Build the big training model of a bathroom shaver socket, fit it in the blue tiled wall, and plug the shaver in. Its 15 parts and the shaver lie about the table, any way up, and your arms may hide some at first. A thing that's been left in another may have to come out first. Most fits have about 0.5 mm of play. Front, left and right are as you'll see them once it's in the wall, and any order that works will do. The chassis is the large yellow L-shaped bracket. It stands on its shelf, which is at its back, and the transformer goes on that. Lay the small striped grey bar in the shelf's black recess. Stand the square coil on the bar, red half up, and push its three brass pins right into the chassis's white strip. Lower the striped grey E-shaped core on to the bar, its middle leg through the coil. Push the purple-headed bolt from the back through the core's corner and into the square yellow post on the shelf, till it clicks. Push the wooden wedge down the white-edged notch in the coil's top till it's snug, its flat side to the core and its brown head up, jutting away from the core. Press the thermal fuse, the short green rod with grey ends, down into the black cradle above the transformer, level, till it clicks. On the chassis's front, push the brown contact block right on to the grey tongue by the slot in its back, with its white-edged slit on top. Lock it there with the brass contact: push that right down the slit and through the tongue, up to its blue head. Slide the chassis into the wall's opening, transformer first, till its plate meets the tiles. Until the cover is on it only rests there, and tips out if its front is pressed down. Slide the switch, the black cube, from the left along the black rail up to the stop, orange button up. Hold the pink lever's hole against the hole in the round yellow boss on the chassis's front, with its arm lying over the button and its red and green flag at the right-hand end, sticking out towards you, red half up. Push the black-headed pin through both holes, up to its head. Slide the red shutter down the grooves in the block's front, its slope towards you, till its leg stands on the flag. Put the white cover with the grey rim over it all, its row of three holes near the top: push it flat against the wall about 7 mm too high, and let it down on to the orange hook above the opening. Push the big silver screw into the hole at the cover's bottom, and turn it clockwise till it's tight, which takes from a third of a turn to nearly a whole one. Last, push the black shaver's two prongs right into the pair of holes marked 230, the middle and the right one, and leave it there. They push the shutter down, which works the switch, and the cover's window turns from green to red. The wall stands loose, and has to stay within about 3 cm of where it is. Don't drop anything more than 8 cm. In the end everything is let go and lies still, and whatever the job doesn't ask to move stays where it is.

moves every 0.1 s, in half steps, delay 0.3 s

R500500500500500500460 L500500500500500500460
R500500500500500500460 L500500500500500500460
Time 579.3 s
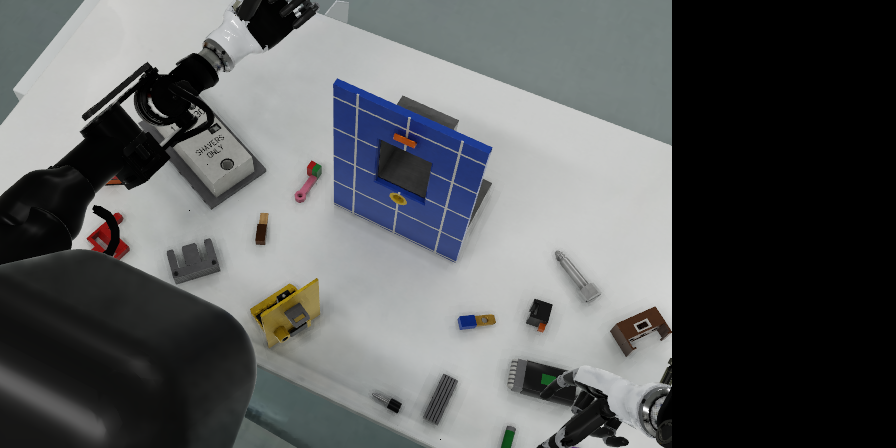C563 R554735306414550494530560574091e566662235 L488694447558422524534550580095e413705357

R500500500500500500462 L500500500500500500460
R500500500500500500483 L500500500500500500480
R500500500500500500493 L500500500500500500491
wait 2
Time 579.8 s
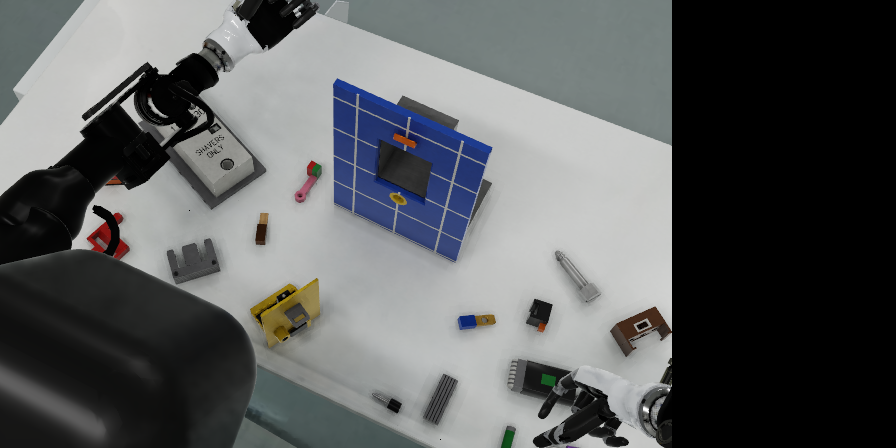C563 R554735306414550494530560574037e566662235 L488694447558422524534550580038e413705357

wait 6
L497500499e497502499
L492496497497500495500e490504498
L480494496492502488500e479510497
L474492493489504483500e469514496
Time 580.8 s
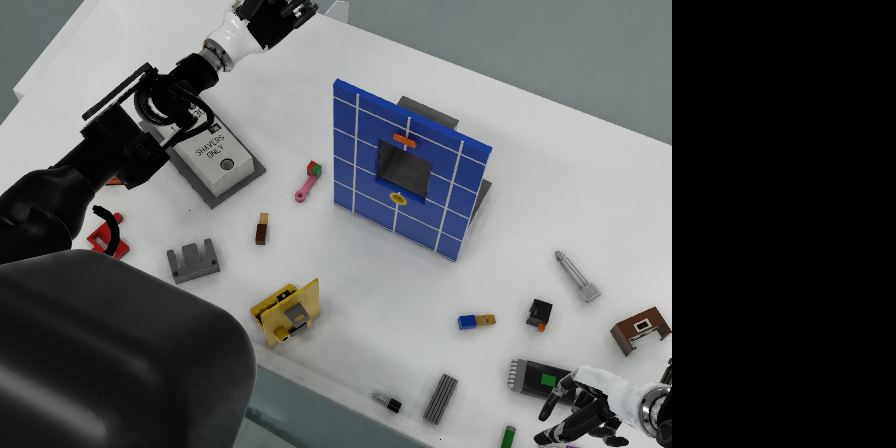C563 R554735306414550494530560574032e566662235 L488694447558422524534550580033e413705357

L468492489485506479500e459516494
L466492481481508476500e451518491
L464496473479510475500e443520488
L466500463476514474500e439518486
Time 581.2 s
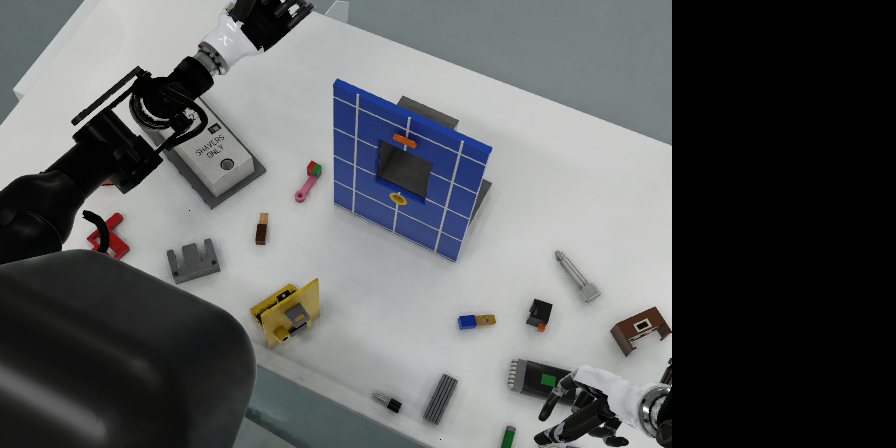C563 R554735306414550494530560574032e566662235 L484692446550418528541551576033e408707356

L472504453473518473500e436516483
L477506445471522474500e434512479
L483510435469526478500e435510477
L488512428468526480500e434506475
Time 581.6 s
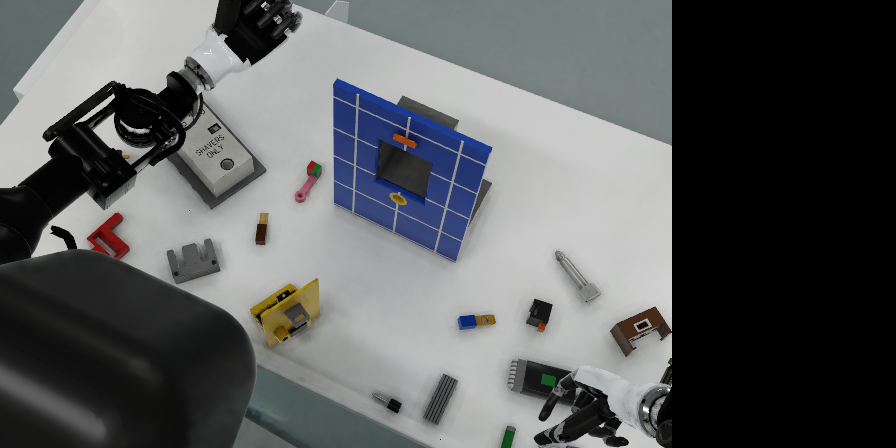C563 R554735306414550494530560574032e566662235 L477690439536415539558553562033e397711354

L493512423466526481500e438502475
L498516420467528483500e445498476
L503516420469526487500e451496478
L504514427473524491500e456494479
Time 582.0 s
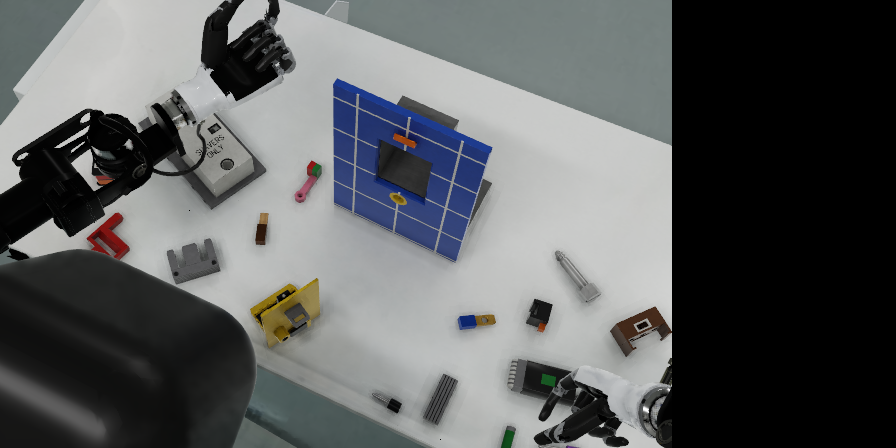C563 R554735306414550494530560574032e566662235 L475692426529420552576553538033e385713350

L504512436477520494500e465494484
L503510452482516496500e473496487
L501506470489510496500e485498492
L498502487e494498496
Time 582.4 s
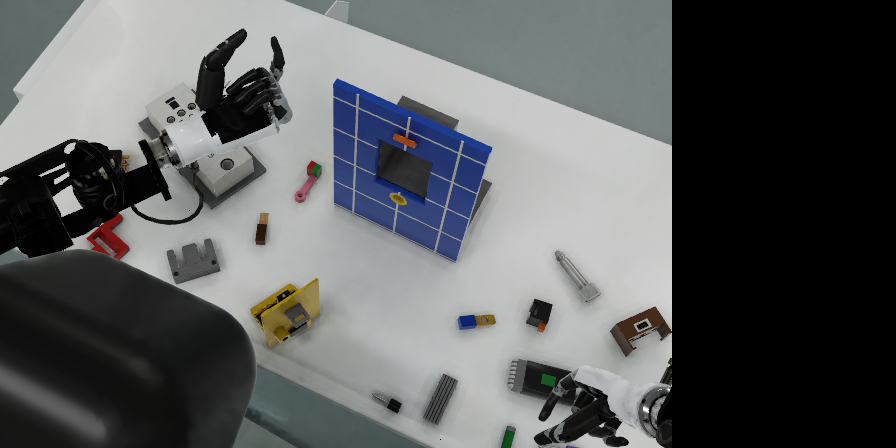C563 R554735306414550494530560574032e566662235 L475694411532430563586550512033e376712346

hold
hold
hold
hold
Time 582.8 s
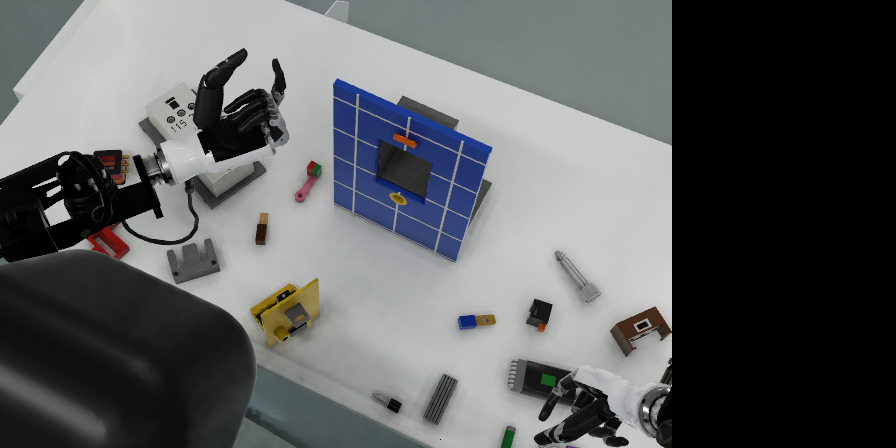C563 R554735306414550494530560574032e566662235 L476695406535433566587549503033e373712344

L507506487496502497500e503508496
L525524456480512487500e511528481
L547540416462524474500e524556459
L557538386452530462500e534574438
L553522377445530453500e541578421
L540500384444528450500e542572410
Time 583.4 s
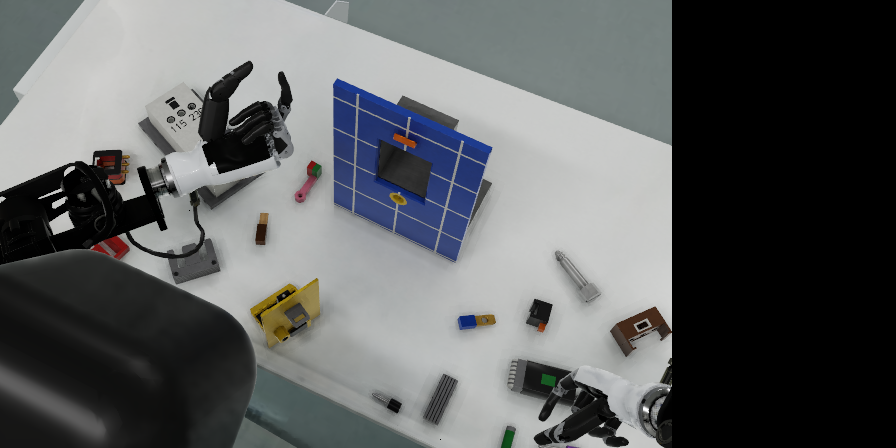C563 R554735306414550494530560574032e566662235 L479698400535437570590543494032e375715341

L522482406448522450500e539558409
L509476433461514457500e535542422
L502482463475506472500e523524448
L500492487489502487500e512510479
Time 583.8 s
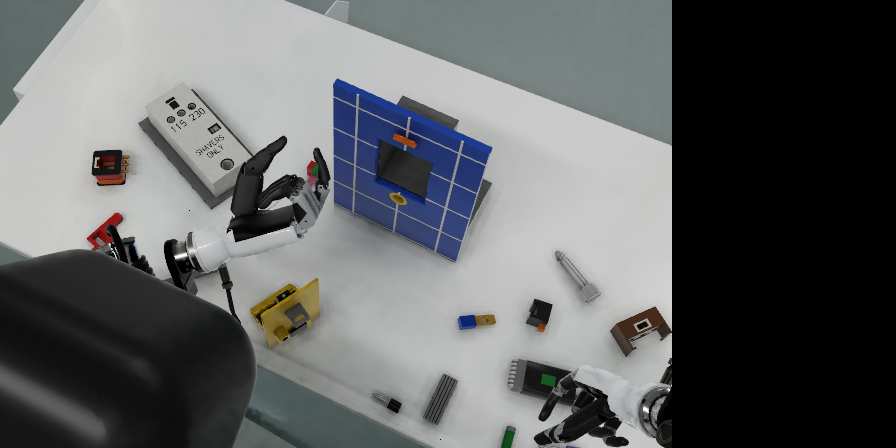C563 R554735306414550494530560574032e566662235 L487701377533455583594505465032e381729327

L501496497
hold
hold
hold
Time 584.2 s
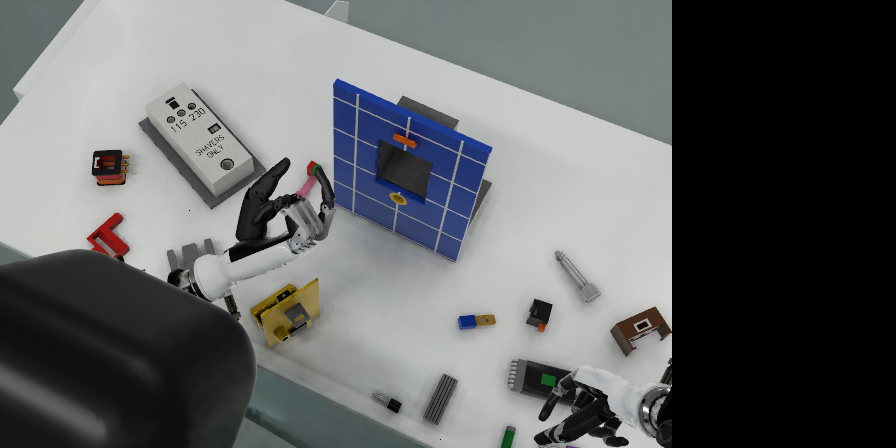C563 R554735306414550494530560574032e566662235 L488698371530462588591484462032e385734318

R493500504501500502500e501502502
R470500517505500511500e503508505
R439500535511500521500e504518512
R408498548514500533500e504528518
R384492558517502543500e506538521
R367480564520508553500e504550522
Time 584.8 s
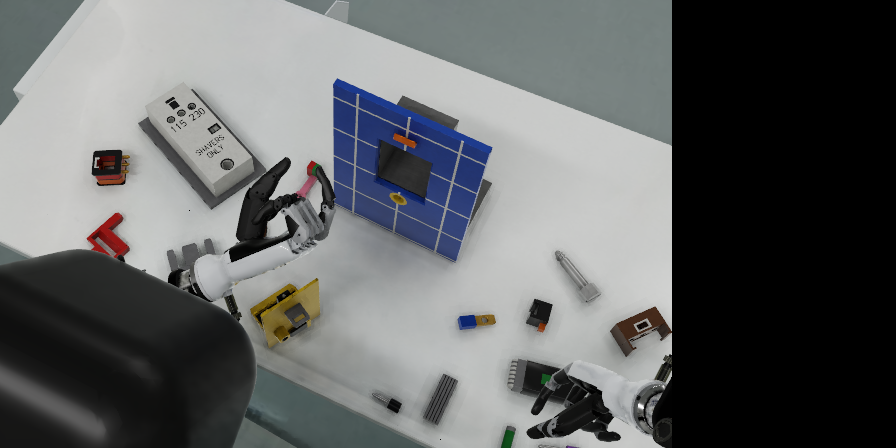C563 R550734309411546497528558576032e567663236 L488697371530462588591484462032e385734318

R359466566519514564500e502560521
R361452563516518572500e498572519
R377436563514524578500e492582515
R401428561508532583500e486588507
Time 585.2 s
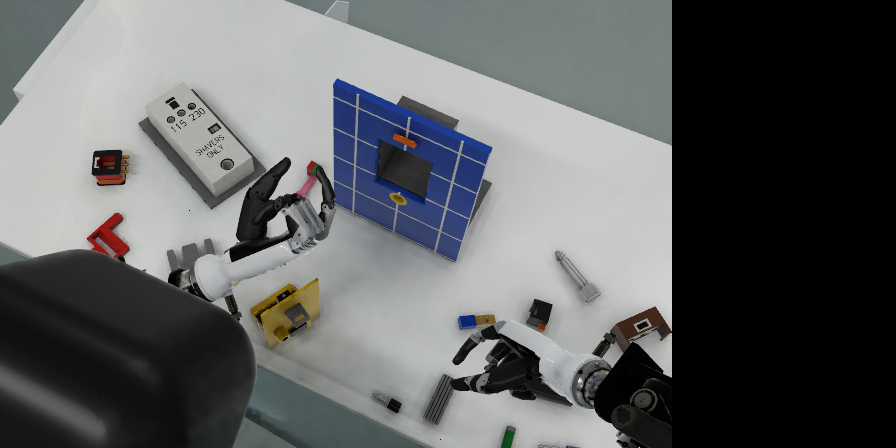C563 R527728323401515506513553584032e567671240 L488697371530462588591484462032e386734318

R434428560499540588500e478594500
R468434556492544591500e469598491
R501450551486546592500e458598483
R530472543478548591500e450594476
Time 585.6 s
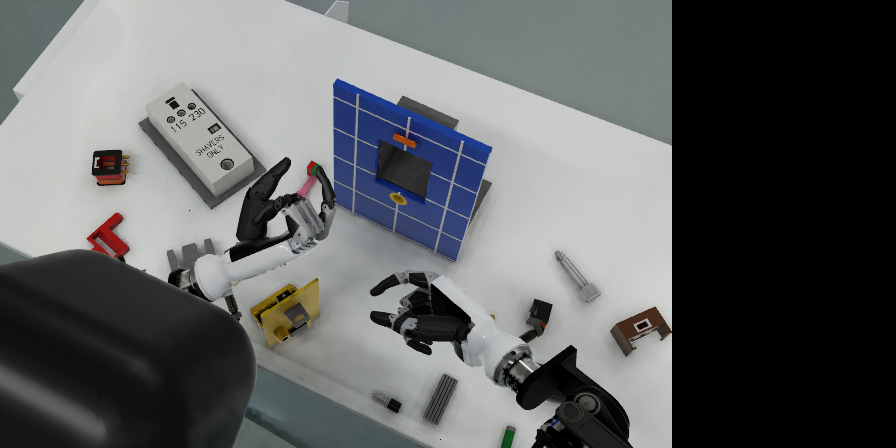C563 R506712338413459526504548588032e565687242 L488697371530462588591484462032e386734318

R552500532472548588500e443588466
R561526519468544583500e436580461
R564548506466540580500e432572458
R557564494466536575500e429560457
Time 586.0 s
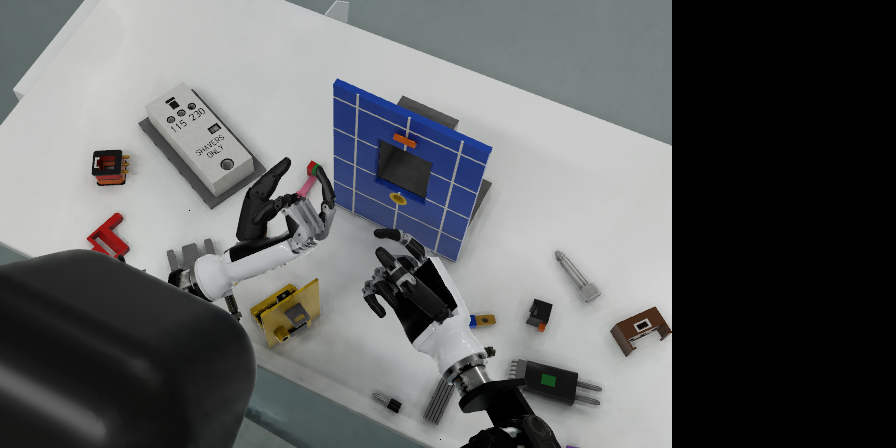C563 R511701349468423555500558582032e557705239 L488697371530462588591484462032e386734318

R547572483467530568500e431550456
R538572477470524560500e436538461
R527566473474520551500e442530464
R517556476480516541500e450522471
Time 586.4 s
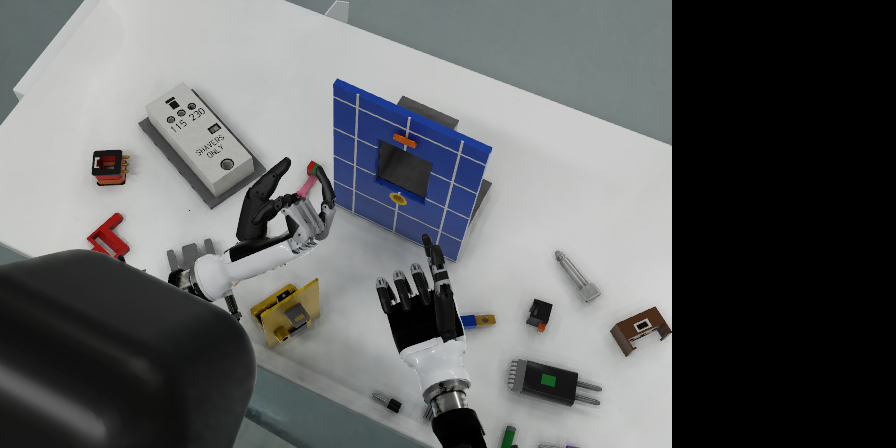C563 R525710351527437573486572568032e545718231 L488697371530462588591484462032e386734318

R508542480486510530500e462514479
R503526487491506518500e478508487
R499510494497502508500e490504494
hold
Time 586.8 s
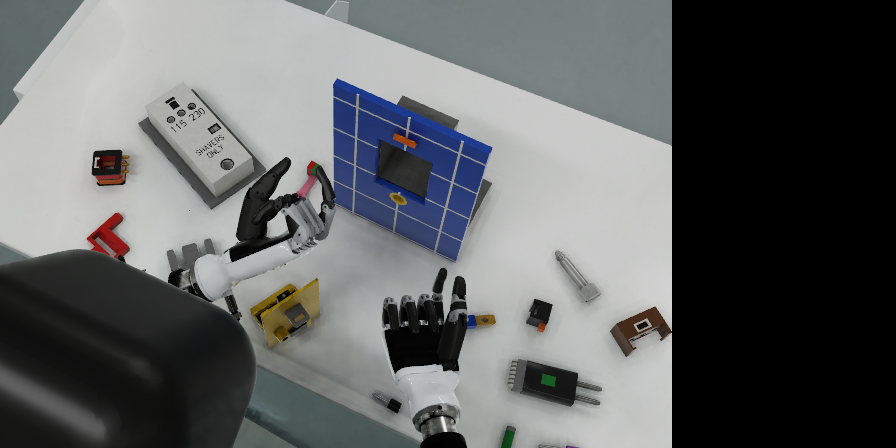C563 R531722346554463576470576558032e535723225 L488697371530462588591484462032e386734318

hold
hold
hold
L500512491500506504500e489496501
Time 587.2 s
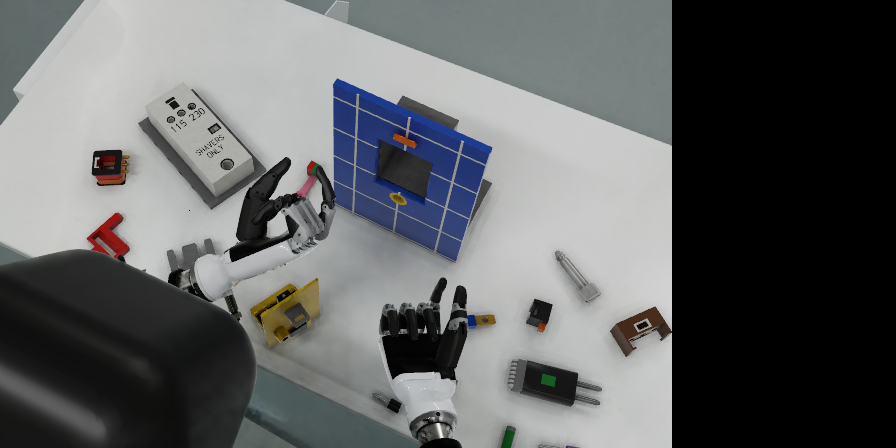C563 R531725345557468576467575557032e532724223 L488697371530462588591484462032e385733318

L503544465496522515500e463486503
L497584432491540527500e431470505
L482616402485556537500e408454508
L456632381476562541500e400438510
L433626375469562540500e403426511
L420604379462554537500e416424511
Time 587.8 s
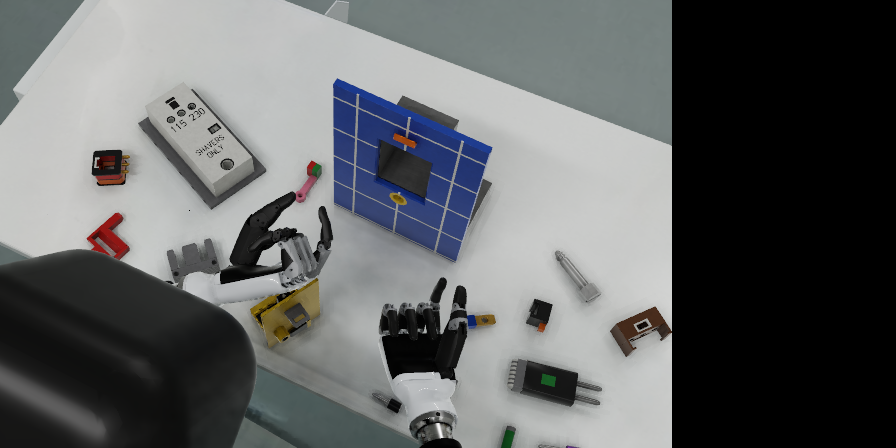C563 R531725345557468576466575557032e532724223 L489709360552472580582492444032e377730318

L421574405465542529500e436432507
L445542440478526518500e462456505
L475518477491510509500e483480502
L492506493
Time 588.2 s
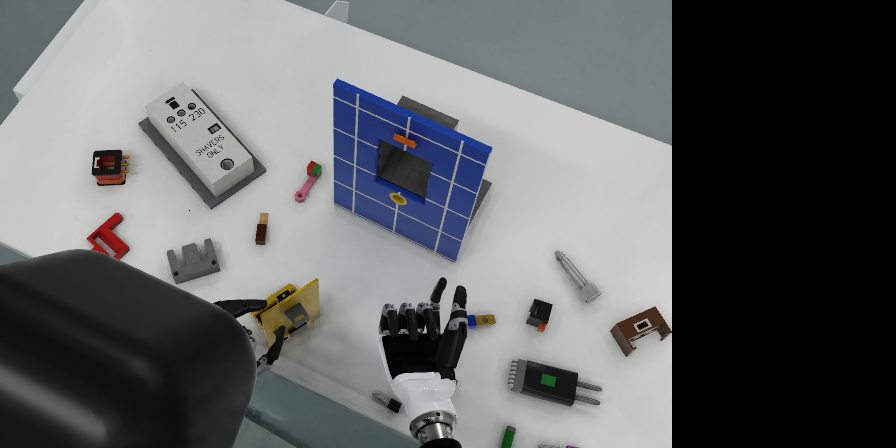C563 R531725345557468576466575557032e532724223 L477731336584505554554493416032e360717320

hold
hold
hold
L498520519502494508500e500500500
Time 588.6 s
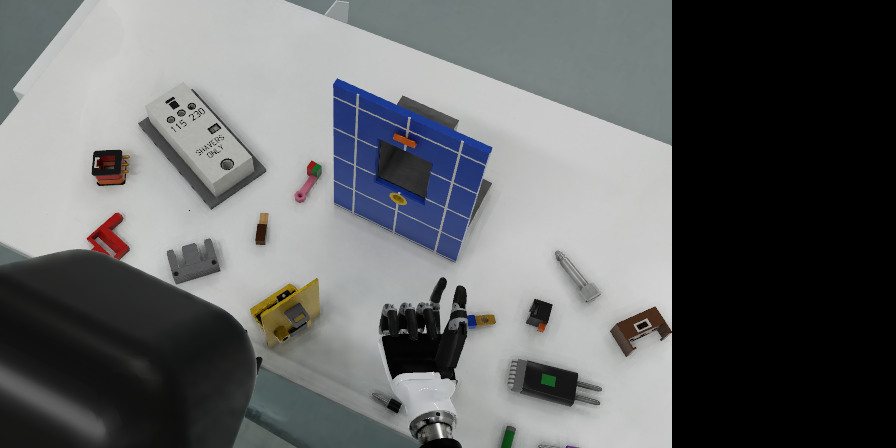C563 R531725345557468576466575557032e532724223 L472735331587513547548490413032e356713321

L495558552505482520500e504504503
L492568564508478521500e504504504
L495536534503488510500e504504503
L499508507
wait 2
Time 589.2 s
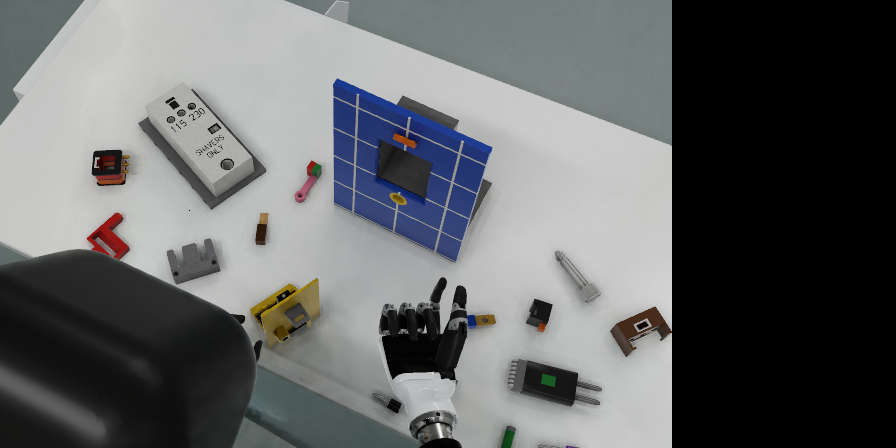C563 R531725345557468576466575557032e532724223 L471745339580521556557498418032e357713321

hold
L511502508500500500486
L519504515500502500486
L522504518502502499494e518502536
L521504516e518498540
L516504514
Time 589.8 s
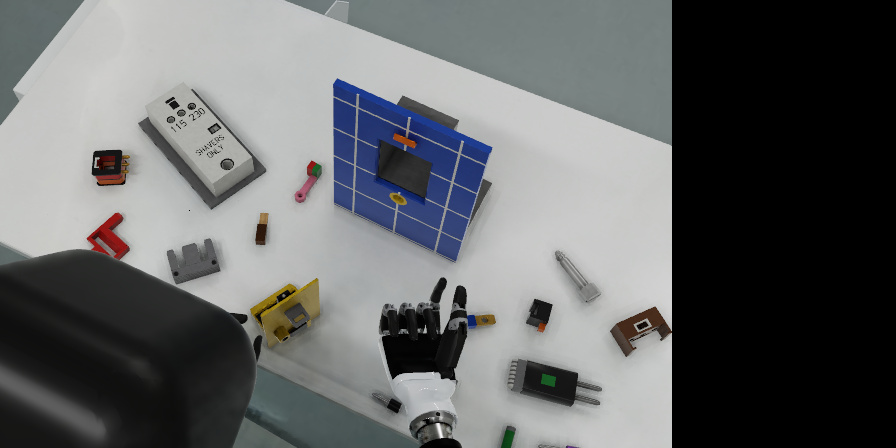C563 R531725345557468576466575557032e532724223 L472746341580522556558498418023e358714322

L513502512
L510502506
L506500504e505490524
L504500503500500500483e502488521
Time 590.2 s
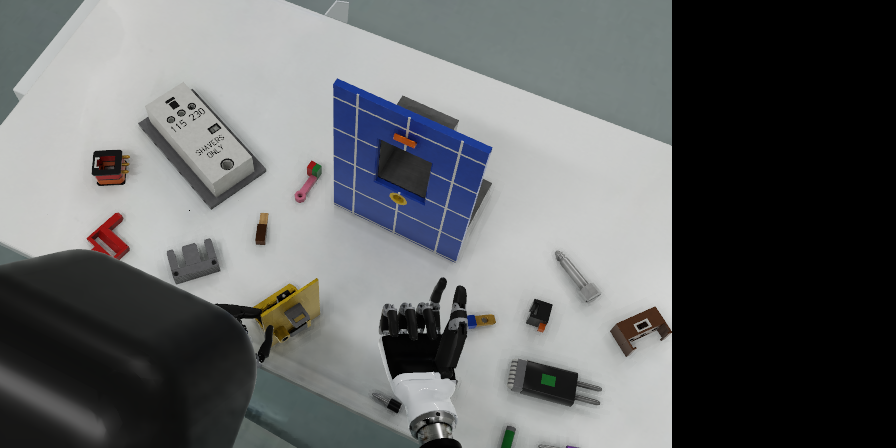C563 R531725345557468576466575557032e532724223 L475747344580521556557499418019e361714327

L500500504501500502483
hold
hold
hold
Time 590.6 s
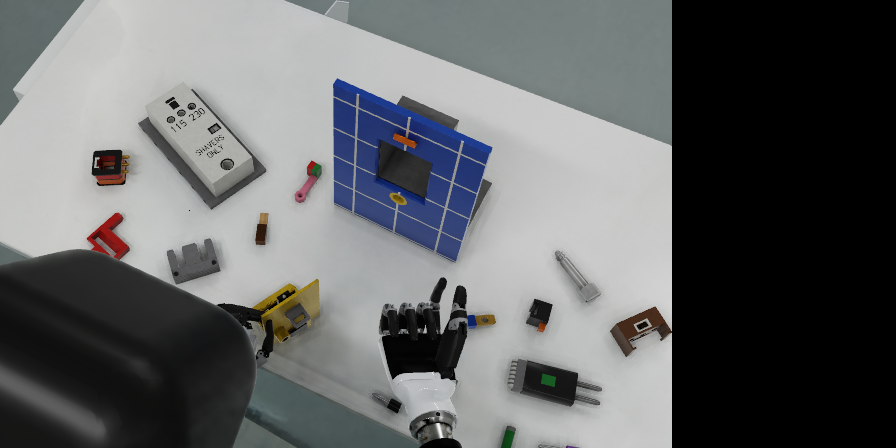C563 R531725345557468576466575557032e532724223 L477747344580521556557498418003e362714330

hold
L500472500
L500442500
L500452500
L500482500e496486511
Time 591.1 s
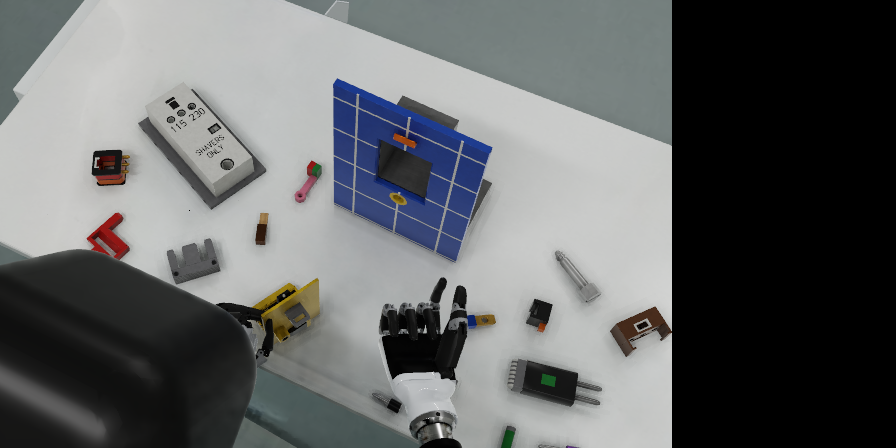C563 R531725345557468576466575557032e532724223 L477746344580522556558498418003e361713330

L500496500e500492509
L500494500
L500496500
L502496499
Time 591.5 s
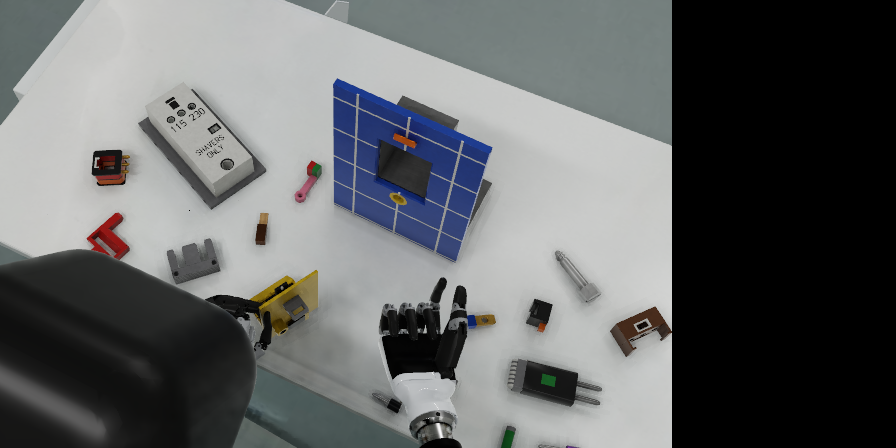C563 R531725345557468576466575557032e532724223 L477740344580522556558499418003e360710332

L502496499
hold
hold
hold
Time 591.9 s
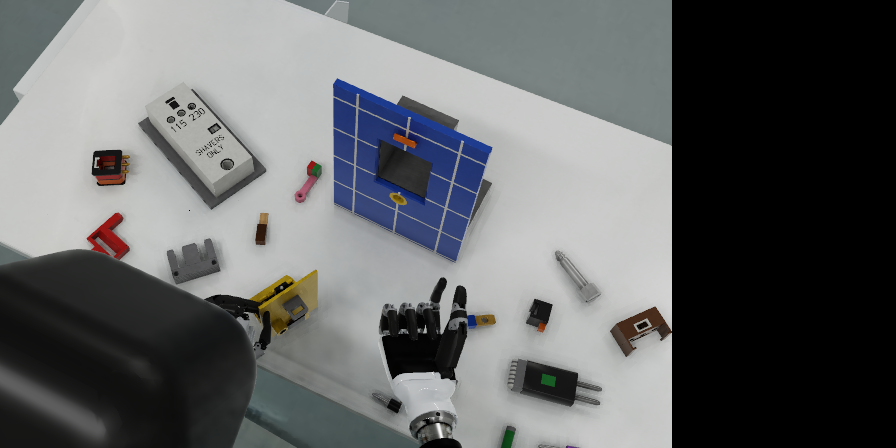C563 R531725345557468576466575557032e532724223 L477740344580522556558499418003e360709332

hold
R540532491492508493500e507492492
R615588465479522481500e521478474
R634602451476524479500e524470468
R573560468485514487500e515482481
R517516489496502496500
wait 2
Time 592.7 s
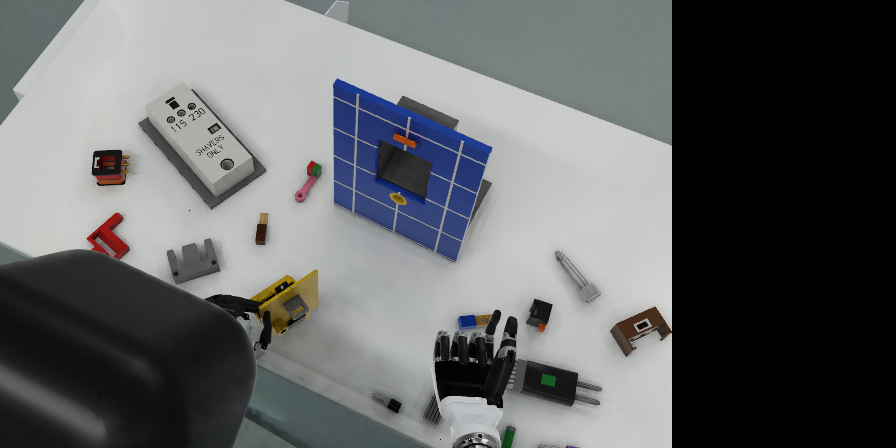C563 R550738339563470572481584552032e535721220 L477740344580522556558498418003e360709332

hold
hold
L502498499504502500500e502500504
L508492498513506500500e505496511
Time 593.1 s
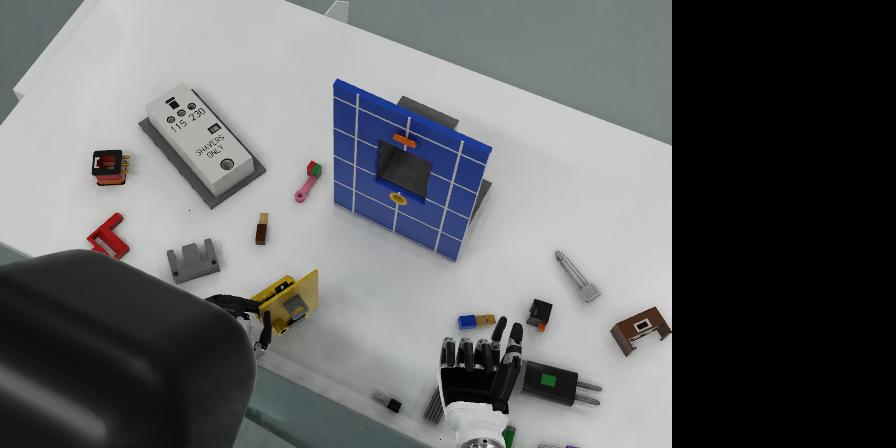C563 R551739338563470572482584551032e536720219 L477740344580522556558498418003e360709333

L513486496526512498500e512492523
L520480495539520498500e515486535
L522474496549524500500e520480544
L525470496560526499500e524472548
L525468496568530497500e526466552
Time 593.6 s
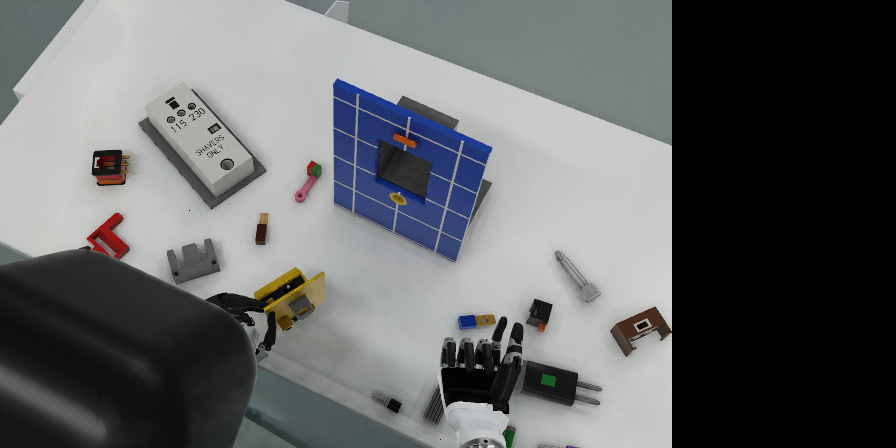C563 R551739338563470572482584551032e536720219 L479737343584513553552509415003e361708336

L524466499574532496500e529458553
L522466504579532496500e528452551
L519468506581532497500e528446547
L514468511581530496500e526442543
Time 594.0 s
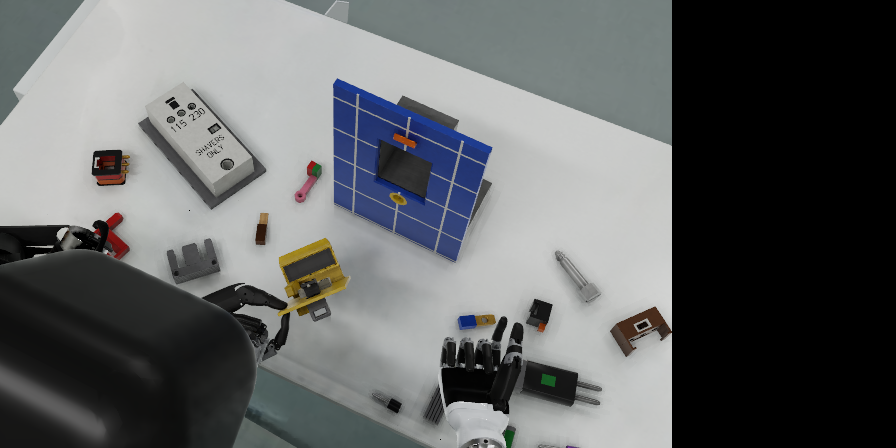C563 R551739338563470572482584551032e536720219 L484731341593492536535545418003e366703345

L511468517581530496500e522438536
L509470522577528497500e520440530
L506472526572524497500e518442522
L504474527566522498500e513446516
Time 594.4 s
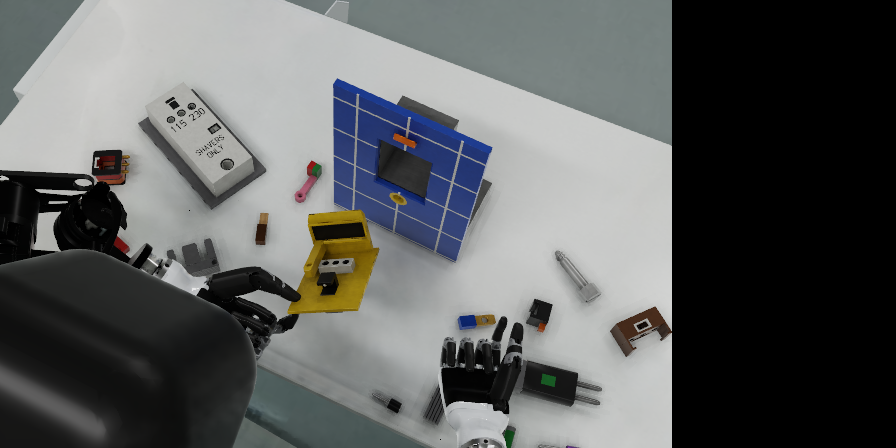C563 R551739338563470572482584551032e536720219 L487726341597478504521584449003e372693354

L503476528557518498500e510452511
L502478526547514499500e506460508
L499484521535510498500e504470503
L501490515521506498500e501482502
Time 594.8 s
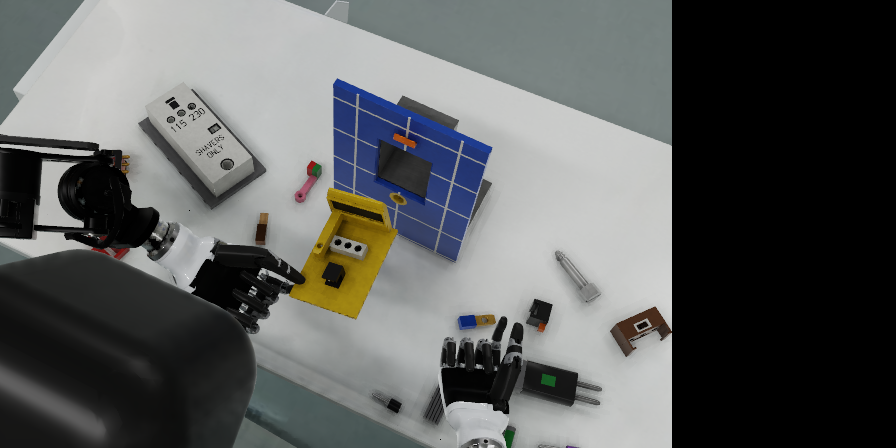C563 R551739338563470572482584551032e536720219 L488721344595481476517598492003e375682359

L500496509509500500500e500492500
L499498507
L498500505
L499500507
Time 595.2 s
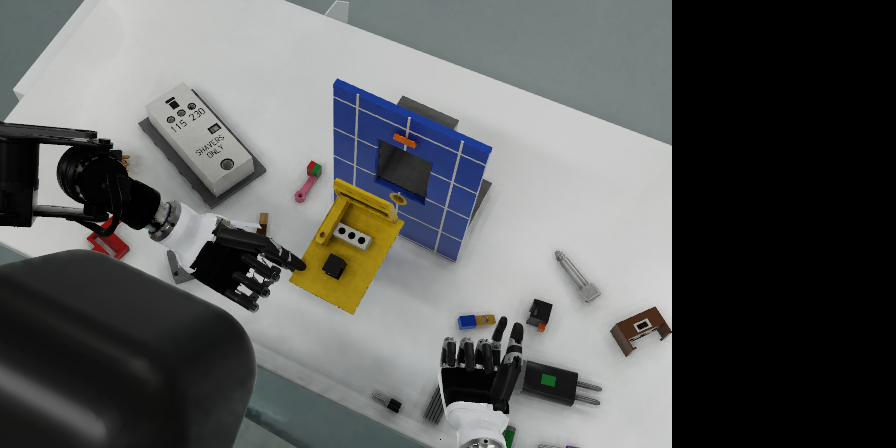C563 R551739338563470572482584551032e536720219 L489719347593486466518598510003e376677360

L498500505
L498500505
hold
hold
hold
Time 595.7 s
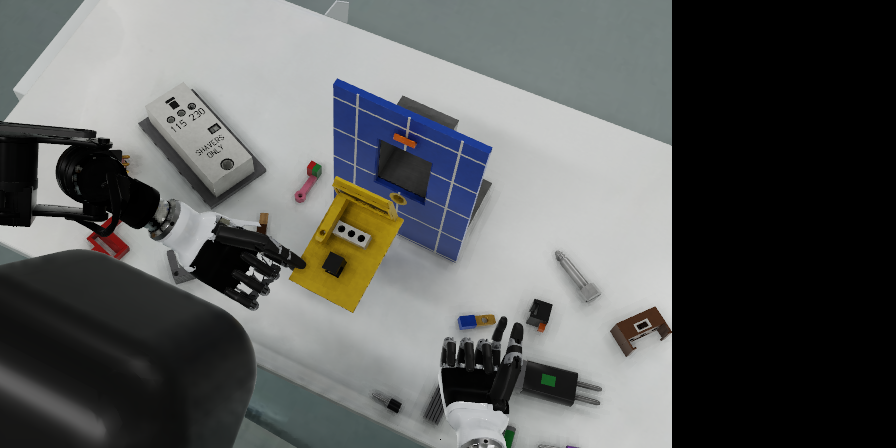C563 R551739338563470572482584551032e536720219 L488719348593487467518598511003e376677359

R489490510501494497500e507498505
R462464530505476488500e532488520
R428432549508456476500e561470537
R408412553507442465500e583450550
R402412540504434455500e593430556
R414426521502434450500e588414555
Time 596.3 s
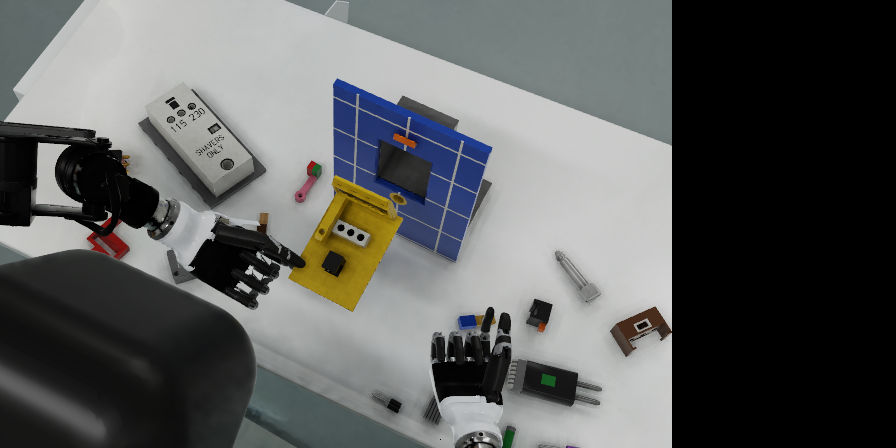C563 R544735342552466578480584550032e540718222 L488719348593487467518598511003e376677359

R436444503496442448500e577404547
R462460490494456452500e559406533
R485470487496470460500e539422521
R499480489496482475500e522450509
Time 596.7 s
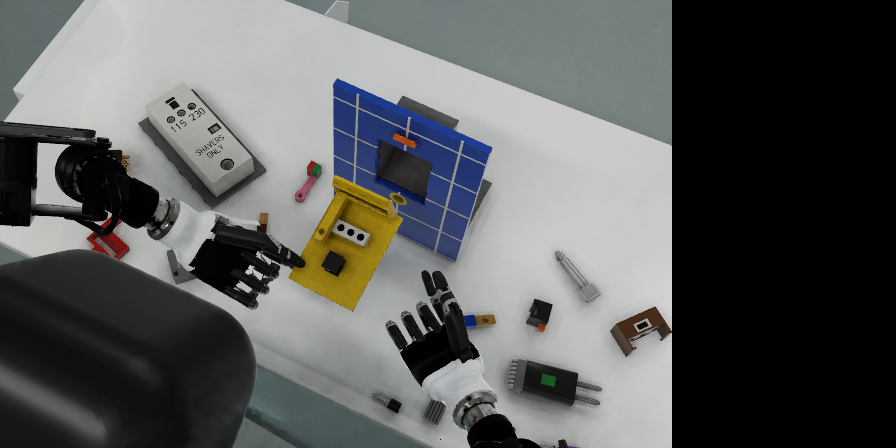C563 R524722348501459591483590541032e556705231 L488719348594487467518598511003e376677359

R503490496499494489500e508478503
hold
hold
hold
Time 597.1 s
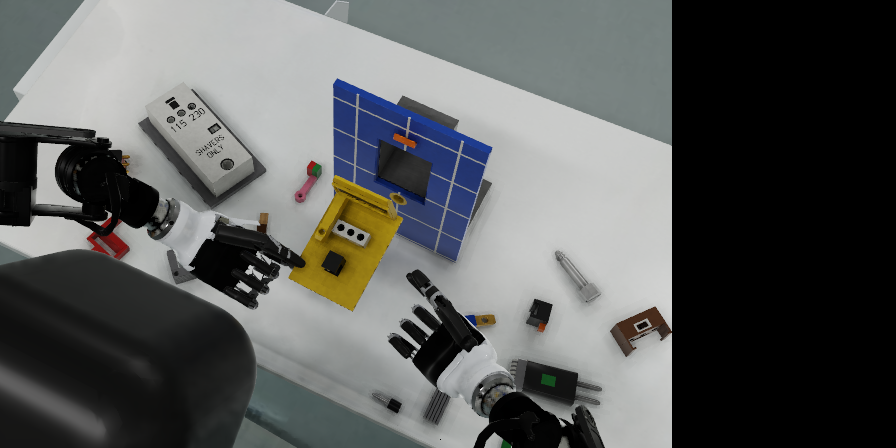C563 R520717346475465590496594535032e563692236 L488719348594487467518598511004e376677359

hold
R490496503498494492500e505490511
R470486506496482478500e513470534
R457474508496476466500e518450549
R469468509501482470500e514454542
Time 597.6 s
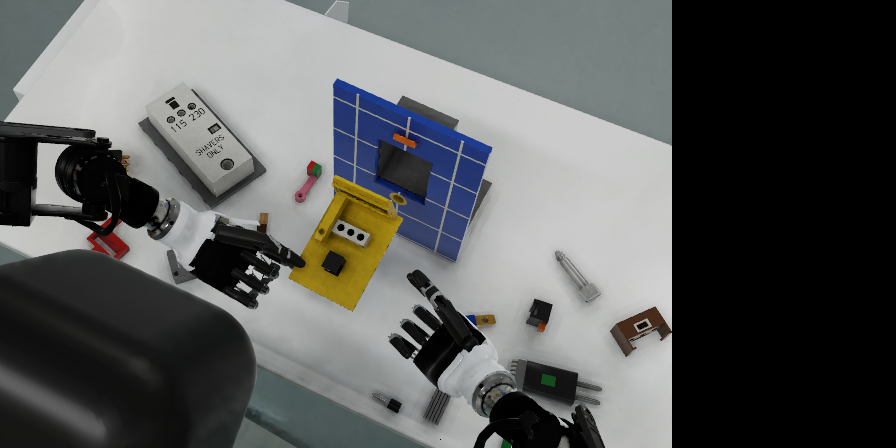C563 R519718346473466590497594534032e564691237 L488719348594487467518598511004e376677359

R488474508504492485500e505476520
R497490504
hold
hold
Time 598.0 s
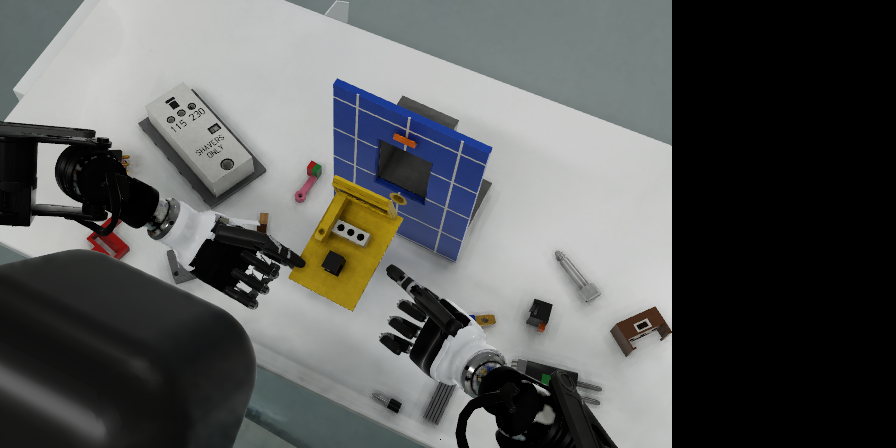C563 R513715347457475587510594532032e566684243 L488719348594487467518598511004e376677359

hold
R493500499500500500483
R488502499500500500483
R484502499501500502493
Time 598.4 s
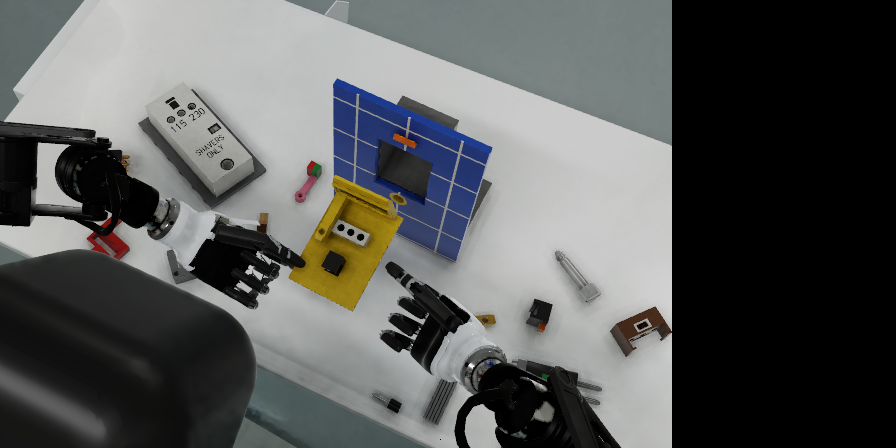C563 R513714347457475587511594532032e566684244 L488719348594487467518598511004e376677359

R486502498
R490504498e503488505
R491504500e504484507
R495492503
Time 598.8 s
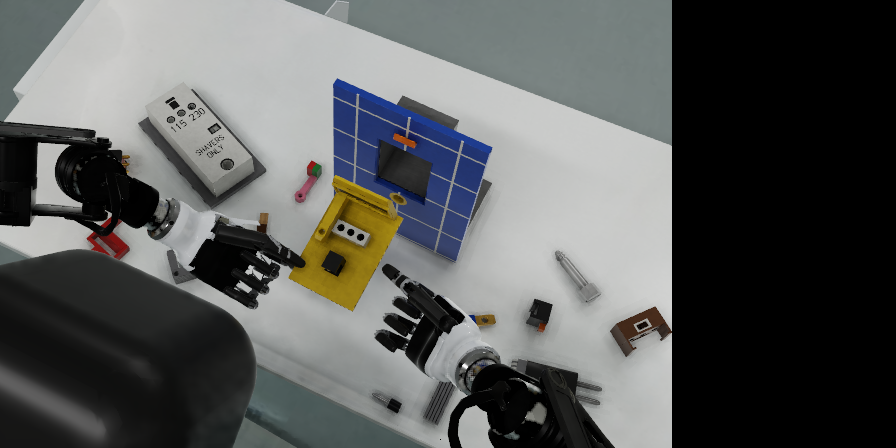C563 R511714347457475587511594533016e566684244 L488719348594487467518598511004e376677359

R492496502
R493502499
R491502500
R491502500
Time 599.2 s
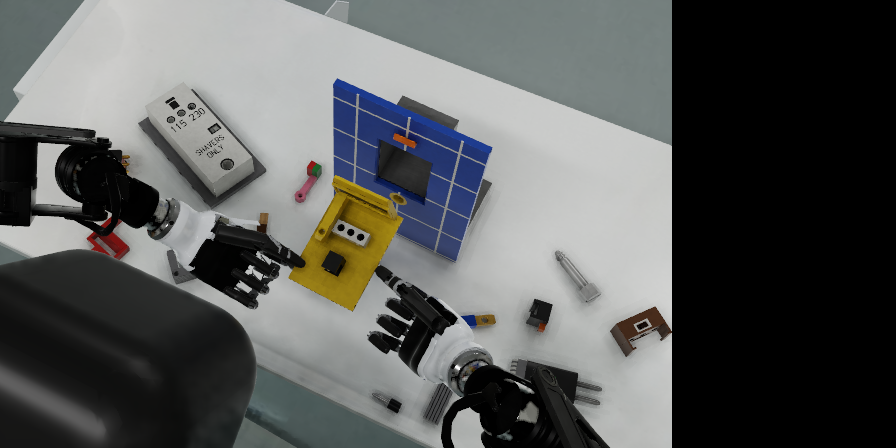C563 R509715347457475587511594533016e567682245 L488719348594487467518598511004e376677359

R491502500
R491502500e501490506
R491502500e502488508
R494494501
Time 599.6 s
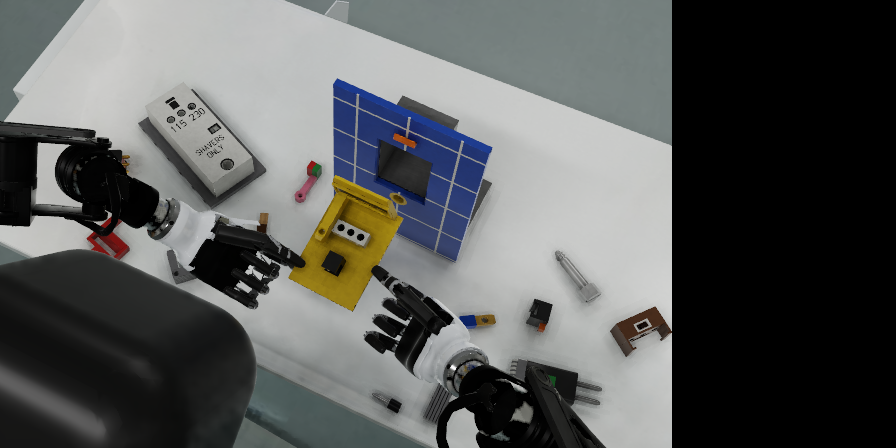C563 R508715347457475587511594533016e567683246 L488719348594487467518598511004e376677359

R494498501
R494500501
R491500500
R491500500
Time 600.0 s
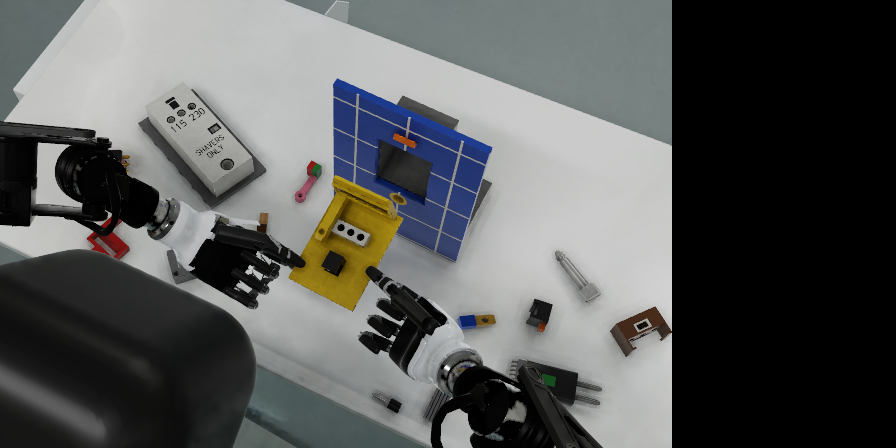C563 R507715347457475587511594533016e567682247 L488719348594487467518598511004e376677359

R495502498500500500485
R497502499500500500485e502490504
Re502490504
hold
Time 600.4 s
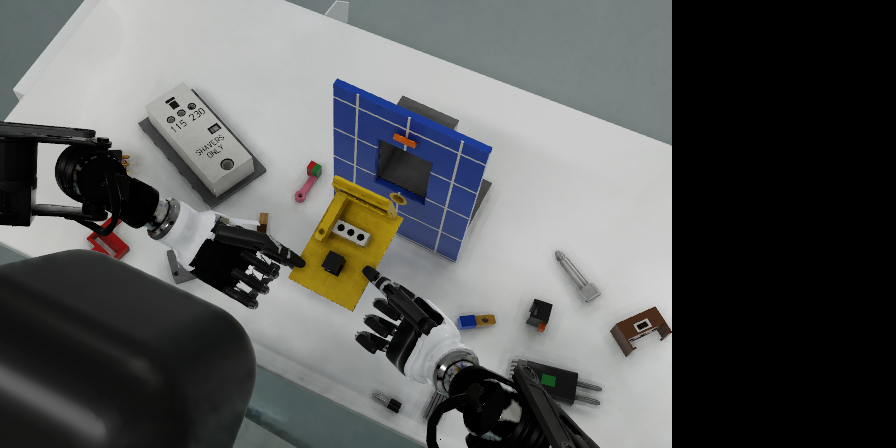C563 R506715347457475587511594533010e567682248 L488719348594487467518598511004e376677359

hold
hold
hold
hold
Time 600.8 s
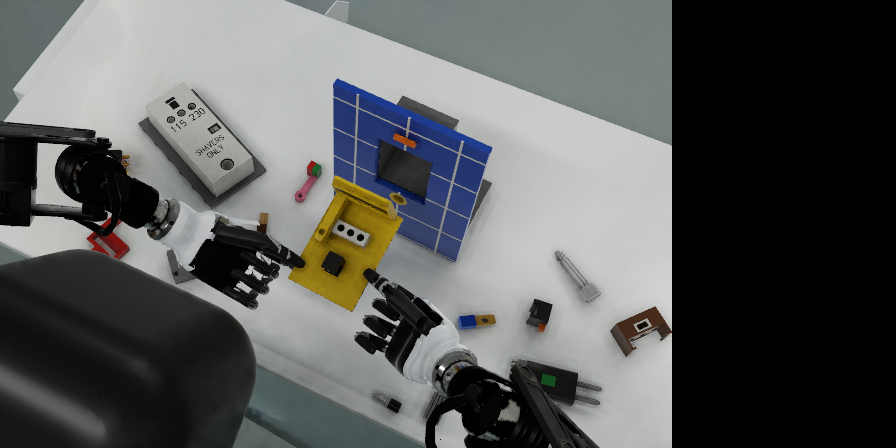C563 R506715347457475587511594533003e567681248 L488719348594487467518598511004e376677359

hold
hold
L502500499500500500520
L502500499500500500520
L502500499500500500512
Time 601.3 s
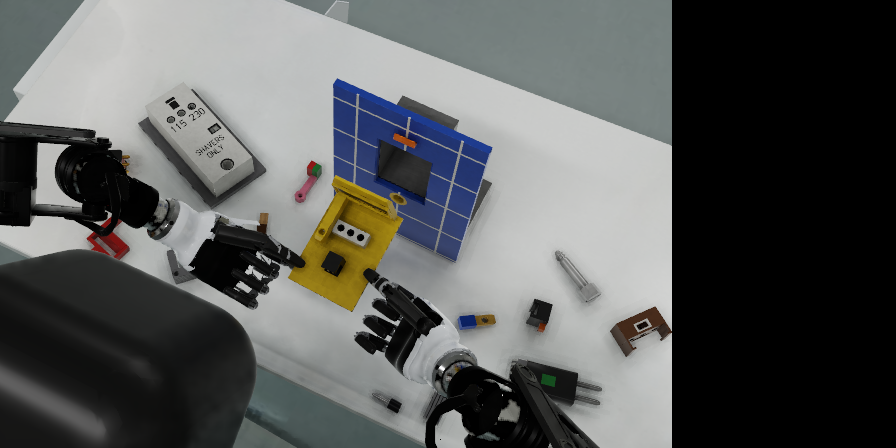C563 R506715347457475587511594533003e567681248 L488719348594487467518598512004e376677359

L499502498500502500505
hold
hold
hold
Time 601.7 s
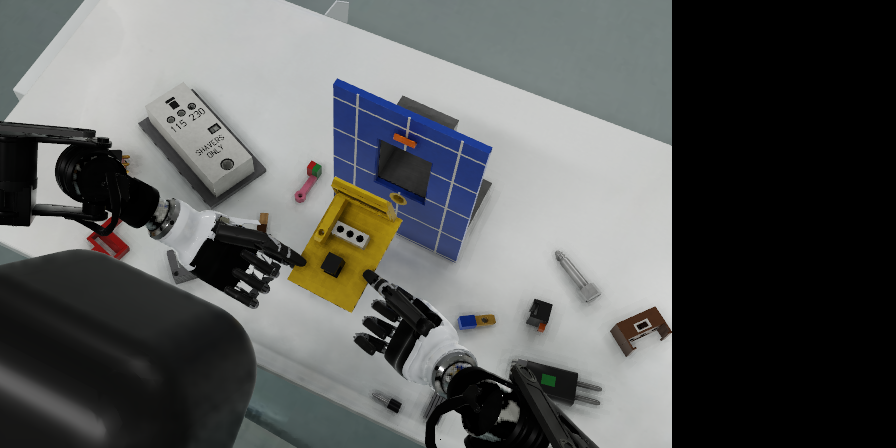C563 R506715346457475587511594532003e567681248 L489719348593487467518598512014e376677359

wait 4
L480502510e482494491
L438508524e451480473
L424514531e443476466
L453512523499494503500e467484479
L485504510
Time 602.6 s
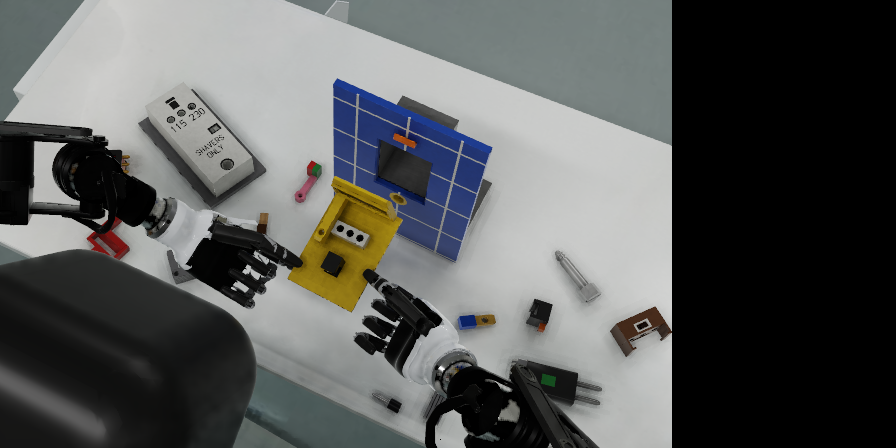C563 R506715346457475587511594533003e567681248 L486719348593486465519598511014e374676359

hold
hold
hold
hold
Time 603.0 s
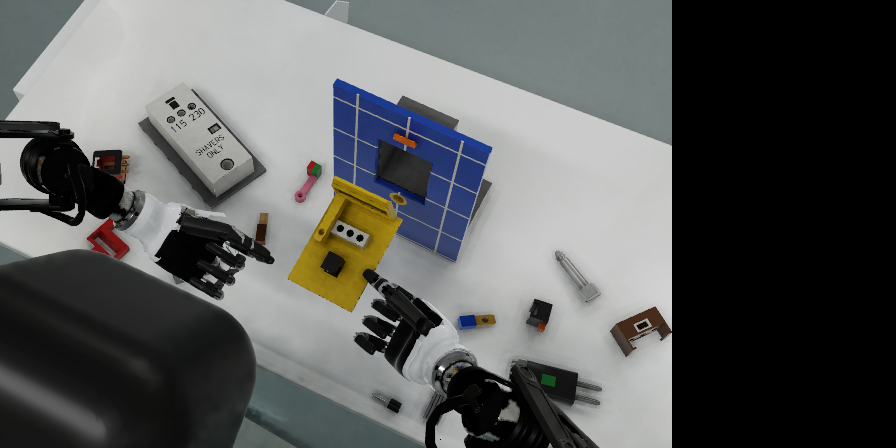C563 R506715346457475587511594533003e567681248 L478721352593487467518598511014e368673355

L500498531510494497500e497500499
L494498608530482492500e493502495
L474492690553468489500e486504489
L446486724563460491500e482504487
L429482699557464494500e482504487
L441488628538478499500e488502490
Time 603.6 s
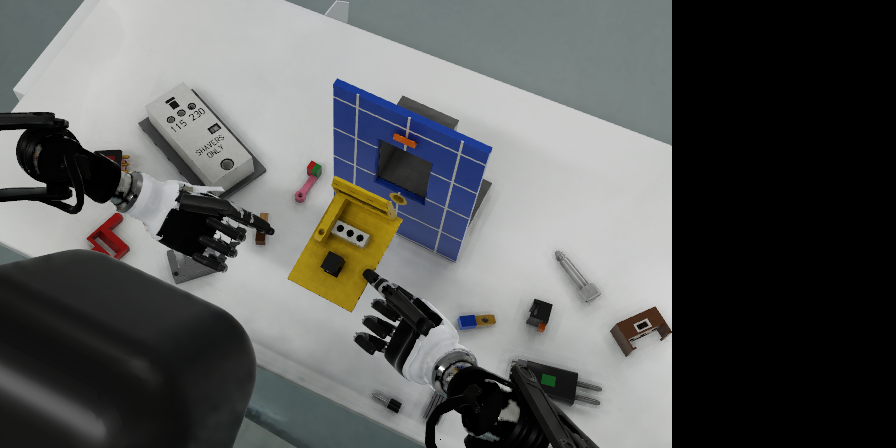C563 R506715346457475587511594533003e567681248 L477720366595487473520594527014e367673354

L472496552514490502500e496502496
L495498512
hold
hold
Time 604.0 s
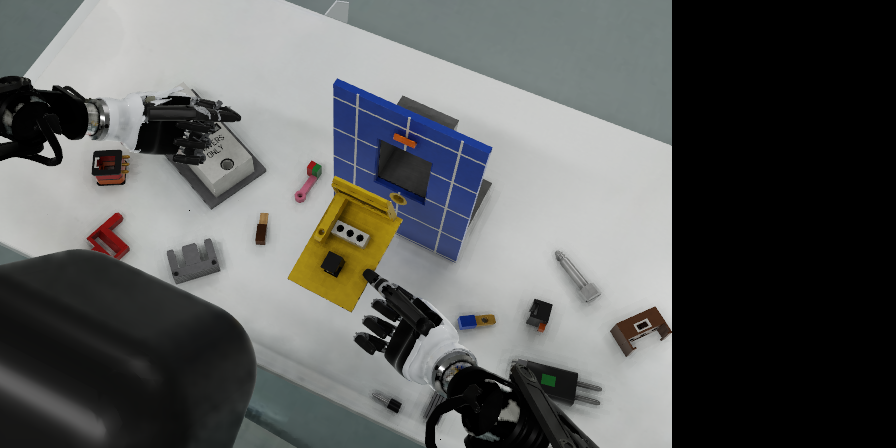C563 R506715346457475587511594533003e567681248 L467717399599491488515579560014e364674352

hold
R494500501500500504500e498504501
R480502501497502517500e497518504
R465504502493504535500e494536505
R453508504490506552500e487554506
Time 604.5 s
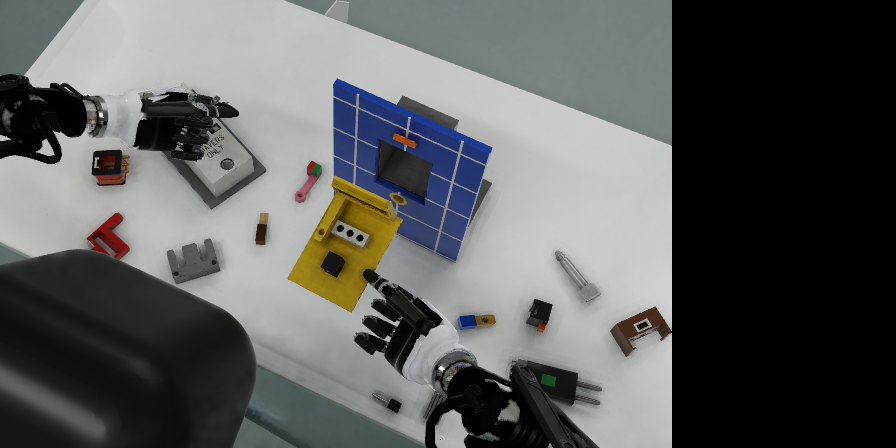C563 R506715347457474587511594533003e567681248 L466717400599491489514578561014e364674352

R451508509487510564500e480570505
R457508513484518575500e473582500
R470512517481524583500e463588494
R487520520478530587500e455590487
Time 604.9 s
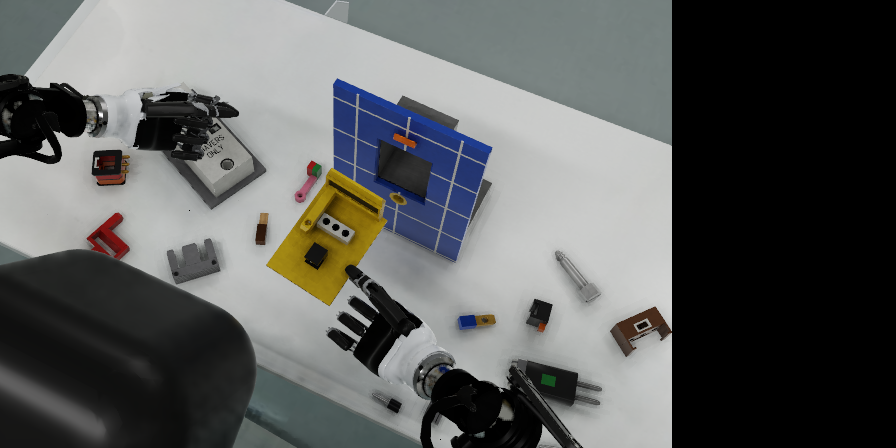C563 R499715348469468589486595529003e565688249 L466717400599491489514578561014e364674352

R507534523476538586500e448588481
R521548521471542581500e441584476
R530562514470542575500e439576472
R528570506471540568500e441564471
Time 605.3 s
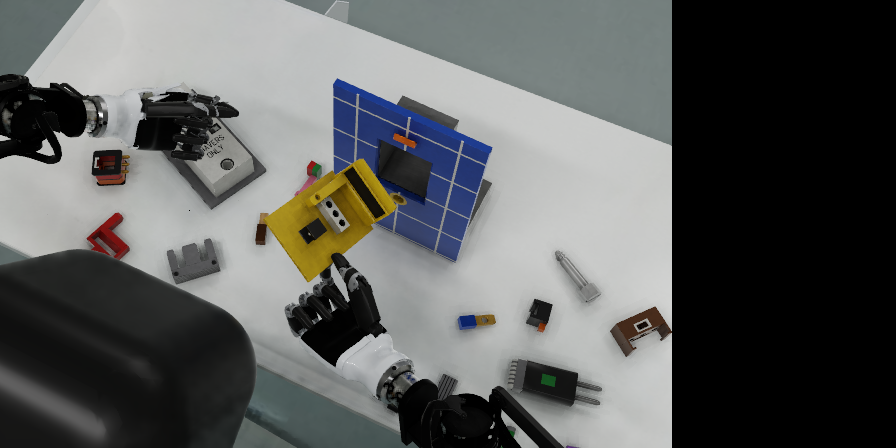C563 R497716352507472596440576527003e558704247 L466717400599491489514578561014e364674352

R524572499472534556500e446550473
R517558494479526542500e458536479
R508538494488516526500e472522485
R501516497495506512500e486510494
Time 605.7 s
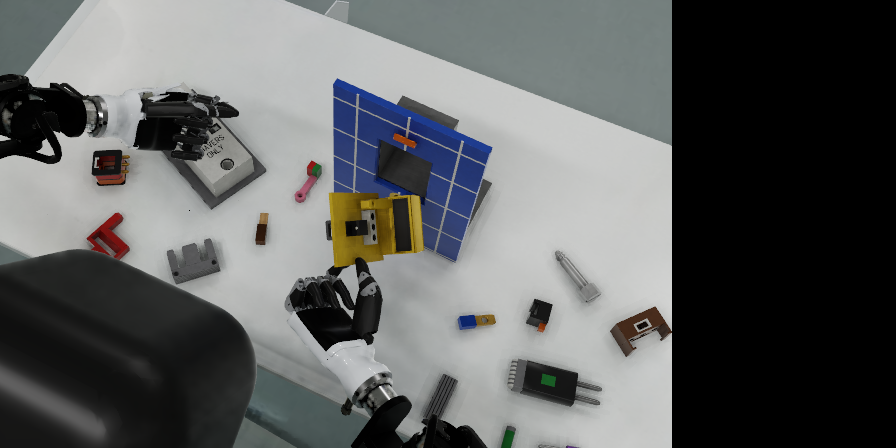C563 R504728355542503591419545536003e547718243 L466717400599491489514578561014e364674352

R497504499
R496500500
R496500500
R496500500
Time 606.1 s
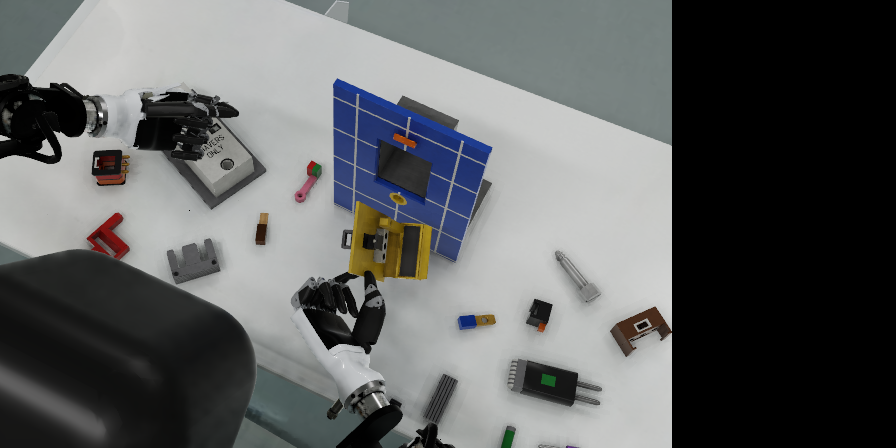C563 R506735354550517585416536541003e542722240 L466717400599491489514578561014e364674352

R497500499
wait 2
R502514504494508514500e480514501
R503546510477528547500e438540502
R492578506458540572500e403554502
R472570498464530563500e411544502
R476532496484512530500e453520501
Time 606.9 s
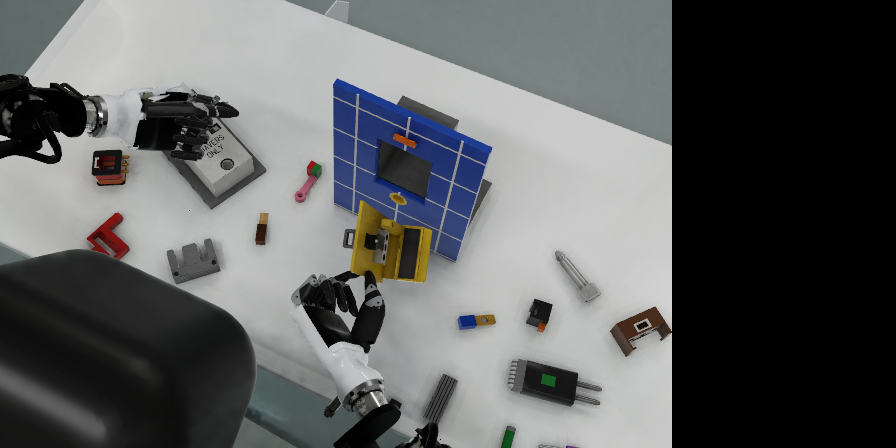C563 R507737355552526581416530545003e539724240 L466717400599491489514578561014e364674352

R493508499496504509500
hold
hold
hold
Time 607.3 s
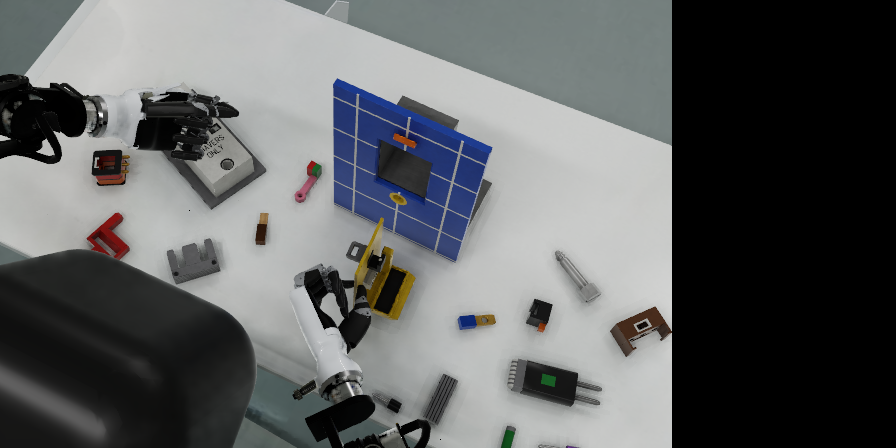C563 R504747355551557565417512555003e526730240 L466717400599491489514578561015e364674352

hold
R500506500
R498512501502500499500
R498514501
R500514500e518494504
R500512500e523492506
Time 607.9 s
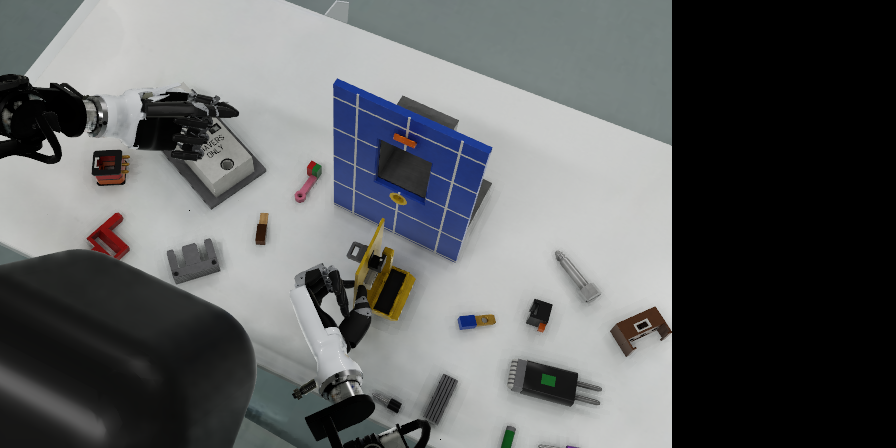C563 R504748355551557564417511555003e526731240 L466717400599491489514578561015e364674352

R507508501500498496500
R504506500
R502508499
R500508500
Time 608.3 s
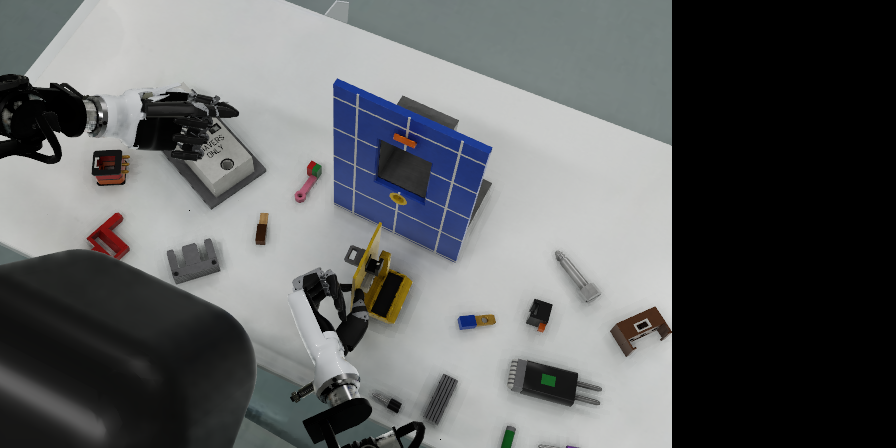C563 R503751355551557565417511555003e528730241 L466717400599491489514578561015e364674352

R500508500
R500508500e514494506
R500508500e517492507
R507506501
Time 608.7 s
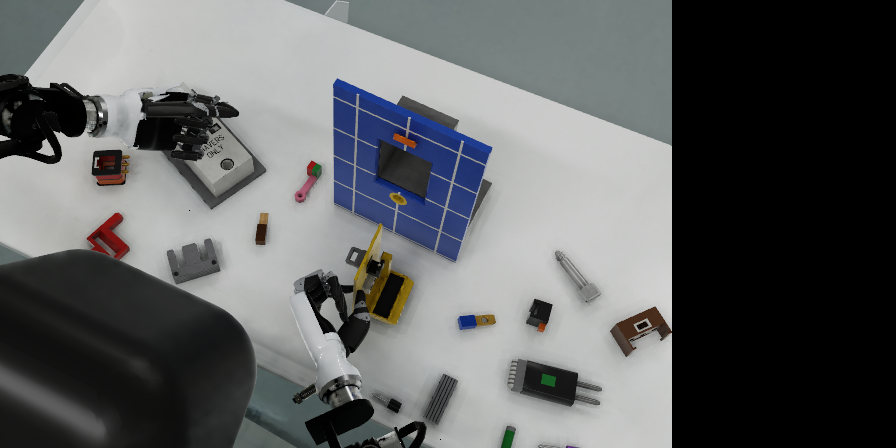C563 R504752355551557565417512555003e529730241 L466717400599491489514578561015e364674352

R505506502
R503508501
R500506500
R500504500
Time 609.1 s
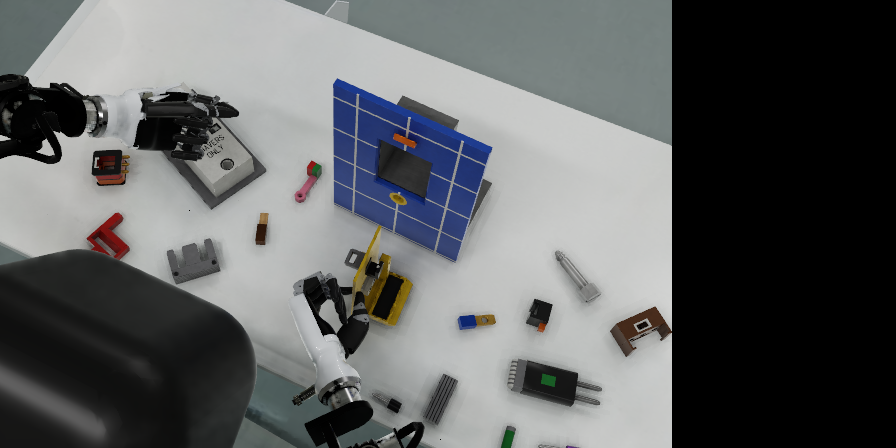C563 R503753355551557565417512555003e530729242 L466717400599491489514578561015e364674352

R500506500e513494507
R500508500e515494508
R505502502
R505500502
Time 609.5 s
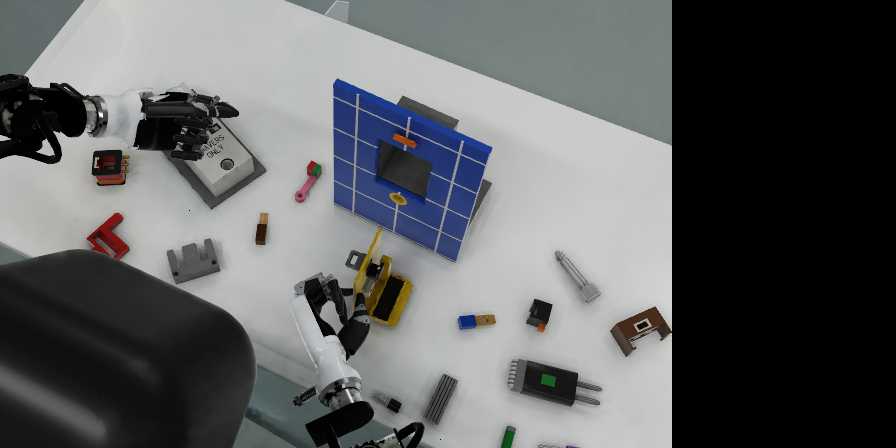C563 R503754355550557565417512554003e531729242 L466717400599491489514578561015e364674352

hold
hold
R502500499500500500533
R500500500500500500533
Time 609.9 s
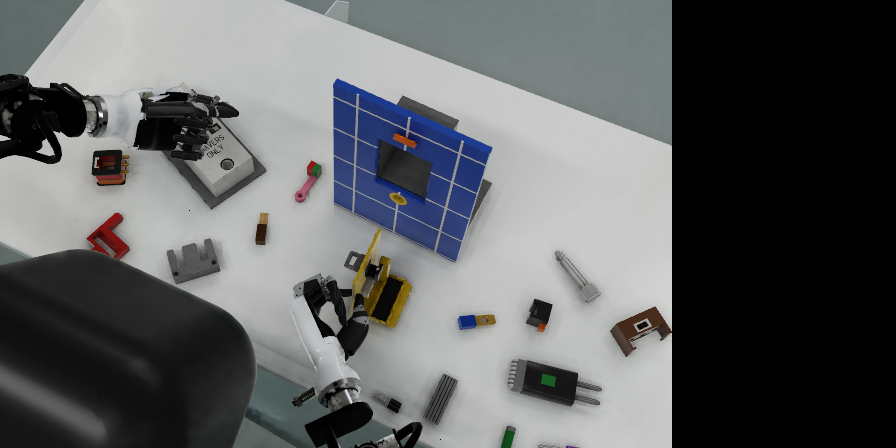C563 R503755355551557565417512555003e532728243 L466717400599491489514578561015e364674352

R500500500500500500520
R500502500500500500505
hold
hold
hold
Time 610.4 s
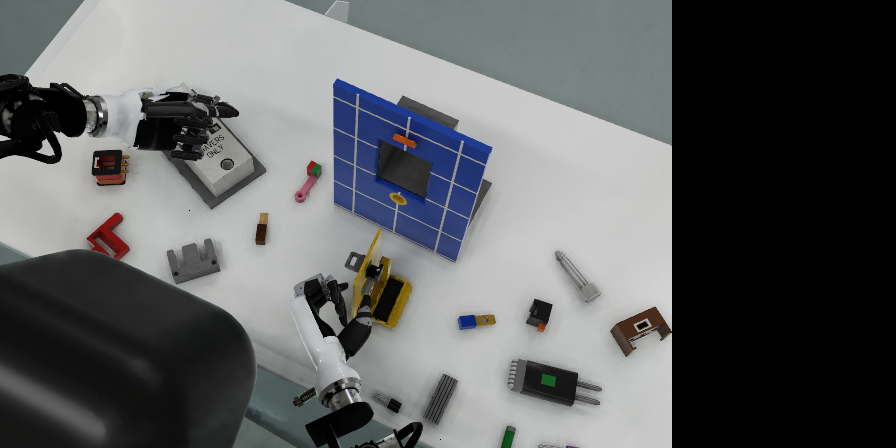C563 R503755355551557565417512555025e532728243 L466717400599491489514578561015e364674352

hold
R490494489e496502491
R472476471e484506472
R462460454e475508459
R471464461e477506462
R487484479e487502479
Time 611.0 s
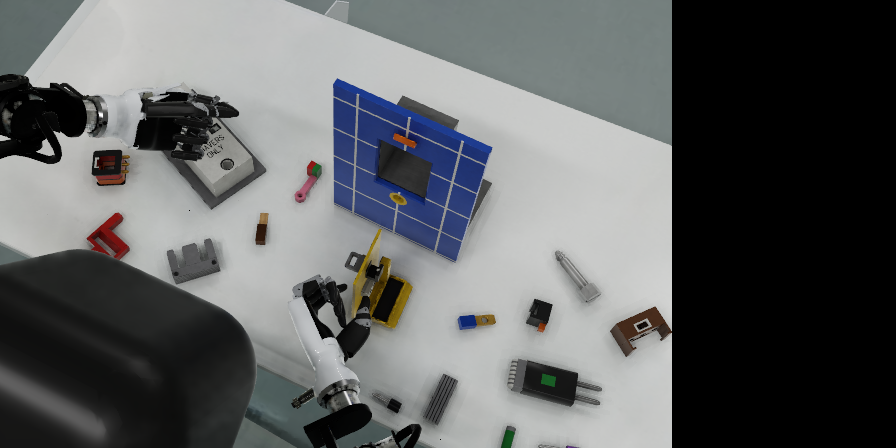C563 R502754354551556565417512554026e532728242 L466717400599491489514578561015e364674352

R497498495
hold
hold
hold
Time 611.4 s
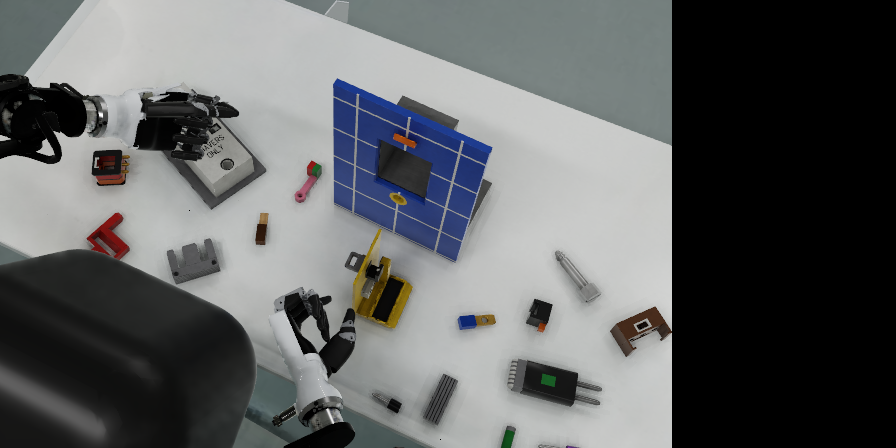C563 R498748348551557565417512554026e528729236 L466717400599491489514578561015e364674352

R500496500e500500500
R501490502504498496500e503498501
R501482506509496491500e508498503
R501476506511494486500e513496504
R502466508514490479500e516494505
R497456508519488475500e521492505
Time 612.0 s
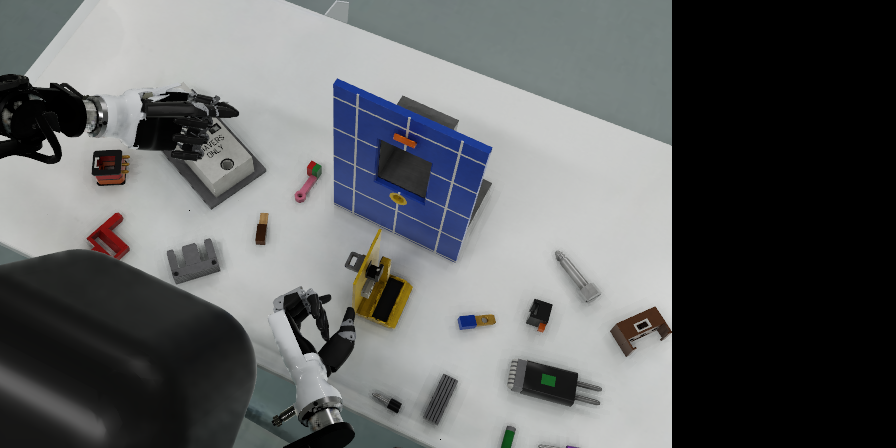C563 R498747348551554567417512554026e529729236 L466717400599491489514578561015e364674352

R495452507523486470500e524488508
R492446506526484467500e529486508
R488442504527482464500e531484509
R479440499530480461500e532482511
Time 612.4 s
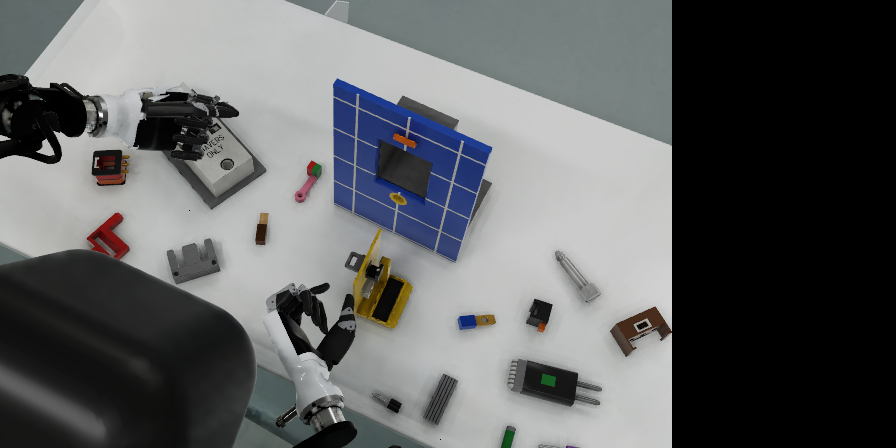C563 R497740350553538576415519550026e532728237 L466717400599491489514578561015e364674352

R472442494530476456500e534480510
R465444488530474454500e537478511
R459448480532472453500e537474511
R456458475532472448500e537472511
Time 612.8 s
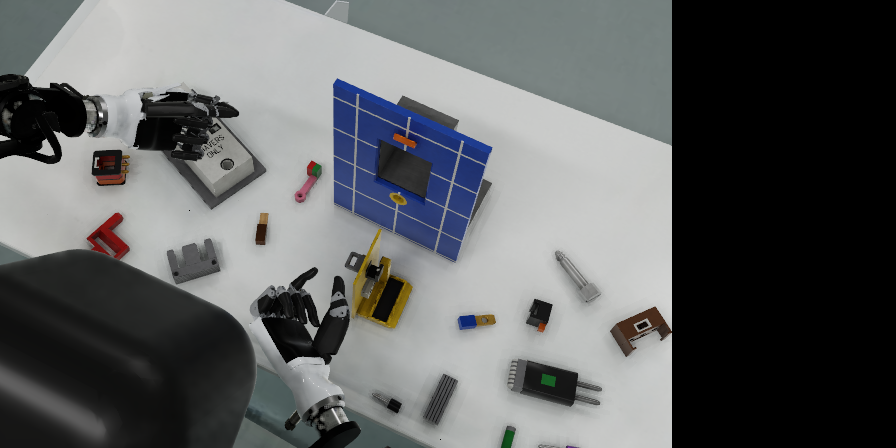C563 R493728350548507587416532544026e538725239 L466717400599491489514578561015e364674352

R453468468531470446500e538470510
R452478462530468445500e538466510
R454492458530468440500e538464510
R460506455530468438500e538462510
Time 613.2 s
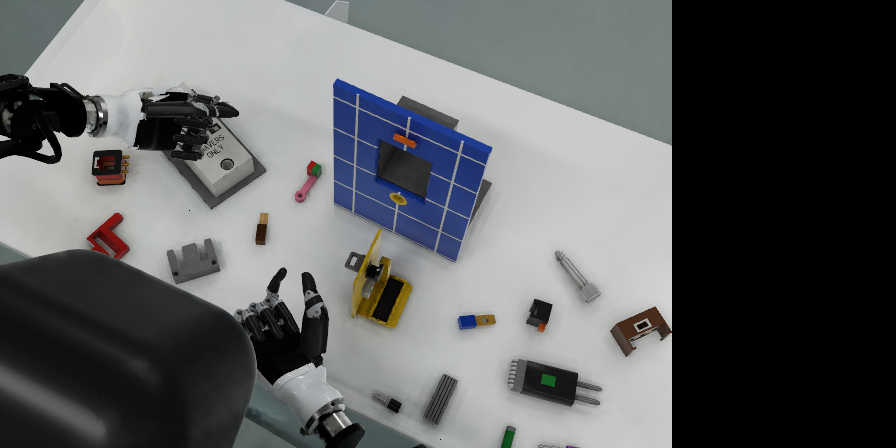C563 R484717346525472593423552537026e544720241 L466717400599491489514578561015e364674352

R465520453527468437500e536460509
R476534452526470436500e535458507
R487544453523470435500e534456505
R501552457522472433500e531454504
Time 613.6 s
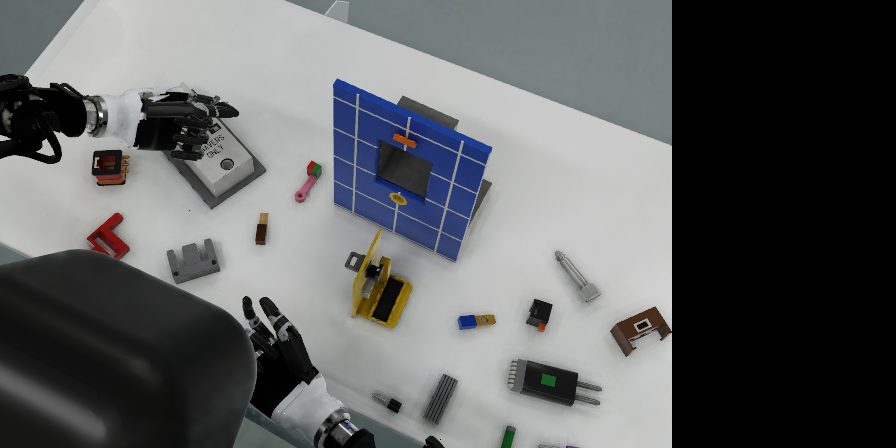C563 R474716337486450585442574534026e552713243 L466717400599491489514578561015e364674352

R514558462522474433500e529454504
R529562468521478434500e528454502
R546564475520480432500e525452501
R558560482520482432500e524452499
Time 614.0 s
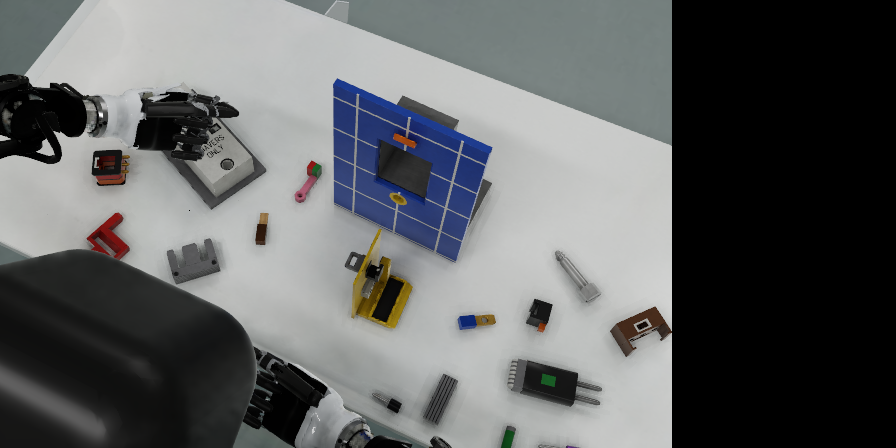C563 R470726327445453569473588539026e558705244 L466717400599491489514578561015e364674352

R569554490519486435500e521454496
R578546495518488437500e518454496
R586538502516490438500e517454494
R591528508517492440500e514456493
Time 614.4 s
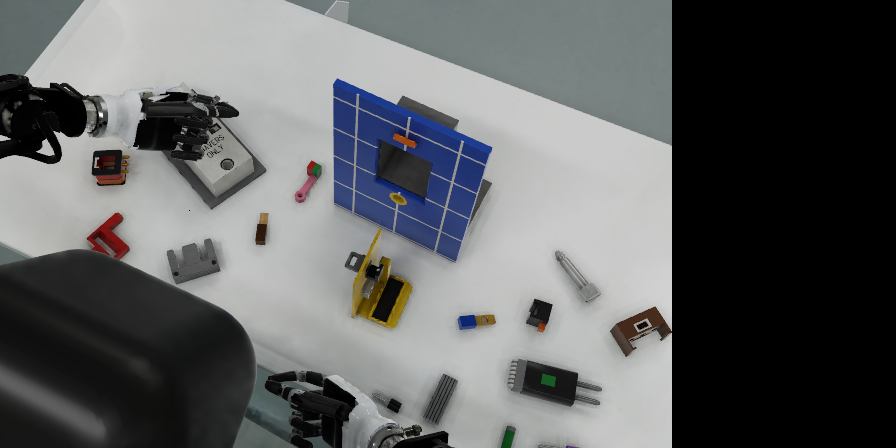C563 R479739321418478553510586550026e562696244 L466717400599491489514578561015e364674352

R593518512519494444500e512458492
R594508513518496446500e510460488
R591498517517496449500e508462489
R587492517517498453500e506466490
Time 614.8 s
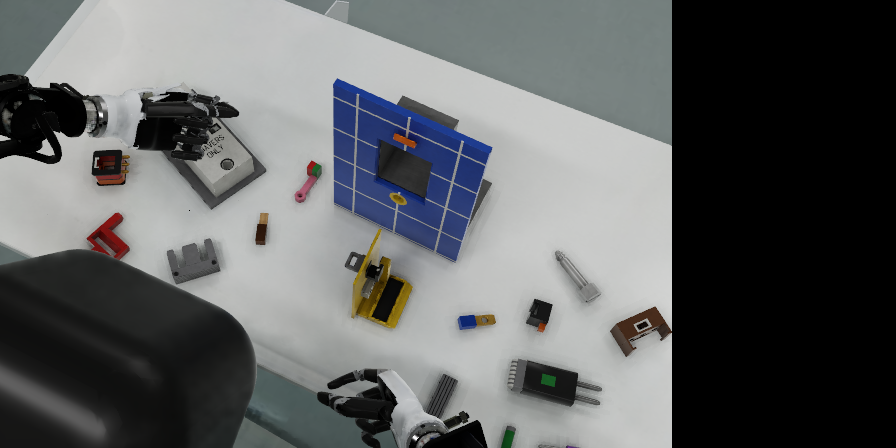C563 R495747321412509546539568562026e565688243 L466717400599491489514578561015e364674352

R583486519517500458500e505468488
R576480518514500462500e504470489
R567476518514500466500e502474490
R559474515514502470500e502476490
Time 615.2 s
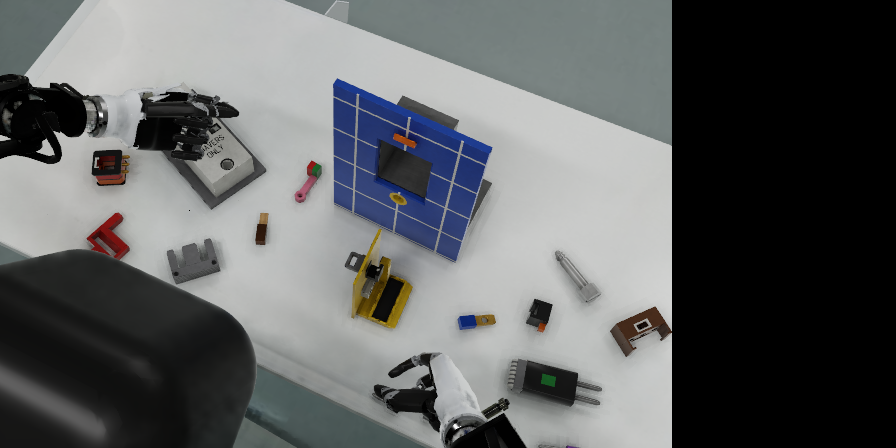C563 R513748325418534546557542571026e567681242 L466717400599491489514578561015e364674352

R550476511512502474500e502480490
R541476511509500478500e501484493
R533480508507500483500e501486493
R525486505505502488500e500490496
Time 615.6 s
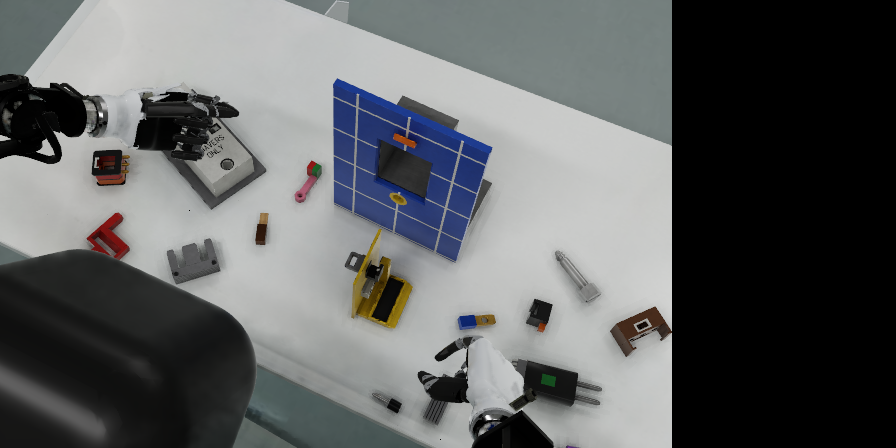C563 R526743328428548550565520573026e567677240 L466717400599491489514578561015e364674352

R514490502504502494500e501494497
R505494502e499496498
hold
hold
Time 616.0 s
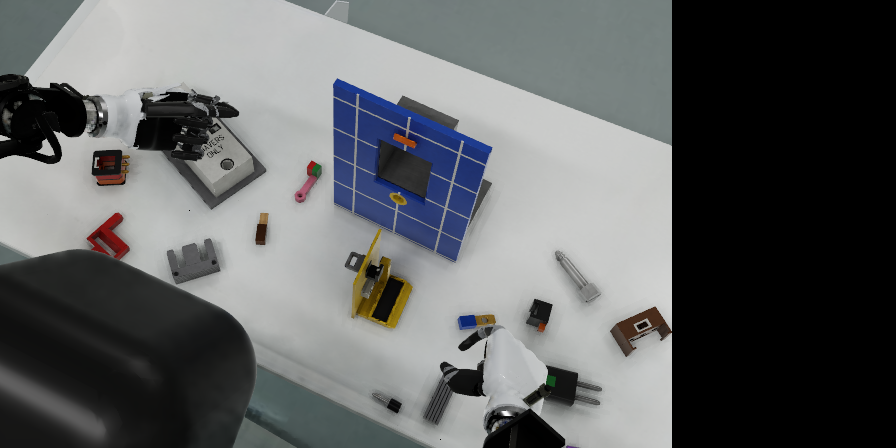C563 R531740329433552553567510574026e567674239 L466717400599491489514578561015e364674352

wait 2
R503508501501496497500e499506498
R504528500502488490500e498524492
R505558493501480484500e495544485
R502590477496474482500e489558479
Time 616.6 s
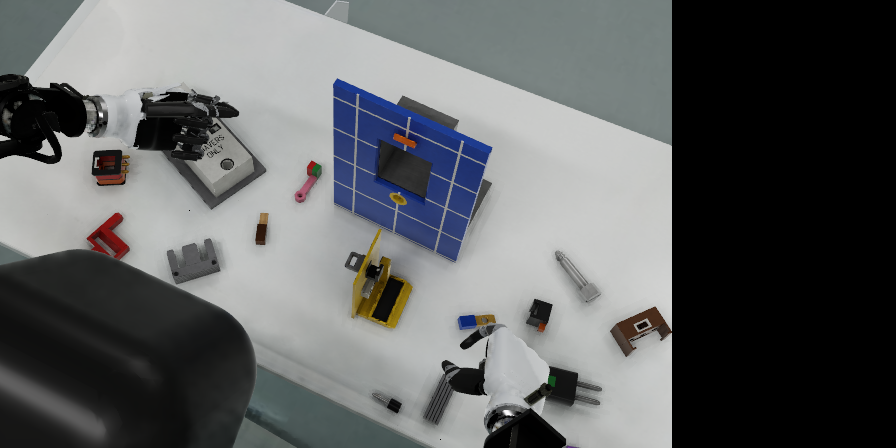C563 R532740330434553553566509574026e567675239 L466717400599491489514578561015e364674352

R502608459491472482500e486562471
R499606449487478487500e483554470
R497578454487488493500e487536478
R495536476493494499500e493516490
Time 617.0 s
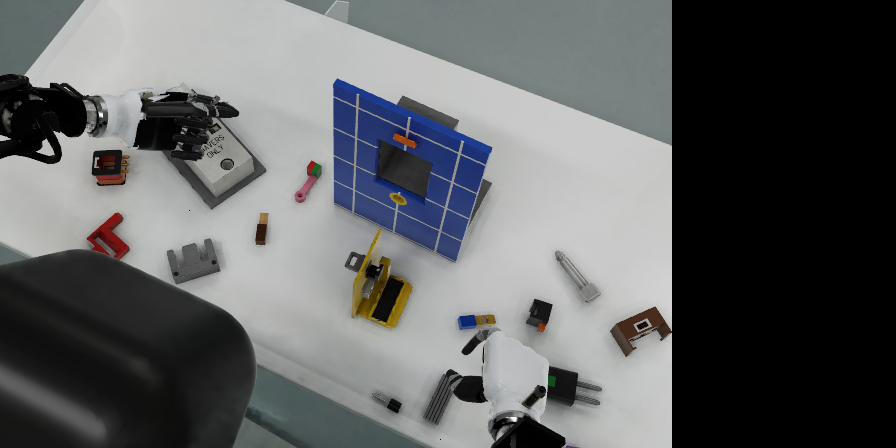C563 R534750329434561543554498584026e566682236 L466717400599491489514578561015e364674352

R496510493
hold
hold
hold
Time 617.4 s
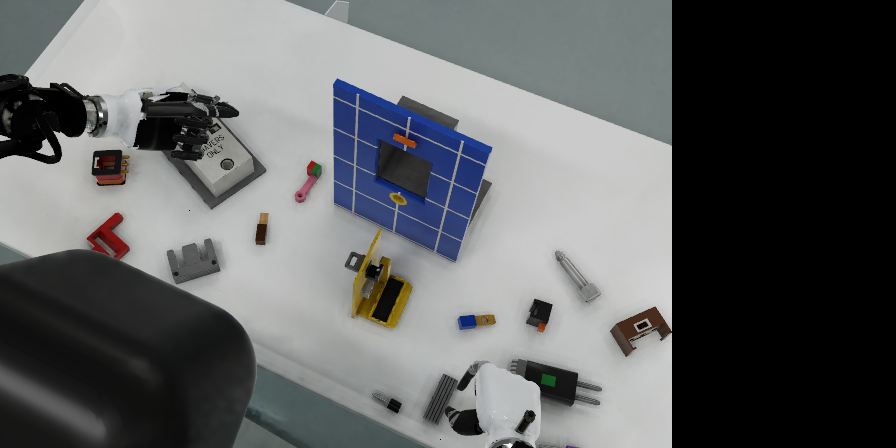C563 R534762322434567534546501589026e564688232 L466717400599491489514578561015e364674352

R497500499500500500540
R497500499500500500540
R498500501500500500538
R498500501500500500521
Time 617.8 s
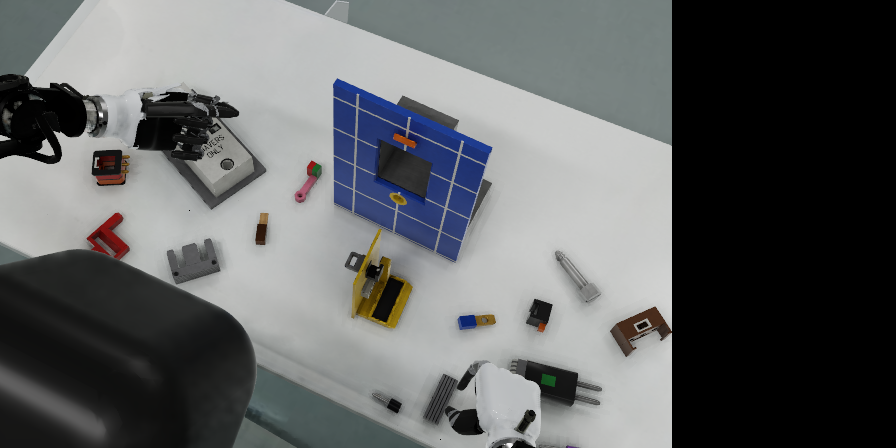C563 R534762322434567534546501589035e564688232 L466717400599491489514578561015e364674352

R500500500500500500511
hold
hold
hold
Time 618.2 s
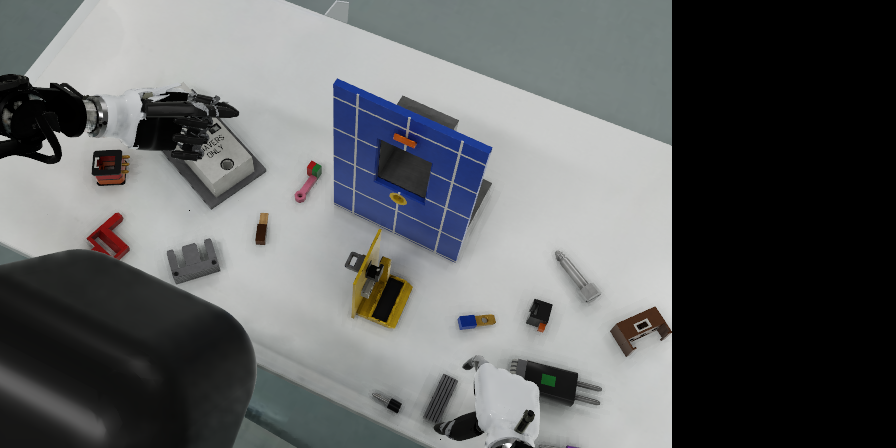C563 R533763322434567534546501589079e564689232 L466717400599491489514578561015e364674352

hold
R496510502
R492520506
R491518504
R491516504
R493520504
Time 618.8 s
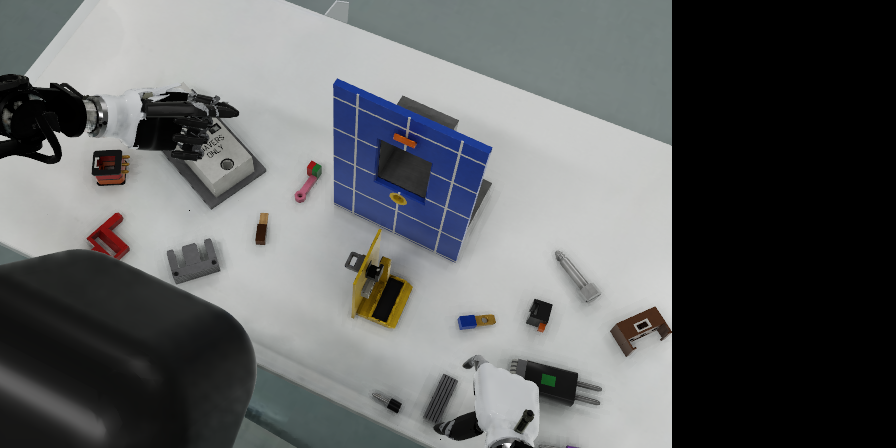C563 R533764322434567534546501589080e564689232 L466717400599491489514578561015e364674352

R494516501
R494512501
R495512503
R495512503
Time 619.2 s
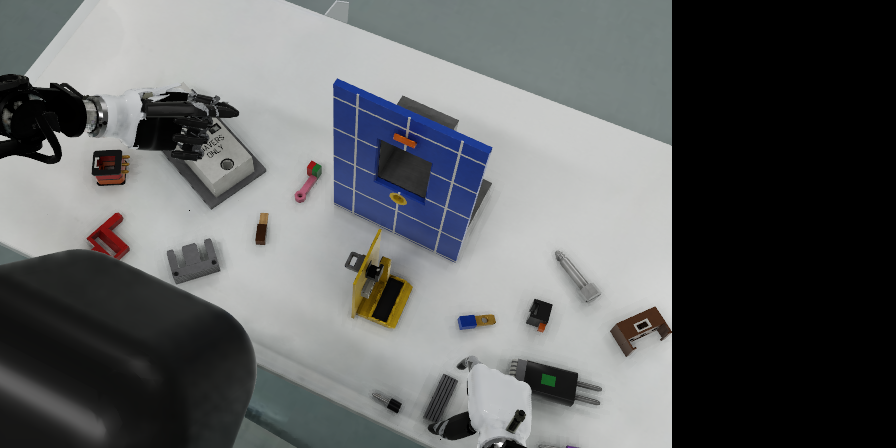C563 R532767323434567534546501589080e563692234 L466717400599491489514578561015e364674352

R496508502
R497504499500500500460
R499502498500500500460
R500502500500500500460
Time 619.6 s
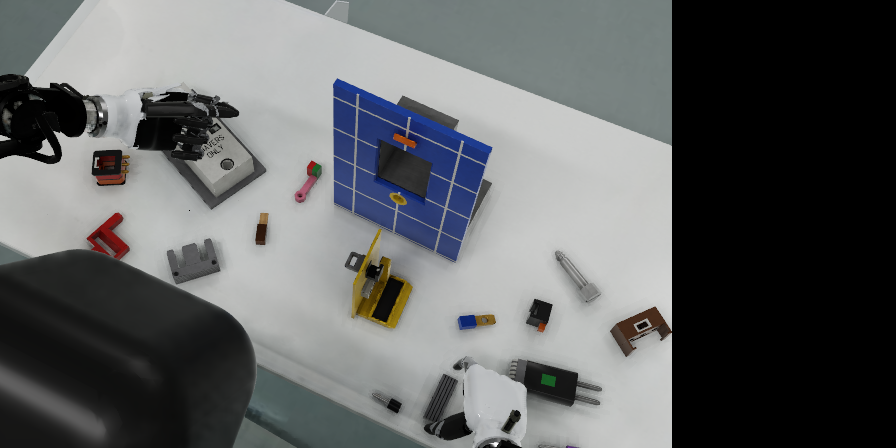C563 R531769324434567534546501589080e563694235 L466717400599491489514578561015e364674352

R500502500500500500460
R500502500500500500460
R499502498500500500460
R499490498
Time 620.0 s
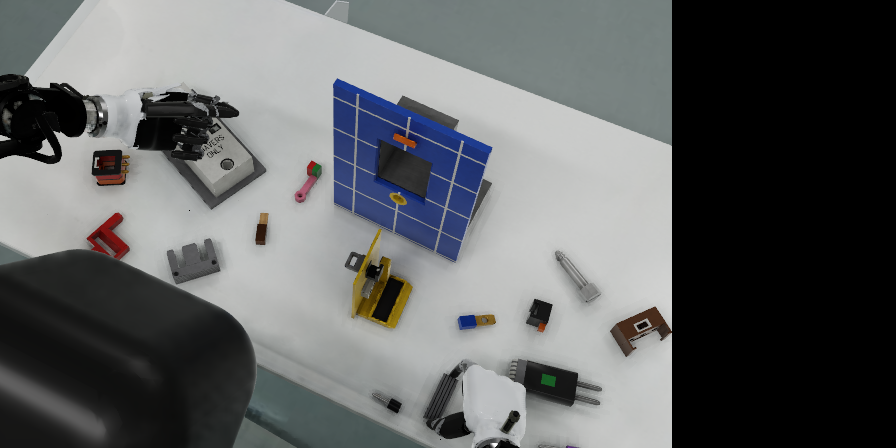C563 R531769324434567534546501589063e563694235 L466717400599491489514578561015e364674352

R499478498
R503468501
R504466503
R504466503
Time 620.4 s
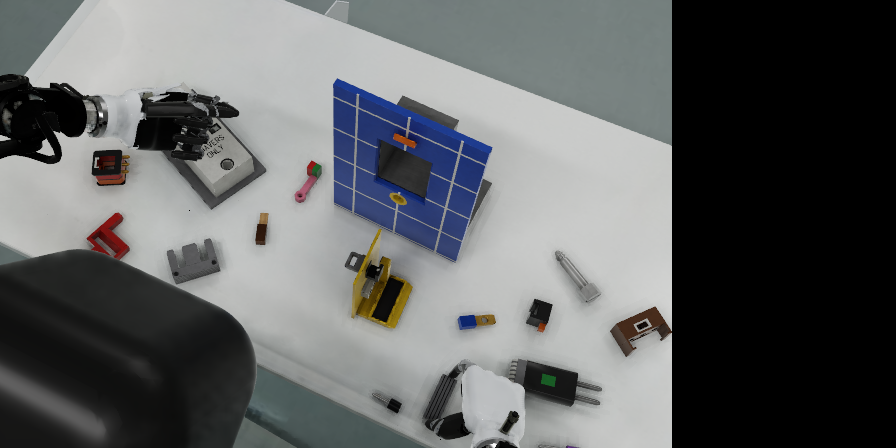C563 R530768323434567533546501589063e563694235 L466717400599491489514578561015e364674352

R504478503
R504490500
R503498501
hold
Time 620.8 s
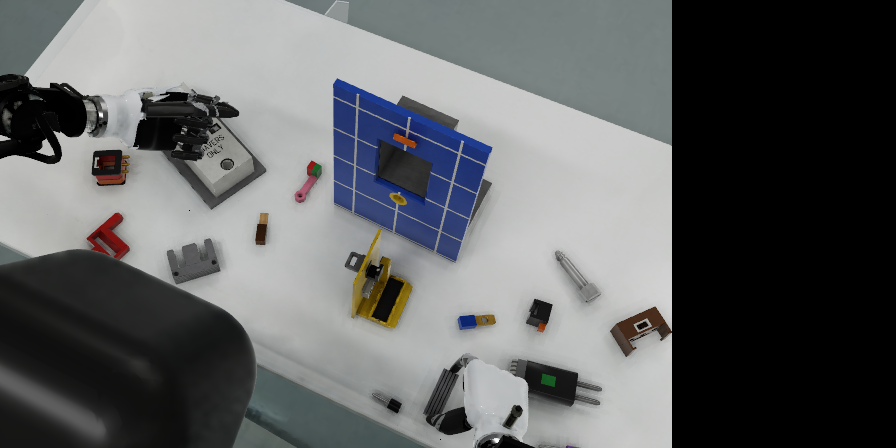C563 R530763324434567533546501589063e564691234 L466717400599491489514578561015e364674352

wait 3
R498500510e498506505
R490502534504496498490e494526519
R479504564505492497490e486550538
R464504589505490497490e477568556
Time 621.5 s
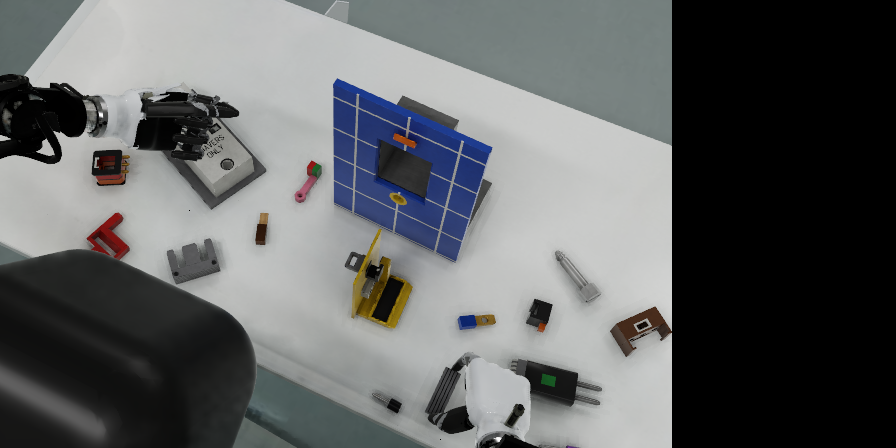C563 R531762324434567534546501589063e564691234 L466717400599491489514578561015e364674352

R453504604504492500490e463578570
R446502607504494503490e453580575
R441502597e445574574
R441502579496498506490e444560566
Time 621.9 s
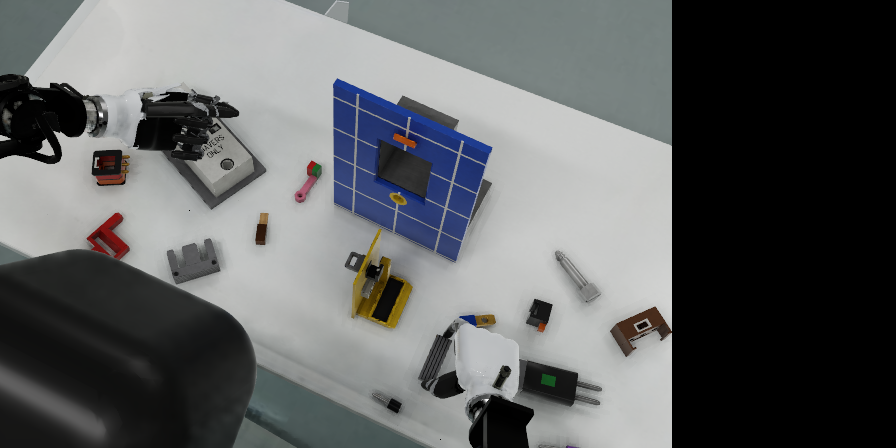C563 R528762338435568533542497591064e560700242 L466717400599491489514578561015e364674352

R448502557495498507490e451544554
R462502535498498505490e465528533
R480502514e485512514
R493502504
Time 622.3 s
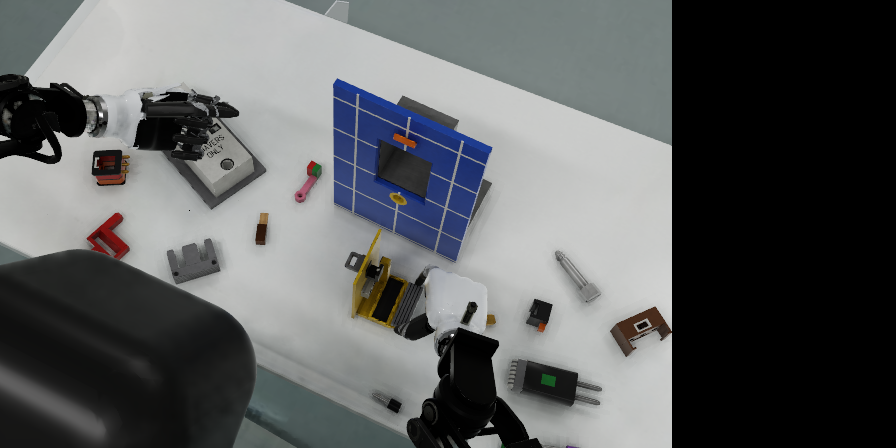C563 R520763355433567531541498591063e551712254 L466717400599491489514578561015e364674352

hold
hold
hold
R496504500
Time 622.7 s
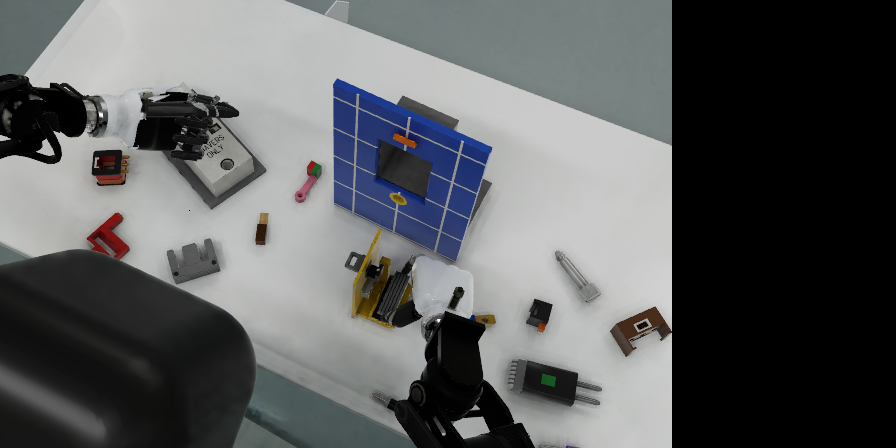C563 R516763358432567531541500591063e548715258 L466717400599491489514578561015e364674352

R495506503
R495506503
R496506502
R496506502
R496506502497502499490e487512500
R496506500e484514499
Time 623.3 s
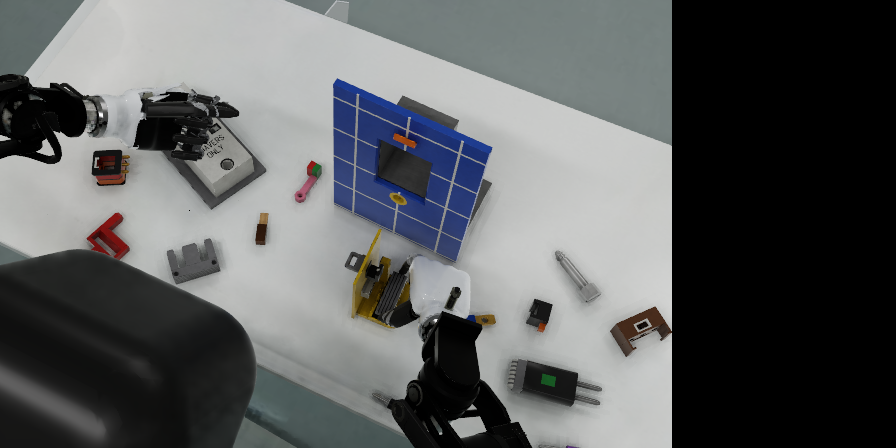C563 R516764359432566531540500591063e547716258 L466717400599491489514578561016e364674352

R493508499
R496508497
R500506500
R500506500
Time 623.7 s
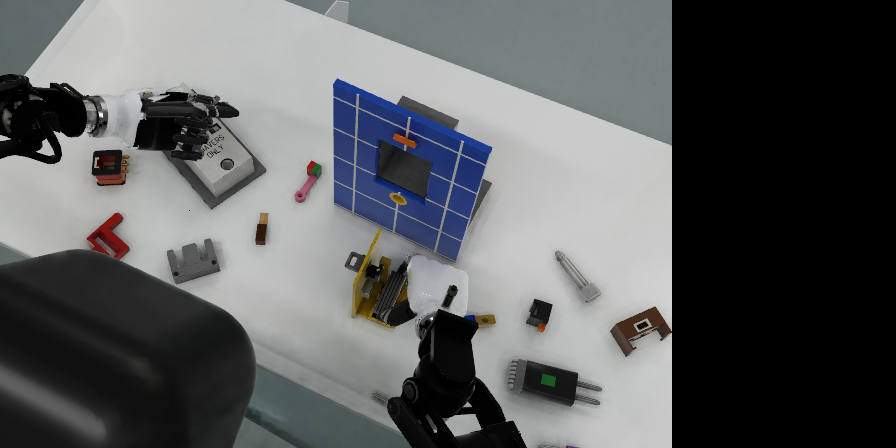C563 R515765359432567530541500591063e545717259 L466717400599491489514578561016e364674352

R500508500
R497506499e487512493
R497506499e486514494
R494510496
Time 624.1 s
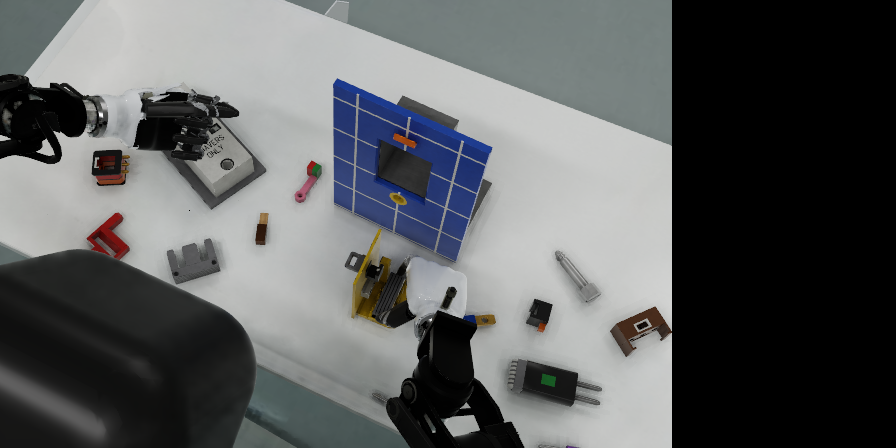C563 R515766359432567530541500591063e544718259 L466717400599491489514578561016e364674352

R499508498
hold
hold
hold
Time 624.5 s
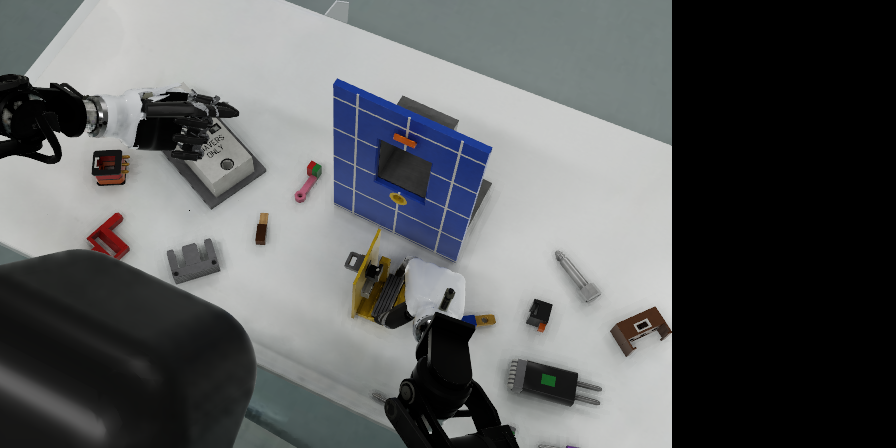C563 R515767359432567530541500591063e543720258 L466717400599491489514578561016e364674352

R500500500500500500532
R500500500500500500532
R500500500500500500523
R500500500500500500506
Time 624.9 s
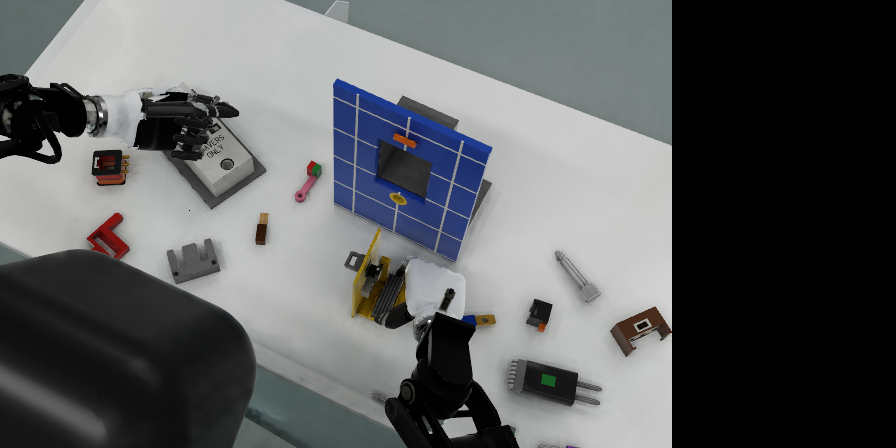C563 R515767359432567530541500591064e543720258 L466717400599491489514578561016e364674352

hold
hold
hold
hold
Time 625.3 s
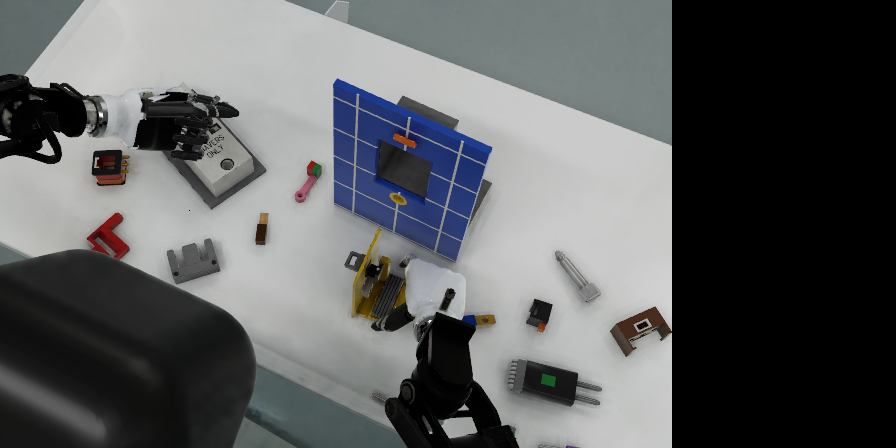C563 R515767359432567530541500591085e543719258 L466717400599491489514578561016e364674352

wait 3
R513470496e510494493
R537412484e530480483
R543398479e535474480
R528444488e521484489
R509488496
hold
hold
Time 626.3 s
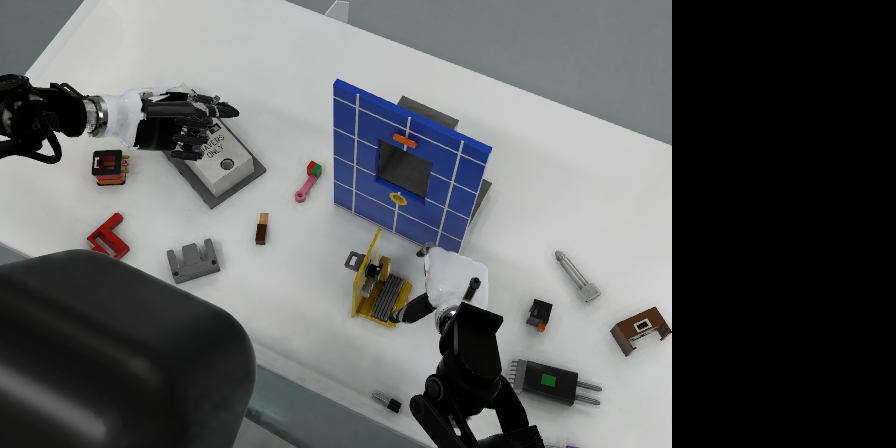C563 R520753357432566531541500591085e547717256 L466717400599491489514578561016e364674352

hold
L492510506504498503500e499500498
L470538521513494513500e496500497
L439572539527488527500e492500493
L412590548538486535500e488498490
L399594544545490540500e486496489
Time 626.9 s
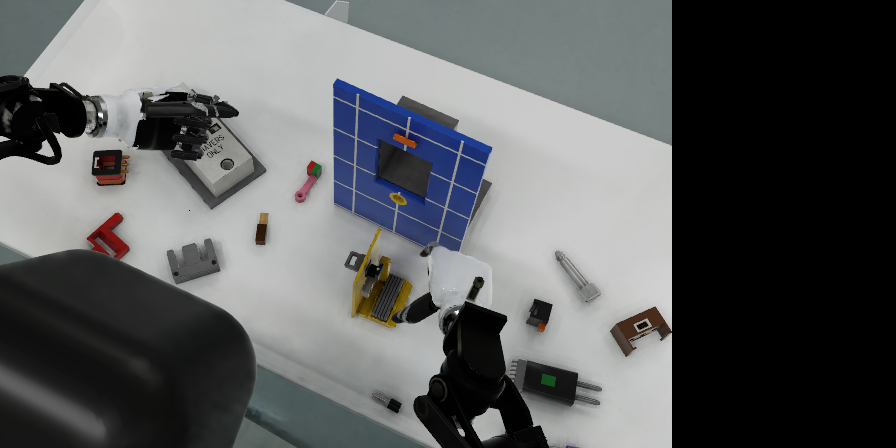C563 R521752357432567530541500591085e547716255 L465719401599493490512577563016e364674352

L395588532550498542500e485496487
L403572515549504540500e487496487
L417558499542510535500e487494488
L441540489530514525500e491494491
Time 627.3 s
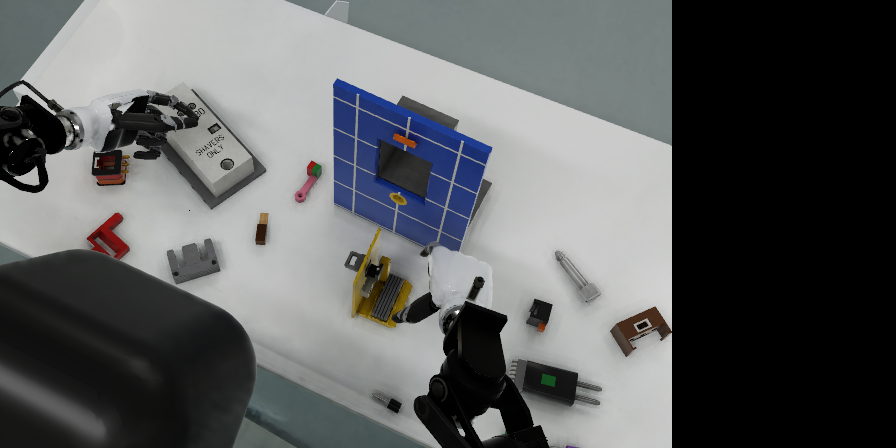C563 R521752356432567530541500591085e547716255 L448736410598520498490555583016e362674350

L464524491517510516500e495496494
L481510498508502507500e496498497
L492502502
hold
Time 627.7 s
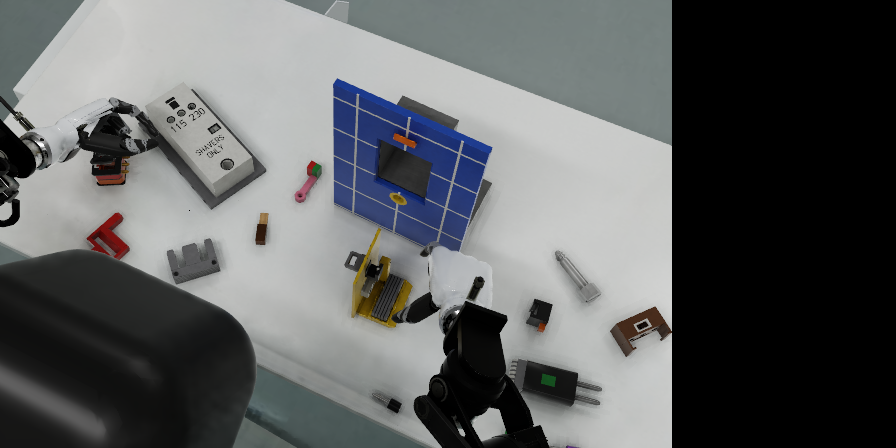C563 R521752356432567530541500591085e547716255 L434747410591541499488528595016e360673348

hold
hold
L469518509507500510500e499500498
L403556521526506534500e499504498
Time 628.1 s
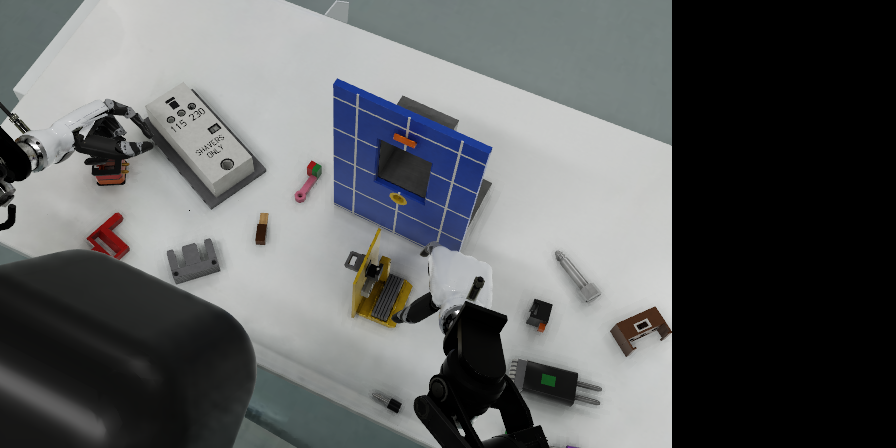C563 R521752356432567530541500591085e547716255 L433748410591542500488525596016e360673348

L353582520539516552500e499508498
L378570503529518544500e499510498
L446534496510510520500e500506500
L490508498
hold
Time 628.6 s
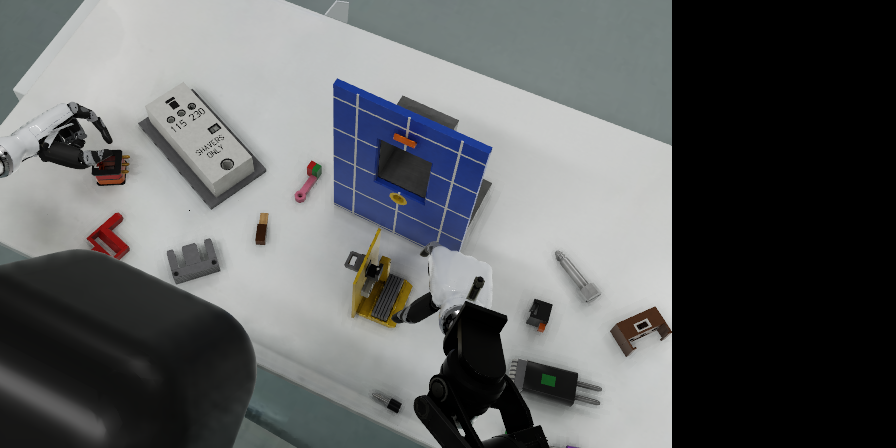C563 R521752356432567530541500591085e547716255 L413758413578562504492504600016e359674348

hold
hold
L503500501500500500540
L503500501500500500540
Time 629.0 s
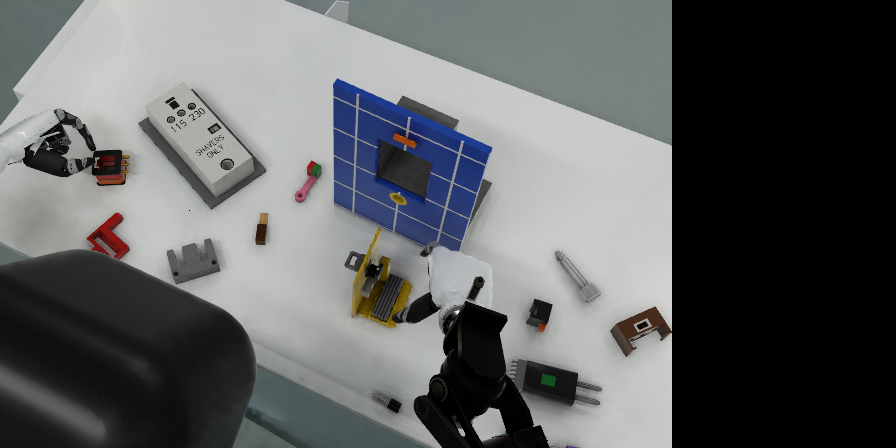C563 R521752356432567530541500591086e547716255 L408761413575566503494501600016e359674348

L502502499500500500522
L500502500500500500506
hold
hold
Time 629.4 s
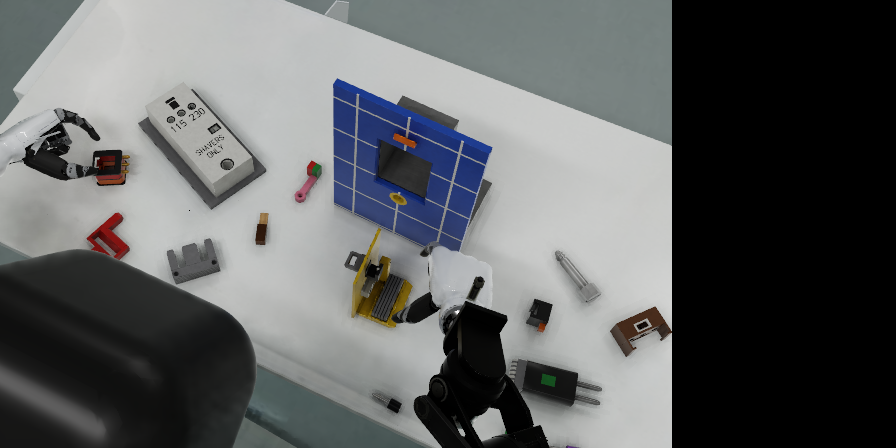C563 R521752356432567530541500591086e547716255 L409761413575566503495501600051e359674348

hold
L505512497
L510524497
L513528498
L511526499
L509520500
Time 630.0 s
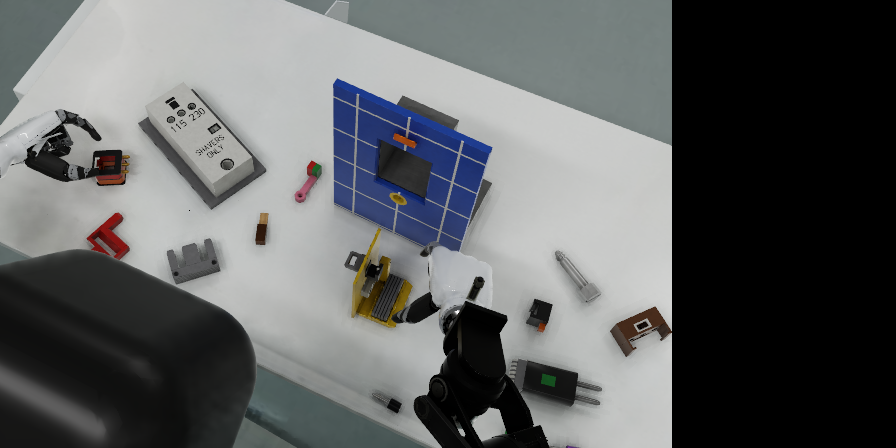C563 R521752356432567530541500591086e547716255 L409762413575566504494501600052e360676348

L509514500
L507508501
L503506501
L501502502500500500460
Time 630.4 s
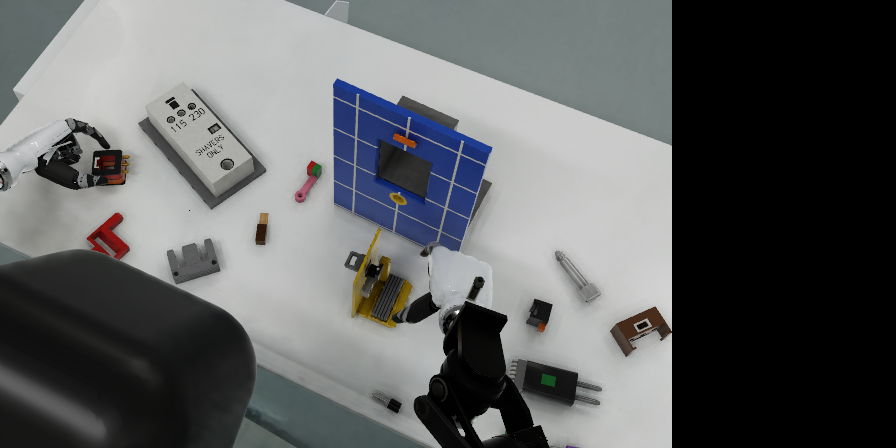C563 R521752356432567530541500591086e547716255 L411767413575566503495501600052e362679350

L501500502500500500460
L501500502500500500464
L501498502500500500464
L501498502500500500464
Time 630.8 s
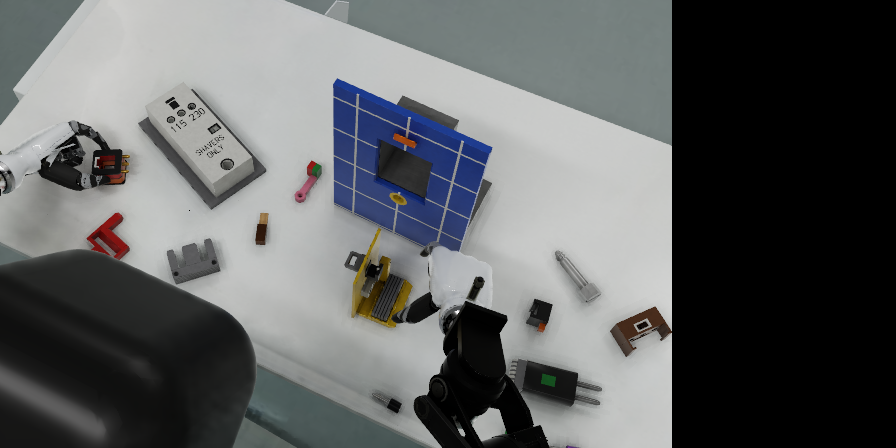C563 R521752356432567530541500591086e547716255 L412768413575566503495502600041e362680350

L501468502
L500438500
L496450504
L496482504
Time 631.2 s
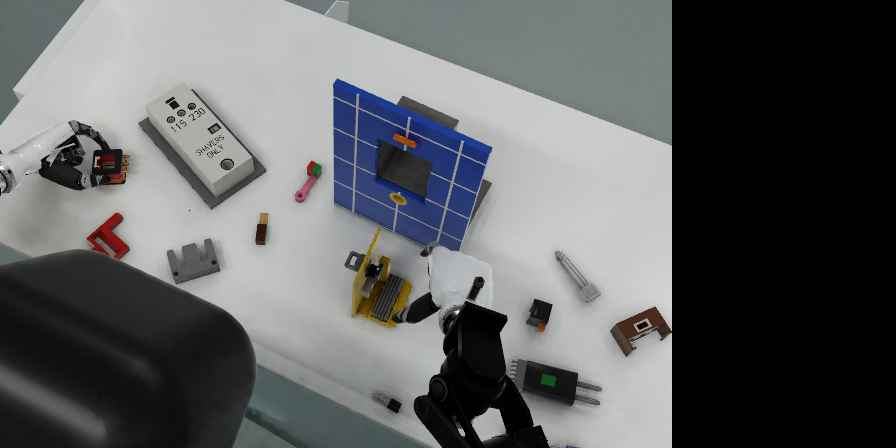C563 R521752356432567530541500591086e547716255 L412768412575566503495502600041e362680350

hold
hold
hold
L512498492500504500490e500498500
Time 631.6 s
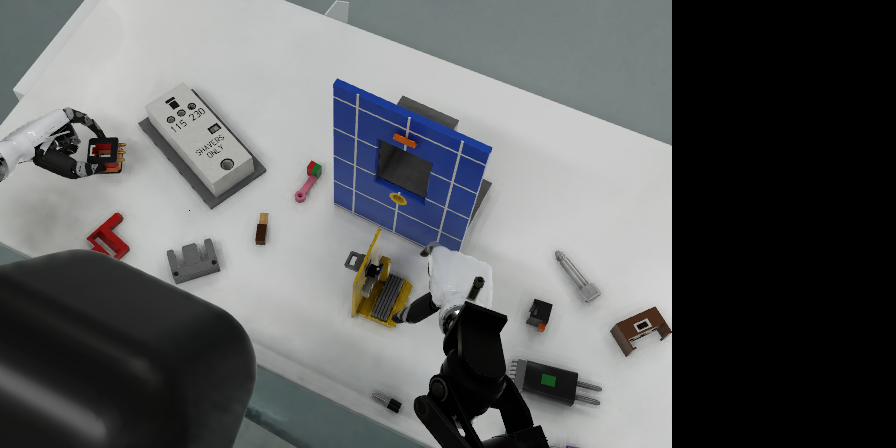C563 R521752356432567530541500591086e547716255 L412761413575566503495501600041e360674349

L544492476497516499490e504496503
L583482452496530497490e504492504
L615472427496544497490e508488507
L631462403498556501490e511486508
L630454388504564503490e512482510
L619448380509568504490e513482509
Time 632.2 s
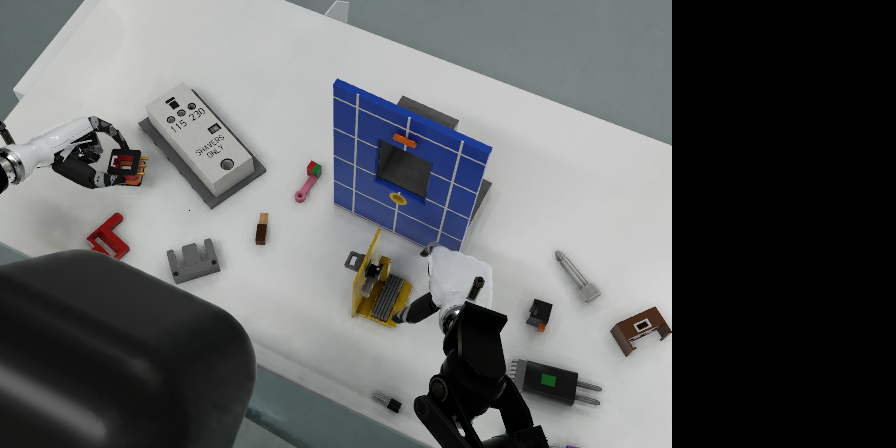C563 R521752356432567530541500591086e547716255 L424759405574566490510504599041e361673349

L599450377513568509490e513480507
L577452386521564510490e513480507
L556456403524558508490e510482506
L537468421524548508490e509484504
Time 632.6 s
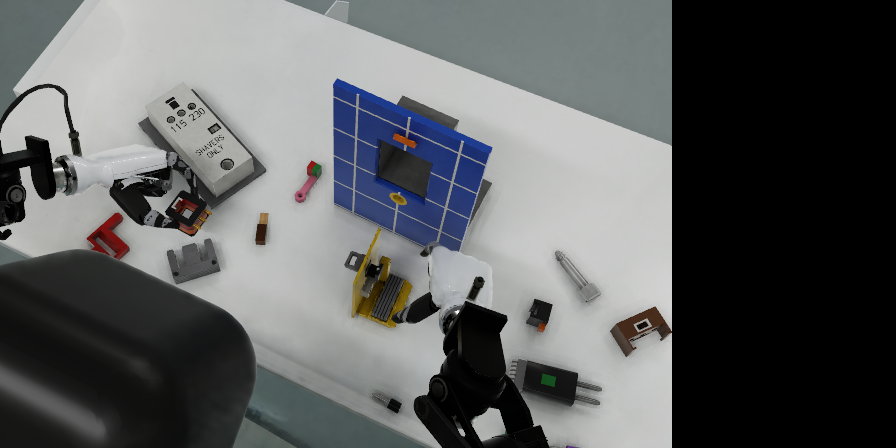C563 R521752356432567530541500591086e547716255 L448751381559570460554503584041e363670351

L526474445521534507490e506488504
L515484468513520504490e504492503
L507492487504508500490e503496501
L503498496
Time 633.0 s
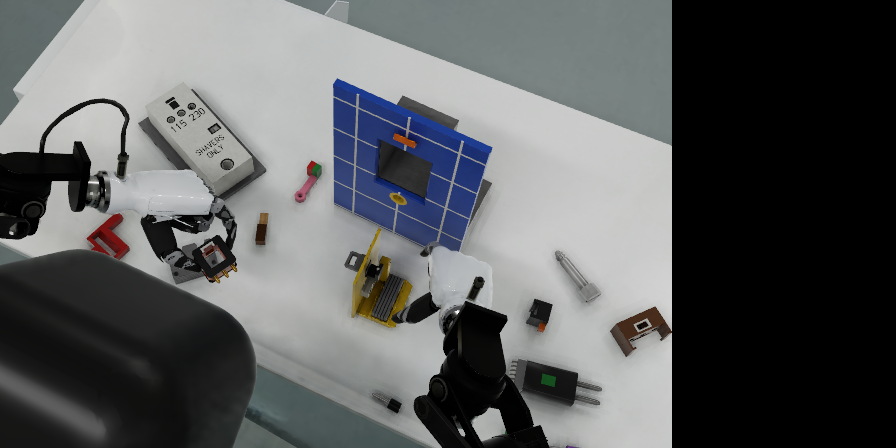C563 R521752356432567530541500591086e547716255 L458744363537581454582496558041e365666352

hold
hold
hold
L501502497501502502490e504500503
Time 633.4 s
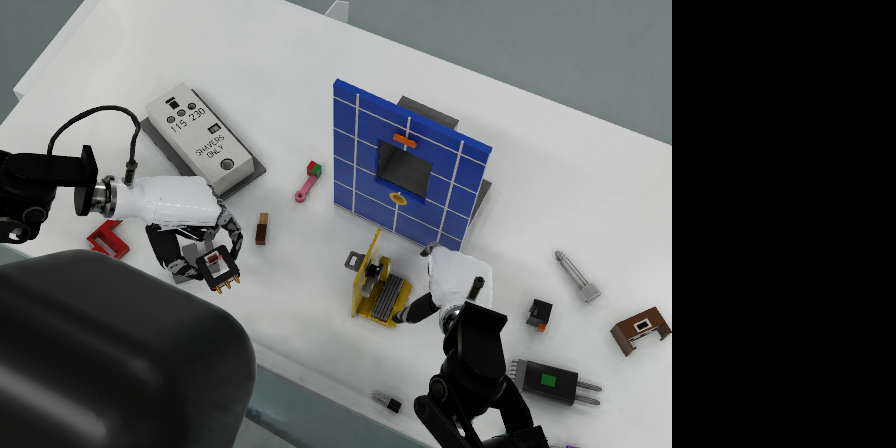C563 R521752356432567530541500591086e547716255 L459743360533583455585495553041e365666352

L503514492507508505490e511502508
L504530487517518512490e521504516
L506542481523526515490e534506523
L510546479531532518490e543506528
L513548482538538517490e551506530
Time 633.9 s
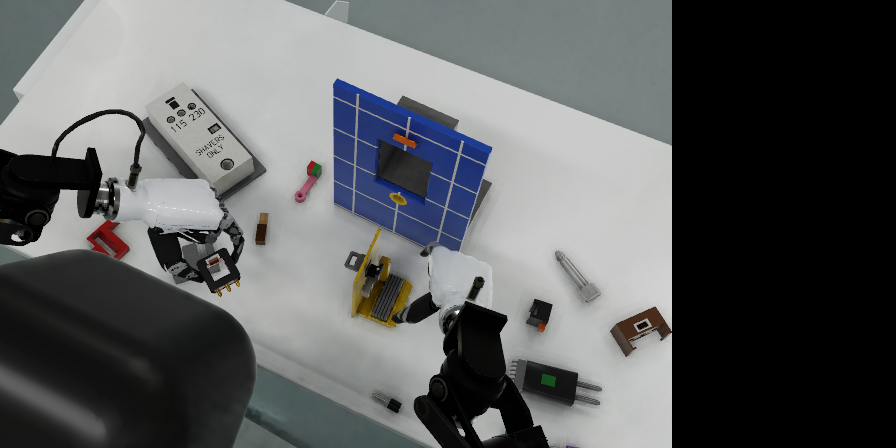C563 R521752356432567530541500591086e547716255 L459745359529586457587495549041e367666353

L519542484543542514490e560504530
L523536488547544513490e565502528
L532526488547546508490e569500526
L539518489547546504490e569498521
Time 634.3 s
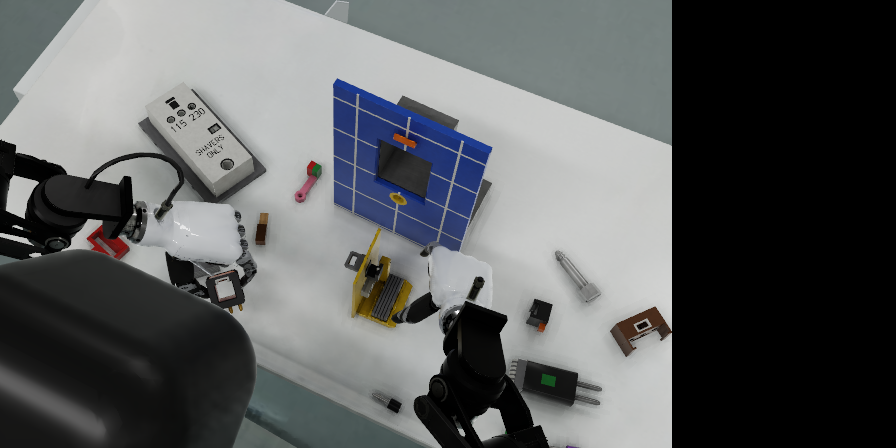C563 R521752356432567530541500591086e547716255 L461754357509597476597497526041e376667359

L541508488545544500490e564496517
L540502487538540496490e557496512
L538498486530536494490e548496507
L529496486522528496490e538496504
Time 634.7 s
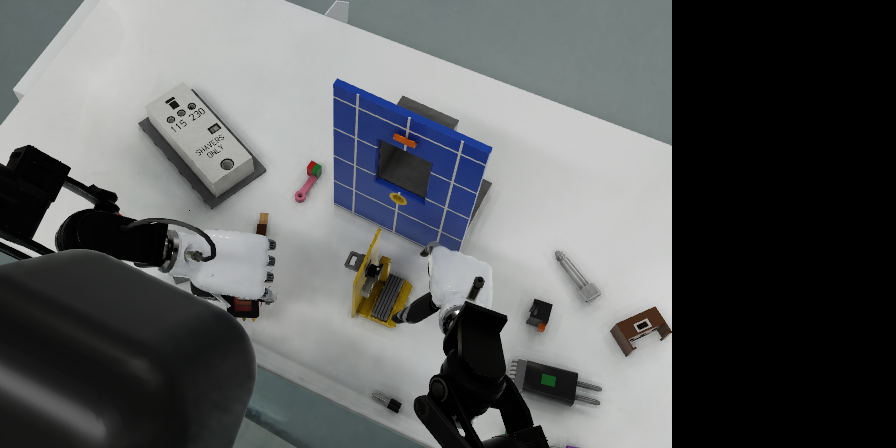C563 R521752356432567530541500591086e547716255 L467759356502600509600498493041e388667363

L519496493514516497490e523498502
L507498496506506499490e510500502
hold
hold
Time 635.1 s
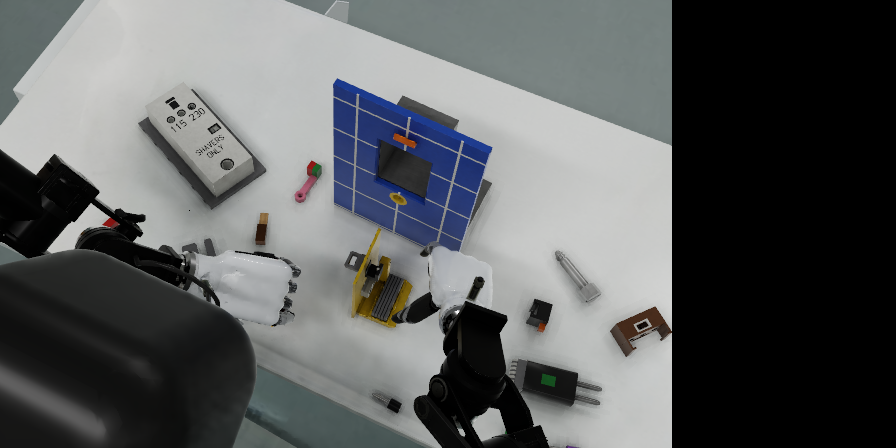C563 R521752356432567530541500591086e547716255 L474758353510596527596499471041e397666365

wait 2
L501512502
L501522502
L500526500
L499516498
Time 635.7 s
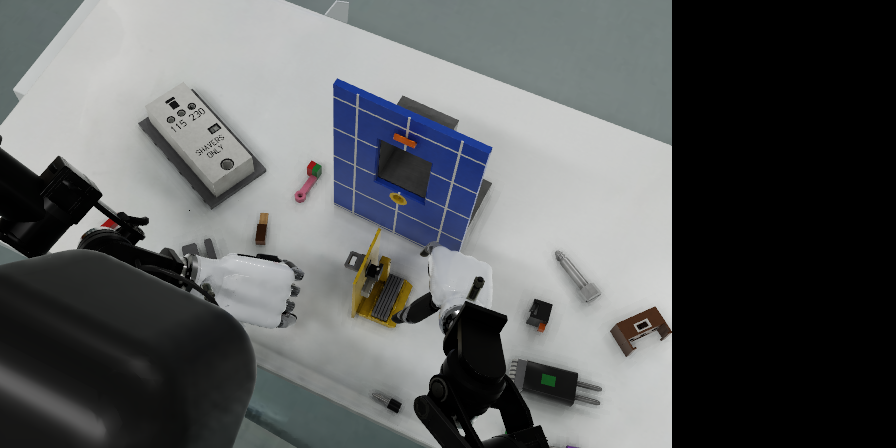C563 R521752356432567530541500591086e547716255 L475758353510595529595499469041e398666365

L499512498
L500514500
L500516500
L500514500
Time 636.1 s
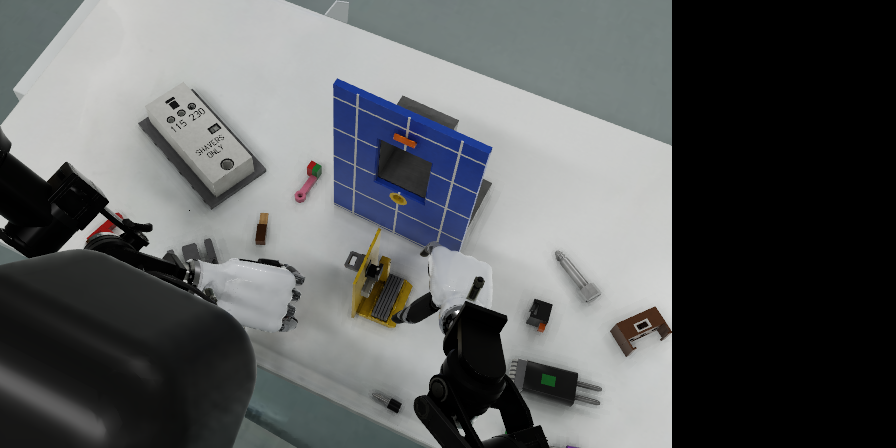C563 R521752356432567530541500591086e547716255 L475762353510595529595499469041e399669365

L500512500e514502502
L500512500e516502501
L500506500
hold
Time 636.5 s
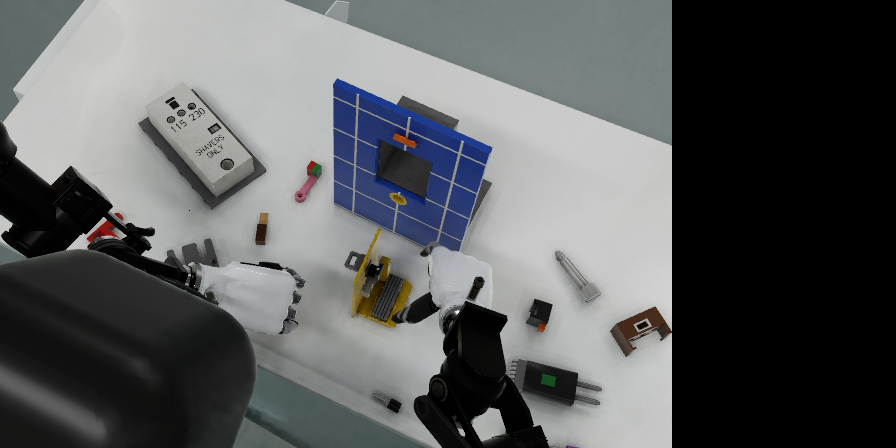C563 R521752356432567530541500591086e547716255 L475764353510595529595499469041e400670365

hold
hold
L498500501500498500530
L500500500500498500530
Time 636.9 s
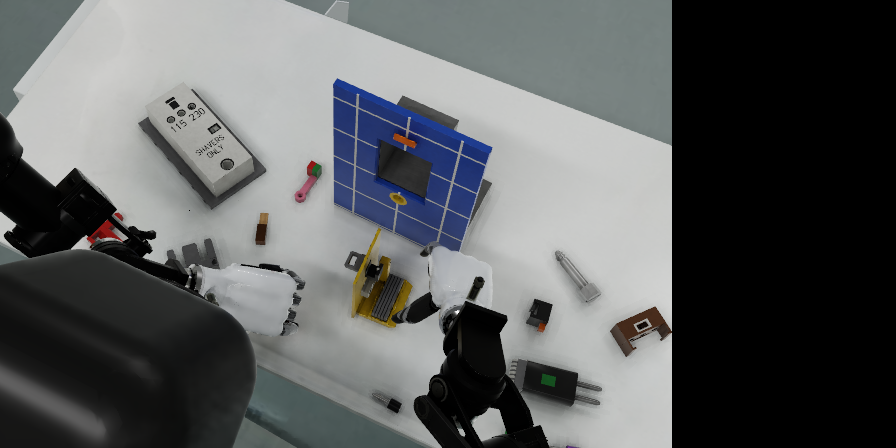C563 R521752356432567530541500591086e547716255 L475765353510595529595499469041e402670366

L500500500500500500525
L500500500500500500506
hold
hold
hold
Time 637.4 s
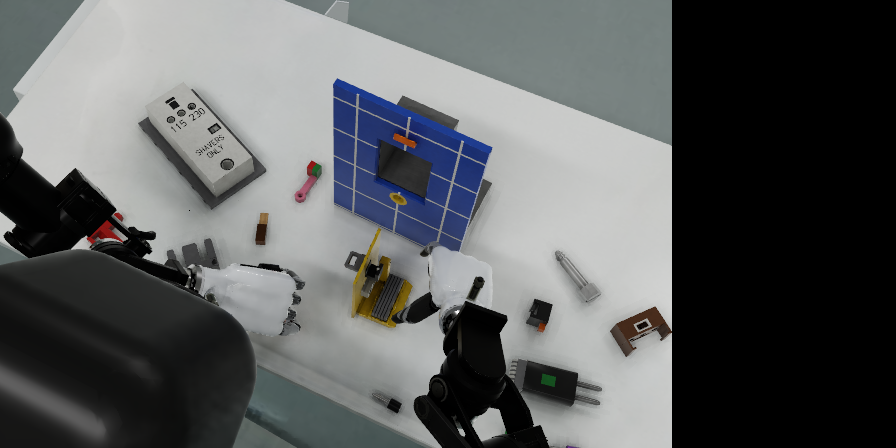C563 R521752356432567530541500591086e547716255 L475765353510595529595499470059e402670365

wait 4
L504484512e495486498
L510444533e481454494
L518408545e469430487
L517412538e470440486
L510454520e485470492
L504486507
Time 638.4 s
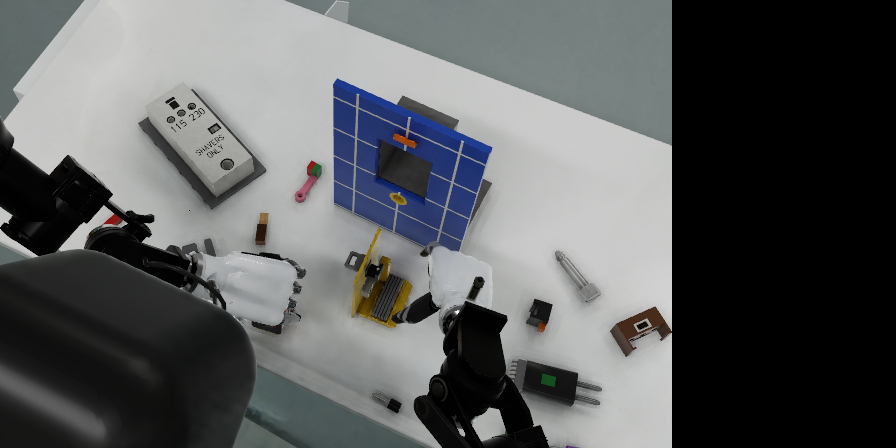C563 R521752356432567530541500591086e547716255 L475759356509596528595500470059e400666365

hold
hold
hold
L503498523506500499500e494506501
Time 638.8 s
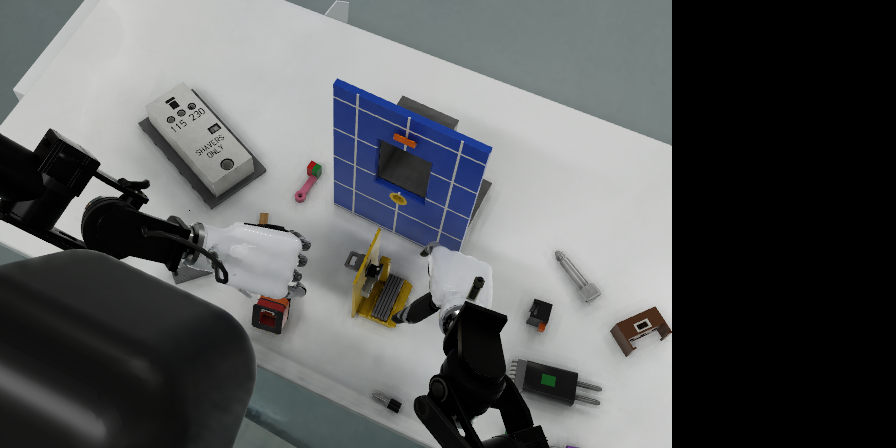C563 R521752356432567530541500591086e547716255 L477751360510595529595499470059e397660363

L503494586519494497500e477520503
L488492660535482498500e458536501
L460490706542472504500e448544499
L431492698538470508500e451540496
L435494638526476507500e464526496
L464500558511488504500e483512497
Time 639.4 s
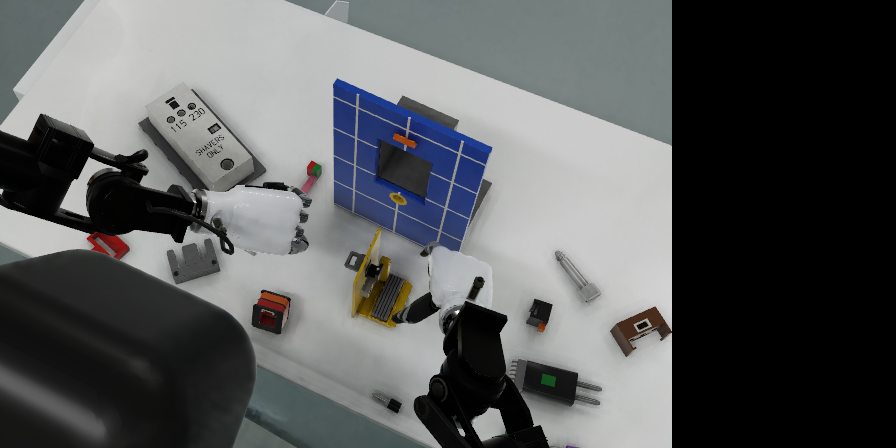C563 R521752356432567530541500591086e547716255 L476749382508588546597503476059e392663364

L492502511
hold
hold
hold
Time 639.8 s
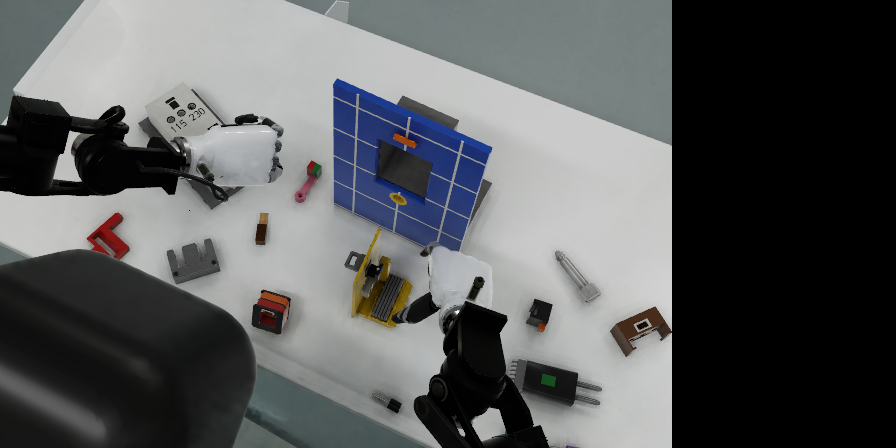C563 R521752356432567530541500591086e548716255 L467748405498580560599509490059e386668363

R491480500505492497500e510492497
R470434497519474493500e530470492
R444386486531452487500e551444486
R428372462534442483500e559428479
R428392446529444481500e552428479
R453434454518462487500e534448483
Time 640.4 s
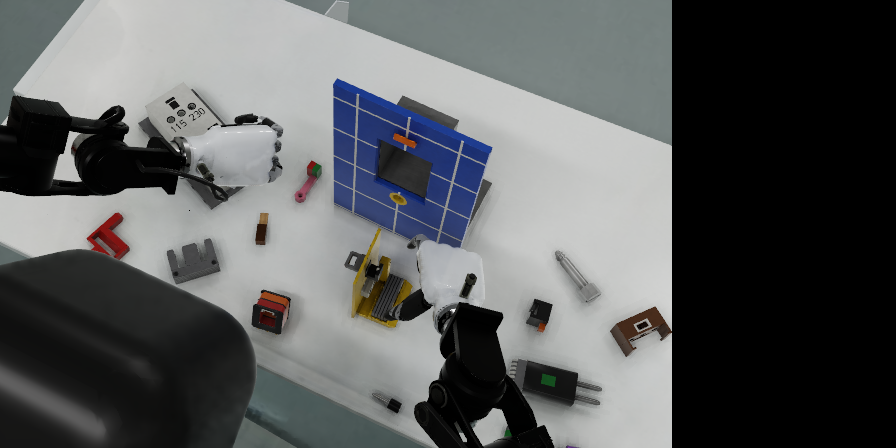C563 R515744356430566527528491596086e551712254 L467748405498580560599509490059e386668363

R486472480507486492500e516474492
R502494495
hold
hold
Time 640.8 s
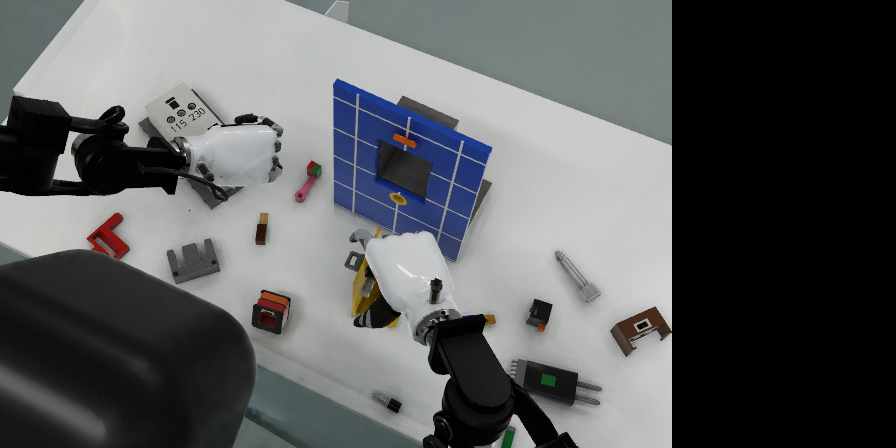C563 R502726347430569515495474596086e560701251 L467748405498580560599509490059e386668363

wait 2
R489502505502496499500e499500507
R464506518504484496500e495500534
R428508534509466491500e489496568
R394514542513450482500e479486597
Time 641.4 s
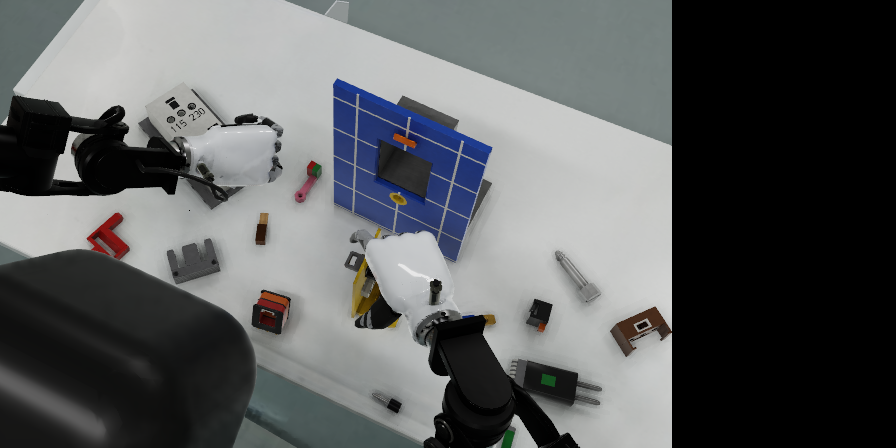C563 R502726346430570514494474596086e560700252 L467748405498580560599509490059e386668363

R374526538515438472500e469474621
R370540527516426461500e453458631
R388558513516420447500e440442631
R419568504513422437500e430430620
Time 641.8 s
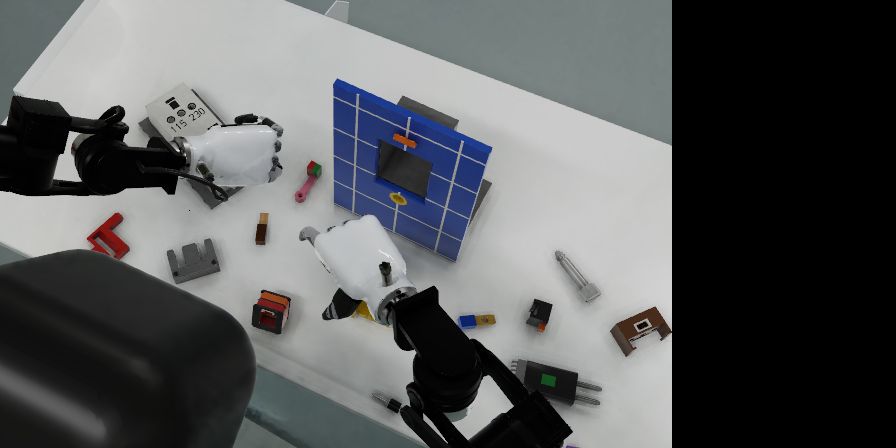C563 R487732351436577499465472590086e557698265 L467748405498580560599509490059e386668363

R460568504513428431500e424428603
R496556511512438434500e426432580
R516536514509454446500e438444555
R514514515507472465500e460464531
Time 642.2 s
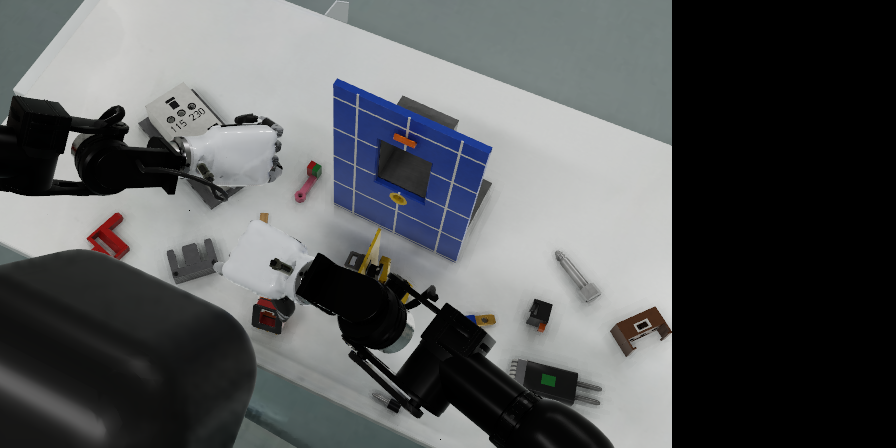C563 R470748351478595480417492555086e546688288 L467748405498580560599509490059e386668363

R503500510504488487500e480486514
R496500502
R498500501
hold
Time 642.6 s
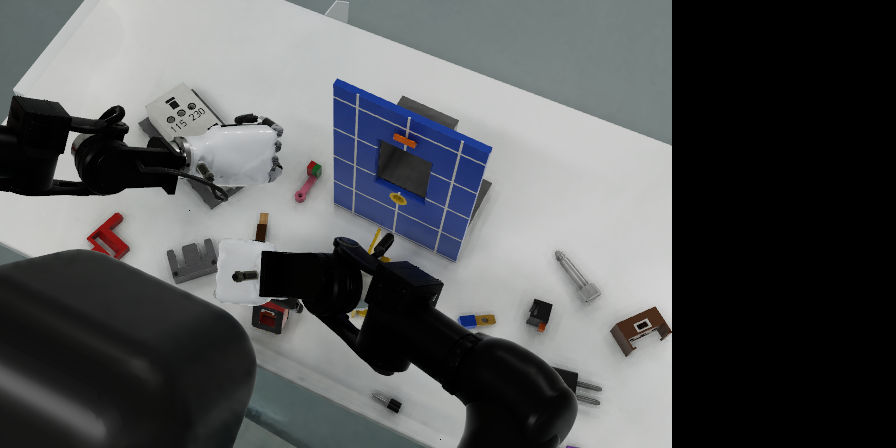C563 R473755353515598484407519530086e536679298 L467748405498580560599509490059e386668363

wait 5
R502512499500500500464
R503522496500500500464
R503520496499500498483
R501518497e488482508
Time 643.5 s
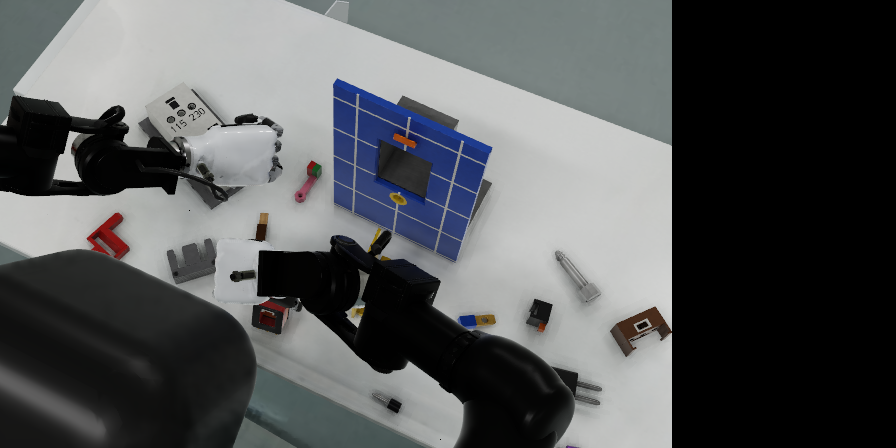C563 R473756353515598484406519529080e536678299 L467748405498580560599509490059e386668363

R503520496e488480508
R502508504
R501510502
R502514499
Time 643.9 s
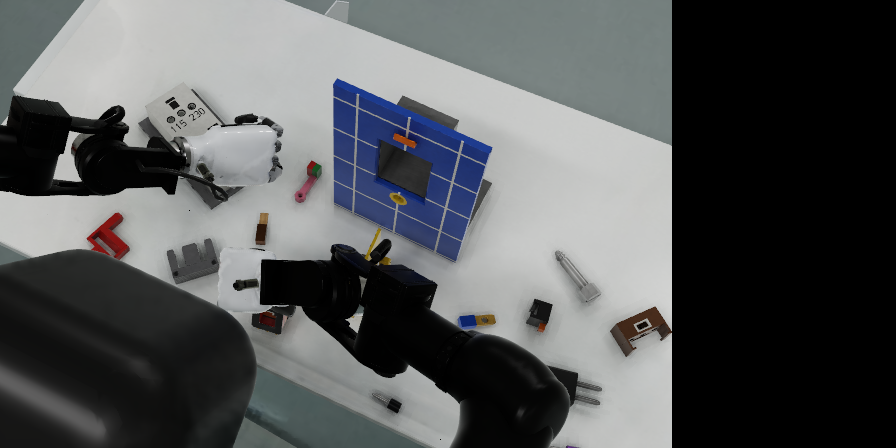C563 R474760352516597484407520529053e535678299 L467748405498580560599509490059e386668363

R501512497
R501508497e494488505
R502504499500500500460e494486505
R500496504501500502460
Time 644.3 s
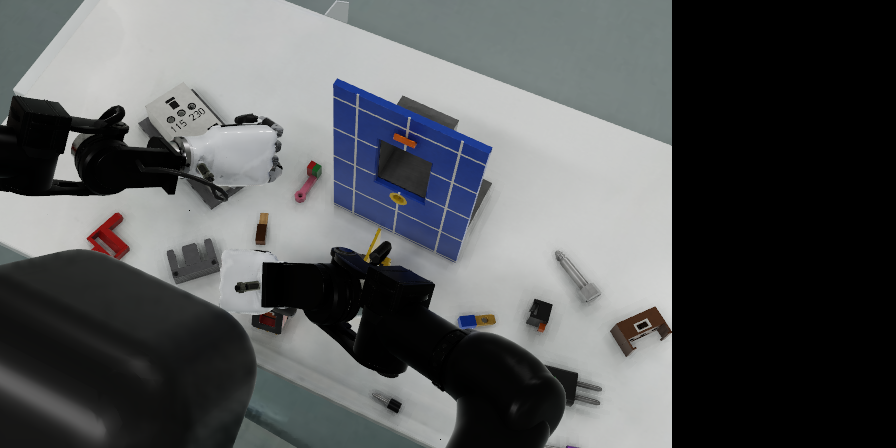C563 R474762352516597484407520529053e534678300 L467748405498580560599509490060e386668363

R499498503501502502463
R500500500500502500463
R502502499500500500463
R502490499
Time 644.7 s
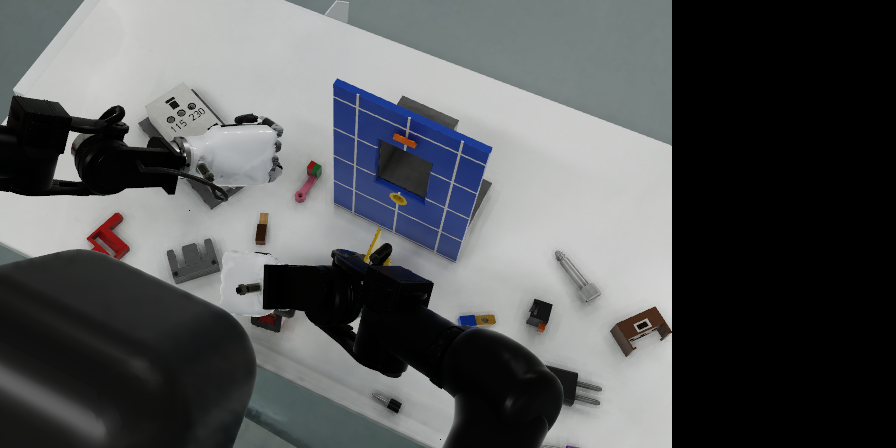C563 R474763352516597484406520529042e533676300 L467748405498580560599509490060e386668363

R501476502
R501468502
R503468501
R503470501
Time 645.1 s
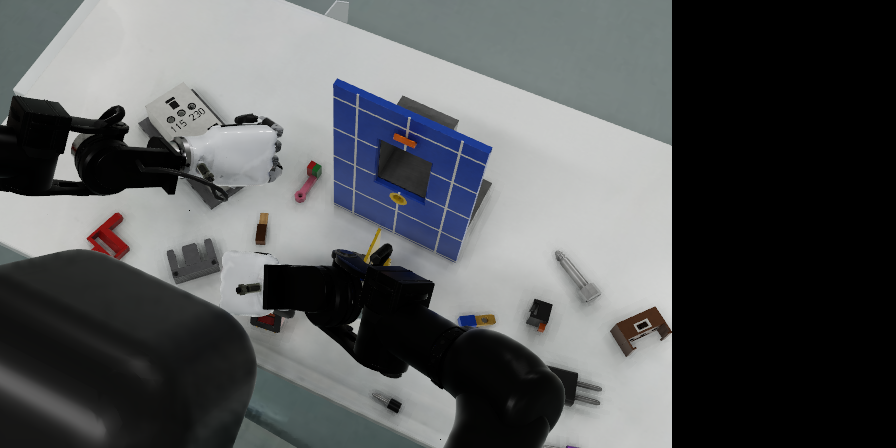C563 R474762352516598484406520529042e534676300 L467748405498580560599509490060e386668363

R501480502
R501492502
hold
hold
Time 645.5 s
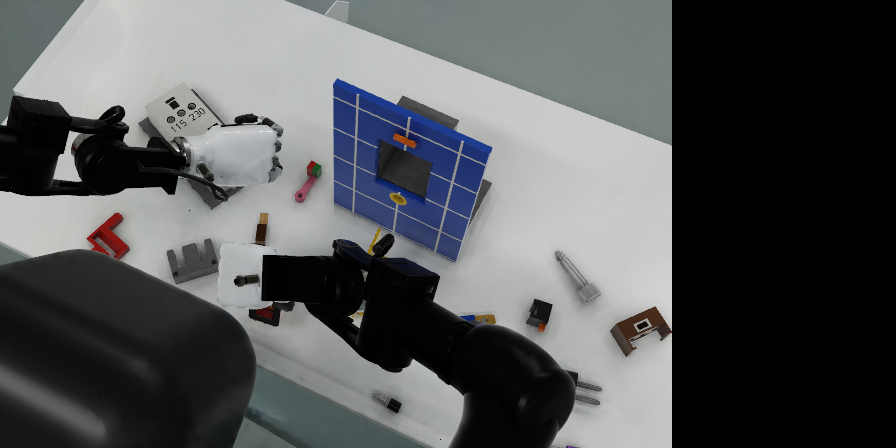C563 R474756352515598484406520529042e535672300 L467748405498580560599509490060e386668363

hold
R507490492492508506490e514500493
R526466471473526522490e546502471
R544436449456540542490e581506444
R555408441453544553490e597506420
R555400444459536552490e588504416
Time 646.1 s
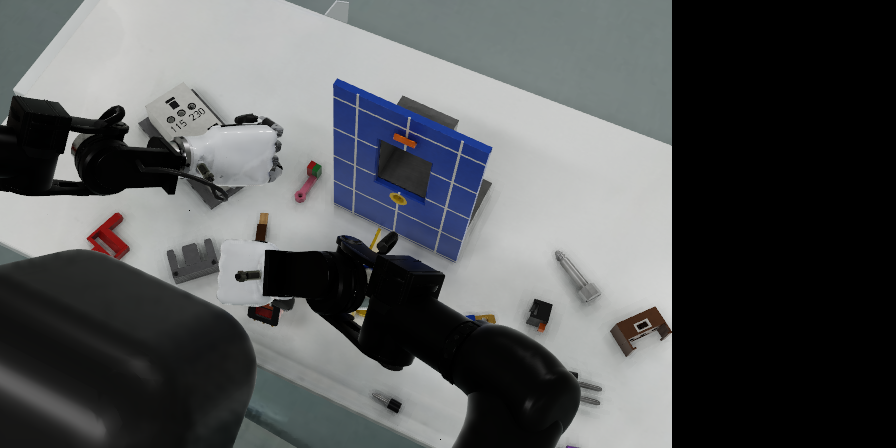C563 R474753350510597478407517532042e537672298 L467748405498580560599509490060e386668363

R543428461473524536490e557502436
R526472485489512514490e525502470
R509496496
hold
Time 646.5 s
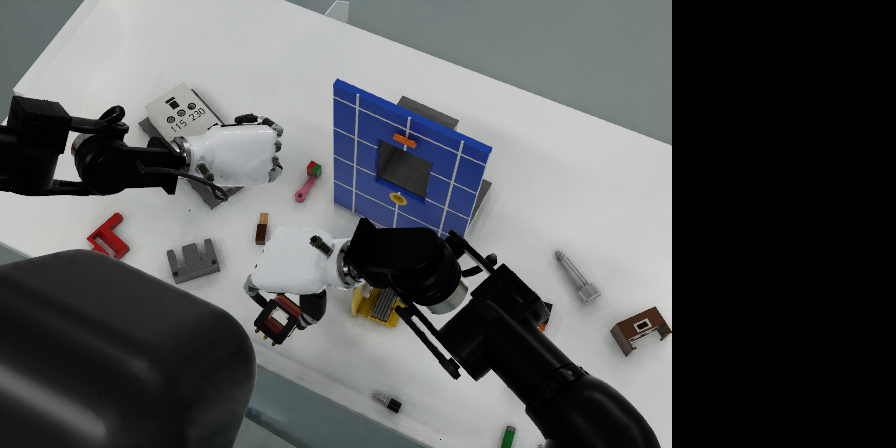C563 R481734339470583453415498552042e552673286 L467748405498580560599509490060e386668363

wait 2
R502500499499504503490e504504494
R511500499496514513490e515516477
R528502497492530524490e530532452
R549508496487544531490e541544426
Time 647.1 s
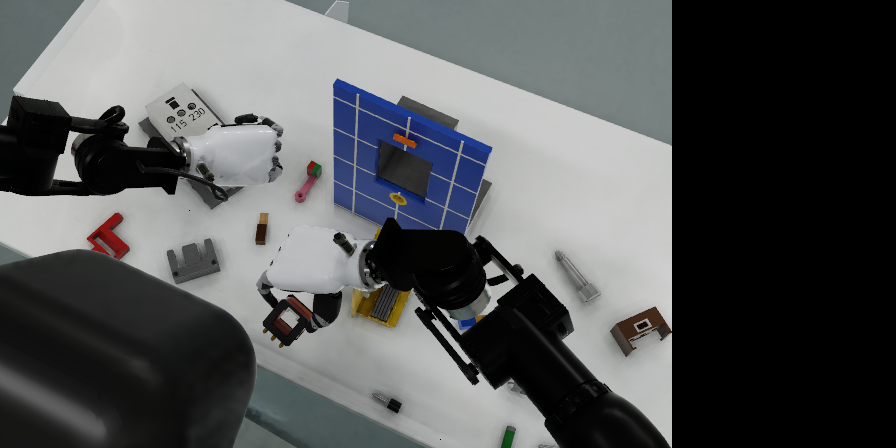C563 R483732338465580452417496555042e555673281 L467748405498580560599509490060e386668363

R571516489483556533490e541546403
R591524481479564533490e538542387
R604532471478566531490e530534377
R610540461475564526490e520522378
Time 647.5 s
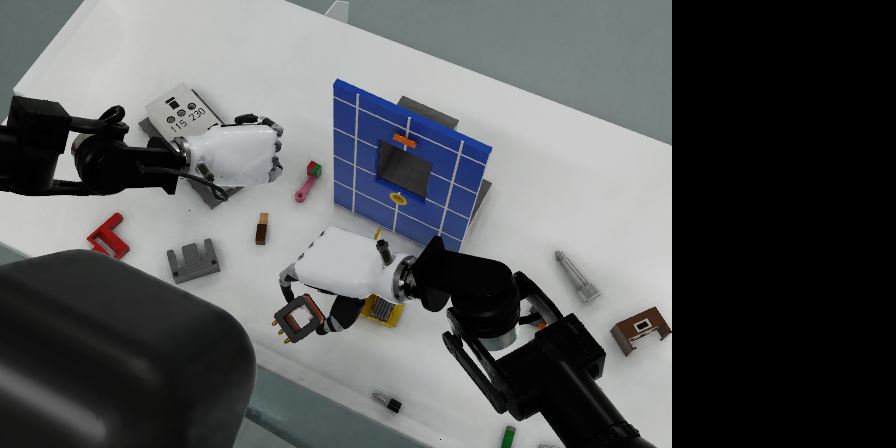C563 R489731338441569459433486573042e560679271 L467748405498580560599509490060e386668363

R607544451474560520490e511508387
R596542450478552513490e504496404
R573536454482538509490e499492427
R545522469487522504490e498494456
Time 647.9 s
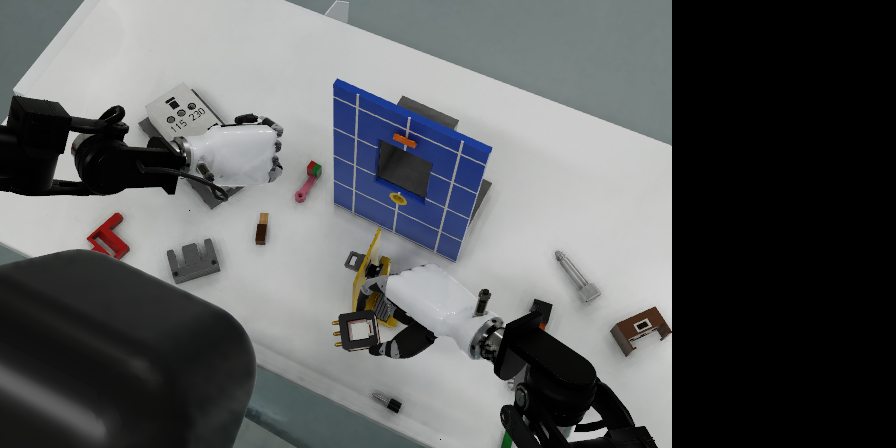C563 R508735334414549483474489596042e566685250 L467748405498580560599509490060e386668363

R519512484494510501490e499496480
R504504494
hold
hold
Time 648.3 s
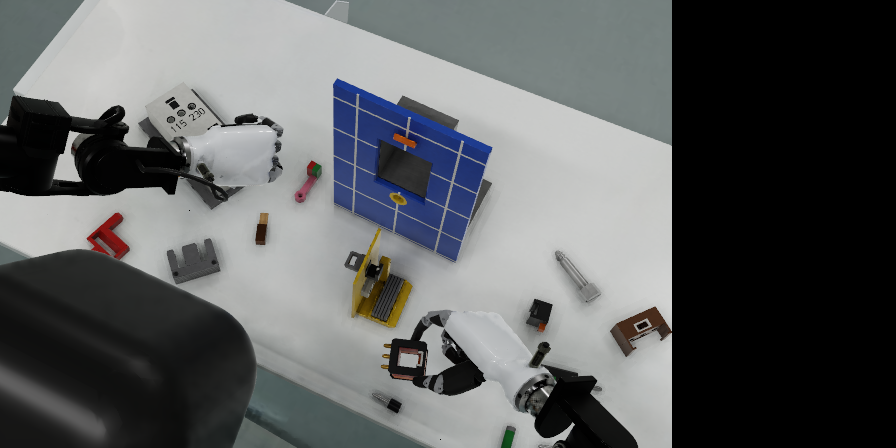C563 R520740327410543498497498600042e566684237 L467748405498580560599509490060e386668363

hold
R503504510499502503490e499508507
R509516536500506504490e496526524
R512530565500512509490e491548545
R510542587500518513490e483566560
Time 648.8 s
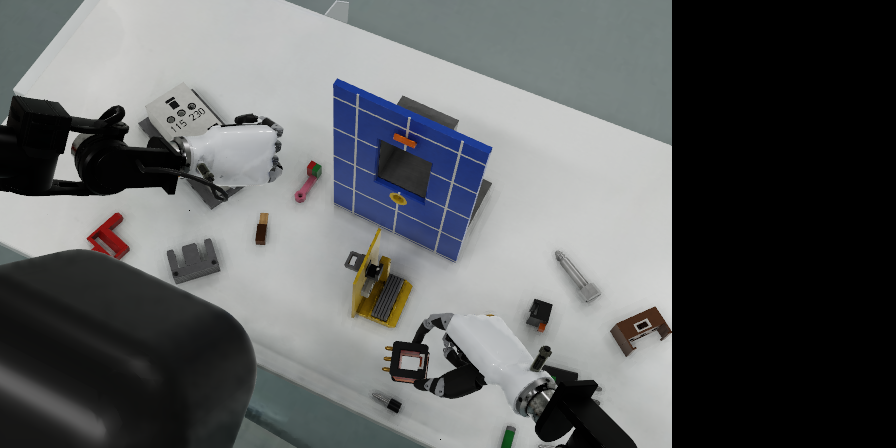C563 R521741327410543499498499600042e566685237 L467748405498580560599509490060e386668363

R501552596499520516490e472574570
R490560592496520518490e462576572
R479558580494518519490e457568566
R474550560493514517490e460554554
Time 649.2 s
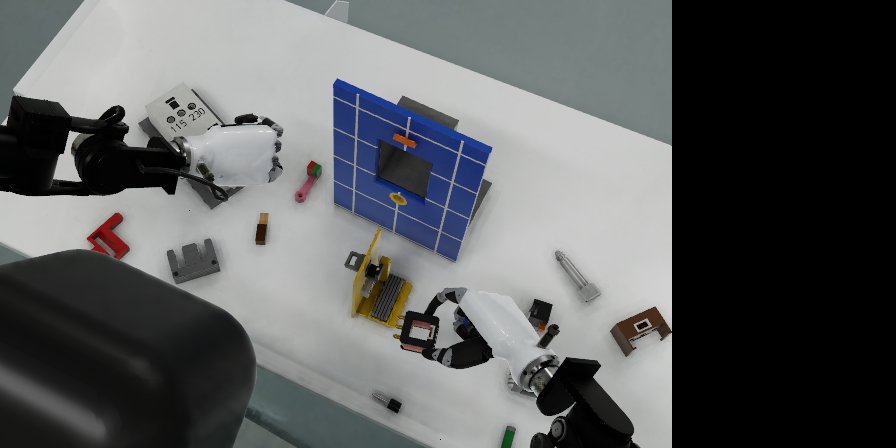C563 R525747340408538509509499600042e563693245 L467748405498580560599509490060e386668363

R478534536495508512490e471534537
R486514516498502505490e487514518
R494504505
R496500502
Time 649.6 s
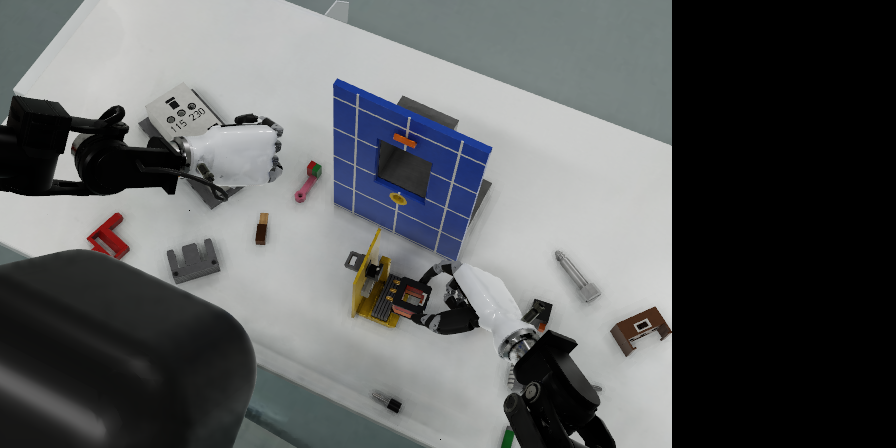C563 R523758355406528519521505598042e557704256 L467748405498580560599509490060e386668363

hold
R496498502
R496498502
hold
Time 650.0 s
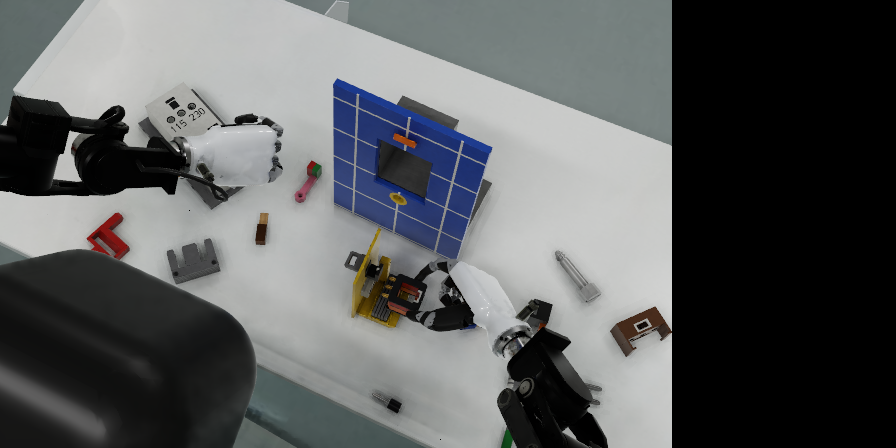C563 R522759356406527519522506597042e555706258 L467748405498580560599509490060e386668363

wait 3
L500506496496498500500e500504500
L507520483480496496500e501516502
L514538466462494490500e499536503
L526546449445492485500e496552502
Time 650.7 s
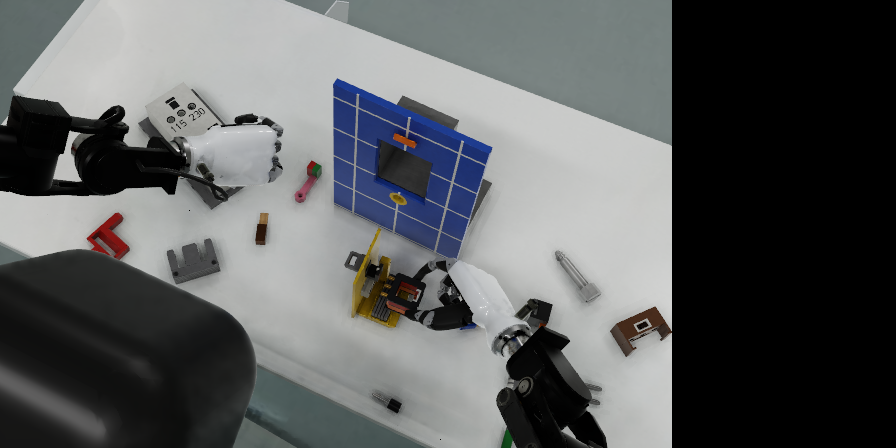C563 R522759356406527519521506598042e555706258 L467748405498581559599509490060e386669363

L532542439435490477500e495566498
L539524436430490468500e489572492
L535506445431490461500e486576485
L530486462438488453500e483574479
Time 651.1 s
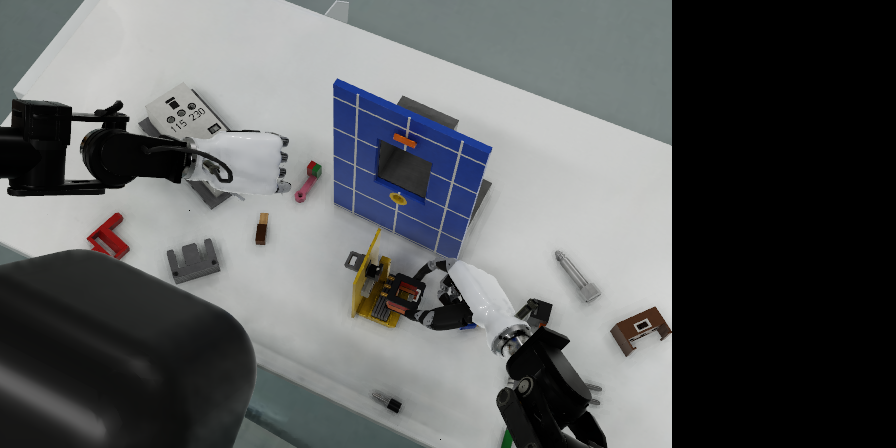C563 R522759356406527519521506598042e555706258 L471755397504595532600498494060e385676363

L517474485447486453500e481568476
L503470501459486458500e483558475
L494474510471488465500e485544479
L493486508485492479500e491526487
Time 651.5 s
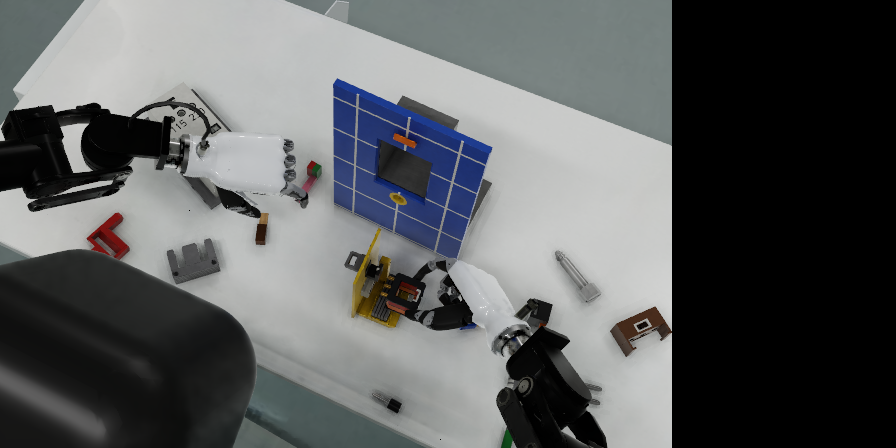C563 R522759356406527519521506598042e555706258 L478753387533594488594468508060e382690360

L497498504494496492500e497510495
hold
hold
hold
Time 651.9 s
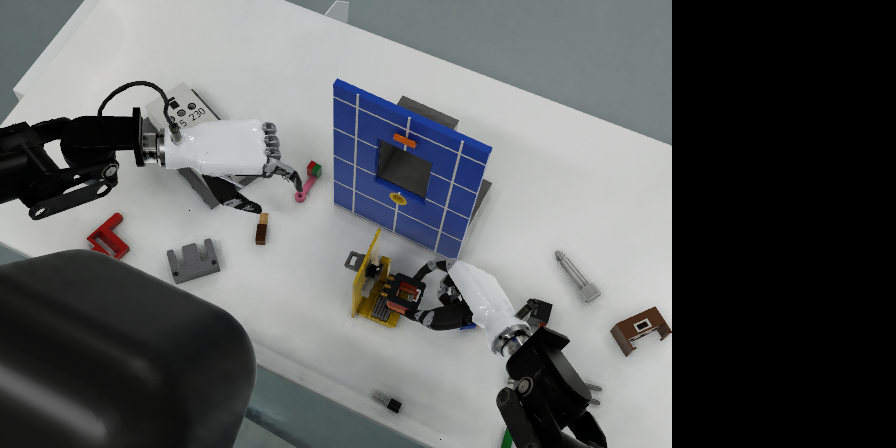C563 R522759356406527519521506598042e555706258 L478749388553582476585452522060e380698357

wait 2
L513502494496498496500e504510498
L542504477486492485500e514536488
L575508458471482470500e527570473
L593512445455472460500e538596454
L589518446443462457500e543608434
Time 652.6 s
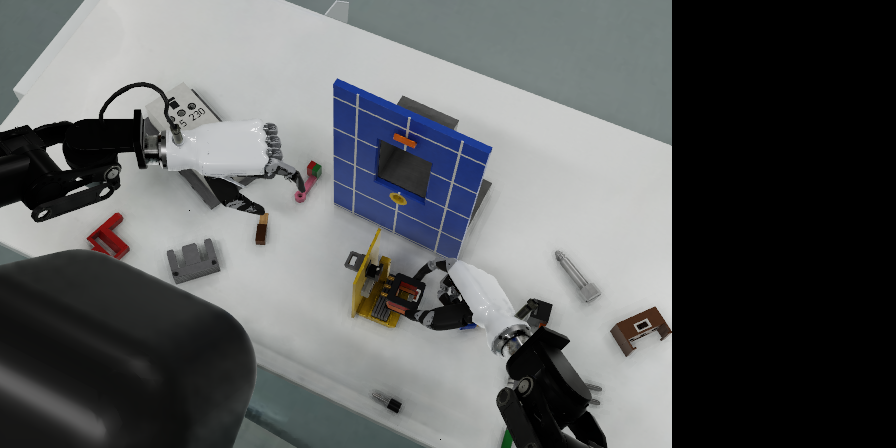C563 R522759356406527519521506598042e555706258 L480749387556579474583450525060e381701355

L572522457438454457500e543604416
L550528471439454463500e539588411
L527530482447462475500e531566420
L512522492466474486500e520538445
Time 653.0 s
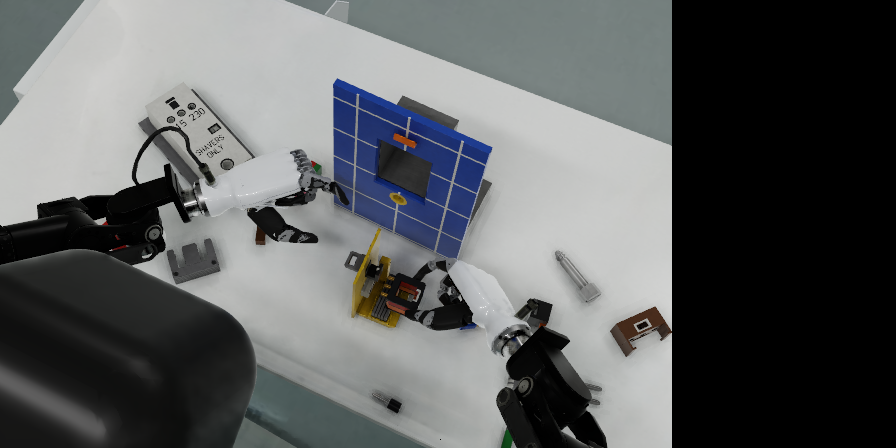C563 R522759356406527519521506598042e555706258 L497750379581551470557443559060e388717346

L504508496486488494500e508516476
hold
hold
hold
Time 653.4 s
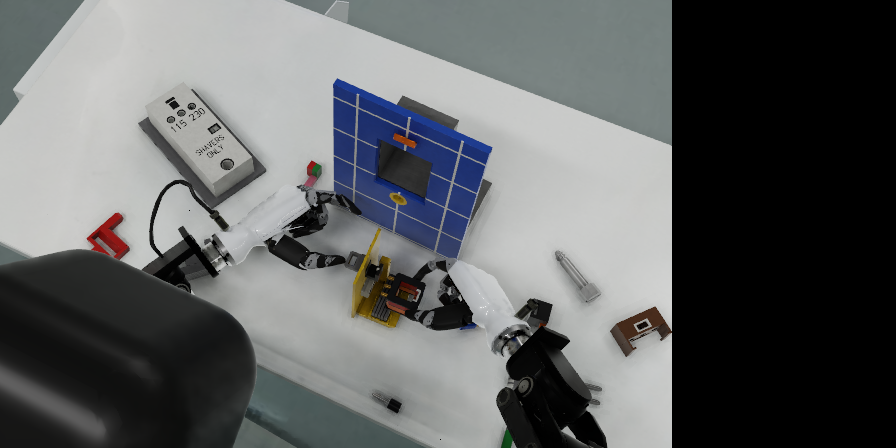C563 R522759356406527519521506598042e555706258 L502755376593529478533458584060e393729333

hold
L510504497500500500526
L520506495500500500526
L522506496500500500514
L520504495
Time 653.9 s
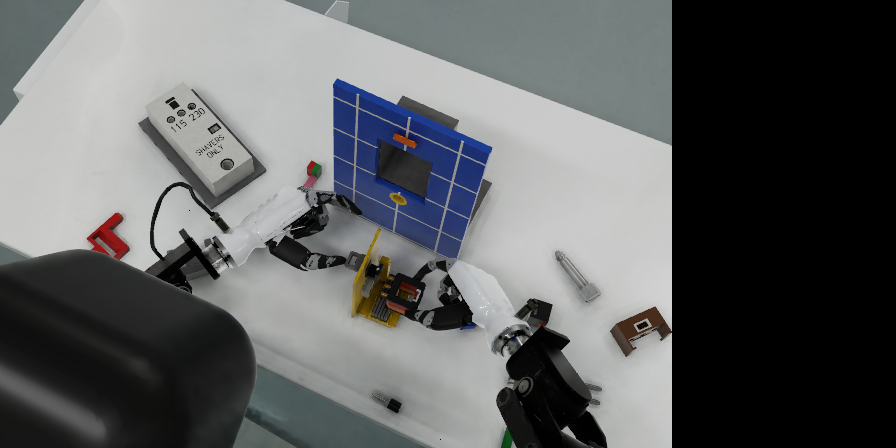C563 R522759356406527519521506598042e555706258 L502755376594529479532458585066e394730333

L515504495
L515504495
L516506496
L516504496e519506488
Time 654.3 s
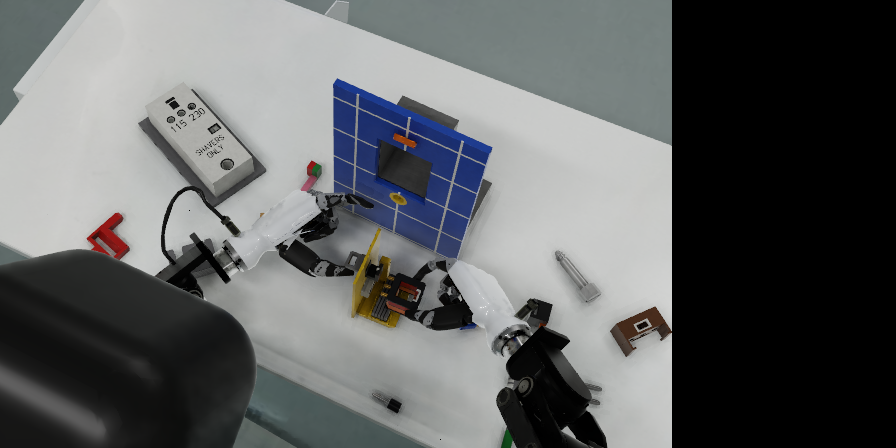C563 R522759356406527519521506598042e555706258 L506756375594528479531458585084e397731332

L512502496e513506489
L504502498
hold
hold
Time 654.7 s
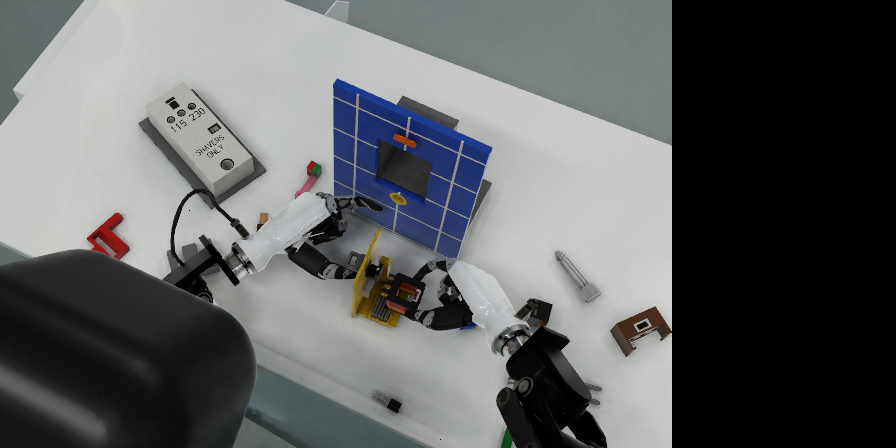C563 R522759356406527519521506598042e555706258 L509757375594529479532458585084e400731331

hold
R496504502
R495506503
R495506503501502497490
R496506502
R494506501
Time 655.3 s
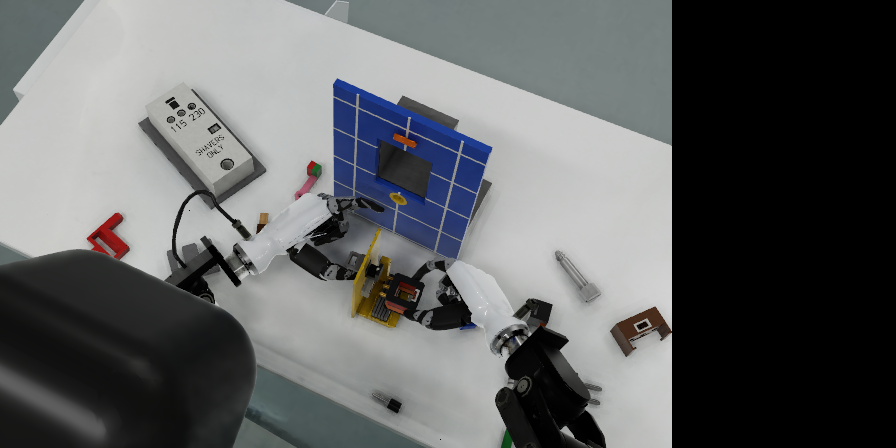C563 R521759356406527519521506598042e555706258 L509757374594529479532458585084e401731331

R496508502
R498506501499500498490
R496504502
R495500503
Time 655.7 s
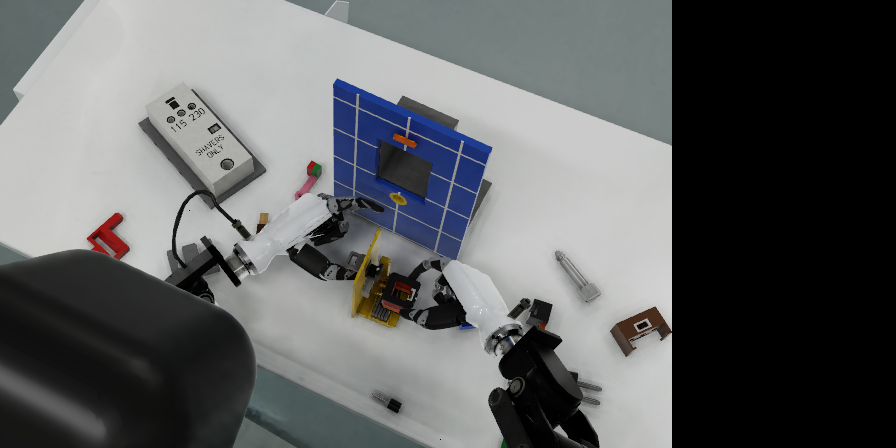C563 R520760357406528520522505597042e555707258 L509757374594529479532458585084e401732331

R495500503
hold
R496500502
R497500504
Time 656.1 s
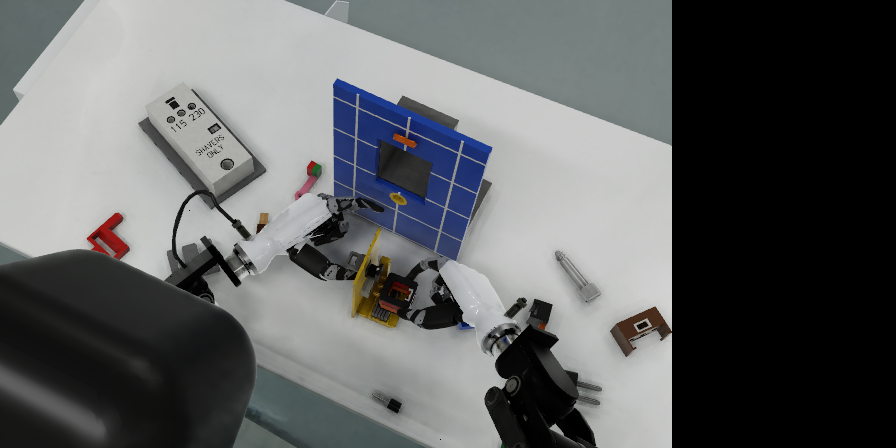C563 R519761357406528519522505597042e554707259 L509757374594529479532458585084e401732331

R495500503
R496500502
R496500502
R495500503
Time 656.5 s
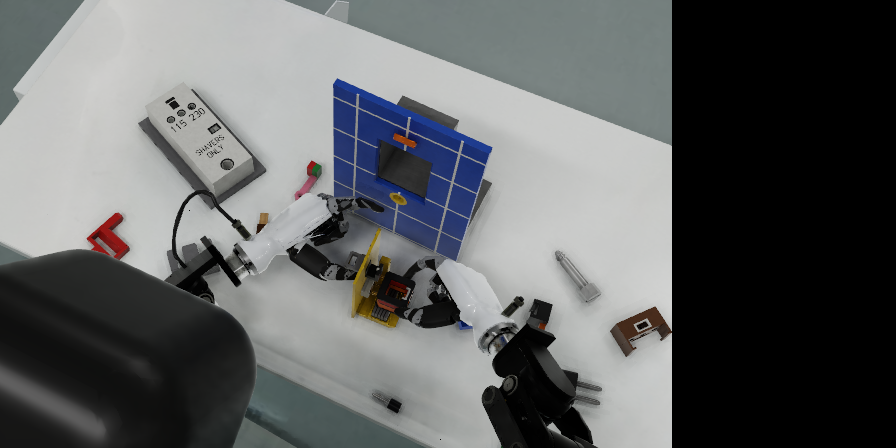C563 R519760357406528519522505597042e554707259 L509757374594529479532458585084e401732331

R493500504
R495500503
hold
hold
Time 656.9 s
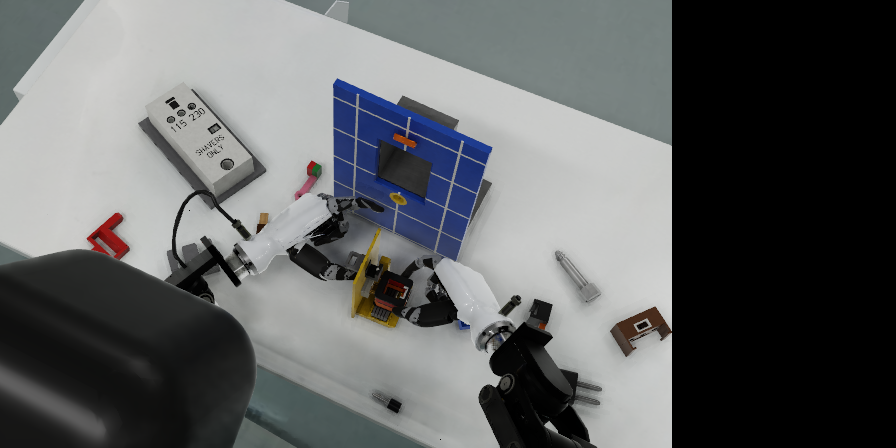C563 R518761358406529520522505597042e554708259 L509757374594529479532458585084e401732331

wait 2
R498500501
R496500502
R495500503500502500490
R492500502
R492500502
R494500501500502500490
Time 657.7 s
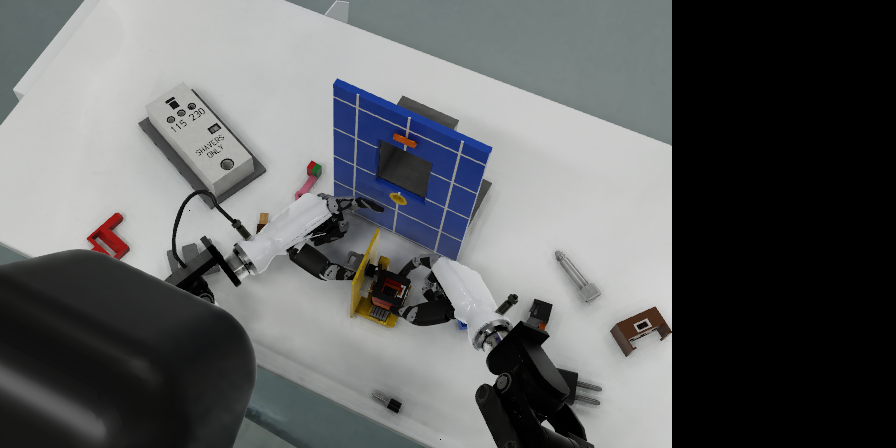C563 R517761358406529520522505597042e554708260 L509757374594529479532458585084e401732331

hold
hold
hold
hold
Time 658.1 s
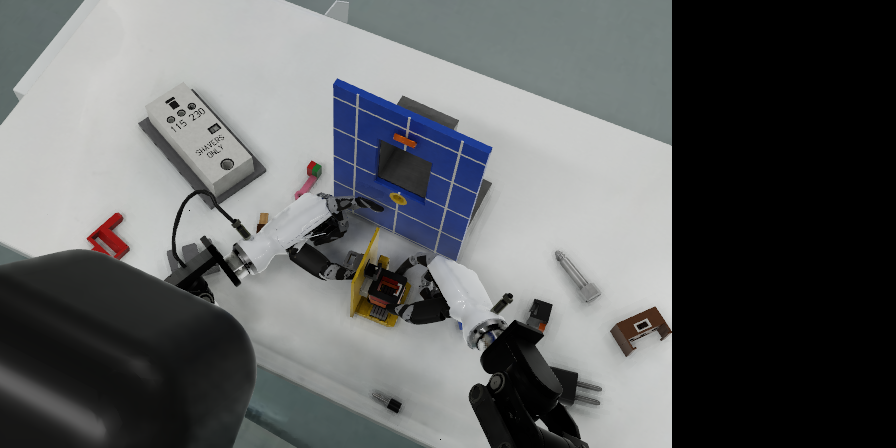C563 R516761359407529521523505597042e553708260 L509757375594529479532458585084e401731331

R499500498500500500532
R499500498500500500532
R500500500500500500523
R504502500499500498507
R504502500
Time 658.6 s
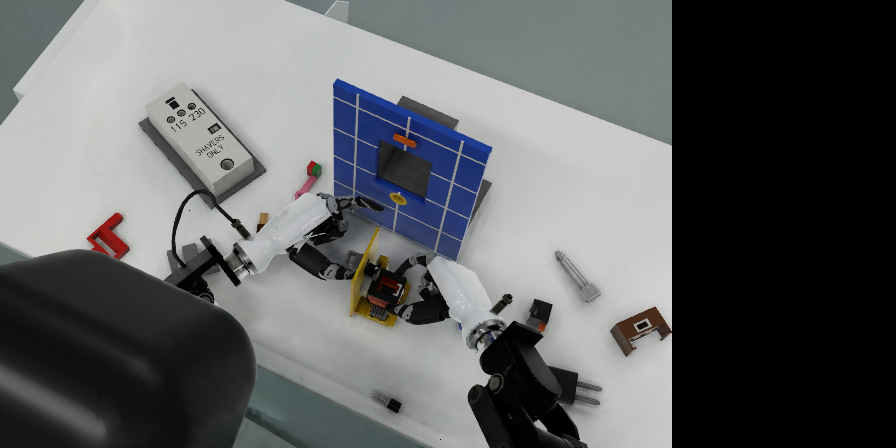C563 R515760359407529521523505597050e553708260 L509757375594529479532458585084e401731331

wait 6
R514482497e508490494
R541448493e525472483
R548434494e530464479
R532462497e516478487
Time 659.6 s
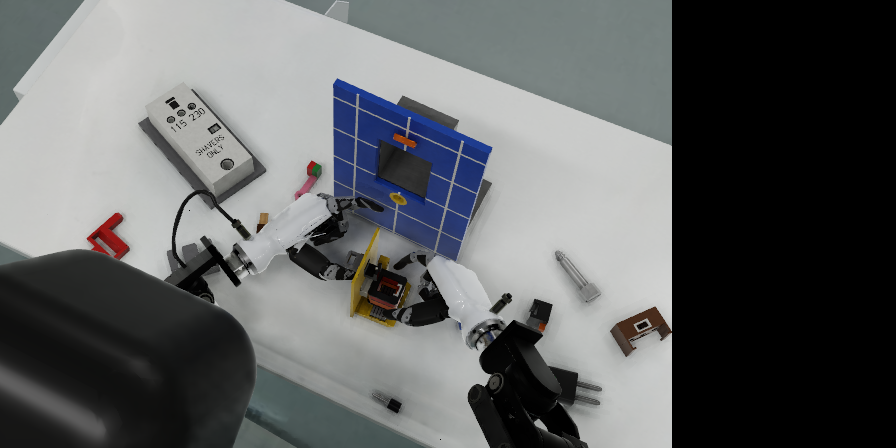C563 R516760358407530520523505597063e554707259 L509757375594529479532458585084e401731331

R508490498
hold
hold
hold
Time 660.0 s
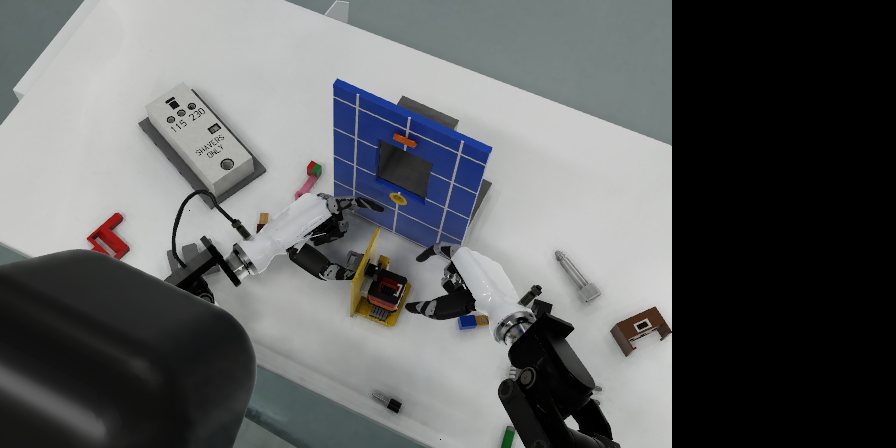C563 R522752358407530521523505597063e557703257 L509757375594529479532458585084e400731331

hold
L484496504e483498502
L454488512e454492507
L442488518e445490507
L462496514e467492505
L486500507
L496502504
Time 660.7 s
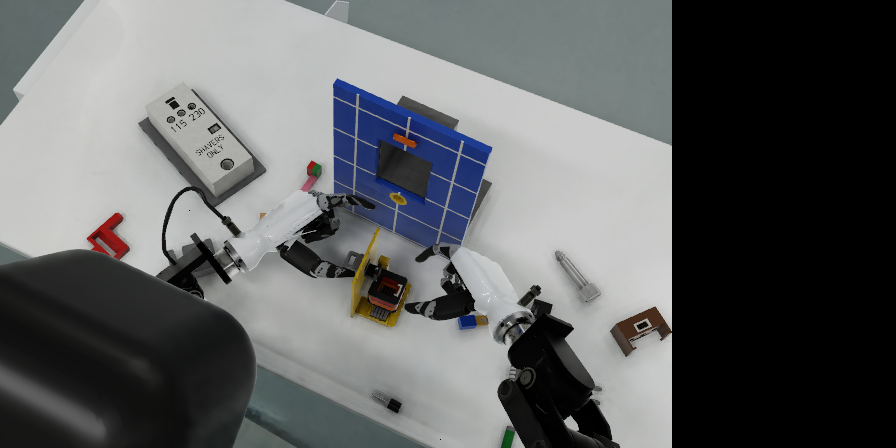C563 R522752357407530521523505597063e557703257 L504755375594528478532458585084e397731331

L497502504
L497502504
L497500504
L497502504
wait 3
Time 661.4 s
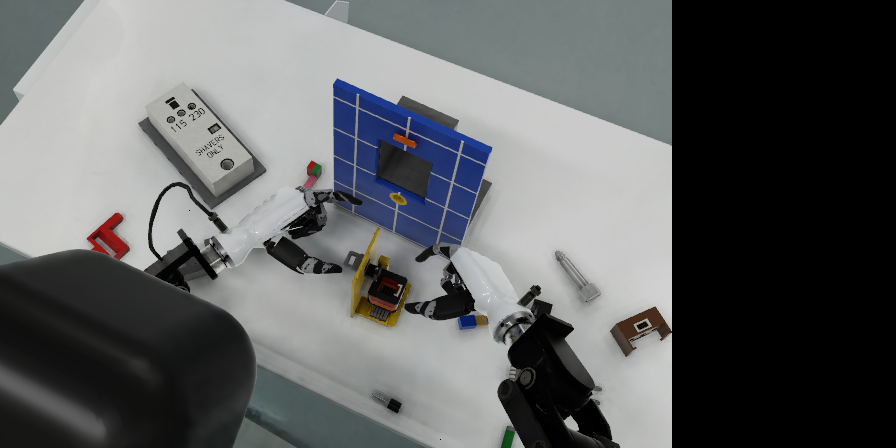C563 R522752357407530521523505597063e557703257 L501755376594528479532458585084e393730332

hold
L496496502503504501500e496496504
L484488504511512508500e479486515
L465478506521522516500e457472530
L444470508531530527500e437454540
L424474509538536537500e424438545
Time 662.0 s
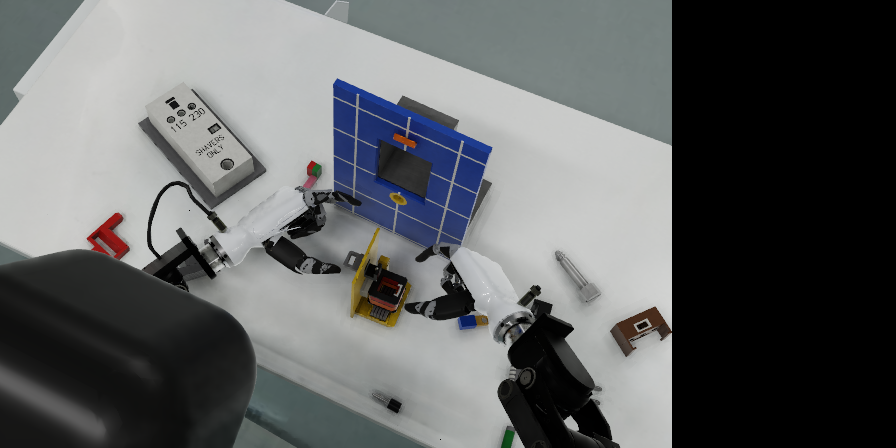C563 R522752357407530521523505597063e557703257 L501755376593530477535457584084e391729333

L408478508540538545500e419424545
L393484509542536553500e420412538
L383486512541532555500e425406529
L380490515538526557500e433408518
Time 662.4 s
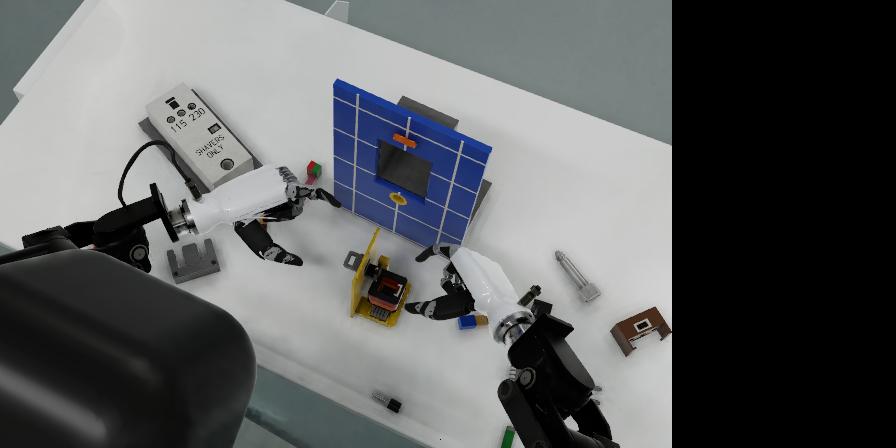C563 R522752357407530521523505597063e557703257 L489751375576555466562452562084e380720340

L390490517532518551500e446416509
L411490515525512541500e462434504
L444492512515506526500e479458502
L479494506507502510500e492482502
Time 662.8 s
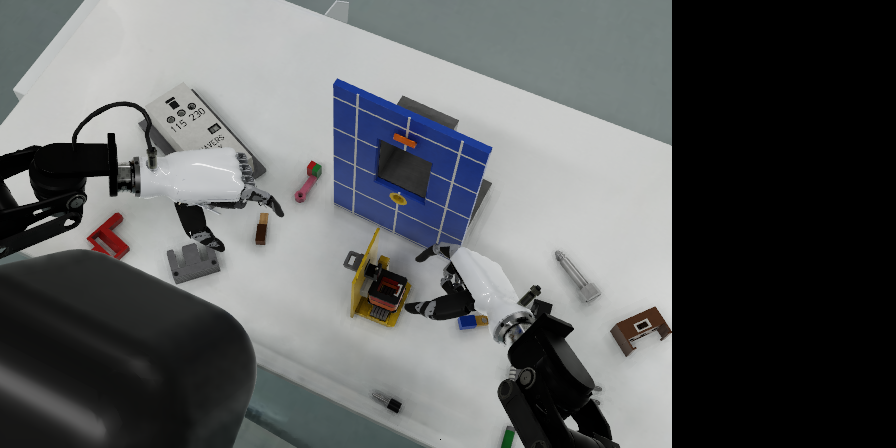C563 R522752357407530521523505597063e557703257 L466750377541587471589469535084e366703345

L496498502
hold
hold
hold
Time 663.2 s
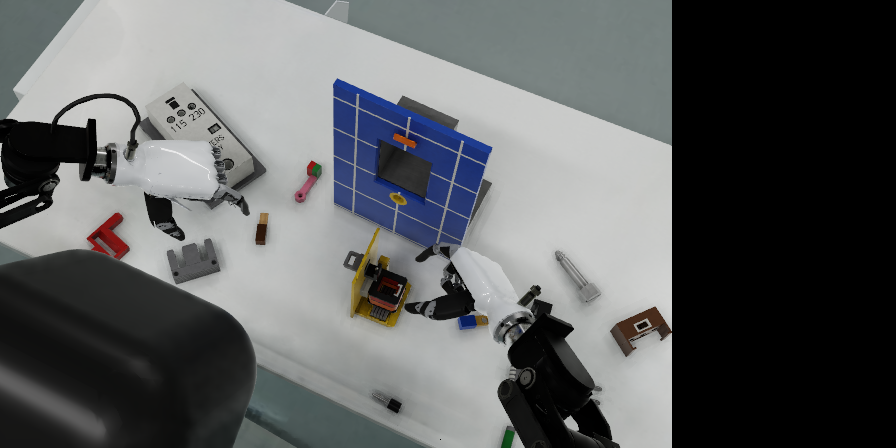C563 R522752357407530521523505597063e557703257 L456749379526594478594481529084e361695345

L479532504495498512500e503506501
L437588504484494530500e508518498
L426602499481494534500e507522496
L460556496488496517500e504514498
L494514496
hold
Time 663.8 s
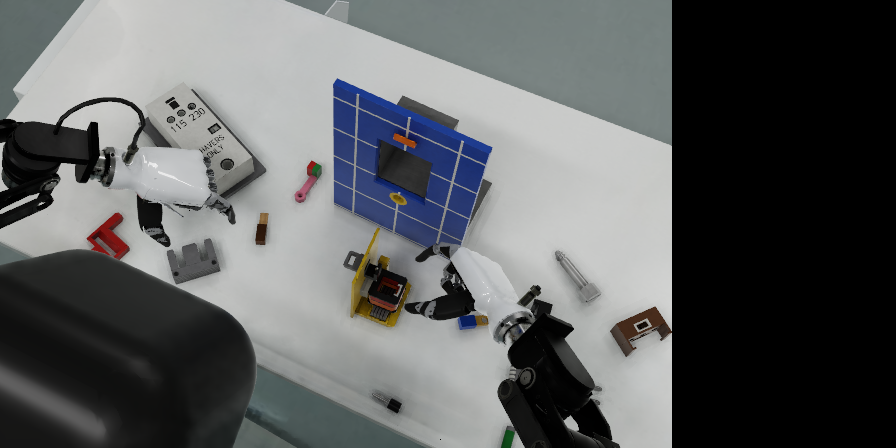C563 R522752357407530521523505597063e557703257 L448759379514595473595495531084e362696345

hold
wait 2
L501512497500500500491
L500524496500500500491
L502528495
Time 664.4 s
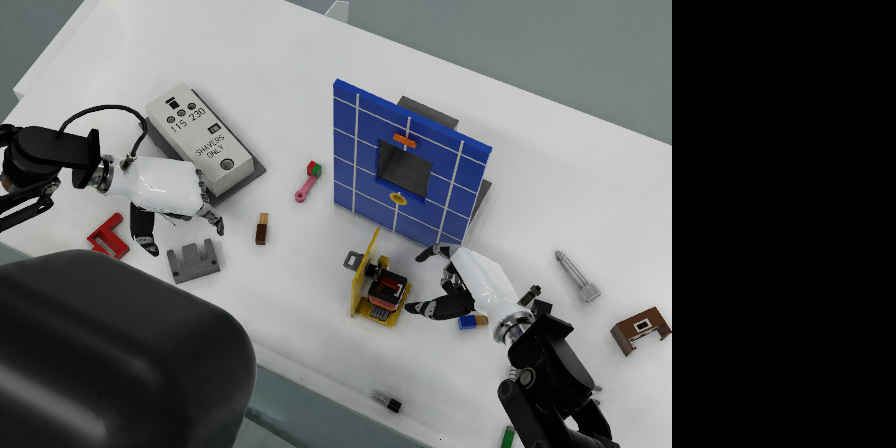C563 R522752357407530521523505597063e557703257 L445764379510595470595500532084e363698345

L502526495
L503522496
L501518497
L501512497e501492506
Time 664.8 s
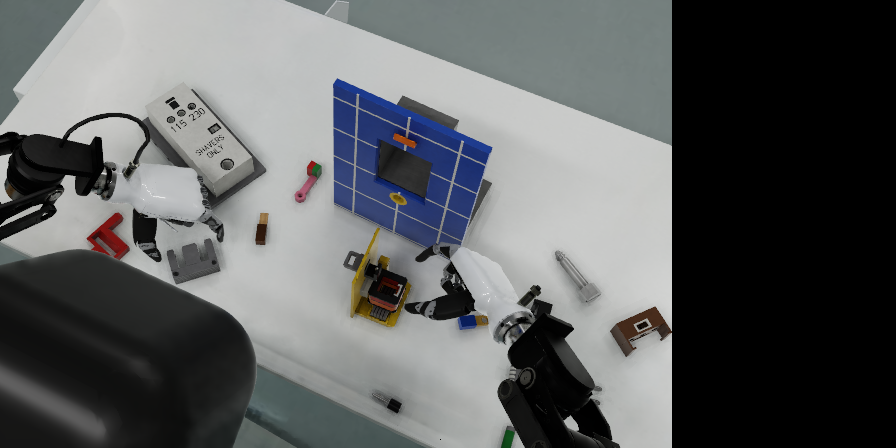C563 R522752357407530521523505597063e557703257 L445768378510595470595500532081e363700345

L499508498e502488508
L497502504501500502460
L497500504501500502460
L499498503500500500460
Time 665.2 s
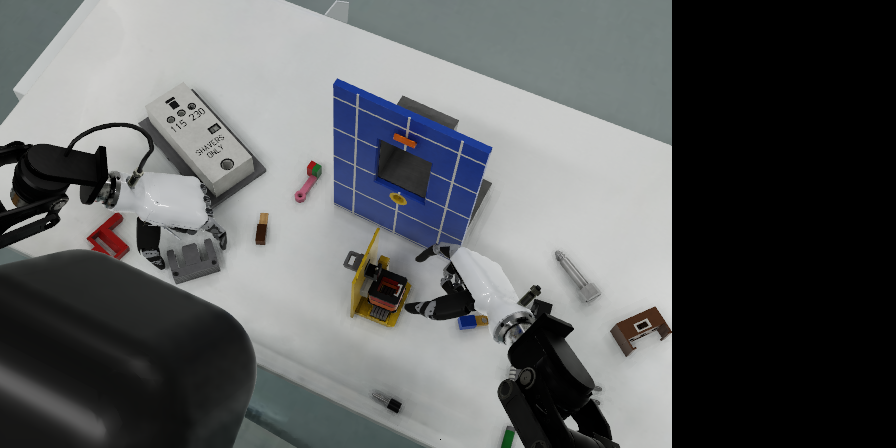C563 R522752357407530521523505597063e557703257 L445771377510595470595500532081e364701345

L499498503500500500460
L499498503502500499460
L498470501
L500440500
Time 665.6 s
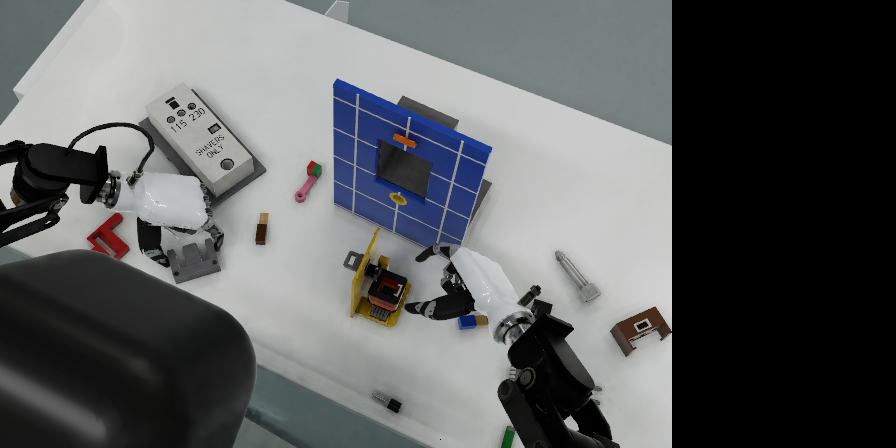C563 R522752357407530521523505597063e557703257 L445771377510595470595501532065e364699345

L500454504
L500482504
hold
hold
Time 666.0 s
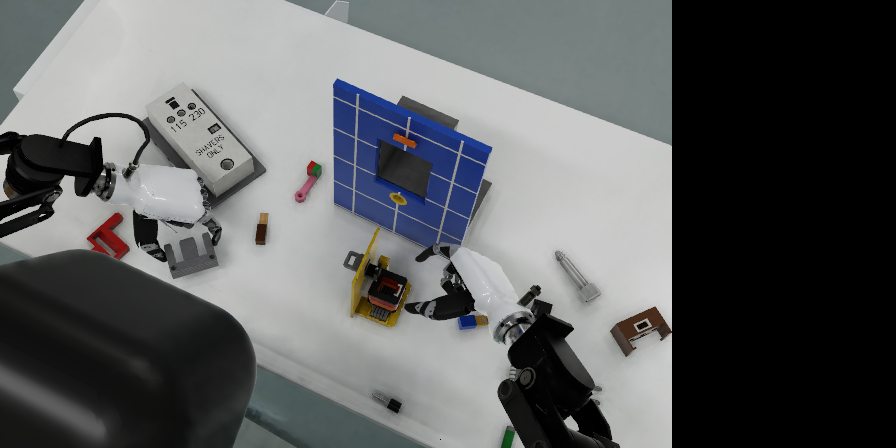C563 R522752357407530521523505597063e557703257 L445765377510595470595500532065e362697345

hold
L524492490497498490490e504508498
L584470462490496467490e509534491
L650432429479488436490e519564479
L679384415467476411490e524586463
L660344431454462402490e529596445
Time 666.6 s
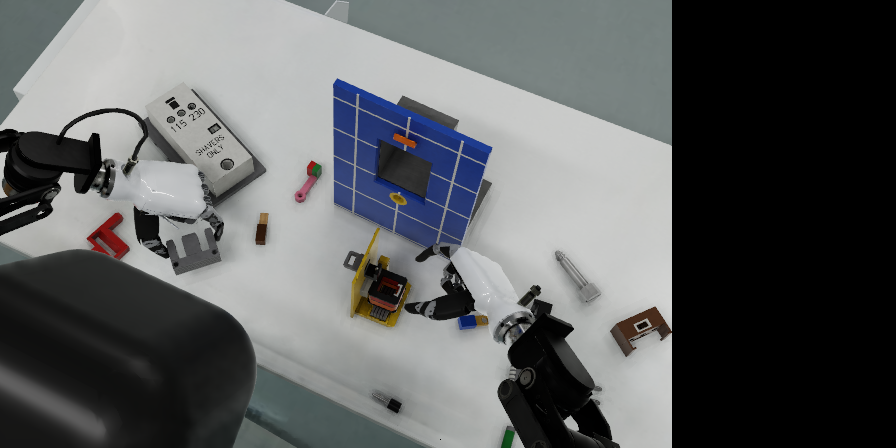C563 R522752357407530521523505597063e557703257 L449762376516594469594495534065e363698345

L615330465445452407490e530594431
L560346499439450419490e530582427
L519384520446458437490e525562434
L501434520463472462490e518538455
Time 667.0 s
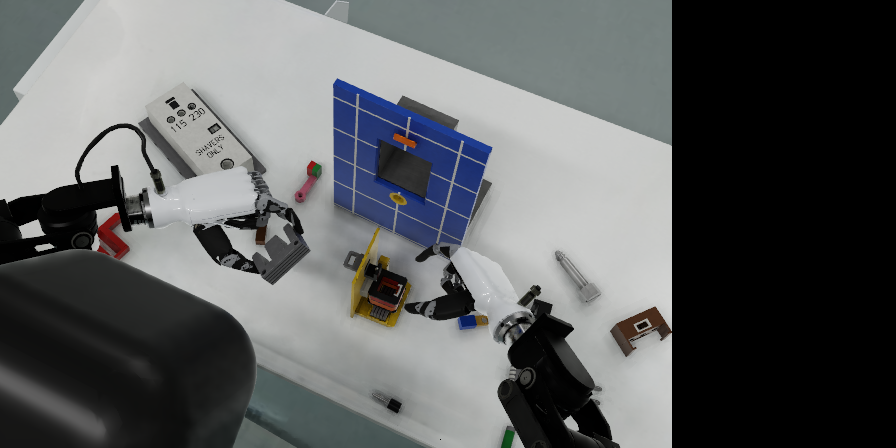C563 R522752357407530521523505597063e557703257 L481736364572557461567456559065e367713337

L499474507485488483490e508516480
L500494500
hold
hold
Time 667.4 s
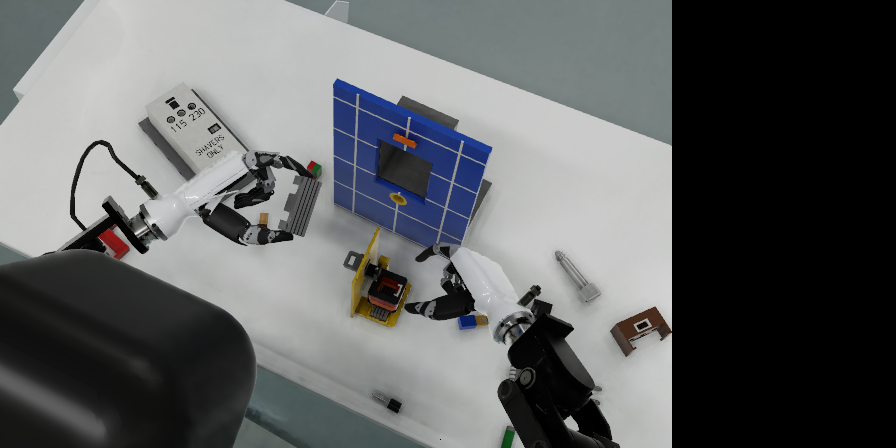C563 R522752357407530521523505597063e557703257 L486715367595514471532460586065e371724327

hold
R493484495505500506500e501502488
R476440479518496518500e506502463
R461392453532490529500e510500435
R459368431538486532500e511494419
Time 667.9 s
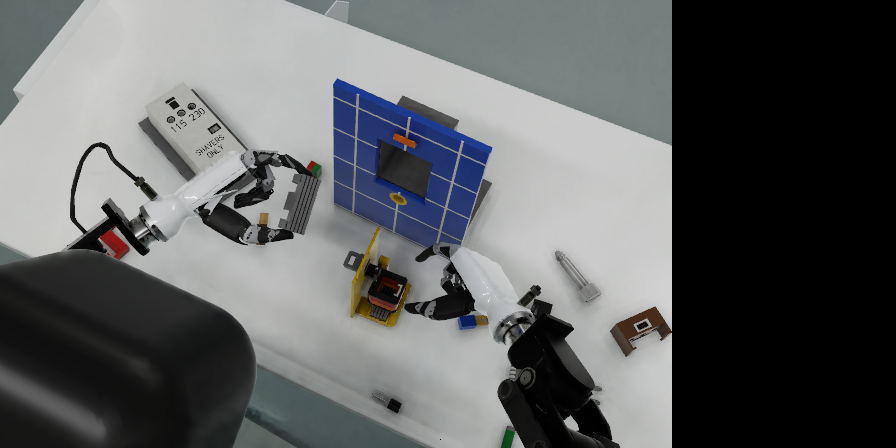C563 R522751357407529521523504597063e558703255 L486715367595513472531460586065e371724326

R467380425534488528500e508490422
R480422443521492516500e504490446
R495474471507496505500e501494475
R501498493
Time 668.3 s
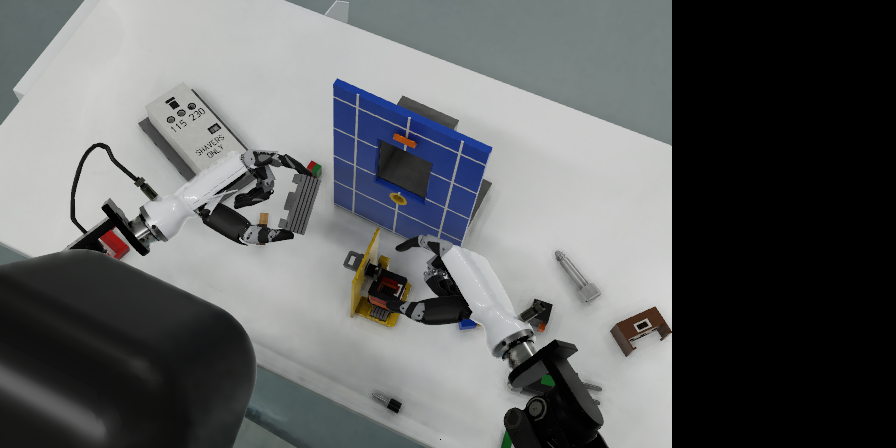C563 R514727349402505517517485597063e559703245 L486715367595512472531460586065e371724326

hold
hold
hold
R493496508504502503500e494510505
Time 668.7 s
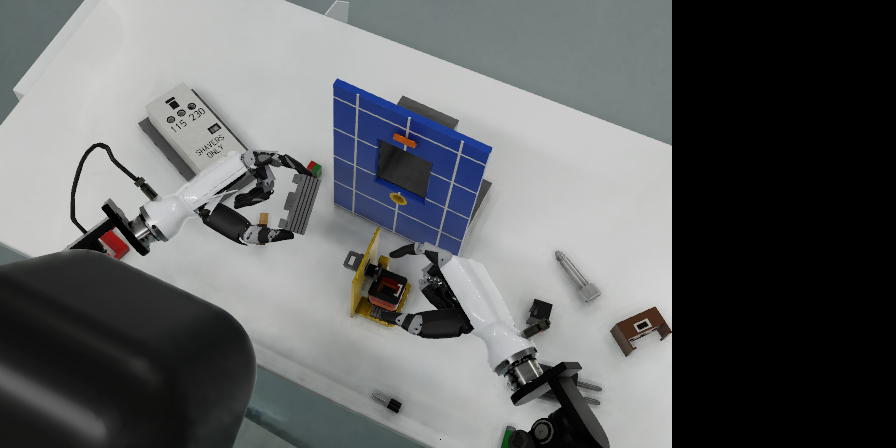C563 R512720343401499515515479597063e559703240 L486715367595512472531460586065e371724326

R468480530514502511500e480536523
R436460552527502522500e458564546
R416440564533504530500e436580561
R413432563532506533500e424578563
R423436552527506531500e427564555
R446456531518504522500e446540536
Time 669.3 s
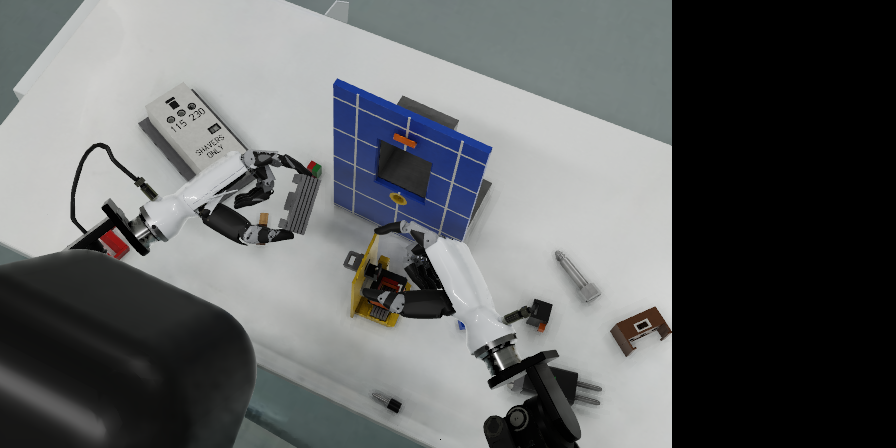C563 R505715351402488517520468593063e554710245 L486715367595512472531460586065e371724326

R475480513508502512500e474518515
R495494503
hold
hold
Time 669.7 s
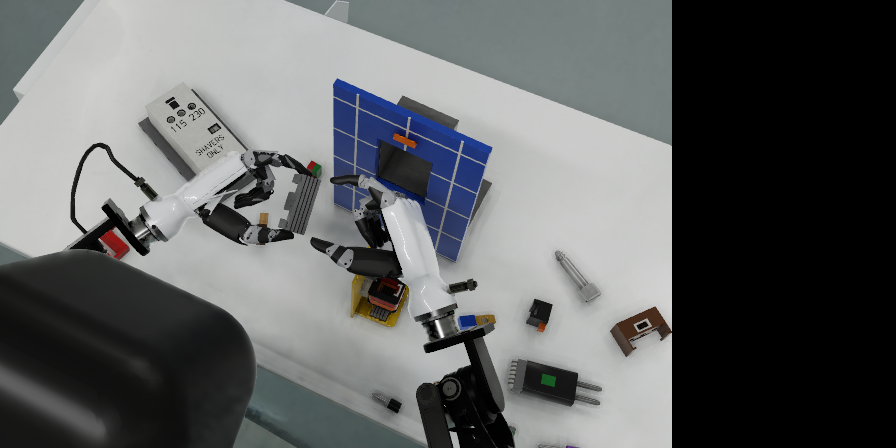C563 R493704359407469517530458586063e543721254 L486715367595512472531460586065e371724326

hold
R495502503500500500517
R491504504501500497517
R487508506501500497510
R490506507
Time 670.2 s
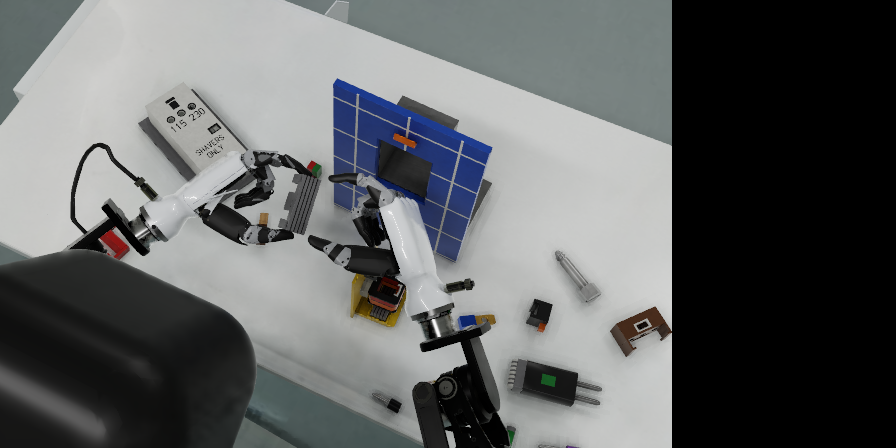C563 R493704359407468518531458586067e542721254 L486715367595512472531460586065e371724326

R493504504
R493502504
R493504504
R491504504
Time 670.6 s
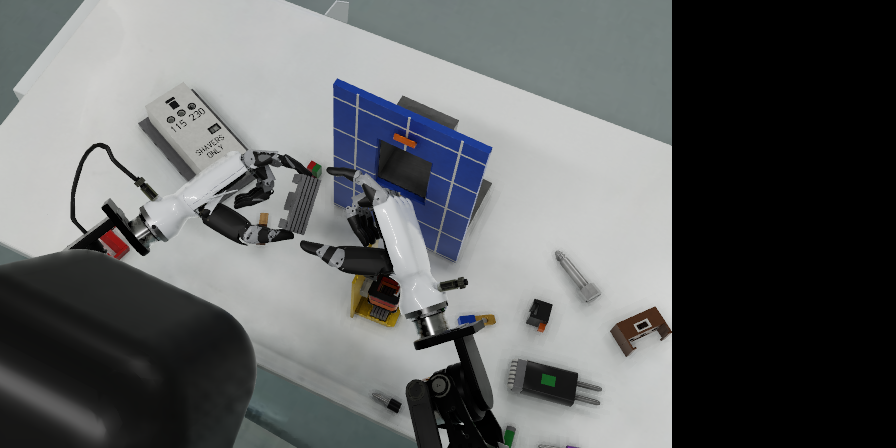C563 R492705360407469518530458585078e541722255 L486715367595512472531460586065e371724326

R493502504
R493502504
R493504504
R493504504
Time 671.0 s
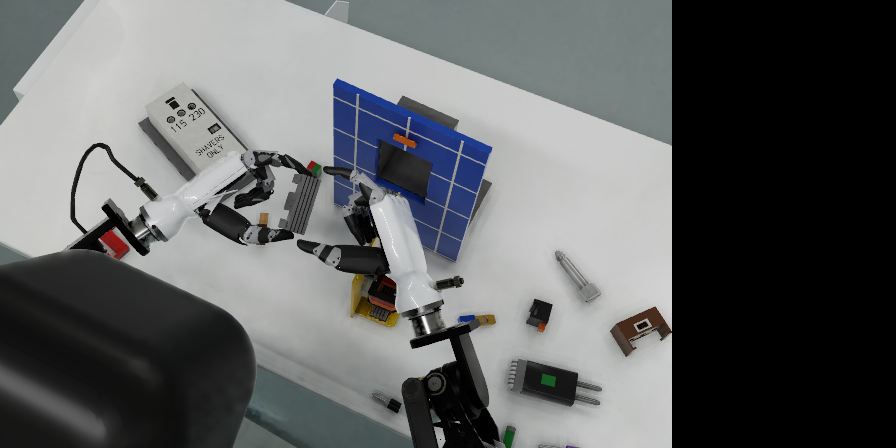C563 R491706361407469518530458585078e540722256 L486715367595512472531460586065e371724326

R493502504e506494508
R495502503e507492510
R500500504
R497504504
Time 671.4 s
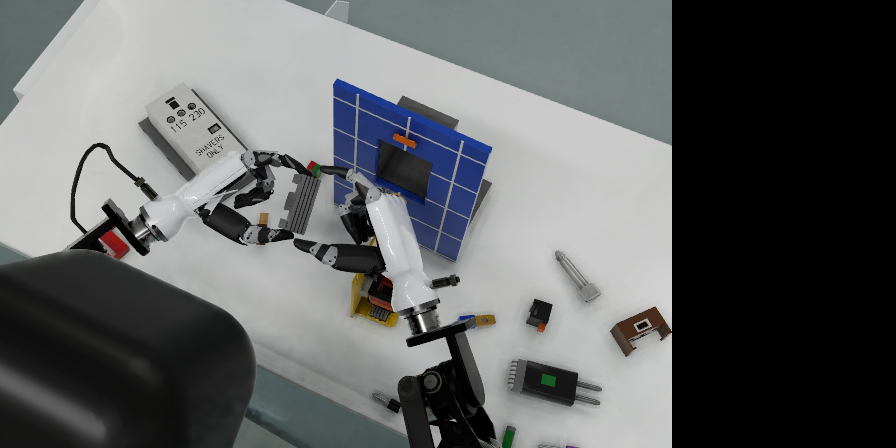C563 R489707362407468518530458585078e540722257 L486715367595512472531460586065e371724326

R495504503
R493502504
R493502504
R495502503501498497460
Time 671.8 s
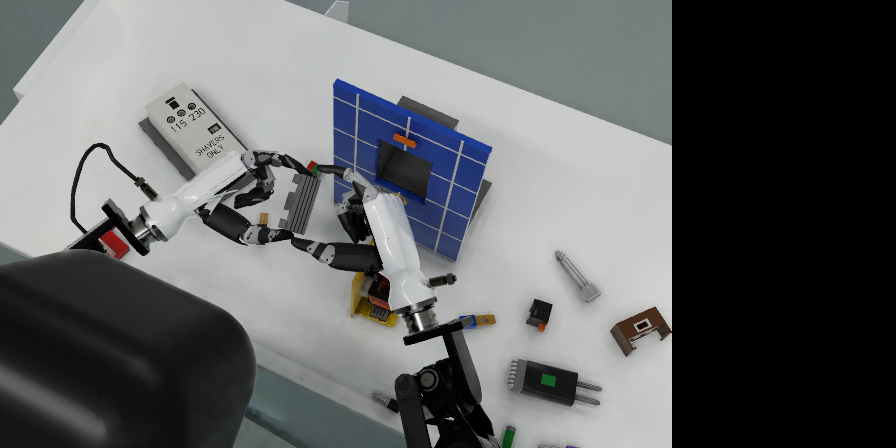C563 R489707362407469518530458585078e540721258 L486715367595512472531460586065e371724326

R498502501501498497460
R500500500502500499460
R500500500500500500460
R500500500500500500460
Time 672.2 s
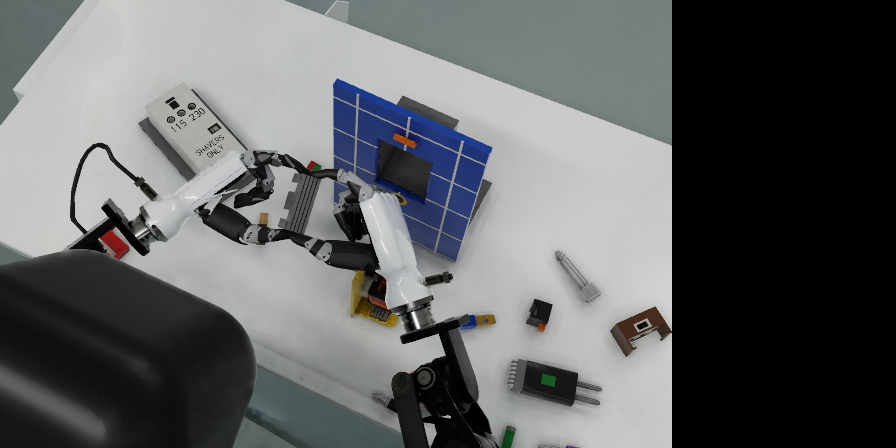C563 R488708363406469517530457585065e540722259 L486715367595512472530460586065e371724326

hold
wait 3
L500500500498502501521
L500500500498502501521
L500500500501500502517
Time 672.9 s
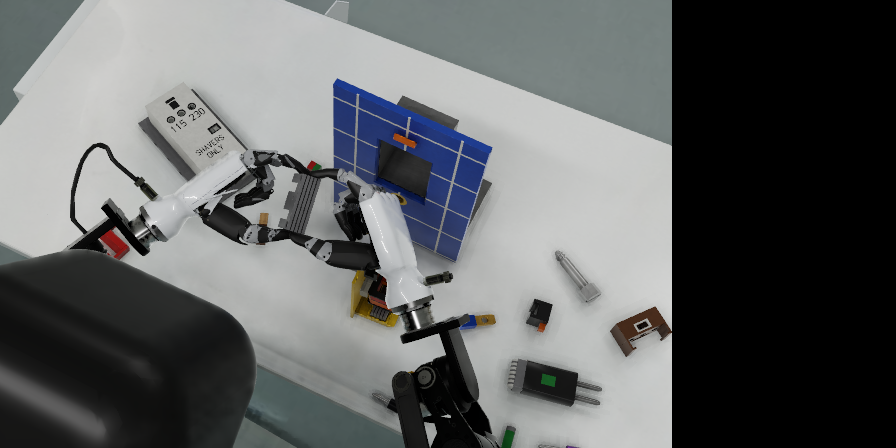C563 R488708363406469517530457585065e540722259 L486715367595512472530459586065e371724326

L499498503502498499505
hold
hold
hold
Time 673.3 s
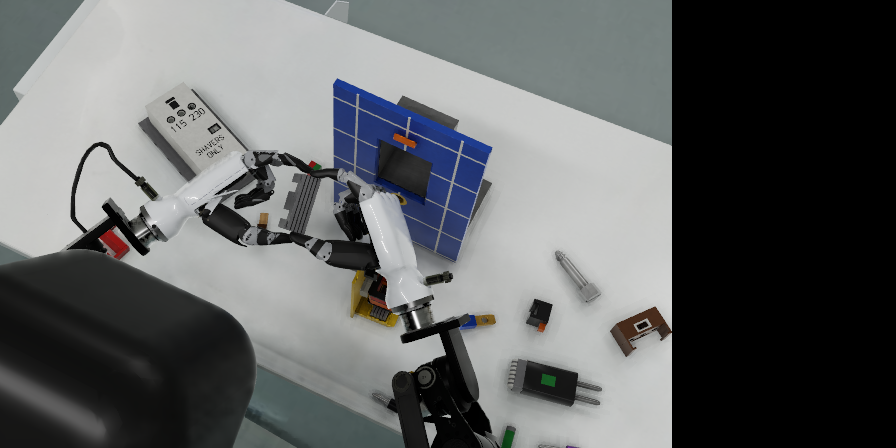C563 R488708363406469517530457585065e540722259 L486715367595513471531460586075e371724326

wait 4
L482486504e484490499
L446456504500498500500e449464496
L424434495e425442493
L441446485e438446493
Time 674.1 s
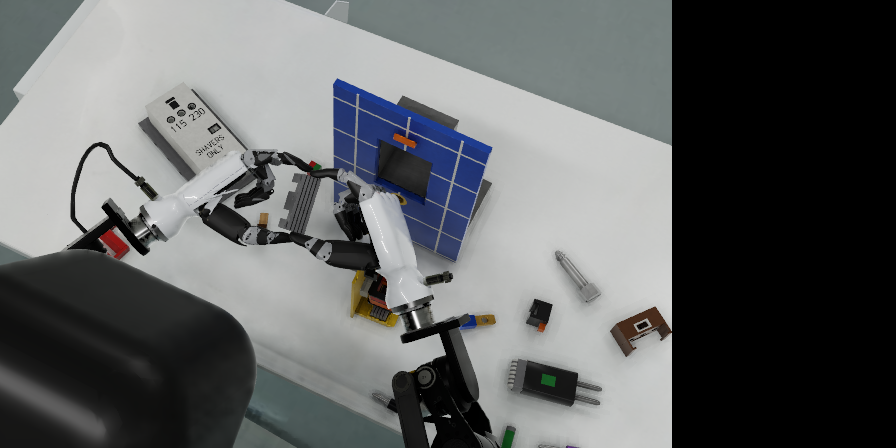C563 R488708363406469517530457585065e540722259 L486714367595512472531460586075e370723326

L474478488e470472497
L494496496
hold
hold
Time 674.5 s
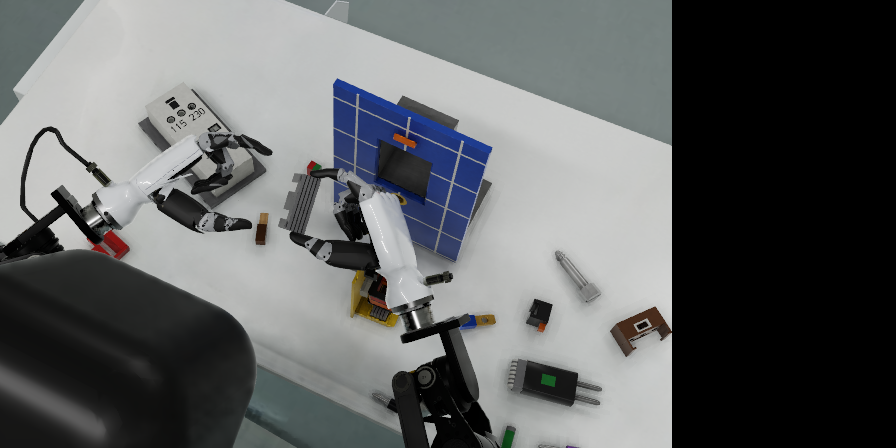C563 R488708363406469517530457585065e540722259 L475704366595512472530460587075e361716325

hold
R522510500497504495490e509496491
R579534496490516480490e531486464
R642560485480528465490e555470435
R677570470476532456490e564456417
R667558463476530456490e556452420
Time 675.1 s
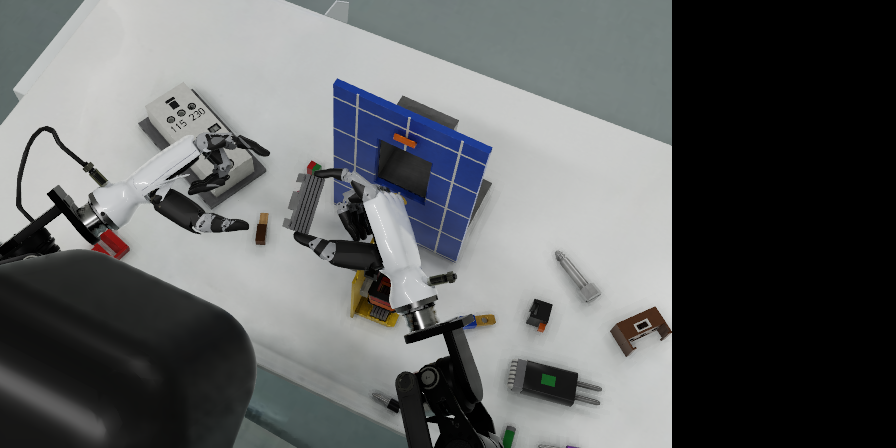C563 R491709363406472520530457585065e542720257 L475704366595512472530460587075e360715325

R616538469482522469490e537462444
R549518482491508487490e516482474
R512508492
R501504497
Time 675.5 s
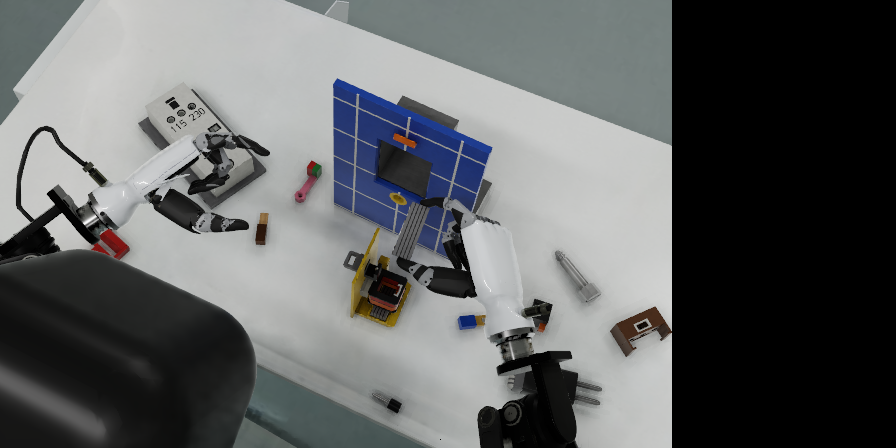C563 R522719359409502541537460584065e551714245 L474704366595512472530460587076e360715325

hold
hold
hold
R497516504493502504490e496506502
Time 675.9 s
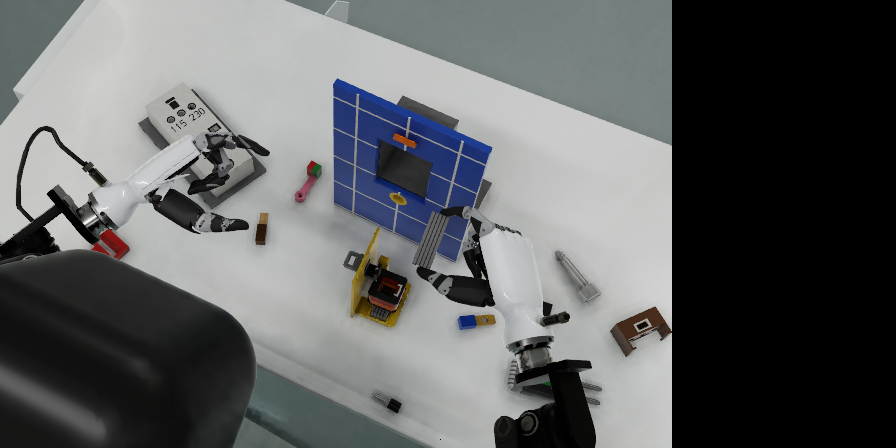C563 R525720357409506542537461584065e553712242 L474704366595512472530460587076e360715325

R487552511478502509490e487516509
R470592513459502516490e476528519
R455610509451502518490e468534525
R447600502454500516490e467532523
R456566497470498513490e475522517
R478526500487498506490e488510508
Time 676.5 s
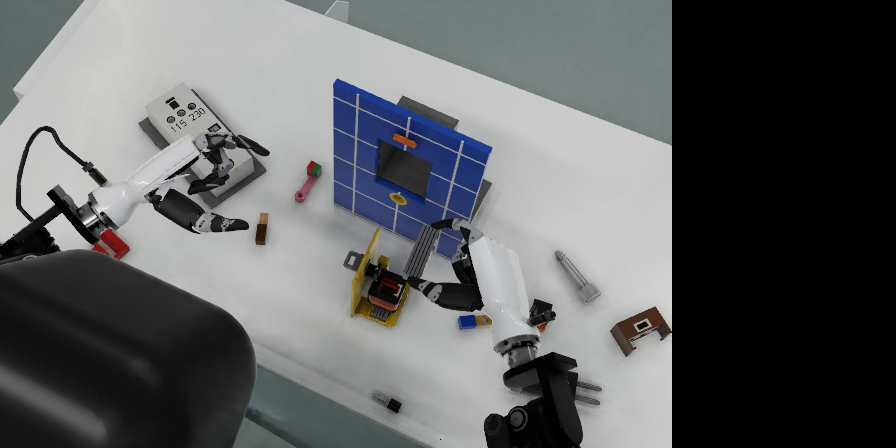C563 R522734359410509542540482590065e550715244 L474704366595512472530460587076e360715325

R494504501
hold
hold
hold
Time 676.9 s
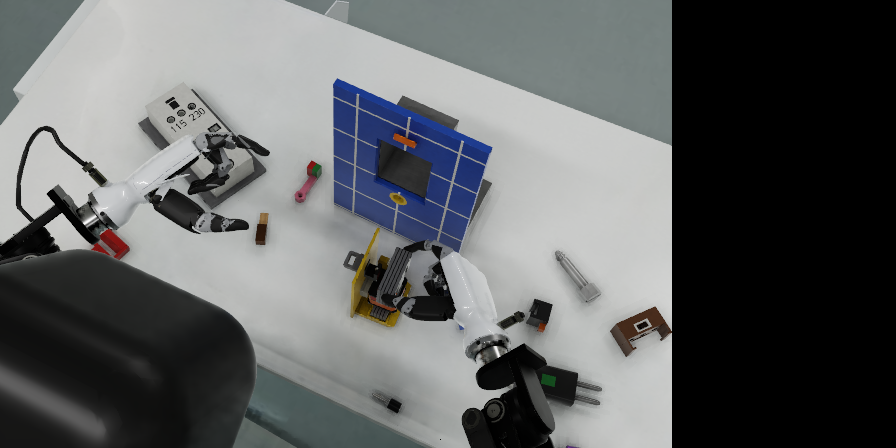C563 R516746358409511540540501592065e546719247 L474704366595512472530460587076e360715325

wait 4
R496504502
R495508503
R496506502
R496506502502500499490
R496508502
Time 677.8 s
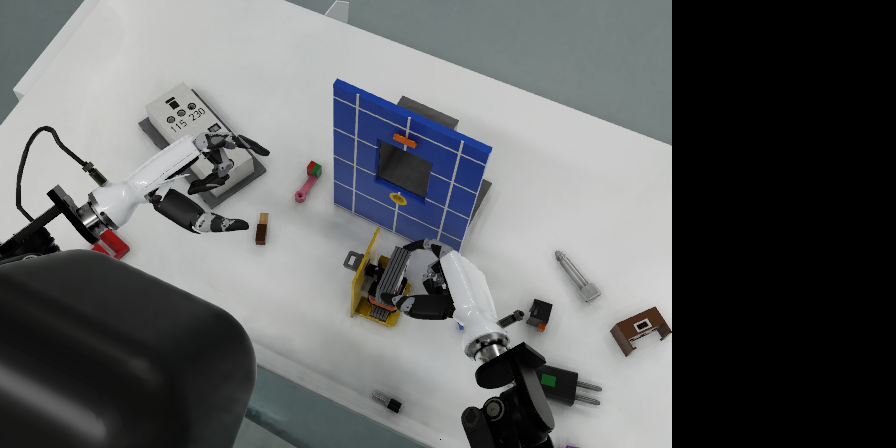C563 R516746359409511540540501592065e546719247 L474704366595512472530460587076e360715325

R496508500
R499508498
R500510500
R500508500
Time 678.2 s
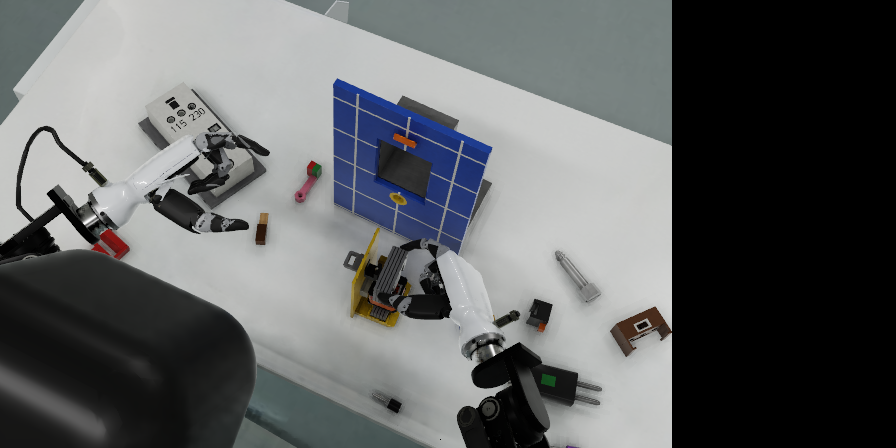C563 R515746359409510540540500592065e545719248 L474704366595512472530460587076e360715325

R500506500
R500504500
R499508498
R499508498
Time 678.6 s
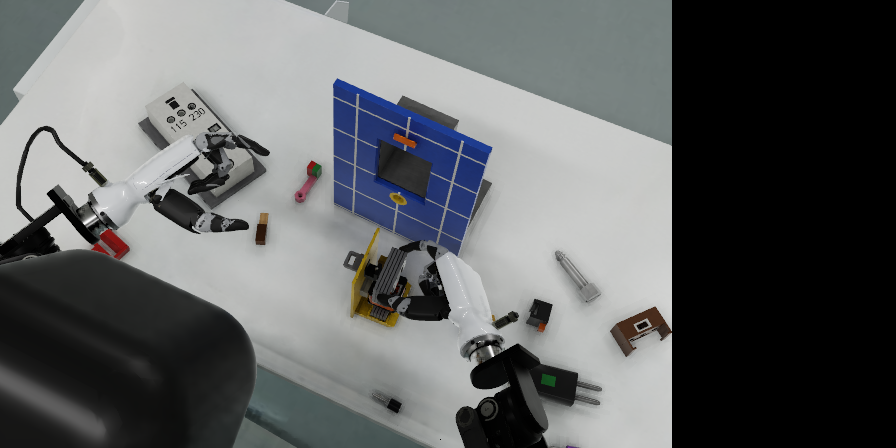C563 R515748359409510540540500592065e545720248 L474704366595512472530460587076e360715325

R501510497
R502508499
R500510500
R500510500
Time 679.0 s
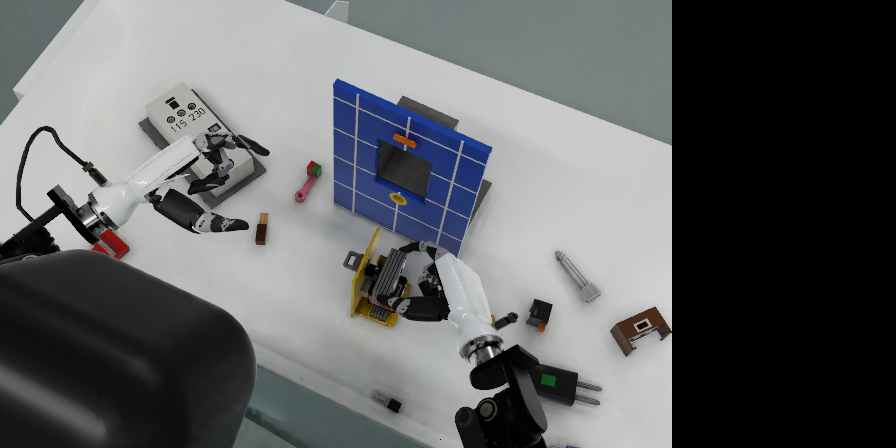C563 R515748359409510540540500592065e545720248 L474704366595512472530460587076e360715325

R499508498
R499508498
R499506498
R500504500
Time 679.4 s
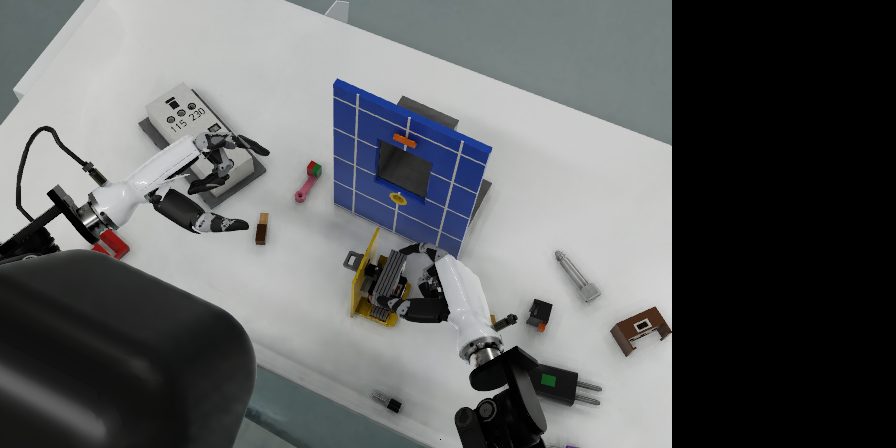C563 R515750359409510540540500592065e544720248 L474704366595512472530460587076e360715325

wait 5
R500506500
R500510500
R500512500
R500510500
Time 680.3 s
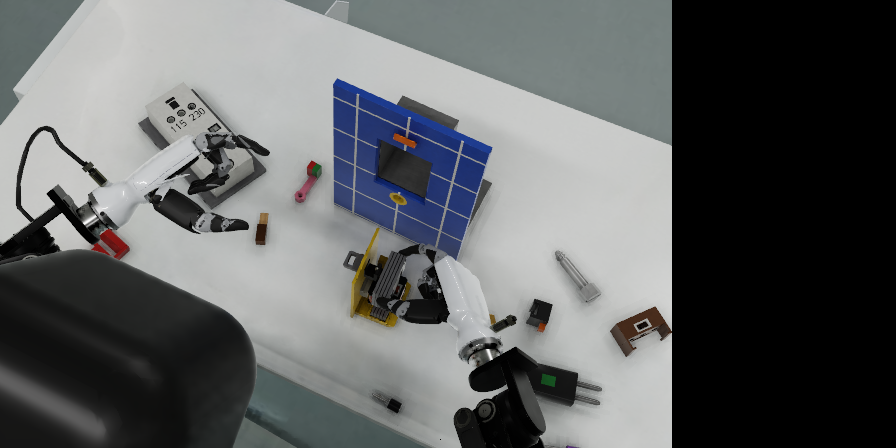C563 R515750359409511540540500592065e544720248 L474704366595512472530460587076e360715325

R500510500
R500510500
R500508500502500499490
R500506500
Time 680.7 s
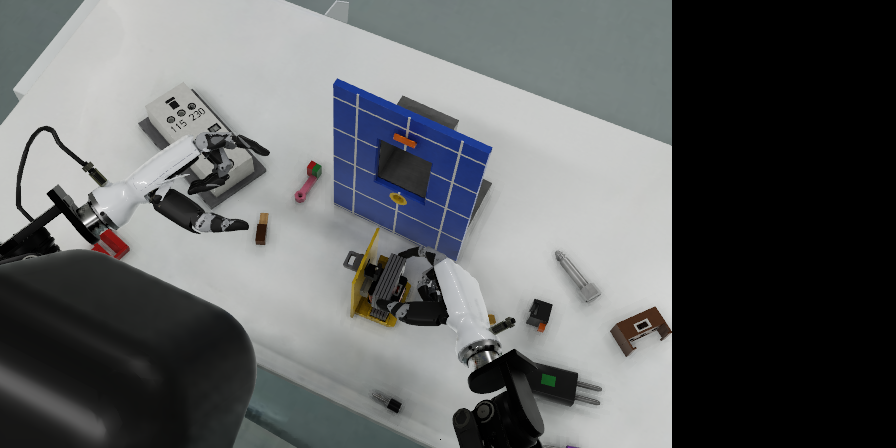C563 R515752359409511540540500592065e544721249 L474704366595512472530460587076e360715325

R500508500
R499508498
R499506498
R498504501
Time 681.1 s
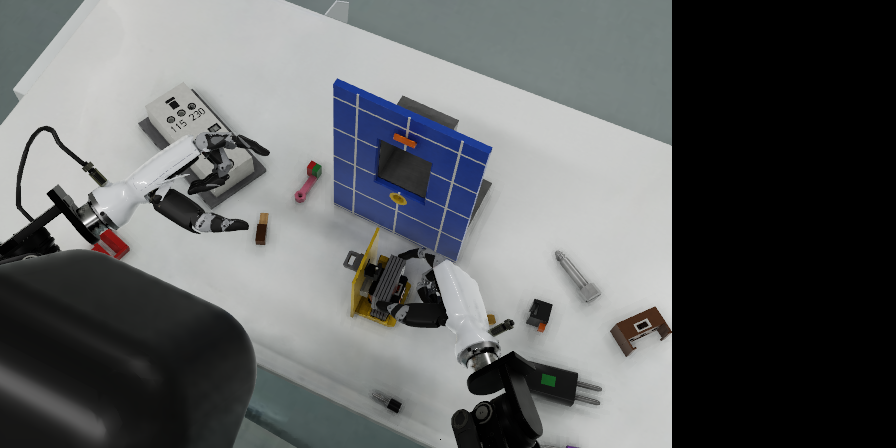C563 R515754359409511540540499592065e543721249 L474704366595512472530460587076e360715325

R498506501
R500506500
R500506500
R500506500
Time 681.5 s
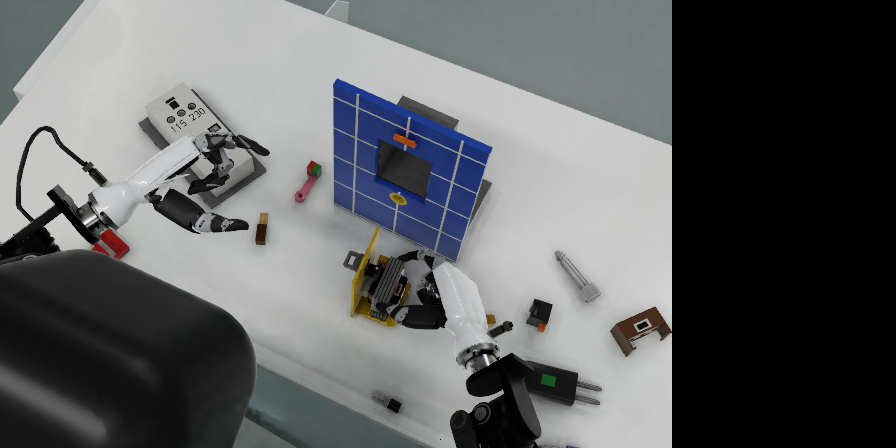C563 R515755359409511540540499592065e543721249 L474704366595512472530460587076e360715325

R498506501
R498506501
hold
hold
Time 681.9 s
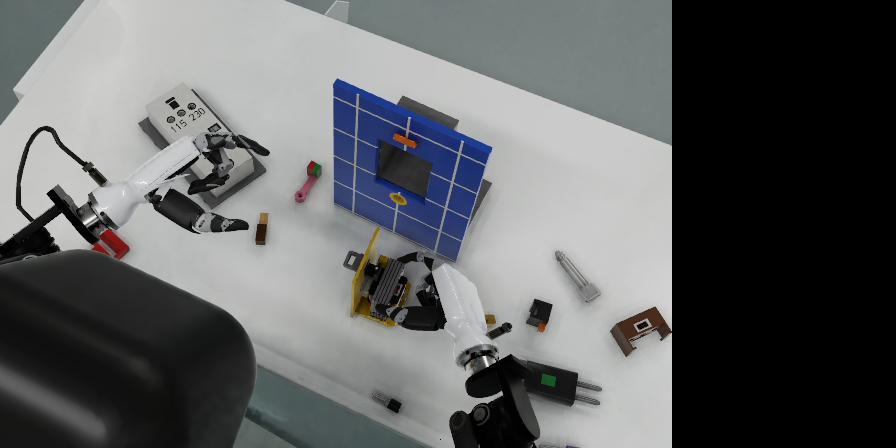C563 R515756359409511540540499592065e542722249 L474704366595512472530460587076e360715325

hold
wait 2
R500502500499498498530
R502502499500498500530
R502502499500500500521
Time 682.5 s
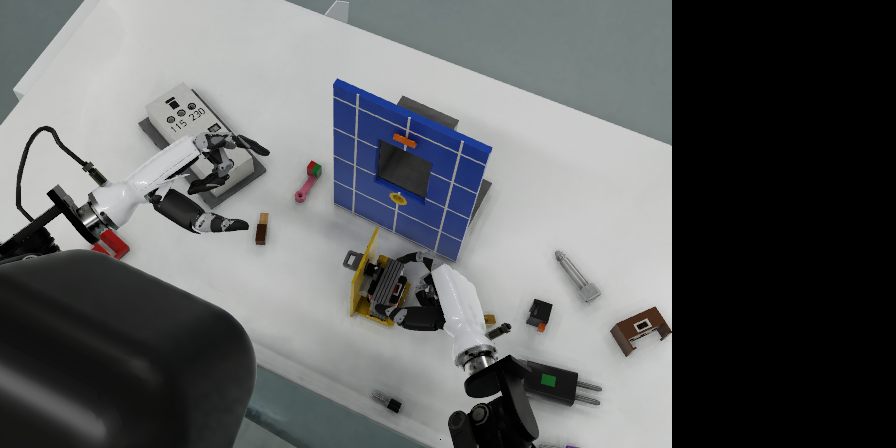C563 R515757359409511540540499592065e542722249 L474704366595512472530460587076e360715325

R502498499500500500505
hold
hold
hold
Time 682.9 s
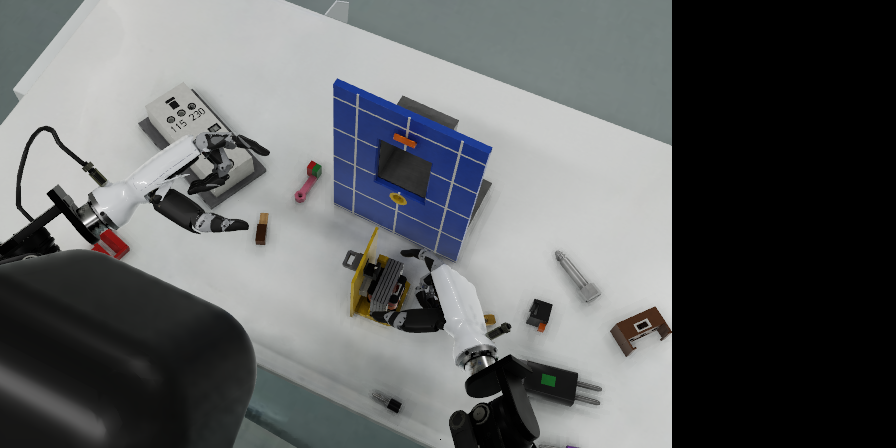C563 R515757359409511539539499592085e542722250 L474704366595512472530460587076e360715325

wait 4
R515482495e512492492
R541450484500502500500e532476475
R547444479e538470470
R530472485e521480480
R510496493
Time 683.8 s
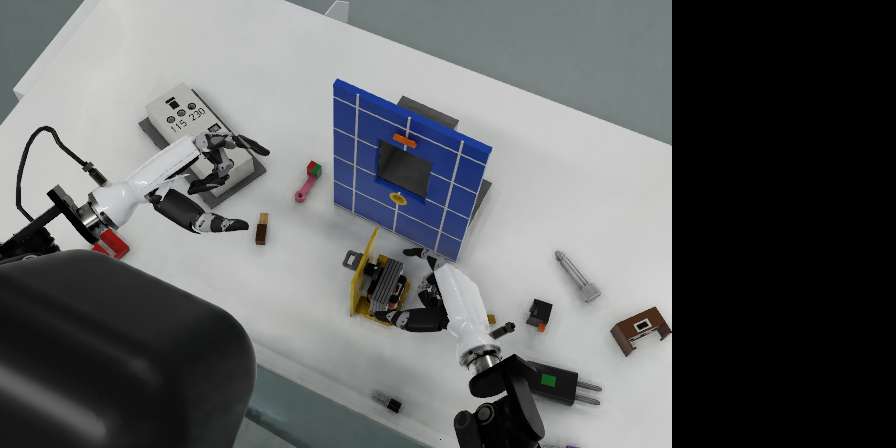C563 R517754358409510539539500592085e544721249 L474704366595512472530460587076e360715325

hold
hold
hold
hold
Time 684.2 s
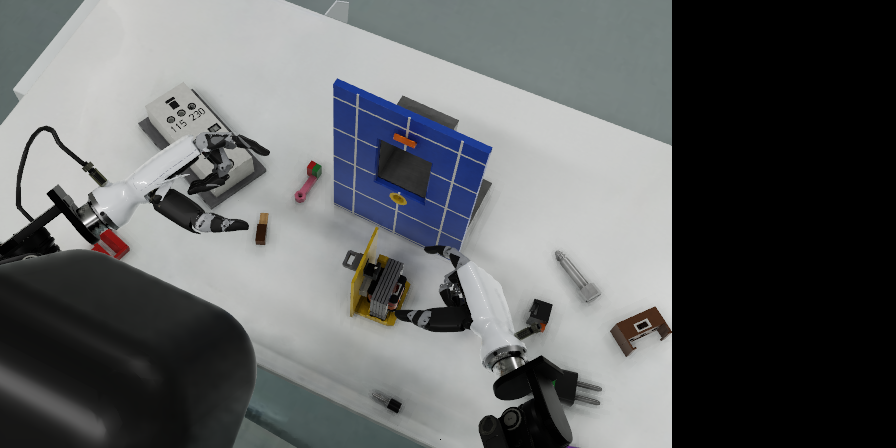C563 R522748356409511540540499592085e548717245 L474704366595512472530460587076e360715325

R519506488499500494500e505496488
R569522454498500474500e519482462
R624538409496498451500e531460428
R657548370488492436500e539440409
R657544352479488435500e535426409
R630532361476486443500e527428424
R581518403481490462500e516448452
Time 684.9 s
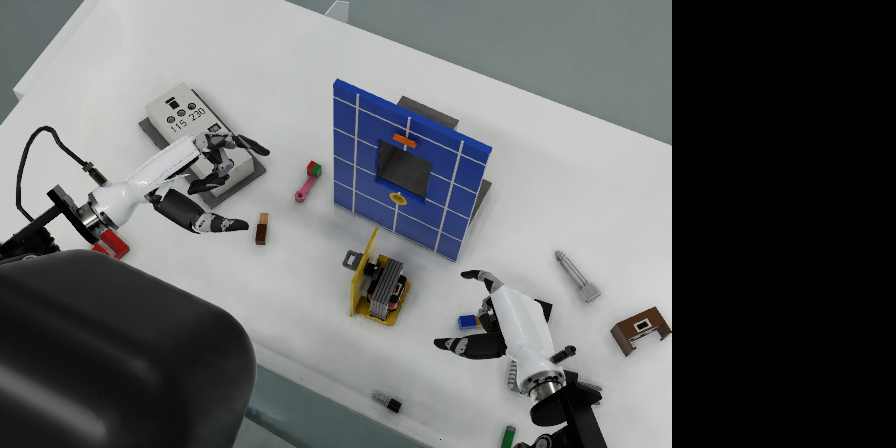C563 R538753345413533538536490593085e552712237 L474704366595512472530460587076e360715325

R533508454490496485500e505476479
R507502487
hold
hold
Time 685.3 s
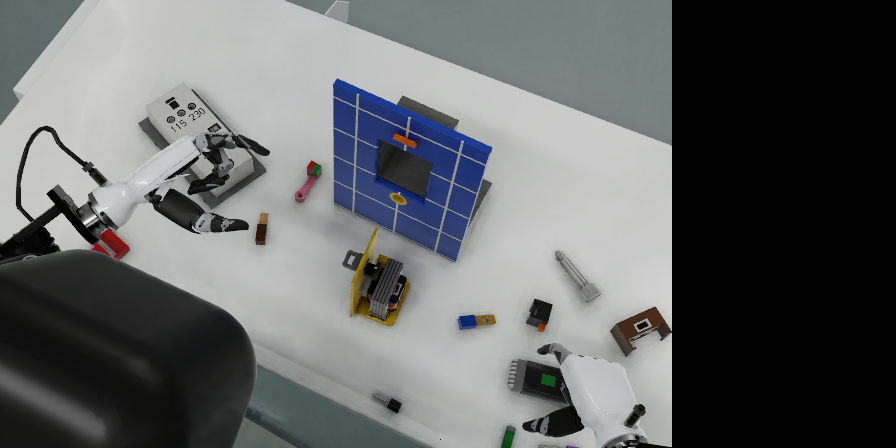C563 R559758323427564525526492596085e556701224 L474704366595512472530460587076e360715325

hold
R531514469491498487500e504486489
R589534406477492462500e510456470
R606534386472492458500e510446466
R563516433485498479500e505468479
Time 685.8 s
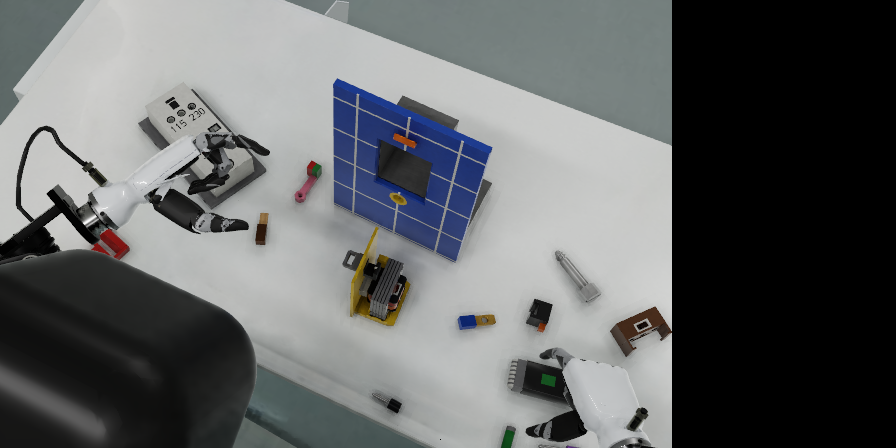C563 R561759321428566523525493597085e557699223 L474704366595512472530460587076e360715325

R515502481
hold
hold
hold
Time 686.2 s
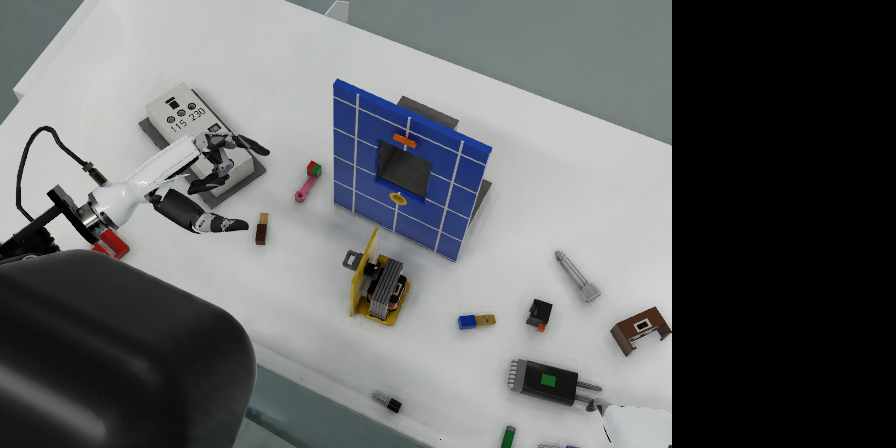C563 R575764306442581512520501598085e558693219 L474704366595512472530460587076e360715325

hold
R501498502500500500460
R500500500500500500460
R500500500500500500460
R500500500500500500480
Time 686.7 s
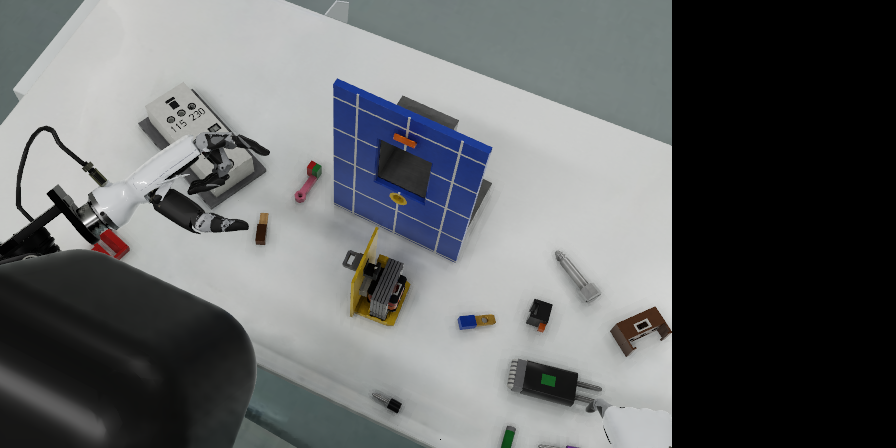C563 R575764306442581512521500598078e558693218 L474704366595512472530460587076e360715325

R500500500500500500491
hold
hold
hold
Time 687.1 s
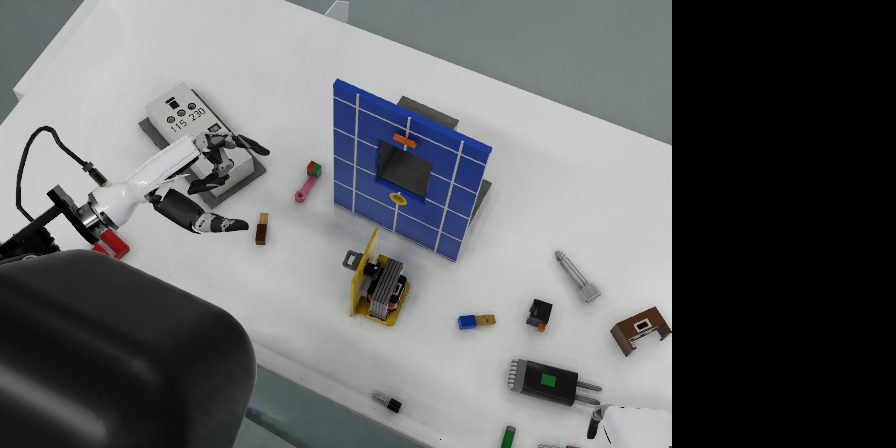C563 R575764306442581512521500598028e558693218 L474704366595512472530460587076e360715325

hold
R496510502
R494520501
R494518501
R494518501
R494522501
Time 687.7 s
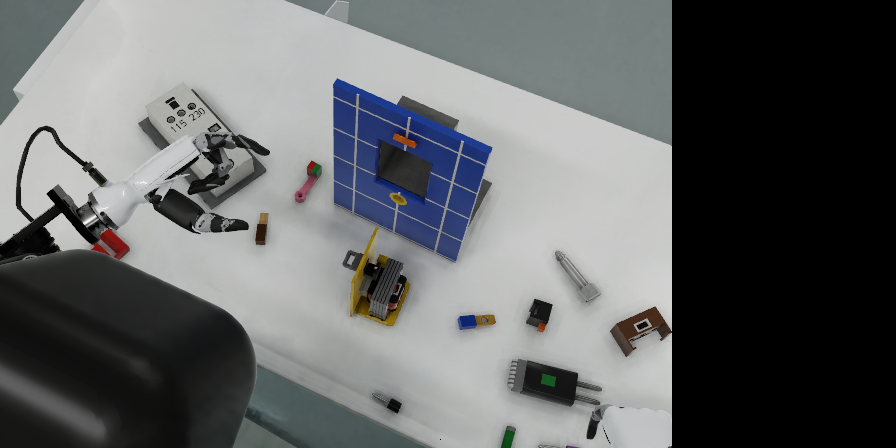C563 R574765306442581512520500598028e558693218 L474704366595512472530460587076e360715325

R494518501
R495514503
R495514503
R495512503
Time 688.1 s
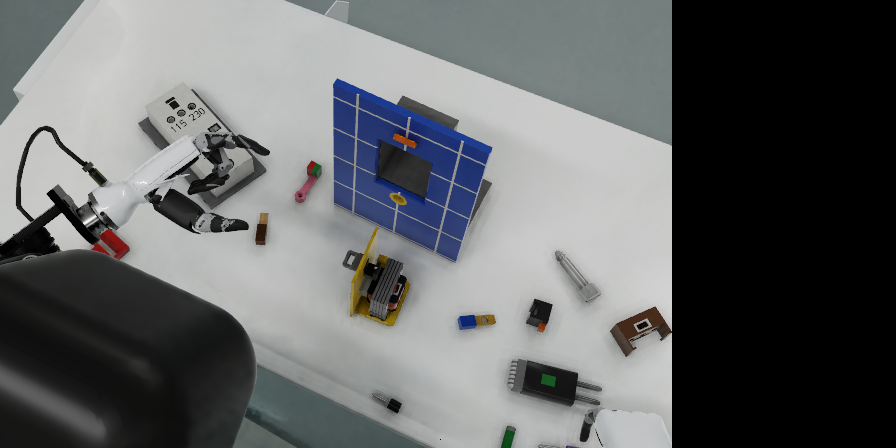C563 R573768306442581512520500598028e557695219 L474704366595512472530460587076e360715325

R496508502
R498504501500500500474
R500502500500500500474e504494504
R500502500500500500492
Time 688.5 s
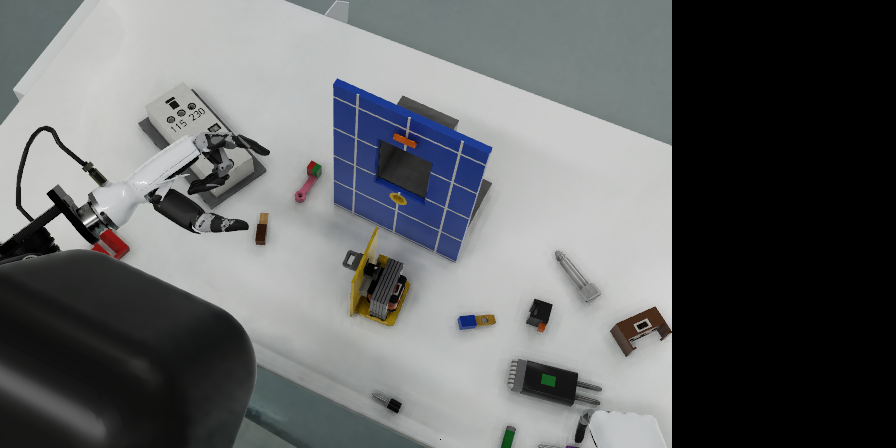C563 R572770306442581512520500598028e557697220 L474704366595512472530460587076e360715325

R504502500499500498492
R504502498499500498492
R500490500
R500478500
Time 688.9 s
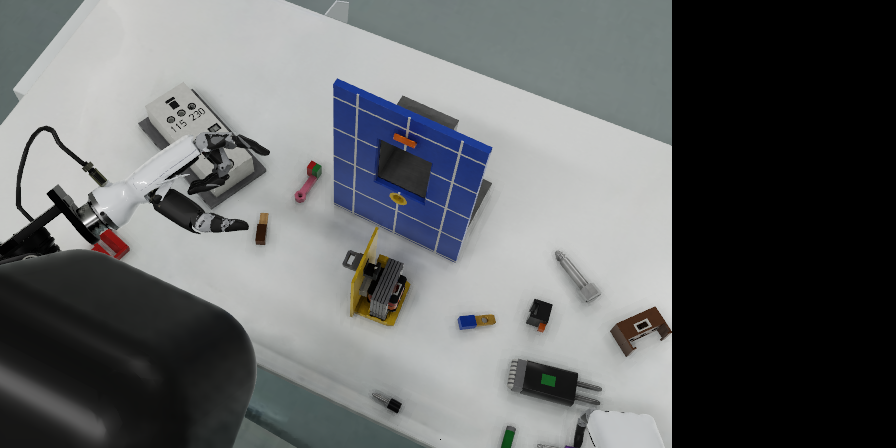C563 R572771306442581512520500598012e557696220 L474704366595512472530460587076e360715325

R500468500
R501470497
R501470497
R502482499
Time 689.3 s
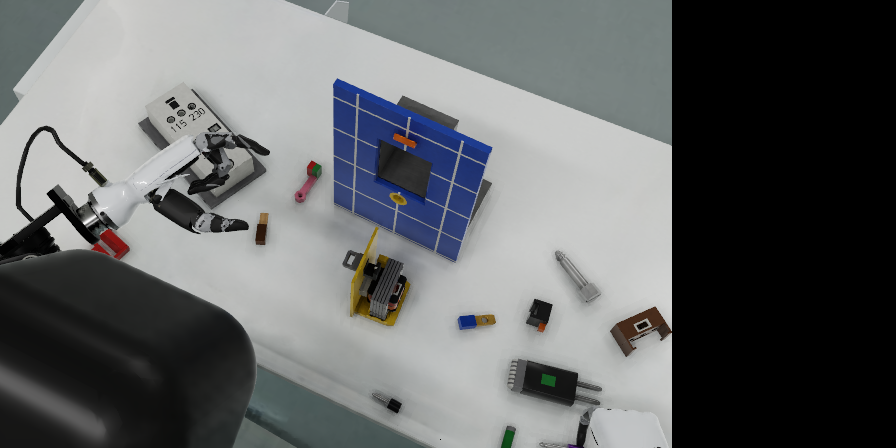C563 R572768306442581512520500598012e558695219 L474704366595512472530460587076e360715325

R502494499
hold
hold
hold
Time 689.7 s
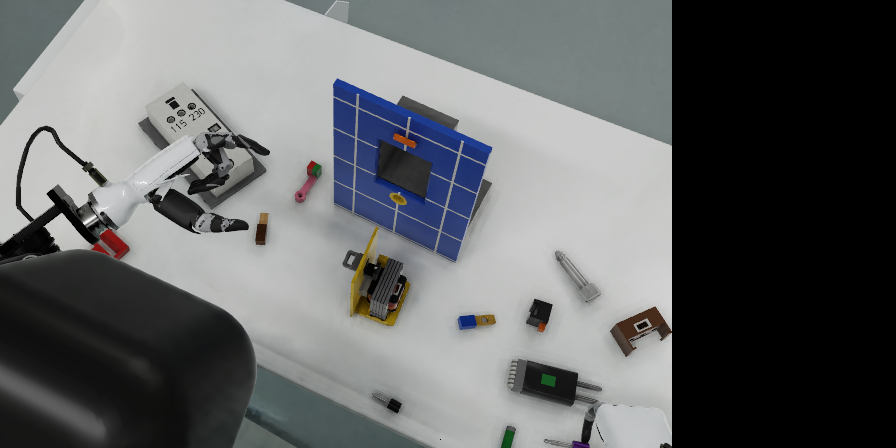C563 R572763306443581512520500598012e558692218 L474704366595512472530460587077e360715325

R482498518502502504492e501508506
R437488563507506514492e496532518
R379476607513506525492e488560535
R346458622515502530492e482574549
R349450605512498528492e480568550
R393460567507496519492e486546538
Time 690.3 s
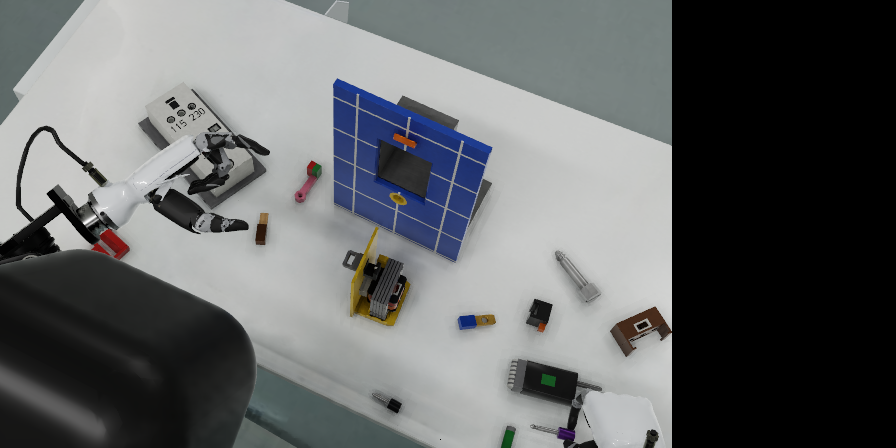C563 R565762313439577515524500597012e557695220 L474704366595512472530460587077e360715325

R447478533506496508492e492520520
R486492512
R496498502
hold
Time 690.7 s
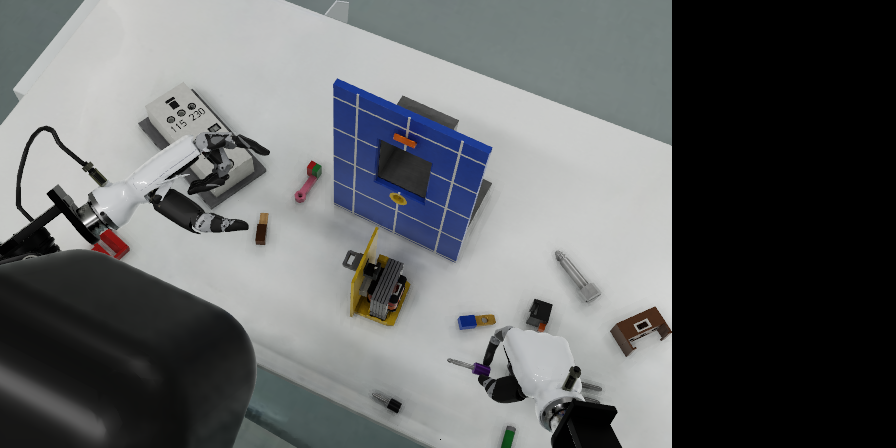C563 R542755330427566519524498597012e555706227 L474704366595512472530460587077e360715325

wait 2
R500502509499502498492e497508508
R500510531497506495492e490524530
R495516563496512493492e480544559
R485516586496514491492e469556585
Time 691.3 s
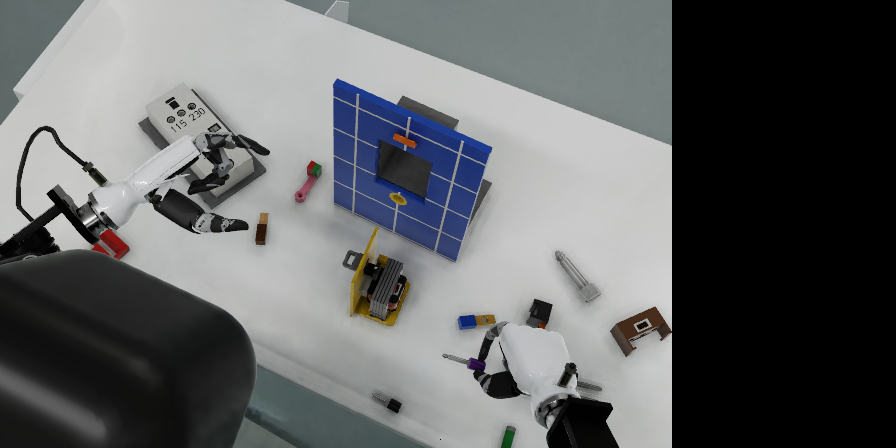C563 R541755331427566520524497597012e554707229 L474704366595512472530460587077e360715325

R470508600495512489492e456556605
R457498602494510487492e449548613
R449488595496508487492e446534607
R451482576497504490492e453520589
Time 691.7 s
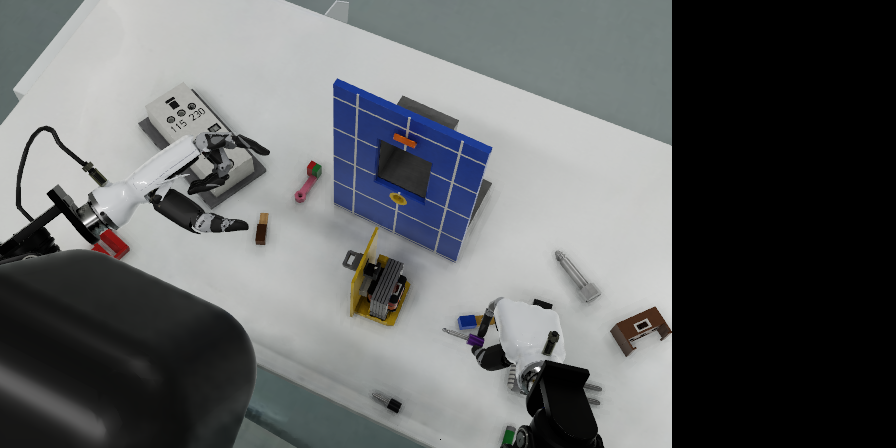C563 R541759342435573523533500594012e550715240 L474704366595512472530460587077e360715325

R462486548497502495492e468510556
R482492522e484504526
R493496508
hold
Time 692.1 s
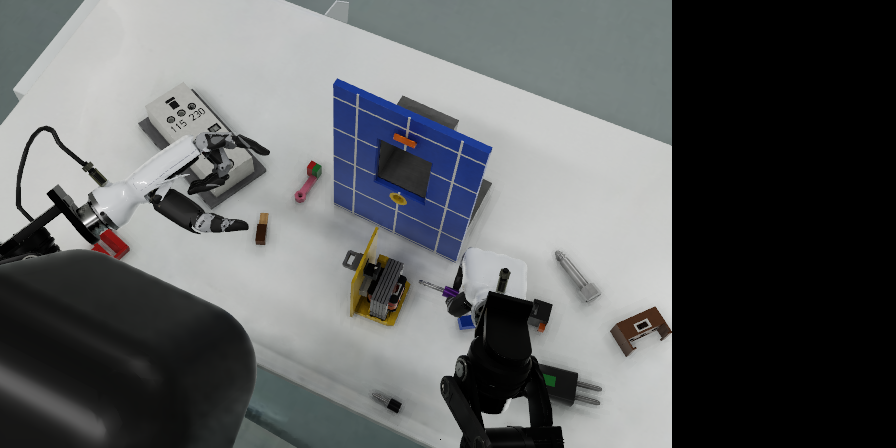C563 R534758358443579523539501592012e541721258 L474704366595512472530460587077e360715325

hold
hold
hold
L500500500502502499509
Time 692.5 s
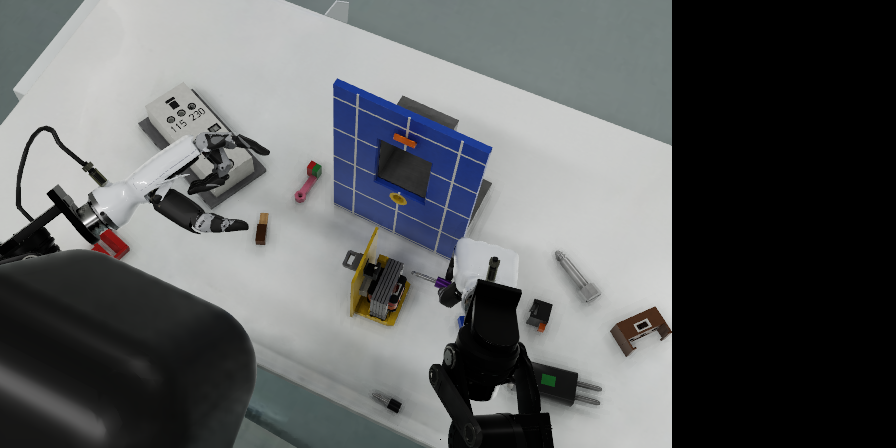C563 R532757360444580523539501592012e539721261 L474704366595512472530460587077e360715325

L500500500502502499509
L498502501500500500506
hold
hold
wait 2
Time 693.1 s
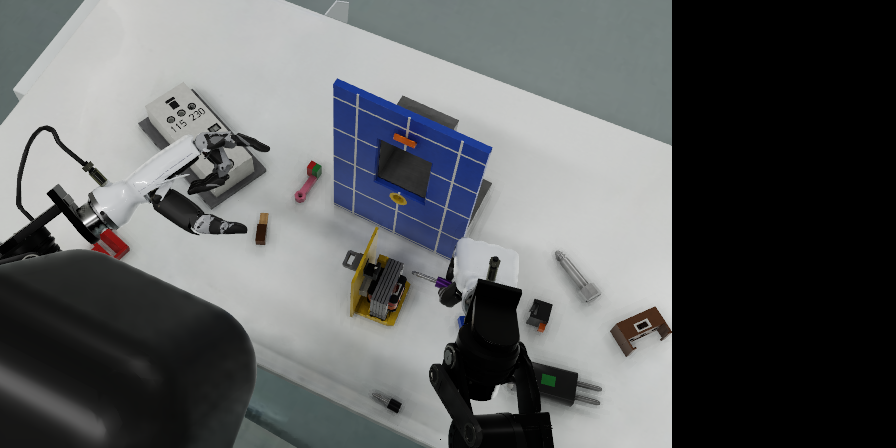C563 R533757360444580523539501592012e539721261 L474704366595512472531459586083e360715325

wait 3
L509520509493498504500e509508504
L535574525475494513500e534526514
L572638524456494524500e566548525
L603678500448498535500e595556533
L616680464453506539500e607550536
L603648442465512538500e599534533
L569590450479510526500e569518521
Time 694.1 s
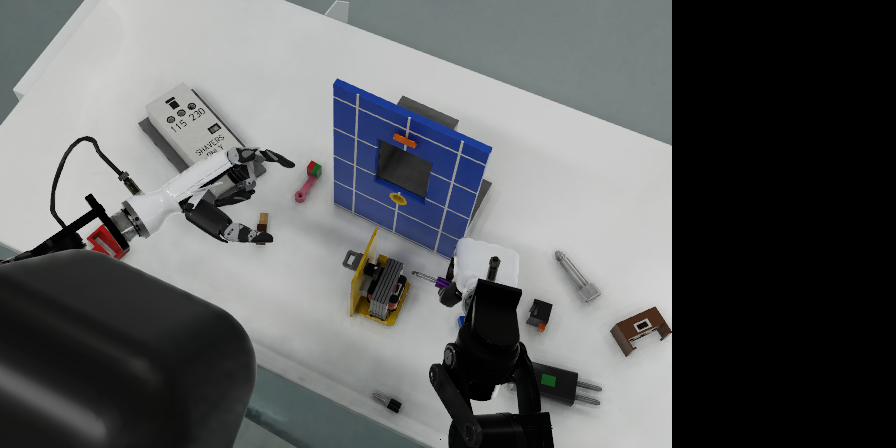C563 R533757360444580523539501592012e539721261 L483725370594520473530484594083e368720328

L532532475492506511500e531508509
L512504492
L504500498
hold
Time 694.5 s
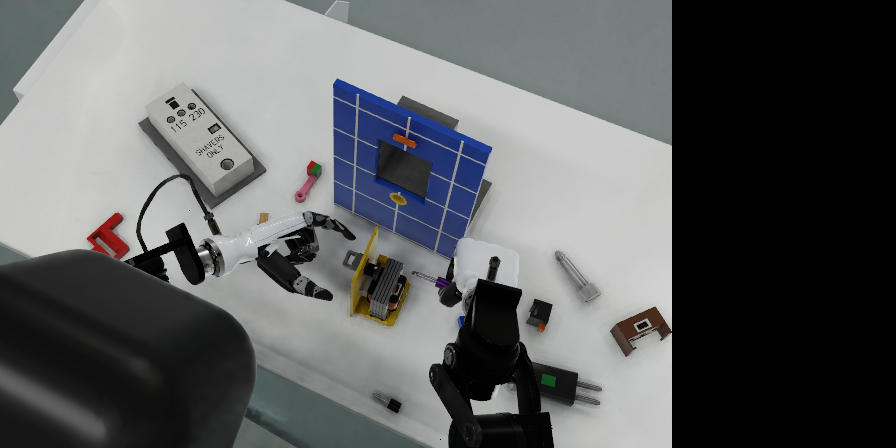C563 R533757360444580523539501592012e539721261 L499751362587533463535512593083e383726334

L503498496
L503498496
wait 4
L507510496502500499496
L511518495
L512520492
L508516494
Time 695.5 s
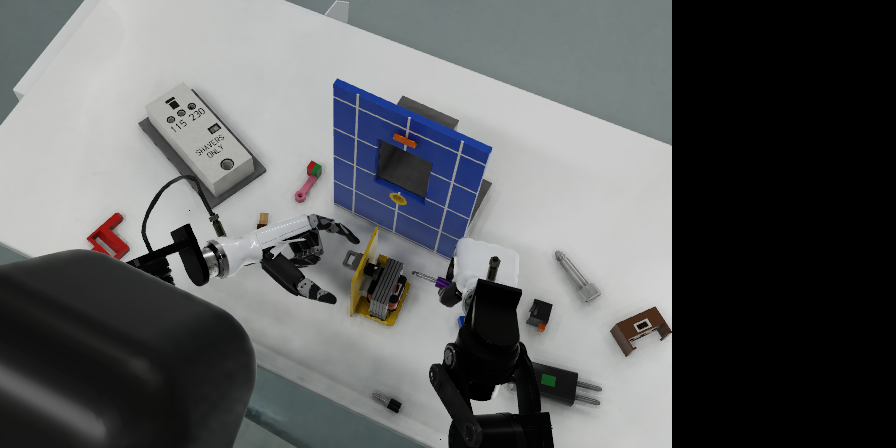C563 R533757360444580523539501592012e539721261 L500752361586533462536512593083e385727334

L508514494
L507514496
L506514495
L507514496
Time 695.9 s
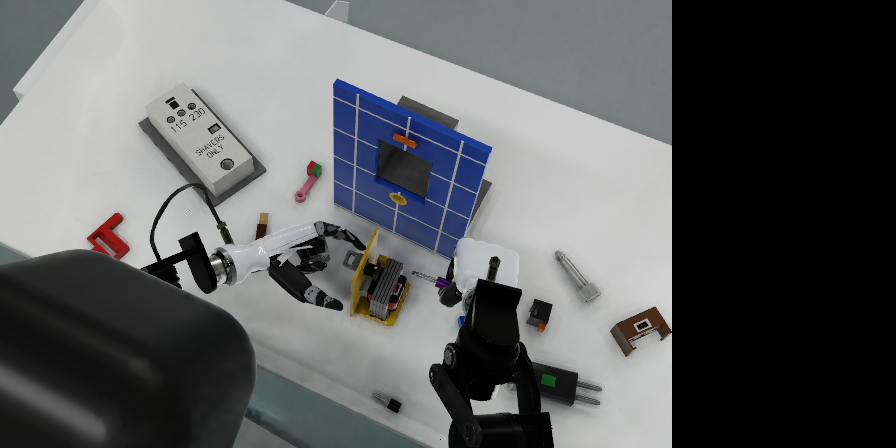C563 R533757360444580523539501592012e539721261 L502755360586533462536511593083e387728333

L505510497
L502504499
hold
hold
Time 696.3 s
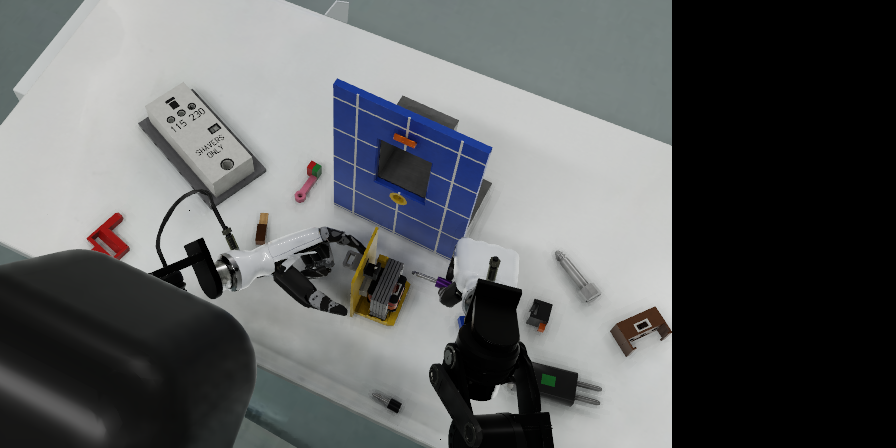C563 R533757360444580523539501592012e539721261 L503757359586533462536512593083e388729332

hold
R497500499
R494500501502500499492
R492500502
R490502503e507496496
R494502501e510494497
R503498501
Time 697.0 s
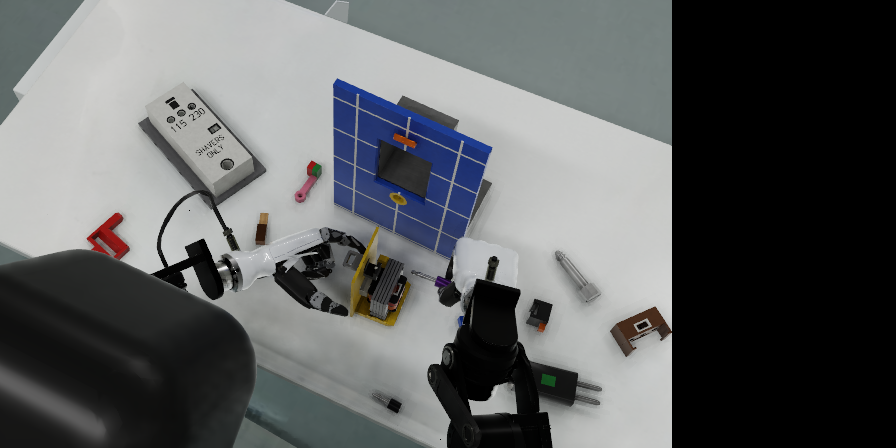C563 R532757360444580523539500592012e539721261 L503757359586533462536512593083e388729332

R501498502
R495498503
R495500503
R492500502
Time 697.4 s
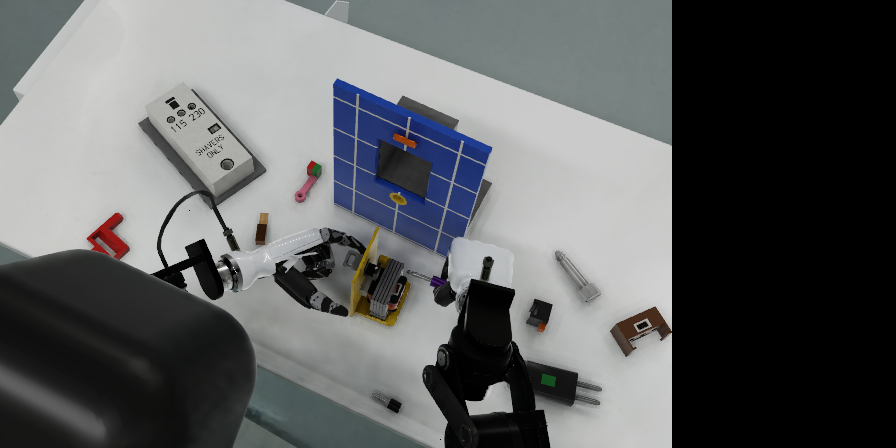C563 R531757360444580523539500592012e540721261 L504757359586533462536512593083e388729332

R492500502
R492500502
R492500502
R492500502
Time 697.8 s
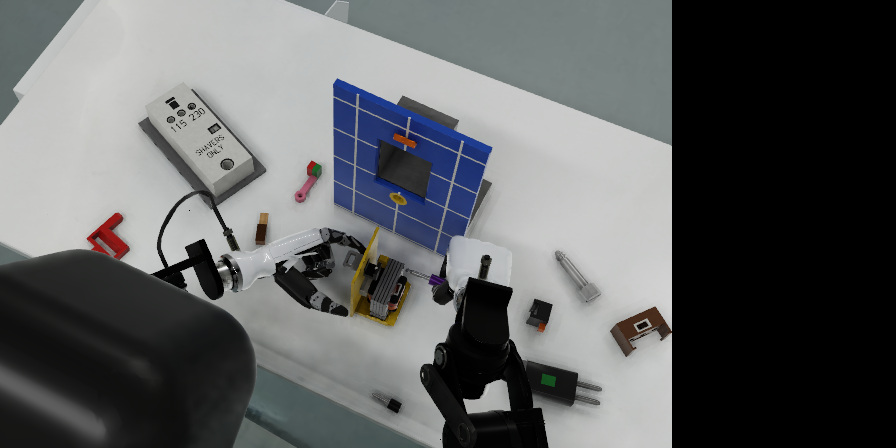C563 R530757361444580524539500592012e539721262 L504757359586533462536512593083e388729332

R493500504
R493498504
R495500503
Re508496498
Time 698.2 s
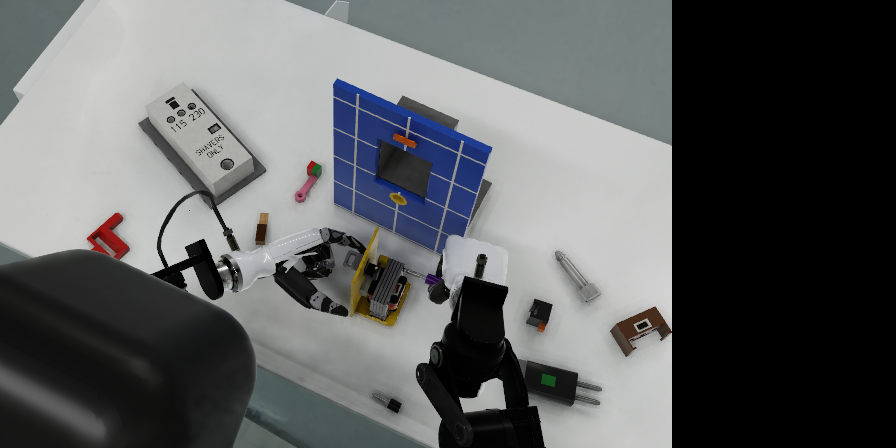C563 R529757361444580523539500592012e539721262 L504757359586533462536512593083e388729332

Re507496496
R504500498
R504500498
hold
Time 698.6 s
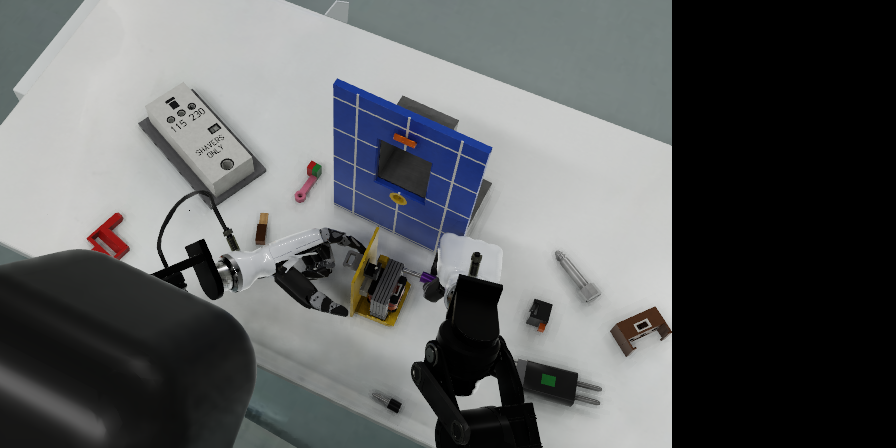C563 R528757362444579523539500592012e539721263 L504757359586533462536512593083e388729332

hold
hold
hold
hold
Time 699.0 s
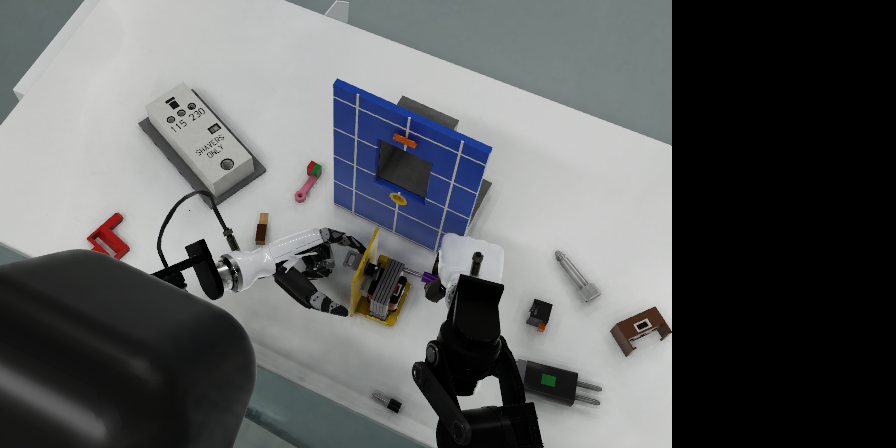C563 R528757362444580523539500592012e539721263 L504757359586533462536512593083e388729332

R495500503502500499492
R488500504
R485500505
R485500505
R487500506
R489500505
R489500505
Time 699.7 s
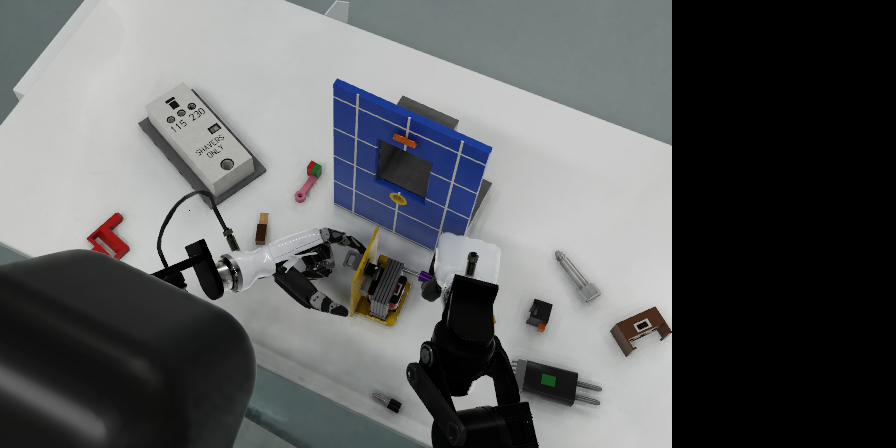C563 R527757362445580524539499592012e538721263 L504757359586533462536512593083e388729332

R489500505
R489500505
R491500504
R493500504
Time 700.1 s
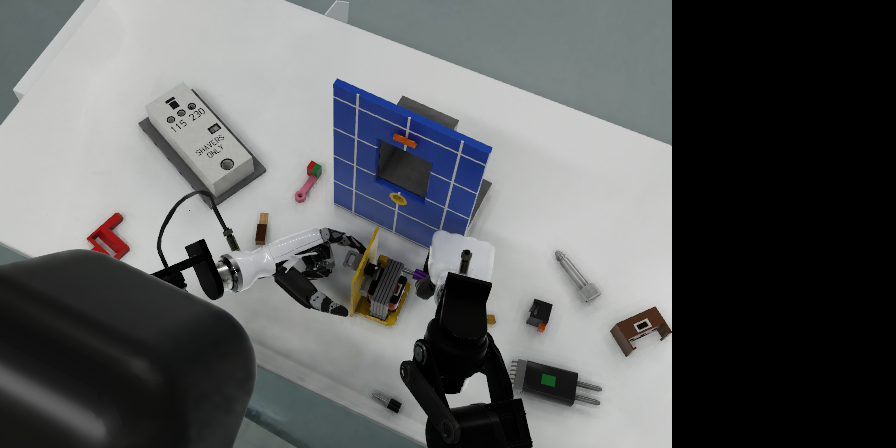C563 R525757363445580524539499592012e537722264 L504757359586533462536512593083e388729332

R495500503
R493500504
R491500504
R491500504501500502492
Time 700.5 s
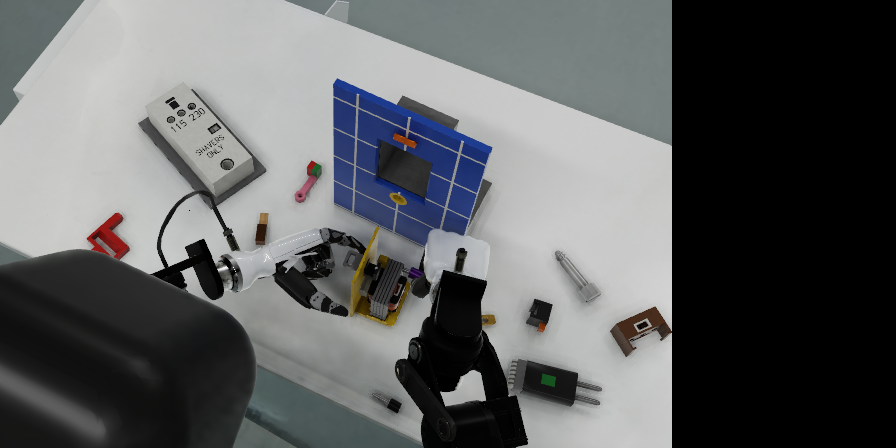C563 R524757363445580524539499592012e537722265 L504757359586533462536512593083e388729332

R490500503
R490500503
R490500503
R488500504
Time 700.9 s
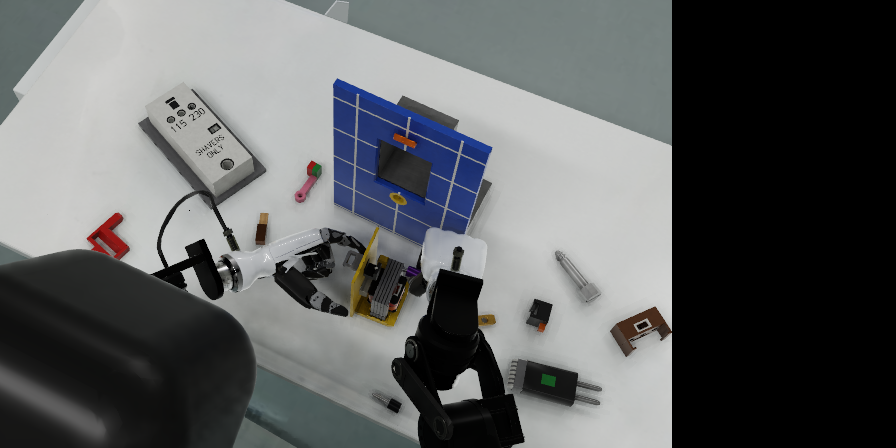C563 R523757364445580524539499592012e536722265 L504757359586533462536512593083e388729332

R491500504
R493500504
hold
hold
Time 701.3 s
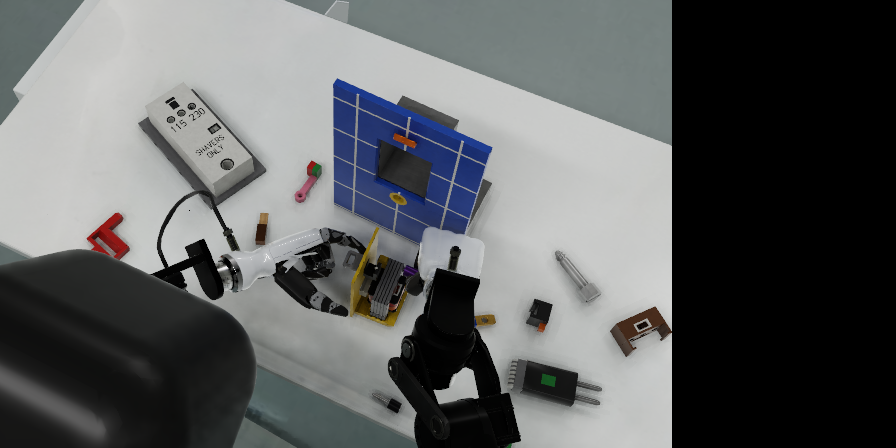C563 R522757364445579525540499592012e535722265 L503757359586533462536512593083e388729332

hold
R498500501500500500524
R500500500500500500524
R500500500500500500515
R502500499500500500505
R507490496
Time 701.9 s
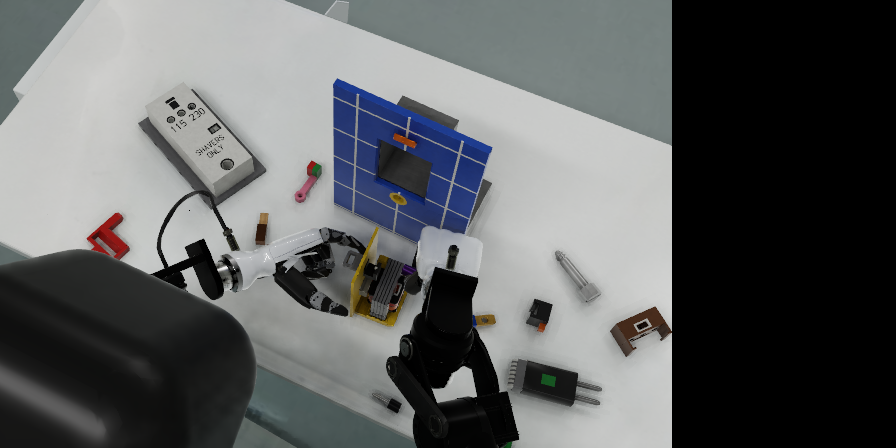C563 R521757364444579525540499592018e535722266 L503757359586533462536512593083e388729332

R514480493
R521476492
R522476491
R522476491
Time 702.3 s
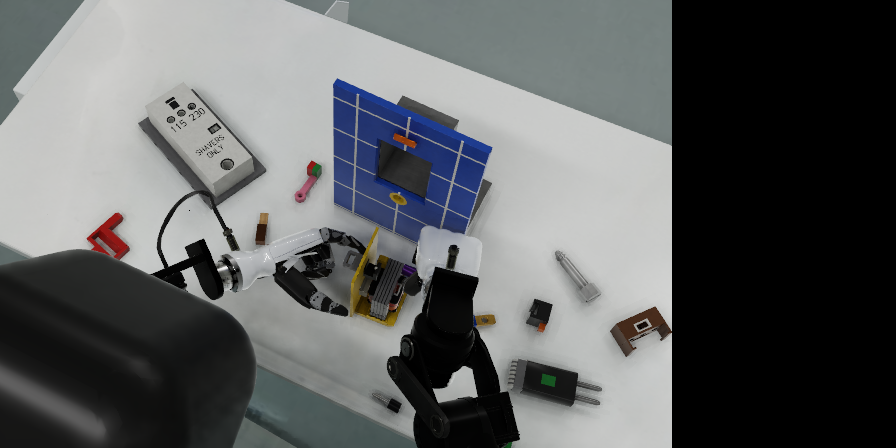C563 R521756364444579524539500592025e535722265 L503757359586533462536512593083e388729332

R515484495
R508494498
hold
hold
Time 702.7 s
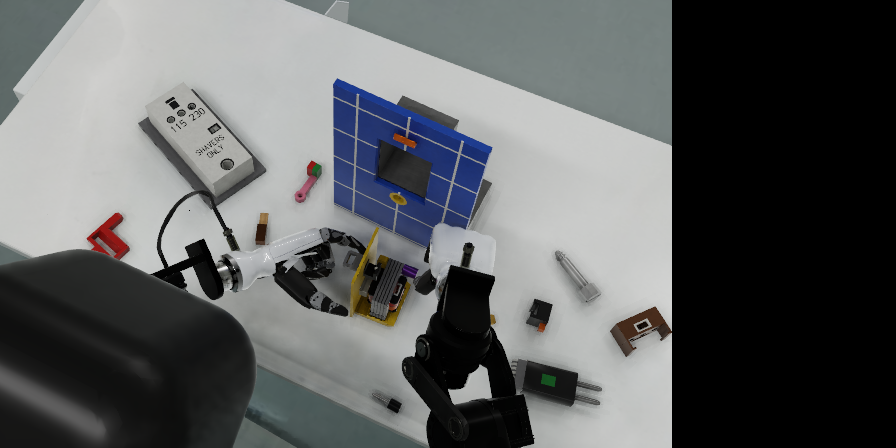C563 R525752363444579524539499592025e537721265 L503757359586533462536512593083e388729332

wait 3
L489488505e491494504
L474464515e472482516
L468458521e468476521
L480476514e479486513
L494494505
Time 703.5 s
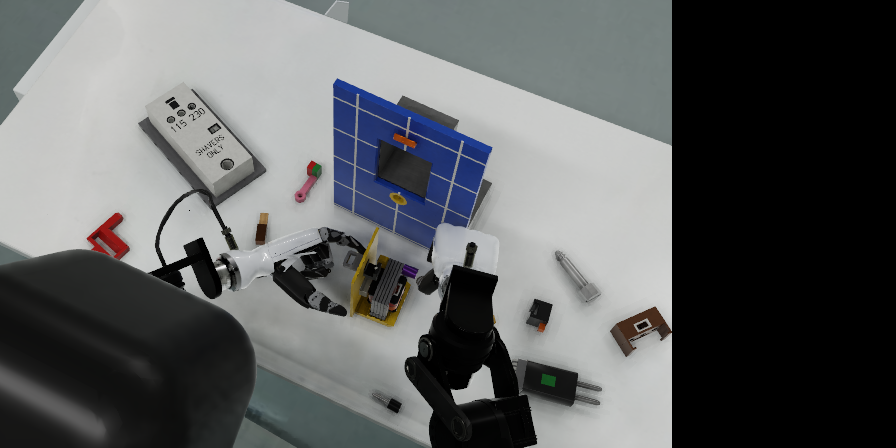C563 R526751362444579524539499592025e538721265 L502755359586533462536512592083e387728332

hold
hold
hold
hold
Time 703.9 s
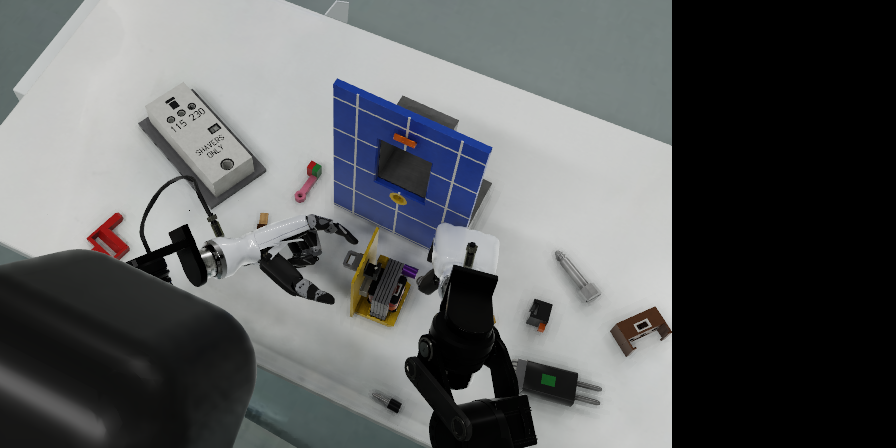C563 R526751362444579525539499592025e538721265 L499751361586533462536512592083e384725335

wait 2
L501496506509502500500e499494507
L500490513533512504500e495478530
L497486521562528507500e490454556
L489484528584542512500e486428574
L471490532597552516500e481408579
L449504532599558524500e478396572
L426520539592558532500e477392556
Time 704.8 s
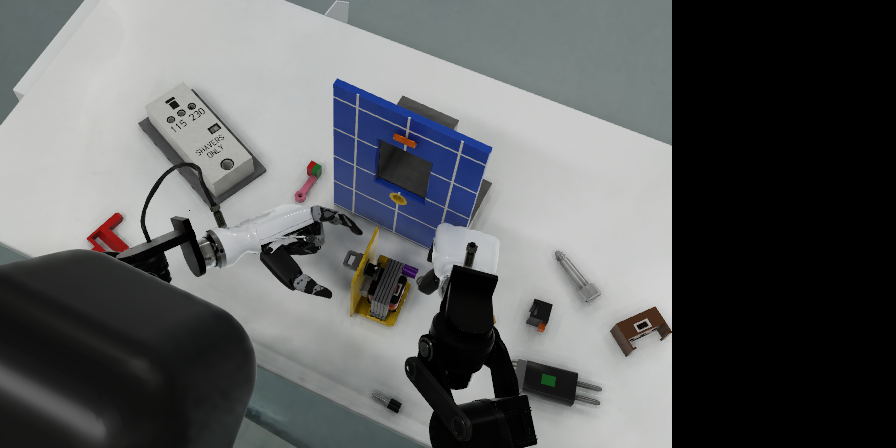C563 R526751362444579525539499592026e538721265 L499749364580547463549484586083e382719342

L412526544579552532500e477402538
L414524543560540530500e478420522
L438518533535524521500e486450512
L473506518513508509500e495478503
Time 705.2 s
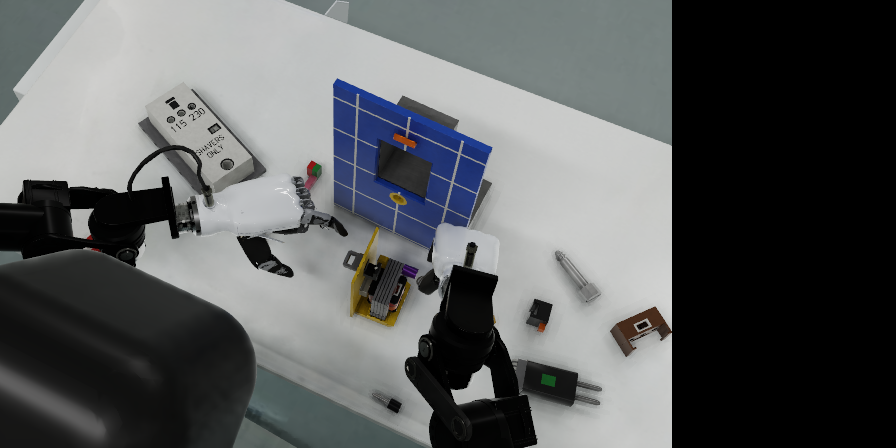C563 R526751362444579525539499592026e538721265 L488751369555580477581453534083e379701354

L494502505
hold
hold
hold
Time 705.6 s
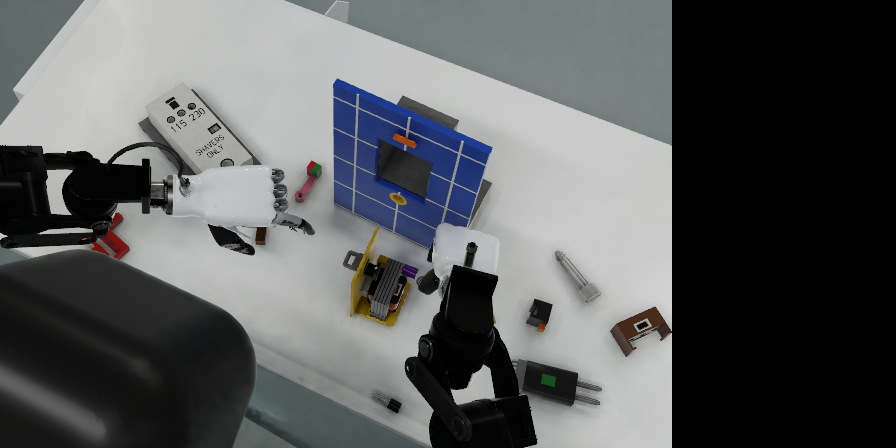C563 R526751362444579525539499592026e538721265 L478753374543590489590458512083e376691357

L496512502504504507500e506496504
L490534512513512525500e520488513
L480550528524518544500e538480521
L474548546533520553500e546472526
L471532559533516548500e545470522
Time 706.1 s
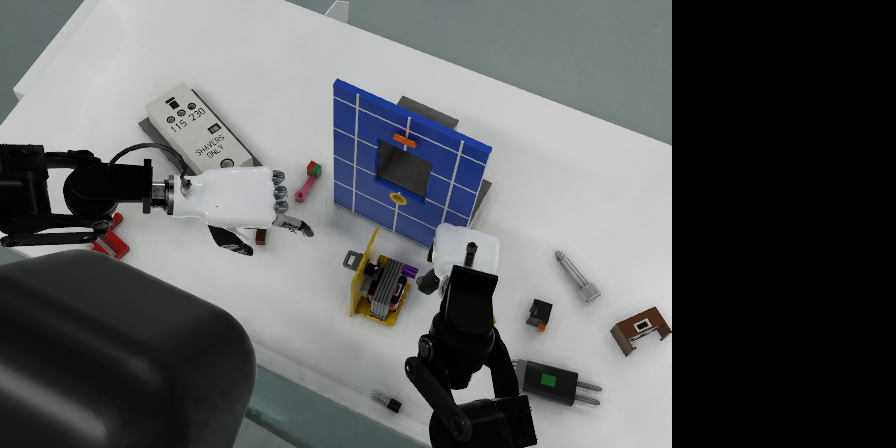C563 R526751362444579525539499592026e538721265 L477756375538592490593463509083e377690358

L481512547522510531500e532478515
L495502521509504513500e517490507
hold
hold
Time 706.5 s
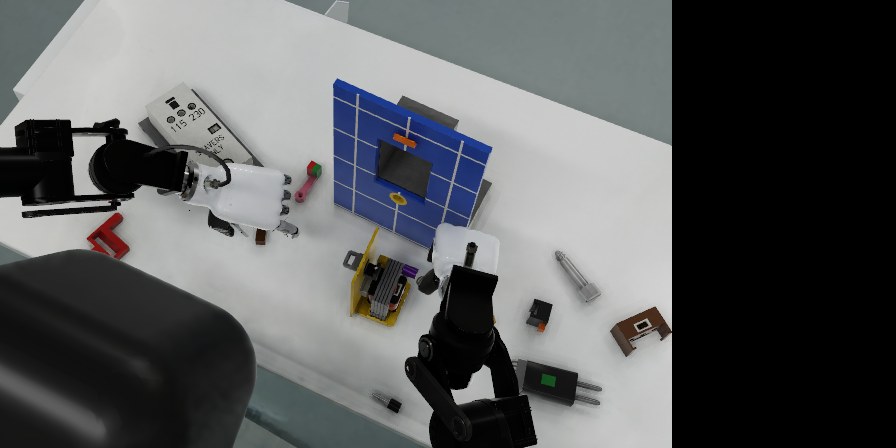C563 R526751362444579525539499592026e538721265 L471764384505600507600496494083e384686362

hold
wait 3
L500500500500500500460
L500500500500500500460
L500500500500500500469
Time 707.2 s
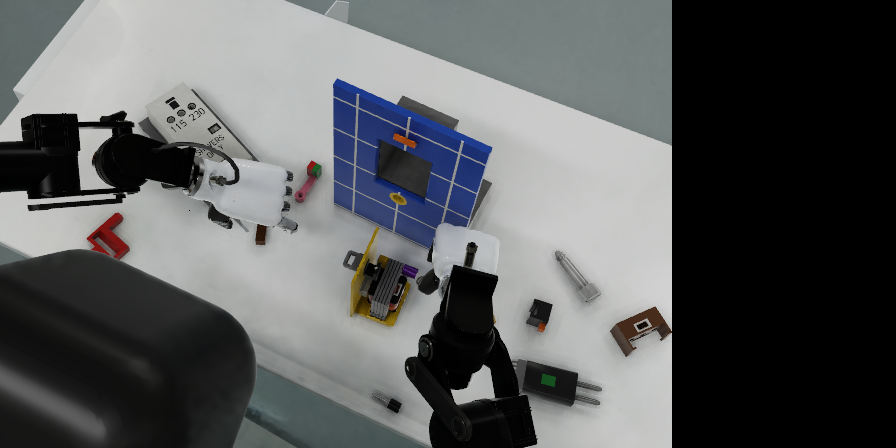C563 R526751362444579525539499592026e538721265 L470765386501600510600500493083e386684362

L500500500500500500488
L500500500500500500494
hold
hold
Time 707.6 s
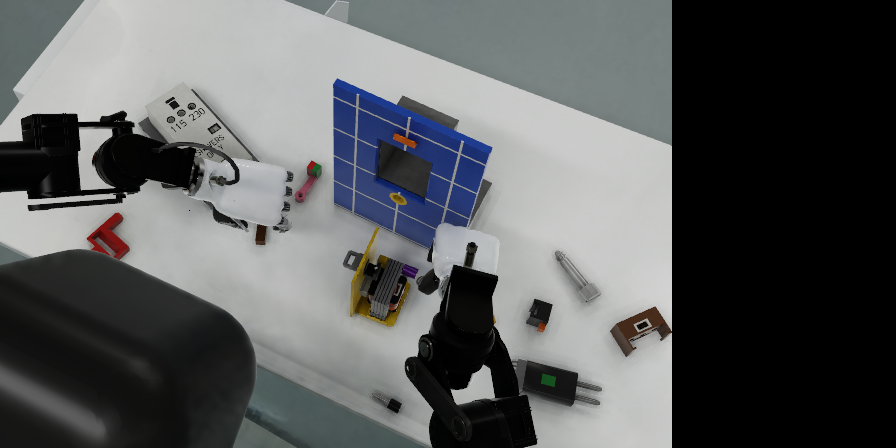C563 R526751362444579525539499592026e538721265 L470765386501600510600500493033e386685363

hold
L500510500
L501520502
L502526499
L502526499
L500522500
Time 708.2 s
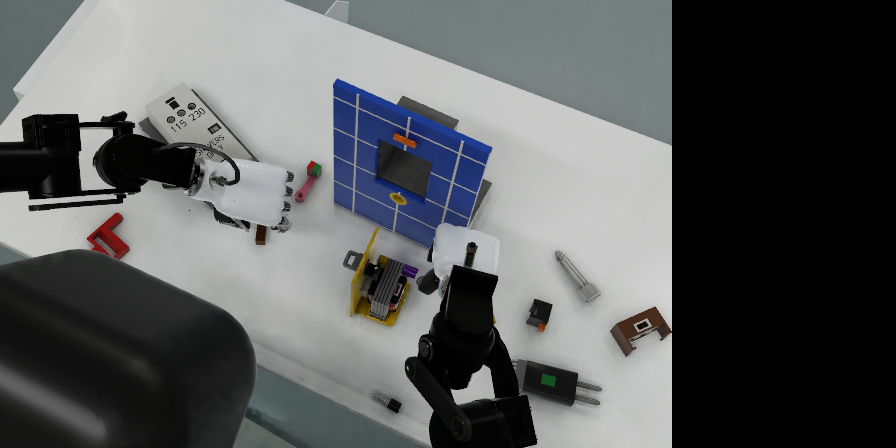C563 R526751362444579525539499592026e538721265 L470766386501600510600500493029e386685363

L500518500
L500512500
L500508500
L500504500500500500473e506492504
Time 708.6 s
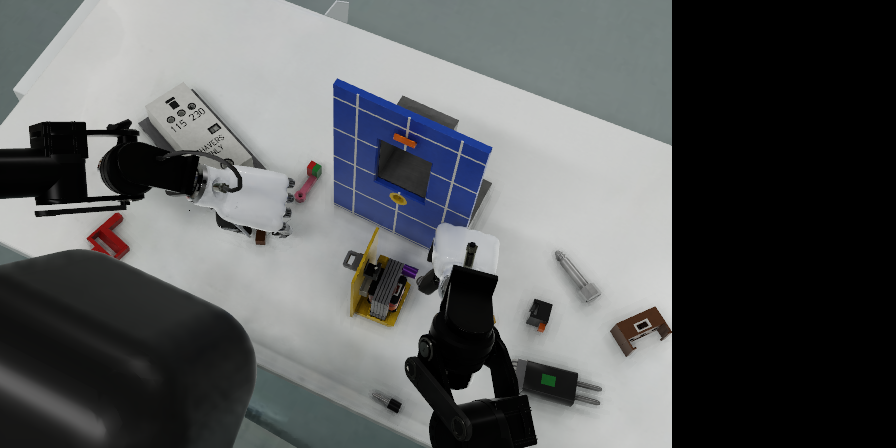C563 R526751362444579525539499592026e538721265 L471770386501600510600500493029e388687362

L499504498500500500473e506490504
L503498501502500499492
L502498499501500497492
L502498499499500498492
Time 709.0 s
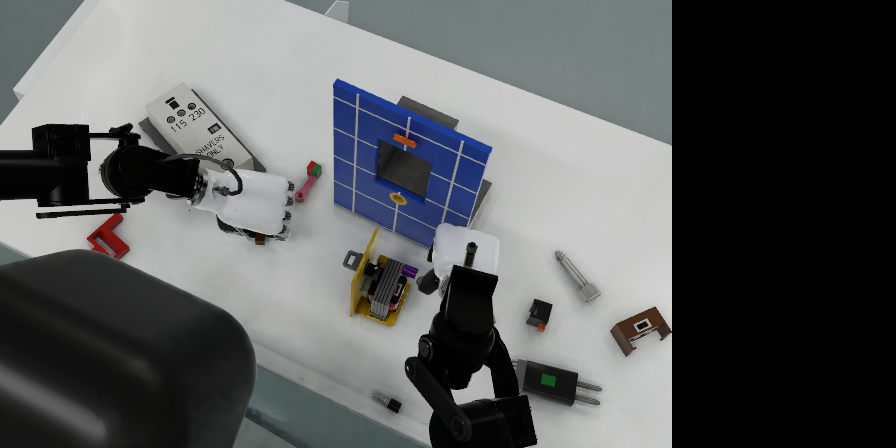C563 R526751362444579525539499592026e538721265 L470772386501600510600500493013e389688363

L500470500
L498440501
L503450505
L501482506
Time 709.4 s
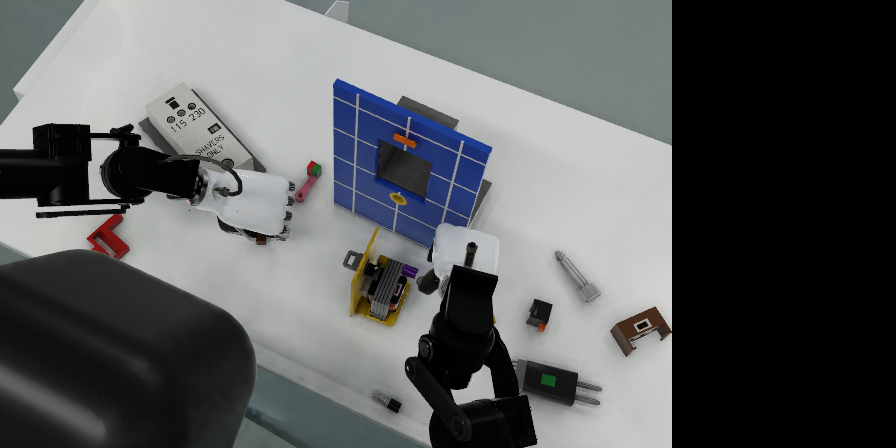C563 R526751362444579525539499592026e538721265 L470771386501600509600500493013e389687363

hold
hold
L513498467500516500492e505498502
L531498393496552500492e521498505
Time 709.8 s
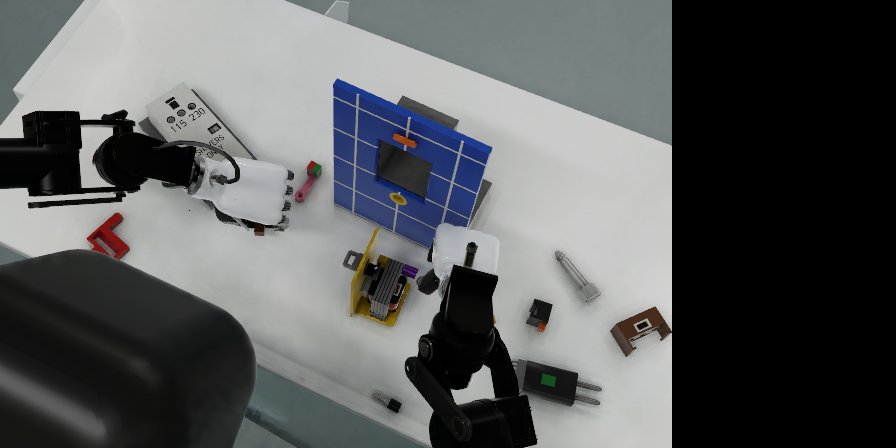C563 R526751362444579525539499592026e538721265 L471764386501600510600500493013e387683363

L534496335491580500492e533498508
L520496360494568501492e530498507
L507498438498530501492e515498504
L504500485500506500492
hold
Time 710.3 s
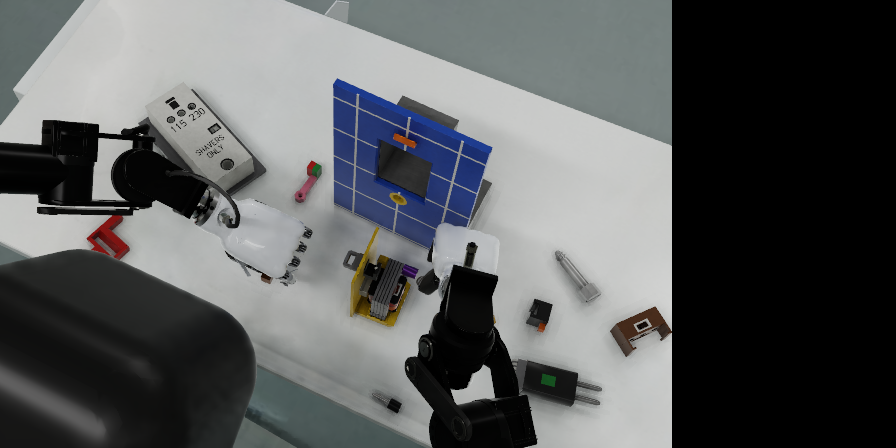C563 R526751362444579525539499592026e538721265 L475764364503600505590499457013e390682364

hold
hold
L506500472502516499492e513496503
L513502427507542496492e532488506
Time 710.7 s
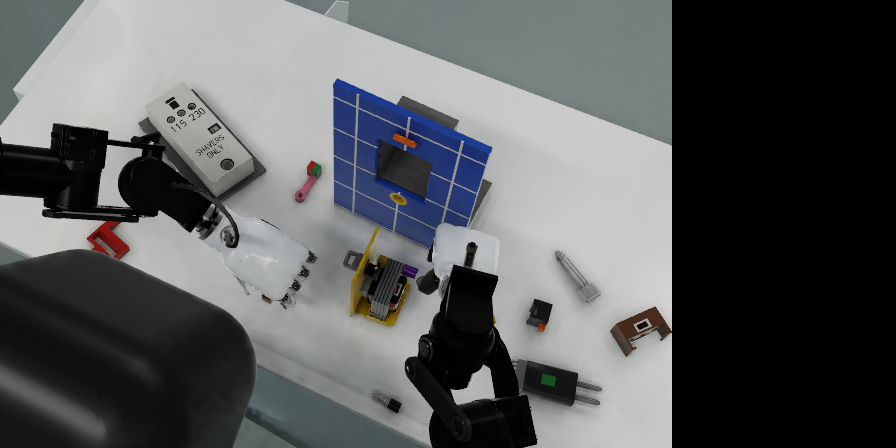C563 R526751362444579525539499592026e538721265 L476764360503600505587499450013e393682364

L513500413506548495492e537484506
L506498450503526496492e521490503
L502498490
hold
hold
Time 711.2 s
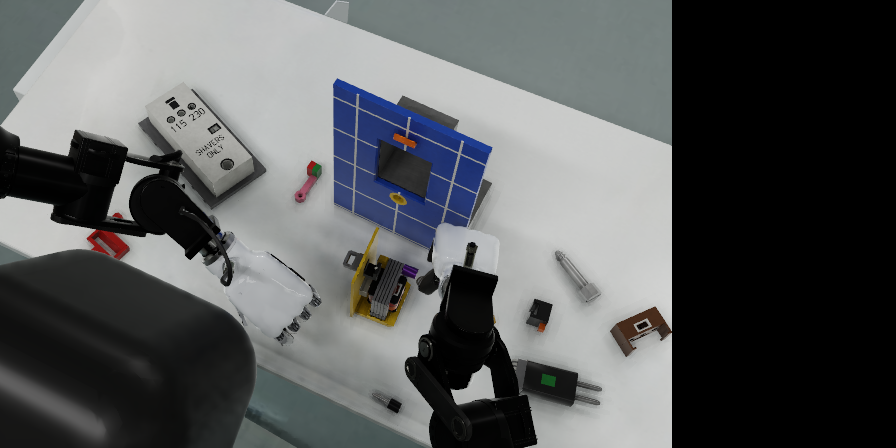C563 R526751362444579525539499592026e538721265 L477764348507600507573500432013e397681365

hold
L500512500
L500522500
L499524498
L501514497e524484504
L501512497e527478504
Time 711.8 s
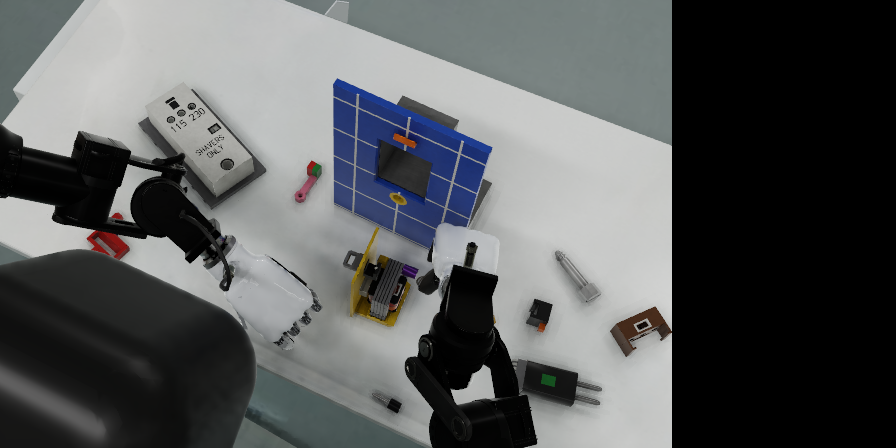C563 R526751362444579525539499592026e538721265 L477765347508599508572500431013e398680365

L503510501
L502514499
L500512500
L499512498e516494501
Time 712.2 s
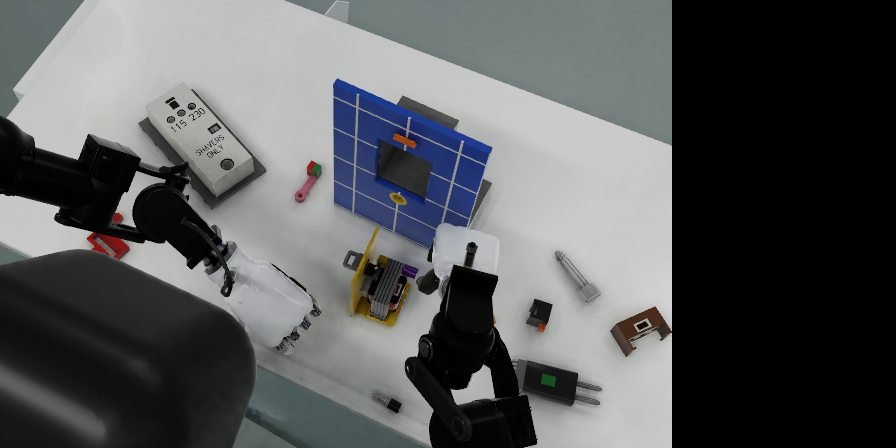C563 R526751362444579525539499592026e538721265 L477769347507599507572500431013e401679366

L500510500e519490502
L503504501
hold
hold
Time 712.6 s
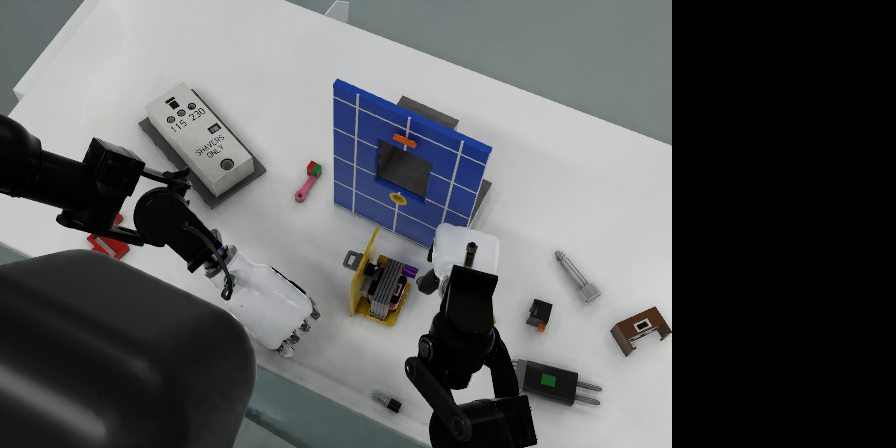C563 R526751362444579525539499592026e538721265 L477771347507599507572500431013e403679366

hold
L502500499498498501531
L500500500498498501531
L500500500501500502519
L500500500501500502505
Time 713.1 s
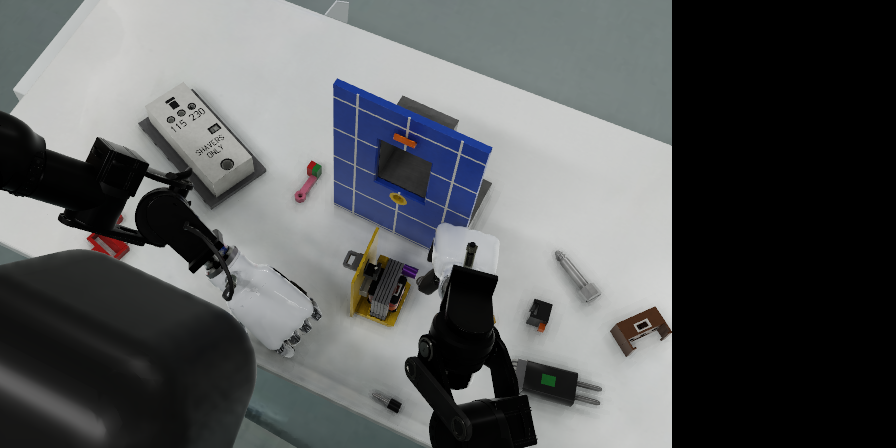C563 R526751362444579525539499592026e538721265 L477772347507599507572500431014e404679366

hold
hold
hold
hold
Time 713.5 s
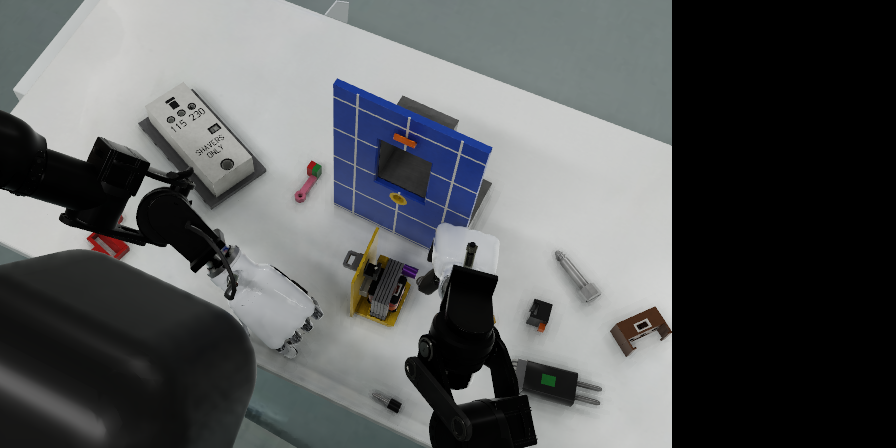C563 R526751362444579525539499592026e538721265 L477772347506600507573500431032e404678366

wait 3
L498476501e492482502
L497434499501502497500e480450501
L497422504e475442499
L496456506e484466499
L496488506
L497500504
L497500504
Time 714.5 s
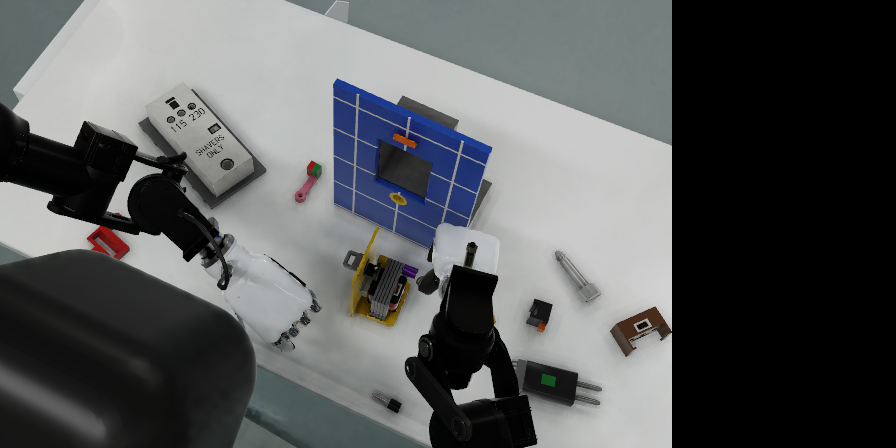C563 R526751362444579525539499592026e538721265 L477761346508599507572499430032e402671366

L497500504
L500500504
hold
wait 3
L484500521501496502500e490494498
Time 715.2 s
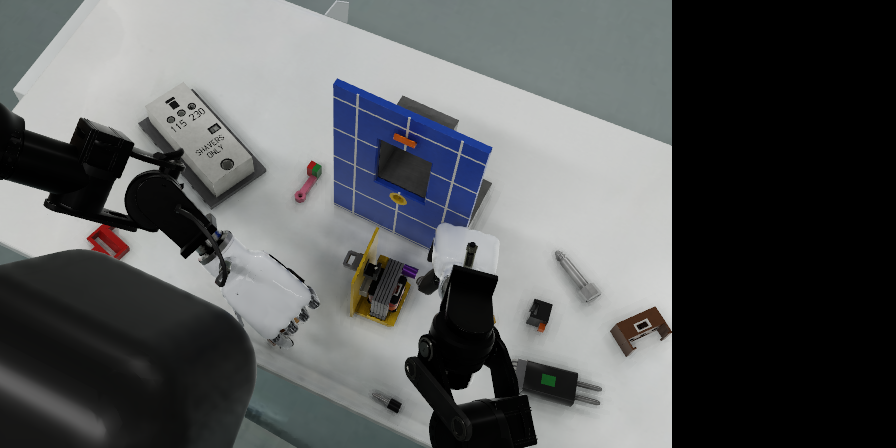C563 R526751362444579525539499592026e538721265 L477760347508599507572500431032e401670365

L443498573501490506500e467480496
L394492629503482510500e439466490
L362480654506476508500e424460482
L363472638507476505500e427464479
L401476592506482504500e449478483
L455488540503492501500e478490491
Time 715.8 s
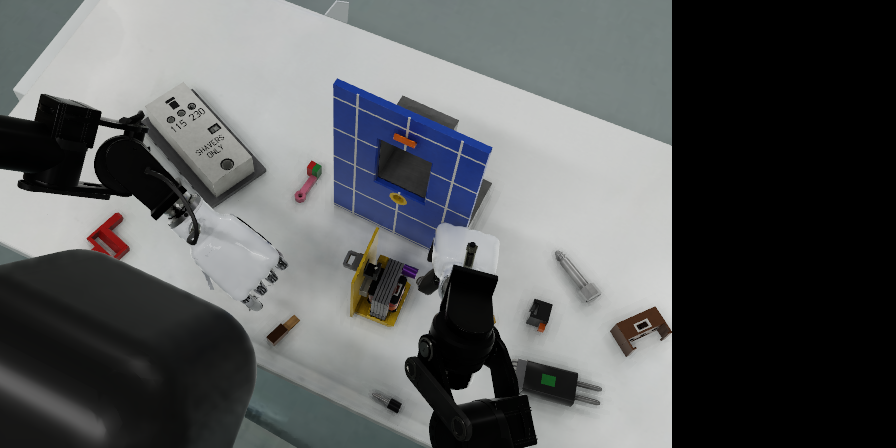C563 R526751362444579525539499592026e538721265 L462759363502600508577503436032e394666364

L491498509
L500500500
hold
hold
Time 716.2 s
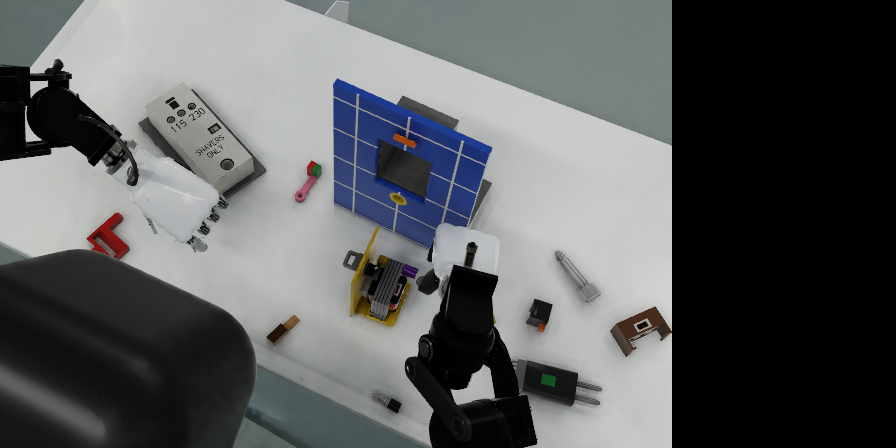C563 R526751362444579525539499592026e538721265 L446756379499599511582507444032e385662362

R500492500502500499500e499500498
R498472501508496494500e502502495
R497446499516492487500e504502487
R496424493522488482500e506502481
R497408486527486478500e508502476
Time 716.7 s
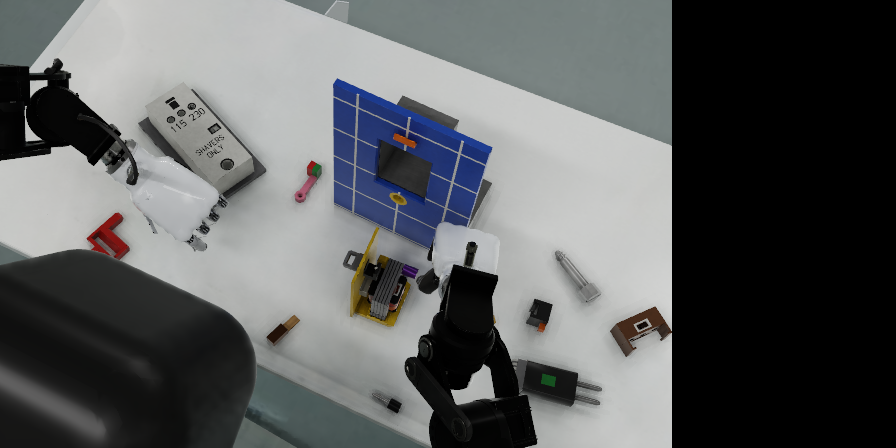C563 R526750363445580525539497592026e538721264 L446756379499599511582507444032e385662362

R496398479528486475500e510502475
R495392471530488474500e509502473
R494394465531490473500e509502473
R493404459527492473500e507502474
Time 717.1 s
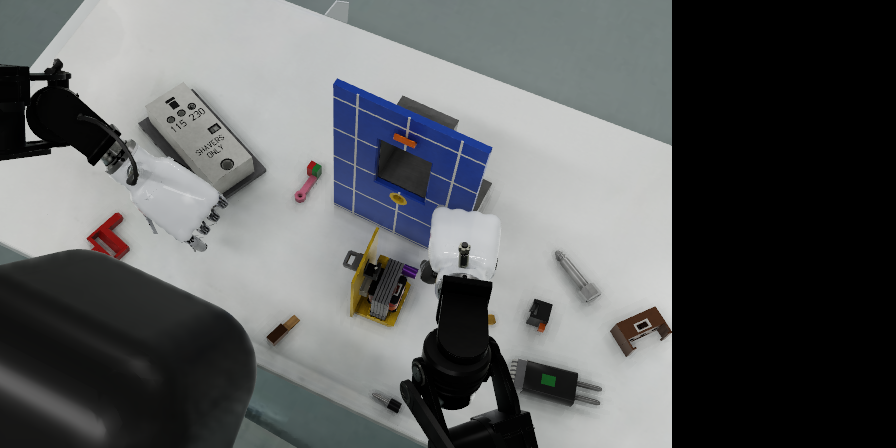C563 R525733361454582535529477593026e539721261 L446756379499599511582507444033e385662362

R493420459522494478500e505500479
R493438468519496484500e505500484
R496466479511498490500e504500489
R499488489e501500497
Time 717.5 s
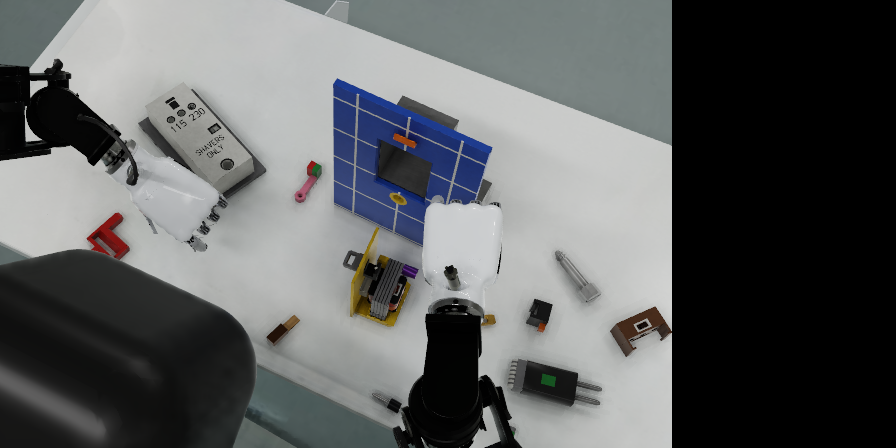C563 R524712354467580549517454587026e541722256 L446756379499599511582507444033e385662362

R501498497
hold
hold
hold
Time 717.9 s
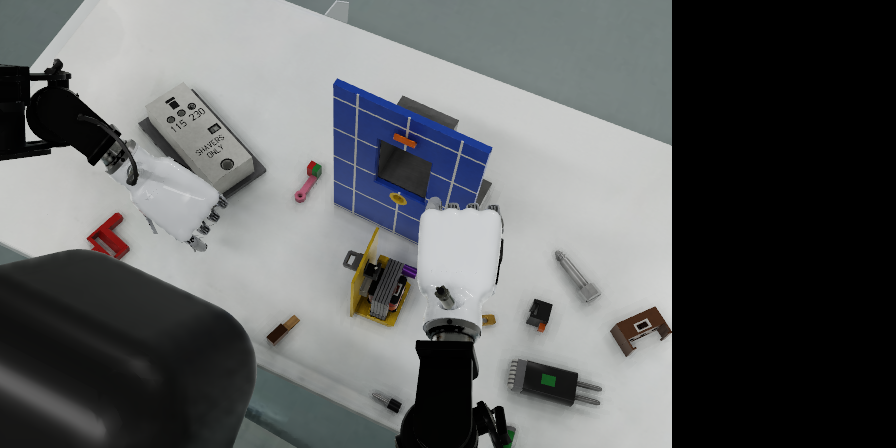C563 R523705351471579554512447584026e541722254 L446756379499599511582507444033e385662362

R491506504498496501500e500500504
R464516513496488500500e502496513
R430528526493476499500e505490524
R400540532489464501500e509484536
R381554530486456498500e511478544
R370568522482452496500e512472550
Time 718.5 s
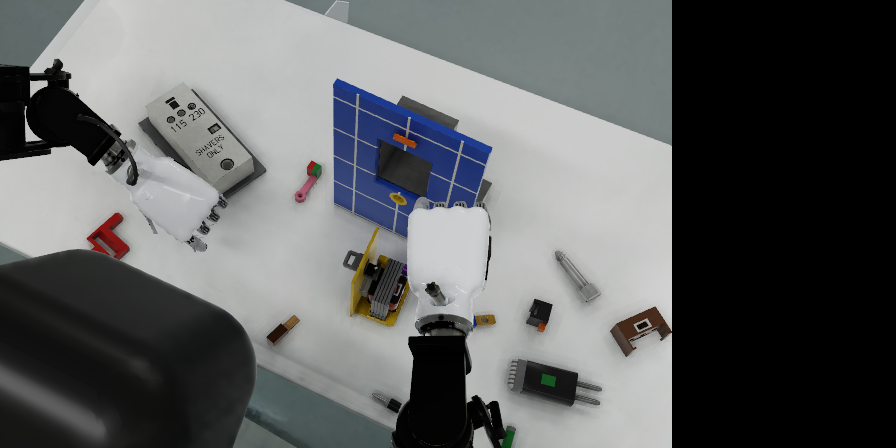C563 R518708352468580550507449586026e542721256 L446756379499599511582507444033e385662362

R369580512479450493500e510468555
R383590498479450490500e511462557
R402598487478452487500e510458555
R429604479478458482500e507456555
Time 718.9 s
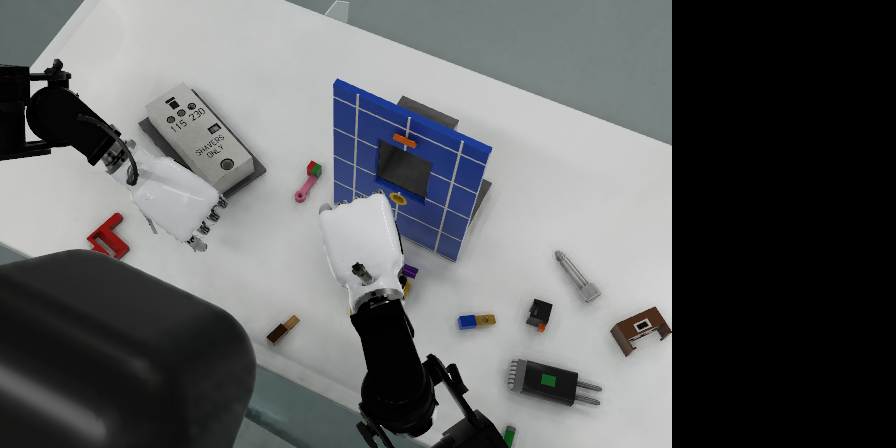C563 R493722356457586527477461589026e544716264 L446756379499599511582507444033e385662362

R454600476479462481500e504456552
R479594477481468480500e503456546
R502582481483476479500e500460540
R513564487487480482500e498466532
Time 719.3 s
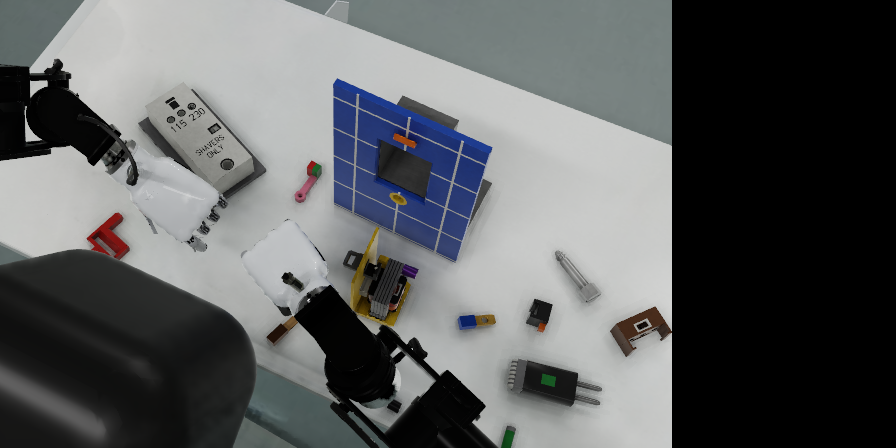C563 R474745351462592496445481581026e546708274 L446756379499599511582507444033e385662362

R515544490491486487500e498472523
R512524496496492493500e500482513
R503506501e499492507
hold
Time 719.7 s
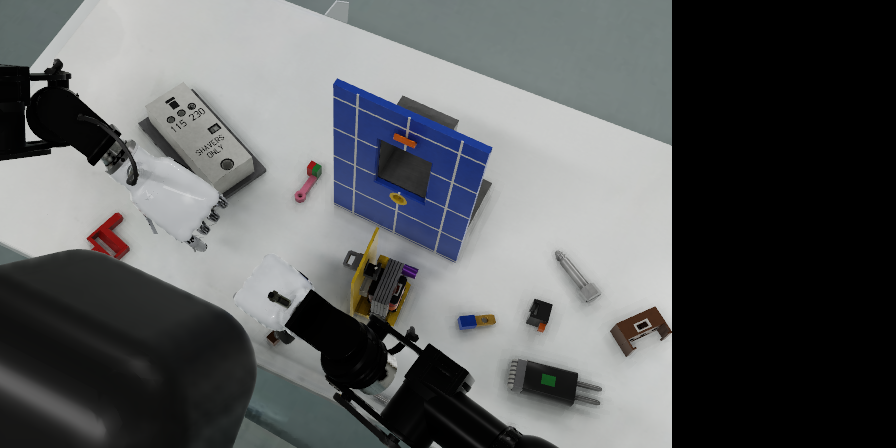C563 R474762346477595479430499571026e546701281 L446756379499599511582507444033e385662362

hold
hold
hold
R497512499500500500506
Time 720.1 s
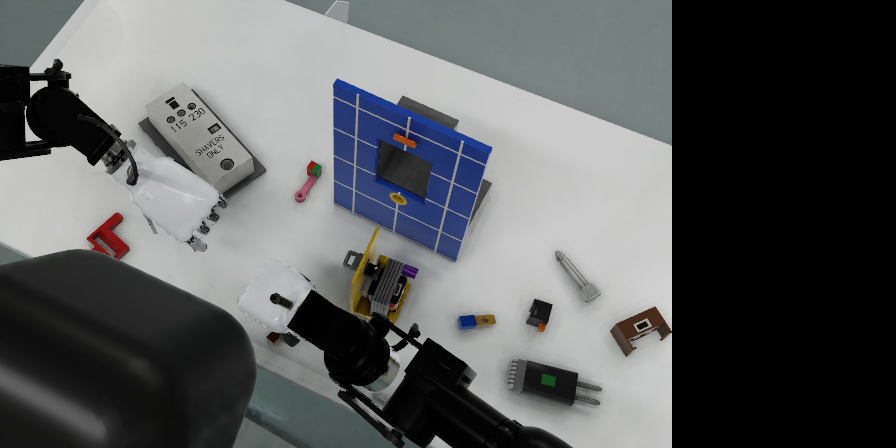C563 R475764346479595478428501570026e546700283 L446756379499599511582507444033e385662362

R496522497500502500506
R496516497
R496514496e497484513
R496518497e497480517
R501508506
R497508504
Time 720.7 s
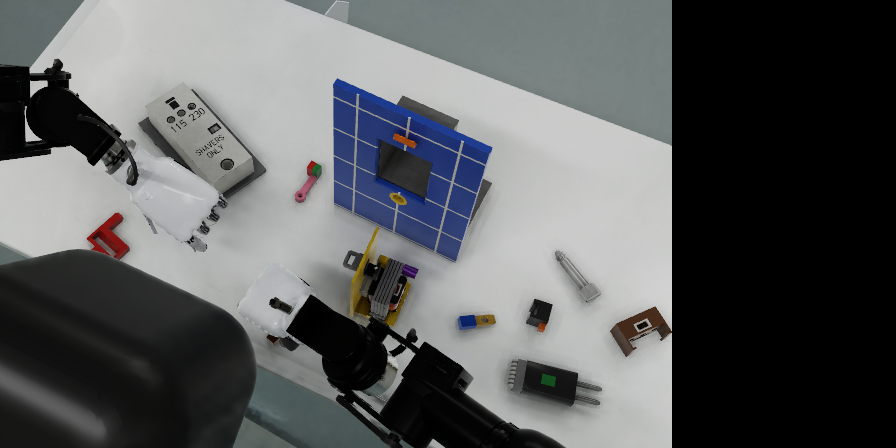C563 R475767345479595477429501570029e545700283 L446756379499599511582507444033e385662362

R496512500
R497510499
R497508499e498488510
R497504499500498500468e498488510
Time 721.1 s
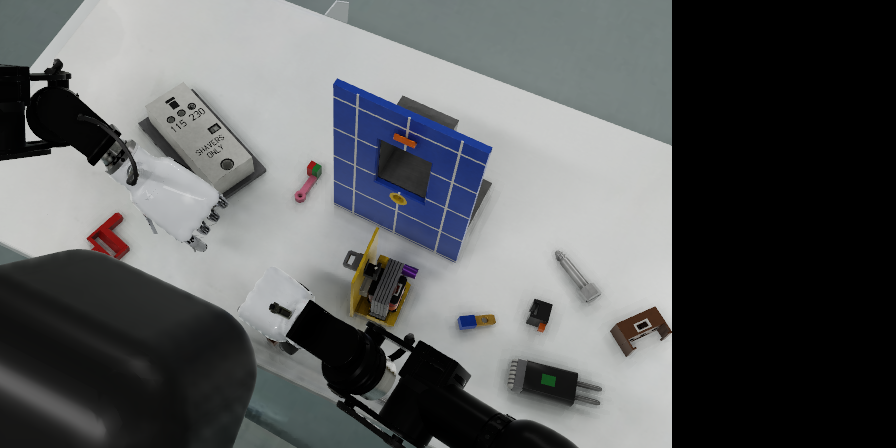C563 R475770345479595478429501570029e545698285 L446756379499599511582507444033e385662362

R500496504502498499468
R498498501500500500489
R500500500500500500491
R500500500500500500491
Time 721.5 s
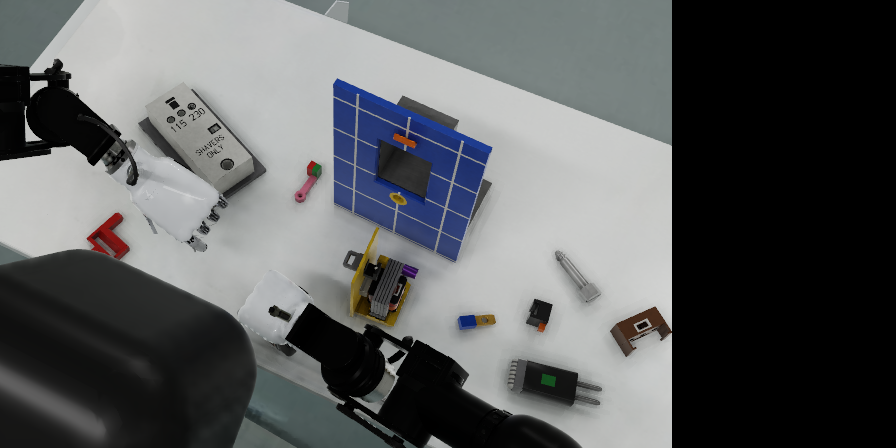C563 R474771345479595477429501570013e544697286 L446756379499599511582507444033e385662362

R498500501500500500491
R500488500
R500476500
R501470502
R503470501
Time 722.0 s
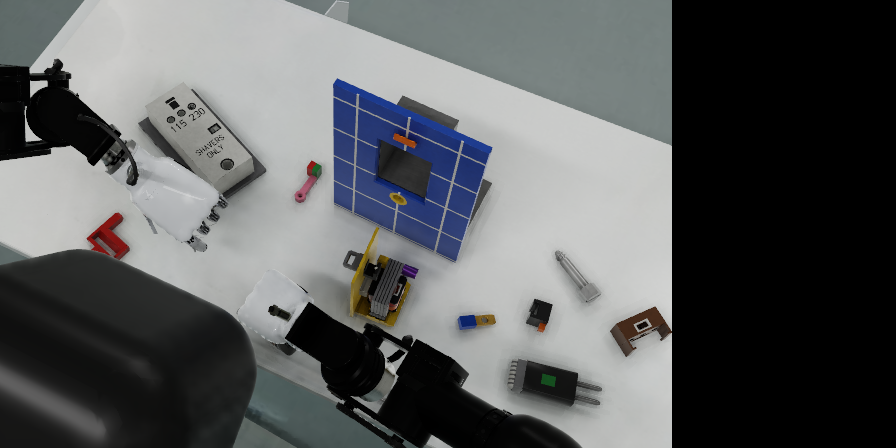C563 R474771345479595477428501570013e544697286 L446756379499599511582507444033e385662362

R504470500
R505482502
R505494502
hold
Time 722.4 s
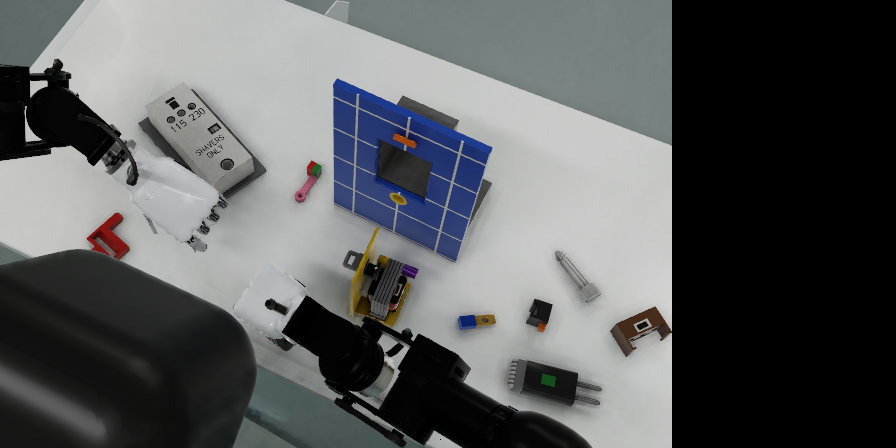C563 R474765344479595477428501570013e546695286 L446756379499599511582507444033e385662362

hold
R498494501498502505491e503504496
R487480500496508520491e507514483
R476462501493518539491e514530466
R475442504488524557491e519544448
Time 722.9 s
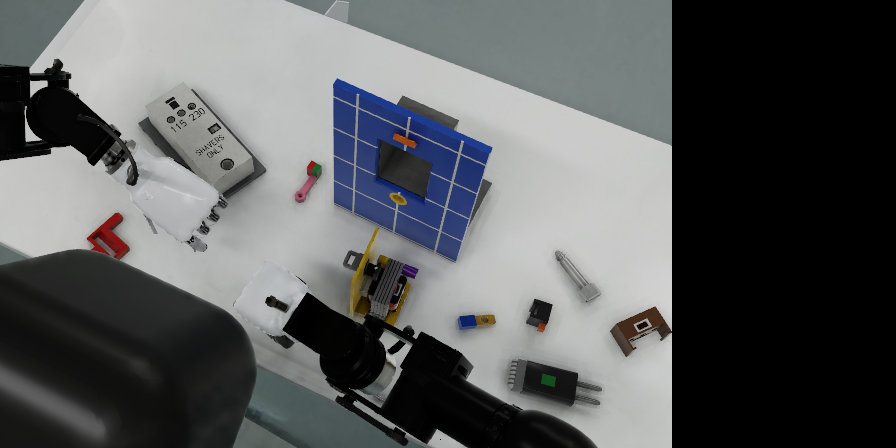C563 R474763345478595477428500570013e546694285 L446756379499599511582507444033e385662362

R493424513490530570491e520550432
R523410524495536574491e520552419
R558402531499542574491e517550409
R591404530504544570491e513544404
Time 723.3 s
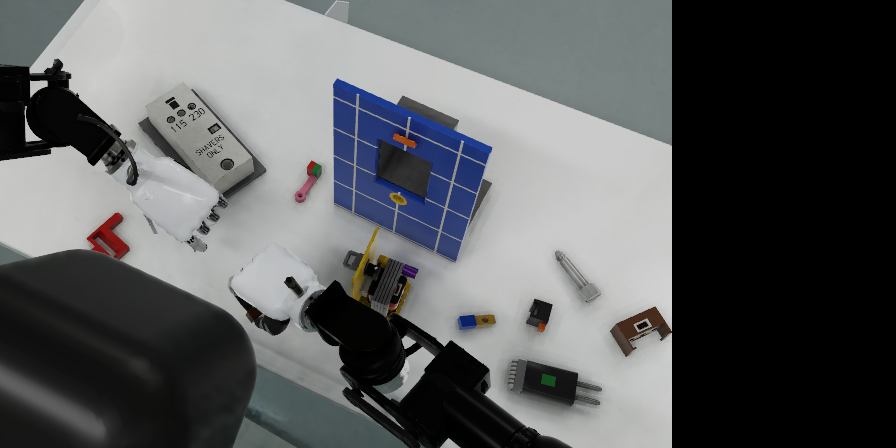C563 R468751347446581479441481579013e549700278 L446756379499599511582507444033e385662362

R619414523508544561491e508536404
R631428513512542550491e505528411
R623444501511536539491e501520421
R600464495509528527491e499512440
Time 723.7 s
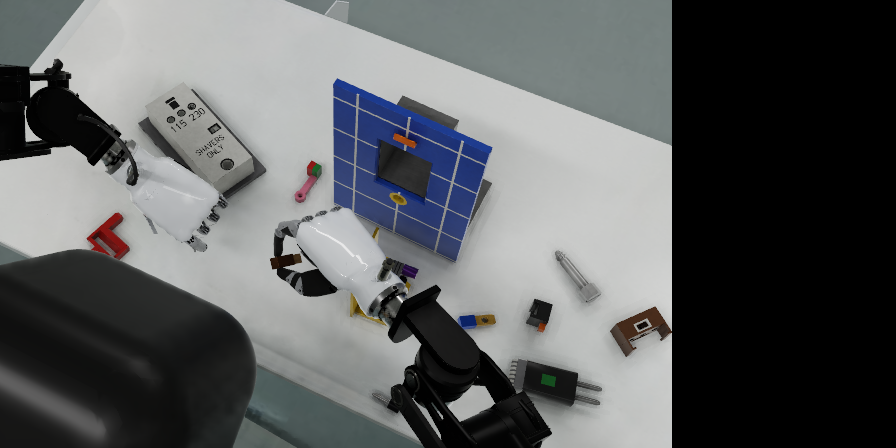C563 R481726356409542503483457589013e552709262 L446756379499599511582507444033e385662362

R564482493504518513491e499506462
R526498494500506504491e500502482
R504502496
hold
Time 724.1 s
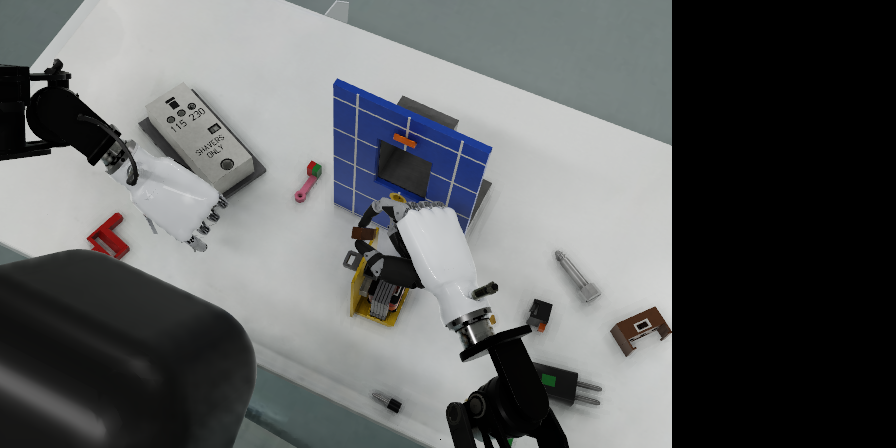C563 R504714357405517527515449585013e552713248 L446756379499599511582507444033e385662362

hold
hold
R503510501497500504491e497504499
R512532505488500513491e492508502
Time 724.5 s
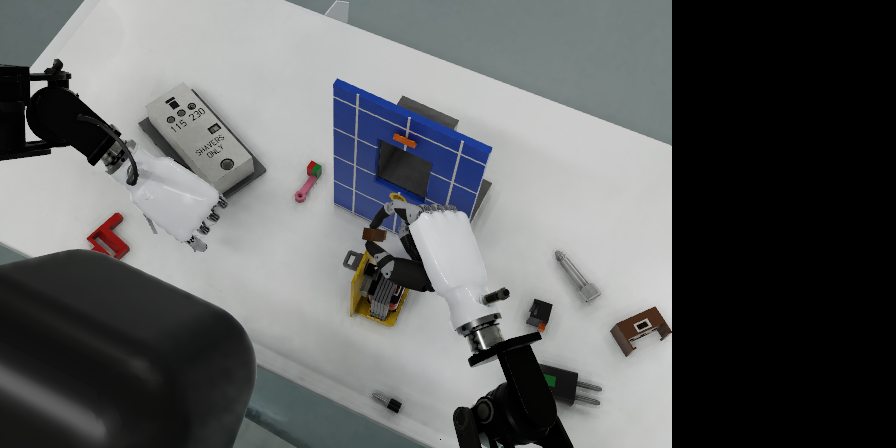C563 R506714357405515528517449585013e552713247 L446756379499599511582507444033e385662362

R523560511479502524491e486516507
R530580512472502534491e478522509
R532590506469504545491e472526512
R535590503469506549491e470526513
R532584497473506549491e470526513
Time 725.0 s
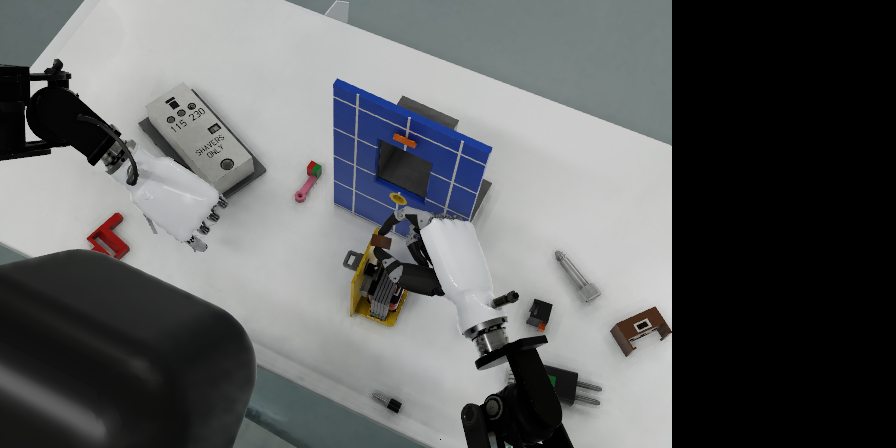C563 R509722358404507528523461589013e550715247 L446756379499599511582507444033e385662362

R530568496480508546491e472522512
R522552496487508536491e478518509
R512532496491506522491e485512505
R502514499496502509491e492506502
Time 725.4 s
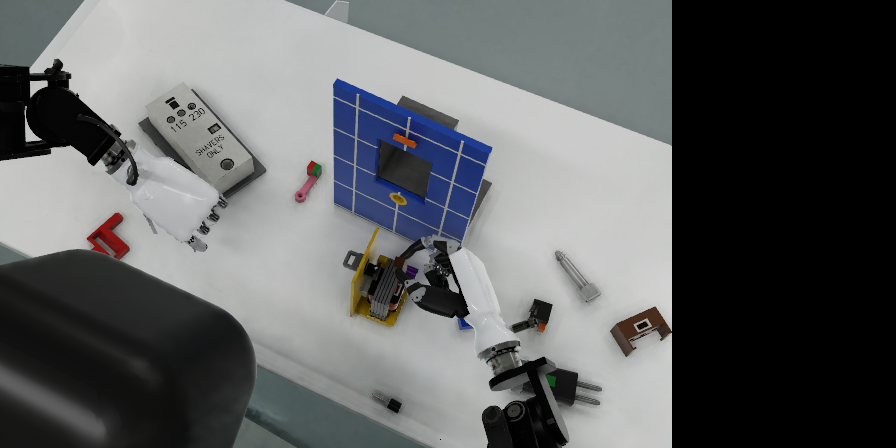C563 R517738358407480532535489593013e545719249 L446756379499599511582507444033e385662362

hold
hold
hold
hold
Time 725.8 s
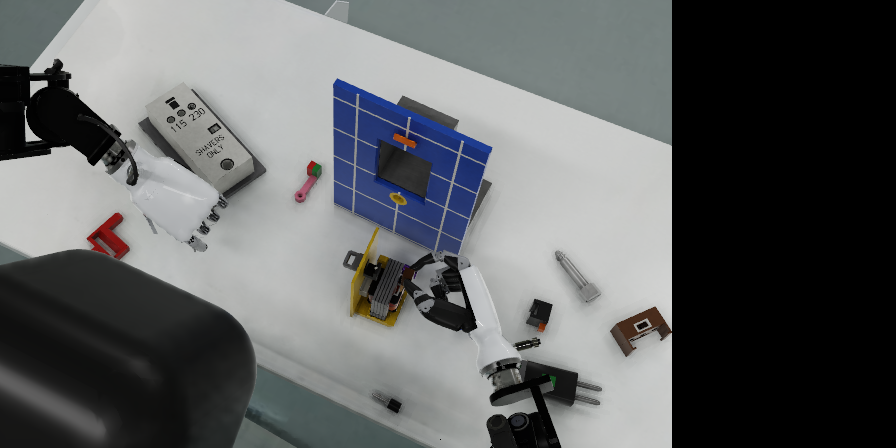C563 R520744357412470537539499592013e542721250 L446756379499599511582507444033e385662362

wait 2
R498504501
R495506503502502499491
R495504503
R494504501
R496506502
R496506502503500501491
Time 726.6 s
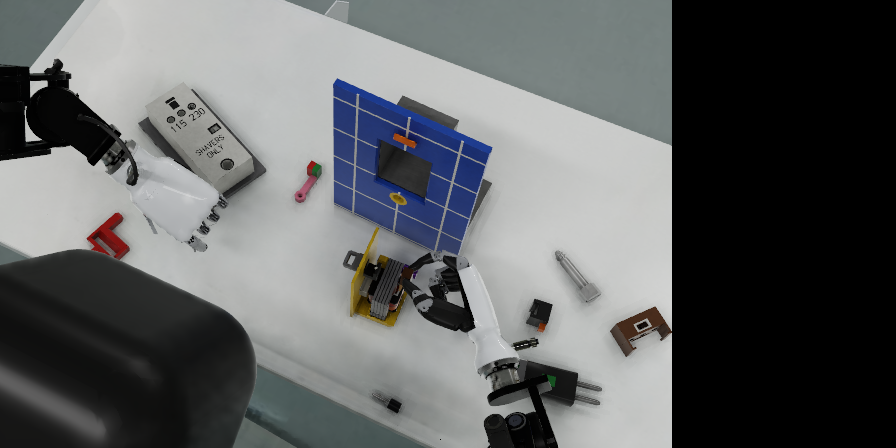C563 R519744358412470537539499592013e542722251 L446756379499599511582507444033e385662362

R496506502
R496506502
R498504501
hold
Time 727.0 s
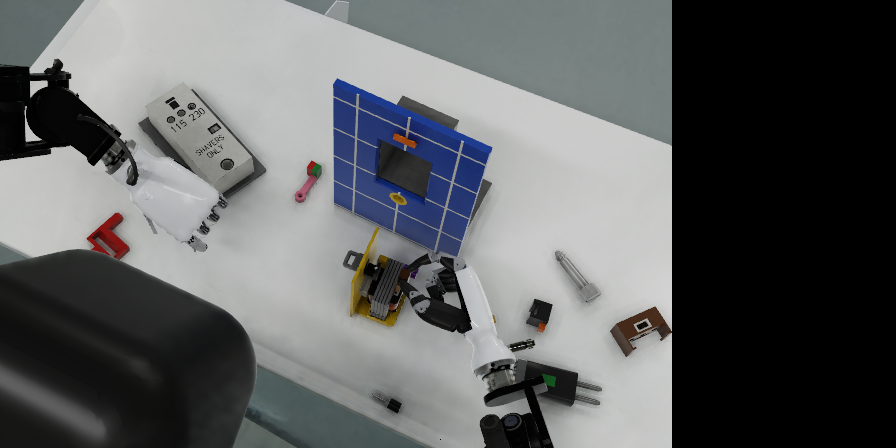C563 R519746358412469537539498592013e541722251 L446756379499599511582507444033e385662362

R500502500
hold
R498502501
R498502501
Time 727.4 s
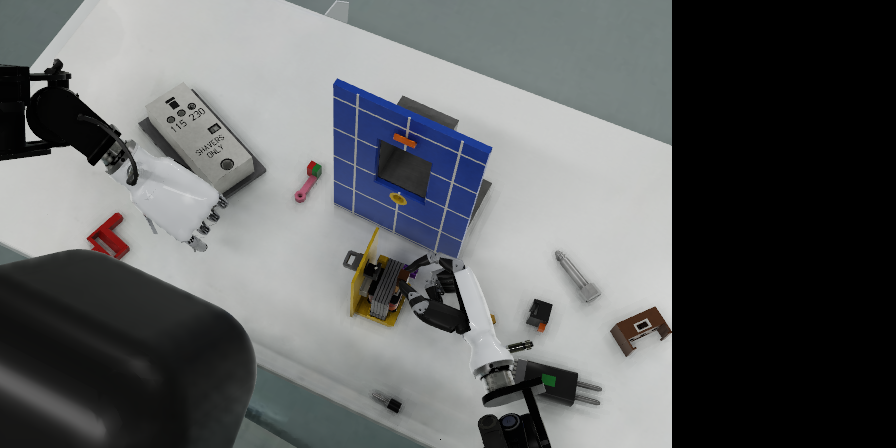C563 R518746358412469537539498592013e540723252 L446756379499599511582507444033e385662362

hold
R501502502
hold
hold
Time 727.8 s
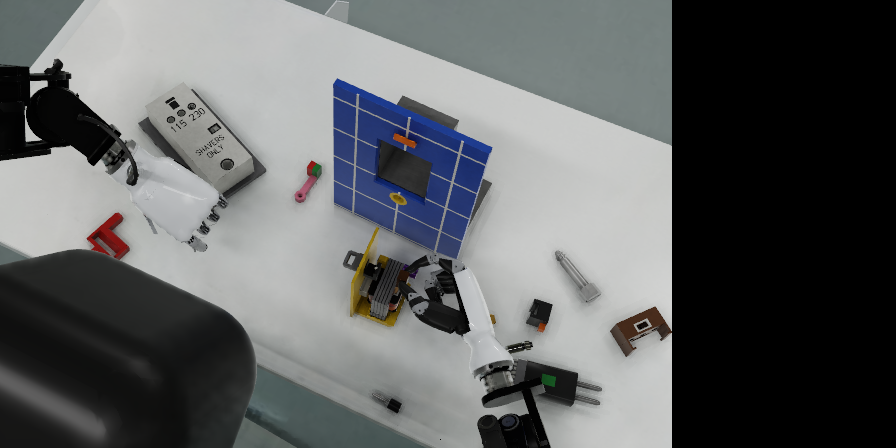C563 R518747358412469537539498592013e540723252 L446756379499599511582507444033e385662362

hold
R497502499
R498502496e491506496
hold
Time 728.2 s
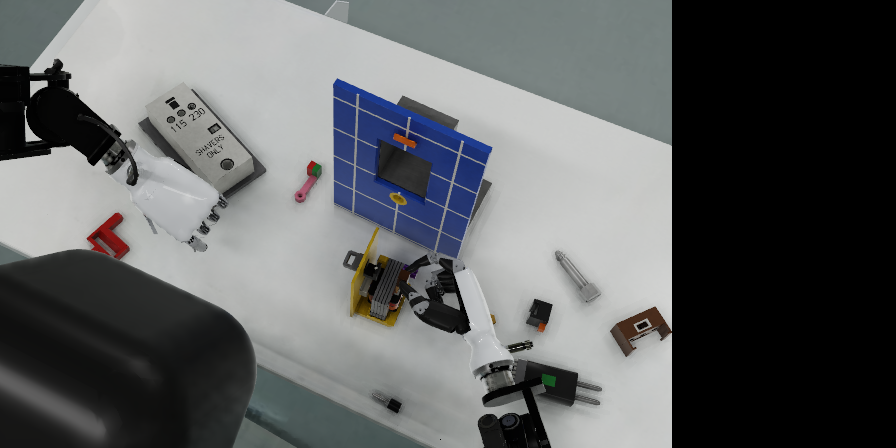C563 R518747358412469537539498592013e540723253 L446756379499599511582507444033e385662362

R496504497
R497504499
R500502500
R501502502
R498502501
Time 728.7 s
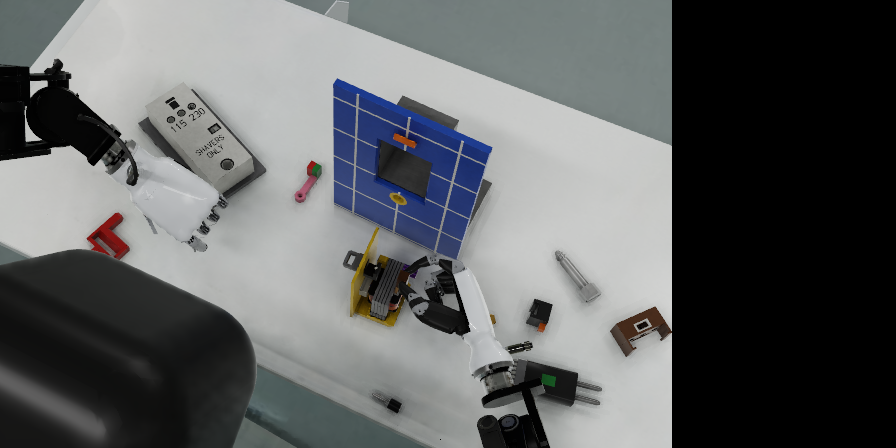C563 R518747358412469537539498592013e539724252 L446756379499599511582507444033e385662362

R498504501
R500504500
R500504500
hold
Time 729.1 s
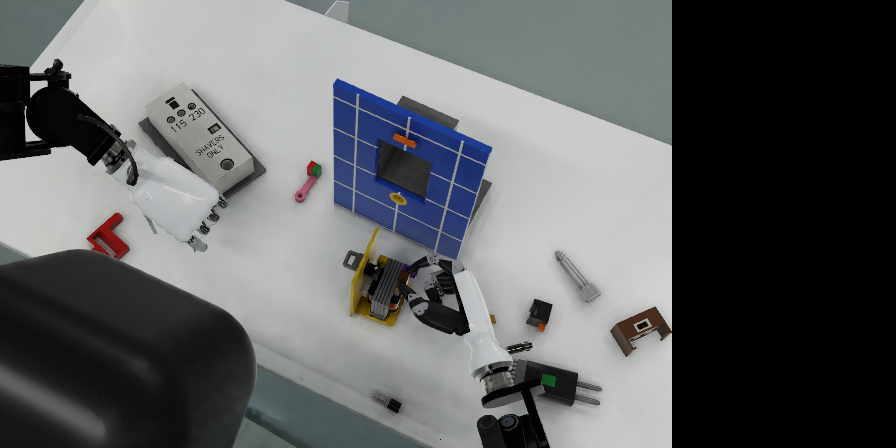C563 R518748358412469537539498592013e539724253 L446756379499599511582507444033e385662362

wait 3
R501504502
R500508500
R500508500
R500506500
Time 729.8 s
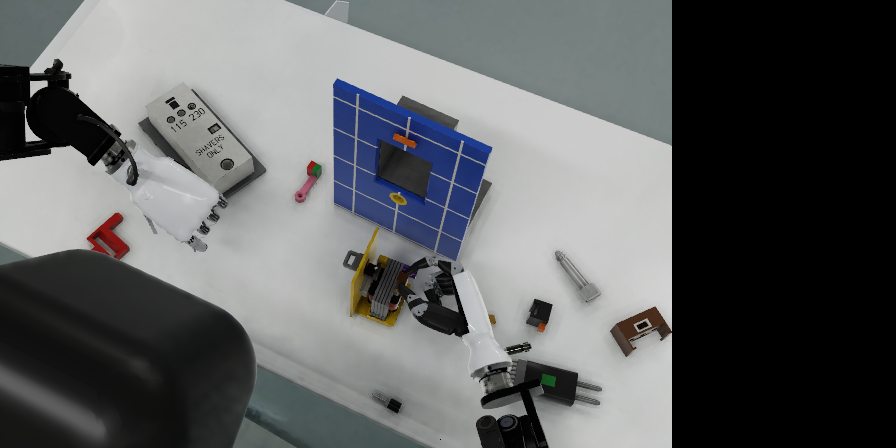C563 R518749358412469537539498592013e539724253 L446756379499599511582507444033e385662362

R501506502
R501506502
R500504500
R500504500
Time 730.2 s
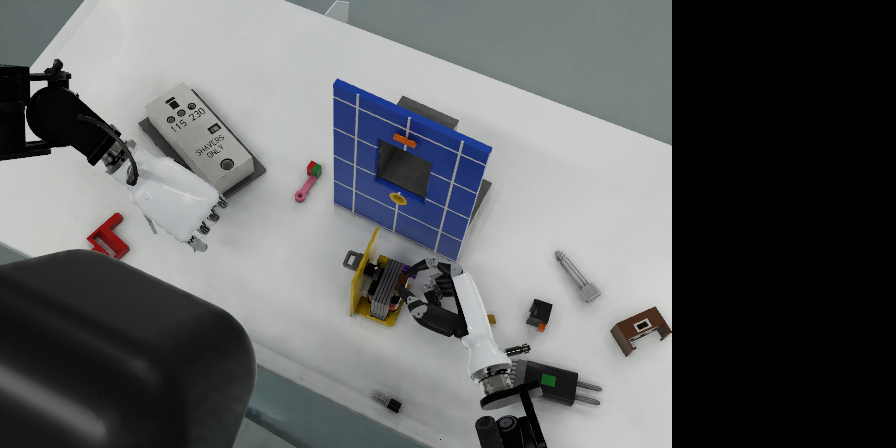C563 R518750358412469537539498592013e538724254 L446756379499599511582507444033e385662362

R500506500500502500491
R498506501
R498508501
R500508500
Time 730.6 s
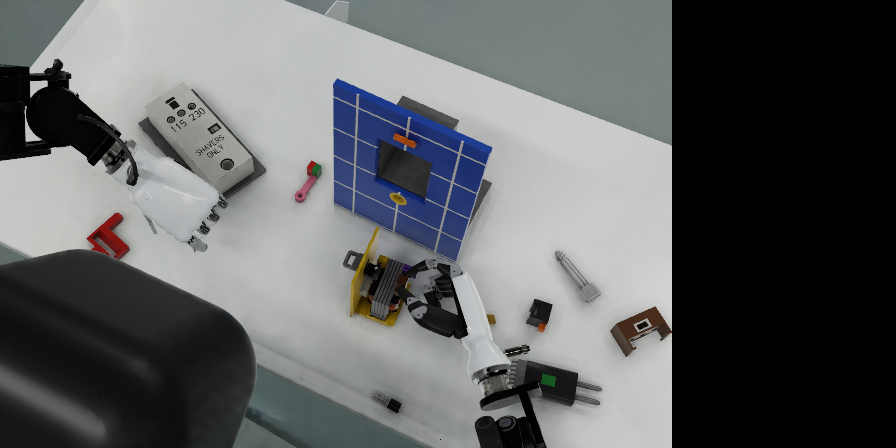C563 R518751358412469537539498592013e538724255 L446756379499599511582507444033e385662362

R500508500
R499510498
R499508498
R499508498
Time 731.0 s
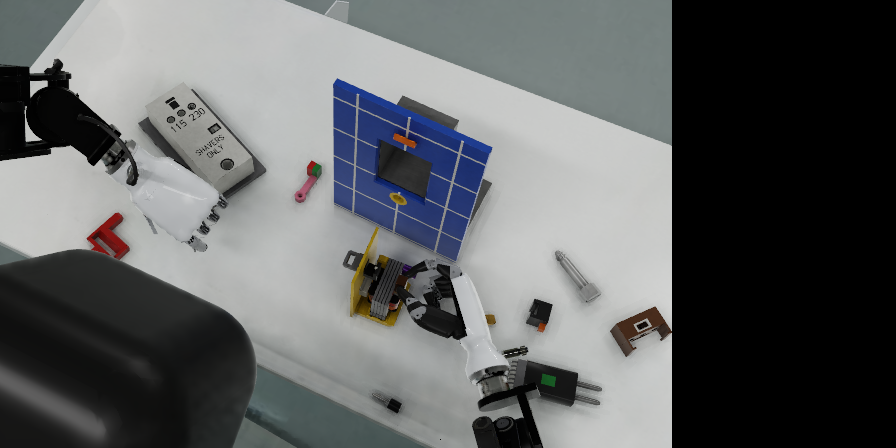C563 R518752358413469537540497592013e537724255 L446756379499599511582507444033e385662362

R499508498
R499508498
R499508498
R500508500
R500508500
R499506498
R501506497
R501506497
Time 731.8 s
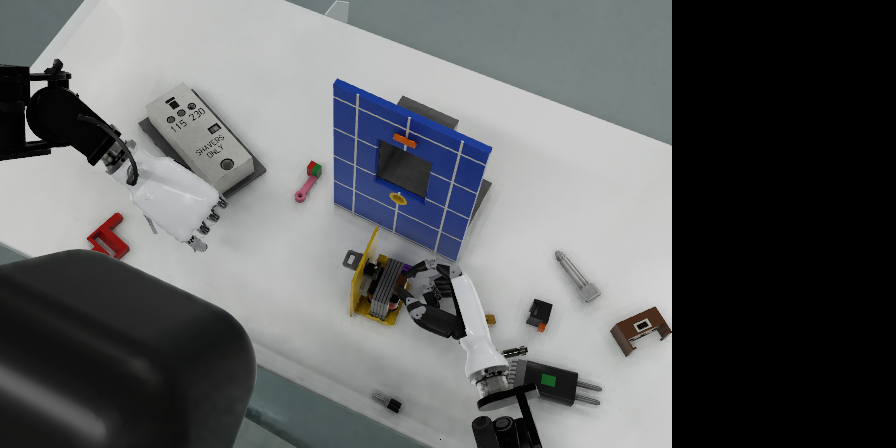C563 R518752358413468537540497592013e537724256 L446756379499599511582507444034e385662362

R501506497
R501506497
R501506497
R501506497
R501504497498500501533
R500502500500500500533
R500500500500500500522
R502488504503500501506
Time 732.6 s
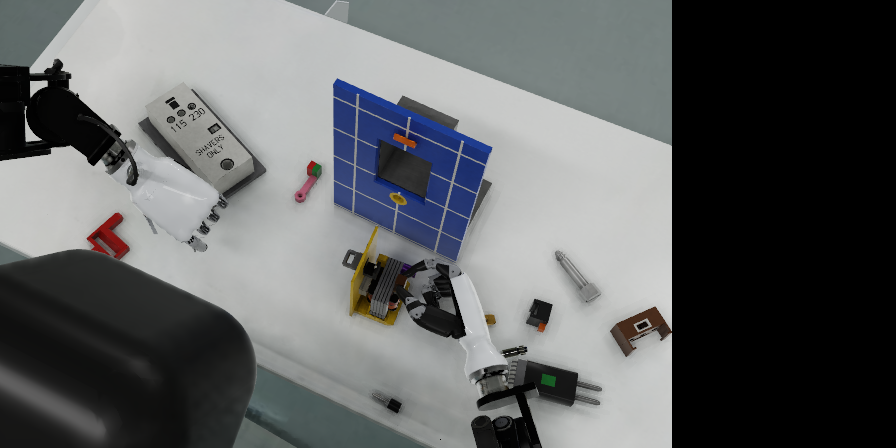C563 R518752359413468537540497592014e537724256 L446756379499599511582507444034e385662362

R502488504
R502488504
R502488504
R504488503
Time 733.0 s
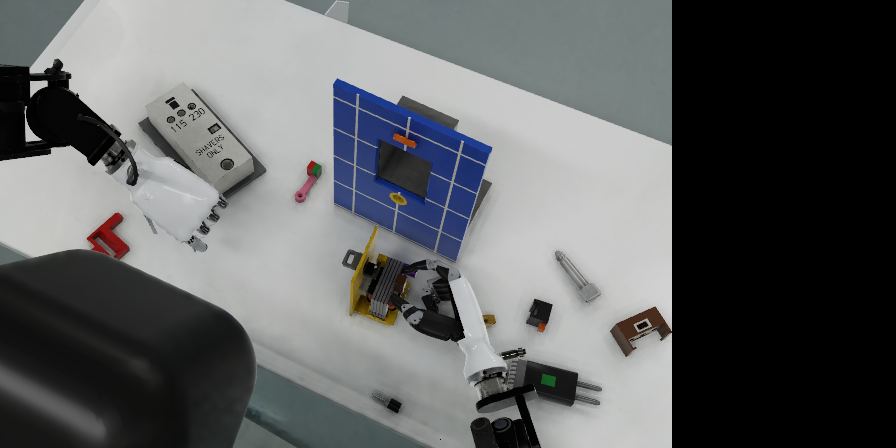C563 R518754358412470538540499592035e537724256 L446756379499599511582507444034e385662362

R503492501
R501496502
R500498500
hold
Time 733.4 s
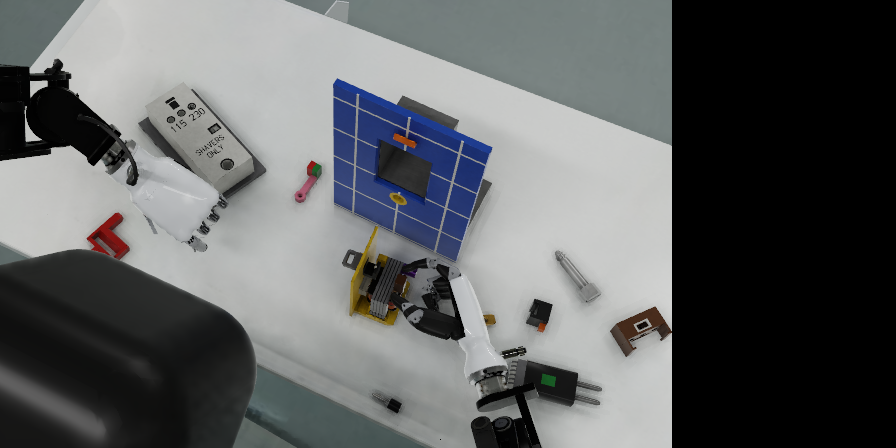C563 R518753358413469537540498592035e537724256 L446756379499599511582507444034e385662362

hold
R503492501e503500496
R506474504502502499500e510496488
R506454504e520492477
R504440500e527488469
R499436494e528486466
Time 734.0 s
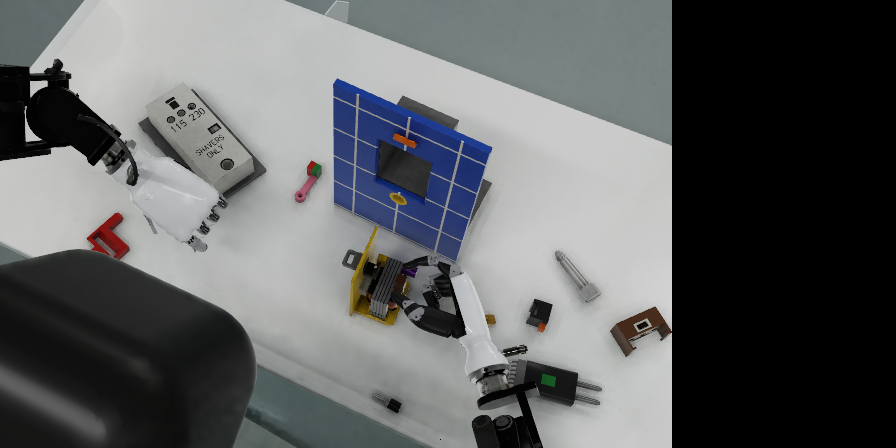C563 R518751359413469537540497591035e538724255 L446756379499599511582507444034e385662362

R496446488e523486470
R496468488500498500500e517490480
R499490494e507496492
hold
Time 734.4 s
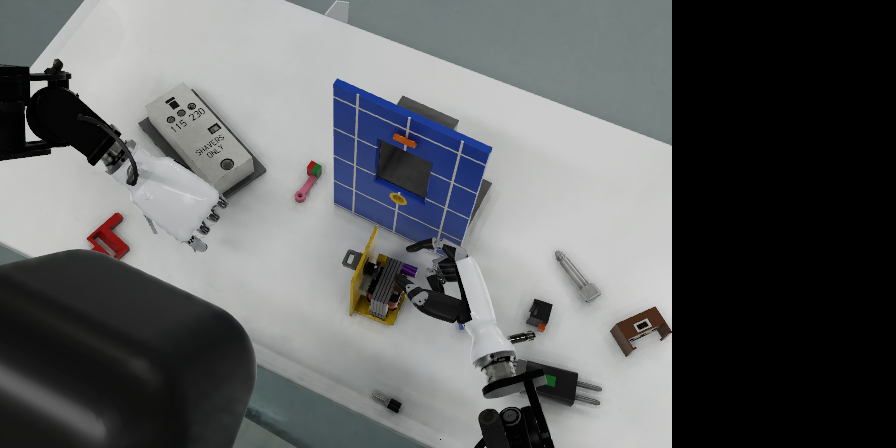C563 R518739359413468538541497591035e542722250 L446756379499599511582507444034e385662362

hold
hold
hold
R498508492495498494500e505498493
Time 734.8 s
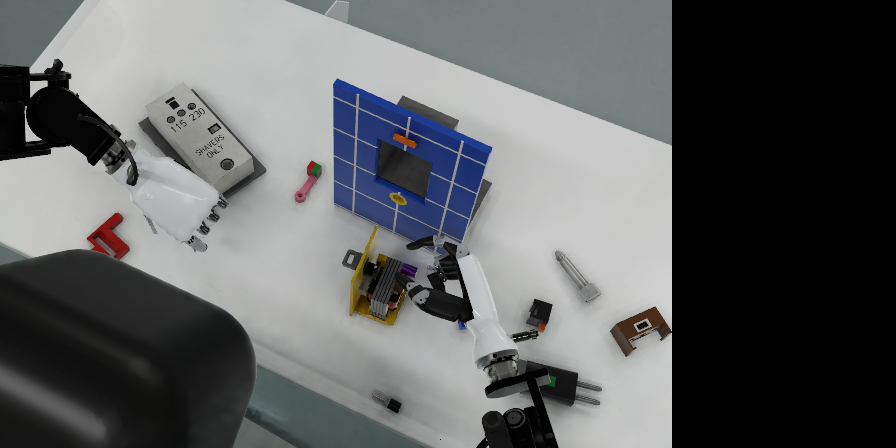C563 R518736358413468537540497592035e544721248 L446756379499599511582507444034e385662362

R503524474487494479500e513490478
R513544449479490463500e525480456
R527564424471488445500e534468438
R546574403466488432500e538456428
R567572393464492424500e538446423
R581562390466494423500e533440428
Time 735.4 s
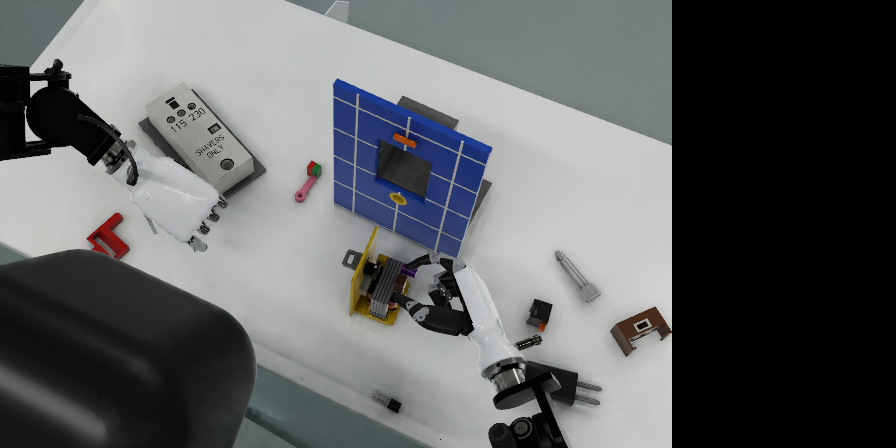C563 R518743351407490534534500594035e547718242 L446756379499599511582507444034e385662362

R584542400469494428500e528442439
R574526420476496443500e520452454
R547510452487498464500e511468472
R520504477495500485500e504486487
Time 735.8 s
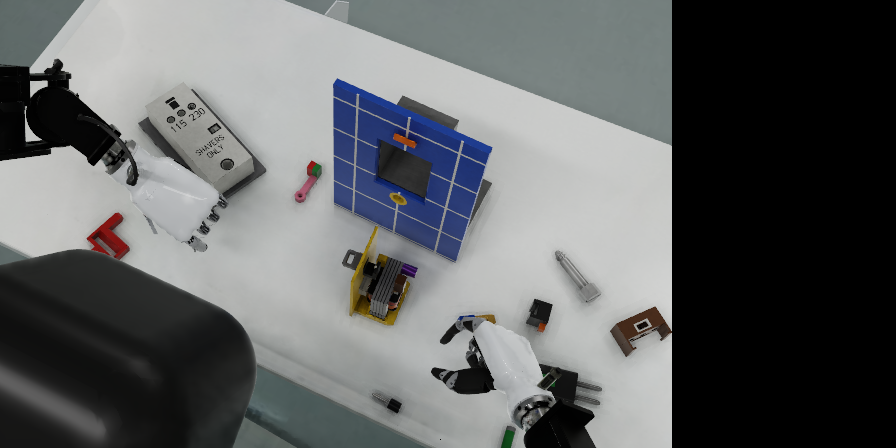C563 R531756331415546524530506595035e553709229 L446756379499599511582507444034e385662362

R504500494
hold
hold
hold
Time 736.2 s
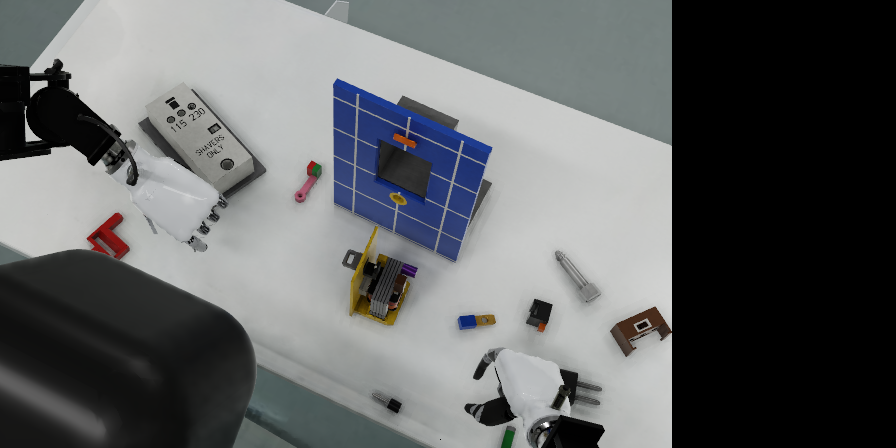C563 R539759323427566518530507595035e555703224 L446756379499599511582507444034e385662362

R509506491498500492500e500498496
R529522468492502475500e498490483
R548530445487504457500e496482469
R556524434488506448500e495476462
R549508442491504451500e496476464
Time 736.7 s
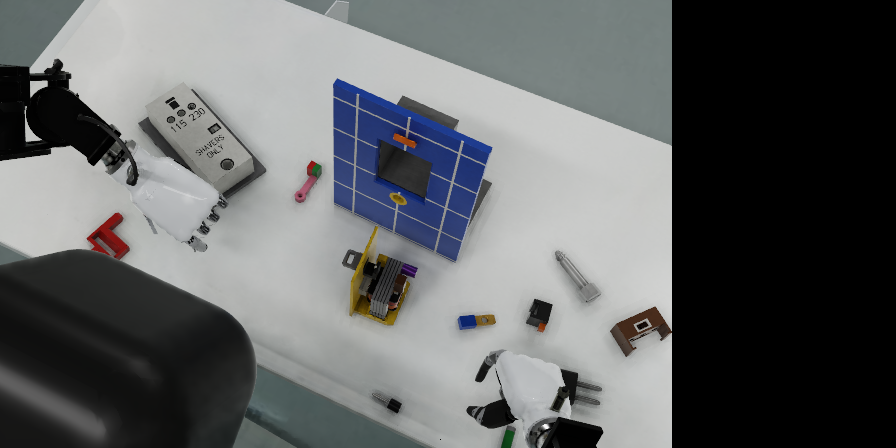C563 R541760321431570518531507595035e555702223 L446756379499599511582507444034e385662362

R530498461495502467500e497482477
R511498481496500488500e499492489
R502502495
hold
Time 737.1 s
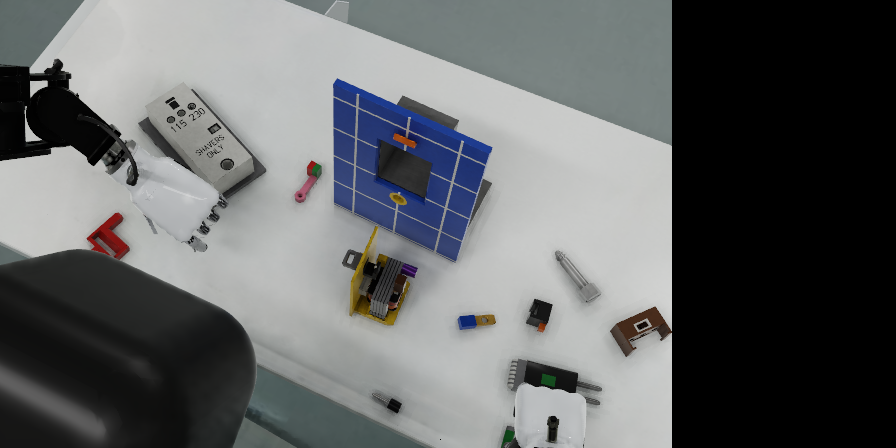C563 R552763311459590515536501593035e554699217 L446756379499599511582507444034e385662362

hold
hold
hold
hold
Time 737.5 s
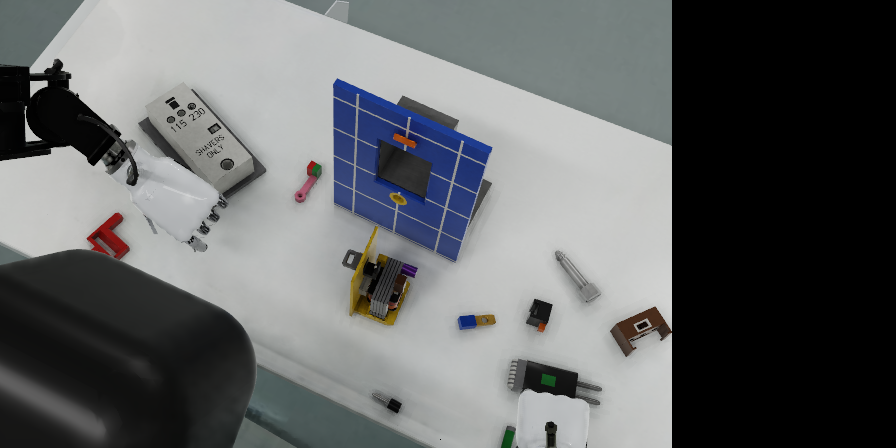C563 R553763310462591514536501593035e554698216 L446756379499599511582507444034e385662362

hold
R498510501500500500521
R495522503500500500521
R495516503501500502512
R495514503
R496516502
R496514500
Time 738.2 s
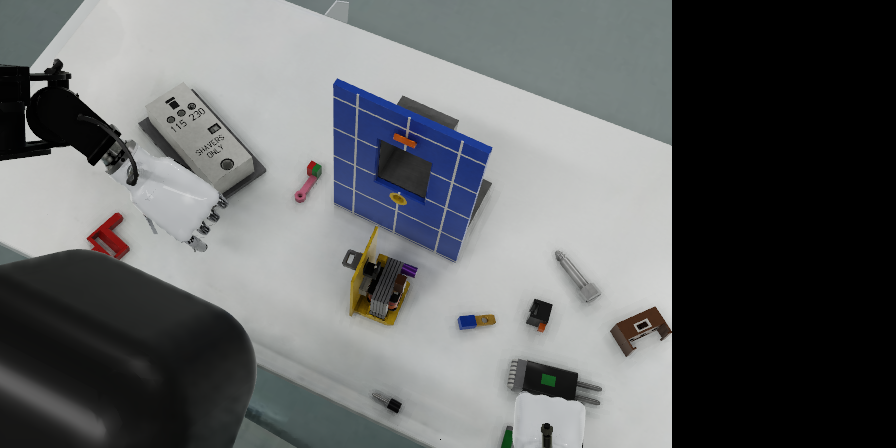C563 R552766310462591513536502593052e554699216 L446756379499599511582507444034e385662362

R496512502
R498514501
R496510502
R498506501
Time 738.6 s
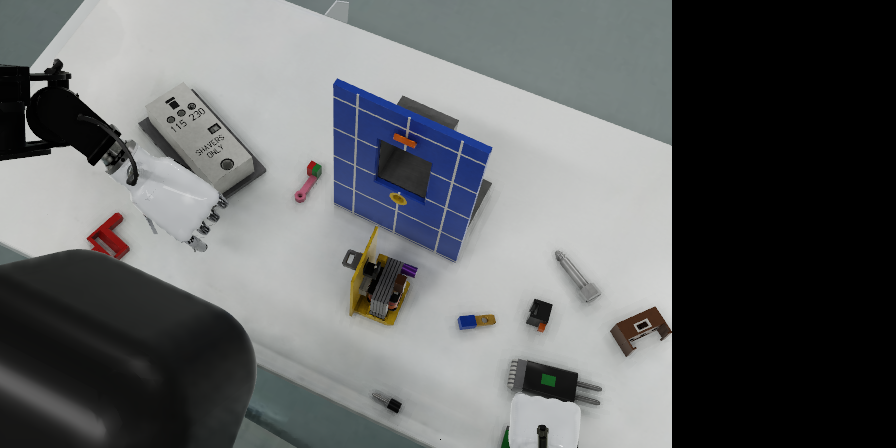C563 R551768310462591513536501593052e553701217 L446756379499599511582507444034e385662362

R499502503502500499460
R501500502502500499460
R500500500500500500465
R499500498500502500468
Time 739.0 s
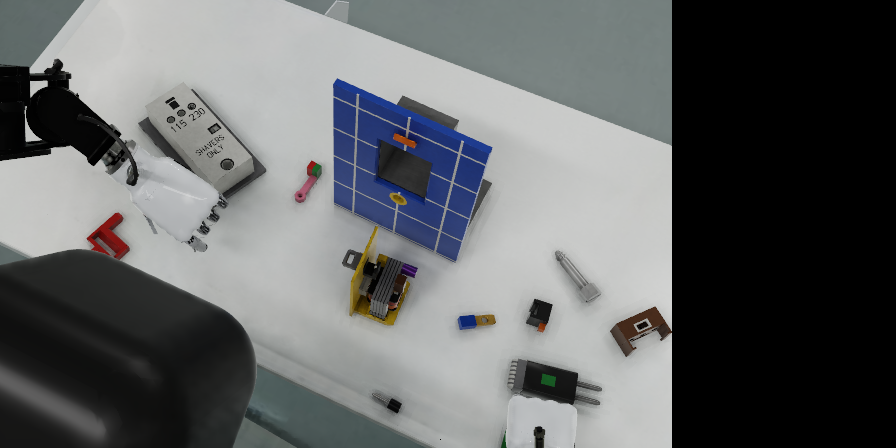C563 R551770310461591513535501594045e553702217 L446756379499599511582507444034e385662362

R499500498500502500468
R497500499500500500468
R500488500
R500476500
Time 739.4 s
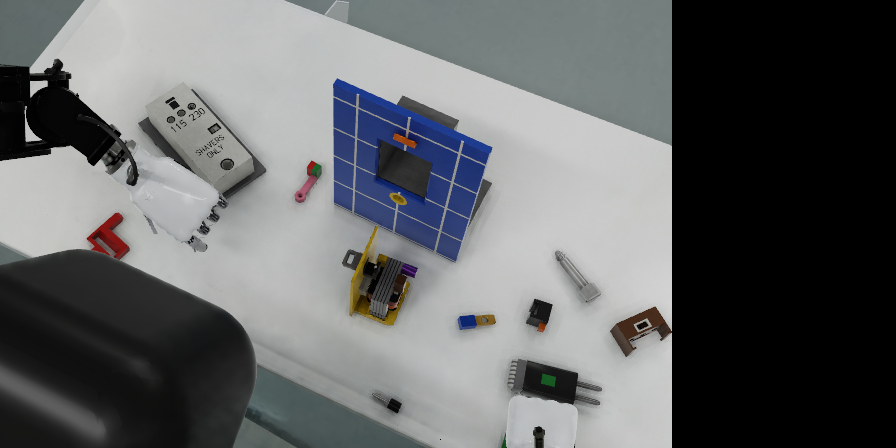C563 R551770310462591514536501593036e552702217 L446756379499599511582507444034e385662362

R504470500
R504470498
R504468498
R502482499
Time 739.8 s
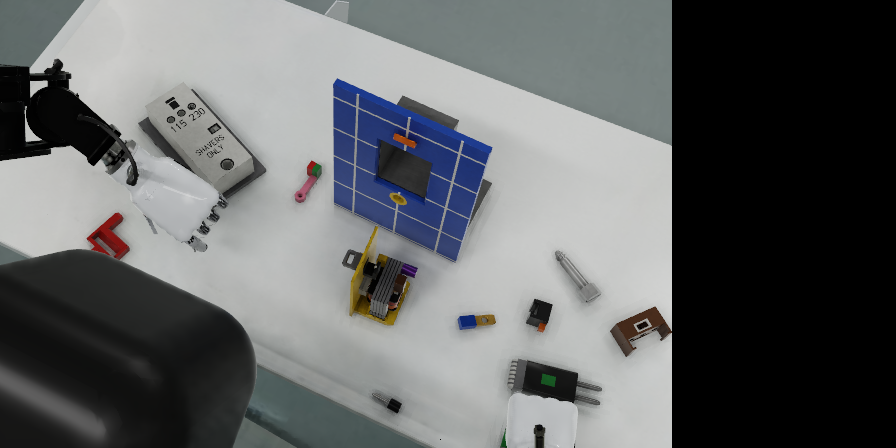C563 R551767310461591514536501593036e553701217 L446756379499599511582507444034e385662362

R502494499
hold
hold
hold
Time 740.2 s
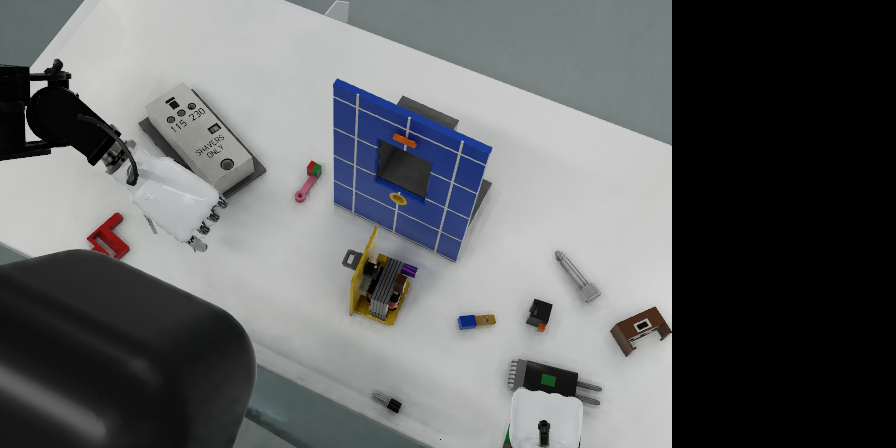C563 R551763310462591514536501593036e554699217 L446756379499599511582507444034e385662362

R491486527506502508490e500512513
R462454586517502525490e500538545
R432422632528500538490e500556576
R430422620528496533490e498546572
R463456561514496515490e499522538
R490488516
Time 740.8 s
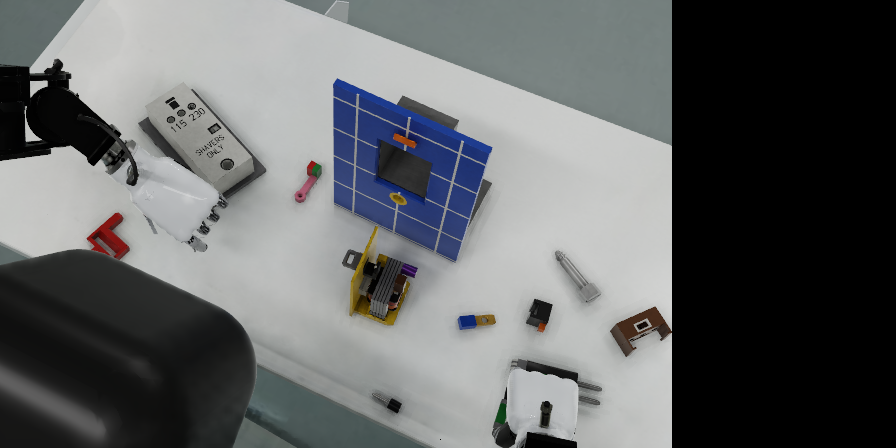C563 R546758320451585520537499593036e554703221 L446756379499599511582507444034e385662362

hold
hold
hold
R484498521504500512490e498508514
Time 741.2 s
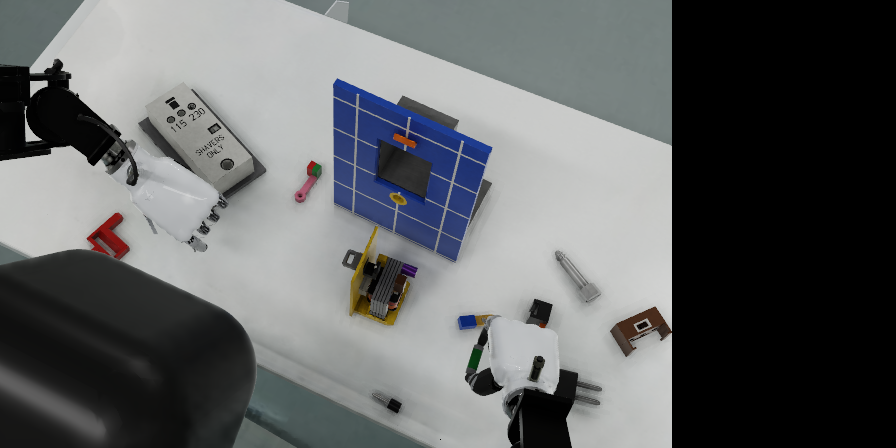C563 R539750331443578526536495593036e554708229 L446756379499599511582507444034e385662362

R441494570513502534490e493526553
R392482623521502555490e486540597
R365464650523502564490e478538625
R369454641520500557490e475526624
R407460596511498535490e478512591
R457476544504498513490e488504544
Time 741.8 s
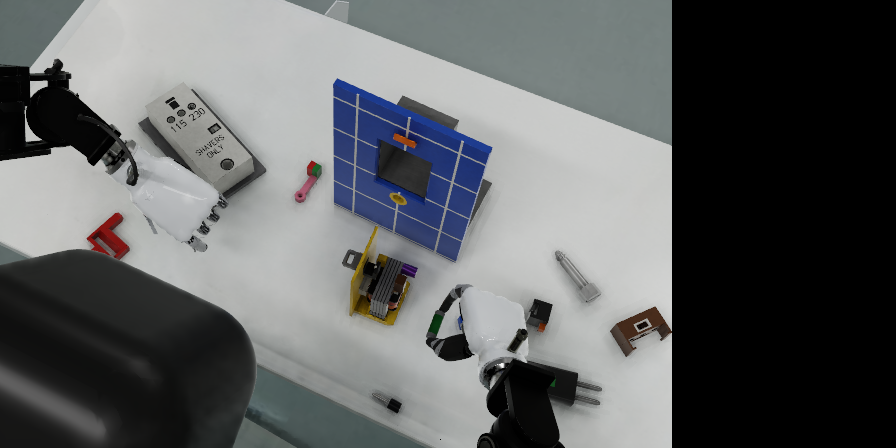C563 R524749346424556533538498592036e552712240 L446756379499599511582507444034e385662362

R488492513
hold
hold
hold
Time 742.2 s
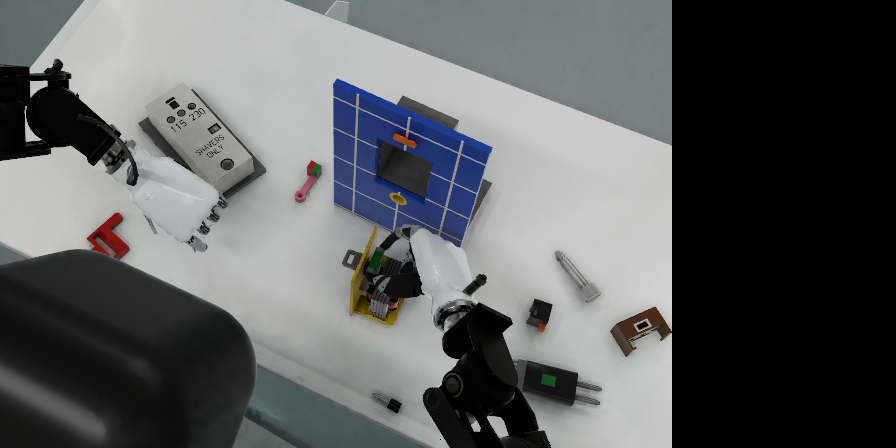C563 R509743362414536535538500593036e549715255 L446756379499599511582507444034e385662362

R498504501
R496508502503500501490
R495510503
R495514503
R496514502
R498514501
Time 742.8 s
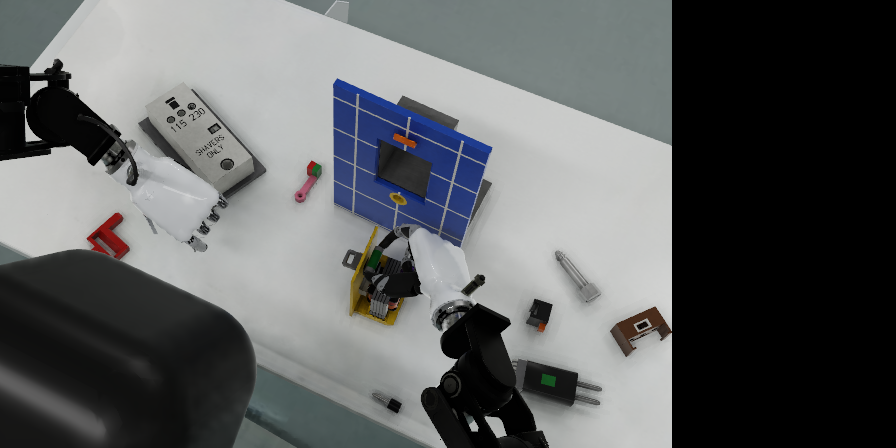C563 R509744362414535536538500592036e548715255 L446756379499599511582507444034e385662362

R499512498
R499512498
R499512498
R501512497
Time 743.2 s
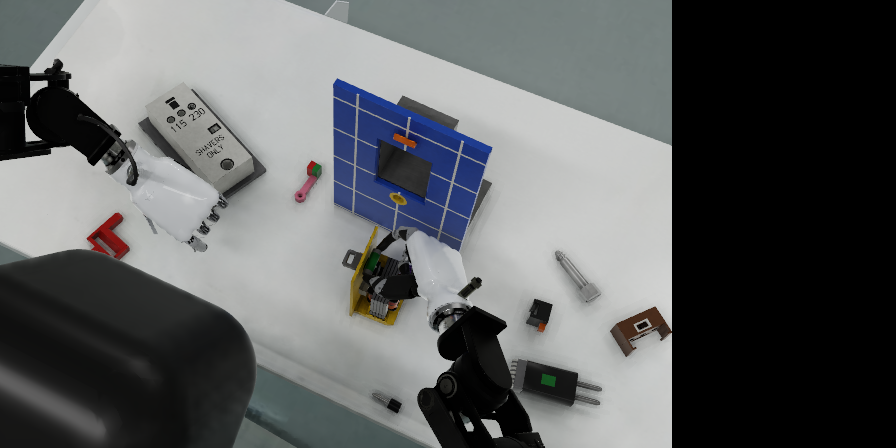C563 R508746363413535536538499592036e547716255 L446756379499599511582507444034e385662362

R503514496
R503514496
R501510497
R501508497497502499490
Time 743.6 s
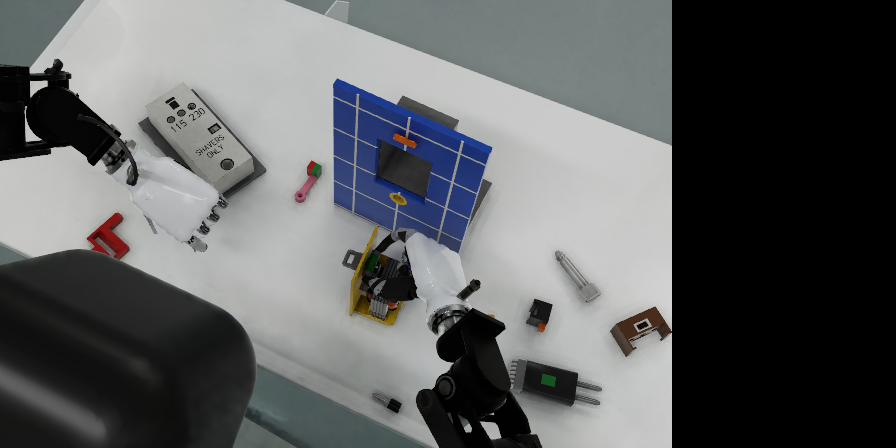C563 R508748363413535536538499593036e547717255 L446756379499599511582507444034e385662362

R501506497
R501508497
R500512496
R500512496
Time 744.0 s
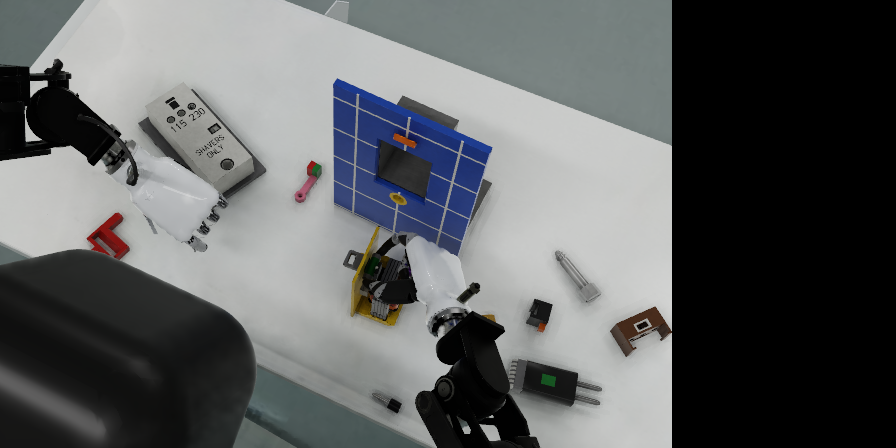C563 R509749363414535536539500592036e547717255 L446756379499599511582507444034e385662362

R502514495
R502516495496500500490
R501518493
R503520492495500498490
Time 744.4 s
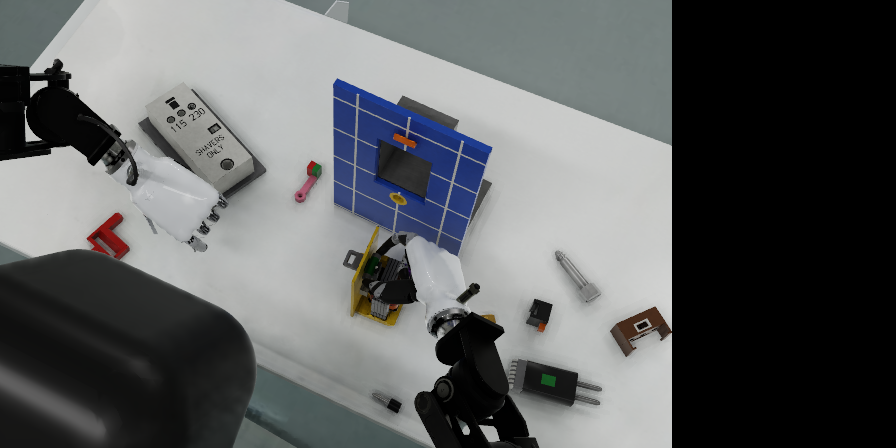C563 R508749363414535537539499592036e547717255 L446756379499599511582507444034e385662362

R503522492495500498490
R503522492495500498490
R503522492494500496490
R504522491494500496490
R504522491494502496490
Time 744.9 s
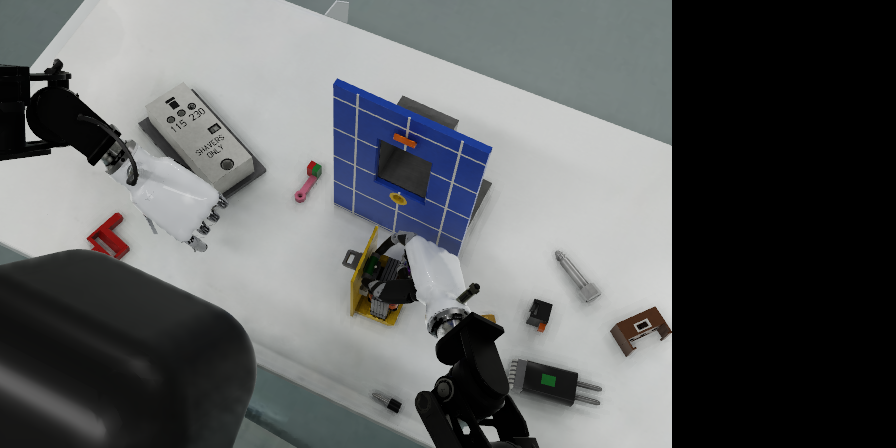C563 R508749363413534536538499592036e546717255 L446756379499599511582507444034e385662362

R504522491493502499490
R504522491493500499490
R502522490495500498490
R502522490495500498490
R504522489495500498490
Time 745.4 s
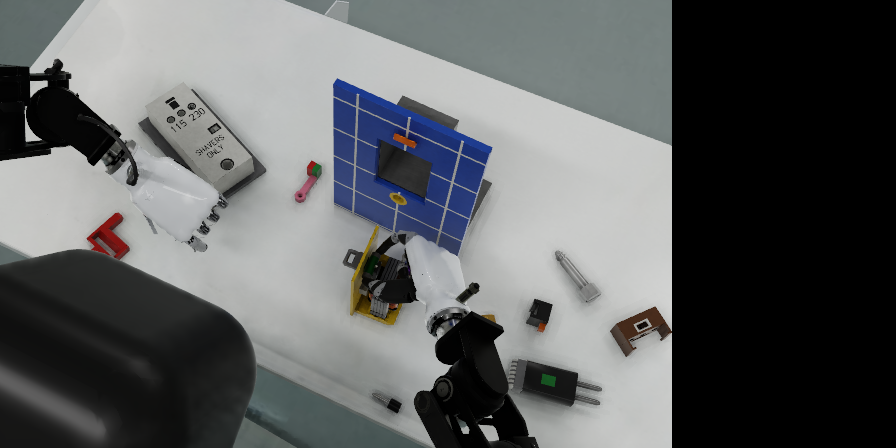C563 R508749363414534537539499592036e546717255 L446756379499599511582507444034e385662362

R504522489493500499490
R502522490493500499490
R502522490492500497490
R504522489494500496490
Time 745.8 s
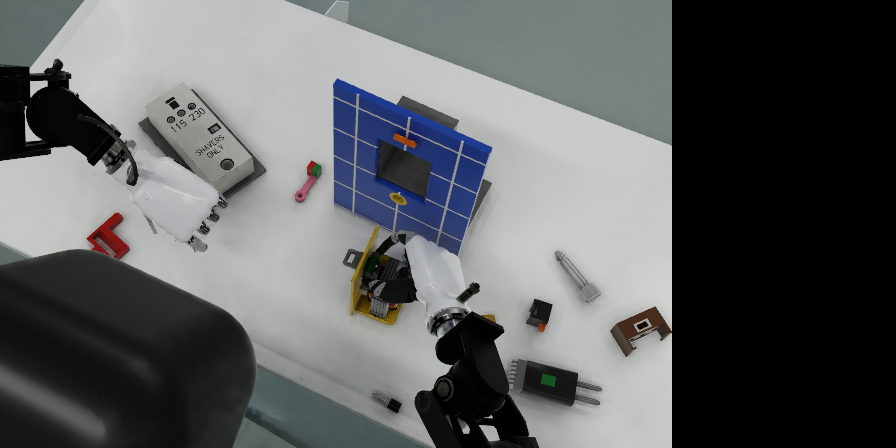C563 R508749363413534537539499592036e546717255 L446756379499599511582507444034e385662362

R504522489495500498490
R502522490495500498490
R502512495497500499534
R500502500500500500534
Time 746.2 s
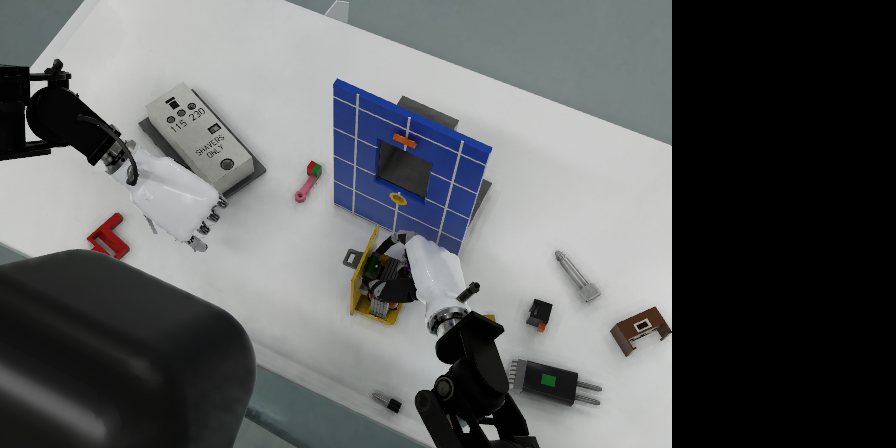C563 R508749363413534536539499592036e546717255 L446756379499599511582507444034e385662362

R500502500498500501525
R500496500500500500507
R507488496
R513480494
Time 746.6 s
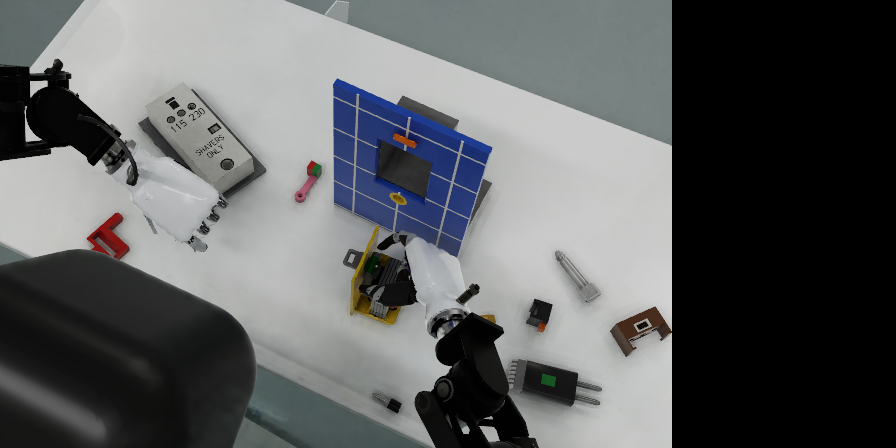C563 R508750363413535536539500592057e546717255 L446756379499599511582507444034e385662362

R519476493
R519476493
R519476493
R513486494
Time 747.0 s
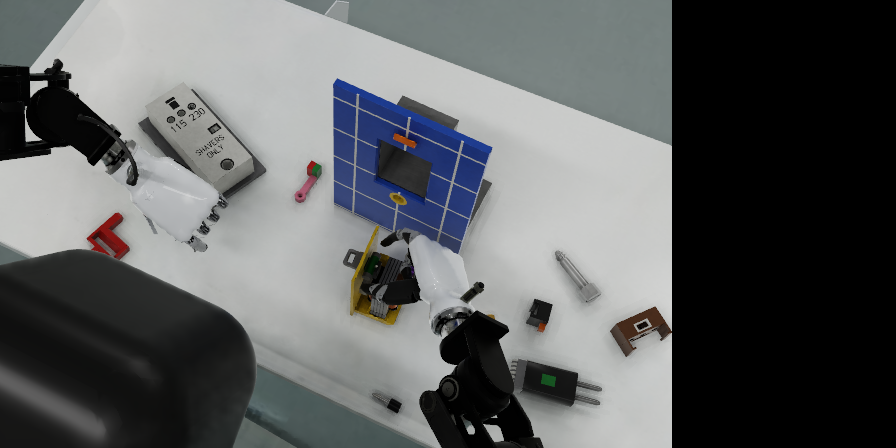C563 R510747362413534536538500592059e547716254 L446756379499599511582507444034e385662362

R505494497
hold
hold
hold
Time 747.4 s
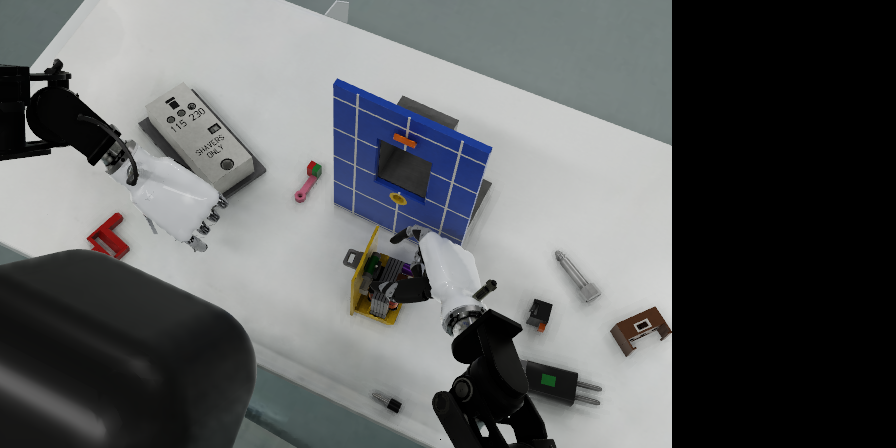C563 R512744361413534536539500592059e549715253 L446756379499599511582507444034e385662362

R505498497502498495500e509492500
R520498495503492479500e528470502
R543496487504484458500e548440503
R573488481507480443500e562410498
R604482475507480434500e566388489
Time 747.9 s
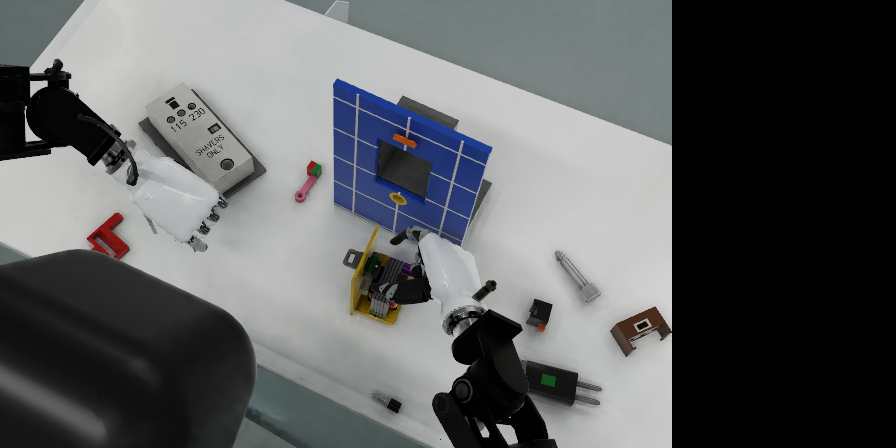C563 R512744360414537535537498593059e551712253 L446756379499599511582507444034e385662362

R629474467504484431500e557378480
R638464462504488436500e545380469
R631460459502492445500e529392463
R609462463502498459500e515416463
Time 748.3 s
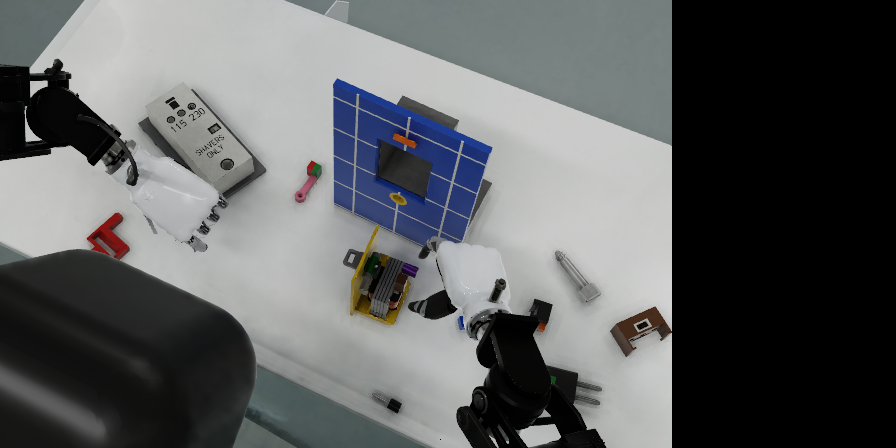C563 R526745354430568523519486597059e562696252 L446756379499599511582507444034e385662362

R572468478503500474500e507448474
R531482491502500490500e503478487
R509492500
hold
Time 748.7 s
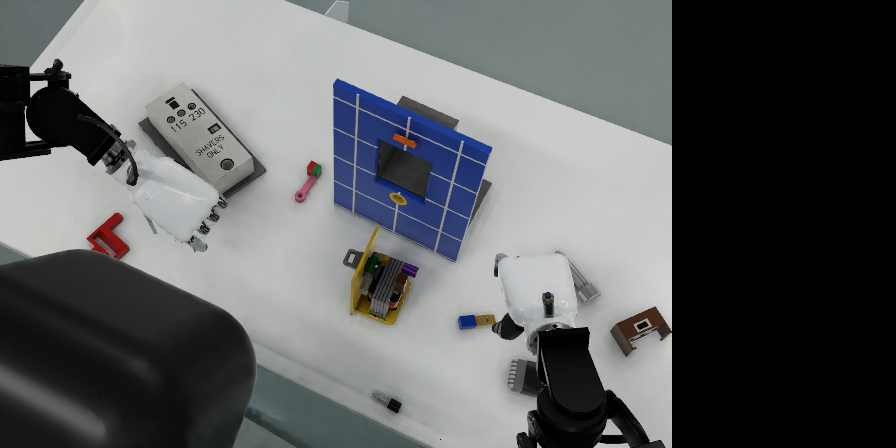C563 R548741346456587520508482598060e567678246 L446756379499599511582507444034e385662362

hold
hold
hold
R507506501498500496500e499500503
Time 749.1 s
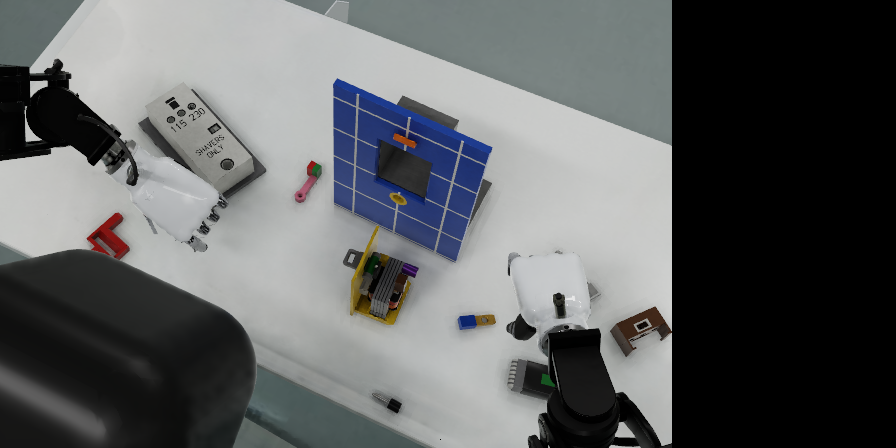C563 R550739346458588521508481598060e567675245 L446756379499599511582507444035e385662362

R525520505498496487500e499502512
R547538513497492477500e499502525
R566550516495488467500e498502537
R580554518492484457500e496502547
R590554515488478450500e493502553
R596546513484474445500e490500556
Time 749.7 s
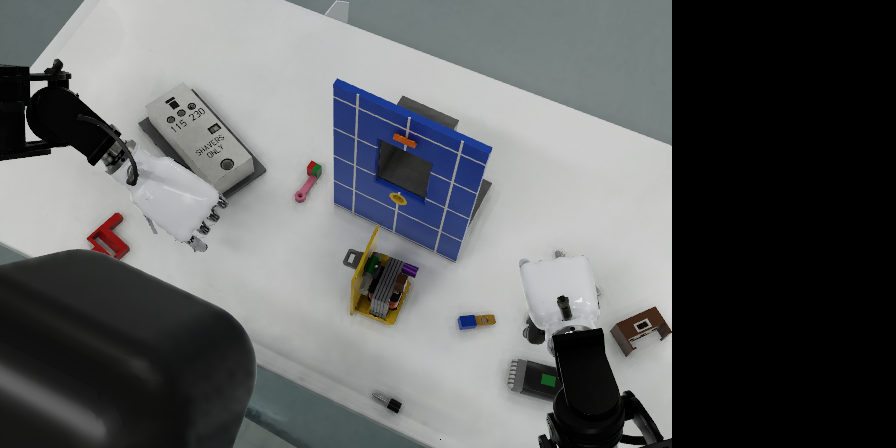C563 R558746346468593517502483599060e567676248 L446756379499599511582507444035e385662362

R597534512481472445500e487498555
R593518512482472446500e487496551
R583506510483474453500e487494545
R565496510484478463500e488494535
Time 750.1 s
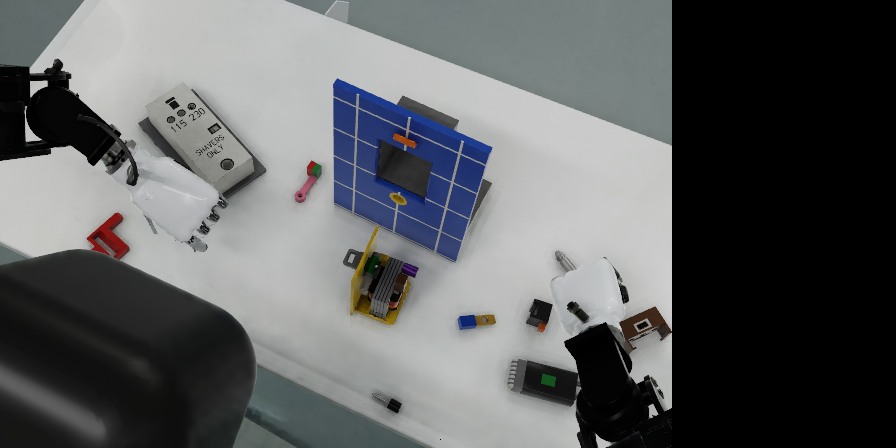C563 R578758346503600503482498598060e566675258 L446756379499599511582507444035e385662362

R537492511491486478500e493496521
R511494508497494490500e496498511
R500498504
hold
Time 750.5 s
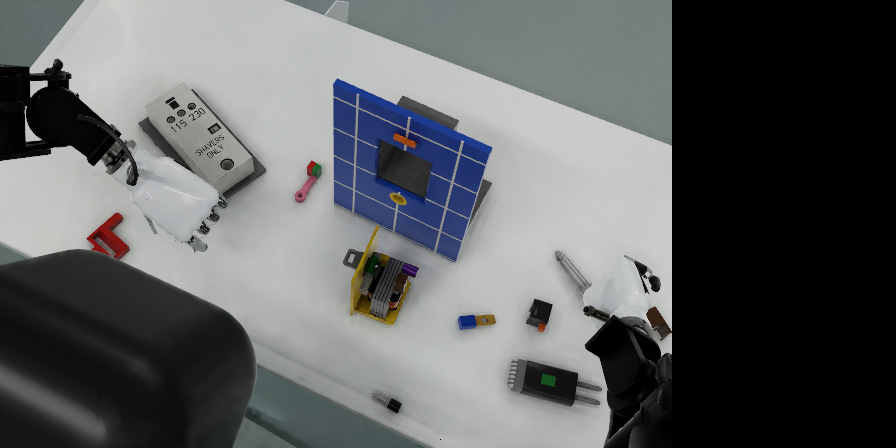C563 R595760346533594494468518593060e564675265 L446756379499599511582507444035e385662362

hold
hold
R500512500500500500474
R504524498500502500474
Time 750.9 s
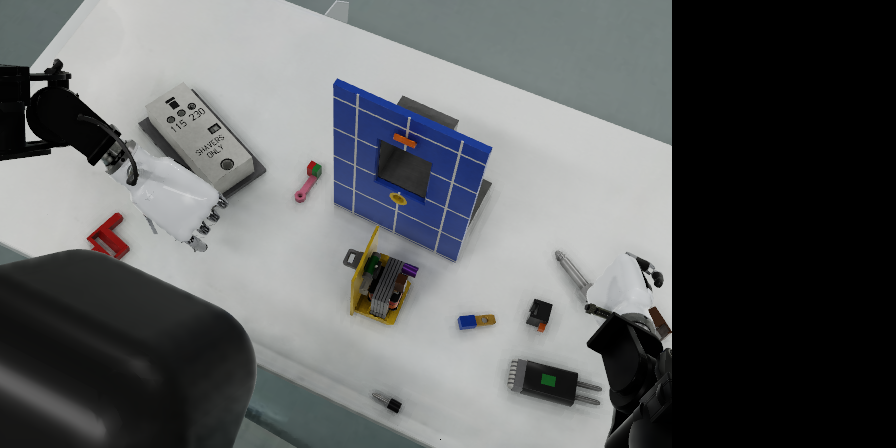C563 R596759347536593494467519593060e563674266 L446756379499599511582507444035e385662362

R503522496500500500487
R501520497e492500520
R504520498e491500522
R498506510
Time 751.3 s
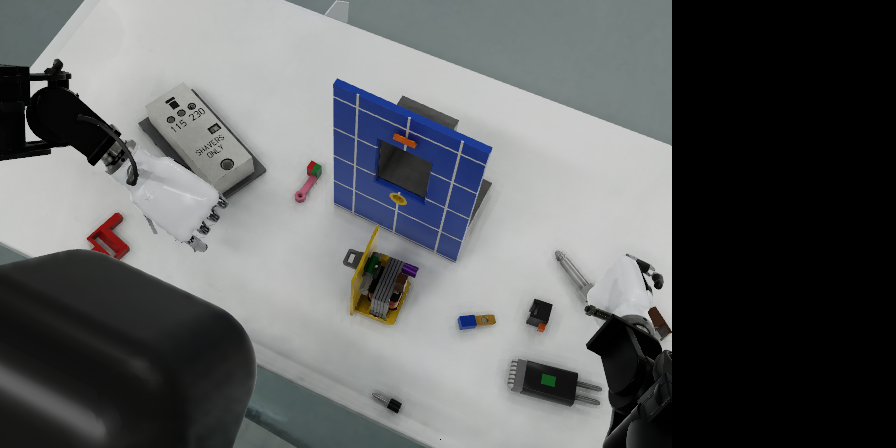C563 R596761347536593494468519593039e563676267 L446756379499599511582507444035e385662362

R498508505
R501514497
R501514497
R499512498e494500514
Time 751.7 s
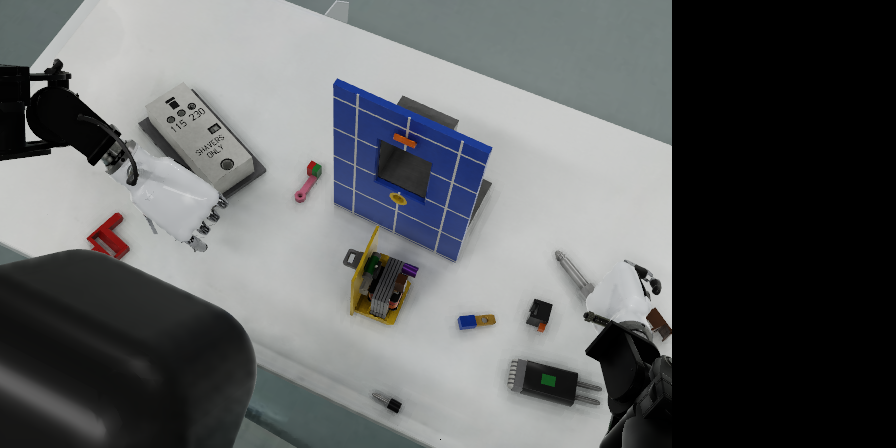C563 R597764347536593494467519593039e562676270 L446756379499599511582507444035e385662362

R499506498498500501462e496496513
R496494509501500502462
R498496505503500501479
R501500502502500499479
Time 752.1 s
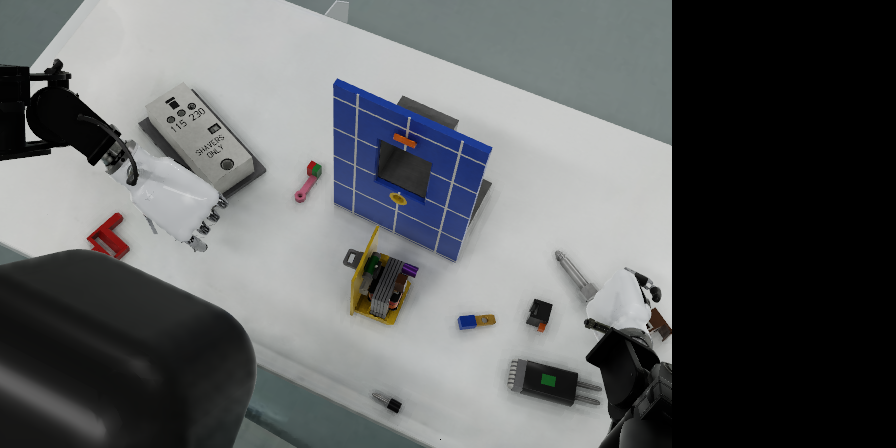C563 R597767345536593493468520593032e561677271 L446756379499599511582507444035e385662362

R500502500500500500479
R499490498
R500476500
R503466501
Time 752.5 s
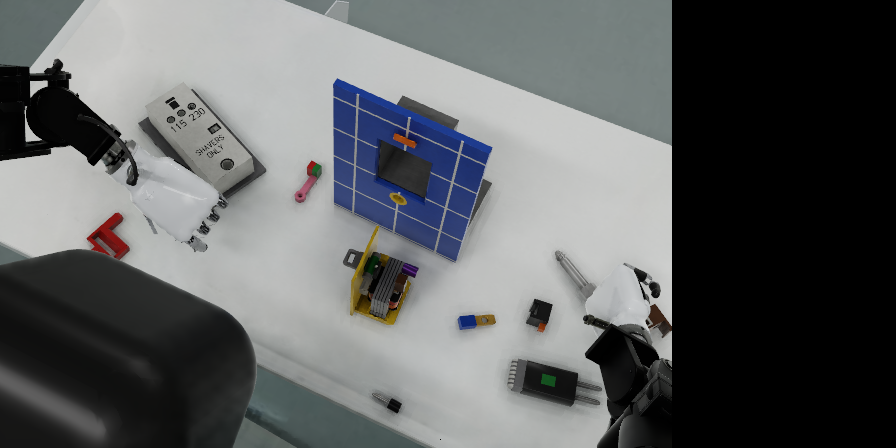C563 R597766346536593494468519593026e561677272 L446756379499599511582507444035e385662362

R505464502
R504466500
R504478500
R504490500
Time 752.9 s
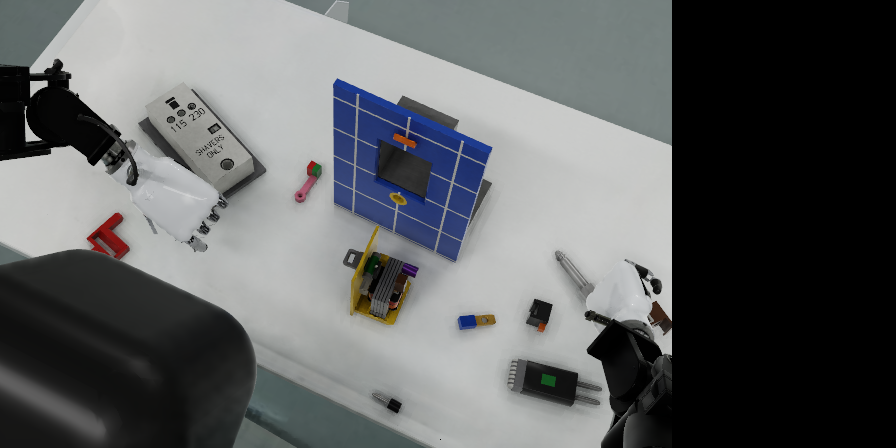C563 R596763346536593493467519592026e562674271 L446756379499599511582507444035e385662362

Re496492506
hold
R497494508
R496496506
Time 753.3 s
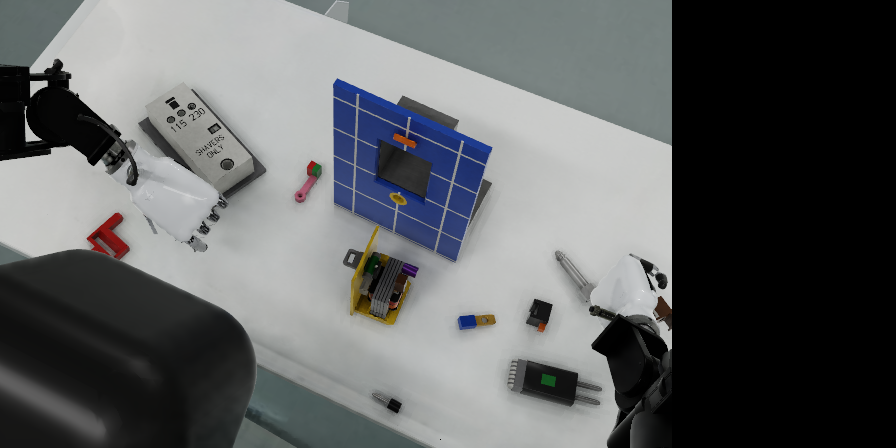C563 R597760346536593493468519593026e562671270 L446756379499599511582507444035e385662362

hold
hold
hold
hold
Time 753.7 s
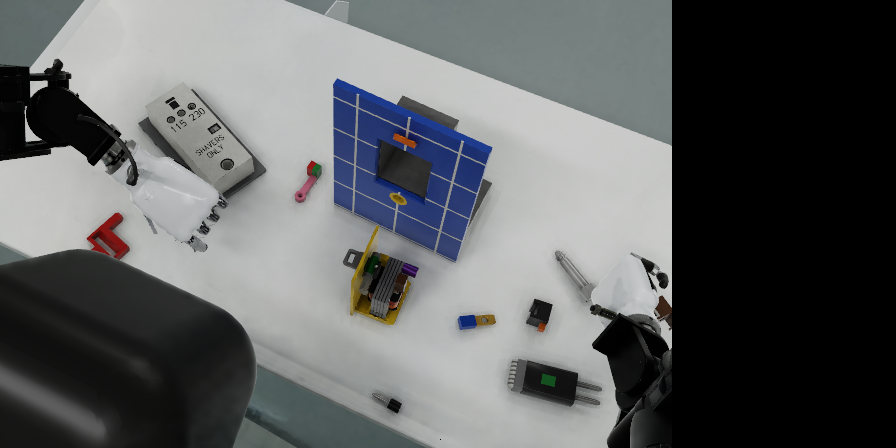C563 R597759346536593493468519593026e562670270 L446756379499599511582507444035e385662362

hold
hold
hold
hold
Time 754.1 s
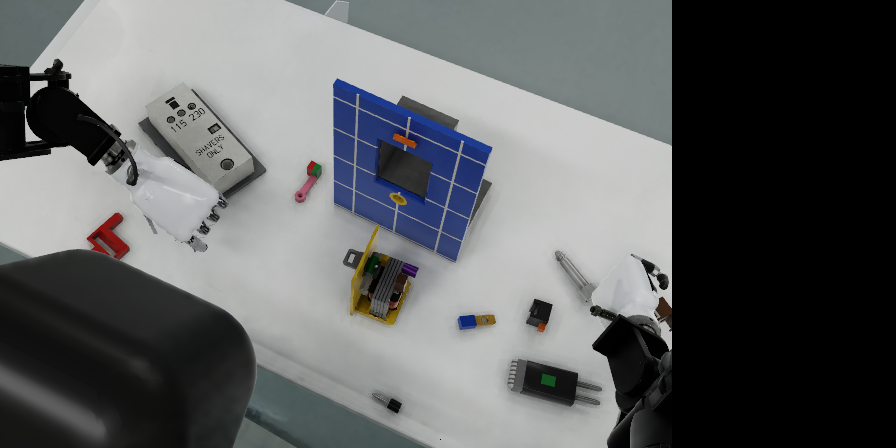C563 R597759346536593493468519593026e562670270 L446756379499599511582507444035e385662362

R494498501502502504490e501498497
R475492504507508514490e505494488
R452482506514516529490e511488477
R432470507518522540490e513482464
R414454507520522548490e514478457
R402436509520520553490e513476451
R396422507520518553490e513476446
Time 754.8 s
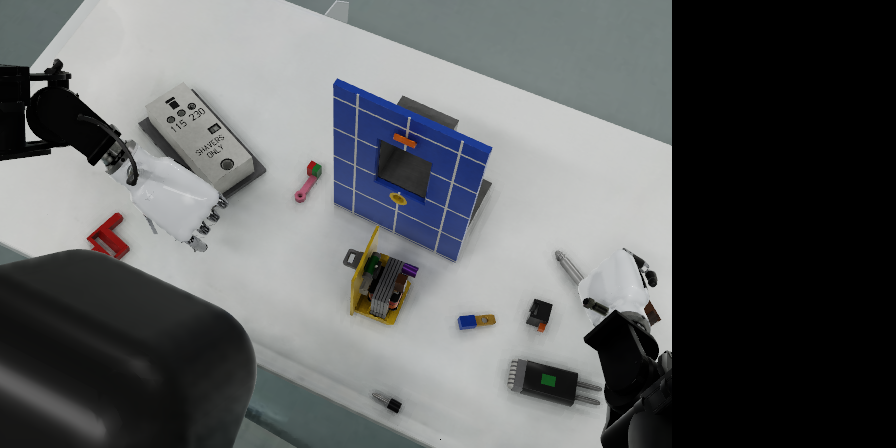C563 R588757348521598498473507596026e563669268 L446756379499599511582507444035e385662362

R394414504517516552490e510476448
R400414496514510547490e508478449
R411418493512504537490e504482455
R434438488507502528490e503486465
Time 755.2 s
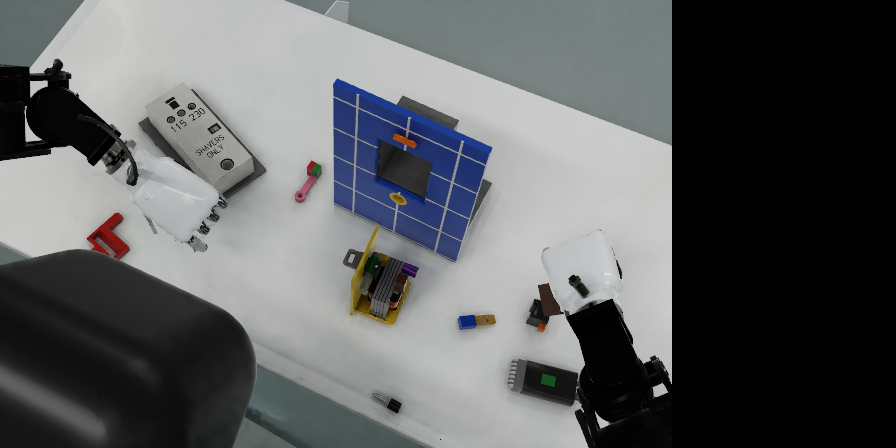C563 R566743352482598512488486598026e565665259 L446756379499599511582507444035e385662362

R463462489504502516490e502492477
R490484494e501498488
R501496497
hold
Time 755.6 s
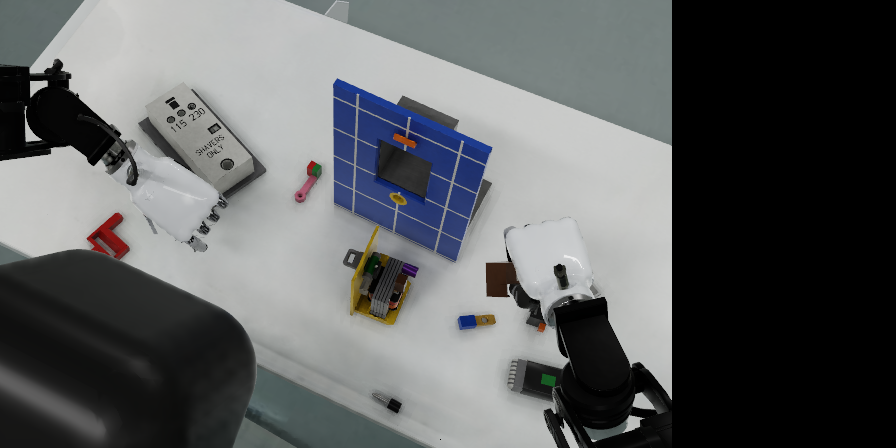C563 R548728351459589520496476597026e566661251 L446756379499599511582507444035e385662362

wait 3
R495500503502500504490e501502502
R472498512504502513490e501510506
R444494521507504528490e503524514
R418492528509506540490e501536520
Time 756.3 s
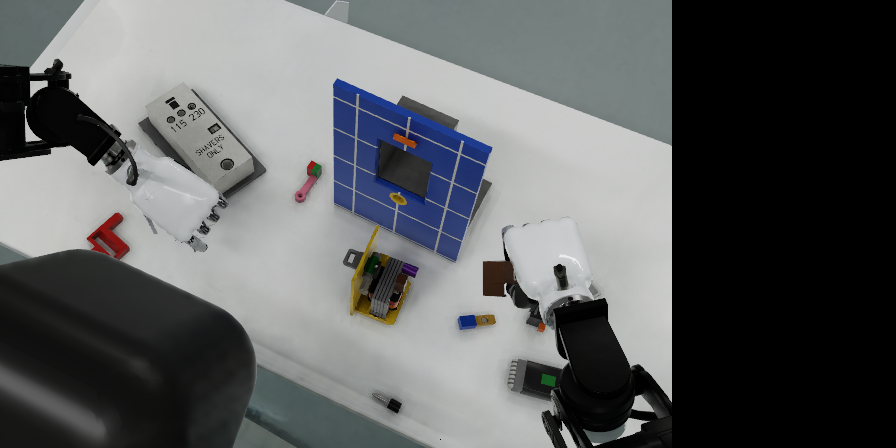C563 R547727350458588521497476597026e567662250 L446756379499599511582507444035e385662362

R403492530509510554490e501548524
R395488532508514565490e499560525
R398486529504520574490e495572525
R407488524498526581490e490582521
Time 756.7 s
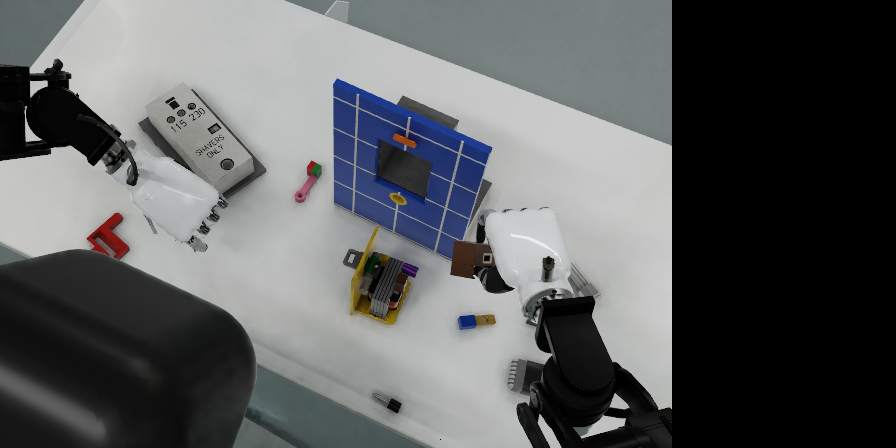C563 R536723356440575529508470595026e567667253 L446756379499599511582507444035e385662362

R419492518493530589490e485590514
R434498511486534592490e479594508
R450508503479536593490e473594500
R462516496475534593490e467594492
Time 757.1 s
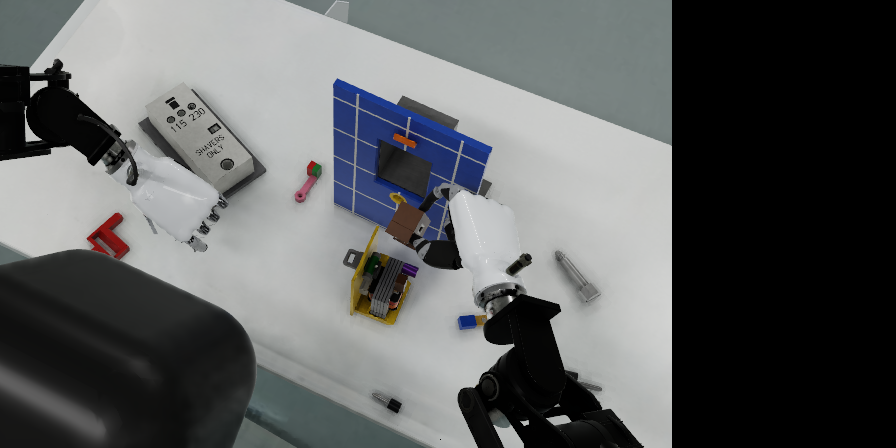C563 R518716363417533545540479589026e565680256 L446756379499599511582507444035e385662362

R472526489471532590490e462590486
R477532485470530587490e460582482
R479534479470526578490e459572480
R480530479473520567490e461560479
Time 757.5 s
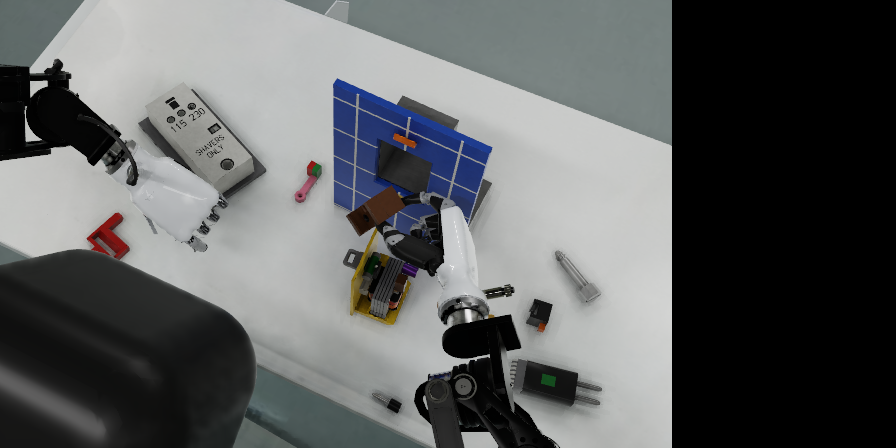C563 R512715365426486566562526574026e560698256 L446756379499599511582507444035e385662362

R480528479477516556490e465548479
R485522483482510540490e472536485
R490512489490506525490e482522491
R496506496496502511490e492510497
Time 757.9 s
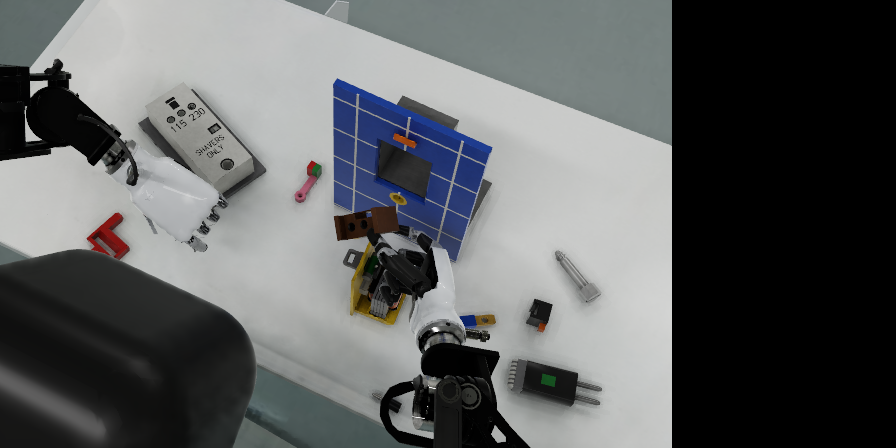C563 R509720361453468582548569554026e553711252 L446756379499599511582507444035e385662362

hold
hold
hold
hold
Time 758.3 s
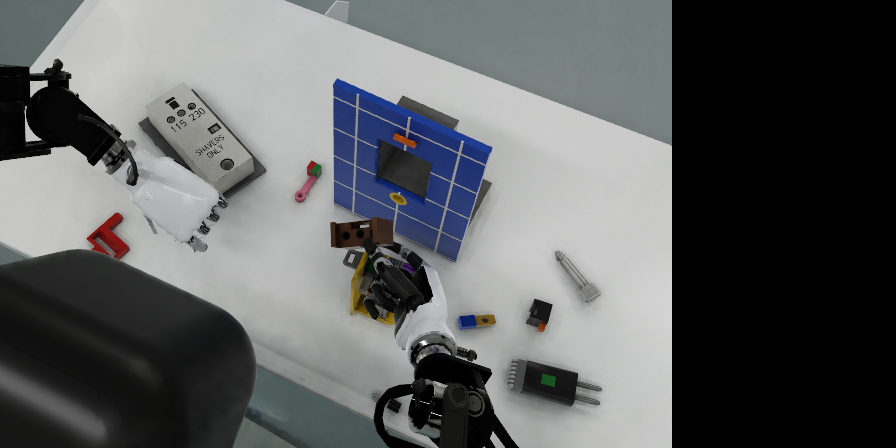C563 R508722359461467586539579548026e550715250 L446756379499599511582507444035e385662362

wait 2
L510492497500500496500e495498498
L535466489504498485500e480494492
L562428480506498472500e463486485
L581394473509498464500e453484477
L585370469515500459500e445484471
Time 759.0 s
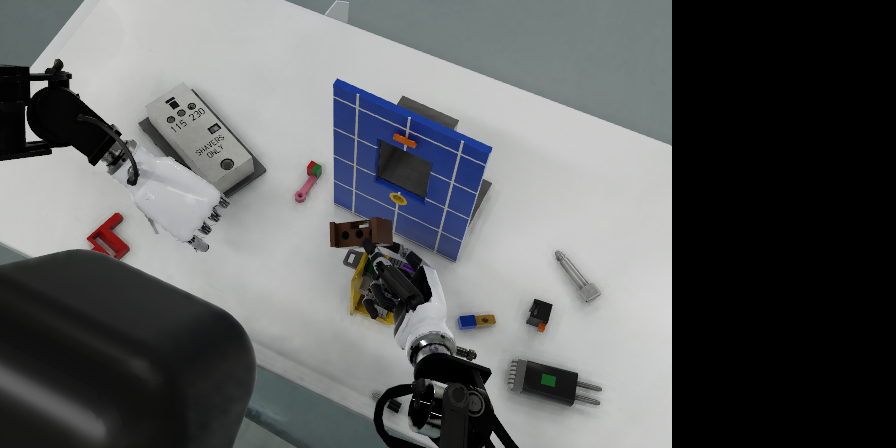C563 R508722360461467586539579548026e550715250 L448755378502599511583505444035e384661361

L577358466519502457500e444486468
L559362466521502461500e450488467
L541386471518502469500e459492471
L521428480513502480500e475496481
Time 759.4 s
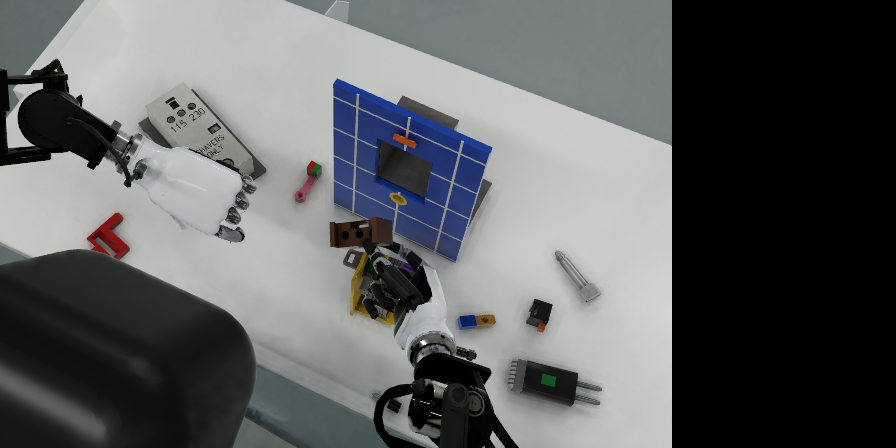C563 R508722360461467586539579548026e550715250 L464733372527594519582488443035e376659357

L507470492505500493500e489498492
L500492500
hold
hold
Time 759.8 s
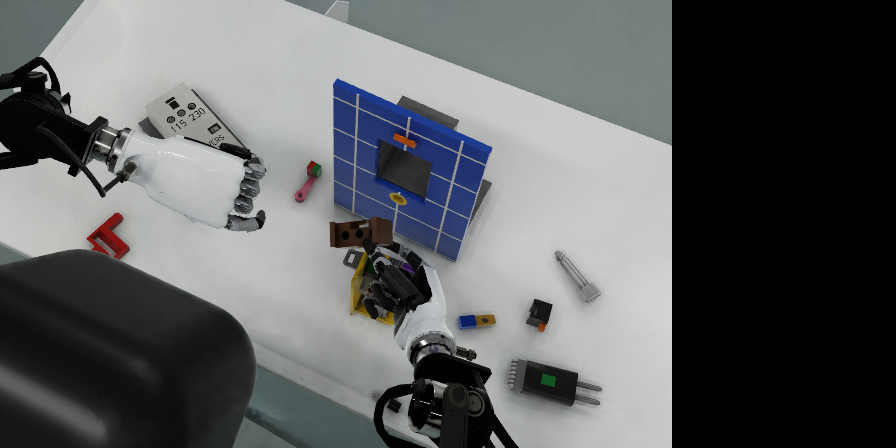C563 R508722360461467586539579548026e550715250 L472713367544585528578479441035e369657352

hold
L509498500499498498500e504502503
L532496497493490495500e513510513
L560496490484482490500e528522524
L581498484477476485500e539536534
L588502483472470485500e546550538
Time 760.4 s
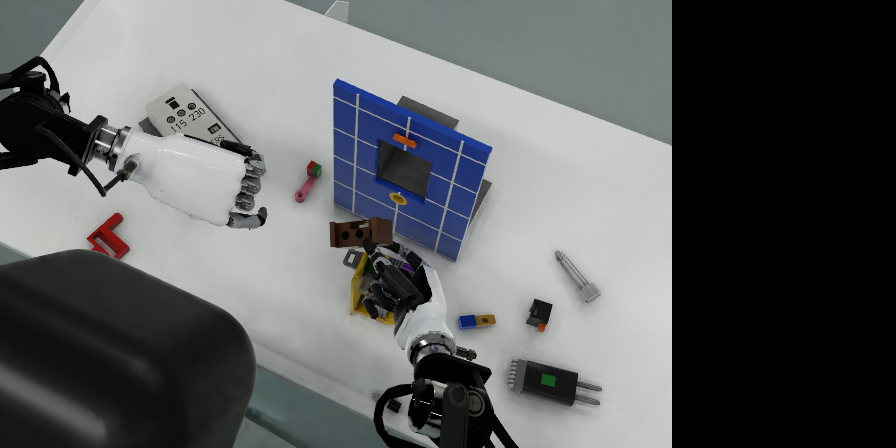C563 R508722360461467586539579548026e550715250 L473712367544585528579478443035e369658353

L582504481470468486500e546560535
L570506483470468486500e543566528
L554508487471470487500e537564520
L536510491476474492500e529556513
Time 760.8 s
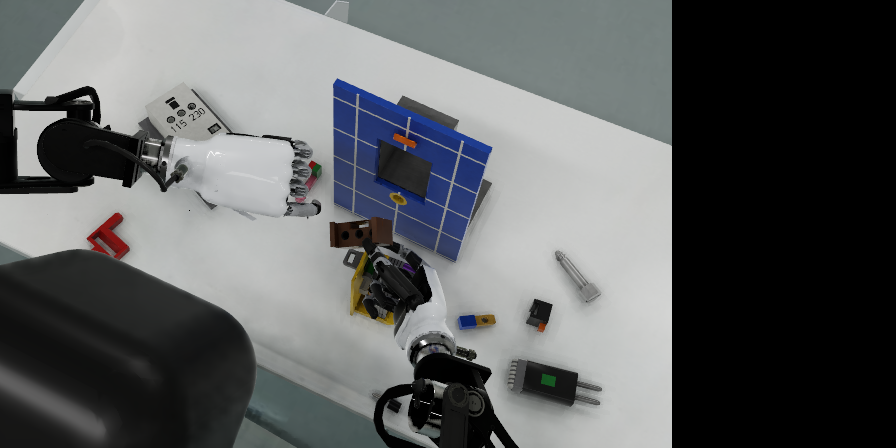C563 R508722360461467586539579548026e550715250 L489711367548584525585462465035e376665358

L521508492487484496500e519538506
L507504492495496498500e508516503
L502502495
hold
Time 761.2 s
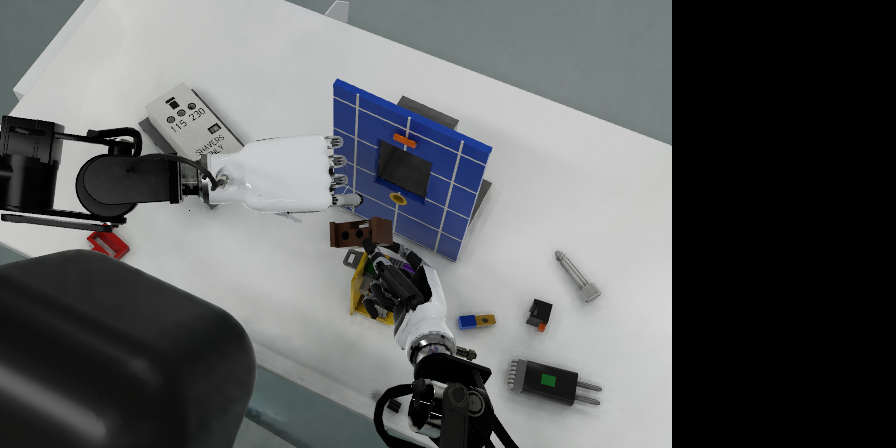C563 R508722360461467586539579548026e550715250 L498711366550584521587451490035e383676362

hold
hold
L512518496500504500540
L521532494501506502540
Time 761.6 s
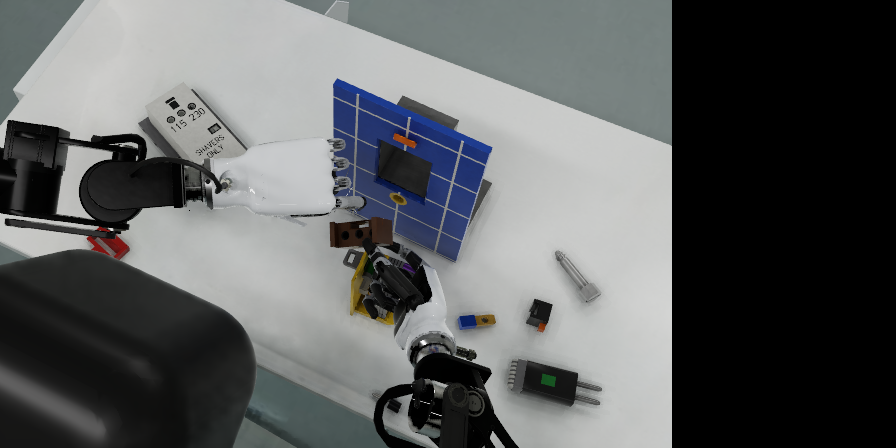C563 R508722360461467586539579548026e550715250 L499712365550584520587451492035e384678362

L521538492501506502523
L517530494500506500506
L511524495
L509520496
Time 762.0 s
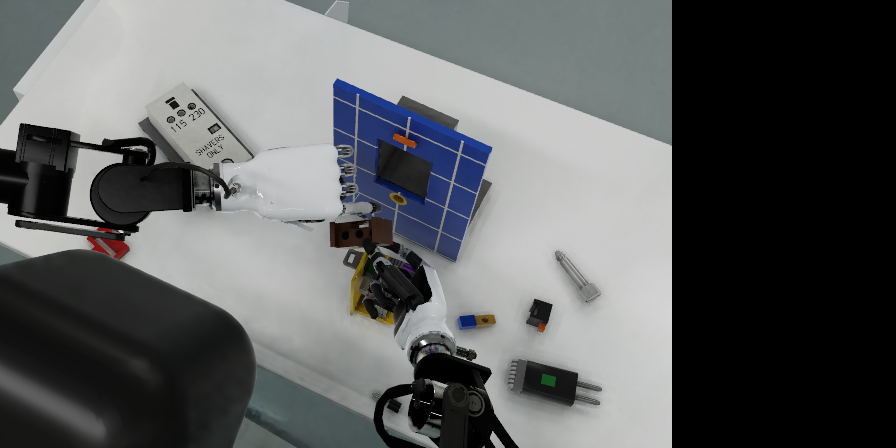C563 R508722360461467586539579548026e550715250 L501715365550584520586451489070e386680363

L509516496
L508516498
L508516498
L505514497
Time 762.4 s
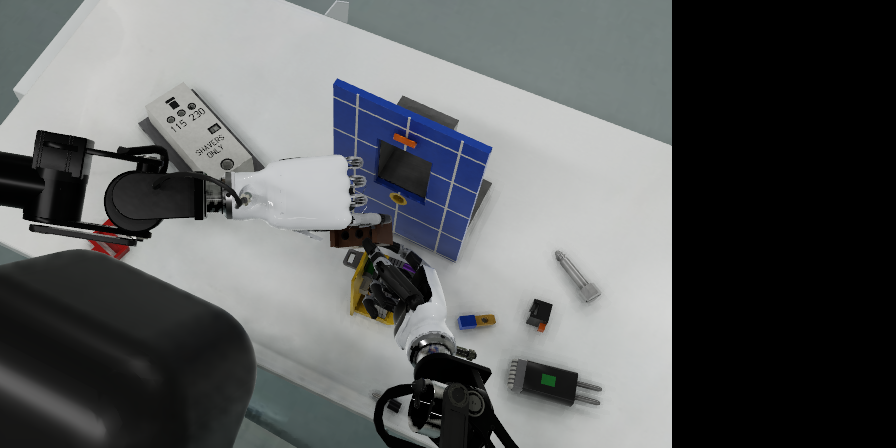C563 R508722360461467586539579548026e550715250 L504719364551584519586451488071e388682363

L505512497
L504512500e511492504
L502510499501500502460e508490503
L502502499503500501460
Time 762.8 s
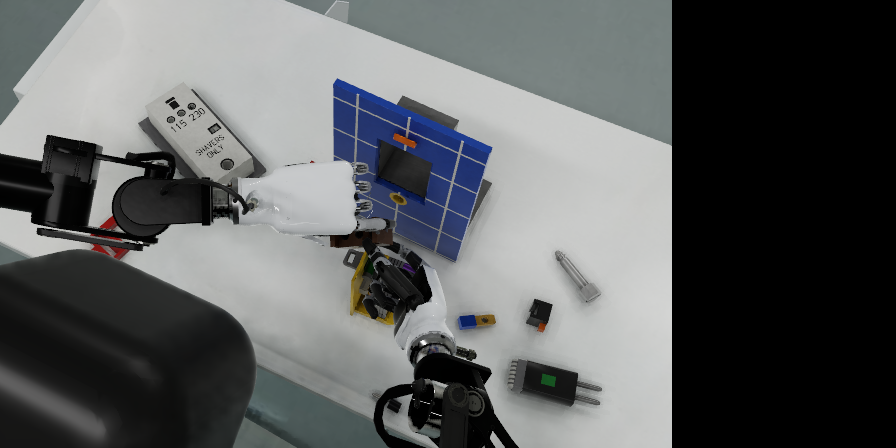C563 R508722360461467586539579548026e550715250 L505722364551584519586451488071e390684364

L502500499502500499460
L502502499500500500460
L500502500500502500460
hold
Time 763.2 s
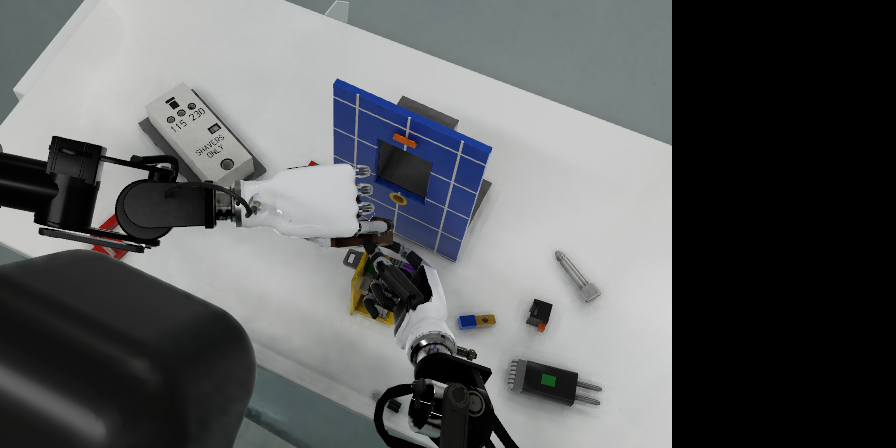C563 R508722360461467586539579548026e550715250 L505723364550584519586451488062e391683364

hold
hold
hold
R498498501500500500523
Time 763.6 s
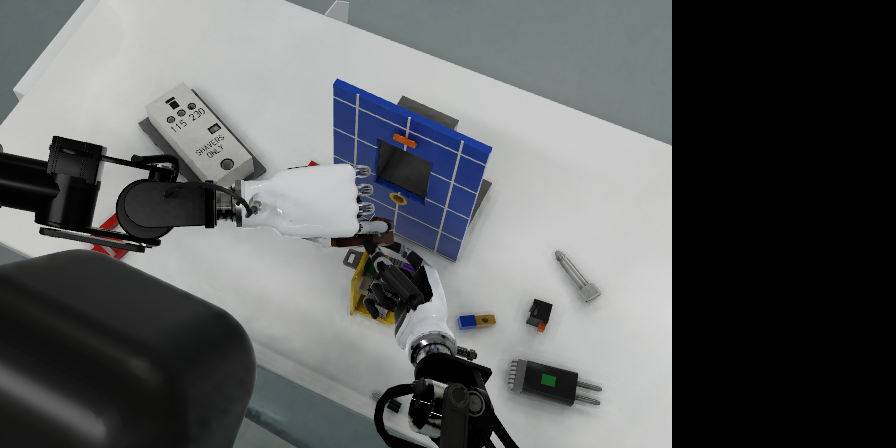C563 R508722360461467586539579548026e550715250 L506723364551584519586451487062e391683364

R498498501500500500523
R498498501500500500518
R500500500500500500505
hold
hold
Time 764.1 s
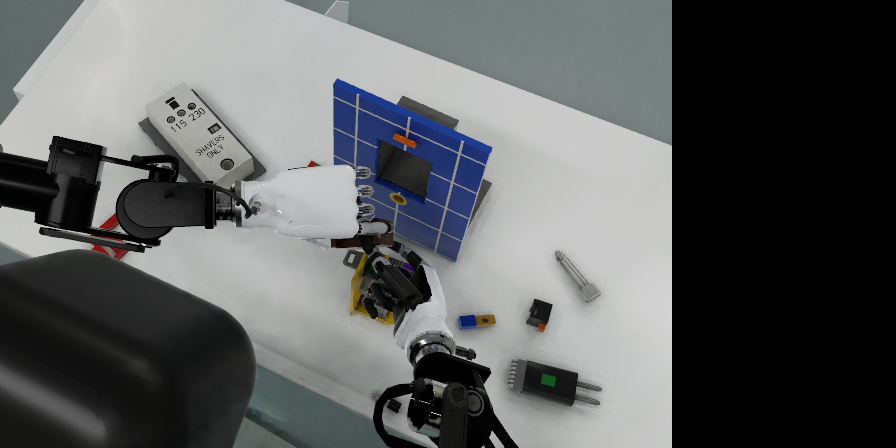C563 R508722360461467586539579548036e550715250 L506723363551584519586451487062e391683364

hold
R500504496
R498508492
R497510490
R497510490e511490495
R500508491e513486496
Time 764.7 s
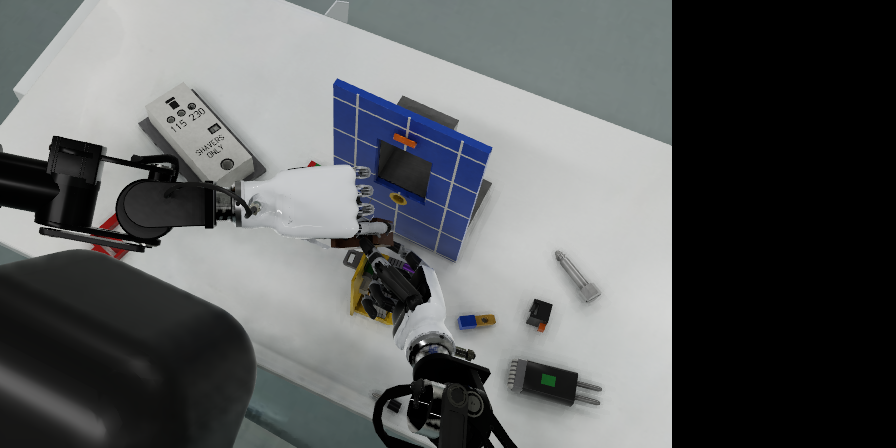C563 R508722359461466586538579548037e550715250 L506723363551584519586451487062e391683364

R506504495
R502504495
R499506494
R502506495
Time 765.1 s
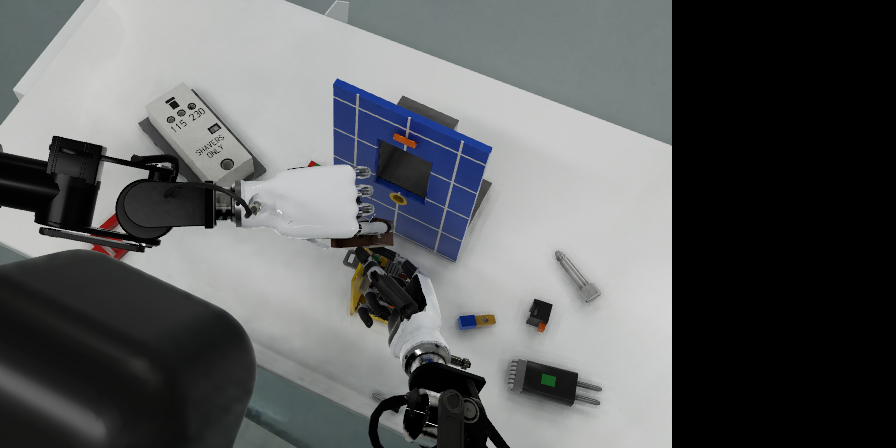C563 R507724357461466586538579548037e551714249 L506723363551584519586451487062e391683364

R502506495
R502506495
R502506495
R499506494
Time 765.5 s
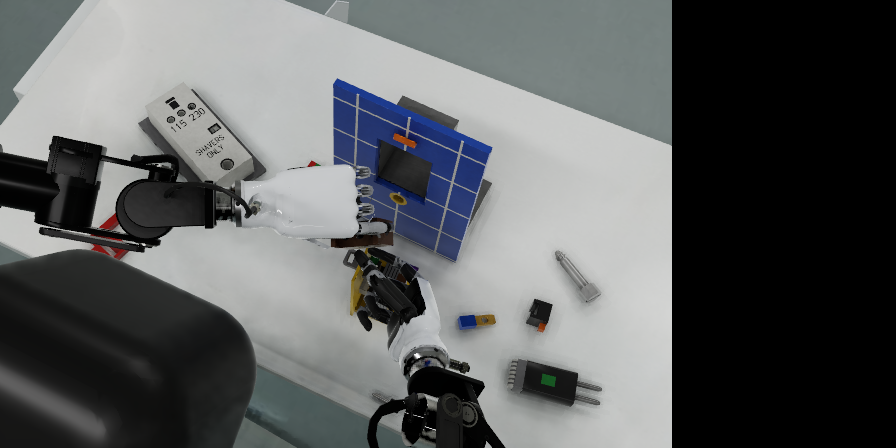C563 R506725357461466586538579548037e551714248 L506723363551584519586451487062e391683364

R499506494e505494497
R502506495e507492496
R504504496
R502504495
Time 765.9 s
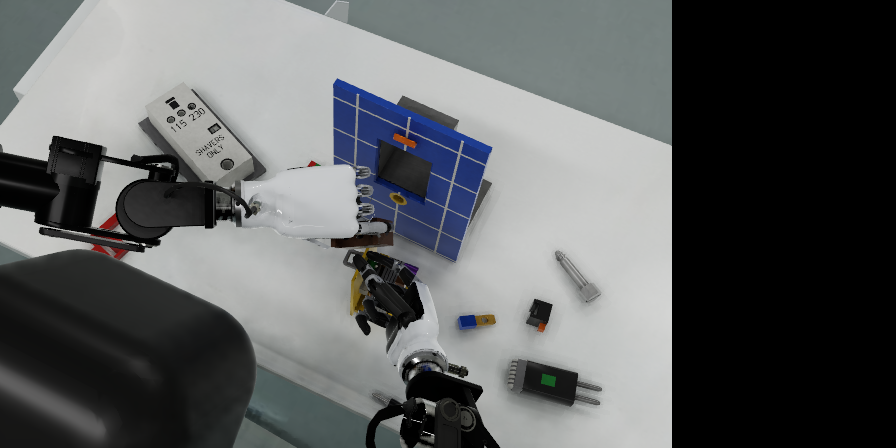C563 R506726355461466586538579548037e551714247 L506723363551584519586451487062e391683364

R500506496
R501504497
hold
hold
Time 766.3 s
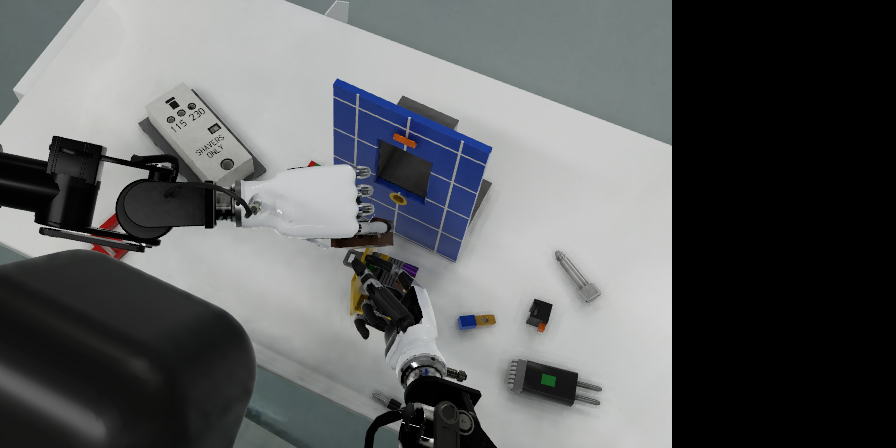C563 R505726355461466586538579548037e551714246 L506723363551584519586451487062e391683364

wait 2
R526512494499506498500e503498483
R585534473497514495500e504492442
R647560445490524489500e505482399
R674582413483526484500e503466380
R650576403482520482500e501456390
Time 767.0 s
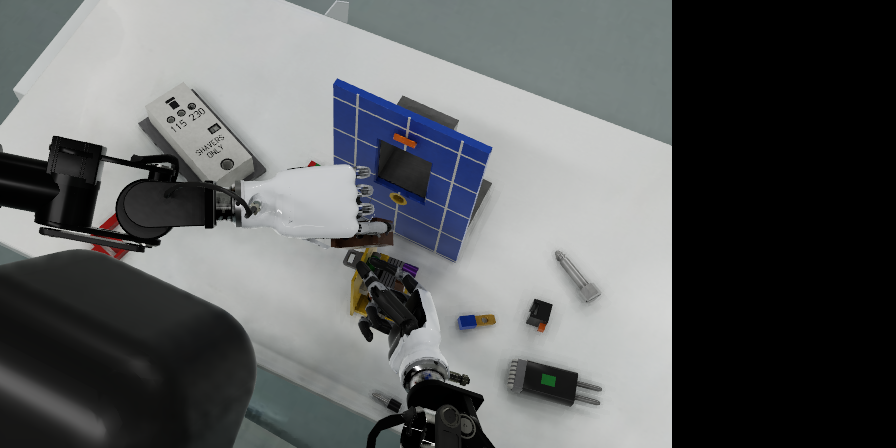C563 R509727354463466586540578548037e551713243 L506723364551584519586451487062e391683364

R599556421486514485500e498464425
R542530459492506493500e499482467
R509512487
hold
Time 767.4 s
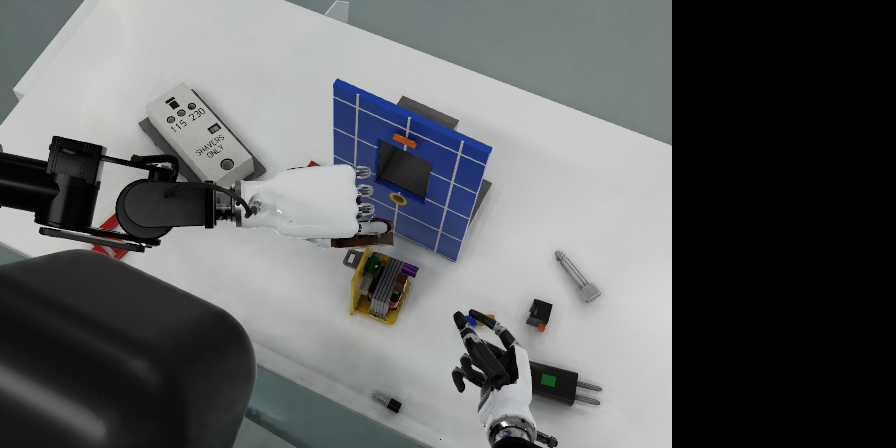C563 R539738340473476593554576536037e552708225 L506723364551584519586451487062e391683364

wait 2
L497506499494498501490e497504499
L487518497474498502490e486518494
L475530495453498499490e471536487
L465530497436496494490e458548479
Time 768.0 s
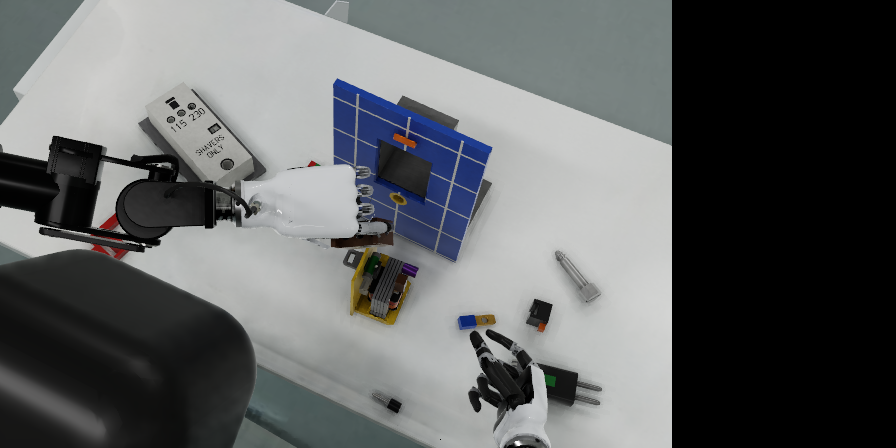C563 R542741336474478594556576533037e552706221 L505723363550584518586451487062e390684364

L456520506428494487490e450554471
L450502521428492478490e445552465
L443488538437488471490e445544461
L441478547451484469490e449534461
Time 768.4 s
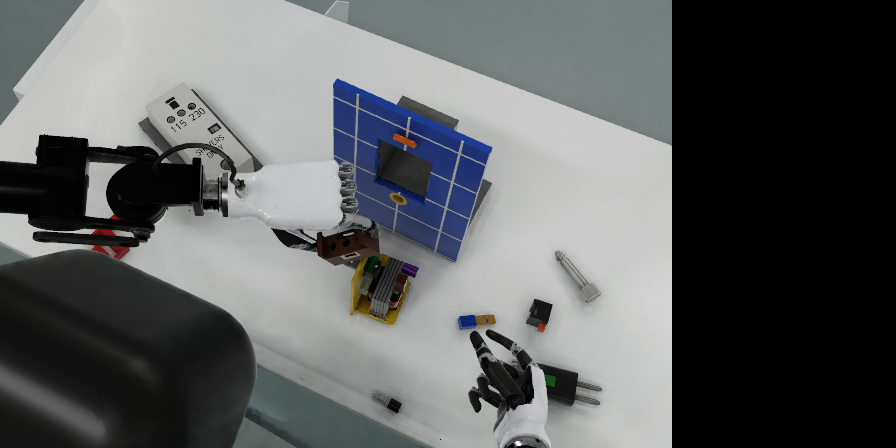C563 R542741336474478594556576533037e552706221 L500728362553584487585448507062e385690361

L445478546465484475490e459524467
L462488532480490483490e473514478
L485496514492496493490e491506491
hold
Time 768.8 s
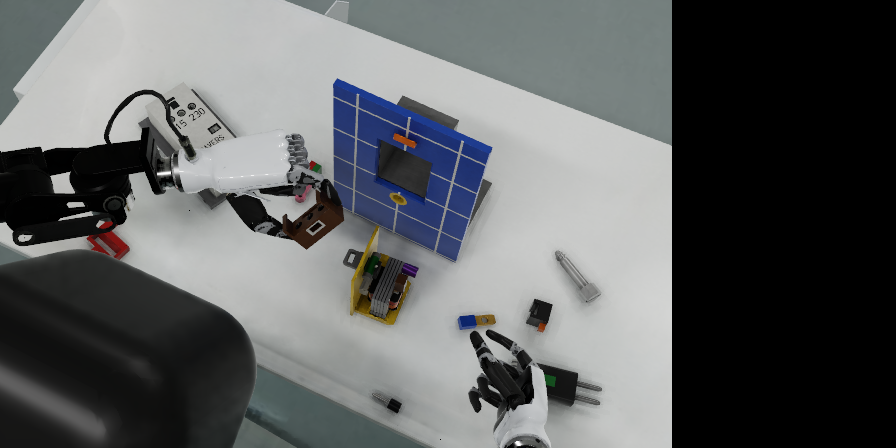C563 R542741336474478594556576533037e552706221 L490724369570560462571440537062e375698354

hold
hold
hold
hold
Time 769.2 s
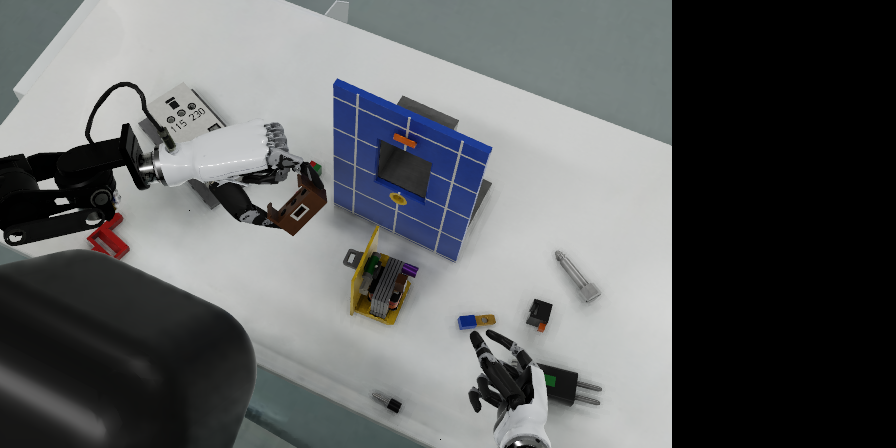C563 R542741336474478594556576533037e552706221 L487723372574555461567440543062e373700351

hold
L504504498495498498490e503510496
L513518500478494496490e513534489
L525538501456490493490e526564476
L531558500438486488490e536588460
L531572496425482484490e544600440
L527582491415480482490e546602421
L518584487414478480490e547592410
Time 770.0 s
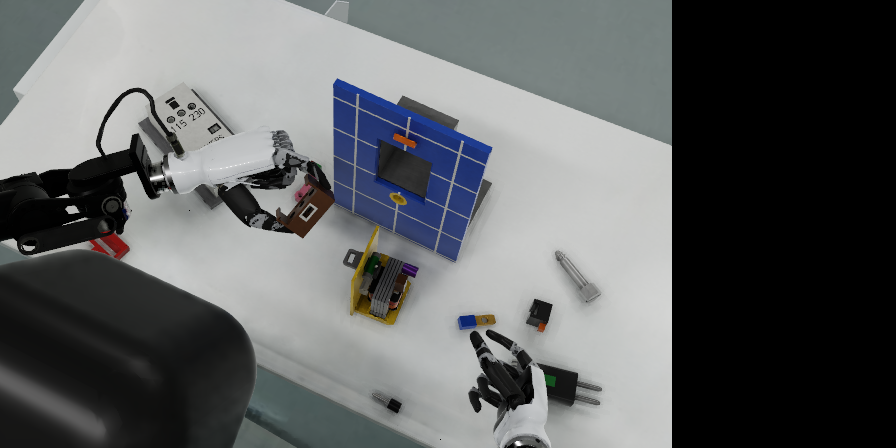C563 R542741336474478594556576533037e552706221 L490728372578542454562448558062e376708348

L510580484422478483490e542574410
L504568482437482485490e535552422
L503544487461490488490e524530450
L503518492484496495490e512512479
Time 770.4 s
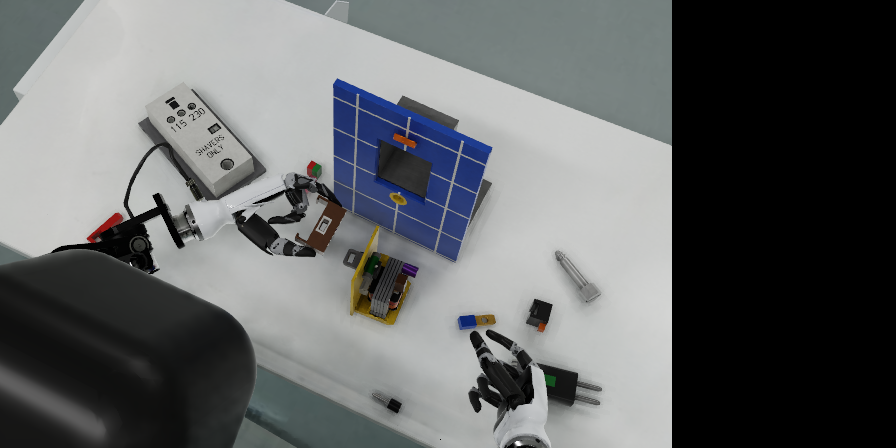C563 R542741336474478594556576533037e552706221 L494743371588504453547484587062e384726334

hold
hold
hold
hold
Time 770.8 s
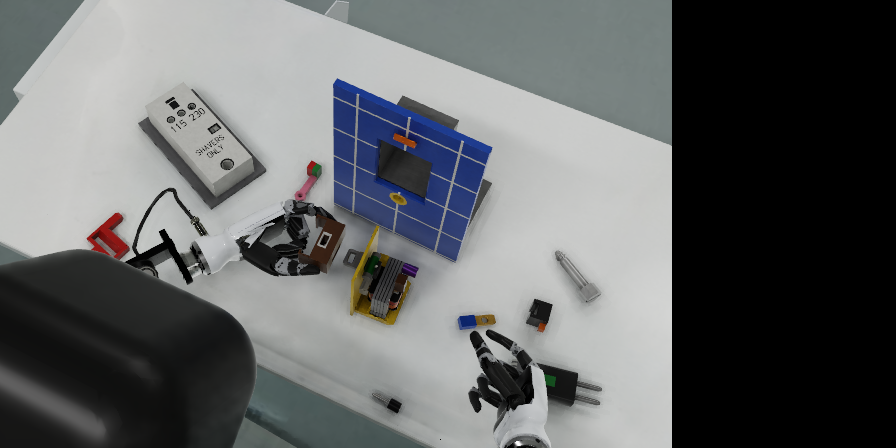C563 R542741336474478594556576533037e552706221 L494750369591488460541502591062e388732325

L504500498
L507500496
L509500496
L509500496
L507500496
L507500496
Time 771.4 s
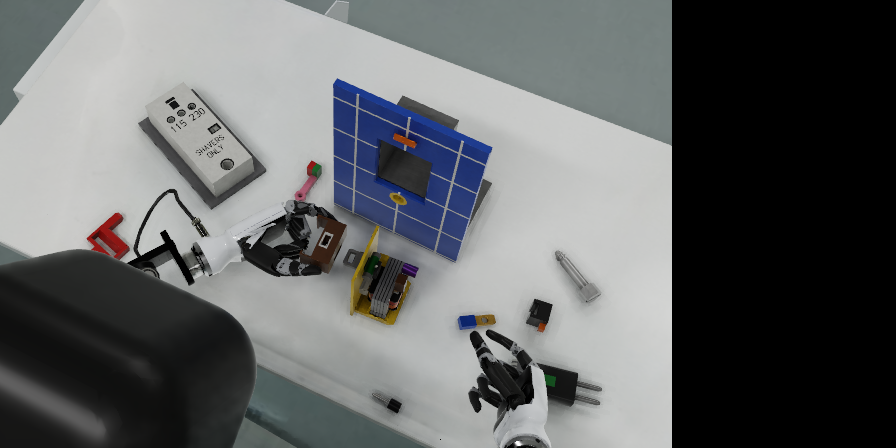C563 R542741336474478594556576533037e552706221 L495750369591488460540503592062e389732324

L505502497
L505500497
L507500496e499496512
L511500495e500494513
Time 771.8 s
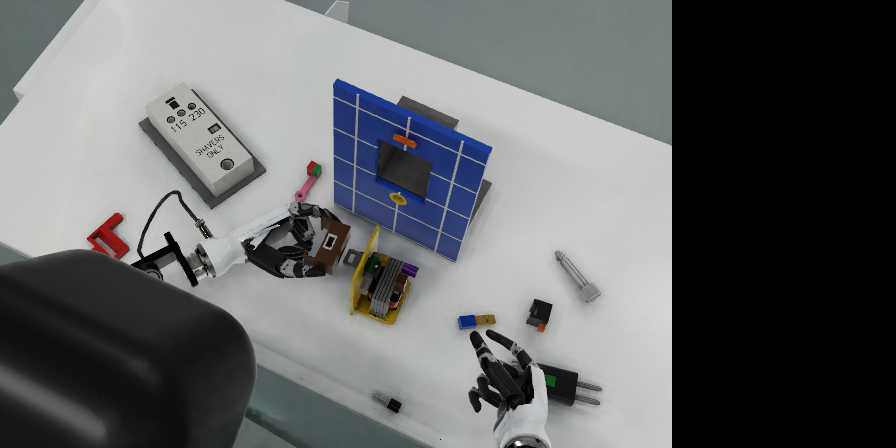C563 R542741336474478594556576533037e552706221 L496750368591488460540503591062e389733324

L509500496
L508500498
L504500500
hold
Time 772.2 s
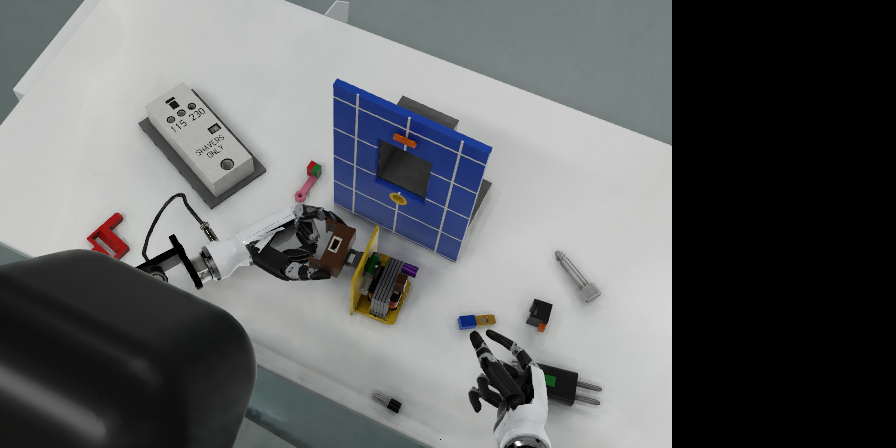C563 R542741336474478594556576533037e552706221 L498750367591488460540503591062e390732326

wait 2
L509500496
L514500493
L516500492
L509500496
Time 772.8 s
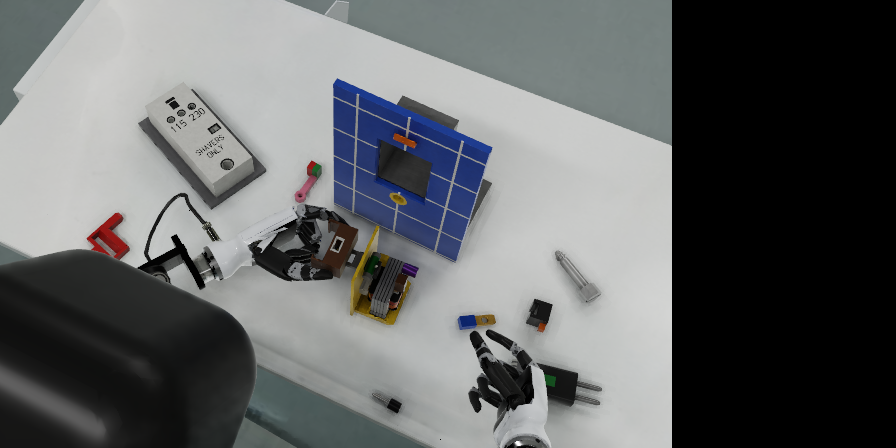C563 R542741336474478594556576533038e552706221 L499750367591488460540502591062e390732326

L509502496
L513502494
L514500493e506496513
L513500494503500501490e503494514
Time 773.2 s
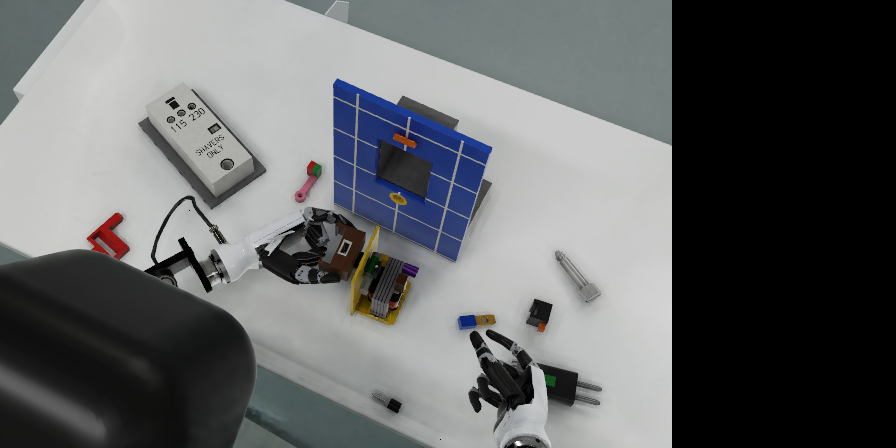C563 R542741336474478594556576533038e552706221 L501750366591488460540502591062e392733326

L504500498
hold
hold
hold
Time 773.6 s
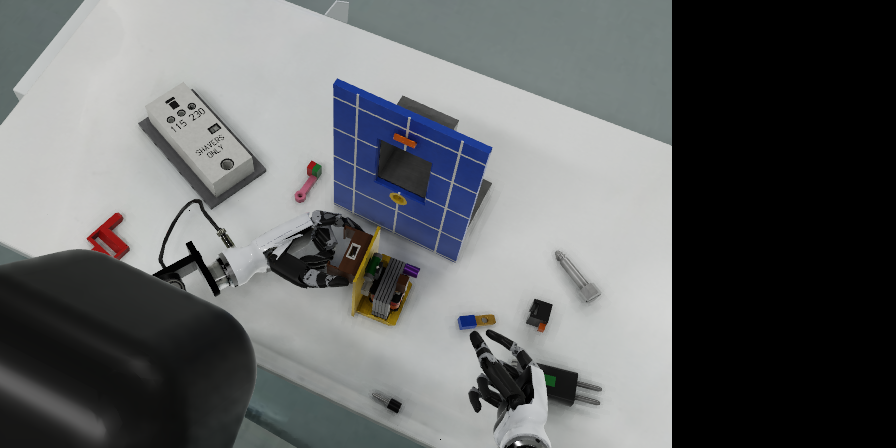C563 R542741336474478594556576533038e552706221 L504750365591488460540502592062e393732327

hold
L500500500500500500530
L500500500500500500530
L500500500500500500524
L500500500500500500505
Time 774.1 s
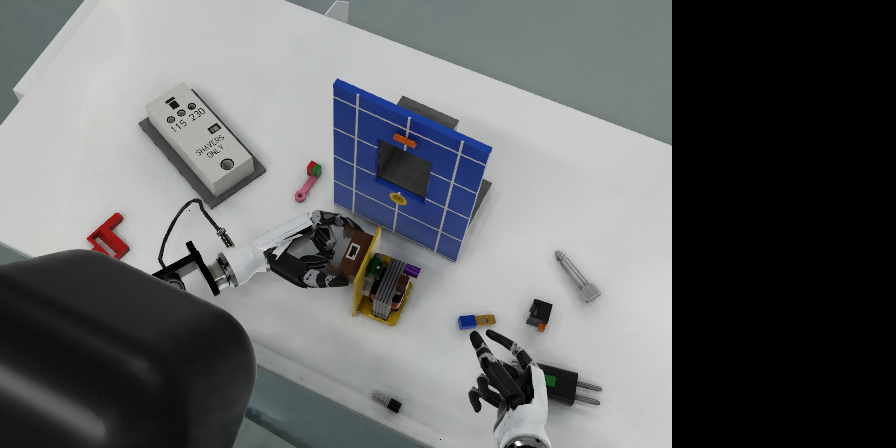C563 R542741336474478594556576533038e552706221 L504750365591489460540502592062e393732327

hold
hold
hold
hold
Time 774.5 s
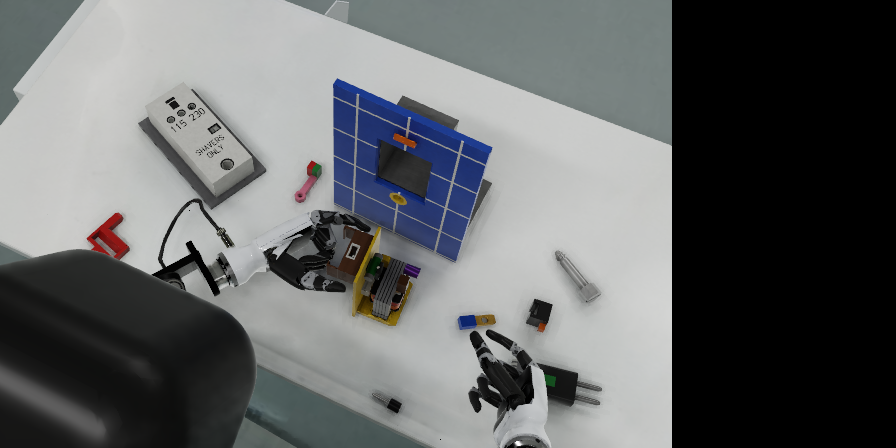C563 R542741336474478594556576533038e552706221 L504750365591489460540502592082e392732328

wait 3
L480504510e487496502
L440508528e462488505
L428512534e453486505
L455510522e472492503
L487504506
hold
hold
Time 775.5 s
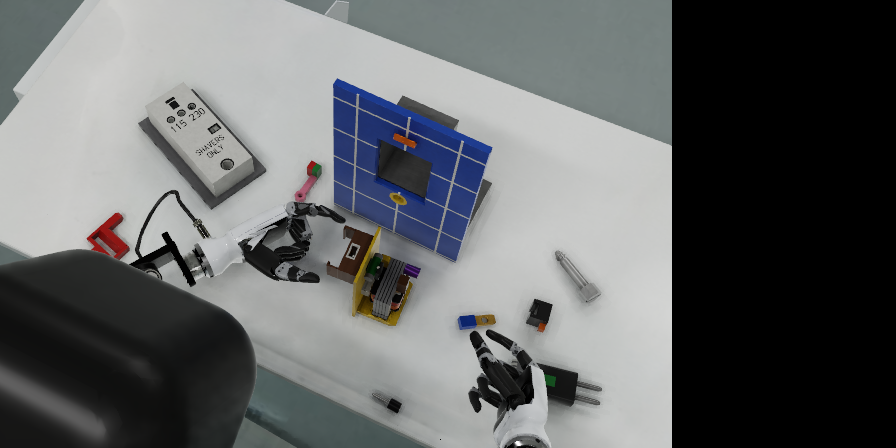C563 R542741336474478594556576533038e552706221 L494751369591489460541501591082e387730328

hold
R495500503499496498500e503500505
R480506510497488490500e508498516
R465512520496478479500e518496531
R455514527496468469500e525490546
R452518529495458458500e529484557
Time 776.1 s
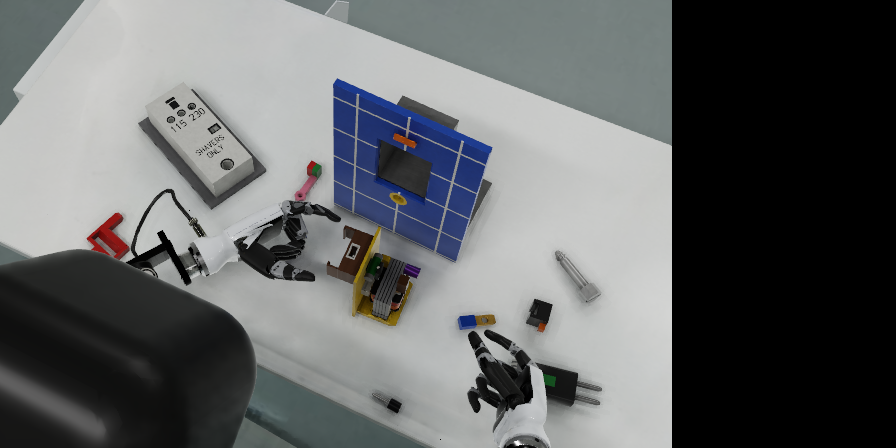C563 R541742336472480594557575534038e552706222 L494751369591489460540501591082e387730328

R458522528494454447500e532478564
R470526524494452438500e533470571
R487528522494450434500e531460572
R511526521494452429500e527454572
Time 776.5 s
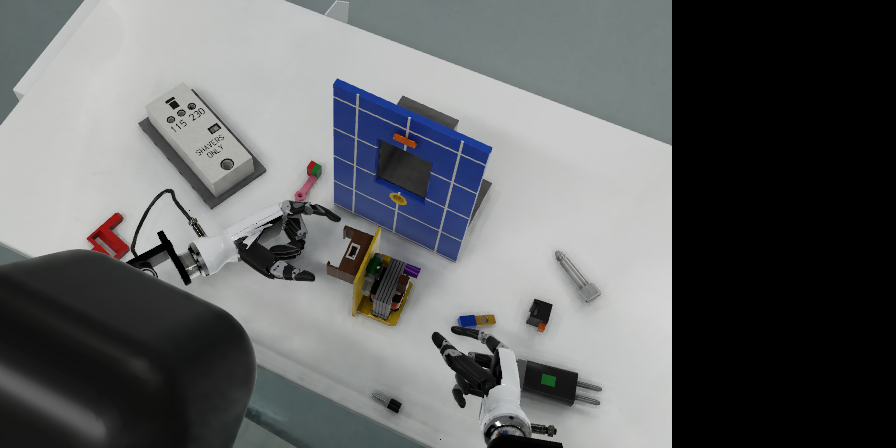C563 R530748339445496584564563545038e557703231 L494751369591489460540501591082e387730328

R536518522495458427500e522448567
R551508521496462430500e519446560
R563498522498468434500e514448551
R564490521498476443500e509454540
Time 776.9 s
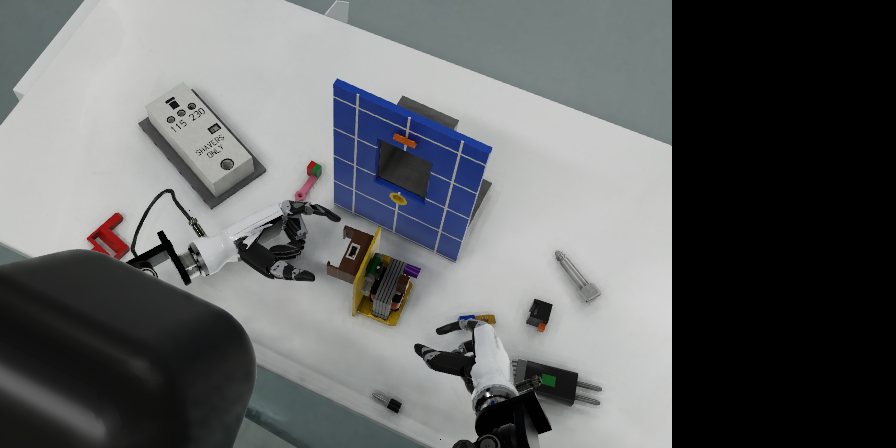C563 R528758341426533559568535565038e562696244 L494751369591489460540501591082e387730328

R553484521501482457500e505464529
R532486515501490475500e503476519
R515490508501498488500e502490508
R504494504
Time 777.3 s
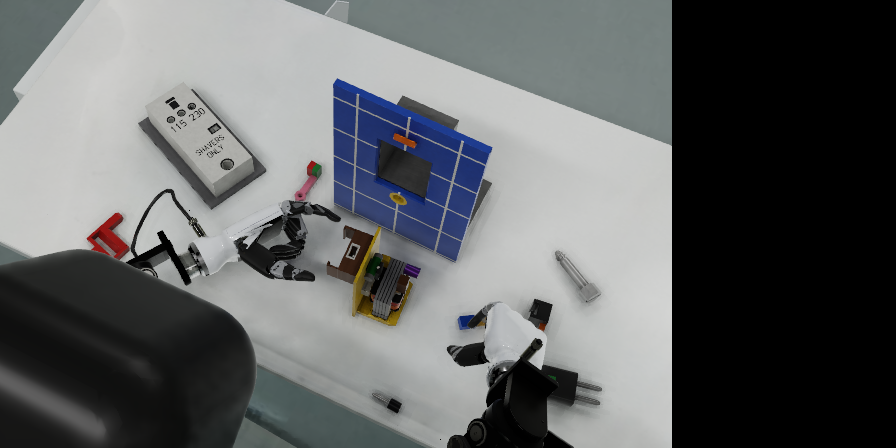C563 R538760343437566542561509578038e565687253 L494751369591489460540501591082e387730328

hold
R497498504
R497498504
hold
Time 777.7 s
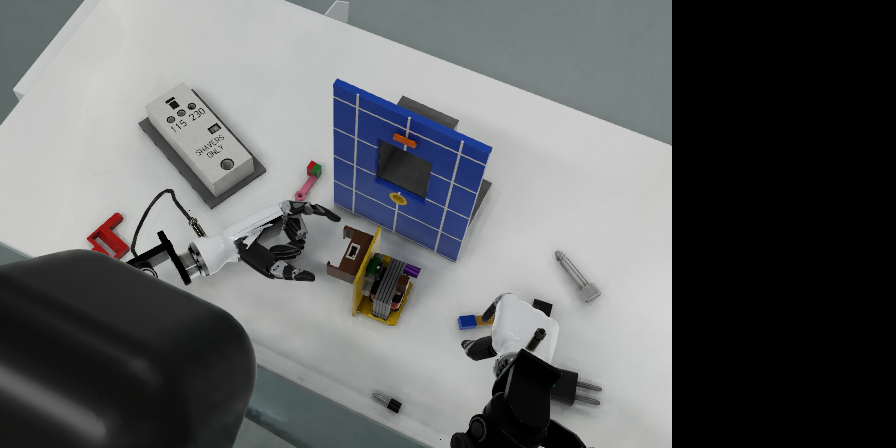C563 R542759344442571540560504580038e565685255 L494751369591489460540501591082e387730328

hold
hold
R496502502500494496500e499498503
R487506506497478486500e498496514
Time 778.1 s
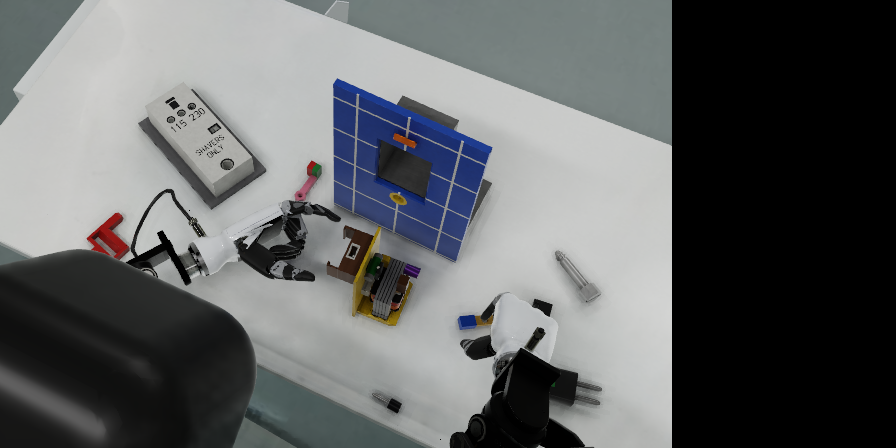C563 R542759344442571540560504580038e565685255 L494751369591489460540501591082e387730328

R477510512495460471500e496492531
R472512521494446456500e492488547
R476512523490438445500e486484556
R487510524489438438500e483480560
R501506524489442438500e482476558
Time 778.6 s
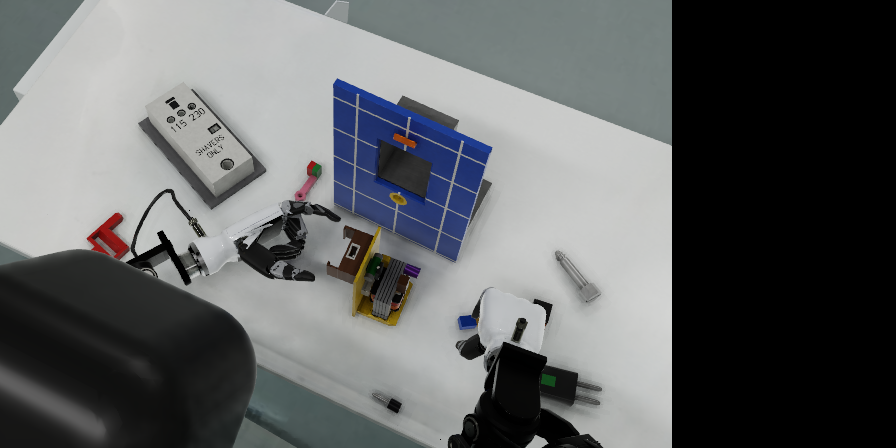C563 R539761345447581527543498590038e564684259 L494751369591489460540501591082e387730328

R510500524491450442500e483476551
R514492524495462453500e484478539
R509492518496476470500e490486525
R504496509498490487500e495494512
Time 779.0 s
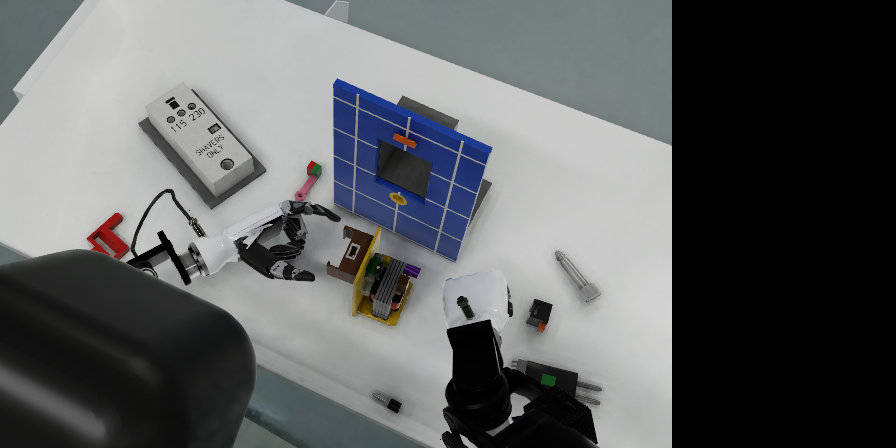C563 R538765348481598502499497600038e562680269 L494751369591489460540501591082e387730328

hold
hold
hold
hold
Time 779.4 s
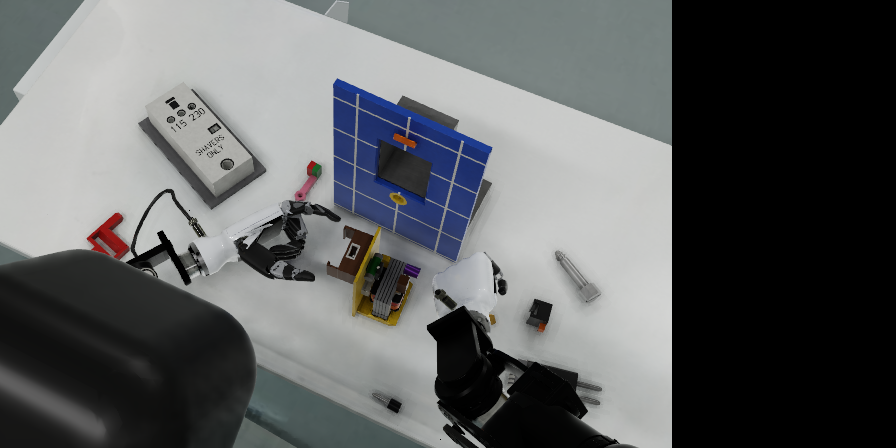C563 R540764351499600499485501599038e560678274 L494751369591489460540501591082e387730328

R501512497500502500487
R499522498500502500487
R499520498500500500493
R499520498
R499522498
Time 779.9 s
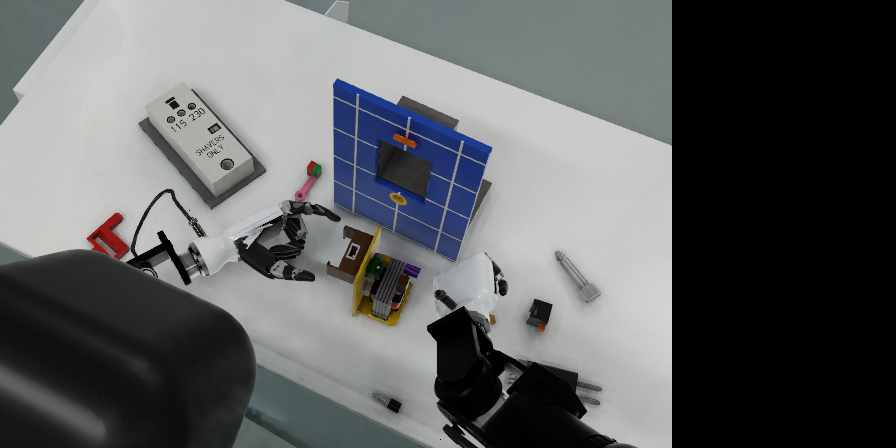C563 R540765351499600499485501599034e559678275 L494751369591489460540501591082e387730328

R498518496
R499514498e500522491
R500514500e500524491
R503520492
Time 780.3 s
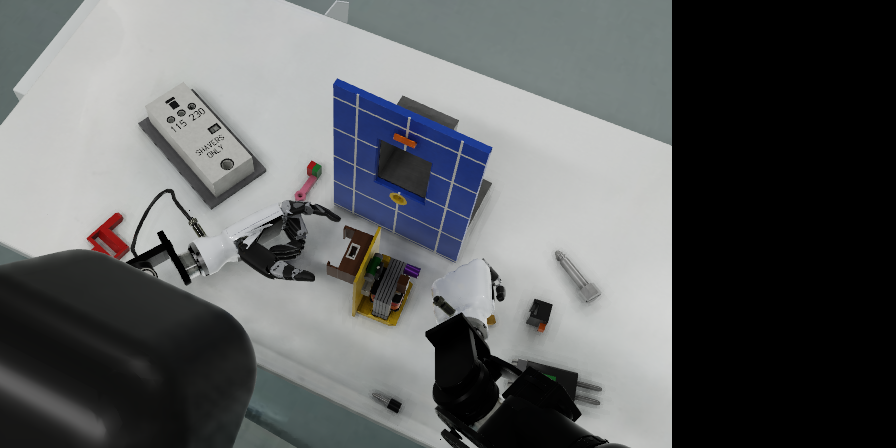C563 R540769350499600499485501599031e559681275 L494751369591489460540501591082e387730328

R500512496
R499504498498500501472
R499502498500500500472
R500500500500500500489
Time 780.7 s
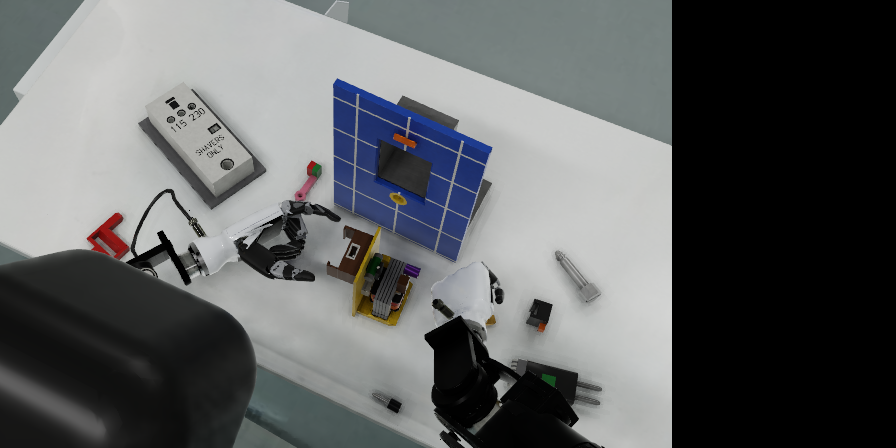C563 R540771351500600499485501599031e559684274 L494751369591489460540501591082e387730328

R500502500500500500489
R499502498500500500489
R500488500
R499476498
R503468501
R505468502e510492484
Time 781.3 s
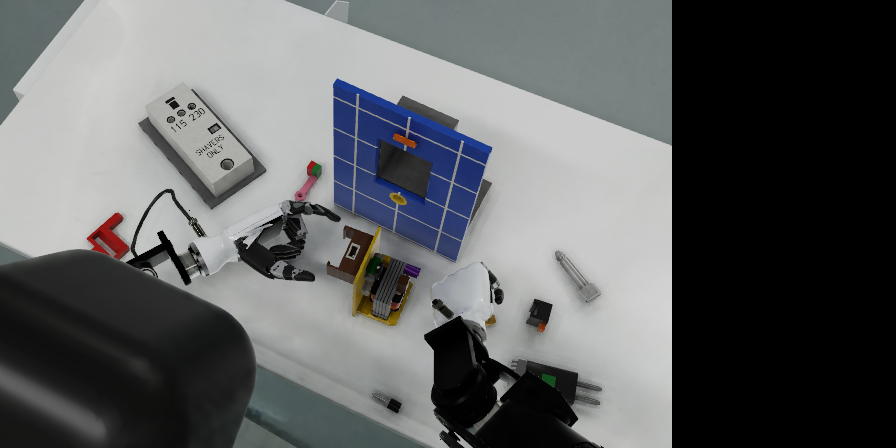C563 R540771350499600499485501599015e559684274 L494751369591489460540501591082e387730328

R505466502e510494484
R506486495
R505496497
hold
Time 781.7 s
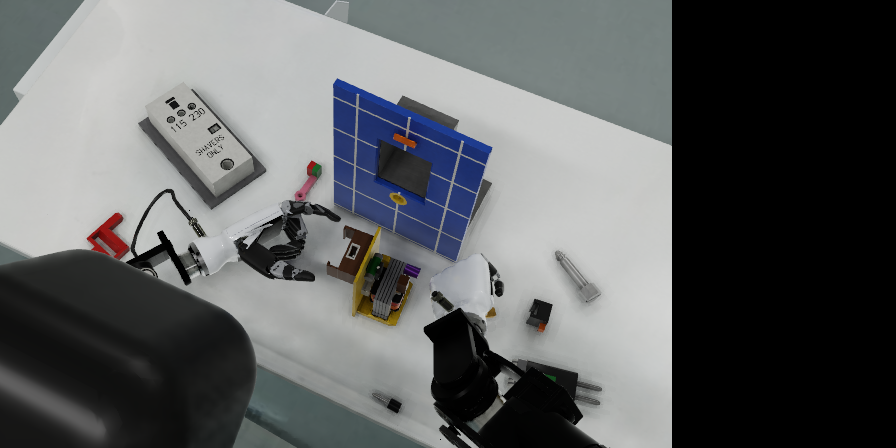C563 R539765351499600499485500599015e560682273 L494751369591489460540501591082e387730328

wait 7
R498496496498502505490e503496496
R496482487494506519490e511486481
R489460479490510534490e520472463
R480432474490512547490e524460450
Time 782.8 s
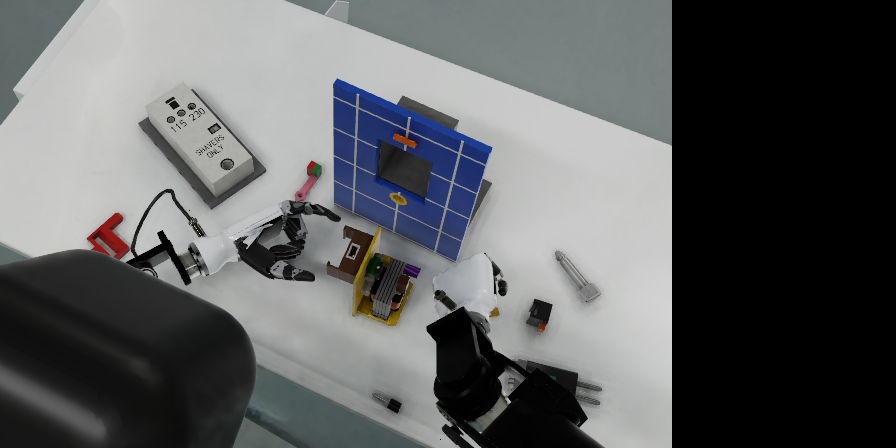C563 R540764350499600499485501599015e561681271 L494751369591489460540501591082e387730328

R464400473495510556490e524452437
R452372475501506560490e522450428
R447356475507500559490e517454427
R450356476510496551490e511460432
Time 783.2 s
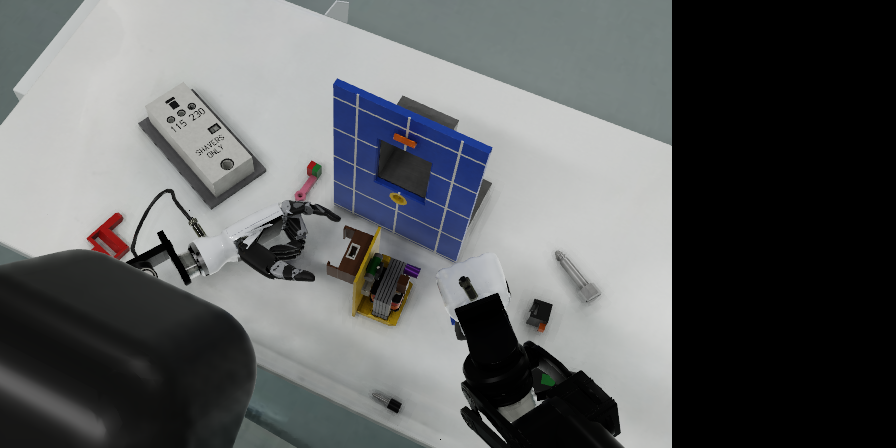C563 R534753346469595493491504599015e564676264 L494751369591489460540501591082e387730328

R462378477511494539490e504468445
R476422483507494523490e503480465
R494470492504498507490e501492484
R499496498
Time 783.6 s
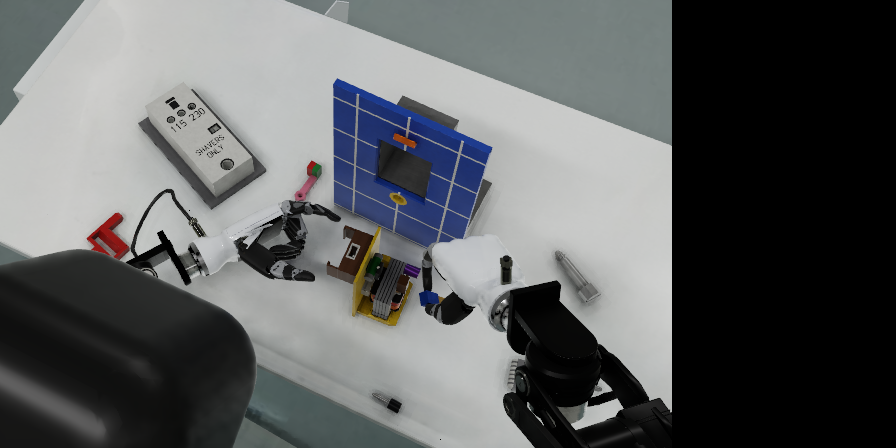C563 R521724341433574496489496599015e567667251 L494751369591489460540501591082e387730328

hold
hold
hold
R495504507502502504490e500508504
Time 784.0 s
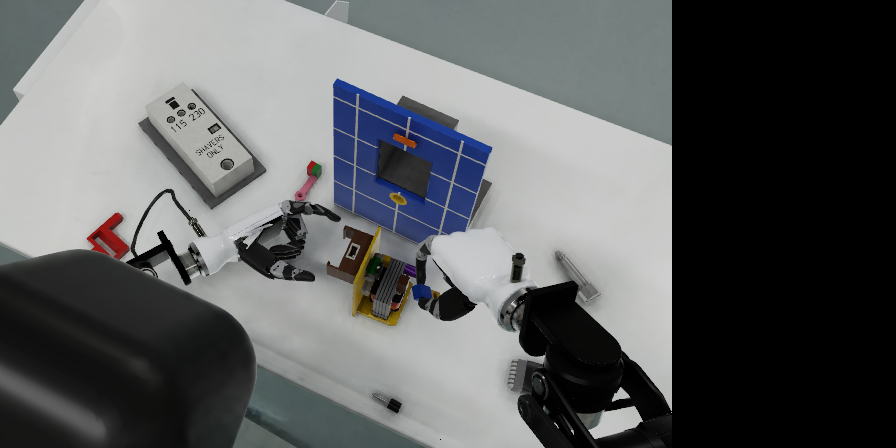C563 R519717340429570496487493599015e567666248 L494751369591489460540501591082e387730328

R475512526504506512490e501530520
R451520549506510526490e497560539
R428532563504516540490e491592549
R422538568502524553490e479616548
R428544565499532561490e465630538
R442548558494538564490e453632523
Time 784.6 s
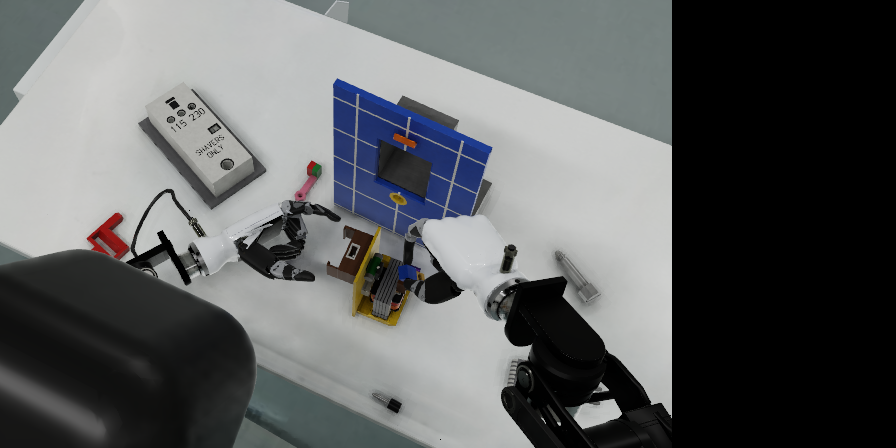C563 R514718348421561505496486599015e567674252 L494751369591489460540501591082e387730328

R458552546489538559490e445620512
R472548530488532548490e449596501
R483534515489522532490e462560496
R488518504494508514490e483526497
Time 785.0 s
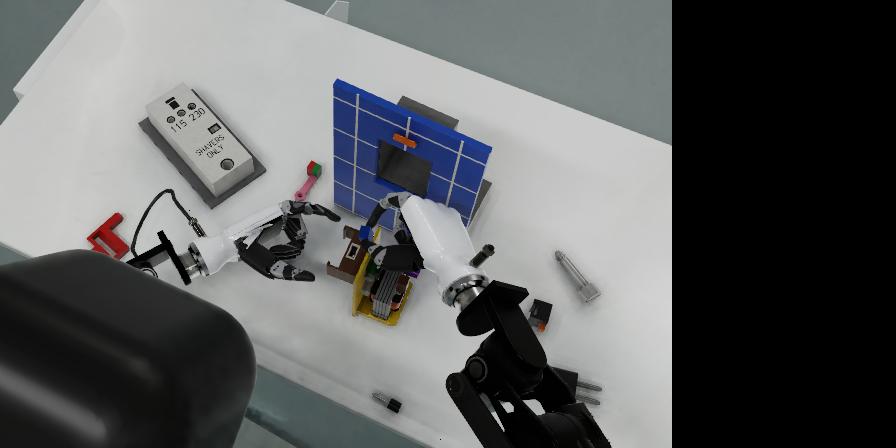C563 R504723363408526528526489596015e561696259 L494751369591489460540501591082e387730328

R493504499
hold
hold
hold
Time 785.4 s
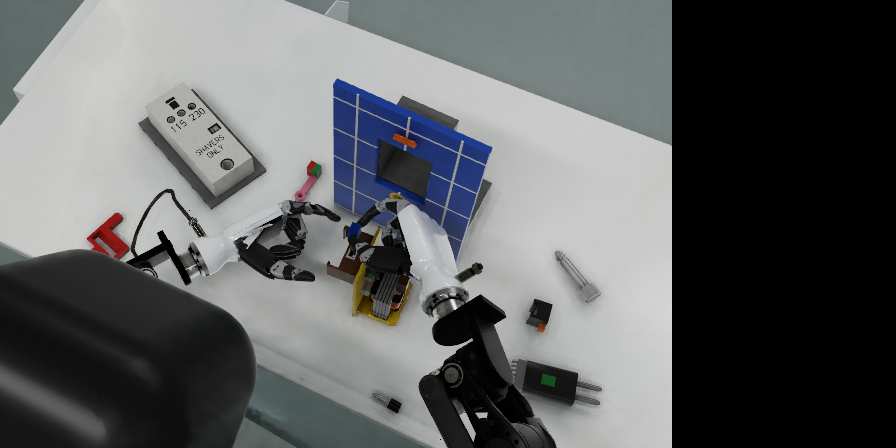C563 R502729366409511539539500592015e554707259 L494751369591489460540501591083e387730328

R497502499
R497506499
R500508500
R500510500
R500506500
R500506500
R500506500
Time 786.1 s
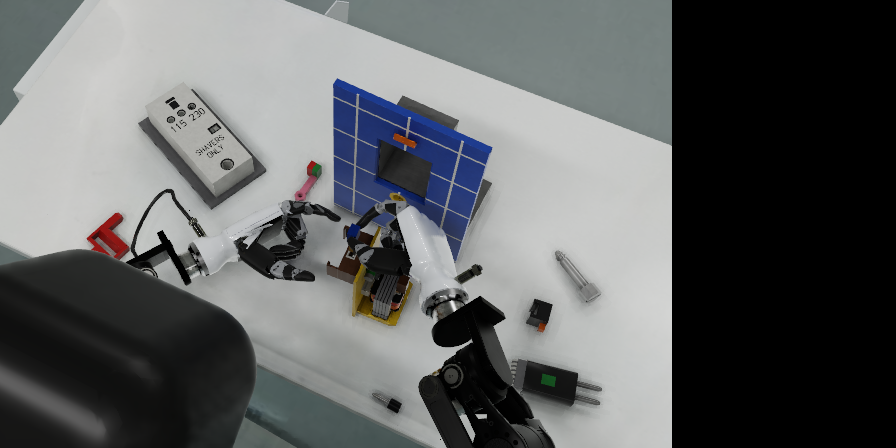C563 R502730366408511539539500592015e554708259 L494751369591489460540501591083e387730328

R500506500
R500504500
R500504500
R500506500
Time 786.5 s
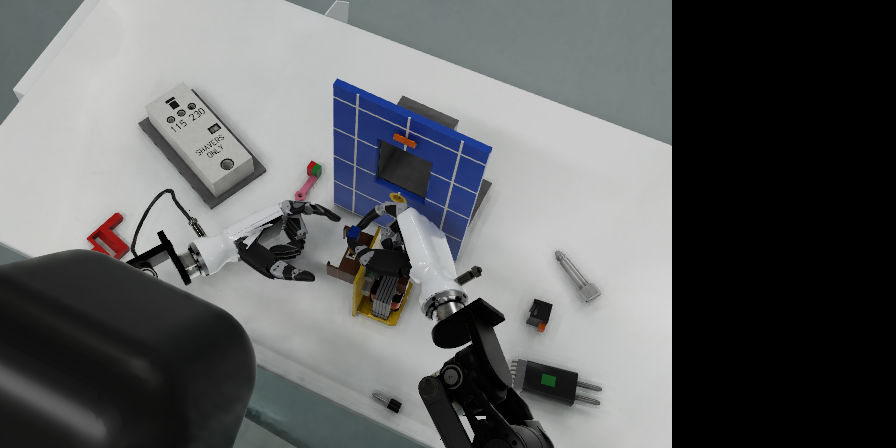C563 R502731366408511538539500592015e554708259 L494751369591489460540501591083e387730328

R498508501
R498508501
R500506500
R500506500
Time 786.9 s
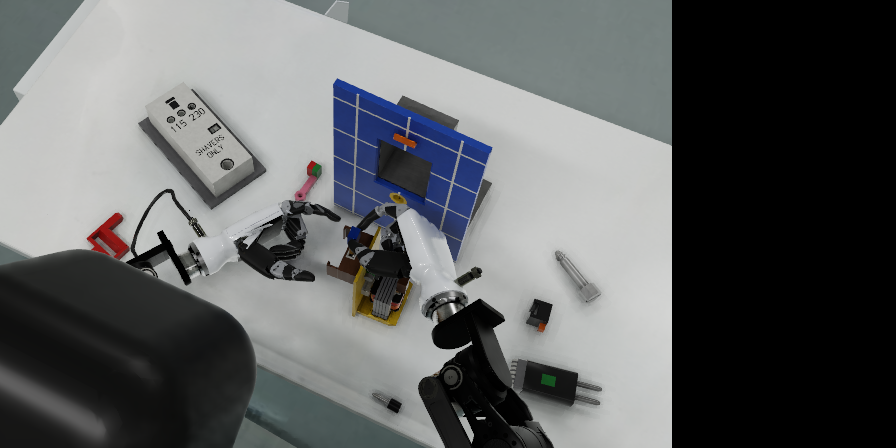C563 R502731366408511538539500592015e554708259 L494751369591489460540501591083e387730328

R500508500
R500508500
R500506500
hold
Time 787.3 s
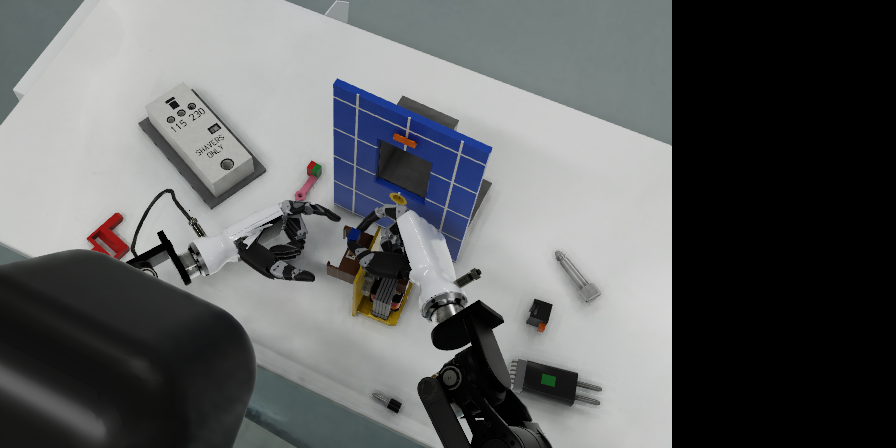C563 R502732366408511538539500592015e553709259 L494751369591489460540501591083e387730328

hold
hold
hold
R500504500
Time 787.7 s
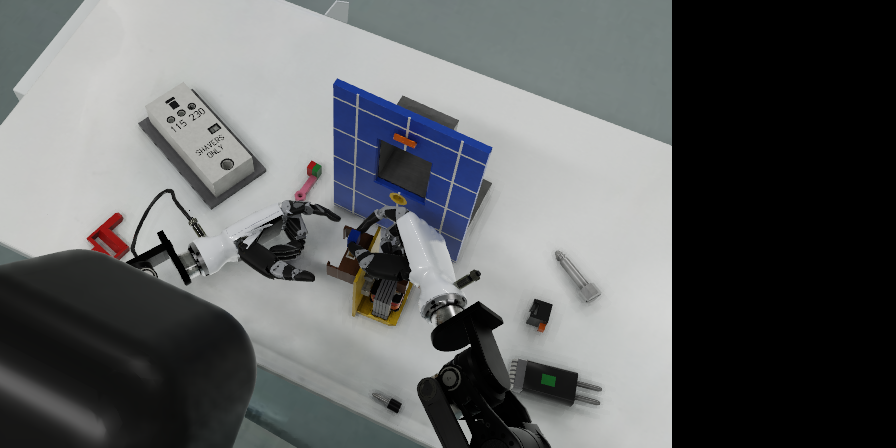C563 R502733366408511539539500592015e553709259 L494751369591489460540501591083e387730328

R500508500502500499490
R500512500
R500510500
R500508500
R500508500
R500508500
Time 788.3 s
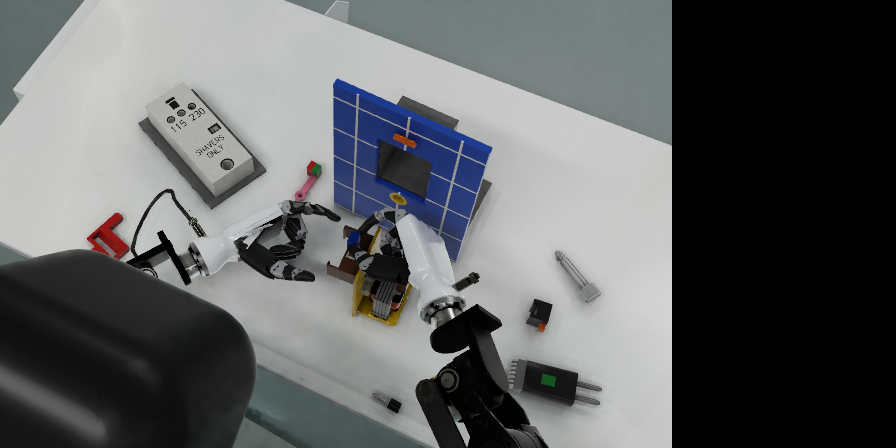C563 R502735366408511539539499592015e553709258 L494751369591489460540501591083e387730328

R500508500
R500506500
R500506500
R500506500501500502490
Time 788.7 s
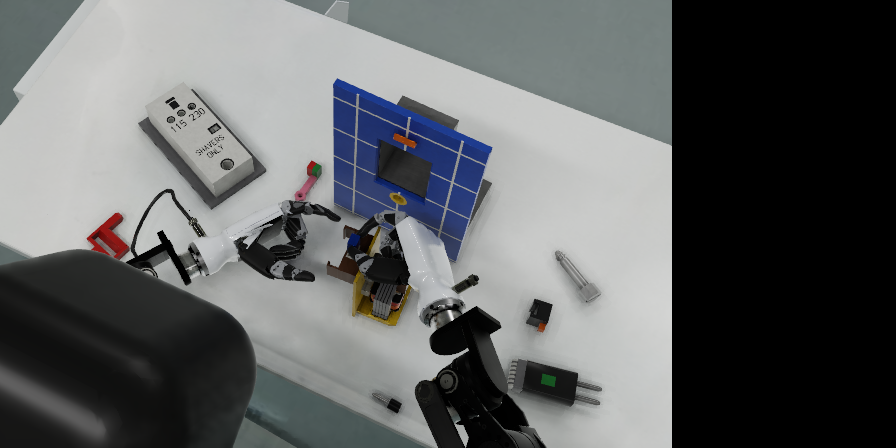C563 R502736366408511539539499592015e552710258 L494751369591489460540501591083e387730328

R500508500
R502508499
R500506500
R500506500
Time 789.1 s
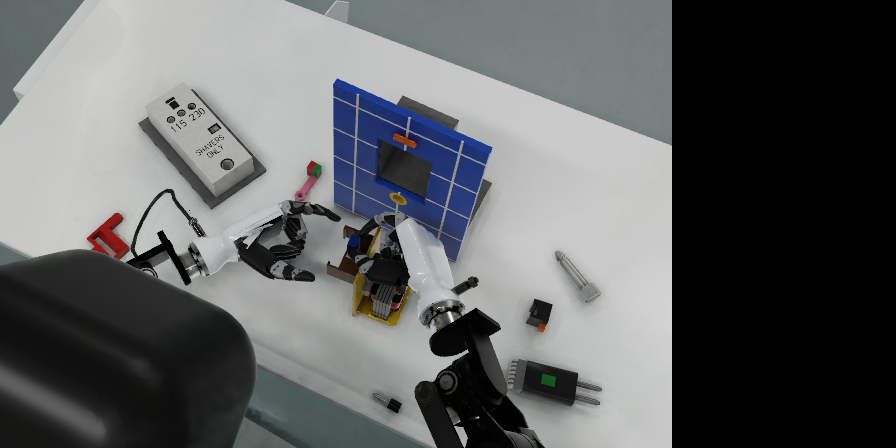C563 R502738366408510539539499592015e552710258 L494751369591489460540501591083e387730328

R500508500
R500506500
R500504500
hold
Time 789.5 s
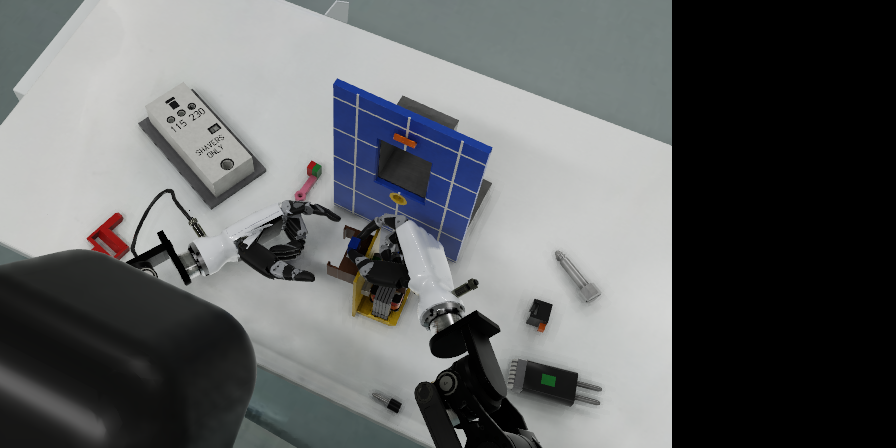C563 R502739366408510539539499592015e552711258 L494751369591489460540501591083e387730328

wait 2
R499500498502500499534
R499500498502500499534
R500500500500500500522
R500500500500500500506
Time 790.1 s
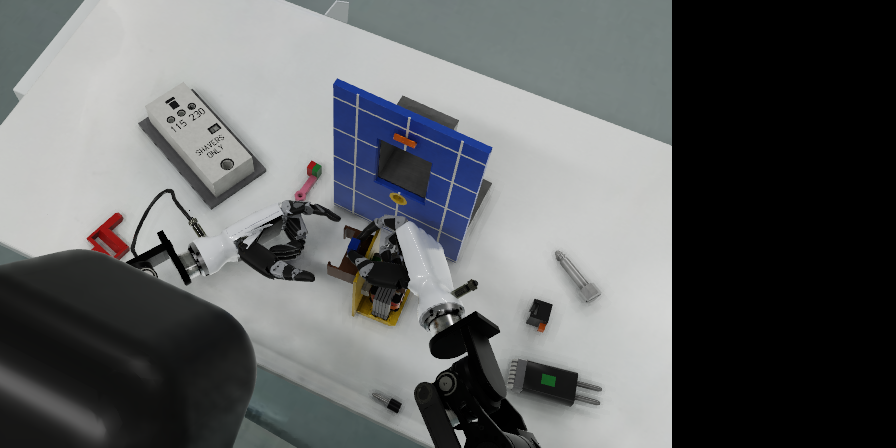C563 R502739366408510539539499592016e551711258 L494751369591489460540501591083e387730328

hold
hold
hold
R507492496
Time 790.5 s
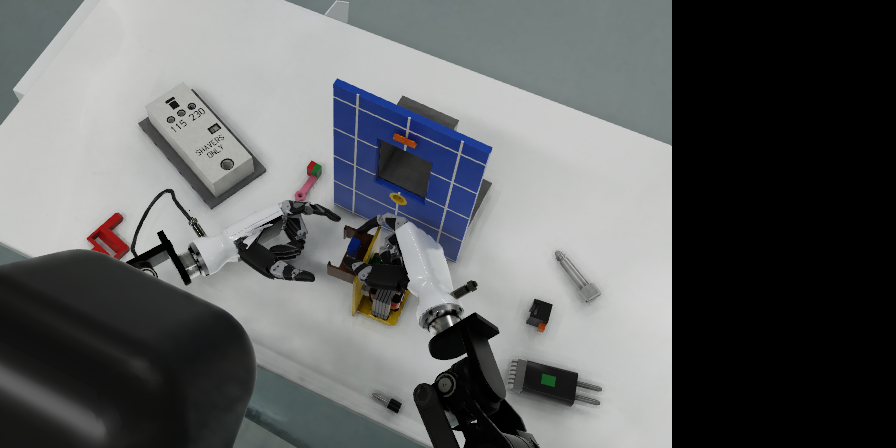C563 R502739366408510539539499592037e552711258 L494751369591489460540501591083e387730328

R515482495
R523478493
R523478493
R522478491
R515488495
R508496498
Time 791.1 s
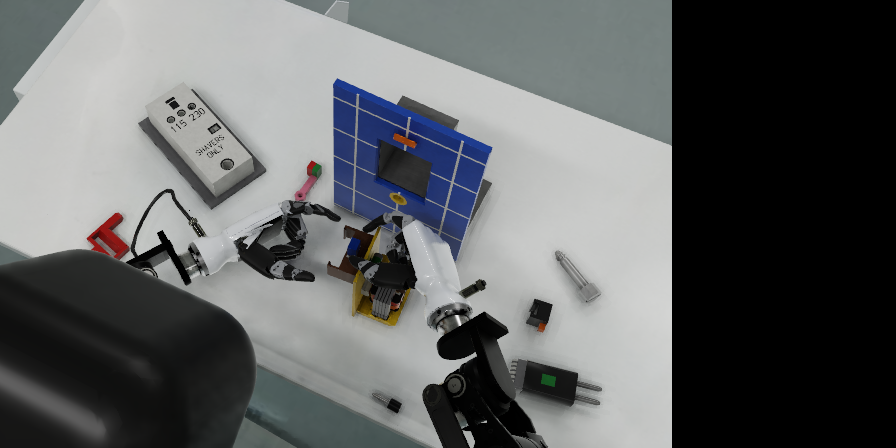C563 R504736365408510539539499592037e553710257 L494751369591489460540501591083e387730328

hold
hold
R533510495496508497500e504498485
R609536477494526492500e510498448
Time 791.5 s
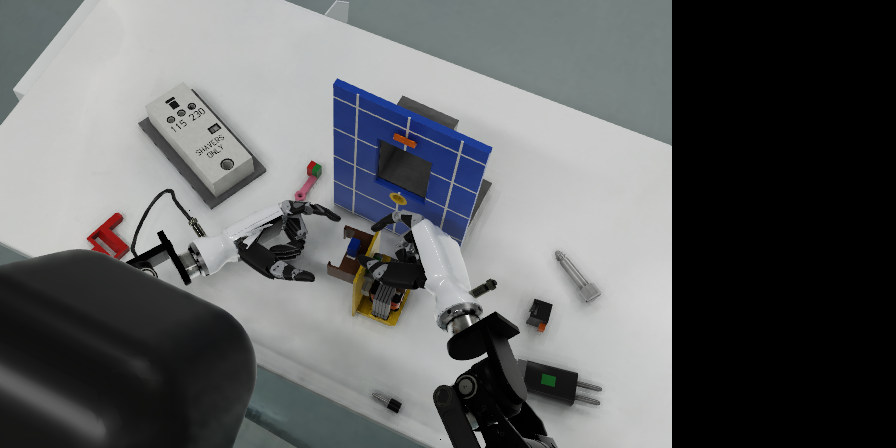C563 R507734364408510539539499592037e555708254 L494751369591489460540501591083e387730328

R692568446488546481500e513492409
R734584410484554472500e513482388
R713576394481548471500e508474395
R641552412485530479500e504478427
R560526454491512491500e501488466
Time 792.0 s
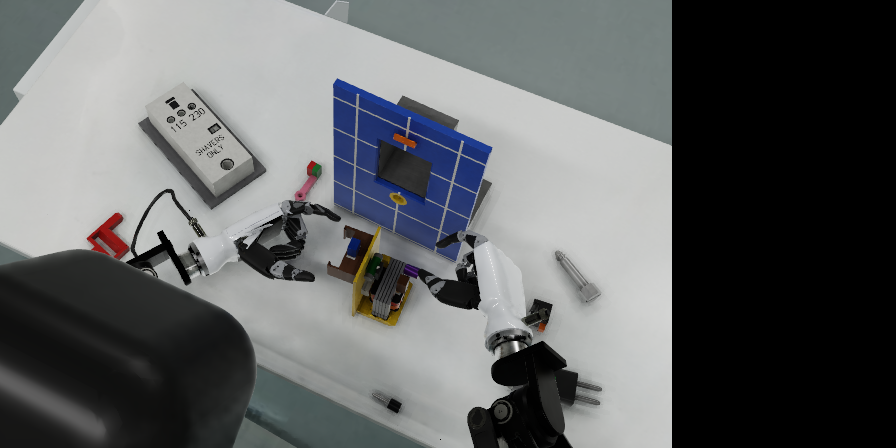C563 R533740358420519557558497582037e556707245 L494751369591489460540501591083e387730328

R515510486
hold
hold
hold
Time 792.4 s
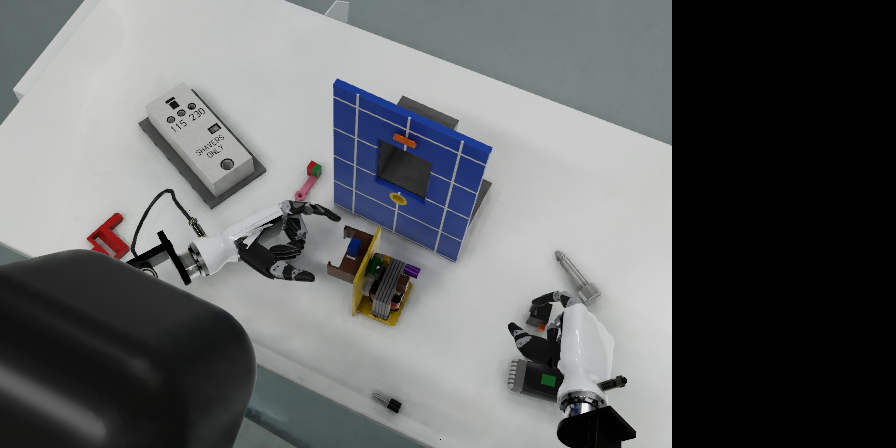C563 R556749345434533568571496570037e557704232 L494751369591489460540501591083e387730328

hold
L502496499e499500498
L504490500e501502497
L504486500e501502497
L503492501e501500497
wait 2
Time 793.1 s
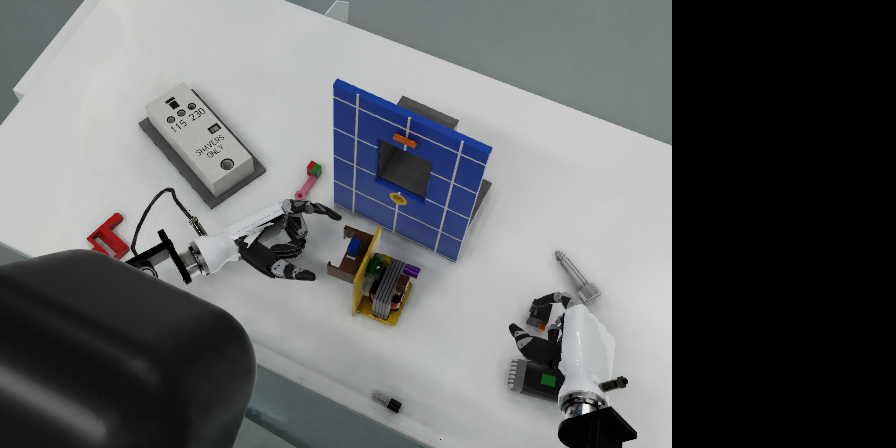C563 R557749345435533568571496570037e557704232 L494750369591489460540502592083e387730328

hold
hold
L511498495500502500490
L521496489500502500490
L527496487500500500495
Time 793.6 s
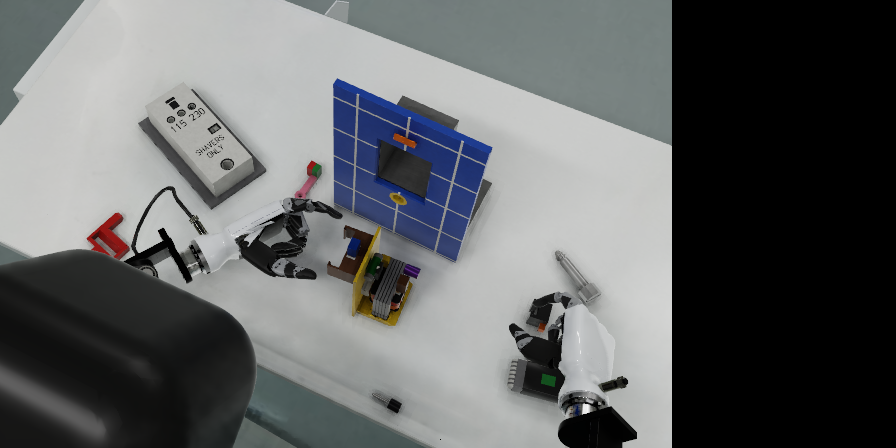C563 R557749345435533568571496570037e557704232 L494750369591489460540502592083e387730328

L525496487
L521496489
L518496491
L513496494
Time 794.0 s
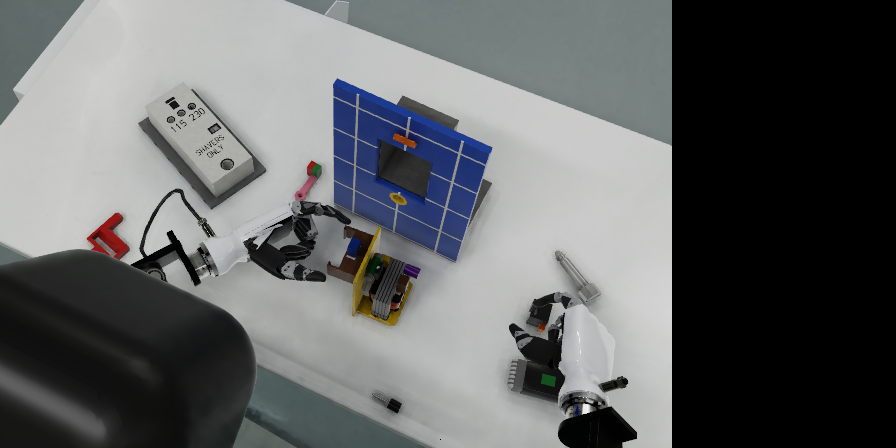C563 R557749345435533568571496570037e557704232 L498749368591489460540502591078e389731328

L507498496
L505498497500502500460
L504500498500502500460
L502500499500500500460
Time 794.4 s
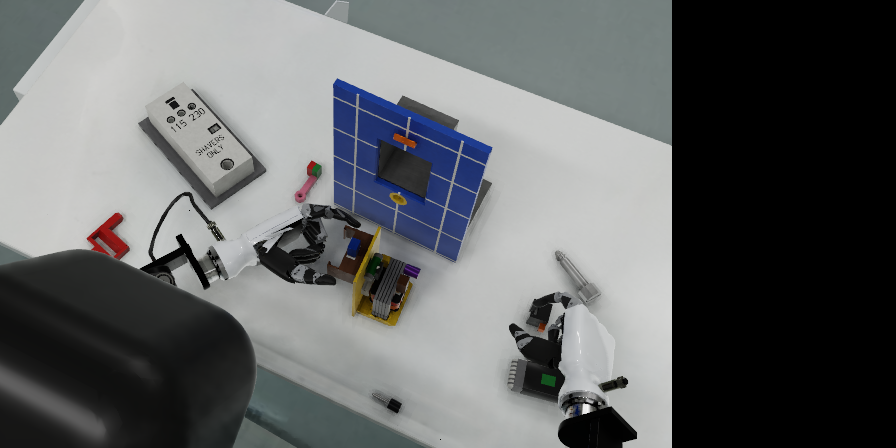C563 R557749345435533568571496570037e557704232 L500749367591489460540502591078e390732327

L501500497500500500460
L501500497500500500460
L501486497
L500470500
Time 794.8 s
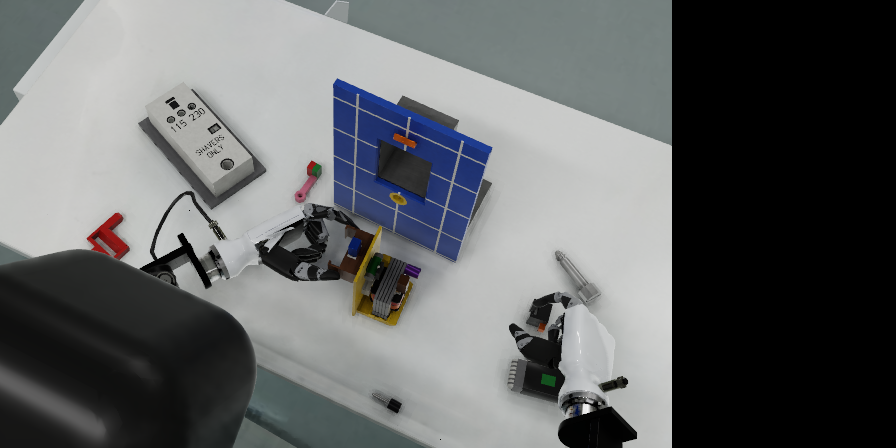C563 R557749345435533568571496570037e557704232 L501749367591489460541502591062e391732328

L498474501
L497486504
L497496504e496494509
L498494505e496494511
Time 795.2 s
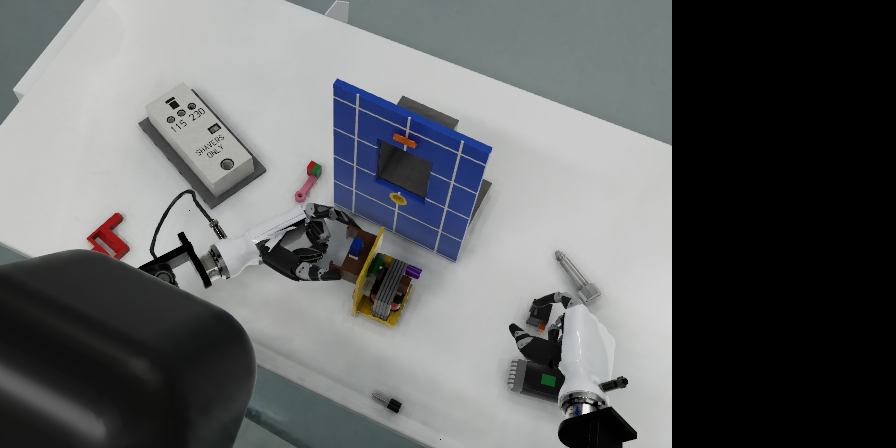C563 R557749345435533568571496570037e557704232 L501746366591489459541502591062e390731328

L499494503
L499494503
L499496503
hold
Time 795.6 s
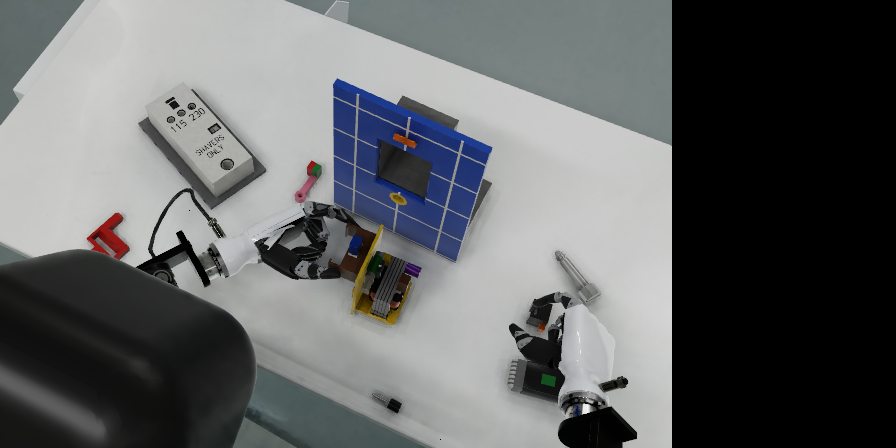C563 R557749345435533568571496570037e557704232 L501746366591489460541502591062e389731329

hold
hold
hold
hold
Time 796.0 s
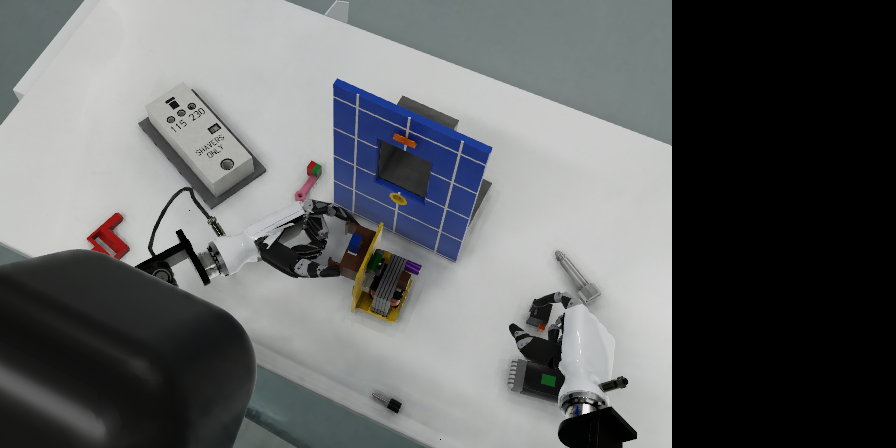C563 R557749345435533568571496570037e557704232 L501745366591489460541502591062e389731329

L490500498499496498490e491502491
L459496494499484494490e469506464
L423492489499470489490e442506433
L394490486499460489490e427500411
L385484484500458491490e423490404
L394482484502464495490e436482416
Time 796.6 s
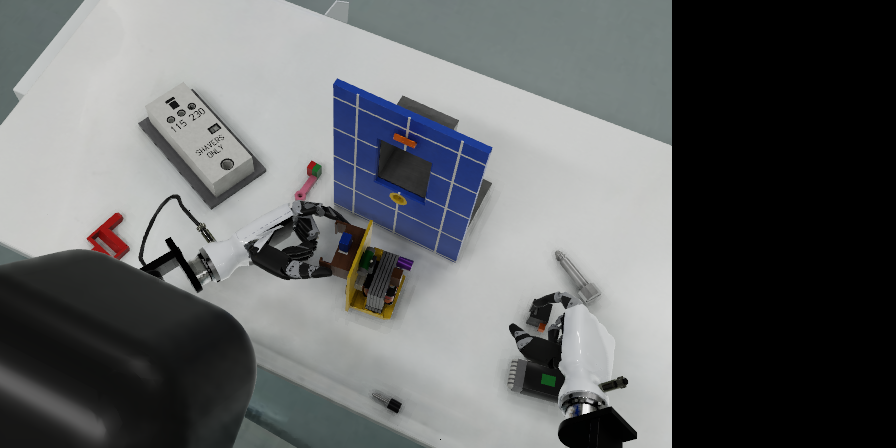C563 R557749345435533568571496570037e557704232 L496744366593486467533500594062e385731324

L429486488501476497490e458484443
L470494493500490500490e481492476
L492498497
hold
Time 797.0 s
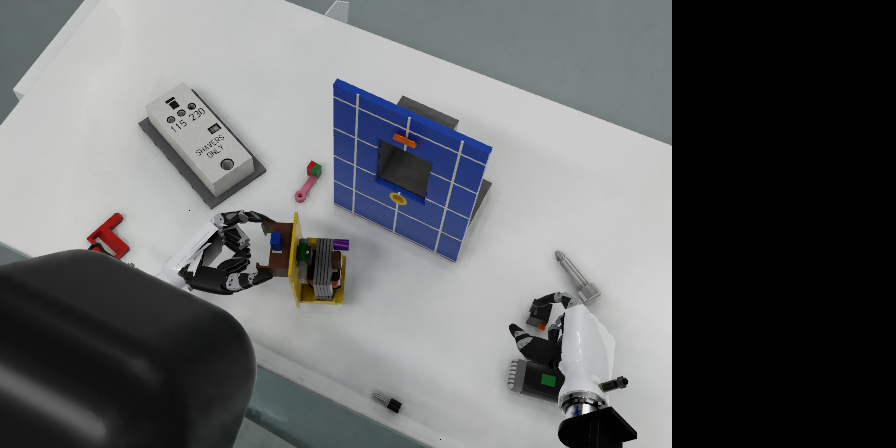C563 R557749345435533568571496570038e557704232 L475740364598480492507498600062e372730309

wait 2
L490502498500496500490e496498488
L467504492497484499490e490496458
L436508487494470501490e485488420
L413510483493460504490e484478396
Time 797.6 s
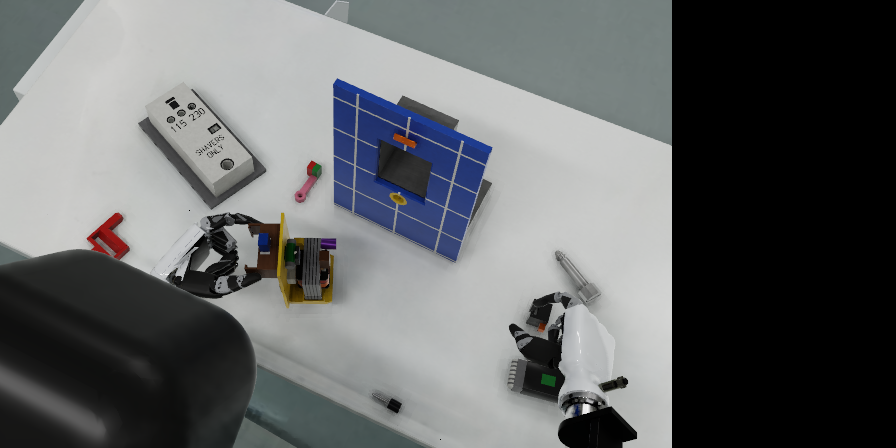C563 R557749345435533568571496570038e557704232 L473740364598480495504498600062e370728305

L402508482492456506490e487468393
L411506482493460508490e492466408
L438502488496474506490e496474439
L474500493498490501490e500488473
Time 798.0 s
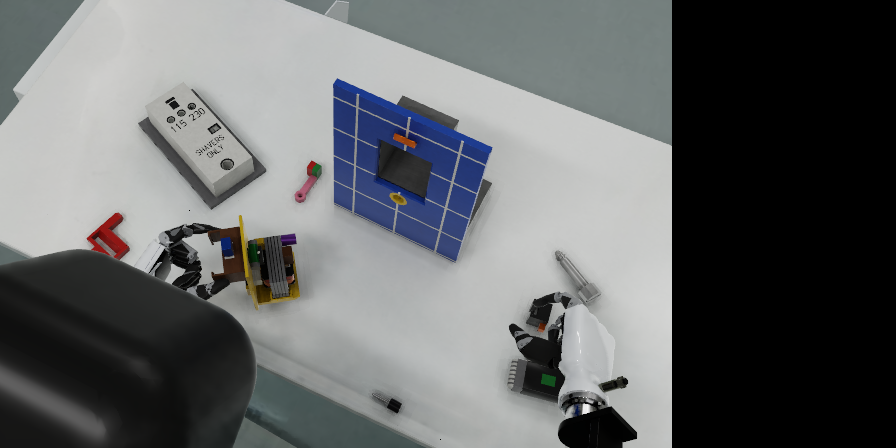C563 R557749345435533568571496570038e557704232 L459741362597482517482500598062e368726292

L495498498
hold
hold
hold
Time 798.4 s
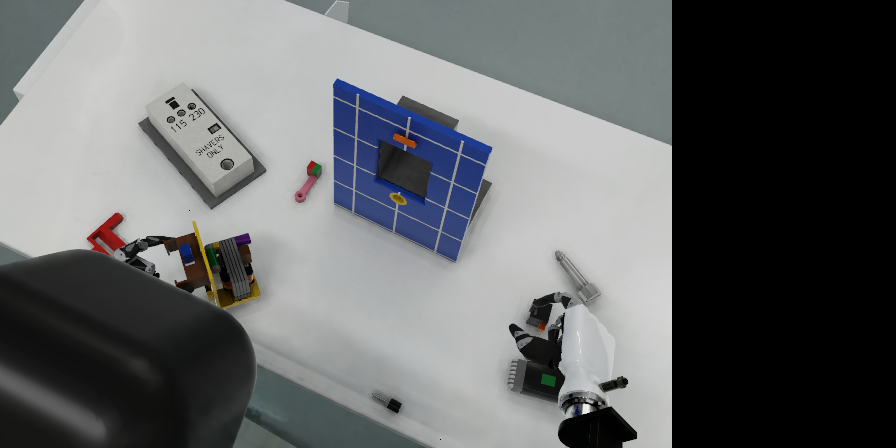C563 R557749345435533568571496570038e557704232 L448742360594486532468502595062e366721280

L500510500
L500520500
L501524502500498500490e531510473
L501512502e533506468
L498512501
L498516501
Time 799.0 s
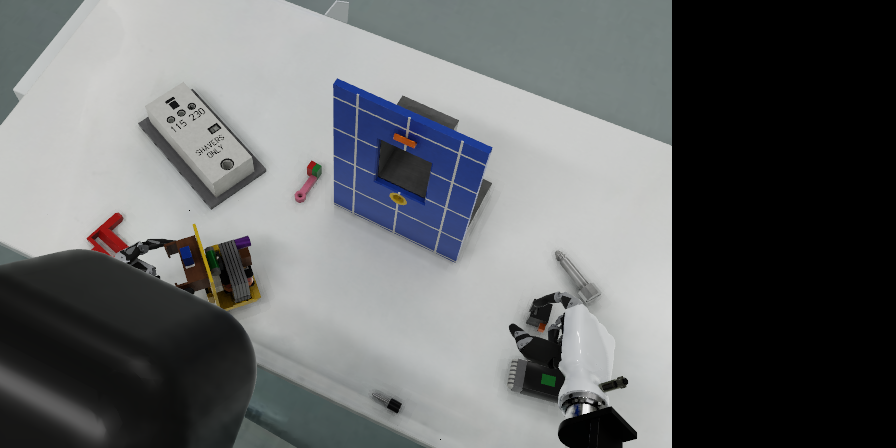C563 R557749345435533568571496570038e557704232 L448744360594486532468501595062e368722280

L500516500
L500512500e515504490
L502510499e514504488
L500512500
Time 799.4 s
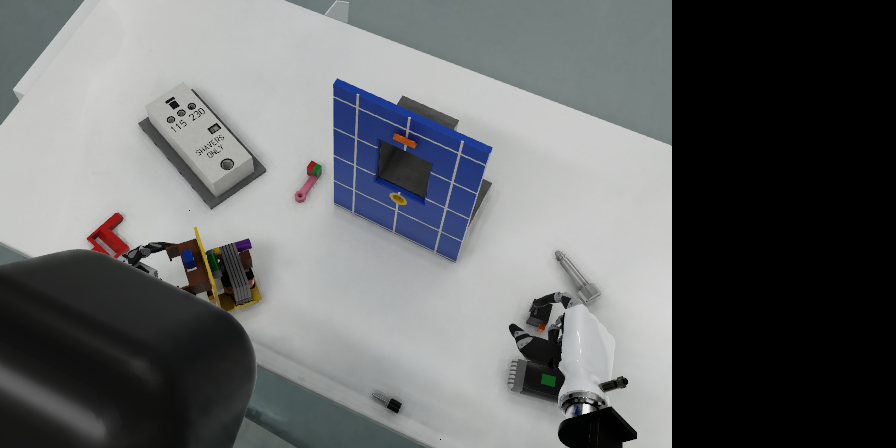C563 R557749345435533568571496570038e557704232 L448747360593486533467502594062e372723276

L500508500
L500504500
hold
hold
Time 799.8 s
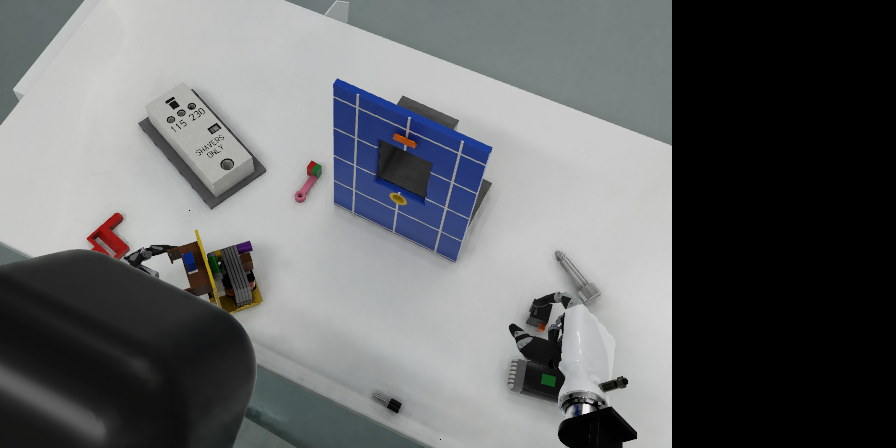C563 R557749345435533568571496570038e557704232 L448748360593485533467501594062e374724275

L500502500498500501530
L500502500500500500530
L500502500500500500522
L500504500498500501505
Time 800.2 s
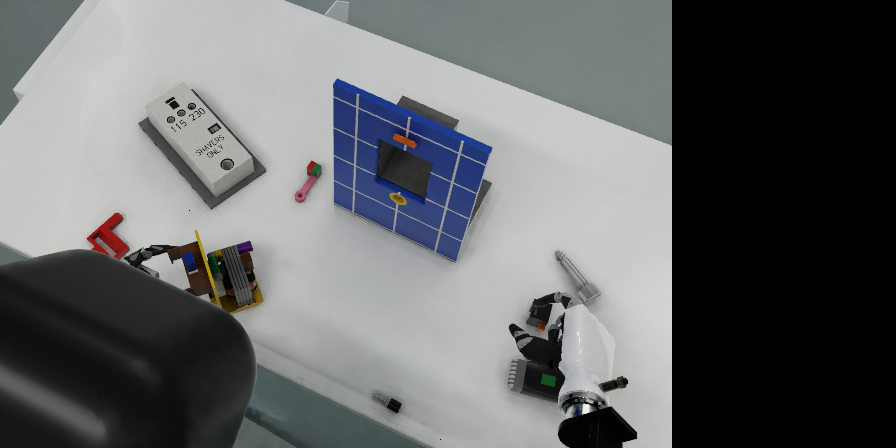C563 R557749345435533568571496570038e557704232 L448749360593485533467501594062e374724275

hold
hold
hold
hold
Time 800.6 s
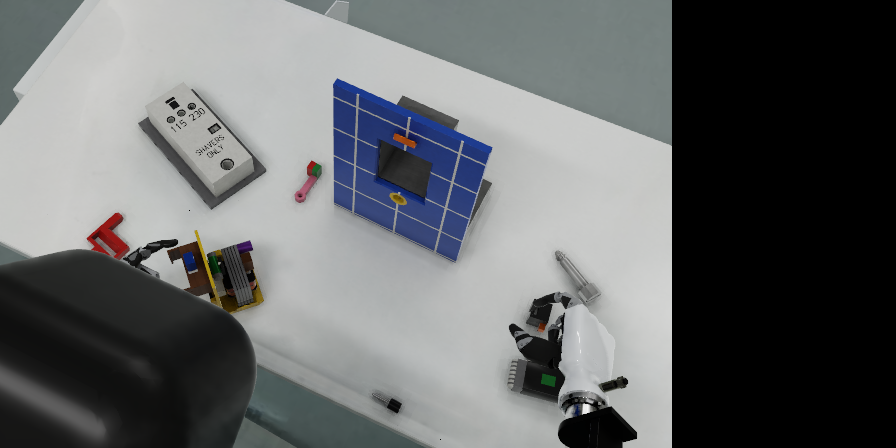C563 R557749345435533568571496570038e557704232 L448749360593485533467502594082e374723275

L482490496e490488489
L447460484e468458467
L427436474e453432454
L441446476e461438462
L473476487e482470482
L494494496
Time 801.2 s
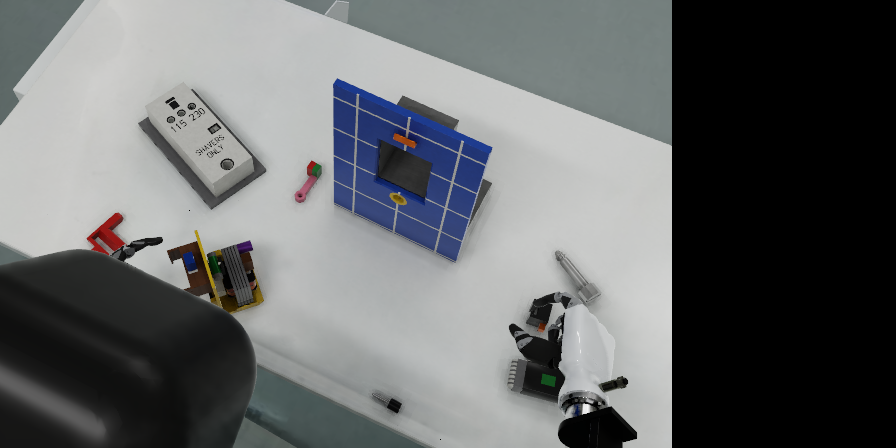C563 R557749345435533568571496570038e557704232 L442743358593485533467501594082e371719272

hold
hold
hold
hold
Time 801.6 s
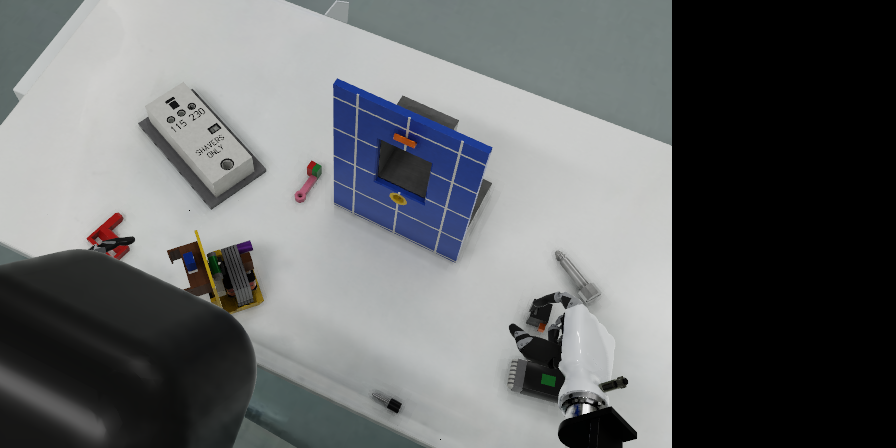C563 R557749345435533568571496570038e557704232 L437738356593485533467501594082e366712267

L498496496496504496500e494494501
L499482485485514483500e475476504
L504464467470524472500e454454507
L511452454463532467500e445438512
L515448450466532468500e450440516
L511462463478522478500e466458513
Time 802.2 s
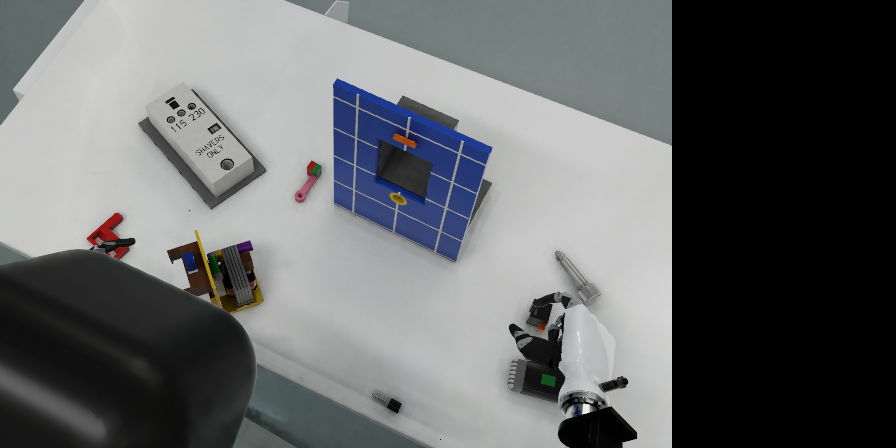C563 R557749345435533568571496570038e557704232 L437735354594479528474512596082e363709268

L507484483491510491500e486482507
L502498495
hold
hold
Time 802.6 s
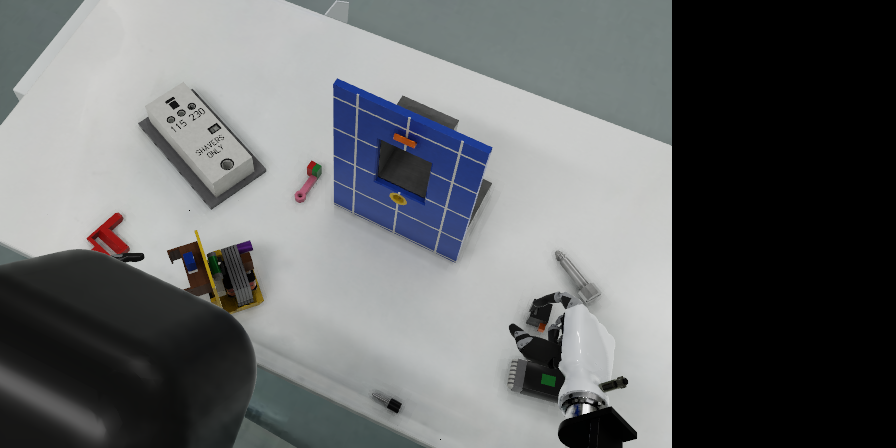C563 R557749345435533568571496570038e557704232 L439726346592466517495534594082e355700270

hold
L506498499497502499500e497502504
L518496496495506494500e494508514
L533492490494514487500e489516532
L549490482490524485500e486524547
L563490473487532484500e483528564
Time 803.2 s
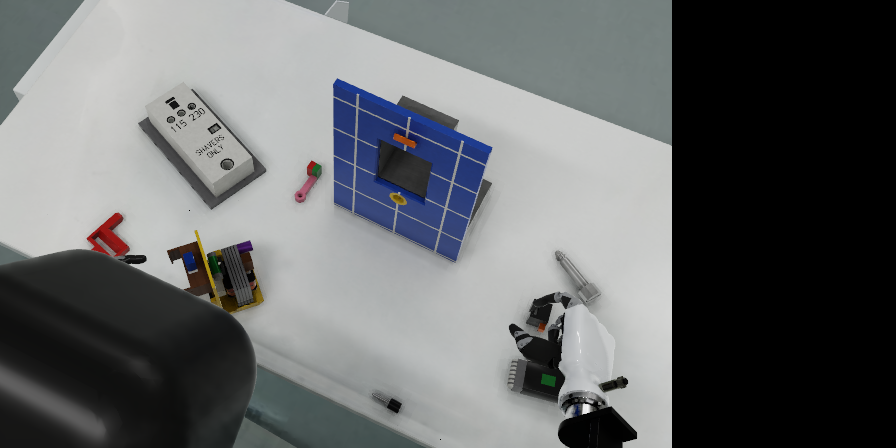C563 R557749345435533568571496570038e557704232 L440726345592465516497535593082e354700272

L570486465485538483500e482530580
L572486453483544484500e485526595
L571488440483548488500e488520606
L564496432482552496500e493512615
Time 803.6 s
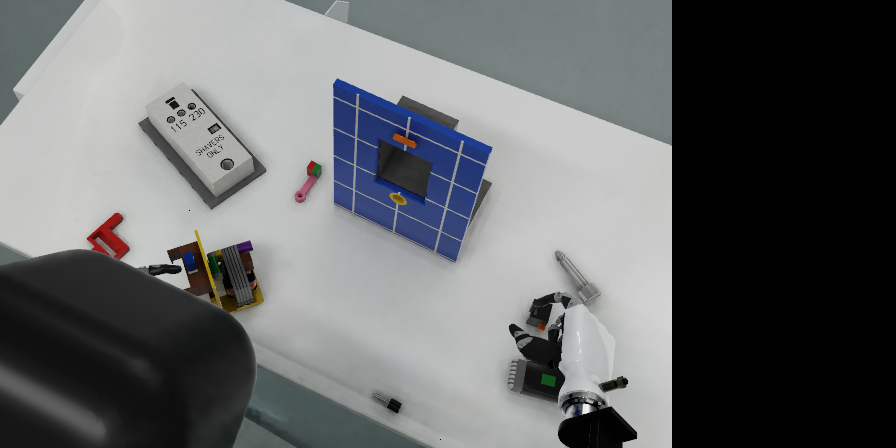C563 R557749345435533568571496570038e557704232 L451724341590456504517543589082e352704282

L551504428482556500500e497500620
L535514427484556508500e503486622
L517528431485552519500e506470620
L497536441487548524500e509454612
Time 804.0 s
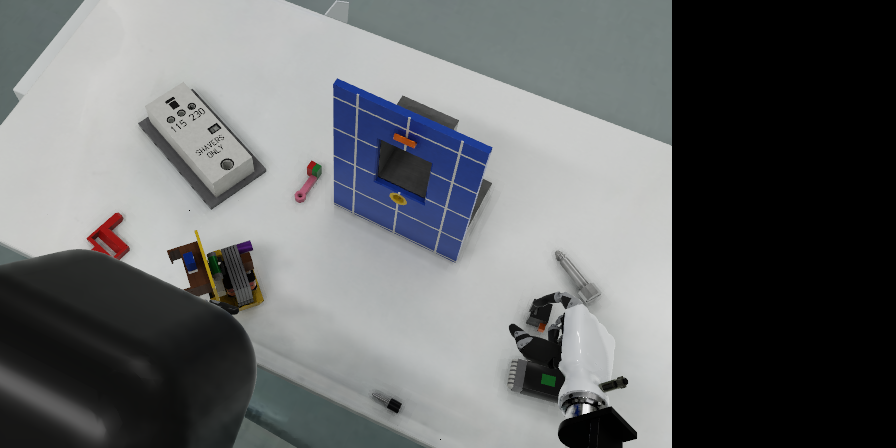C563 R557749345435533568571496570038e557704232 L464723328584448481548553570082e349707302

L482542455490544530500e512442601
L467548474491536536500e512432588
L458548492494528537500e513424572
L451546509496520536500e512422555
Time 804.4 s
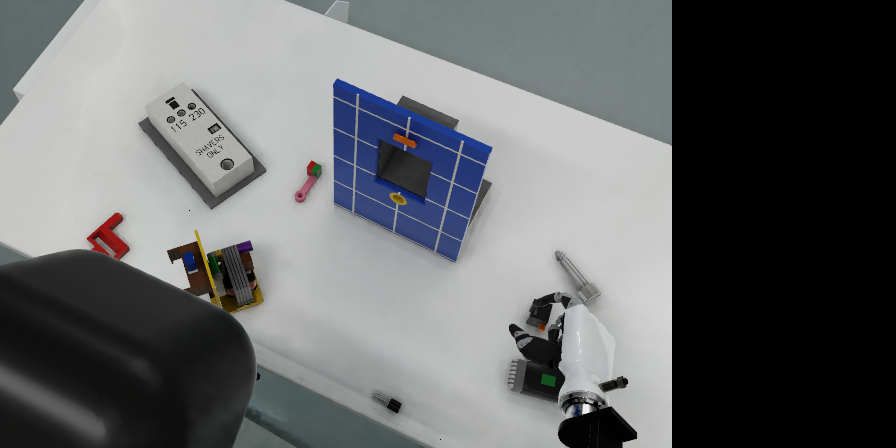C563 R557749345435533568571496570038e557704232 L466729314579455459560568541082e351701325

L447540524498512537500e508422538
L447532533497504535500e505422524
L452522538497500530500e503430514
L457514539499496525500e502438504
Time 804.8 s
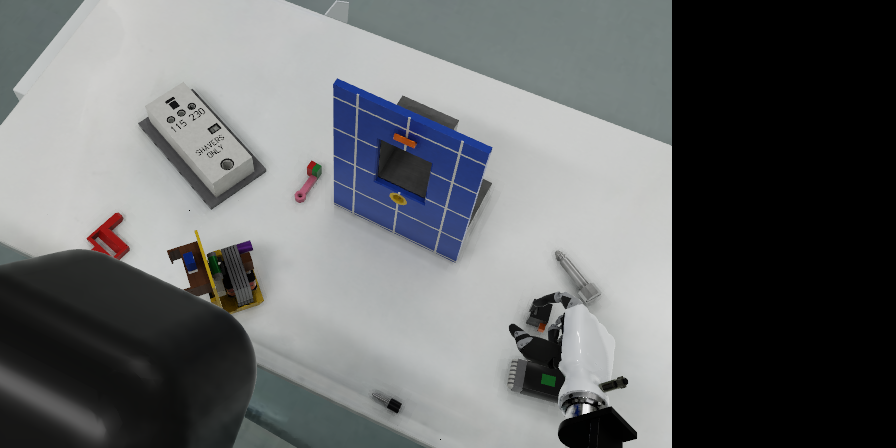C563 R557749345435533568571496570038e557704232 L457739312580472447547585526082e353686338

L463508538501494520500e498448496
L470504530501494515500e497460495
L479502524499494512500e499472494
L487500515499496507500e498484496
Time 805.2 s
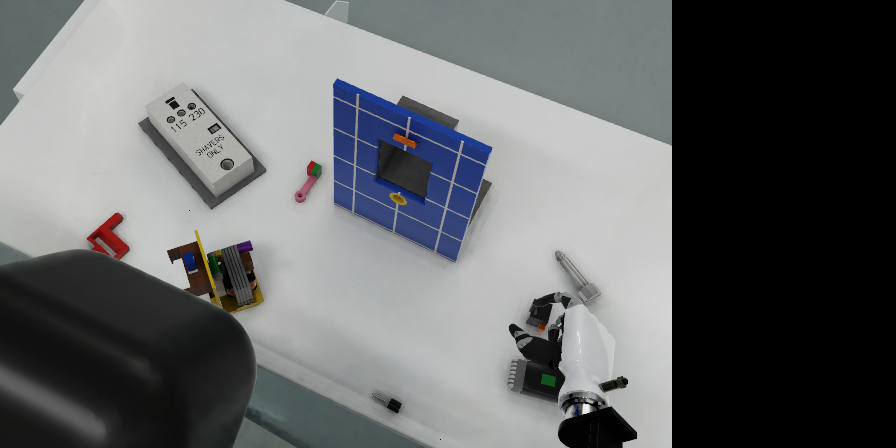C563 R557749345435533568571496570038e557704232 L447744318585488448528593523082e353673341

L496498506e499494498
hold
hold
hold
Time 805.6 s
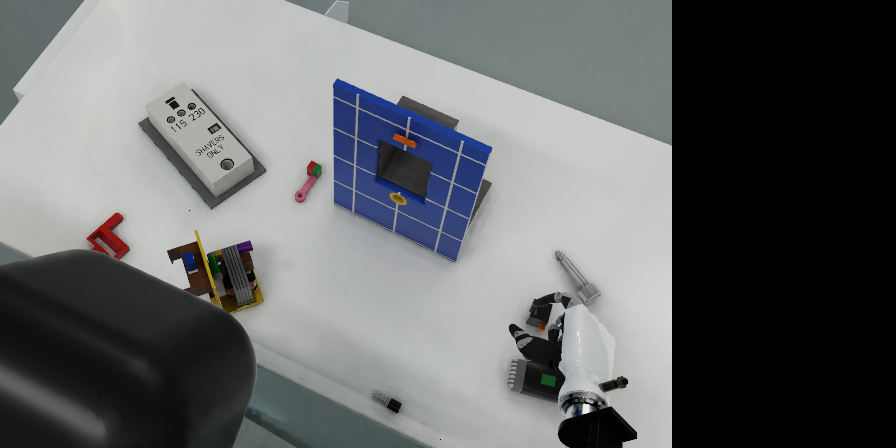C563 R557749345435533568571496570038e557704232 L444744323587494451520595524082e353668340

hold
L497506508498500501500e501502502
L489522528493496508500e506504508
L482538554486490516500e510508515
L478542578479486521500e516508523
L480534595479484520500e522506527
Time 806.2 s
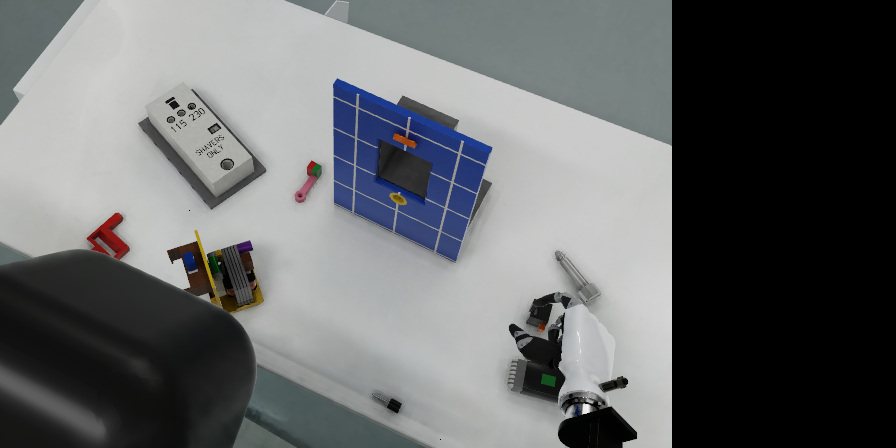C563 R557749345435533568571496570038e557704232 L443745324588494452518596522082e353668340

L488516606480484514500e526502530
L495498607482486509500e528498529
L503482599487488504500e527494527
L507476581492490502500e521492521
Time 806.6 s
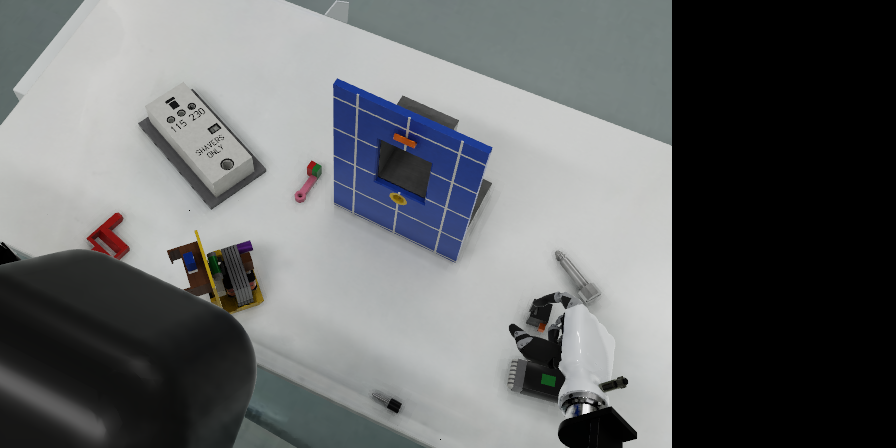C563 R557749345435533568571496570038e557704232 L438752340593500463503600508082e356669344

L507480550497494499500e515494513
L504492521e507498505
hold
hold
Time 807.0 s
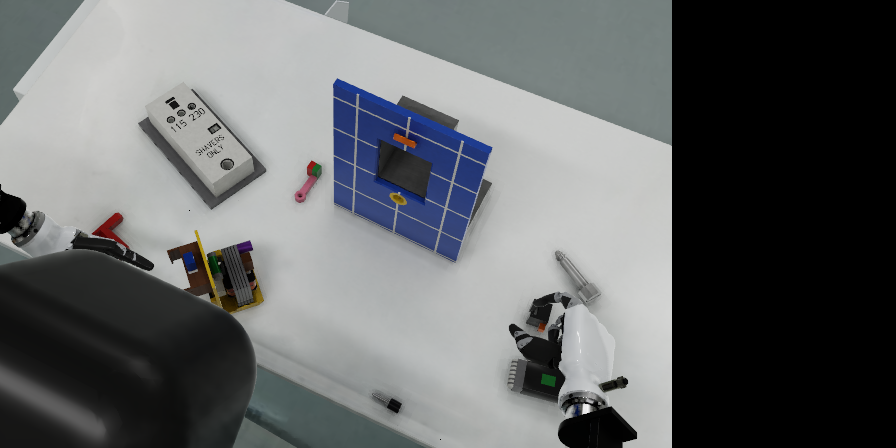C563 R557749345435533568571496570038e557704232 L438749358596500472499600498082e361668349

hold
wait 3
L527500513500500500460
L549500527500500500460
L545498522500502500480
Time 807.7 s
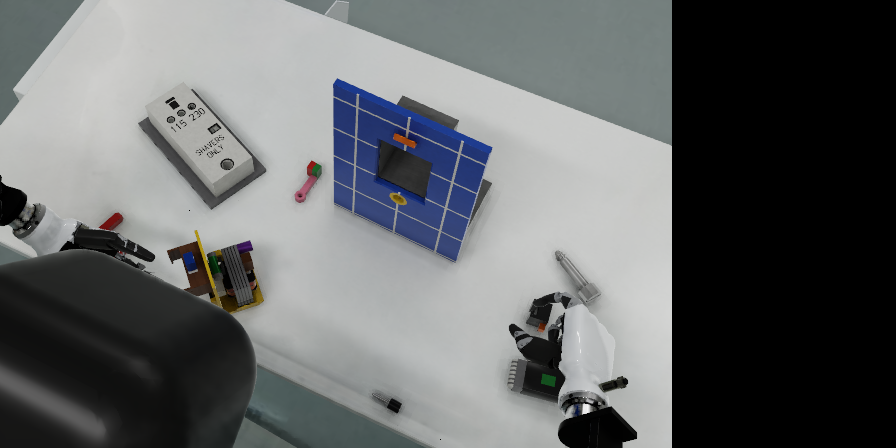C563 R557749345435533568571496570038e557704232 L439748360596500472500600498082e362668350

L529498513
L521500512
L519500511
L516500510e522492513
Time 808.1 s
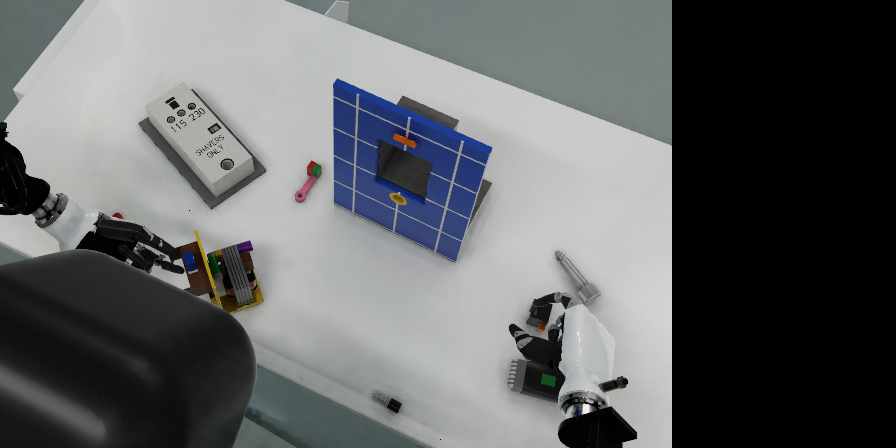C563 R557749345435533568571496570038e557704232 L446748363596500472499600498044e366669353

L512498505e520488513
L509498504
L504498503502500499460
L500500500502500499460
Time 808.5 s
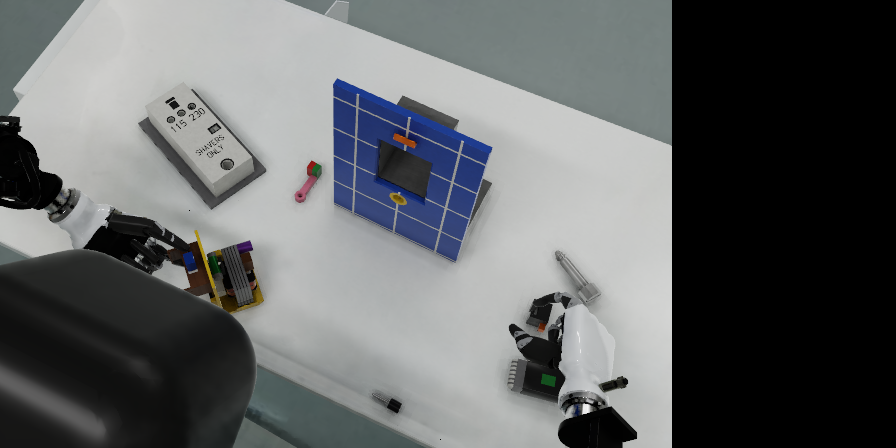C563 R557749345435533568571496570038e557704232 L449748365596500472499600498044e369669355

L500500500500500500475
L498502501500500500475
L498502501500500500475
L500470500
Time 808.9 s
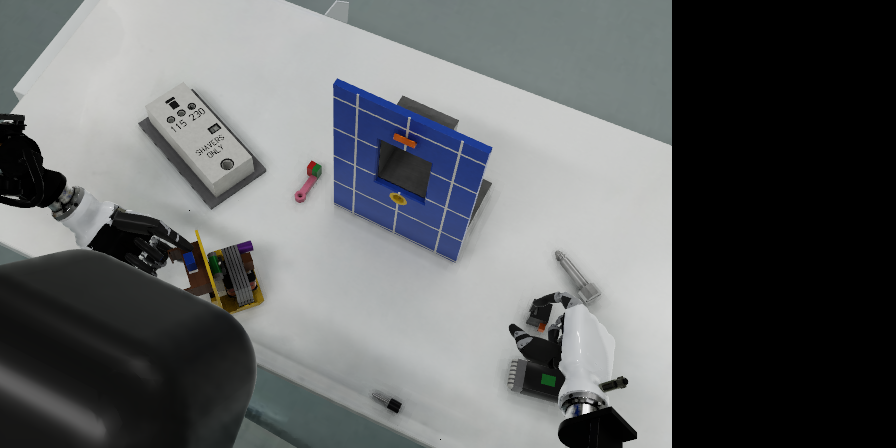C563 R557749345435533568571496570038e557704232 L450748366596500472500600498030e370669356

L500440500
L502450504
L504478507
L501496502
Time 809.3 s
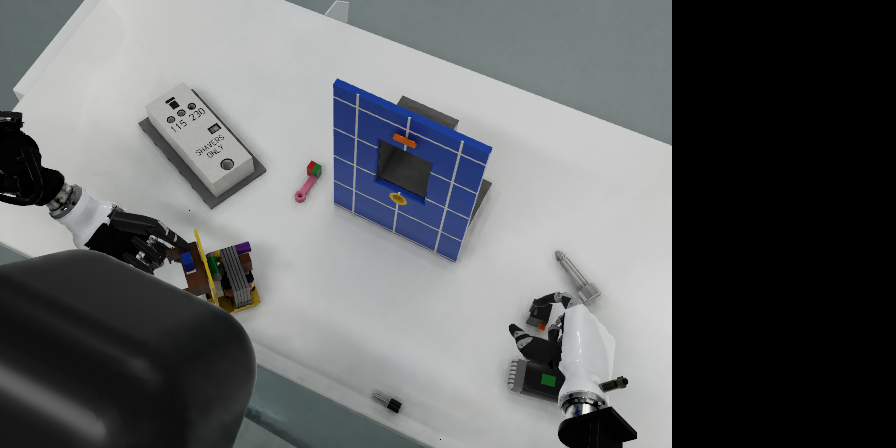C563 R557749345435533568571496570038e557704232 L449745365596501471498600498030e369668355

L503496501
L503496501
L501496502
L501496502
L503496501
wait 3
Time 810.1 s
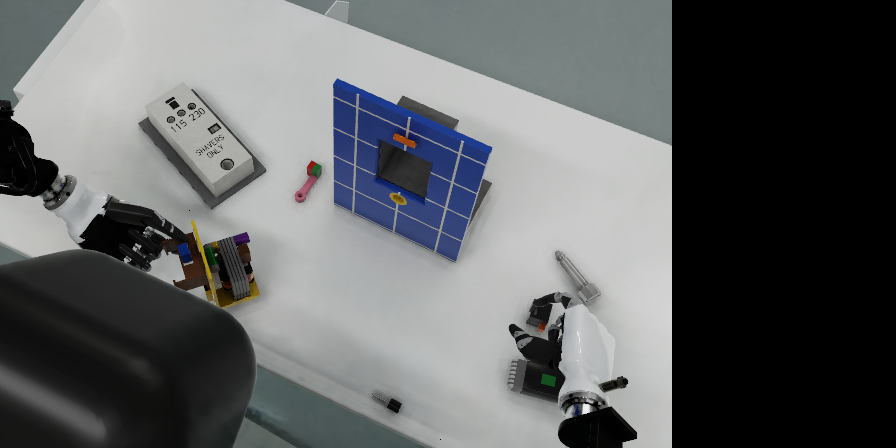C563 R557749345435533568571496570038e557704232 L449741365596500471499600498030e367665353

hold
L515492504501496497490e504500503
L556476514503490492490e513500509
L606454519504482485490e530502519
L638436512504478480490e543500528
L644430497503478483490e553498530
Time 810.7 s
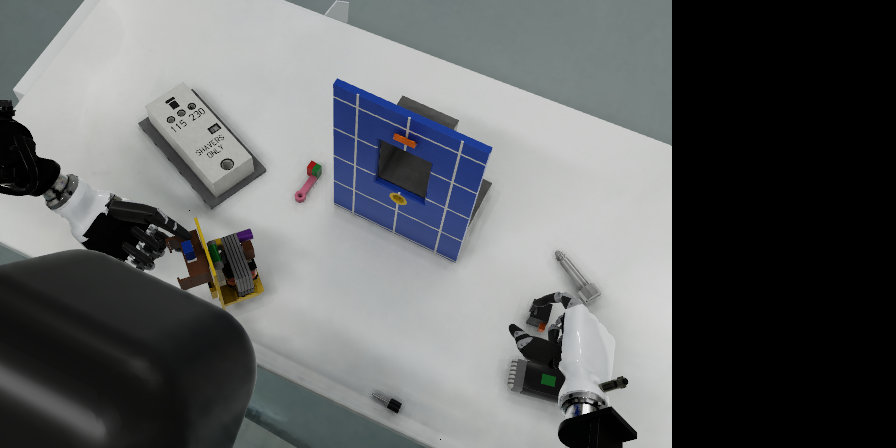C563 R557749345435533568571496570038e557704232 L452740367597499474501600499030e368665354

L635436479504480489490e556496528
L615446461503486496490e557494525
L587462450504492503490e555492520
L559474453504496504490e543492514
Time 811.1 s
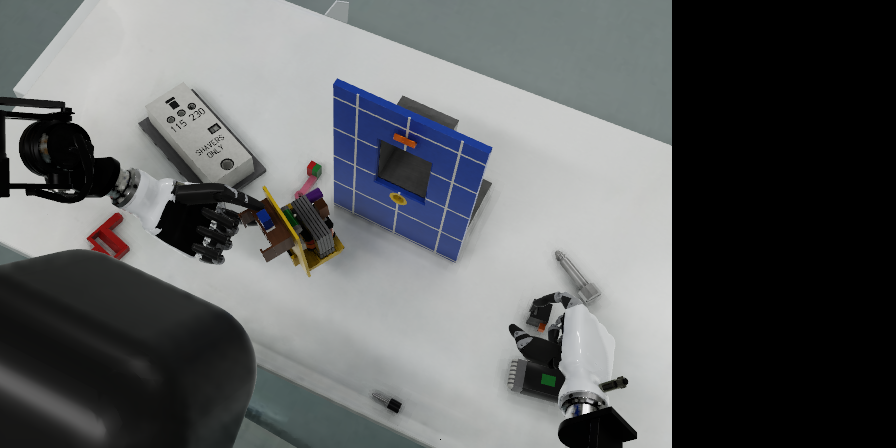C563 R557749345435533568571496570038e557704232 L478727370599488493512599503030e376665358

L534486465e529496508
L514494484e513498503
L504500496
hold
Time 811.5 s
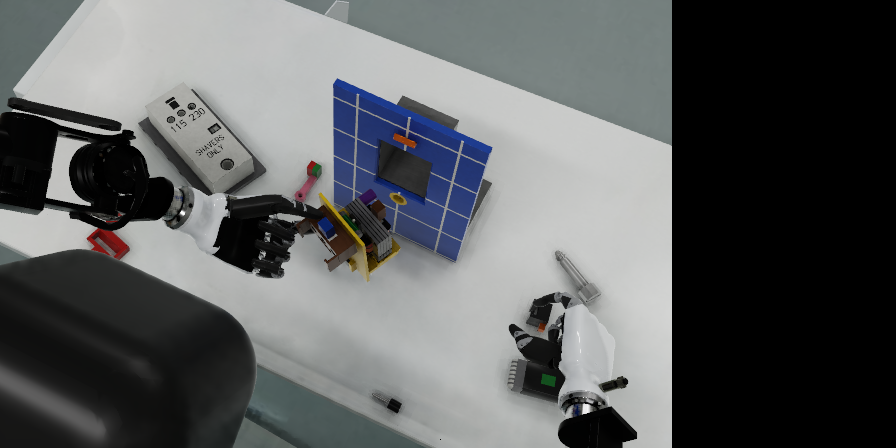C563 R557749345435533568571496570038e557704232 L494720363599489500511599505030e385664362

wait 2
L504498500500498500490e504498500
L513492507499492498490e511498504
L522484513496484497490e518498504
L531478518496478496490e528498506
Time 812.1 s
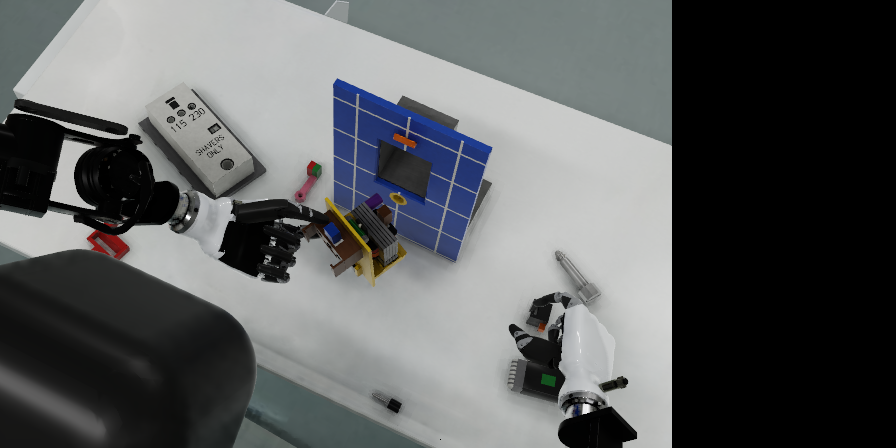C563 R557749345435533568571496570038e557704232 L495720362599489500511599505030e386663362

L534478519496474496490e533498508
L530484516495472498490e537498506
L524492513493472504490e538498505
L517498507495476507490e538496505
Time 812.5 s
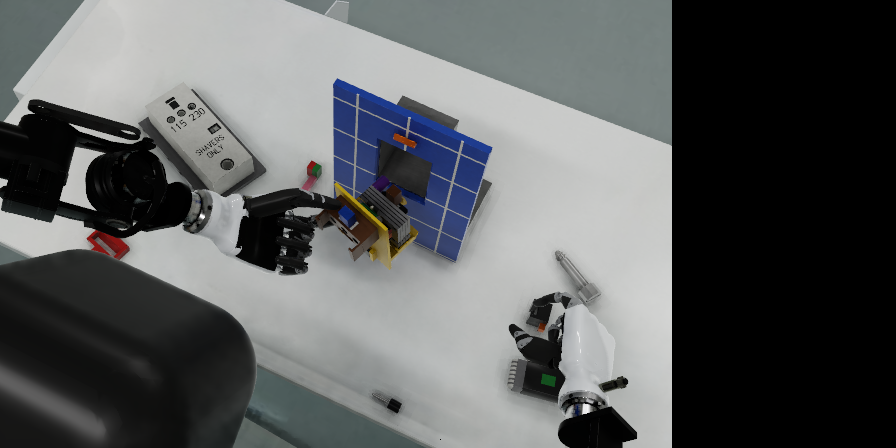C563 R557749345435533568571496570038e557704232 L499717366598488514512599504030e390663363

L510504502496480511490e537496502
L505506497498484510490e532496502
L504506494500488509490e525498501
L502504495498494505490e516500501
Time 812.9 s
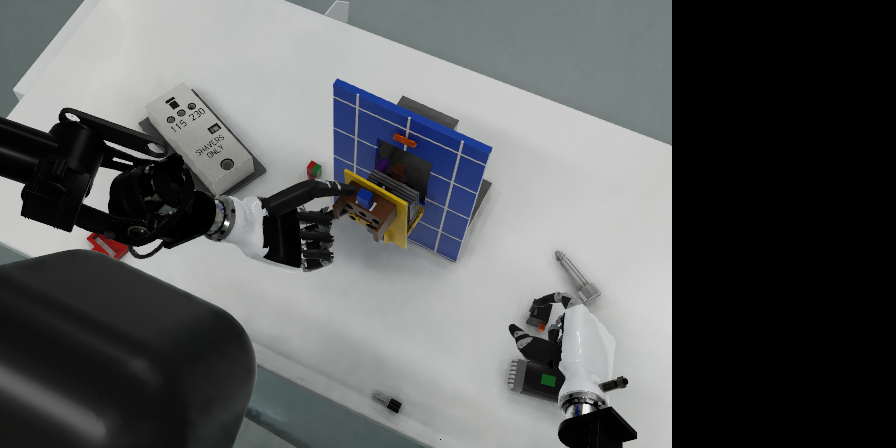C563 R557749345435533568571496570039e557704232 L503716369593492535508600501030e397662364

L503500496e506500499
hold
hold
hold
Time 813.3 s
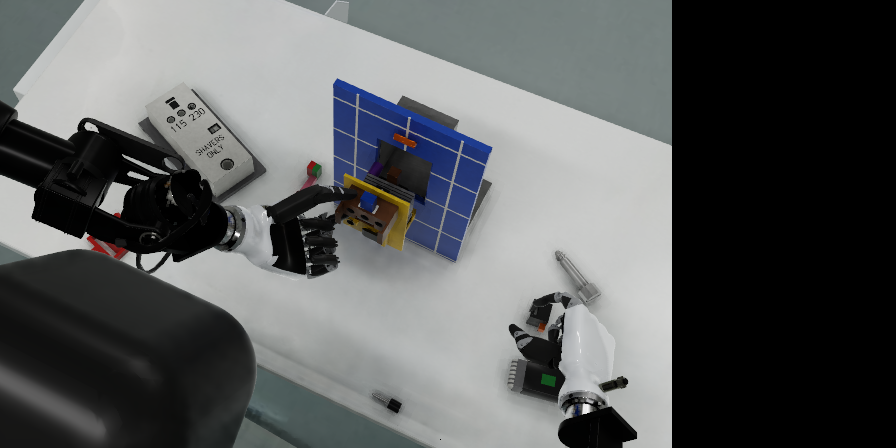C563 R557749345435533568571496570039e557704232 L503718369591498542502600500030e402662364

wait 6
L503498501503500501490
L504496504
L505496506
L503498505e514466493
L502500504e517460489
L503496505
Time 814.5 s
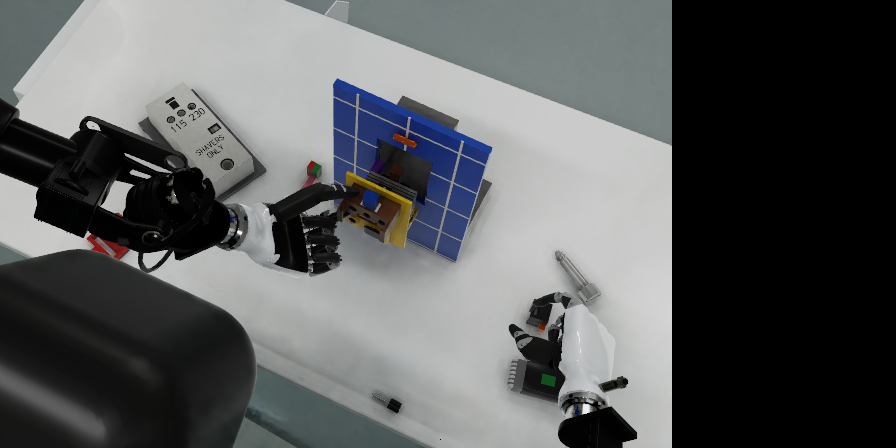C563 R557749345435533568571496570039e557704232 L504717369591498542502600501030e402661364

L504500507
L503502510
L504502512e513480494
L504504512e514478493
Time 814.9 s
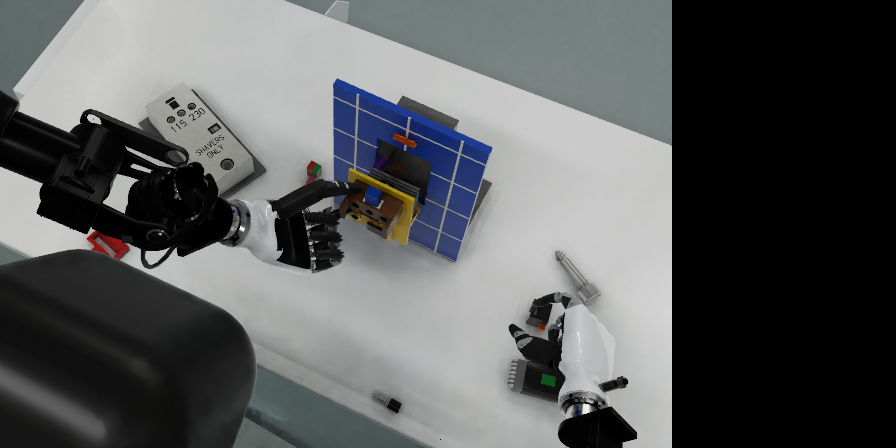C563 R557749345435533568571496570039e557704232 L505716370591498542502600501030e404656363

L505500511
L505500511
L505502511
L504502512
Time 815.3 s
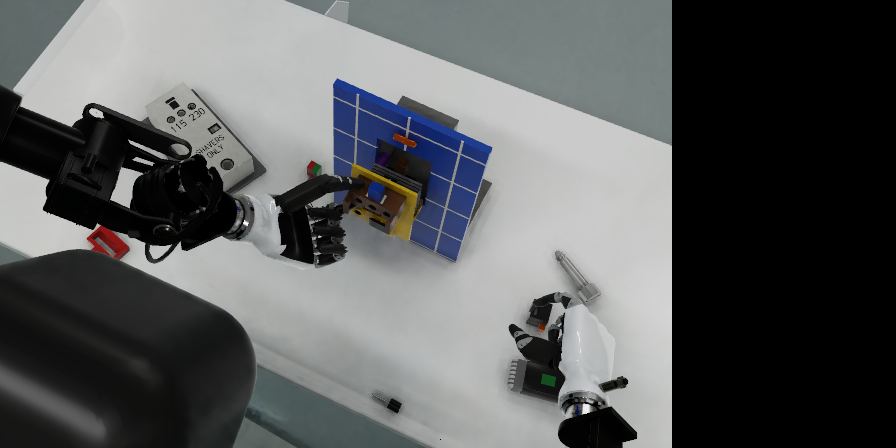C563 R557749345435533568571496570039e557704232 L506717372591498542502600501030e406654362

L501502506e507490496
Le507490496
hold
hold
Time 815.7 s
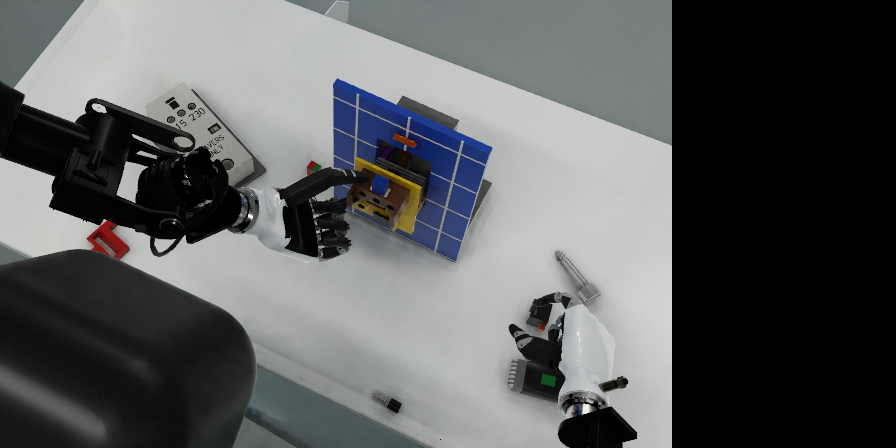C563 R557749345435533568571496570039e557704232 L507717374591498542502600501030e407654362

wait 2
L505502511
L512500519
L513500525
L512502523
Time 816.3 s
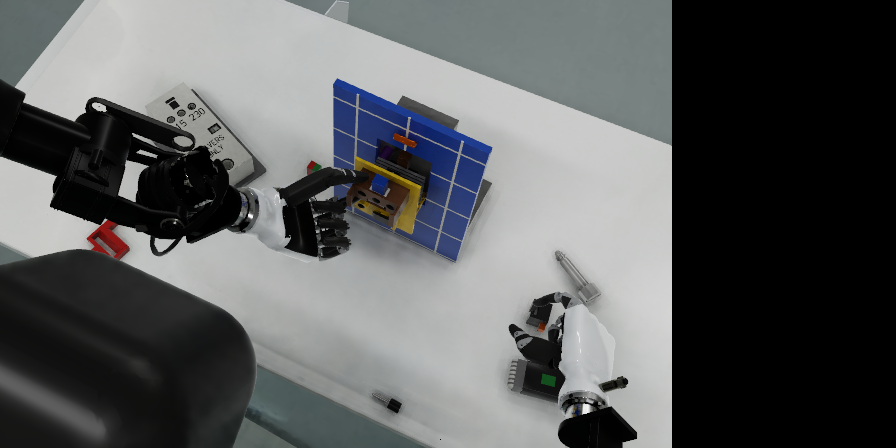C563 R557749345435533568571496570039e557704232 L507717374591498542502600501030e407653362

L512502523
L512502523
L508502516
L506502513
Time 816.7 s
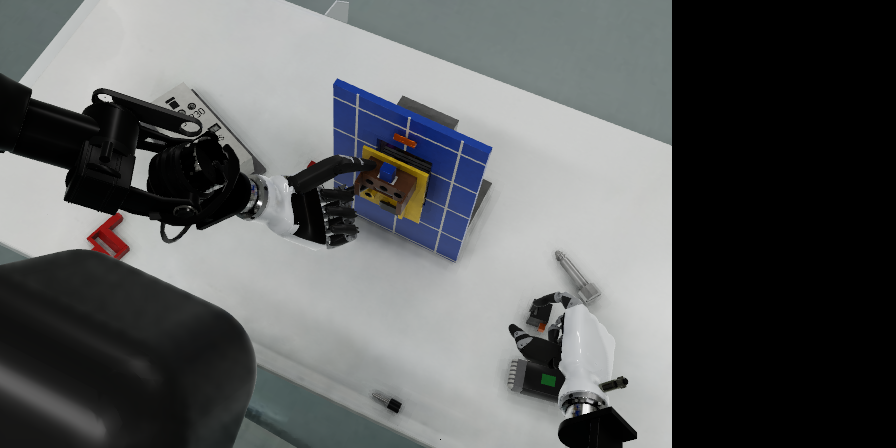C563 R557749345435533568571496570039e557704232 L509717379591498542502600501030e409653362

L506502513e511490495
L507500514e513488494
L506496513
L505498511
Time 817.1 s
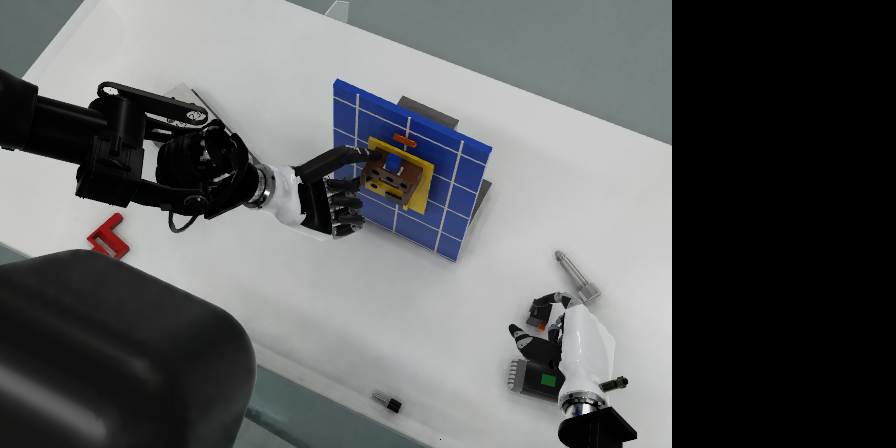C563 R557749345435533568571496570039e557704232 L511717382591498542502600501030e410654362

L505502511
L503502505
hold
hold
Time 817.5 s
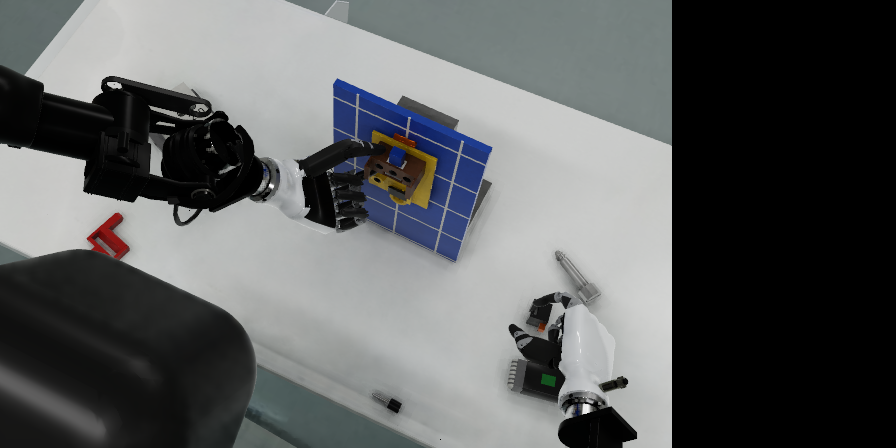C563 R557749345435533568571496570039e557704232 L512717384591498542502600501030e412653361

hold
L501500502500500500530
L500500500500500500530
L500500500500500500521
L499502498500500500506
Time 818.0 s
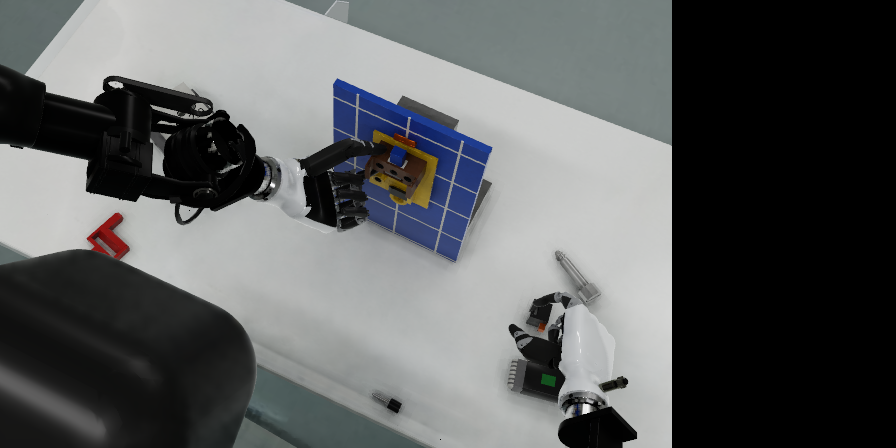C563 R557749345435533568571496570039e557704232 L512717384591498542502600501030e412653361

L487502493
L479504488
L476502492
L480500496
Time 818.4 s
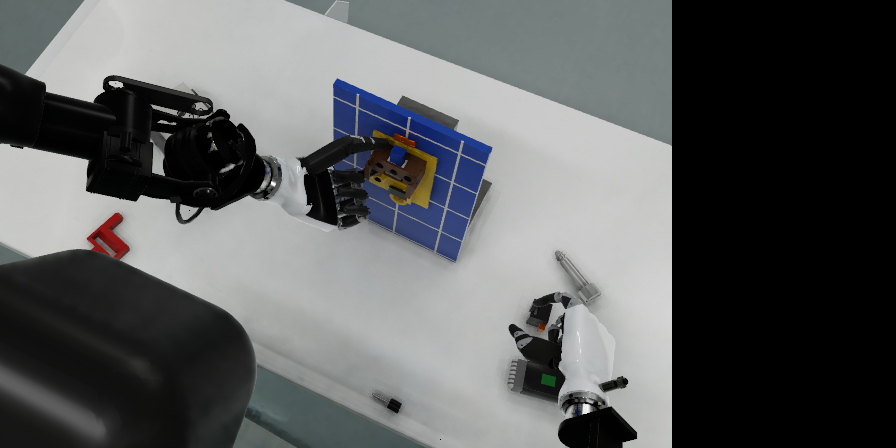C563 R557749345435533568571496570039e557704232 L512717384591497542502600501048e412653361

L483500497
L483502497
L482502496
L483500497e491488496
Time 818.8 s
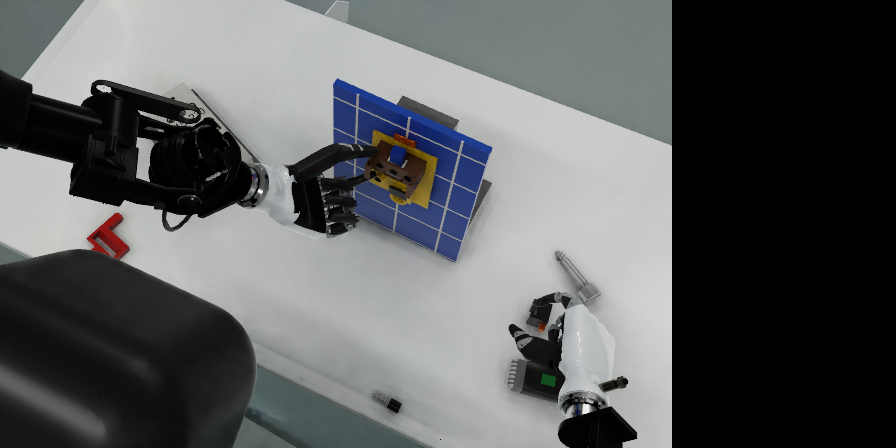C563 R557749345435533568571496570039e557704232 L509717382591497541502600501048e409652361

L488500499e496490496
L494500501
hold
hold
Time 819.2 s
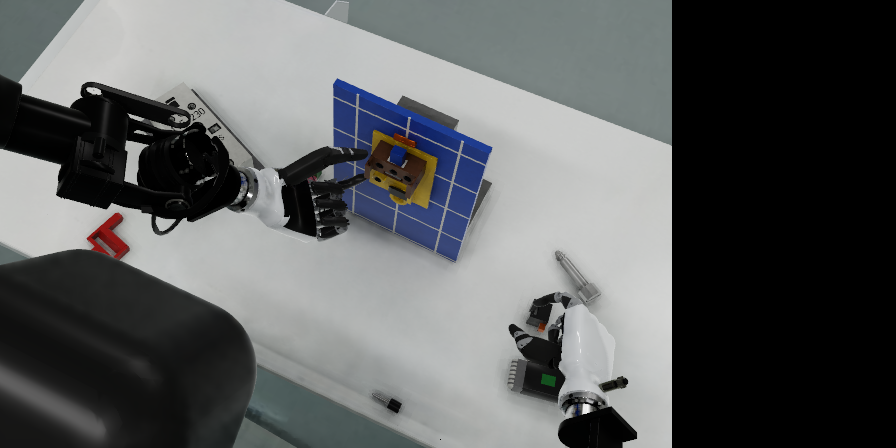C563 R557749345435533568571496570039e557704232 L506717381591497542502600501048e407651361

hold
hold
hold
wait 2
R495502503499498498500e499500503
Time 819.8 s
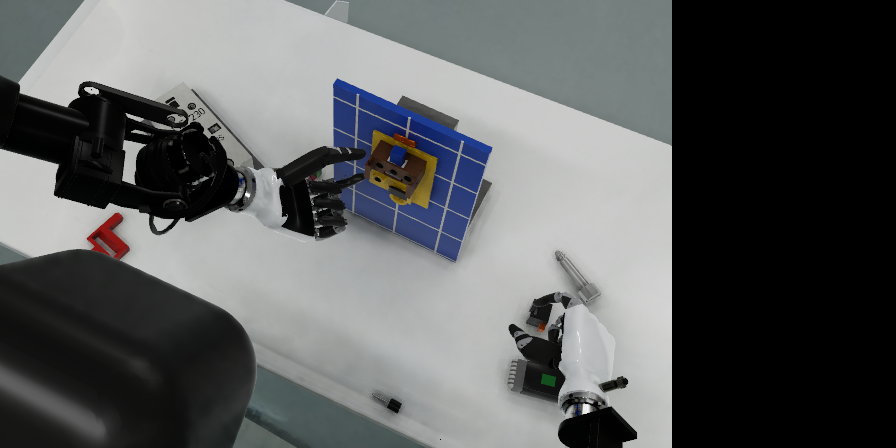C563 R557749345435533568571496570039e557704232 L505717381591497542502600501049e407651361

R481508507493490495500e503500514
R463516516485482492500e505500529
R453520523478474487500e509498545
R449524523473468478500e509494558
R457520521469466469500e509490567
R471516519465466462500e508484574
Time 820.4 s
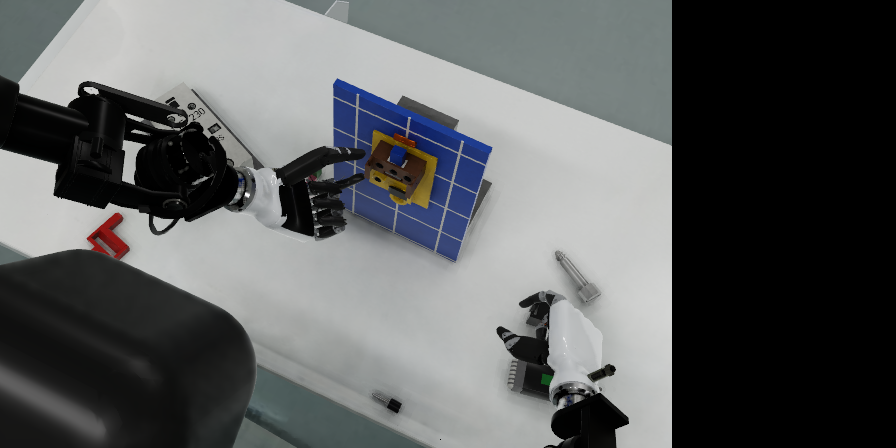C563 R552753346430542558564499577039e558704236 L505717381591497542502600501049e407651361

R491506518466466454500e508476579
R513494516467468447500e505470578
R532480515470472444500e502466575
R545464518474478444500e499464570
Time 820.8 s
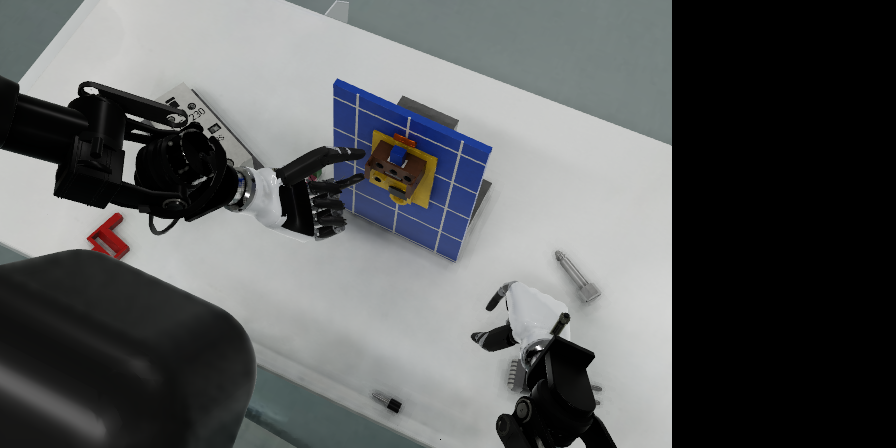C563 R544760347433570527545509589039e560701248 L505717381591497542502600501049e407651361

R552452519479484445500e497464562
R549448518485488452500e495466552
R539452516488492463500e495472538
R524466513493494477500e495482525
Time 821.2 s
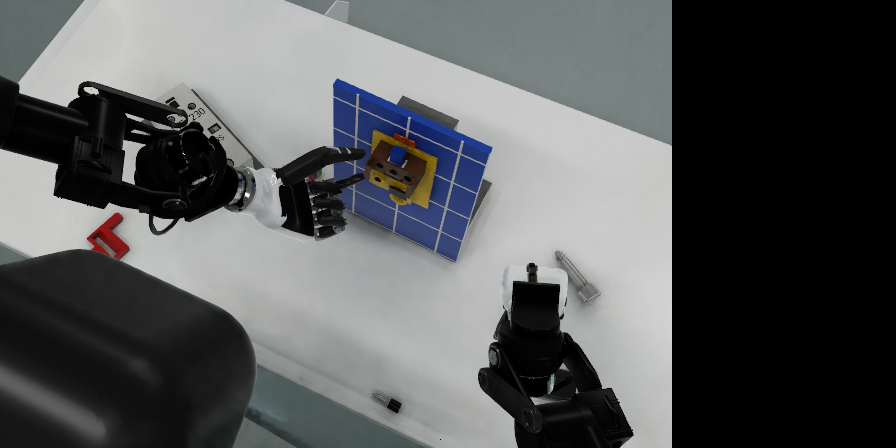C563 R552758347465593497533515593039e560695262 L505717381591497542502600501049e407651361

R506484508497496490500e497492513
R499496503
hold
hold
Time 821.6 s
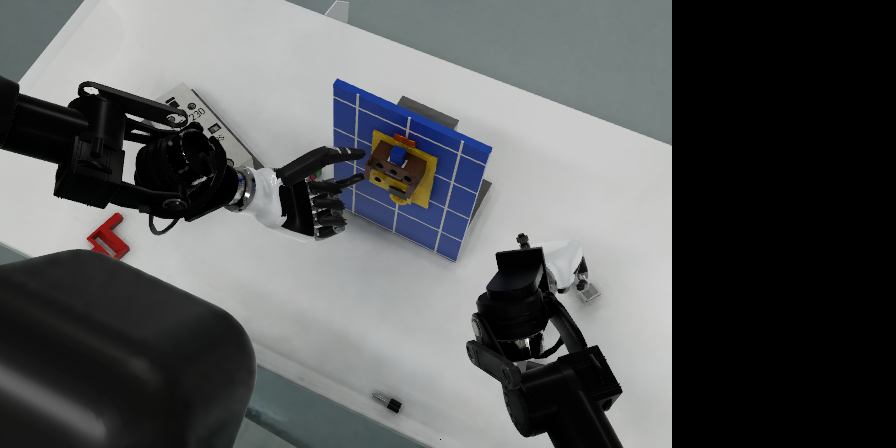C563 R560751349487598488532515594039e559690269 L505717381591497542502600501049e407651361

hold
R503506505499502498500e496502509
R509524513494502492500e484506526
R516538523488502486500e471510546
R515540530487502482500e463510556
R513530530488500481500e462508555
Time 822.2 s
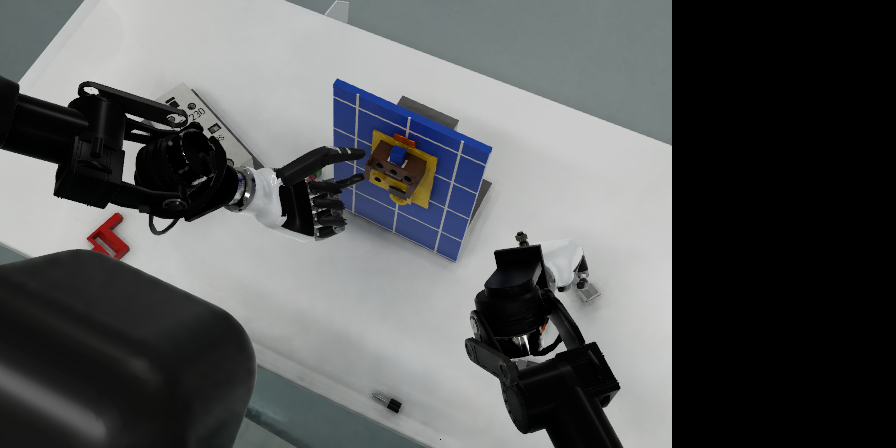C563 R561752350489599487533516593039e558690271 L505717381591497542502600501049e407651361

R505516524493498486500e471504537
R499504512497500495500e487502518
R497500504
hold
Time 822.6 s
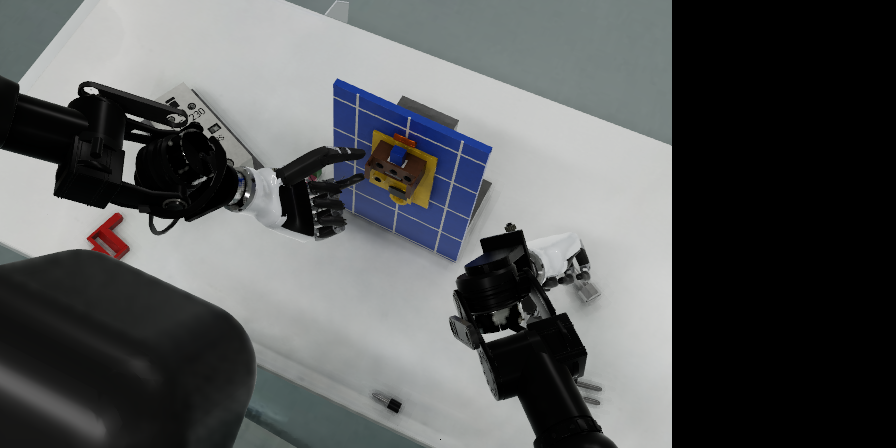C563 R565759354501598478536520591039e553692279 L505717381591497542502600501049e407651361

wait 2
R500512500500500500507
R498522496500500500507
R497520495500500500505
R498518496
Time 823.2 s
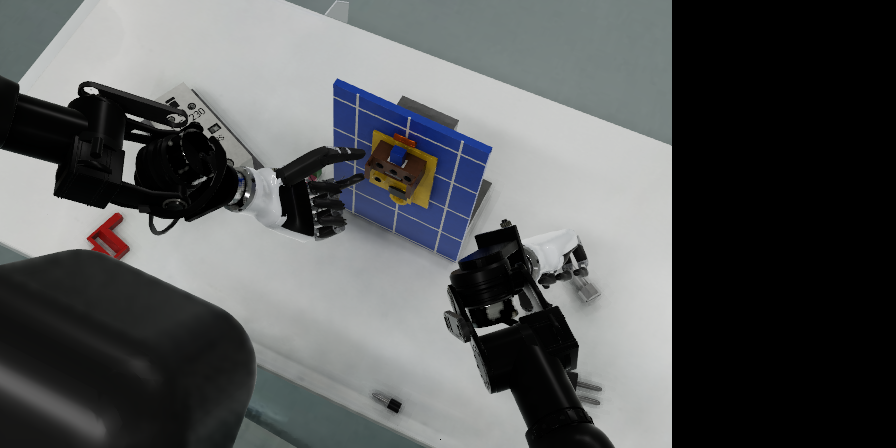C563 R565760355503597478537520591039e551692281 L505717381591497542502600501049e407651361

R501520497
R498516496
R498514496
R498514496
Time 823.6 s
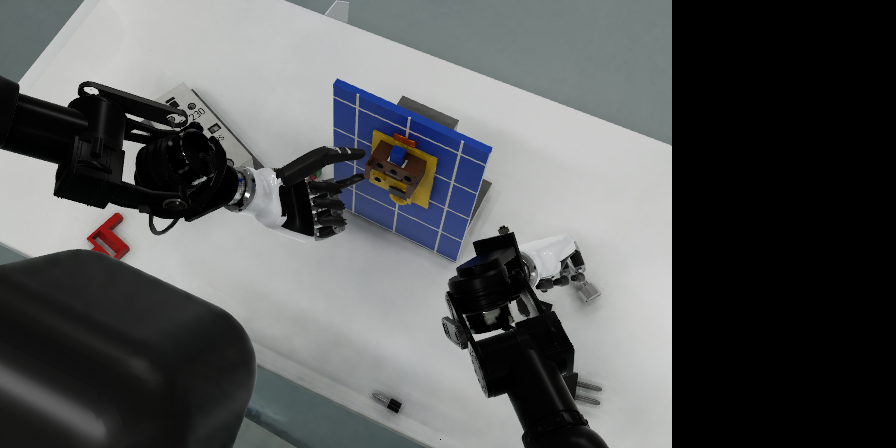C563 R565764354503598478537520591042e551694281 L505717381591497542502600501049e407651361

R500514496
R499510498
R500504500500500500460
R498502501500498500460
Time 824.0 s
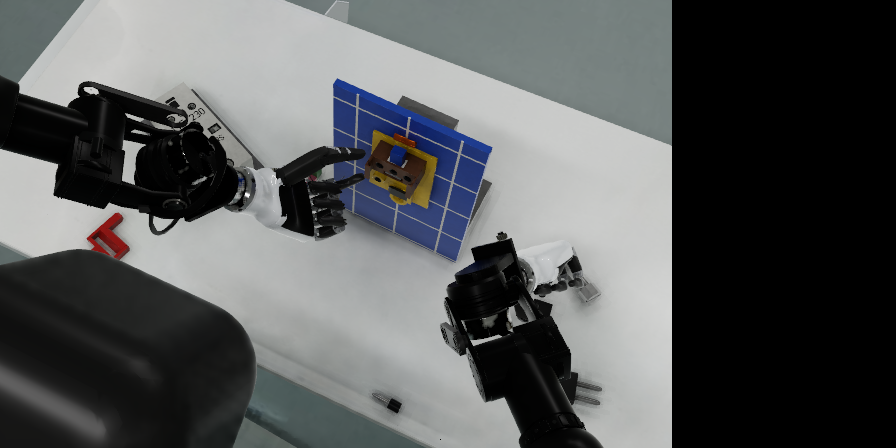C563 R565766354502597478537520591042e550695281 L505717381591497542502600501049e407651361

R500502500500498500476
R500502500500500500476
R499502498500500500476
R499488498
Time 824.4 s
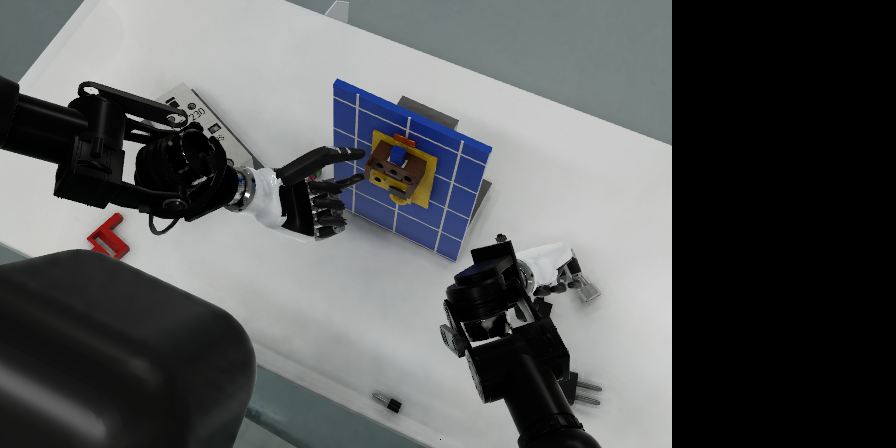C563 R565767354503597478537520591028e550696280 L505717381591497542502600501049e407651361

R499476498
R505468502
R505466502
R503466501
R504478503e508478503
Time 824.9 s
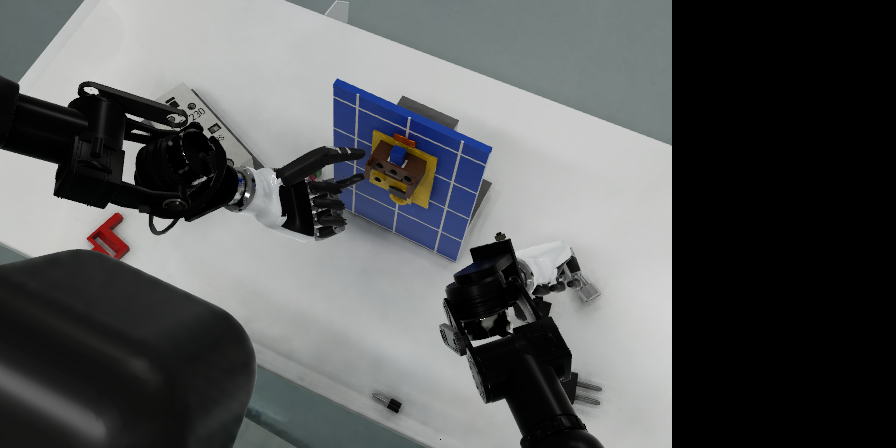C563 R564765353502597477536520591028e551695280 L505717381591497542502600501049e407651361

R505490502e504482504
R506490504
R505494502
hold
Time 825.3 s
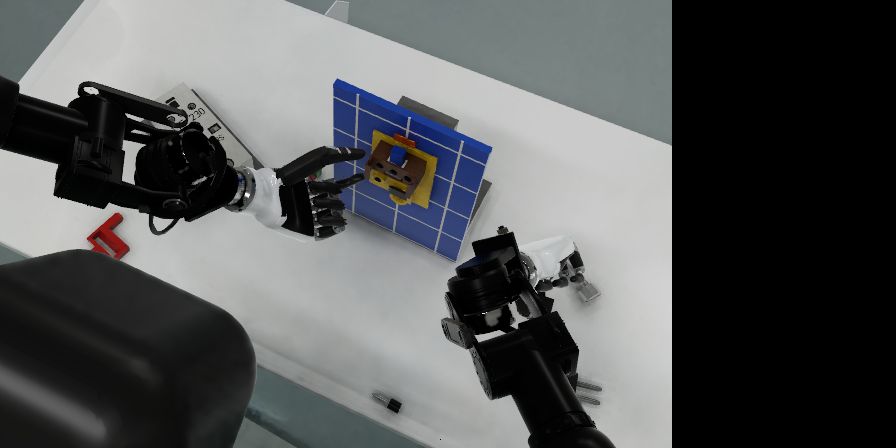C563 R564761353502597477536521591028e552692280 L505717381591497542502600501049e407651361

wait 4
L486504507e492496497
L451510522503500501500e469486496
L410518534e444478490
L386522532e428478485
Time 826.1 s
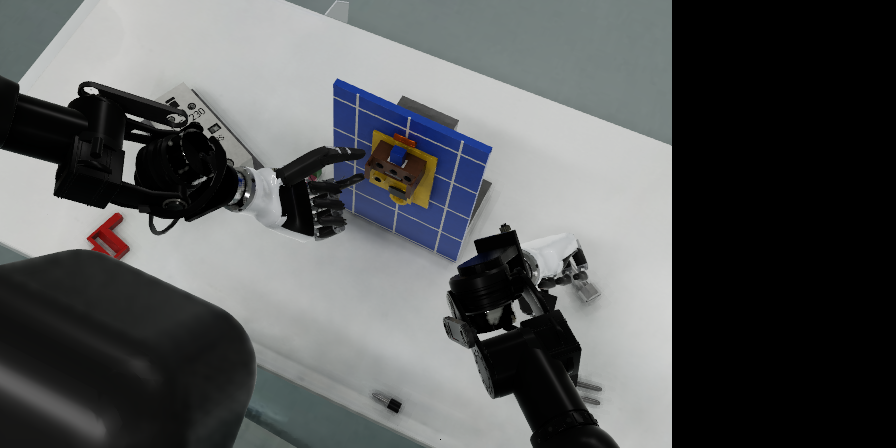C563 R565760353503597478536520591028e553691280 L505718381591497542502600501049e406650361

L393520518e431482483
L427512505497498499500e453488486
L470504502e479494493
L494498501
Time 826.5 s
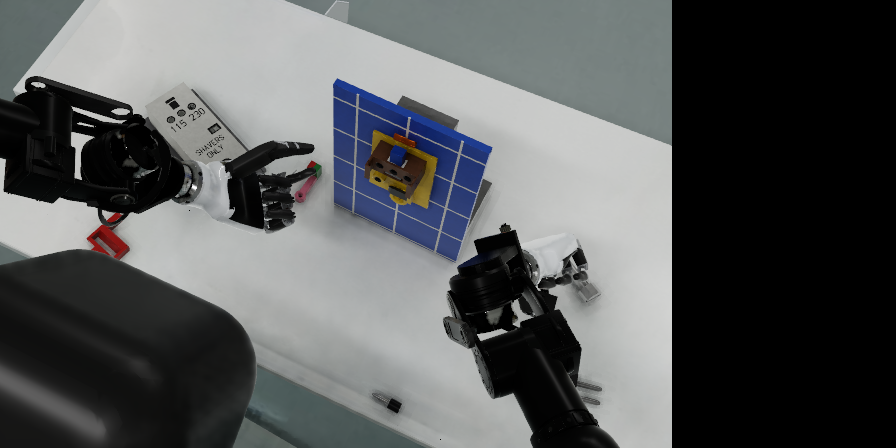C563 R565760353503597478536520591028e553691280 L487722386591497541502600502049e397647359

hold
hold
hold
R493500499500502504490e500498500
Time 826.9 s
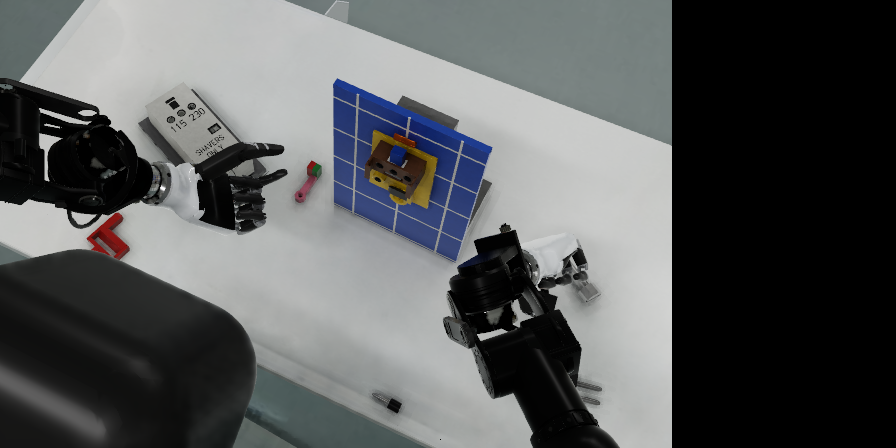C563 R565760353503597478536520591028e553691280 L481723386591498542502600501049e392646357

R475498495499504516490e504496498
R452494488497506530490e508492494
R432486485498508541490e513488489
R419476485498506546490e513488487
R417464486498504546490e513486487
R421460486499500543490e513488487
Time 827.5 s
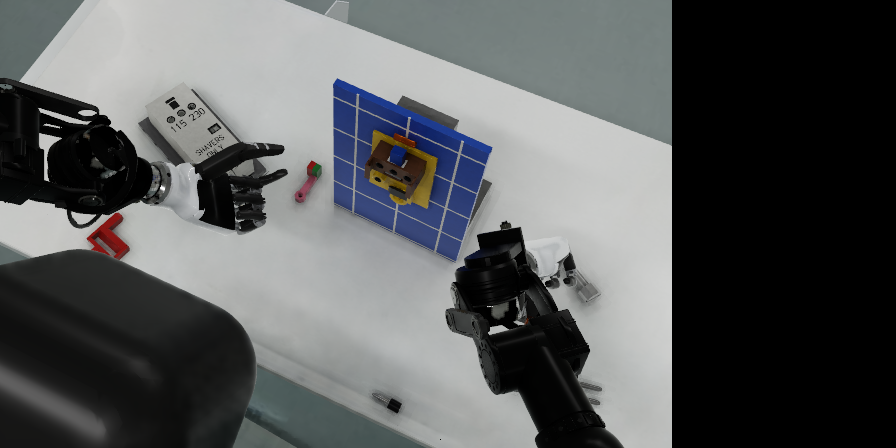C563 R557759352486596477536527589028e554690279 L481723386591498542502600501049e392646357

R438462488498498532490e510490488
R462476490499498521490e506494495
R485490496499500507490e503496496
R496498497
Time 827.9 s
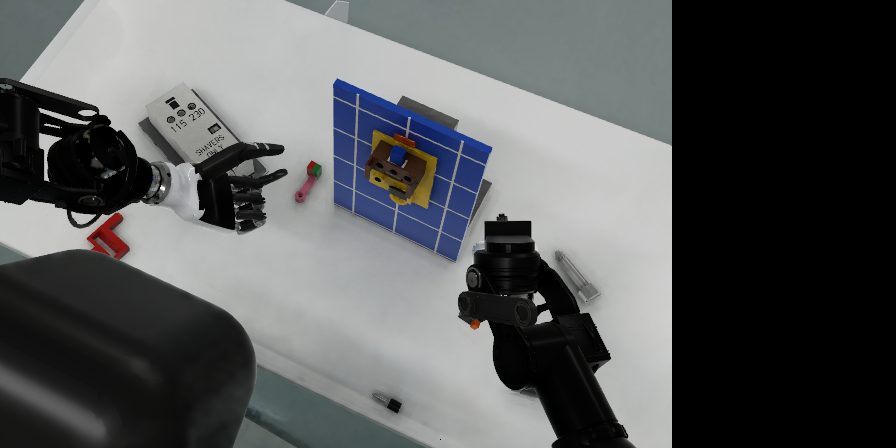C563 R540751349455586477527538588028e556688277 L481723386591498542502600501049e391646357

hold
R496502497
R496502497
R497502499
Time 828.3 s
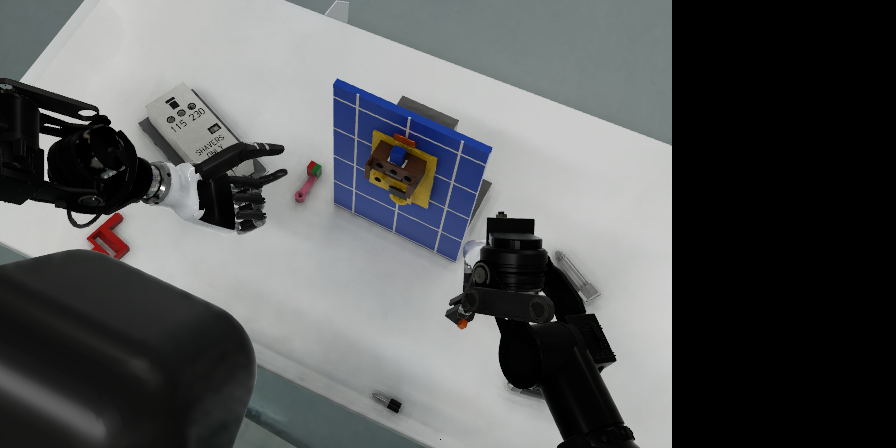C563 R537749349450584477525540588028e557687276 L481723386591498542502600501049e391646357

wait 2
R481506498500498509490e499508498
R433514495500498531490e495528494
R376516493500500563490e487554488
R329504489502502589490e479576479
R317474491504508606490e469592469
R335436497507514617490e459600458
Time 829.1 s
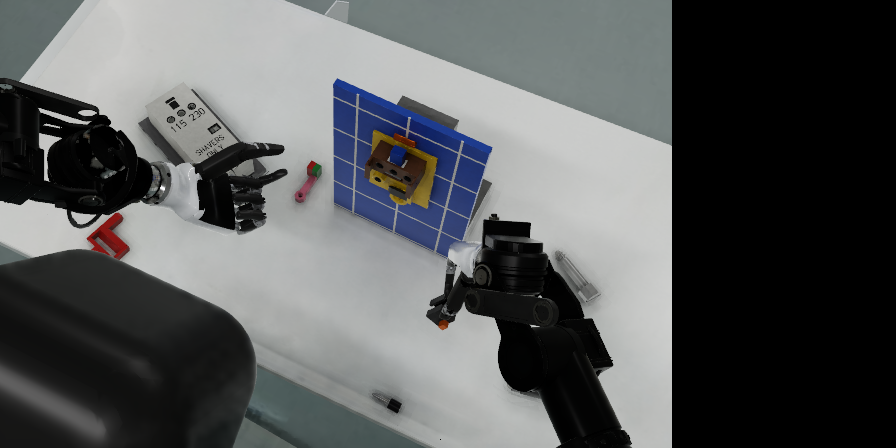C563 R527749349438575477518542589028e556691275 L481723386591498542502600501049e391646357

R383402507512522622490e450600449
R445388514514530618490e445592443
R504394516515536606490e443580439
R548414512515538589490e445564445
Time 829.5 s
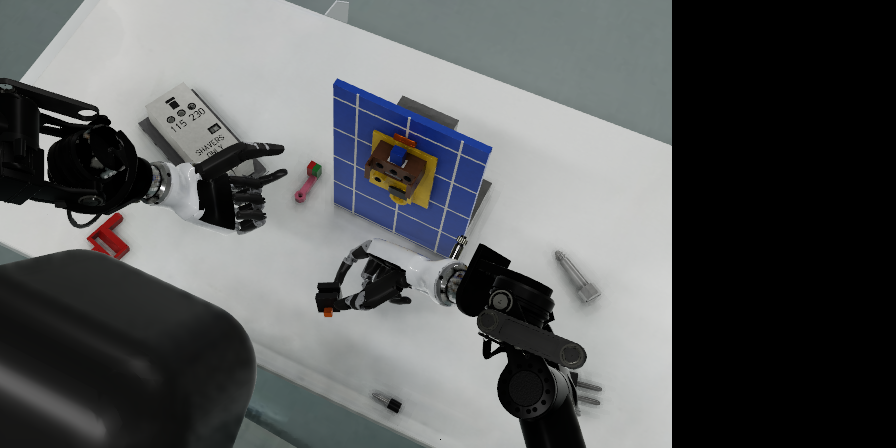C563 R494736350402510486491538592028e550707269 L481723386591498542502600501049e391646357

R561444505512534565490e454546453
R545474500506522539490e471528470
R519496497501508515490e487512487
R504500500
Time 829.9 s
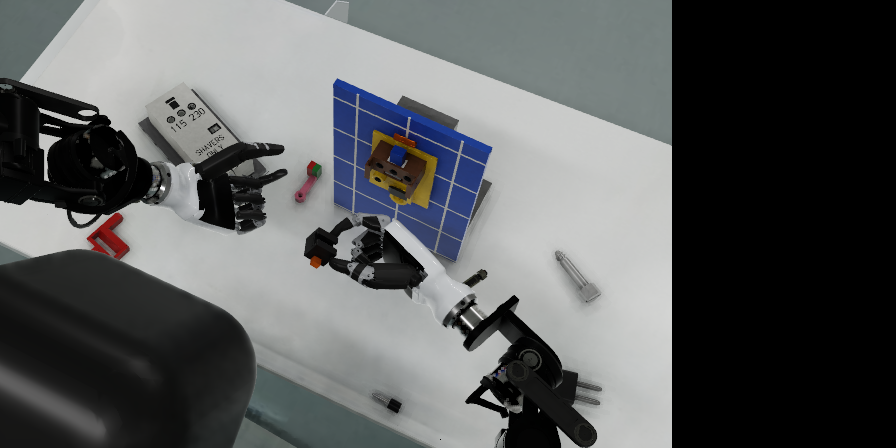C563 R497714353417444505494518598028e540721259 L481723386591498542502600501049e391646357

hold
hold
hold
hold
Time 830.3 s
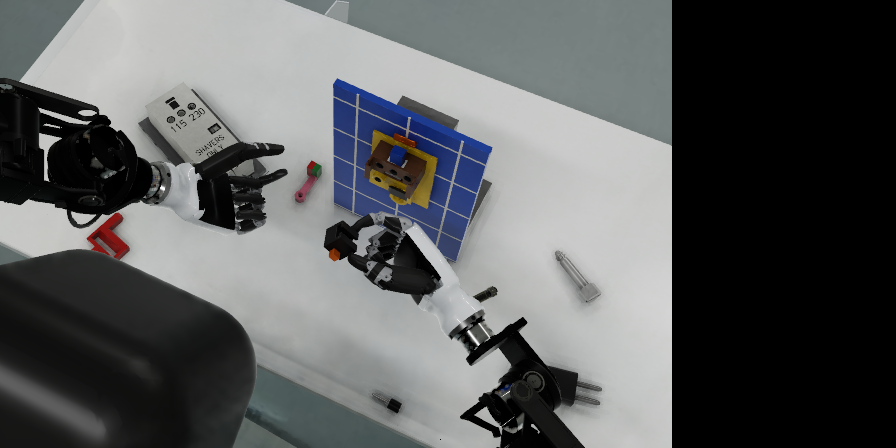C563 R501712353425435509498516599028e537724256 L481723386591498542502600501049e391646357

L504500491498502496500e496506502
L513502469493512486500e488522508
L523502439485522474500e476540514
L521500416479530466500e465556515
L511490405479534462500e458562510
L496484406479532462500e455560504
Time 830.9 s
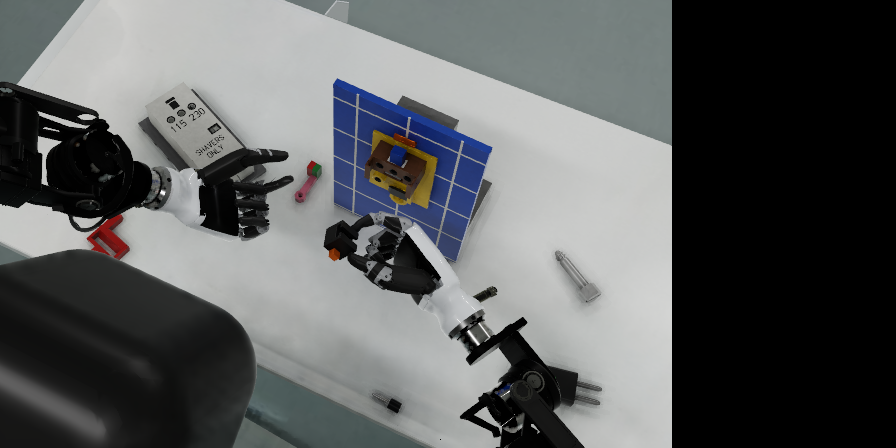C563 R501712353425435509498516599028e537724256 L483722382593492536510600498049e390649358

L484480414483530466500e457554499
L479482430488524472500e464542496
L481488458492514484500e476526496
L492496484495506494500e490510498
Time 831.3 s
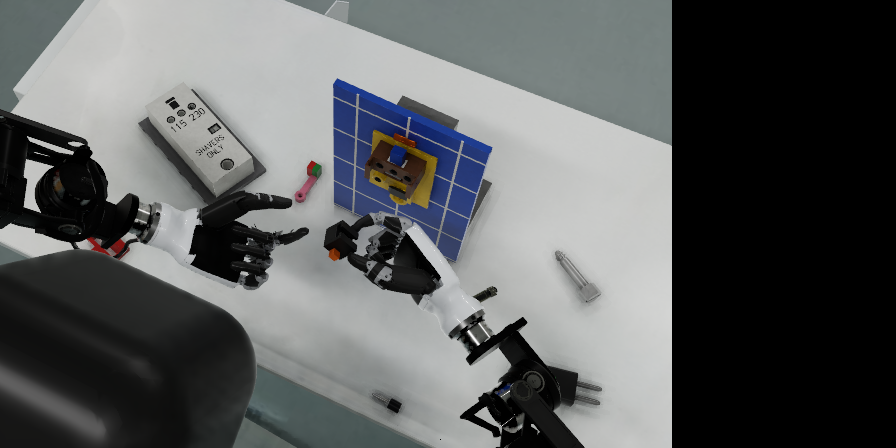C563 R501712353425435509498516599028e537724256 L485718362594470515533592480049e382659360

hold
hold
hold
hold
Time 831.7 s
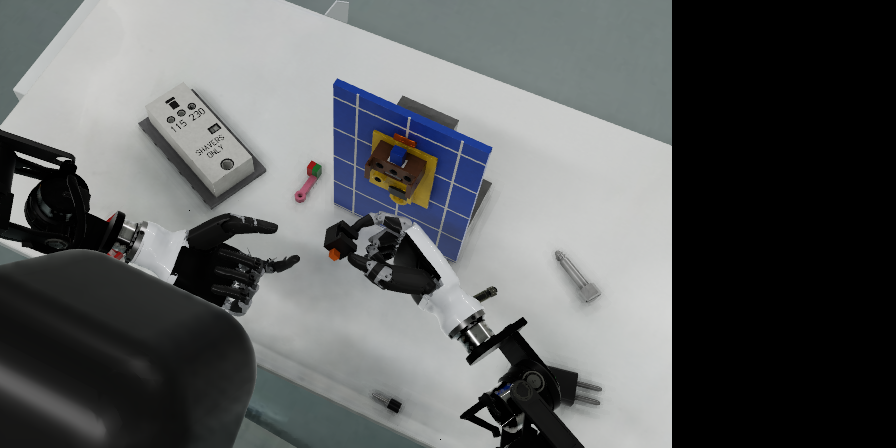C563 R501712353425435509498516599028e537724256 L482716354592461508540587472049e378664359

L505502497501502497500e504506503
L516502496502506490500e513524509
L529504495503510483500e523546515
L538508492501512475500e529568517
L539510489498510470500e531586513
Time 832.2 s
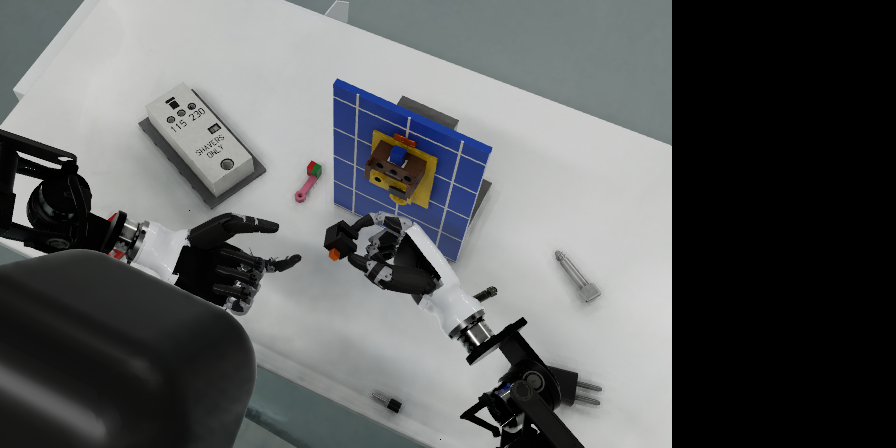C563 R501712353425435509498516599028e537724256 L483716354591458506542587472049e379666360

L534512487496508469500e527592504
L527514491495504471500e522590496
L516516496494500479500e515576490
L508512498496500487500e509550491
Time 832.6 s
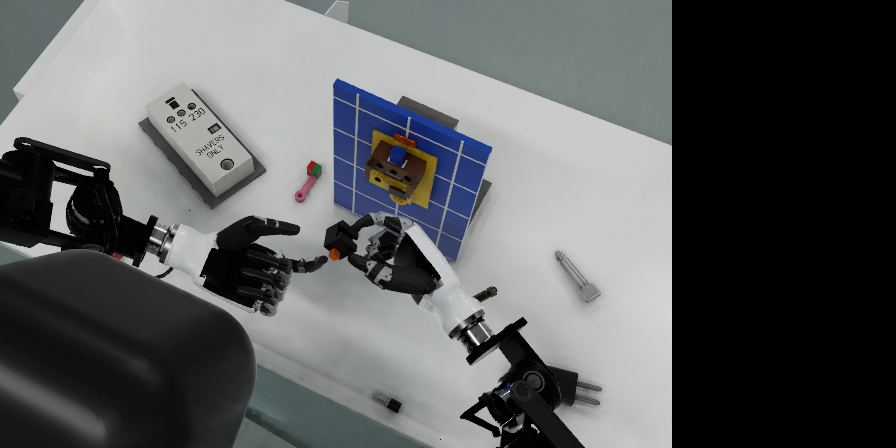C563 R501712353425435509498516599028e537724256 L490715353581442499556578470049e383679362

L504506498497500495500e504522496
hold
hold
hold
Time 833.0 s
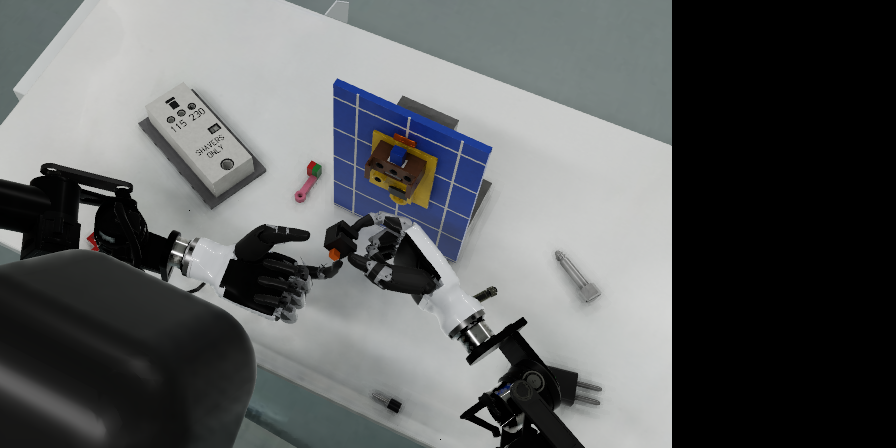C563 R501712353425435509498516599028e537724256 L493717353573431501565568467049e386691361

hold
L507492501502498499486
L513482503502498499486
L520474499502500499494
L522474500
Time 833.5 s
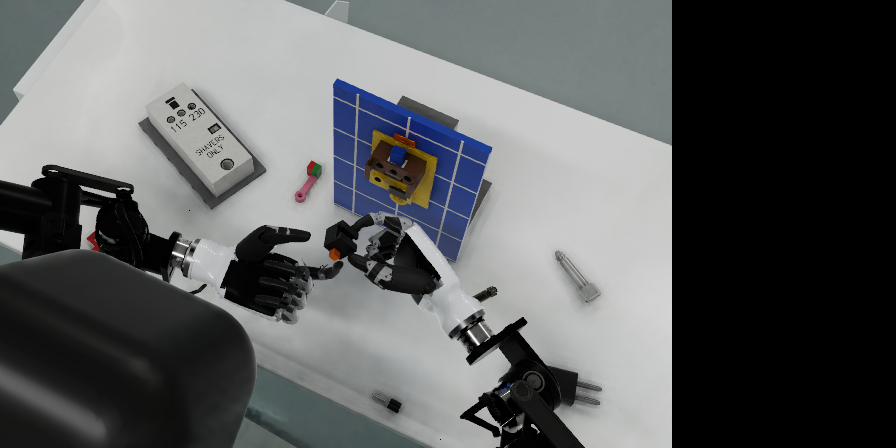C563 R501712353425435509498516599028e537724256 L493717353572431501566568468049e386692361

L520480499
L513486498
L506492499500500500461
L503496501500500500461
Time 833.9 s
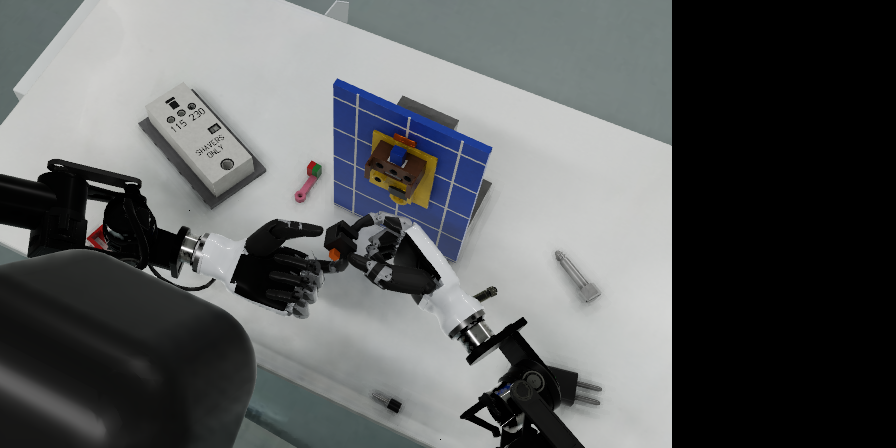C563 R501712353425435509498516599028e537724256 L497713353572431501566568469041e388691362

L500498500500500500478
L500498500500500500478
L500498500500500500478
hold
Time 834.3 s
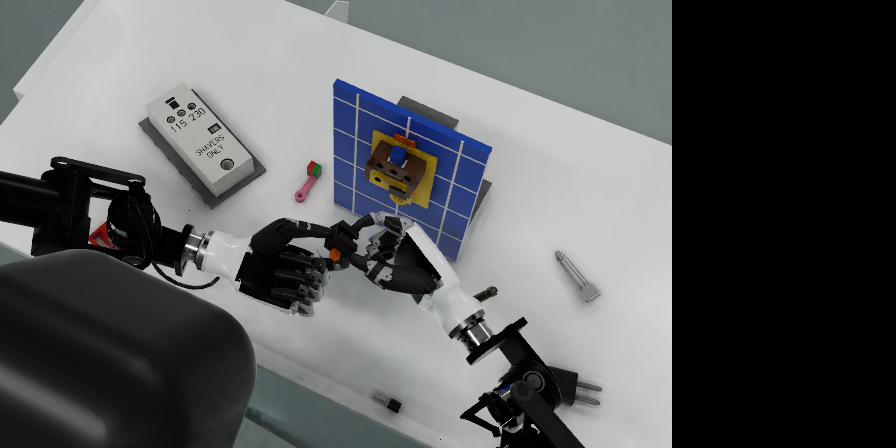C563 R501712353425435509498516599028e537724256 L498712353572431501566568469027e388690362

hold
hold
hold
R499502498500500500524
R499502498500500500524
R500502500500500500518
R500500500500500500505
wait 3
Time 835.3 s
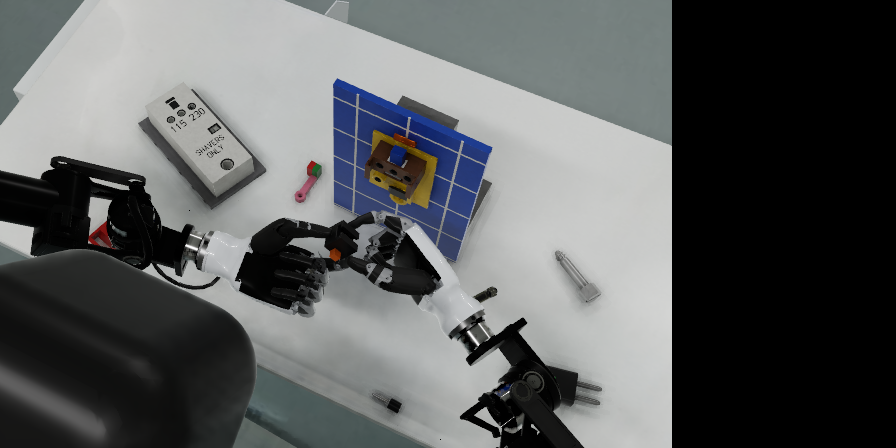C563 R501712353425434509498516599039e537724256 L498712353572431501566568468027e388690362

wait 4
R530490503e517488507
R588462510e549462518
R607450513e558450522
R564466508e536468513
R517490503
hold
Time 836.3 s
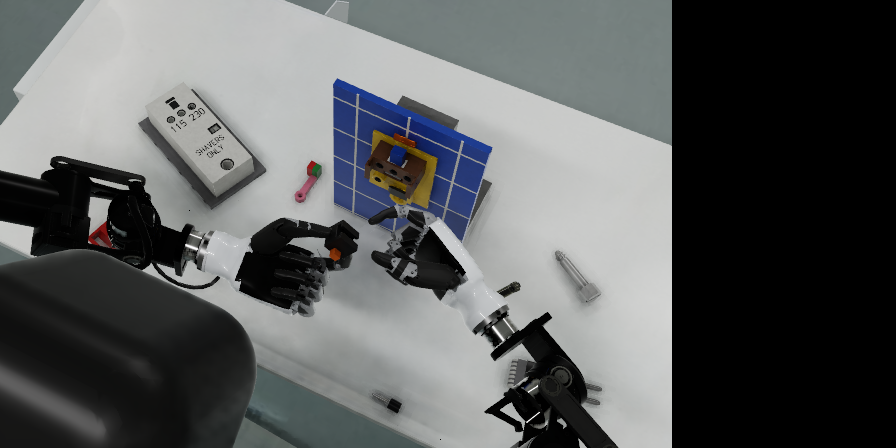C563 R511707354426433509497516599040e541721257 L498712353572431501566568468027e388690362

hold
hold
R564472508508522503500e511494486
R708404508523566506500e534480456
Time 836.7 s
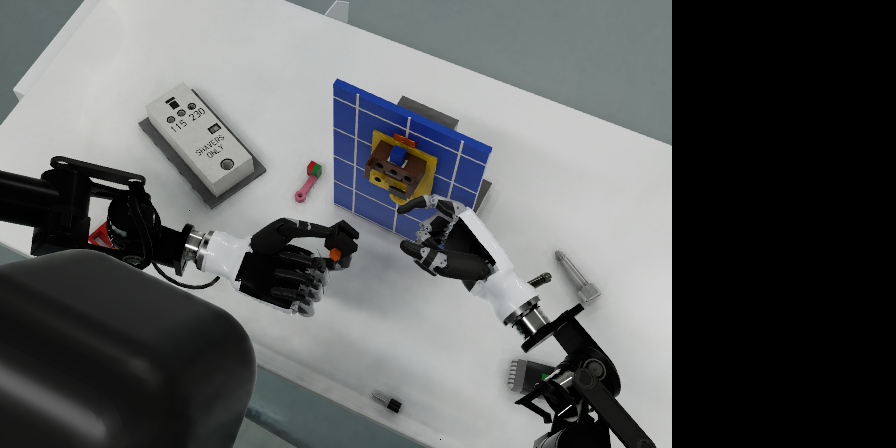C563 R516705354425434509498516599040e545717258 L498712353572431501566568469027e388690362

R814346475538598505500e550464430
R699404465522562500500e534474452
R611442462512536496500e521482465
R555470481506518499500e510492484
R530484487504508498500
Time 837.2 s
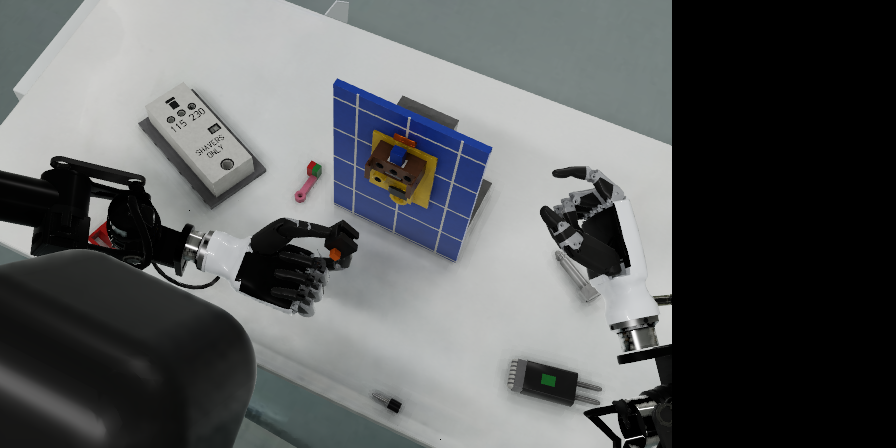C563 R556684353437428528541499591040e550714251 L498712353572431501566568469027e388690362

R500504500
hold
hold
hold
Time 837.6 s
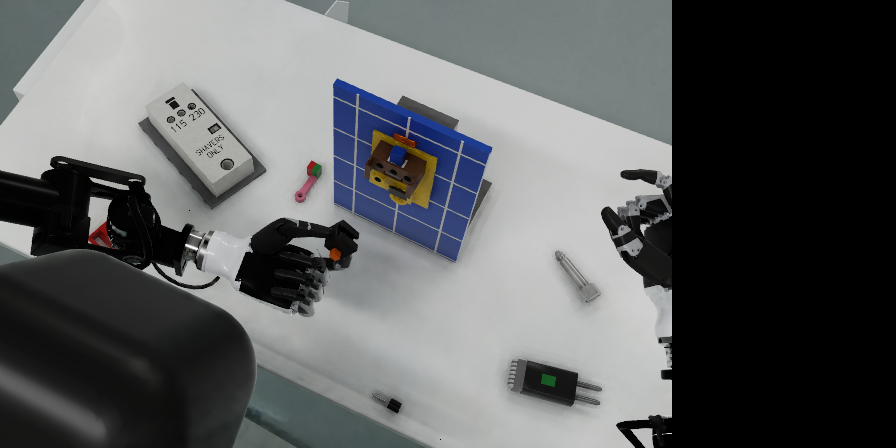C563 R566678350440427532551495586040e553712248 L498712353572431501566568469027e388690362

hold
L504502507496496500490e499508498
L508510530481482498490e496530491
L512526559461466497490e492556479
L504548581445454498490e487578466
L487572594436448503490e480586452
L466594593433446504490e476586443
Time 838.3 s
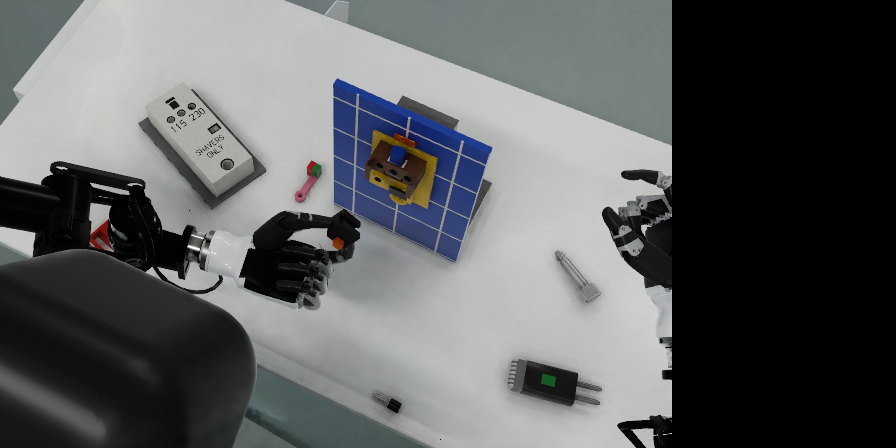C563 R567678350439427532551495586040e553712248 L499712358571431514570565469027e387694360

L453604580437450504490e477576440
L452598555448460504490e481558445
L464568531466474504490e487536462
L487530509486490503490e494516483
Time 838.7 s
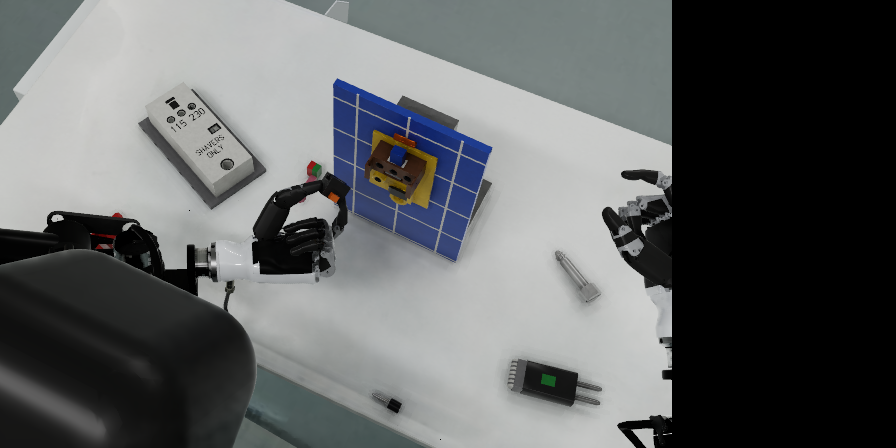C563 R567678350439427532551495586040e553712248 L495726379556449565580552472027e384709352

L499506498
L503500496
L503500496
L503500496
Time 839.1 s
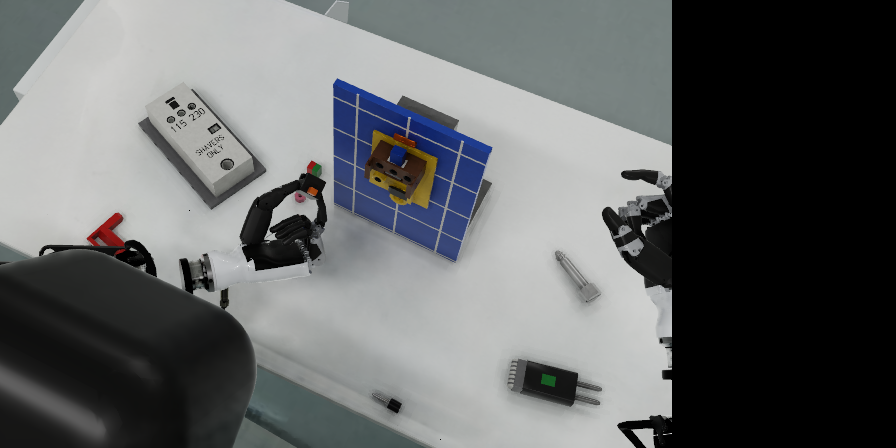C563 R567678350439427532551495586040e553712248 L489738385545464582584549475027e381716345

L503500496
L503500496
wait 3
L509502500494502496490e506506499
L533508499479506488490e523520493
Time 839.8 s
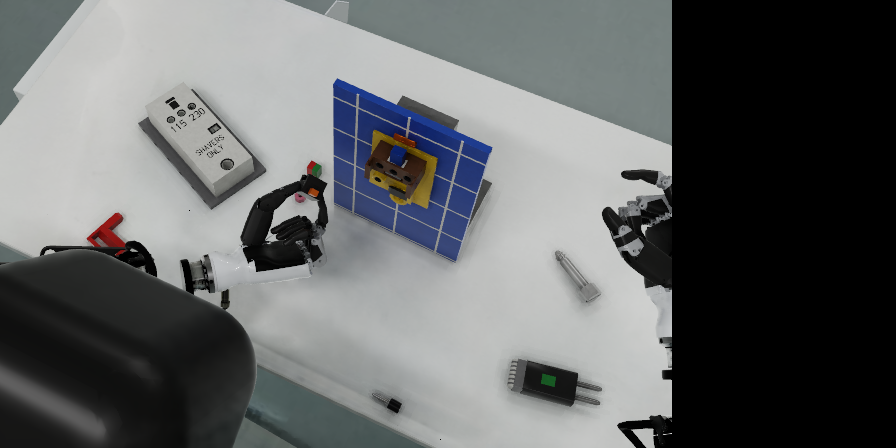C563 R567678350439427532551495586040e553712248 L489738385546465582584549474027e382716345

L560512499462512477490e547534486
L575506498449516465490e562542480
L573492499443514457490e566540476
L559482502449510456490e560532477
L537484502467504470490e541520484
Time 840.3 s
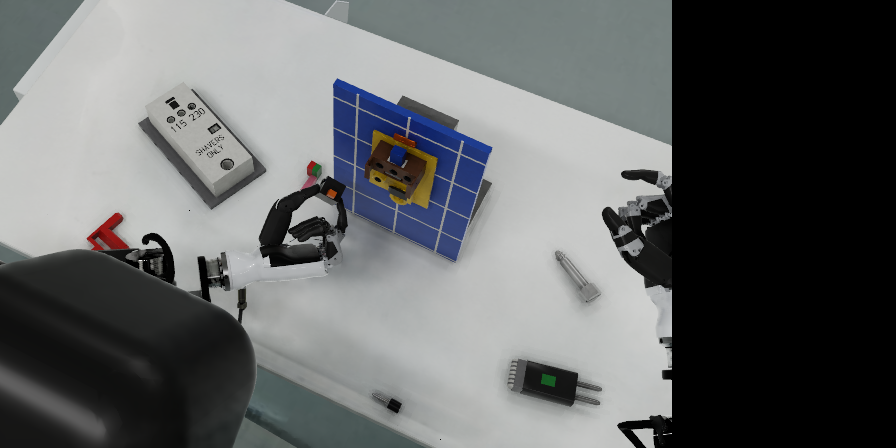C563 R567678350439427532551495586040e553712248 L497739385548476585586532460027e387720343

L514494502487500488490e517508494
hold
hold
hold
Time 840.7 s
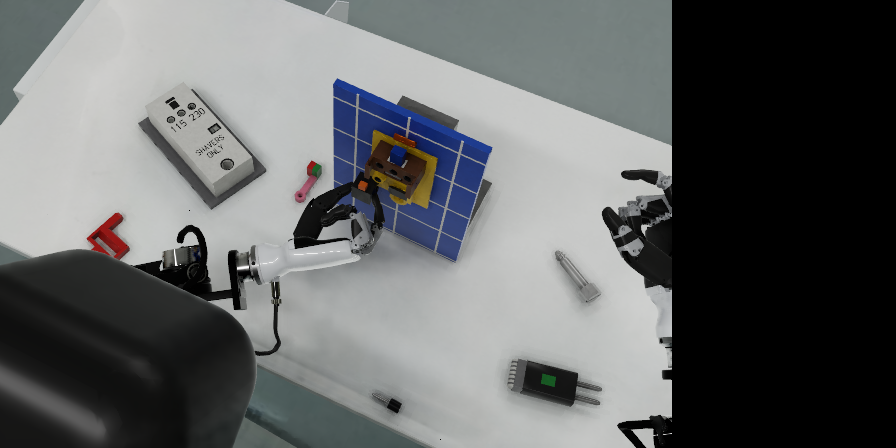C563 R567678350439427532551495586040e553712248 L507737385549490587587498451027e397726339

hold
L504498503
L508498503
L510498502500502500490
L512498501
L509498500
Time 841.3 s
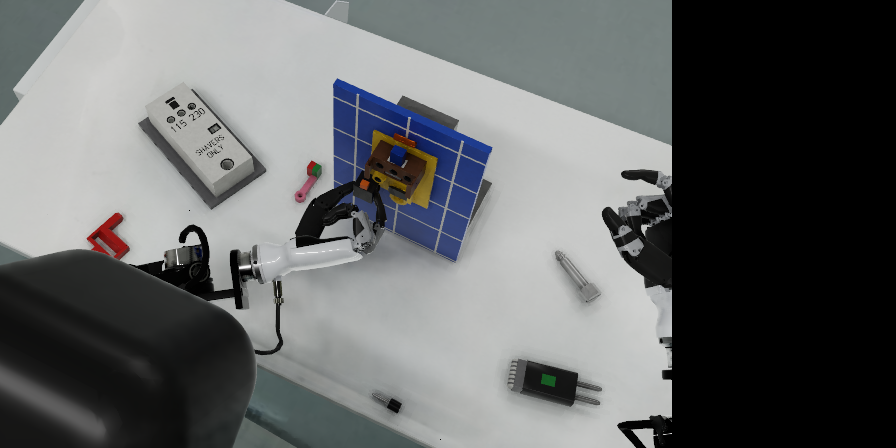C563 R567678350439427532551495586040e553712248 L507737385549490587587497451027e398726339

L507500496
L505502497
L504502498
L505500497
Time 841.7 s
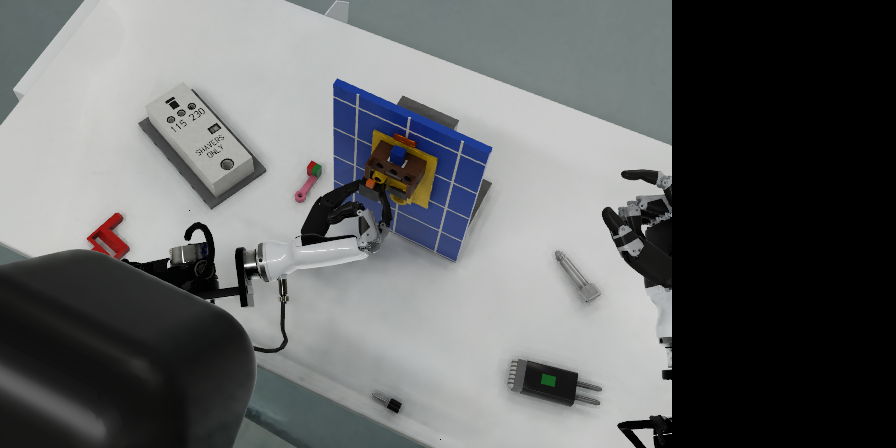C563 R567678350439427532551495586040e553712248 L509736385549490586587497450027e399726340

L509500496
L511500495
L509500496
L505500497
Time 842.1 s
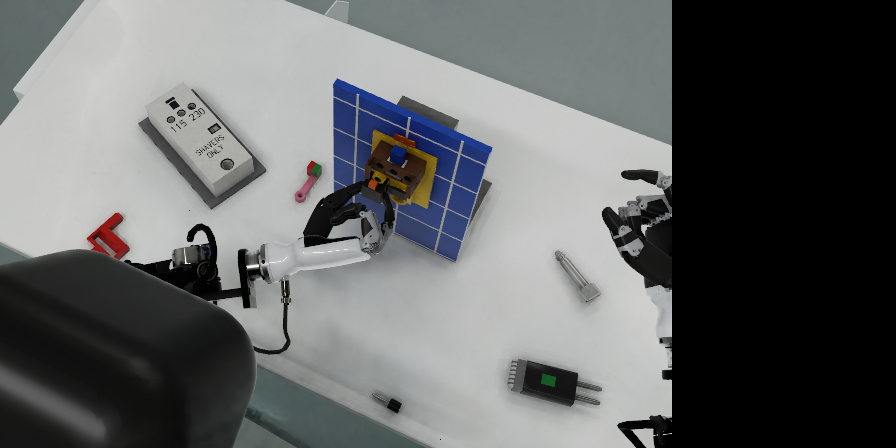C563 R567678350439427532551495586040e553712248 L510736385549490586587497450027e400726340

hold
hold
hold
L507500496
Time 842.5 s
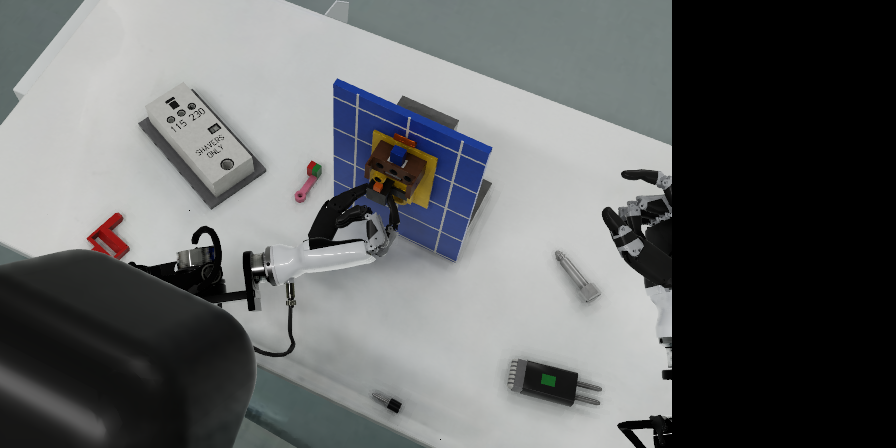C563 R567678350439427532551495586040e553712248 L512737384549490586587497450027e401726339

L514500493
L516500492
L514500493
L511500495
L511500495
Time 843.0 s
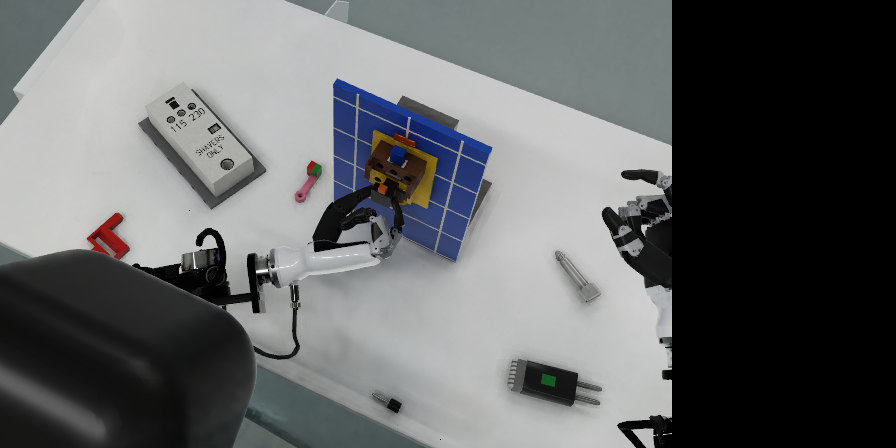C563 R567678350439427532551495586040e553712248 L513737383549490586587497450027e402727339

L513500494
L511500495
L505500497e504494509
Le501492511
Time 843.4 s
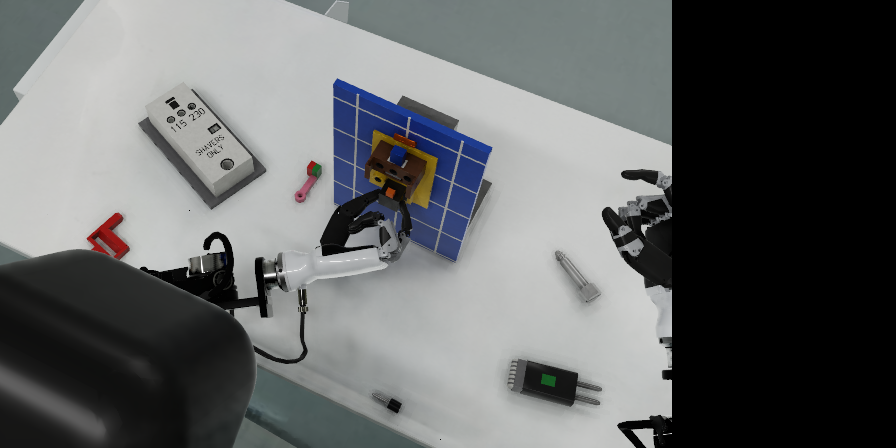C563 R567678350439427532551495586040e553712248 L516737382549490586587497450027e404727339

hold
hold
hold
L500500500501502502531
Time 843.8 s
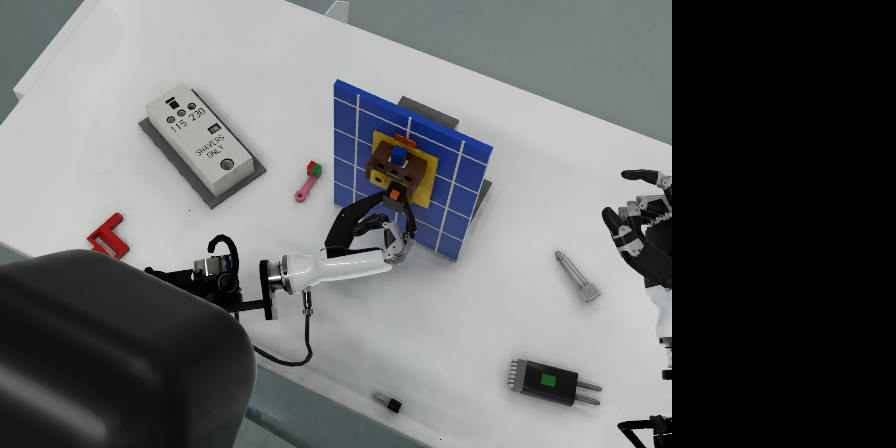C563 R567678350439427532551495586040e553712248 L517737381549490587587497450027e405726340

L500500500501502502531
L500500500500500500520
L498502501500500500506
hold
hold
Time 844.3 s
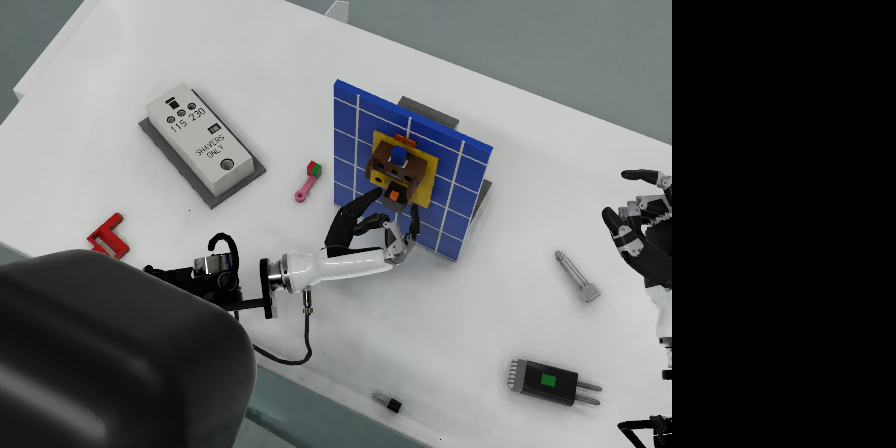C563 R567678350439427532551495586040e553712248 L517736381550489586587498450045e405726340

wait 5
L498496496e497500499
L495486485e487502497
L488474472e476502496
L481462462e467502496
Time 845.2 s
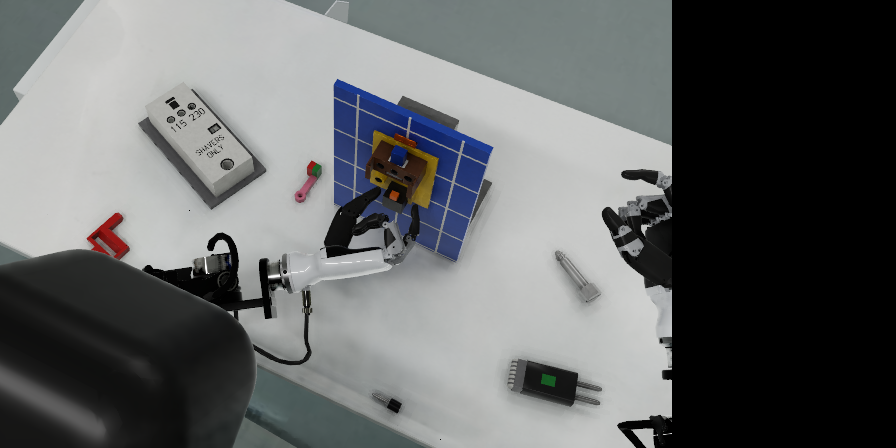C563 R567678350439427532551495586040e553712248 L517736381550489586586498450047e405726340

L476454456e460500496
L472452453e459500494
L470454457e462500495
L471464465e468498494
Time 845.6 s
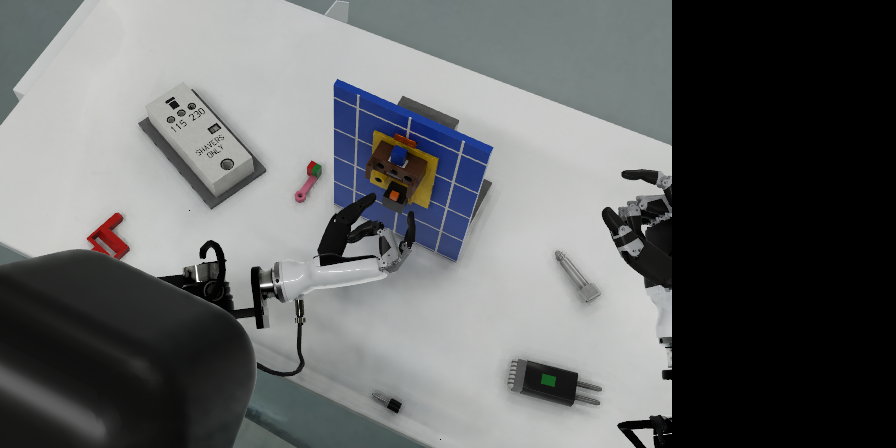C563 R567678350439427532551495586040e553712248 L514730375550490586586498450047e400726339

L480476479499498498500e480498496
L491490491e493500499
L498498496
hold
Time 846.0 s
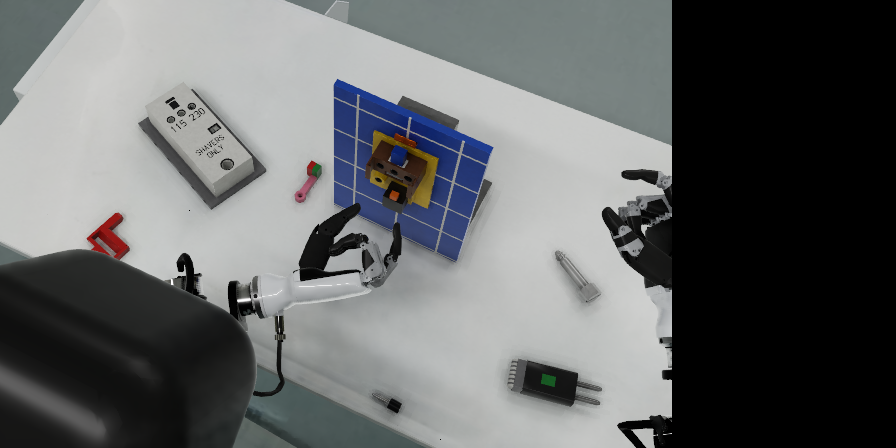C563 R567678350439427532551495586040e553712248 L509722367550489586587497450047e393726338

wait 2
R494508501497500499500e499502498
R476530505491498491500e496506493
R453562508480494483500e492510488
R432592507473492478500e488514481
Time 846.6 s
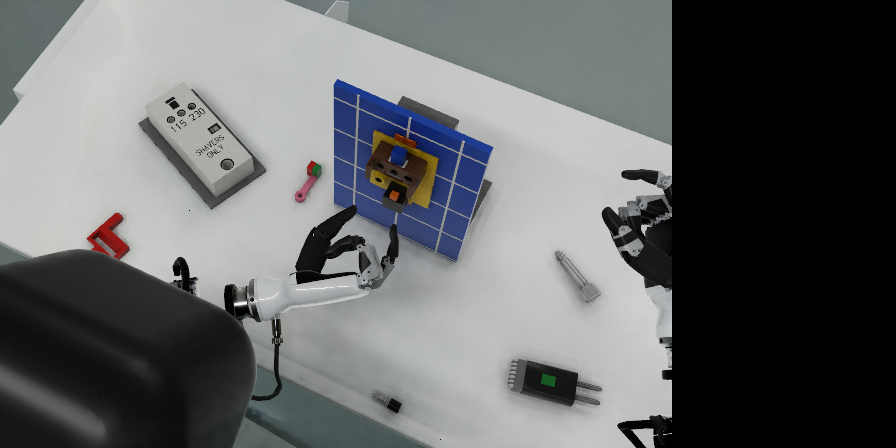C563 R566678350439427532551495586040e553712247 L508722366549490587587497450047e393726338

R414616503466488472500e485518474
R407636493461488466500e480520470
R405646480460488460500e476522465
R407654466460486455500e474522462
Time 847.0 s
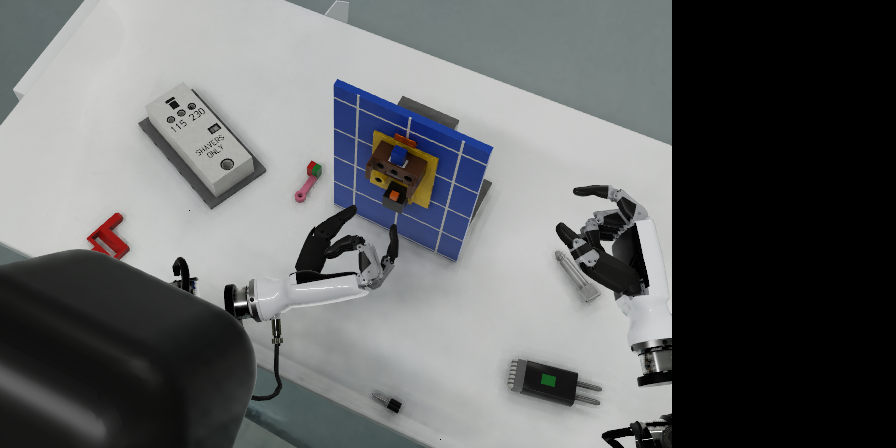C563 R555692351428443539547501588040e551714244 L508722366549490587587497451047e393726338

R412652454462486454500e472520458
R420642444466488454500e471518454
R433626437471490452500e468516453
R447608435474492453500e468514453
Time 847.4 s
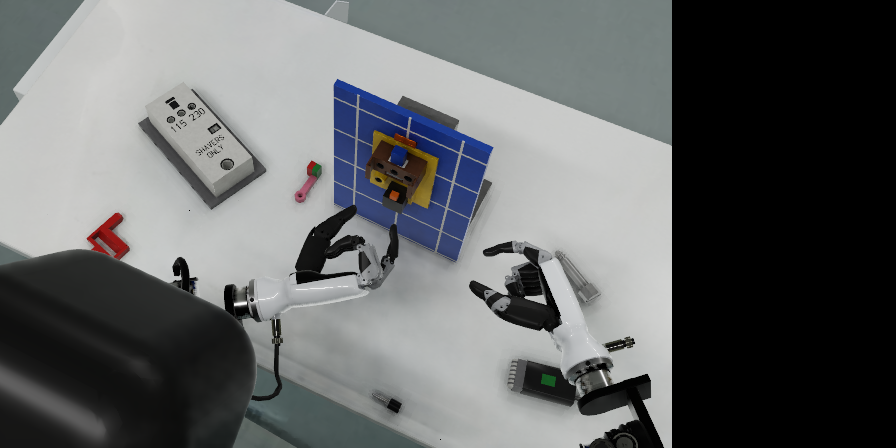C563 R536723347412482543541513590040e547718238 L508722366549490587587497451047e393726338

R458588438480494456500e467512456
R468568445485496461500e469508460
R476548452489498465500e471506463
R485532461494498470500e475504468
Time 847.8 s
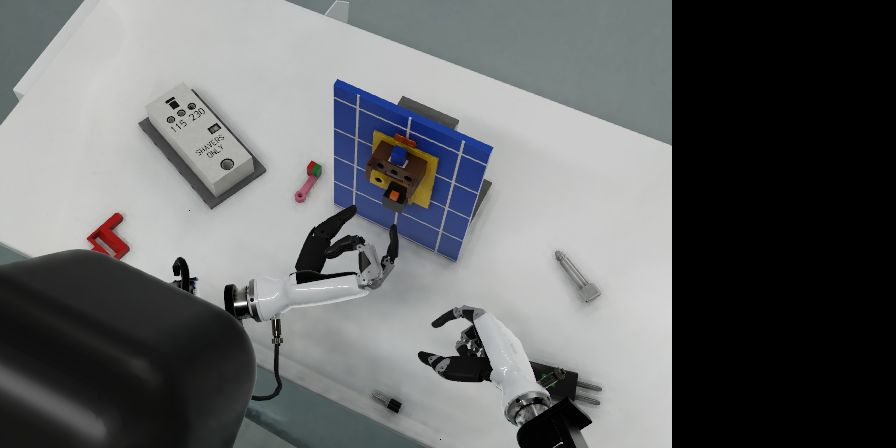C563 R524749335410524537541517590040e541720229 L508722366549490587587497451047e393726338

R488520468496498475500e478502473
R491510478498500483500e483502479
R494504487500502491500e489502487
R497502495e496500496
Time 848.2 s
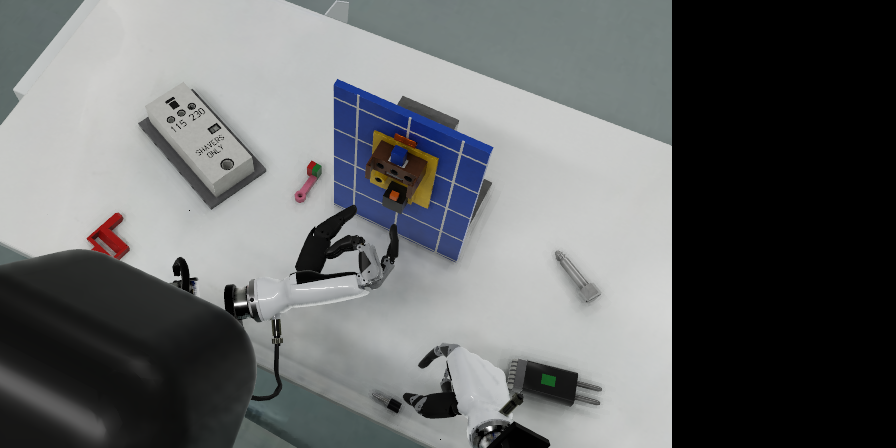C563 R521758326419549532543512590040e536721222 L508722366549490587587497451047e393726338

hold
hold
hold
hold
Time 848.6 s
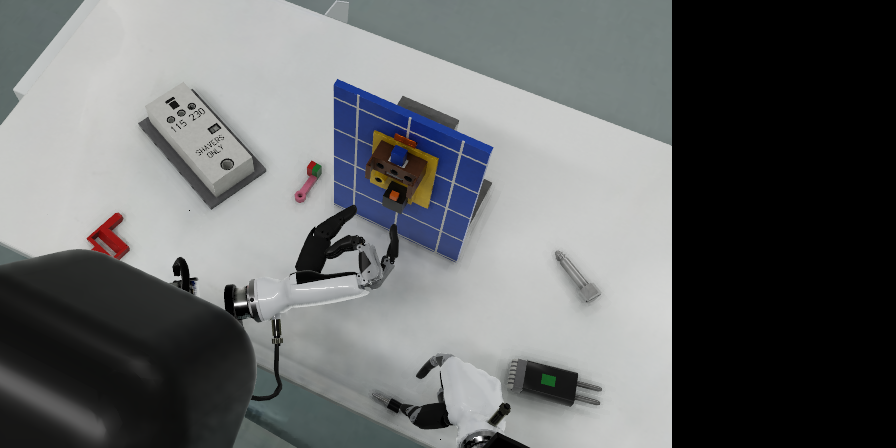C563 R520759324422554532544510589040e534721220 L508722366549490587587497451047e393726338

R496510496499502494500e494502496
R488526486498508479500e479504486
R481526480501512470500e467506479
R481512485503510479500e468506480
R490502494503506492500e482504491
hold
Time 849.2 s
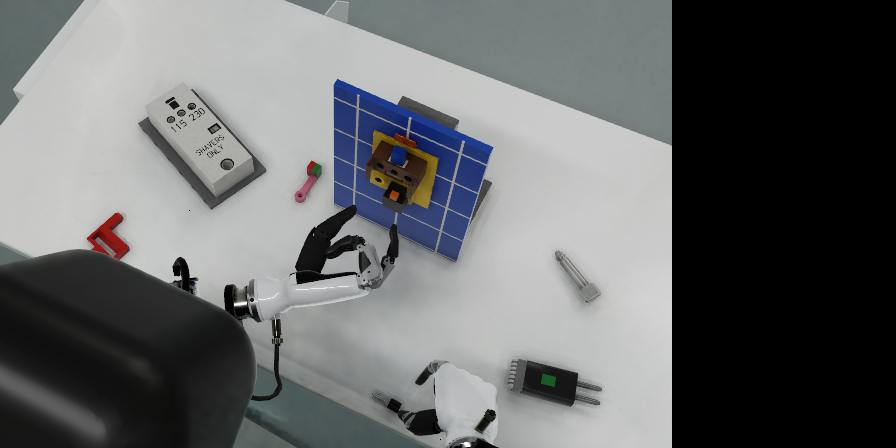C563 R519763322430563535548505588040e532722218 L508722366549490587587497451047e393726338

hold
hold
hold
R496510502500498500482
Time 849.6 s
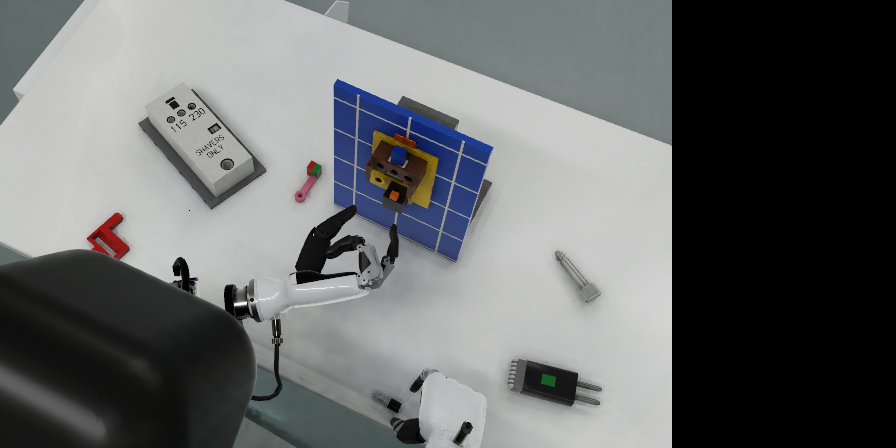C563 R518764320436567538551501586040e529722216 L508722366549490587587497451047e393726338

R494520505500494500482
R496516504500496500491
R498512505
R494516505
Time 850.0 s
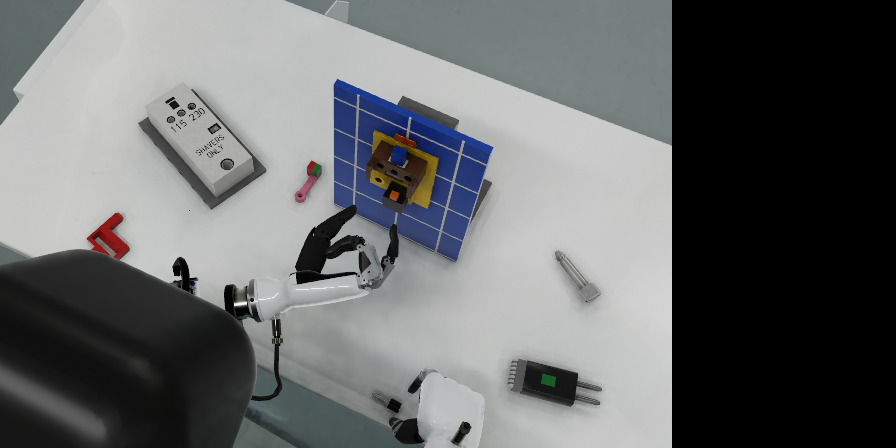C563 R517765321435567537550501586033e529722216 L508722366549490587587497451047e393726338

R496514504
R496510504
R496512504
R496510504
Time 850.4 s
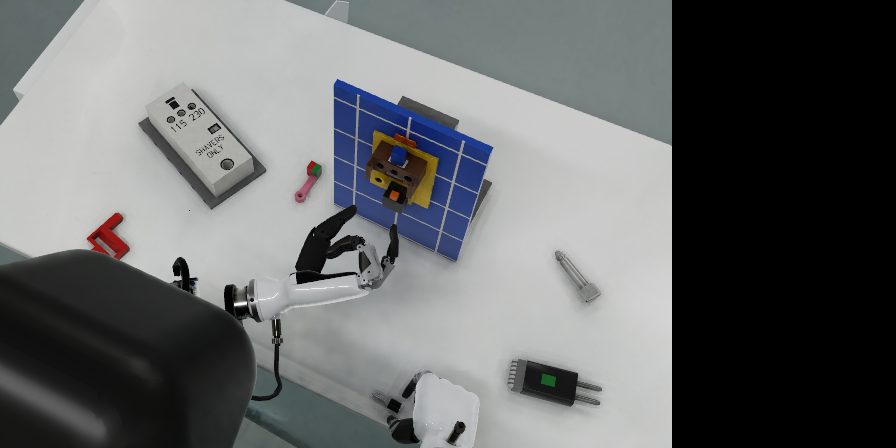C563 R516768321435567536550501587028e529723217 L508722366549490587587497451047e393726338

R497506504
R499502503500500500474
R501500502500500500474
R501500502500500500492
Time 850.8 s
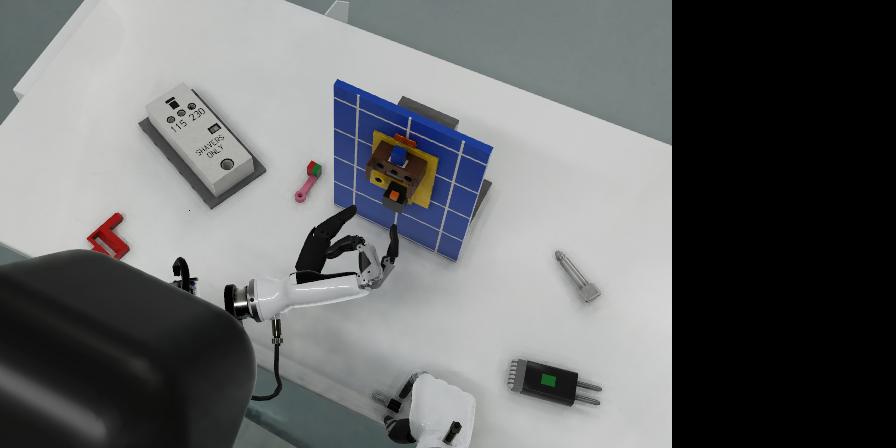C563 R515770322435567537550501587028e528724218 L508722366549490587587497451047e393726338

R500500500500500500492
R500500500500500500492
R500488500
R500476500
R500468500
R502470499
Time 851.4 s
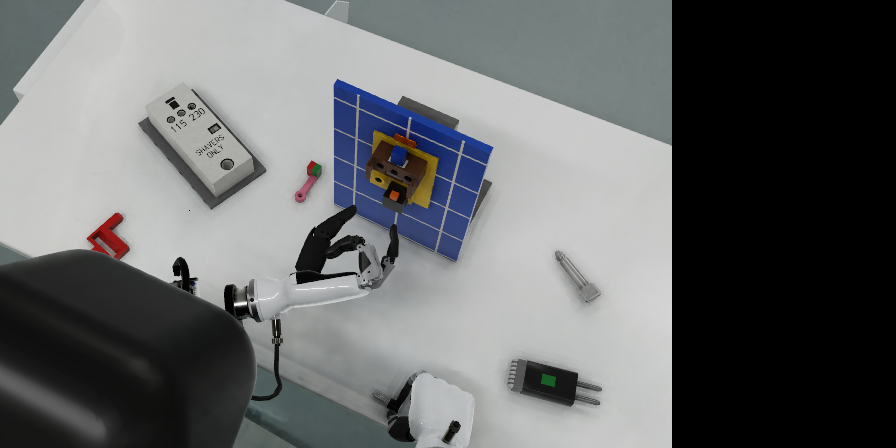C563 R515770322435567536550501587012e528724218 L508722366549490587587497451047e393726338

R502470499
R501482502
R501492502e487506500
Re487506500
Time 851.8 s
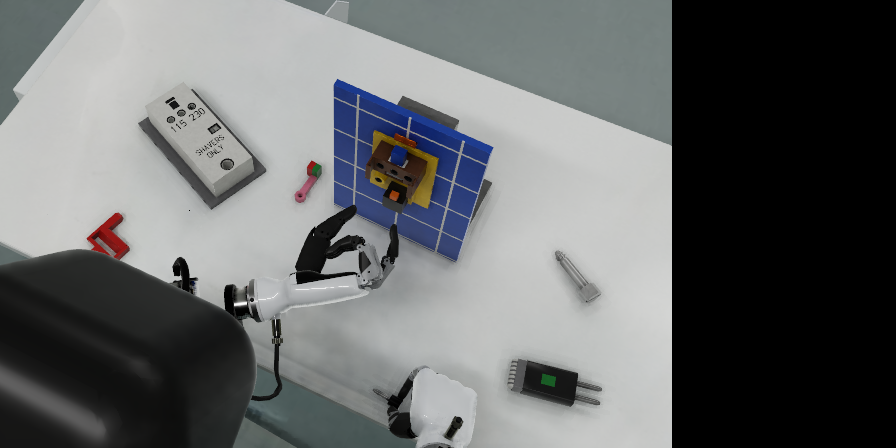C563 R515765322435567537550501587012e528724218 L508722366549490587587497451047e393726338

R495500498
R497500499
hold
hold
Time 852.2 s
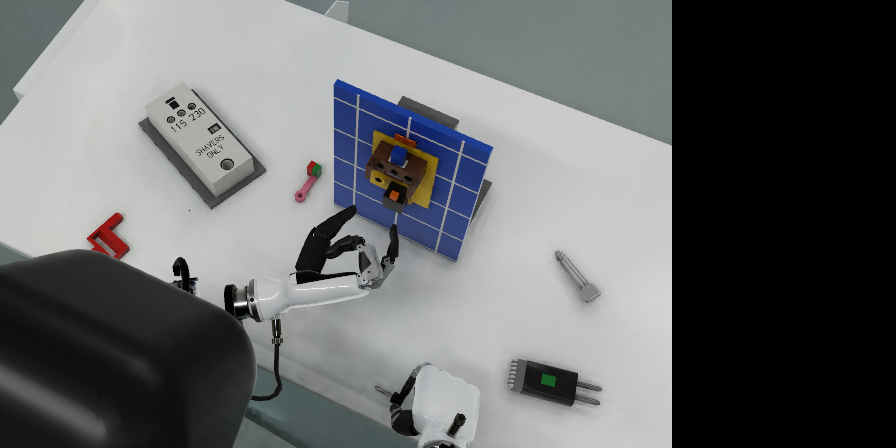C563 R516763322436567537550500587012e527724218 L508722366549490587587497451047e393726338

hold
L484510530498490501500e493502495
L434540600493464504500e479508479
L364580671486434507500e460514460
L307608690484420513500e450516449
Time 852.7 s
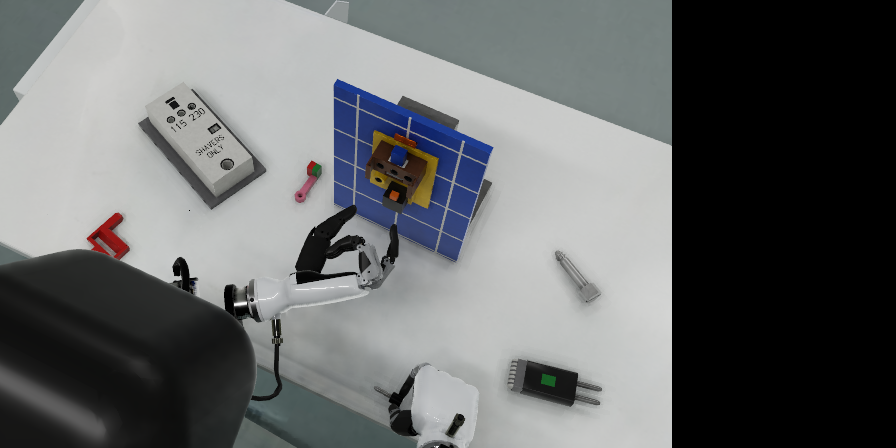C563 R515763322435567537550500587012e527724218 L508722367548490587587497451047e392726337

L292606656486424516500e453512450
L343574594490448512500e467506465
L428534536496478504500e486502485
L484508508
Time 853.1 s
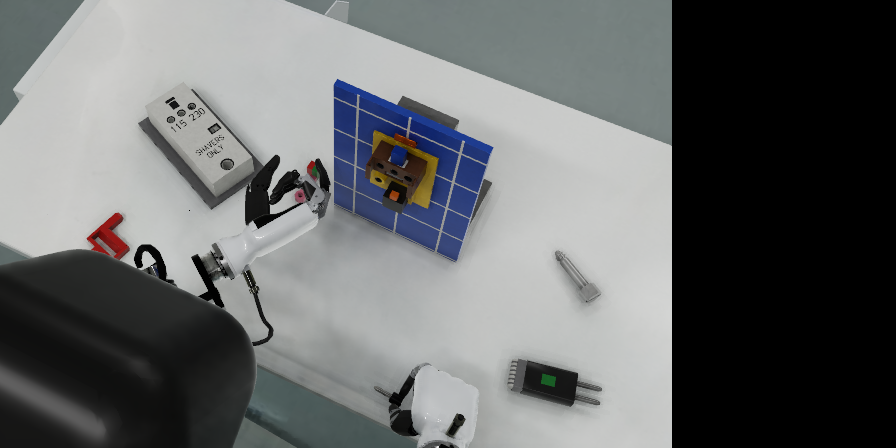C563 R515763322435567537550500587012e527724218 L479737399506499600600499494047e386729331

hold
hold
hold
hold
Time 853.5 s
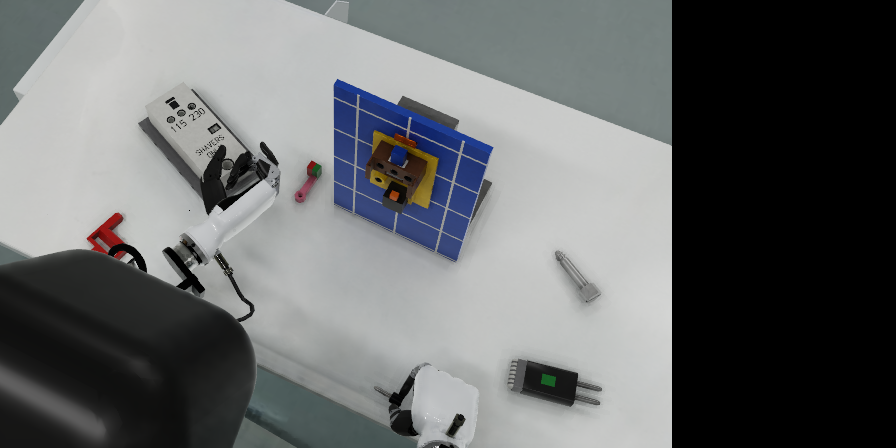C563 R515763322435567537550500587012e527724218 L465744407490502599599503510047e382729327

R498500501e501500502
R493498504500500504492e501500502
R487496506501500511492e502502504
R483492511504502516492e503502505
R478490513504502521492e504502507
R472486516504502525492e505502511
R471482519504504527492e506504513
R470478521504506531492e507504514
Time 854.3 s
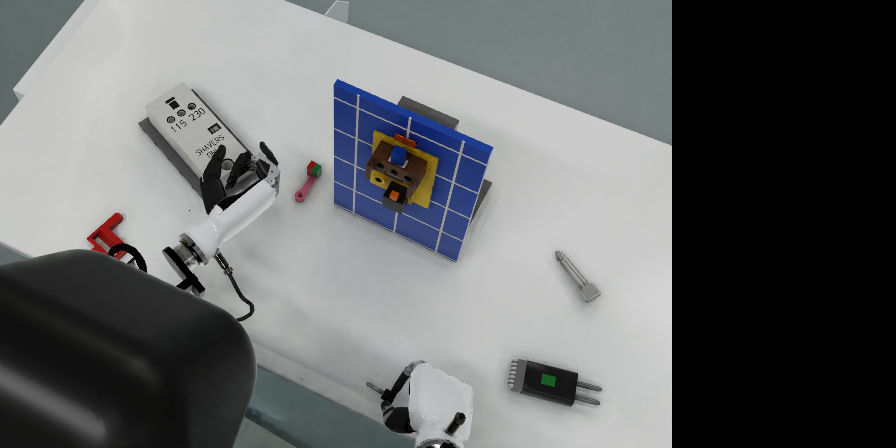C563 R512762323429560538550504587012e527724219 L465744407490502599599503510047e382729327

R467474523504506536492e508504516
R468470525504506538492e508504516
R469466527503506541492e507504519
R471462528503508541492e507504519
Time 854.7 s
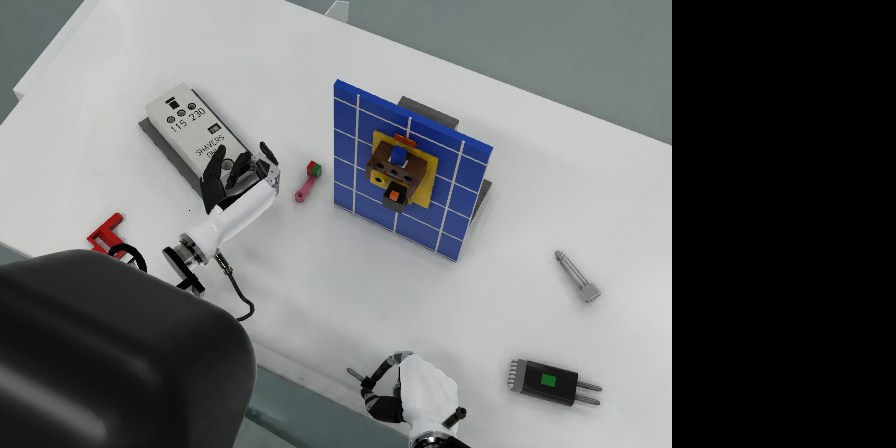C563 R505758327419542541550513585012e528725221 L465744407489502599599503510047e382729327

R474458529504508543492e509504518
R476456528501508547492e510502520
R480452528499508547492e510502520
R485450528499510547492e508502521
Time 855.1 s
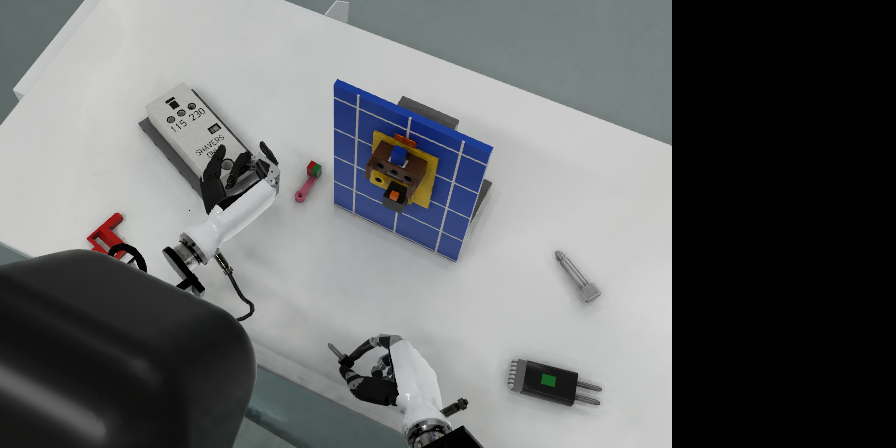C563 R498750332412514546548527583012e530725224 L465744407489502599599503510047e382729327

R489450528497510548492e508502521
R491452527495508547492e509502522
R496452529495508547492e509502522
R500452527495508547492e509500522
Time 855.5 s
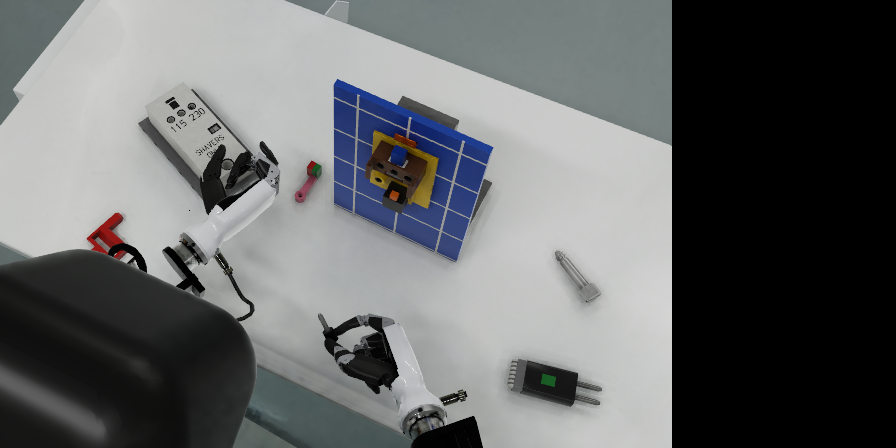C563 R494739337416483551540544580012e532726227 L465744407489502599599503510047e382729327

R504454525494508546492e508500521
R505456524493506544492e508500521
R505458524490504543492e508500521
R506462521489504541492e508500521
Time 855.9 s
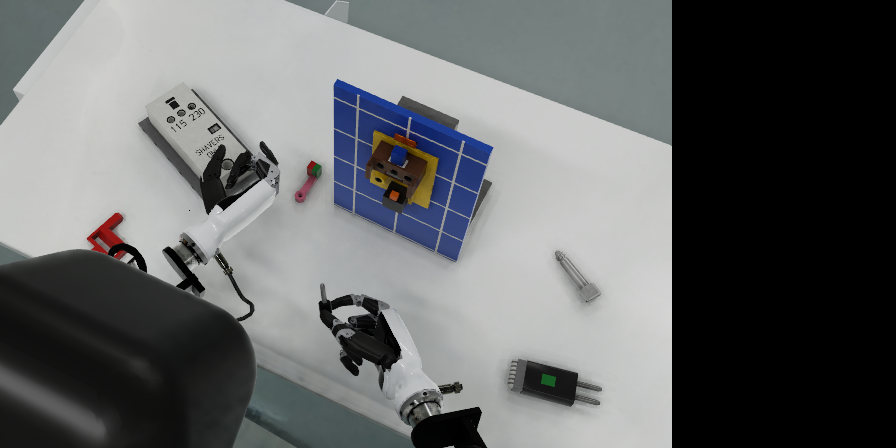C563 R494729342430457557526560576012e533726231 L465744407489502599599503510047e382729327

R508466521492504538492e506500517
R509470518491504536492e505498515
R508472516492502533492e505498515
R505476515492500529492e505498515
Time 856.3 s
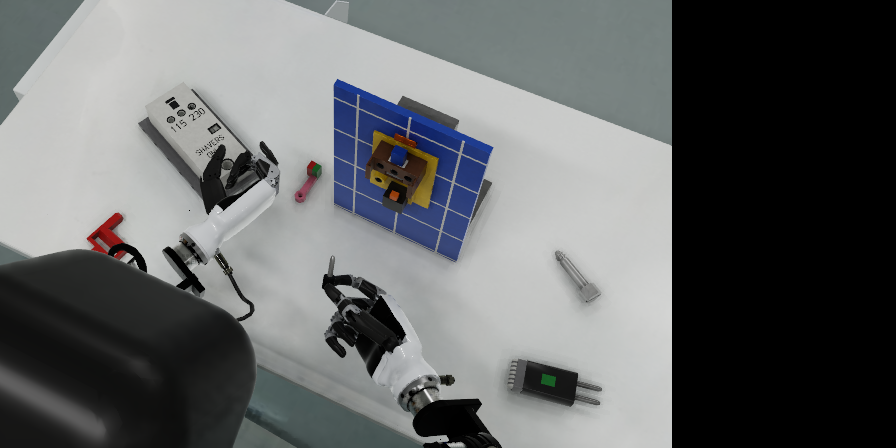C563 R495721346449441563507570571012e535726235 L465744407489502599599503510047e382729327

R504482513492500524492e504498513
R504484512493500521492e504500512
R504488507495500516492e502500508
R503492505496500511492e503500505
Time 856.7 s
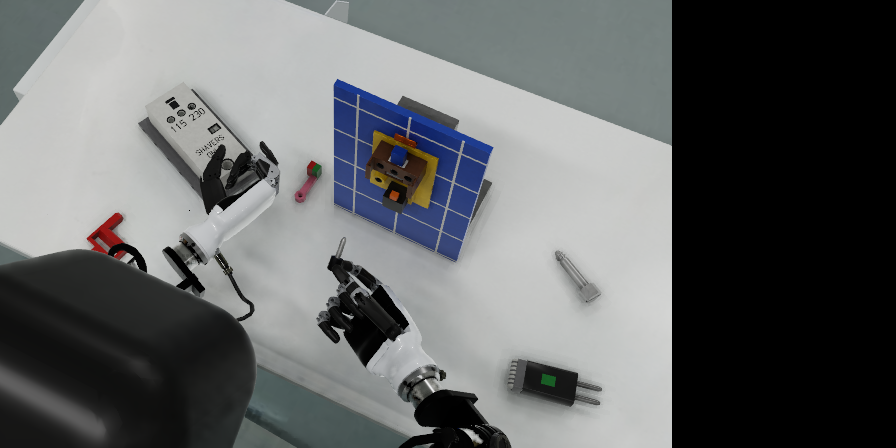C563 R497715349464435567491574567012e536726237 L465744407489502599599503510047e382729327

R500496504496500506492e502500504
Re502500504
hold
hold
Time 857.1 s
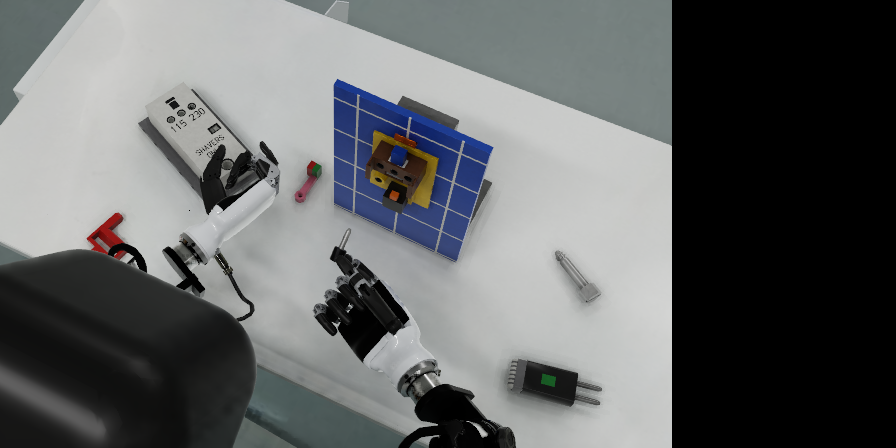C563 R498713350472434570483575564012e537725239 L465744407489502599599503510047e382729327

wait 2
L506492499505504502500e497496508
L528470493517514507500e495486525
L553444480532526515500e492472547
L570424465546538520500e490458565
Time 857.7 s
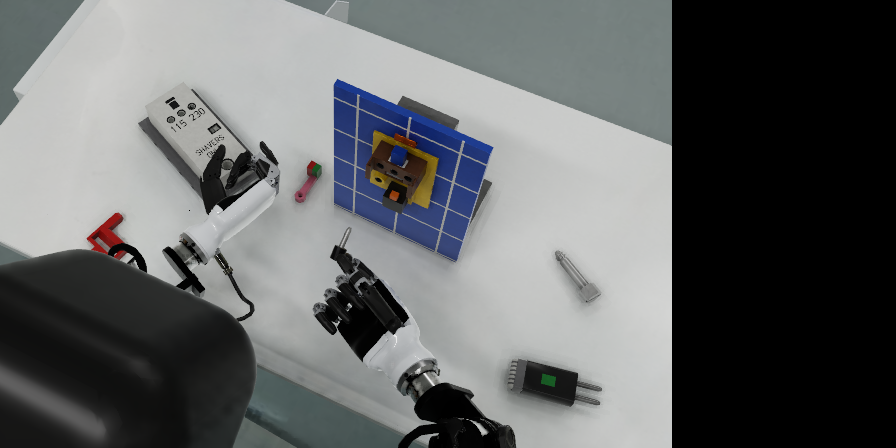C563 R498713351472434570483575564012e537725239 L465744407490502599599503510048e382729328

L574420452555546524500e488442575
L563428442560548530500e486428579
L547444437563548533500e484416575
L525464438563546536500e484408566
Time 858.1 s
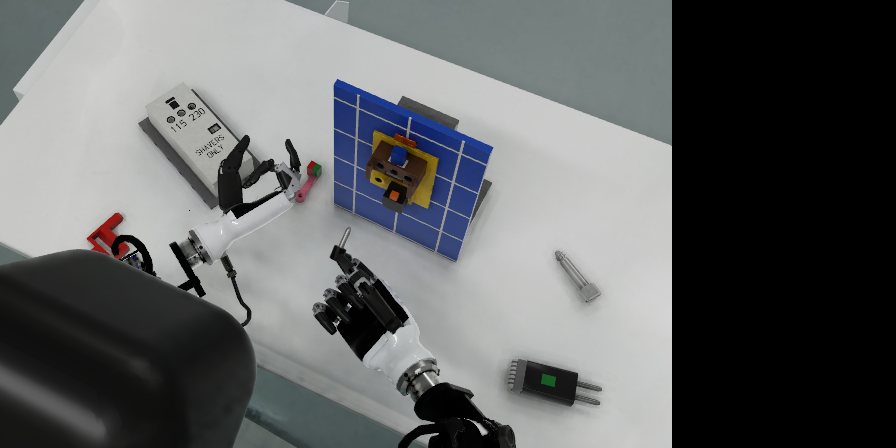C563 R498713351472434570483575564012e537725239 L476732401512477597599513491048e381722337

L503484447556540537500e482408554
L485496461548534534500e481412538
L475502472539528530500e482424527
L474506484529518521500e486442516
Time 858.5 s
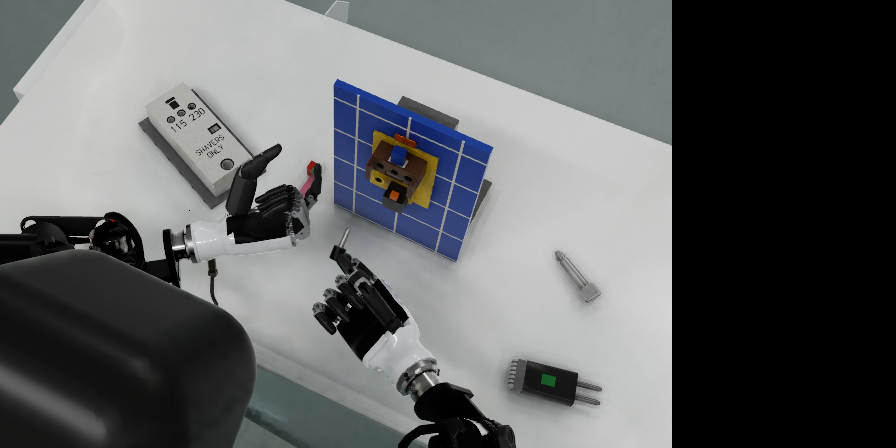C563 R498713351472434570483575564012e537725239 L485723387550448569585544472048e378707351

L480504492516510514500e490466507
L491502496505504506500e495486503
hold
L501502497
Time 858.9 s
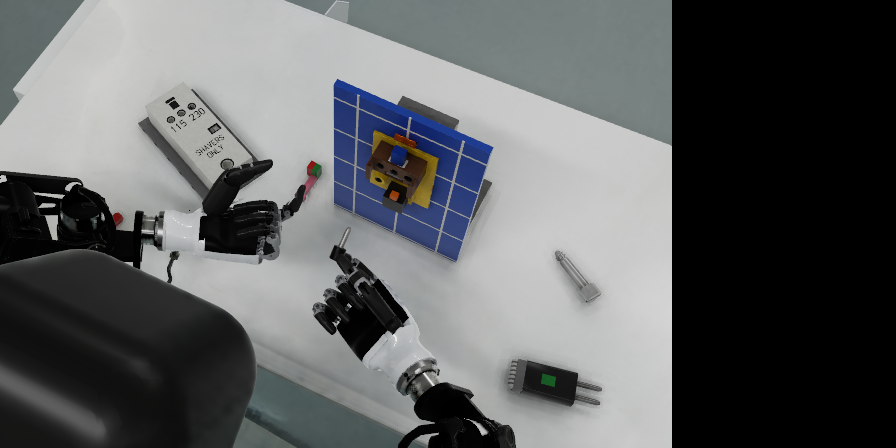C563 R498713351472434570483575564012e537725239 L481723381570445545570565472048e375693356

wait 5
L505498497506504499500e505500502
L517488489520510499500e516494510
L536474478538518499500e532486520
L550462466553528498500e549476527
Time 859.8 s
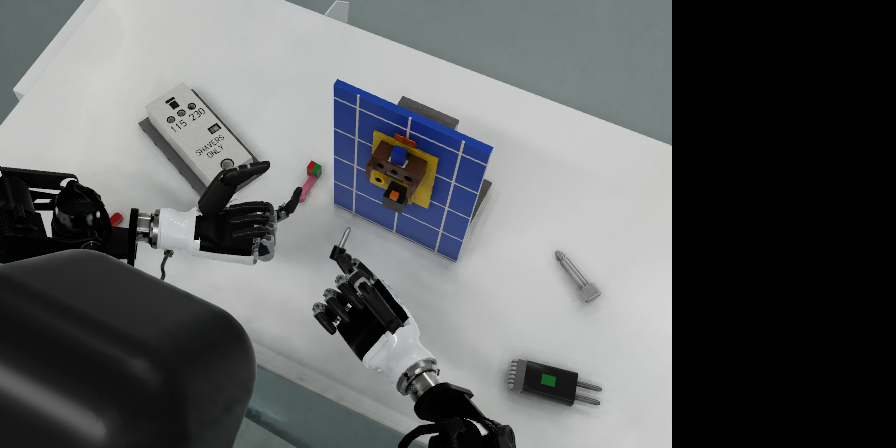C563 R498713351472434570483575564012e537725239 L481723381571445543569567472048e375691357

L555456454565538496500e561466532
L555458444574544496500e569456530
L548464440577548497500e572446527
L536472442574548501500e570440519
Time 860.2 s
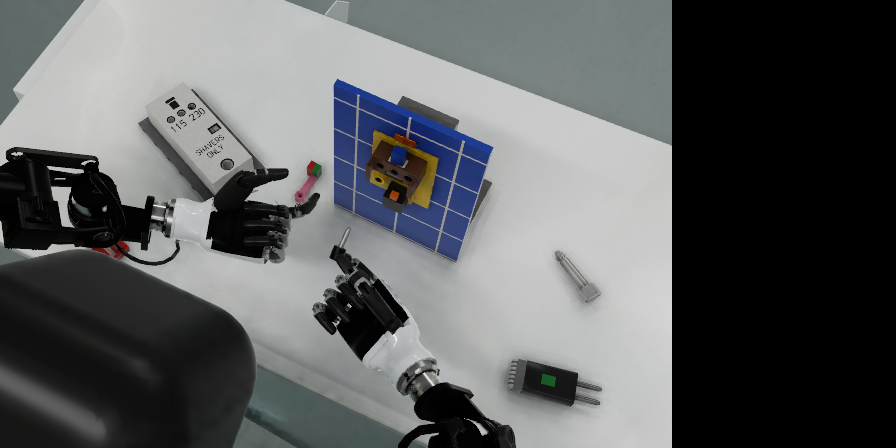C563 R498713351472434570483575564012e537725239 L488719375576436513565574483048e382688360

L524482450571546503500e562438512
L512490461561542505500e555442506
L505494475547534505500e543454501
L501496488529520504500e526472498
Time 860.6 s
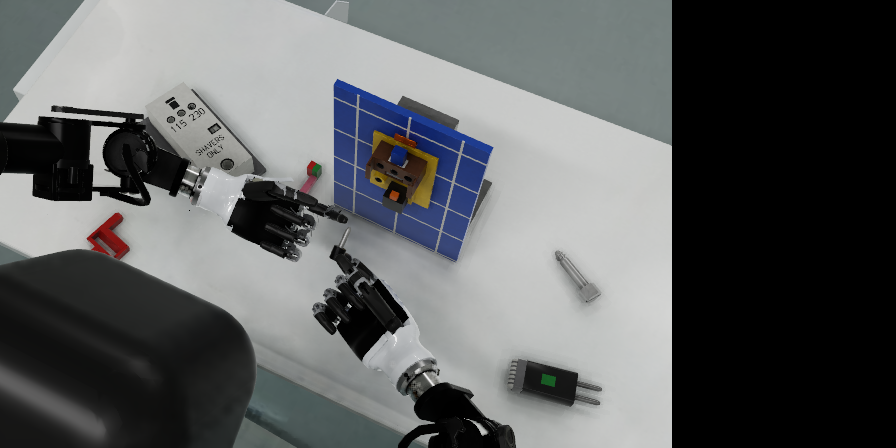C563 R498713351472434570483575564012e537725239 L495714362570445455563578502048e395678365

L502498495512508501500e511488499
hold
hold
hold
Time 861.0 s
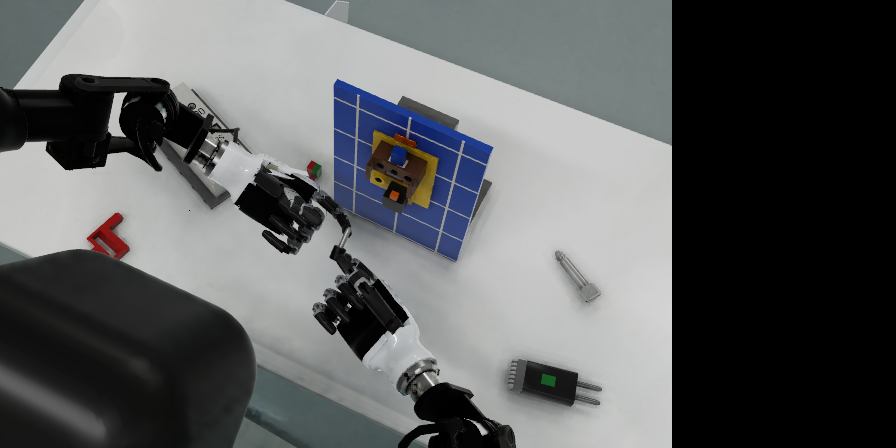C563 R498713351472434570483575564012e537725239 L496713357560463429562578512048e402670365

hold
L505496493498498496466
L511492486497496495466
L509494487498498496485
L507494492
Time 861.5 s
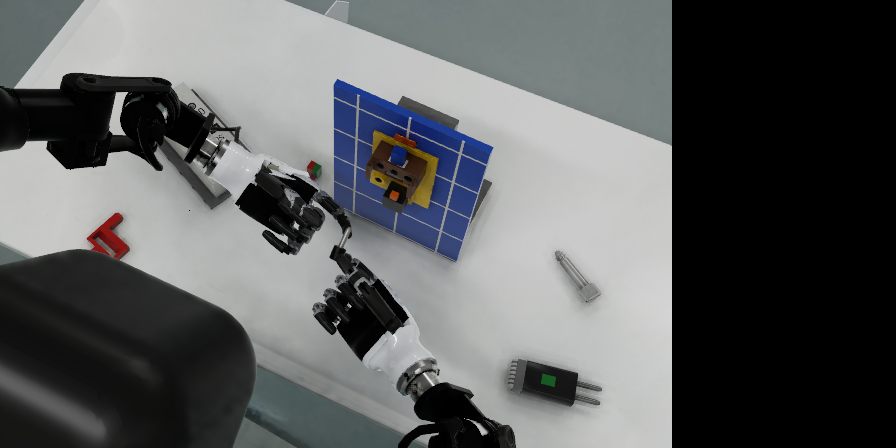C563 R498713351472434570483575564012e537725239 L496713357560463429562577512042e402670365

L509492491
L510490488
L510492488e494504501
L507494492e494506501
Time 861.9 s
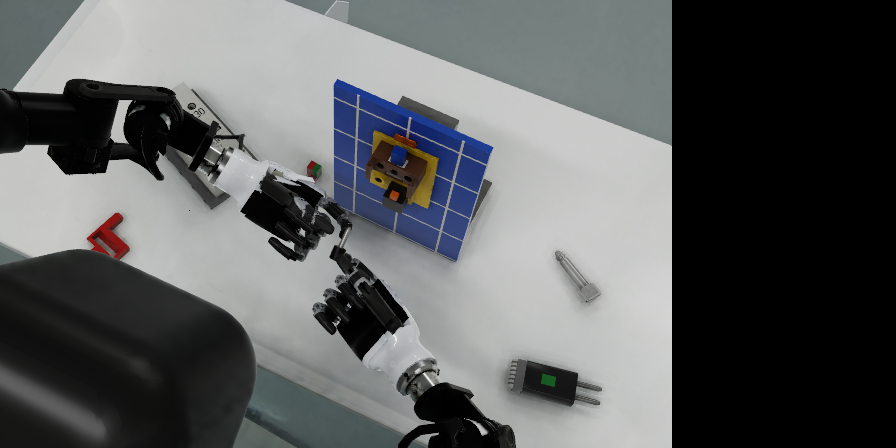C563 R498713351472434570483575564012e537725239 L498712355560462430563576512017e402669365

L504496494
L505496493
L504494496500500500482
L502496499500500500482
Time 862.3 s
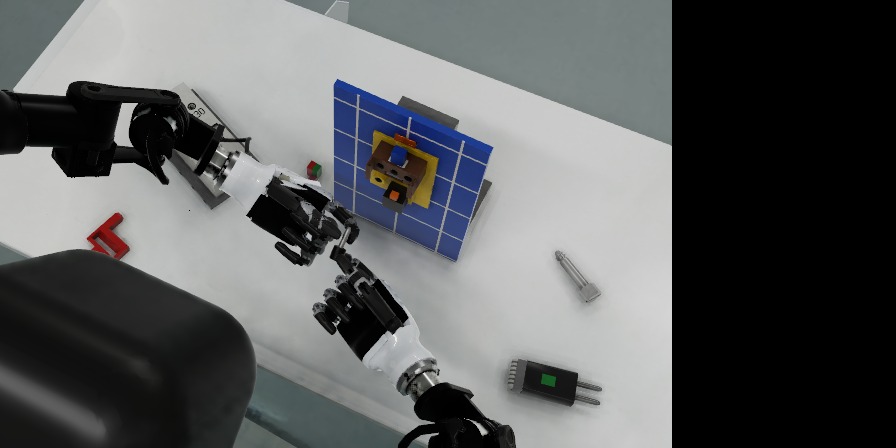C563 R498713351472434570483575564012e537725239 L500711353560461429564576512017e402670365

hold
hold
hold
hold
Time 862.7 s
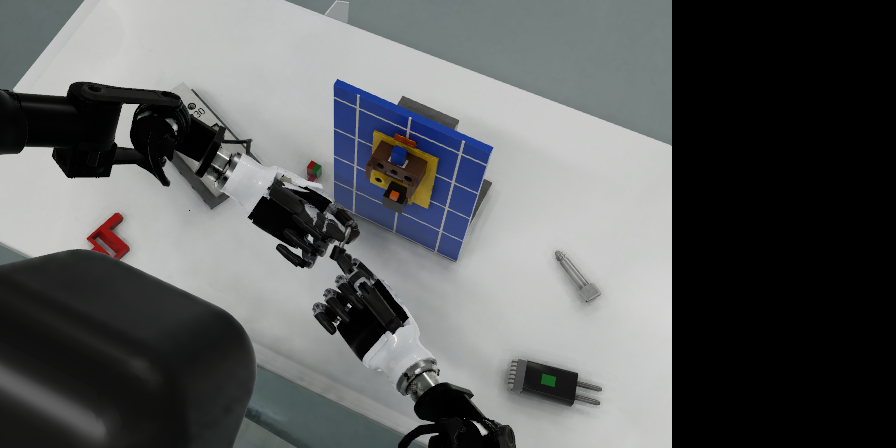C563 R498713351472434570483575563012e537725239 L500711352560462429563576512005e402669365

hold
hold
hold
R500500500500500500525
R500500500500500500525
R500500500500500500515
R500500500500500500505
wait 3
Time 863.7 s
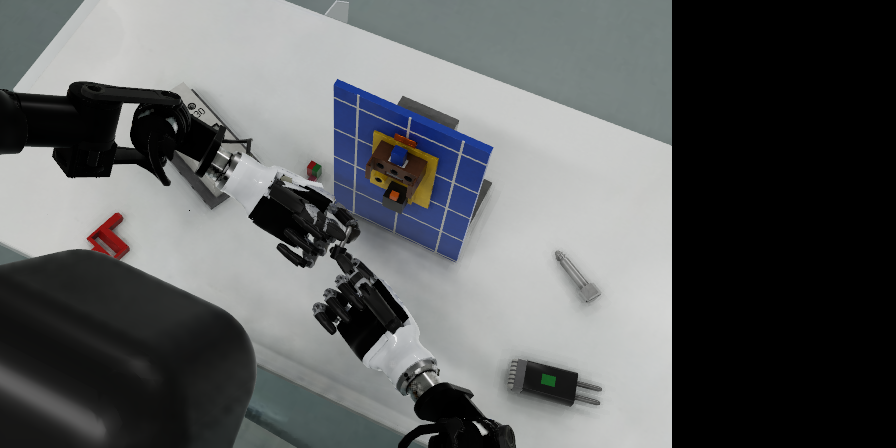C563 R498713351472434570483575564026e537725239 L500710352560462430563576512005e402669365

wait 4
R508514485e497500481
R521542453e491498446
R528558444e488494435
R517544467e494496461
R506516490
R504502498
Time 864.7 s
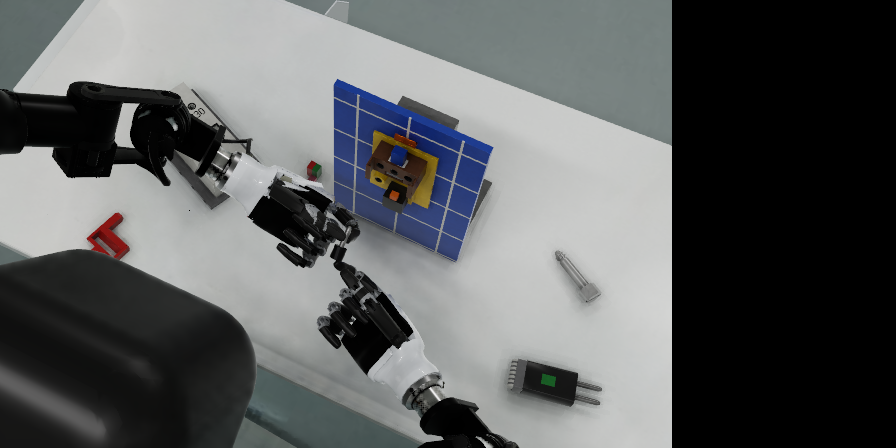C563 R499716345471433569482574565026e536725234 L500710352560462430563576512005e402669365

hold
hold
hold
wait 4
L496500497e496502500
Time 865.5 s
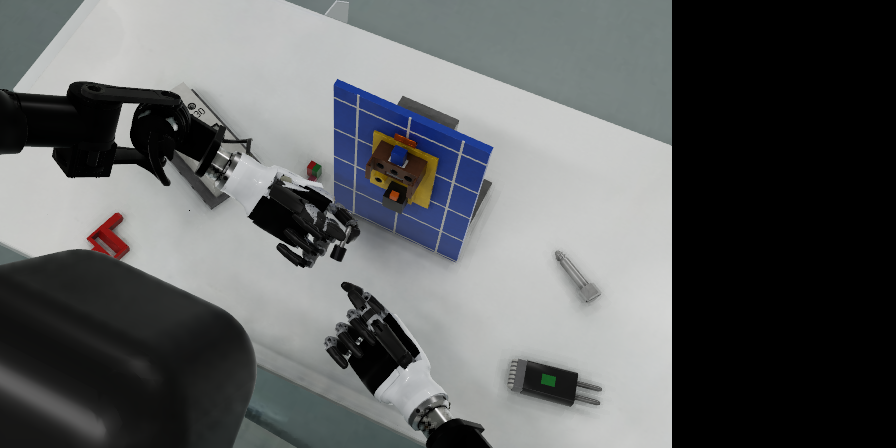C563 R501720343472434570482575564026e535725230 L500711352560462430563576512005e402669365

L489504492503502501500e482504500
L477506485508502503500e468508498
L465506479514504502500e451508496
L456504479521504501500e438510493
L453504483528502502500e429510488
L450502489534500501500e424506482
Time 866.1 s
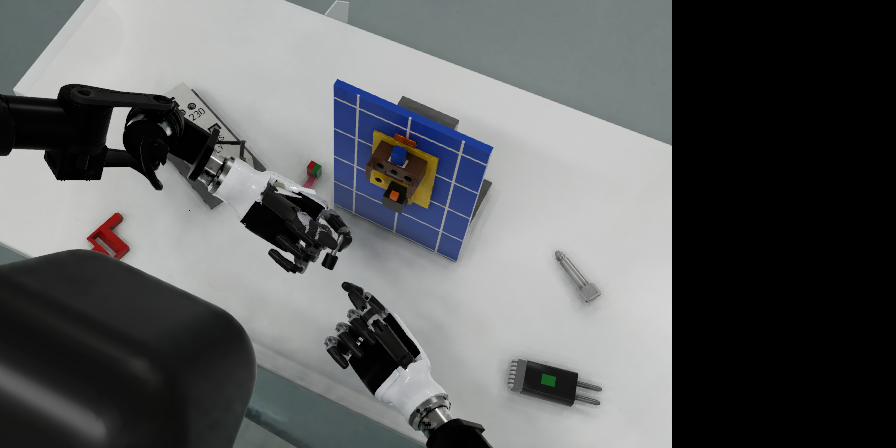C563 R501720343472434570483575564026e535725230 L497712349559466427563577515005e397670365

L448498499540498500500e423502476
L449496510547496501500e423500471
L452492520552494501500e428496467
L455490527552492501500e436492465
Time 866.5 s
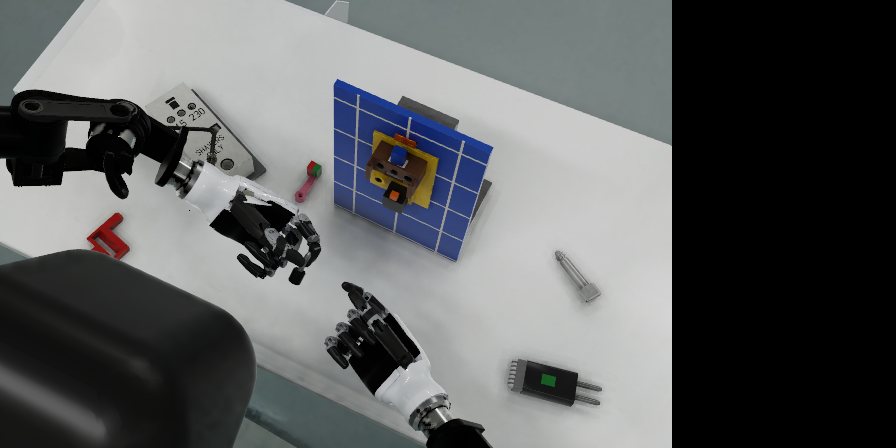C563 R501720343472434570483575564026e535725230 L487713346557484419562572530005e384671362

L462488530549490500500e445490465
L470486529542490499500e455490469
L476486523533492499500e468492476
L485490514521496501500e481494485
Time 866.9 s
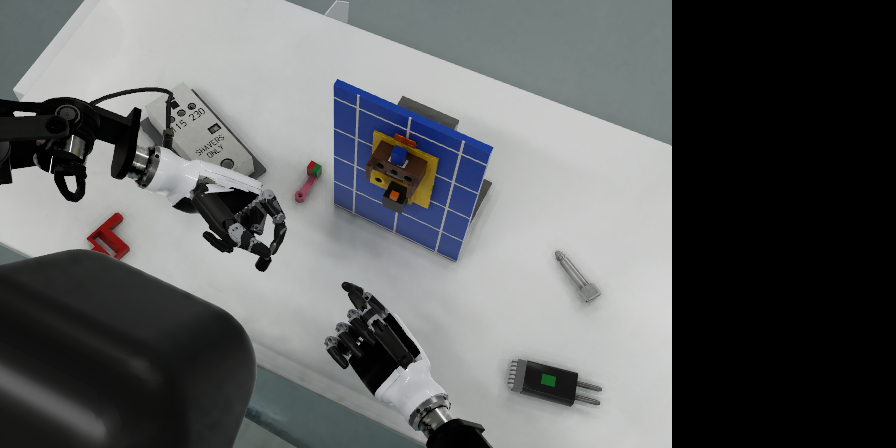C563 R501720343472434570483575564026e535725230 L478713350560515422560556557005e370671356

L494496505507498501500e492498493
hold
hold
hold
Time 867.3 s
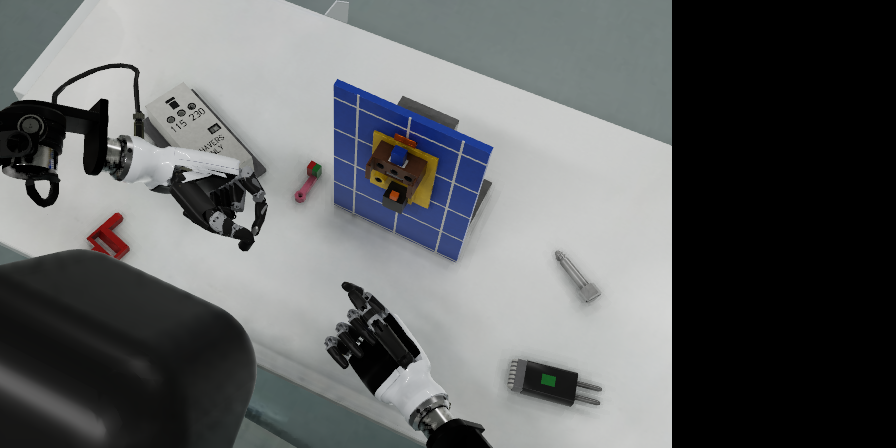C563 R501720343472434570483575564026e535725230 L474711354563530429558543569005e364669352

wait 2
L498504501e500502500
L497512499504504503500e501504502
L496522496510508506500e504508503
L492534493513512509500e505512506
L487546488516516510500e505516506
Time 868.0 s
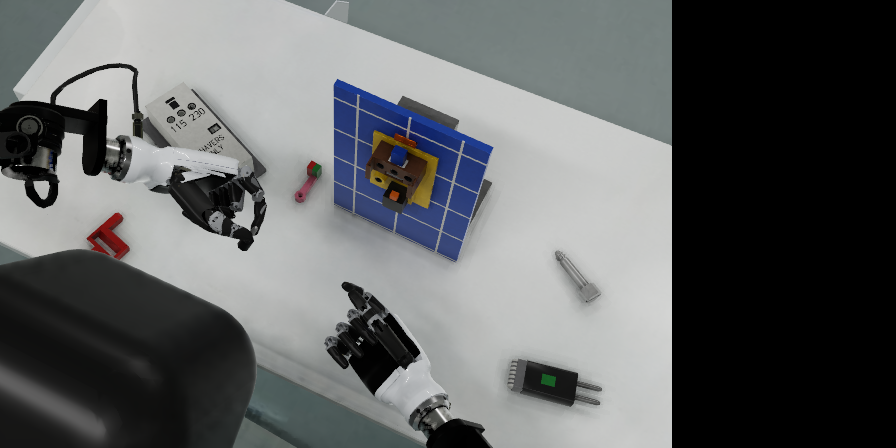C563 R501720343472434570483575564027e535725230 L474711354563531429557543570005e364669352

L486556489518518513500e508520507
L482562491521520516500e509524509
L479568495524520517500e511526508
L475572499527522518500e510530506
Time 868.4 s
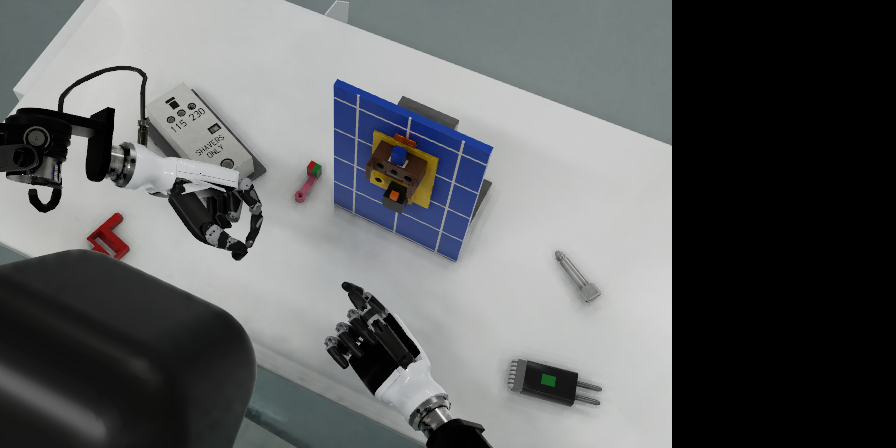C563 R501720343472434570483575564027e535725230 L471719353554543428561539569005e365672352

L472574503529522521500e510532506
L470574511530522521500e509536504
L470574515530522521500e508538503
L469572522531520522500e509538500
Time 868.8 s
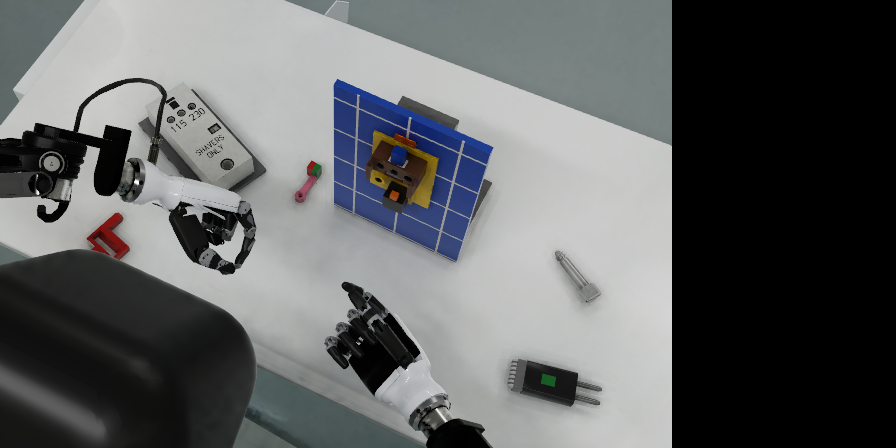C563 R501720343472434570483575564027e535725230 L466734354536564432566534567005e367677354

L469568527533518521500e508540498
L469562531532516520500e506540495
L468556534532514520500e505538493
L471548537530510519500e505538493
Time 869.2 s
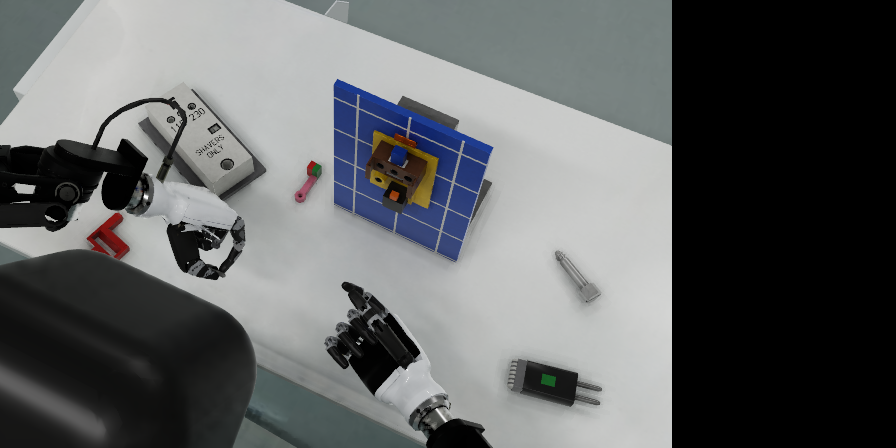C563 R501720343472434570483575564027e535725230 L458748359515584447571528564005e368684354

L474542538529508517500e504536491
L474536538529508517500e504534491
L475530535526506516500e504532489
L479522530522504513500e502528490
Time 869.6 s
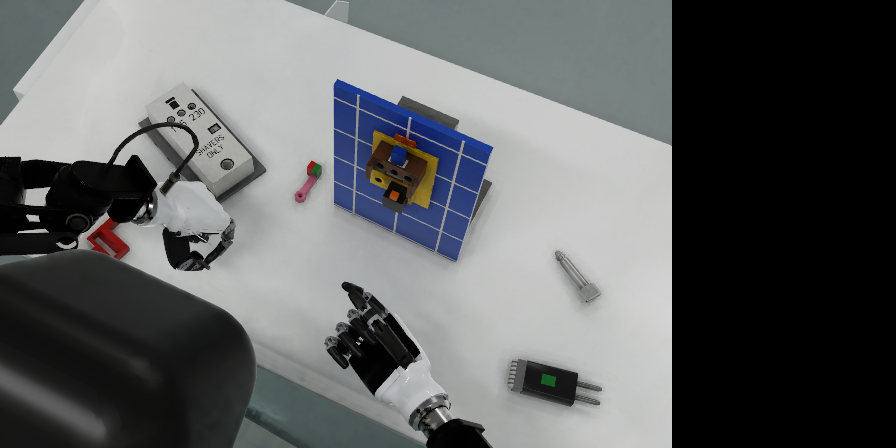C563 R501720343472434570483575564027e535725230 L451759368498595469573523564005e369691353

L481518525519502511500e502524490
L486512521513502509500e503520492
L489510514510502506500e502514495
L496506506506500504500e503510496
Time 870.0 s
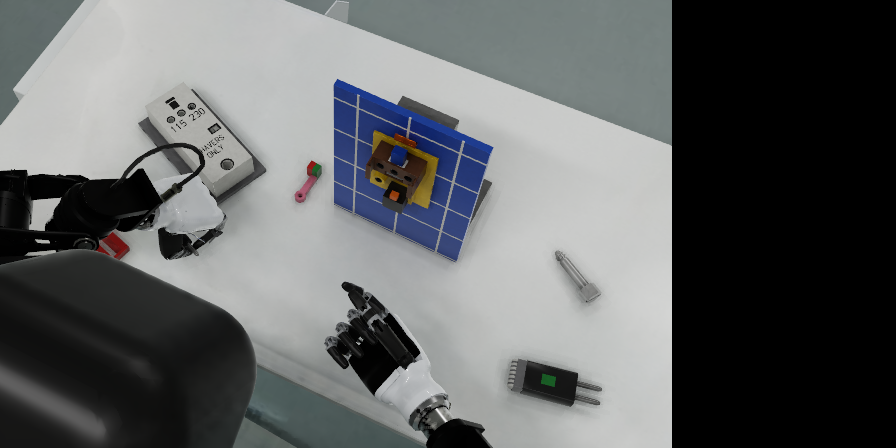C563 R501720343472434570483575564027e535725230 L446764376487598488574518565005e369697351

L500504500e502506499
hold
hold
hold
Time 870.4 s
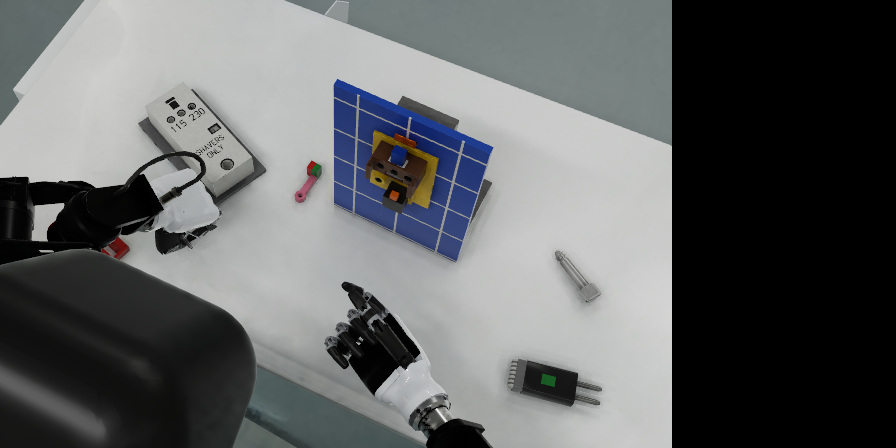C563 R501720343472434570483575564027e535725230 L444765380483598495573516566005e369699350

hold
hold
hold
hold
L500512500
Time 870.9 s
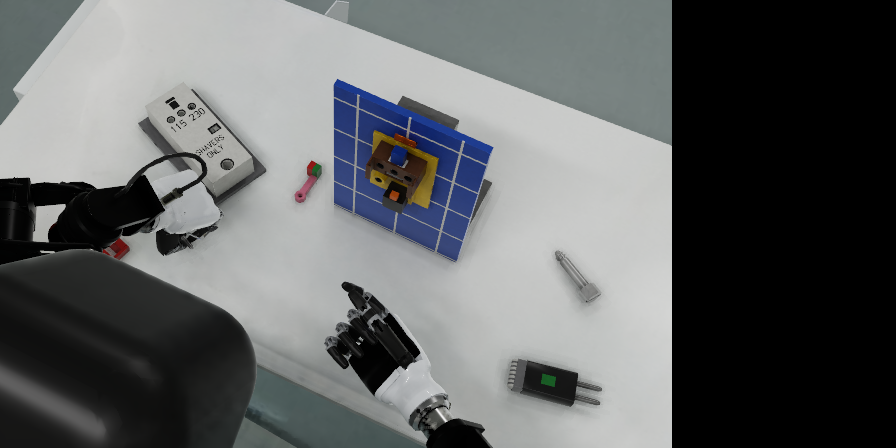C563 R501720343472434570483575564027e535725230 L444765379483598495573516566005e370700350

L500522500498502501500
L501524497
L501514497
L501512497
L499516498
L499518498
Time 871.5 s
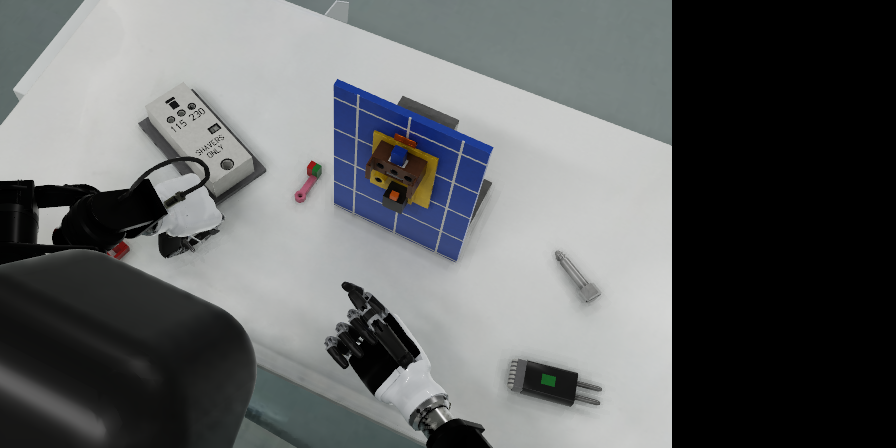C563 R501720343472434570483575564027e535725230 L444768380482598495574517566005e370701350

L499514498e499516489
L501512497e498518487
L501512497
L499506498
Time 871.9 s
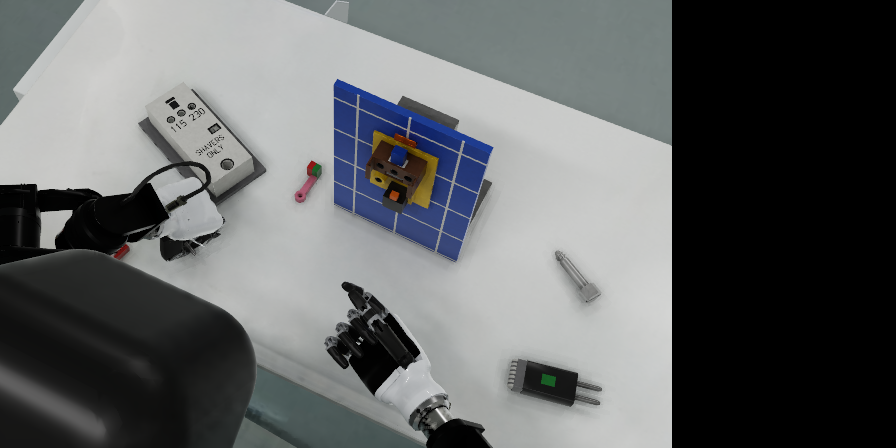C563 R501720343472434570483575564027e535725230 L444771380482598495574517565005e371702349

hold
hold
hold
L499502498499500498532
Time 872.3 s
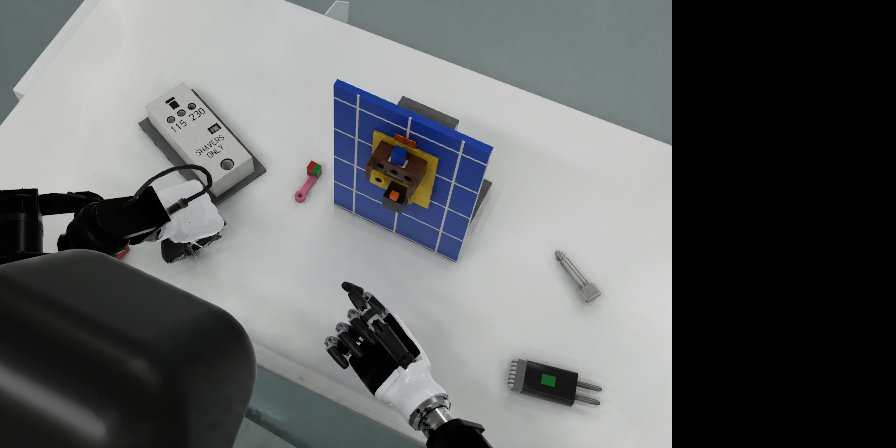C563 R501720343472434570483575564027e535725230 L444772380482598495574517565005e371704348

L500500500500500500532
L498500501500500500519
L498500501500500500512
L498500501500500500511
L498500501500500500511
L500502500500500500511
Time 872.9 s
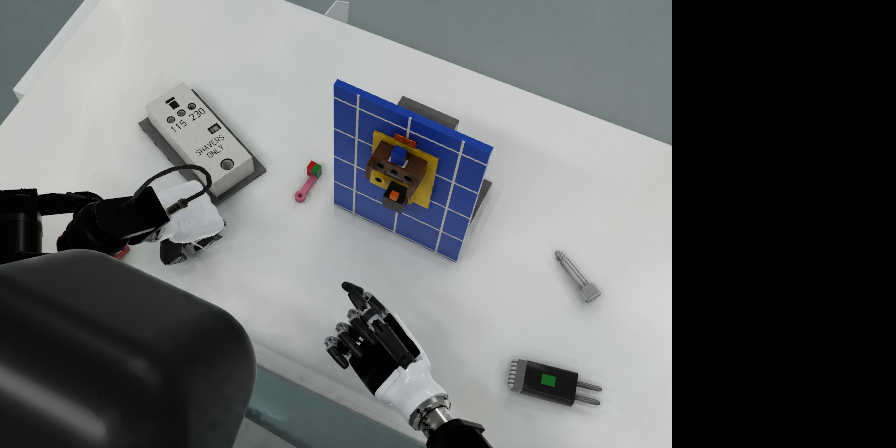C563 R501720343472434570483575564027e535725230 L444772379483598494574517565016e371704348

L500502500500500500511
L504478504500498500511e503500501
L511434508501498502511e506500504
L515420508502500499506e507500505
L514452506e504498503
L505488502
hold
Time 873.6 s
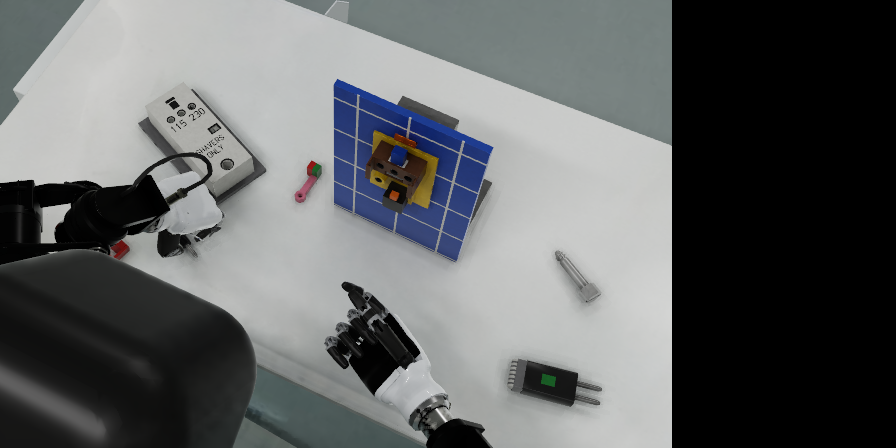C563 R501720343472434570483575564027e535725230 L445765380481598494573518566025e371704348

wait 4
L513498507500498496500e505502502
L538496528496492484500e518510504
L569496553491484469500e532520506
L587490571491480460500e542526508
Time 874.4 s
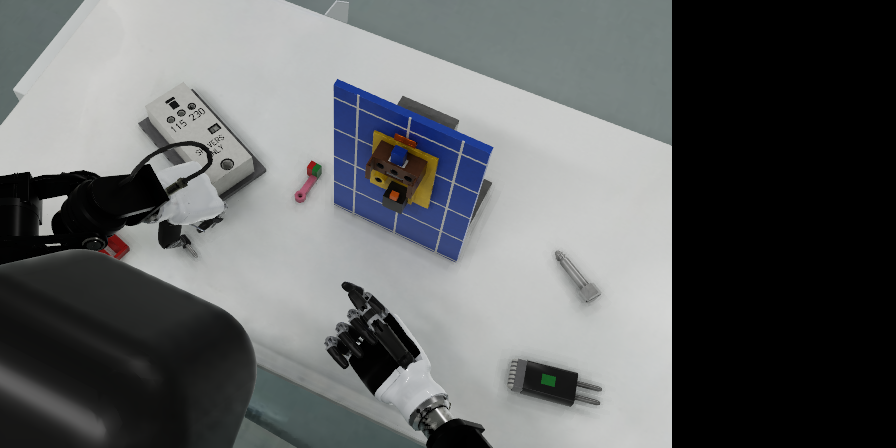C563 R501720343472434570483575564027e535725230 L446761381482598494573517566025e372704349

L586486573491480460500e547526508
L573486562492484466500e544522507
L547490541496490478500e529514504
L520496517497496490500e512506501
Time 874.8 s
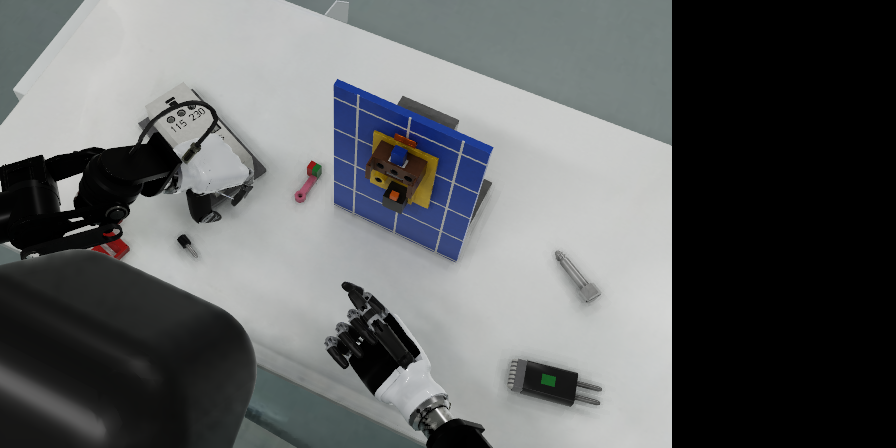C563 R501720343472434570483575564027e535725230 L460760392506599488568505573025e378707350

L504500504
hold
hold
hold
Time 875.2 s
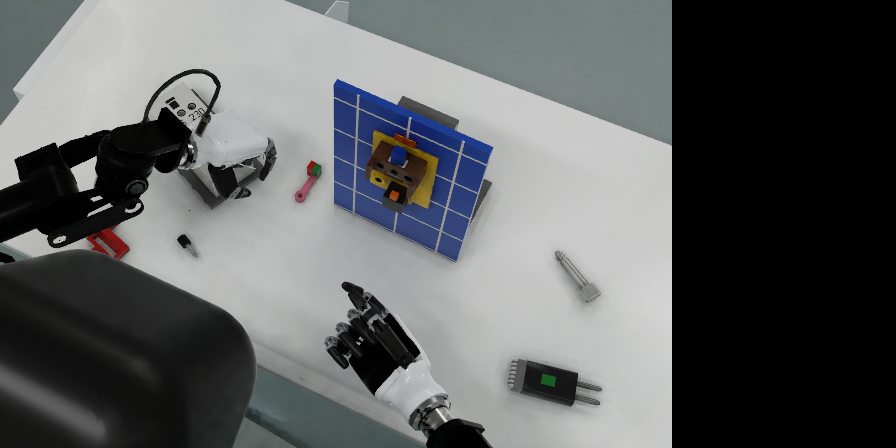C563 R501720343472434570483575564027e535725230 L468758398520597486564498577025e383710351

L504500504499498498500e504502500
L516502519497496495500e517506503
L533502535492492488500e535508507
L546504547489488483500e550508511
L555506547487488482500e561508510
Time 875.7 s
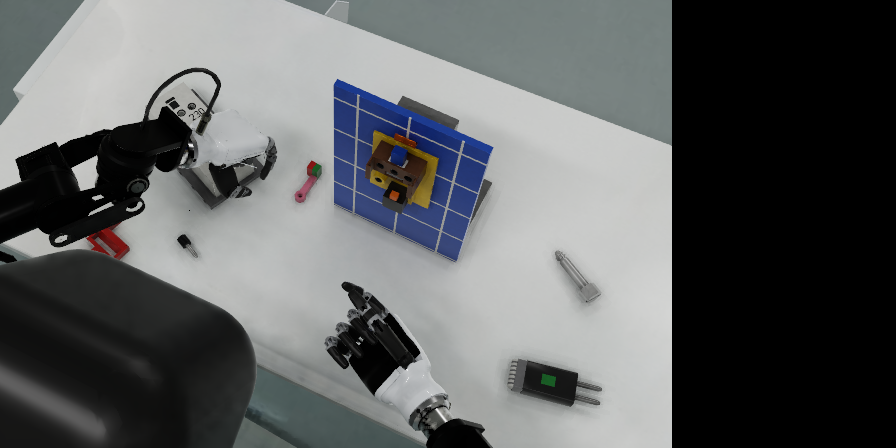C563 R501720343472434570483575564027e535725230 L469759399521597485563498578025e384710351

L558510540484490481500e567506509
L561510532485492483500e569502508
L554512522486492485500e561500505
L545508513489494487500e548498503
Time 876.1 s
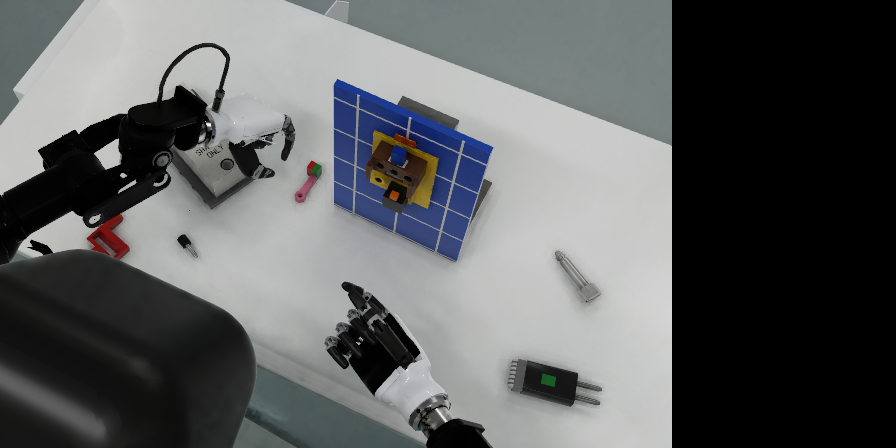C563 R501720343472434570483575564027e535725230 L478760408532592480557498582025e394712353

L528506506492498493500e530498501
L512502501e513498500
hold
hold
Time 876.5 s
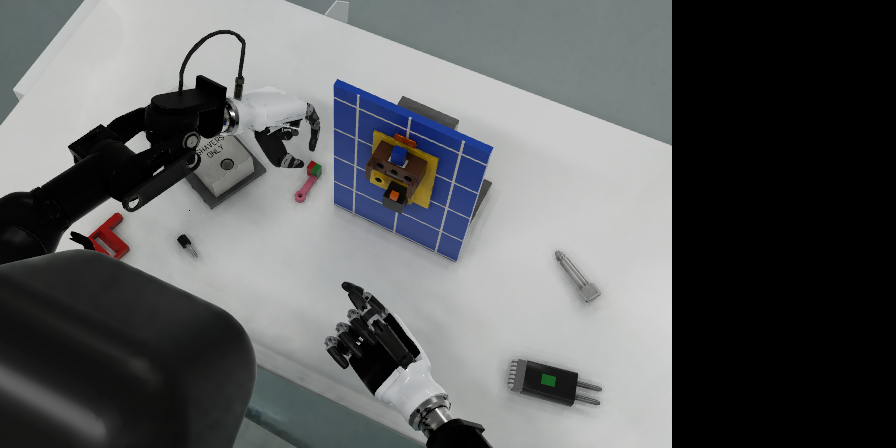C563 R501720343472434570483575564027e535725230 L487762413542587473553501585025e404712354

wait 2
L502512499
L505524497
L506528495
L506528495
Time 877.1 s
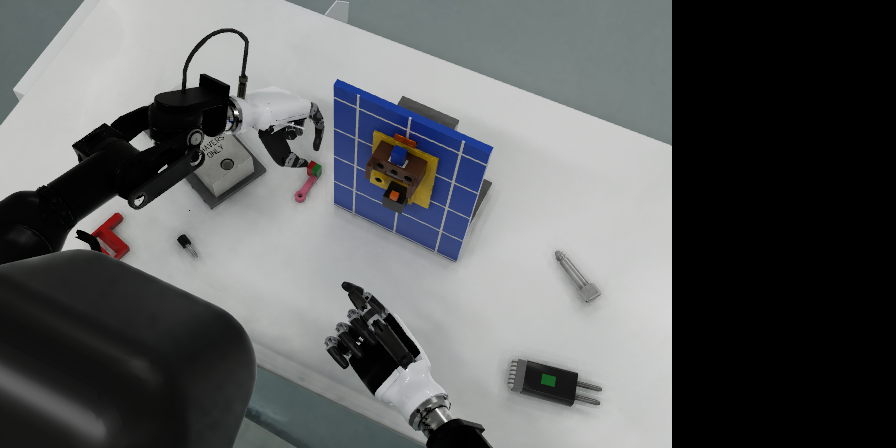C563 R501720343472434570483575564027e535725230 L488762413543586472553501585025e406711354

L504524496
L504518496
L503512496
L501508497
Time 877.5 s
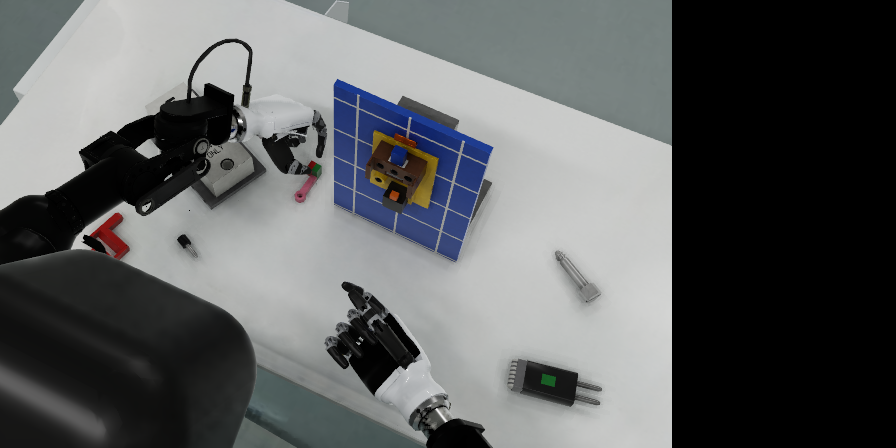C563 R501720343472434570483575564027e535725230 L489767412543586472553501585025e408712353

L501504497501500502471
L499504498501500502471
L501502497500500500491
L499502498500500500491
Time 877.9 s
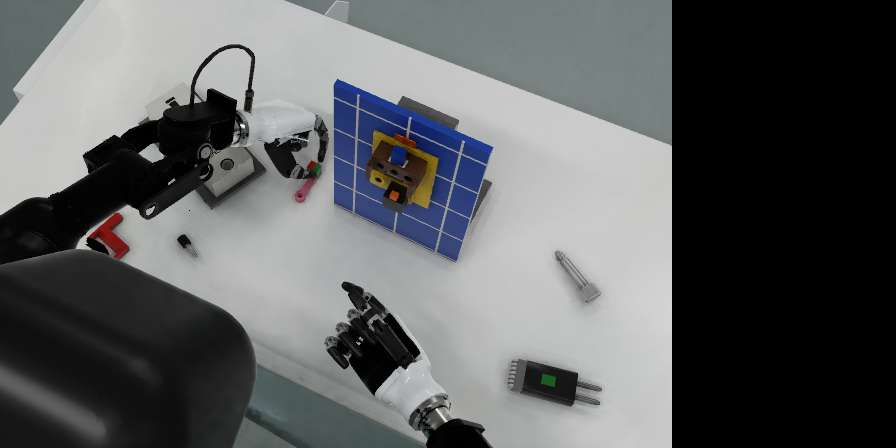C563 R501720343472434570483575564027e535725230 L489769412543586472553501585019e409713353

L500502500500500500491
L500472500
L500442500
L498452505
L496482506
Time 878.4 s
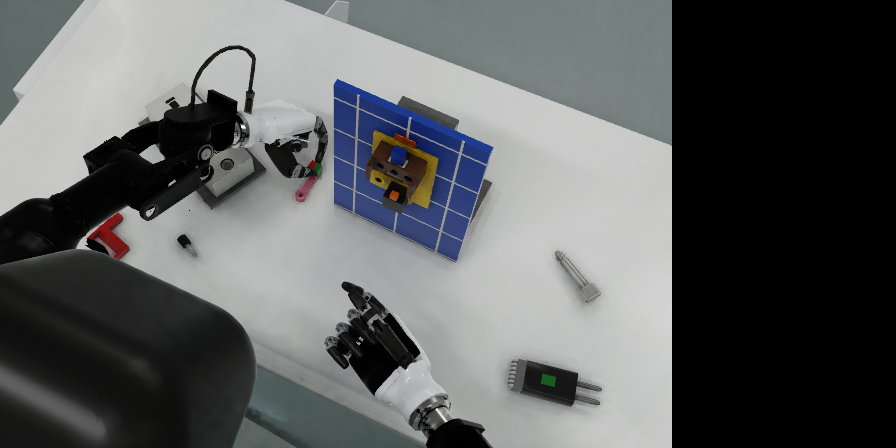C563 R501720343472434570483575564027e535725230 L490769411542586472553501585014e409713353

L497498504
L497498504
L497498504
L499498503
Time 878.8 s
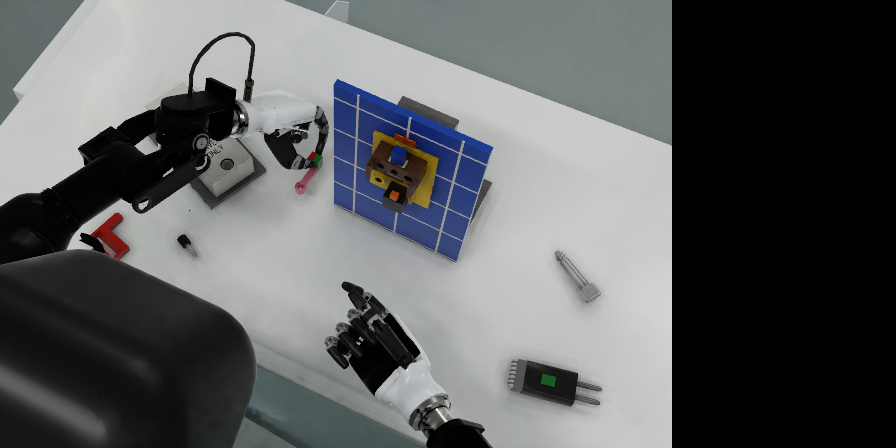C563 R501720343472434570483575564027e535725230 L490762411543586473553501585014e407712354

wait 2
L498496501e496500500
L496492502500498496491e488502499
L496486502499496489491e481504498
L491480500496494484491e471504496
L487474500497494481491e462504496
L482468500496492478491e455502496
L478462496495492476491e447502493
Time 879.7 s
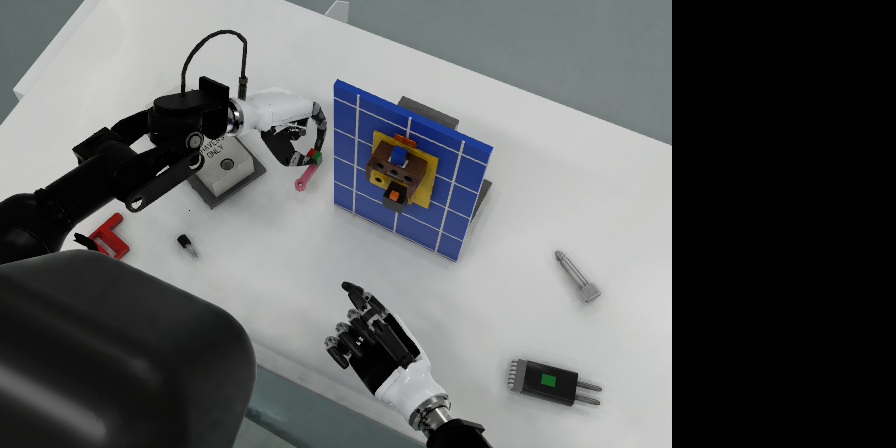C563 R501720343472434570483575564027e535725230 L489760411548583472551499586014e404712354

L471458492494492474491e442500491
L468454489490490471491e437496489
L463450485488490472491e433492487
L460450478487490473491e431488483
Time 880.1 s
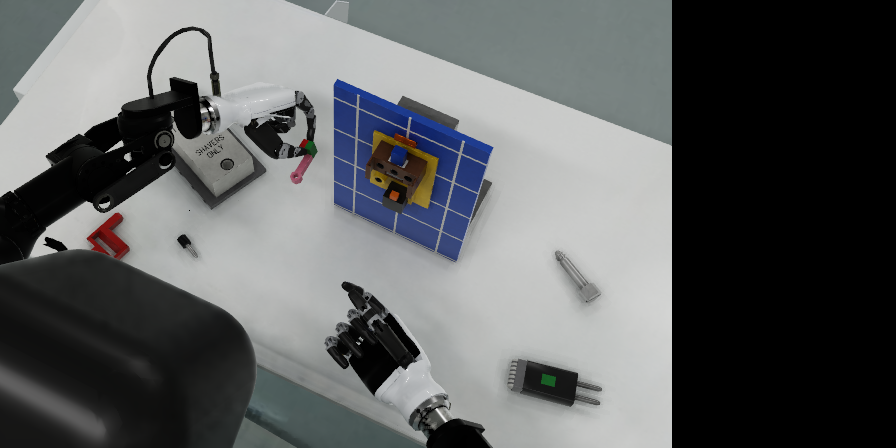C563 R501720343472434570483575564027e535725230 L487752410563572472546494589013e395712352

L457450472484490472491e429484479
L455452469482490473491e428480478
L454454462479490475491e429474475
L457458454475490477491e431468474
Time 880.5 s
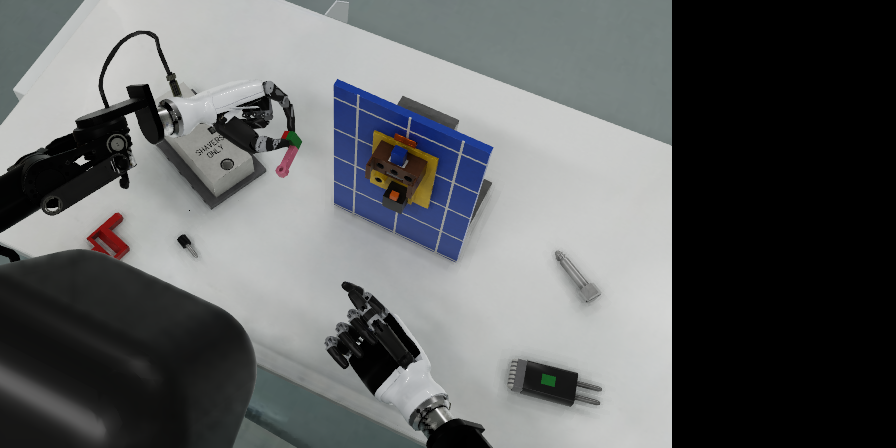C563 R501720343472434570483575564027e535725230 L481740406579553471538494592013e382711350

L457466450472488480491e434462475
L459474445468490485491e437456473
L461484439465490488491e445454474
L463490440463490494491e450452476
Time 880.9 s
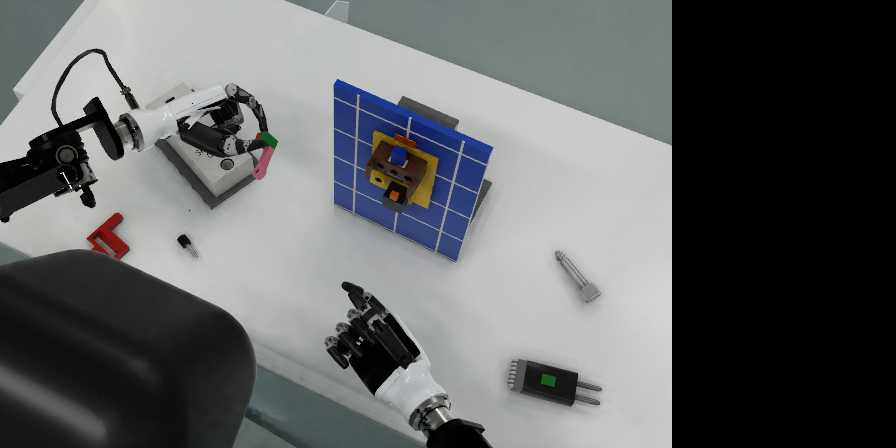C563 R501720343472434570483575564027e535725230 L473729398590531470530503595013e368705345

L466498436462490496491e457450477
L470504435462490499491e463448480
L471512434461492502491e469448482
L472518436462492504491e475450486
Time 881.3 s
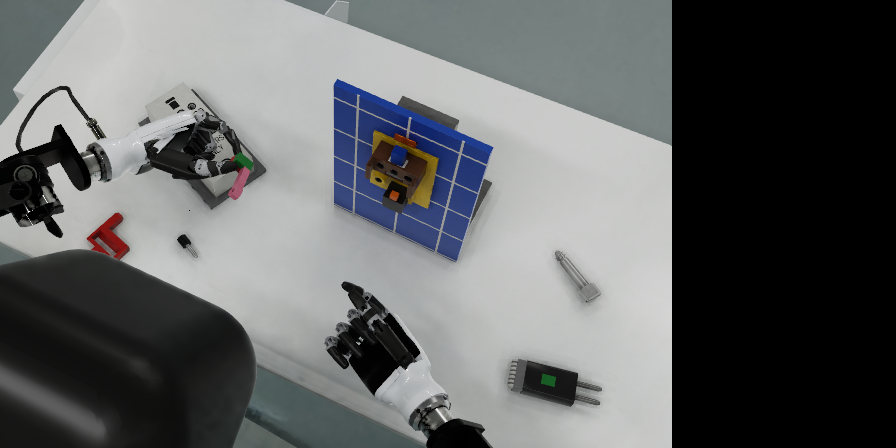C563 R501720343472434570483575564027e535725230 L466725386595515472524525594013e357696340

L475520436463490507491e480452487
L478522437466492508491e486456489
L479522441469494509491e488462490
L479520450473494509491e492466493
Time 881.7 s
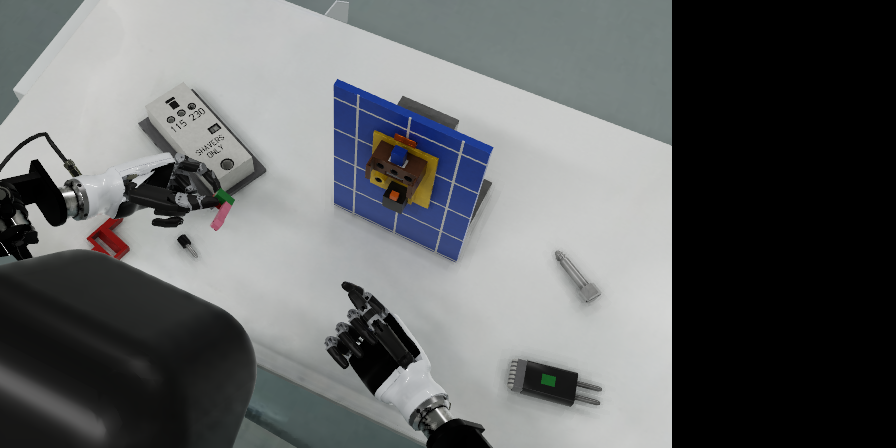C563 R501720343472434570483575564027e535725230 L461726373597507475518551584013e351686337

L483516457479496508491e495472494
L487512469485496505491e496480497
L493508481490498503491e499490498
L496504493e500496500
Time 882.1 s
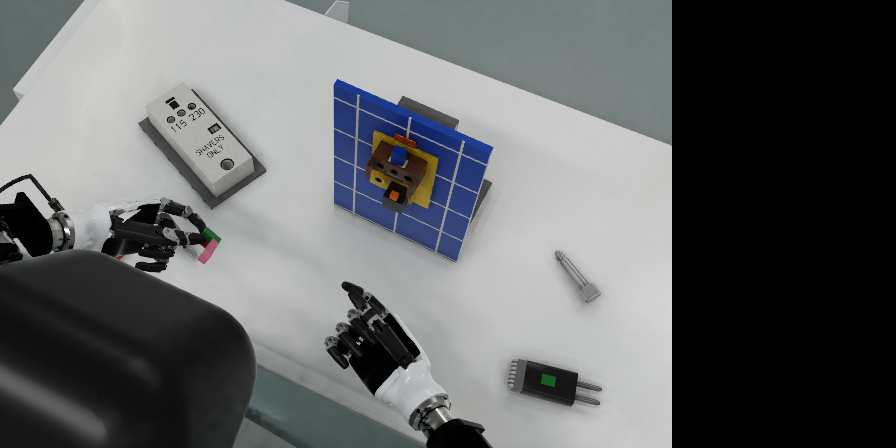C563 R501720343472434570483575564027e535725230 L457730362597507478511568572013e349679335

L498502496
hold
hold
hold
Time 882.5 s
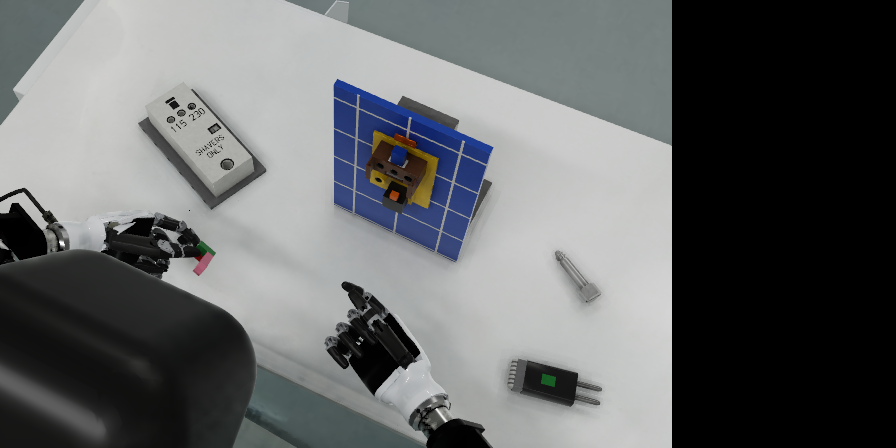C563 R501720343472434570483575564027e535725230 L456731359598508479509572569013e349677334

L502500499e500504500
L504498504496496497491e500508500
L507496510491492491491e500514500
L511492517487486487491e502522499
L513492521481484485491e502528499
L513490527478480482491e503534496
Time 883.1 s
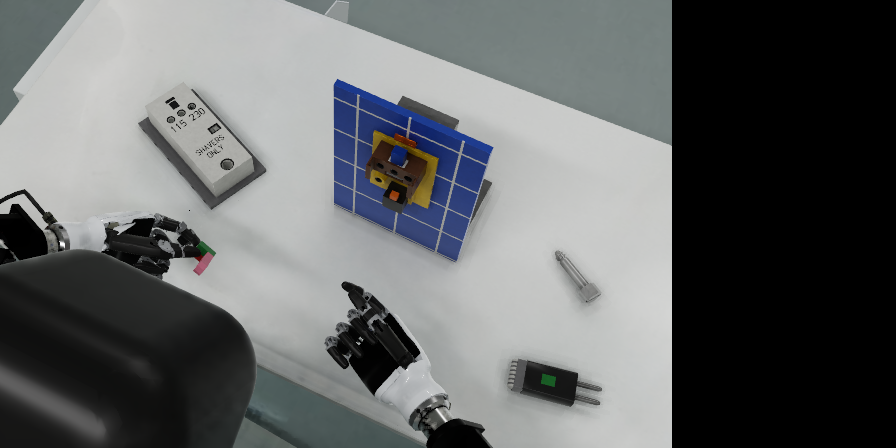C563 R501720343472434570483575564027e535725230 L456731359598506481509574567013e349678334

L515486535475476477491e503538496
L515488539471474474491e504544496
L513490543469472473491e506548495
L510492547465468470491e510550493
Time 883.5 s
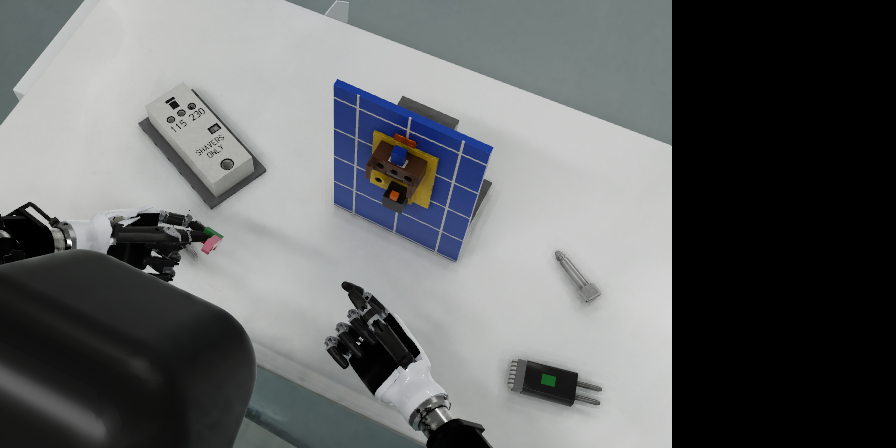C563 R501720343472434570483575564027e535725230 L459729364600493494510582557013e349683334

L509496549462466468491e512554492
L505502551457466468491e515556490
L504508552454464467491e519558488
L501516551452464466491e522560487
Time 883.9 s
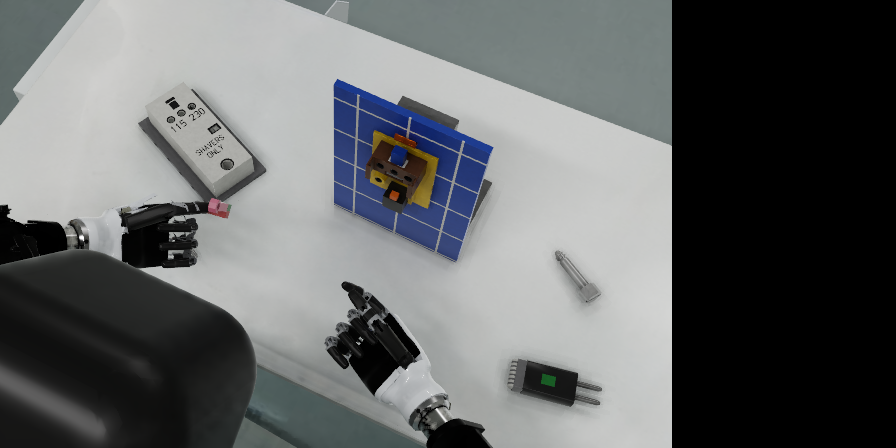C563 R501720343472434570483575564027e535725230 L461727373595474519517591539013e351692333

L501522547449464465491e524560486
L500530545447464466491e528558484
L501538538447466466491e531558482
L502544530445468467491e532556479
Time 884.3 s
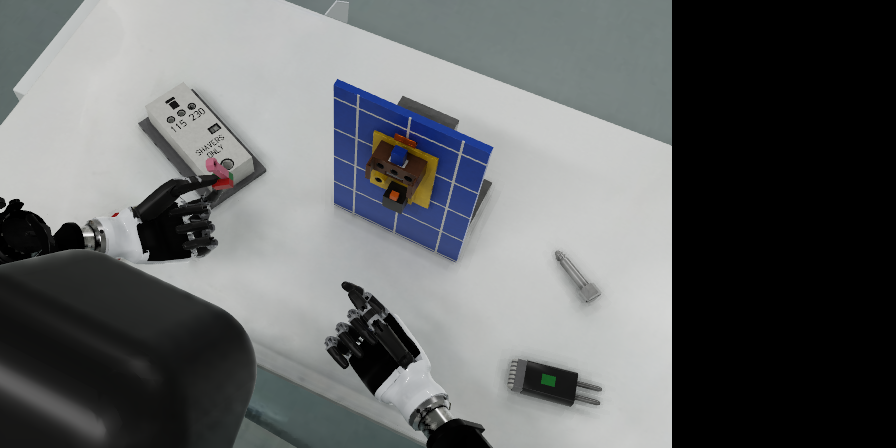C563 R501720343472434570483575564027e535725230 L461729384578466553532594513013e354703330

L505550520443470466491e534552479
L510554511441472467491e537550479
L515556504442476469491e538548479
L521554496445478470491e540544478
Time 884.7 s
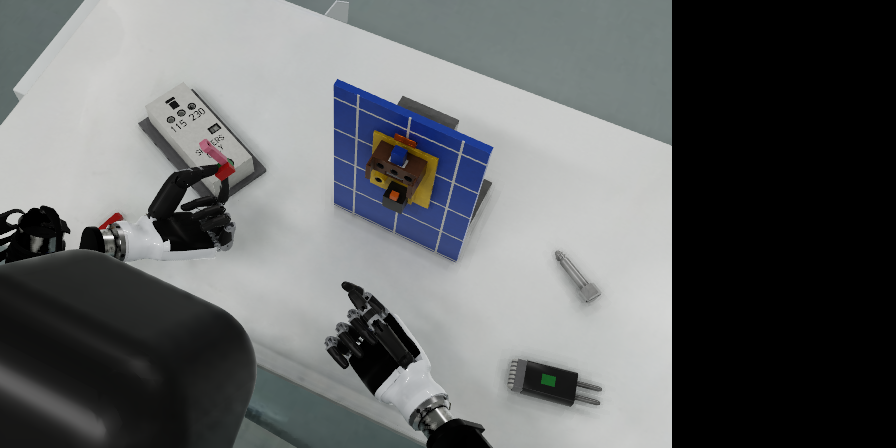C563 R501720343472434570483575564028e535725230 L460737392554477581554583487013e360714327

L523552488445480470491e540540478
L529548481447482470491e540536478
L531544478450486471491e538532479
L534538474454488474491e537528479
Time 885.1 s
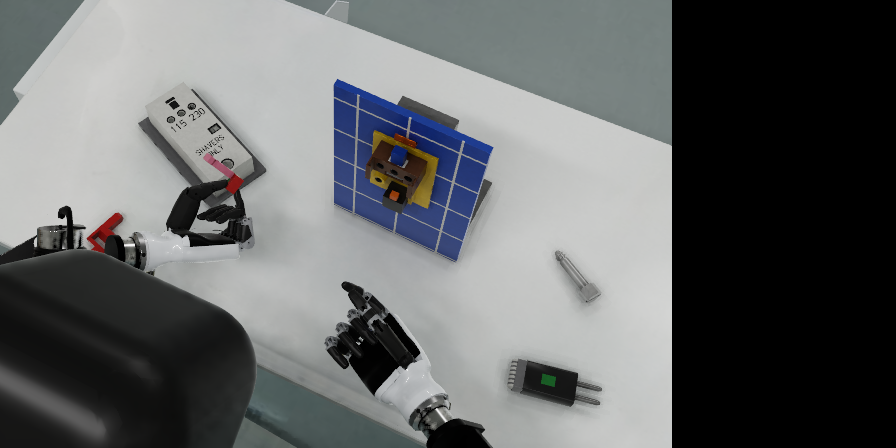C563 R501720343472434570483575564028e535725230 L463748392536504593574559468013e367723322

L535532471457490477491e535524480
L535526471460492478491e533522481
L531520473465494479491e530518483
L529514477471494483491e525514487
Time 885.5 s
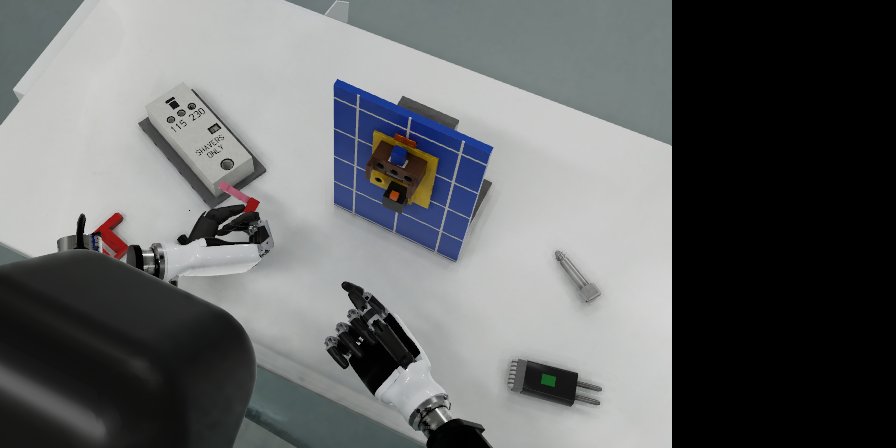C563 R501720343472434570483575564028e535725230 L468757388530531590586531460013e374729318

L526512480478496487491e520510490
L520508486484498490491e514508493
L512504492490498494491e509504496
L505500497e505502497
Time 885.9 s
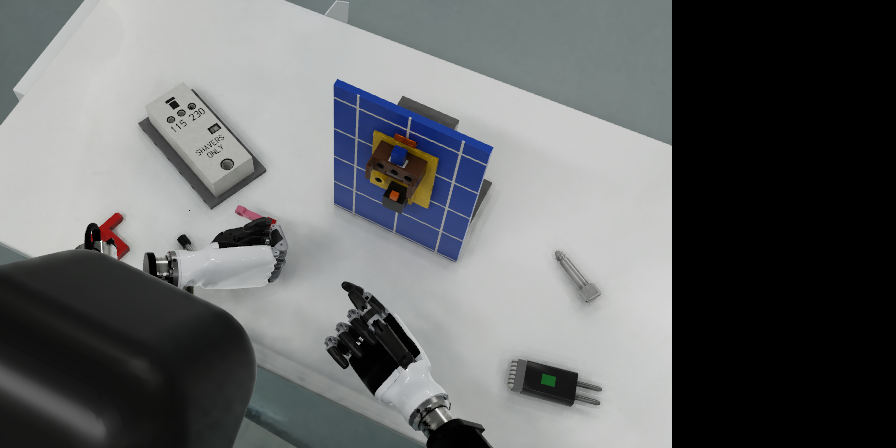C563 R501720343472434570483575564028e535725230 L474762383532547582591510459013e379732315

hold
hold
hold
hold
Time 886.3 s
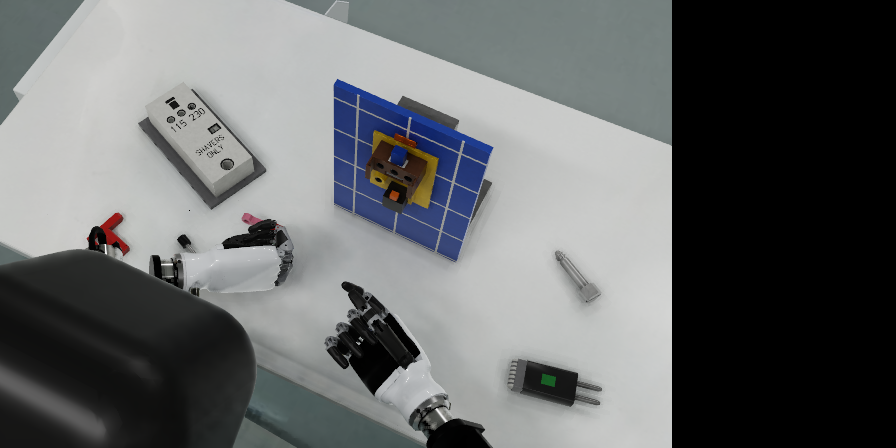C563 R501720343472434570483575564028e535725230 L476762381532551580592504460013e381733315

L502510499
L502520499500502500491
L501522497e487490522
L502514499e484486526
L496512502
L500512500
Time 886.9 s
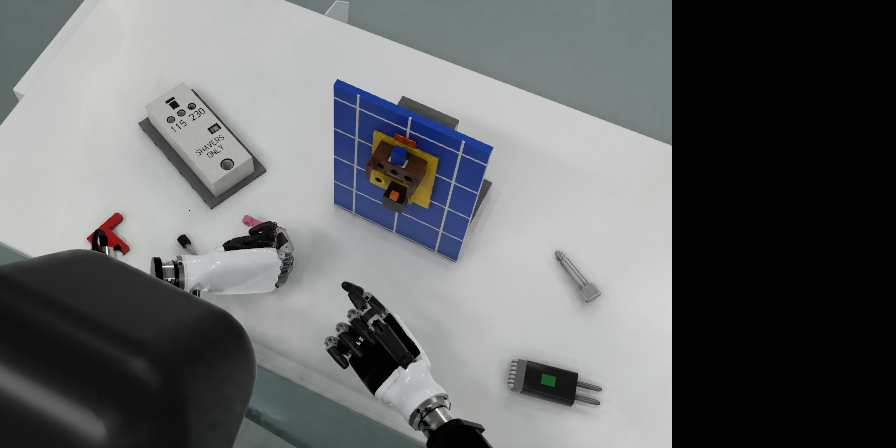C563 R501720343472434570483575564028e535725230 L476765381533551579592503460013e381733315

L500516500
L502512499e495494516
L503510496e493492517
L498510501
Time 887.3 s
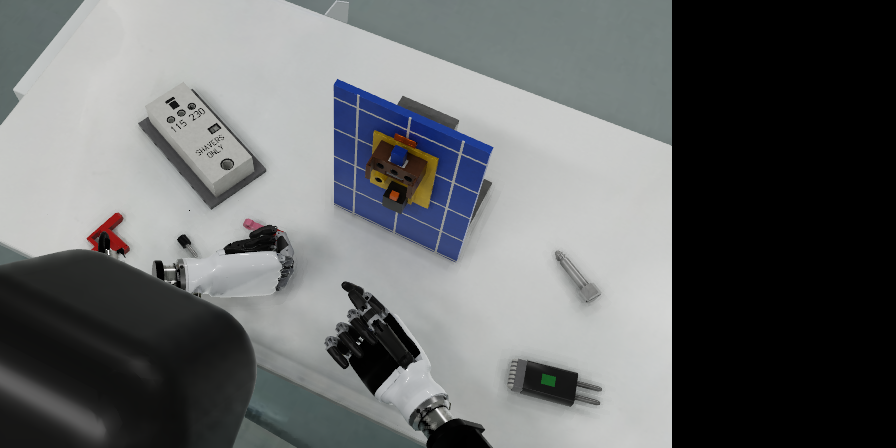C563 R501720343472434570483575564028e535725230 L476768381533551579591504460013e380731318

L500506500
hold
hold
hold
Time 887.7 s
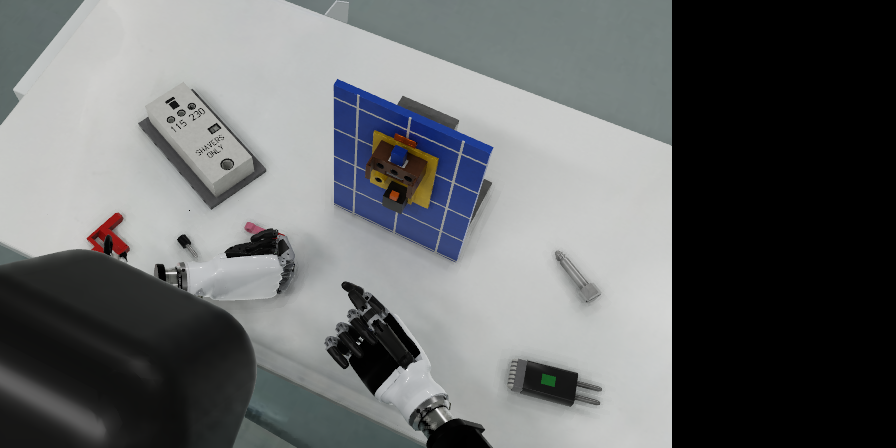C563 R501720343472434570483575564028e535725230 L476770381533551579591504460013e379731319

L500500500498502501531
L500500500498500501531
L500500500500500500519
L500500500500500500505
hold
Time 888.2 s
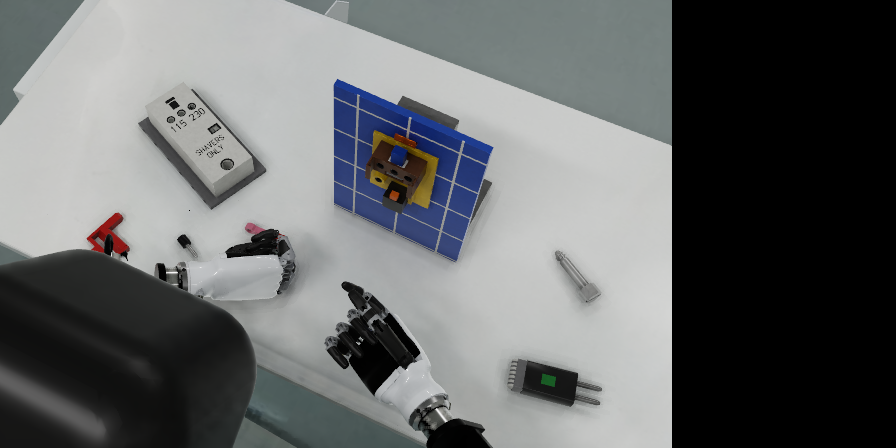C563 R501720343472434570483575564028e535725230 L476770381533552579591504459023e379731320

hold
hold
L495474485
L488448472502500499500
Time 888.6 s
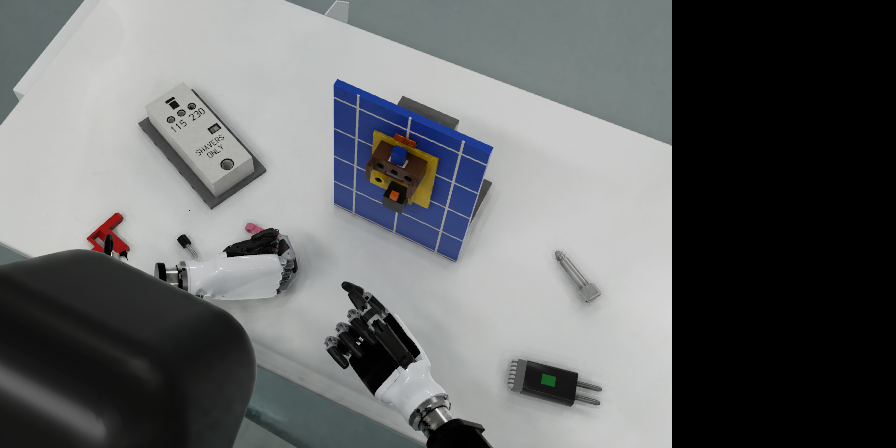C563 R501720343472434570483575564028e535725230 L476770381533552579591504459032e379731320

L489460483
L494490496
L496500502
hold
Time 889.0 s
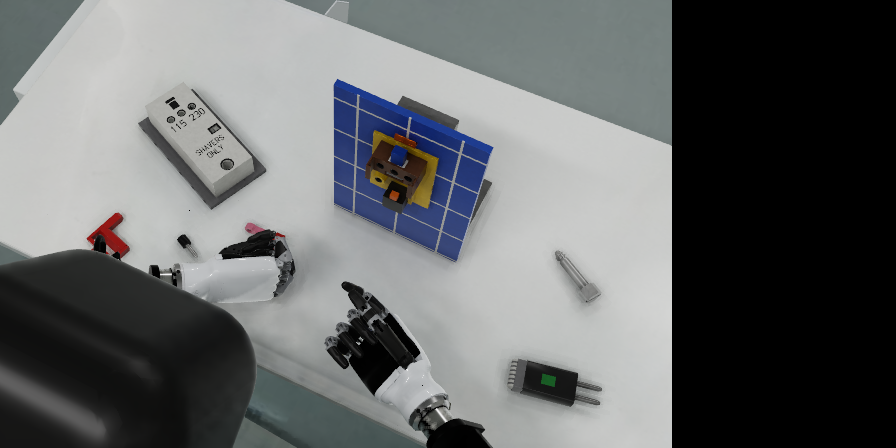C563 R501720343472434570483575564028e535725230 L475764378534551579591503459032e376730318

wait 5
L501500502e500500500
L503498501503502501500e502500504
L508492503508504503500e501500506
L513488503515508504500e504498512
L518484500521512505500e503496514
L520482499523514506500e503496519
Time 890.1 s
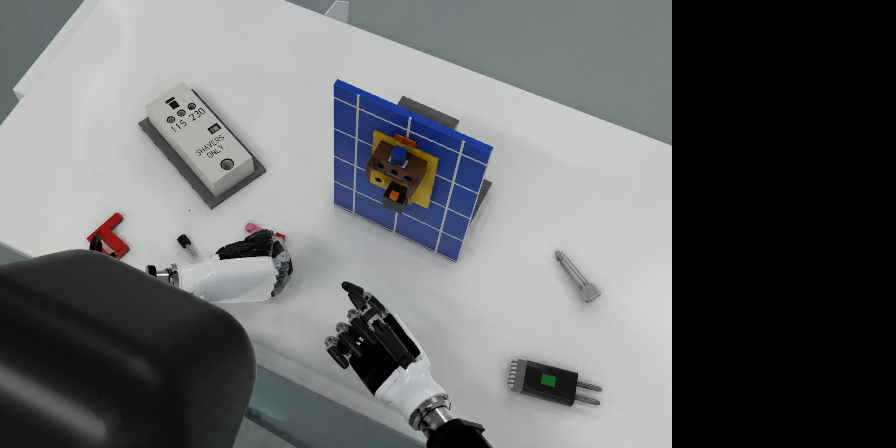C563 R501720343472434570483575564028e535725230 L475763378533550580591505459033e376730318

L524478499526516507500e504494522
L528474497531518509500e504494525
L530470496536520509500e504492527
L532468493538522510500e505490529
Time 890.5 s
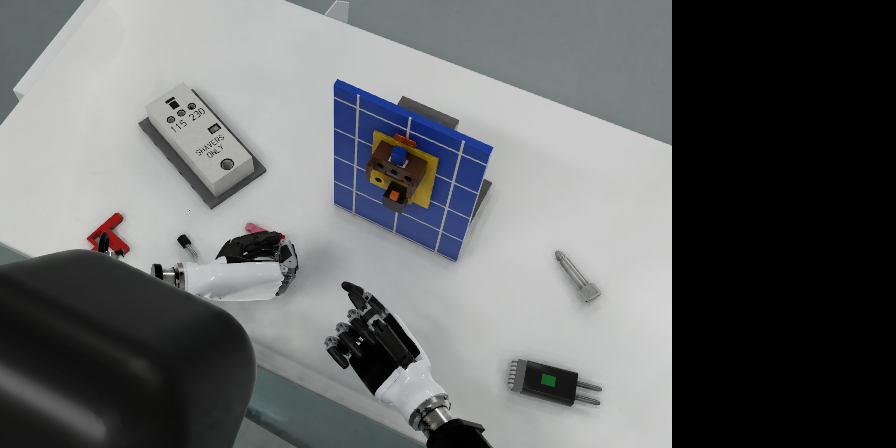C563 R501720343472434570483575564028e535725230 L478760378538539584587516453033e376729321

L533466490541526511500e505488533
L534464487544528512500e506486535
L534466487547528513500e506484535
L534468483548530512500e507484537
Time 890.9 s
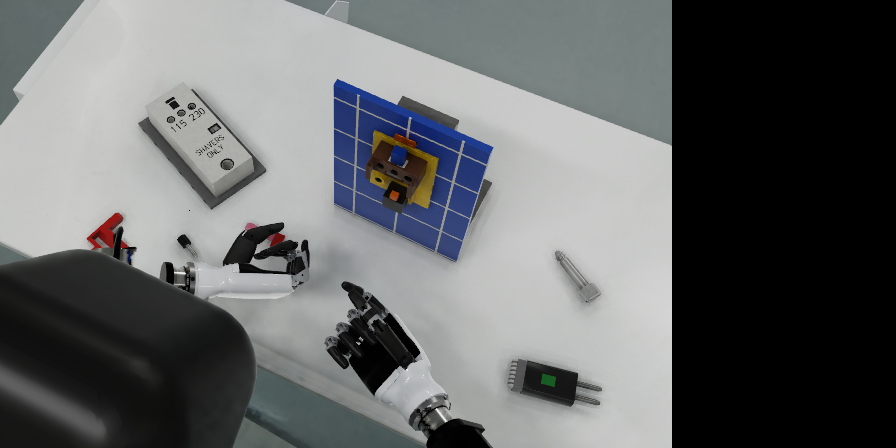C563 R501720343472434570483575564028e535725230 L484754377548520586578535448033e377727326

L532468479551530513500e507482537
L531472478553530516500e507480537
L530474476555532515500e510478538
L528478475557534516500e508474538
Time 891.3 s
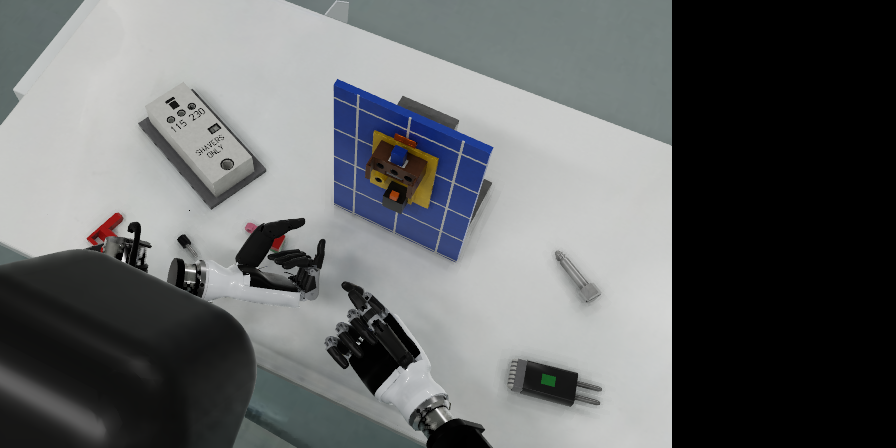C563 R501720343472434570483575564028e535725230 L491747374564496577563559451033e378724333

L523484475556532519500e508472538
L519486475556532519500e507472537
L515490477559532520500e506470535
L509496482559532520500e506468535
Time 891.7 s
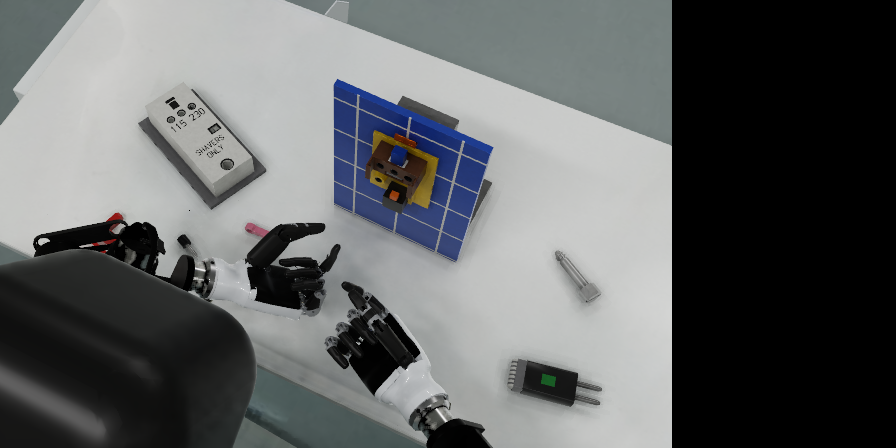C563 R501720343472434570483575564028e535725230 L496742369580478555545583468033e380720341

L506498486559532520500e507466532
L502502490560530521500e506466530
L499504494560528521500e506464530
L496504502560526521500e507464528
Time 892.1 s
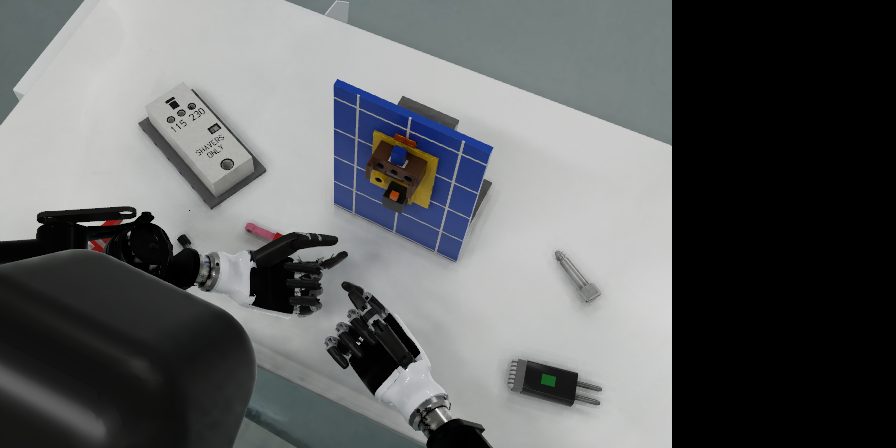C563 R501720343472434570483575564028e535725230 L499741364593473524529596498033e381714347

L493506508558524522500e506464526
L489504514557522521500e504464522
L487502518557522521500e504464521
L487502522555520520500e504464521
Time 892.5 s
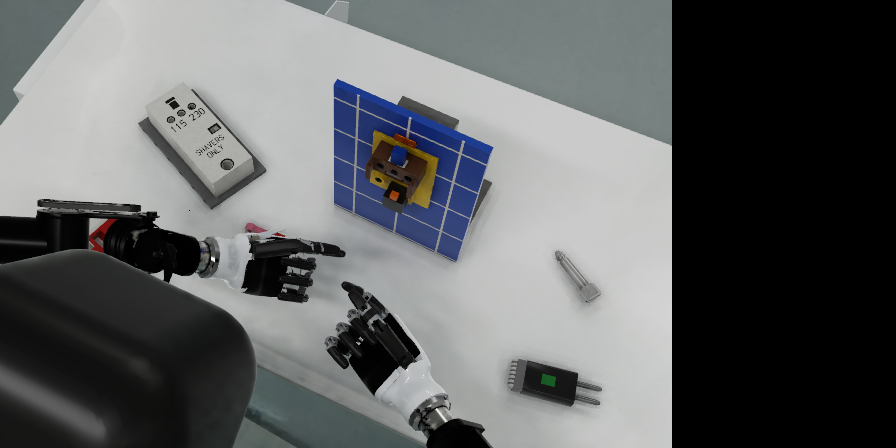C563 R501720343472434570483575564028e535725230 L498742364599484495517592536033e382707353

L487500527552516519500e504464518
L487496531552516519500e504464516
L487492531551514517500e503466514
L486488534548512516500e501468511
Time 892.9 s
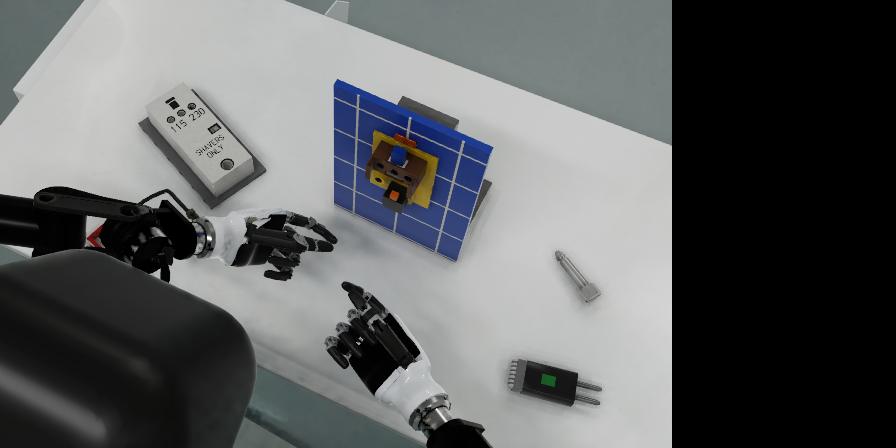C563 R501720343472434570483575564028e535725230 L496743367597503477513572568033e383700357

L485488532544512516500e500470509
L487484533542510513500e500470509
L488484530539508512500e499472507
L489484528537508511500e501476506
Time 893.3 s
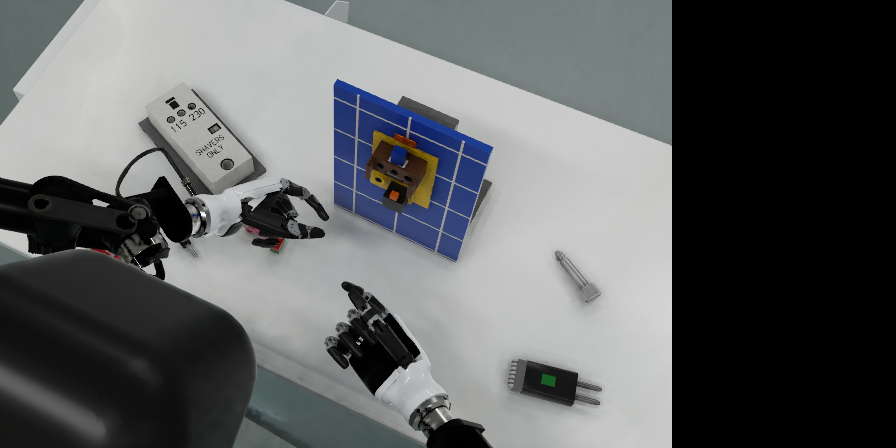C563 R501720343472434570483575564028e535725230 L493742374593524472514546588033e383693360

L491484527532508511500e498478505
L492484524529506508500e499480503
L493484521523504506500e499482503
L493486517521504505500e499484503
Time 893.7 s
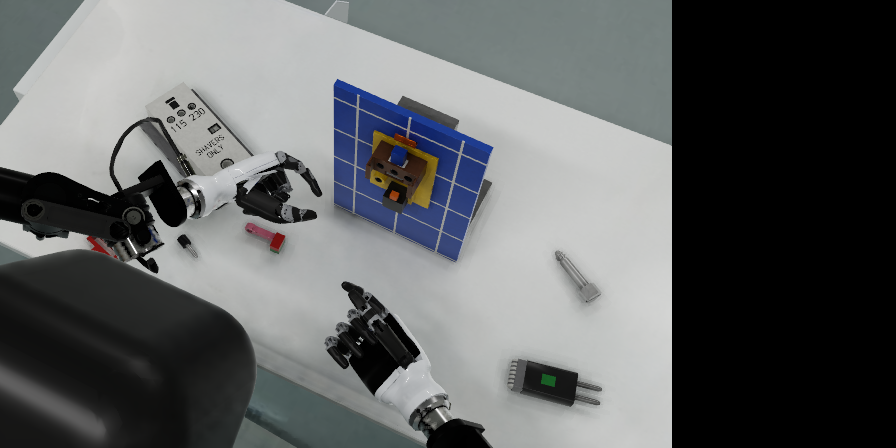C563 R501720343472434570483575564028e535725230 L490739380589539475518521596033e383688361

L496488513516504505500e499488503
L496492509511502504500e500492500
L496496506507500501500e500496500
Le500498500
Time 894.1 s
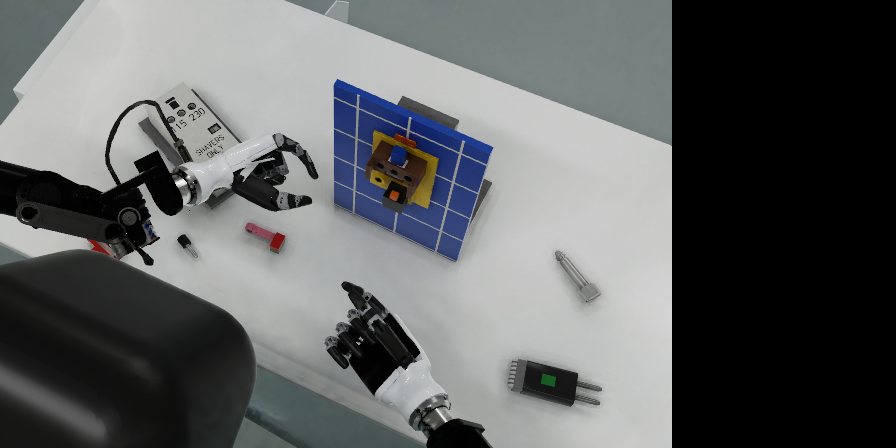C563 R501720343472434570483575564028e535725230 L489736384586547479521506598033e383685362

hold
hold
hold
hold
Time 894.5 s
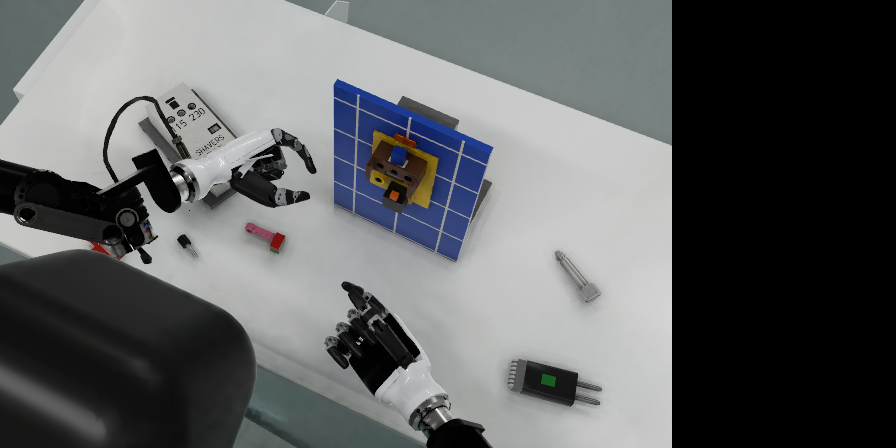C563 R501720343472434570483575564028e535725230 L489735385585548481521502598033e383684362

L501506497502502504500e505496502
L502524486504508512500e513492504
L501548475507514523500e525486510
L496568469512520532500e538480513
L487578470517526538500e545472513
L474580479521528546500e551464513
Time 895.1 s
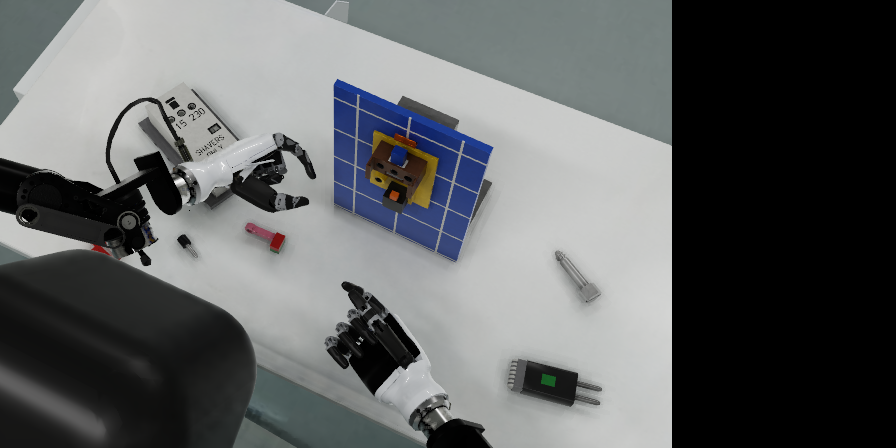C563 R501720343472434570483575564028e535725230 L488738383582554479524501597033e385682362

L460574496526526547500e552460510
L449562514529524546500e553458507
L445550528529522546500e548458503
L446534536527518540500e542462499
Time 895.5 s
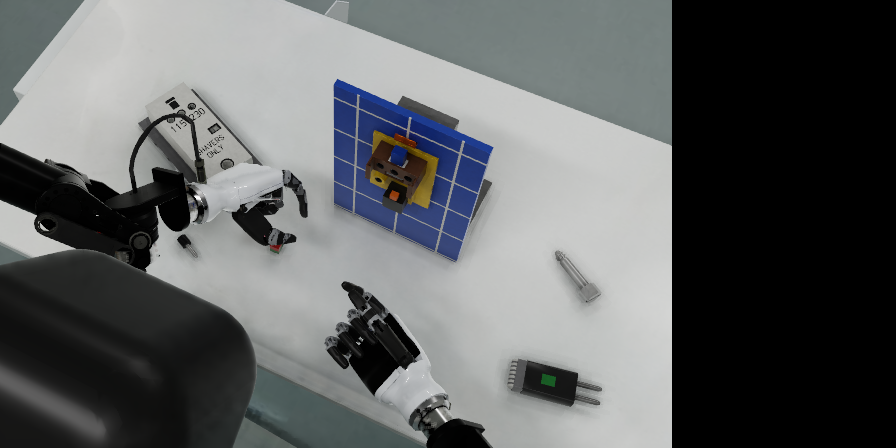C563 R501720343472434570483575564028e535725230 L483755379558578475541499591033e393677365

L457518535523514529500e532470497
L474508524515508517500e520482499
L492502511506504508500e509492500
hold
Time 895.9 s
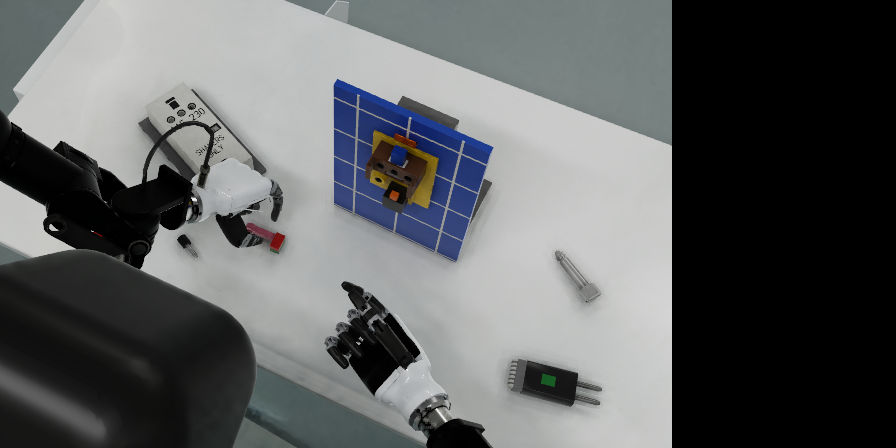C563 R501720343472434570483575564028e535725230 L471764384529595485554496584033e401669365

hold
hold
hold
hold
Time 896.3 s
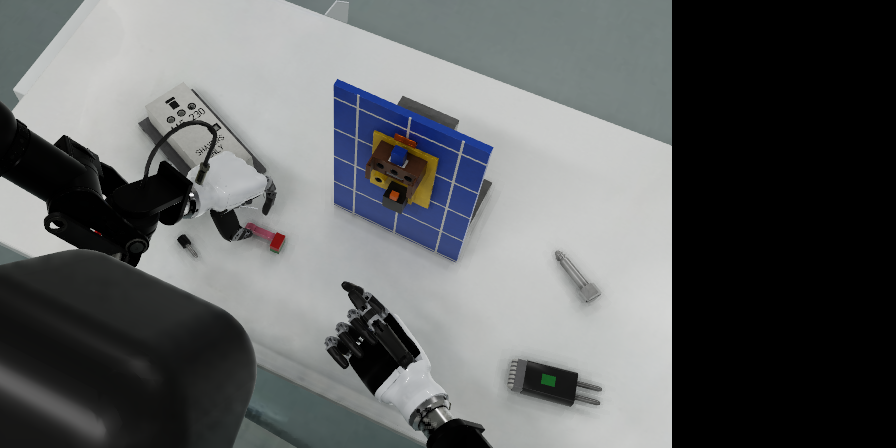C563 R501720343472434570483575564028e535725230 L469765387523597489556496583033e403667365

hold
L502510499500498500487
L504520500500498500487
L504526498500498500494
L505526497
L504522496
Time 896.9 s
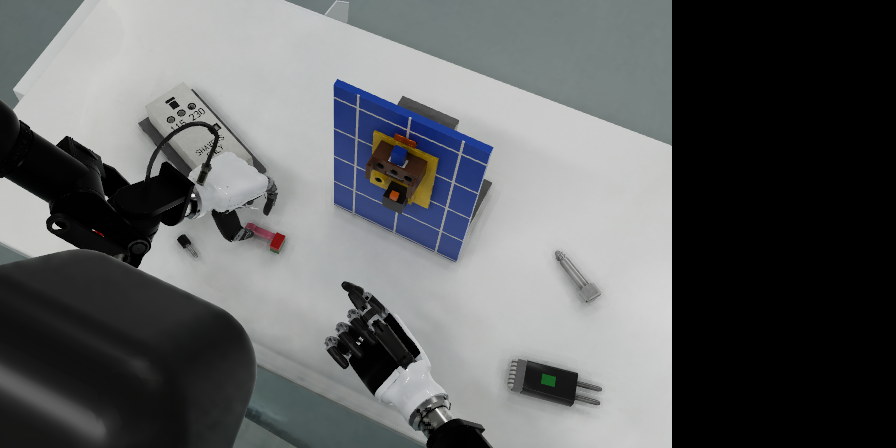C563 R501720343472434570483575564028e535725230 L469766387523597490556495583030e404668365

L503518496
L502512499e491518500
L502508499e487516502
L496504502499498498476
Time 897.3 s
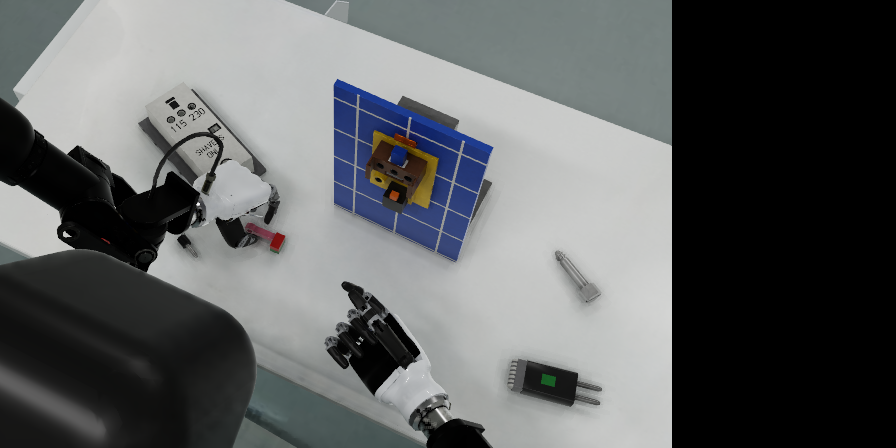C563 R501720343472434570483575564028e535725230 L470771387523597490556495583026e406672366

L497500504500498500476
hold
hold
L500500500499500498495
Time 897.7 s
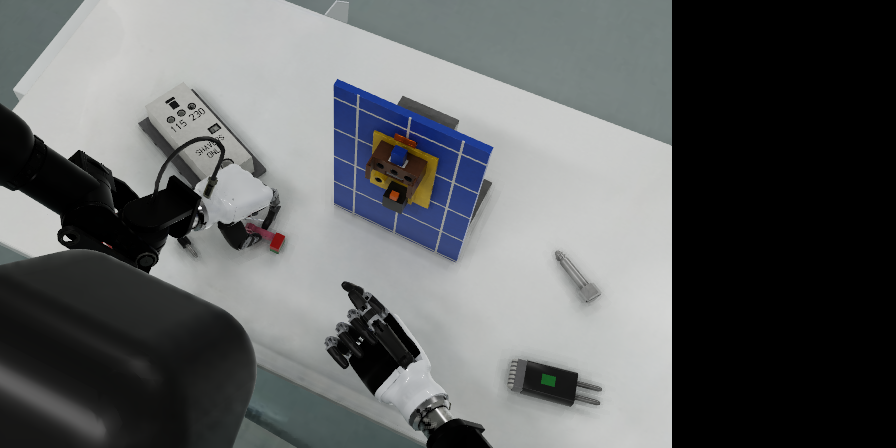C563 R501720343472434570483575564028e535725230 L470772386523597490556495583009e405674366

L500470500
L498440501
L502452504
L502480504
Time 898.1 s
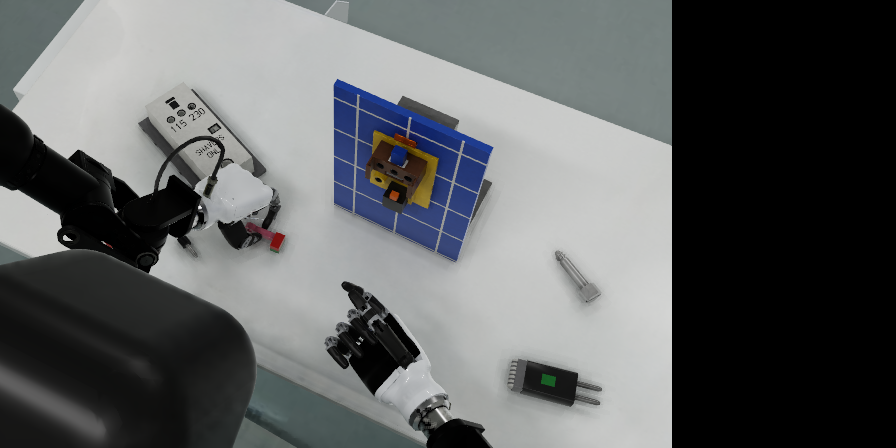C563 R501720343472434570483575564028e535725230 L470771386523597489556496583009e405674366

hold
hold
hold
hold
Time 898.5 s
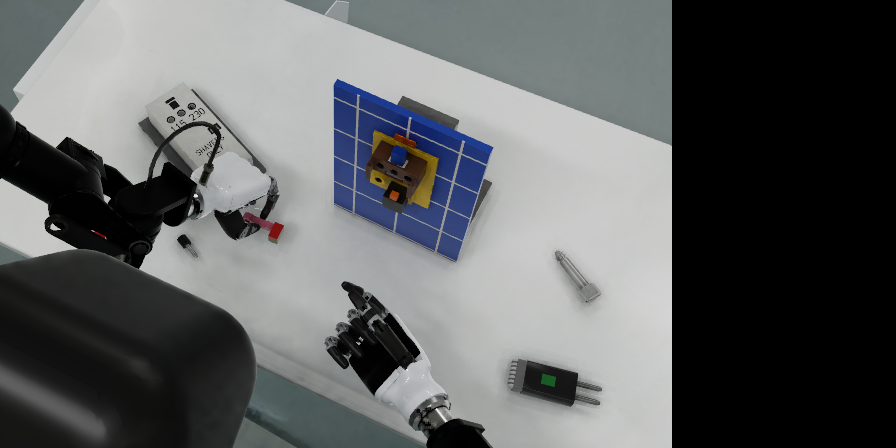C563 R501720343472434570483575564028e536724229 L470765386524597490556495583009e403669365

R590542515487528491500e513488485
R771606514468578471500e538462459
R722588501474560475500e532466466
R677562474479546479500e526468471
R597528483490526489500e513484485
R547516490495512494500
hold
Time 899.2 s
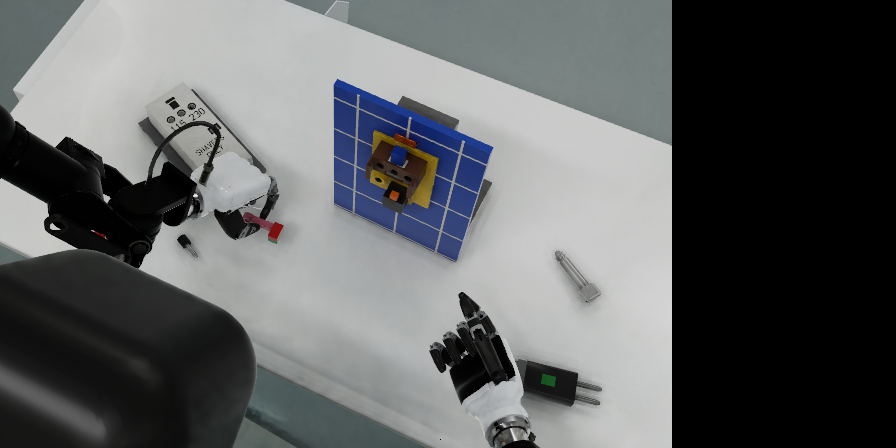C563 R539733344494448585516584552028e540720225 L470764386524597489556495583009e402668365

hold
hold
L504502494498502501495e503502501
L518504473496510502495e504508500
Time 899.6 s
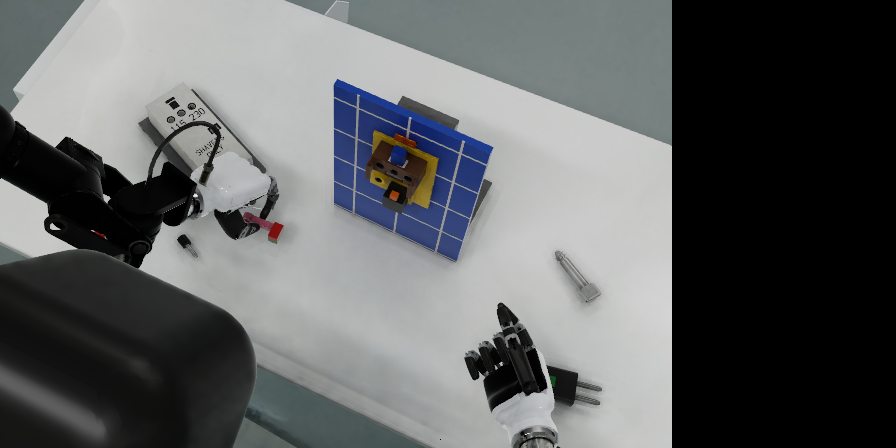C563 R548736343499451587523585548028e541718223 L470764386524597489556495583009e402669365

L540506442496522500495e505520502
L557508413493532499495e508532503
L566506391490540498495e510540502
L573498377493546495495e512546501
L575488369496550493495e511554499
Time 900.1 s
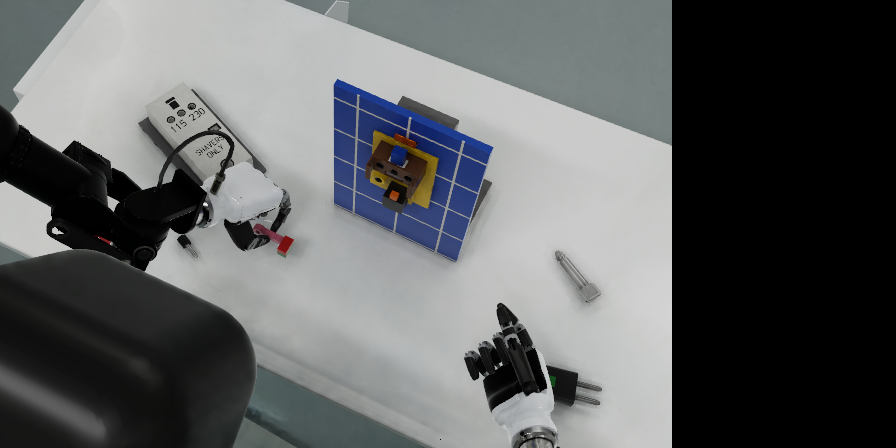C563 R548736343499451587523585548028e541718223 L475765379522596485564497577009e403671366

L573474369500550491495e509562496
L573460381504548487495e507566492
L568448399510544484495e507568487
L564436421513534482495e505570484
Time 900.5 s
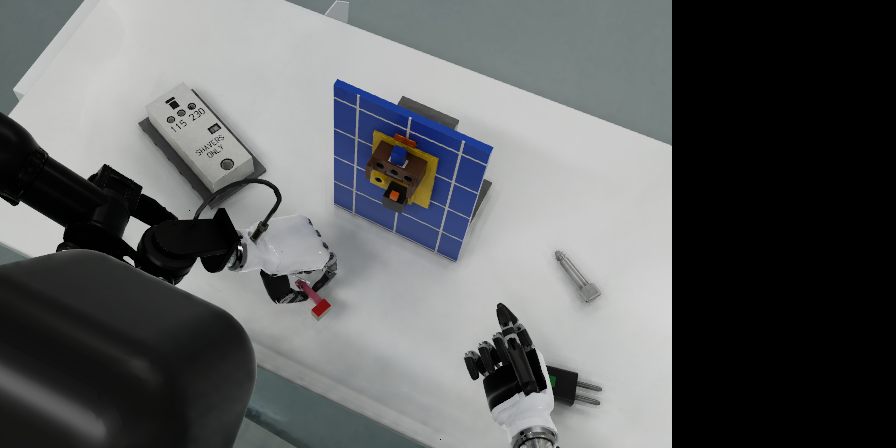C563 R548736343499451587523585548028e541718223 L490762355519595476586496552009e405680365

L556428447519524479495e503572479
L548422476521514479495e501572475
L537422506521504480495e496568470
L526424534522494482495e496564469
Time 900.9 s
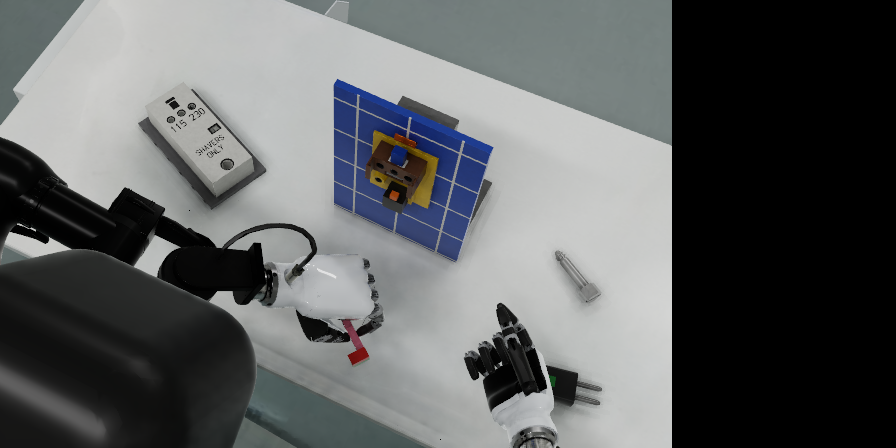C563 R548736343499451587523585548028e541718223 L504750339523595481595482525009e406693363

L511432553521484485495e496560466
L499440565518478487495e495554467
L487450572515476490495e495548467
L477462570511474495495e496540469
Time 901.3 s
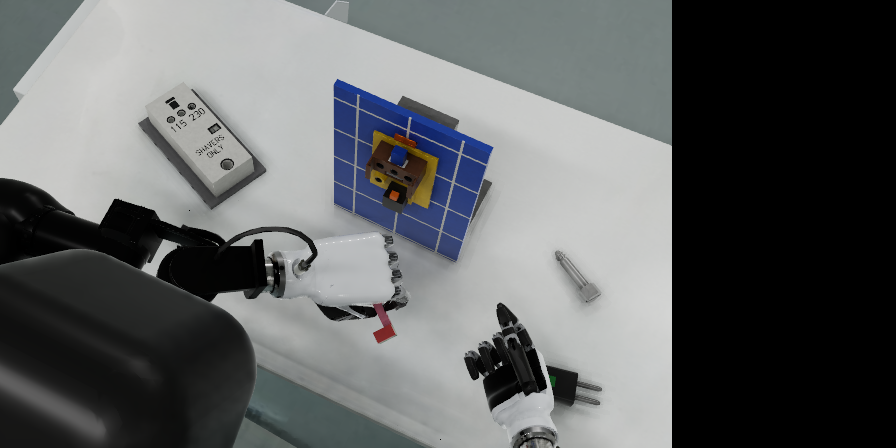C563 R548736343499451587523585548028e541718223 L511734344535593499592465519009e405706357

L474474560507476496495e496532475
L478482545505482497495e497522481
L486492525502490499495e498514487
L496498506e501508493
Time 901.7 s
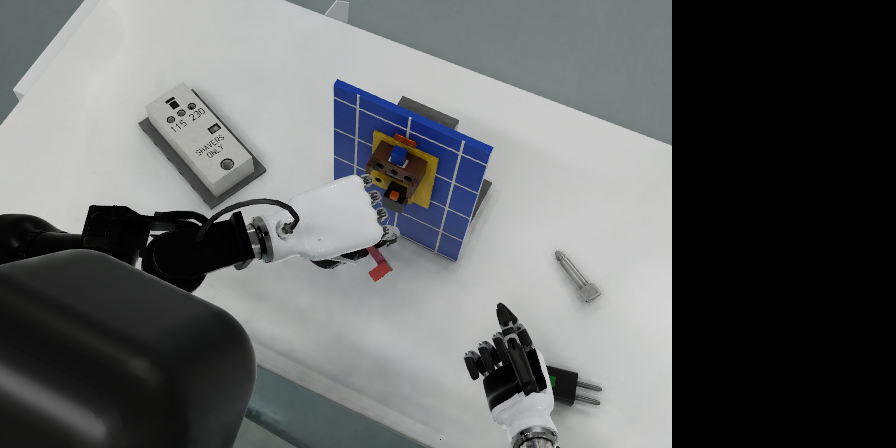C563 R548736343499451587523585548028e541718223 L507723359539590517585457531009e404715352

hold
L503502496
hold
hold
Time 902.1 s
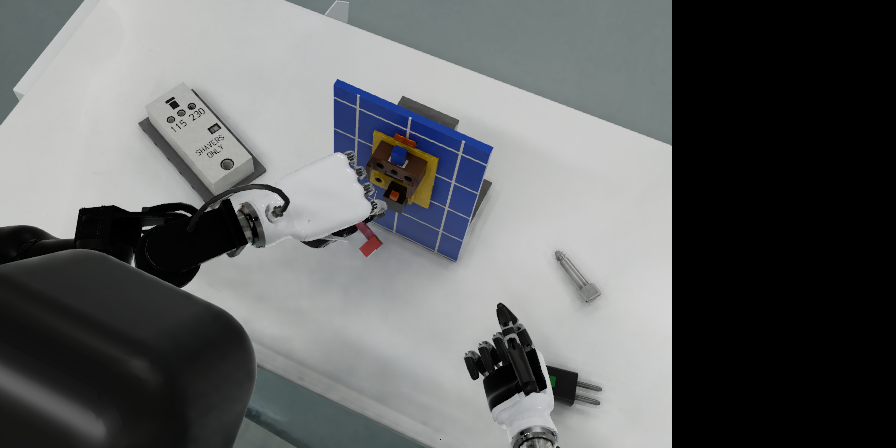C563 R548736343499451587523585548028e541718223 L504722364538590521582456536009e404717349

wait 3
R476504505500498500500e493508504
R414510521505496502500e468528512
R343496536515494504500e437548522
R311464538525494505500e418556528
R330430531530496507500e416548529
R389434520524500508500e438532520
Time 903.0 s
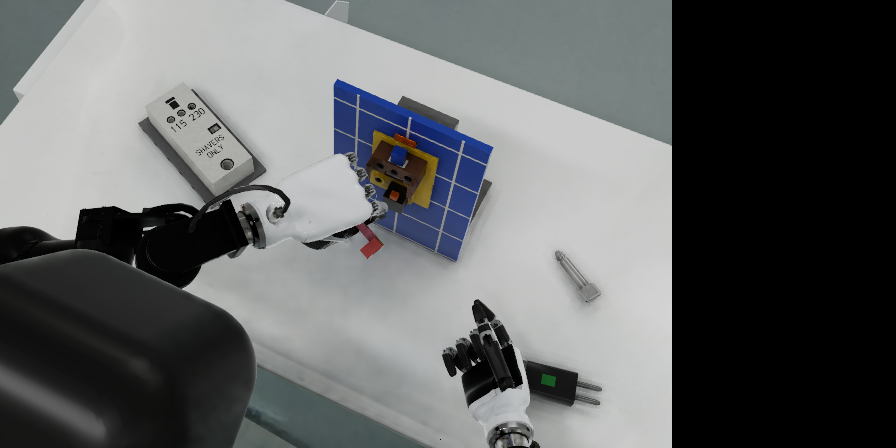C563 R536738345497450586523584550028e537721225 L505722364539590521582456536009e404718349

R455464509512502505500e471514510
R492492502
hold
hold
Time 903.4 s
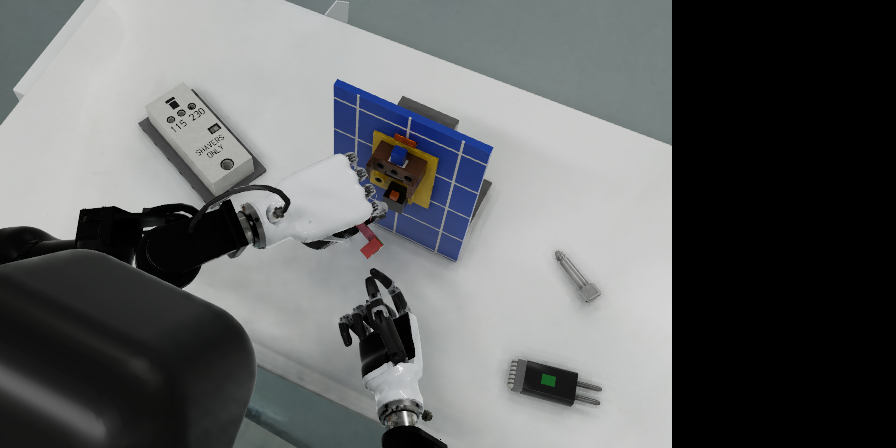C563 R508728350496436577520575563028e525729229 L505722364539590521582456536009e404718349

hold
R501494506499500503506
R501488515501500502506
R502480521501500502505
R501480524
R500484518e522496522
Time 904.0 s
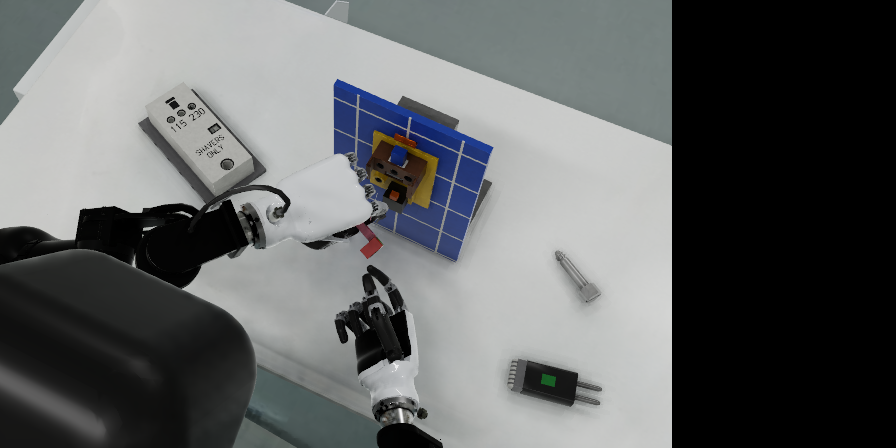C563 R507727351497436577519575563029e524730230 L505722364539590521582456536009e404718349

R497486513e524494517
R503490510
R503494505501500497466
R501498502500500500466
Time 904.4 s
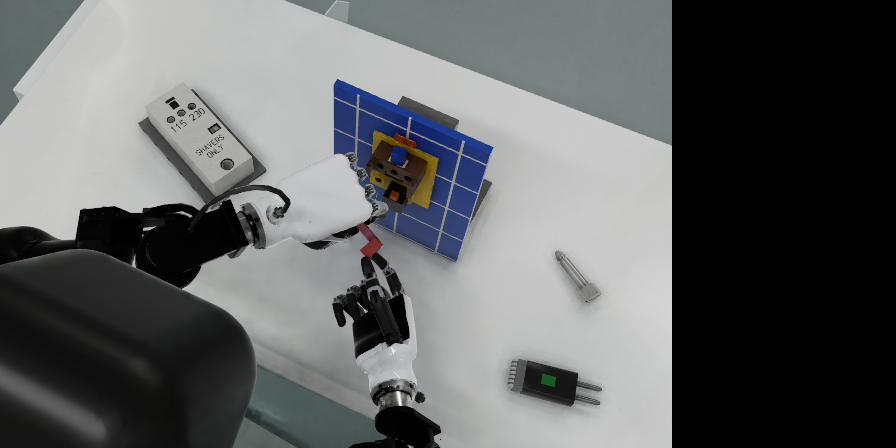C563 R507724355498436577518575563030e525730234 L505722364539590521582456536009e404718349

R500500500500500500487
R500500500500500500487
R500500500500500500487
R500500500
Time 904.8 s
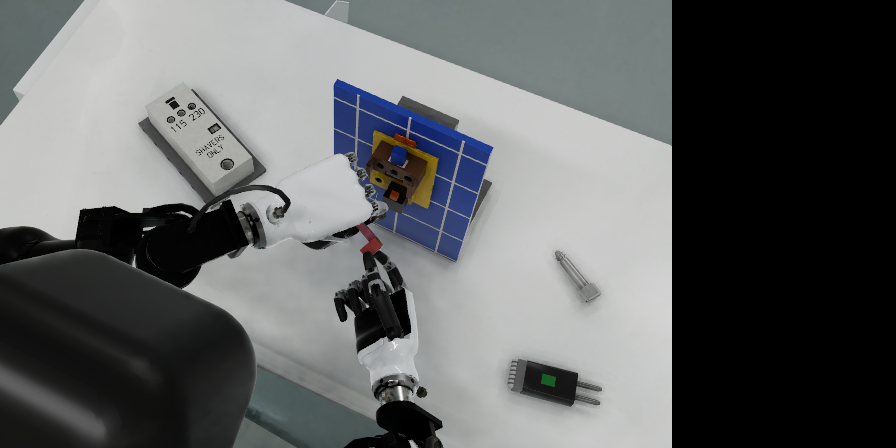C563 R507723356498436576519575564017e527730236 L505722364539590521582456536009e404718349

R500500500
R500500500
hold
R500500500 L499500498500500500522
R500500500 L499500498500500500522
L500500500500500500512
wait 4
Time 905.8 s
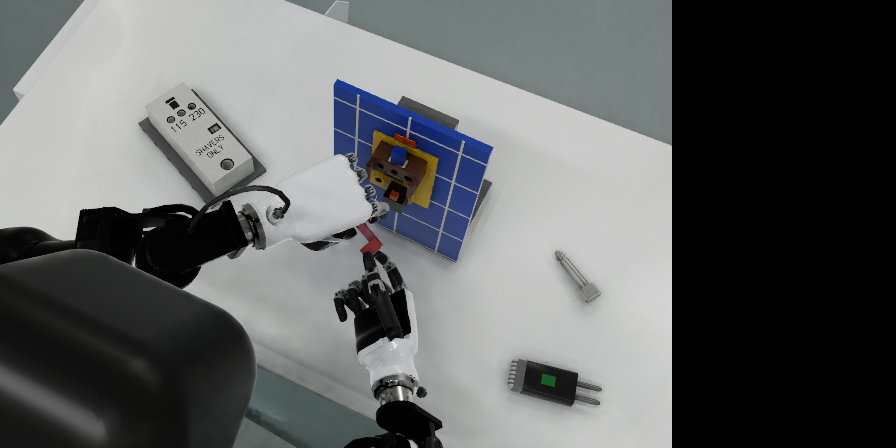C563 R507723356498436576519575564017e527730236 L505722364539590521582456536019e404718349

L488472495
L477446489
L487454493
L496482497e497486513
Le494488510
L499498503
hold
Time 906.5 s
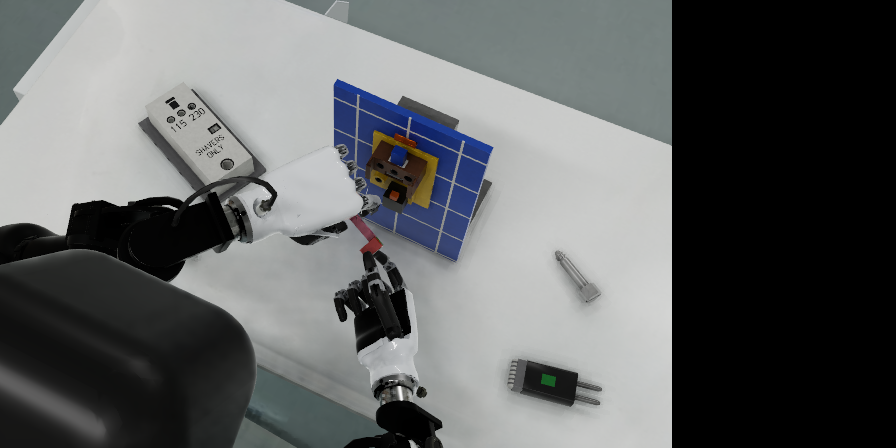C563 R507723356498436576519575564017e527730236 L502715362539590521583456536019e405717350

hold
hold
hold
L496496504497500499500e496500500
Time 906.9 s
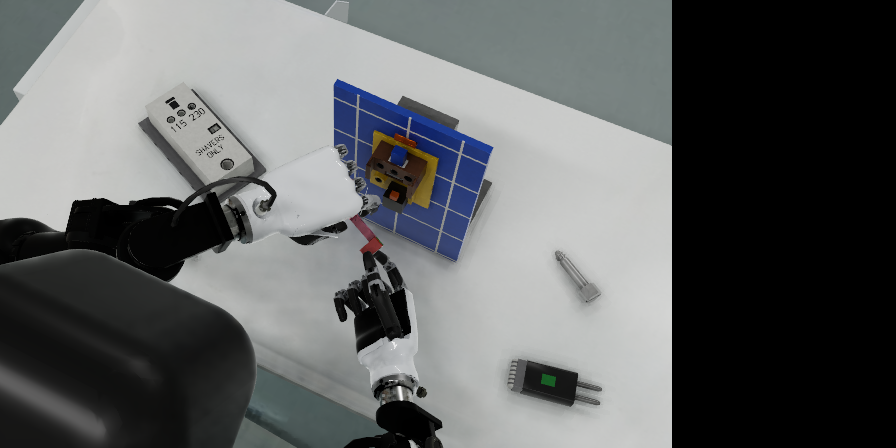C563 R507723356498436576519575564017e527730236 L502715363539590521582456536019e404716351

L481488516491498496500e483504497
L462478530487494491500e468508494
L445470538483492488500e456510488
L434464542485492487500e451508487
L429460542487492487500e448508486
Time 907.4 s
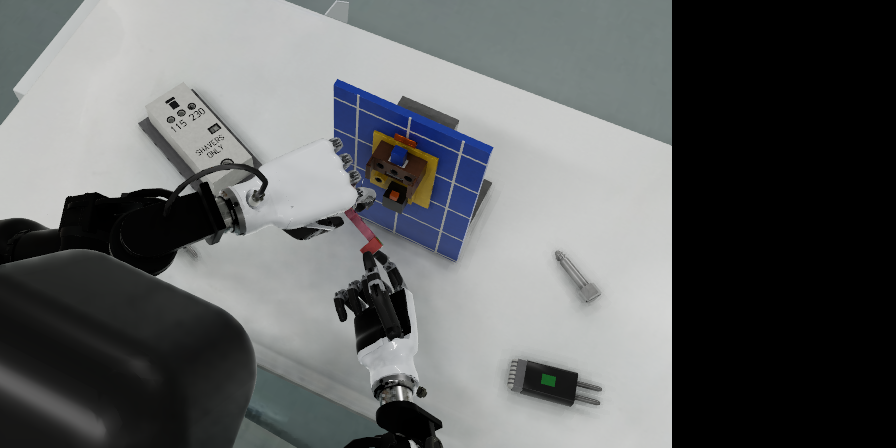C563 R507723356498436576519575564017e527730236 L500713364541590517581456538019e402716350

L432462534489494487500e453504486
L444468526495494489500e462502487
L463480516497496495500e476502492
L485494505e489500496
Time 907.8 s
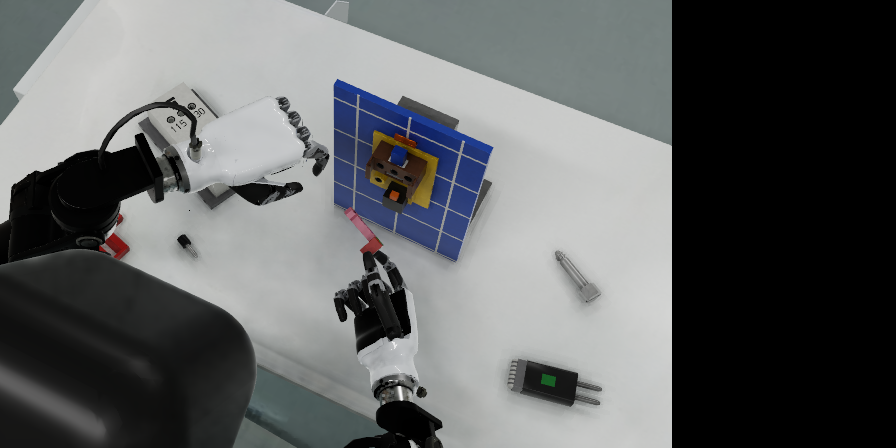C563 R507723356498436576519575564017e527730236 L487705372549587510575453546019e393718348

L496500500
hold
hold
hold
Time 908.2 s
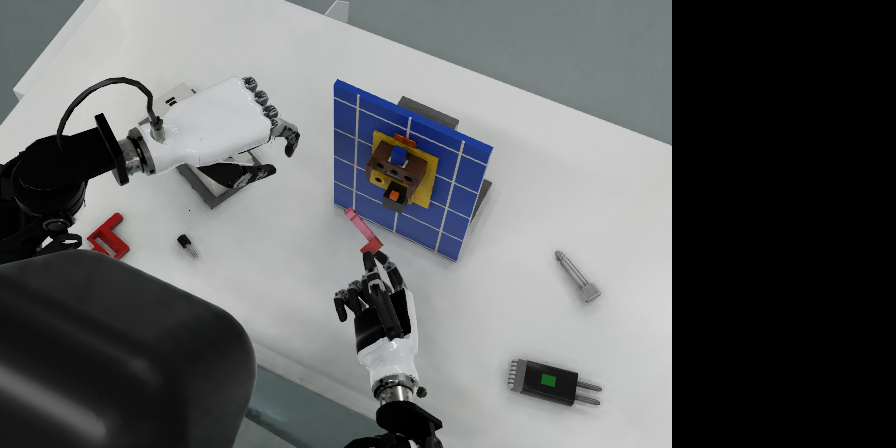C563 R507723356498436576519575564017e527730236 L482702374552585509572451549019e389718347

L500512500498502501500e493498499
L503544501488506508500e478492500
L498590505476512514500e462484499
L486626512467514519500e445478496
L462652519460510522500e434468493
L433664527457504521500e428460491
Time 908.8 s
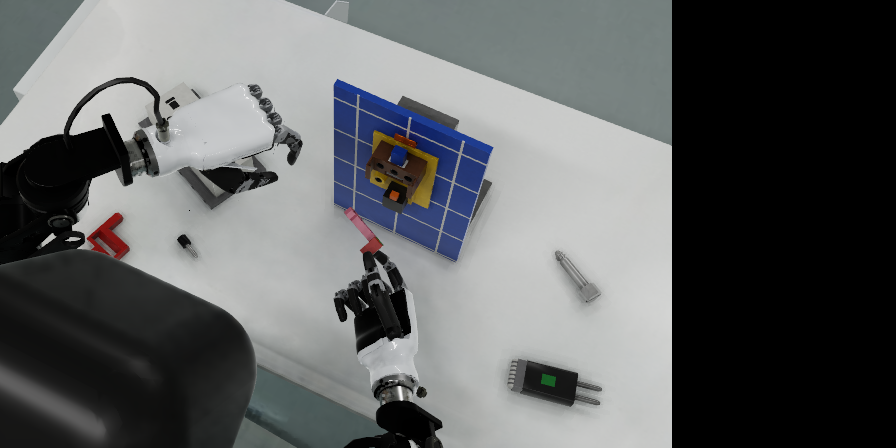C563 R507723356498436576519575564017e527730236 L482707374550587502575456548019e386717346

L402664536461498520500e427454487
L375654540465492520500e433450487
L360632541473488518500e442450487
L360606537481488516500e452452488
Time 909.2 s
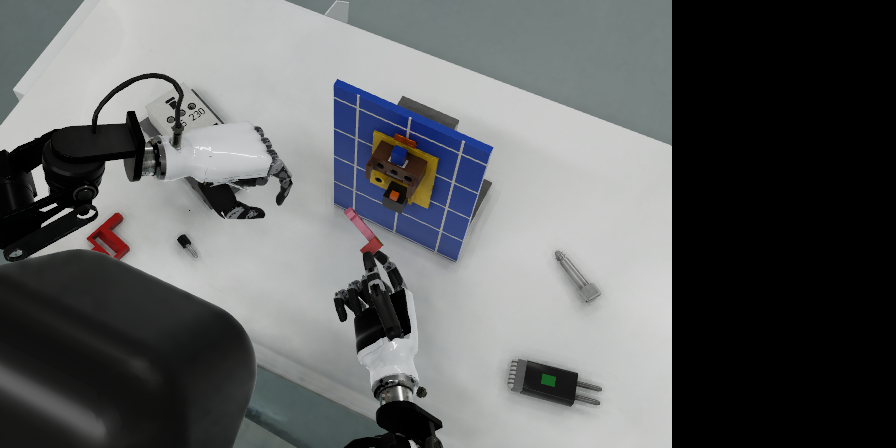C563 R507723356498436576519575564017e527730236 L474737376539588473583479552020e373710345

L378576529488490513500e464462491
L420542520496492509500e479476493
L465518506498496505500e491490496
L493504499
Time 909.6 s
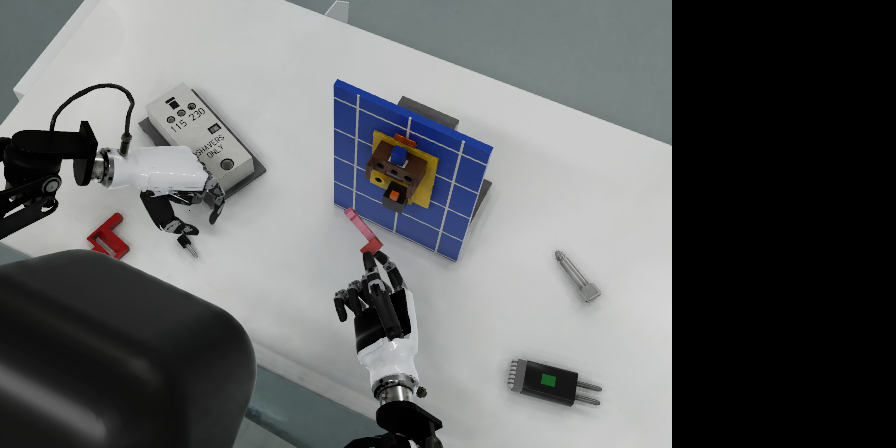C563 R507723356498436576519575564017e527730236 L448761383532586460581497559020e363702343

hold
hold
hold
L501512497500498500509
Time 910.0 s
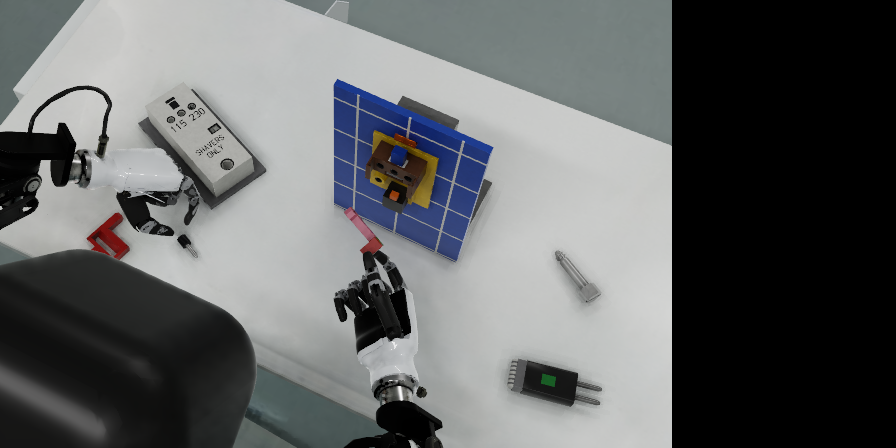C563 R507723356498436576519575564017e527730236 L441765385530586460579500561020e360699342

L502522495500496500509
L504528491500498500506
L505528493
L504522496
L504518494
L504512496
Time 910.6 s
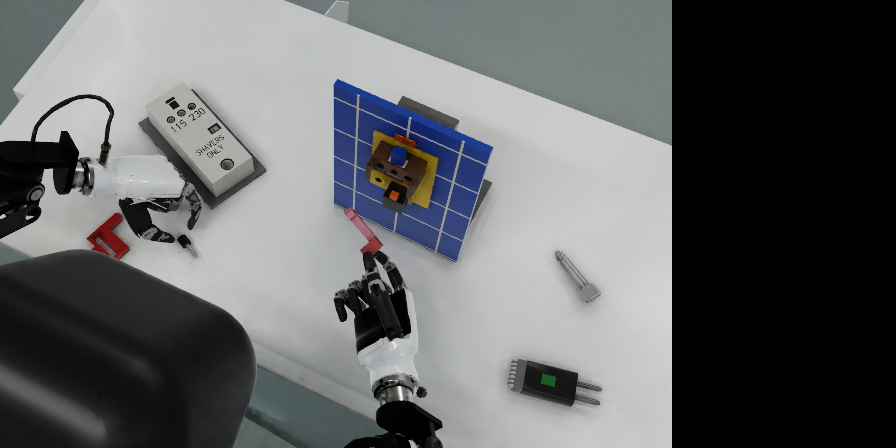C563 R507723356498436576519575564017e527730236 L441769384531587461578500562025e361701341

L503508496
L503504496499500498471
L501502497500500500471
L501502497500500500491
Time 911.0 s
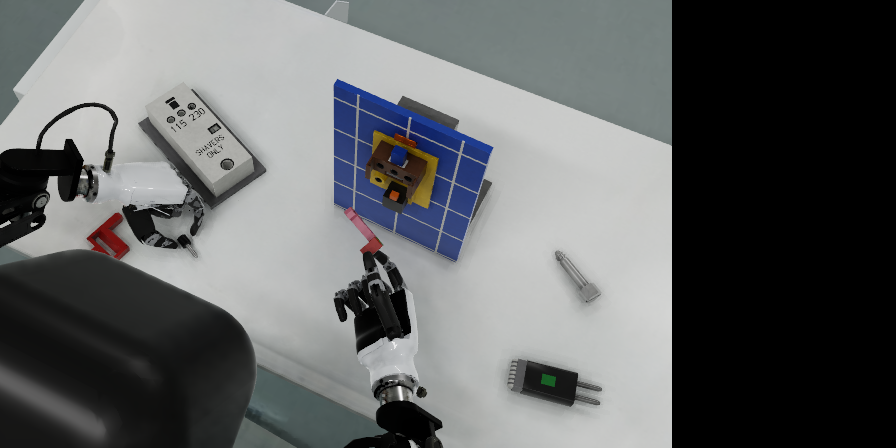C563 R507723356498436576519575564017e527730236 L442772384531587460578501562025e362703341

L502502499500500500491
L502502499500500500491
L502472499
L500442500
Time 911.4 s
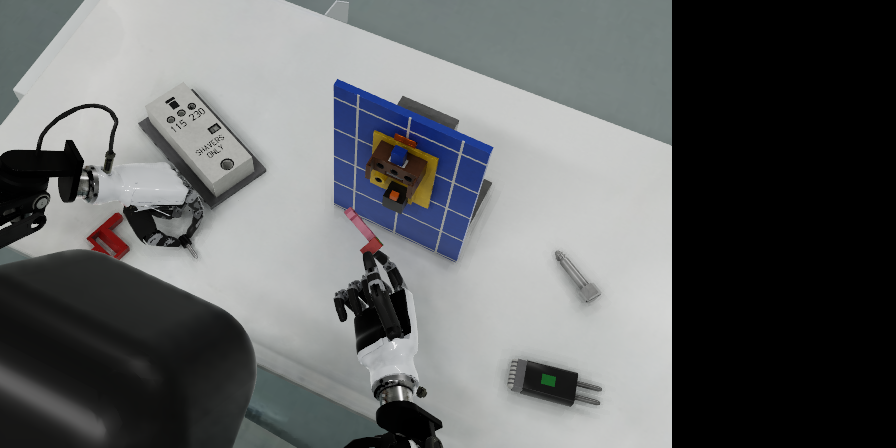C563 R507723356498436576519575564017e527730236 L442772384531586461578500562013e361702341

L498452505
L496482504
hold
hold
hold
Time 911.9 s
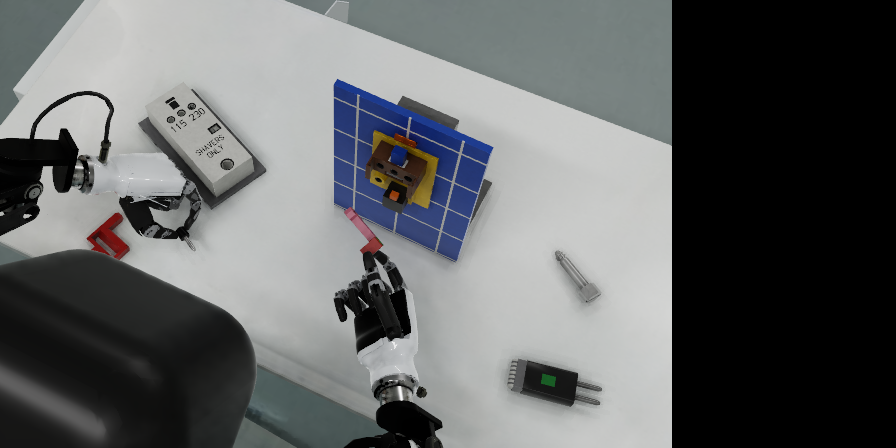C563 R507723356498436576519575564017e527730236 L442765383531586460578500562013e360699341

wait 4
R496502502498496501490e506498504
R482506509496490502490e516496514
R465512515494482501490e530490528
R452518520490474503490e545482540
R450524521485468501490e555472553
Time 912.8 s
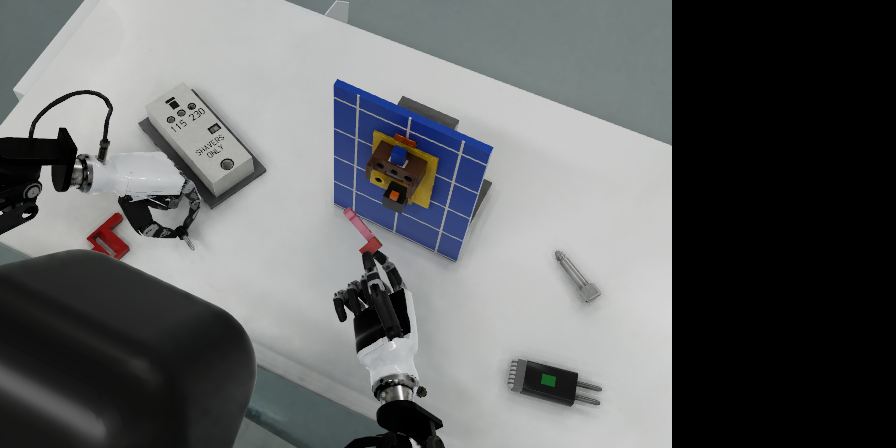C563 R507723356497436577517576563017e528729237 L442764383531586461578500562013e359699341

R455528522481466498490e564462562
R466530521478466496490e568450569
R486528521474470493490e569438571
R509524522473476491490e566426570
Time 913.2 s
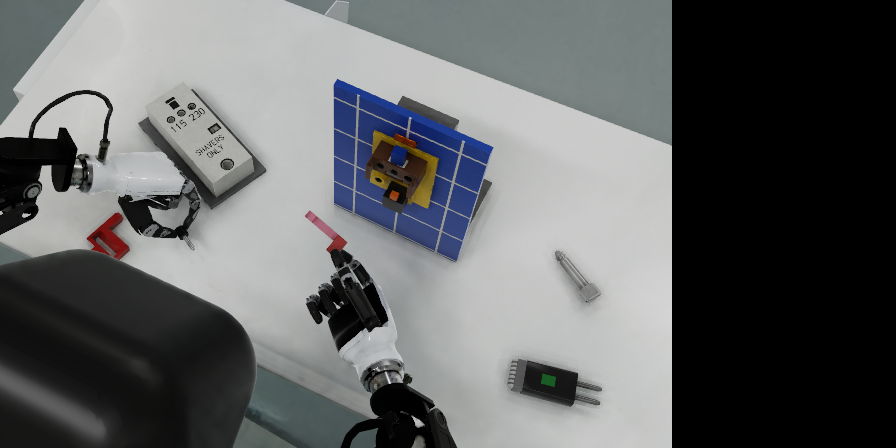C563 R496729360483444581502582557017e537725245 L442764383531586461578500562013e359699341

R532518524474482488490e560416566
R555504529476488487490e554408558
R570488532479494488490e545406549
R580472534484500490490e536406540
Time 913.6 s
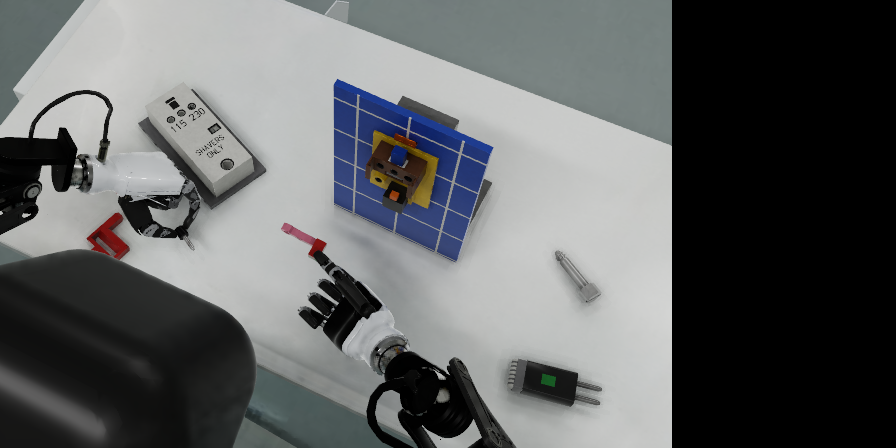C563 R492737362465463586494593537017e549713258 L442764383531586461578500562013e359699341

R582460535487506491490e529410530
R580452534492508493490e521420521
R567450527495508494490e516434514
R553458521496506497490e511450508
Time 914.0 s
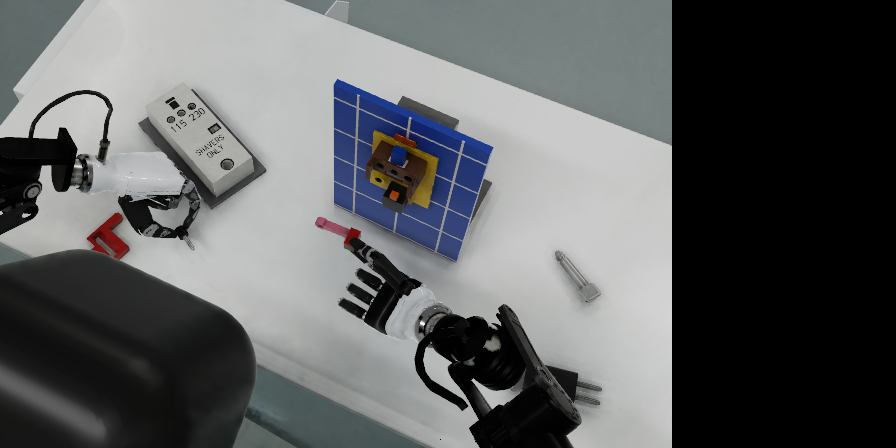C563 R504737367460480589497598521017e558696267 L442764383531586461578500562013e359699341

R531472513e504468504
R514486506e503486501
R503494501
hold
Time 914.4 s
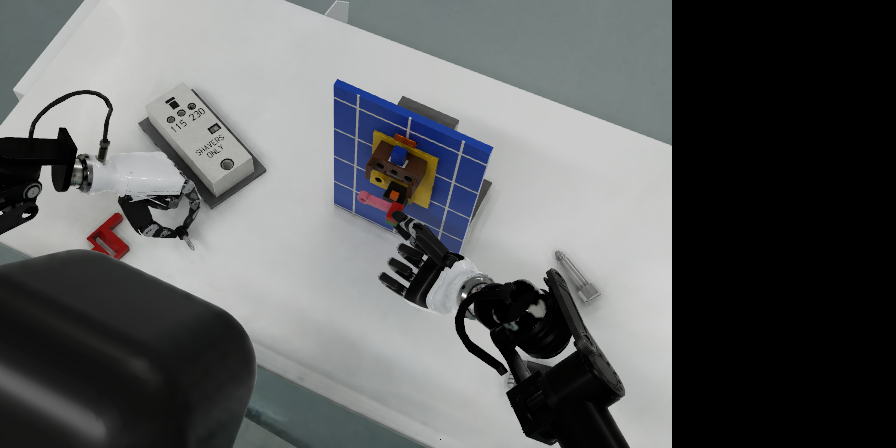C563 R516730372464485592500599516017e561684270 L442764383531586461578500562013e359699341

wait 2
R501500502499502498490
R503500505
R501498506
R501500506
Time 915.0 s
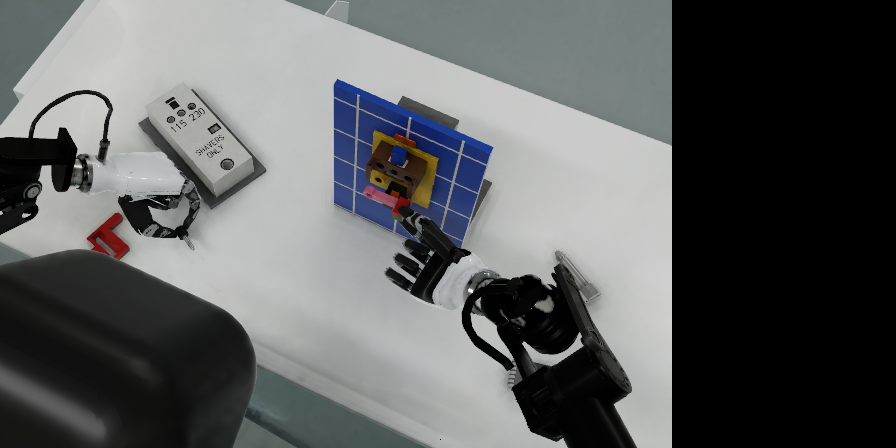C563 R518729372464485592501599516017e561682270 L442764383531586461578500562013e359699341

R498500505498500501490e497482513
R500500504e497480513
R503492510501502497490
R502498508
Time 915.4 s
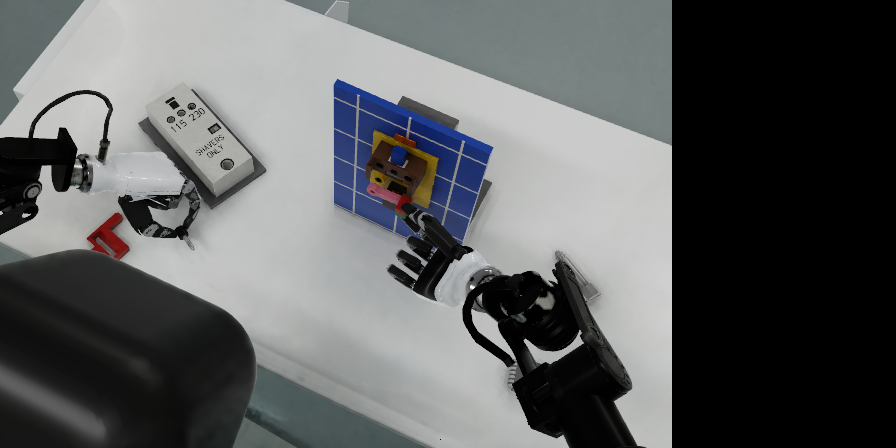C563 R518729373465486593501599515017e561682271 L442764383531586461578500562013e359699341

R500502504
R500502504
R500502504e496486511
R498502505e496484513
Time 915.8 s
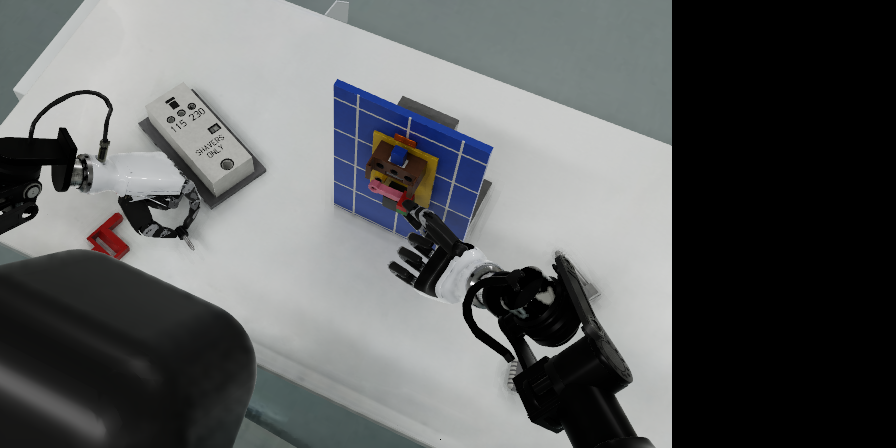C563 R519728374466486593502599515017e560679273 L442764383531586461578500562013e359699341

R500494509
R500498504
hold
hold
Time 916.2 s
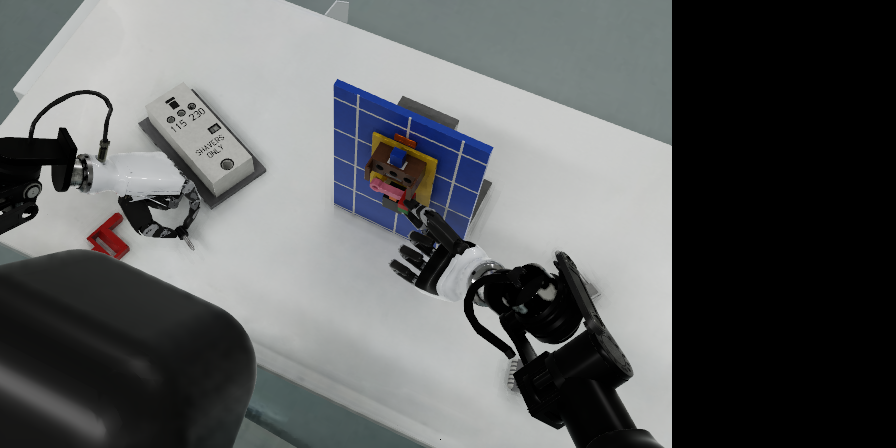C563 R520728375466487593502599515017e560678274 L442764383531586461578500562013e359699341

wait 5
L502500499e501500502
L510494497498500496491e504500503
L518488496496500493491e504500504
L529480495495498489491e505500506
L537474493493498486491e505500506
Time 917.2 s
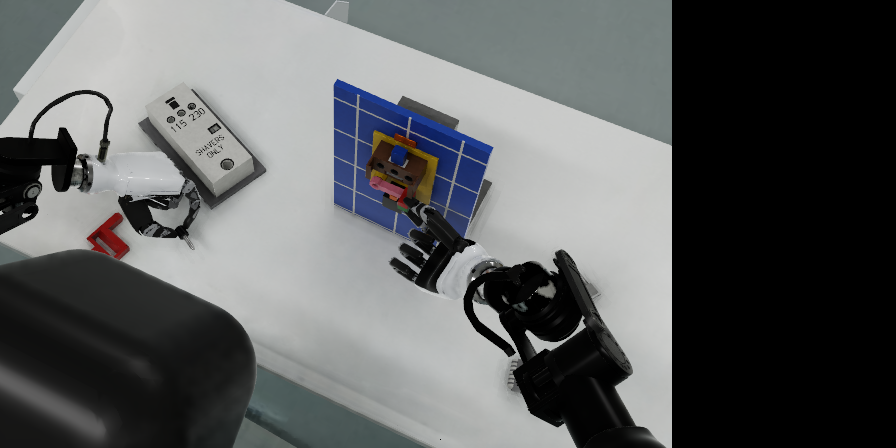C563 R519728375466487593502599515017e560677274 L442764383532586460578500562013e359699341

L543466492493498481491e506498508
L549460491492496479491e507498510
L553456489489496479491e508496512
L555450488487496475491e511496513
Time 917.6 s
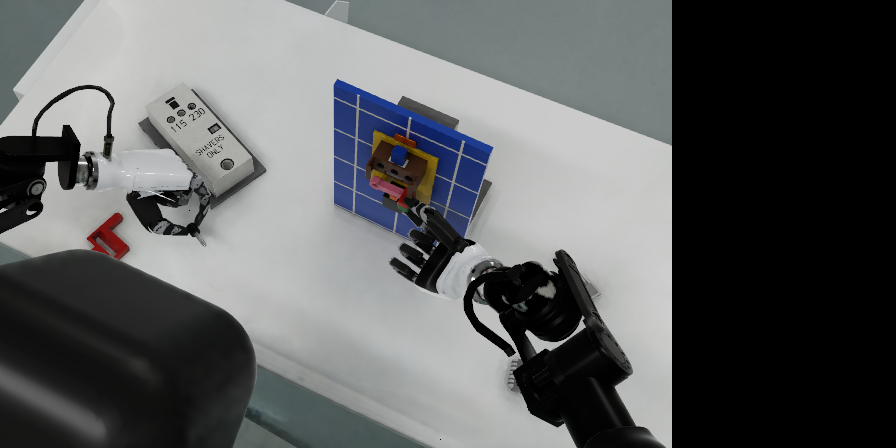C563 R519728375466487593502599515017e560677274 L448760382539581457577496564013e360698342

L555444490485494474491e511496513
L555442490483492475491e511494513
L556438492482492473491e512494514
L555436493478490473491e513494516
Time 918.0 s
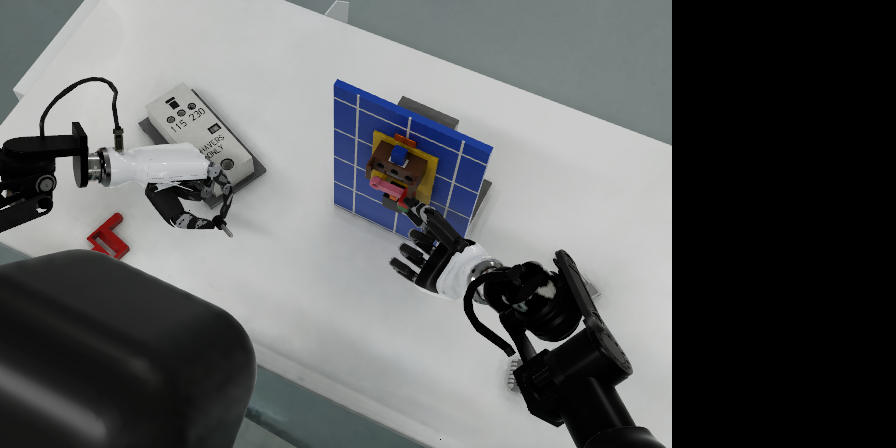C563 R519728375466487593502599515017e560677274 L459750380554569452573490568013e362698344

L553434494476488474491e513492516
L551436495474488475491e514492515
L546438497472488476491e514490515
L541442502470488477491e515490517
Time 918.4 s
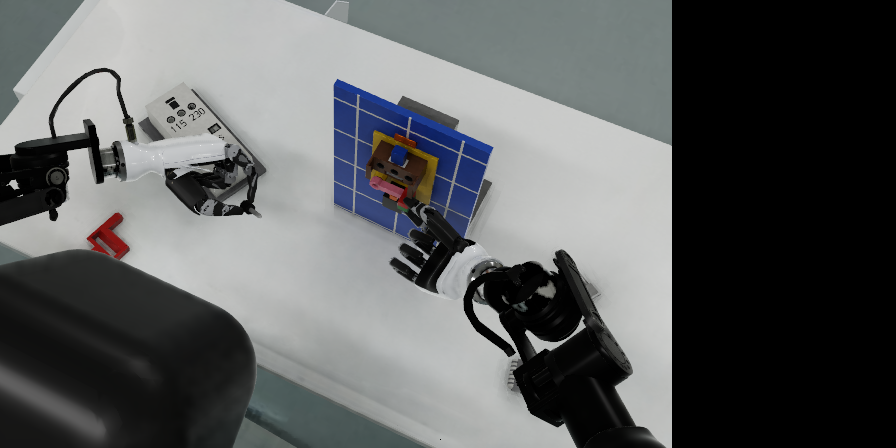C563 R519728375466487593502599515017e560677274 L470737379570550448565487575013e364696347

L538446504468488480491e515488517
L534452505464486482491e514488515
L532458506463484485491e514488515
L529466508462484487491e514486515
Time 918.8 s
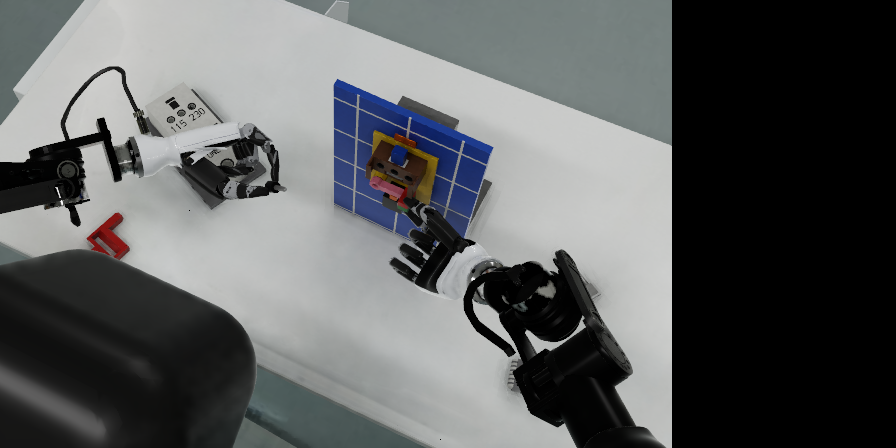C563 R519728375466487593502599515017e560677274 L479724379581525447555494583013e367694350

L526474507462486490491e516486514
L523482506461486493491e516486514
L521492505459486494491e516484514
L518500504459486498491e516484514
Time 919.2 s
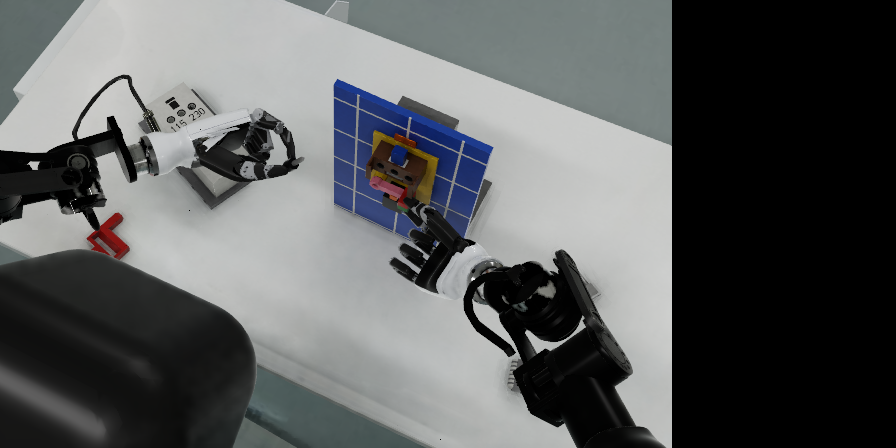C563 R519728375466487593502599515017e560677274 L484716381589502454545513588013e369691353

L514506502458486501491e515484513
L513512498459488503491e514484511
L511520495461488506491e514484511
L507524492461488506491e514484511
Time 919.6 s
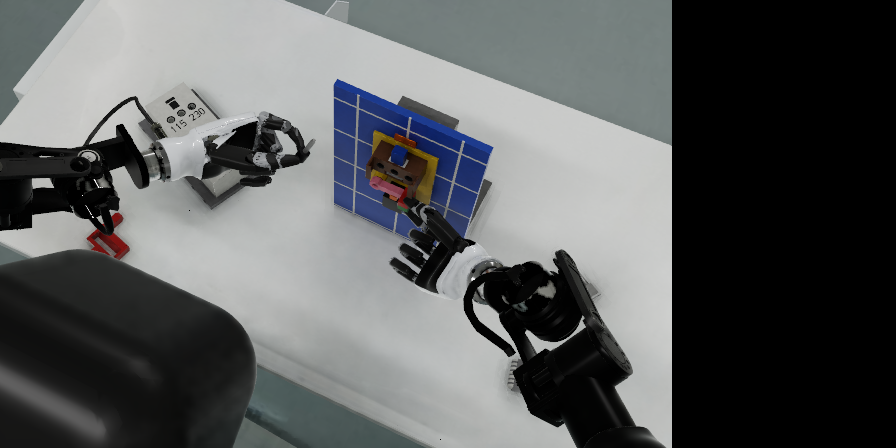C563 R519728375466487593502599515017e560677274 L488715383593487467536539585013e372688356

L506528486462490508491e513484509
L504530485462490510491e512484510
L502530481465492511491e511484508
L498532479468492512491e511484508
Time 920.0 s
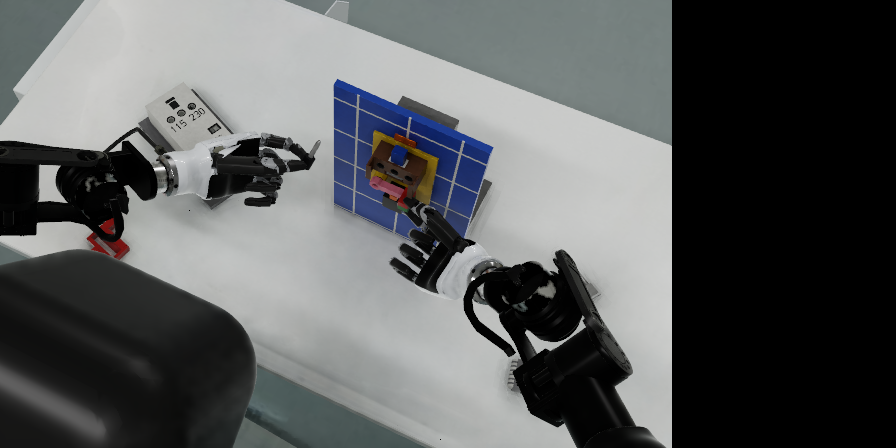C563 R519728375466487593502599515017e560677274 L489720382597482481526565572013e374685358

L496530478468492512491e510486506
L496528475470494511491e509488504
L496526478474496511491e509488504
L494526479479496511491e507490505
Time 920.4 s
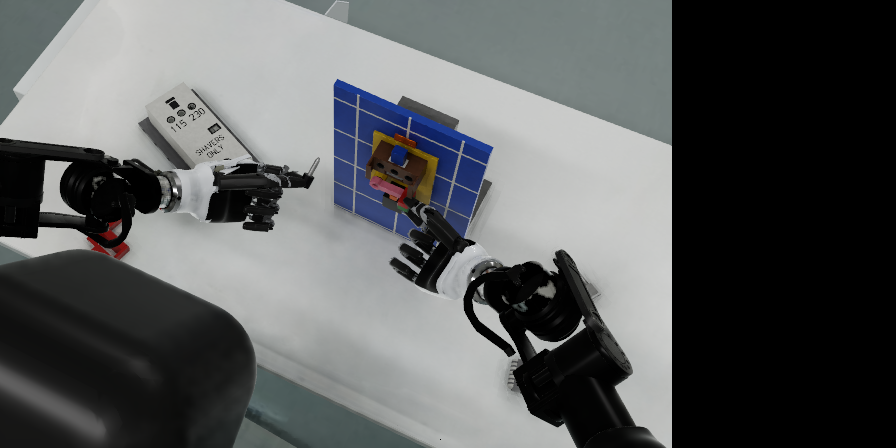C563 R519728375466487593502599515017e560677274 L488726379599487492515583554013e376682359

L494522479480496510491e506490504
L495518480481496507491e506492504
L496514484487498506491e505494502
L498510487491500504491e504496503
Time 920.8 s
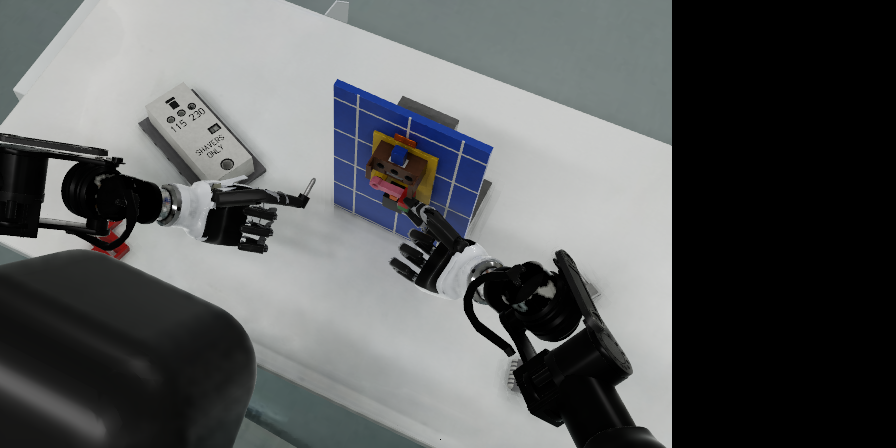C563 R519728375466487593502599515017e560677274 L487732375600493499507592538013e377679360

L500506491495500503491e503498501
L502502495e503500501
L501502497
hold
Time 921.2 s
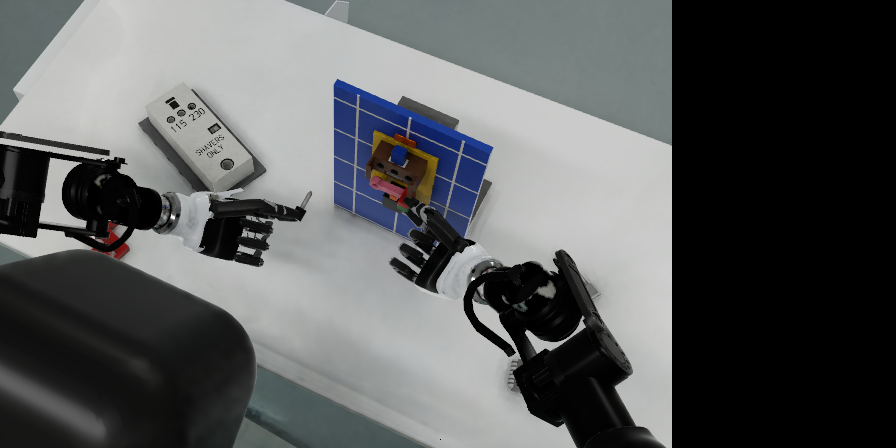C563 R519728375466487593502599515017e560677274 L486734372600497501503596530013e378678360

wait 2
L512502501494500501491e511502504
L535502507481496503491e534504514
L564494508468494503491e562506521
L589480498460494500491e579504523
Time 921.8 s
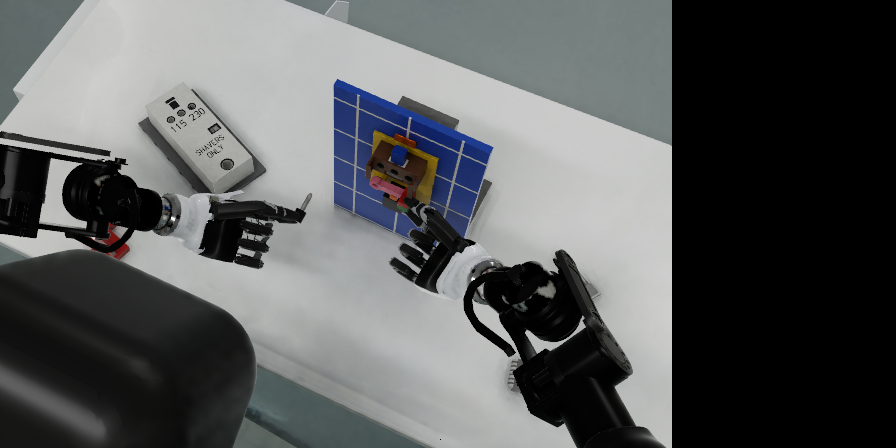C563 R519728375466487593502599515017e560677274 L486735372600497501502596528013e379678361

L588472488462496499491e579500519
L564474484474500497491e555498511
L530486492490500498491e524498504
L508496498
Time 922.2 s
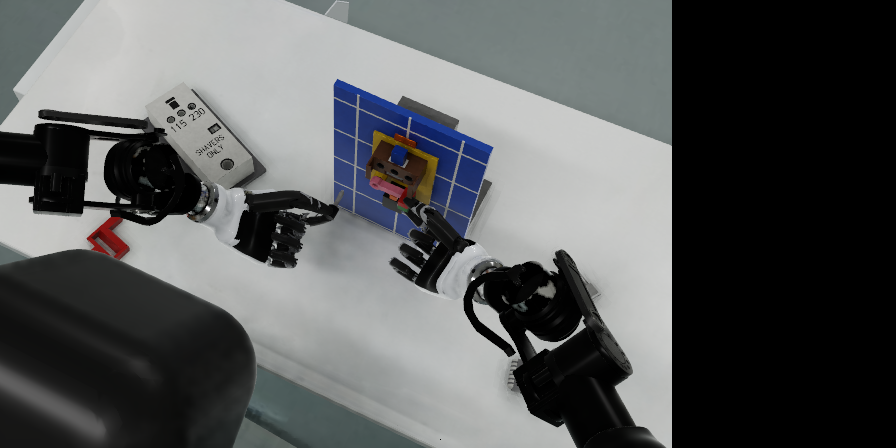C563 R519728375466487593502599515017e560677274 L498733372600500506499600504013e389679364

hold
hold
hold
L504498503495502498491
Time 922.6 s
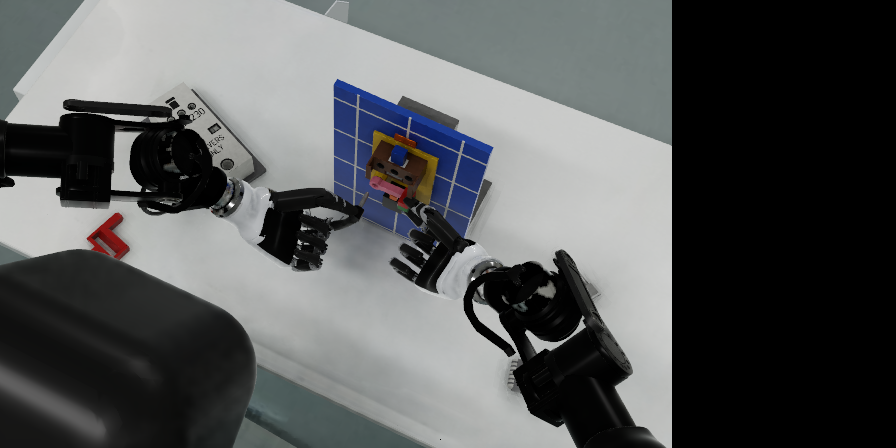C563 R519728375466487593502599515017e560677274 L504731371600500506500600496013e395679365

L507500505490502498491
L506500508490502498491
L507500505490504498491e514482502
L505502506495502498491e514476502
L504500507
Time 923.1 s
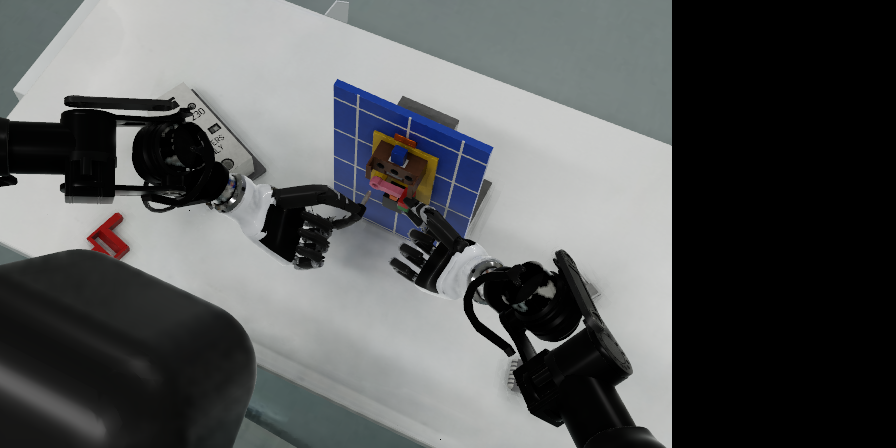C563 R519728375466487593502599515017e560677274 L505730371600499505501600492013e396678365

L503500505
L502500504
L503502505
L504502507e512484501
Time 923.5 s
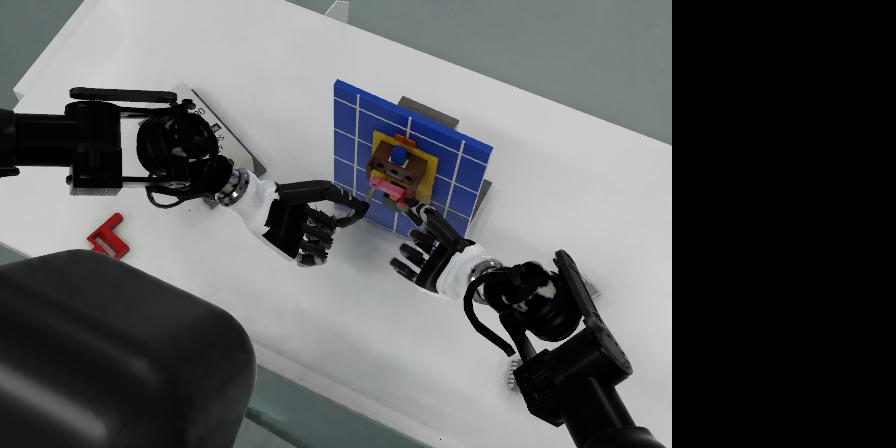C563 R519728375466487593502599515017e560677274 L506730372600498504502599488013e398676365

L504502509e514480502
L505500511
L502500508
hold
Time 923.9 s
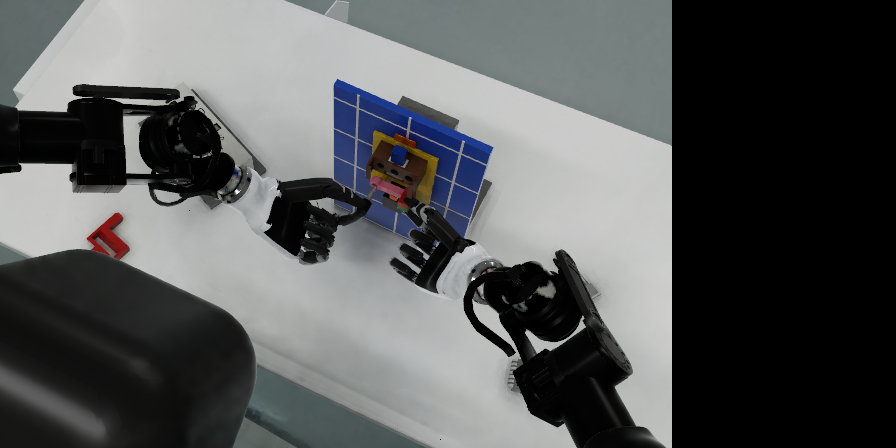C563 R520728375466487593502599515017e560677274 L507731373600498504502599488013e399675366

hold
hold
hold
L503502505
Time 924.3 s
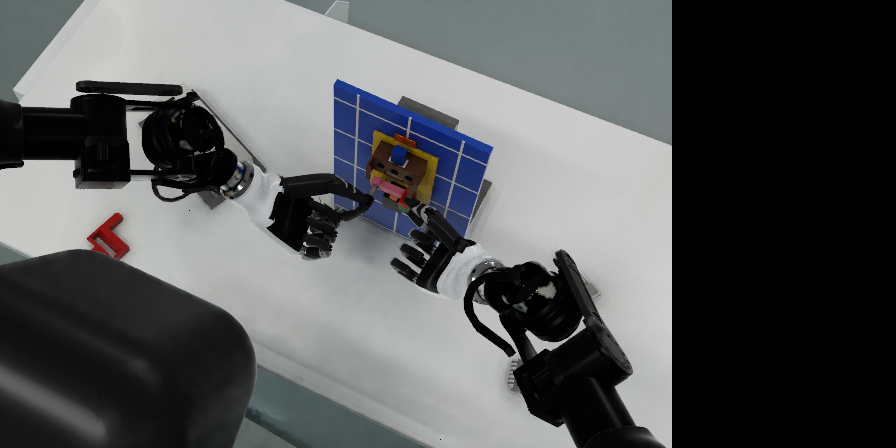C563 R520728375466487593502599515017e560677274 L507730374600498504502599488013e401673366

L505502511501500502491
L505502511
L505502511
L506502513501502502491
L506502513e515486499
L503500505e511486499
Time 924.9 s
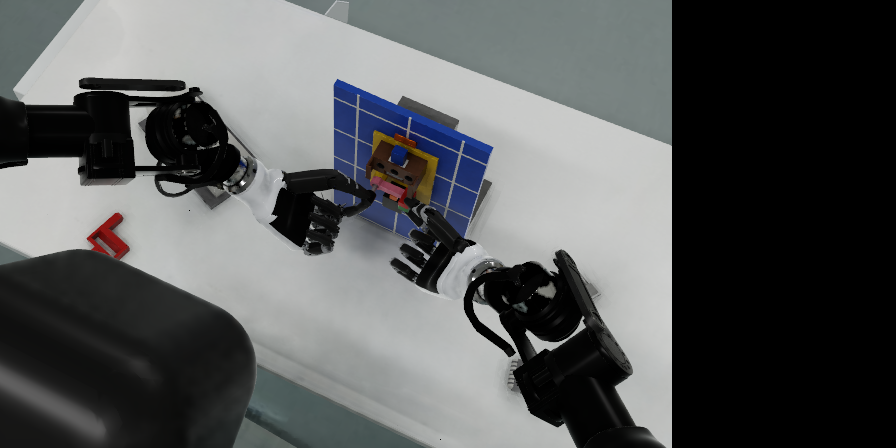C563 R520728375466487593502599515017e560677274 L508730376600499504502599489013e402673366

hold
hold
hold
hold
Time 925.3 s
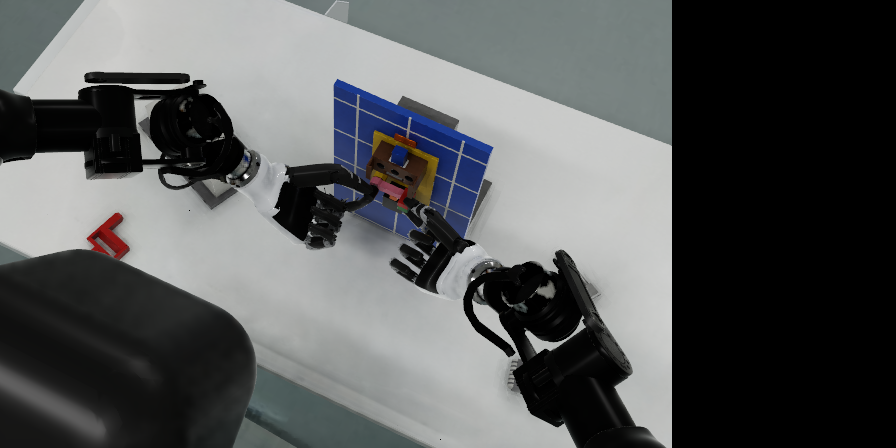C563 R519729375466487593502599515017e560677274 L509730378600499503501599489013e404672366

L503502505
L505502511
L504500507
hold
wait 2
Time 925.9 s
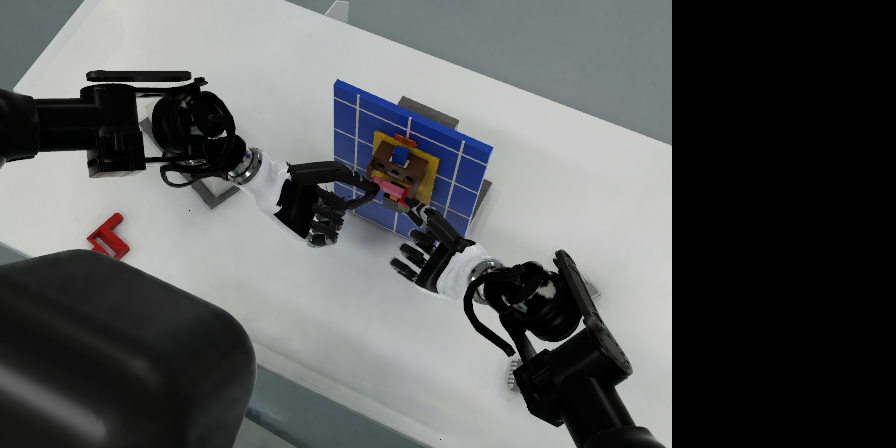C563 R520728375466487593502599515017e560677274 L509730379600499503501599489013e405672366

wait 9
R500500500498500501521
R500500500498500501521
R498500501500500500515
R502504499499500498505
R502506499
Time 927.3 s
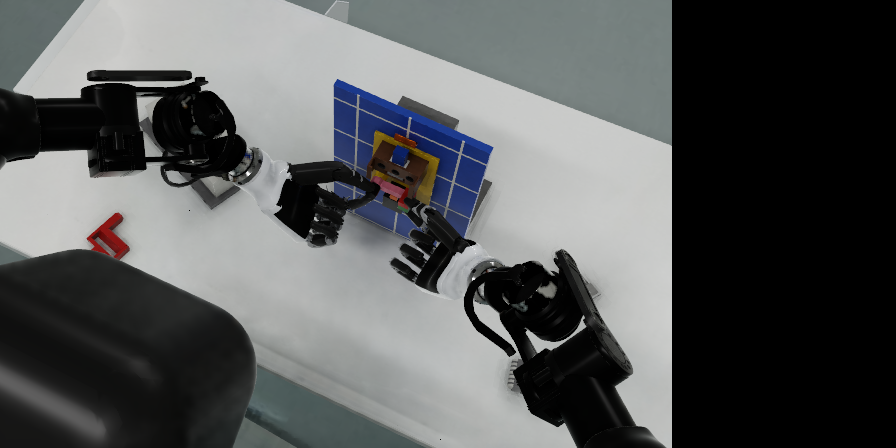C563 R519728375466487593502599515021e560677274 L509730379600499503501599489013e405672366

R502504499
hold
R502502495
R504502489
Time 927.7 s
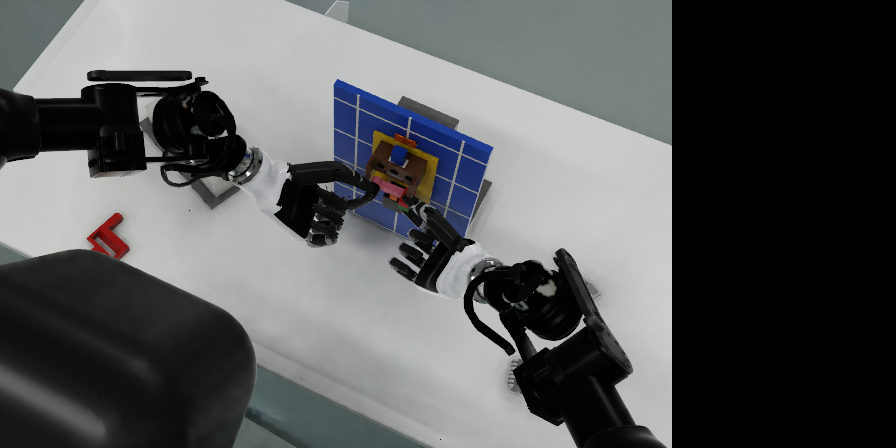C563 R519728375466487593502599515027e560677274 L509731379600500503501599489013e405672366

R507502487
R512504487
R510504488
R508502489
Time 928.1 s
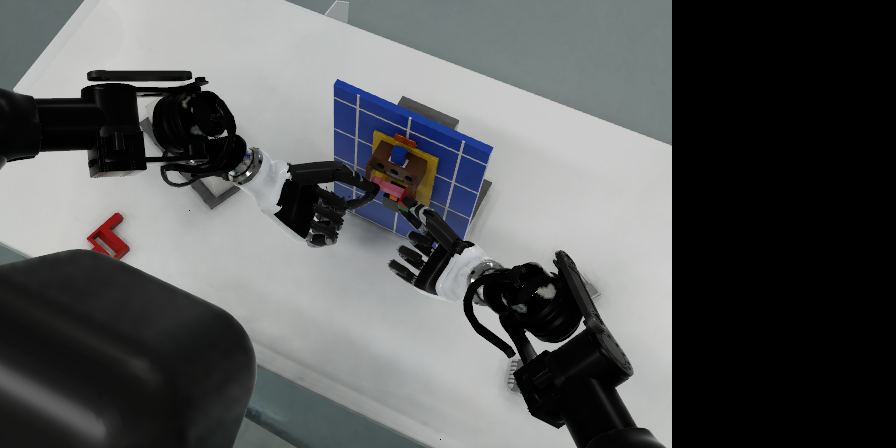C563 R519728374465487593502599514027e560677274 L509731379600500503501599489013e405672366

R506502490e503486496
R507502492e503484496
R505492497
R504496496
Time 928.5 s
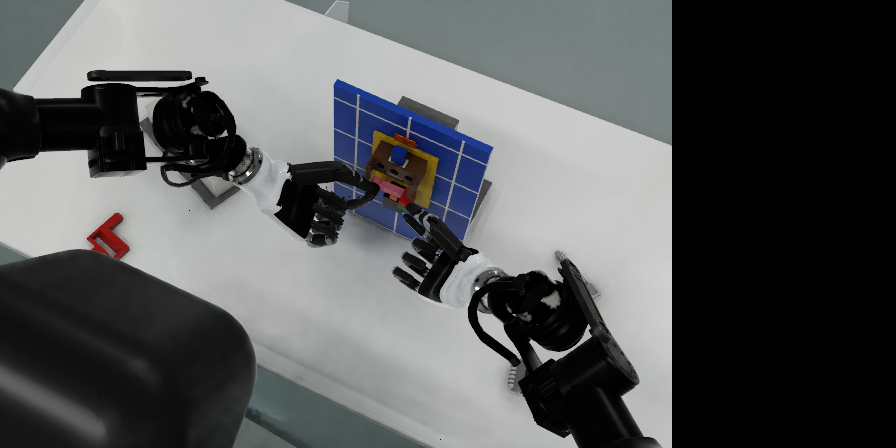C563 R520729372465488593502599514027e561677272 L509731379600500503501599489013e405672366

R504500496
R506500495
R505500493
R505502493
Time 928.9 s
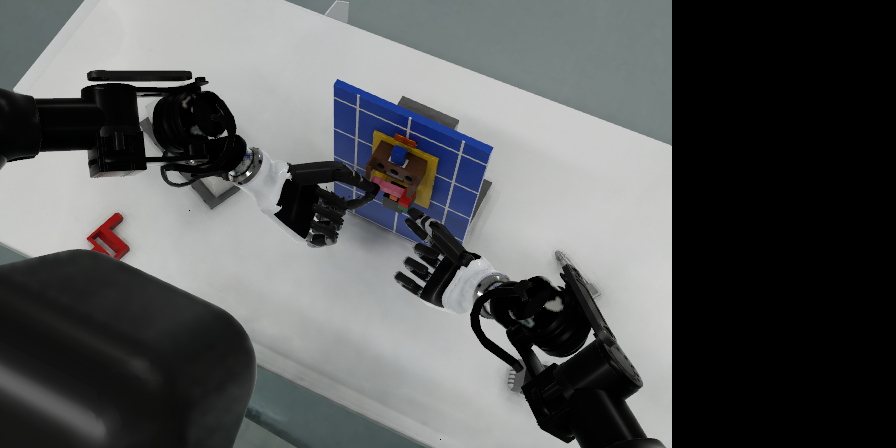C563 R521729371465487593502599514027e561675271 L509731379600500503501599489013e405672366

R505502493
R505502493e501488497
R505502493e501486497
R504492498
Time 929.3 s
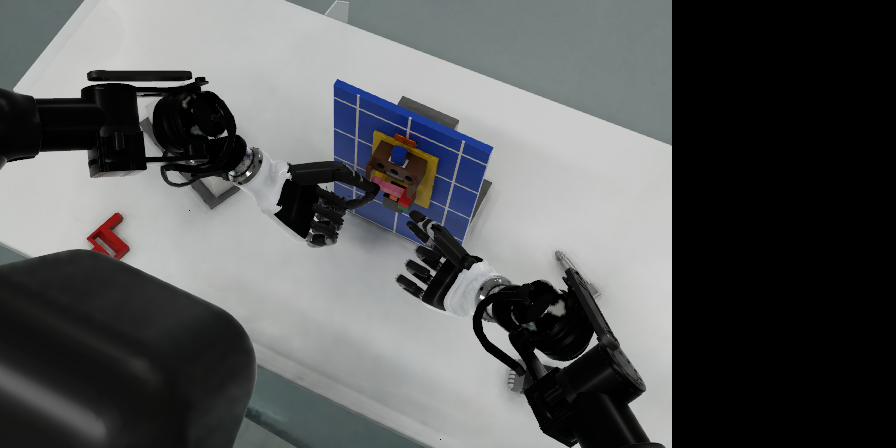C563 R521729370465487593502599514027e562674270 L509731379600500503501599489013e405672366

R504496498
R504498498
hold
hold
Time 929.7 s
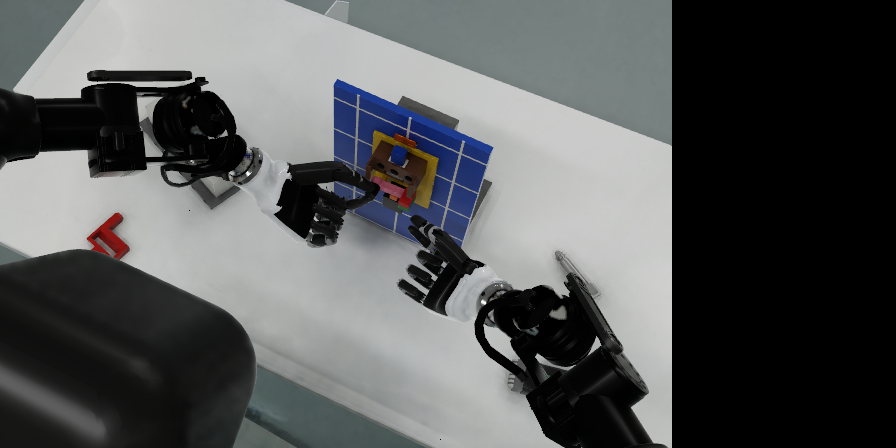C563 R522729369465487593502599514027e562673270 L509731379600500503501599489013e405672366

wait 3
L501500502502500499531
L501500502502500499531
L501500502500500500519
L499502494498502501505
L500500496
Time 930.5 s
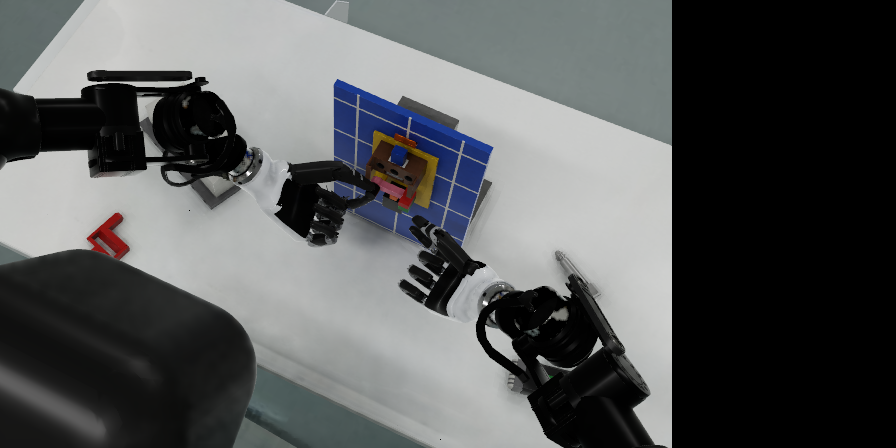C563 R522729368466487593502599514027e562673270 L509730379600499503501599490023e405672366

L500500496
hold
L490500489
L485500483
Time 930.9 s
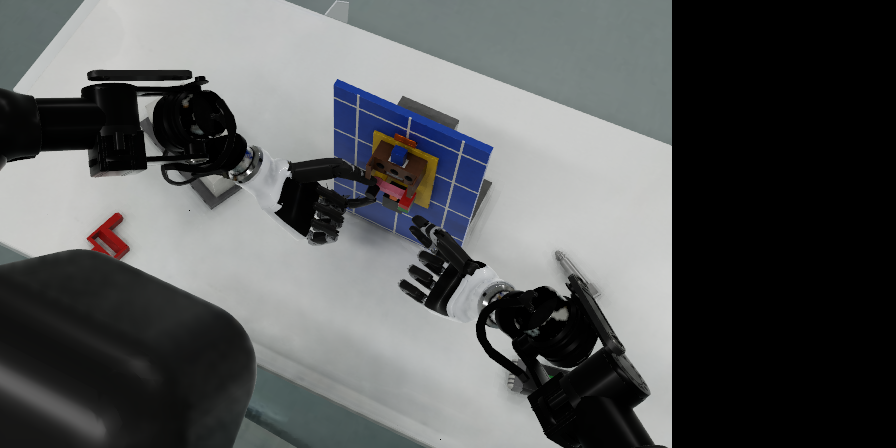C563 R522729368466487593502599514027e562673270 L509730379600499503501599490032e405672366

L482498487
L484498490
L487498493
L487498493
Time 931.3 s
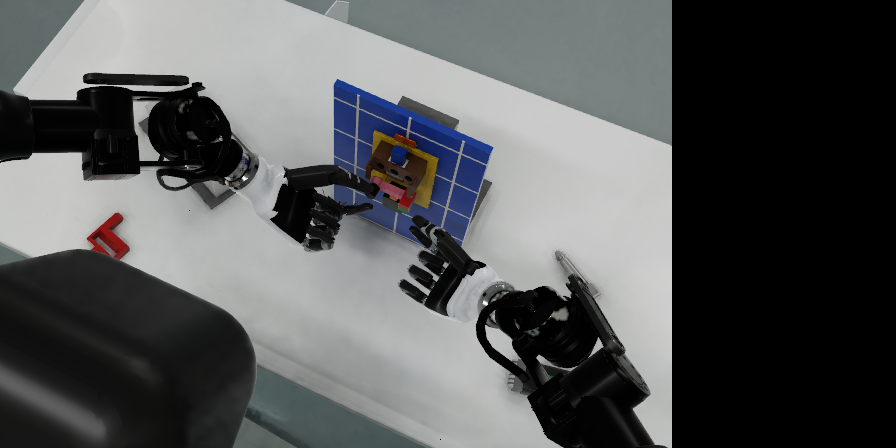C563 R522729368466487593502599514028e562673270 L508730377600499502501599490032e403671366

L489498492
L489498492
L491498496e497486499
L496498500e500488500
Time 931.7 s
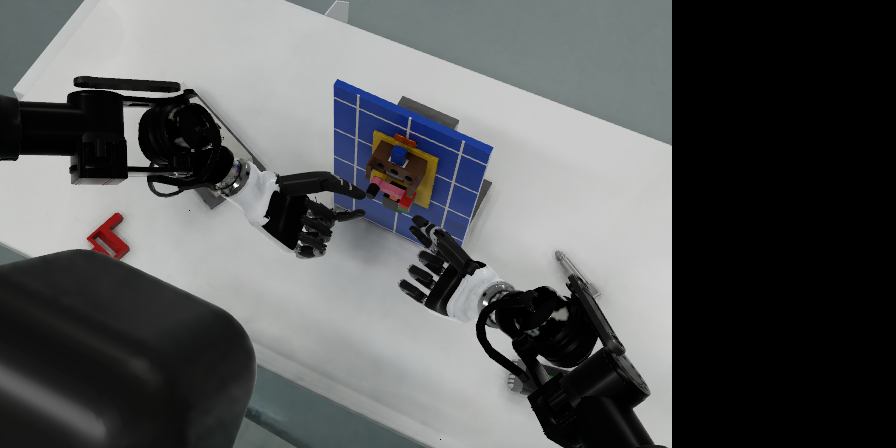C563 R522729368466487593502599514028e562673270 L505730374600500502501599490032e401670365

L499498503
hold
hold
L499500503e497502499
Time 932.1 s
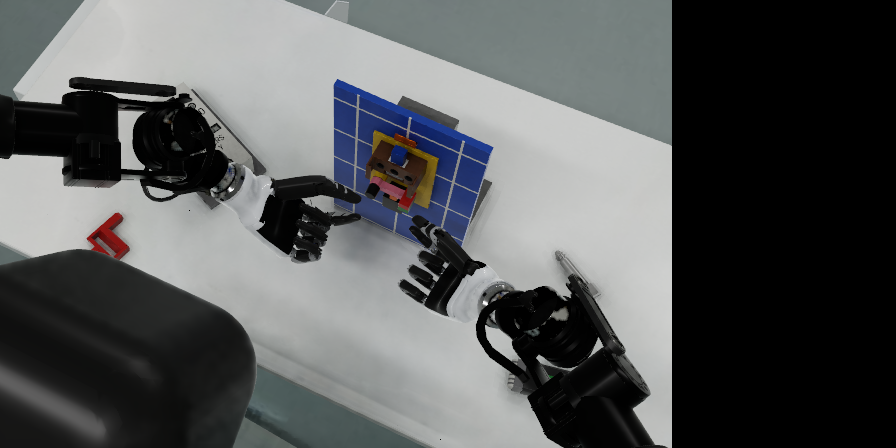C563 R522729368466487593502599514028e562673270 L504730373600500503501599489032e400669365

L495502503e493504499
L489506501504502498500e487510500
L484508499508506498500e479514499
L479510499512508496500e475518499
L475512499513508496500e470522497
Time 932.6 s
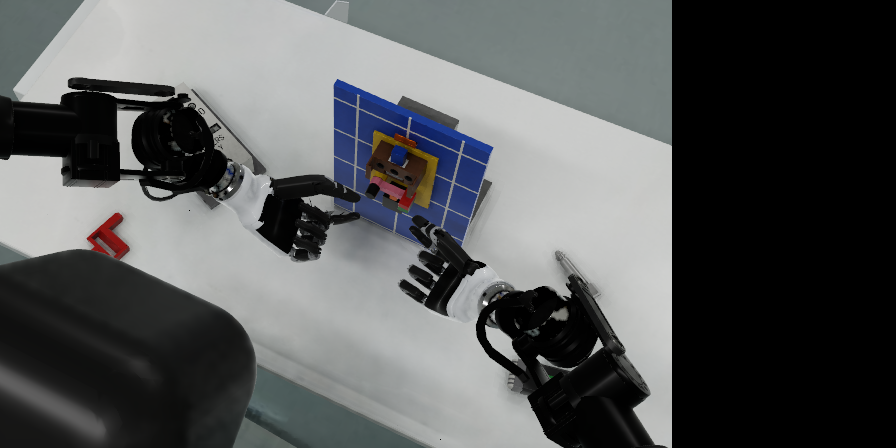C563 R522729368466487593502599514028e562673270 L504730373600499502501600491032e399670365

L471514501516508496500e464526496
L467514501518510496500e461526493
L463516503521510496500e457526490
L457518504523510497500e453526487
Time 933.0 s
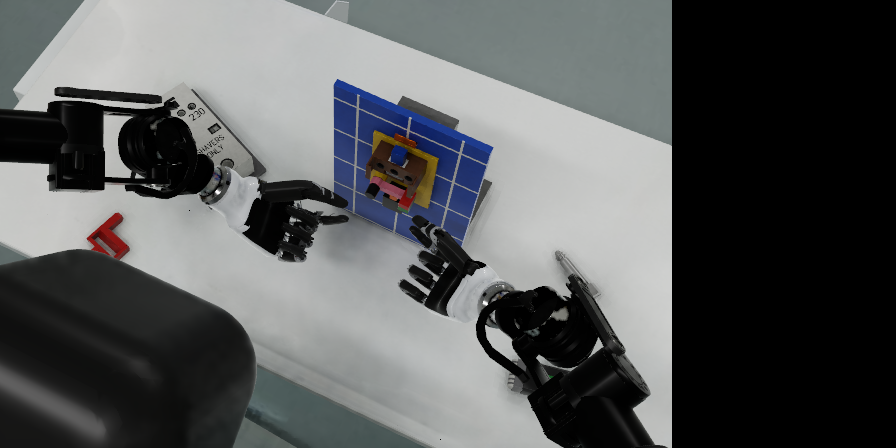C563 R522729368466487593502599514028e562673270 L500733373600497496503600500032e394673365

L454516503526512498500e452524484
L449516505529512499500e451522482
L447516506530512501500e449520479
L445518507530510503500e450518476
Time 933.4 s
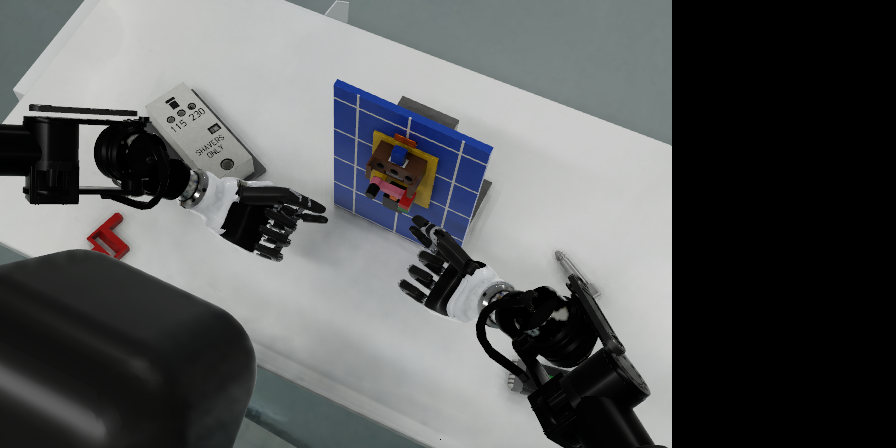C563 R522729368466487593502599514028e562673270 L492735373599496487506598517033e385678363

L445518505533512504500e452514475
L442518504534512505500e453508472
L441516507533512508500e454504471
L443514506531514509500e457502472
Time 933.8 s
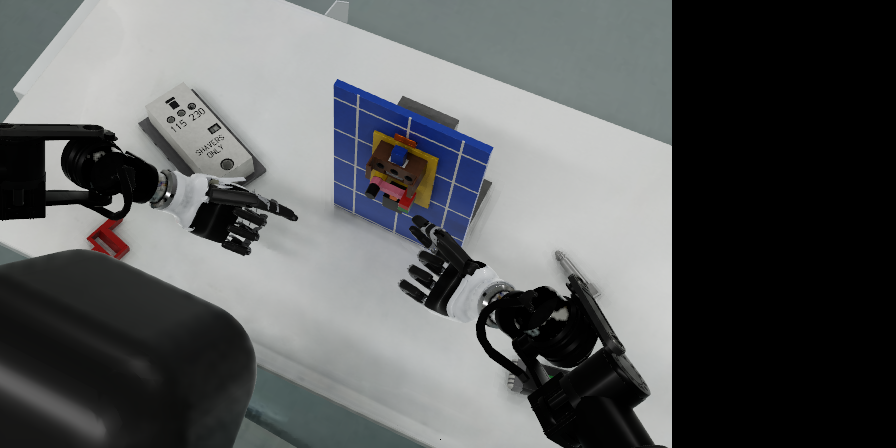C563 R522729368466487593502599514028e562673270 L482739374597501477508592539033e376682359

L445514505532514511500e462498472
L445516503530512512500e464496473
L448514504529512513500e468494476
L453512504526512512500e473492478
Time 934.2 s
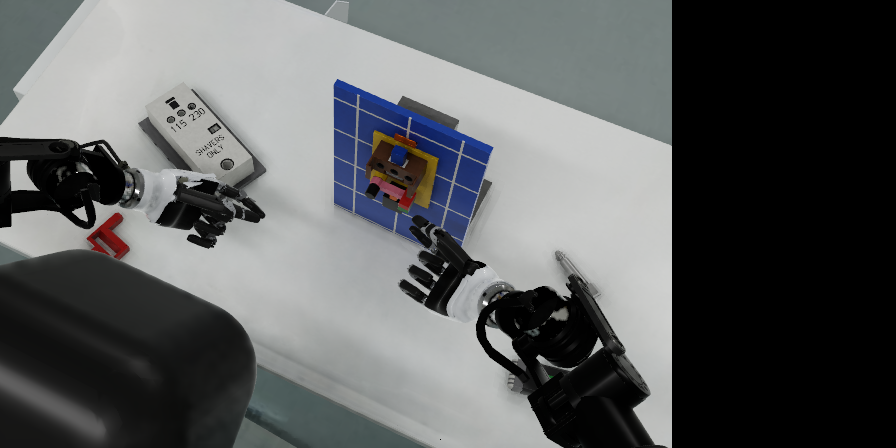C563 R522729368466487593502599514028e562673270 L471742376594514469509579560033e367683354

L459510503523510511500e477492480
L465510502521508510500e480492483
L471508501516508510500e485494487
L478504500511506508500e488494490
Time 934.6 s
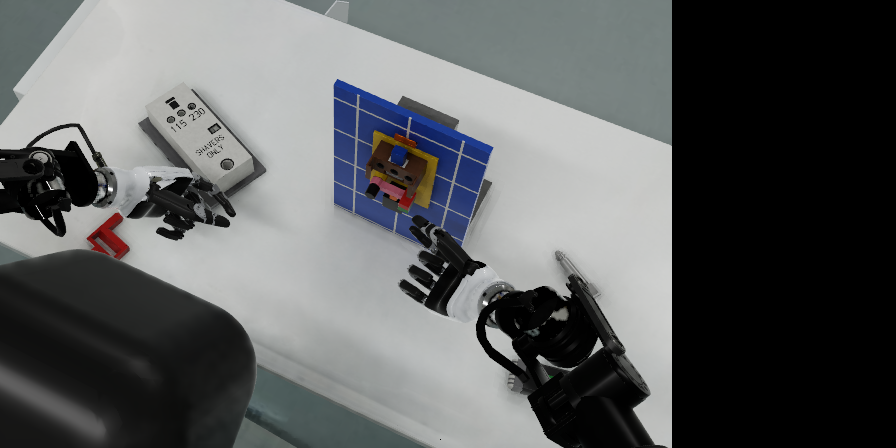C563 R522729368466487593502599514028e562673270 L461744377589528465509566575033e361682349

L487502500506504504500e493496495
L495502498e496498497
hold
hold
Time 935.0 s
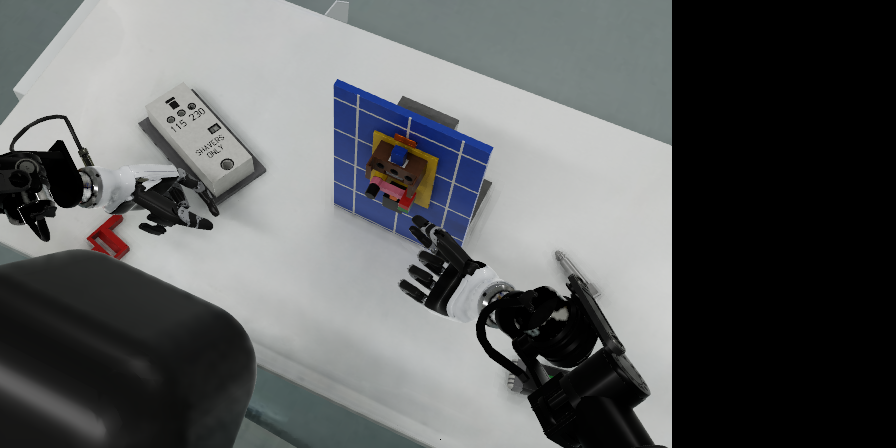C563 R522729368466487593502599514028e562673270 L456745377586537464509558581033e359681347

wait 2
L498502501e500500500
L494504501504502504500e499500498
L487510502510504506500e496500496
L480514501513508509500e494502492
L474518502517510512500e490502489
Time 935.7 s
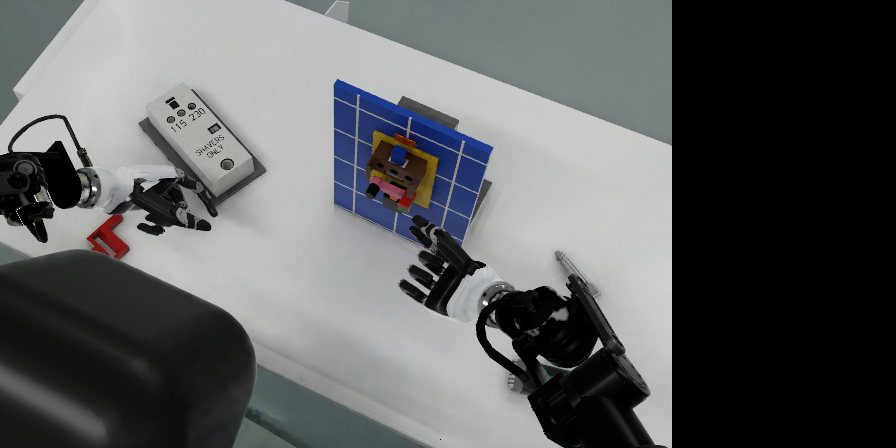C563 R522729368466487593502599514028e562673270 L455746377585538463510557582033e358681346

L469522500520514513500e489500487
L466526499523516515500e488500486
L460528500527516518500e488500486
L457528499528518520500e487498484
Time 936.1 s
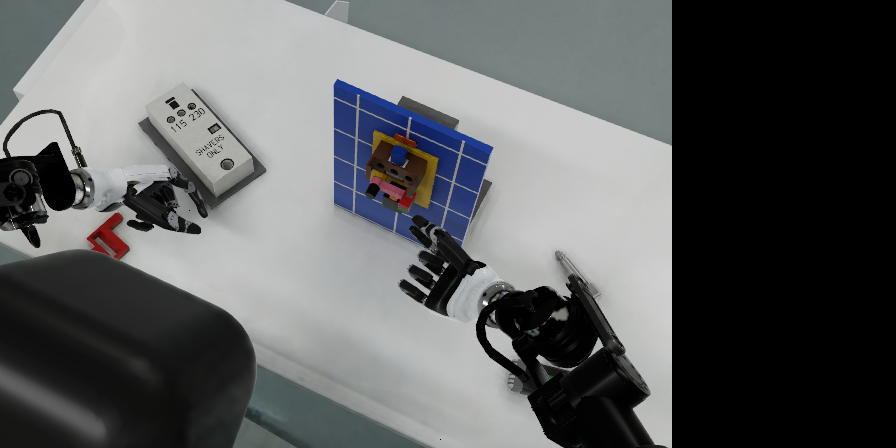C563 R522729368466487593502599514028e562673270 L451749378579548463512548587033e357681345

L453528499527522522500e487498482
L451528500528524524500e487498482
L449528501530524525500e487496482
L448526499530524525500e487494482
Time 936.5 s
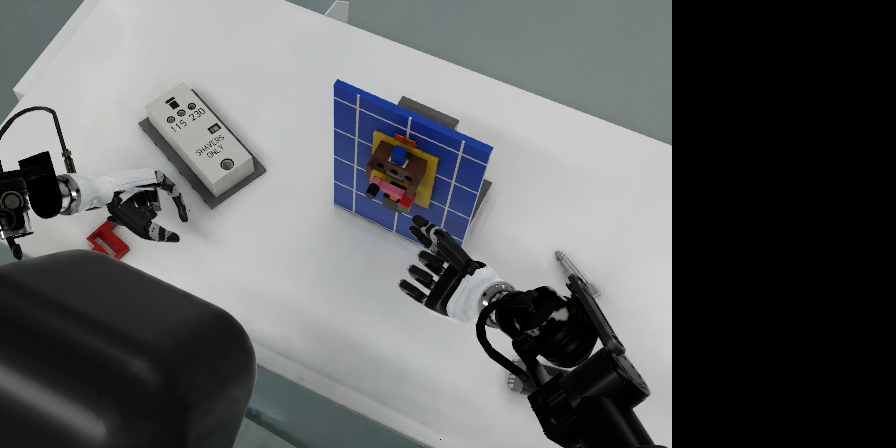C563 R522729368466487593502599514028e562673270 L443754378567566465519531593033e354681342

L447524497529526526500e487492482
L447522497528526529500e487492484
L450520498528526529500e490492485
L453516499525526528500e490490485
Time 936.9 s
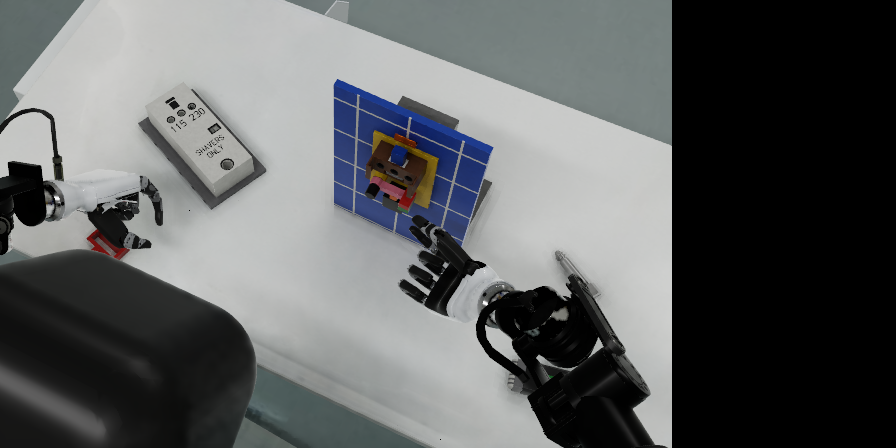C563 R522729368466487593502599514028e562673270 L432759379547584472532514594033e351680338

L454514498522524527500e491490487
L458512501521524525500e492490488
L462510501520522521500e492490488
L469506500516520519500e495492489
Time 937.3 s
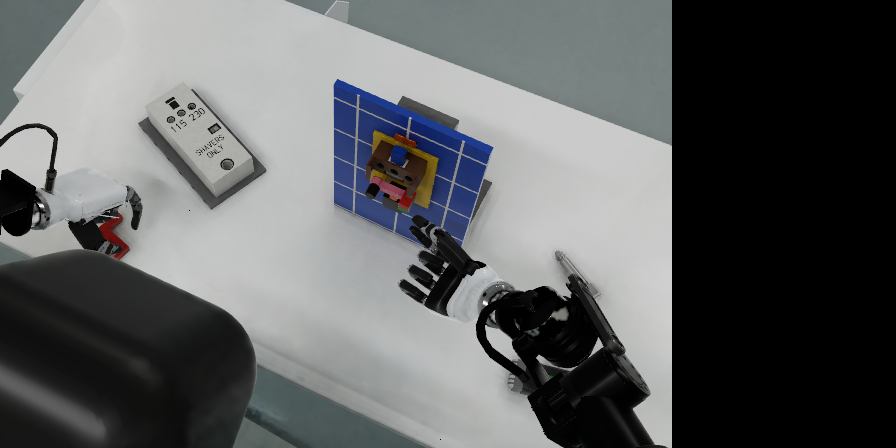C563 R522729368466487593502599514028e562673270 L422762380524596483548503588033e349678335

L472504498513516518500e496492491
L478504500512514514500e497494495
L484502499507510510500e498496496
L491502500505506506500e499498498
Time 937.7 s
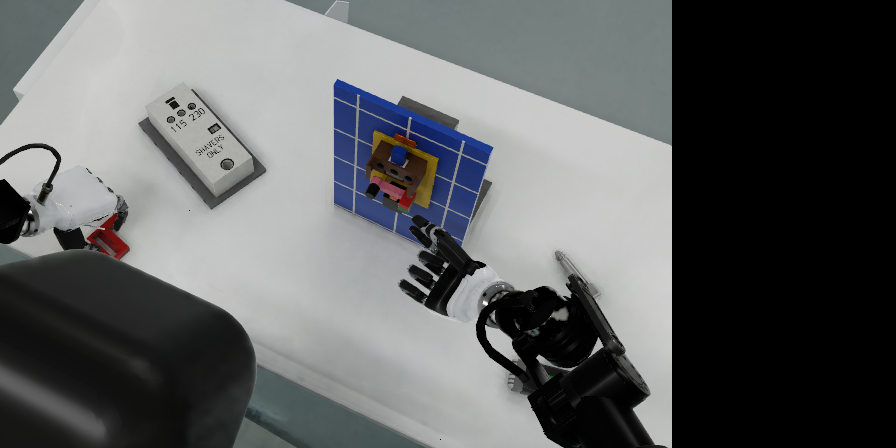C563 R522729368466487593502599514028e562673270 L415764381507600495561500579033e348676333

Le500500500
hold
hold
hold
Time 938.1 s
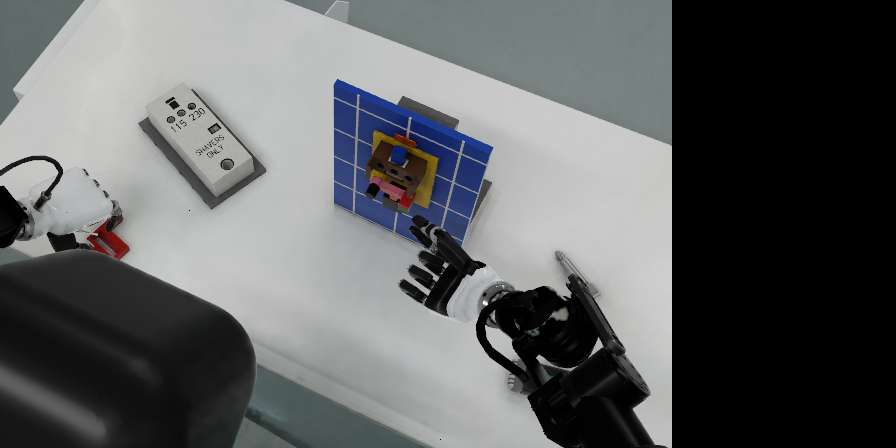C563 R522729368466487593502599514028e562673270 L412764381501600500566500575033e347676332

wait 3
L502510499499498498533
L502520499499498498533
L500526500500498500519
L499526498498500501505
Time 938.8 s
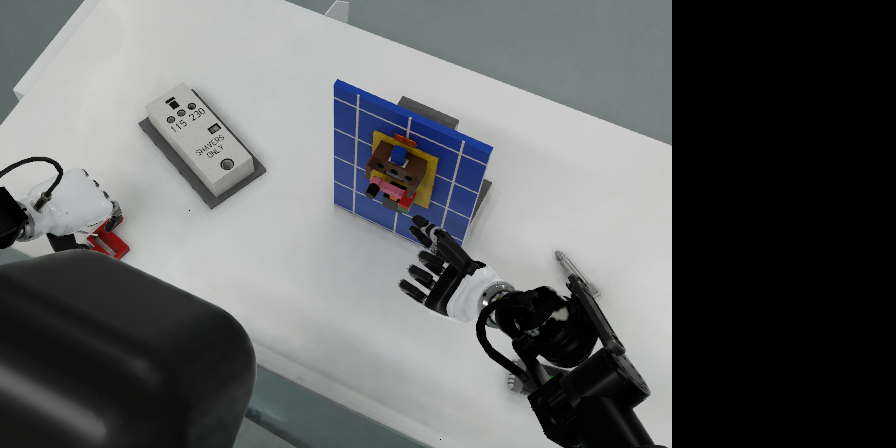C563 R522729368466487593502599514028e562673270 L412764381501600500566499575040e347676332

L499522498
L500518500
L500514500
L500510500
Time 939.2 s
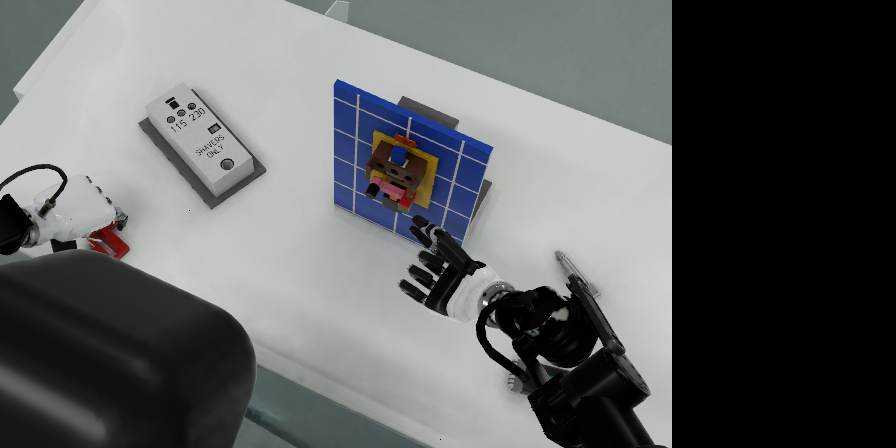C563 R522729368466487593502599514028e562673270 L412769381501600500566500575063e347681331

L500504500500500500460
L499502498500500500460
L499502498500500500460
L499502498500500500460
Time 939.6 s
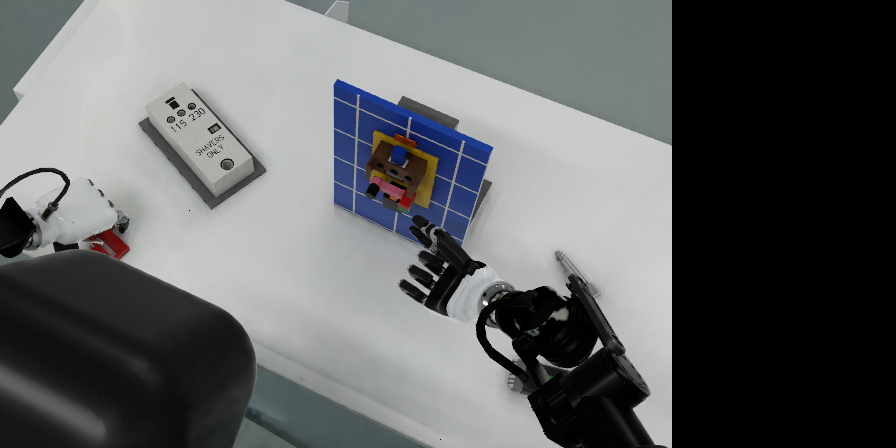C563 R522729368466487593502599514028e562673270 L412771381501600500566500575057e348683331

L500502500500500500460
L500472500
L499442498
L497454504
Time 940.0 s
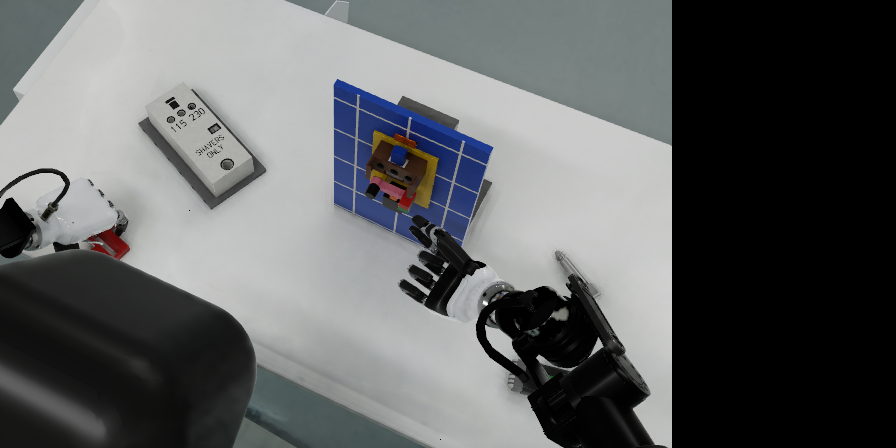C563 R522729368466487593502599514028e562673270 L412771381501600500566500575052e348682331

L496484504
hold
hold
hold
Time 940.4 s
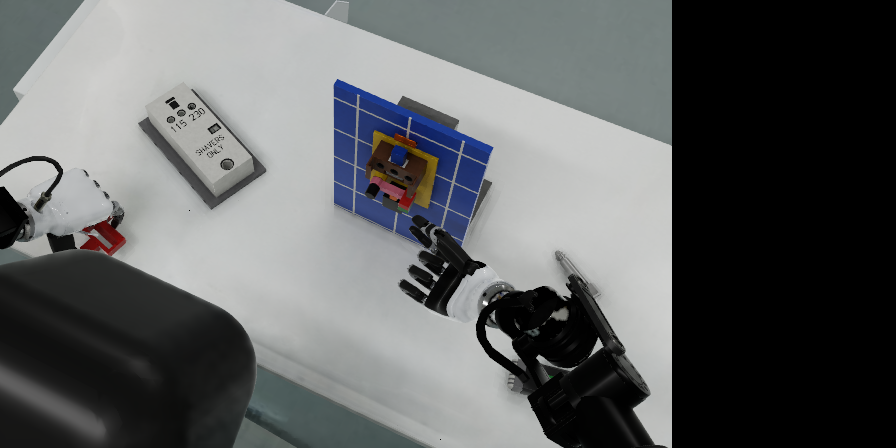C563 R522729368466487593502599514028e562673270 L413764381501600500566500575052e347675332

R515510495e502496499
R555524484e501482497
R591526477e501472497
R586506484e499474498
R543494496e500486500
R510492502
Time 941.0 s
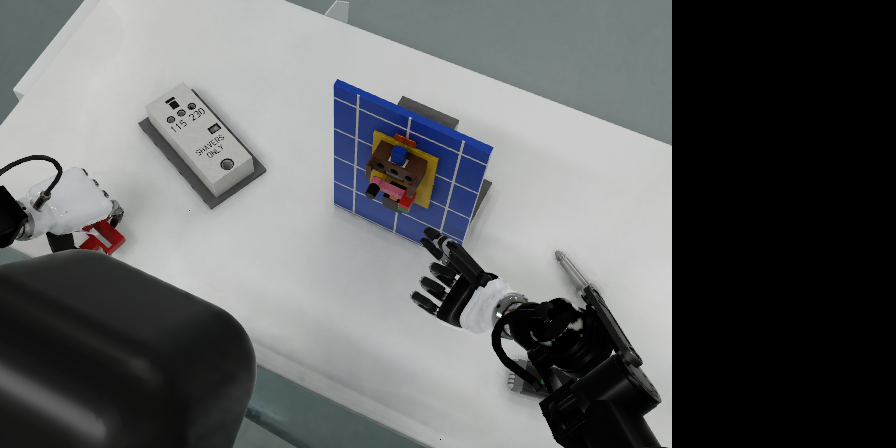C563 R528734365465488593501599513028e562671270 L412764381501600500566500575052e348675332

hold
hold
hold
hold
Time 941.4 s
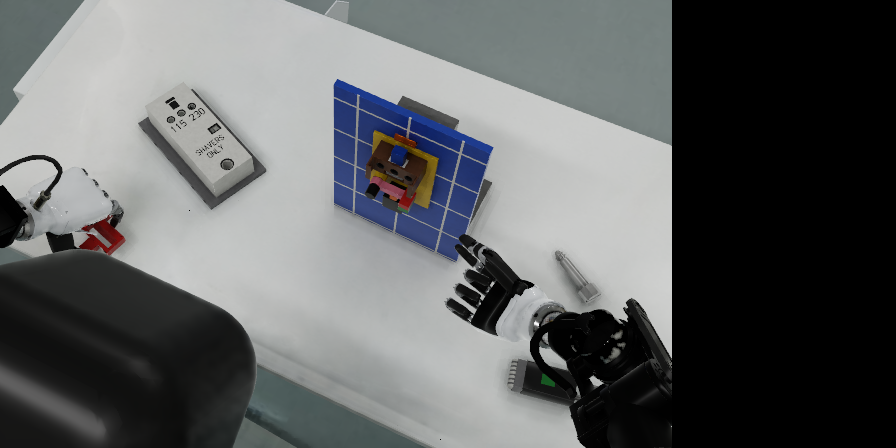C563 R537734364466487593502599514028e562668269 L412764381501600500566500575052e348675332

L502500499e500500500
L504500496497498499490e500502500
L511500495496496496490e501502502
L517500494493496490490e501504502
L522500491491494487490e501506502
L524500490489492487490e501508502
L530498487487492484490e502510504
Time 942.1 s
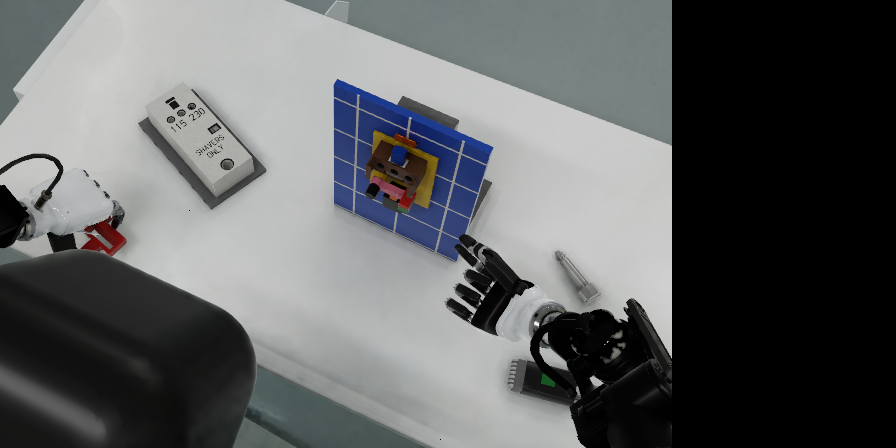C563 R537734364466487593502599514028e562668269 L413764380503600497565500576052e348675332

L537496484484490481490e503510505
L541494484483490479490e504512507
L546490484482490478490e504514507
L550488484479488477490e506514508
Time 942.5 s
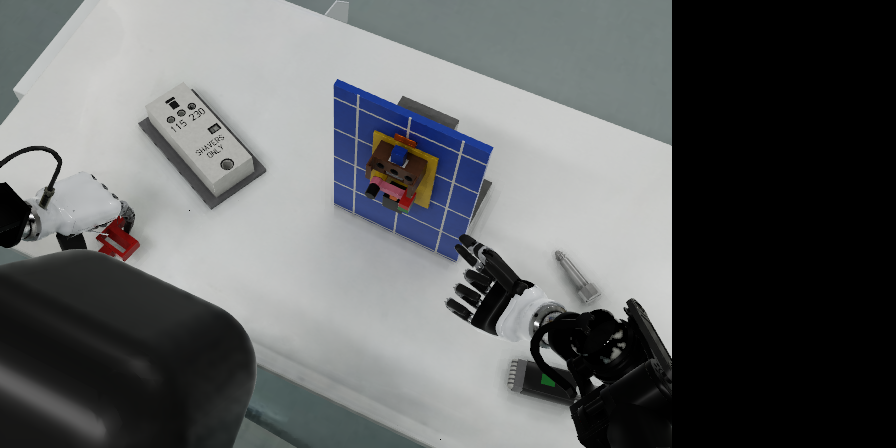C563 R537734364466487593502599514028e562668269 L419763377513598489560501580052e348677333

L554484482479486475490e507514510
L559478484477488471490e507514510
L563476482474488470490e508516512
L564472484474486470490e509516513
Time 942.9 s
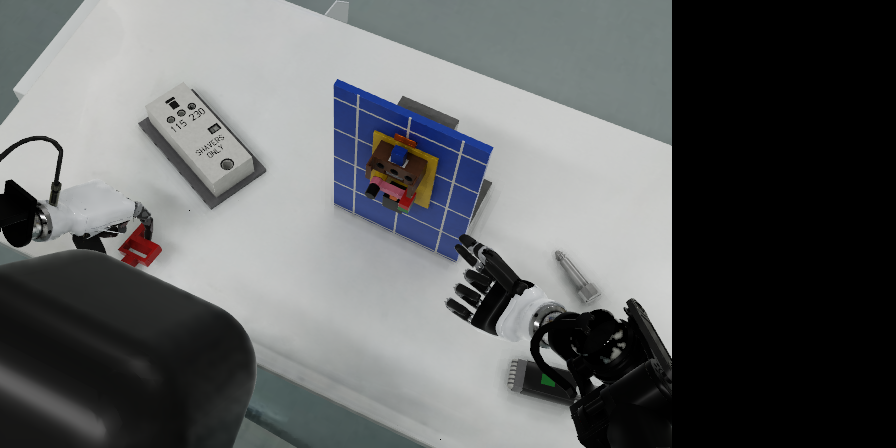C563 R537734364466487593502599514028e562668269 L428762373530592477553504585052e349679334

L566466485473486469490e512516514
L566462485473486469490e512514514
L567458487471486470490e513514516
L568454488469486469490e515514517
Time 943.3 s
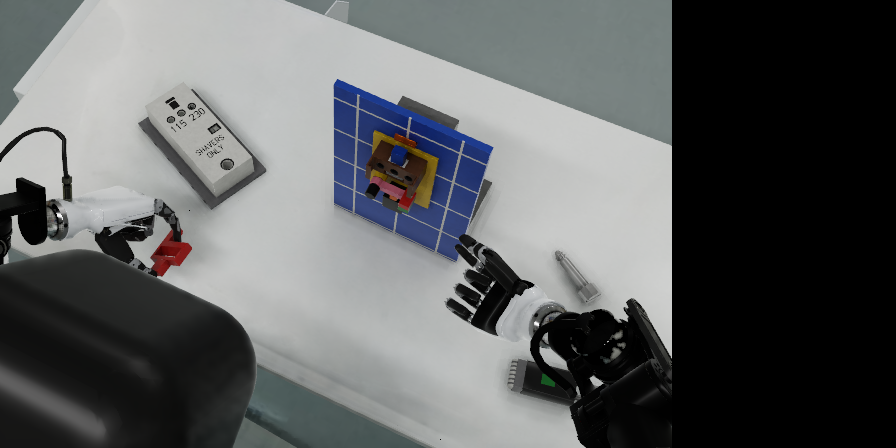C563 R537734364466487593502599514028e562668269 L440756369551578464546511588052e351681337

L567448491468486467490e516514519
L564448495469486469490e517512521
L563448496467486470490e520510521
L561446496465486470490e520510521
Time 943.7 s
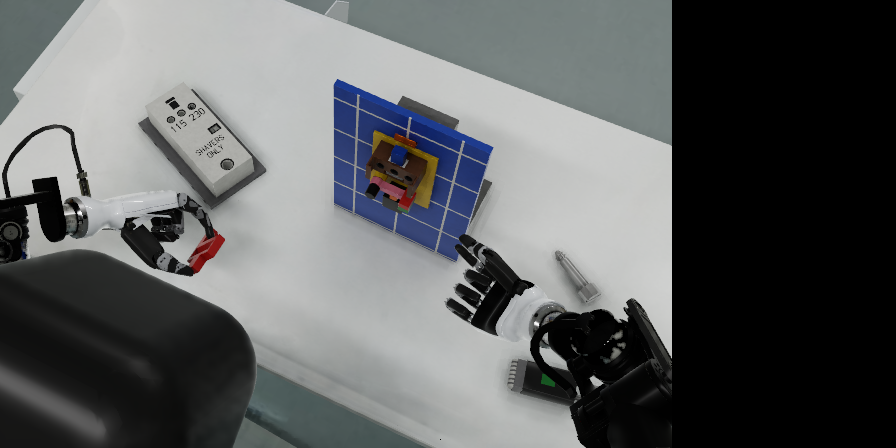C563 R537734364466487593502599514028e562668269 L454747366571555456539521589052e353684340

L556446501466486472490e522508522
L555446502465486475490e522506522
L551448504465486475490e523504524
L548450503464486478490e525502523
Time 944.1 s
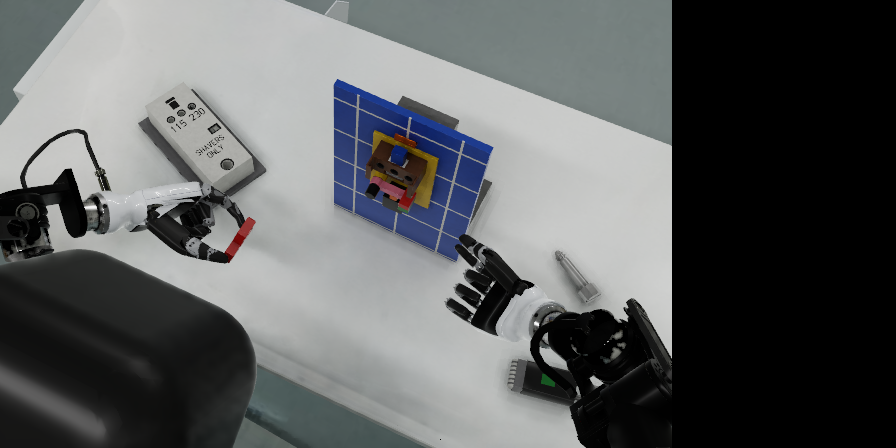C563 R537734364466487593502599514028e562668269 L466736365585526454535536586052e357686344

L547454504463486480490e525502523
L545456504464488482490e528500524
L542462504465490484490e528498524
L540466504464488487490e530496523
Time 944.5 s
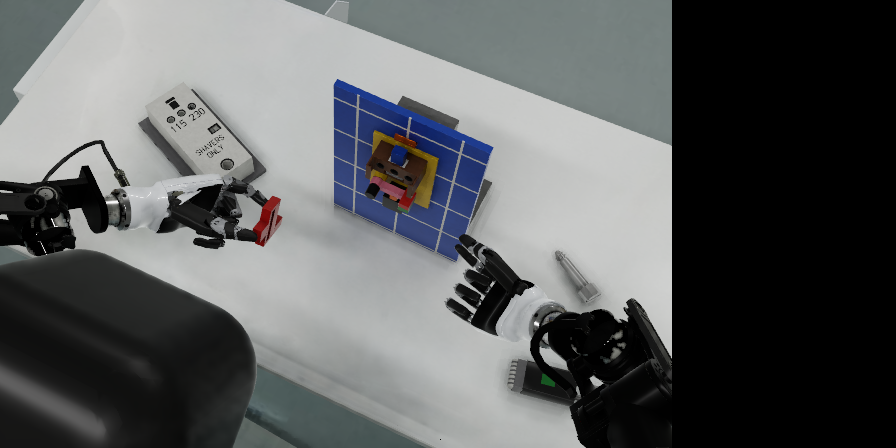C563 R537734364466487593502599514028e562668269 L476726366592500461533553578052e361686348

L538470504465488488490e530494523
L536474500466490490490e529492521
L534480501465490493490e529490521
L531484500467492496490e530488521
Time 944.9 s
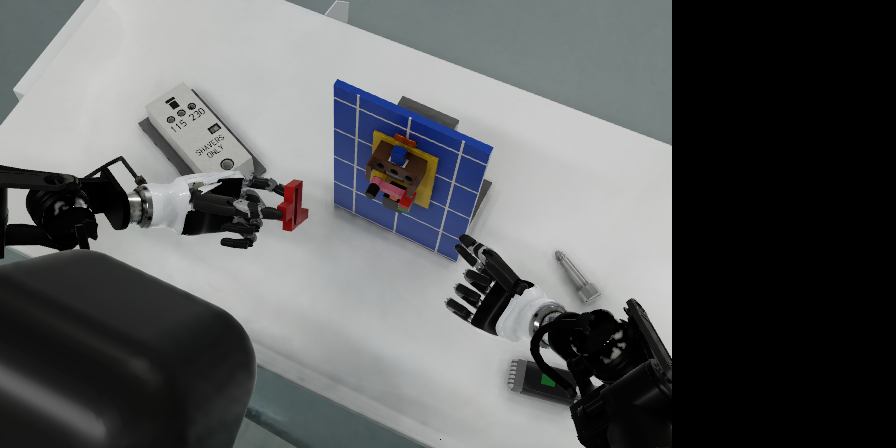C563 R537734364466487593502599514028e562668269 L484718367594480473533569564052e367685353

L529488499468492498490e530486519
L526492498469492500490e529484517
L525498496471492501490e529484517
L522500496472492503490e528484515
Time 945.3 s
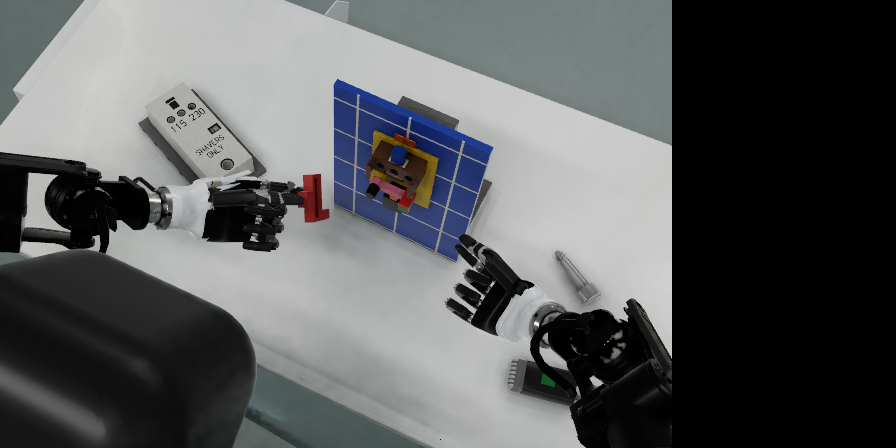C563 R537734364466487593502599514028e562668269 L490715368595471487532582547052e372683357

L521502494473492504490e527484513
L519502493476494505490e527482513
L517506489477494507490e526482512
L515506490479494508490e523482511
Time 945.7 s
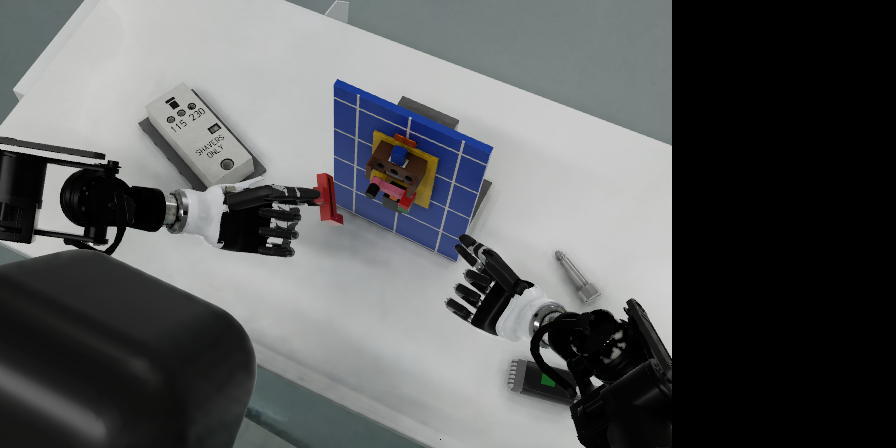C563 R537734364466487593502599514028e562668269 L494714368596471501528592529052e377680360

L512508487479496508490e522482509
L510508488481496507490e520482508
L508508489484496508490e519484506
L508508489486496507490e519484506
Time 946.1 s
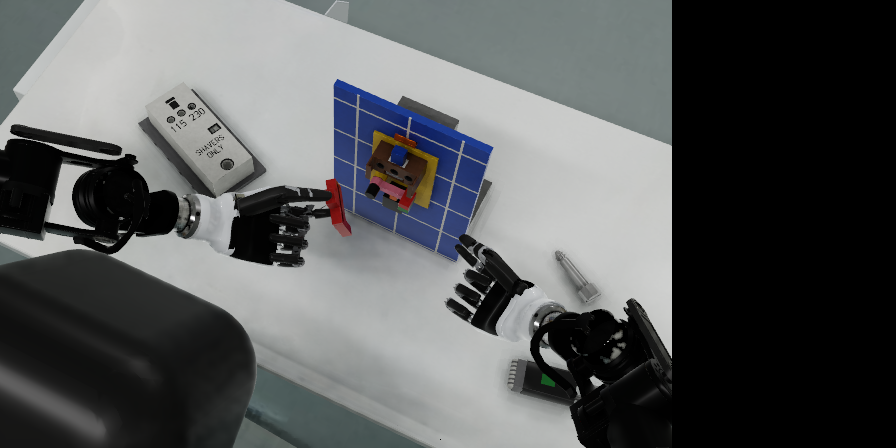C563 R537734364466487593502599514028e562668269 L497716366597477510522597514052e382676362

L506508490486496507490e516486505
L504508491488498508490e515486504
L504506491492498506490e513488503
L503506492494498505490e510490502
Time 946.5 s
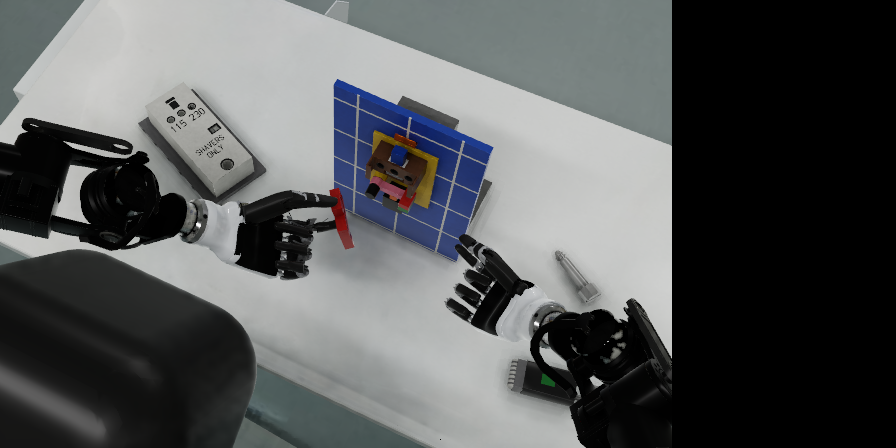C563 R537734364466487593502599514028e562668269 L498717364597483517517599502052e385673363

L503506492494500505490e508492503
L501504493495500503490e507494501
L502502495e504496500
L501502497e503500501
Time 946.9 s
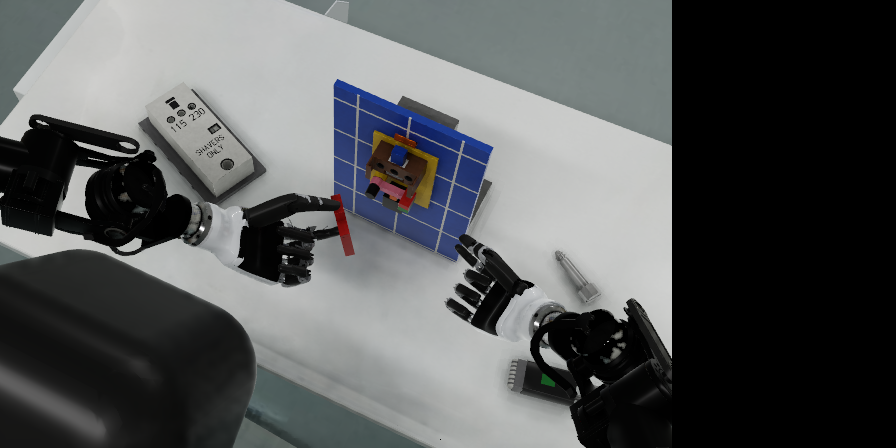C563 R537734364466487593502599514028e562668269 L498719363597489520512599496052e387671363

L503502496
L503502496
hold
hold
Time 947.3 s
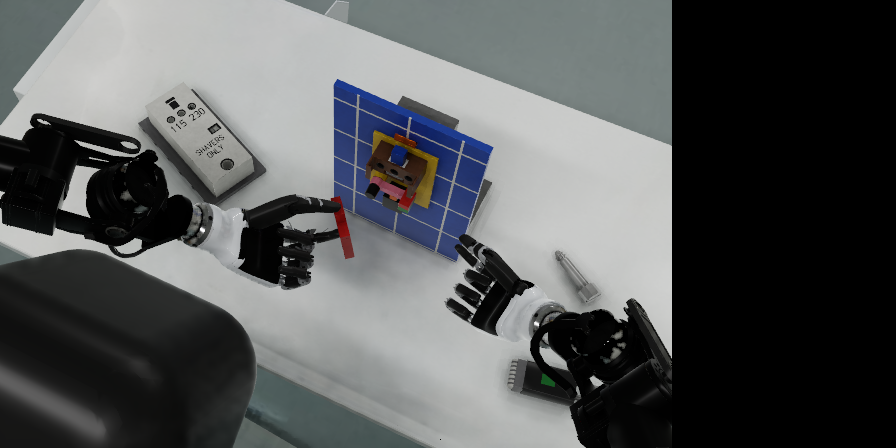C563 R537734364466487593502599514028e562668269 L498719363597490521512599494052e387670363

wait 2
L500500500499500503490e503496501
L504498500496496504490e510492502
L512496501491494504490e519486502
L514496502489492505490e527478504
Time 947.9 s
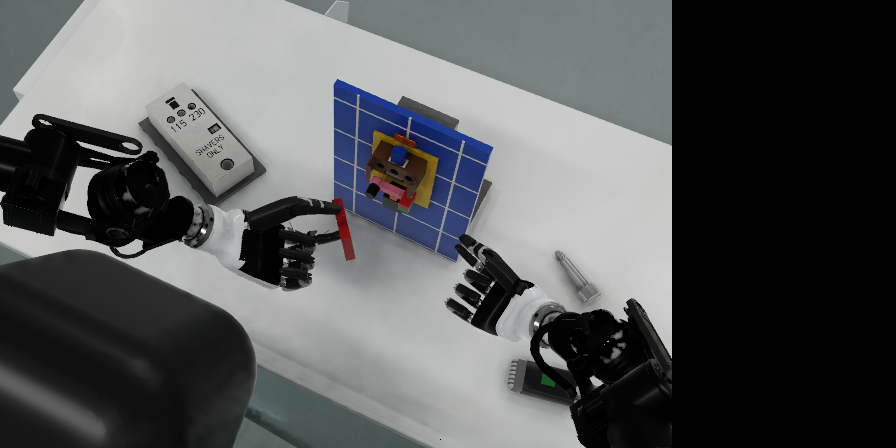C563 R537734364466487593502599514029e562668269 L499719363597490520511599494052e388670364

L517496503489488510490e533472504
L520494499487488511490e538468501
L517494494487488513490e540464500
L513494494487488515490e538462496
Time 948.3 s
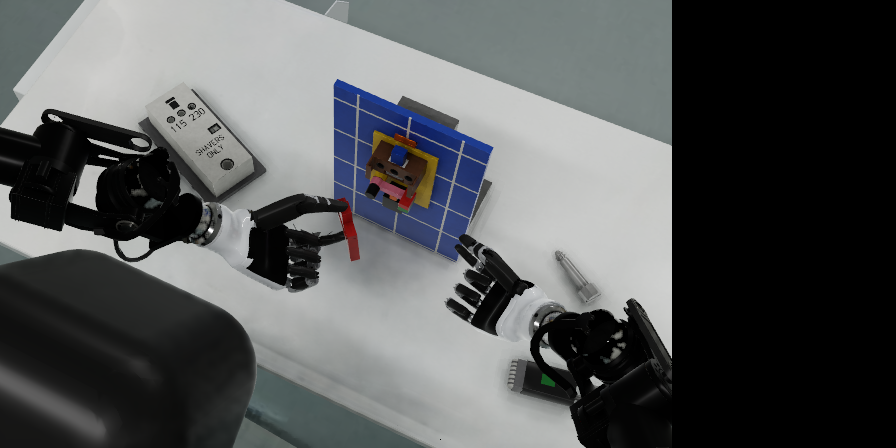C563 R537734364466487593502599514029e562668269 L501719363596496526508599487052e392667364

L512494492489488514490e538462495
L509494491491490513490e534464492
L506496490493492513490e530468492
L504496494494494510490e522474491
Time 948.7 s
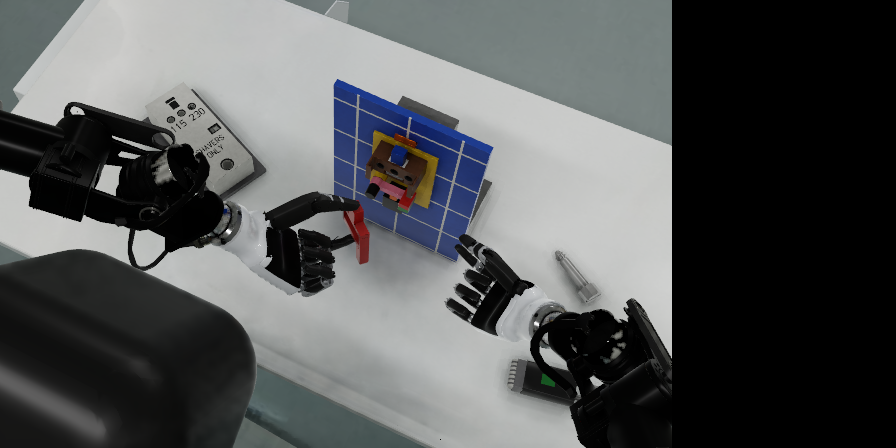C563 R537734364466487593502599514029e562668269 L503719362593508535500597477052e399660364

L502498495496496506490e513484496
Le505494497
hold
hold
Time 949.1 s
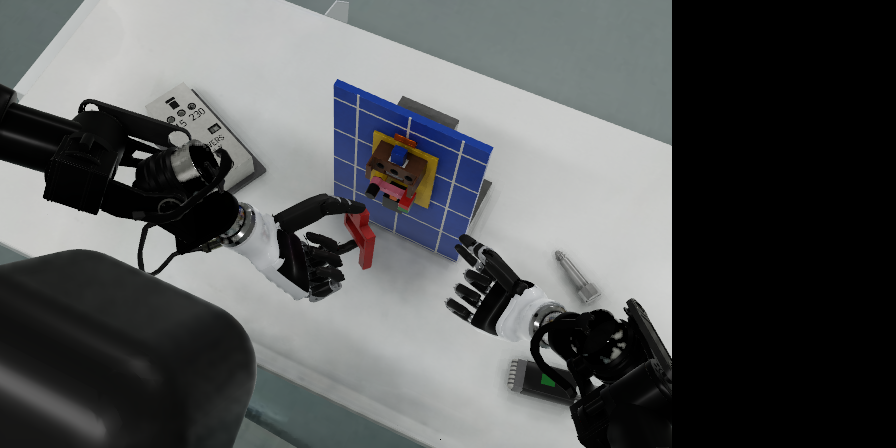C563 R537734364466487593502599514029e562668269 L504718361590517540494596472052e404655362

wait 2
R498500501e500500500
R493496499503494496500e500496500
R486488498504488491500e500492500
R480482496506484486500e500486500
R475476495507480483500e499482498
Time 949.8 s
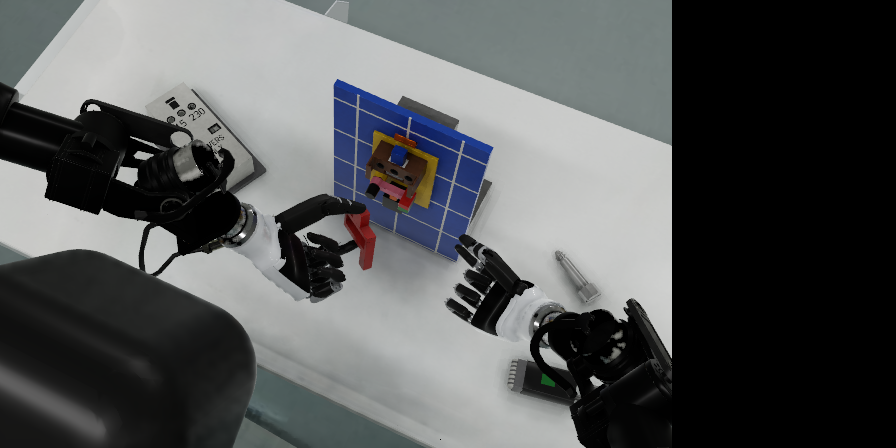C563 R536734364465487593502599515029e562668269 L504718361590518540494596471052e405654362

R471472492509474478500e499480498
R469466491512470474500e498476496
R470464488513468471500e498474496
R469464487515466468500e497470495
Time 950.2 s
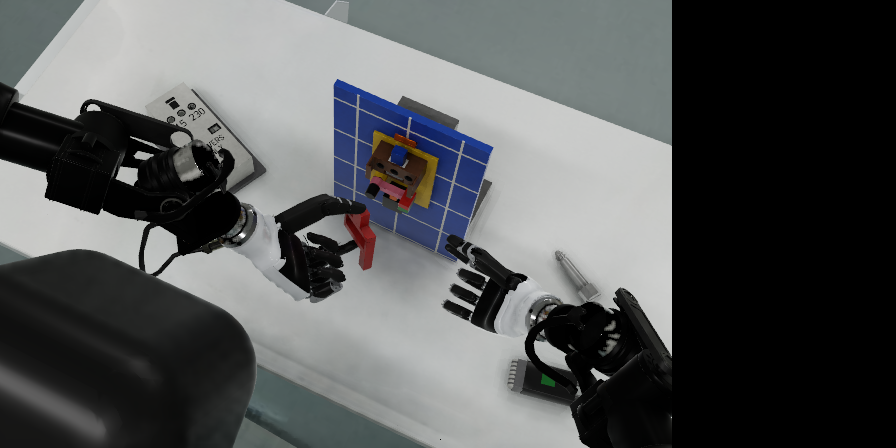C563 R532730363452488587511597519029e562665269 L504718361590518540494596471052e405654362

R470464484516462465500e497468495
R473462482516460461500e496466493
R478462482519460457500e496466491
R482462482520460454500e495464489
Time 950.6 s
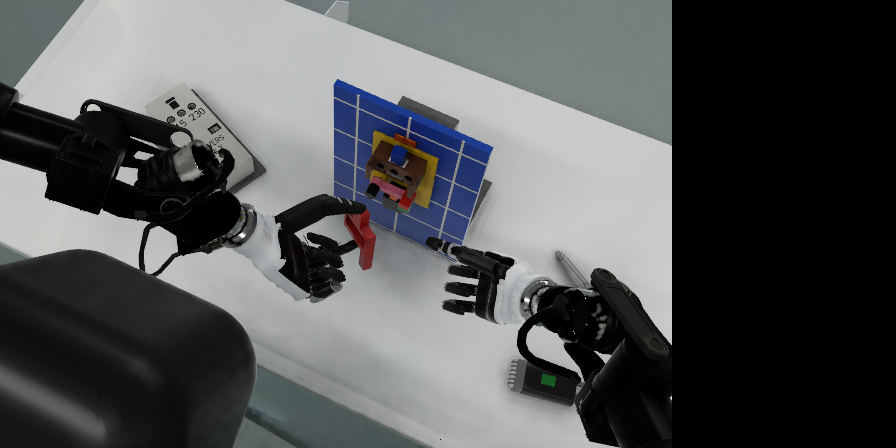C563 R525724359430494571526591532029e562660268 L504718361590518540494596471052e405654362

R489462483521460452500e494464487
R495460485522460451500e493464486
R501458488523460448500e493466486
R505454493522462446500e492466484
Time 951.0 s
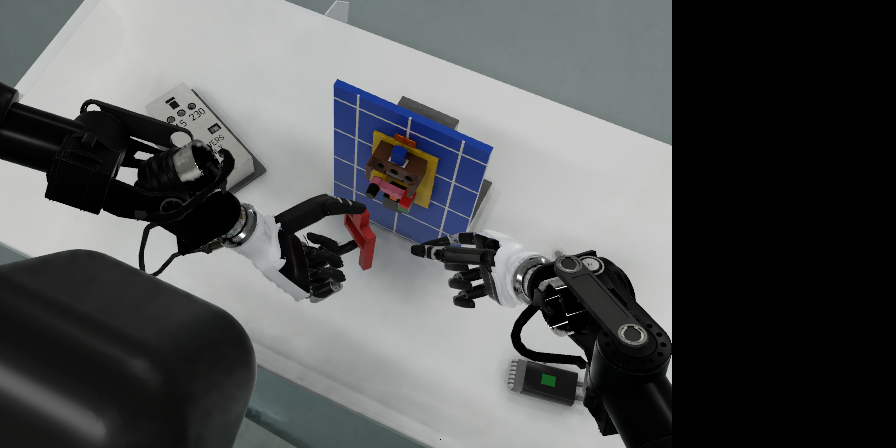C563 R521718355413513548541574553029e561654267 L504718361590518540494596471052e405654362

R512452496524464445500e492466484
R513450500524466445500e491468482
R515446504525470447500e491470482
R516442505525472447500e491472482
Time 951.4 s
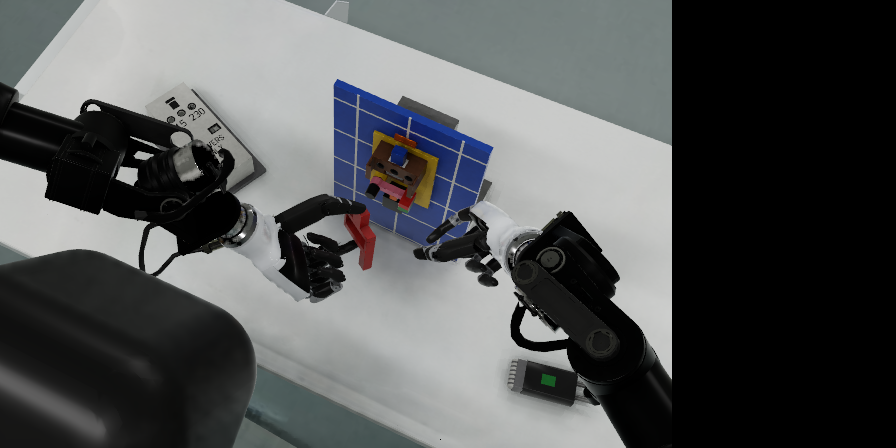C563 R522711353413542527546547575029e559647264 L504718361590518540494596471052e405654362

R517438507526474449500e493474481
R516436510525476452500e491476482
R514436511524480454500e492480484
R510436511523482457500e493482486
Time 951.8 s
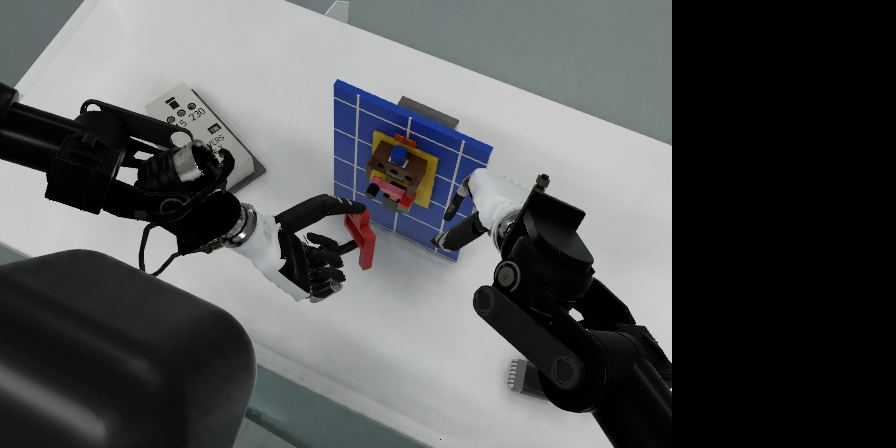C563 R525700353430569520540515590029e557641261 L504718361590518540494596471052e405654362

R506440508521484461500e493484486
R504444507519486466500e494486487
R504450507517490471500e495488489
R503460505513492478500e496490491
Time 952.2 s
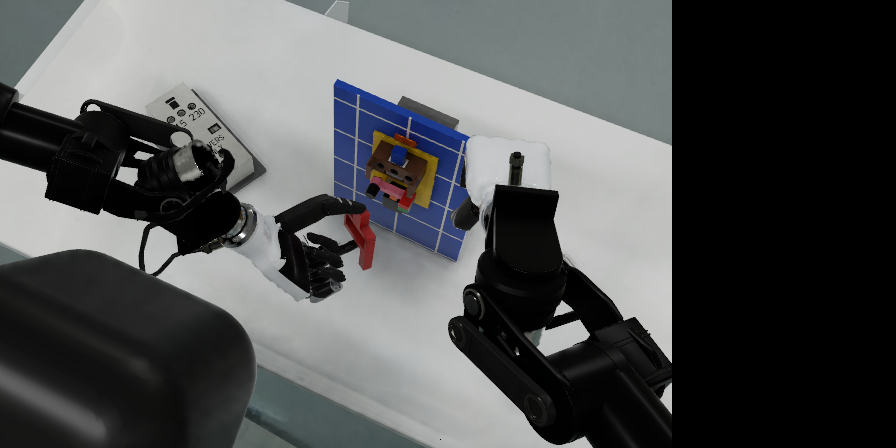C563 R528688355453585524527488596029e556637258 L504718361590518540494596471052e405654362

R501470502510494484500e496494493
R500482500504496491500e498496496
R500492500e499498498
R498496501
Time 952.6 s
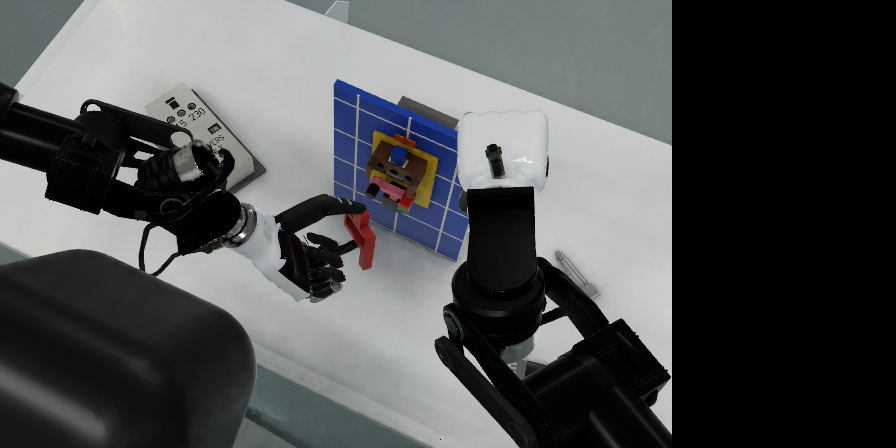C563 R529679356468589531517473595029e555635256 L504718361590518540494596471052e405654362

hold
hold
hold
hold
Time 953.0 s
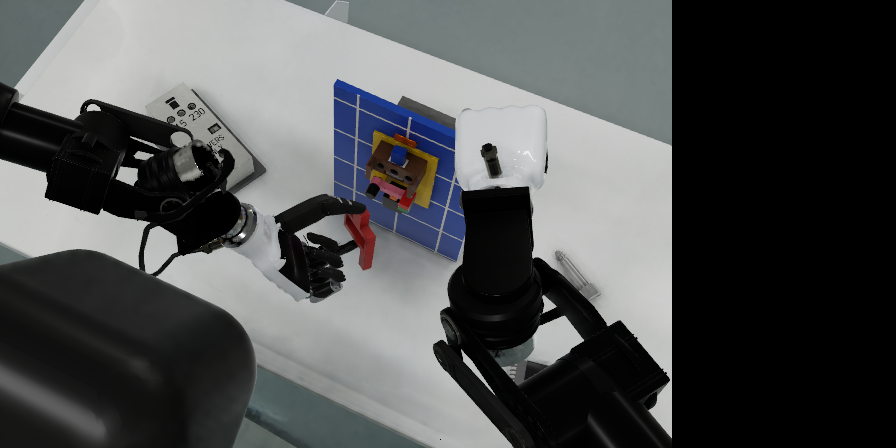C563 R529678356470590531515472595029e555635255 L504718361590518540494596471052e405654362

R496502506501496497500e498500505
R484512517497488490500e495500521
R468526530491476482500e488502544
R452546538483466475500e482504563
R445564538477460471500e475508575
R441580534473458469500e470514582
R442590527470458468500e464520585
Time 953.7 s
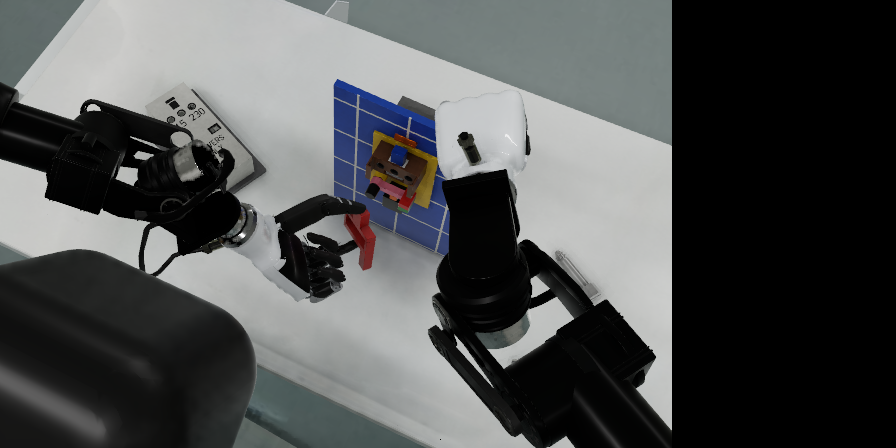C563 R525680361475594525500474597029e553635261 L504718361590518540494596471052e405654362

R446596518466462468500e462526584
R457592508468468471500e462530575
R464584500470474477500e464530563
R473566496476480483500e471524546
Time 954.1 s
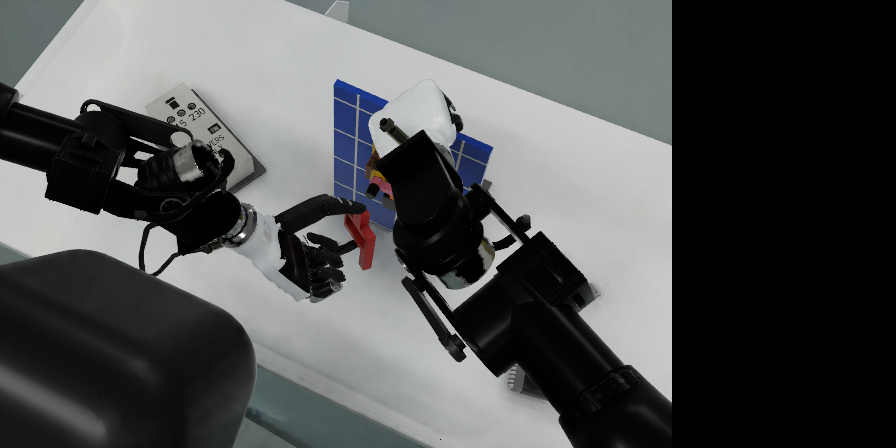C563 R515695367494600503469496595029e547637275 L504718361590518540494596471052e405654362

R482540496486488489500e480516528
R492518497494496496500e491508513
R497506499
hold
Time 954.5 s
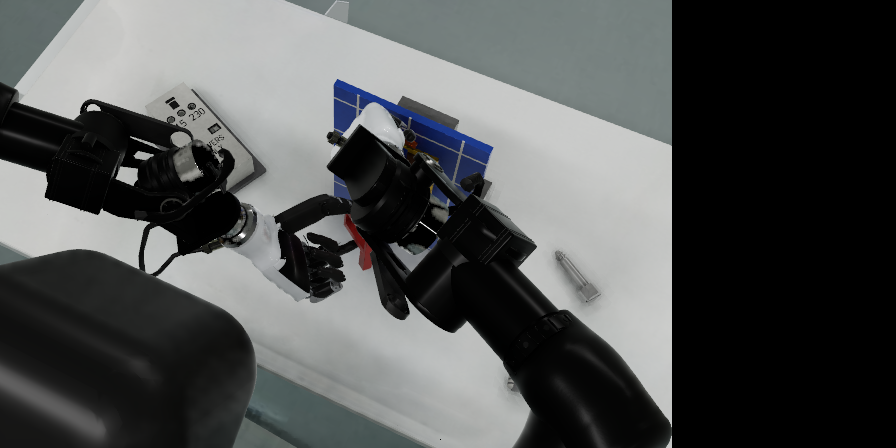C563 R510709367511598485455518587029e541642286 L504718361590518540494596471052e405654362

hold
hold
hold
hold
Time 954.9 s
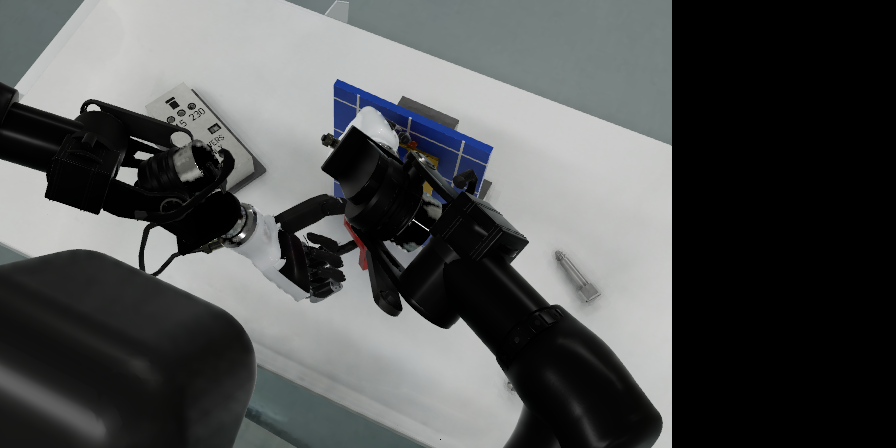C563 R509710367512598484454520586029e540643288 L504718361590518540494596471052e405654362

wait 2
R495504498499502498507
R491506496499502498507
R487506493499502498506
R489506492497504499500
R491504496
R494504496
R494502496
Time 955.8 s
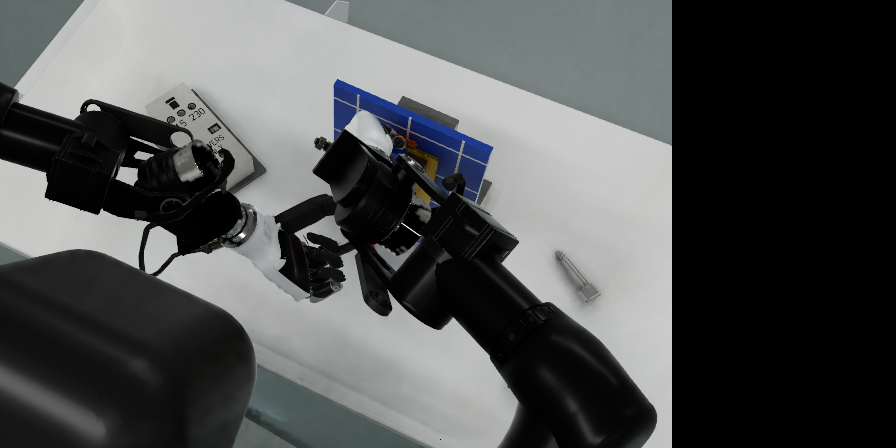C563 R508711366512598482456521587032e540643289 L504718361590518540494596471052e405654362

R493504495e491490500
R493504495e491488500
R492498497
R492500497
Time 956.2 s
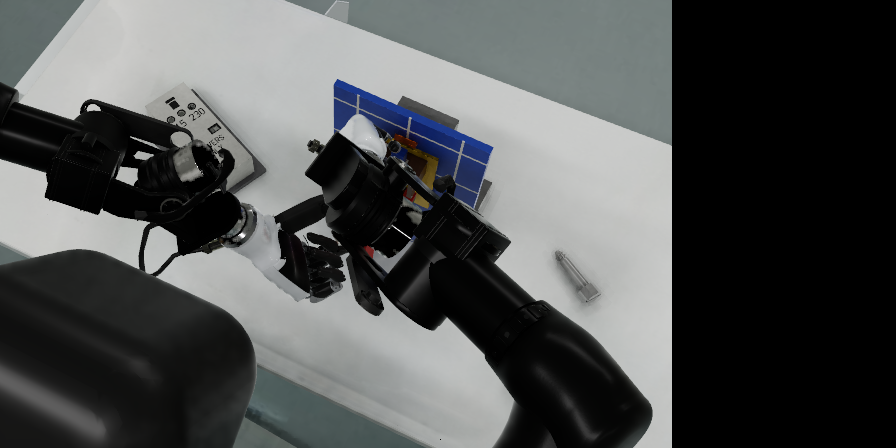C563 R507712365512597481457522587032e539643289 L504718361590518540494596471052e405654362

R495502498
R494502496
R494502496
R494502496
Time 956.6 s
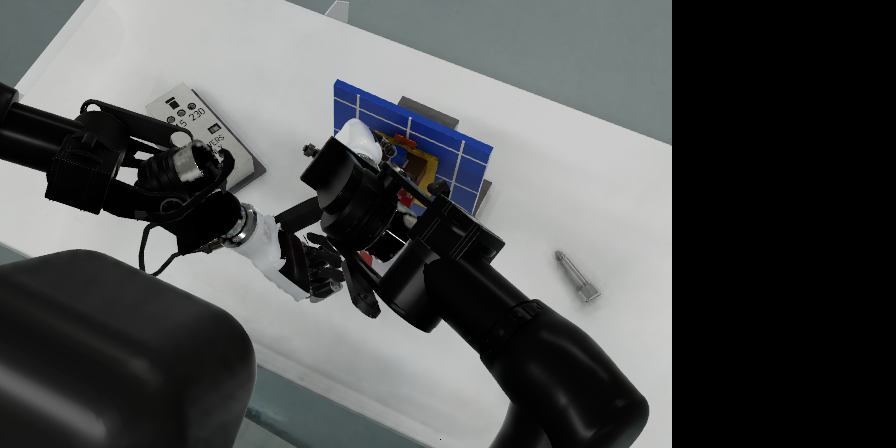C563 R505713364512598482457522587032e538642289 L504718361590518540494596471052e405654362

R496502496
R496504496
R496504496e491492500
R494504496e491490500
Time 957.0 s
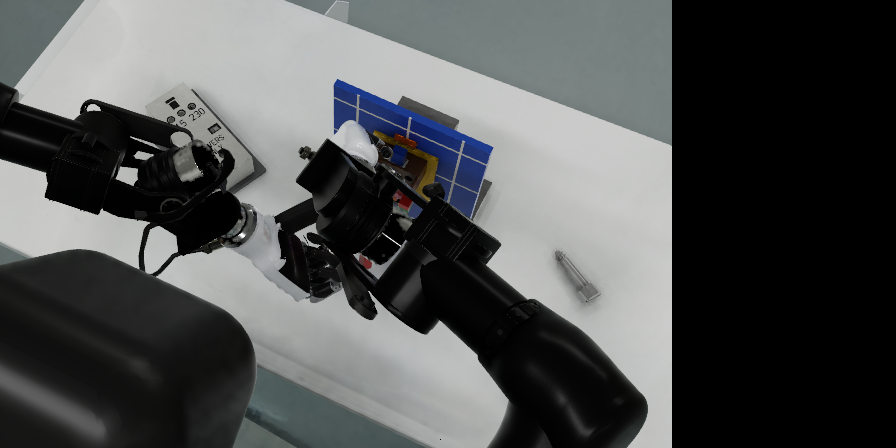C563 R504713364512598482457522587032e538642289 L504718361590518540494596471052e405654362

R494498501501498497464
R497498499501500497464
R500498500502500499487
R500498500500500500487
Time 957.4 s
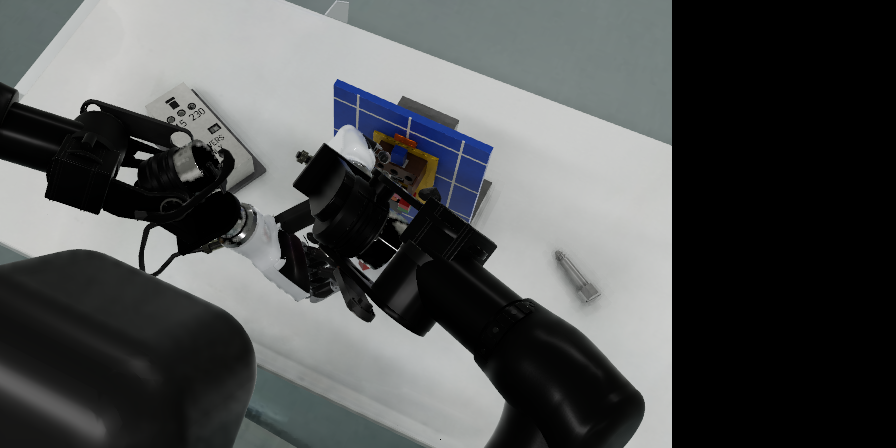C563 R504714363513597481457522587025e537641289 L504718361590518541494596471052e405654362

R500498500500500500487
hold
hold
hold
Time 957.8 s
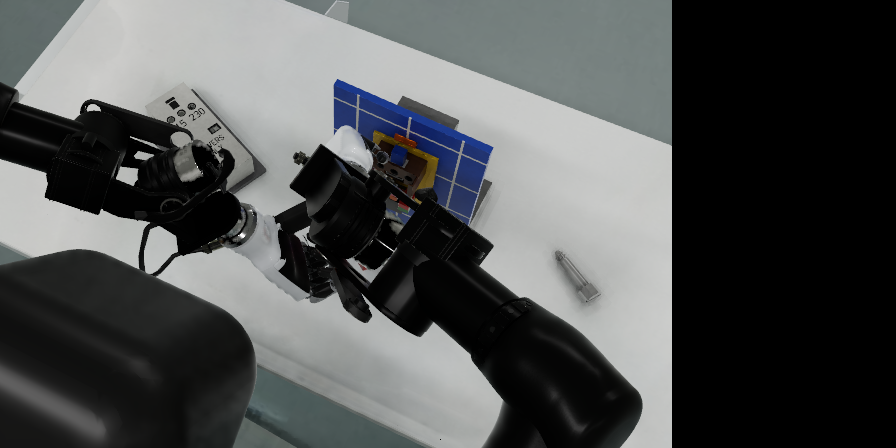C563 R504714363513597481457523587017e536641289 L504718361590518540493596471052e405654362

hold
L500500500500500500521
L500500500500500500521
L500500500500500500516
L500500500500500500505
hold
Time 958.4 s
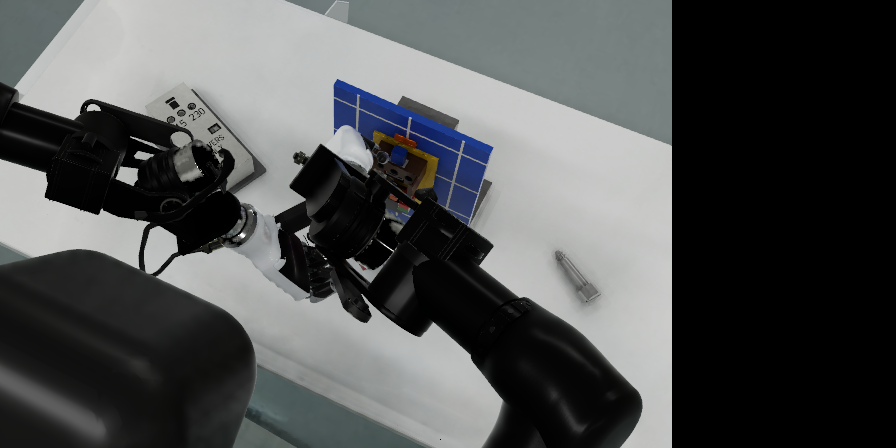C563 R504714363513597482457523587017e536641289 L504718361590518540494596471056e405654362

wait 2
L489498496
L480496492
L478494496
L481494498e490472489
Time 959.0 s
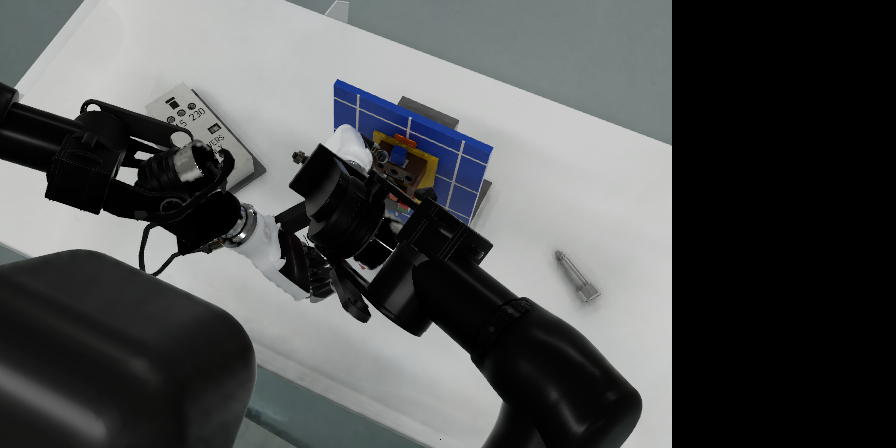C563 R503714363513597482457522587017e536641289 L504718360590518540493596471061e405654362

L484496499e494468487
L487494497
L487496496
L485496496
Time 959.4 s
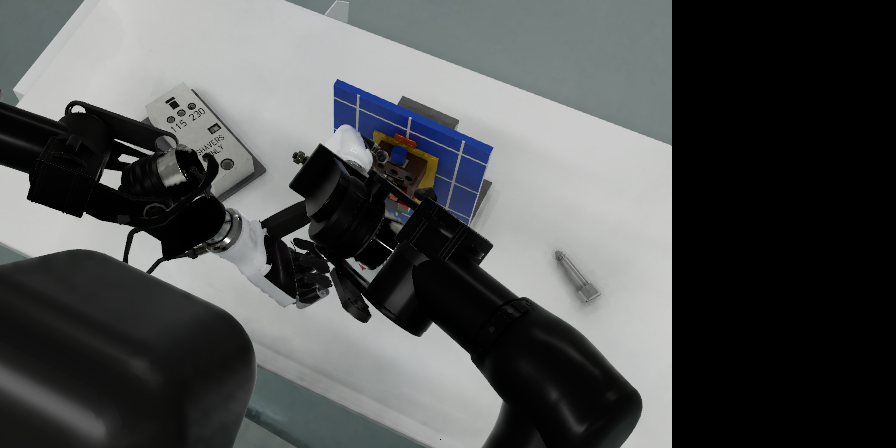C563 R503714363513597482457522587017e536641289 L500718359590519540493595471061e402651361

L489496501
L495498503e499486494
Le504486494
hold
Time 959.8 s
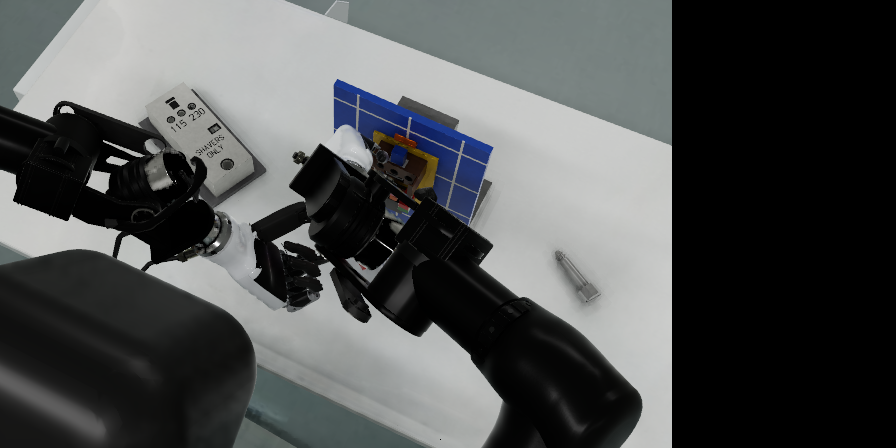C563 R503714363513597482457522587017e536641289 L498717357590518540493596471061e400649360

hold
hold
hold
L481498498e479502499
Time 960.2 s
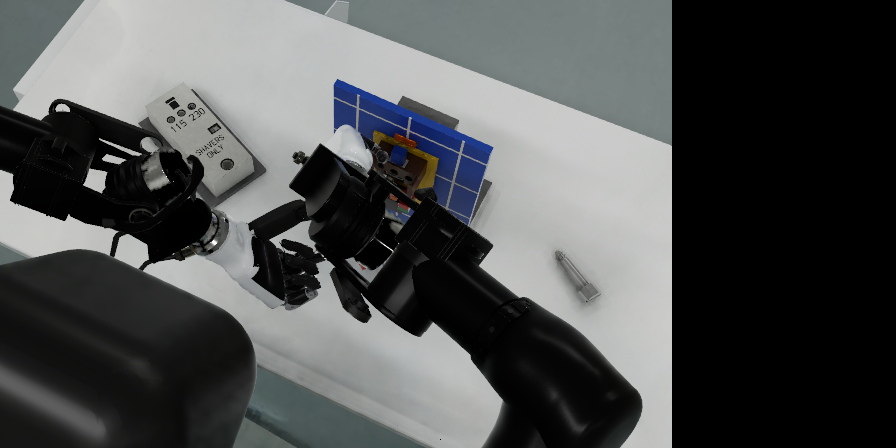C563 R503714363513597482457522587017e536641289 L497717358590518540494596471061e399648359

L437496495e430510495
L403494493e391518487
L415496495e404516483
L460496500e452508488
L490496503
hold
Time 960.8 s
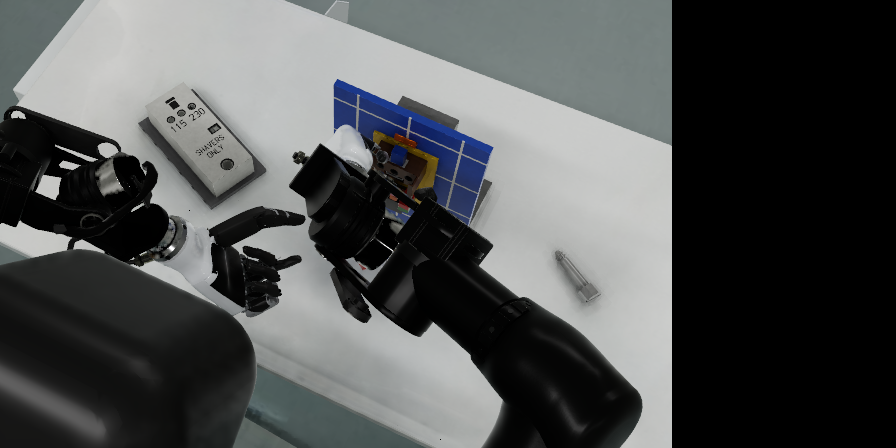C563 R503714363513597482457522587017e536641289 L485717356590519539493596472061e388649358

hold
hold
R489498505503496514490e517510494
R471488514510490542490e554534478
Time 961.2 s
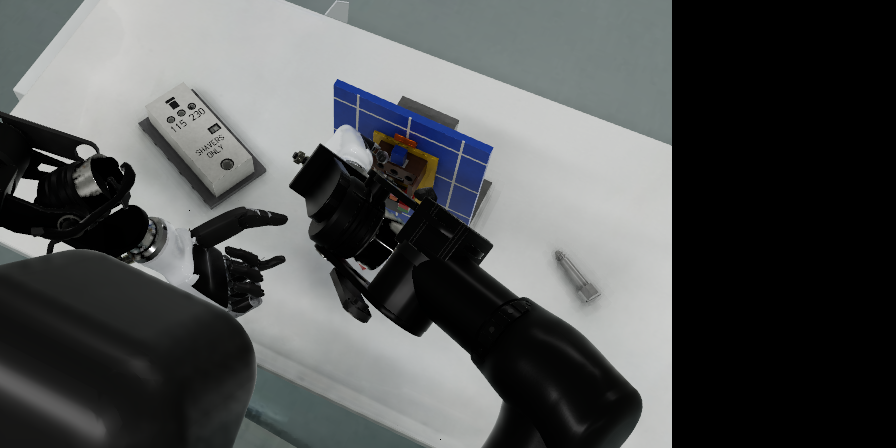C563 R503714363513597482457522587017e537641289 L482716356590518540493596471061e383650357

R474474520516486559490e578552463
R498476514513492549490e567546464
R513492504504498522490e534524479
R509500500
hold
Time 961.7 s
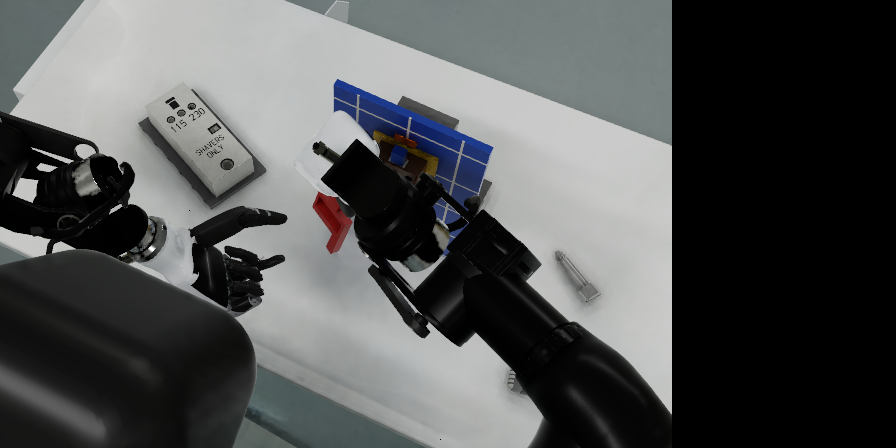C563 R497709366486598490446501584017e545647285 L482716356590518540493596471061e383650357

hold
hold
hold
R499492507504498500490e500500500
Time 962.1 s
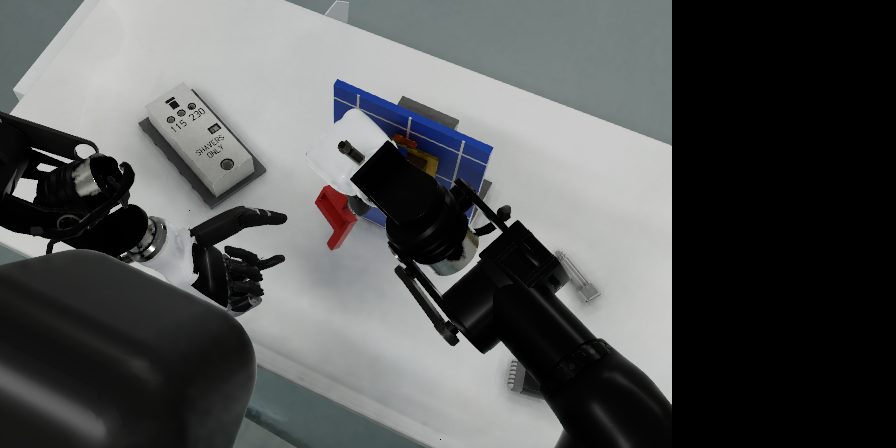C563 R499709366480598491446497584017e549649283 L482716356590518540493596471061e383650357

R504472525514488497490e501498497
R513450543525476492490e500496496
R524438548531468487490e502492495
R536438540531462478490e501490493
R550448529528460466490e501490493
R558462518521464462490e501492493
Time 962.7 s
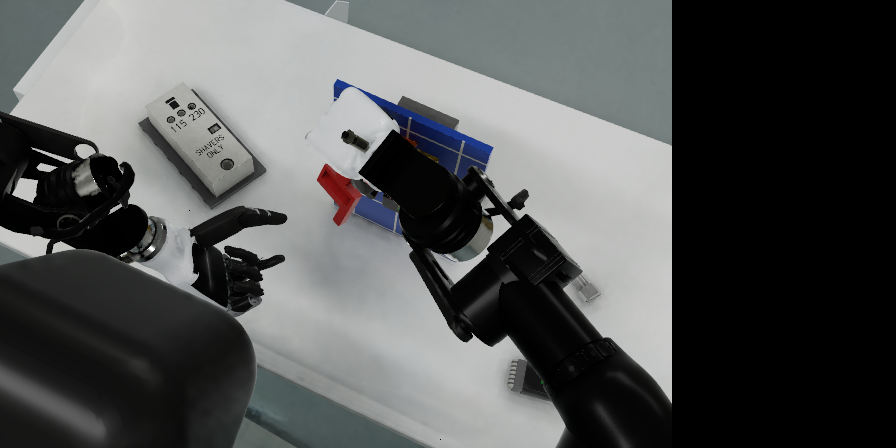C563 R500702372485599501435489575017e549649283 L482716356590518540493596471061e383650357

R555476508513474467490e500494496
R539488503504486478490e501496497
R516494501503494492490e499498498
hold
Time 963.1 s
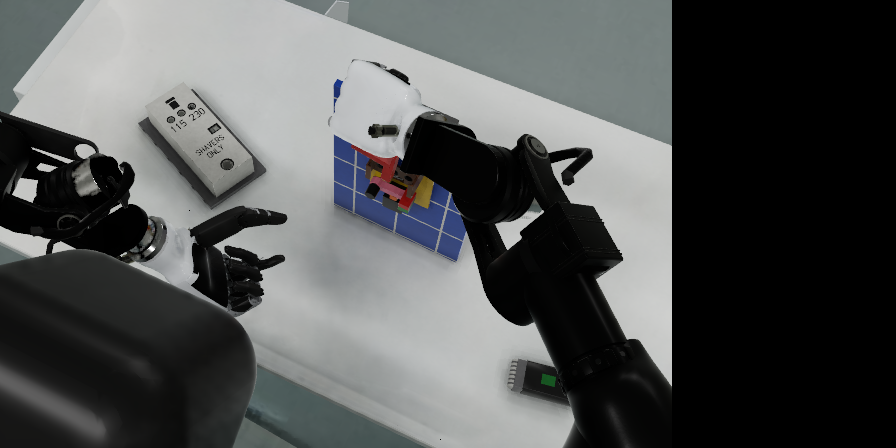C563 R510694377506598517415496552017e549647282 L482716356590518540493596471061e383650357

hold
hold
hold
hold
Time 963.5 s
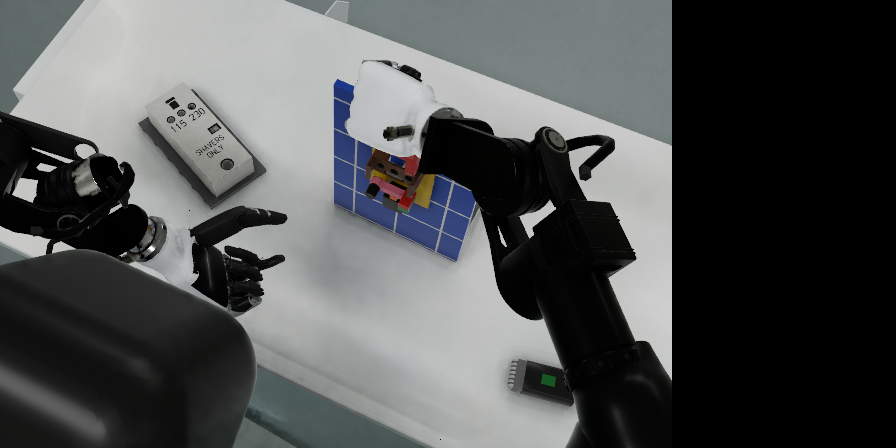C563 R514693377511598519412501548017e549647281 L482716356590518540493596471061e383650357

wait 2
R500502500
R500506500497500499490
R500506500
R498506501
R498508501e490486503
R498508501e487482502
R493498504
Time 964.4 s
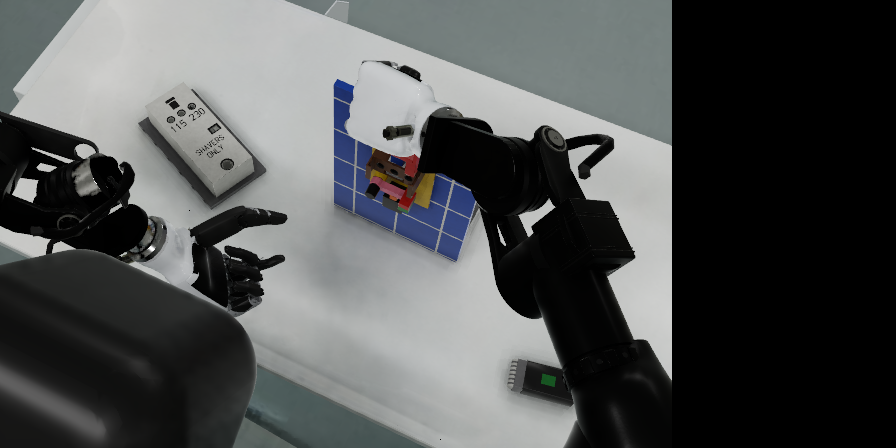C563 R514693377511598518412501548017e549647281 L482716356590518540493596471061e383650357

R494502501
R497506499
R500506500
R500508500
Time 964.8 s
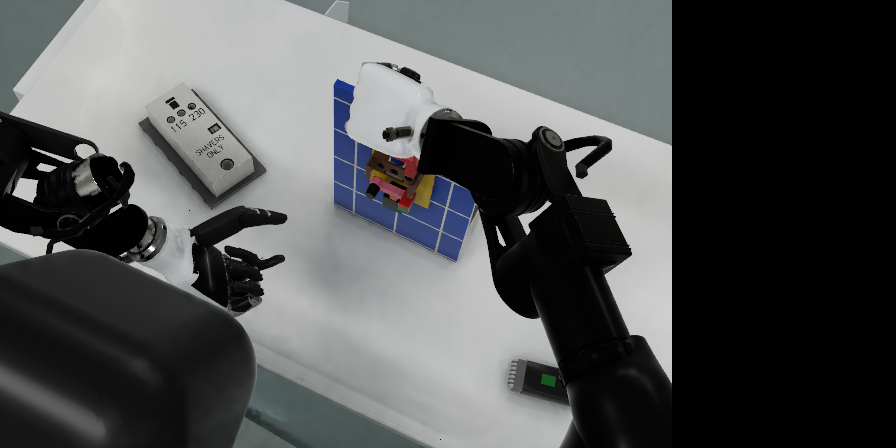C563 R514694377511598518413501549017e548645281 L482716356590518540493596471061e383650357

R500510500e492490502
R500510500e490486503
R495500503
R496502500
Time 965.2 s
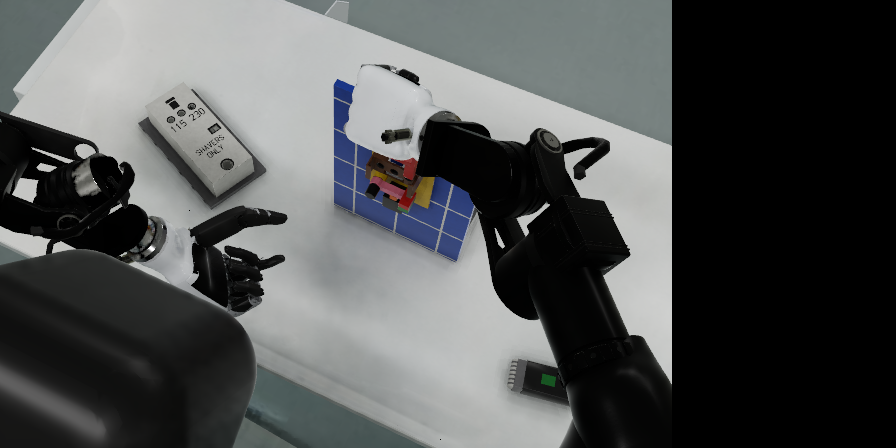C563 R514696377511598518413501549017e548645282 L482716356590518540493596471061e383650357

R497506499
R498504501
hold
hold
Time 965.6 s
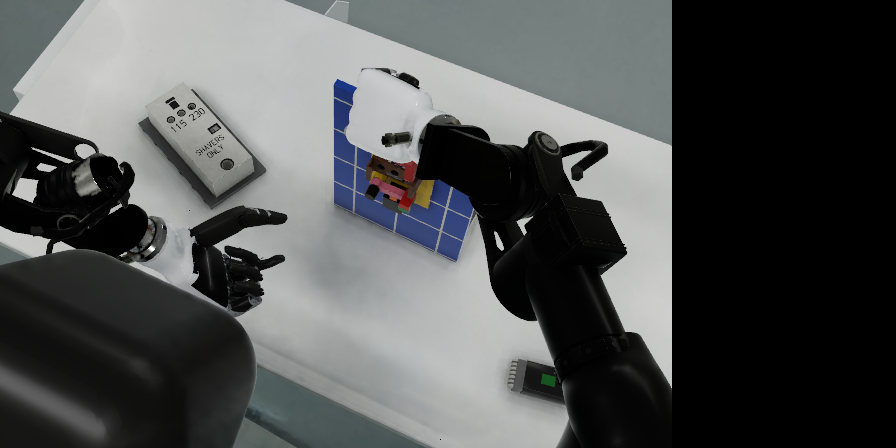C563 R514696377511598518413501548017e547643282 L482716356590518540493596471061e383650357

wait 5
R500506500
R500508500
R501510497
R501510497
R502510499
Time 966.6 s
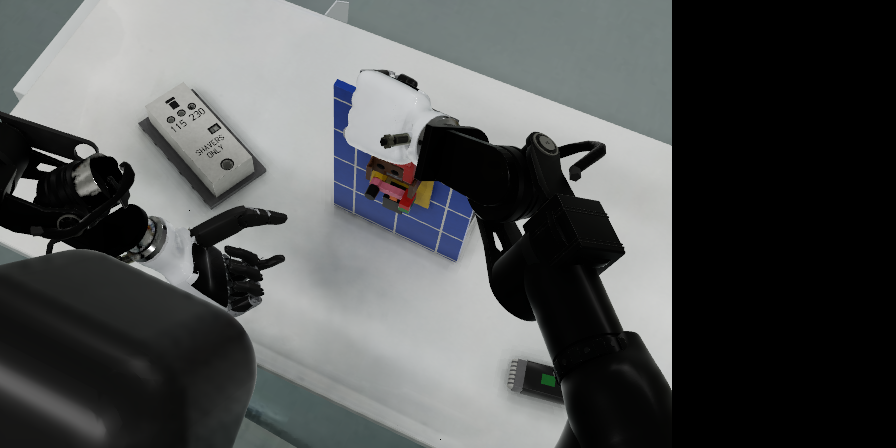C563 R514697377511598518412501548017e547644282 L482716356590518540493596471061e383650357

R502510499e495494503
R500508500e492490502
R496500500500498500490
R498502501
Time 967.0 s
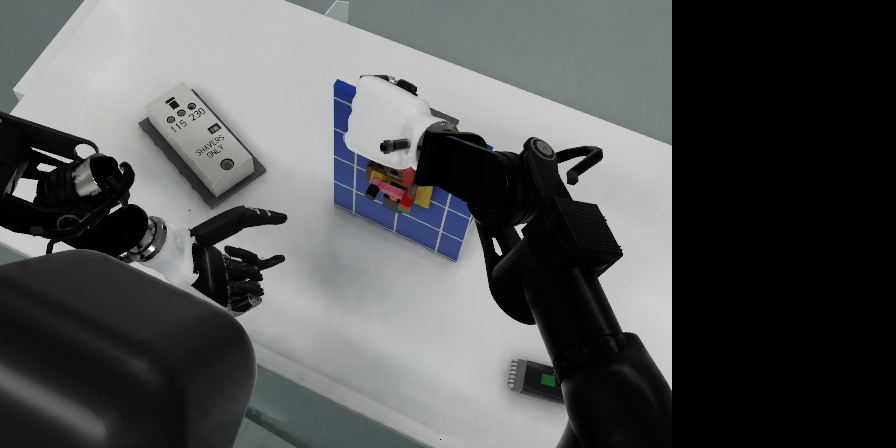C563 R514700377511598518412501548017e547644282 L482716356590518540493596471061e383650357

R500504500
R500504500
R499504498
R499506498
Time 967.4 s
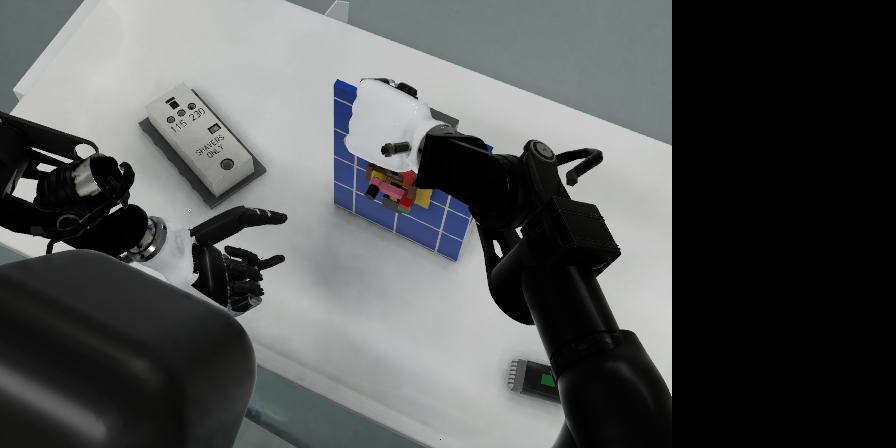C563 R514701377511598518412501548017e546643282 L482716356590518540493596471062e383650357

R500506500
R500504500e492492502
R500504500e490490503
R498502501
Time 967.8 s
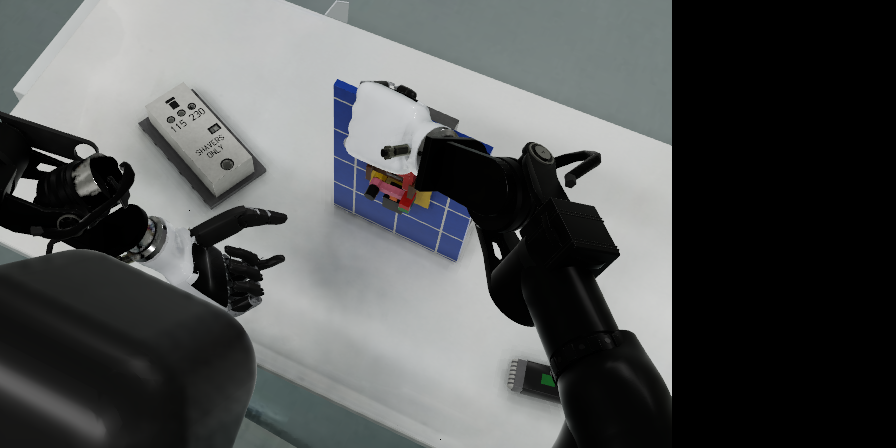C563 R514702377511598518412501548017e546643282 L482716356590518540493596471062e383650357

R498502501
R498504501
R497506499
R499508498
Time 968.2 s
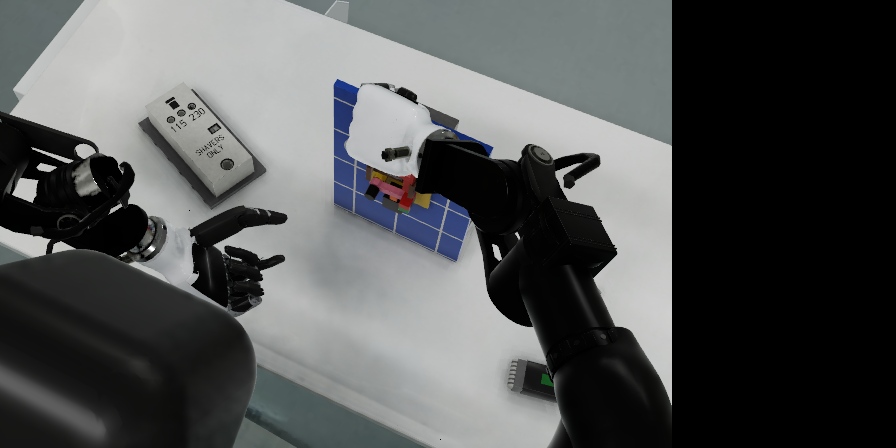C563 R514703377511598518412501548017e545642283 L482716356590518540493596471062e383650357

R500506500
hold
hold
hold
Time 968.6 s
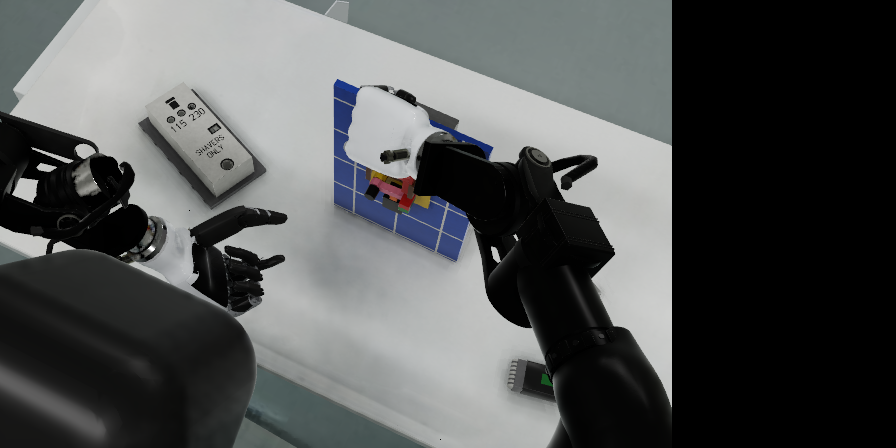C563 R514704377511598518412501548017e545643283 L482716356590518540493596471062e383650357

R500504500
R500506500
R500510500
R499510498
R499508498
R500508500
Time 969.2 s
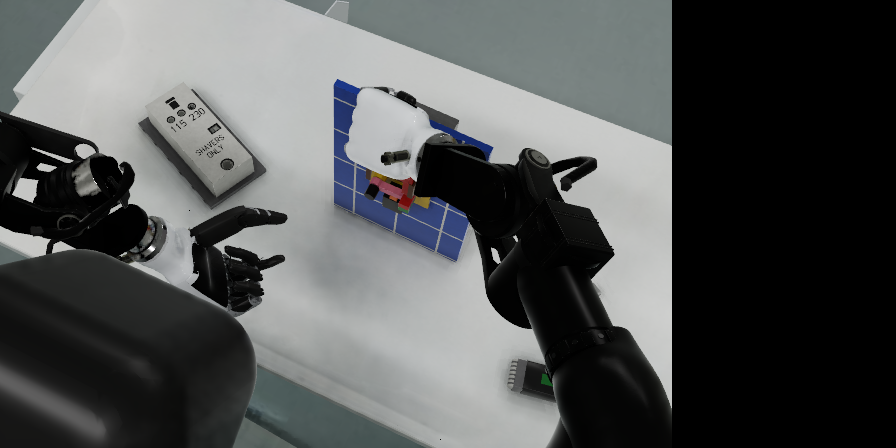C563 R514705377511598518412501548017e546643283 L482716356590518540493596471062e383650357

R500508500
R500508500
R500506500
R499506498
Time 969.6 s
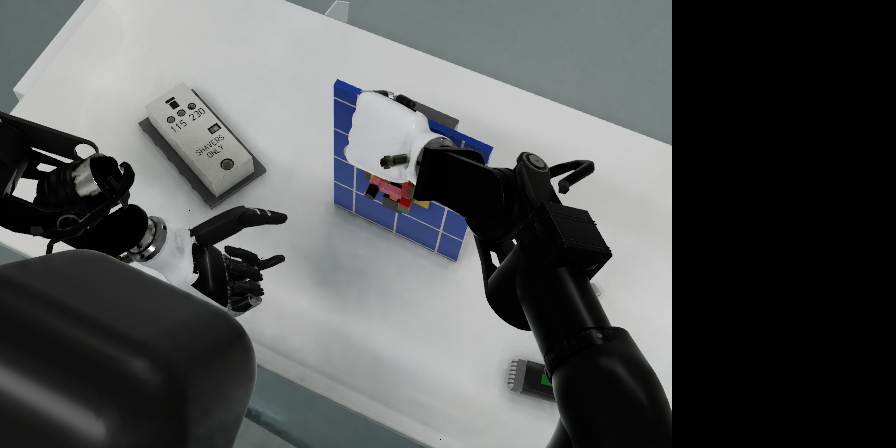C563 R514706377511598518412501548017e546644283 L482716356590518540493596471062e383650357

R499506498
R500506500
R500508500e493494504
R500508500e491494504
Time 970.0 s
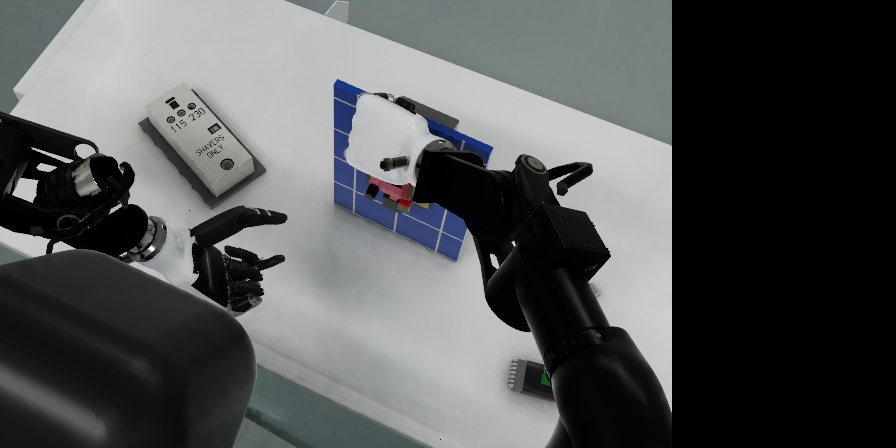C563 R514707377511598518412501548017e546644284 L482716356590518540493596471062e383650357

R498502501
R500502500500498500490
hold
hold
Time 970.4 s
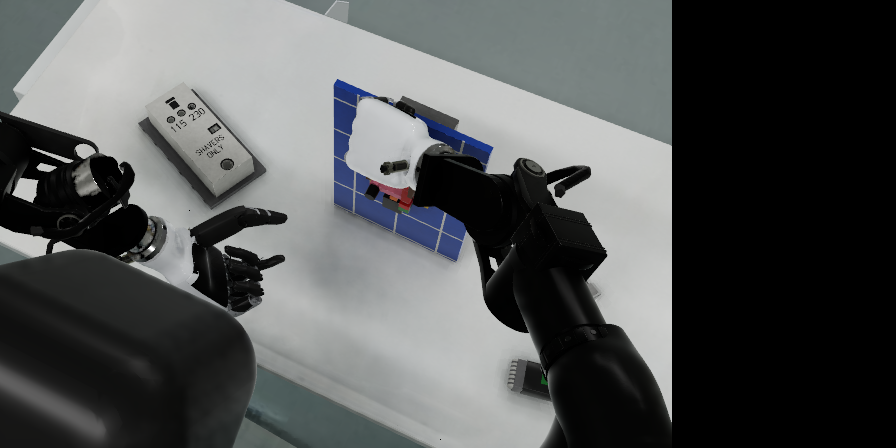C563 R514709377511598518412501548017e545644284 L482716356590518540493596471062e383650357

hold
hold
R500502500500500500536
R500502500500500500536
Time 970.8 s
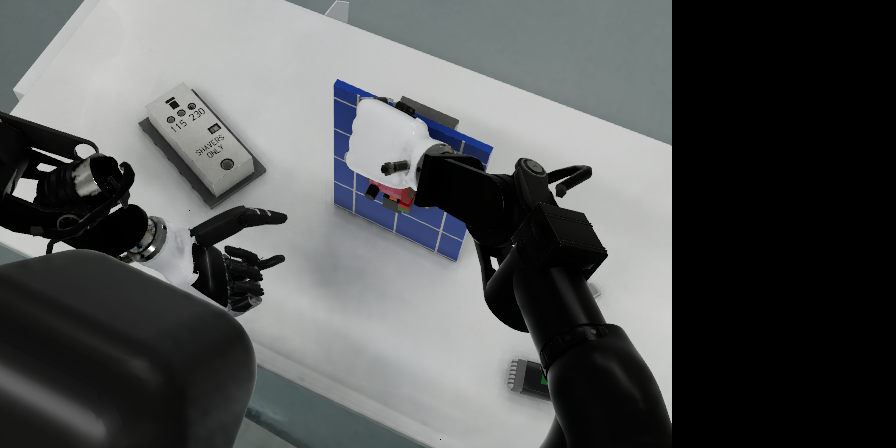C563 R514709377511598518412501547017e545644284 L482716356590518540493596471062e383650357

R500500500500500500524
R498500501500500500506
hold
hold
hold
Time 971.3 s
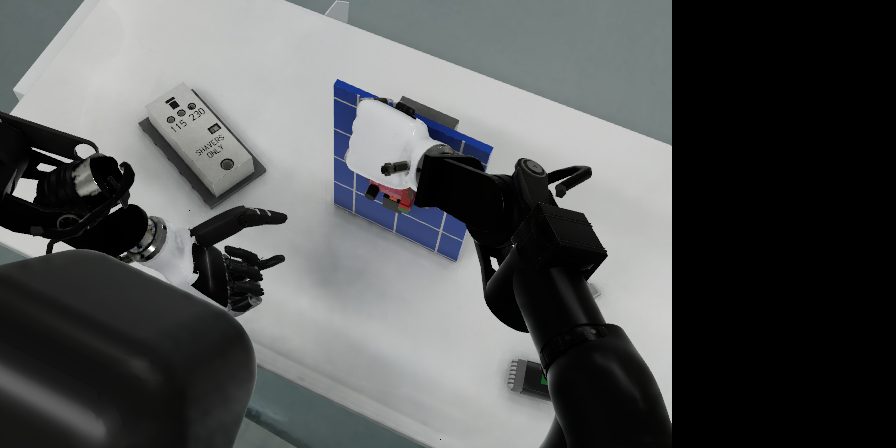C563 R514709377511598518412501547041e545644284 L482716356590518540493596471062e383650357

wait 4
R501476497e499488494
R499432494e496470482
R497416495e496464478
R502446499e497478486
R504484498
hold
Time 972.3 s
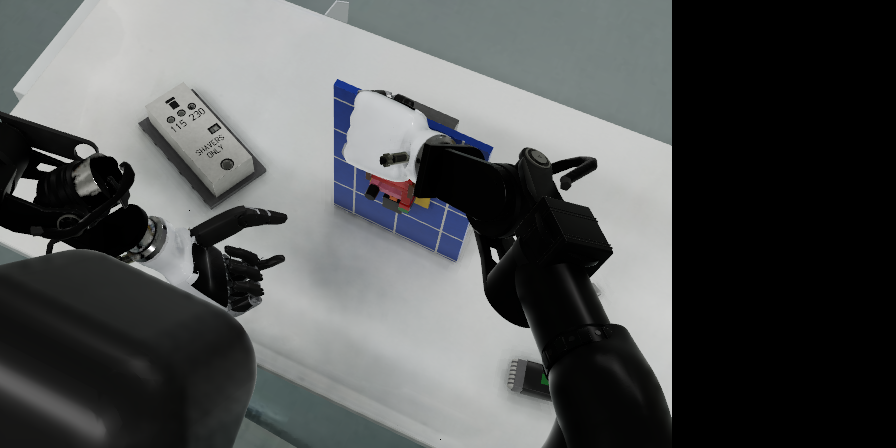C563 R513702376511598517412502547041e544641283 L482716356590518540493596471062e383650357

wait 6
L499500503e500500500
L500500509504500498500e500502500
L503500519508500498500e501504502
L503500528511498499500e501506502
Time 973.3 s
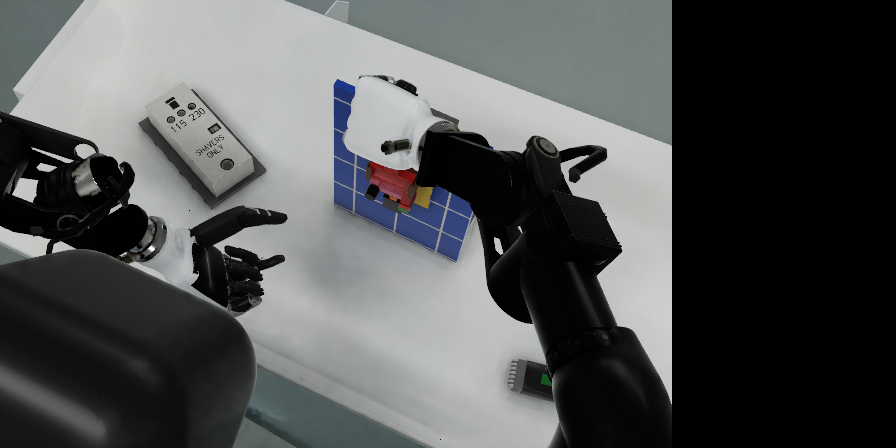C563 R513698376511598518412501547041e544639281 L482716356590518540494596471062e383650357

L503498537514498497500e499506503
L504496543518500496500e499506503
L503498550521500496500e497508504
L501498555523498497500e497510504
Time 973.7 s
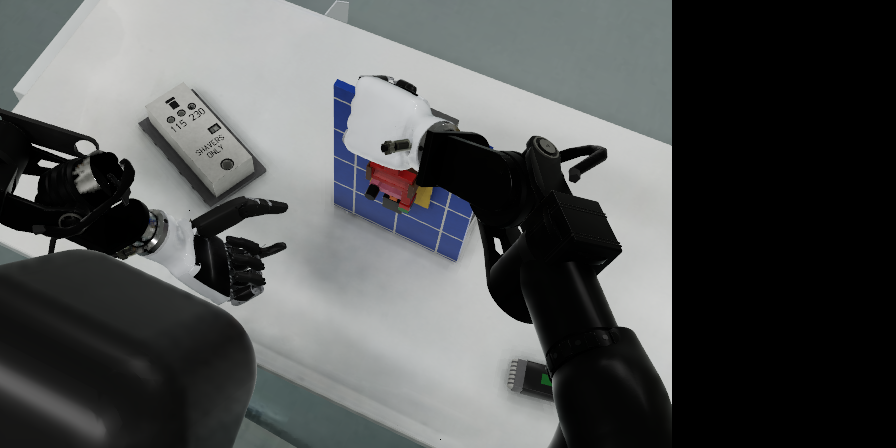C563 R513698376511598518412501547041e544639281 L482716360590514542495597478062e383651357

L498496559525498496500e497512504
L496496564528500497500e495512503
L495496567530500498500e495512503
L493496566531500500500e495514503
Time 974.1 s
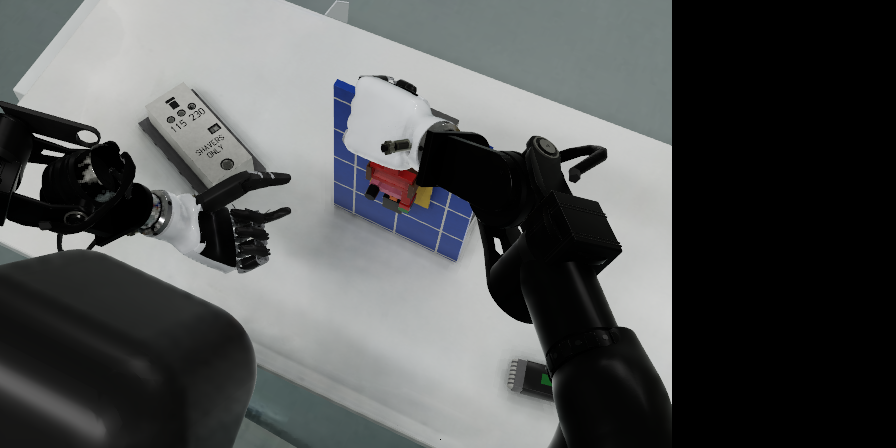C563 R513698376511598518412501547041e544639281 L483714371590504543498600494062e382653358

L490496565534502501500e495514503
L486496565537502502500e494514501
L484500562536504504500e494514501
L483500560537506506500e492516502
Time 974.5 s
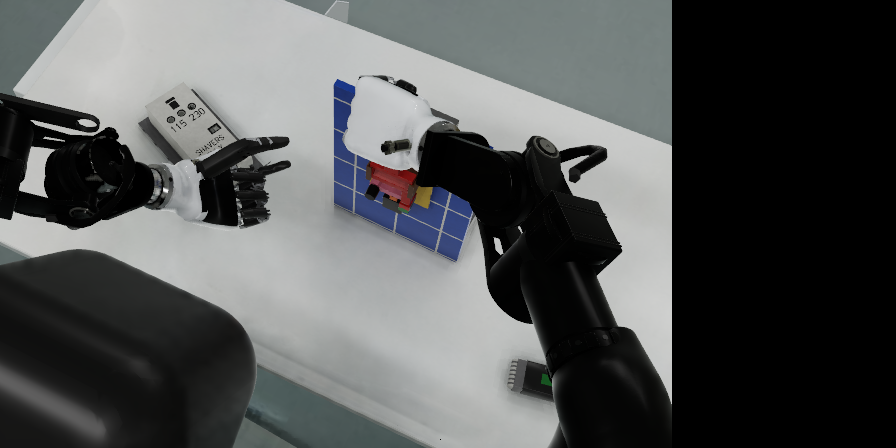C563 R513698376511598518412501547041e544639281 L482712384591493542499598518062e382655358

L483502555538506508500e492516502
L479506548538508508500e492516502
L479510542538510510500e492516502
L477514538538510514500e491516500
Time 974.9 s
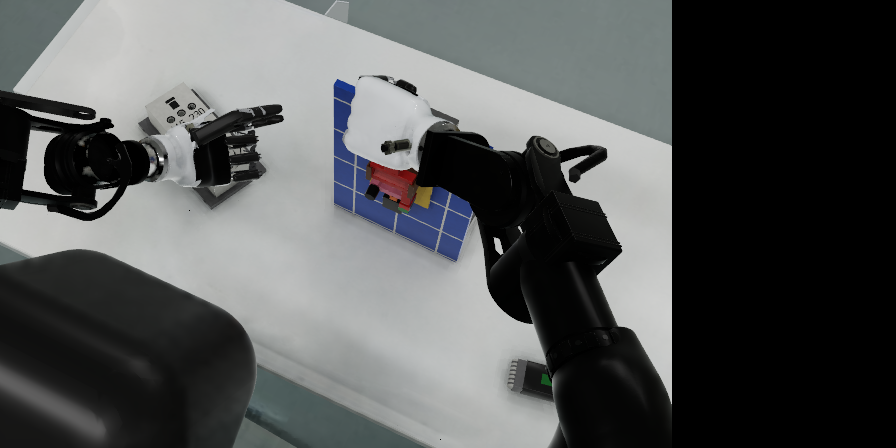C563 R513698376511598518412501547041e544639281 L480711397593485535498589545062e380658359

L478518531538512517500e491516500
L477522525536514518500e491514500
L476528519532516520500e491514500
L476532514532516520500e491514500
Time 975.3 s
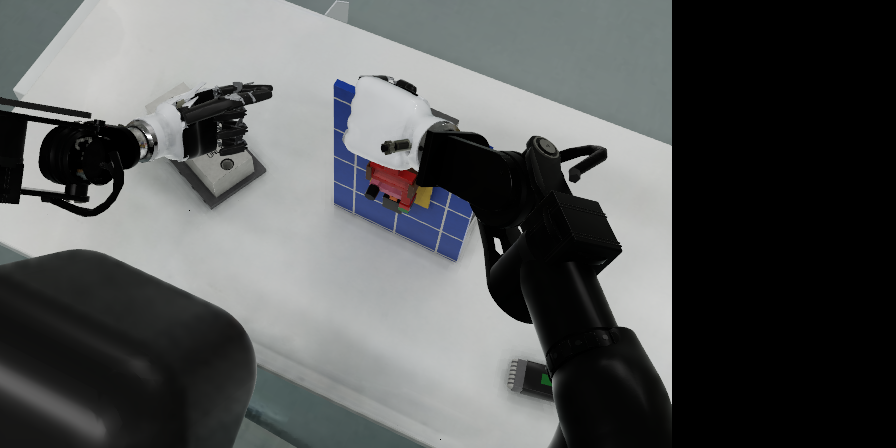C563 R513698376511598518412501547041e544639281 L476712405596484522496572569062e379661359

L473538509531518522500e493514499
L473542504530518523500e492514497
L471544501526518525500e492512497
L471548496523518524500e492512497
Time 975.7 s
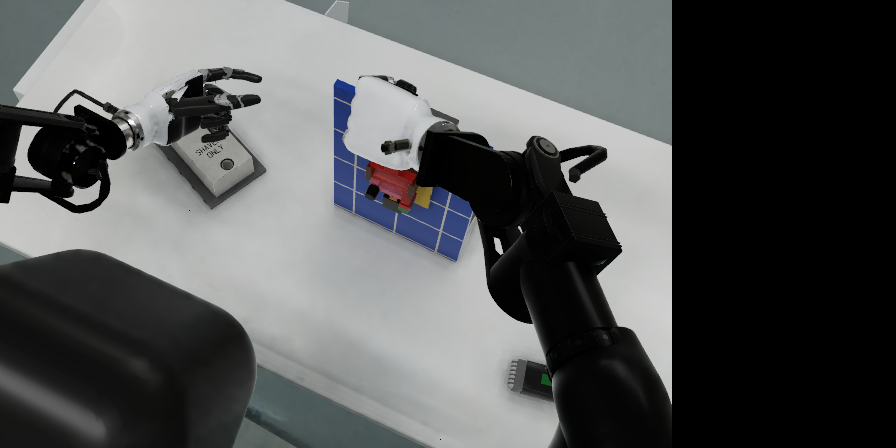C563 R513698376511598518412501547041e544639281 L472717408600494507497552586062e377664359

L470550495523518524500e493512499
L469552491521518523500e493512499
L469552491518518522500e492510497
L469550491516518523500e495510498
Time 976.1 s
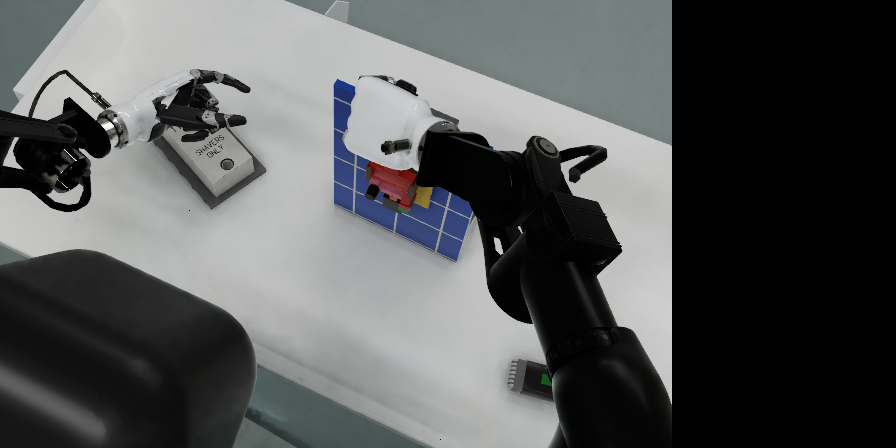C563 R513698376511598518412501547041e544639281 L467726408599511493503533594062e376666359

L470546488513516522500e495508498
L470542490512514519500e495506498
L473540491508512516500e495508498
L476534492507510514500e495506498
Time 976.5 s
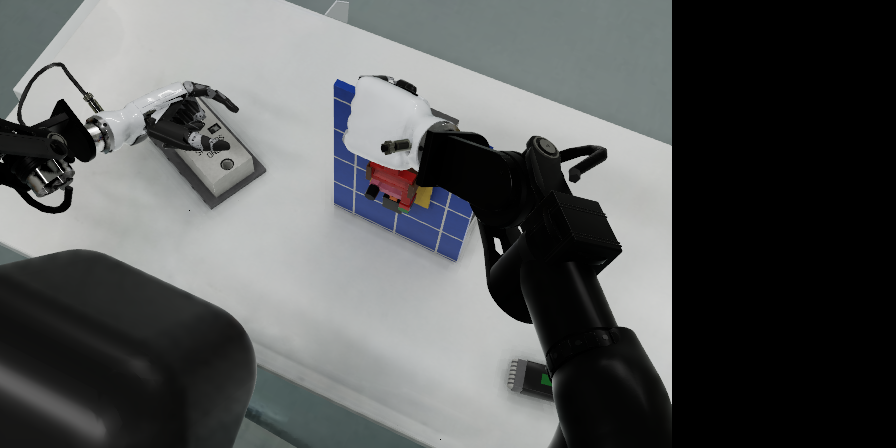C563 R513698376511598518412501547041e544639281 L461735406594529483511521597062e375669358

L480526492506508513500e497504499
L486520494504506509500e497502499
L489514496503504505500e500502500
L495506498e500502500
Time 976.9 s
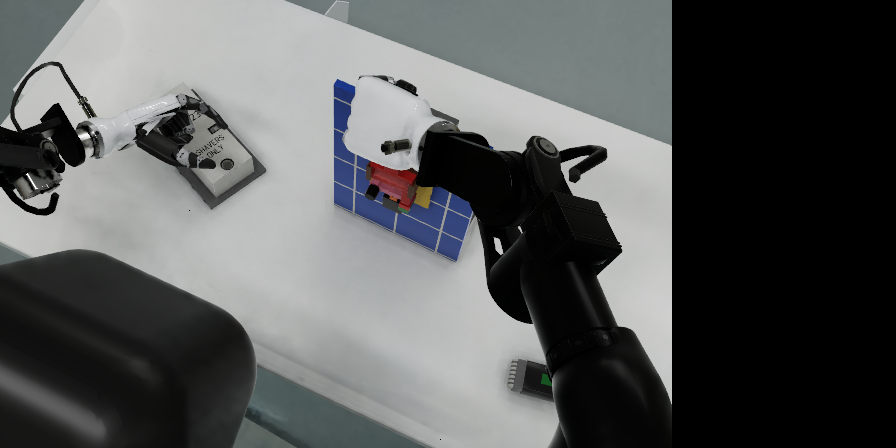C563 R513698376511598518412501547041e544639281 L456742404589540477518516597062e374670358

L499502498
hold
hold
hold
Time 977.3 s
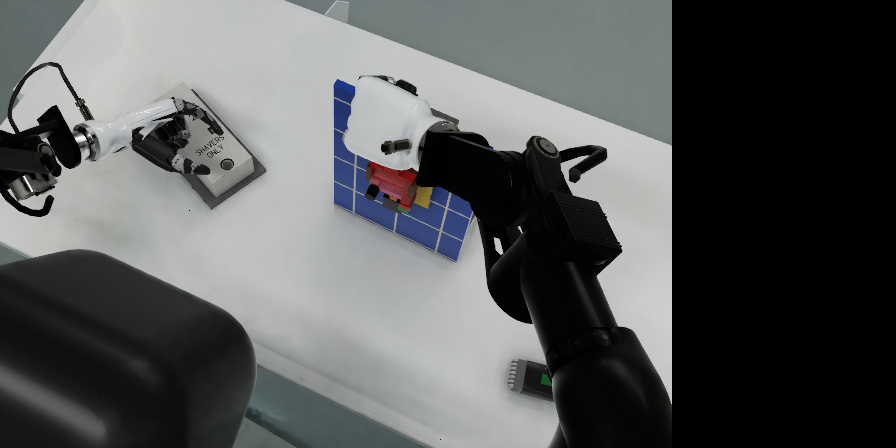C563 R513698376511598518412501547041e544639281 L455745404587544476520515597062e373670358

L501502502501502502500e501502502
L505500506508508503500e506502504
L509500513517518507500e513506507
L514504515525528514500e521508510
L515506521531534518500e527510513
L514510524533538521500e530512514
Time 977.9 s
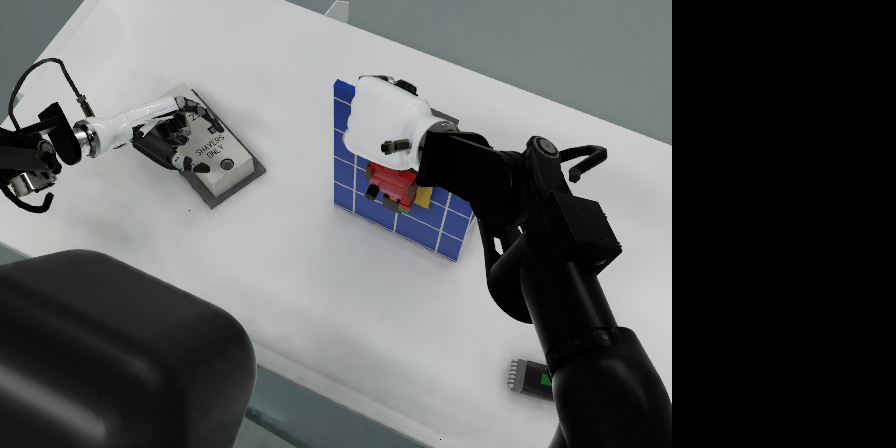C563 R513698376511598518412501547041e544639281 L455745405585546474523512597062e374670358

L507518528533538526500e532514515
L497524530533538530500e534514514
L489528532530536534500e536514513
L483528538529532535500e538512513
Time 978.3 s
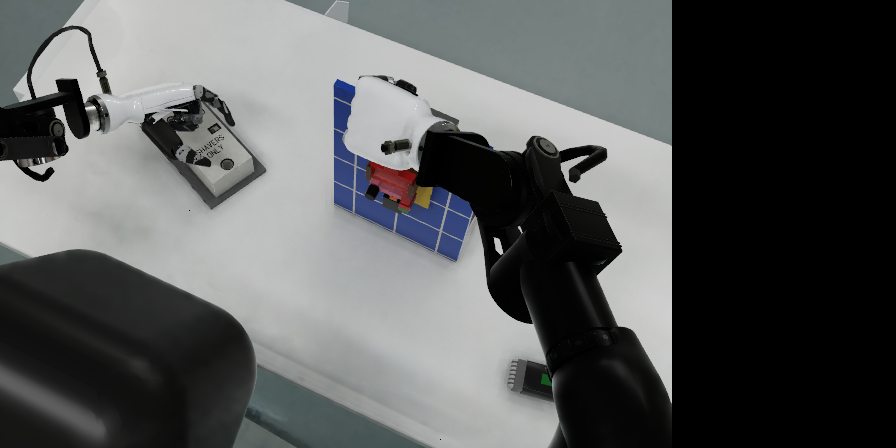C563 R513698376511598518412501547041e544639281 L456747409569565467546496589062e379672361

L477526538524528535500e535512512
L471524537520524535500e531512509
L472516534517516530500e526510507
L479512526513512521500e520506504
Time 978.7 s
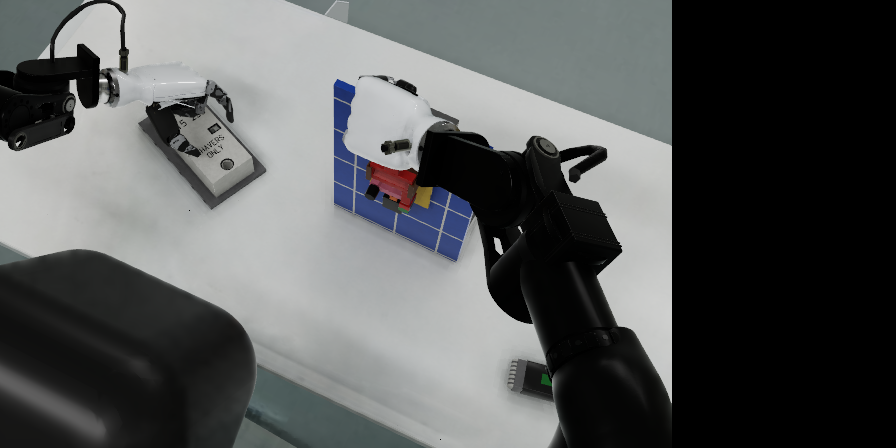C563 R513698376511598518412501547041e544639281 L452753416542586469568493573062e385675363

L490506516506506513500e515506504
L498504505503502505500e507504501
hold
hold
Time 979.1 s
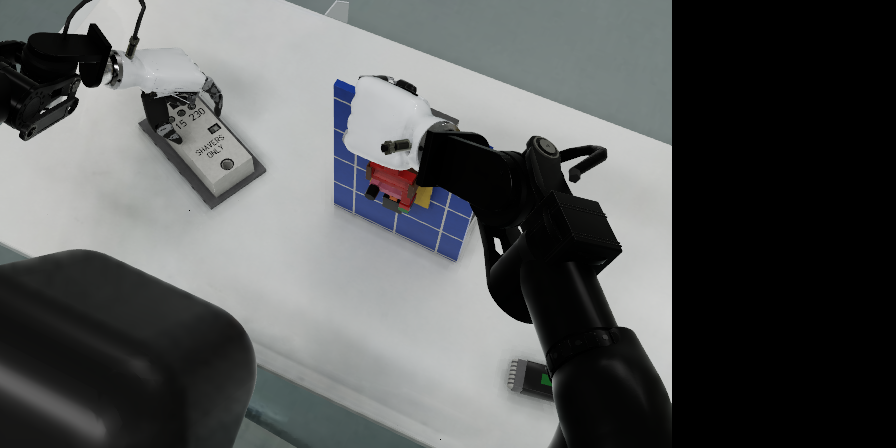C563 R513698376511598518412501547041e544639281 L446756422522594475576499565062e390676364

hold
hold
L502512499500502500523
L503524496500502500523
L504530494498500501513
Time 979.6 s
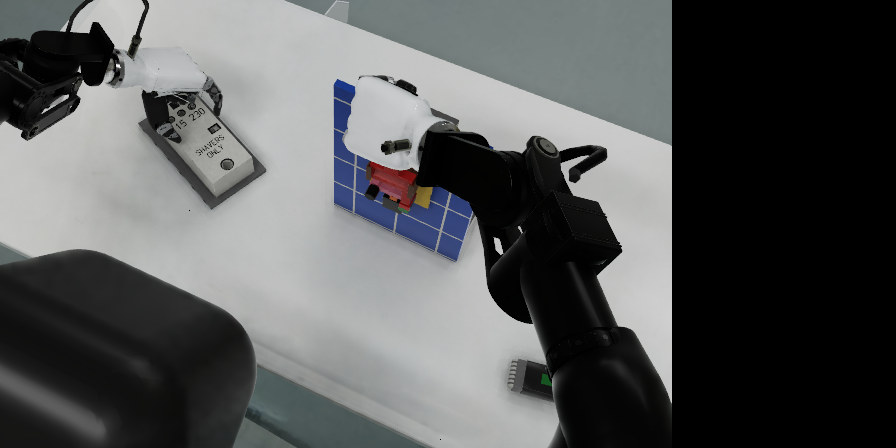C563 R513698376511598518412501547041e544639281 L446756423520595476577500564062e390677364

L504526496
L504520498
L504518498
L504512498
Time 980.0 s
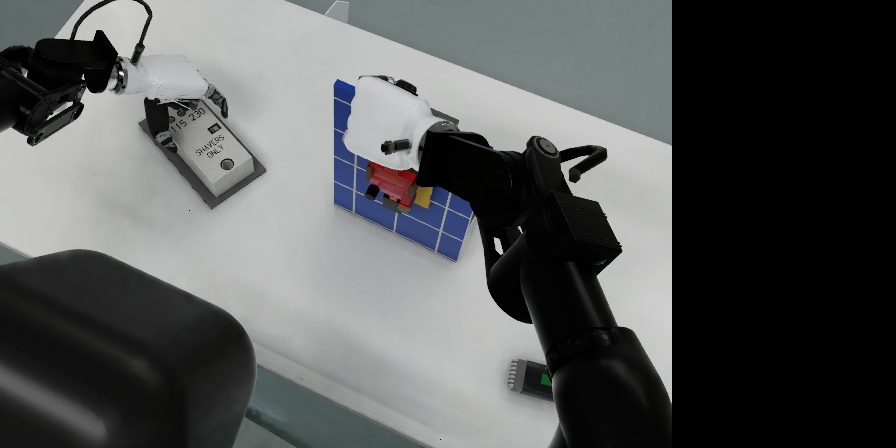C563 R513698376511598518412501547041e544639281 L446761422520595476577500564083e391679364

L503508496
L502502499500502500460
L502502499500500500460
L502502499500500500460
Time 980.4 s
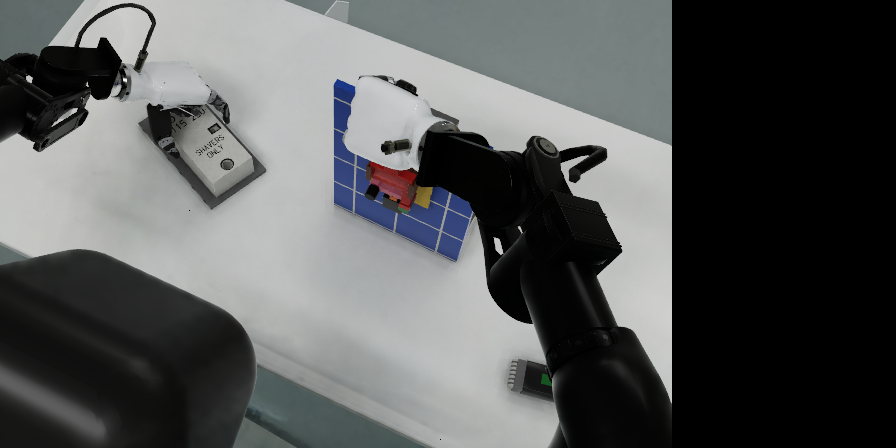C563 R513698376511598518412501547041e544639281 L446764422520595475577501564083e393681364

L502500499500500500460
L501500497500500500460
L501470497
L500440500
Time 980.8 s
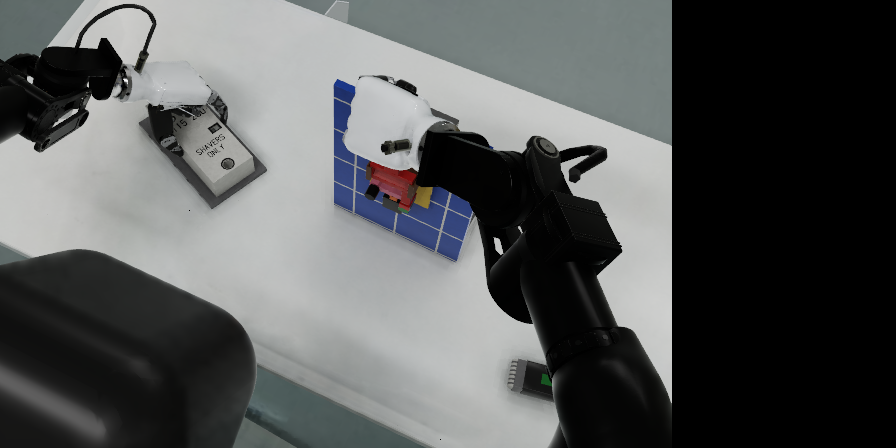C563 R513698376511598518412501547041e544639281 L447764422520595476577500564071e392681364

L498448510
L496478509
L496498502
hold
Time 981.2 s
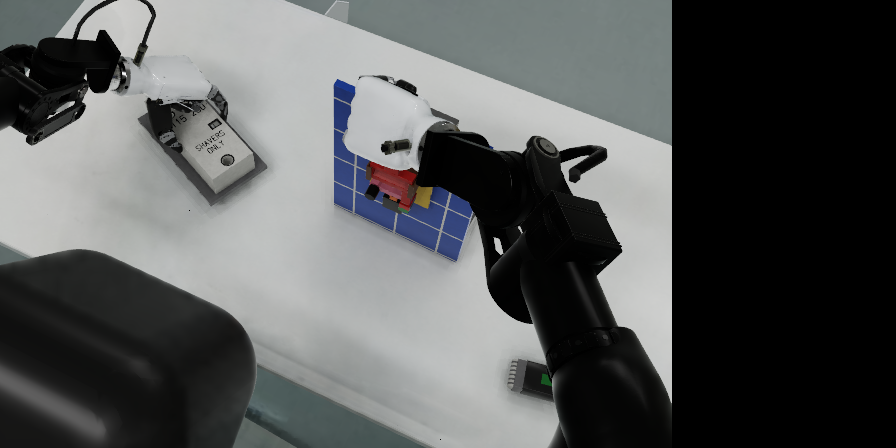C563 R513698376511598518412501547041e544639281 L447758421520595475577501564071e391677364

hold
L496498502
hold
hold
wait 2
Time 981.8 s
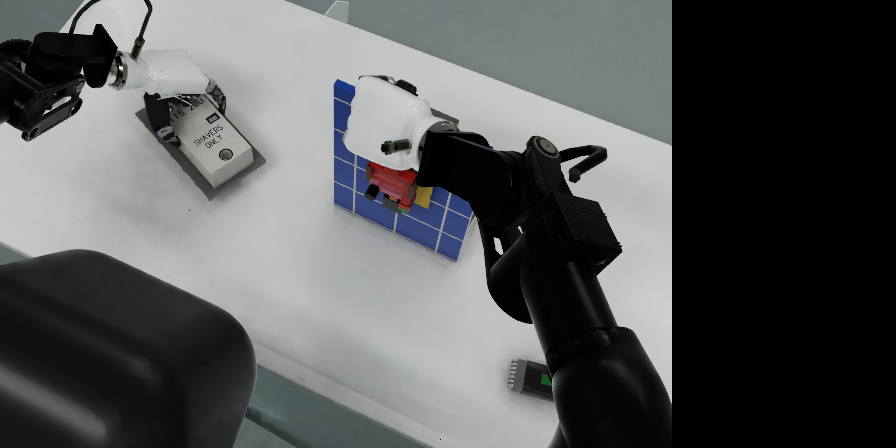C563 R513698376511598518412501547041e544639281 L447756422520595475577501564071e390676364

R520500495e507498492
R572500475499502498500e521492470
R633500449501506497500e536488442
R669496422502510499500e545486420
R666496403502510504500e543490411
R636496405503508505500e534496420
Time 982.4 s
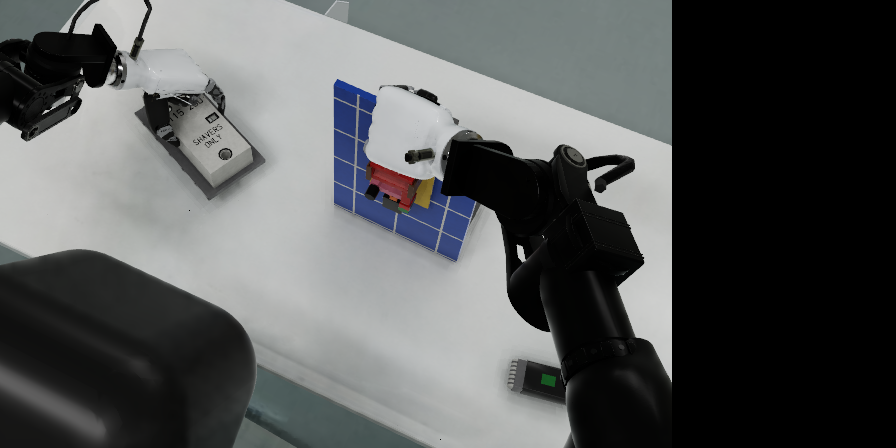C563 R523699372512598517412503547041e546638277 L447756422520595476577501564071e390676364

R586498435502506504500e521500445
R534496474e510500475
R506496495
hold
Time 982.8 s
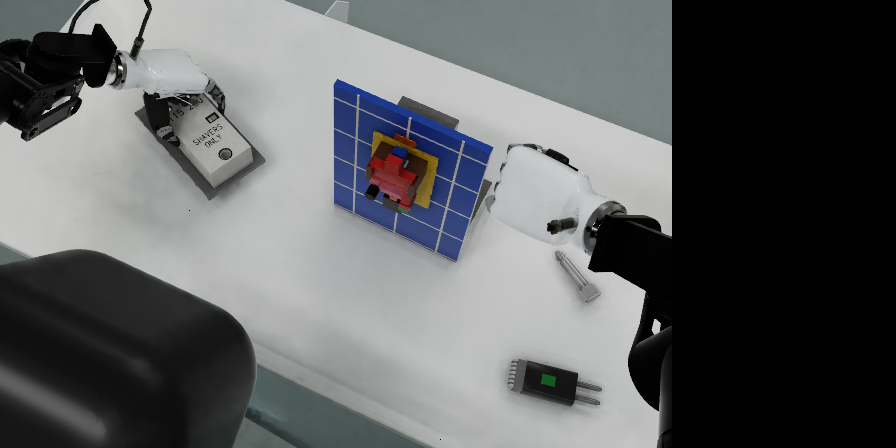C563 R552700354512598515414502552042e554636263 L447756422520595476577501564071e390676364

hold
hold
hold
L505476497492494488490e490496498
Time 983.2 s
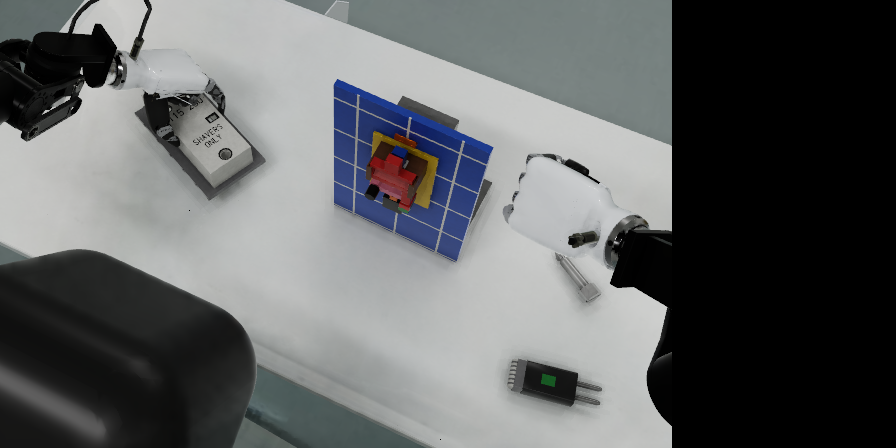C563 R555700352512598516415502552042e555636260 L447756422520595476577501564071e389675364

L516412487472484467490e467482492
L525352483460480446490e450470485
L521358489471484450490e454474485
L507430496488494477490e476486492
L501484497497500495490
hold
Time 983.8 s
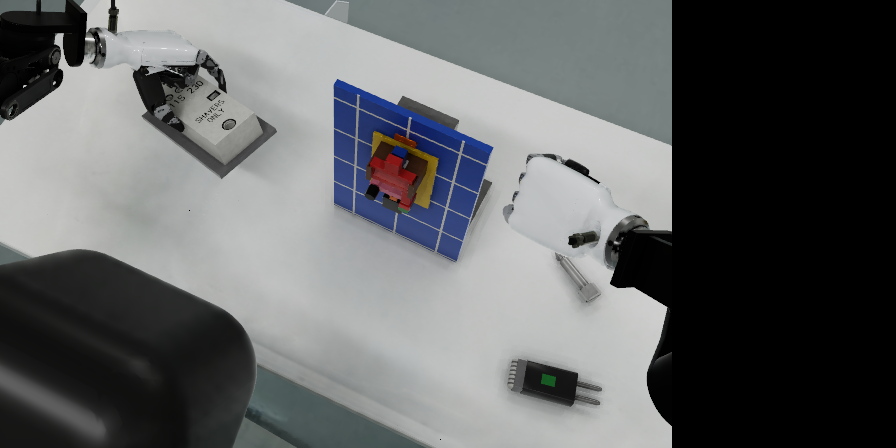C563 R555700352512598516415502552042e555636260 L451737419545580461569495572071e384672363

hold
hold
L503498496498500496490e497500499
L505496488494498492490e492502497
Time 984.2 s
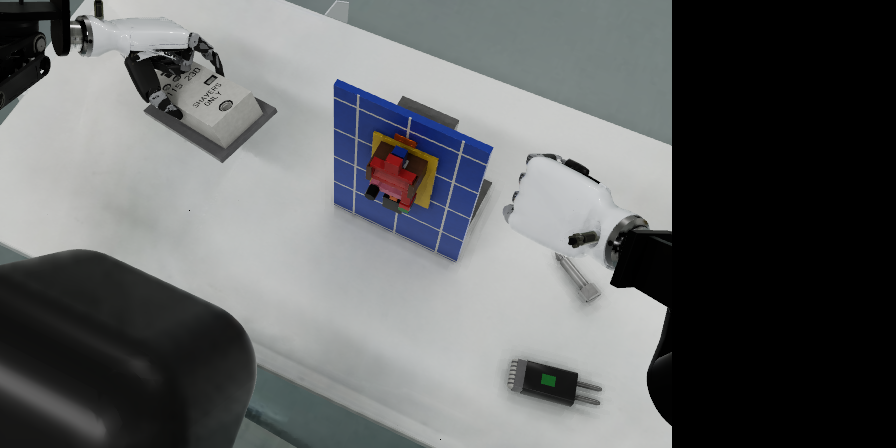C563 R555700352512598516415502552042e555636260 L451732418551576460568493573071e381671362

L510494479487494487490e484504495
L511490472480490479490e478504491
L510484466477488471490e471506487
L507480465472484467490e466506486
L504472464466480463490e462506483
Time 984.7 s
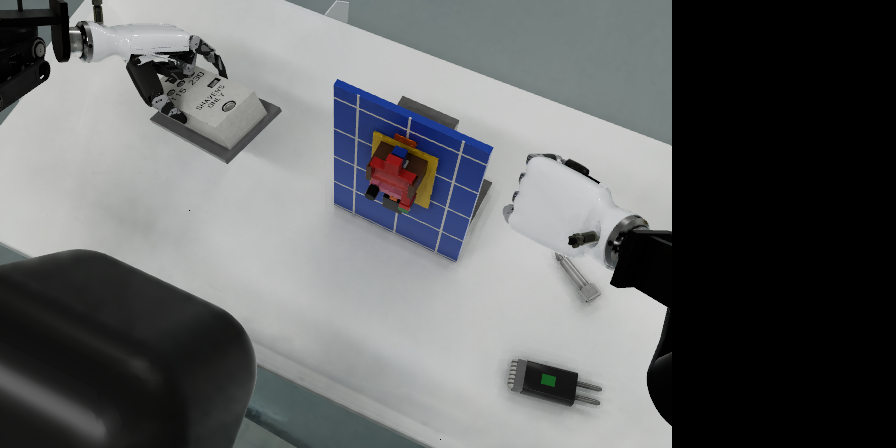C563 R555700352512598516415502552042e555636260 L453731416557569457565493575071e380672361

L499468467462476463490e461504479
L493464472459474462490e459502476
L487464478458472461490e460500473
L478466482457470463490e460498473
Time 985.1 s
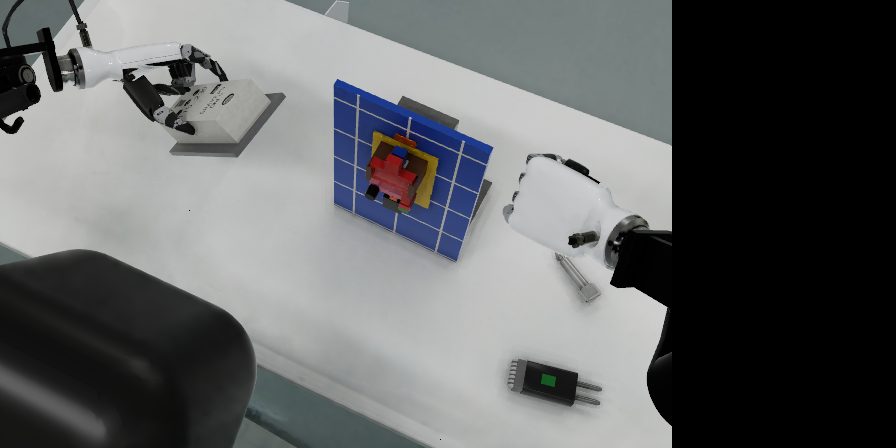C563 R555700352512598516415502552042e555636260 L456725408577542453554495584071e373673358

L470470486454468467490e461494470
L467474492453468468490e462490470
L465480493454468471490e468490471
L463488494456470475490e470488472
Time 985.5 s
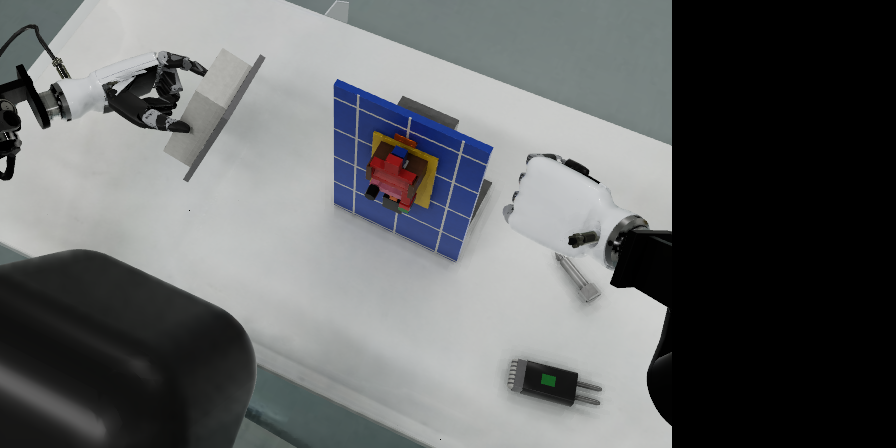C563 R555700352512598516415502552042e555636260 L454717404593505463536511593071e365673353

L463492494460472478490e473486473
L465500493462476481490e479486475
L471502492468480485490e483486479
L476504492474482488490e487488482
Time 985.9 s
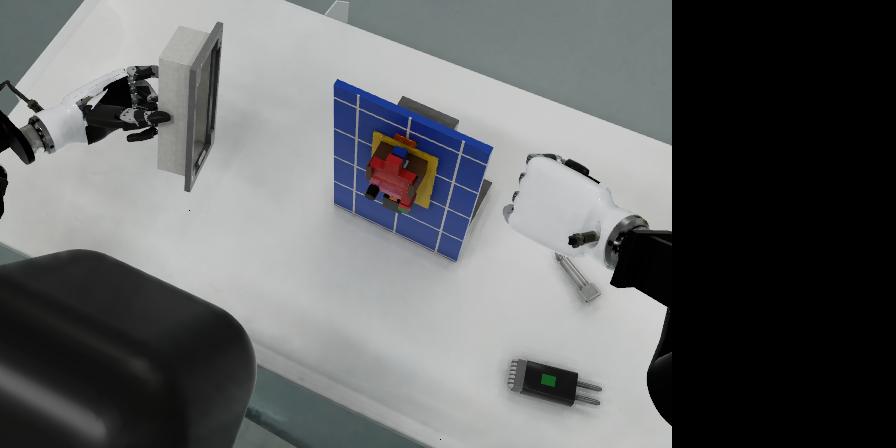C563 R555700352512598516415502552042e555636260 L447713403597477488520535592071e359670347

L483502493480486492490e489490487
L488502495488492495490e494494492
L495500498e497496495
hold
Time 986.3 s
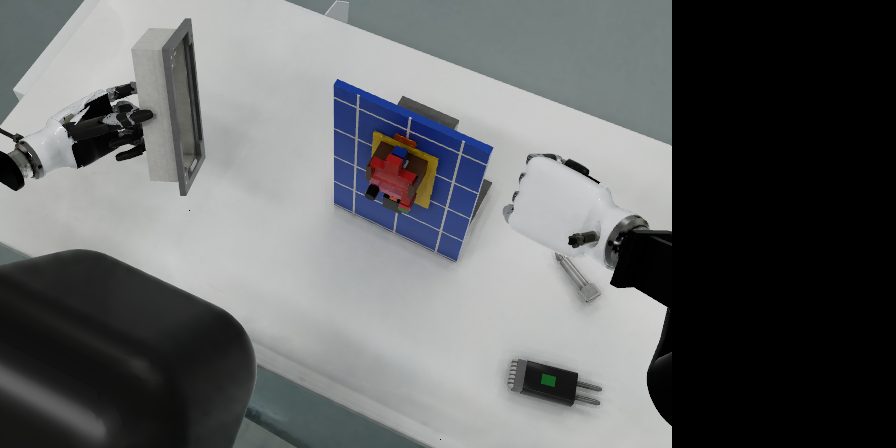C563 R555700352512598516415502552042e555636260 L442713402594467508511553584071e356668344

hold
hold
hold
hold
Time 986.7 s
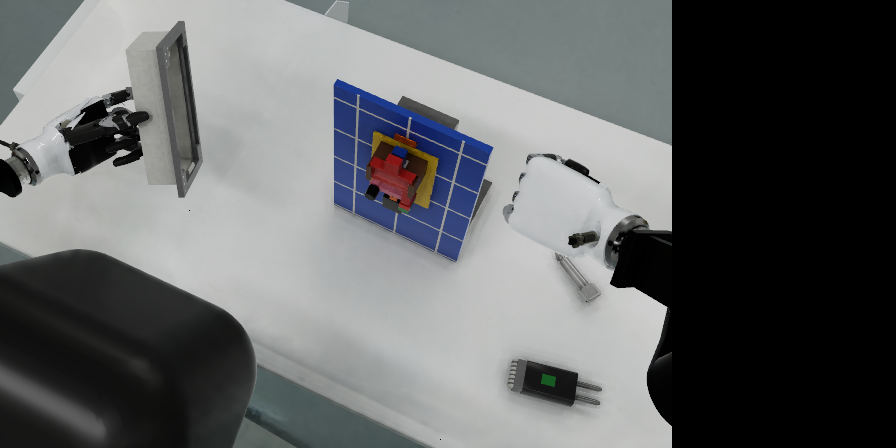C563 R555700352512598516415502552042e555636260 L441714402593466512510555583071e355668343

L506498499497500499490e501502502
L519498497491500491490e504510507
L537498493484498481490e511524517
L558502487476498470490e519540524
L572504482466496463490e523554529
L580508476456494457490e529564526
L581514469448492454490e532574524
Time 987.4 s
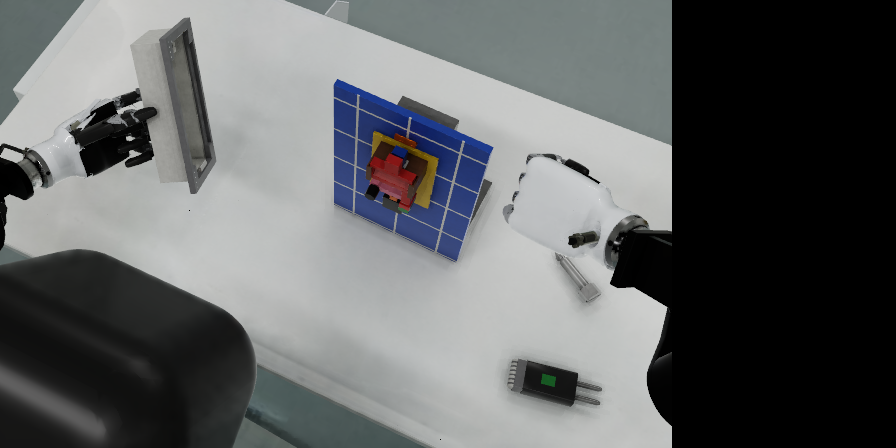C563 R555700352512598516415502552042e555636260 L446712402589458516514561578071e357671345

L581522462441492453490e536584518
L581526455434492453490e538590510
L579532447428494453490e543592501
L574534438424496455490e543592492
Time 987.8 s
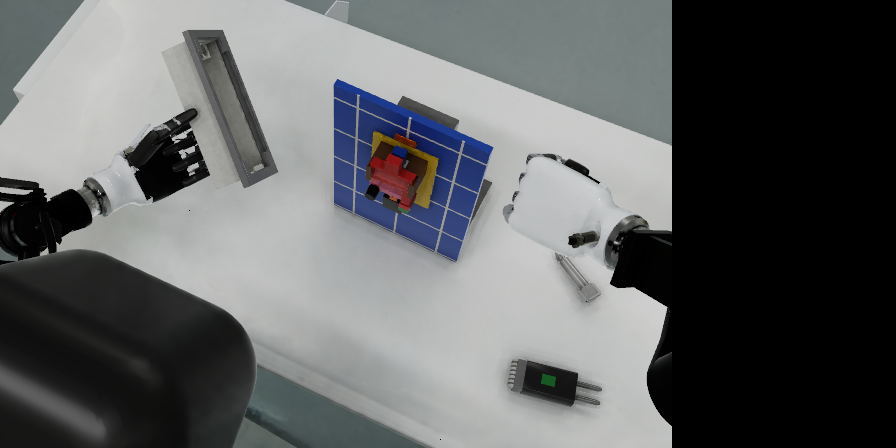C563 R555700352512598516415502552042e555636260 L460713398572442539531576557071e362684349

L571532431424496460490e545592482
L566528427425498462490e545588473
L561520425430502463490e542580468
L554512428437502469490e538568465
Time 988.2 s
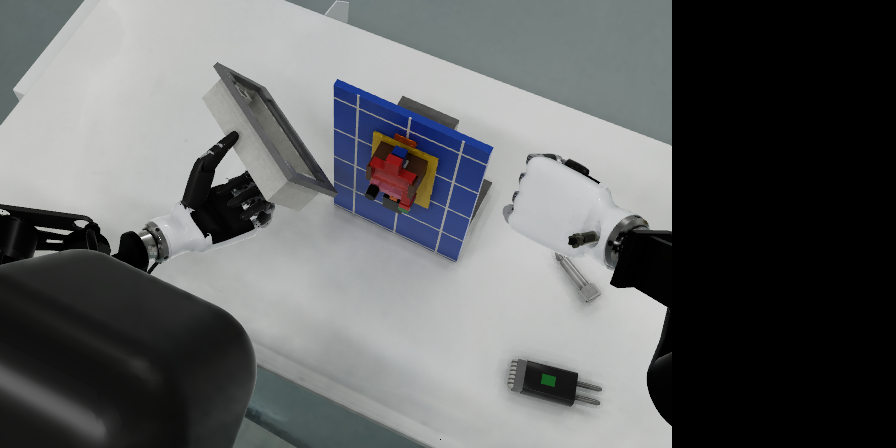C563 R555700352512598516415502552042e555636260 L474720389550452572554582518071e370701349

L546506435444504472490e537558466
L538498443454504476490e529546468
L527496455467504483490e523534475
L519494470481504489490e514520484
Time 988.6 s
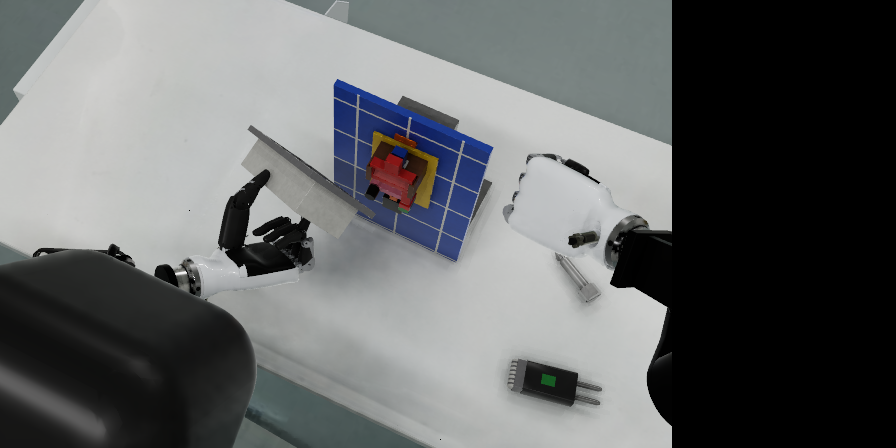C563 R555700352512598516415502552042e555636260 L484724376541481589572567481071e378716343

L509496487493502495490e508508494
L504498496
L503498496
L503498496
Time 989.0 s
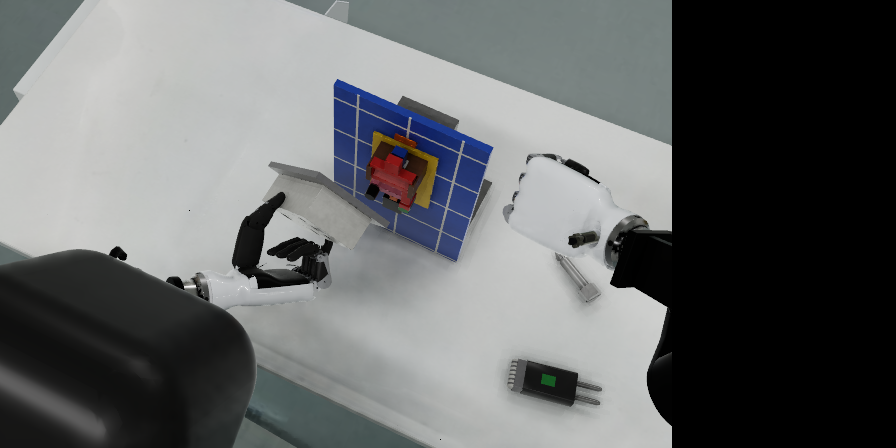C563 R555700352512598516415502552042e555636260 L489724369542495591577555467071e382722339

L503498496
L503498496
L503498496
L503498496
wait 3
L512504496491500496490e509508496
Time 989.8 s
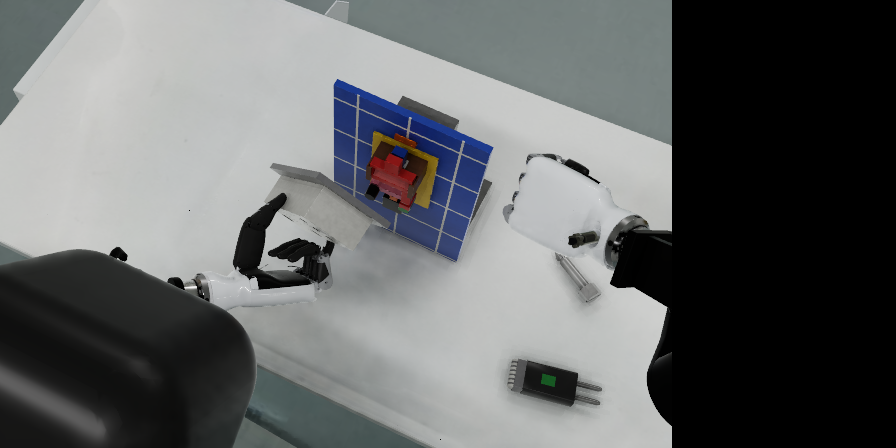C563 R555700352512598516415502552042e555636260 L489724368542495591577554467071e382722339

L539514489466502481490e530524483
L569518486440500465490e550542466
L580514485428498453490e564548454
L572504488430496454490e561540452
L547500496451494469490e545526464
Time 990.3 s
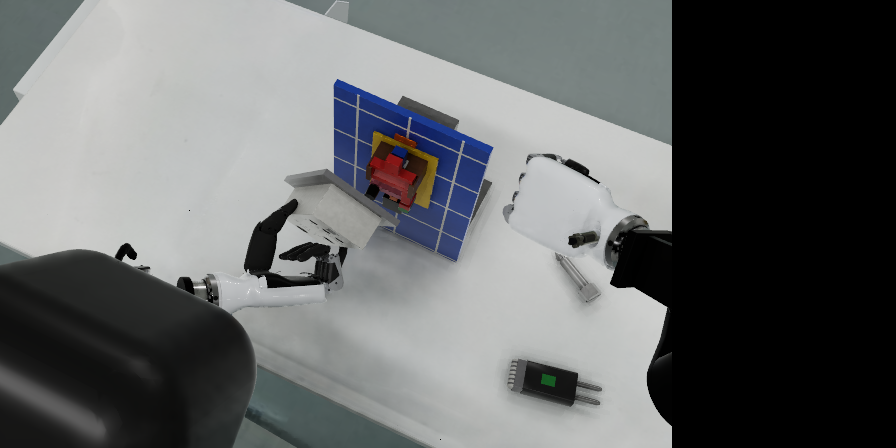C563 R555700352512598516415502552042e555636260 L495726367543507590581540458071e386725337

L521498498479498486490e521512485
L504500500494500496490
hold
hold
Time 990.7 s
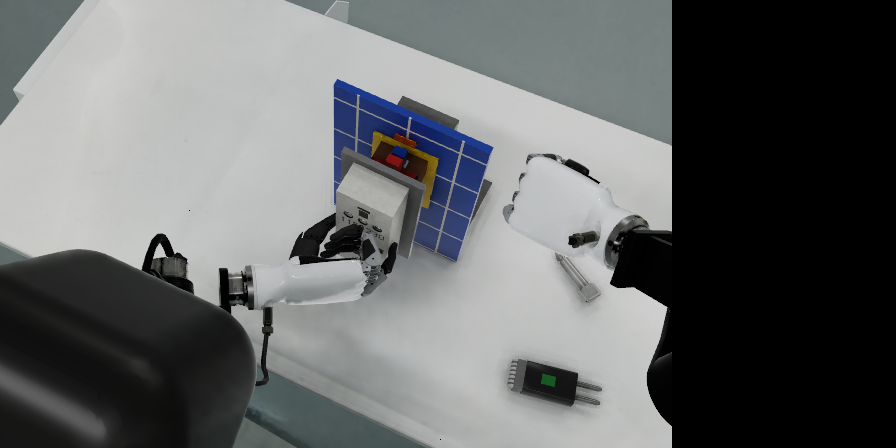C563 R555700352512598516415502552042e555636260 L506727365546530584588499452071e395732329

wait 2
L502500504
L504500507
L505500511e498486528
L505498511503500501490e497482535
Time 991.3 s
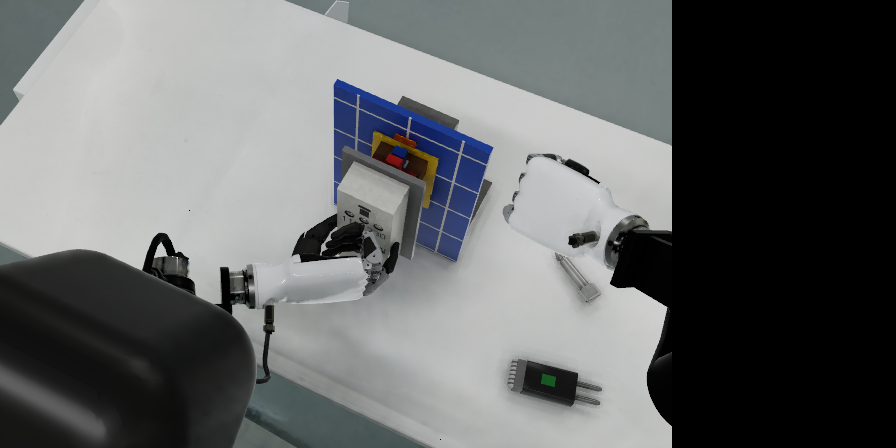C563 R555700352512598516415502552042e555636260 L507727365546531583588498452071e396732329

L504500512
L503500510
L504500507
L504500507e498486523
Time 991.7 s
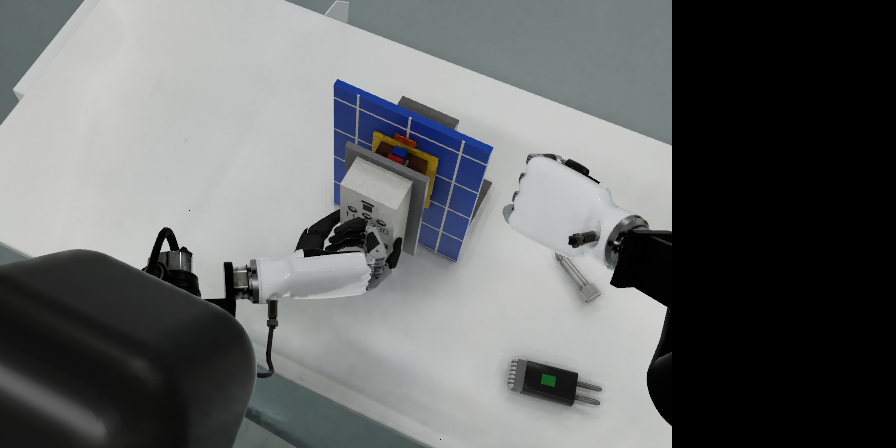C563 R555700352512598516415502552042e555636260 L508727367546531583588498452071e396730333

L502500508e496484524
L500500509
L502500508
L505500511
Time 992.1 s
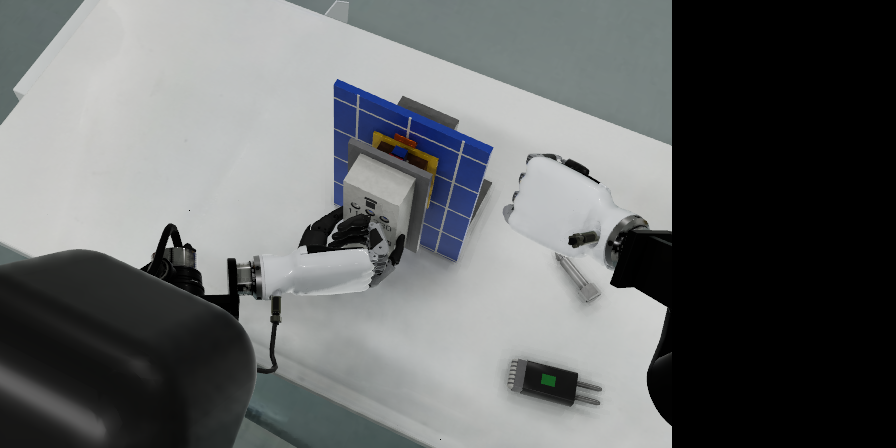C563 R555700352512598516415502552042e555636260 L508727368546531583588498452071e396729335

L506500513
L506498513
L504498507e503490514
L502496504e499492512
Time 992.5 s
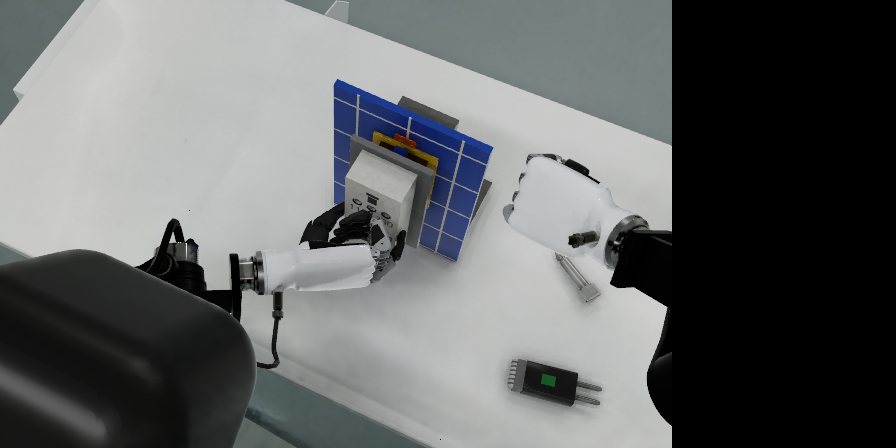C563 R555700352512598516415502552042e555636260 L509727369546531583588499452071e396727337

hold
hold
hold
L502500508
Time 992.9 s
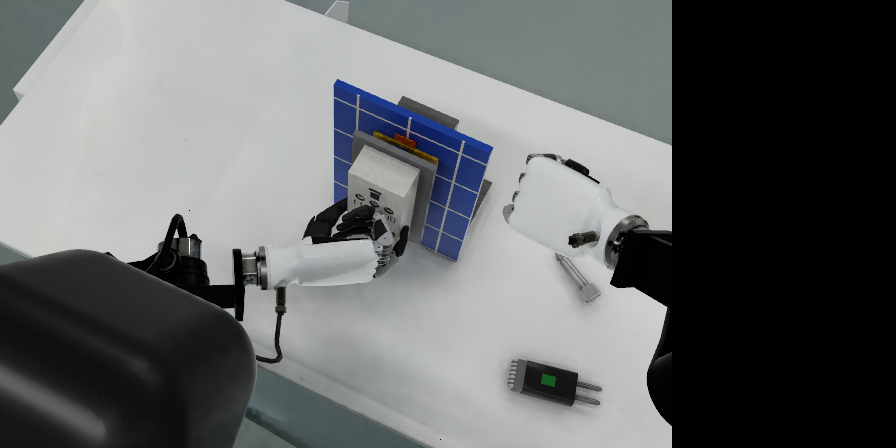C563 R555700352512598516415502552042e555636260 L510727370546531583588498452071e397726339

L506502513
L508500516
L510498515
L510496515
L510496515
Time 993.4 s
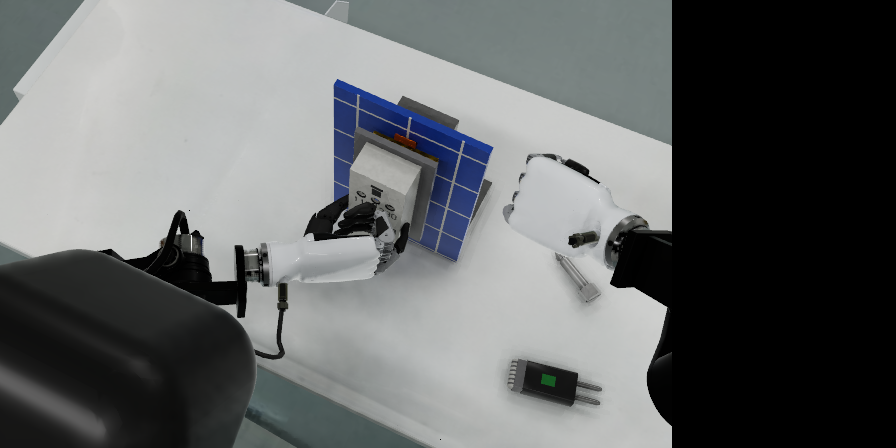C563 R555700352512598516415502552042e555636260 L510727372546531583588499452071e397726340

L507496510
L506496508
L507498510
L506498508
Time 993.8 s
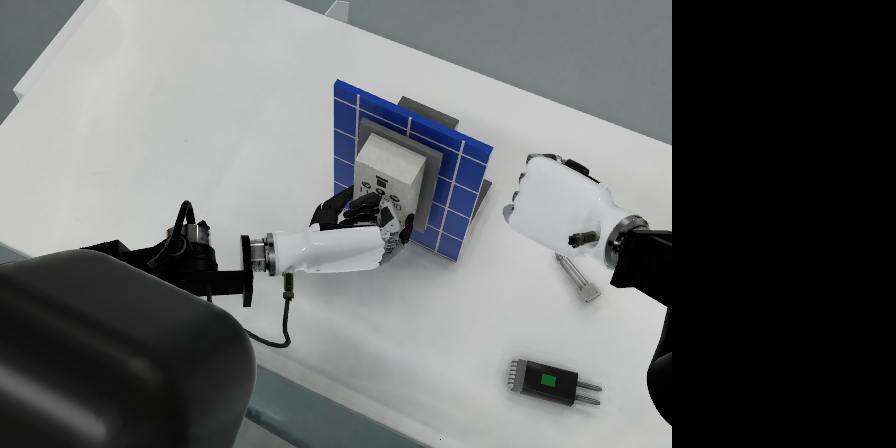C563 R555700352512598516415502552042e555636260 L512727375546531583588499452071e399725341

L506498508
L508496512
L507496510
L504496507
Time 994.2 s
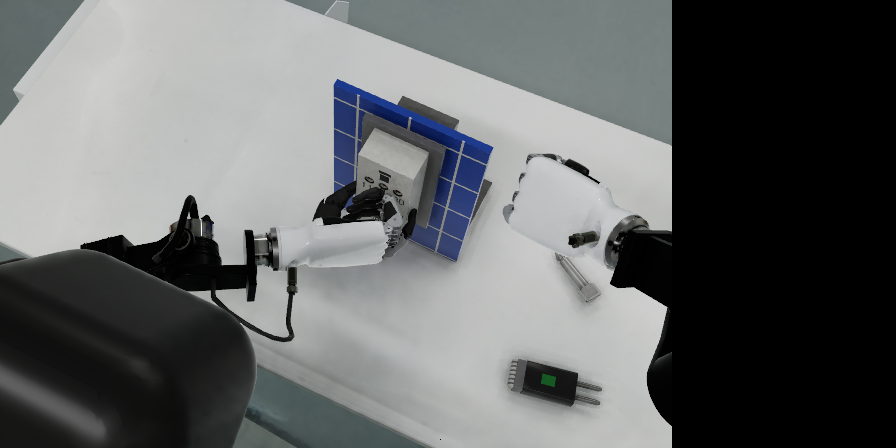C563 R555700352512598516415502552042e555636260 L513727377546531583588499452071e400725341

hold
hold
hold
L501500502
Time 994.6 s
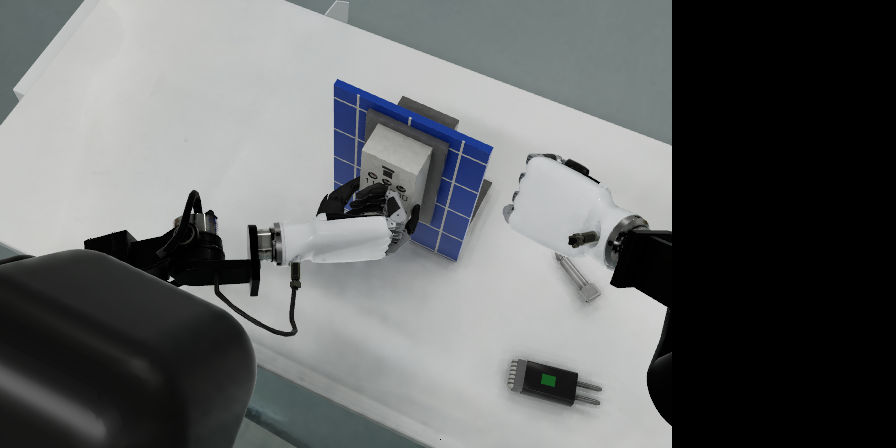C563 R555700352512598516415502552042e555636260 L514727378546531583588499452071e401724342

L501504502
L501506502
L501508502
L499510503
L499510503
L499510503
L499512503
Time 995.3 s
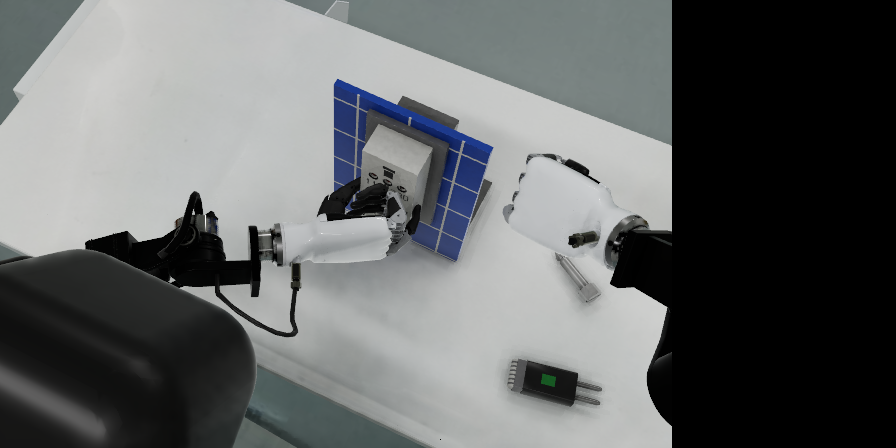C563 R555700352512598516415502552042e555636260 L514727378547530583587498452071e401724342

L498512501
L498510501
L498506501
L498504501
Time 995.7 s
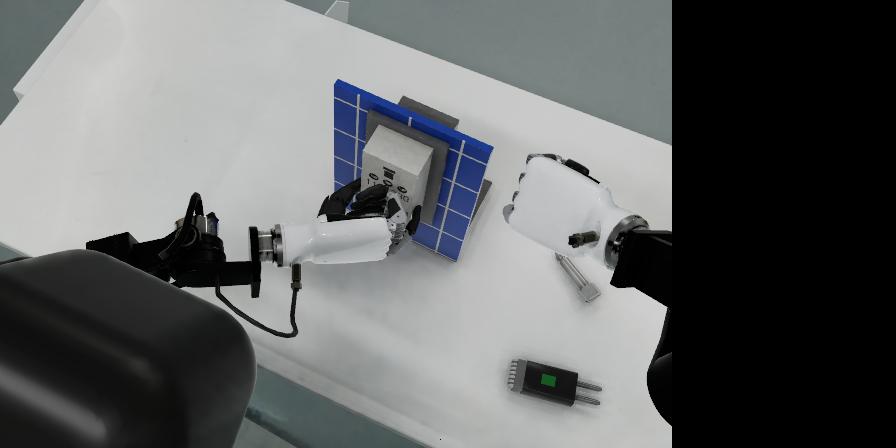C563 R555700352512598516415502552042e555636260 L514728378547530583587498451071e401725342

L498504501
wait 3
L500502500500498500523
L500502500500500500523
L500502500500500500519
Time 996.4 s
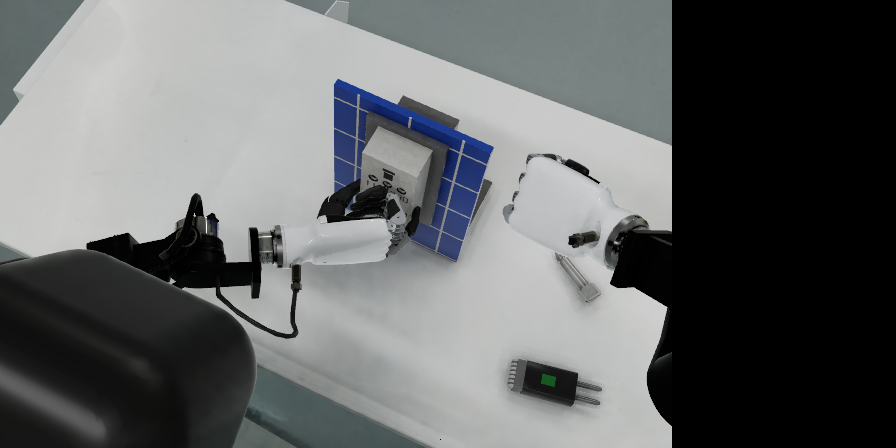C563 R555700352512598516415502552042e555636260 L514728378547530583588498452071e401725341

L501498497500502500505
hold
hold
hold
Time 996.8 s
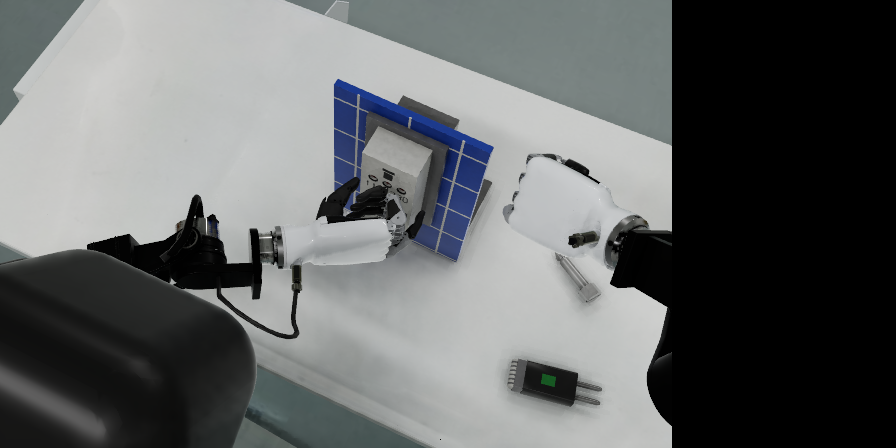C563 R555700352512598516415502552042e555636260 L514729378546530584588499452084e401725341

hold
L497496490e496502497
L487492470e489508487
L474486448e477516476
L466482436e471518470
L466480441e472516471
L474488462e481510480
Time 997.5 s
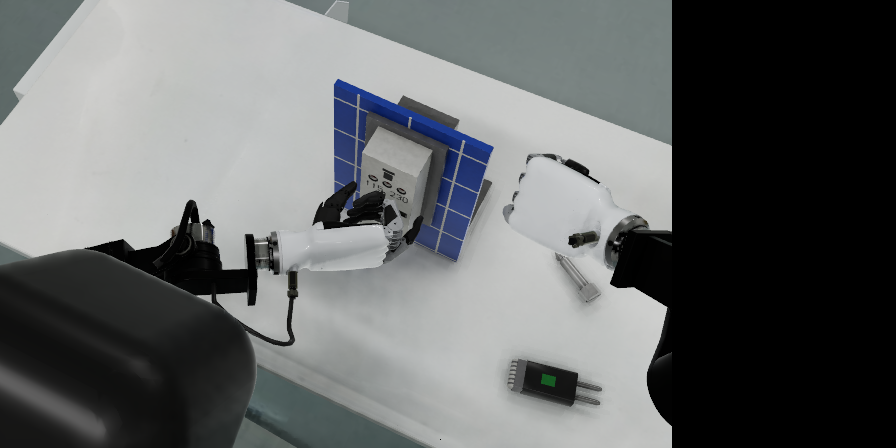C563 R555700352512598516415502552042e555636260 L512727374546530583588499452084e399726340

L487496484e491504491
L496502497
hold
hold
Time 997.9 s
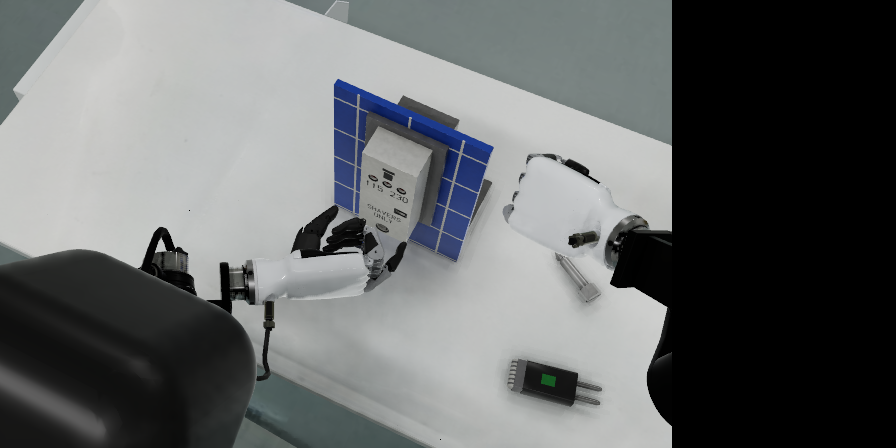C563 R555700352512598516415502552042e555636260 L507723365547530583587499452084e395728335

hold
R501490506504500503500e501500497
R503472514510504506500e502500495
R504468513513506507500e501498493
R504482507506504504500e500498496
R501494502
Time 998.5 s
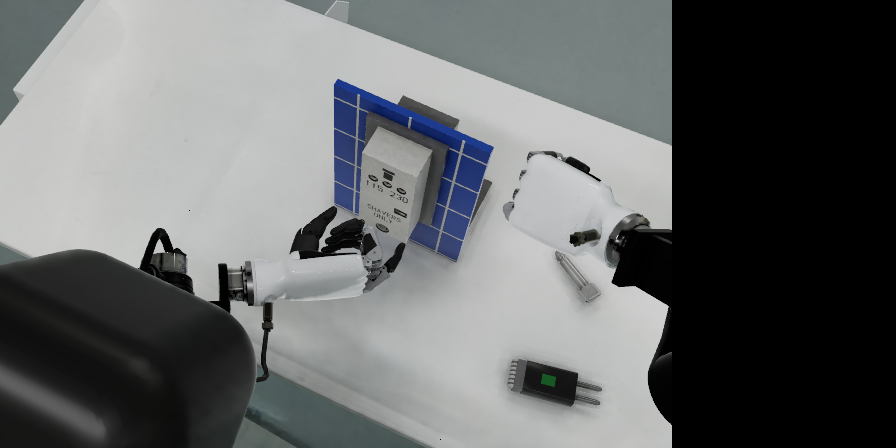C563 R555698353510598518415500553042e555636260 L506723365546530583588499452084e395728335

hold
hold
hold
R496500506502500504500e501504502
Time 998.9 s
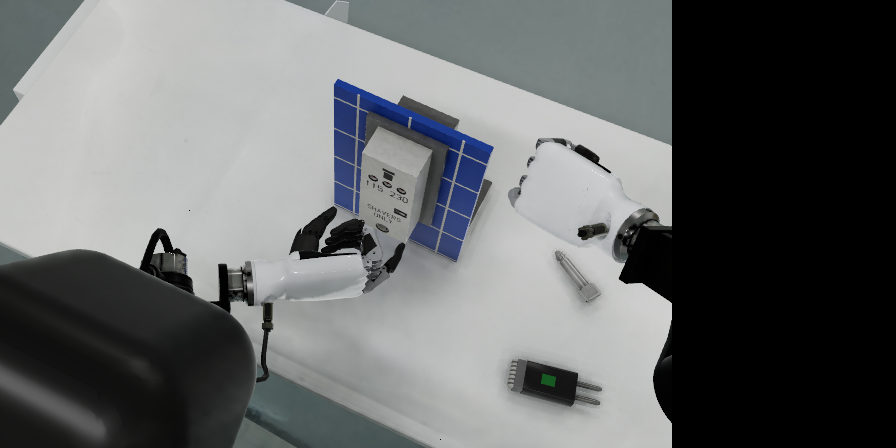C563 R555695354509597521416496554042e555636259 L506723365546530583588499452084e395728335

R491500522505506511500e504512509
R484502544511514521500e511522517
R482506563514522533500e514536524
R487512572515530544500e517550530
R498522577514538551500e521562532
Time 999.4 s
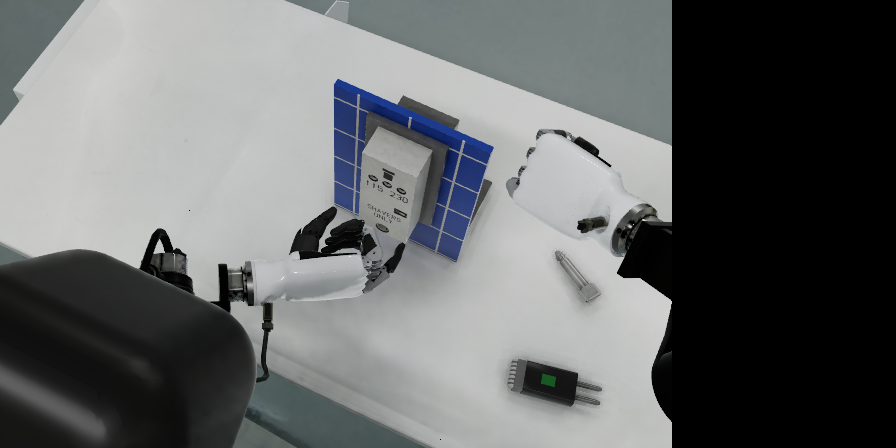C563 R554694358504597525418489557042e556638261 L506724365546530583588499452084e395728335

R515534575512546559500e521574532
R538554566507556564500e519586529
R562578552501562569500e517594521
R580606530495568572500e513602513
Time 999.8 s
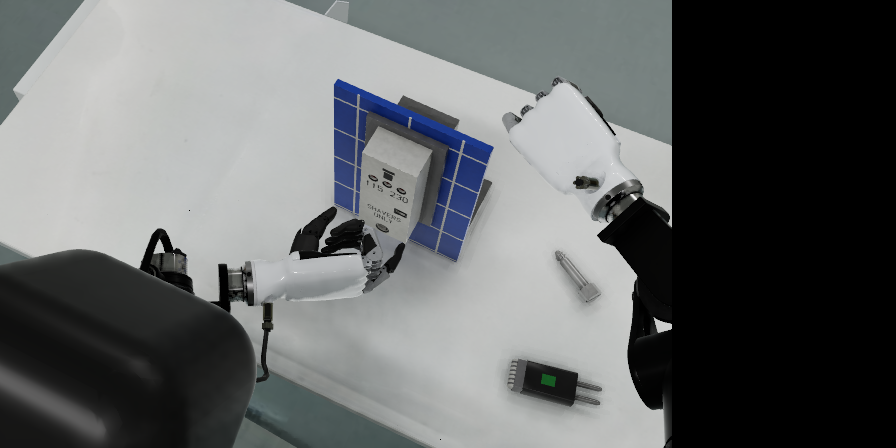C563 R551692374480589541443456569042e559648266 L506724365546530583588499452084e395728335

R594638505488572571500e509606504
R595666475480572568500e504606496
R588684447475572566500e498602487
R572692424470566562500e495594480
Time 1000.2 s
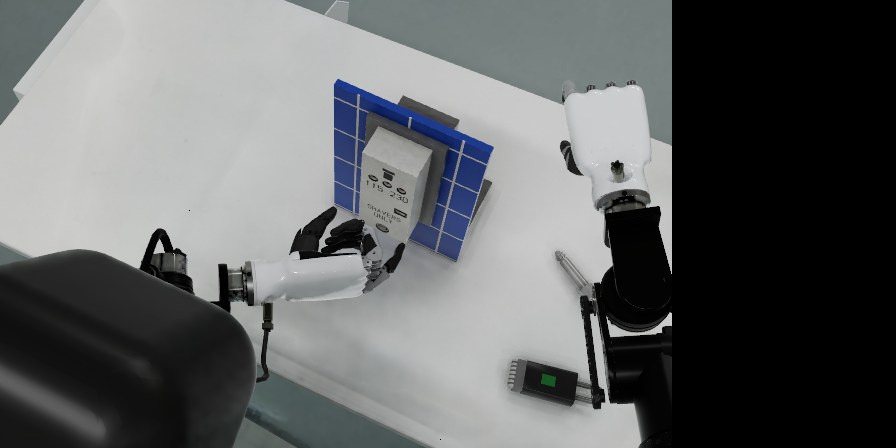C563 R565703385463572558507440579043e562666269 L506724365546530583588499452084e395728335

R552688407468560556500e490586476
R534670403469552549500e489574474
R514646408473542540500e488560477
R505608426479530529500e490544480
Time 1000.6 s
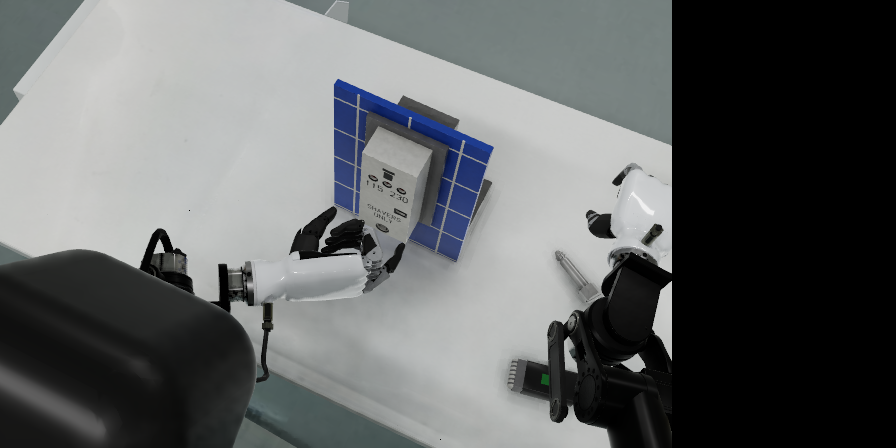C563 R583735375463564567567469567043e562685267 L506724365546530583588499452084e395728335

R499566453487516518500e494526487
R496530479495506507500e497510495
R497508495
hold
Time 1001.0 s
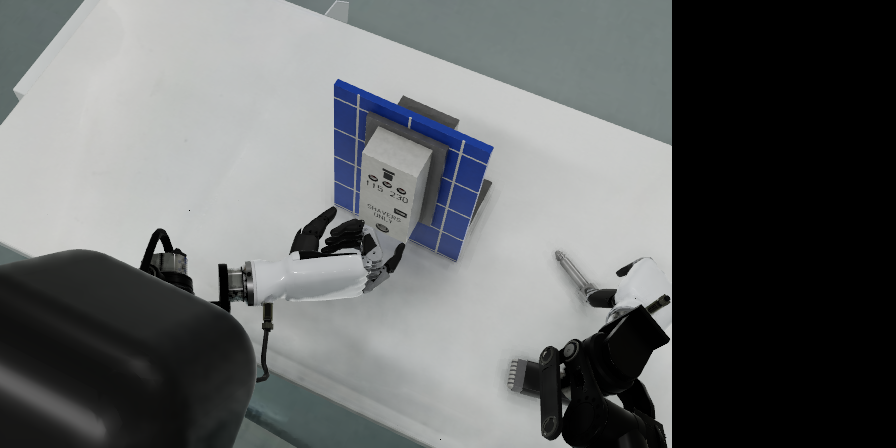C563 R587760360464566566587498549043e560695263 L506724365546530583588499452084e395728335

hold
hold
R496512506500500500490
R496522509500500500490
R493516508
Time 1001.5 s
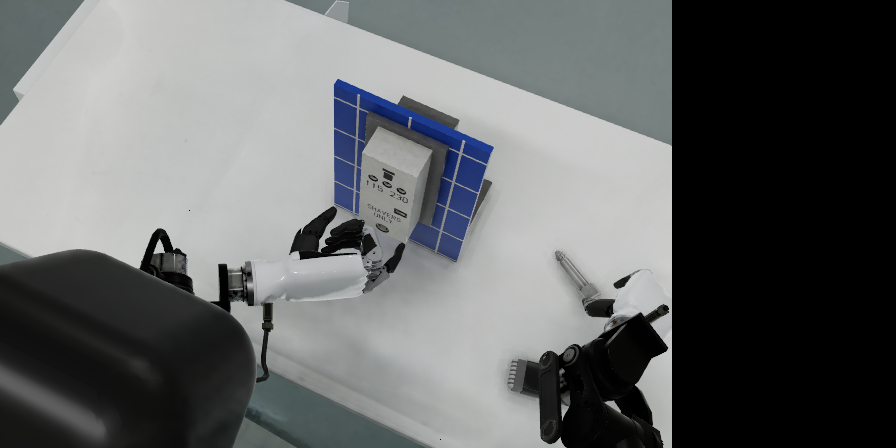C563 R587762358464566566588501547043e559696263 L506724365546530583588499452085e395728335

R495516507
R495518507
R494516505
R494514505
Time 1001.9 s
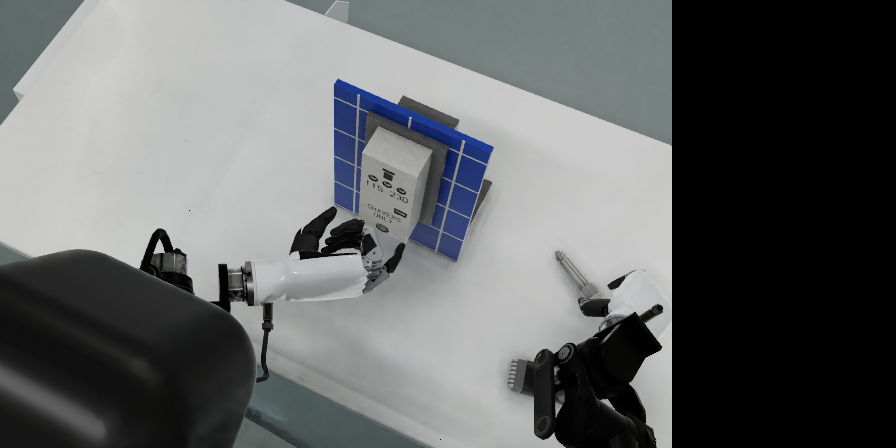C563 R586765359464566566588501547039e558698264 L506724365546530583588499452085e395728335

R498514505
R496512504
R497508504
R498504501500500500464
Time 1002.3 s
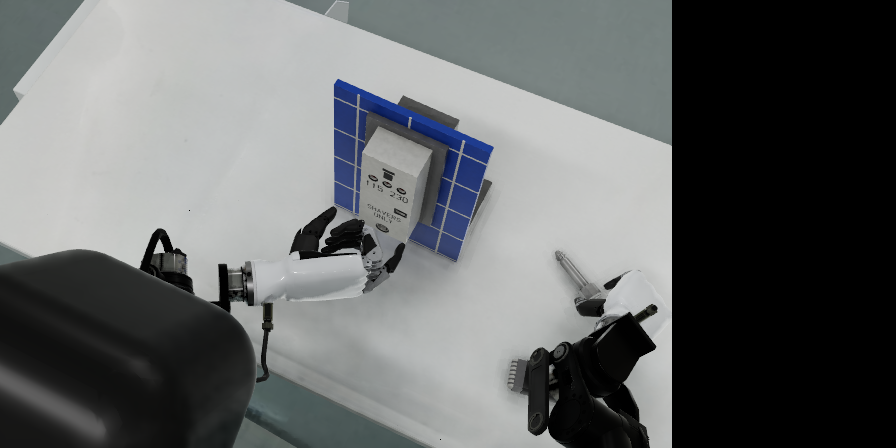C563 R586767361464566566588501547039e557699266 L506724365546530583588499452085e395728335

R498502501500500500464
R498500501500500500482
R498500501500500500482
R500500500500500500482
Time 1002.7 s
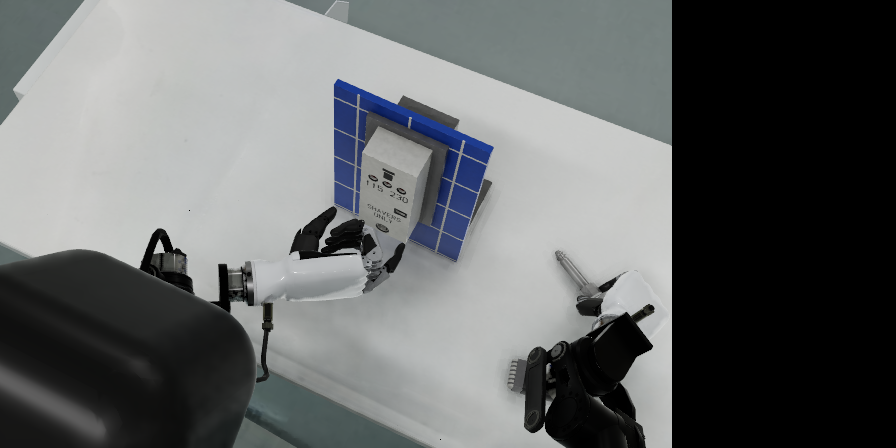C563 R586769361464566566588501547023e556700267 L506724365546530583588499452085e395728335

R500488500
R500476500
R503466501
R504466500
R504466500
R506478499e511478499
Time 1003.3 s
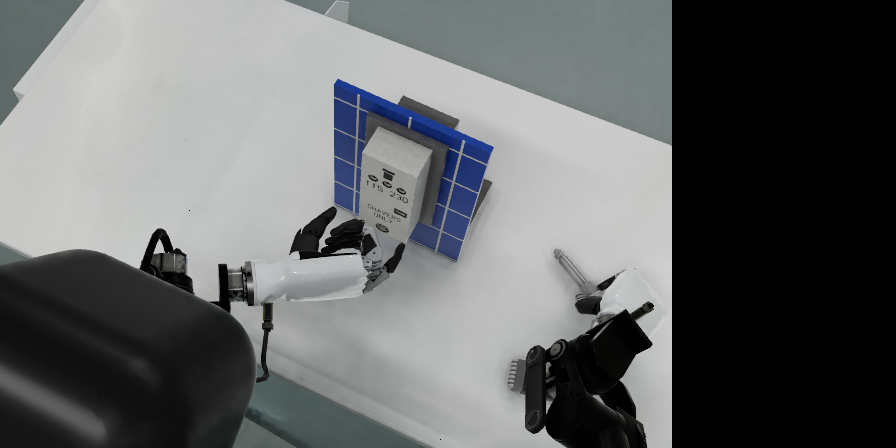C563 R585766361464566565588501547023e557699266 L506724365546530583588499452085e395728335

R505488502e507484501
R506490504
R505494502
R504498500
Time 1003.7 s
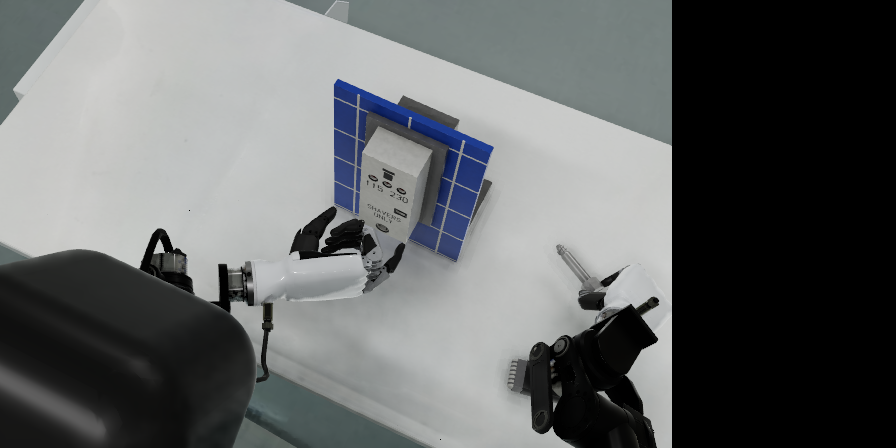C563 R585762361464567565588502547023e559696265 L506724365546530583588499452085e395728335

R504496500
hold
hold
hold
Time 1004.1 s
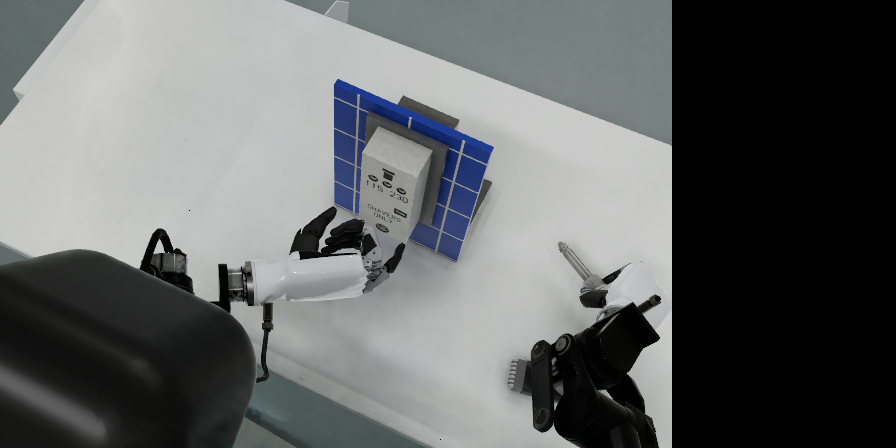C563 R585762361464566566588501547023e559695265 L506724365546530583588499452085e395728335

hold
L479512517495492503500e487500496
L424544558483476511500e455502482
L357574594474458520500e420498466
L316588597470450526500e403490457
L322578569472456525500e410482458
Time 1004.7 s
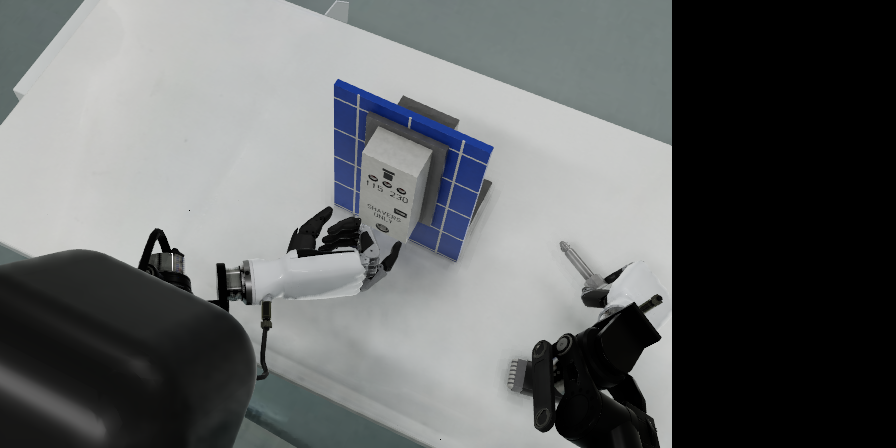C563 R585761361464566566588501547023e559695265 L503726367542534584590499456085e392728334

L375550540482472518500e438484470
L445520514493488508500e471492487
L487502504
hold
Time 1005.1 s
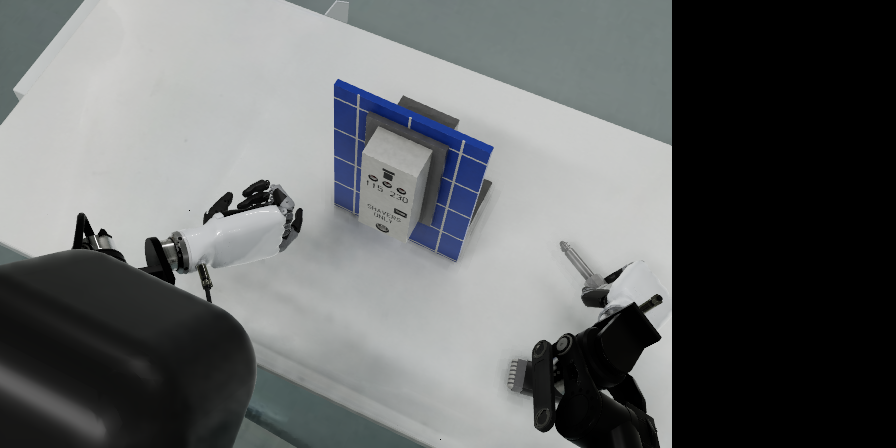C563 R585761361464566566588501547023e559695265 L471741383510555583598507484085e377727327

hold
hold
R496500500502498499490e501500497
R481496498505496502490e505498488
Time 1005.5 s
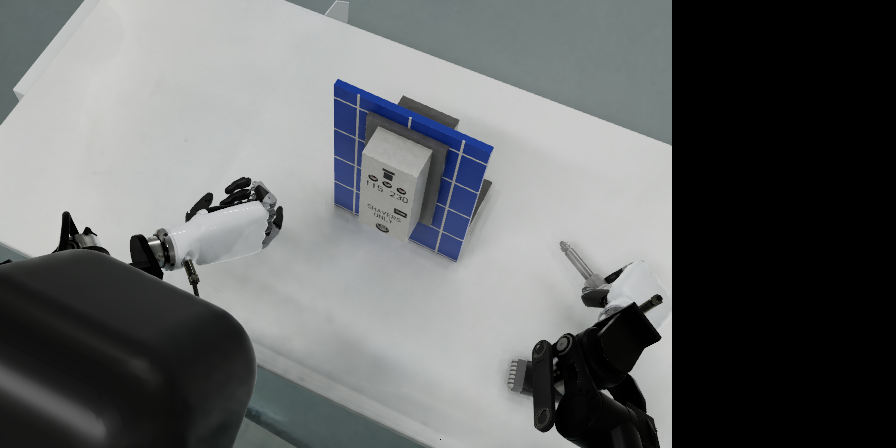C563 R585761361464566566588501547023e559695265 L467743385506557582599509487085e375726326

R464494496510492506490e509498478
R448490490513490512490e513496467
R435486481516488514490e514494457
R422480474518488518490e517490449
R414478462517488521490e515488445
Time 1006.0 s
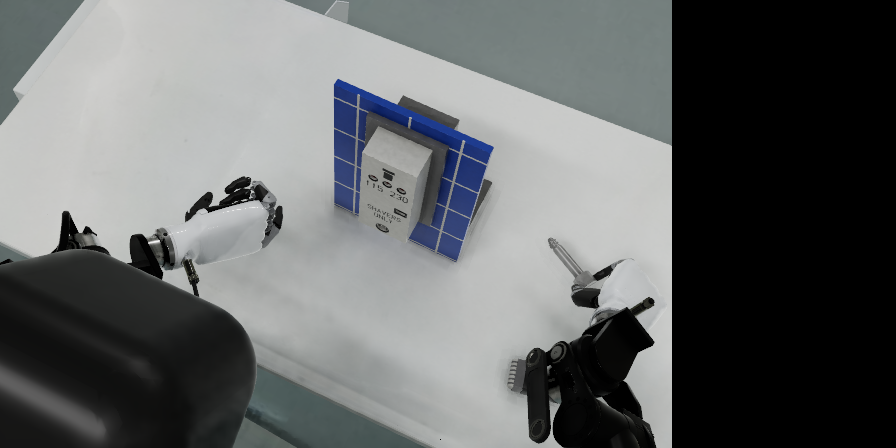C563 R580759361460561568586501551023e560694262 L466743385506556582599509487085e375726326

R410474453517490521490e514484444
R408470445515492521490e512482443
R411466442514492524490e510480444
R418466443512494523490e508478449
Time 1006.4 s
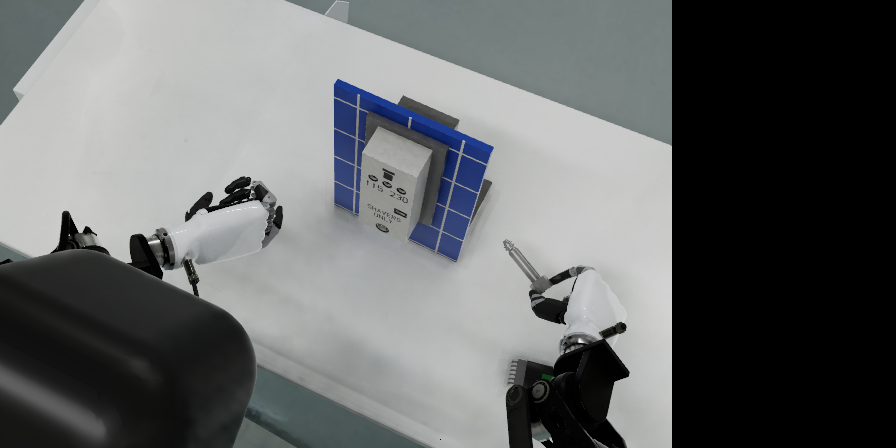C563 R563754357446546571581504559023e563692253 L466743385506556582599509487085e374726326

R431470443508496521490e504478455
R442470451506498517490e504482462
R458478461504500513490e501486470
R474490475503500510490e501492484
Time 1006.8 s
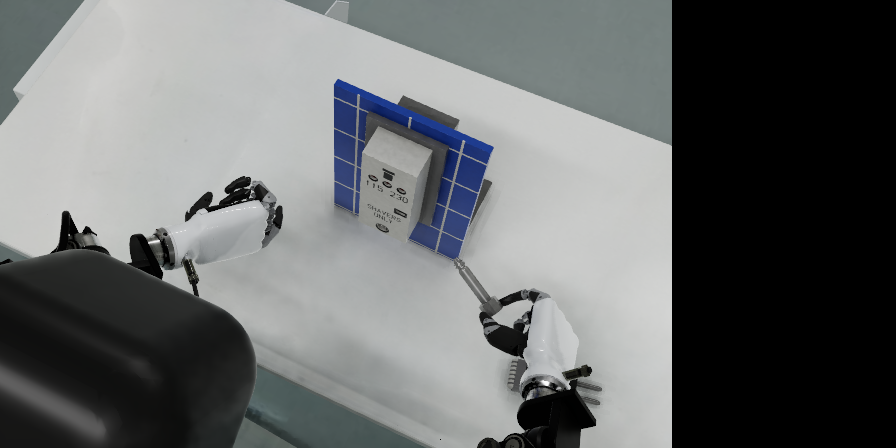C563 R544746346436529572576511564023e565689243 L466743385506556582599509487085e374726326

R492498488e501496493
hold
hold
hold
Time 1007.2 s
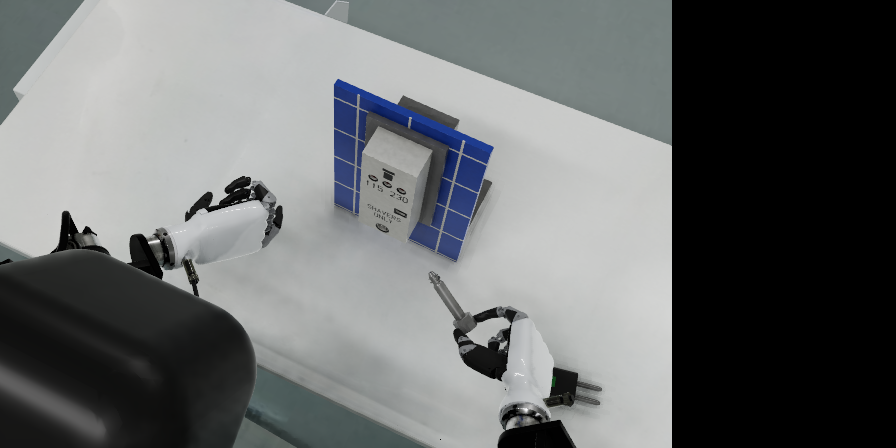C563 R537742340434521572575515565023e566686238 L466743385506556582599509487085e374726326

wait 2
R498502501e501500502
R495502503499500503490e500500504
R489500505499500507490e501500506
R482498509499500512490e501502511
R478500509496500515490e501502515
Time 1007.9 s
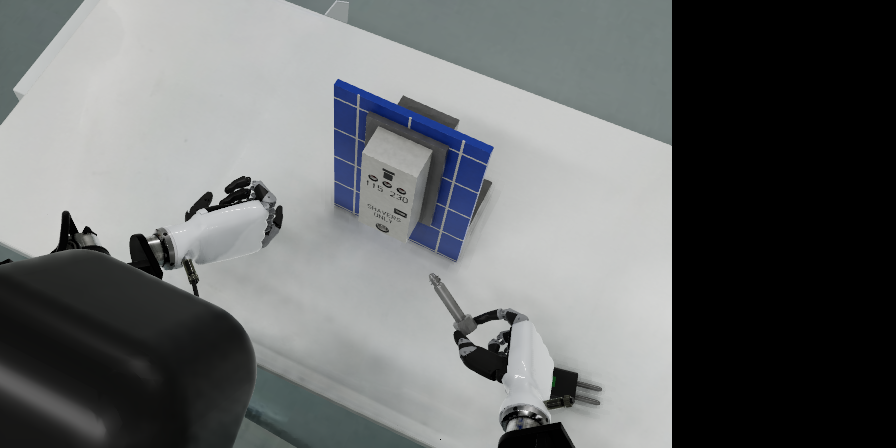C563 R537742339434521572575516564023e566686238 L466743385506556582599509487085e374726326

R472498512498500519490e500502518
R470496515497502521490e502502521
R466496517496502524490e501502524
R462494519497502526490e500502527
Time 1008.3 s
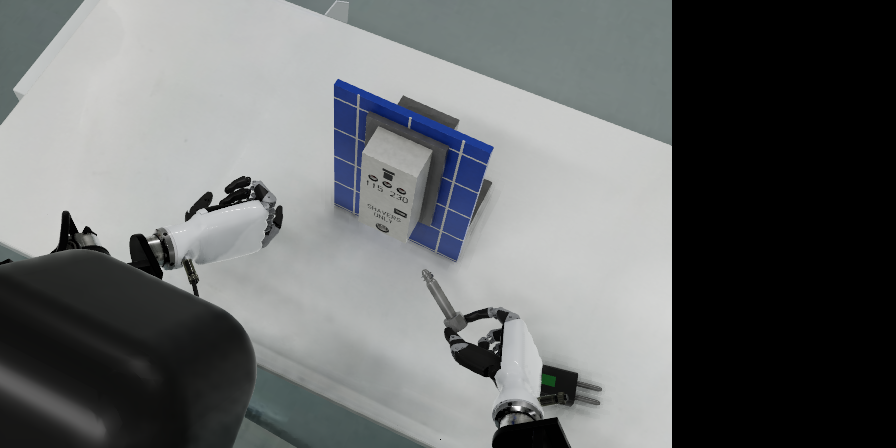C563 R533742341433516572573524563023e566686240 L466743385506556582599509487085e374726326

R459494521496502529490e499500530
R457492521496502529490e499500534
R455488522495504530490e499498534
R455488522494504532490e498496537
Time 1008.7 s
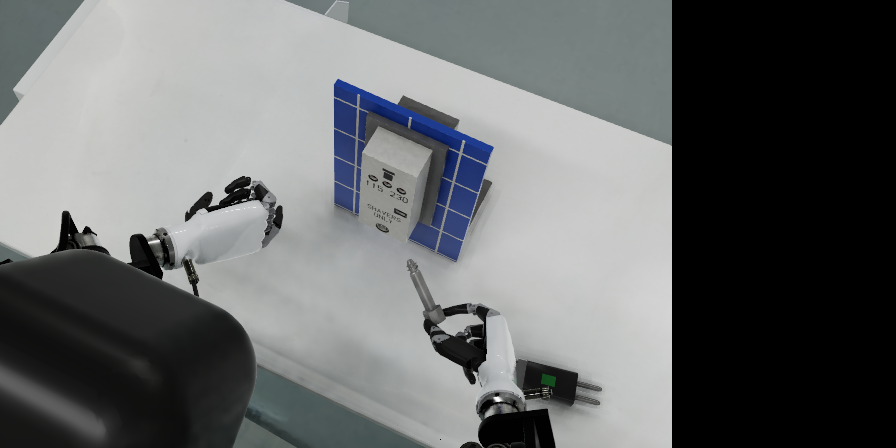C563 R526742343432505574569540560023e566686244 L466743385506556582599509487085e374726326

R455488522494504532490e496494538
R458488523493506530490e497494539
R457486521490506530490e496492540
R460488522490508530490e494490541
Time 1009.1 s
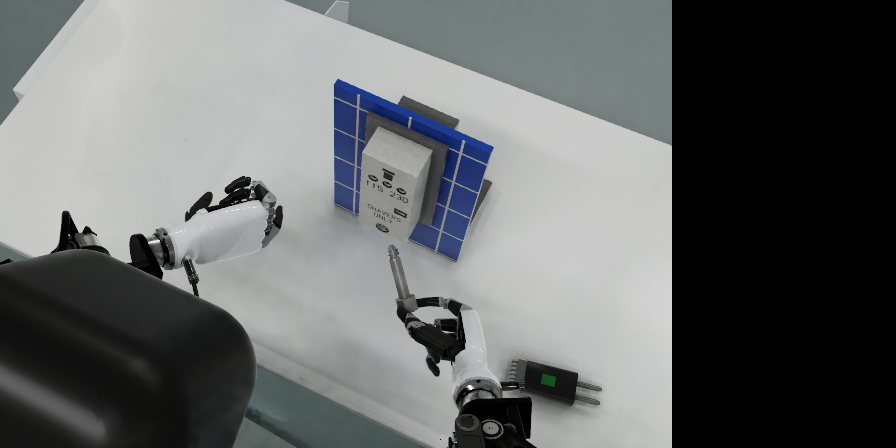C563 R518741347436494576560559555023e566686251 L466743385506556582599509487085e374726326

R462490521490510530490e492490542
R463490521489510528490e492488542
R465492520487510524490e491486540
R470494520487510522490e489484541
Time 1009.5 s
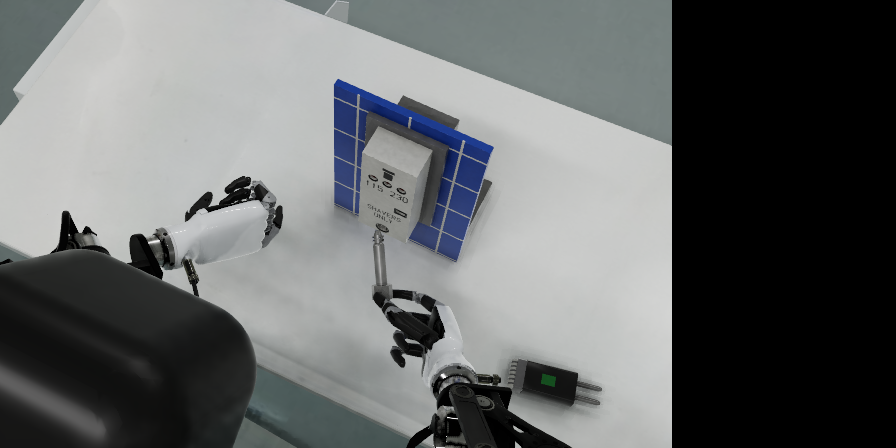C563 R511740350444486582547575545023e565684258 L466743385506556582599509487085e374726326

R472498516487512522490e488482539
R477498516486512521490e488480539
R478500513486512516490e487480538
R484502513487514513490e487480536
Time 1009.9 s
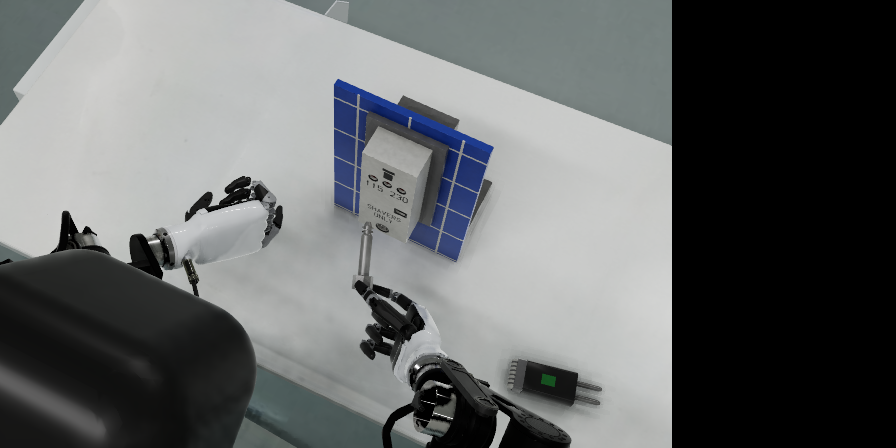C563 R505740353455486588535588532023e563681266 L466743385506556582599509487085e374726326

R485506510484514513490e486480534
R488506508486512512490e485480532
R492506506487512509490e486480530
R494508505486514507490e485480528
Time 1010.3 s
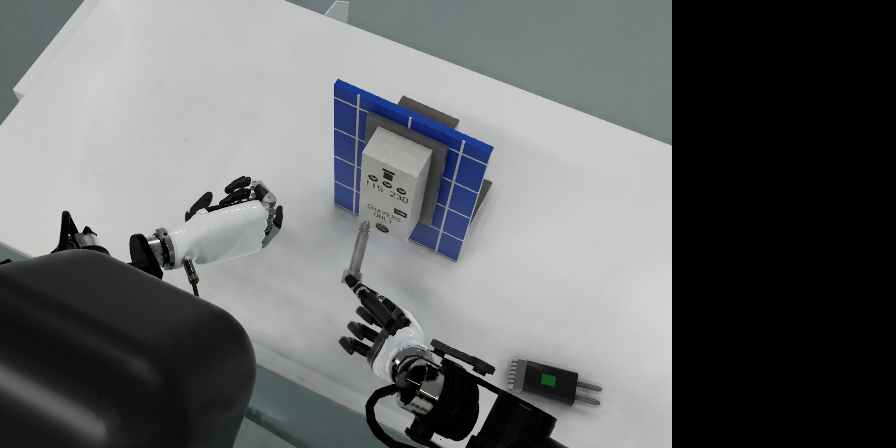C563 R502741355467492594526595517023e561678273 L466743385506556582599509487085e374726326

R496508504487512504490e484482526
R496508502488510504490e487484522
R501506502490510503490e487484520
R500506500492510502490e488486517
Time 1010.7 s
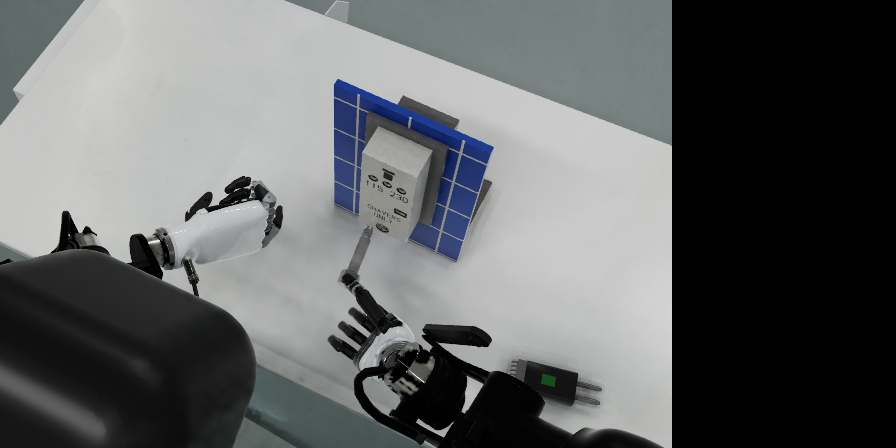C563 R501744355478501597520598504023e558674278 L466743385506556582599509487085e374726326

R501504502494508501490e489488514
R498504501494506501490e490490512
R501502502e494492510
R500502500e496496506
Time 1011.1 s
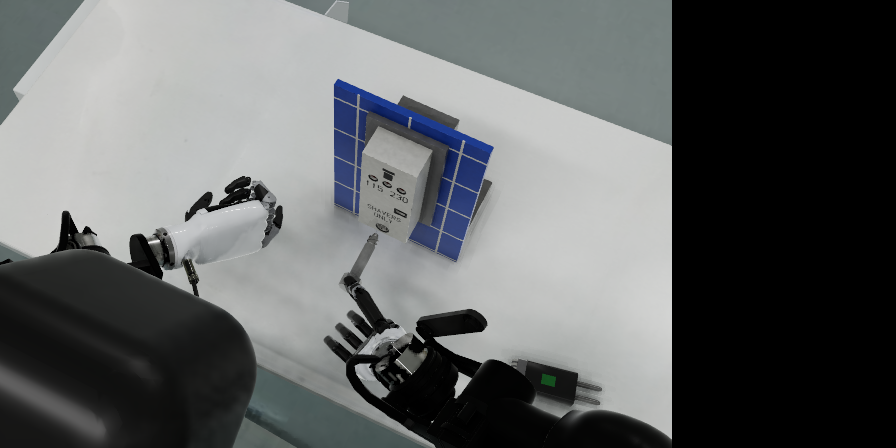C563 R502746355486508599518598494023e556671281 L466743385506556582599509487085e374726326

Re497498504
hold
hold
hold
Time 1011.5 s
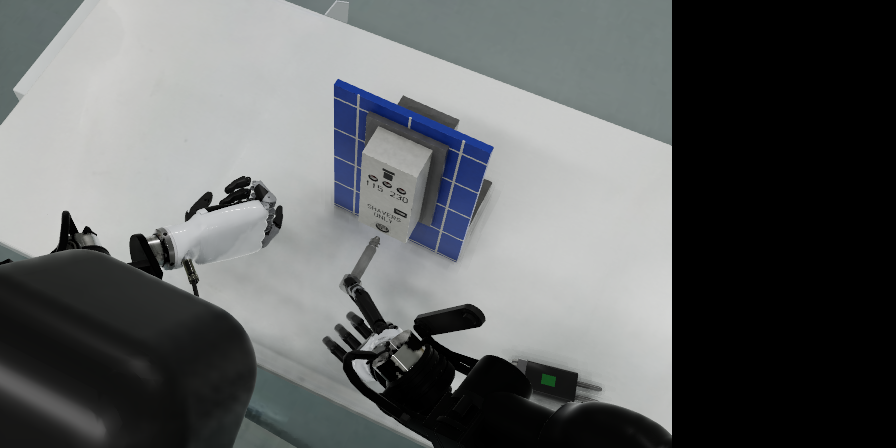C563 R502746355488510599517598492023e555670282 L466743385506556582599509487085e374726326

hold
R500500504498502501490
R502500508
R503500510e487478515
R503500510e484472517
R500490513
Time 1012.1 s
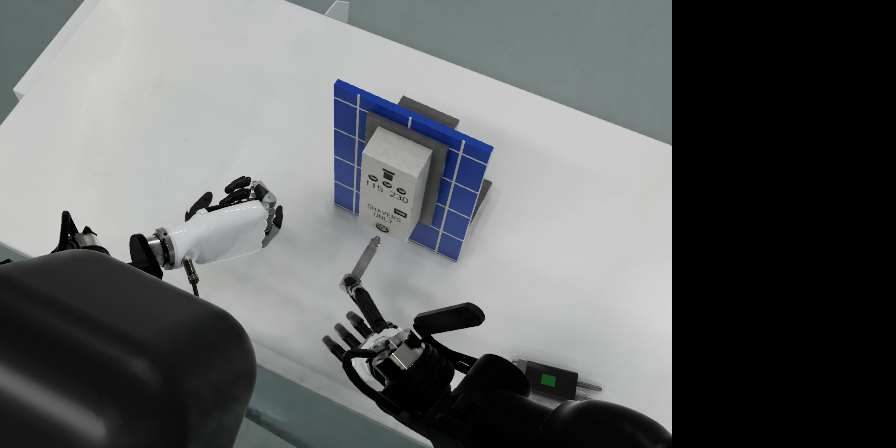C563 R502747355488511599517598491023e554669283 L466743385506556582599509487085e374726326

R501494511
R503500505
R502500504e489484510
R502500504e487482511
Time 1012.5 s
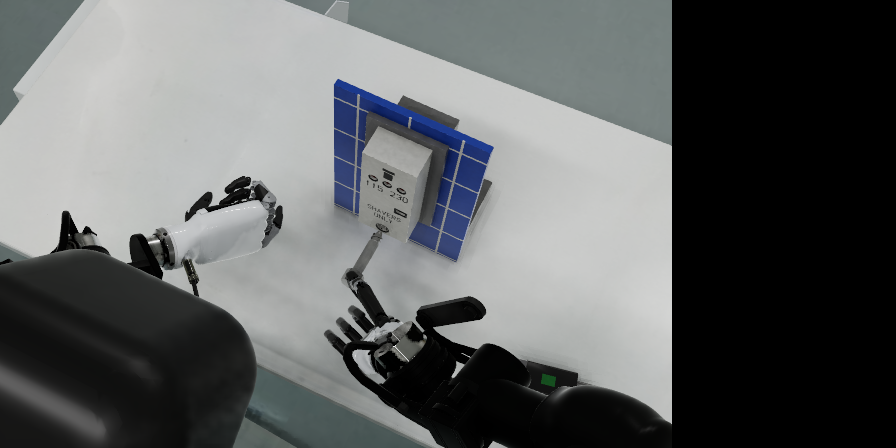C563 R503746357489511599517598491023e552666285 L466743385506556582599509487085e374726326

R499494512
R502498508
R503500505
R503500505
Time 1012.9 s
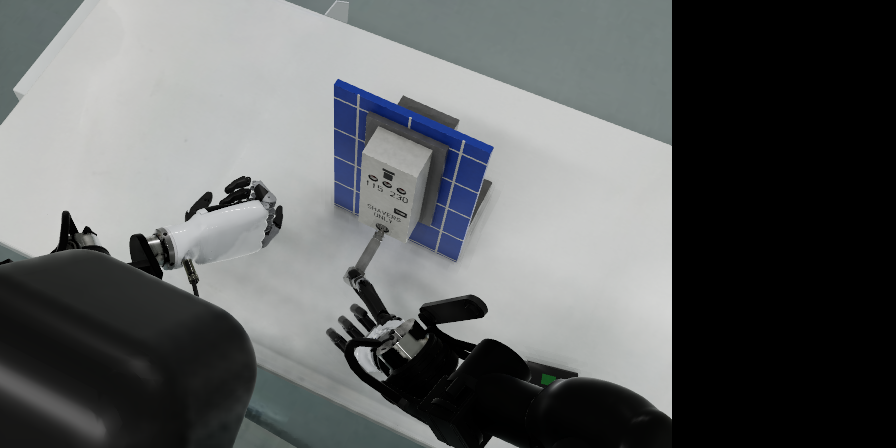C563 R503747358489511599517598491023e551664286 L466743385506556582599509487085e374726326

R503500505
Re490488507
R502500504e490486507
R499496507
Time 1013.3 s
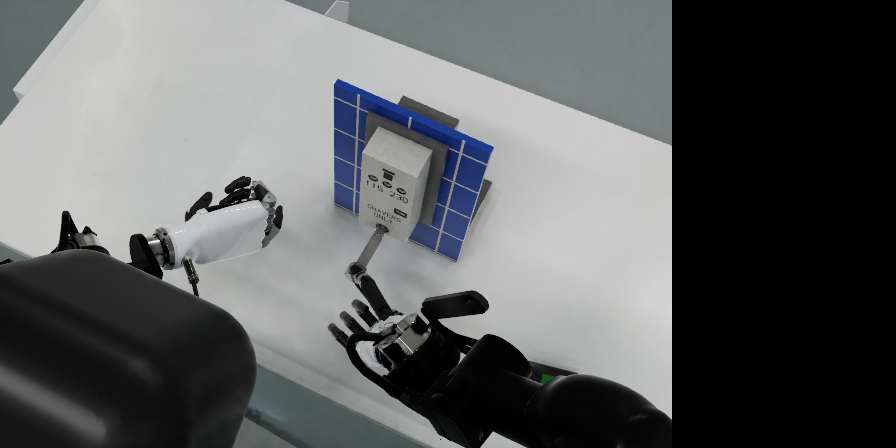C563 R504746359489511599516598491023e550663287 L466743385506556582599509487085e374726326

R502498508
R502500504
R502500504
R503500505
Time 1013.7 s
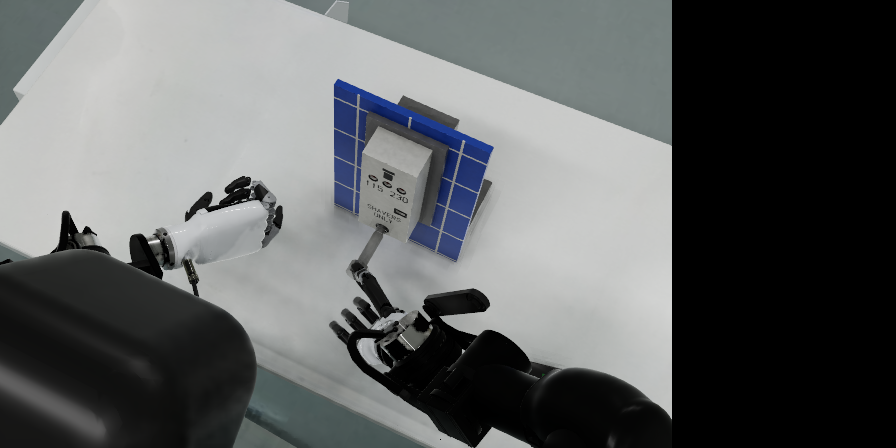C563 R504746360489511599517598491023e549662288 L466743385506556582599509487085e374726326

R505500506
R505500506
R507500505
R507500505
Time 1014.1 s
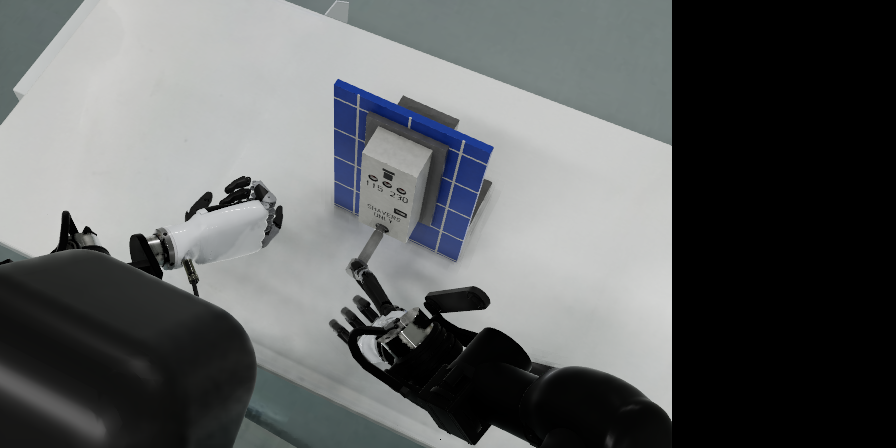C563 R504746360488511599516598491023e549662288 L466743385506556582599509487085e374726326

R507500505
R507500505
R509500504
R509500504
R509500504
R509498504
R509498504
R509500504
R509500504
R509498504
R509498504
R505500502
R504500498
R503498496
R496500493
R496500493
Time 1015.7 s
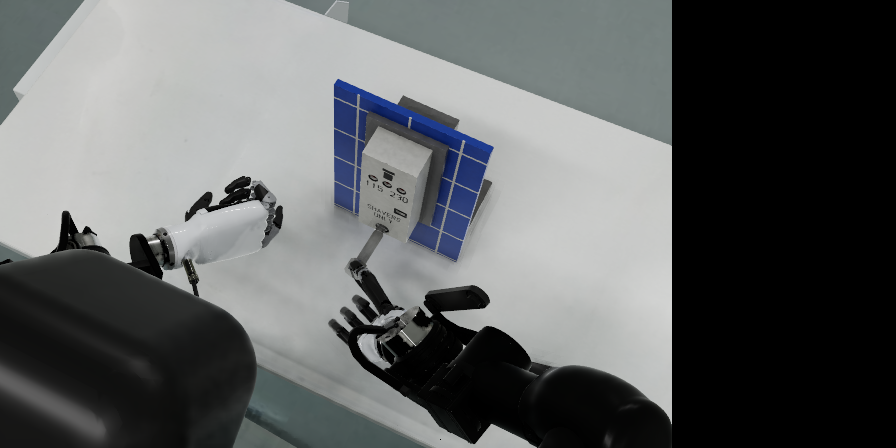C563 R504747361488511599516598491023e549662288 L466743385506556582599509487085e374726326

R496500493
R496500493
R494500492
R494500492
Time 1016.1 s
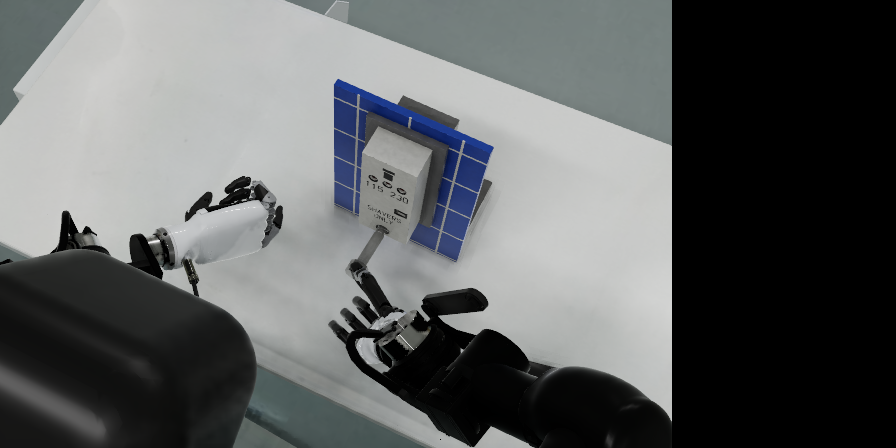C563 R504746360488511599517598491023e549662288 L466743385506556582599509487085e374726326

R494502492498498501490
R494502492
R496500491
R496500491
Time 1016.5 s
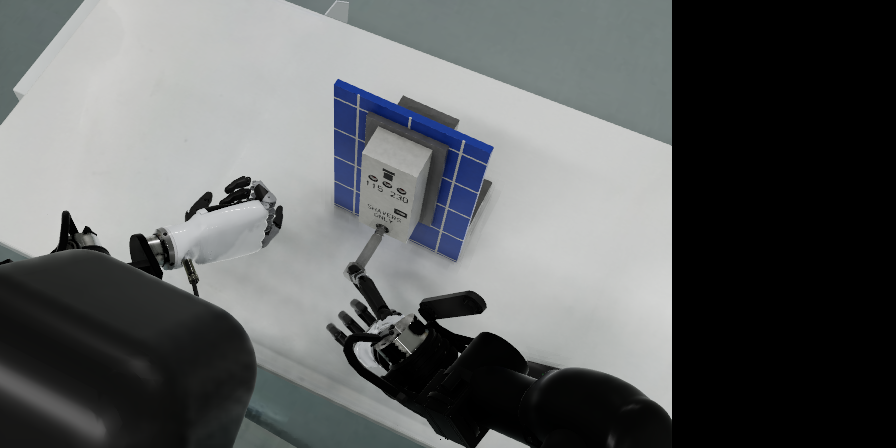C563 R503746359488511599517598491023e549662288 L466743385506556582599509487085e374726326

R496500493
R497500495
R498500496
hold
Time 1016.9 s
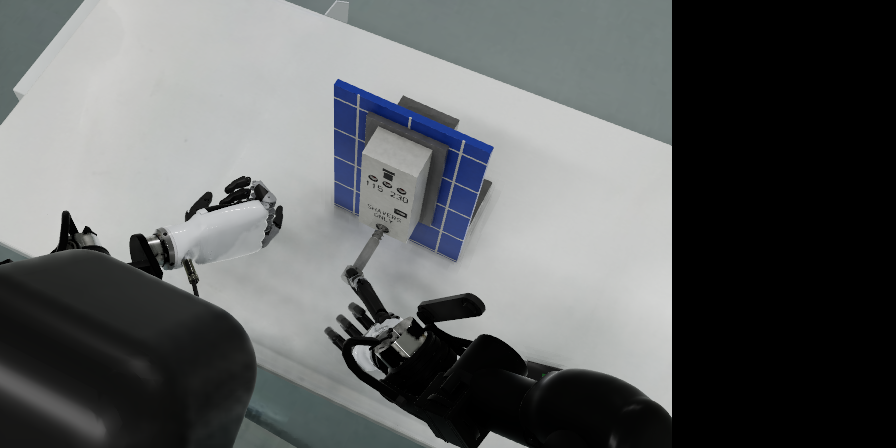C563 R503746358488511599517598491023e549662288 L466743385506556582599509487085e374726326

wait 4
R503500501497494504490
R506498499495490507490
R512496505497496504490
R508498507
R503500505
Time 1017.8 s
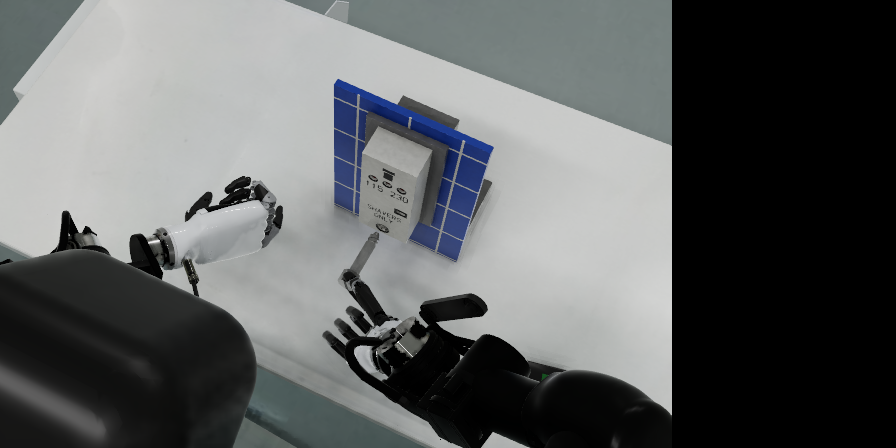C563 R502747357484513598515598489023e550662287 L466743385506556582599509487085e374726326

R503500505
R503502505
R503502505
R501502506
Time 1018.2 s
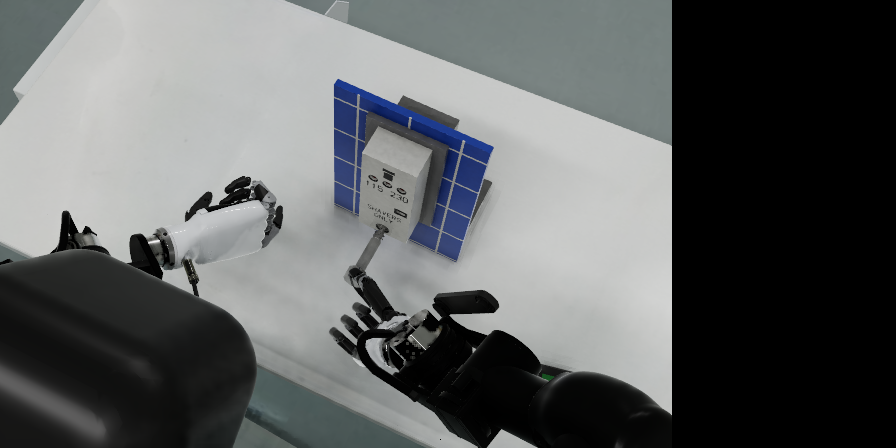C563 R504746358484513598514598489023e550661286 L466743385506556582599509487085e374726326

R501502506
hold
R499500503
R500500504
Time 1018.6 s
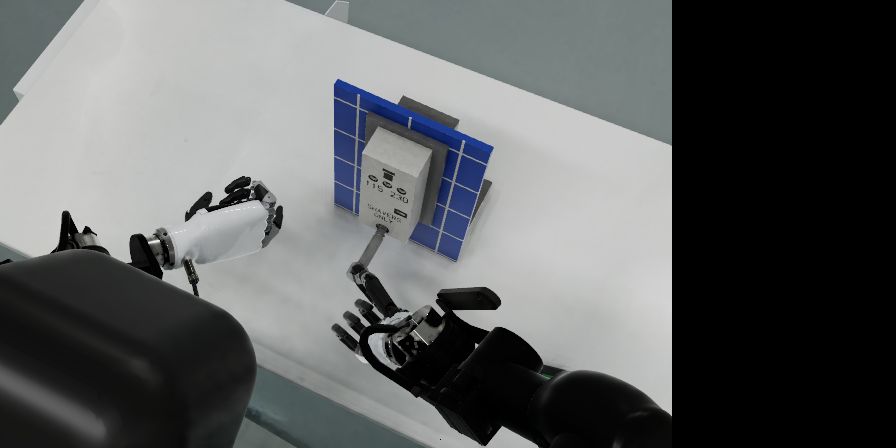C563 R505746359484513598514598489023e550661287 L466743385506556582599509487085e374726326

R501502506
R500502504
R503500505
R505500506
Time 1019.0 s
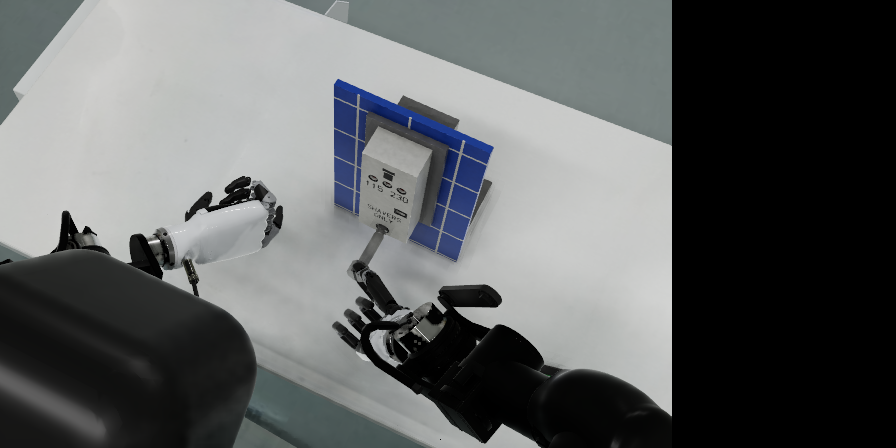C563 R505746360484513598514598489023e550661287 L466743385506556582599509487085e374726326

R506500508
R506500508
R506500508
R508500507
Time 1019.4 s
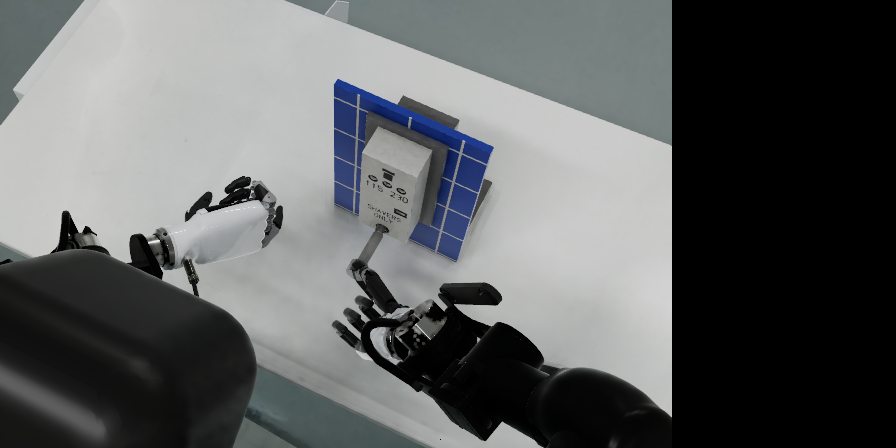C563 R504746360483514598513598488023e550661287 L466743385506556582599509487085e374726326

R508500507
R507500505
R507500505
R508500507
R508500507
R508500507
R510500506
R510500506
R509500504
R509500504
R510500506
R506500504
R504500500
R503500496
R500500496
R496502493
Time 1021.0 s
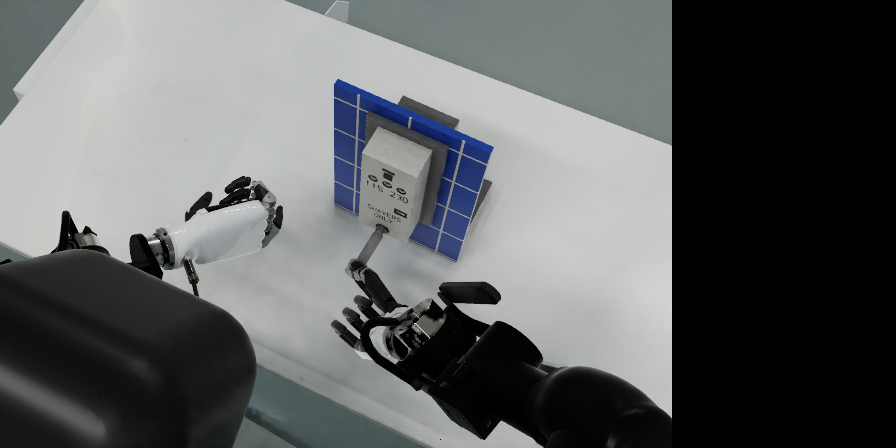C563 R504746360483514598514598489023e550661287 L466743385506556582599509487085e374726326

R496502493
R494502492
R494502492498498501490
R493502490
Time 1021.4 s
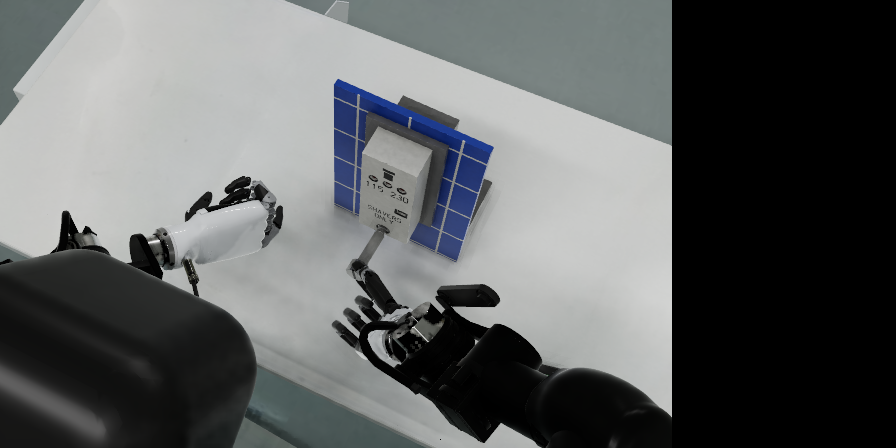C563 R504746360484513598514598490023e550661287 L466743385506556582599509487086e374726326

R494500492
R492500493
R492500493
R492500493
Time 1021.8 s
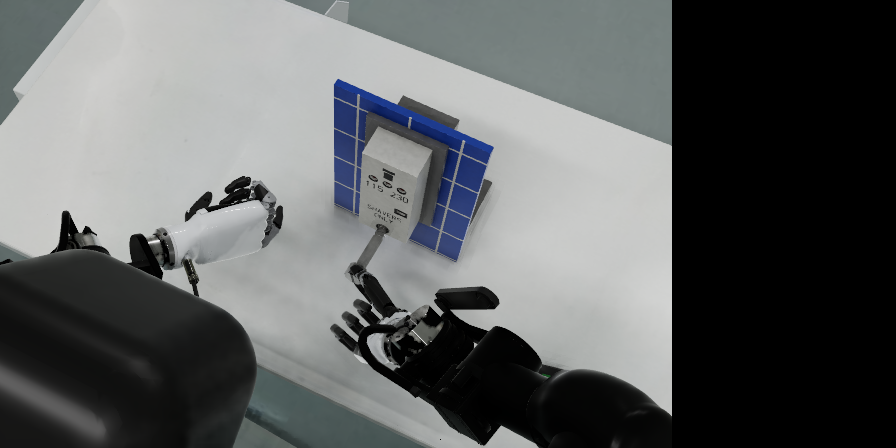C563 R504746359483513598514598489023e550661287 L466743385506556582599509487086e374726326

R494500492
R496500496
R496500497
R496500497
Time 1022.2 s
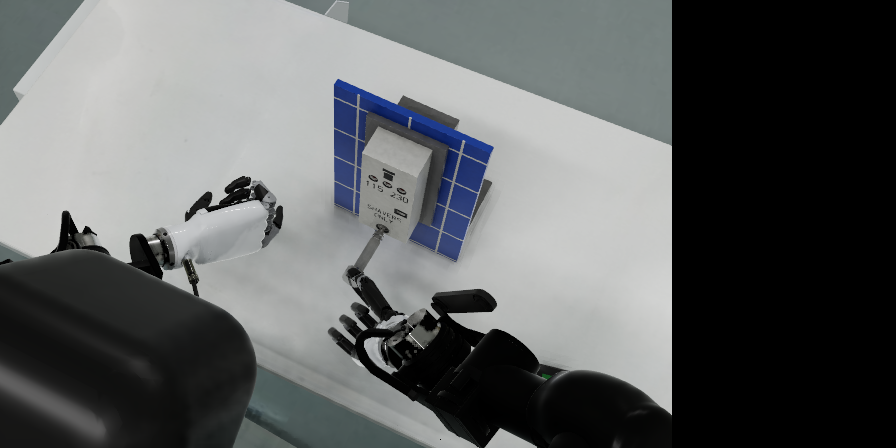C563 R503746358483513598514598489023e550661287 L466743385506556582599509487086e374726326

R496500497
R496500497
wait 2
R502502499498496501490
R506504499498492501490
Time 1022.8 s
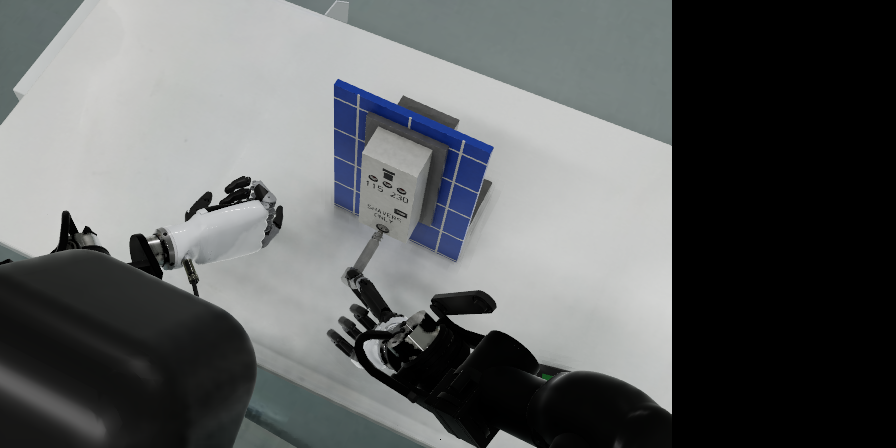C563 R503746357483513598514598489023e550661286 L466743385506556582599509487086e374726326

R509502504
R504500504
R503500505
R504500507
R503500505
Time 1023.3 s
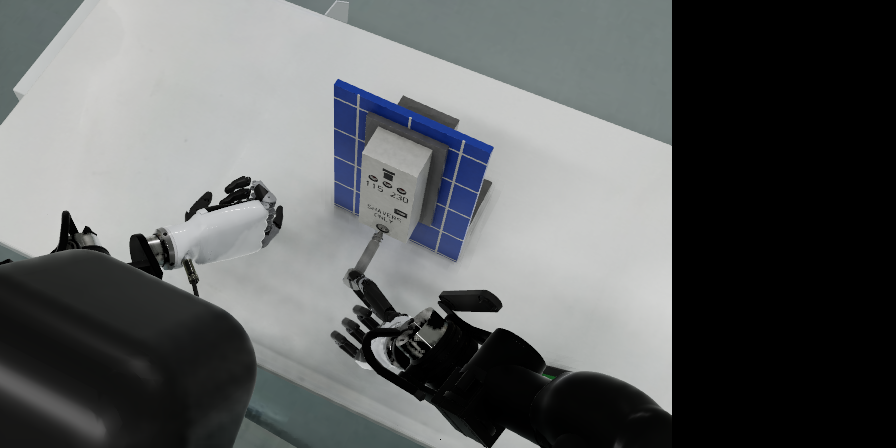C563 R503747357480514597514598488023e550660286 L466743385506556582599509487086e374726326

R500500504
R501500506
R501500506
R500500504
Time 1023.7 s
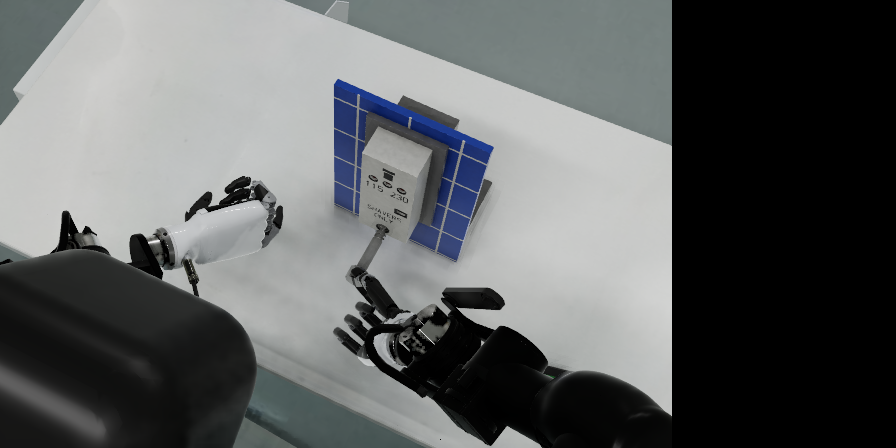C563 R504747358480514597514598488023e550660286 L466743385506556582599509487086e374726326

R500500504
R500500504
R501502506
R500502504
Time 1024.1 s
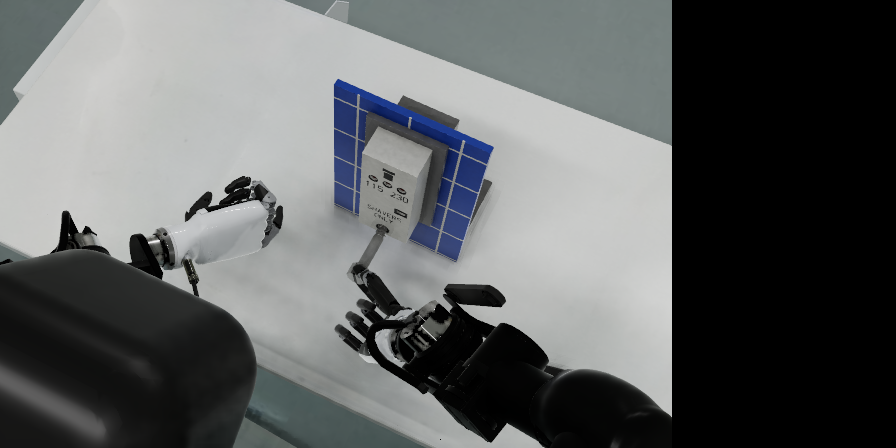C563 R505747359480514597514598488023e550660286 L466743385506556582599509487086e374726326

R503500505
R505500506
R506500508
R506500508
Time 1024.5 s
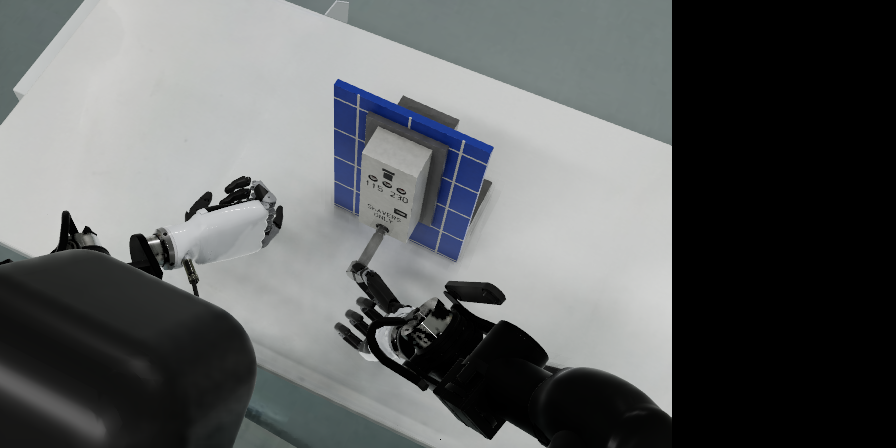C563 R504747360479514597514598488023e550660287 L466743385506556582599509487086e374726326

R508500507
R508500507
R508500507
R508500507
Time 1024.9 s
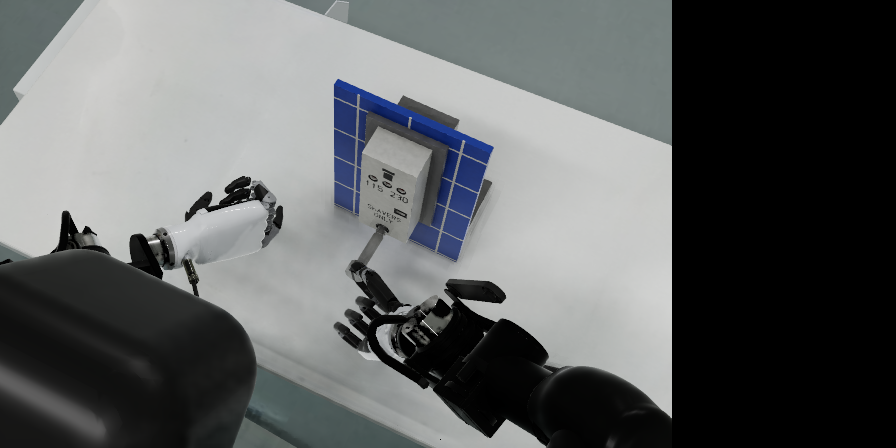C563 R504747360479515597513598488023e550660287 L466743385506556582599509487086e374726326

R510500506
R510500506
R510500506
R510500506
R510500506
R510500506
R510500506
R510500506
R510500506
R506500504
R504500500
R504500498
R501500497
R500500496
R497500495
R497500495
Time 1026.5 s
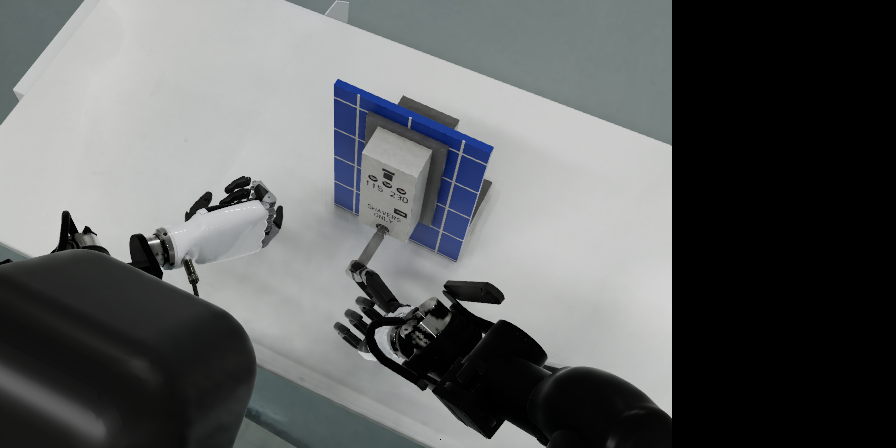C563 R504747360479514597514598489023e550661287 L466743385506556582599509487086e374726326

R497500495
R497500495
R496500496498498501490
R496500496
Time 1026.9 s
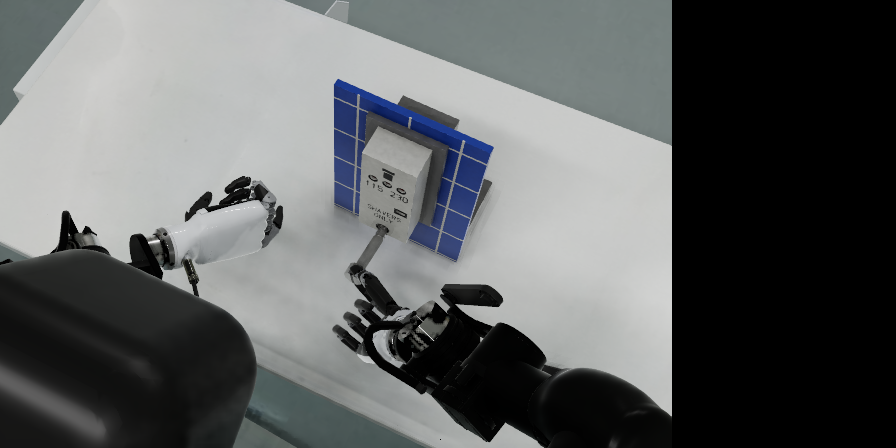C563 R504747359479514597514598489023e550660287 L466743385506556582599509487086e374726326

R498500496
R497500495
R497500495
hold
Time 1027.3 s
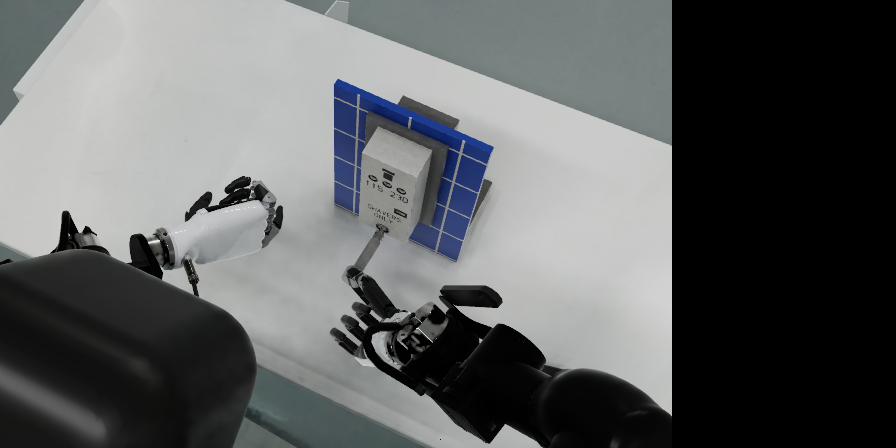C563 R503747358479515597514598488023e550660287 L466743385506556582599509487086e374726326

hold
hold
hold
R502498499500496500490
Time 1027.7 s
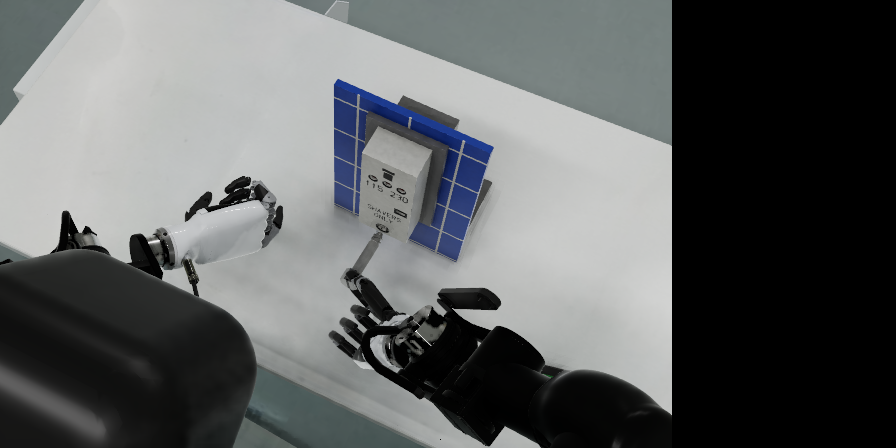C563 R503747357478515596514598488023e550660286 L466743385506556582599509487086e374726326

R503494496497490499490
R504494500497494499490
R505496506
R503500505
hold
R499502503
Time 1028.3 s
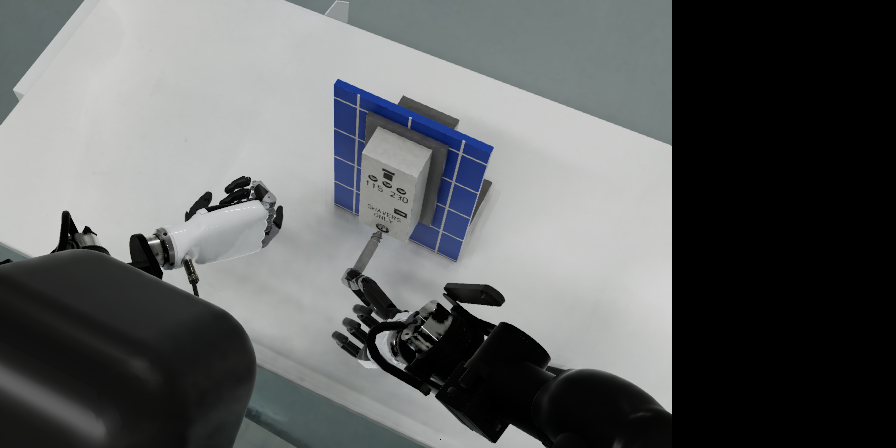C563 R503746357475516595515598487023e550659286 L466743385506556582599509487086e374726326

R500502504
R500502504
R500502504
R500502504
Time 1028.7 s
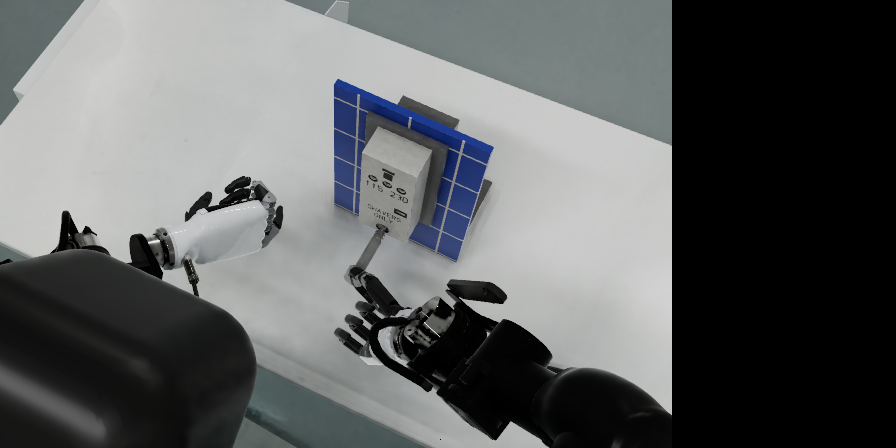C563 R504746358476516596515598487023e550659286 L466743385506556582599509487086e374726326

R500502504
hold
R498502501
R499502503
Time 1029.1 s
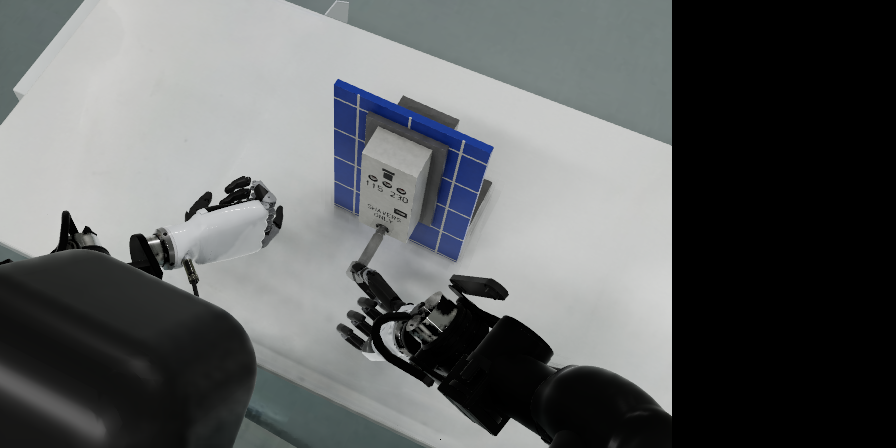C563 R504746359476516596515598487023e550659286 L466743385506556582599509487086e374726326

R500502504
hold
R502502504
R503502505
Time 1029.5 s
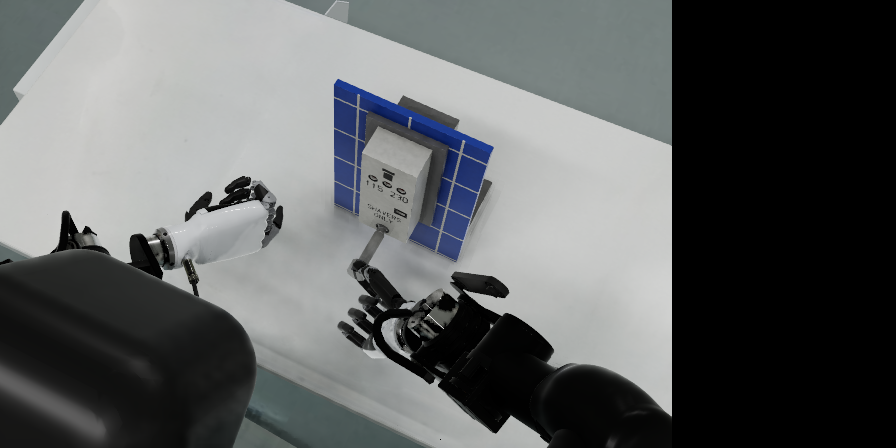C563 R505746360475516596514598487023e549659287 L466743385506556582599509487086e374726326

R504500507
R502500504
hold
hold
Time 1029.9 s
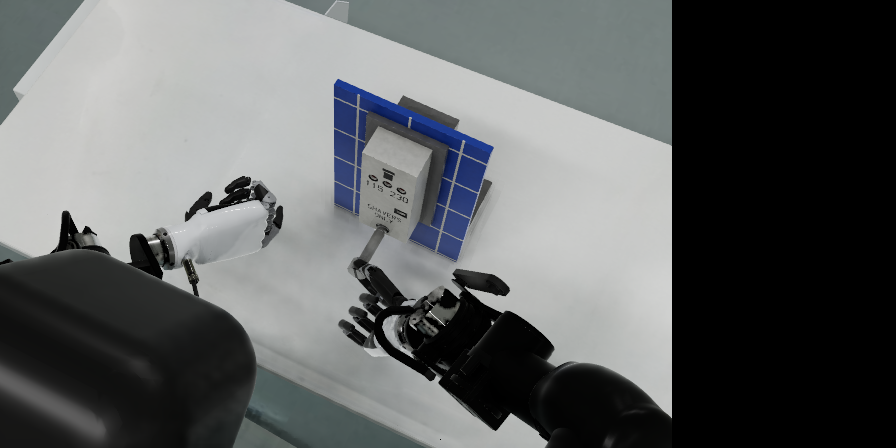C563 R505746361475516595514598487023e549659287 L466743385506556582599509487086e374726326

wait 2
R504500509
R508500516
R506500513
R505502511501498497490
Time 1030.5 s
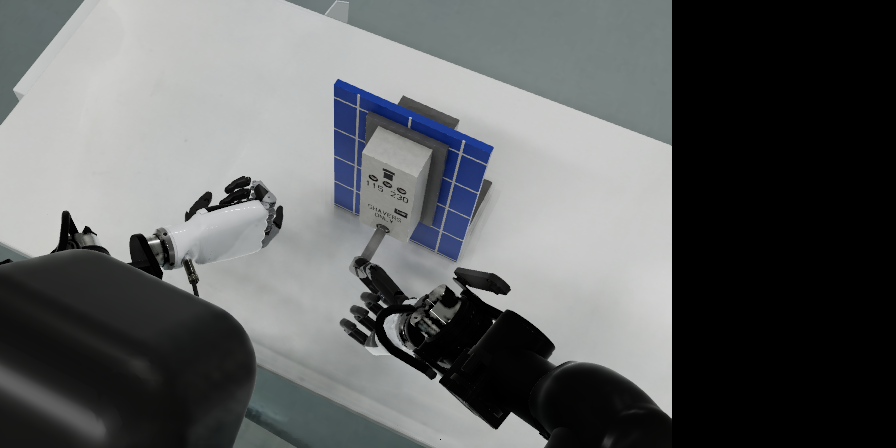C563 R505746361475516595515598487023e549659287 L466743385506556582599509487086e374726326

R507502514
R507500514
R505500511
R505500511
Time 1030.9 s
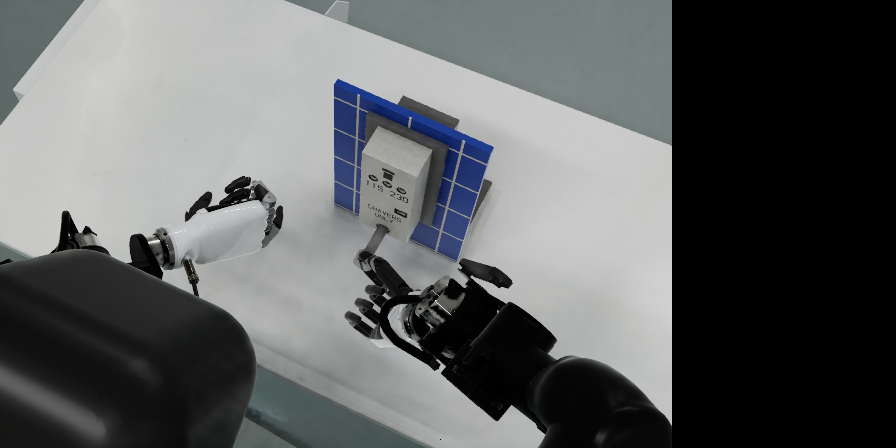C563 R507746364474516595516598487023e548660288 L466743385506556582599509487086e374726326

R506500513
R505500511
R504502509
R504502507
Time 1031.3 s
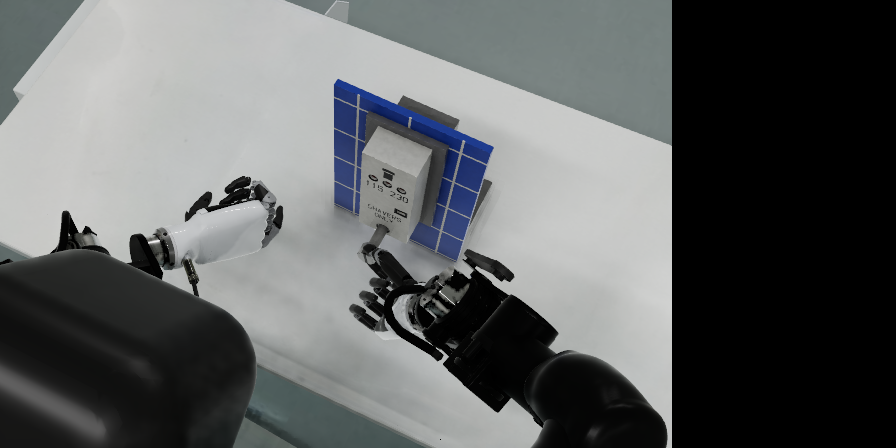C563 R508746366474517595516598487023e548660289 L466743385506556582599509487086e374726326

R504500507
R503500505
R503502505
R503502505
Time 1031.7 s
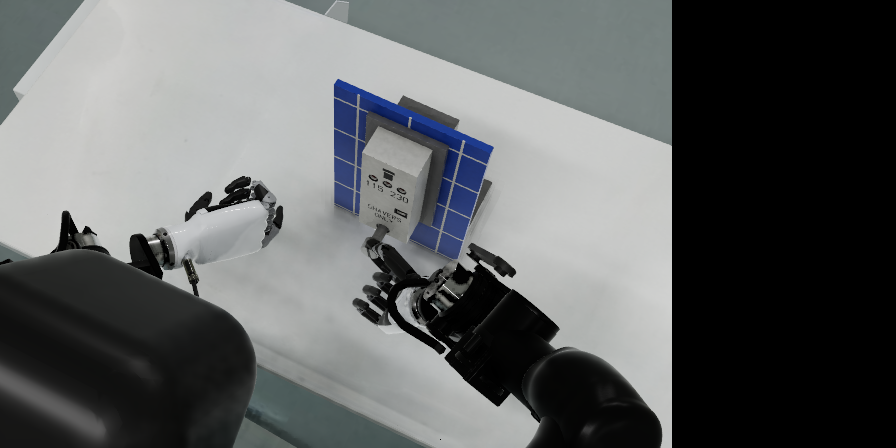C563 R509746368474516595516598487023e547660290 L466743385506556582599509487086e374726326

R502500504
R502500504499500498490
R503502505
R503502505
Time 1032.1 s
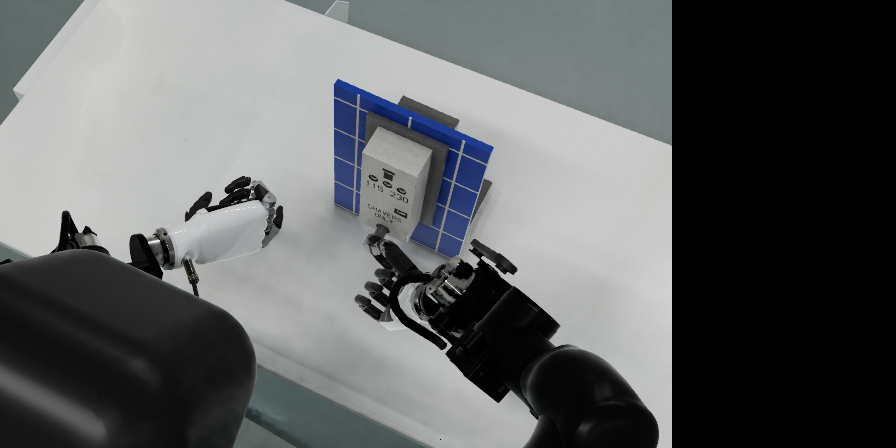C563 R510746369474516595516598488023e547661290 L466743385506556582599509487086e374726326

R503500505
R503500505
R503502505
R503502505
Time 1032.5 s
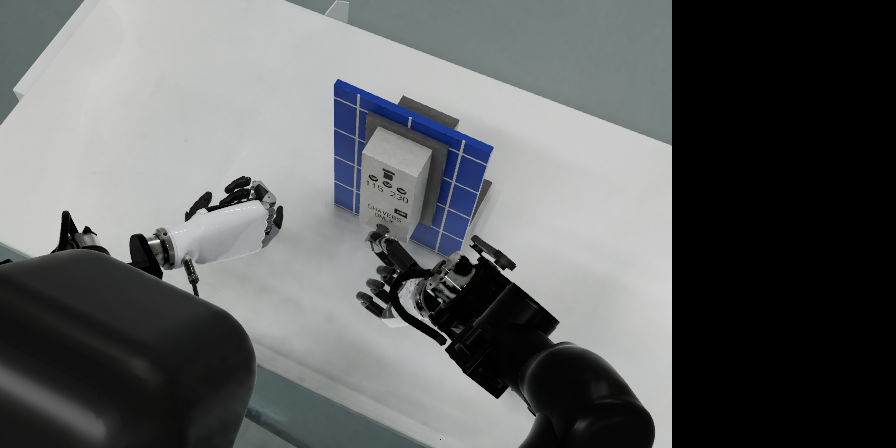C563 R511746370475517595517598487023e546661290 L466743385506556582599509487086e374726326

R503502505
hold
hold
hold
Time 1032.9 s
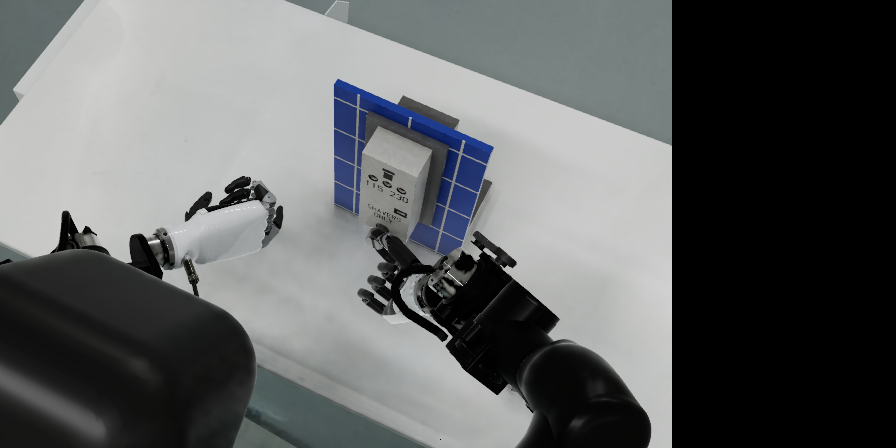C563 R511746371474517595516598487023e546661291 L466743385506556582599509487086e374726326

hold
R500500500
R502500504
R503500505
R502500504
R504500503
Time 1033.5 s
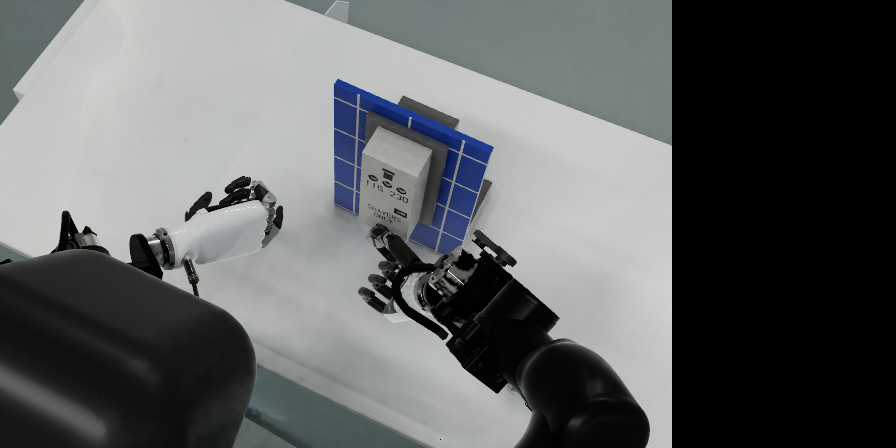C563 R511746372474517595517598487023e546661291 L466743385506556582599509487086e374726326

R504500503
R504500503
R504500503
R504500503
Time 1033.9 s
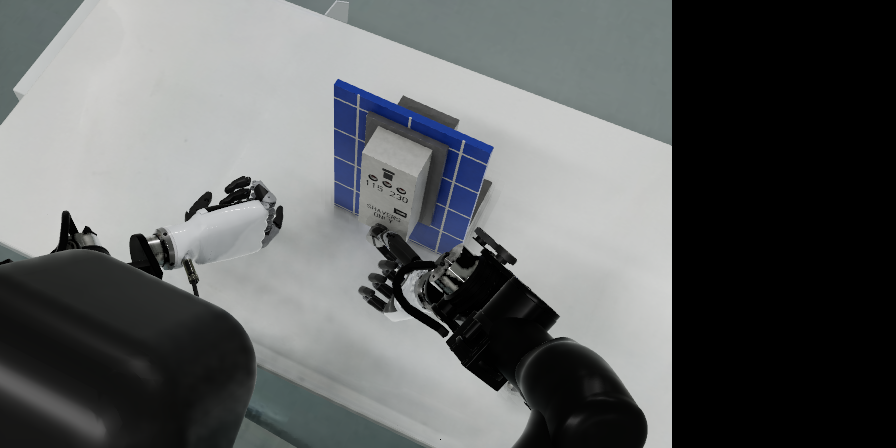C563 R511746372474517595516598487023e546662291 L466743385506556582599509487086e374726326

R504500503
R504500503
R504500503
R504500503
R504500503
R504500503
R504500503
R504500503
R504502503506502513490
R502502504513502525490
R504502500515502530490
R506502499515502530490
R507504501515502530490
R507504501515502530490
R506504499515502530490
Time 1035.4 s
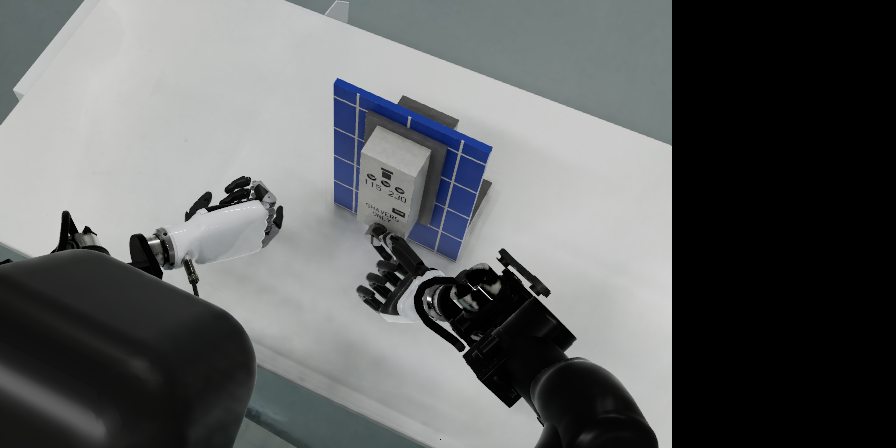C563 R511746373472504596500600496023e549668288 L466743385506556582599509487086e374726326

R506504499515502530490
R506504499516502532490
R505504502516502532490
R505506502517504530490
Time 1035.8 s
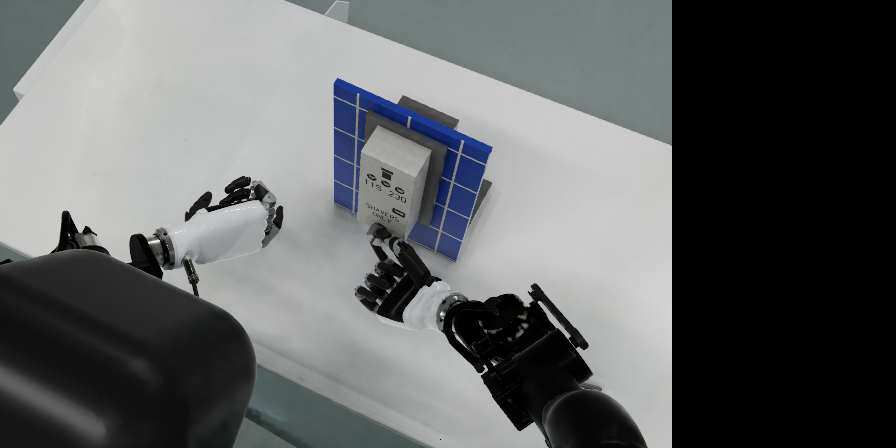C563 R511746372472487595478597507023e552678285 L466743385506556582599509487086e374726326

R505506502517504530490
R504506500509502518490
R503504501501502506490
R504502503
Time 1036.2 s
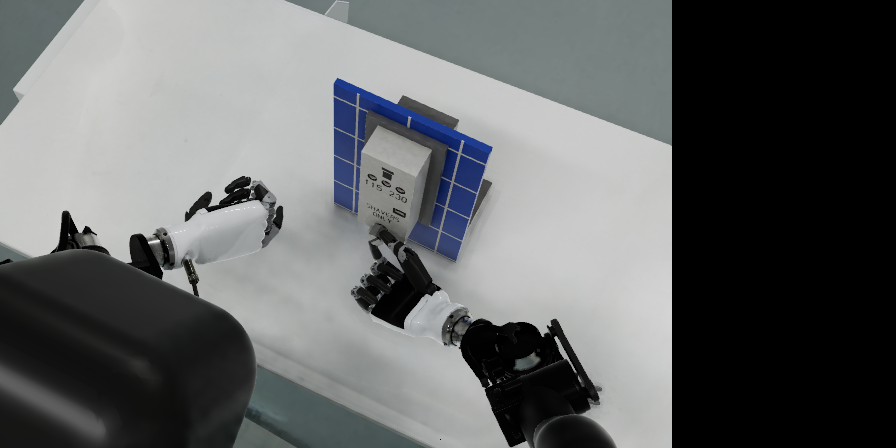C563 R511746372477470593458589518023e551690283 L466743385506556582599509487086e374726326

hold
hold
hold
hold
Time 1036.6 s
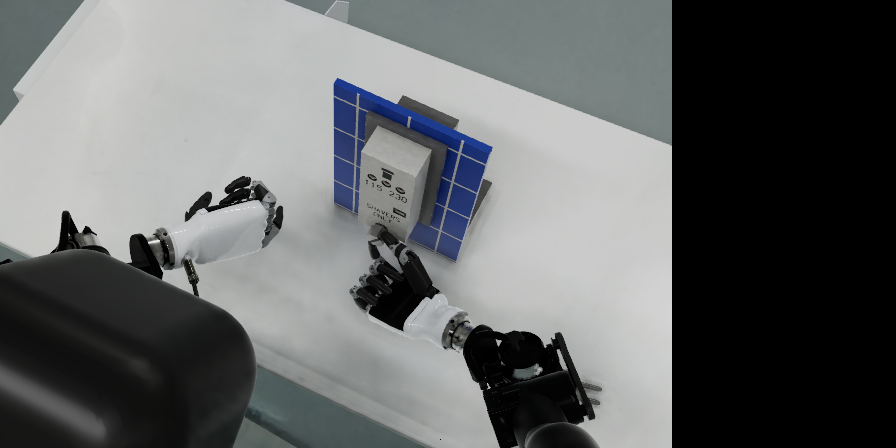C563 R511746372479466592453586521023e549694283 L466743385506556582599509487086e374726326

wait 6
R503502501500502500528
R503502501500502500528
R503500501500502500518
R500498500500500500505
R500498500
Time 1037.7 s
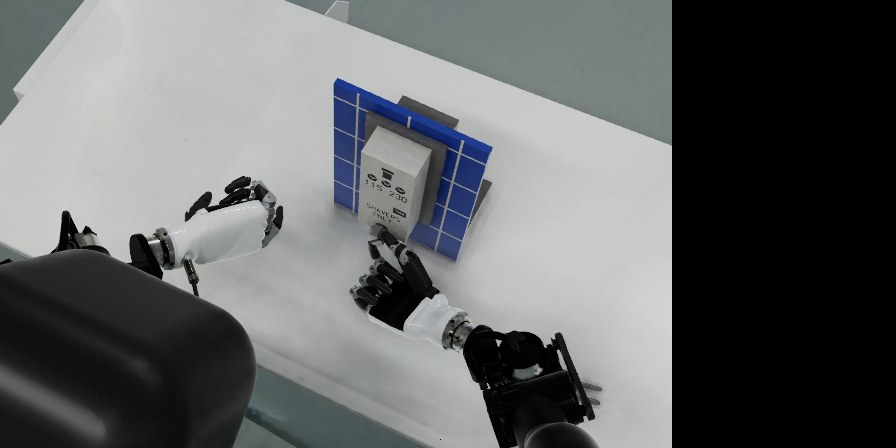C563 R512747373479466592453586521030e549694283 L466743385506556582599509487086e374726326

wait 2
R497500499494500487500
R496500500485502474500
R499490503484500468500
R502486504486500467500
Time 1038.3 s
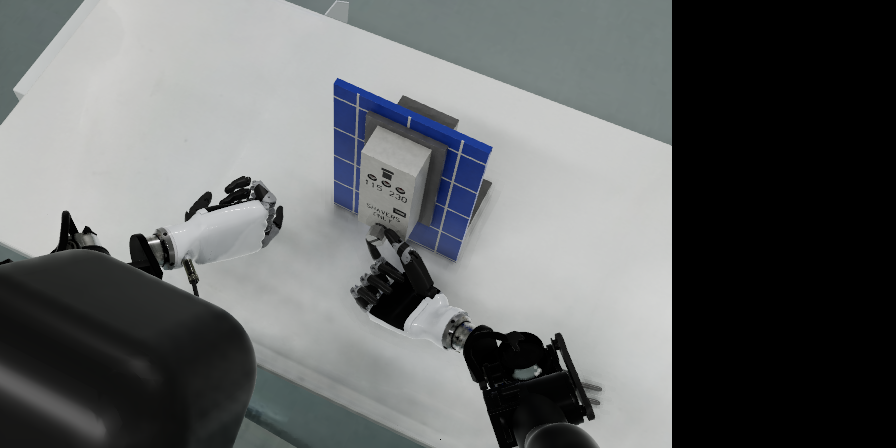C563 R512747373479468593455587520039e549693283 L466743385506556582599509487086e374726326

R502486504485500470500
R499488503485498470500
R500488504484498468500
R497490504484498468500
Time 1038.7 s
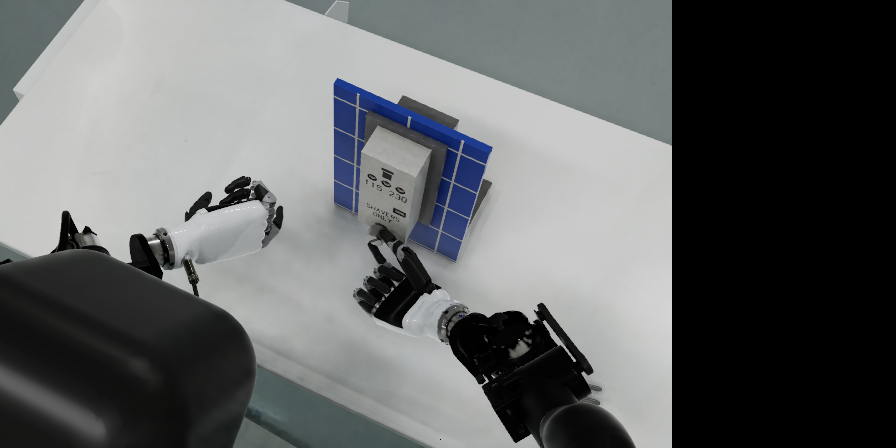C563 R511748372476485596475596508039e552681284 L466743385506556582599509487086e374726326

R494488505487498469500
R491490504485498470500
R491492504484498468500
R491492504484498468500
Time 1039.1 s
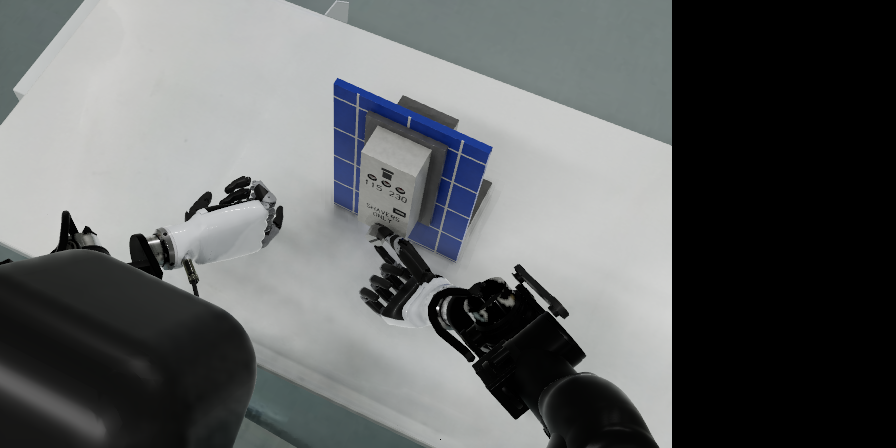C563 R512747372474503597497600496039e550669288 L466743385506556582599509487086e374726326

R490494503491496482460
R490494503497496495460
R498502501499500498481
R497502499500500500481
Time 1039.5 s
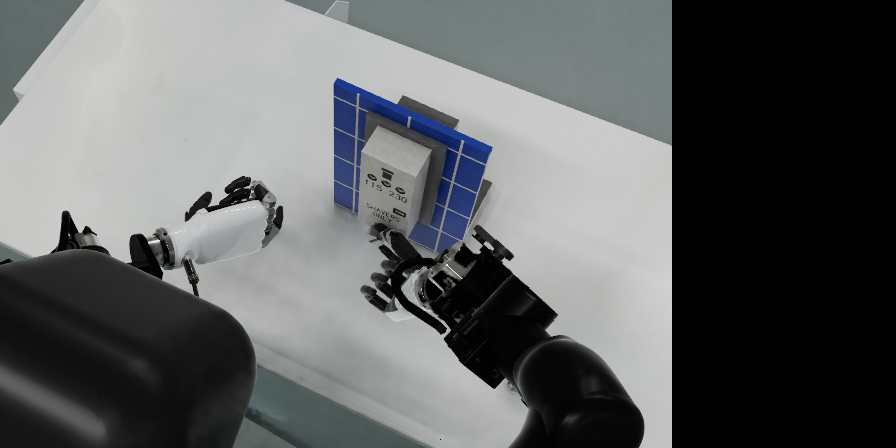C563 R512746373477520595518597484031e545662292 L466743385506556582599509487086e374726326

R497502499500500500481
R500502500508498512490
R500502500515498526490
R502502499516502532490
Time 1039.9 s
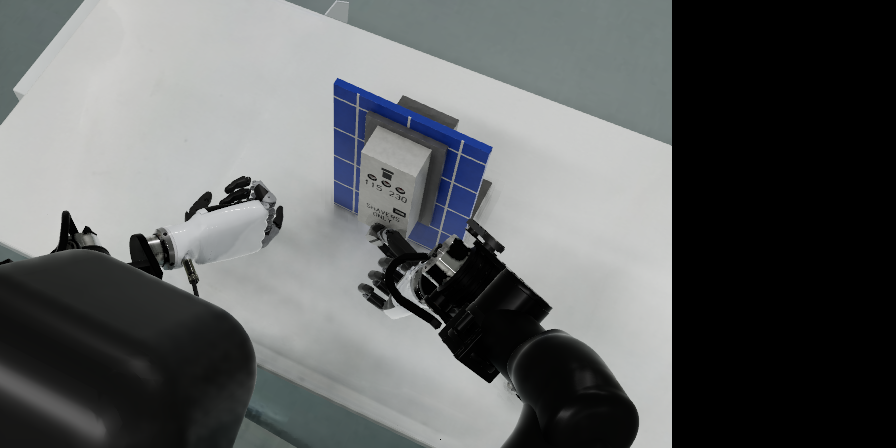C563 R511746373476520595519597484023e544661292 L466743385506556582599509487086e374726326

R502504499516502532490
R504504500519502533490
R504504500517502534490
R504504498516502532490
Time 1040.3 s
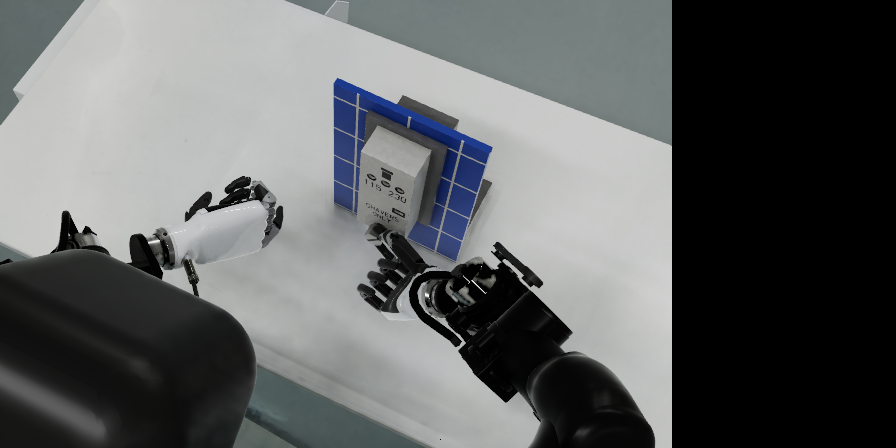C563 R511746373473507596503600494023e548667289 L466743385506556582599509487086e374726326

R504504498518502531490
R504504498518500531490
R503506501516500532490
R501506502517502534490
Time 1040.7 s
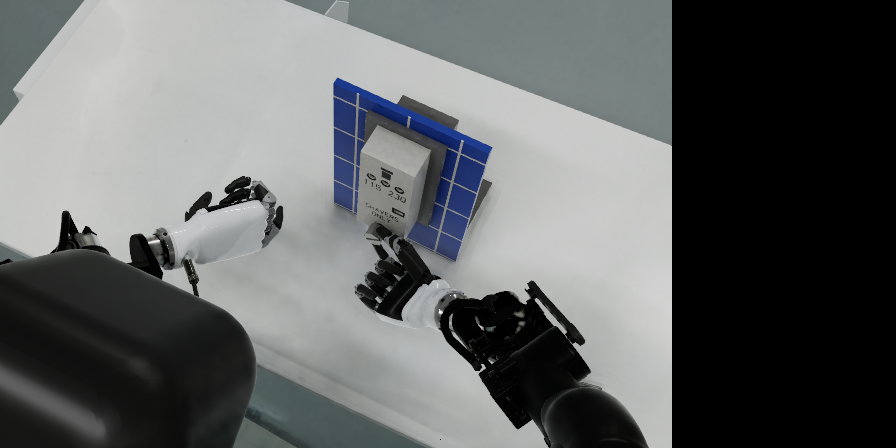C563 R511746373474488596480598507023e552677285 L466743385506556582599509487086e374726326

R500506500519502533490
R500506500510502520490
R500504500503502505490
hold
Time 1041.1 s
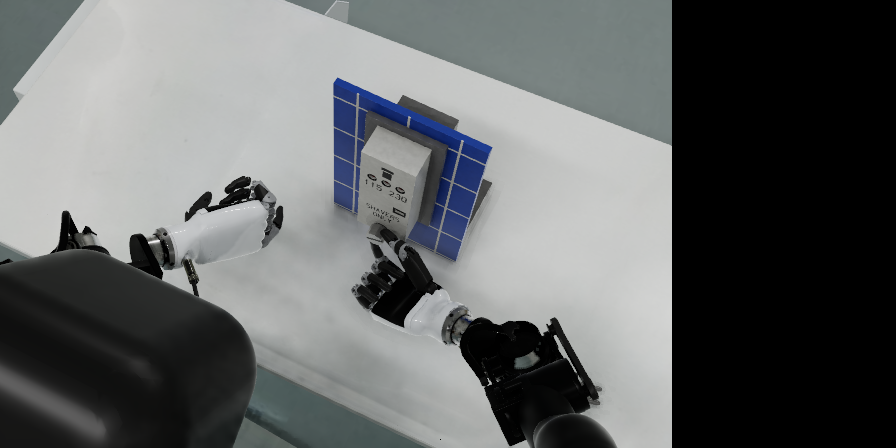C563 R511746373478470593458589519023e551690283 L466743385506556582599509487086e374726326

hold
hold
hold
R500502500500500500528
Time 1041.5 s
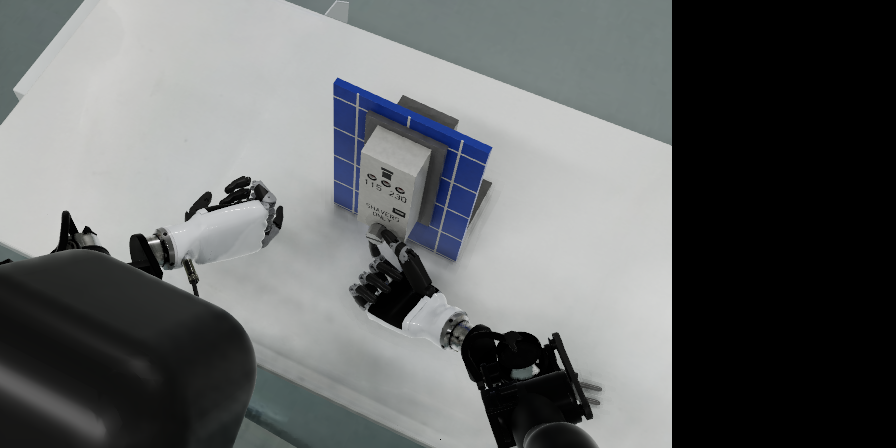C563 R511746373481466592453586522023e549694283 L466743385506556582599509487086e374726326

R500502500500500500528
R500502500500500500518
R500500500498500501505
hold
hold
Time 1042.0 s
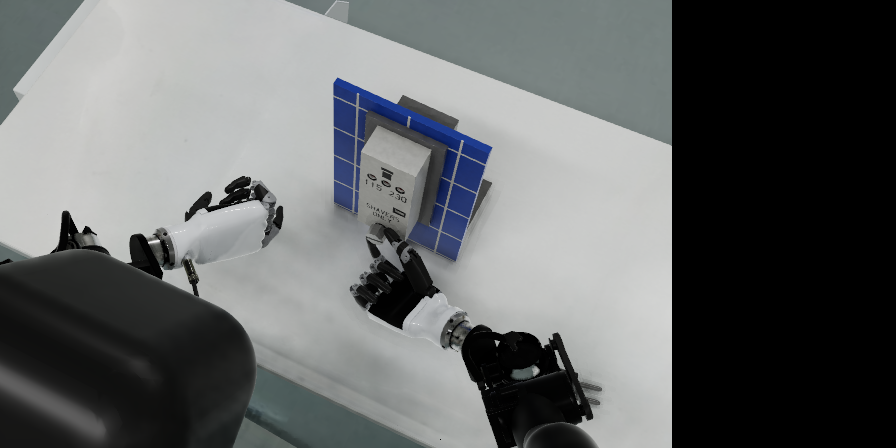C563 R512747373481466592454586522038e549695283 L466743385506556582599509487086e374726326

hold
R500498500494500487500
R498498501487500473500
R502490504484500468500
R502486504484500468500
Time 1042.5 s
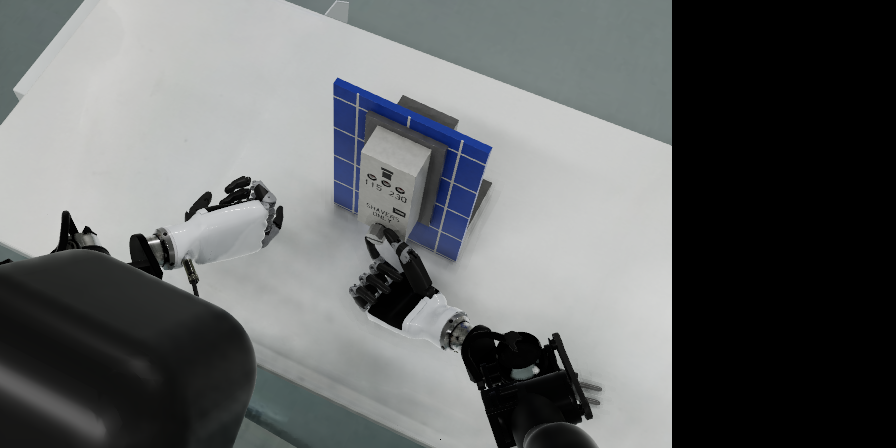C563 R511747373480468593455587520039e549693283 L466743385506556582599509487086e374726326

R502488504485500470500
R502488504485500470500
R500490504484498468500
R500488504484498468500
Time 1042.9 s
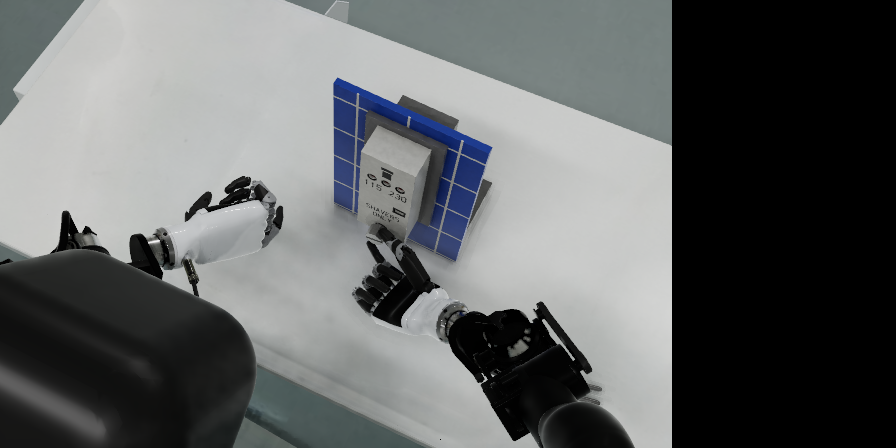C563 R511748373476485596474596508039e552681285 L466743385506556582599509487086e374726326

R496490504484498468500
R493490504484498468500
R493492504484498468500
R493492504485498470500
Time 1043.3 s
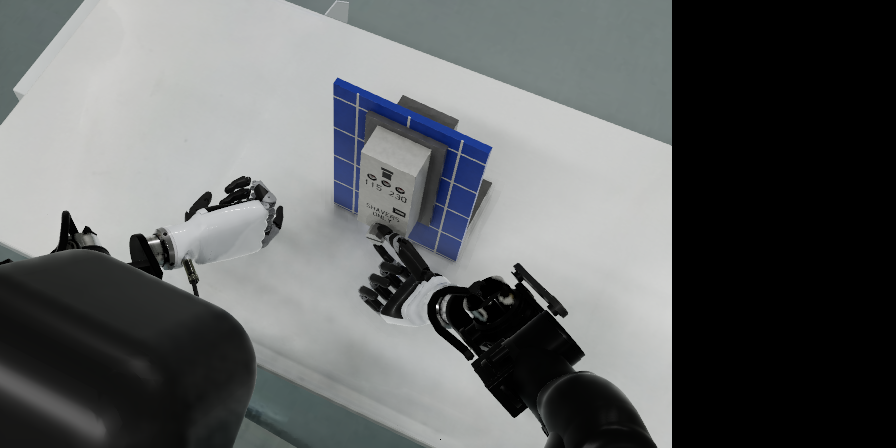C563 R512747373474504597497600495039e550670288 L466743385506556582599509487086e374726326

R493494504493498481460
R493494504499498494460
R497502499499500498481
R497502499500500500481
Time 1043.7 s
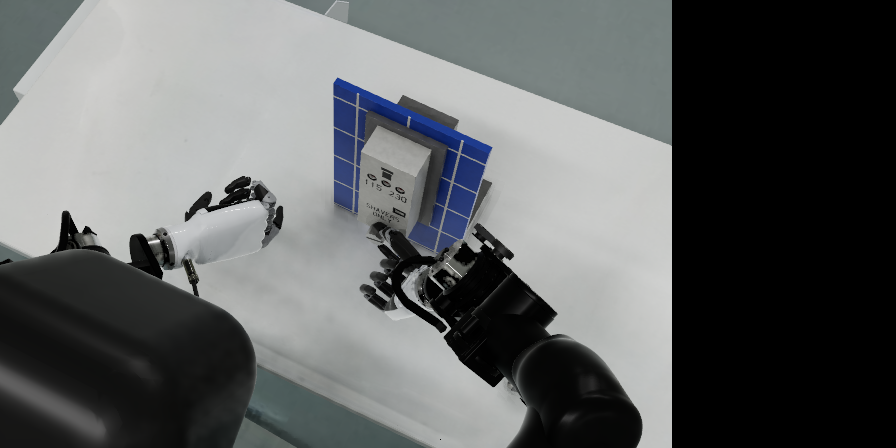C563 R512746373476519595517597485031e545662292 L466743385506556582599509487086e374726326

R499500498500500500481
R500502500506500513490
R500502500513500527490
R502502499516500532490
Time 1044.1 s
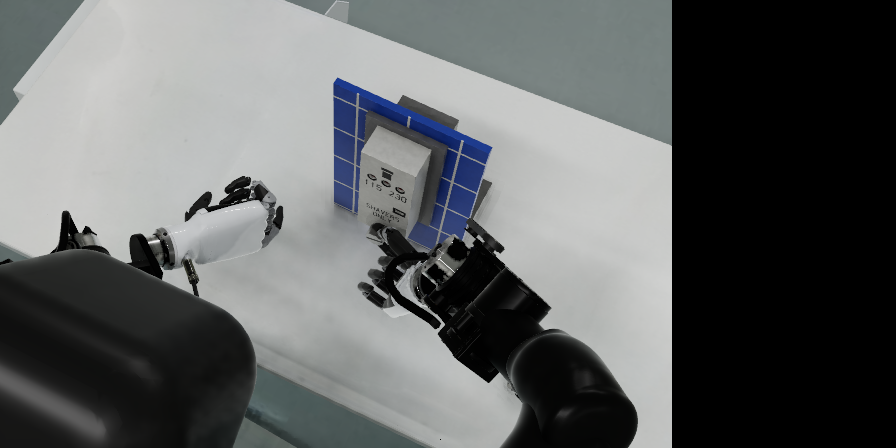C563 R511746373477520595519597485023e544661292 L466743385506556582599509487086e374726326

R504502498519500533490
R504504498519502533490
R504504498516502532490
R504504498516500532490
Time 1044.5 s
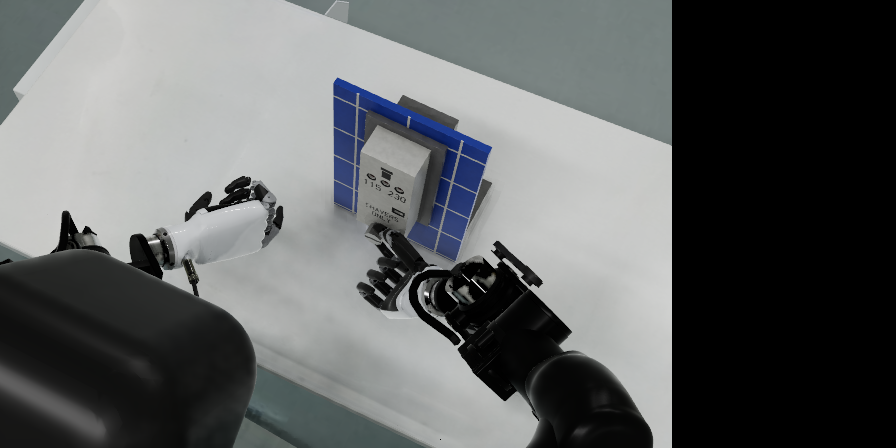C563 R511746374473506596502600494023e548667289 L466743385506556582599509487086e374726326

R504504498516500532490
R504506498516502532490
R502506499518502531490
R500506500518502531490
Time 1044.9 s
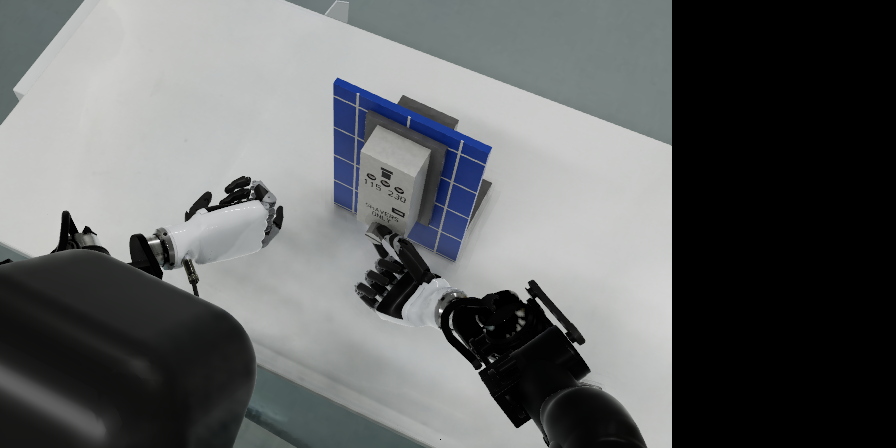C563 R511746374474488596479598507023e551678286 L466743385506556582599509487086e374726326

R500506500516502532490
R500506500510502520490
R500506500504500507490
hold
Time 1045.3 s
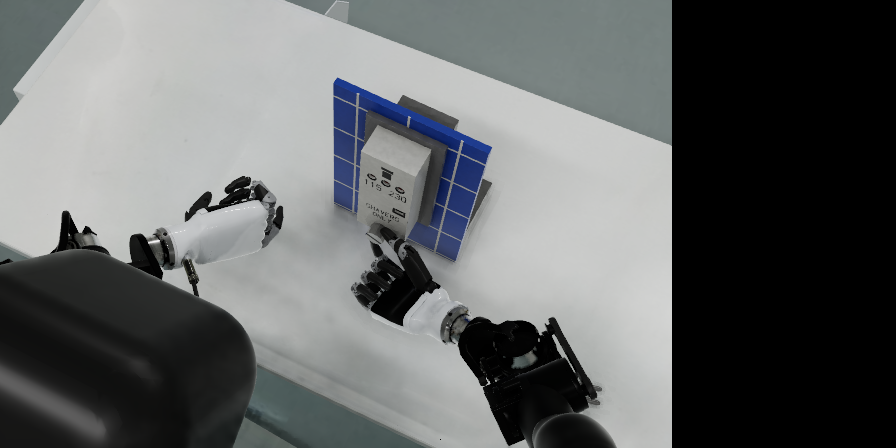C563 R511746374479470593458589519023e550690283 L466743385506556582599509487086e374726326

hold
hold
hold
R500502500499502498527
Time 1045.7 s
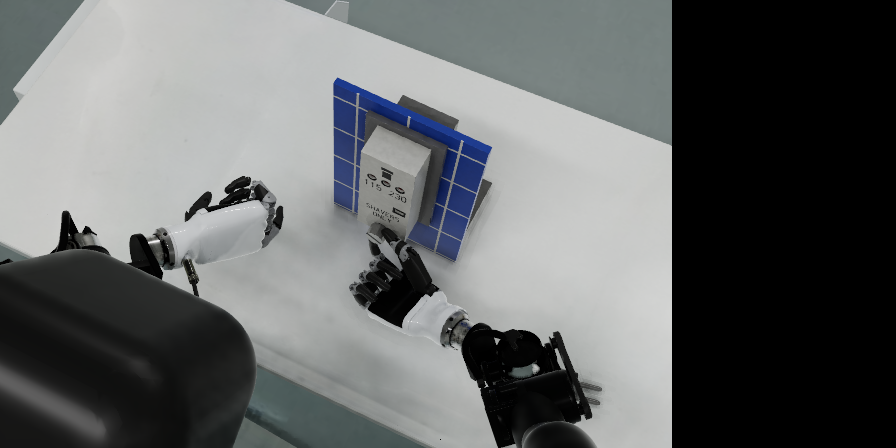C563 R511746374481466592453585522023e548695283 L466743385506556582599509487086e374726326

R500502500499502498527
R502502499499500498518
R503498501500500500506
hold
hold
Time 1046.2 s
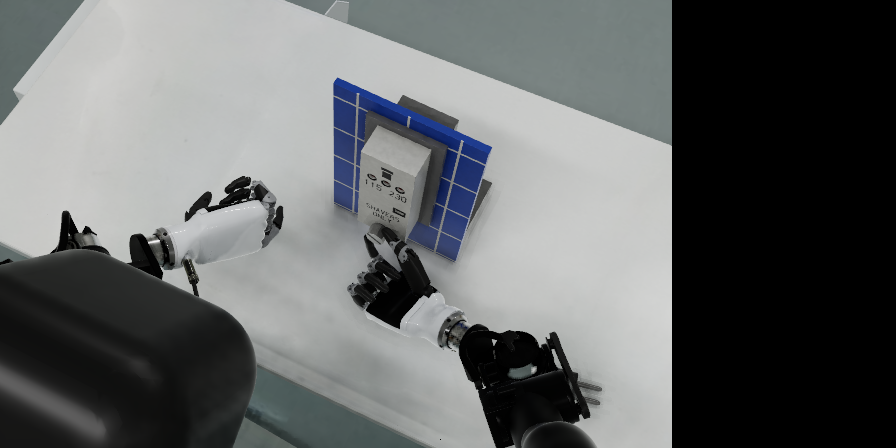C563 R511747374481467592453586521037e548695283 L466743385506556582599509487086e374726326

hold
R502498499494500487500
R501498497485500474500
R503490501484500468500
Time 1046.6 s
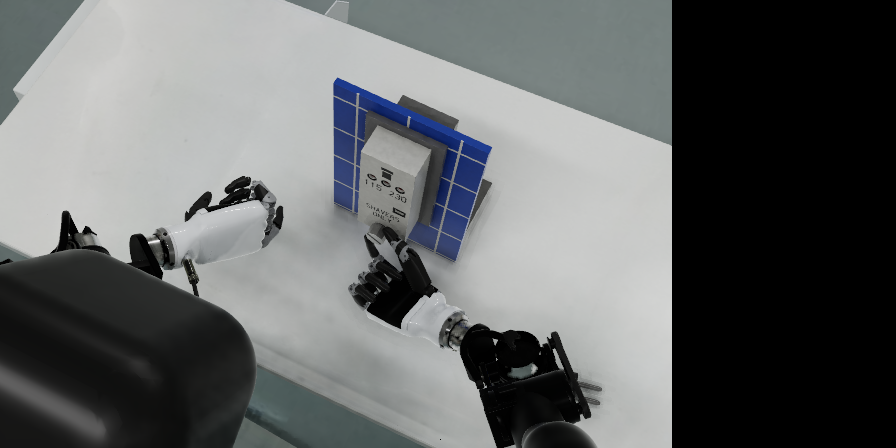C563 R511747374481467592453586521039e549694283 L466743385506556582599509487086e374726326

R502488504486498467500
R500488504485498470500
R500488504485500470500
R497488504484498468500
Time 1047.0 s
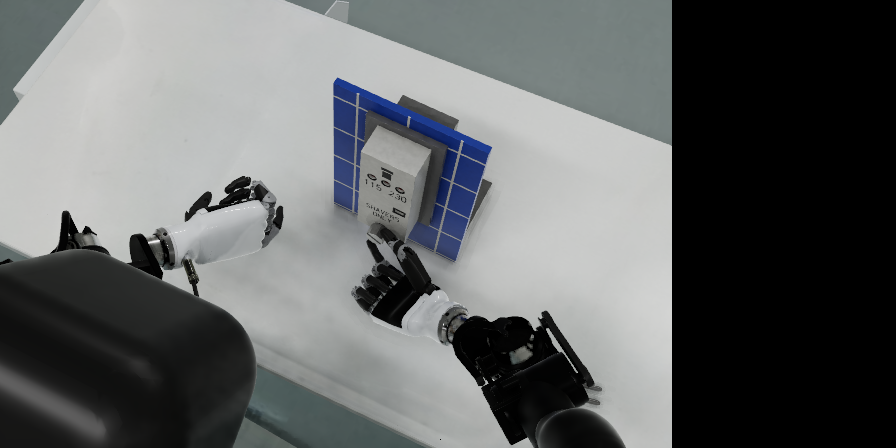C563 R511748373477481595469594512039e551684284 L466743385506556582599509487086e374726326

R496490502484498468500
R496490504485498470500
R493492504485498470500
R493492504484498468500
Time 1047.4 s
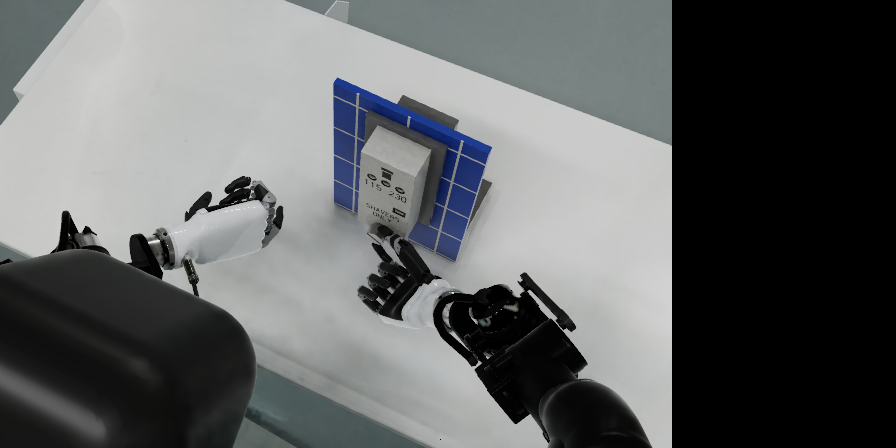C563 R512748373475499597491600499039e551672287 L466743385506556582599509487086e374726326

R490492503484498468500
R490494503491498482460
R490496503497496495460
R497502499500498500481
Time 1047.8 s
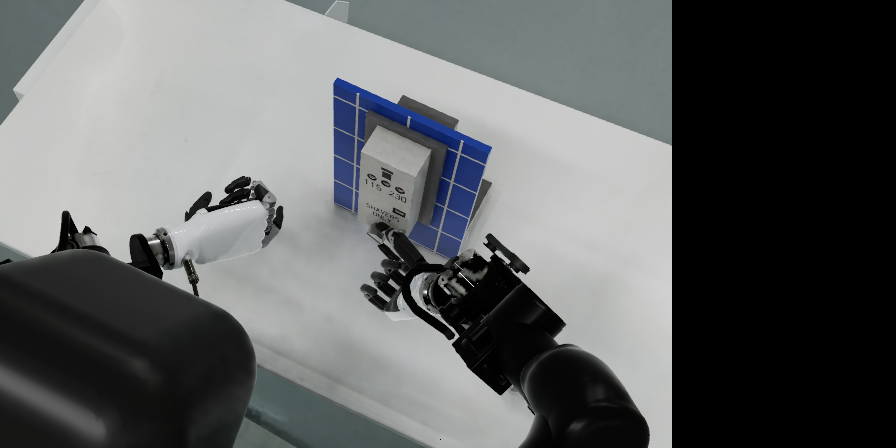C563 R513747373477517596514598486039e546664291 L466743385506556582599509487086e374726326

R497502499500500500481
R497502499500500500481
R497502499506500513490
R498502501513498527490
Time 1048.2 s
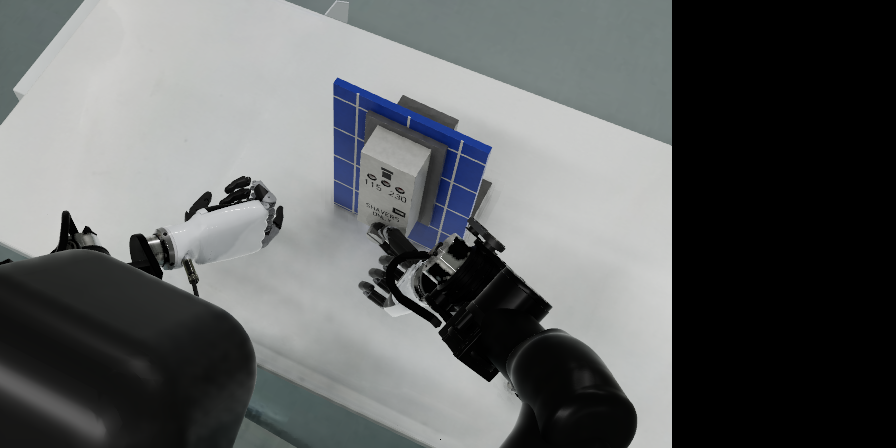C563 R512746374477520595519597485023e544661293 L466743385506556582599509487086e374726326

R502504499516500532490
R502504499519502533490
R504504498519502533490
R504504498516502532490
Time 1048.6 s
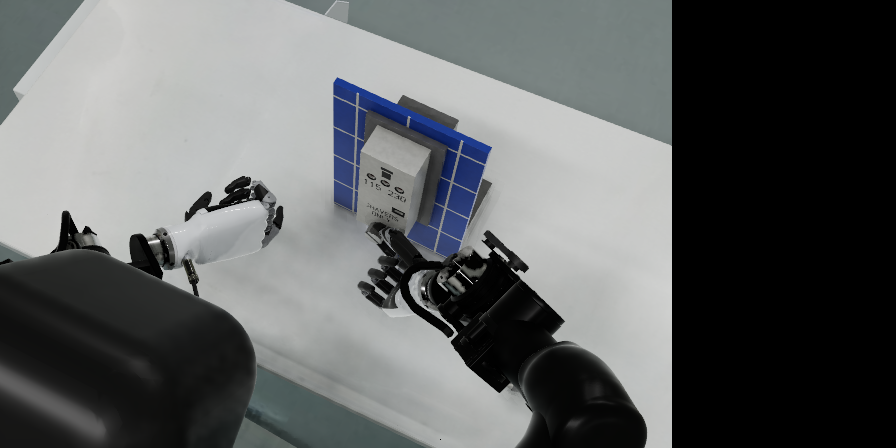C563 R511746374474511596508599491023e547665291 L466743385506556582599509487086e374726326

R502504499516500532490
R502504499518500531490
R502506499518502531490
R502506499516502532490
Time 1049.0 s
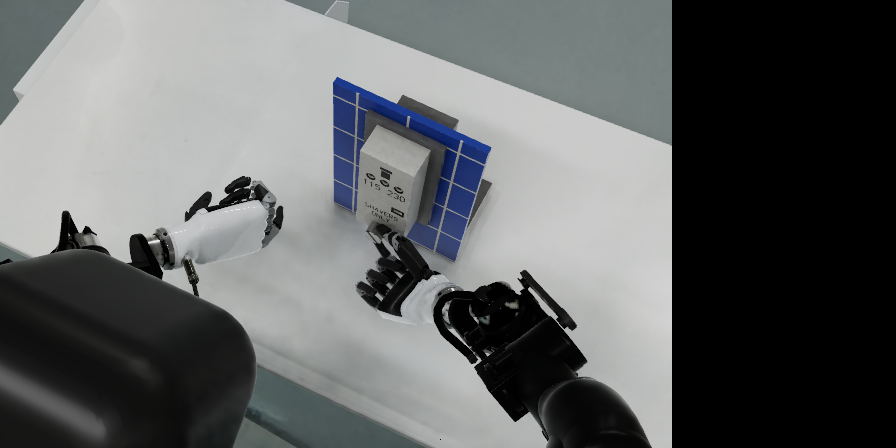C563 R511746374474492596485599504023e551675287 L466743385506556582599509487087e374726326

R501506497517500534490
R501506497518500531490
R499506498510502520490
R497504499504502507490
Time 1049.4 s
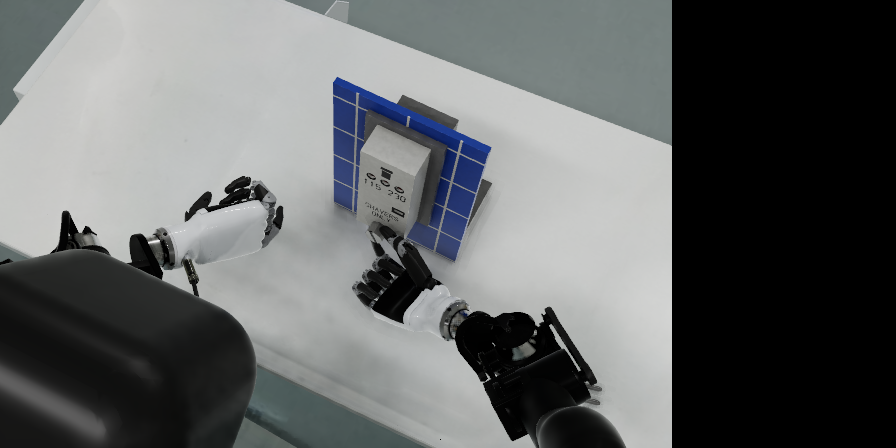C563 R512746374477475594463592516023e551687284 L466743385506556582599509487087e374726326

hold
hold
hold
hold
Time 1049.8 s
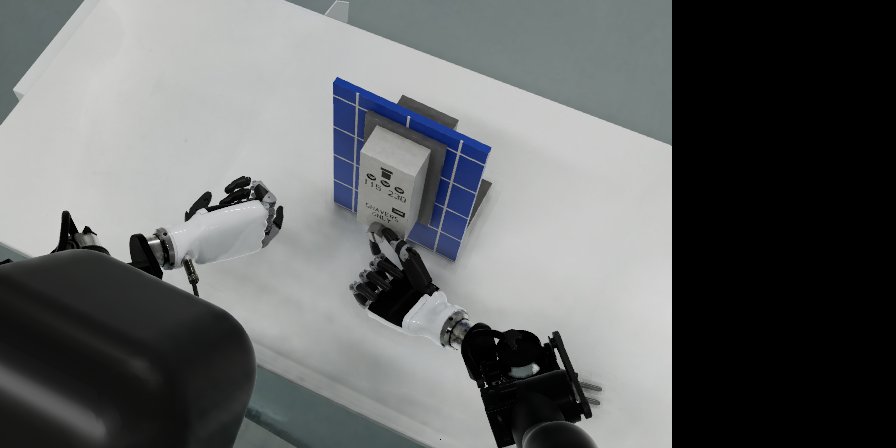C563 R512746374481466592453586522023e548695283 L466743385506556582599509487087e374726326

R500502500500500500527
R500502500500500500527
R500502500500500500518
R500500500500500500506
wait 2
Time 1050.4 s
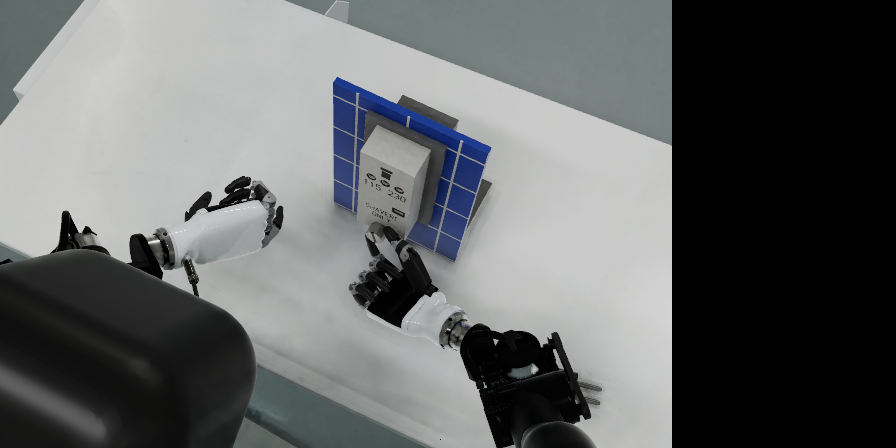C563 R511747374481466592453586522037e548695283 L466743385506556582599509487087e374726326

hold
R500498500491500487500
R500498500485500474500
R504488503486500467500
R504488503484500468500
R502486504484500468500
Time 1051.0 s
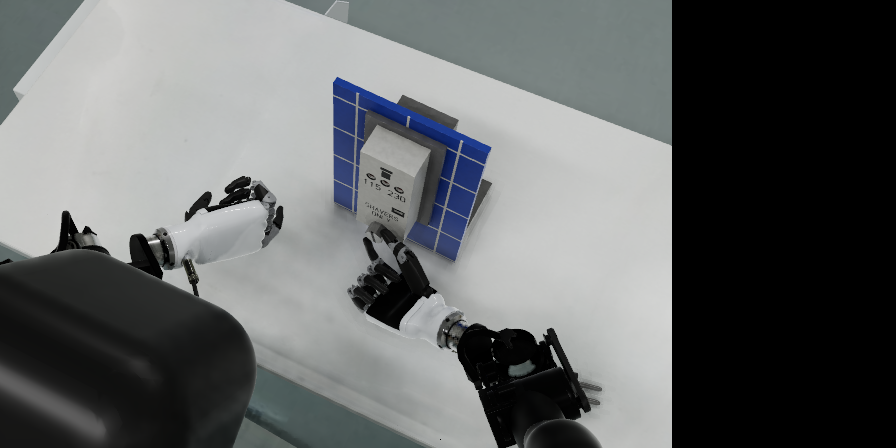C563 R511748373479472594458589517039e549691283 L466743385506556582599509487087e374726326

R503486505486498467500
R500486504487498469500
R501488506485500470500
R498490505484500468500
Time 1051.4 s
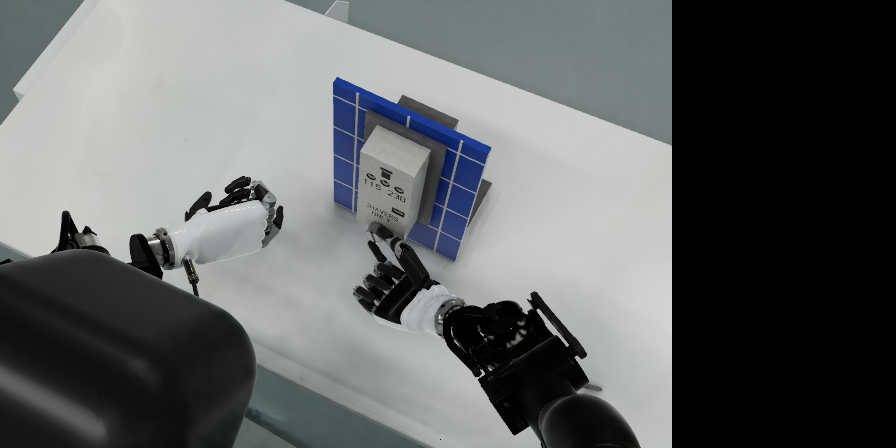C563 R511748373475490596480598505039e551678286 L466743385506556582599509487087e374726326

R494488505484498468500
R491488504485498470500
R494490505485498470500
R493494504491498482460
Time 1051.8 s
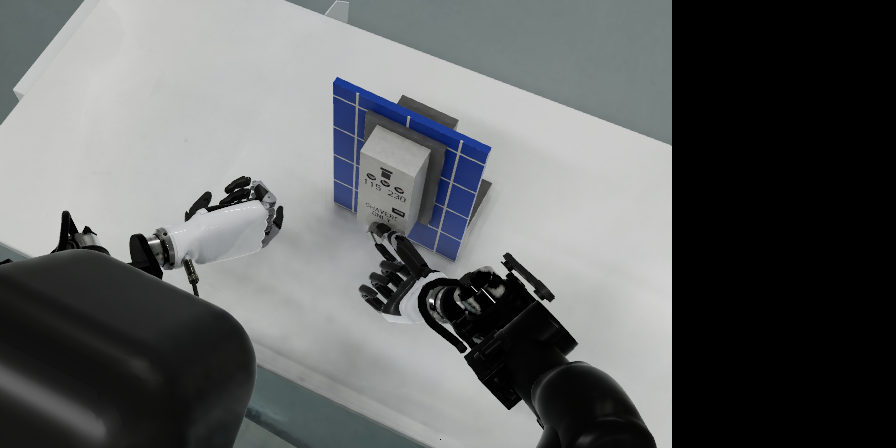C563 R512748373475508597503600492039e548668289 L466743385506556582599509487087e374726326

R493494504499498494460
R500500500499500498481
R500500500500500500481
R500500500500500500481
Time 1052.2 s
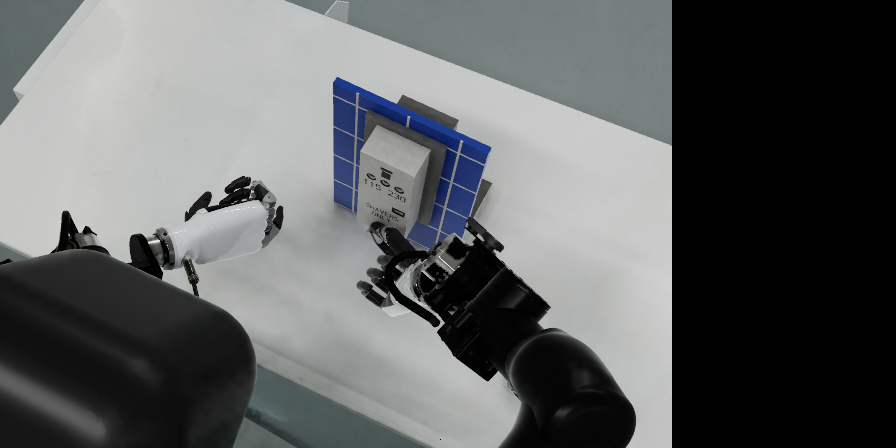C563 R511746374477520595518597484024e543661293 L466743385506556582599509487087e374726326

R501500502508500512490
R501500502515500526490
R504502500519500533490
R504502500519502533490
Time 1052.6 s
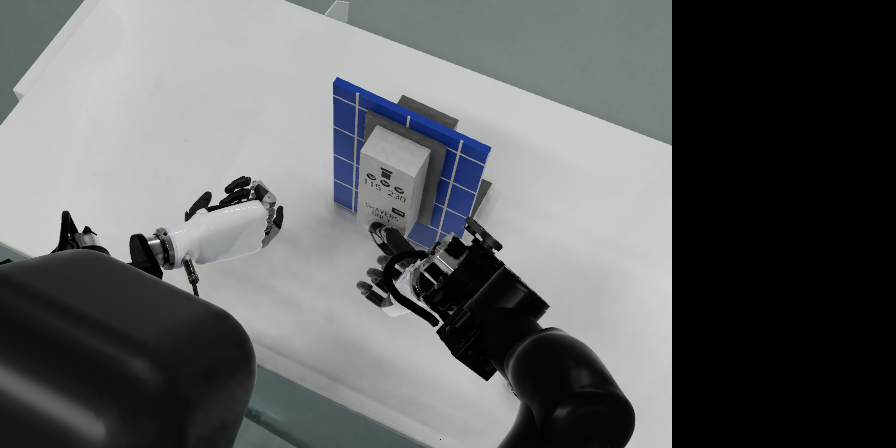C563 R511746374476519595518597485024e544662293 L466743385506556582599509487087e374726326

R504502500516502532490
R504502500516500532490
R504504500518500531490
R504504498518502531490
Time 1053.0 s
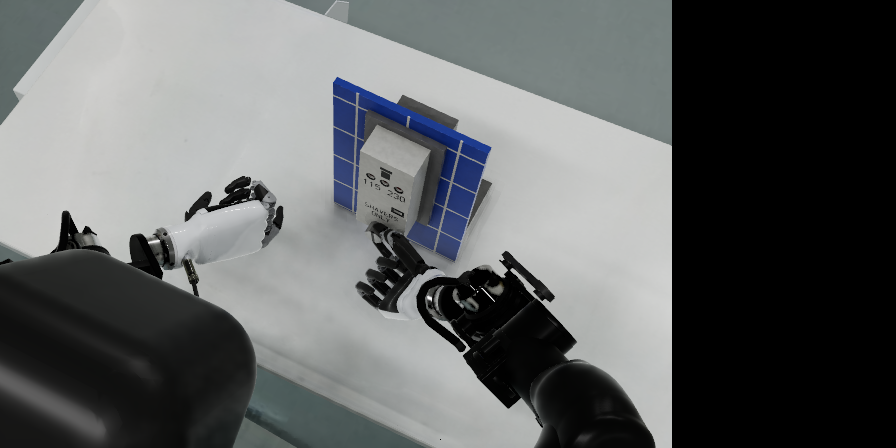C563 R511746374474502596496600497024e549670289 L466743385506556582599509487087e374726326

R504504498519502533490
R502504499517502534490
R502504499516502532490
R502504499518502531490
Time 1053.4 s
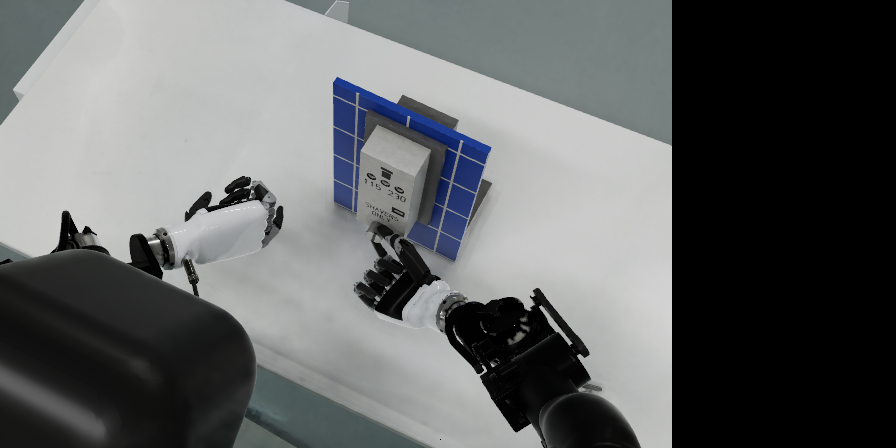C563 R511746374475483595474596510023e551681285 L466743385506556582599509487087e374726326

R500504500512502519490
R500504500504502507490
hold
hold
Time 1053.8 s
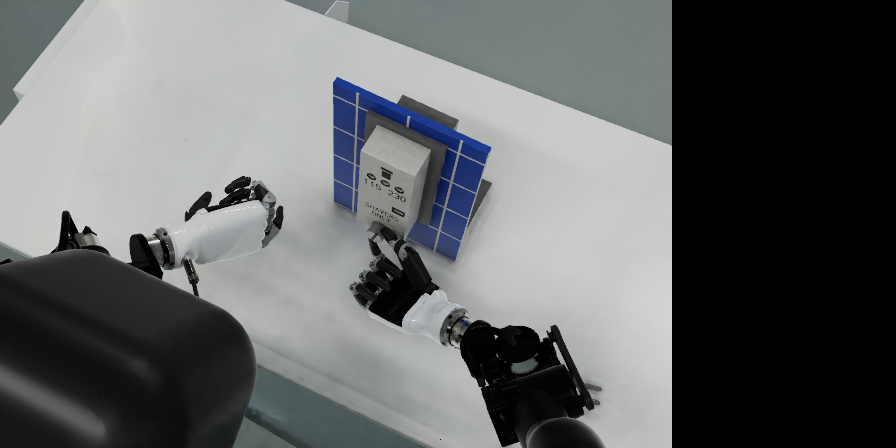C563 R511746374480467592455587521024e549693283 L466743385506556582599509487087e374726326

hold
R501502502500500500532
R501502502500500500532
R501502502498500501523
R500500500498500501507
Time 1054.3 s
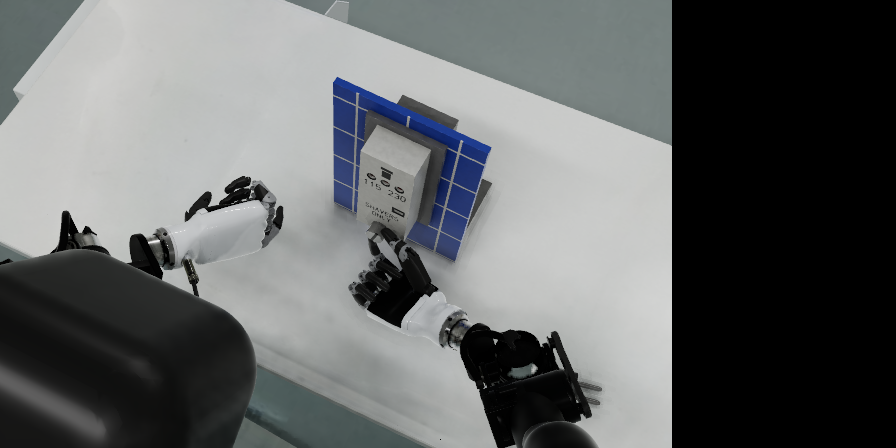C563 R511746374481466592454586522024e549694283 L466743385506556582599509487087e374726326

hold
hold
hold
R496498496
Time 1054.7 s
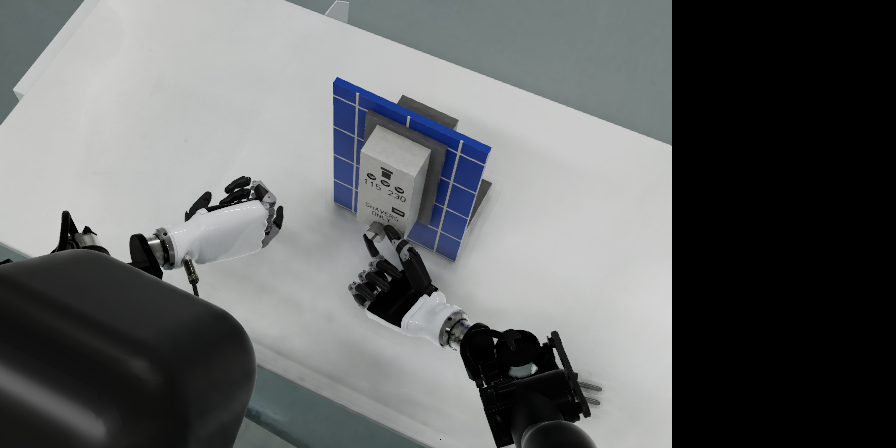C563 R511747374481467592453586521045e548695283 L466743385506556582599509487087e374726326

R492496493
R491496491
R494496492
R494498492
R494498492
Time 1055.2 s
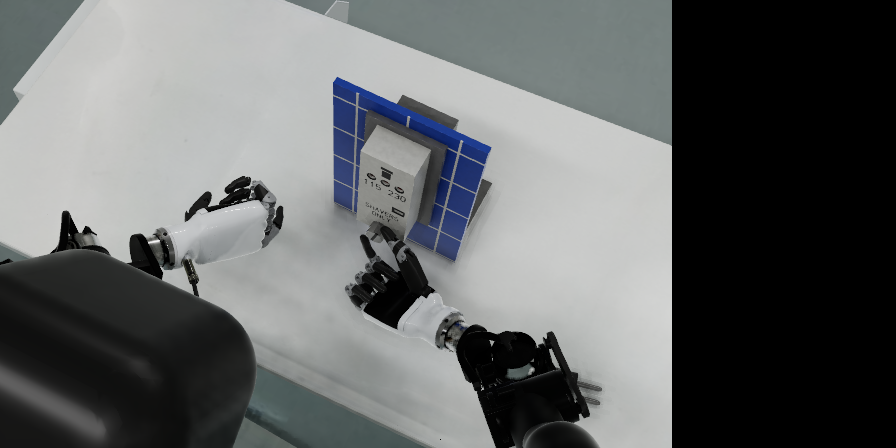C563 R510746373481467592453586521045e549694283 L466743385506556582599509487087e374726326

R496498493
R496498493
R497498495
R496498496
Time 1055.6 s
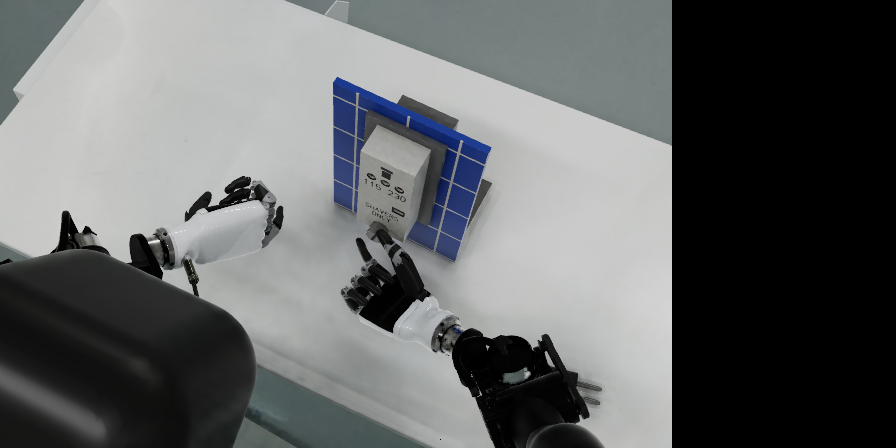C563 R509746372481467592453586521045e550692282 L466743385506556582599509487087e374726326

R496498496
R496500496
R496500496
R496498496
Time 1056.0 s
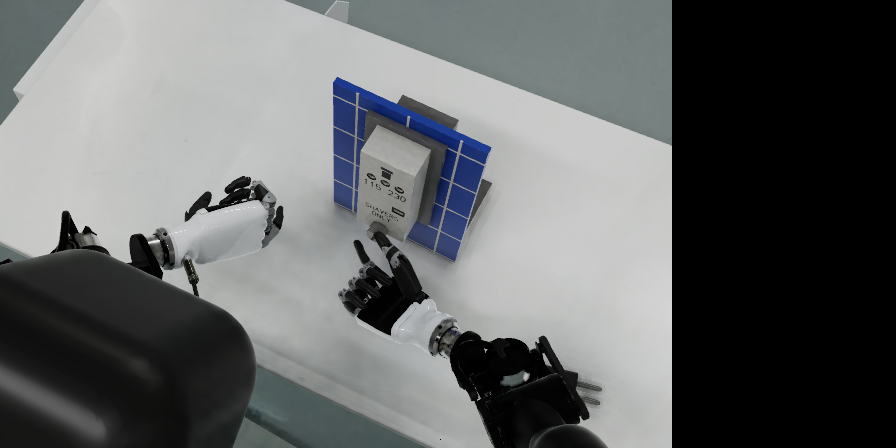C563 R508745371481467593453586521045e551692282 L466743385506556582599509487087e374726326

R496498496
R497498495
R497500495
R497498495
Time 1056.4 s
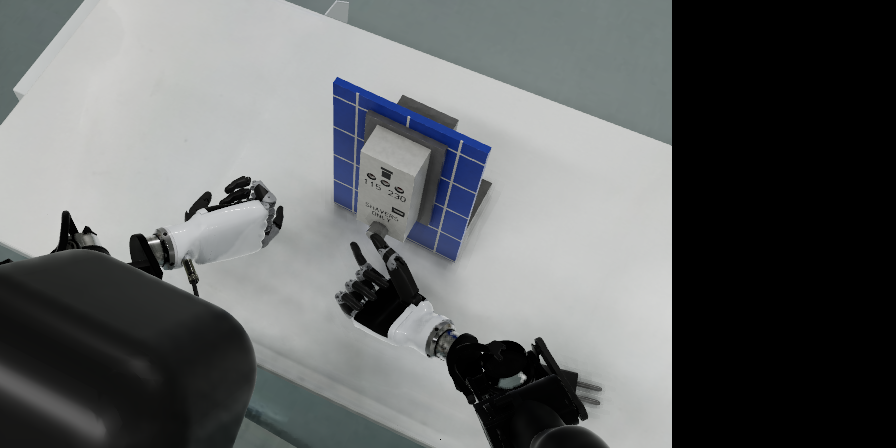C563 R507745370481467592453586521045e551691281 L466743385506556582599509487087e374726326

R497498495
R498500496
hold
hold
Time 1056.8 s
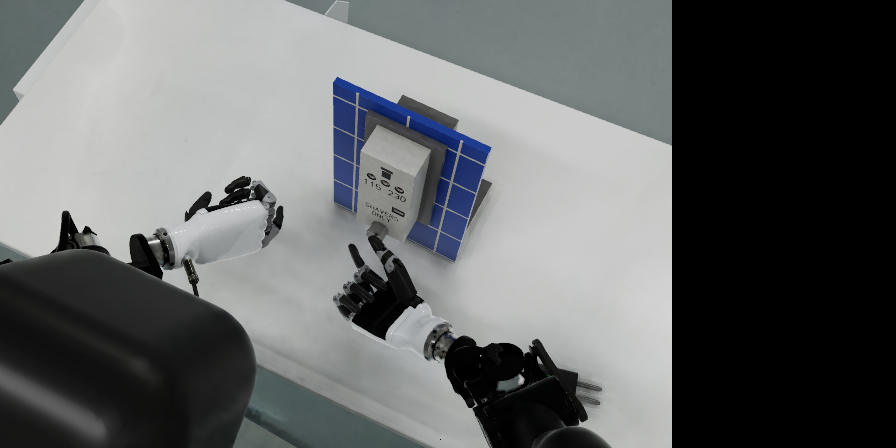C563 R506745369481467593453586521045e552691281 L466743385506556582599509487087e374726326

hold
R503502496499504507500e503508492
R513506485489516528500e510524470
R529512468476528555500e520542441
R548518449470536573500e524552414
R568516439469542580500e522554397
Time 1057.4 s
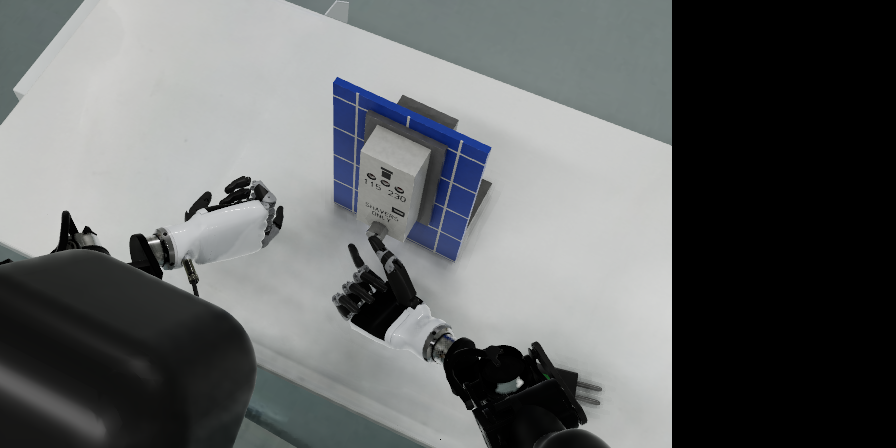C563 R507744369486467593450584522045e553692279 L466743385506556582599509487087e374726326

R579512434471542581500e518546388
R581506435479538573500e512534394
R571504440486530556500e505522412
R546506457492518533500e502512441
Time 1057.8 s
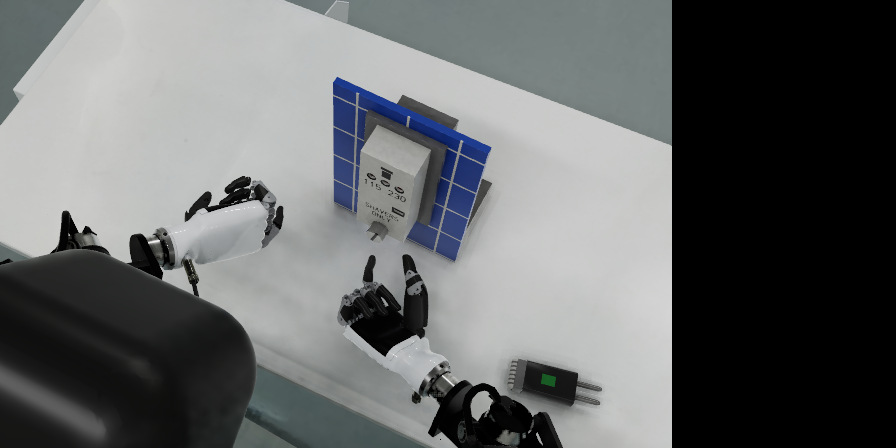C563 R517743361523486596419552527045e556701264 L466743385506556582599509487087e374726326

R521508479496506513500e500504473
R505506493
hold
hold
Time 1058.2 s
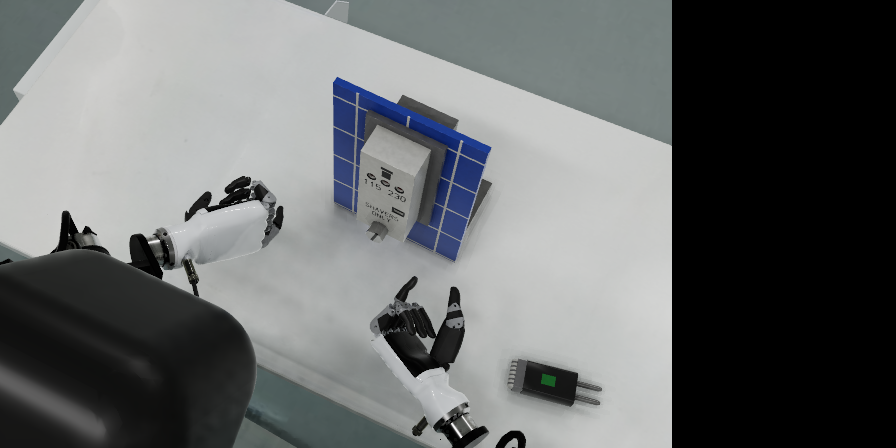C563 R528743352541505591412526539045e558705249 L466743385506556582599509487087e374726326

hold
R503494505503508505500e495508498
R513478518510524520500e479530497
R527466527519546538500e458558496
R553478516519568555500e434578493
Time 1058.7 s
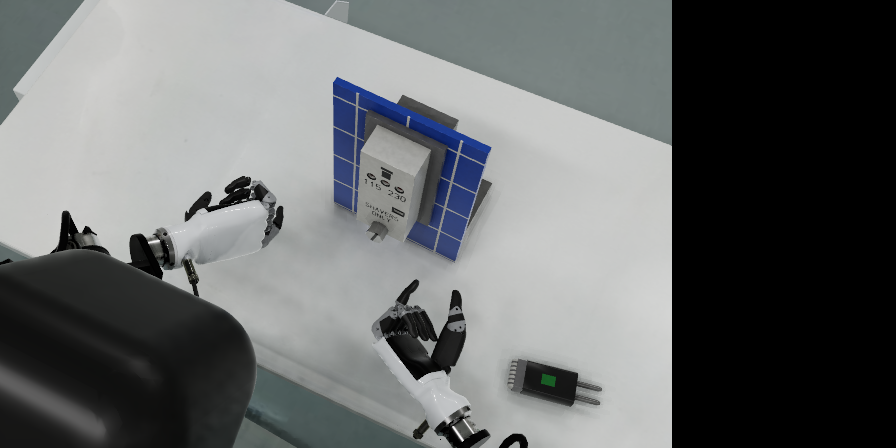C563 R529743352543506590412525540045e557706248 L466743385506556582599509487087e374726326

R579512488512584568500e411588484
R594560446500594576500e397586478
R585606406490596579500e390574472
R558628384483586573500e394558475
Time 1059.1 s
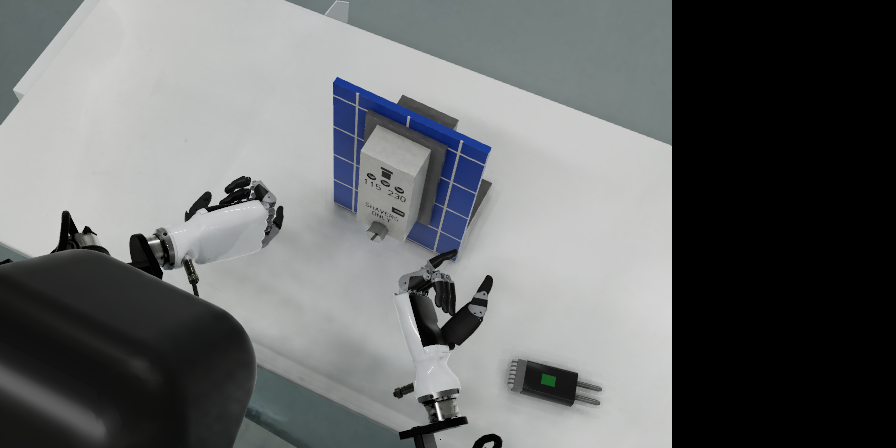C563 R542737355573512567433495574045e548716247 L466743385506556582599509487087e374726326

R525622389482566563500e411538478
R500582424487540540500e441522485
R489536470495516516500e473510496
R493508495
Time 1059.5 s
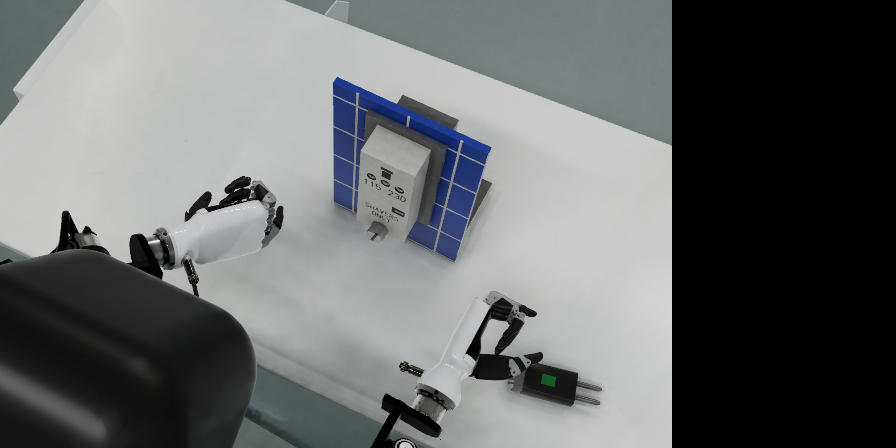C563 R561756336582556510500483599045e530729242 L466743385506556582599509487087e374726326

hold
hold
hold
R499510503501500502517
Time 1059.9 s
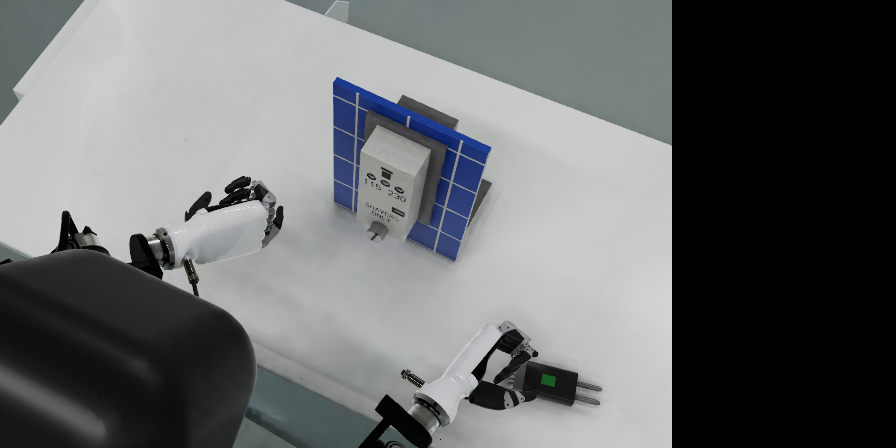C563 R560763329576565498514488598045e523732241 L466743385506556582599509487087e374726326

R498522505501500502517
R497518504500500500510
R497518504e467508501
R499520503e464508500
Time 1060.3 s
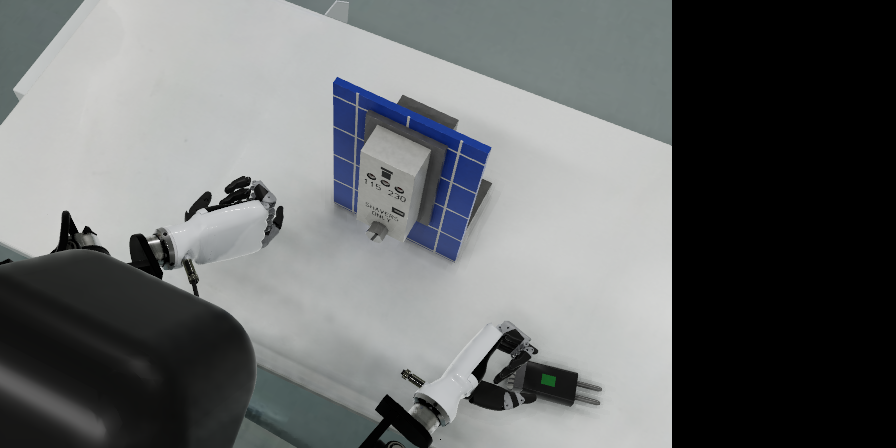C563 R560764330575566498514487598055e522732241 L466743385506556582599509487087e374726326

R490524498
R496514500
R499512503
R499512503
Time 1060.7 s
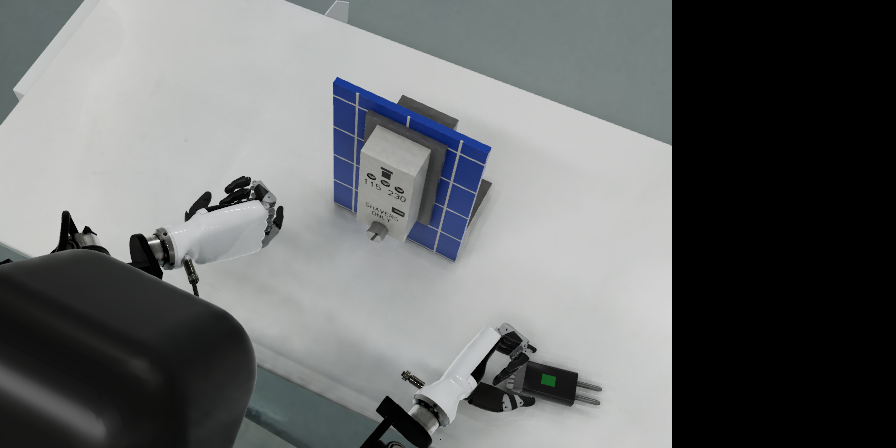C563 R560768330576565498514487598059e518733241 L466743385506556582599509487087e374726326

R499508503
R499502503500500500460
R499500503500500500460
R499500503500500500460
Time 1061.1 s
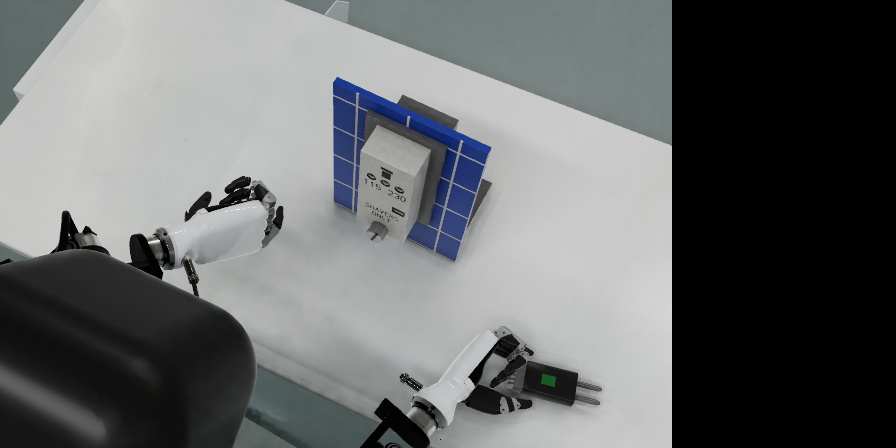C563 R560770330576565498514487598059e517733242 L466743385506556582599509487087e374726326

R498500501500500500460
R498500501500500500460
R498500501500500500460
R498488501
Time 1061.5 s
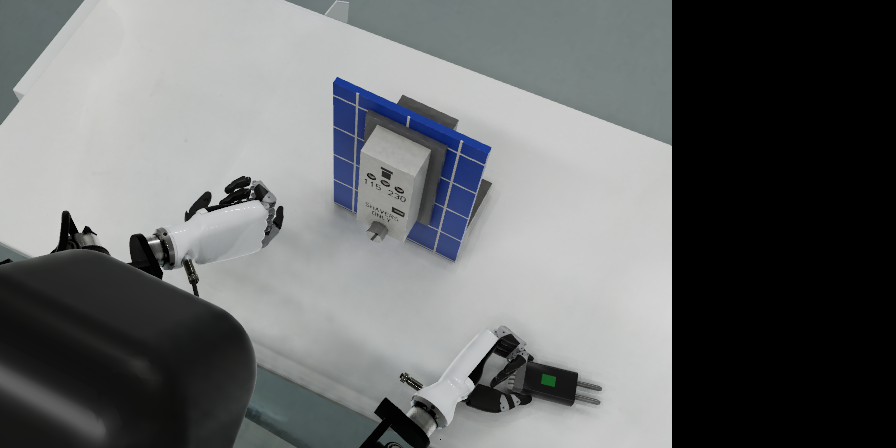C563 R560770330576565498514488598045e517733242 L466743385506556582599509487087e374726326

R500476500
R503466501
R504466500
R503466501
R504478500
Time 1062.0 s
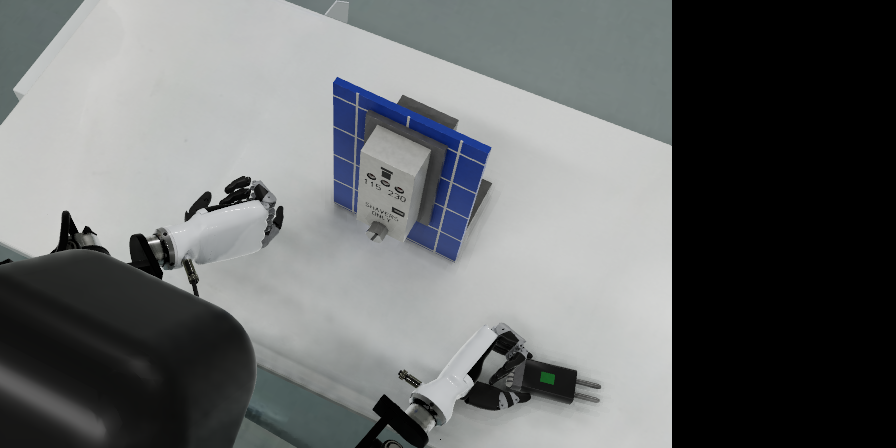C563 R560768330575566497514488598045e518733242 L466743385506556582599509487087e374726326

R504490500
hold
hold
hold
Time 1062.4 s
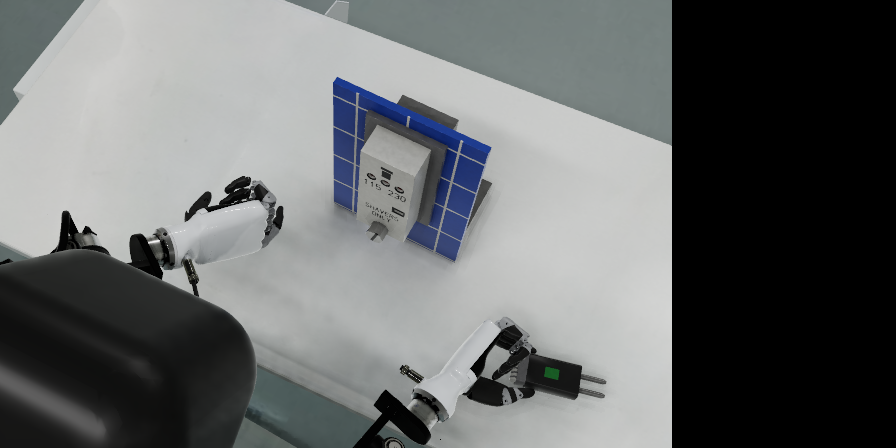C563 R560763330575566498514488598045e520733241 L466743385506556582599509487087e374726326

R501498502501496502490e507498496
R502498508500488504490e520494486
R498496514499474507490e538486472
R491492518498462510490e555476457
R479488513494452510490e567464446
R461484506491442509490e573452441
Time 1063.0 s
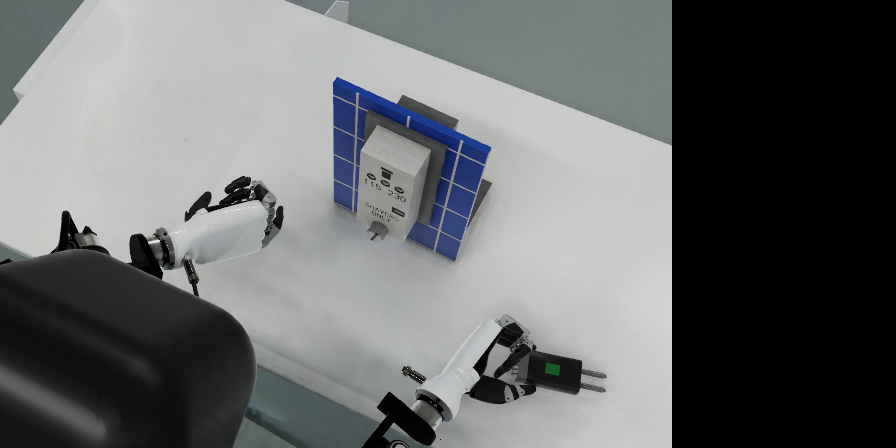C563 R560763332574568503508488599045e523731239 L466743385506556582599509487087e374726326

R439482495486434507490e576440437
R423482476480432505490e572432442
R412484459479434504490e565426447
R408488445479438502490e555426454
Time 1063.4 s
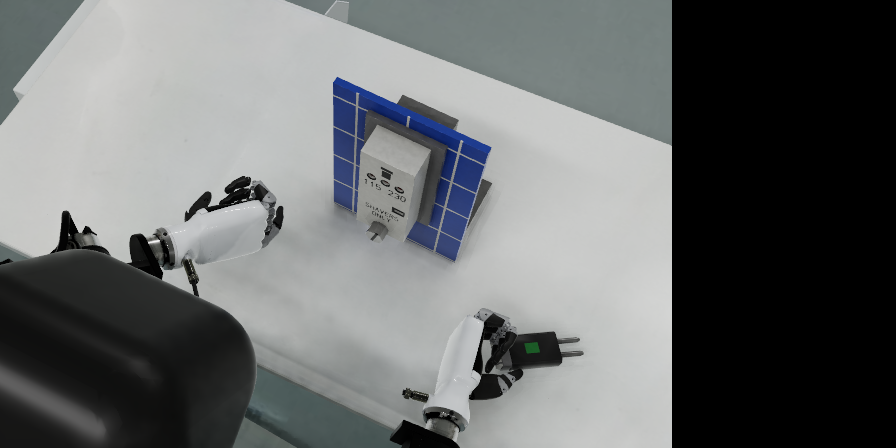C563 R551760336562574526471491595045e535724230 L466743385506556582599509487087e374726326

R419492440478446500490e543434465
R437494446481458498490e531446473
R462496463488474499490e519466484
R485500483496490500490e508484494
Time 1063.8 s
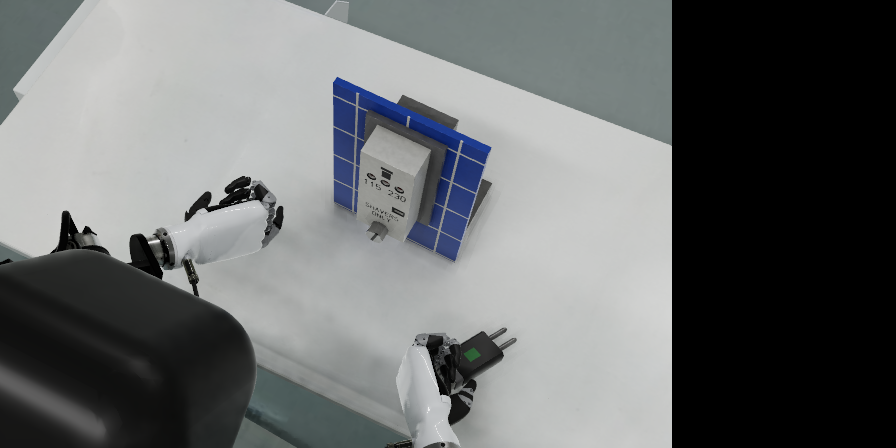C563 R532757328544581540432501573045e547711220 L466743385506556582599509487087e374726326

R496502493
hold
hold
hold
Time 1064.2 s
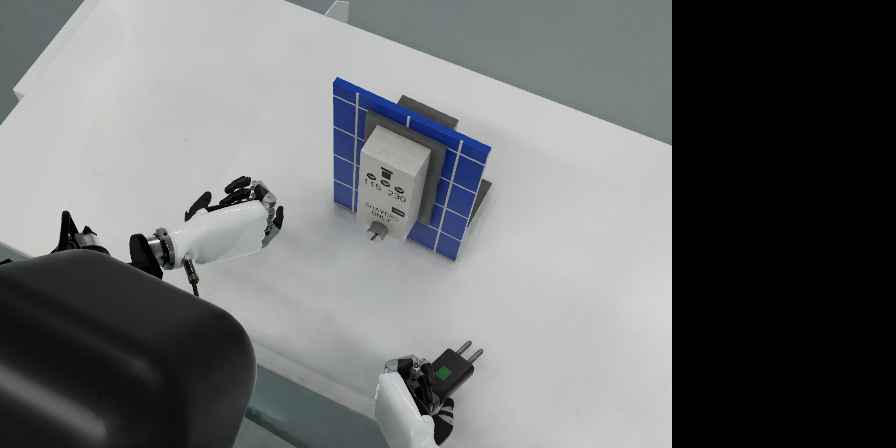C563 R526756322538583540421506562045e551705217 L466743385506556582599509487087e374726326

hold
R489490510503498501490e498508505
R466466539509490504490e489528519
R438432573519484506490e478554540
R415398594529478508490e465570560
R406374598533476508490e454576574
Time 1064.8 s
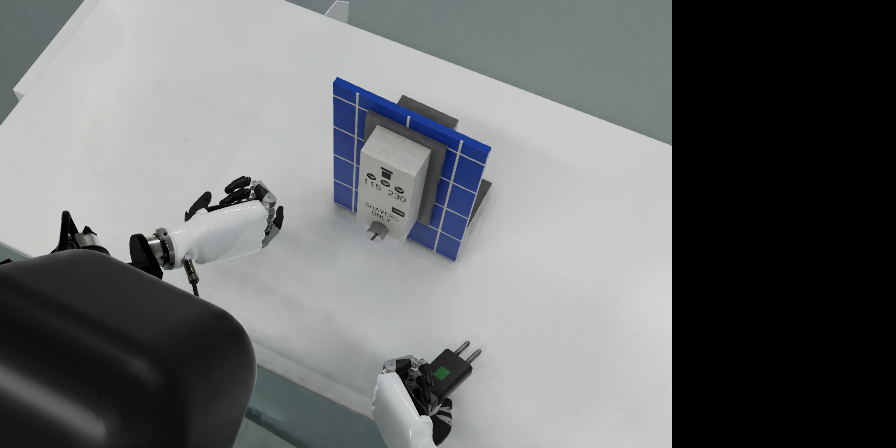C563 R525755323537583542421505560045e550707218 L466743385506556582599509487087e374726326

R411366589534476505490e450570583
R420370573532480502490e449558581
R439392553527484500490e454542570
R460428531519490502490e469526545
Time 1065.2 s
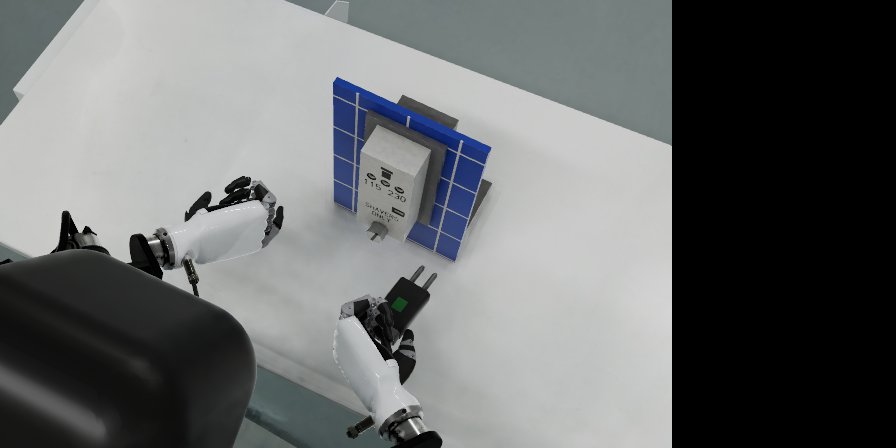C563 R510736340528575560413494548045e544718229 L466743385506556582599509487087e374726326

R481468512508496503490e486510521
R495490503
R498496501
hold
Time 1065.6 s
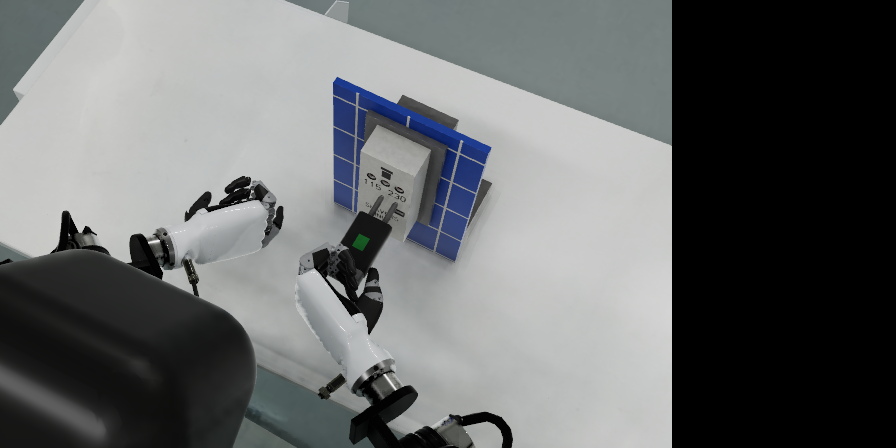C563 R500719349522565573409487539045e536726240 L466743385506556582599509487087e374726326

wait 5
R501500502
R503500505
R504500507
R504500507e521488510
R504500507e522486509
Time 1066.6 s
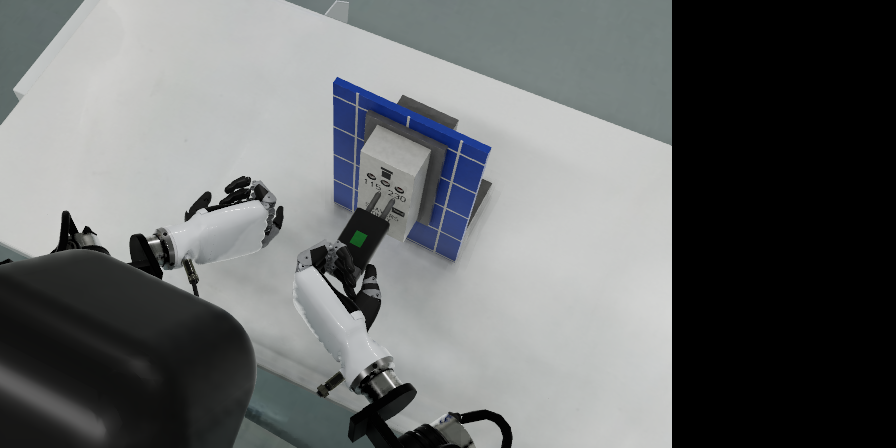C563 R500718350521564573409486538045e536726241 L466743385506556582599509487087e374726326

R510500506
R507502505
R504502504
R504502504
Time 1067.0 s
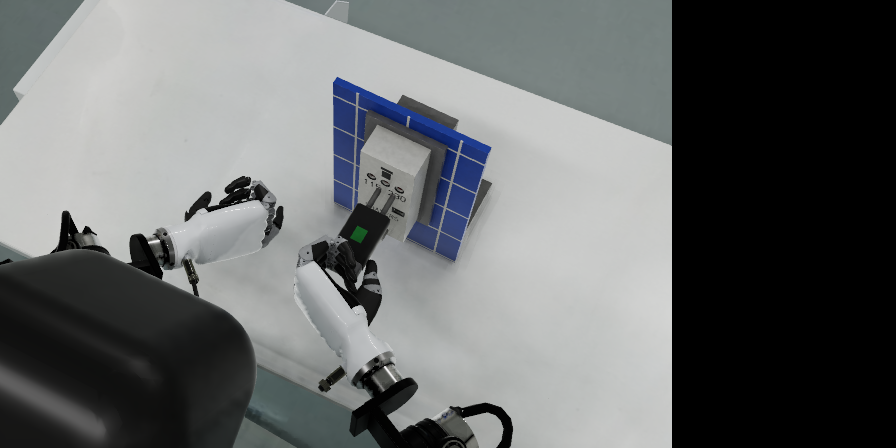C563 R500717351521564574409486538045e538725242 L466743385506556582599509487087e374726326

R505500506
R505500506e513492507
R505500506e513492507
R507502505
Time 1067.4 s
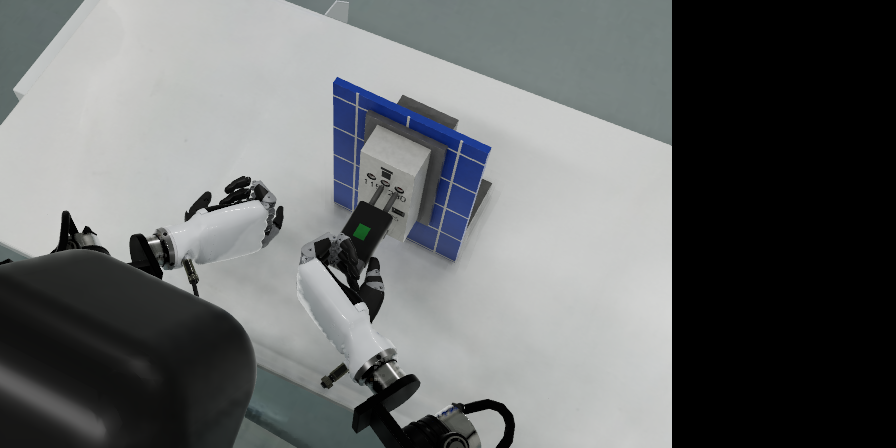C563 R501718352521565573409486538045e539724243 L466743385506556582599509487087e374726326

R507502505
R505502506
R505502506
R504500504
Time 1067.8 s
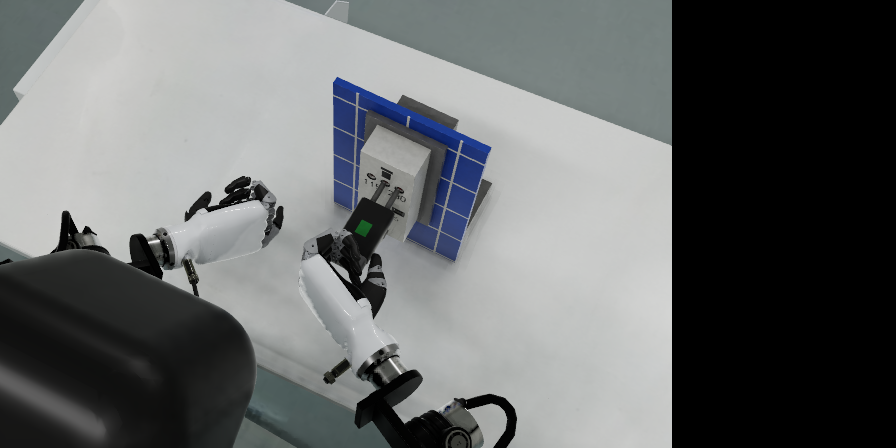C563 R502717353521565573409486538045e540723244 L466743385506556582599509487087e374726326

hold
hold
hold
hold
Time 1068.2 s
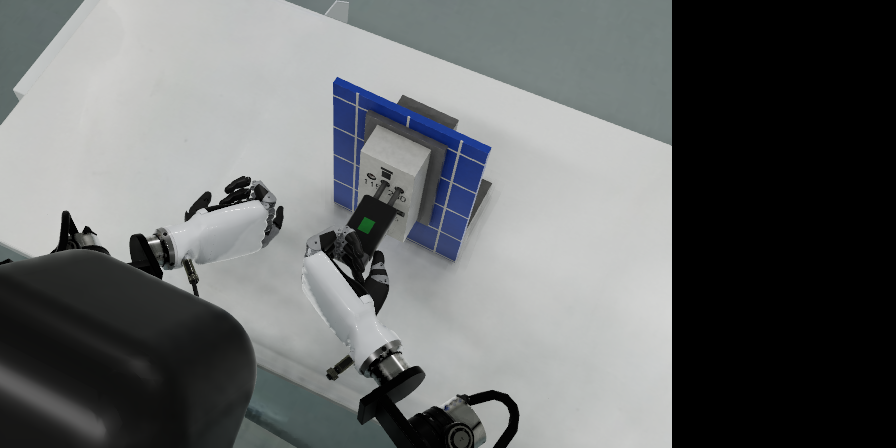C563 R502718354521564573409486538045e541723245 L466743385506556582599509487087e374726326

R502500504
R504500507
R504500507
R504500507
R503500505
R502500504
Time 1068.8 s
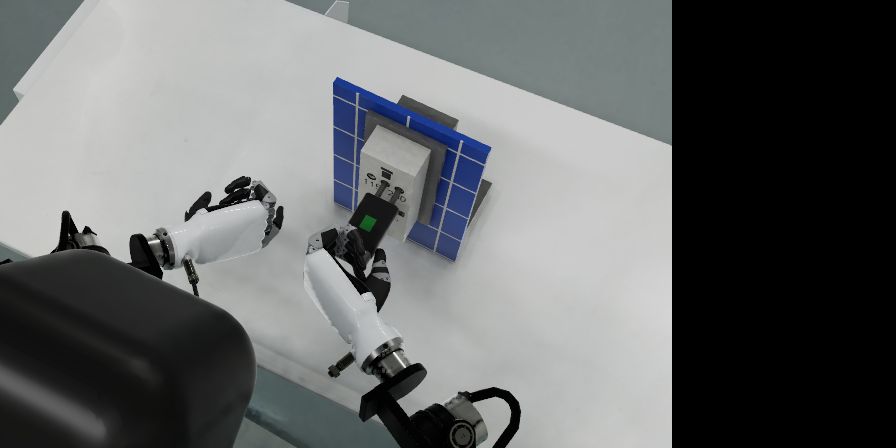C563 R503718355521565573409487538045e541723245 L466743385506556582599509487087e374726326

R503500505
R504500507
R504500507
R503500505
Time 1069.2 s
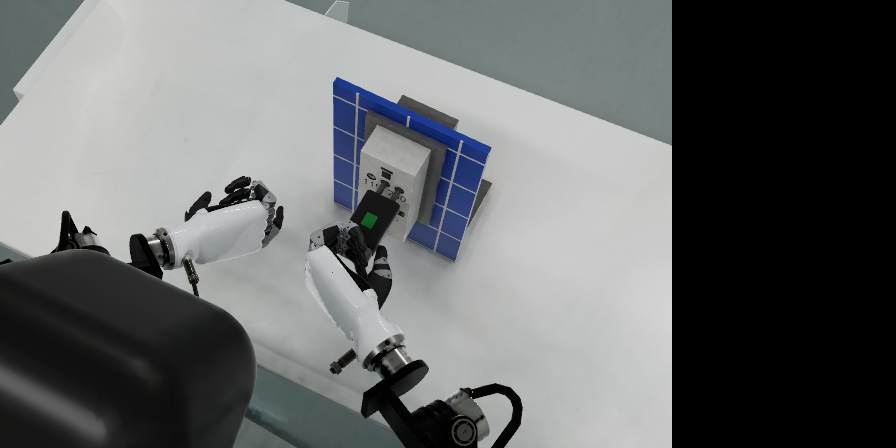C563 R503718356521564573409487538045e541723246 L466743385506556582599509487087e374726326

R503500505
R503500505
R503498505
R503498505
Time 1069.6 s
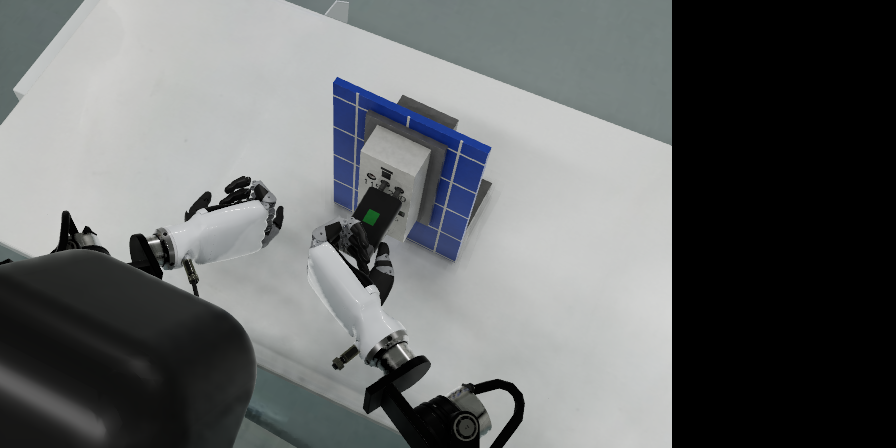C563 R504718357521565573409487538045e541723247 L466743385506556582599509487087e374726326

R503498505
R504498507
R504498507
R503498505
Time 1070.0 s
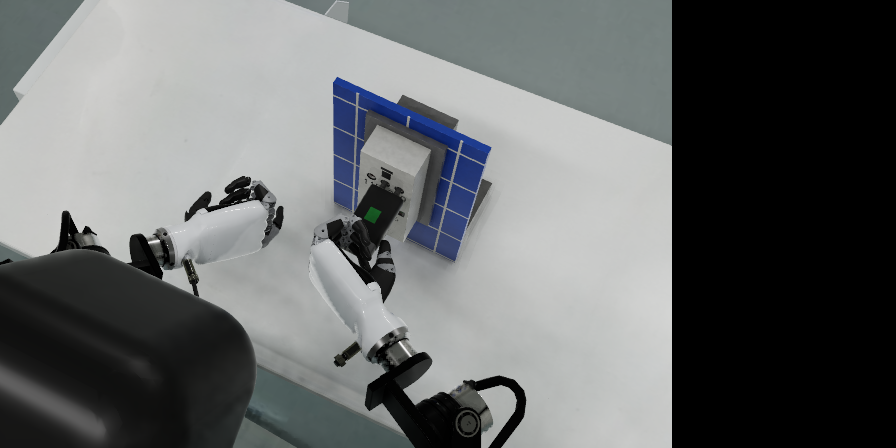C563 R504718357521565573409487538045e541722248 L466743385506556582599509487087e374726326

R502498504
hold
hold
hold
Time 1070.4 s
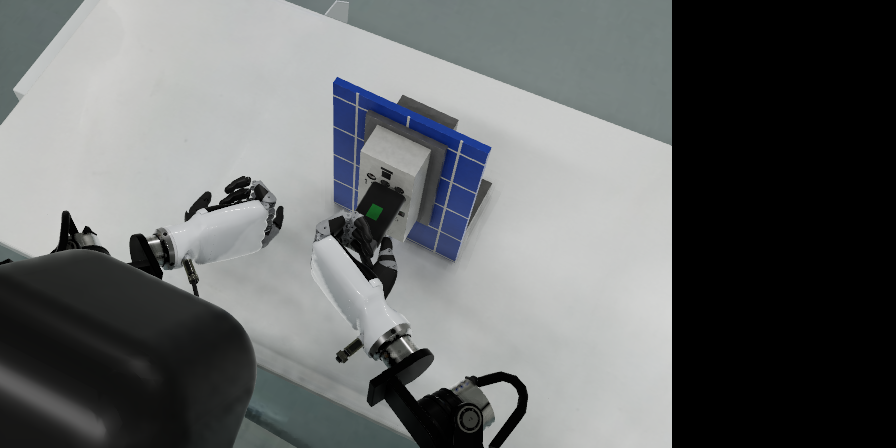C563 R505718358521565573409487538045e542722248 L466743385506556582599509487087e374726326

R501498502
R503498505
R504498507
R503498505
R503500505
R503500505
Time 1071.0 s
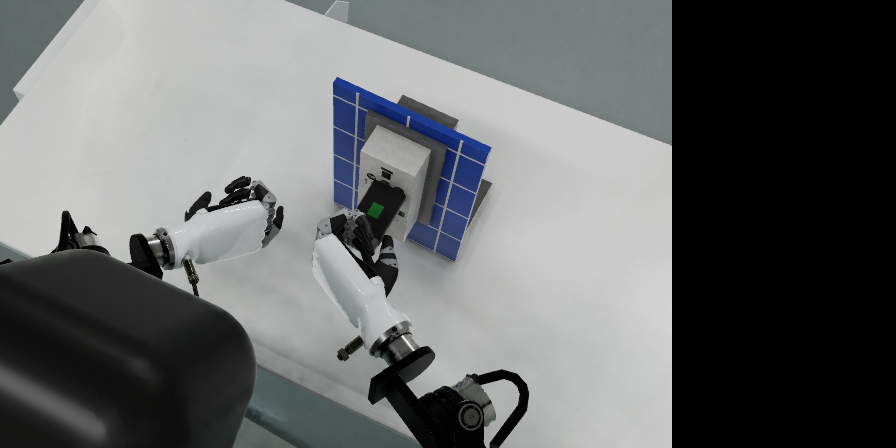C563 R505718359521565573409487538045e542722249 L466743385506556582599509487087e374726326

R503500505
R503500505
hold
hold
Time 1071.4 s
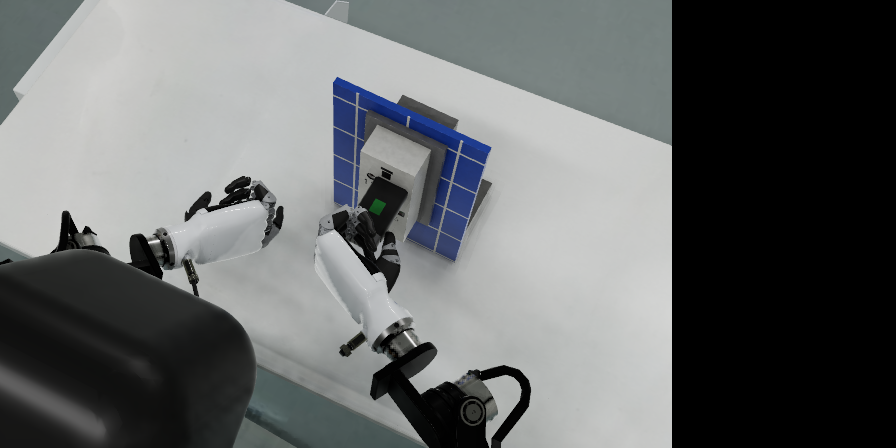C563 R506718360521565573409486538045e542722250 L466743385506556582599509487087e374726326

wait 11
R503500501499500498533
R503500501500500500533
R503500501500500500524
R499506498497500499507
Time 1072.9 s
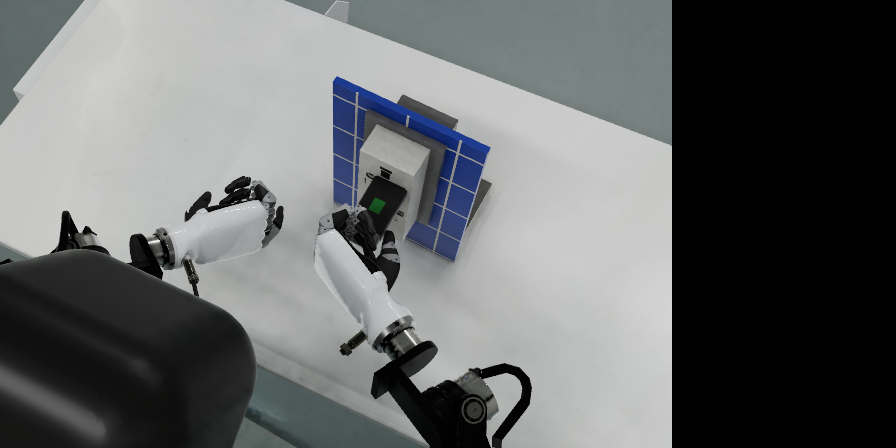C563 R506718360521565573408486538045e542722250 L466743385506556582599509487087e374726326

R499504498
hold
hold
hold
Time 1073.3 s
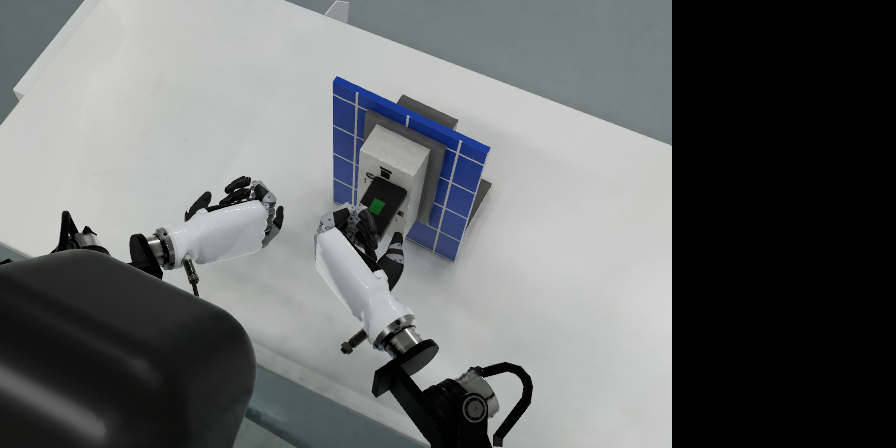C563 R506717361521565573408487538067e542722250 L466743385506556582599509487087e374726326

R495518489e494506483
R480554465e480516452
R467580443e470522426
R468570445e471516432
R485534470e484508463
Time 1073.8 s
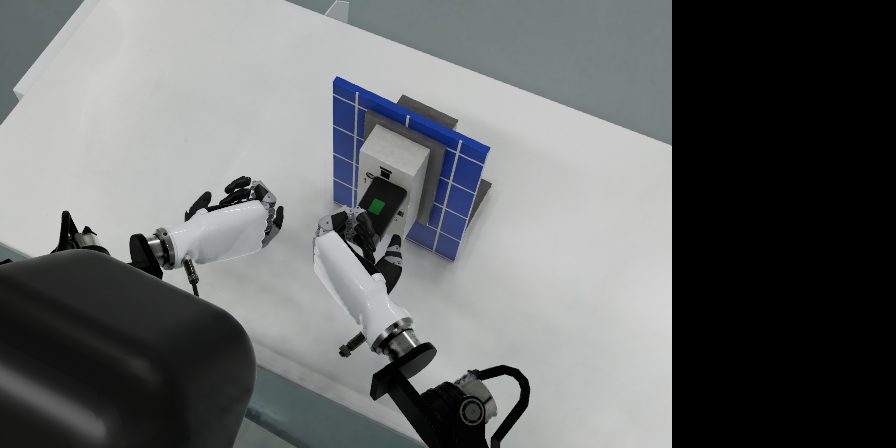C563 R505720359521564574408487538067e541722248 L466743385506556582599509487087e374726326

R498510492
hold
hold
hold
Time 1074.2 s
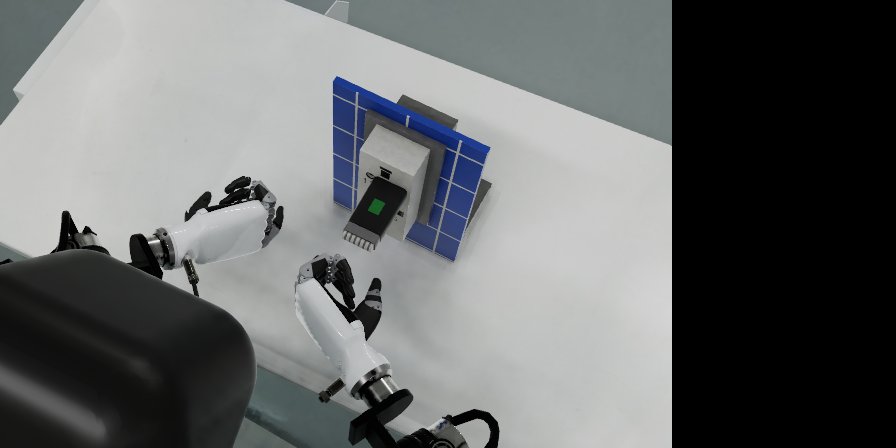C563 R500730351521565573408487538067e537725239 L466743385506556582599509487087e374726326

hold
hold
hold
hold
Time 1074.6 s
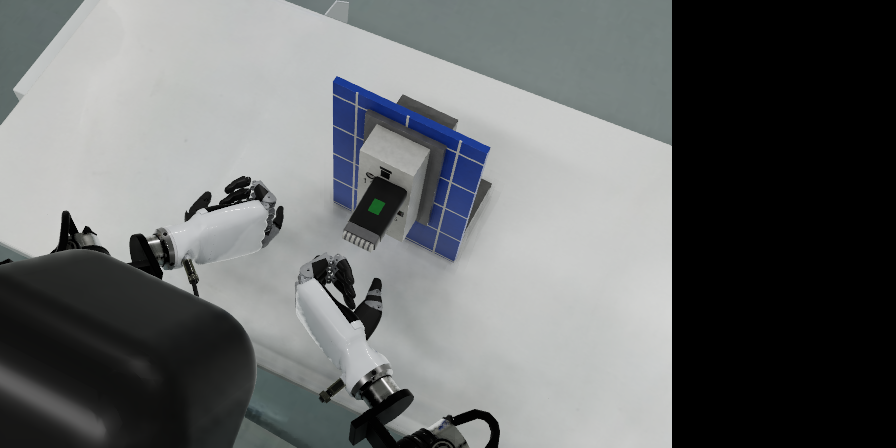C563 R500730351521565573408487538067e537725239 L466743385506556582599509487087e374726326

hold
hold
hold
hold
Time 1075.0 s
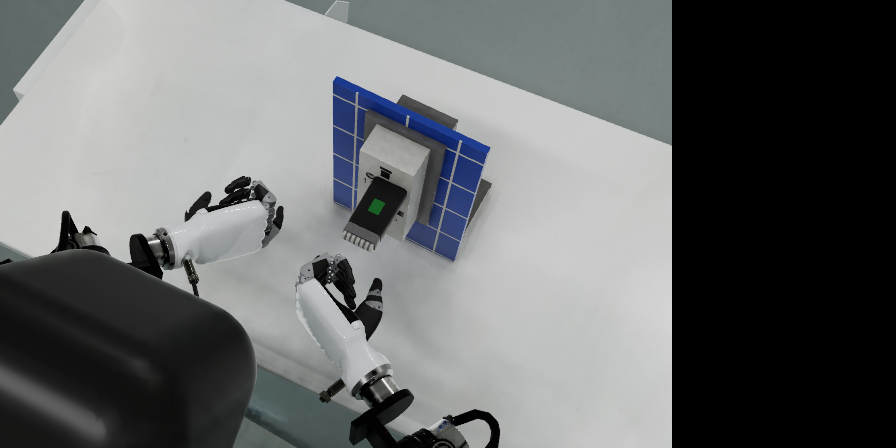C563 R500730351521565573408487538067e537725239 L466743385506556582599509487087e374726326

hold
hold
hold
hold
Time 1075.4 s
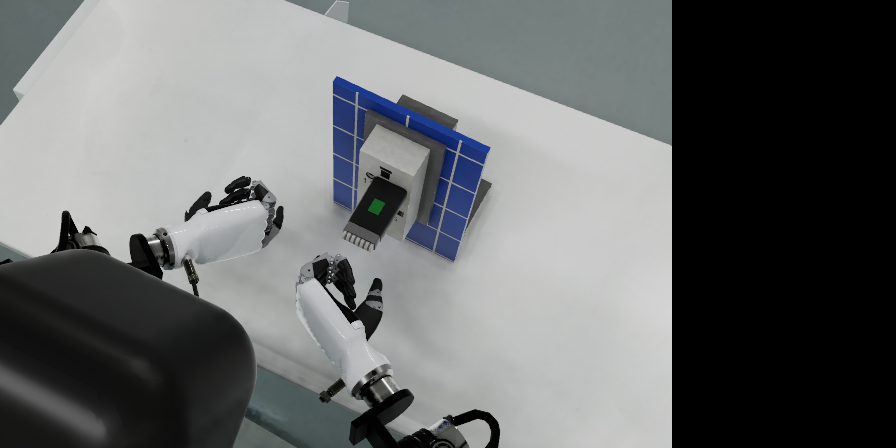C563 R500730351521565573408487538067e537725239 L466743385506556582599509487087e374726326

done
